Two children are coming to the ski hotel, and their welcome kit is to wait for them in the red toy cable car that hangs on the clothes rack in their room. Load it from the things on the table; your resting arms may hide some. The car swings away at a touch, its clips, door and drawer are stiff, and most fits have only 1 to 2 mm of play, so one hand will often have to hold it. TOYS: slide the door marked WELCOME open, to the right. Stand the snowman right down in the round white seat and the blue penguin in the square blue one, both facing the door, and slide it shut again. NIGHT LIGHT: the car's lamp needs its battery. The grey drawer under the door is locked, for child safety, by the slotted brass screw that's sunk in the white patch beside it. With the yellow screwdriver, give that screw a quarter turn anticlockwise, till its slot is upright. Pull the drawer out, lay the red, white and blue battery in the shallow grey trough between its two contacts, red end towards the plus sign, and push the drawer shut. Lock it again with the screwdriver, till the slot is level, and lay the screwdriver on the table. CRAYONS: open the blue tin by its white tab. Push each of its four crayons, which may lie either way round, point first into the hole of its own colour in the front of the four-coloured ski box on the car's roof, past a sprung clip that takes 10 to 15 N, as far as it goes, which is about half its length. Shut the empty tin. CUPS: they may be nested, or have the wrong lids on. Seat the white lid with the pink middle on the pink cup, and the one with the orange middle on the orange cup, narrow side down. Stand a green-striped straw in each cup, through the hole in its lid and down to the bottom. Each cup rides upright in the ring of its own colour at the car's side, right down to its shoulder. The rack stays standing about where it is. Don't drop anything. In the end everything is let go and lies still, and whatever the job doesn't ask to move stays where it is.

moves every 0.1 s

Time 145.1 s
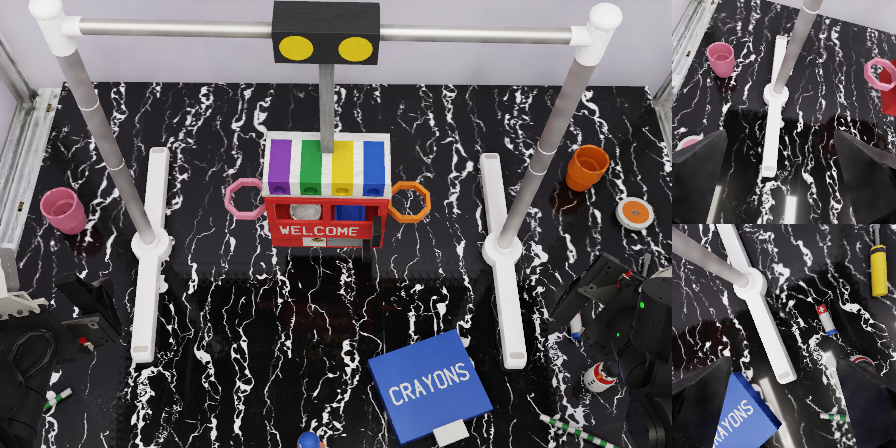C561 R581684325516558580589526463086 L425663320492526596598483513086

R495495505505503497460 L508499506502506502490
R489489509511506495460 L516498513503513503490
R468484514518504492460 L526501523504520505492
R453478518524503491482 L534501531506526507500
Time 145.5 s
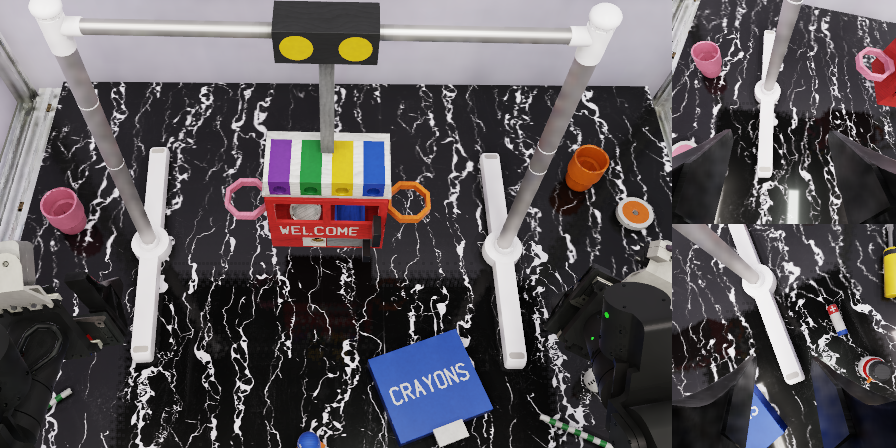C561 R573685326516553583592522468039 L429666323501528596599485503076

R442473520528501491487 L537503534506529508500
R440472522529501492500 L537502534507530508500
R441473521528502492500 L536499534509530508500
R441474520527501492500 L535498533509529508500
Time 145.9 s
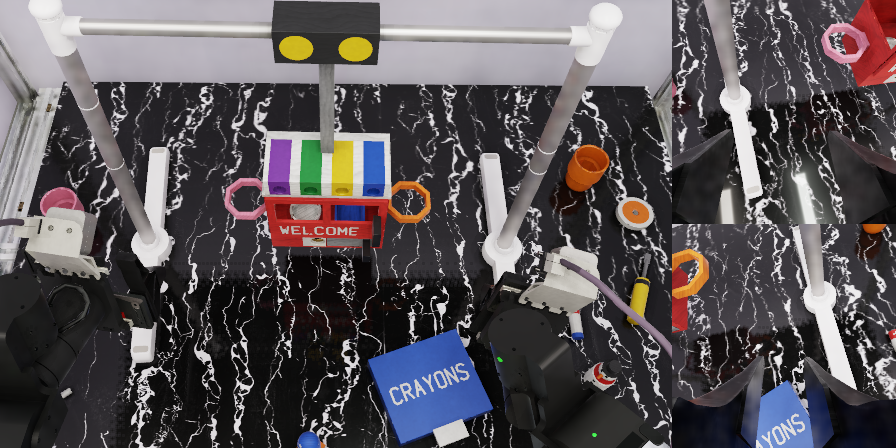C561 R552682329510536593597518482031 L438673332522532592597489480076

R440475517526500491500 L535501533509529508500
R440474515526499490500 L535499532509529508500
R439474514526498492500 L535497533509530507500
R437474513525497493500 L536493533510531507500
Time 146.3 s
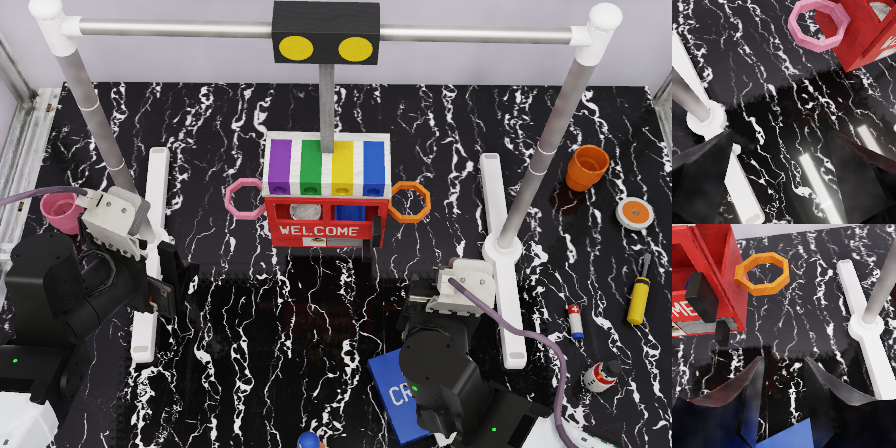C561 R527683334504516599600504496031 L448684341545539580589493454076

R447476511521498496500 L536487535512530506500
R456476508518498498500 L536486536512530505500
R473472506513500502500 L531485532511525504500
R485474504509501505500 L526485527509520502500
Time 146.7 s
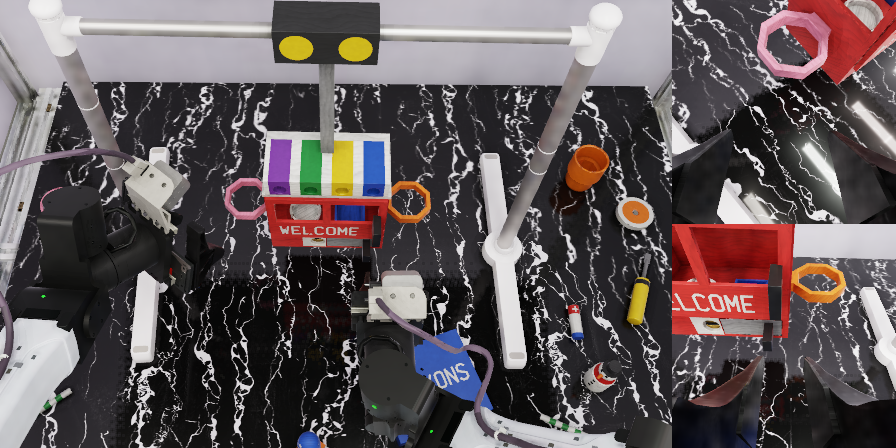C561 R515685336499504600600495501031 L455688351560542568576496435076

R494477503506502505500 L518481517509513501500
R496481502504502505500 L513478510509509500500
R496483502503502504500 L510478506509506500500
R496484502503502504500 L508478506508505499500
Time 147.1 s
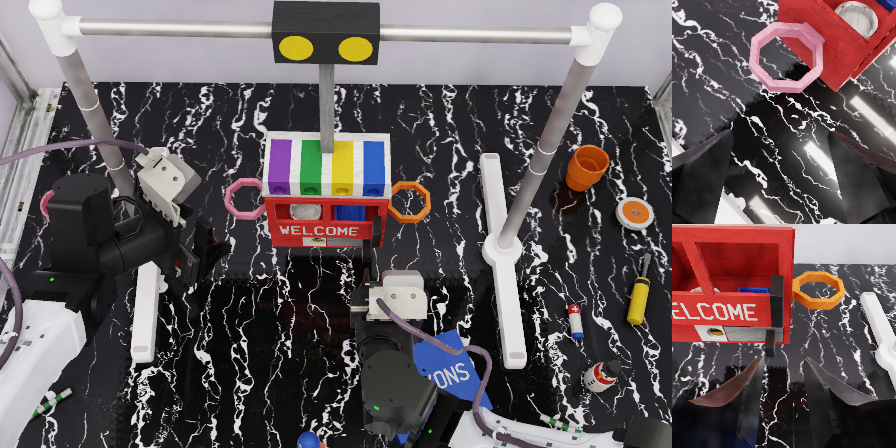C561 R515683336499502600600497501031 L457689353564541565572497431076

R496484502503502504500 L507478506508505499500
R496485502503502503500 L507478506508504499500
R496487501503501503500 L506481506507504499500
R497492500 L504487503505502500500
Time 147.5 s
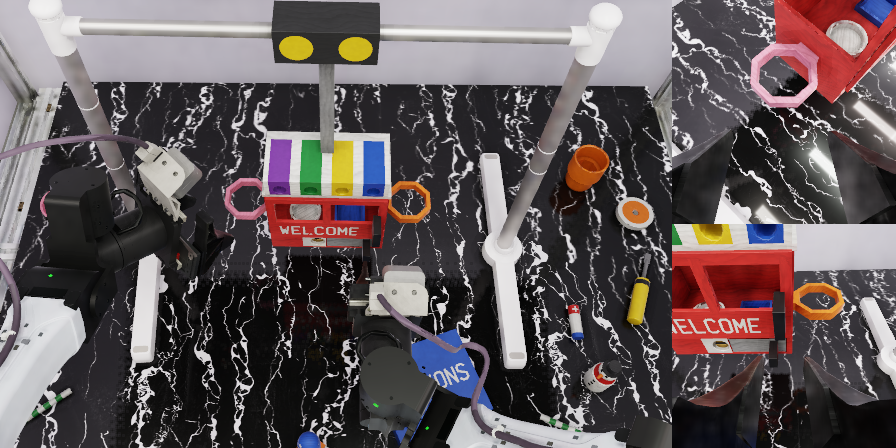C561 R514680336501500600600500499031 L459684354566537565570501428076

R498498499 L502494501
hold
hold
hold
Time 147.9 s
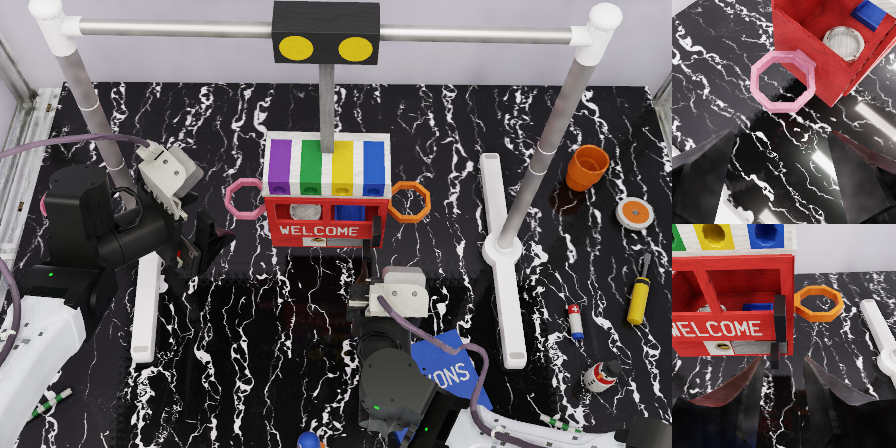C561 R514679336501499600600500499031 L459684354567537565569502428076

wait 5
L504500507502499499500
L509500514503499498500
L515505519503499498500
L517511522
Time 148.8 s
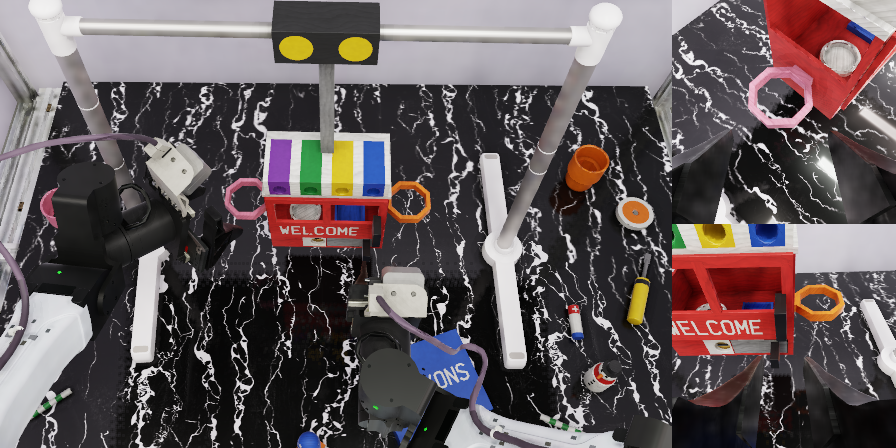C561 R514679336501499600600500499031 L463683357568533565568505426076

L515514521499497498500
L510511518499496498500
L507508515499496498500
L505507513498496499500
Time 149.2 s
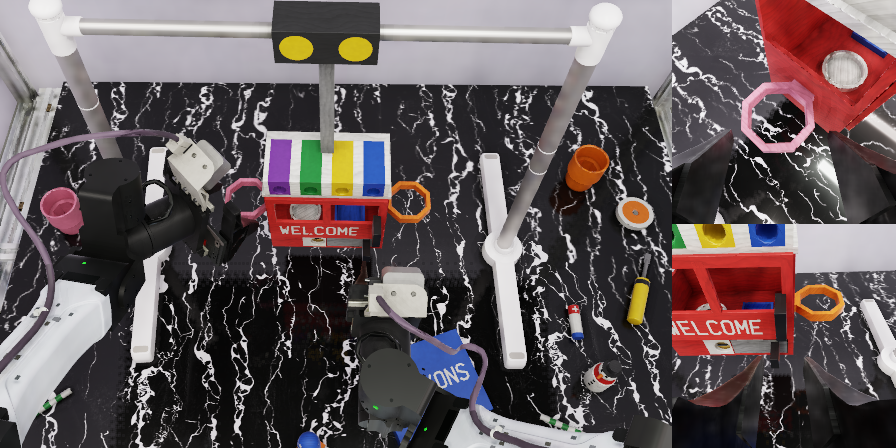C561 R514679336501499600600500499031 L467686360568533565568505426076

L505508511498497499500
L505510510497498499500
L505512509496498499500
L505512509496498499500
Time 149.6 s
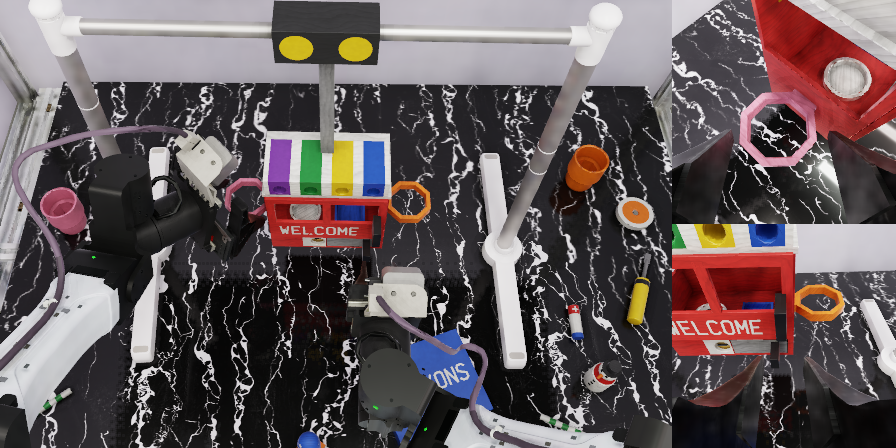C561 R514679336501499600600500499031 L469687362569533565567505426076

L505511508496498499500
L503509506496497499500
L500508505497497499500
L499507505497497499500
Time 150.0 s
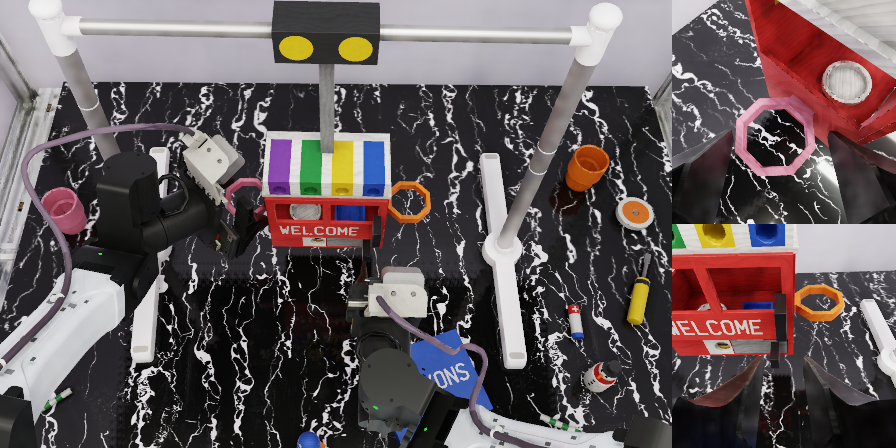C561 R514679336501499600600500499031 L470687363569533564567505426076

L498507504497497499500
L499508504497497499500
L499507504497498499500
L499505503
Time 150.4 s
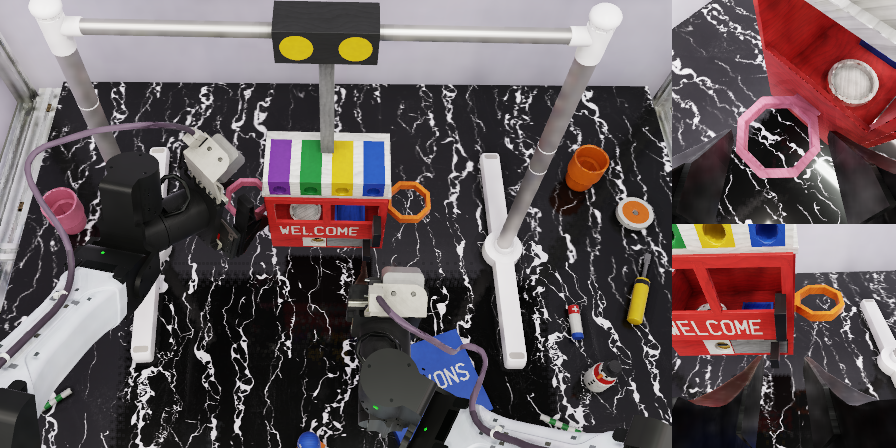C561 R514679336501499600600500499031 L470689364568534565568502427076

L499502501
hold
L499498500
hold
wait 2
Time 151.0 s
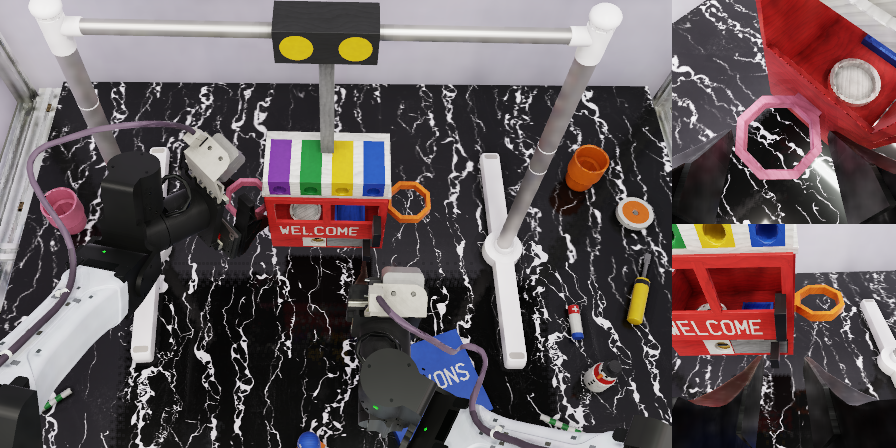C561 R514679336501499600600500499031 L470690364568535565568501427076

R497499511500499499500 L500499500501500500460
R494498522500498499500 L500498500501500500460
R496498533 L500499500501500500460
R500499540 L500499499500500500460
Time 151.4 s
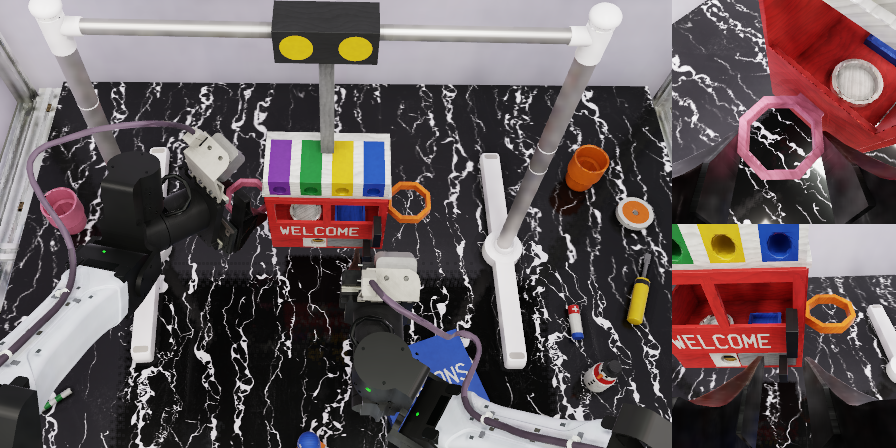C561 R512678342500499600600501500031 L470690364568535565569502427060

R518501529500498498500 L501499499500500500460
R530502516500497498500 L501499499500500500460
R531502505500496498500
R538501498500496498500
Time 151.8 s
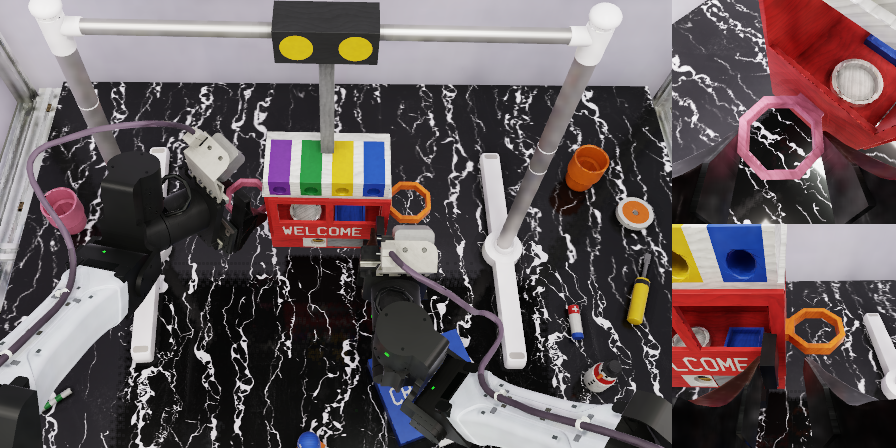C561 R517679348498499600600499502031 L470690364568535565569502427060

R544499497
R545499497
R549500497
R548500497
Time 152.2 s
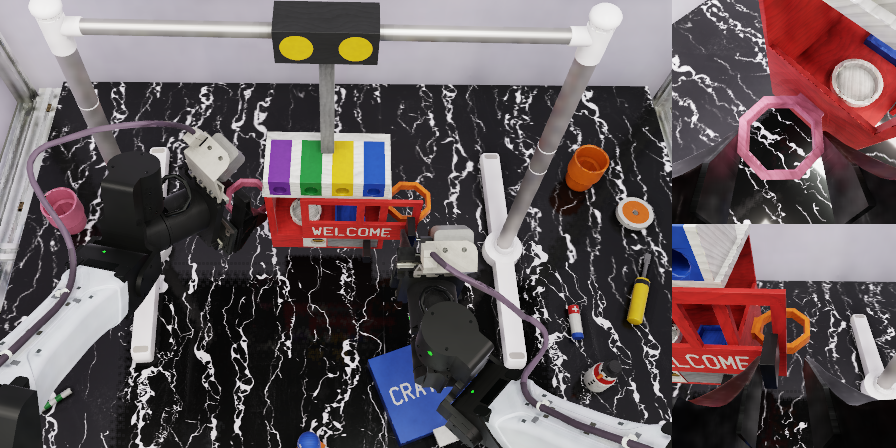C561 R528679348495500600600499505031 L470690364568535565569502427060

R547501497500501499500
R544500497
R538500497
R534500497500502500500
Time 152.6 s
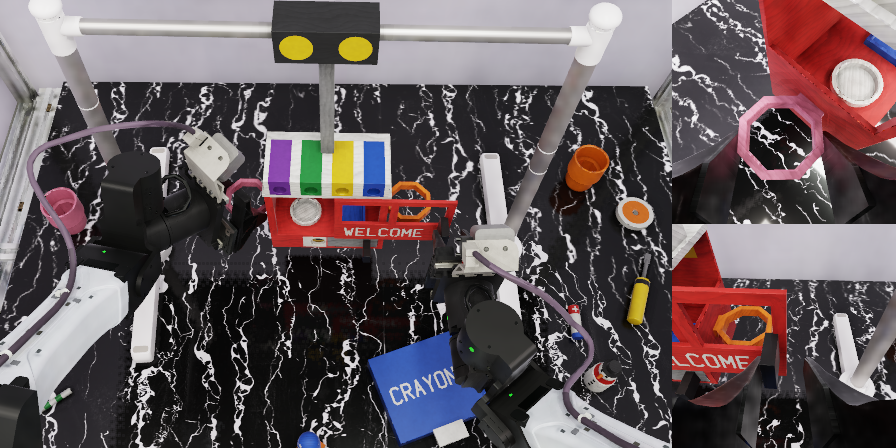C561 R538679348494501600600498506031 L470690364568535565569502428060

R531500497501503500500
R528500497501504500500
R523500497501504501500
R523500497501505501500
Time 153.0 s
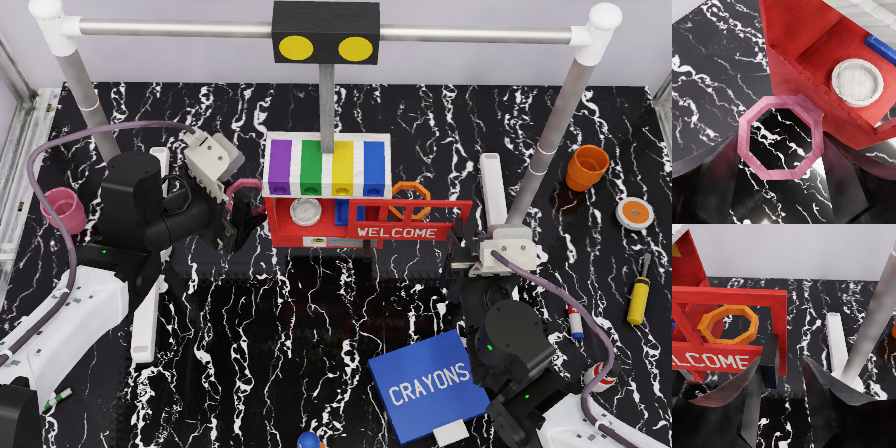C561 R542679348494501600600498506031 L470690364568535565569502428060

R524500497502505501500
R525499497502506501500
R526499497502507501500
R526499498502507501500
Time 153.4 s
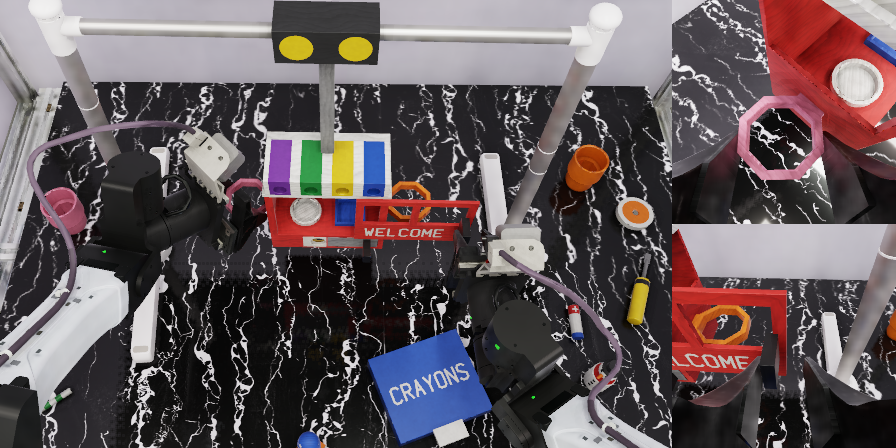C561 R544679348495501600600498505031 L470690364568535565569502428060

R523499498502506501500
R521499497502506501500
R518499497502505501500
R517499496502505501500
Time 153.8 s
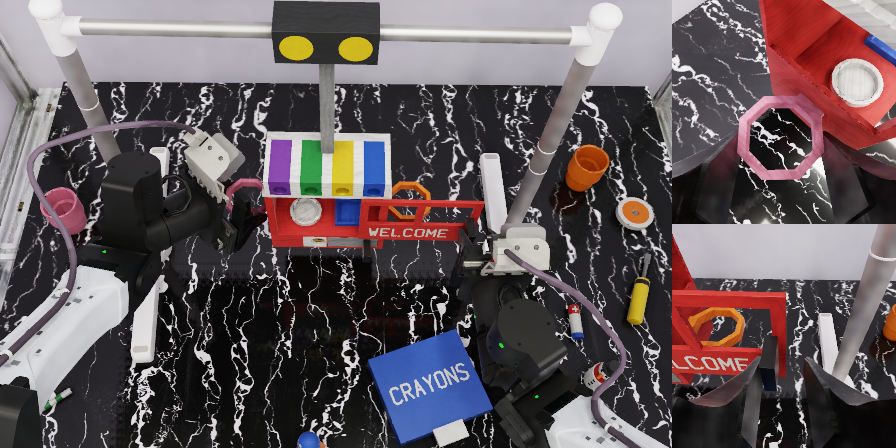C561 R545679348496501600600498504031 L470690364568535565569502428060

R517499496502505501500
R517499496502505501500
R515500497502505501500
R509500498501503500500
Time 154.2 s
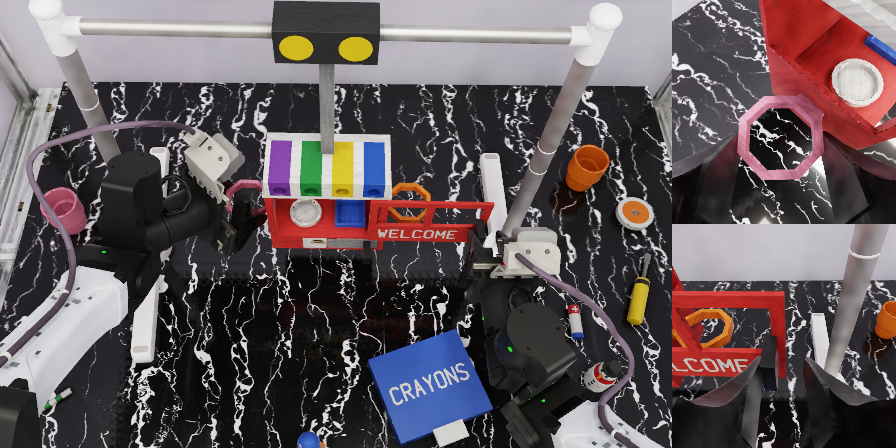C561 R548679348498500600600499502031 L470690364568535565569501427060

R505500499
R503500500
R502500500
hold
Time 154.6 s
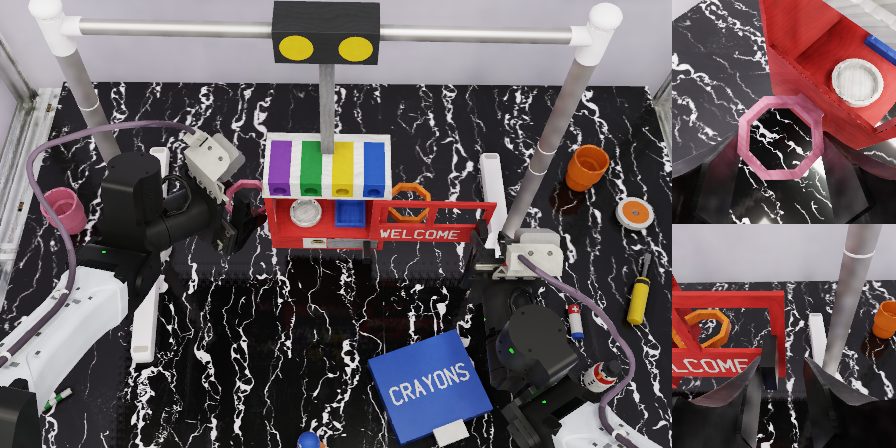C561 R549679347499499600600499501031 L470690364568535565569501428060

hold
hold
hold
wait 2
R498503488499504500500
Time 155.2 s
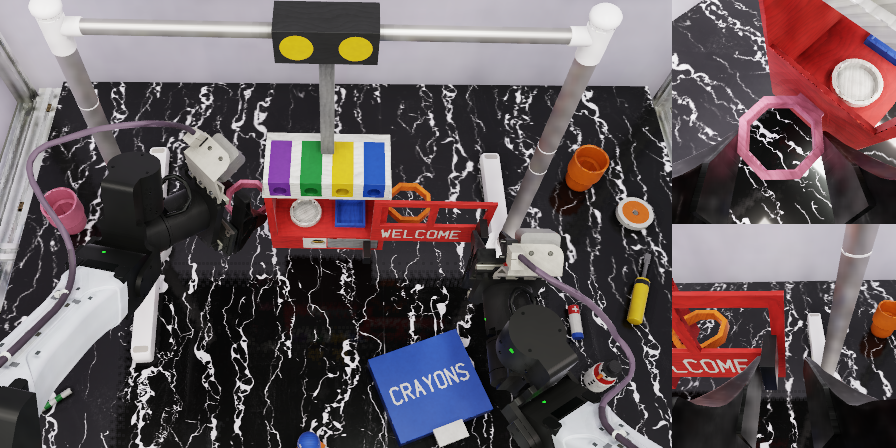C561 R549679347500499600600499500031 L470690364568535565569501428060

R497506477498507500500
R493511465496508500500
R487515460493505500500
R482520461491502500500
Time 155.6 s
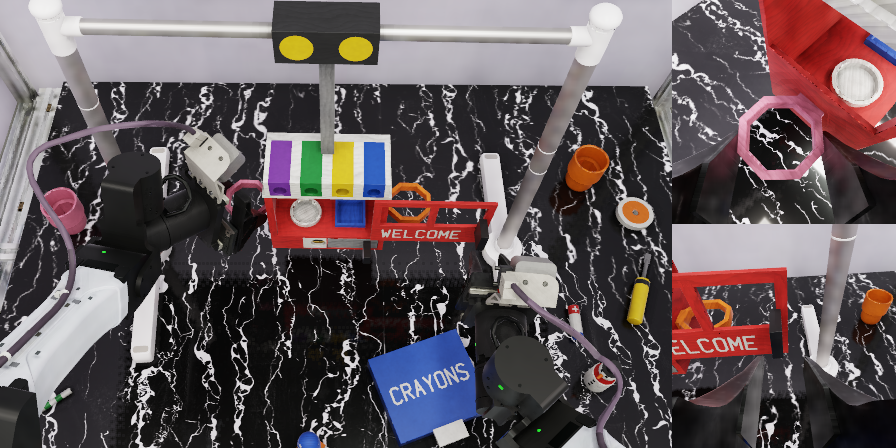C561 R547678338507499600600500493031 L470690364567535565569501428060

R476525464489501500500
R472529467488500500500
R467531468487499500500
R474525477490499500500
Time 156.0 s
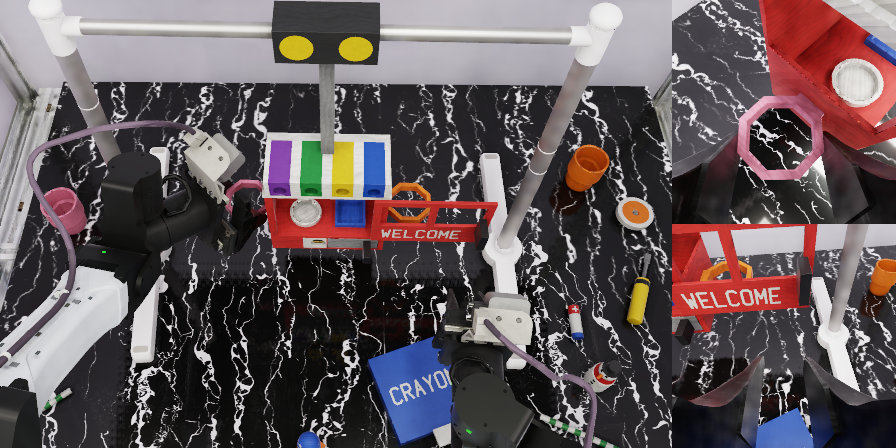C561 R540684327507507600600500493031 L470690364567535565569501428060

R471520478491499501528
R467514478492499502528
R459512473492497502520
R467510478494497502500
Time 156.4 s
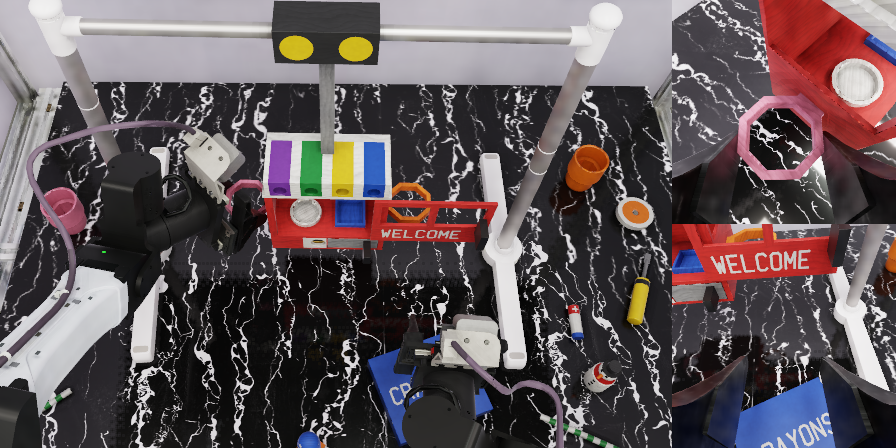C561 R531687320505513599600501495058 L470690364567535565569501428060

R470512477494498500500
R470513475494498499500
R461512470494496499500
R469510476495497499500
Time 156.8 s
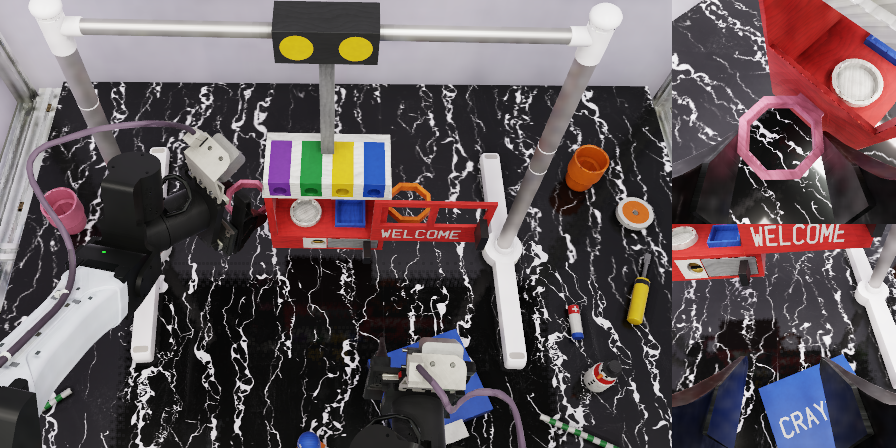C561 R521689313502516599600502498058 L470690364567535565569501428060

R473512475496498498500
R474513474496498497500
R466512468496496497500
R475510474497497497500
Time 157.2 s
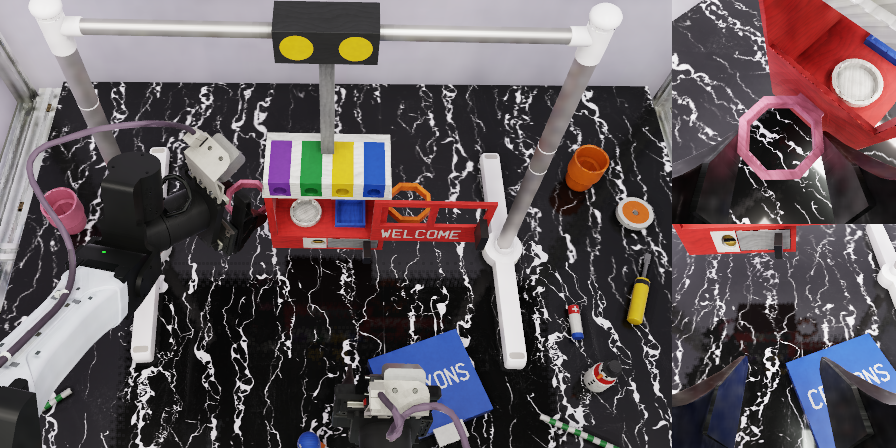C561 R511692306498519598600502501058 L470690364567535565569501428060

R479510473497498497500
R480510472496498497500
R473510466496497497500
R482509473497498496500
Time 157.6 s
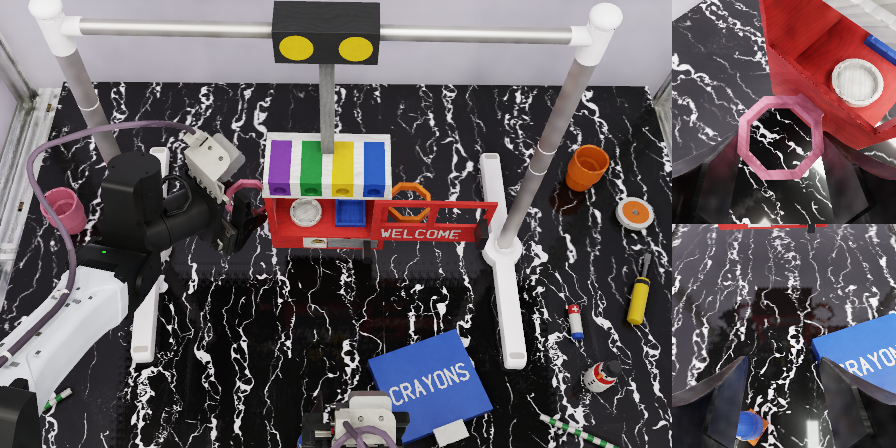C561 R503694299496522598600503504058 L470690364567535565569501428060

R488510470495499496500
R490511467493501496500
R485511460491500497500
R487521462488502496500
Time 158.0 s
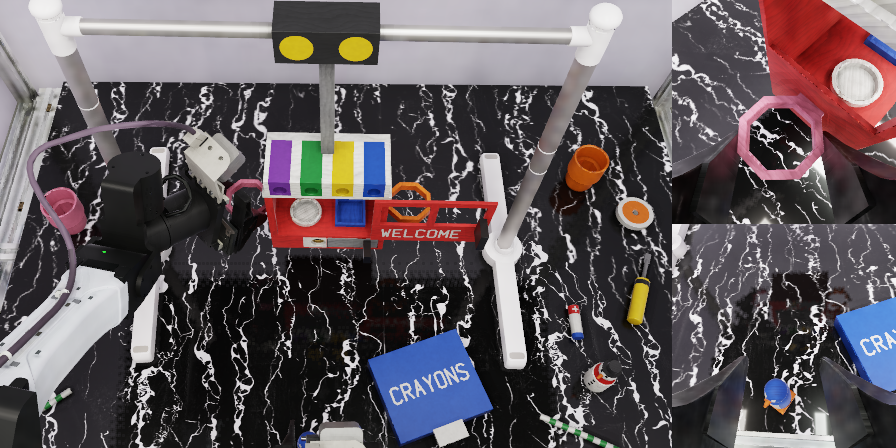C561 R494696289493525597600505506058 L470690364567535565569501428060

R497528470486505495500
R502530478485507494500
R503528481486507494500
R503523481488506494500
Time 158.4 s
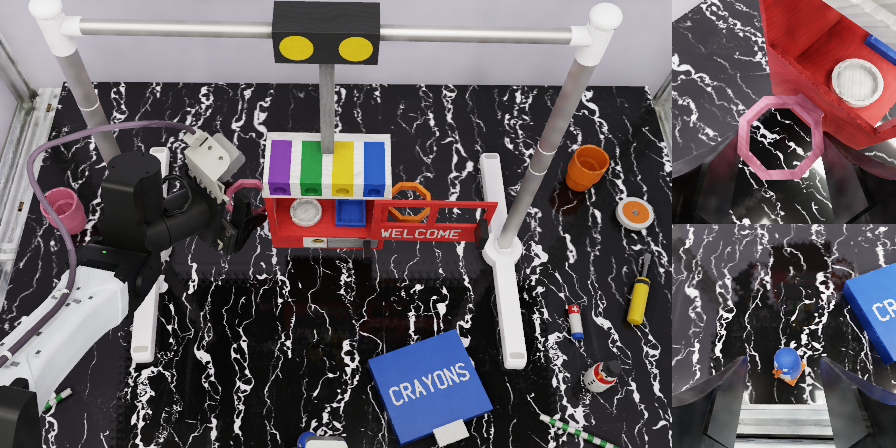C561 R492703285497534594600506501058 L470690364567535565569501428060

R504517483490504495500
R504515486492503494500
R505514489494502493500
R503515491495502493500
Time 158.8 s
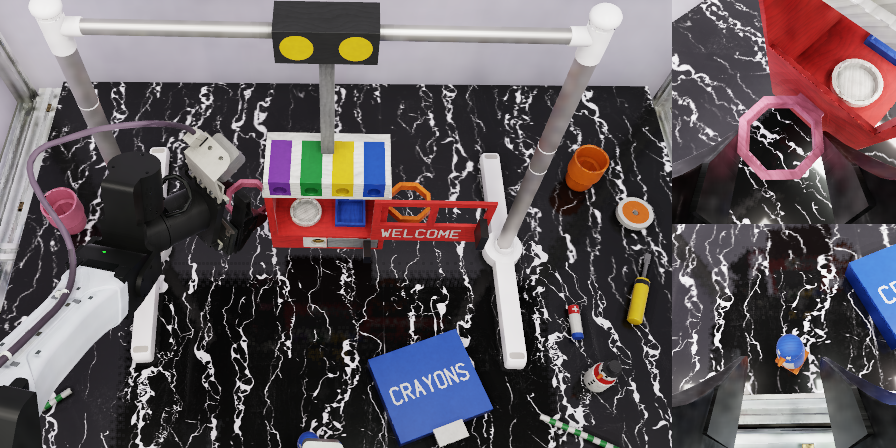C561 R491706283499538592600506498058 L470690364567535565569501428060

R503515492495502493500
R502515492495503493500
R501513493495503494500
R502511493495503495500
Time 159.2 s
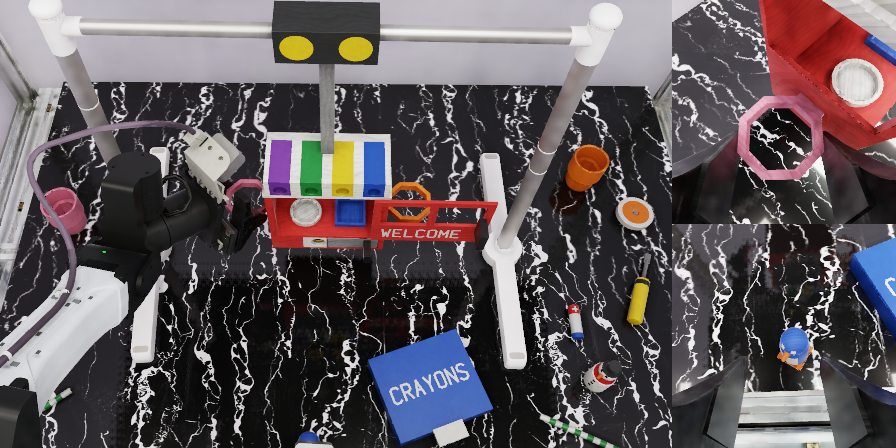C561 R489708283500539592600505498058 L470690364567535565569501428060

R506508493496502494500
R506506493496502494500
R506505493496502494500
R506505493496502494500
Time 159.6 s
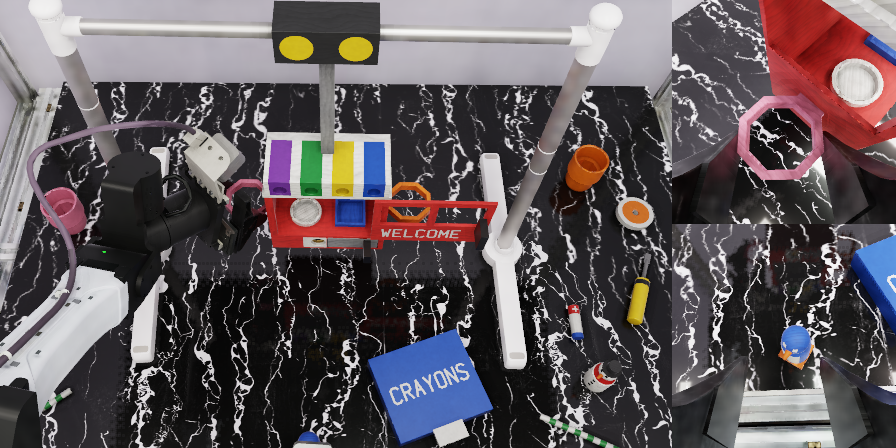C561 R489709283501540592600505497058 L470690364567535565569501428060

R507506493496501494500
R508505495497501494500
R509504497498501494500
R507501498499501495500
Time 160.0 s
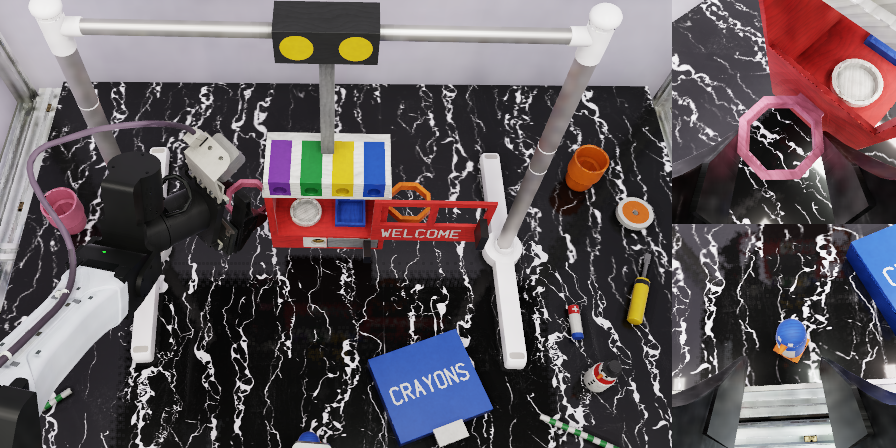C561 R490711282504543590600502495058 L470690364567535565569501428060

R505500498500500497500
R502499499
hold
hold
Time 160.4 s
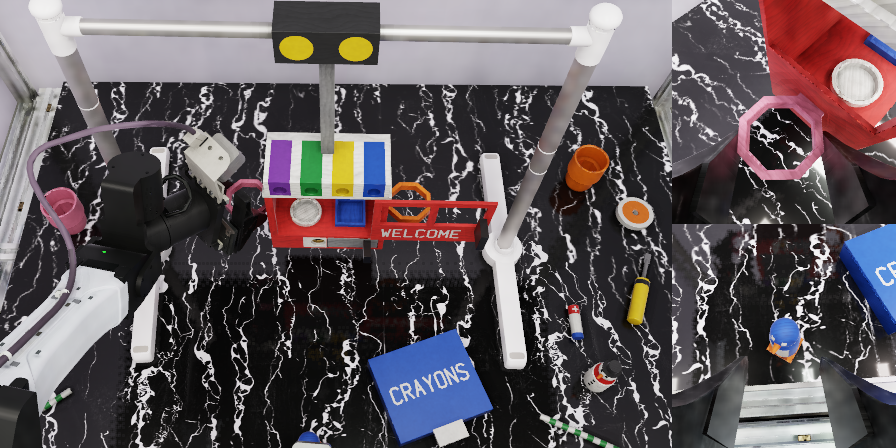C561 R491711282505543590600499495058 L470690364567535565569501428060

hold
R496505504500499502500
R493511508500498503500
R493518514500498503500
R496522517
R498521519
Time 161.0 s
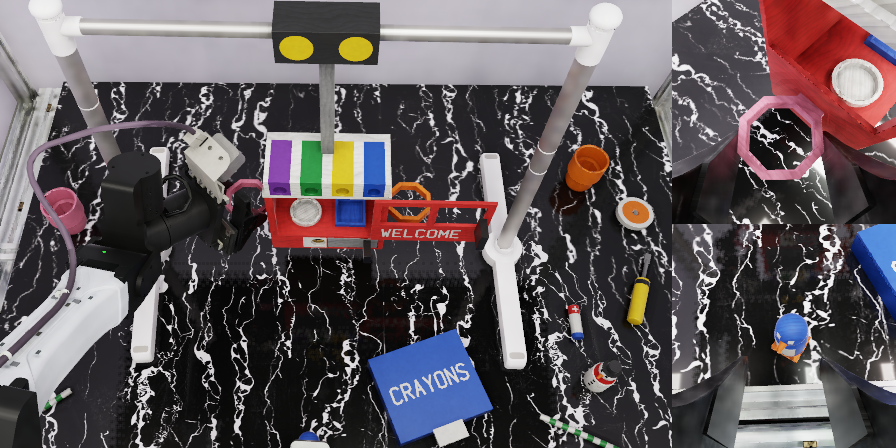C561 R490715283503544590600501497058 L470690364567535565569501428060

R497515517
R499512514
R501510512502500500500
R504510513
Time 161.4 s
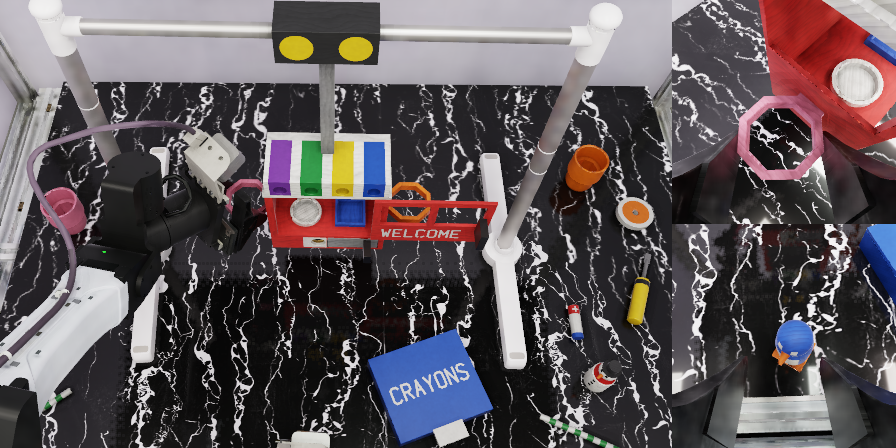C561 R489719285502545589600502497058 L470690364567535565569501428060

R505509513503501499500
R507511514503501498500
R507511513503501498500
R506510513503501498500
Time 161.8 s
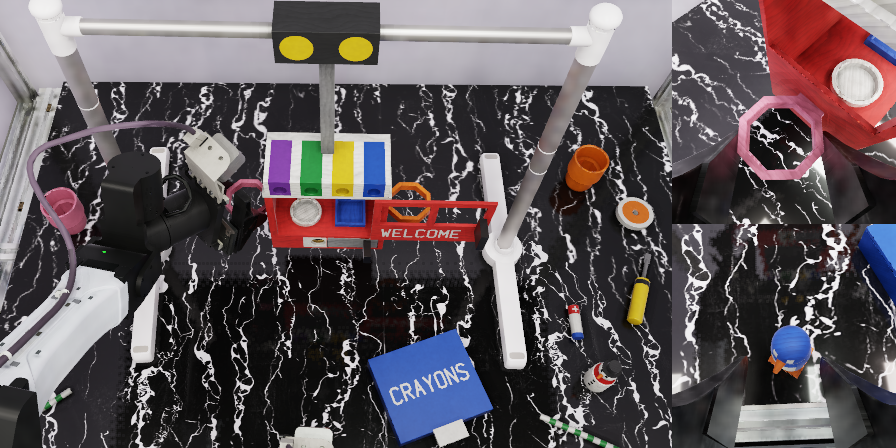C561 R490720287503545589600501496058 L470690364567535565569501428060

R505508511503501498500
R504506510503500498500
R504505509503500498500
R504504509503500498500
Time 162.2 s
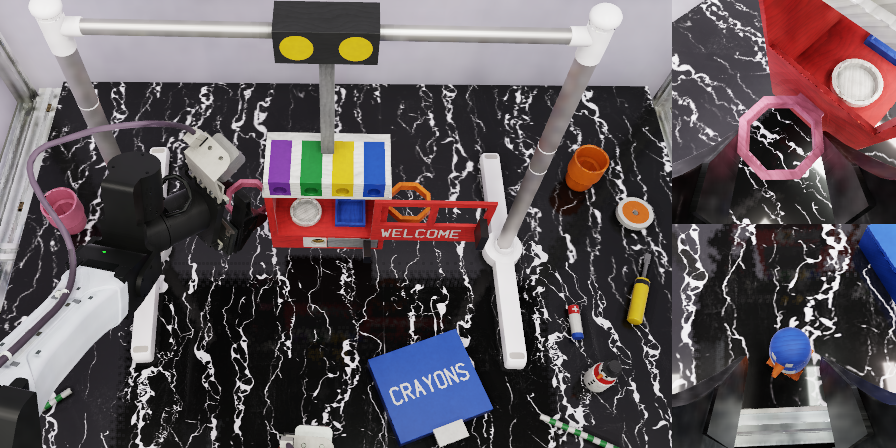C561 R490721287503545589600501496058 L470690364567535565569501428060

R505504509503500498500
R505504509503500498500
R504503508503500499500
R501500505
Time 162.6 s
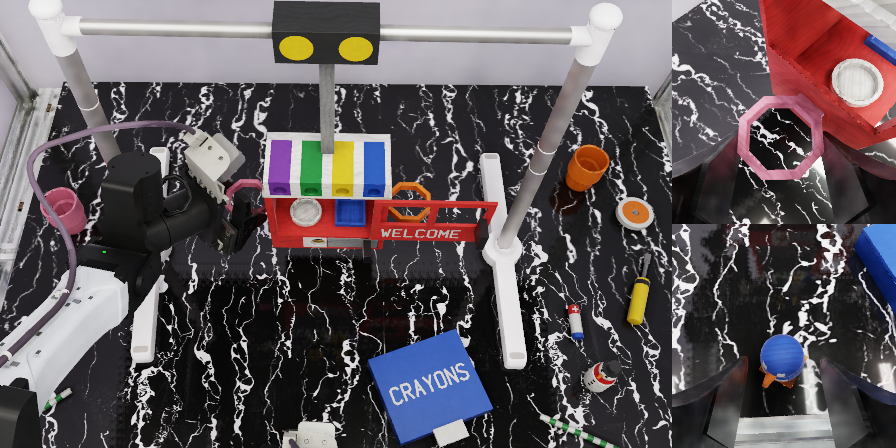C561 R492723289504544590600499496058 L470690364567535565569501428060

R499499503
R499499501
hold
hold
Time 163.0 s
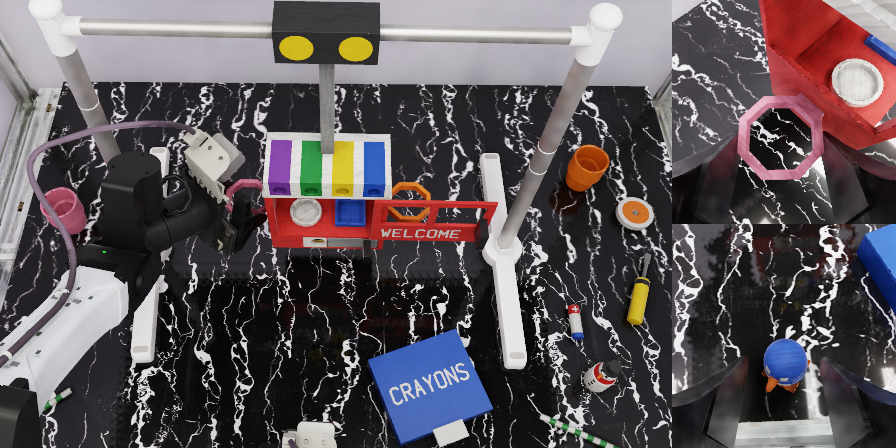C561 R491722290503543590600500496058 L470690364567535565569501428060

hold
hold
R501500499499500499460
R501500499499500499460
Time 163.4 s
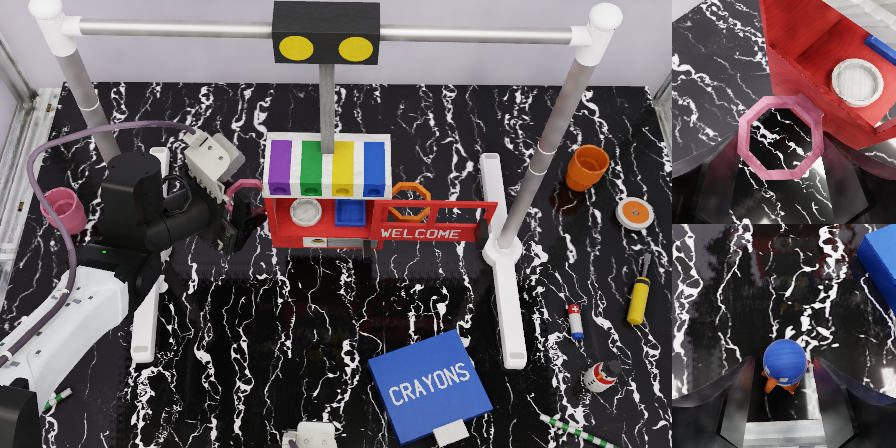C561 R491722290503542590600500496040 L470690364567535565569501428060

R496491499499500501460
R490483499499500503470
R487471500496496502470
R482460501494493502470
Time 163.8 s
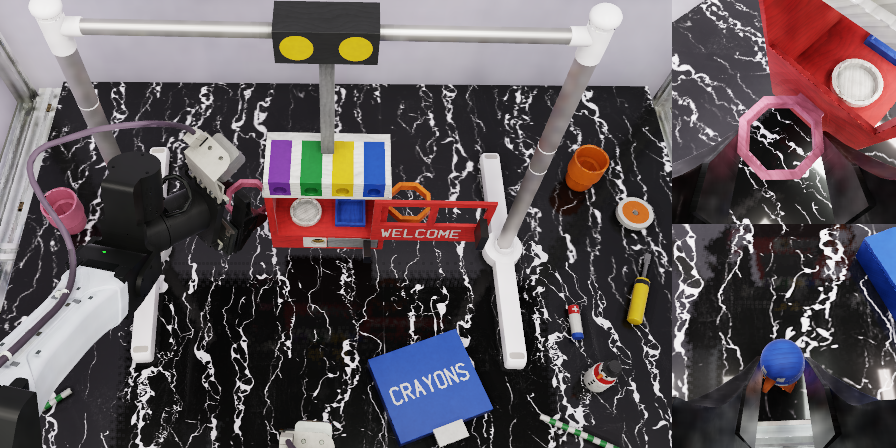C561 R491721290503543590600497498032 L470690364567535565569501428060

R476455512489487504490
R469453521484482509490
R471459530484476509490
R476468532485471507490
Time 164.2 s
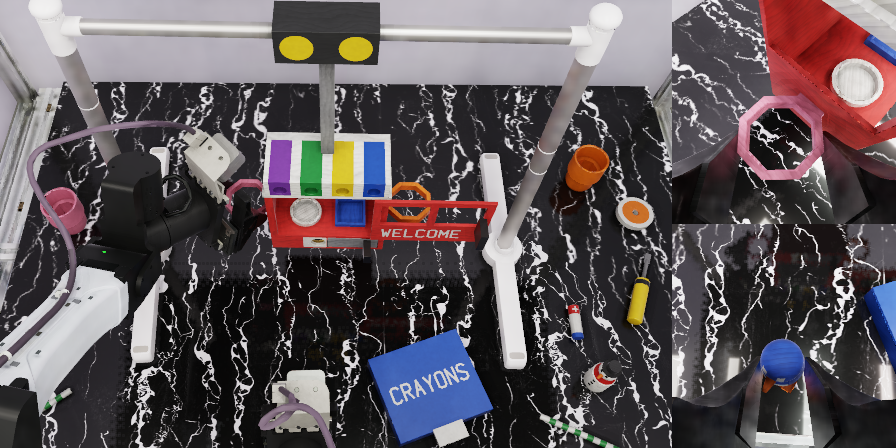C561 R489710299493552585600499508032 L470690364567535565569501428060

R476478531490466504490
R470479530494463506490
R465480532499462508490
R461479535502462511490
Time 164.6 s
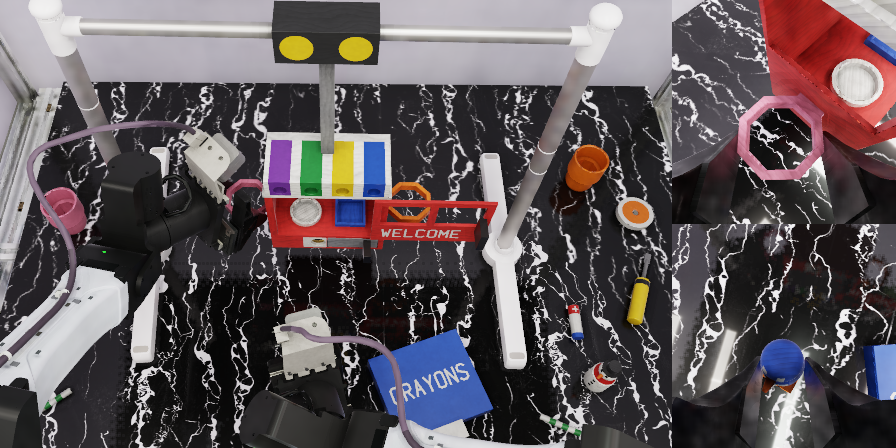C561 R489711311476560576595497532032 L470690364567535565569501428060

R457479537506463513490
R455479537510463515490
R455483536513464516490
R457489534515464515490
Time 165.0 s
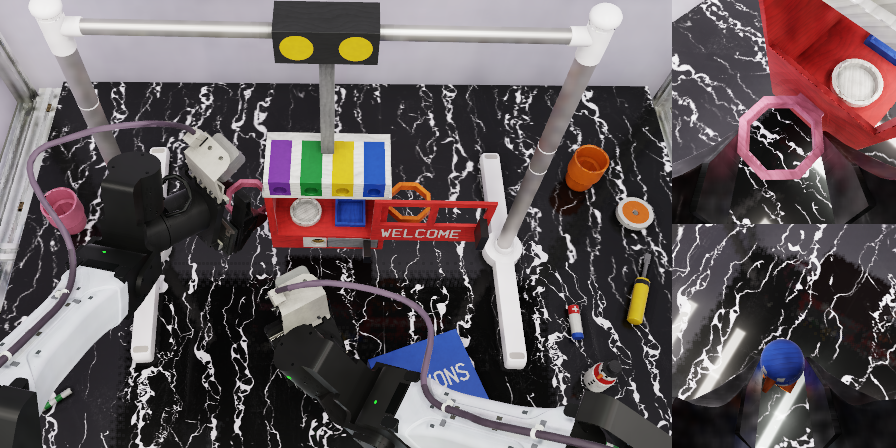C561 R485712324455556570584499555032 L470690364567535565569501428060

R461493533516467514490
R464490533517469515490
R468494524515476515490
R473500515511483514490
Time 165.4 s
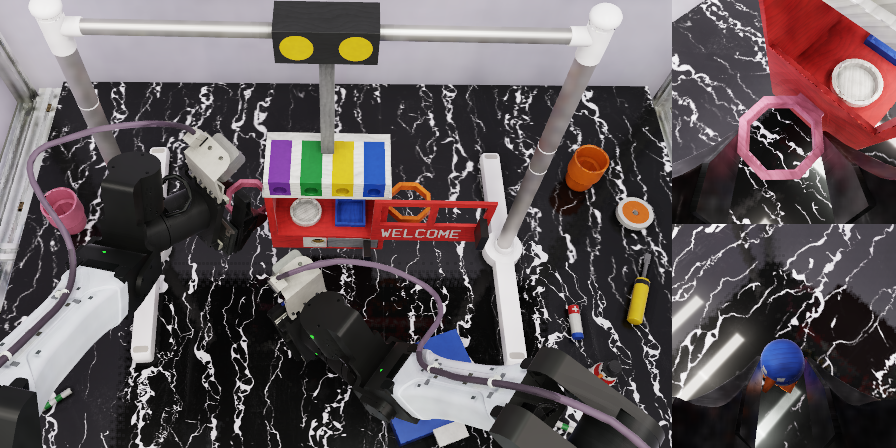C561 R483721335442550564573497569032 L470690364567535565569501428060

R477502504507488512490
R480501499505490510490
R484501495502491507490
R487500492501492505490
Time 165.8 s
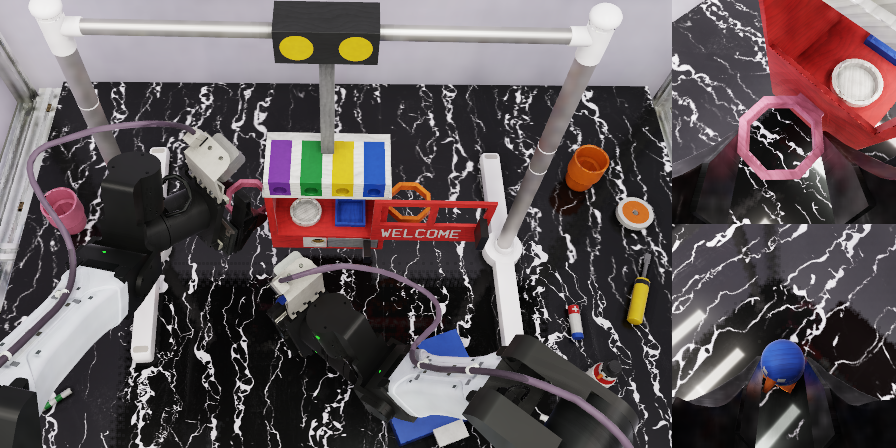C561 R480722338438543565571497570032 L470690364567535565569501428060

R488500491499492504490
R489500491499492503490
R489500491499492503490
R489500491499492503490
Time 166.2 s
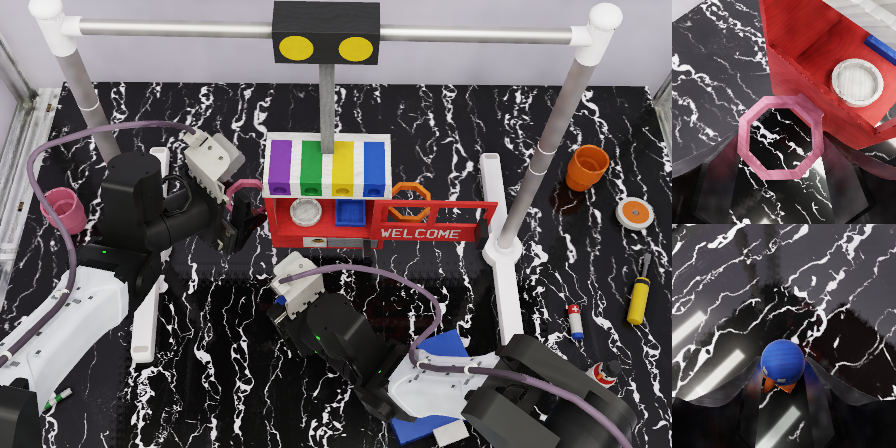C561 R480722337437542565571497571032 L470690364567535565569501428060

R490500491499492503490
R492500492499494502490
R494500493498495502490
R496501495498497501490
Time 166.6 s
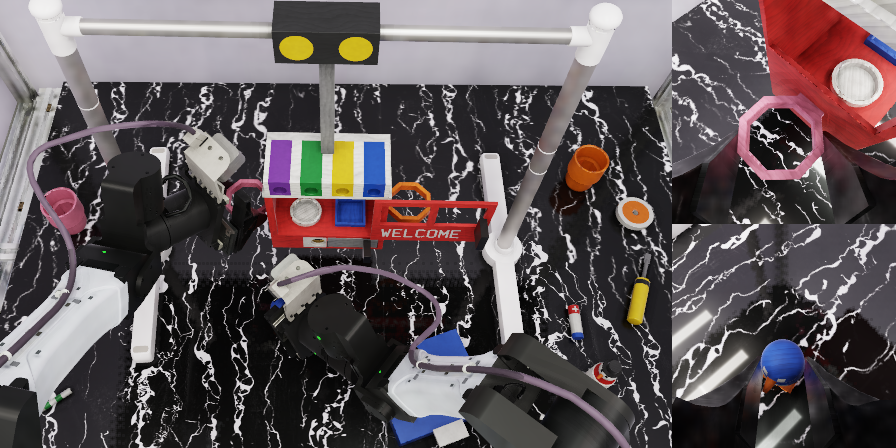C561 R478722336433541562567498574032 L470690364567535565569501428060

R498501497
hold
hold
hold
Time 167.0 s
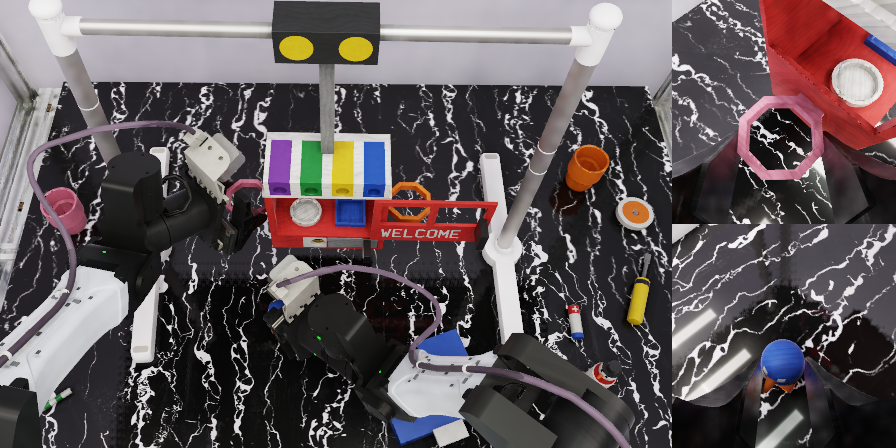C561 R478722336432541560566499575032 L470690364567535565569501428060

hold
R501501500499501500534
R502502500499501499534
R507497496498501498532
R511486494
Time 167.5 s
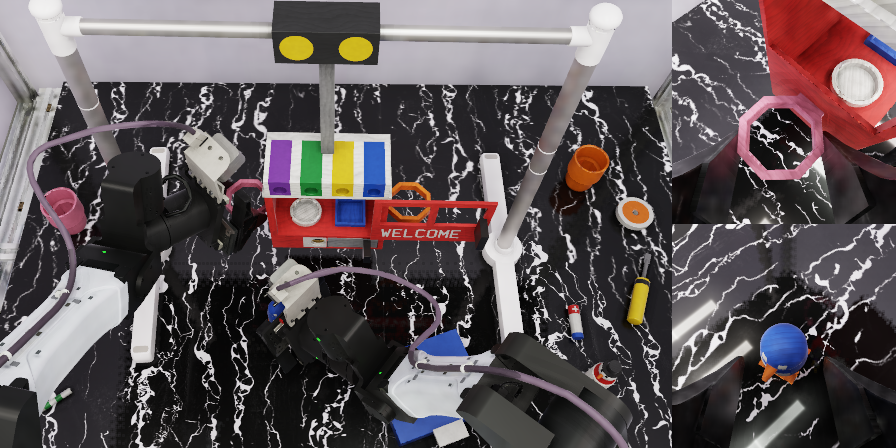C561 R479726334433546558565500576065 L470690364567535565569501428060

R516462492502503501500
R521443490504505503500
R516435496510512508500
R508434503516518512500
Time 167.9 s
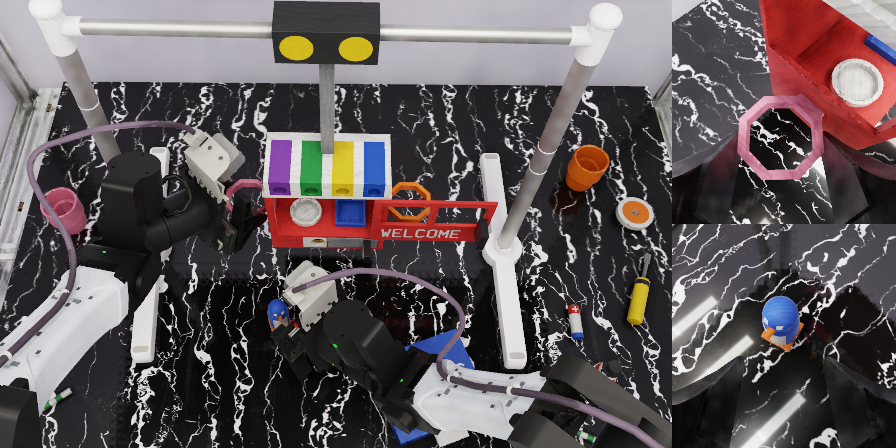C561 R485717330435546560568500573065 L470690364567535565569501428060

R503455505518524512500
R501470505518528512500
R501473507519531513494
R502475508519532514494
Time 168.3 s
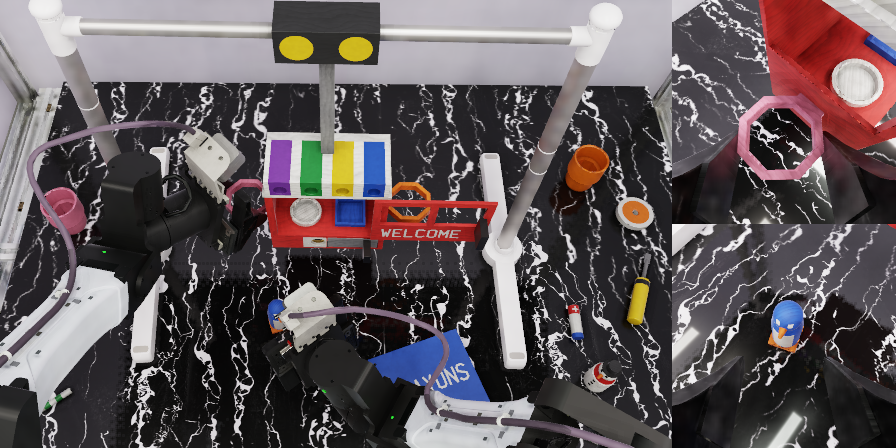C561 R483714326445535576580494560062 L470690364567535565569501428060

R505478508518532514495
R506477507518533514500
R505476507518533514500
R502474506519533515500
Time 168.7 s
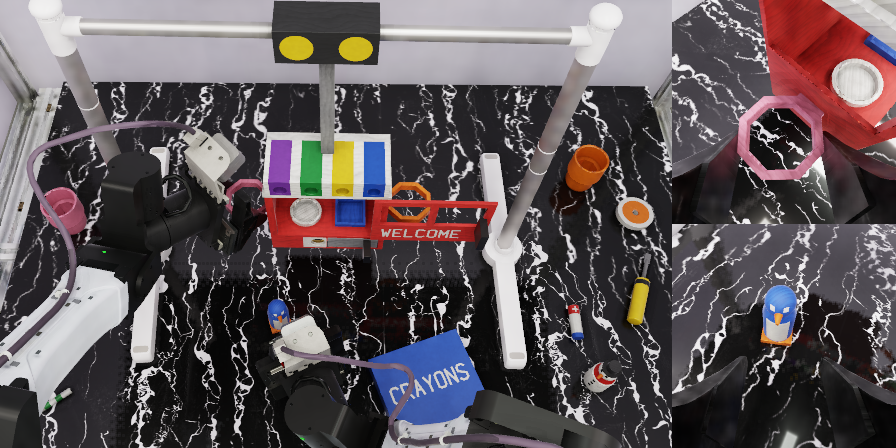C561 R484718324463524590591489540059 L470690364567535565569501428060

R496470506519531516500
R493469504518530518500
R493472502515524515500
R493477501511519512500
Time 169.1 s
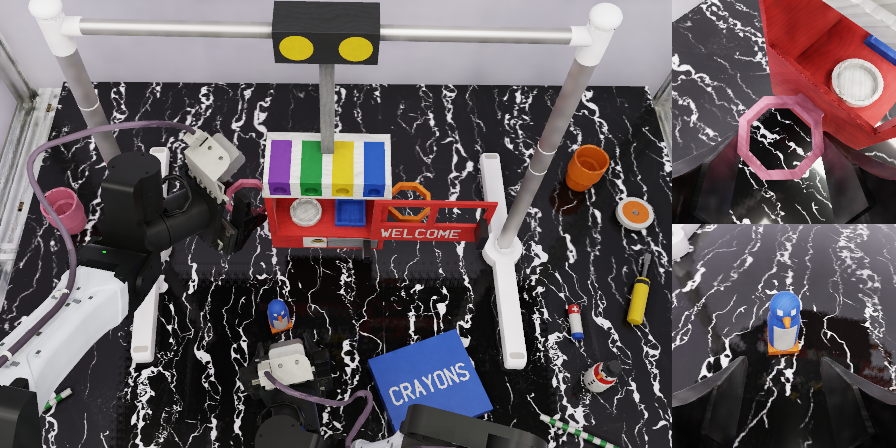C561 R481718324480509598598493520059 L470690364567535565569501428060

R497477502508514509500
R499477503506510508500
R500477503505508507500
R499479502504506506500
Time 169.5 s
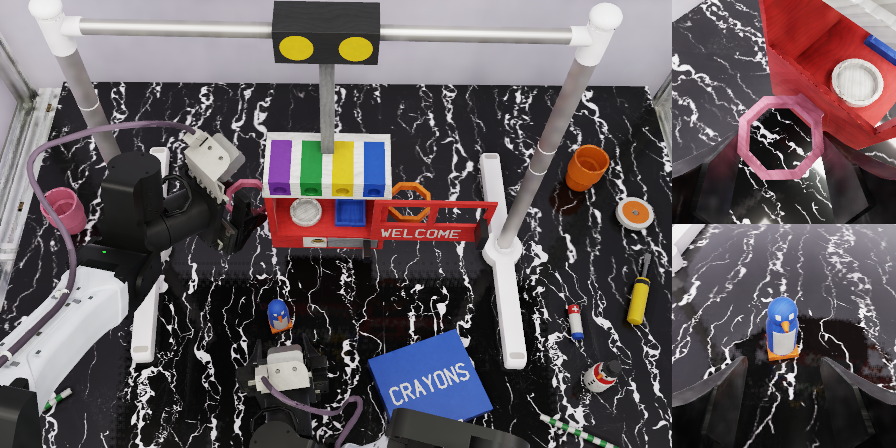C561 R481717324486505599599495514059 L470690364567535565569501428060

R498481501503505506500
R497482501503505505500
R497484501503504505500
R498488500502502503500
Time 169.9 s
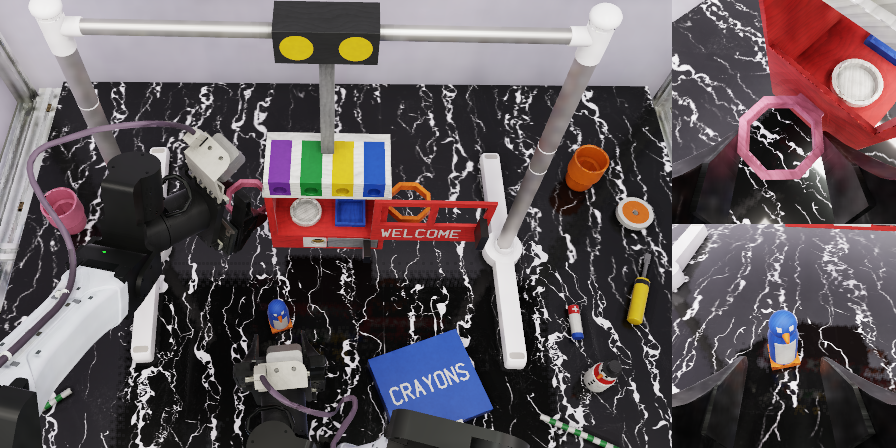C561 R480713325489502599599498511059 L470690364567535565569501428060

R500494500
R500498500
hold
hold
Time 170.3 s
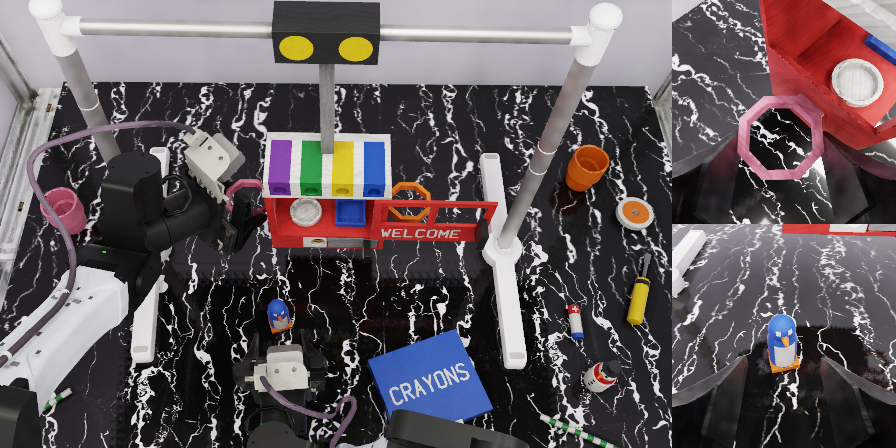C561 R480713325490502600600499510059 L470690364567535565569501428060

hold
R496502506500498501500
R493506511500495502500
R493512518501495502500
R493517521500495501500
R496521523500496499500
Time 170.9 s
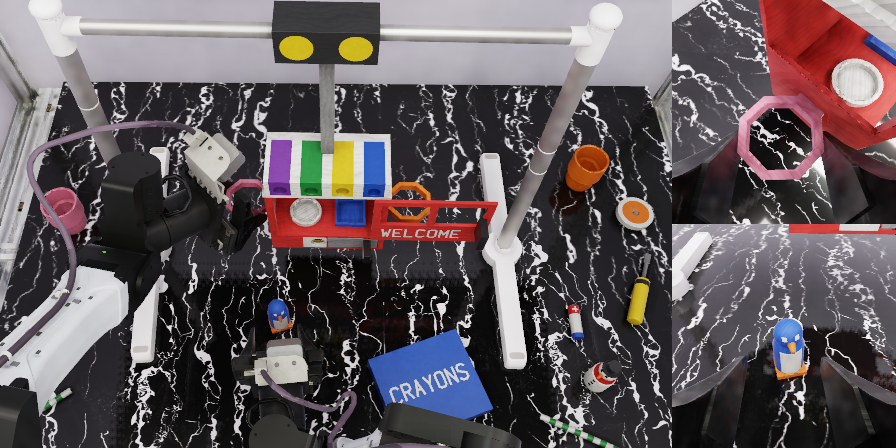C561 R479715328488501599599500512059 L470690364567535565569501428060

R496517518500496499500
R496513514500497500500
R496512512
R497512511
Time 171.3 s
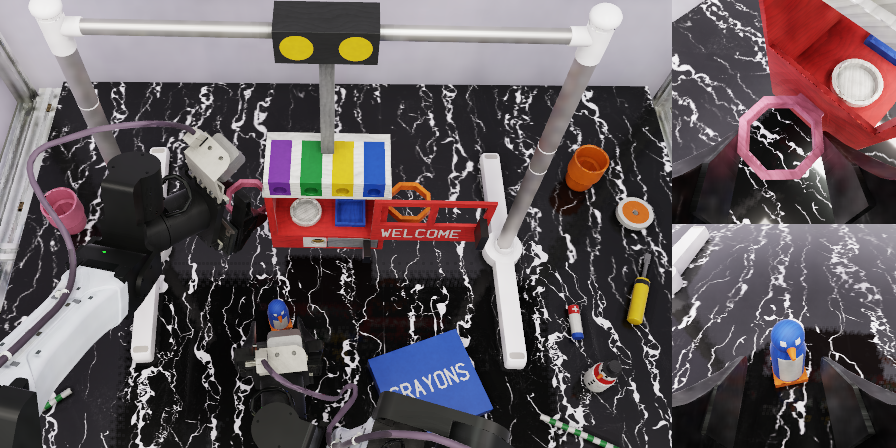C561 R478717331487501599599500513059 L470690364567535565569501428060

R499513512
R500513512500499499500
R500512512
R500511511
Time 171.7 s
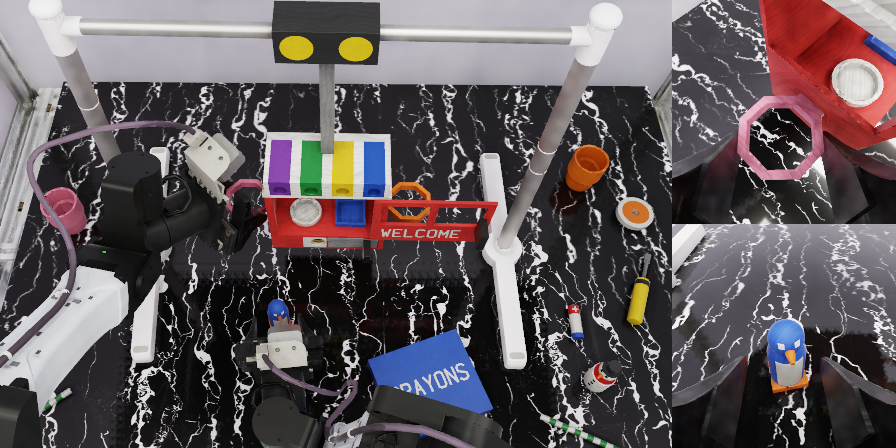C561 R478720333488501599599500512059 L470690364567535565569501428060

R500509509
R500508507
R499507505
R499506505
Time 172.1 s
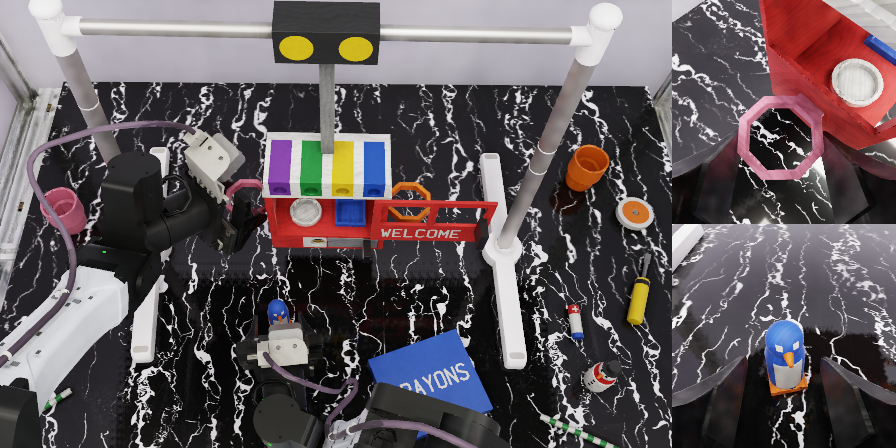C561 R479720334488501599599500512059 L470690364567535565569501428060

R499506505
R499507505
R500506504
R500504503
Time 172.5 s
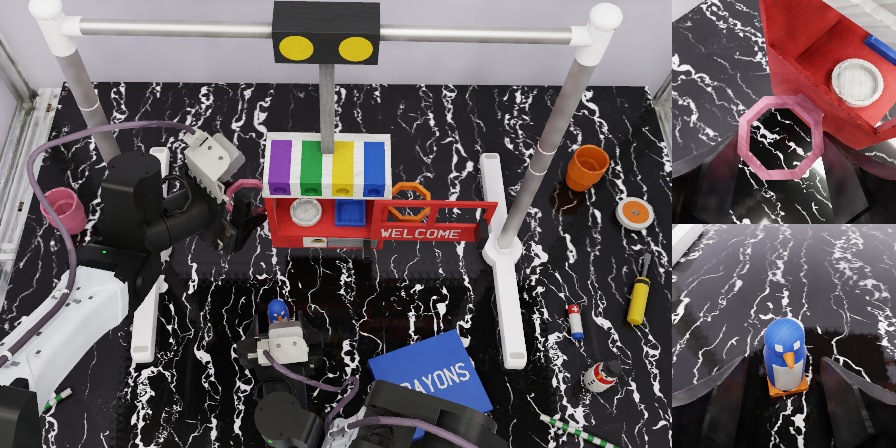C561 R479722335487501599599499513059 L470690364567535565569501428060

hold
hold
hold
hold
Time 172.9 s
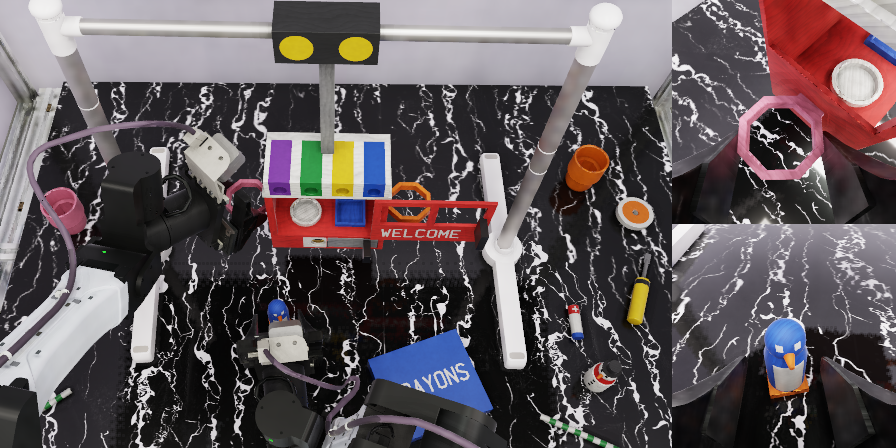C561 R478722335486501599599499514059 L470690364567535565569501428060

hold
R501500500500501499460
R501500500500501499460
R497492501500501501460
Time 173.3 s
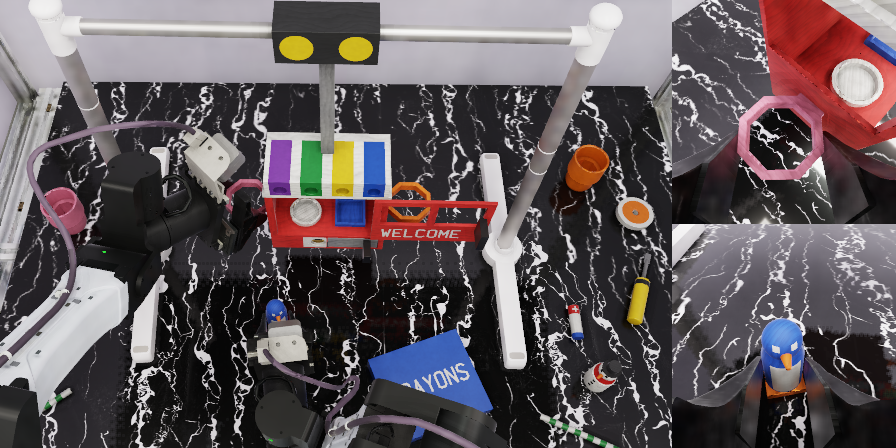C561 R478722335486501599599499514032 L470690364567535565569501428060

R493483503501501503470
R497470503500502502470
R503459502500504500470
R521446504499509498490
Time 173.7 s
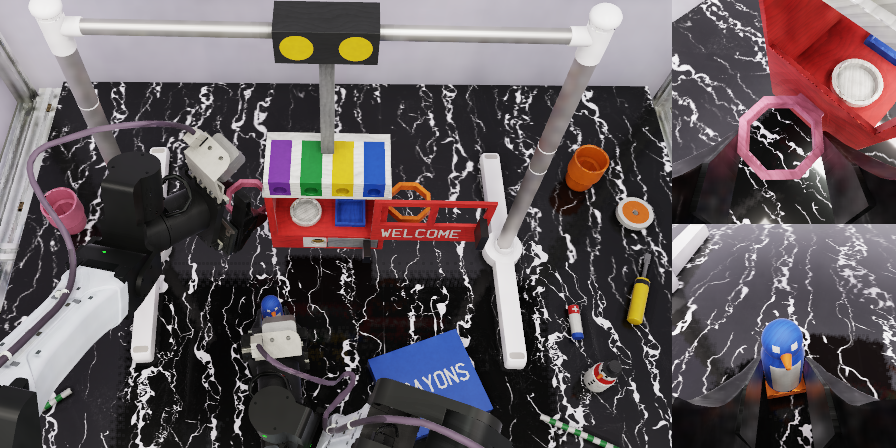C561 R477720336486501599599499514032 L470690364567535565569501428060

R536435506499515499490
R550435508499519497490
R559444507497522494490
R560452506497521493490
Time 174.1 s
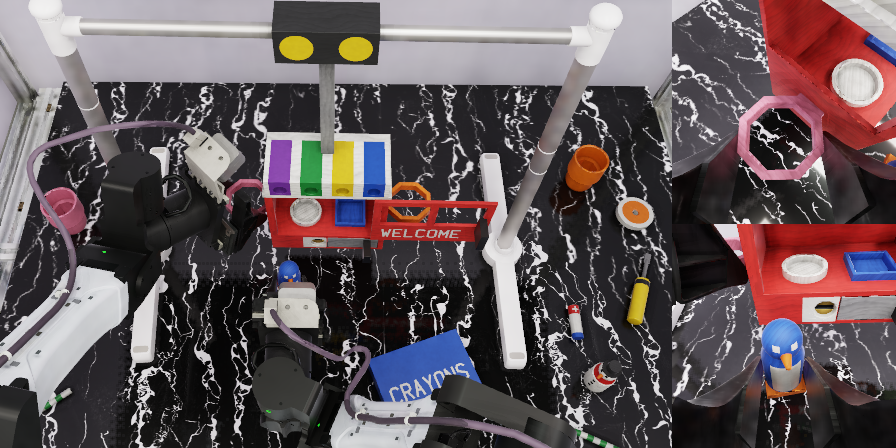C561 R486695340501499600600502499032 L470690364567535565569501428060

R560456504496521492490
R550461503497517495490
R541466502498513497490
R528480499498509498490
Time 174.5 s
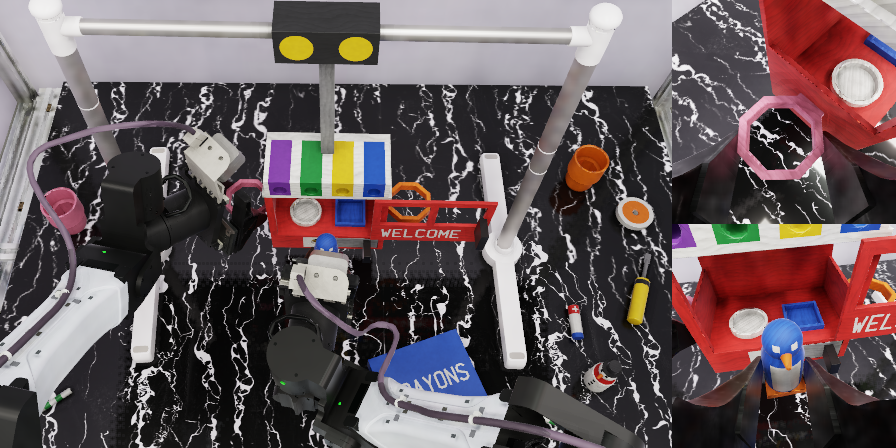C561 R498682342515500599599500485032 L470690364567535565569501428060

R518490497499506498490
R512496496499504499490
R509496496499503499490
R509496497
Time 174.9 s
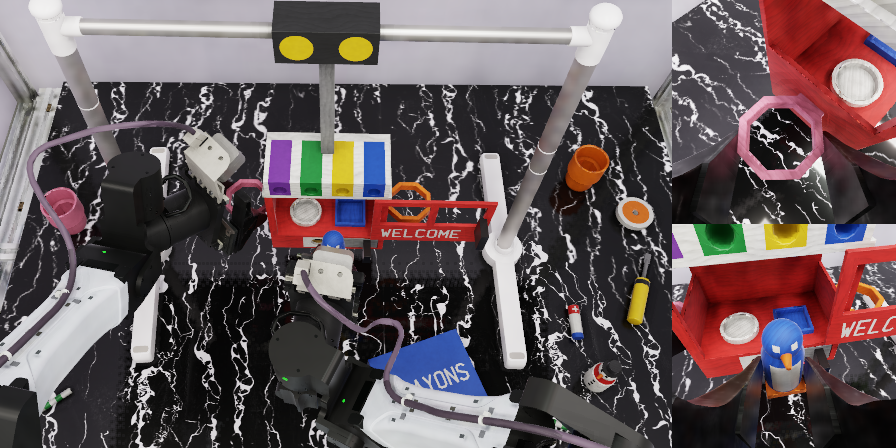C561 R499682342517500598598499483032 L470690364567535565569501428060

R509496497
R508495497
R506495497
R504498498
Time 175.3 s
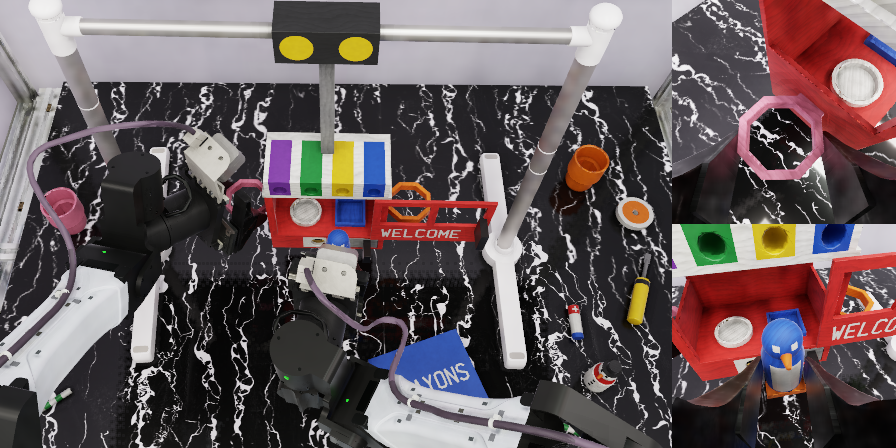C561 R501680342519501598598499481032 L470690364567535565569501428060

R502503499
R501505499
R500505500
R500504500
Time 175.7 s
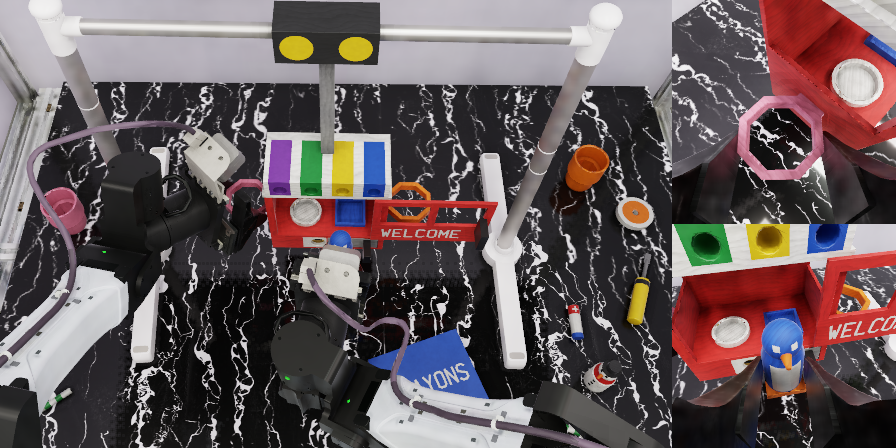C561 R502680342520501598598499480032 L470690364567535565569501428060

R499503500
R499502500
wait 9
R500501505
R500500508
R500500511501499500490
R500500509
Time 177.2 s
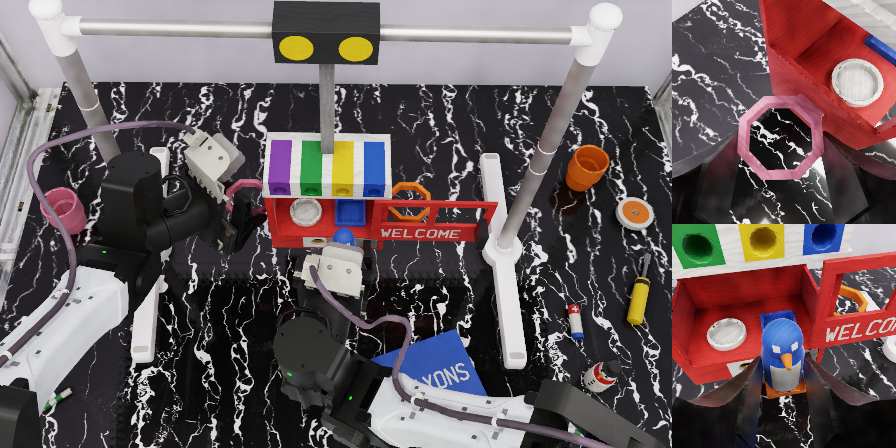C561 R503680343521501598598499479032 L470690364567535565569501428060

R499500510
R499500509
R500500511500500499490
R500501511
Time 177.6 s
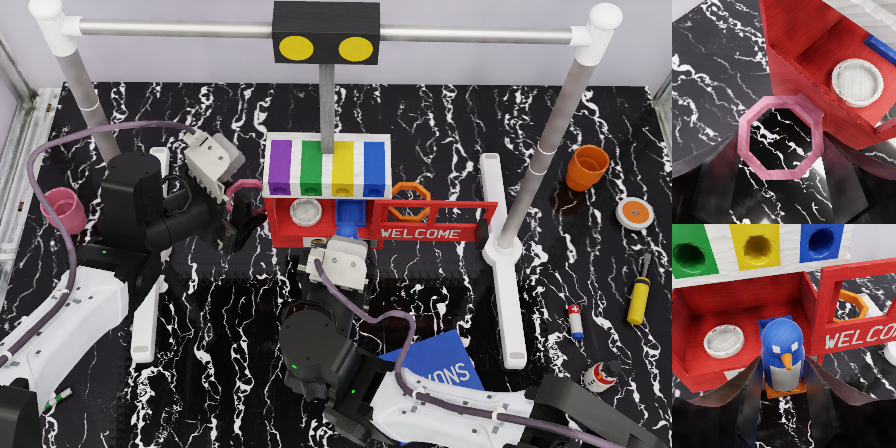C561 R504680345521500598598500479032 L470690364567535565569501428060

R498501509
R496499506
R495497505
R495496504
R495496504
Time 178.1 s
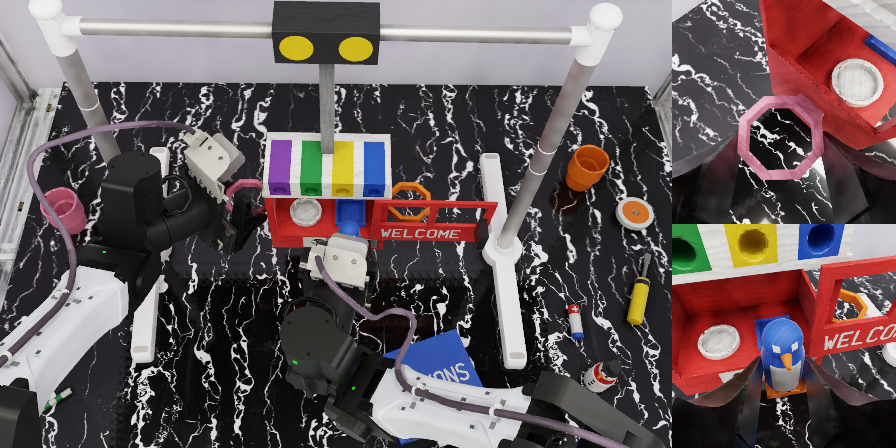C561 R504681346522501598598499478032 L470690364567535565569501428060

R496496504
R496496504
R498496503
R499498501
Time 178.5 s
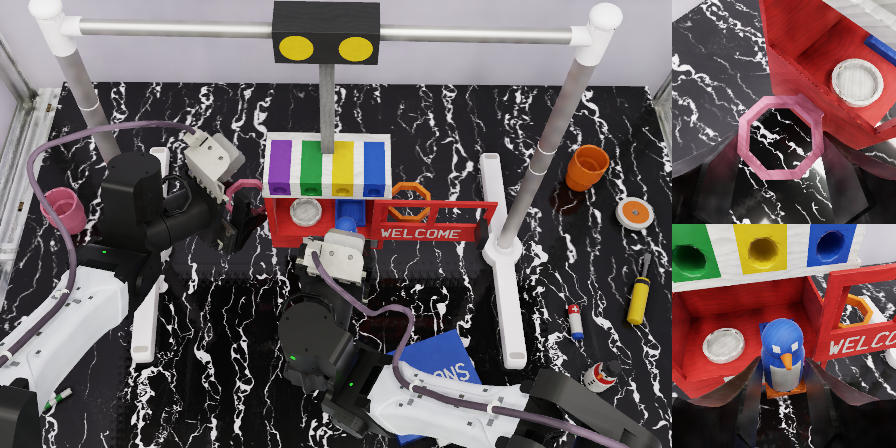C561 R503680347521500598598498479032 L470690364567535565569501428060

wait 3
R500500505500499500490
R499500510
R500500515
R500500517500499500490
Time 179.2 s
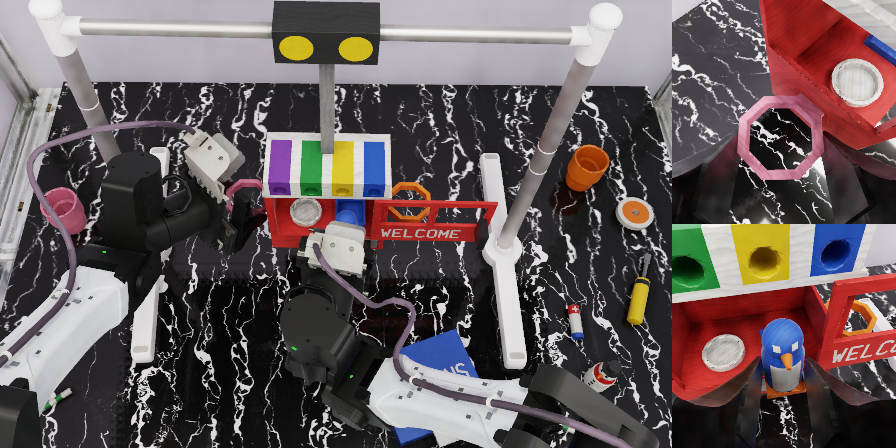C561 R503680350521500598598499479032 L470690364567535565569501428060

R500501516
R500501516500498499490
R500501516
R500501516
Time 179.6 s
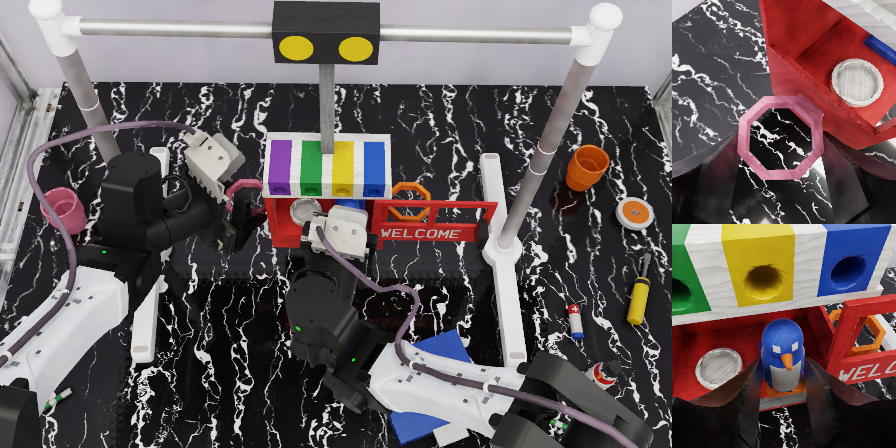C561 R504681355520500598598498480032 L470690364567535565569501428060

R499500511
R499499509
R499500508
R499500509
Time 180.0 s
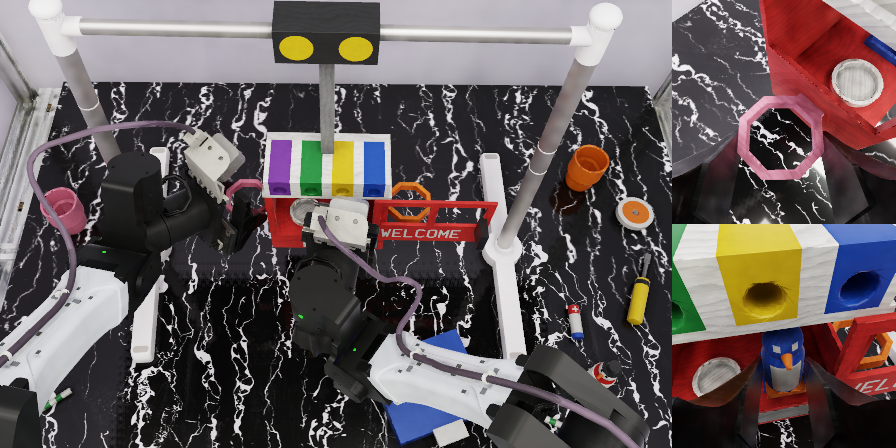C561 R504681357519500598598498481032 L470690364567535565569501428060

R500501510
R501501510
R501500509
R501500507
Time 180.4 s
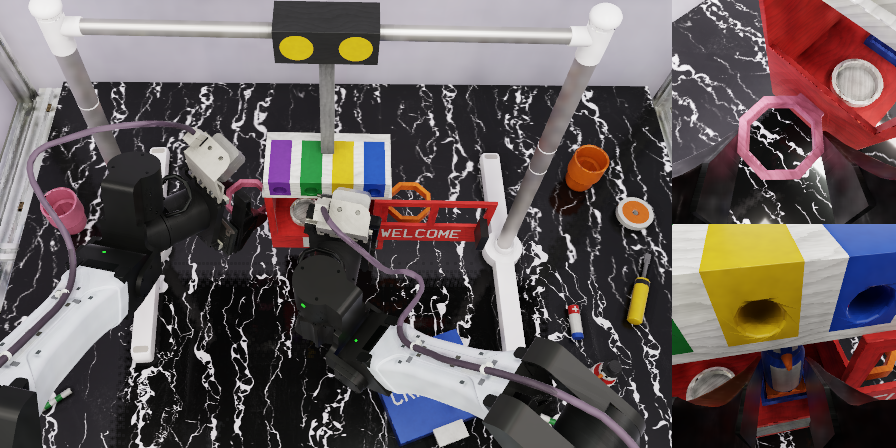C561 R505682361520501598598498480032 L470690364567535565569501428060

R500499504
R499500502
R498499501
hold
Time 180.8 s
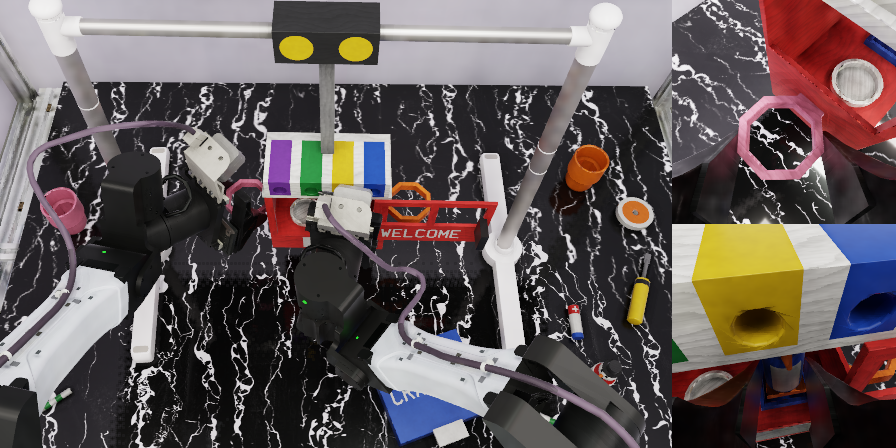C561 R505682361519500598598498481032 L470690364567535565569501428060

hold
hold
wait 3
R500502499500501500490
R500503499
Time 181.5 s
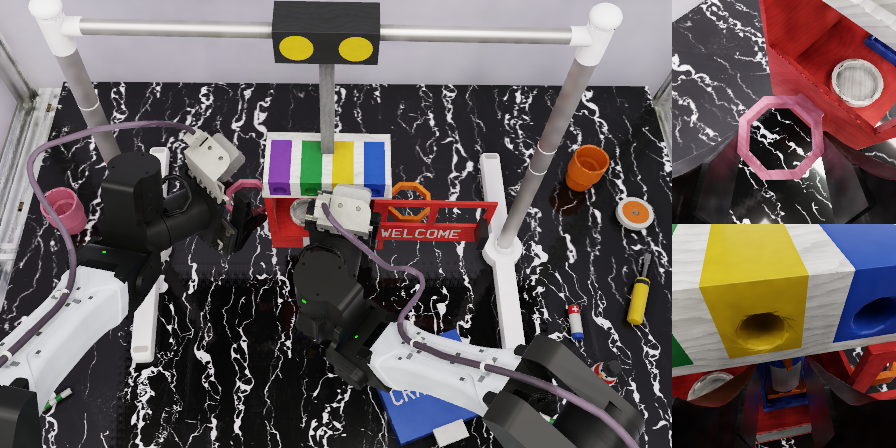C561 R505681362519500598598498481032 L470690364567535565569501428060

R500505498
R501504498
R501503498
R501503498
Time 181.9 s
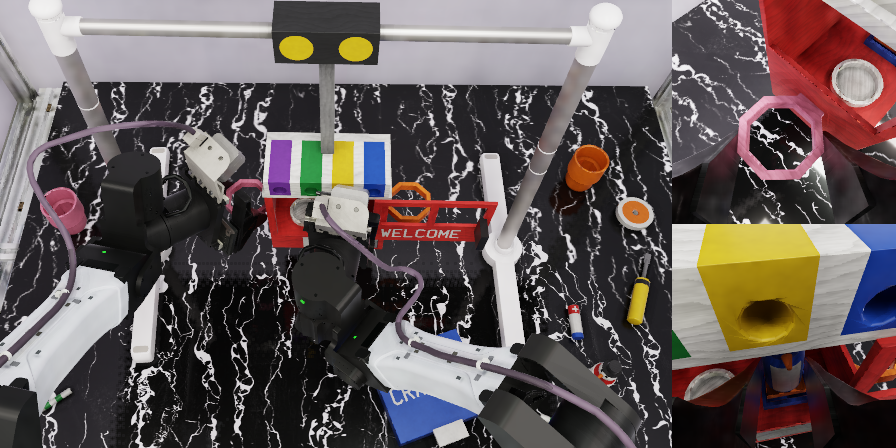C561 R505683362519501598598497481032 L470690364567535565569501428060

R501504498
R501505497
R501504497
R501504497
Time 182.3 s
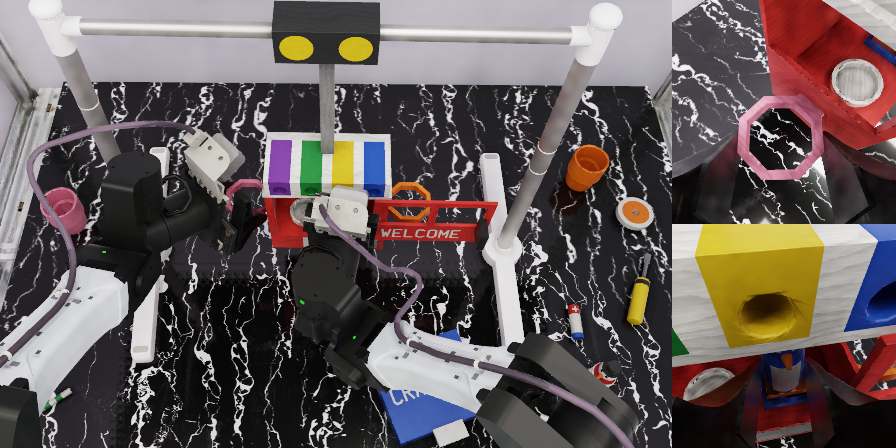C561 R505683362519501598598497481032 L470690364567535565569501428060

R501504497
R502503497
R502503497
R502503497
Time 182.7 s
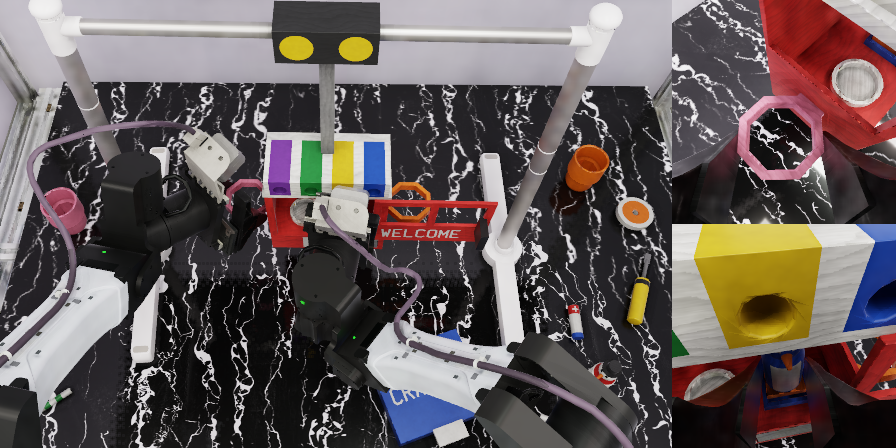C561 R505683362519500598598498481032 L470690364567535565569501428060

R502504498
R502505498
R503505498
R502504499
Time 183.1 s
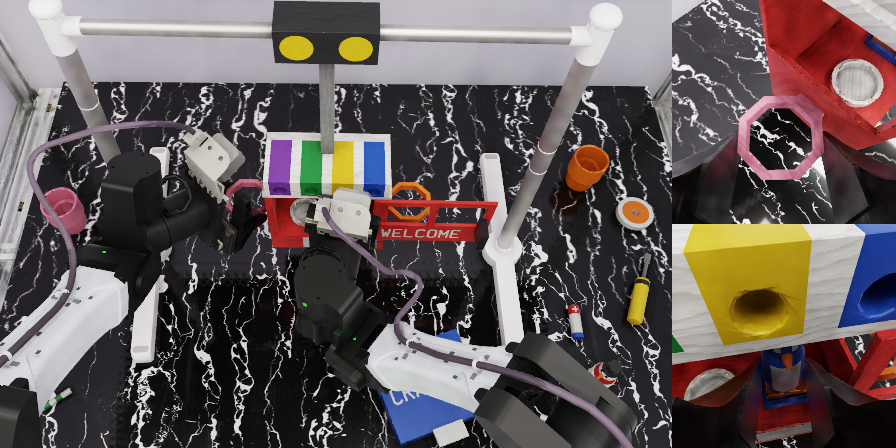C561 R505683362519500598598499481032 L470690364567535565569501428060

R502503499
R501502499
hold
hold
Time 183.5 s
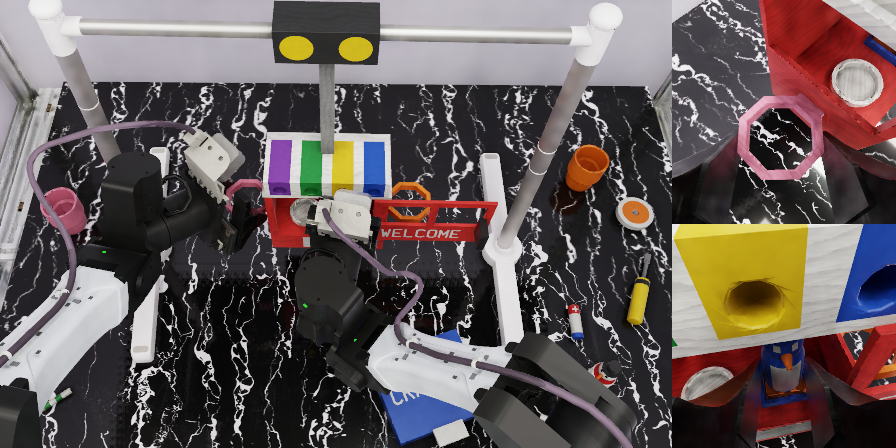C561 R505684362520500598598499480032 L470690364567535565569501428060

R501502500
R500503500
R500503500
R500503500
R500502500
hold
R501501500500501500514
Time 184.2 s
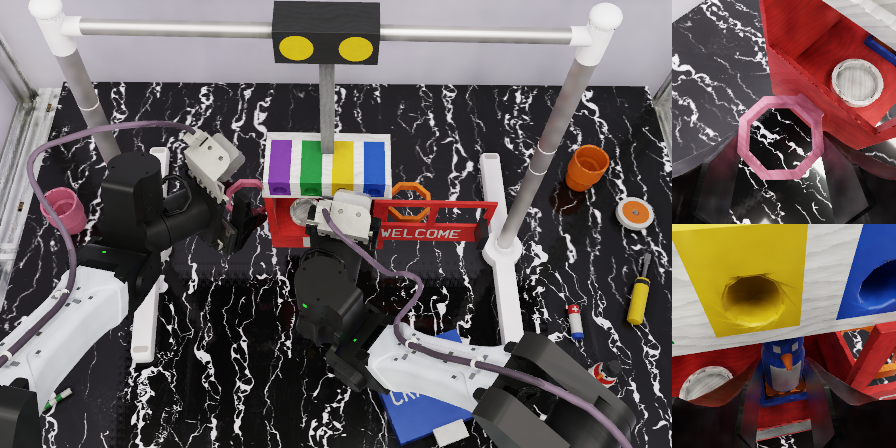C561 R505684362520500598598498480032 L470690364567535565569501428060

R502501500500501500509
R501502486500502500508
R501502473499504499500
R498502455498503499500
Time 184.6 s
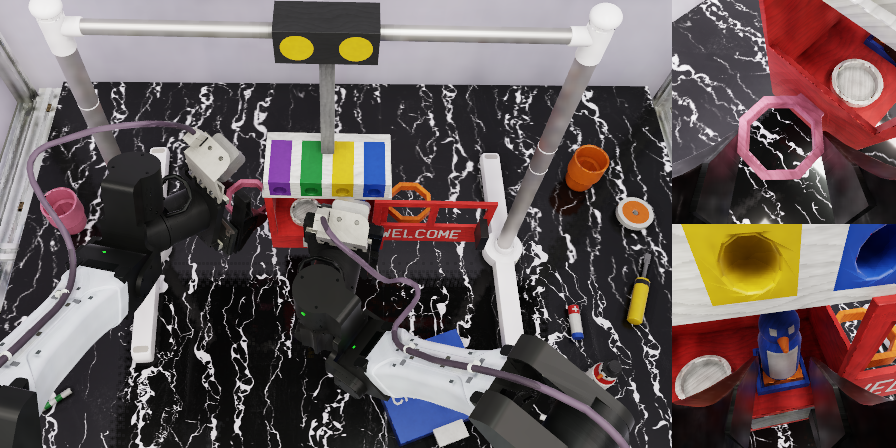C561 R506686358521500598598497479040 L470690364567535565569501428060

R494497442497501500500
R515505444491498502500
R538512453486498504500
R564513465483501505519
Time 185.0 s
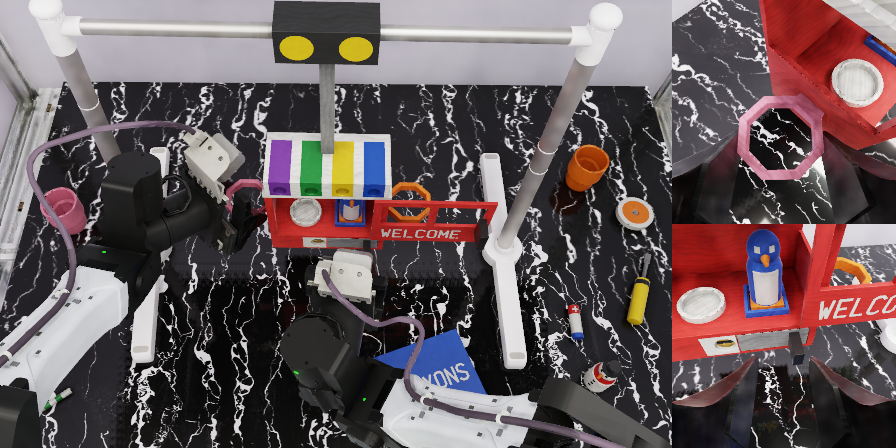C561 R509689341519509598598494482043 L470690364567535565569501428060

R573515470481502505519
R571523470479501504514
R568530467476499503500
R566532465475499503500
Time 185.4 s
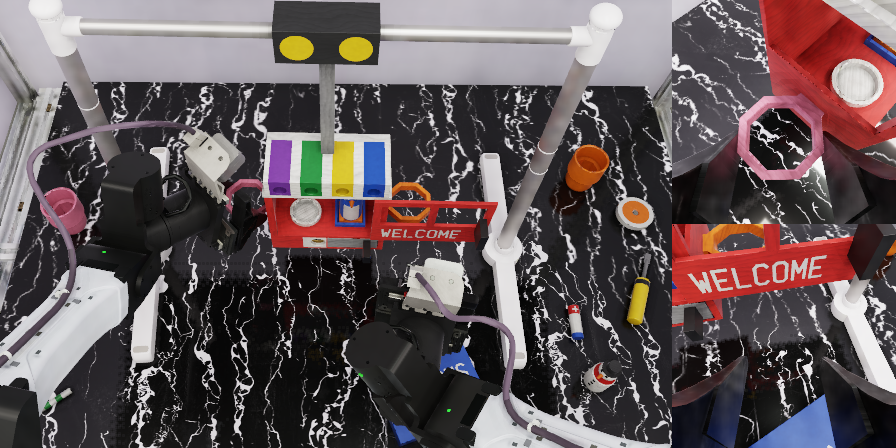C561 R532693333521526594598495479059 L470690364567535565569501428060

R565531463474499504500
R564529460474499505500
R563529458473498505500
R560529455473498505500
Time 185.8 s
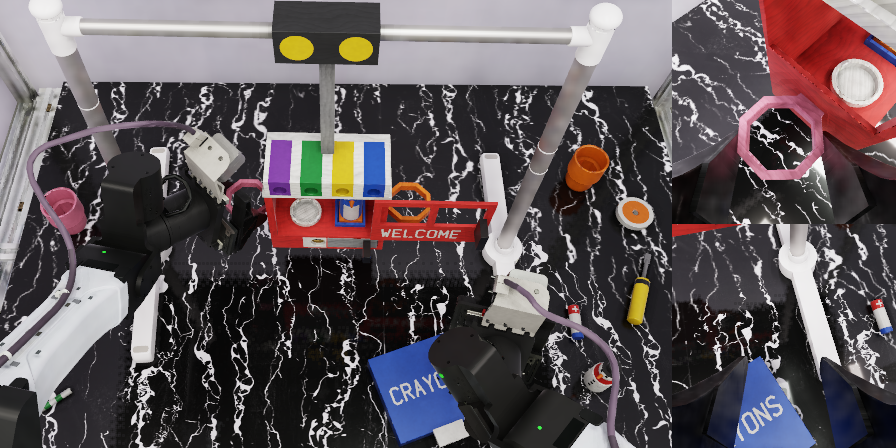C561 R554699323522547586597497477059 L470690364567535565569501428060

R558528453473497505500
R553526455475494504500
R550524457477491504500
R552520469483491503500
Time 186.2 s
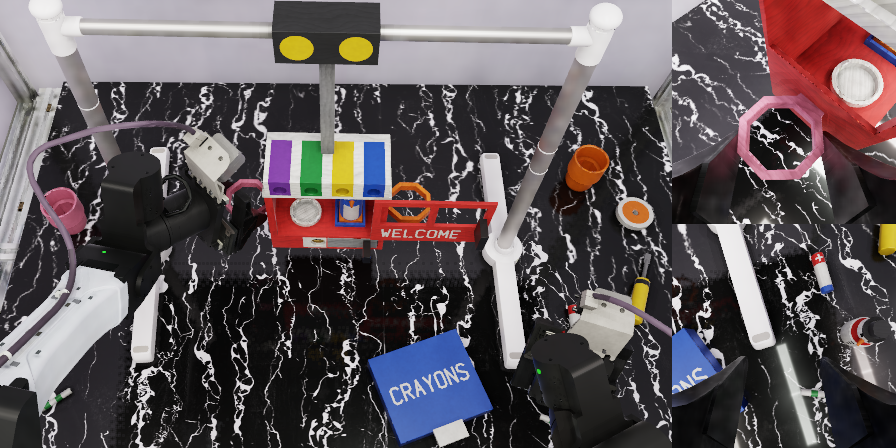C561 R575704312523563574596500471059 L470690364567535565569501428060

R554516481488491503500
R550516490492496502500
R542514497494499501500
R517508503498494501500
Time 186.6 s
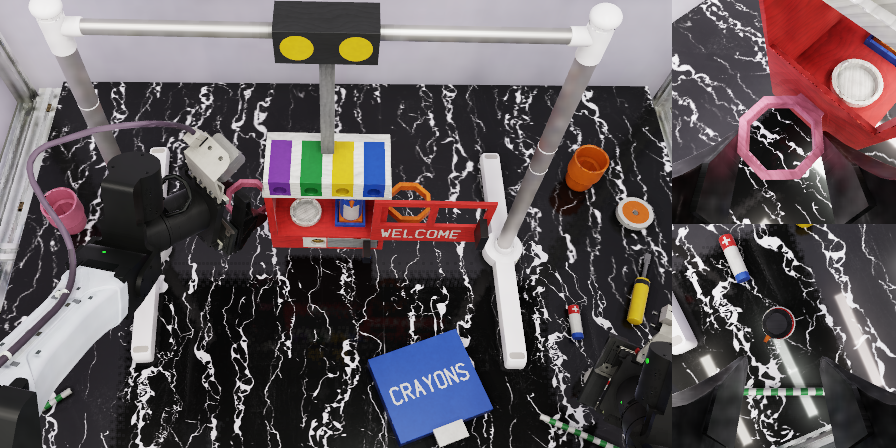C561 R595709306529572563591499460059 L470690364567535565569501428060

R503500509502492500500
R496494511505491500500
R495493511505493499500
R497492510505494499500
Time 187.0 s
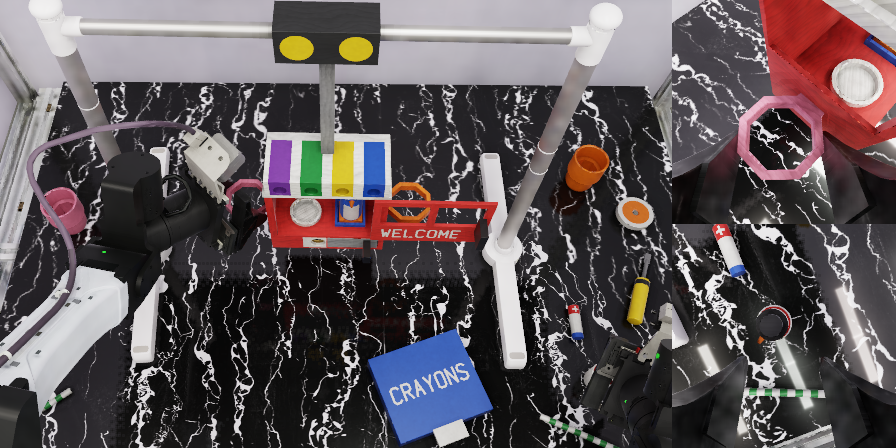C561 R596711306526574563593499464059 L470690364567535565569501428060

R497492509505495499500
R498493508505496500500
R499494506504498500500
R500496503
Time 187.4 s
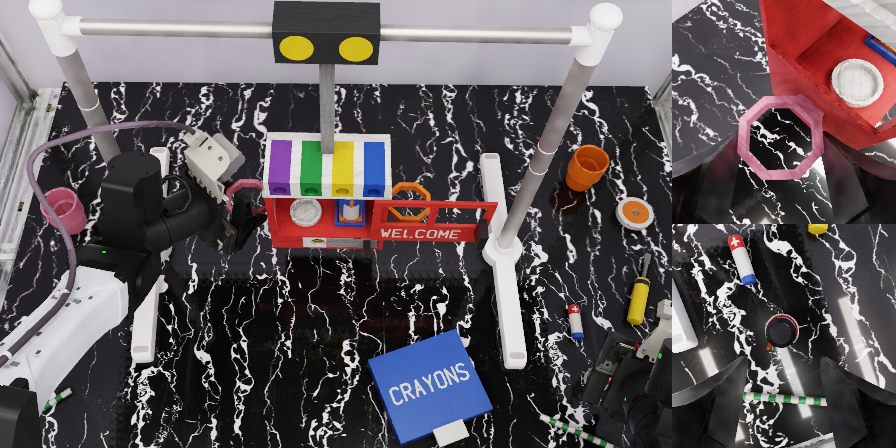C561 R595709308523571567595500467059 L470690364567535565569501428060

hold
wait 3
R504502503501507500500
R508503506503514500500
R507509511504518500500
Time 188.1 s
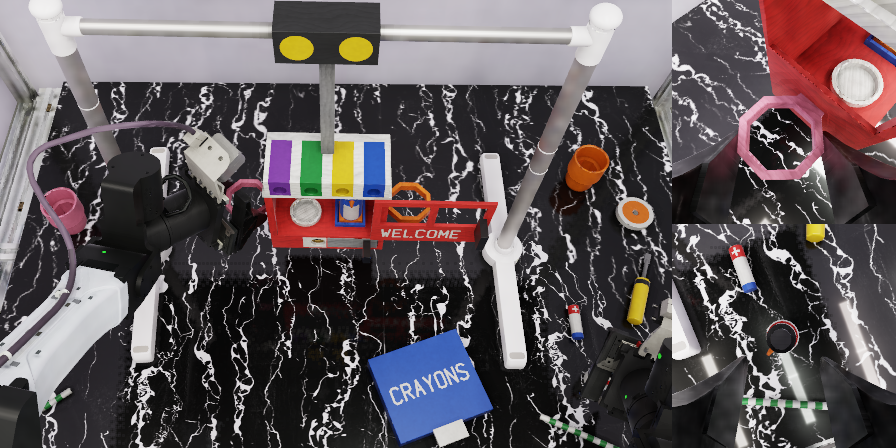C561 R595709310526569568593501464059 L470690364567535565569501428060

R506514514504521500500
R505519515503517500500
R507518515503514500500
R508511513505511499500
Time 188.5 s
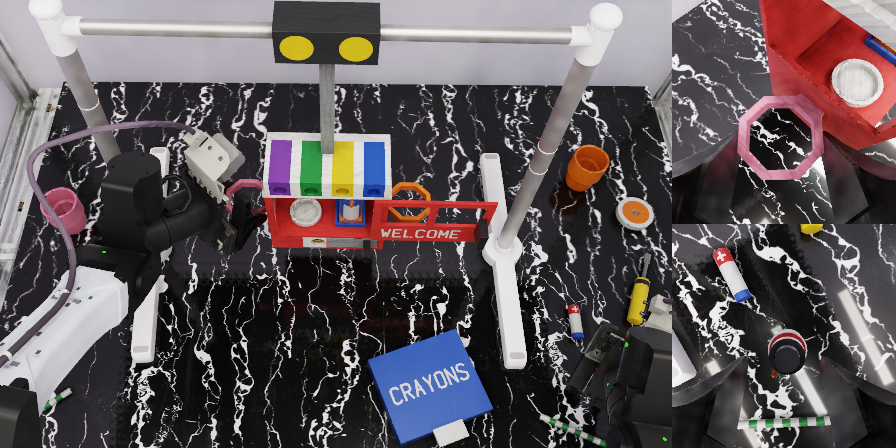C561 R595716312531571563589501455059 L470690364567535565569501428060

R507507510504507499500
R505505507503505498500
R505508503501504499500
R504510500499504499500
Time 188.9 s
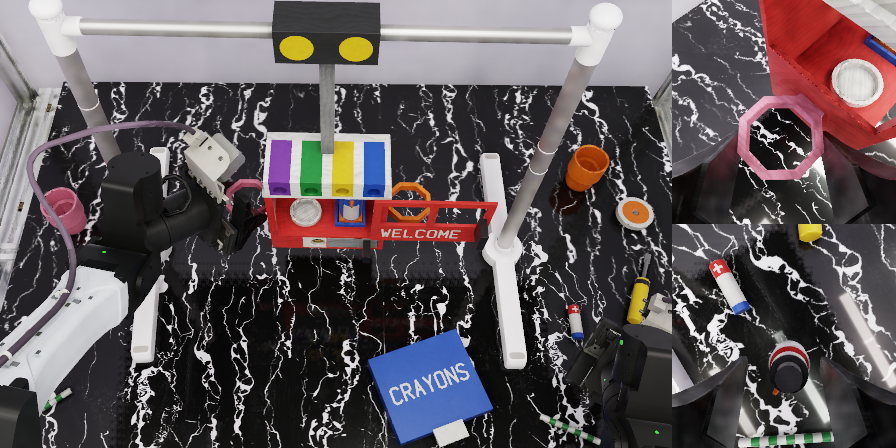C561 R596718315534569564588502452059 L470690364567535565569501428060

R504510499498503499500
R504510498498503499500
R505510498498503499500
R504508497498503499500
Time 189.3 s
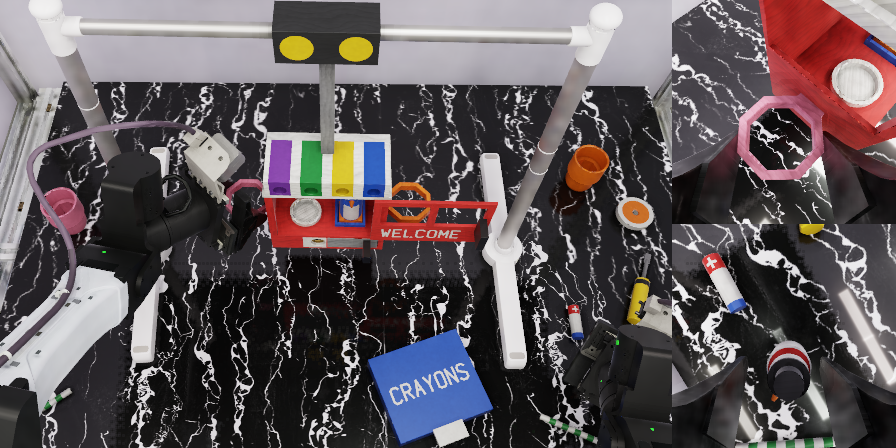C561 R596721315533571563588501452059 L470690364567535565569501428060

R503505498499503499500
R503503499
R503502498
R504503498
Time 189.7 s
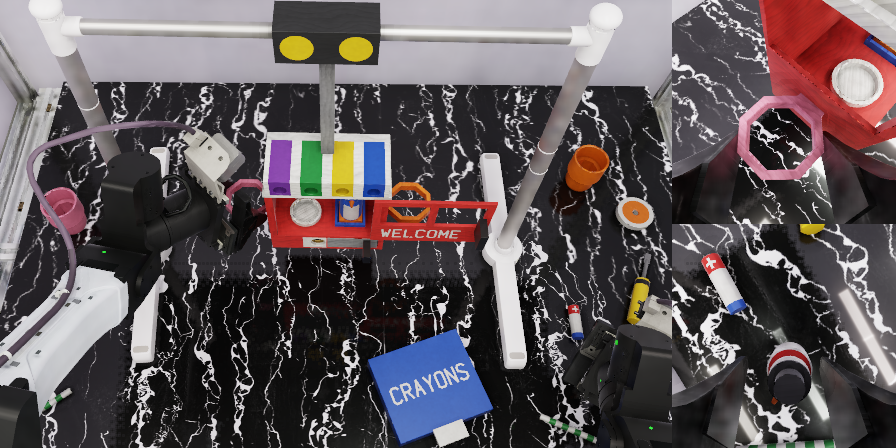C561 R596722315533571562588501452059 L470690364567535565569501428060

R504503497499503499500
R503503497
R502501498
R502500499
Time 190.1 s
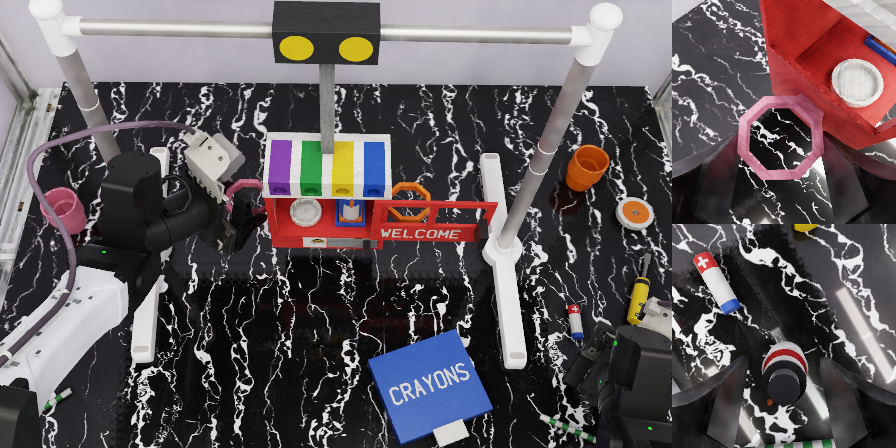C561 R597722314535571561587500450059 L470690364567535565569501428060

hold
hold
hold
hold
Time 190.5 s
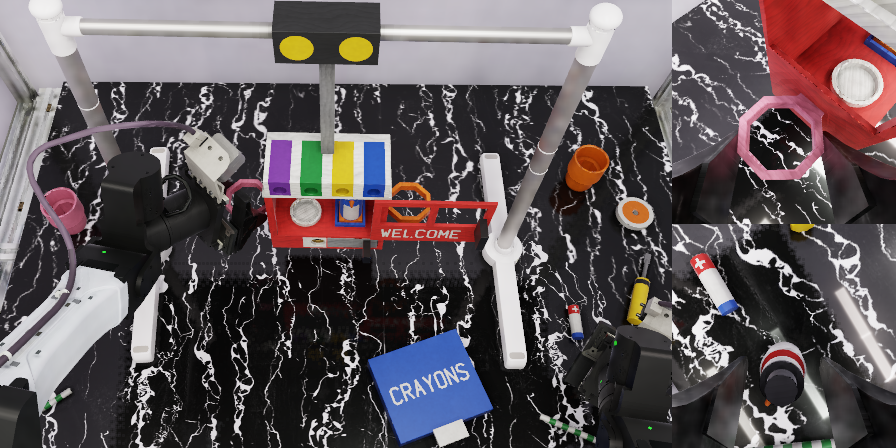C561 R597722314536571561586500449059 L470690364567535565569501428060

R499500499499499500460
R499501499499499500460
R500493501500500500460
R501485503501500500467
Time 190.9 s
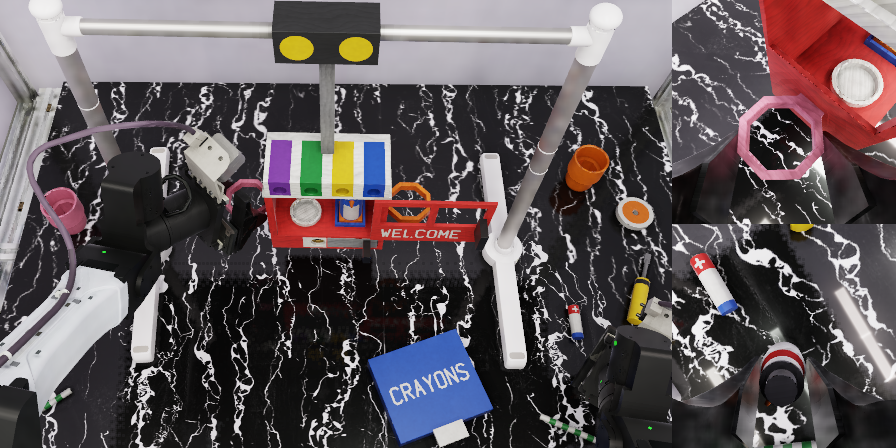C561 R597722314536571561586500449035 L470690364567535565569501428060

R497471500500501500466
R493458499500501500466
R472452507502496499490
R451456512503491498490
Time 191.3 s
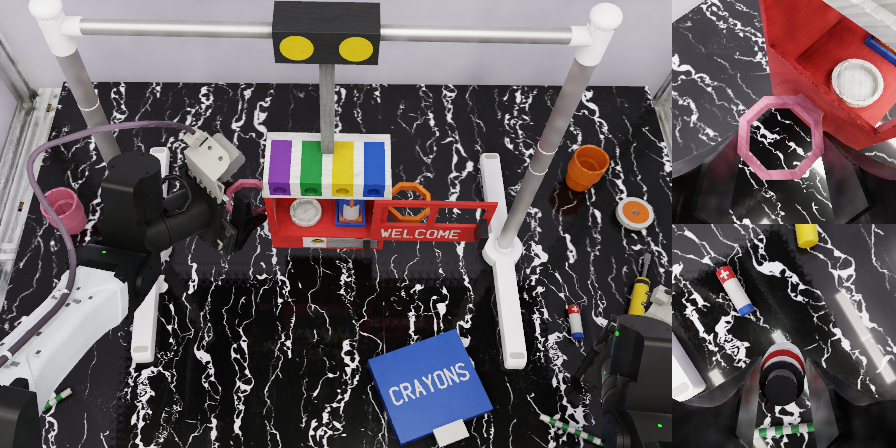C561 R592712316535569563588500452035 L470690364567535565569501428060

R433469515501484498490
R429475517501483498490
R431478522503482498490
R430477526505481498490
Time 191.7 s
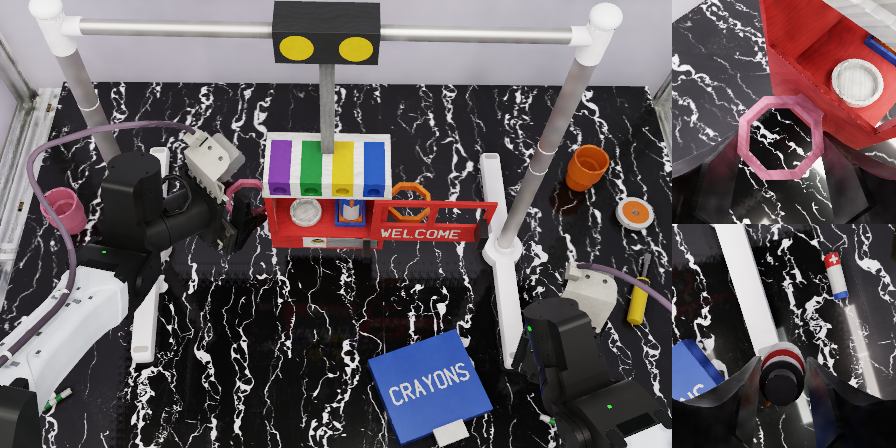C561 R571708320521570568596498472035 L470690364567535565569501428060

R429478525506481500490
R426477525508481502490
R423477520509482504490
R421477515508483505490
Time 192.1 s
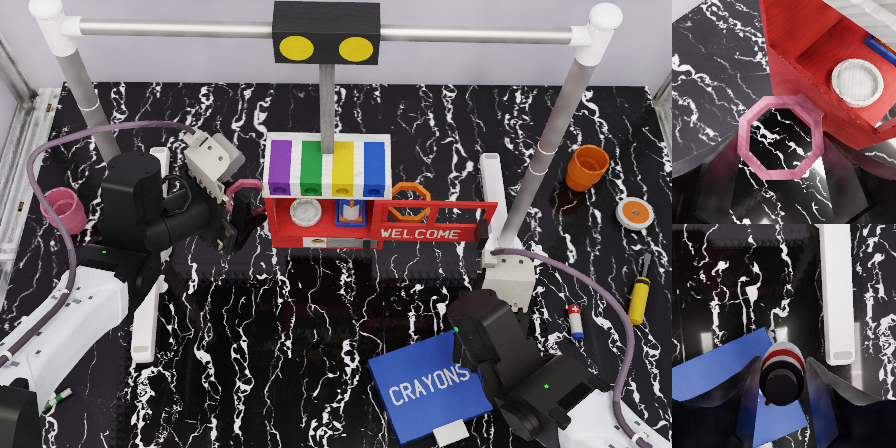C561 R549707324507570571600496495035 L470690364567535565569501428060

R419479509507484505490
R418479506507485506490
R417482502506483506490
R416484499505482506490
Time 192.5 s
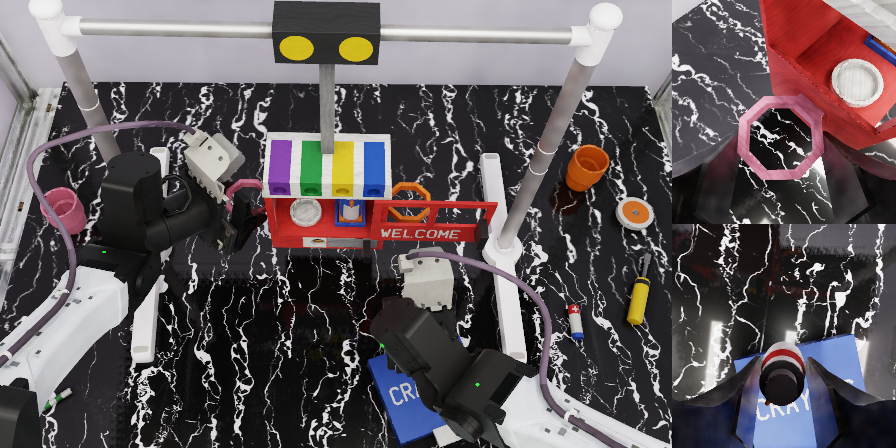C561 R523707324489569572598497517035 L470690364567535565569501428060

R416487497505479506490
R414490495504475506490
R416495491502472505490
R418497489501469504490
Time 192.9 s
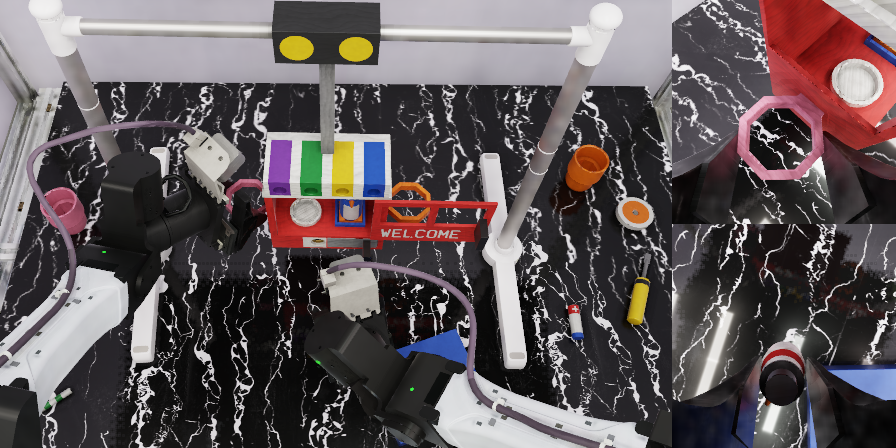C561 R501710321474568568593498537035 L470690364567535565569501428060

R420500488500468503490
R423501487499467502490
R422502489499467502490
R420502490499468502490
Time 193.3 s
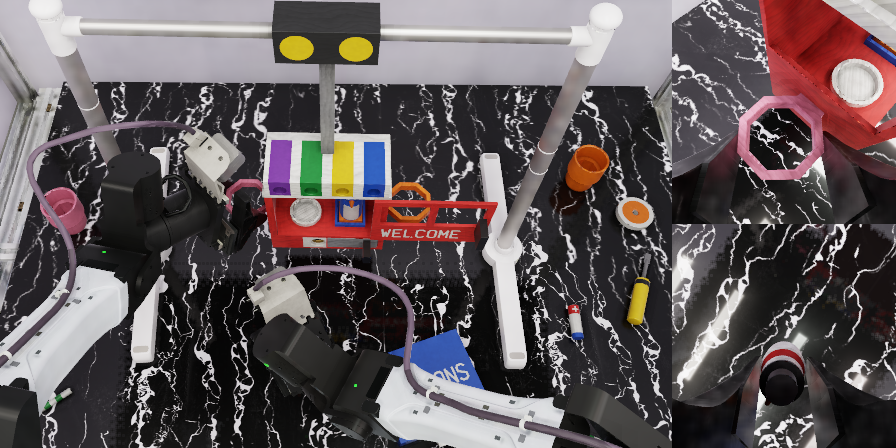C561 R484715319461571558582498558035 L470690364567535565569501428060

R432506494501475504490
R446510496501481505490
R468512496501488504490
R479510497501492503490
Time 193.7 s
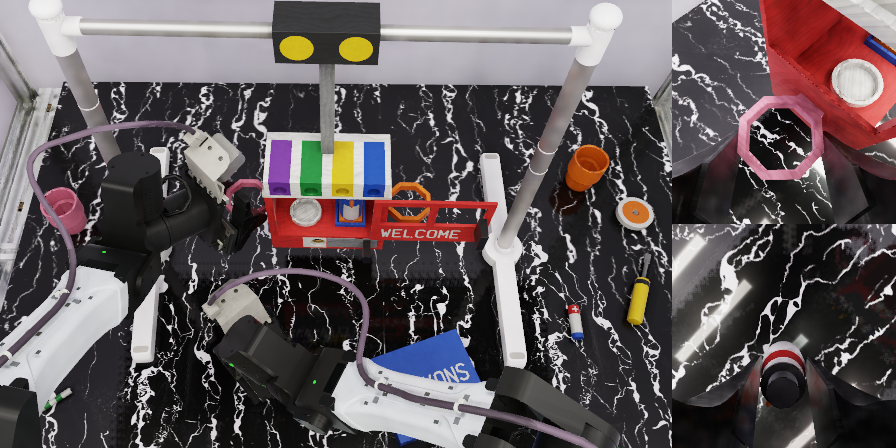C561 R470723318452573549571498571035 L470690364567535565569501428060

R482499498502494504490
R485499497501494503490
R487499496500495502490
R488500495500495502490
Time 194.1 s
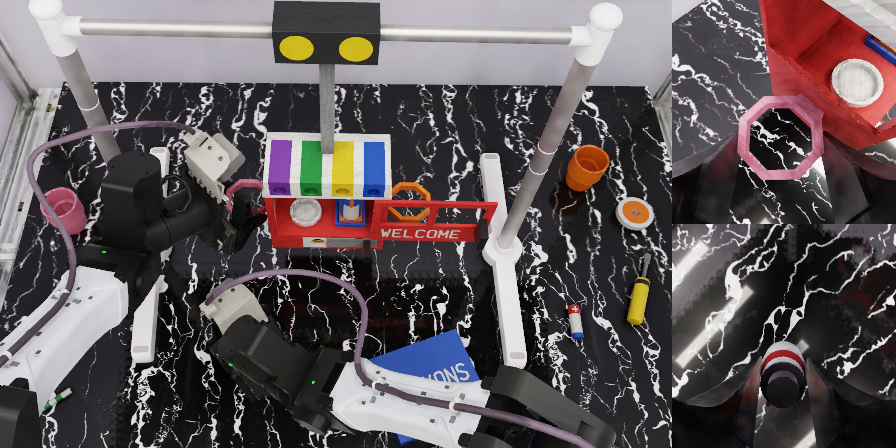C561 R469723318451571550570499571035 L470690364567535565569501428060

R489500495500495502490
R489500495500495502490
R490500495499495501490
R492500495499496501490
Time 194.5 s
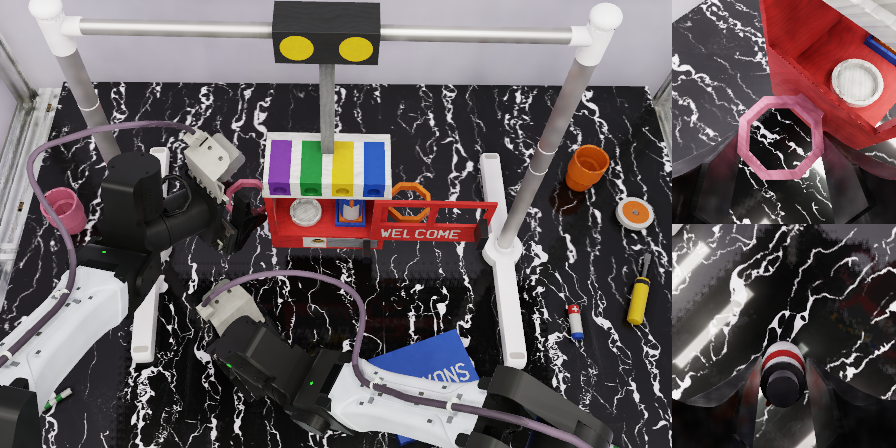C561 R467723318449570550569498573035 L470690364567535565569501428060

R494500496499497501490
R497500496
R499500496
R499500497
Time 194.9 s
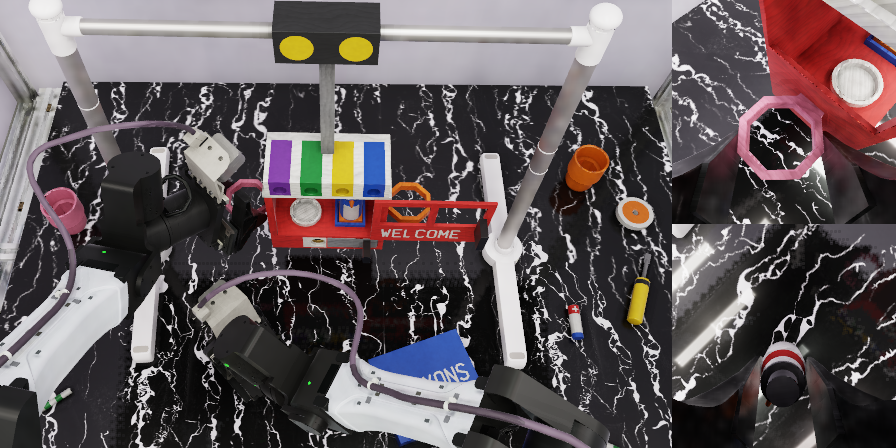C561 R466723318448570549567499574035 L470690364567535565569501428060

R500500497
R501500498
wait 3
R502500500
R502500500
hold
R502500500
hold
R503501499499501499531
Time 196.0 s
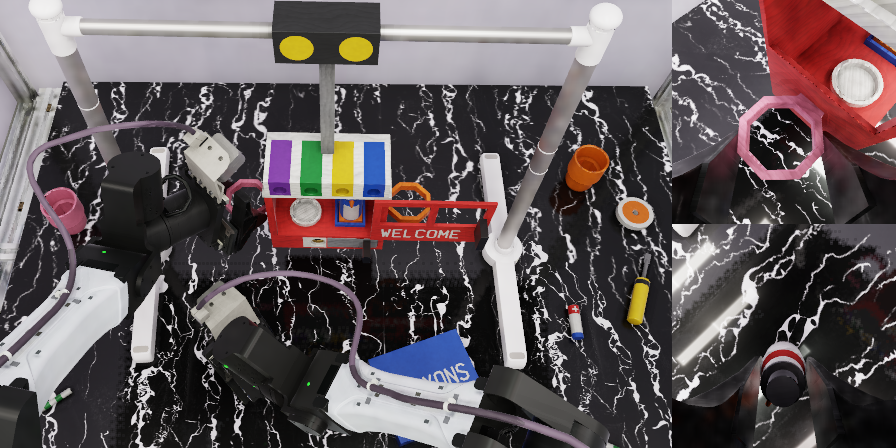C561 R466723317447570548567500575035 L470690364567535565569501428060

R504502499499501498531
R508494496499501497529
R513486495499502497500
R515465496502504500500
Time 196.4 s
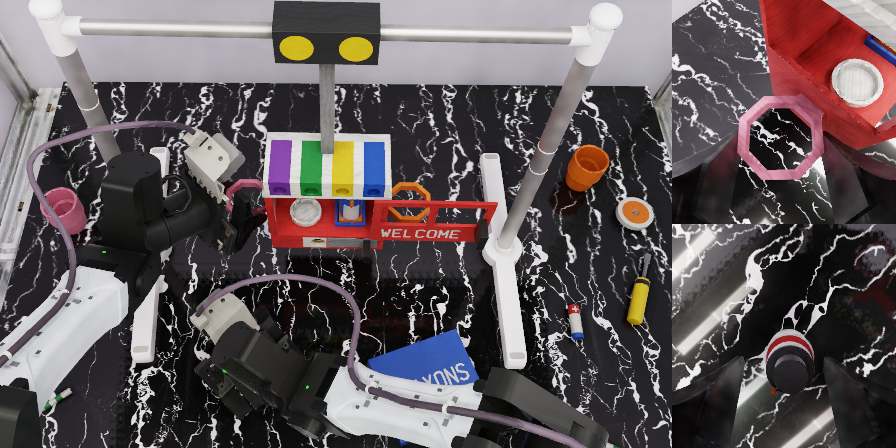C561 R467725314449574544565500576065 L470690364567535565569501428060

R515444497505505503500
R509435501512509511500
R506440506517514515500
R507462508520518517500
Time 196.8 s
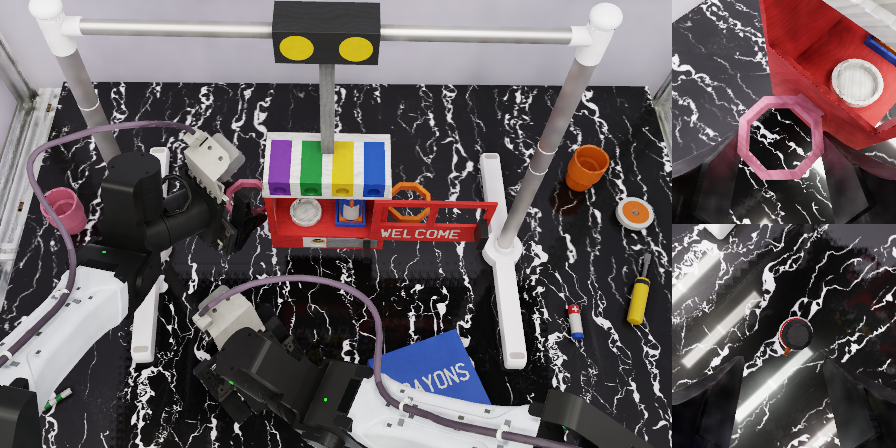C561 R468710311445566551568500574065 L470690364567535565569501428060

R506478510522521517500
R506483511523523518494
R503477513525524521494
R502472514526524524495
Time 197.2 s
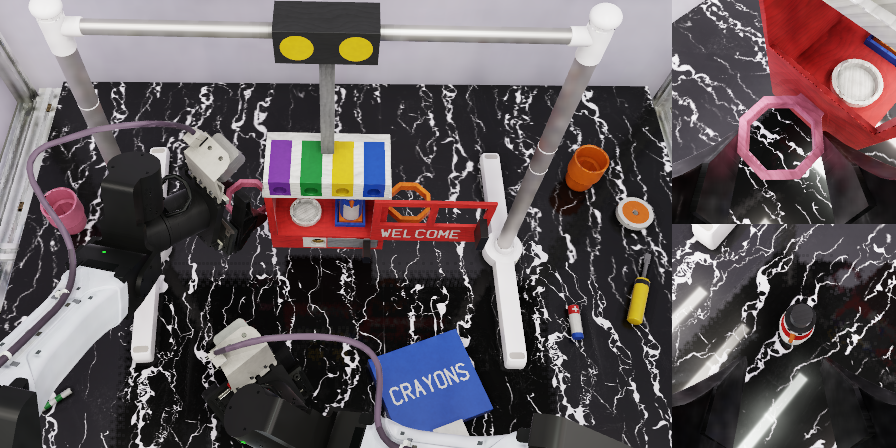C561 R470712308447555565575495566060 L470690364567535565569501428060

R504473514526525524500
R507479512525525523500
R510485510523525521500
R513489508522525519500
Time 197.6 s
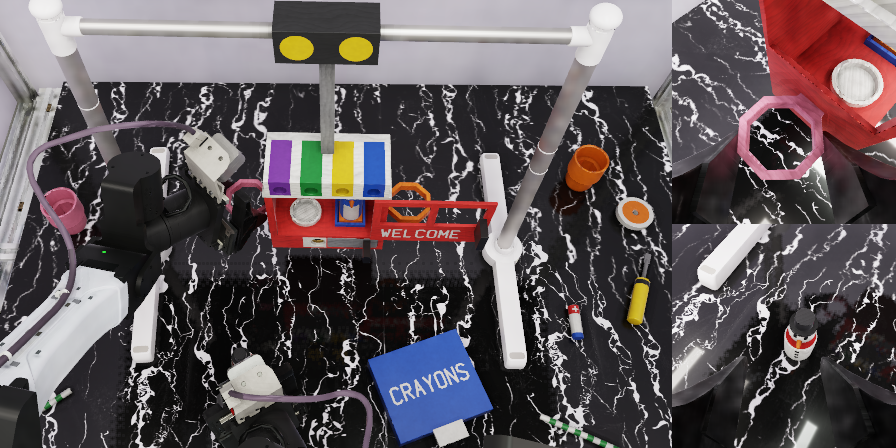C561 R468711306449530581584497554059 L470690364567535565569501428060

R515489506522524518500
R514494505518520513500
R514501504513515508500
R515497507509512505500
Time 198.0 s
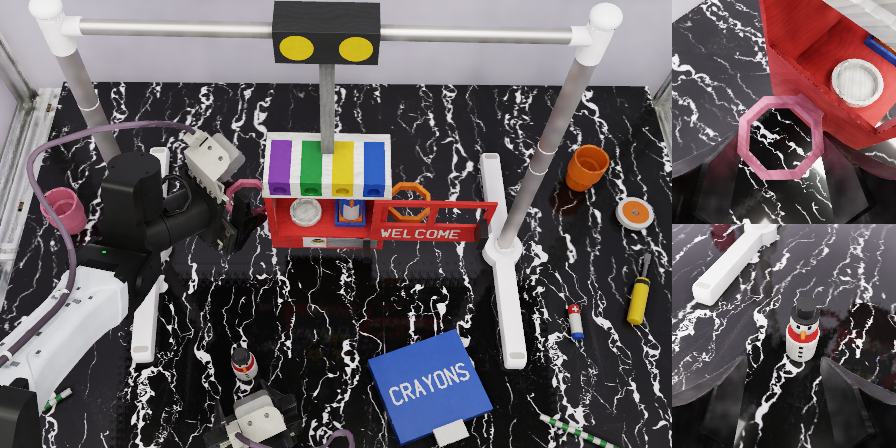C561 R468714304457511590590498543059 L470690364567535565569501428060

R514493509506510504500
R514491509504509503500
R513493508503508502500
R512496507502507501500
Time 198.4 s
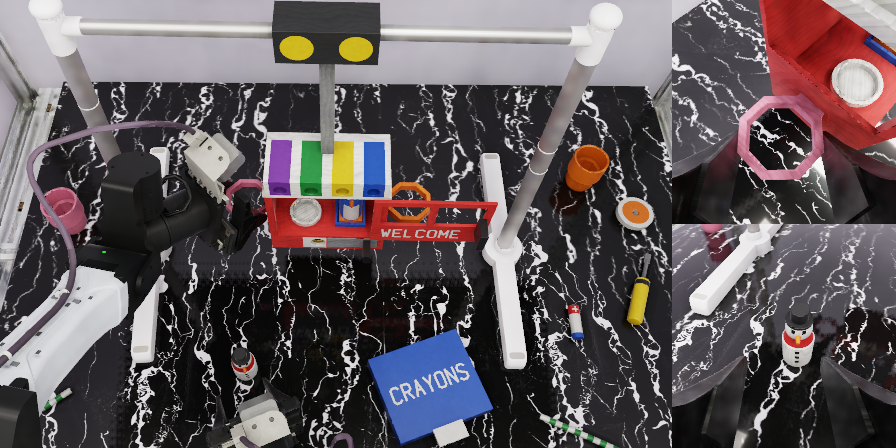C561 R468712305460507592592500540059 L470690364567535565569501428060

R512497506502506500500
R510499505501505500500
R508500504501504499500
R505501503
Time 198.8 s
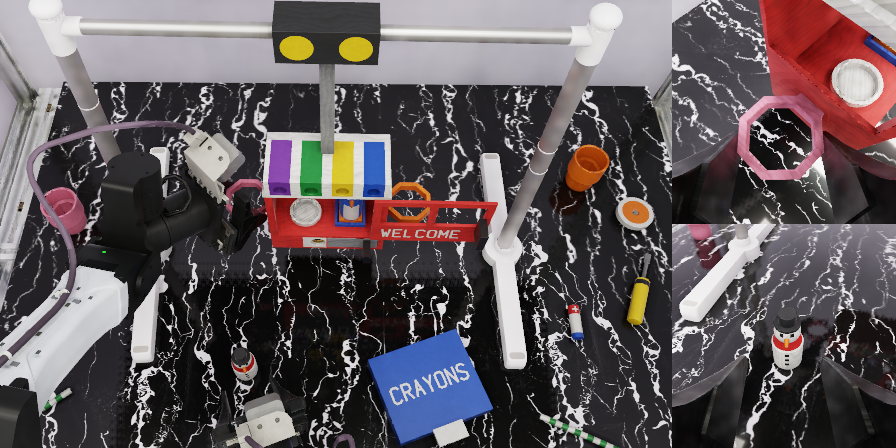C561 R471711306464505593593500536059 L470690364567535565569501428060

R503501502
R501502502
R500502501
hold
R499502499
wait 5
R496504505500498501500
R492507510
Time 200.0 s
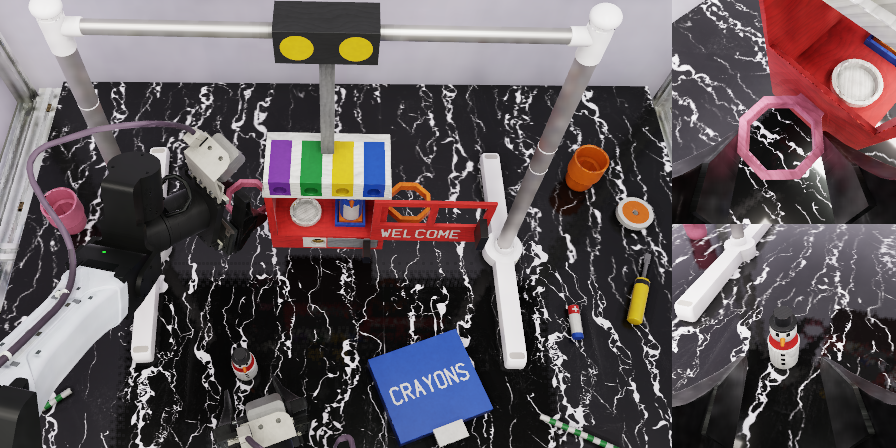C561 R471713306465505594594499535059 L470690364567535565569501428060

R490512515
R488511520
R485505519500498504500
R483496514501497506500
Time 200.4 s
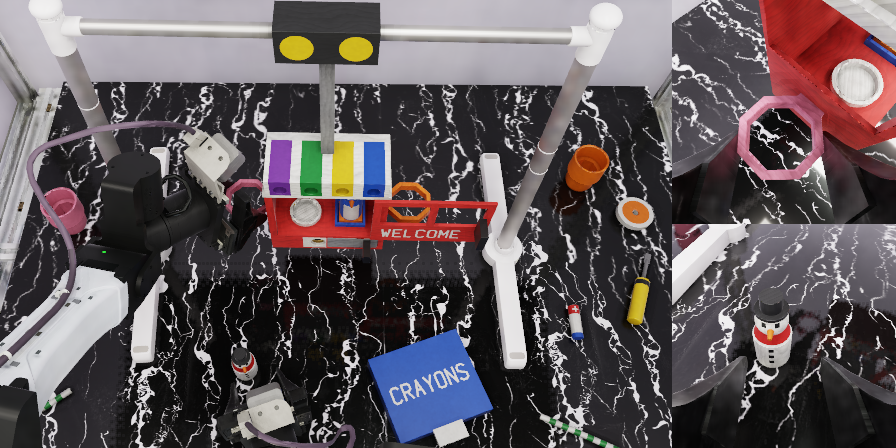C561 R471720311466508594594495535059 L470690364567535565569501428060

R484493511501498506500
R485493509501498506500
R486494510501499506500
R488495510501499505500
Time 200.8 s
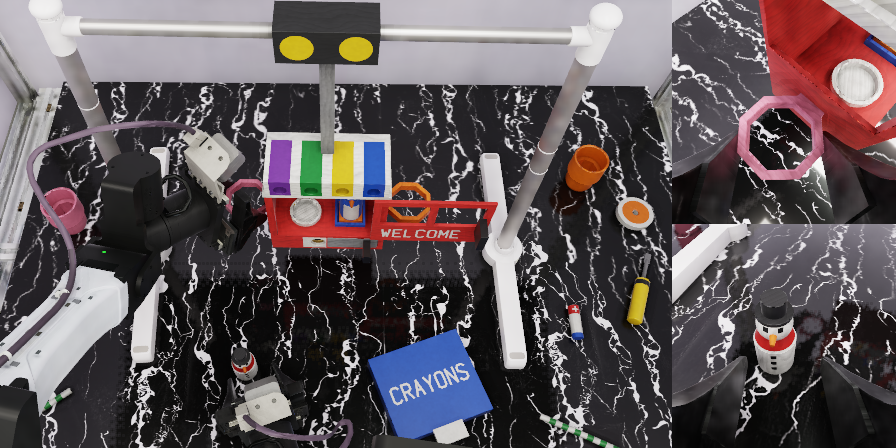C561 R470722313465508593593495535059 L470690364567535565569501428060

R488494510501500505500
R488494510501500505500
R488493509501500505500
R489491507501499505500
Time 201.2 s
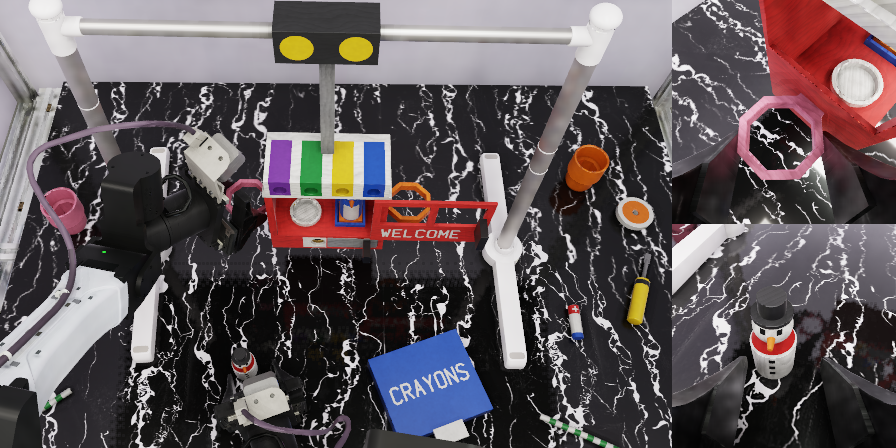C561 R470724315466508594594495535059 L470690364567535565569501428060

R490489506501499505500
R490488504502499505500
R490487504502499506500
R490488504501499506500
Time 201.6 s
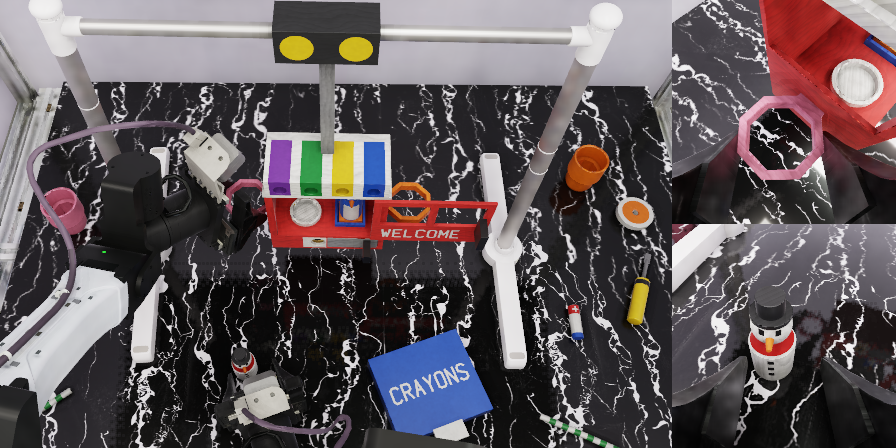C561 R470725316466508594594495535059 L470690364567535565569501428060

R490488504501499505500
R491489503501499505500
R494492502501500504500
R497495501
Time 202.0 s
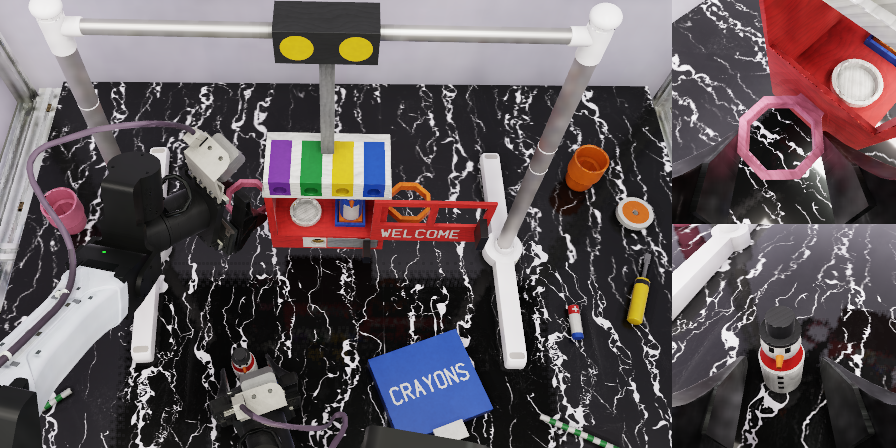C561 R468722316465506593594499535059 L470690364567535565569501428060

R499498500
hold
hold
hold
R501501500500500499460
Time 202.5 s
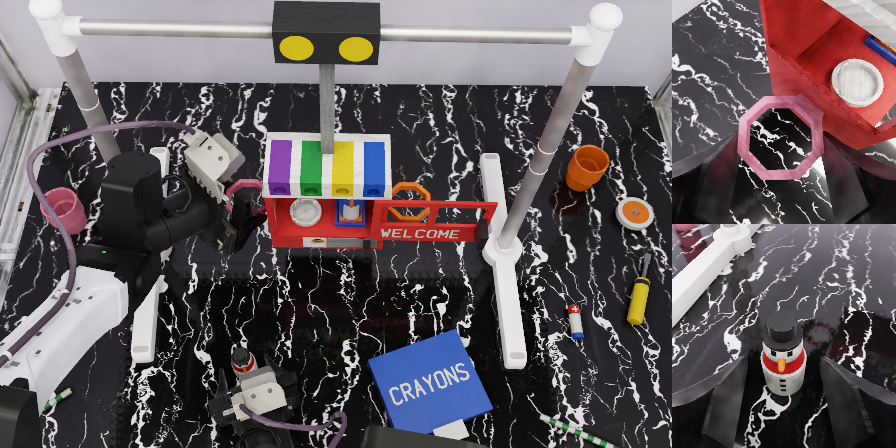C561 R467721316465505593594500535054 L470690364567535565569501428060

R501501500500500499460
R496492501500500500460
R492483502500500502467
R496469505500501501467
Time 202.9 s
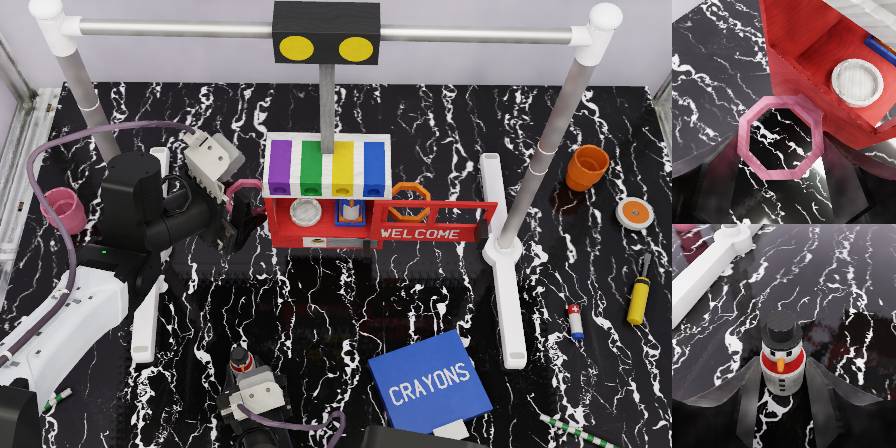C561 R466721317465505594594499535035 L470690364567535565569501428060

R502456507500503499467
R518443519500508499490
R530434531500513499490
R542436539500516498490
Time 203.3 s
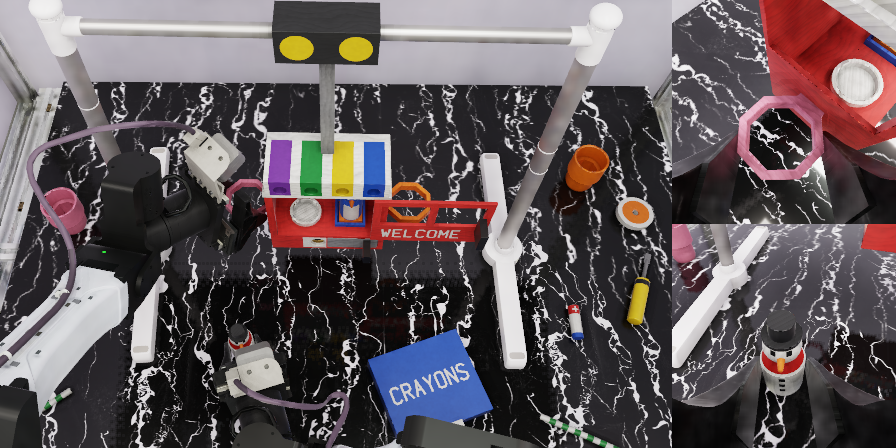C561 R469706322470504595595500530035 L470690364567535565569501428060

R549444542499519495490
R550449540498519494490
R548448538498518494490
R538449532499515498490
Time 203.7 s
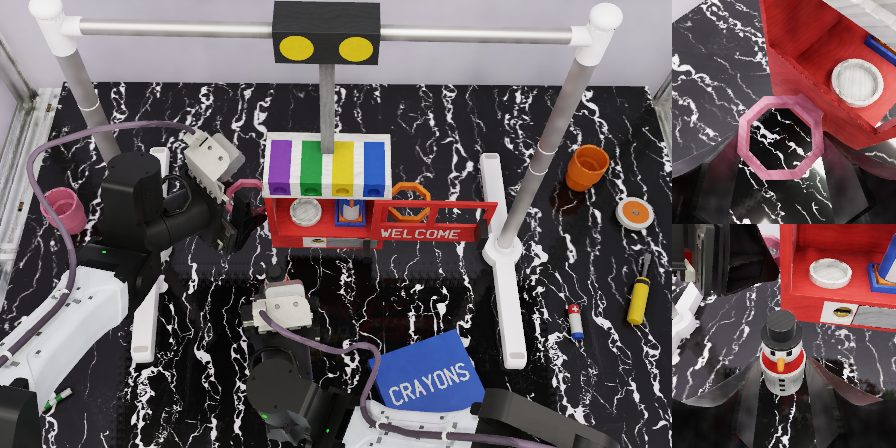C561 R482691336487505599599497513035 L470690364567535565569501428060

R531451526501513502490
R519467513501508502490
R512481504500505501490
R508489499
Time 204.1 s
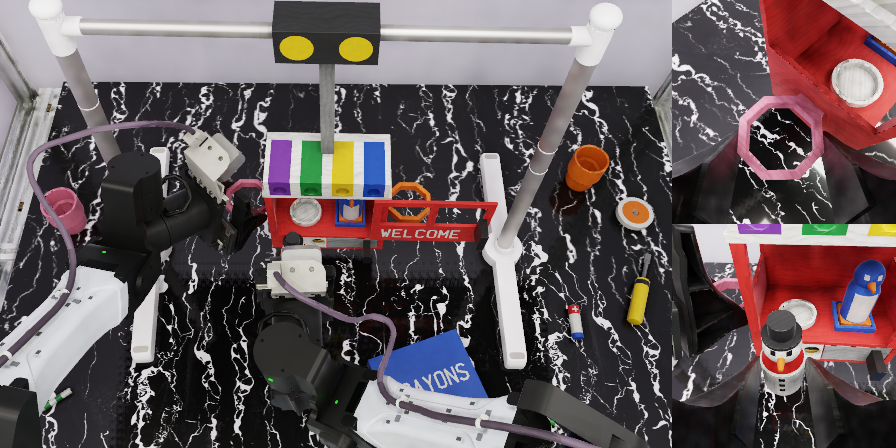C561 R487684342494505600600498506035 L470690364567535565569501428060

R507489498
R506487498501502502490
R506486498501502502490
R505486498501502503490
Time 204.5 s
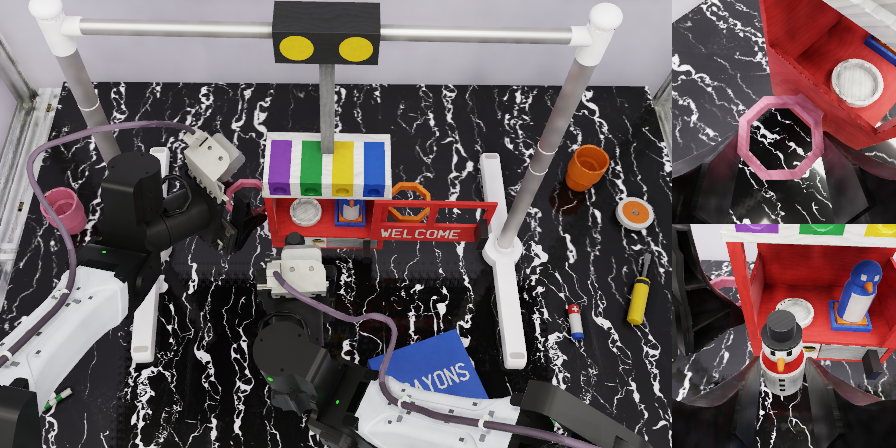C561 R487683342495505600600497506035 L470690364567535565569501428060

R504489499
R502495499
hold
R499503500
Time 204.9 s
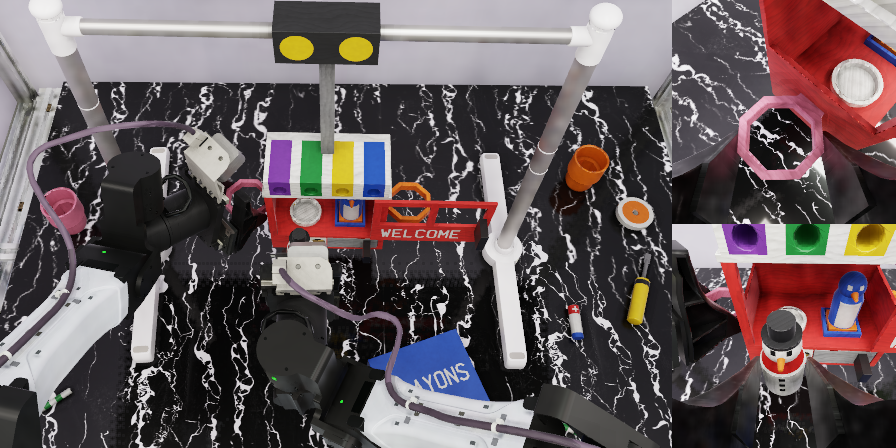C561 R489680341496504600600499504035 L470690364567535565569501428060

R498502500
R499502500
R498502500
R499502500
R499502500
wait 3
R499501505
R499501508
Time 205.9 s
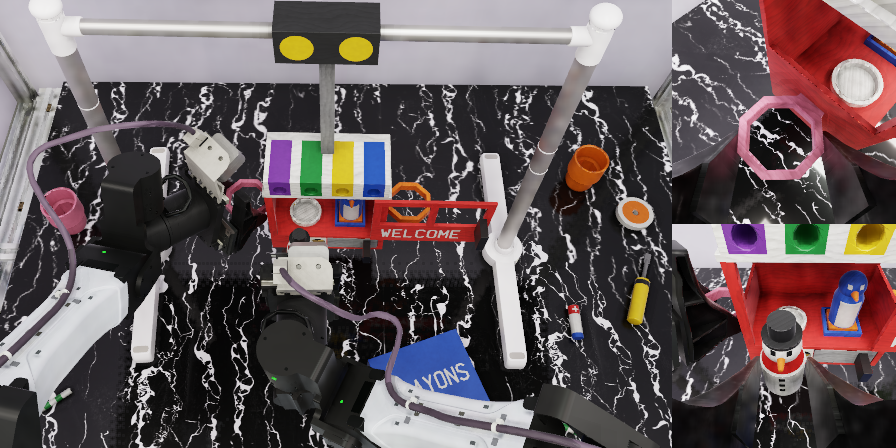C561 R489680341496504600600499504035 L470690364567535565569501428060

R498501511
R499502513
R500505513
R499508512500499498490
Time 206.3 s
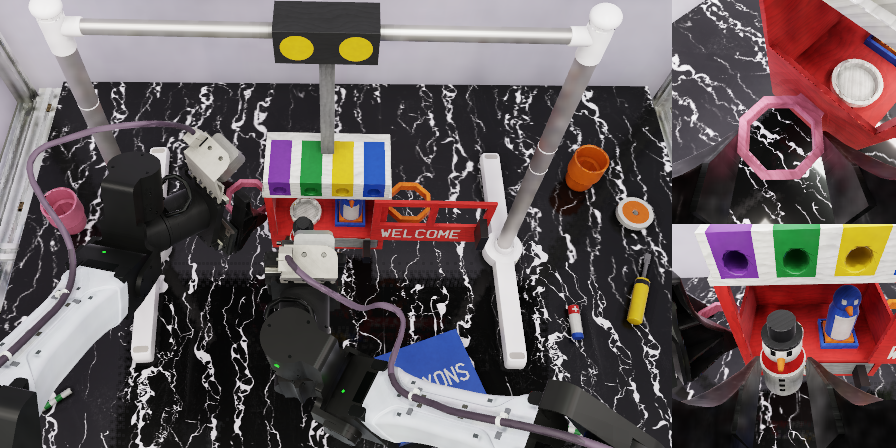C561 R490678344498503600600502502035 L470690364567535565569501428060

R498510511
R497510508
R496507505
R496504504
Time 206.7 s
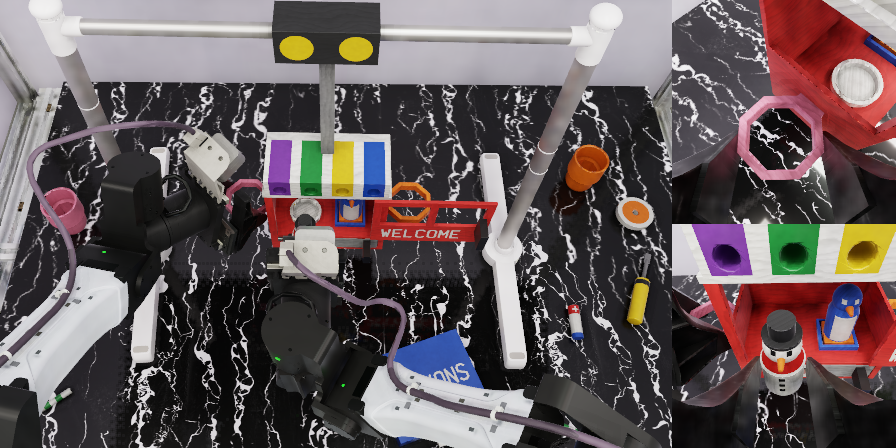C561 R490679346499504600600501501035 L470690364567535565569501428060

R496504503
R496504503
R496504503
R497504503
R498503503
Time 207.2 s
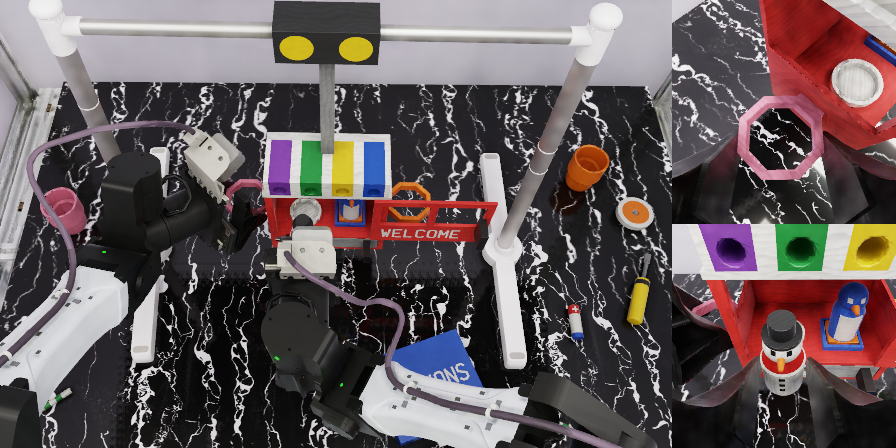C561 R489680346498504600600500502035 L470690364567535565569501428060

hold
hold
hold
hold
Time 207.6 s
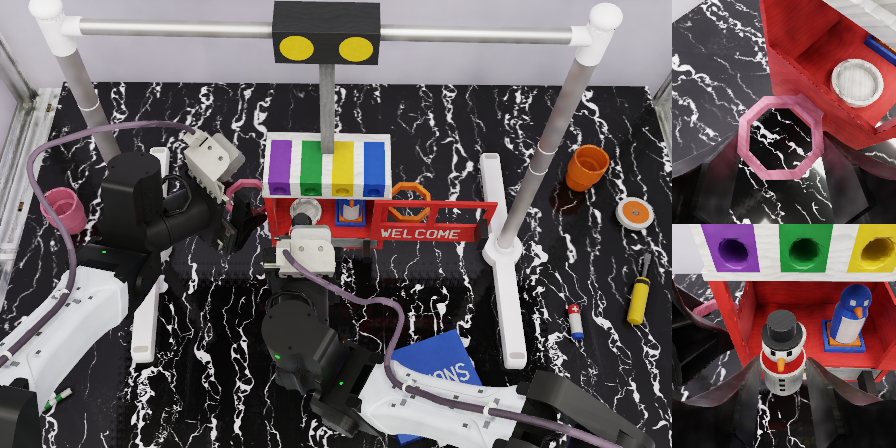C561 R489680347497503600600500503035 L470690364567535565569501428060

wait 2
R500500504
R499500510500500499490
R499500514
R500502517
R500503516
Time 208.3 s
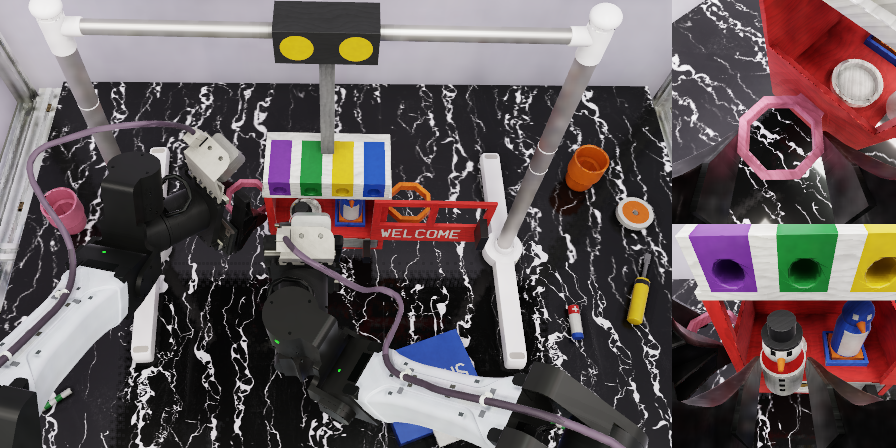C561 R489680351498503600600500502035 L470690364567535565569501428060

R499503516
R499503515
R499503514
R499504509499498498490
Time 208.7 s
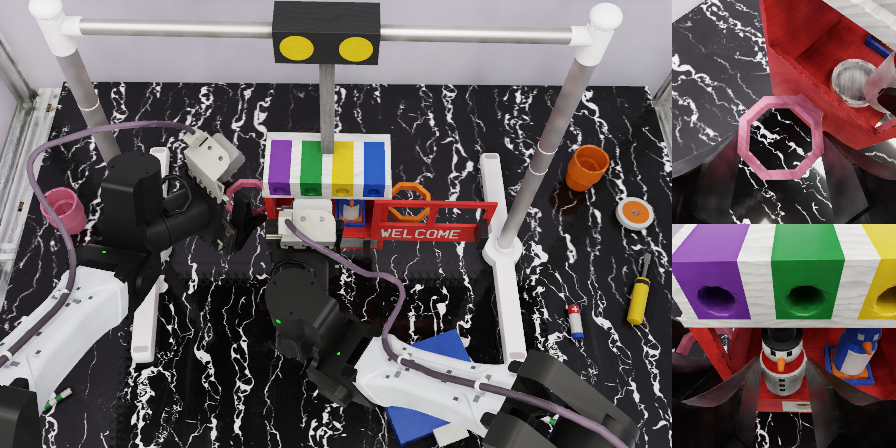C561 R489680356498502600600501502035 L470690364567535565569501428060

R499504509499498498490
R499505508499498498490
R499505508
R500505509
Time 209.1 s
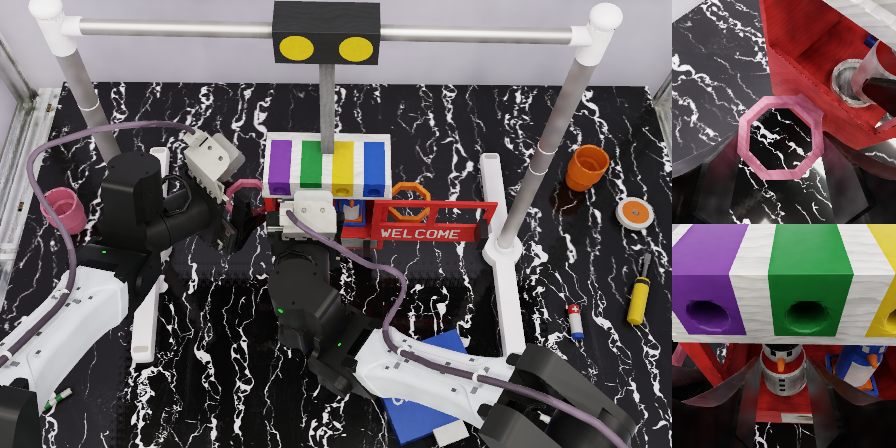C561 R489680359497503600600500503035 L470690364567535565569501428060

R500504508499500498490
R500503509
R500503507
R500504504
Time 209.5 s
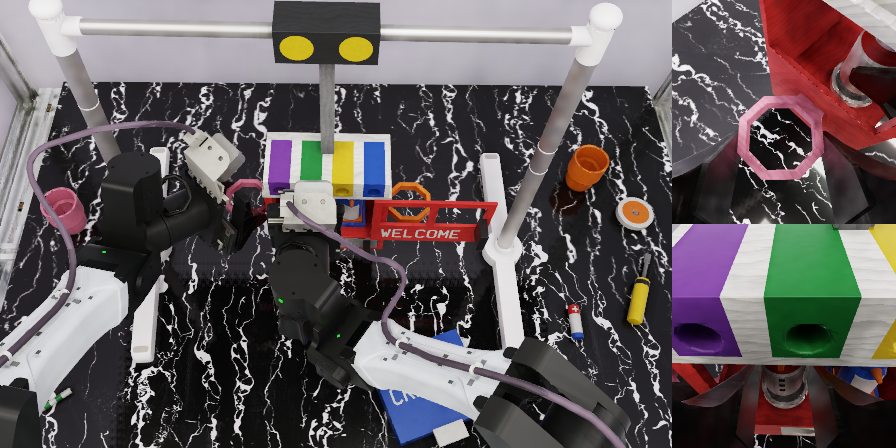C561 R489680362497502600600501503035 L470690364567535565569501428060

R500505501
R500505500
R500504499
R500504499
R500504499
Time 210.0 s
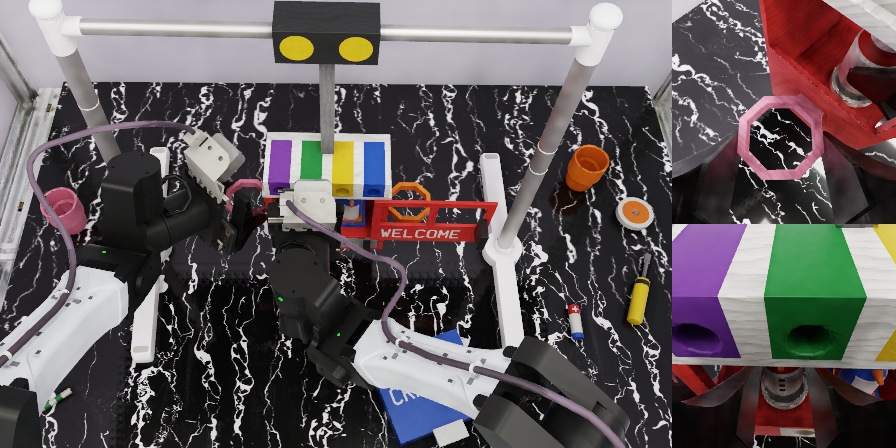C561 R489680362497503600600500503035 L470690364567535565569501428060

R500503499
R500502500
hold
hold
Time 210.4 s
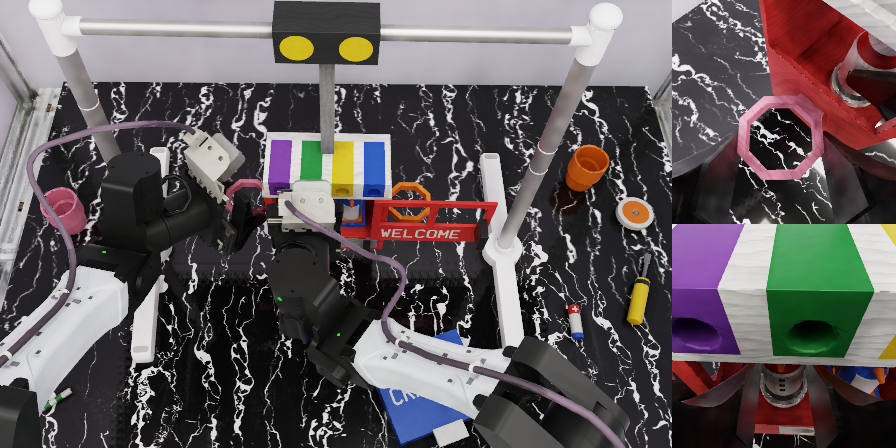C561 R489681362497504600600499503035 L470690364567535565569501428060

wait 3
R500501499
R500502499
R500503499
R500504499
R501505499
R501506498
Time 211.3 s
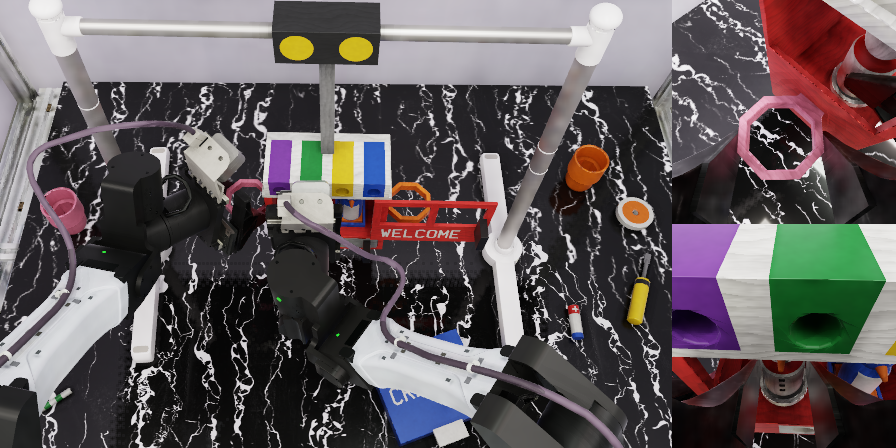C561 R489682362497504600600498503035 L470690364567535565569501428060

R501505498
R501504498
R501503498
R501503498
R501503498
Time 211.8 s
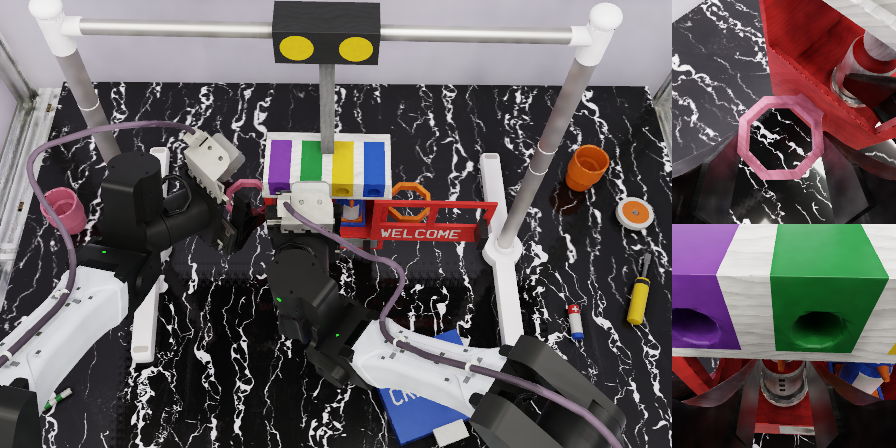C561 R489682362497503600600499503035 L470690364567535565569501428060

R502504498
R502505499
R502504499
R501502500
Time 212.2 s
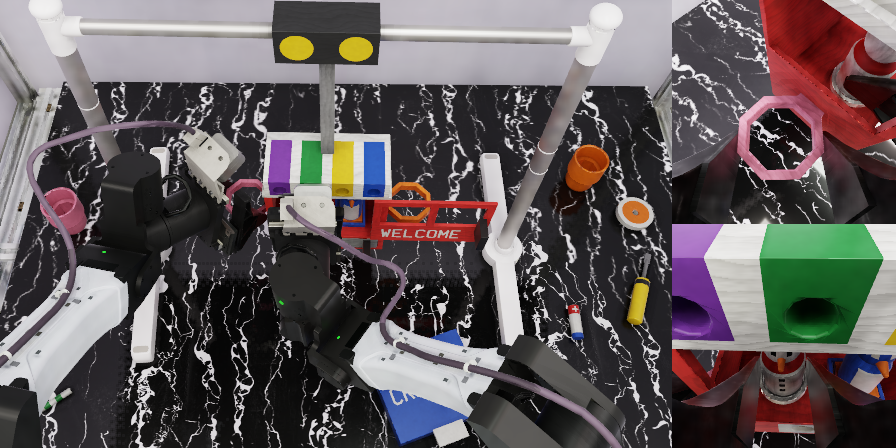C561 R489683362497503600600499503035 L470690364567535565569501428060

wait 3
R500502499
R500503500
R500503500
R500502500
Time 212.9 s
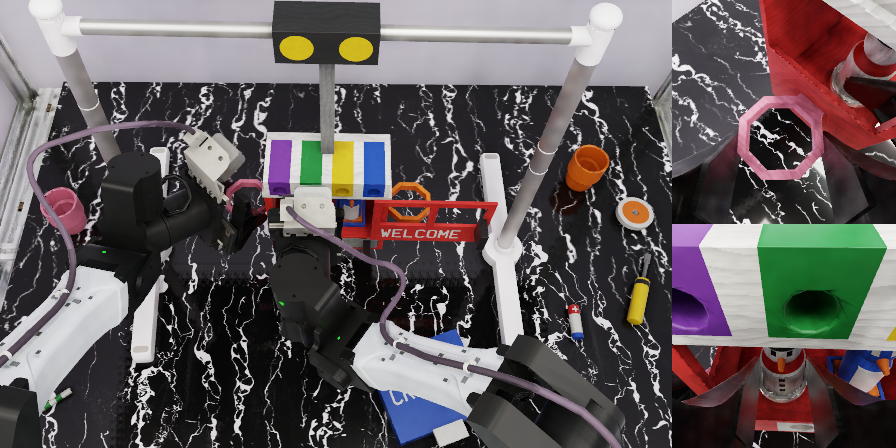C561 R490684362497503600600499503035 L470690364567535565569501428060

hold
hold
R500501500500501500514
R501501500500501501509
R502501489500502501508
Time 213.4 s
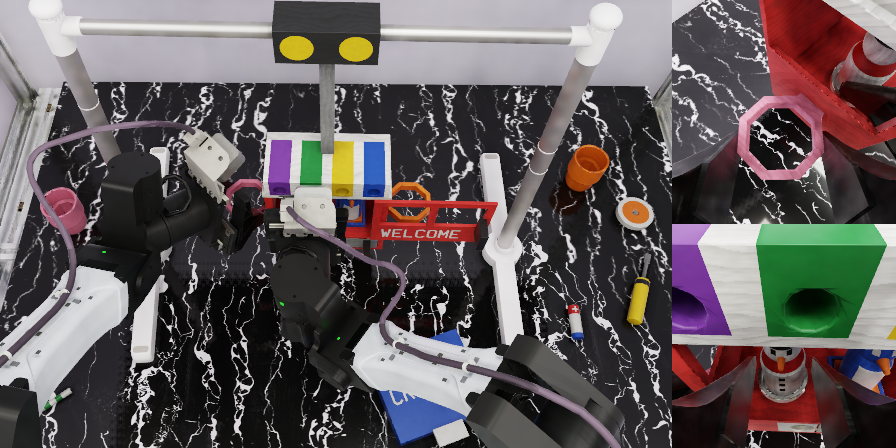C561 R490684362497503600600499503045 L470690364567535565569501428060

R505501478
R505496465
R502485454
R501481457
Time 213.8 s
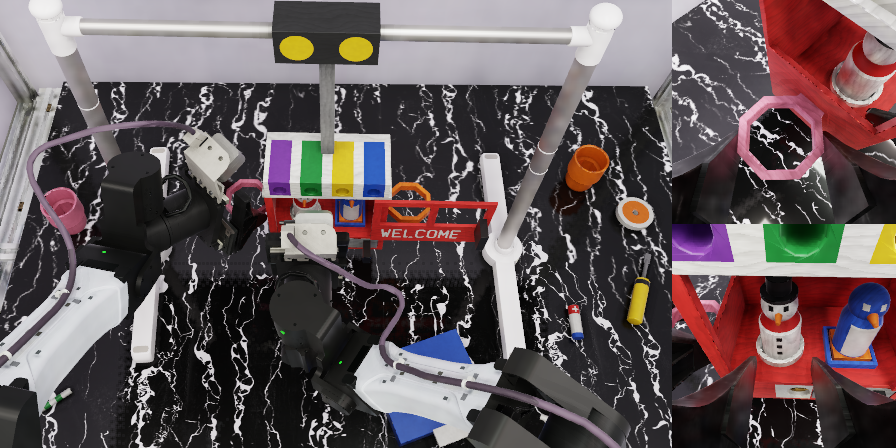C561 R490686355497504600600498503044 L470690364567535565569501428060

R516479466501501501500
R534478477502501502500
R538481484502502502500
R540479490503502504500
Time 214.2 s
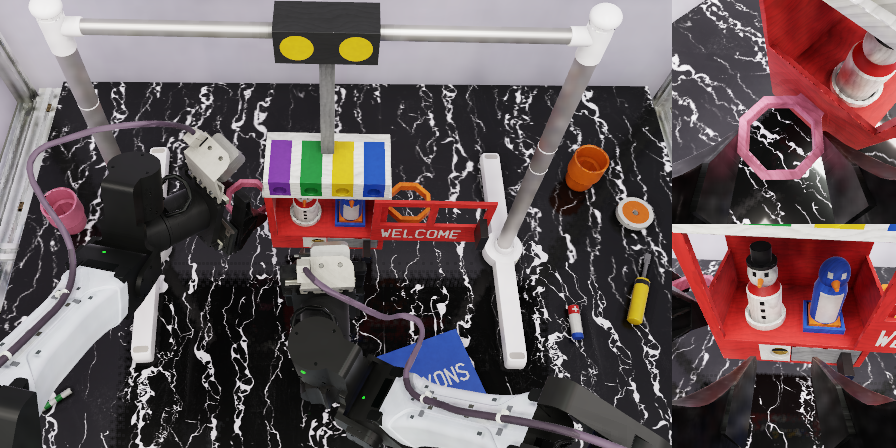C561 R496685344495504600600497505044 L470690364567535565569501428060

R541479494503502504500
R545484494502501502500
R546484494502501502487
R544484493503500502487
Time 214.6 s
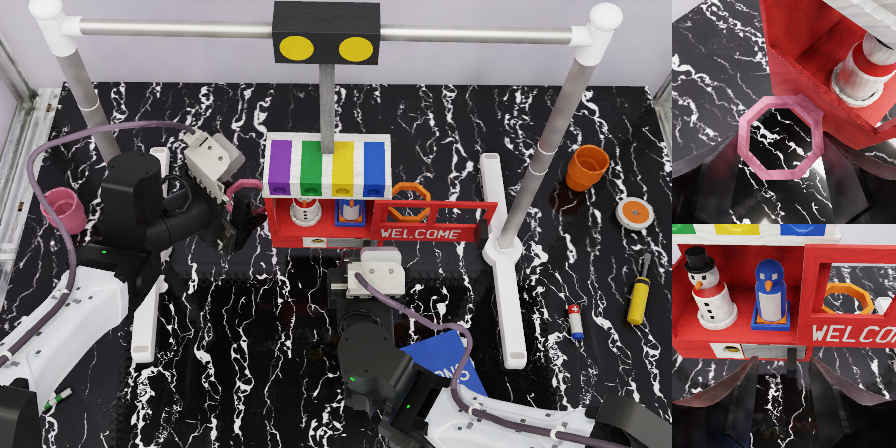C561 R510683342498504600600498502036 L470690364567535565569501428060

R541486493502499501491
R542489492
R542489491
R541492491501498499500
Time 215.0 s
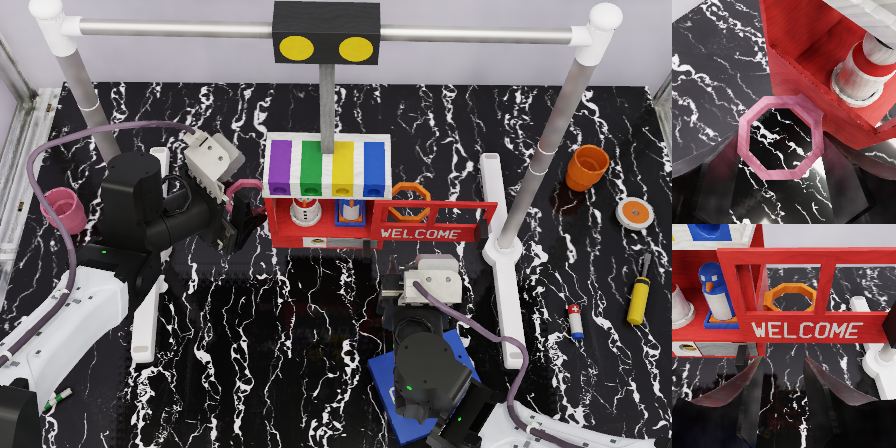C561 R525681339499502600600499501031 L470690364567535565569501428060

R540493491
R536495493501498498500
R532498493500498497500
R526500494499498496500
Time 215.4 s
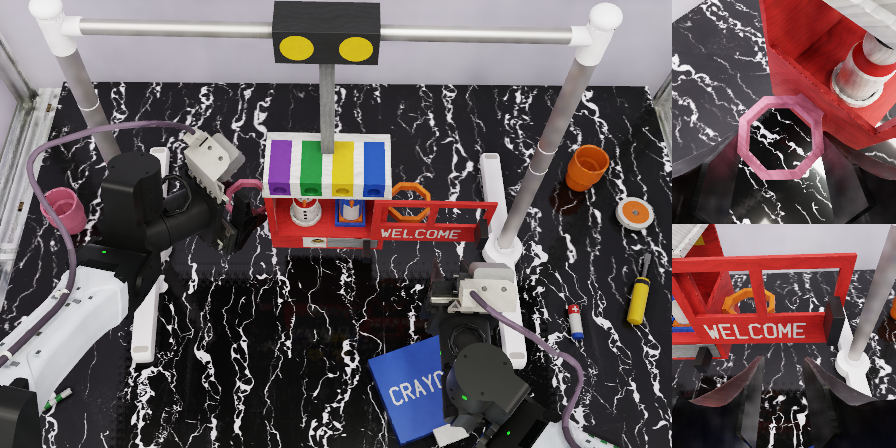C561 R537679337500500600600501500031 L470690364567535565569501428060

R516501495499497496500
R513500497499498496500
R511501498499499497500
R512501499499500497500
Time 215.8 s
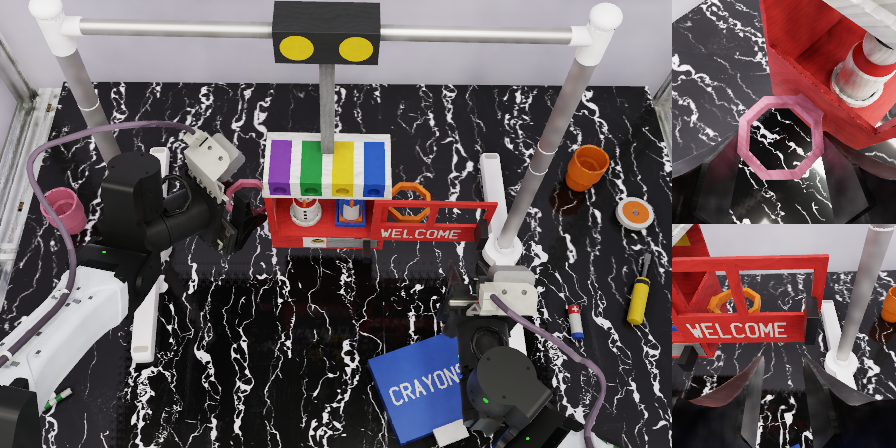C561 R541679337500500600600500500031 L470690364567535565569501428060

R512500499
R511499499499500498500
R511499499
R510499498499500498500
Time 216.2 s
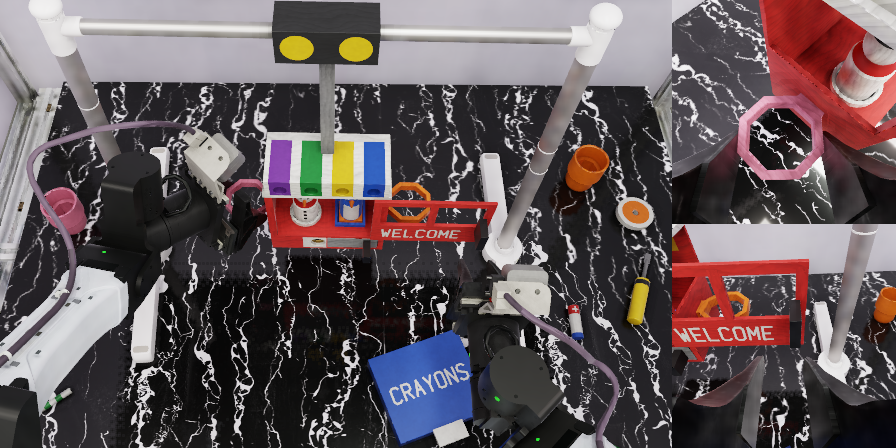C561 R545678337501499600600501499031 L470690364567535565569501428060

R509500498
R506501498
R503502499
R502502498
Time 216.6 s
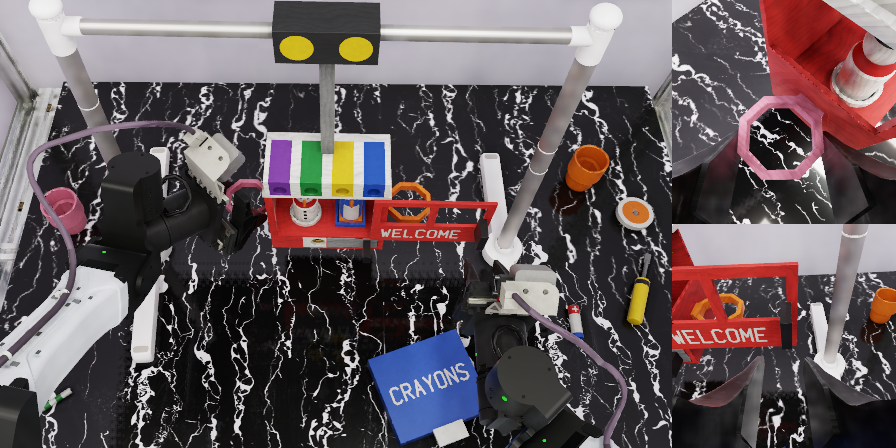C561 R546678337502499600600501498031 L470690364567535565569501428060

R501503498
R502503498
R502502499
R501501499
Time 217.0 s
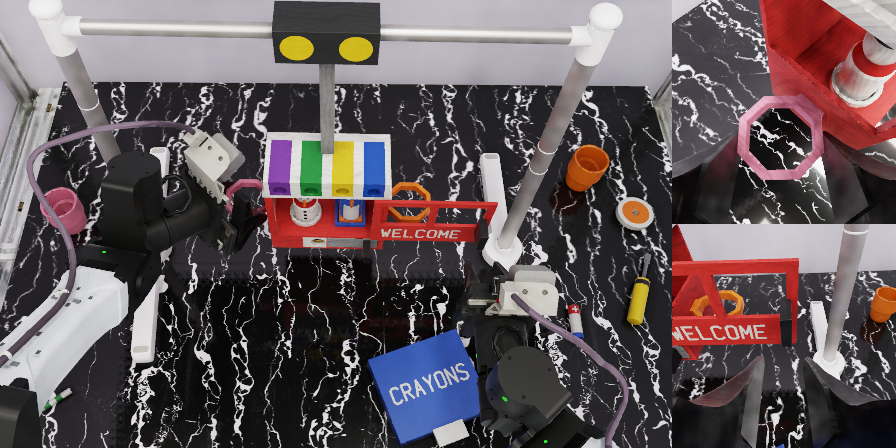C561 R546678336501500600600500499031 L470690364567535565569501428060

hold
hold
hold
hold
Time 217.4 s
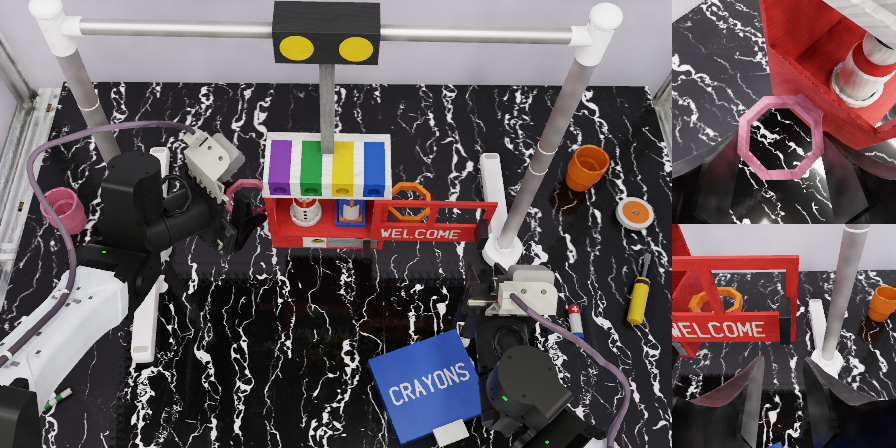C561 R546679336501501600600498499031 L470690364567535565569501428060

hold
hold
R498496511502499501500
R497494521503498502500
R498494531503500502500
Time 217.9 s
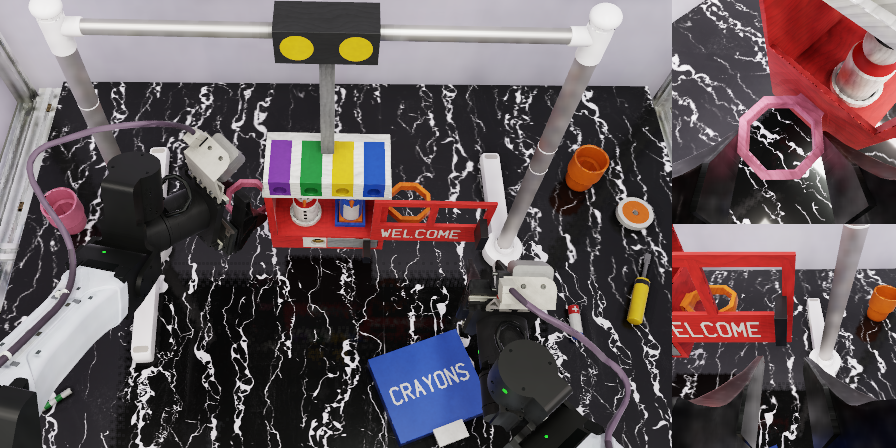C561 R548681339502503600600497499031 L470690364567535565569501428060

R497490537504502502500
R479482529506503504500
R463478520507503505500
R467479510506503505500
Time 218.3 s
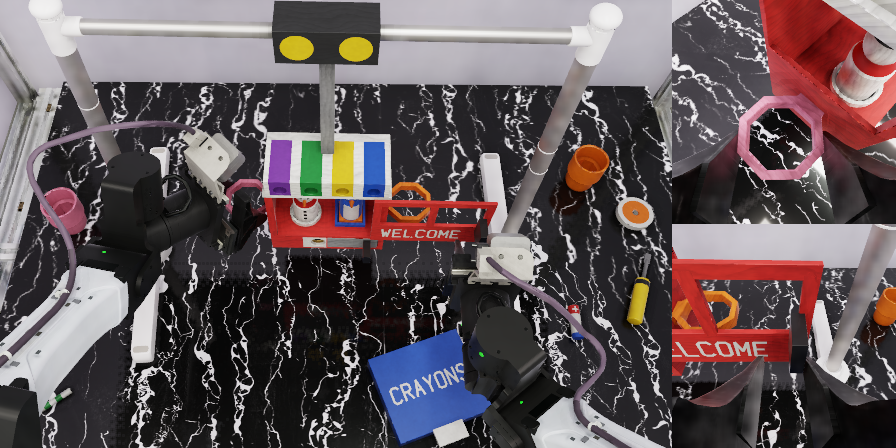C561 R543683346503504600600495497031 L470690364567535565569501428060

R465481505506503505500
R462481505506502506500
R458481505506500506500
R451482505505499506500
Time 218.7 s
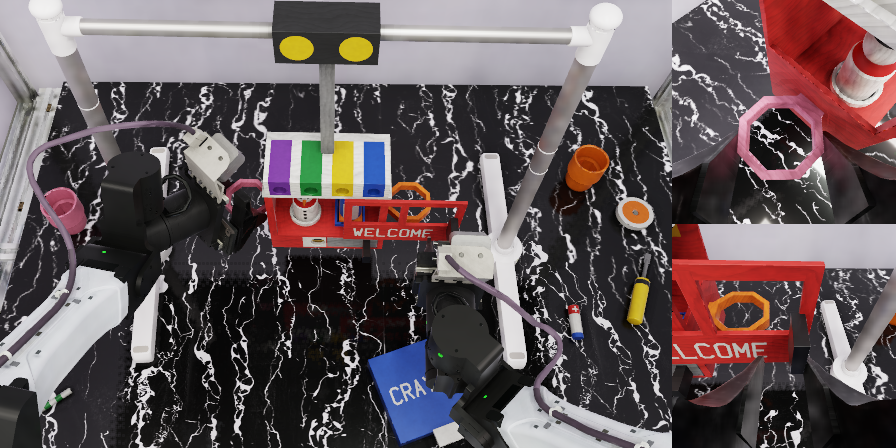C561 R534683347506504600600493495031 L470690364567535565569502428060

R453482504505499506500
R454482504505499506500
R457483503505499506500
R463483503505499506500
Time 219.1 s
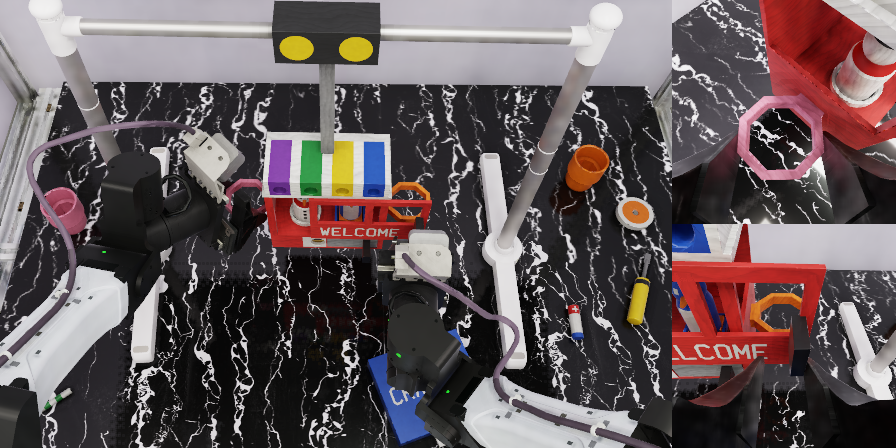C561 R523683347505504600600493495031 L470690364567535565569502428060

R468483503505499506500
R471483503504498507500
R473483503504498507500
R476484502504498507500
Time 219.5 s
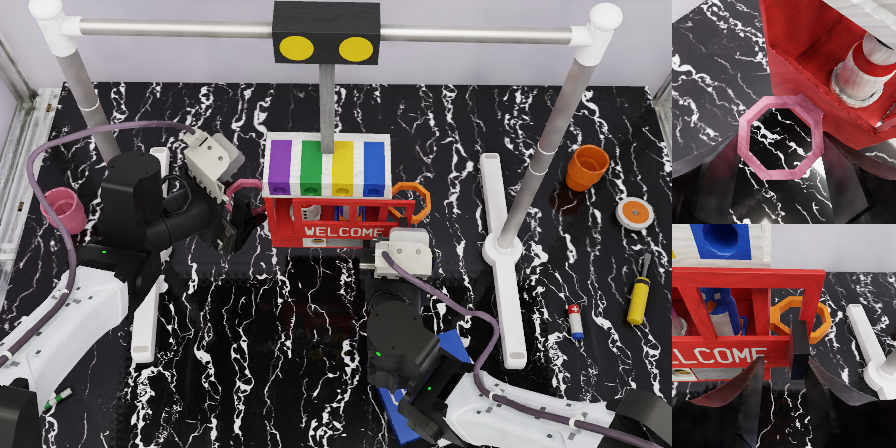C561 R519683348505503600600493495031 L470690364567535565569502428060

R476485501504498506500
R476486501504497506500
R475486501504497506500
R474486501504496506500
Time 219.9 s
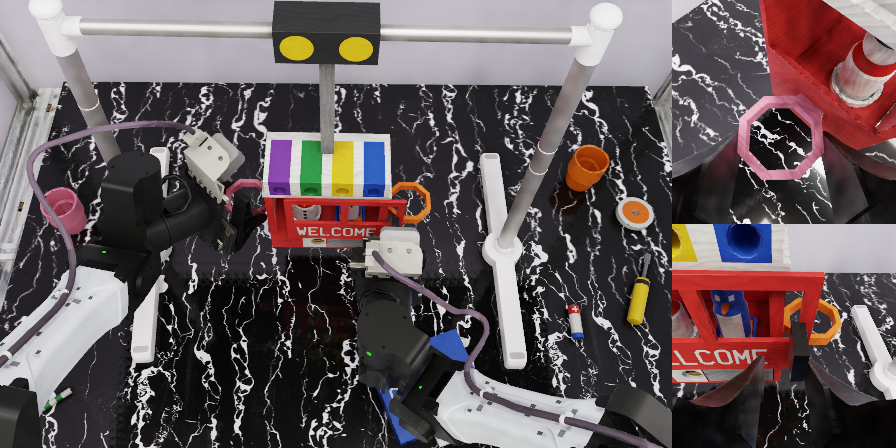C561 R516682348505503600600493495031 L470690364567535565569502428060

R477486501504497506500
R480486501504497506500
R483486501504497506500
R484486501504497506500
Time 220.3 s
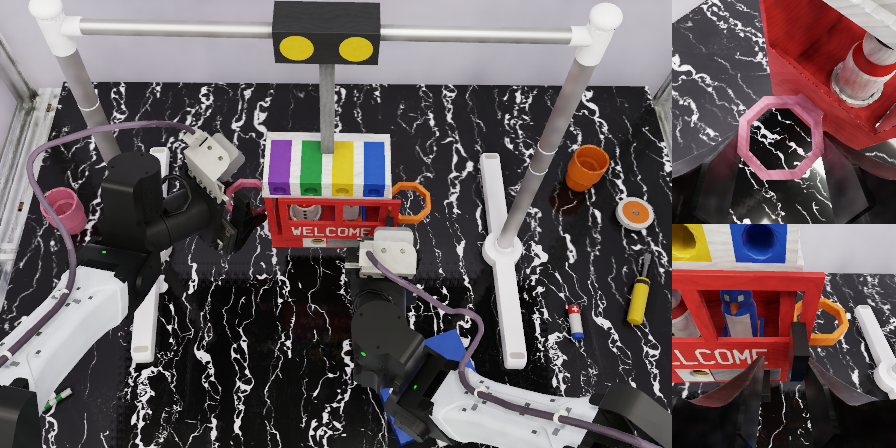C561 R515682348504503600600493496031 L470690364567535565569502428060

R484486501504497506500
R484486501504497506500
R486487501503498506500
R489488500503498505500
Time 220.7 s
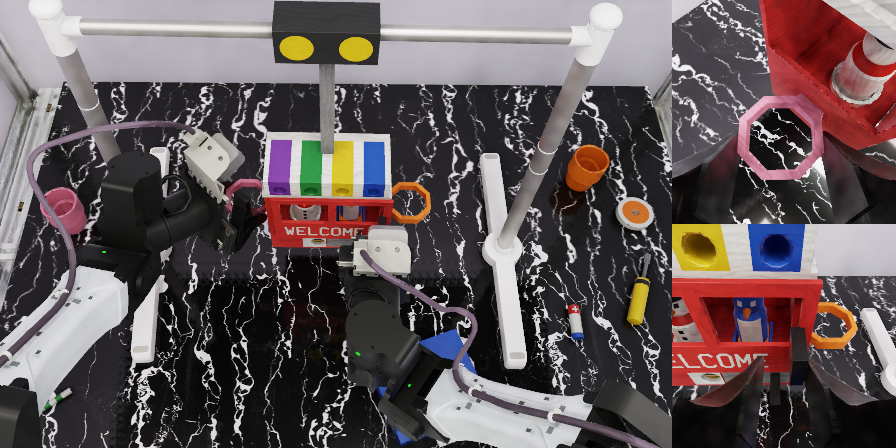C561 R512681348504502600600495497031 L470690364567535565569502428060

R493491500502498504500
R497496500501499503500
hold
hold
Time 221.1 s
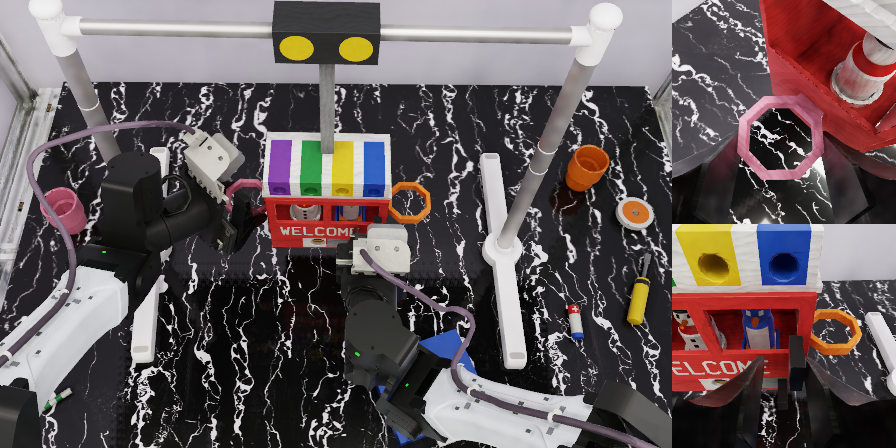C561 R511679348503500600600498497031 L470690364567535565569502428060

hold
hold
R507501487
R514501475500501501500
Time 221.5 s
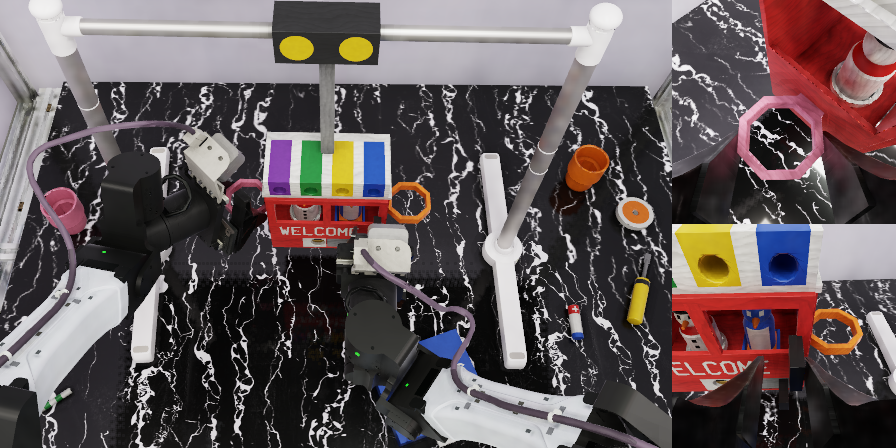C561 R511679348503500600600498497031 L470690364567535565569502428060

R527508465498502501500
R539515459496502500500
R558525473494505499500
R573535487491508497500
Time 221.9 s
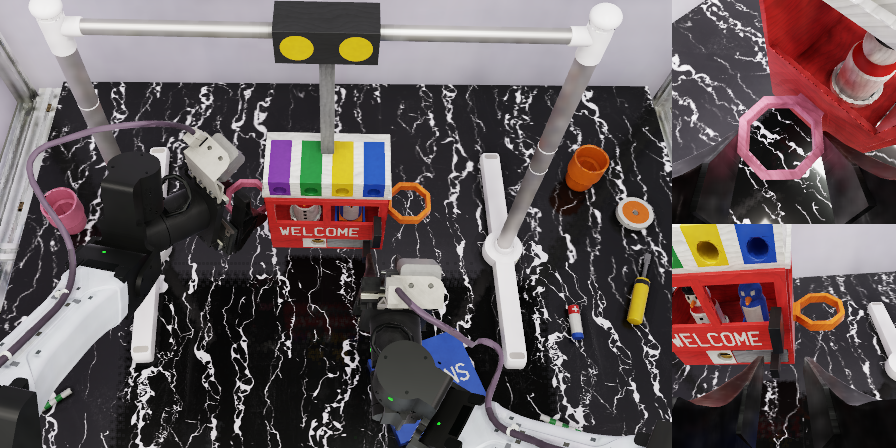C561 R517678337498499600600506502031 L470690364567535565569501428060

R582542497490510495508
R587546501489511494508
R585545500489509493506
R582545498488507493500
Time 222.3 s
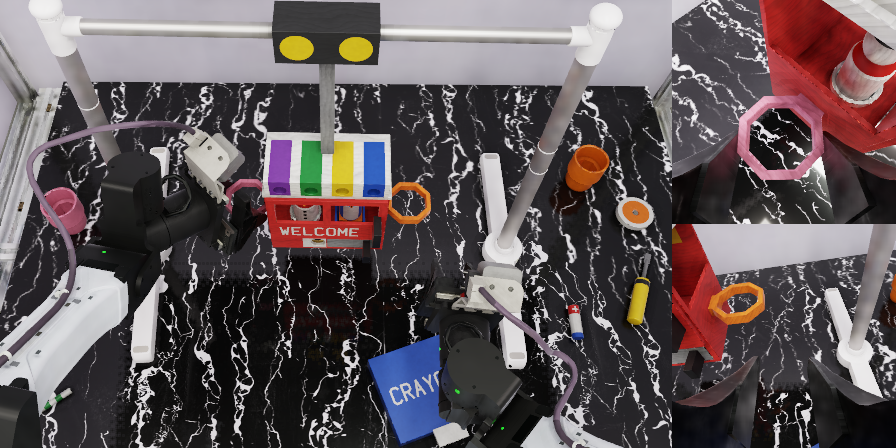C561 R541684339508503600599509492038 L470690364567535565569501428060

R581543498488507493500
R579543498488506493500
R577543501487506493500
R576543503486505493500
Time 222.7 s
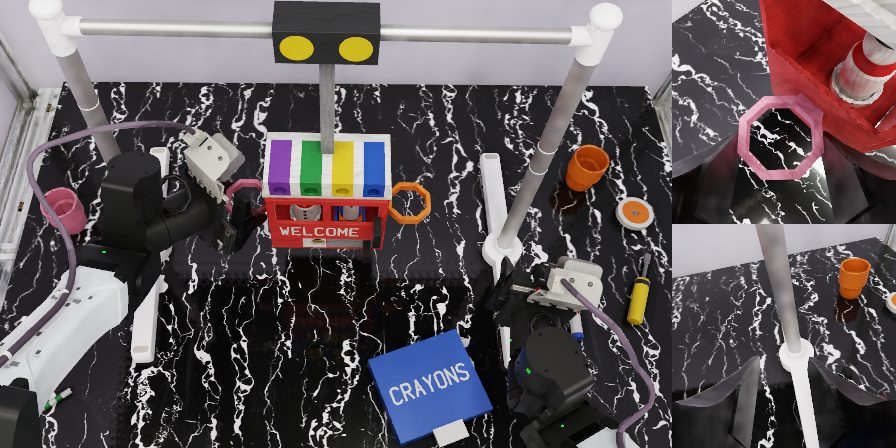C561 R565688342517506598598509483038 L470690364567535565569501428060

R574542504486505493500
R573543502486504493500
R571549497486503493500
R570551493486503494500
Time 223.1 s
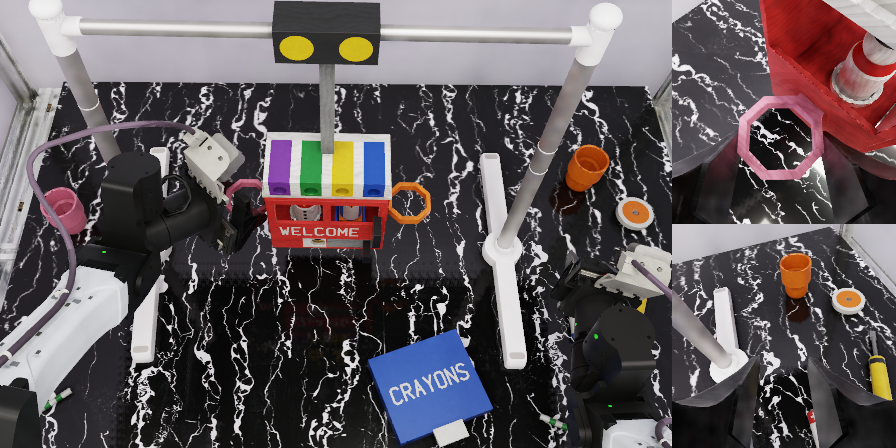C561 R590695346526513596596506473038 L470690364567535565569501428060

R568552484487503495500
R566551477488504496500
R555548472488506497500
R545545469488507498500
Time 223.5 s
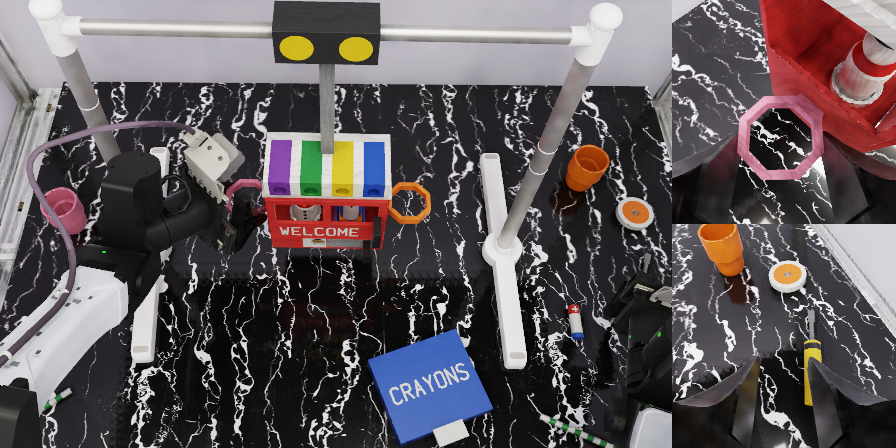C561 R611708342533523591594503465038 L470690364567535565569501428060

R525532475491505498500
R512522480493503498500
R505517483494502498500
R504517483494502498500
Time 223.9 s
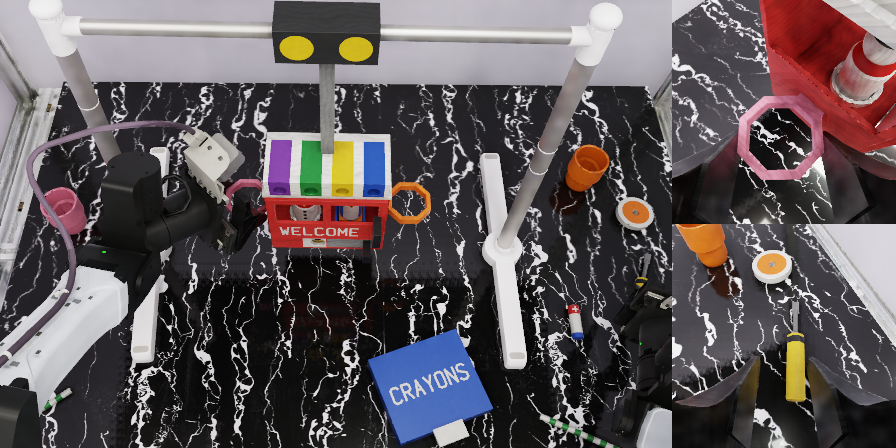C561 R614710341533524591594503465038 L470690364567535565569501428060

R505517483493503498500
R506517482493504498500
R505516484494504499500
R504511489496503499500
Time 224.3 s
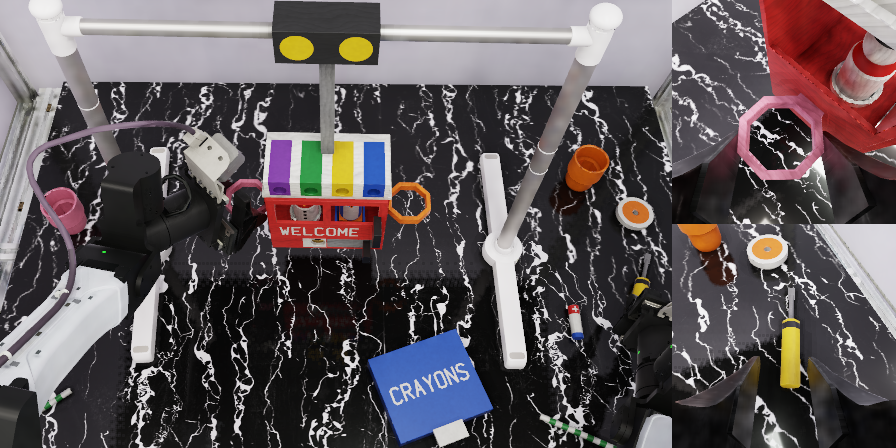C561 R614713338534528590594501465038 L470690364567535565569501428060

R504505494497502499500
R504501498
R503500499
hold
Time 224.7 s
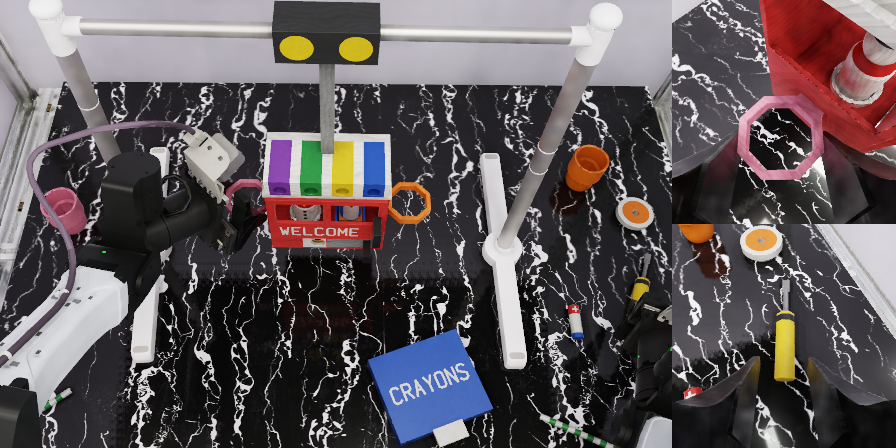C561 R615714337535529589593499464038 L470690364567535565569501428060

hold
hold
R500498502
R500498502
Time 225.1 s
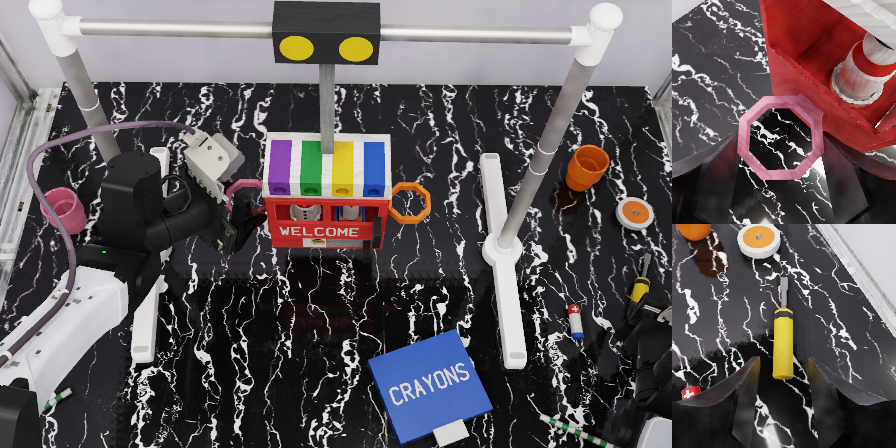C561 R615715336536530589593499463038 L470690364567535565569501428060

R500498502
R500498502
R500498502
R500498502
R503498508504501499500
R506498514506501498500
R508506519506502498500
R510509522506502498500
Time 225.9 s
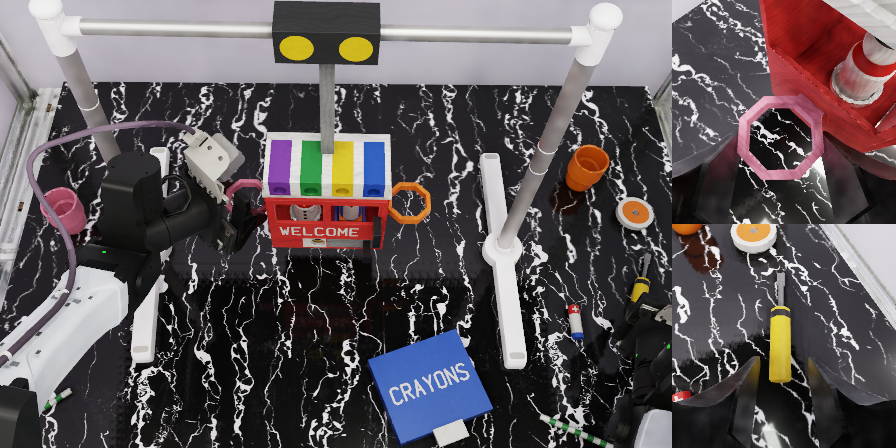C561 R617719338537531588592498462038 L470690364567535565569501428060

R509505522507501498500
R506501520507500498500
R503498516506500498500
R502499514505500499500
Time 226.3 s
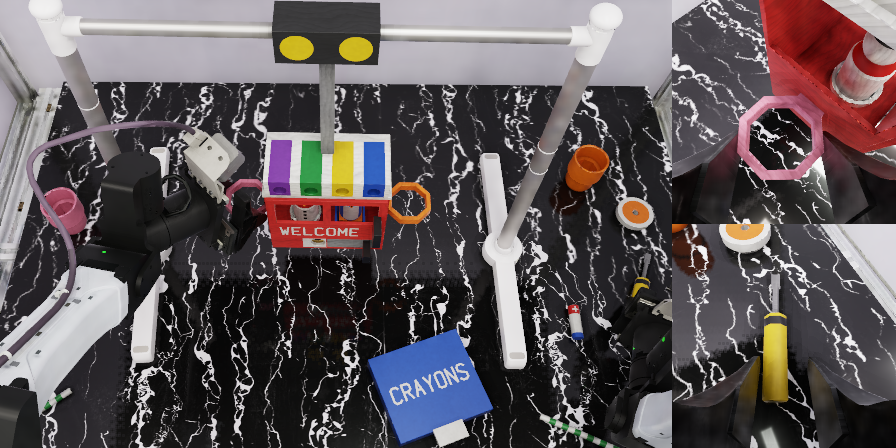C561 R619723341538530588592498461038 L470690364567535565569501428060

R500502511503500500500
R499503510
R499504509
R499505508502499501500
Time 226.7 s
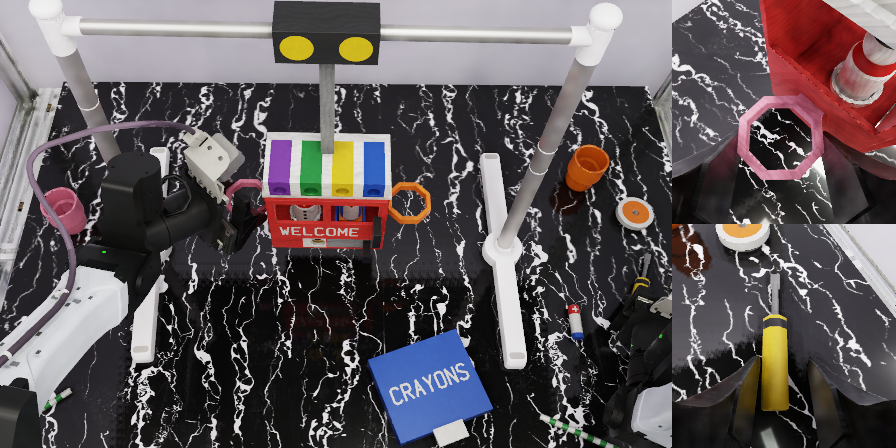C561 R619725343538530587592498460038 L470690364567535565569501428060

R499505508
R498503506
R497503505
R497503503
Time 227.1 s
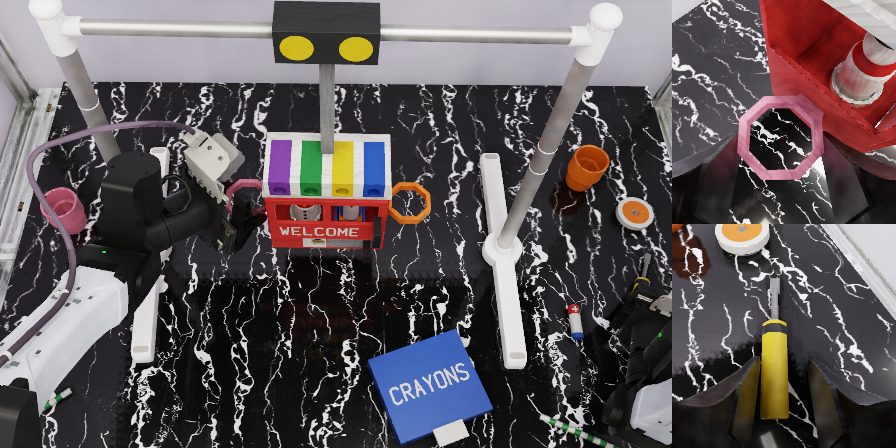C561 R620725344538529588592498460038 L470690364567535565569501428060

R497503503
R496503503
R496503503
R497503503
R497503502
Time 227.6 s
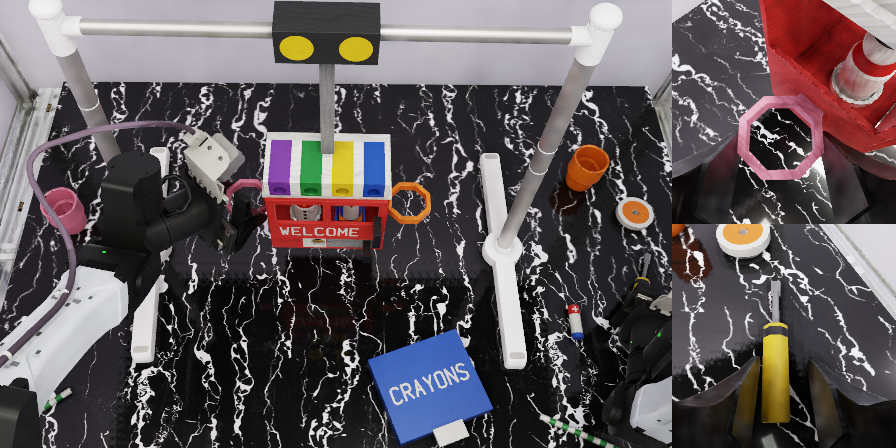C561 R620725345538528588592499460038 L470690364567535565569501428060

R497503501
R497503500
R497503499
R498503499
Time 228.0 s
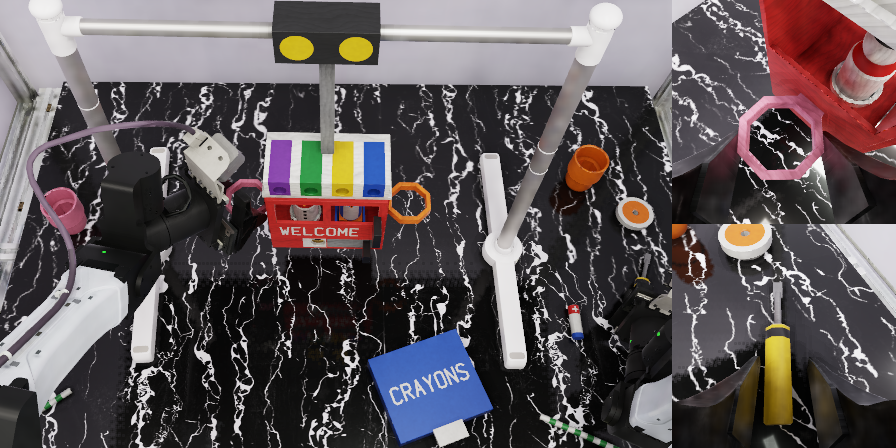C561 R620725345538527588592499461038 L470690364567535565569501428060

R499503499
R499503498
R499503498
R499503498
R499503498
R499503498
R499503498
R499504498498500500462
R499504498498500500462
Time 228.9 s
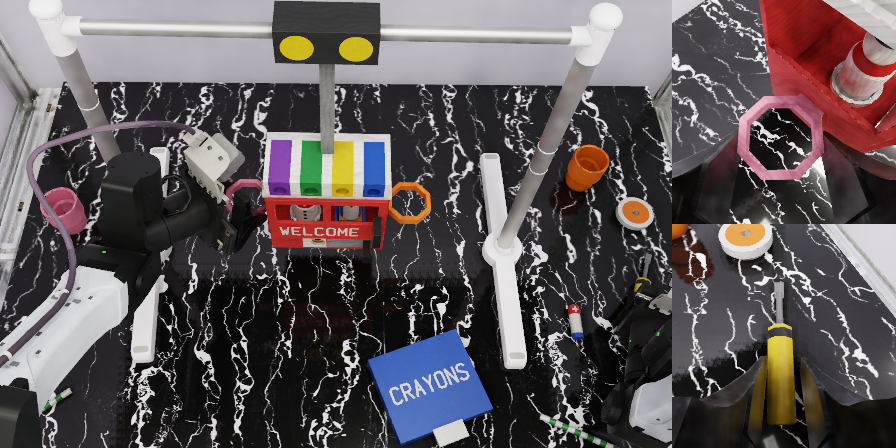C561 R620725345538527588592499460023 L470690364567535565569501428060

R501499502498500500475
R503494506499500500480
R502480504498501500480
R500467501498502500480
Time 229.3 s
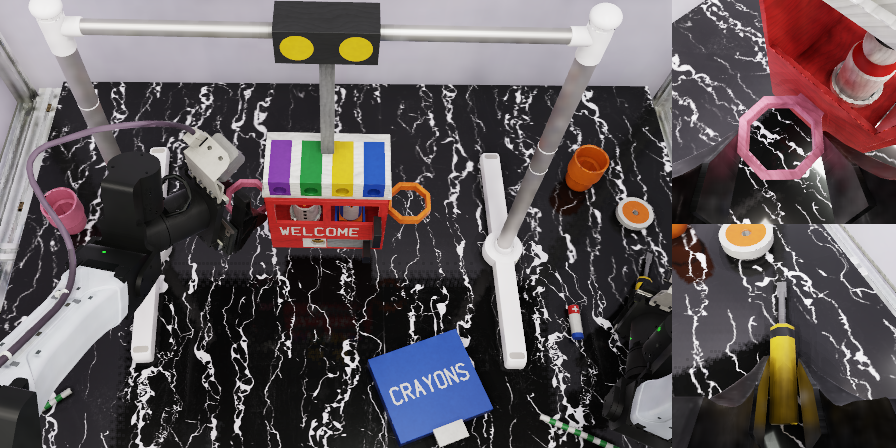C561 R619725346537530588592499461021 L470690364567535565569501428060

R480460496501502499490
R463457495505502498490
R448469489503502498490
R443483480500503499490
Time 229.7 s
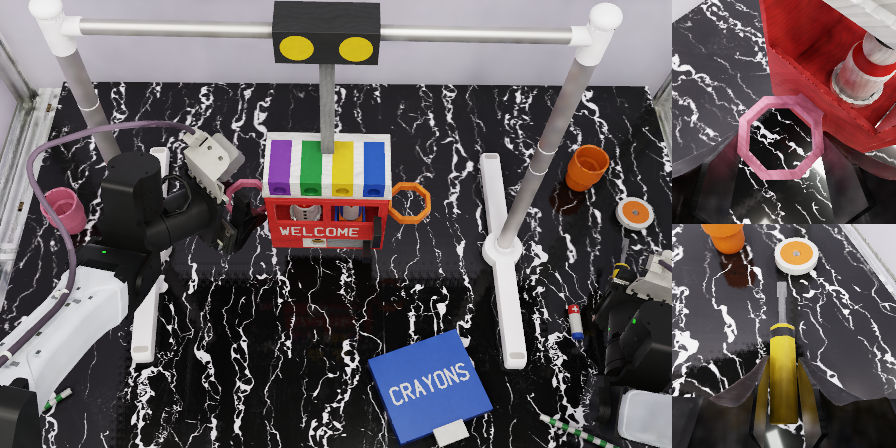C561 R603714346532529590594498467021 L470690364567535565569501428060

R448487476498506499490
R451488475498507498490
R454490472499508498490
R455493468499508497490
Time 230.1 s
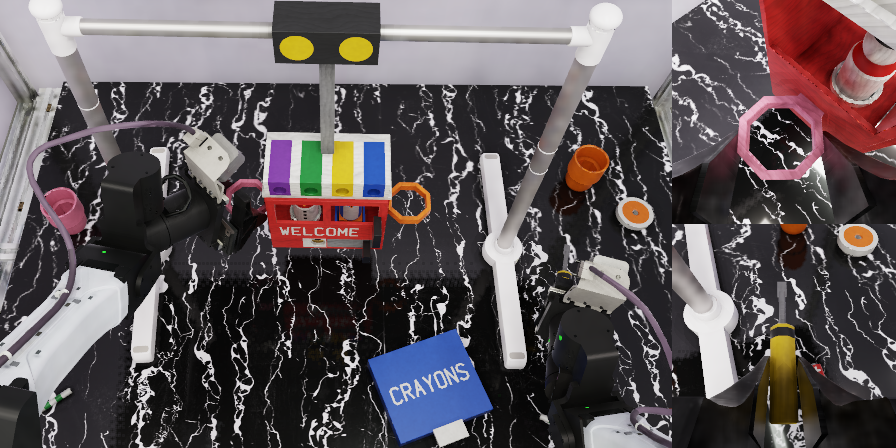C561 R580711340527531591596496473021 L470690364567535565569501428060

R456495465500508497490
R457494465501507497490
R456489471503505497490
R453483479504504498490
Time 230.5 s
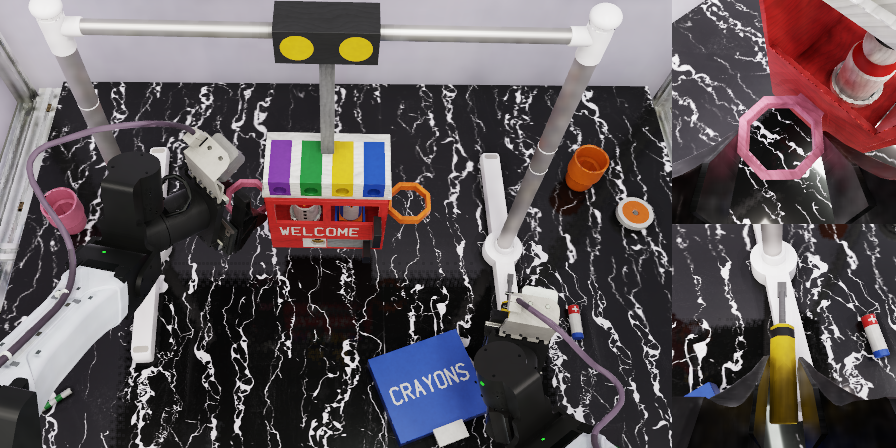C561 R562713330522535591598491480021 L470690364567535565569501428060

R448474488507503499490
R444472493507502500490
R444475491507502500490
R445476490507501500490
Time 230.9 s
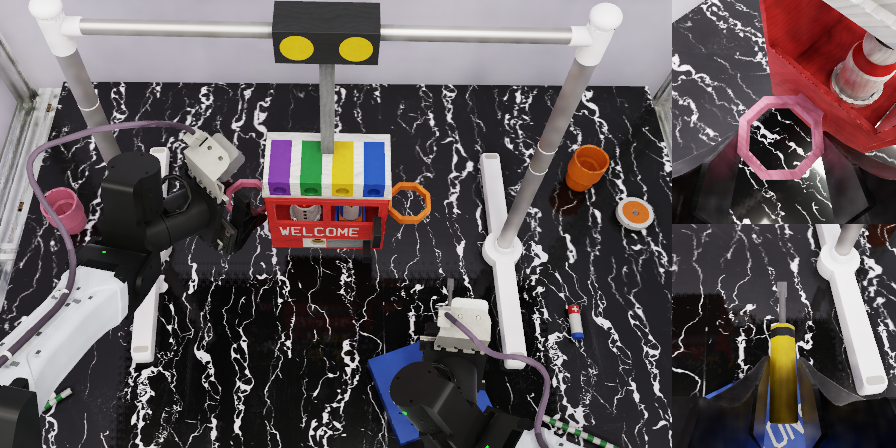C561 R537708325513533594599489490021 L470690364567535565569501428060

R444475488507500501490
R443475487507500502490
R442474490505500503490
R439474493504499504490
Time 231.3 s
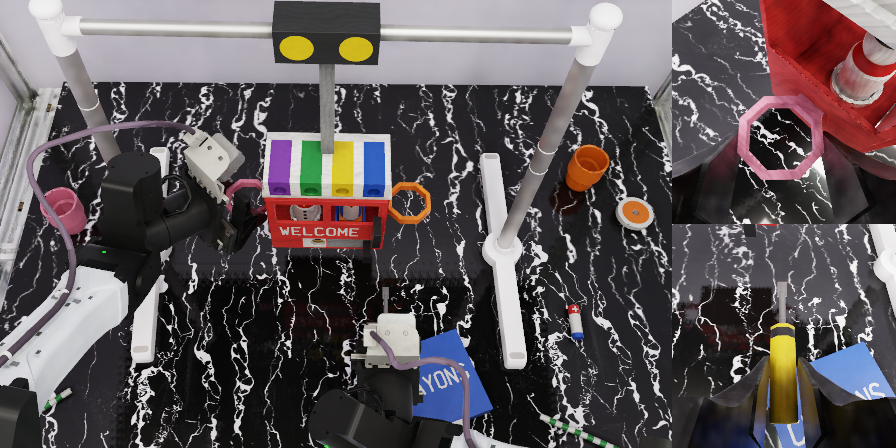C561 R514704320504532595600490499021 L470690364567535565569501428060

R438472501502498506490
R436470507501498508490
R455473520502500507490
R472478529502502506490
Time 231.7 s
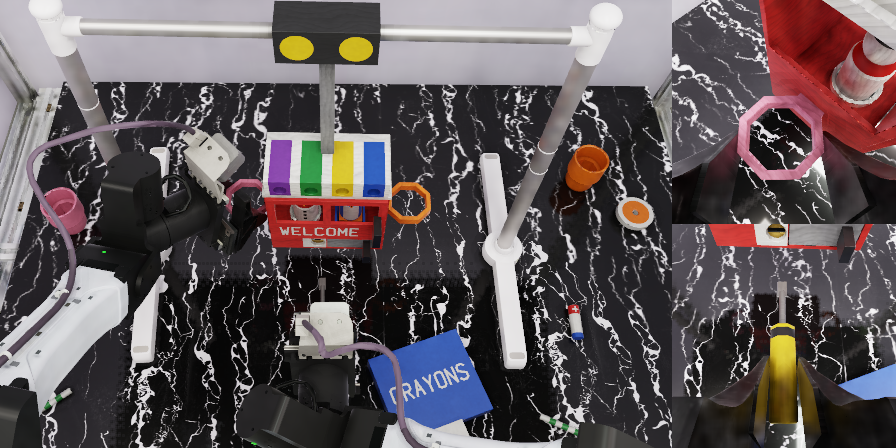C561 R495698321499532595600496503021 L470690364567535565569501428060

R492486524502502503490
R498488519502503503490
R498486513503502504490
R496485510503501504490
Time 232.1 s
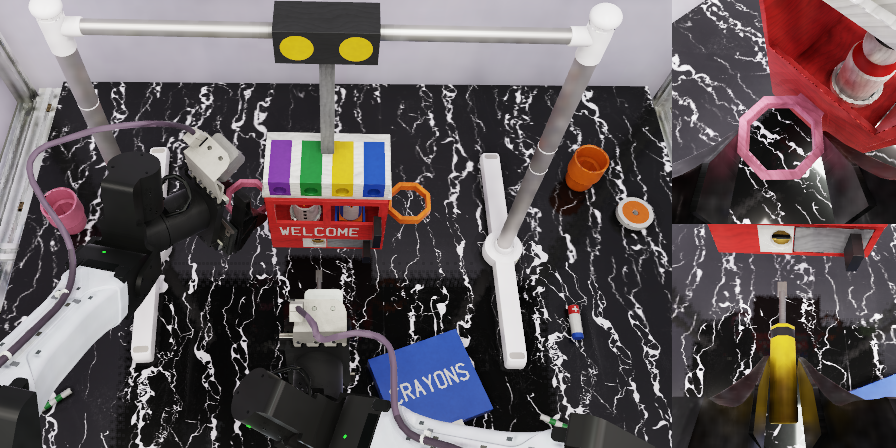C561 R495699324499534594600495502021 L470690364567535565569501428060

R496485509503501504490
R496485509503502504490
R497486509503502504490
R499489507503502503490
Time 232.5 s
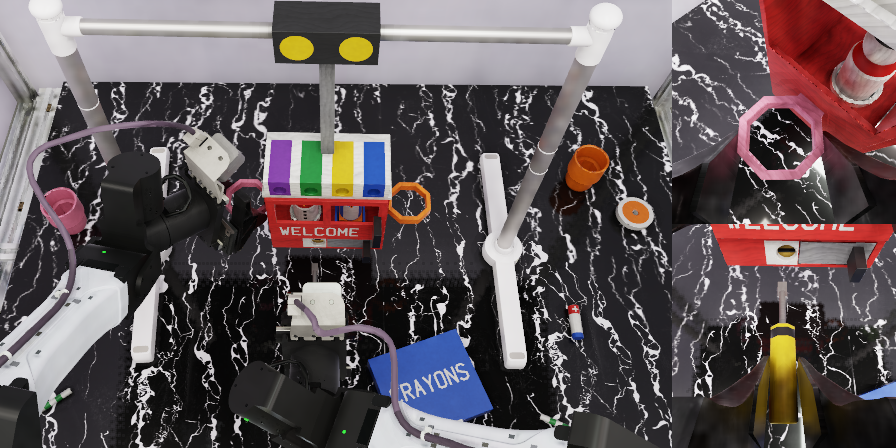C561 R493696326499532595600498502021 L470690364567535565569501428060

R501495504
R502498501
R502499500
R503499500
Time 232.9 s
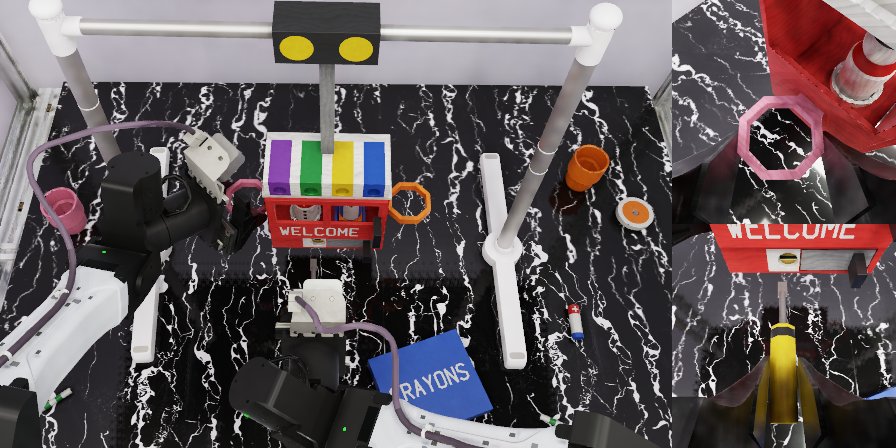C561 R493695326499531595600499502021 L470690364567535565569501428060

R503500500
R503500500
R503500500
R502500500
hold
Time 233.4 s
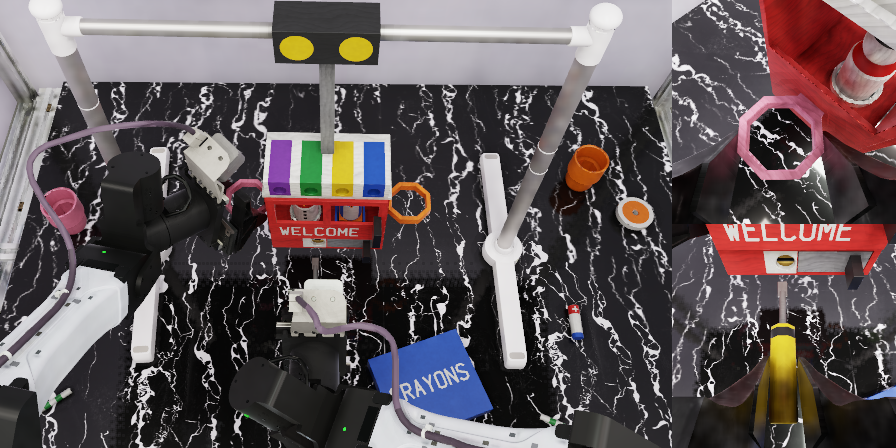C561 R493695326500531595600499501021 L470690364567535565569501428060

hold
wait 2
R500500503
R499500506501499501490
R498499508
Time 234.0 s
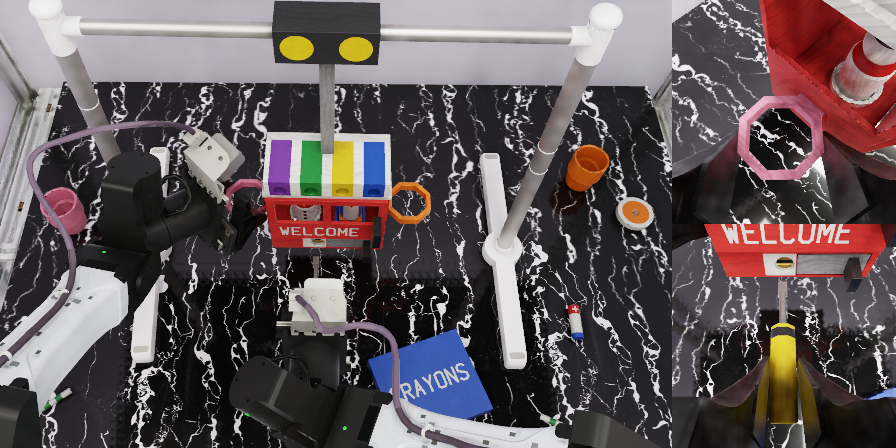C561 R493694327500530595600499501021 L470690364567535565569501428060

R498500508
R500504507
R501506507500499499490
R501509508
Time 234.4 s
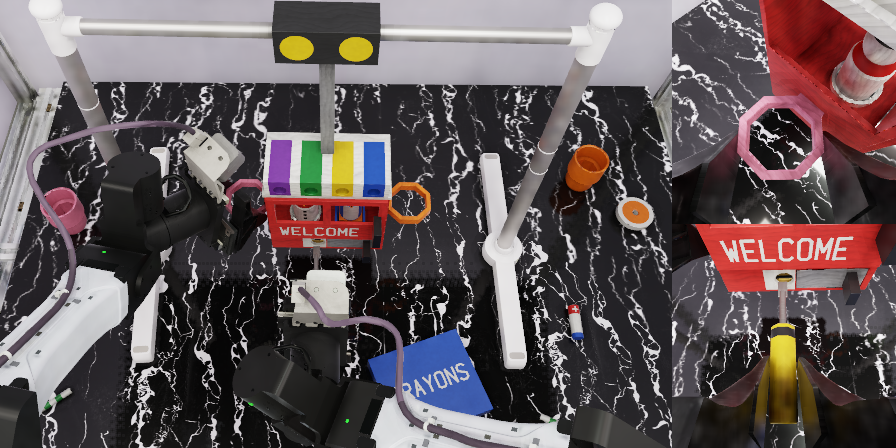C561 R494692330500528596600501500021 L470690364567535565569501428060

R501510506
R501512502498499498490
R500513500498498498490
R500513498498498498490
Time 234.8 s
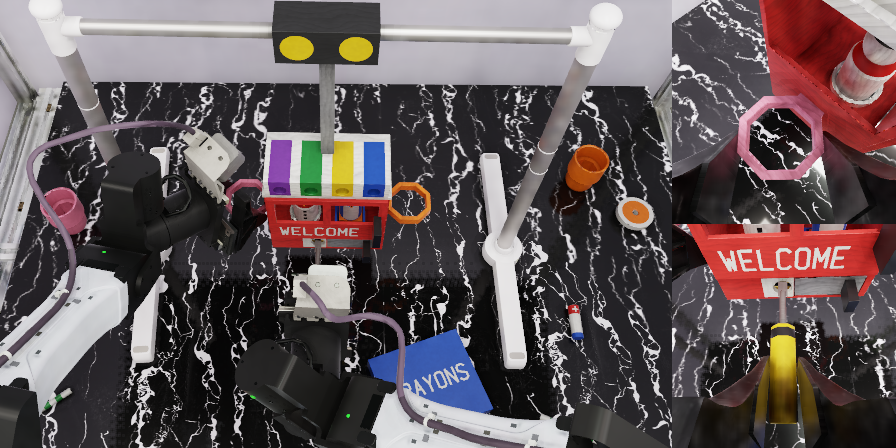C561 R494692331501527596600501499021 L470690364567535565569501428060

R500512499498498498490
R500513498497498497490
R500512498497498497490
R499508499498498498490
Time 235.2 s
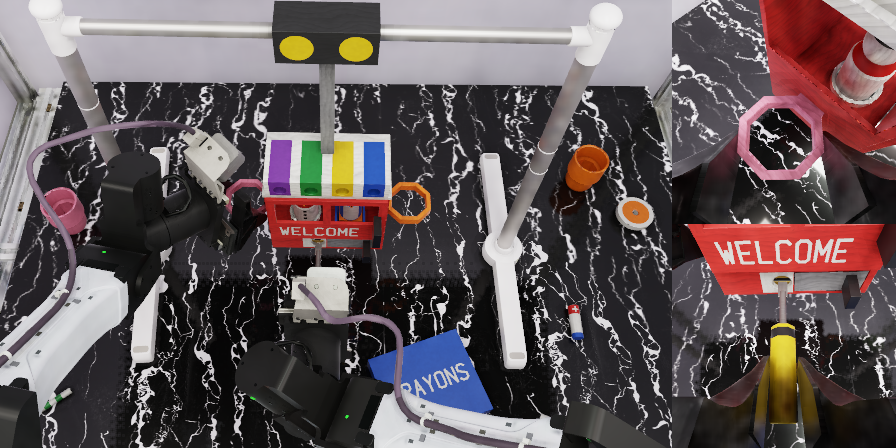C561 R494694331501527596600499499021 L470690364567535565569501428060

R500505499
R499503499
hold
hold
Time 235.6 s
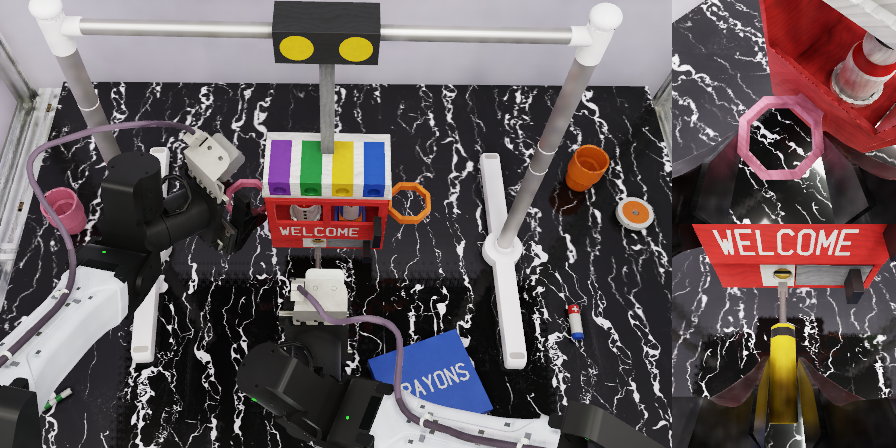C561 R494695331500529596600498501021 L470690364567535565569501428060

hold
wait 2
R500497503
R500495506
R499496506
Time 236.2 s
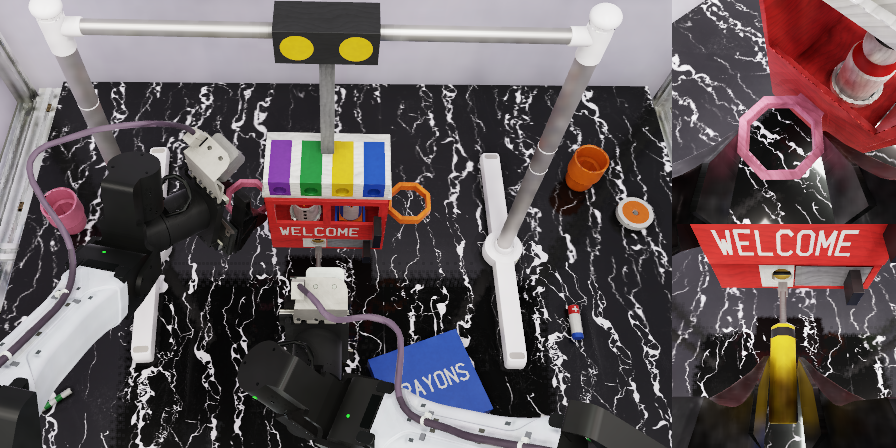C561 R494695331500529596600498501021 L470690364567535565569501428060

R498496506
R496497505
R495497504501500503490
R496496505501500503490
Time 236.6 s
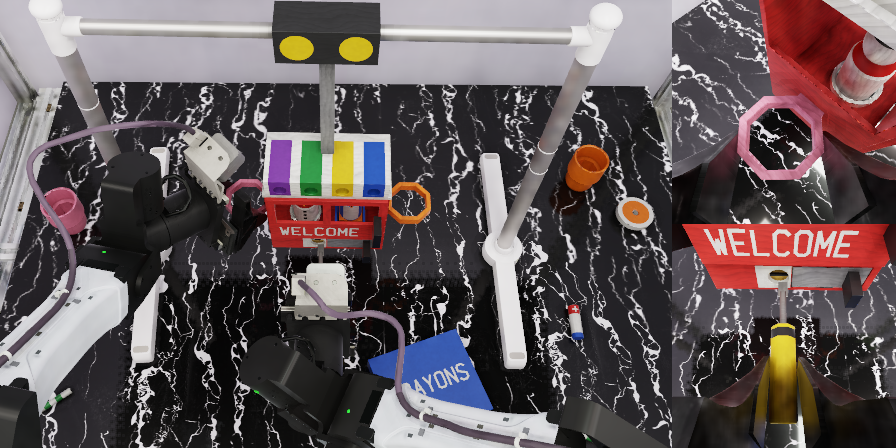C561 R495696332500530596600496501021 L470690364567535565569501428060

R496496504501500503490
R496496504
R497496504
R497495504
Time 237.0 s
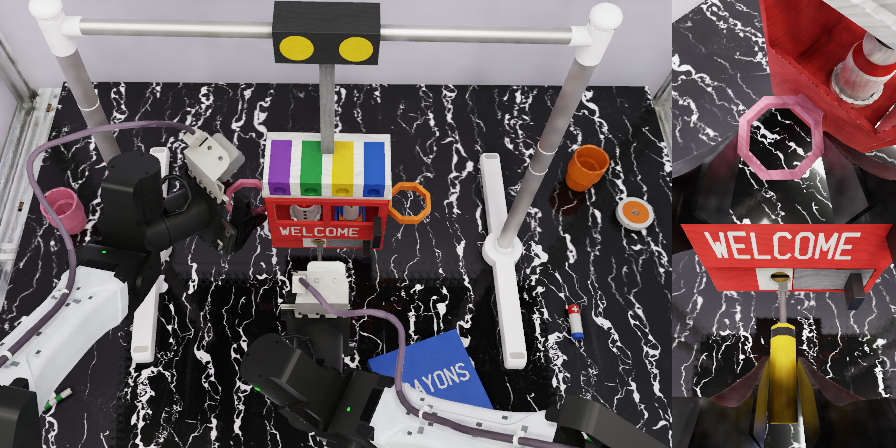C561 R495696333500529596600497501021 L470690364567535565569501428060

R498494504
R498494503
R497493503
R498492503
R498491503
R497490503
R497490504
R497489504
R497490503
R497490503
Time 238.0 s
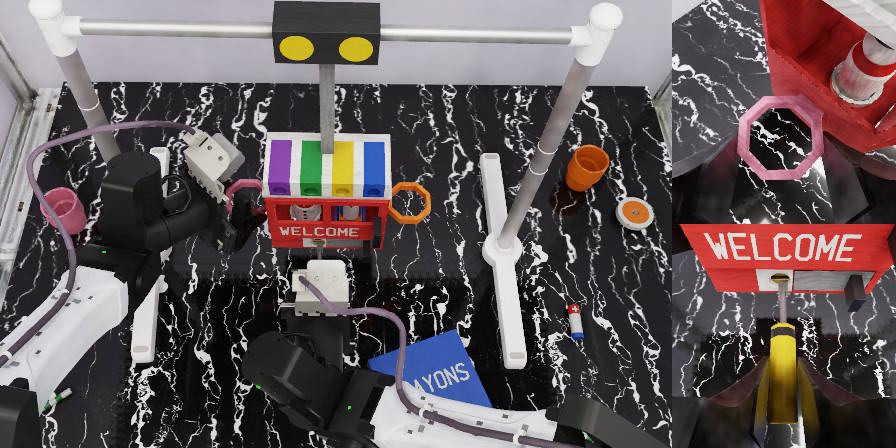C561 R495696333500530596600497501021 L470690364567535565569501428060

R497490503
R497490503
R497489503
R497490503
R498491503
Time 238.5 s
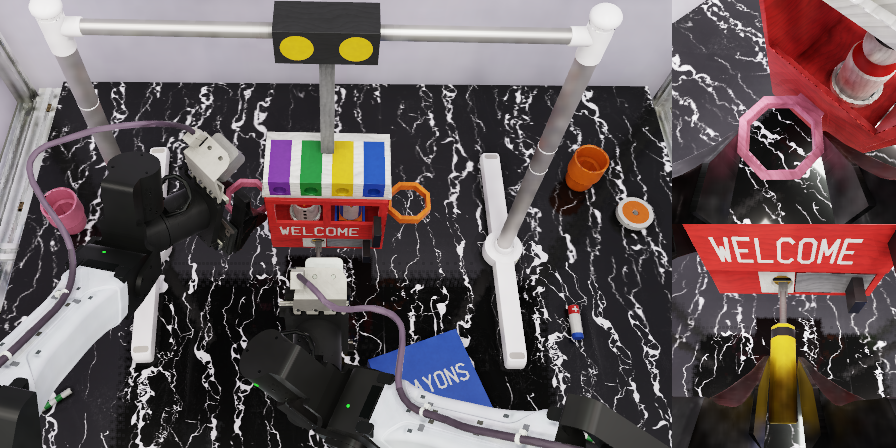C561 R494695334500530595600497501021 L470690364567535565569502428060

R499493503
R500495502
R500497500
R499497499
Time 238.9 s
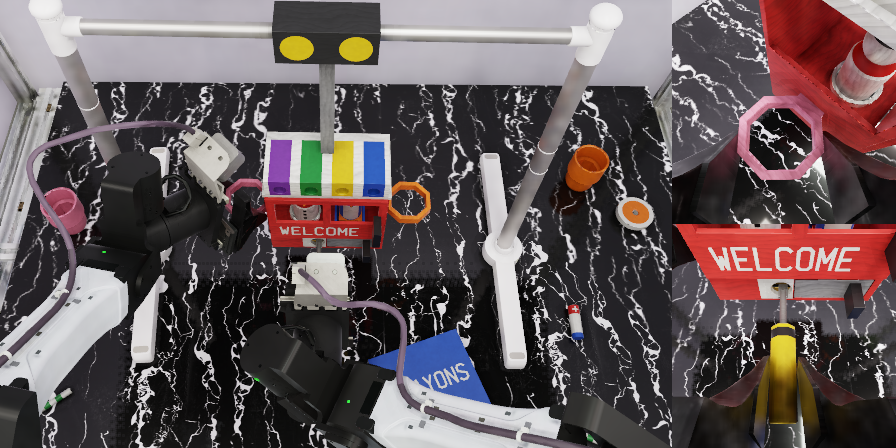C561 R494695335500530595600498501021 L470690364567535565569502428060

R499497499
R499497499
R499497499
R499497499
R500498499
R500497500
R500498500
R500498500
R500498503503500501490
R499499506504500502490
R500500505504500501490
R500501503503501500490
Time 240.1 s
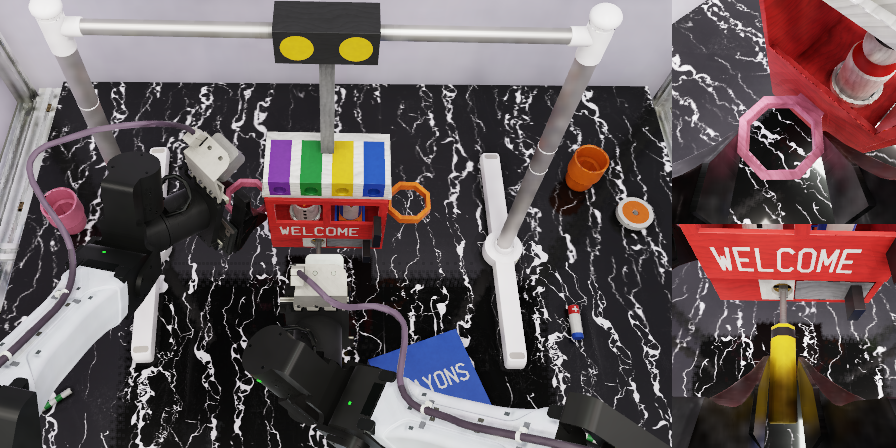C561 R494695335499528596600497502021 L470690364567535565569502428060

R500501502502500497490
R501502502502500493490
R502503503502501491490
R502504503502501489490
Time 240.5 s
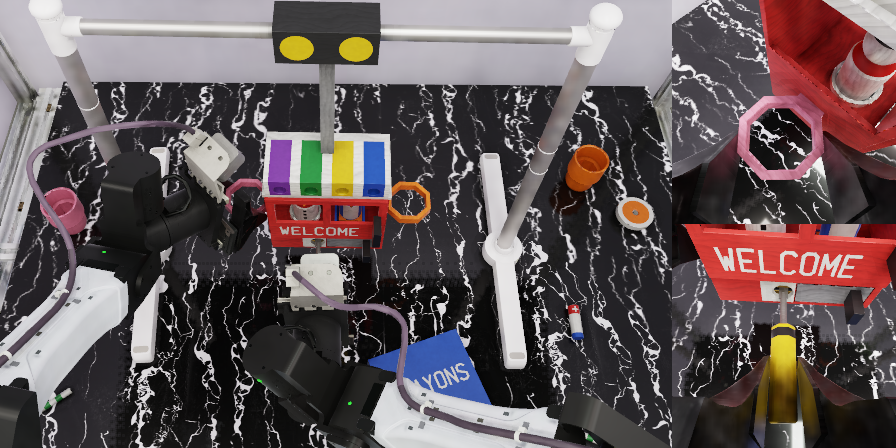C561 R494694335499528596600493503021 L470690364567535565569502428060

R502504503502501487490
R502504503501501485490
R503503504501502483490
R503503504501502482490
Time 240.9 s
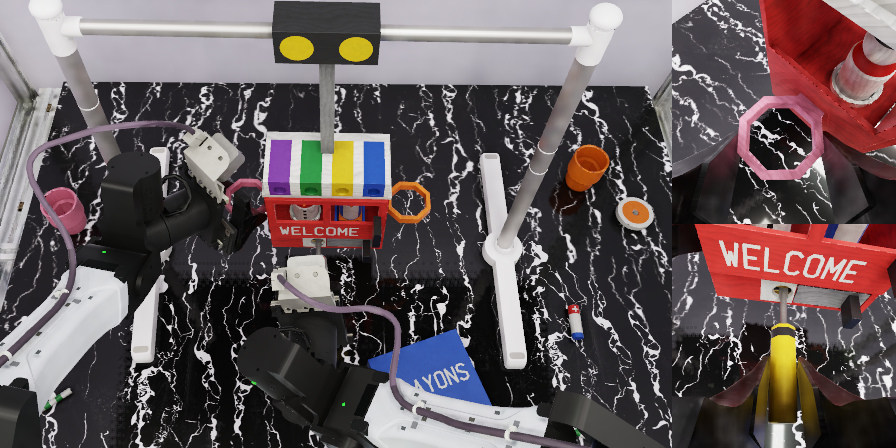C561 R494695335500526596599484504021 L470690364567535565569502428060

R503503503501501480490
R502502502501500479490
R502502502501500476490
R502502502501501475490
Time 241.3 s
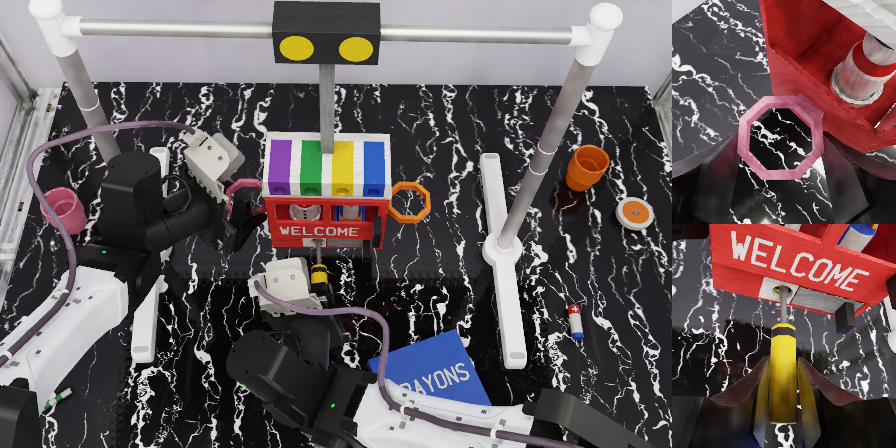C561 R494695335504525597594466505021 L470690364567535565569502428060

R502501503501501473490
R502501503501501472490
R502501502501500472490
R502501502501500472490
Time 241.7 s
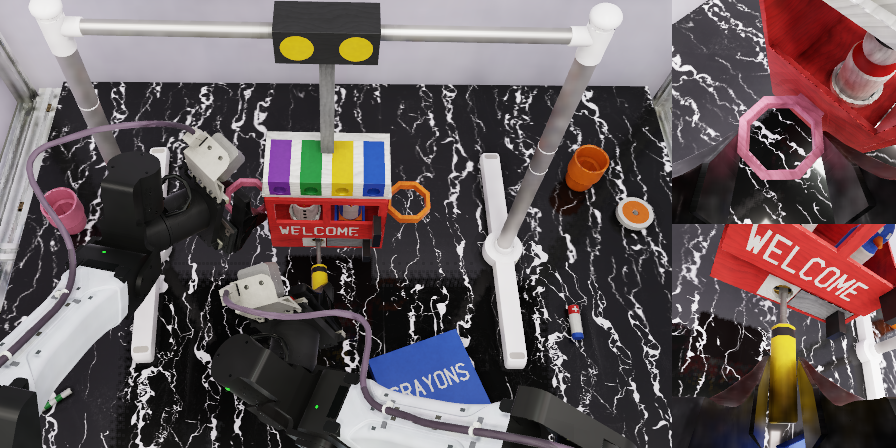C561 R494695335507522597583445506021 L470690364567535565569502428060

R502500502502500472490
R501500502502501472490
R501500502502501472490
R501500502502501472490
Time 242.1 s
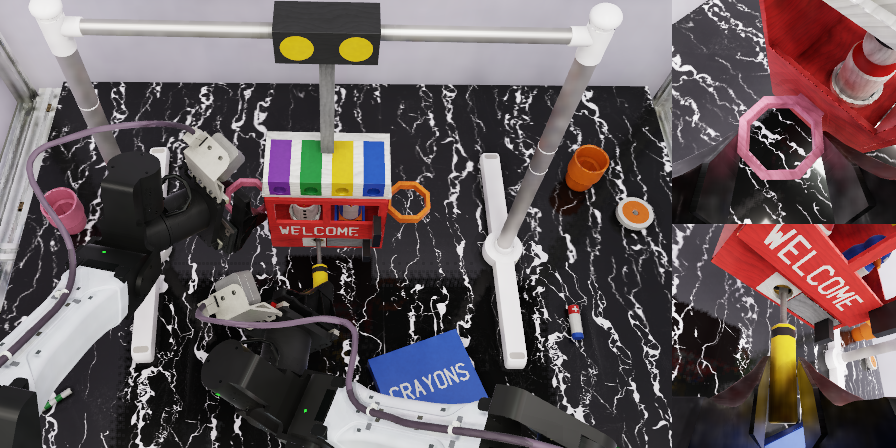C561 R493695335510518598567426507021 L470690364567535565569502428060

R501500502502501473490
R500500502502501473490
R500500502501501473490
R500499502500501473490
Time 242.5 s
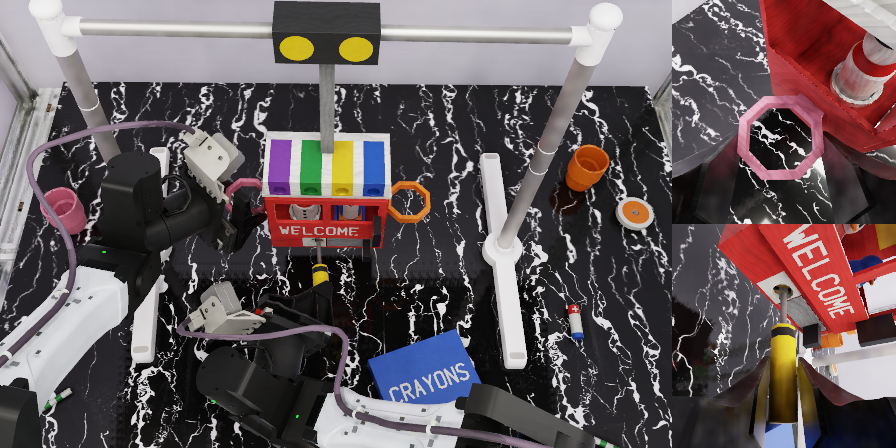C561 R493696335513514598548413506021 L470690364567535565569502428060

R500499502500501473490
R500499502499501472490
R500499503499501472490
R500499503499500472490
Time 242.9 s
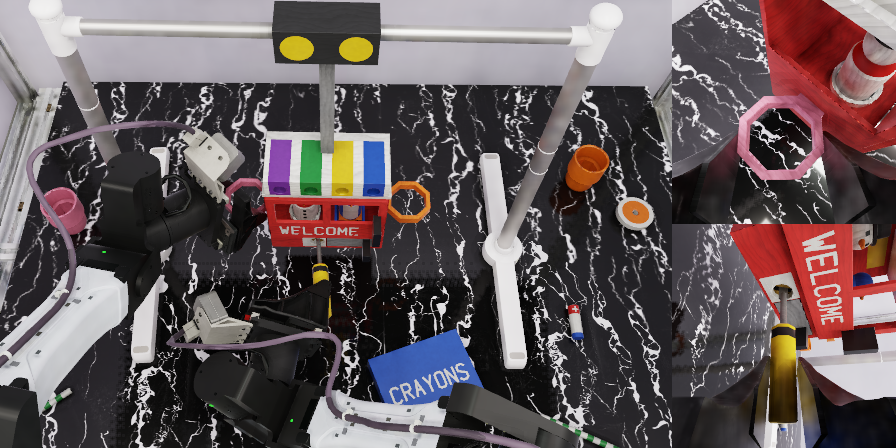C561 R493696335515511598526404507021 L470690364567535565569502428060

R500499502498500473490
R500499502498500473490
R501500502497500474490
R501500502497499475490
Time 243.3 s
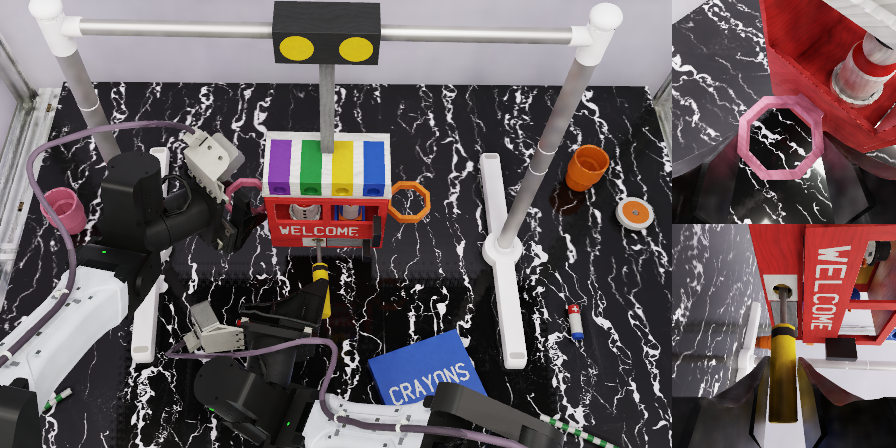C561 R493695335516509598502400508021 L470690364567535565569502428060

R501501502497499476490
R501501501496499478490
R501505501496499481490
R502505501497499485490
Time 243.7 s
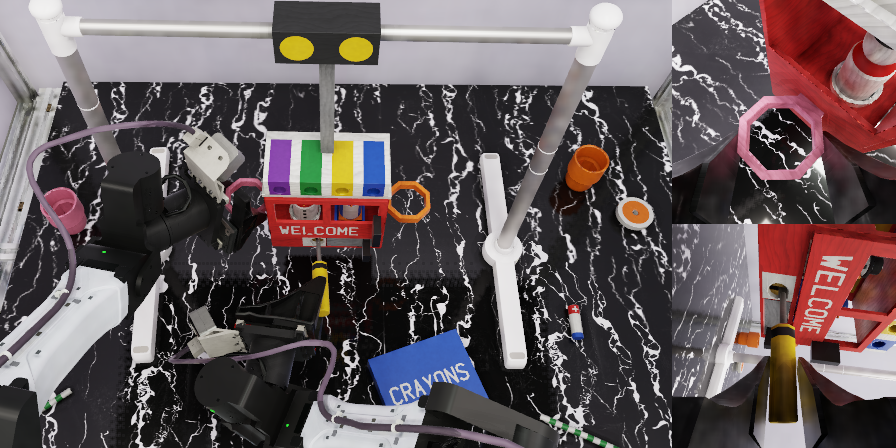C561 R493694335517508598487401510021 L470690364567535565569502428060

R502506501497499488490
R502506500498499491490
R502506500498499493490
R502506501498500494490
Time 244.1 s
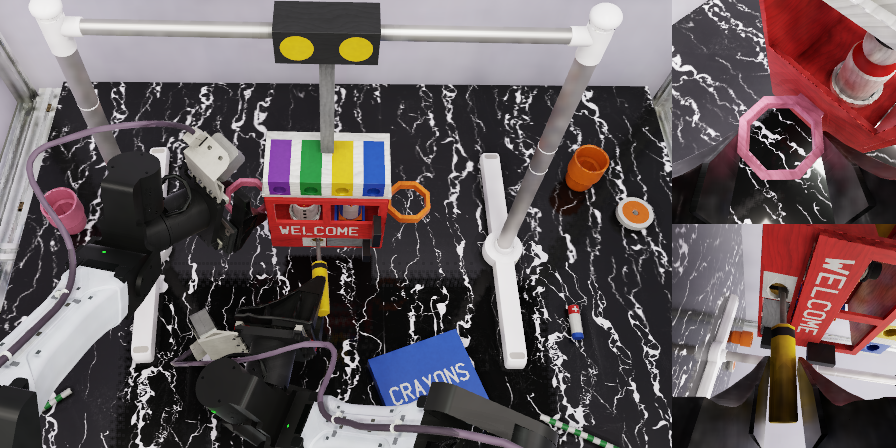C561 R493694335517508598483402510021 L470690364567535565569502428060

R502506501498500495490
R502506500498500495490
R502506500498500495490
R502506500498500495490
R502506500498500496490
R502506500498500496490
R502505500499500496490
R502505500499500496490
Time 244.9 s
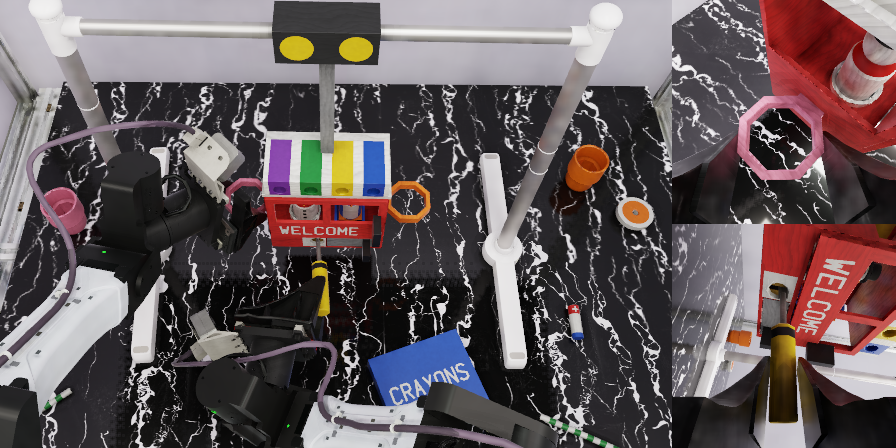C561 R493694335517508598481402511021 L470690364567535565569502428060

R502505500499500496490
R501505500499500497490
R501505500
R501506499500500504490
R501508498501500510490
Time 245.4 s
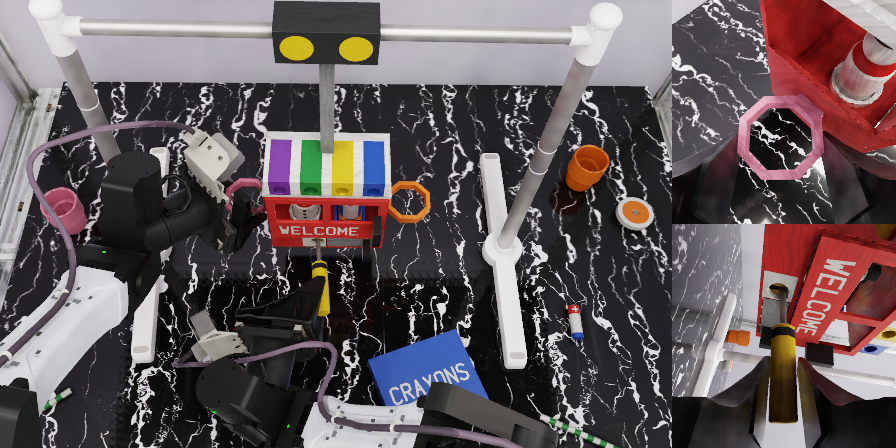C561 R493694335517508598481402511021 L470690364567535565569502428060

R501507493501500514490
R501506489502499518490
R504505478501496515490
R506498468502493514490
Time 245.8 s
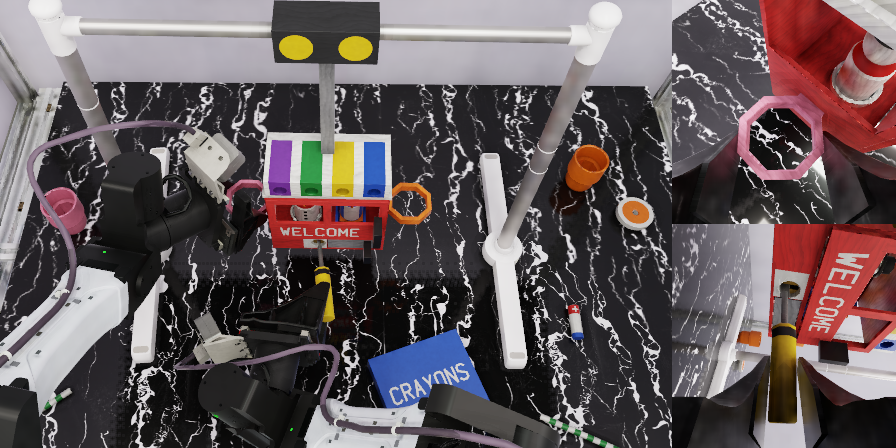C561 R495697333516509598487401511021 L470690364568535565569501427060

R508501465500491519490 L499499501
R504505466499489525490 L498499502
R496506483497491540490 L498499502
R490505499496493552490 L498499502
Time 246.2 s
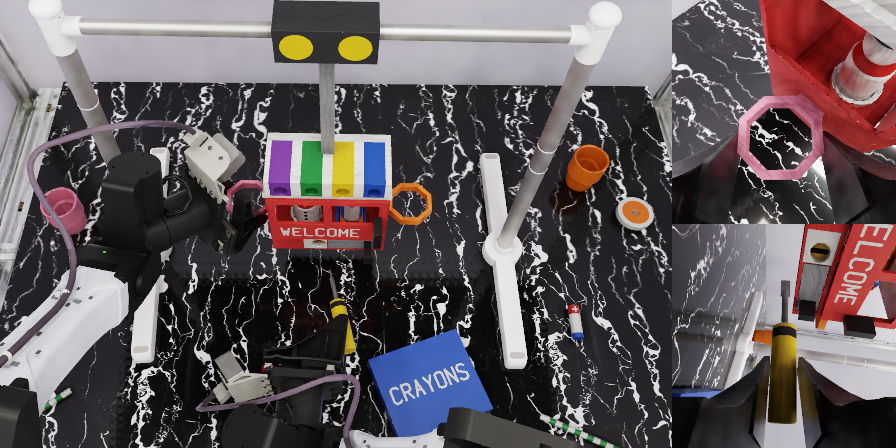C561 R500702325509512599490401513021 L470690364568535565569501427060

R485506509495495559490 L498499502
R484509513494496560490 L499499502
R485507517494497560490 L499499501
R483502518494497561490
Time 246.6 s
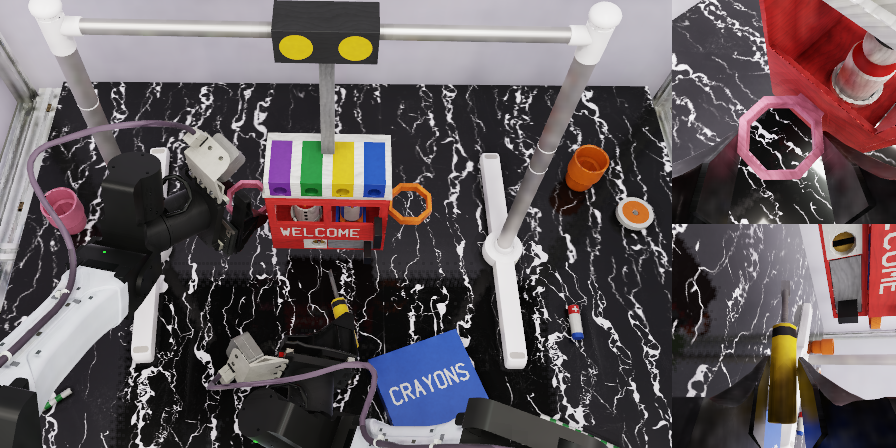C561 R501709329502522598532408520021 L470690364568535565569501427060

R480496519495497562490
R478491521497497564490
R476489522497497565490
R476488522498496565490
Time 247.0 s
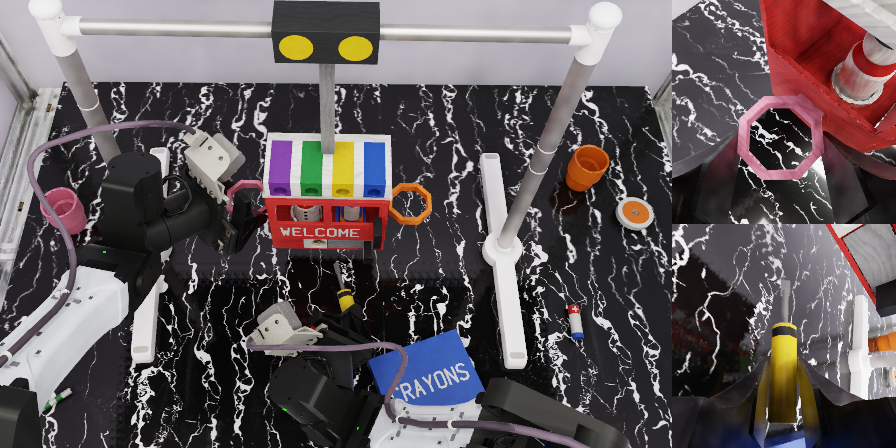C561 R503714334496528596563426524021 L470690364568535565569501427060

R475486521498496566490
R473483521499496566490
R473480522500496565490
R475479523501496563490
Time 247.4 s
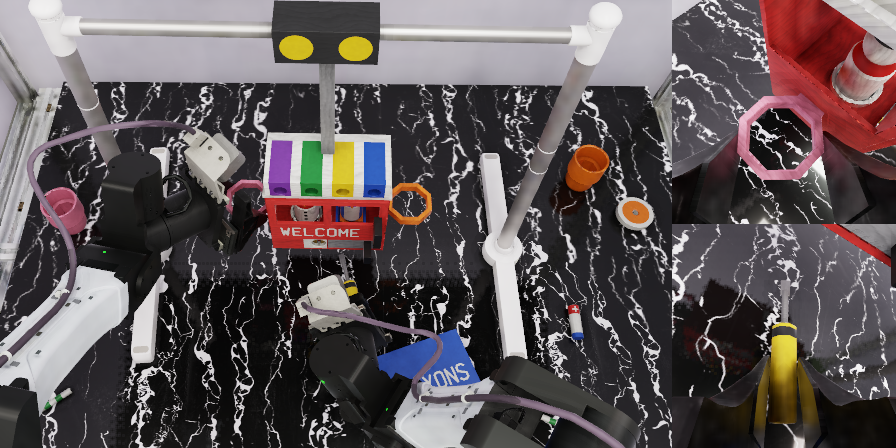C561 R506720341486530594591465524021 L470690364568535565569501427060

R477489518503496551490
R479500513504496539490
R478507506503496526490
R479506502503496518490
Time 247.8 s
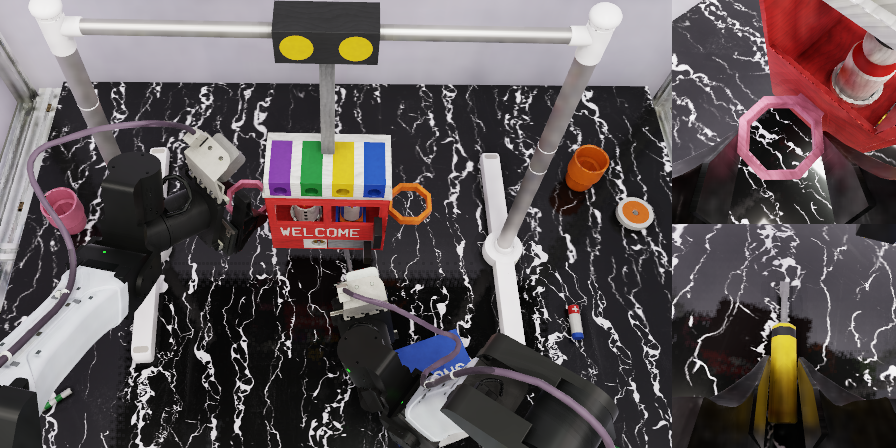C561 R508726345483527595597487521021 L470690364568535565569501427060

R479496500503496515490
R480496499502495512490
R482496498501495511490
R483497498500495510490
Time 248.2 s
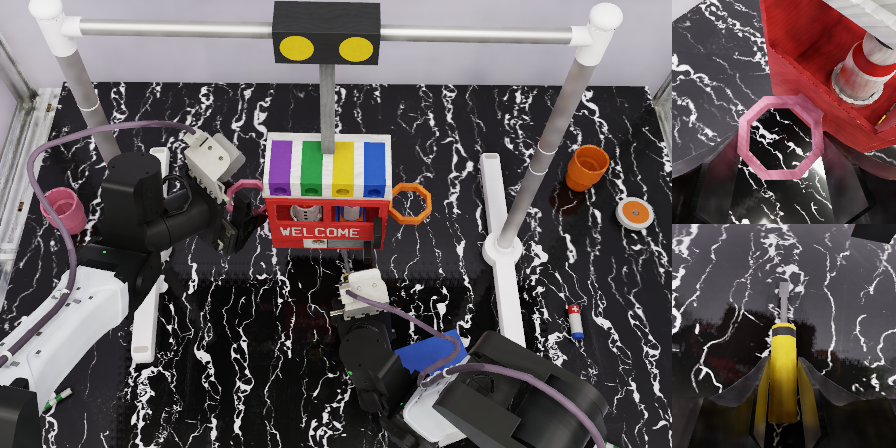C561 R507725346482524595597491521021 L470690364568535565569501427060

R483497497500495510490
R483497497500495509490
R484497497500495508490
R487497498500496506490
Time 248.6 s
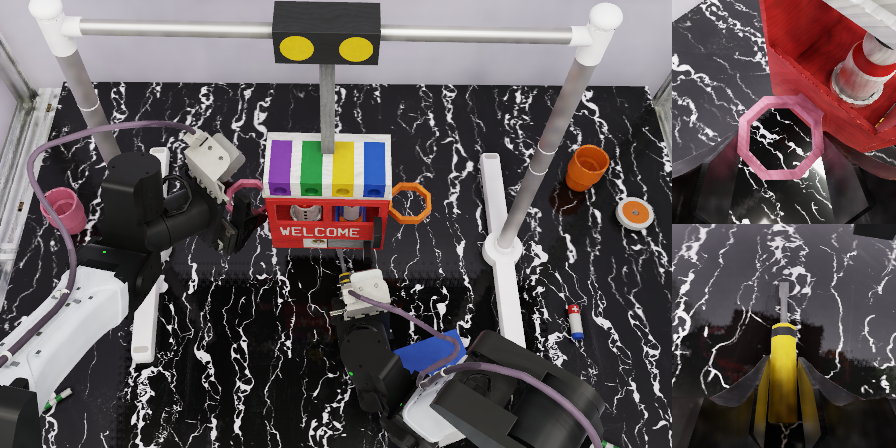C561 R505725346479523595597496522021 L470690364568535565569501428060

R490497499500497504490
R493497499500498503490
R495497500
R497497500
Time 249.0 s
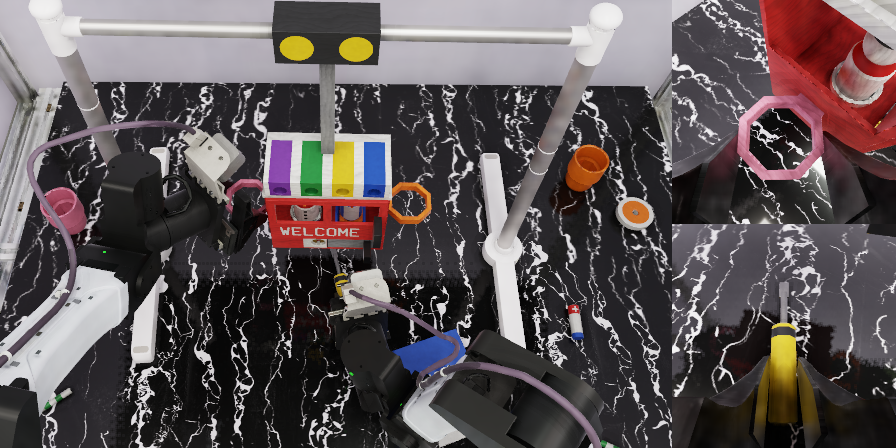C561 R503725346476523594597500525021 L470690364567535565569501428060

R498497500
R498498500
R498497501
R499498501
R500497502
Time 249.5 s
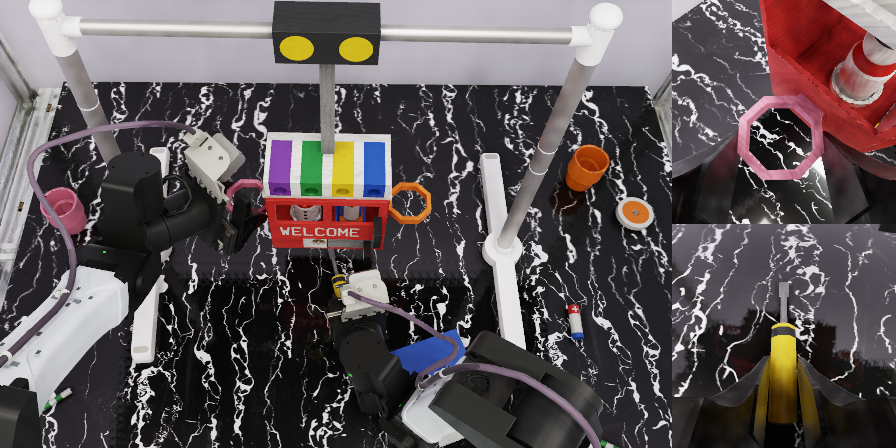C561 R503725345475523594597500525021 L470690364567535565569501428060

R501498502
R501498502
R501498502
R501498502
R501498501
R501498501501501500514
R501499501501501499514
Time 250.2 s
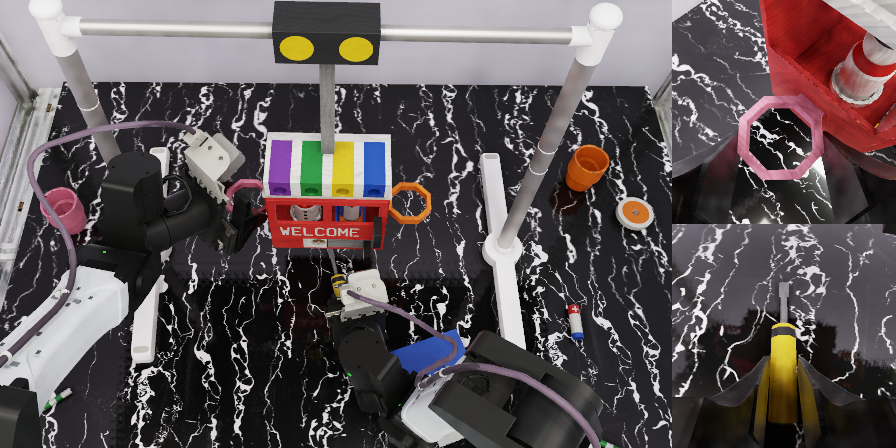C561 R502725345475523594597500526027 L470690364567535565569501428060

R498491504501501501514
R495482507502502502500
R504482494500503499500
R515482480497504496500
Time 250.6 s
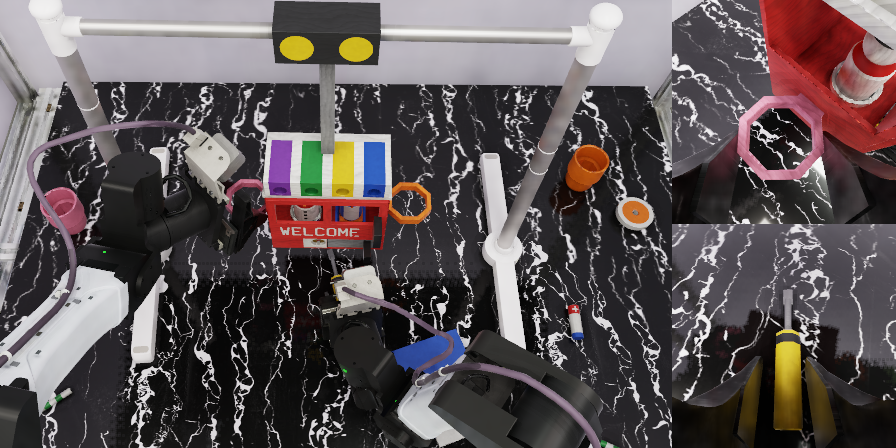C561 R501724345475524594597499526034 L470690364567535565569501428060

R520484475496505495500
R528472477494510496500
R533464484493516496500
R537453490491522496500
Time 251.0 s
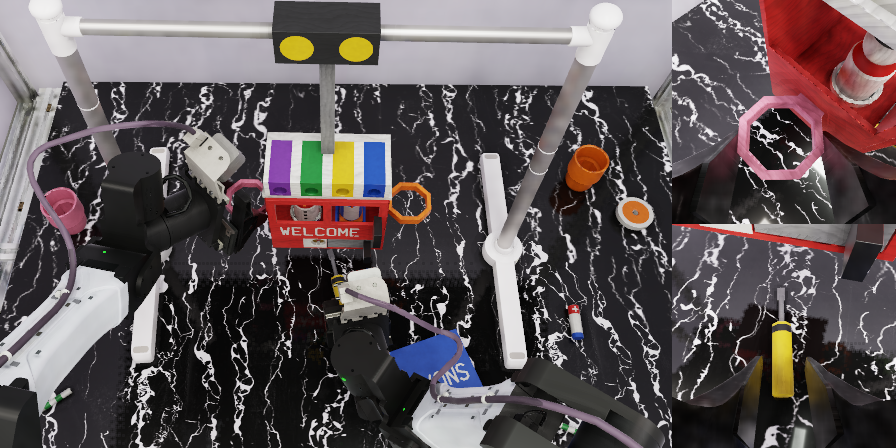C561 R505715340481528594598497520034 L470690364567535565569501428060

R536442496490525496500
R524441503493521499500
R517448505495517500500
R519475500496511497500
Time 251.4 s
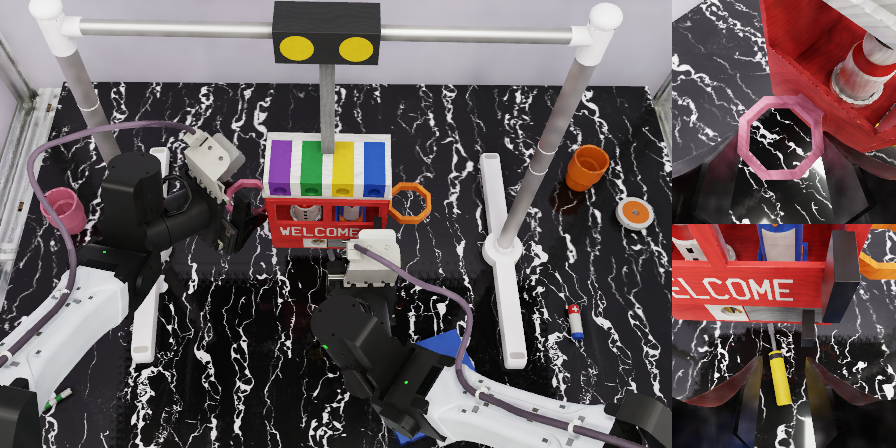C561 R506694342494532595600503505034 L470690364567535565569501428060

R519494498496508496500
R519501497498506496500
R516497499500506498500
R513493500502505500500
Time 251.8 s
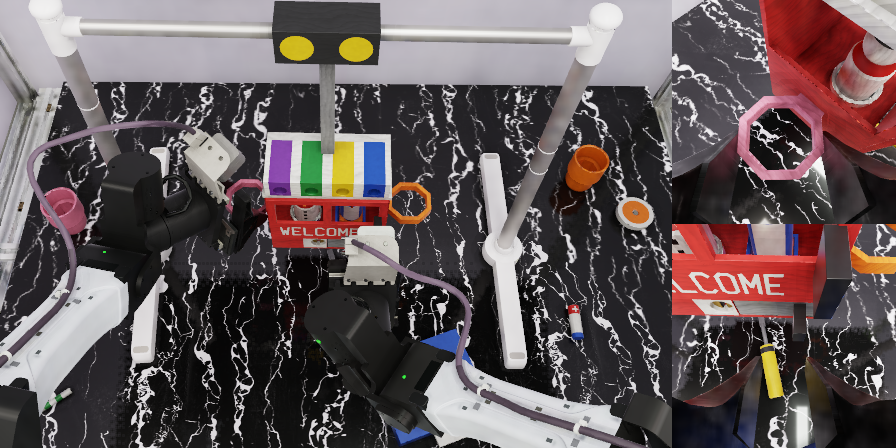C561 R508696341497536593600499503034 L470690364567535565569501428060

R513492501502505500500
R510492501502504501500
R508493500502503501500
R505498500
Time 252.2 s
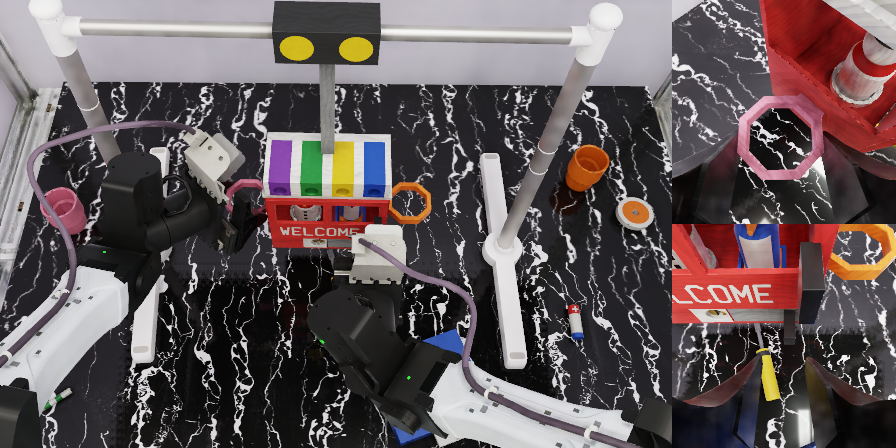C561 R510693341500534594600500500034 L470690364567535565569501428060

R503502500
R502505500
R501505500
R501505500
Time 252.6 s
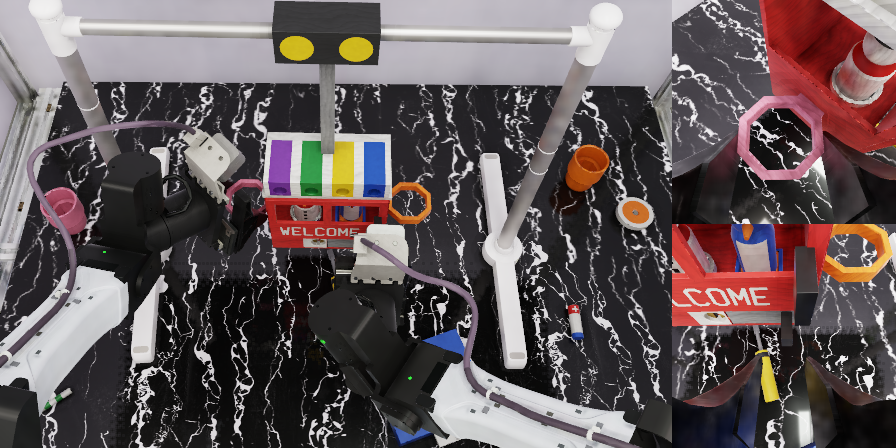C561 R510692341501533594600500499034 L470690364567535565569501428060

R501505500
R500504500
R500502500
hold
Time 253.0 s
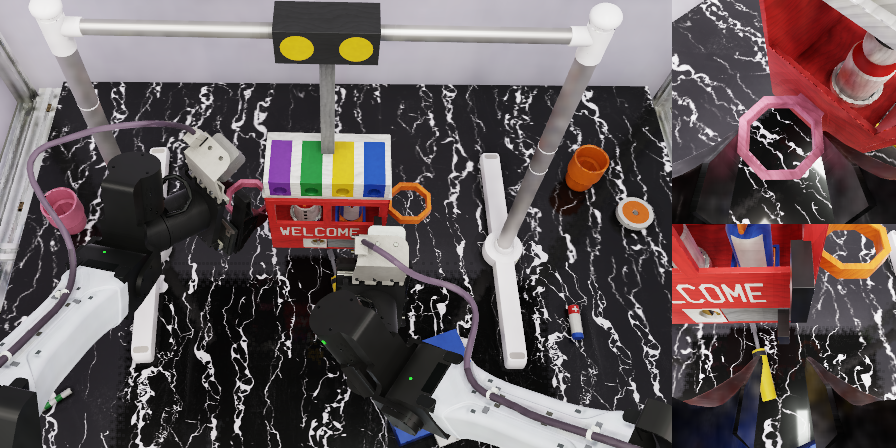C561 R511693341501534594600499499034 L470690364567535565569501428060

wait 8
R498502508
R497503514
R496504518500498500500
R494505517
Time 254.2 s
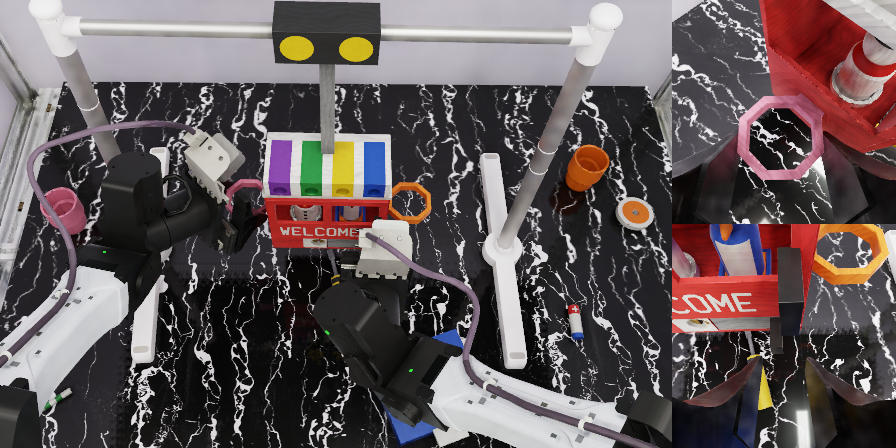C561 R512695344503534594600499497034 L470690364567535565569501428060

R492501515
R492499513501498501500
R492498512
R493498512
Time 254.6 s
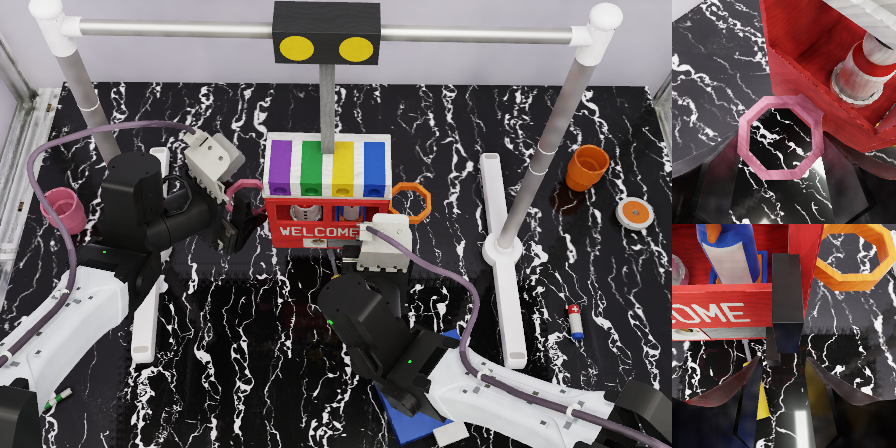C561 R513697347503534594600498497034 L470690364567535565569501428060

R492497513
R492495512501498501500
R491494510
R490492507
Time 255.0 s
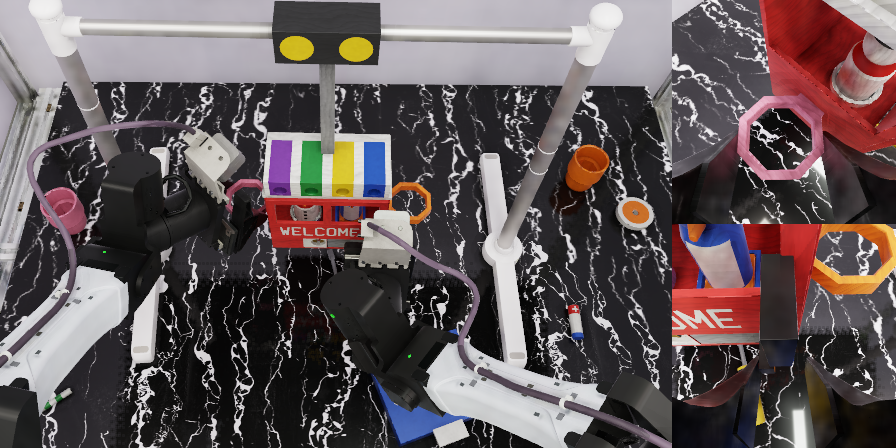C561 R514699348504535594600497497034 L470690364567535565569501428060

R489490506
R489490506
R489490506
R491491505
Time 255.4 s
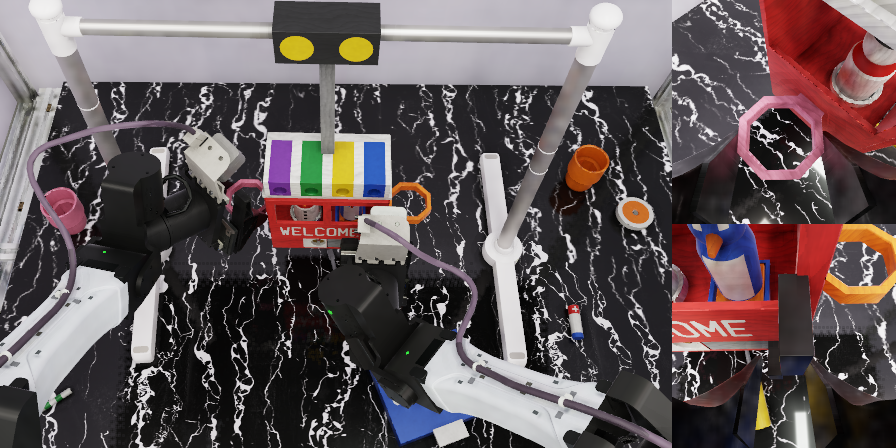C561 R512697349502534594600499498034 L470690364567535565569501428060

R495496503
R498500501
hold
hold
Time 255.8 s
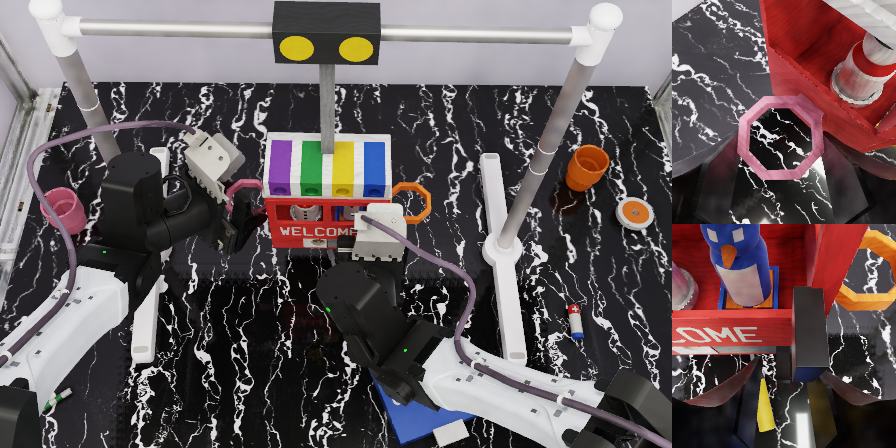C561 R511697350501534594600499499034 L470690364567535565569501428060

hold
hold
hold
R501499500500501500467
R501499500500501500467
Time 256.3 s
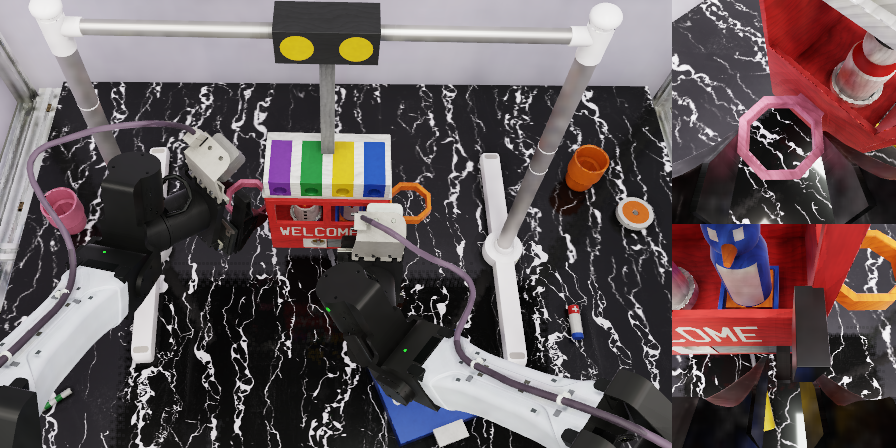C561 R511697350501534594600498499017 L470690364567535565569501428060

R502500493500502500478
R503500486500503501490
R505501472499504500490
R507502462499504500490
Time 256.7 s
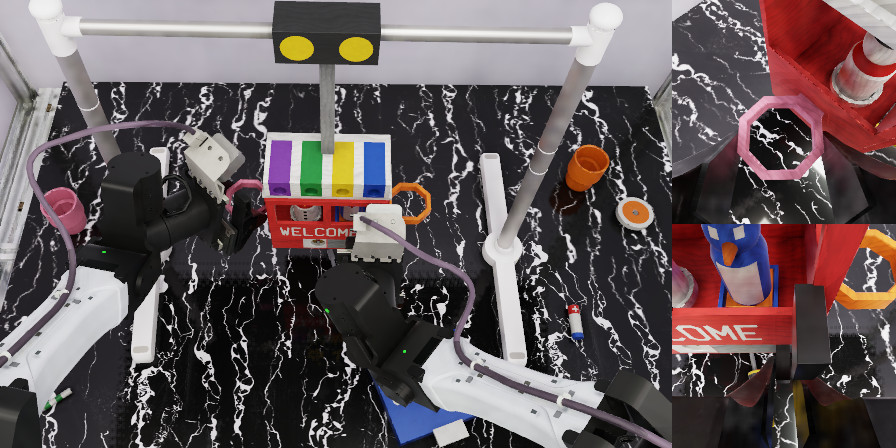C561 R511697348502534594600498499011 L470690364567535565569501428060

R507502462499505500490
R507502462500504501490 L500500502
R507502467500503501490 L500500503
R507502467 L500500503
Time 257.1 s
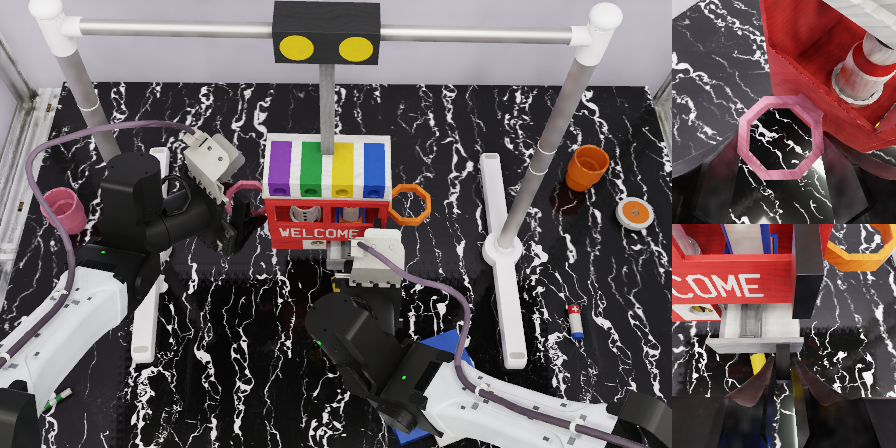C561 R511697341503535594600497498012 L470690363568536565569501427060

R507502470 L500500502
R507502475 L500500502
R506502478 L500500502
R504502480 L500500502
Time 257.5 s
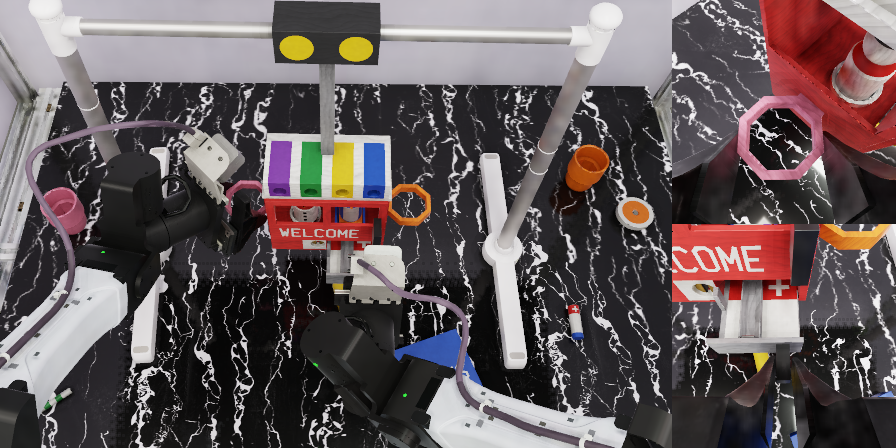C561 R511697336503535594600497498012 L470690363568536565569501427060

R503501480500501501490 L500500502
R503501480 L500500502
R501501480500499502490 L501500502
R502501482 L500500502
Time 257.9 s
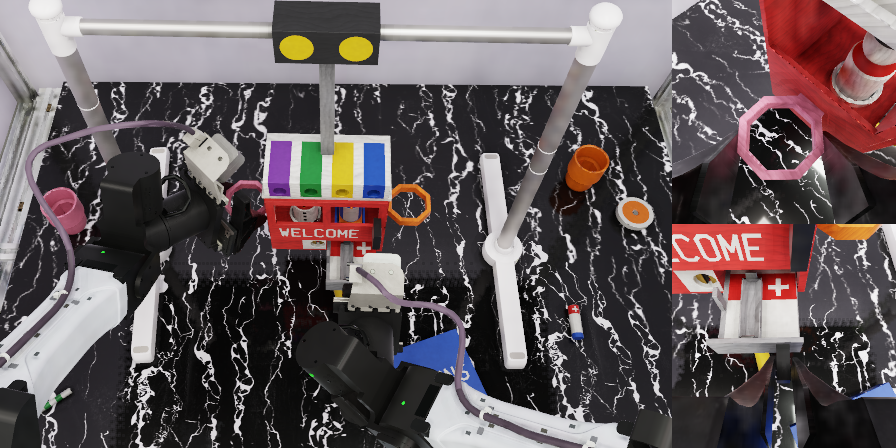C561 R510697333504535594600497497012 L470690363568536565569501427060

R502501484 L500500502
R502501487 L500500502
R502501488 L500500502
R502501488 L500500502
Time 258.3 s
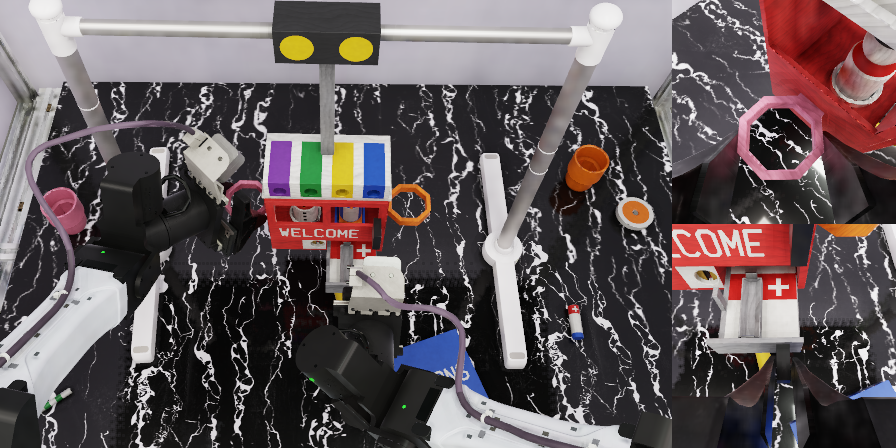C561 R510697332503535594600497498012 L470690363568536565569501427060

R502501488 L500500502
R502500490
R502500495
R502500499
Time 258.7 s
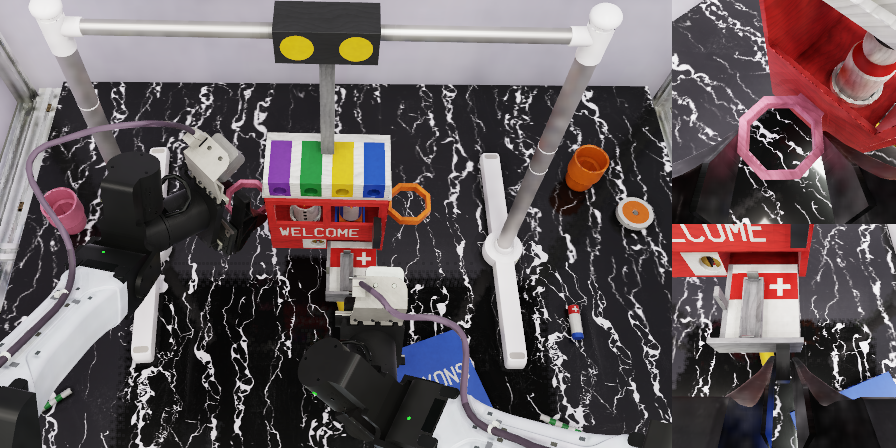C561 R510697329501535594600498499011 L470690364568535565569501427060

hold
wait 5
R503501500501502500522
R505502500500503499522
R506499488500502498520
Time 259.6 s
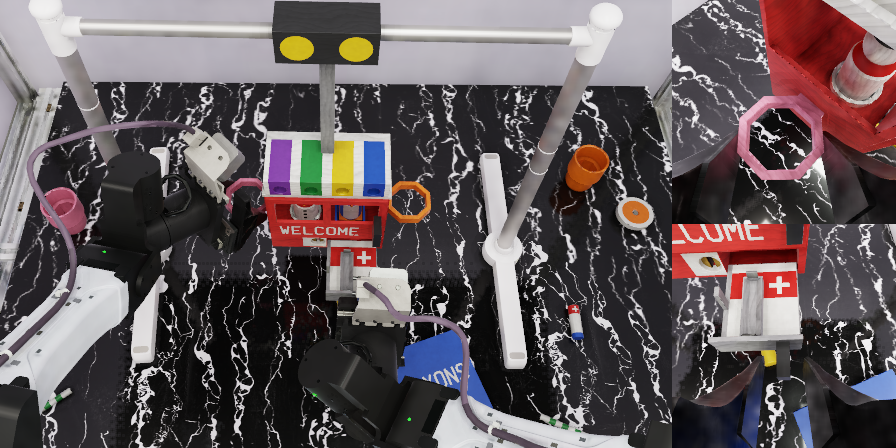C561 R510697329502535594600502497031 L470690364567535565569502428060

R506496477499501495500
R515497469497497494500
R527501468495495494500
R548510485493494492500
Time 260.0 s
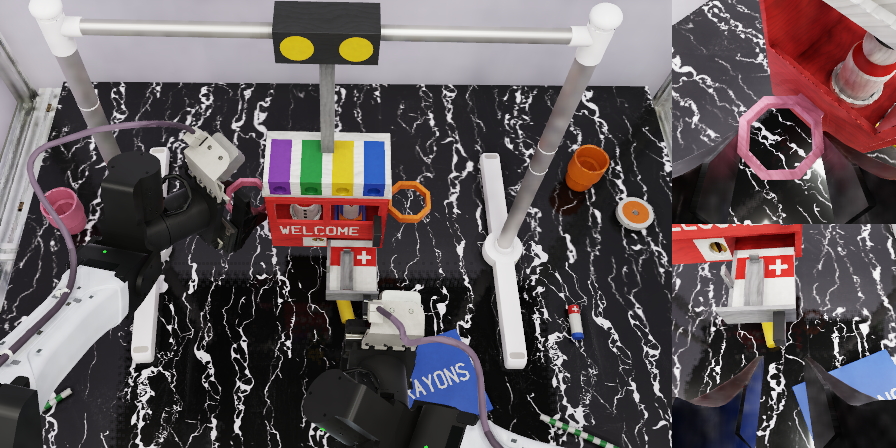C561 R511694321499535594600505499032 L470690364567535565569502428060

R559519498491493491500
R564526508489492491505
R565528514489491491505
R559525512489488492500
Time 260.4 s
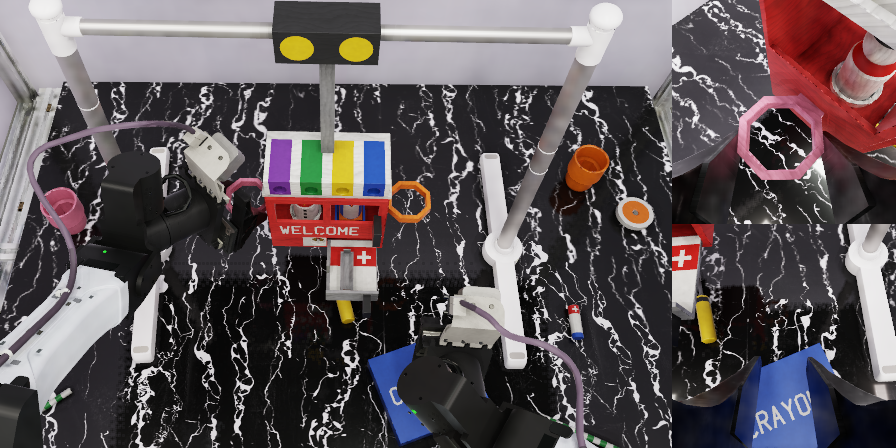C561 R537699322502542591600504496036 L470690364567535565569502428060

R555523511490486493500
R553521511491484493500
R552521511492483494500
R552520511492482493500
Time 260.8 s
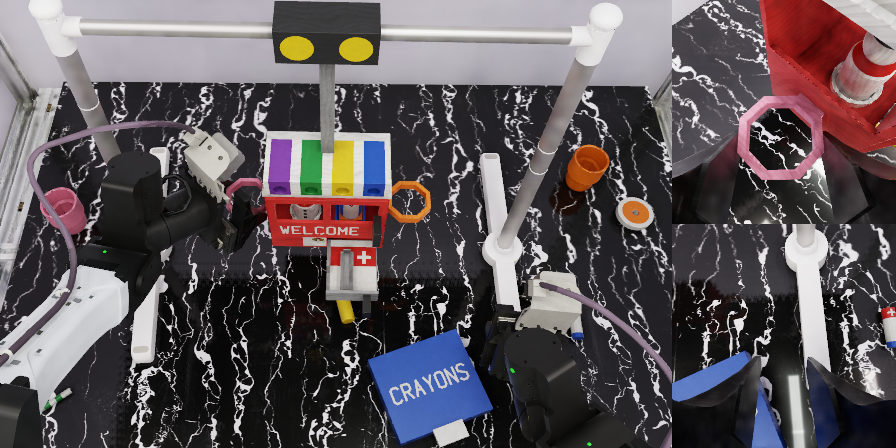C561 R561704326503549587600503494036 L470690364567535565569502428060

R551518512493481494500
R553518513494482494500
R556517514495484495500
R548518511494487496500
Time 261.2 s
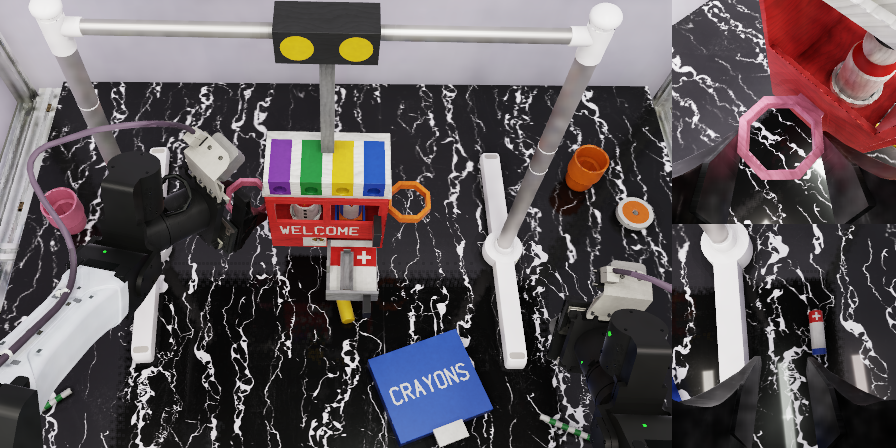C561 R585711328507557582599502490036 L470690364567535565569502428060

R541515509495491497500
R519503510499490497500
R505493514503488496500
R498486516506488496500
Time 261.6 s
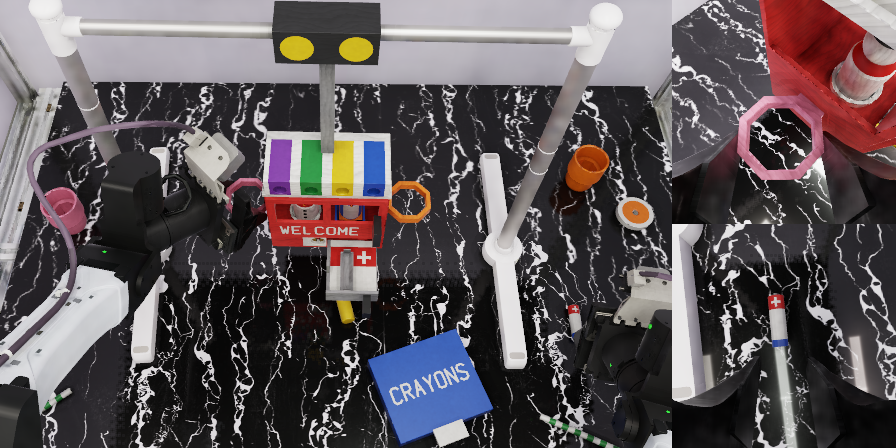C561 R592717326506563578599502490036 L470690364567535565569502428060

R498485516506489496500
R499486515505491496500
R499487514505491496500
R500489513504493497500
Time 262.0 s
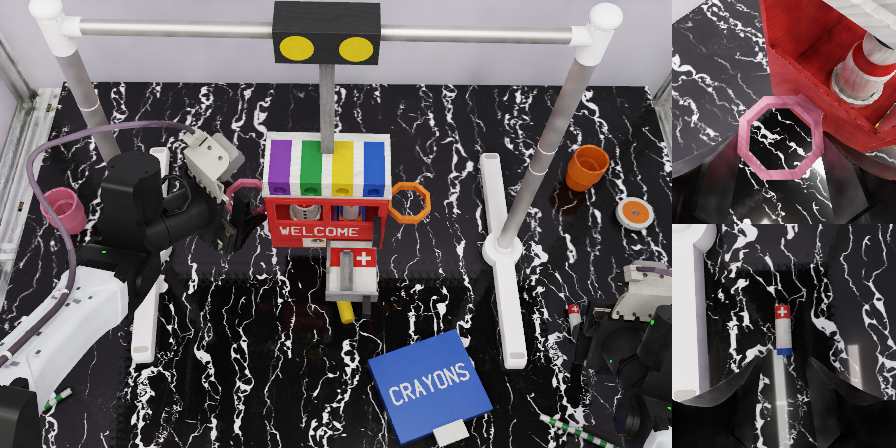C561 R592714329503560580600501496036 L470690364567535565569502428060

R500492508503495498500
R501496504501497499500
R500499500
hold
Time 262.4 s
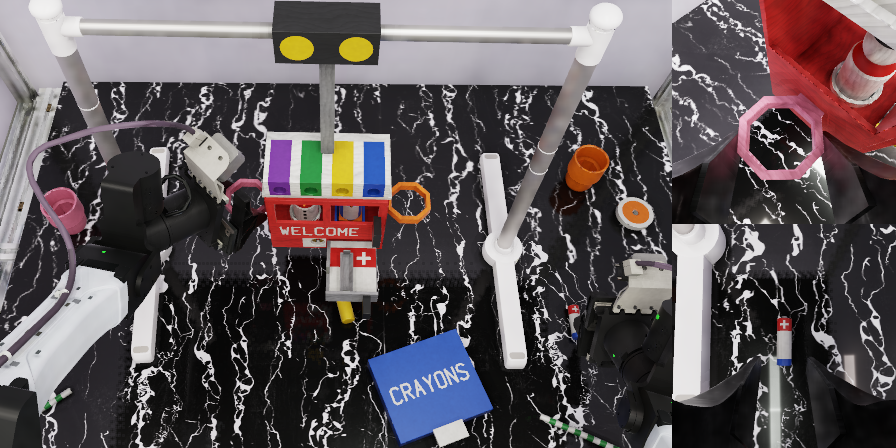C561 R592713331500558581600499500036 L470690364567535565569502428060

R500502499
R500502499
R500502499
R500501499
R500501499
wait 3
R502503507503502499500
R504504514506502498500
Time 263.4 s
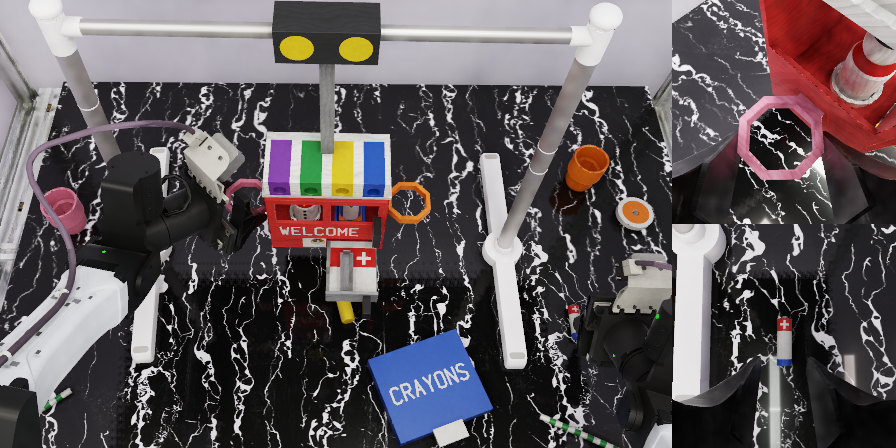C561 R592713331500558581600499500036 L470690364567535565569502428060

R504513520506502498500
R503518520506502498500
R501520516505502499500
R499519508503501499500
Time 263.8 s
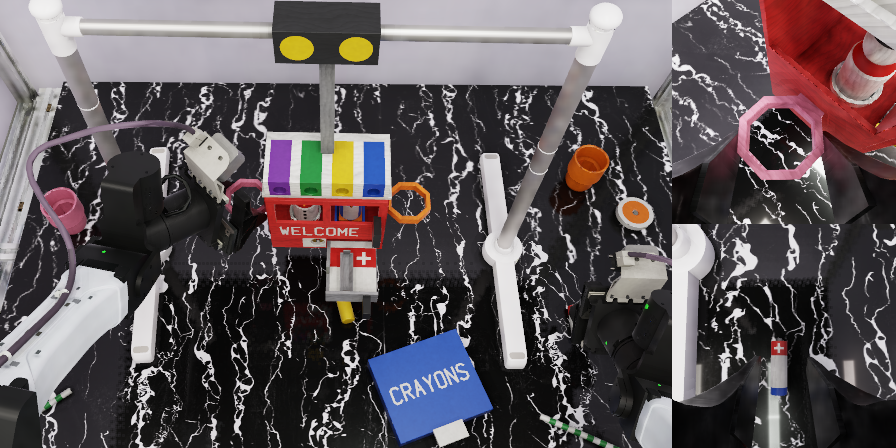C561 R593718338501556583600499499036 L470690364567535565569502428060

R498517502502501500500
R497516499500501500500
R496517496
R496517494498501500500
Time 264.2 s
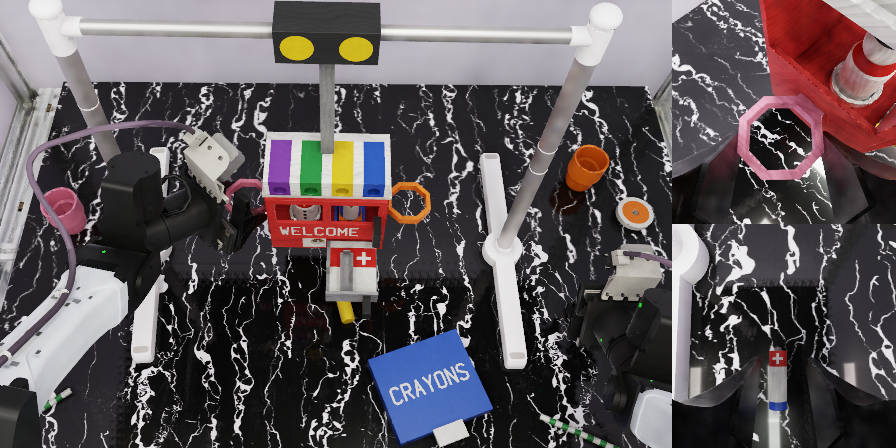C561 R593721340502555583600499499036 L470690364567535565569502428060

R496517492497500500500
R496518492497500501500
R496519491496500501500
R496517491497500501500
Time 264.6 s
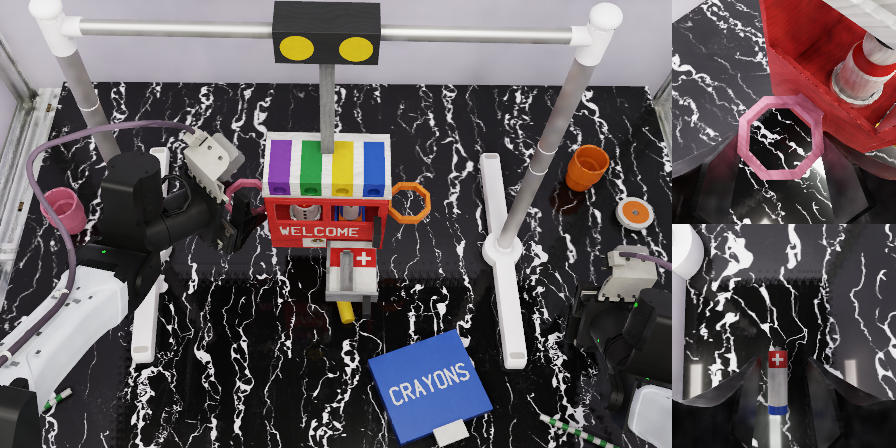C561 R593724340501557582600499499036 L470690364567535565569502428060

R496513491
R497509492
R496509491
R496510491
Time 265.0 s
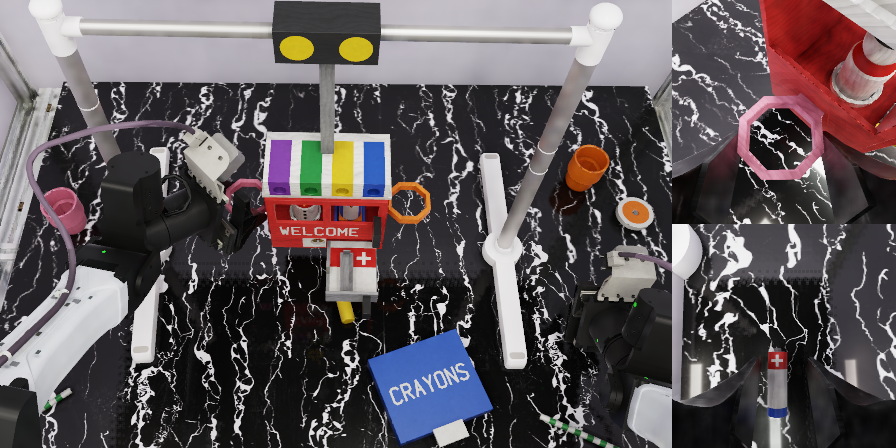C561 R593724340501557582600499499036 L470690364567535565569502428060

R496510490
R497508492
R498504496
R499502498
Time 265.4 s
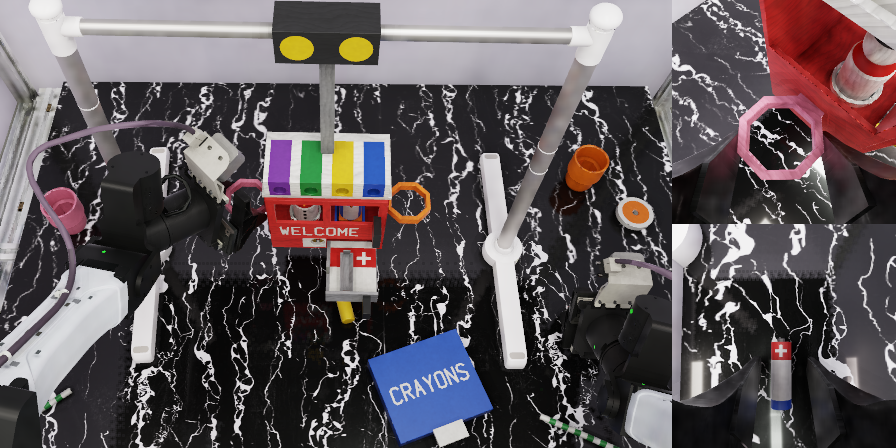C561 R592726338501558582600500499036 L470690364567535565569502428060

R499502498
R499502498
R499502498
R499502498
R499502498
R499502498
R499502498
R499502498
R500502498
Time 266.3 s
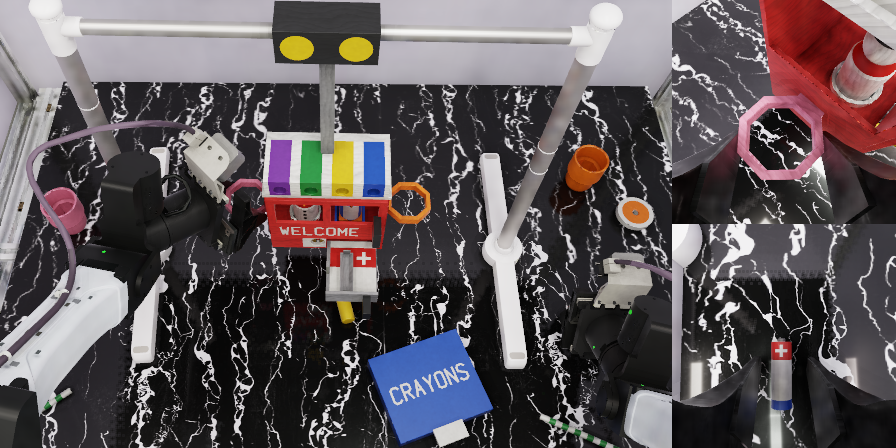C561 R592726338501558582600500499036 L470690364567535565569502428060

R499502498499500500464
R500503497498500500464
R500497500499500500477
R502490504499501500485
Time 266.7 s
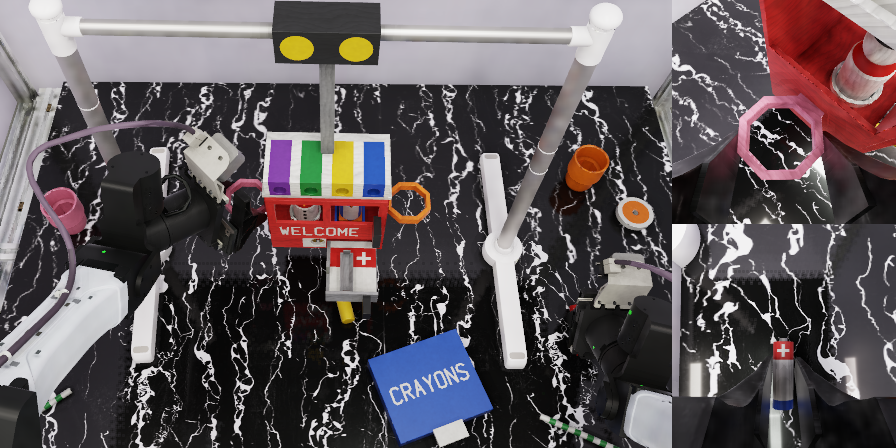C561 R592726338502558582600499498017 L470690364567535565569502428060

R501476502498503500485
R500463500497506500485
R483454506500508500490
R467449514503510499490
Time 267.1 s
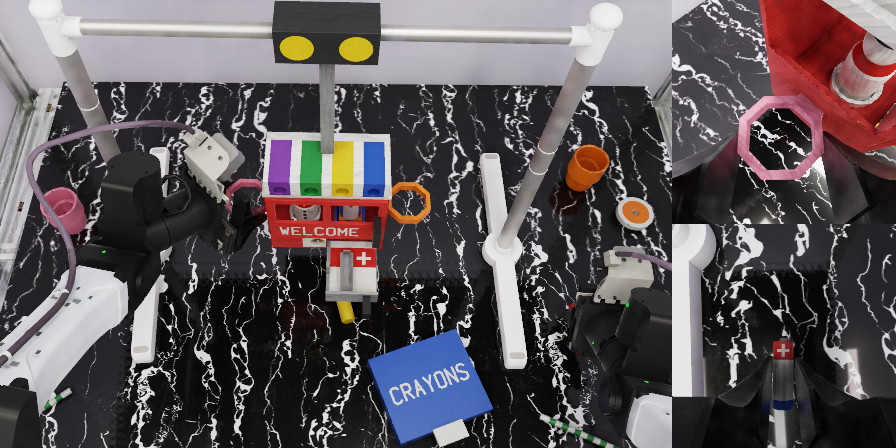C561 R588719337503560580600500496017 L470690364567535565569502428060

R451456515502509499490
R447460512501510499490
R451459511501513498490
R452455511503514497490
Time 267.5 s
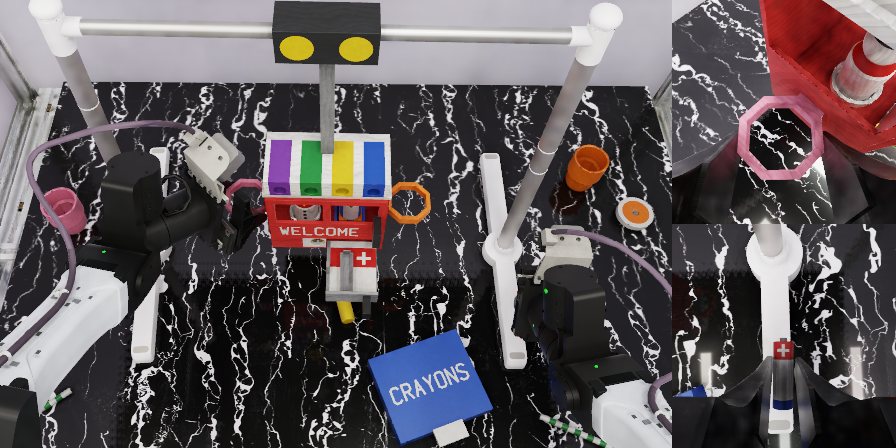C561 R566711339503562578600499498017 L470690364567535565569502428060

R452453512504514496490
R453456510503514495490
R454457506502513493490
R455455502503512492490
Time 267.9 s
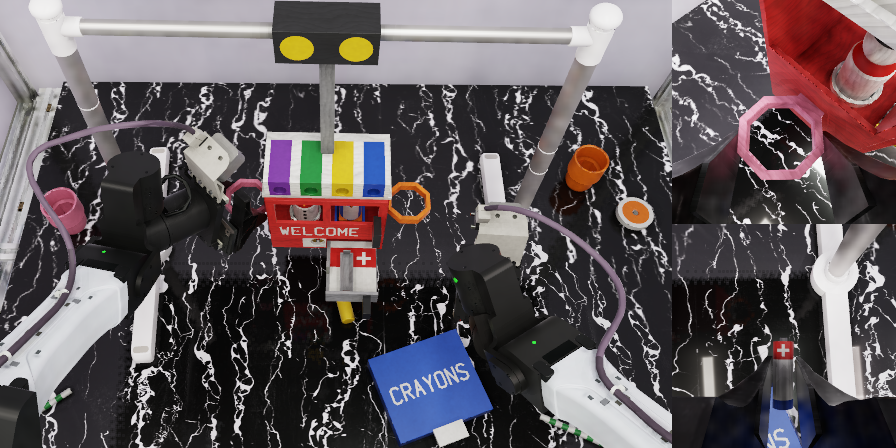C561 R545700340508561579600495494017 L470690364567535565569502428060

R455452495503509492490
R456452489502507493490
R455452484501505496490
R452452483501502499490
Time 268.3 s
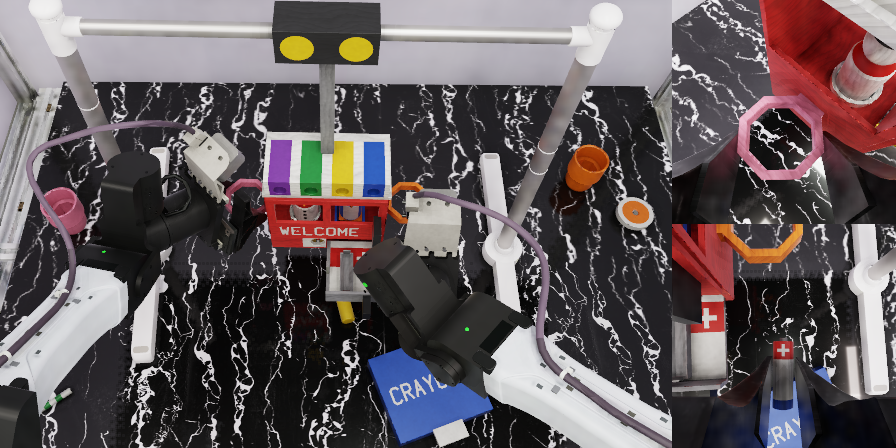C561 R525688337508561579600492496017 L470690364567535565569502428060

R446461494502500504490
R440469506504497508490
R451487525506499508490
R462500537508500507490
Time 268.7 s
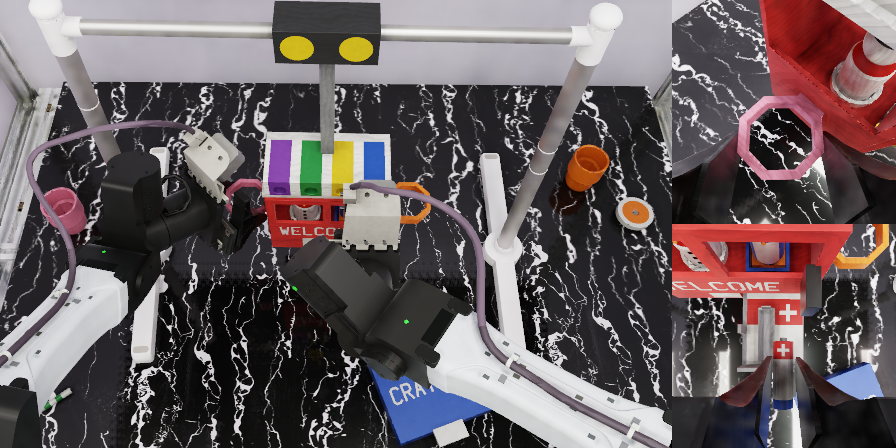C561 R507684337502561579600497501017 L470690364567535565569502428060

R481510534506501505490
R492513528505502503490
R499503521505502503490
R502499515504501502490
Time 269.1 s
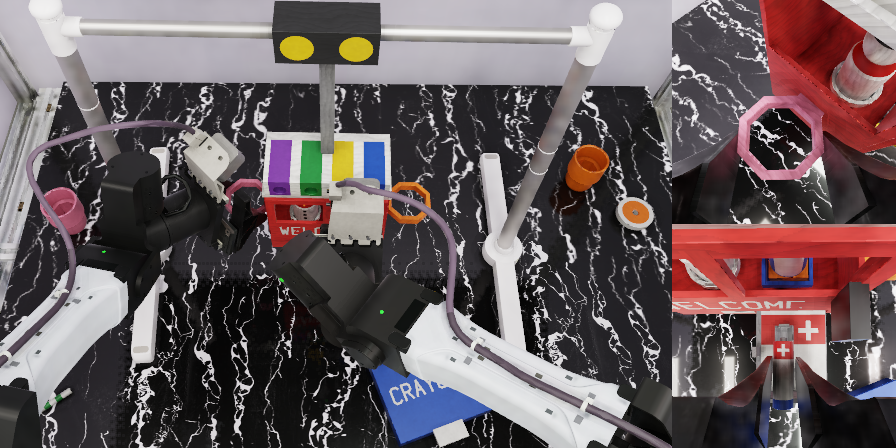C561 R504690341501560580600499499017 L470690364567535565569502428060

R501496511503500501490
R501494510503500501490
R501494509
R502495509
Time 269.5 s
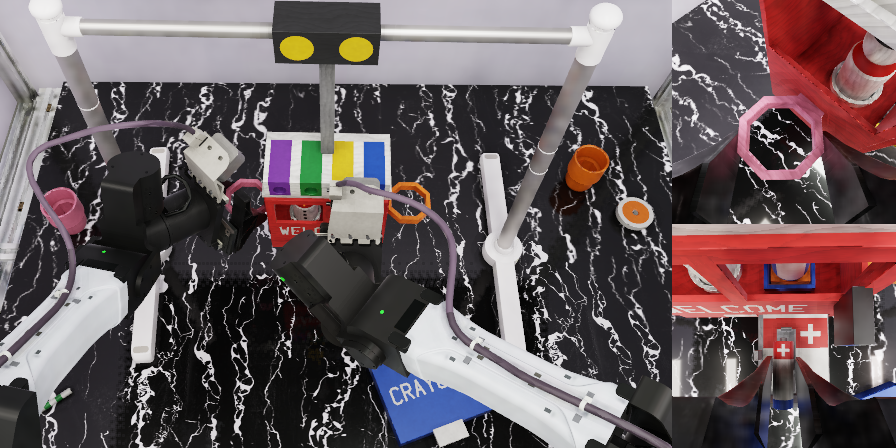C561 R503689342500559581600500500017 L470690364567535565569502428060

R502495508
R501496506
R500497503
R499498501
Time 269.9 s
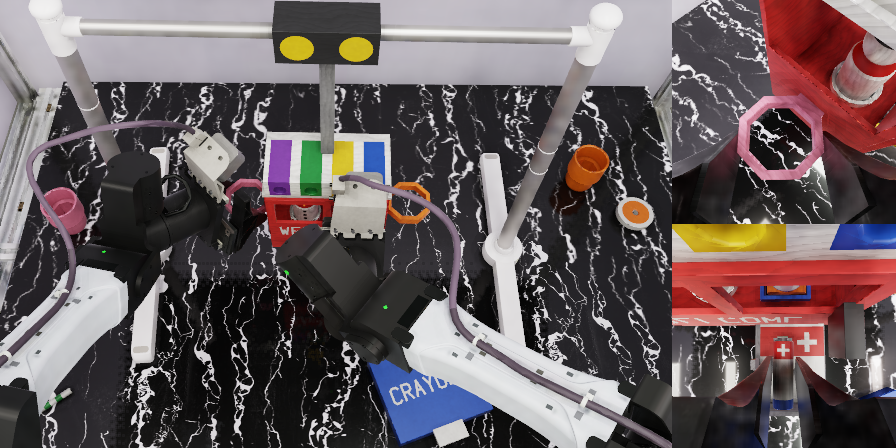C561 R504689344501558581600500499017 L470690364567535565569502428060

R499498500
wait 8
R499501501
R498502501
R498505501
R498507501
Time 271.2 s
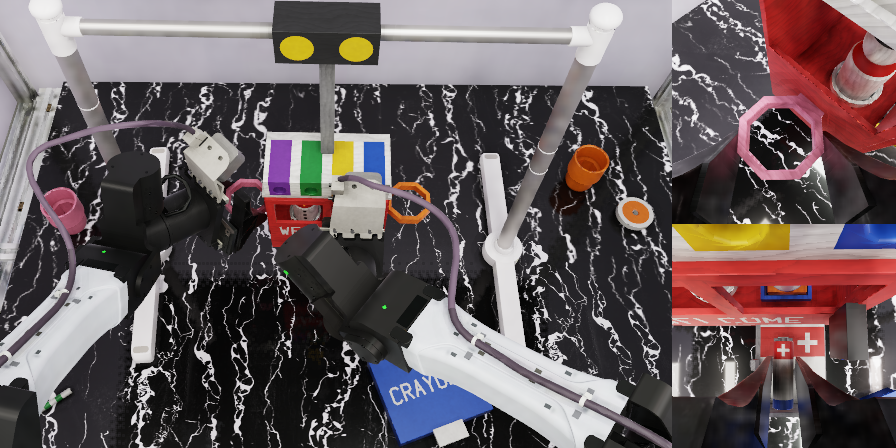C561 R504689344501558581600499500017 L470690364567535565569502428060

R498509501
R498510501
R500513500
R502517498
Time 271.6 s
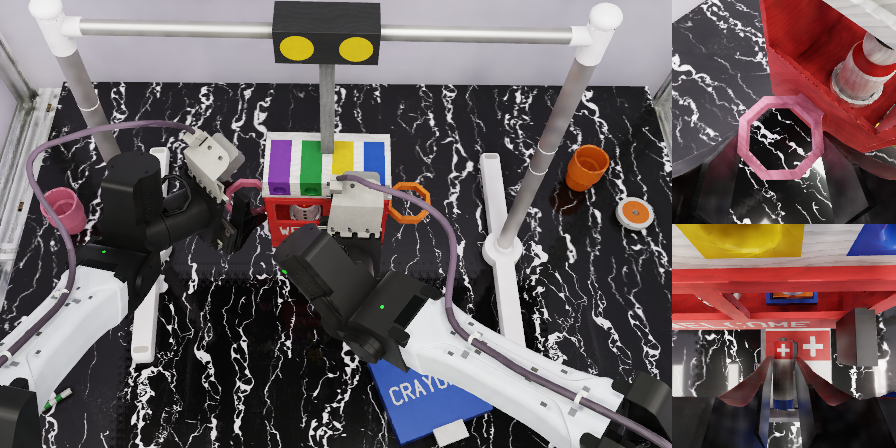C561 R503690345500557582600501500017 L470690364567535565569502428060

R504519497
R504517497
R503513498
R502509498
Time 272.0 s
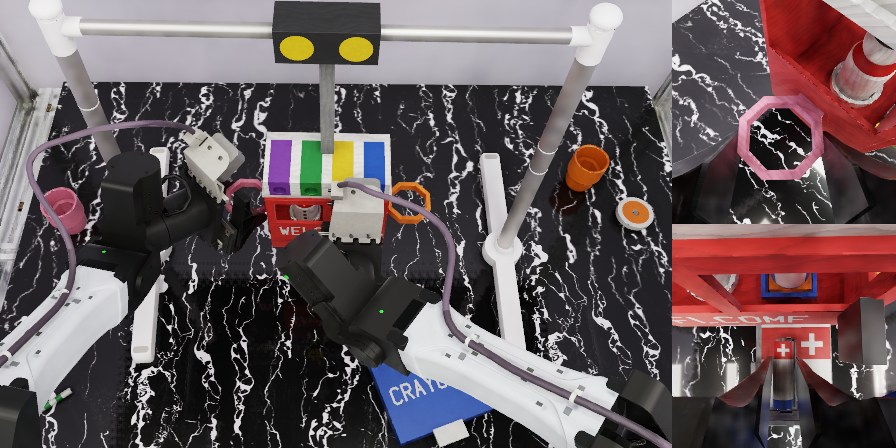C561 R503692345500557582600500500017 L470690364567535565569502428060

R502508498
R502509498
R503509498
R503508498
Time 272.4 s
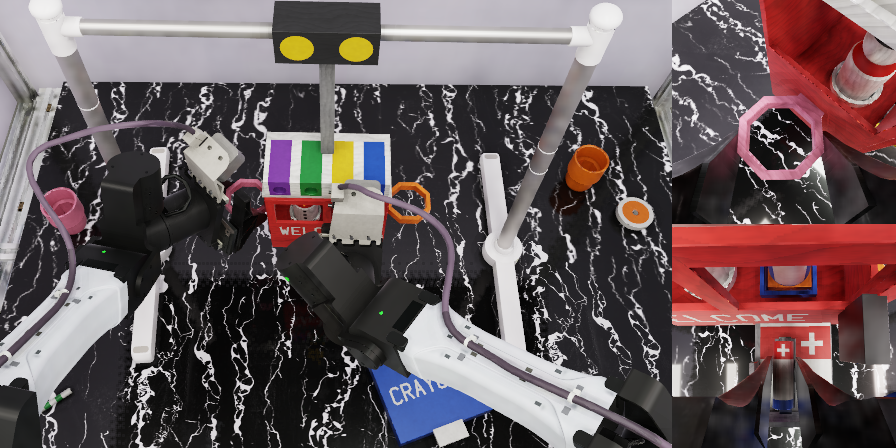C561 R504694344500557582600500500017 L470690364567535565569502428060

R502505499
R501502500
R501502499
R501502499
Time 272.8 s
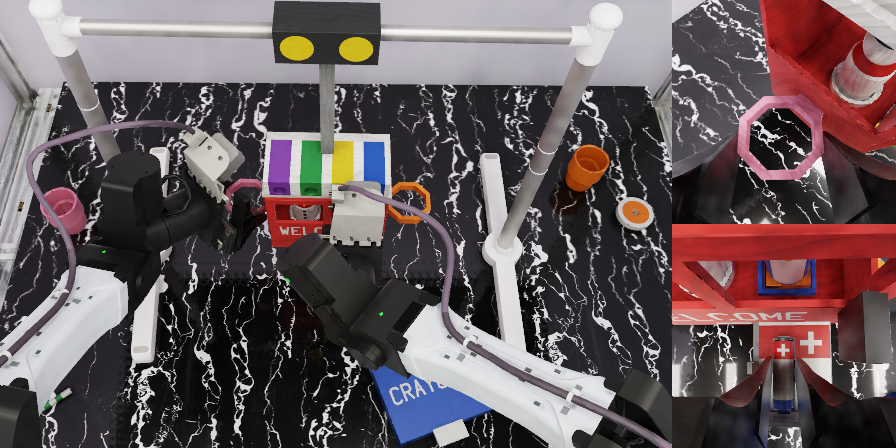C561 R504694344500557582600500499017 L470690364567535565569502428060

R500502499
R501502499
R501502499
R501502499
R501502499
R501502499
R501502499
R501502499499500499514
R501502499499500499509
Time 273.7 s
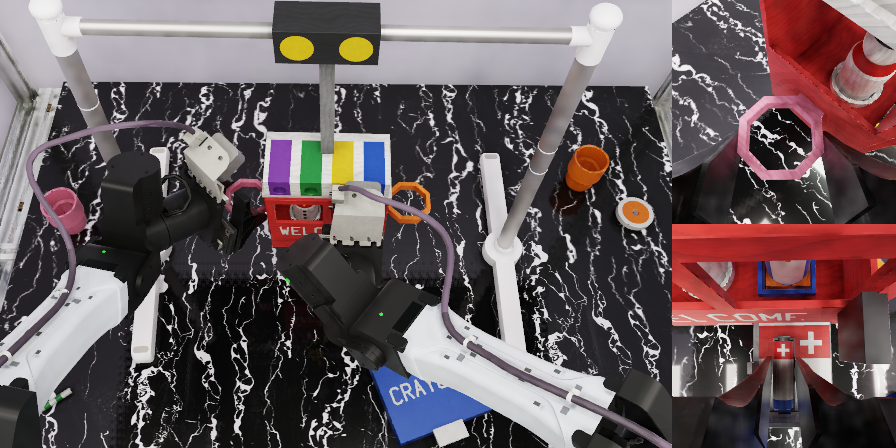C561 R504694345500557582600500499022 L470690364567535565569502428060

R500499499499500499508
R499494500500500500500
R498488501
R498484502
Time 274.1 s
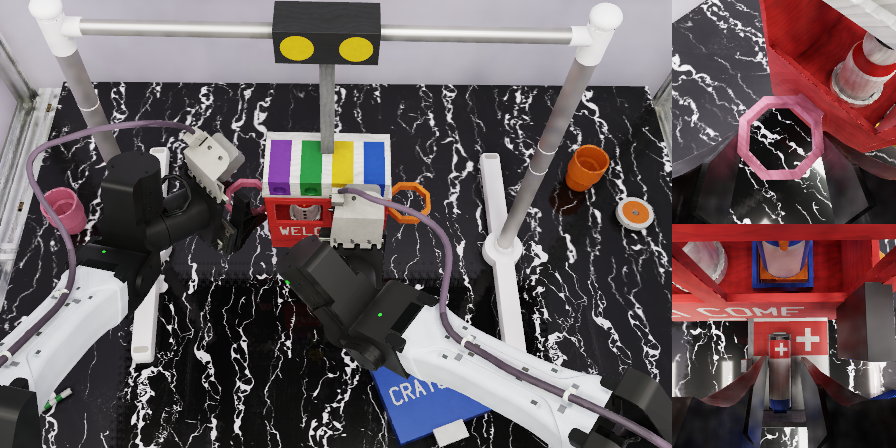C561 R505696344502558581600498499026 L470690364567535565569502428060

R498478500
R498472499
R499462496502501502500
R499453494503501503500
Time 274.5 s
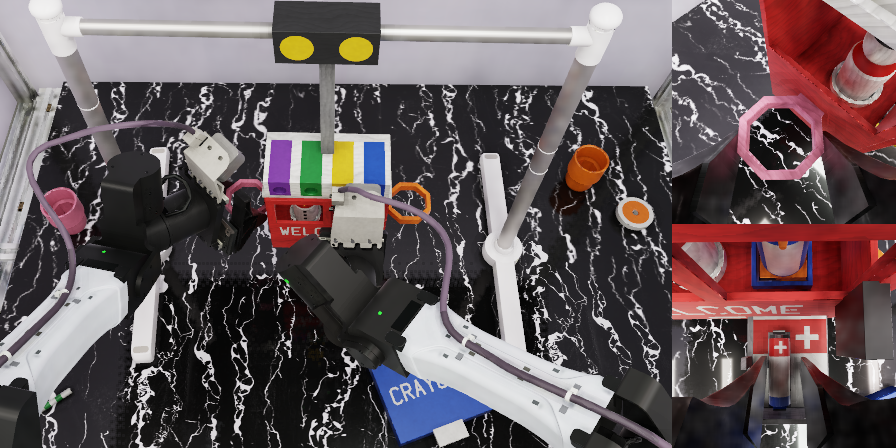C561 R505695343502560580600498499026 L470690364567535565569501428060

R501450486506502505500
R503451478510503507500
R504461468514503507500
R506475461516503506500
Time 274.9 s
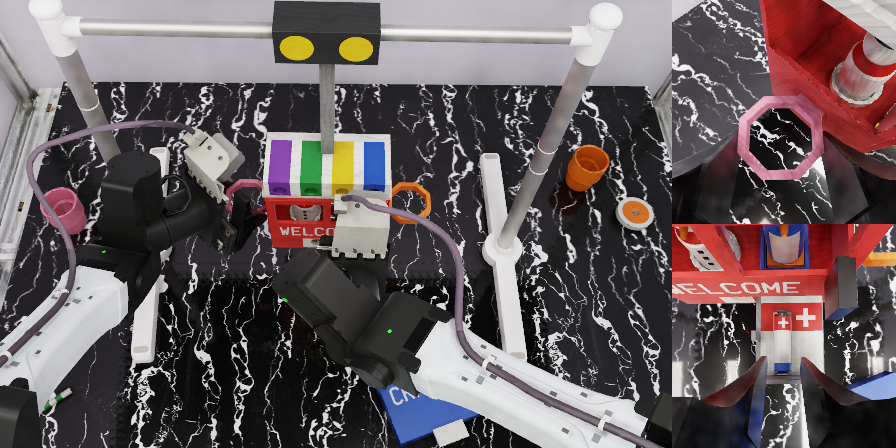C561 R505688335500557582600500500026 L470690364567535565569501428060

R506487463515503504500
R506494470513503505475
R507493478511504506475
R509491483510504507485
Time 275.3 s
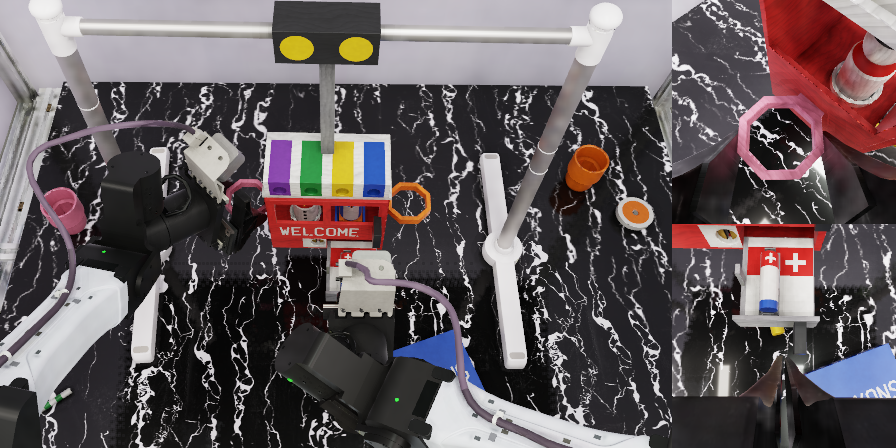C561 R508694323500552585600497501000 L470690364567535565569501428060

R507488487509504507500
R504485491508504507500
R503487495506503506500
R502489498505503505500
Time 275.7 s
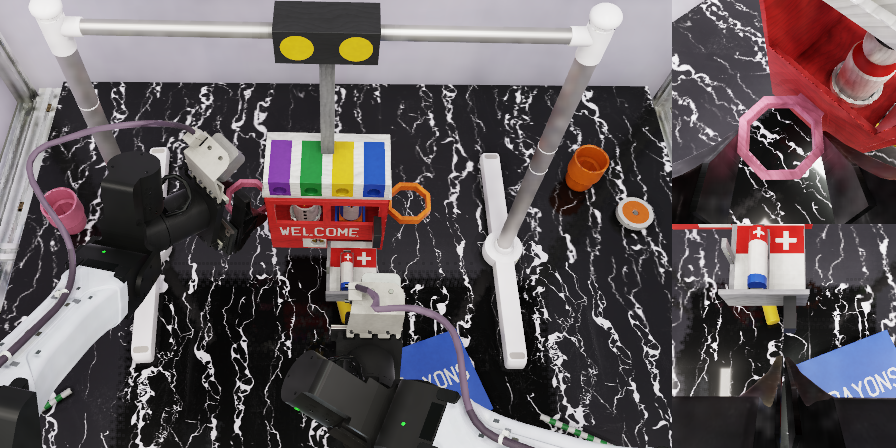C561 R509696319501551586600498500000 L470690364567535565569501428060

R502490499504502503500
R500490500504502503500
R500490500504501502500
R500493499503501501500
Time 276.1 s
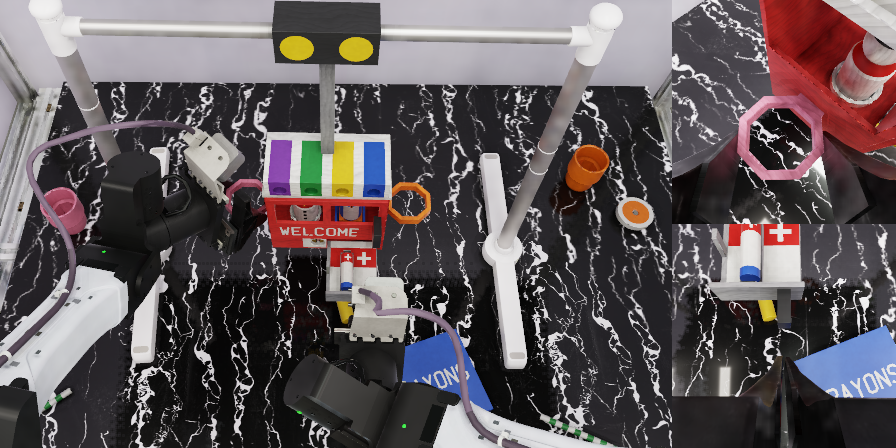C561 R510698319501552586600498499000 L470690364567535565569501428060

R501495499
R499492500503501501500
R499492500503501501500
R498490501503501502500
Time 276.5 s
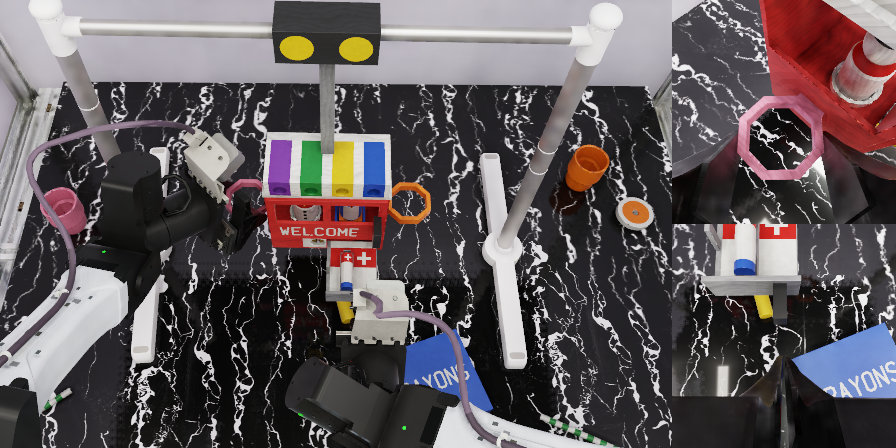C561 R511699318502552585600498499000 L470690364567535565569501428060

R498489501503501502500
R498489501503500502500
R498489501503500501500
R498490501503500501500
R498490502503501501500
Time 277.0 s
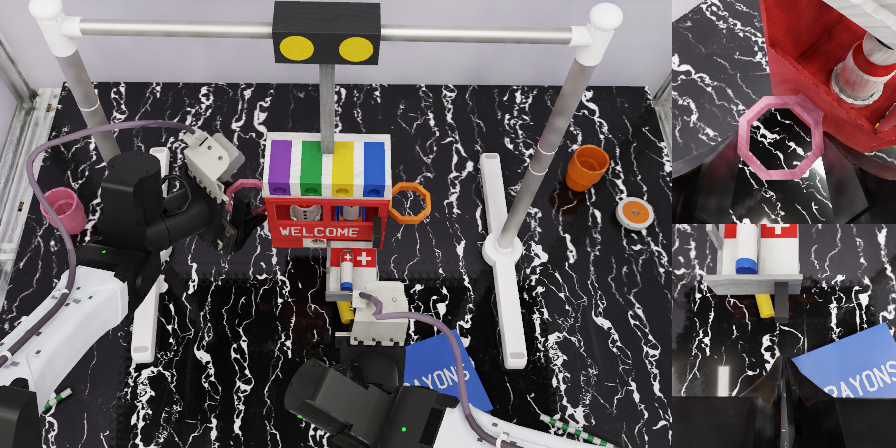C561 R511699318502552586600498499000 L470690364567535565569501428060

R499490502503501501500
R499491502
R498492502
R498493501
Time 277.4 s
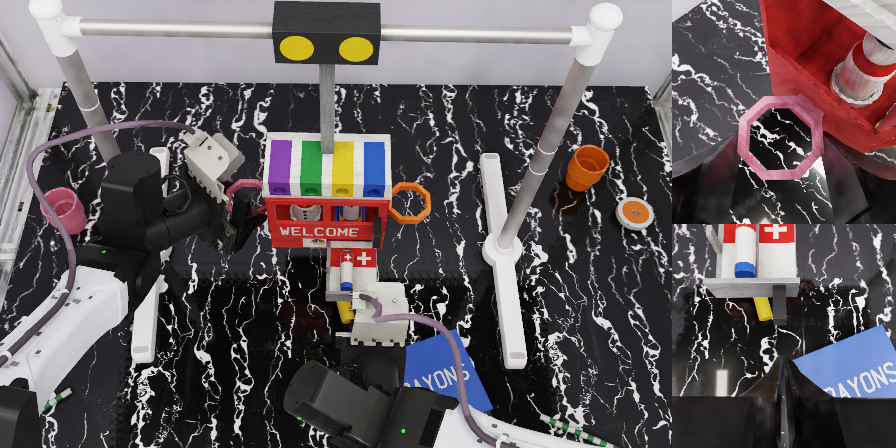C561 R511698318503550586600497499000 L470690364567535565569501428060

R498493501
R498495501
R499497500
hold
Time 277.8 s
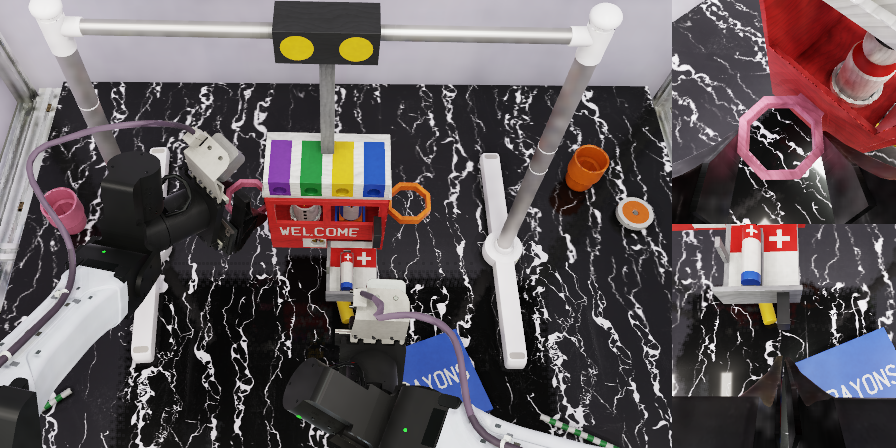C561 R510696319502549587600499498000 L470690364567535565569501428060

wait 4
R499501504
R498500507500499500500
R497499509
R497500509
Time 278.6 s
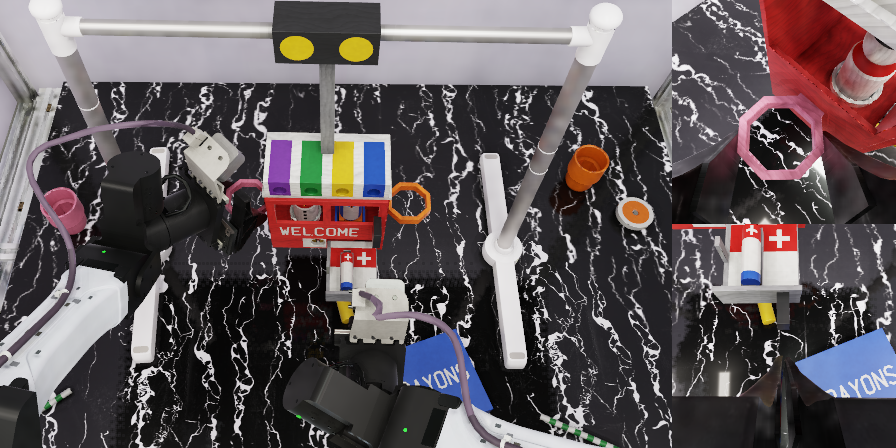C561 R510696319502549587600498499000 L470690364567535565569501428060

R497500510
R498501512
R499502513
R498503511
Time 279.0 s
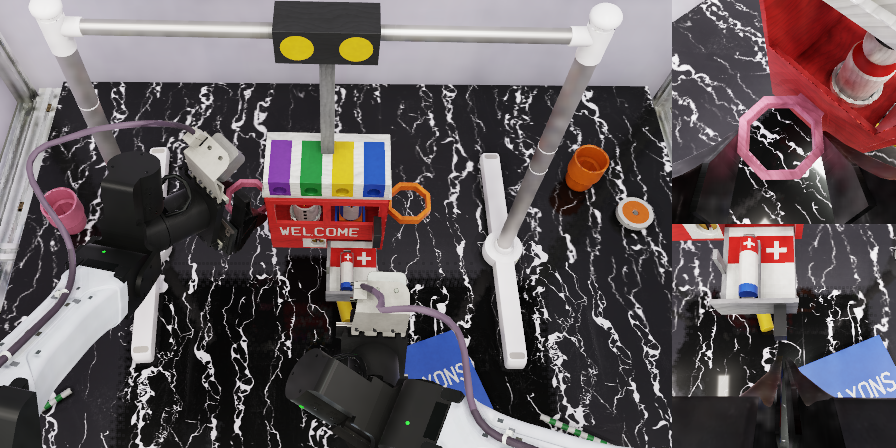C561 R511695321503548588600498498000 L470690364567535565569501428060

R496503508
R495504505498498502500
R495505503498498502500
R495505503498498502500
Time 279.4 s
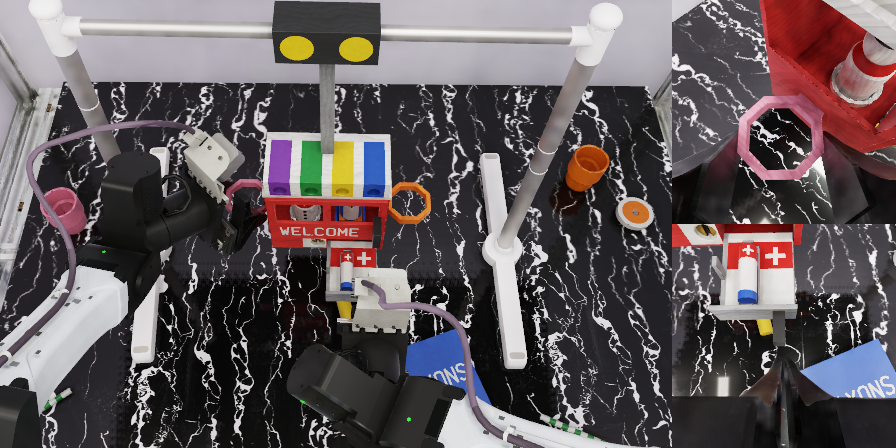C561 R511695322503548588600498498000 L470690364567535565569501428060

R495505503498498502500
R496505503
R497505502
R499505500
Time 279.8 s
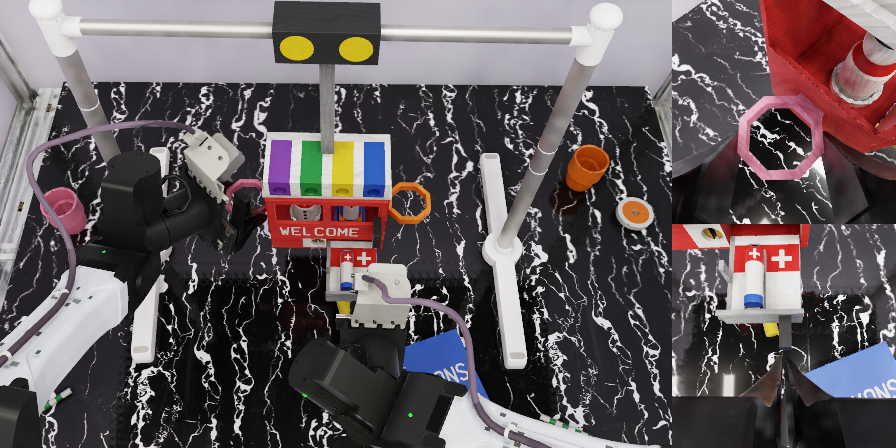C561 R510695323500549587600501499000 L470690364567535565569501428060

R500505499
R501505499
R502505499
R502505499
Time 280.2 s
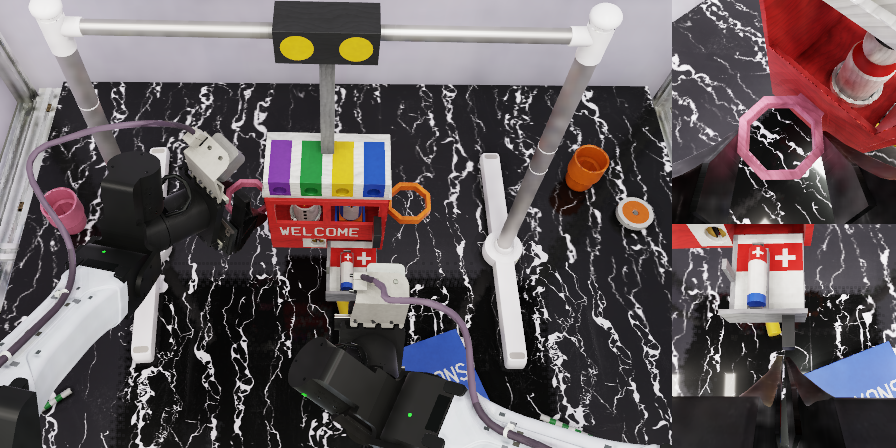C561 R509695323500549587600501500000 L470690364567535565569501428060

R502504499
R502503499
R502502499
R502502499
R502502499
R502502499
R502502499
R502502499
R502501500
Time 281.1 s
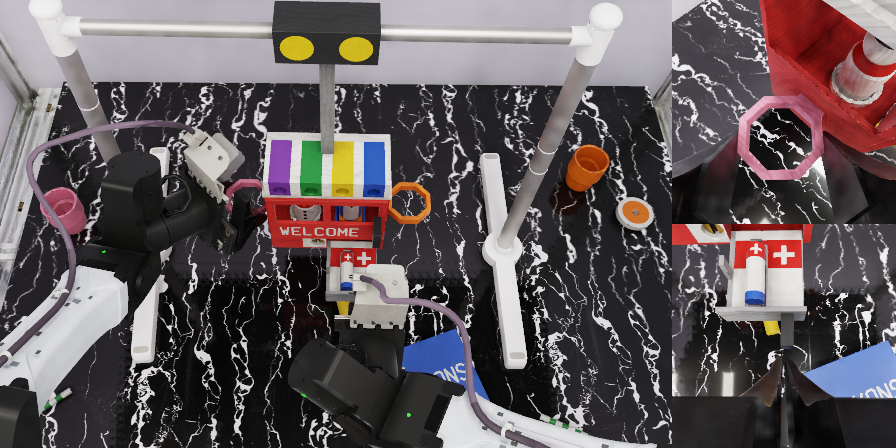C561 R510696323500549587600500500000 L470690364567535565569501428060

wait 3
R499499505
R498498510500499500500
R498497521
R496496531501497501500
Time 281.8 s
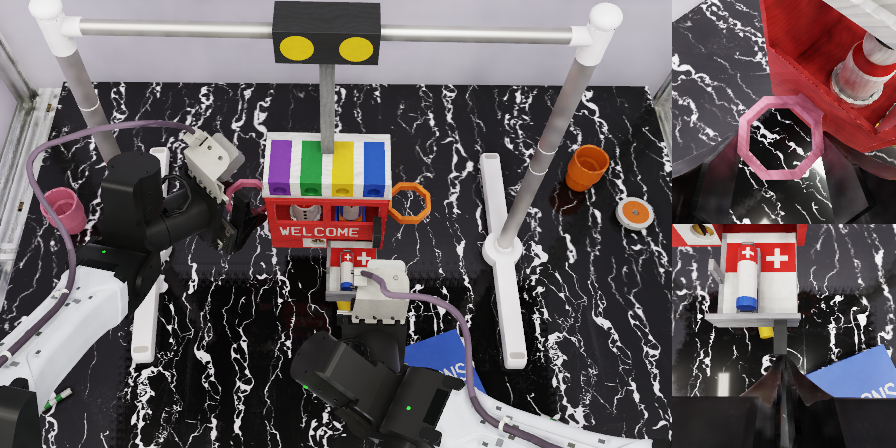C561 R511697325502550587600497499000 L470690364567535565569501428060

R494494538501497502500
R492491541502497503500
R490488533502497503500
R487483531503497505500
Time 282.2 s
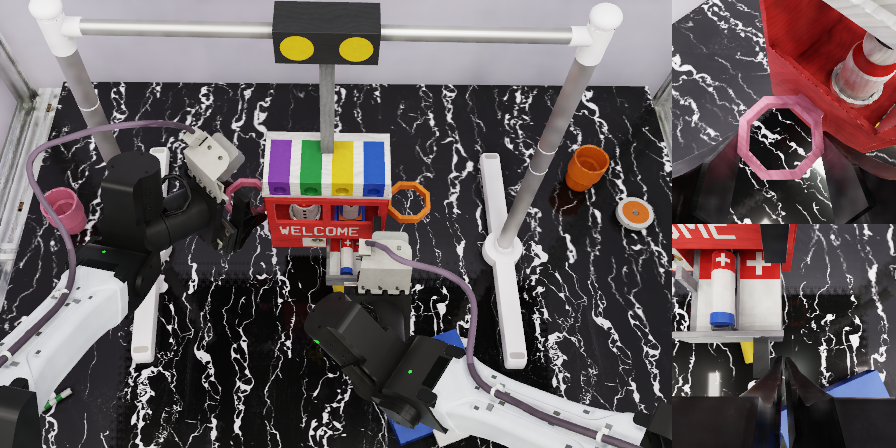C561 R514700335505552585600494498000 L470690364567535565569502428060

R483480527504496506500
R484481527504497506500
R482481526504497508500
R482481524504497509500
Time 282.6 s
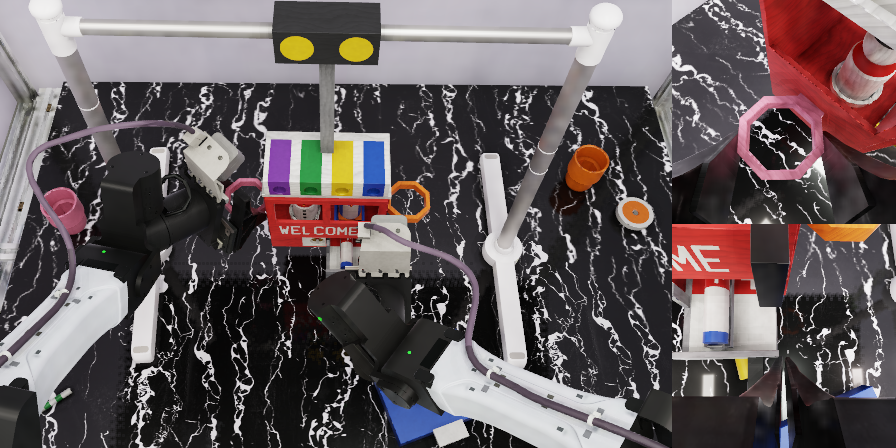C561 R515700340506552585600491498000 L470690364567535565569502428060

R481481521504497509500
R481481520504497509500
R481481520504497509500
R481481520504498509500
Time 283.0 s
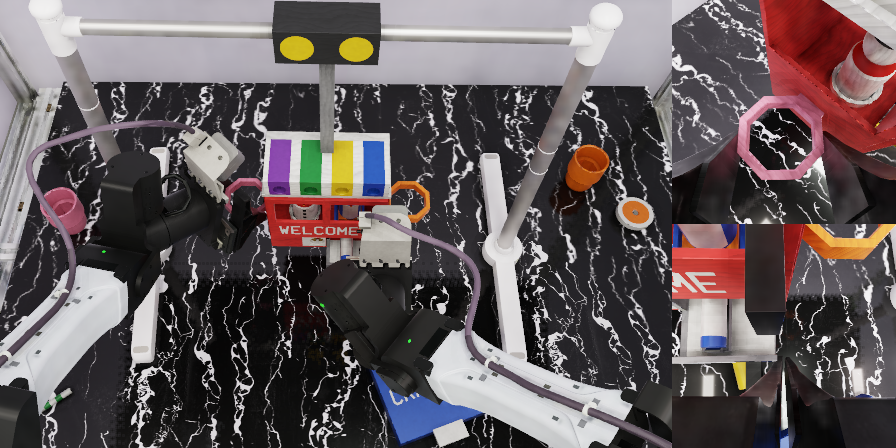C561 R516700343507552585600491498000 L470690364567535565569502428060

R481481520504498509500
R481481517504498509500
R481481513504497509500
R481481511504497509500
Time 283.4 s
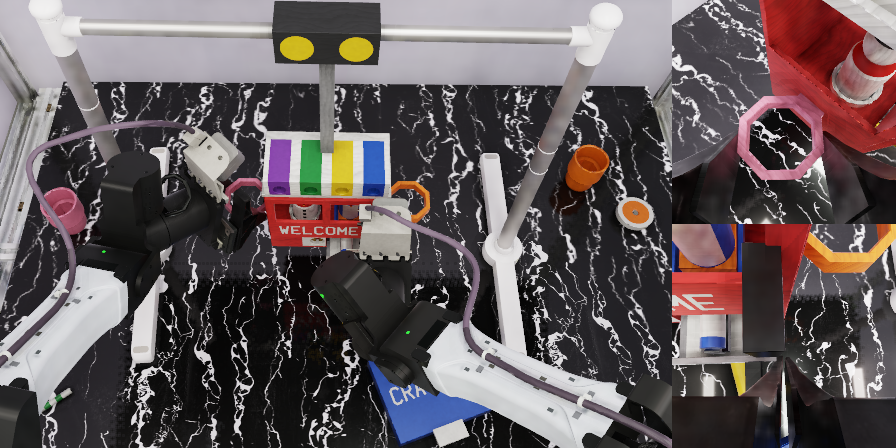C561 R516700345508552585600491497000 L470690364567535565569502428060

R481481511504497509500
R481481510504497509500
R481481510504497509500
R482482509504497509500
R484483508505497508500
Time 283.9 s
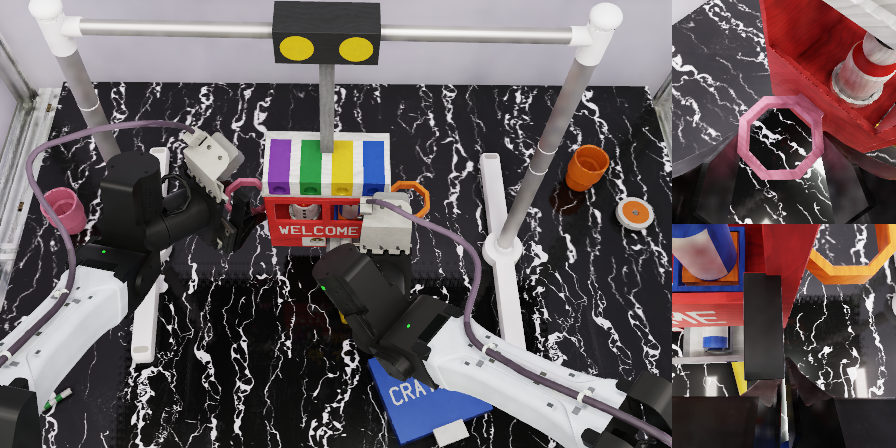C561 R515699347507552585600493497000 L470690364567535566569502428060

R485484505505497507500
R487487504504498506500
R489488503504499506500
R492492501502499505500 L502501498
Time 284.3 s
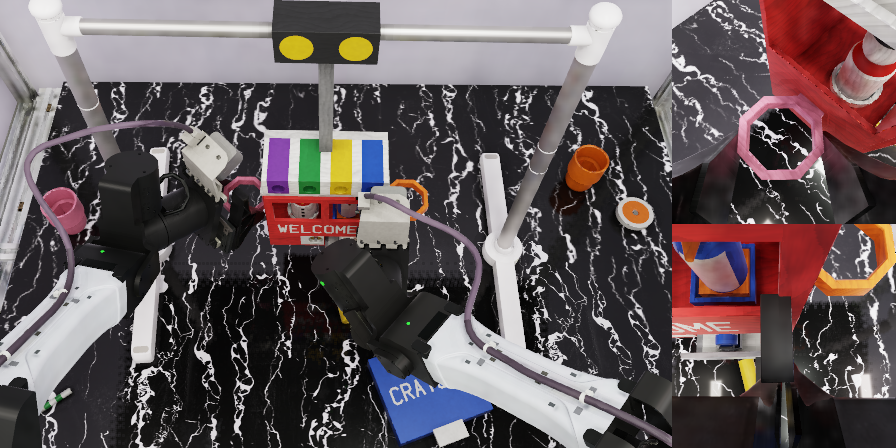C561 R514697348505550586600495498000 L469689365567535566570503428060

R493495500502499504500 L502501498
R493495500502499504500 L502501498
R493495500502499504500 L503501498
R494495500501499504500 L503501498
R494495500501499504500 L502501498
R494495499501499504500 L502501498
R494495499501499504500 L502501498
R494496500501499504500 L502501498
R494496500501499504500 L502501498
R494496500501499504500 L502501498
R494496500501499504500 L502501498
R499496496501500504500 L502501498
R505497493501500504500 L502501498
R506496485501501504500 L502501498
R508497477501501503500 L502501498
R507497472503502502500 L501501499
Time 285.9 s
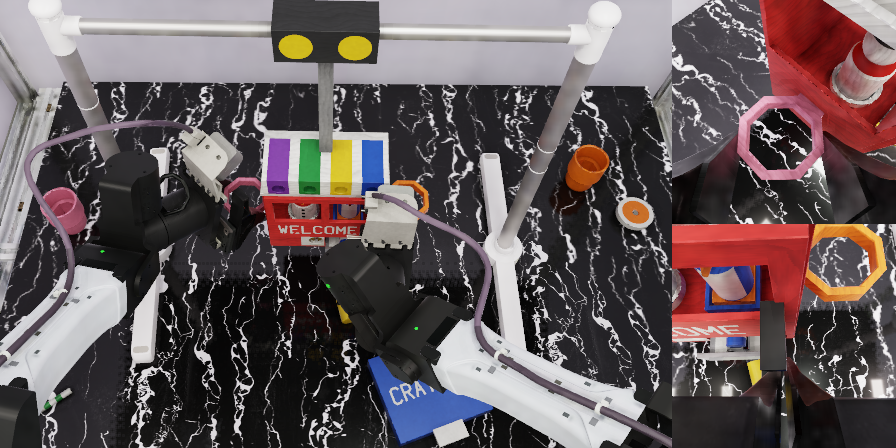C561 R513692347501547588600502498000 L470690364567535565569501428060

R506502468503502499500
R506510471505502495500 L499500502
R521520478505506489500 L497499503
R531524486505510485500 L497499503
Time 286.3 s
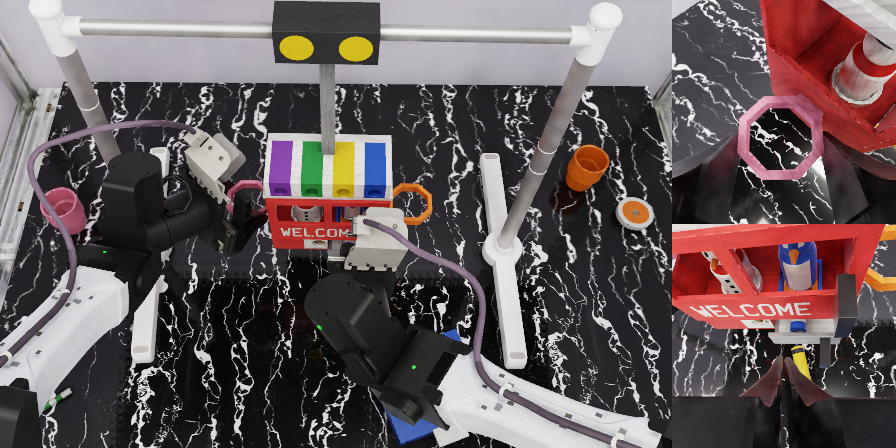C561 R503686340489537592599515505000 L470690363568535564569500427060

R535524490504511484500 L497499503
R536524491502510482532 L497499502
R537529490500509480532 L497499502
R538534488498508478527 L497499502
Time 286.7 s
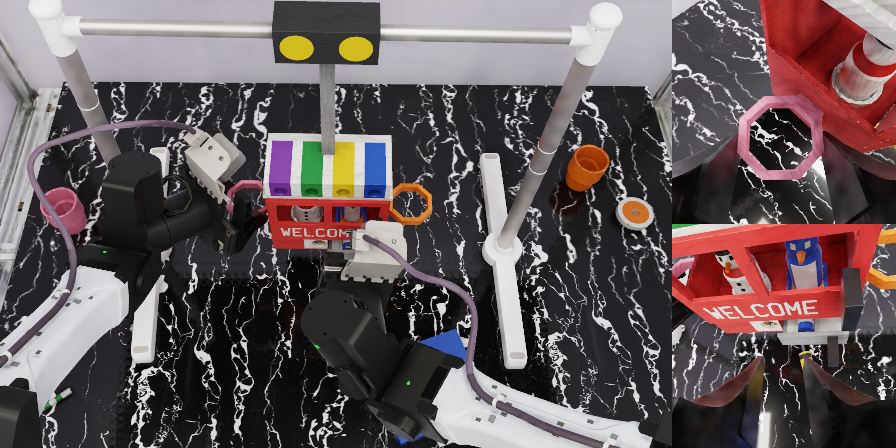C561 R501685339490530595598518505031 L470690363568535564569500427060

R537536487497507478500 L497499502
R538536489496507478500 L497499502
R540534492496508478500 L497499502
R541533494495508478500 L498499502
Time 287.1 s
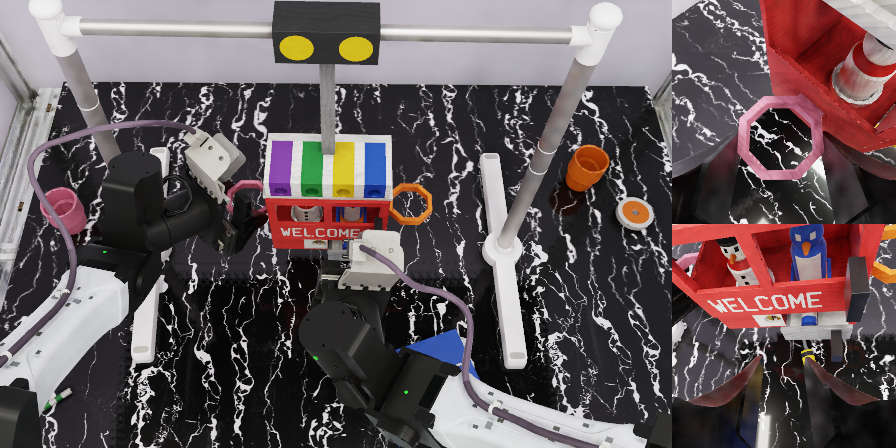C561 R500685337489529595598518506032 L470690363568535564569500427060

R541533494495508478500 L498499502
R541534493495508477500 L498499502
R541534493495508477500 L498499502
R538532494495507479500 L498499502
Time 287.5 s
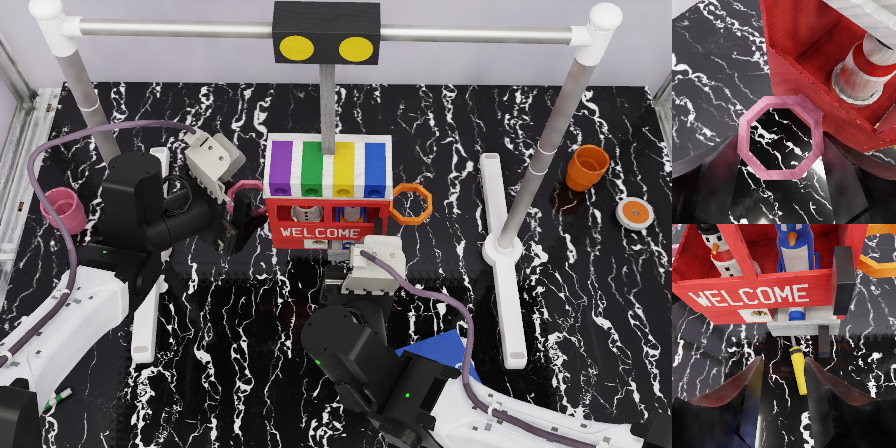C561 R503688337492529595599514504032 L470690363568535564569500427060

R531523495495506483500 L498499502
R523516496496505487500 L498499502
R515510496496503491500 L499499501
R510508497497502494500
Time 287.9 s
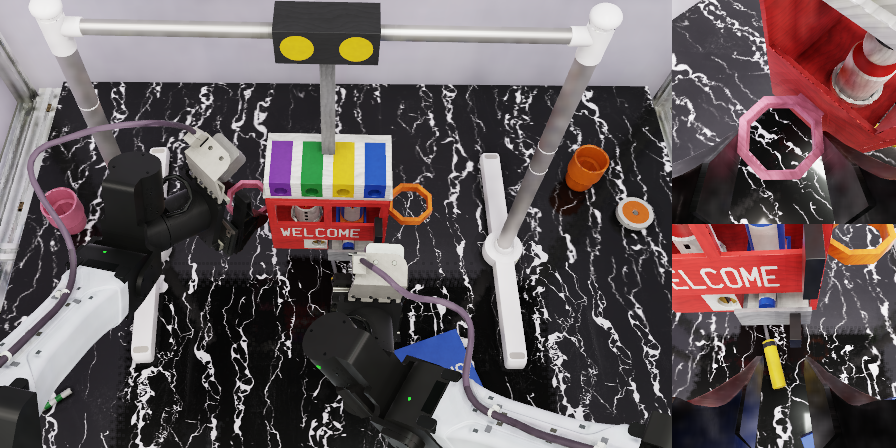C561 R508692336499531595600503500032 L470690364568535564569501427060

R506506498497501496500
R503504499
R501502500
hold
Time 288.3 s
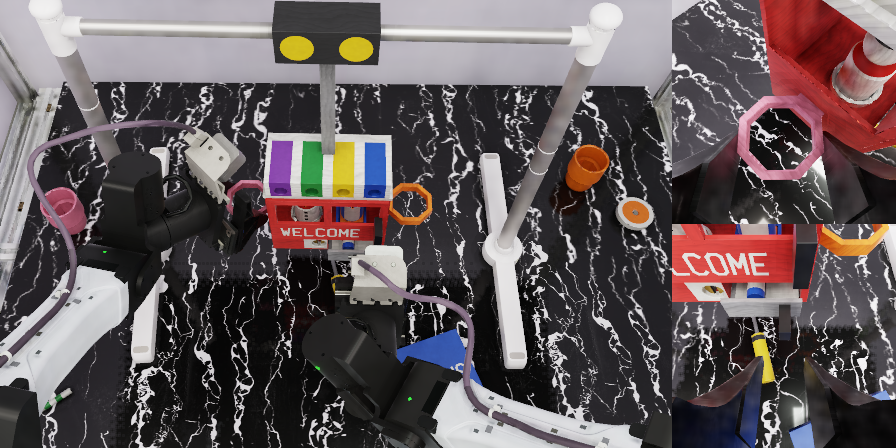C561 R511694335502534594600497499032 L470690364568535564569501427060

R498499501
R498498502
R497498501
R497498501
R497498501
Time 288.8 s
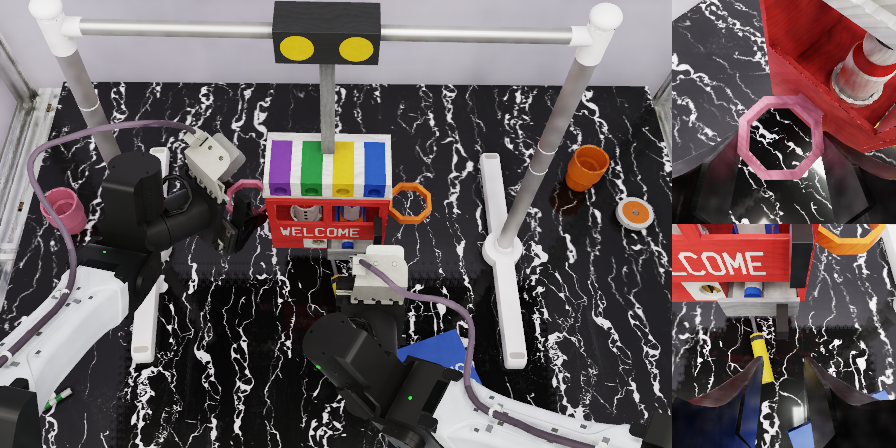C561 R511694335502534594600497499032 L470690364567535565569501428060

R497498501
R497498501
R497498501
R496499509501498502500
R495500516501498502500
R494501519501497502500
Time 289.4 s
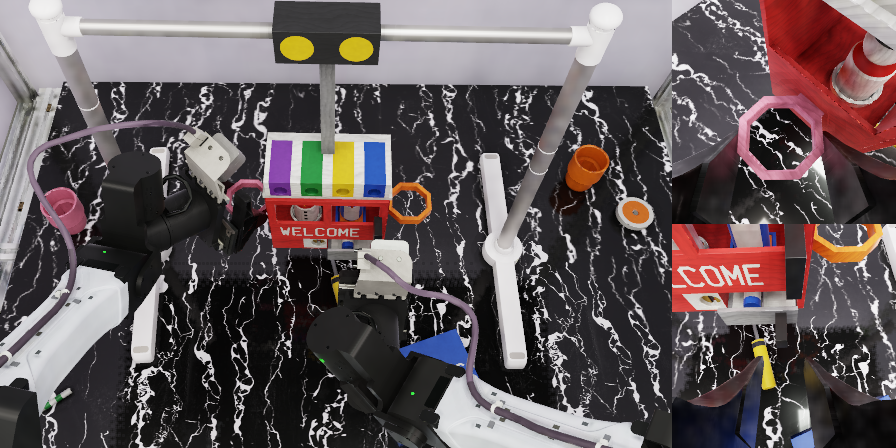C561 R512693337502533594600500497032 L470690364567535565569501428060

R494505518500497500500
R493509514500497499500
R493509512499497498500
R493508511499497498500
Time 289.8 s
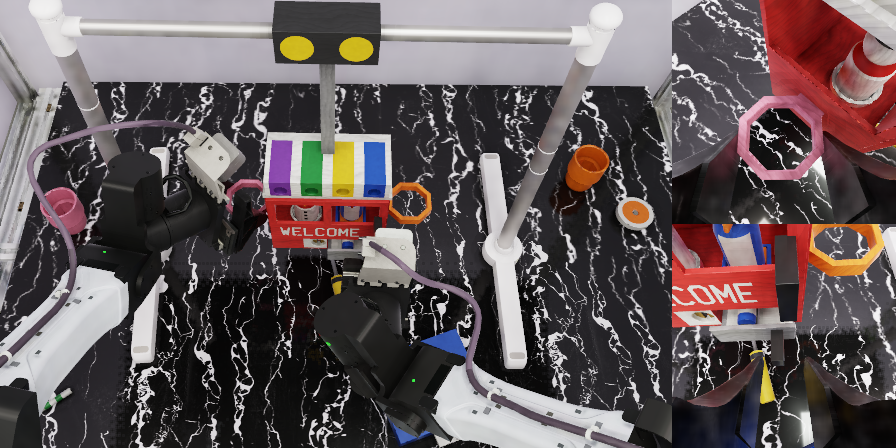C561 R512694341503533594600501497032 L470690364567535565569501428060

R494507511499497498500
R494507511499498498500
R494506511
R493505508499497498500
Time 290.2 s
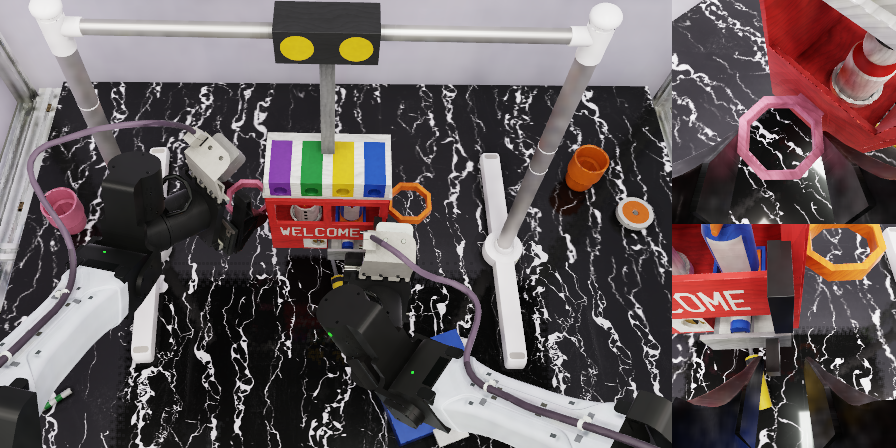C561 R513696344504533594600500496032 L470690364567535565569501428060

R492503505500497499500
R491503504500497499500
R491503503500497499500
R492504503499497498500
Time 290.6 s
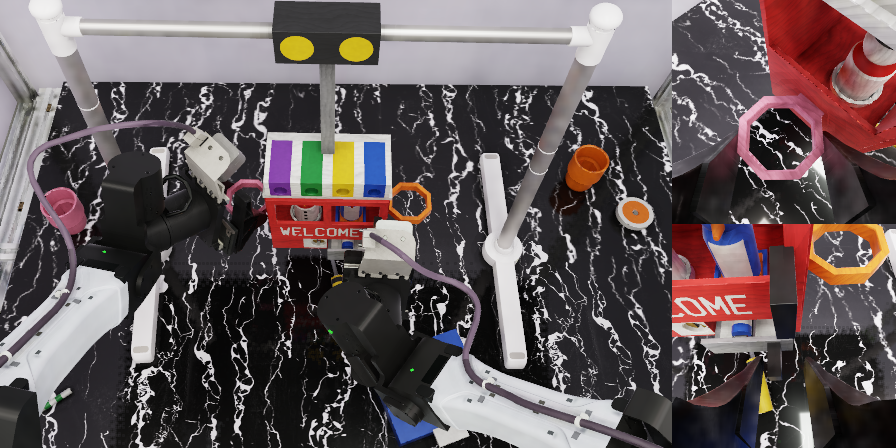C561 R512696344503533594600500497032 L470690364567535565569501428060

R493503502499497498500
R495501501
R497499500
hold
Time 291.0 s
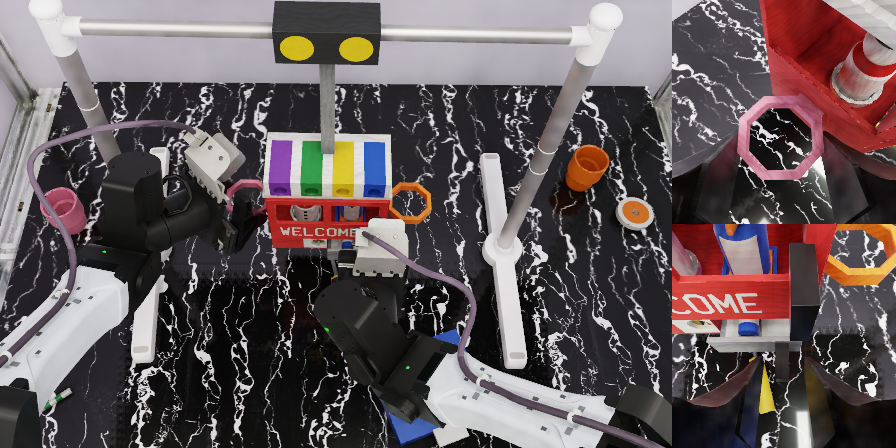C561 R511696345501534594600499499032 L470690364567535565569501428060

hold
hold
R500501500500500500468
R500501500500500500468
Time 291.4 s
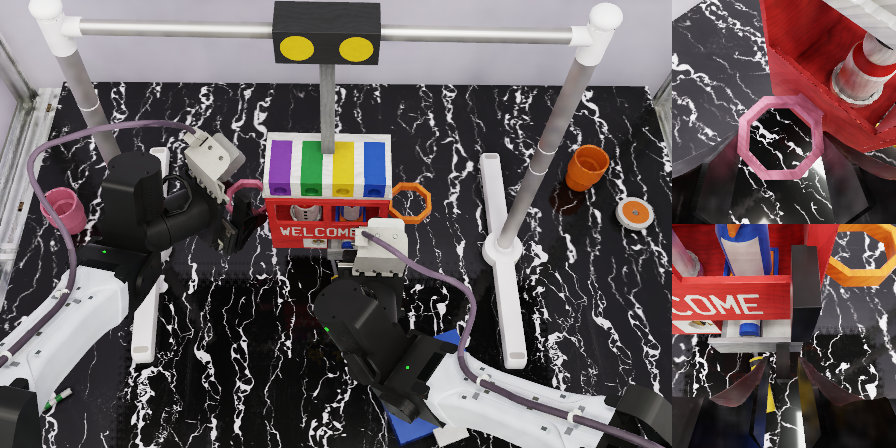C561 R511696345501534594600499499016 L470690364567535565569501428060

R500500503500500500480
R500500507500500501490
R499500510500500501490
R500500513500500501490
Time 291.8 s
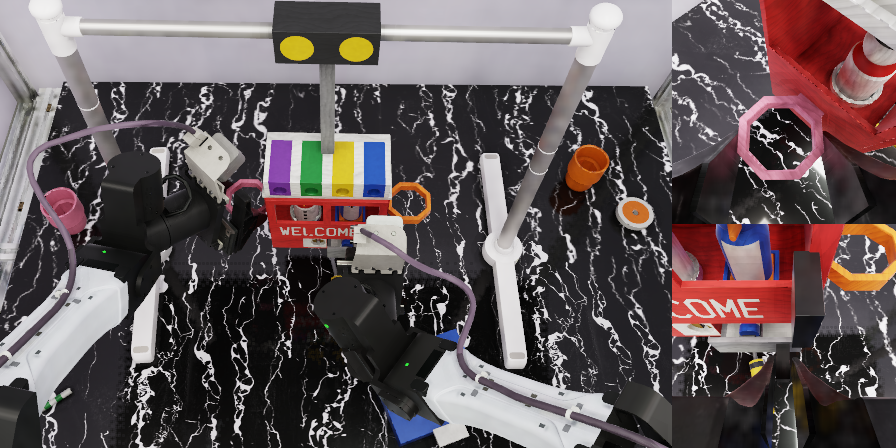C561 R511696346501534594600498500011 L470690364567535565569501428060

R500500510
R500500509
R500500509
R500500509
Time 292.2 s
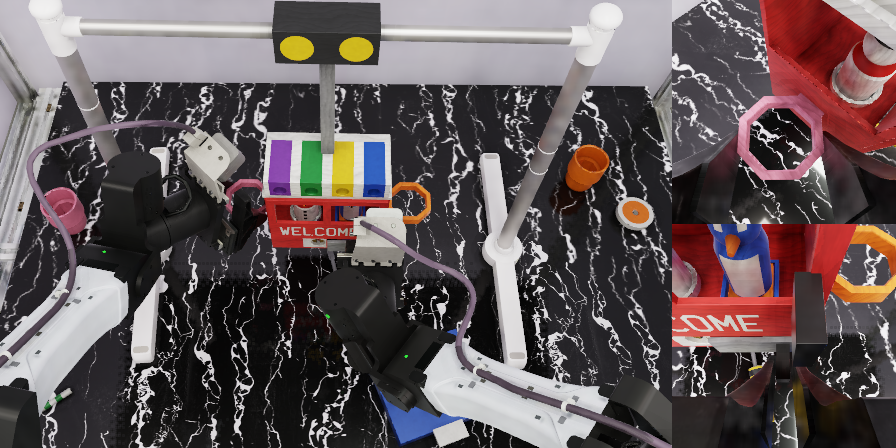C561 R511696348501534594600498500011 L470690364567535565569501428060

R500500510
R501500510
R501500509500501501490
R501500507
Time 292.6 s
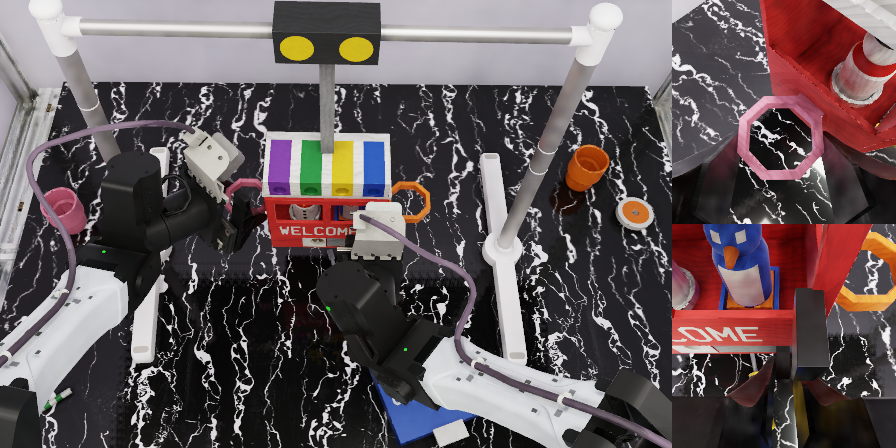C561 R511696350501534594600498500011 L470690364567535565569502428060

R502500505
R502500505
R502499504
R502500504
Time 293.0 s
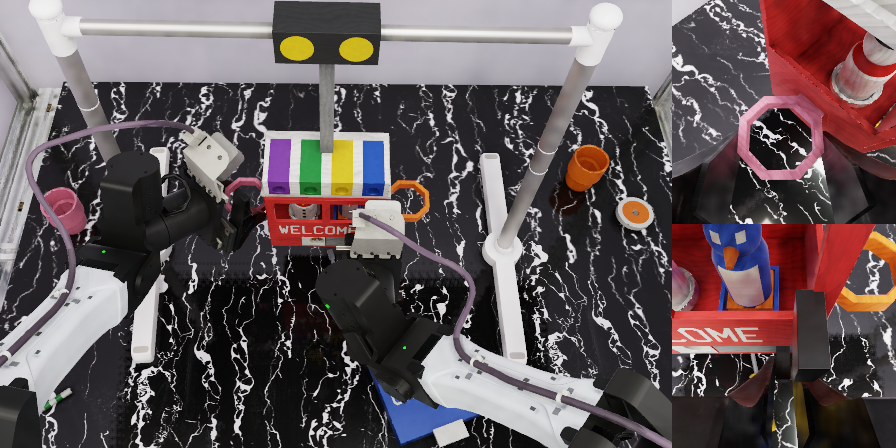C561 R510696351501534594600498500011 L470689364567535566570502428060

R502500503 L501501499
R503500503 L501501498
R503499502 L502502498
R503499502 L502502498
R503499502 L502501498
R503499502 L502501498
R503499502 L502501498
R502499501 L501501498
R502499501 L501501498
R502499501 L501501498
R502500501 L501502498
R502500501 L501502498
R502499501 L501501498
R503500501500502500522 L501501498
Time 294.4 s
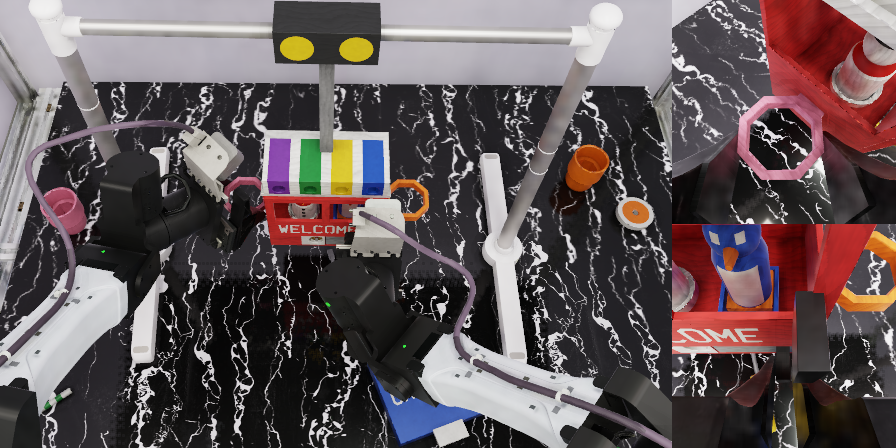C561 R510697351500534594600499500012 L469689365567535566570503428060

R505501500500502500522 L501501499
R503495490501502501520 L501501498
R498487476502500501500 L501501499
R487488464506494504500
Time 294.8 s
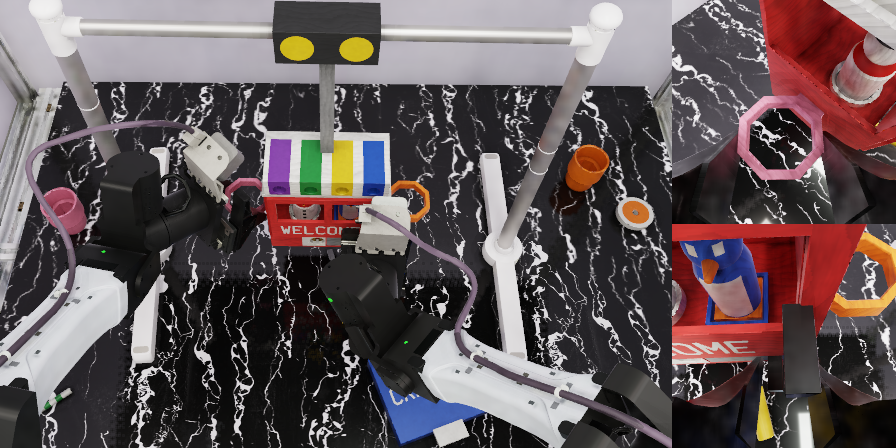C561 R512696352503534594600500496032 L470690364567535565569502428060

R479489454509488505500
R472516452511479504500
R469540458511473502500
R478556466507475497506
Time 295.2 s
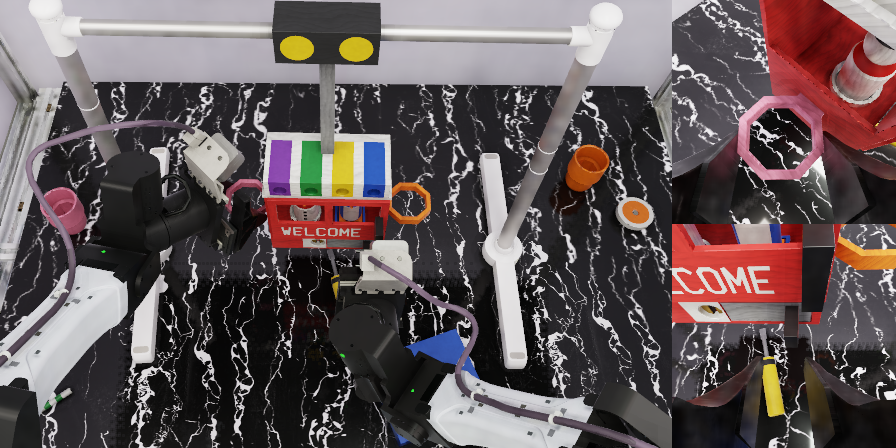C561 R509702343492525597600504507033 L470690364568535565569501427060

R482562471502478494506
R482536475501482495505
R480512479502485499500
R481499481502487500500
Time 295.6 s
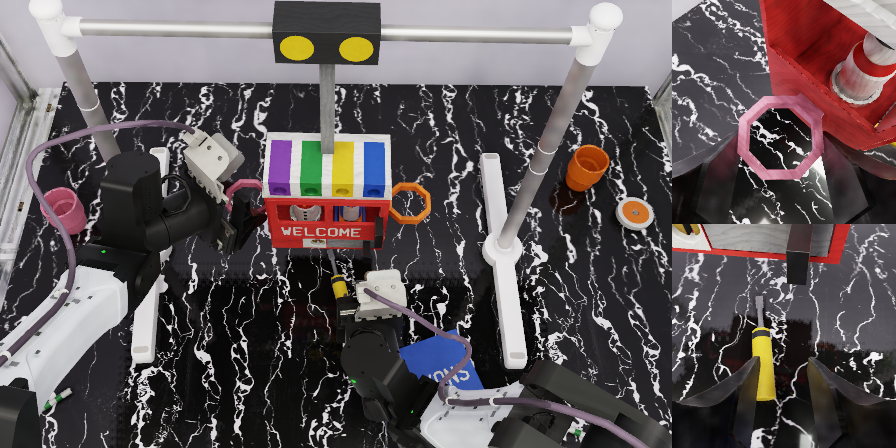C561 R509714341486523596599501514038 L470690364568535565569501427060

R484501480500488499500
R486506479498489496500
R488509478498489495500
R490508481498490495500
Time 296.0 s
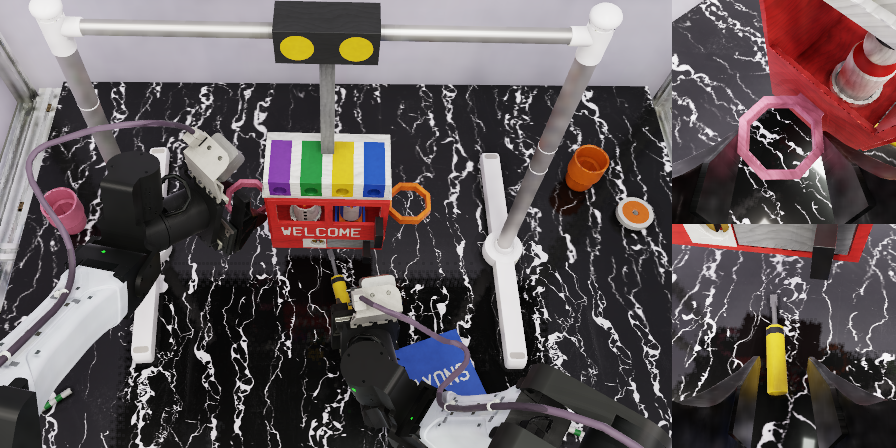C561 R506714339481522596598502519038 L470690364568535565569501427060

R495504488499494497500
R498498496
R499495500
R499495500
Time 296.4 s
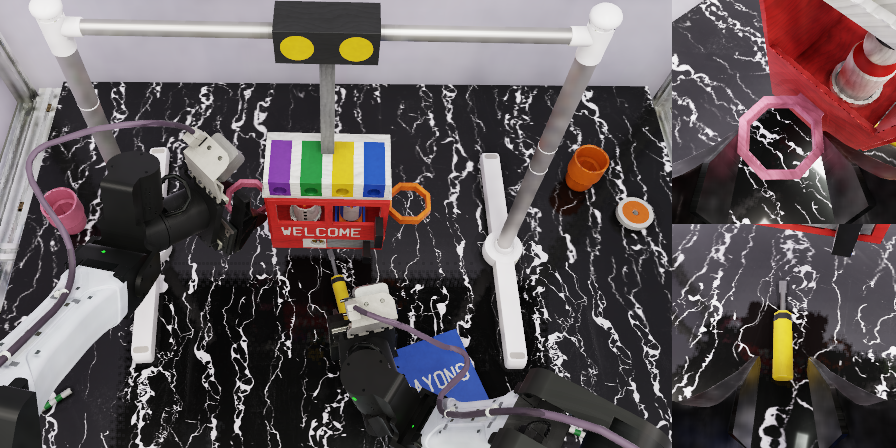C561 R505716336477525594597499524038 L470690364568535565569501427060

R500496500
R500498500
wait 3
R498503505500500501500
R495507510501499502500
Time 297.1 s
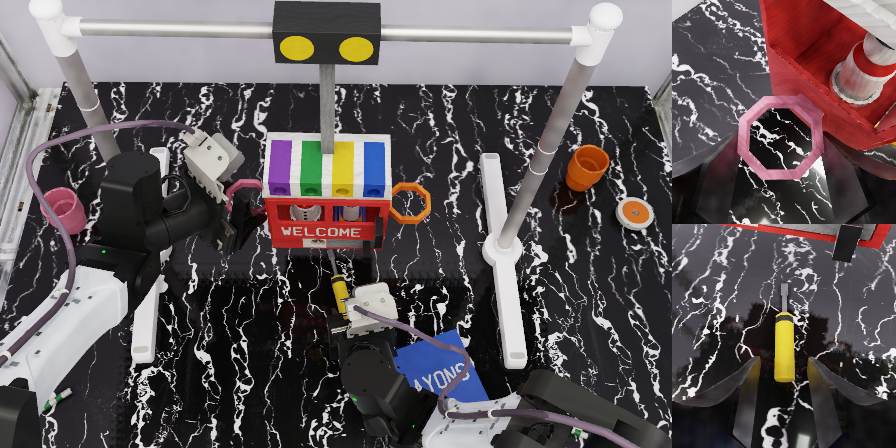C561 R504715336476524594597499525038 L470690364568535565569501427060

R493514516
R492520520
R492522522
R492512519
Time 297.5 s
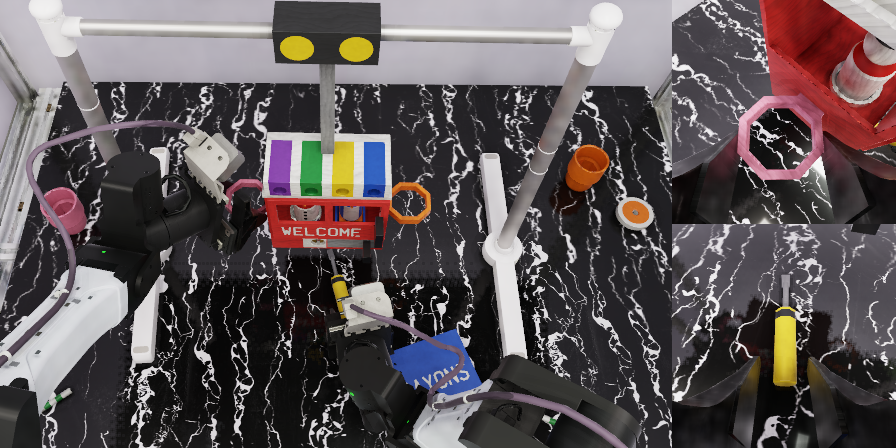C561 R504721338476525594597499526038 L470690364568535565569501427060

R492506517
R493506515501500502500
R495508515
R497511515
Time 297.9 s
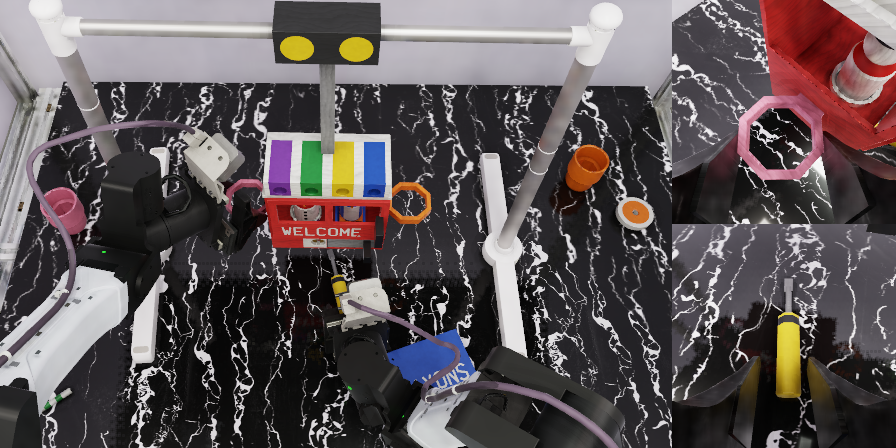C561 R503722340475524594597500526038 L470690364568535565569501428060

R497511514500501500500
R497511514
R496510514500501499500
R497507513
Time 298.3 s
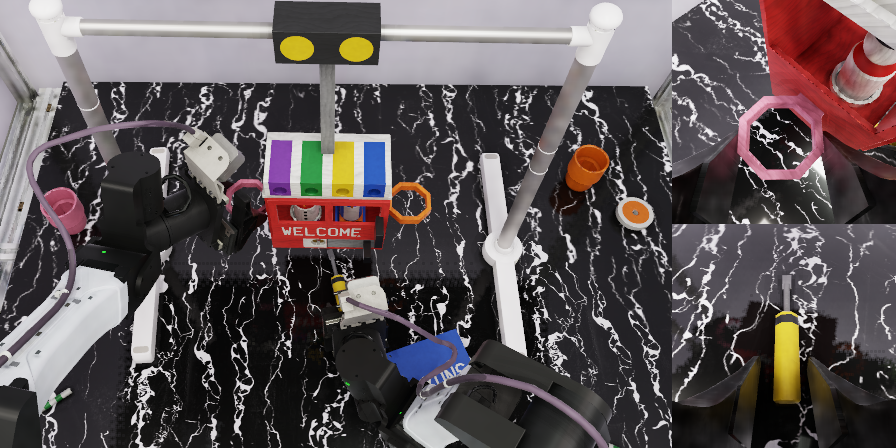C561 R502725342476525594597499525038 L470690364568535565569501428060

R498506511
R498505509
R498505509
R498505509
R498505509
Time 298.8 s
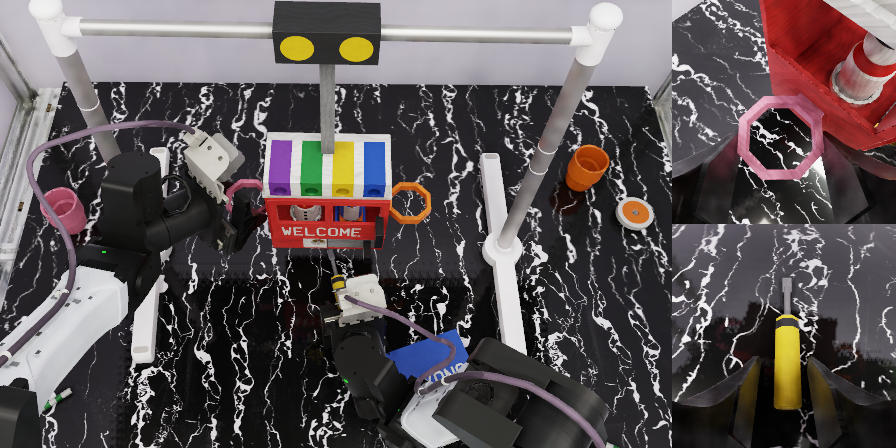C561 R502725343476525594597499525038 L470690364568535565569501428060

R499505507
R500503504
R500503501
R500503500
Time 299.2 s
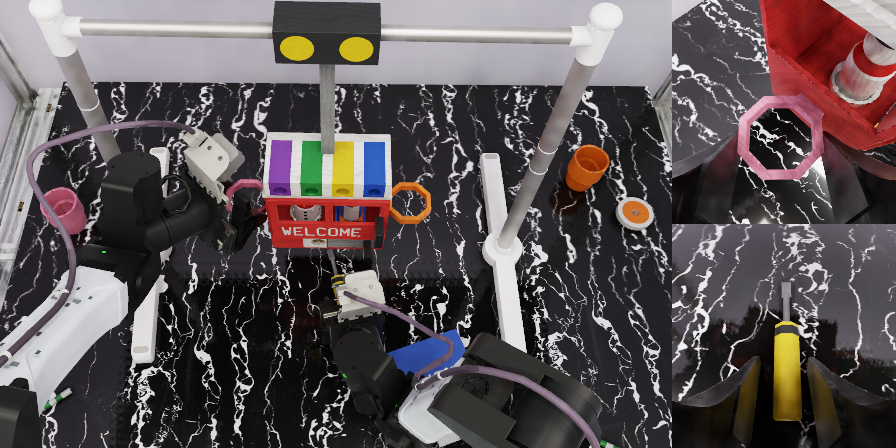C561 R502726345476524594597499525038 L470690364568535565569501428060

R501502499
R501502499
R501502499
R501503499
R501502499
R501502499
R501502499
R501502499
R501503499499500500463
R501503499499500500463
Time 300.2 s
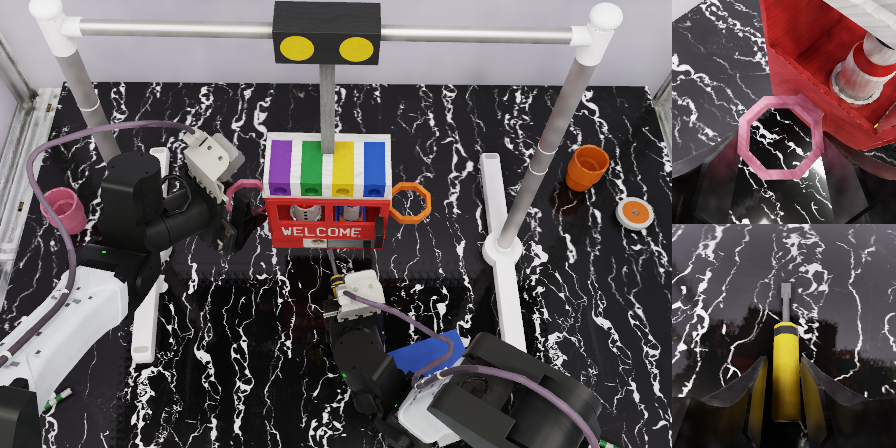C561 R502726345476524594597499525026 L470690364568535565569501428060

R498495502500500500475
R494488504501500501481
R497475502501501497481
R501463500502502494481
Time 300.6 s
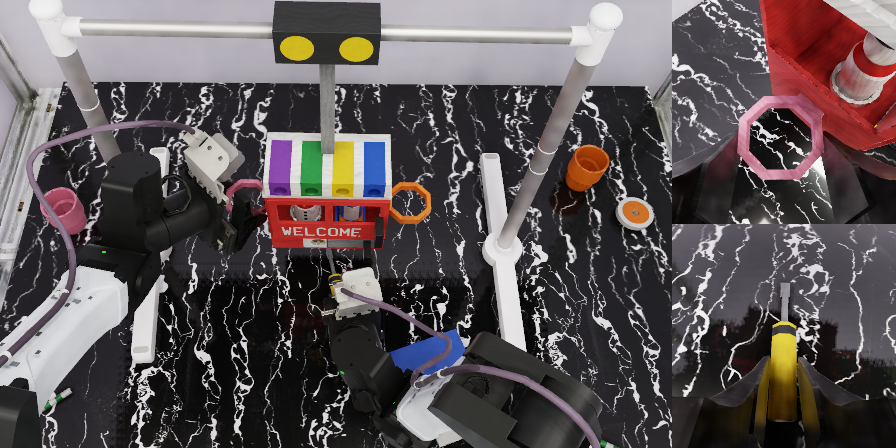C561 R501726345477525594597499525021 L470690364568535565569501428060

R504461489504503483490
R505460481508503474490
R503466476509503466490
R502471475509502462490
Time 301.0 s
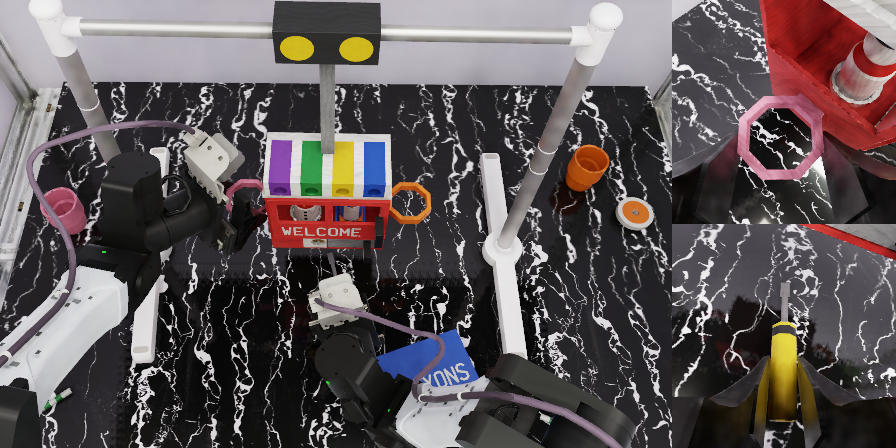C561 R501719339481528594593474526021 L470690364568535565569501428060

R504470480509503461490
R507466484510504461490
R506465485510504462490
R505465484510504462490
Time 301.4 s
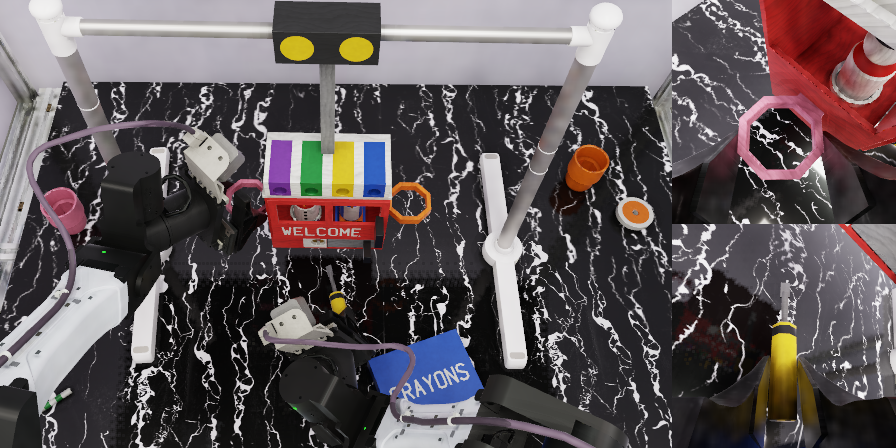C561 R501716334490529595575439526021 L470690364568535565569501428060

R504466483510504462490
R504467482510504461490
R505468479510504460490
R505469477511504459490
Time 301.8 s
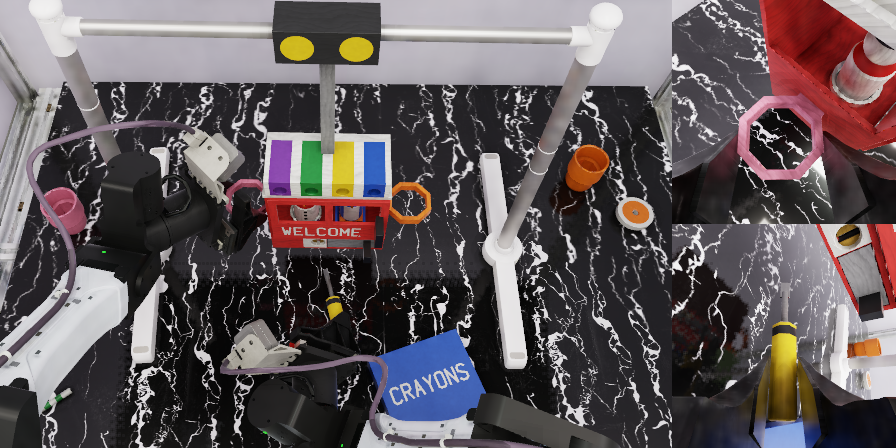C561 R499710329497524597549416522021 L470690364568535565569501428060

R505467476511504458490
R503464475511504458490
R501458482511504461490
R500454487511505464490
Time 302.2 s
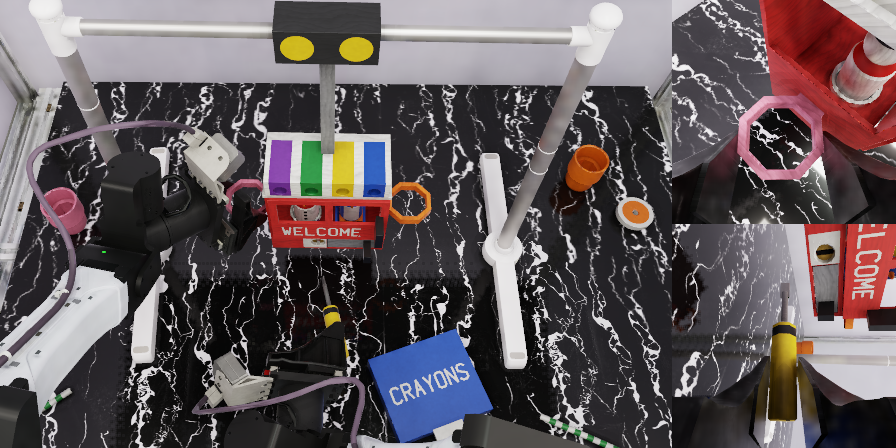C561 R498703323502516599513402516021 L470690364568535565569501428060

R498464502509507475490
R494474514507509487490
R494482513505509496490
R499486508504507500490
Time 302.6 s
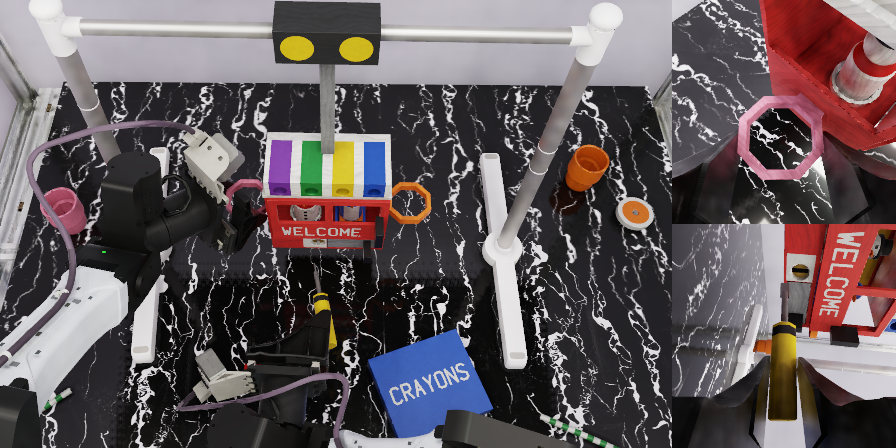C561 R494698326506511599496401512021 L470690364568535565569501428060

R506487502504506501490
R506489498503505501490
R506490498503505502490
R506490498503505502490
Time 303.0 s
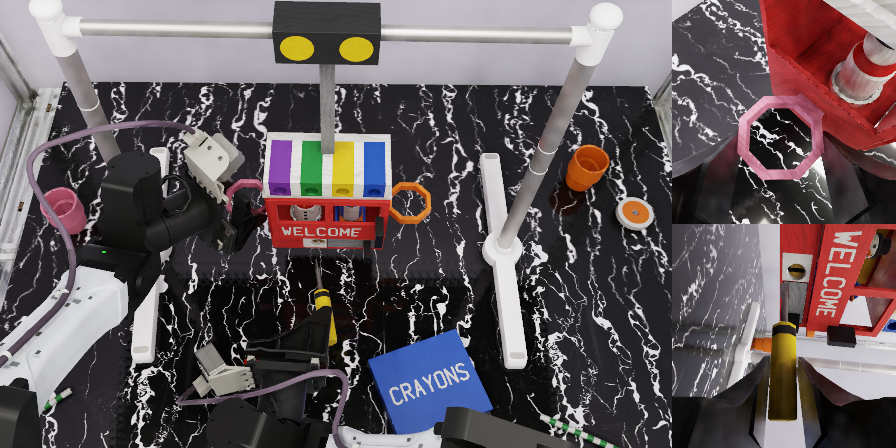C561 R494698326507511599495401511021 L470690364568535565569501428060

R504490498503504502490
R502492498502503502490
R500493499502502503490
R499494500
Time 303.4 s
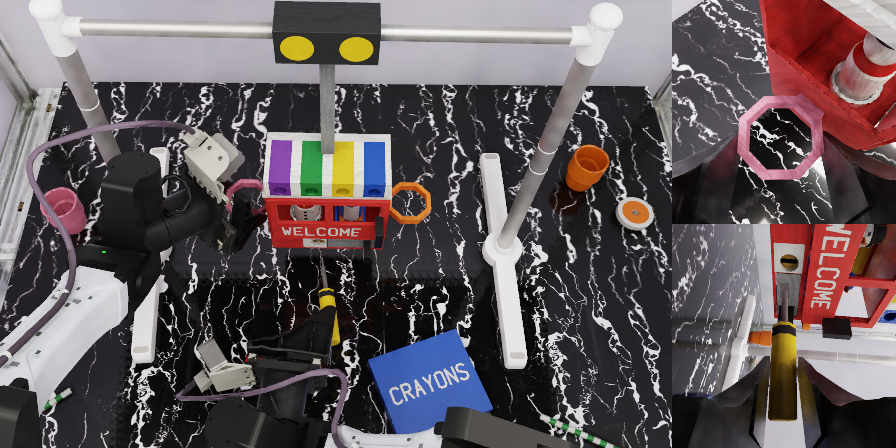C561 R496696326512508599496400509021 L470690364568535565569501428060

R499497500
hold
hold
R498499504499499500490
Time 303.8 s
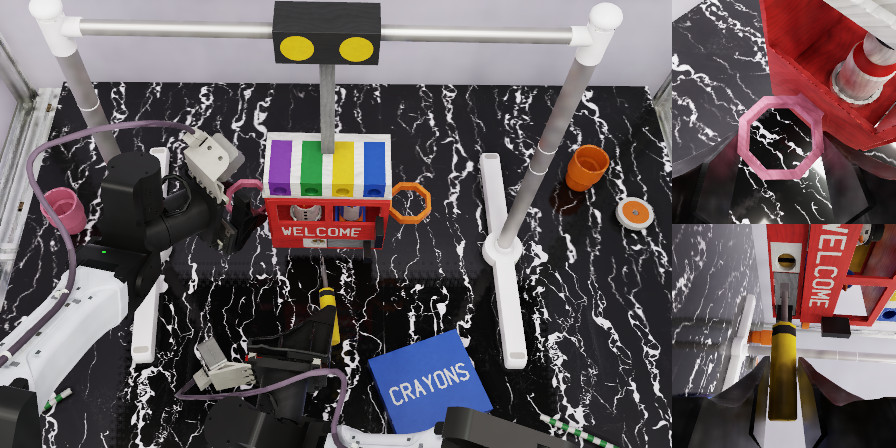C561 R496696326512508599497400508021 L470690364568535565569501428060

R497500506
R496501508498500499490
R496501510498501499490
R496503512
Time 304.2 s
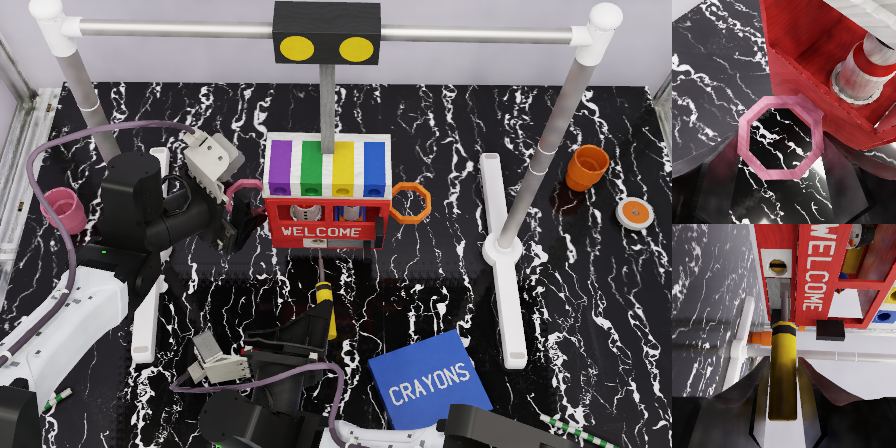C561 R494693327513508599500400508021 L470690364568535565569501428060

R497506511498501498490
R498510509497500497490
R498513507497499496490
R498515504497499496490
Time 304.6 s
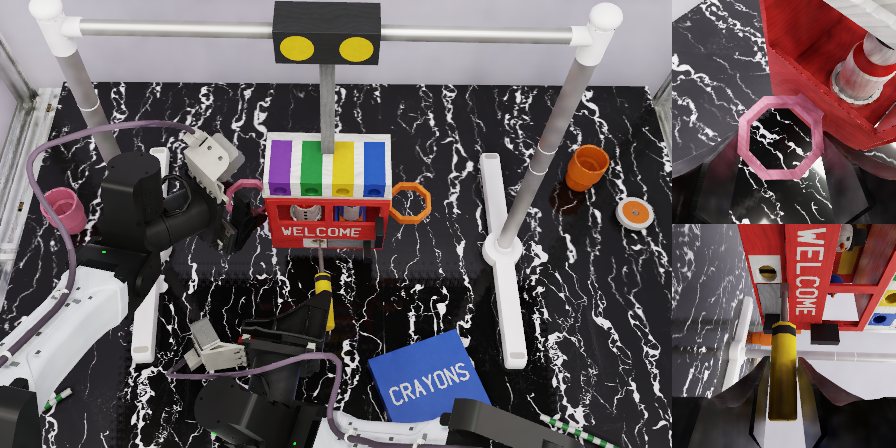C561 R494691329515508599502400507021 L470690364568535565569501428060

R499515503497498496490
R498515503497498496490
R498514503497498496490
R498513503497498496490
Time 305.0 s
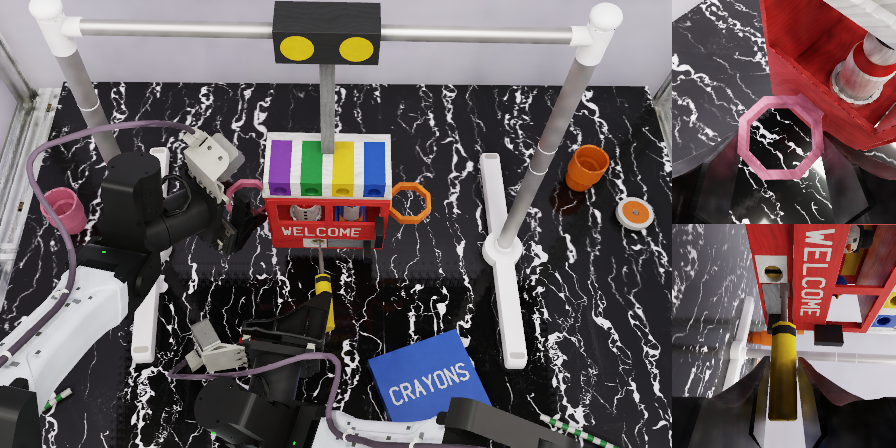C561 R494693330515508599500400509021 L470690364568535565569501428060

R499510502498498497490
R499505502
hold
hold
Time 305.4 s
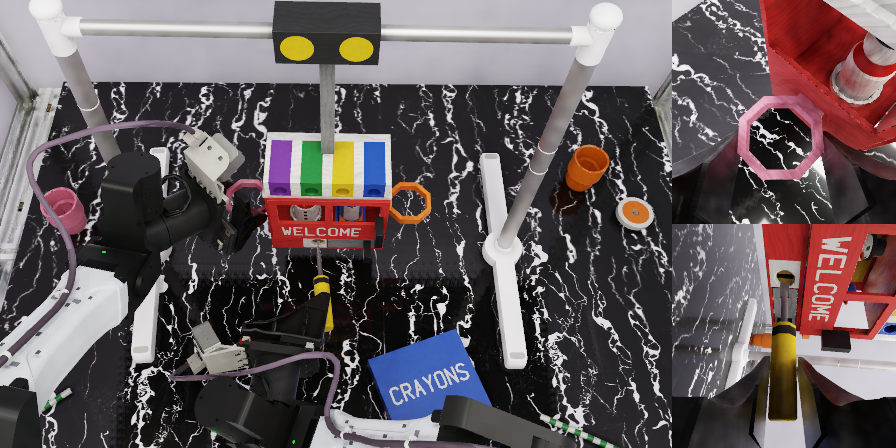C561 R494695330513510599498401510021 L470690364568535565569501428060

hold
hold
hold
hold
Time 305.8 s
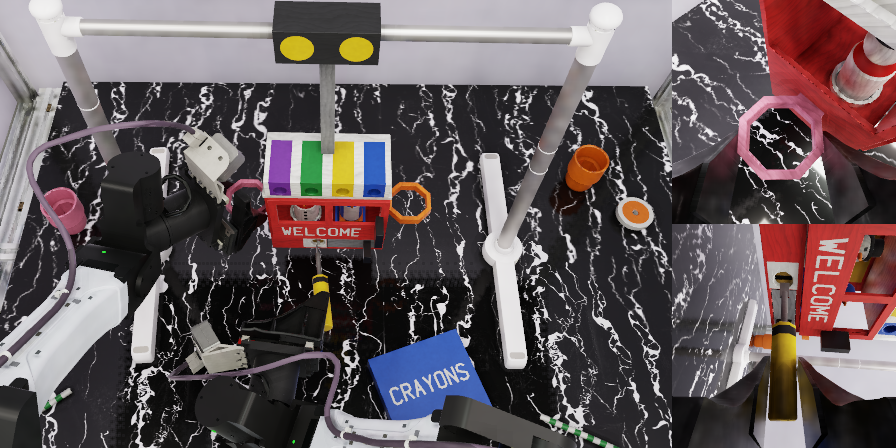C561 R493695330513510599499400510021 L470690364568535565569501428060

R502501499
R502501499
R502502499
R502502499
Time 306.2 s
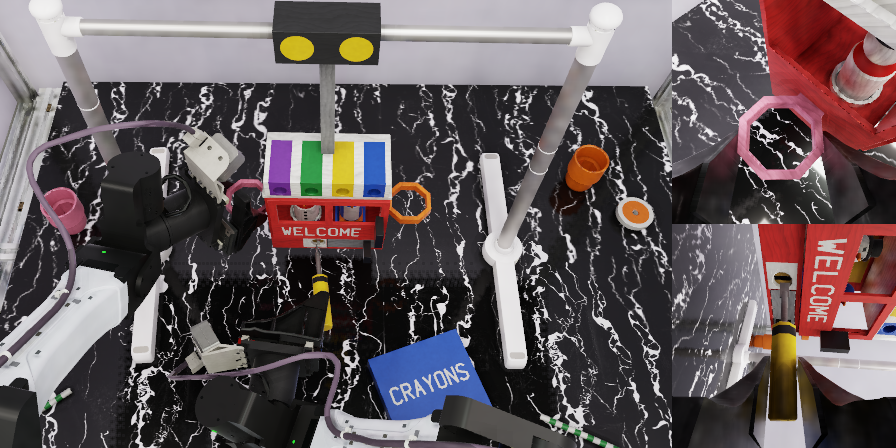C561 R493695330513510599499400510021 L470690364568535565569501428060

R502502502499501499490
R502502504499502499490
R501501505
R500501505
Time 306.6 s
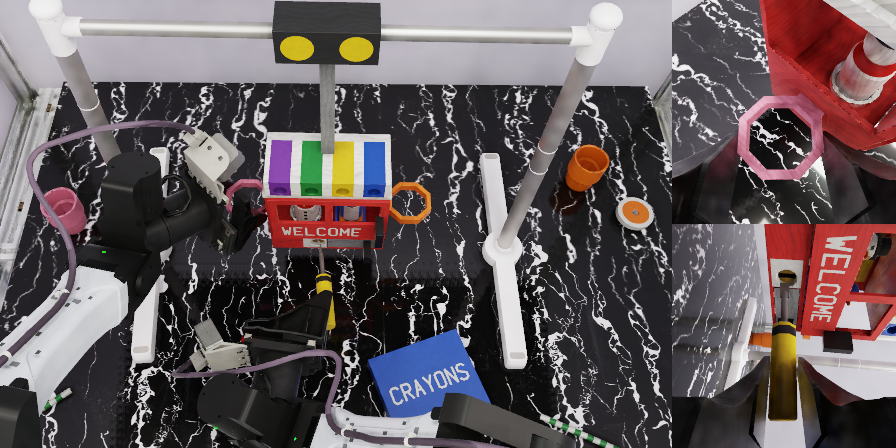C561 R495696331514510598497401511021 L470690364568535565569501428060

R498498504
R497496504
R496496504500501502490
R496496504
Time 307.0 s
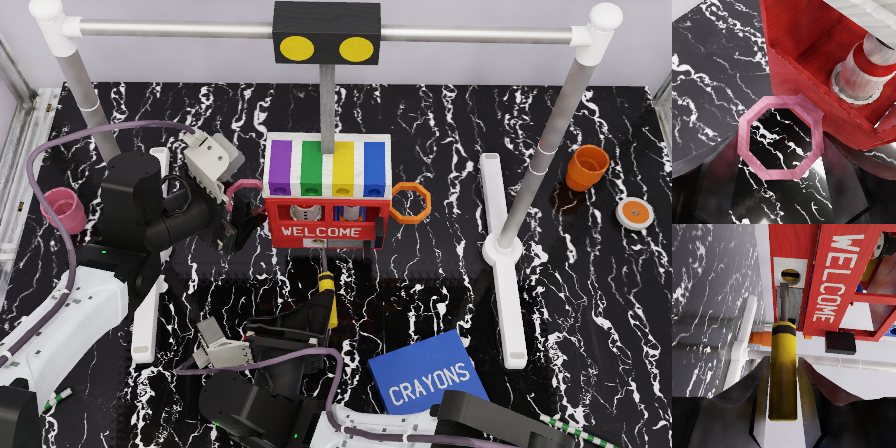C561 R495697332515510598496401511021 L470690364568535565569501428060

R495496504
R494495504
R493495505
R493494505501501503490
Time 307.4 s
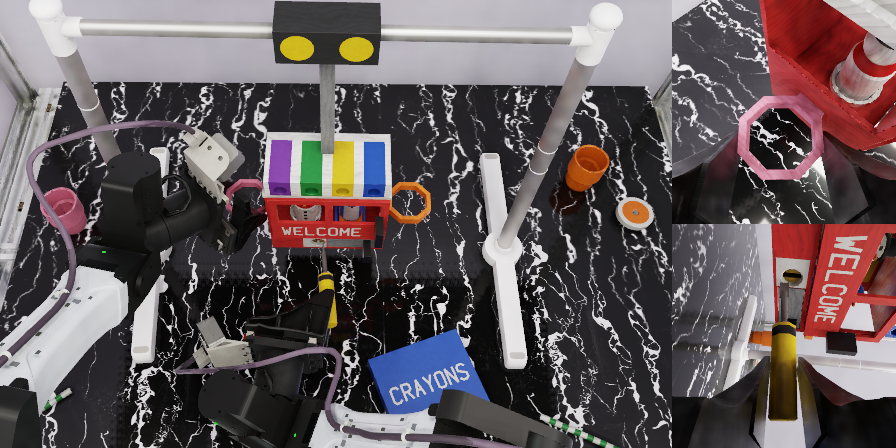C561 R495697332515510598496401511021 L470690364567535565569501428060

R493494505501501503490
R493494505
R492494505
R492493505
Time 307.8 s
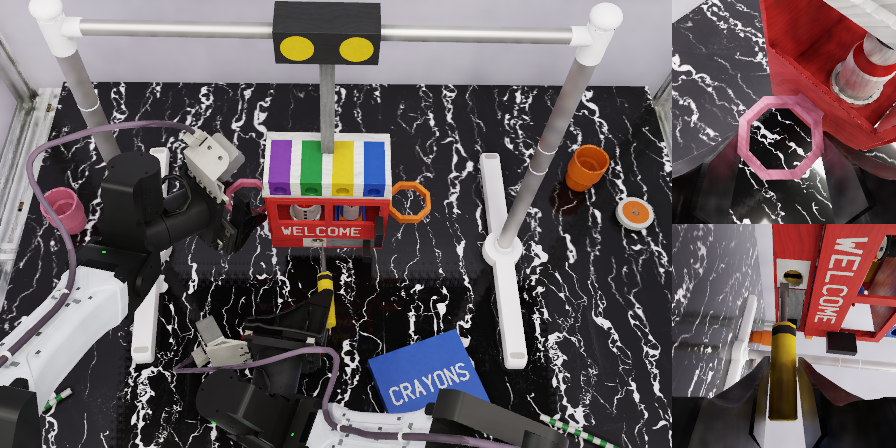C561 R495697332516510598496401511021 L470690364567535565569501428060

R492493506
R492493506
R492493505
R493493505
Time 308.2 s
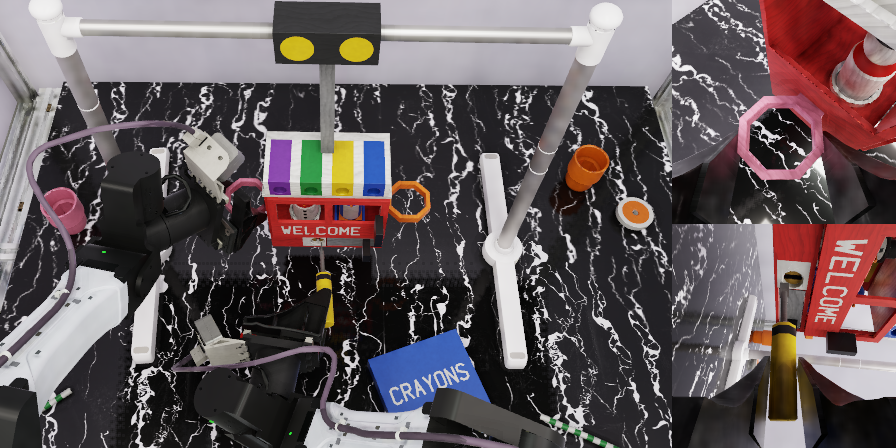C561 R494697332516510598496401511021 L470690364567535565569502428060

R493493505
R493493505
R493493505
R494493504
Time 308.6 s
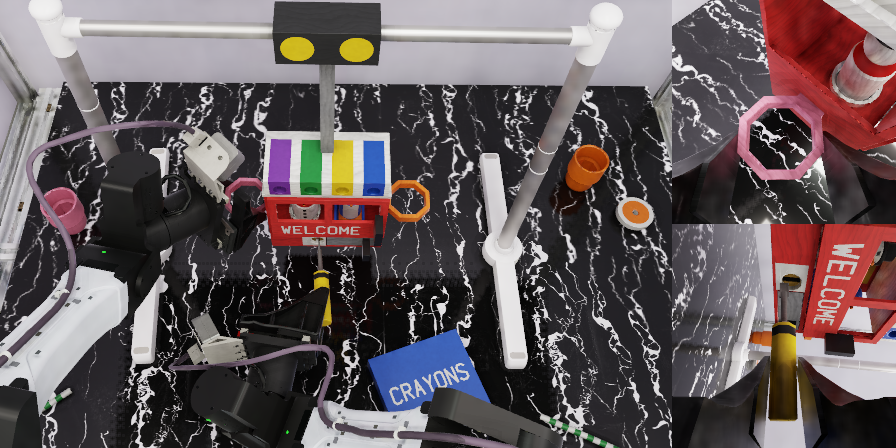C561 R493697333516510598497401510021 L470690364567535566569502428060

R496494503
R499497501
R499500498
R499500497
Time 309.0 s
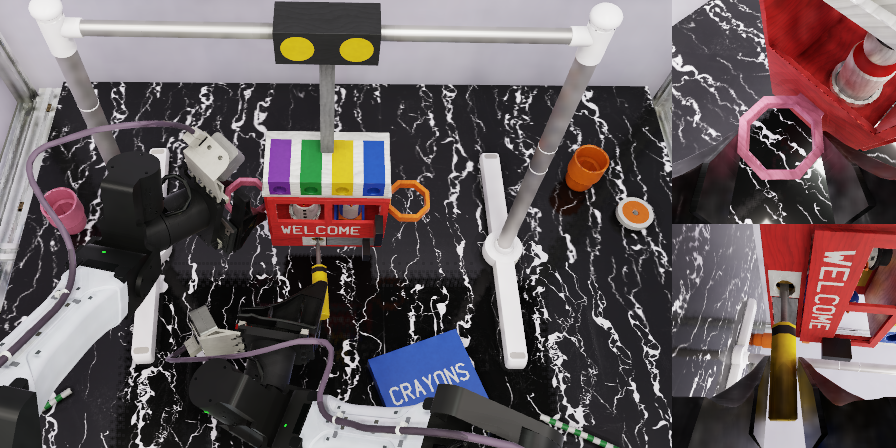C561 R493696334517510598498401510021 L470690364567535566569502428060

R499500497
R499500498
R500499498
hold
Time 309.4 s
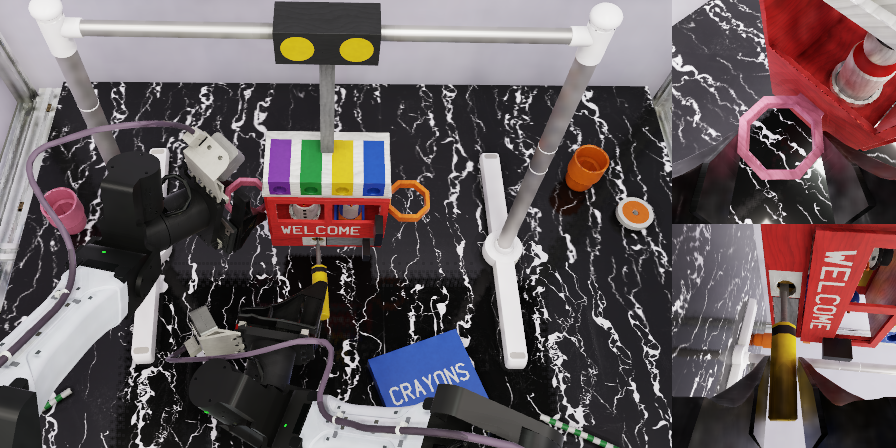C561 R493696334516510598498401510021 L470690364567535566569502428060

R502498502
R502497504500502500490
R502497504
R501498502
R501499502501501505490
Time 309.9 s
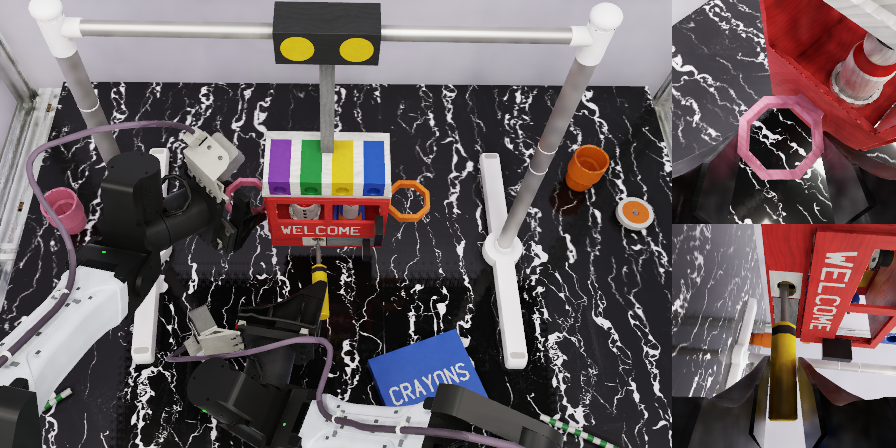C561 R493696335517510598498401511021 L470690364567535566569502428060

R501499502501501509490
R501499502502501511490
R501498502502501512490
R501497503502502514490
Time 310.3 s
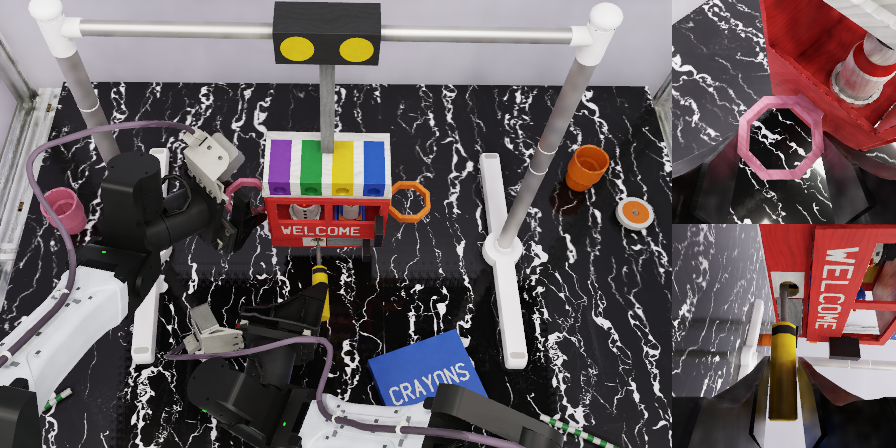C561 R493697334517511598506401510021 L470690364567535565569502428060

R501496503501501515490
R501496503501501516490
R501496503501501517490
R501496503501501519490
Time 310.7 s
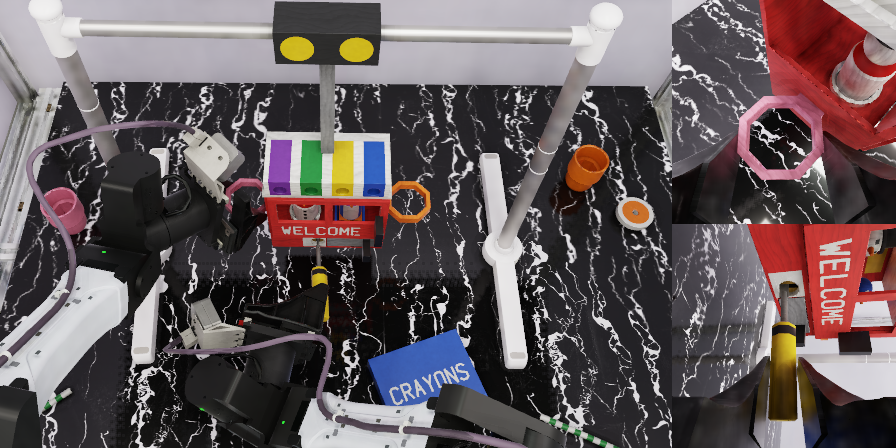C561 R493697334517511598519402508021 L470690364567535565569502428060

R501497503500501521490
R501497503500500522490
R501497503500500524490
R501497503500500525490
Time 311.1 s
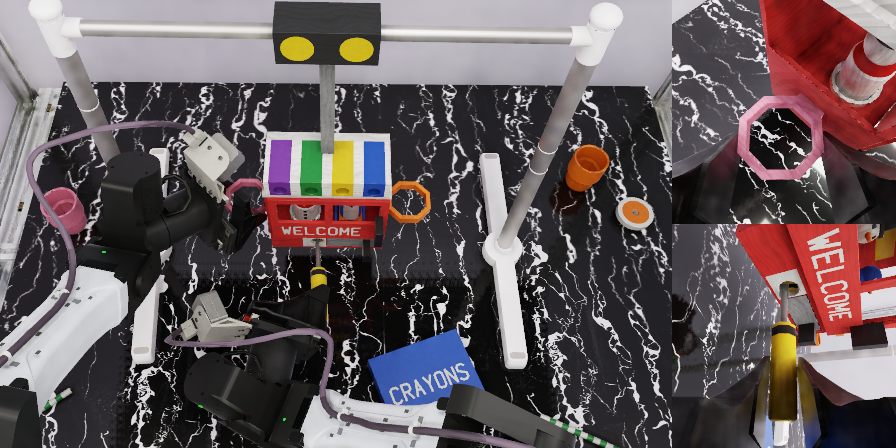C561 R492697334516514598537407507021 L470690364567535565569502428060

R501498503500500527490
R501498503499500527490
R501498503499500528490
R501497503498500529490
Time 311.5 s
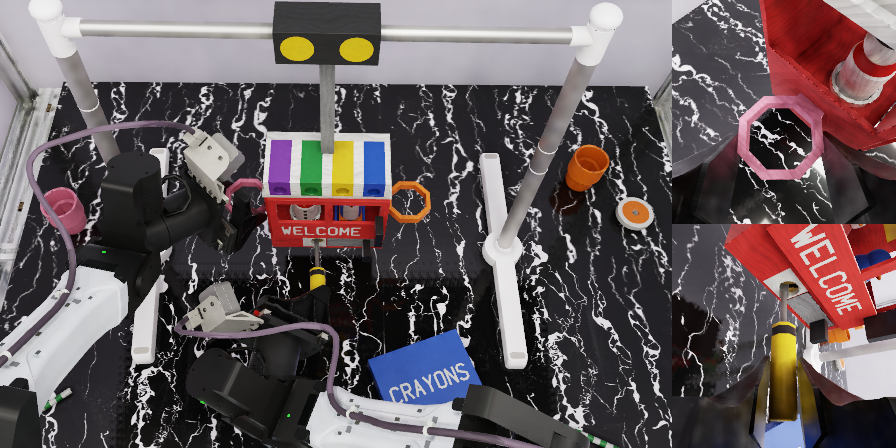C561 R492697334514517598557418506021 L470690364567535565569502428060

R501497503498500529490
R501497503498500529490
R501497503498500529490
R501497502498501530490
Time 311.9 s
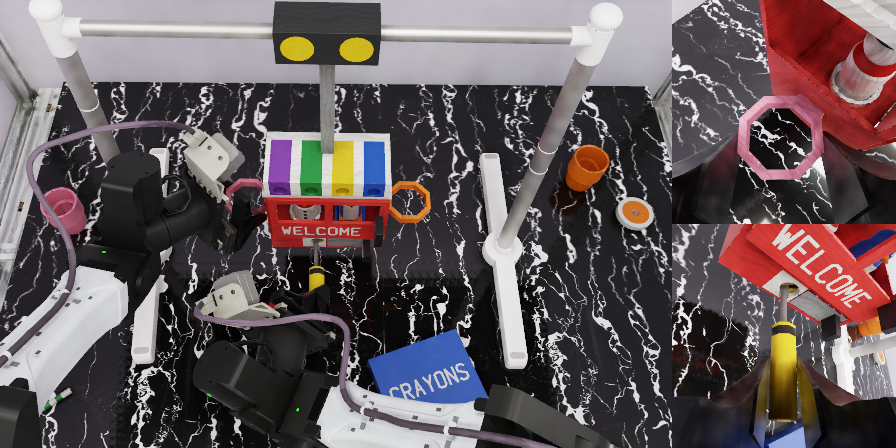C561 R492696335511521597574433506021 L470690364567535565569502428060

R501496502498501530490
R501496502499501530490
R501496502499501530490
R500496502499501530490
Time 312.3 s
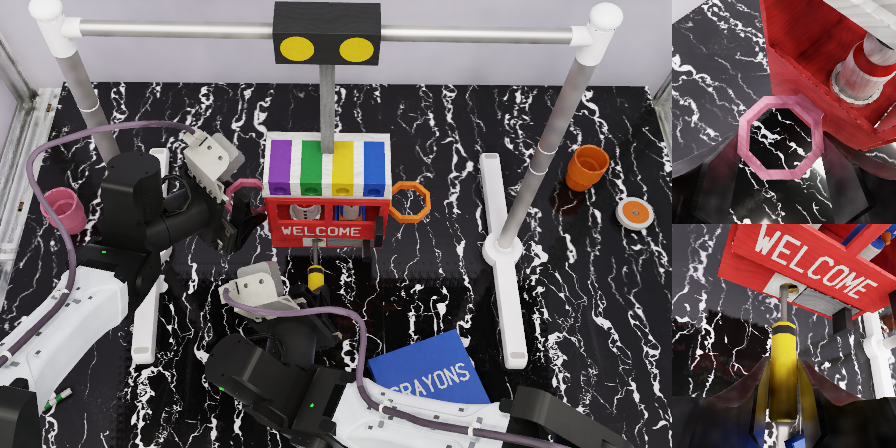C561 R492695335507525597588453506021 L470690364567535565569502428060

R500496502500502530490
R500496503500502530490
R500496503500502530490
R500495503500502530490
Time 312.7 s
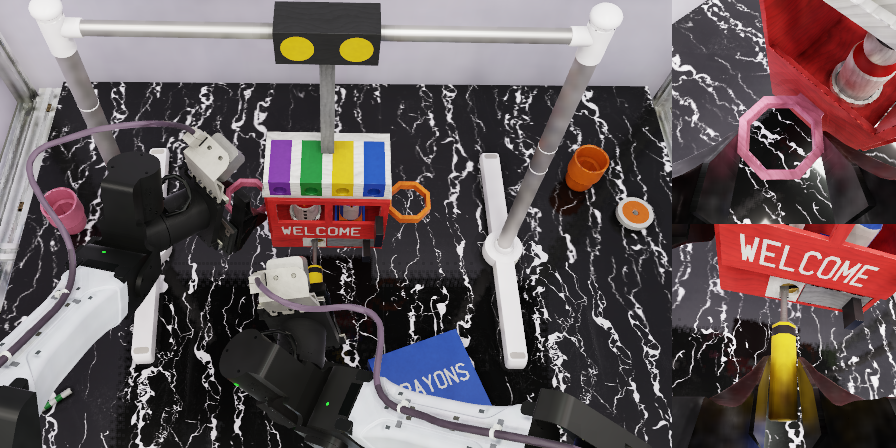C561 R492695335503527596597476504021 L470690364567535565569502428060

R500495503501502530490
R501495502501501529490
R501495502501501528490
R502495502501501526490
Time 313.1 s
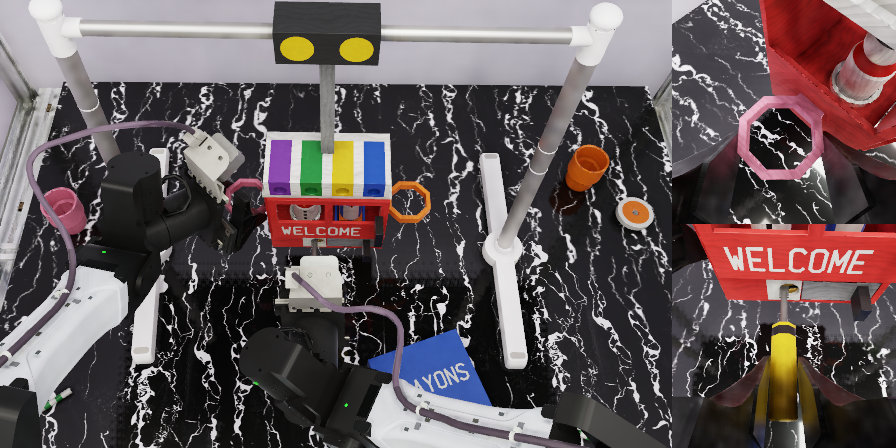C561 R493695335498528596600499503021 L470690364567535565569502428060

R502496501501501524490
R504497501501501519490
R506498500501500514490
R506499500501500509490
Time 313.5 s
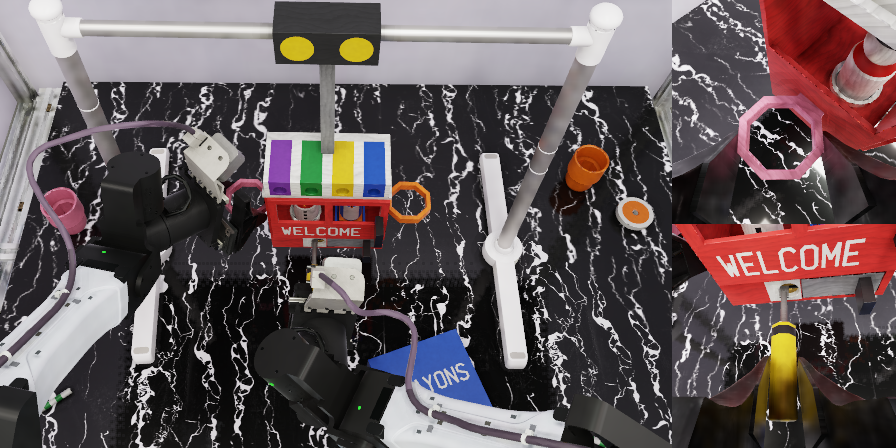C561 R493695335494527596599513502021 L470690364567535565569501428060

R505498501501500507490
R505498501501501506490
R504498501501501505490
R505498501501501505490
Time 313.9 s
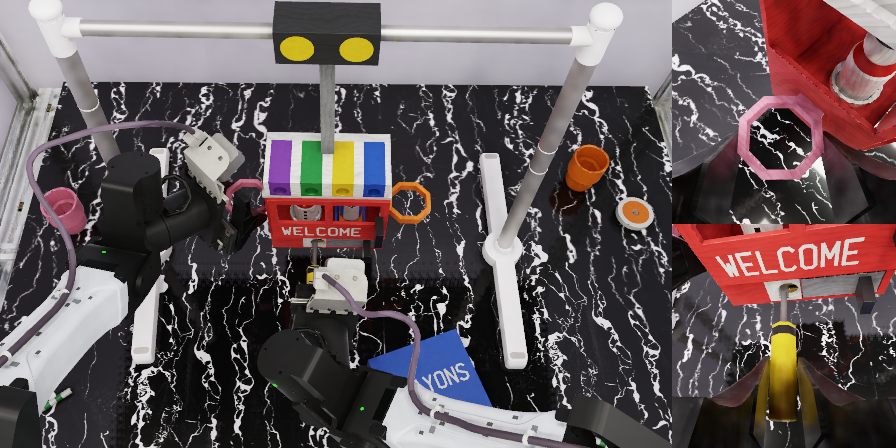C561 R493695335494527596599515502021 L470690364567535565569501428060

R505498501501501505490
R504498501500501504490
R504497501500501503490
R503497501
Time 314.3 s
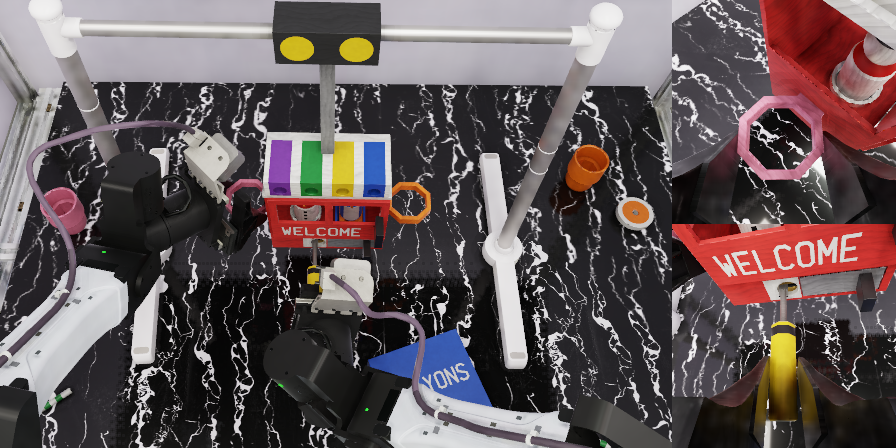C561 R493695335492527596598518503021 L470690364567535565569501428060

R503497501
R503497501
R503497501
R503497501
R505499500501502494490
R508500498500503488490
R508500495500504483490
R507500492500504479490
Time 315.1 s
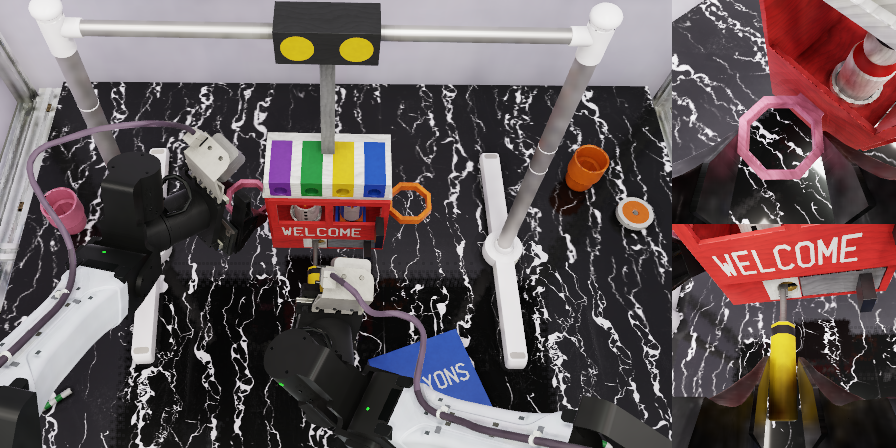C561 R494695334493528596599517503021 L470690364568535565569501427060

R506499483501505482490
R505499475502505486490 L499499502
R497499468503500491490 L497499503
R486498464503493496490 L498499503
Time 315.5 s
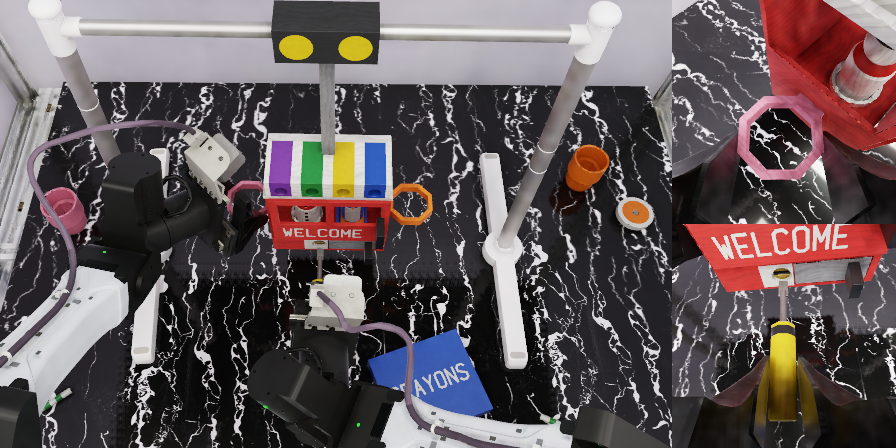C561 R494694328497527596600509501021 L471690363568535564569500427060

R482509476504483496490 L498499503
R482525488505476494490 L499499502
R482538499506471493490 L499499502
R476539503507468495490
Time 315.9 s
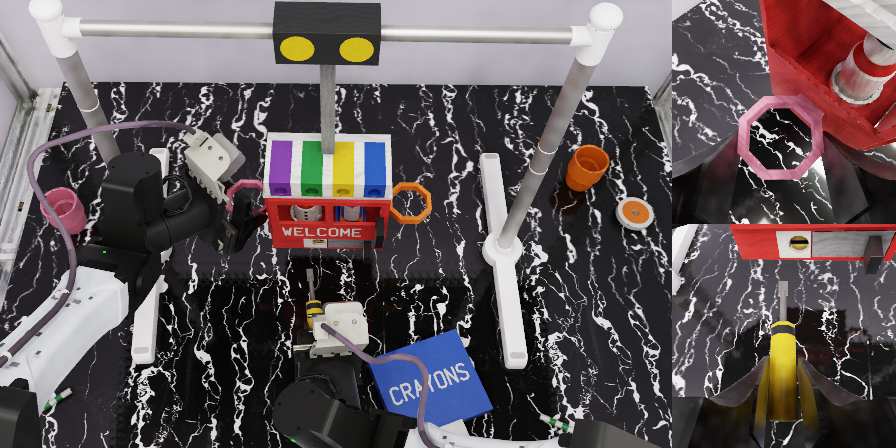C561 R494699324485525596599508514021 L470690364568535565569501428060

R475541507507469496490
R476544506507470496490
R481546502505476495490
R485546500504482495490
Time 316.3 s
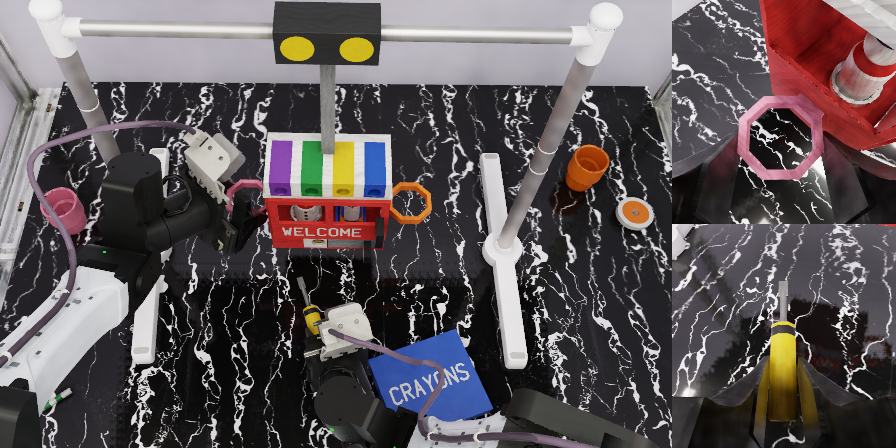C561 R493715327466523591594505534021 L470690364568535565569501428060

R487539496502487494490
R490534494501490494490
R491523495501492494490
R492516495501493495490
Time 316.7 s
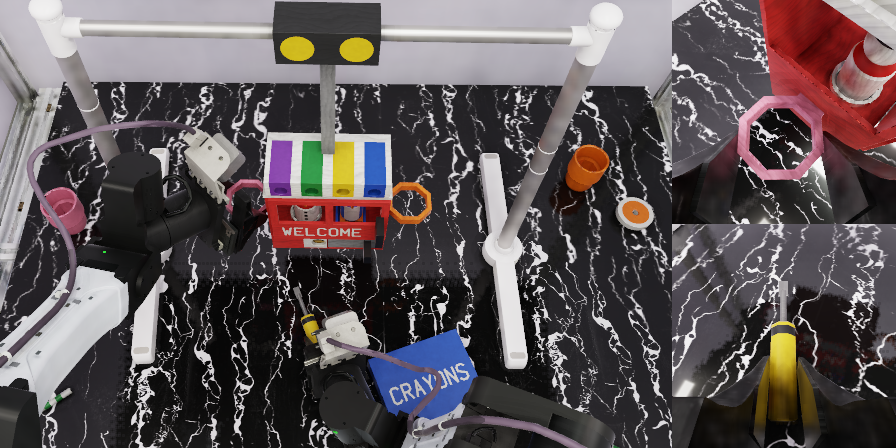C561 R492722327463523590593504538021 L470690364568535565569501428060

R493513495501493494490
R493513495501494494490
R493514495501494494490
R494514495501494494490
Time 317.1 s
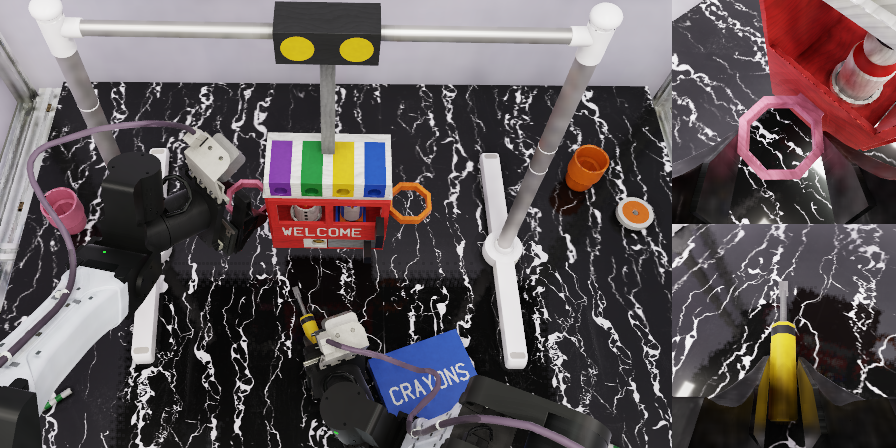C561 R492723327462523590592503538021 L470690364567535565569501428060

R494513495500494494490
R495507496500495496490
R495501498501497499490
R497499499
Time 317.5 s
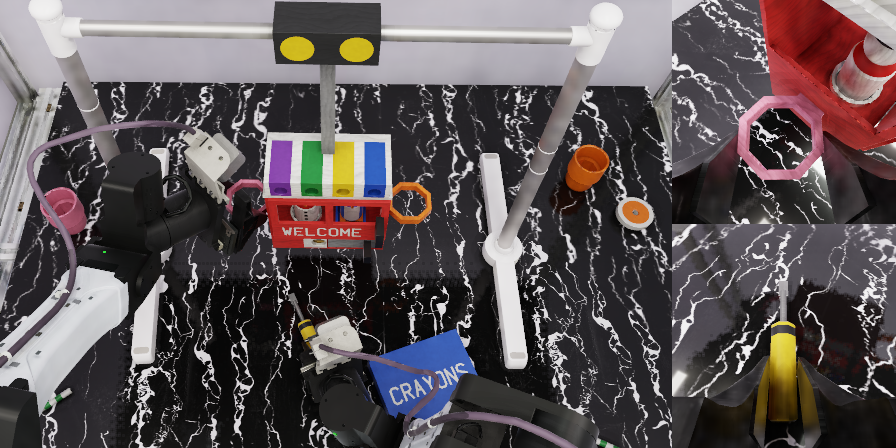C561 R491725327459524588591499542021 L470690364567535565569501428060

hold
hold
hold
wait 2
R500500500499501500515
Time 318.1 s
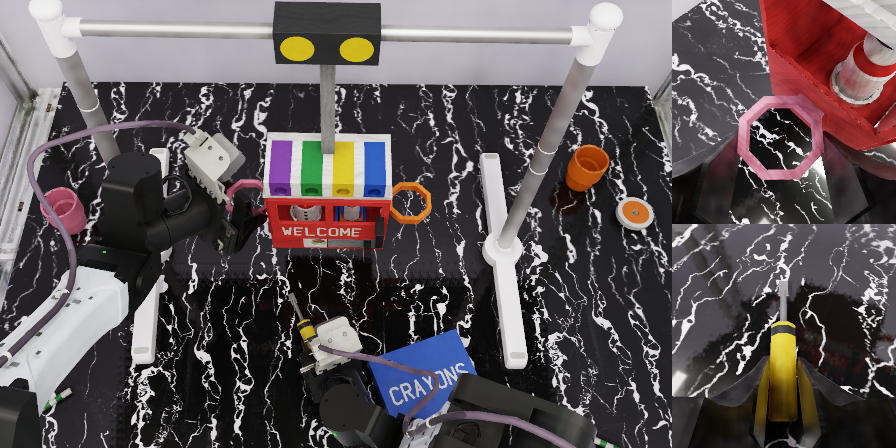C561 R491725327459524588590499543021 L470690364567535565569501428060

R500500500499501500515
R496493502500501501514
R493485505501502503500
R502483493499502500500
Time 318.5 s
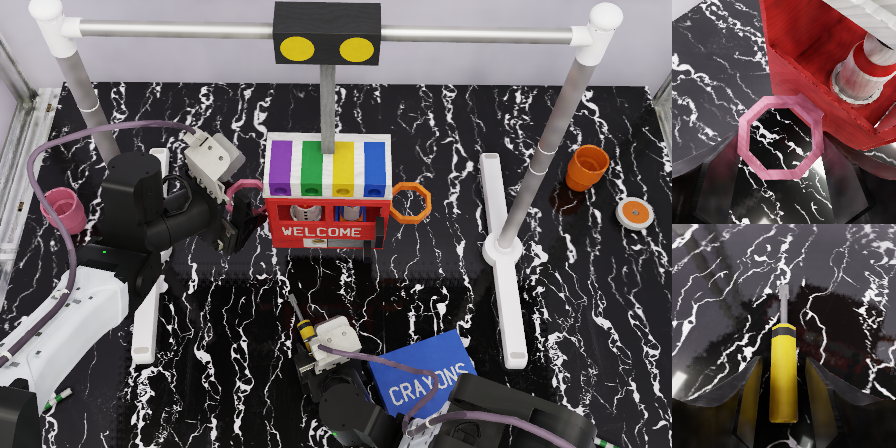C561 R491725327459524588590499543034 L470690364567535565569501428060

R512482481497502497500
R518483477496502495500
R526486471493503494500
R531493469490503492500
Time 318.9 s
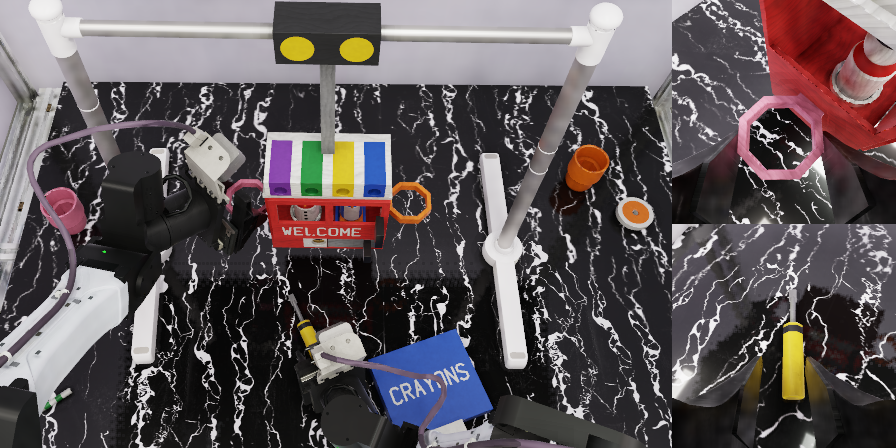C561 R491717321457524587590500544034 L470690364567535565569501428060

R530500473490503491500
R531499470489502492500
R532499468488503492500
R532503470488503492500
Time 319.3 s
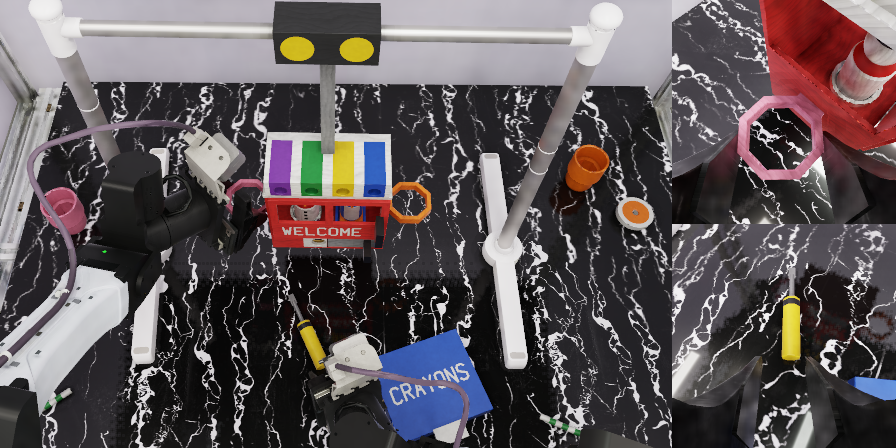C561 R496712313457532584589502545034 L470690364567535565569501428060

R537502470489503492526
R544507471489504490526
R547511472489504488519
R551511475490504488500
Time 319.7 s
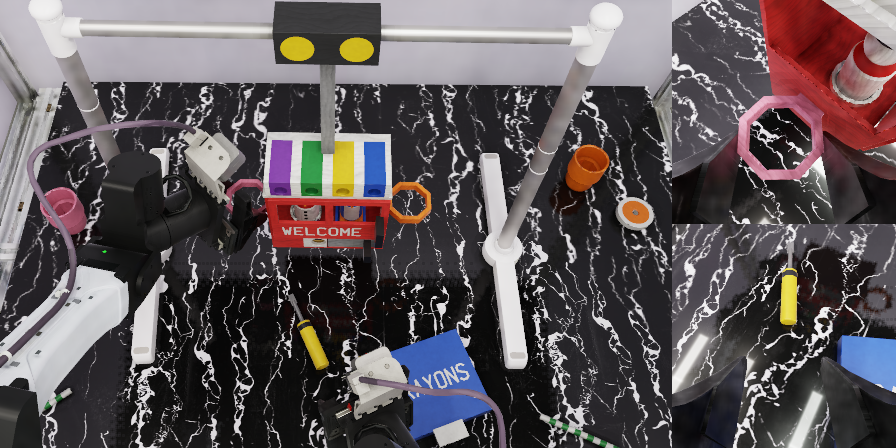C561 R503707303456541580589506546060 L470690364567535565569501428060

R556512479491505487500
R560516481491506485500
R561517481492506484500
R562518482492507484500
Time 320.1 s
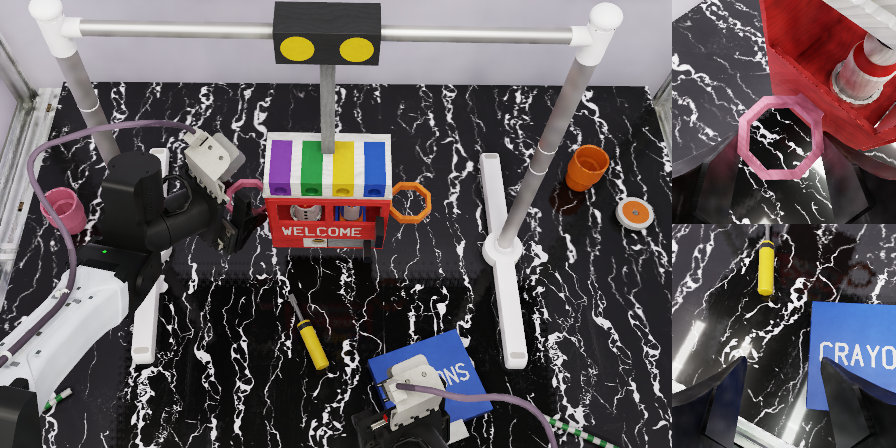C561 R515706297459548578590506543060 L470690364567535565569501428060

R564520483493507483500
R554519488495507485500
R550519490496507486500
R546520491497506487500
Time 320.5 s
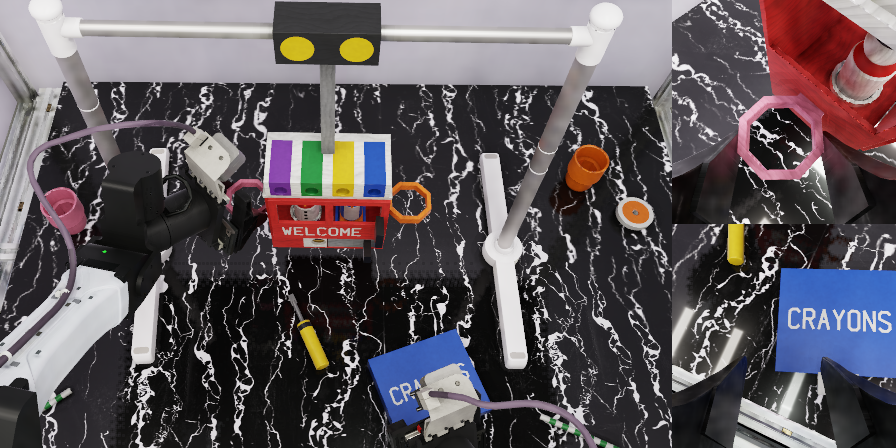C561 R524706294464553576591503541060 L470690364567535565569501428060

R544519491497506488500
R541515493498505490500
R536513495498505491500
R533514496499505491500
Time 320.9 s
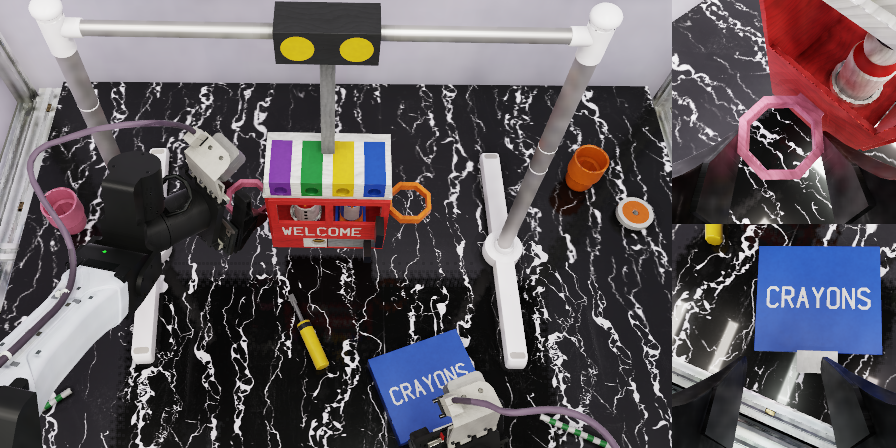C561 R532708291467557575592502539060 L470690364567535565569501428060

R530514496499505491500
R527514497499504491500
R526512498500504493500
R525510498500504495500
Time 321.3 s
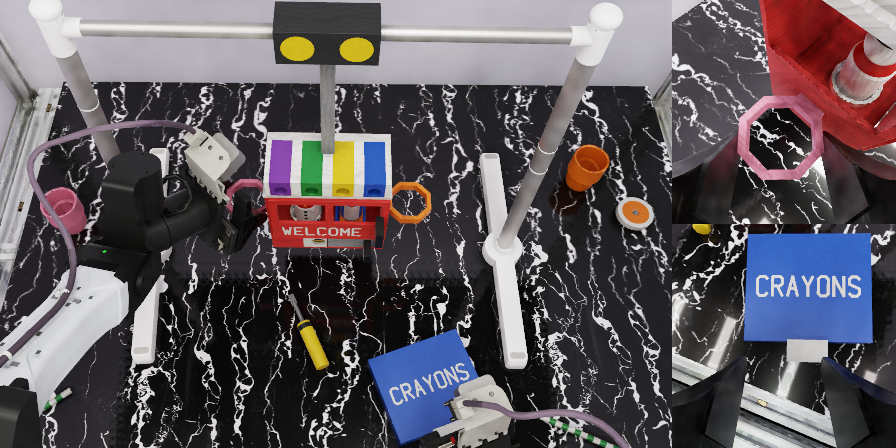C561 R535709289468558575593502538060 L470690364567535565569501428060

R525509498500504497500
R522509499500503496500
R519511500500503494500
R516512500500503492500
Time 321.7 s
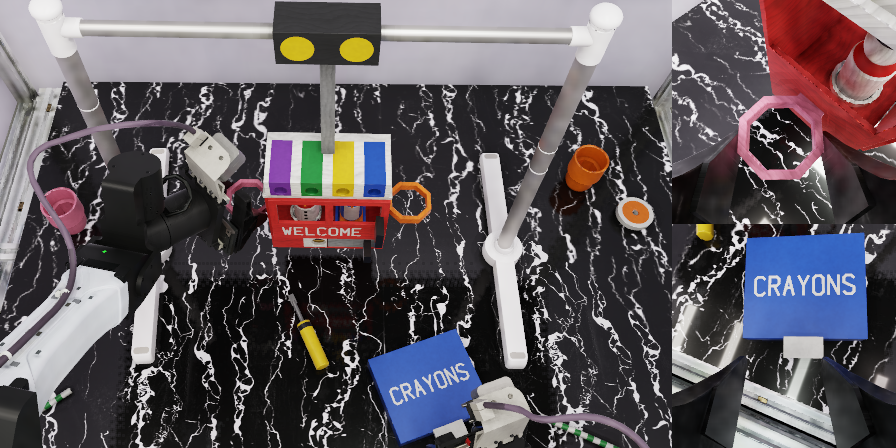C561 R537707289465556575593507537060 L470690364567535565569501428060

R515513500500503492500
R515512501500503492500
R515511501500503493500
R513509501501502494500
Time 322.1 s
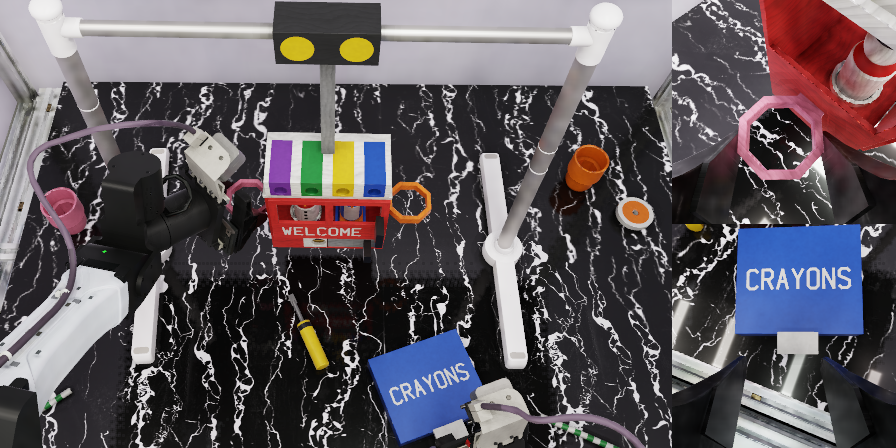C561 R539709289468558575593504536060 L470690364567535565569501428060

R510506502501502495500
R506502502501501497500
R502499501
hold
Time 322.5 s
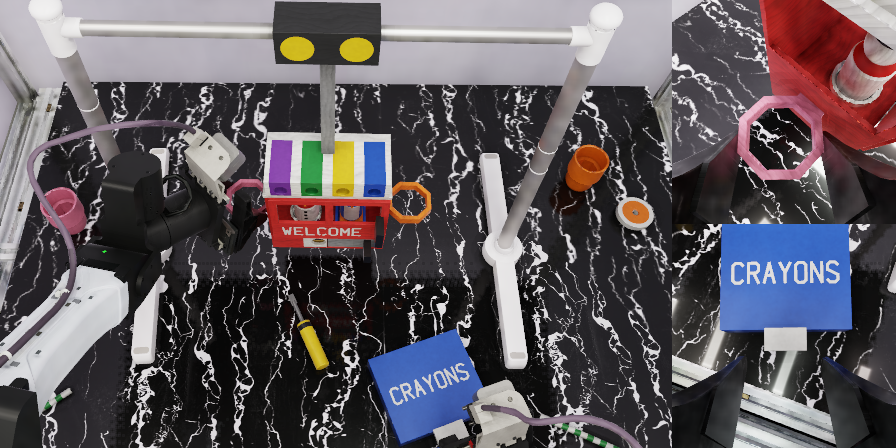C561 R541711289472559576594500535060 L470690364567535565569501428060

hold
R499499501
R498499500
R498499500
R498499500
R498499500
R498499500
R498499500
R493504502501499504500
R488509504501499506500
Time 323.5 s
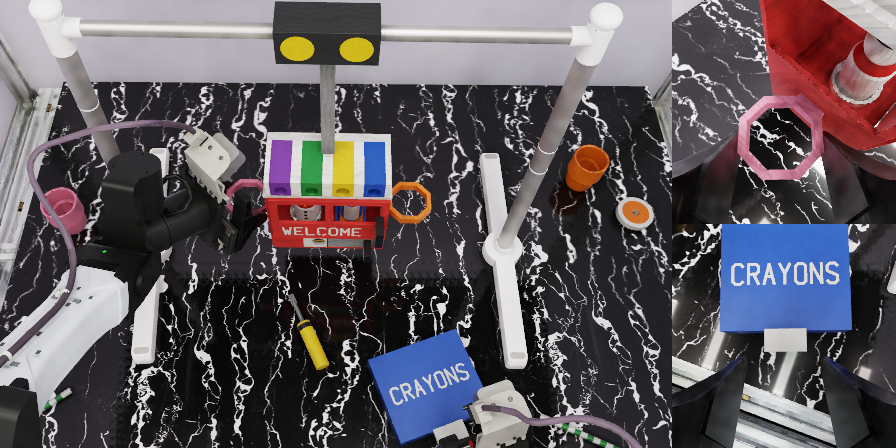C561 R541711289471558576594501535060 L470690364567535565569501428060

R487517506501498506500
R488519507501498505500
R488518507501497504500
R487512504500496504500
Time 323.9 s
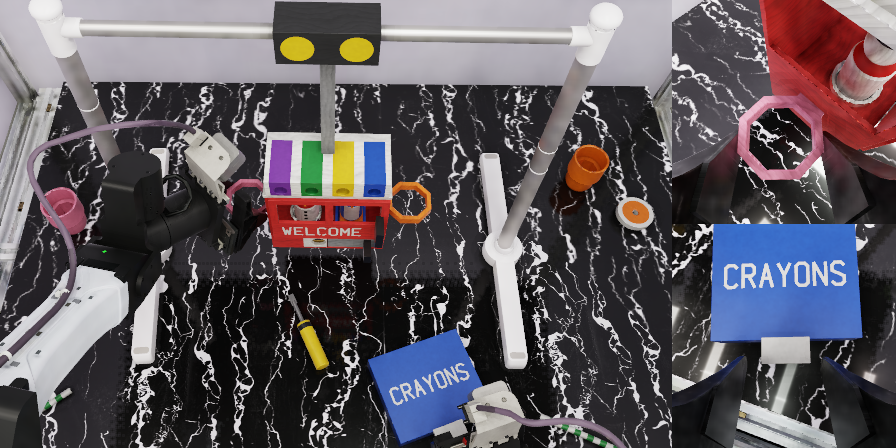C561 R540717292471556577594501534060 L470690364567535565569501428060

R490509503499496503500
R492507502498497502500
R496509502498498500500
R498511500498498499500
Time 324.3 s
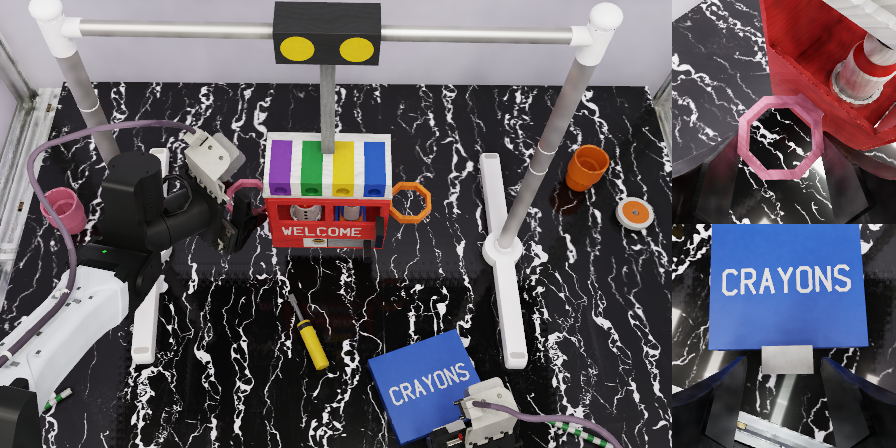C561 R539719293471556578594502534060 L470690364567535565569501428060

R499512500497498498500
R499511500497498499500
R499509501497498499500
R498507499498497500500
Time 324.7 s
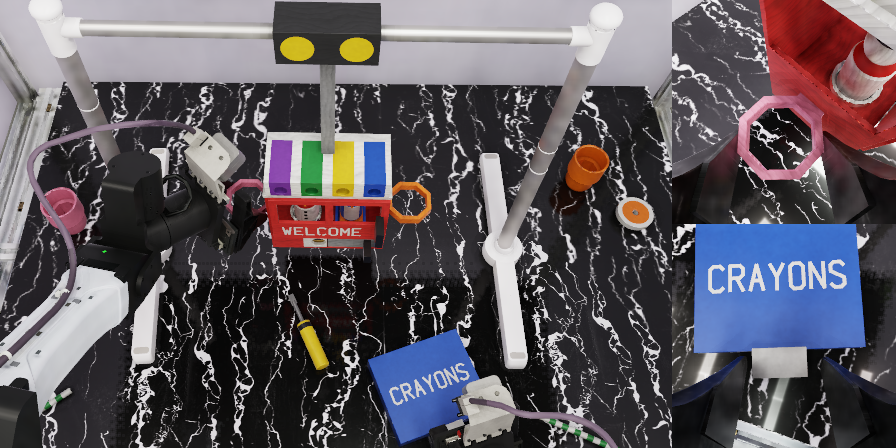C561 R540722294474557578595499532060 L470690364567535565569501428060

R496505498498497501500
R495503497498497501500
R495503497498497501500
R496503497498497501500
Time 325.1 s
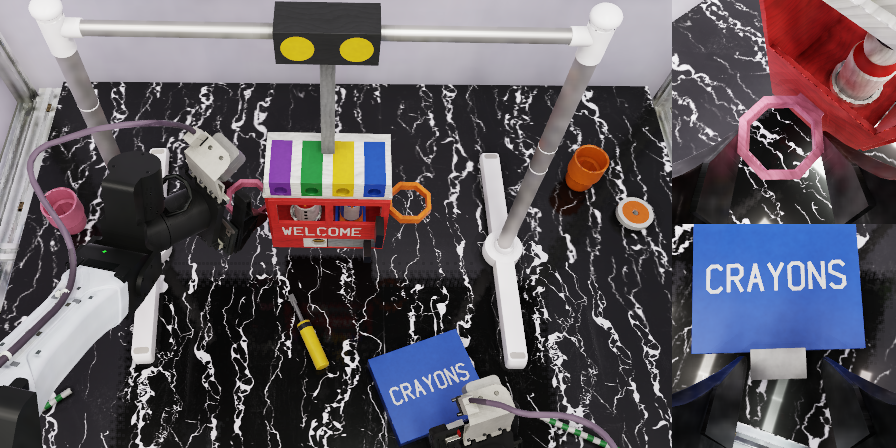C561 R540722294474557578595499533060 L470690364567535565569501428060

R496503497498497501500
R497503497498497501500
R498502498
R499501499
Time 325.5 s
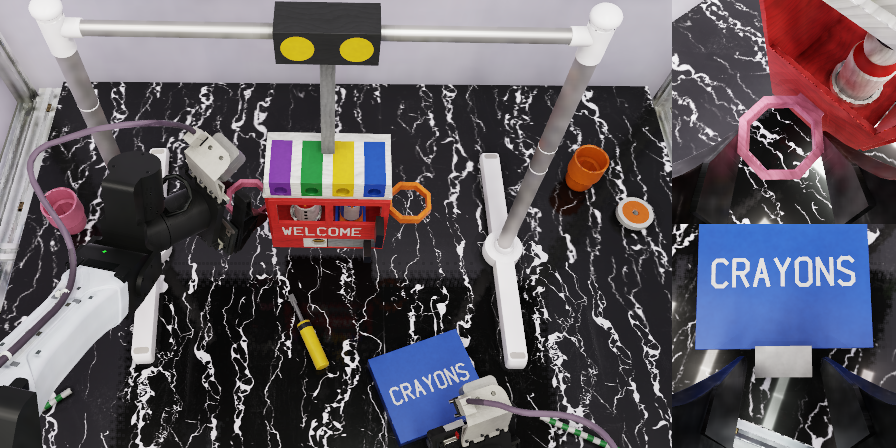C561 R540723294471559576594500535060 L470690364567535565569501428060

hold
hold
hold
hold
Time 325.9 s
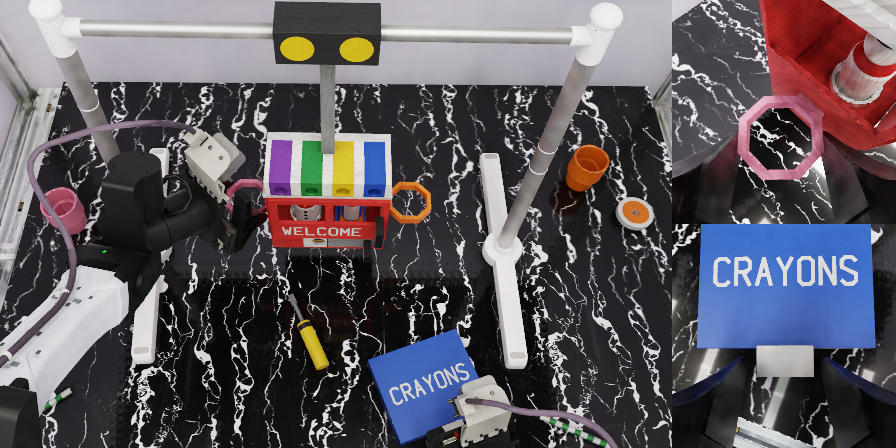C561 R539723293471559575593501536060 L470690364567535565569501428060

R502502499499500498478
R502504497499499498478
R504502495494498495484
R505499493489497493494
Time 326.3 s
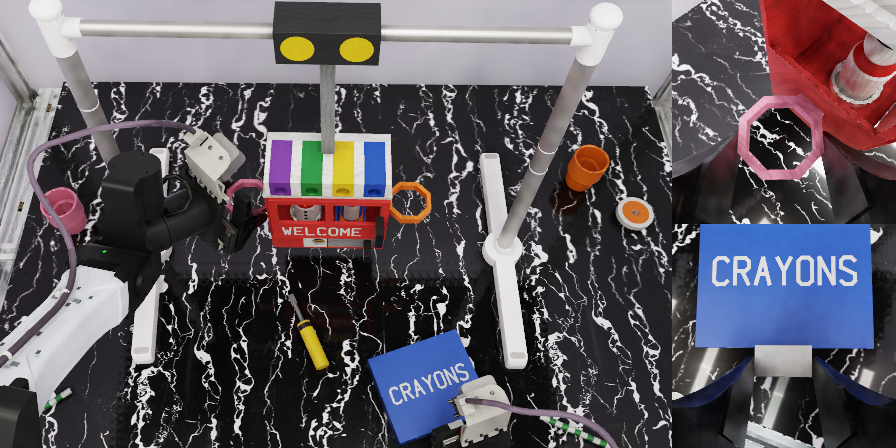C561 R540723293471560575593501536045 L470690364567535565569501428060

R505492493483497491494
R504483492478497489494
R502476494476497489504
R501473496476498489500
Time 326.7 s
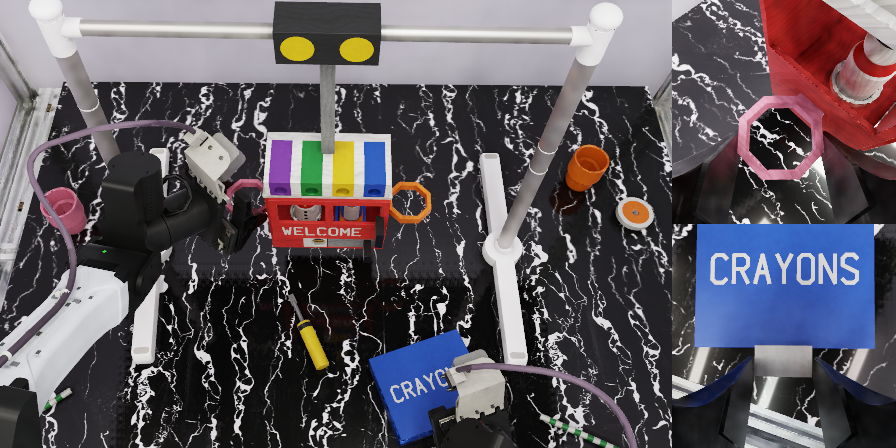C561 R540718294475574562593501536045 L470690364567535565569501428060

R502473497476497490500
R502474498477497490500
R503474499477497490500
R503474500477497490500
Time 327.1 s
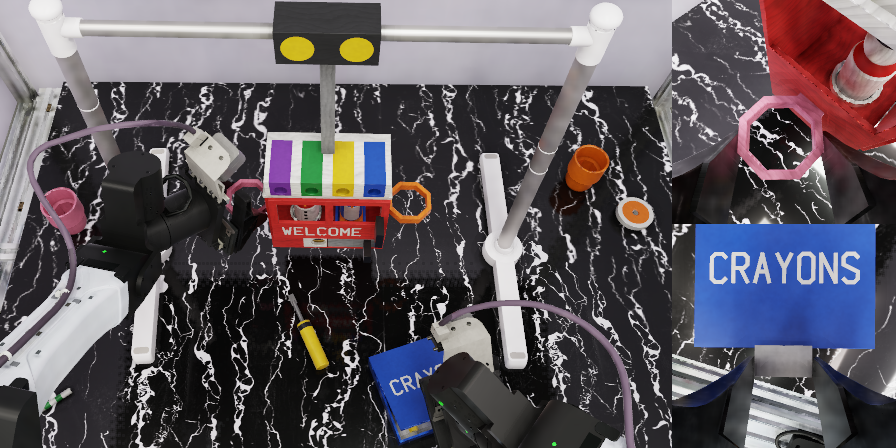C561 R539711296482588544594501535045 L470690364567535565569501428060

R502474501476497490500
R502474501477497490500
R502475502477498490500
R502475502477498490500
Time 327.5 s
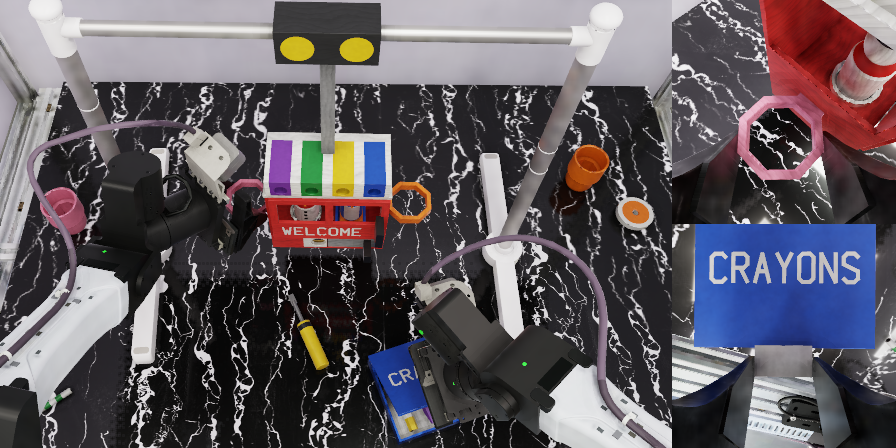C561 R537706299489596527594501535045 L470690364567535565569501428060

R501476505477498490500
R500476507477499491500
R501481505483499493500
R502486502489499495500
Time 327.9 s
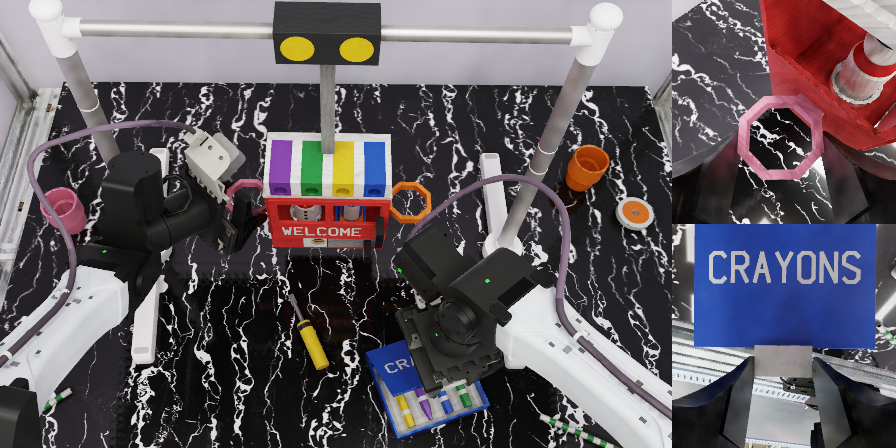C561 R535701305496600506594502535045 L470690364567535565569501428060

R503489499494499497500
R502489500496500498500
R500489503496500498500
R500489503497500498500
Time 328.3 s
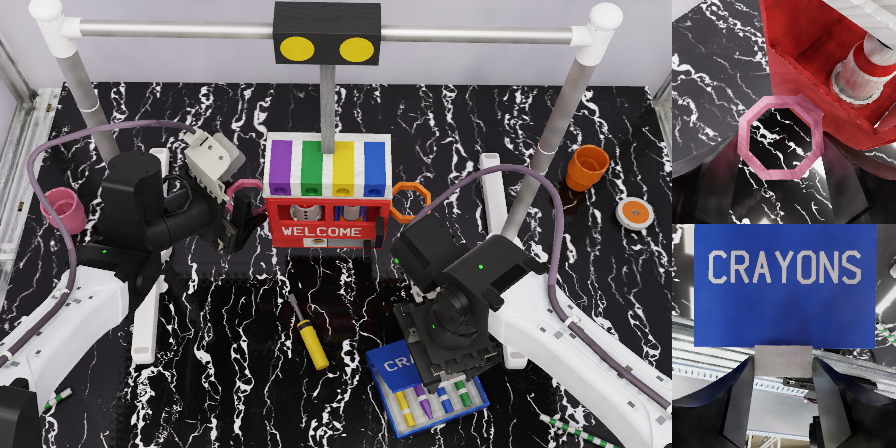C561 R535700306497600503594502535045 L470690364567535565569501428060

R500490502
R501491500
R502491500
R502491500
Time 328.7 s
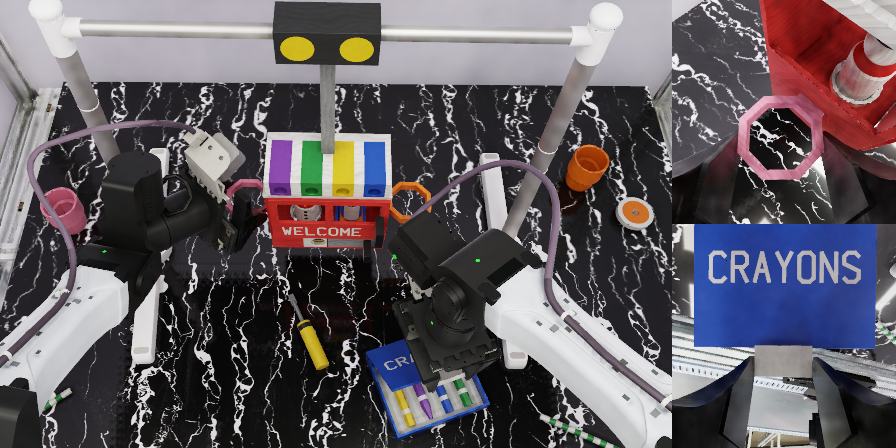C561 R535700306498600501594502535045 L470690364567535565569501428060

R501491500
R501492500
R501493499
R502495499
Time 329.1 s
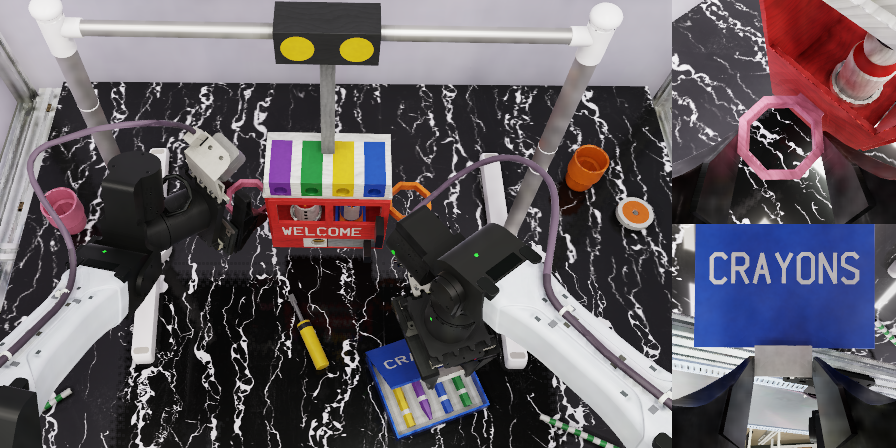C561 R535698307498600501594502535045 L470690364567535565569501428060

R502496498
R502497498
R501498499
R501498499
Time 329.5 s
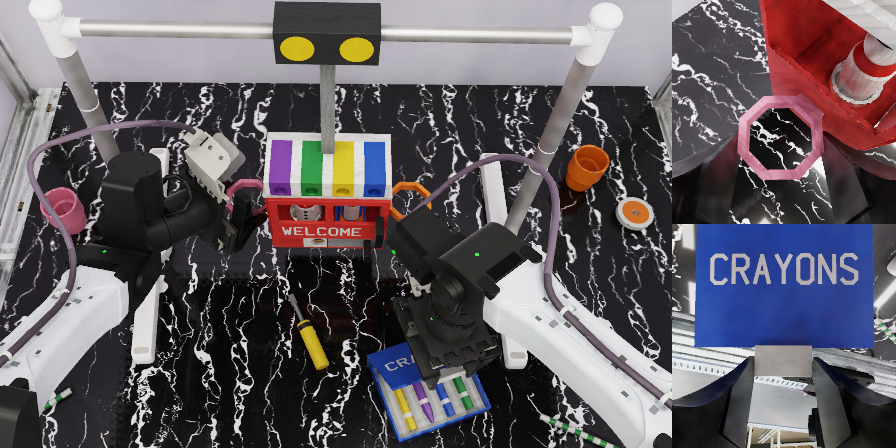C561 R535698307499600500594501535045 L470690364567535565569501428060

hold
hold
hold
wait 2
R500499502501501501514
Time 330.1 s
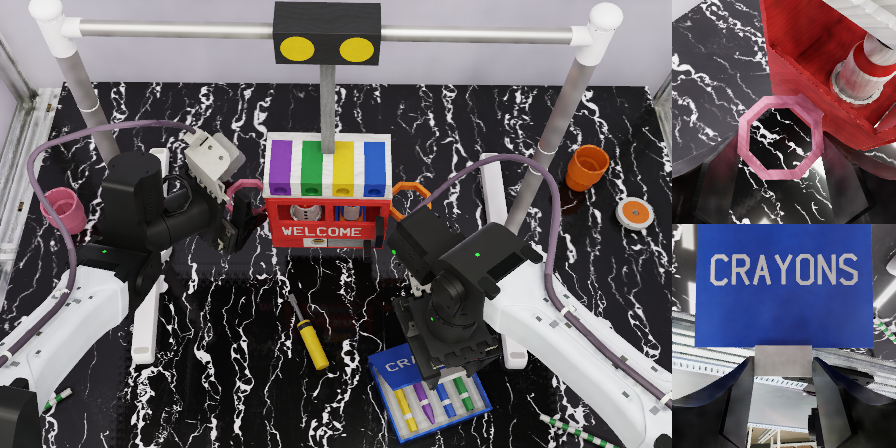C561 R535698306499600500594501535046 L470690364567535565569501428060

R499499503502501501510
R497500506507501503508
R495502509511501504500
R494503510518502507500
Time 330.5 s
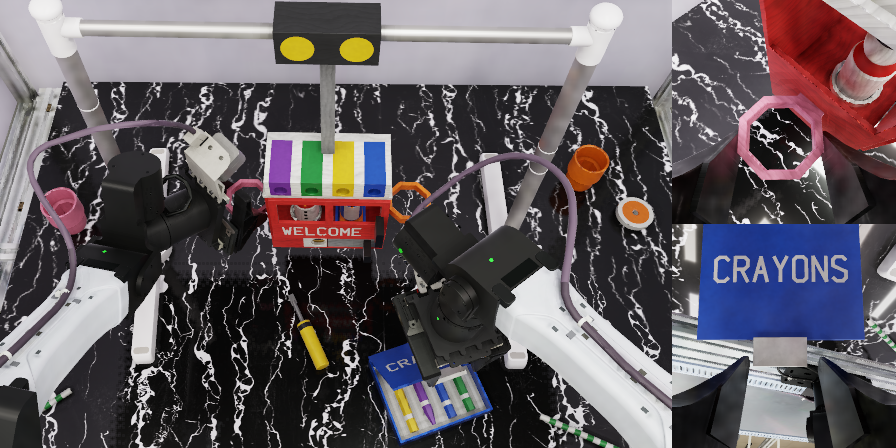C561 R535695307497600506594501535056 L470690364567535565569501428060

R494506509522502508500
R494509507524502509500
R492508509525502509500
R491509511526502510500
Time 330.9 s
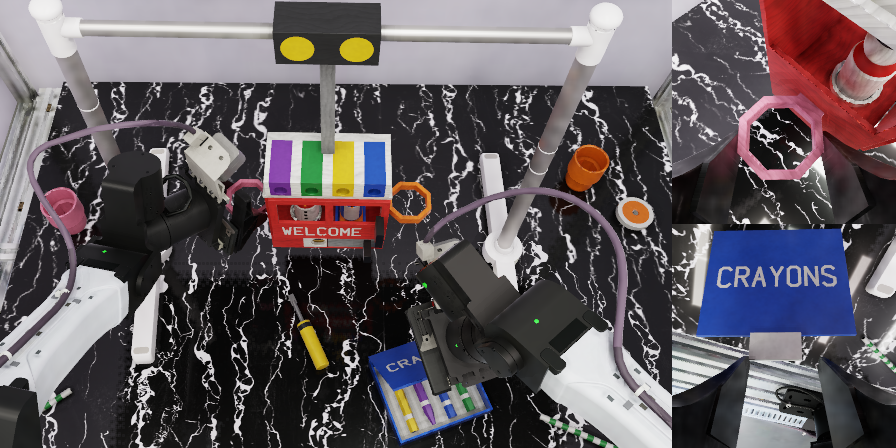C561 R537693307489594531594500534056 L470690364567535565569501428060

R490508512526502510500
R489507512527502510500
R489505513527503511500
R489504514528503511500
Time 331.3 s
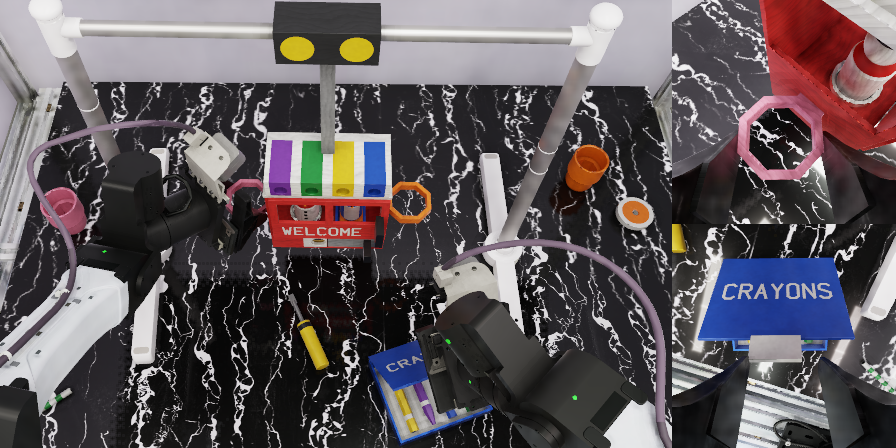C561 R537693306481582553594499535056 L470690364567535565569501428060

R490503514528503511500
R490502514528503511500
R491501514528504512500
R491500513528504512500
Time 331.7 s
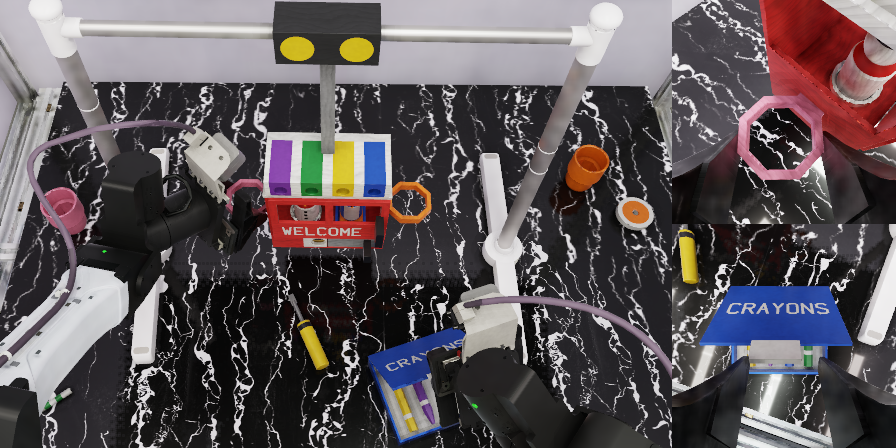C561 R537693306474564572594499535056 L470690364567535565569501428060

R491499513528505512500
R492498512529504512500
R493497511529504512500
R495498508528503511500
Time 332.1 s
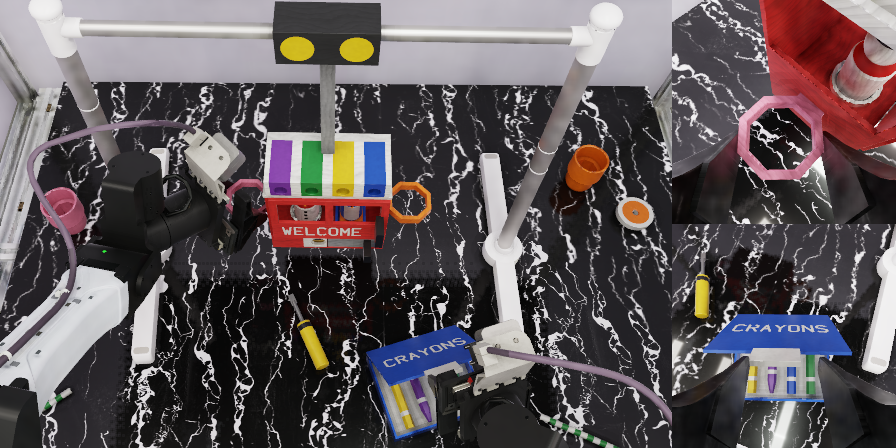C561 R536692307469539586594501534055 L470690364567535565569501428060

R496499505526503510500
R497506503520501507500
R497512500515500504500
R497512501509500501500
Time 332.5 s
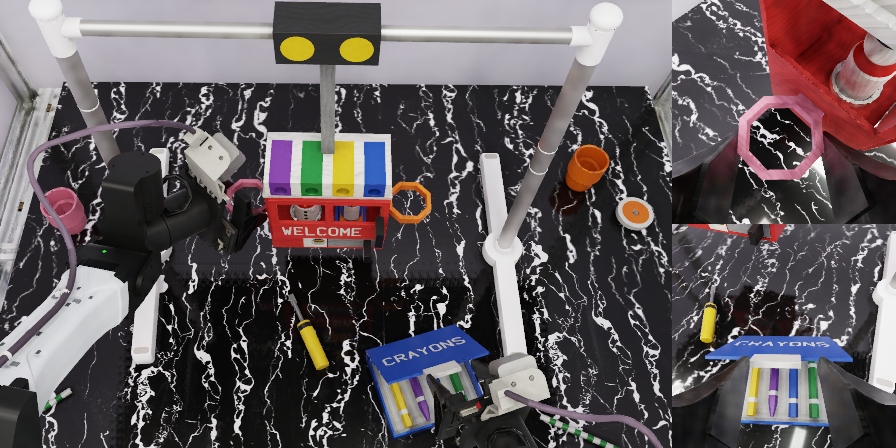C561 R536692306467519592594502534055 L470690364567535565569501428060

R497511500505500499500
R498511501
R498512500
R497513500
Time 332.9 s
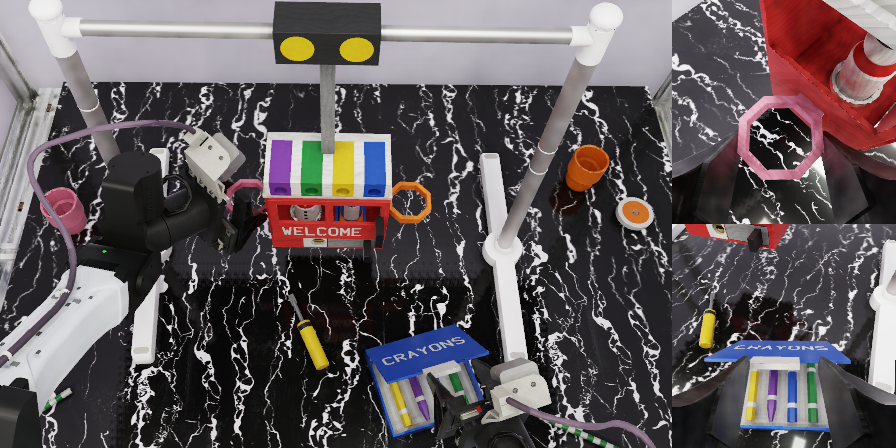C561 R536691307467516593594502533055 L470690364567535565569501428060

R497513500
R497512499
R498512499499498497500
R499511498499498497500
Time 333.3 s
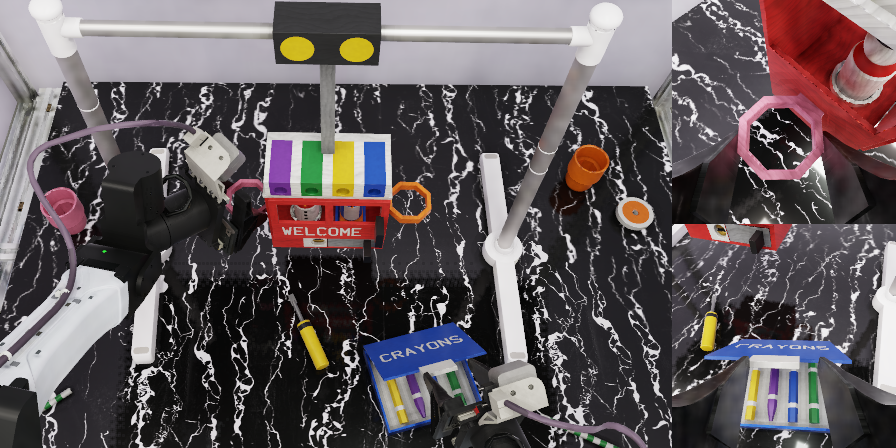C561 R535692307467514593594503533055 L470690364567535565569501428060

R500509499498498496500
R500508498498499496500
R500506499498499497500
R501505499499499497500
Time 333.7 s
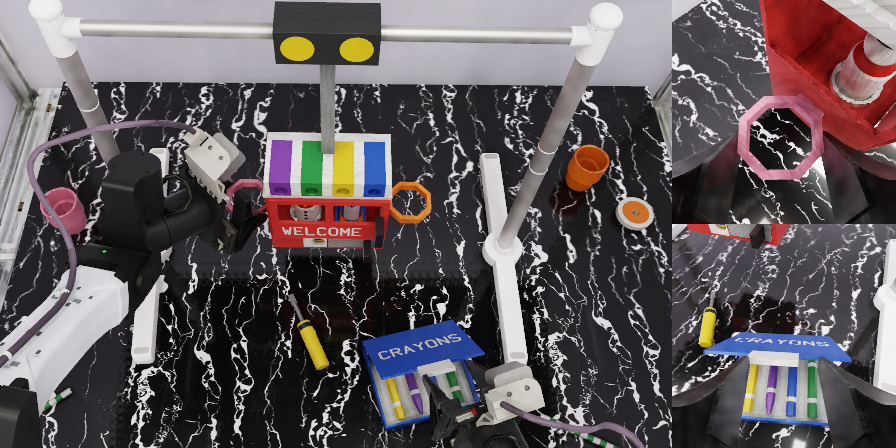C561 R535694307467516593594500534055 L470690364567535565569501428060

R501504499
R500497500
R498490501501500505500
R497488502502501506500
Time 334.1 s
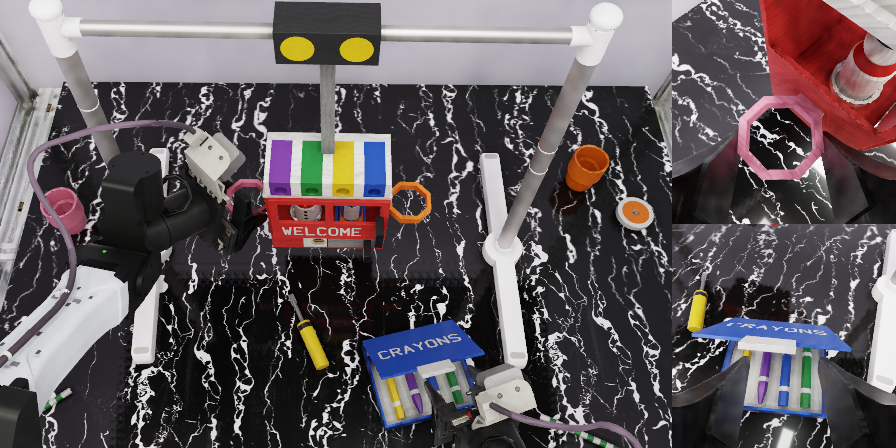C561 R536697306467520592594496535055 L470690364567535565569501428060

R497489502502501505500
R497488502502505507519
R498485504503510509519
R494485504503511508515
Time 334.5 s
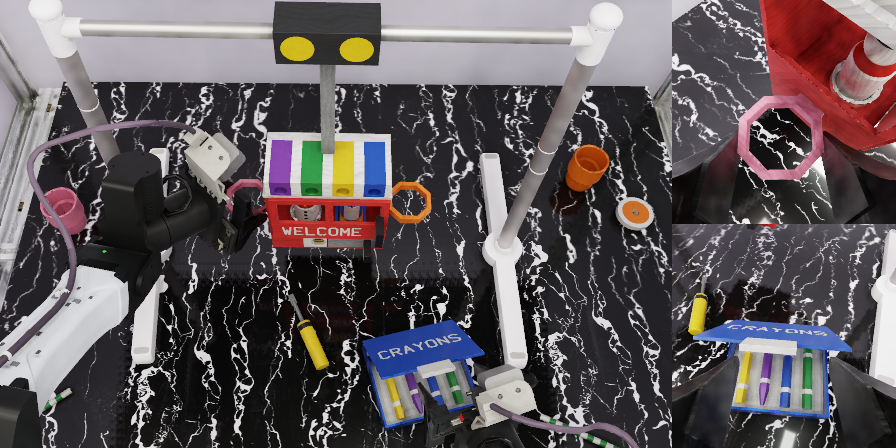C561 R536698306469519593594496533073 L470690364567535565569501428060

R492486504502511507500
R490483505502509508500
R492480505503508510500
R494484506503506508500
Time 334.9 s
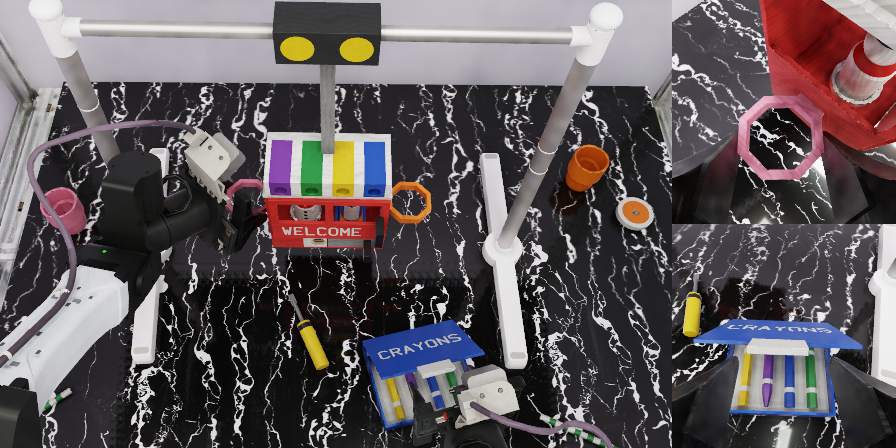C561 R534699306474521594596495528074 L470690364567535565569501428060

R495486508503504507500
R495488509502503505500
R496488508502503505500
R496487506502502505500
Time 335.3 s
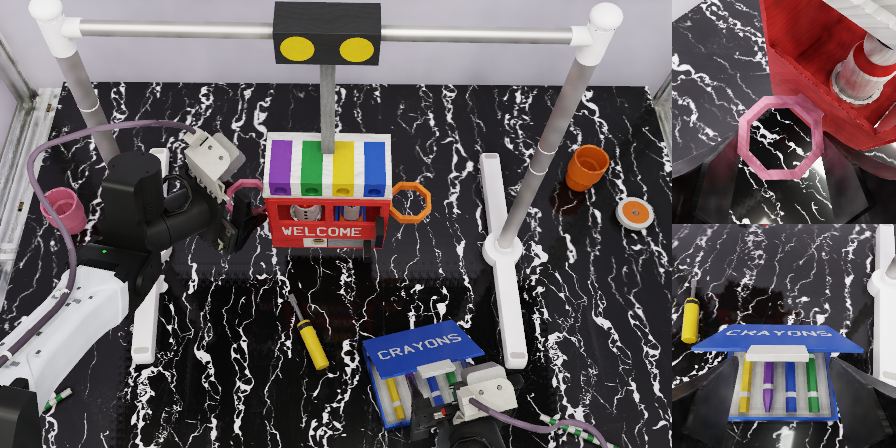C561 R533699308476520595597496526074 L470690364567535565569501428060

R495487503502501505500
R495487503502501504500
R495488503501501504500
R495488503501501504500
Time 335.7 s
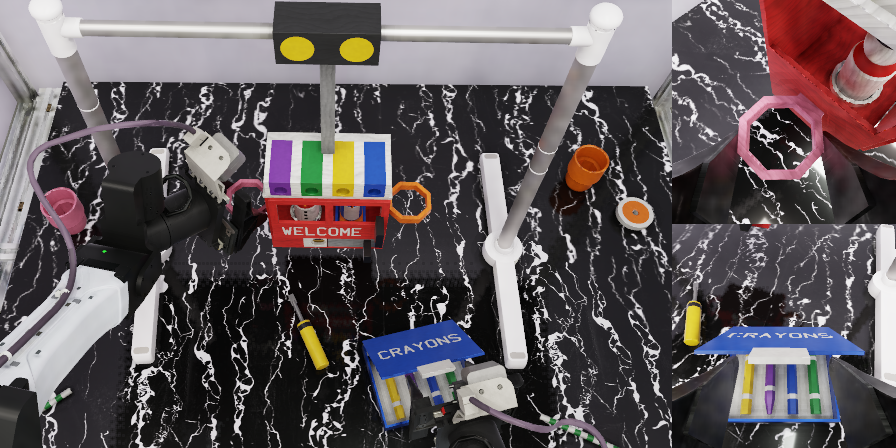C561 R533698308476519595597497525074 L470690364567535565569501428060

R496489503501501503500
R498494502
R500498501
hold
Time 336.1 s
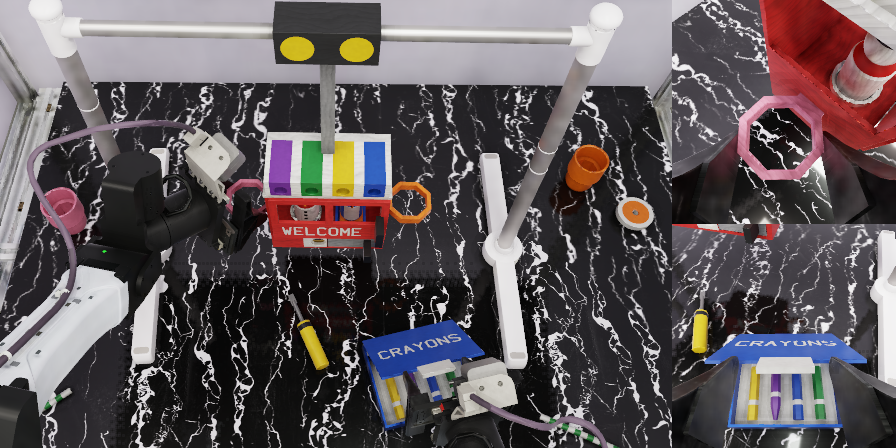C561 R532696308475518595597499525074 L470690364567535565569501428060

hold
hold
R501503499499500499465
R501506498498499498465
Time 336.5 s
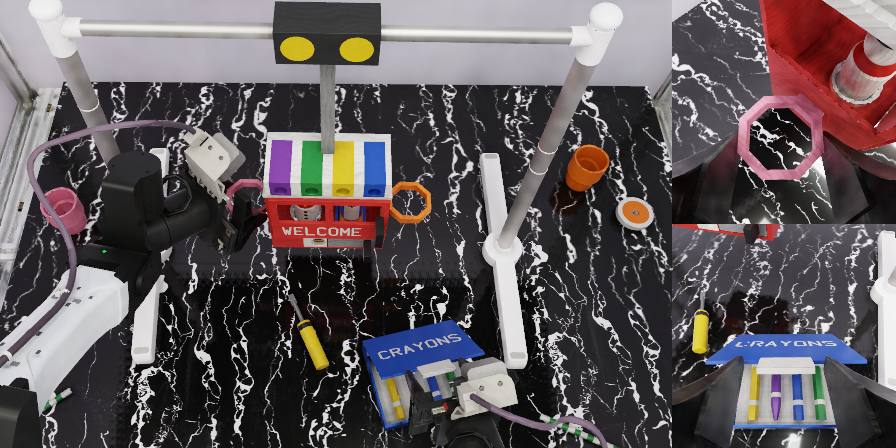C561 R532696309476518595597499525055 L470690364567535565569501428060

R501508499493497495474
R500510499488495492494
R499506503481493491494
R499503504476492490494
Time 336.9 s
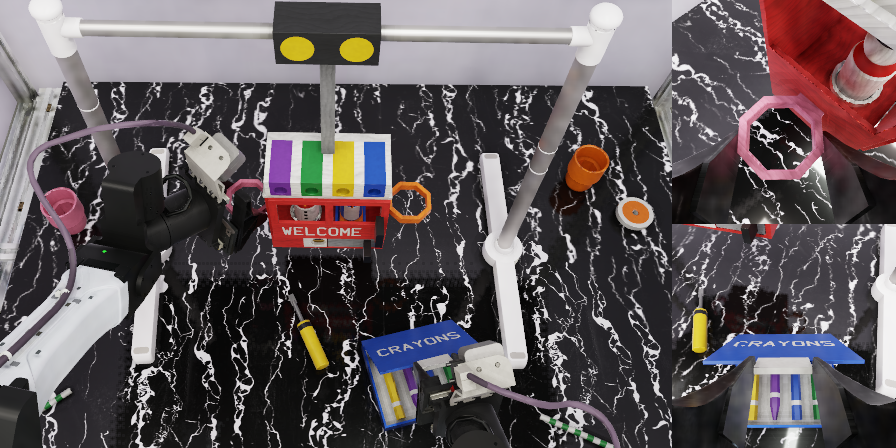C561 R532694311475527593597499526046 L470690364567535565569501428060

R498499506473492490504
R497498506473492490500
R495498506474492491500
R494499506474492492500
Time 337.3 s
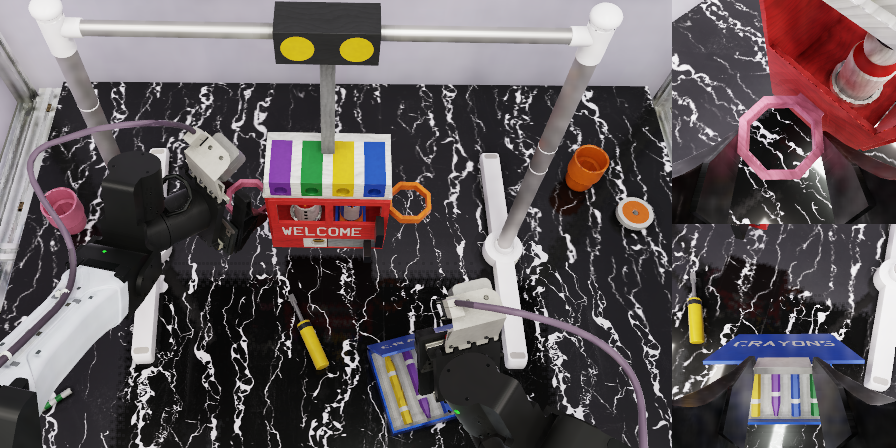C561 R531690317477550584596498528046 L470690364567535565569501428060

R494500506475492493500
R494500506475492493500
R494501506475492492500
R494502506475491492500
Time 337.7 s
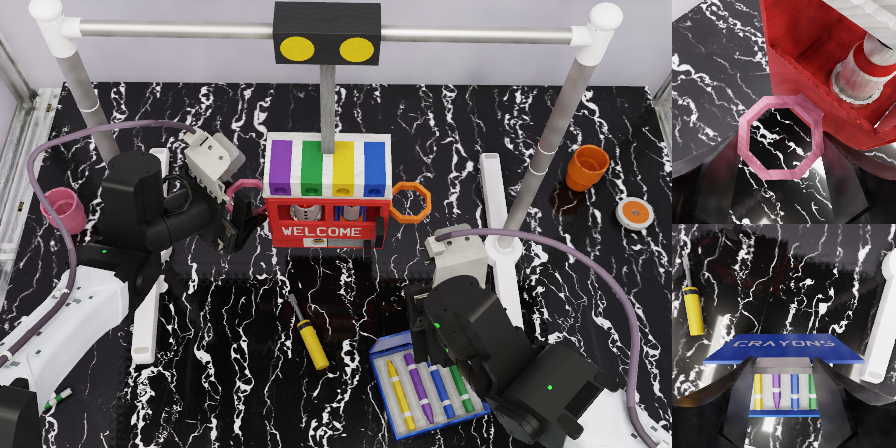C561 R530689323479569570596499529046 L470690364567535565569501428060

R494503506477492493500
R495503503480492494500
R497503500483493495500
R498503495488494496500
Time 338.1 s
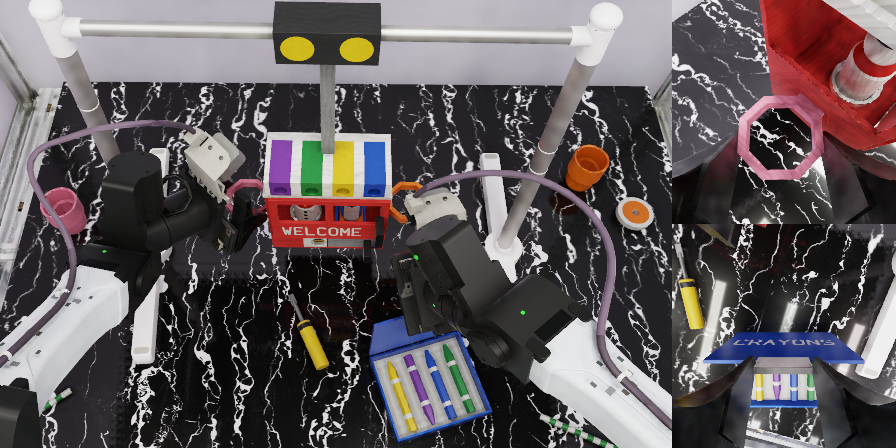C561 R528689328482581556595500532046 L470690364567535565569501428060

R498501495491495498500
R498500495494496498500
R498500498494496499500
R498499500495497499500
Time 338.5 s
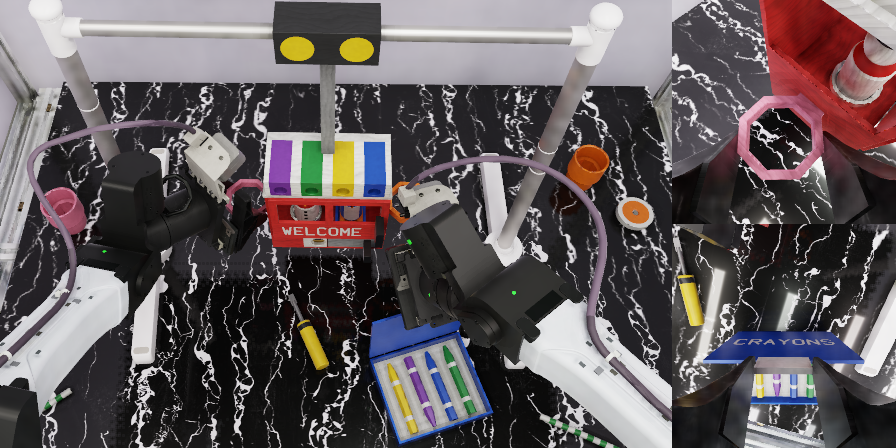C561 R528690329482584552594500533046 L470690364567535565569501428060

R497498502496497500500
R497497501497498500500
R498497500
R498497499
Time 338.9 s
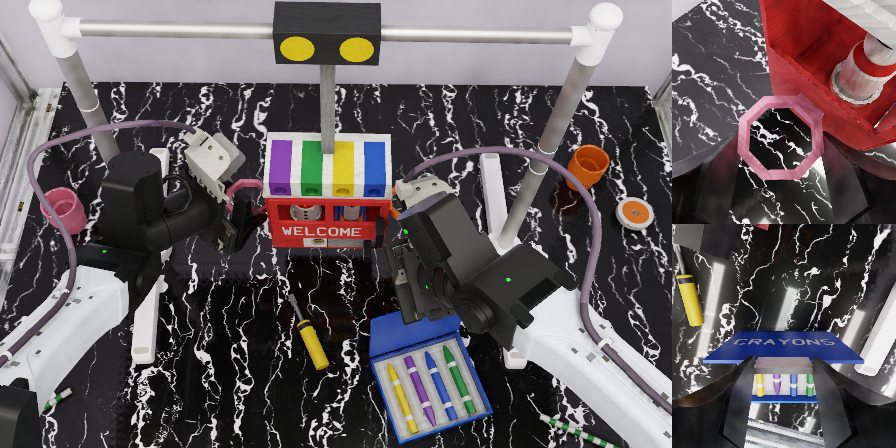C561 R527690330483585550594500533046 L470690364567535565569501428060

R498497498
R498497498
R498497498
R498497498
R499497498
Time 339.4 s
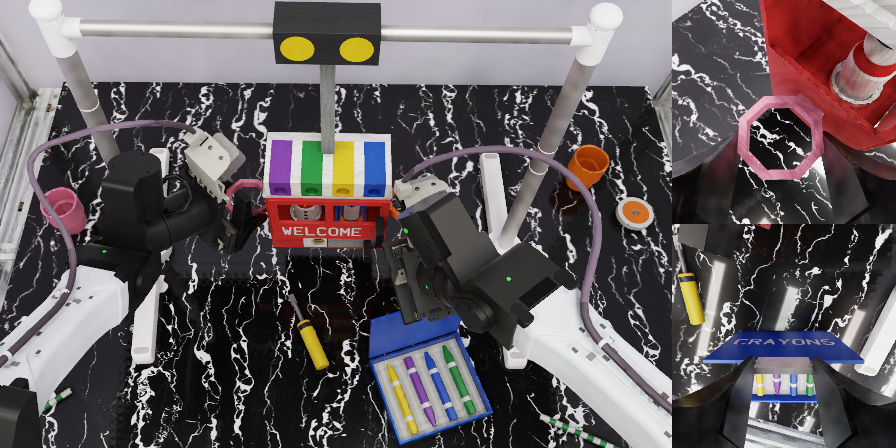C561 R527690330482585549594500534046 L470690364567535565569501428060

R499498499
hold
hold
hold
hold
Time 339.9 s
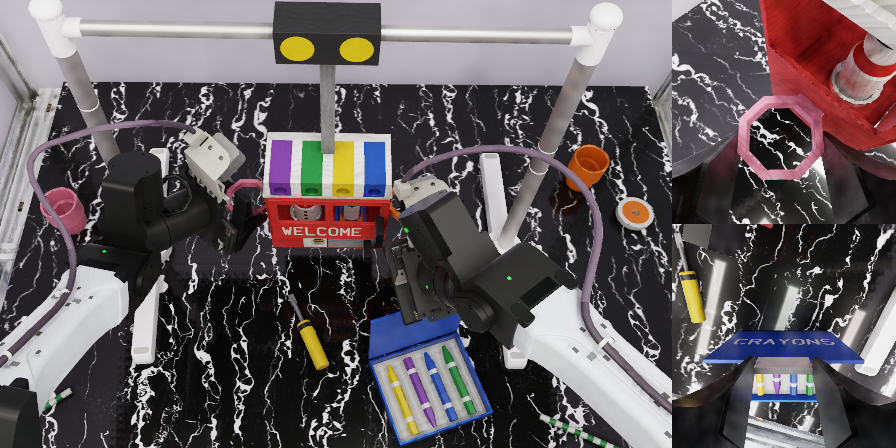C561 R527689330482586549594500534046 L470690364567535565569501428060

R500498501501500500514
R500498502502500500512
R501491501506501501510
R503488498509502502500
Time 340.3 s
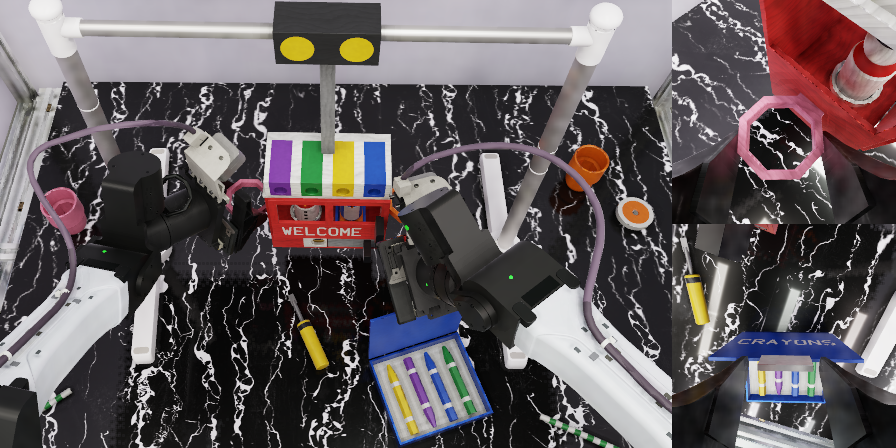C561 R526688330480584550594501535057 L470690364567535565569501428060

R504486488512502504500
R507488480514504506500
R507510469510504504500
R504529467507505503500
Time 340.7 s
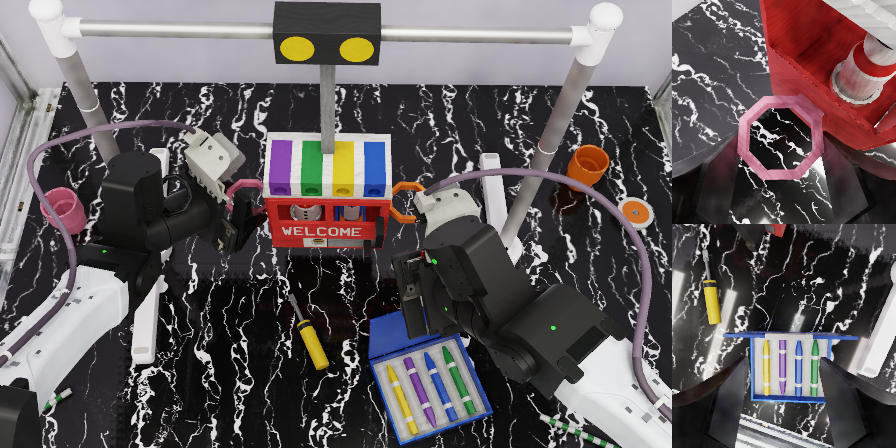C561 R528682324474575561594504535057 L470690364567535565569501428060

R503536475504506501500
R502543478502506499465
R502542481502506499465
R503544478502505499475
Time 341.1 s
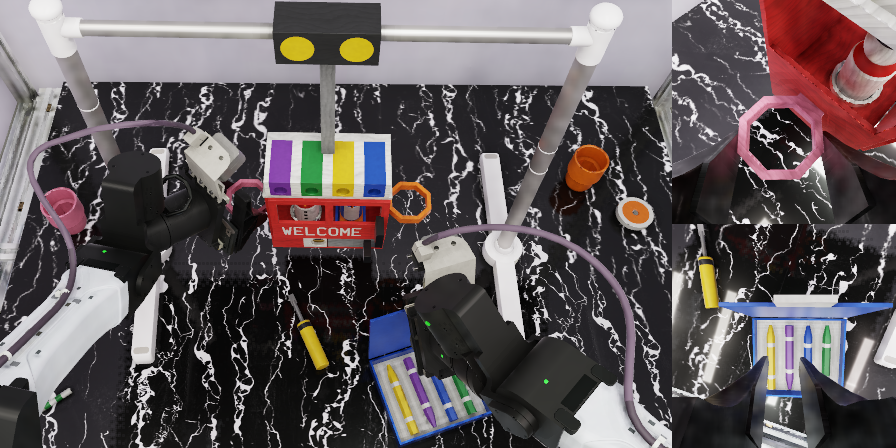C561 R527692316475575561594503535023 L470690364567535565569501428060

R507545476501504499500
R509542477501504499500
R511538480501504499500
R510533483501504498500
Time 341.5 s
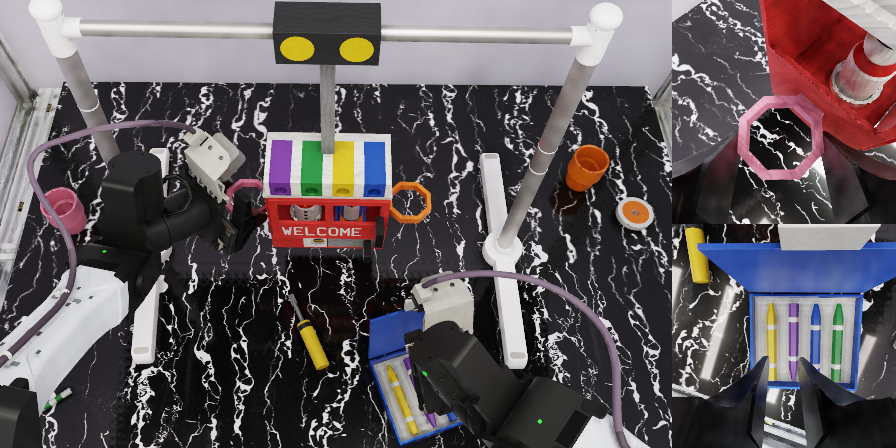C561 R528701309475575561594503535023 L470690364567535565569501428060

R509527488501504498500
R509524489500503498500
R511524490500503497500
R512524489500502496500
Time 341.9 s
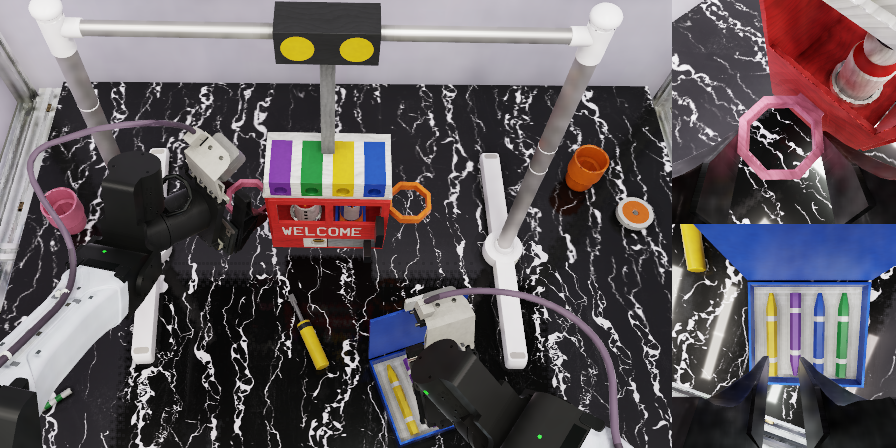C561 R529705306474575561594504535023 L470690364567535565569501428060

R511523489500502496500
R511522490500502496500
R512522491500502496500
R512522491500502495500
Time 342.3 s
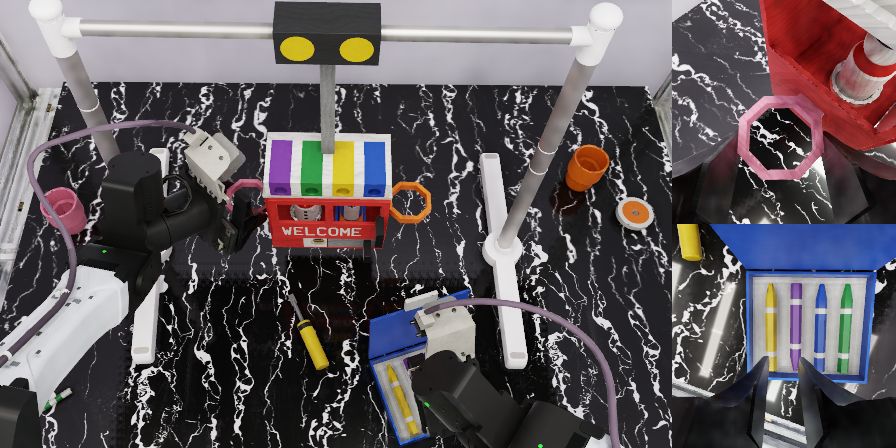C561 R530707304474576560593504536023 L470690364567535565569501428060

R512522491500502495500
R511519493500502496500
R511517495500502496500
R511516496500503496500
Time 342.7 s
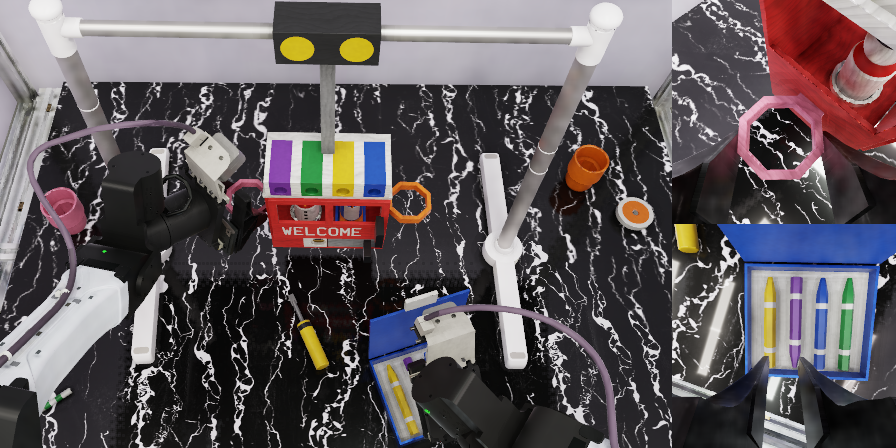C561 R530708302474576560593503536023 L470690364567535565569501428060

R510516497500503496500
R510516497500503496500
R510516497500503496500
R509514496500502496500
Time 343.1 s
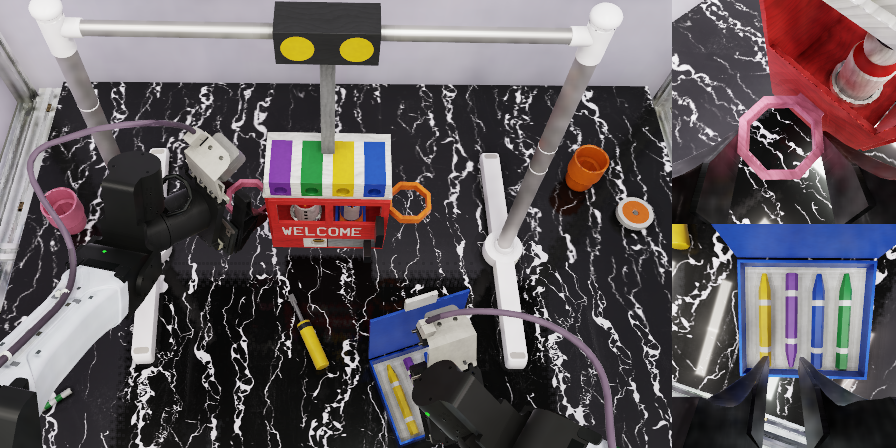C561 R532711302476576560594501535023 L470690364567535565569501428060

R506509498
R502503500
hold
hold
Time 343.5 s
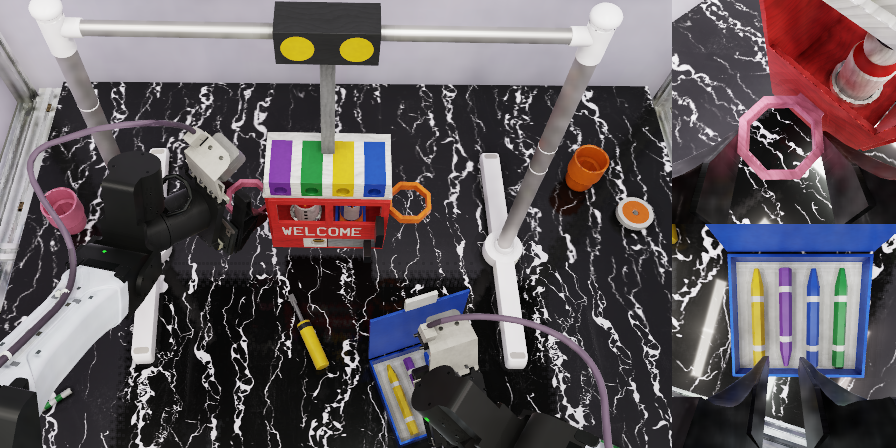C561 R533712302478576561594500534023 L470690364567535565569501428060

hold
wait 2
R495505505501499502500
R490509510502499504500
R489518514502499504500
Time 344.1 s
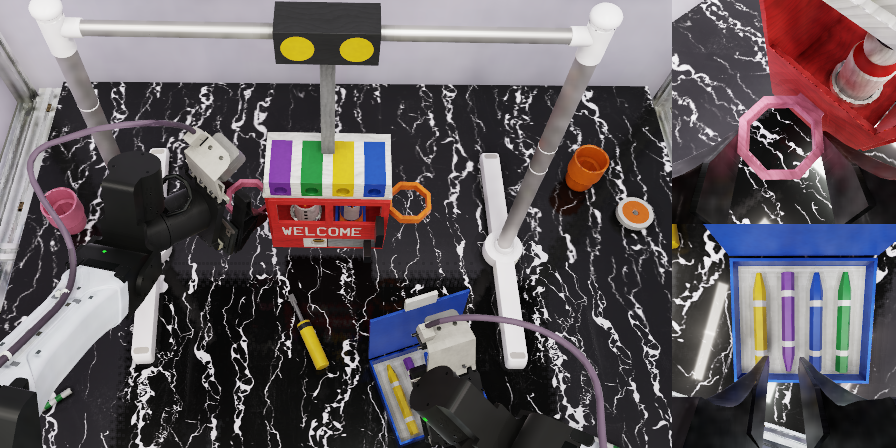C561 R531714303477575562594501534023 L470690364567535565569501428060

R490521516502499504500
R491519515502498504500
R492515512501498503500
R493511508500497502500
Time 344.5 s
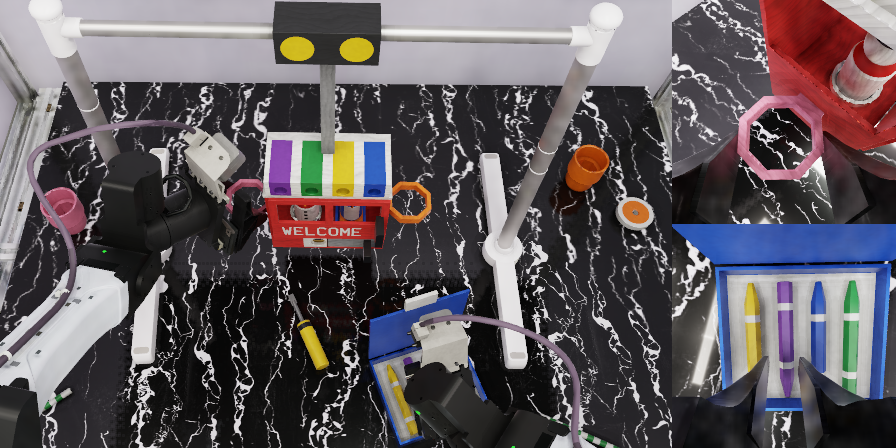C561 R531721306478575563595501533023 L470690364567535565569501428060

R495509505
R498509502499498500500
R499510501498498500500
R500510501497498499500
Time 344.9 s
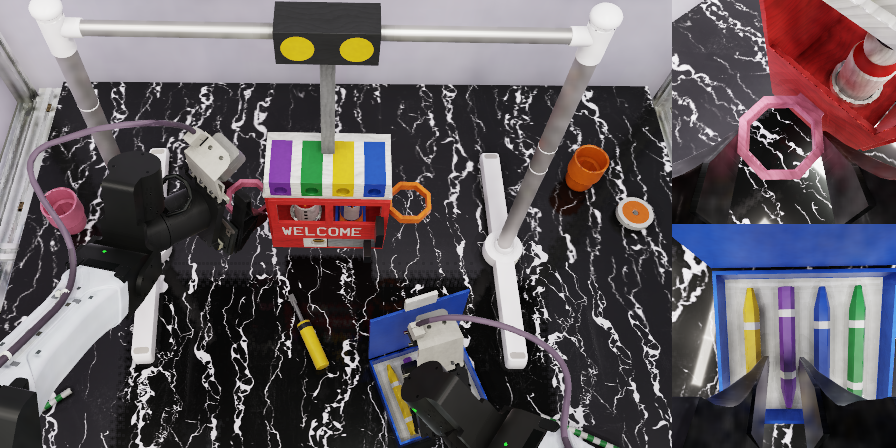C561 R530724307478575563595500533023 L470690364567535565569501428060

R501510500497498499500
R502509500497498499500
R500507499498498500500
R500505499498498500500
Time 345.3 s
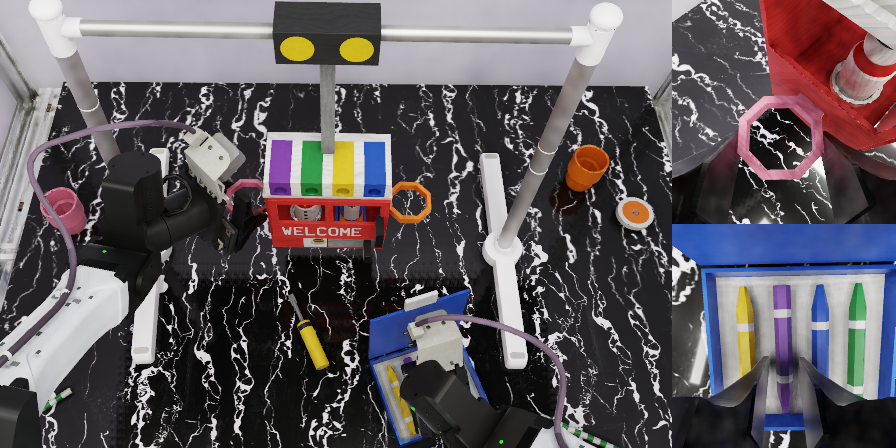C561 R531726307479576562595499532023 L470690364567535565569501428060

R499503499498497500500
R499502499498497500500
R499502499498497500500
R499502499
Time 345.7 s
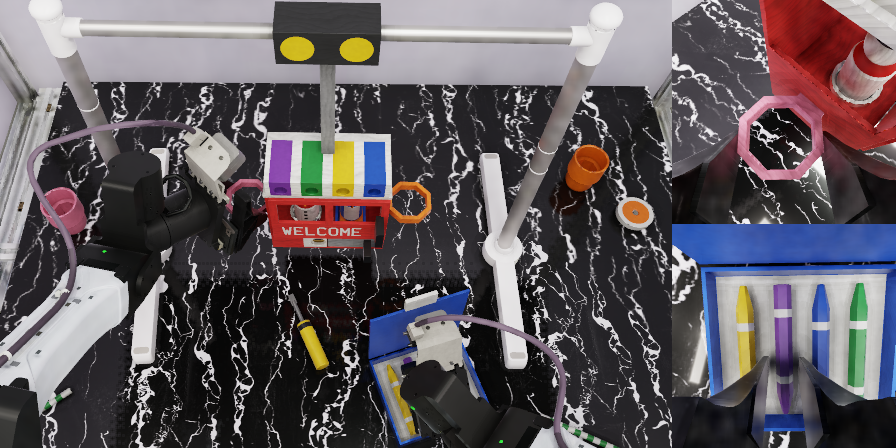C561 R531726307479576561594500533023 L470690364567535565569501428060

R499502499
hold
hold
hold
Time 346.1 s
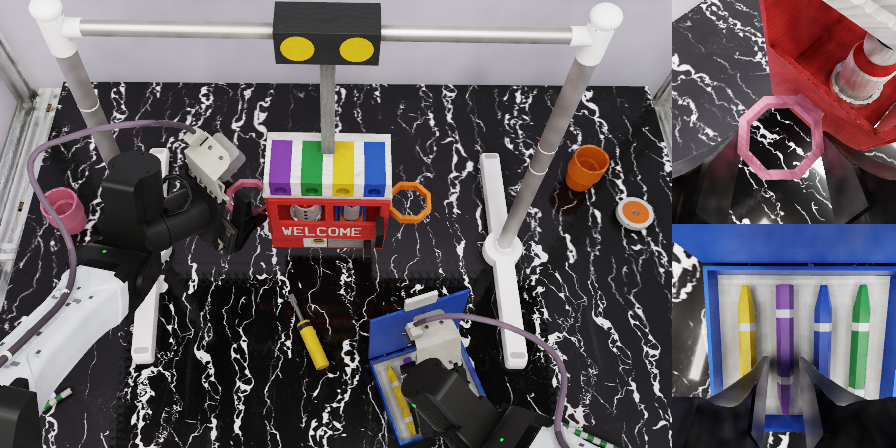C561 R531726307478576560594500535023 L470690364567535565569501428060

hold
R501501499500501500478
R501502499499501499478
R499493500500500500487
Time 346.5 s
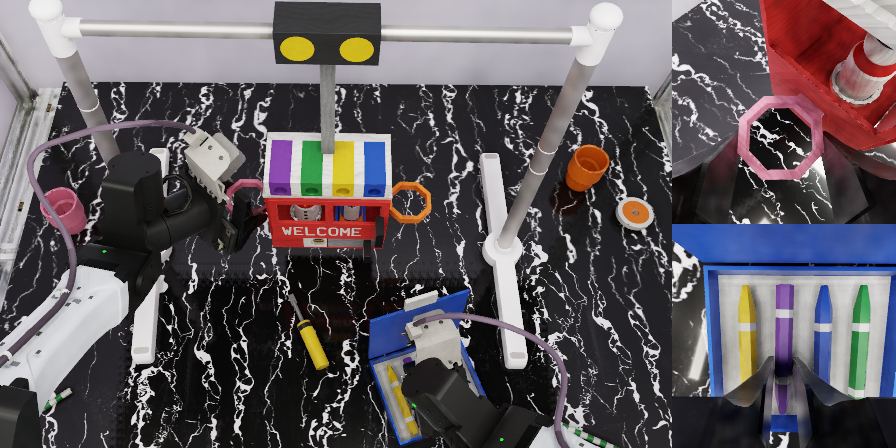C561 R531726307478577560594500535014 L470690364567535565569501428060

R497485500501500501488
R493471495501494501488
R489457490501489500490
R469452489503472501490
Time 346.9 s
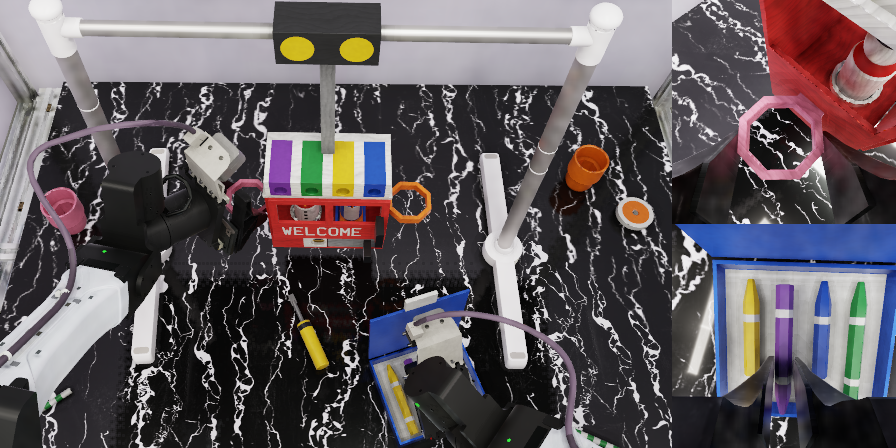C561 R530721306474577559592500539014 L470690364567535565569501428060

R450455486505456501490
R445469487505446498490
R445477490506442496490
R451481493506442495490
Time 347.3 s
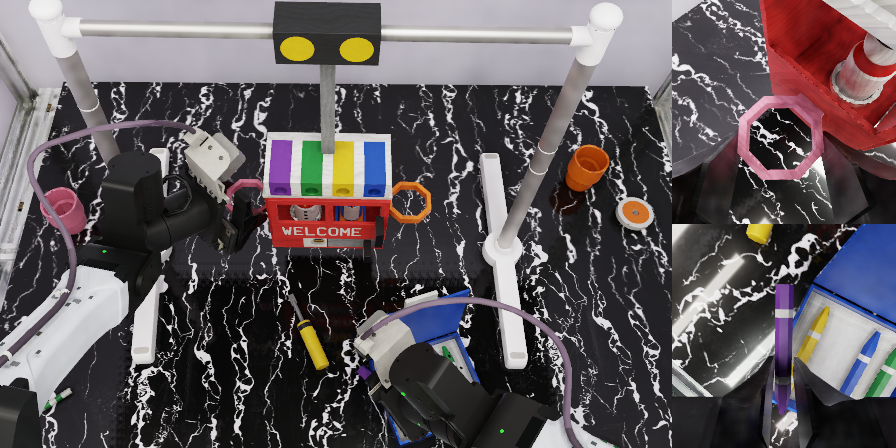C561 R518715303455577546570499571014 L470690364567535565569501428060

R455480495507442496490
R462481494507443497490
R469484493507443496490
R475489490507444494490
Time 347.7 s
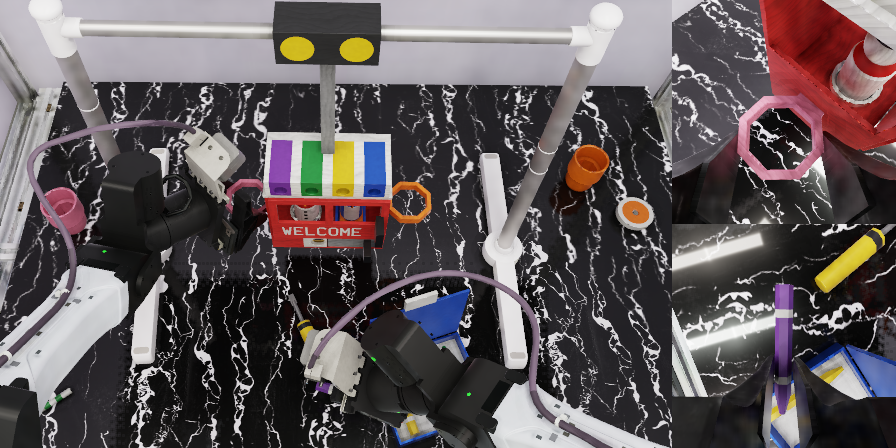C561 R505712302441579518518492598014 L470690364567535565569501428060

R479491488507444493490
R482492487507445491490
R484493487507445490490
R486494486508445488490
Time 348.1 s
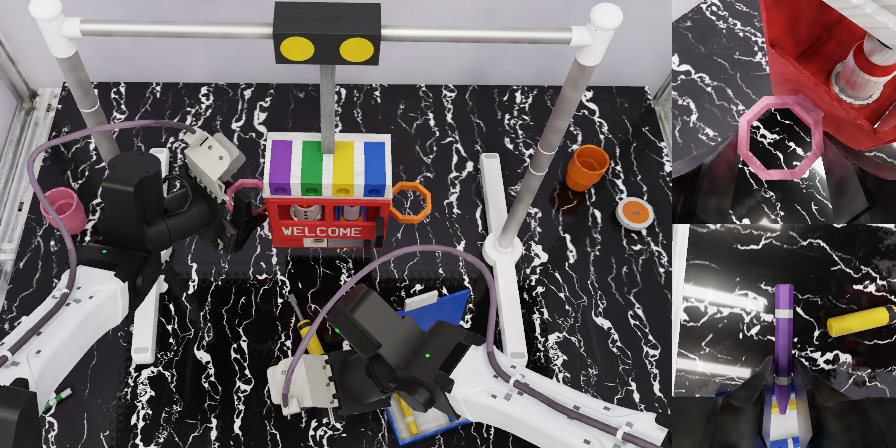C561 R499712302446584495469486594014 L470690364567535565569501428060

R488495484508445486490
R489496481508445484490
R490496481507445482490
R493497484508447480490
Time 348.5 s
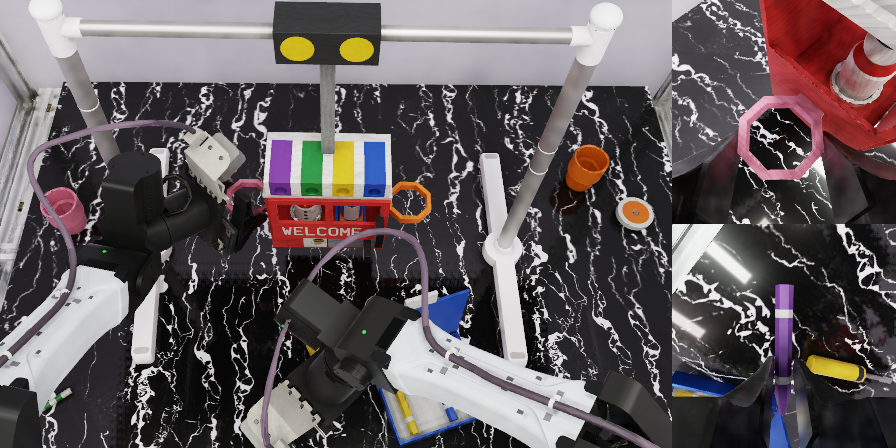C561 R492713300464591479426486566014 L470690364567535565569501428060

R496498487509448479490
R495499489510451480490
R492499491511454482490
R493509494508469488490
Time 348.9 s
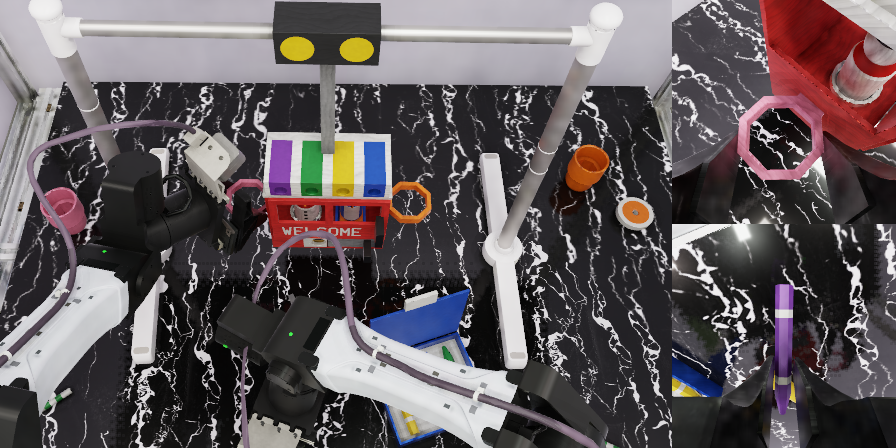C561 R485715299487597479404492525014 L470690364567535565569501428060

R494517496506482493490
R502526497503492495490
R503532498502496496490
R508532494500497495490
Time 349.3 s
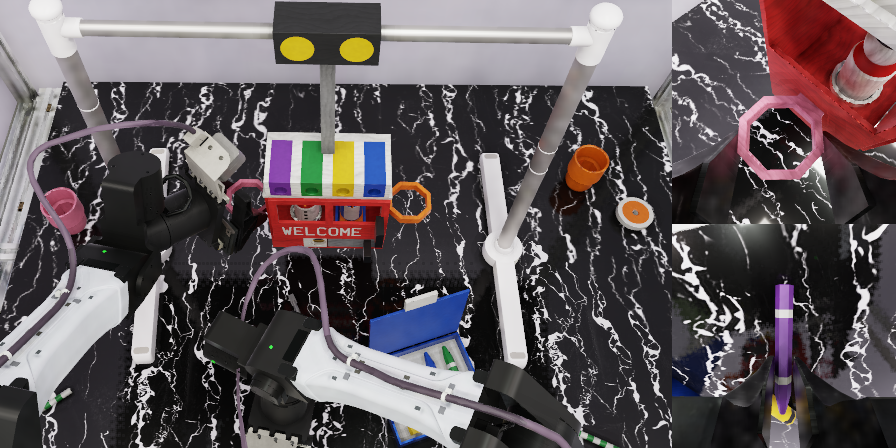C561 R484722299491598481401494516014 L470690364567535565569501428060

R510527492499497494490
R510521491498498494490
R511516490498498494490
R511512490498498494490
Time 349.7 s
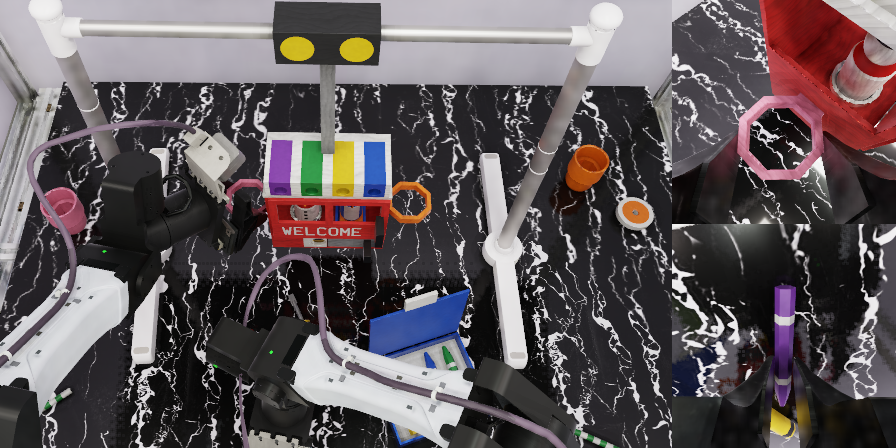C561 R483726299491598482401494515014 L470690364567535565569501428060

R511509490498498494490
R511507490498498493490
R511507490498498493490
R511507490498498493490
R511506491498499494490
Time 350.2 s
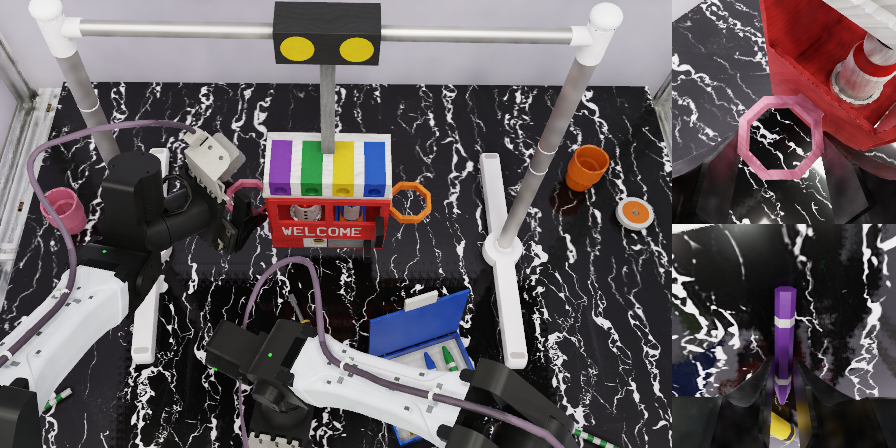C561 R483727299491598482401494515014 L470690364567535565569501428060

R511504492498499494490
R510503495498500496490
R506500499
R502498502
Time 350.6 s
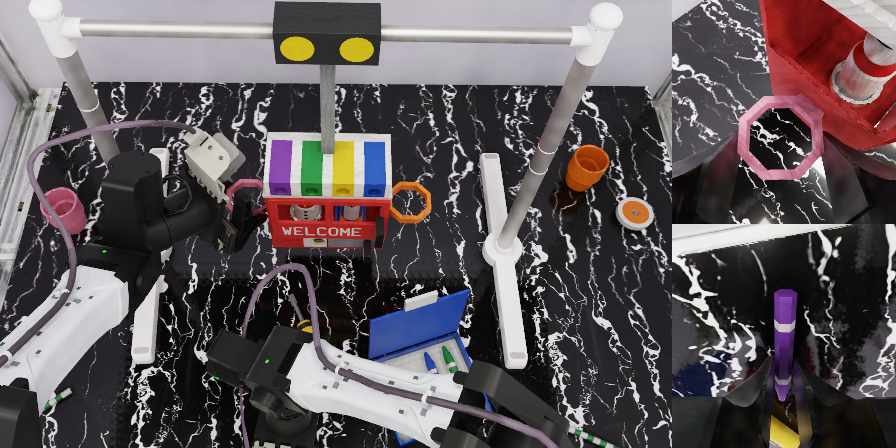C561 R486729296497598479401500514014 L470690364567535565569501428060

R500497502
R499497503
R498497503
R498497503
R498497503
R498497502
R497497502
R497497501
R497498501
R498498501501500501514
R498497501501500501511
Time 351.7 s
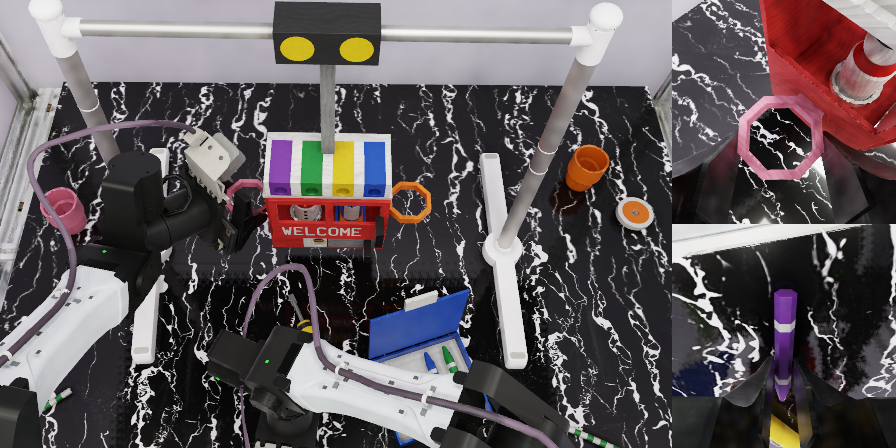C561 R487729296497598479401500513019 L470690364567535565569501428060

R495488502501500502510
R493479503501501503500
R495465503500507504500
R495452503500513505500
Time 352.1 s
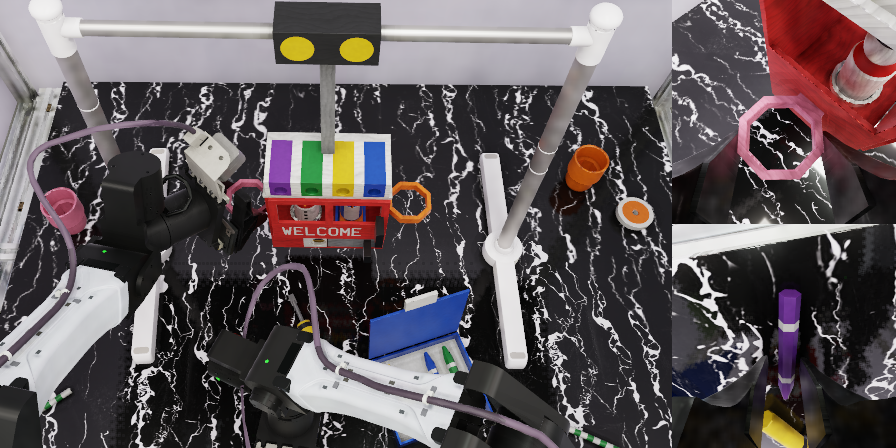C561 R487729296499598478401502514025 L470690364567535565569501428060

R485449503500528514500
R475452502500541523500
R474460498499549527516
R475469495496552527516
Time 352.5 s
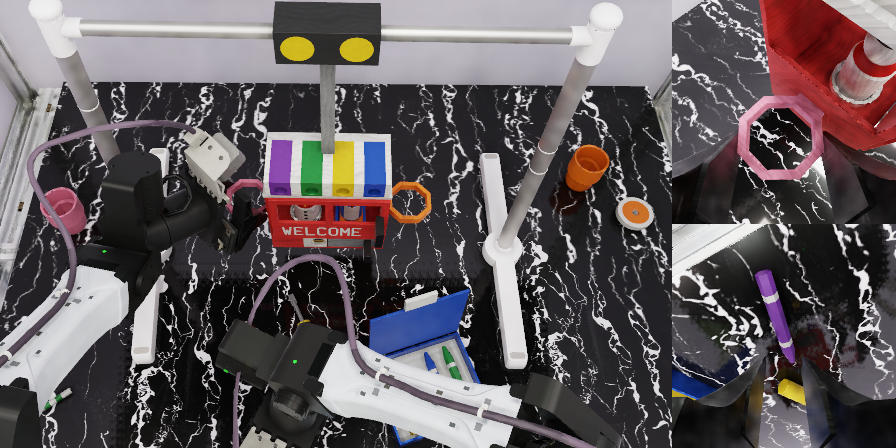C561 R487717295480597485412489545034 L470690364567535565569501428060

R472472495495552528512
R467470497496552531500
R465468497498552533500
R464466499501552534500
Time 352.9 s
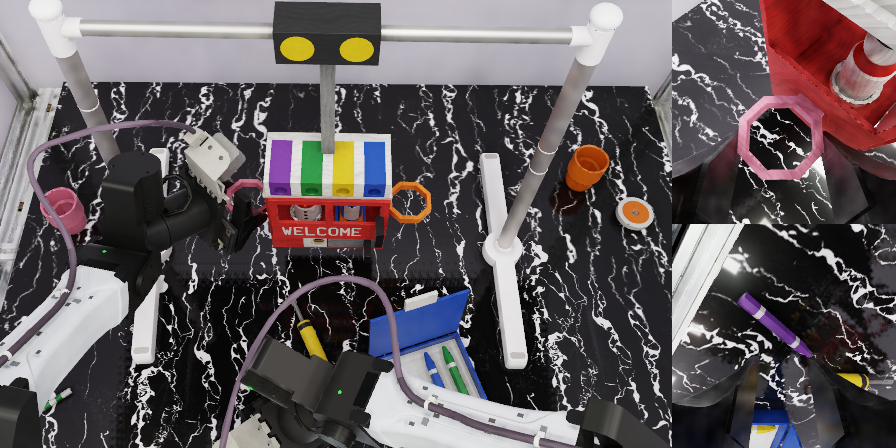C561 R486715293459591498445477581040 L470690364567535565569501428060

R463468502503553536500
R465471505504554536500
R468473505505555537500
R471472506506555538500
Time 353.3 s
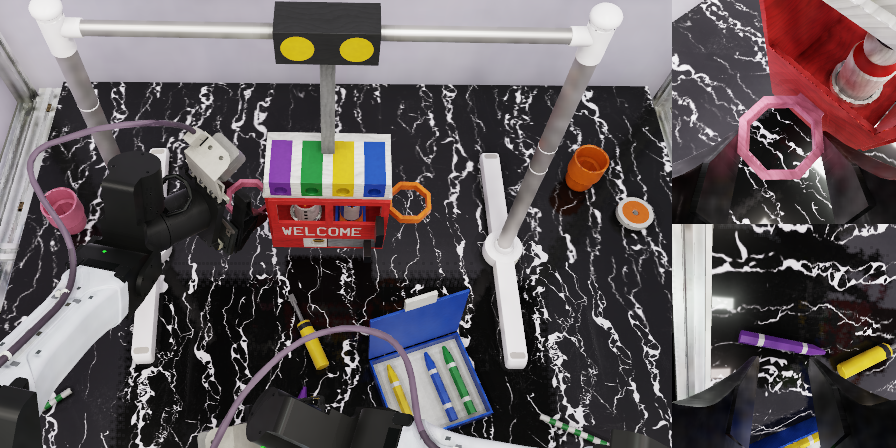C561 R483714290446581524491466594040 L470690364567535565569501428060

R479472505507555538500
R485472504507554538500
R493473502507554536500
R498474501507554535500
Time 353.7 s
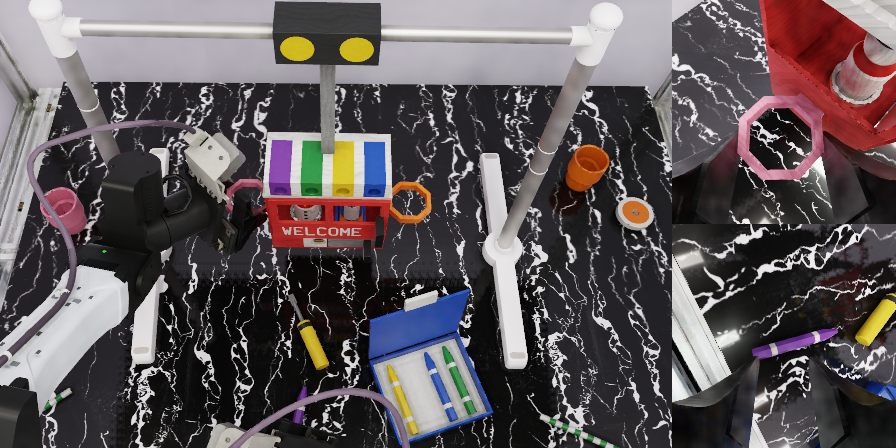C561 R483715287448569550533462586040 L470690364567535565569501428060

R503478501507553532500
R508485500507553528500
R509492501506552525500
R505491500505551526500
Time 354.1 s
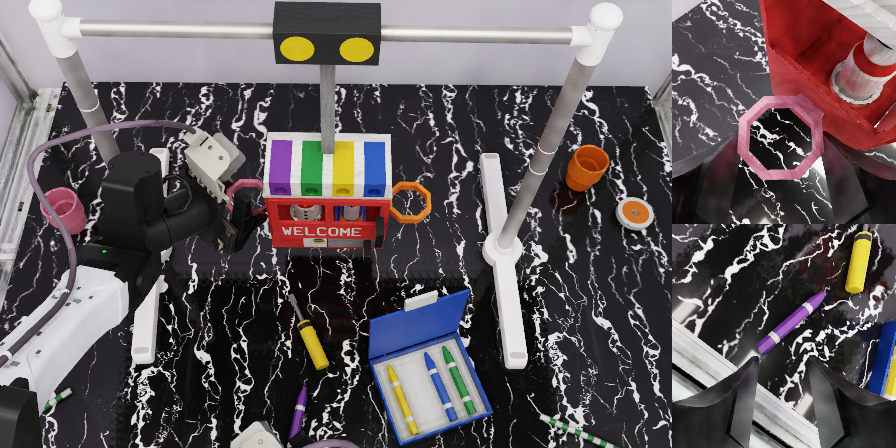C561 R487714284467557576577470556040 L470690364567535565569501428060

R502489500506551528500
R503489500507550527500
R503492500508546525500
R504494500508542522500
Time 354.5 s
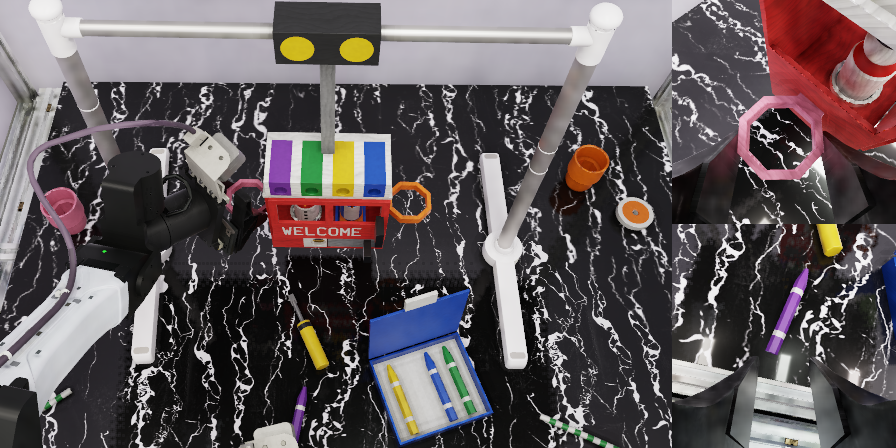C561 R486716283492553585598486517040 L470690364567535565569501428060

R500493500508531518500
R495492501508521513500
R495489502508511509500
R492487502507506507500
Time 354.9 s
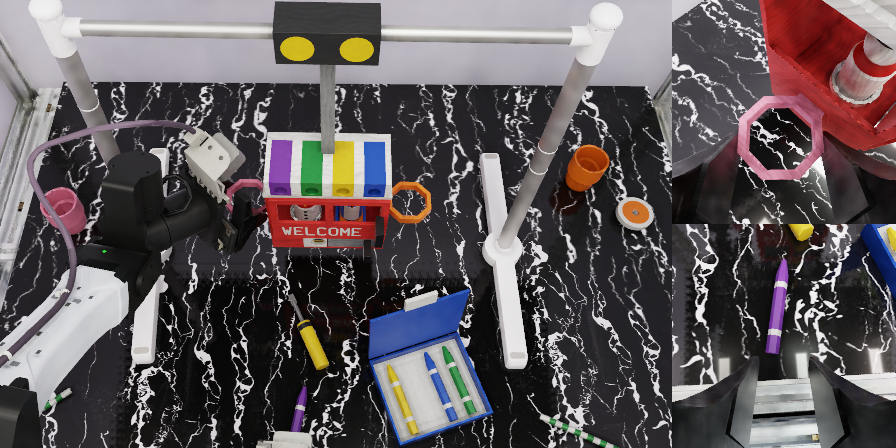C561 R487717282507551586600495495040 L470690364567535565569501428060

R492488502507502505500
R491489502506500504500
R490490502506499503500
R489490501506499503500
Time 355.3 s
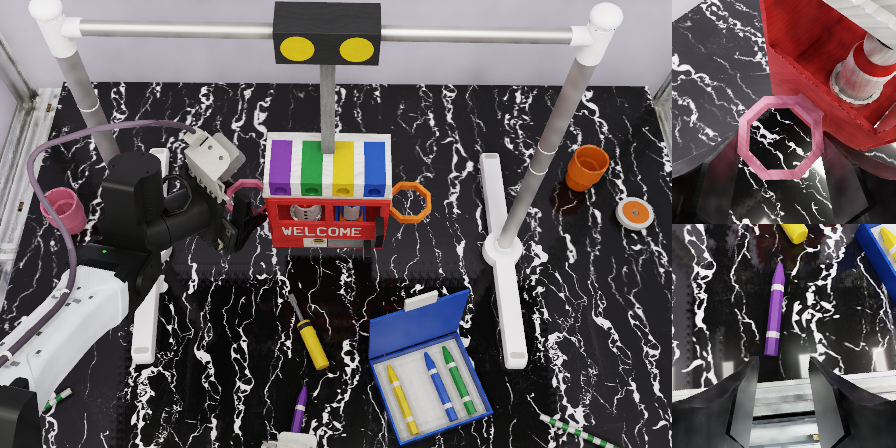C561 R488716282508550586600497492040 L470690364567535565569501428060

R490491501505499503500
R493494501504499502500
R498497502
R500498502
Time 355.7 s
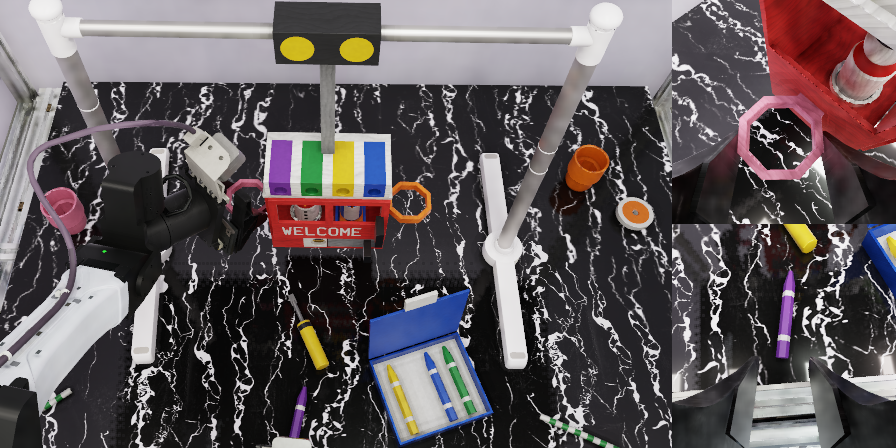C561 R485714282506546589600500493040 L470690364567535565569501428060

hold
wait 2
R496508503499499501500
R492515507499498503500
R492522512499498503500
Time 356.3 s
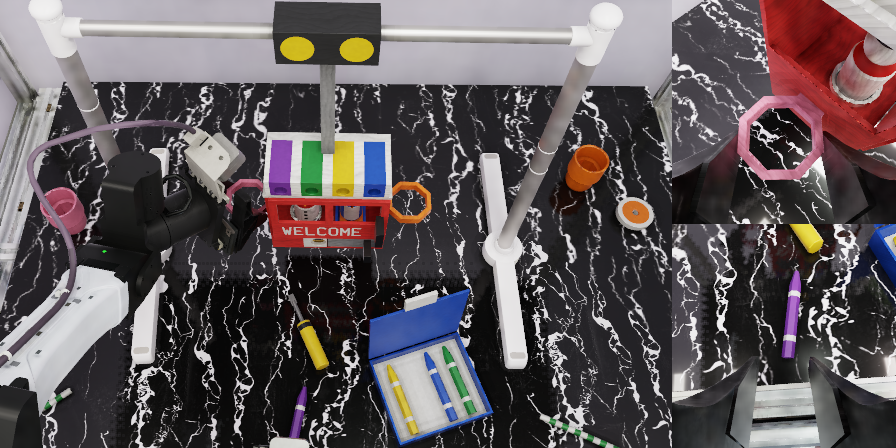C561 R484714282505546589600502494040 L470690364567535565569501428060

R495527514
R499528517
R499523514
R502519511
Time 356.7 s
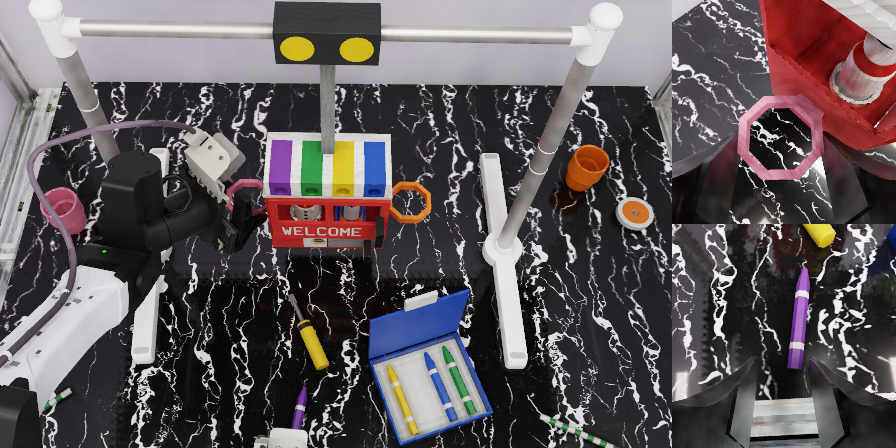C561 R482721286503546589600503495040 L470690364567535565569501428060

R504516509500499499500
R506515509
R507514510501500497500
R507513510
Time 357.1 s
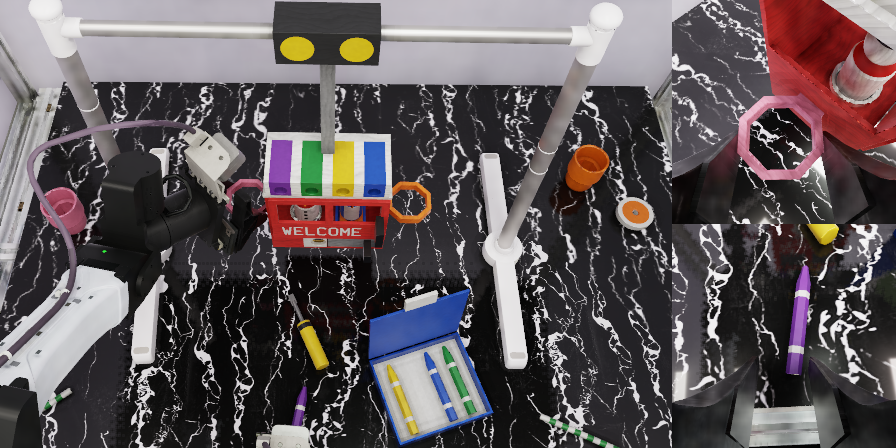C561 R483723287503546589600503496040 L470690364567535565569501428060

R508513510501501497500
R509514510500501497500
R508512508
R508510506
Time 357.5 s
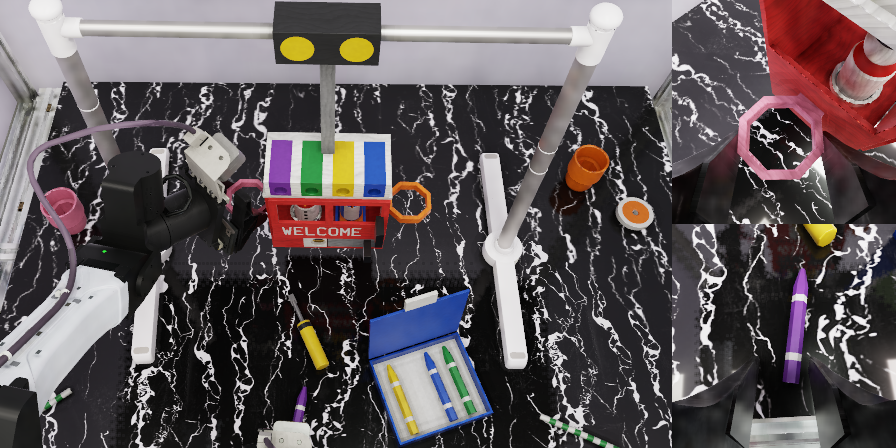C561 R484725289504546589600502495040 L470690364567535565569501428060

R506508505
R506508504
R506508504
R506507504
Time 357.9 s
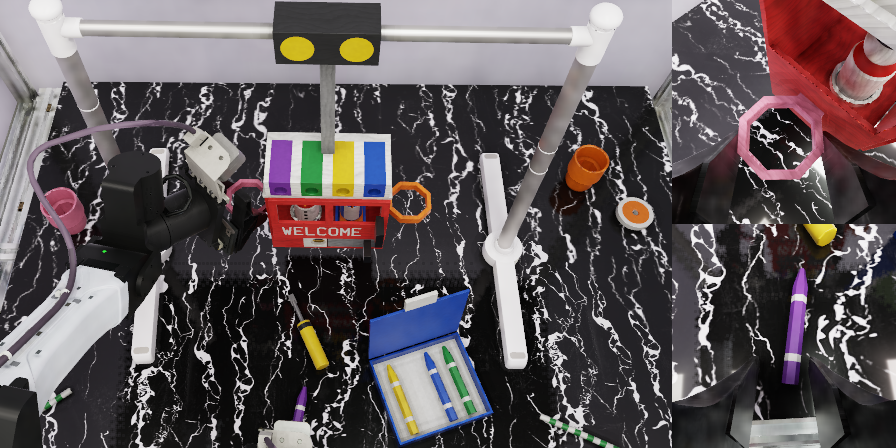C561 R484725289504546589600502495040 L470690364567535565569501428060

R506506504
R503504503
R502503501
R501503500
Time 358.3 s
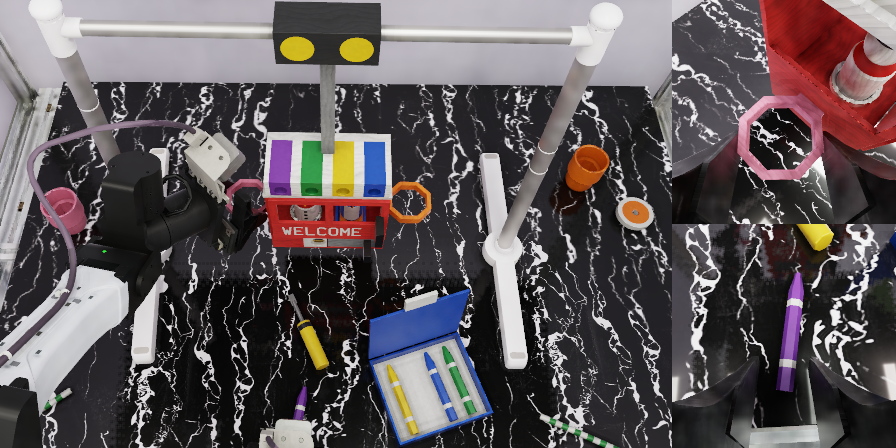C561 R485726290504544590600500496040 L470690364567535565569501428060

R501503499
R501503499
R501503498
R501503497
R501503497
R501503497
R501503498
R501503498
R501504498
R501506499
R501506498
R501505499
R501505499
R501505499
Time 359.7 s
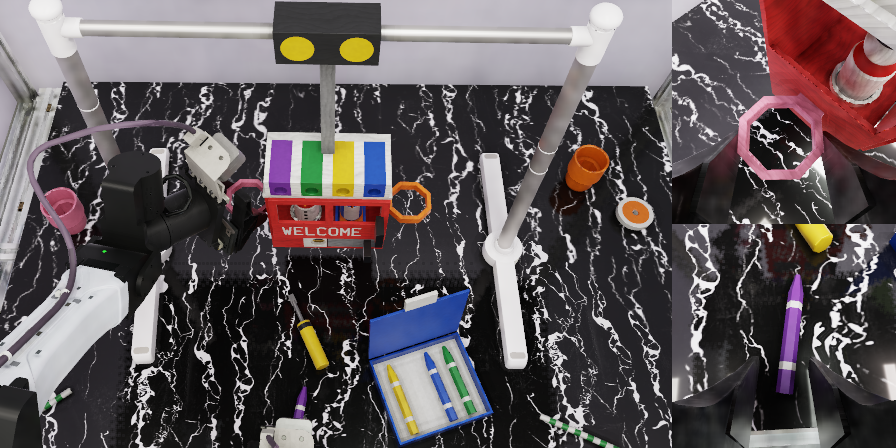C561 R485726291504544590600500495040 L470690364567535565569501428060

R501505499499500499461
R502505499499500499461
R495494499499500502474
R488484498498500505487
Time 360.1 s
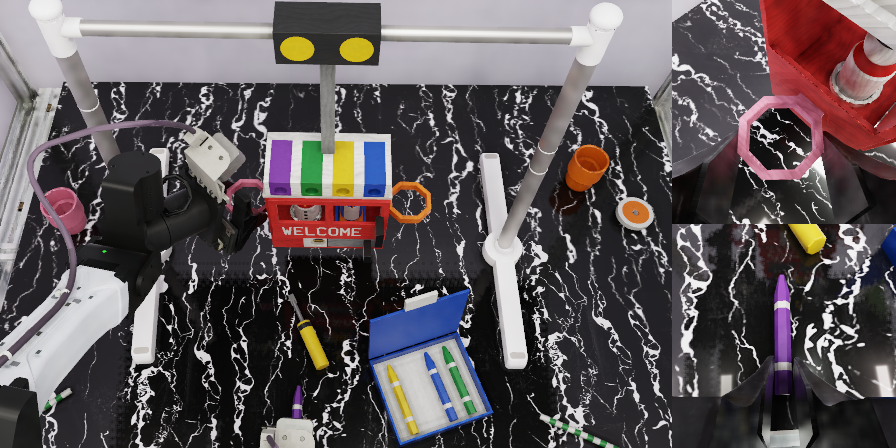C561 R486726291505544590600497495014 L470690364567535565569501428060

R489467500499499504487
R489450503499498503487
R489431514499497502490
R488412526502496501490
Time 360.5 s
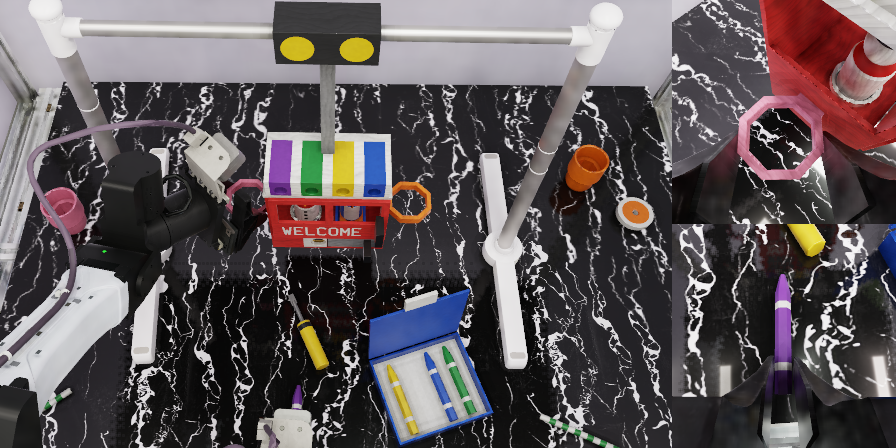C561 R486721291506549587600496496014 L470690364567535565569501428060

R488422525505496502490
R492421529506496501490
R496422529506496498490
R497414534507496497490
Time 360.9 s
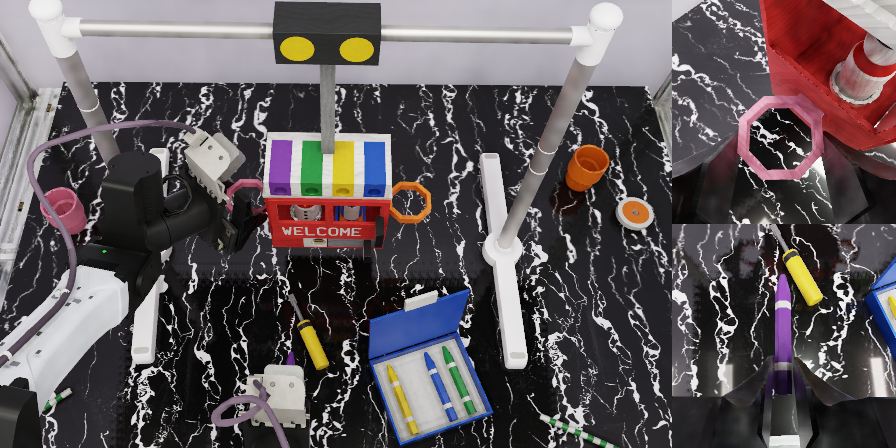C561 R484706299505550587600495497014 L470690364567535565569501428060

R496422528507497500490
R499418529507497500490
R502418528507496498490
R500430522507497499490
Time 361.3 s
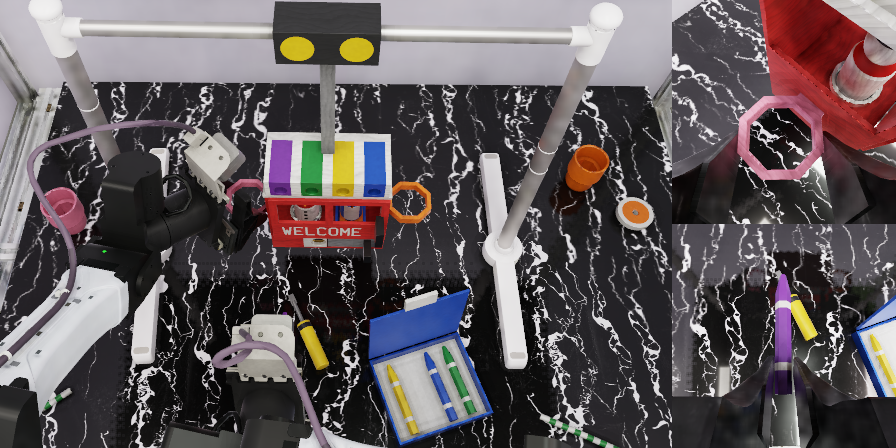C561 R483692307504550587600493499014 L470690364567535565569501428060

R502423527507498500490
R503418530507498501490
R502428524507498502490
R501426528508499503490
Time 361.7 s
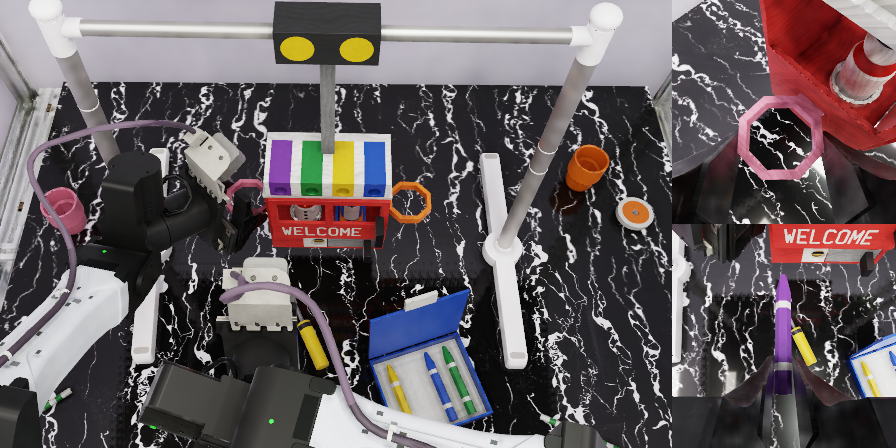C561 R482675316502548588600495500014 L470690364567535565569501428060

R504448522507499500490
R502454520507500502490
R504468517506501501490
R502476515506501502490
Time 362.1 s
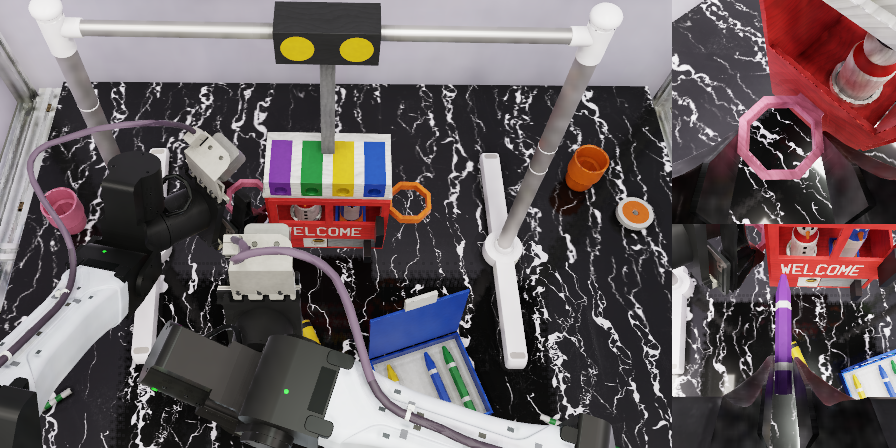C561 R482668321502548588600494501014 L470690364567535565569501428060

R499475513506502503490
R498474514507502505490
R497472514507502506490
R499473513507502505490
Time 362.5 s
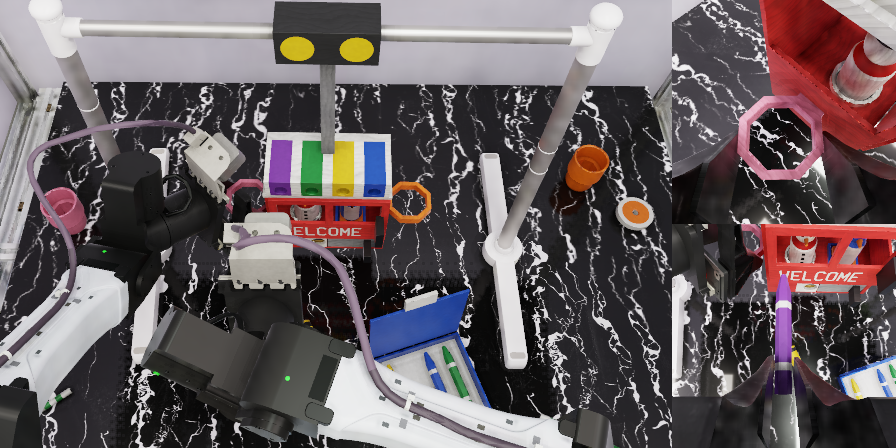C561 R483668323502548588600494501014 L470690364567535565569501428060

R498473510507502505490
R497473508507502506490
R496474506507502506490
R497475506507502505490
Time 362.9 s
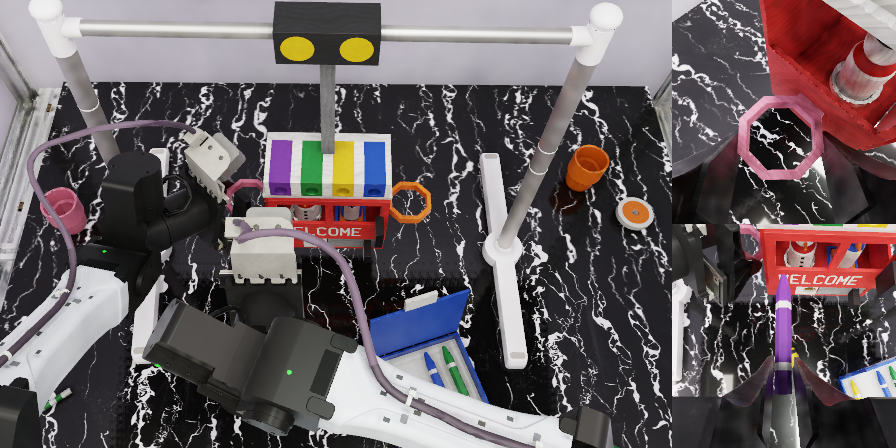C561 R483667324502548587600494501014 L470690364567535565569501428060

R497475506508502505490
R498475505507502505490
R499476505507502505490
R501480504506502503490
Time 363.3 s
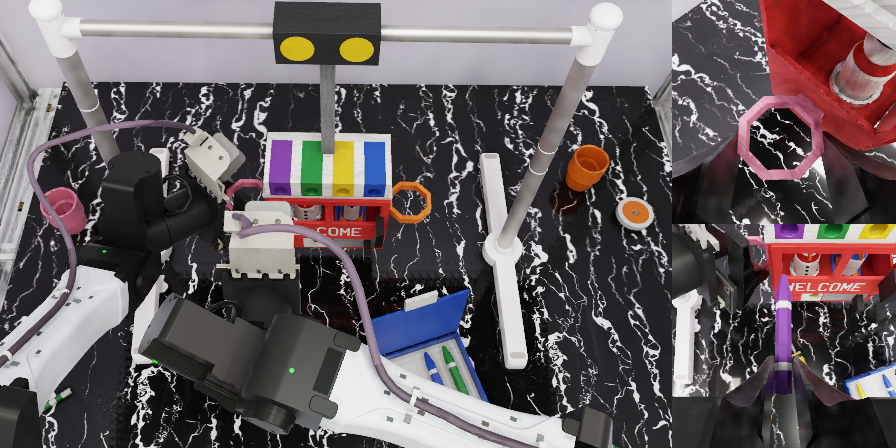C561 R481664325500546589600498500014 L470690364567535565569501428060

R502487503505502501490
R503493502504501500490
R503496501
R502498500
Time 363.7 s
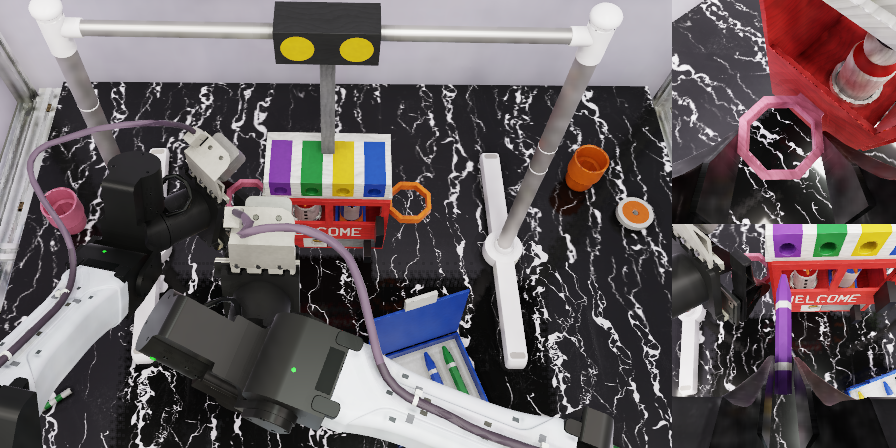C561 R481661326501542591600499499014 L470690364567535565569501428060

R503500498
R503502498
R504502498
R503501498
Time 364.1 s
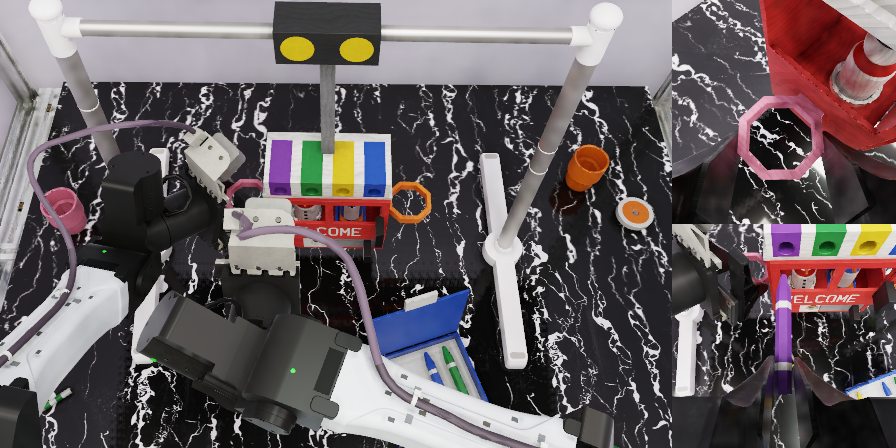C561 R482662326502542591600498499014 L470690364567535565569501428060

R502498498
R501497499
hold
hold
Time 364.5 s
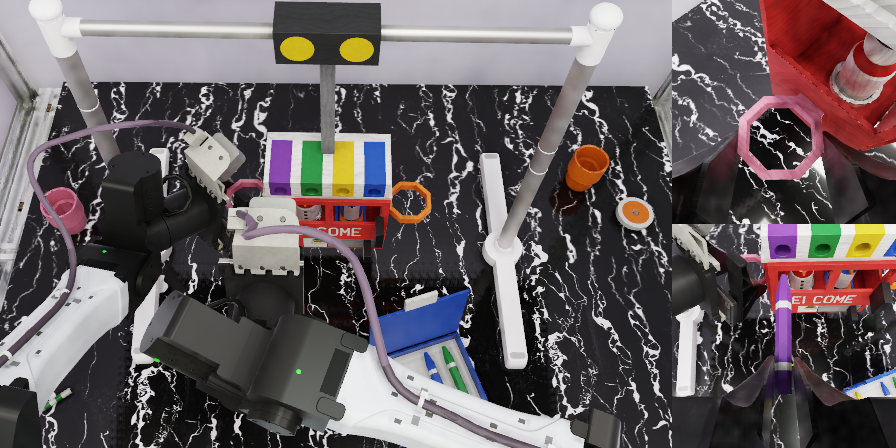C561 R482661326502542591600499499014 L470690364567535565569501428060

R499502499
R499502499
R499502500
R498502504
R497501507498499500490
R497501509
R497500511498498500490
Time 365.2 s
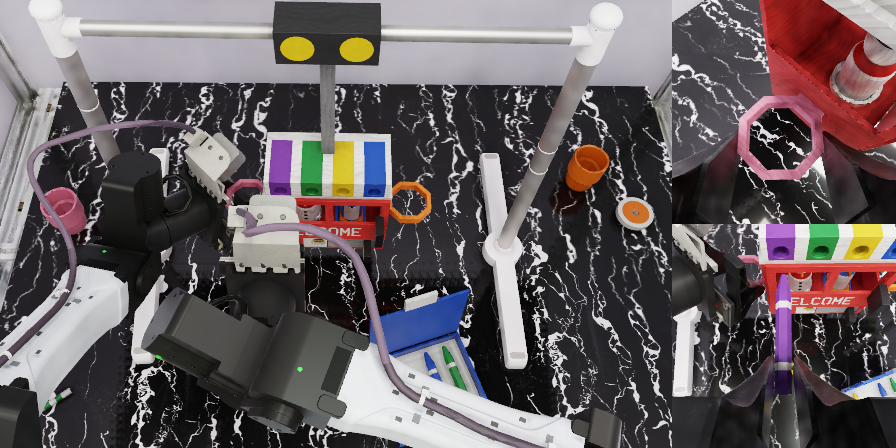C561 R483661327502542591600497499014 L470690364567535565569501428060

R495500510498498501490
R494500510498498502490
R494500509498498502490
R494500509498498503490
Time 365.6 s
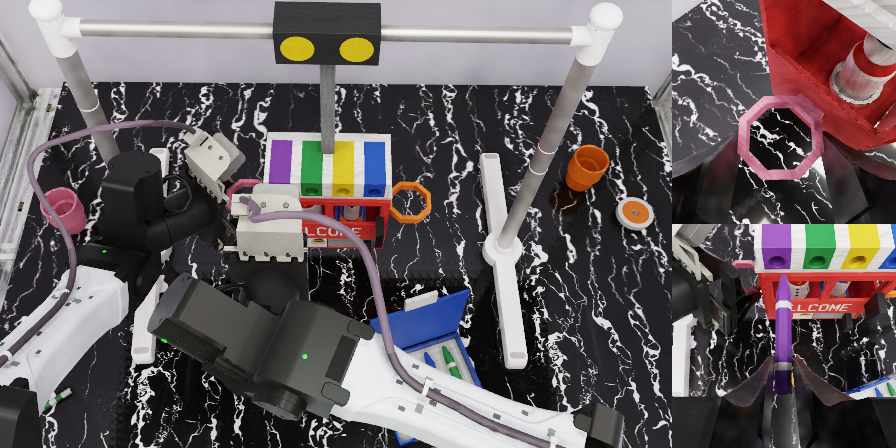C561 R484661329502542591600497499014 L470690364567535565569501428060

R494500507498498503490
R493500504498498503490
R493500502498498502490
R493500501
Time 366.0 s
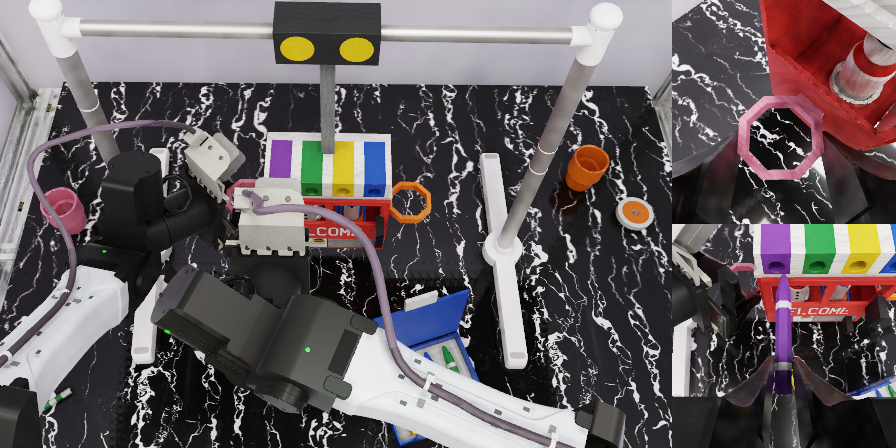C561 R484661331502543590600497499014 L470690364567535565569501428060

R493500501
R494500502
R495501502
R496504502
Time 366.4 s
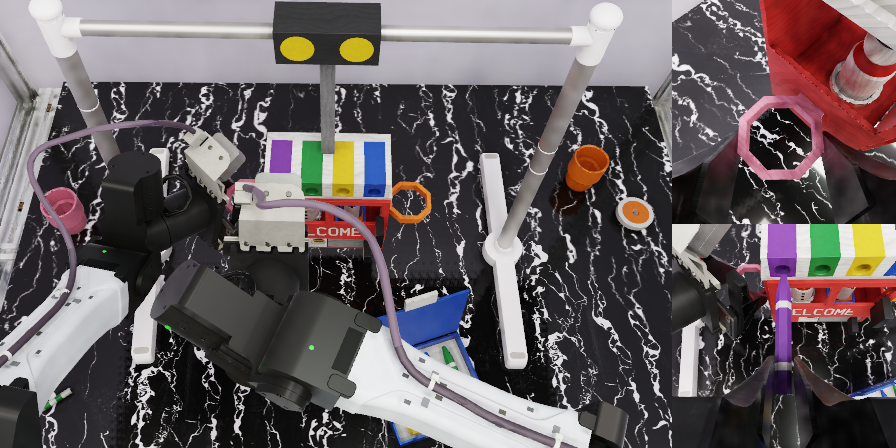C561 R483659331499544590600500500014 L470690364567535565569501428060

R497506501
R498507500
R499504500
hold
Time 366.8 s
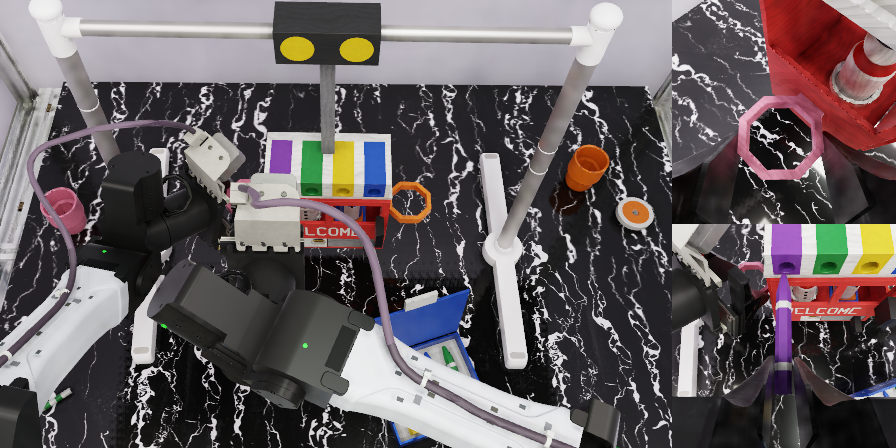C561 R482661331500544590600499501014 L470690364567535565569501428060

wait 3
R501499501
R501499503
R501499505
R501500507
R502500508
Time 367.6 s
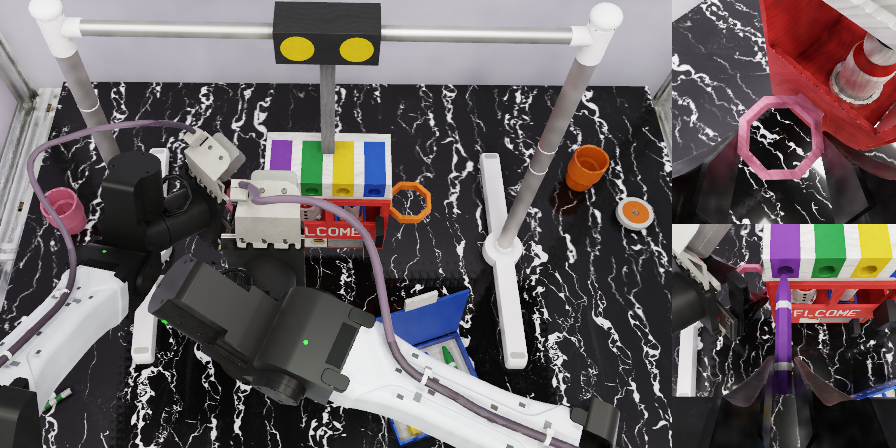C561 R482660332500544590600499500014 L470690364567535565569501428060

R501500508
R500500507
R499500507
R498499506
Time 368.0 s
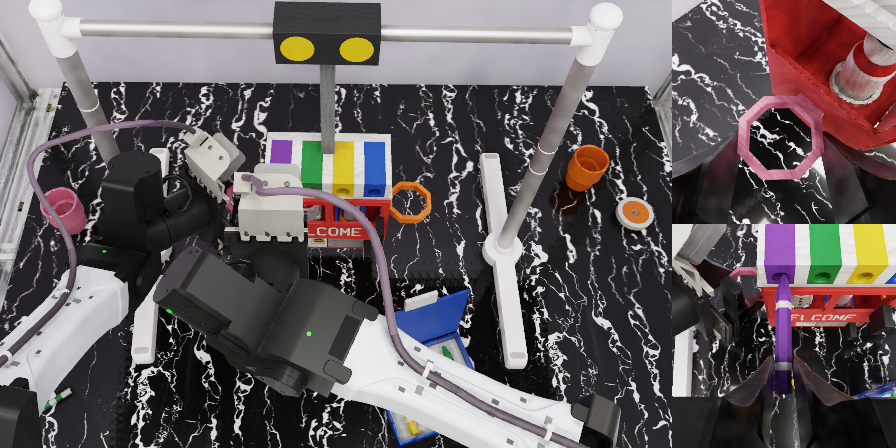C561 R483661334501544590600498500014 L470690364567535565569501428060

R498500504
R498500503
R497500502
R498500502
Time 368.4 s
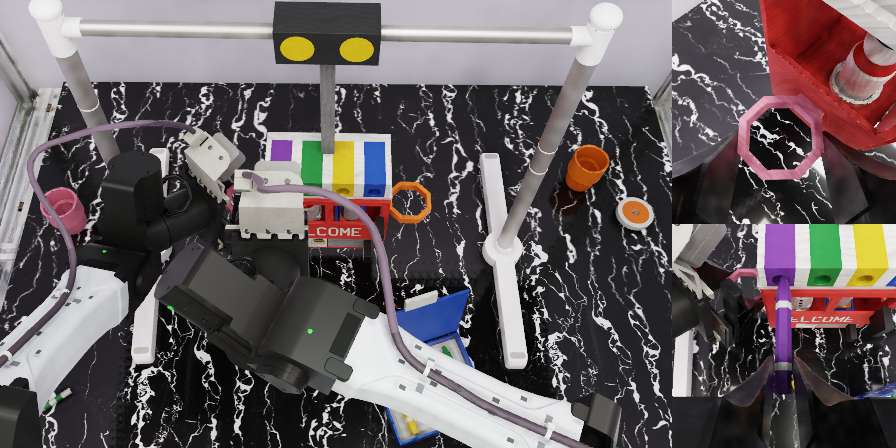C561 R483660334501544590600498500014 L470690364567535565569501428060

R498500502
R498500502
hold
hold
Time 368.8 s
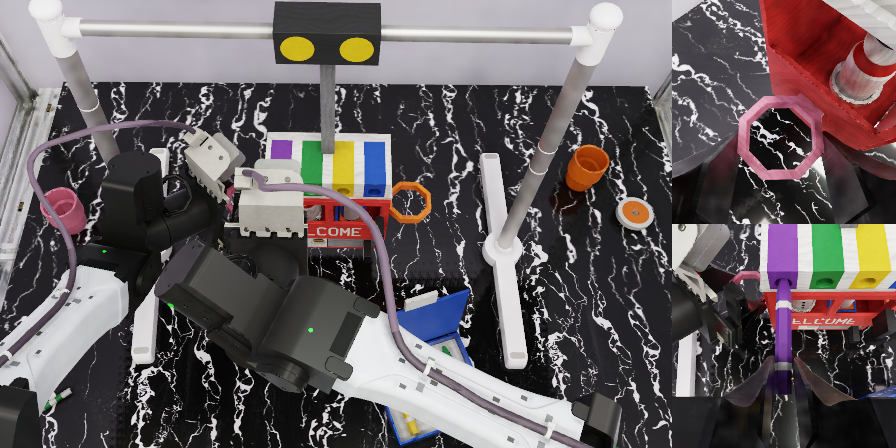C561 R483660335500544590600499501014 L470690364567535565569501428060

hold
R500502499
R500502499
R500502499
R501502500
R500503501
R499504503499499499490
R499504507
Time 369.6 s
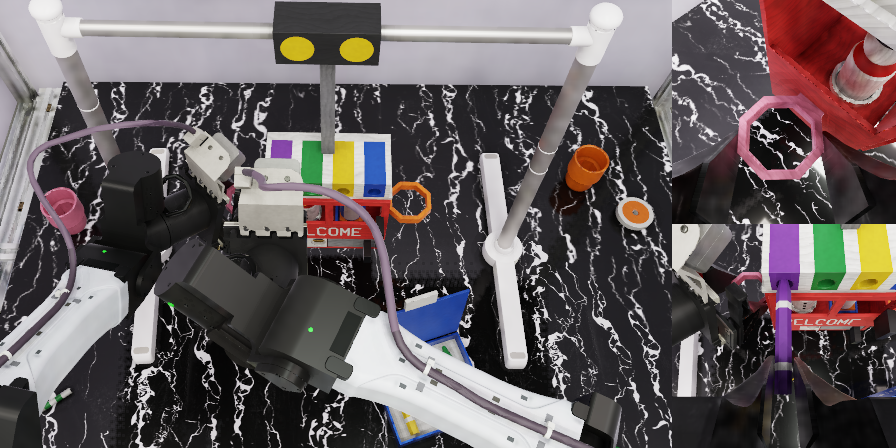C561 R483660335499544590600500501014 L470690364567535565569501428060

R499504510
R499503513500500500490
R498500514
R498499516502500501490
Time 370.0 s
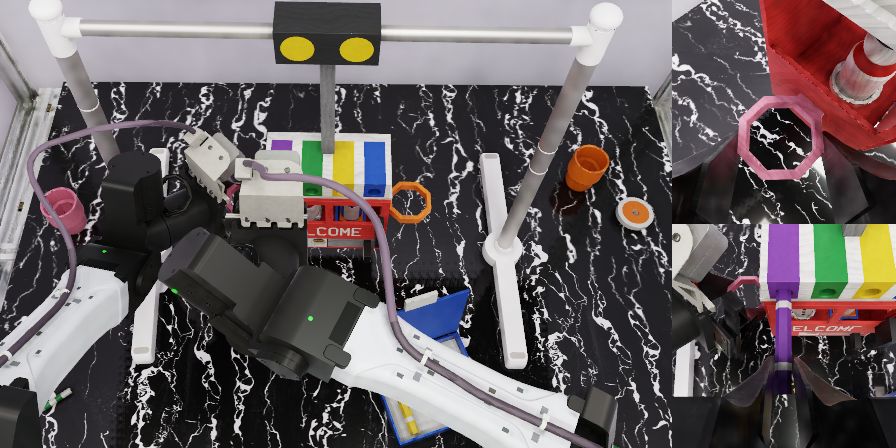C561 R483661338500544590600499501014 L470690364567535565569501428060

R498499517
R498499518502499500490
R498499517
R499499517502499500490
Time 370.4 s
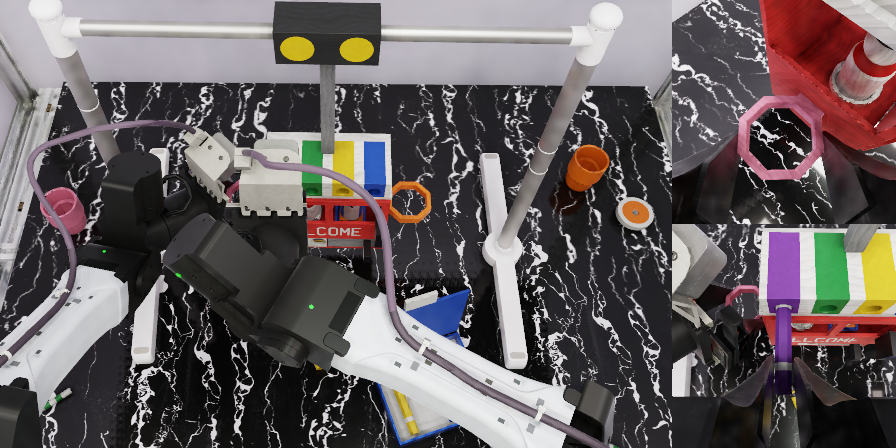C561 R483661342500543590600497502014 L470690364567535565569501428060

R499499521503500502490
R498499520503501503490
R499500523503502503490
R500500524503502503490 L502501498
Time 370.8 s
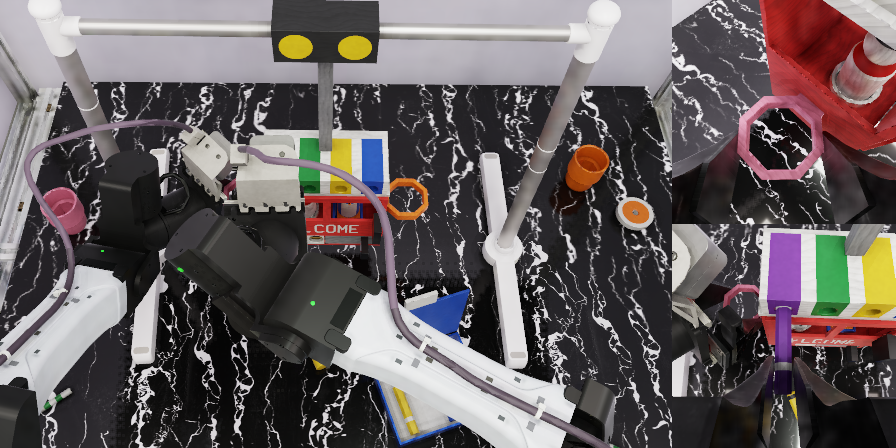C561 R482661343498543590600495504014 L469689365567535566570502428060

R501500525503503503490 L502502497
R501499526502503504490 L502502497
R501498527502504504490 L502502498
R501497528502504504490 L502502497
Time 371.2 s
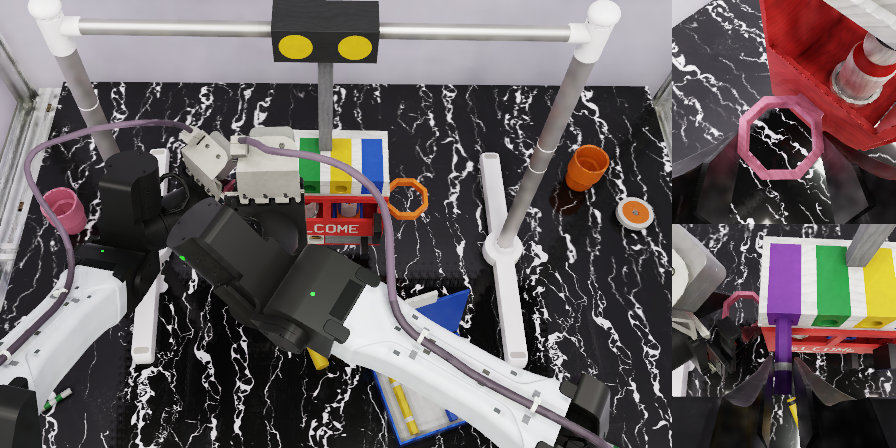C561 R482661346499543590600496504014 L469689365567535566570502428060

R502497523502503504490 L502502497
R502497517502503503490 L502502497
R502497514502502503490 L502502497
R502497514502502503490 L502502498
R502497513502502503490 L502502497
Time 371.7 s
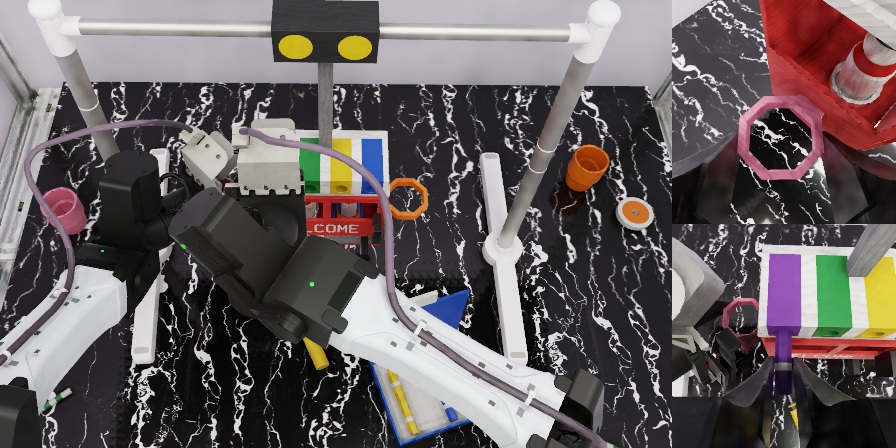C561 R482661348499543590600496503014 L469689365567535566570502428060

R502497513502502503490 L502502498
R502497512502503503490 L502502498
R502497512502503503490 L502502498
R502497512502503503490 L502502498
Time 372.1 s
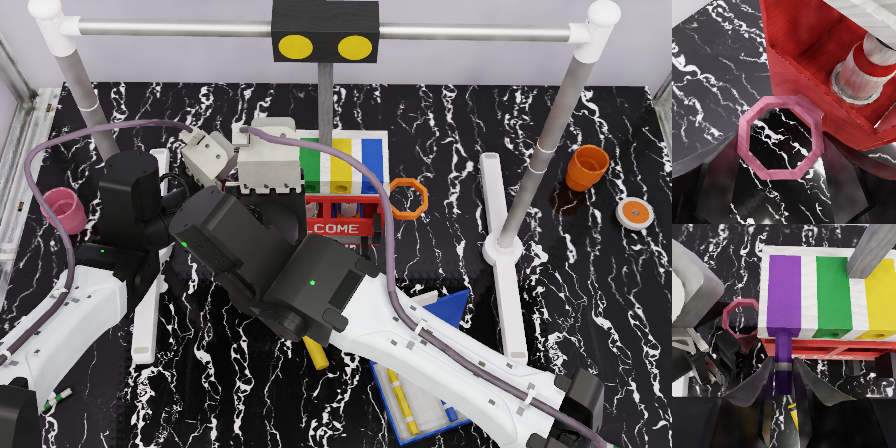C561 R482661348499543590600496503014 L469689365567535566570502428060

R502497512502503503490 L502502498
R502497512502503503490 L502501498
R502497512502503503490 L502502498
R502497512502503503490 L502502498
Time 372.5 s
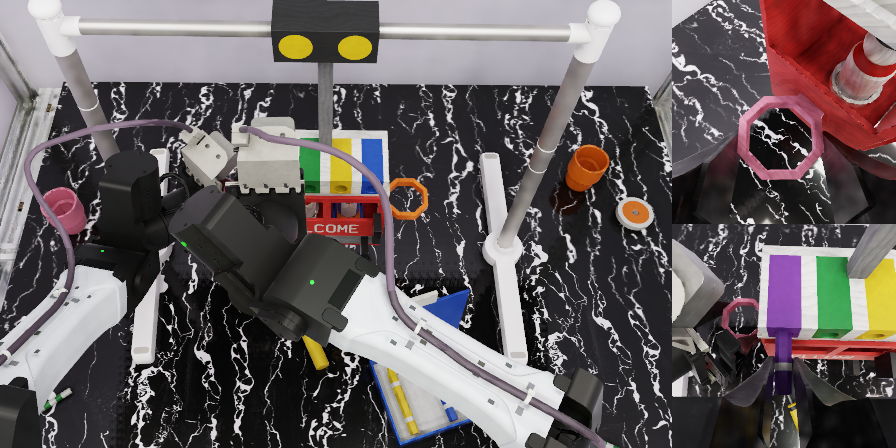C561 R482661348499543590600496503014 L469689365567535566570502428060

R502497512503503503490 L502502498
R502497512503503503490 L502502498
R502497512503503503490 L502502498
R503499506501503503490 L502502498
R504501500499503503490 L502501498
R503501496499503503490 L502501498
R503501492498503503490 L502501498
R502500493498503503490 L502501498
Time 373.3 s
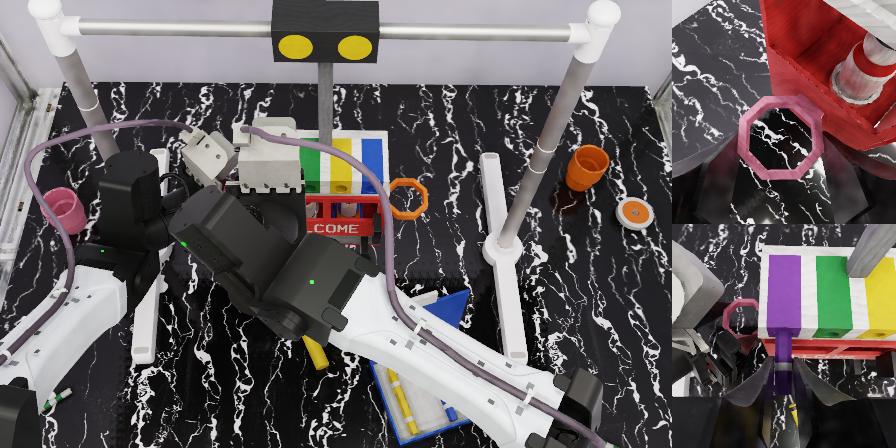C561 R482661348499543590600497502014 L469689365567535566570502428060

R502499494499502502490 L501502498
R502499494 L501501498
R501499495
R502500494499502501514
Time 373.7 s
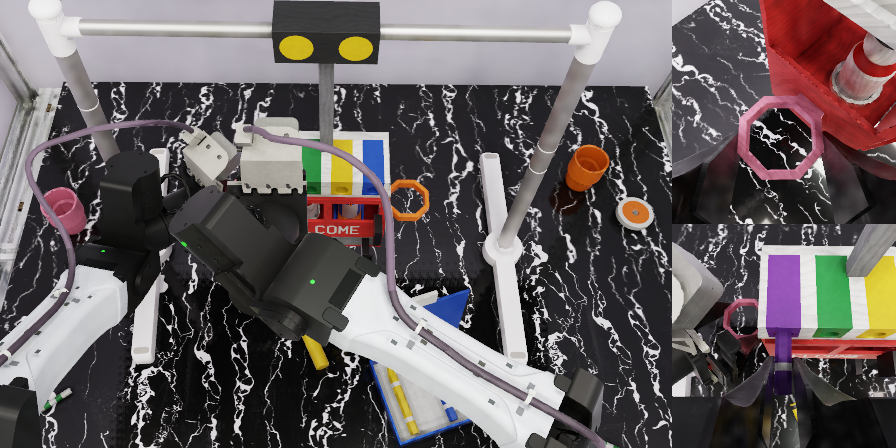C561 R482661348499544590600498502014 L470689364567535566569502428060

R504500494499502500511
R505497483499503500510
R506493471499503499500 L497500501
R504487456499501500500 L497500501
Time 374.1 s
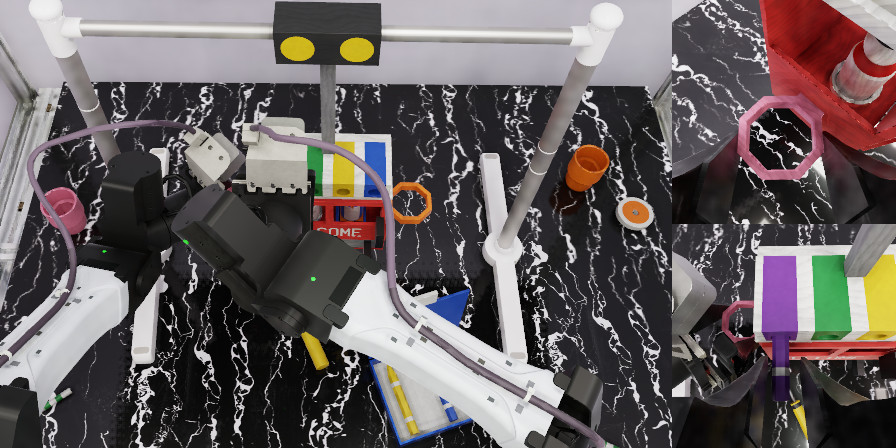C561 R483662348501545590600499499025 L470690364568535565569501427060

R503480446 L497500501
R503476448501499501500 L497500501
R511477457502498502500 L497500501
R519479469503497504500 L498500501
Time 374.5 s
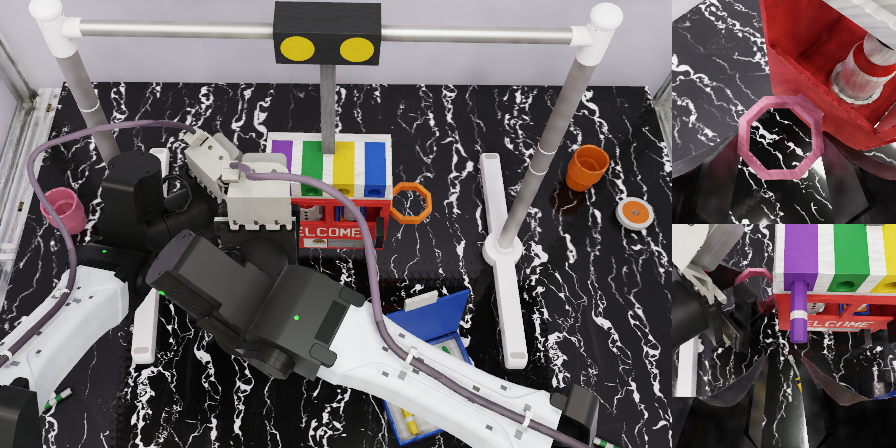C561 R481663336499547588600498503025 L470690364568535565569501427060

R529489473502497503500 L498500501
R528496475502496504500 L498500501
R527503475501495503500 L498500501
R526509474500493502500 L498500501
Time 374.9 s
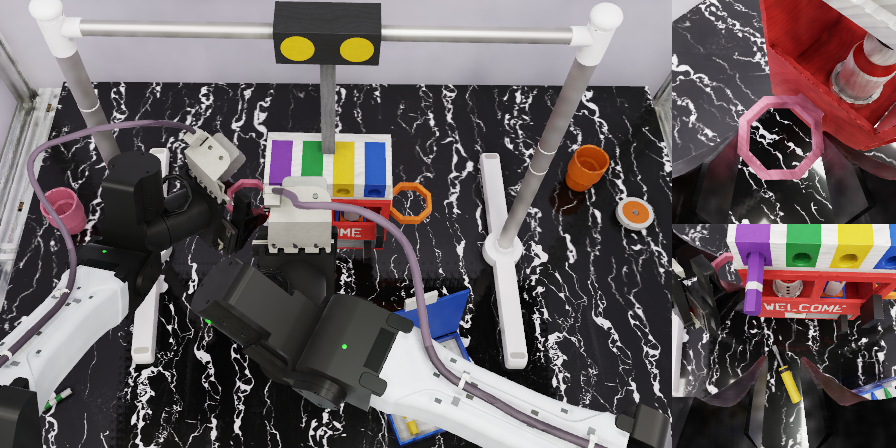C561 R490665331497547588600499504025 L470690364568535565569501427060

R528512473499492502500 L498500501
R530514472499491502500 L498500501
R521507478500492503500 L498500501
R521508478500492503500 L498500501
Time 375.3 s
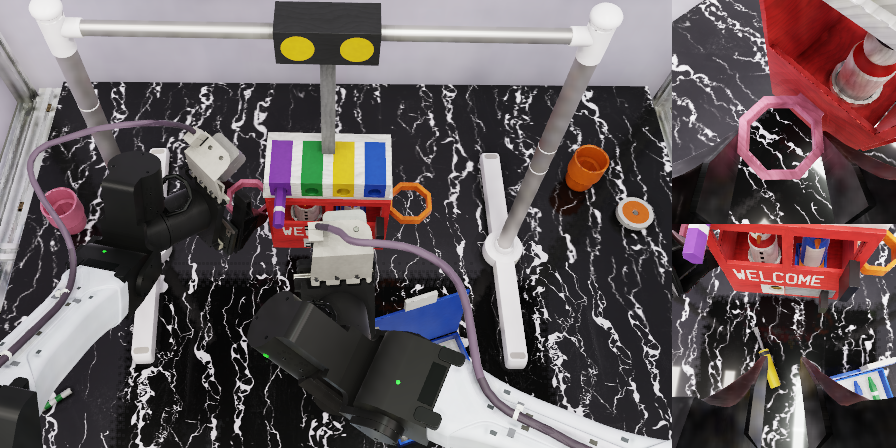C561 R499671326493548587600498509025 L470690364568535565569501427060

R521511478499492502500 L498500501
R522515477498492501500 L498500501
R525516476498492501500
R526517476498491501500
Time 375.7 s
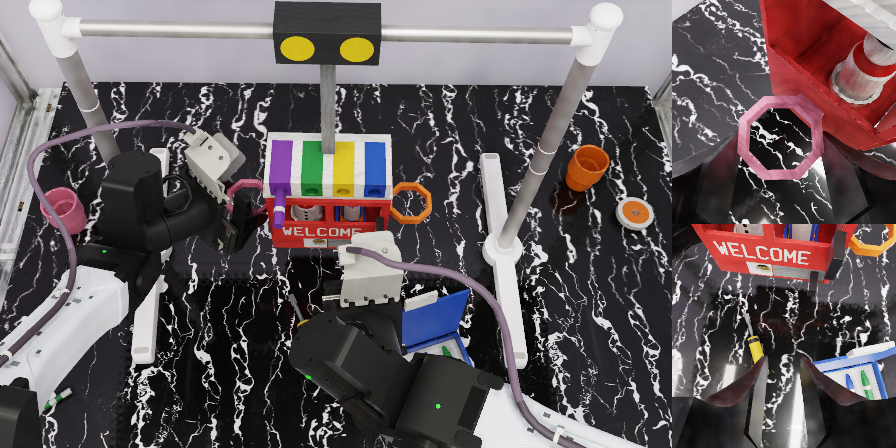C561 R506677321487549586599499515025 L470690364568535565569501427060

R526520476498492501500
R527522476498492500500
R526523477498492501500
R528527477497491500500
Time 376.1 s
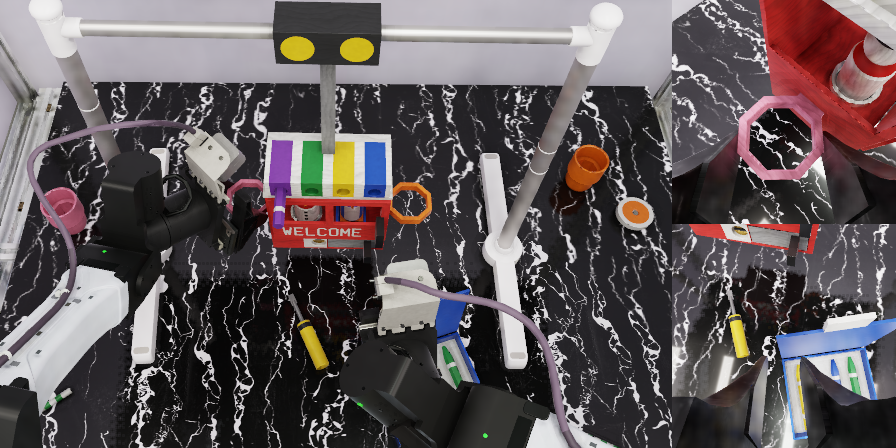C561 R516685316483551584598499520025 L470690364568535565569501427060

R530528477497491500500
R529528477496491500500
R529530476496491499500
R521524480497492499500
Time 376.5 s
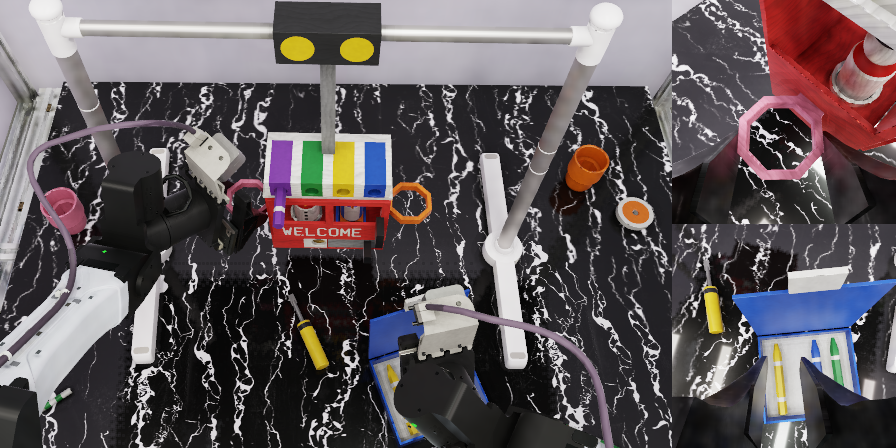C561 R526693312479553582597500525025 L470690364568535565569501427060

R521525480496492498500
R523527480496492498500
R529532478495492497500
R525528479496493497500
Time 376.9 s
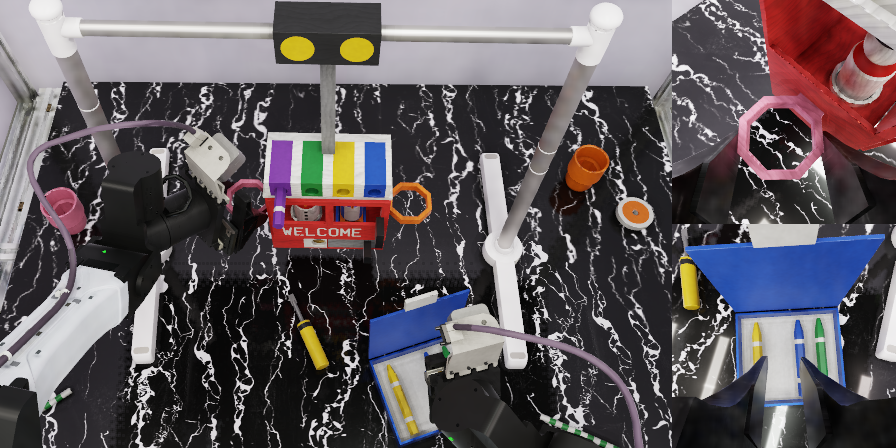C561 R534700308476555580596500528025 L470690364568535565569501427060

R522526480496493497500
R520526481496493497500
R523529481495494496500
R521527482495494496500
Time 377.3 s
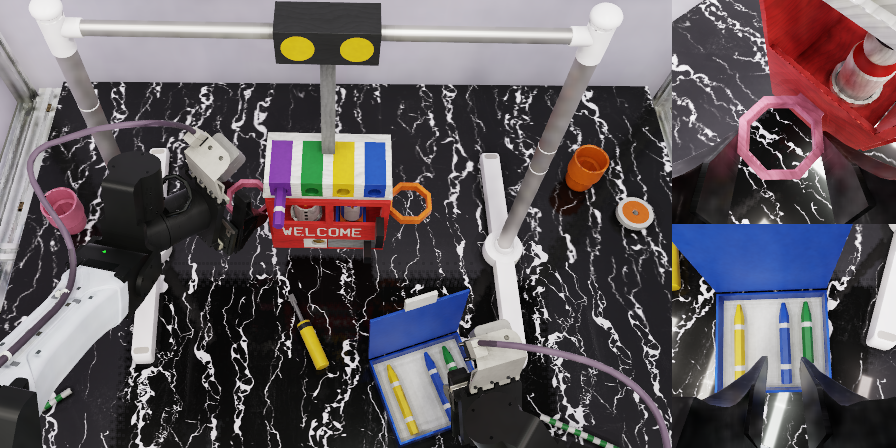C561 R540704305474556579595501531025 L470690364568535565569501427060

R517524483495494496500
R513524483495494495500
R512523484495495495500
R512521486496496496500
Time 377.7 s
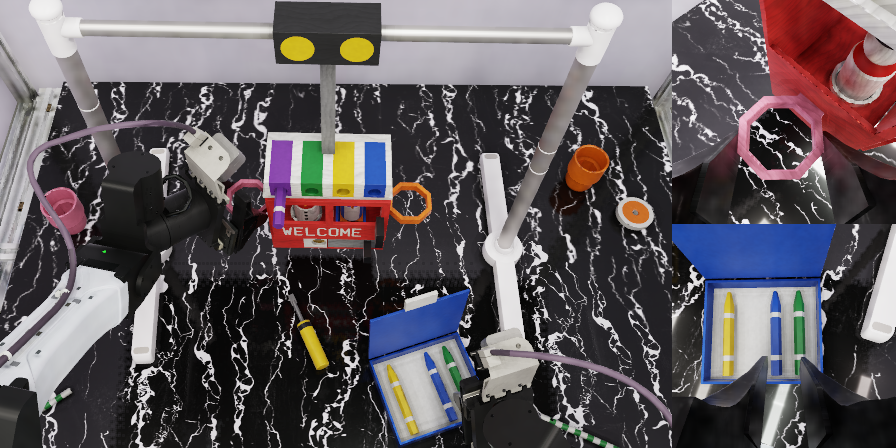C561 R543707304472556578594501533025 L470690364568535565569501427060

R513520487496498496500
R512519488496498497500
R511519488496498497500
R511520488496498496500
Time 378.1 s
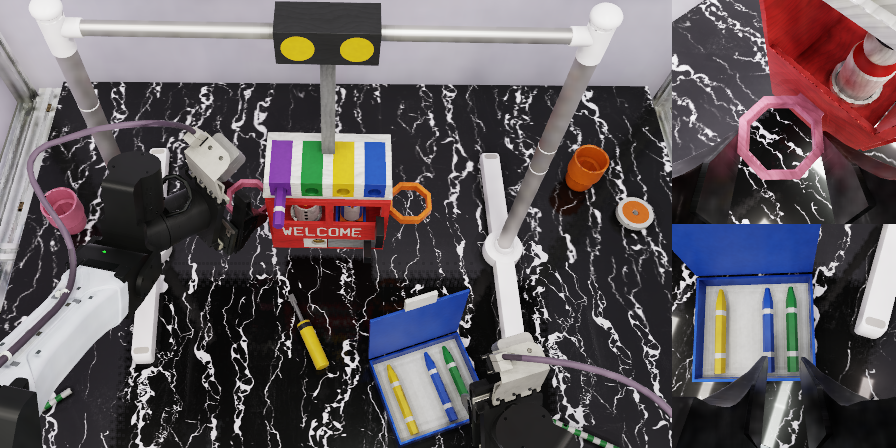C561 R546708303473555579595502532025 L470690364568535565569501427060

R509519488496498496500
R506517488496497496500
R504515489496497496500
R504515490495497496500
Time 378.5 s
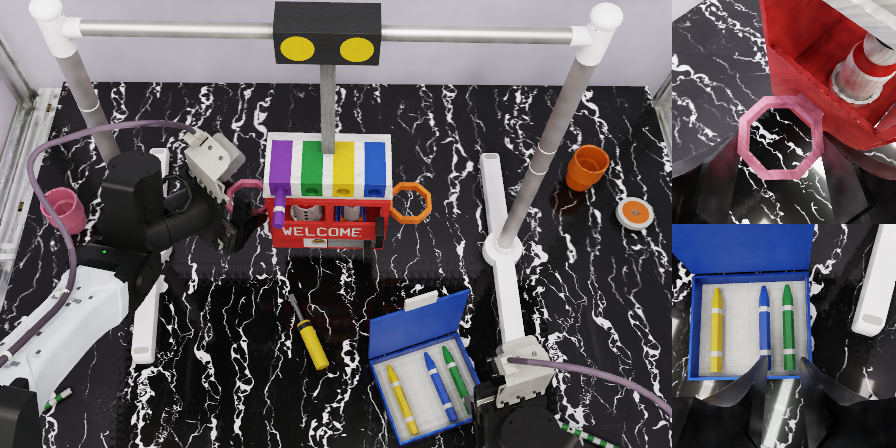C561 R547708303472554579595502531025 L470690364568535565569501427060

R504515490495497496500
R503515490495497496500
R503513491496497497500
R502509493498498498500
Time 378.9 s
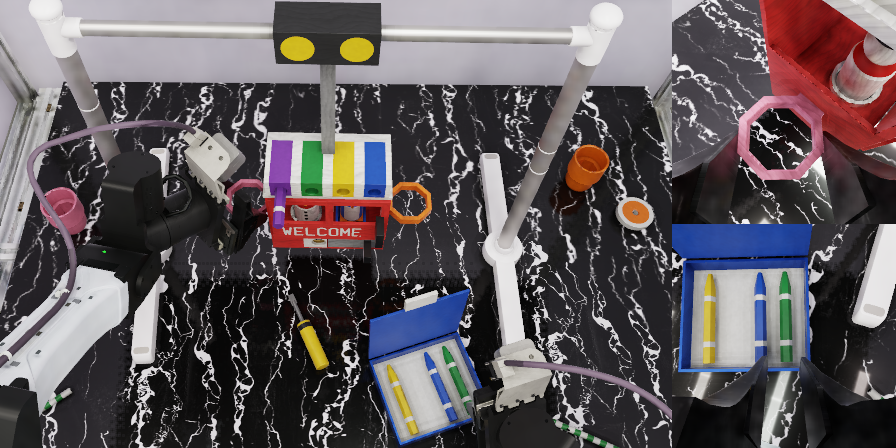C561 R548712301473558577595501533025 L470690364568535565569501427060

R500504496
hold
hold
hold
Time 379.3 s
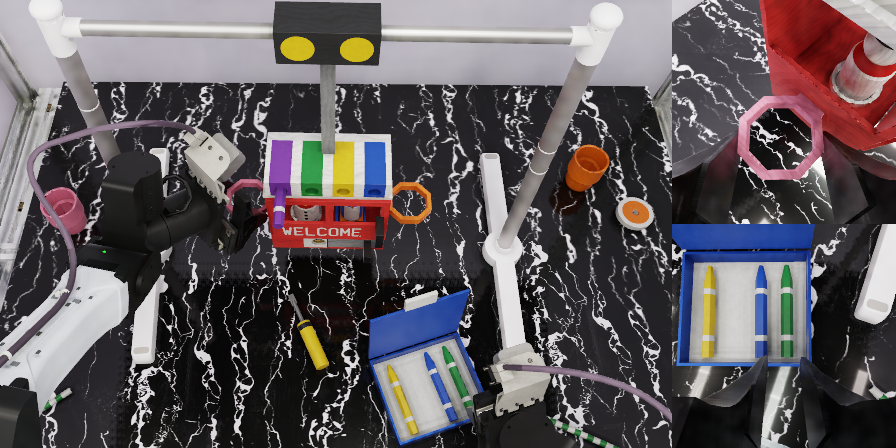C561 R548712300472558577594500534025 L470690364568535565569501427060

hold
hold
R496501507503501501500
R493502513506501501500
R491511517507501501500
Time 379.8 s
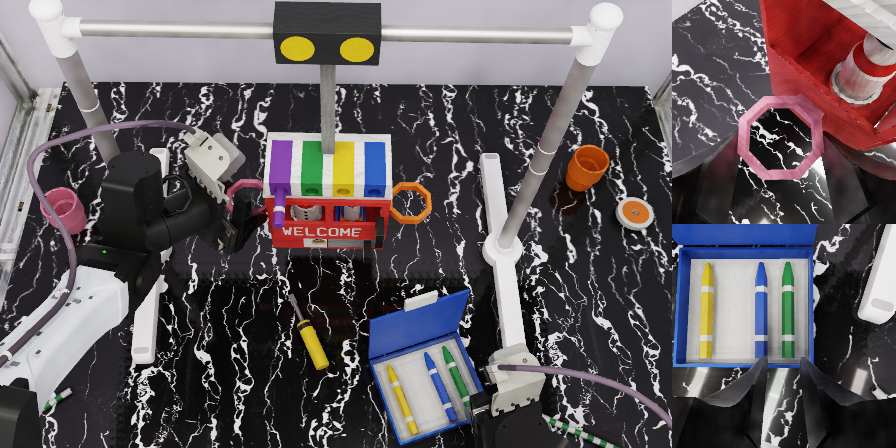C561 R548715301473559576594499534025 L470690364568535565569501427060

R491513519508501501500
R491506518508501502500
R491501518508501503500
R491496519508501505500
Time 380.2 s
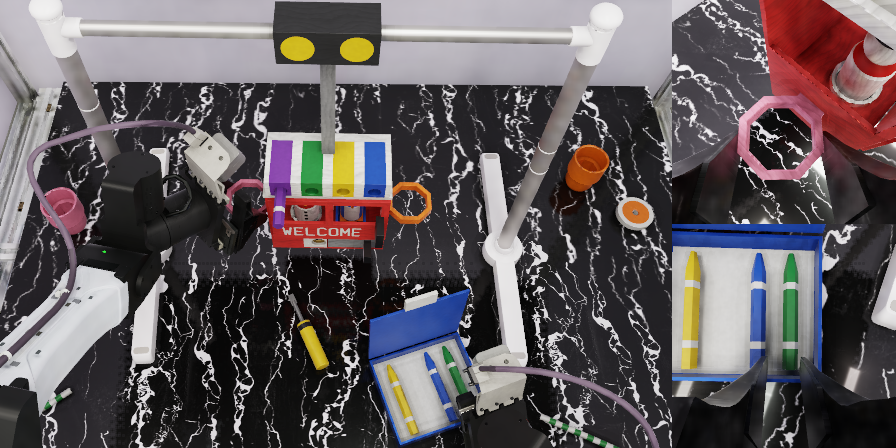C561 R546722302474560576593496535025 L470690364568535565569501427060

R494496517507501504500
R497498514505502503500
R497498511504501503500
R498501508503501502500
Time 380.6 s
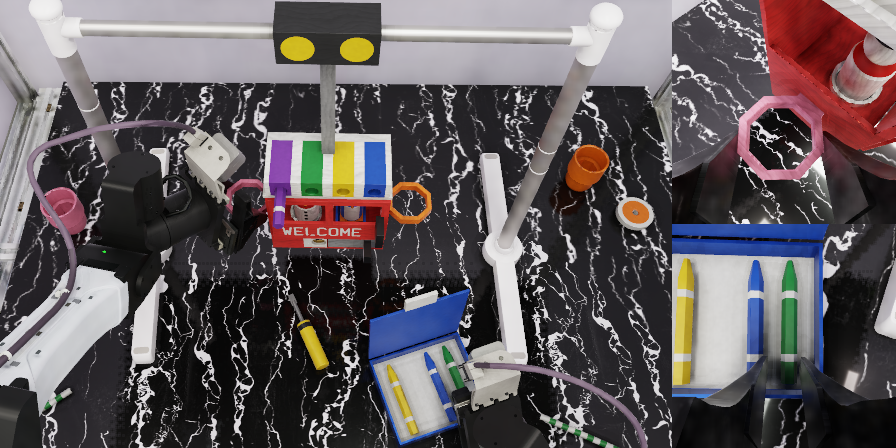C561 R546724305475559577594495535025 L470690364568535565569501428060

R500502506502501501500
R501504505
R503505504500501500500
R504506503
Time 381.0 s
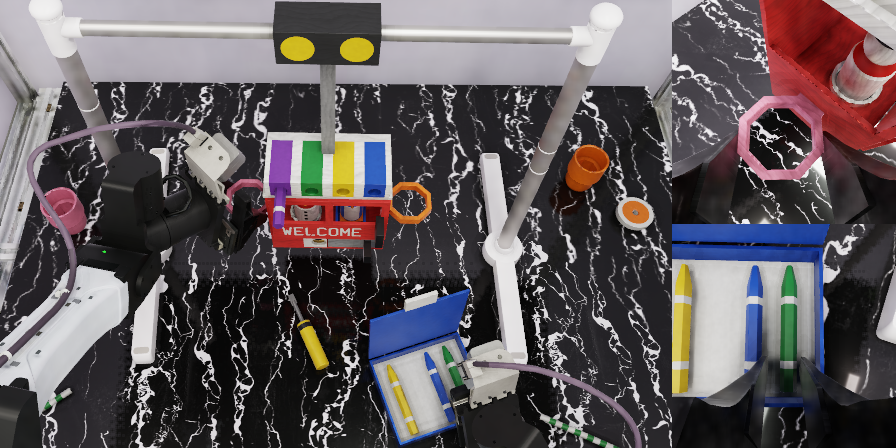C561 R545725306475558578594495534025 L470690364568535565569501428060

R504505501
R503505500
R503505499
R503505499
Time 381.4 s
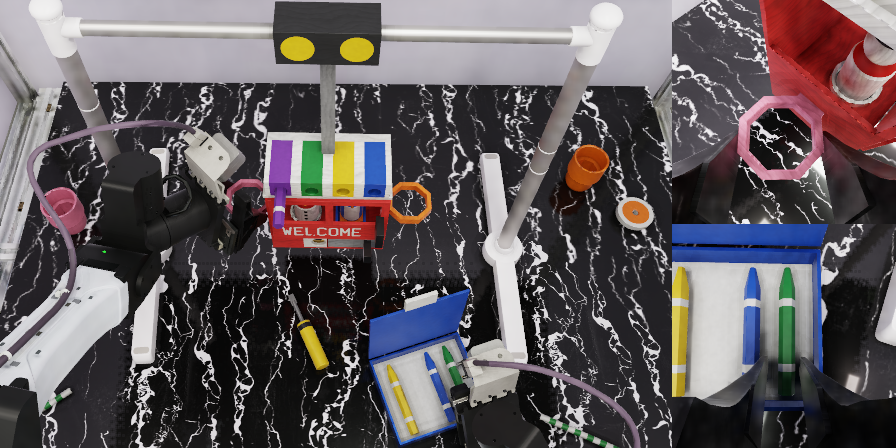C561 R546725307475557578594495534025 L470690364568535565569501428060

R503504499
R504505499
R503504498
R503504498
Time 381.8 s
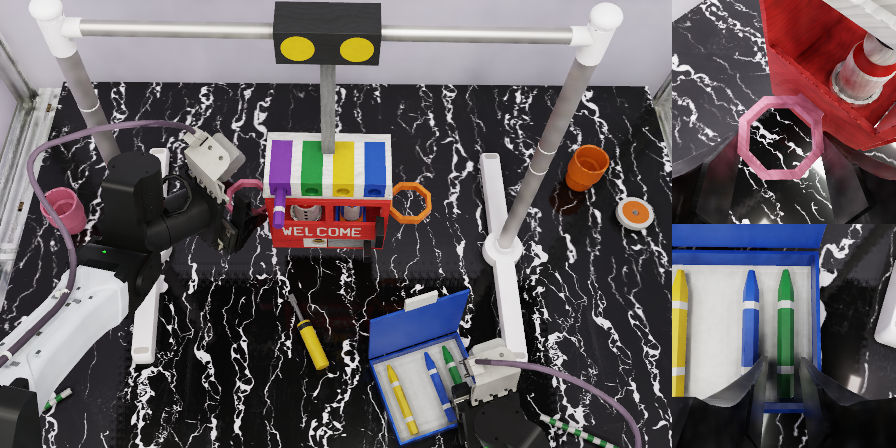C561 R546725307475557578594495533025 L470690364568535565569501428060

R503504497
R503505497
R503504497
R503504497
R503504497498500498500
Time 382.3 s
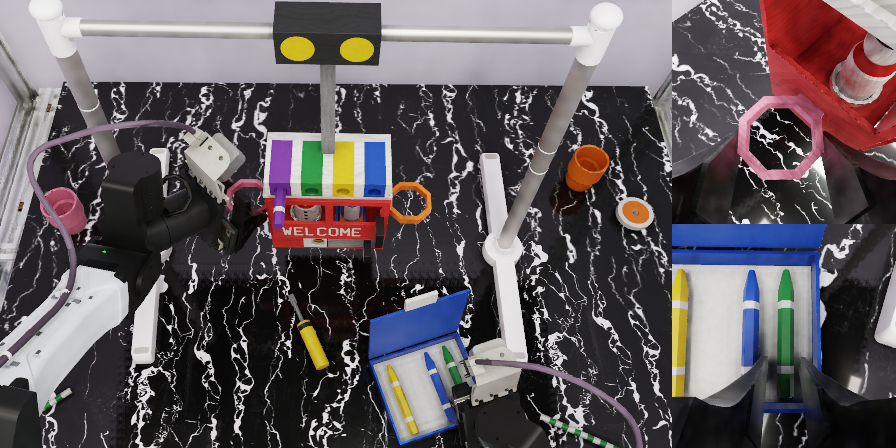C561 R546725307475557578594496534025 L470690364568535565569501428060

R503505497498500497476
R504506496497500497476
R502500496497500498486
R500493496497500499487
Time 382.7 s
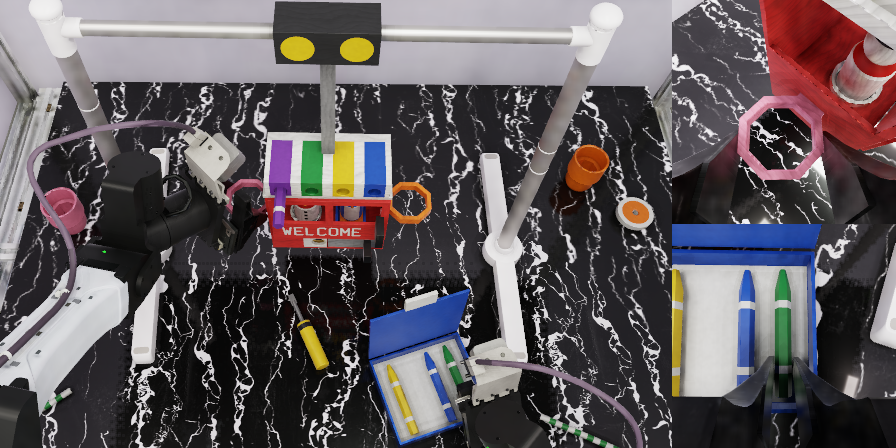C561 R547725307476557579594494533014 L470690364568535565569501428060

R501481491494500498487
R501469487492500498487
R491457486486501501490
R478447488483501506490
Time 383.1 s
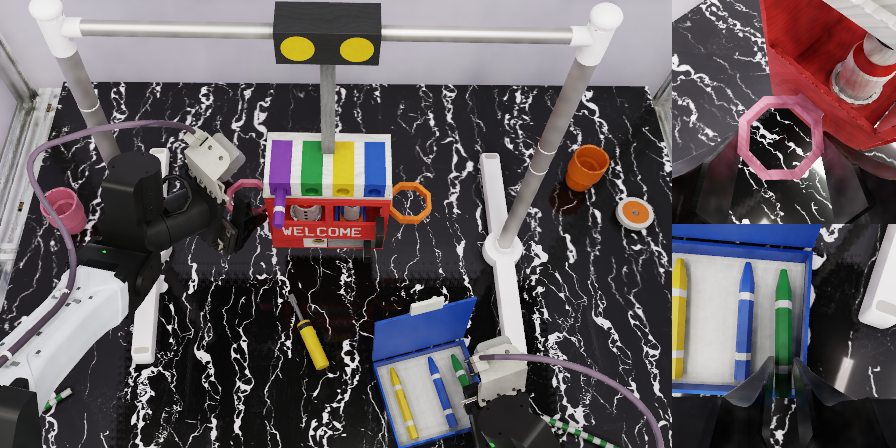C561 R548719303478565572594494534014 L470690364568535565569501428060

R469440492481501508490
R467440493480502508490
R469438492482503508490
R471435491484505509490
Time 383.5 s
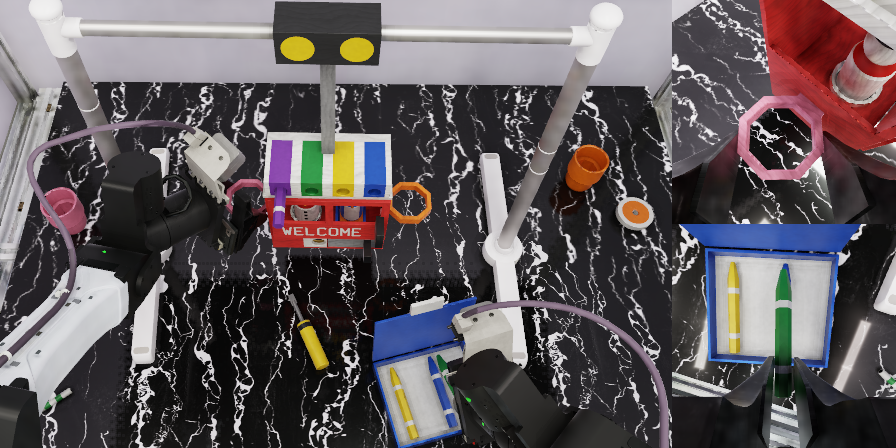C561 R541705301478580556594503533014 L470690364568535565569501428060

R471430495490507509490
R469429498493509509490
R465430505499511507490
R464431511503513506490
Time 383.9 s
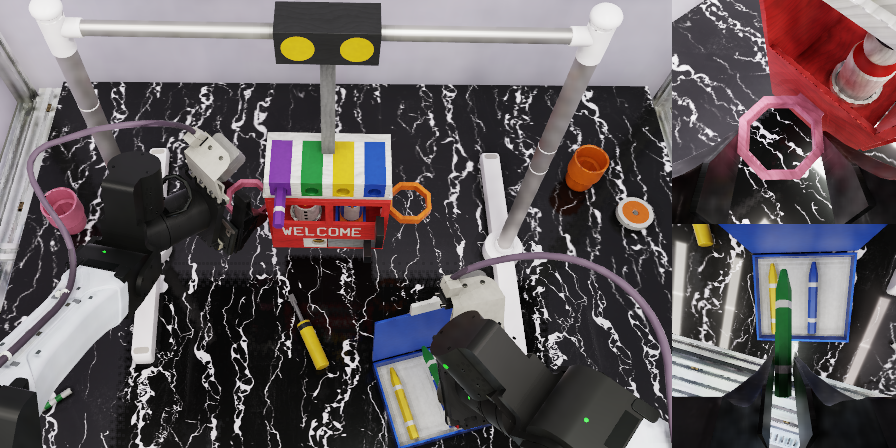C561 R532688300478585549596509527014 L470690364568535565569501428060

R458435521510515504490
R455438531516517502490
R456447535520518501490
R459454537522517501490
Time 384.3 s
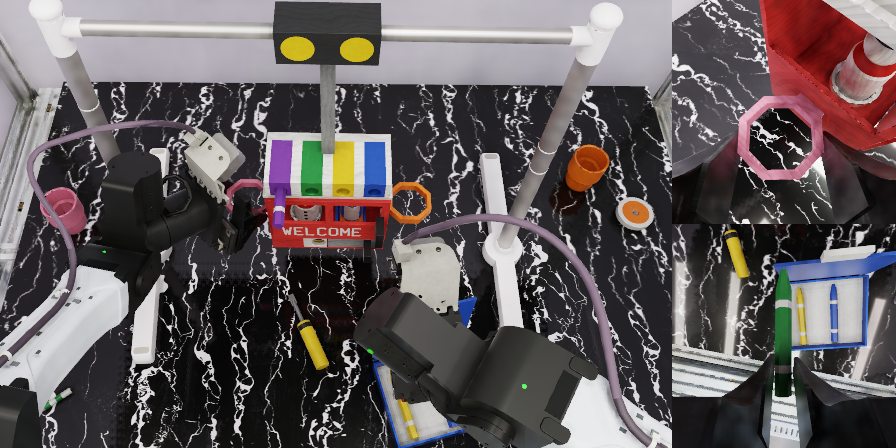C561 R518676305486582555598504518014 L470690364568535565569501428060

R464458536522516501490
R464458536524515502490
R461457536525514502490
R463459533524513503490
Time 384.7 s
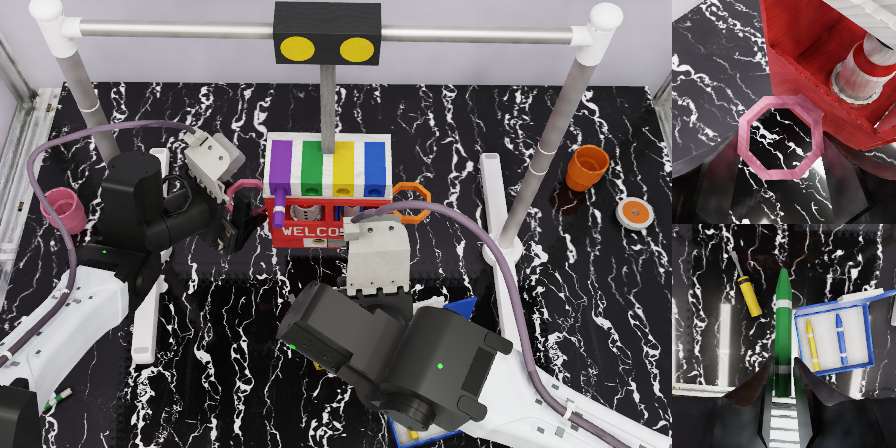C561 R507671313496574567599497509014 L470690364568535565569501428060

R464461531523511504490
R468464528522510504490
R472466525520508505490
R474467521518507506490
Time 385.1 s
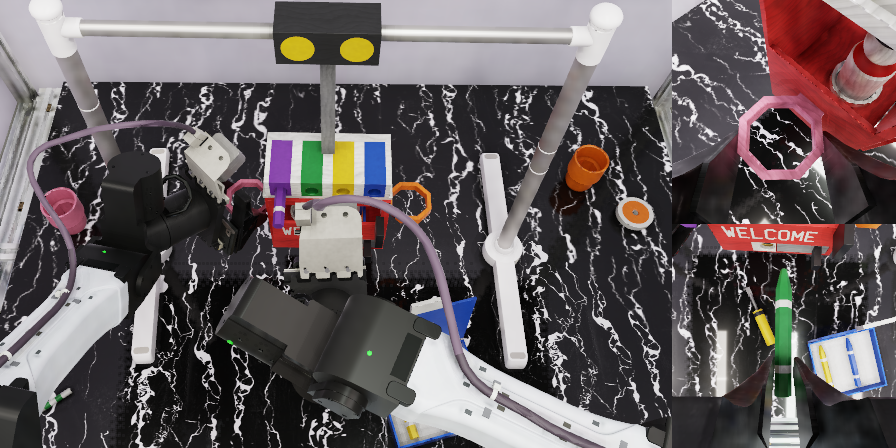C561 R499668318502567574600493504014 L470690364568535565569501428060

R480469517516506506490
R485470517514505507490
R489472517512504507490
R491473517511503508490
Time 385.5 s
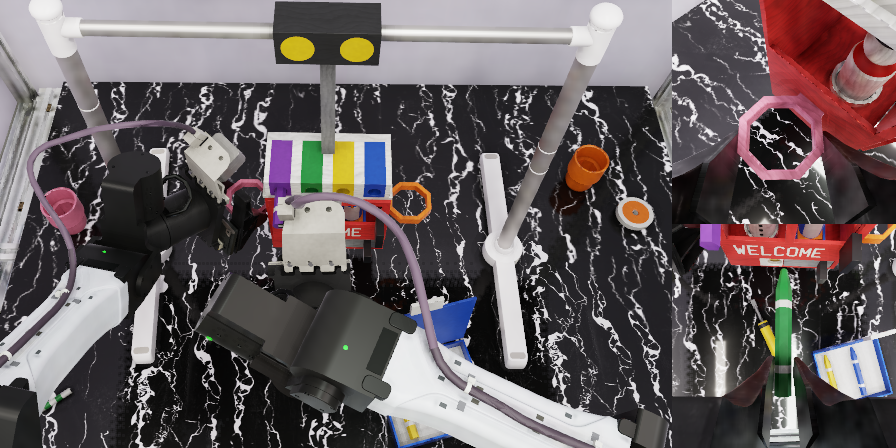C561 R495667321504563577600492502014 L470690364568535565569501428060

R490473519510503508490
R489474520510503508490
R488474522510503508490
R489475521510503508490
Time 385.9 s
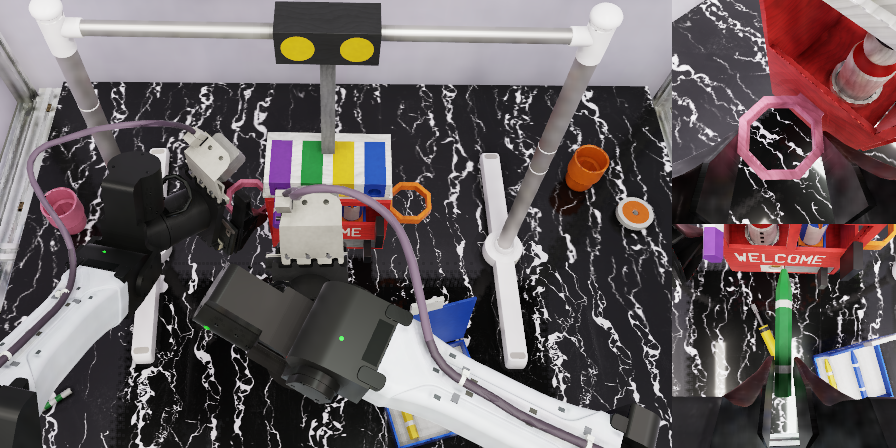C561 R495667324505563577600491501014 L470690364568535565569501428060

R489474517510502509490
R489473514510502509490
R489473512510502509490
R490473512509502509490
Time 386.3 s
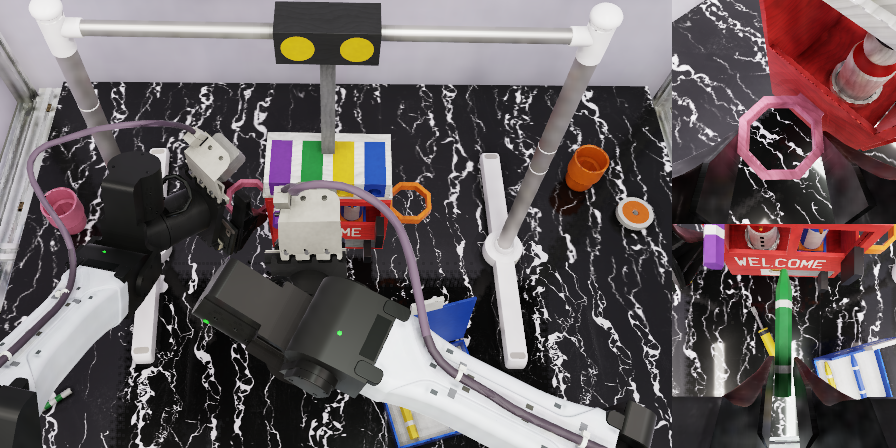C561 R495668325505563578600491501014 L470690364568535565569501428060

R490473512509502509490
R490473511509502509490
R492477510509502508490
R495485508507502505490
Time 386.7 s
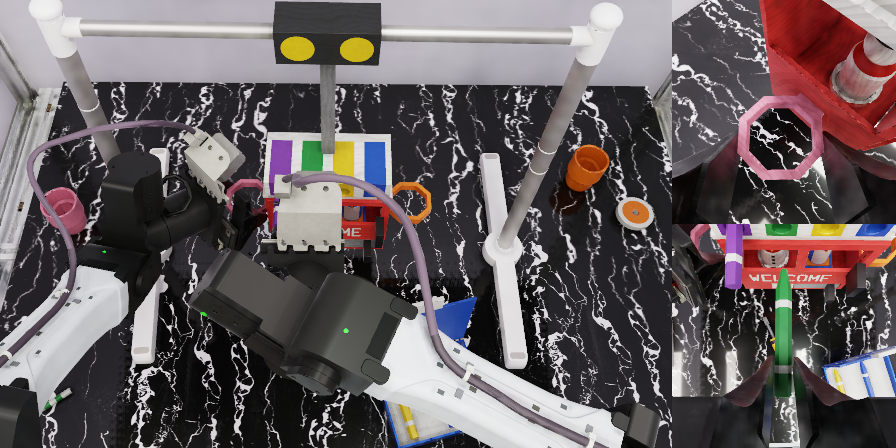C561 R492663326501560580600497501014 L470690364568535565569501428060

R498492505504501503490
R500495502
R501497500
R502498499
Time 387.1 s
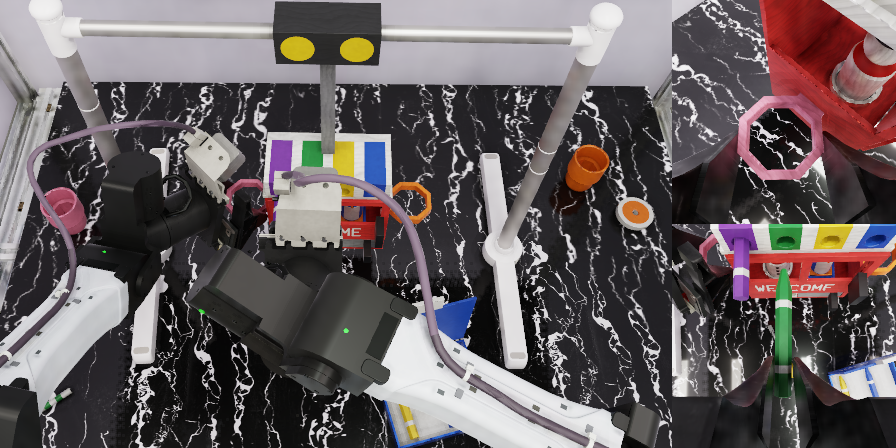C561 R491661328501557582600499499014 L470690364568535565569501428060

R502499499
R502499499
R502499499
R502499499
R502499499
R501499498
R501499498
R501499498
R501499502
R500499505500498500490
R499499507
R498499509
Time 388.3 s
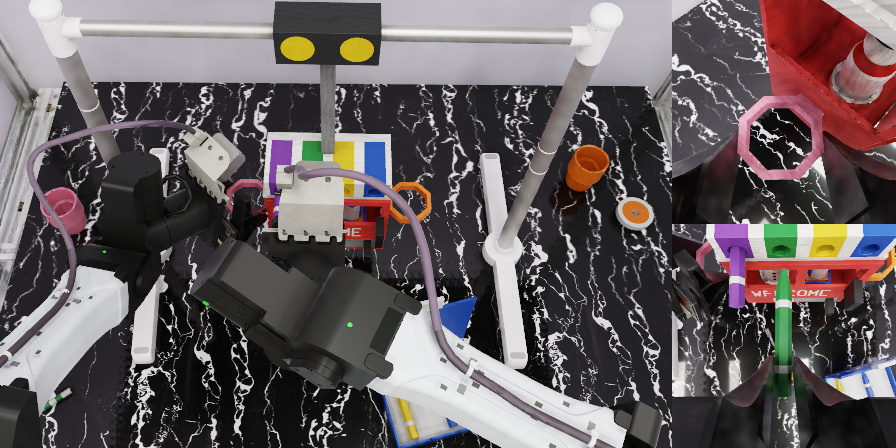C561 R493661330502556583600498499014 L470690364568535565569501428060

R498500508
R497501508
R496501506498498501490
R495502503498498502490
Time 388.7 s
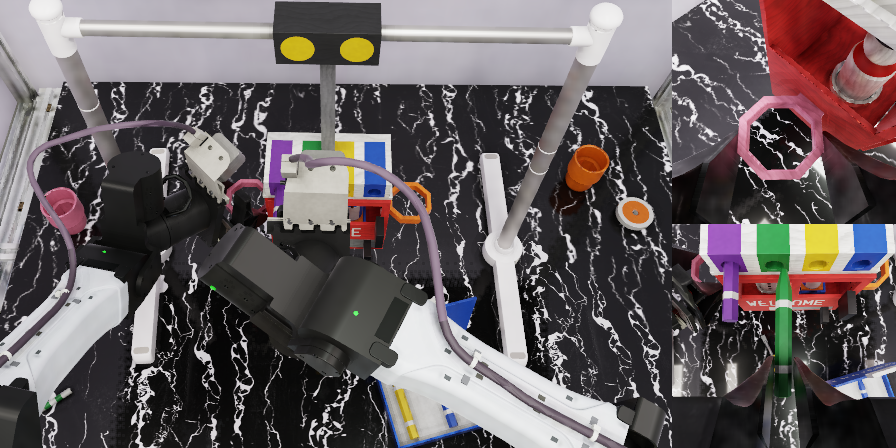C561 R494660332502555583600497499014 L470690364568535565569501428060

R493502500498498502490
R492502499498498502490
R492502499498498502490
R492502499498498502490
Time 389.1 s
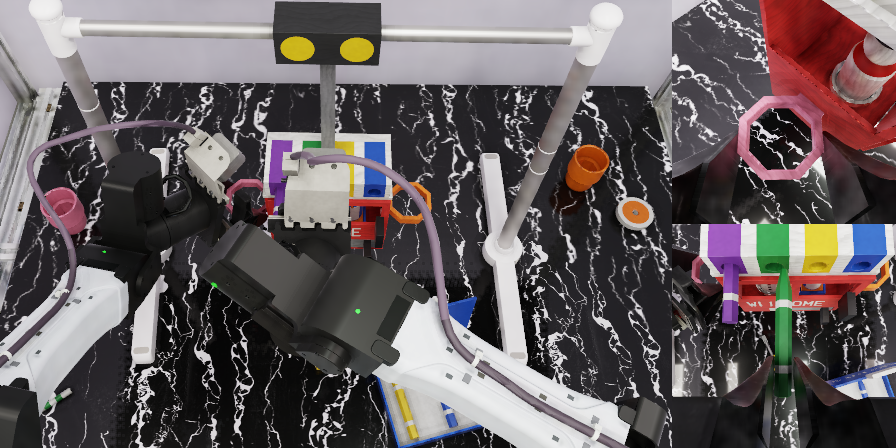C561 R494660333502556583600498499014 L470690364568535565569501428060

R493503499498498502490
R494505499
R496505500
R497505501
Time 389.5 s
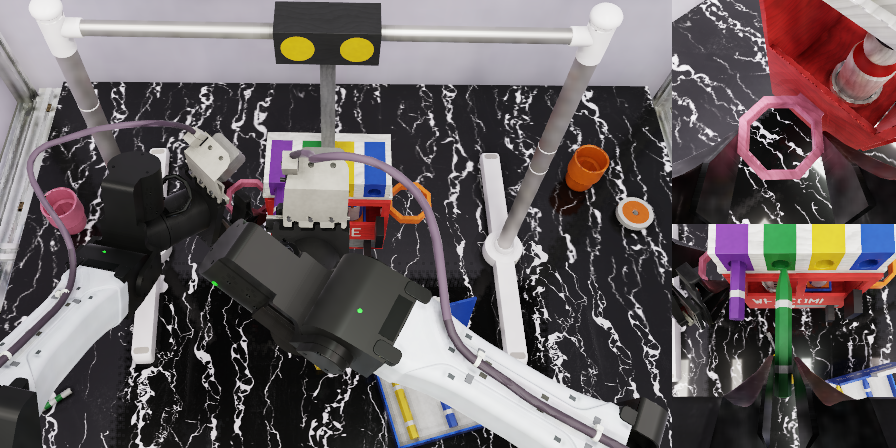C561 R493660332499557582600500501014 L470690364568535565569501428060

R497504501
R498504501
R499504501
R499503501
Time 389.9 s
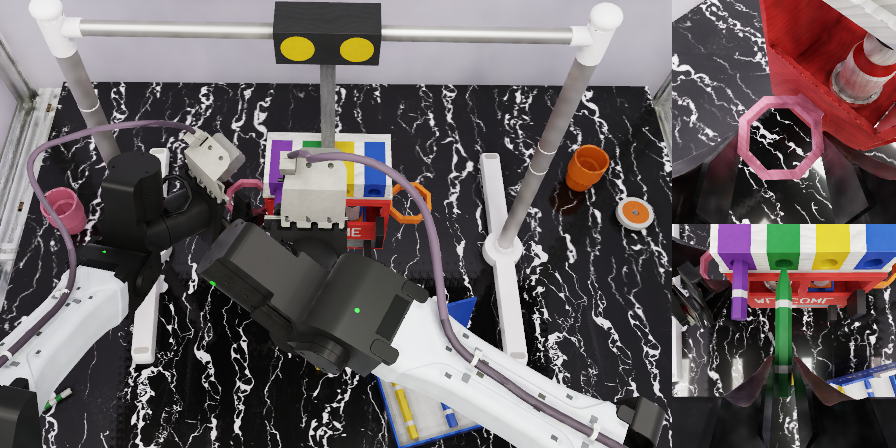C561 R492660332499557582600500501014 L470690364568535565569501428060

hold
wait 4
R501500502
R501500503
R501500505
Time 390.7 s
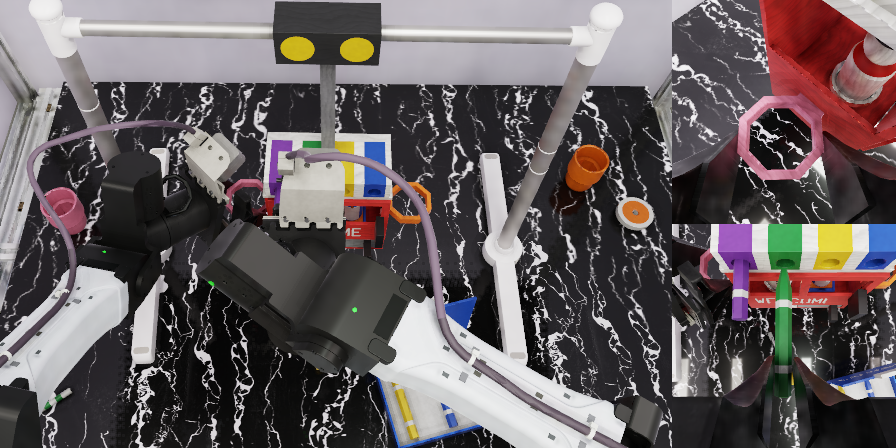C561 R492661332499557582600499501014 L470690364568535565569501428060

R501500506
R501499507
R501499507
R500498506
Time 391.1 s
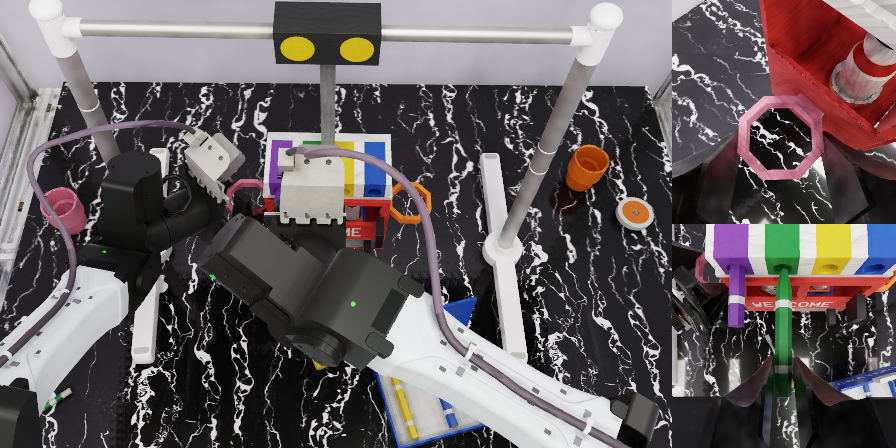C561 R492662334500557582600498501014 L470690364568535565569501428060

R500497506
R500497505
R499497503
R499496502
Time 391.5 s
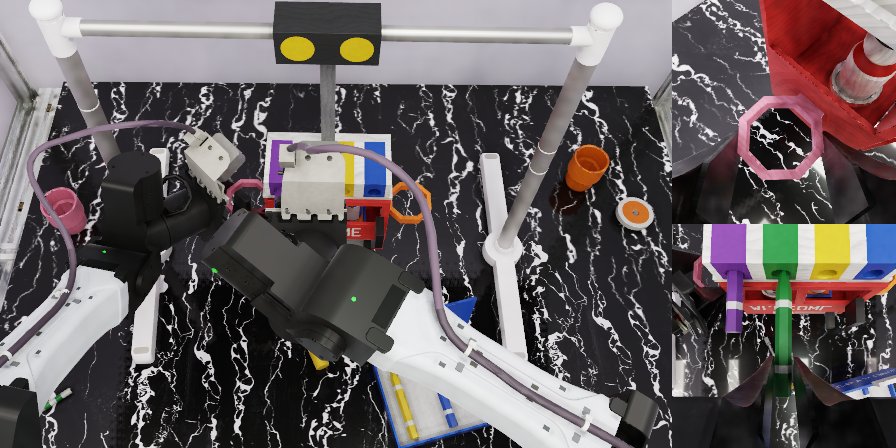C561 R493662335501557582600498501014 L470690364568535565569501428060

R499496501
R499496501
R499496501
R499496501
R499497501
hold
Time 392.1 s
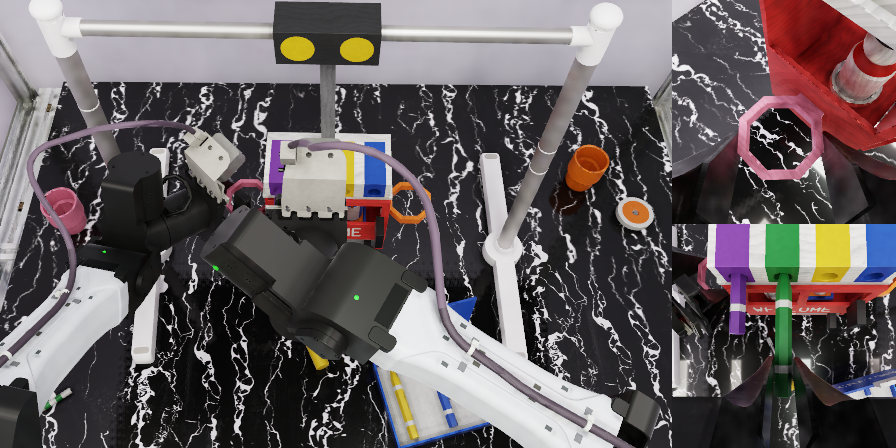C561 R492661335500557582600499501014 L470690364568535565569501428060

hold
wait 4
R500502502499499499490
R499503504498499500490
R499502507
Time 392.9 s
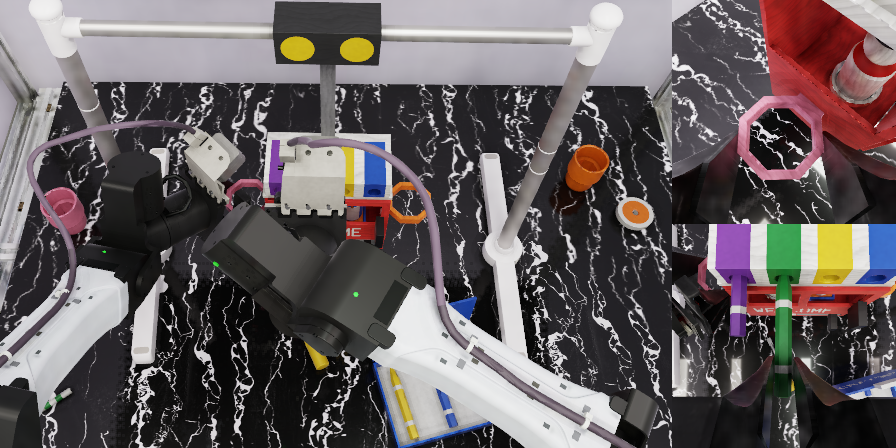C561 R492661336499558582600499501014 L470690364568535565569501428060

R499501510
R499500511500499500490
R499500512
R499500513502499500490
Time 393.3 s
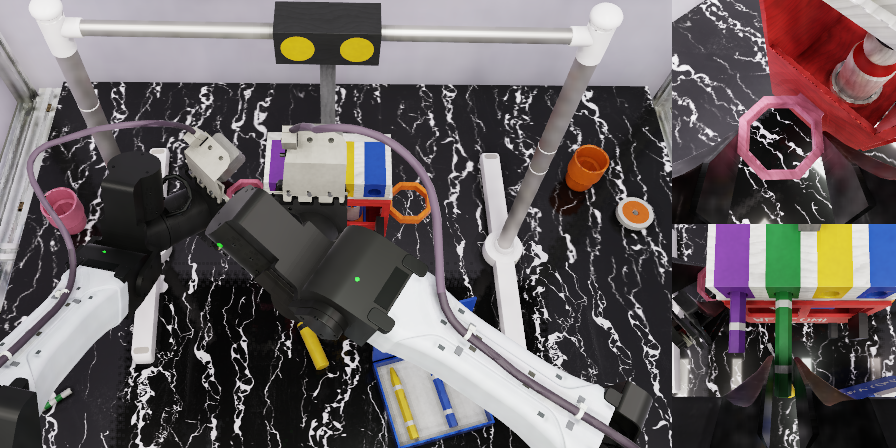C561 R492661340499558581600500501014 L470690364568535565569501428060

R498501515
R499500515503499500490
R498501516
R499500517
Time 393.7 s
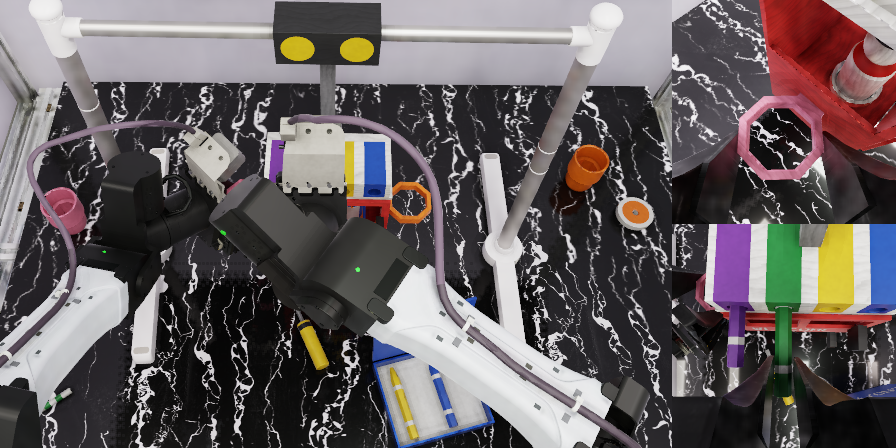C561 R492661342499557582600498502014 L470690364567535565569501428060

R499501521503500501490
R498501520503501501490
R499501523504502502490
R500501525504503502490
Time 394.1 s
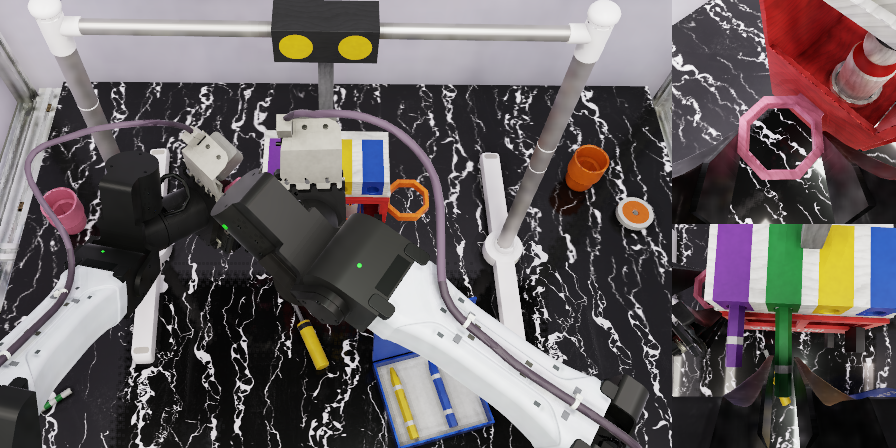C561 R492661343497558581600497506014 L469689364567535566570502428060

R500501525504504502490 L502501499
R500500527504504503490 L502501498
R501499528504505503490 L503501498
R501497527504505503490 L503501498
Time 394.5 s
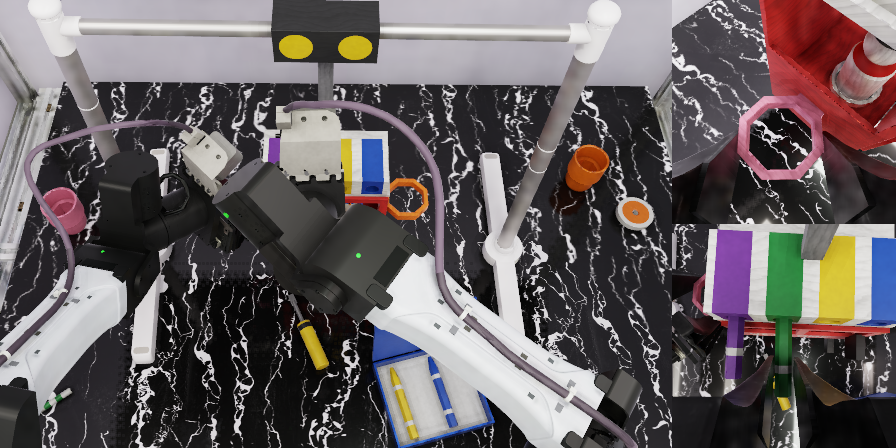C561 R492661346497558581600497505014 L469689365567535566570502428060

R501497525504505503490 L503501498
R502497519504504502490 L503502498
R502497514504503502490 L503502498
R502497513504503502490 L502501498
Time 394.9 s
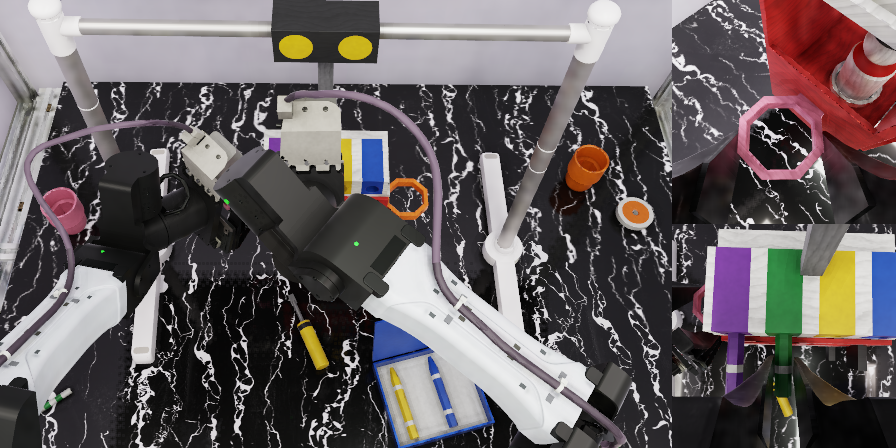C561 R492661349498558581600497504014 L469689365567535566570502428060

R502497513504503502490 L502501498
R502497513504503502490 L502501498
R502497512504503502490 L502501498
R502497512504503502490 L502501498
R502497512504503502490 L502501498
R502498512504503502490 L502501498
R502498512504503502490 L502501498
R502497511504503502490 L502501498
R502498512504503502490 L502501498
R502497511504503502490 L502501498
R502497512504503502490 L502501498
R502498511504503502490 L502501498
R503499506502503502490 L502501498
R503501500500504502490 L501501498
R503501496500503502490 L501501498
R502500492499503502490 L501501498
R502500492499503502490 L501501499
R502499493500503502490 L501501499
R502499493 L501501499
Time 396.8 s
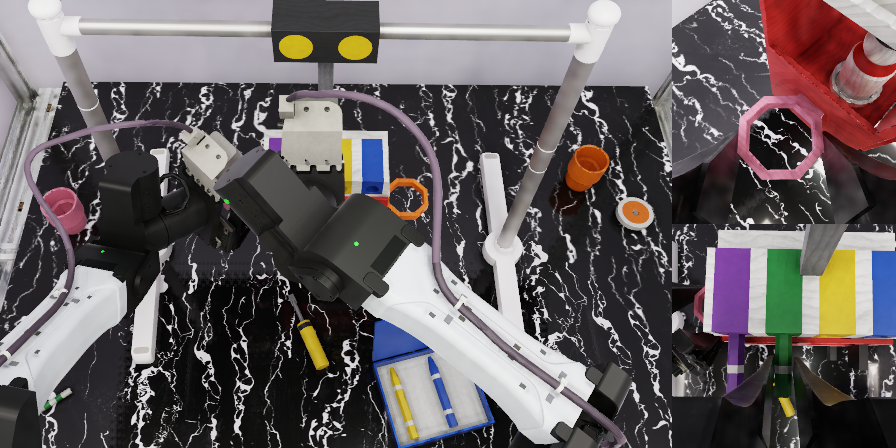C561 R492662349498558581600499503014 L469689365567535566570502428060

R502499493 L501501499
R503500493499502500514
R504500492499503500511
R506497482499503499510
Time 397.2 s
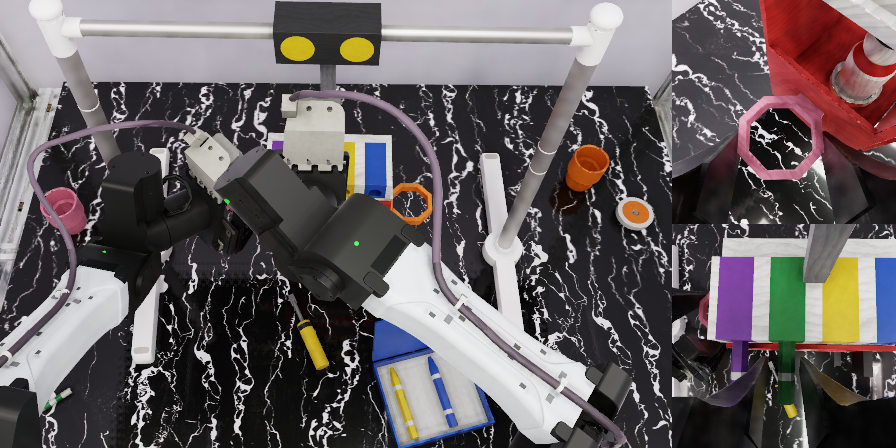C561 R492661349499557582600500501025 L471690363568535564568500427060

R507494470498503498500 L497499503
R505490456498501498500 L495499504
R504485444498498499500 L495499504
R504483447499497499500 L496499504
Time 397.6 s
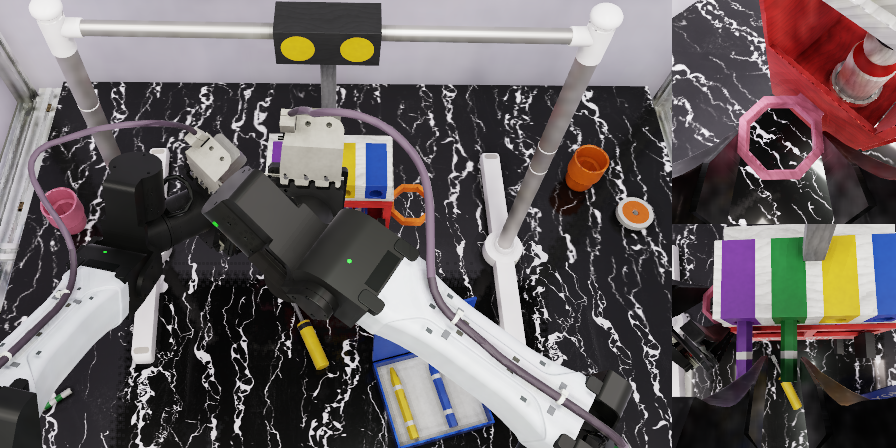C561 R491660343500556583600502498025 L471690363568535564568500427060

R507489456499496500500 L496499504
R508499465499495501500 L496499504
R514514470498495499500 L496499504
R513517471499494500500 L496499504
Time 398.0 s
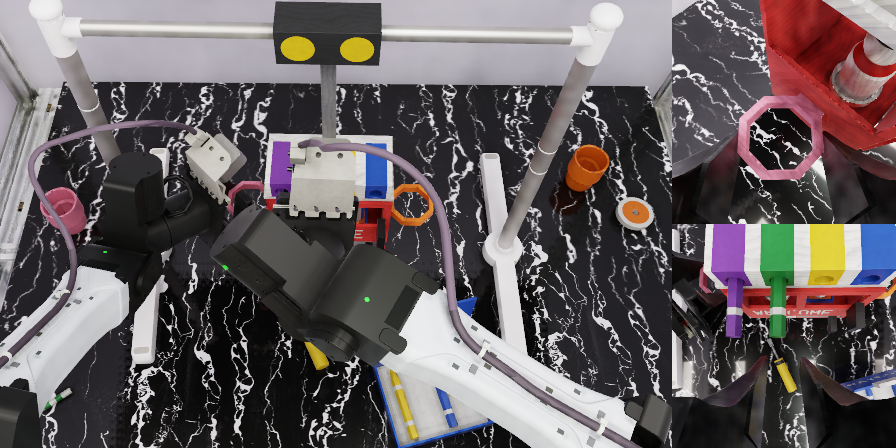C561 R494662335499557582600501500025 L471690363568535564568500427060

R512517469500493502500 L496499503
R511516467500492503500 L497499503
R512519465500491503500 L498499503
R513522465499491503500 L498499502
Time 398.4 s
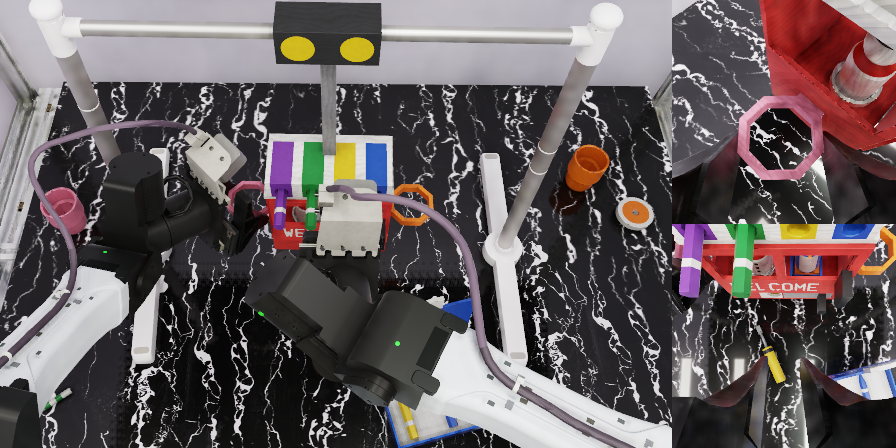C561 R500669328496556583600503503025 L471690363568535564568500427060

R514527464499490502500 L498499502
R514529464498490501500 L499499502
R508522469498490501500 L499499502
R507523469497490501500 L499499502
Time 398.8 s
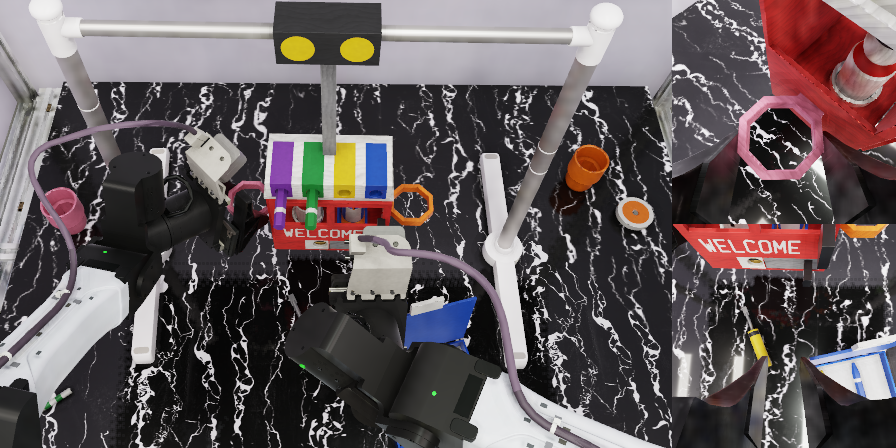C561 R507677321492555583600504507025 L471690363568535564568500427060

R509526468497490501500 L499499502
R511528467497490500500 L499499502
R513530465497490499500 L499499502
R512529465497490500500 L499499502
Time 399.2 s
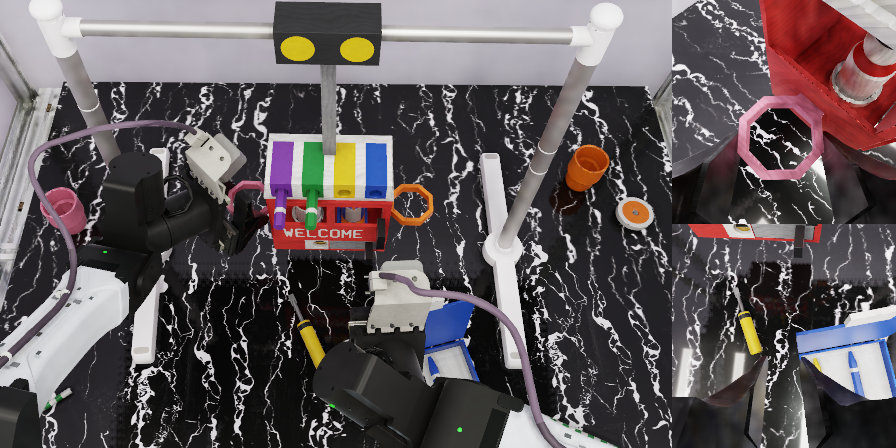C561 R511685314488555583599505511025 L471690363568535564568500427060

R513532465496490500500 L499499502
R516534465496490500500 L499499502
R516534465496491500500
R516536464496491500500
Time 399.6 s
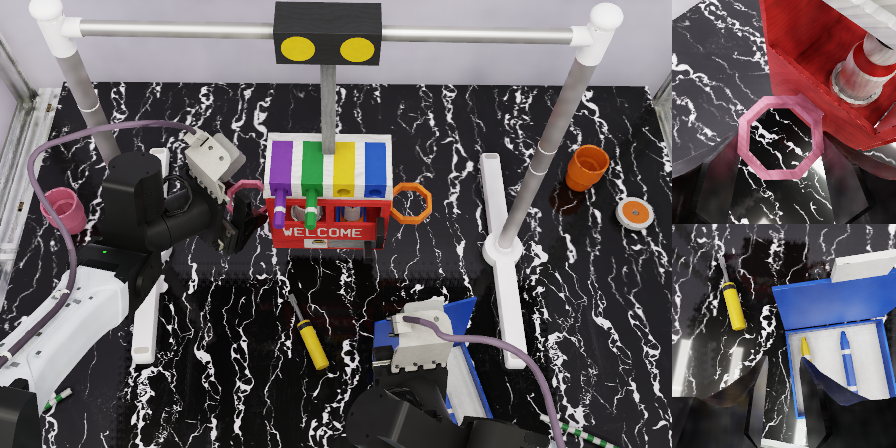C561 R518694307483555582598506517025 L470690364568535565569501427060

R510527471496492500500
R511528472496493499500
R512527473496493499500
R515531471496493498500
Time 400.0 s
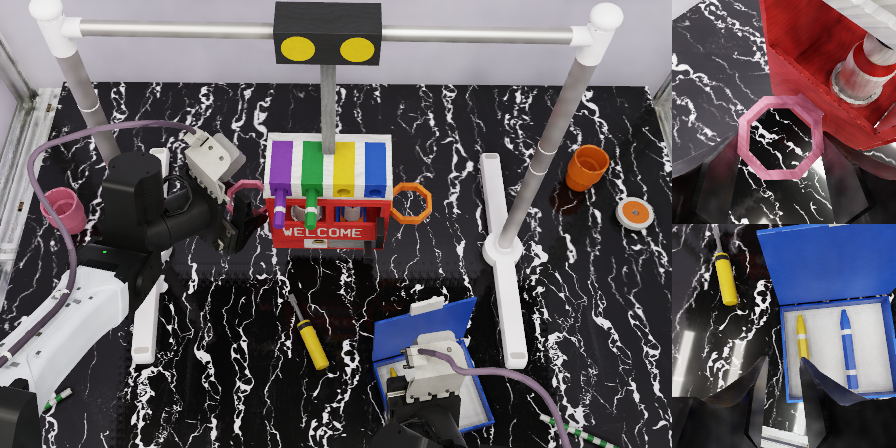C561 R521702301479555581597507521025 L470690364568535565569501427060

R516529474497494498500
R512522479497495498500
R510518482497495497500
R510516484498496496500
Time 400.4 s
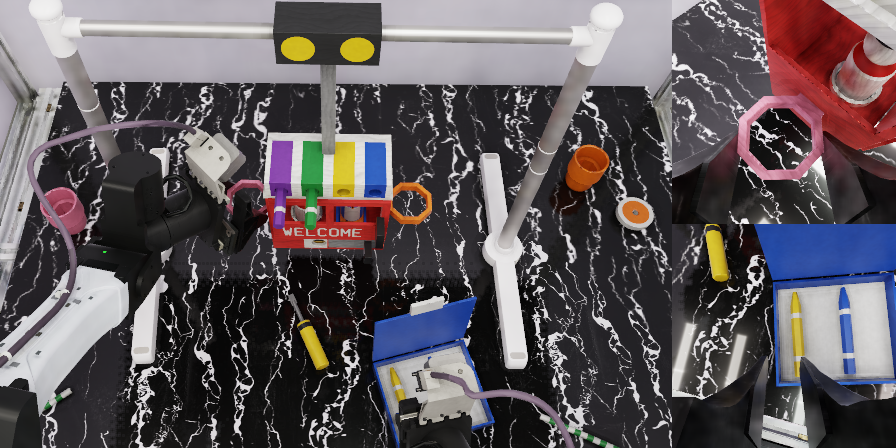C561 R524707296476556579597508524025 L470690364568535565569501427060

R510516485498496496500
R511516485498496495500
R511515487498496495500
R511514488499496495500
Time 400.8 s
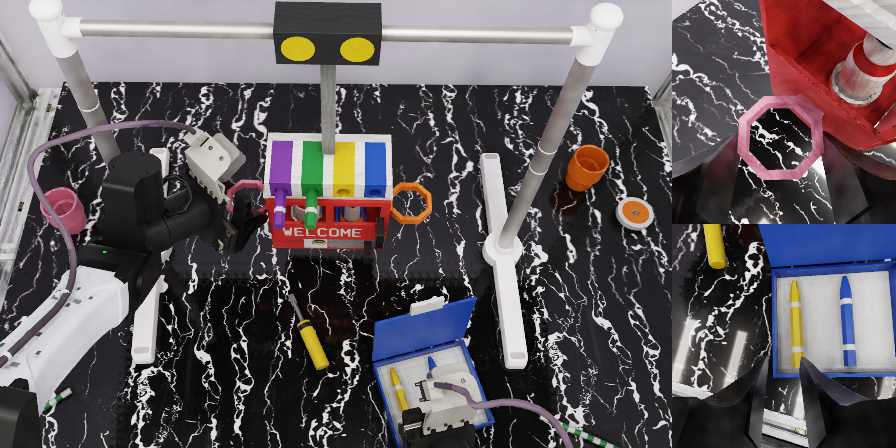C561 R525709294474557578596508526025 L470690364568535565569501427060

R512514488499496494500
R511513489499496494500
R510510491499497495500
R509509492499498495500
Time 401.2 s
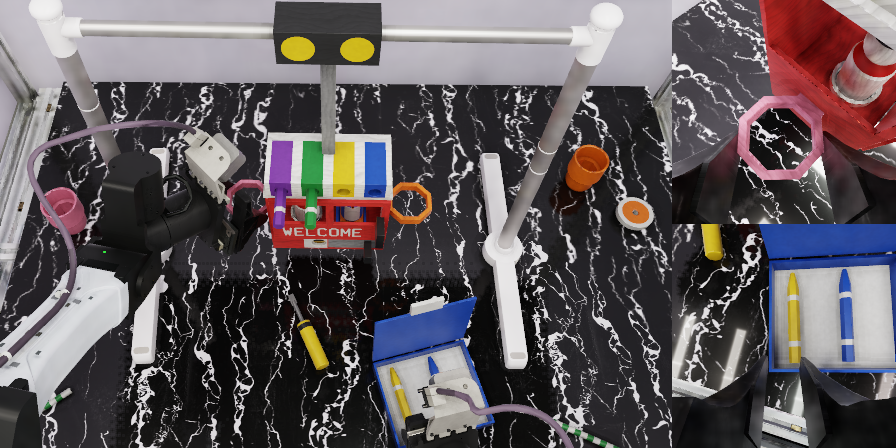C561 R526711293473557578596508527025 L470690364568535565569501428060

R508508492499498495500
R508508493499498495500
R508508493499497494500
R509508494499498494500
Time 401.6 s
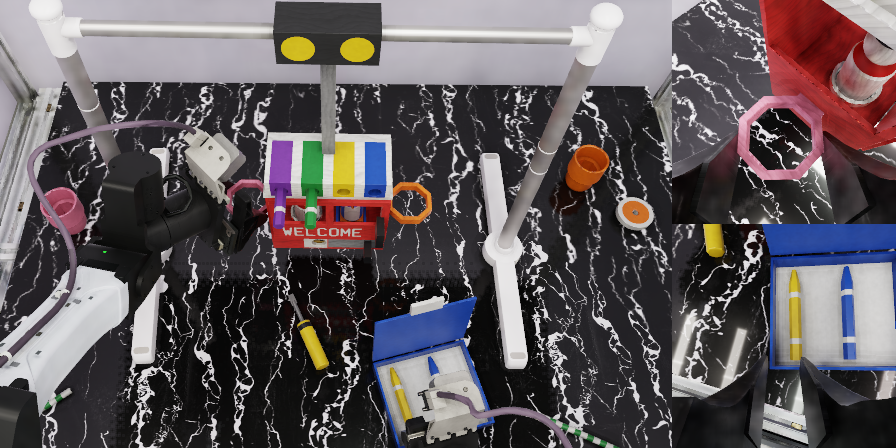C561 R526711292473557577596508528025 L470690364568535565569501428060

R508507496499499495500
R507505497499499496500
R505503499
R502501500
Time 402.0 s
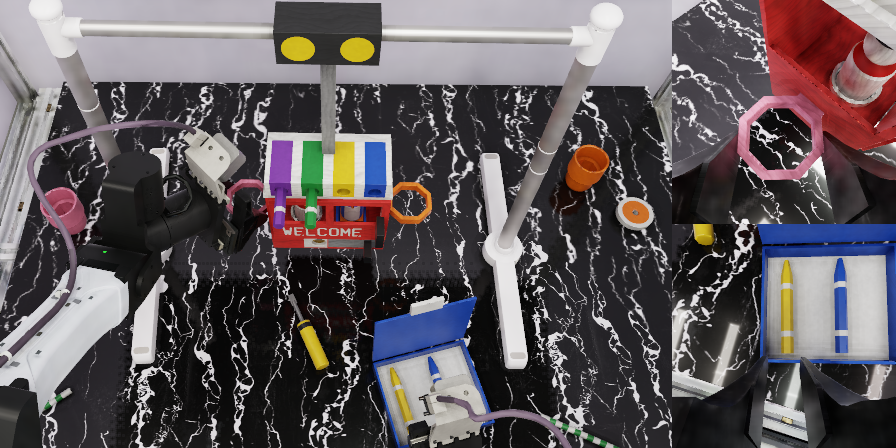C561 R528713291474559577596504529025 L470690364568535565569501428060

hold
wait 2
R493503505500499502500
R487506509501498505500
R485514514501498505500
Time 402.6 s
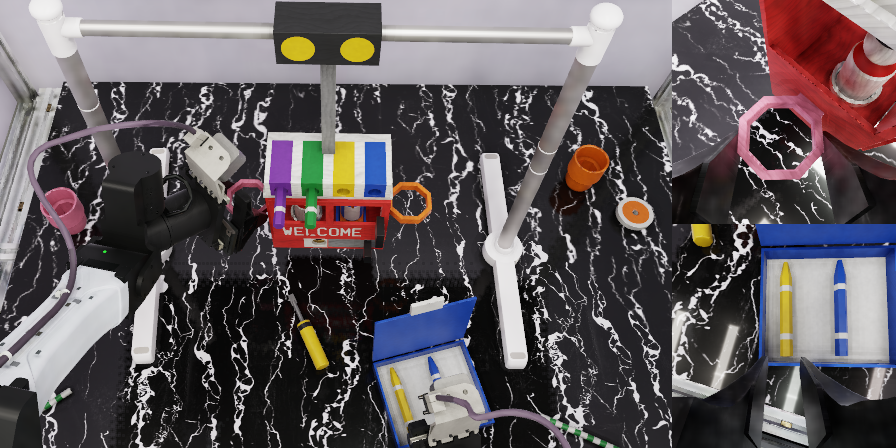C561 R528713292474558577596504529025 L470690364568535565569501428060

R485519516501498505500
R484513513500497505500
R484510510500496506500
R484507508500496506500
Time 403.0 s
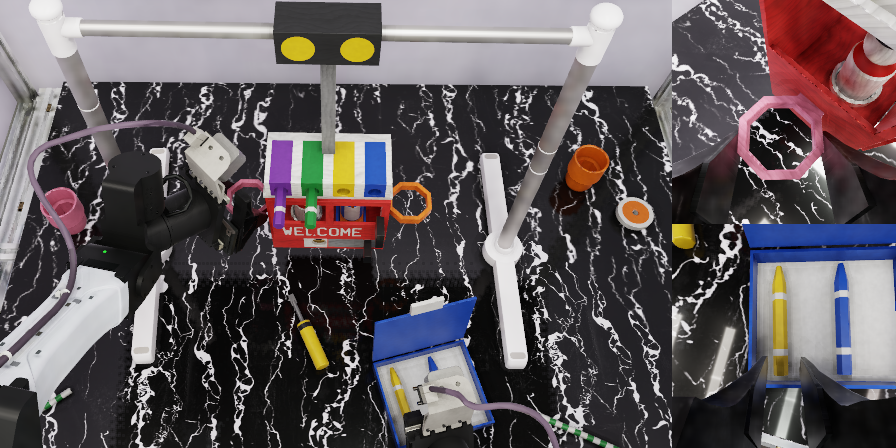C561 R528720296476558578596503528025 L470690364568535565569501428060

R486507507500497505500
R490508505499497503500
R491506504499498503500
R493506503499498503500
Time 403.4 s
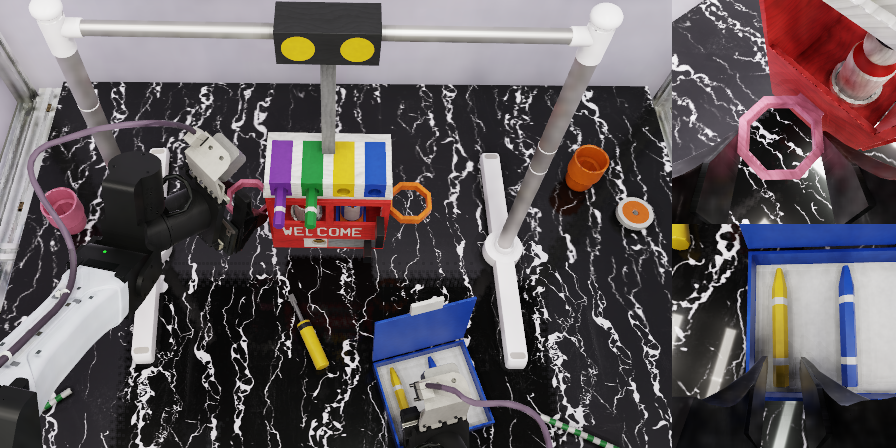C561 R527723298475558578596503528025 L470690364568535565569501428060

R494507502499498502500
R495508502498498501500
R495507503
R495505502
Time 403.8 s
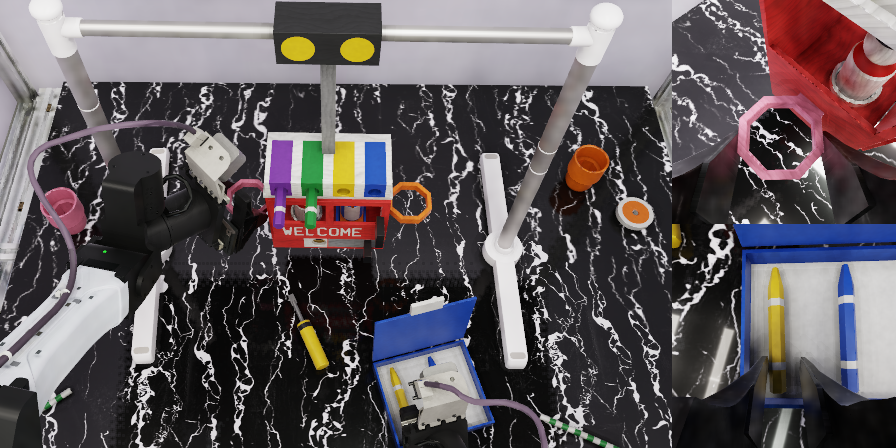C561 R527725299476558578596503527025 L470690364568535565569501428060

R495504500498498501500
R495503498498498501500
R495503498498498501500
R495503498498498501500
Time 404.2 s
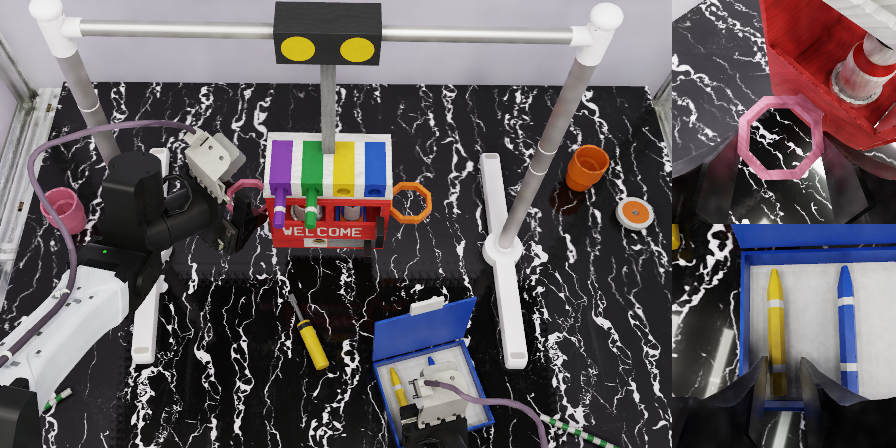C561 R527725299476558578596503527025 L470690364568535565569501428060

R495503499498498501500
R495503498498498501500
R496503498
R497503498
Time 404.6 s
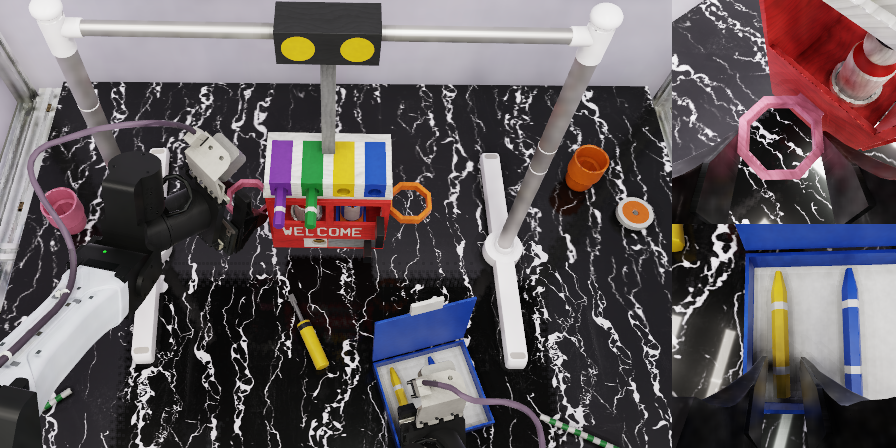C561 R527725299475557578596503528025 L470690364568535565569501428060

R498503498
R499502498
R500502498
R500502498
R500502498
R500502498
R500502498
R500502498
R500502498
R500502498
R500504498
R500506498
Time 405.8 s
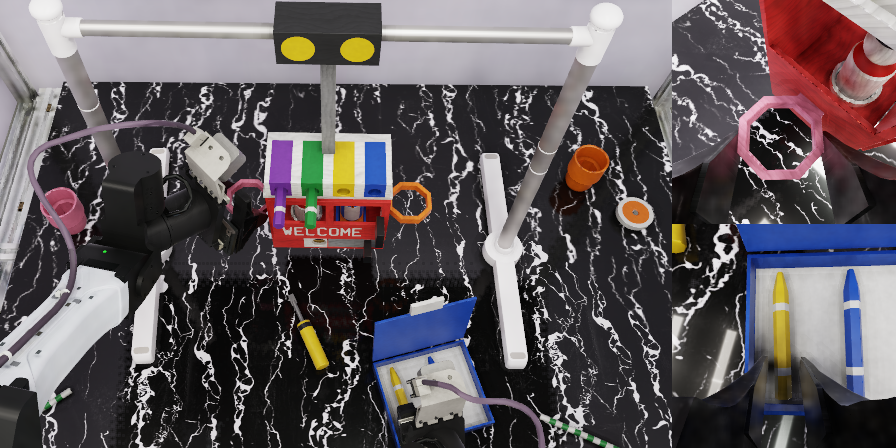C561 R526725300475557578596504528025 L470690364568535565569501428060

R500506498
R501506497
R502506497
R503506497
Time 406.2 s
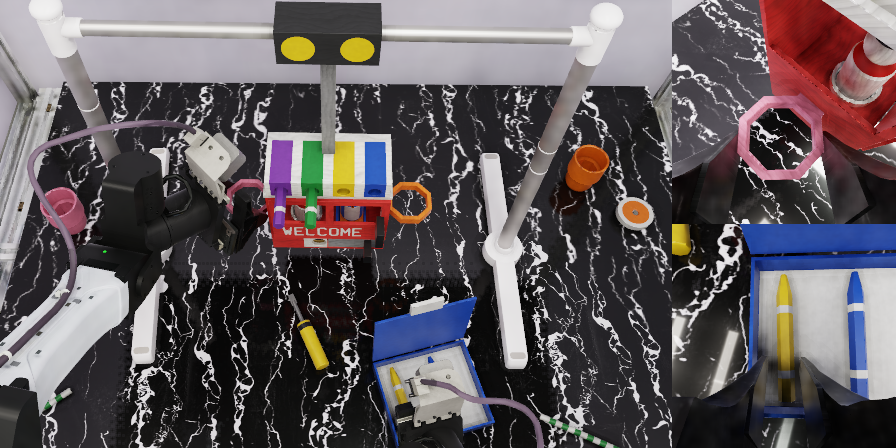C561 R525725300474557578596505528025 L470690364568535565569501428060

R503506497
R504506496
R504506496
R504506496
R504506496
R504506496
R504506496
R504506496
R504506496
R504504496498499498476
R505501496498499497476
R504501496498499498486
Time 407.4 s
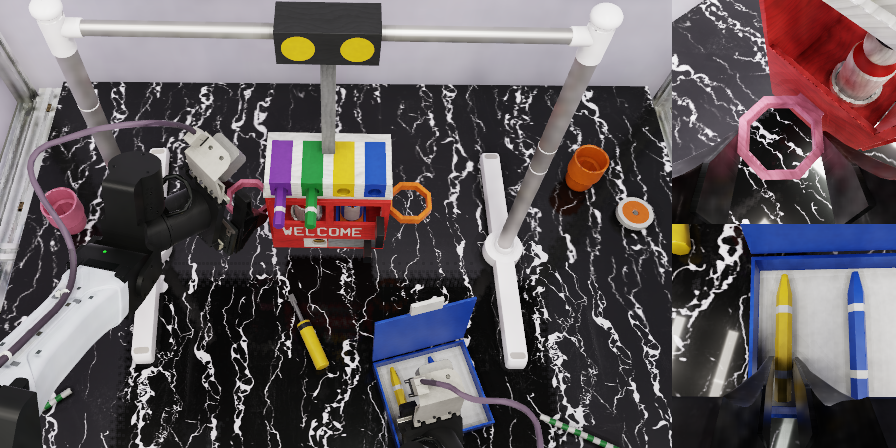C561 R525725300474557578596505529014 L470690364568535565569501428060

R504500496498500499488
R504501497498500498488
R505501497498500498488
R502495498
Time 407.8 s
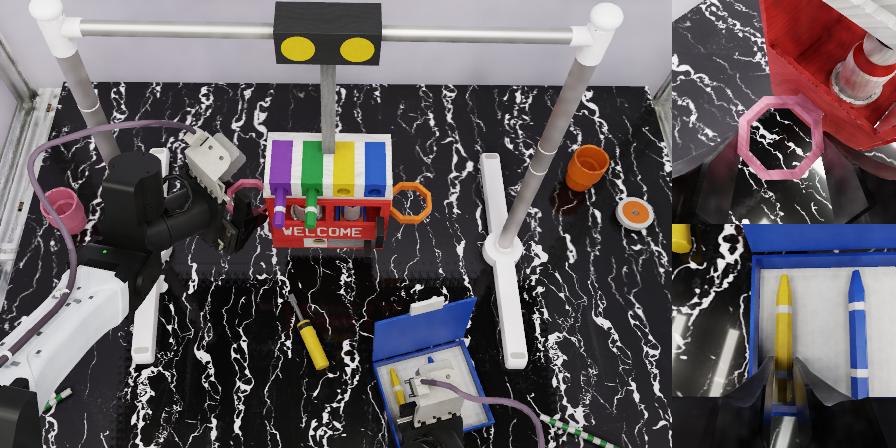C561 R525725299474557578596505529014 L470690364568535565569501428060

R499488499
R498474497498499498490
R497461496497499498490
R483445499497499501490
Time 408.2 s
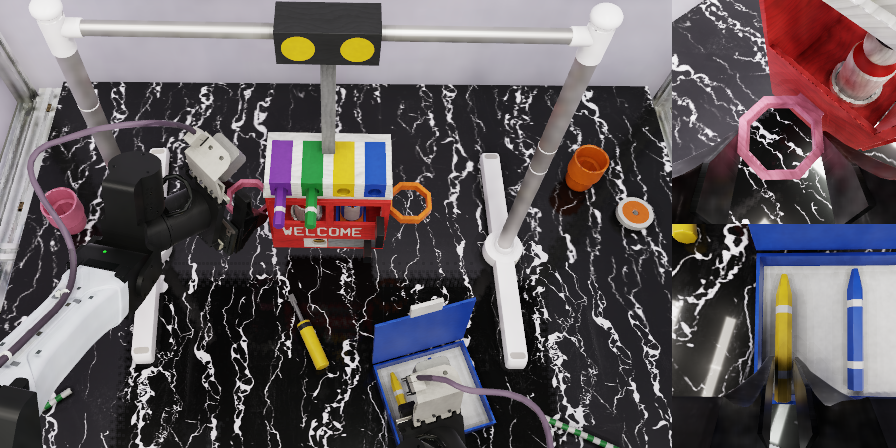C561 R526722298474562574595503531014 L470690364568535565569501428060

R469436502496499503490
R467434512497503501490
R472436519499506499490
R482439527502511496490
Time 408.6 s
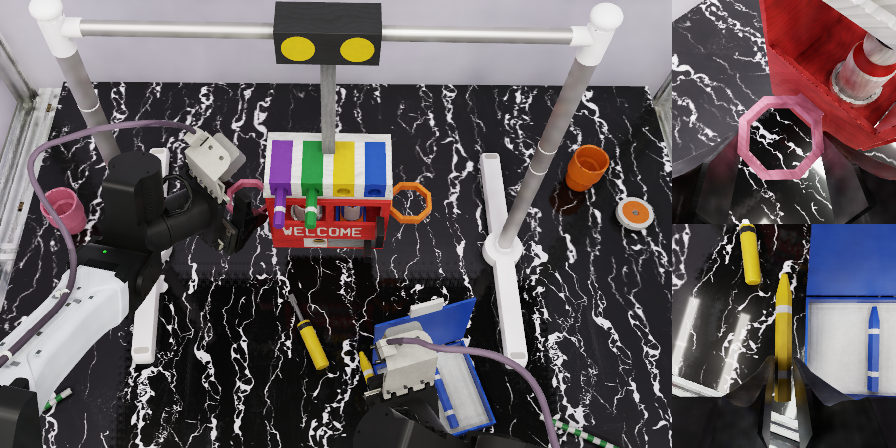C561 R513701300471565571595507531014 L470690364568535565569501428060

R490439532505515495490
R494440534508517495490
R497440535510518494490
R500443534510518494490
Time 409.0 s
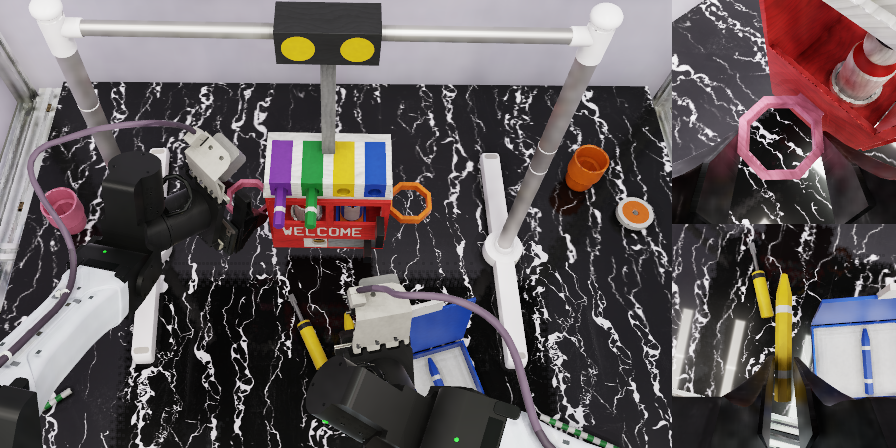C561 R506686308481565574598504522014 L470690364568535565569501428060

R501444533509518494490
R503446530509517494490
R504447528509517494490
R502450527509514496490
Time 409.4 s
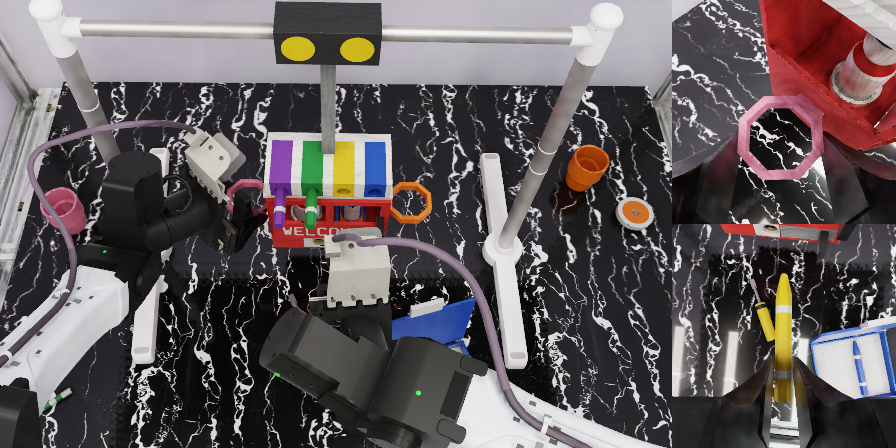C561 R502672315492564576599500511014 L470690364568535565569501428060

R500452528509513497490
R504463527509510498490
R507472524509509499490
R511481520508507499490
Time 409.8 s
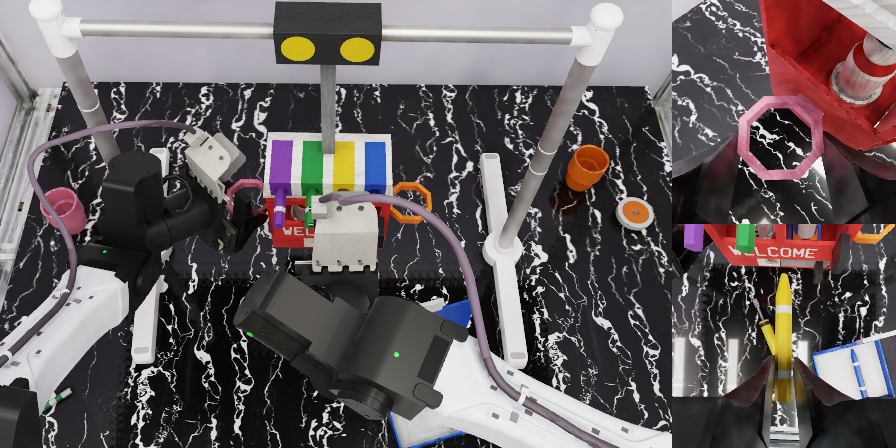C561 R500666321497564577600499505014 L470690364568535565569501428060

R509481519508506499490
R505479520509505500490
R503479519509504501490
R503480519509504501490
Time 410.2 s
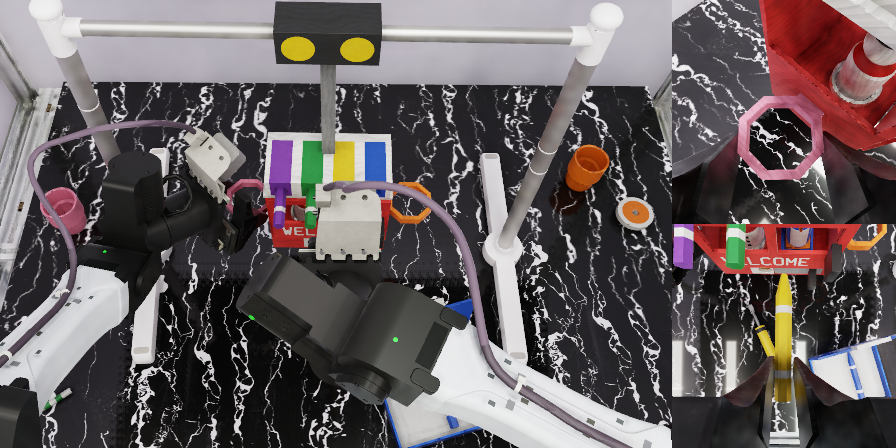C561 R501666324500564577600498502014 L470690364568535565569501428060

R502480517509504501490
R501479515509503502490
R500479512509503502490
R501479511509503502490
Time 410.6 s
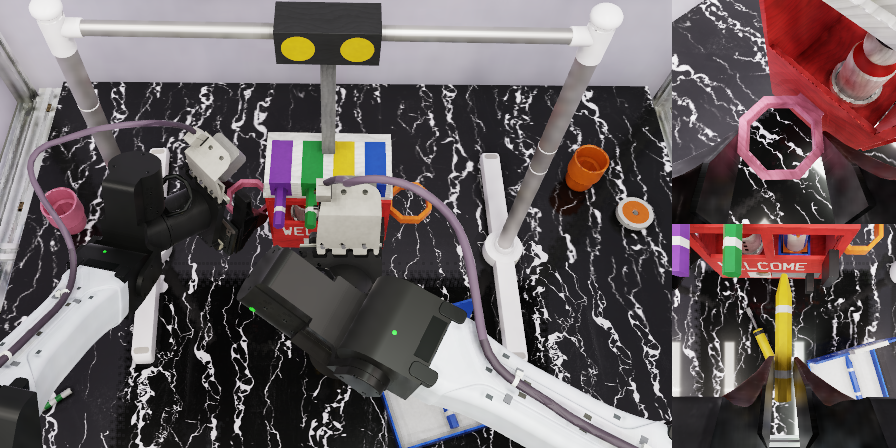C561 R501666325500564577600497502014 L470690364568535565569501428060

R501479511509503502490
R501480511509503502490
R501481510509503502490
R502486509507503501490
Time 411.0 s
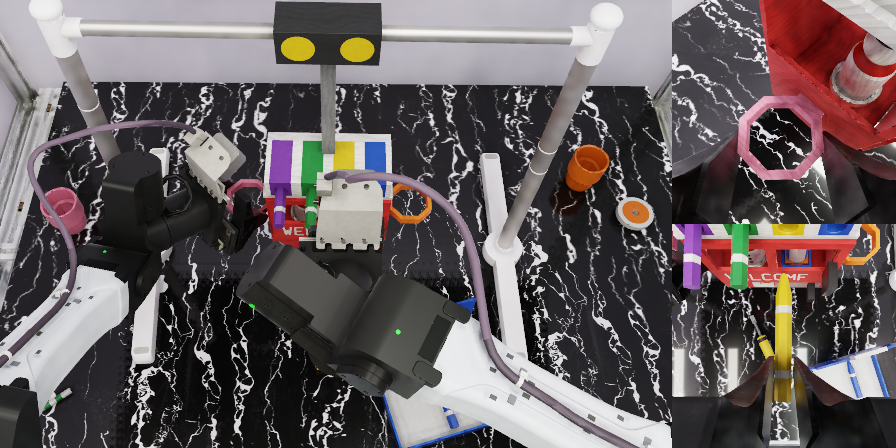C561 R501663326500561579600499501014 L470690364568535565569501428060

R502491506505502500490
R502494503503501500490
R502498501
hold
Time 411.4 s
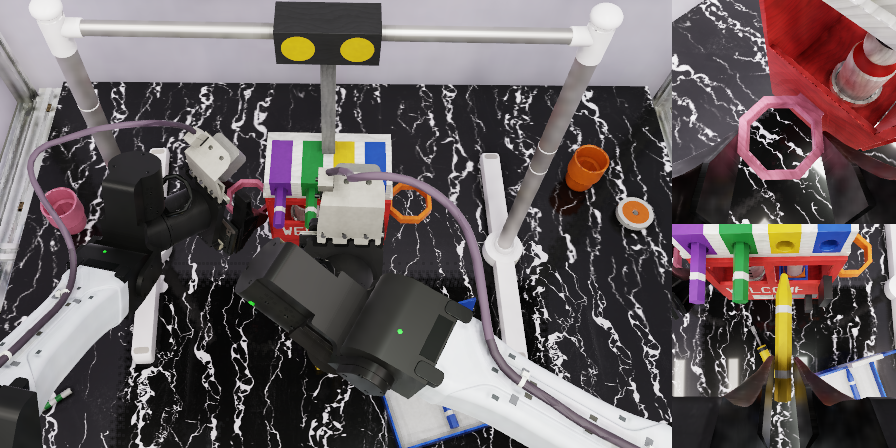C561 R501661328501557582600499499014 L470690364568535565569501428060

hold
R501501499
R501501499
R501501498
R501501498
R500501498
R500501498
R500501498
R500501502
R499501505499498500490
R499501505
R498501507
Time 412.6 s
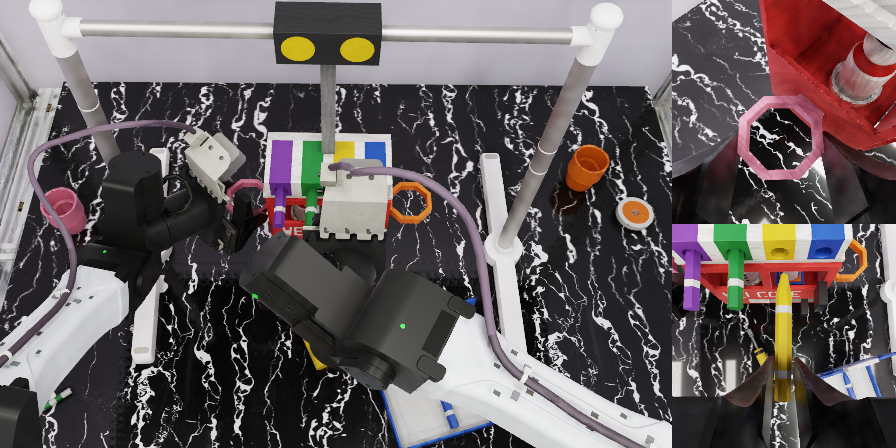C561 R502660330502557582600498499014 L470690364568535565569501428060

R496501507
R495501506499497501490
R495502507499498502490
R495502508498498502490
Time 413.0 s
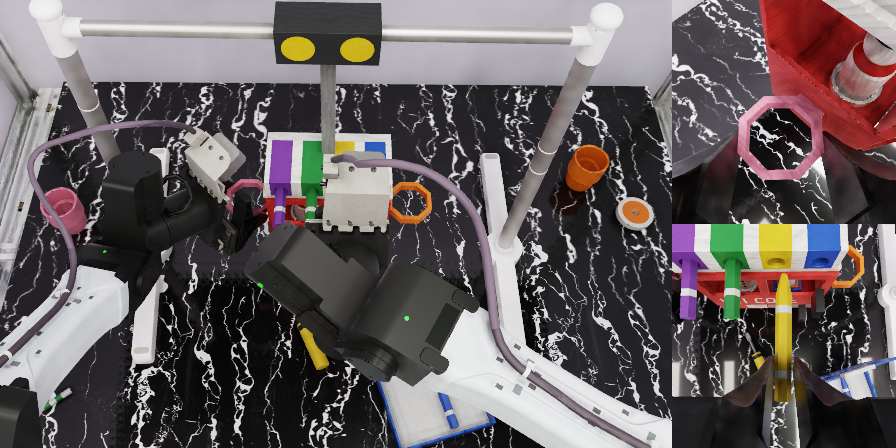C561 R503660332502556583600497499014 L470690364568535565569501428060

R495502507498498502490
R494503505
R492502503499498502490
R491502501499498502490
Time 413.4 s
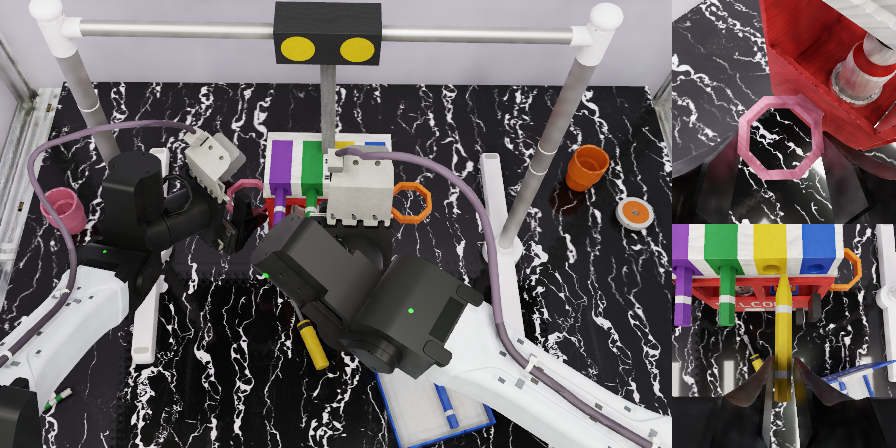C561 R504660333502557582600497499014 L470690364568535565569501428060

R491502501499498502490
R491502501499498502490
R492502501
R493502501
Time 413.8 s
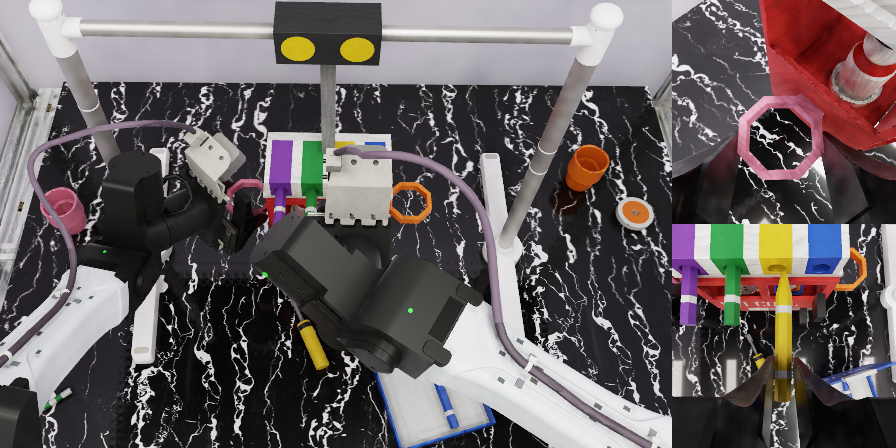C561 R503660333501557582600498500014 L470690364568535565569501428060

R495502501
R497501500
hold
hold
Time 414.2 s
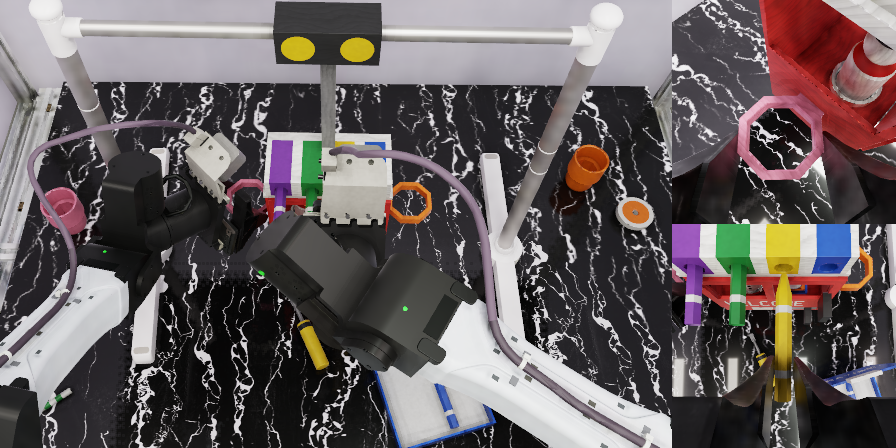C561 R502661333500558582600499501014 L470690364568535565569501428060

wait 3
R501500502
R501500503
R500500505
R500500505
R500500507
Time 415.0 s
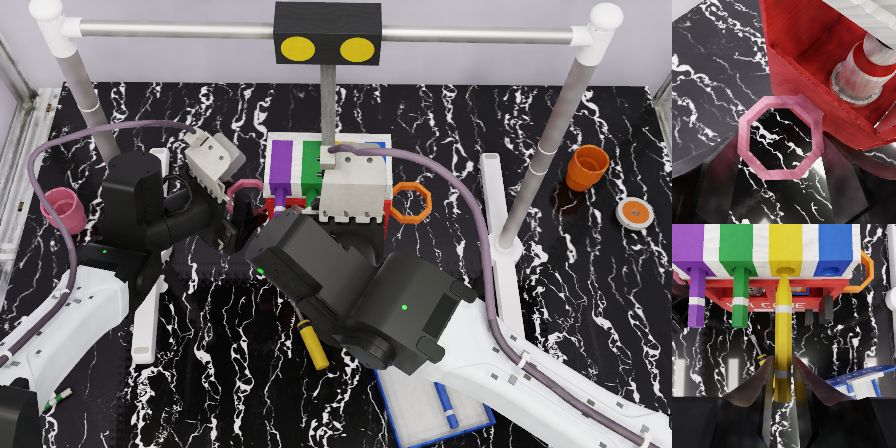C561 R501660334500557582600499501014 L470690364568535565569501428060

R501501507
R501500507
R501501506
R501500505
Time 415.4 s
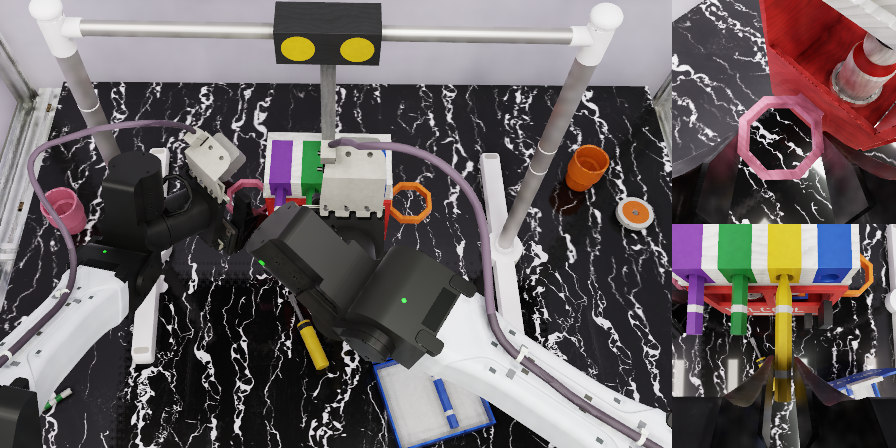C561 R502660335500557582600499501014 L470690364568535565569501428060

R501501504
R501500503
R501501502
R501501502
R501501502
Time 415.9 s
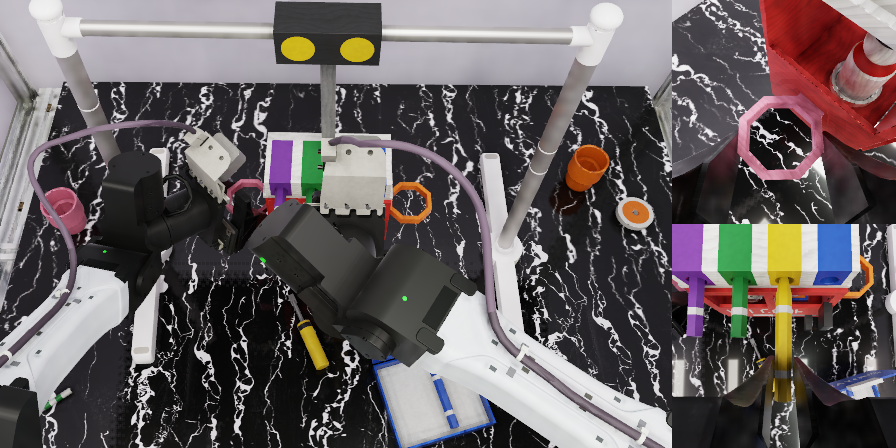C561 R502660336500557582600499501014 L470690364568535565569501428060

R501501502
hold
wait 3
R499502501499499500490
R499503503498498500490
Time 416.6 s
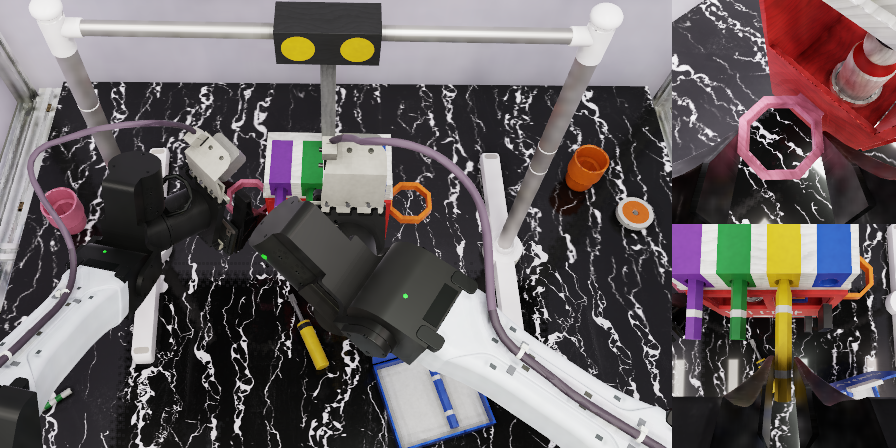C561 R502661336500558582600499501014 L470690364568535565569501428060

R499502507
R499501510
R499499512
R499499513
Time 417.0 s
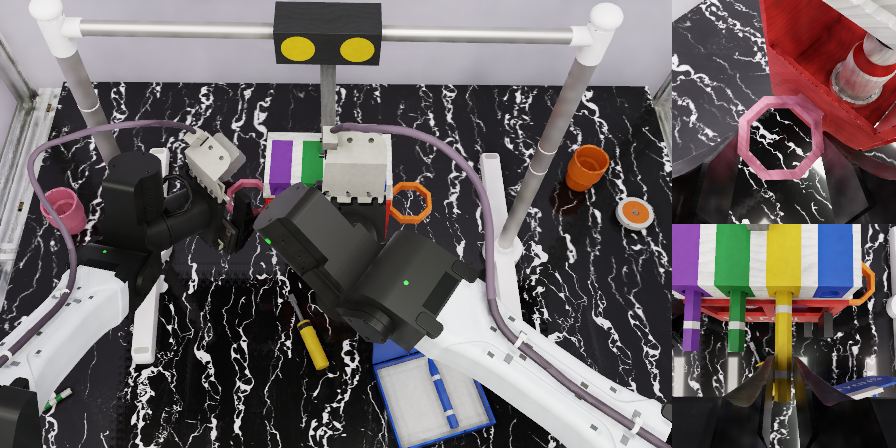C561 R502661340499559581600499502014 L470690364568535565569501428060

R499500514501499500490
R499500515
R499500515502499500490
R499500516502499500490
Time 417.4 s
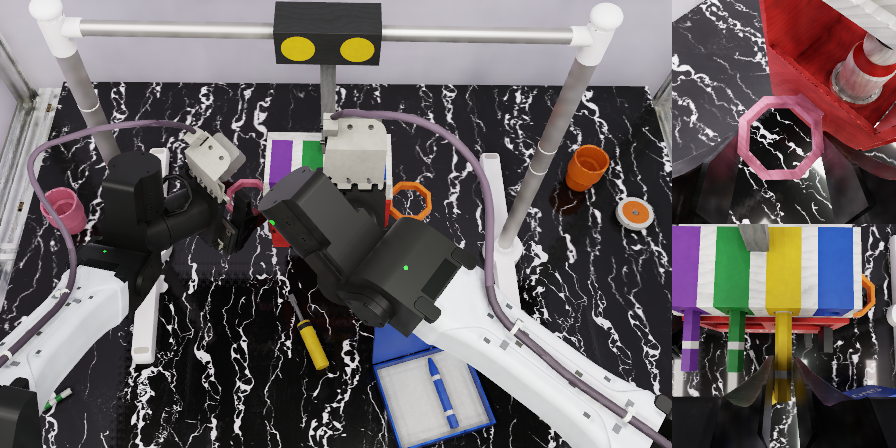C561 R502661343499558581600499502014 L470690364567535565569501428060

R499500517503500500490
R499500521503500500490
R499500520503501501490
R500500521503502501490 L501502498
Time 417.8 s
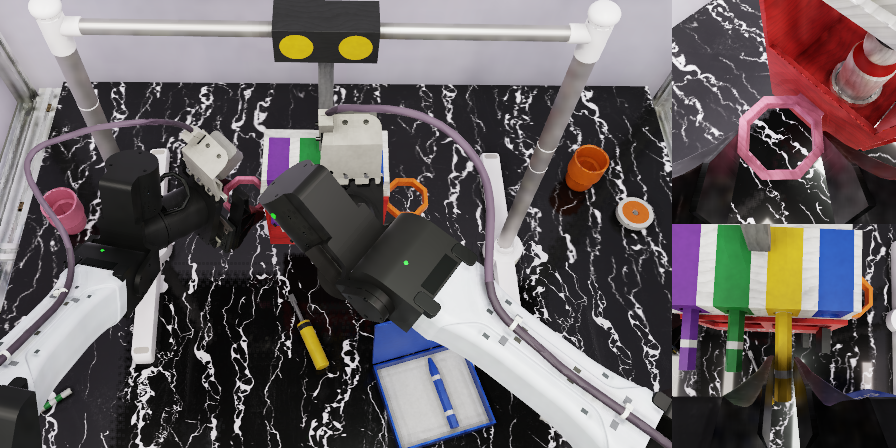C561 R502661344497558581600497506014 L469689365566535566570503429060

R501500523503503501490 L503502497
R502500524504504501490 L503503496
R502499525504504502490 L504503496
R502498524504504502490 L504503496
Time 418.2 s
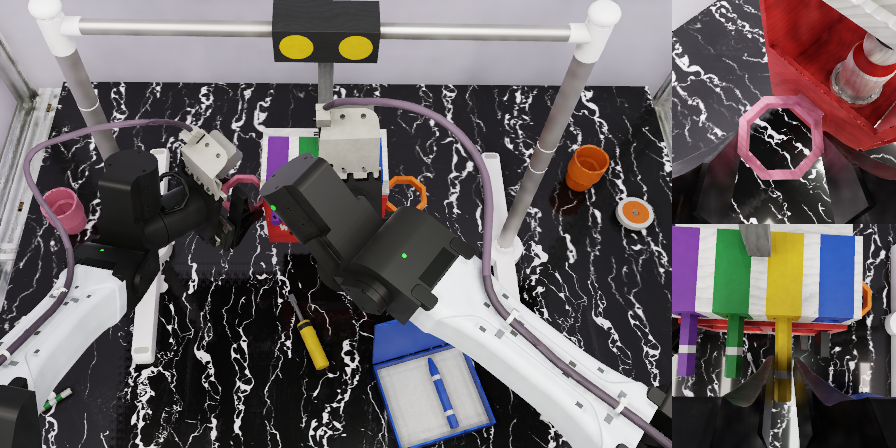C561 R501661346497559581600496506014 L469689365566535567570504429060

R502497526504505503490 L504503496
R503497525504505503490 L504503496
R503497521504504503490 L504503496
R503497517504504502490 L504503496
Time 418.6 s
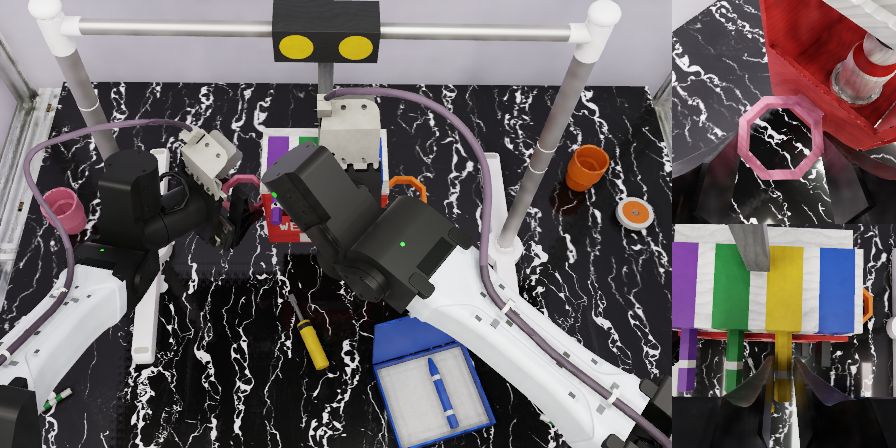C561 R501661349497559581600497505014 L469689365566535567570504429060

R503497516504504502490 L504503496
R503497516504504502490 L503503496
R503497516504504502490 L503503496
R503497514504504502490 L503503496
R503497511504503501490 L503503496
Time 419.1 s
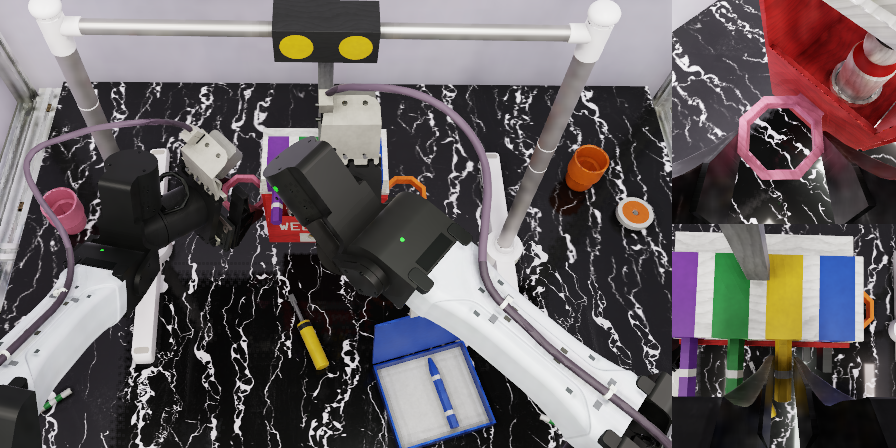C561 R501661350497558581600498505014 L469689365566535567570504429060

R503497509504503501490 L503503496
R503497509503503501490 L503503496
R503497509503503501490 L503502496
R503497509504503501490 L503503496
R503497509504503501490 L503503496
R503497509503503501490 L503503496
R503497509503503501490 L503502496
R503497509504503501490 L502502497
R503497509504503501490 L502502497
R503497509503503501490 L502502497
R503497509503503501490 L502502497
R504498503502503501490 L502502497
R504500497500504500490 L502502497
R504500493499504501490 L502502497
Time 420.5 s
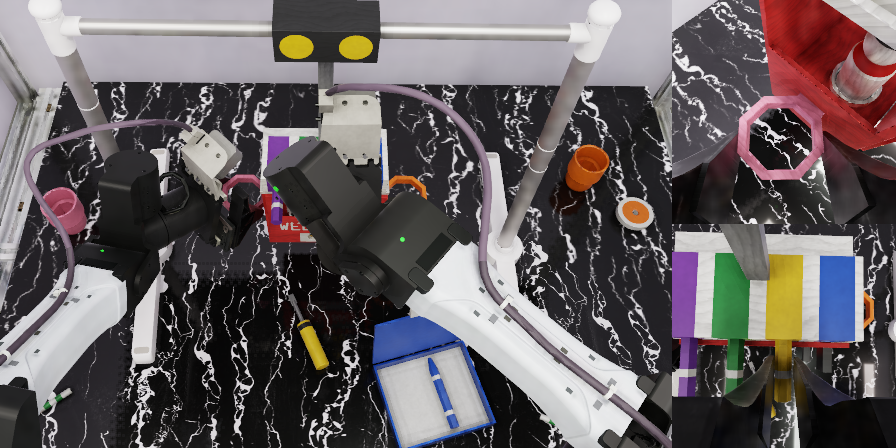C561 R501661350497558581600498505014 L469689365566535567570503429060

R504500489498503501490 L502502497
R503499490499503500490 L501502498
R502499491 L500502498
R502499492 L500501498
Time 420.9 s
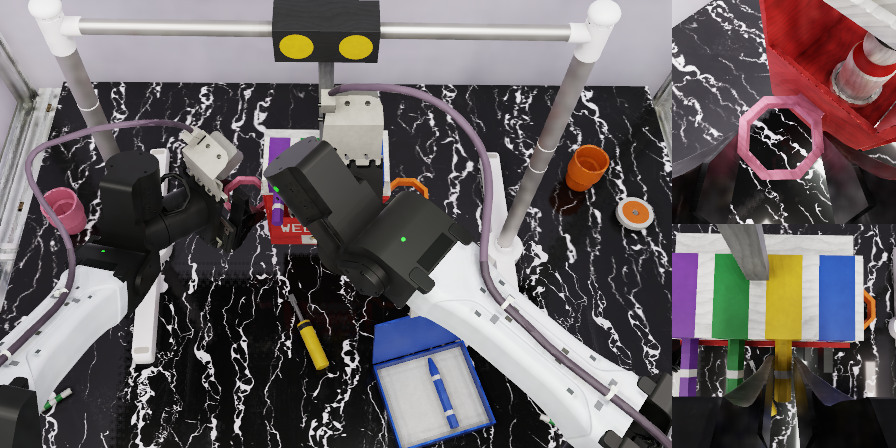C561 R502661350498559581600499504014 L470689365567535566570502428060

R502499492
R503500493500502500514
R504500493500503499511
R505497482500503499510
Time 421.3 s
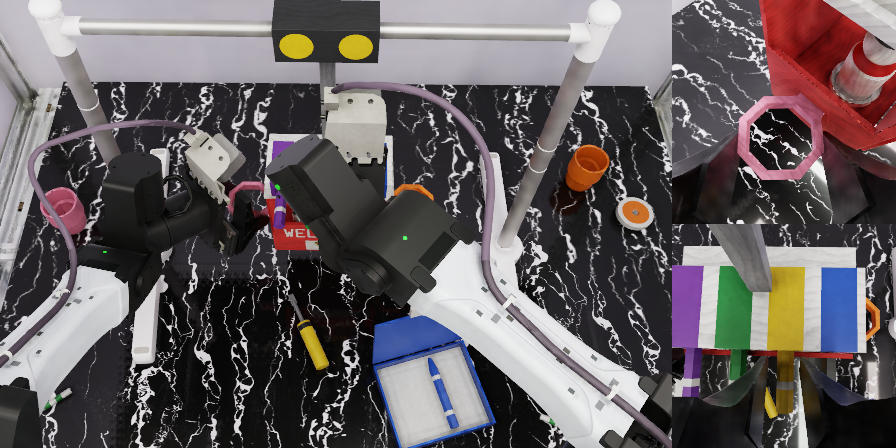C561 R502660351499558581600500502025 L471690363569535563568498427060

R506496468498503498500 L494499505503498503490
R503492452498501499500 L491498507504497503490
R502488440 L492498507504497503490
R503486440498498499500 L492498507504497503490
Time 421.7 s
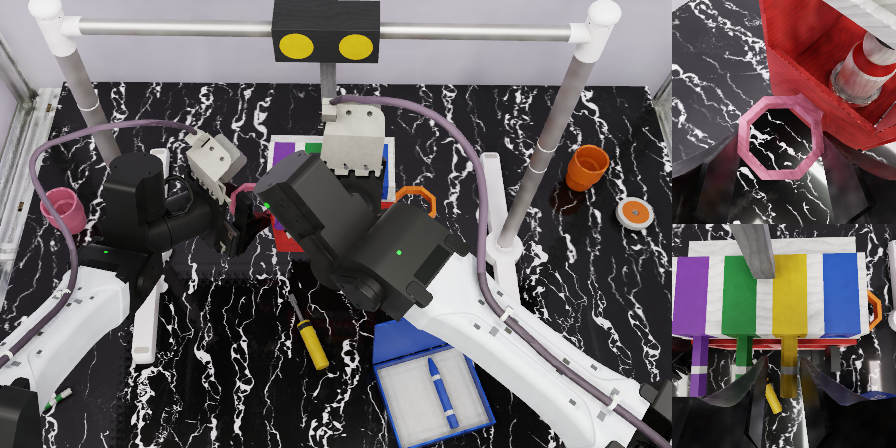C561 R501660347500557582600500499025 L472690362570535563568498426060

R510494447498496500500 L492498507504497503490
R513507455497494501500 L492498507504497503490
R520521458497494499500 L493498507504497503490
R519524461497493501500 L493499506503497503490
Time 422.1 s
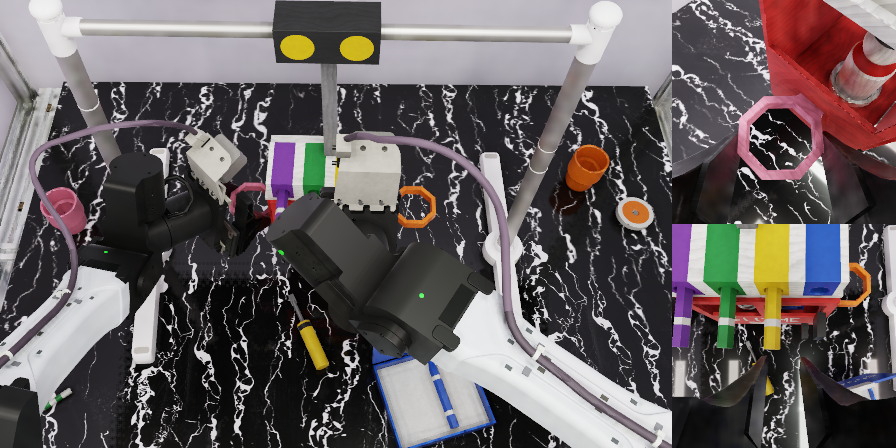C561 R506662336499557582600500501025 L472690363570535563567498426060

R518526459497491502500 L493499506503497502490
R518527458497490502500 L493499505502497502490
R511519464497490502500 L494499505502498502490
R510521464497490501500 L496499504502498502490
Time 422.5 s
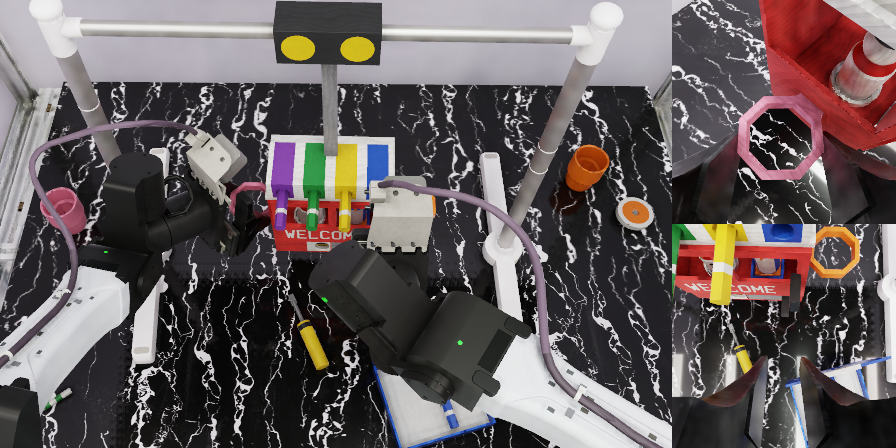C561 R513669330496557582600501504025 L472690363569535563567499426060

R510525464497490501500 L496499504502498502490
R512529463496490499500 L496499504502498502490
R515530461495490499500 L497499503
R515528461496489500500 L498499502
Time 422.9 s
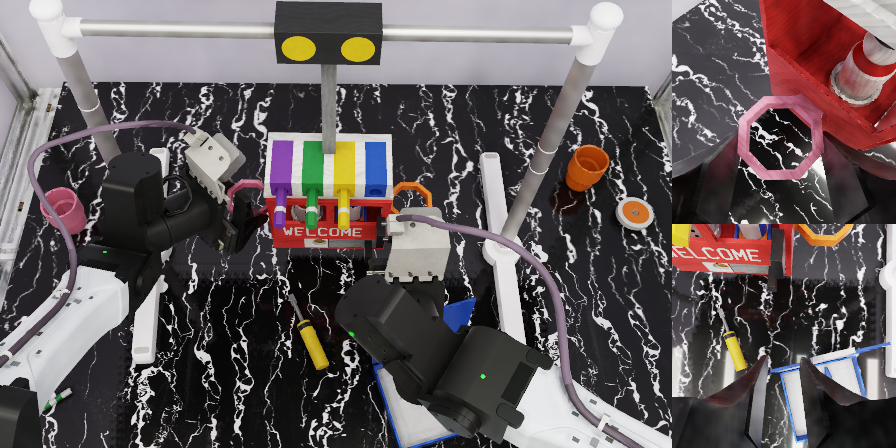C561 R518677324493558581600501508025 L471690364568535565569501427060

R517531461495489500500
R519534459495489499500
R518535461495489499500
R519539459495489498500
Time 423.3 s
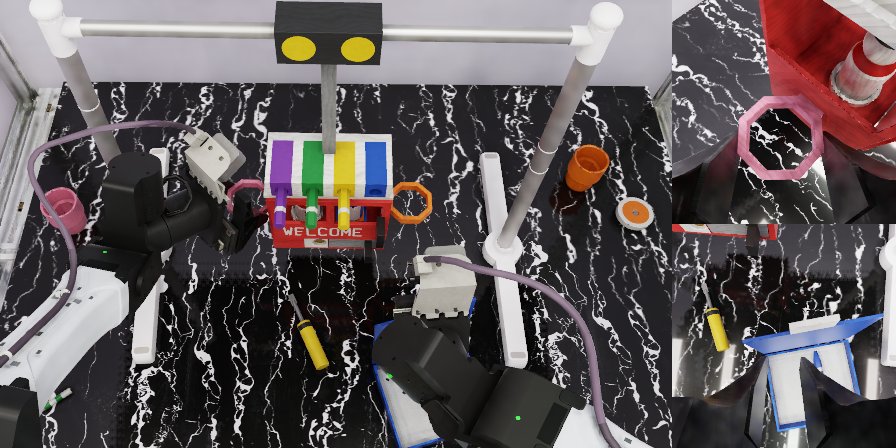C561 R524684318489559580599502512025 L471690364568535565569501427060

R513530466495490498500
R513530467495490498500
R514531467495490498500
R521541461494490497500
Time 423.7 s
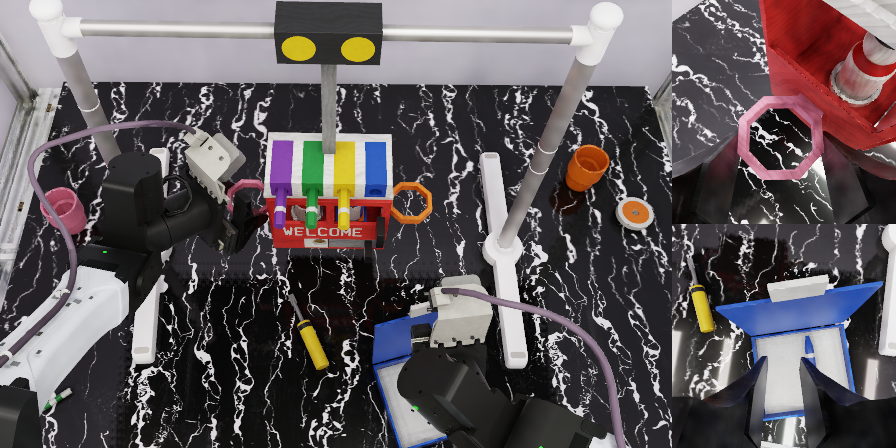C561 R528691312486559579599502516025 L471690364568535565569501427060

R517535465494491497500
R517534466494491497500
R516533468494491497500
R518537467493491496500
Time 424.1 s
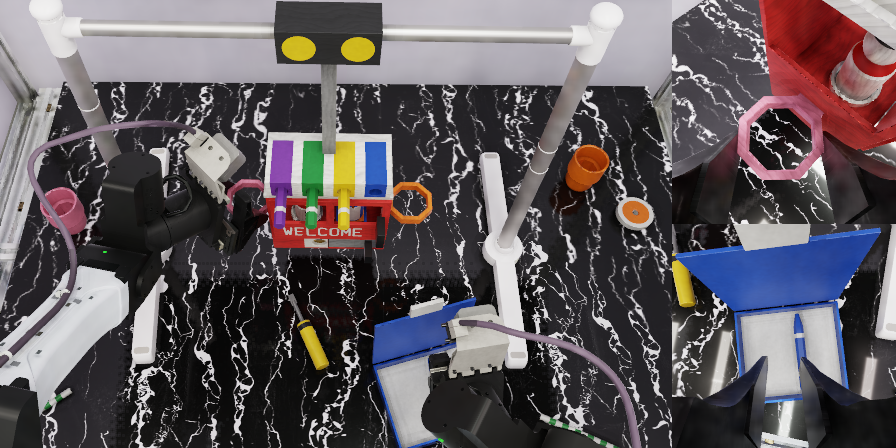C561 R535700305483560578598502520025 L471690364568535565569501427060

R517534469493491496500
R514530472494492496500
R509525476494492496500
R509523477494493496500
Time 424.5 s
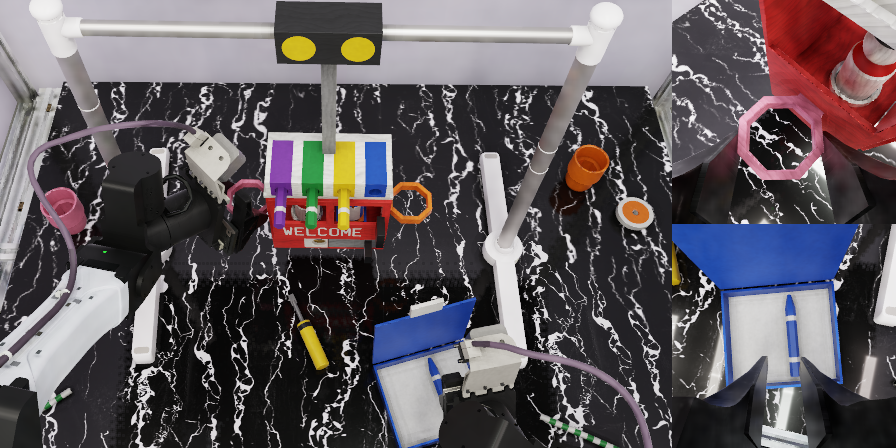C561 R538704302481561577597503523025 L470690364568535565569501427060

R508522478494493495500
R510524478495493495500
R510524478494493495500
R511524479494494495500
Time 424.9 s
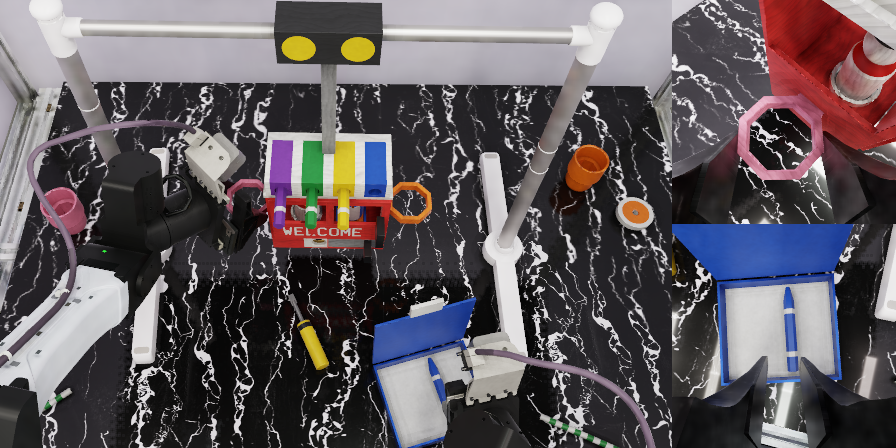C561 R539706300479561576597503524025 L470690364568535565569501427060

R510523479495494495500
R511524479494494495500
R510523480494494495500
R509519483494495495500
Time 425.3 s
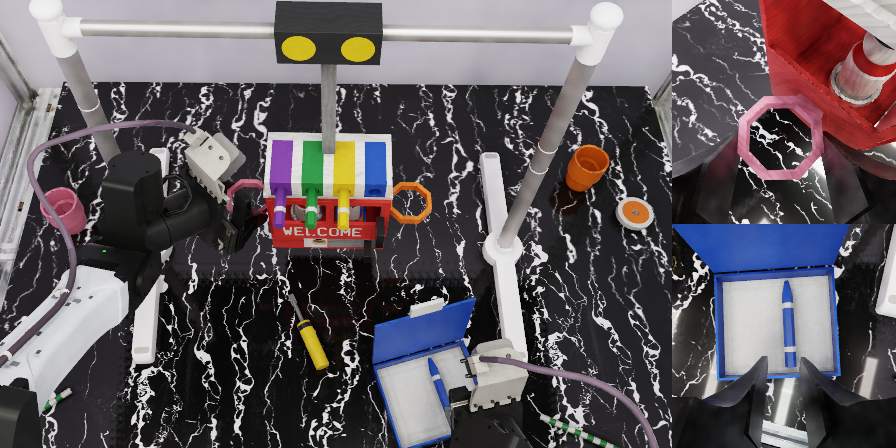C561 R540708299478561576597503525025 L470690364568535565569501427060

R508518483494495494500
R507519483494495494500
R508519483494495494500
R508519484494495494500
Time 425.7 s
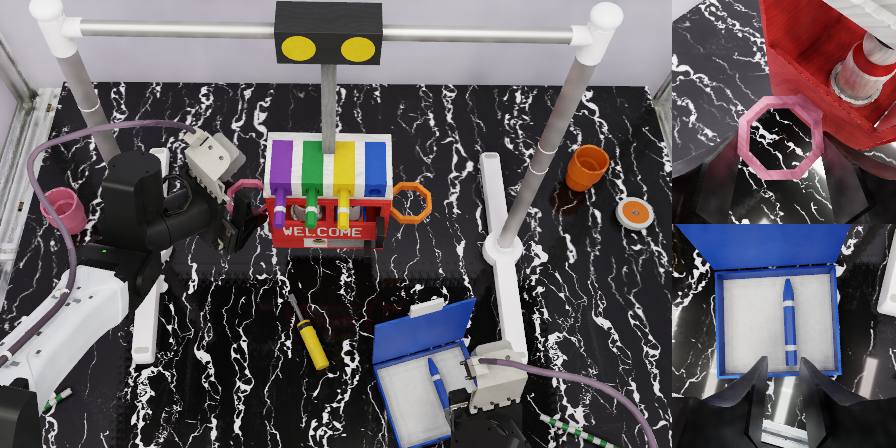C561 R540709298477562575596503527025 L470690364568535565569501427060

R508517485494496494500
R507512489496498496500
R505508493497499497500
R504504497
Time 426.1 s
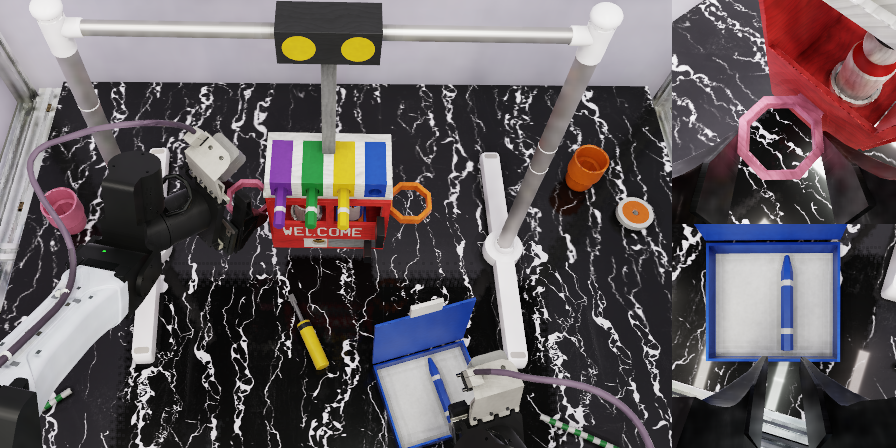C561 R542712295478565572595499530025 L470690364568535565569501427060

R502501499
hold
R499499501
R499498502
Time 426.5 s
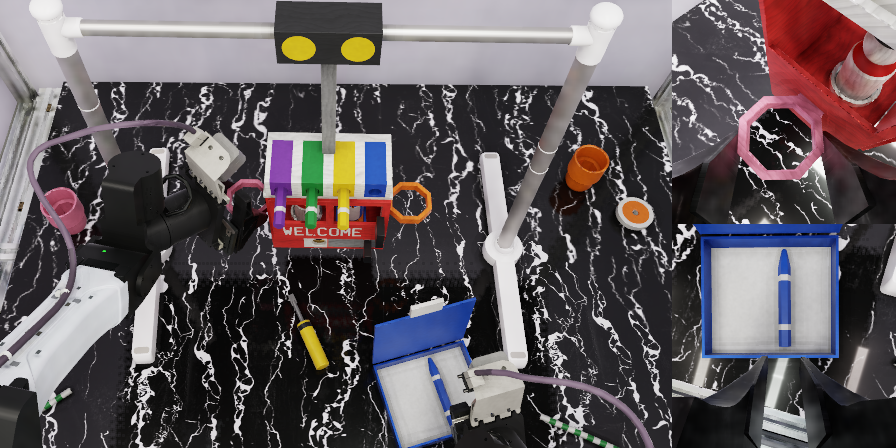C561 R542713294478566572596499530025 L470690364568535565569501427060

R499498502
R499498502
R499498502
R499498502
R499498502
R499498502
R493501506502499503500
R487503511503498505500
R487512516503498505500
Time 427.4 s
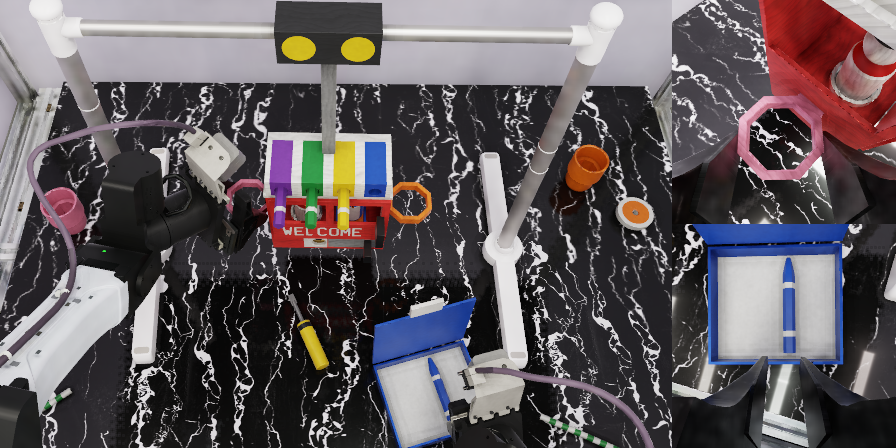C561 R541713296476564573596502529025 L470690364568535565569501427060

R489518517503498503500
R491516513502497502500
R490513511502497503500
R490510510502497503500
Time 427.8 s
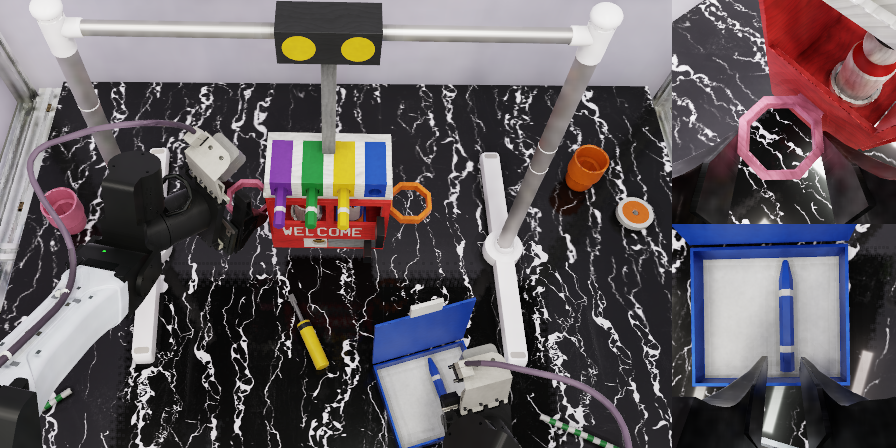C561 R540719300478565573596501528025 L470690364568535565569501427060

R492508509502498503500
R495509506
R497507504501498501500
R499508503500498500500
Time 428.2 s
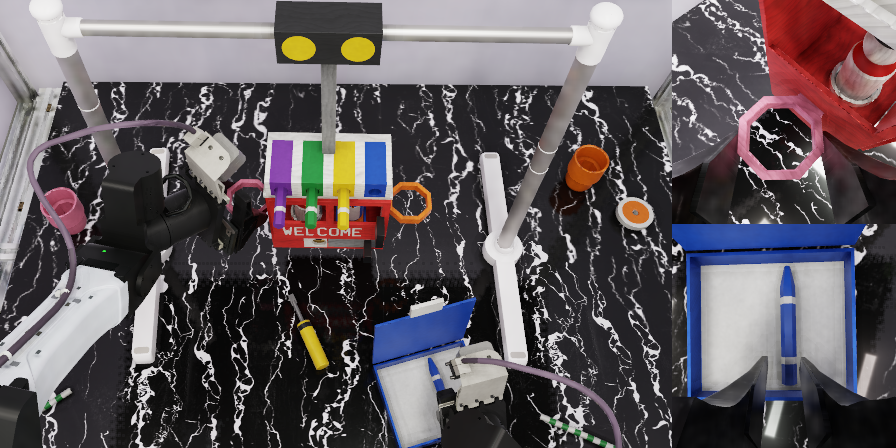C561 R539722301477564573596502528025 L470690364568535565569501427060

R500509502500499499500
R502510501499499498500
R502510500
R501507501
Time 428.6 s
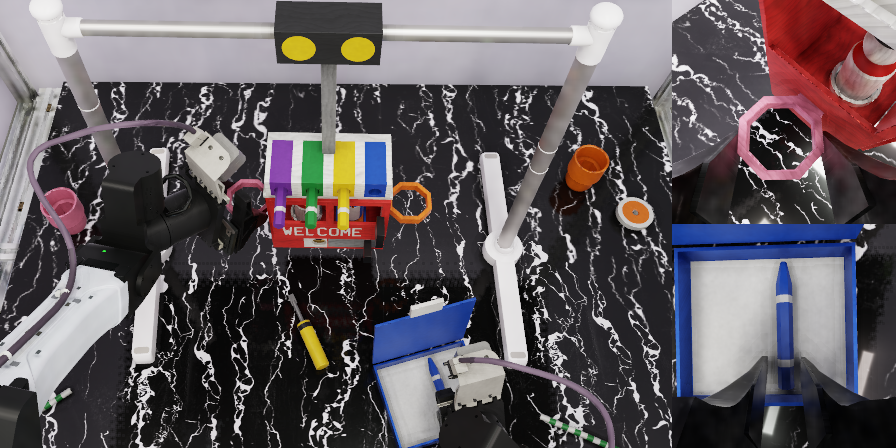C561 R540724302478565573596501528025 L470690364568535565569501427060

R501505500
R500503500
hold
hold
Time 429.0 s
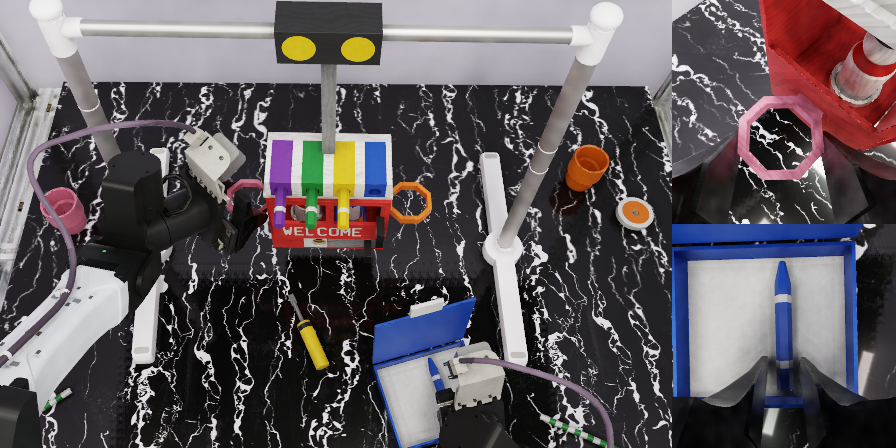C561 R540725302478565573596501528025 L470690364568535565569501427060

R500502500
hold
hold
hold
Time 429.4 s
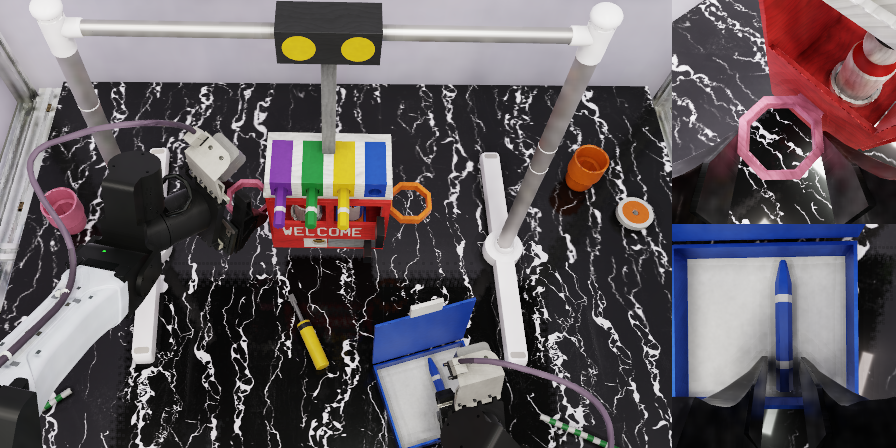C561 R540726302478565572596500529025 L470690364568535565569501427060

hold
hold
hold
R501501499499500499476
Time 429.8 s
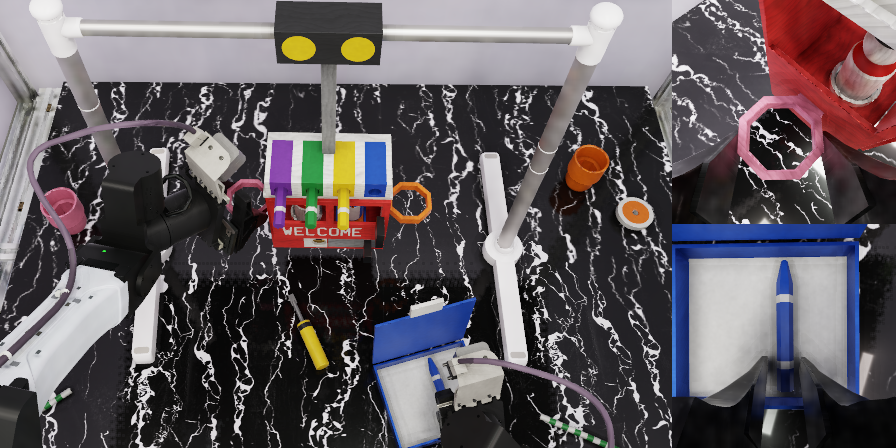C561 R540726302477565572596500530020 L470690364568535565569501427060

R502501499499500499476
R500494500499501499486
R499487501500501499488
R502472498499502498488
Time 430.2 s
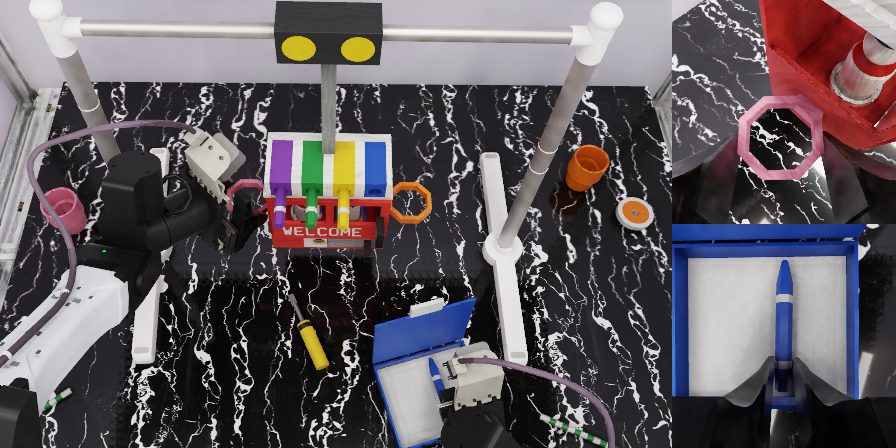C561 R540725302478566572596500529014 L470690364568535565569501427060

R506457495498502496488
R498436493501502498490
R493427489502502499490
R490426486502502498490
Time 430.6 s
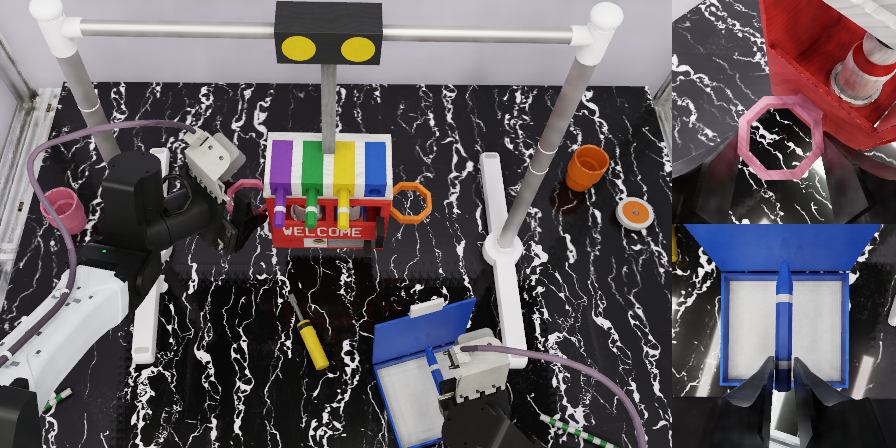C561 R536707300474564573595502532014 L470690364568535565569501427060

R491427486501503497490
R490429495501506497490
R487432502501508497490
R485441513501511497490
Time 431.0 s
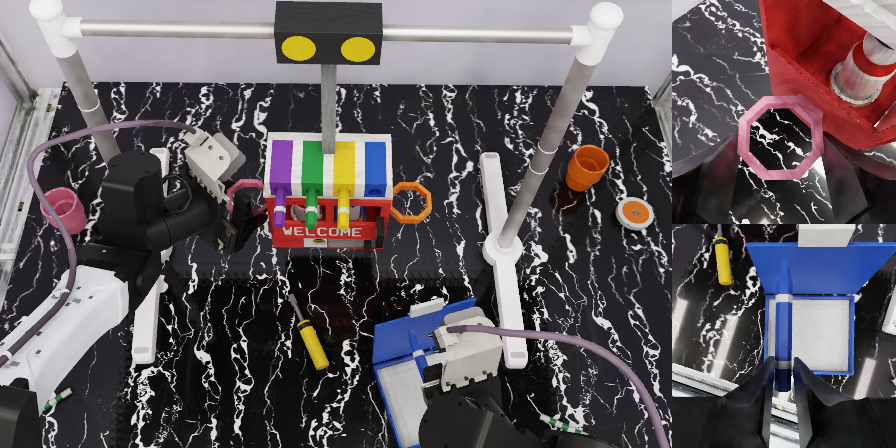C561 R529687299474563573595503532014 L470690364568535565569501427060

R484447519501513497490
R484454525500516497490
R486458530500518496490
R488462534500520496490
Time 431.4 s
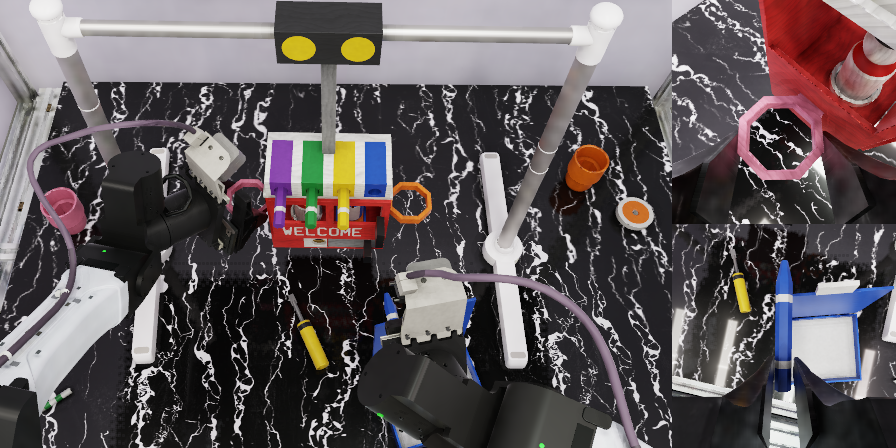C561 R519674305482565574597501523014 L470690364568535565569501427060

R490466535500520496490
R490469535500518497490
R489471534501516497490
R496477536502513498490
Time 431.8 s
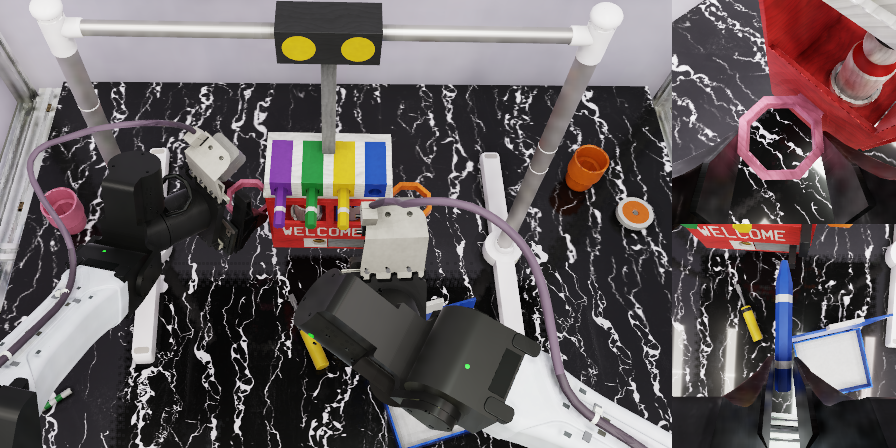C561 R510665319495567574600500507014 L470690364568535565569501427060

R502482537503510499490
R510487525503507498490
R510487513503504499490
R505487503503501499490
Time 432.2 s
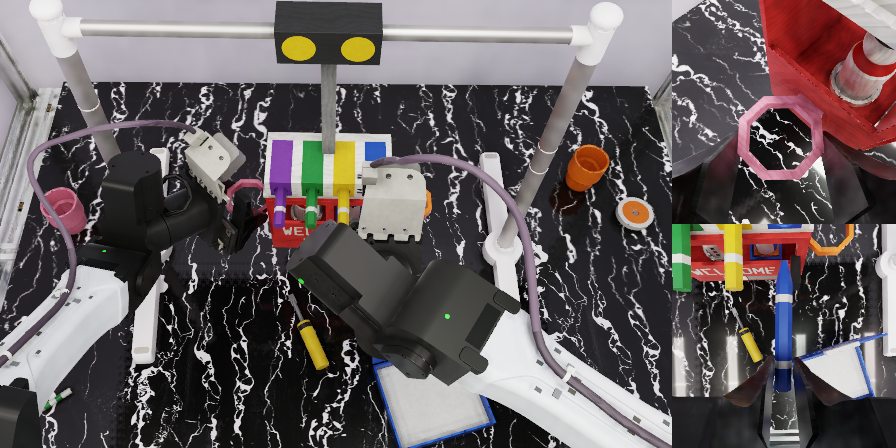C561 R511664327501567574600500499014 L470690364568535565569501427060

R503487500
R503487500503501499490
R503487500503501500490
R503489500
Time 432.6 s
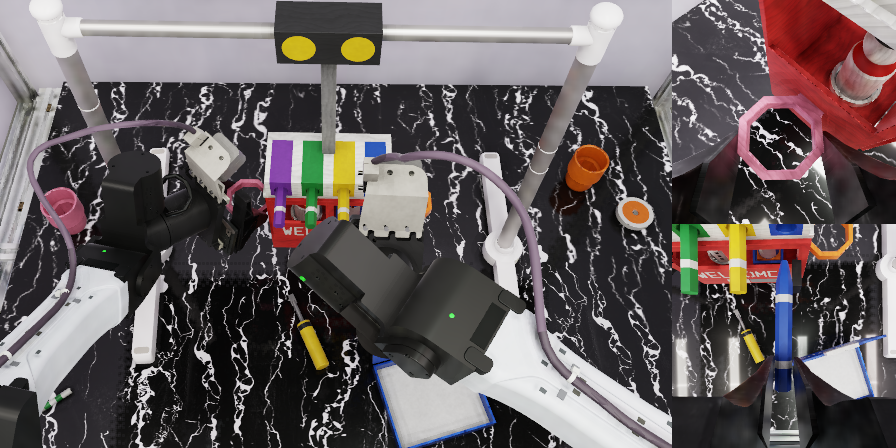C561 R511662327500566575600501500014 L470690364568535565569501427060

R504495499
R504497499
R502498499
R501498499
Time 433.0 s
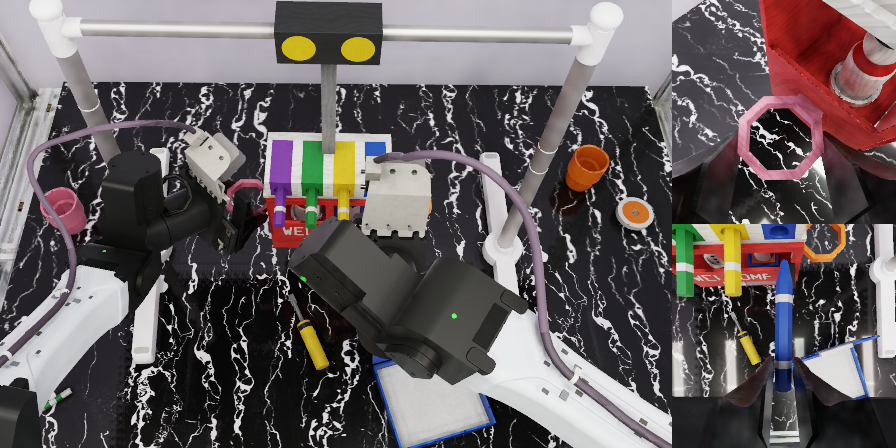C561 R512662327502565576600499499014 L470690364568535565569501427060

hold
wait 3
R498499503500499500490
R497499506500498500490
R497499508499497500490
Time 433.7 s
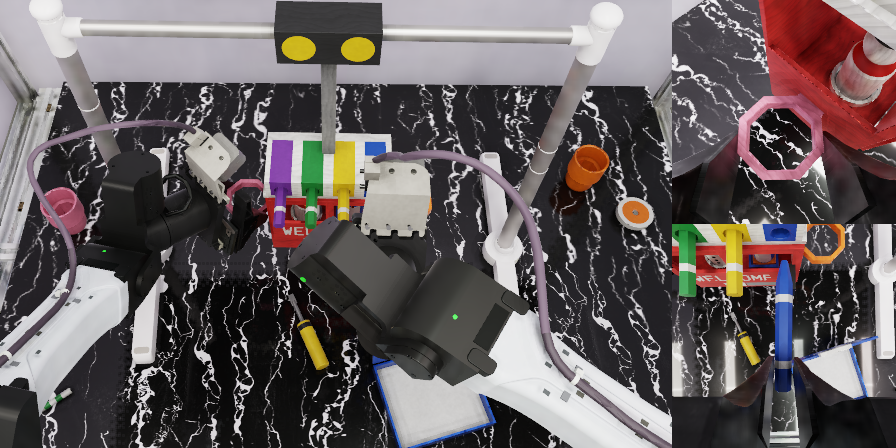C561 R512661327501565576600498500014 L470690364568535565569501427060

R498500511499497500490
R497502512
R497504514
R495505512498499503490
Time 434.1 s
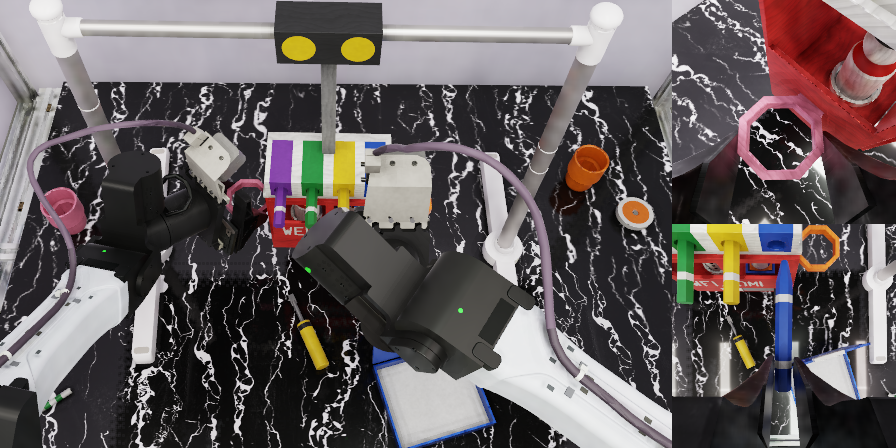C561 R513660329502564577600496501014 L470690364568535565569501427060

R493505509498499503490
R492505506498498503490
R492505505498498503490
R492505505498498503490
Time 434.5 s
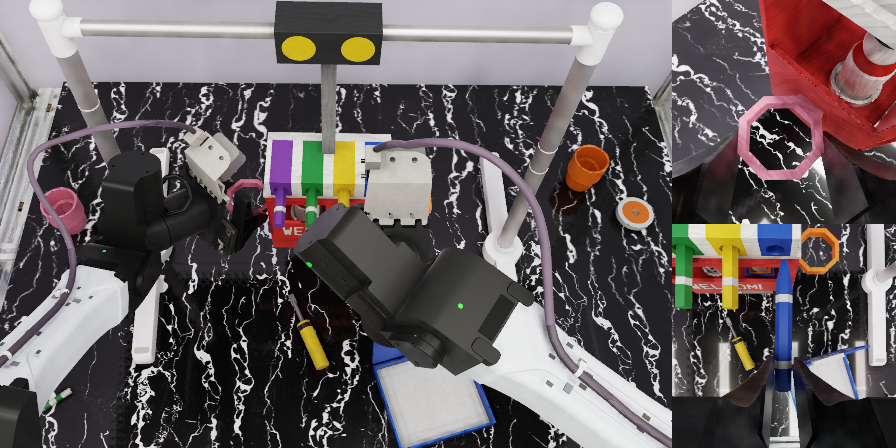C561 R513660330502564577600496501014 L470690364568535565569501427060

R492505505498499504490
R493505504498499503490
R495503503
R497501501
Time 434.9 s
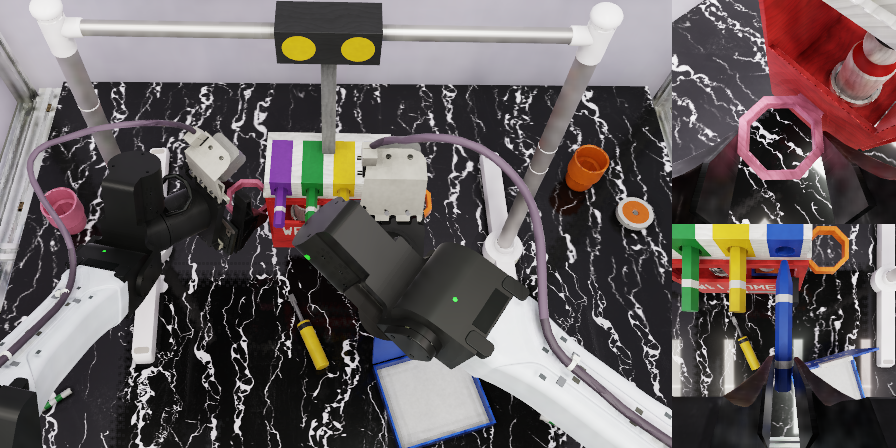C561 R511661331500566576600498502014 L470690364568535565569501427060

hold
hold
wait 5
R501500502
R502500504
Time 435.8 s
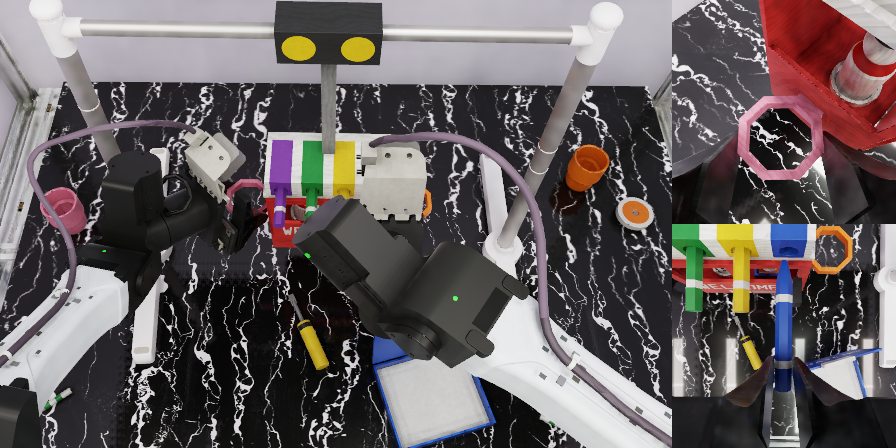C561 R511661331499566575600500502014 L470690364568535565569501427060

R502500505
R501500506
R499501506
R498501506
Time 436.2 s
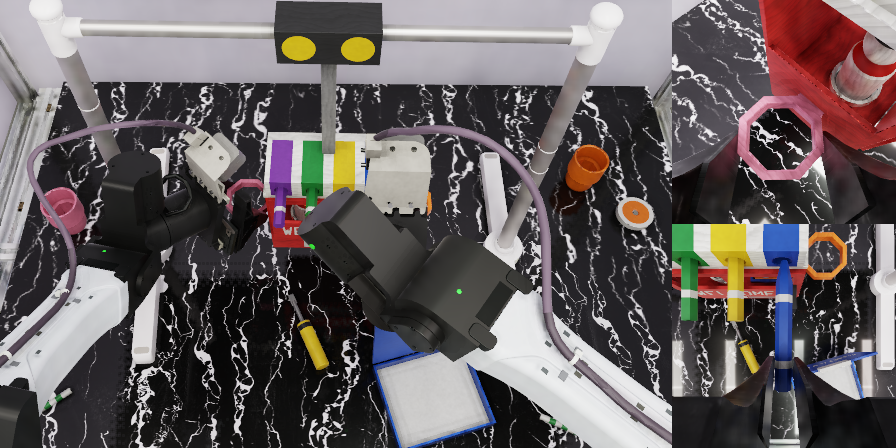C561 R512661333500565576600499501014 L470690364568535565569501427060

R499502506
R499502506
R499501504
R497502502
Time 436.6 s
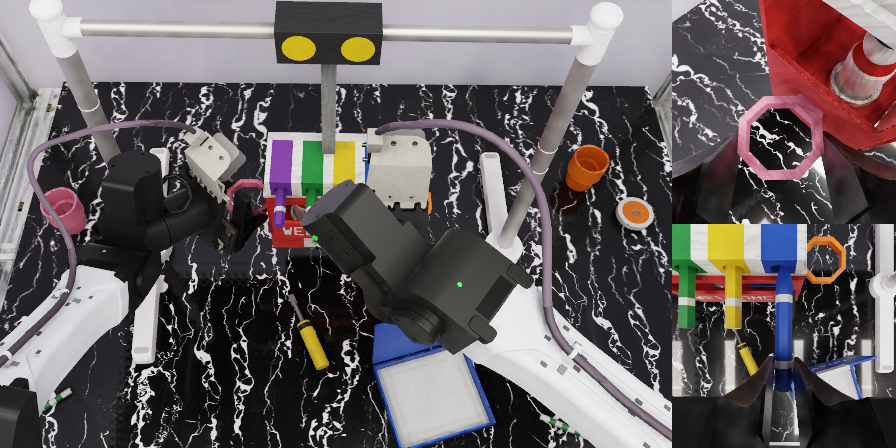C561 R512661334500566575600499501014 L470690364568535565569501427060

R497501501
R498501501
R498501501
R498501500
R498501500
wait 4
R499501501499500500490
R499502503498499500490
R499502507
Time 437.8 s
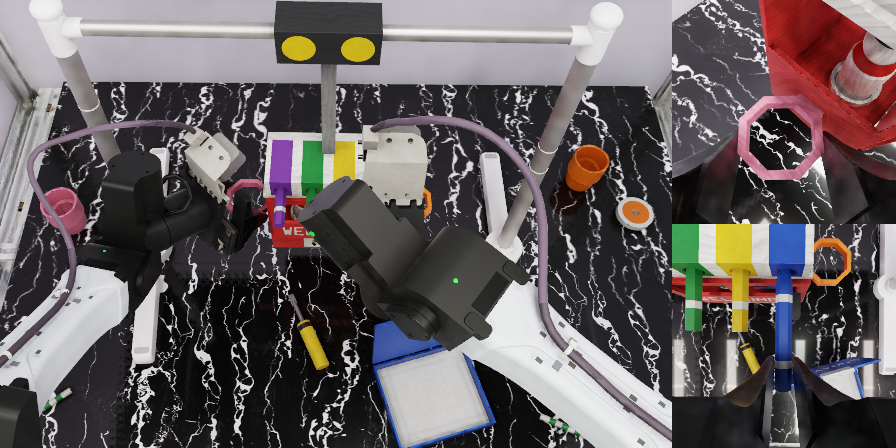C561 R511661335498566575600500502014 L470690364568535565569501427060

R501503510
R501502512
R500502512500499499490
R499501513501499500490
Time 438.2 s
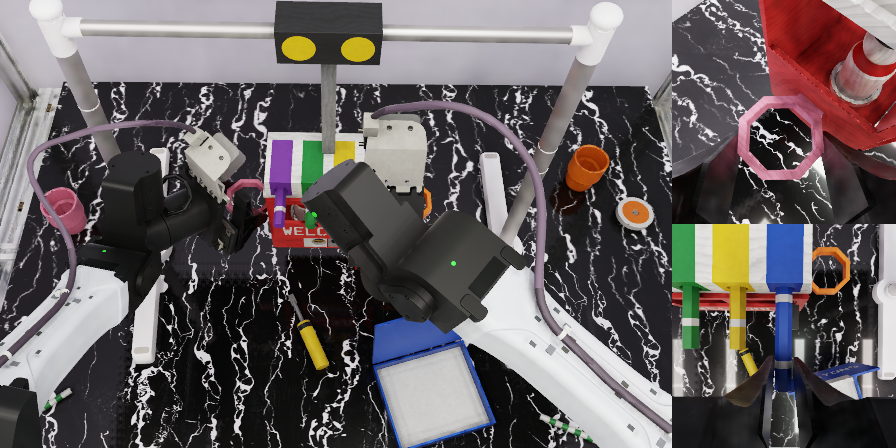C561 R511661339499567575600499502014 L470690364568535565569501427060

R499501514
R499501516502499500490
R499501517
R499501517503500500490
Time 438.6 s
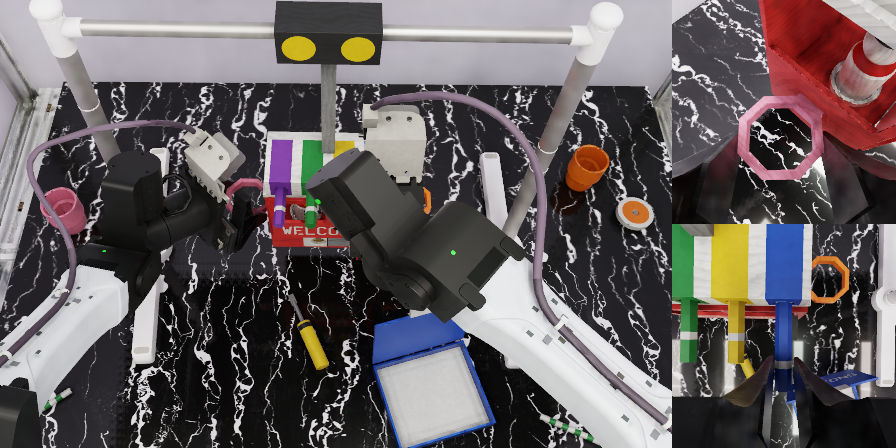C561 R512661342498566575600499503014 L470690364567535565569502428060

R499501520503500500490
R499501519503501501490 L501501498
R500501521503502501490 L502502497
R501500522503502501490 L503503496498501499490
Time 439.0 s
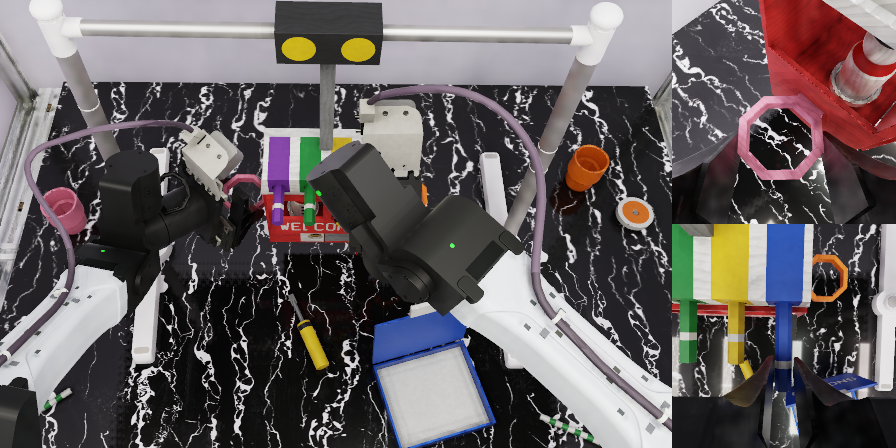C561 R511661343497567574600498505014 L469689365566534567570505429060

R501500522504503501490 L504503495497502498490
R502499523504503501490 L505504494497502498490
R502499525504504501490 L505504493496502498490
R502498527505505501490 L506504493496502498490
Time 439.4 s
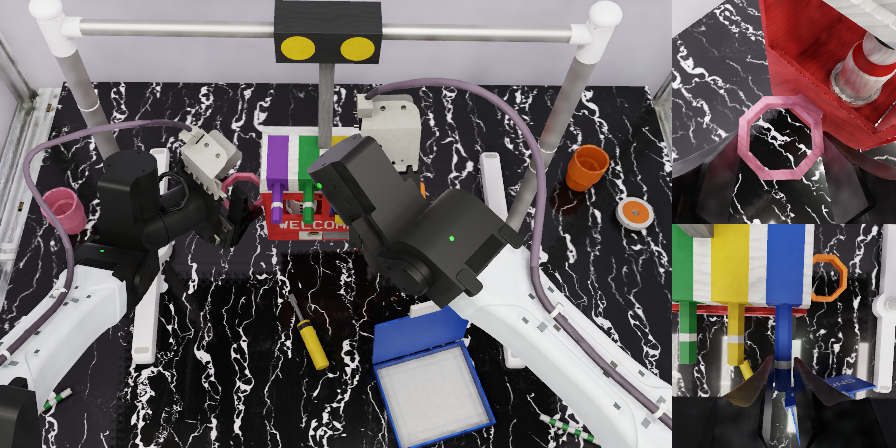C561 R511661345497568574600498507014 L468689366565534568571505429060

R502498526505505502490 L505504494497503498490
R503498523505505502490 L505504494497502498490
R503498521505505502490 L505504494497502498490
R503498521505505502490 L505504494497503499490
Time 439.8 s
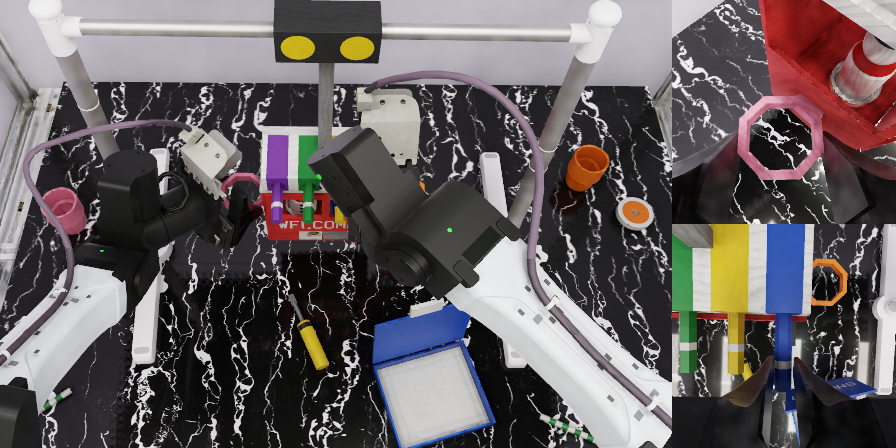C561 R511661346497568573600498506014 L468689366565534568571505429060

R503498520505505501490 L505504494497502499490
R503498519505504501490 L505504494497502499490
R503498517505504501490 L505504494497502499490
R503497513505504501490 L504503495497502499490
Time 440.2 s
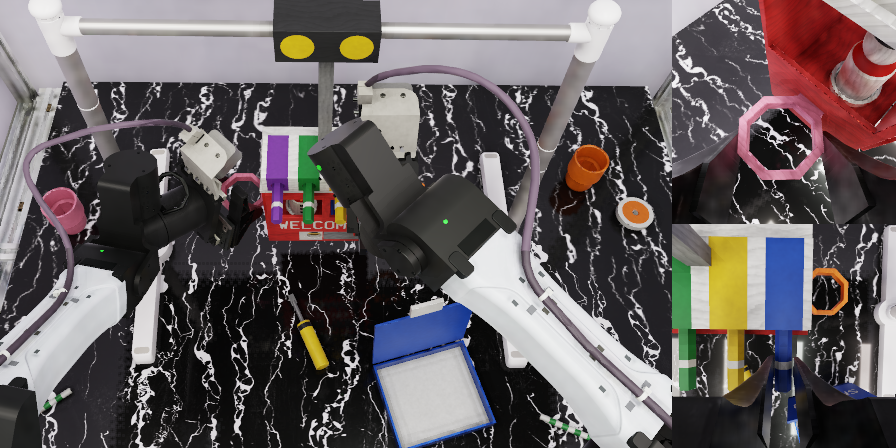C561 R511662349497567574600499505014 L468689366565534568571505429060

R503496508504503501490 L504503495498502499490
R503495506504503500490 L504503495498502499490
R503495506504503500490 L504503495498502499490
R503495506504503500490 L504503495498502499490
R503495506504503500490 L504503495498502499490
R503495506504503500490 L503503495498502499490
R503495506504503500490 L503503495498502499490
R503495506504503500490 L503503496
R503495506504503500490 L503503496
R503495506504503500490 L503503496
R503495506504503500490 L503503496
R503495506504503500490 L503503496
R503495506504503500490 L503503496
R503495506504503501490 L503503496
R503495506504503501490 L503503496
R504497500502503500490 L503503496
R504498495501503500490 L503503496
R504498491500503500490 L503503496
R504498487499502500490 L503503496
R503498487 L503503496
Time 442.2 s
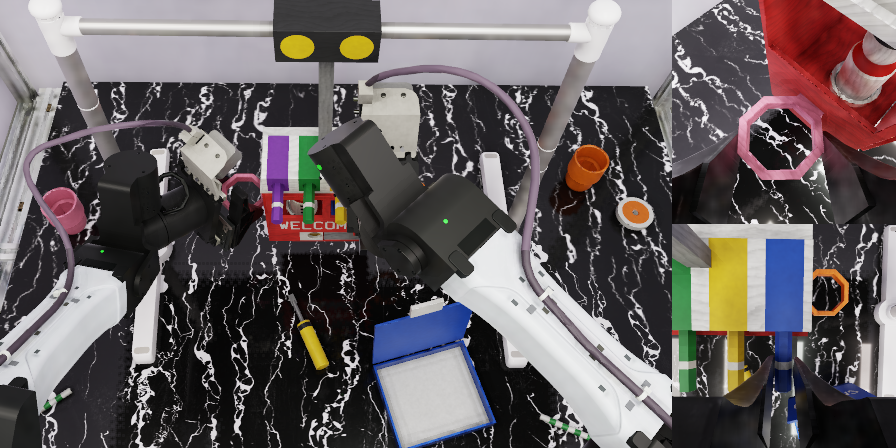C561 R511662349497567574600499505014 L469689366566534567571504429060

R503497488 L502502497
R502498490 L501502498
R502498491
R503499490500502500514
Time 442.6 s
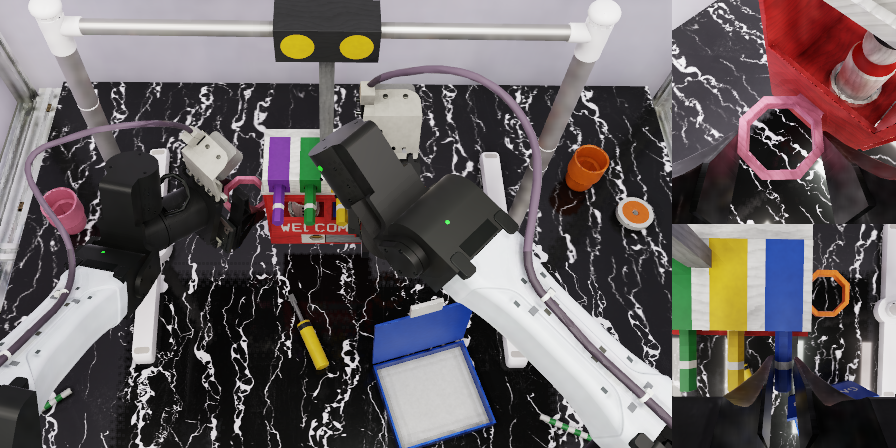C561 R511662348498567574600499504014 L469689365567534566570503429060

R504499490500503499511
R505496478499503499510
R507495462497503498500 L492498507503497503490
R507495446493502499500 L488497512505495504490
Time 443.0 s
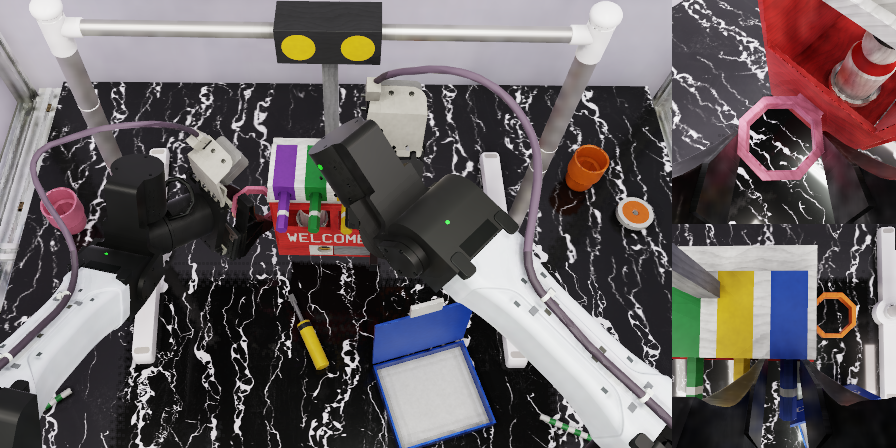C561 R512661349500565576600500499025 L473690361571535561566497425060

R509494433490502499500 L488497512505495504490
R510495435490500500500 L489497512505495504490
R519510447484504501500 L489497511505496504490
R527526462479507503500 L489497511505496503490
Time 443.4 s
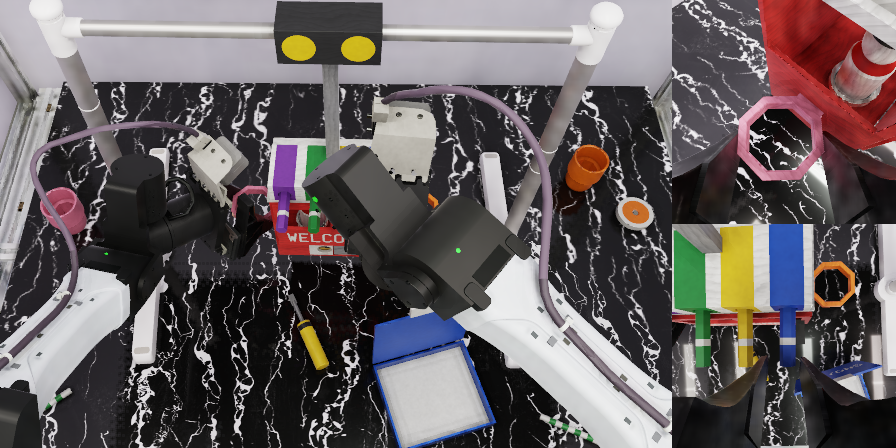C561 R512658340500568574600504496025 L473690361571535561566497425060

R533542470473510502476 L490497511505496503490
R535551474470511502476 L492497510505496503490
R532541472475508499485 L493497509504497503490
R542552471472510494487 L496498506503498502490
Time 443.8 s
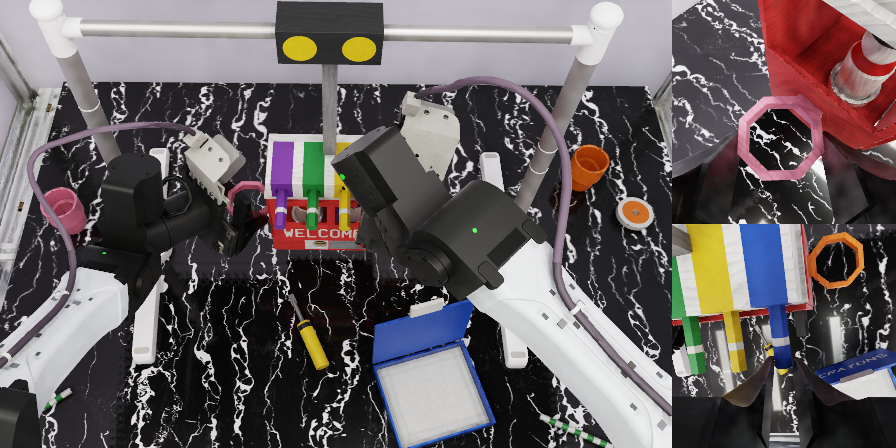C561 R512662342492574567597520489014 L471690363569535564568500427060

R543550469474508488487 L499499503
R550562472470511486487 L499499503
R550561471471510482490 L499499503
R550560470472509481490 L499499502
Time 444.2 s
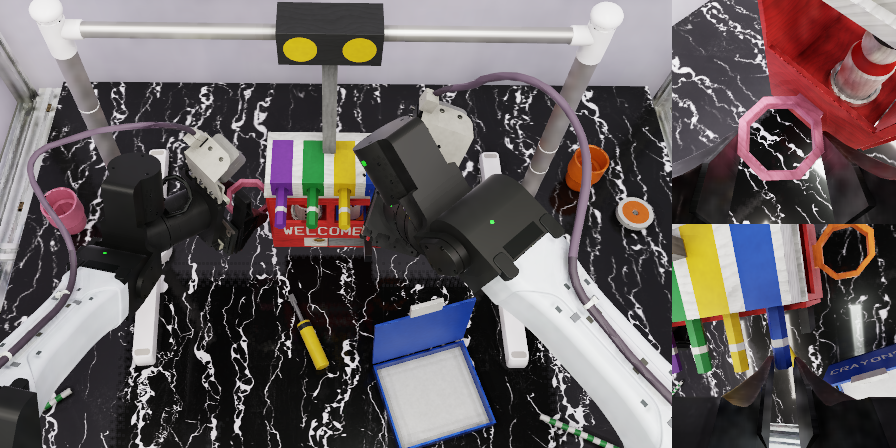C561 R512663342485576563595529487015 L470689364568534565569502428060

R550558468474508477490
R550557467475508476490
R551557467475508475490
R551557467475508475490
R551557467475508475490
R551557467475508475490
R551557467475508474490
R551556467475508474490
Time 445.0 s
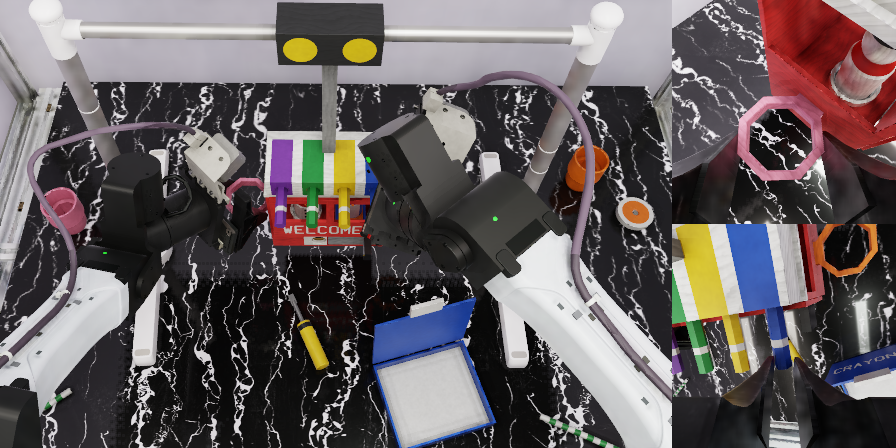C561 R512664343484577562594531486015 L470689364567534566569503428060

R551556467475508474490
R551557467475507474490
R551556467475507474490
R500500500500500500490
hold
R502503499
R503503498
R503503498
R503504499
R503503499
R503503498
R503503499
R504503498499501498514
R504504498499502498512
R504502490498502498511
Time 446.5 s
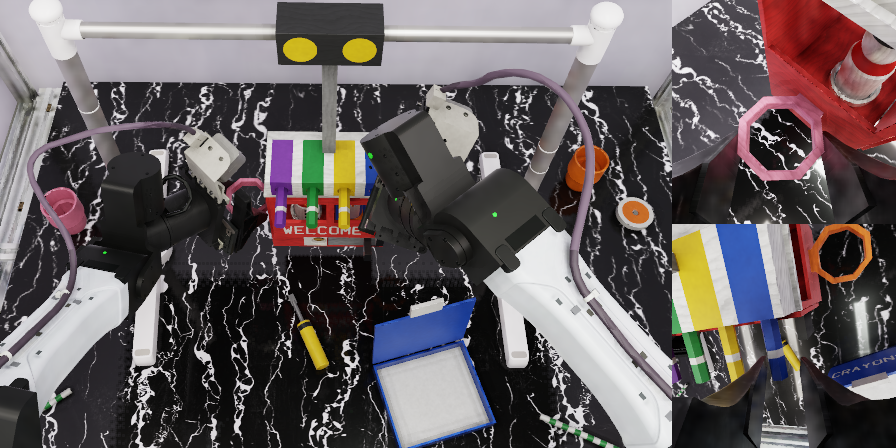C561 R513664345486577563594530484026 L470689364568534565569502428060

R501499478
R501497470
R502497470
R502497467497499499500
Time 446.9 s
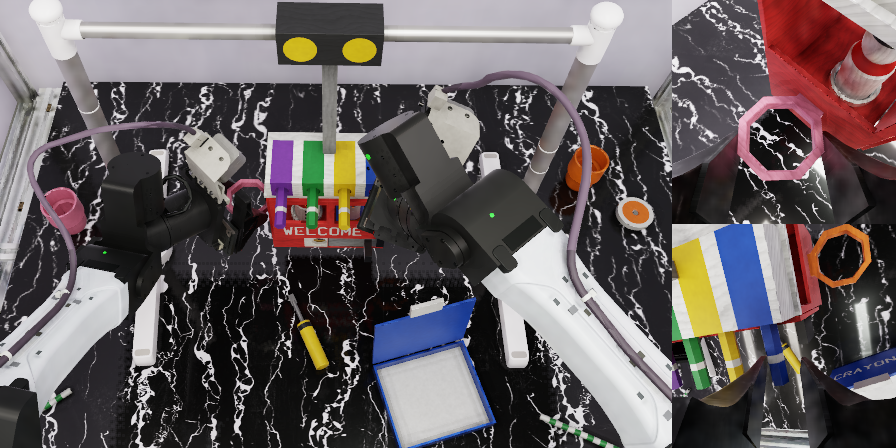C561 R513664345487576564593531482026 L471690364568535565568502427060

R502496465497498499500
R501496463497497499500
R501496462497496499500
R500496462496495499500
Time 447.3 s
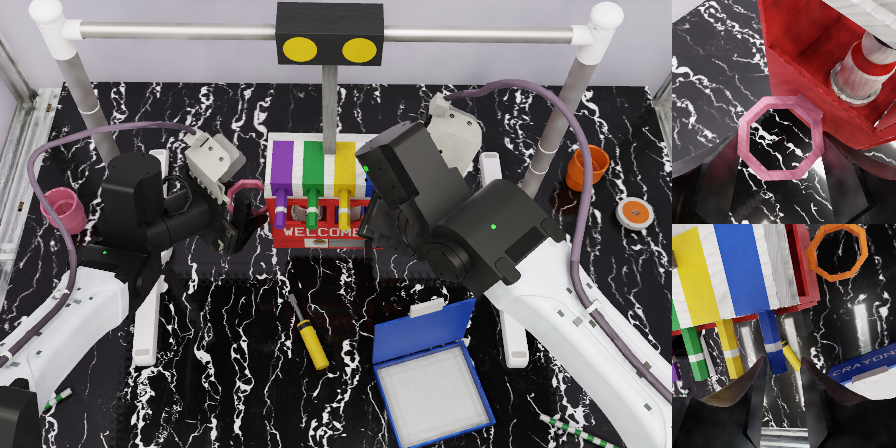C561 R513664342488575565593530481026 L471690364568535564568501427060

R499496462496495500500
R499496464496495500500
R500497467496495500500
R500498470496496500500
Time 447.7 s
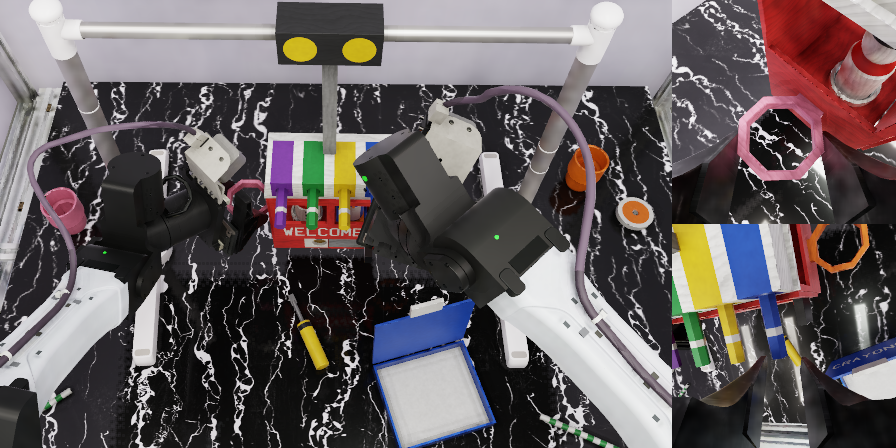C561 R513663340488575565594531482026 L471690364568535564568501427060

R501499472496496500500
R500500472495496499500
R500499472495496499500
R500497475496496500500
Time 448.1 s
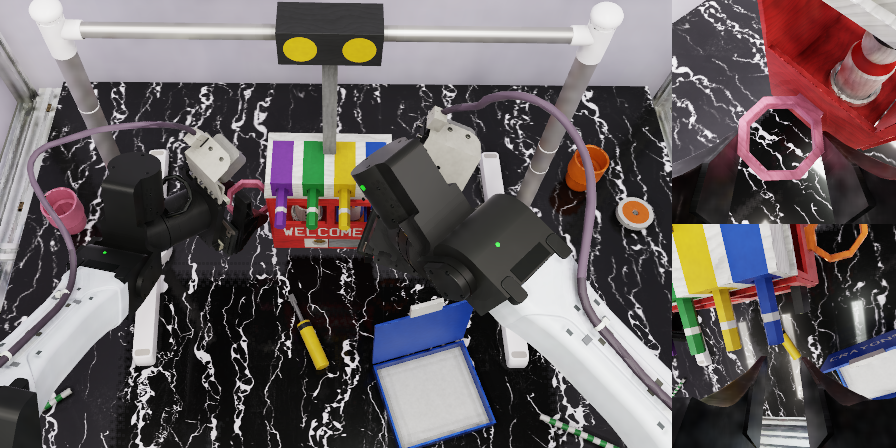C561 R513663336487576563594529483026 L471690364568535564568501427060

R501498483497497501500
R501501491
R498504497
R496505500
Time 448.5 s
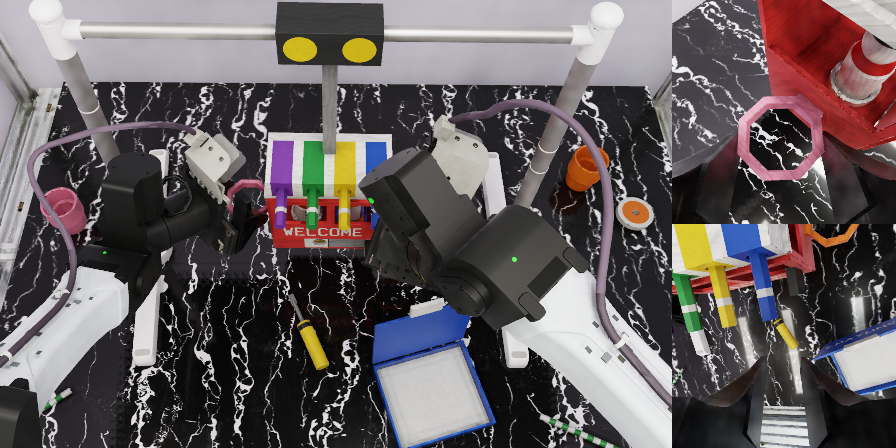C561 R514661332486577562594530484026 L471690364568535564568501427060

R496504501
R497504502
R498504502
R498503503
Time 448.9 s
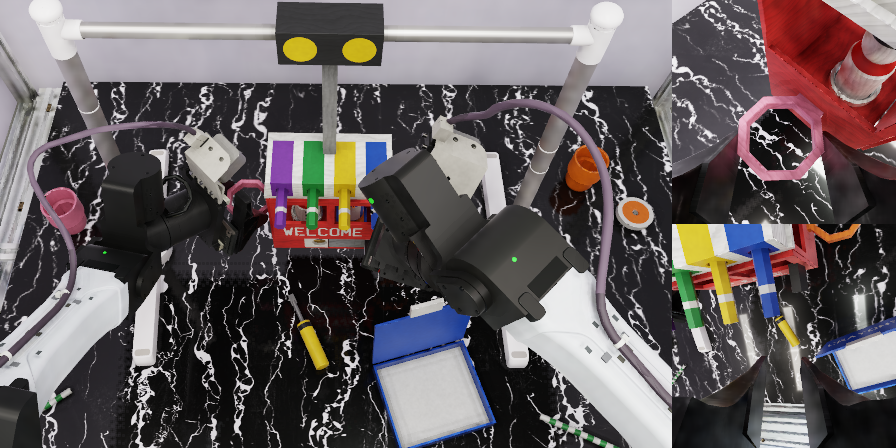C561 R514661332485577561594530485026 L471690364568535564568501427060

R499503503
R499503503
R499502503
R500500502
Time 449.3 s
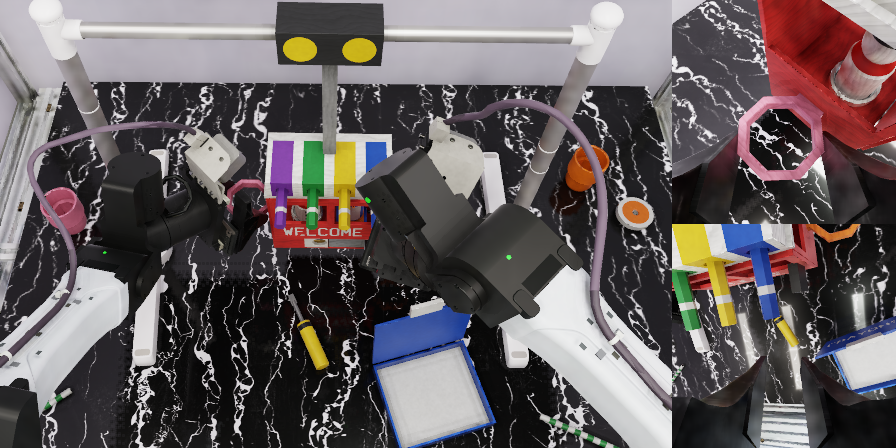C561 R513663332485578561594530484026 L471690364568535564568501427060

hold
R500499502
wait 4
R507507499497501497475
R515516496493502493475
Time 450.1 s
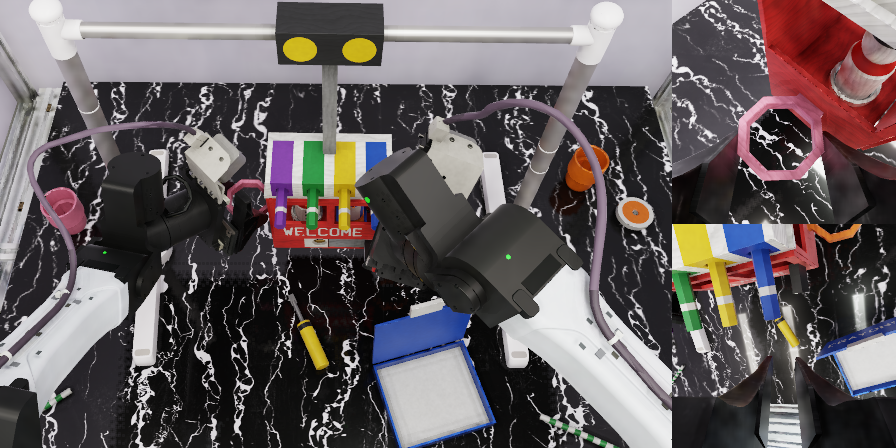C561 R513662332485578561594530485016 L471690364568535564568501427060

R524527498489503489485
R533537499485505486500
R533536499485505486500
R534537500484504486500
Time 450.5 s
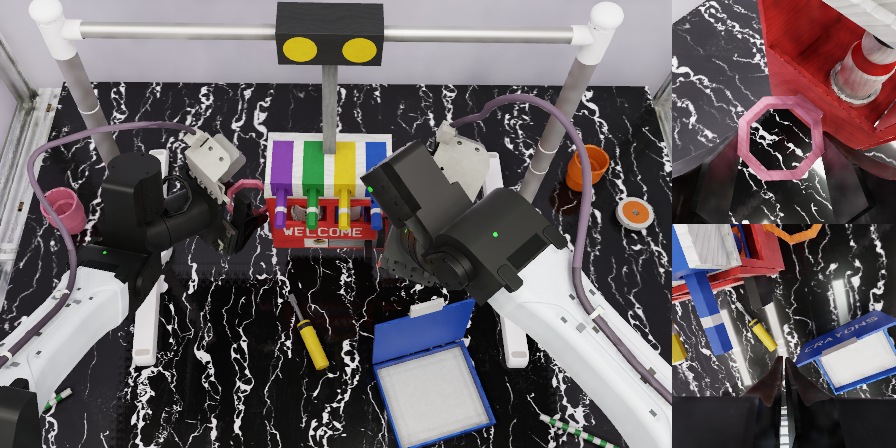C561 R520671335497585553595519476000 L471690364568535565568502427060

R533535501484504486500
R530530501486503488500
R525533499489503490500
R519534497492502493500
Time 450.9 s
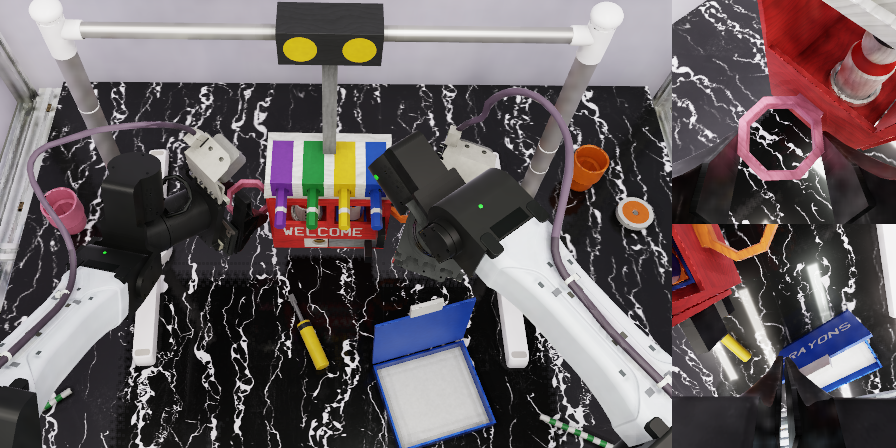C561 R527680337507590544595508470000 L471690364568535565568502427060

R515530488494499495500
R511522485497498497500
R509508481500496499500
R508494478502495501500
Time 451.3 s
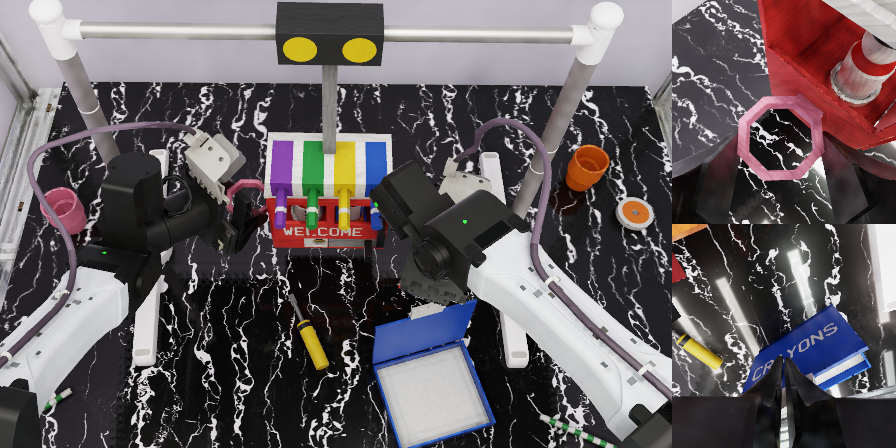C561 R531693333513592536595499469000 L470689364568535565568502427060

R507485478503495502500
R505485481502495501500
R504491481500494500500
R504495482499494499500
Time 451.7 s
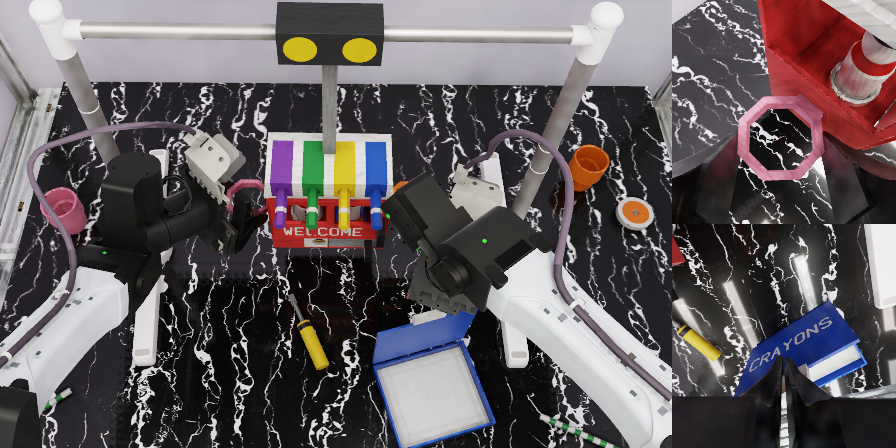C561 R532691330510591539596502471000 L470689364568535565568502427060

R505496480498494499500
R505495480498494499500
R504494480499494499500
R504494480499494499500
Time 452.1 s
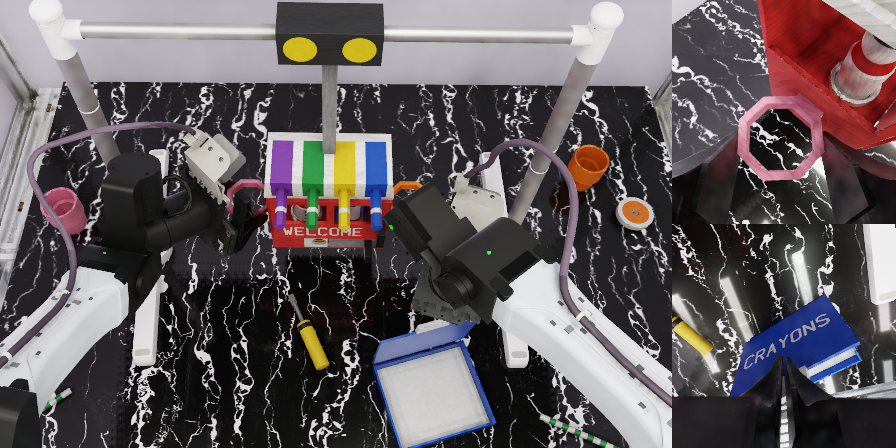C561 R533691326509592539597501474000 L470689364568535565569502427060

R504494482499495499500
R503494486499496499500
R503494488499497499500
R503495489499497499500
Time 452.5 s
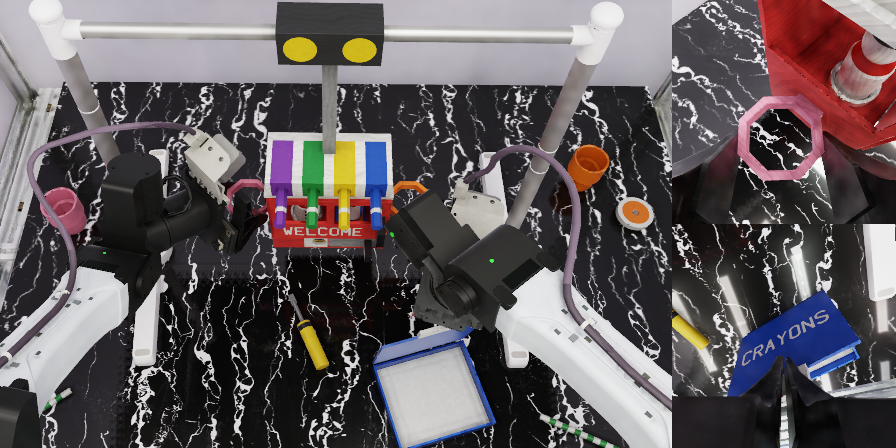C561 R533691325509592539597501475000 L470689364568535565569502427060

R503495490499497499500
R503495490499497499500
R503494490499497500500
R503494491
R503496492
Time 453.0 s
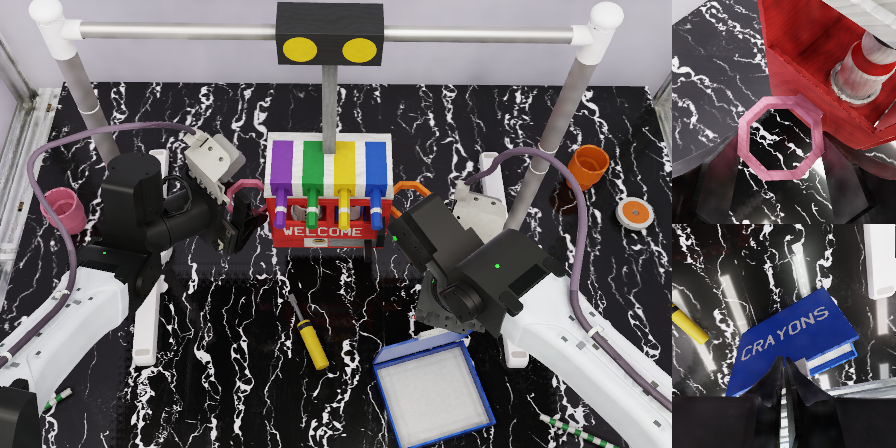C561 R533689324507591540597502477000 L470689364568535565569502427060

R503499494
R502502496
R502502498
R501502499
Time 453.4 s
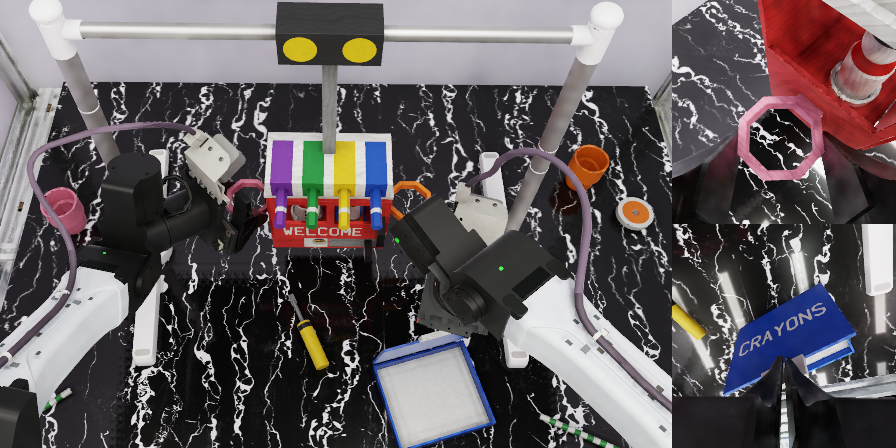C561 R534689322507592539598501478000 L470689364568535565569502427060

R501502500
hold
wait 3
R500503495501497500500
R500505490501494500500
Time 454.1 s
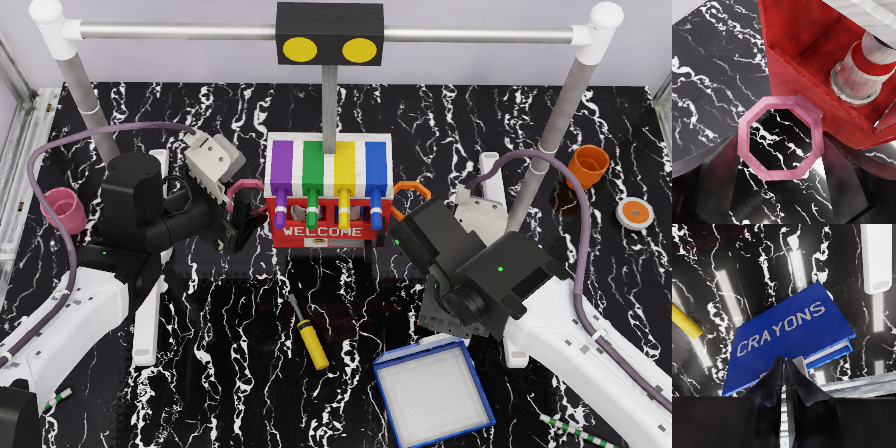C561 R535691321508592538598500479000 L470689364568535565569502427060

R502509478502490501500
R500508472504486503500
R498511470505484504500
R496514472506483505500
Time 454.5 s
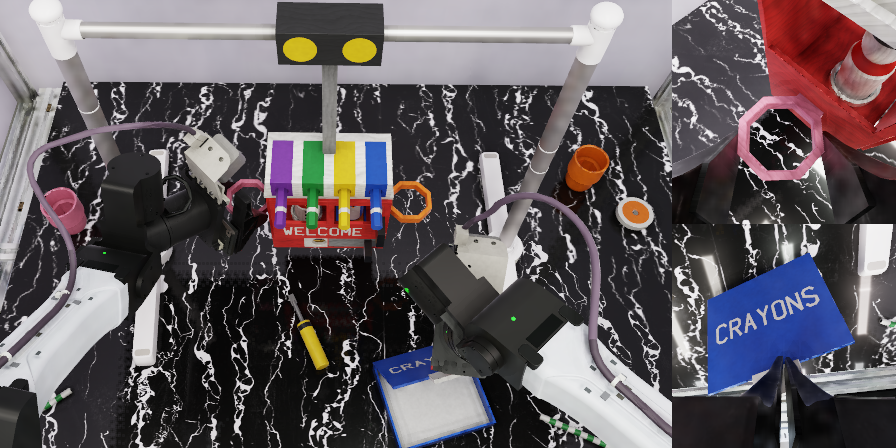C561 R538696310505593537600498492000 L470689364568535565569502427060

R494521476505483505500
R493526478505484505500
R490528482505484506500
R488529484505483506500
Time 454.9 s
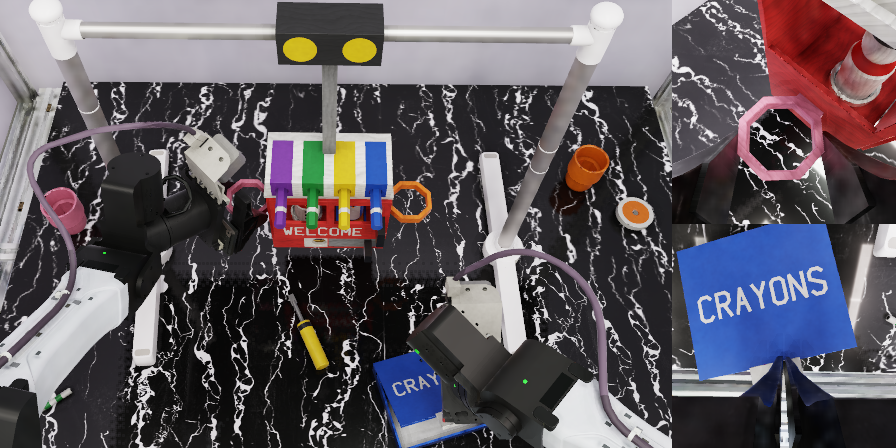C561 R540706299499593537600497508000 L470689364568535565569502427060

R486517494505488507500
R486516498505489507500
R486514502505490507500
R487516501505491506500
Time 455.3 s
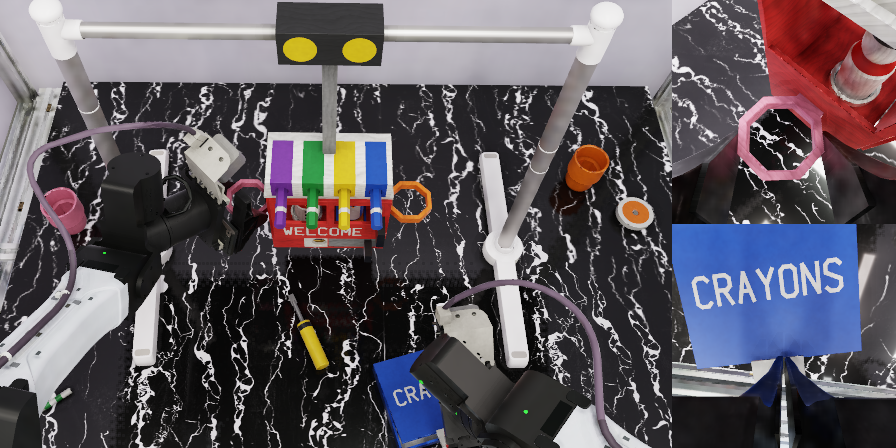C561 R540714295494593537598498519000 L470689364568535565569502427060

R488515502504492505500
R487511505504493505500
R488509506504494505500
R488504507504496505500
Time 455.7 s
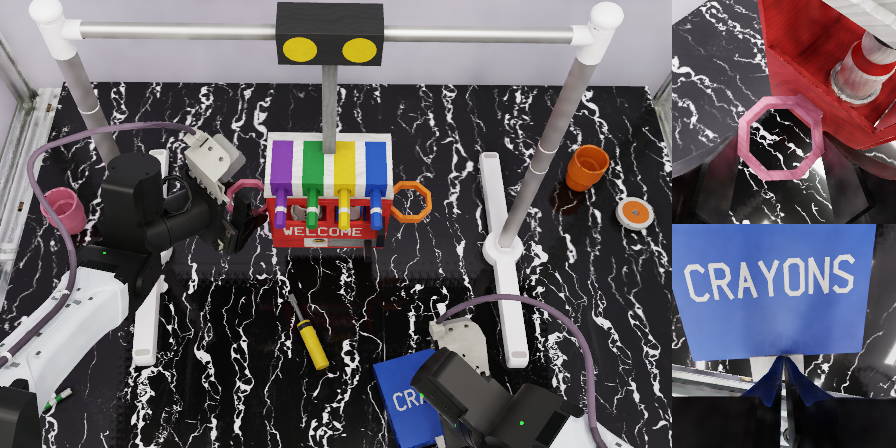C561 R540719294493593536597498525000 L470689364568535565569502427060

R489503507504497505500
R490502506503498505500
R491504505503498504500
R492505504502498503500
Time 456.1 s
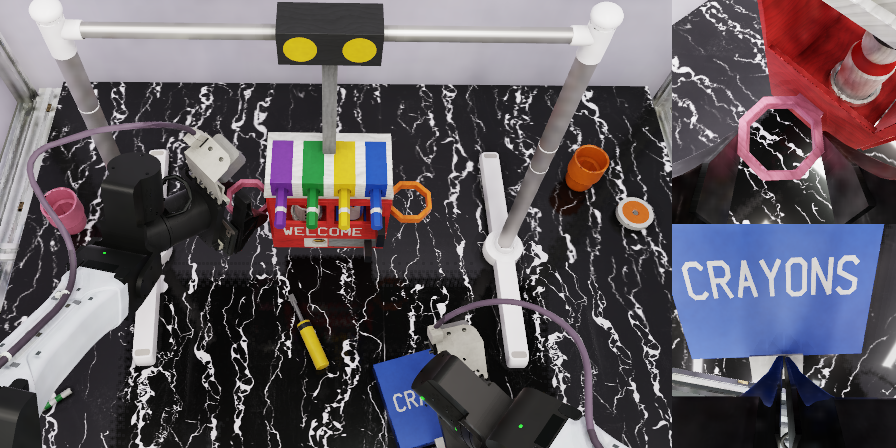C561 R541721293492593536596498527000 L470689364568535565569502427060

R493505504502498503500
R492503505502498503500
R492503505502499503500
R492503505502499503500
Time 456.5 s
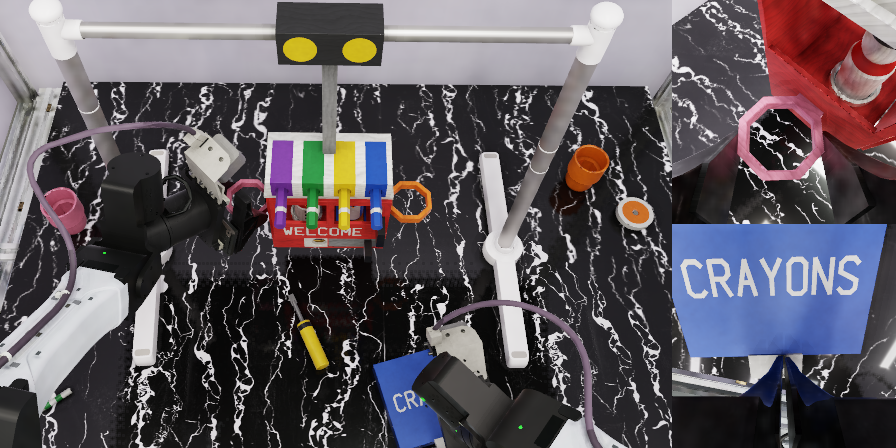C561 R541721293491593536596498529000 L470689364568535565569502427060

R492503505502500503500
R492503505502500503500
R492503505502500503500
R492503505502500503500
R492503505502500503500
R492503505502500503500
R492503505502500503500
R492503505502500504500
R492503505502500503500
R492503505502500503500
R492503505502500503500
R492503505502500503500
R492491505502499504500
R491481505502497504500
R492467520508494507500
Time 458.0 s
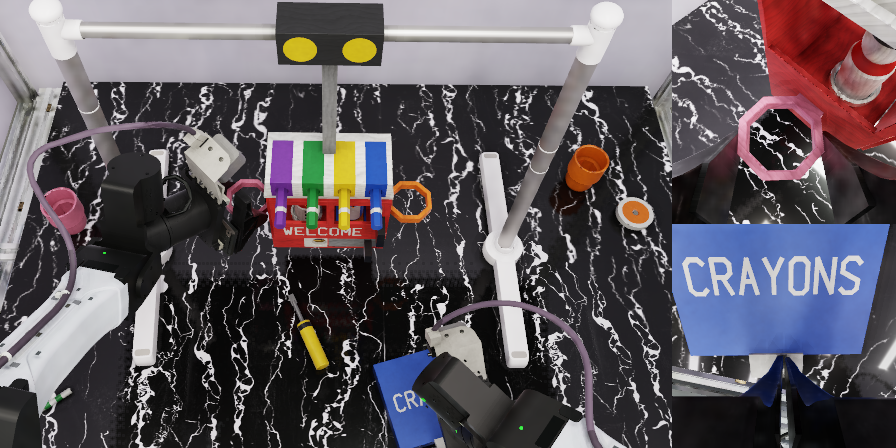C561 R541721293490593536595498531000 L470689364568535565569502427060

R494454536513492511500
R504451558520491514500
R515456573524491514500
R524466577526491511540
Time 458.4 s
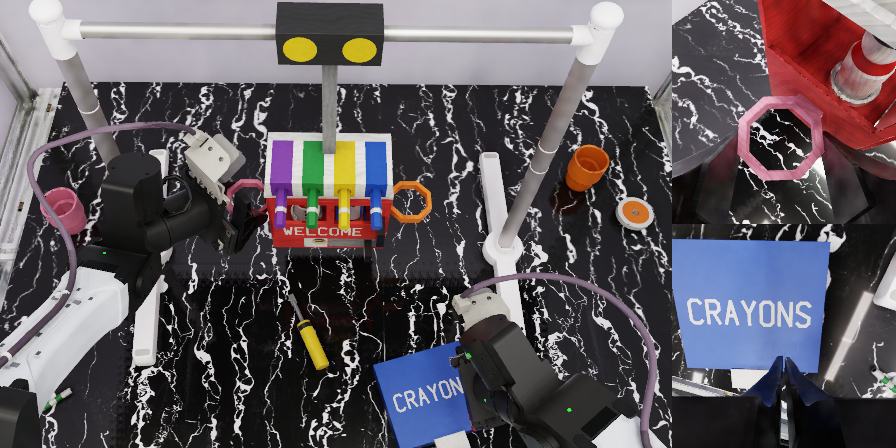C561 R546712306481586547595503532004 L470689364568535565569502427060

R527472578526490509540
R530477575526489507540
R533479574525489506538
R536480573526489505534
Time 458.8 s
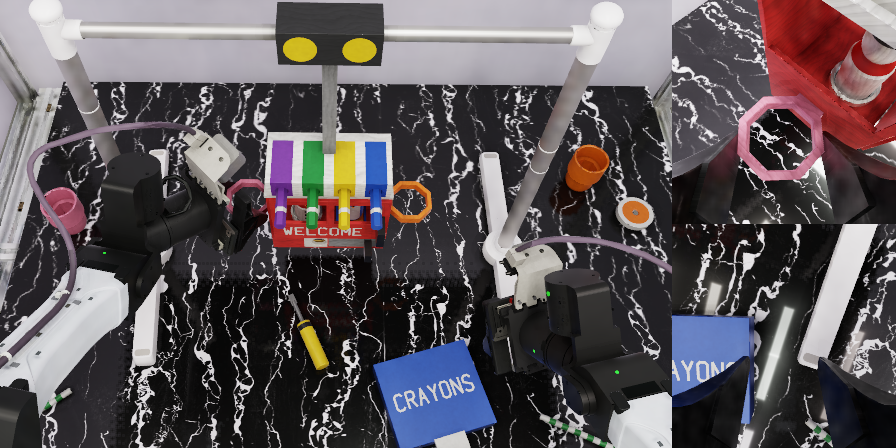C561 R560710325477576561594502533065 L470689364568535565569502427060

R538478572527490505521
R540474573528491504500
R541471573529492504500
R540467577529492504500
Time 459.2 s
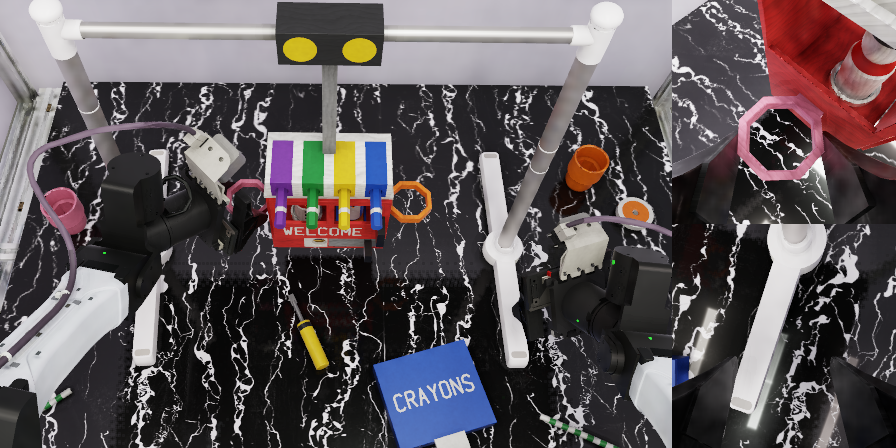C561 R574712338473568568594503534076 L470689364568535565569502427060

R541460582530493503500
R540455587531493504500
R539455586530493504500
R540457583530493505500
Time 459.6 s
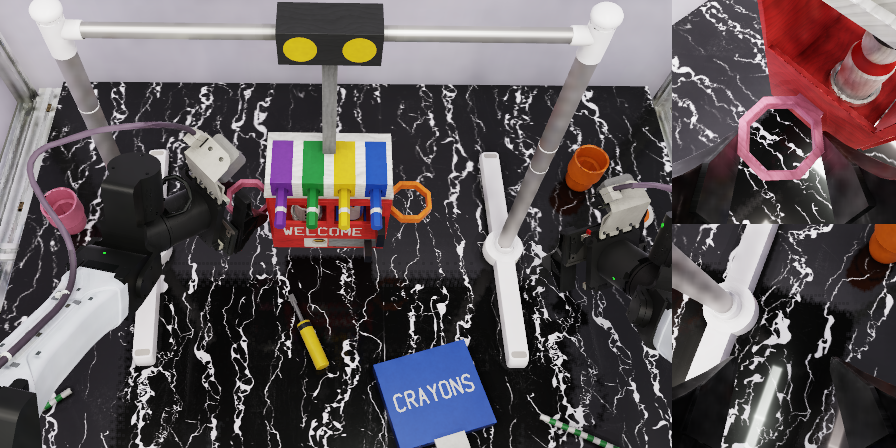C561 R588711360469553579593503535076 L470689364568535565569502427060

R540458580529492506500
R542460576529492506500
R544460574528493507500
R539464562524494505500
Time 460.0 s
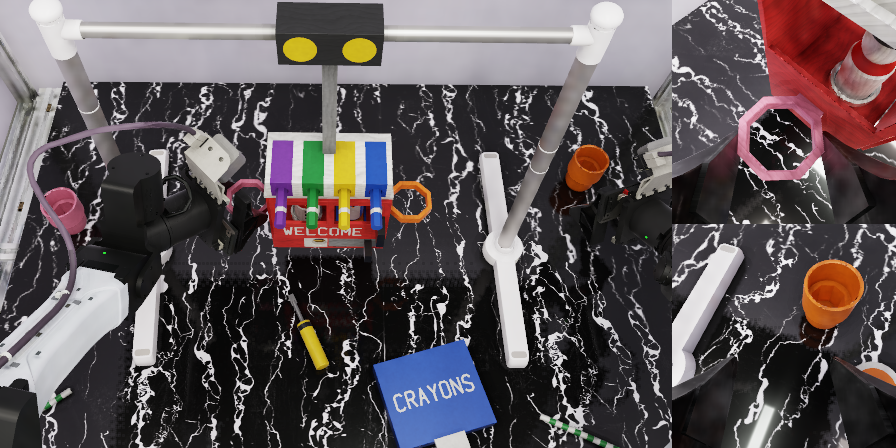C561 R602709380463536586592502539076 L470689364568535565569502427060

R533468551520496504500
R519470533516496502500
R510471521513497501500
R505472513510497500500
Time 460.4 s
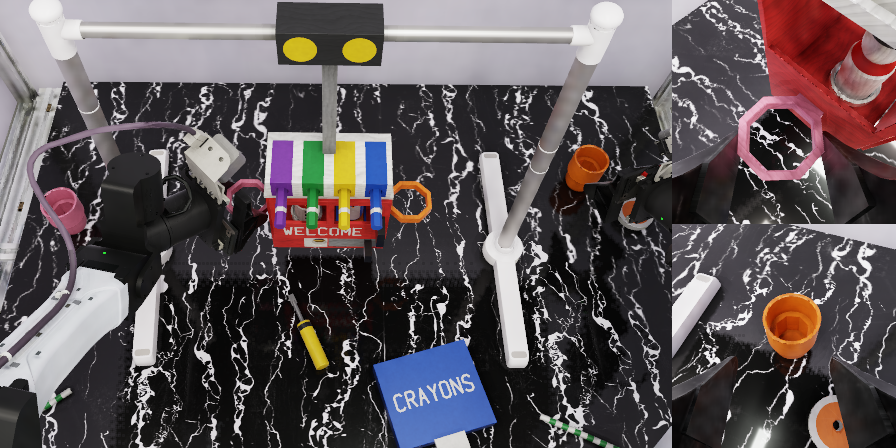C561 R607707388461528588592502540076 L470689364568535565569502427060

R505473511509498499500
R506475511508498499500
R506475511508499499500
R506478510507499499500
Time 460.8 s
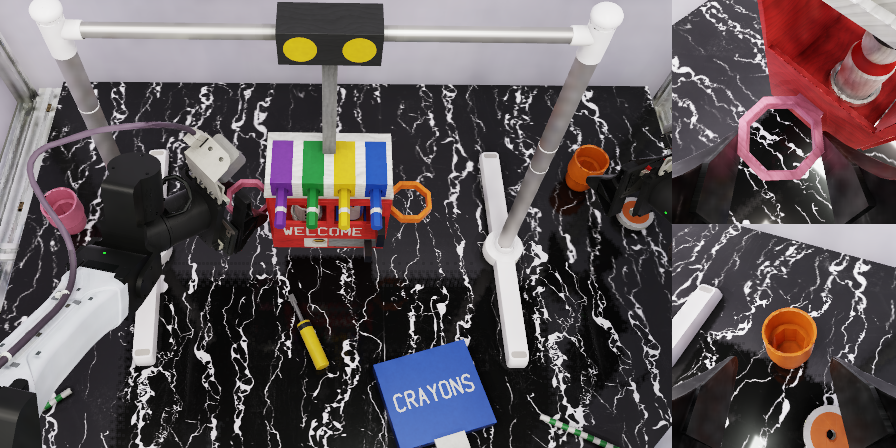C561 R607703390460524588591500541076 L470689364568535565569502427060

R505487505505500500500
R503496502
hold
R500503500
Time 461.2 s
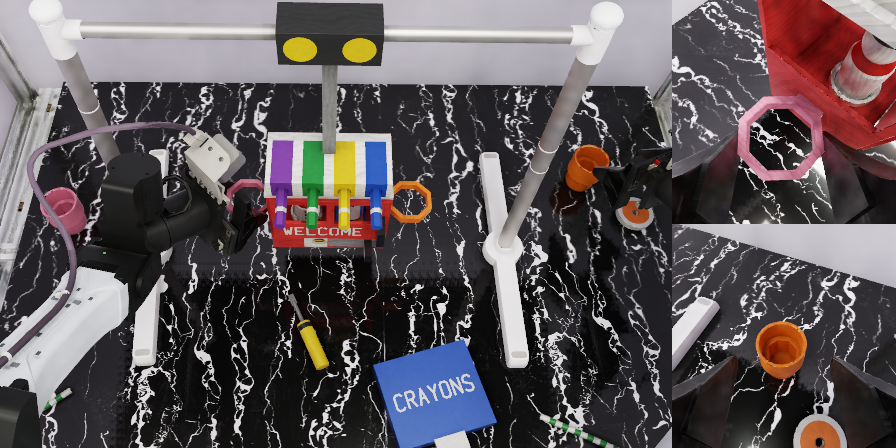C561 R609700391460521589591498542076 L470689364568535565569502427060

R500504499
R500503499
R500503499
R500503499
R500503499
R500503499
R500502499
R499502499
R498507504
R497512510500501499500
R494518515
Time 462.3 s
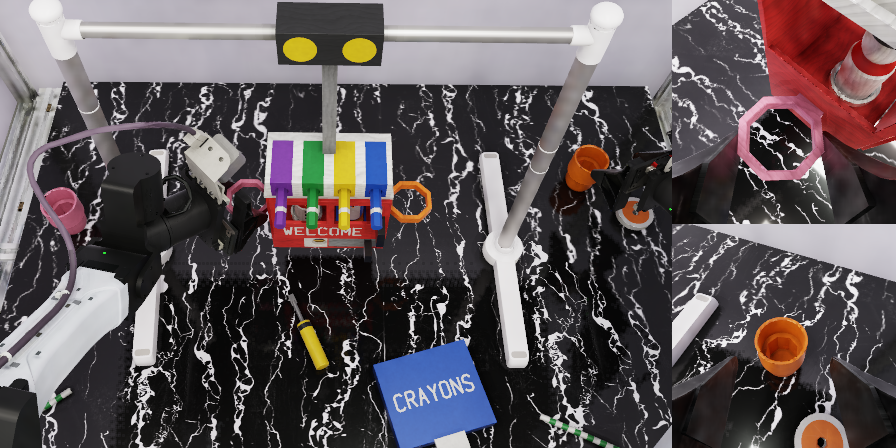C561 R609704392460522589591500541076 L470689364568535565569502427060

R494518518
R491511521
R492502519503501498500
R494498517503501498500
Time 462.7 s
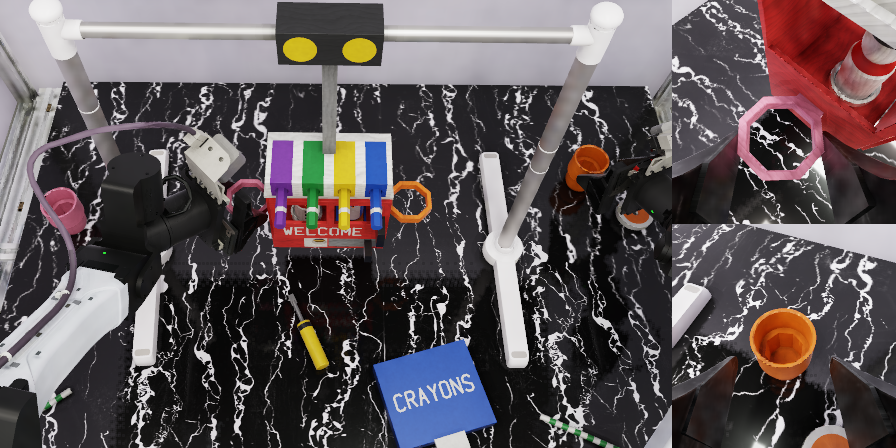C561 R606711395459524588591501542076 L470689364568535565569502427060

R496497514503501498500
R497498513
R495500512
R494500512501501499500
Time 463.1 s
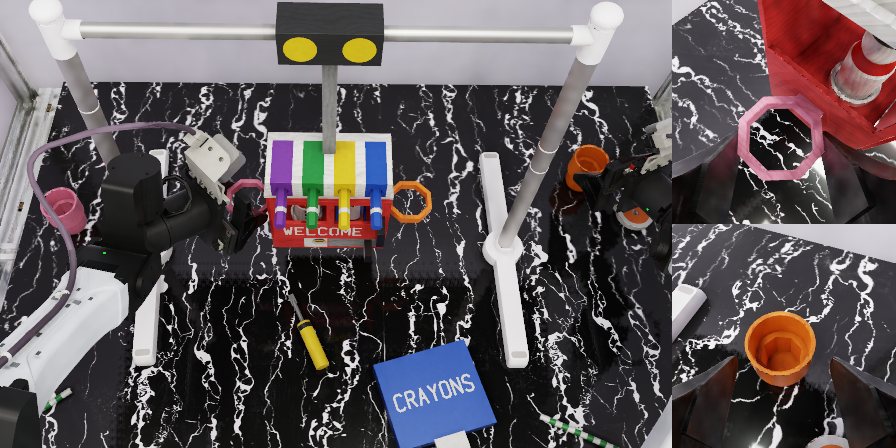C561 R606713397459524588591500542076 L470689364568535565569502427060

R494500512
R495499512
R496498510
R497496509
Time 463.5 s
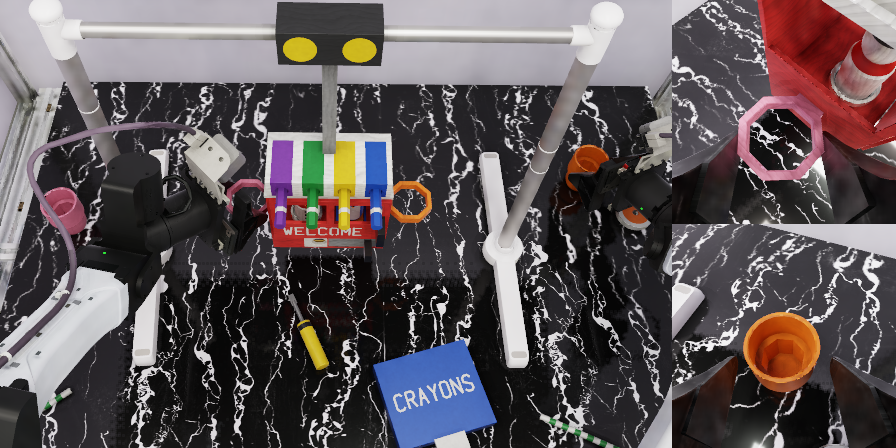C561 R605715398459524588591501542076 L470689364568535565569502427060

R498493508
R498491508
R497492507
R497492507
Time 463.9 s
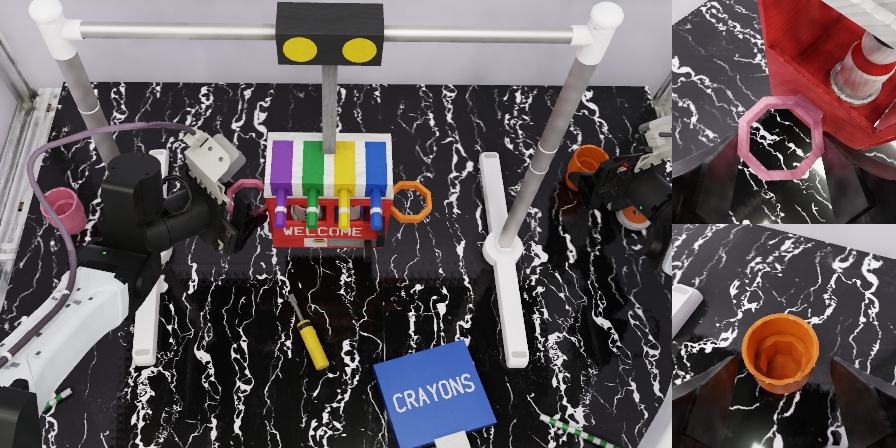C561 R605715399460524588591500541076 L470689364568535565569502427060

R497493506
R499494504
R500497502
R502499500
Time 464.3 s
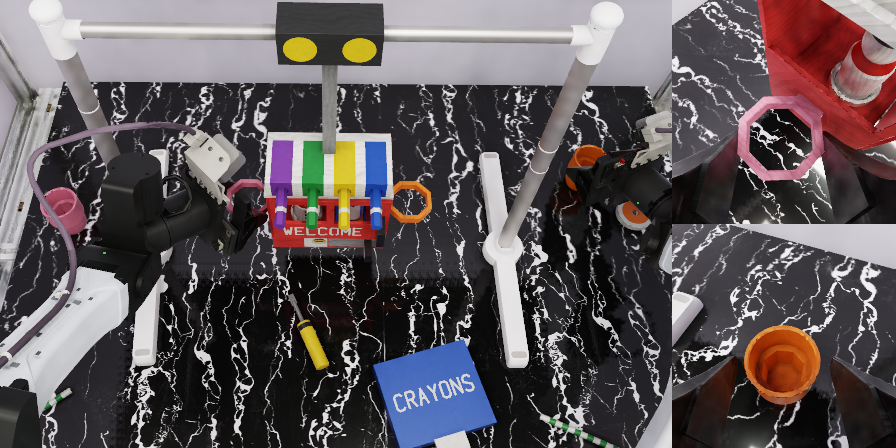C561 R604713400460523589591499541076 L470689364568535565569502427060

hold
hold
hold
R501499500500499500460
R501500500500499500460
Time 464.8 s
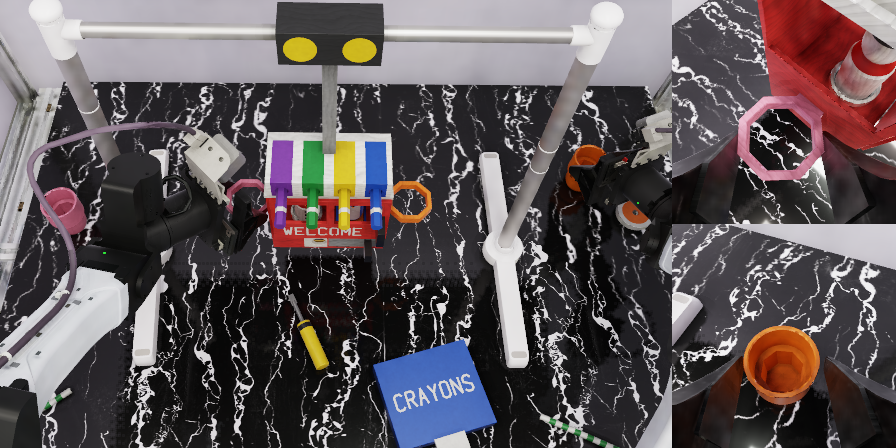C561 R604713400461523589591499541061 L470689364568535565569502427060

R501490502501499500460
R502482504502499499460
R499468499502496499460
R495456493502493499460
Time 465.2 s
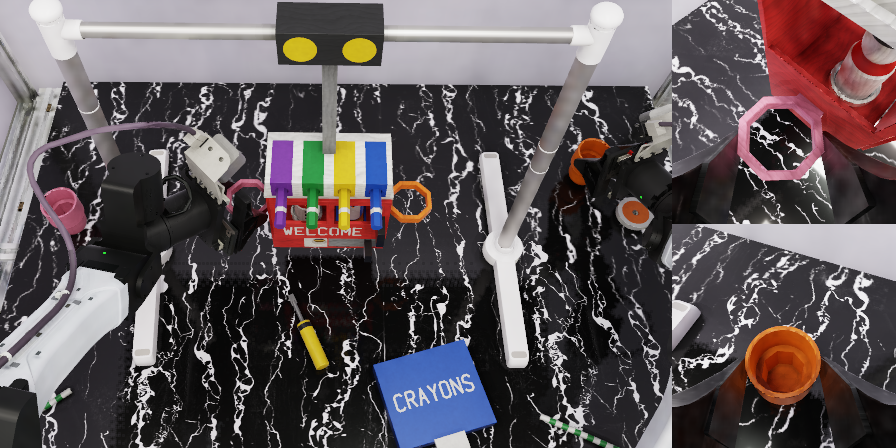C561 R605711402460522589591498541057 L470689364568535565569502427060

R489453467502486499490
R484448445504479498490
R484451429505478498490
R484465419503479499490
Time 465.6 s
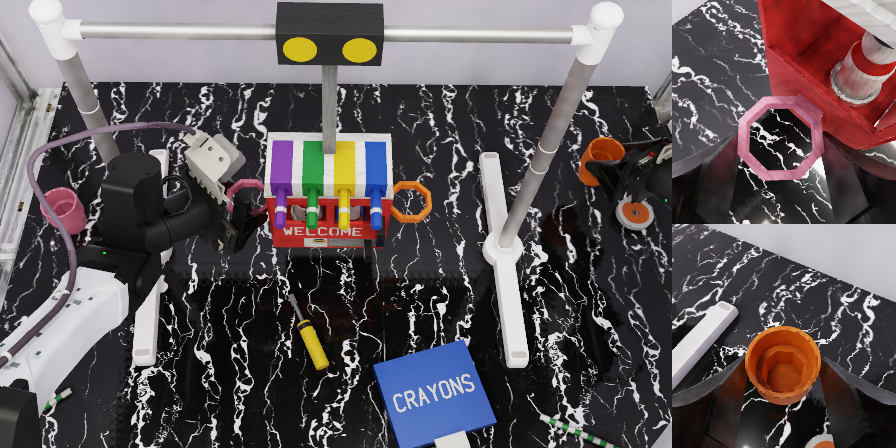C561 R603696390449520584585495552057 L470689364568535565569502427060

R477481420500484500490
R469489422498488502490
R461489425497493502490
R458484429497497502490
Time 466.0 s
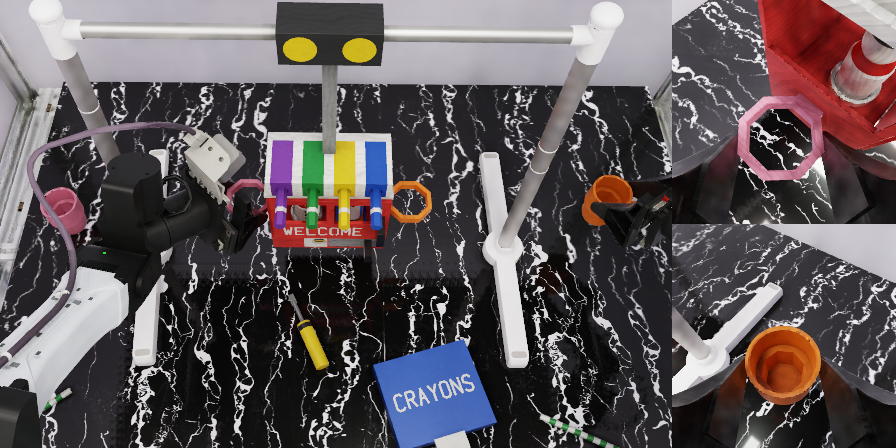C561 R597691368444520580581496558057 L470689364568535565569502427060

R454480434497500502490
R452480439496503503490
R447483447494504504490
R444486453492505504490
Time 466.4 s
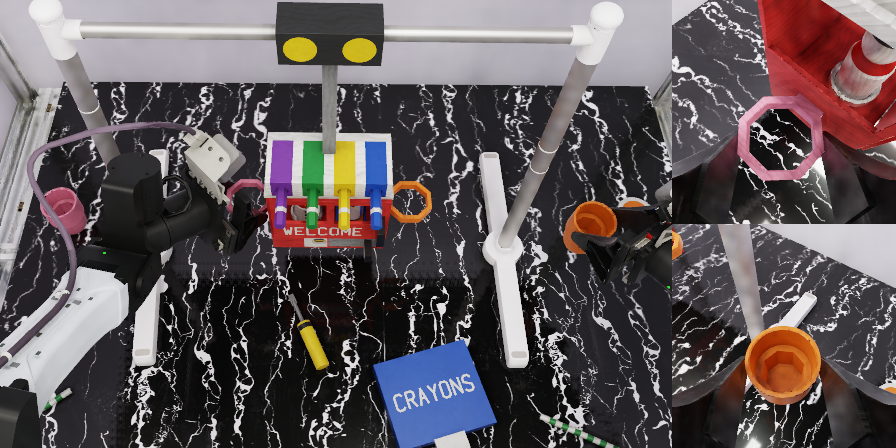C561 R582679351444518581581492557057 L470689364568535565569502427060

R441486465492503504490
R440487474492501504490
R437489484492496504490
R437491491491493503490
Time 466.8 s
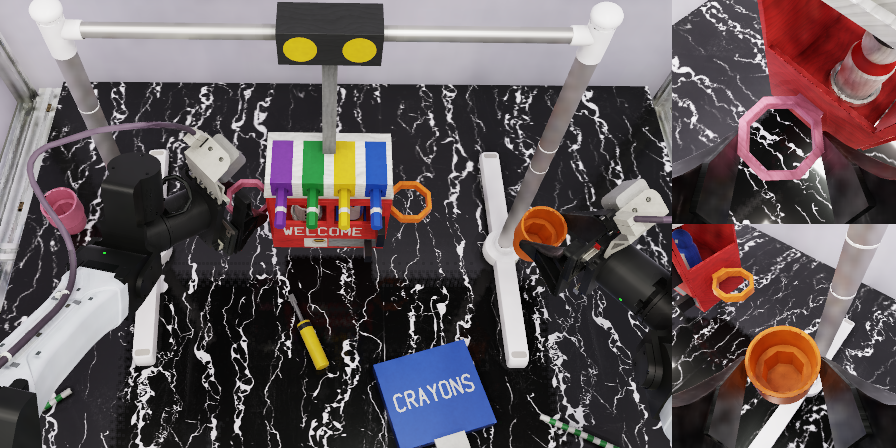C561 R560670344439517577578493563057 L470689364568535565569502427060

R436486500493487501490
R436475507497482500490
R441477519497479500490
R444485526496478500490
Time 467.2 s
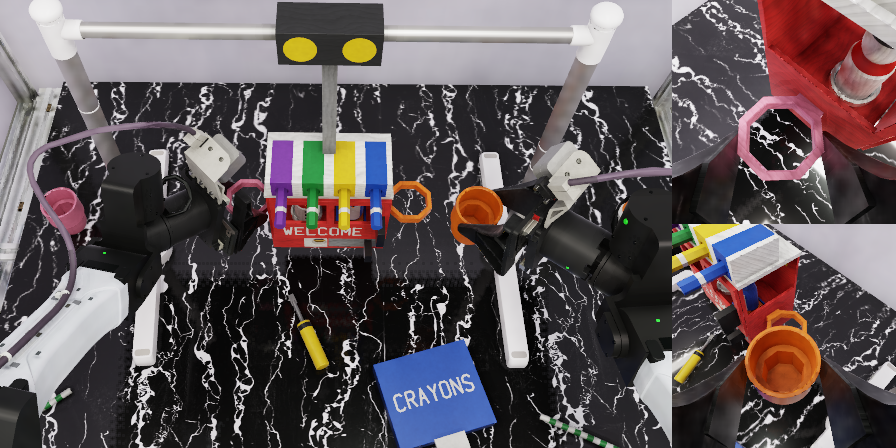C561 R541662347427517566566494575057 L470689364568535565569502427060

R456490538495483499490
R465491546495488499490
R477500536498493499490
R484510523501496500490
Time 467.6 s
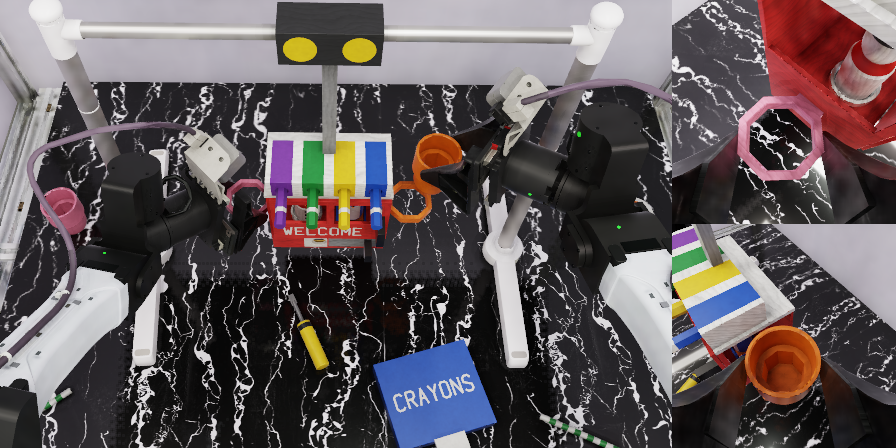C561 R530659364419520556556497583057 L470689364568535565569502427060

R487527505499496499490
R487533501499497499490
R490531498498497499490
R494527497498498499490
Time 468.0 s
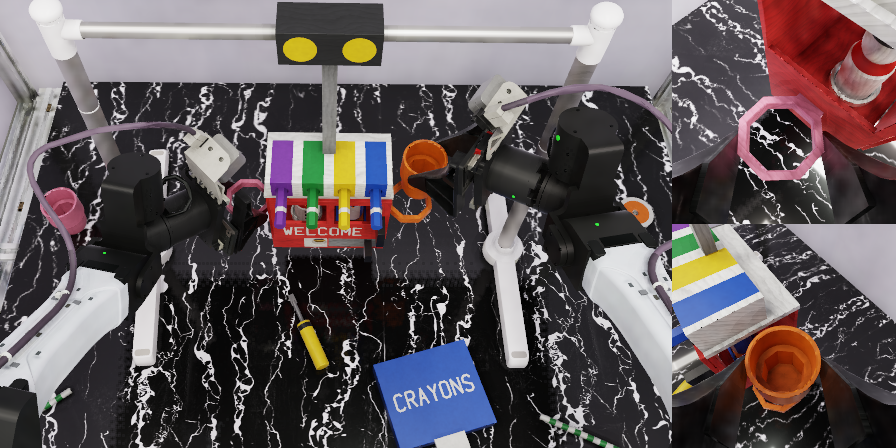C561 R526664365418520554554498584057 L470689364568535565569502427060

R497516498
R498510497
R498510497
R499511496
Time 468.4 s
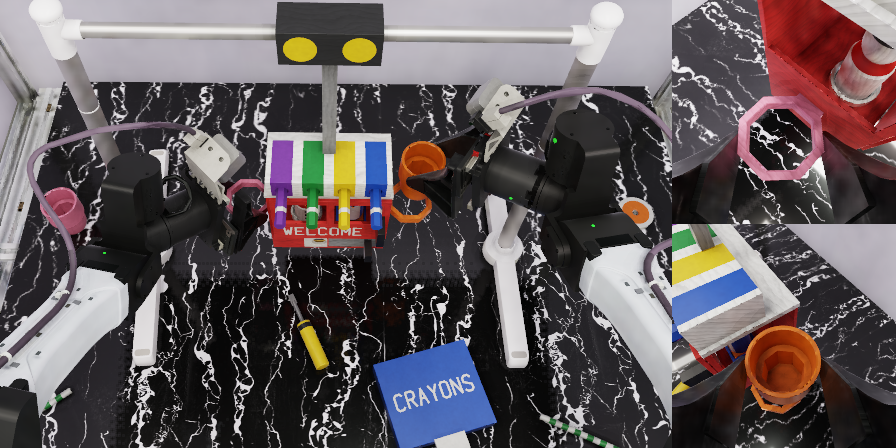C561 R526665365418520554554498584057 L470689364568535565569502427060

R499511496
R499507497
R499502498
hold
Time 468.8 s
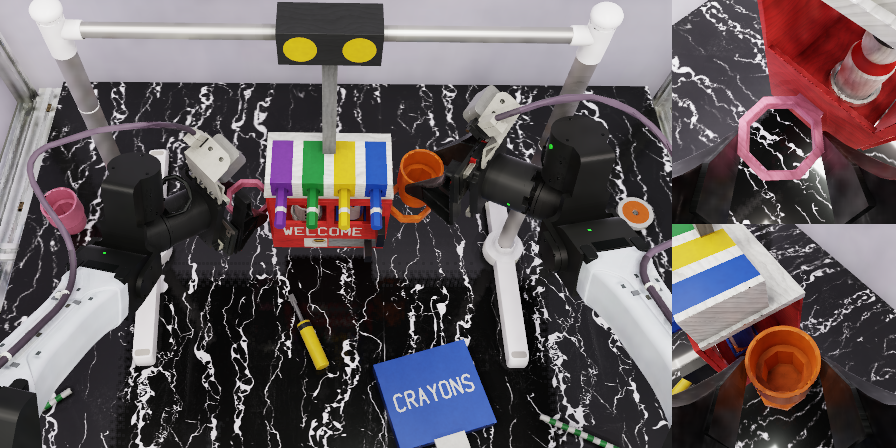C561 R526668364418521553554499584057 L470689364568535565569502427060

hold
hold
hold
R498501500
R497503500
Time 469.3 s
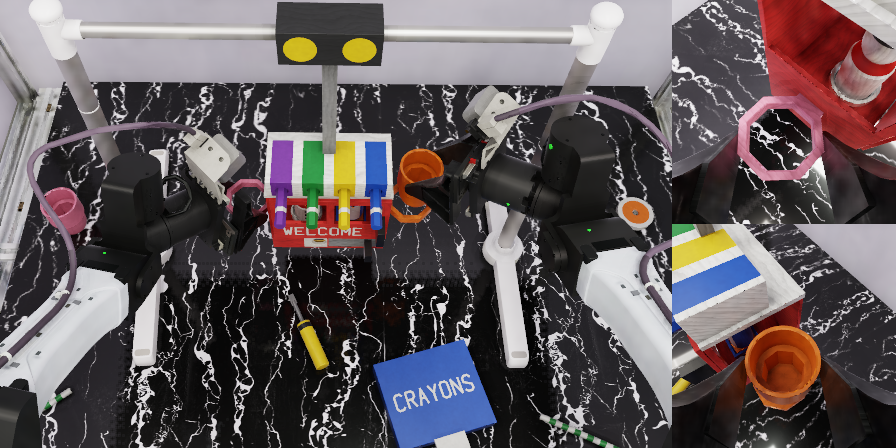C561 R526668364418521553554498584057 L470689364568535565569502427060

R496505500
R496508500
R497508501
R498506502
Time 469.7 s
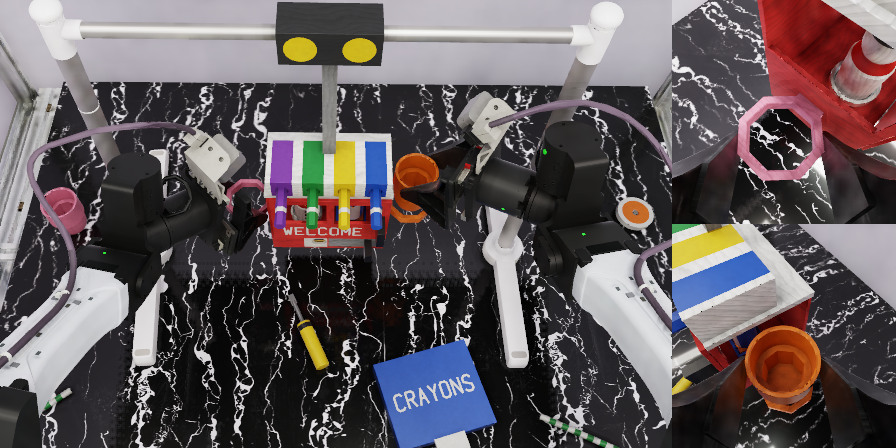C561 R524669363417521552553498585057 L470689364568535565569502427060

R500503503
R501503503
R501504503
R501504503
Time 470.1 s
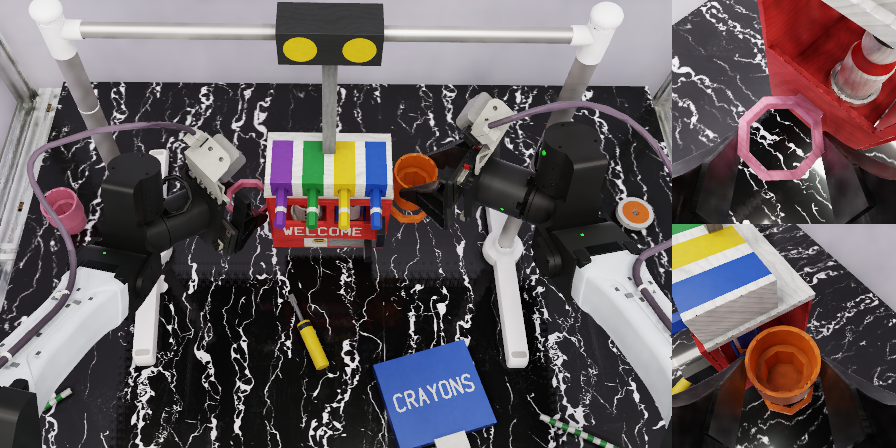C561 R524669364417520552553497585057 L470689364568535565569502427060

R501504503
R501503502
R500502501
hold
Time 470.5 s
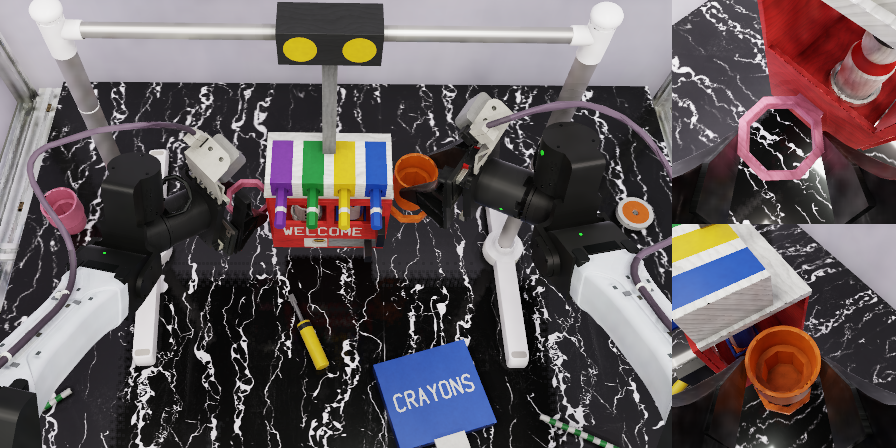C561 R525670364418521553554497584057 L470689364568535565569502427060

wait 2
R499501500
R499503500
R499505500
R499507500
R499510501
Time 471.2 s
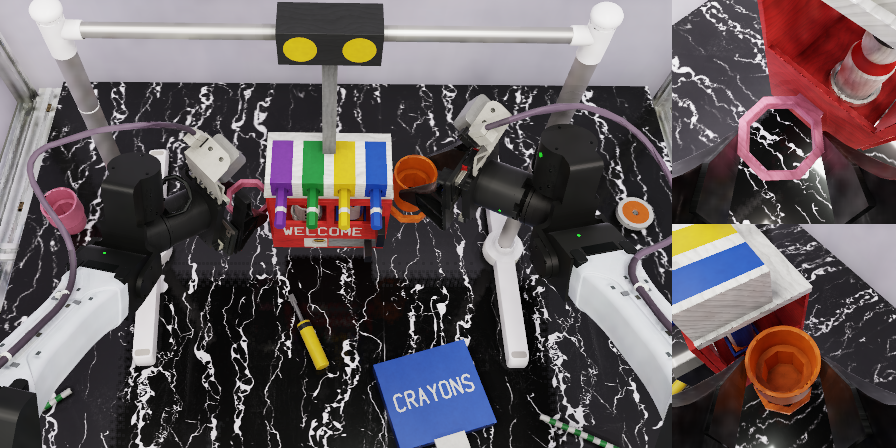C561 R524672364418521553554497584057 L470689364568535565569502427060

R499511501501500501490
R499512501
R500512501
R499507501
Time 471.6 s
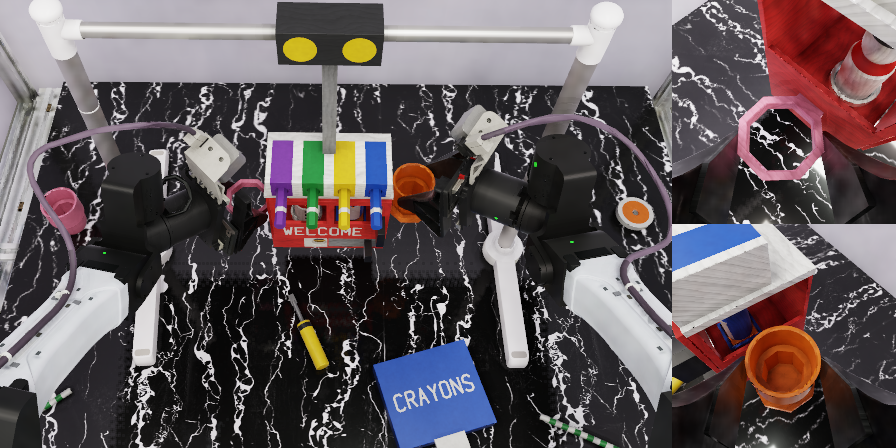C561 R524676364418521553554498584057 L470689364568535565569502427060

R499505501
R500505500
R500507500500500500490
R500509500
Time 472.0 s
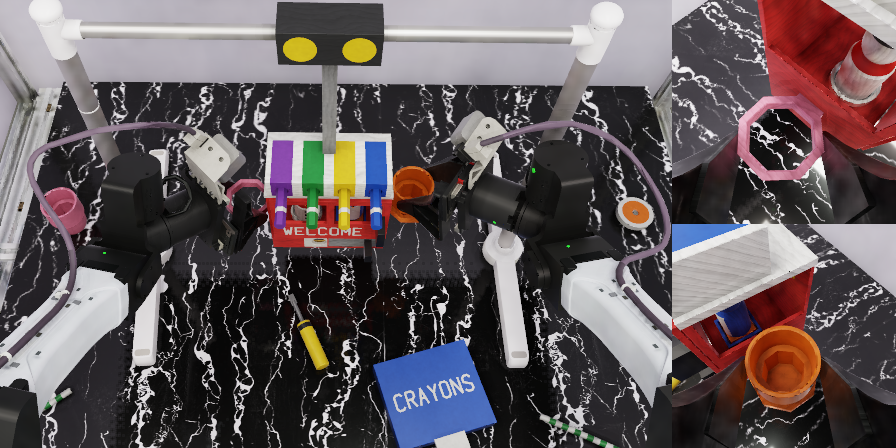C561 R524678364418521553554497584057 L470689364568535565569502427060

R500508500
R500505500
R500502500
hold
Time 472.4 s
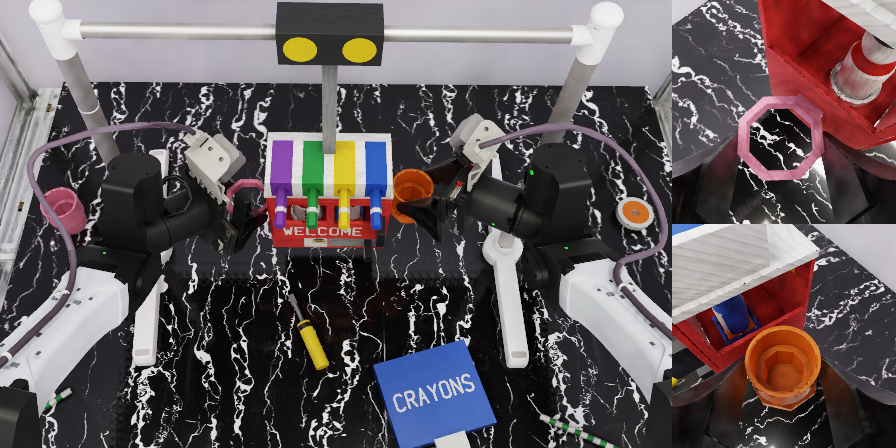C561 R524679364418521553554498584057 L470689364568535565569502427060

hold
R500502500499500500514
R501502500499501500509
R508499497498505500509
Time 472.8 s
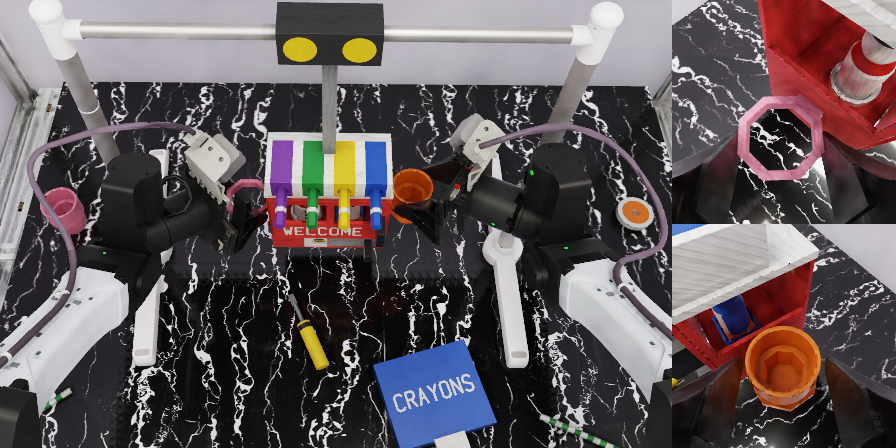C561 R524679364418521553554498584067 L470689364568535565569502427060

R515497494497509500500
R527493487497515499500
R537481483499520498500
R533477485501517498500
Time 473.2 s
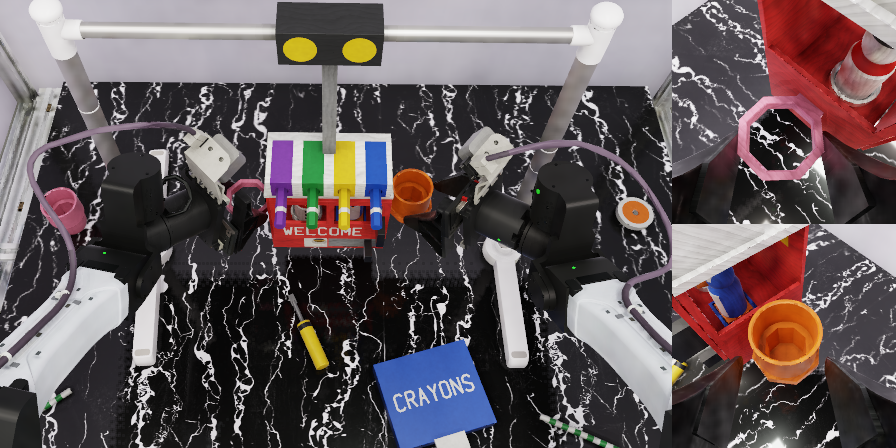C561 R529680360424523561563499578067 L470689364568535565569502427060

R534486484500519495500
R535503482496521491500
R539521475492524487500
R541522472492525484500
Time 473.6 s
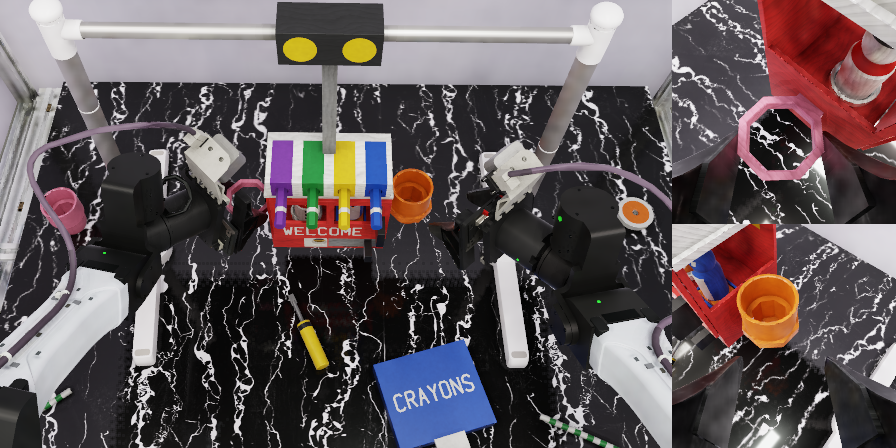C561 R538679355439528574576495565067 L470689364568535565569502427060

R542521473495523483512
R544522475496521482512
R550525484497517484509
R553525491498514485500
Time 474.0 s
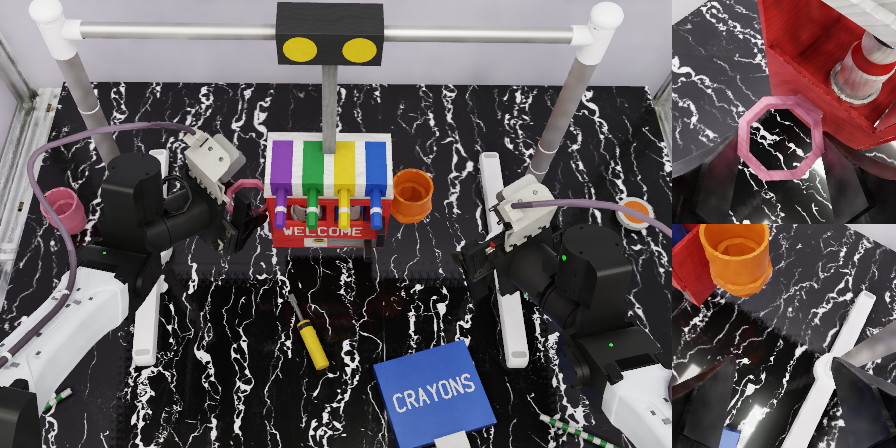C561 R548684348457537582585485551078 L470689364568535565569502427060

R545520497499510488500
R545517505501508491500
R541513511502504493500
R540510516503503495500
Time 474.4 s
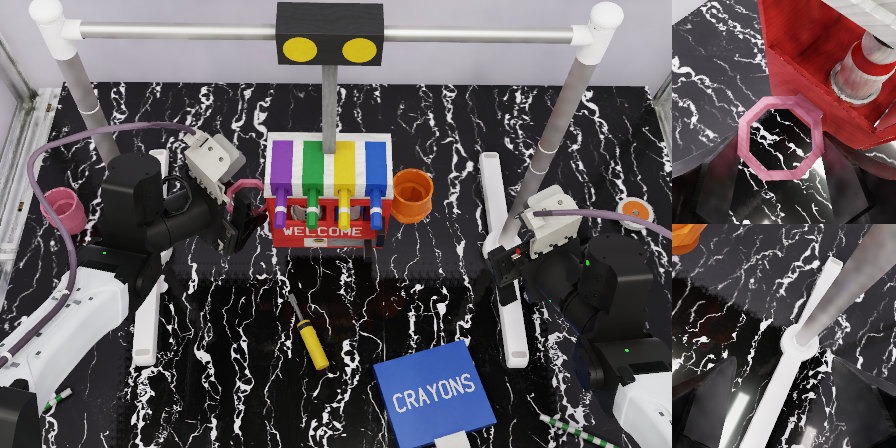C561 R562691349469541586588479542078 L470689364568535565569502427060

R539510519504501498500
R536509517504498500500
R537506517505497502500
R538504517506499504500
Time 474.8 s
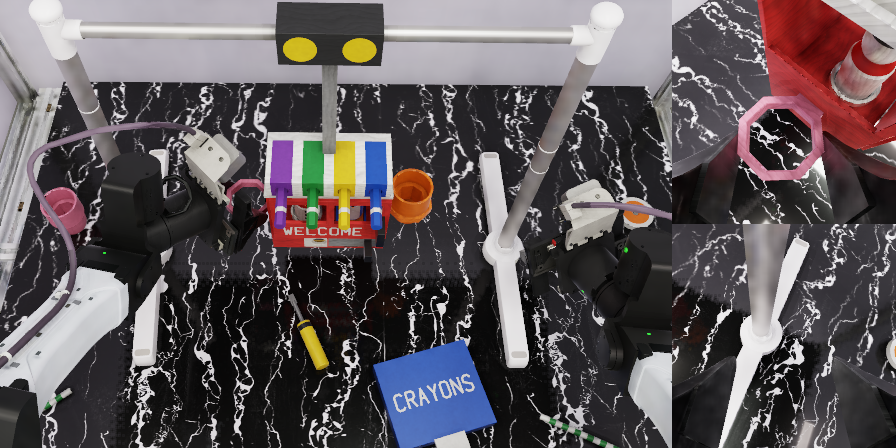C561 R576697355474542587591480537078 L470689364568535565569502427060

R536501518506500505500
R536498519507501506500
R528494516507500505500
R529491519508503506500
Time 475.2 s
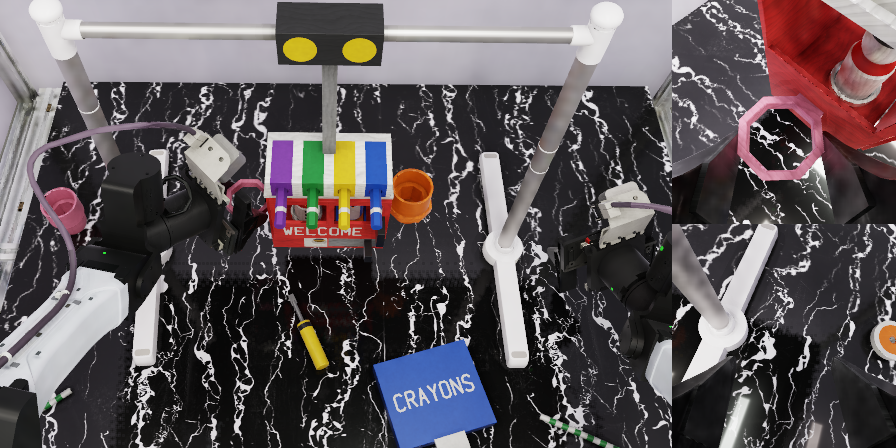C561 R588702358476540588594485532078 L470689364568535565569502427060

R531488523510505506500
R537489527510508507500
R534486525510507506500
R535485525511507505500
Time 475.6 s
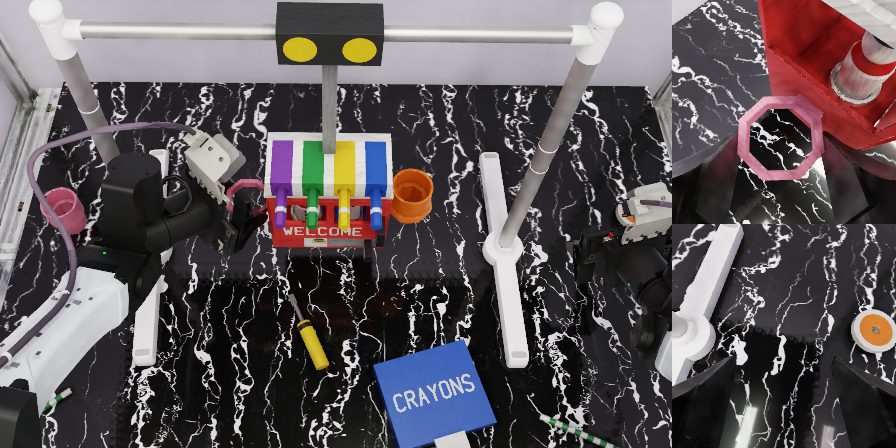C561 R597707362482537591597491523078 L470689364568535565569502427060

R537484525512507504500
R543488527512508504500
R535488522510506503500
R535488520510506503500
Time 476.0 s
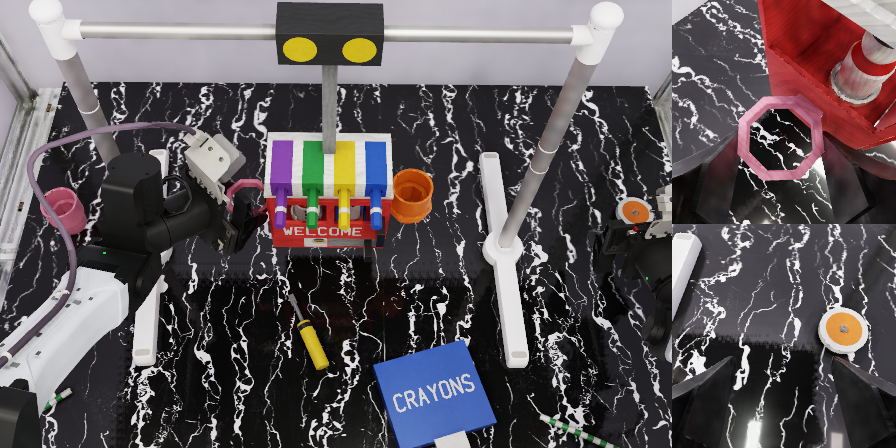C561 R608710367489532594599494513078 L470689364568535565569502427060

R533487519511506502500
R535489519511506502500
R534492517509506502500
R527488514508504501500
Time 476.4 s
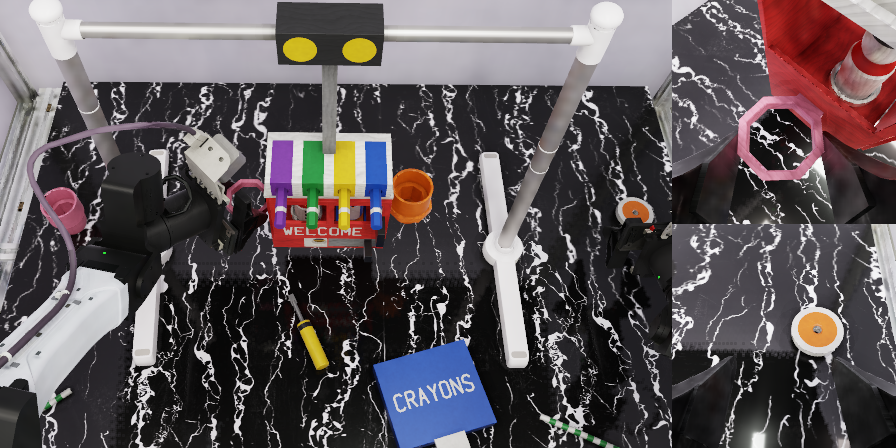C561 R616713369495528596600498506078 L470689364568535565569502427060

R523486514507503500500
R520487512507502500500
R518490510505502500500
R517492508504502500500
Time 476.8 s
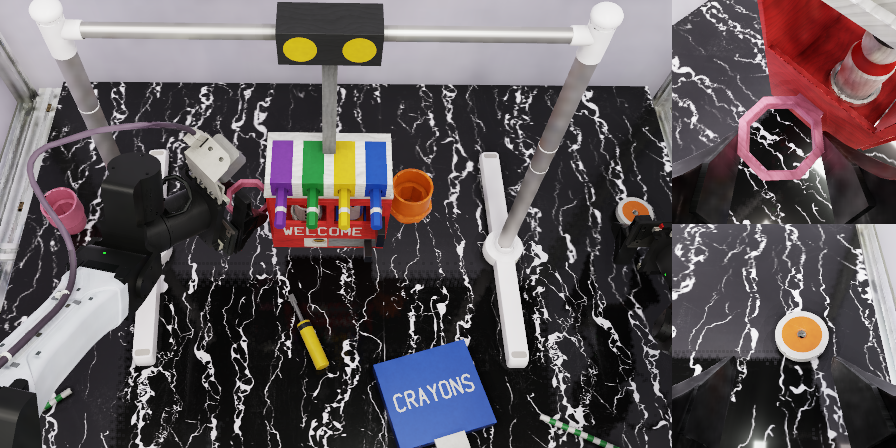C561 R619714371497525597600499503078 L470689364568535565569502427060

R516492508504501500500
R516490509504501499500
R516491509504501499500
R514491508504501499500
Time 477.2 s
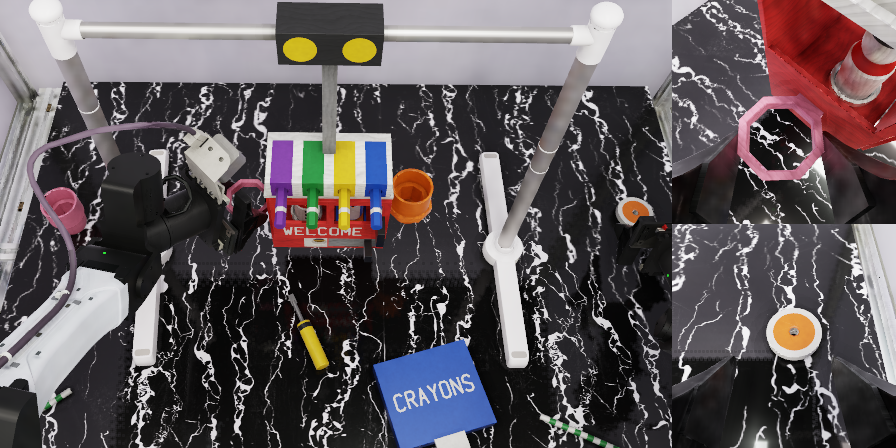C561 R622716371498526597600499502078 L470689364568535565569502427060

R512489508504501499500
R511488507504500499500
R511486507504500499500
R511486507504500499500
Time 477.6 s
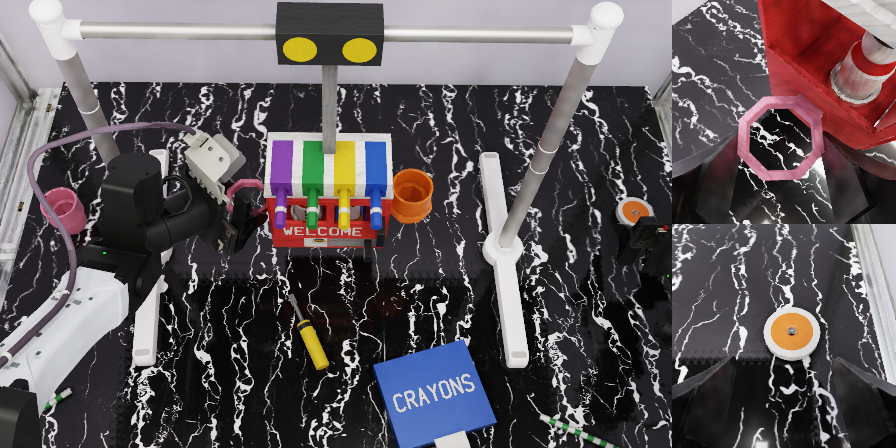C561 R622716372499526597600500501078 L470689364568535565569502427060

R510486507504500499500
R509487506503500499500
R507489505
R504493503
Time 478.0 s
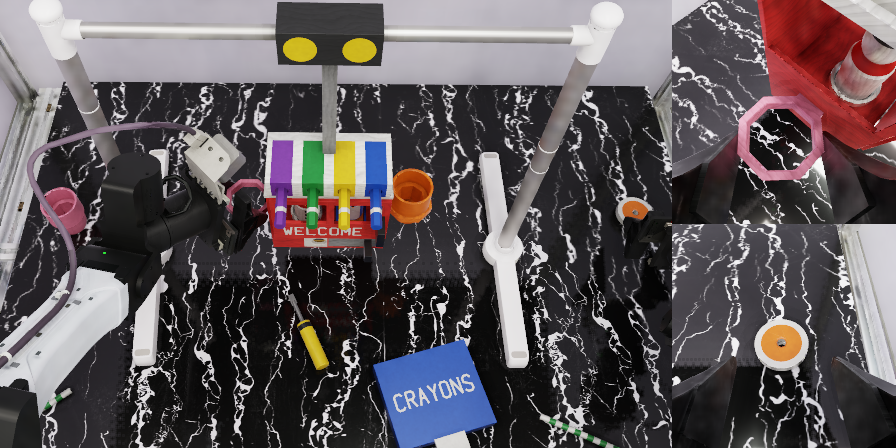C561 R625713373500523597600498501078 L470689364568535565569502427060

R500498501
hold
hold
hold
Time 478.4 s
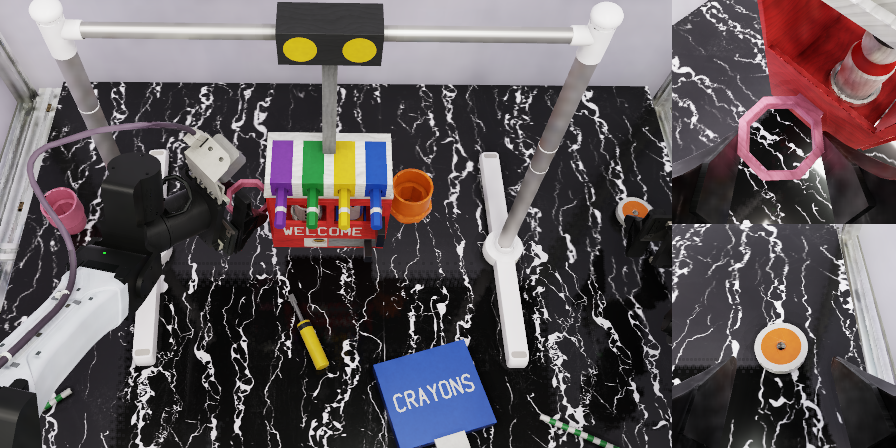C561 R625713374499522598600498501078 L470689364568535565569502427060

hold
hold
hold
hold
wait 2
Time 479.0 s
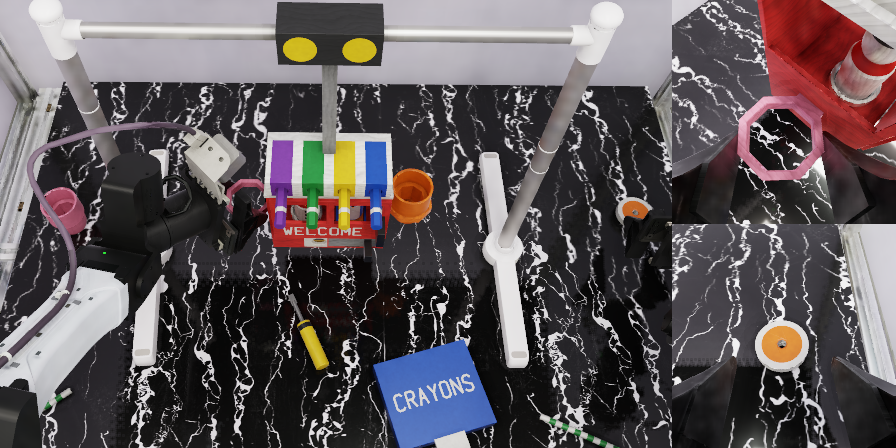C561 R625713373499523597600499501078 L470689364568535565569502427060

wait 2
R500502505501501499500
R501506511
R501513517
R501519520
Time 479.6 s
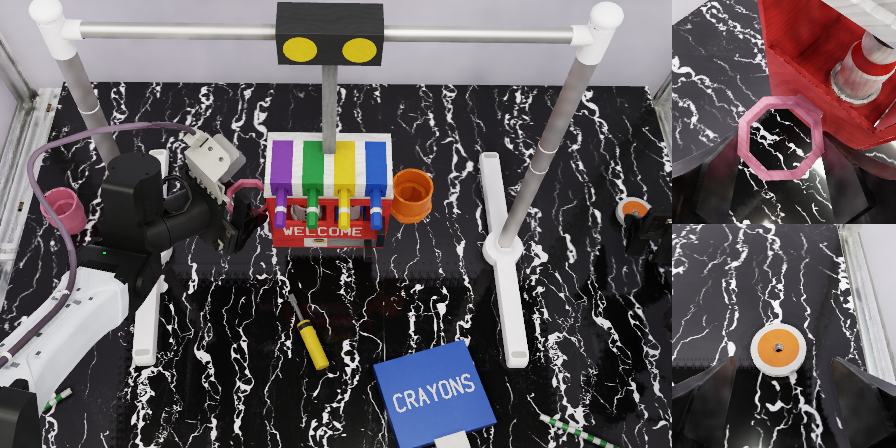C561 R626714375499523597600499501078 L470689364568535565569502427060

R498519519
R497513515
R499507513503501498500
R501504512504501498500
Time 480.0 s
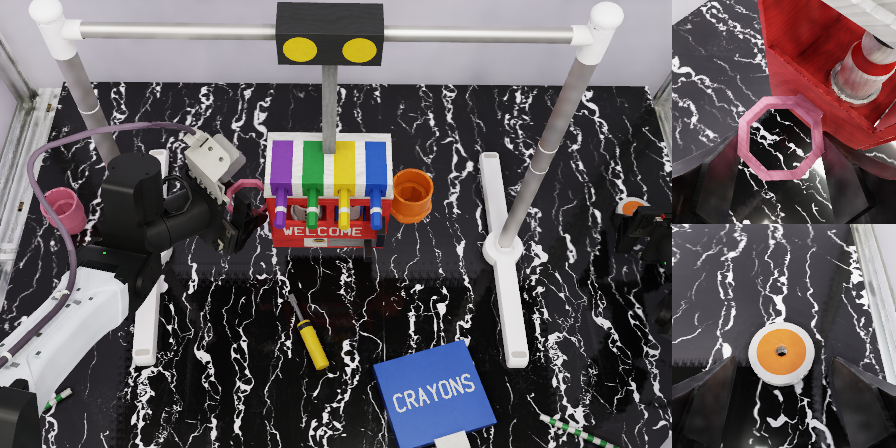C561 R625721379498524597600500502078 L470689364568535565569502427060

R500505511503501498500
R499506510502501499500
R497506510
R498506510
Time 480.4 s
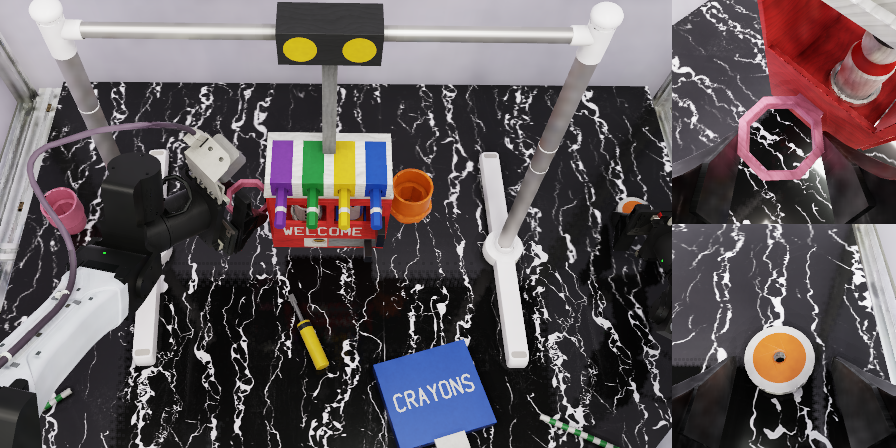C561 R625723381498524597600501502078 L470689364568535565569502427060

R498506510
R499505507
R499502506
R499499505502501498500
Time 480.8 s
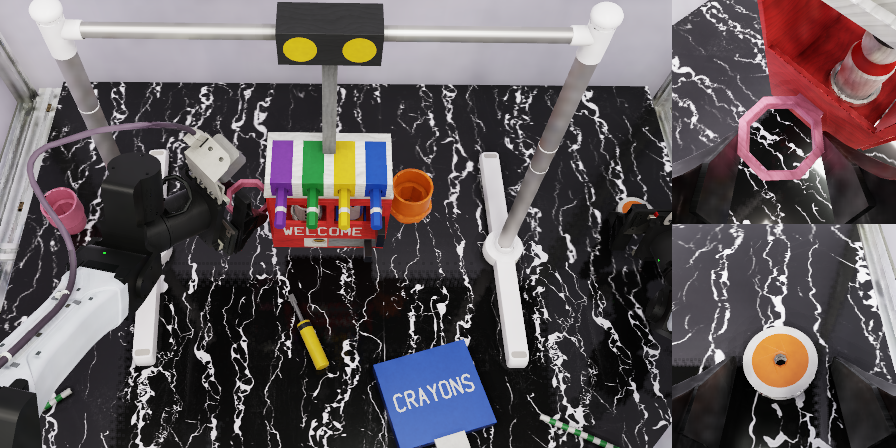C561 R625725382498524597600501502078 L470689364568535565569502427060

R499499505502501498500
R499499504502501498500
R499499504502501498500
R499500503
R500500502
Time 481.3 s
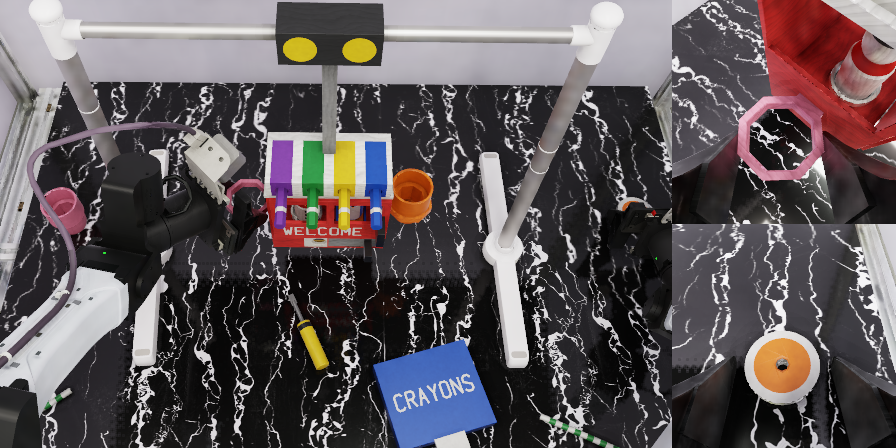C561 R624724383498523597600500502078 L470689364568535565569502427060

hold
hold
hold
hold
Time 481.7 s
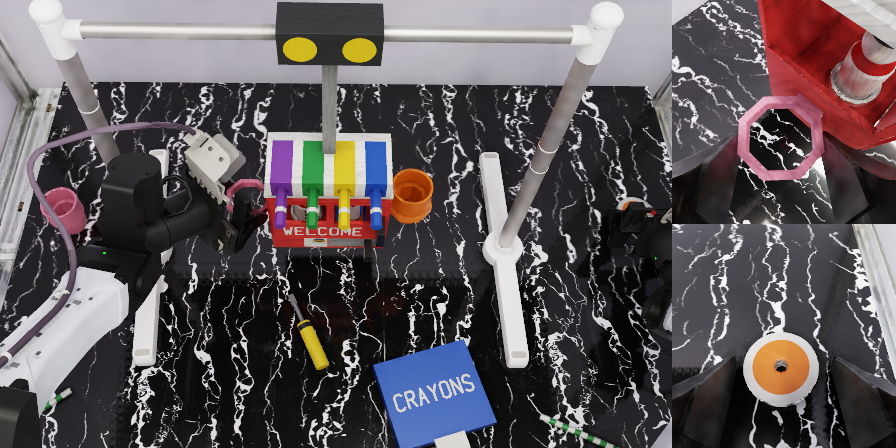C561 R624724383499522597600499501078 L470689364568535565569502427060

hold
hold
R500501500500500500460
R500501500500500500460
R502493503500500500460
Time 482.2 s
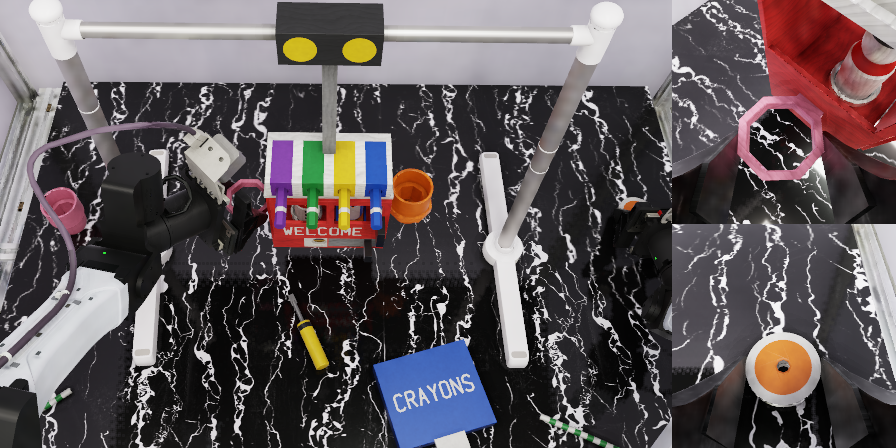C561 R625724383499522597600499501059 L470689364568535565569502427060

R503485507501500499460
R502478502496500501460
R499473495491501502460
R487469476479502504490
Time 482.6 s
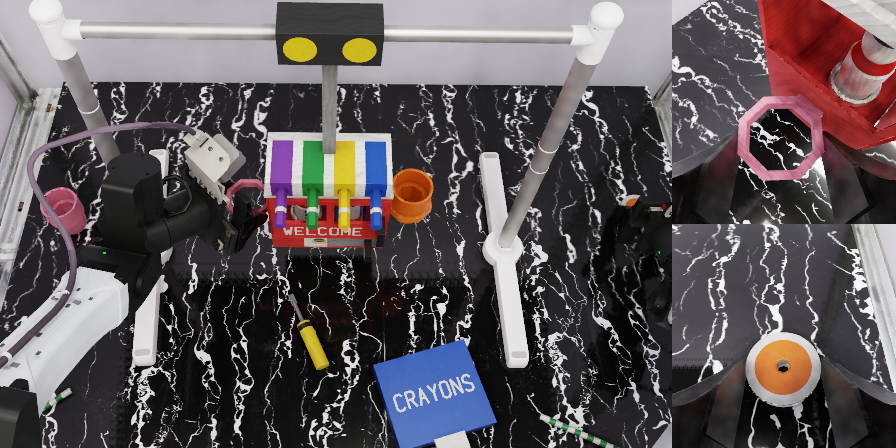C561 R625722383500527596600501500059 L470689364568535565569502427060

R478461463471502504490
R467459448467501504490
R459466435464501505490
R457478426464500505490
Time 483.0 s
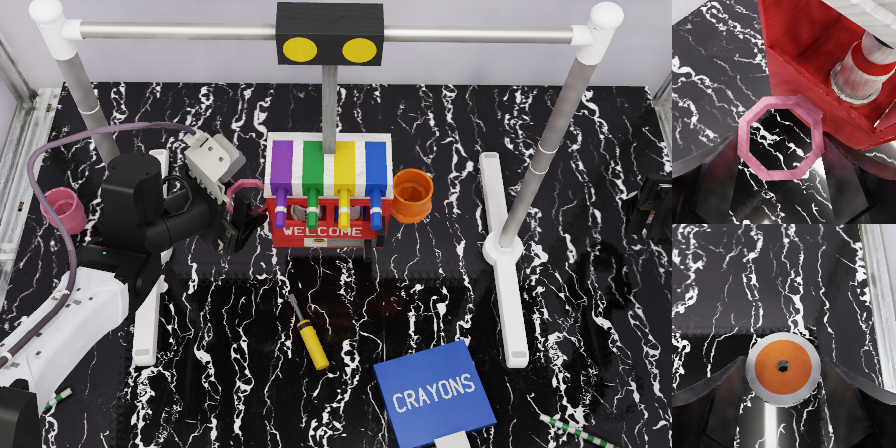C561 R617705374500547588600503498059 L470689364568535565569502427060

R457485421464500504490
R457484421469498502490
R457478424474497501490
R457473427479495499490
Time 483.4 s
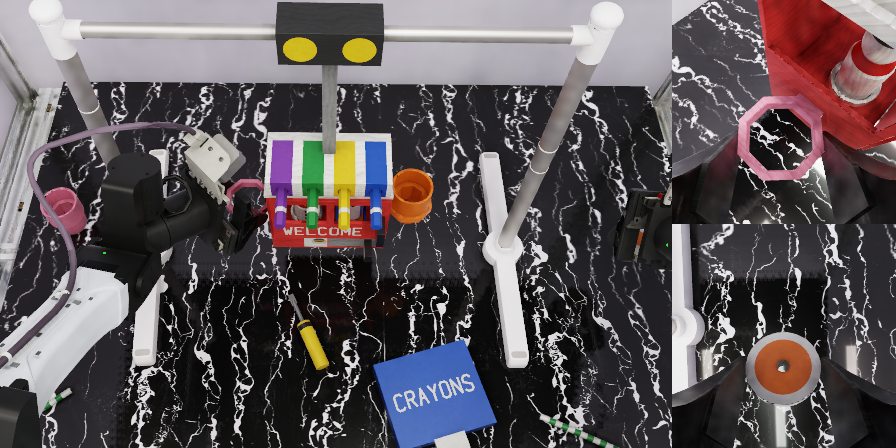C561 R604696355498567574600504499059 L470689364568535565569502427060

R456469430482494499490
R454468434485492498490
R453469436487490498490
R449469441490487498490
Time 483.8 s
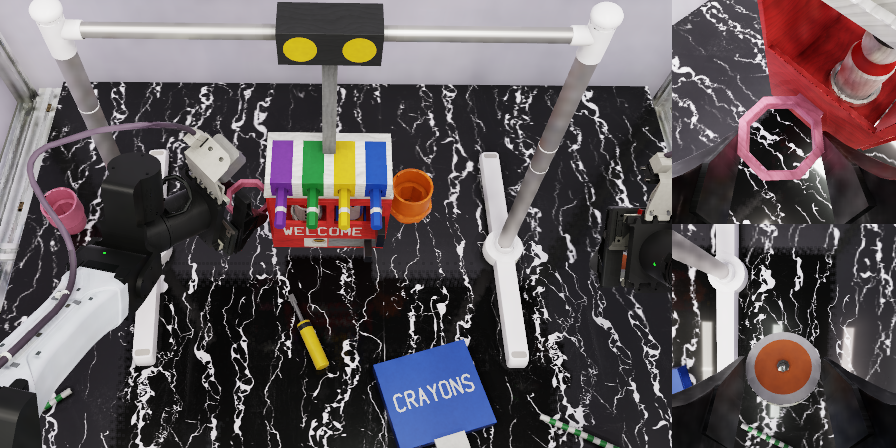C561 R592686342494573568600502506059 L470689364568535565569502427060

R447469446493485498490
R442467456497482499490
R439466465500479500490
R435465479504475502490
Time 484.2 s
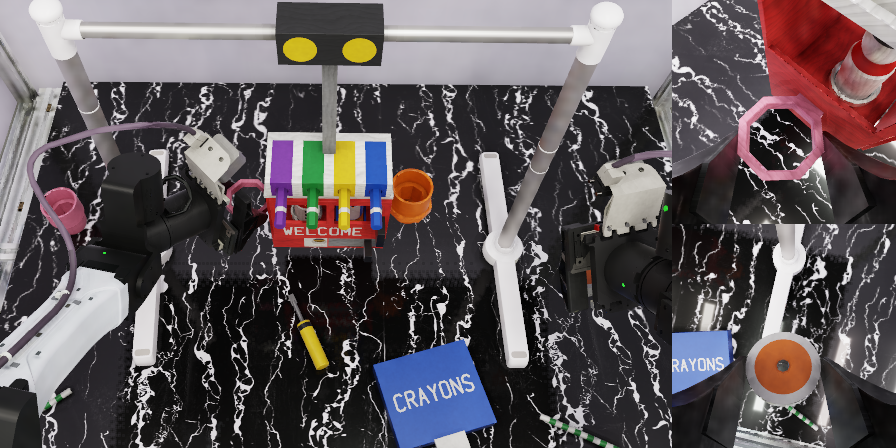C561 R571672331480572566596499529059 L470689364568535565569502427060

R433464491507473504490
R432465506510471508490
R429466518512469511490
R431470534515468515490
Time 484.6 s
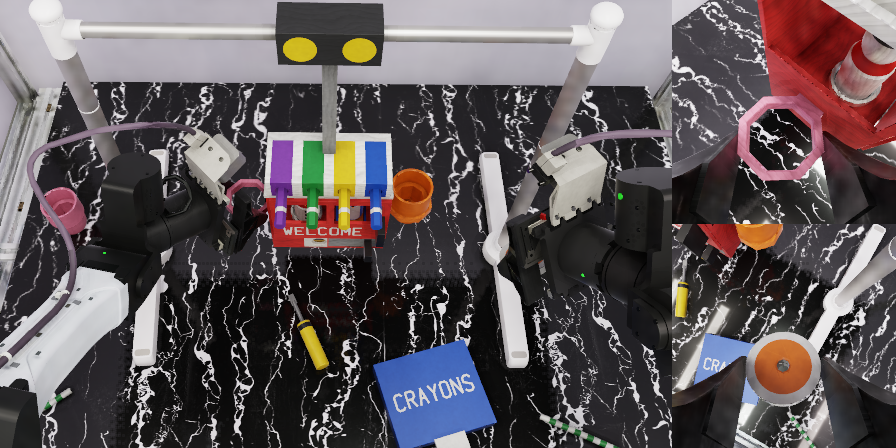C561 R551662334458564565584501554059 L470689364568535565569502427060

R431469544520467517490
R437471550524468521490
R441471552527468523490
R450477555530471523490
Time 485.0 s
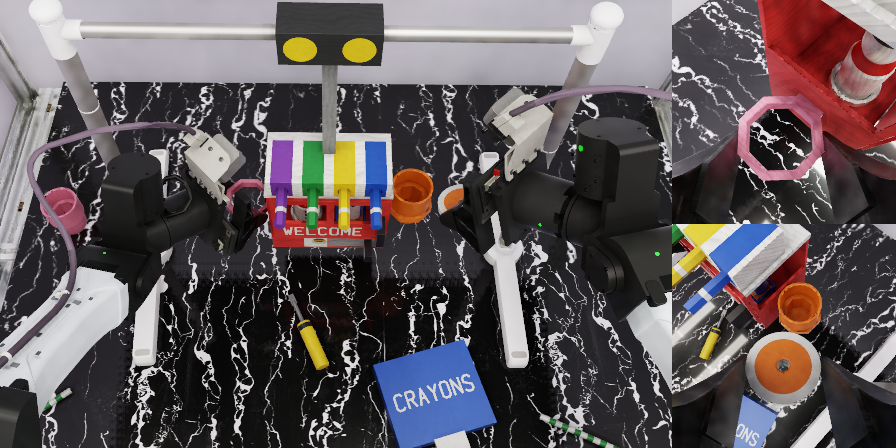C561 R534658350432544559567503574059 L470689364568535565569502427060

R461486558532474523490
R474507544523482516490
R486523529513490510490
R490529510505494505490
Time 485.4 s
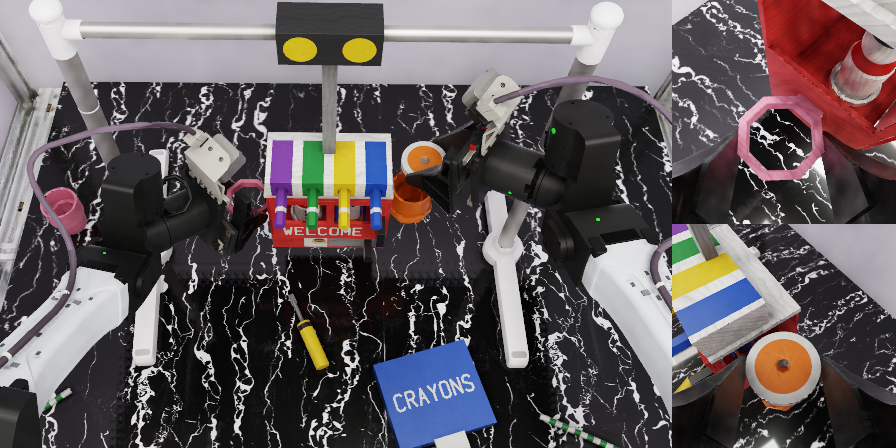C561 R526663365420523555556497583059 L470689364568535565569502427060

R491531500500496503490
R494524496499496502490
R496519495497497502490
R496512493498497502490
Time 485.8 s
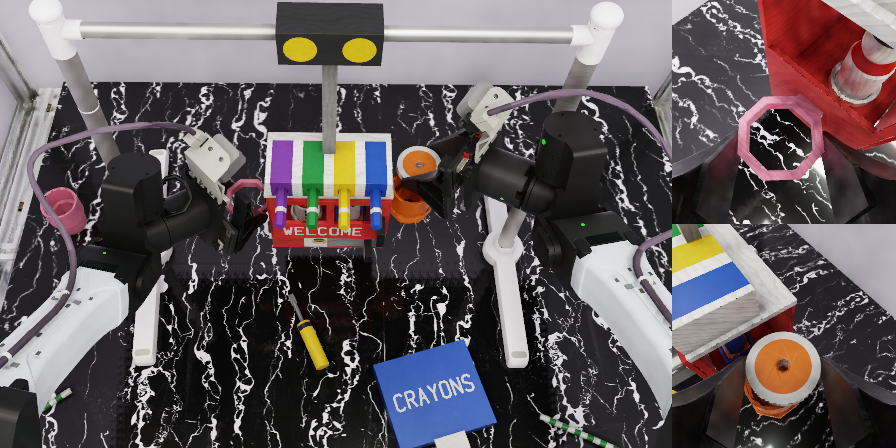C561 R525668367419521555556497583059 L470689364568535565569502427060

R496508492498497502490
R497509491497497501490
R497510490496497501490
R497510491496497501490
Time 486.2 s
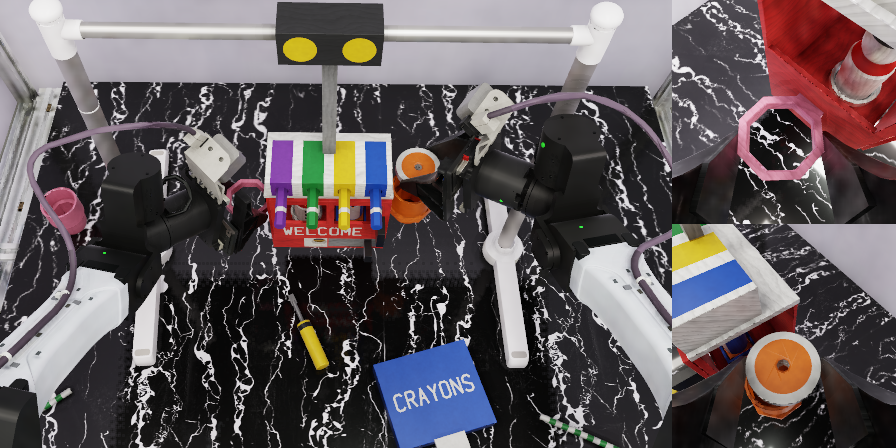C561 R525669366418521554555498584059 L470689364568535565569502427060

R498506493498498501490
R498501496
R499497498
R500495500
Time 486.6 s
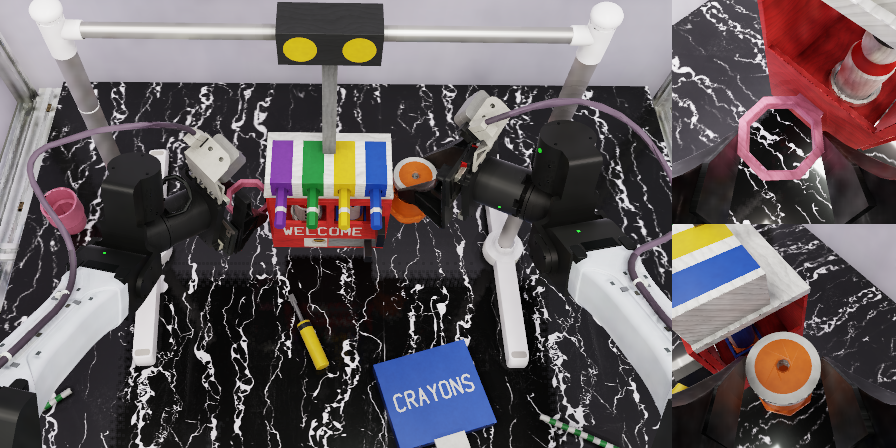C561 R524671365417522552553500585059 L470689364568535565569502427060

R500495500
R501496500
R501496500
R501496500
R501497500
R500497500
R501497500
R500500500
R500503500
R500507500
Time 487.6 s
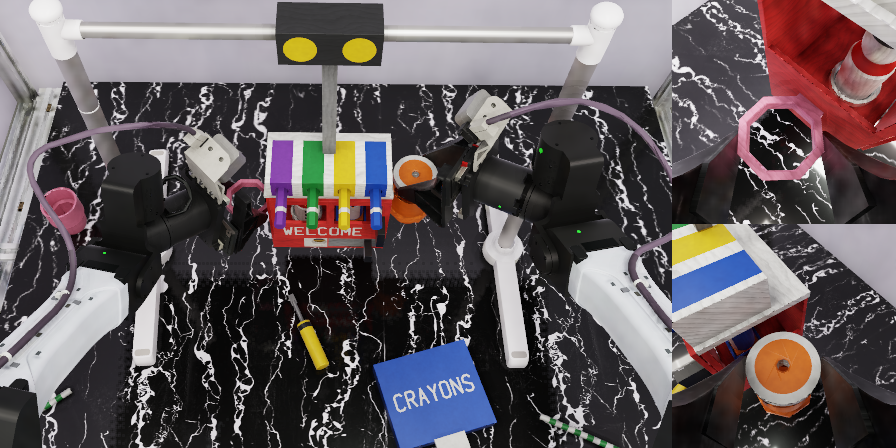C561 R524670365417520552553499585059 L470689364568535565569502427060

R500508500
R500507500
R500504501
R500504501
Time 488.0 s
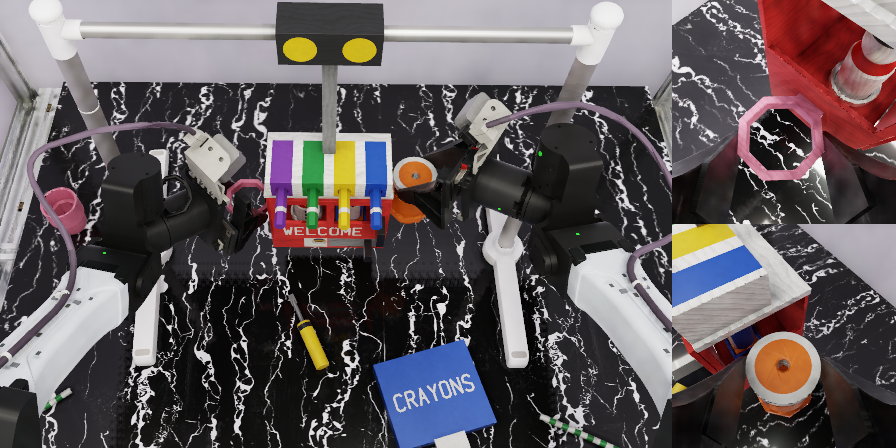C561 R524671365417520553553499585059 L470689364568535565569502427060

R500505501
R500505500
R500505500
R500505500
R500503501
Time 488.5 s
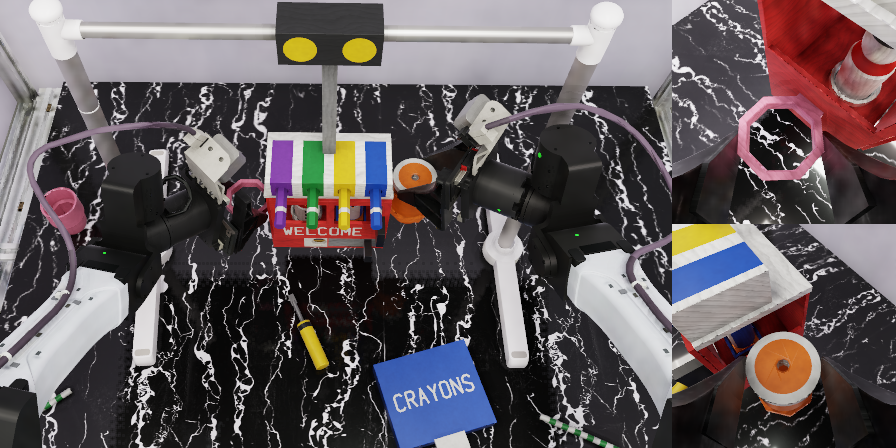C561 R524672365417520552553499585059 L470689364568535565569502427060

R500502501
R500502501
R500502501
R500502501
R500502502
R501502502
R501502502
R501502501
R500501501
R500501501
R500503502
R500504502
R500506502
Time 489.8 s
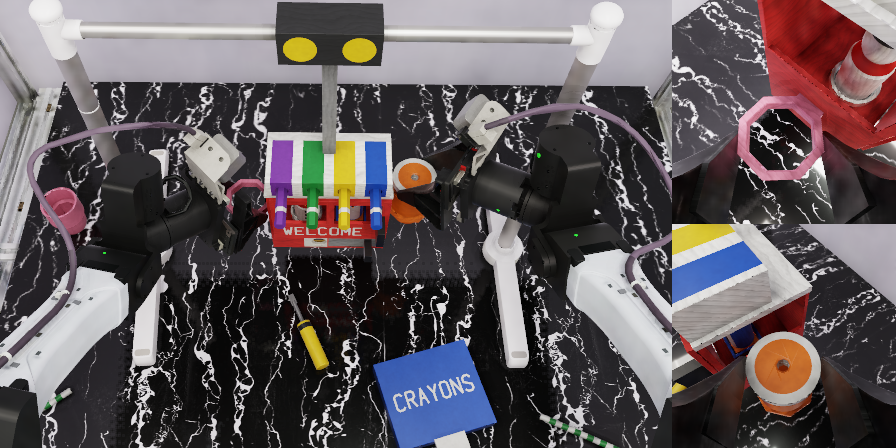C561 R524672365417520553554499584059 L470689364568535565569502427060

R500508501
R500510500
R500512500
R500511500
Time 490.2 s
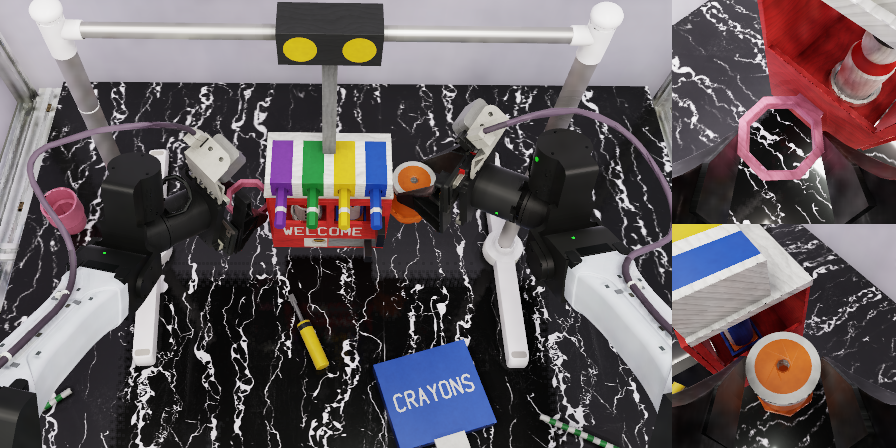C561 R524674365417521553554499584059 L470689364568535565569502427060

R500508501
R500504501
R500503501
R500503500
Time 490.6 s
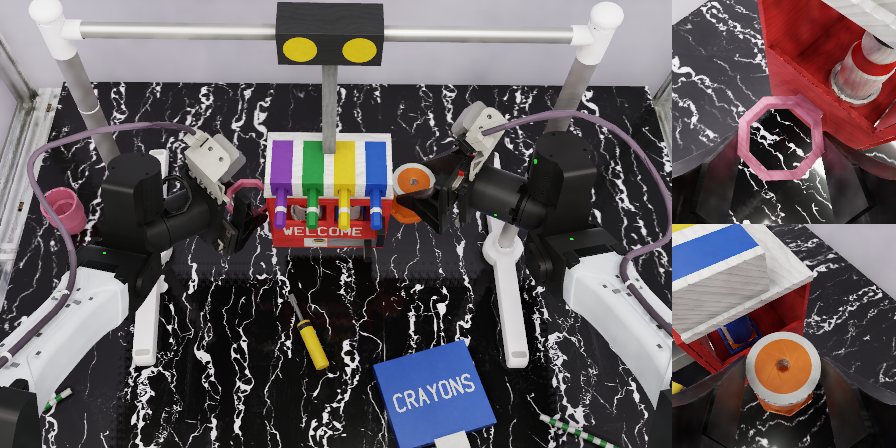C561 R524675365418521553554499584059 L470689364568535565569502427060

R500503500
R500503500
R500502500
R500502500
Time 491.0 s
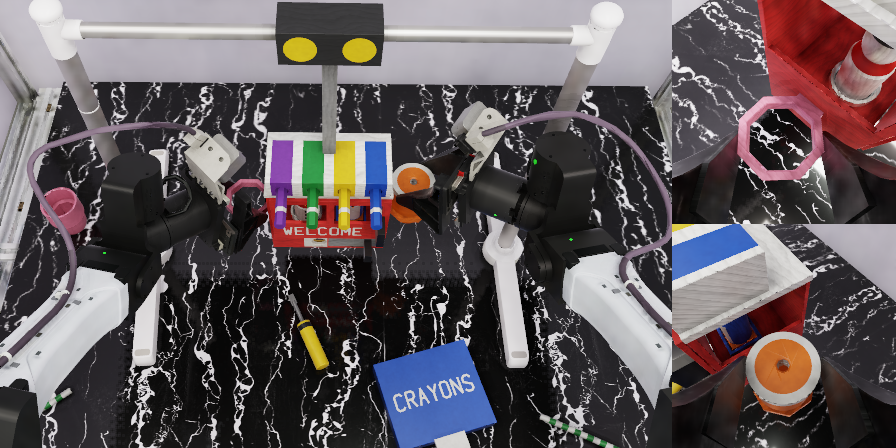C561 R524675365417520553554498584059 L470689364568535565569502427060

R500502500
R500502500
R500502499
R500502499
R500502499
R501502500499500499514
R502502501498501499509
R509500499498507499508
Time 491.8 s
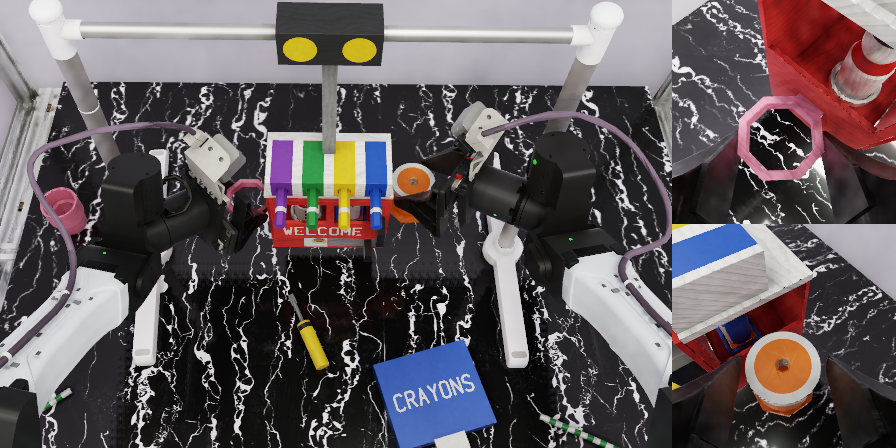C561 R524675365418521553554499584069 L470689364568535565569502427060

R516497498497512500500
R526493489497519499500
R533482481498523499500
R536483469498518494500
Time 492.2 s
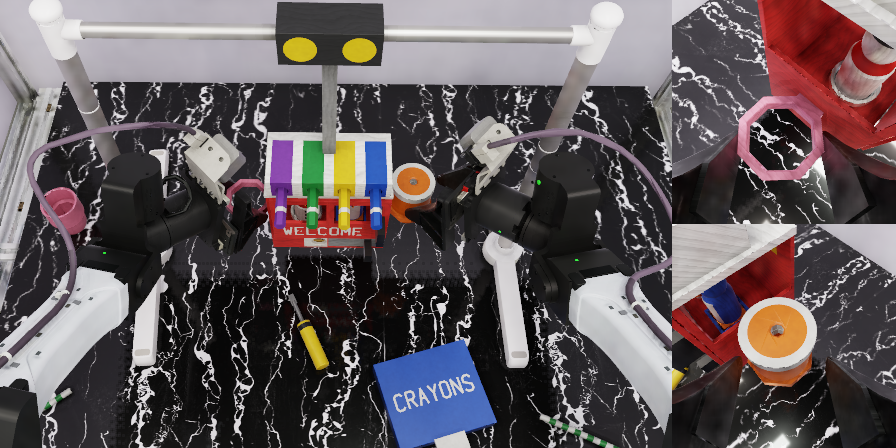C561 R530678361427526563566501576068 L470689364568535565569502427060

R536491462495511489500
R536511456489502483500
R537530451484496479500
R540539448482494476469
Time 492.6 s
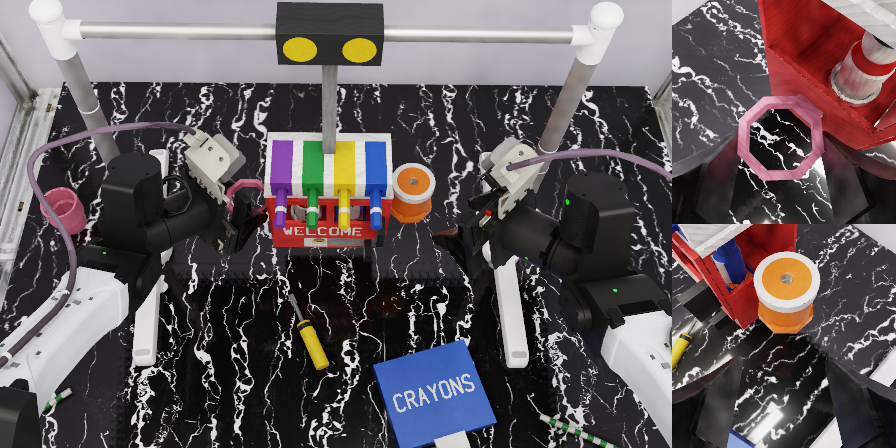C561 R539679350434539564568497573063 L470689364568535565569502427060

R540538445482492476469
R537533444484491476478
R537528444485490477500
R537525446485490477500
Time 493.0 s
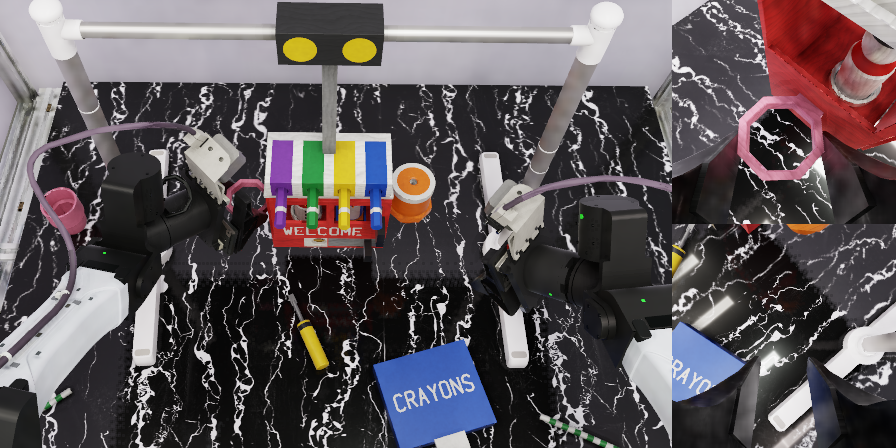C561 R548689338440560553563496577037 L470689364568535565569502427060

R538524447485491476500
R539523449486491476500
R539521450487491476500
R540521450487491476500
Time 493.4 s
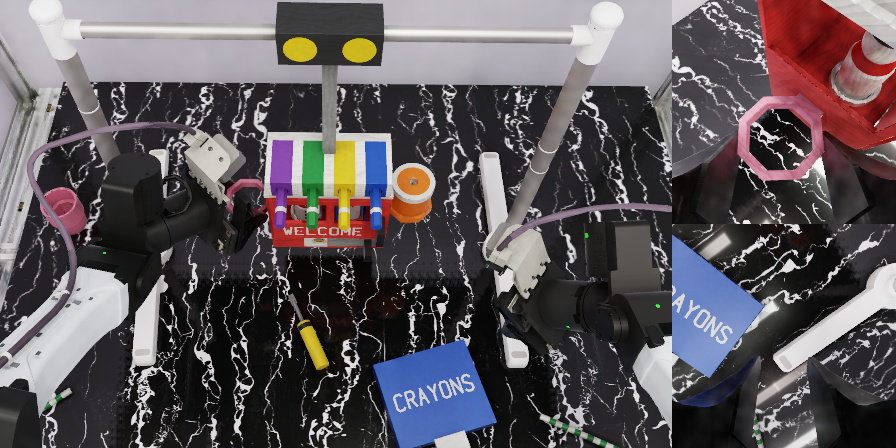C561 R558698324453580537555494583037 L470689364568535565569502427060

R540524448485491476500
R541527446484492476500
R541528445483492476500
R540527446483492477500
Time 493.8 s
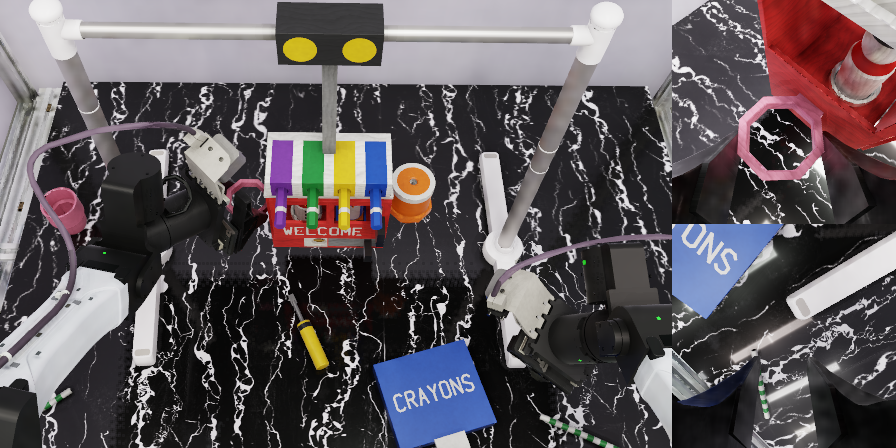C561 R568707311469593522547495588037 L470689364568535565569502427060

R539525447484492477500
R531520455486494482500
R524515462488496487500
R515506475492497492500
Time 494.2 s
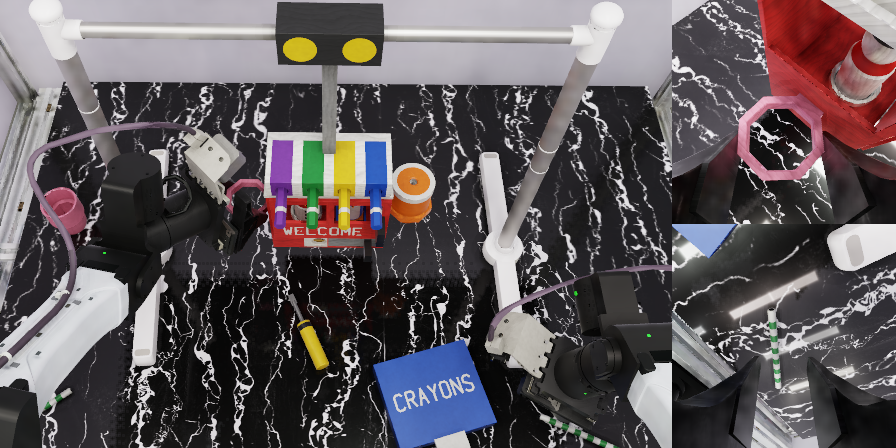C561 R576714301484598509542498591037 L470689364568535565569502427060

R509501483495498496500
R506498487497499498500
R505497488497499499500
R504497488497499499500
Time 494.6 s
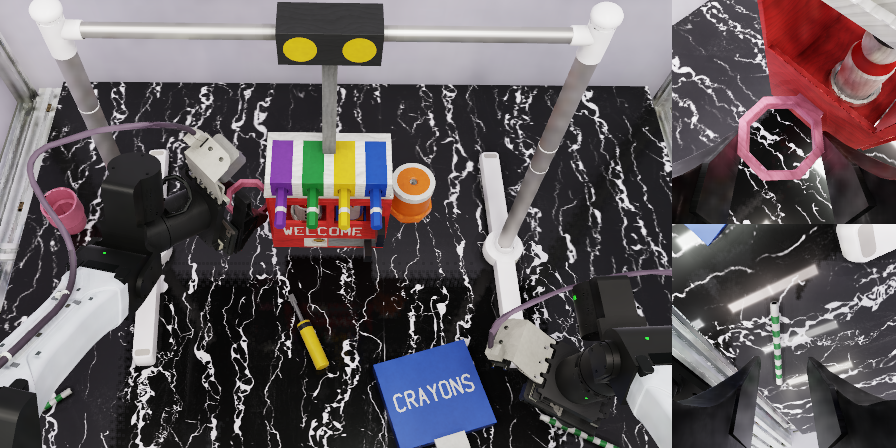C561 R577715300486599508541498591037 L470689364568535565569502427060

R504497489497499499500
R503497490
R502498492
R501499495
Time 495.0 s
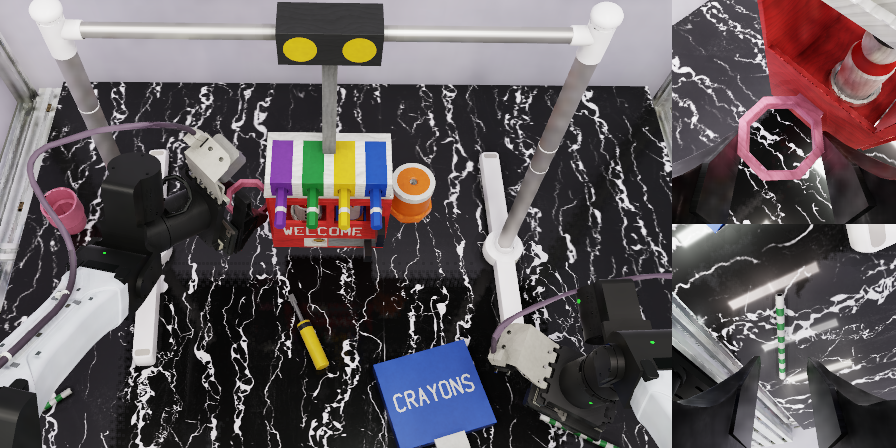C561 R578714298487599507540499592037 L470689364568535565569502427060

R500500498
hold
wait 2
R499507506502501500500
R498514511505501500500
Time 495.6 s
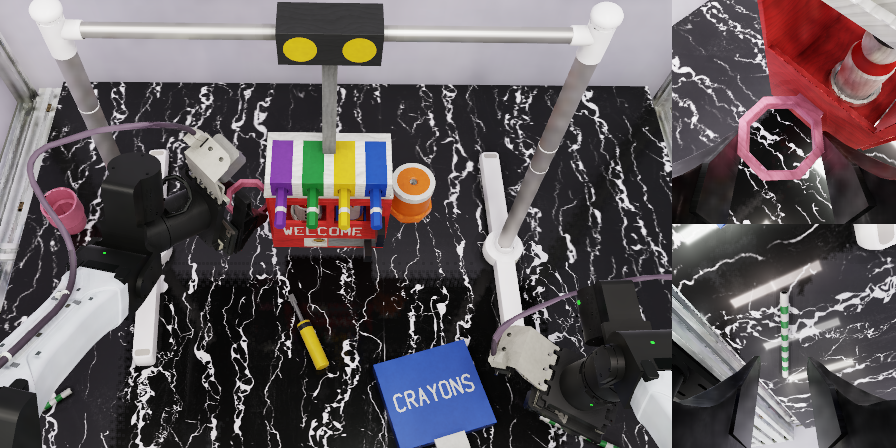C561 R578715297487599506540500592037 L470689364568535565569502427060

R498524512505501500500
R497527513505501500500
R497525514505502500500
R497517514505502500500
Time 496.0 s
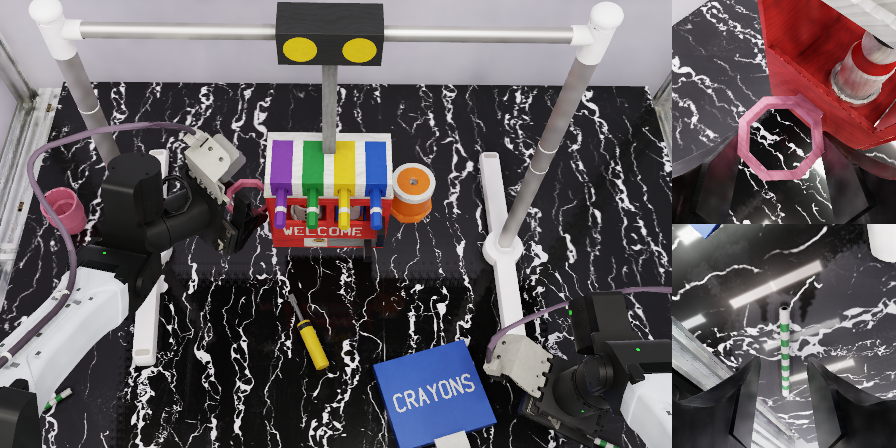C561 R578722297487599506541500591037 L470689364568535565569502427060

R496514511504501500500
R496512508502501500500
R496512504
R496512502500501501500
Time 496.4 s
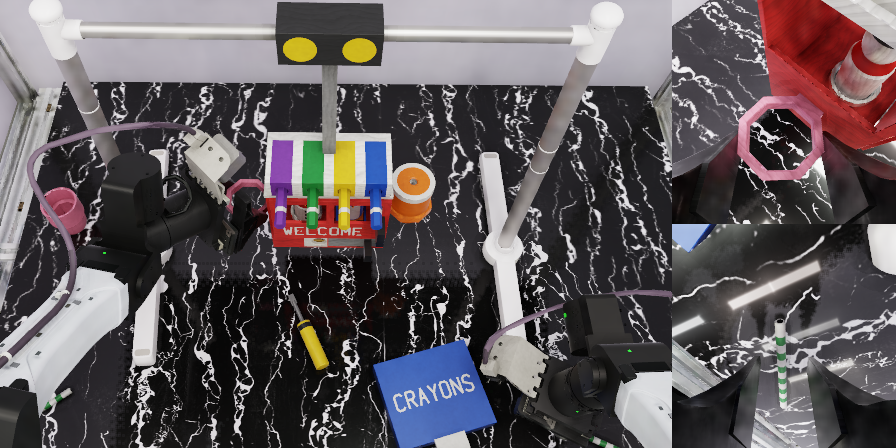C561 R578725298488599507541499591037 L470689364568535565569502427060

R496511502
R496511501500501501500
R496511501499500501500
R496508502
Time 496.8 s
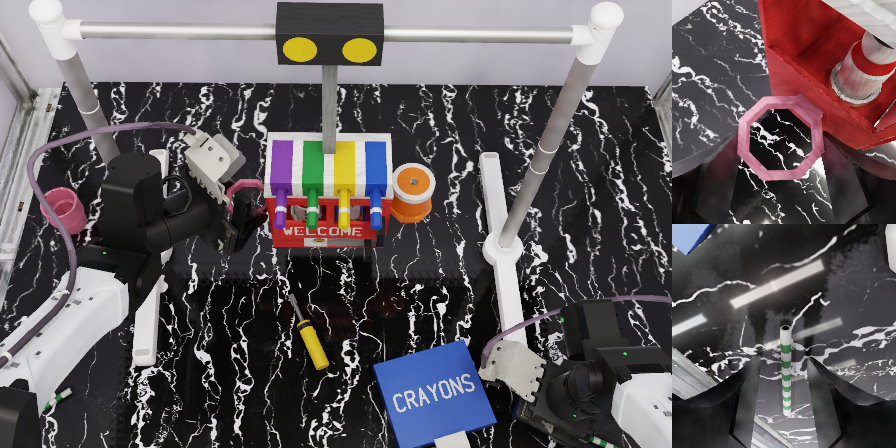C561 R578728296488599505541501591037 L470689364568535565569502427060

R496506503
R496503504
R496503504
R496503504
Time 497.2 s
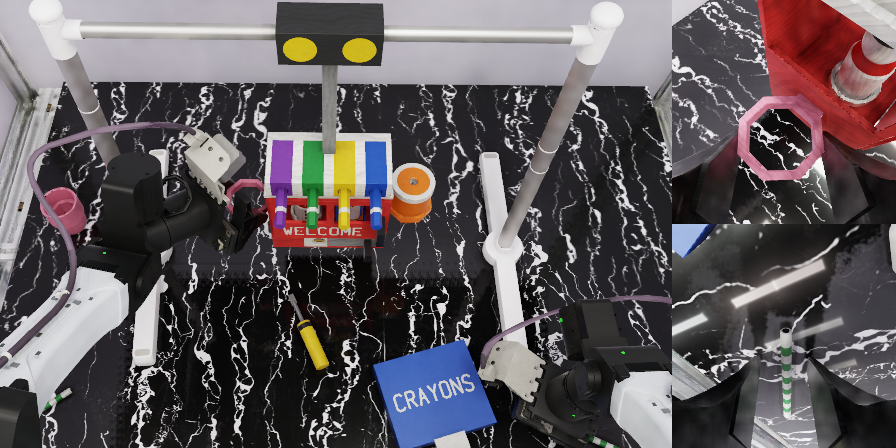C561 R578729297488599505541501591037 L470689364568535565569502427060

R496503503
R496502503
R497501502
R497501501
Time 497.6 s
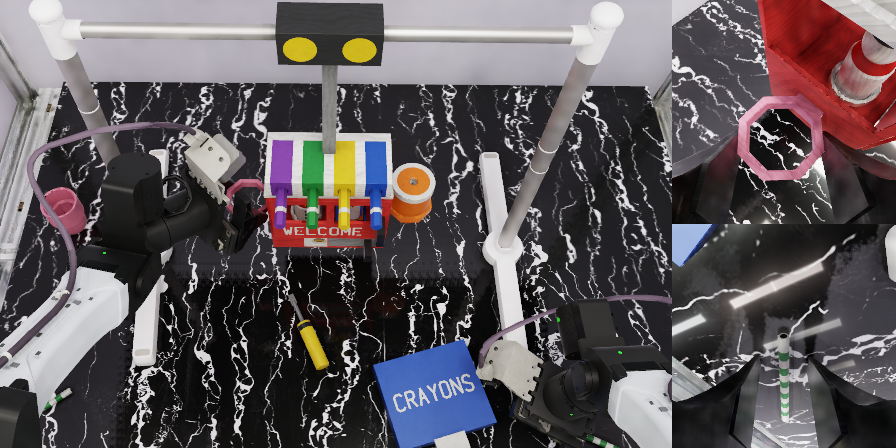C561 R578729297488599505540500591037 L470689364568535565569502427060

R498500501
hold
hold
hold
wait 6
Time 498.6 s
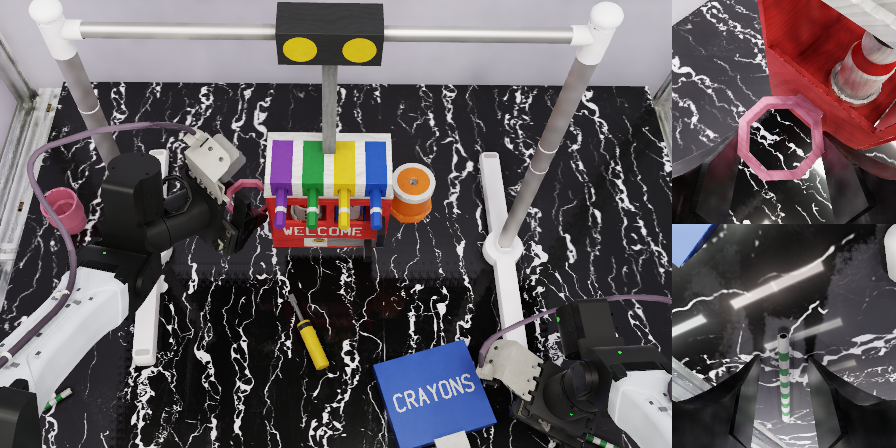C561 R578729297488599505541500591037 L470689364568535565569502427060

R499500500500500500464
R499500499500500500464
R499492503501501500477
R501483506502501500493
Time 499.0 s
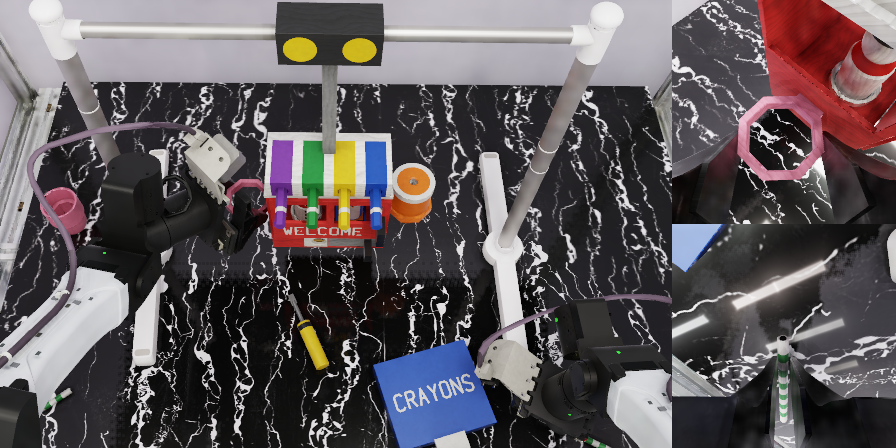C561 R577729297487599505542501591008 L470689364568535565569502427060

R499466504502506500493
R497448502502510500493
R489432508507518500493
R482425511510524501493
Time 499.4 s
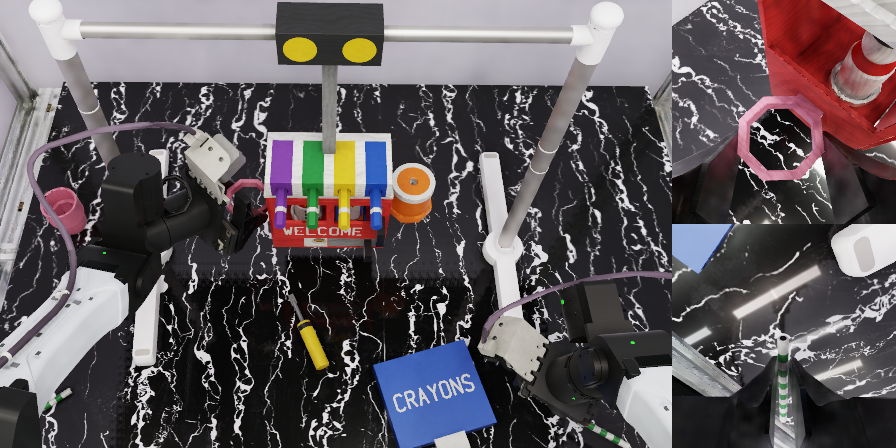C561 R575719301486598511547497588008 L470689364568535565569502427060

R475426517513525504493
R474427523517525505493
R472431533522522508493
R470432543528518510493
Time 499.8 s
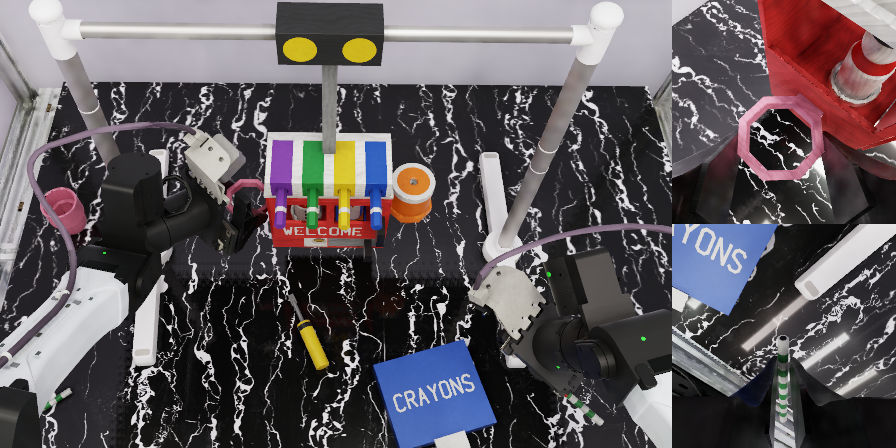C561 R564699309482594528563489577008 L470689364568535565569502427060

R469435553532515514493
R467435563537513516493
R468434570538512519493
R467432573539511520493
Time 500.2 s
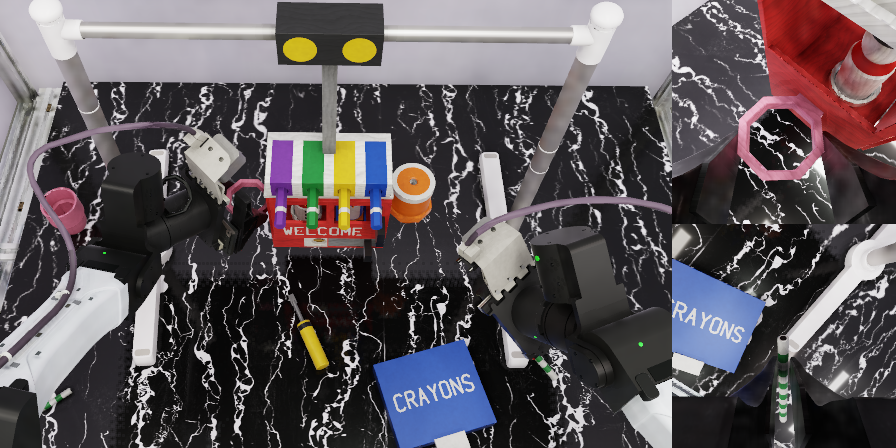C561 R552686321473582551571482568008 L470689364568535565569502427060

R469428575538510521493
R470427575537510521493
R472423572536509522493
R474418569536509523493
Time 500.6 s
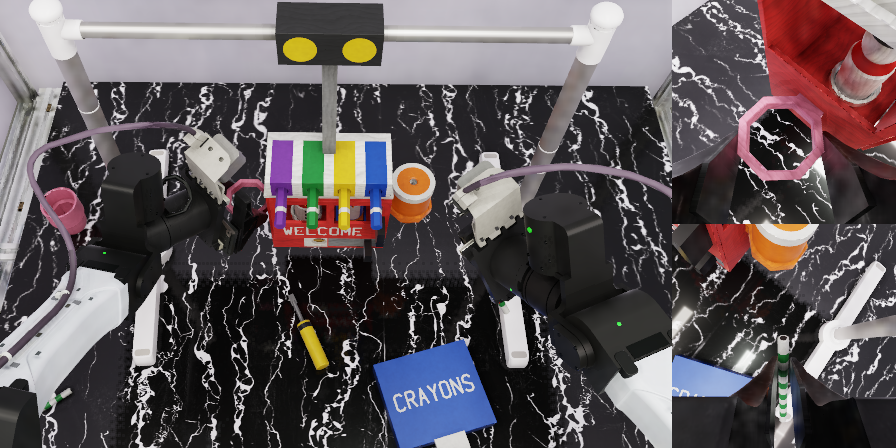C561 R541674341462558573580480557008 L470689364568535565569502427060

R477407563536508525493
R478398559537508527493
R481389547539506530493
R484383536541504534493
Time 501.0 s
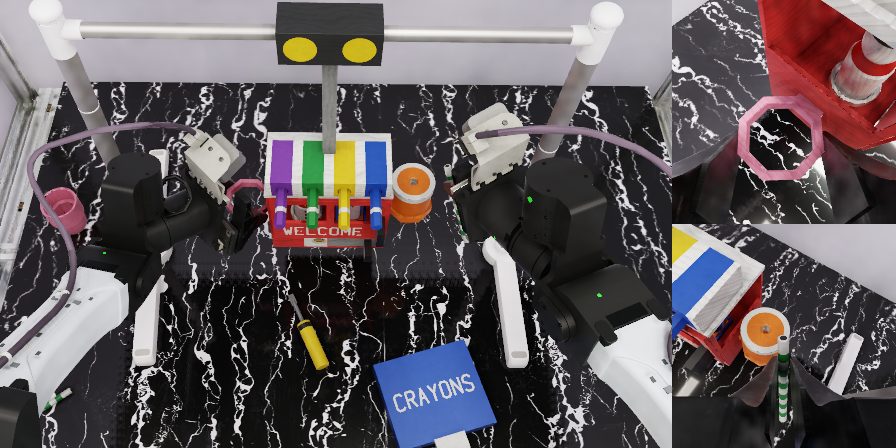C561 R533657356457529585586486549008 L470689364568535565569502427060

R483397524540501535493
R480410517538499536493
R484449512528499527493
R488485509518500517493
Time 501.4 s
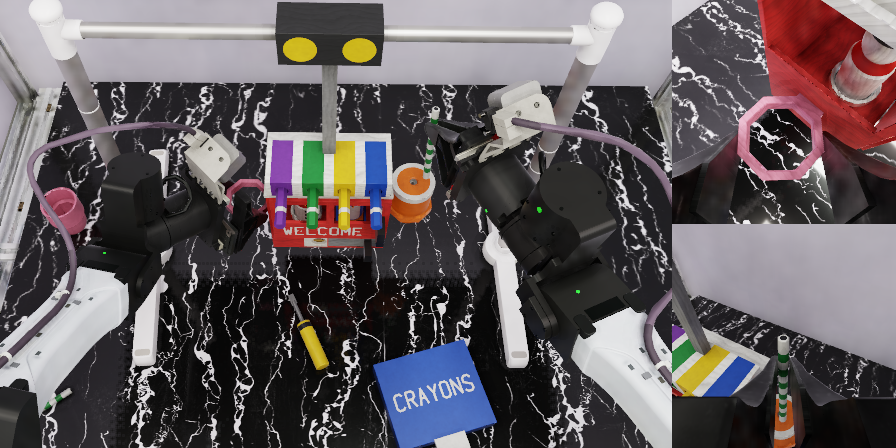C561 R526642362452493587588497548008 L470689364568535565569502427060

R496509506510501509493
R500517505506502504493
R504505503506503503493
R505491502507503503493
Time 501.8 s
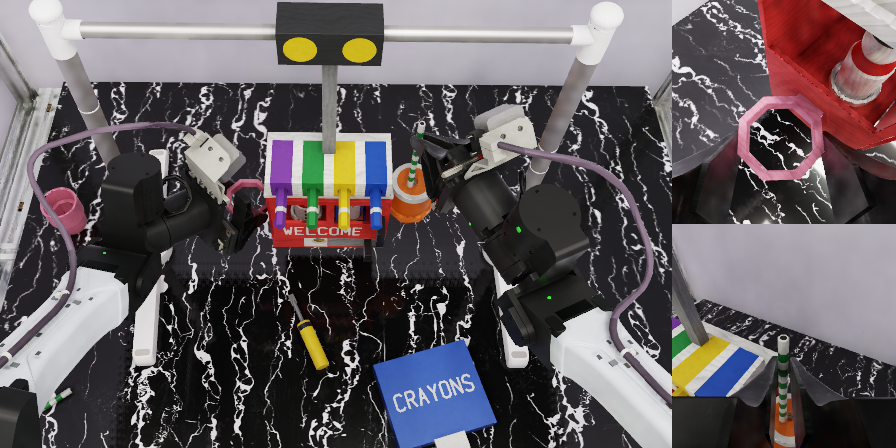C561 R524649364451489587587499549008 L470689364568535565569502427060

R505491501504503502493
R506491501503503501493
R506491501503504501493
R506491501503503501493
R506492501503503501493
R506492500503503501493
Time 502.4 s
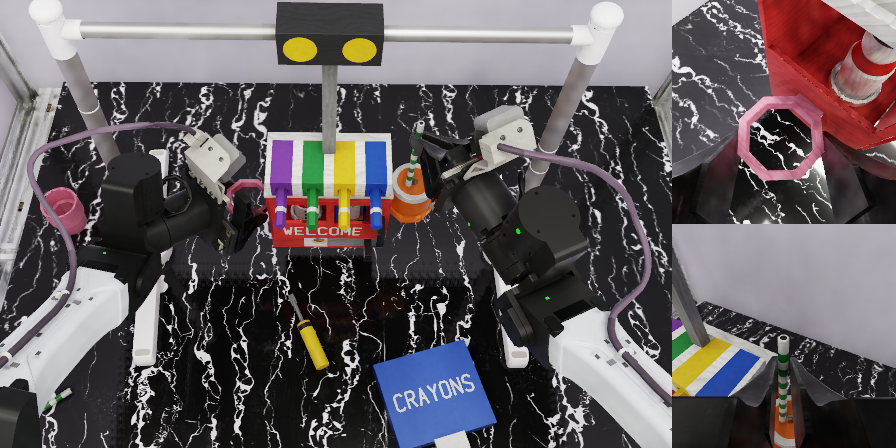C561 R524649364451488586587499549008 L470689364568535565569502427060

R506493501503503501493
R505494500502503501493
R504495500
R503496500
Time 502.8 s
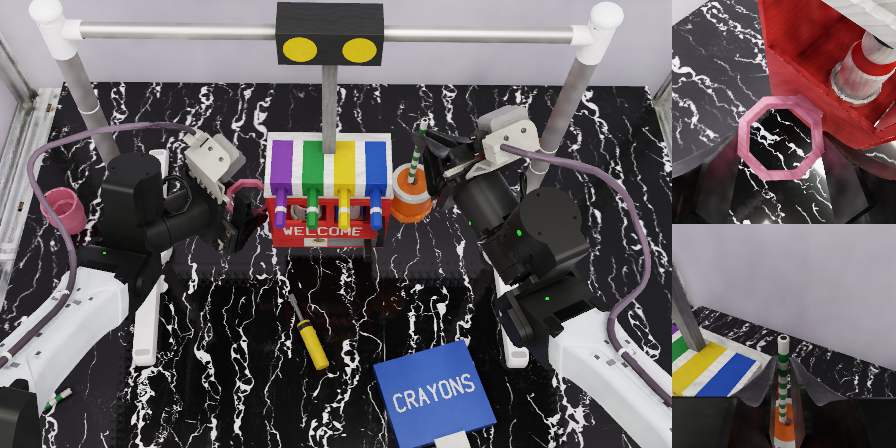C561 R525648364453486587588499547008 L470689364568535565569502427060

R502496499
R501497499
R501497498
R500497498
R500498499
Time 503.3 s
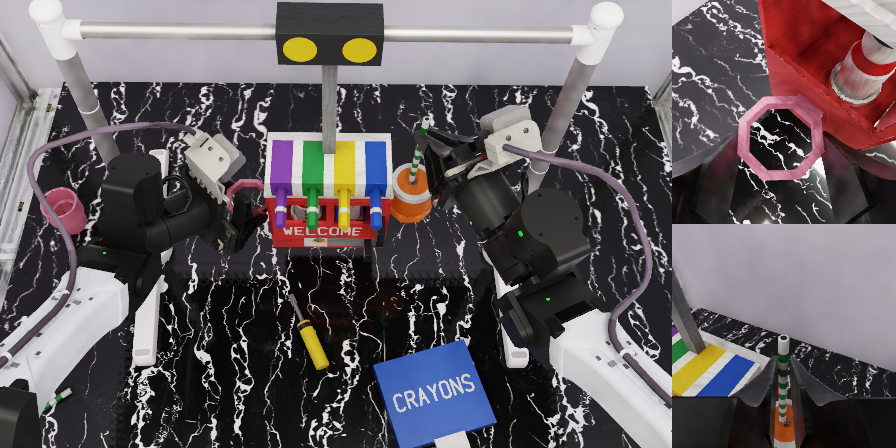C561 R525647364454485587588499547008 L470689364568535565569502427060

hold
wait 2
R501504501
R502506503
R502506503
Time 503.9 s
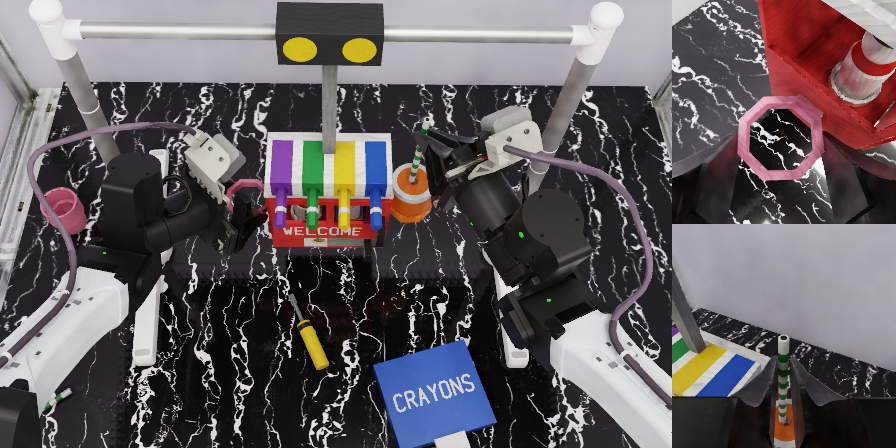C561 R525647364454486588588499547008 L470689364568535565569502427060

R502504502
R500503502
R500503502
R500503502
R500503502
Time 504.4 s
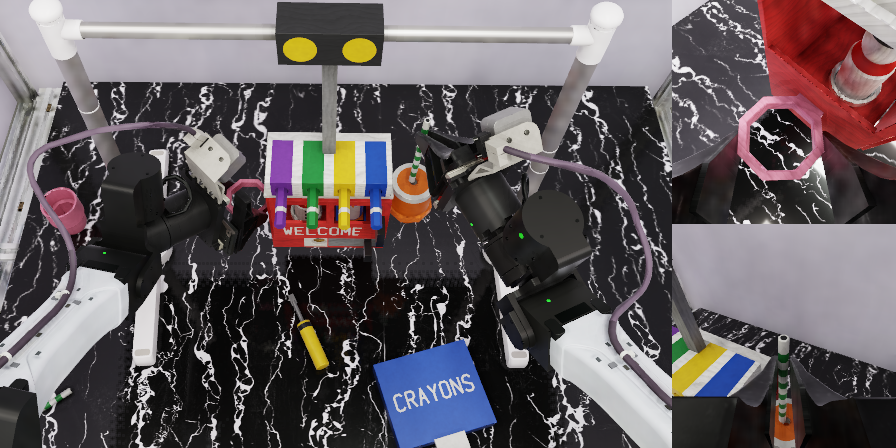C561 R525647364454485587588499547008 L470689364568535565569502427060

R500503502
R500503502
R500504502
R500504502
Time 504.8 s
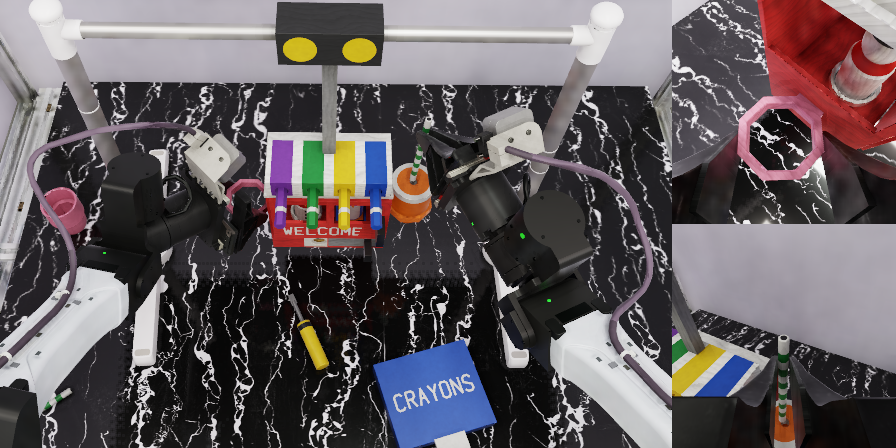C561 R526647364454485588589499546008 L470689364568535565569502427060

R499504501
R499504501
R498503500
R499502500
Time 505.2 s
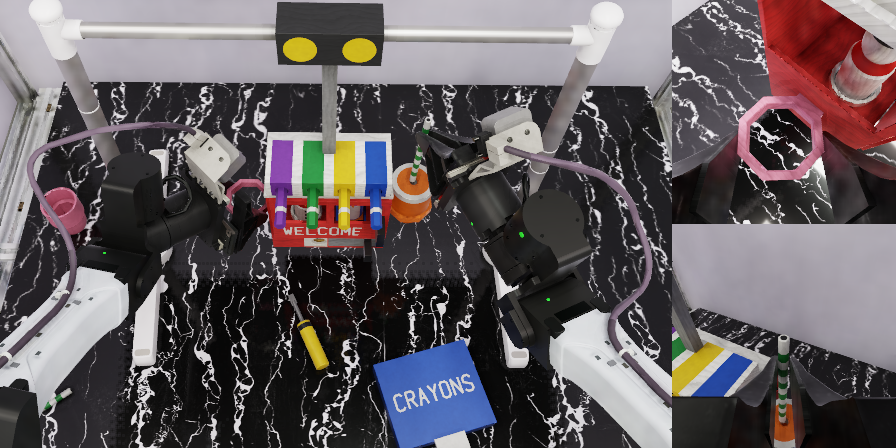C561 R525648364454485587588499547008 L470689364568535565569502427060

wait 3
R501501501
R502502502
R502501502
R502501501
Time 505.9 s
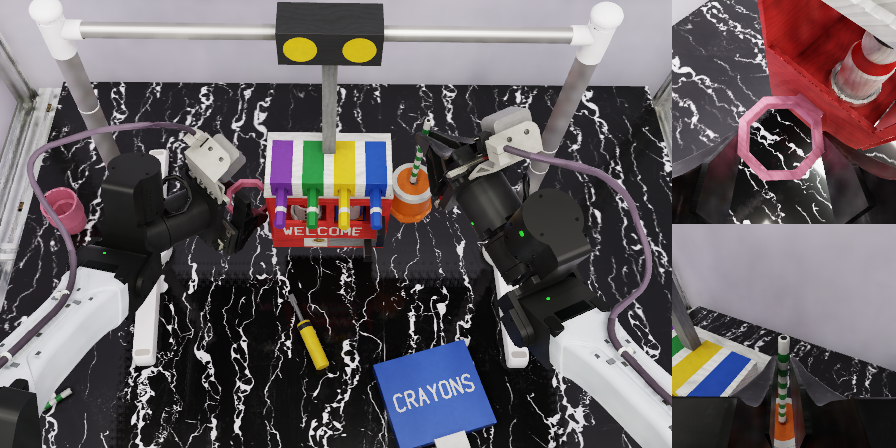C561 R526649365454486587588499547008 L470689364568535565569502427060

hold
hold
R501498500
R501498500
R501498500
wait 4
R500499500
R500500500
R500501500
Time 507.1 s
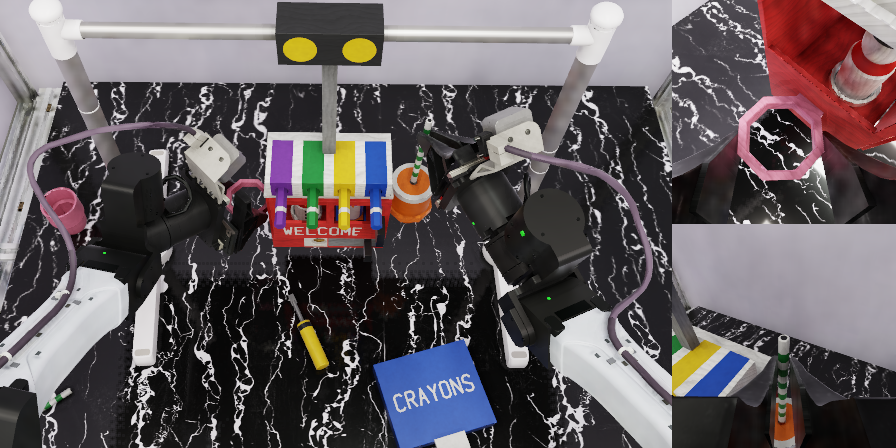C561 R526649365454486587588499547008 L470689364568535565569502427060

R500503500
R500504500
R500506500
R500507500
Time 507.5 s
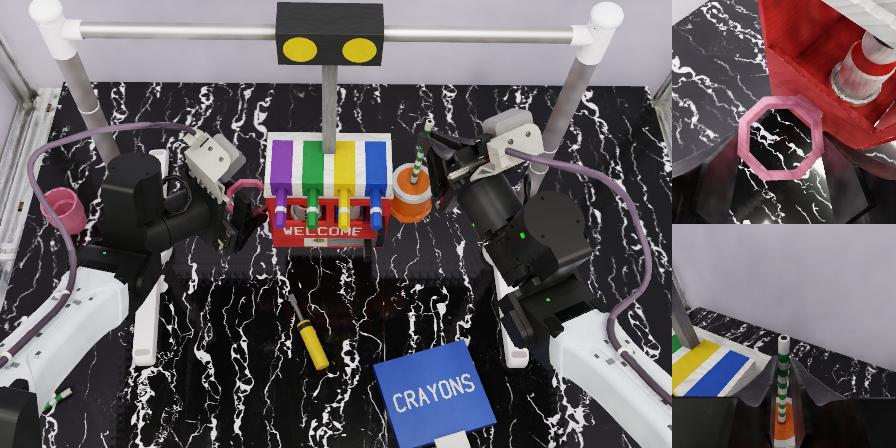C561 R526649365454485587588499547008 L470689364568535565569502427060

R500508501
R499507501
R499505501
R499504501
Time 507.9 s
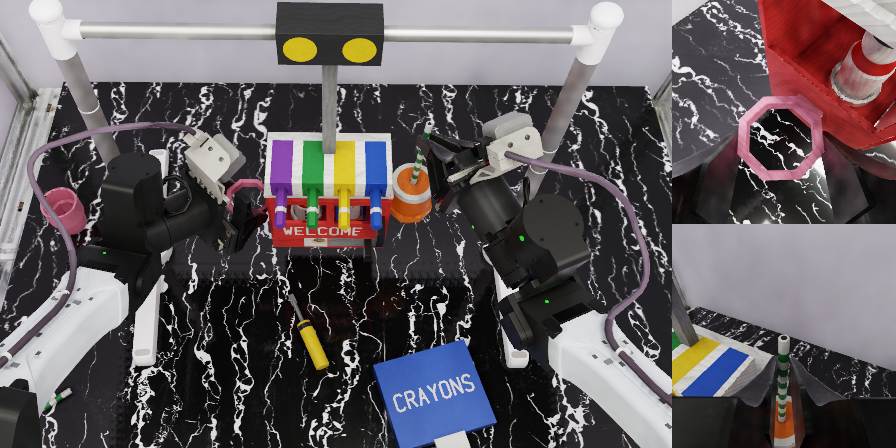C561 R526650364454485587588499547008 L470689364568535565569502427060

R499504501
R499504501
R499504501
R499504501
R500503501
R500502500
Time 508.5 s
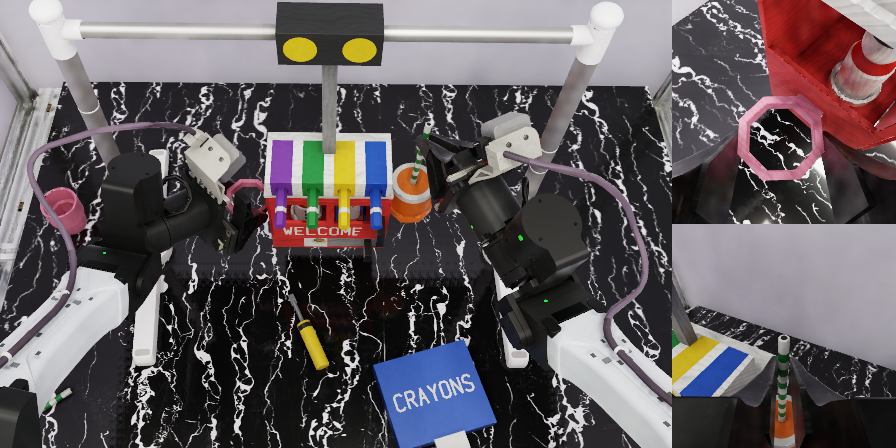C561 R526651365454485587588499547008 L470689364568535565569502427060

hold
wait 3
R500501500501500500493
R500501500502500501493
R500509500503500501493
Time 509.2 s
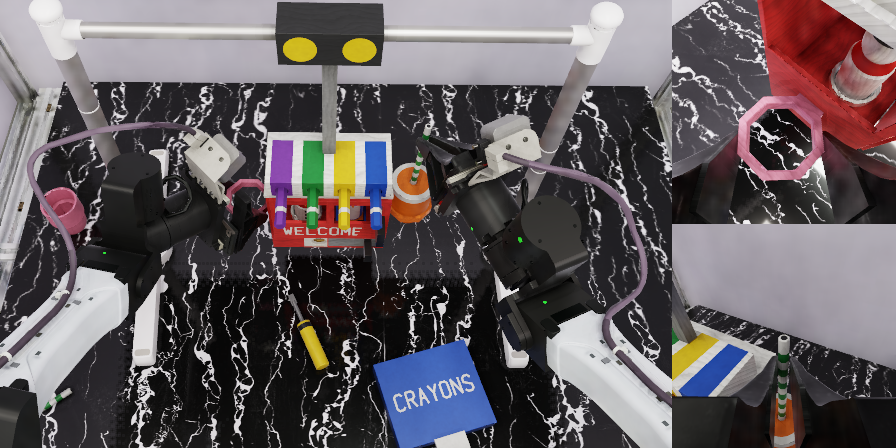C561 R526652365454485587588499547008 L470689364568535565569502427060

R500515500503500501493
R500521501503500501493
R499522501503500501493
R499511501504500501493
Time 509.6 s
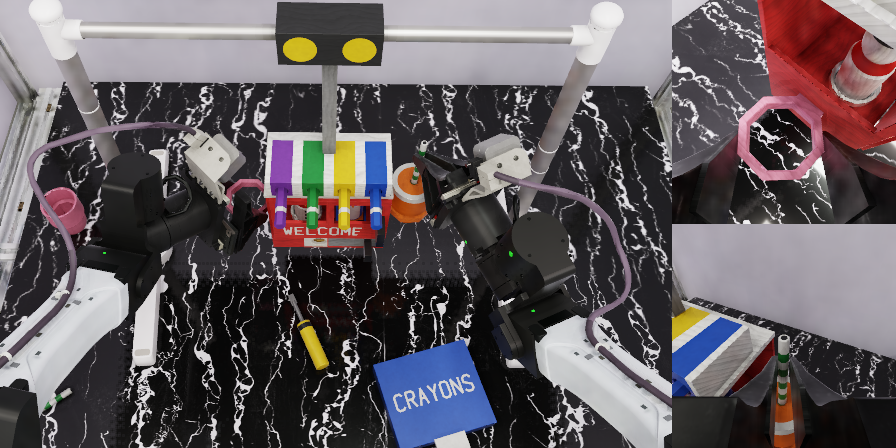C561 R526660365453486587588499547008 L470689364568535565569502427060

R500508500504500501493
R500504500504500501493
R500506500
R500507500
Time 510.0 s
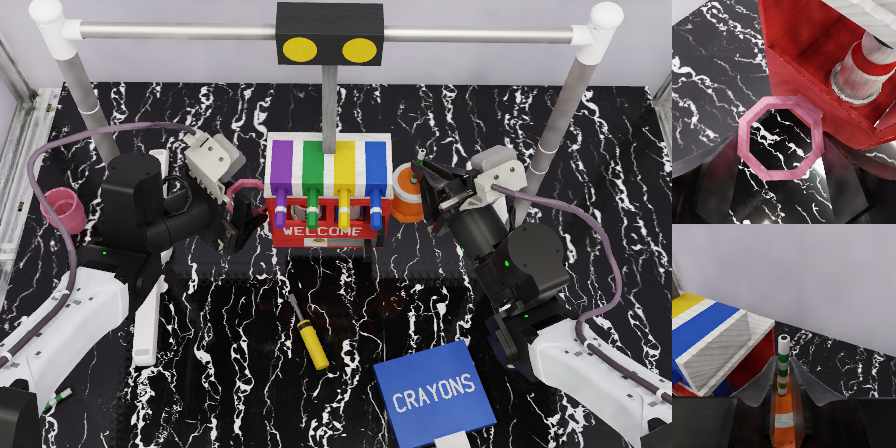C561 R526664365453484587588499547008 L470689364568535565569502427060

R500506500501500500493
R500505500
R500504501500500500493
R500507501
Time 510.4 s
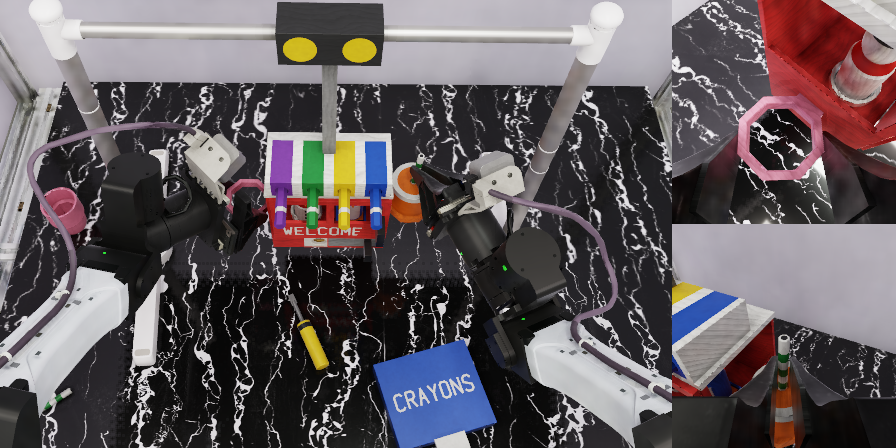C561 R526667365453484587588499547008 L470689364568535565569502427060

R500508501499500499493
R500506501
R501502501
R501501500
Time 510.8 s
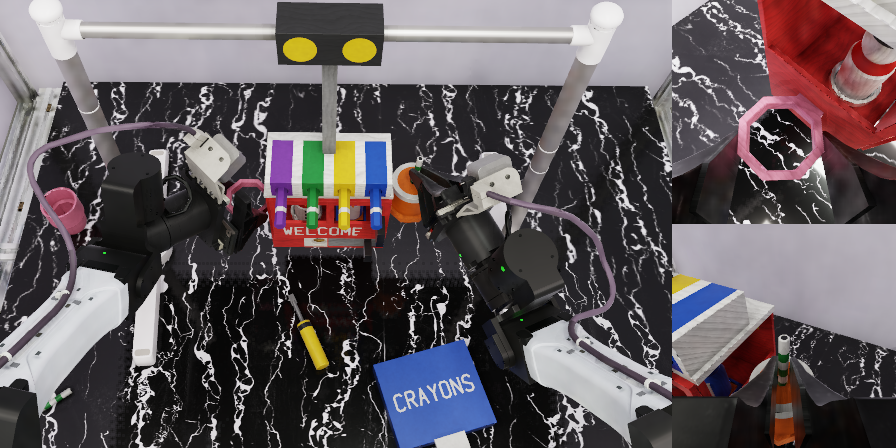C561 R526668365453485587588499547008 L470689364568535565569502427060

hold
R501501500500501500523 L501501500499501500516
R500502500499501500523 L501501499499501500516
R503501495499500499521 L494500491498501500515
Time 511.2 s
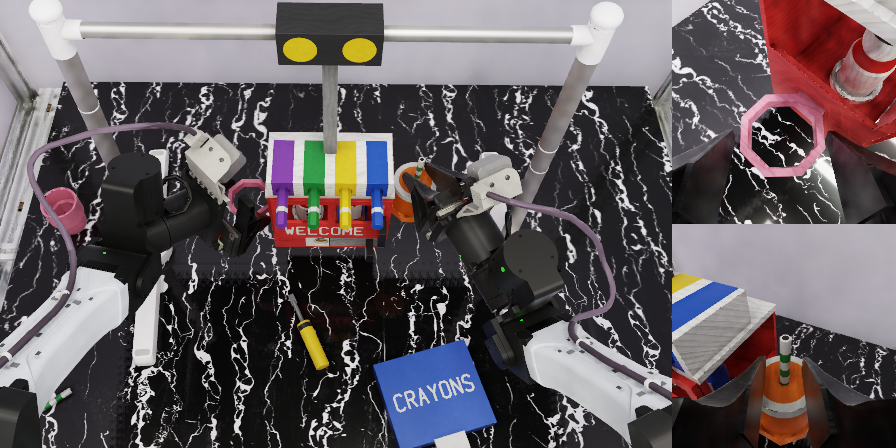C561 R526668365453485587588499547029 L470689364568535565568503427074

R505500490 L488499483496501500500
R511497480 L475497469493498501500
R515489471 L462498458489495503500
R516485471 L459501449483488508500
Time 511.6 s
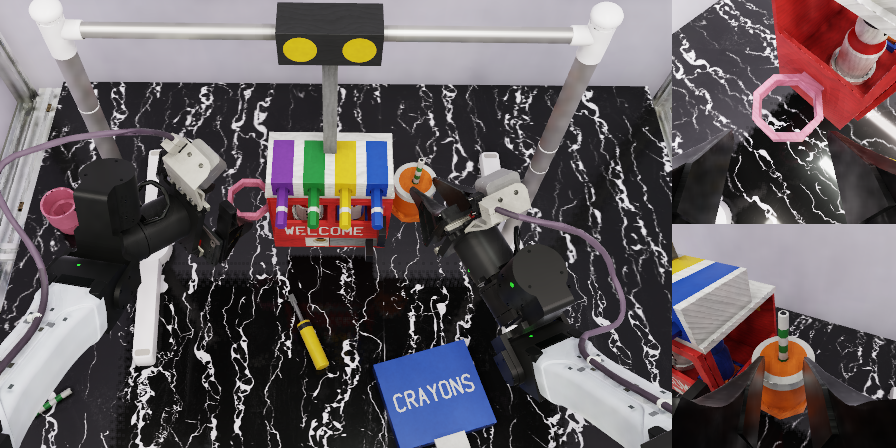C561 R529669359453487587588499547030 L463684358564535568571506430075

R513483476 L462503447478483512500
R507489486 L463505447475481514500
R503498493499500500500 L459503449474480514500
R500503497 L452494459479480511500
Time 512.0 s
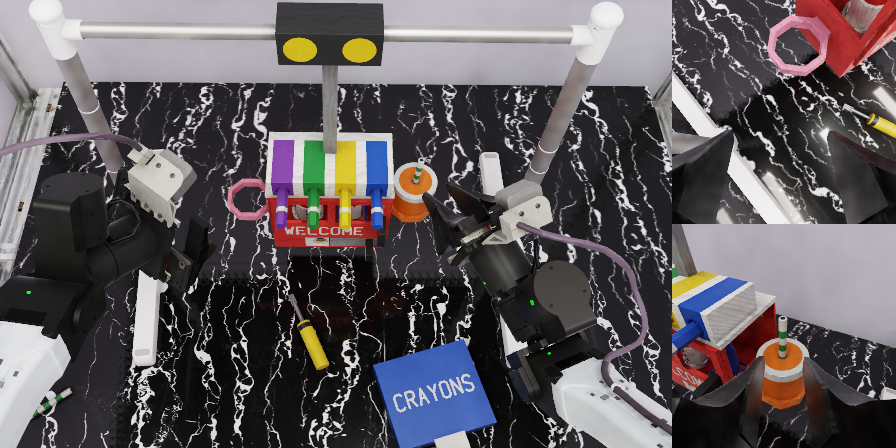C561 R531665355454484587588499547030 L452678346548551571581506441075

R500503498 L445488465483480509500
R500501498 L434491482490480504500
L426495496497480501500
L428506515504483497500
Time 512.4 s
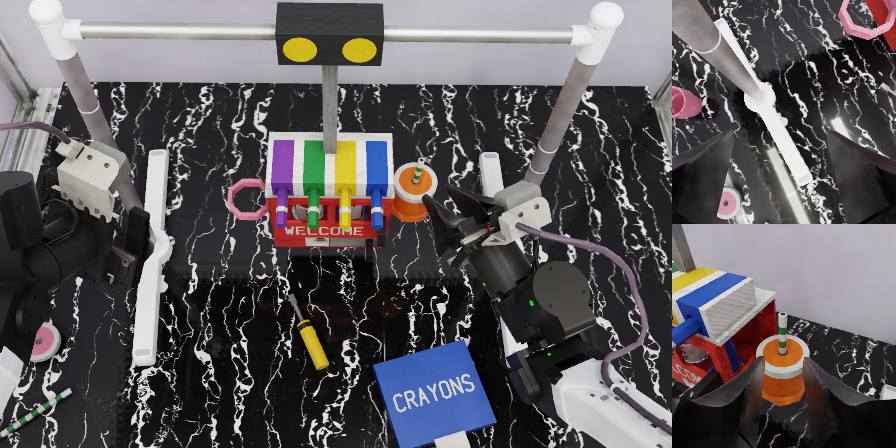C561 R531666355454485587588499547030 L431673342528556578591509461075

L436513528509487495500
R500498498 L446524539513493493500
R500497499 L451535545514497491500
R500498499 L454540546517499490500
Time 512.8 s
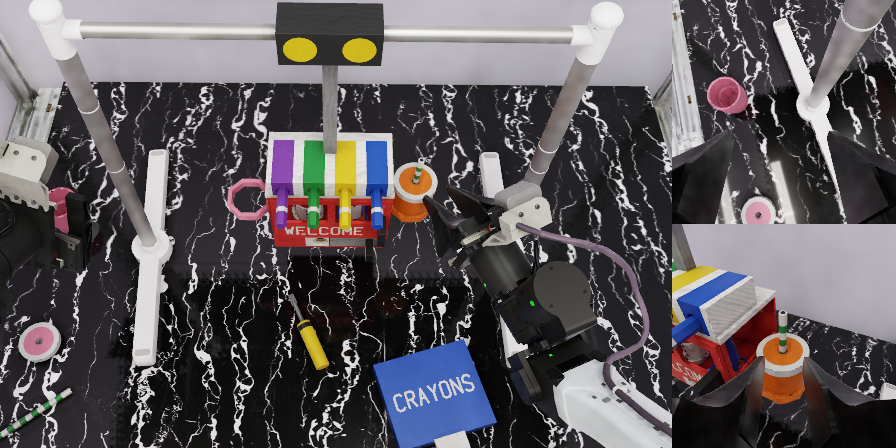C561 R532666354453485587588499547030 L411680352519547586596508474075

L456536546521500491500
L457533544524501492500
L457531543526502492500
L464533531520501491500
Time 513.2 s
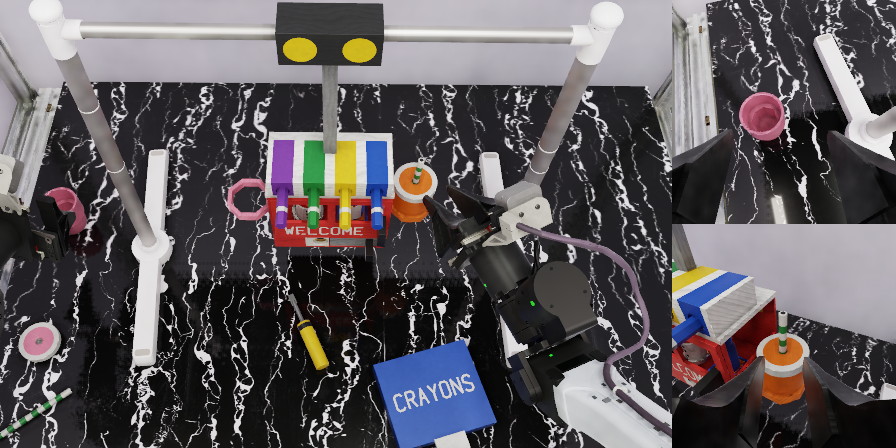C561 R532666354453485587588499547030 L395696365518531593597507478075

L473535519512500491500
L489519509508501492500
L499506504505502494500
L504501500503502494500
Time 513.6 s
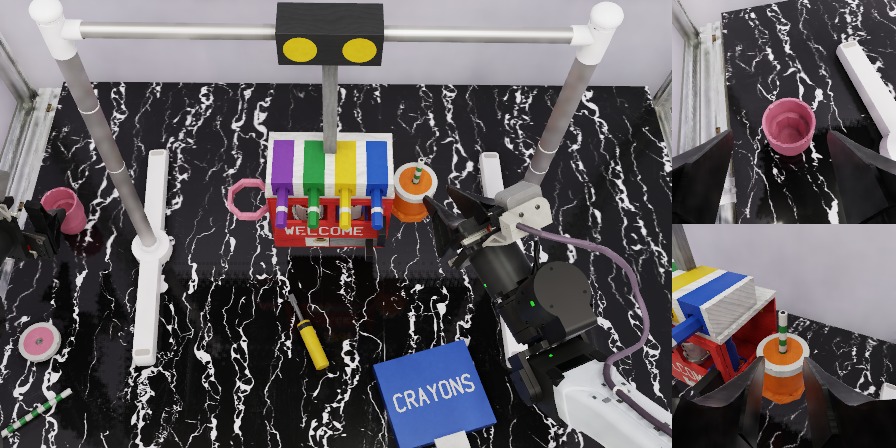C561 R532666354453485587588499547030 L390701369519522596598507479075

L504505497500501494500
L504509496498501493500
L504511495497500493500
L503511495497500494500
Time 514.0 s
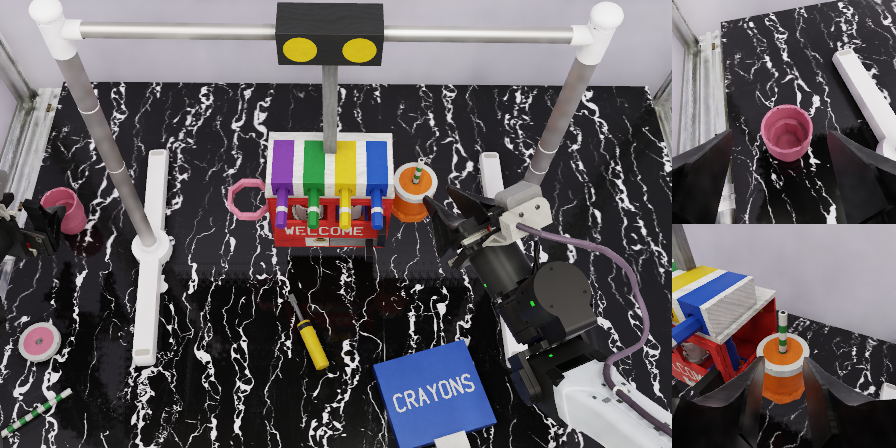C561 R532666354453485587588499547030 L390700369520520596598505479075

L502511496497500495500
L500508498498500497500
L500504499
hold
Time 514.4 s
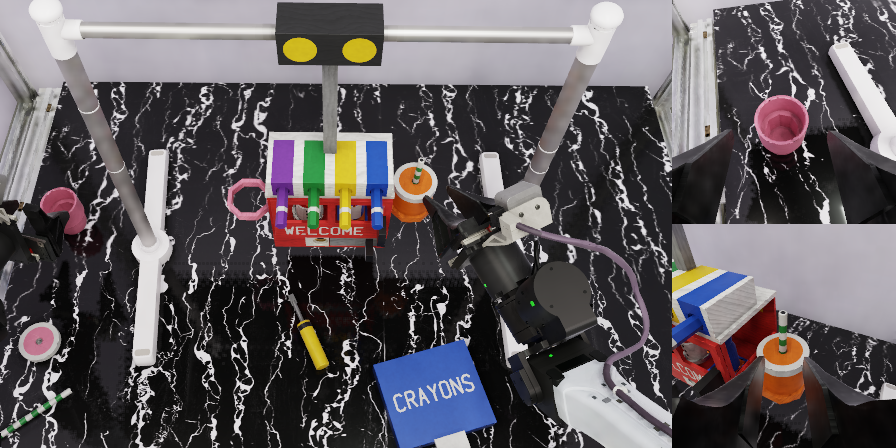C561 R532666354453485587588499547030 L391703368521521596598501479075

hold
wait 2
L499502505501499501500
L499506510502499502500
L500513516502499502500
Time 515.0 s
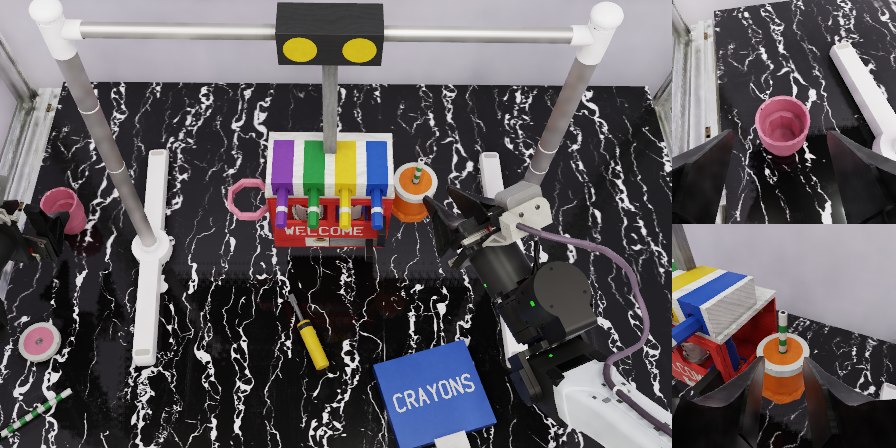C561 R532666354453485587588499547030 L390704369521521596598501479075

L502518518
L501514519502498502500
L502503518503499502500
L502496518504499503500
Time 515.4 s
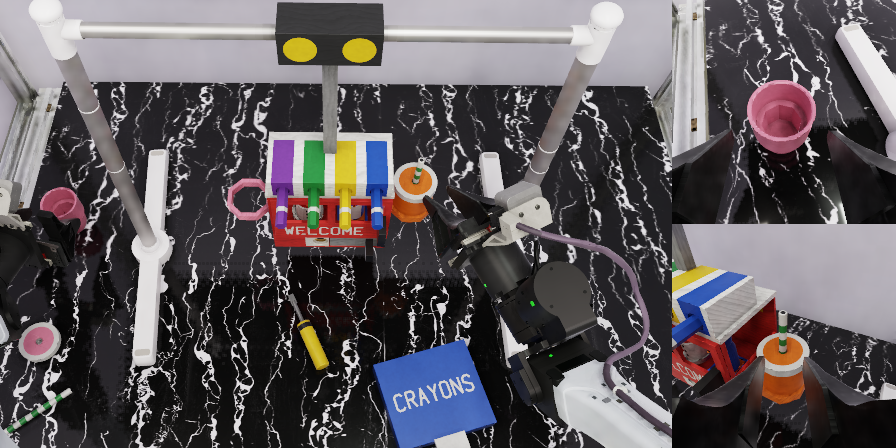C561 R532666354453485587588499547030 L391713371520523595598500479075

L500494517504499503500
L500495518504499502500
L501497517503500502500
L501497516
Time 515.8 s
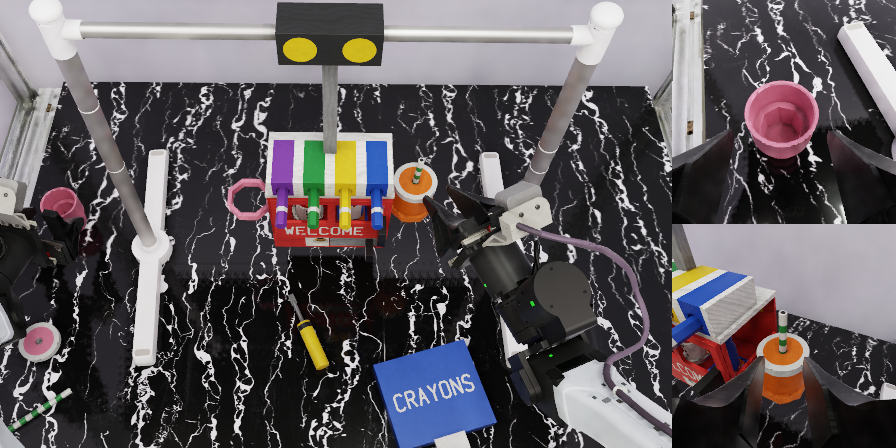C561 R532666354453485587588499547030 L391715372520523595598500479075

L502496516502500502500
L502495516
L501493515502500502500
L501492513503499502500
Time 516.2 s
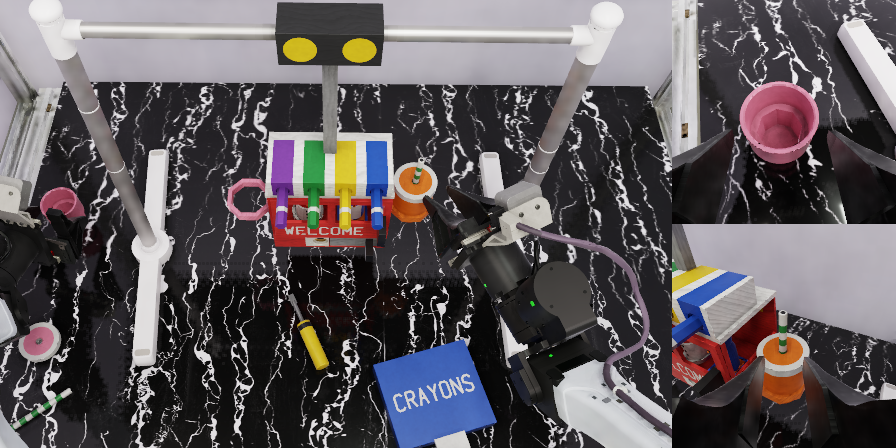C561 R532666354453485587588499547030 L392716374521523595598500478075

L500491512503499502500
L500491511503499502500
L500492511
L500492511
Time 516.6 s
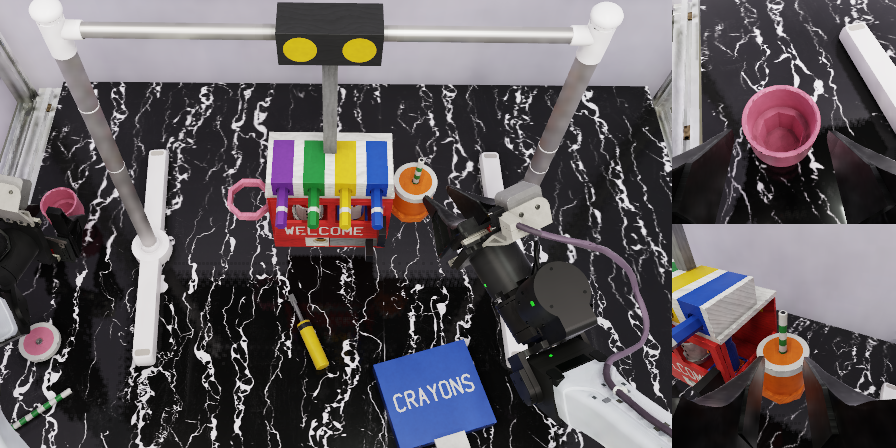C561 R532666354453485587588499547030 L392716375520522595598500479075

L500493510
L500494506
L499497502
hold
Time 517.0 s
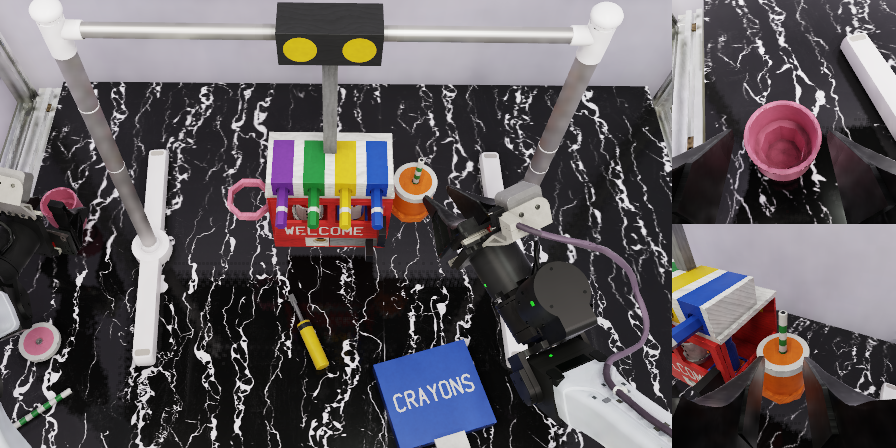C561 R532666354453485587588499547030 L392714377520521596598502479075

hold
hold
L500500500499500500460
L500500500499500500460
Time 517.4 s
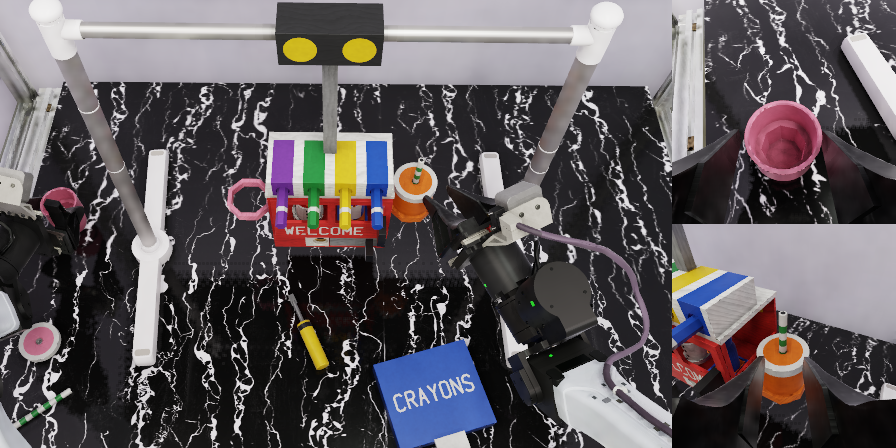C561 R532666354453485587588499547030 L392714377520521596598502479064

L499491503500501500460
L498483506502501501460
L501469500502504501460
L505458492501508501460
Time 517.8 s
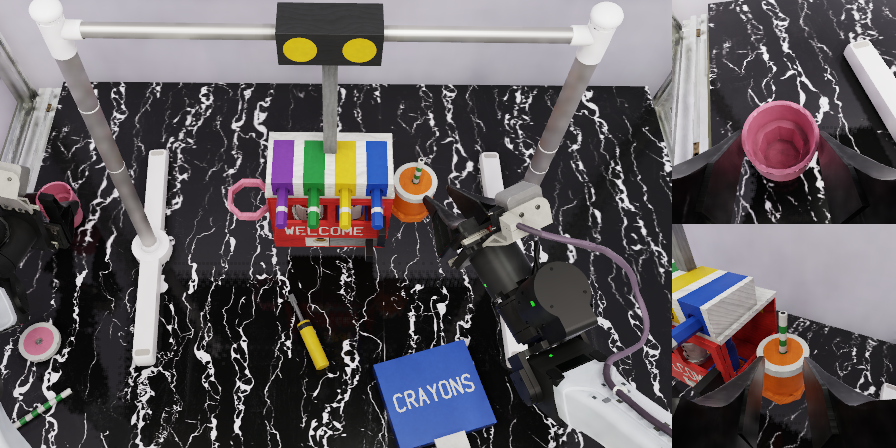C561 R532666354453485587588499547030 L391712378520521596598502479056

L506458475501511500490
L504459463503514501490
L499469453503515502490
L500488455500513501490
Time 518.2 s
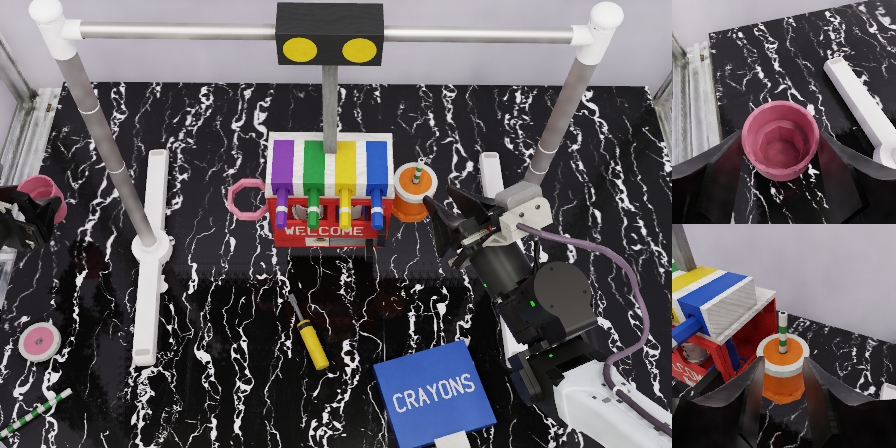C561 R532666354453485587588499547030 L390699371528517594596504471056

L508498451497514499490
L513498450497515498490
L514494444497515498490
L512493453499512499490
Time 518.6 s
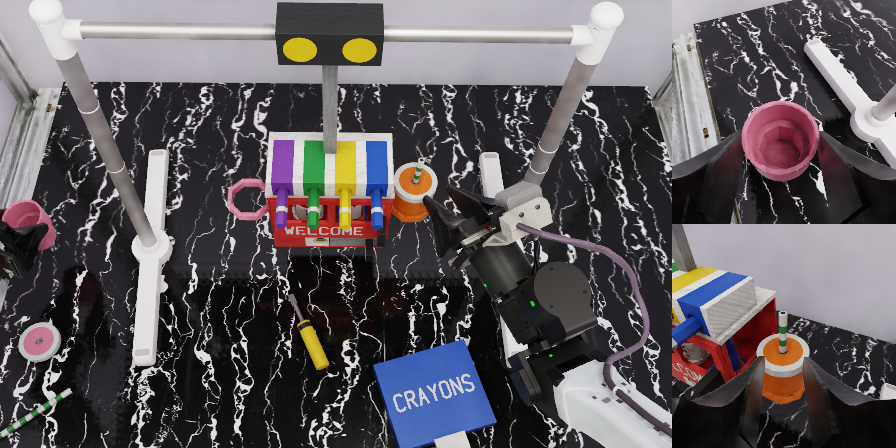C561 R532666354453485587588499547030 L389696359537518591593502462056

L526487454499515499490
L542483454498518498490
L552481459498518497490
L555480466498516498490
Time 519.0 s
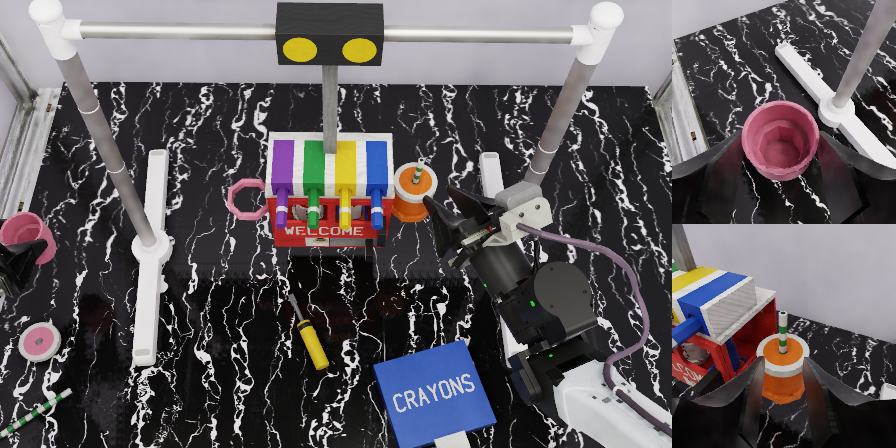C561 R532666354453485587588499547030 L396687349546518587588505452056

L554487474498514497490
L556494480496513496490
L556496482495513496490
L555493483495512496490
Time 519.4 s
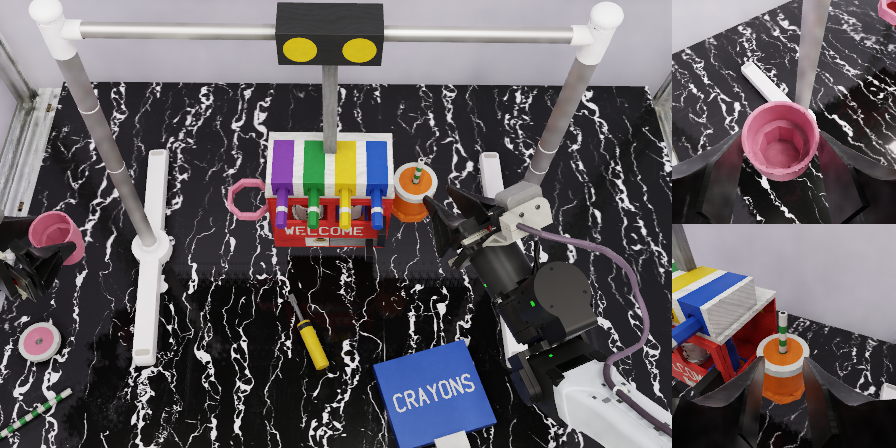C561 R532666354453485587588499547030 L411681346556517581581506442056

L540497485496509496490
L538497486496507497490
L538497487495506496490
L545495487494507497490
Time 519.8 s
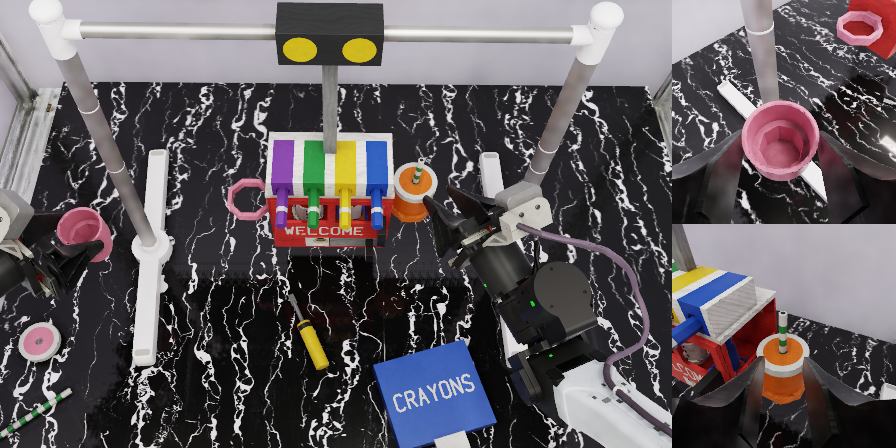C561 R532666354453485587588499547030 L420677345562517577577507437056

L538497488494506497490
L535497490494505497490
L534495493495505497490
L540490494496506498490
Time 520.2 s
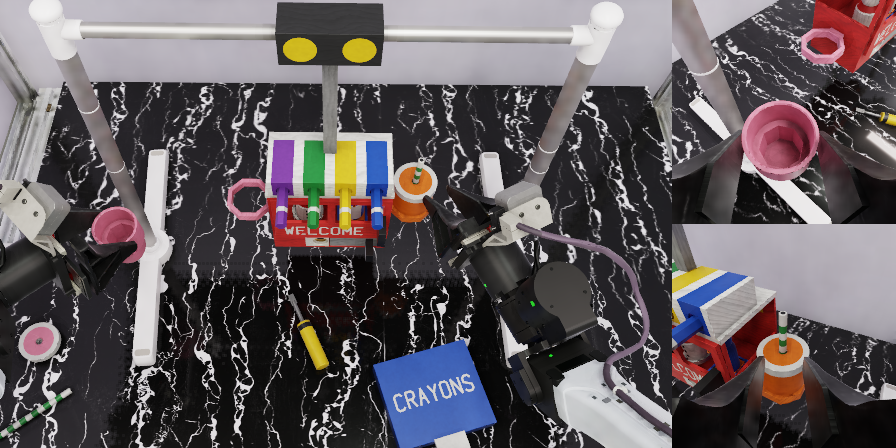C561 R532666354453485587588499547030 L432674344567518572572505431056

L534489494497505499490
L531484498498504499490
L530481503499504499490
L537480505499505499490
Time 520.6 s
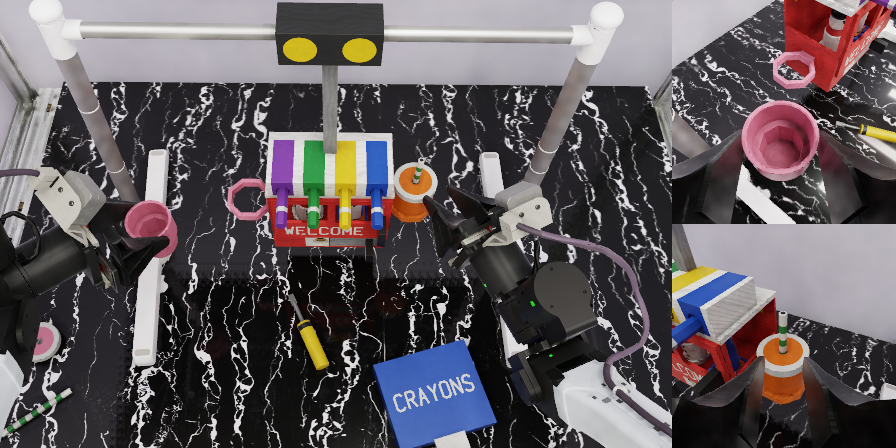C561 R532666354453485587588499547030 L444670344572518567567505426056

L531485504499505499490
L528489510497503499490
L526491517497502500490
L531488523497502500490
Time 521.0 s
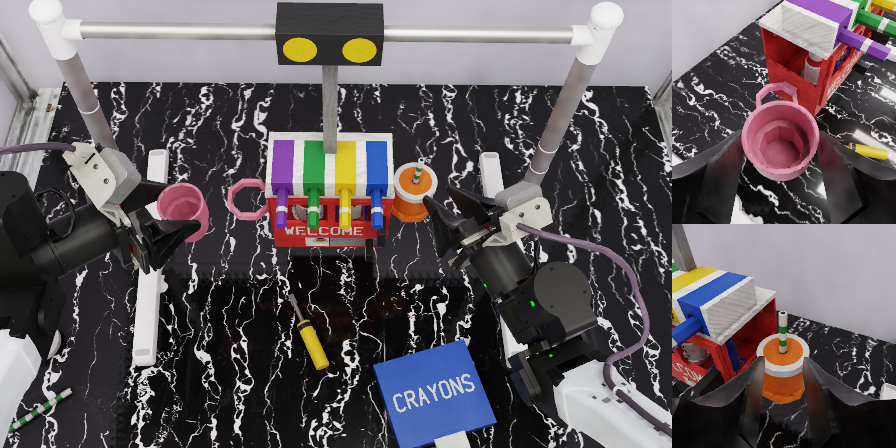C561 R532666354453485587588499547030 L456664348577517561561505421056

L526491517497502500490
L519492521
L515493527497499500490
L517491533497500501490
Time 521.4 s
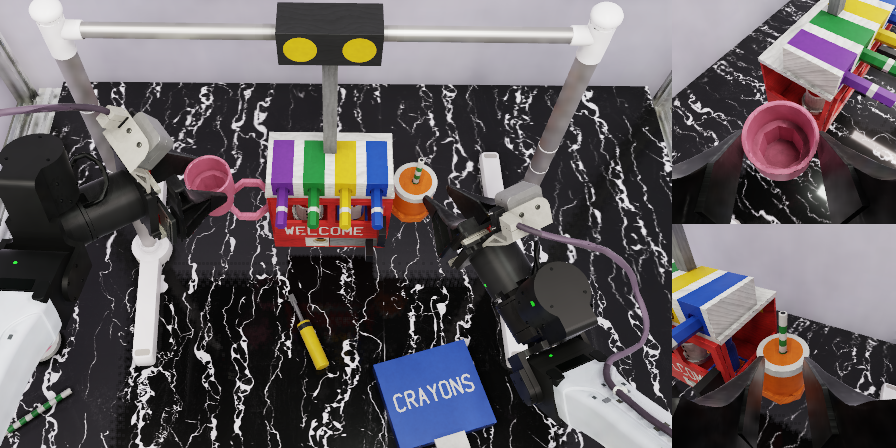C561 R532666354453485587588499547030 L463660356578518559560505420056

L516494527497500501490
L513503519498500500490
L510511513499500500490
L508511509
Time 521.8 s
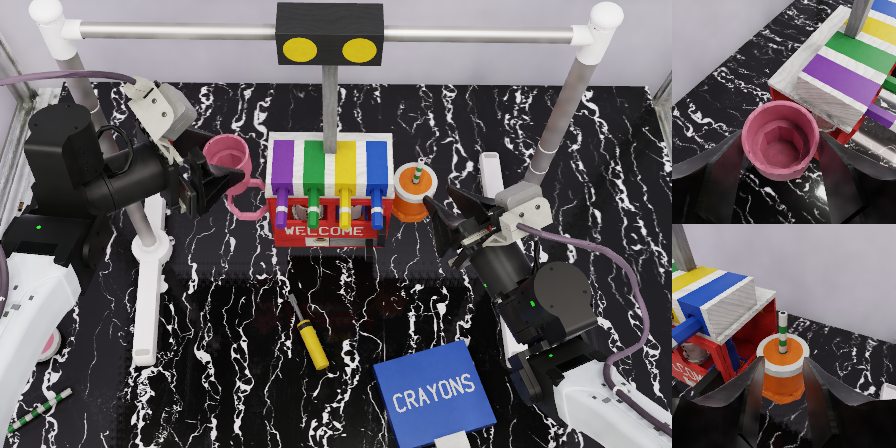C561 R532666354453485587588499547030 L467660362579519559559504419056

L506512507
L504510503
L504510501501501500490
L504515500
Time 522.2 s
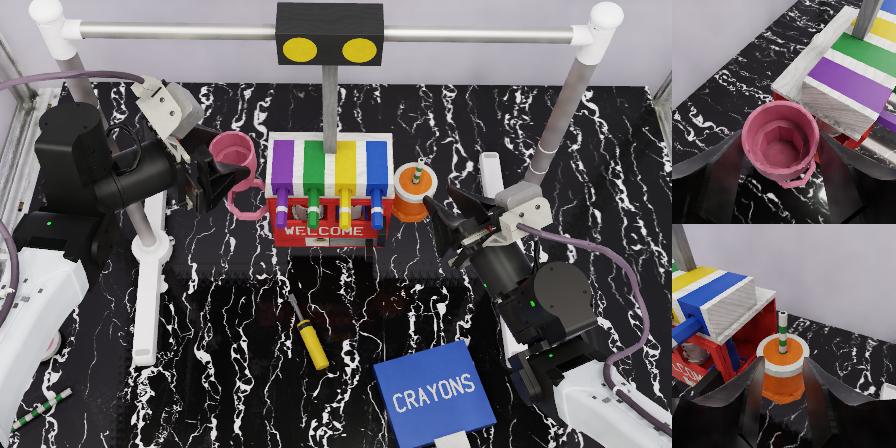C561 R532666354453485587588499547030 L469661364579518559559506419056

L504519499
L504522498497501500490
L504522497497501500490
L504519497497501500490
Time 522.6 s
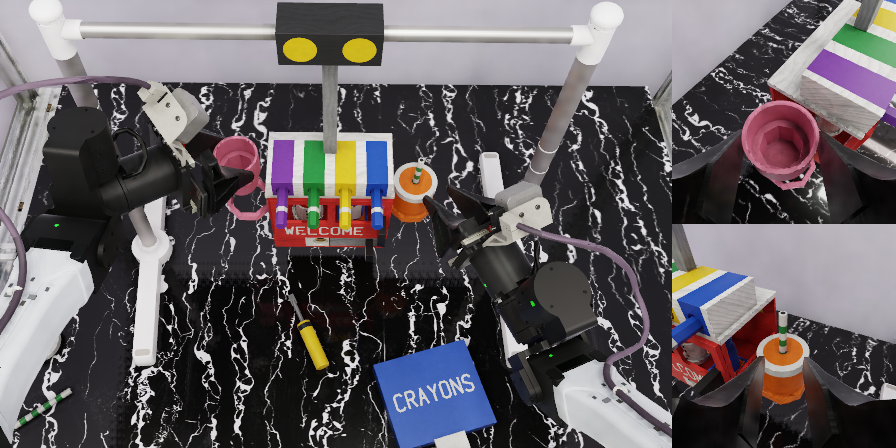C561 R532666354453485587588499547030 L469664364579519558559505419056

L502516498
L502513498
L501512497
L501511497
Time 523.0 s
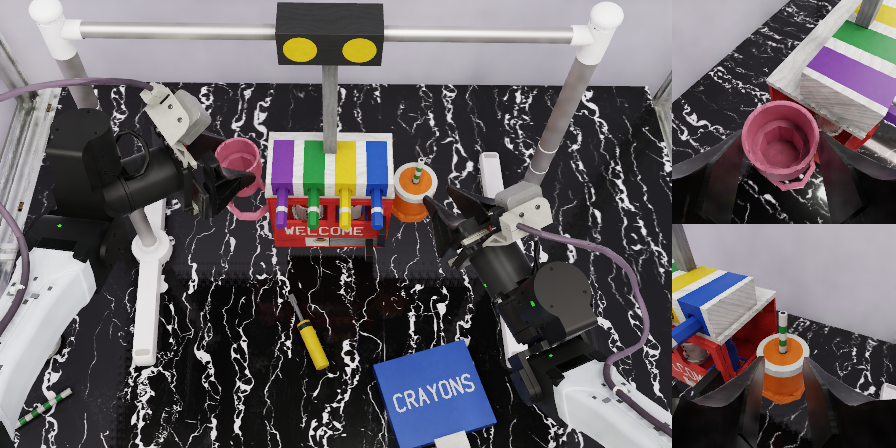C561 R532666354453485587588499547030 L470665364579519558558505419056

L501512497
L501510497
L501506498
L501502499
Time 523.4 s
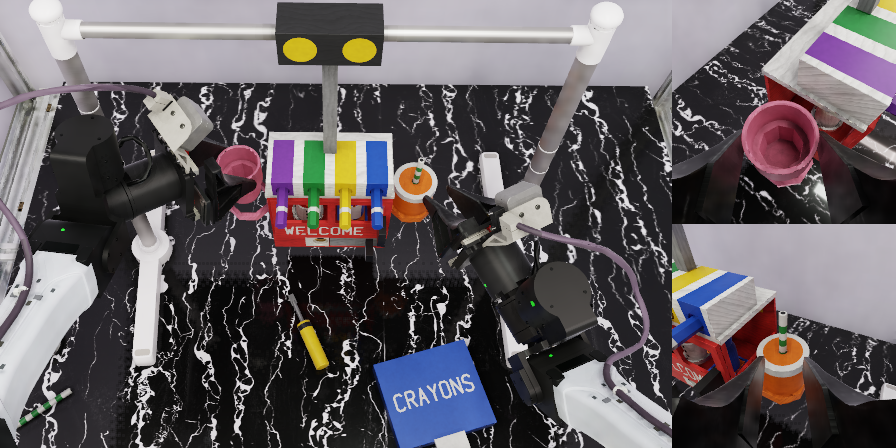C561 R532666354453485587588499547030 L470668364579520558558503419056

hold
hold
hold
L501502500
L502504501501500500490
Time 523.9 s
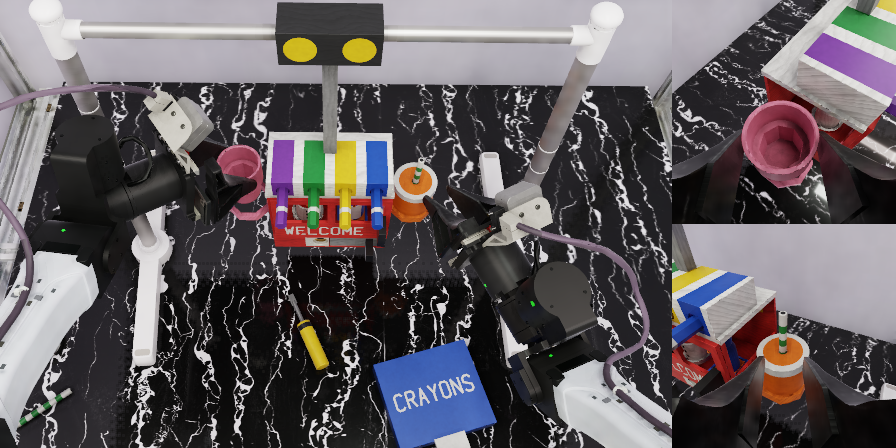C561 R532666354453485587588499547030 L470668364579520558558503419056

L503507501
L503509500500500500490
L502507500
L501503501
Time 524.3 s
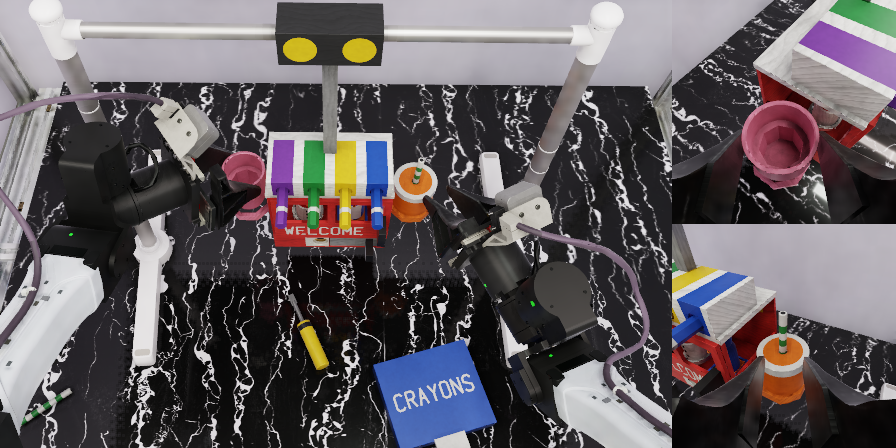C561 R532666354453485587588499547030 L471671363580520557558503418056

hold
L499499502
L499499502
hold
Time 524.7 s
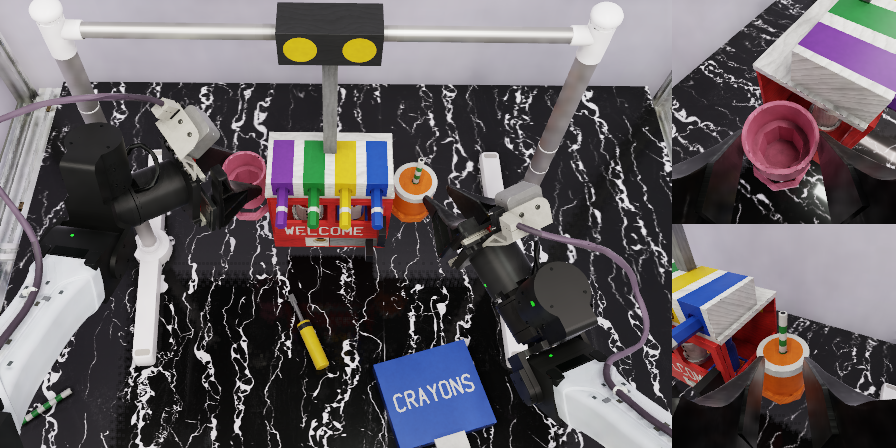C561 R532666354453485587588499547030 L471671363580520557558503418056

hold
hold
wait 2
L500501501
L500502501
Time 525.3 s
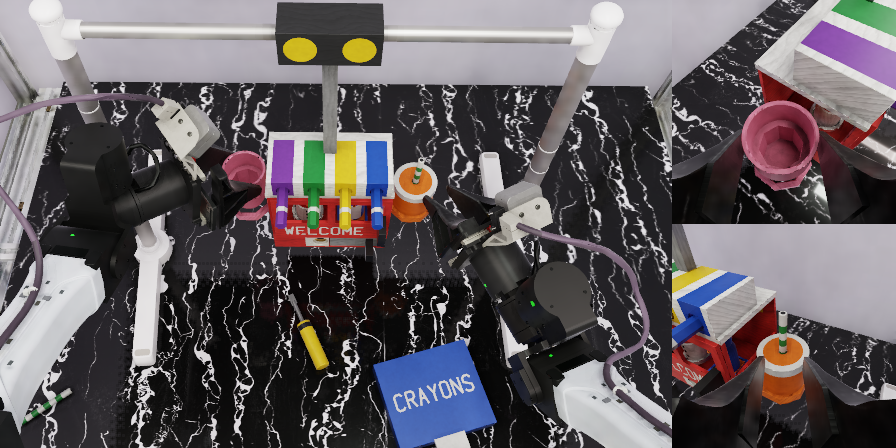C561 R532666354453485587588499547030 L471671364579520557558503419056

L500505501
L500506501
L500510501501500500490
L500512501
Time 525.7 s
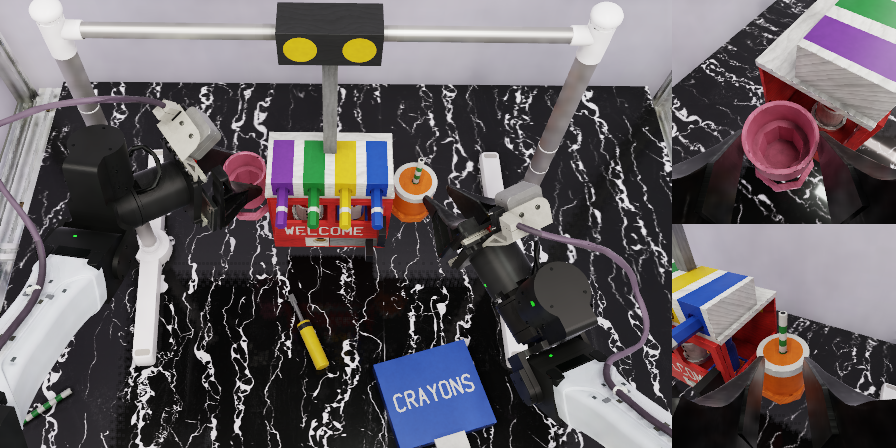C561 R532666354453485587588499547030 L471673364579520558558504419056

L500514501
L500513501
L500512500
L500511499
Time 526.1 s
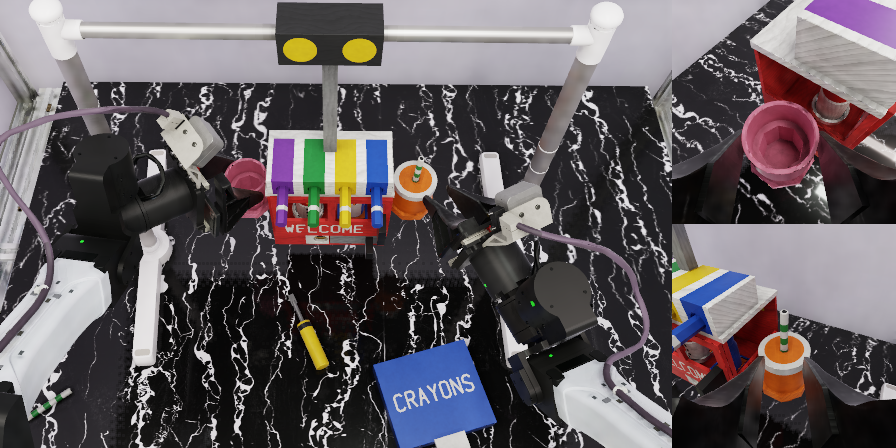C561 R532666354453485587588499547030 L471677364579520558558504419056

L500509499
L500509499
L500510499499500500490
L500509499
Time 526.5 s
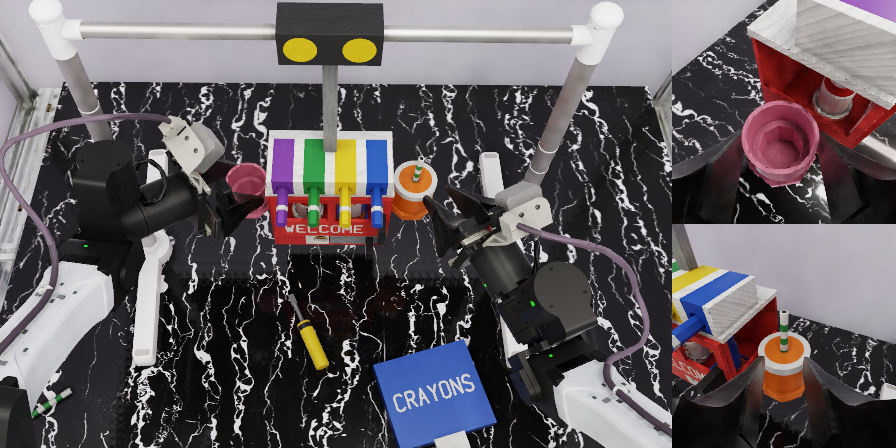C561 R532666354453485587588499547030 L471679364579520558558504419056

L500506499
L500504498
L500503498
L500502498
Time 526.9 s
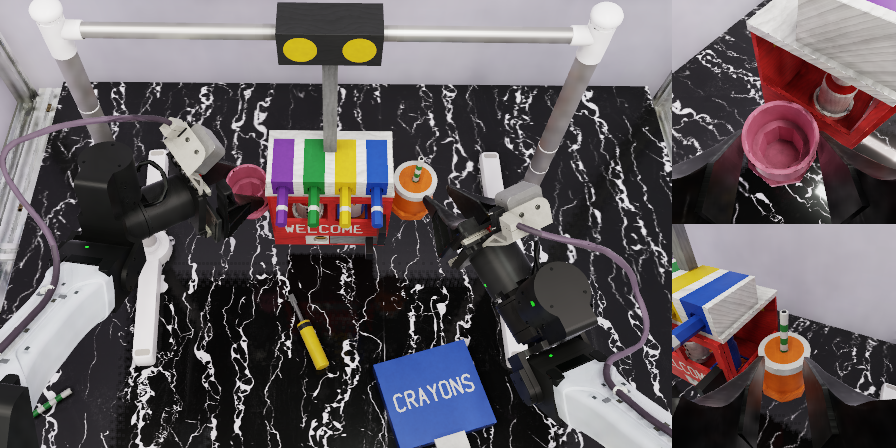C561 R532666354453485587588499547030 L471680364579520558559503419056

L500502498
L500502498
L500502498
hold
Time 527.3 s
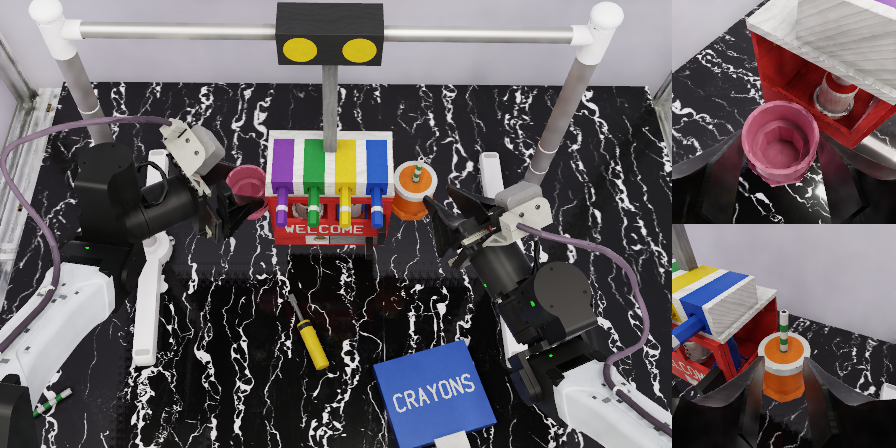C561 R532666354453485587588499547030 L471680364579520558559504419056

hold
hold
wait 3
L500502499499500500514
L500502499499500500509
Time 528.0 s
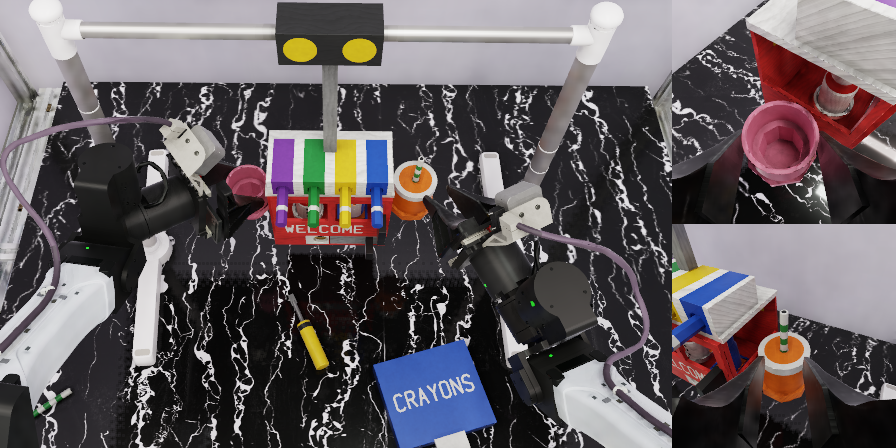C561 R532666354453485587588499547030 L471680364579520558559504419061

L494500494498499500509
L488496490498497500500
L478488482499495500500
L470478476500494500500
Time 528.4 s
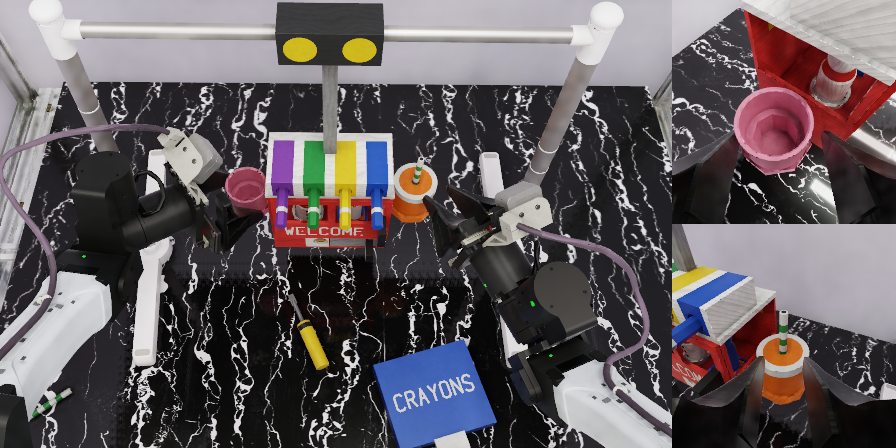C561 R532666354453485587588499547030 L469681360578522559560501420065

L473479482501494500500
L473489479501496501500
L476505473500498501500
L477515471498498502500
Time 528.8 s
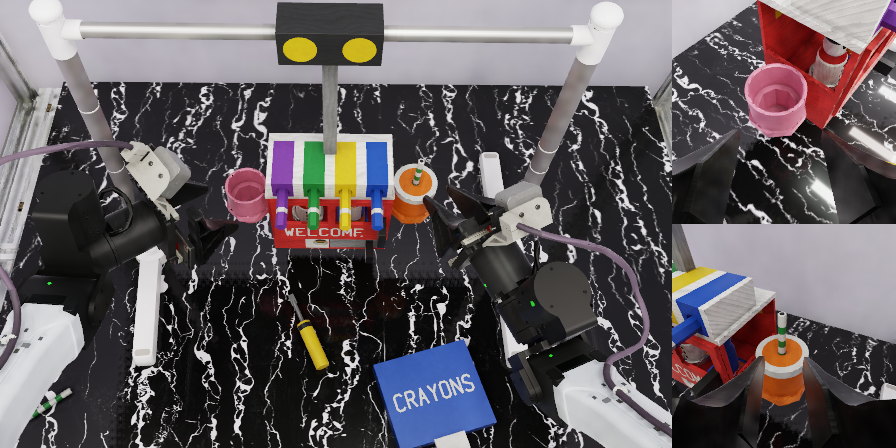C561 R532666354453485587588499547030 L461679353575522563564501423065

L471514475500495502500
L468510481502493503500
L464513482502491503500
L460515485502488504512
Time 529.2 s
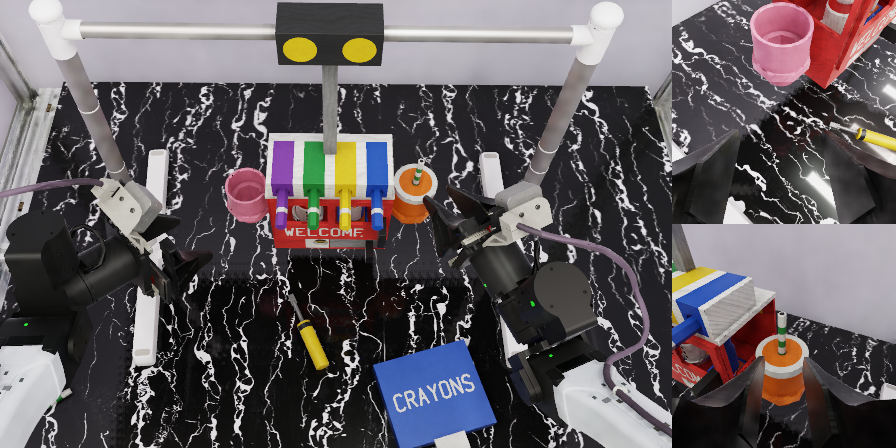C561 R532666354453485587588499547030 L452685346569524568571499429067

L460516487503486504512
L461514491503485504509
L459514492504483504500
L457512493504483504500
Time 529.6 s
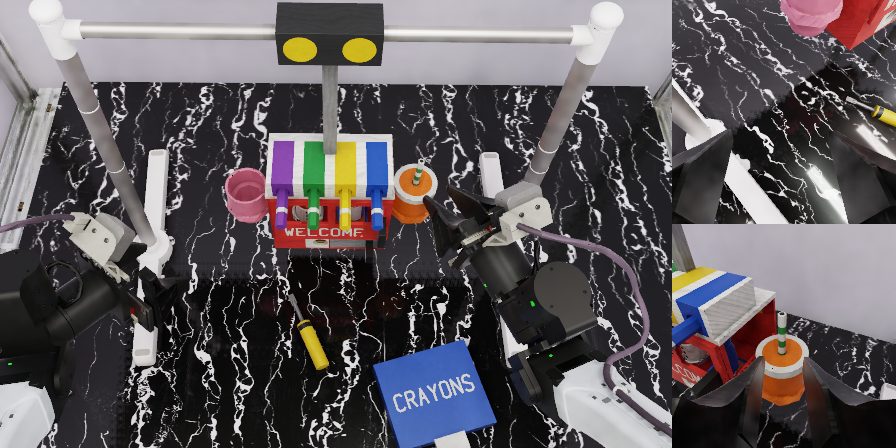C561 R532666354453485587588499547030 L442692340559527576580497440076

L458510492505483503500
L457508491504484503500
L456508489504485503500
L455507488504485504500
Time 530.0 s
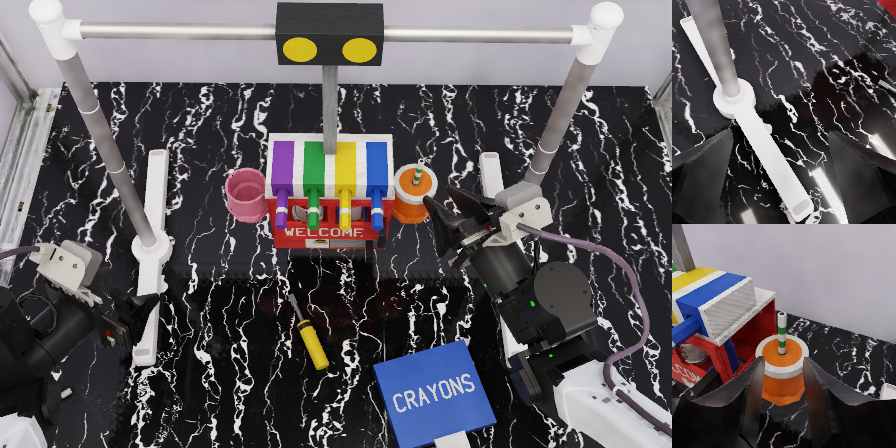C561 R532666354453485587588499547030 L429698335544528585589497455076

L456508486504486504500
L458508485505488505500
L459507485505489505500
L459507485505490506500
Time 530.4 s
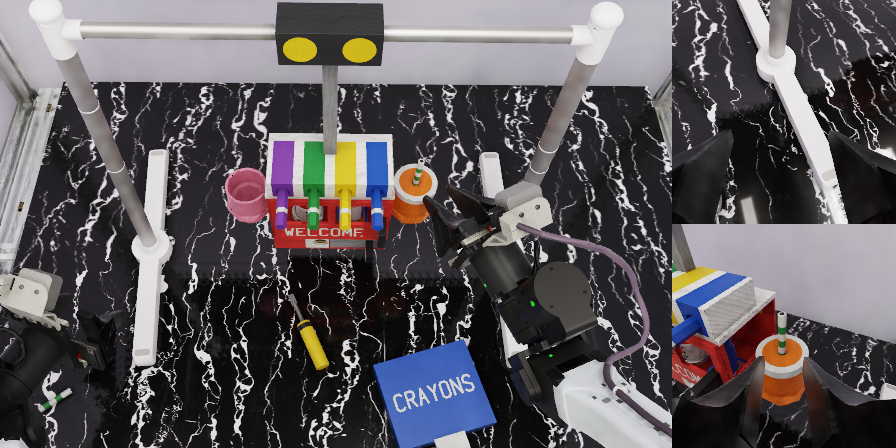C561 R532666354453485587588499547030 L416704329529529591596496471076

L460506484505490507500
L460506484506490508500
L460507483505490508500
L463506485504491508500
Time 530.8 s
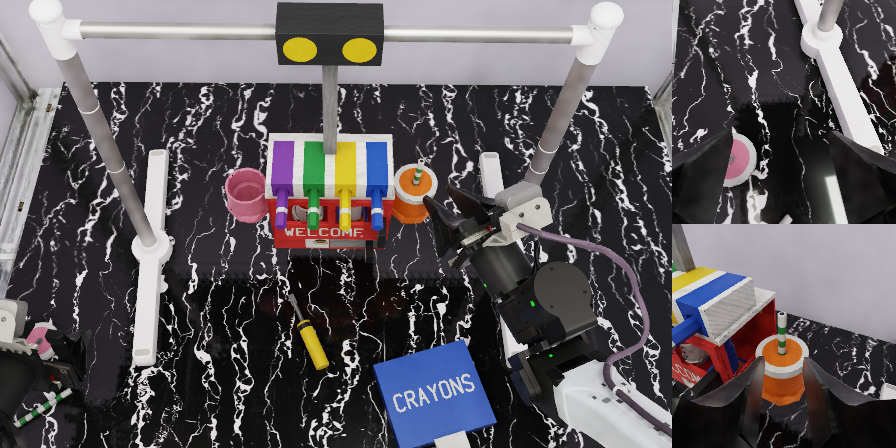C561 R532666354453485587588499547030 L404708323514529595599499486076

L468505488503493507500
L474505490502495506500
L480503493502497506500
L484503494502498505500
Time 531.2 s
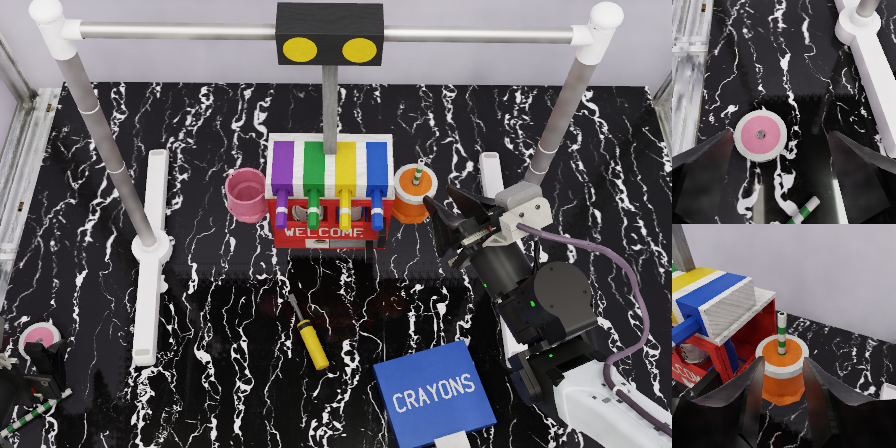C561 R532666354453485587588499547030 L396711320506529595600500494076

L487503495501498504500
L488504495501499503500
L489503496501499503500
L490503496501499503500
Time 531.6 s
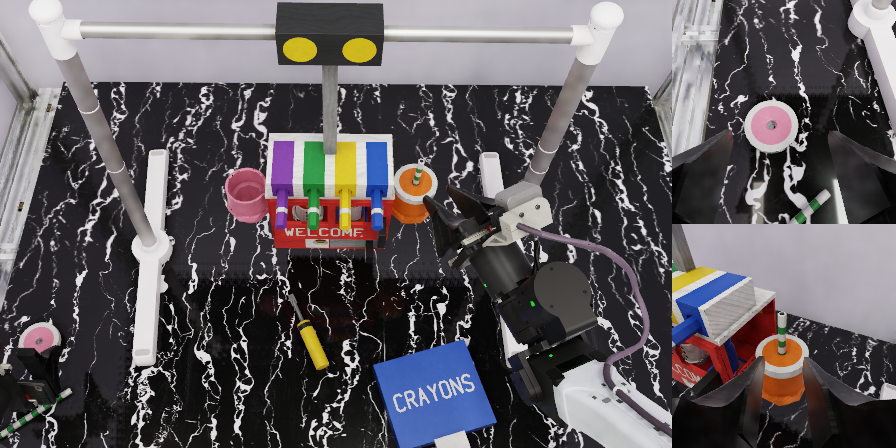C561 R532666354453485587588499547030 L394713318503530595600500498076

L491502496501499502500
L491502496500499502500
L491501497
L493500499501500503500
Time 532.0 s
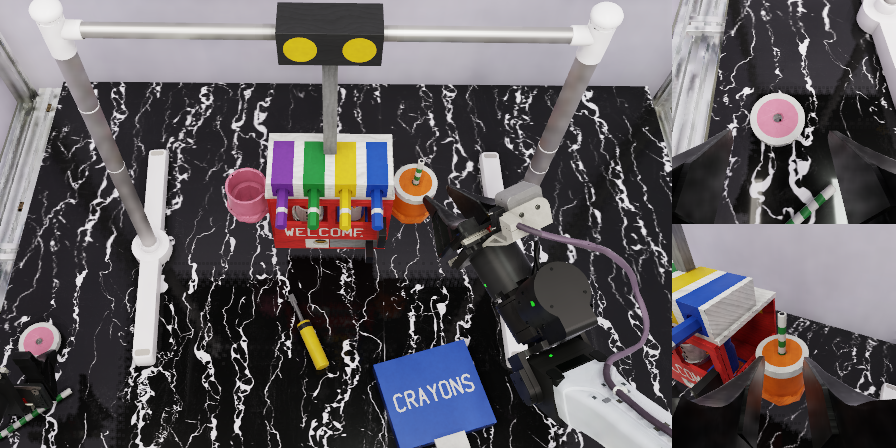C561 R532666354453485587588499547030 L392714317500531595600498500076

L495499500501501503500
L496497501501501503500
L496497500501501503500
L496497500501501503500
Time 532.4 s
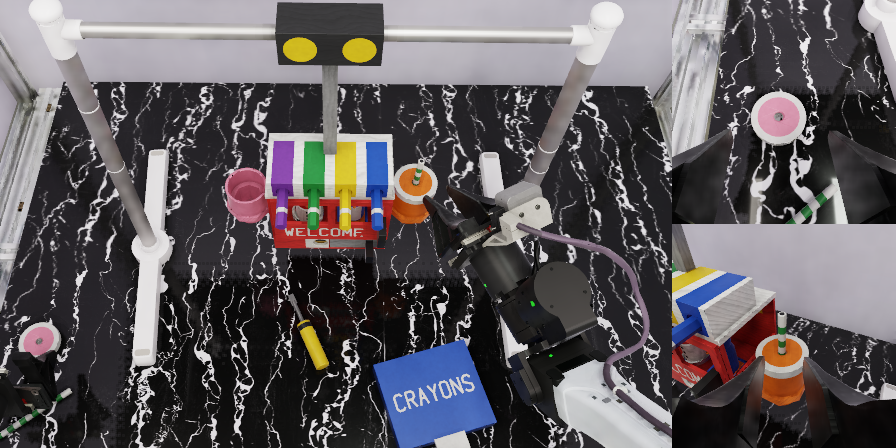C561 R532666354453485587588499547030 L392715317500531595600499500076

L496497500501501503500
L497497501
L498497501
L498497502
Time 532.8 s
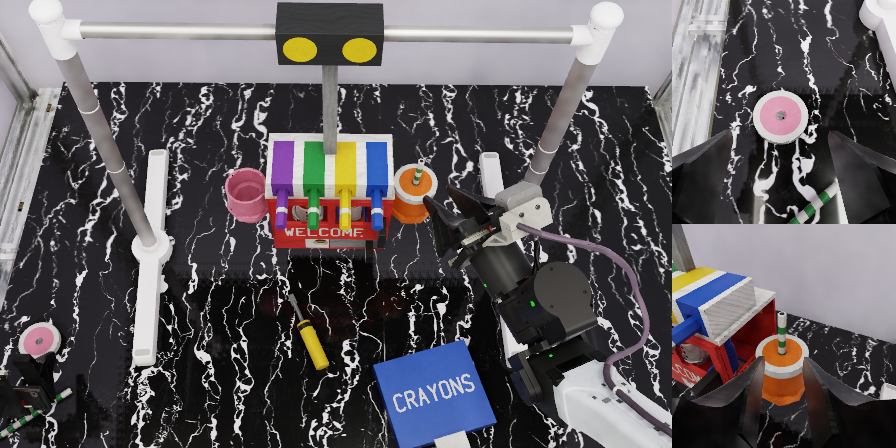C561 R532666354453485587588499547030 L391715317501531595600500499076

L498497502
L497497502
L498497501
L498497501
L494497507503499504500
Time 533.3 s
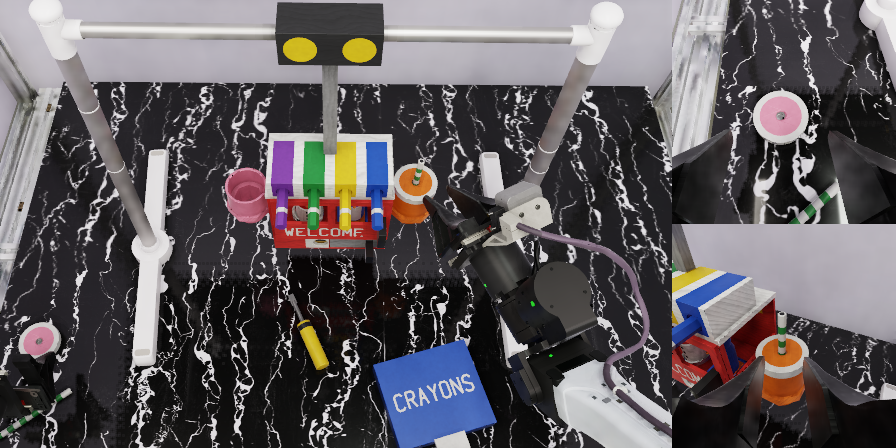C561 R532666354453485587588499547030 L391715317501531595600501499076

L490498514505498506500
L492505517504498505500
L496511517503498503500
L500513514502497501500
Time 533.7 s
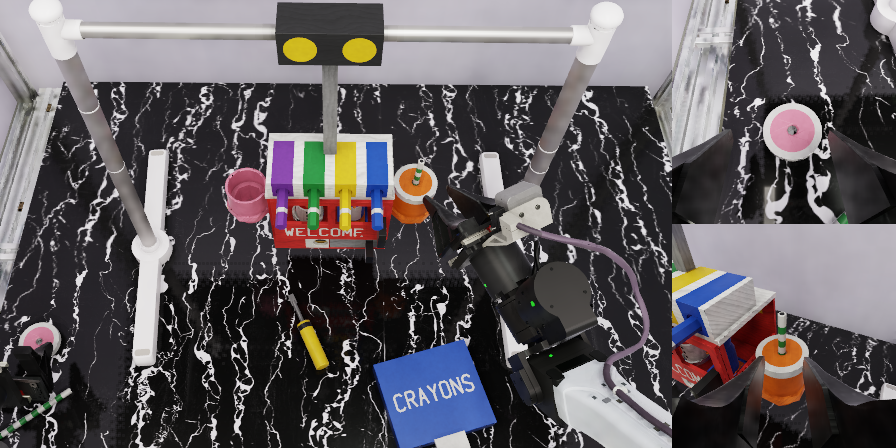C561 R532666354453485587588499547030 L389716321501528596600505498076

L501514512501497500500
L503515509501496499500
L503514508500497499500
L503511504500496498500
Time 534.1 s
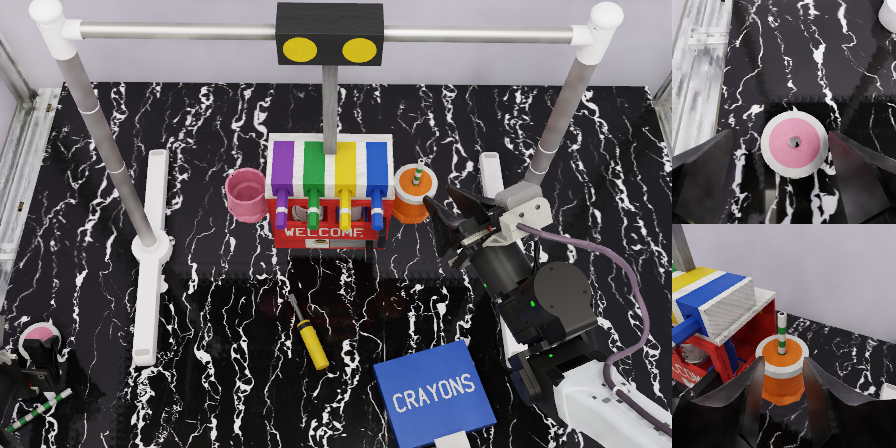C561 R532666354453485587588499547030 L389721325501527596600506498076

L504509502499497498500
L505509501499497497500
L507512500498498496500
L508514499497498495500
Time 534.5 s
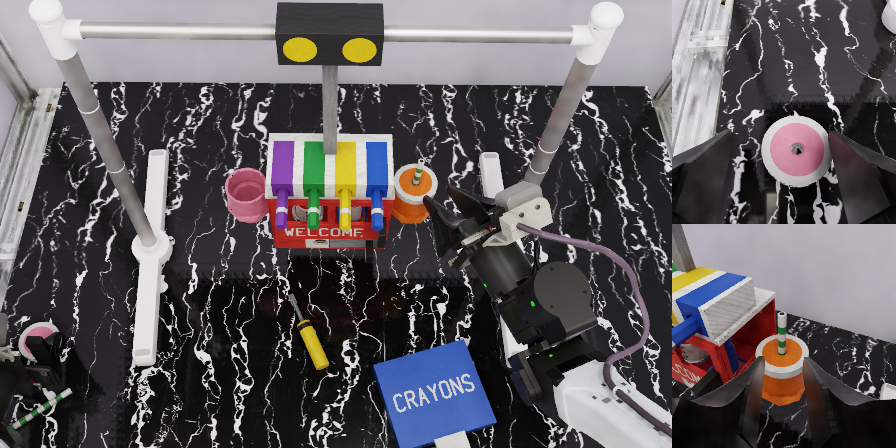C561 R532666354453485587588499547030 L389722327501526597600506498076

L508516498496498495500
L508517497495497495500
L507516496495497495500
L505513495495496495500
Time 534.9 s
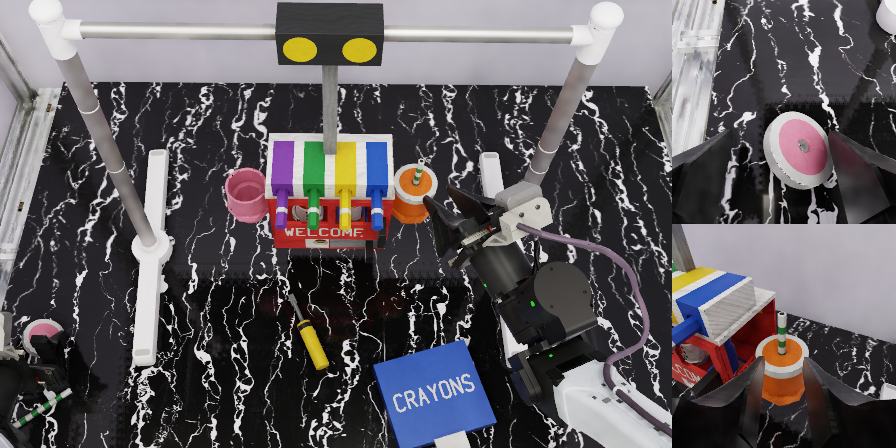C561 R532666354453485587588499547030 L390723327502526597600505496076

L504511494495496496500
L504511494495496496500
L504511494495496496500
L505510494496497496500
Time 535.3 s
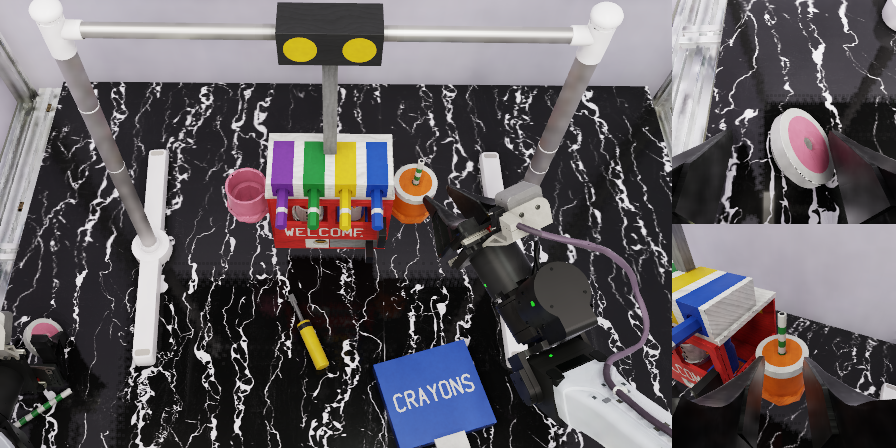C561 R532666354453485587588499547030 L390724327501527596600505498076

L505509495497498496500
L504506496498499497500
L502504497
L502502499
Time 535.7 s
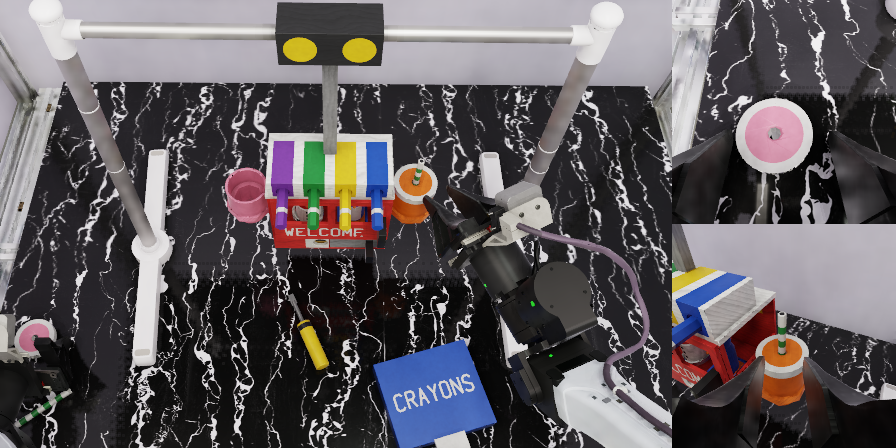C561 R532666354453485587588499547030 L391726326499530595600501501076

hold
L500498502
L501498502
L500497502
L500497502
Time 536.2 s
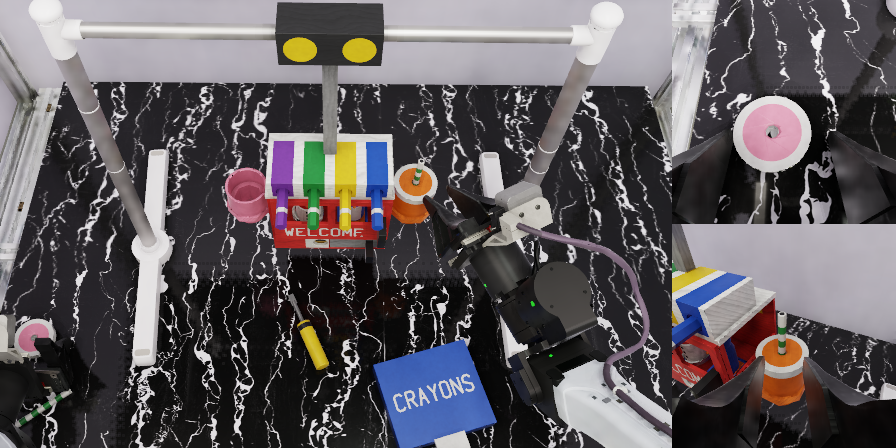C561 R532666354453485587588499547030 L391727325499531595600501501076

L500497502
L500497502
L500497502
L500497502
L499497502
L499497501
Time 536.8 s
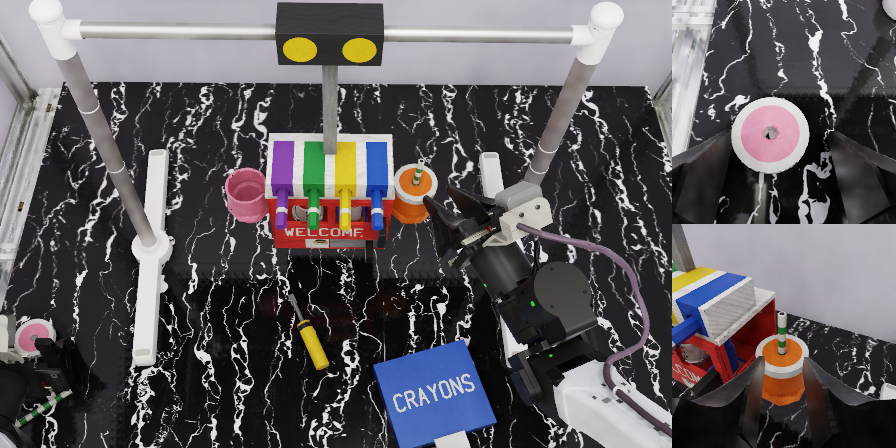C561 R532666354453485587588499547030 L391727326500530595600501500076

L499498501
hold
L499499501
hold
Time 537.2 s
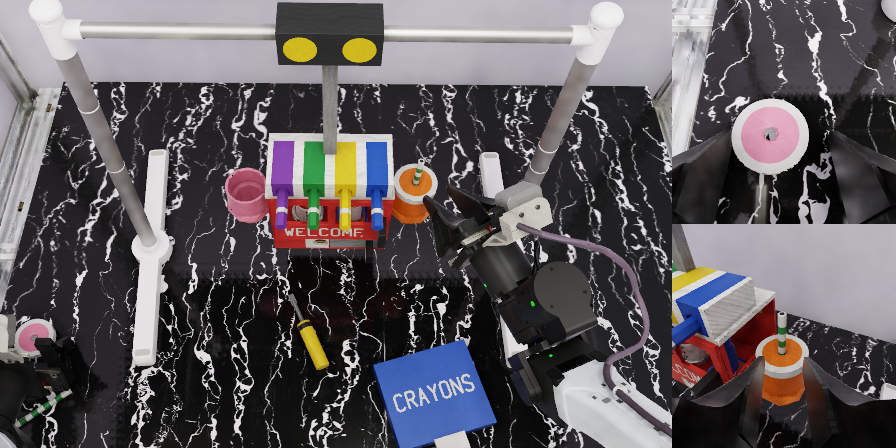C561 R532666354453485587588499547030 L391726326500530595600501500076

hold
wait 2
L498500502
L496500503
L494499505
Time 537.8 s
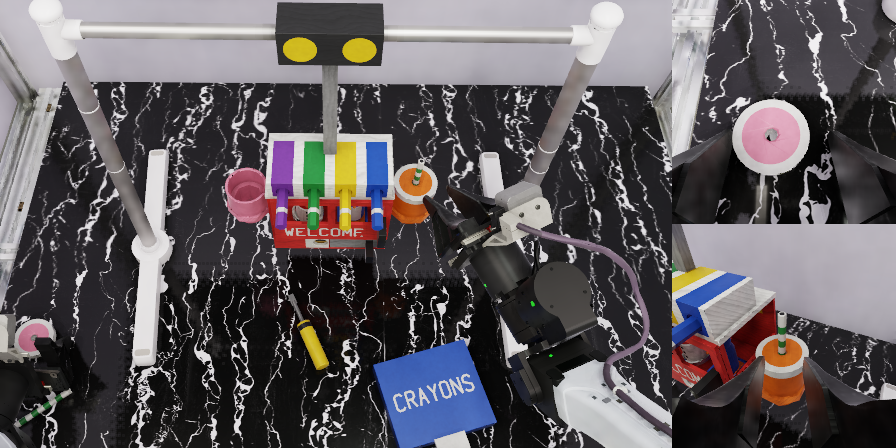C561 R532666354453485587588499547030 L391726326500530596600501500076

L493497507
L494498505
L497501503
L500503500
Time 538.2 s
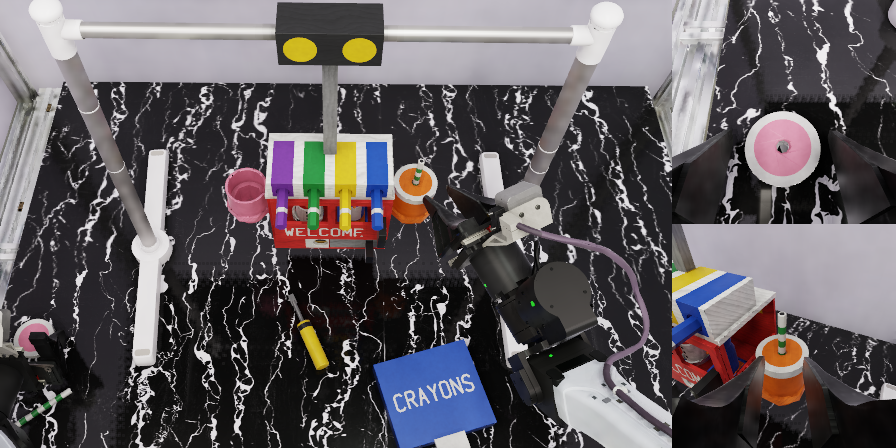C561 R532666354453485587588499547030 L389725328499528596600503500076

L501504500
L501504500
L501504500
L500503500
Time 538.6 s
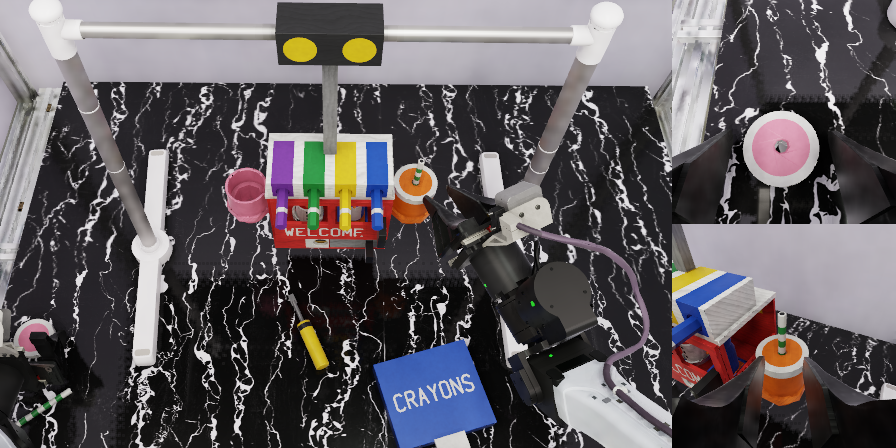C561 R532666354453485587588499547030 L389725328500529596600502499076

L500502499
L500502499
L500501499
L499500500
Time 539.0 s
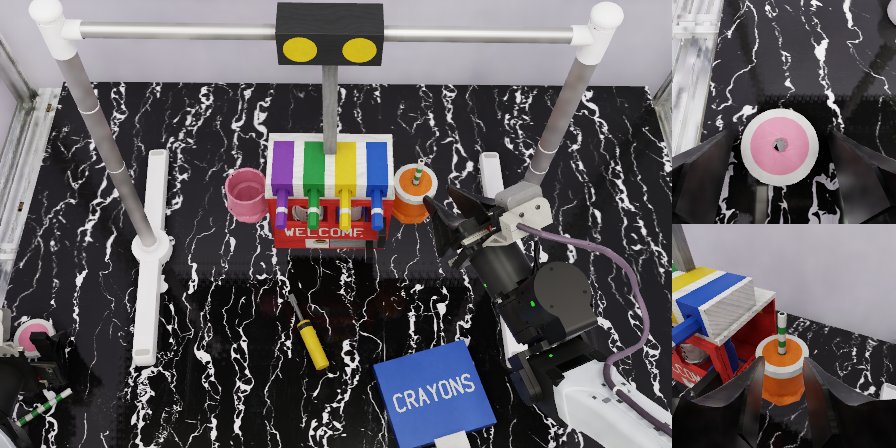C561 R532666354453485587588499547030 L389726328500530596600501499076

hold
L499500500500500500460
L500501499499500500460
L497497502499500500460
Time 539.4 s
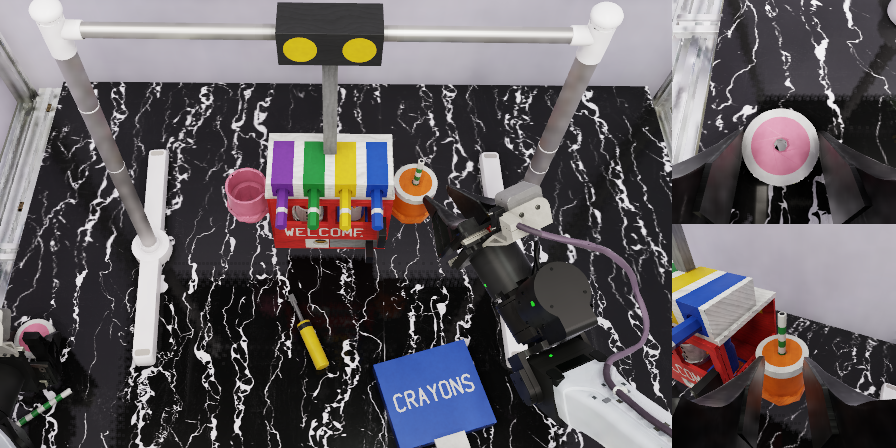C561 R532666354453485587588499547030 L389726328500530595600501499058

L494492504499500500460
L499480504498501499460
L505467502498502498460
L524458511499509500490
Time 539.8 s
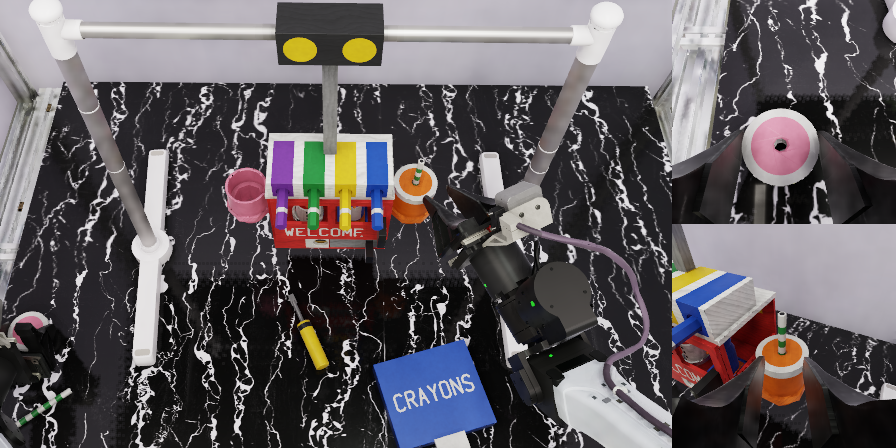C561 R532666354453485587588499547030 L389719330501530595600501498058

L540459519499515501490
L555468523496521499490
L559474522494523498490
L556472518495524499490
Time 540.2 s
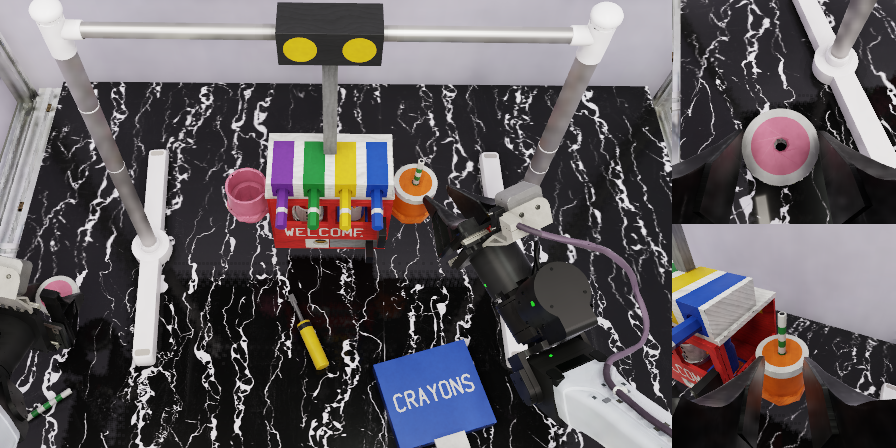C561 R532666354453485587588499547030 L405706338522530593597501476058

L554469515496525500490
L553469509497526500490
L553468504497528500490
L552467497498528501490
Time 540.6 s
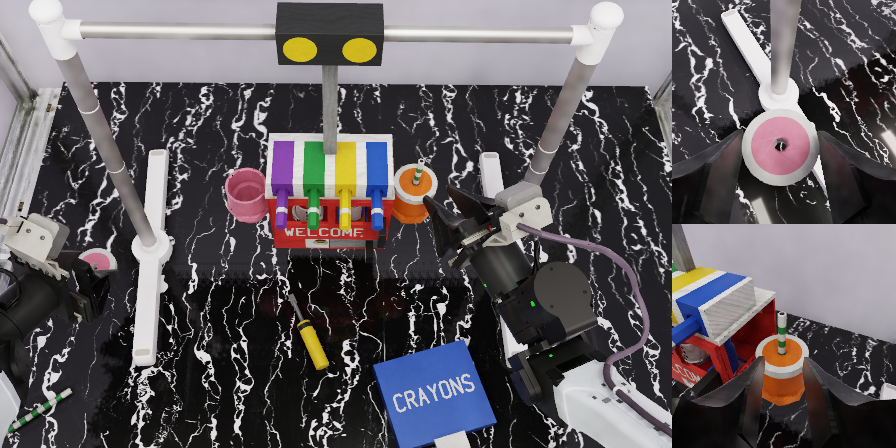C561 R532666354453485587588499547030 L420696343544533583588499453058

L551466492498529501490
L551463487499528502490
L552460485499528503490
L555456488500525503490
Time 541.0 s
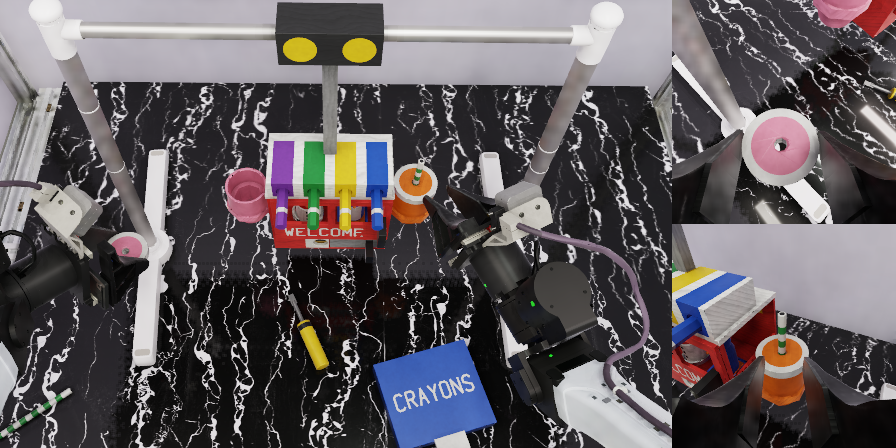C561 R532666354453485587588499547030 L435685343563535569574500433058

L556452492500523503490
L557451500500518501490
L555453508500513500490
L551460521499509497490
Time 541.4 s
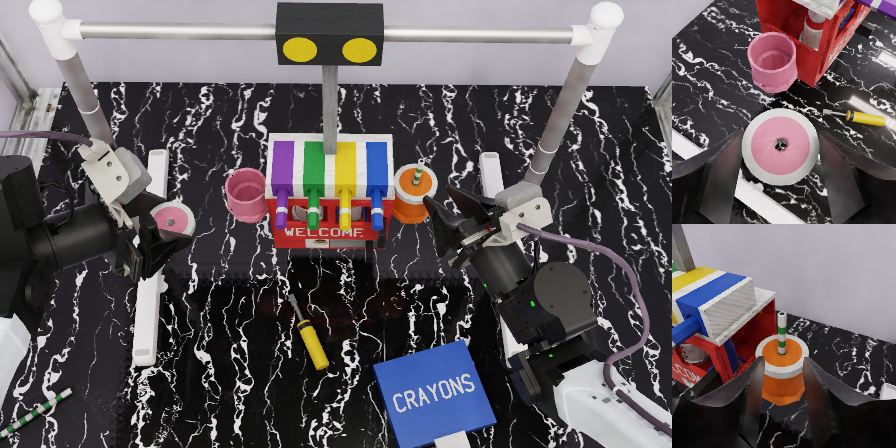C561 R532666354453485587588499547030 L454668345576534556558504419058

L548465531499506495490
L537476539501503495490
L528484542503502496490
L521489540506502497490
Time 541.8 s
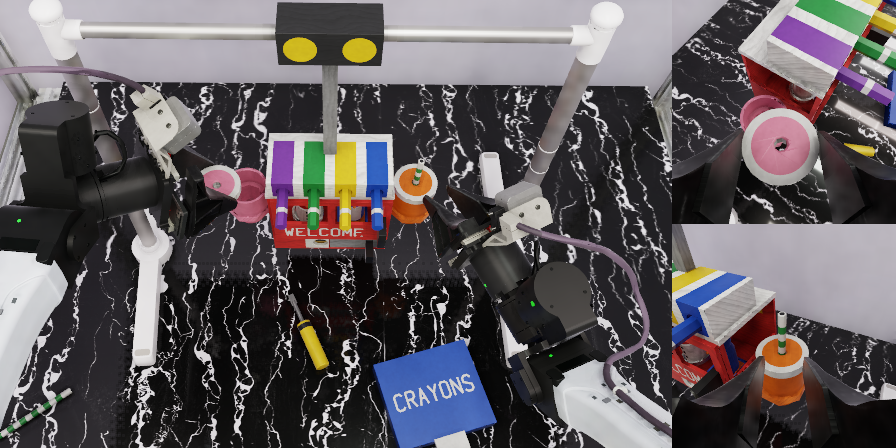C561 R532666354453485587588499547030 L466663355580533550553500415058

L512488530507501498490
L509495522508500498490
L507499515508500499490
L507503513508500499490
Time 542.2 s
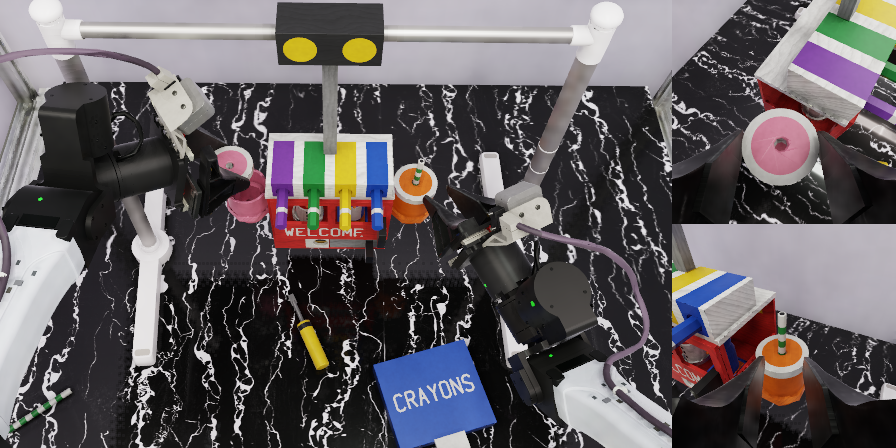C561 R532666354453485587588499547030 L469663362581530551552502415058

L506511510504500499490
L505516507
L503516505501500500490
L503514504
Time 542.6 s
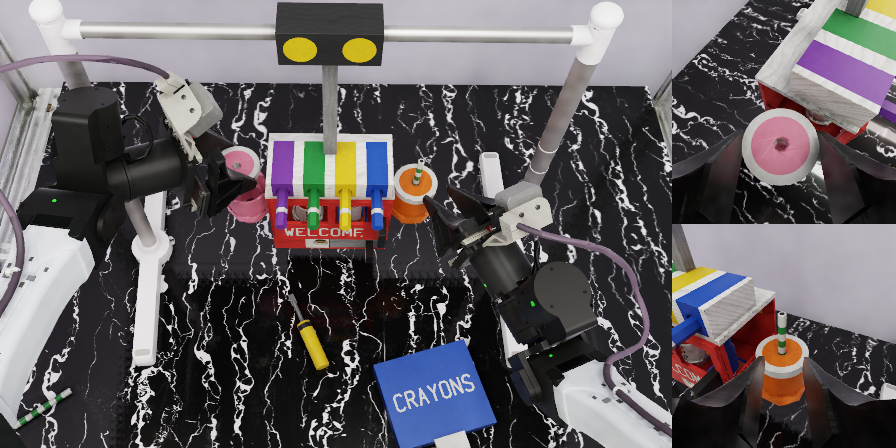C561 R532666354453485587588499547030 L471666363581529551552503415058

L503513503501500500490
L503513503
L503514502500500500490
L502512502
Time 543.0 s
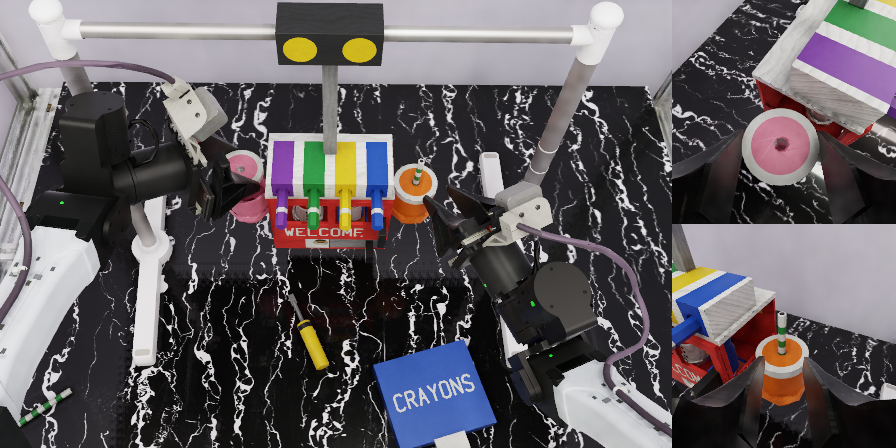C561 R532666354453485587588499547030 L471668363581530550552502415058

L501509502
L501506502
L500505502
L500505501
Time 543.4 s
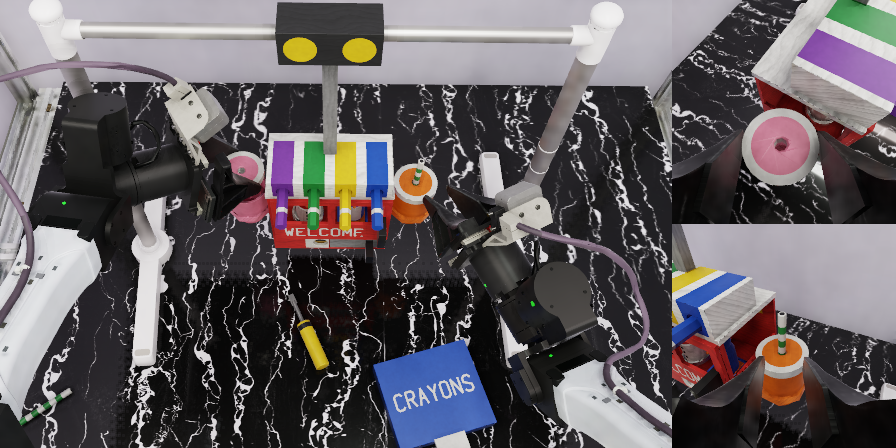C561 R532666354453485587588499547030 L471669364581530550552502415058

L500505501
L501505501
L500503501
hold
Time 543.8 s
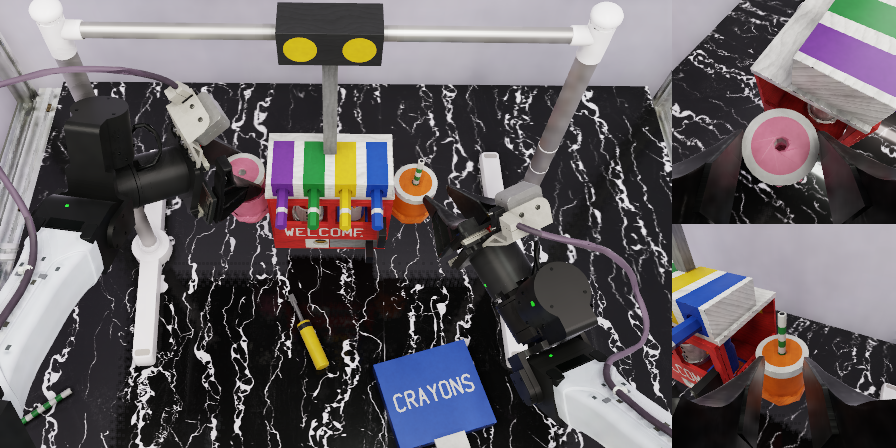C561 R532666354453485587588499547030 L472670364581530550552503415058

hold
hold
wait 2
L500502500
L501504500
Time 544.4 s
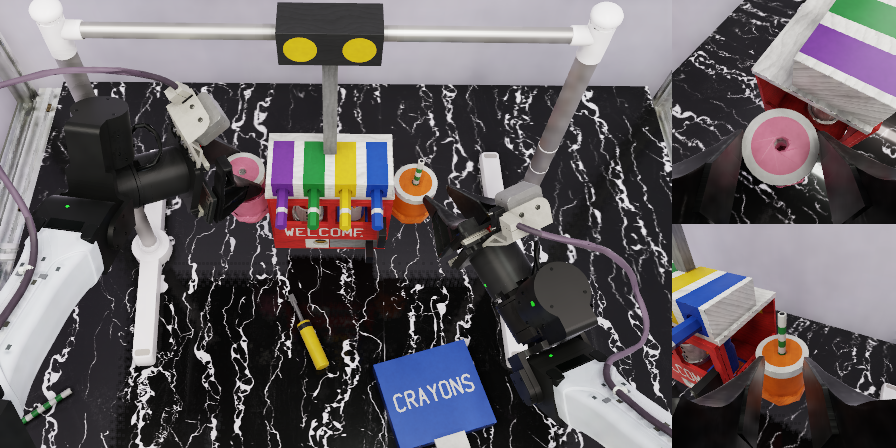C561 R532666354453485587588499547030 L472671364581529550552503415058

L501507500
L501509499
L501507499
L501504500
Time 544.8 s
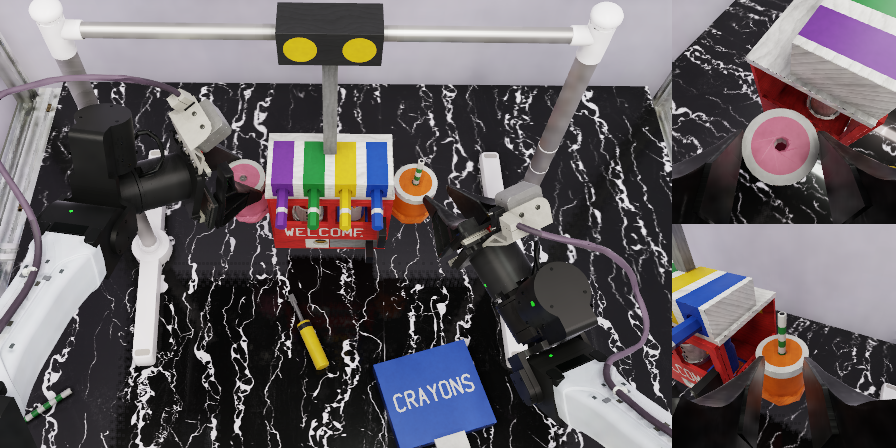C561 R532666354453485587588499547030 L472673363581530550552502415058

L501499501
L501498501
L501498501
hold
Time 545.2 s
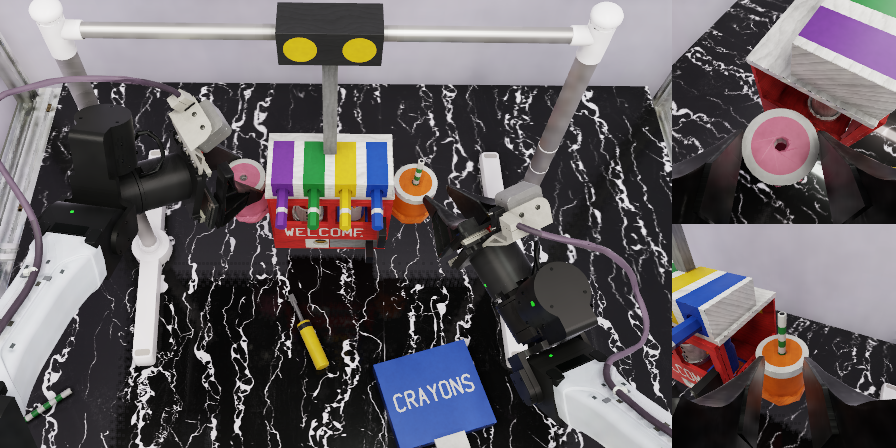C561 R532666354453485587588499547030 L472673364581530550552503415058

hold
L502500501
L502501502
L502503502
L501505502
L500507501
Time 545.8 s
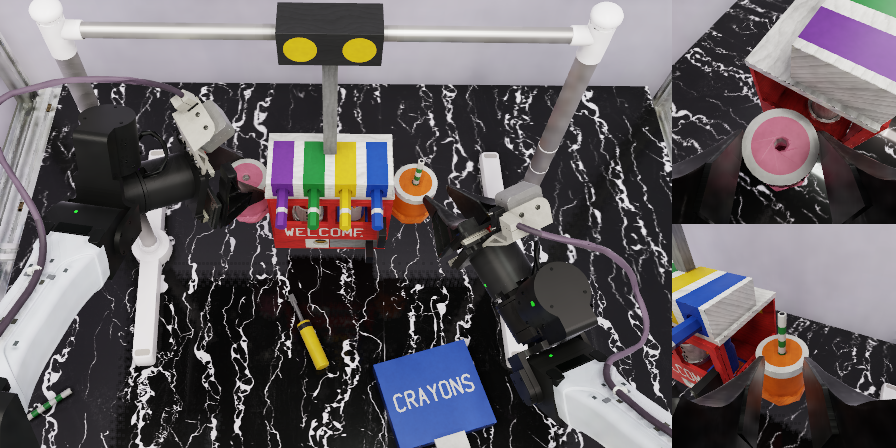C561 R532666354453485587588499547030 L472674364581529550552503415058

L500509500
L500509499
L500508499
L500504499
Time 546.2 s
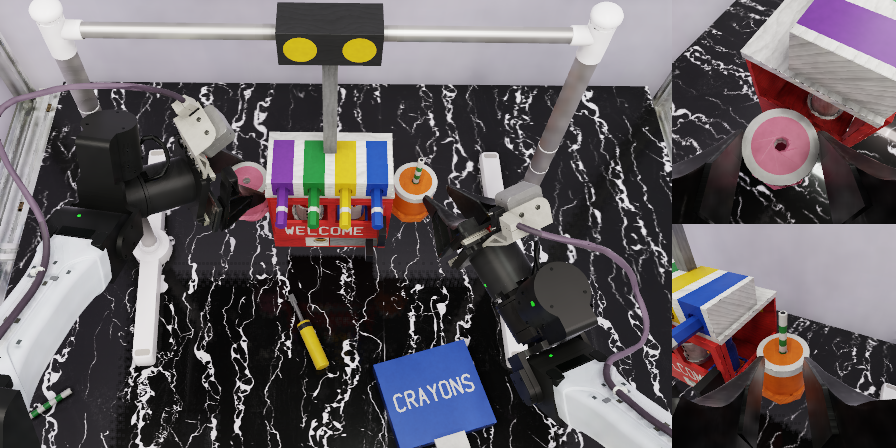C561 R532666354453485587588499547030 L472676364581529551552503415058

L500502500
L500502499
L500502499
L500502499
L500502499
L500502499
L500502499
L500502499
L500502499
hold
L500502499
L499502500499500500514
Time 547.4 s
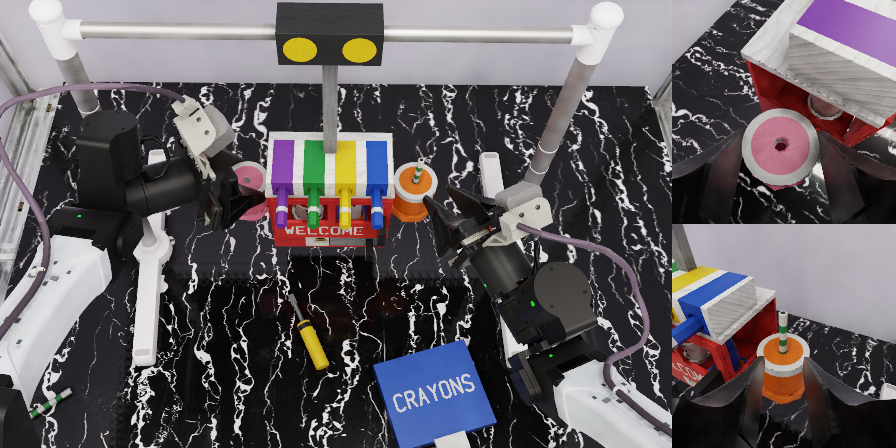C561 R532666354453485587588499547030 L472676364581529551552503415058

L499503500498500500509
L492499497498496500508
L486495493497492500500
L475490484497488501500
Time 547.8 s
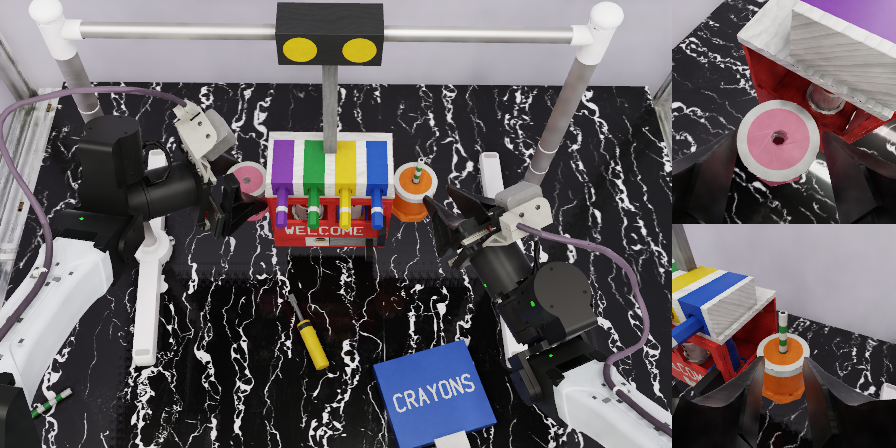C561 R532666354453485587588499547030 L472679363580532551554500416066

L466480477498485502500
L470474481501487502500
L468484478498492505500
L469501475494496508500
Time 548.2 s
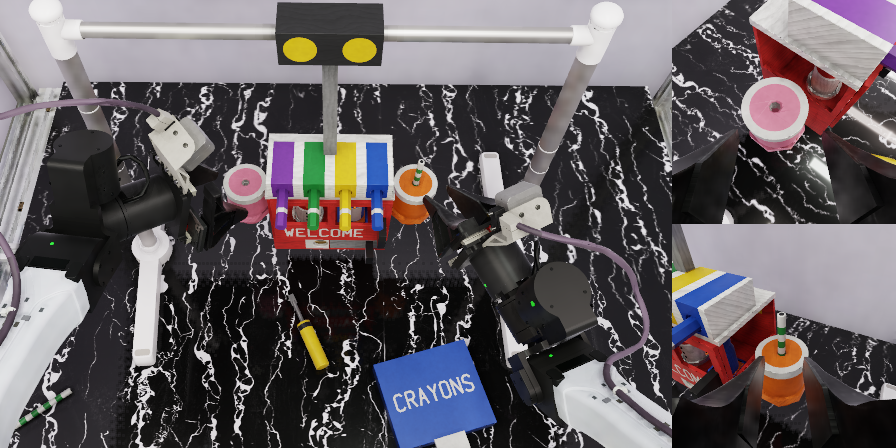C561 R532666354453485587588499547030 L465674357574534558561501421066

L465516468489498511500
L472513473493500510500
L471512471494501512500
L470513471494502513500
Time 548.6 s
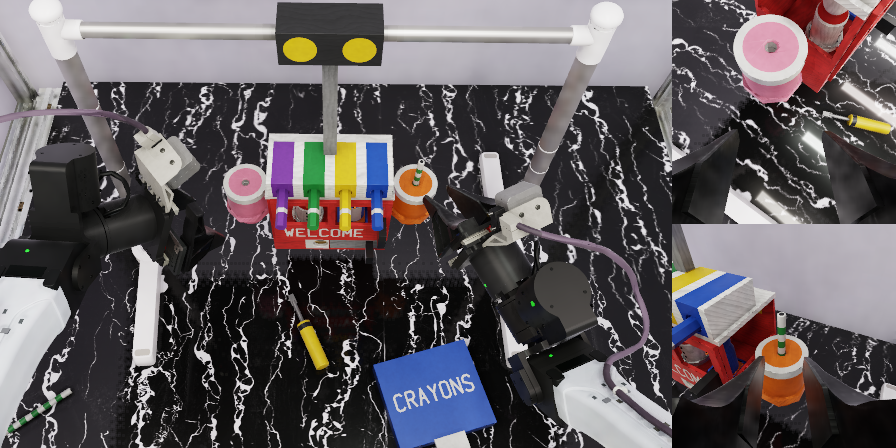C561 R532666354453485587588499547030 L458680349570546554562498422066

L464516468492502515500
L460517467492501516469
L459516467492501517469
L460512469493501517478
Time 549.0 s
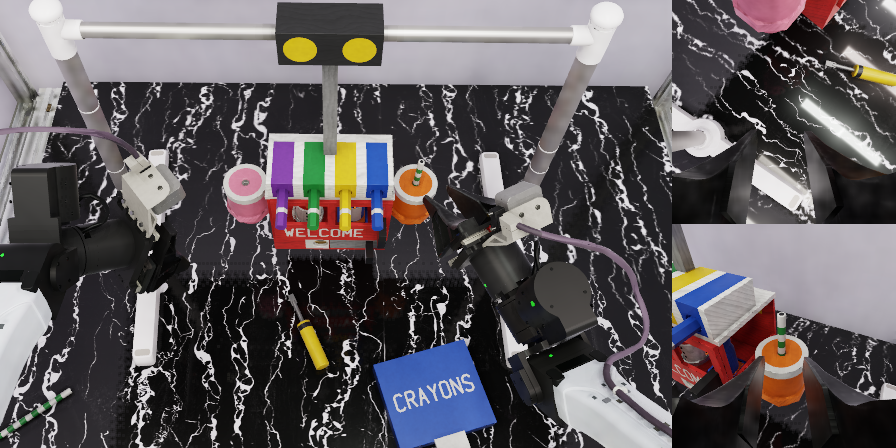C561 R532666354453485587588499547030 L448687341563561548562497422036

L460512469493502517500
L459511469493502517500
L459510470494502517500
L459510469494502517500
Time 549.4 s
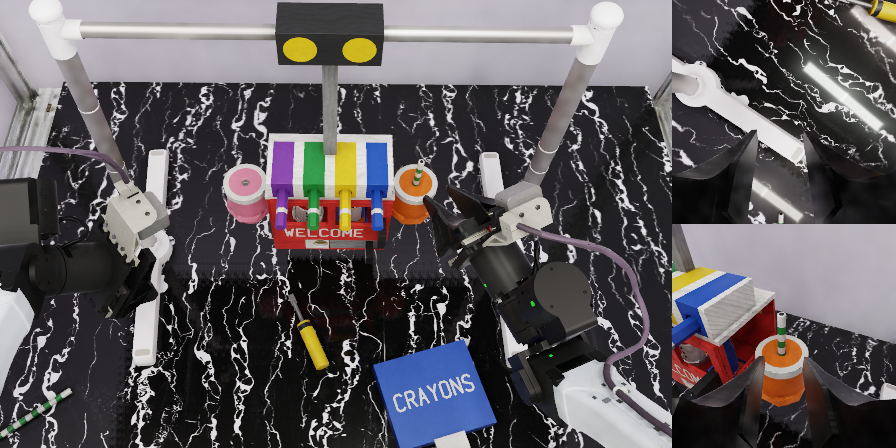C561 R532666354453485587588499547030 L438693334555572542563498422036

L459510469493502517500
L460512468492502517500
L459516466491502517500
L459518465490502516500
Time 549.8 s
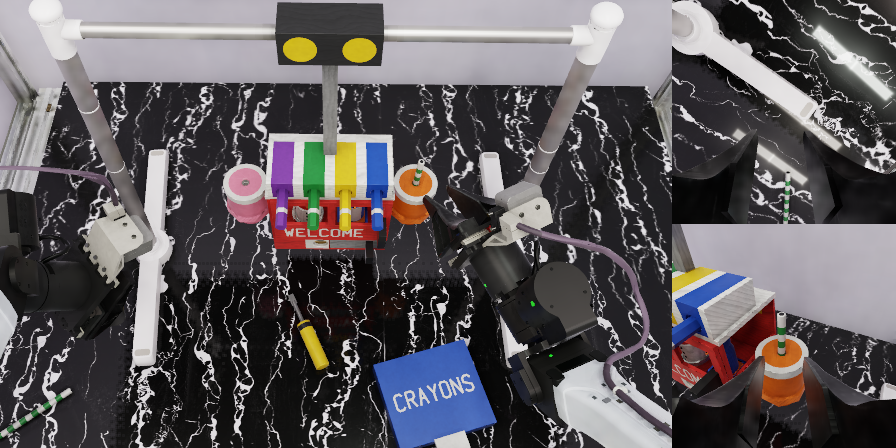C561 R532666354453485587588499547030 L427698327544582536563501422036

L459518465490502516500
L459516466490502516500
L460516466490503517500
L460516465489503517500
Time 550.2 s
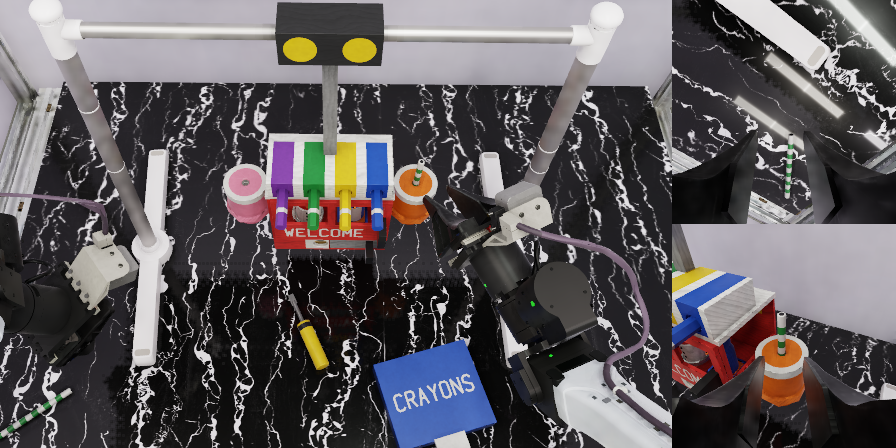C561 R532666354453485587588499547030 L415705318530592526563502422036

L462516466489502515500
L466513469490502514500
L471510473492502511500
L476507477493502510500
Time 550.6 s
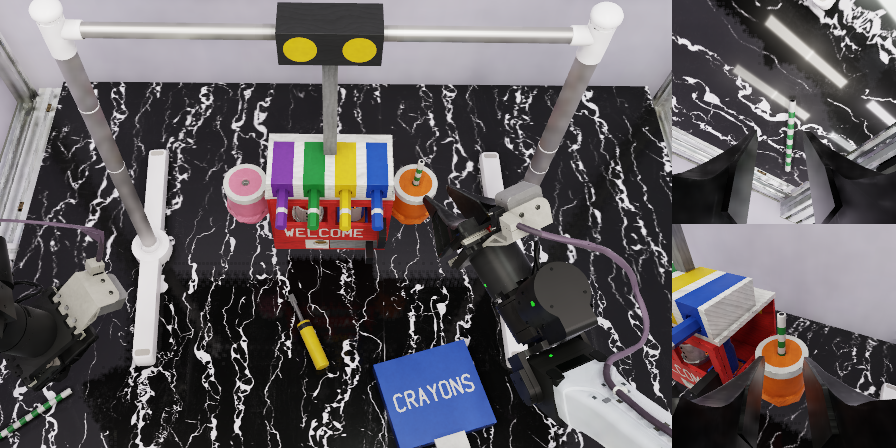C561 R532666354453485587588499547030 L407710311519596518562502422036

L479505480494502508500
L484502485495502506500
L487501487496501504500
L489501488497500503500
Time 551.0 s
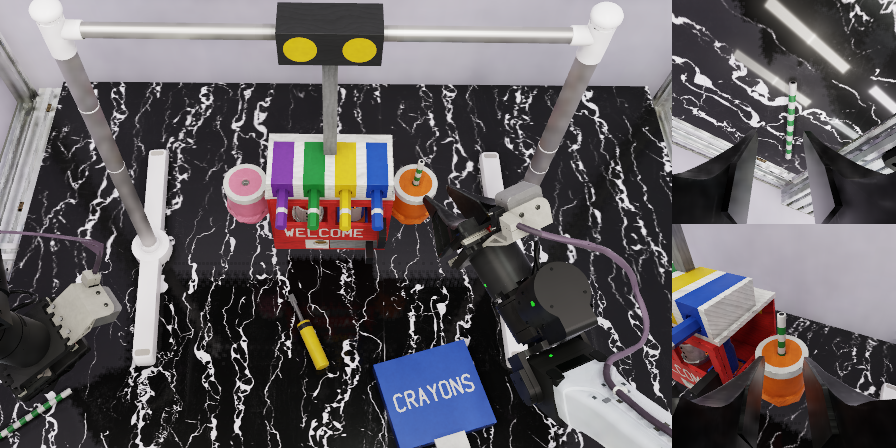C561 R532666354453485587588499547030 L402712307514598514562502421036

L491503487496500502500
L491504487496500502500
L491503488497500502500
L491503488497500502500
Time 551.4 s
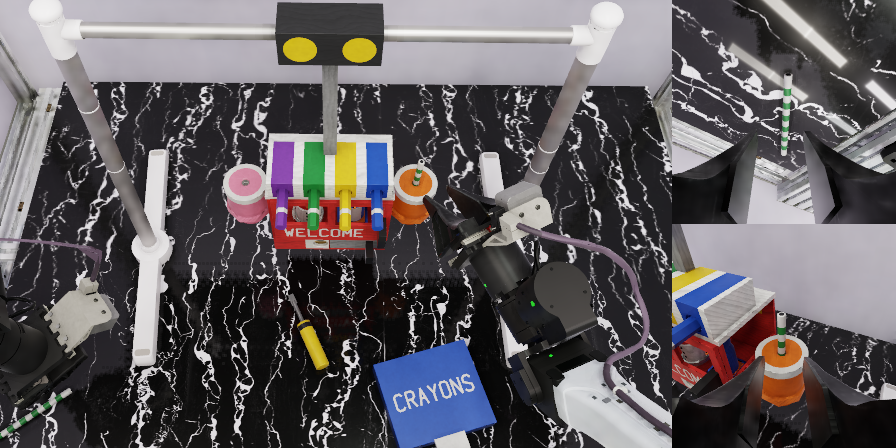C561 R532666354453485587588499547030 L401714305512599511562501422036

L493501491
L494499494
L495497496
L496497496
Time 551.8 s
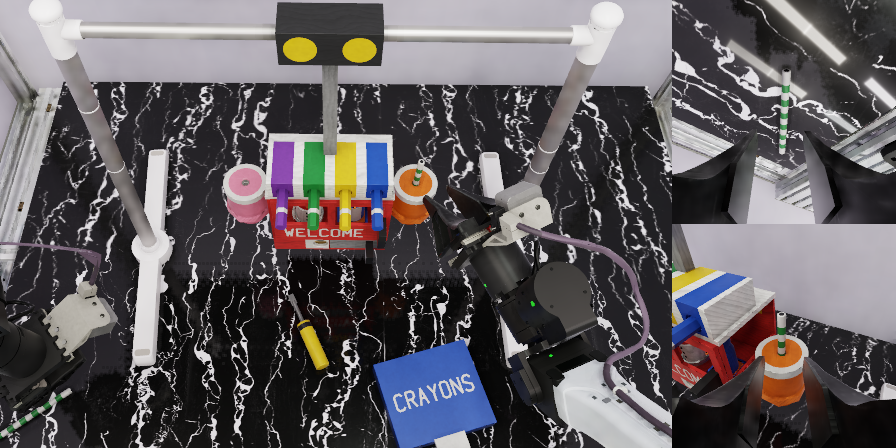C561 R532666354453485587588499547030 L400715304511599510563501422036

L496497495
L496497495
L497498496
L498498497
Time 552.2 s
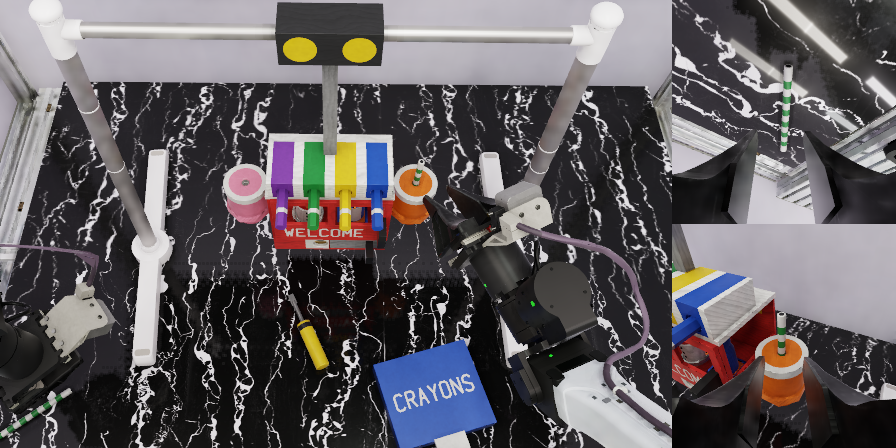C561 R532666354453485587588499547030 L399715303511599510562501422036

L500498498
L500498498
L500498499
L500498499
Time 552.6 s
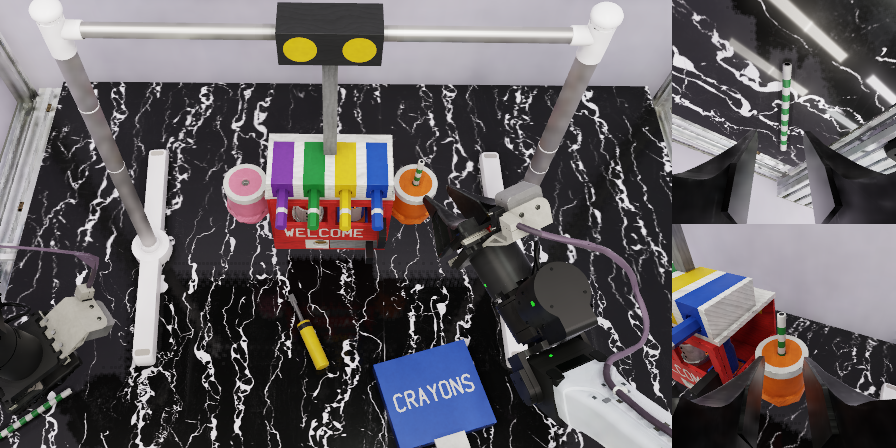C561 R532666354453485587588499547030 L399715303511599509562501422036

L500498500
L500498501
L500498501
L500498501
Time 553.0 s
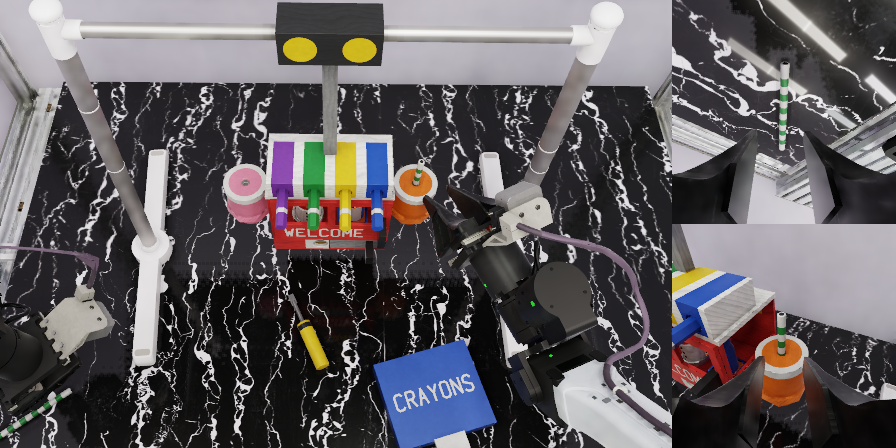C561 R532666354453485587588499547030 L399715302511599509562500422036

L500498501
L500499501
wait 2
L499505504502501500500
L498511507503502501500
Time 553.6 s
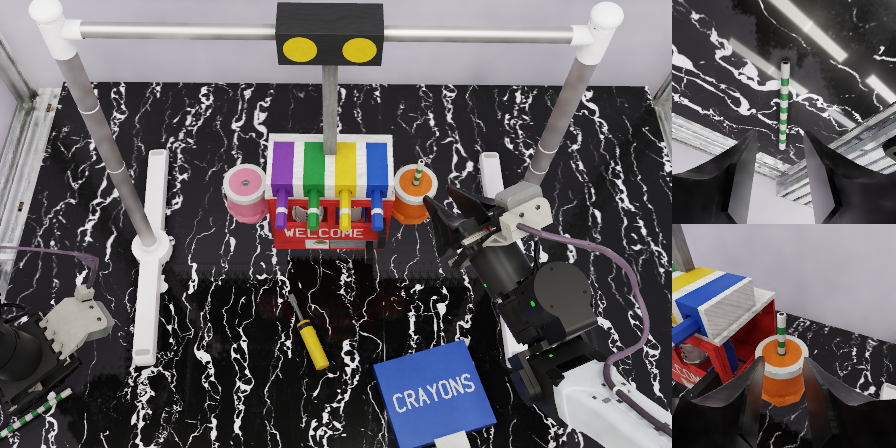C561 R532666354453485587588499547030 L399714303511599510562501422036

L499521507503503501500
L501529505502504501500
L502529502501504500500
L502527503501503500500
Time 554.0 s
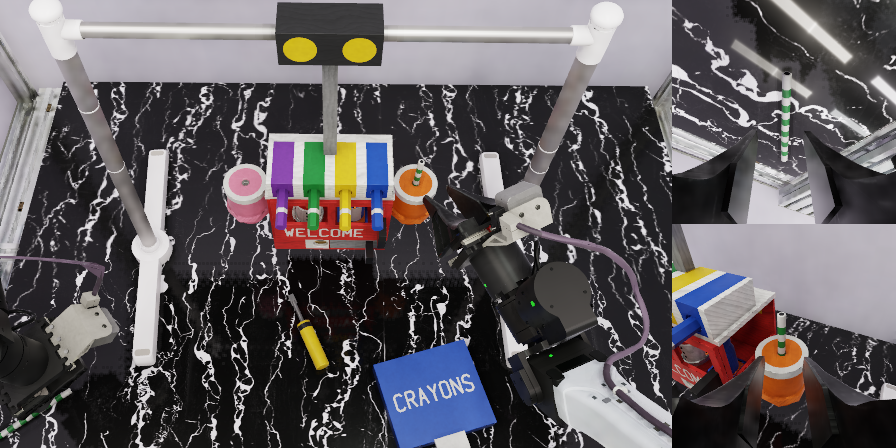C561 R532666354453485587588499547030 L399719303510599511561503421036

L502524504
L502524503
L503519502
L503517501499502499500
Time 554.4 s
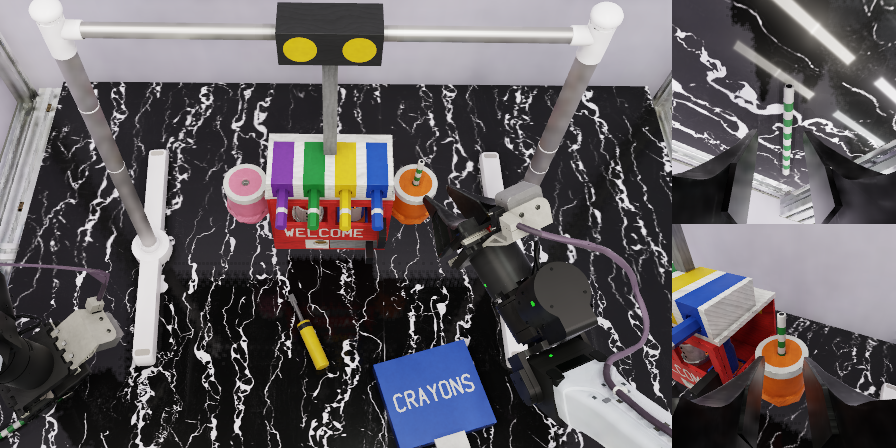C561 R532666354453485587588499547030 L399723303510599512561504421036

L504516500498502498500
L505518497497502498500
L506519495497502498500
L507519495497502498500
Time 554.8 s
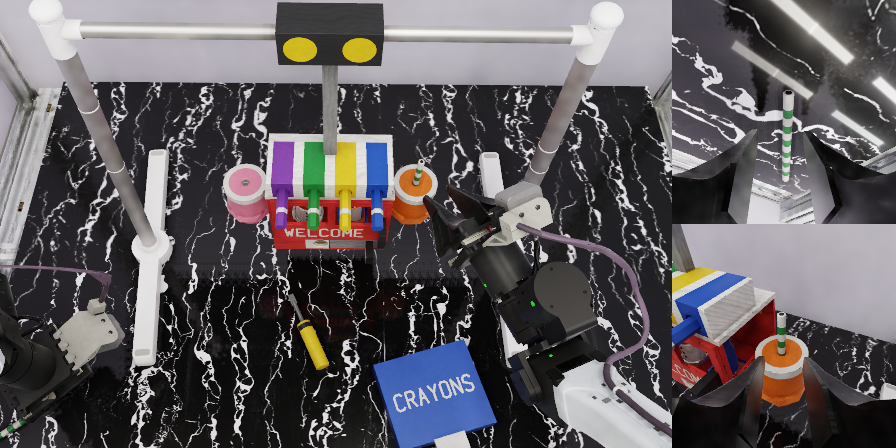C561 R532666354453485587588499547030 L399726303510599511561502420036

L506516497498502498500
L505513498
L505511498
L505510498
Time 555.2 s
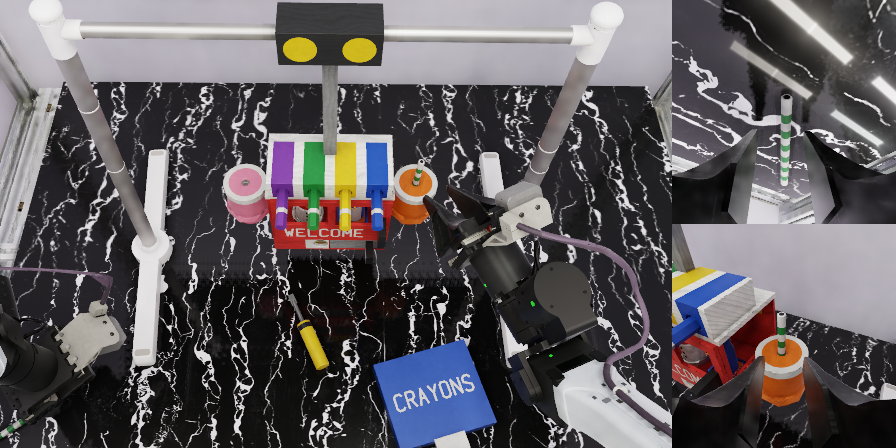C561 R532666354453485587588499547030 L399727303510599510561502420036

L505510498
L505510498
L505509498
L504505499
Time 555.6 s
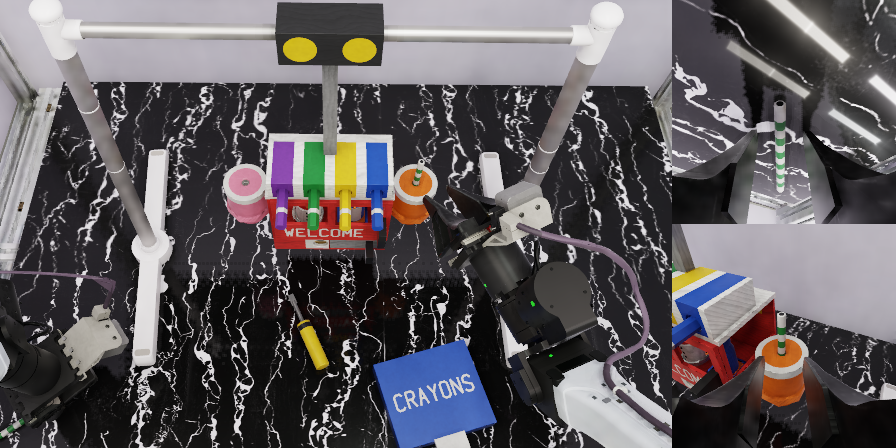C561 R532666354453485587588499547030 L399729302511599509560500420036

L503502501
L502501502
L502501502
L502500502
L502500502
L502500501
L502501501
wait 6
L501502501
L501503501
L501503501
L501503501
L501503501
L501503501
L501503501
L501503501
L501503501
L501503501
L501503501
L501503501
L501503501
L501503501
L501503501
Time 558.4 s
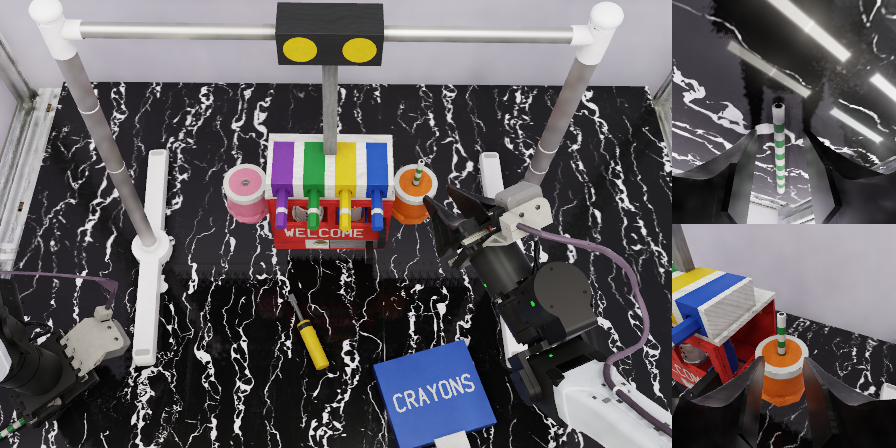C561 R532666354453485587588499547030 L400729302511599508559500420036

L501503500500500499464
L502503499500500499464
L498493506502499500476
L493481514506499503493
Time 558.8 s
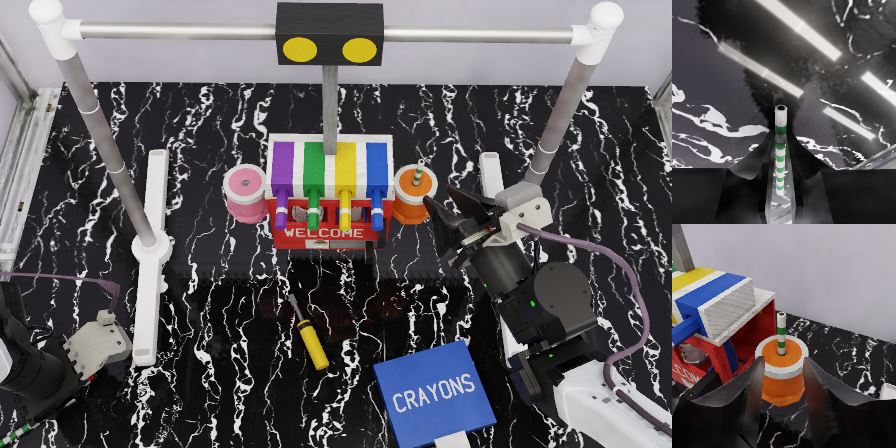C561 R532666354453485587588499547030 L402729299514599505559496420007

L498465515507497501493
L503449516509495499493
L515435524514490495493
L527431526516486491493
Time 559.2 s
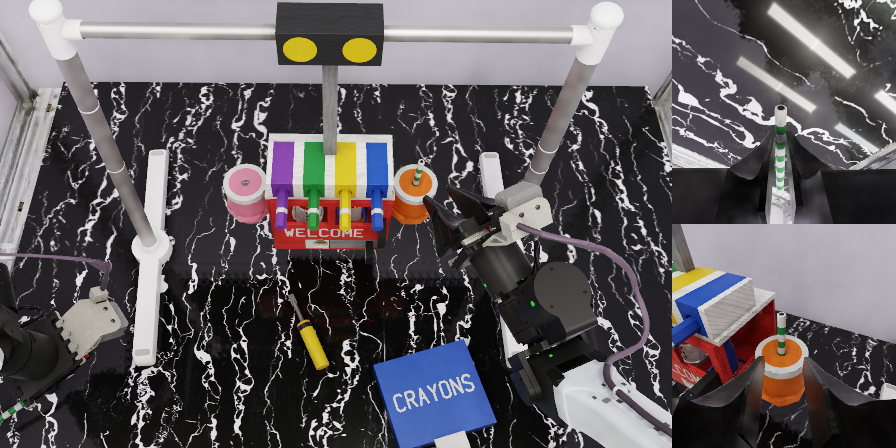C561 R532666354453485587588499547030 L404718308516597519560505420007

L538433526517484488493
L541435526517483486493
L540434526518482485493
L538432529519481485493
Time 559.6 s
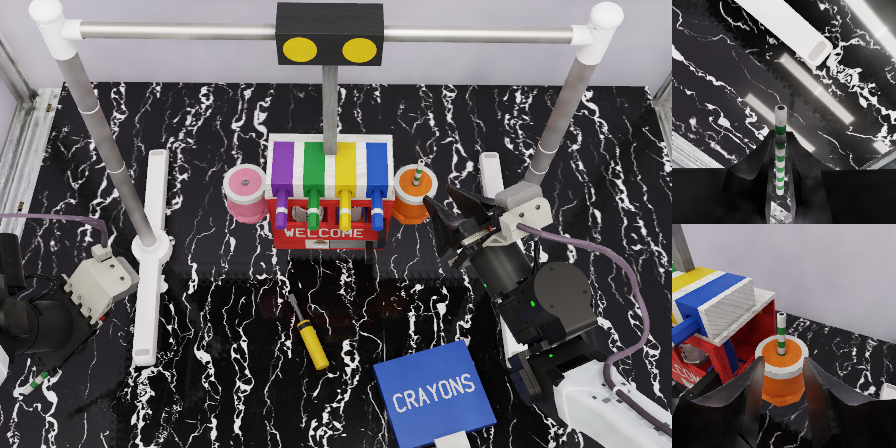C561 R532666354453485587588499547030 L418702317526589538568511427007

L537430531520481485493
L536428535522481484493
L535425539525481483493
L533421542528482482493
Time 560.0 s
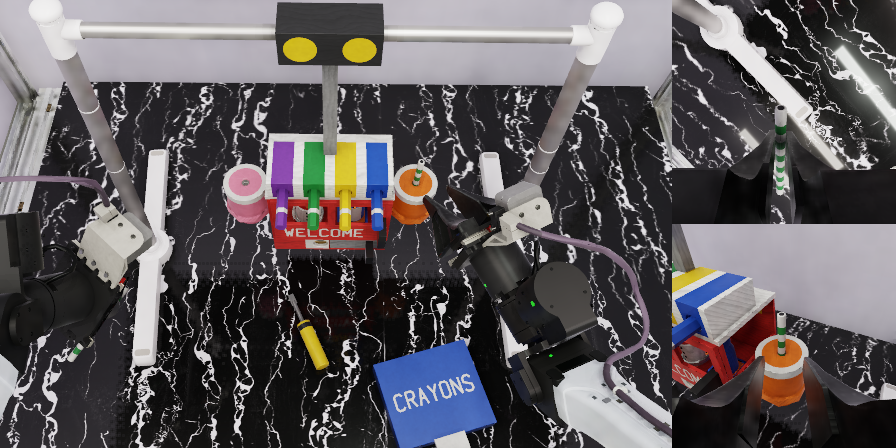C561 R532666354453485587588499547030 L432686325535576555576512436007

L533417545530482481493
L531413546532482480493
L530409548534482478493
L527406548536482477493
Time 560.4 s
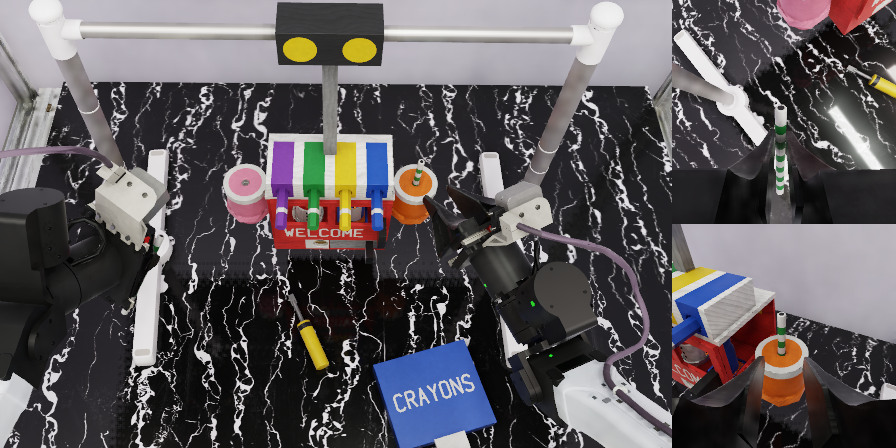C561 R532666354453485587588499547030 L446671336543555572582510444007

L524402548538482475493
L523398548540482474493
L522398546540483473493
L521403545539483472493
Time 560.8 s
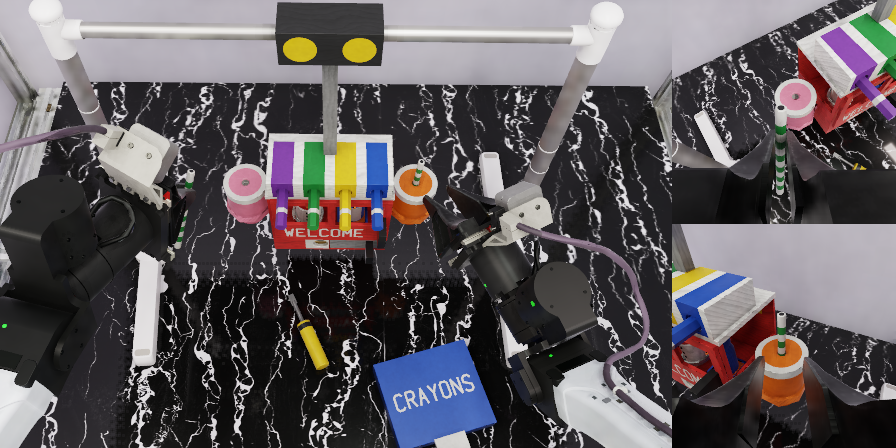C561 R532666354453485587588499547030 L460651348547522586587509451007

L522418543537485473493
L521430540536487474493
L514459531527489480493
L505482523519490485493
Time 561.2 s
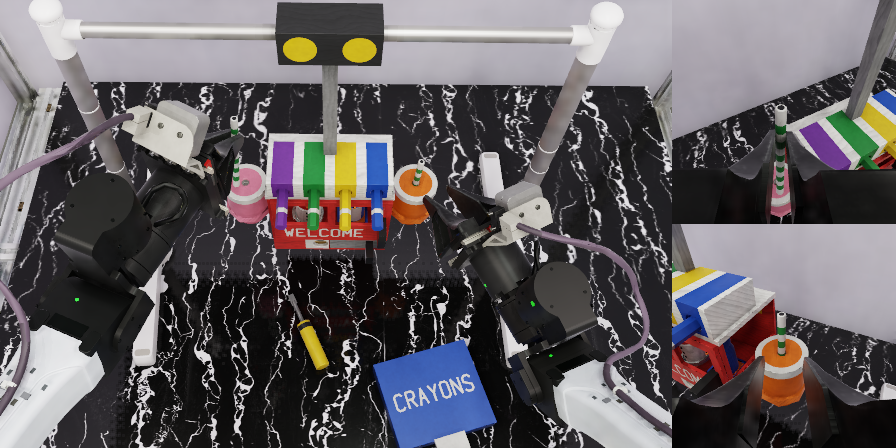C561 R532666354453485587588499547030 L472644358547494588588506454007

L495500514511490490493
L490509510506491492493
L488501507505491493493
L487490507505491493493
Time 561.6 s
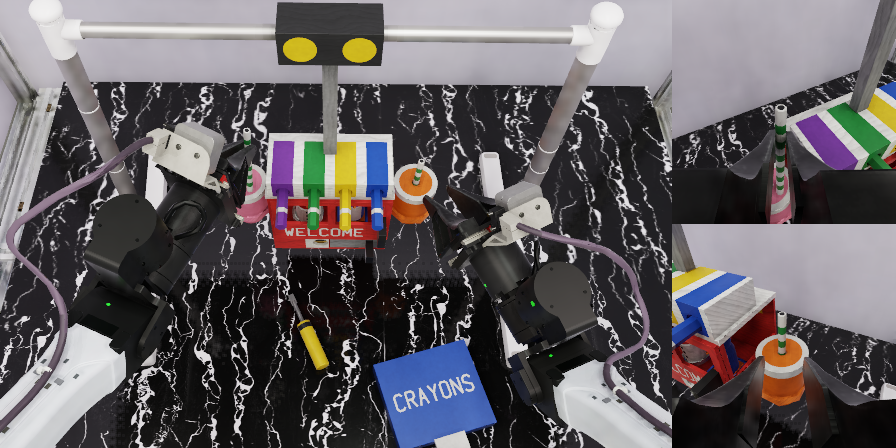C561 R532666354453485587588499547030 L474651360546490588589505455007

L486484506504491494493
L487485506503492494493
L486485506503492494493
L486485506503492494493
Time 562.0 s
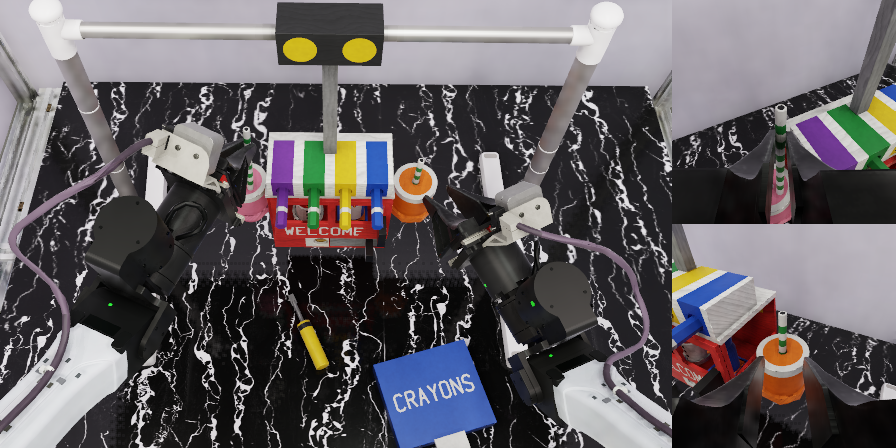C561 R532666354453485587588499547030 L474650360545489589590505456007

L487486505502492495493
L489488504502493496493
L492490503502495498493
L495490502502498498493
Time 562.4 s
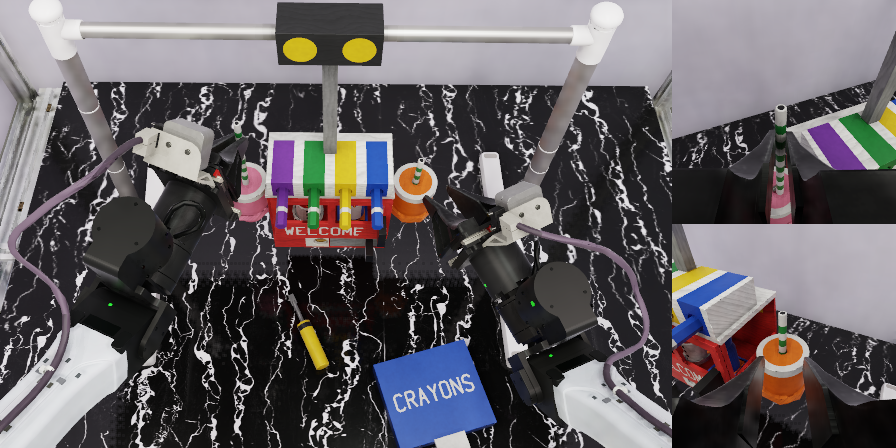C561 R532666354453485587588499547030 L472649361539487591592502461007

L497491501
L500492500
L500493500
L500493500
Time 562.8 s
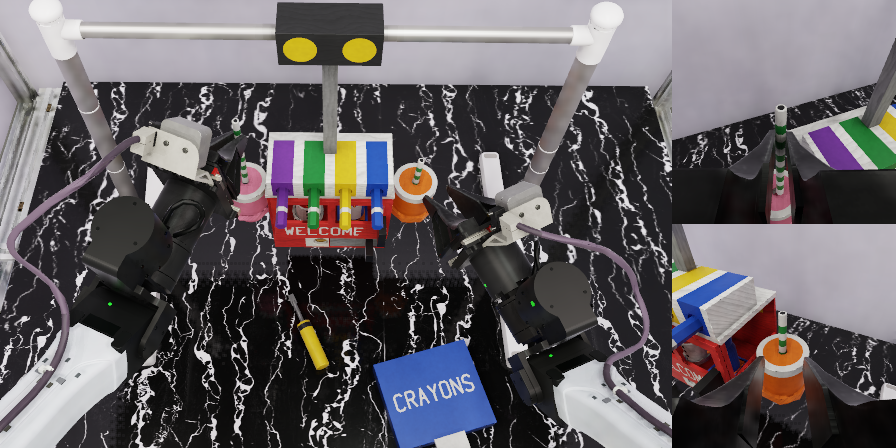C561 R532666354453485587588499547030 L472648362538486591592501461007

L500495500
L499498500
L499500500
hold
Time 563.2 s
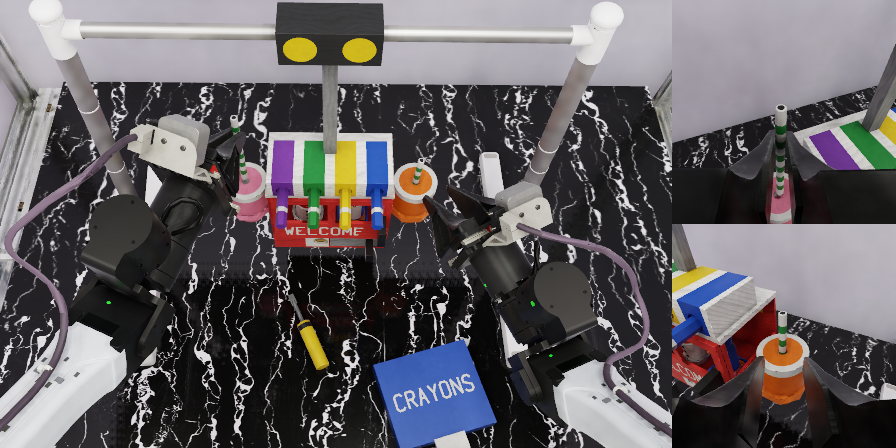C561 R532666354453485587588499547030 L471647362538485591592501462007

hold
hold
hold
hold
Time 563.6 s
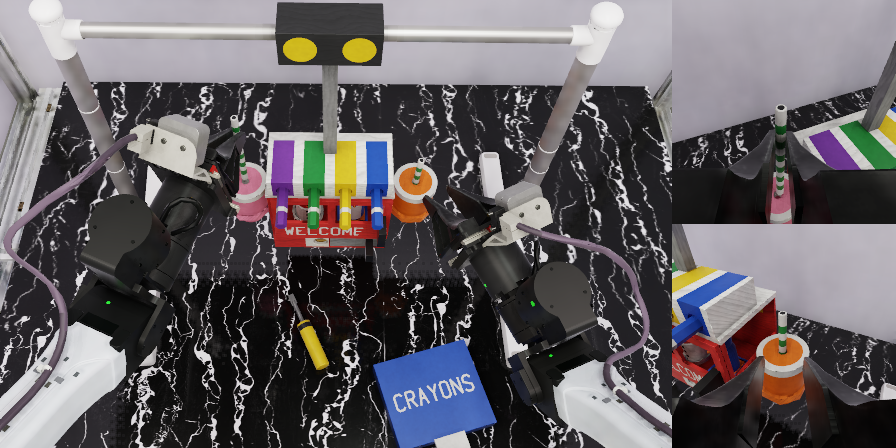C561 R532666354453485587588499547030 L471647362539485591592501461007

hold
L499502501
L497505503
L496507504
L497508504
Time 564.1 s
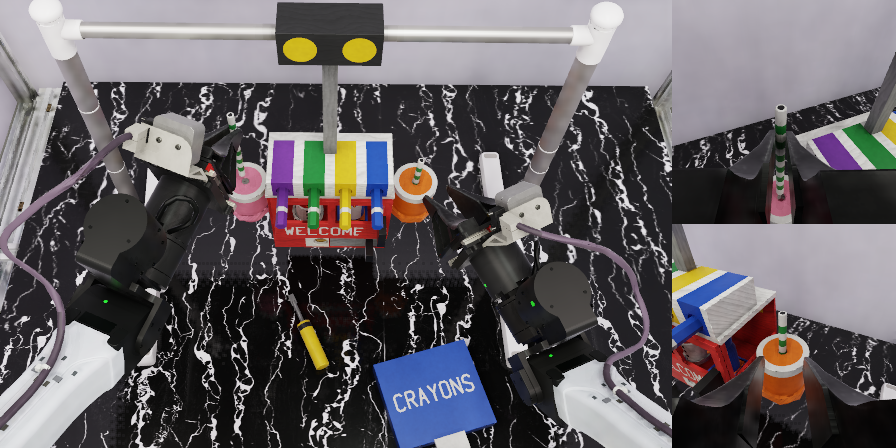C561 R532666354453485587588499547030 L470646362538483591592502462007

L500510503
L502512502
L502513502497500501493
L502514502497500502493
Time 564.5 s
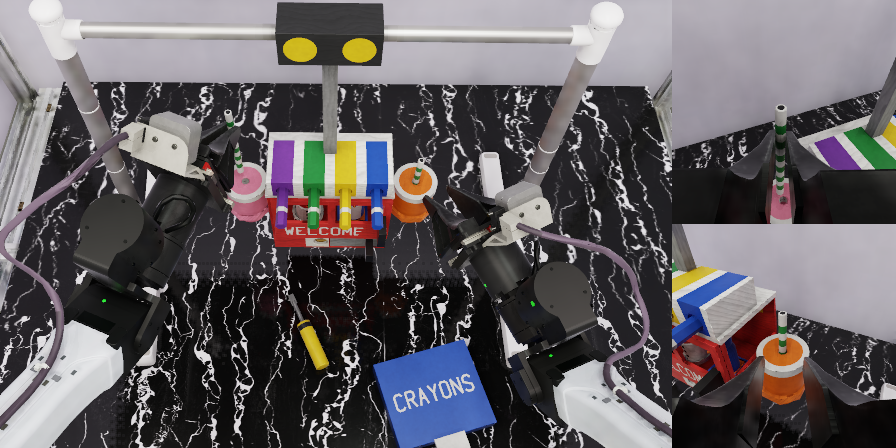C561 R532666354453485587588499547030 L470645363538482591592502461007

L502513502497500502493
L502512501497500501493
L501510500
L501507499
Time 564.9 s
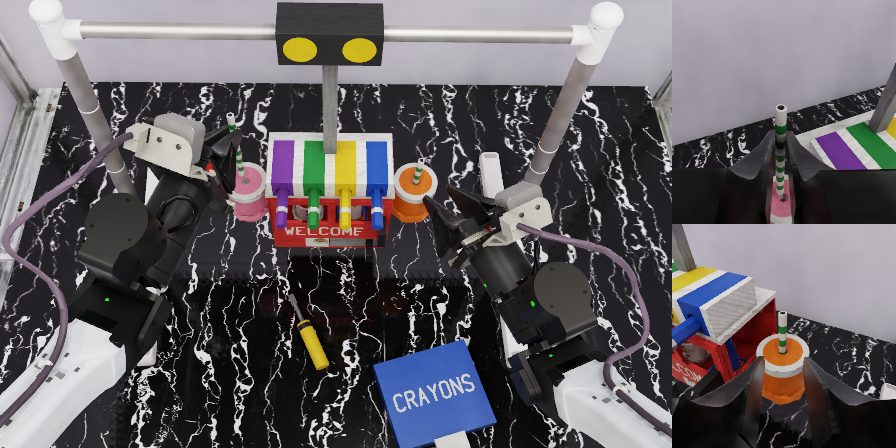C561 R532666354453485587588499547030 L470648363538484591592502461007

L501505499
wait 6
L501501500
L502502500
L503504500
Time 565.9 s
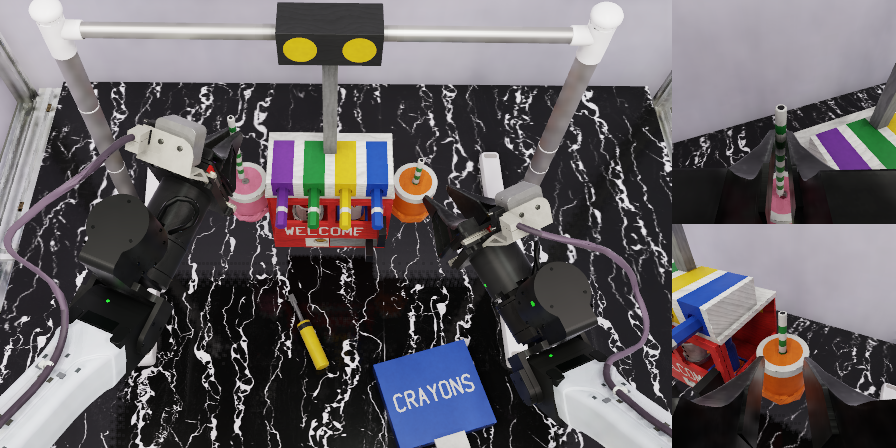C561 R532666354453485587588499547030 L470649363538485591592502461007

L503504500
L503502500
L502499500
L502497500
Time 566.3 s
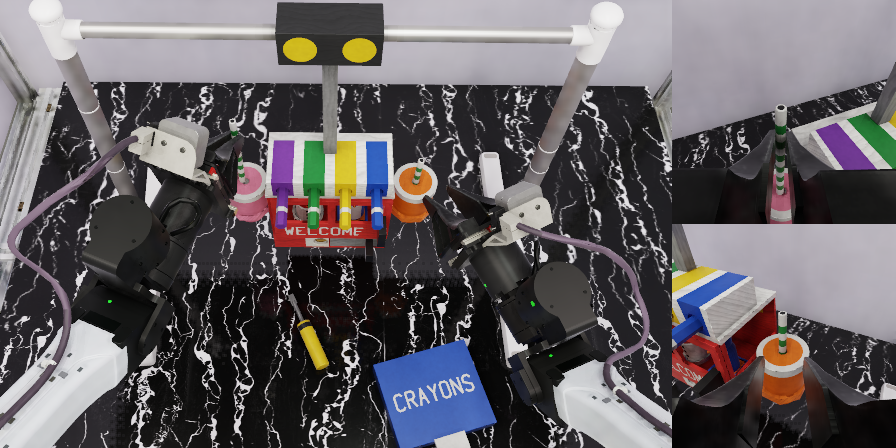C561 R532666354453485587588499547030 L470650363539486591592502461007

L502497500
L502497500
L502497500
L501497500
L500497500
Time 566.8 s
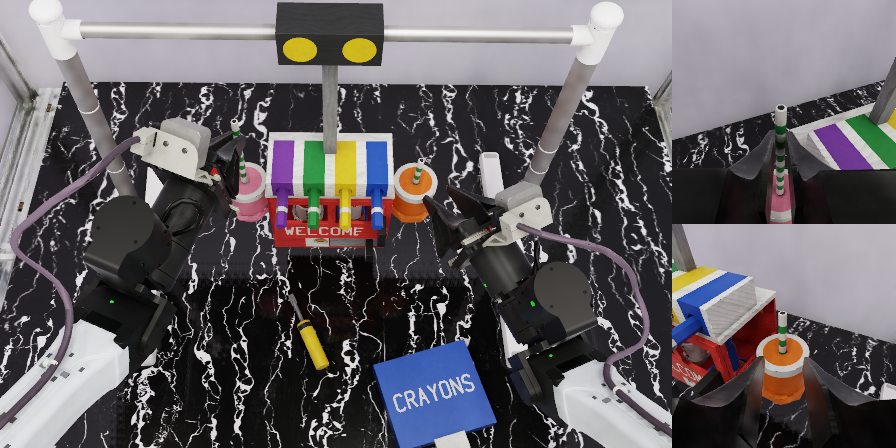C561 R532666354453485587588499547030 L471650363539486591592502461007

L500497500
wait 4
L501500500
L501501500
L501502500
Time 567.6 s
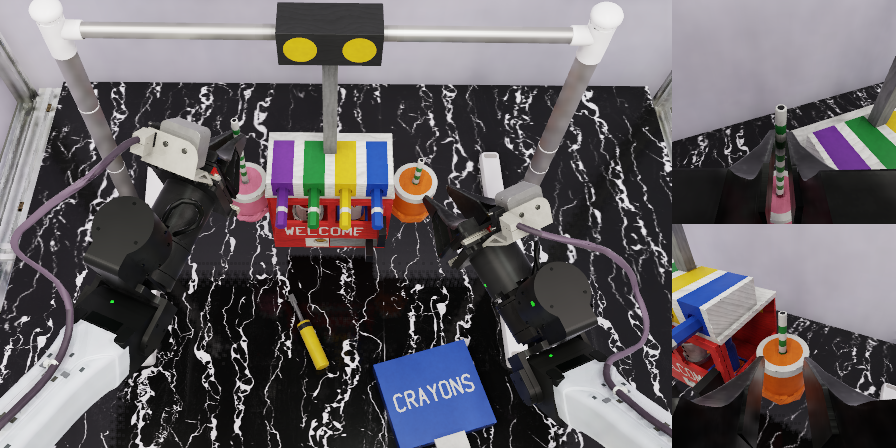C561 R532666354453485587588499547030 L471650363538485591592502461007

L501503500
L500505500
L500506500
L500508500
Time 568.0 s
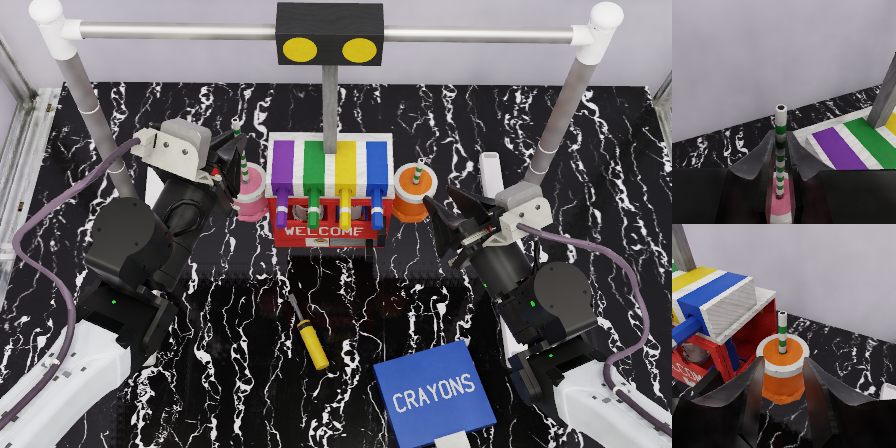C561 R532666354453485587588499547030 L471650363538484591592501461007

L500510500
L499510500
L499509500
L499507500
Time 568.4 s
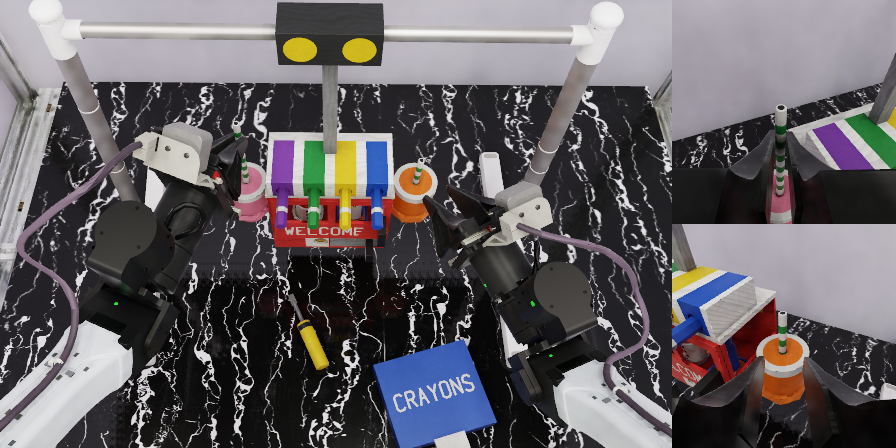C561 R532666354453485587588499547030 L471651363538484591592501461007

L500505500
L500505500
L499506500
L500506500
L500505500
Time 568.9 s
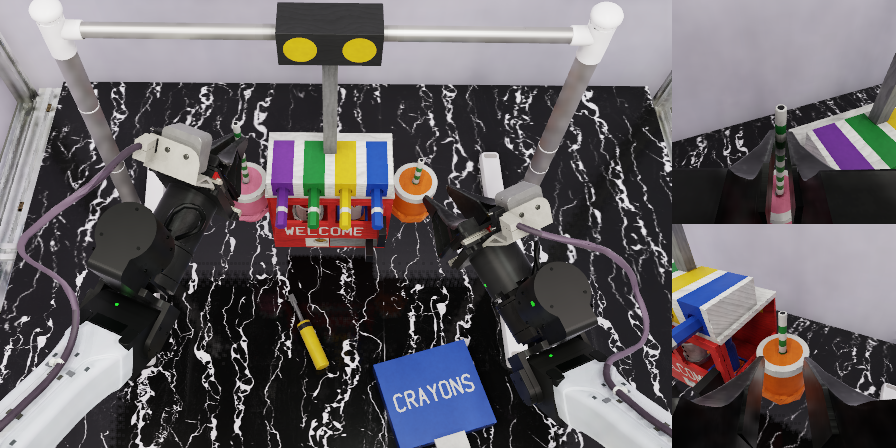C561 R532666354453485587588499547030 L471651363538484591592501461007

L500505500
L500505500
L500505500
L500505500
L500504500
L500504500
L500504500
L500504500
L500504500
hold
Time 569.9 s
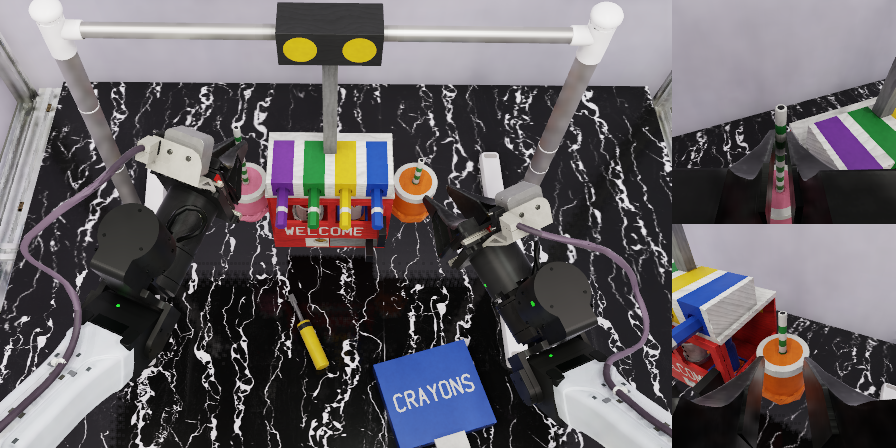C561 R532666354453485587588499547030 L471653363538486591592501462007

L500496500
L500495500
L499495500
L499496500502500499493
L499497500503500499493
L499503500504500499493
L499510500505500498493
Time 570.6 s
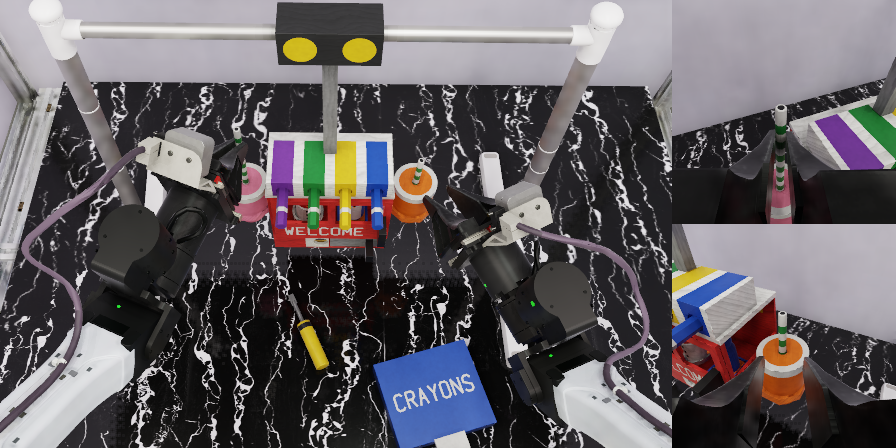C561 R532666354453485587588499547030 L471655363538486591592501462007

L499519501504500498493
L499521501504500499493
L499510500505500498493
L499504500506500498493
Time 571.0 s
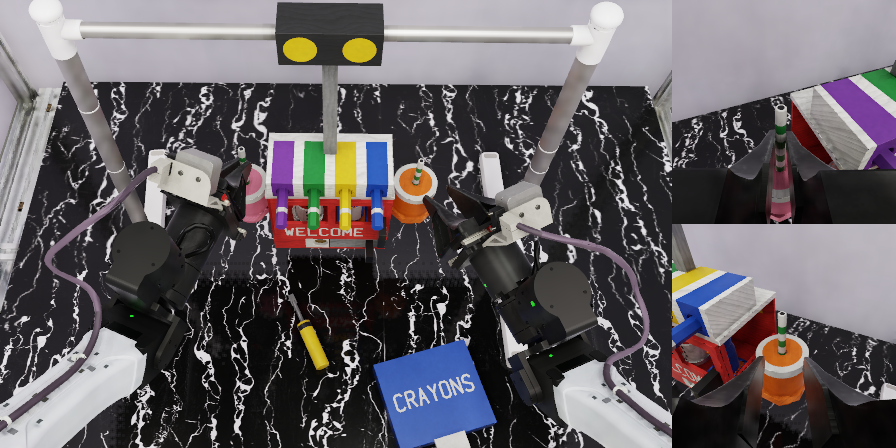C561 R532666354453485587588499547030 L471664363538488592592502462007

L499500500506500498493
L499502500505500498493
L499501500504500498493
L499500500504500499493
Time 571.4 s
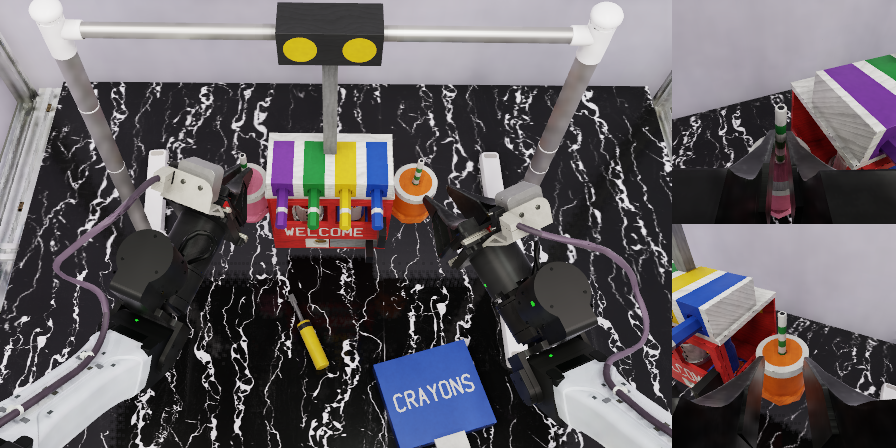C561 R532666354453485587588499547030 L471667363538487592592501462007

L499499500504500499493
L499500500503500499493
L499502500
L499503500502500499493
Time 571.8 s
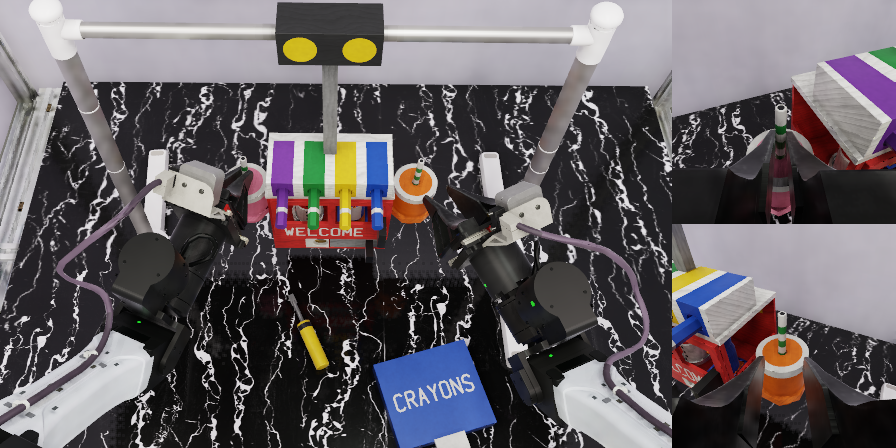C561 R532666354453485587588499547030 L471669363538487592592501462007

hold
L499498500
L500498500
L499498500
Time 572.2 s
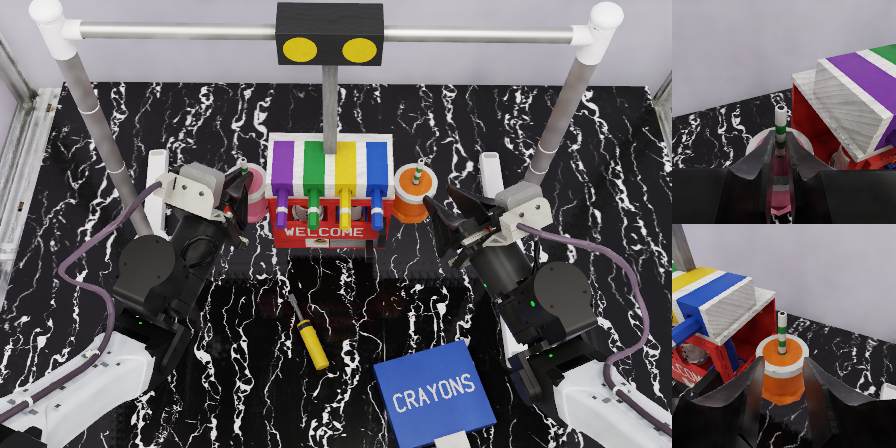C561 R532666354453485587588499547030 L471670363538486592593501462007

L499498500
L500498500
L500498500
L500498500
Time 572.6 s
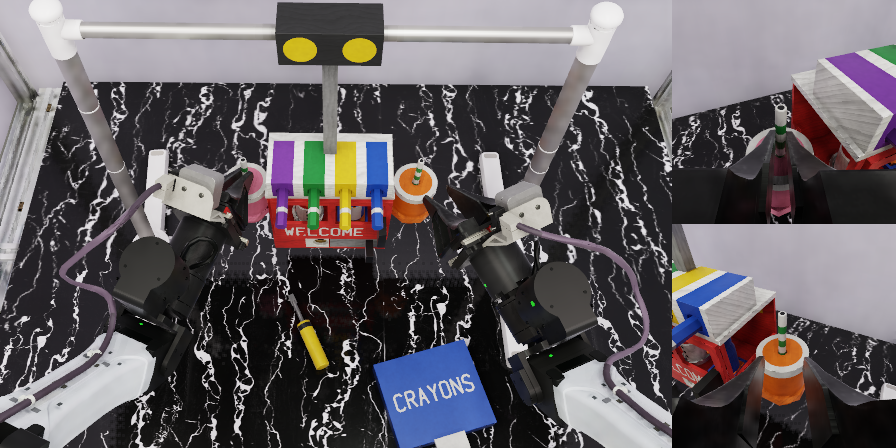C561 R532666354453485587588499547030 L471670363538485591593501462007

L500498500
hold
L500498500
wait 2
R503505494497500498500 L500499500500500500523
R506510489494500497500 L500500500500500501523
R512511477491500496500 L498500493499500501521
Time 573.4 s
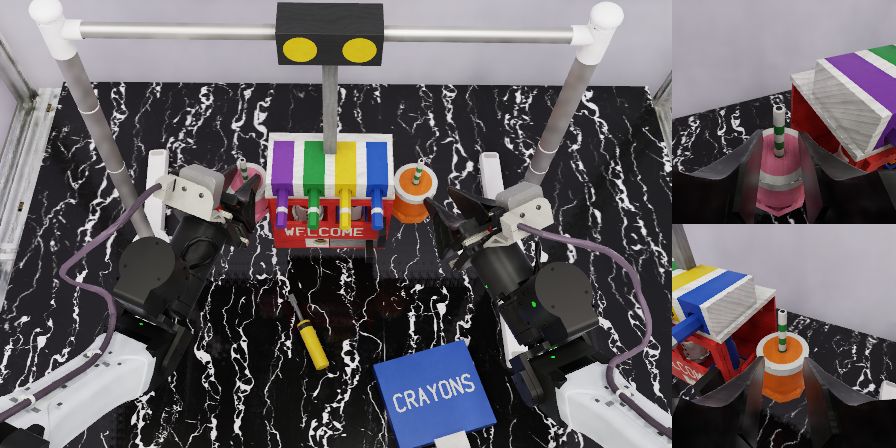C561 R532666354453486587588499547030 L471670363538485591592501462027

R517513466489499495500 L495500487
R520512461489499495500 L489500474496500502500
R521512460489499494500 L485497463496500502500
R516514469490499495540 L482497457493500503500
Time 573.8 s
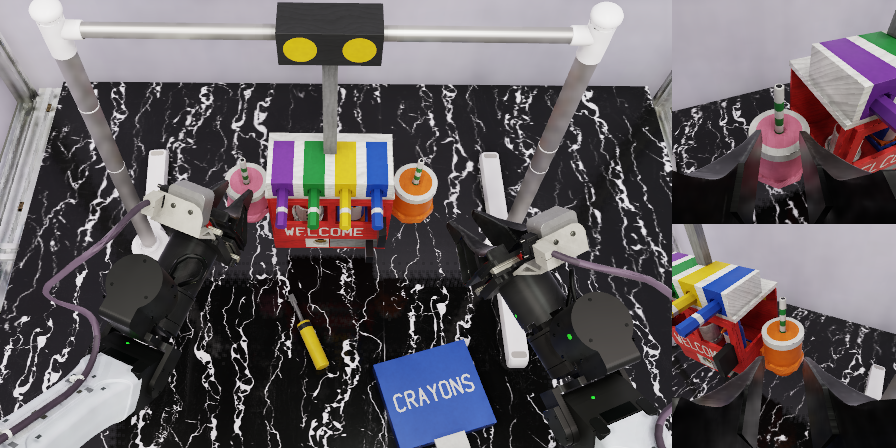C561 R538661343454489588588499547030 L469670357538487591592501461029

R511517476491499496540 L481504456491500504500
R507521486491499496540 L486513467489500505500
R504523493492500496518 L487518470487500505500
R502519497494500497513 L488520473487499506500
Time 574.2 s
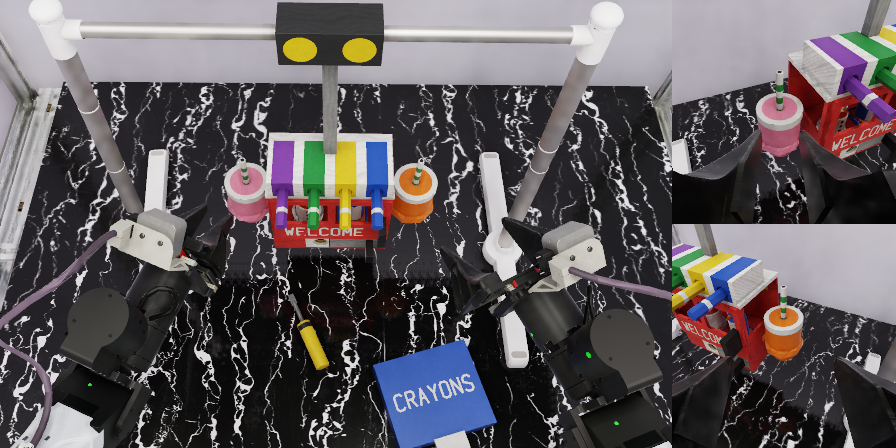C561 R540661337453493588588499547084 L464665344539490592592501461029

R501515499496500498500 L488519473488499505500
R501512499497500498500 L489515475490499504500
R501511499497500498500 L492516484491499504500
R501511499497500498500 L494515489492499503540
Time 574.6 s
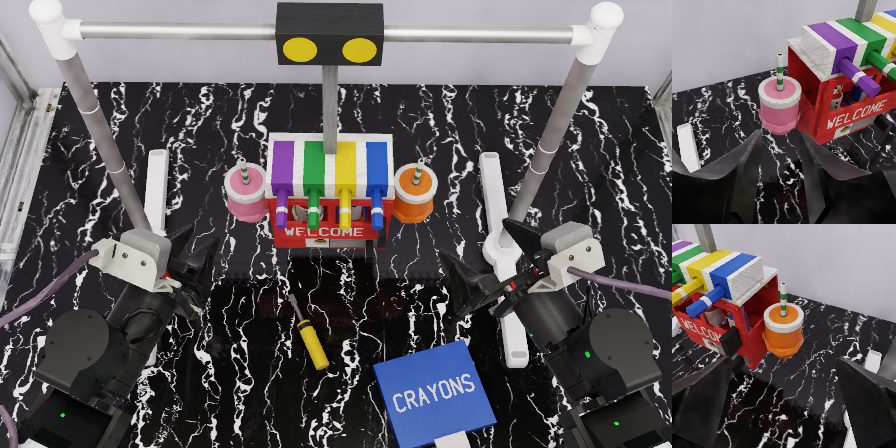C561 R541661337453493588588499547085 L461665338539494592592501461035

R501511499497500498500 L495512492494499503540
R501510499 L496507492496499502540
R501510499 L496502491498499501518
R501509499 L496501492499499501513
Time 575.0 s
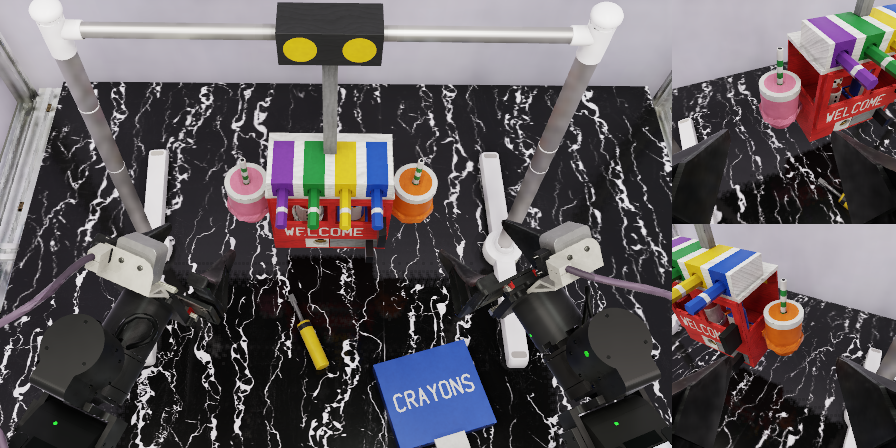C561 R541663337453495588588499547085 L460665336539494592592501461082

R501507499 L495502492
R500504499 L495502493
L496504495
L497506496497499501500
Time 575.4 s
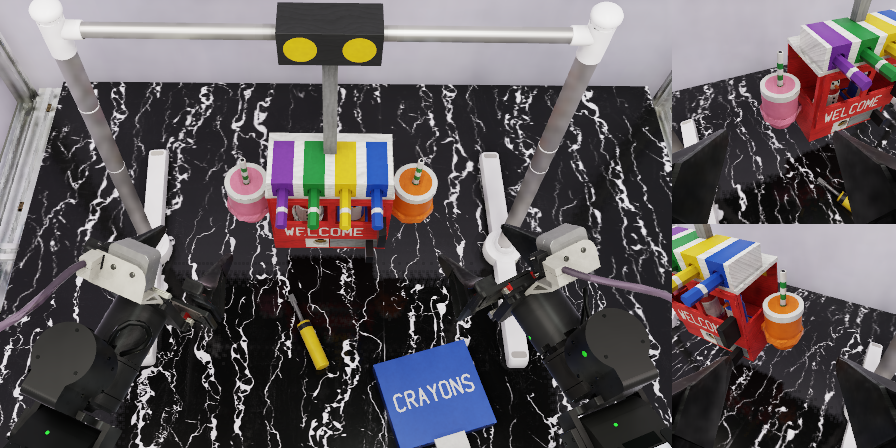C561 R541664337453497588588499547085 L459663334539493592592501461084

L498506498
L498505498
L498505498
L499505498
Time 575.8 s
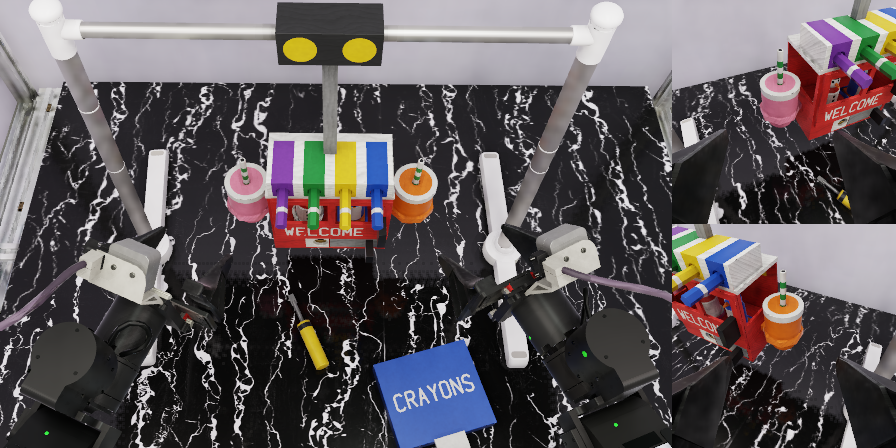C561 R541664337453497588588499547085 L459663334539494592592501461084

L499505499
L499504500
L499503500
L499502500
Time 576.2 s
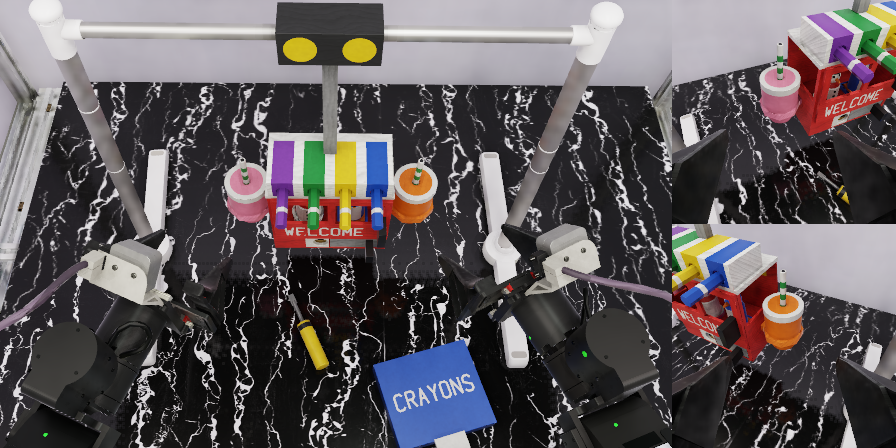C561 R541664337453497588588499547085 L459665333539496592592501461084

hold
hold
hold
R492502504502498501460
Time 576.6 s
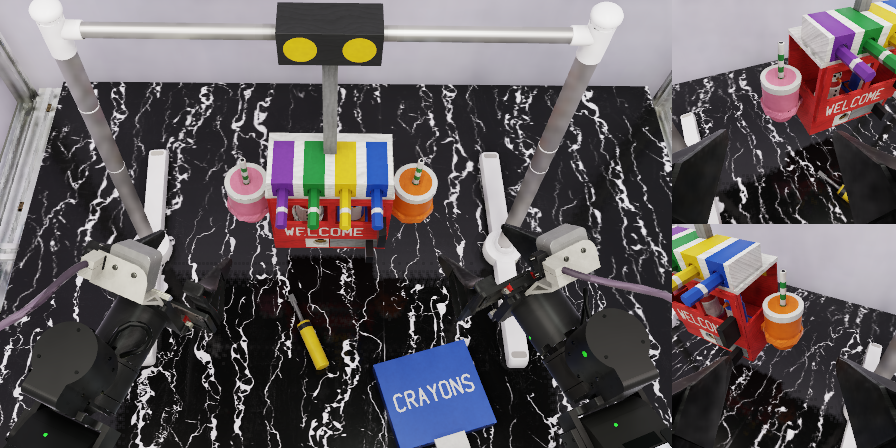C561 R541664337453497588588499547080 L459665334539496592592501461084

R483504507504495501460
R476511510503494501460
R470515510502492501460
R469513509503492501460
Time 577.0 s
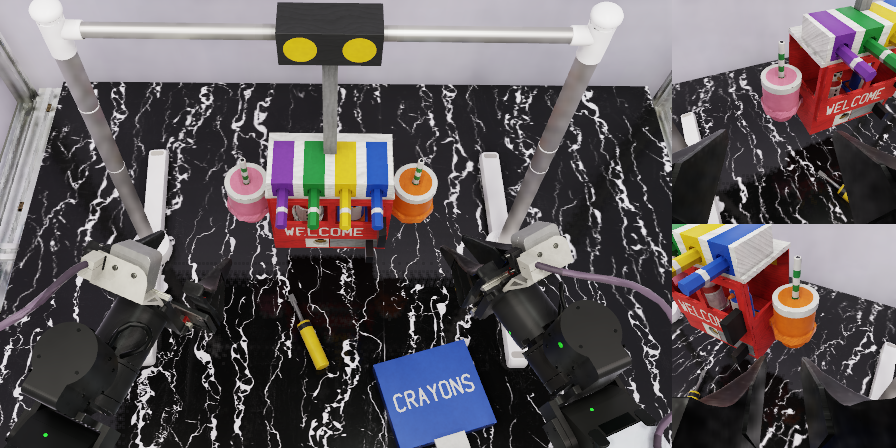C561 R535671340449499586586499551015 L459665333539496592592501461084

R471511509503492501474
R472509510503493501500
R474507509503494501500
R479500507504496501500
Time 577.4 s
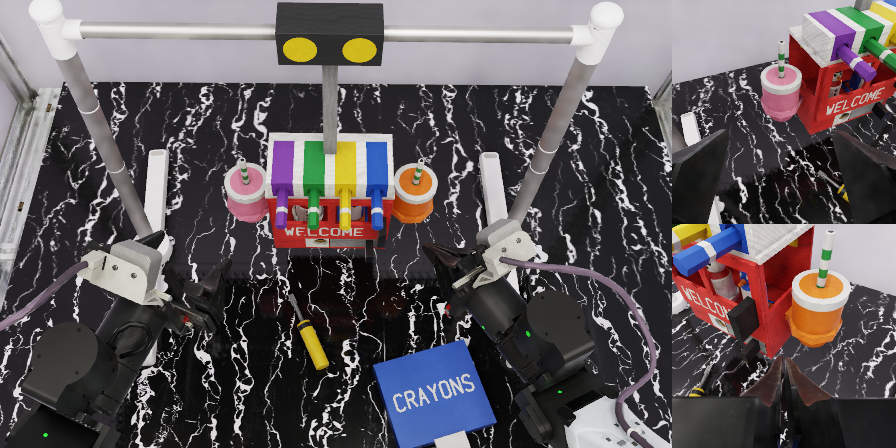C561 R529678342445502584584499555000 L459665333539496592592501461084

R481494508505497502500
R483489510505498502500
R483489511505499502500
R487486510505499502500
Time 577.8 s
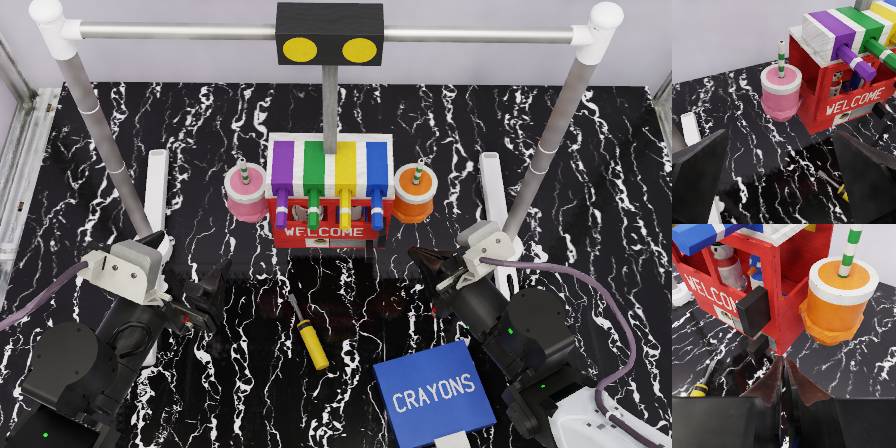C561 R524683343442504581582499558000 L459665333539496592592501461084

R488481511506500503500
R489479511506500503500
R487481512506500503500
R486483512505500503500
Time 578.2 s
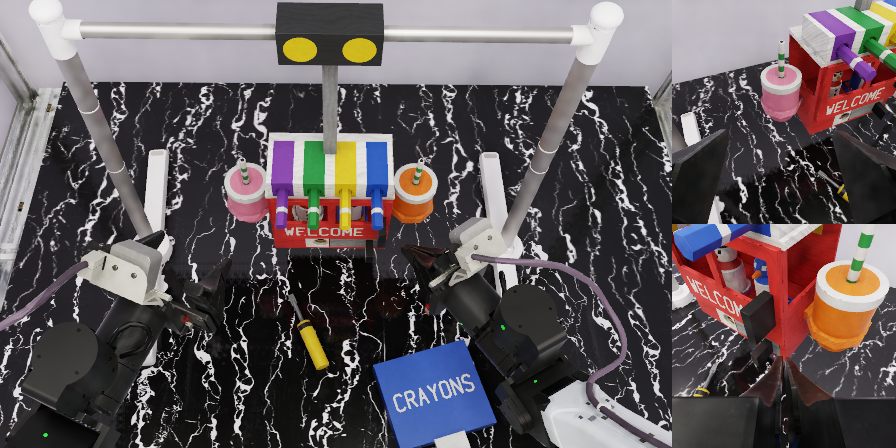C561 R523683344442504581581499559000 L459665333539496592592501461084

R487485512504500503500
R489483511505501503500
R491481510505501503500
R493480508505501503500
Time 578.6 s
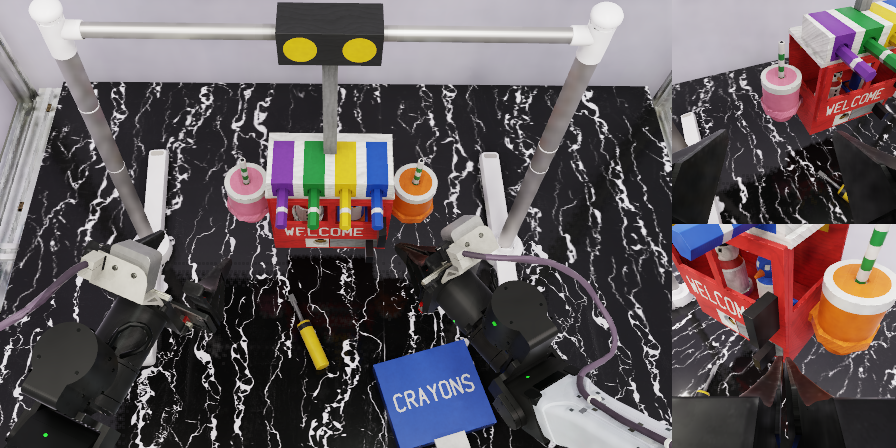C561 R521684345441505581581499559000 L459665333539496592592501461084

R493480508505501503500
R494481508505501503500
R494482507505501503500
R495484506504500502500
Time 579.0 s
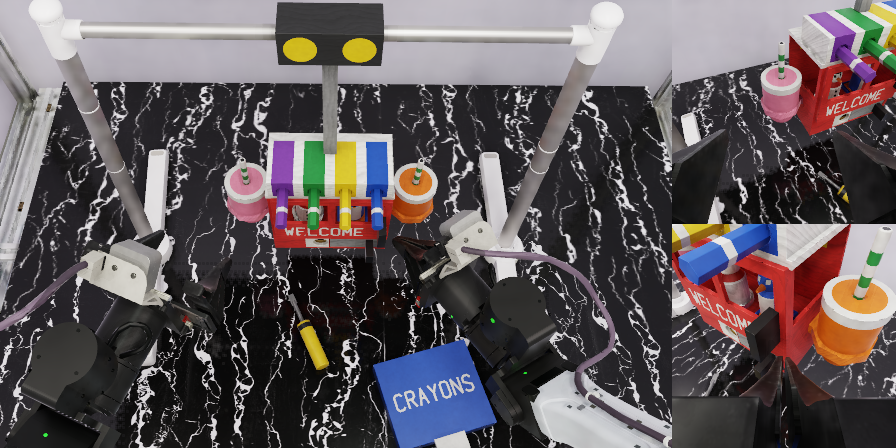C561 R519681347442501581581499558000 L459665334539496592592501461084

R497490504503500502500
R499496502
hold
hold
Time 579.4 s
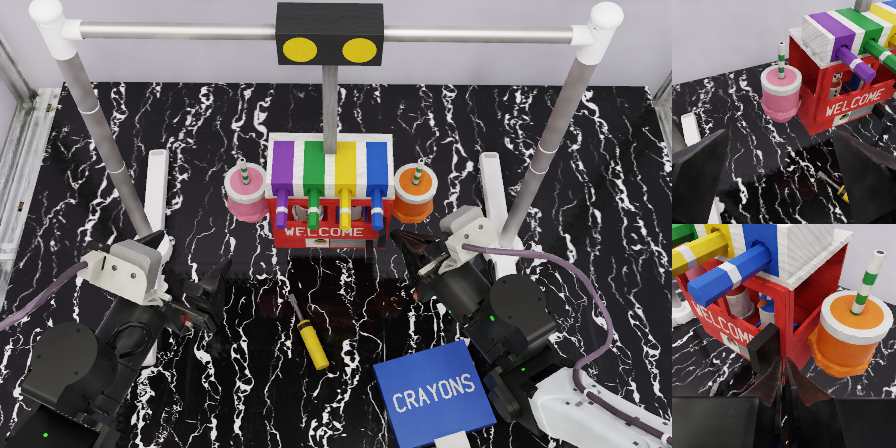C561 R519679347442499581581499558000 L459665334539496592592501461084

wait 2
R499501500
R497502500499501500500
R495501500
R493501500
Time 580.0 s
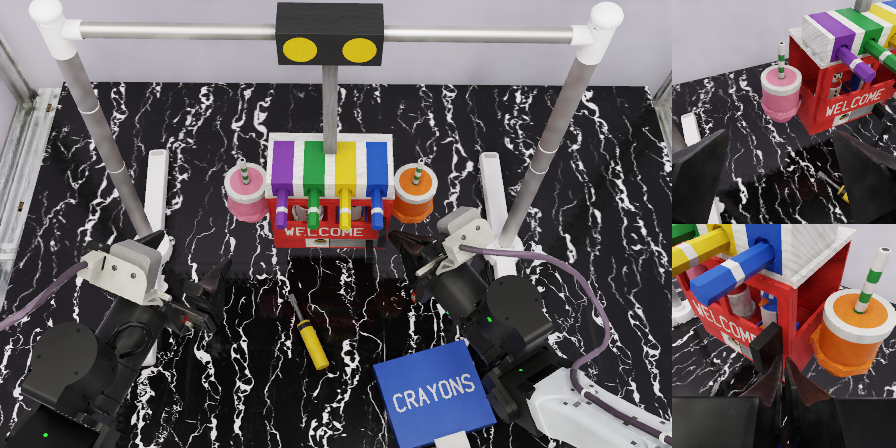C561 R518679347442499581581499558000 L459665334539496592592501461084

R492499501
R492499501500500500500
R495499501
R497499500
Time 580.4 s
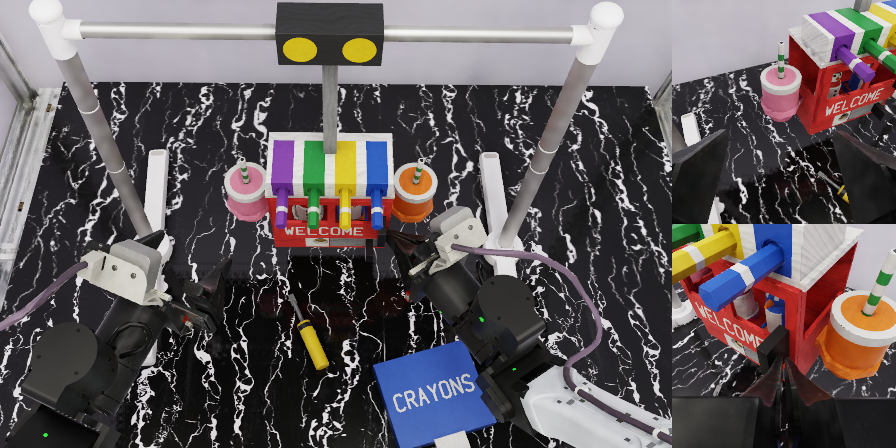C561 R517679348442500582582499558000 L459665334539496592592501461084

R497499499
R497499499
R497499499
R497499499
R497499499
R497499499
R497499499
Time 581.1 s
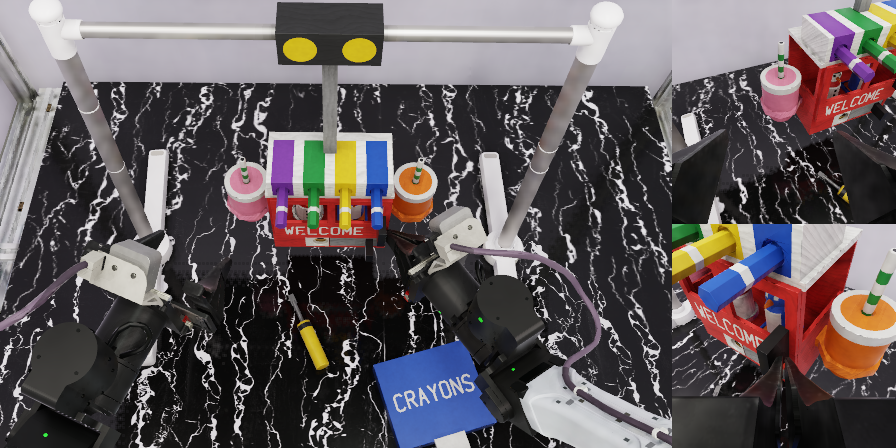C561 R517680348443500582582499557000 L459665334539496592592501461084

R498499500
R498499499
R498499499
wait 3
R498499499
R497499499
R496500499
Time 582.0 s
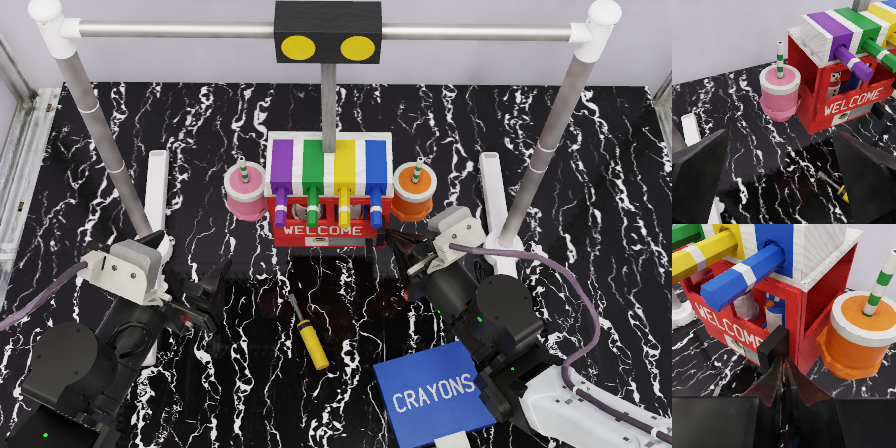C561 R516679348443499582582498557000 L459665334539496592592501461084

R495499499
R497500500
R497500500
R497500500
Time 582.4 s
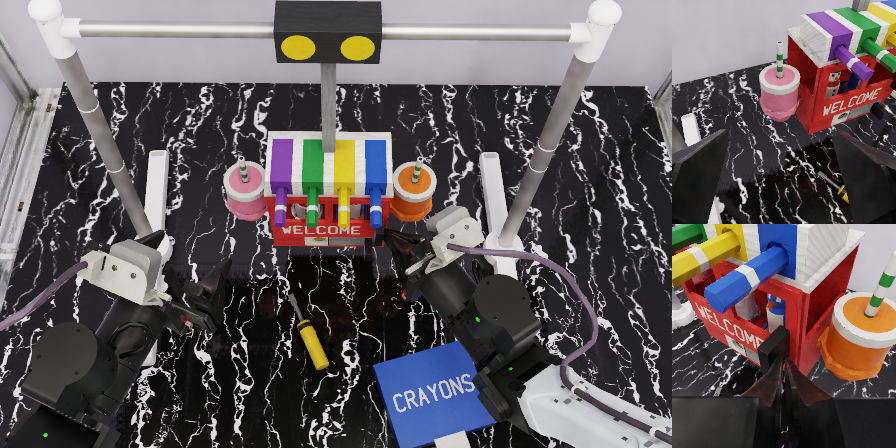C561 R516679348443499582582498557000 L459665334539496592592501461084

R497500499
R497500499
R498500499
R498500499
R498500499
R498500499
R498500499
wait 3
R502501498
R506502496499498499500
R514502491
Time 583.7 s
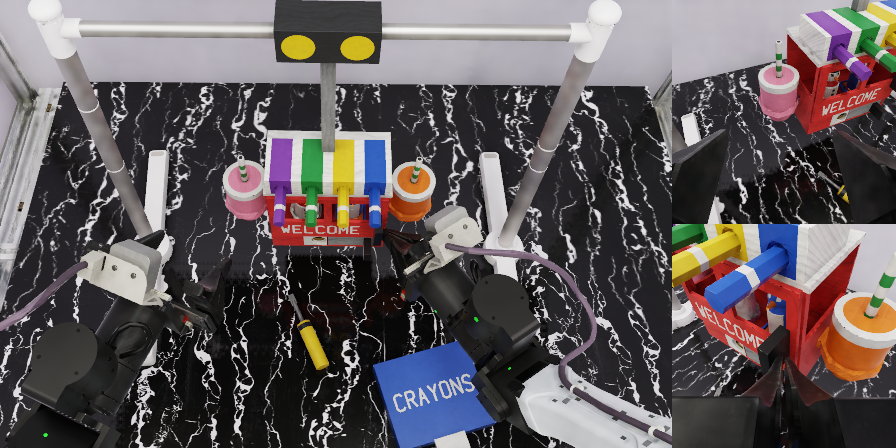C561 R515679348443499582582498557000 L459665334539496592592501461084

R522502486498499499500
R533500480497500498500
R544502477496503498500
R551504480494507497500
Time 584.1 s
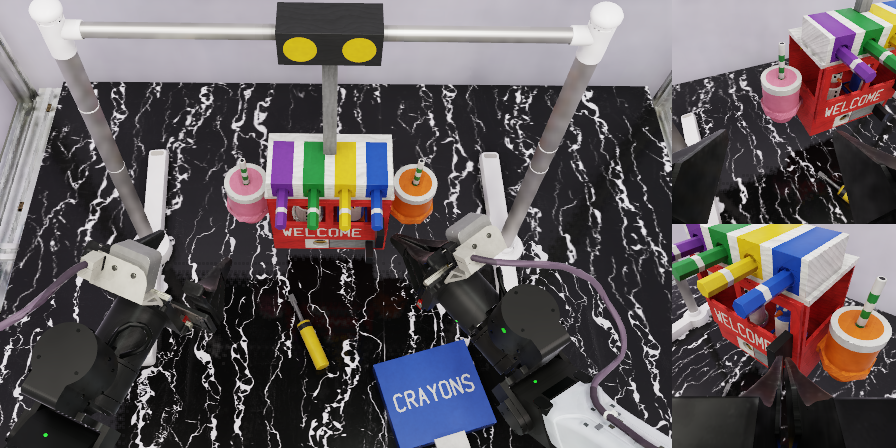C561 R520672342439495579579497561000 L459665334539496592592501461084

R555509484492510497500
R541518490491509496500
R541517493491511497500
R542514494491513497500
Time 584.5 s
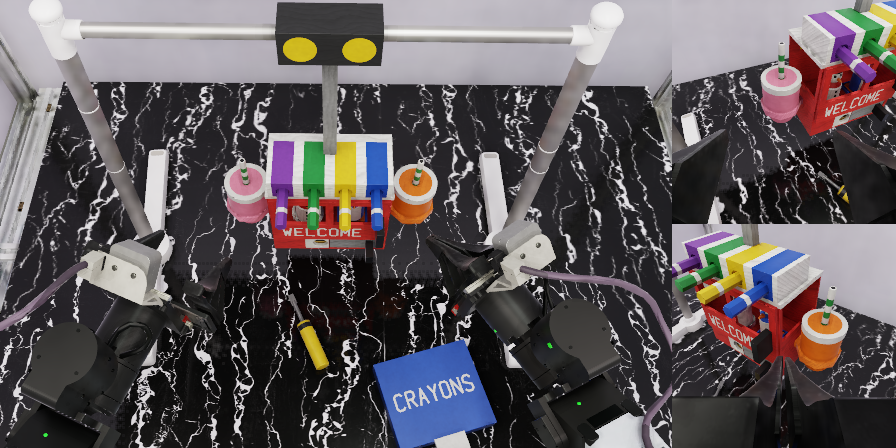C561 R529665338442493581582497558000 L459665334539496592592501461084

R544506496493514499540
R543497496497513500540
R531505500496511500540
R523515504494509499540
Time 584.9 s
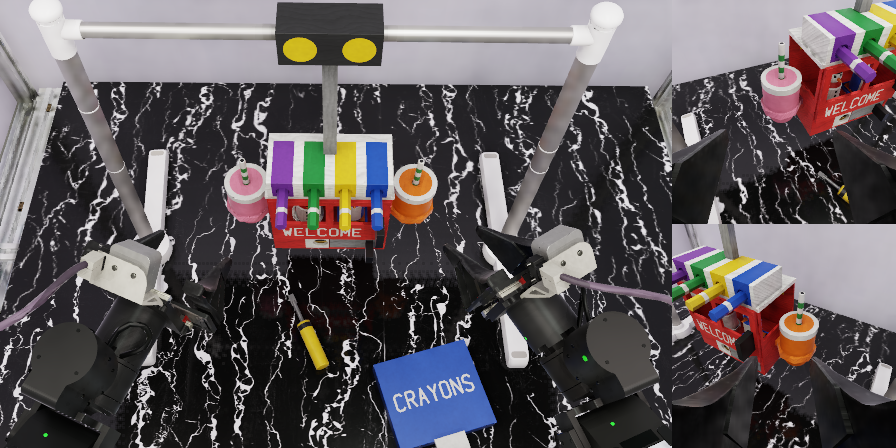C561 R537660335448491585585497552049 L459665334539496592592501461084

R517519505493507499540
R516517505494507499530
R516516505495507499509
R516515505495507499500
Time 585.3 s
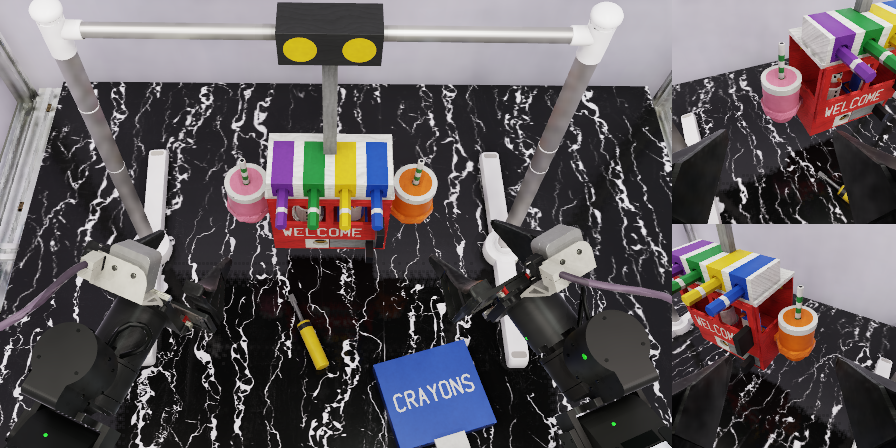C561 R538661336448493585586498552085 L459665334539496592592501461084

R514513505496506499500
R510512503497505499500
R506509501498503500500
R504508500
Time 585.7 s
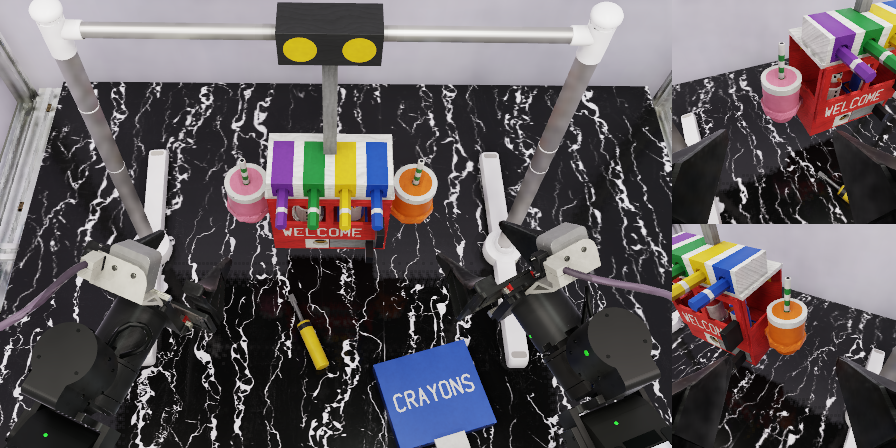C561 R540663337451495587587498549085 L459665334539496592592501461084

R503506500
R502502500
hold
hold
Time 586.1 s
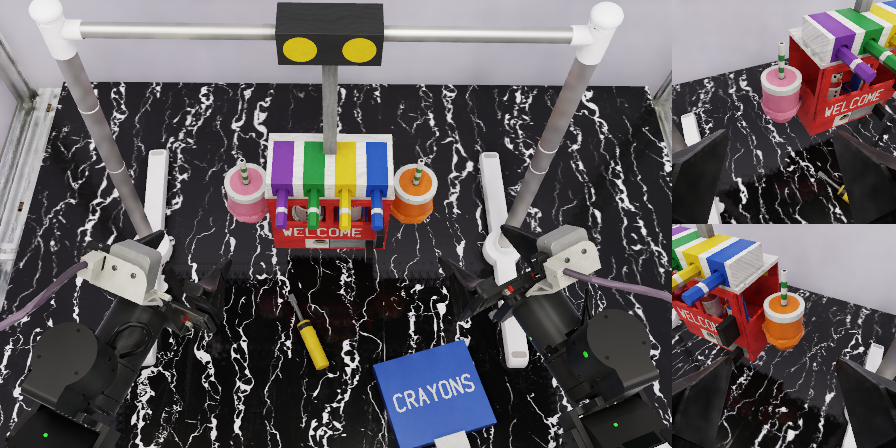C561 R541664337452496588588499548085 L459665334539496592592501461084

hold
hold
hold
hold
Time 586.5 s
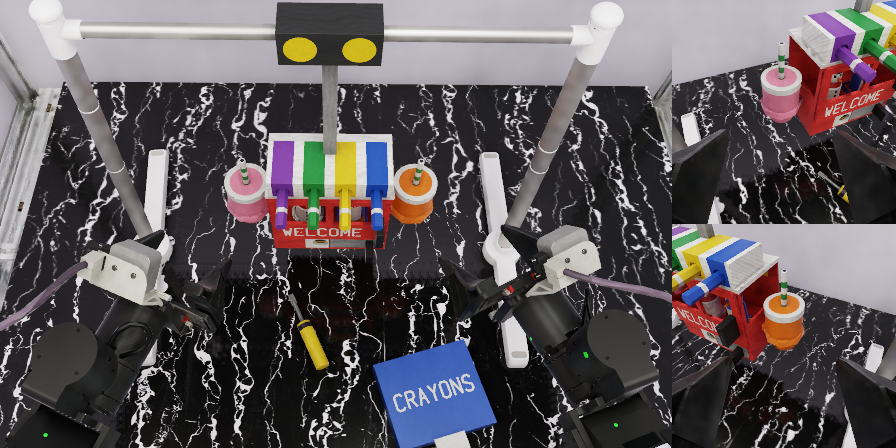C561 R541664337452496588588499548085 L459665334539496592592501461084

hold
hold
hold
hold
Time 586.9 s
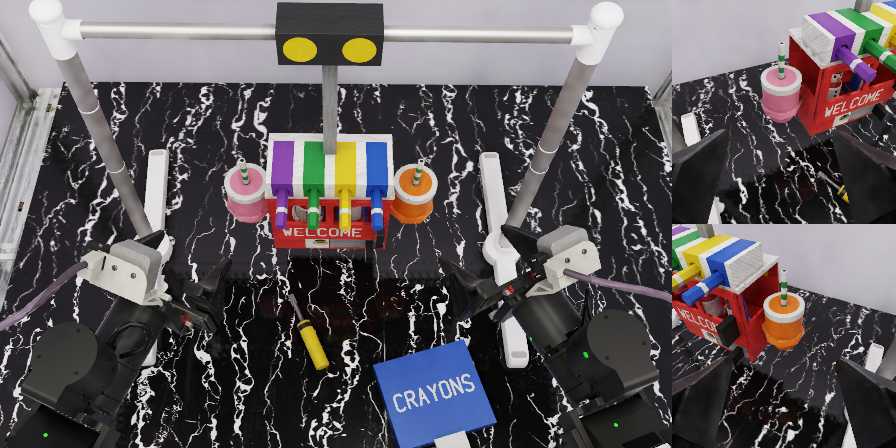C561 R541664337452496588588499548085 L459665334539496592592501461084

hold
hold
hold
hold
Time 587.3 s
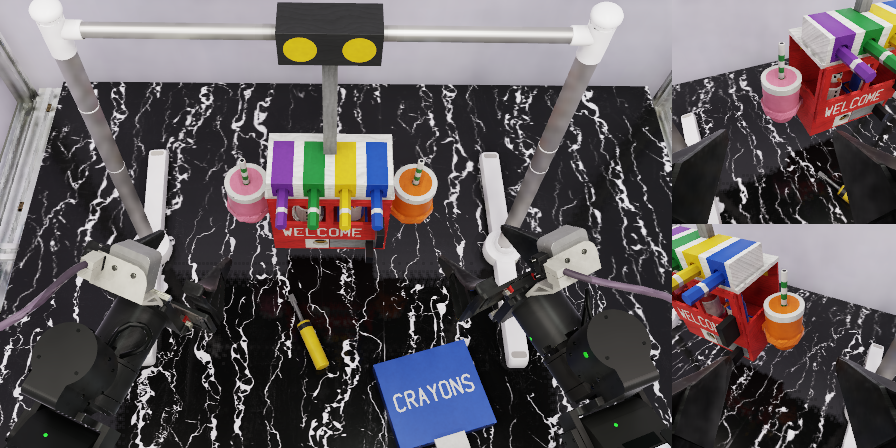C561 R541665337452496588588499548085 L459665334539496592592501461084

done
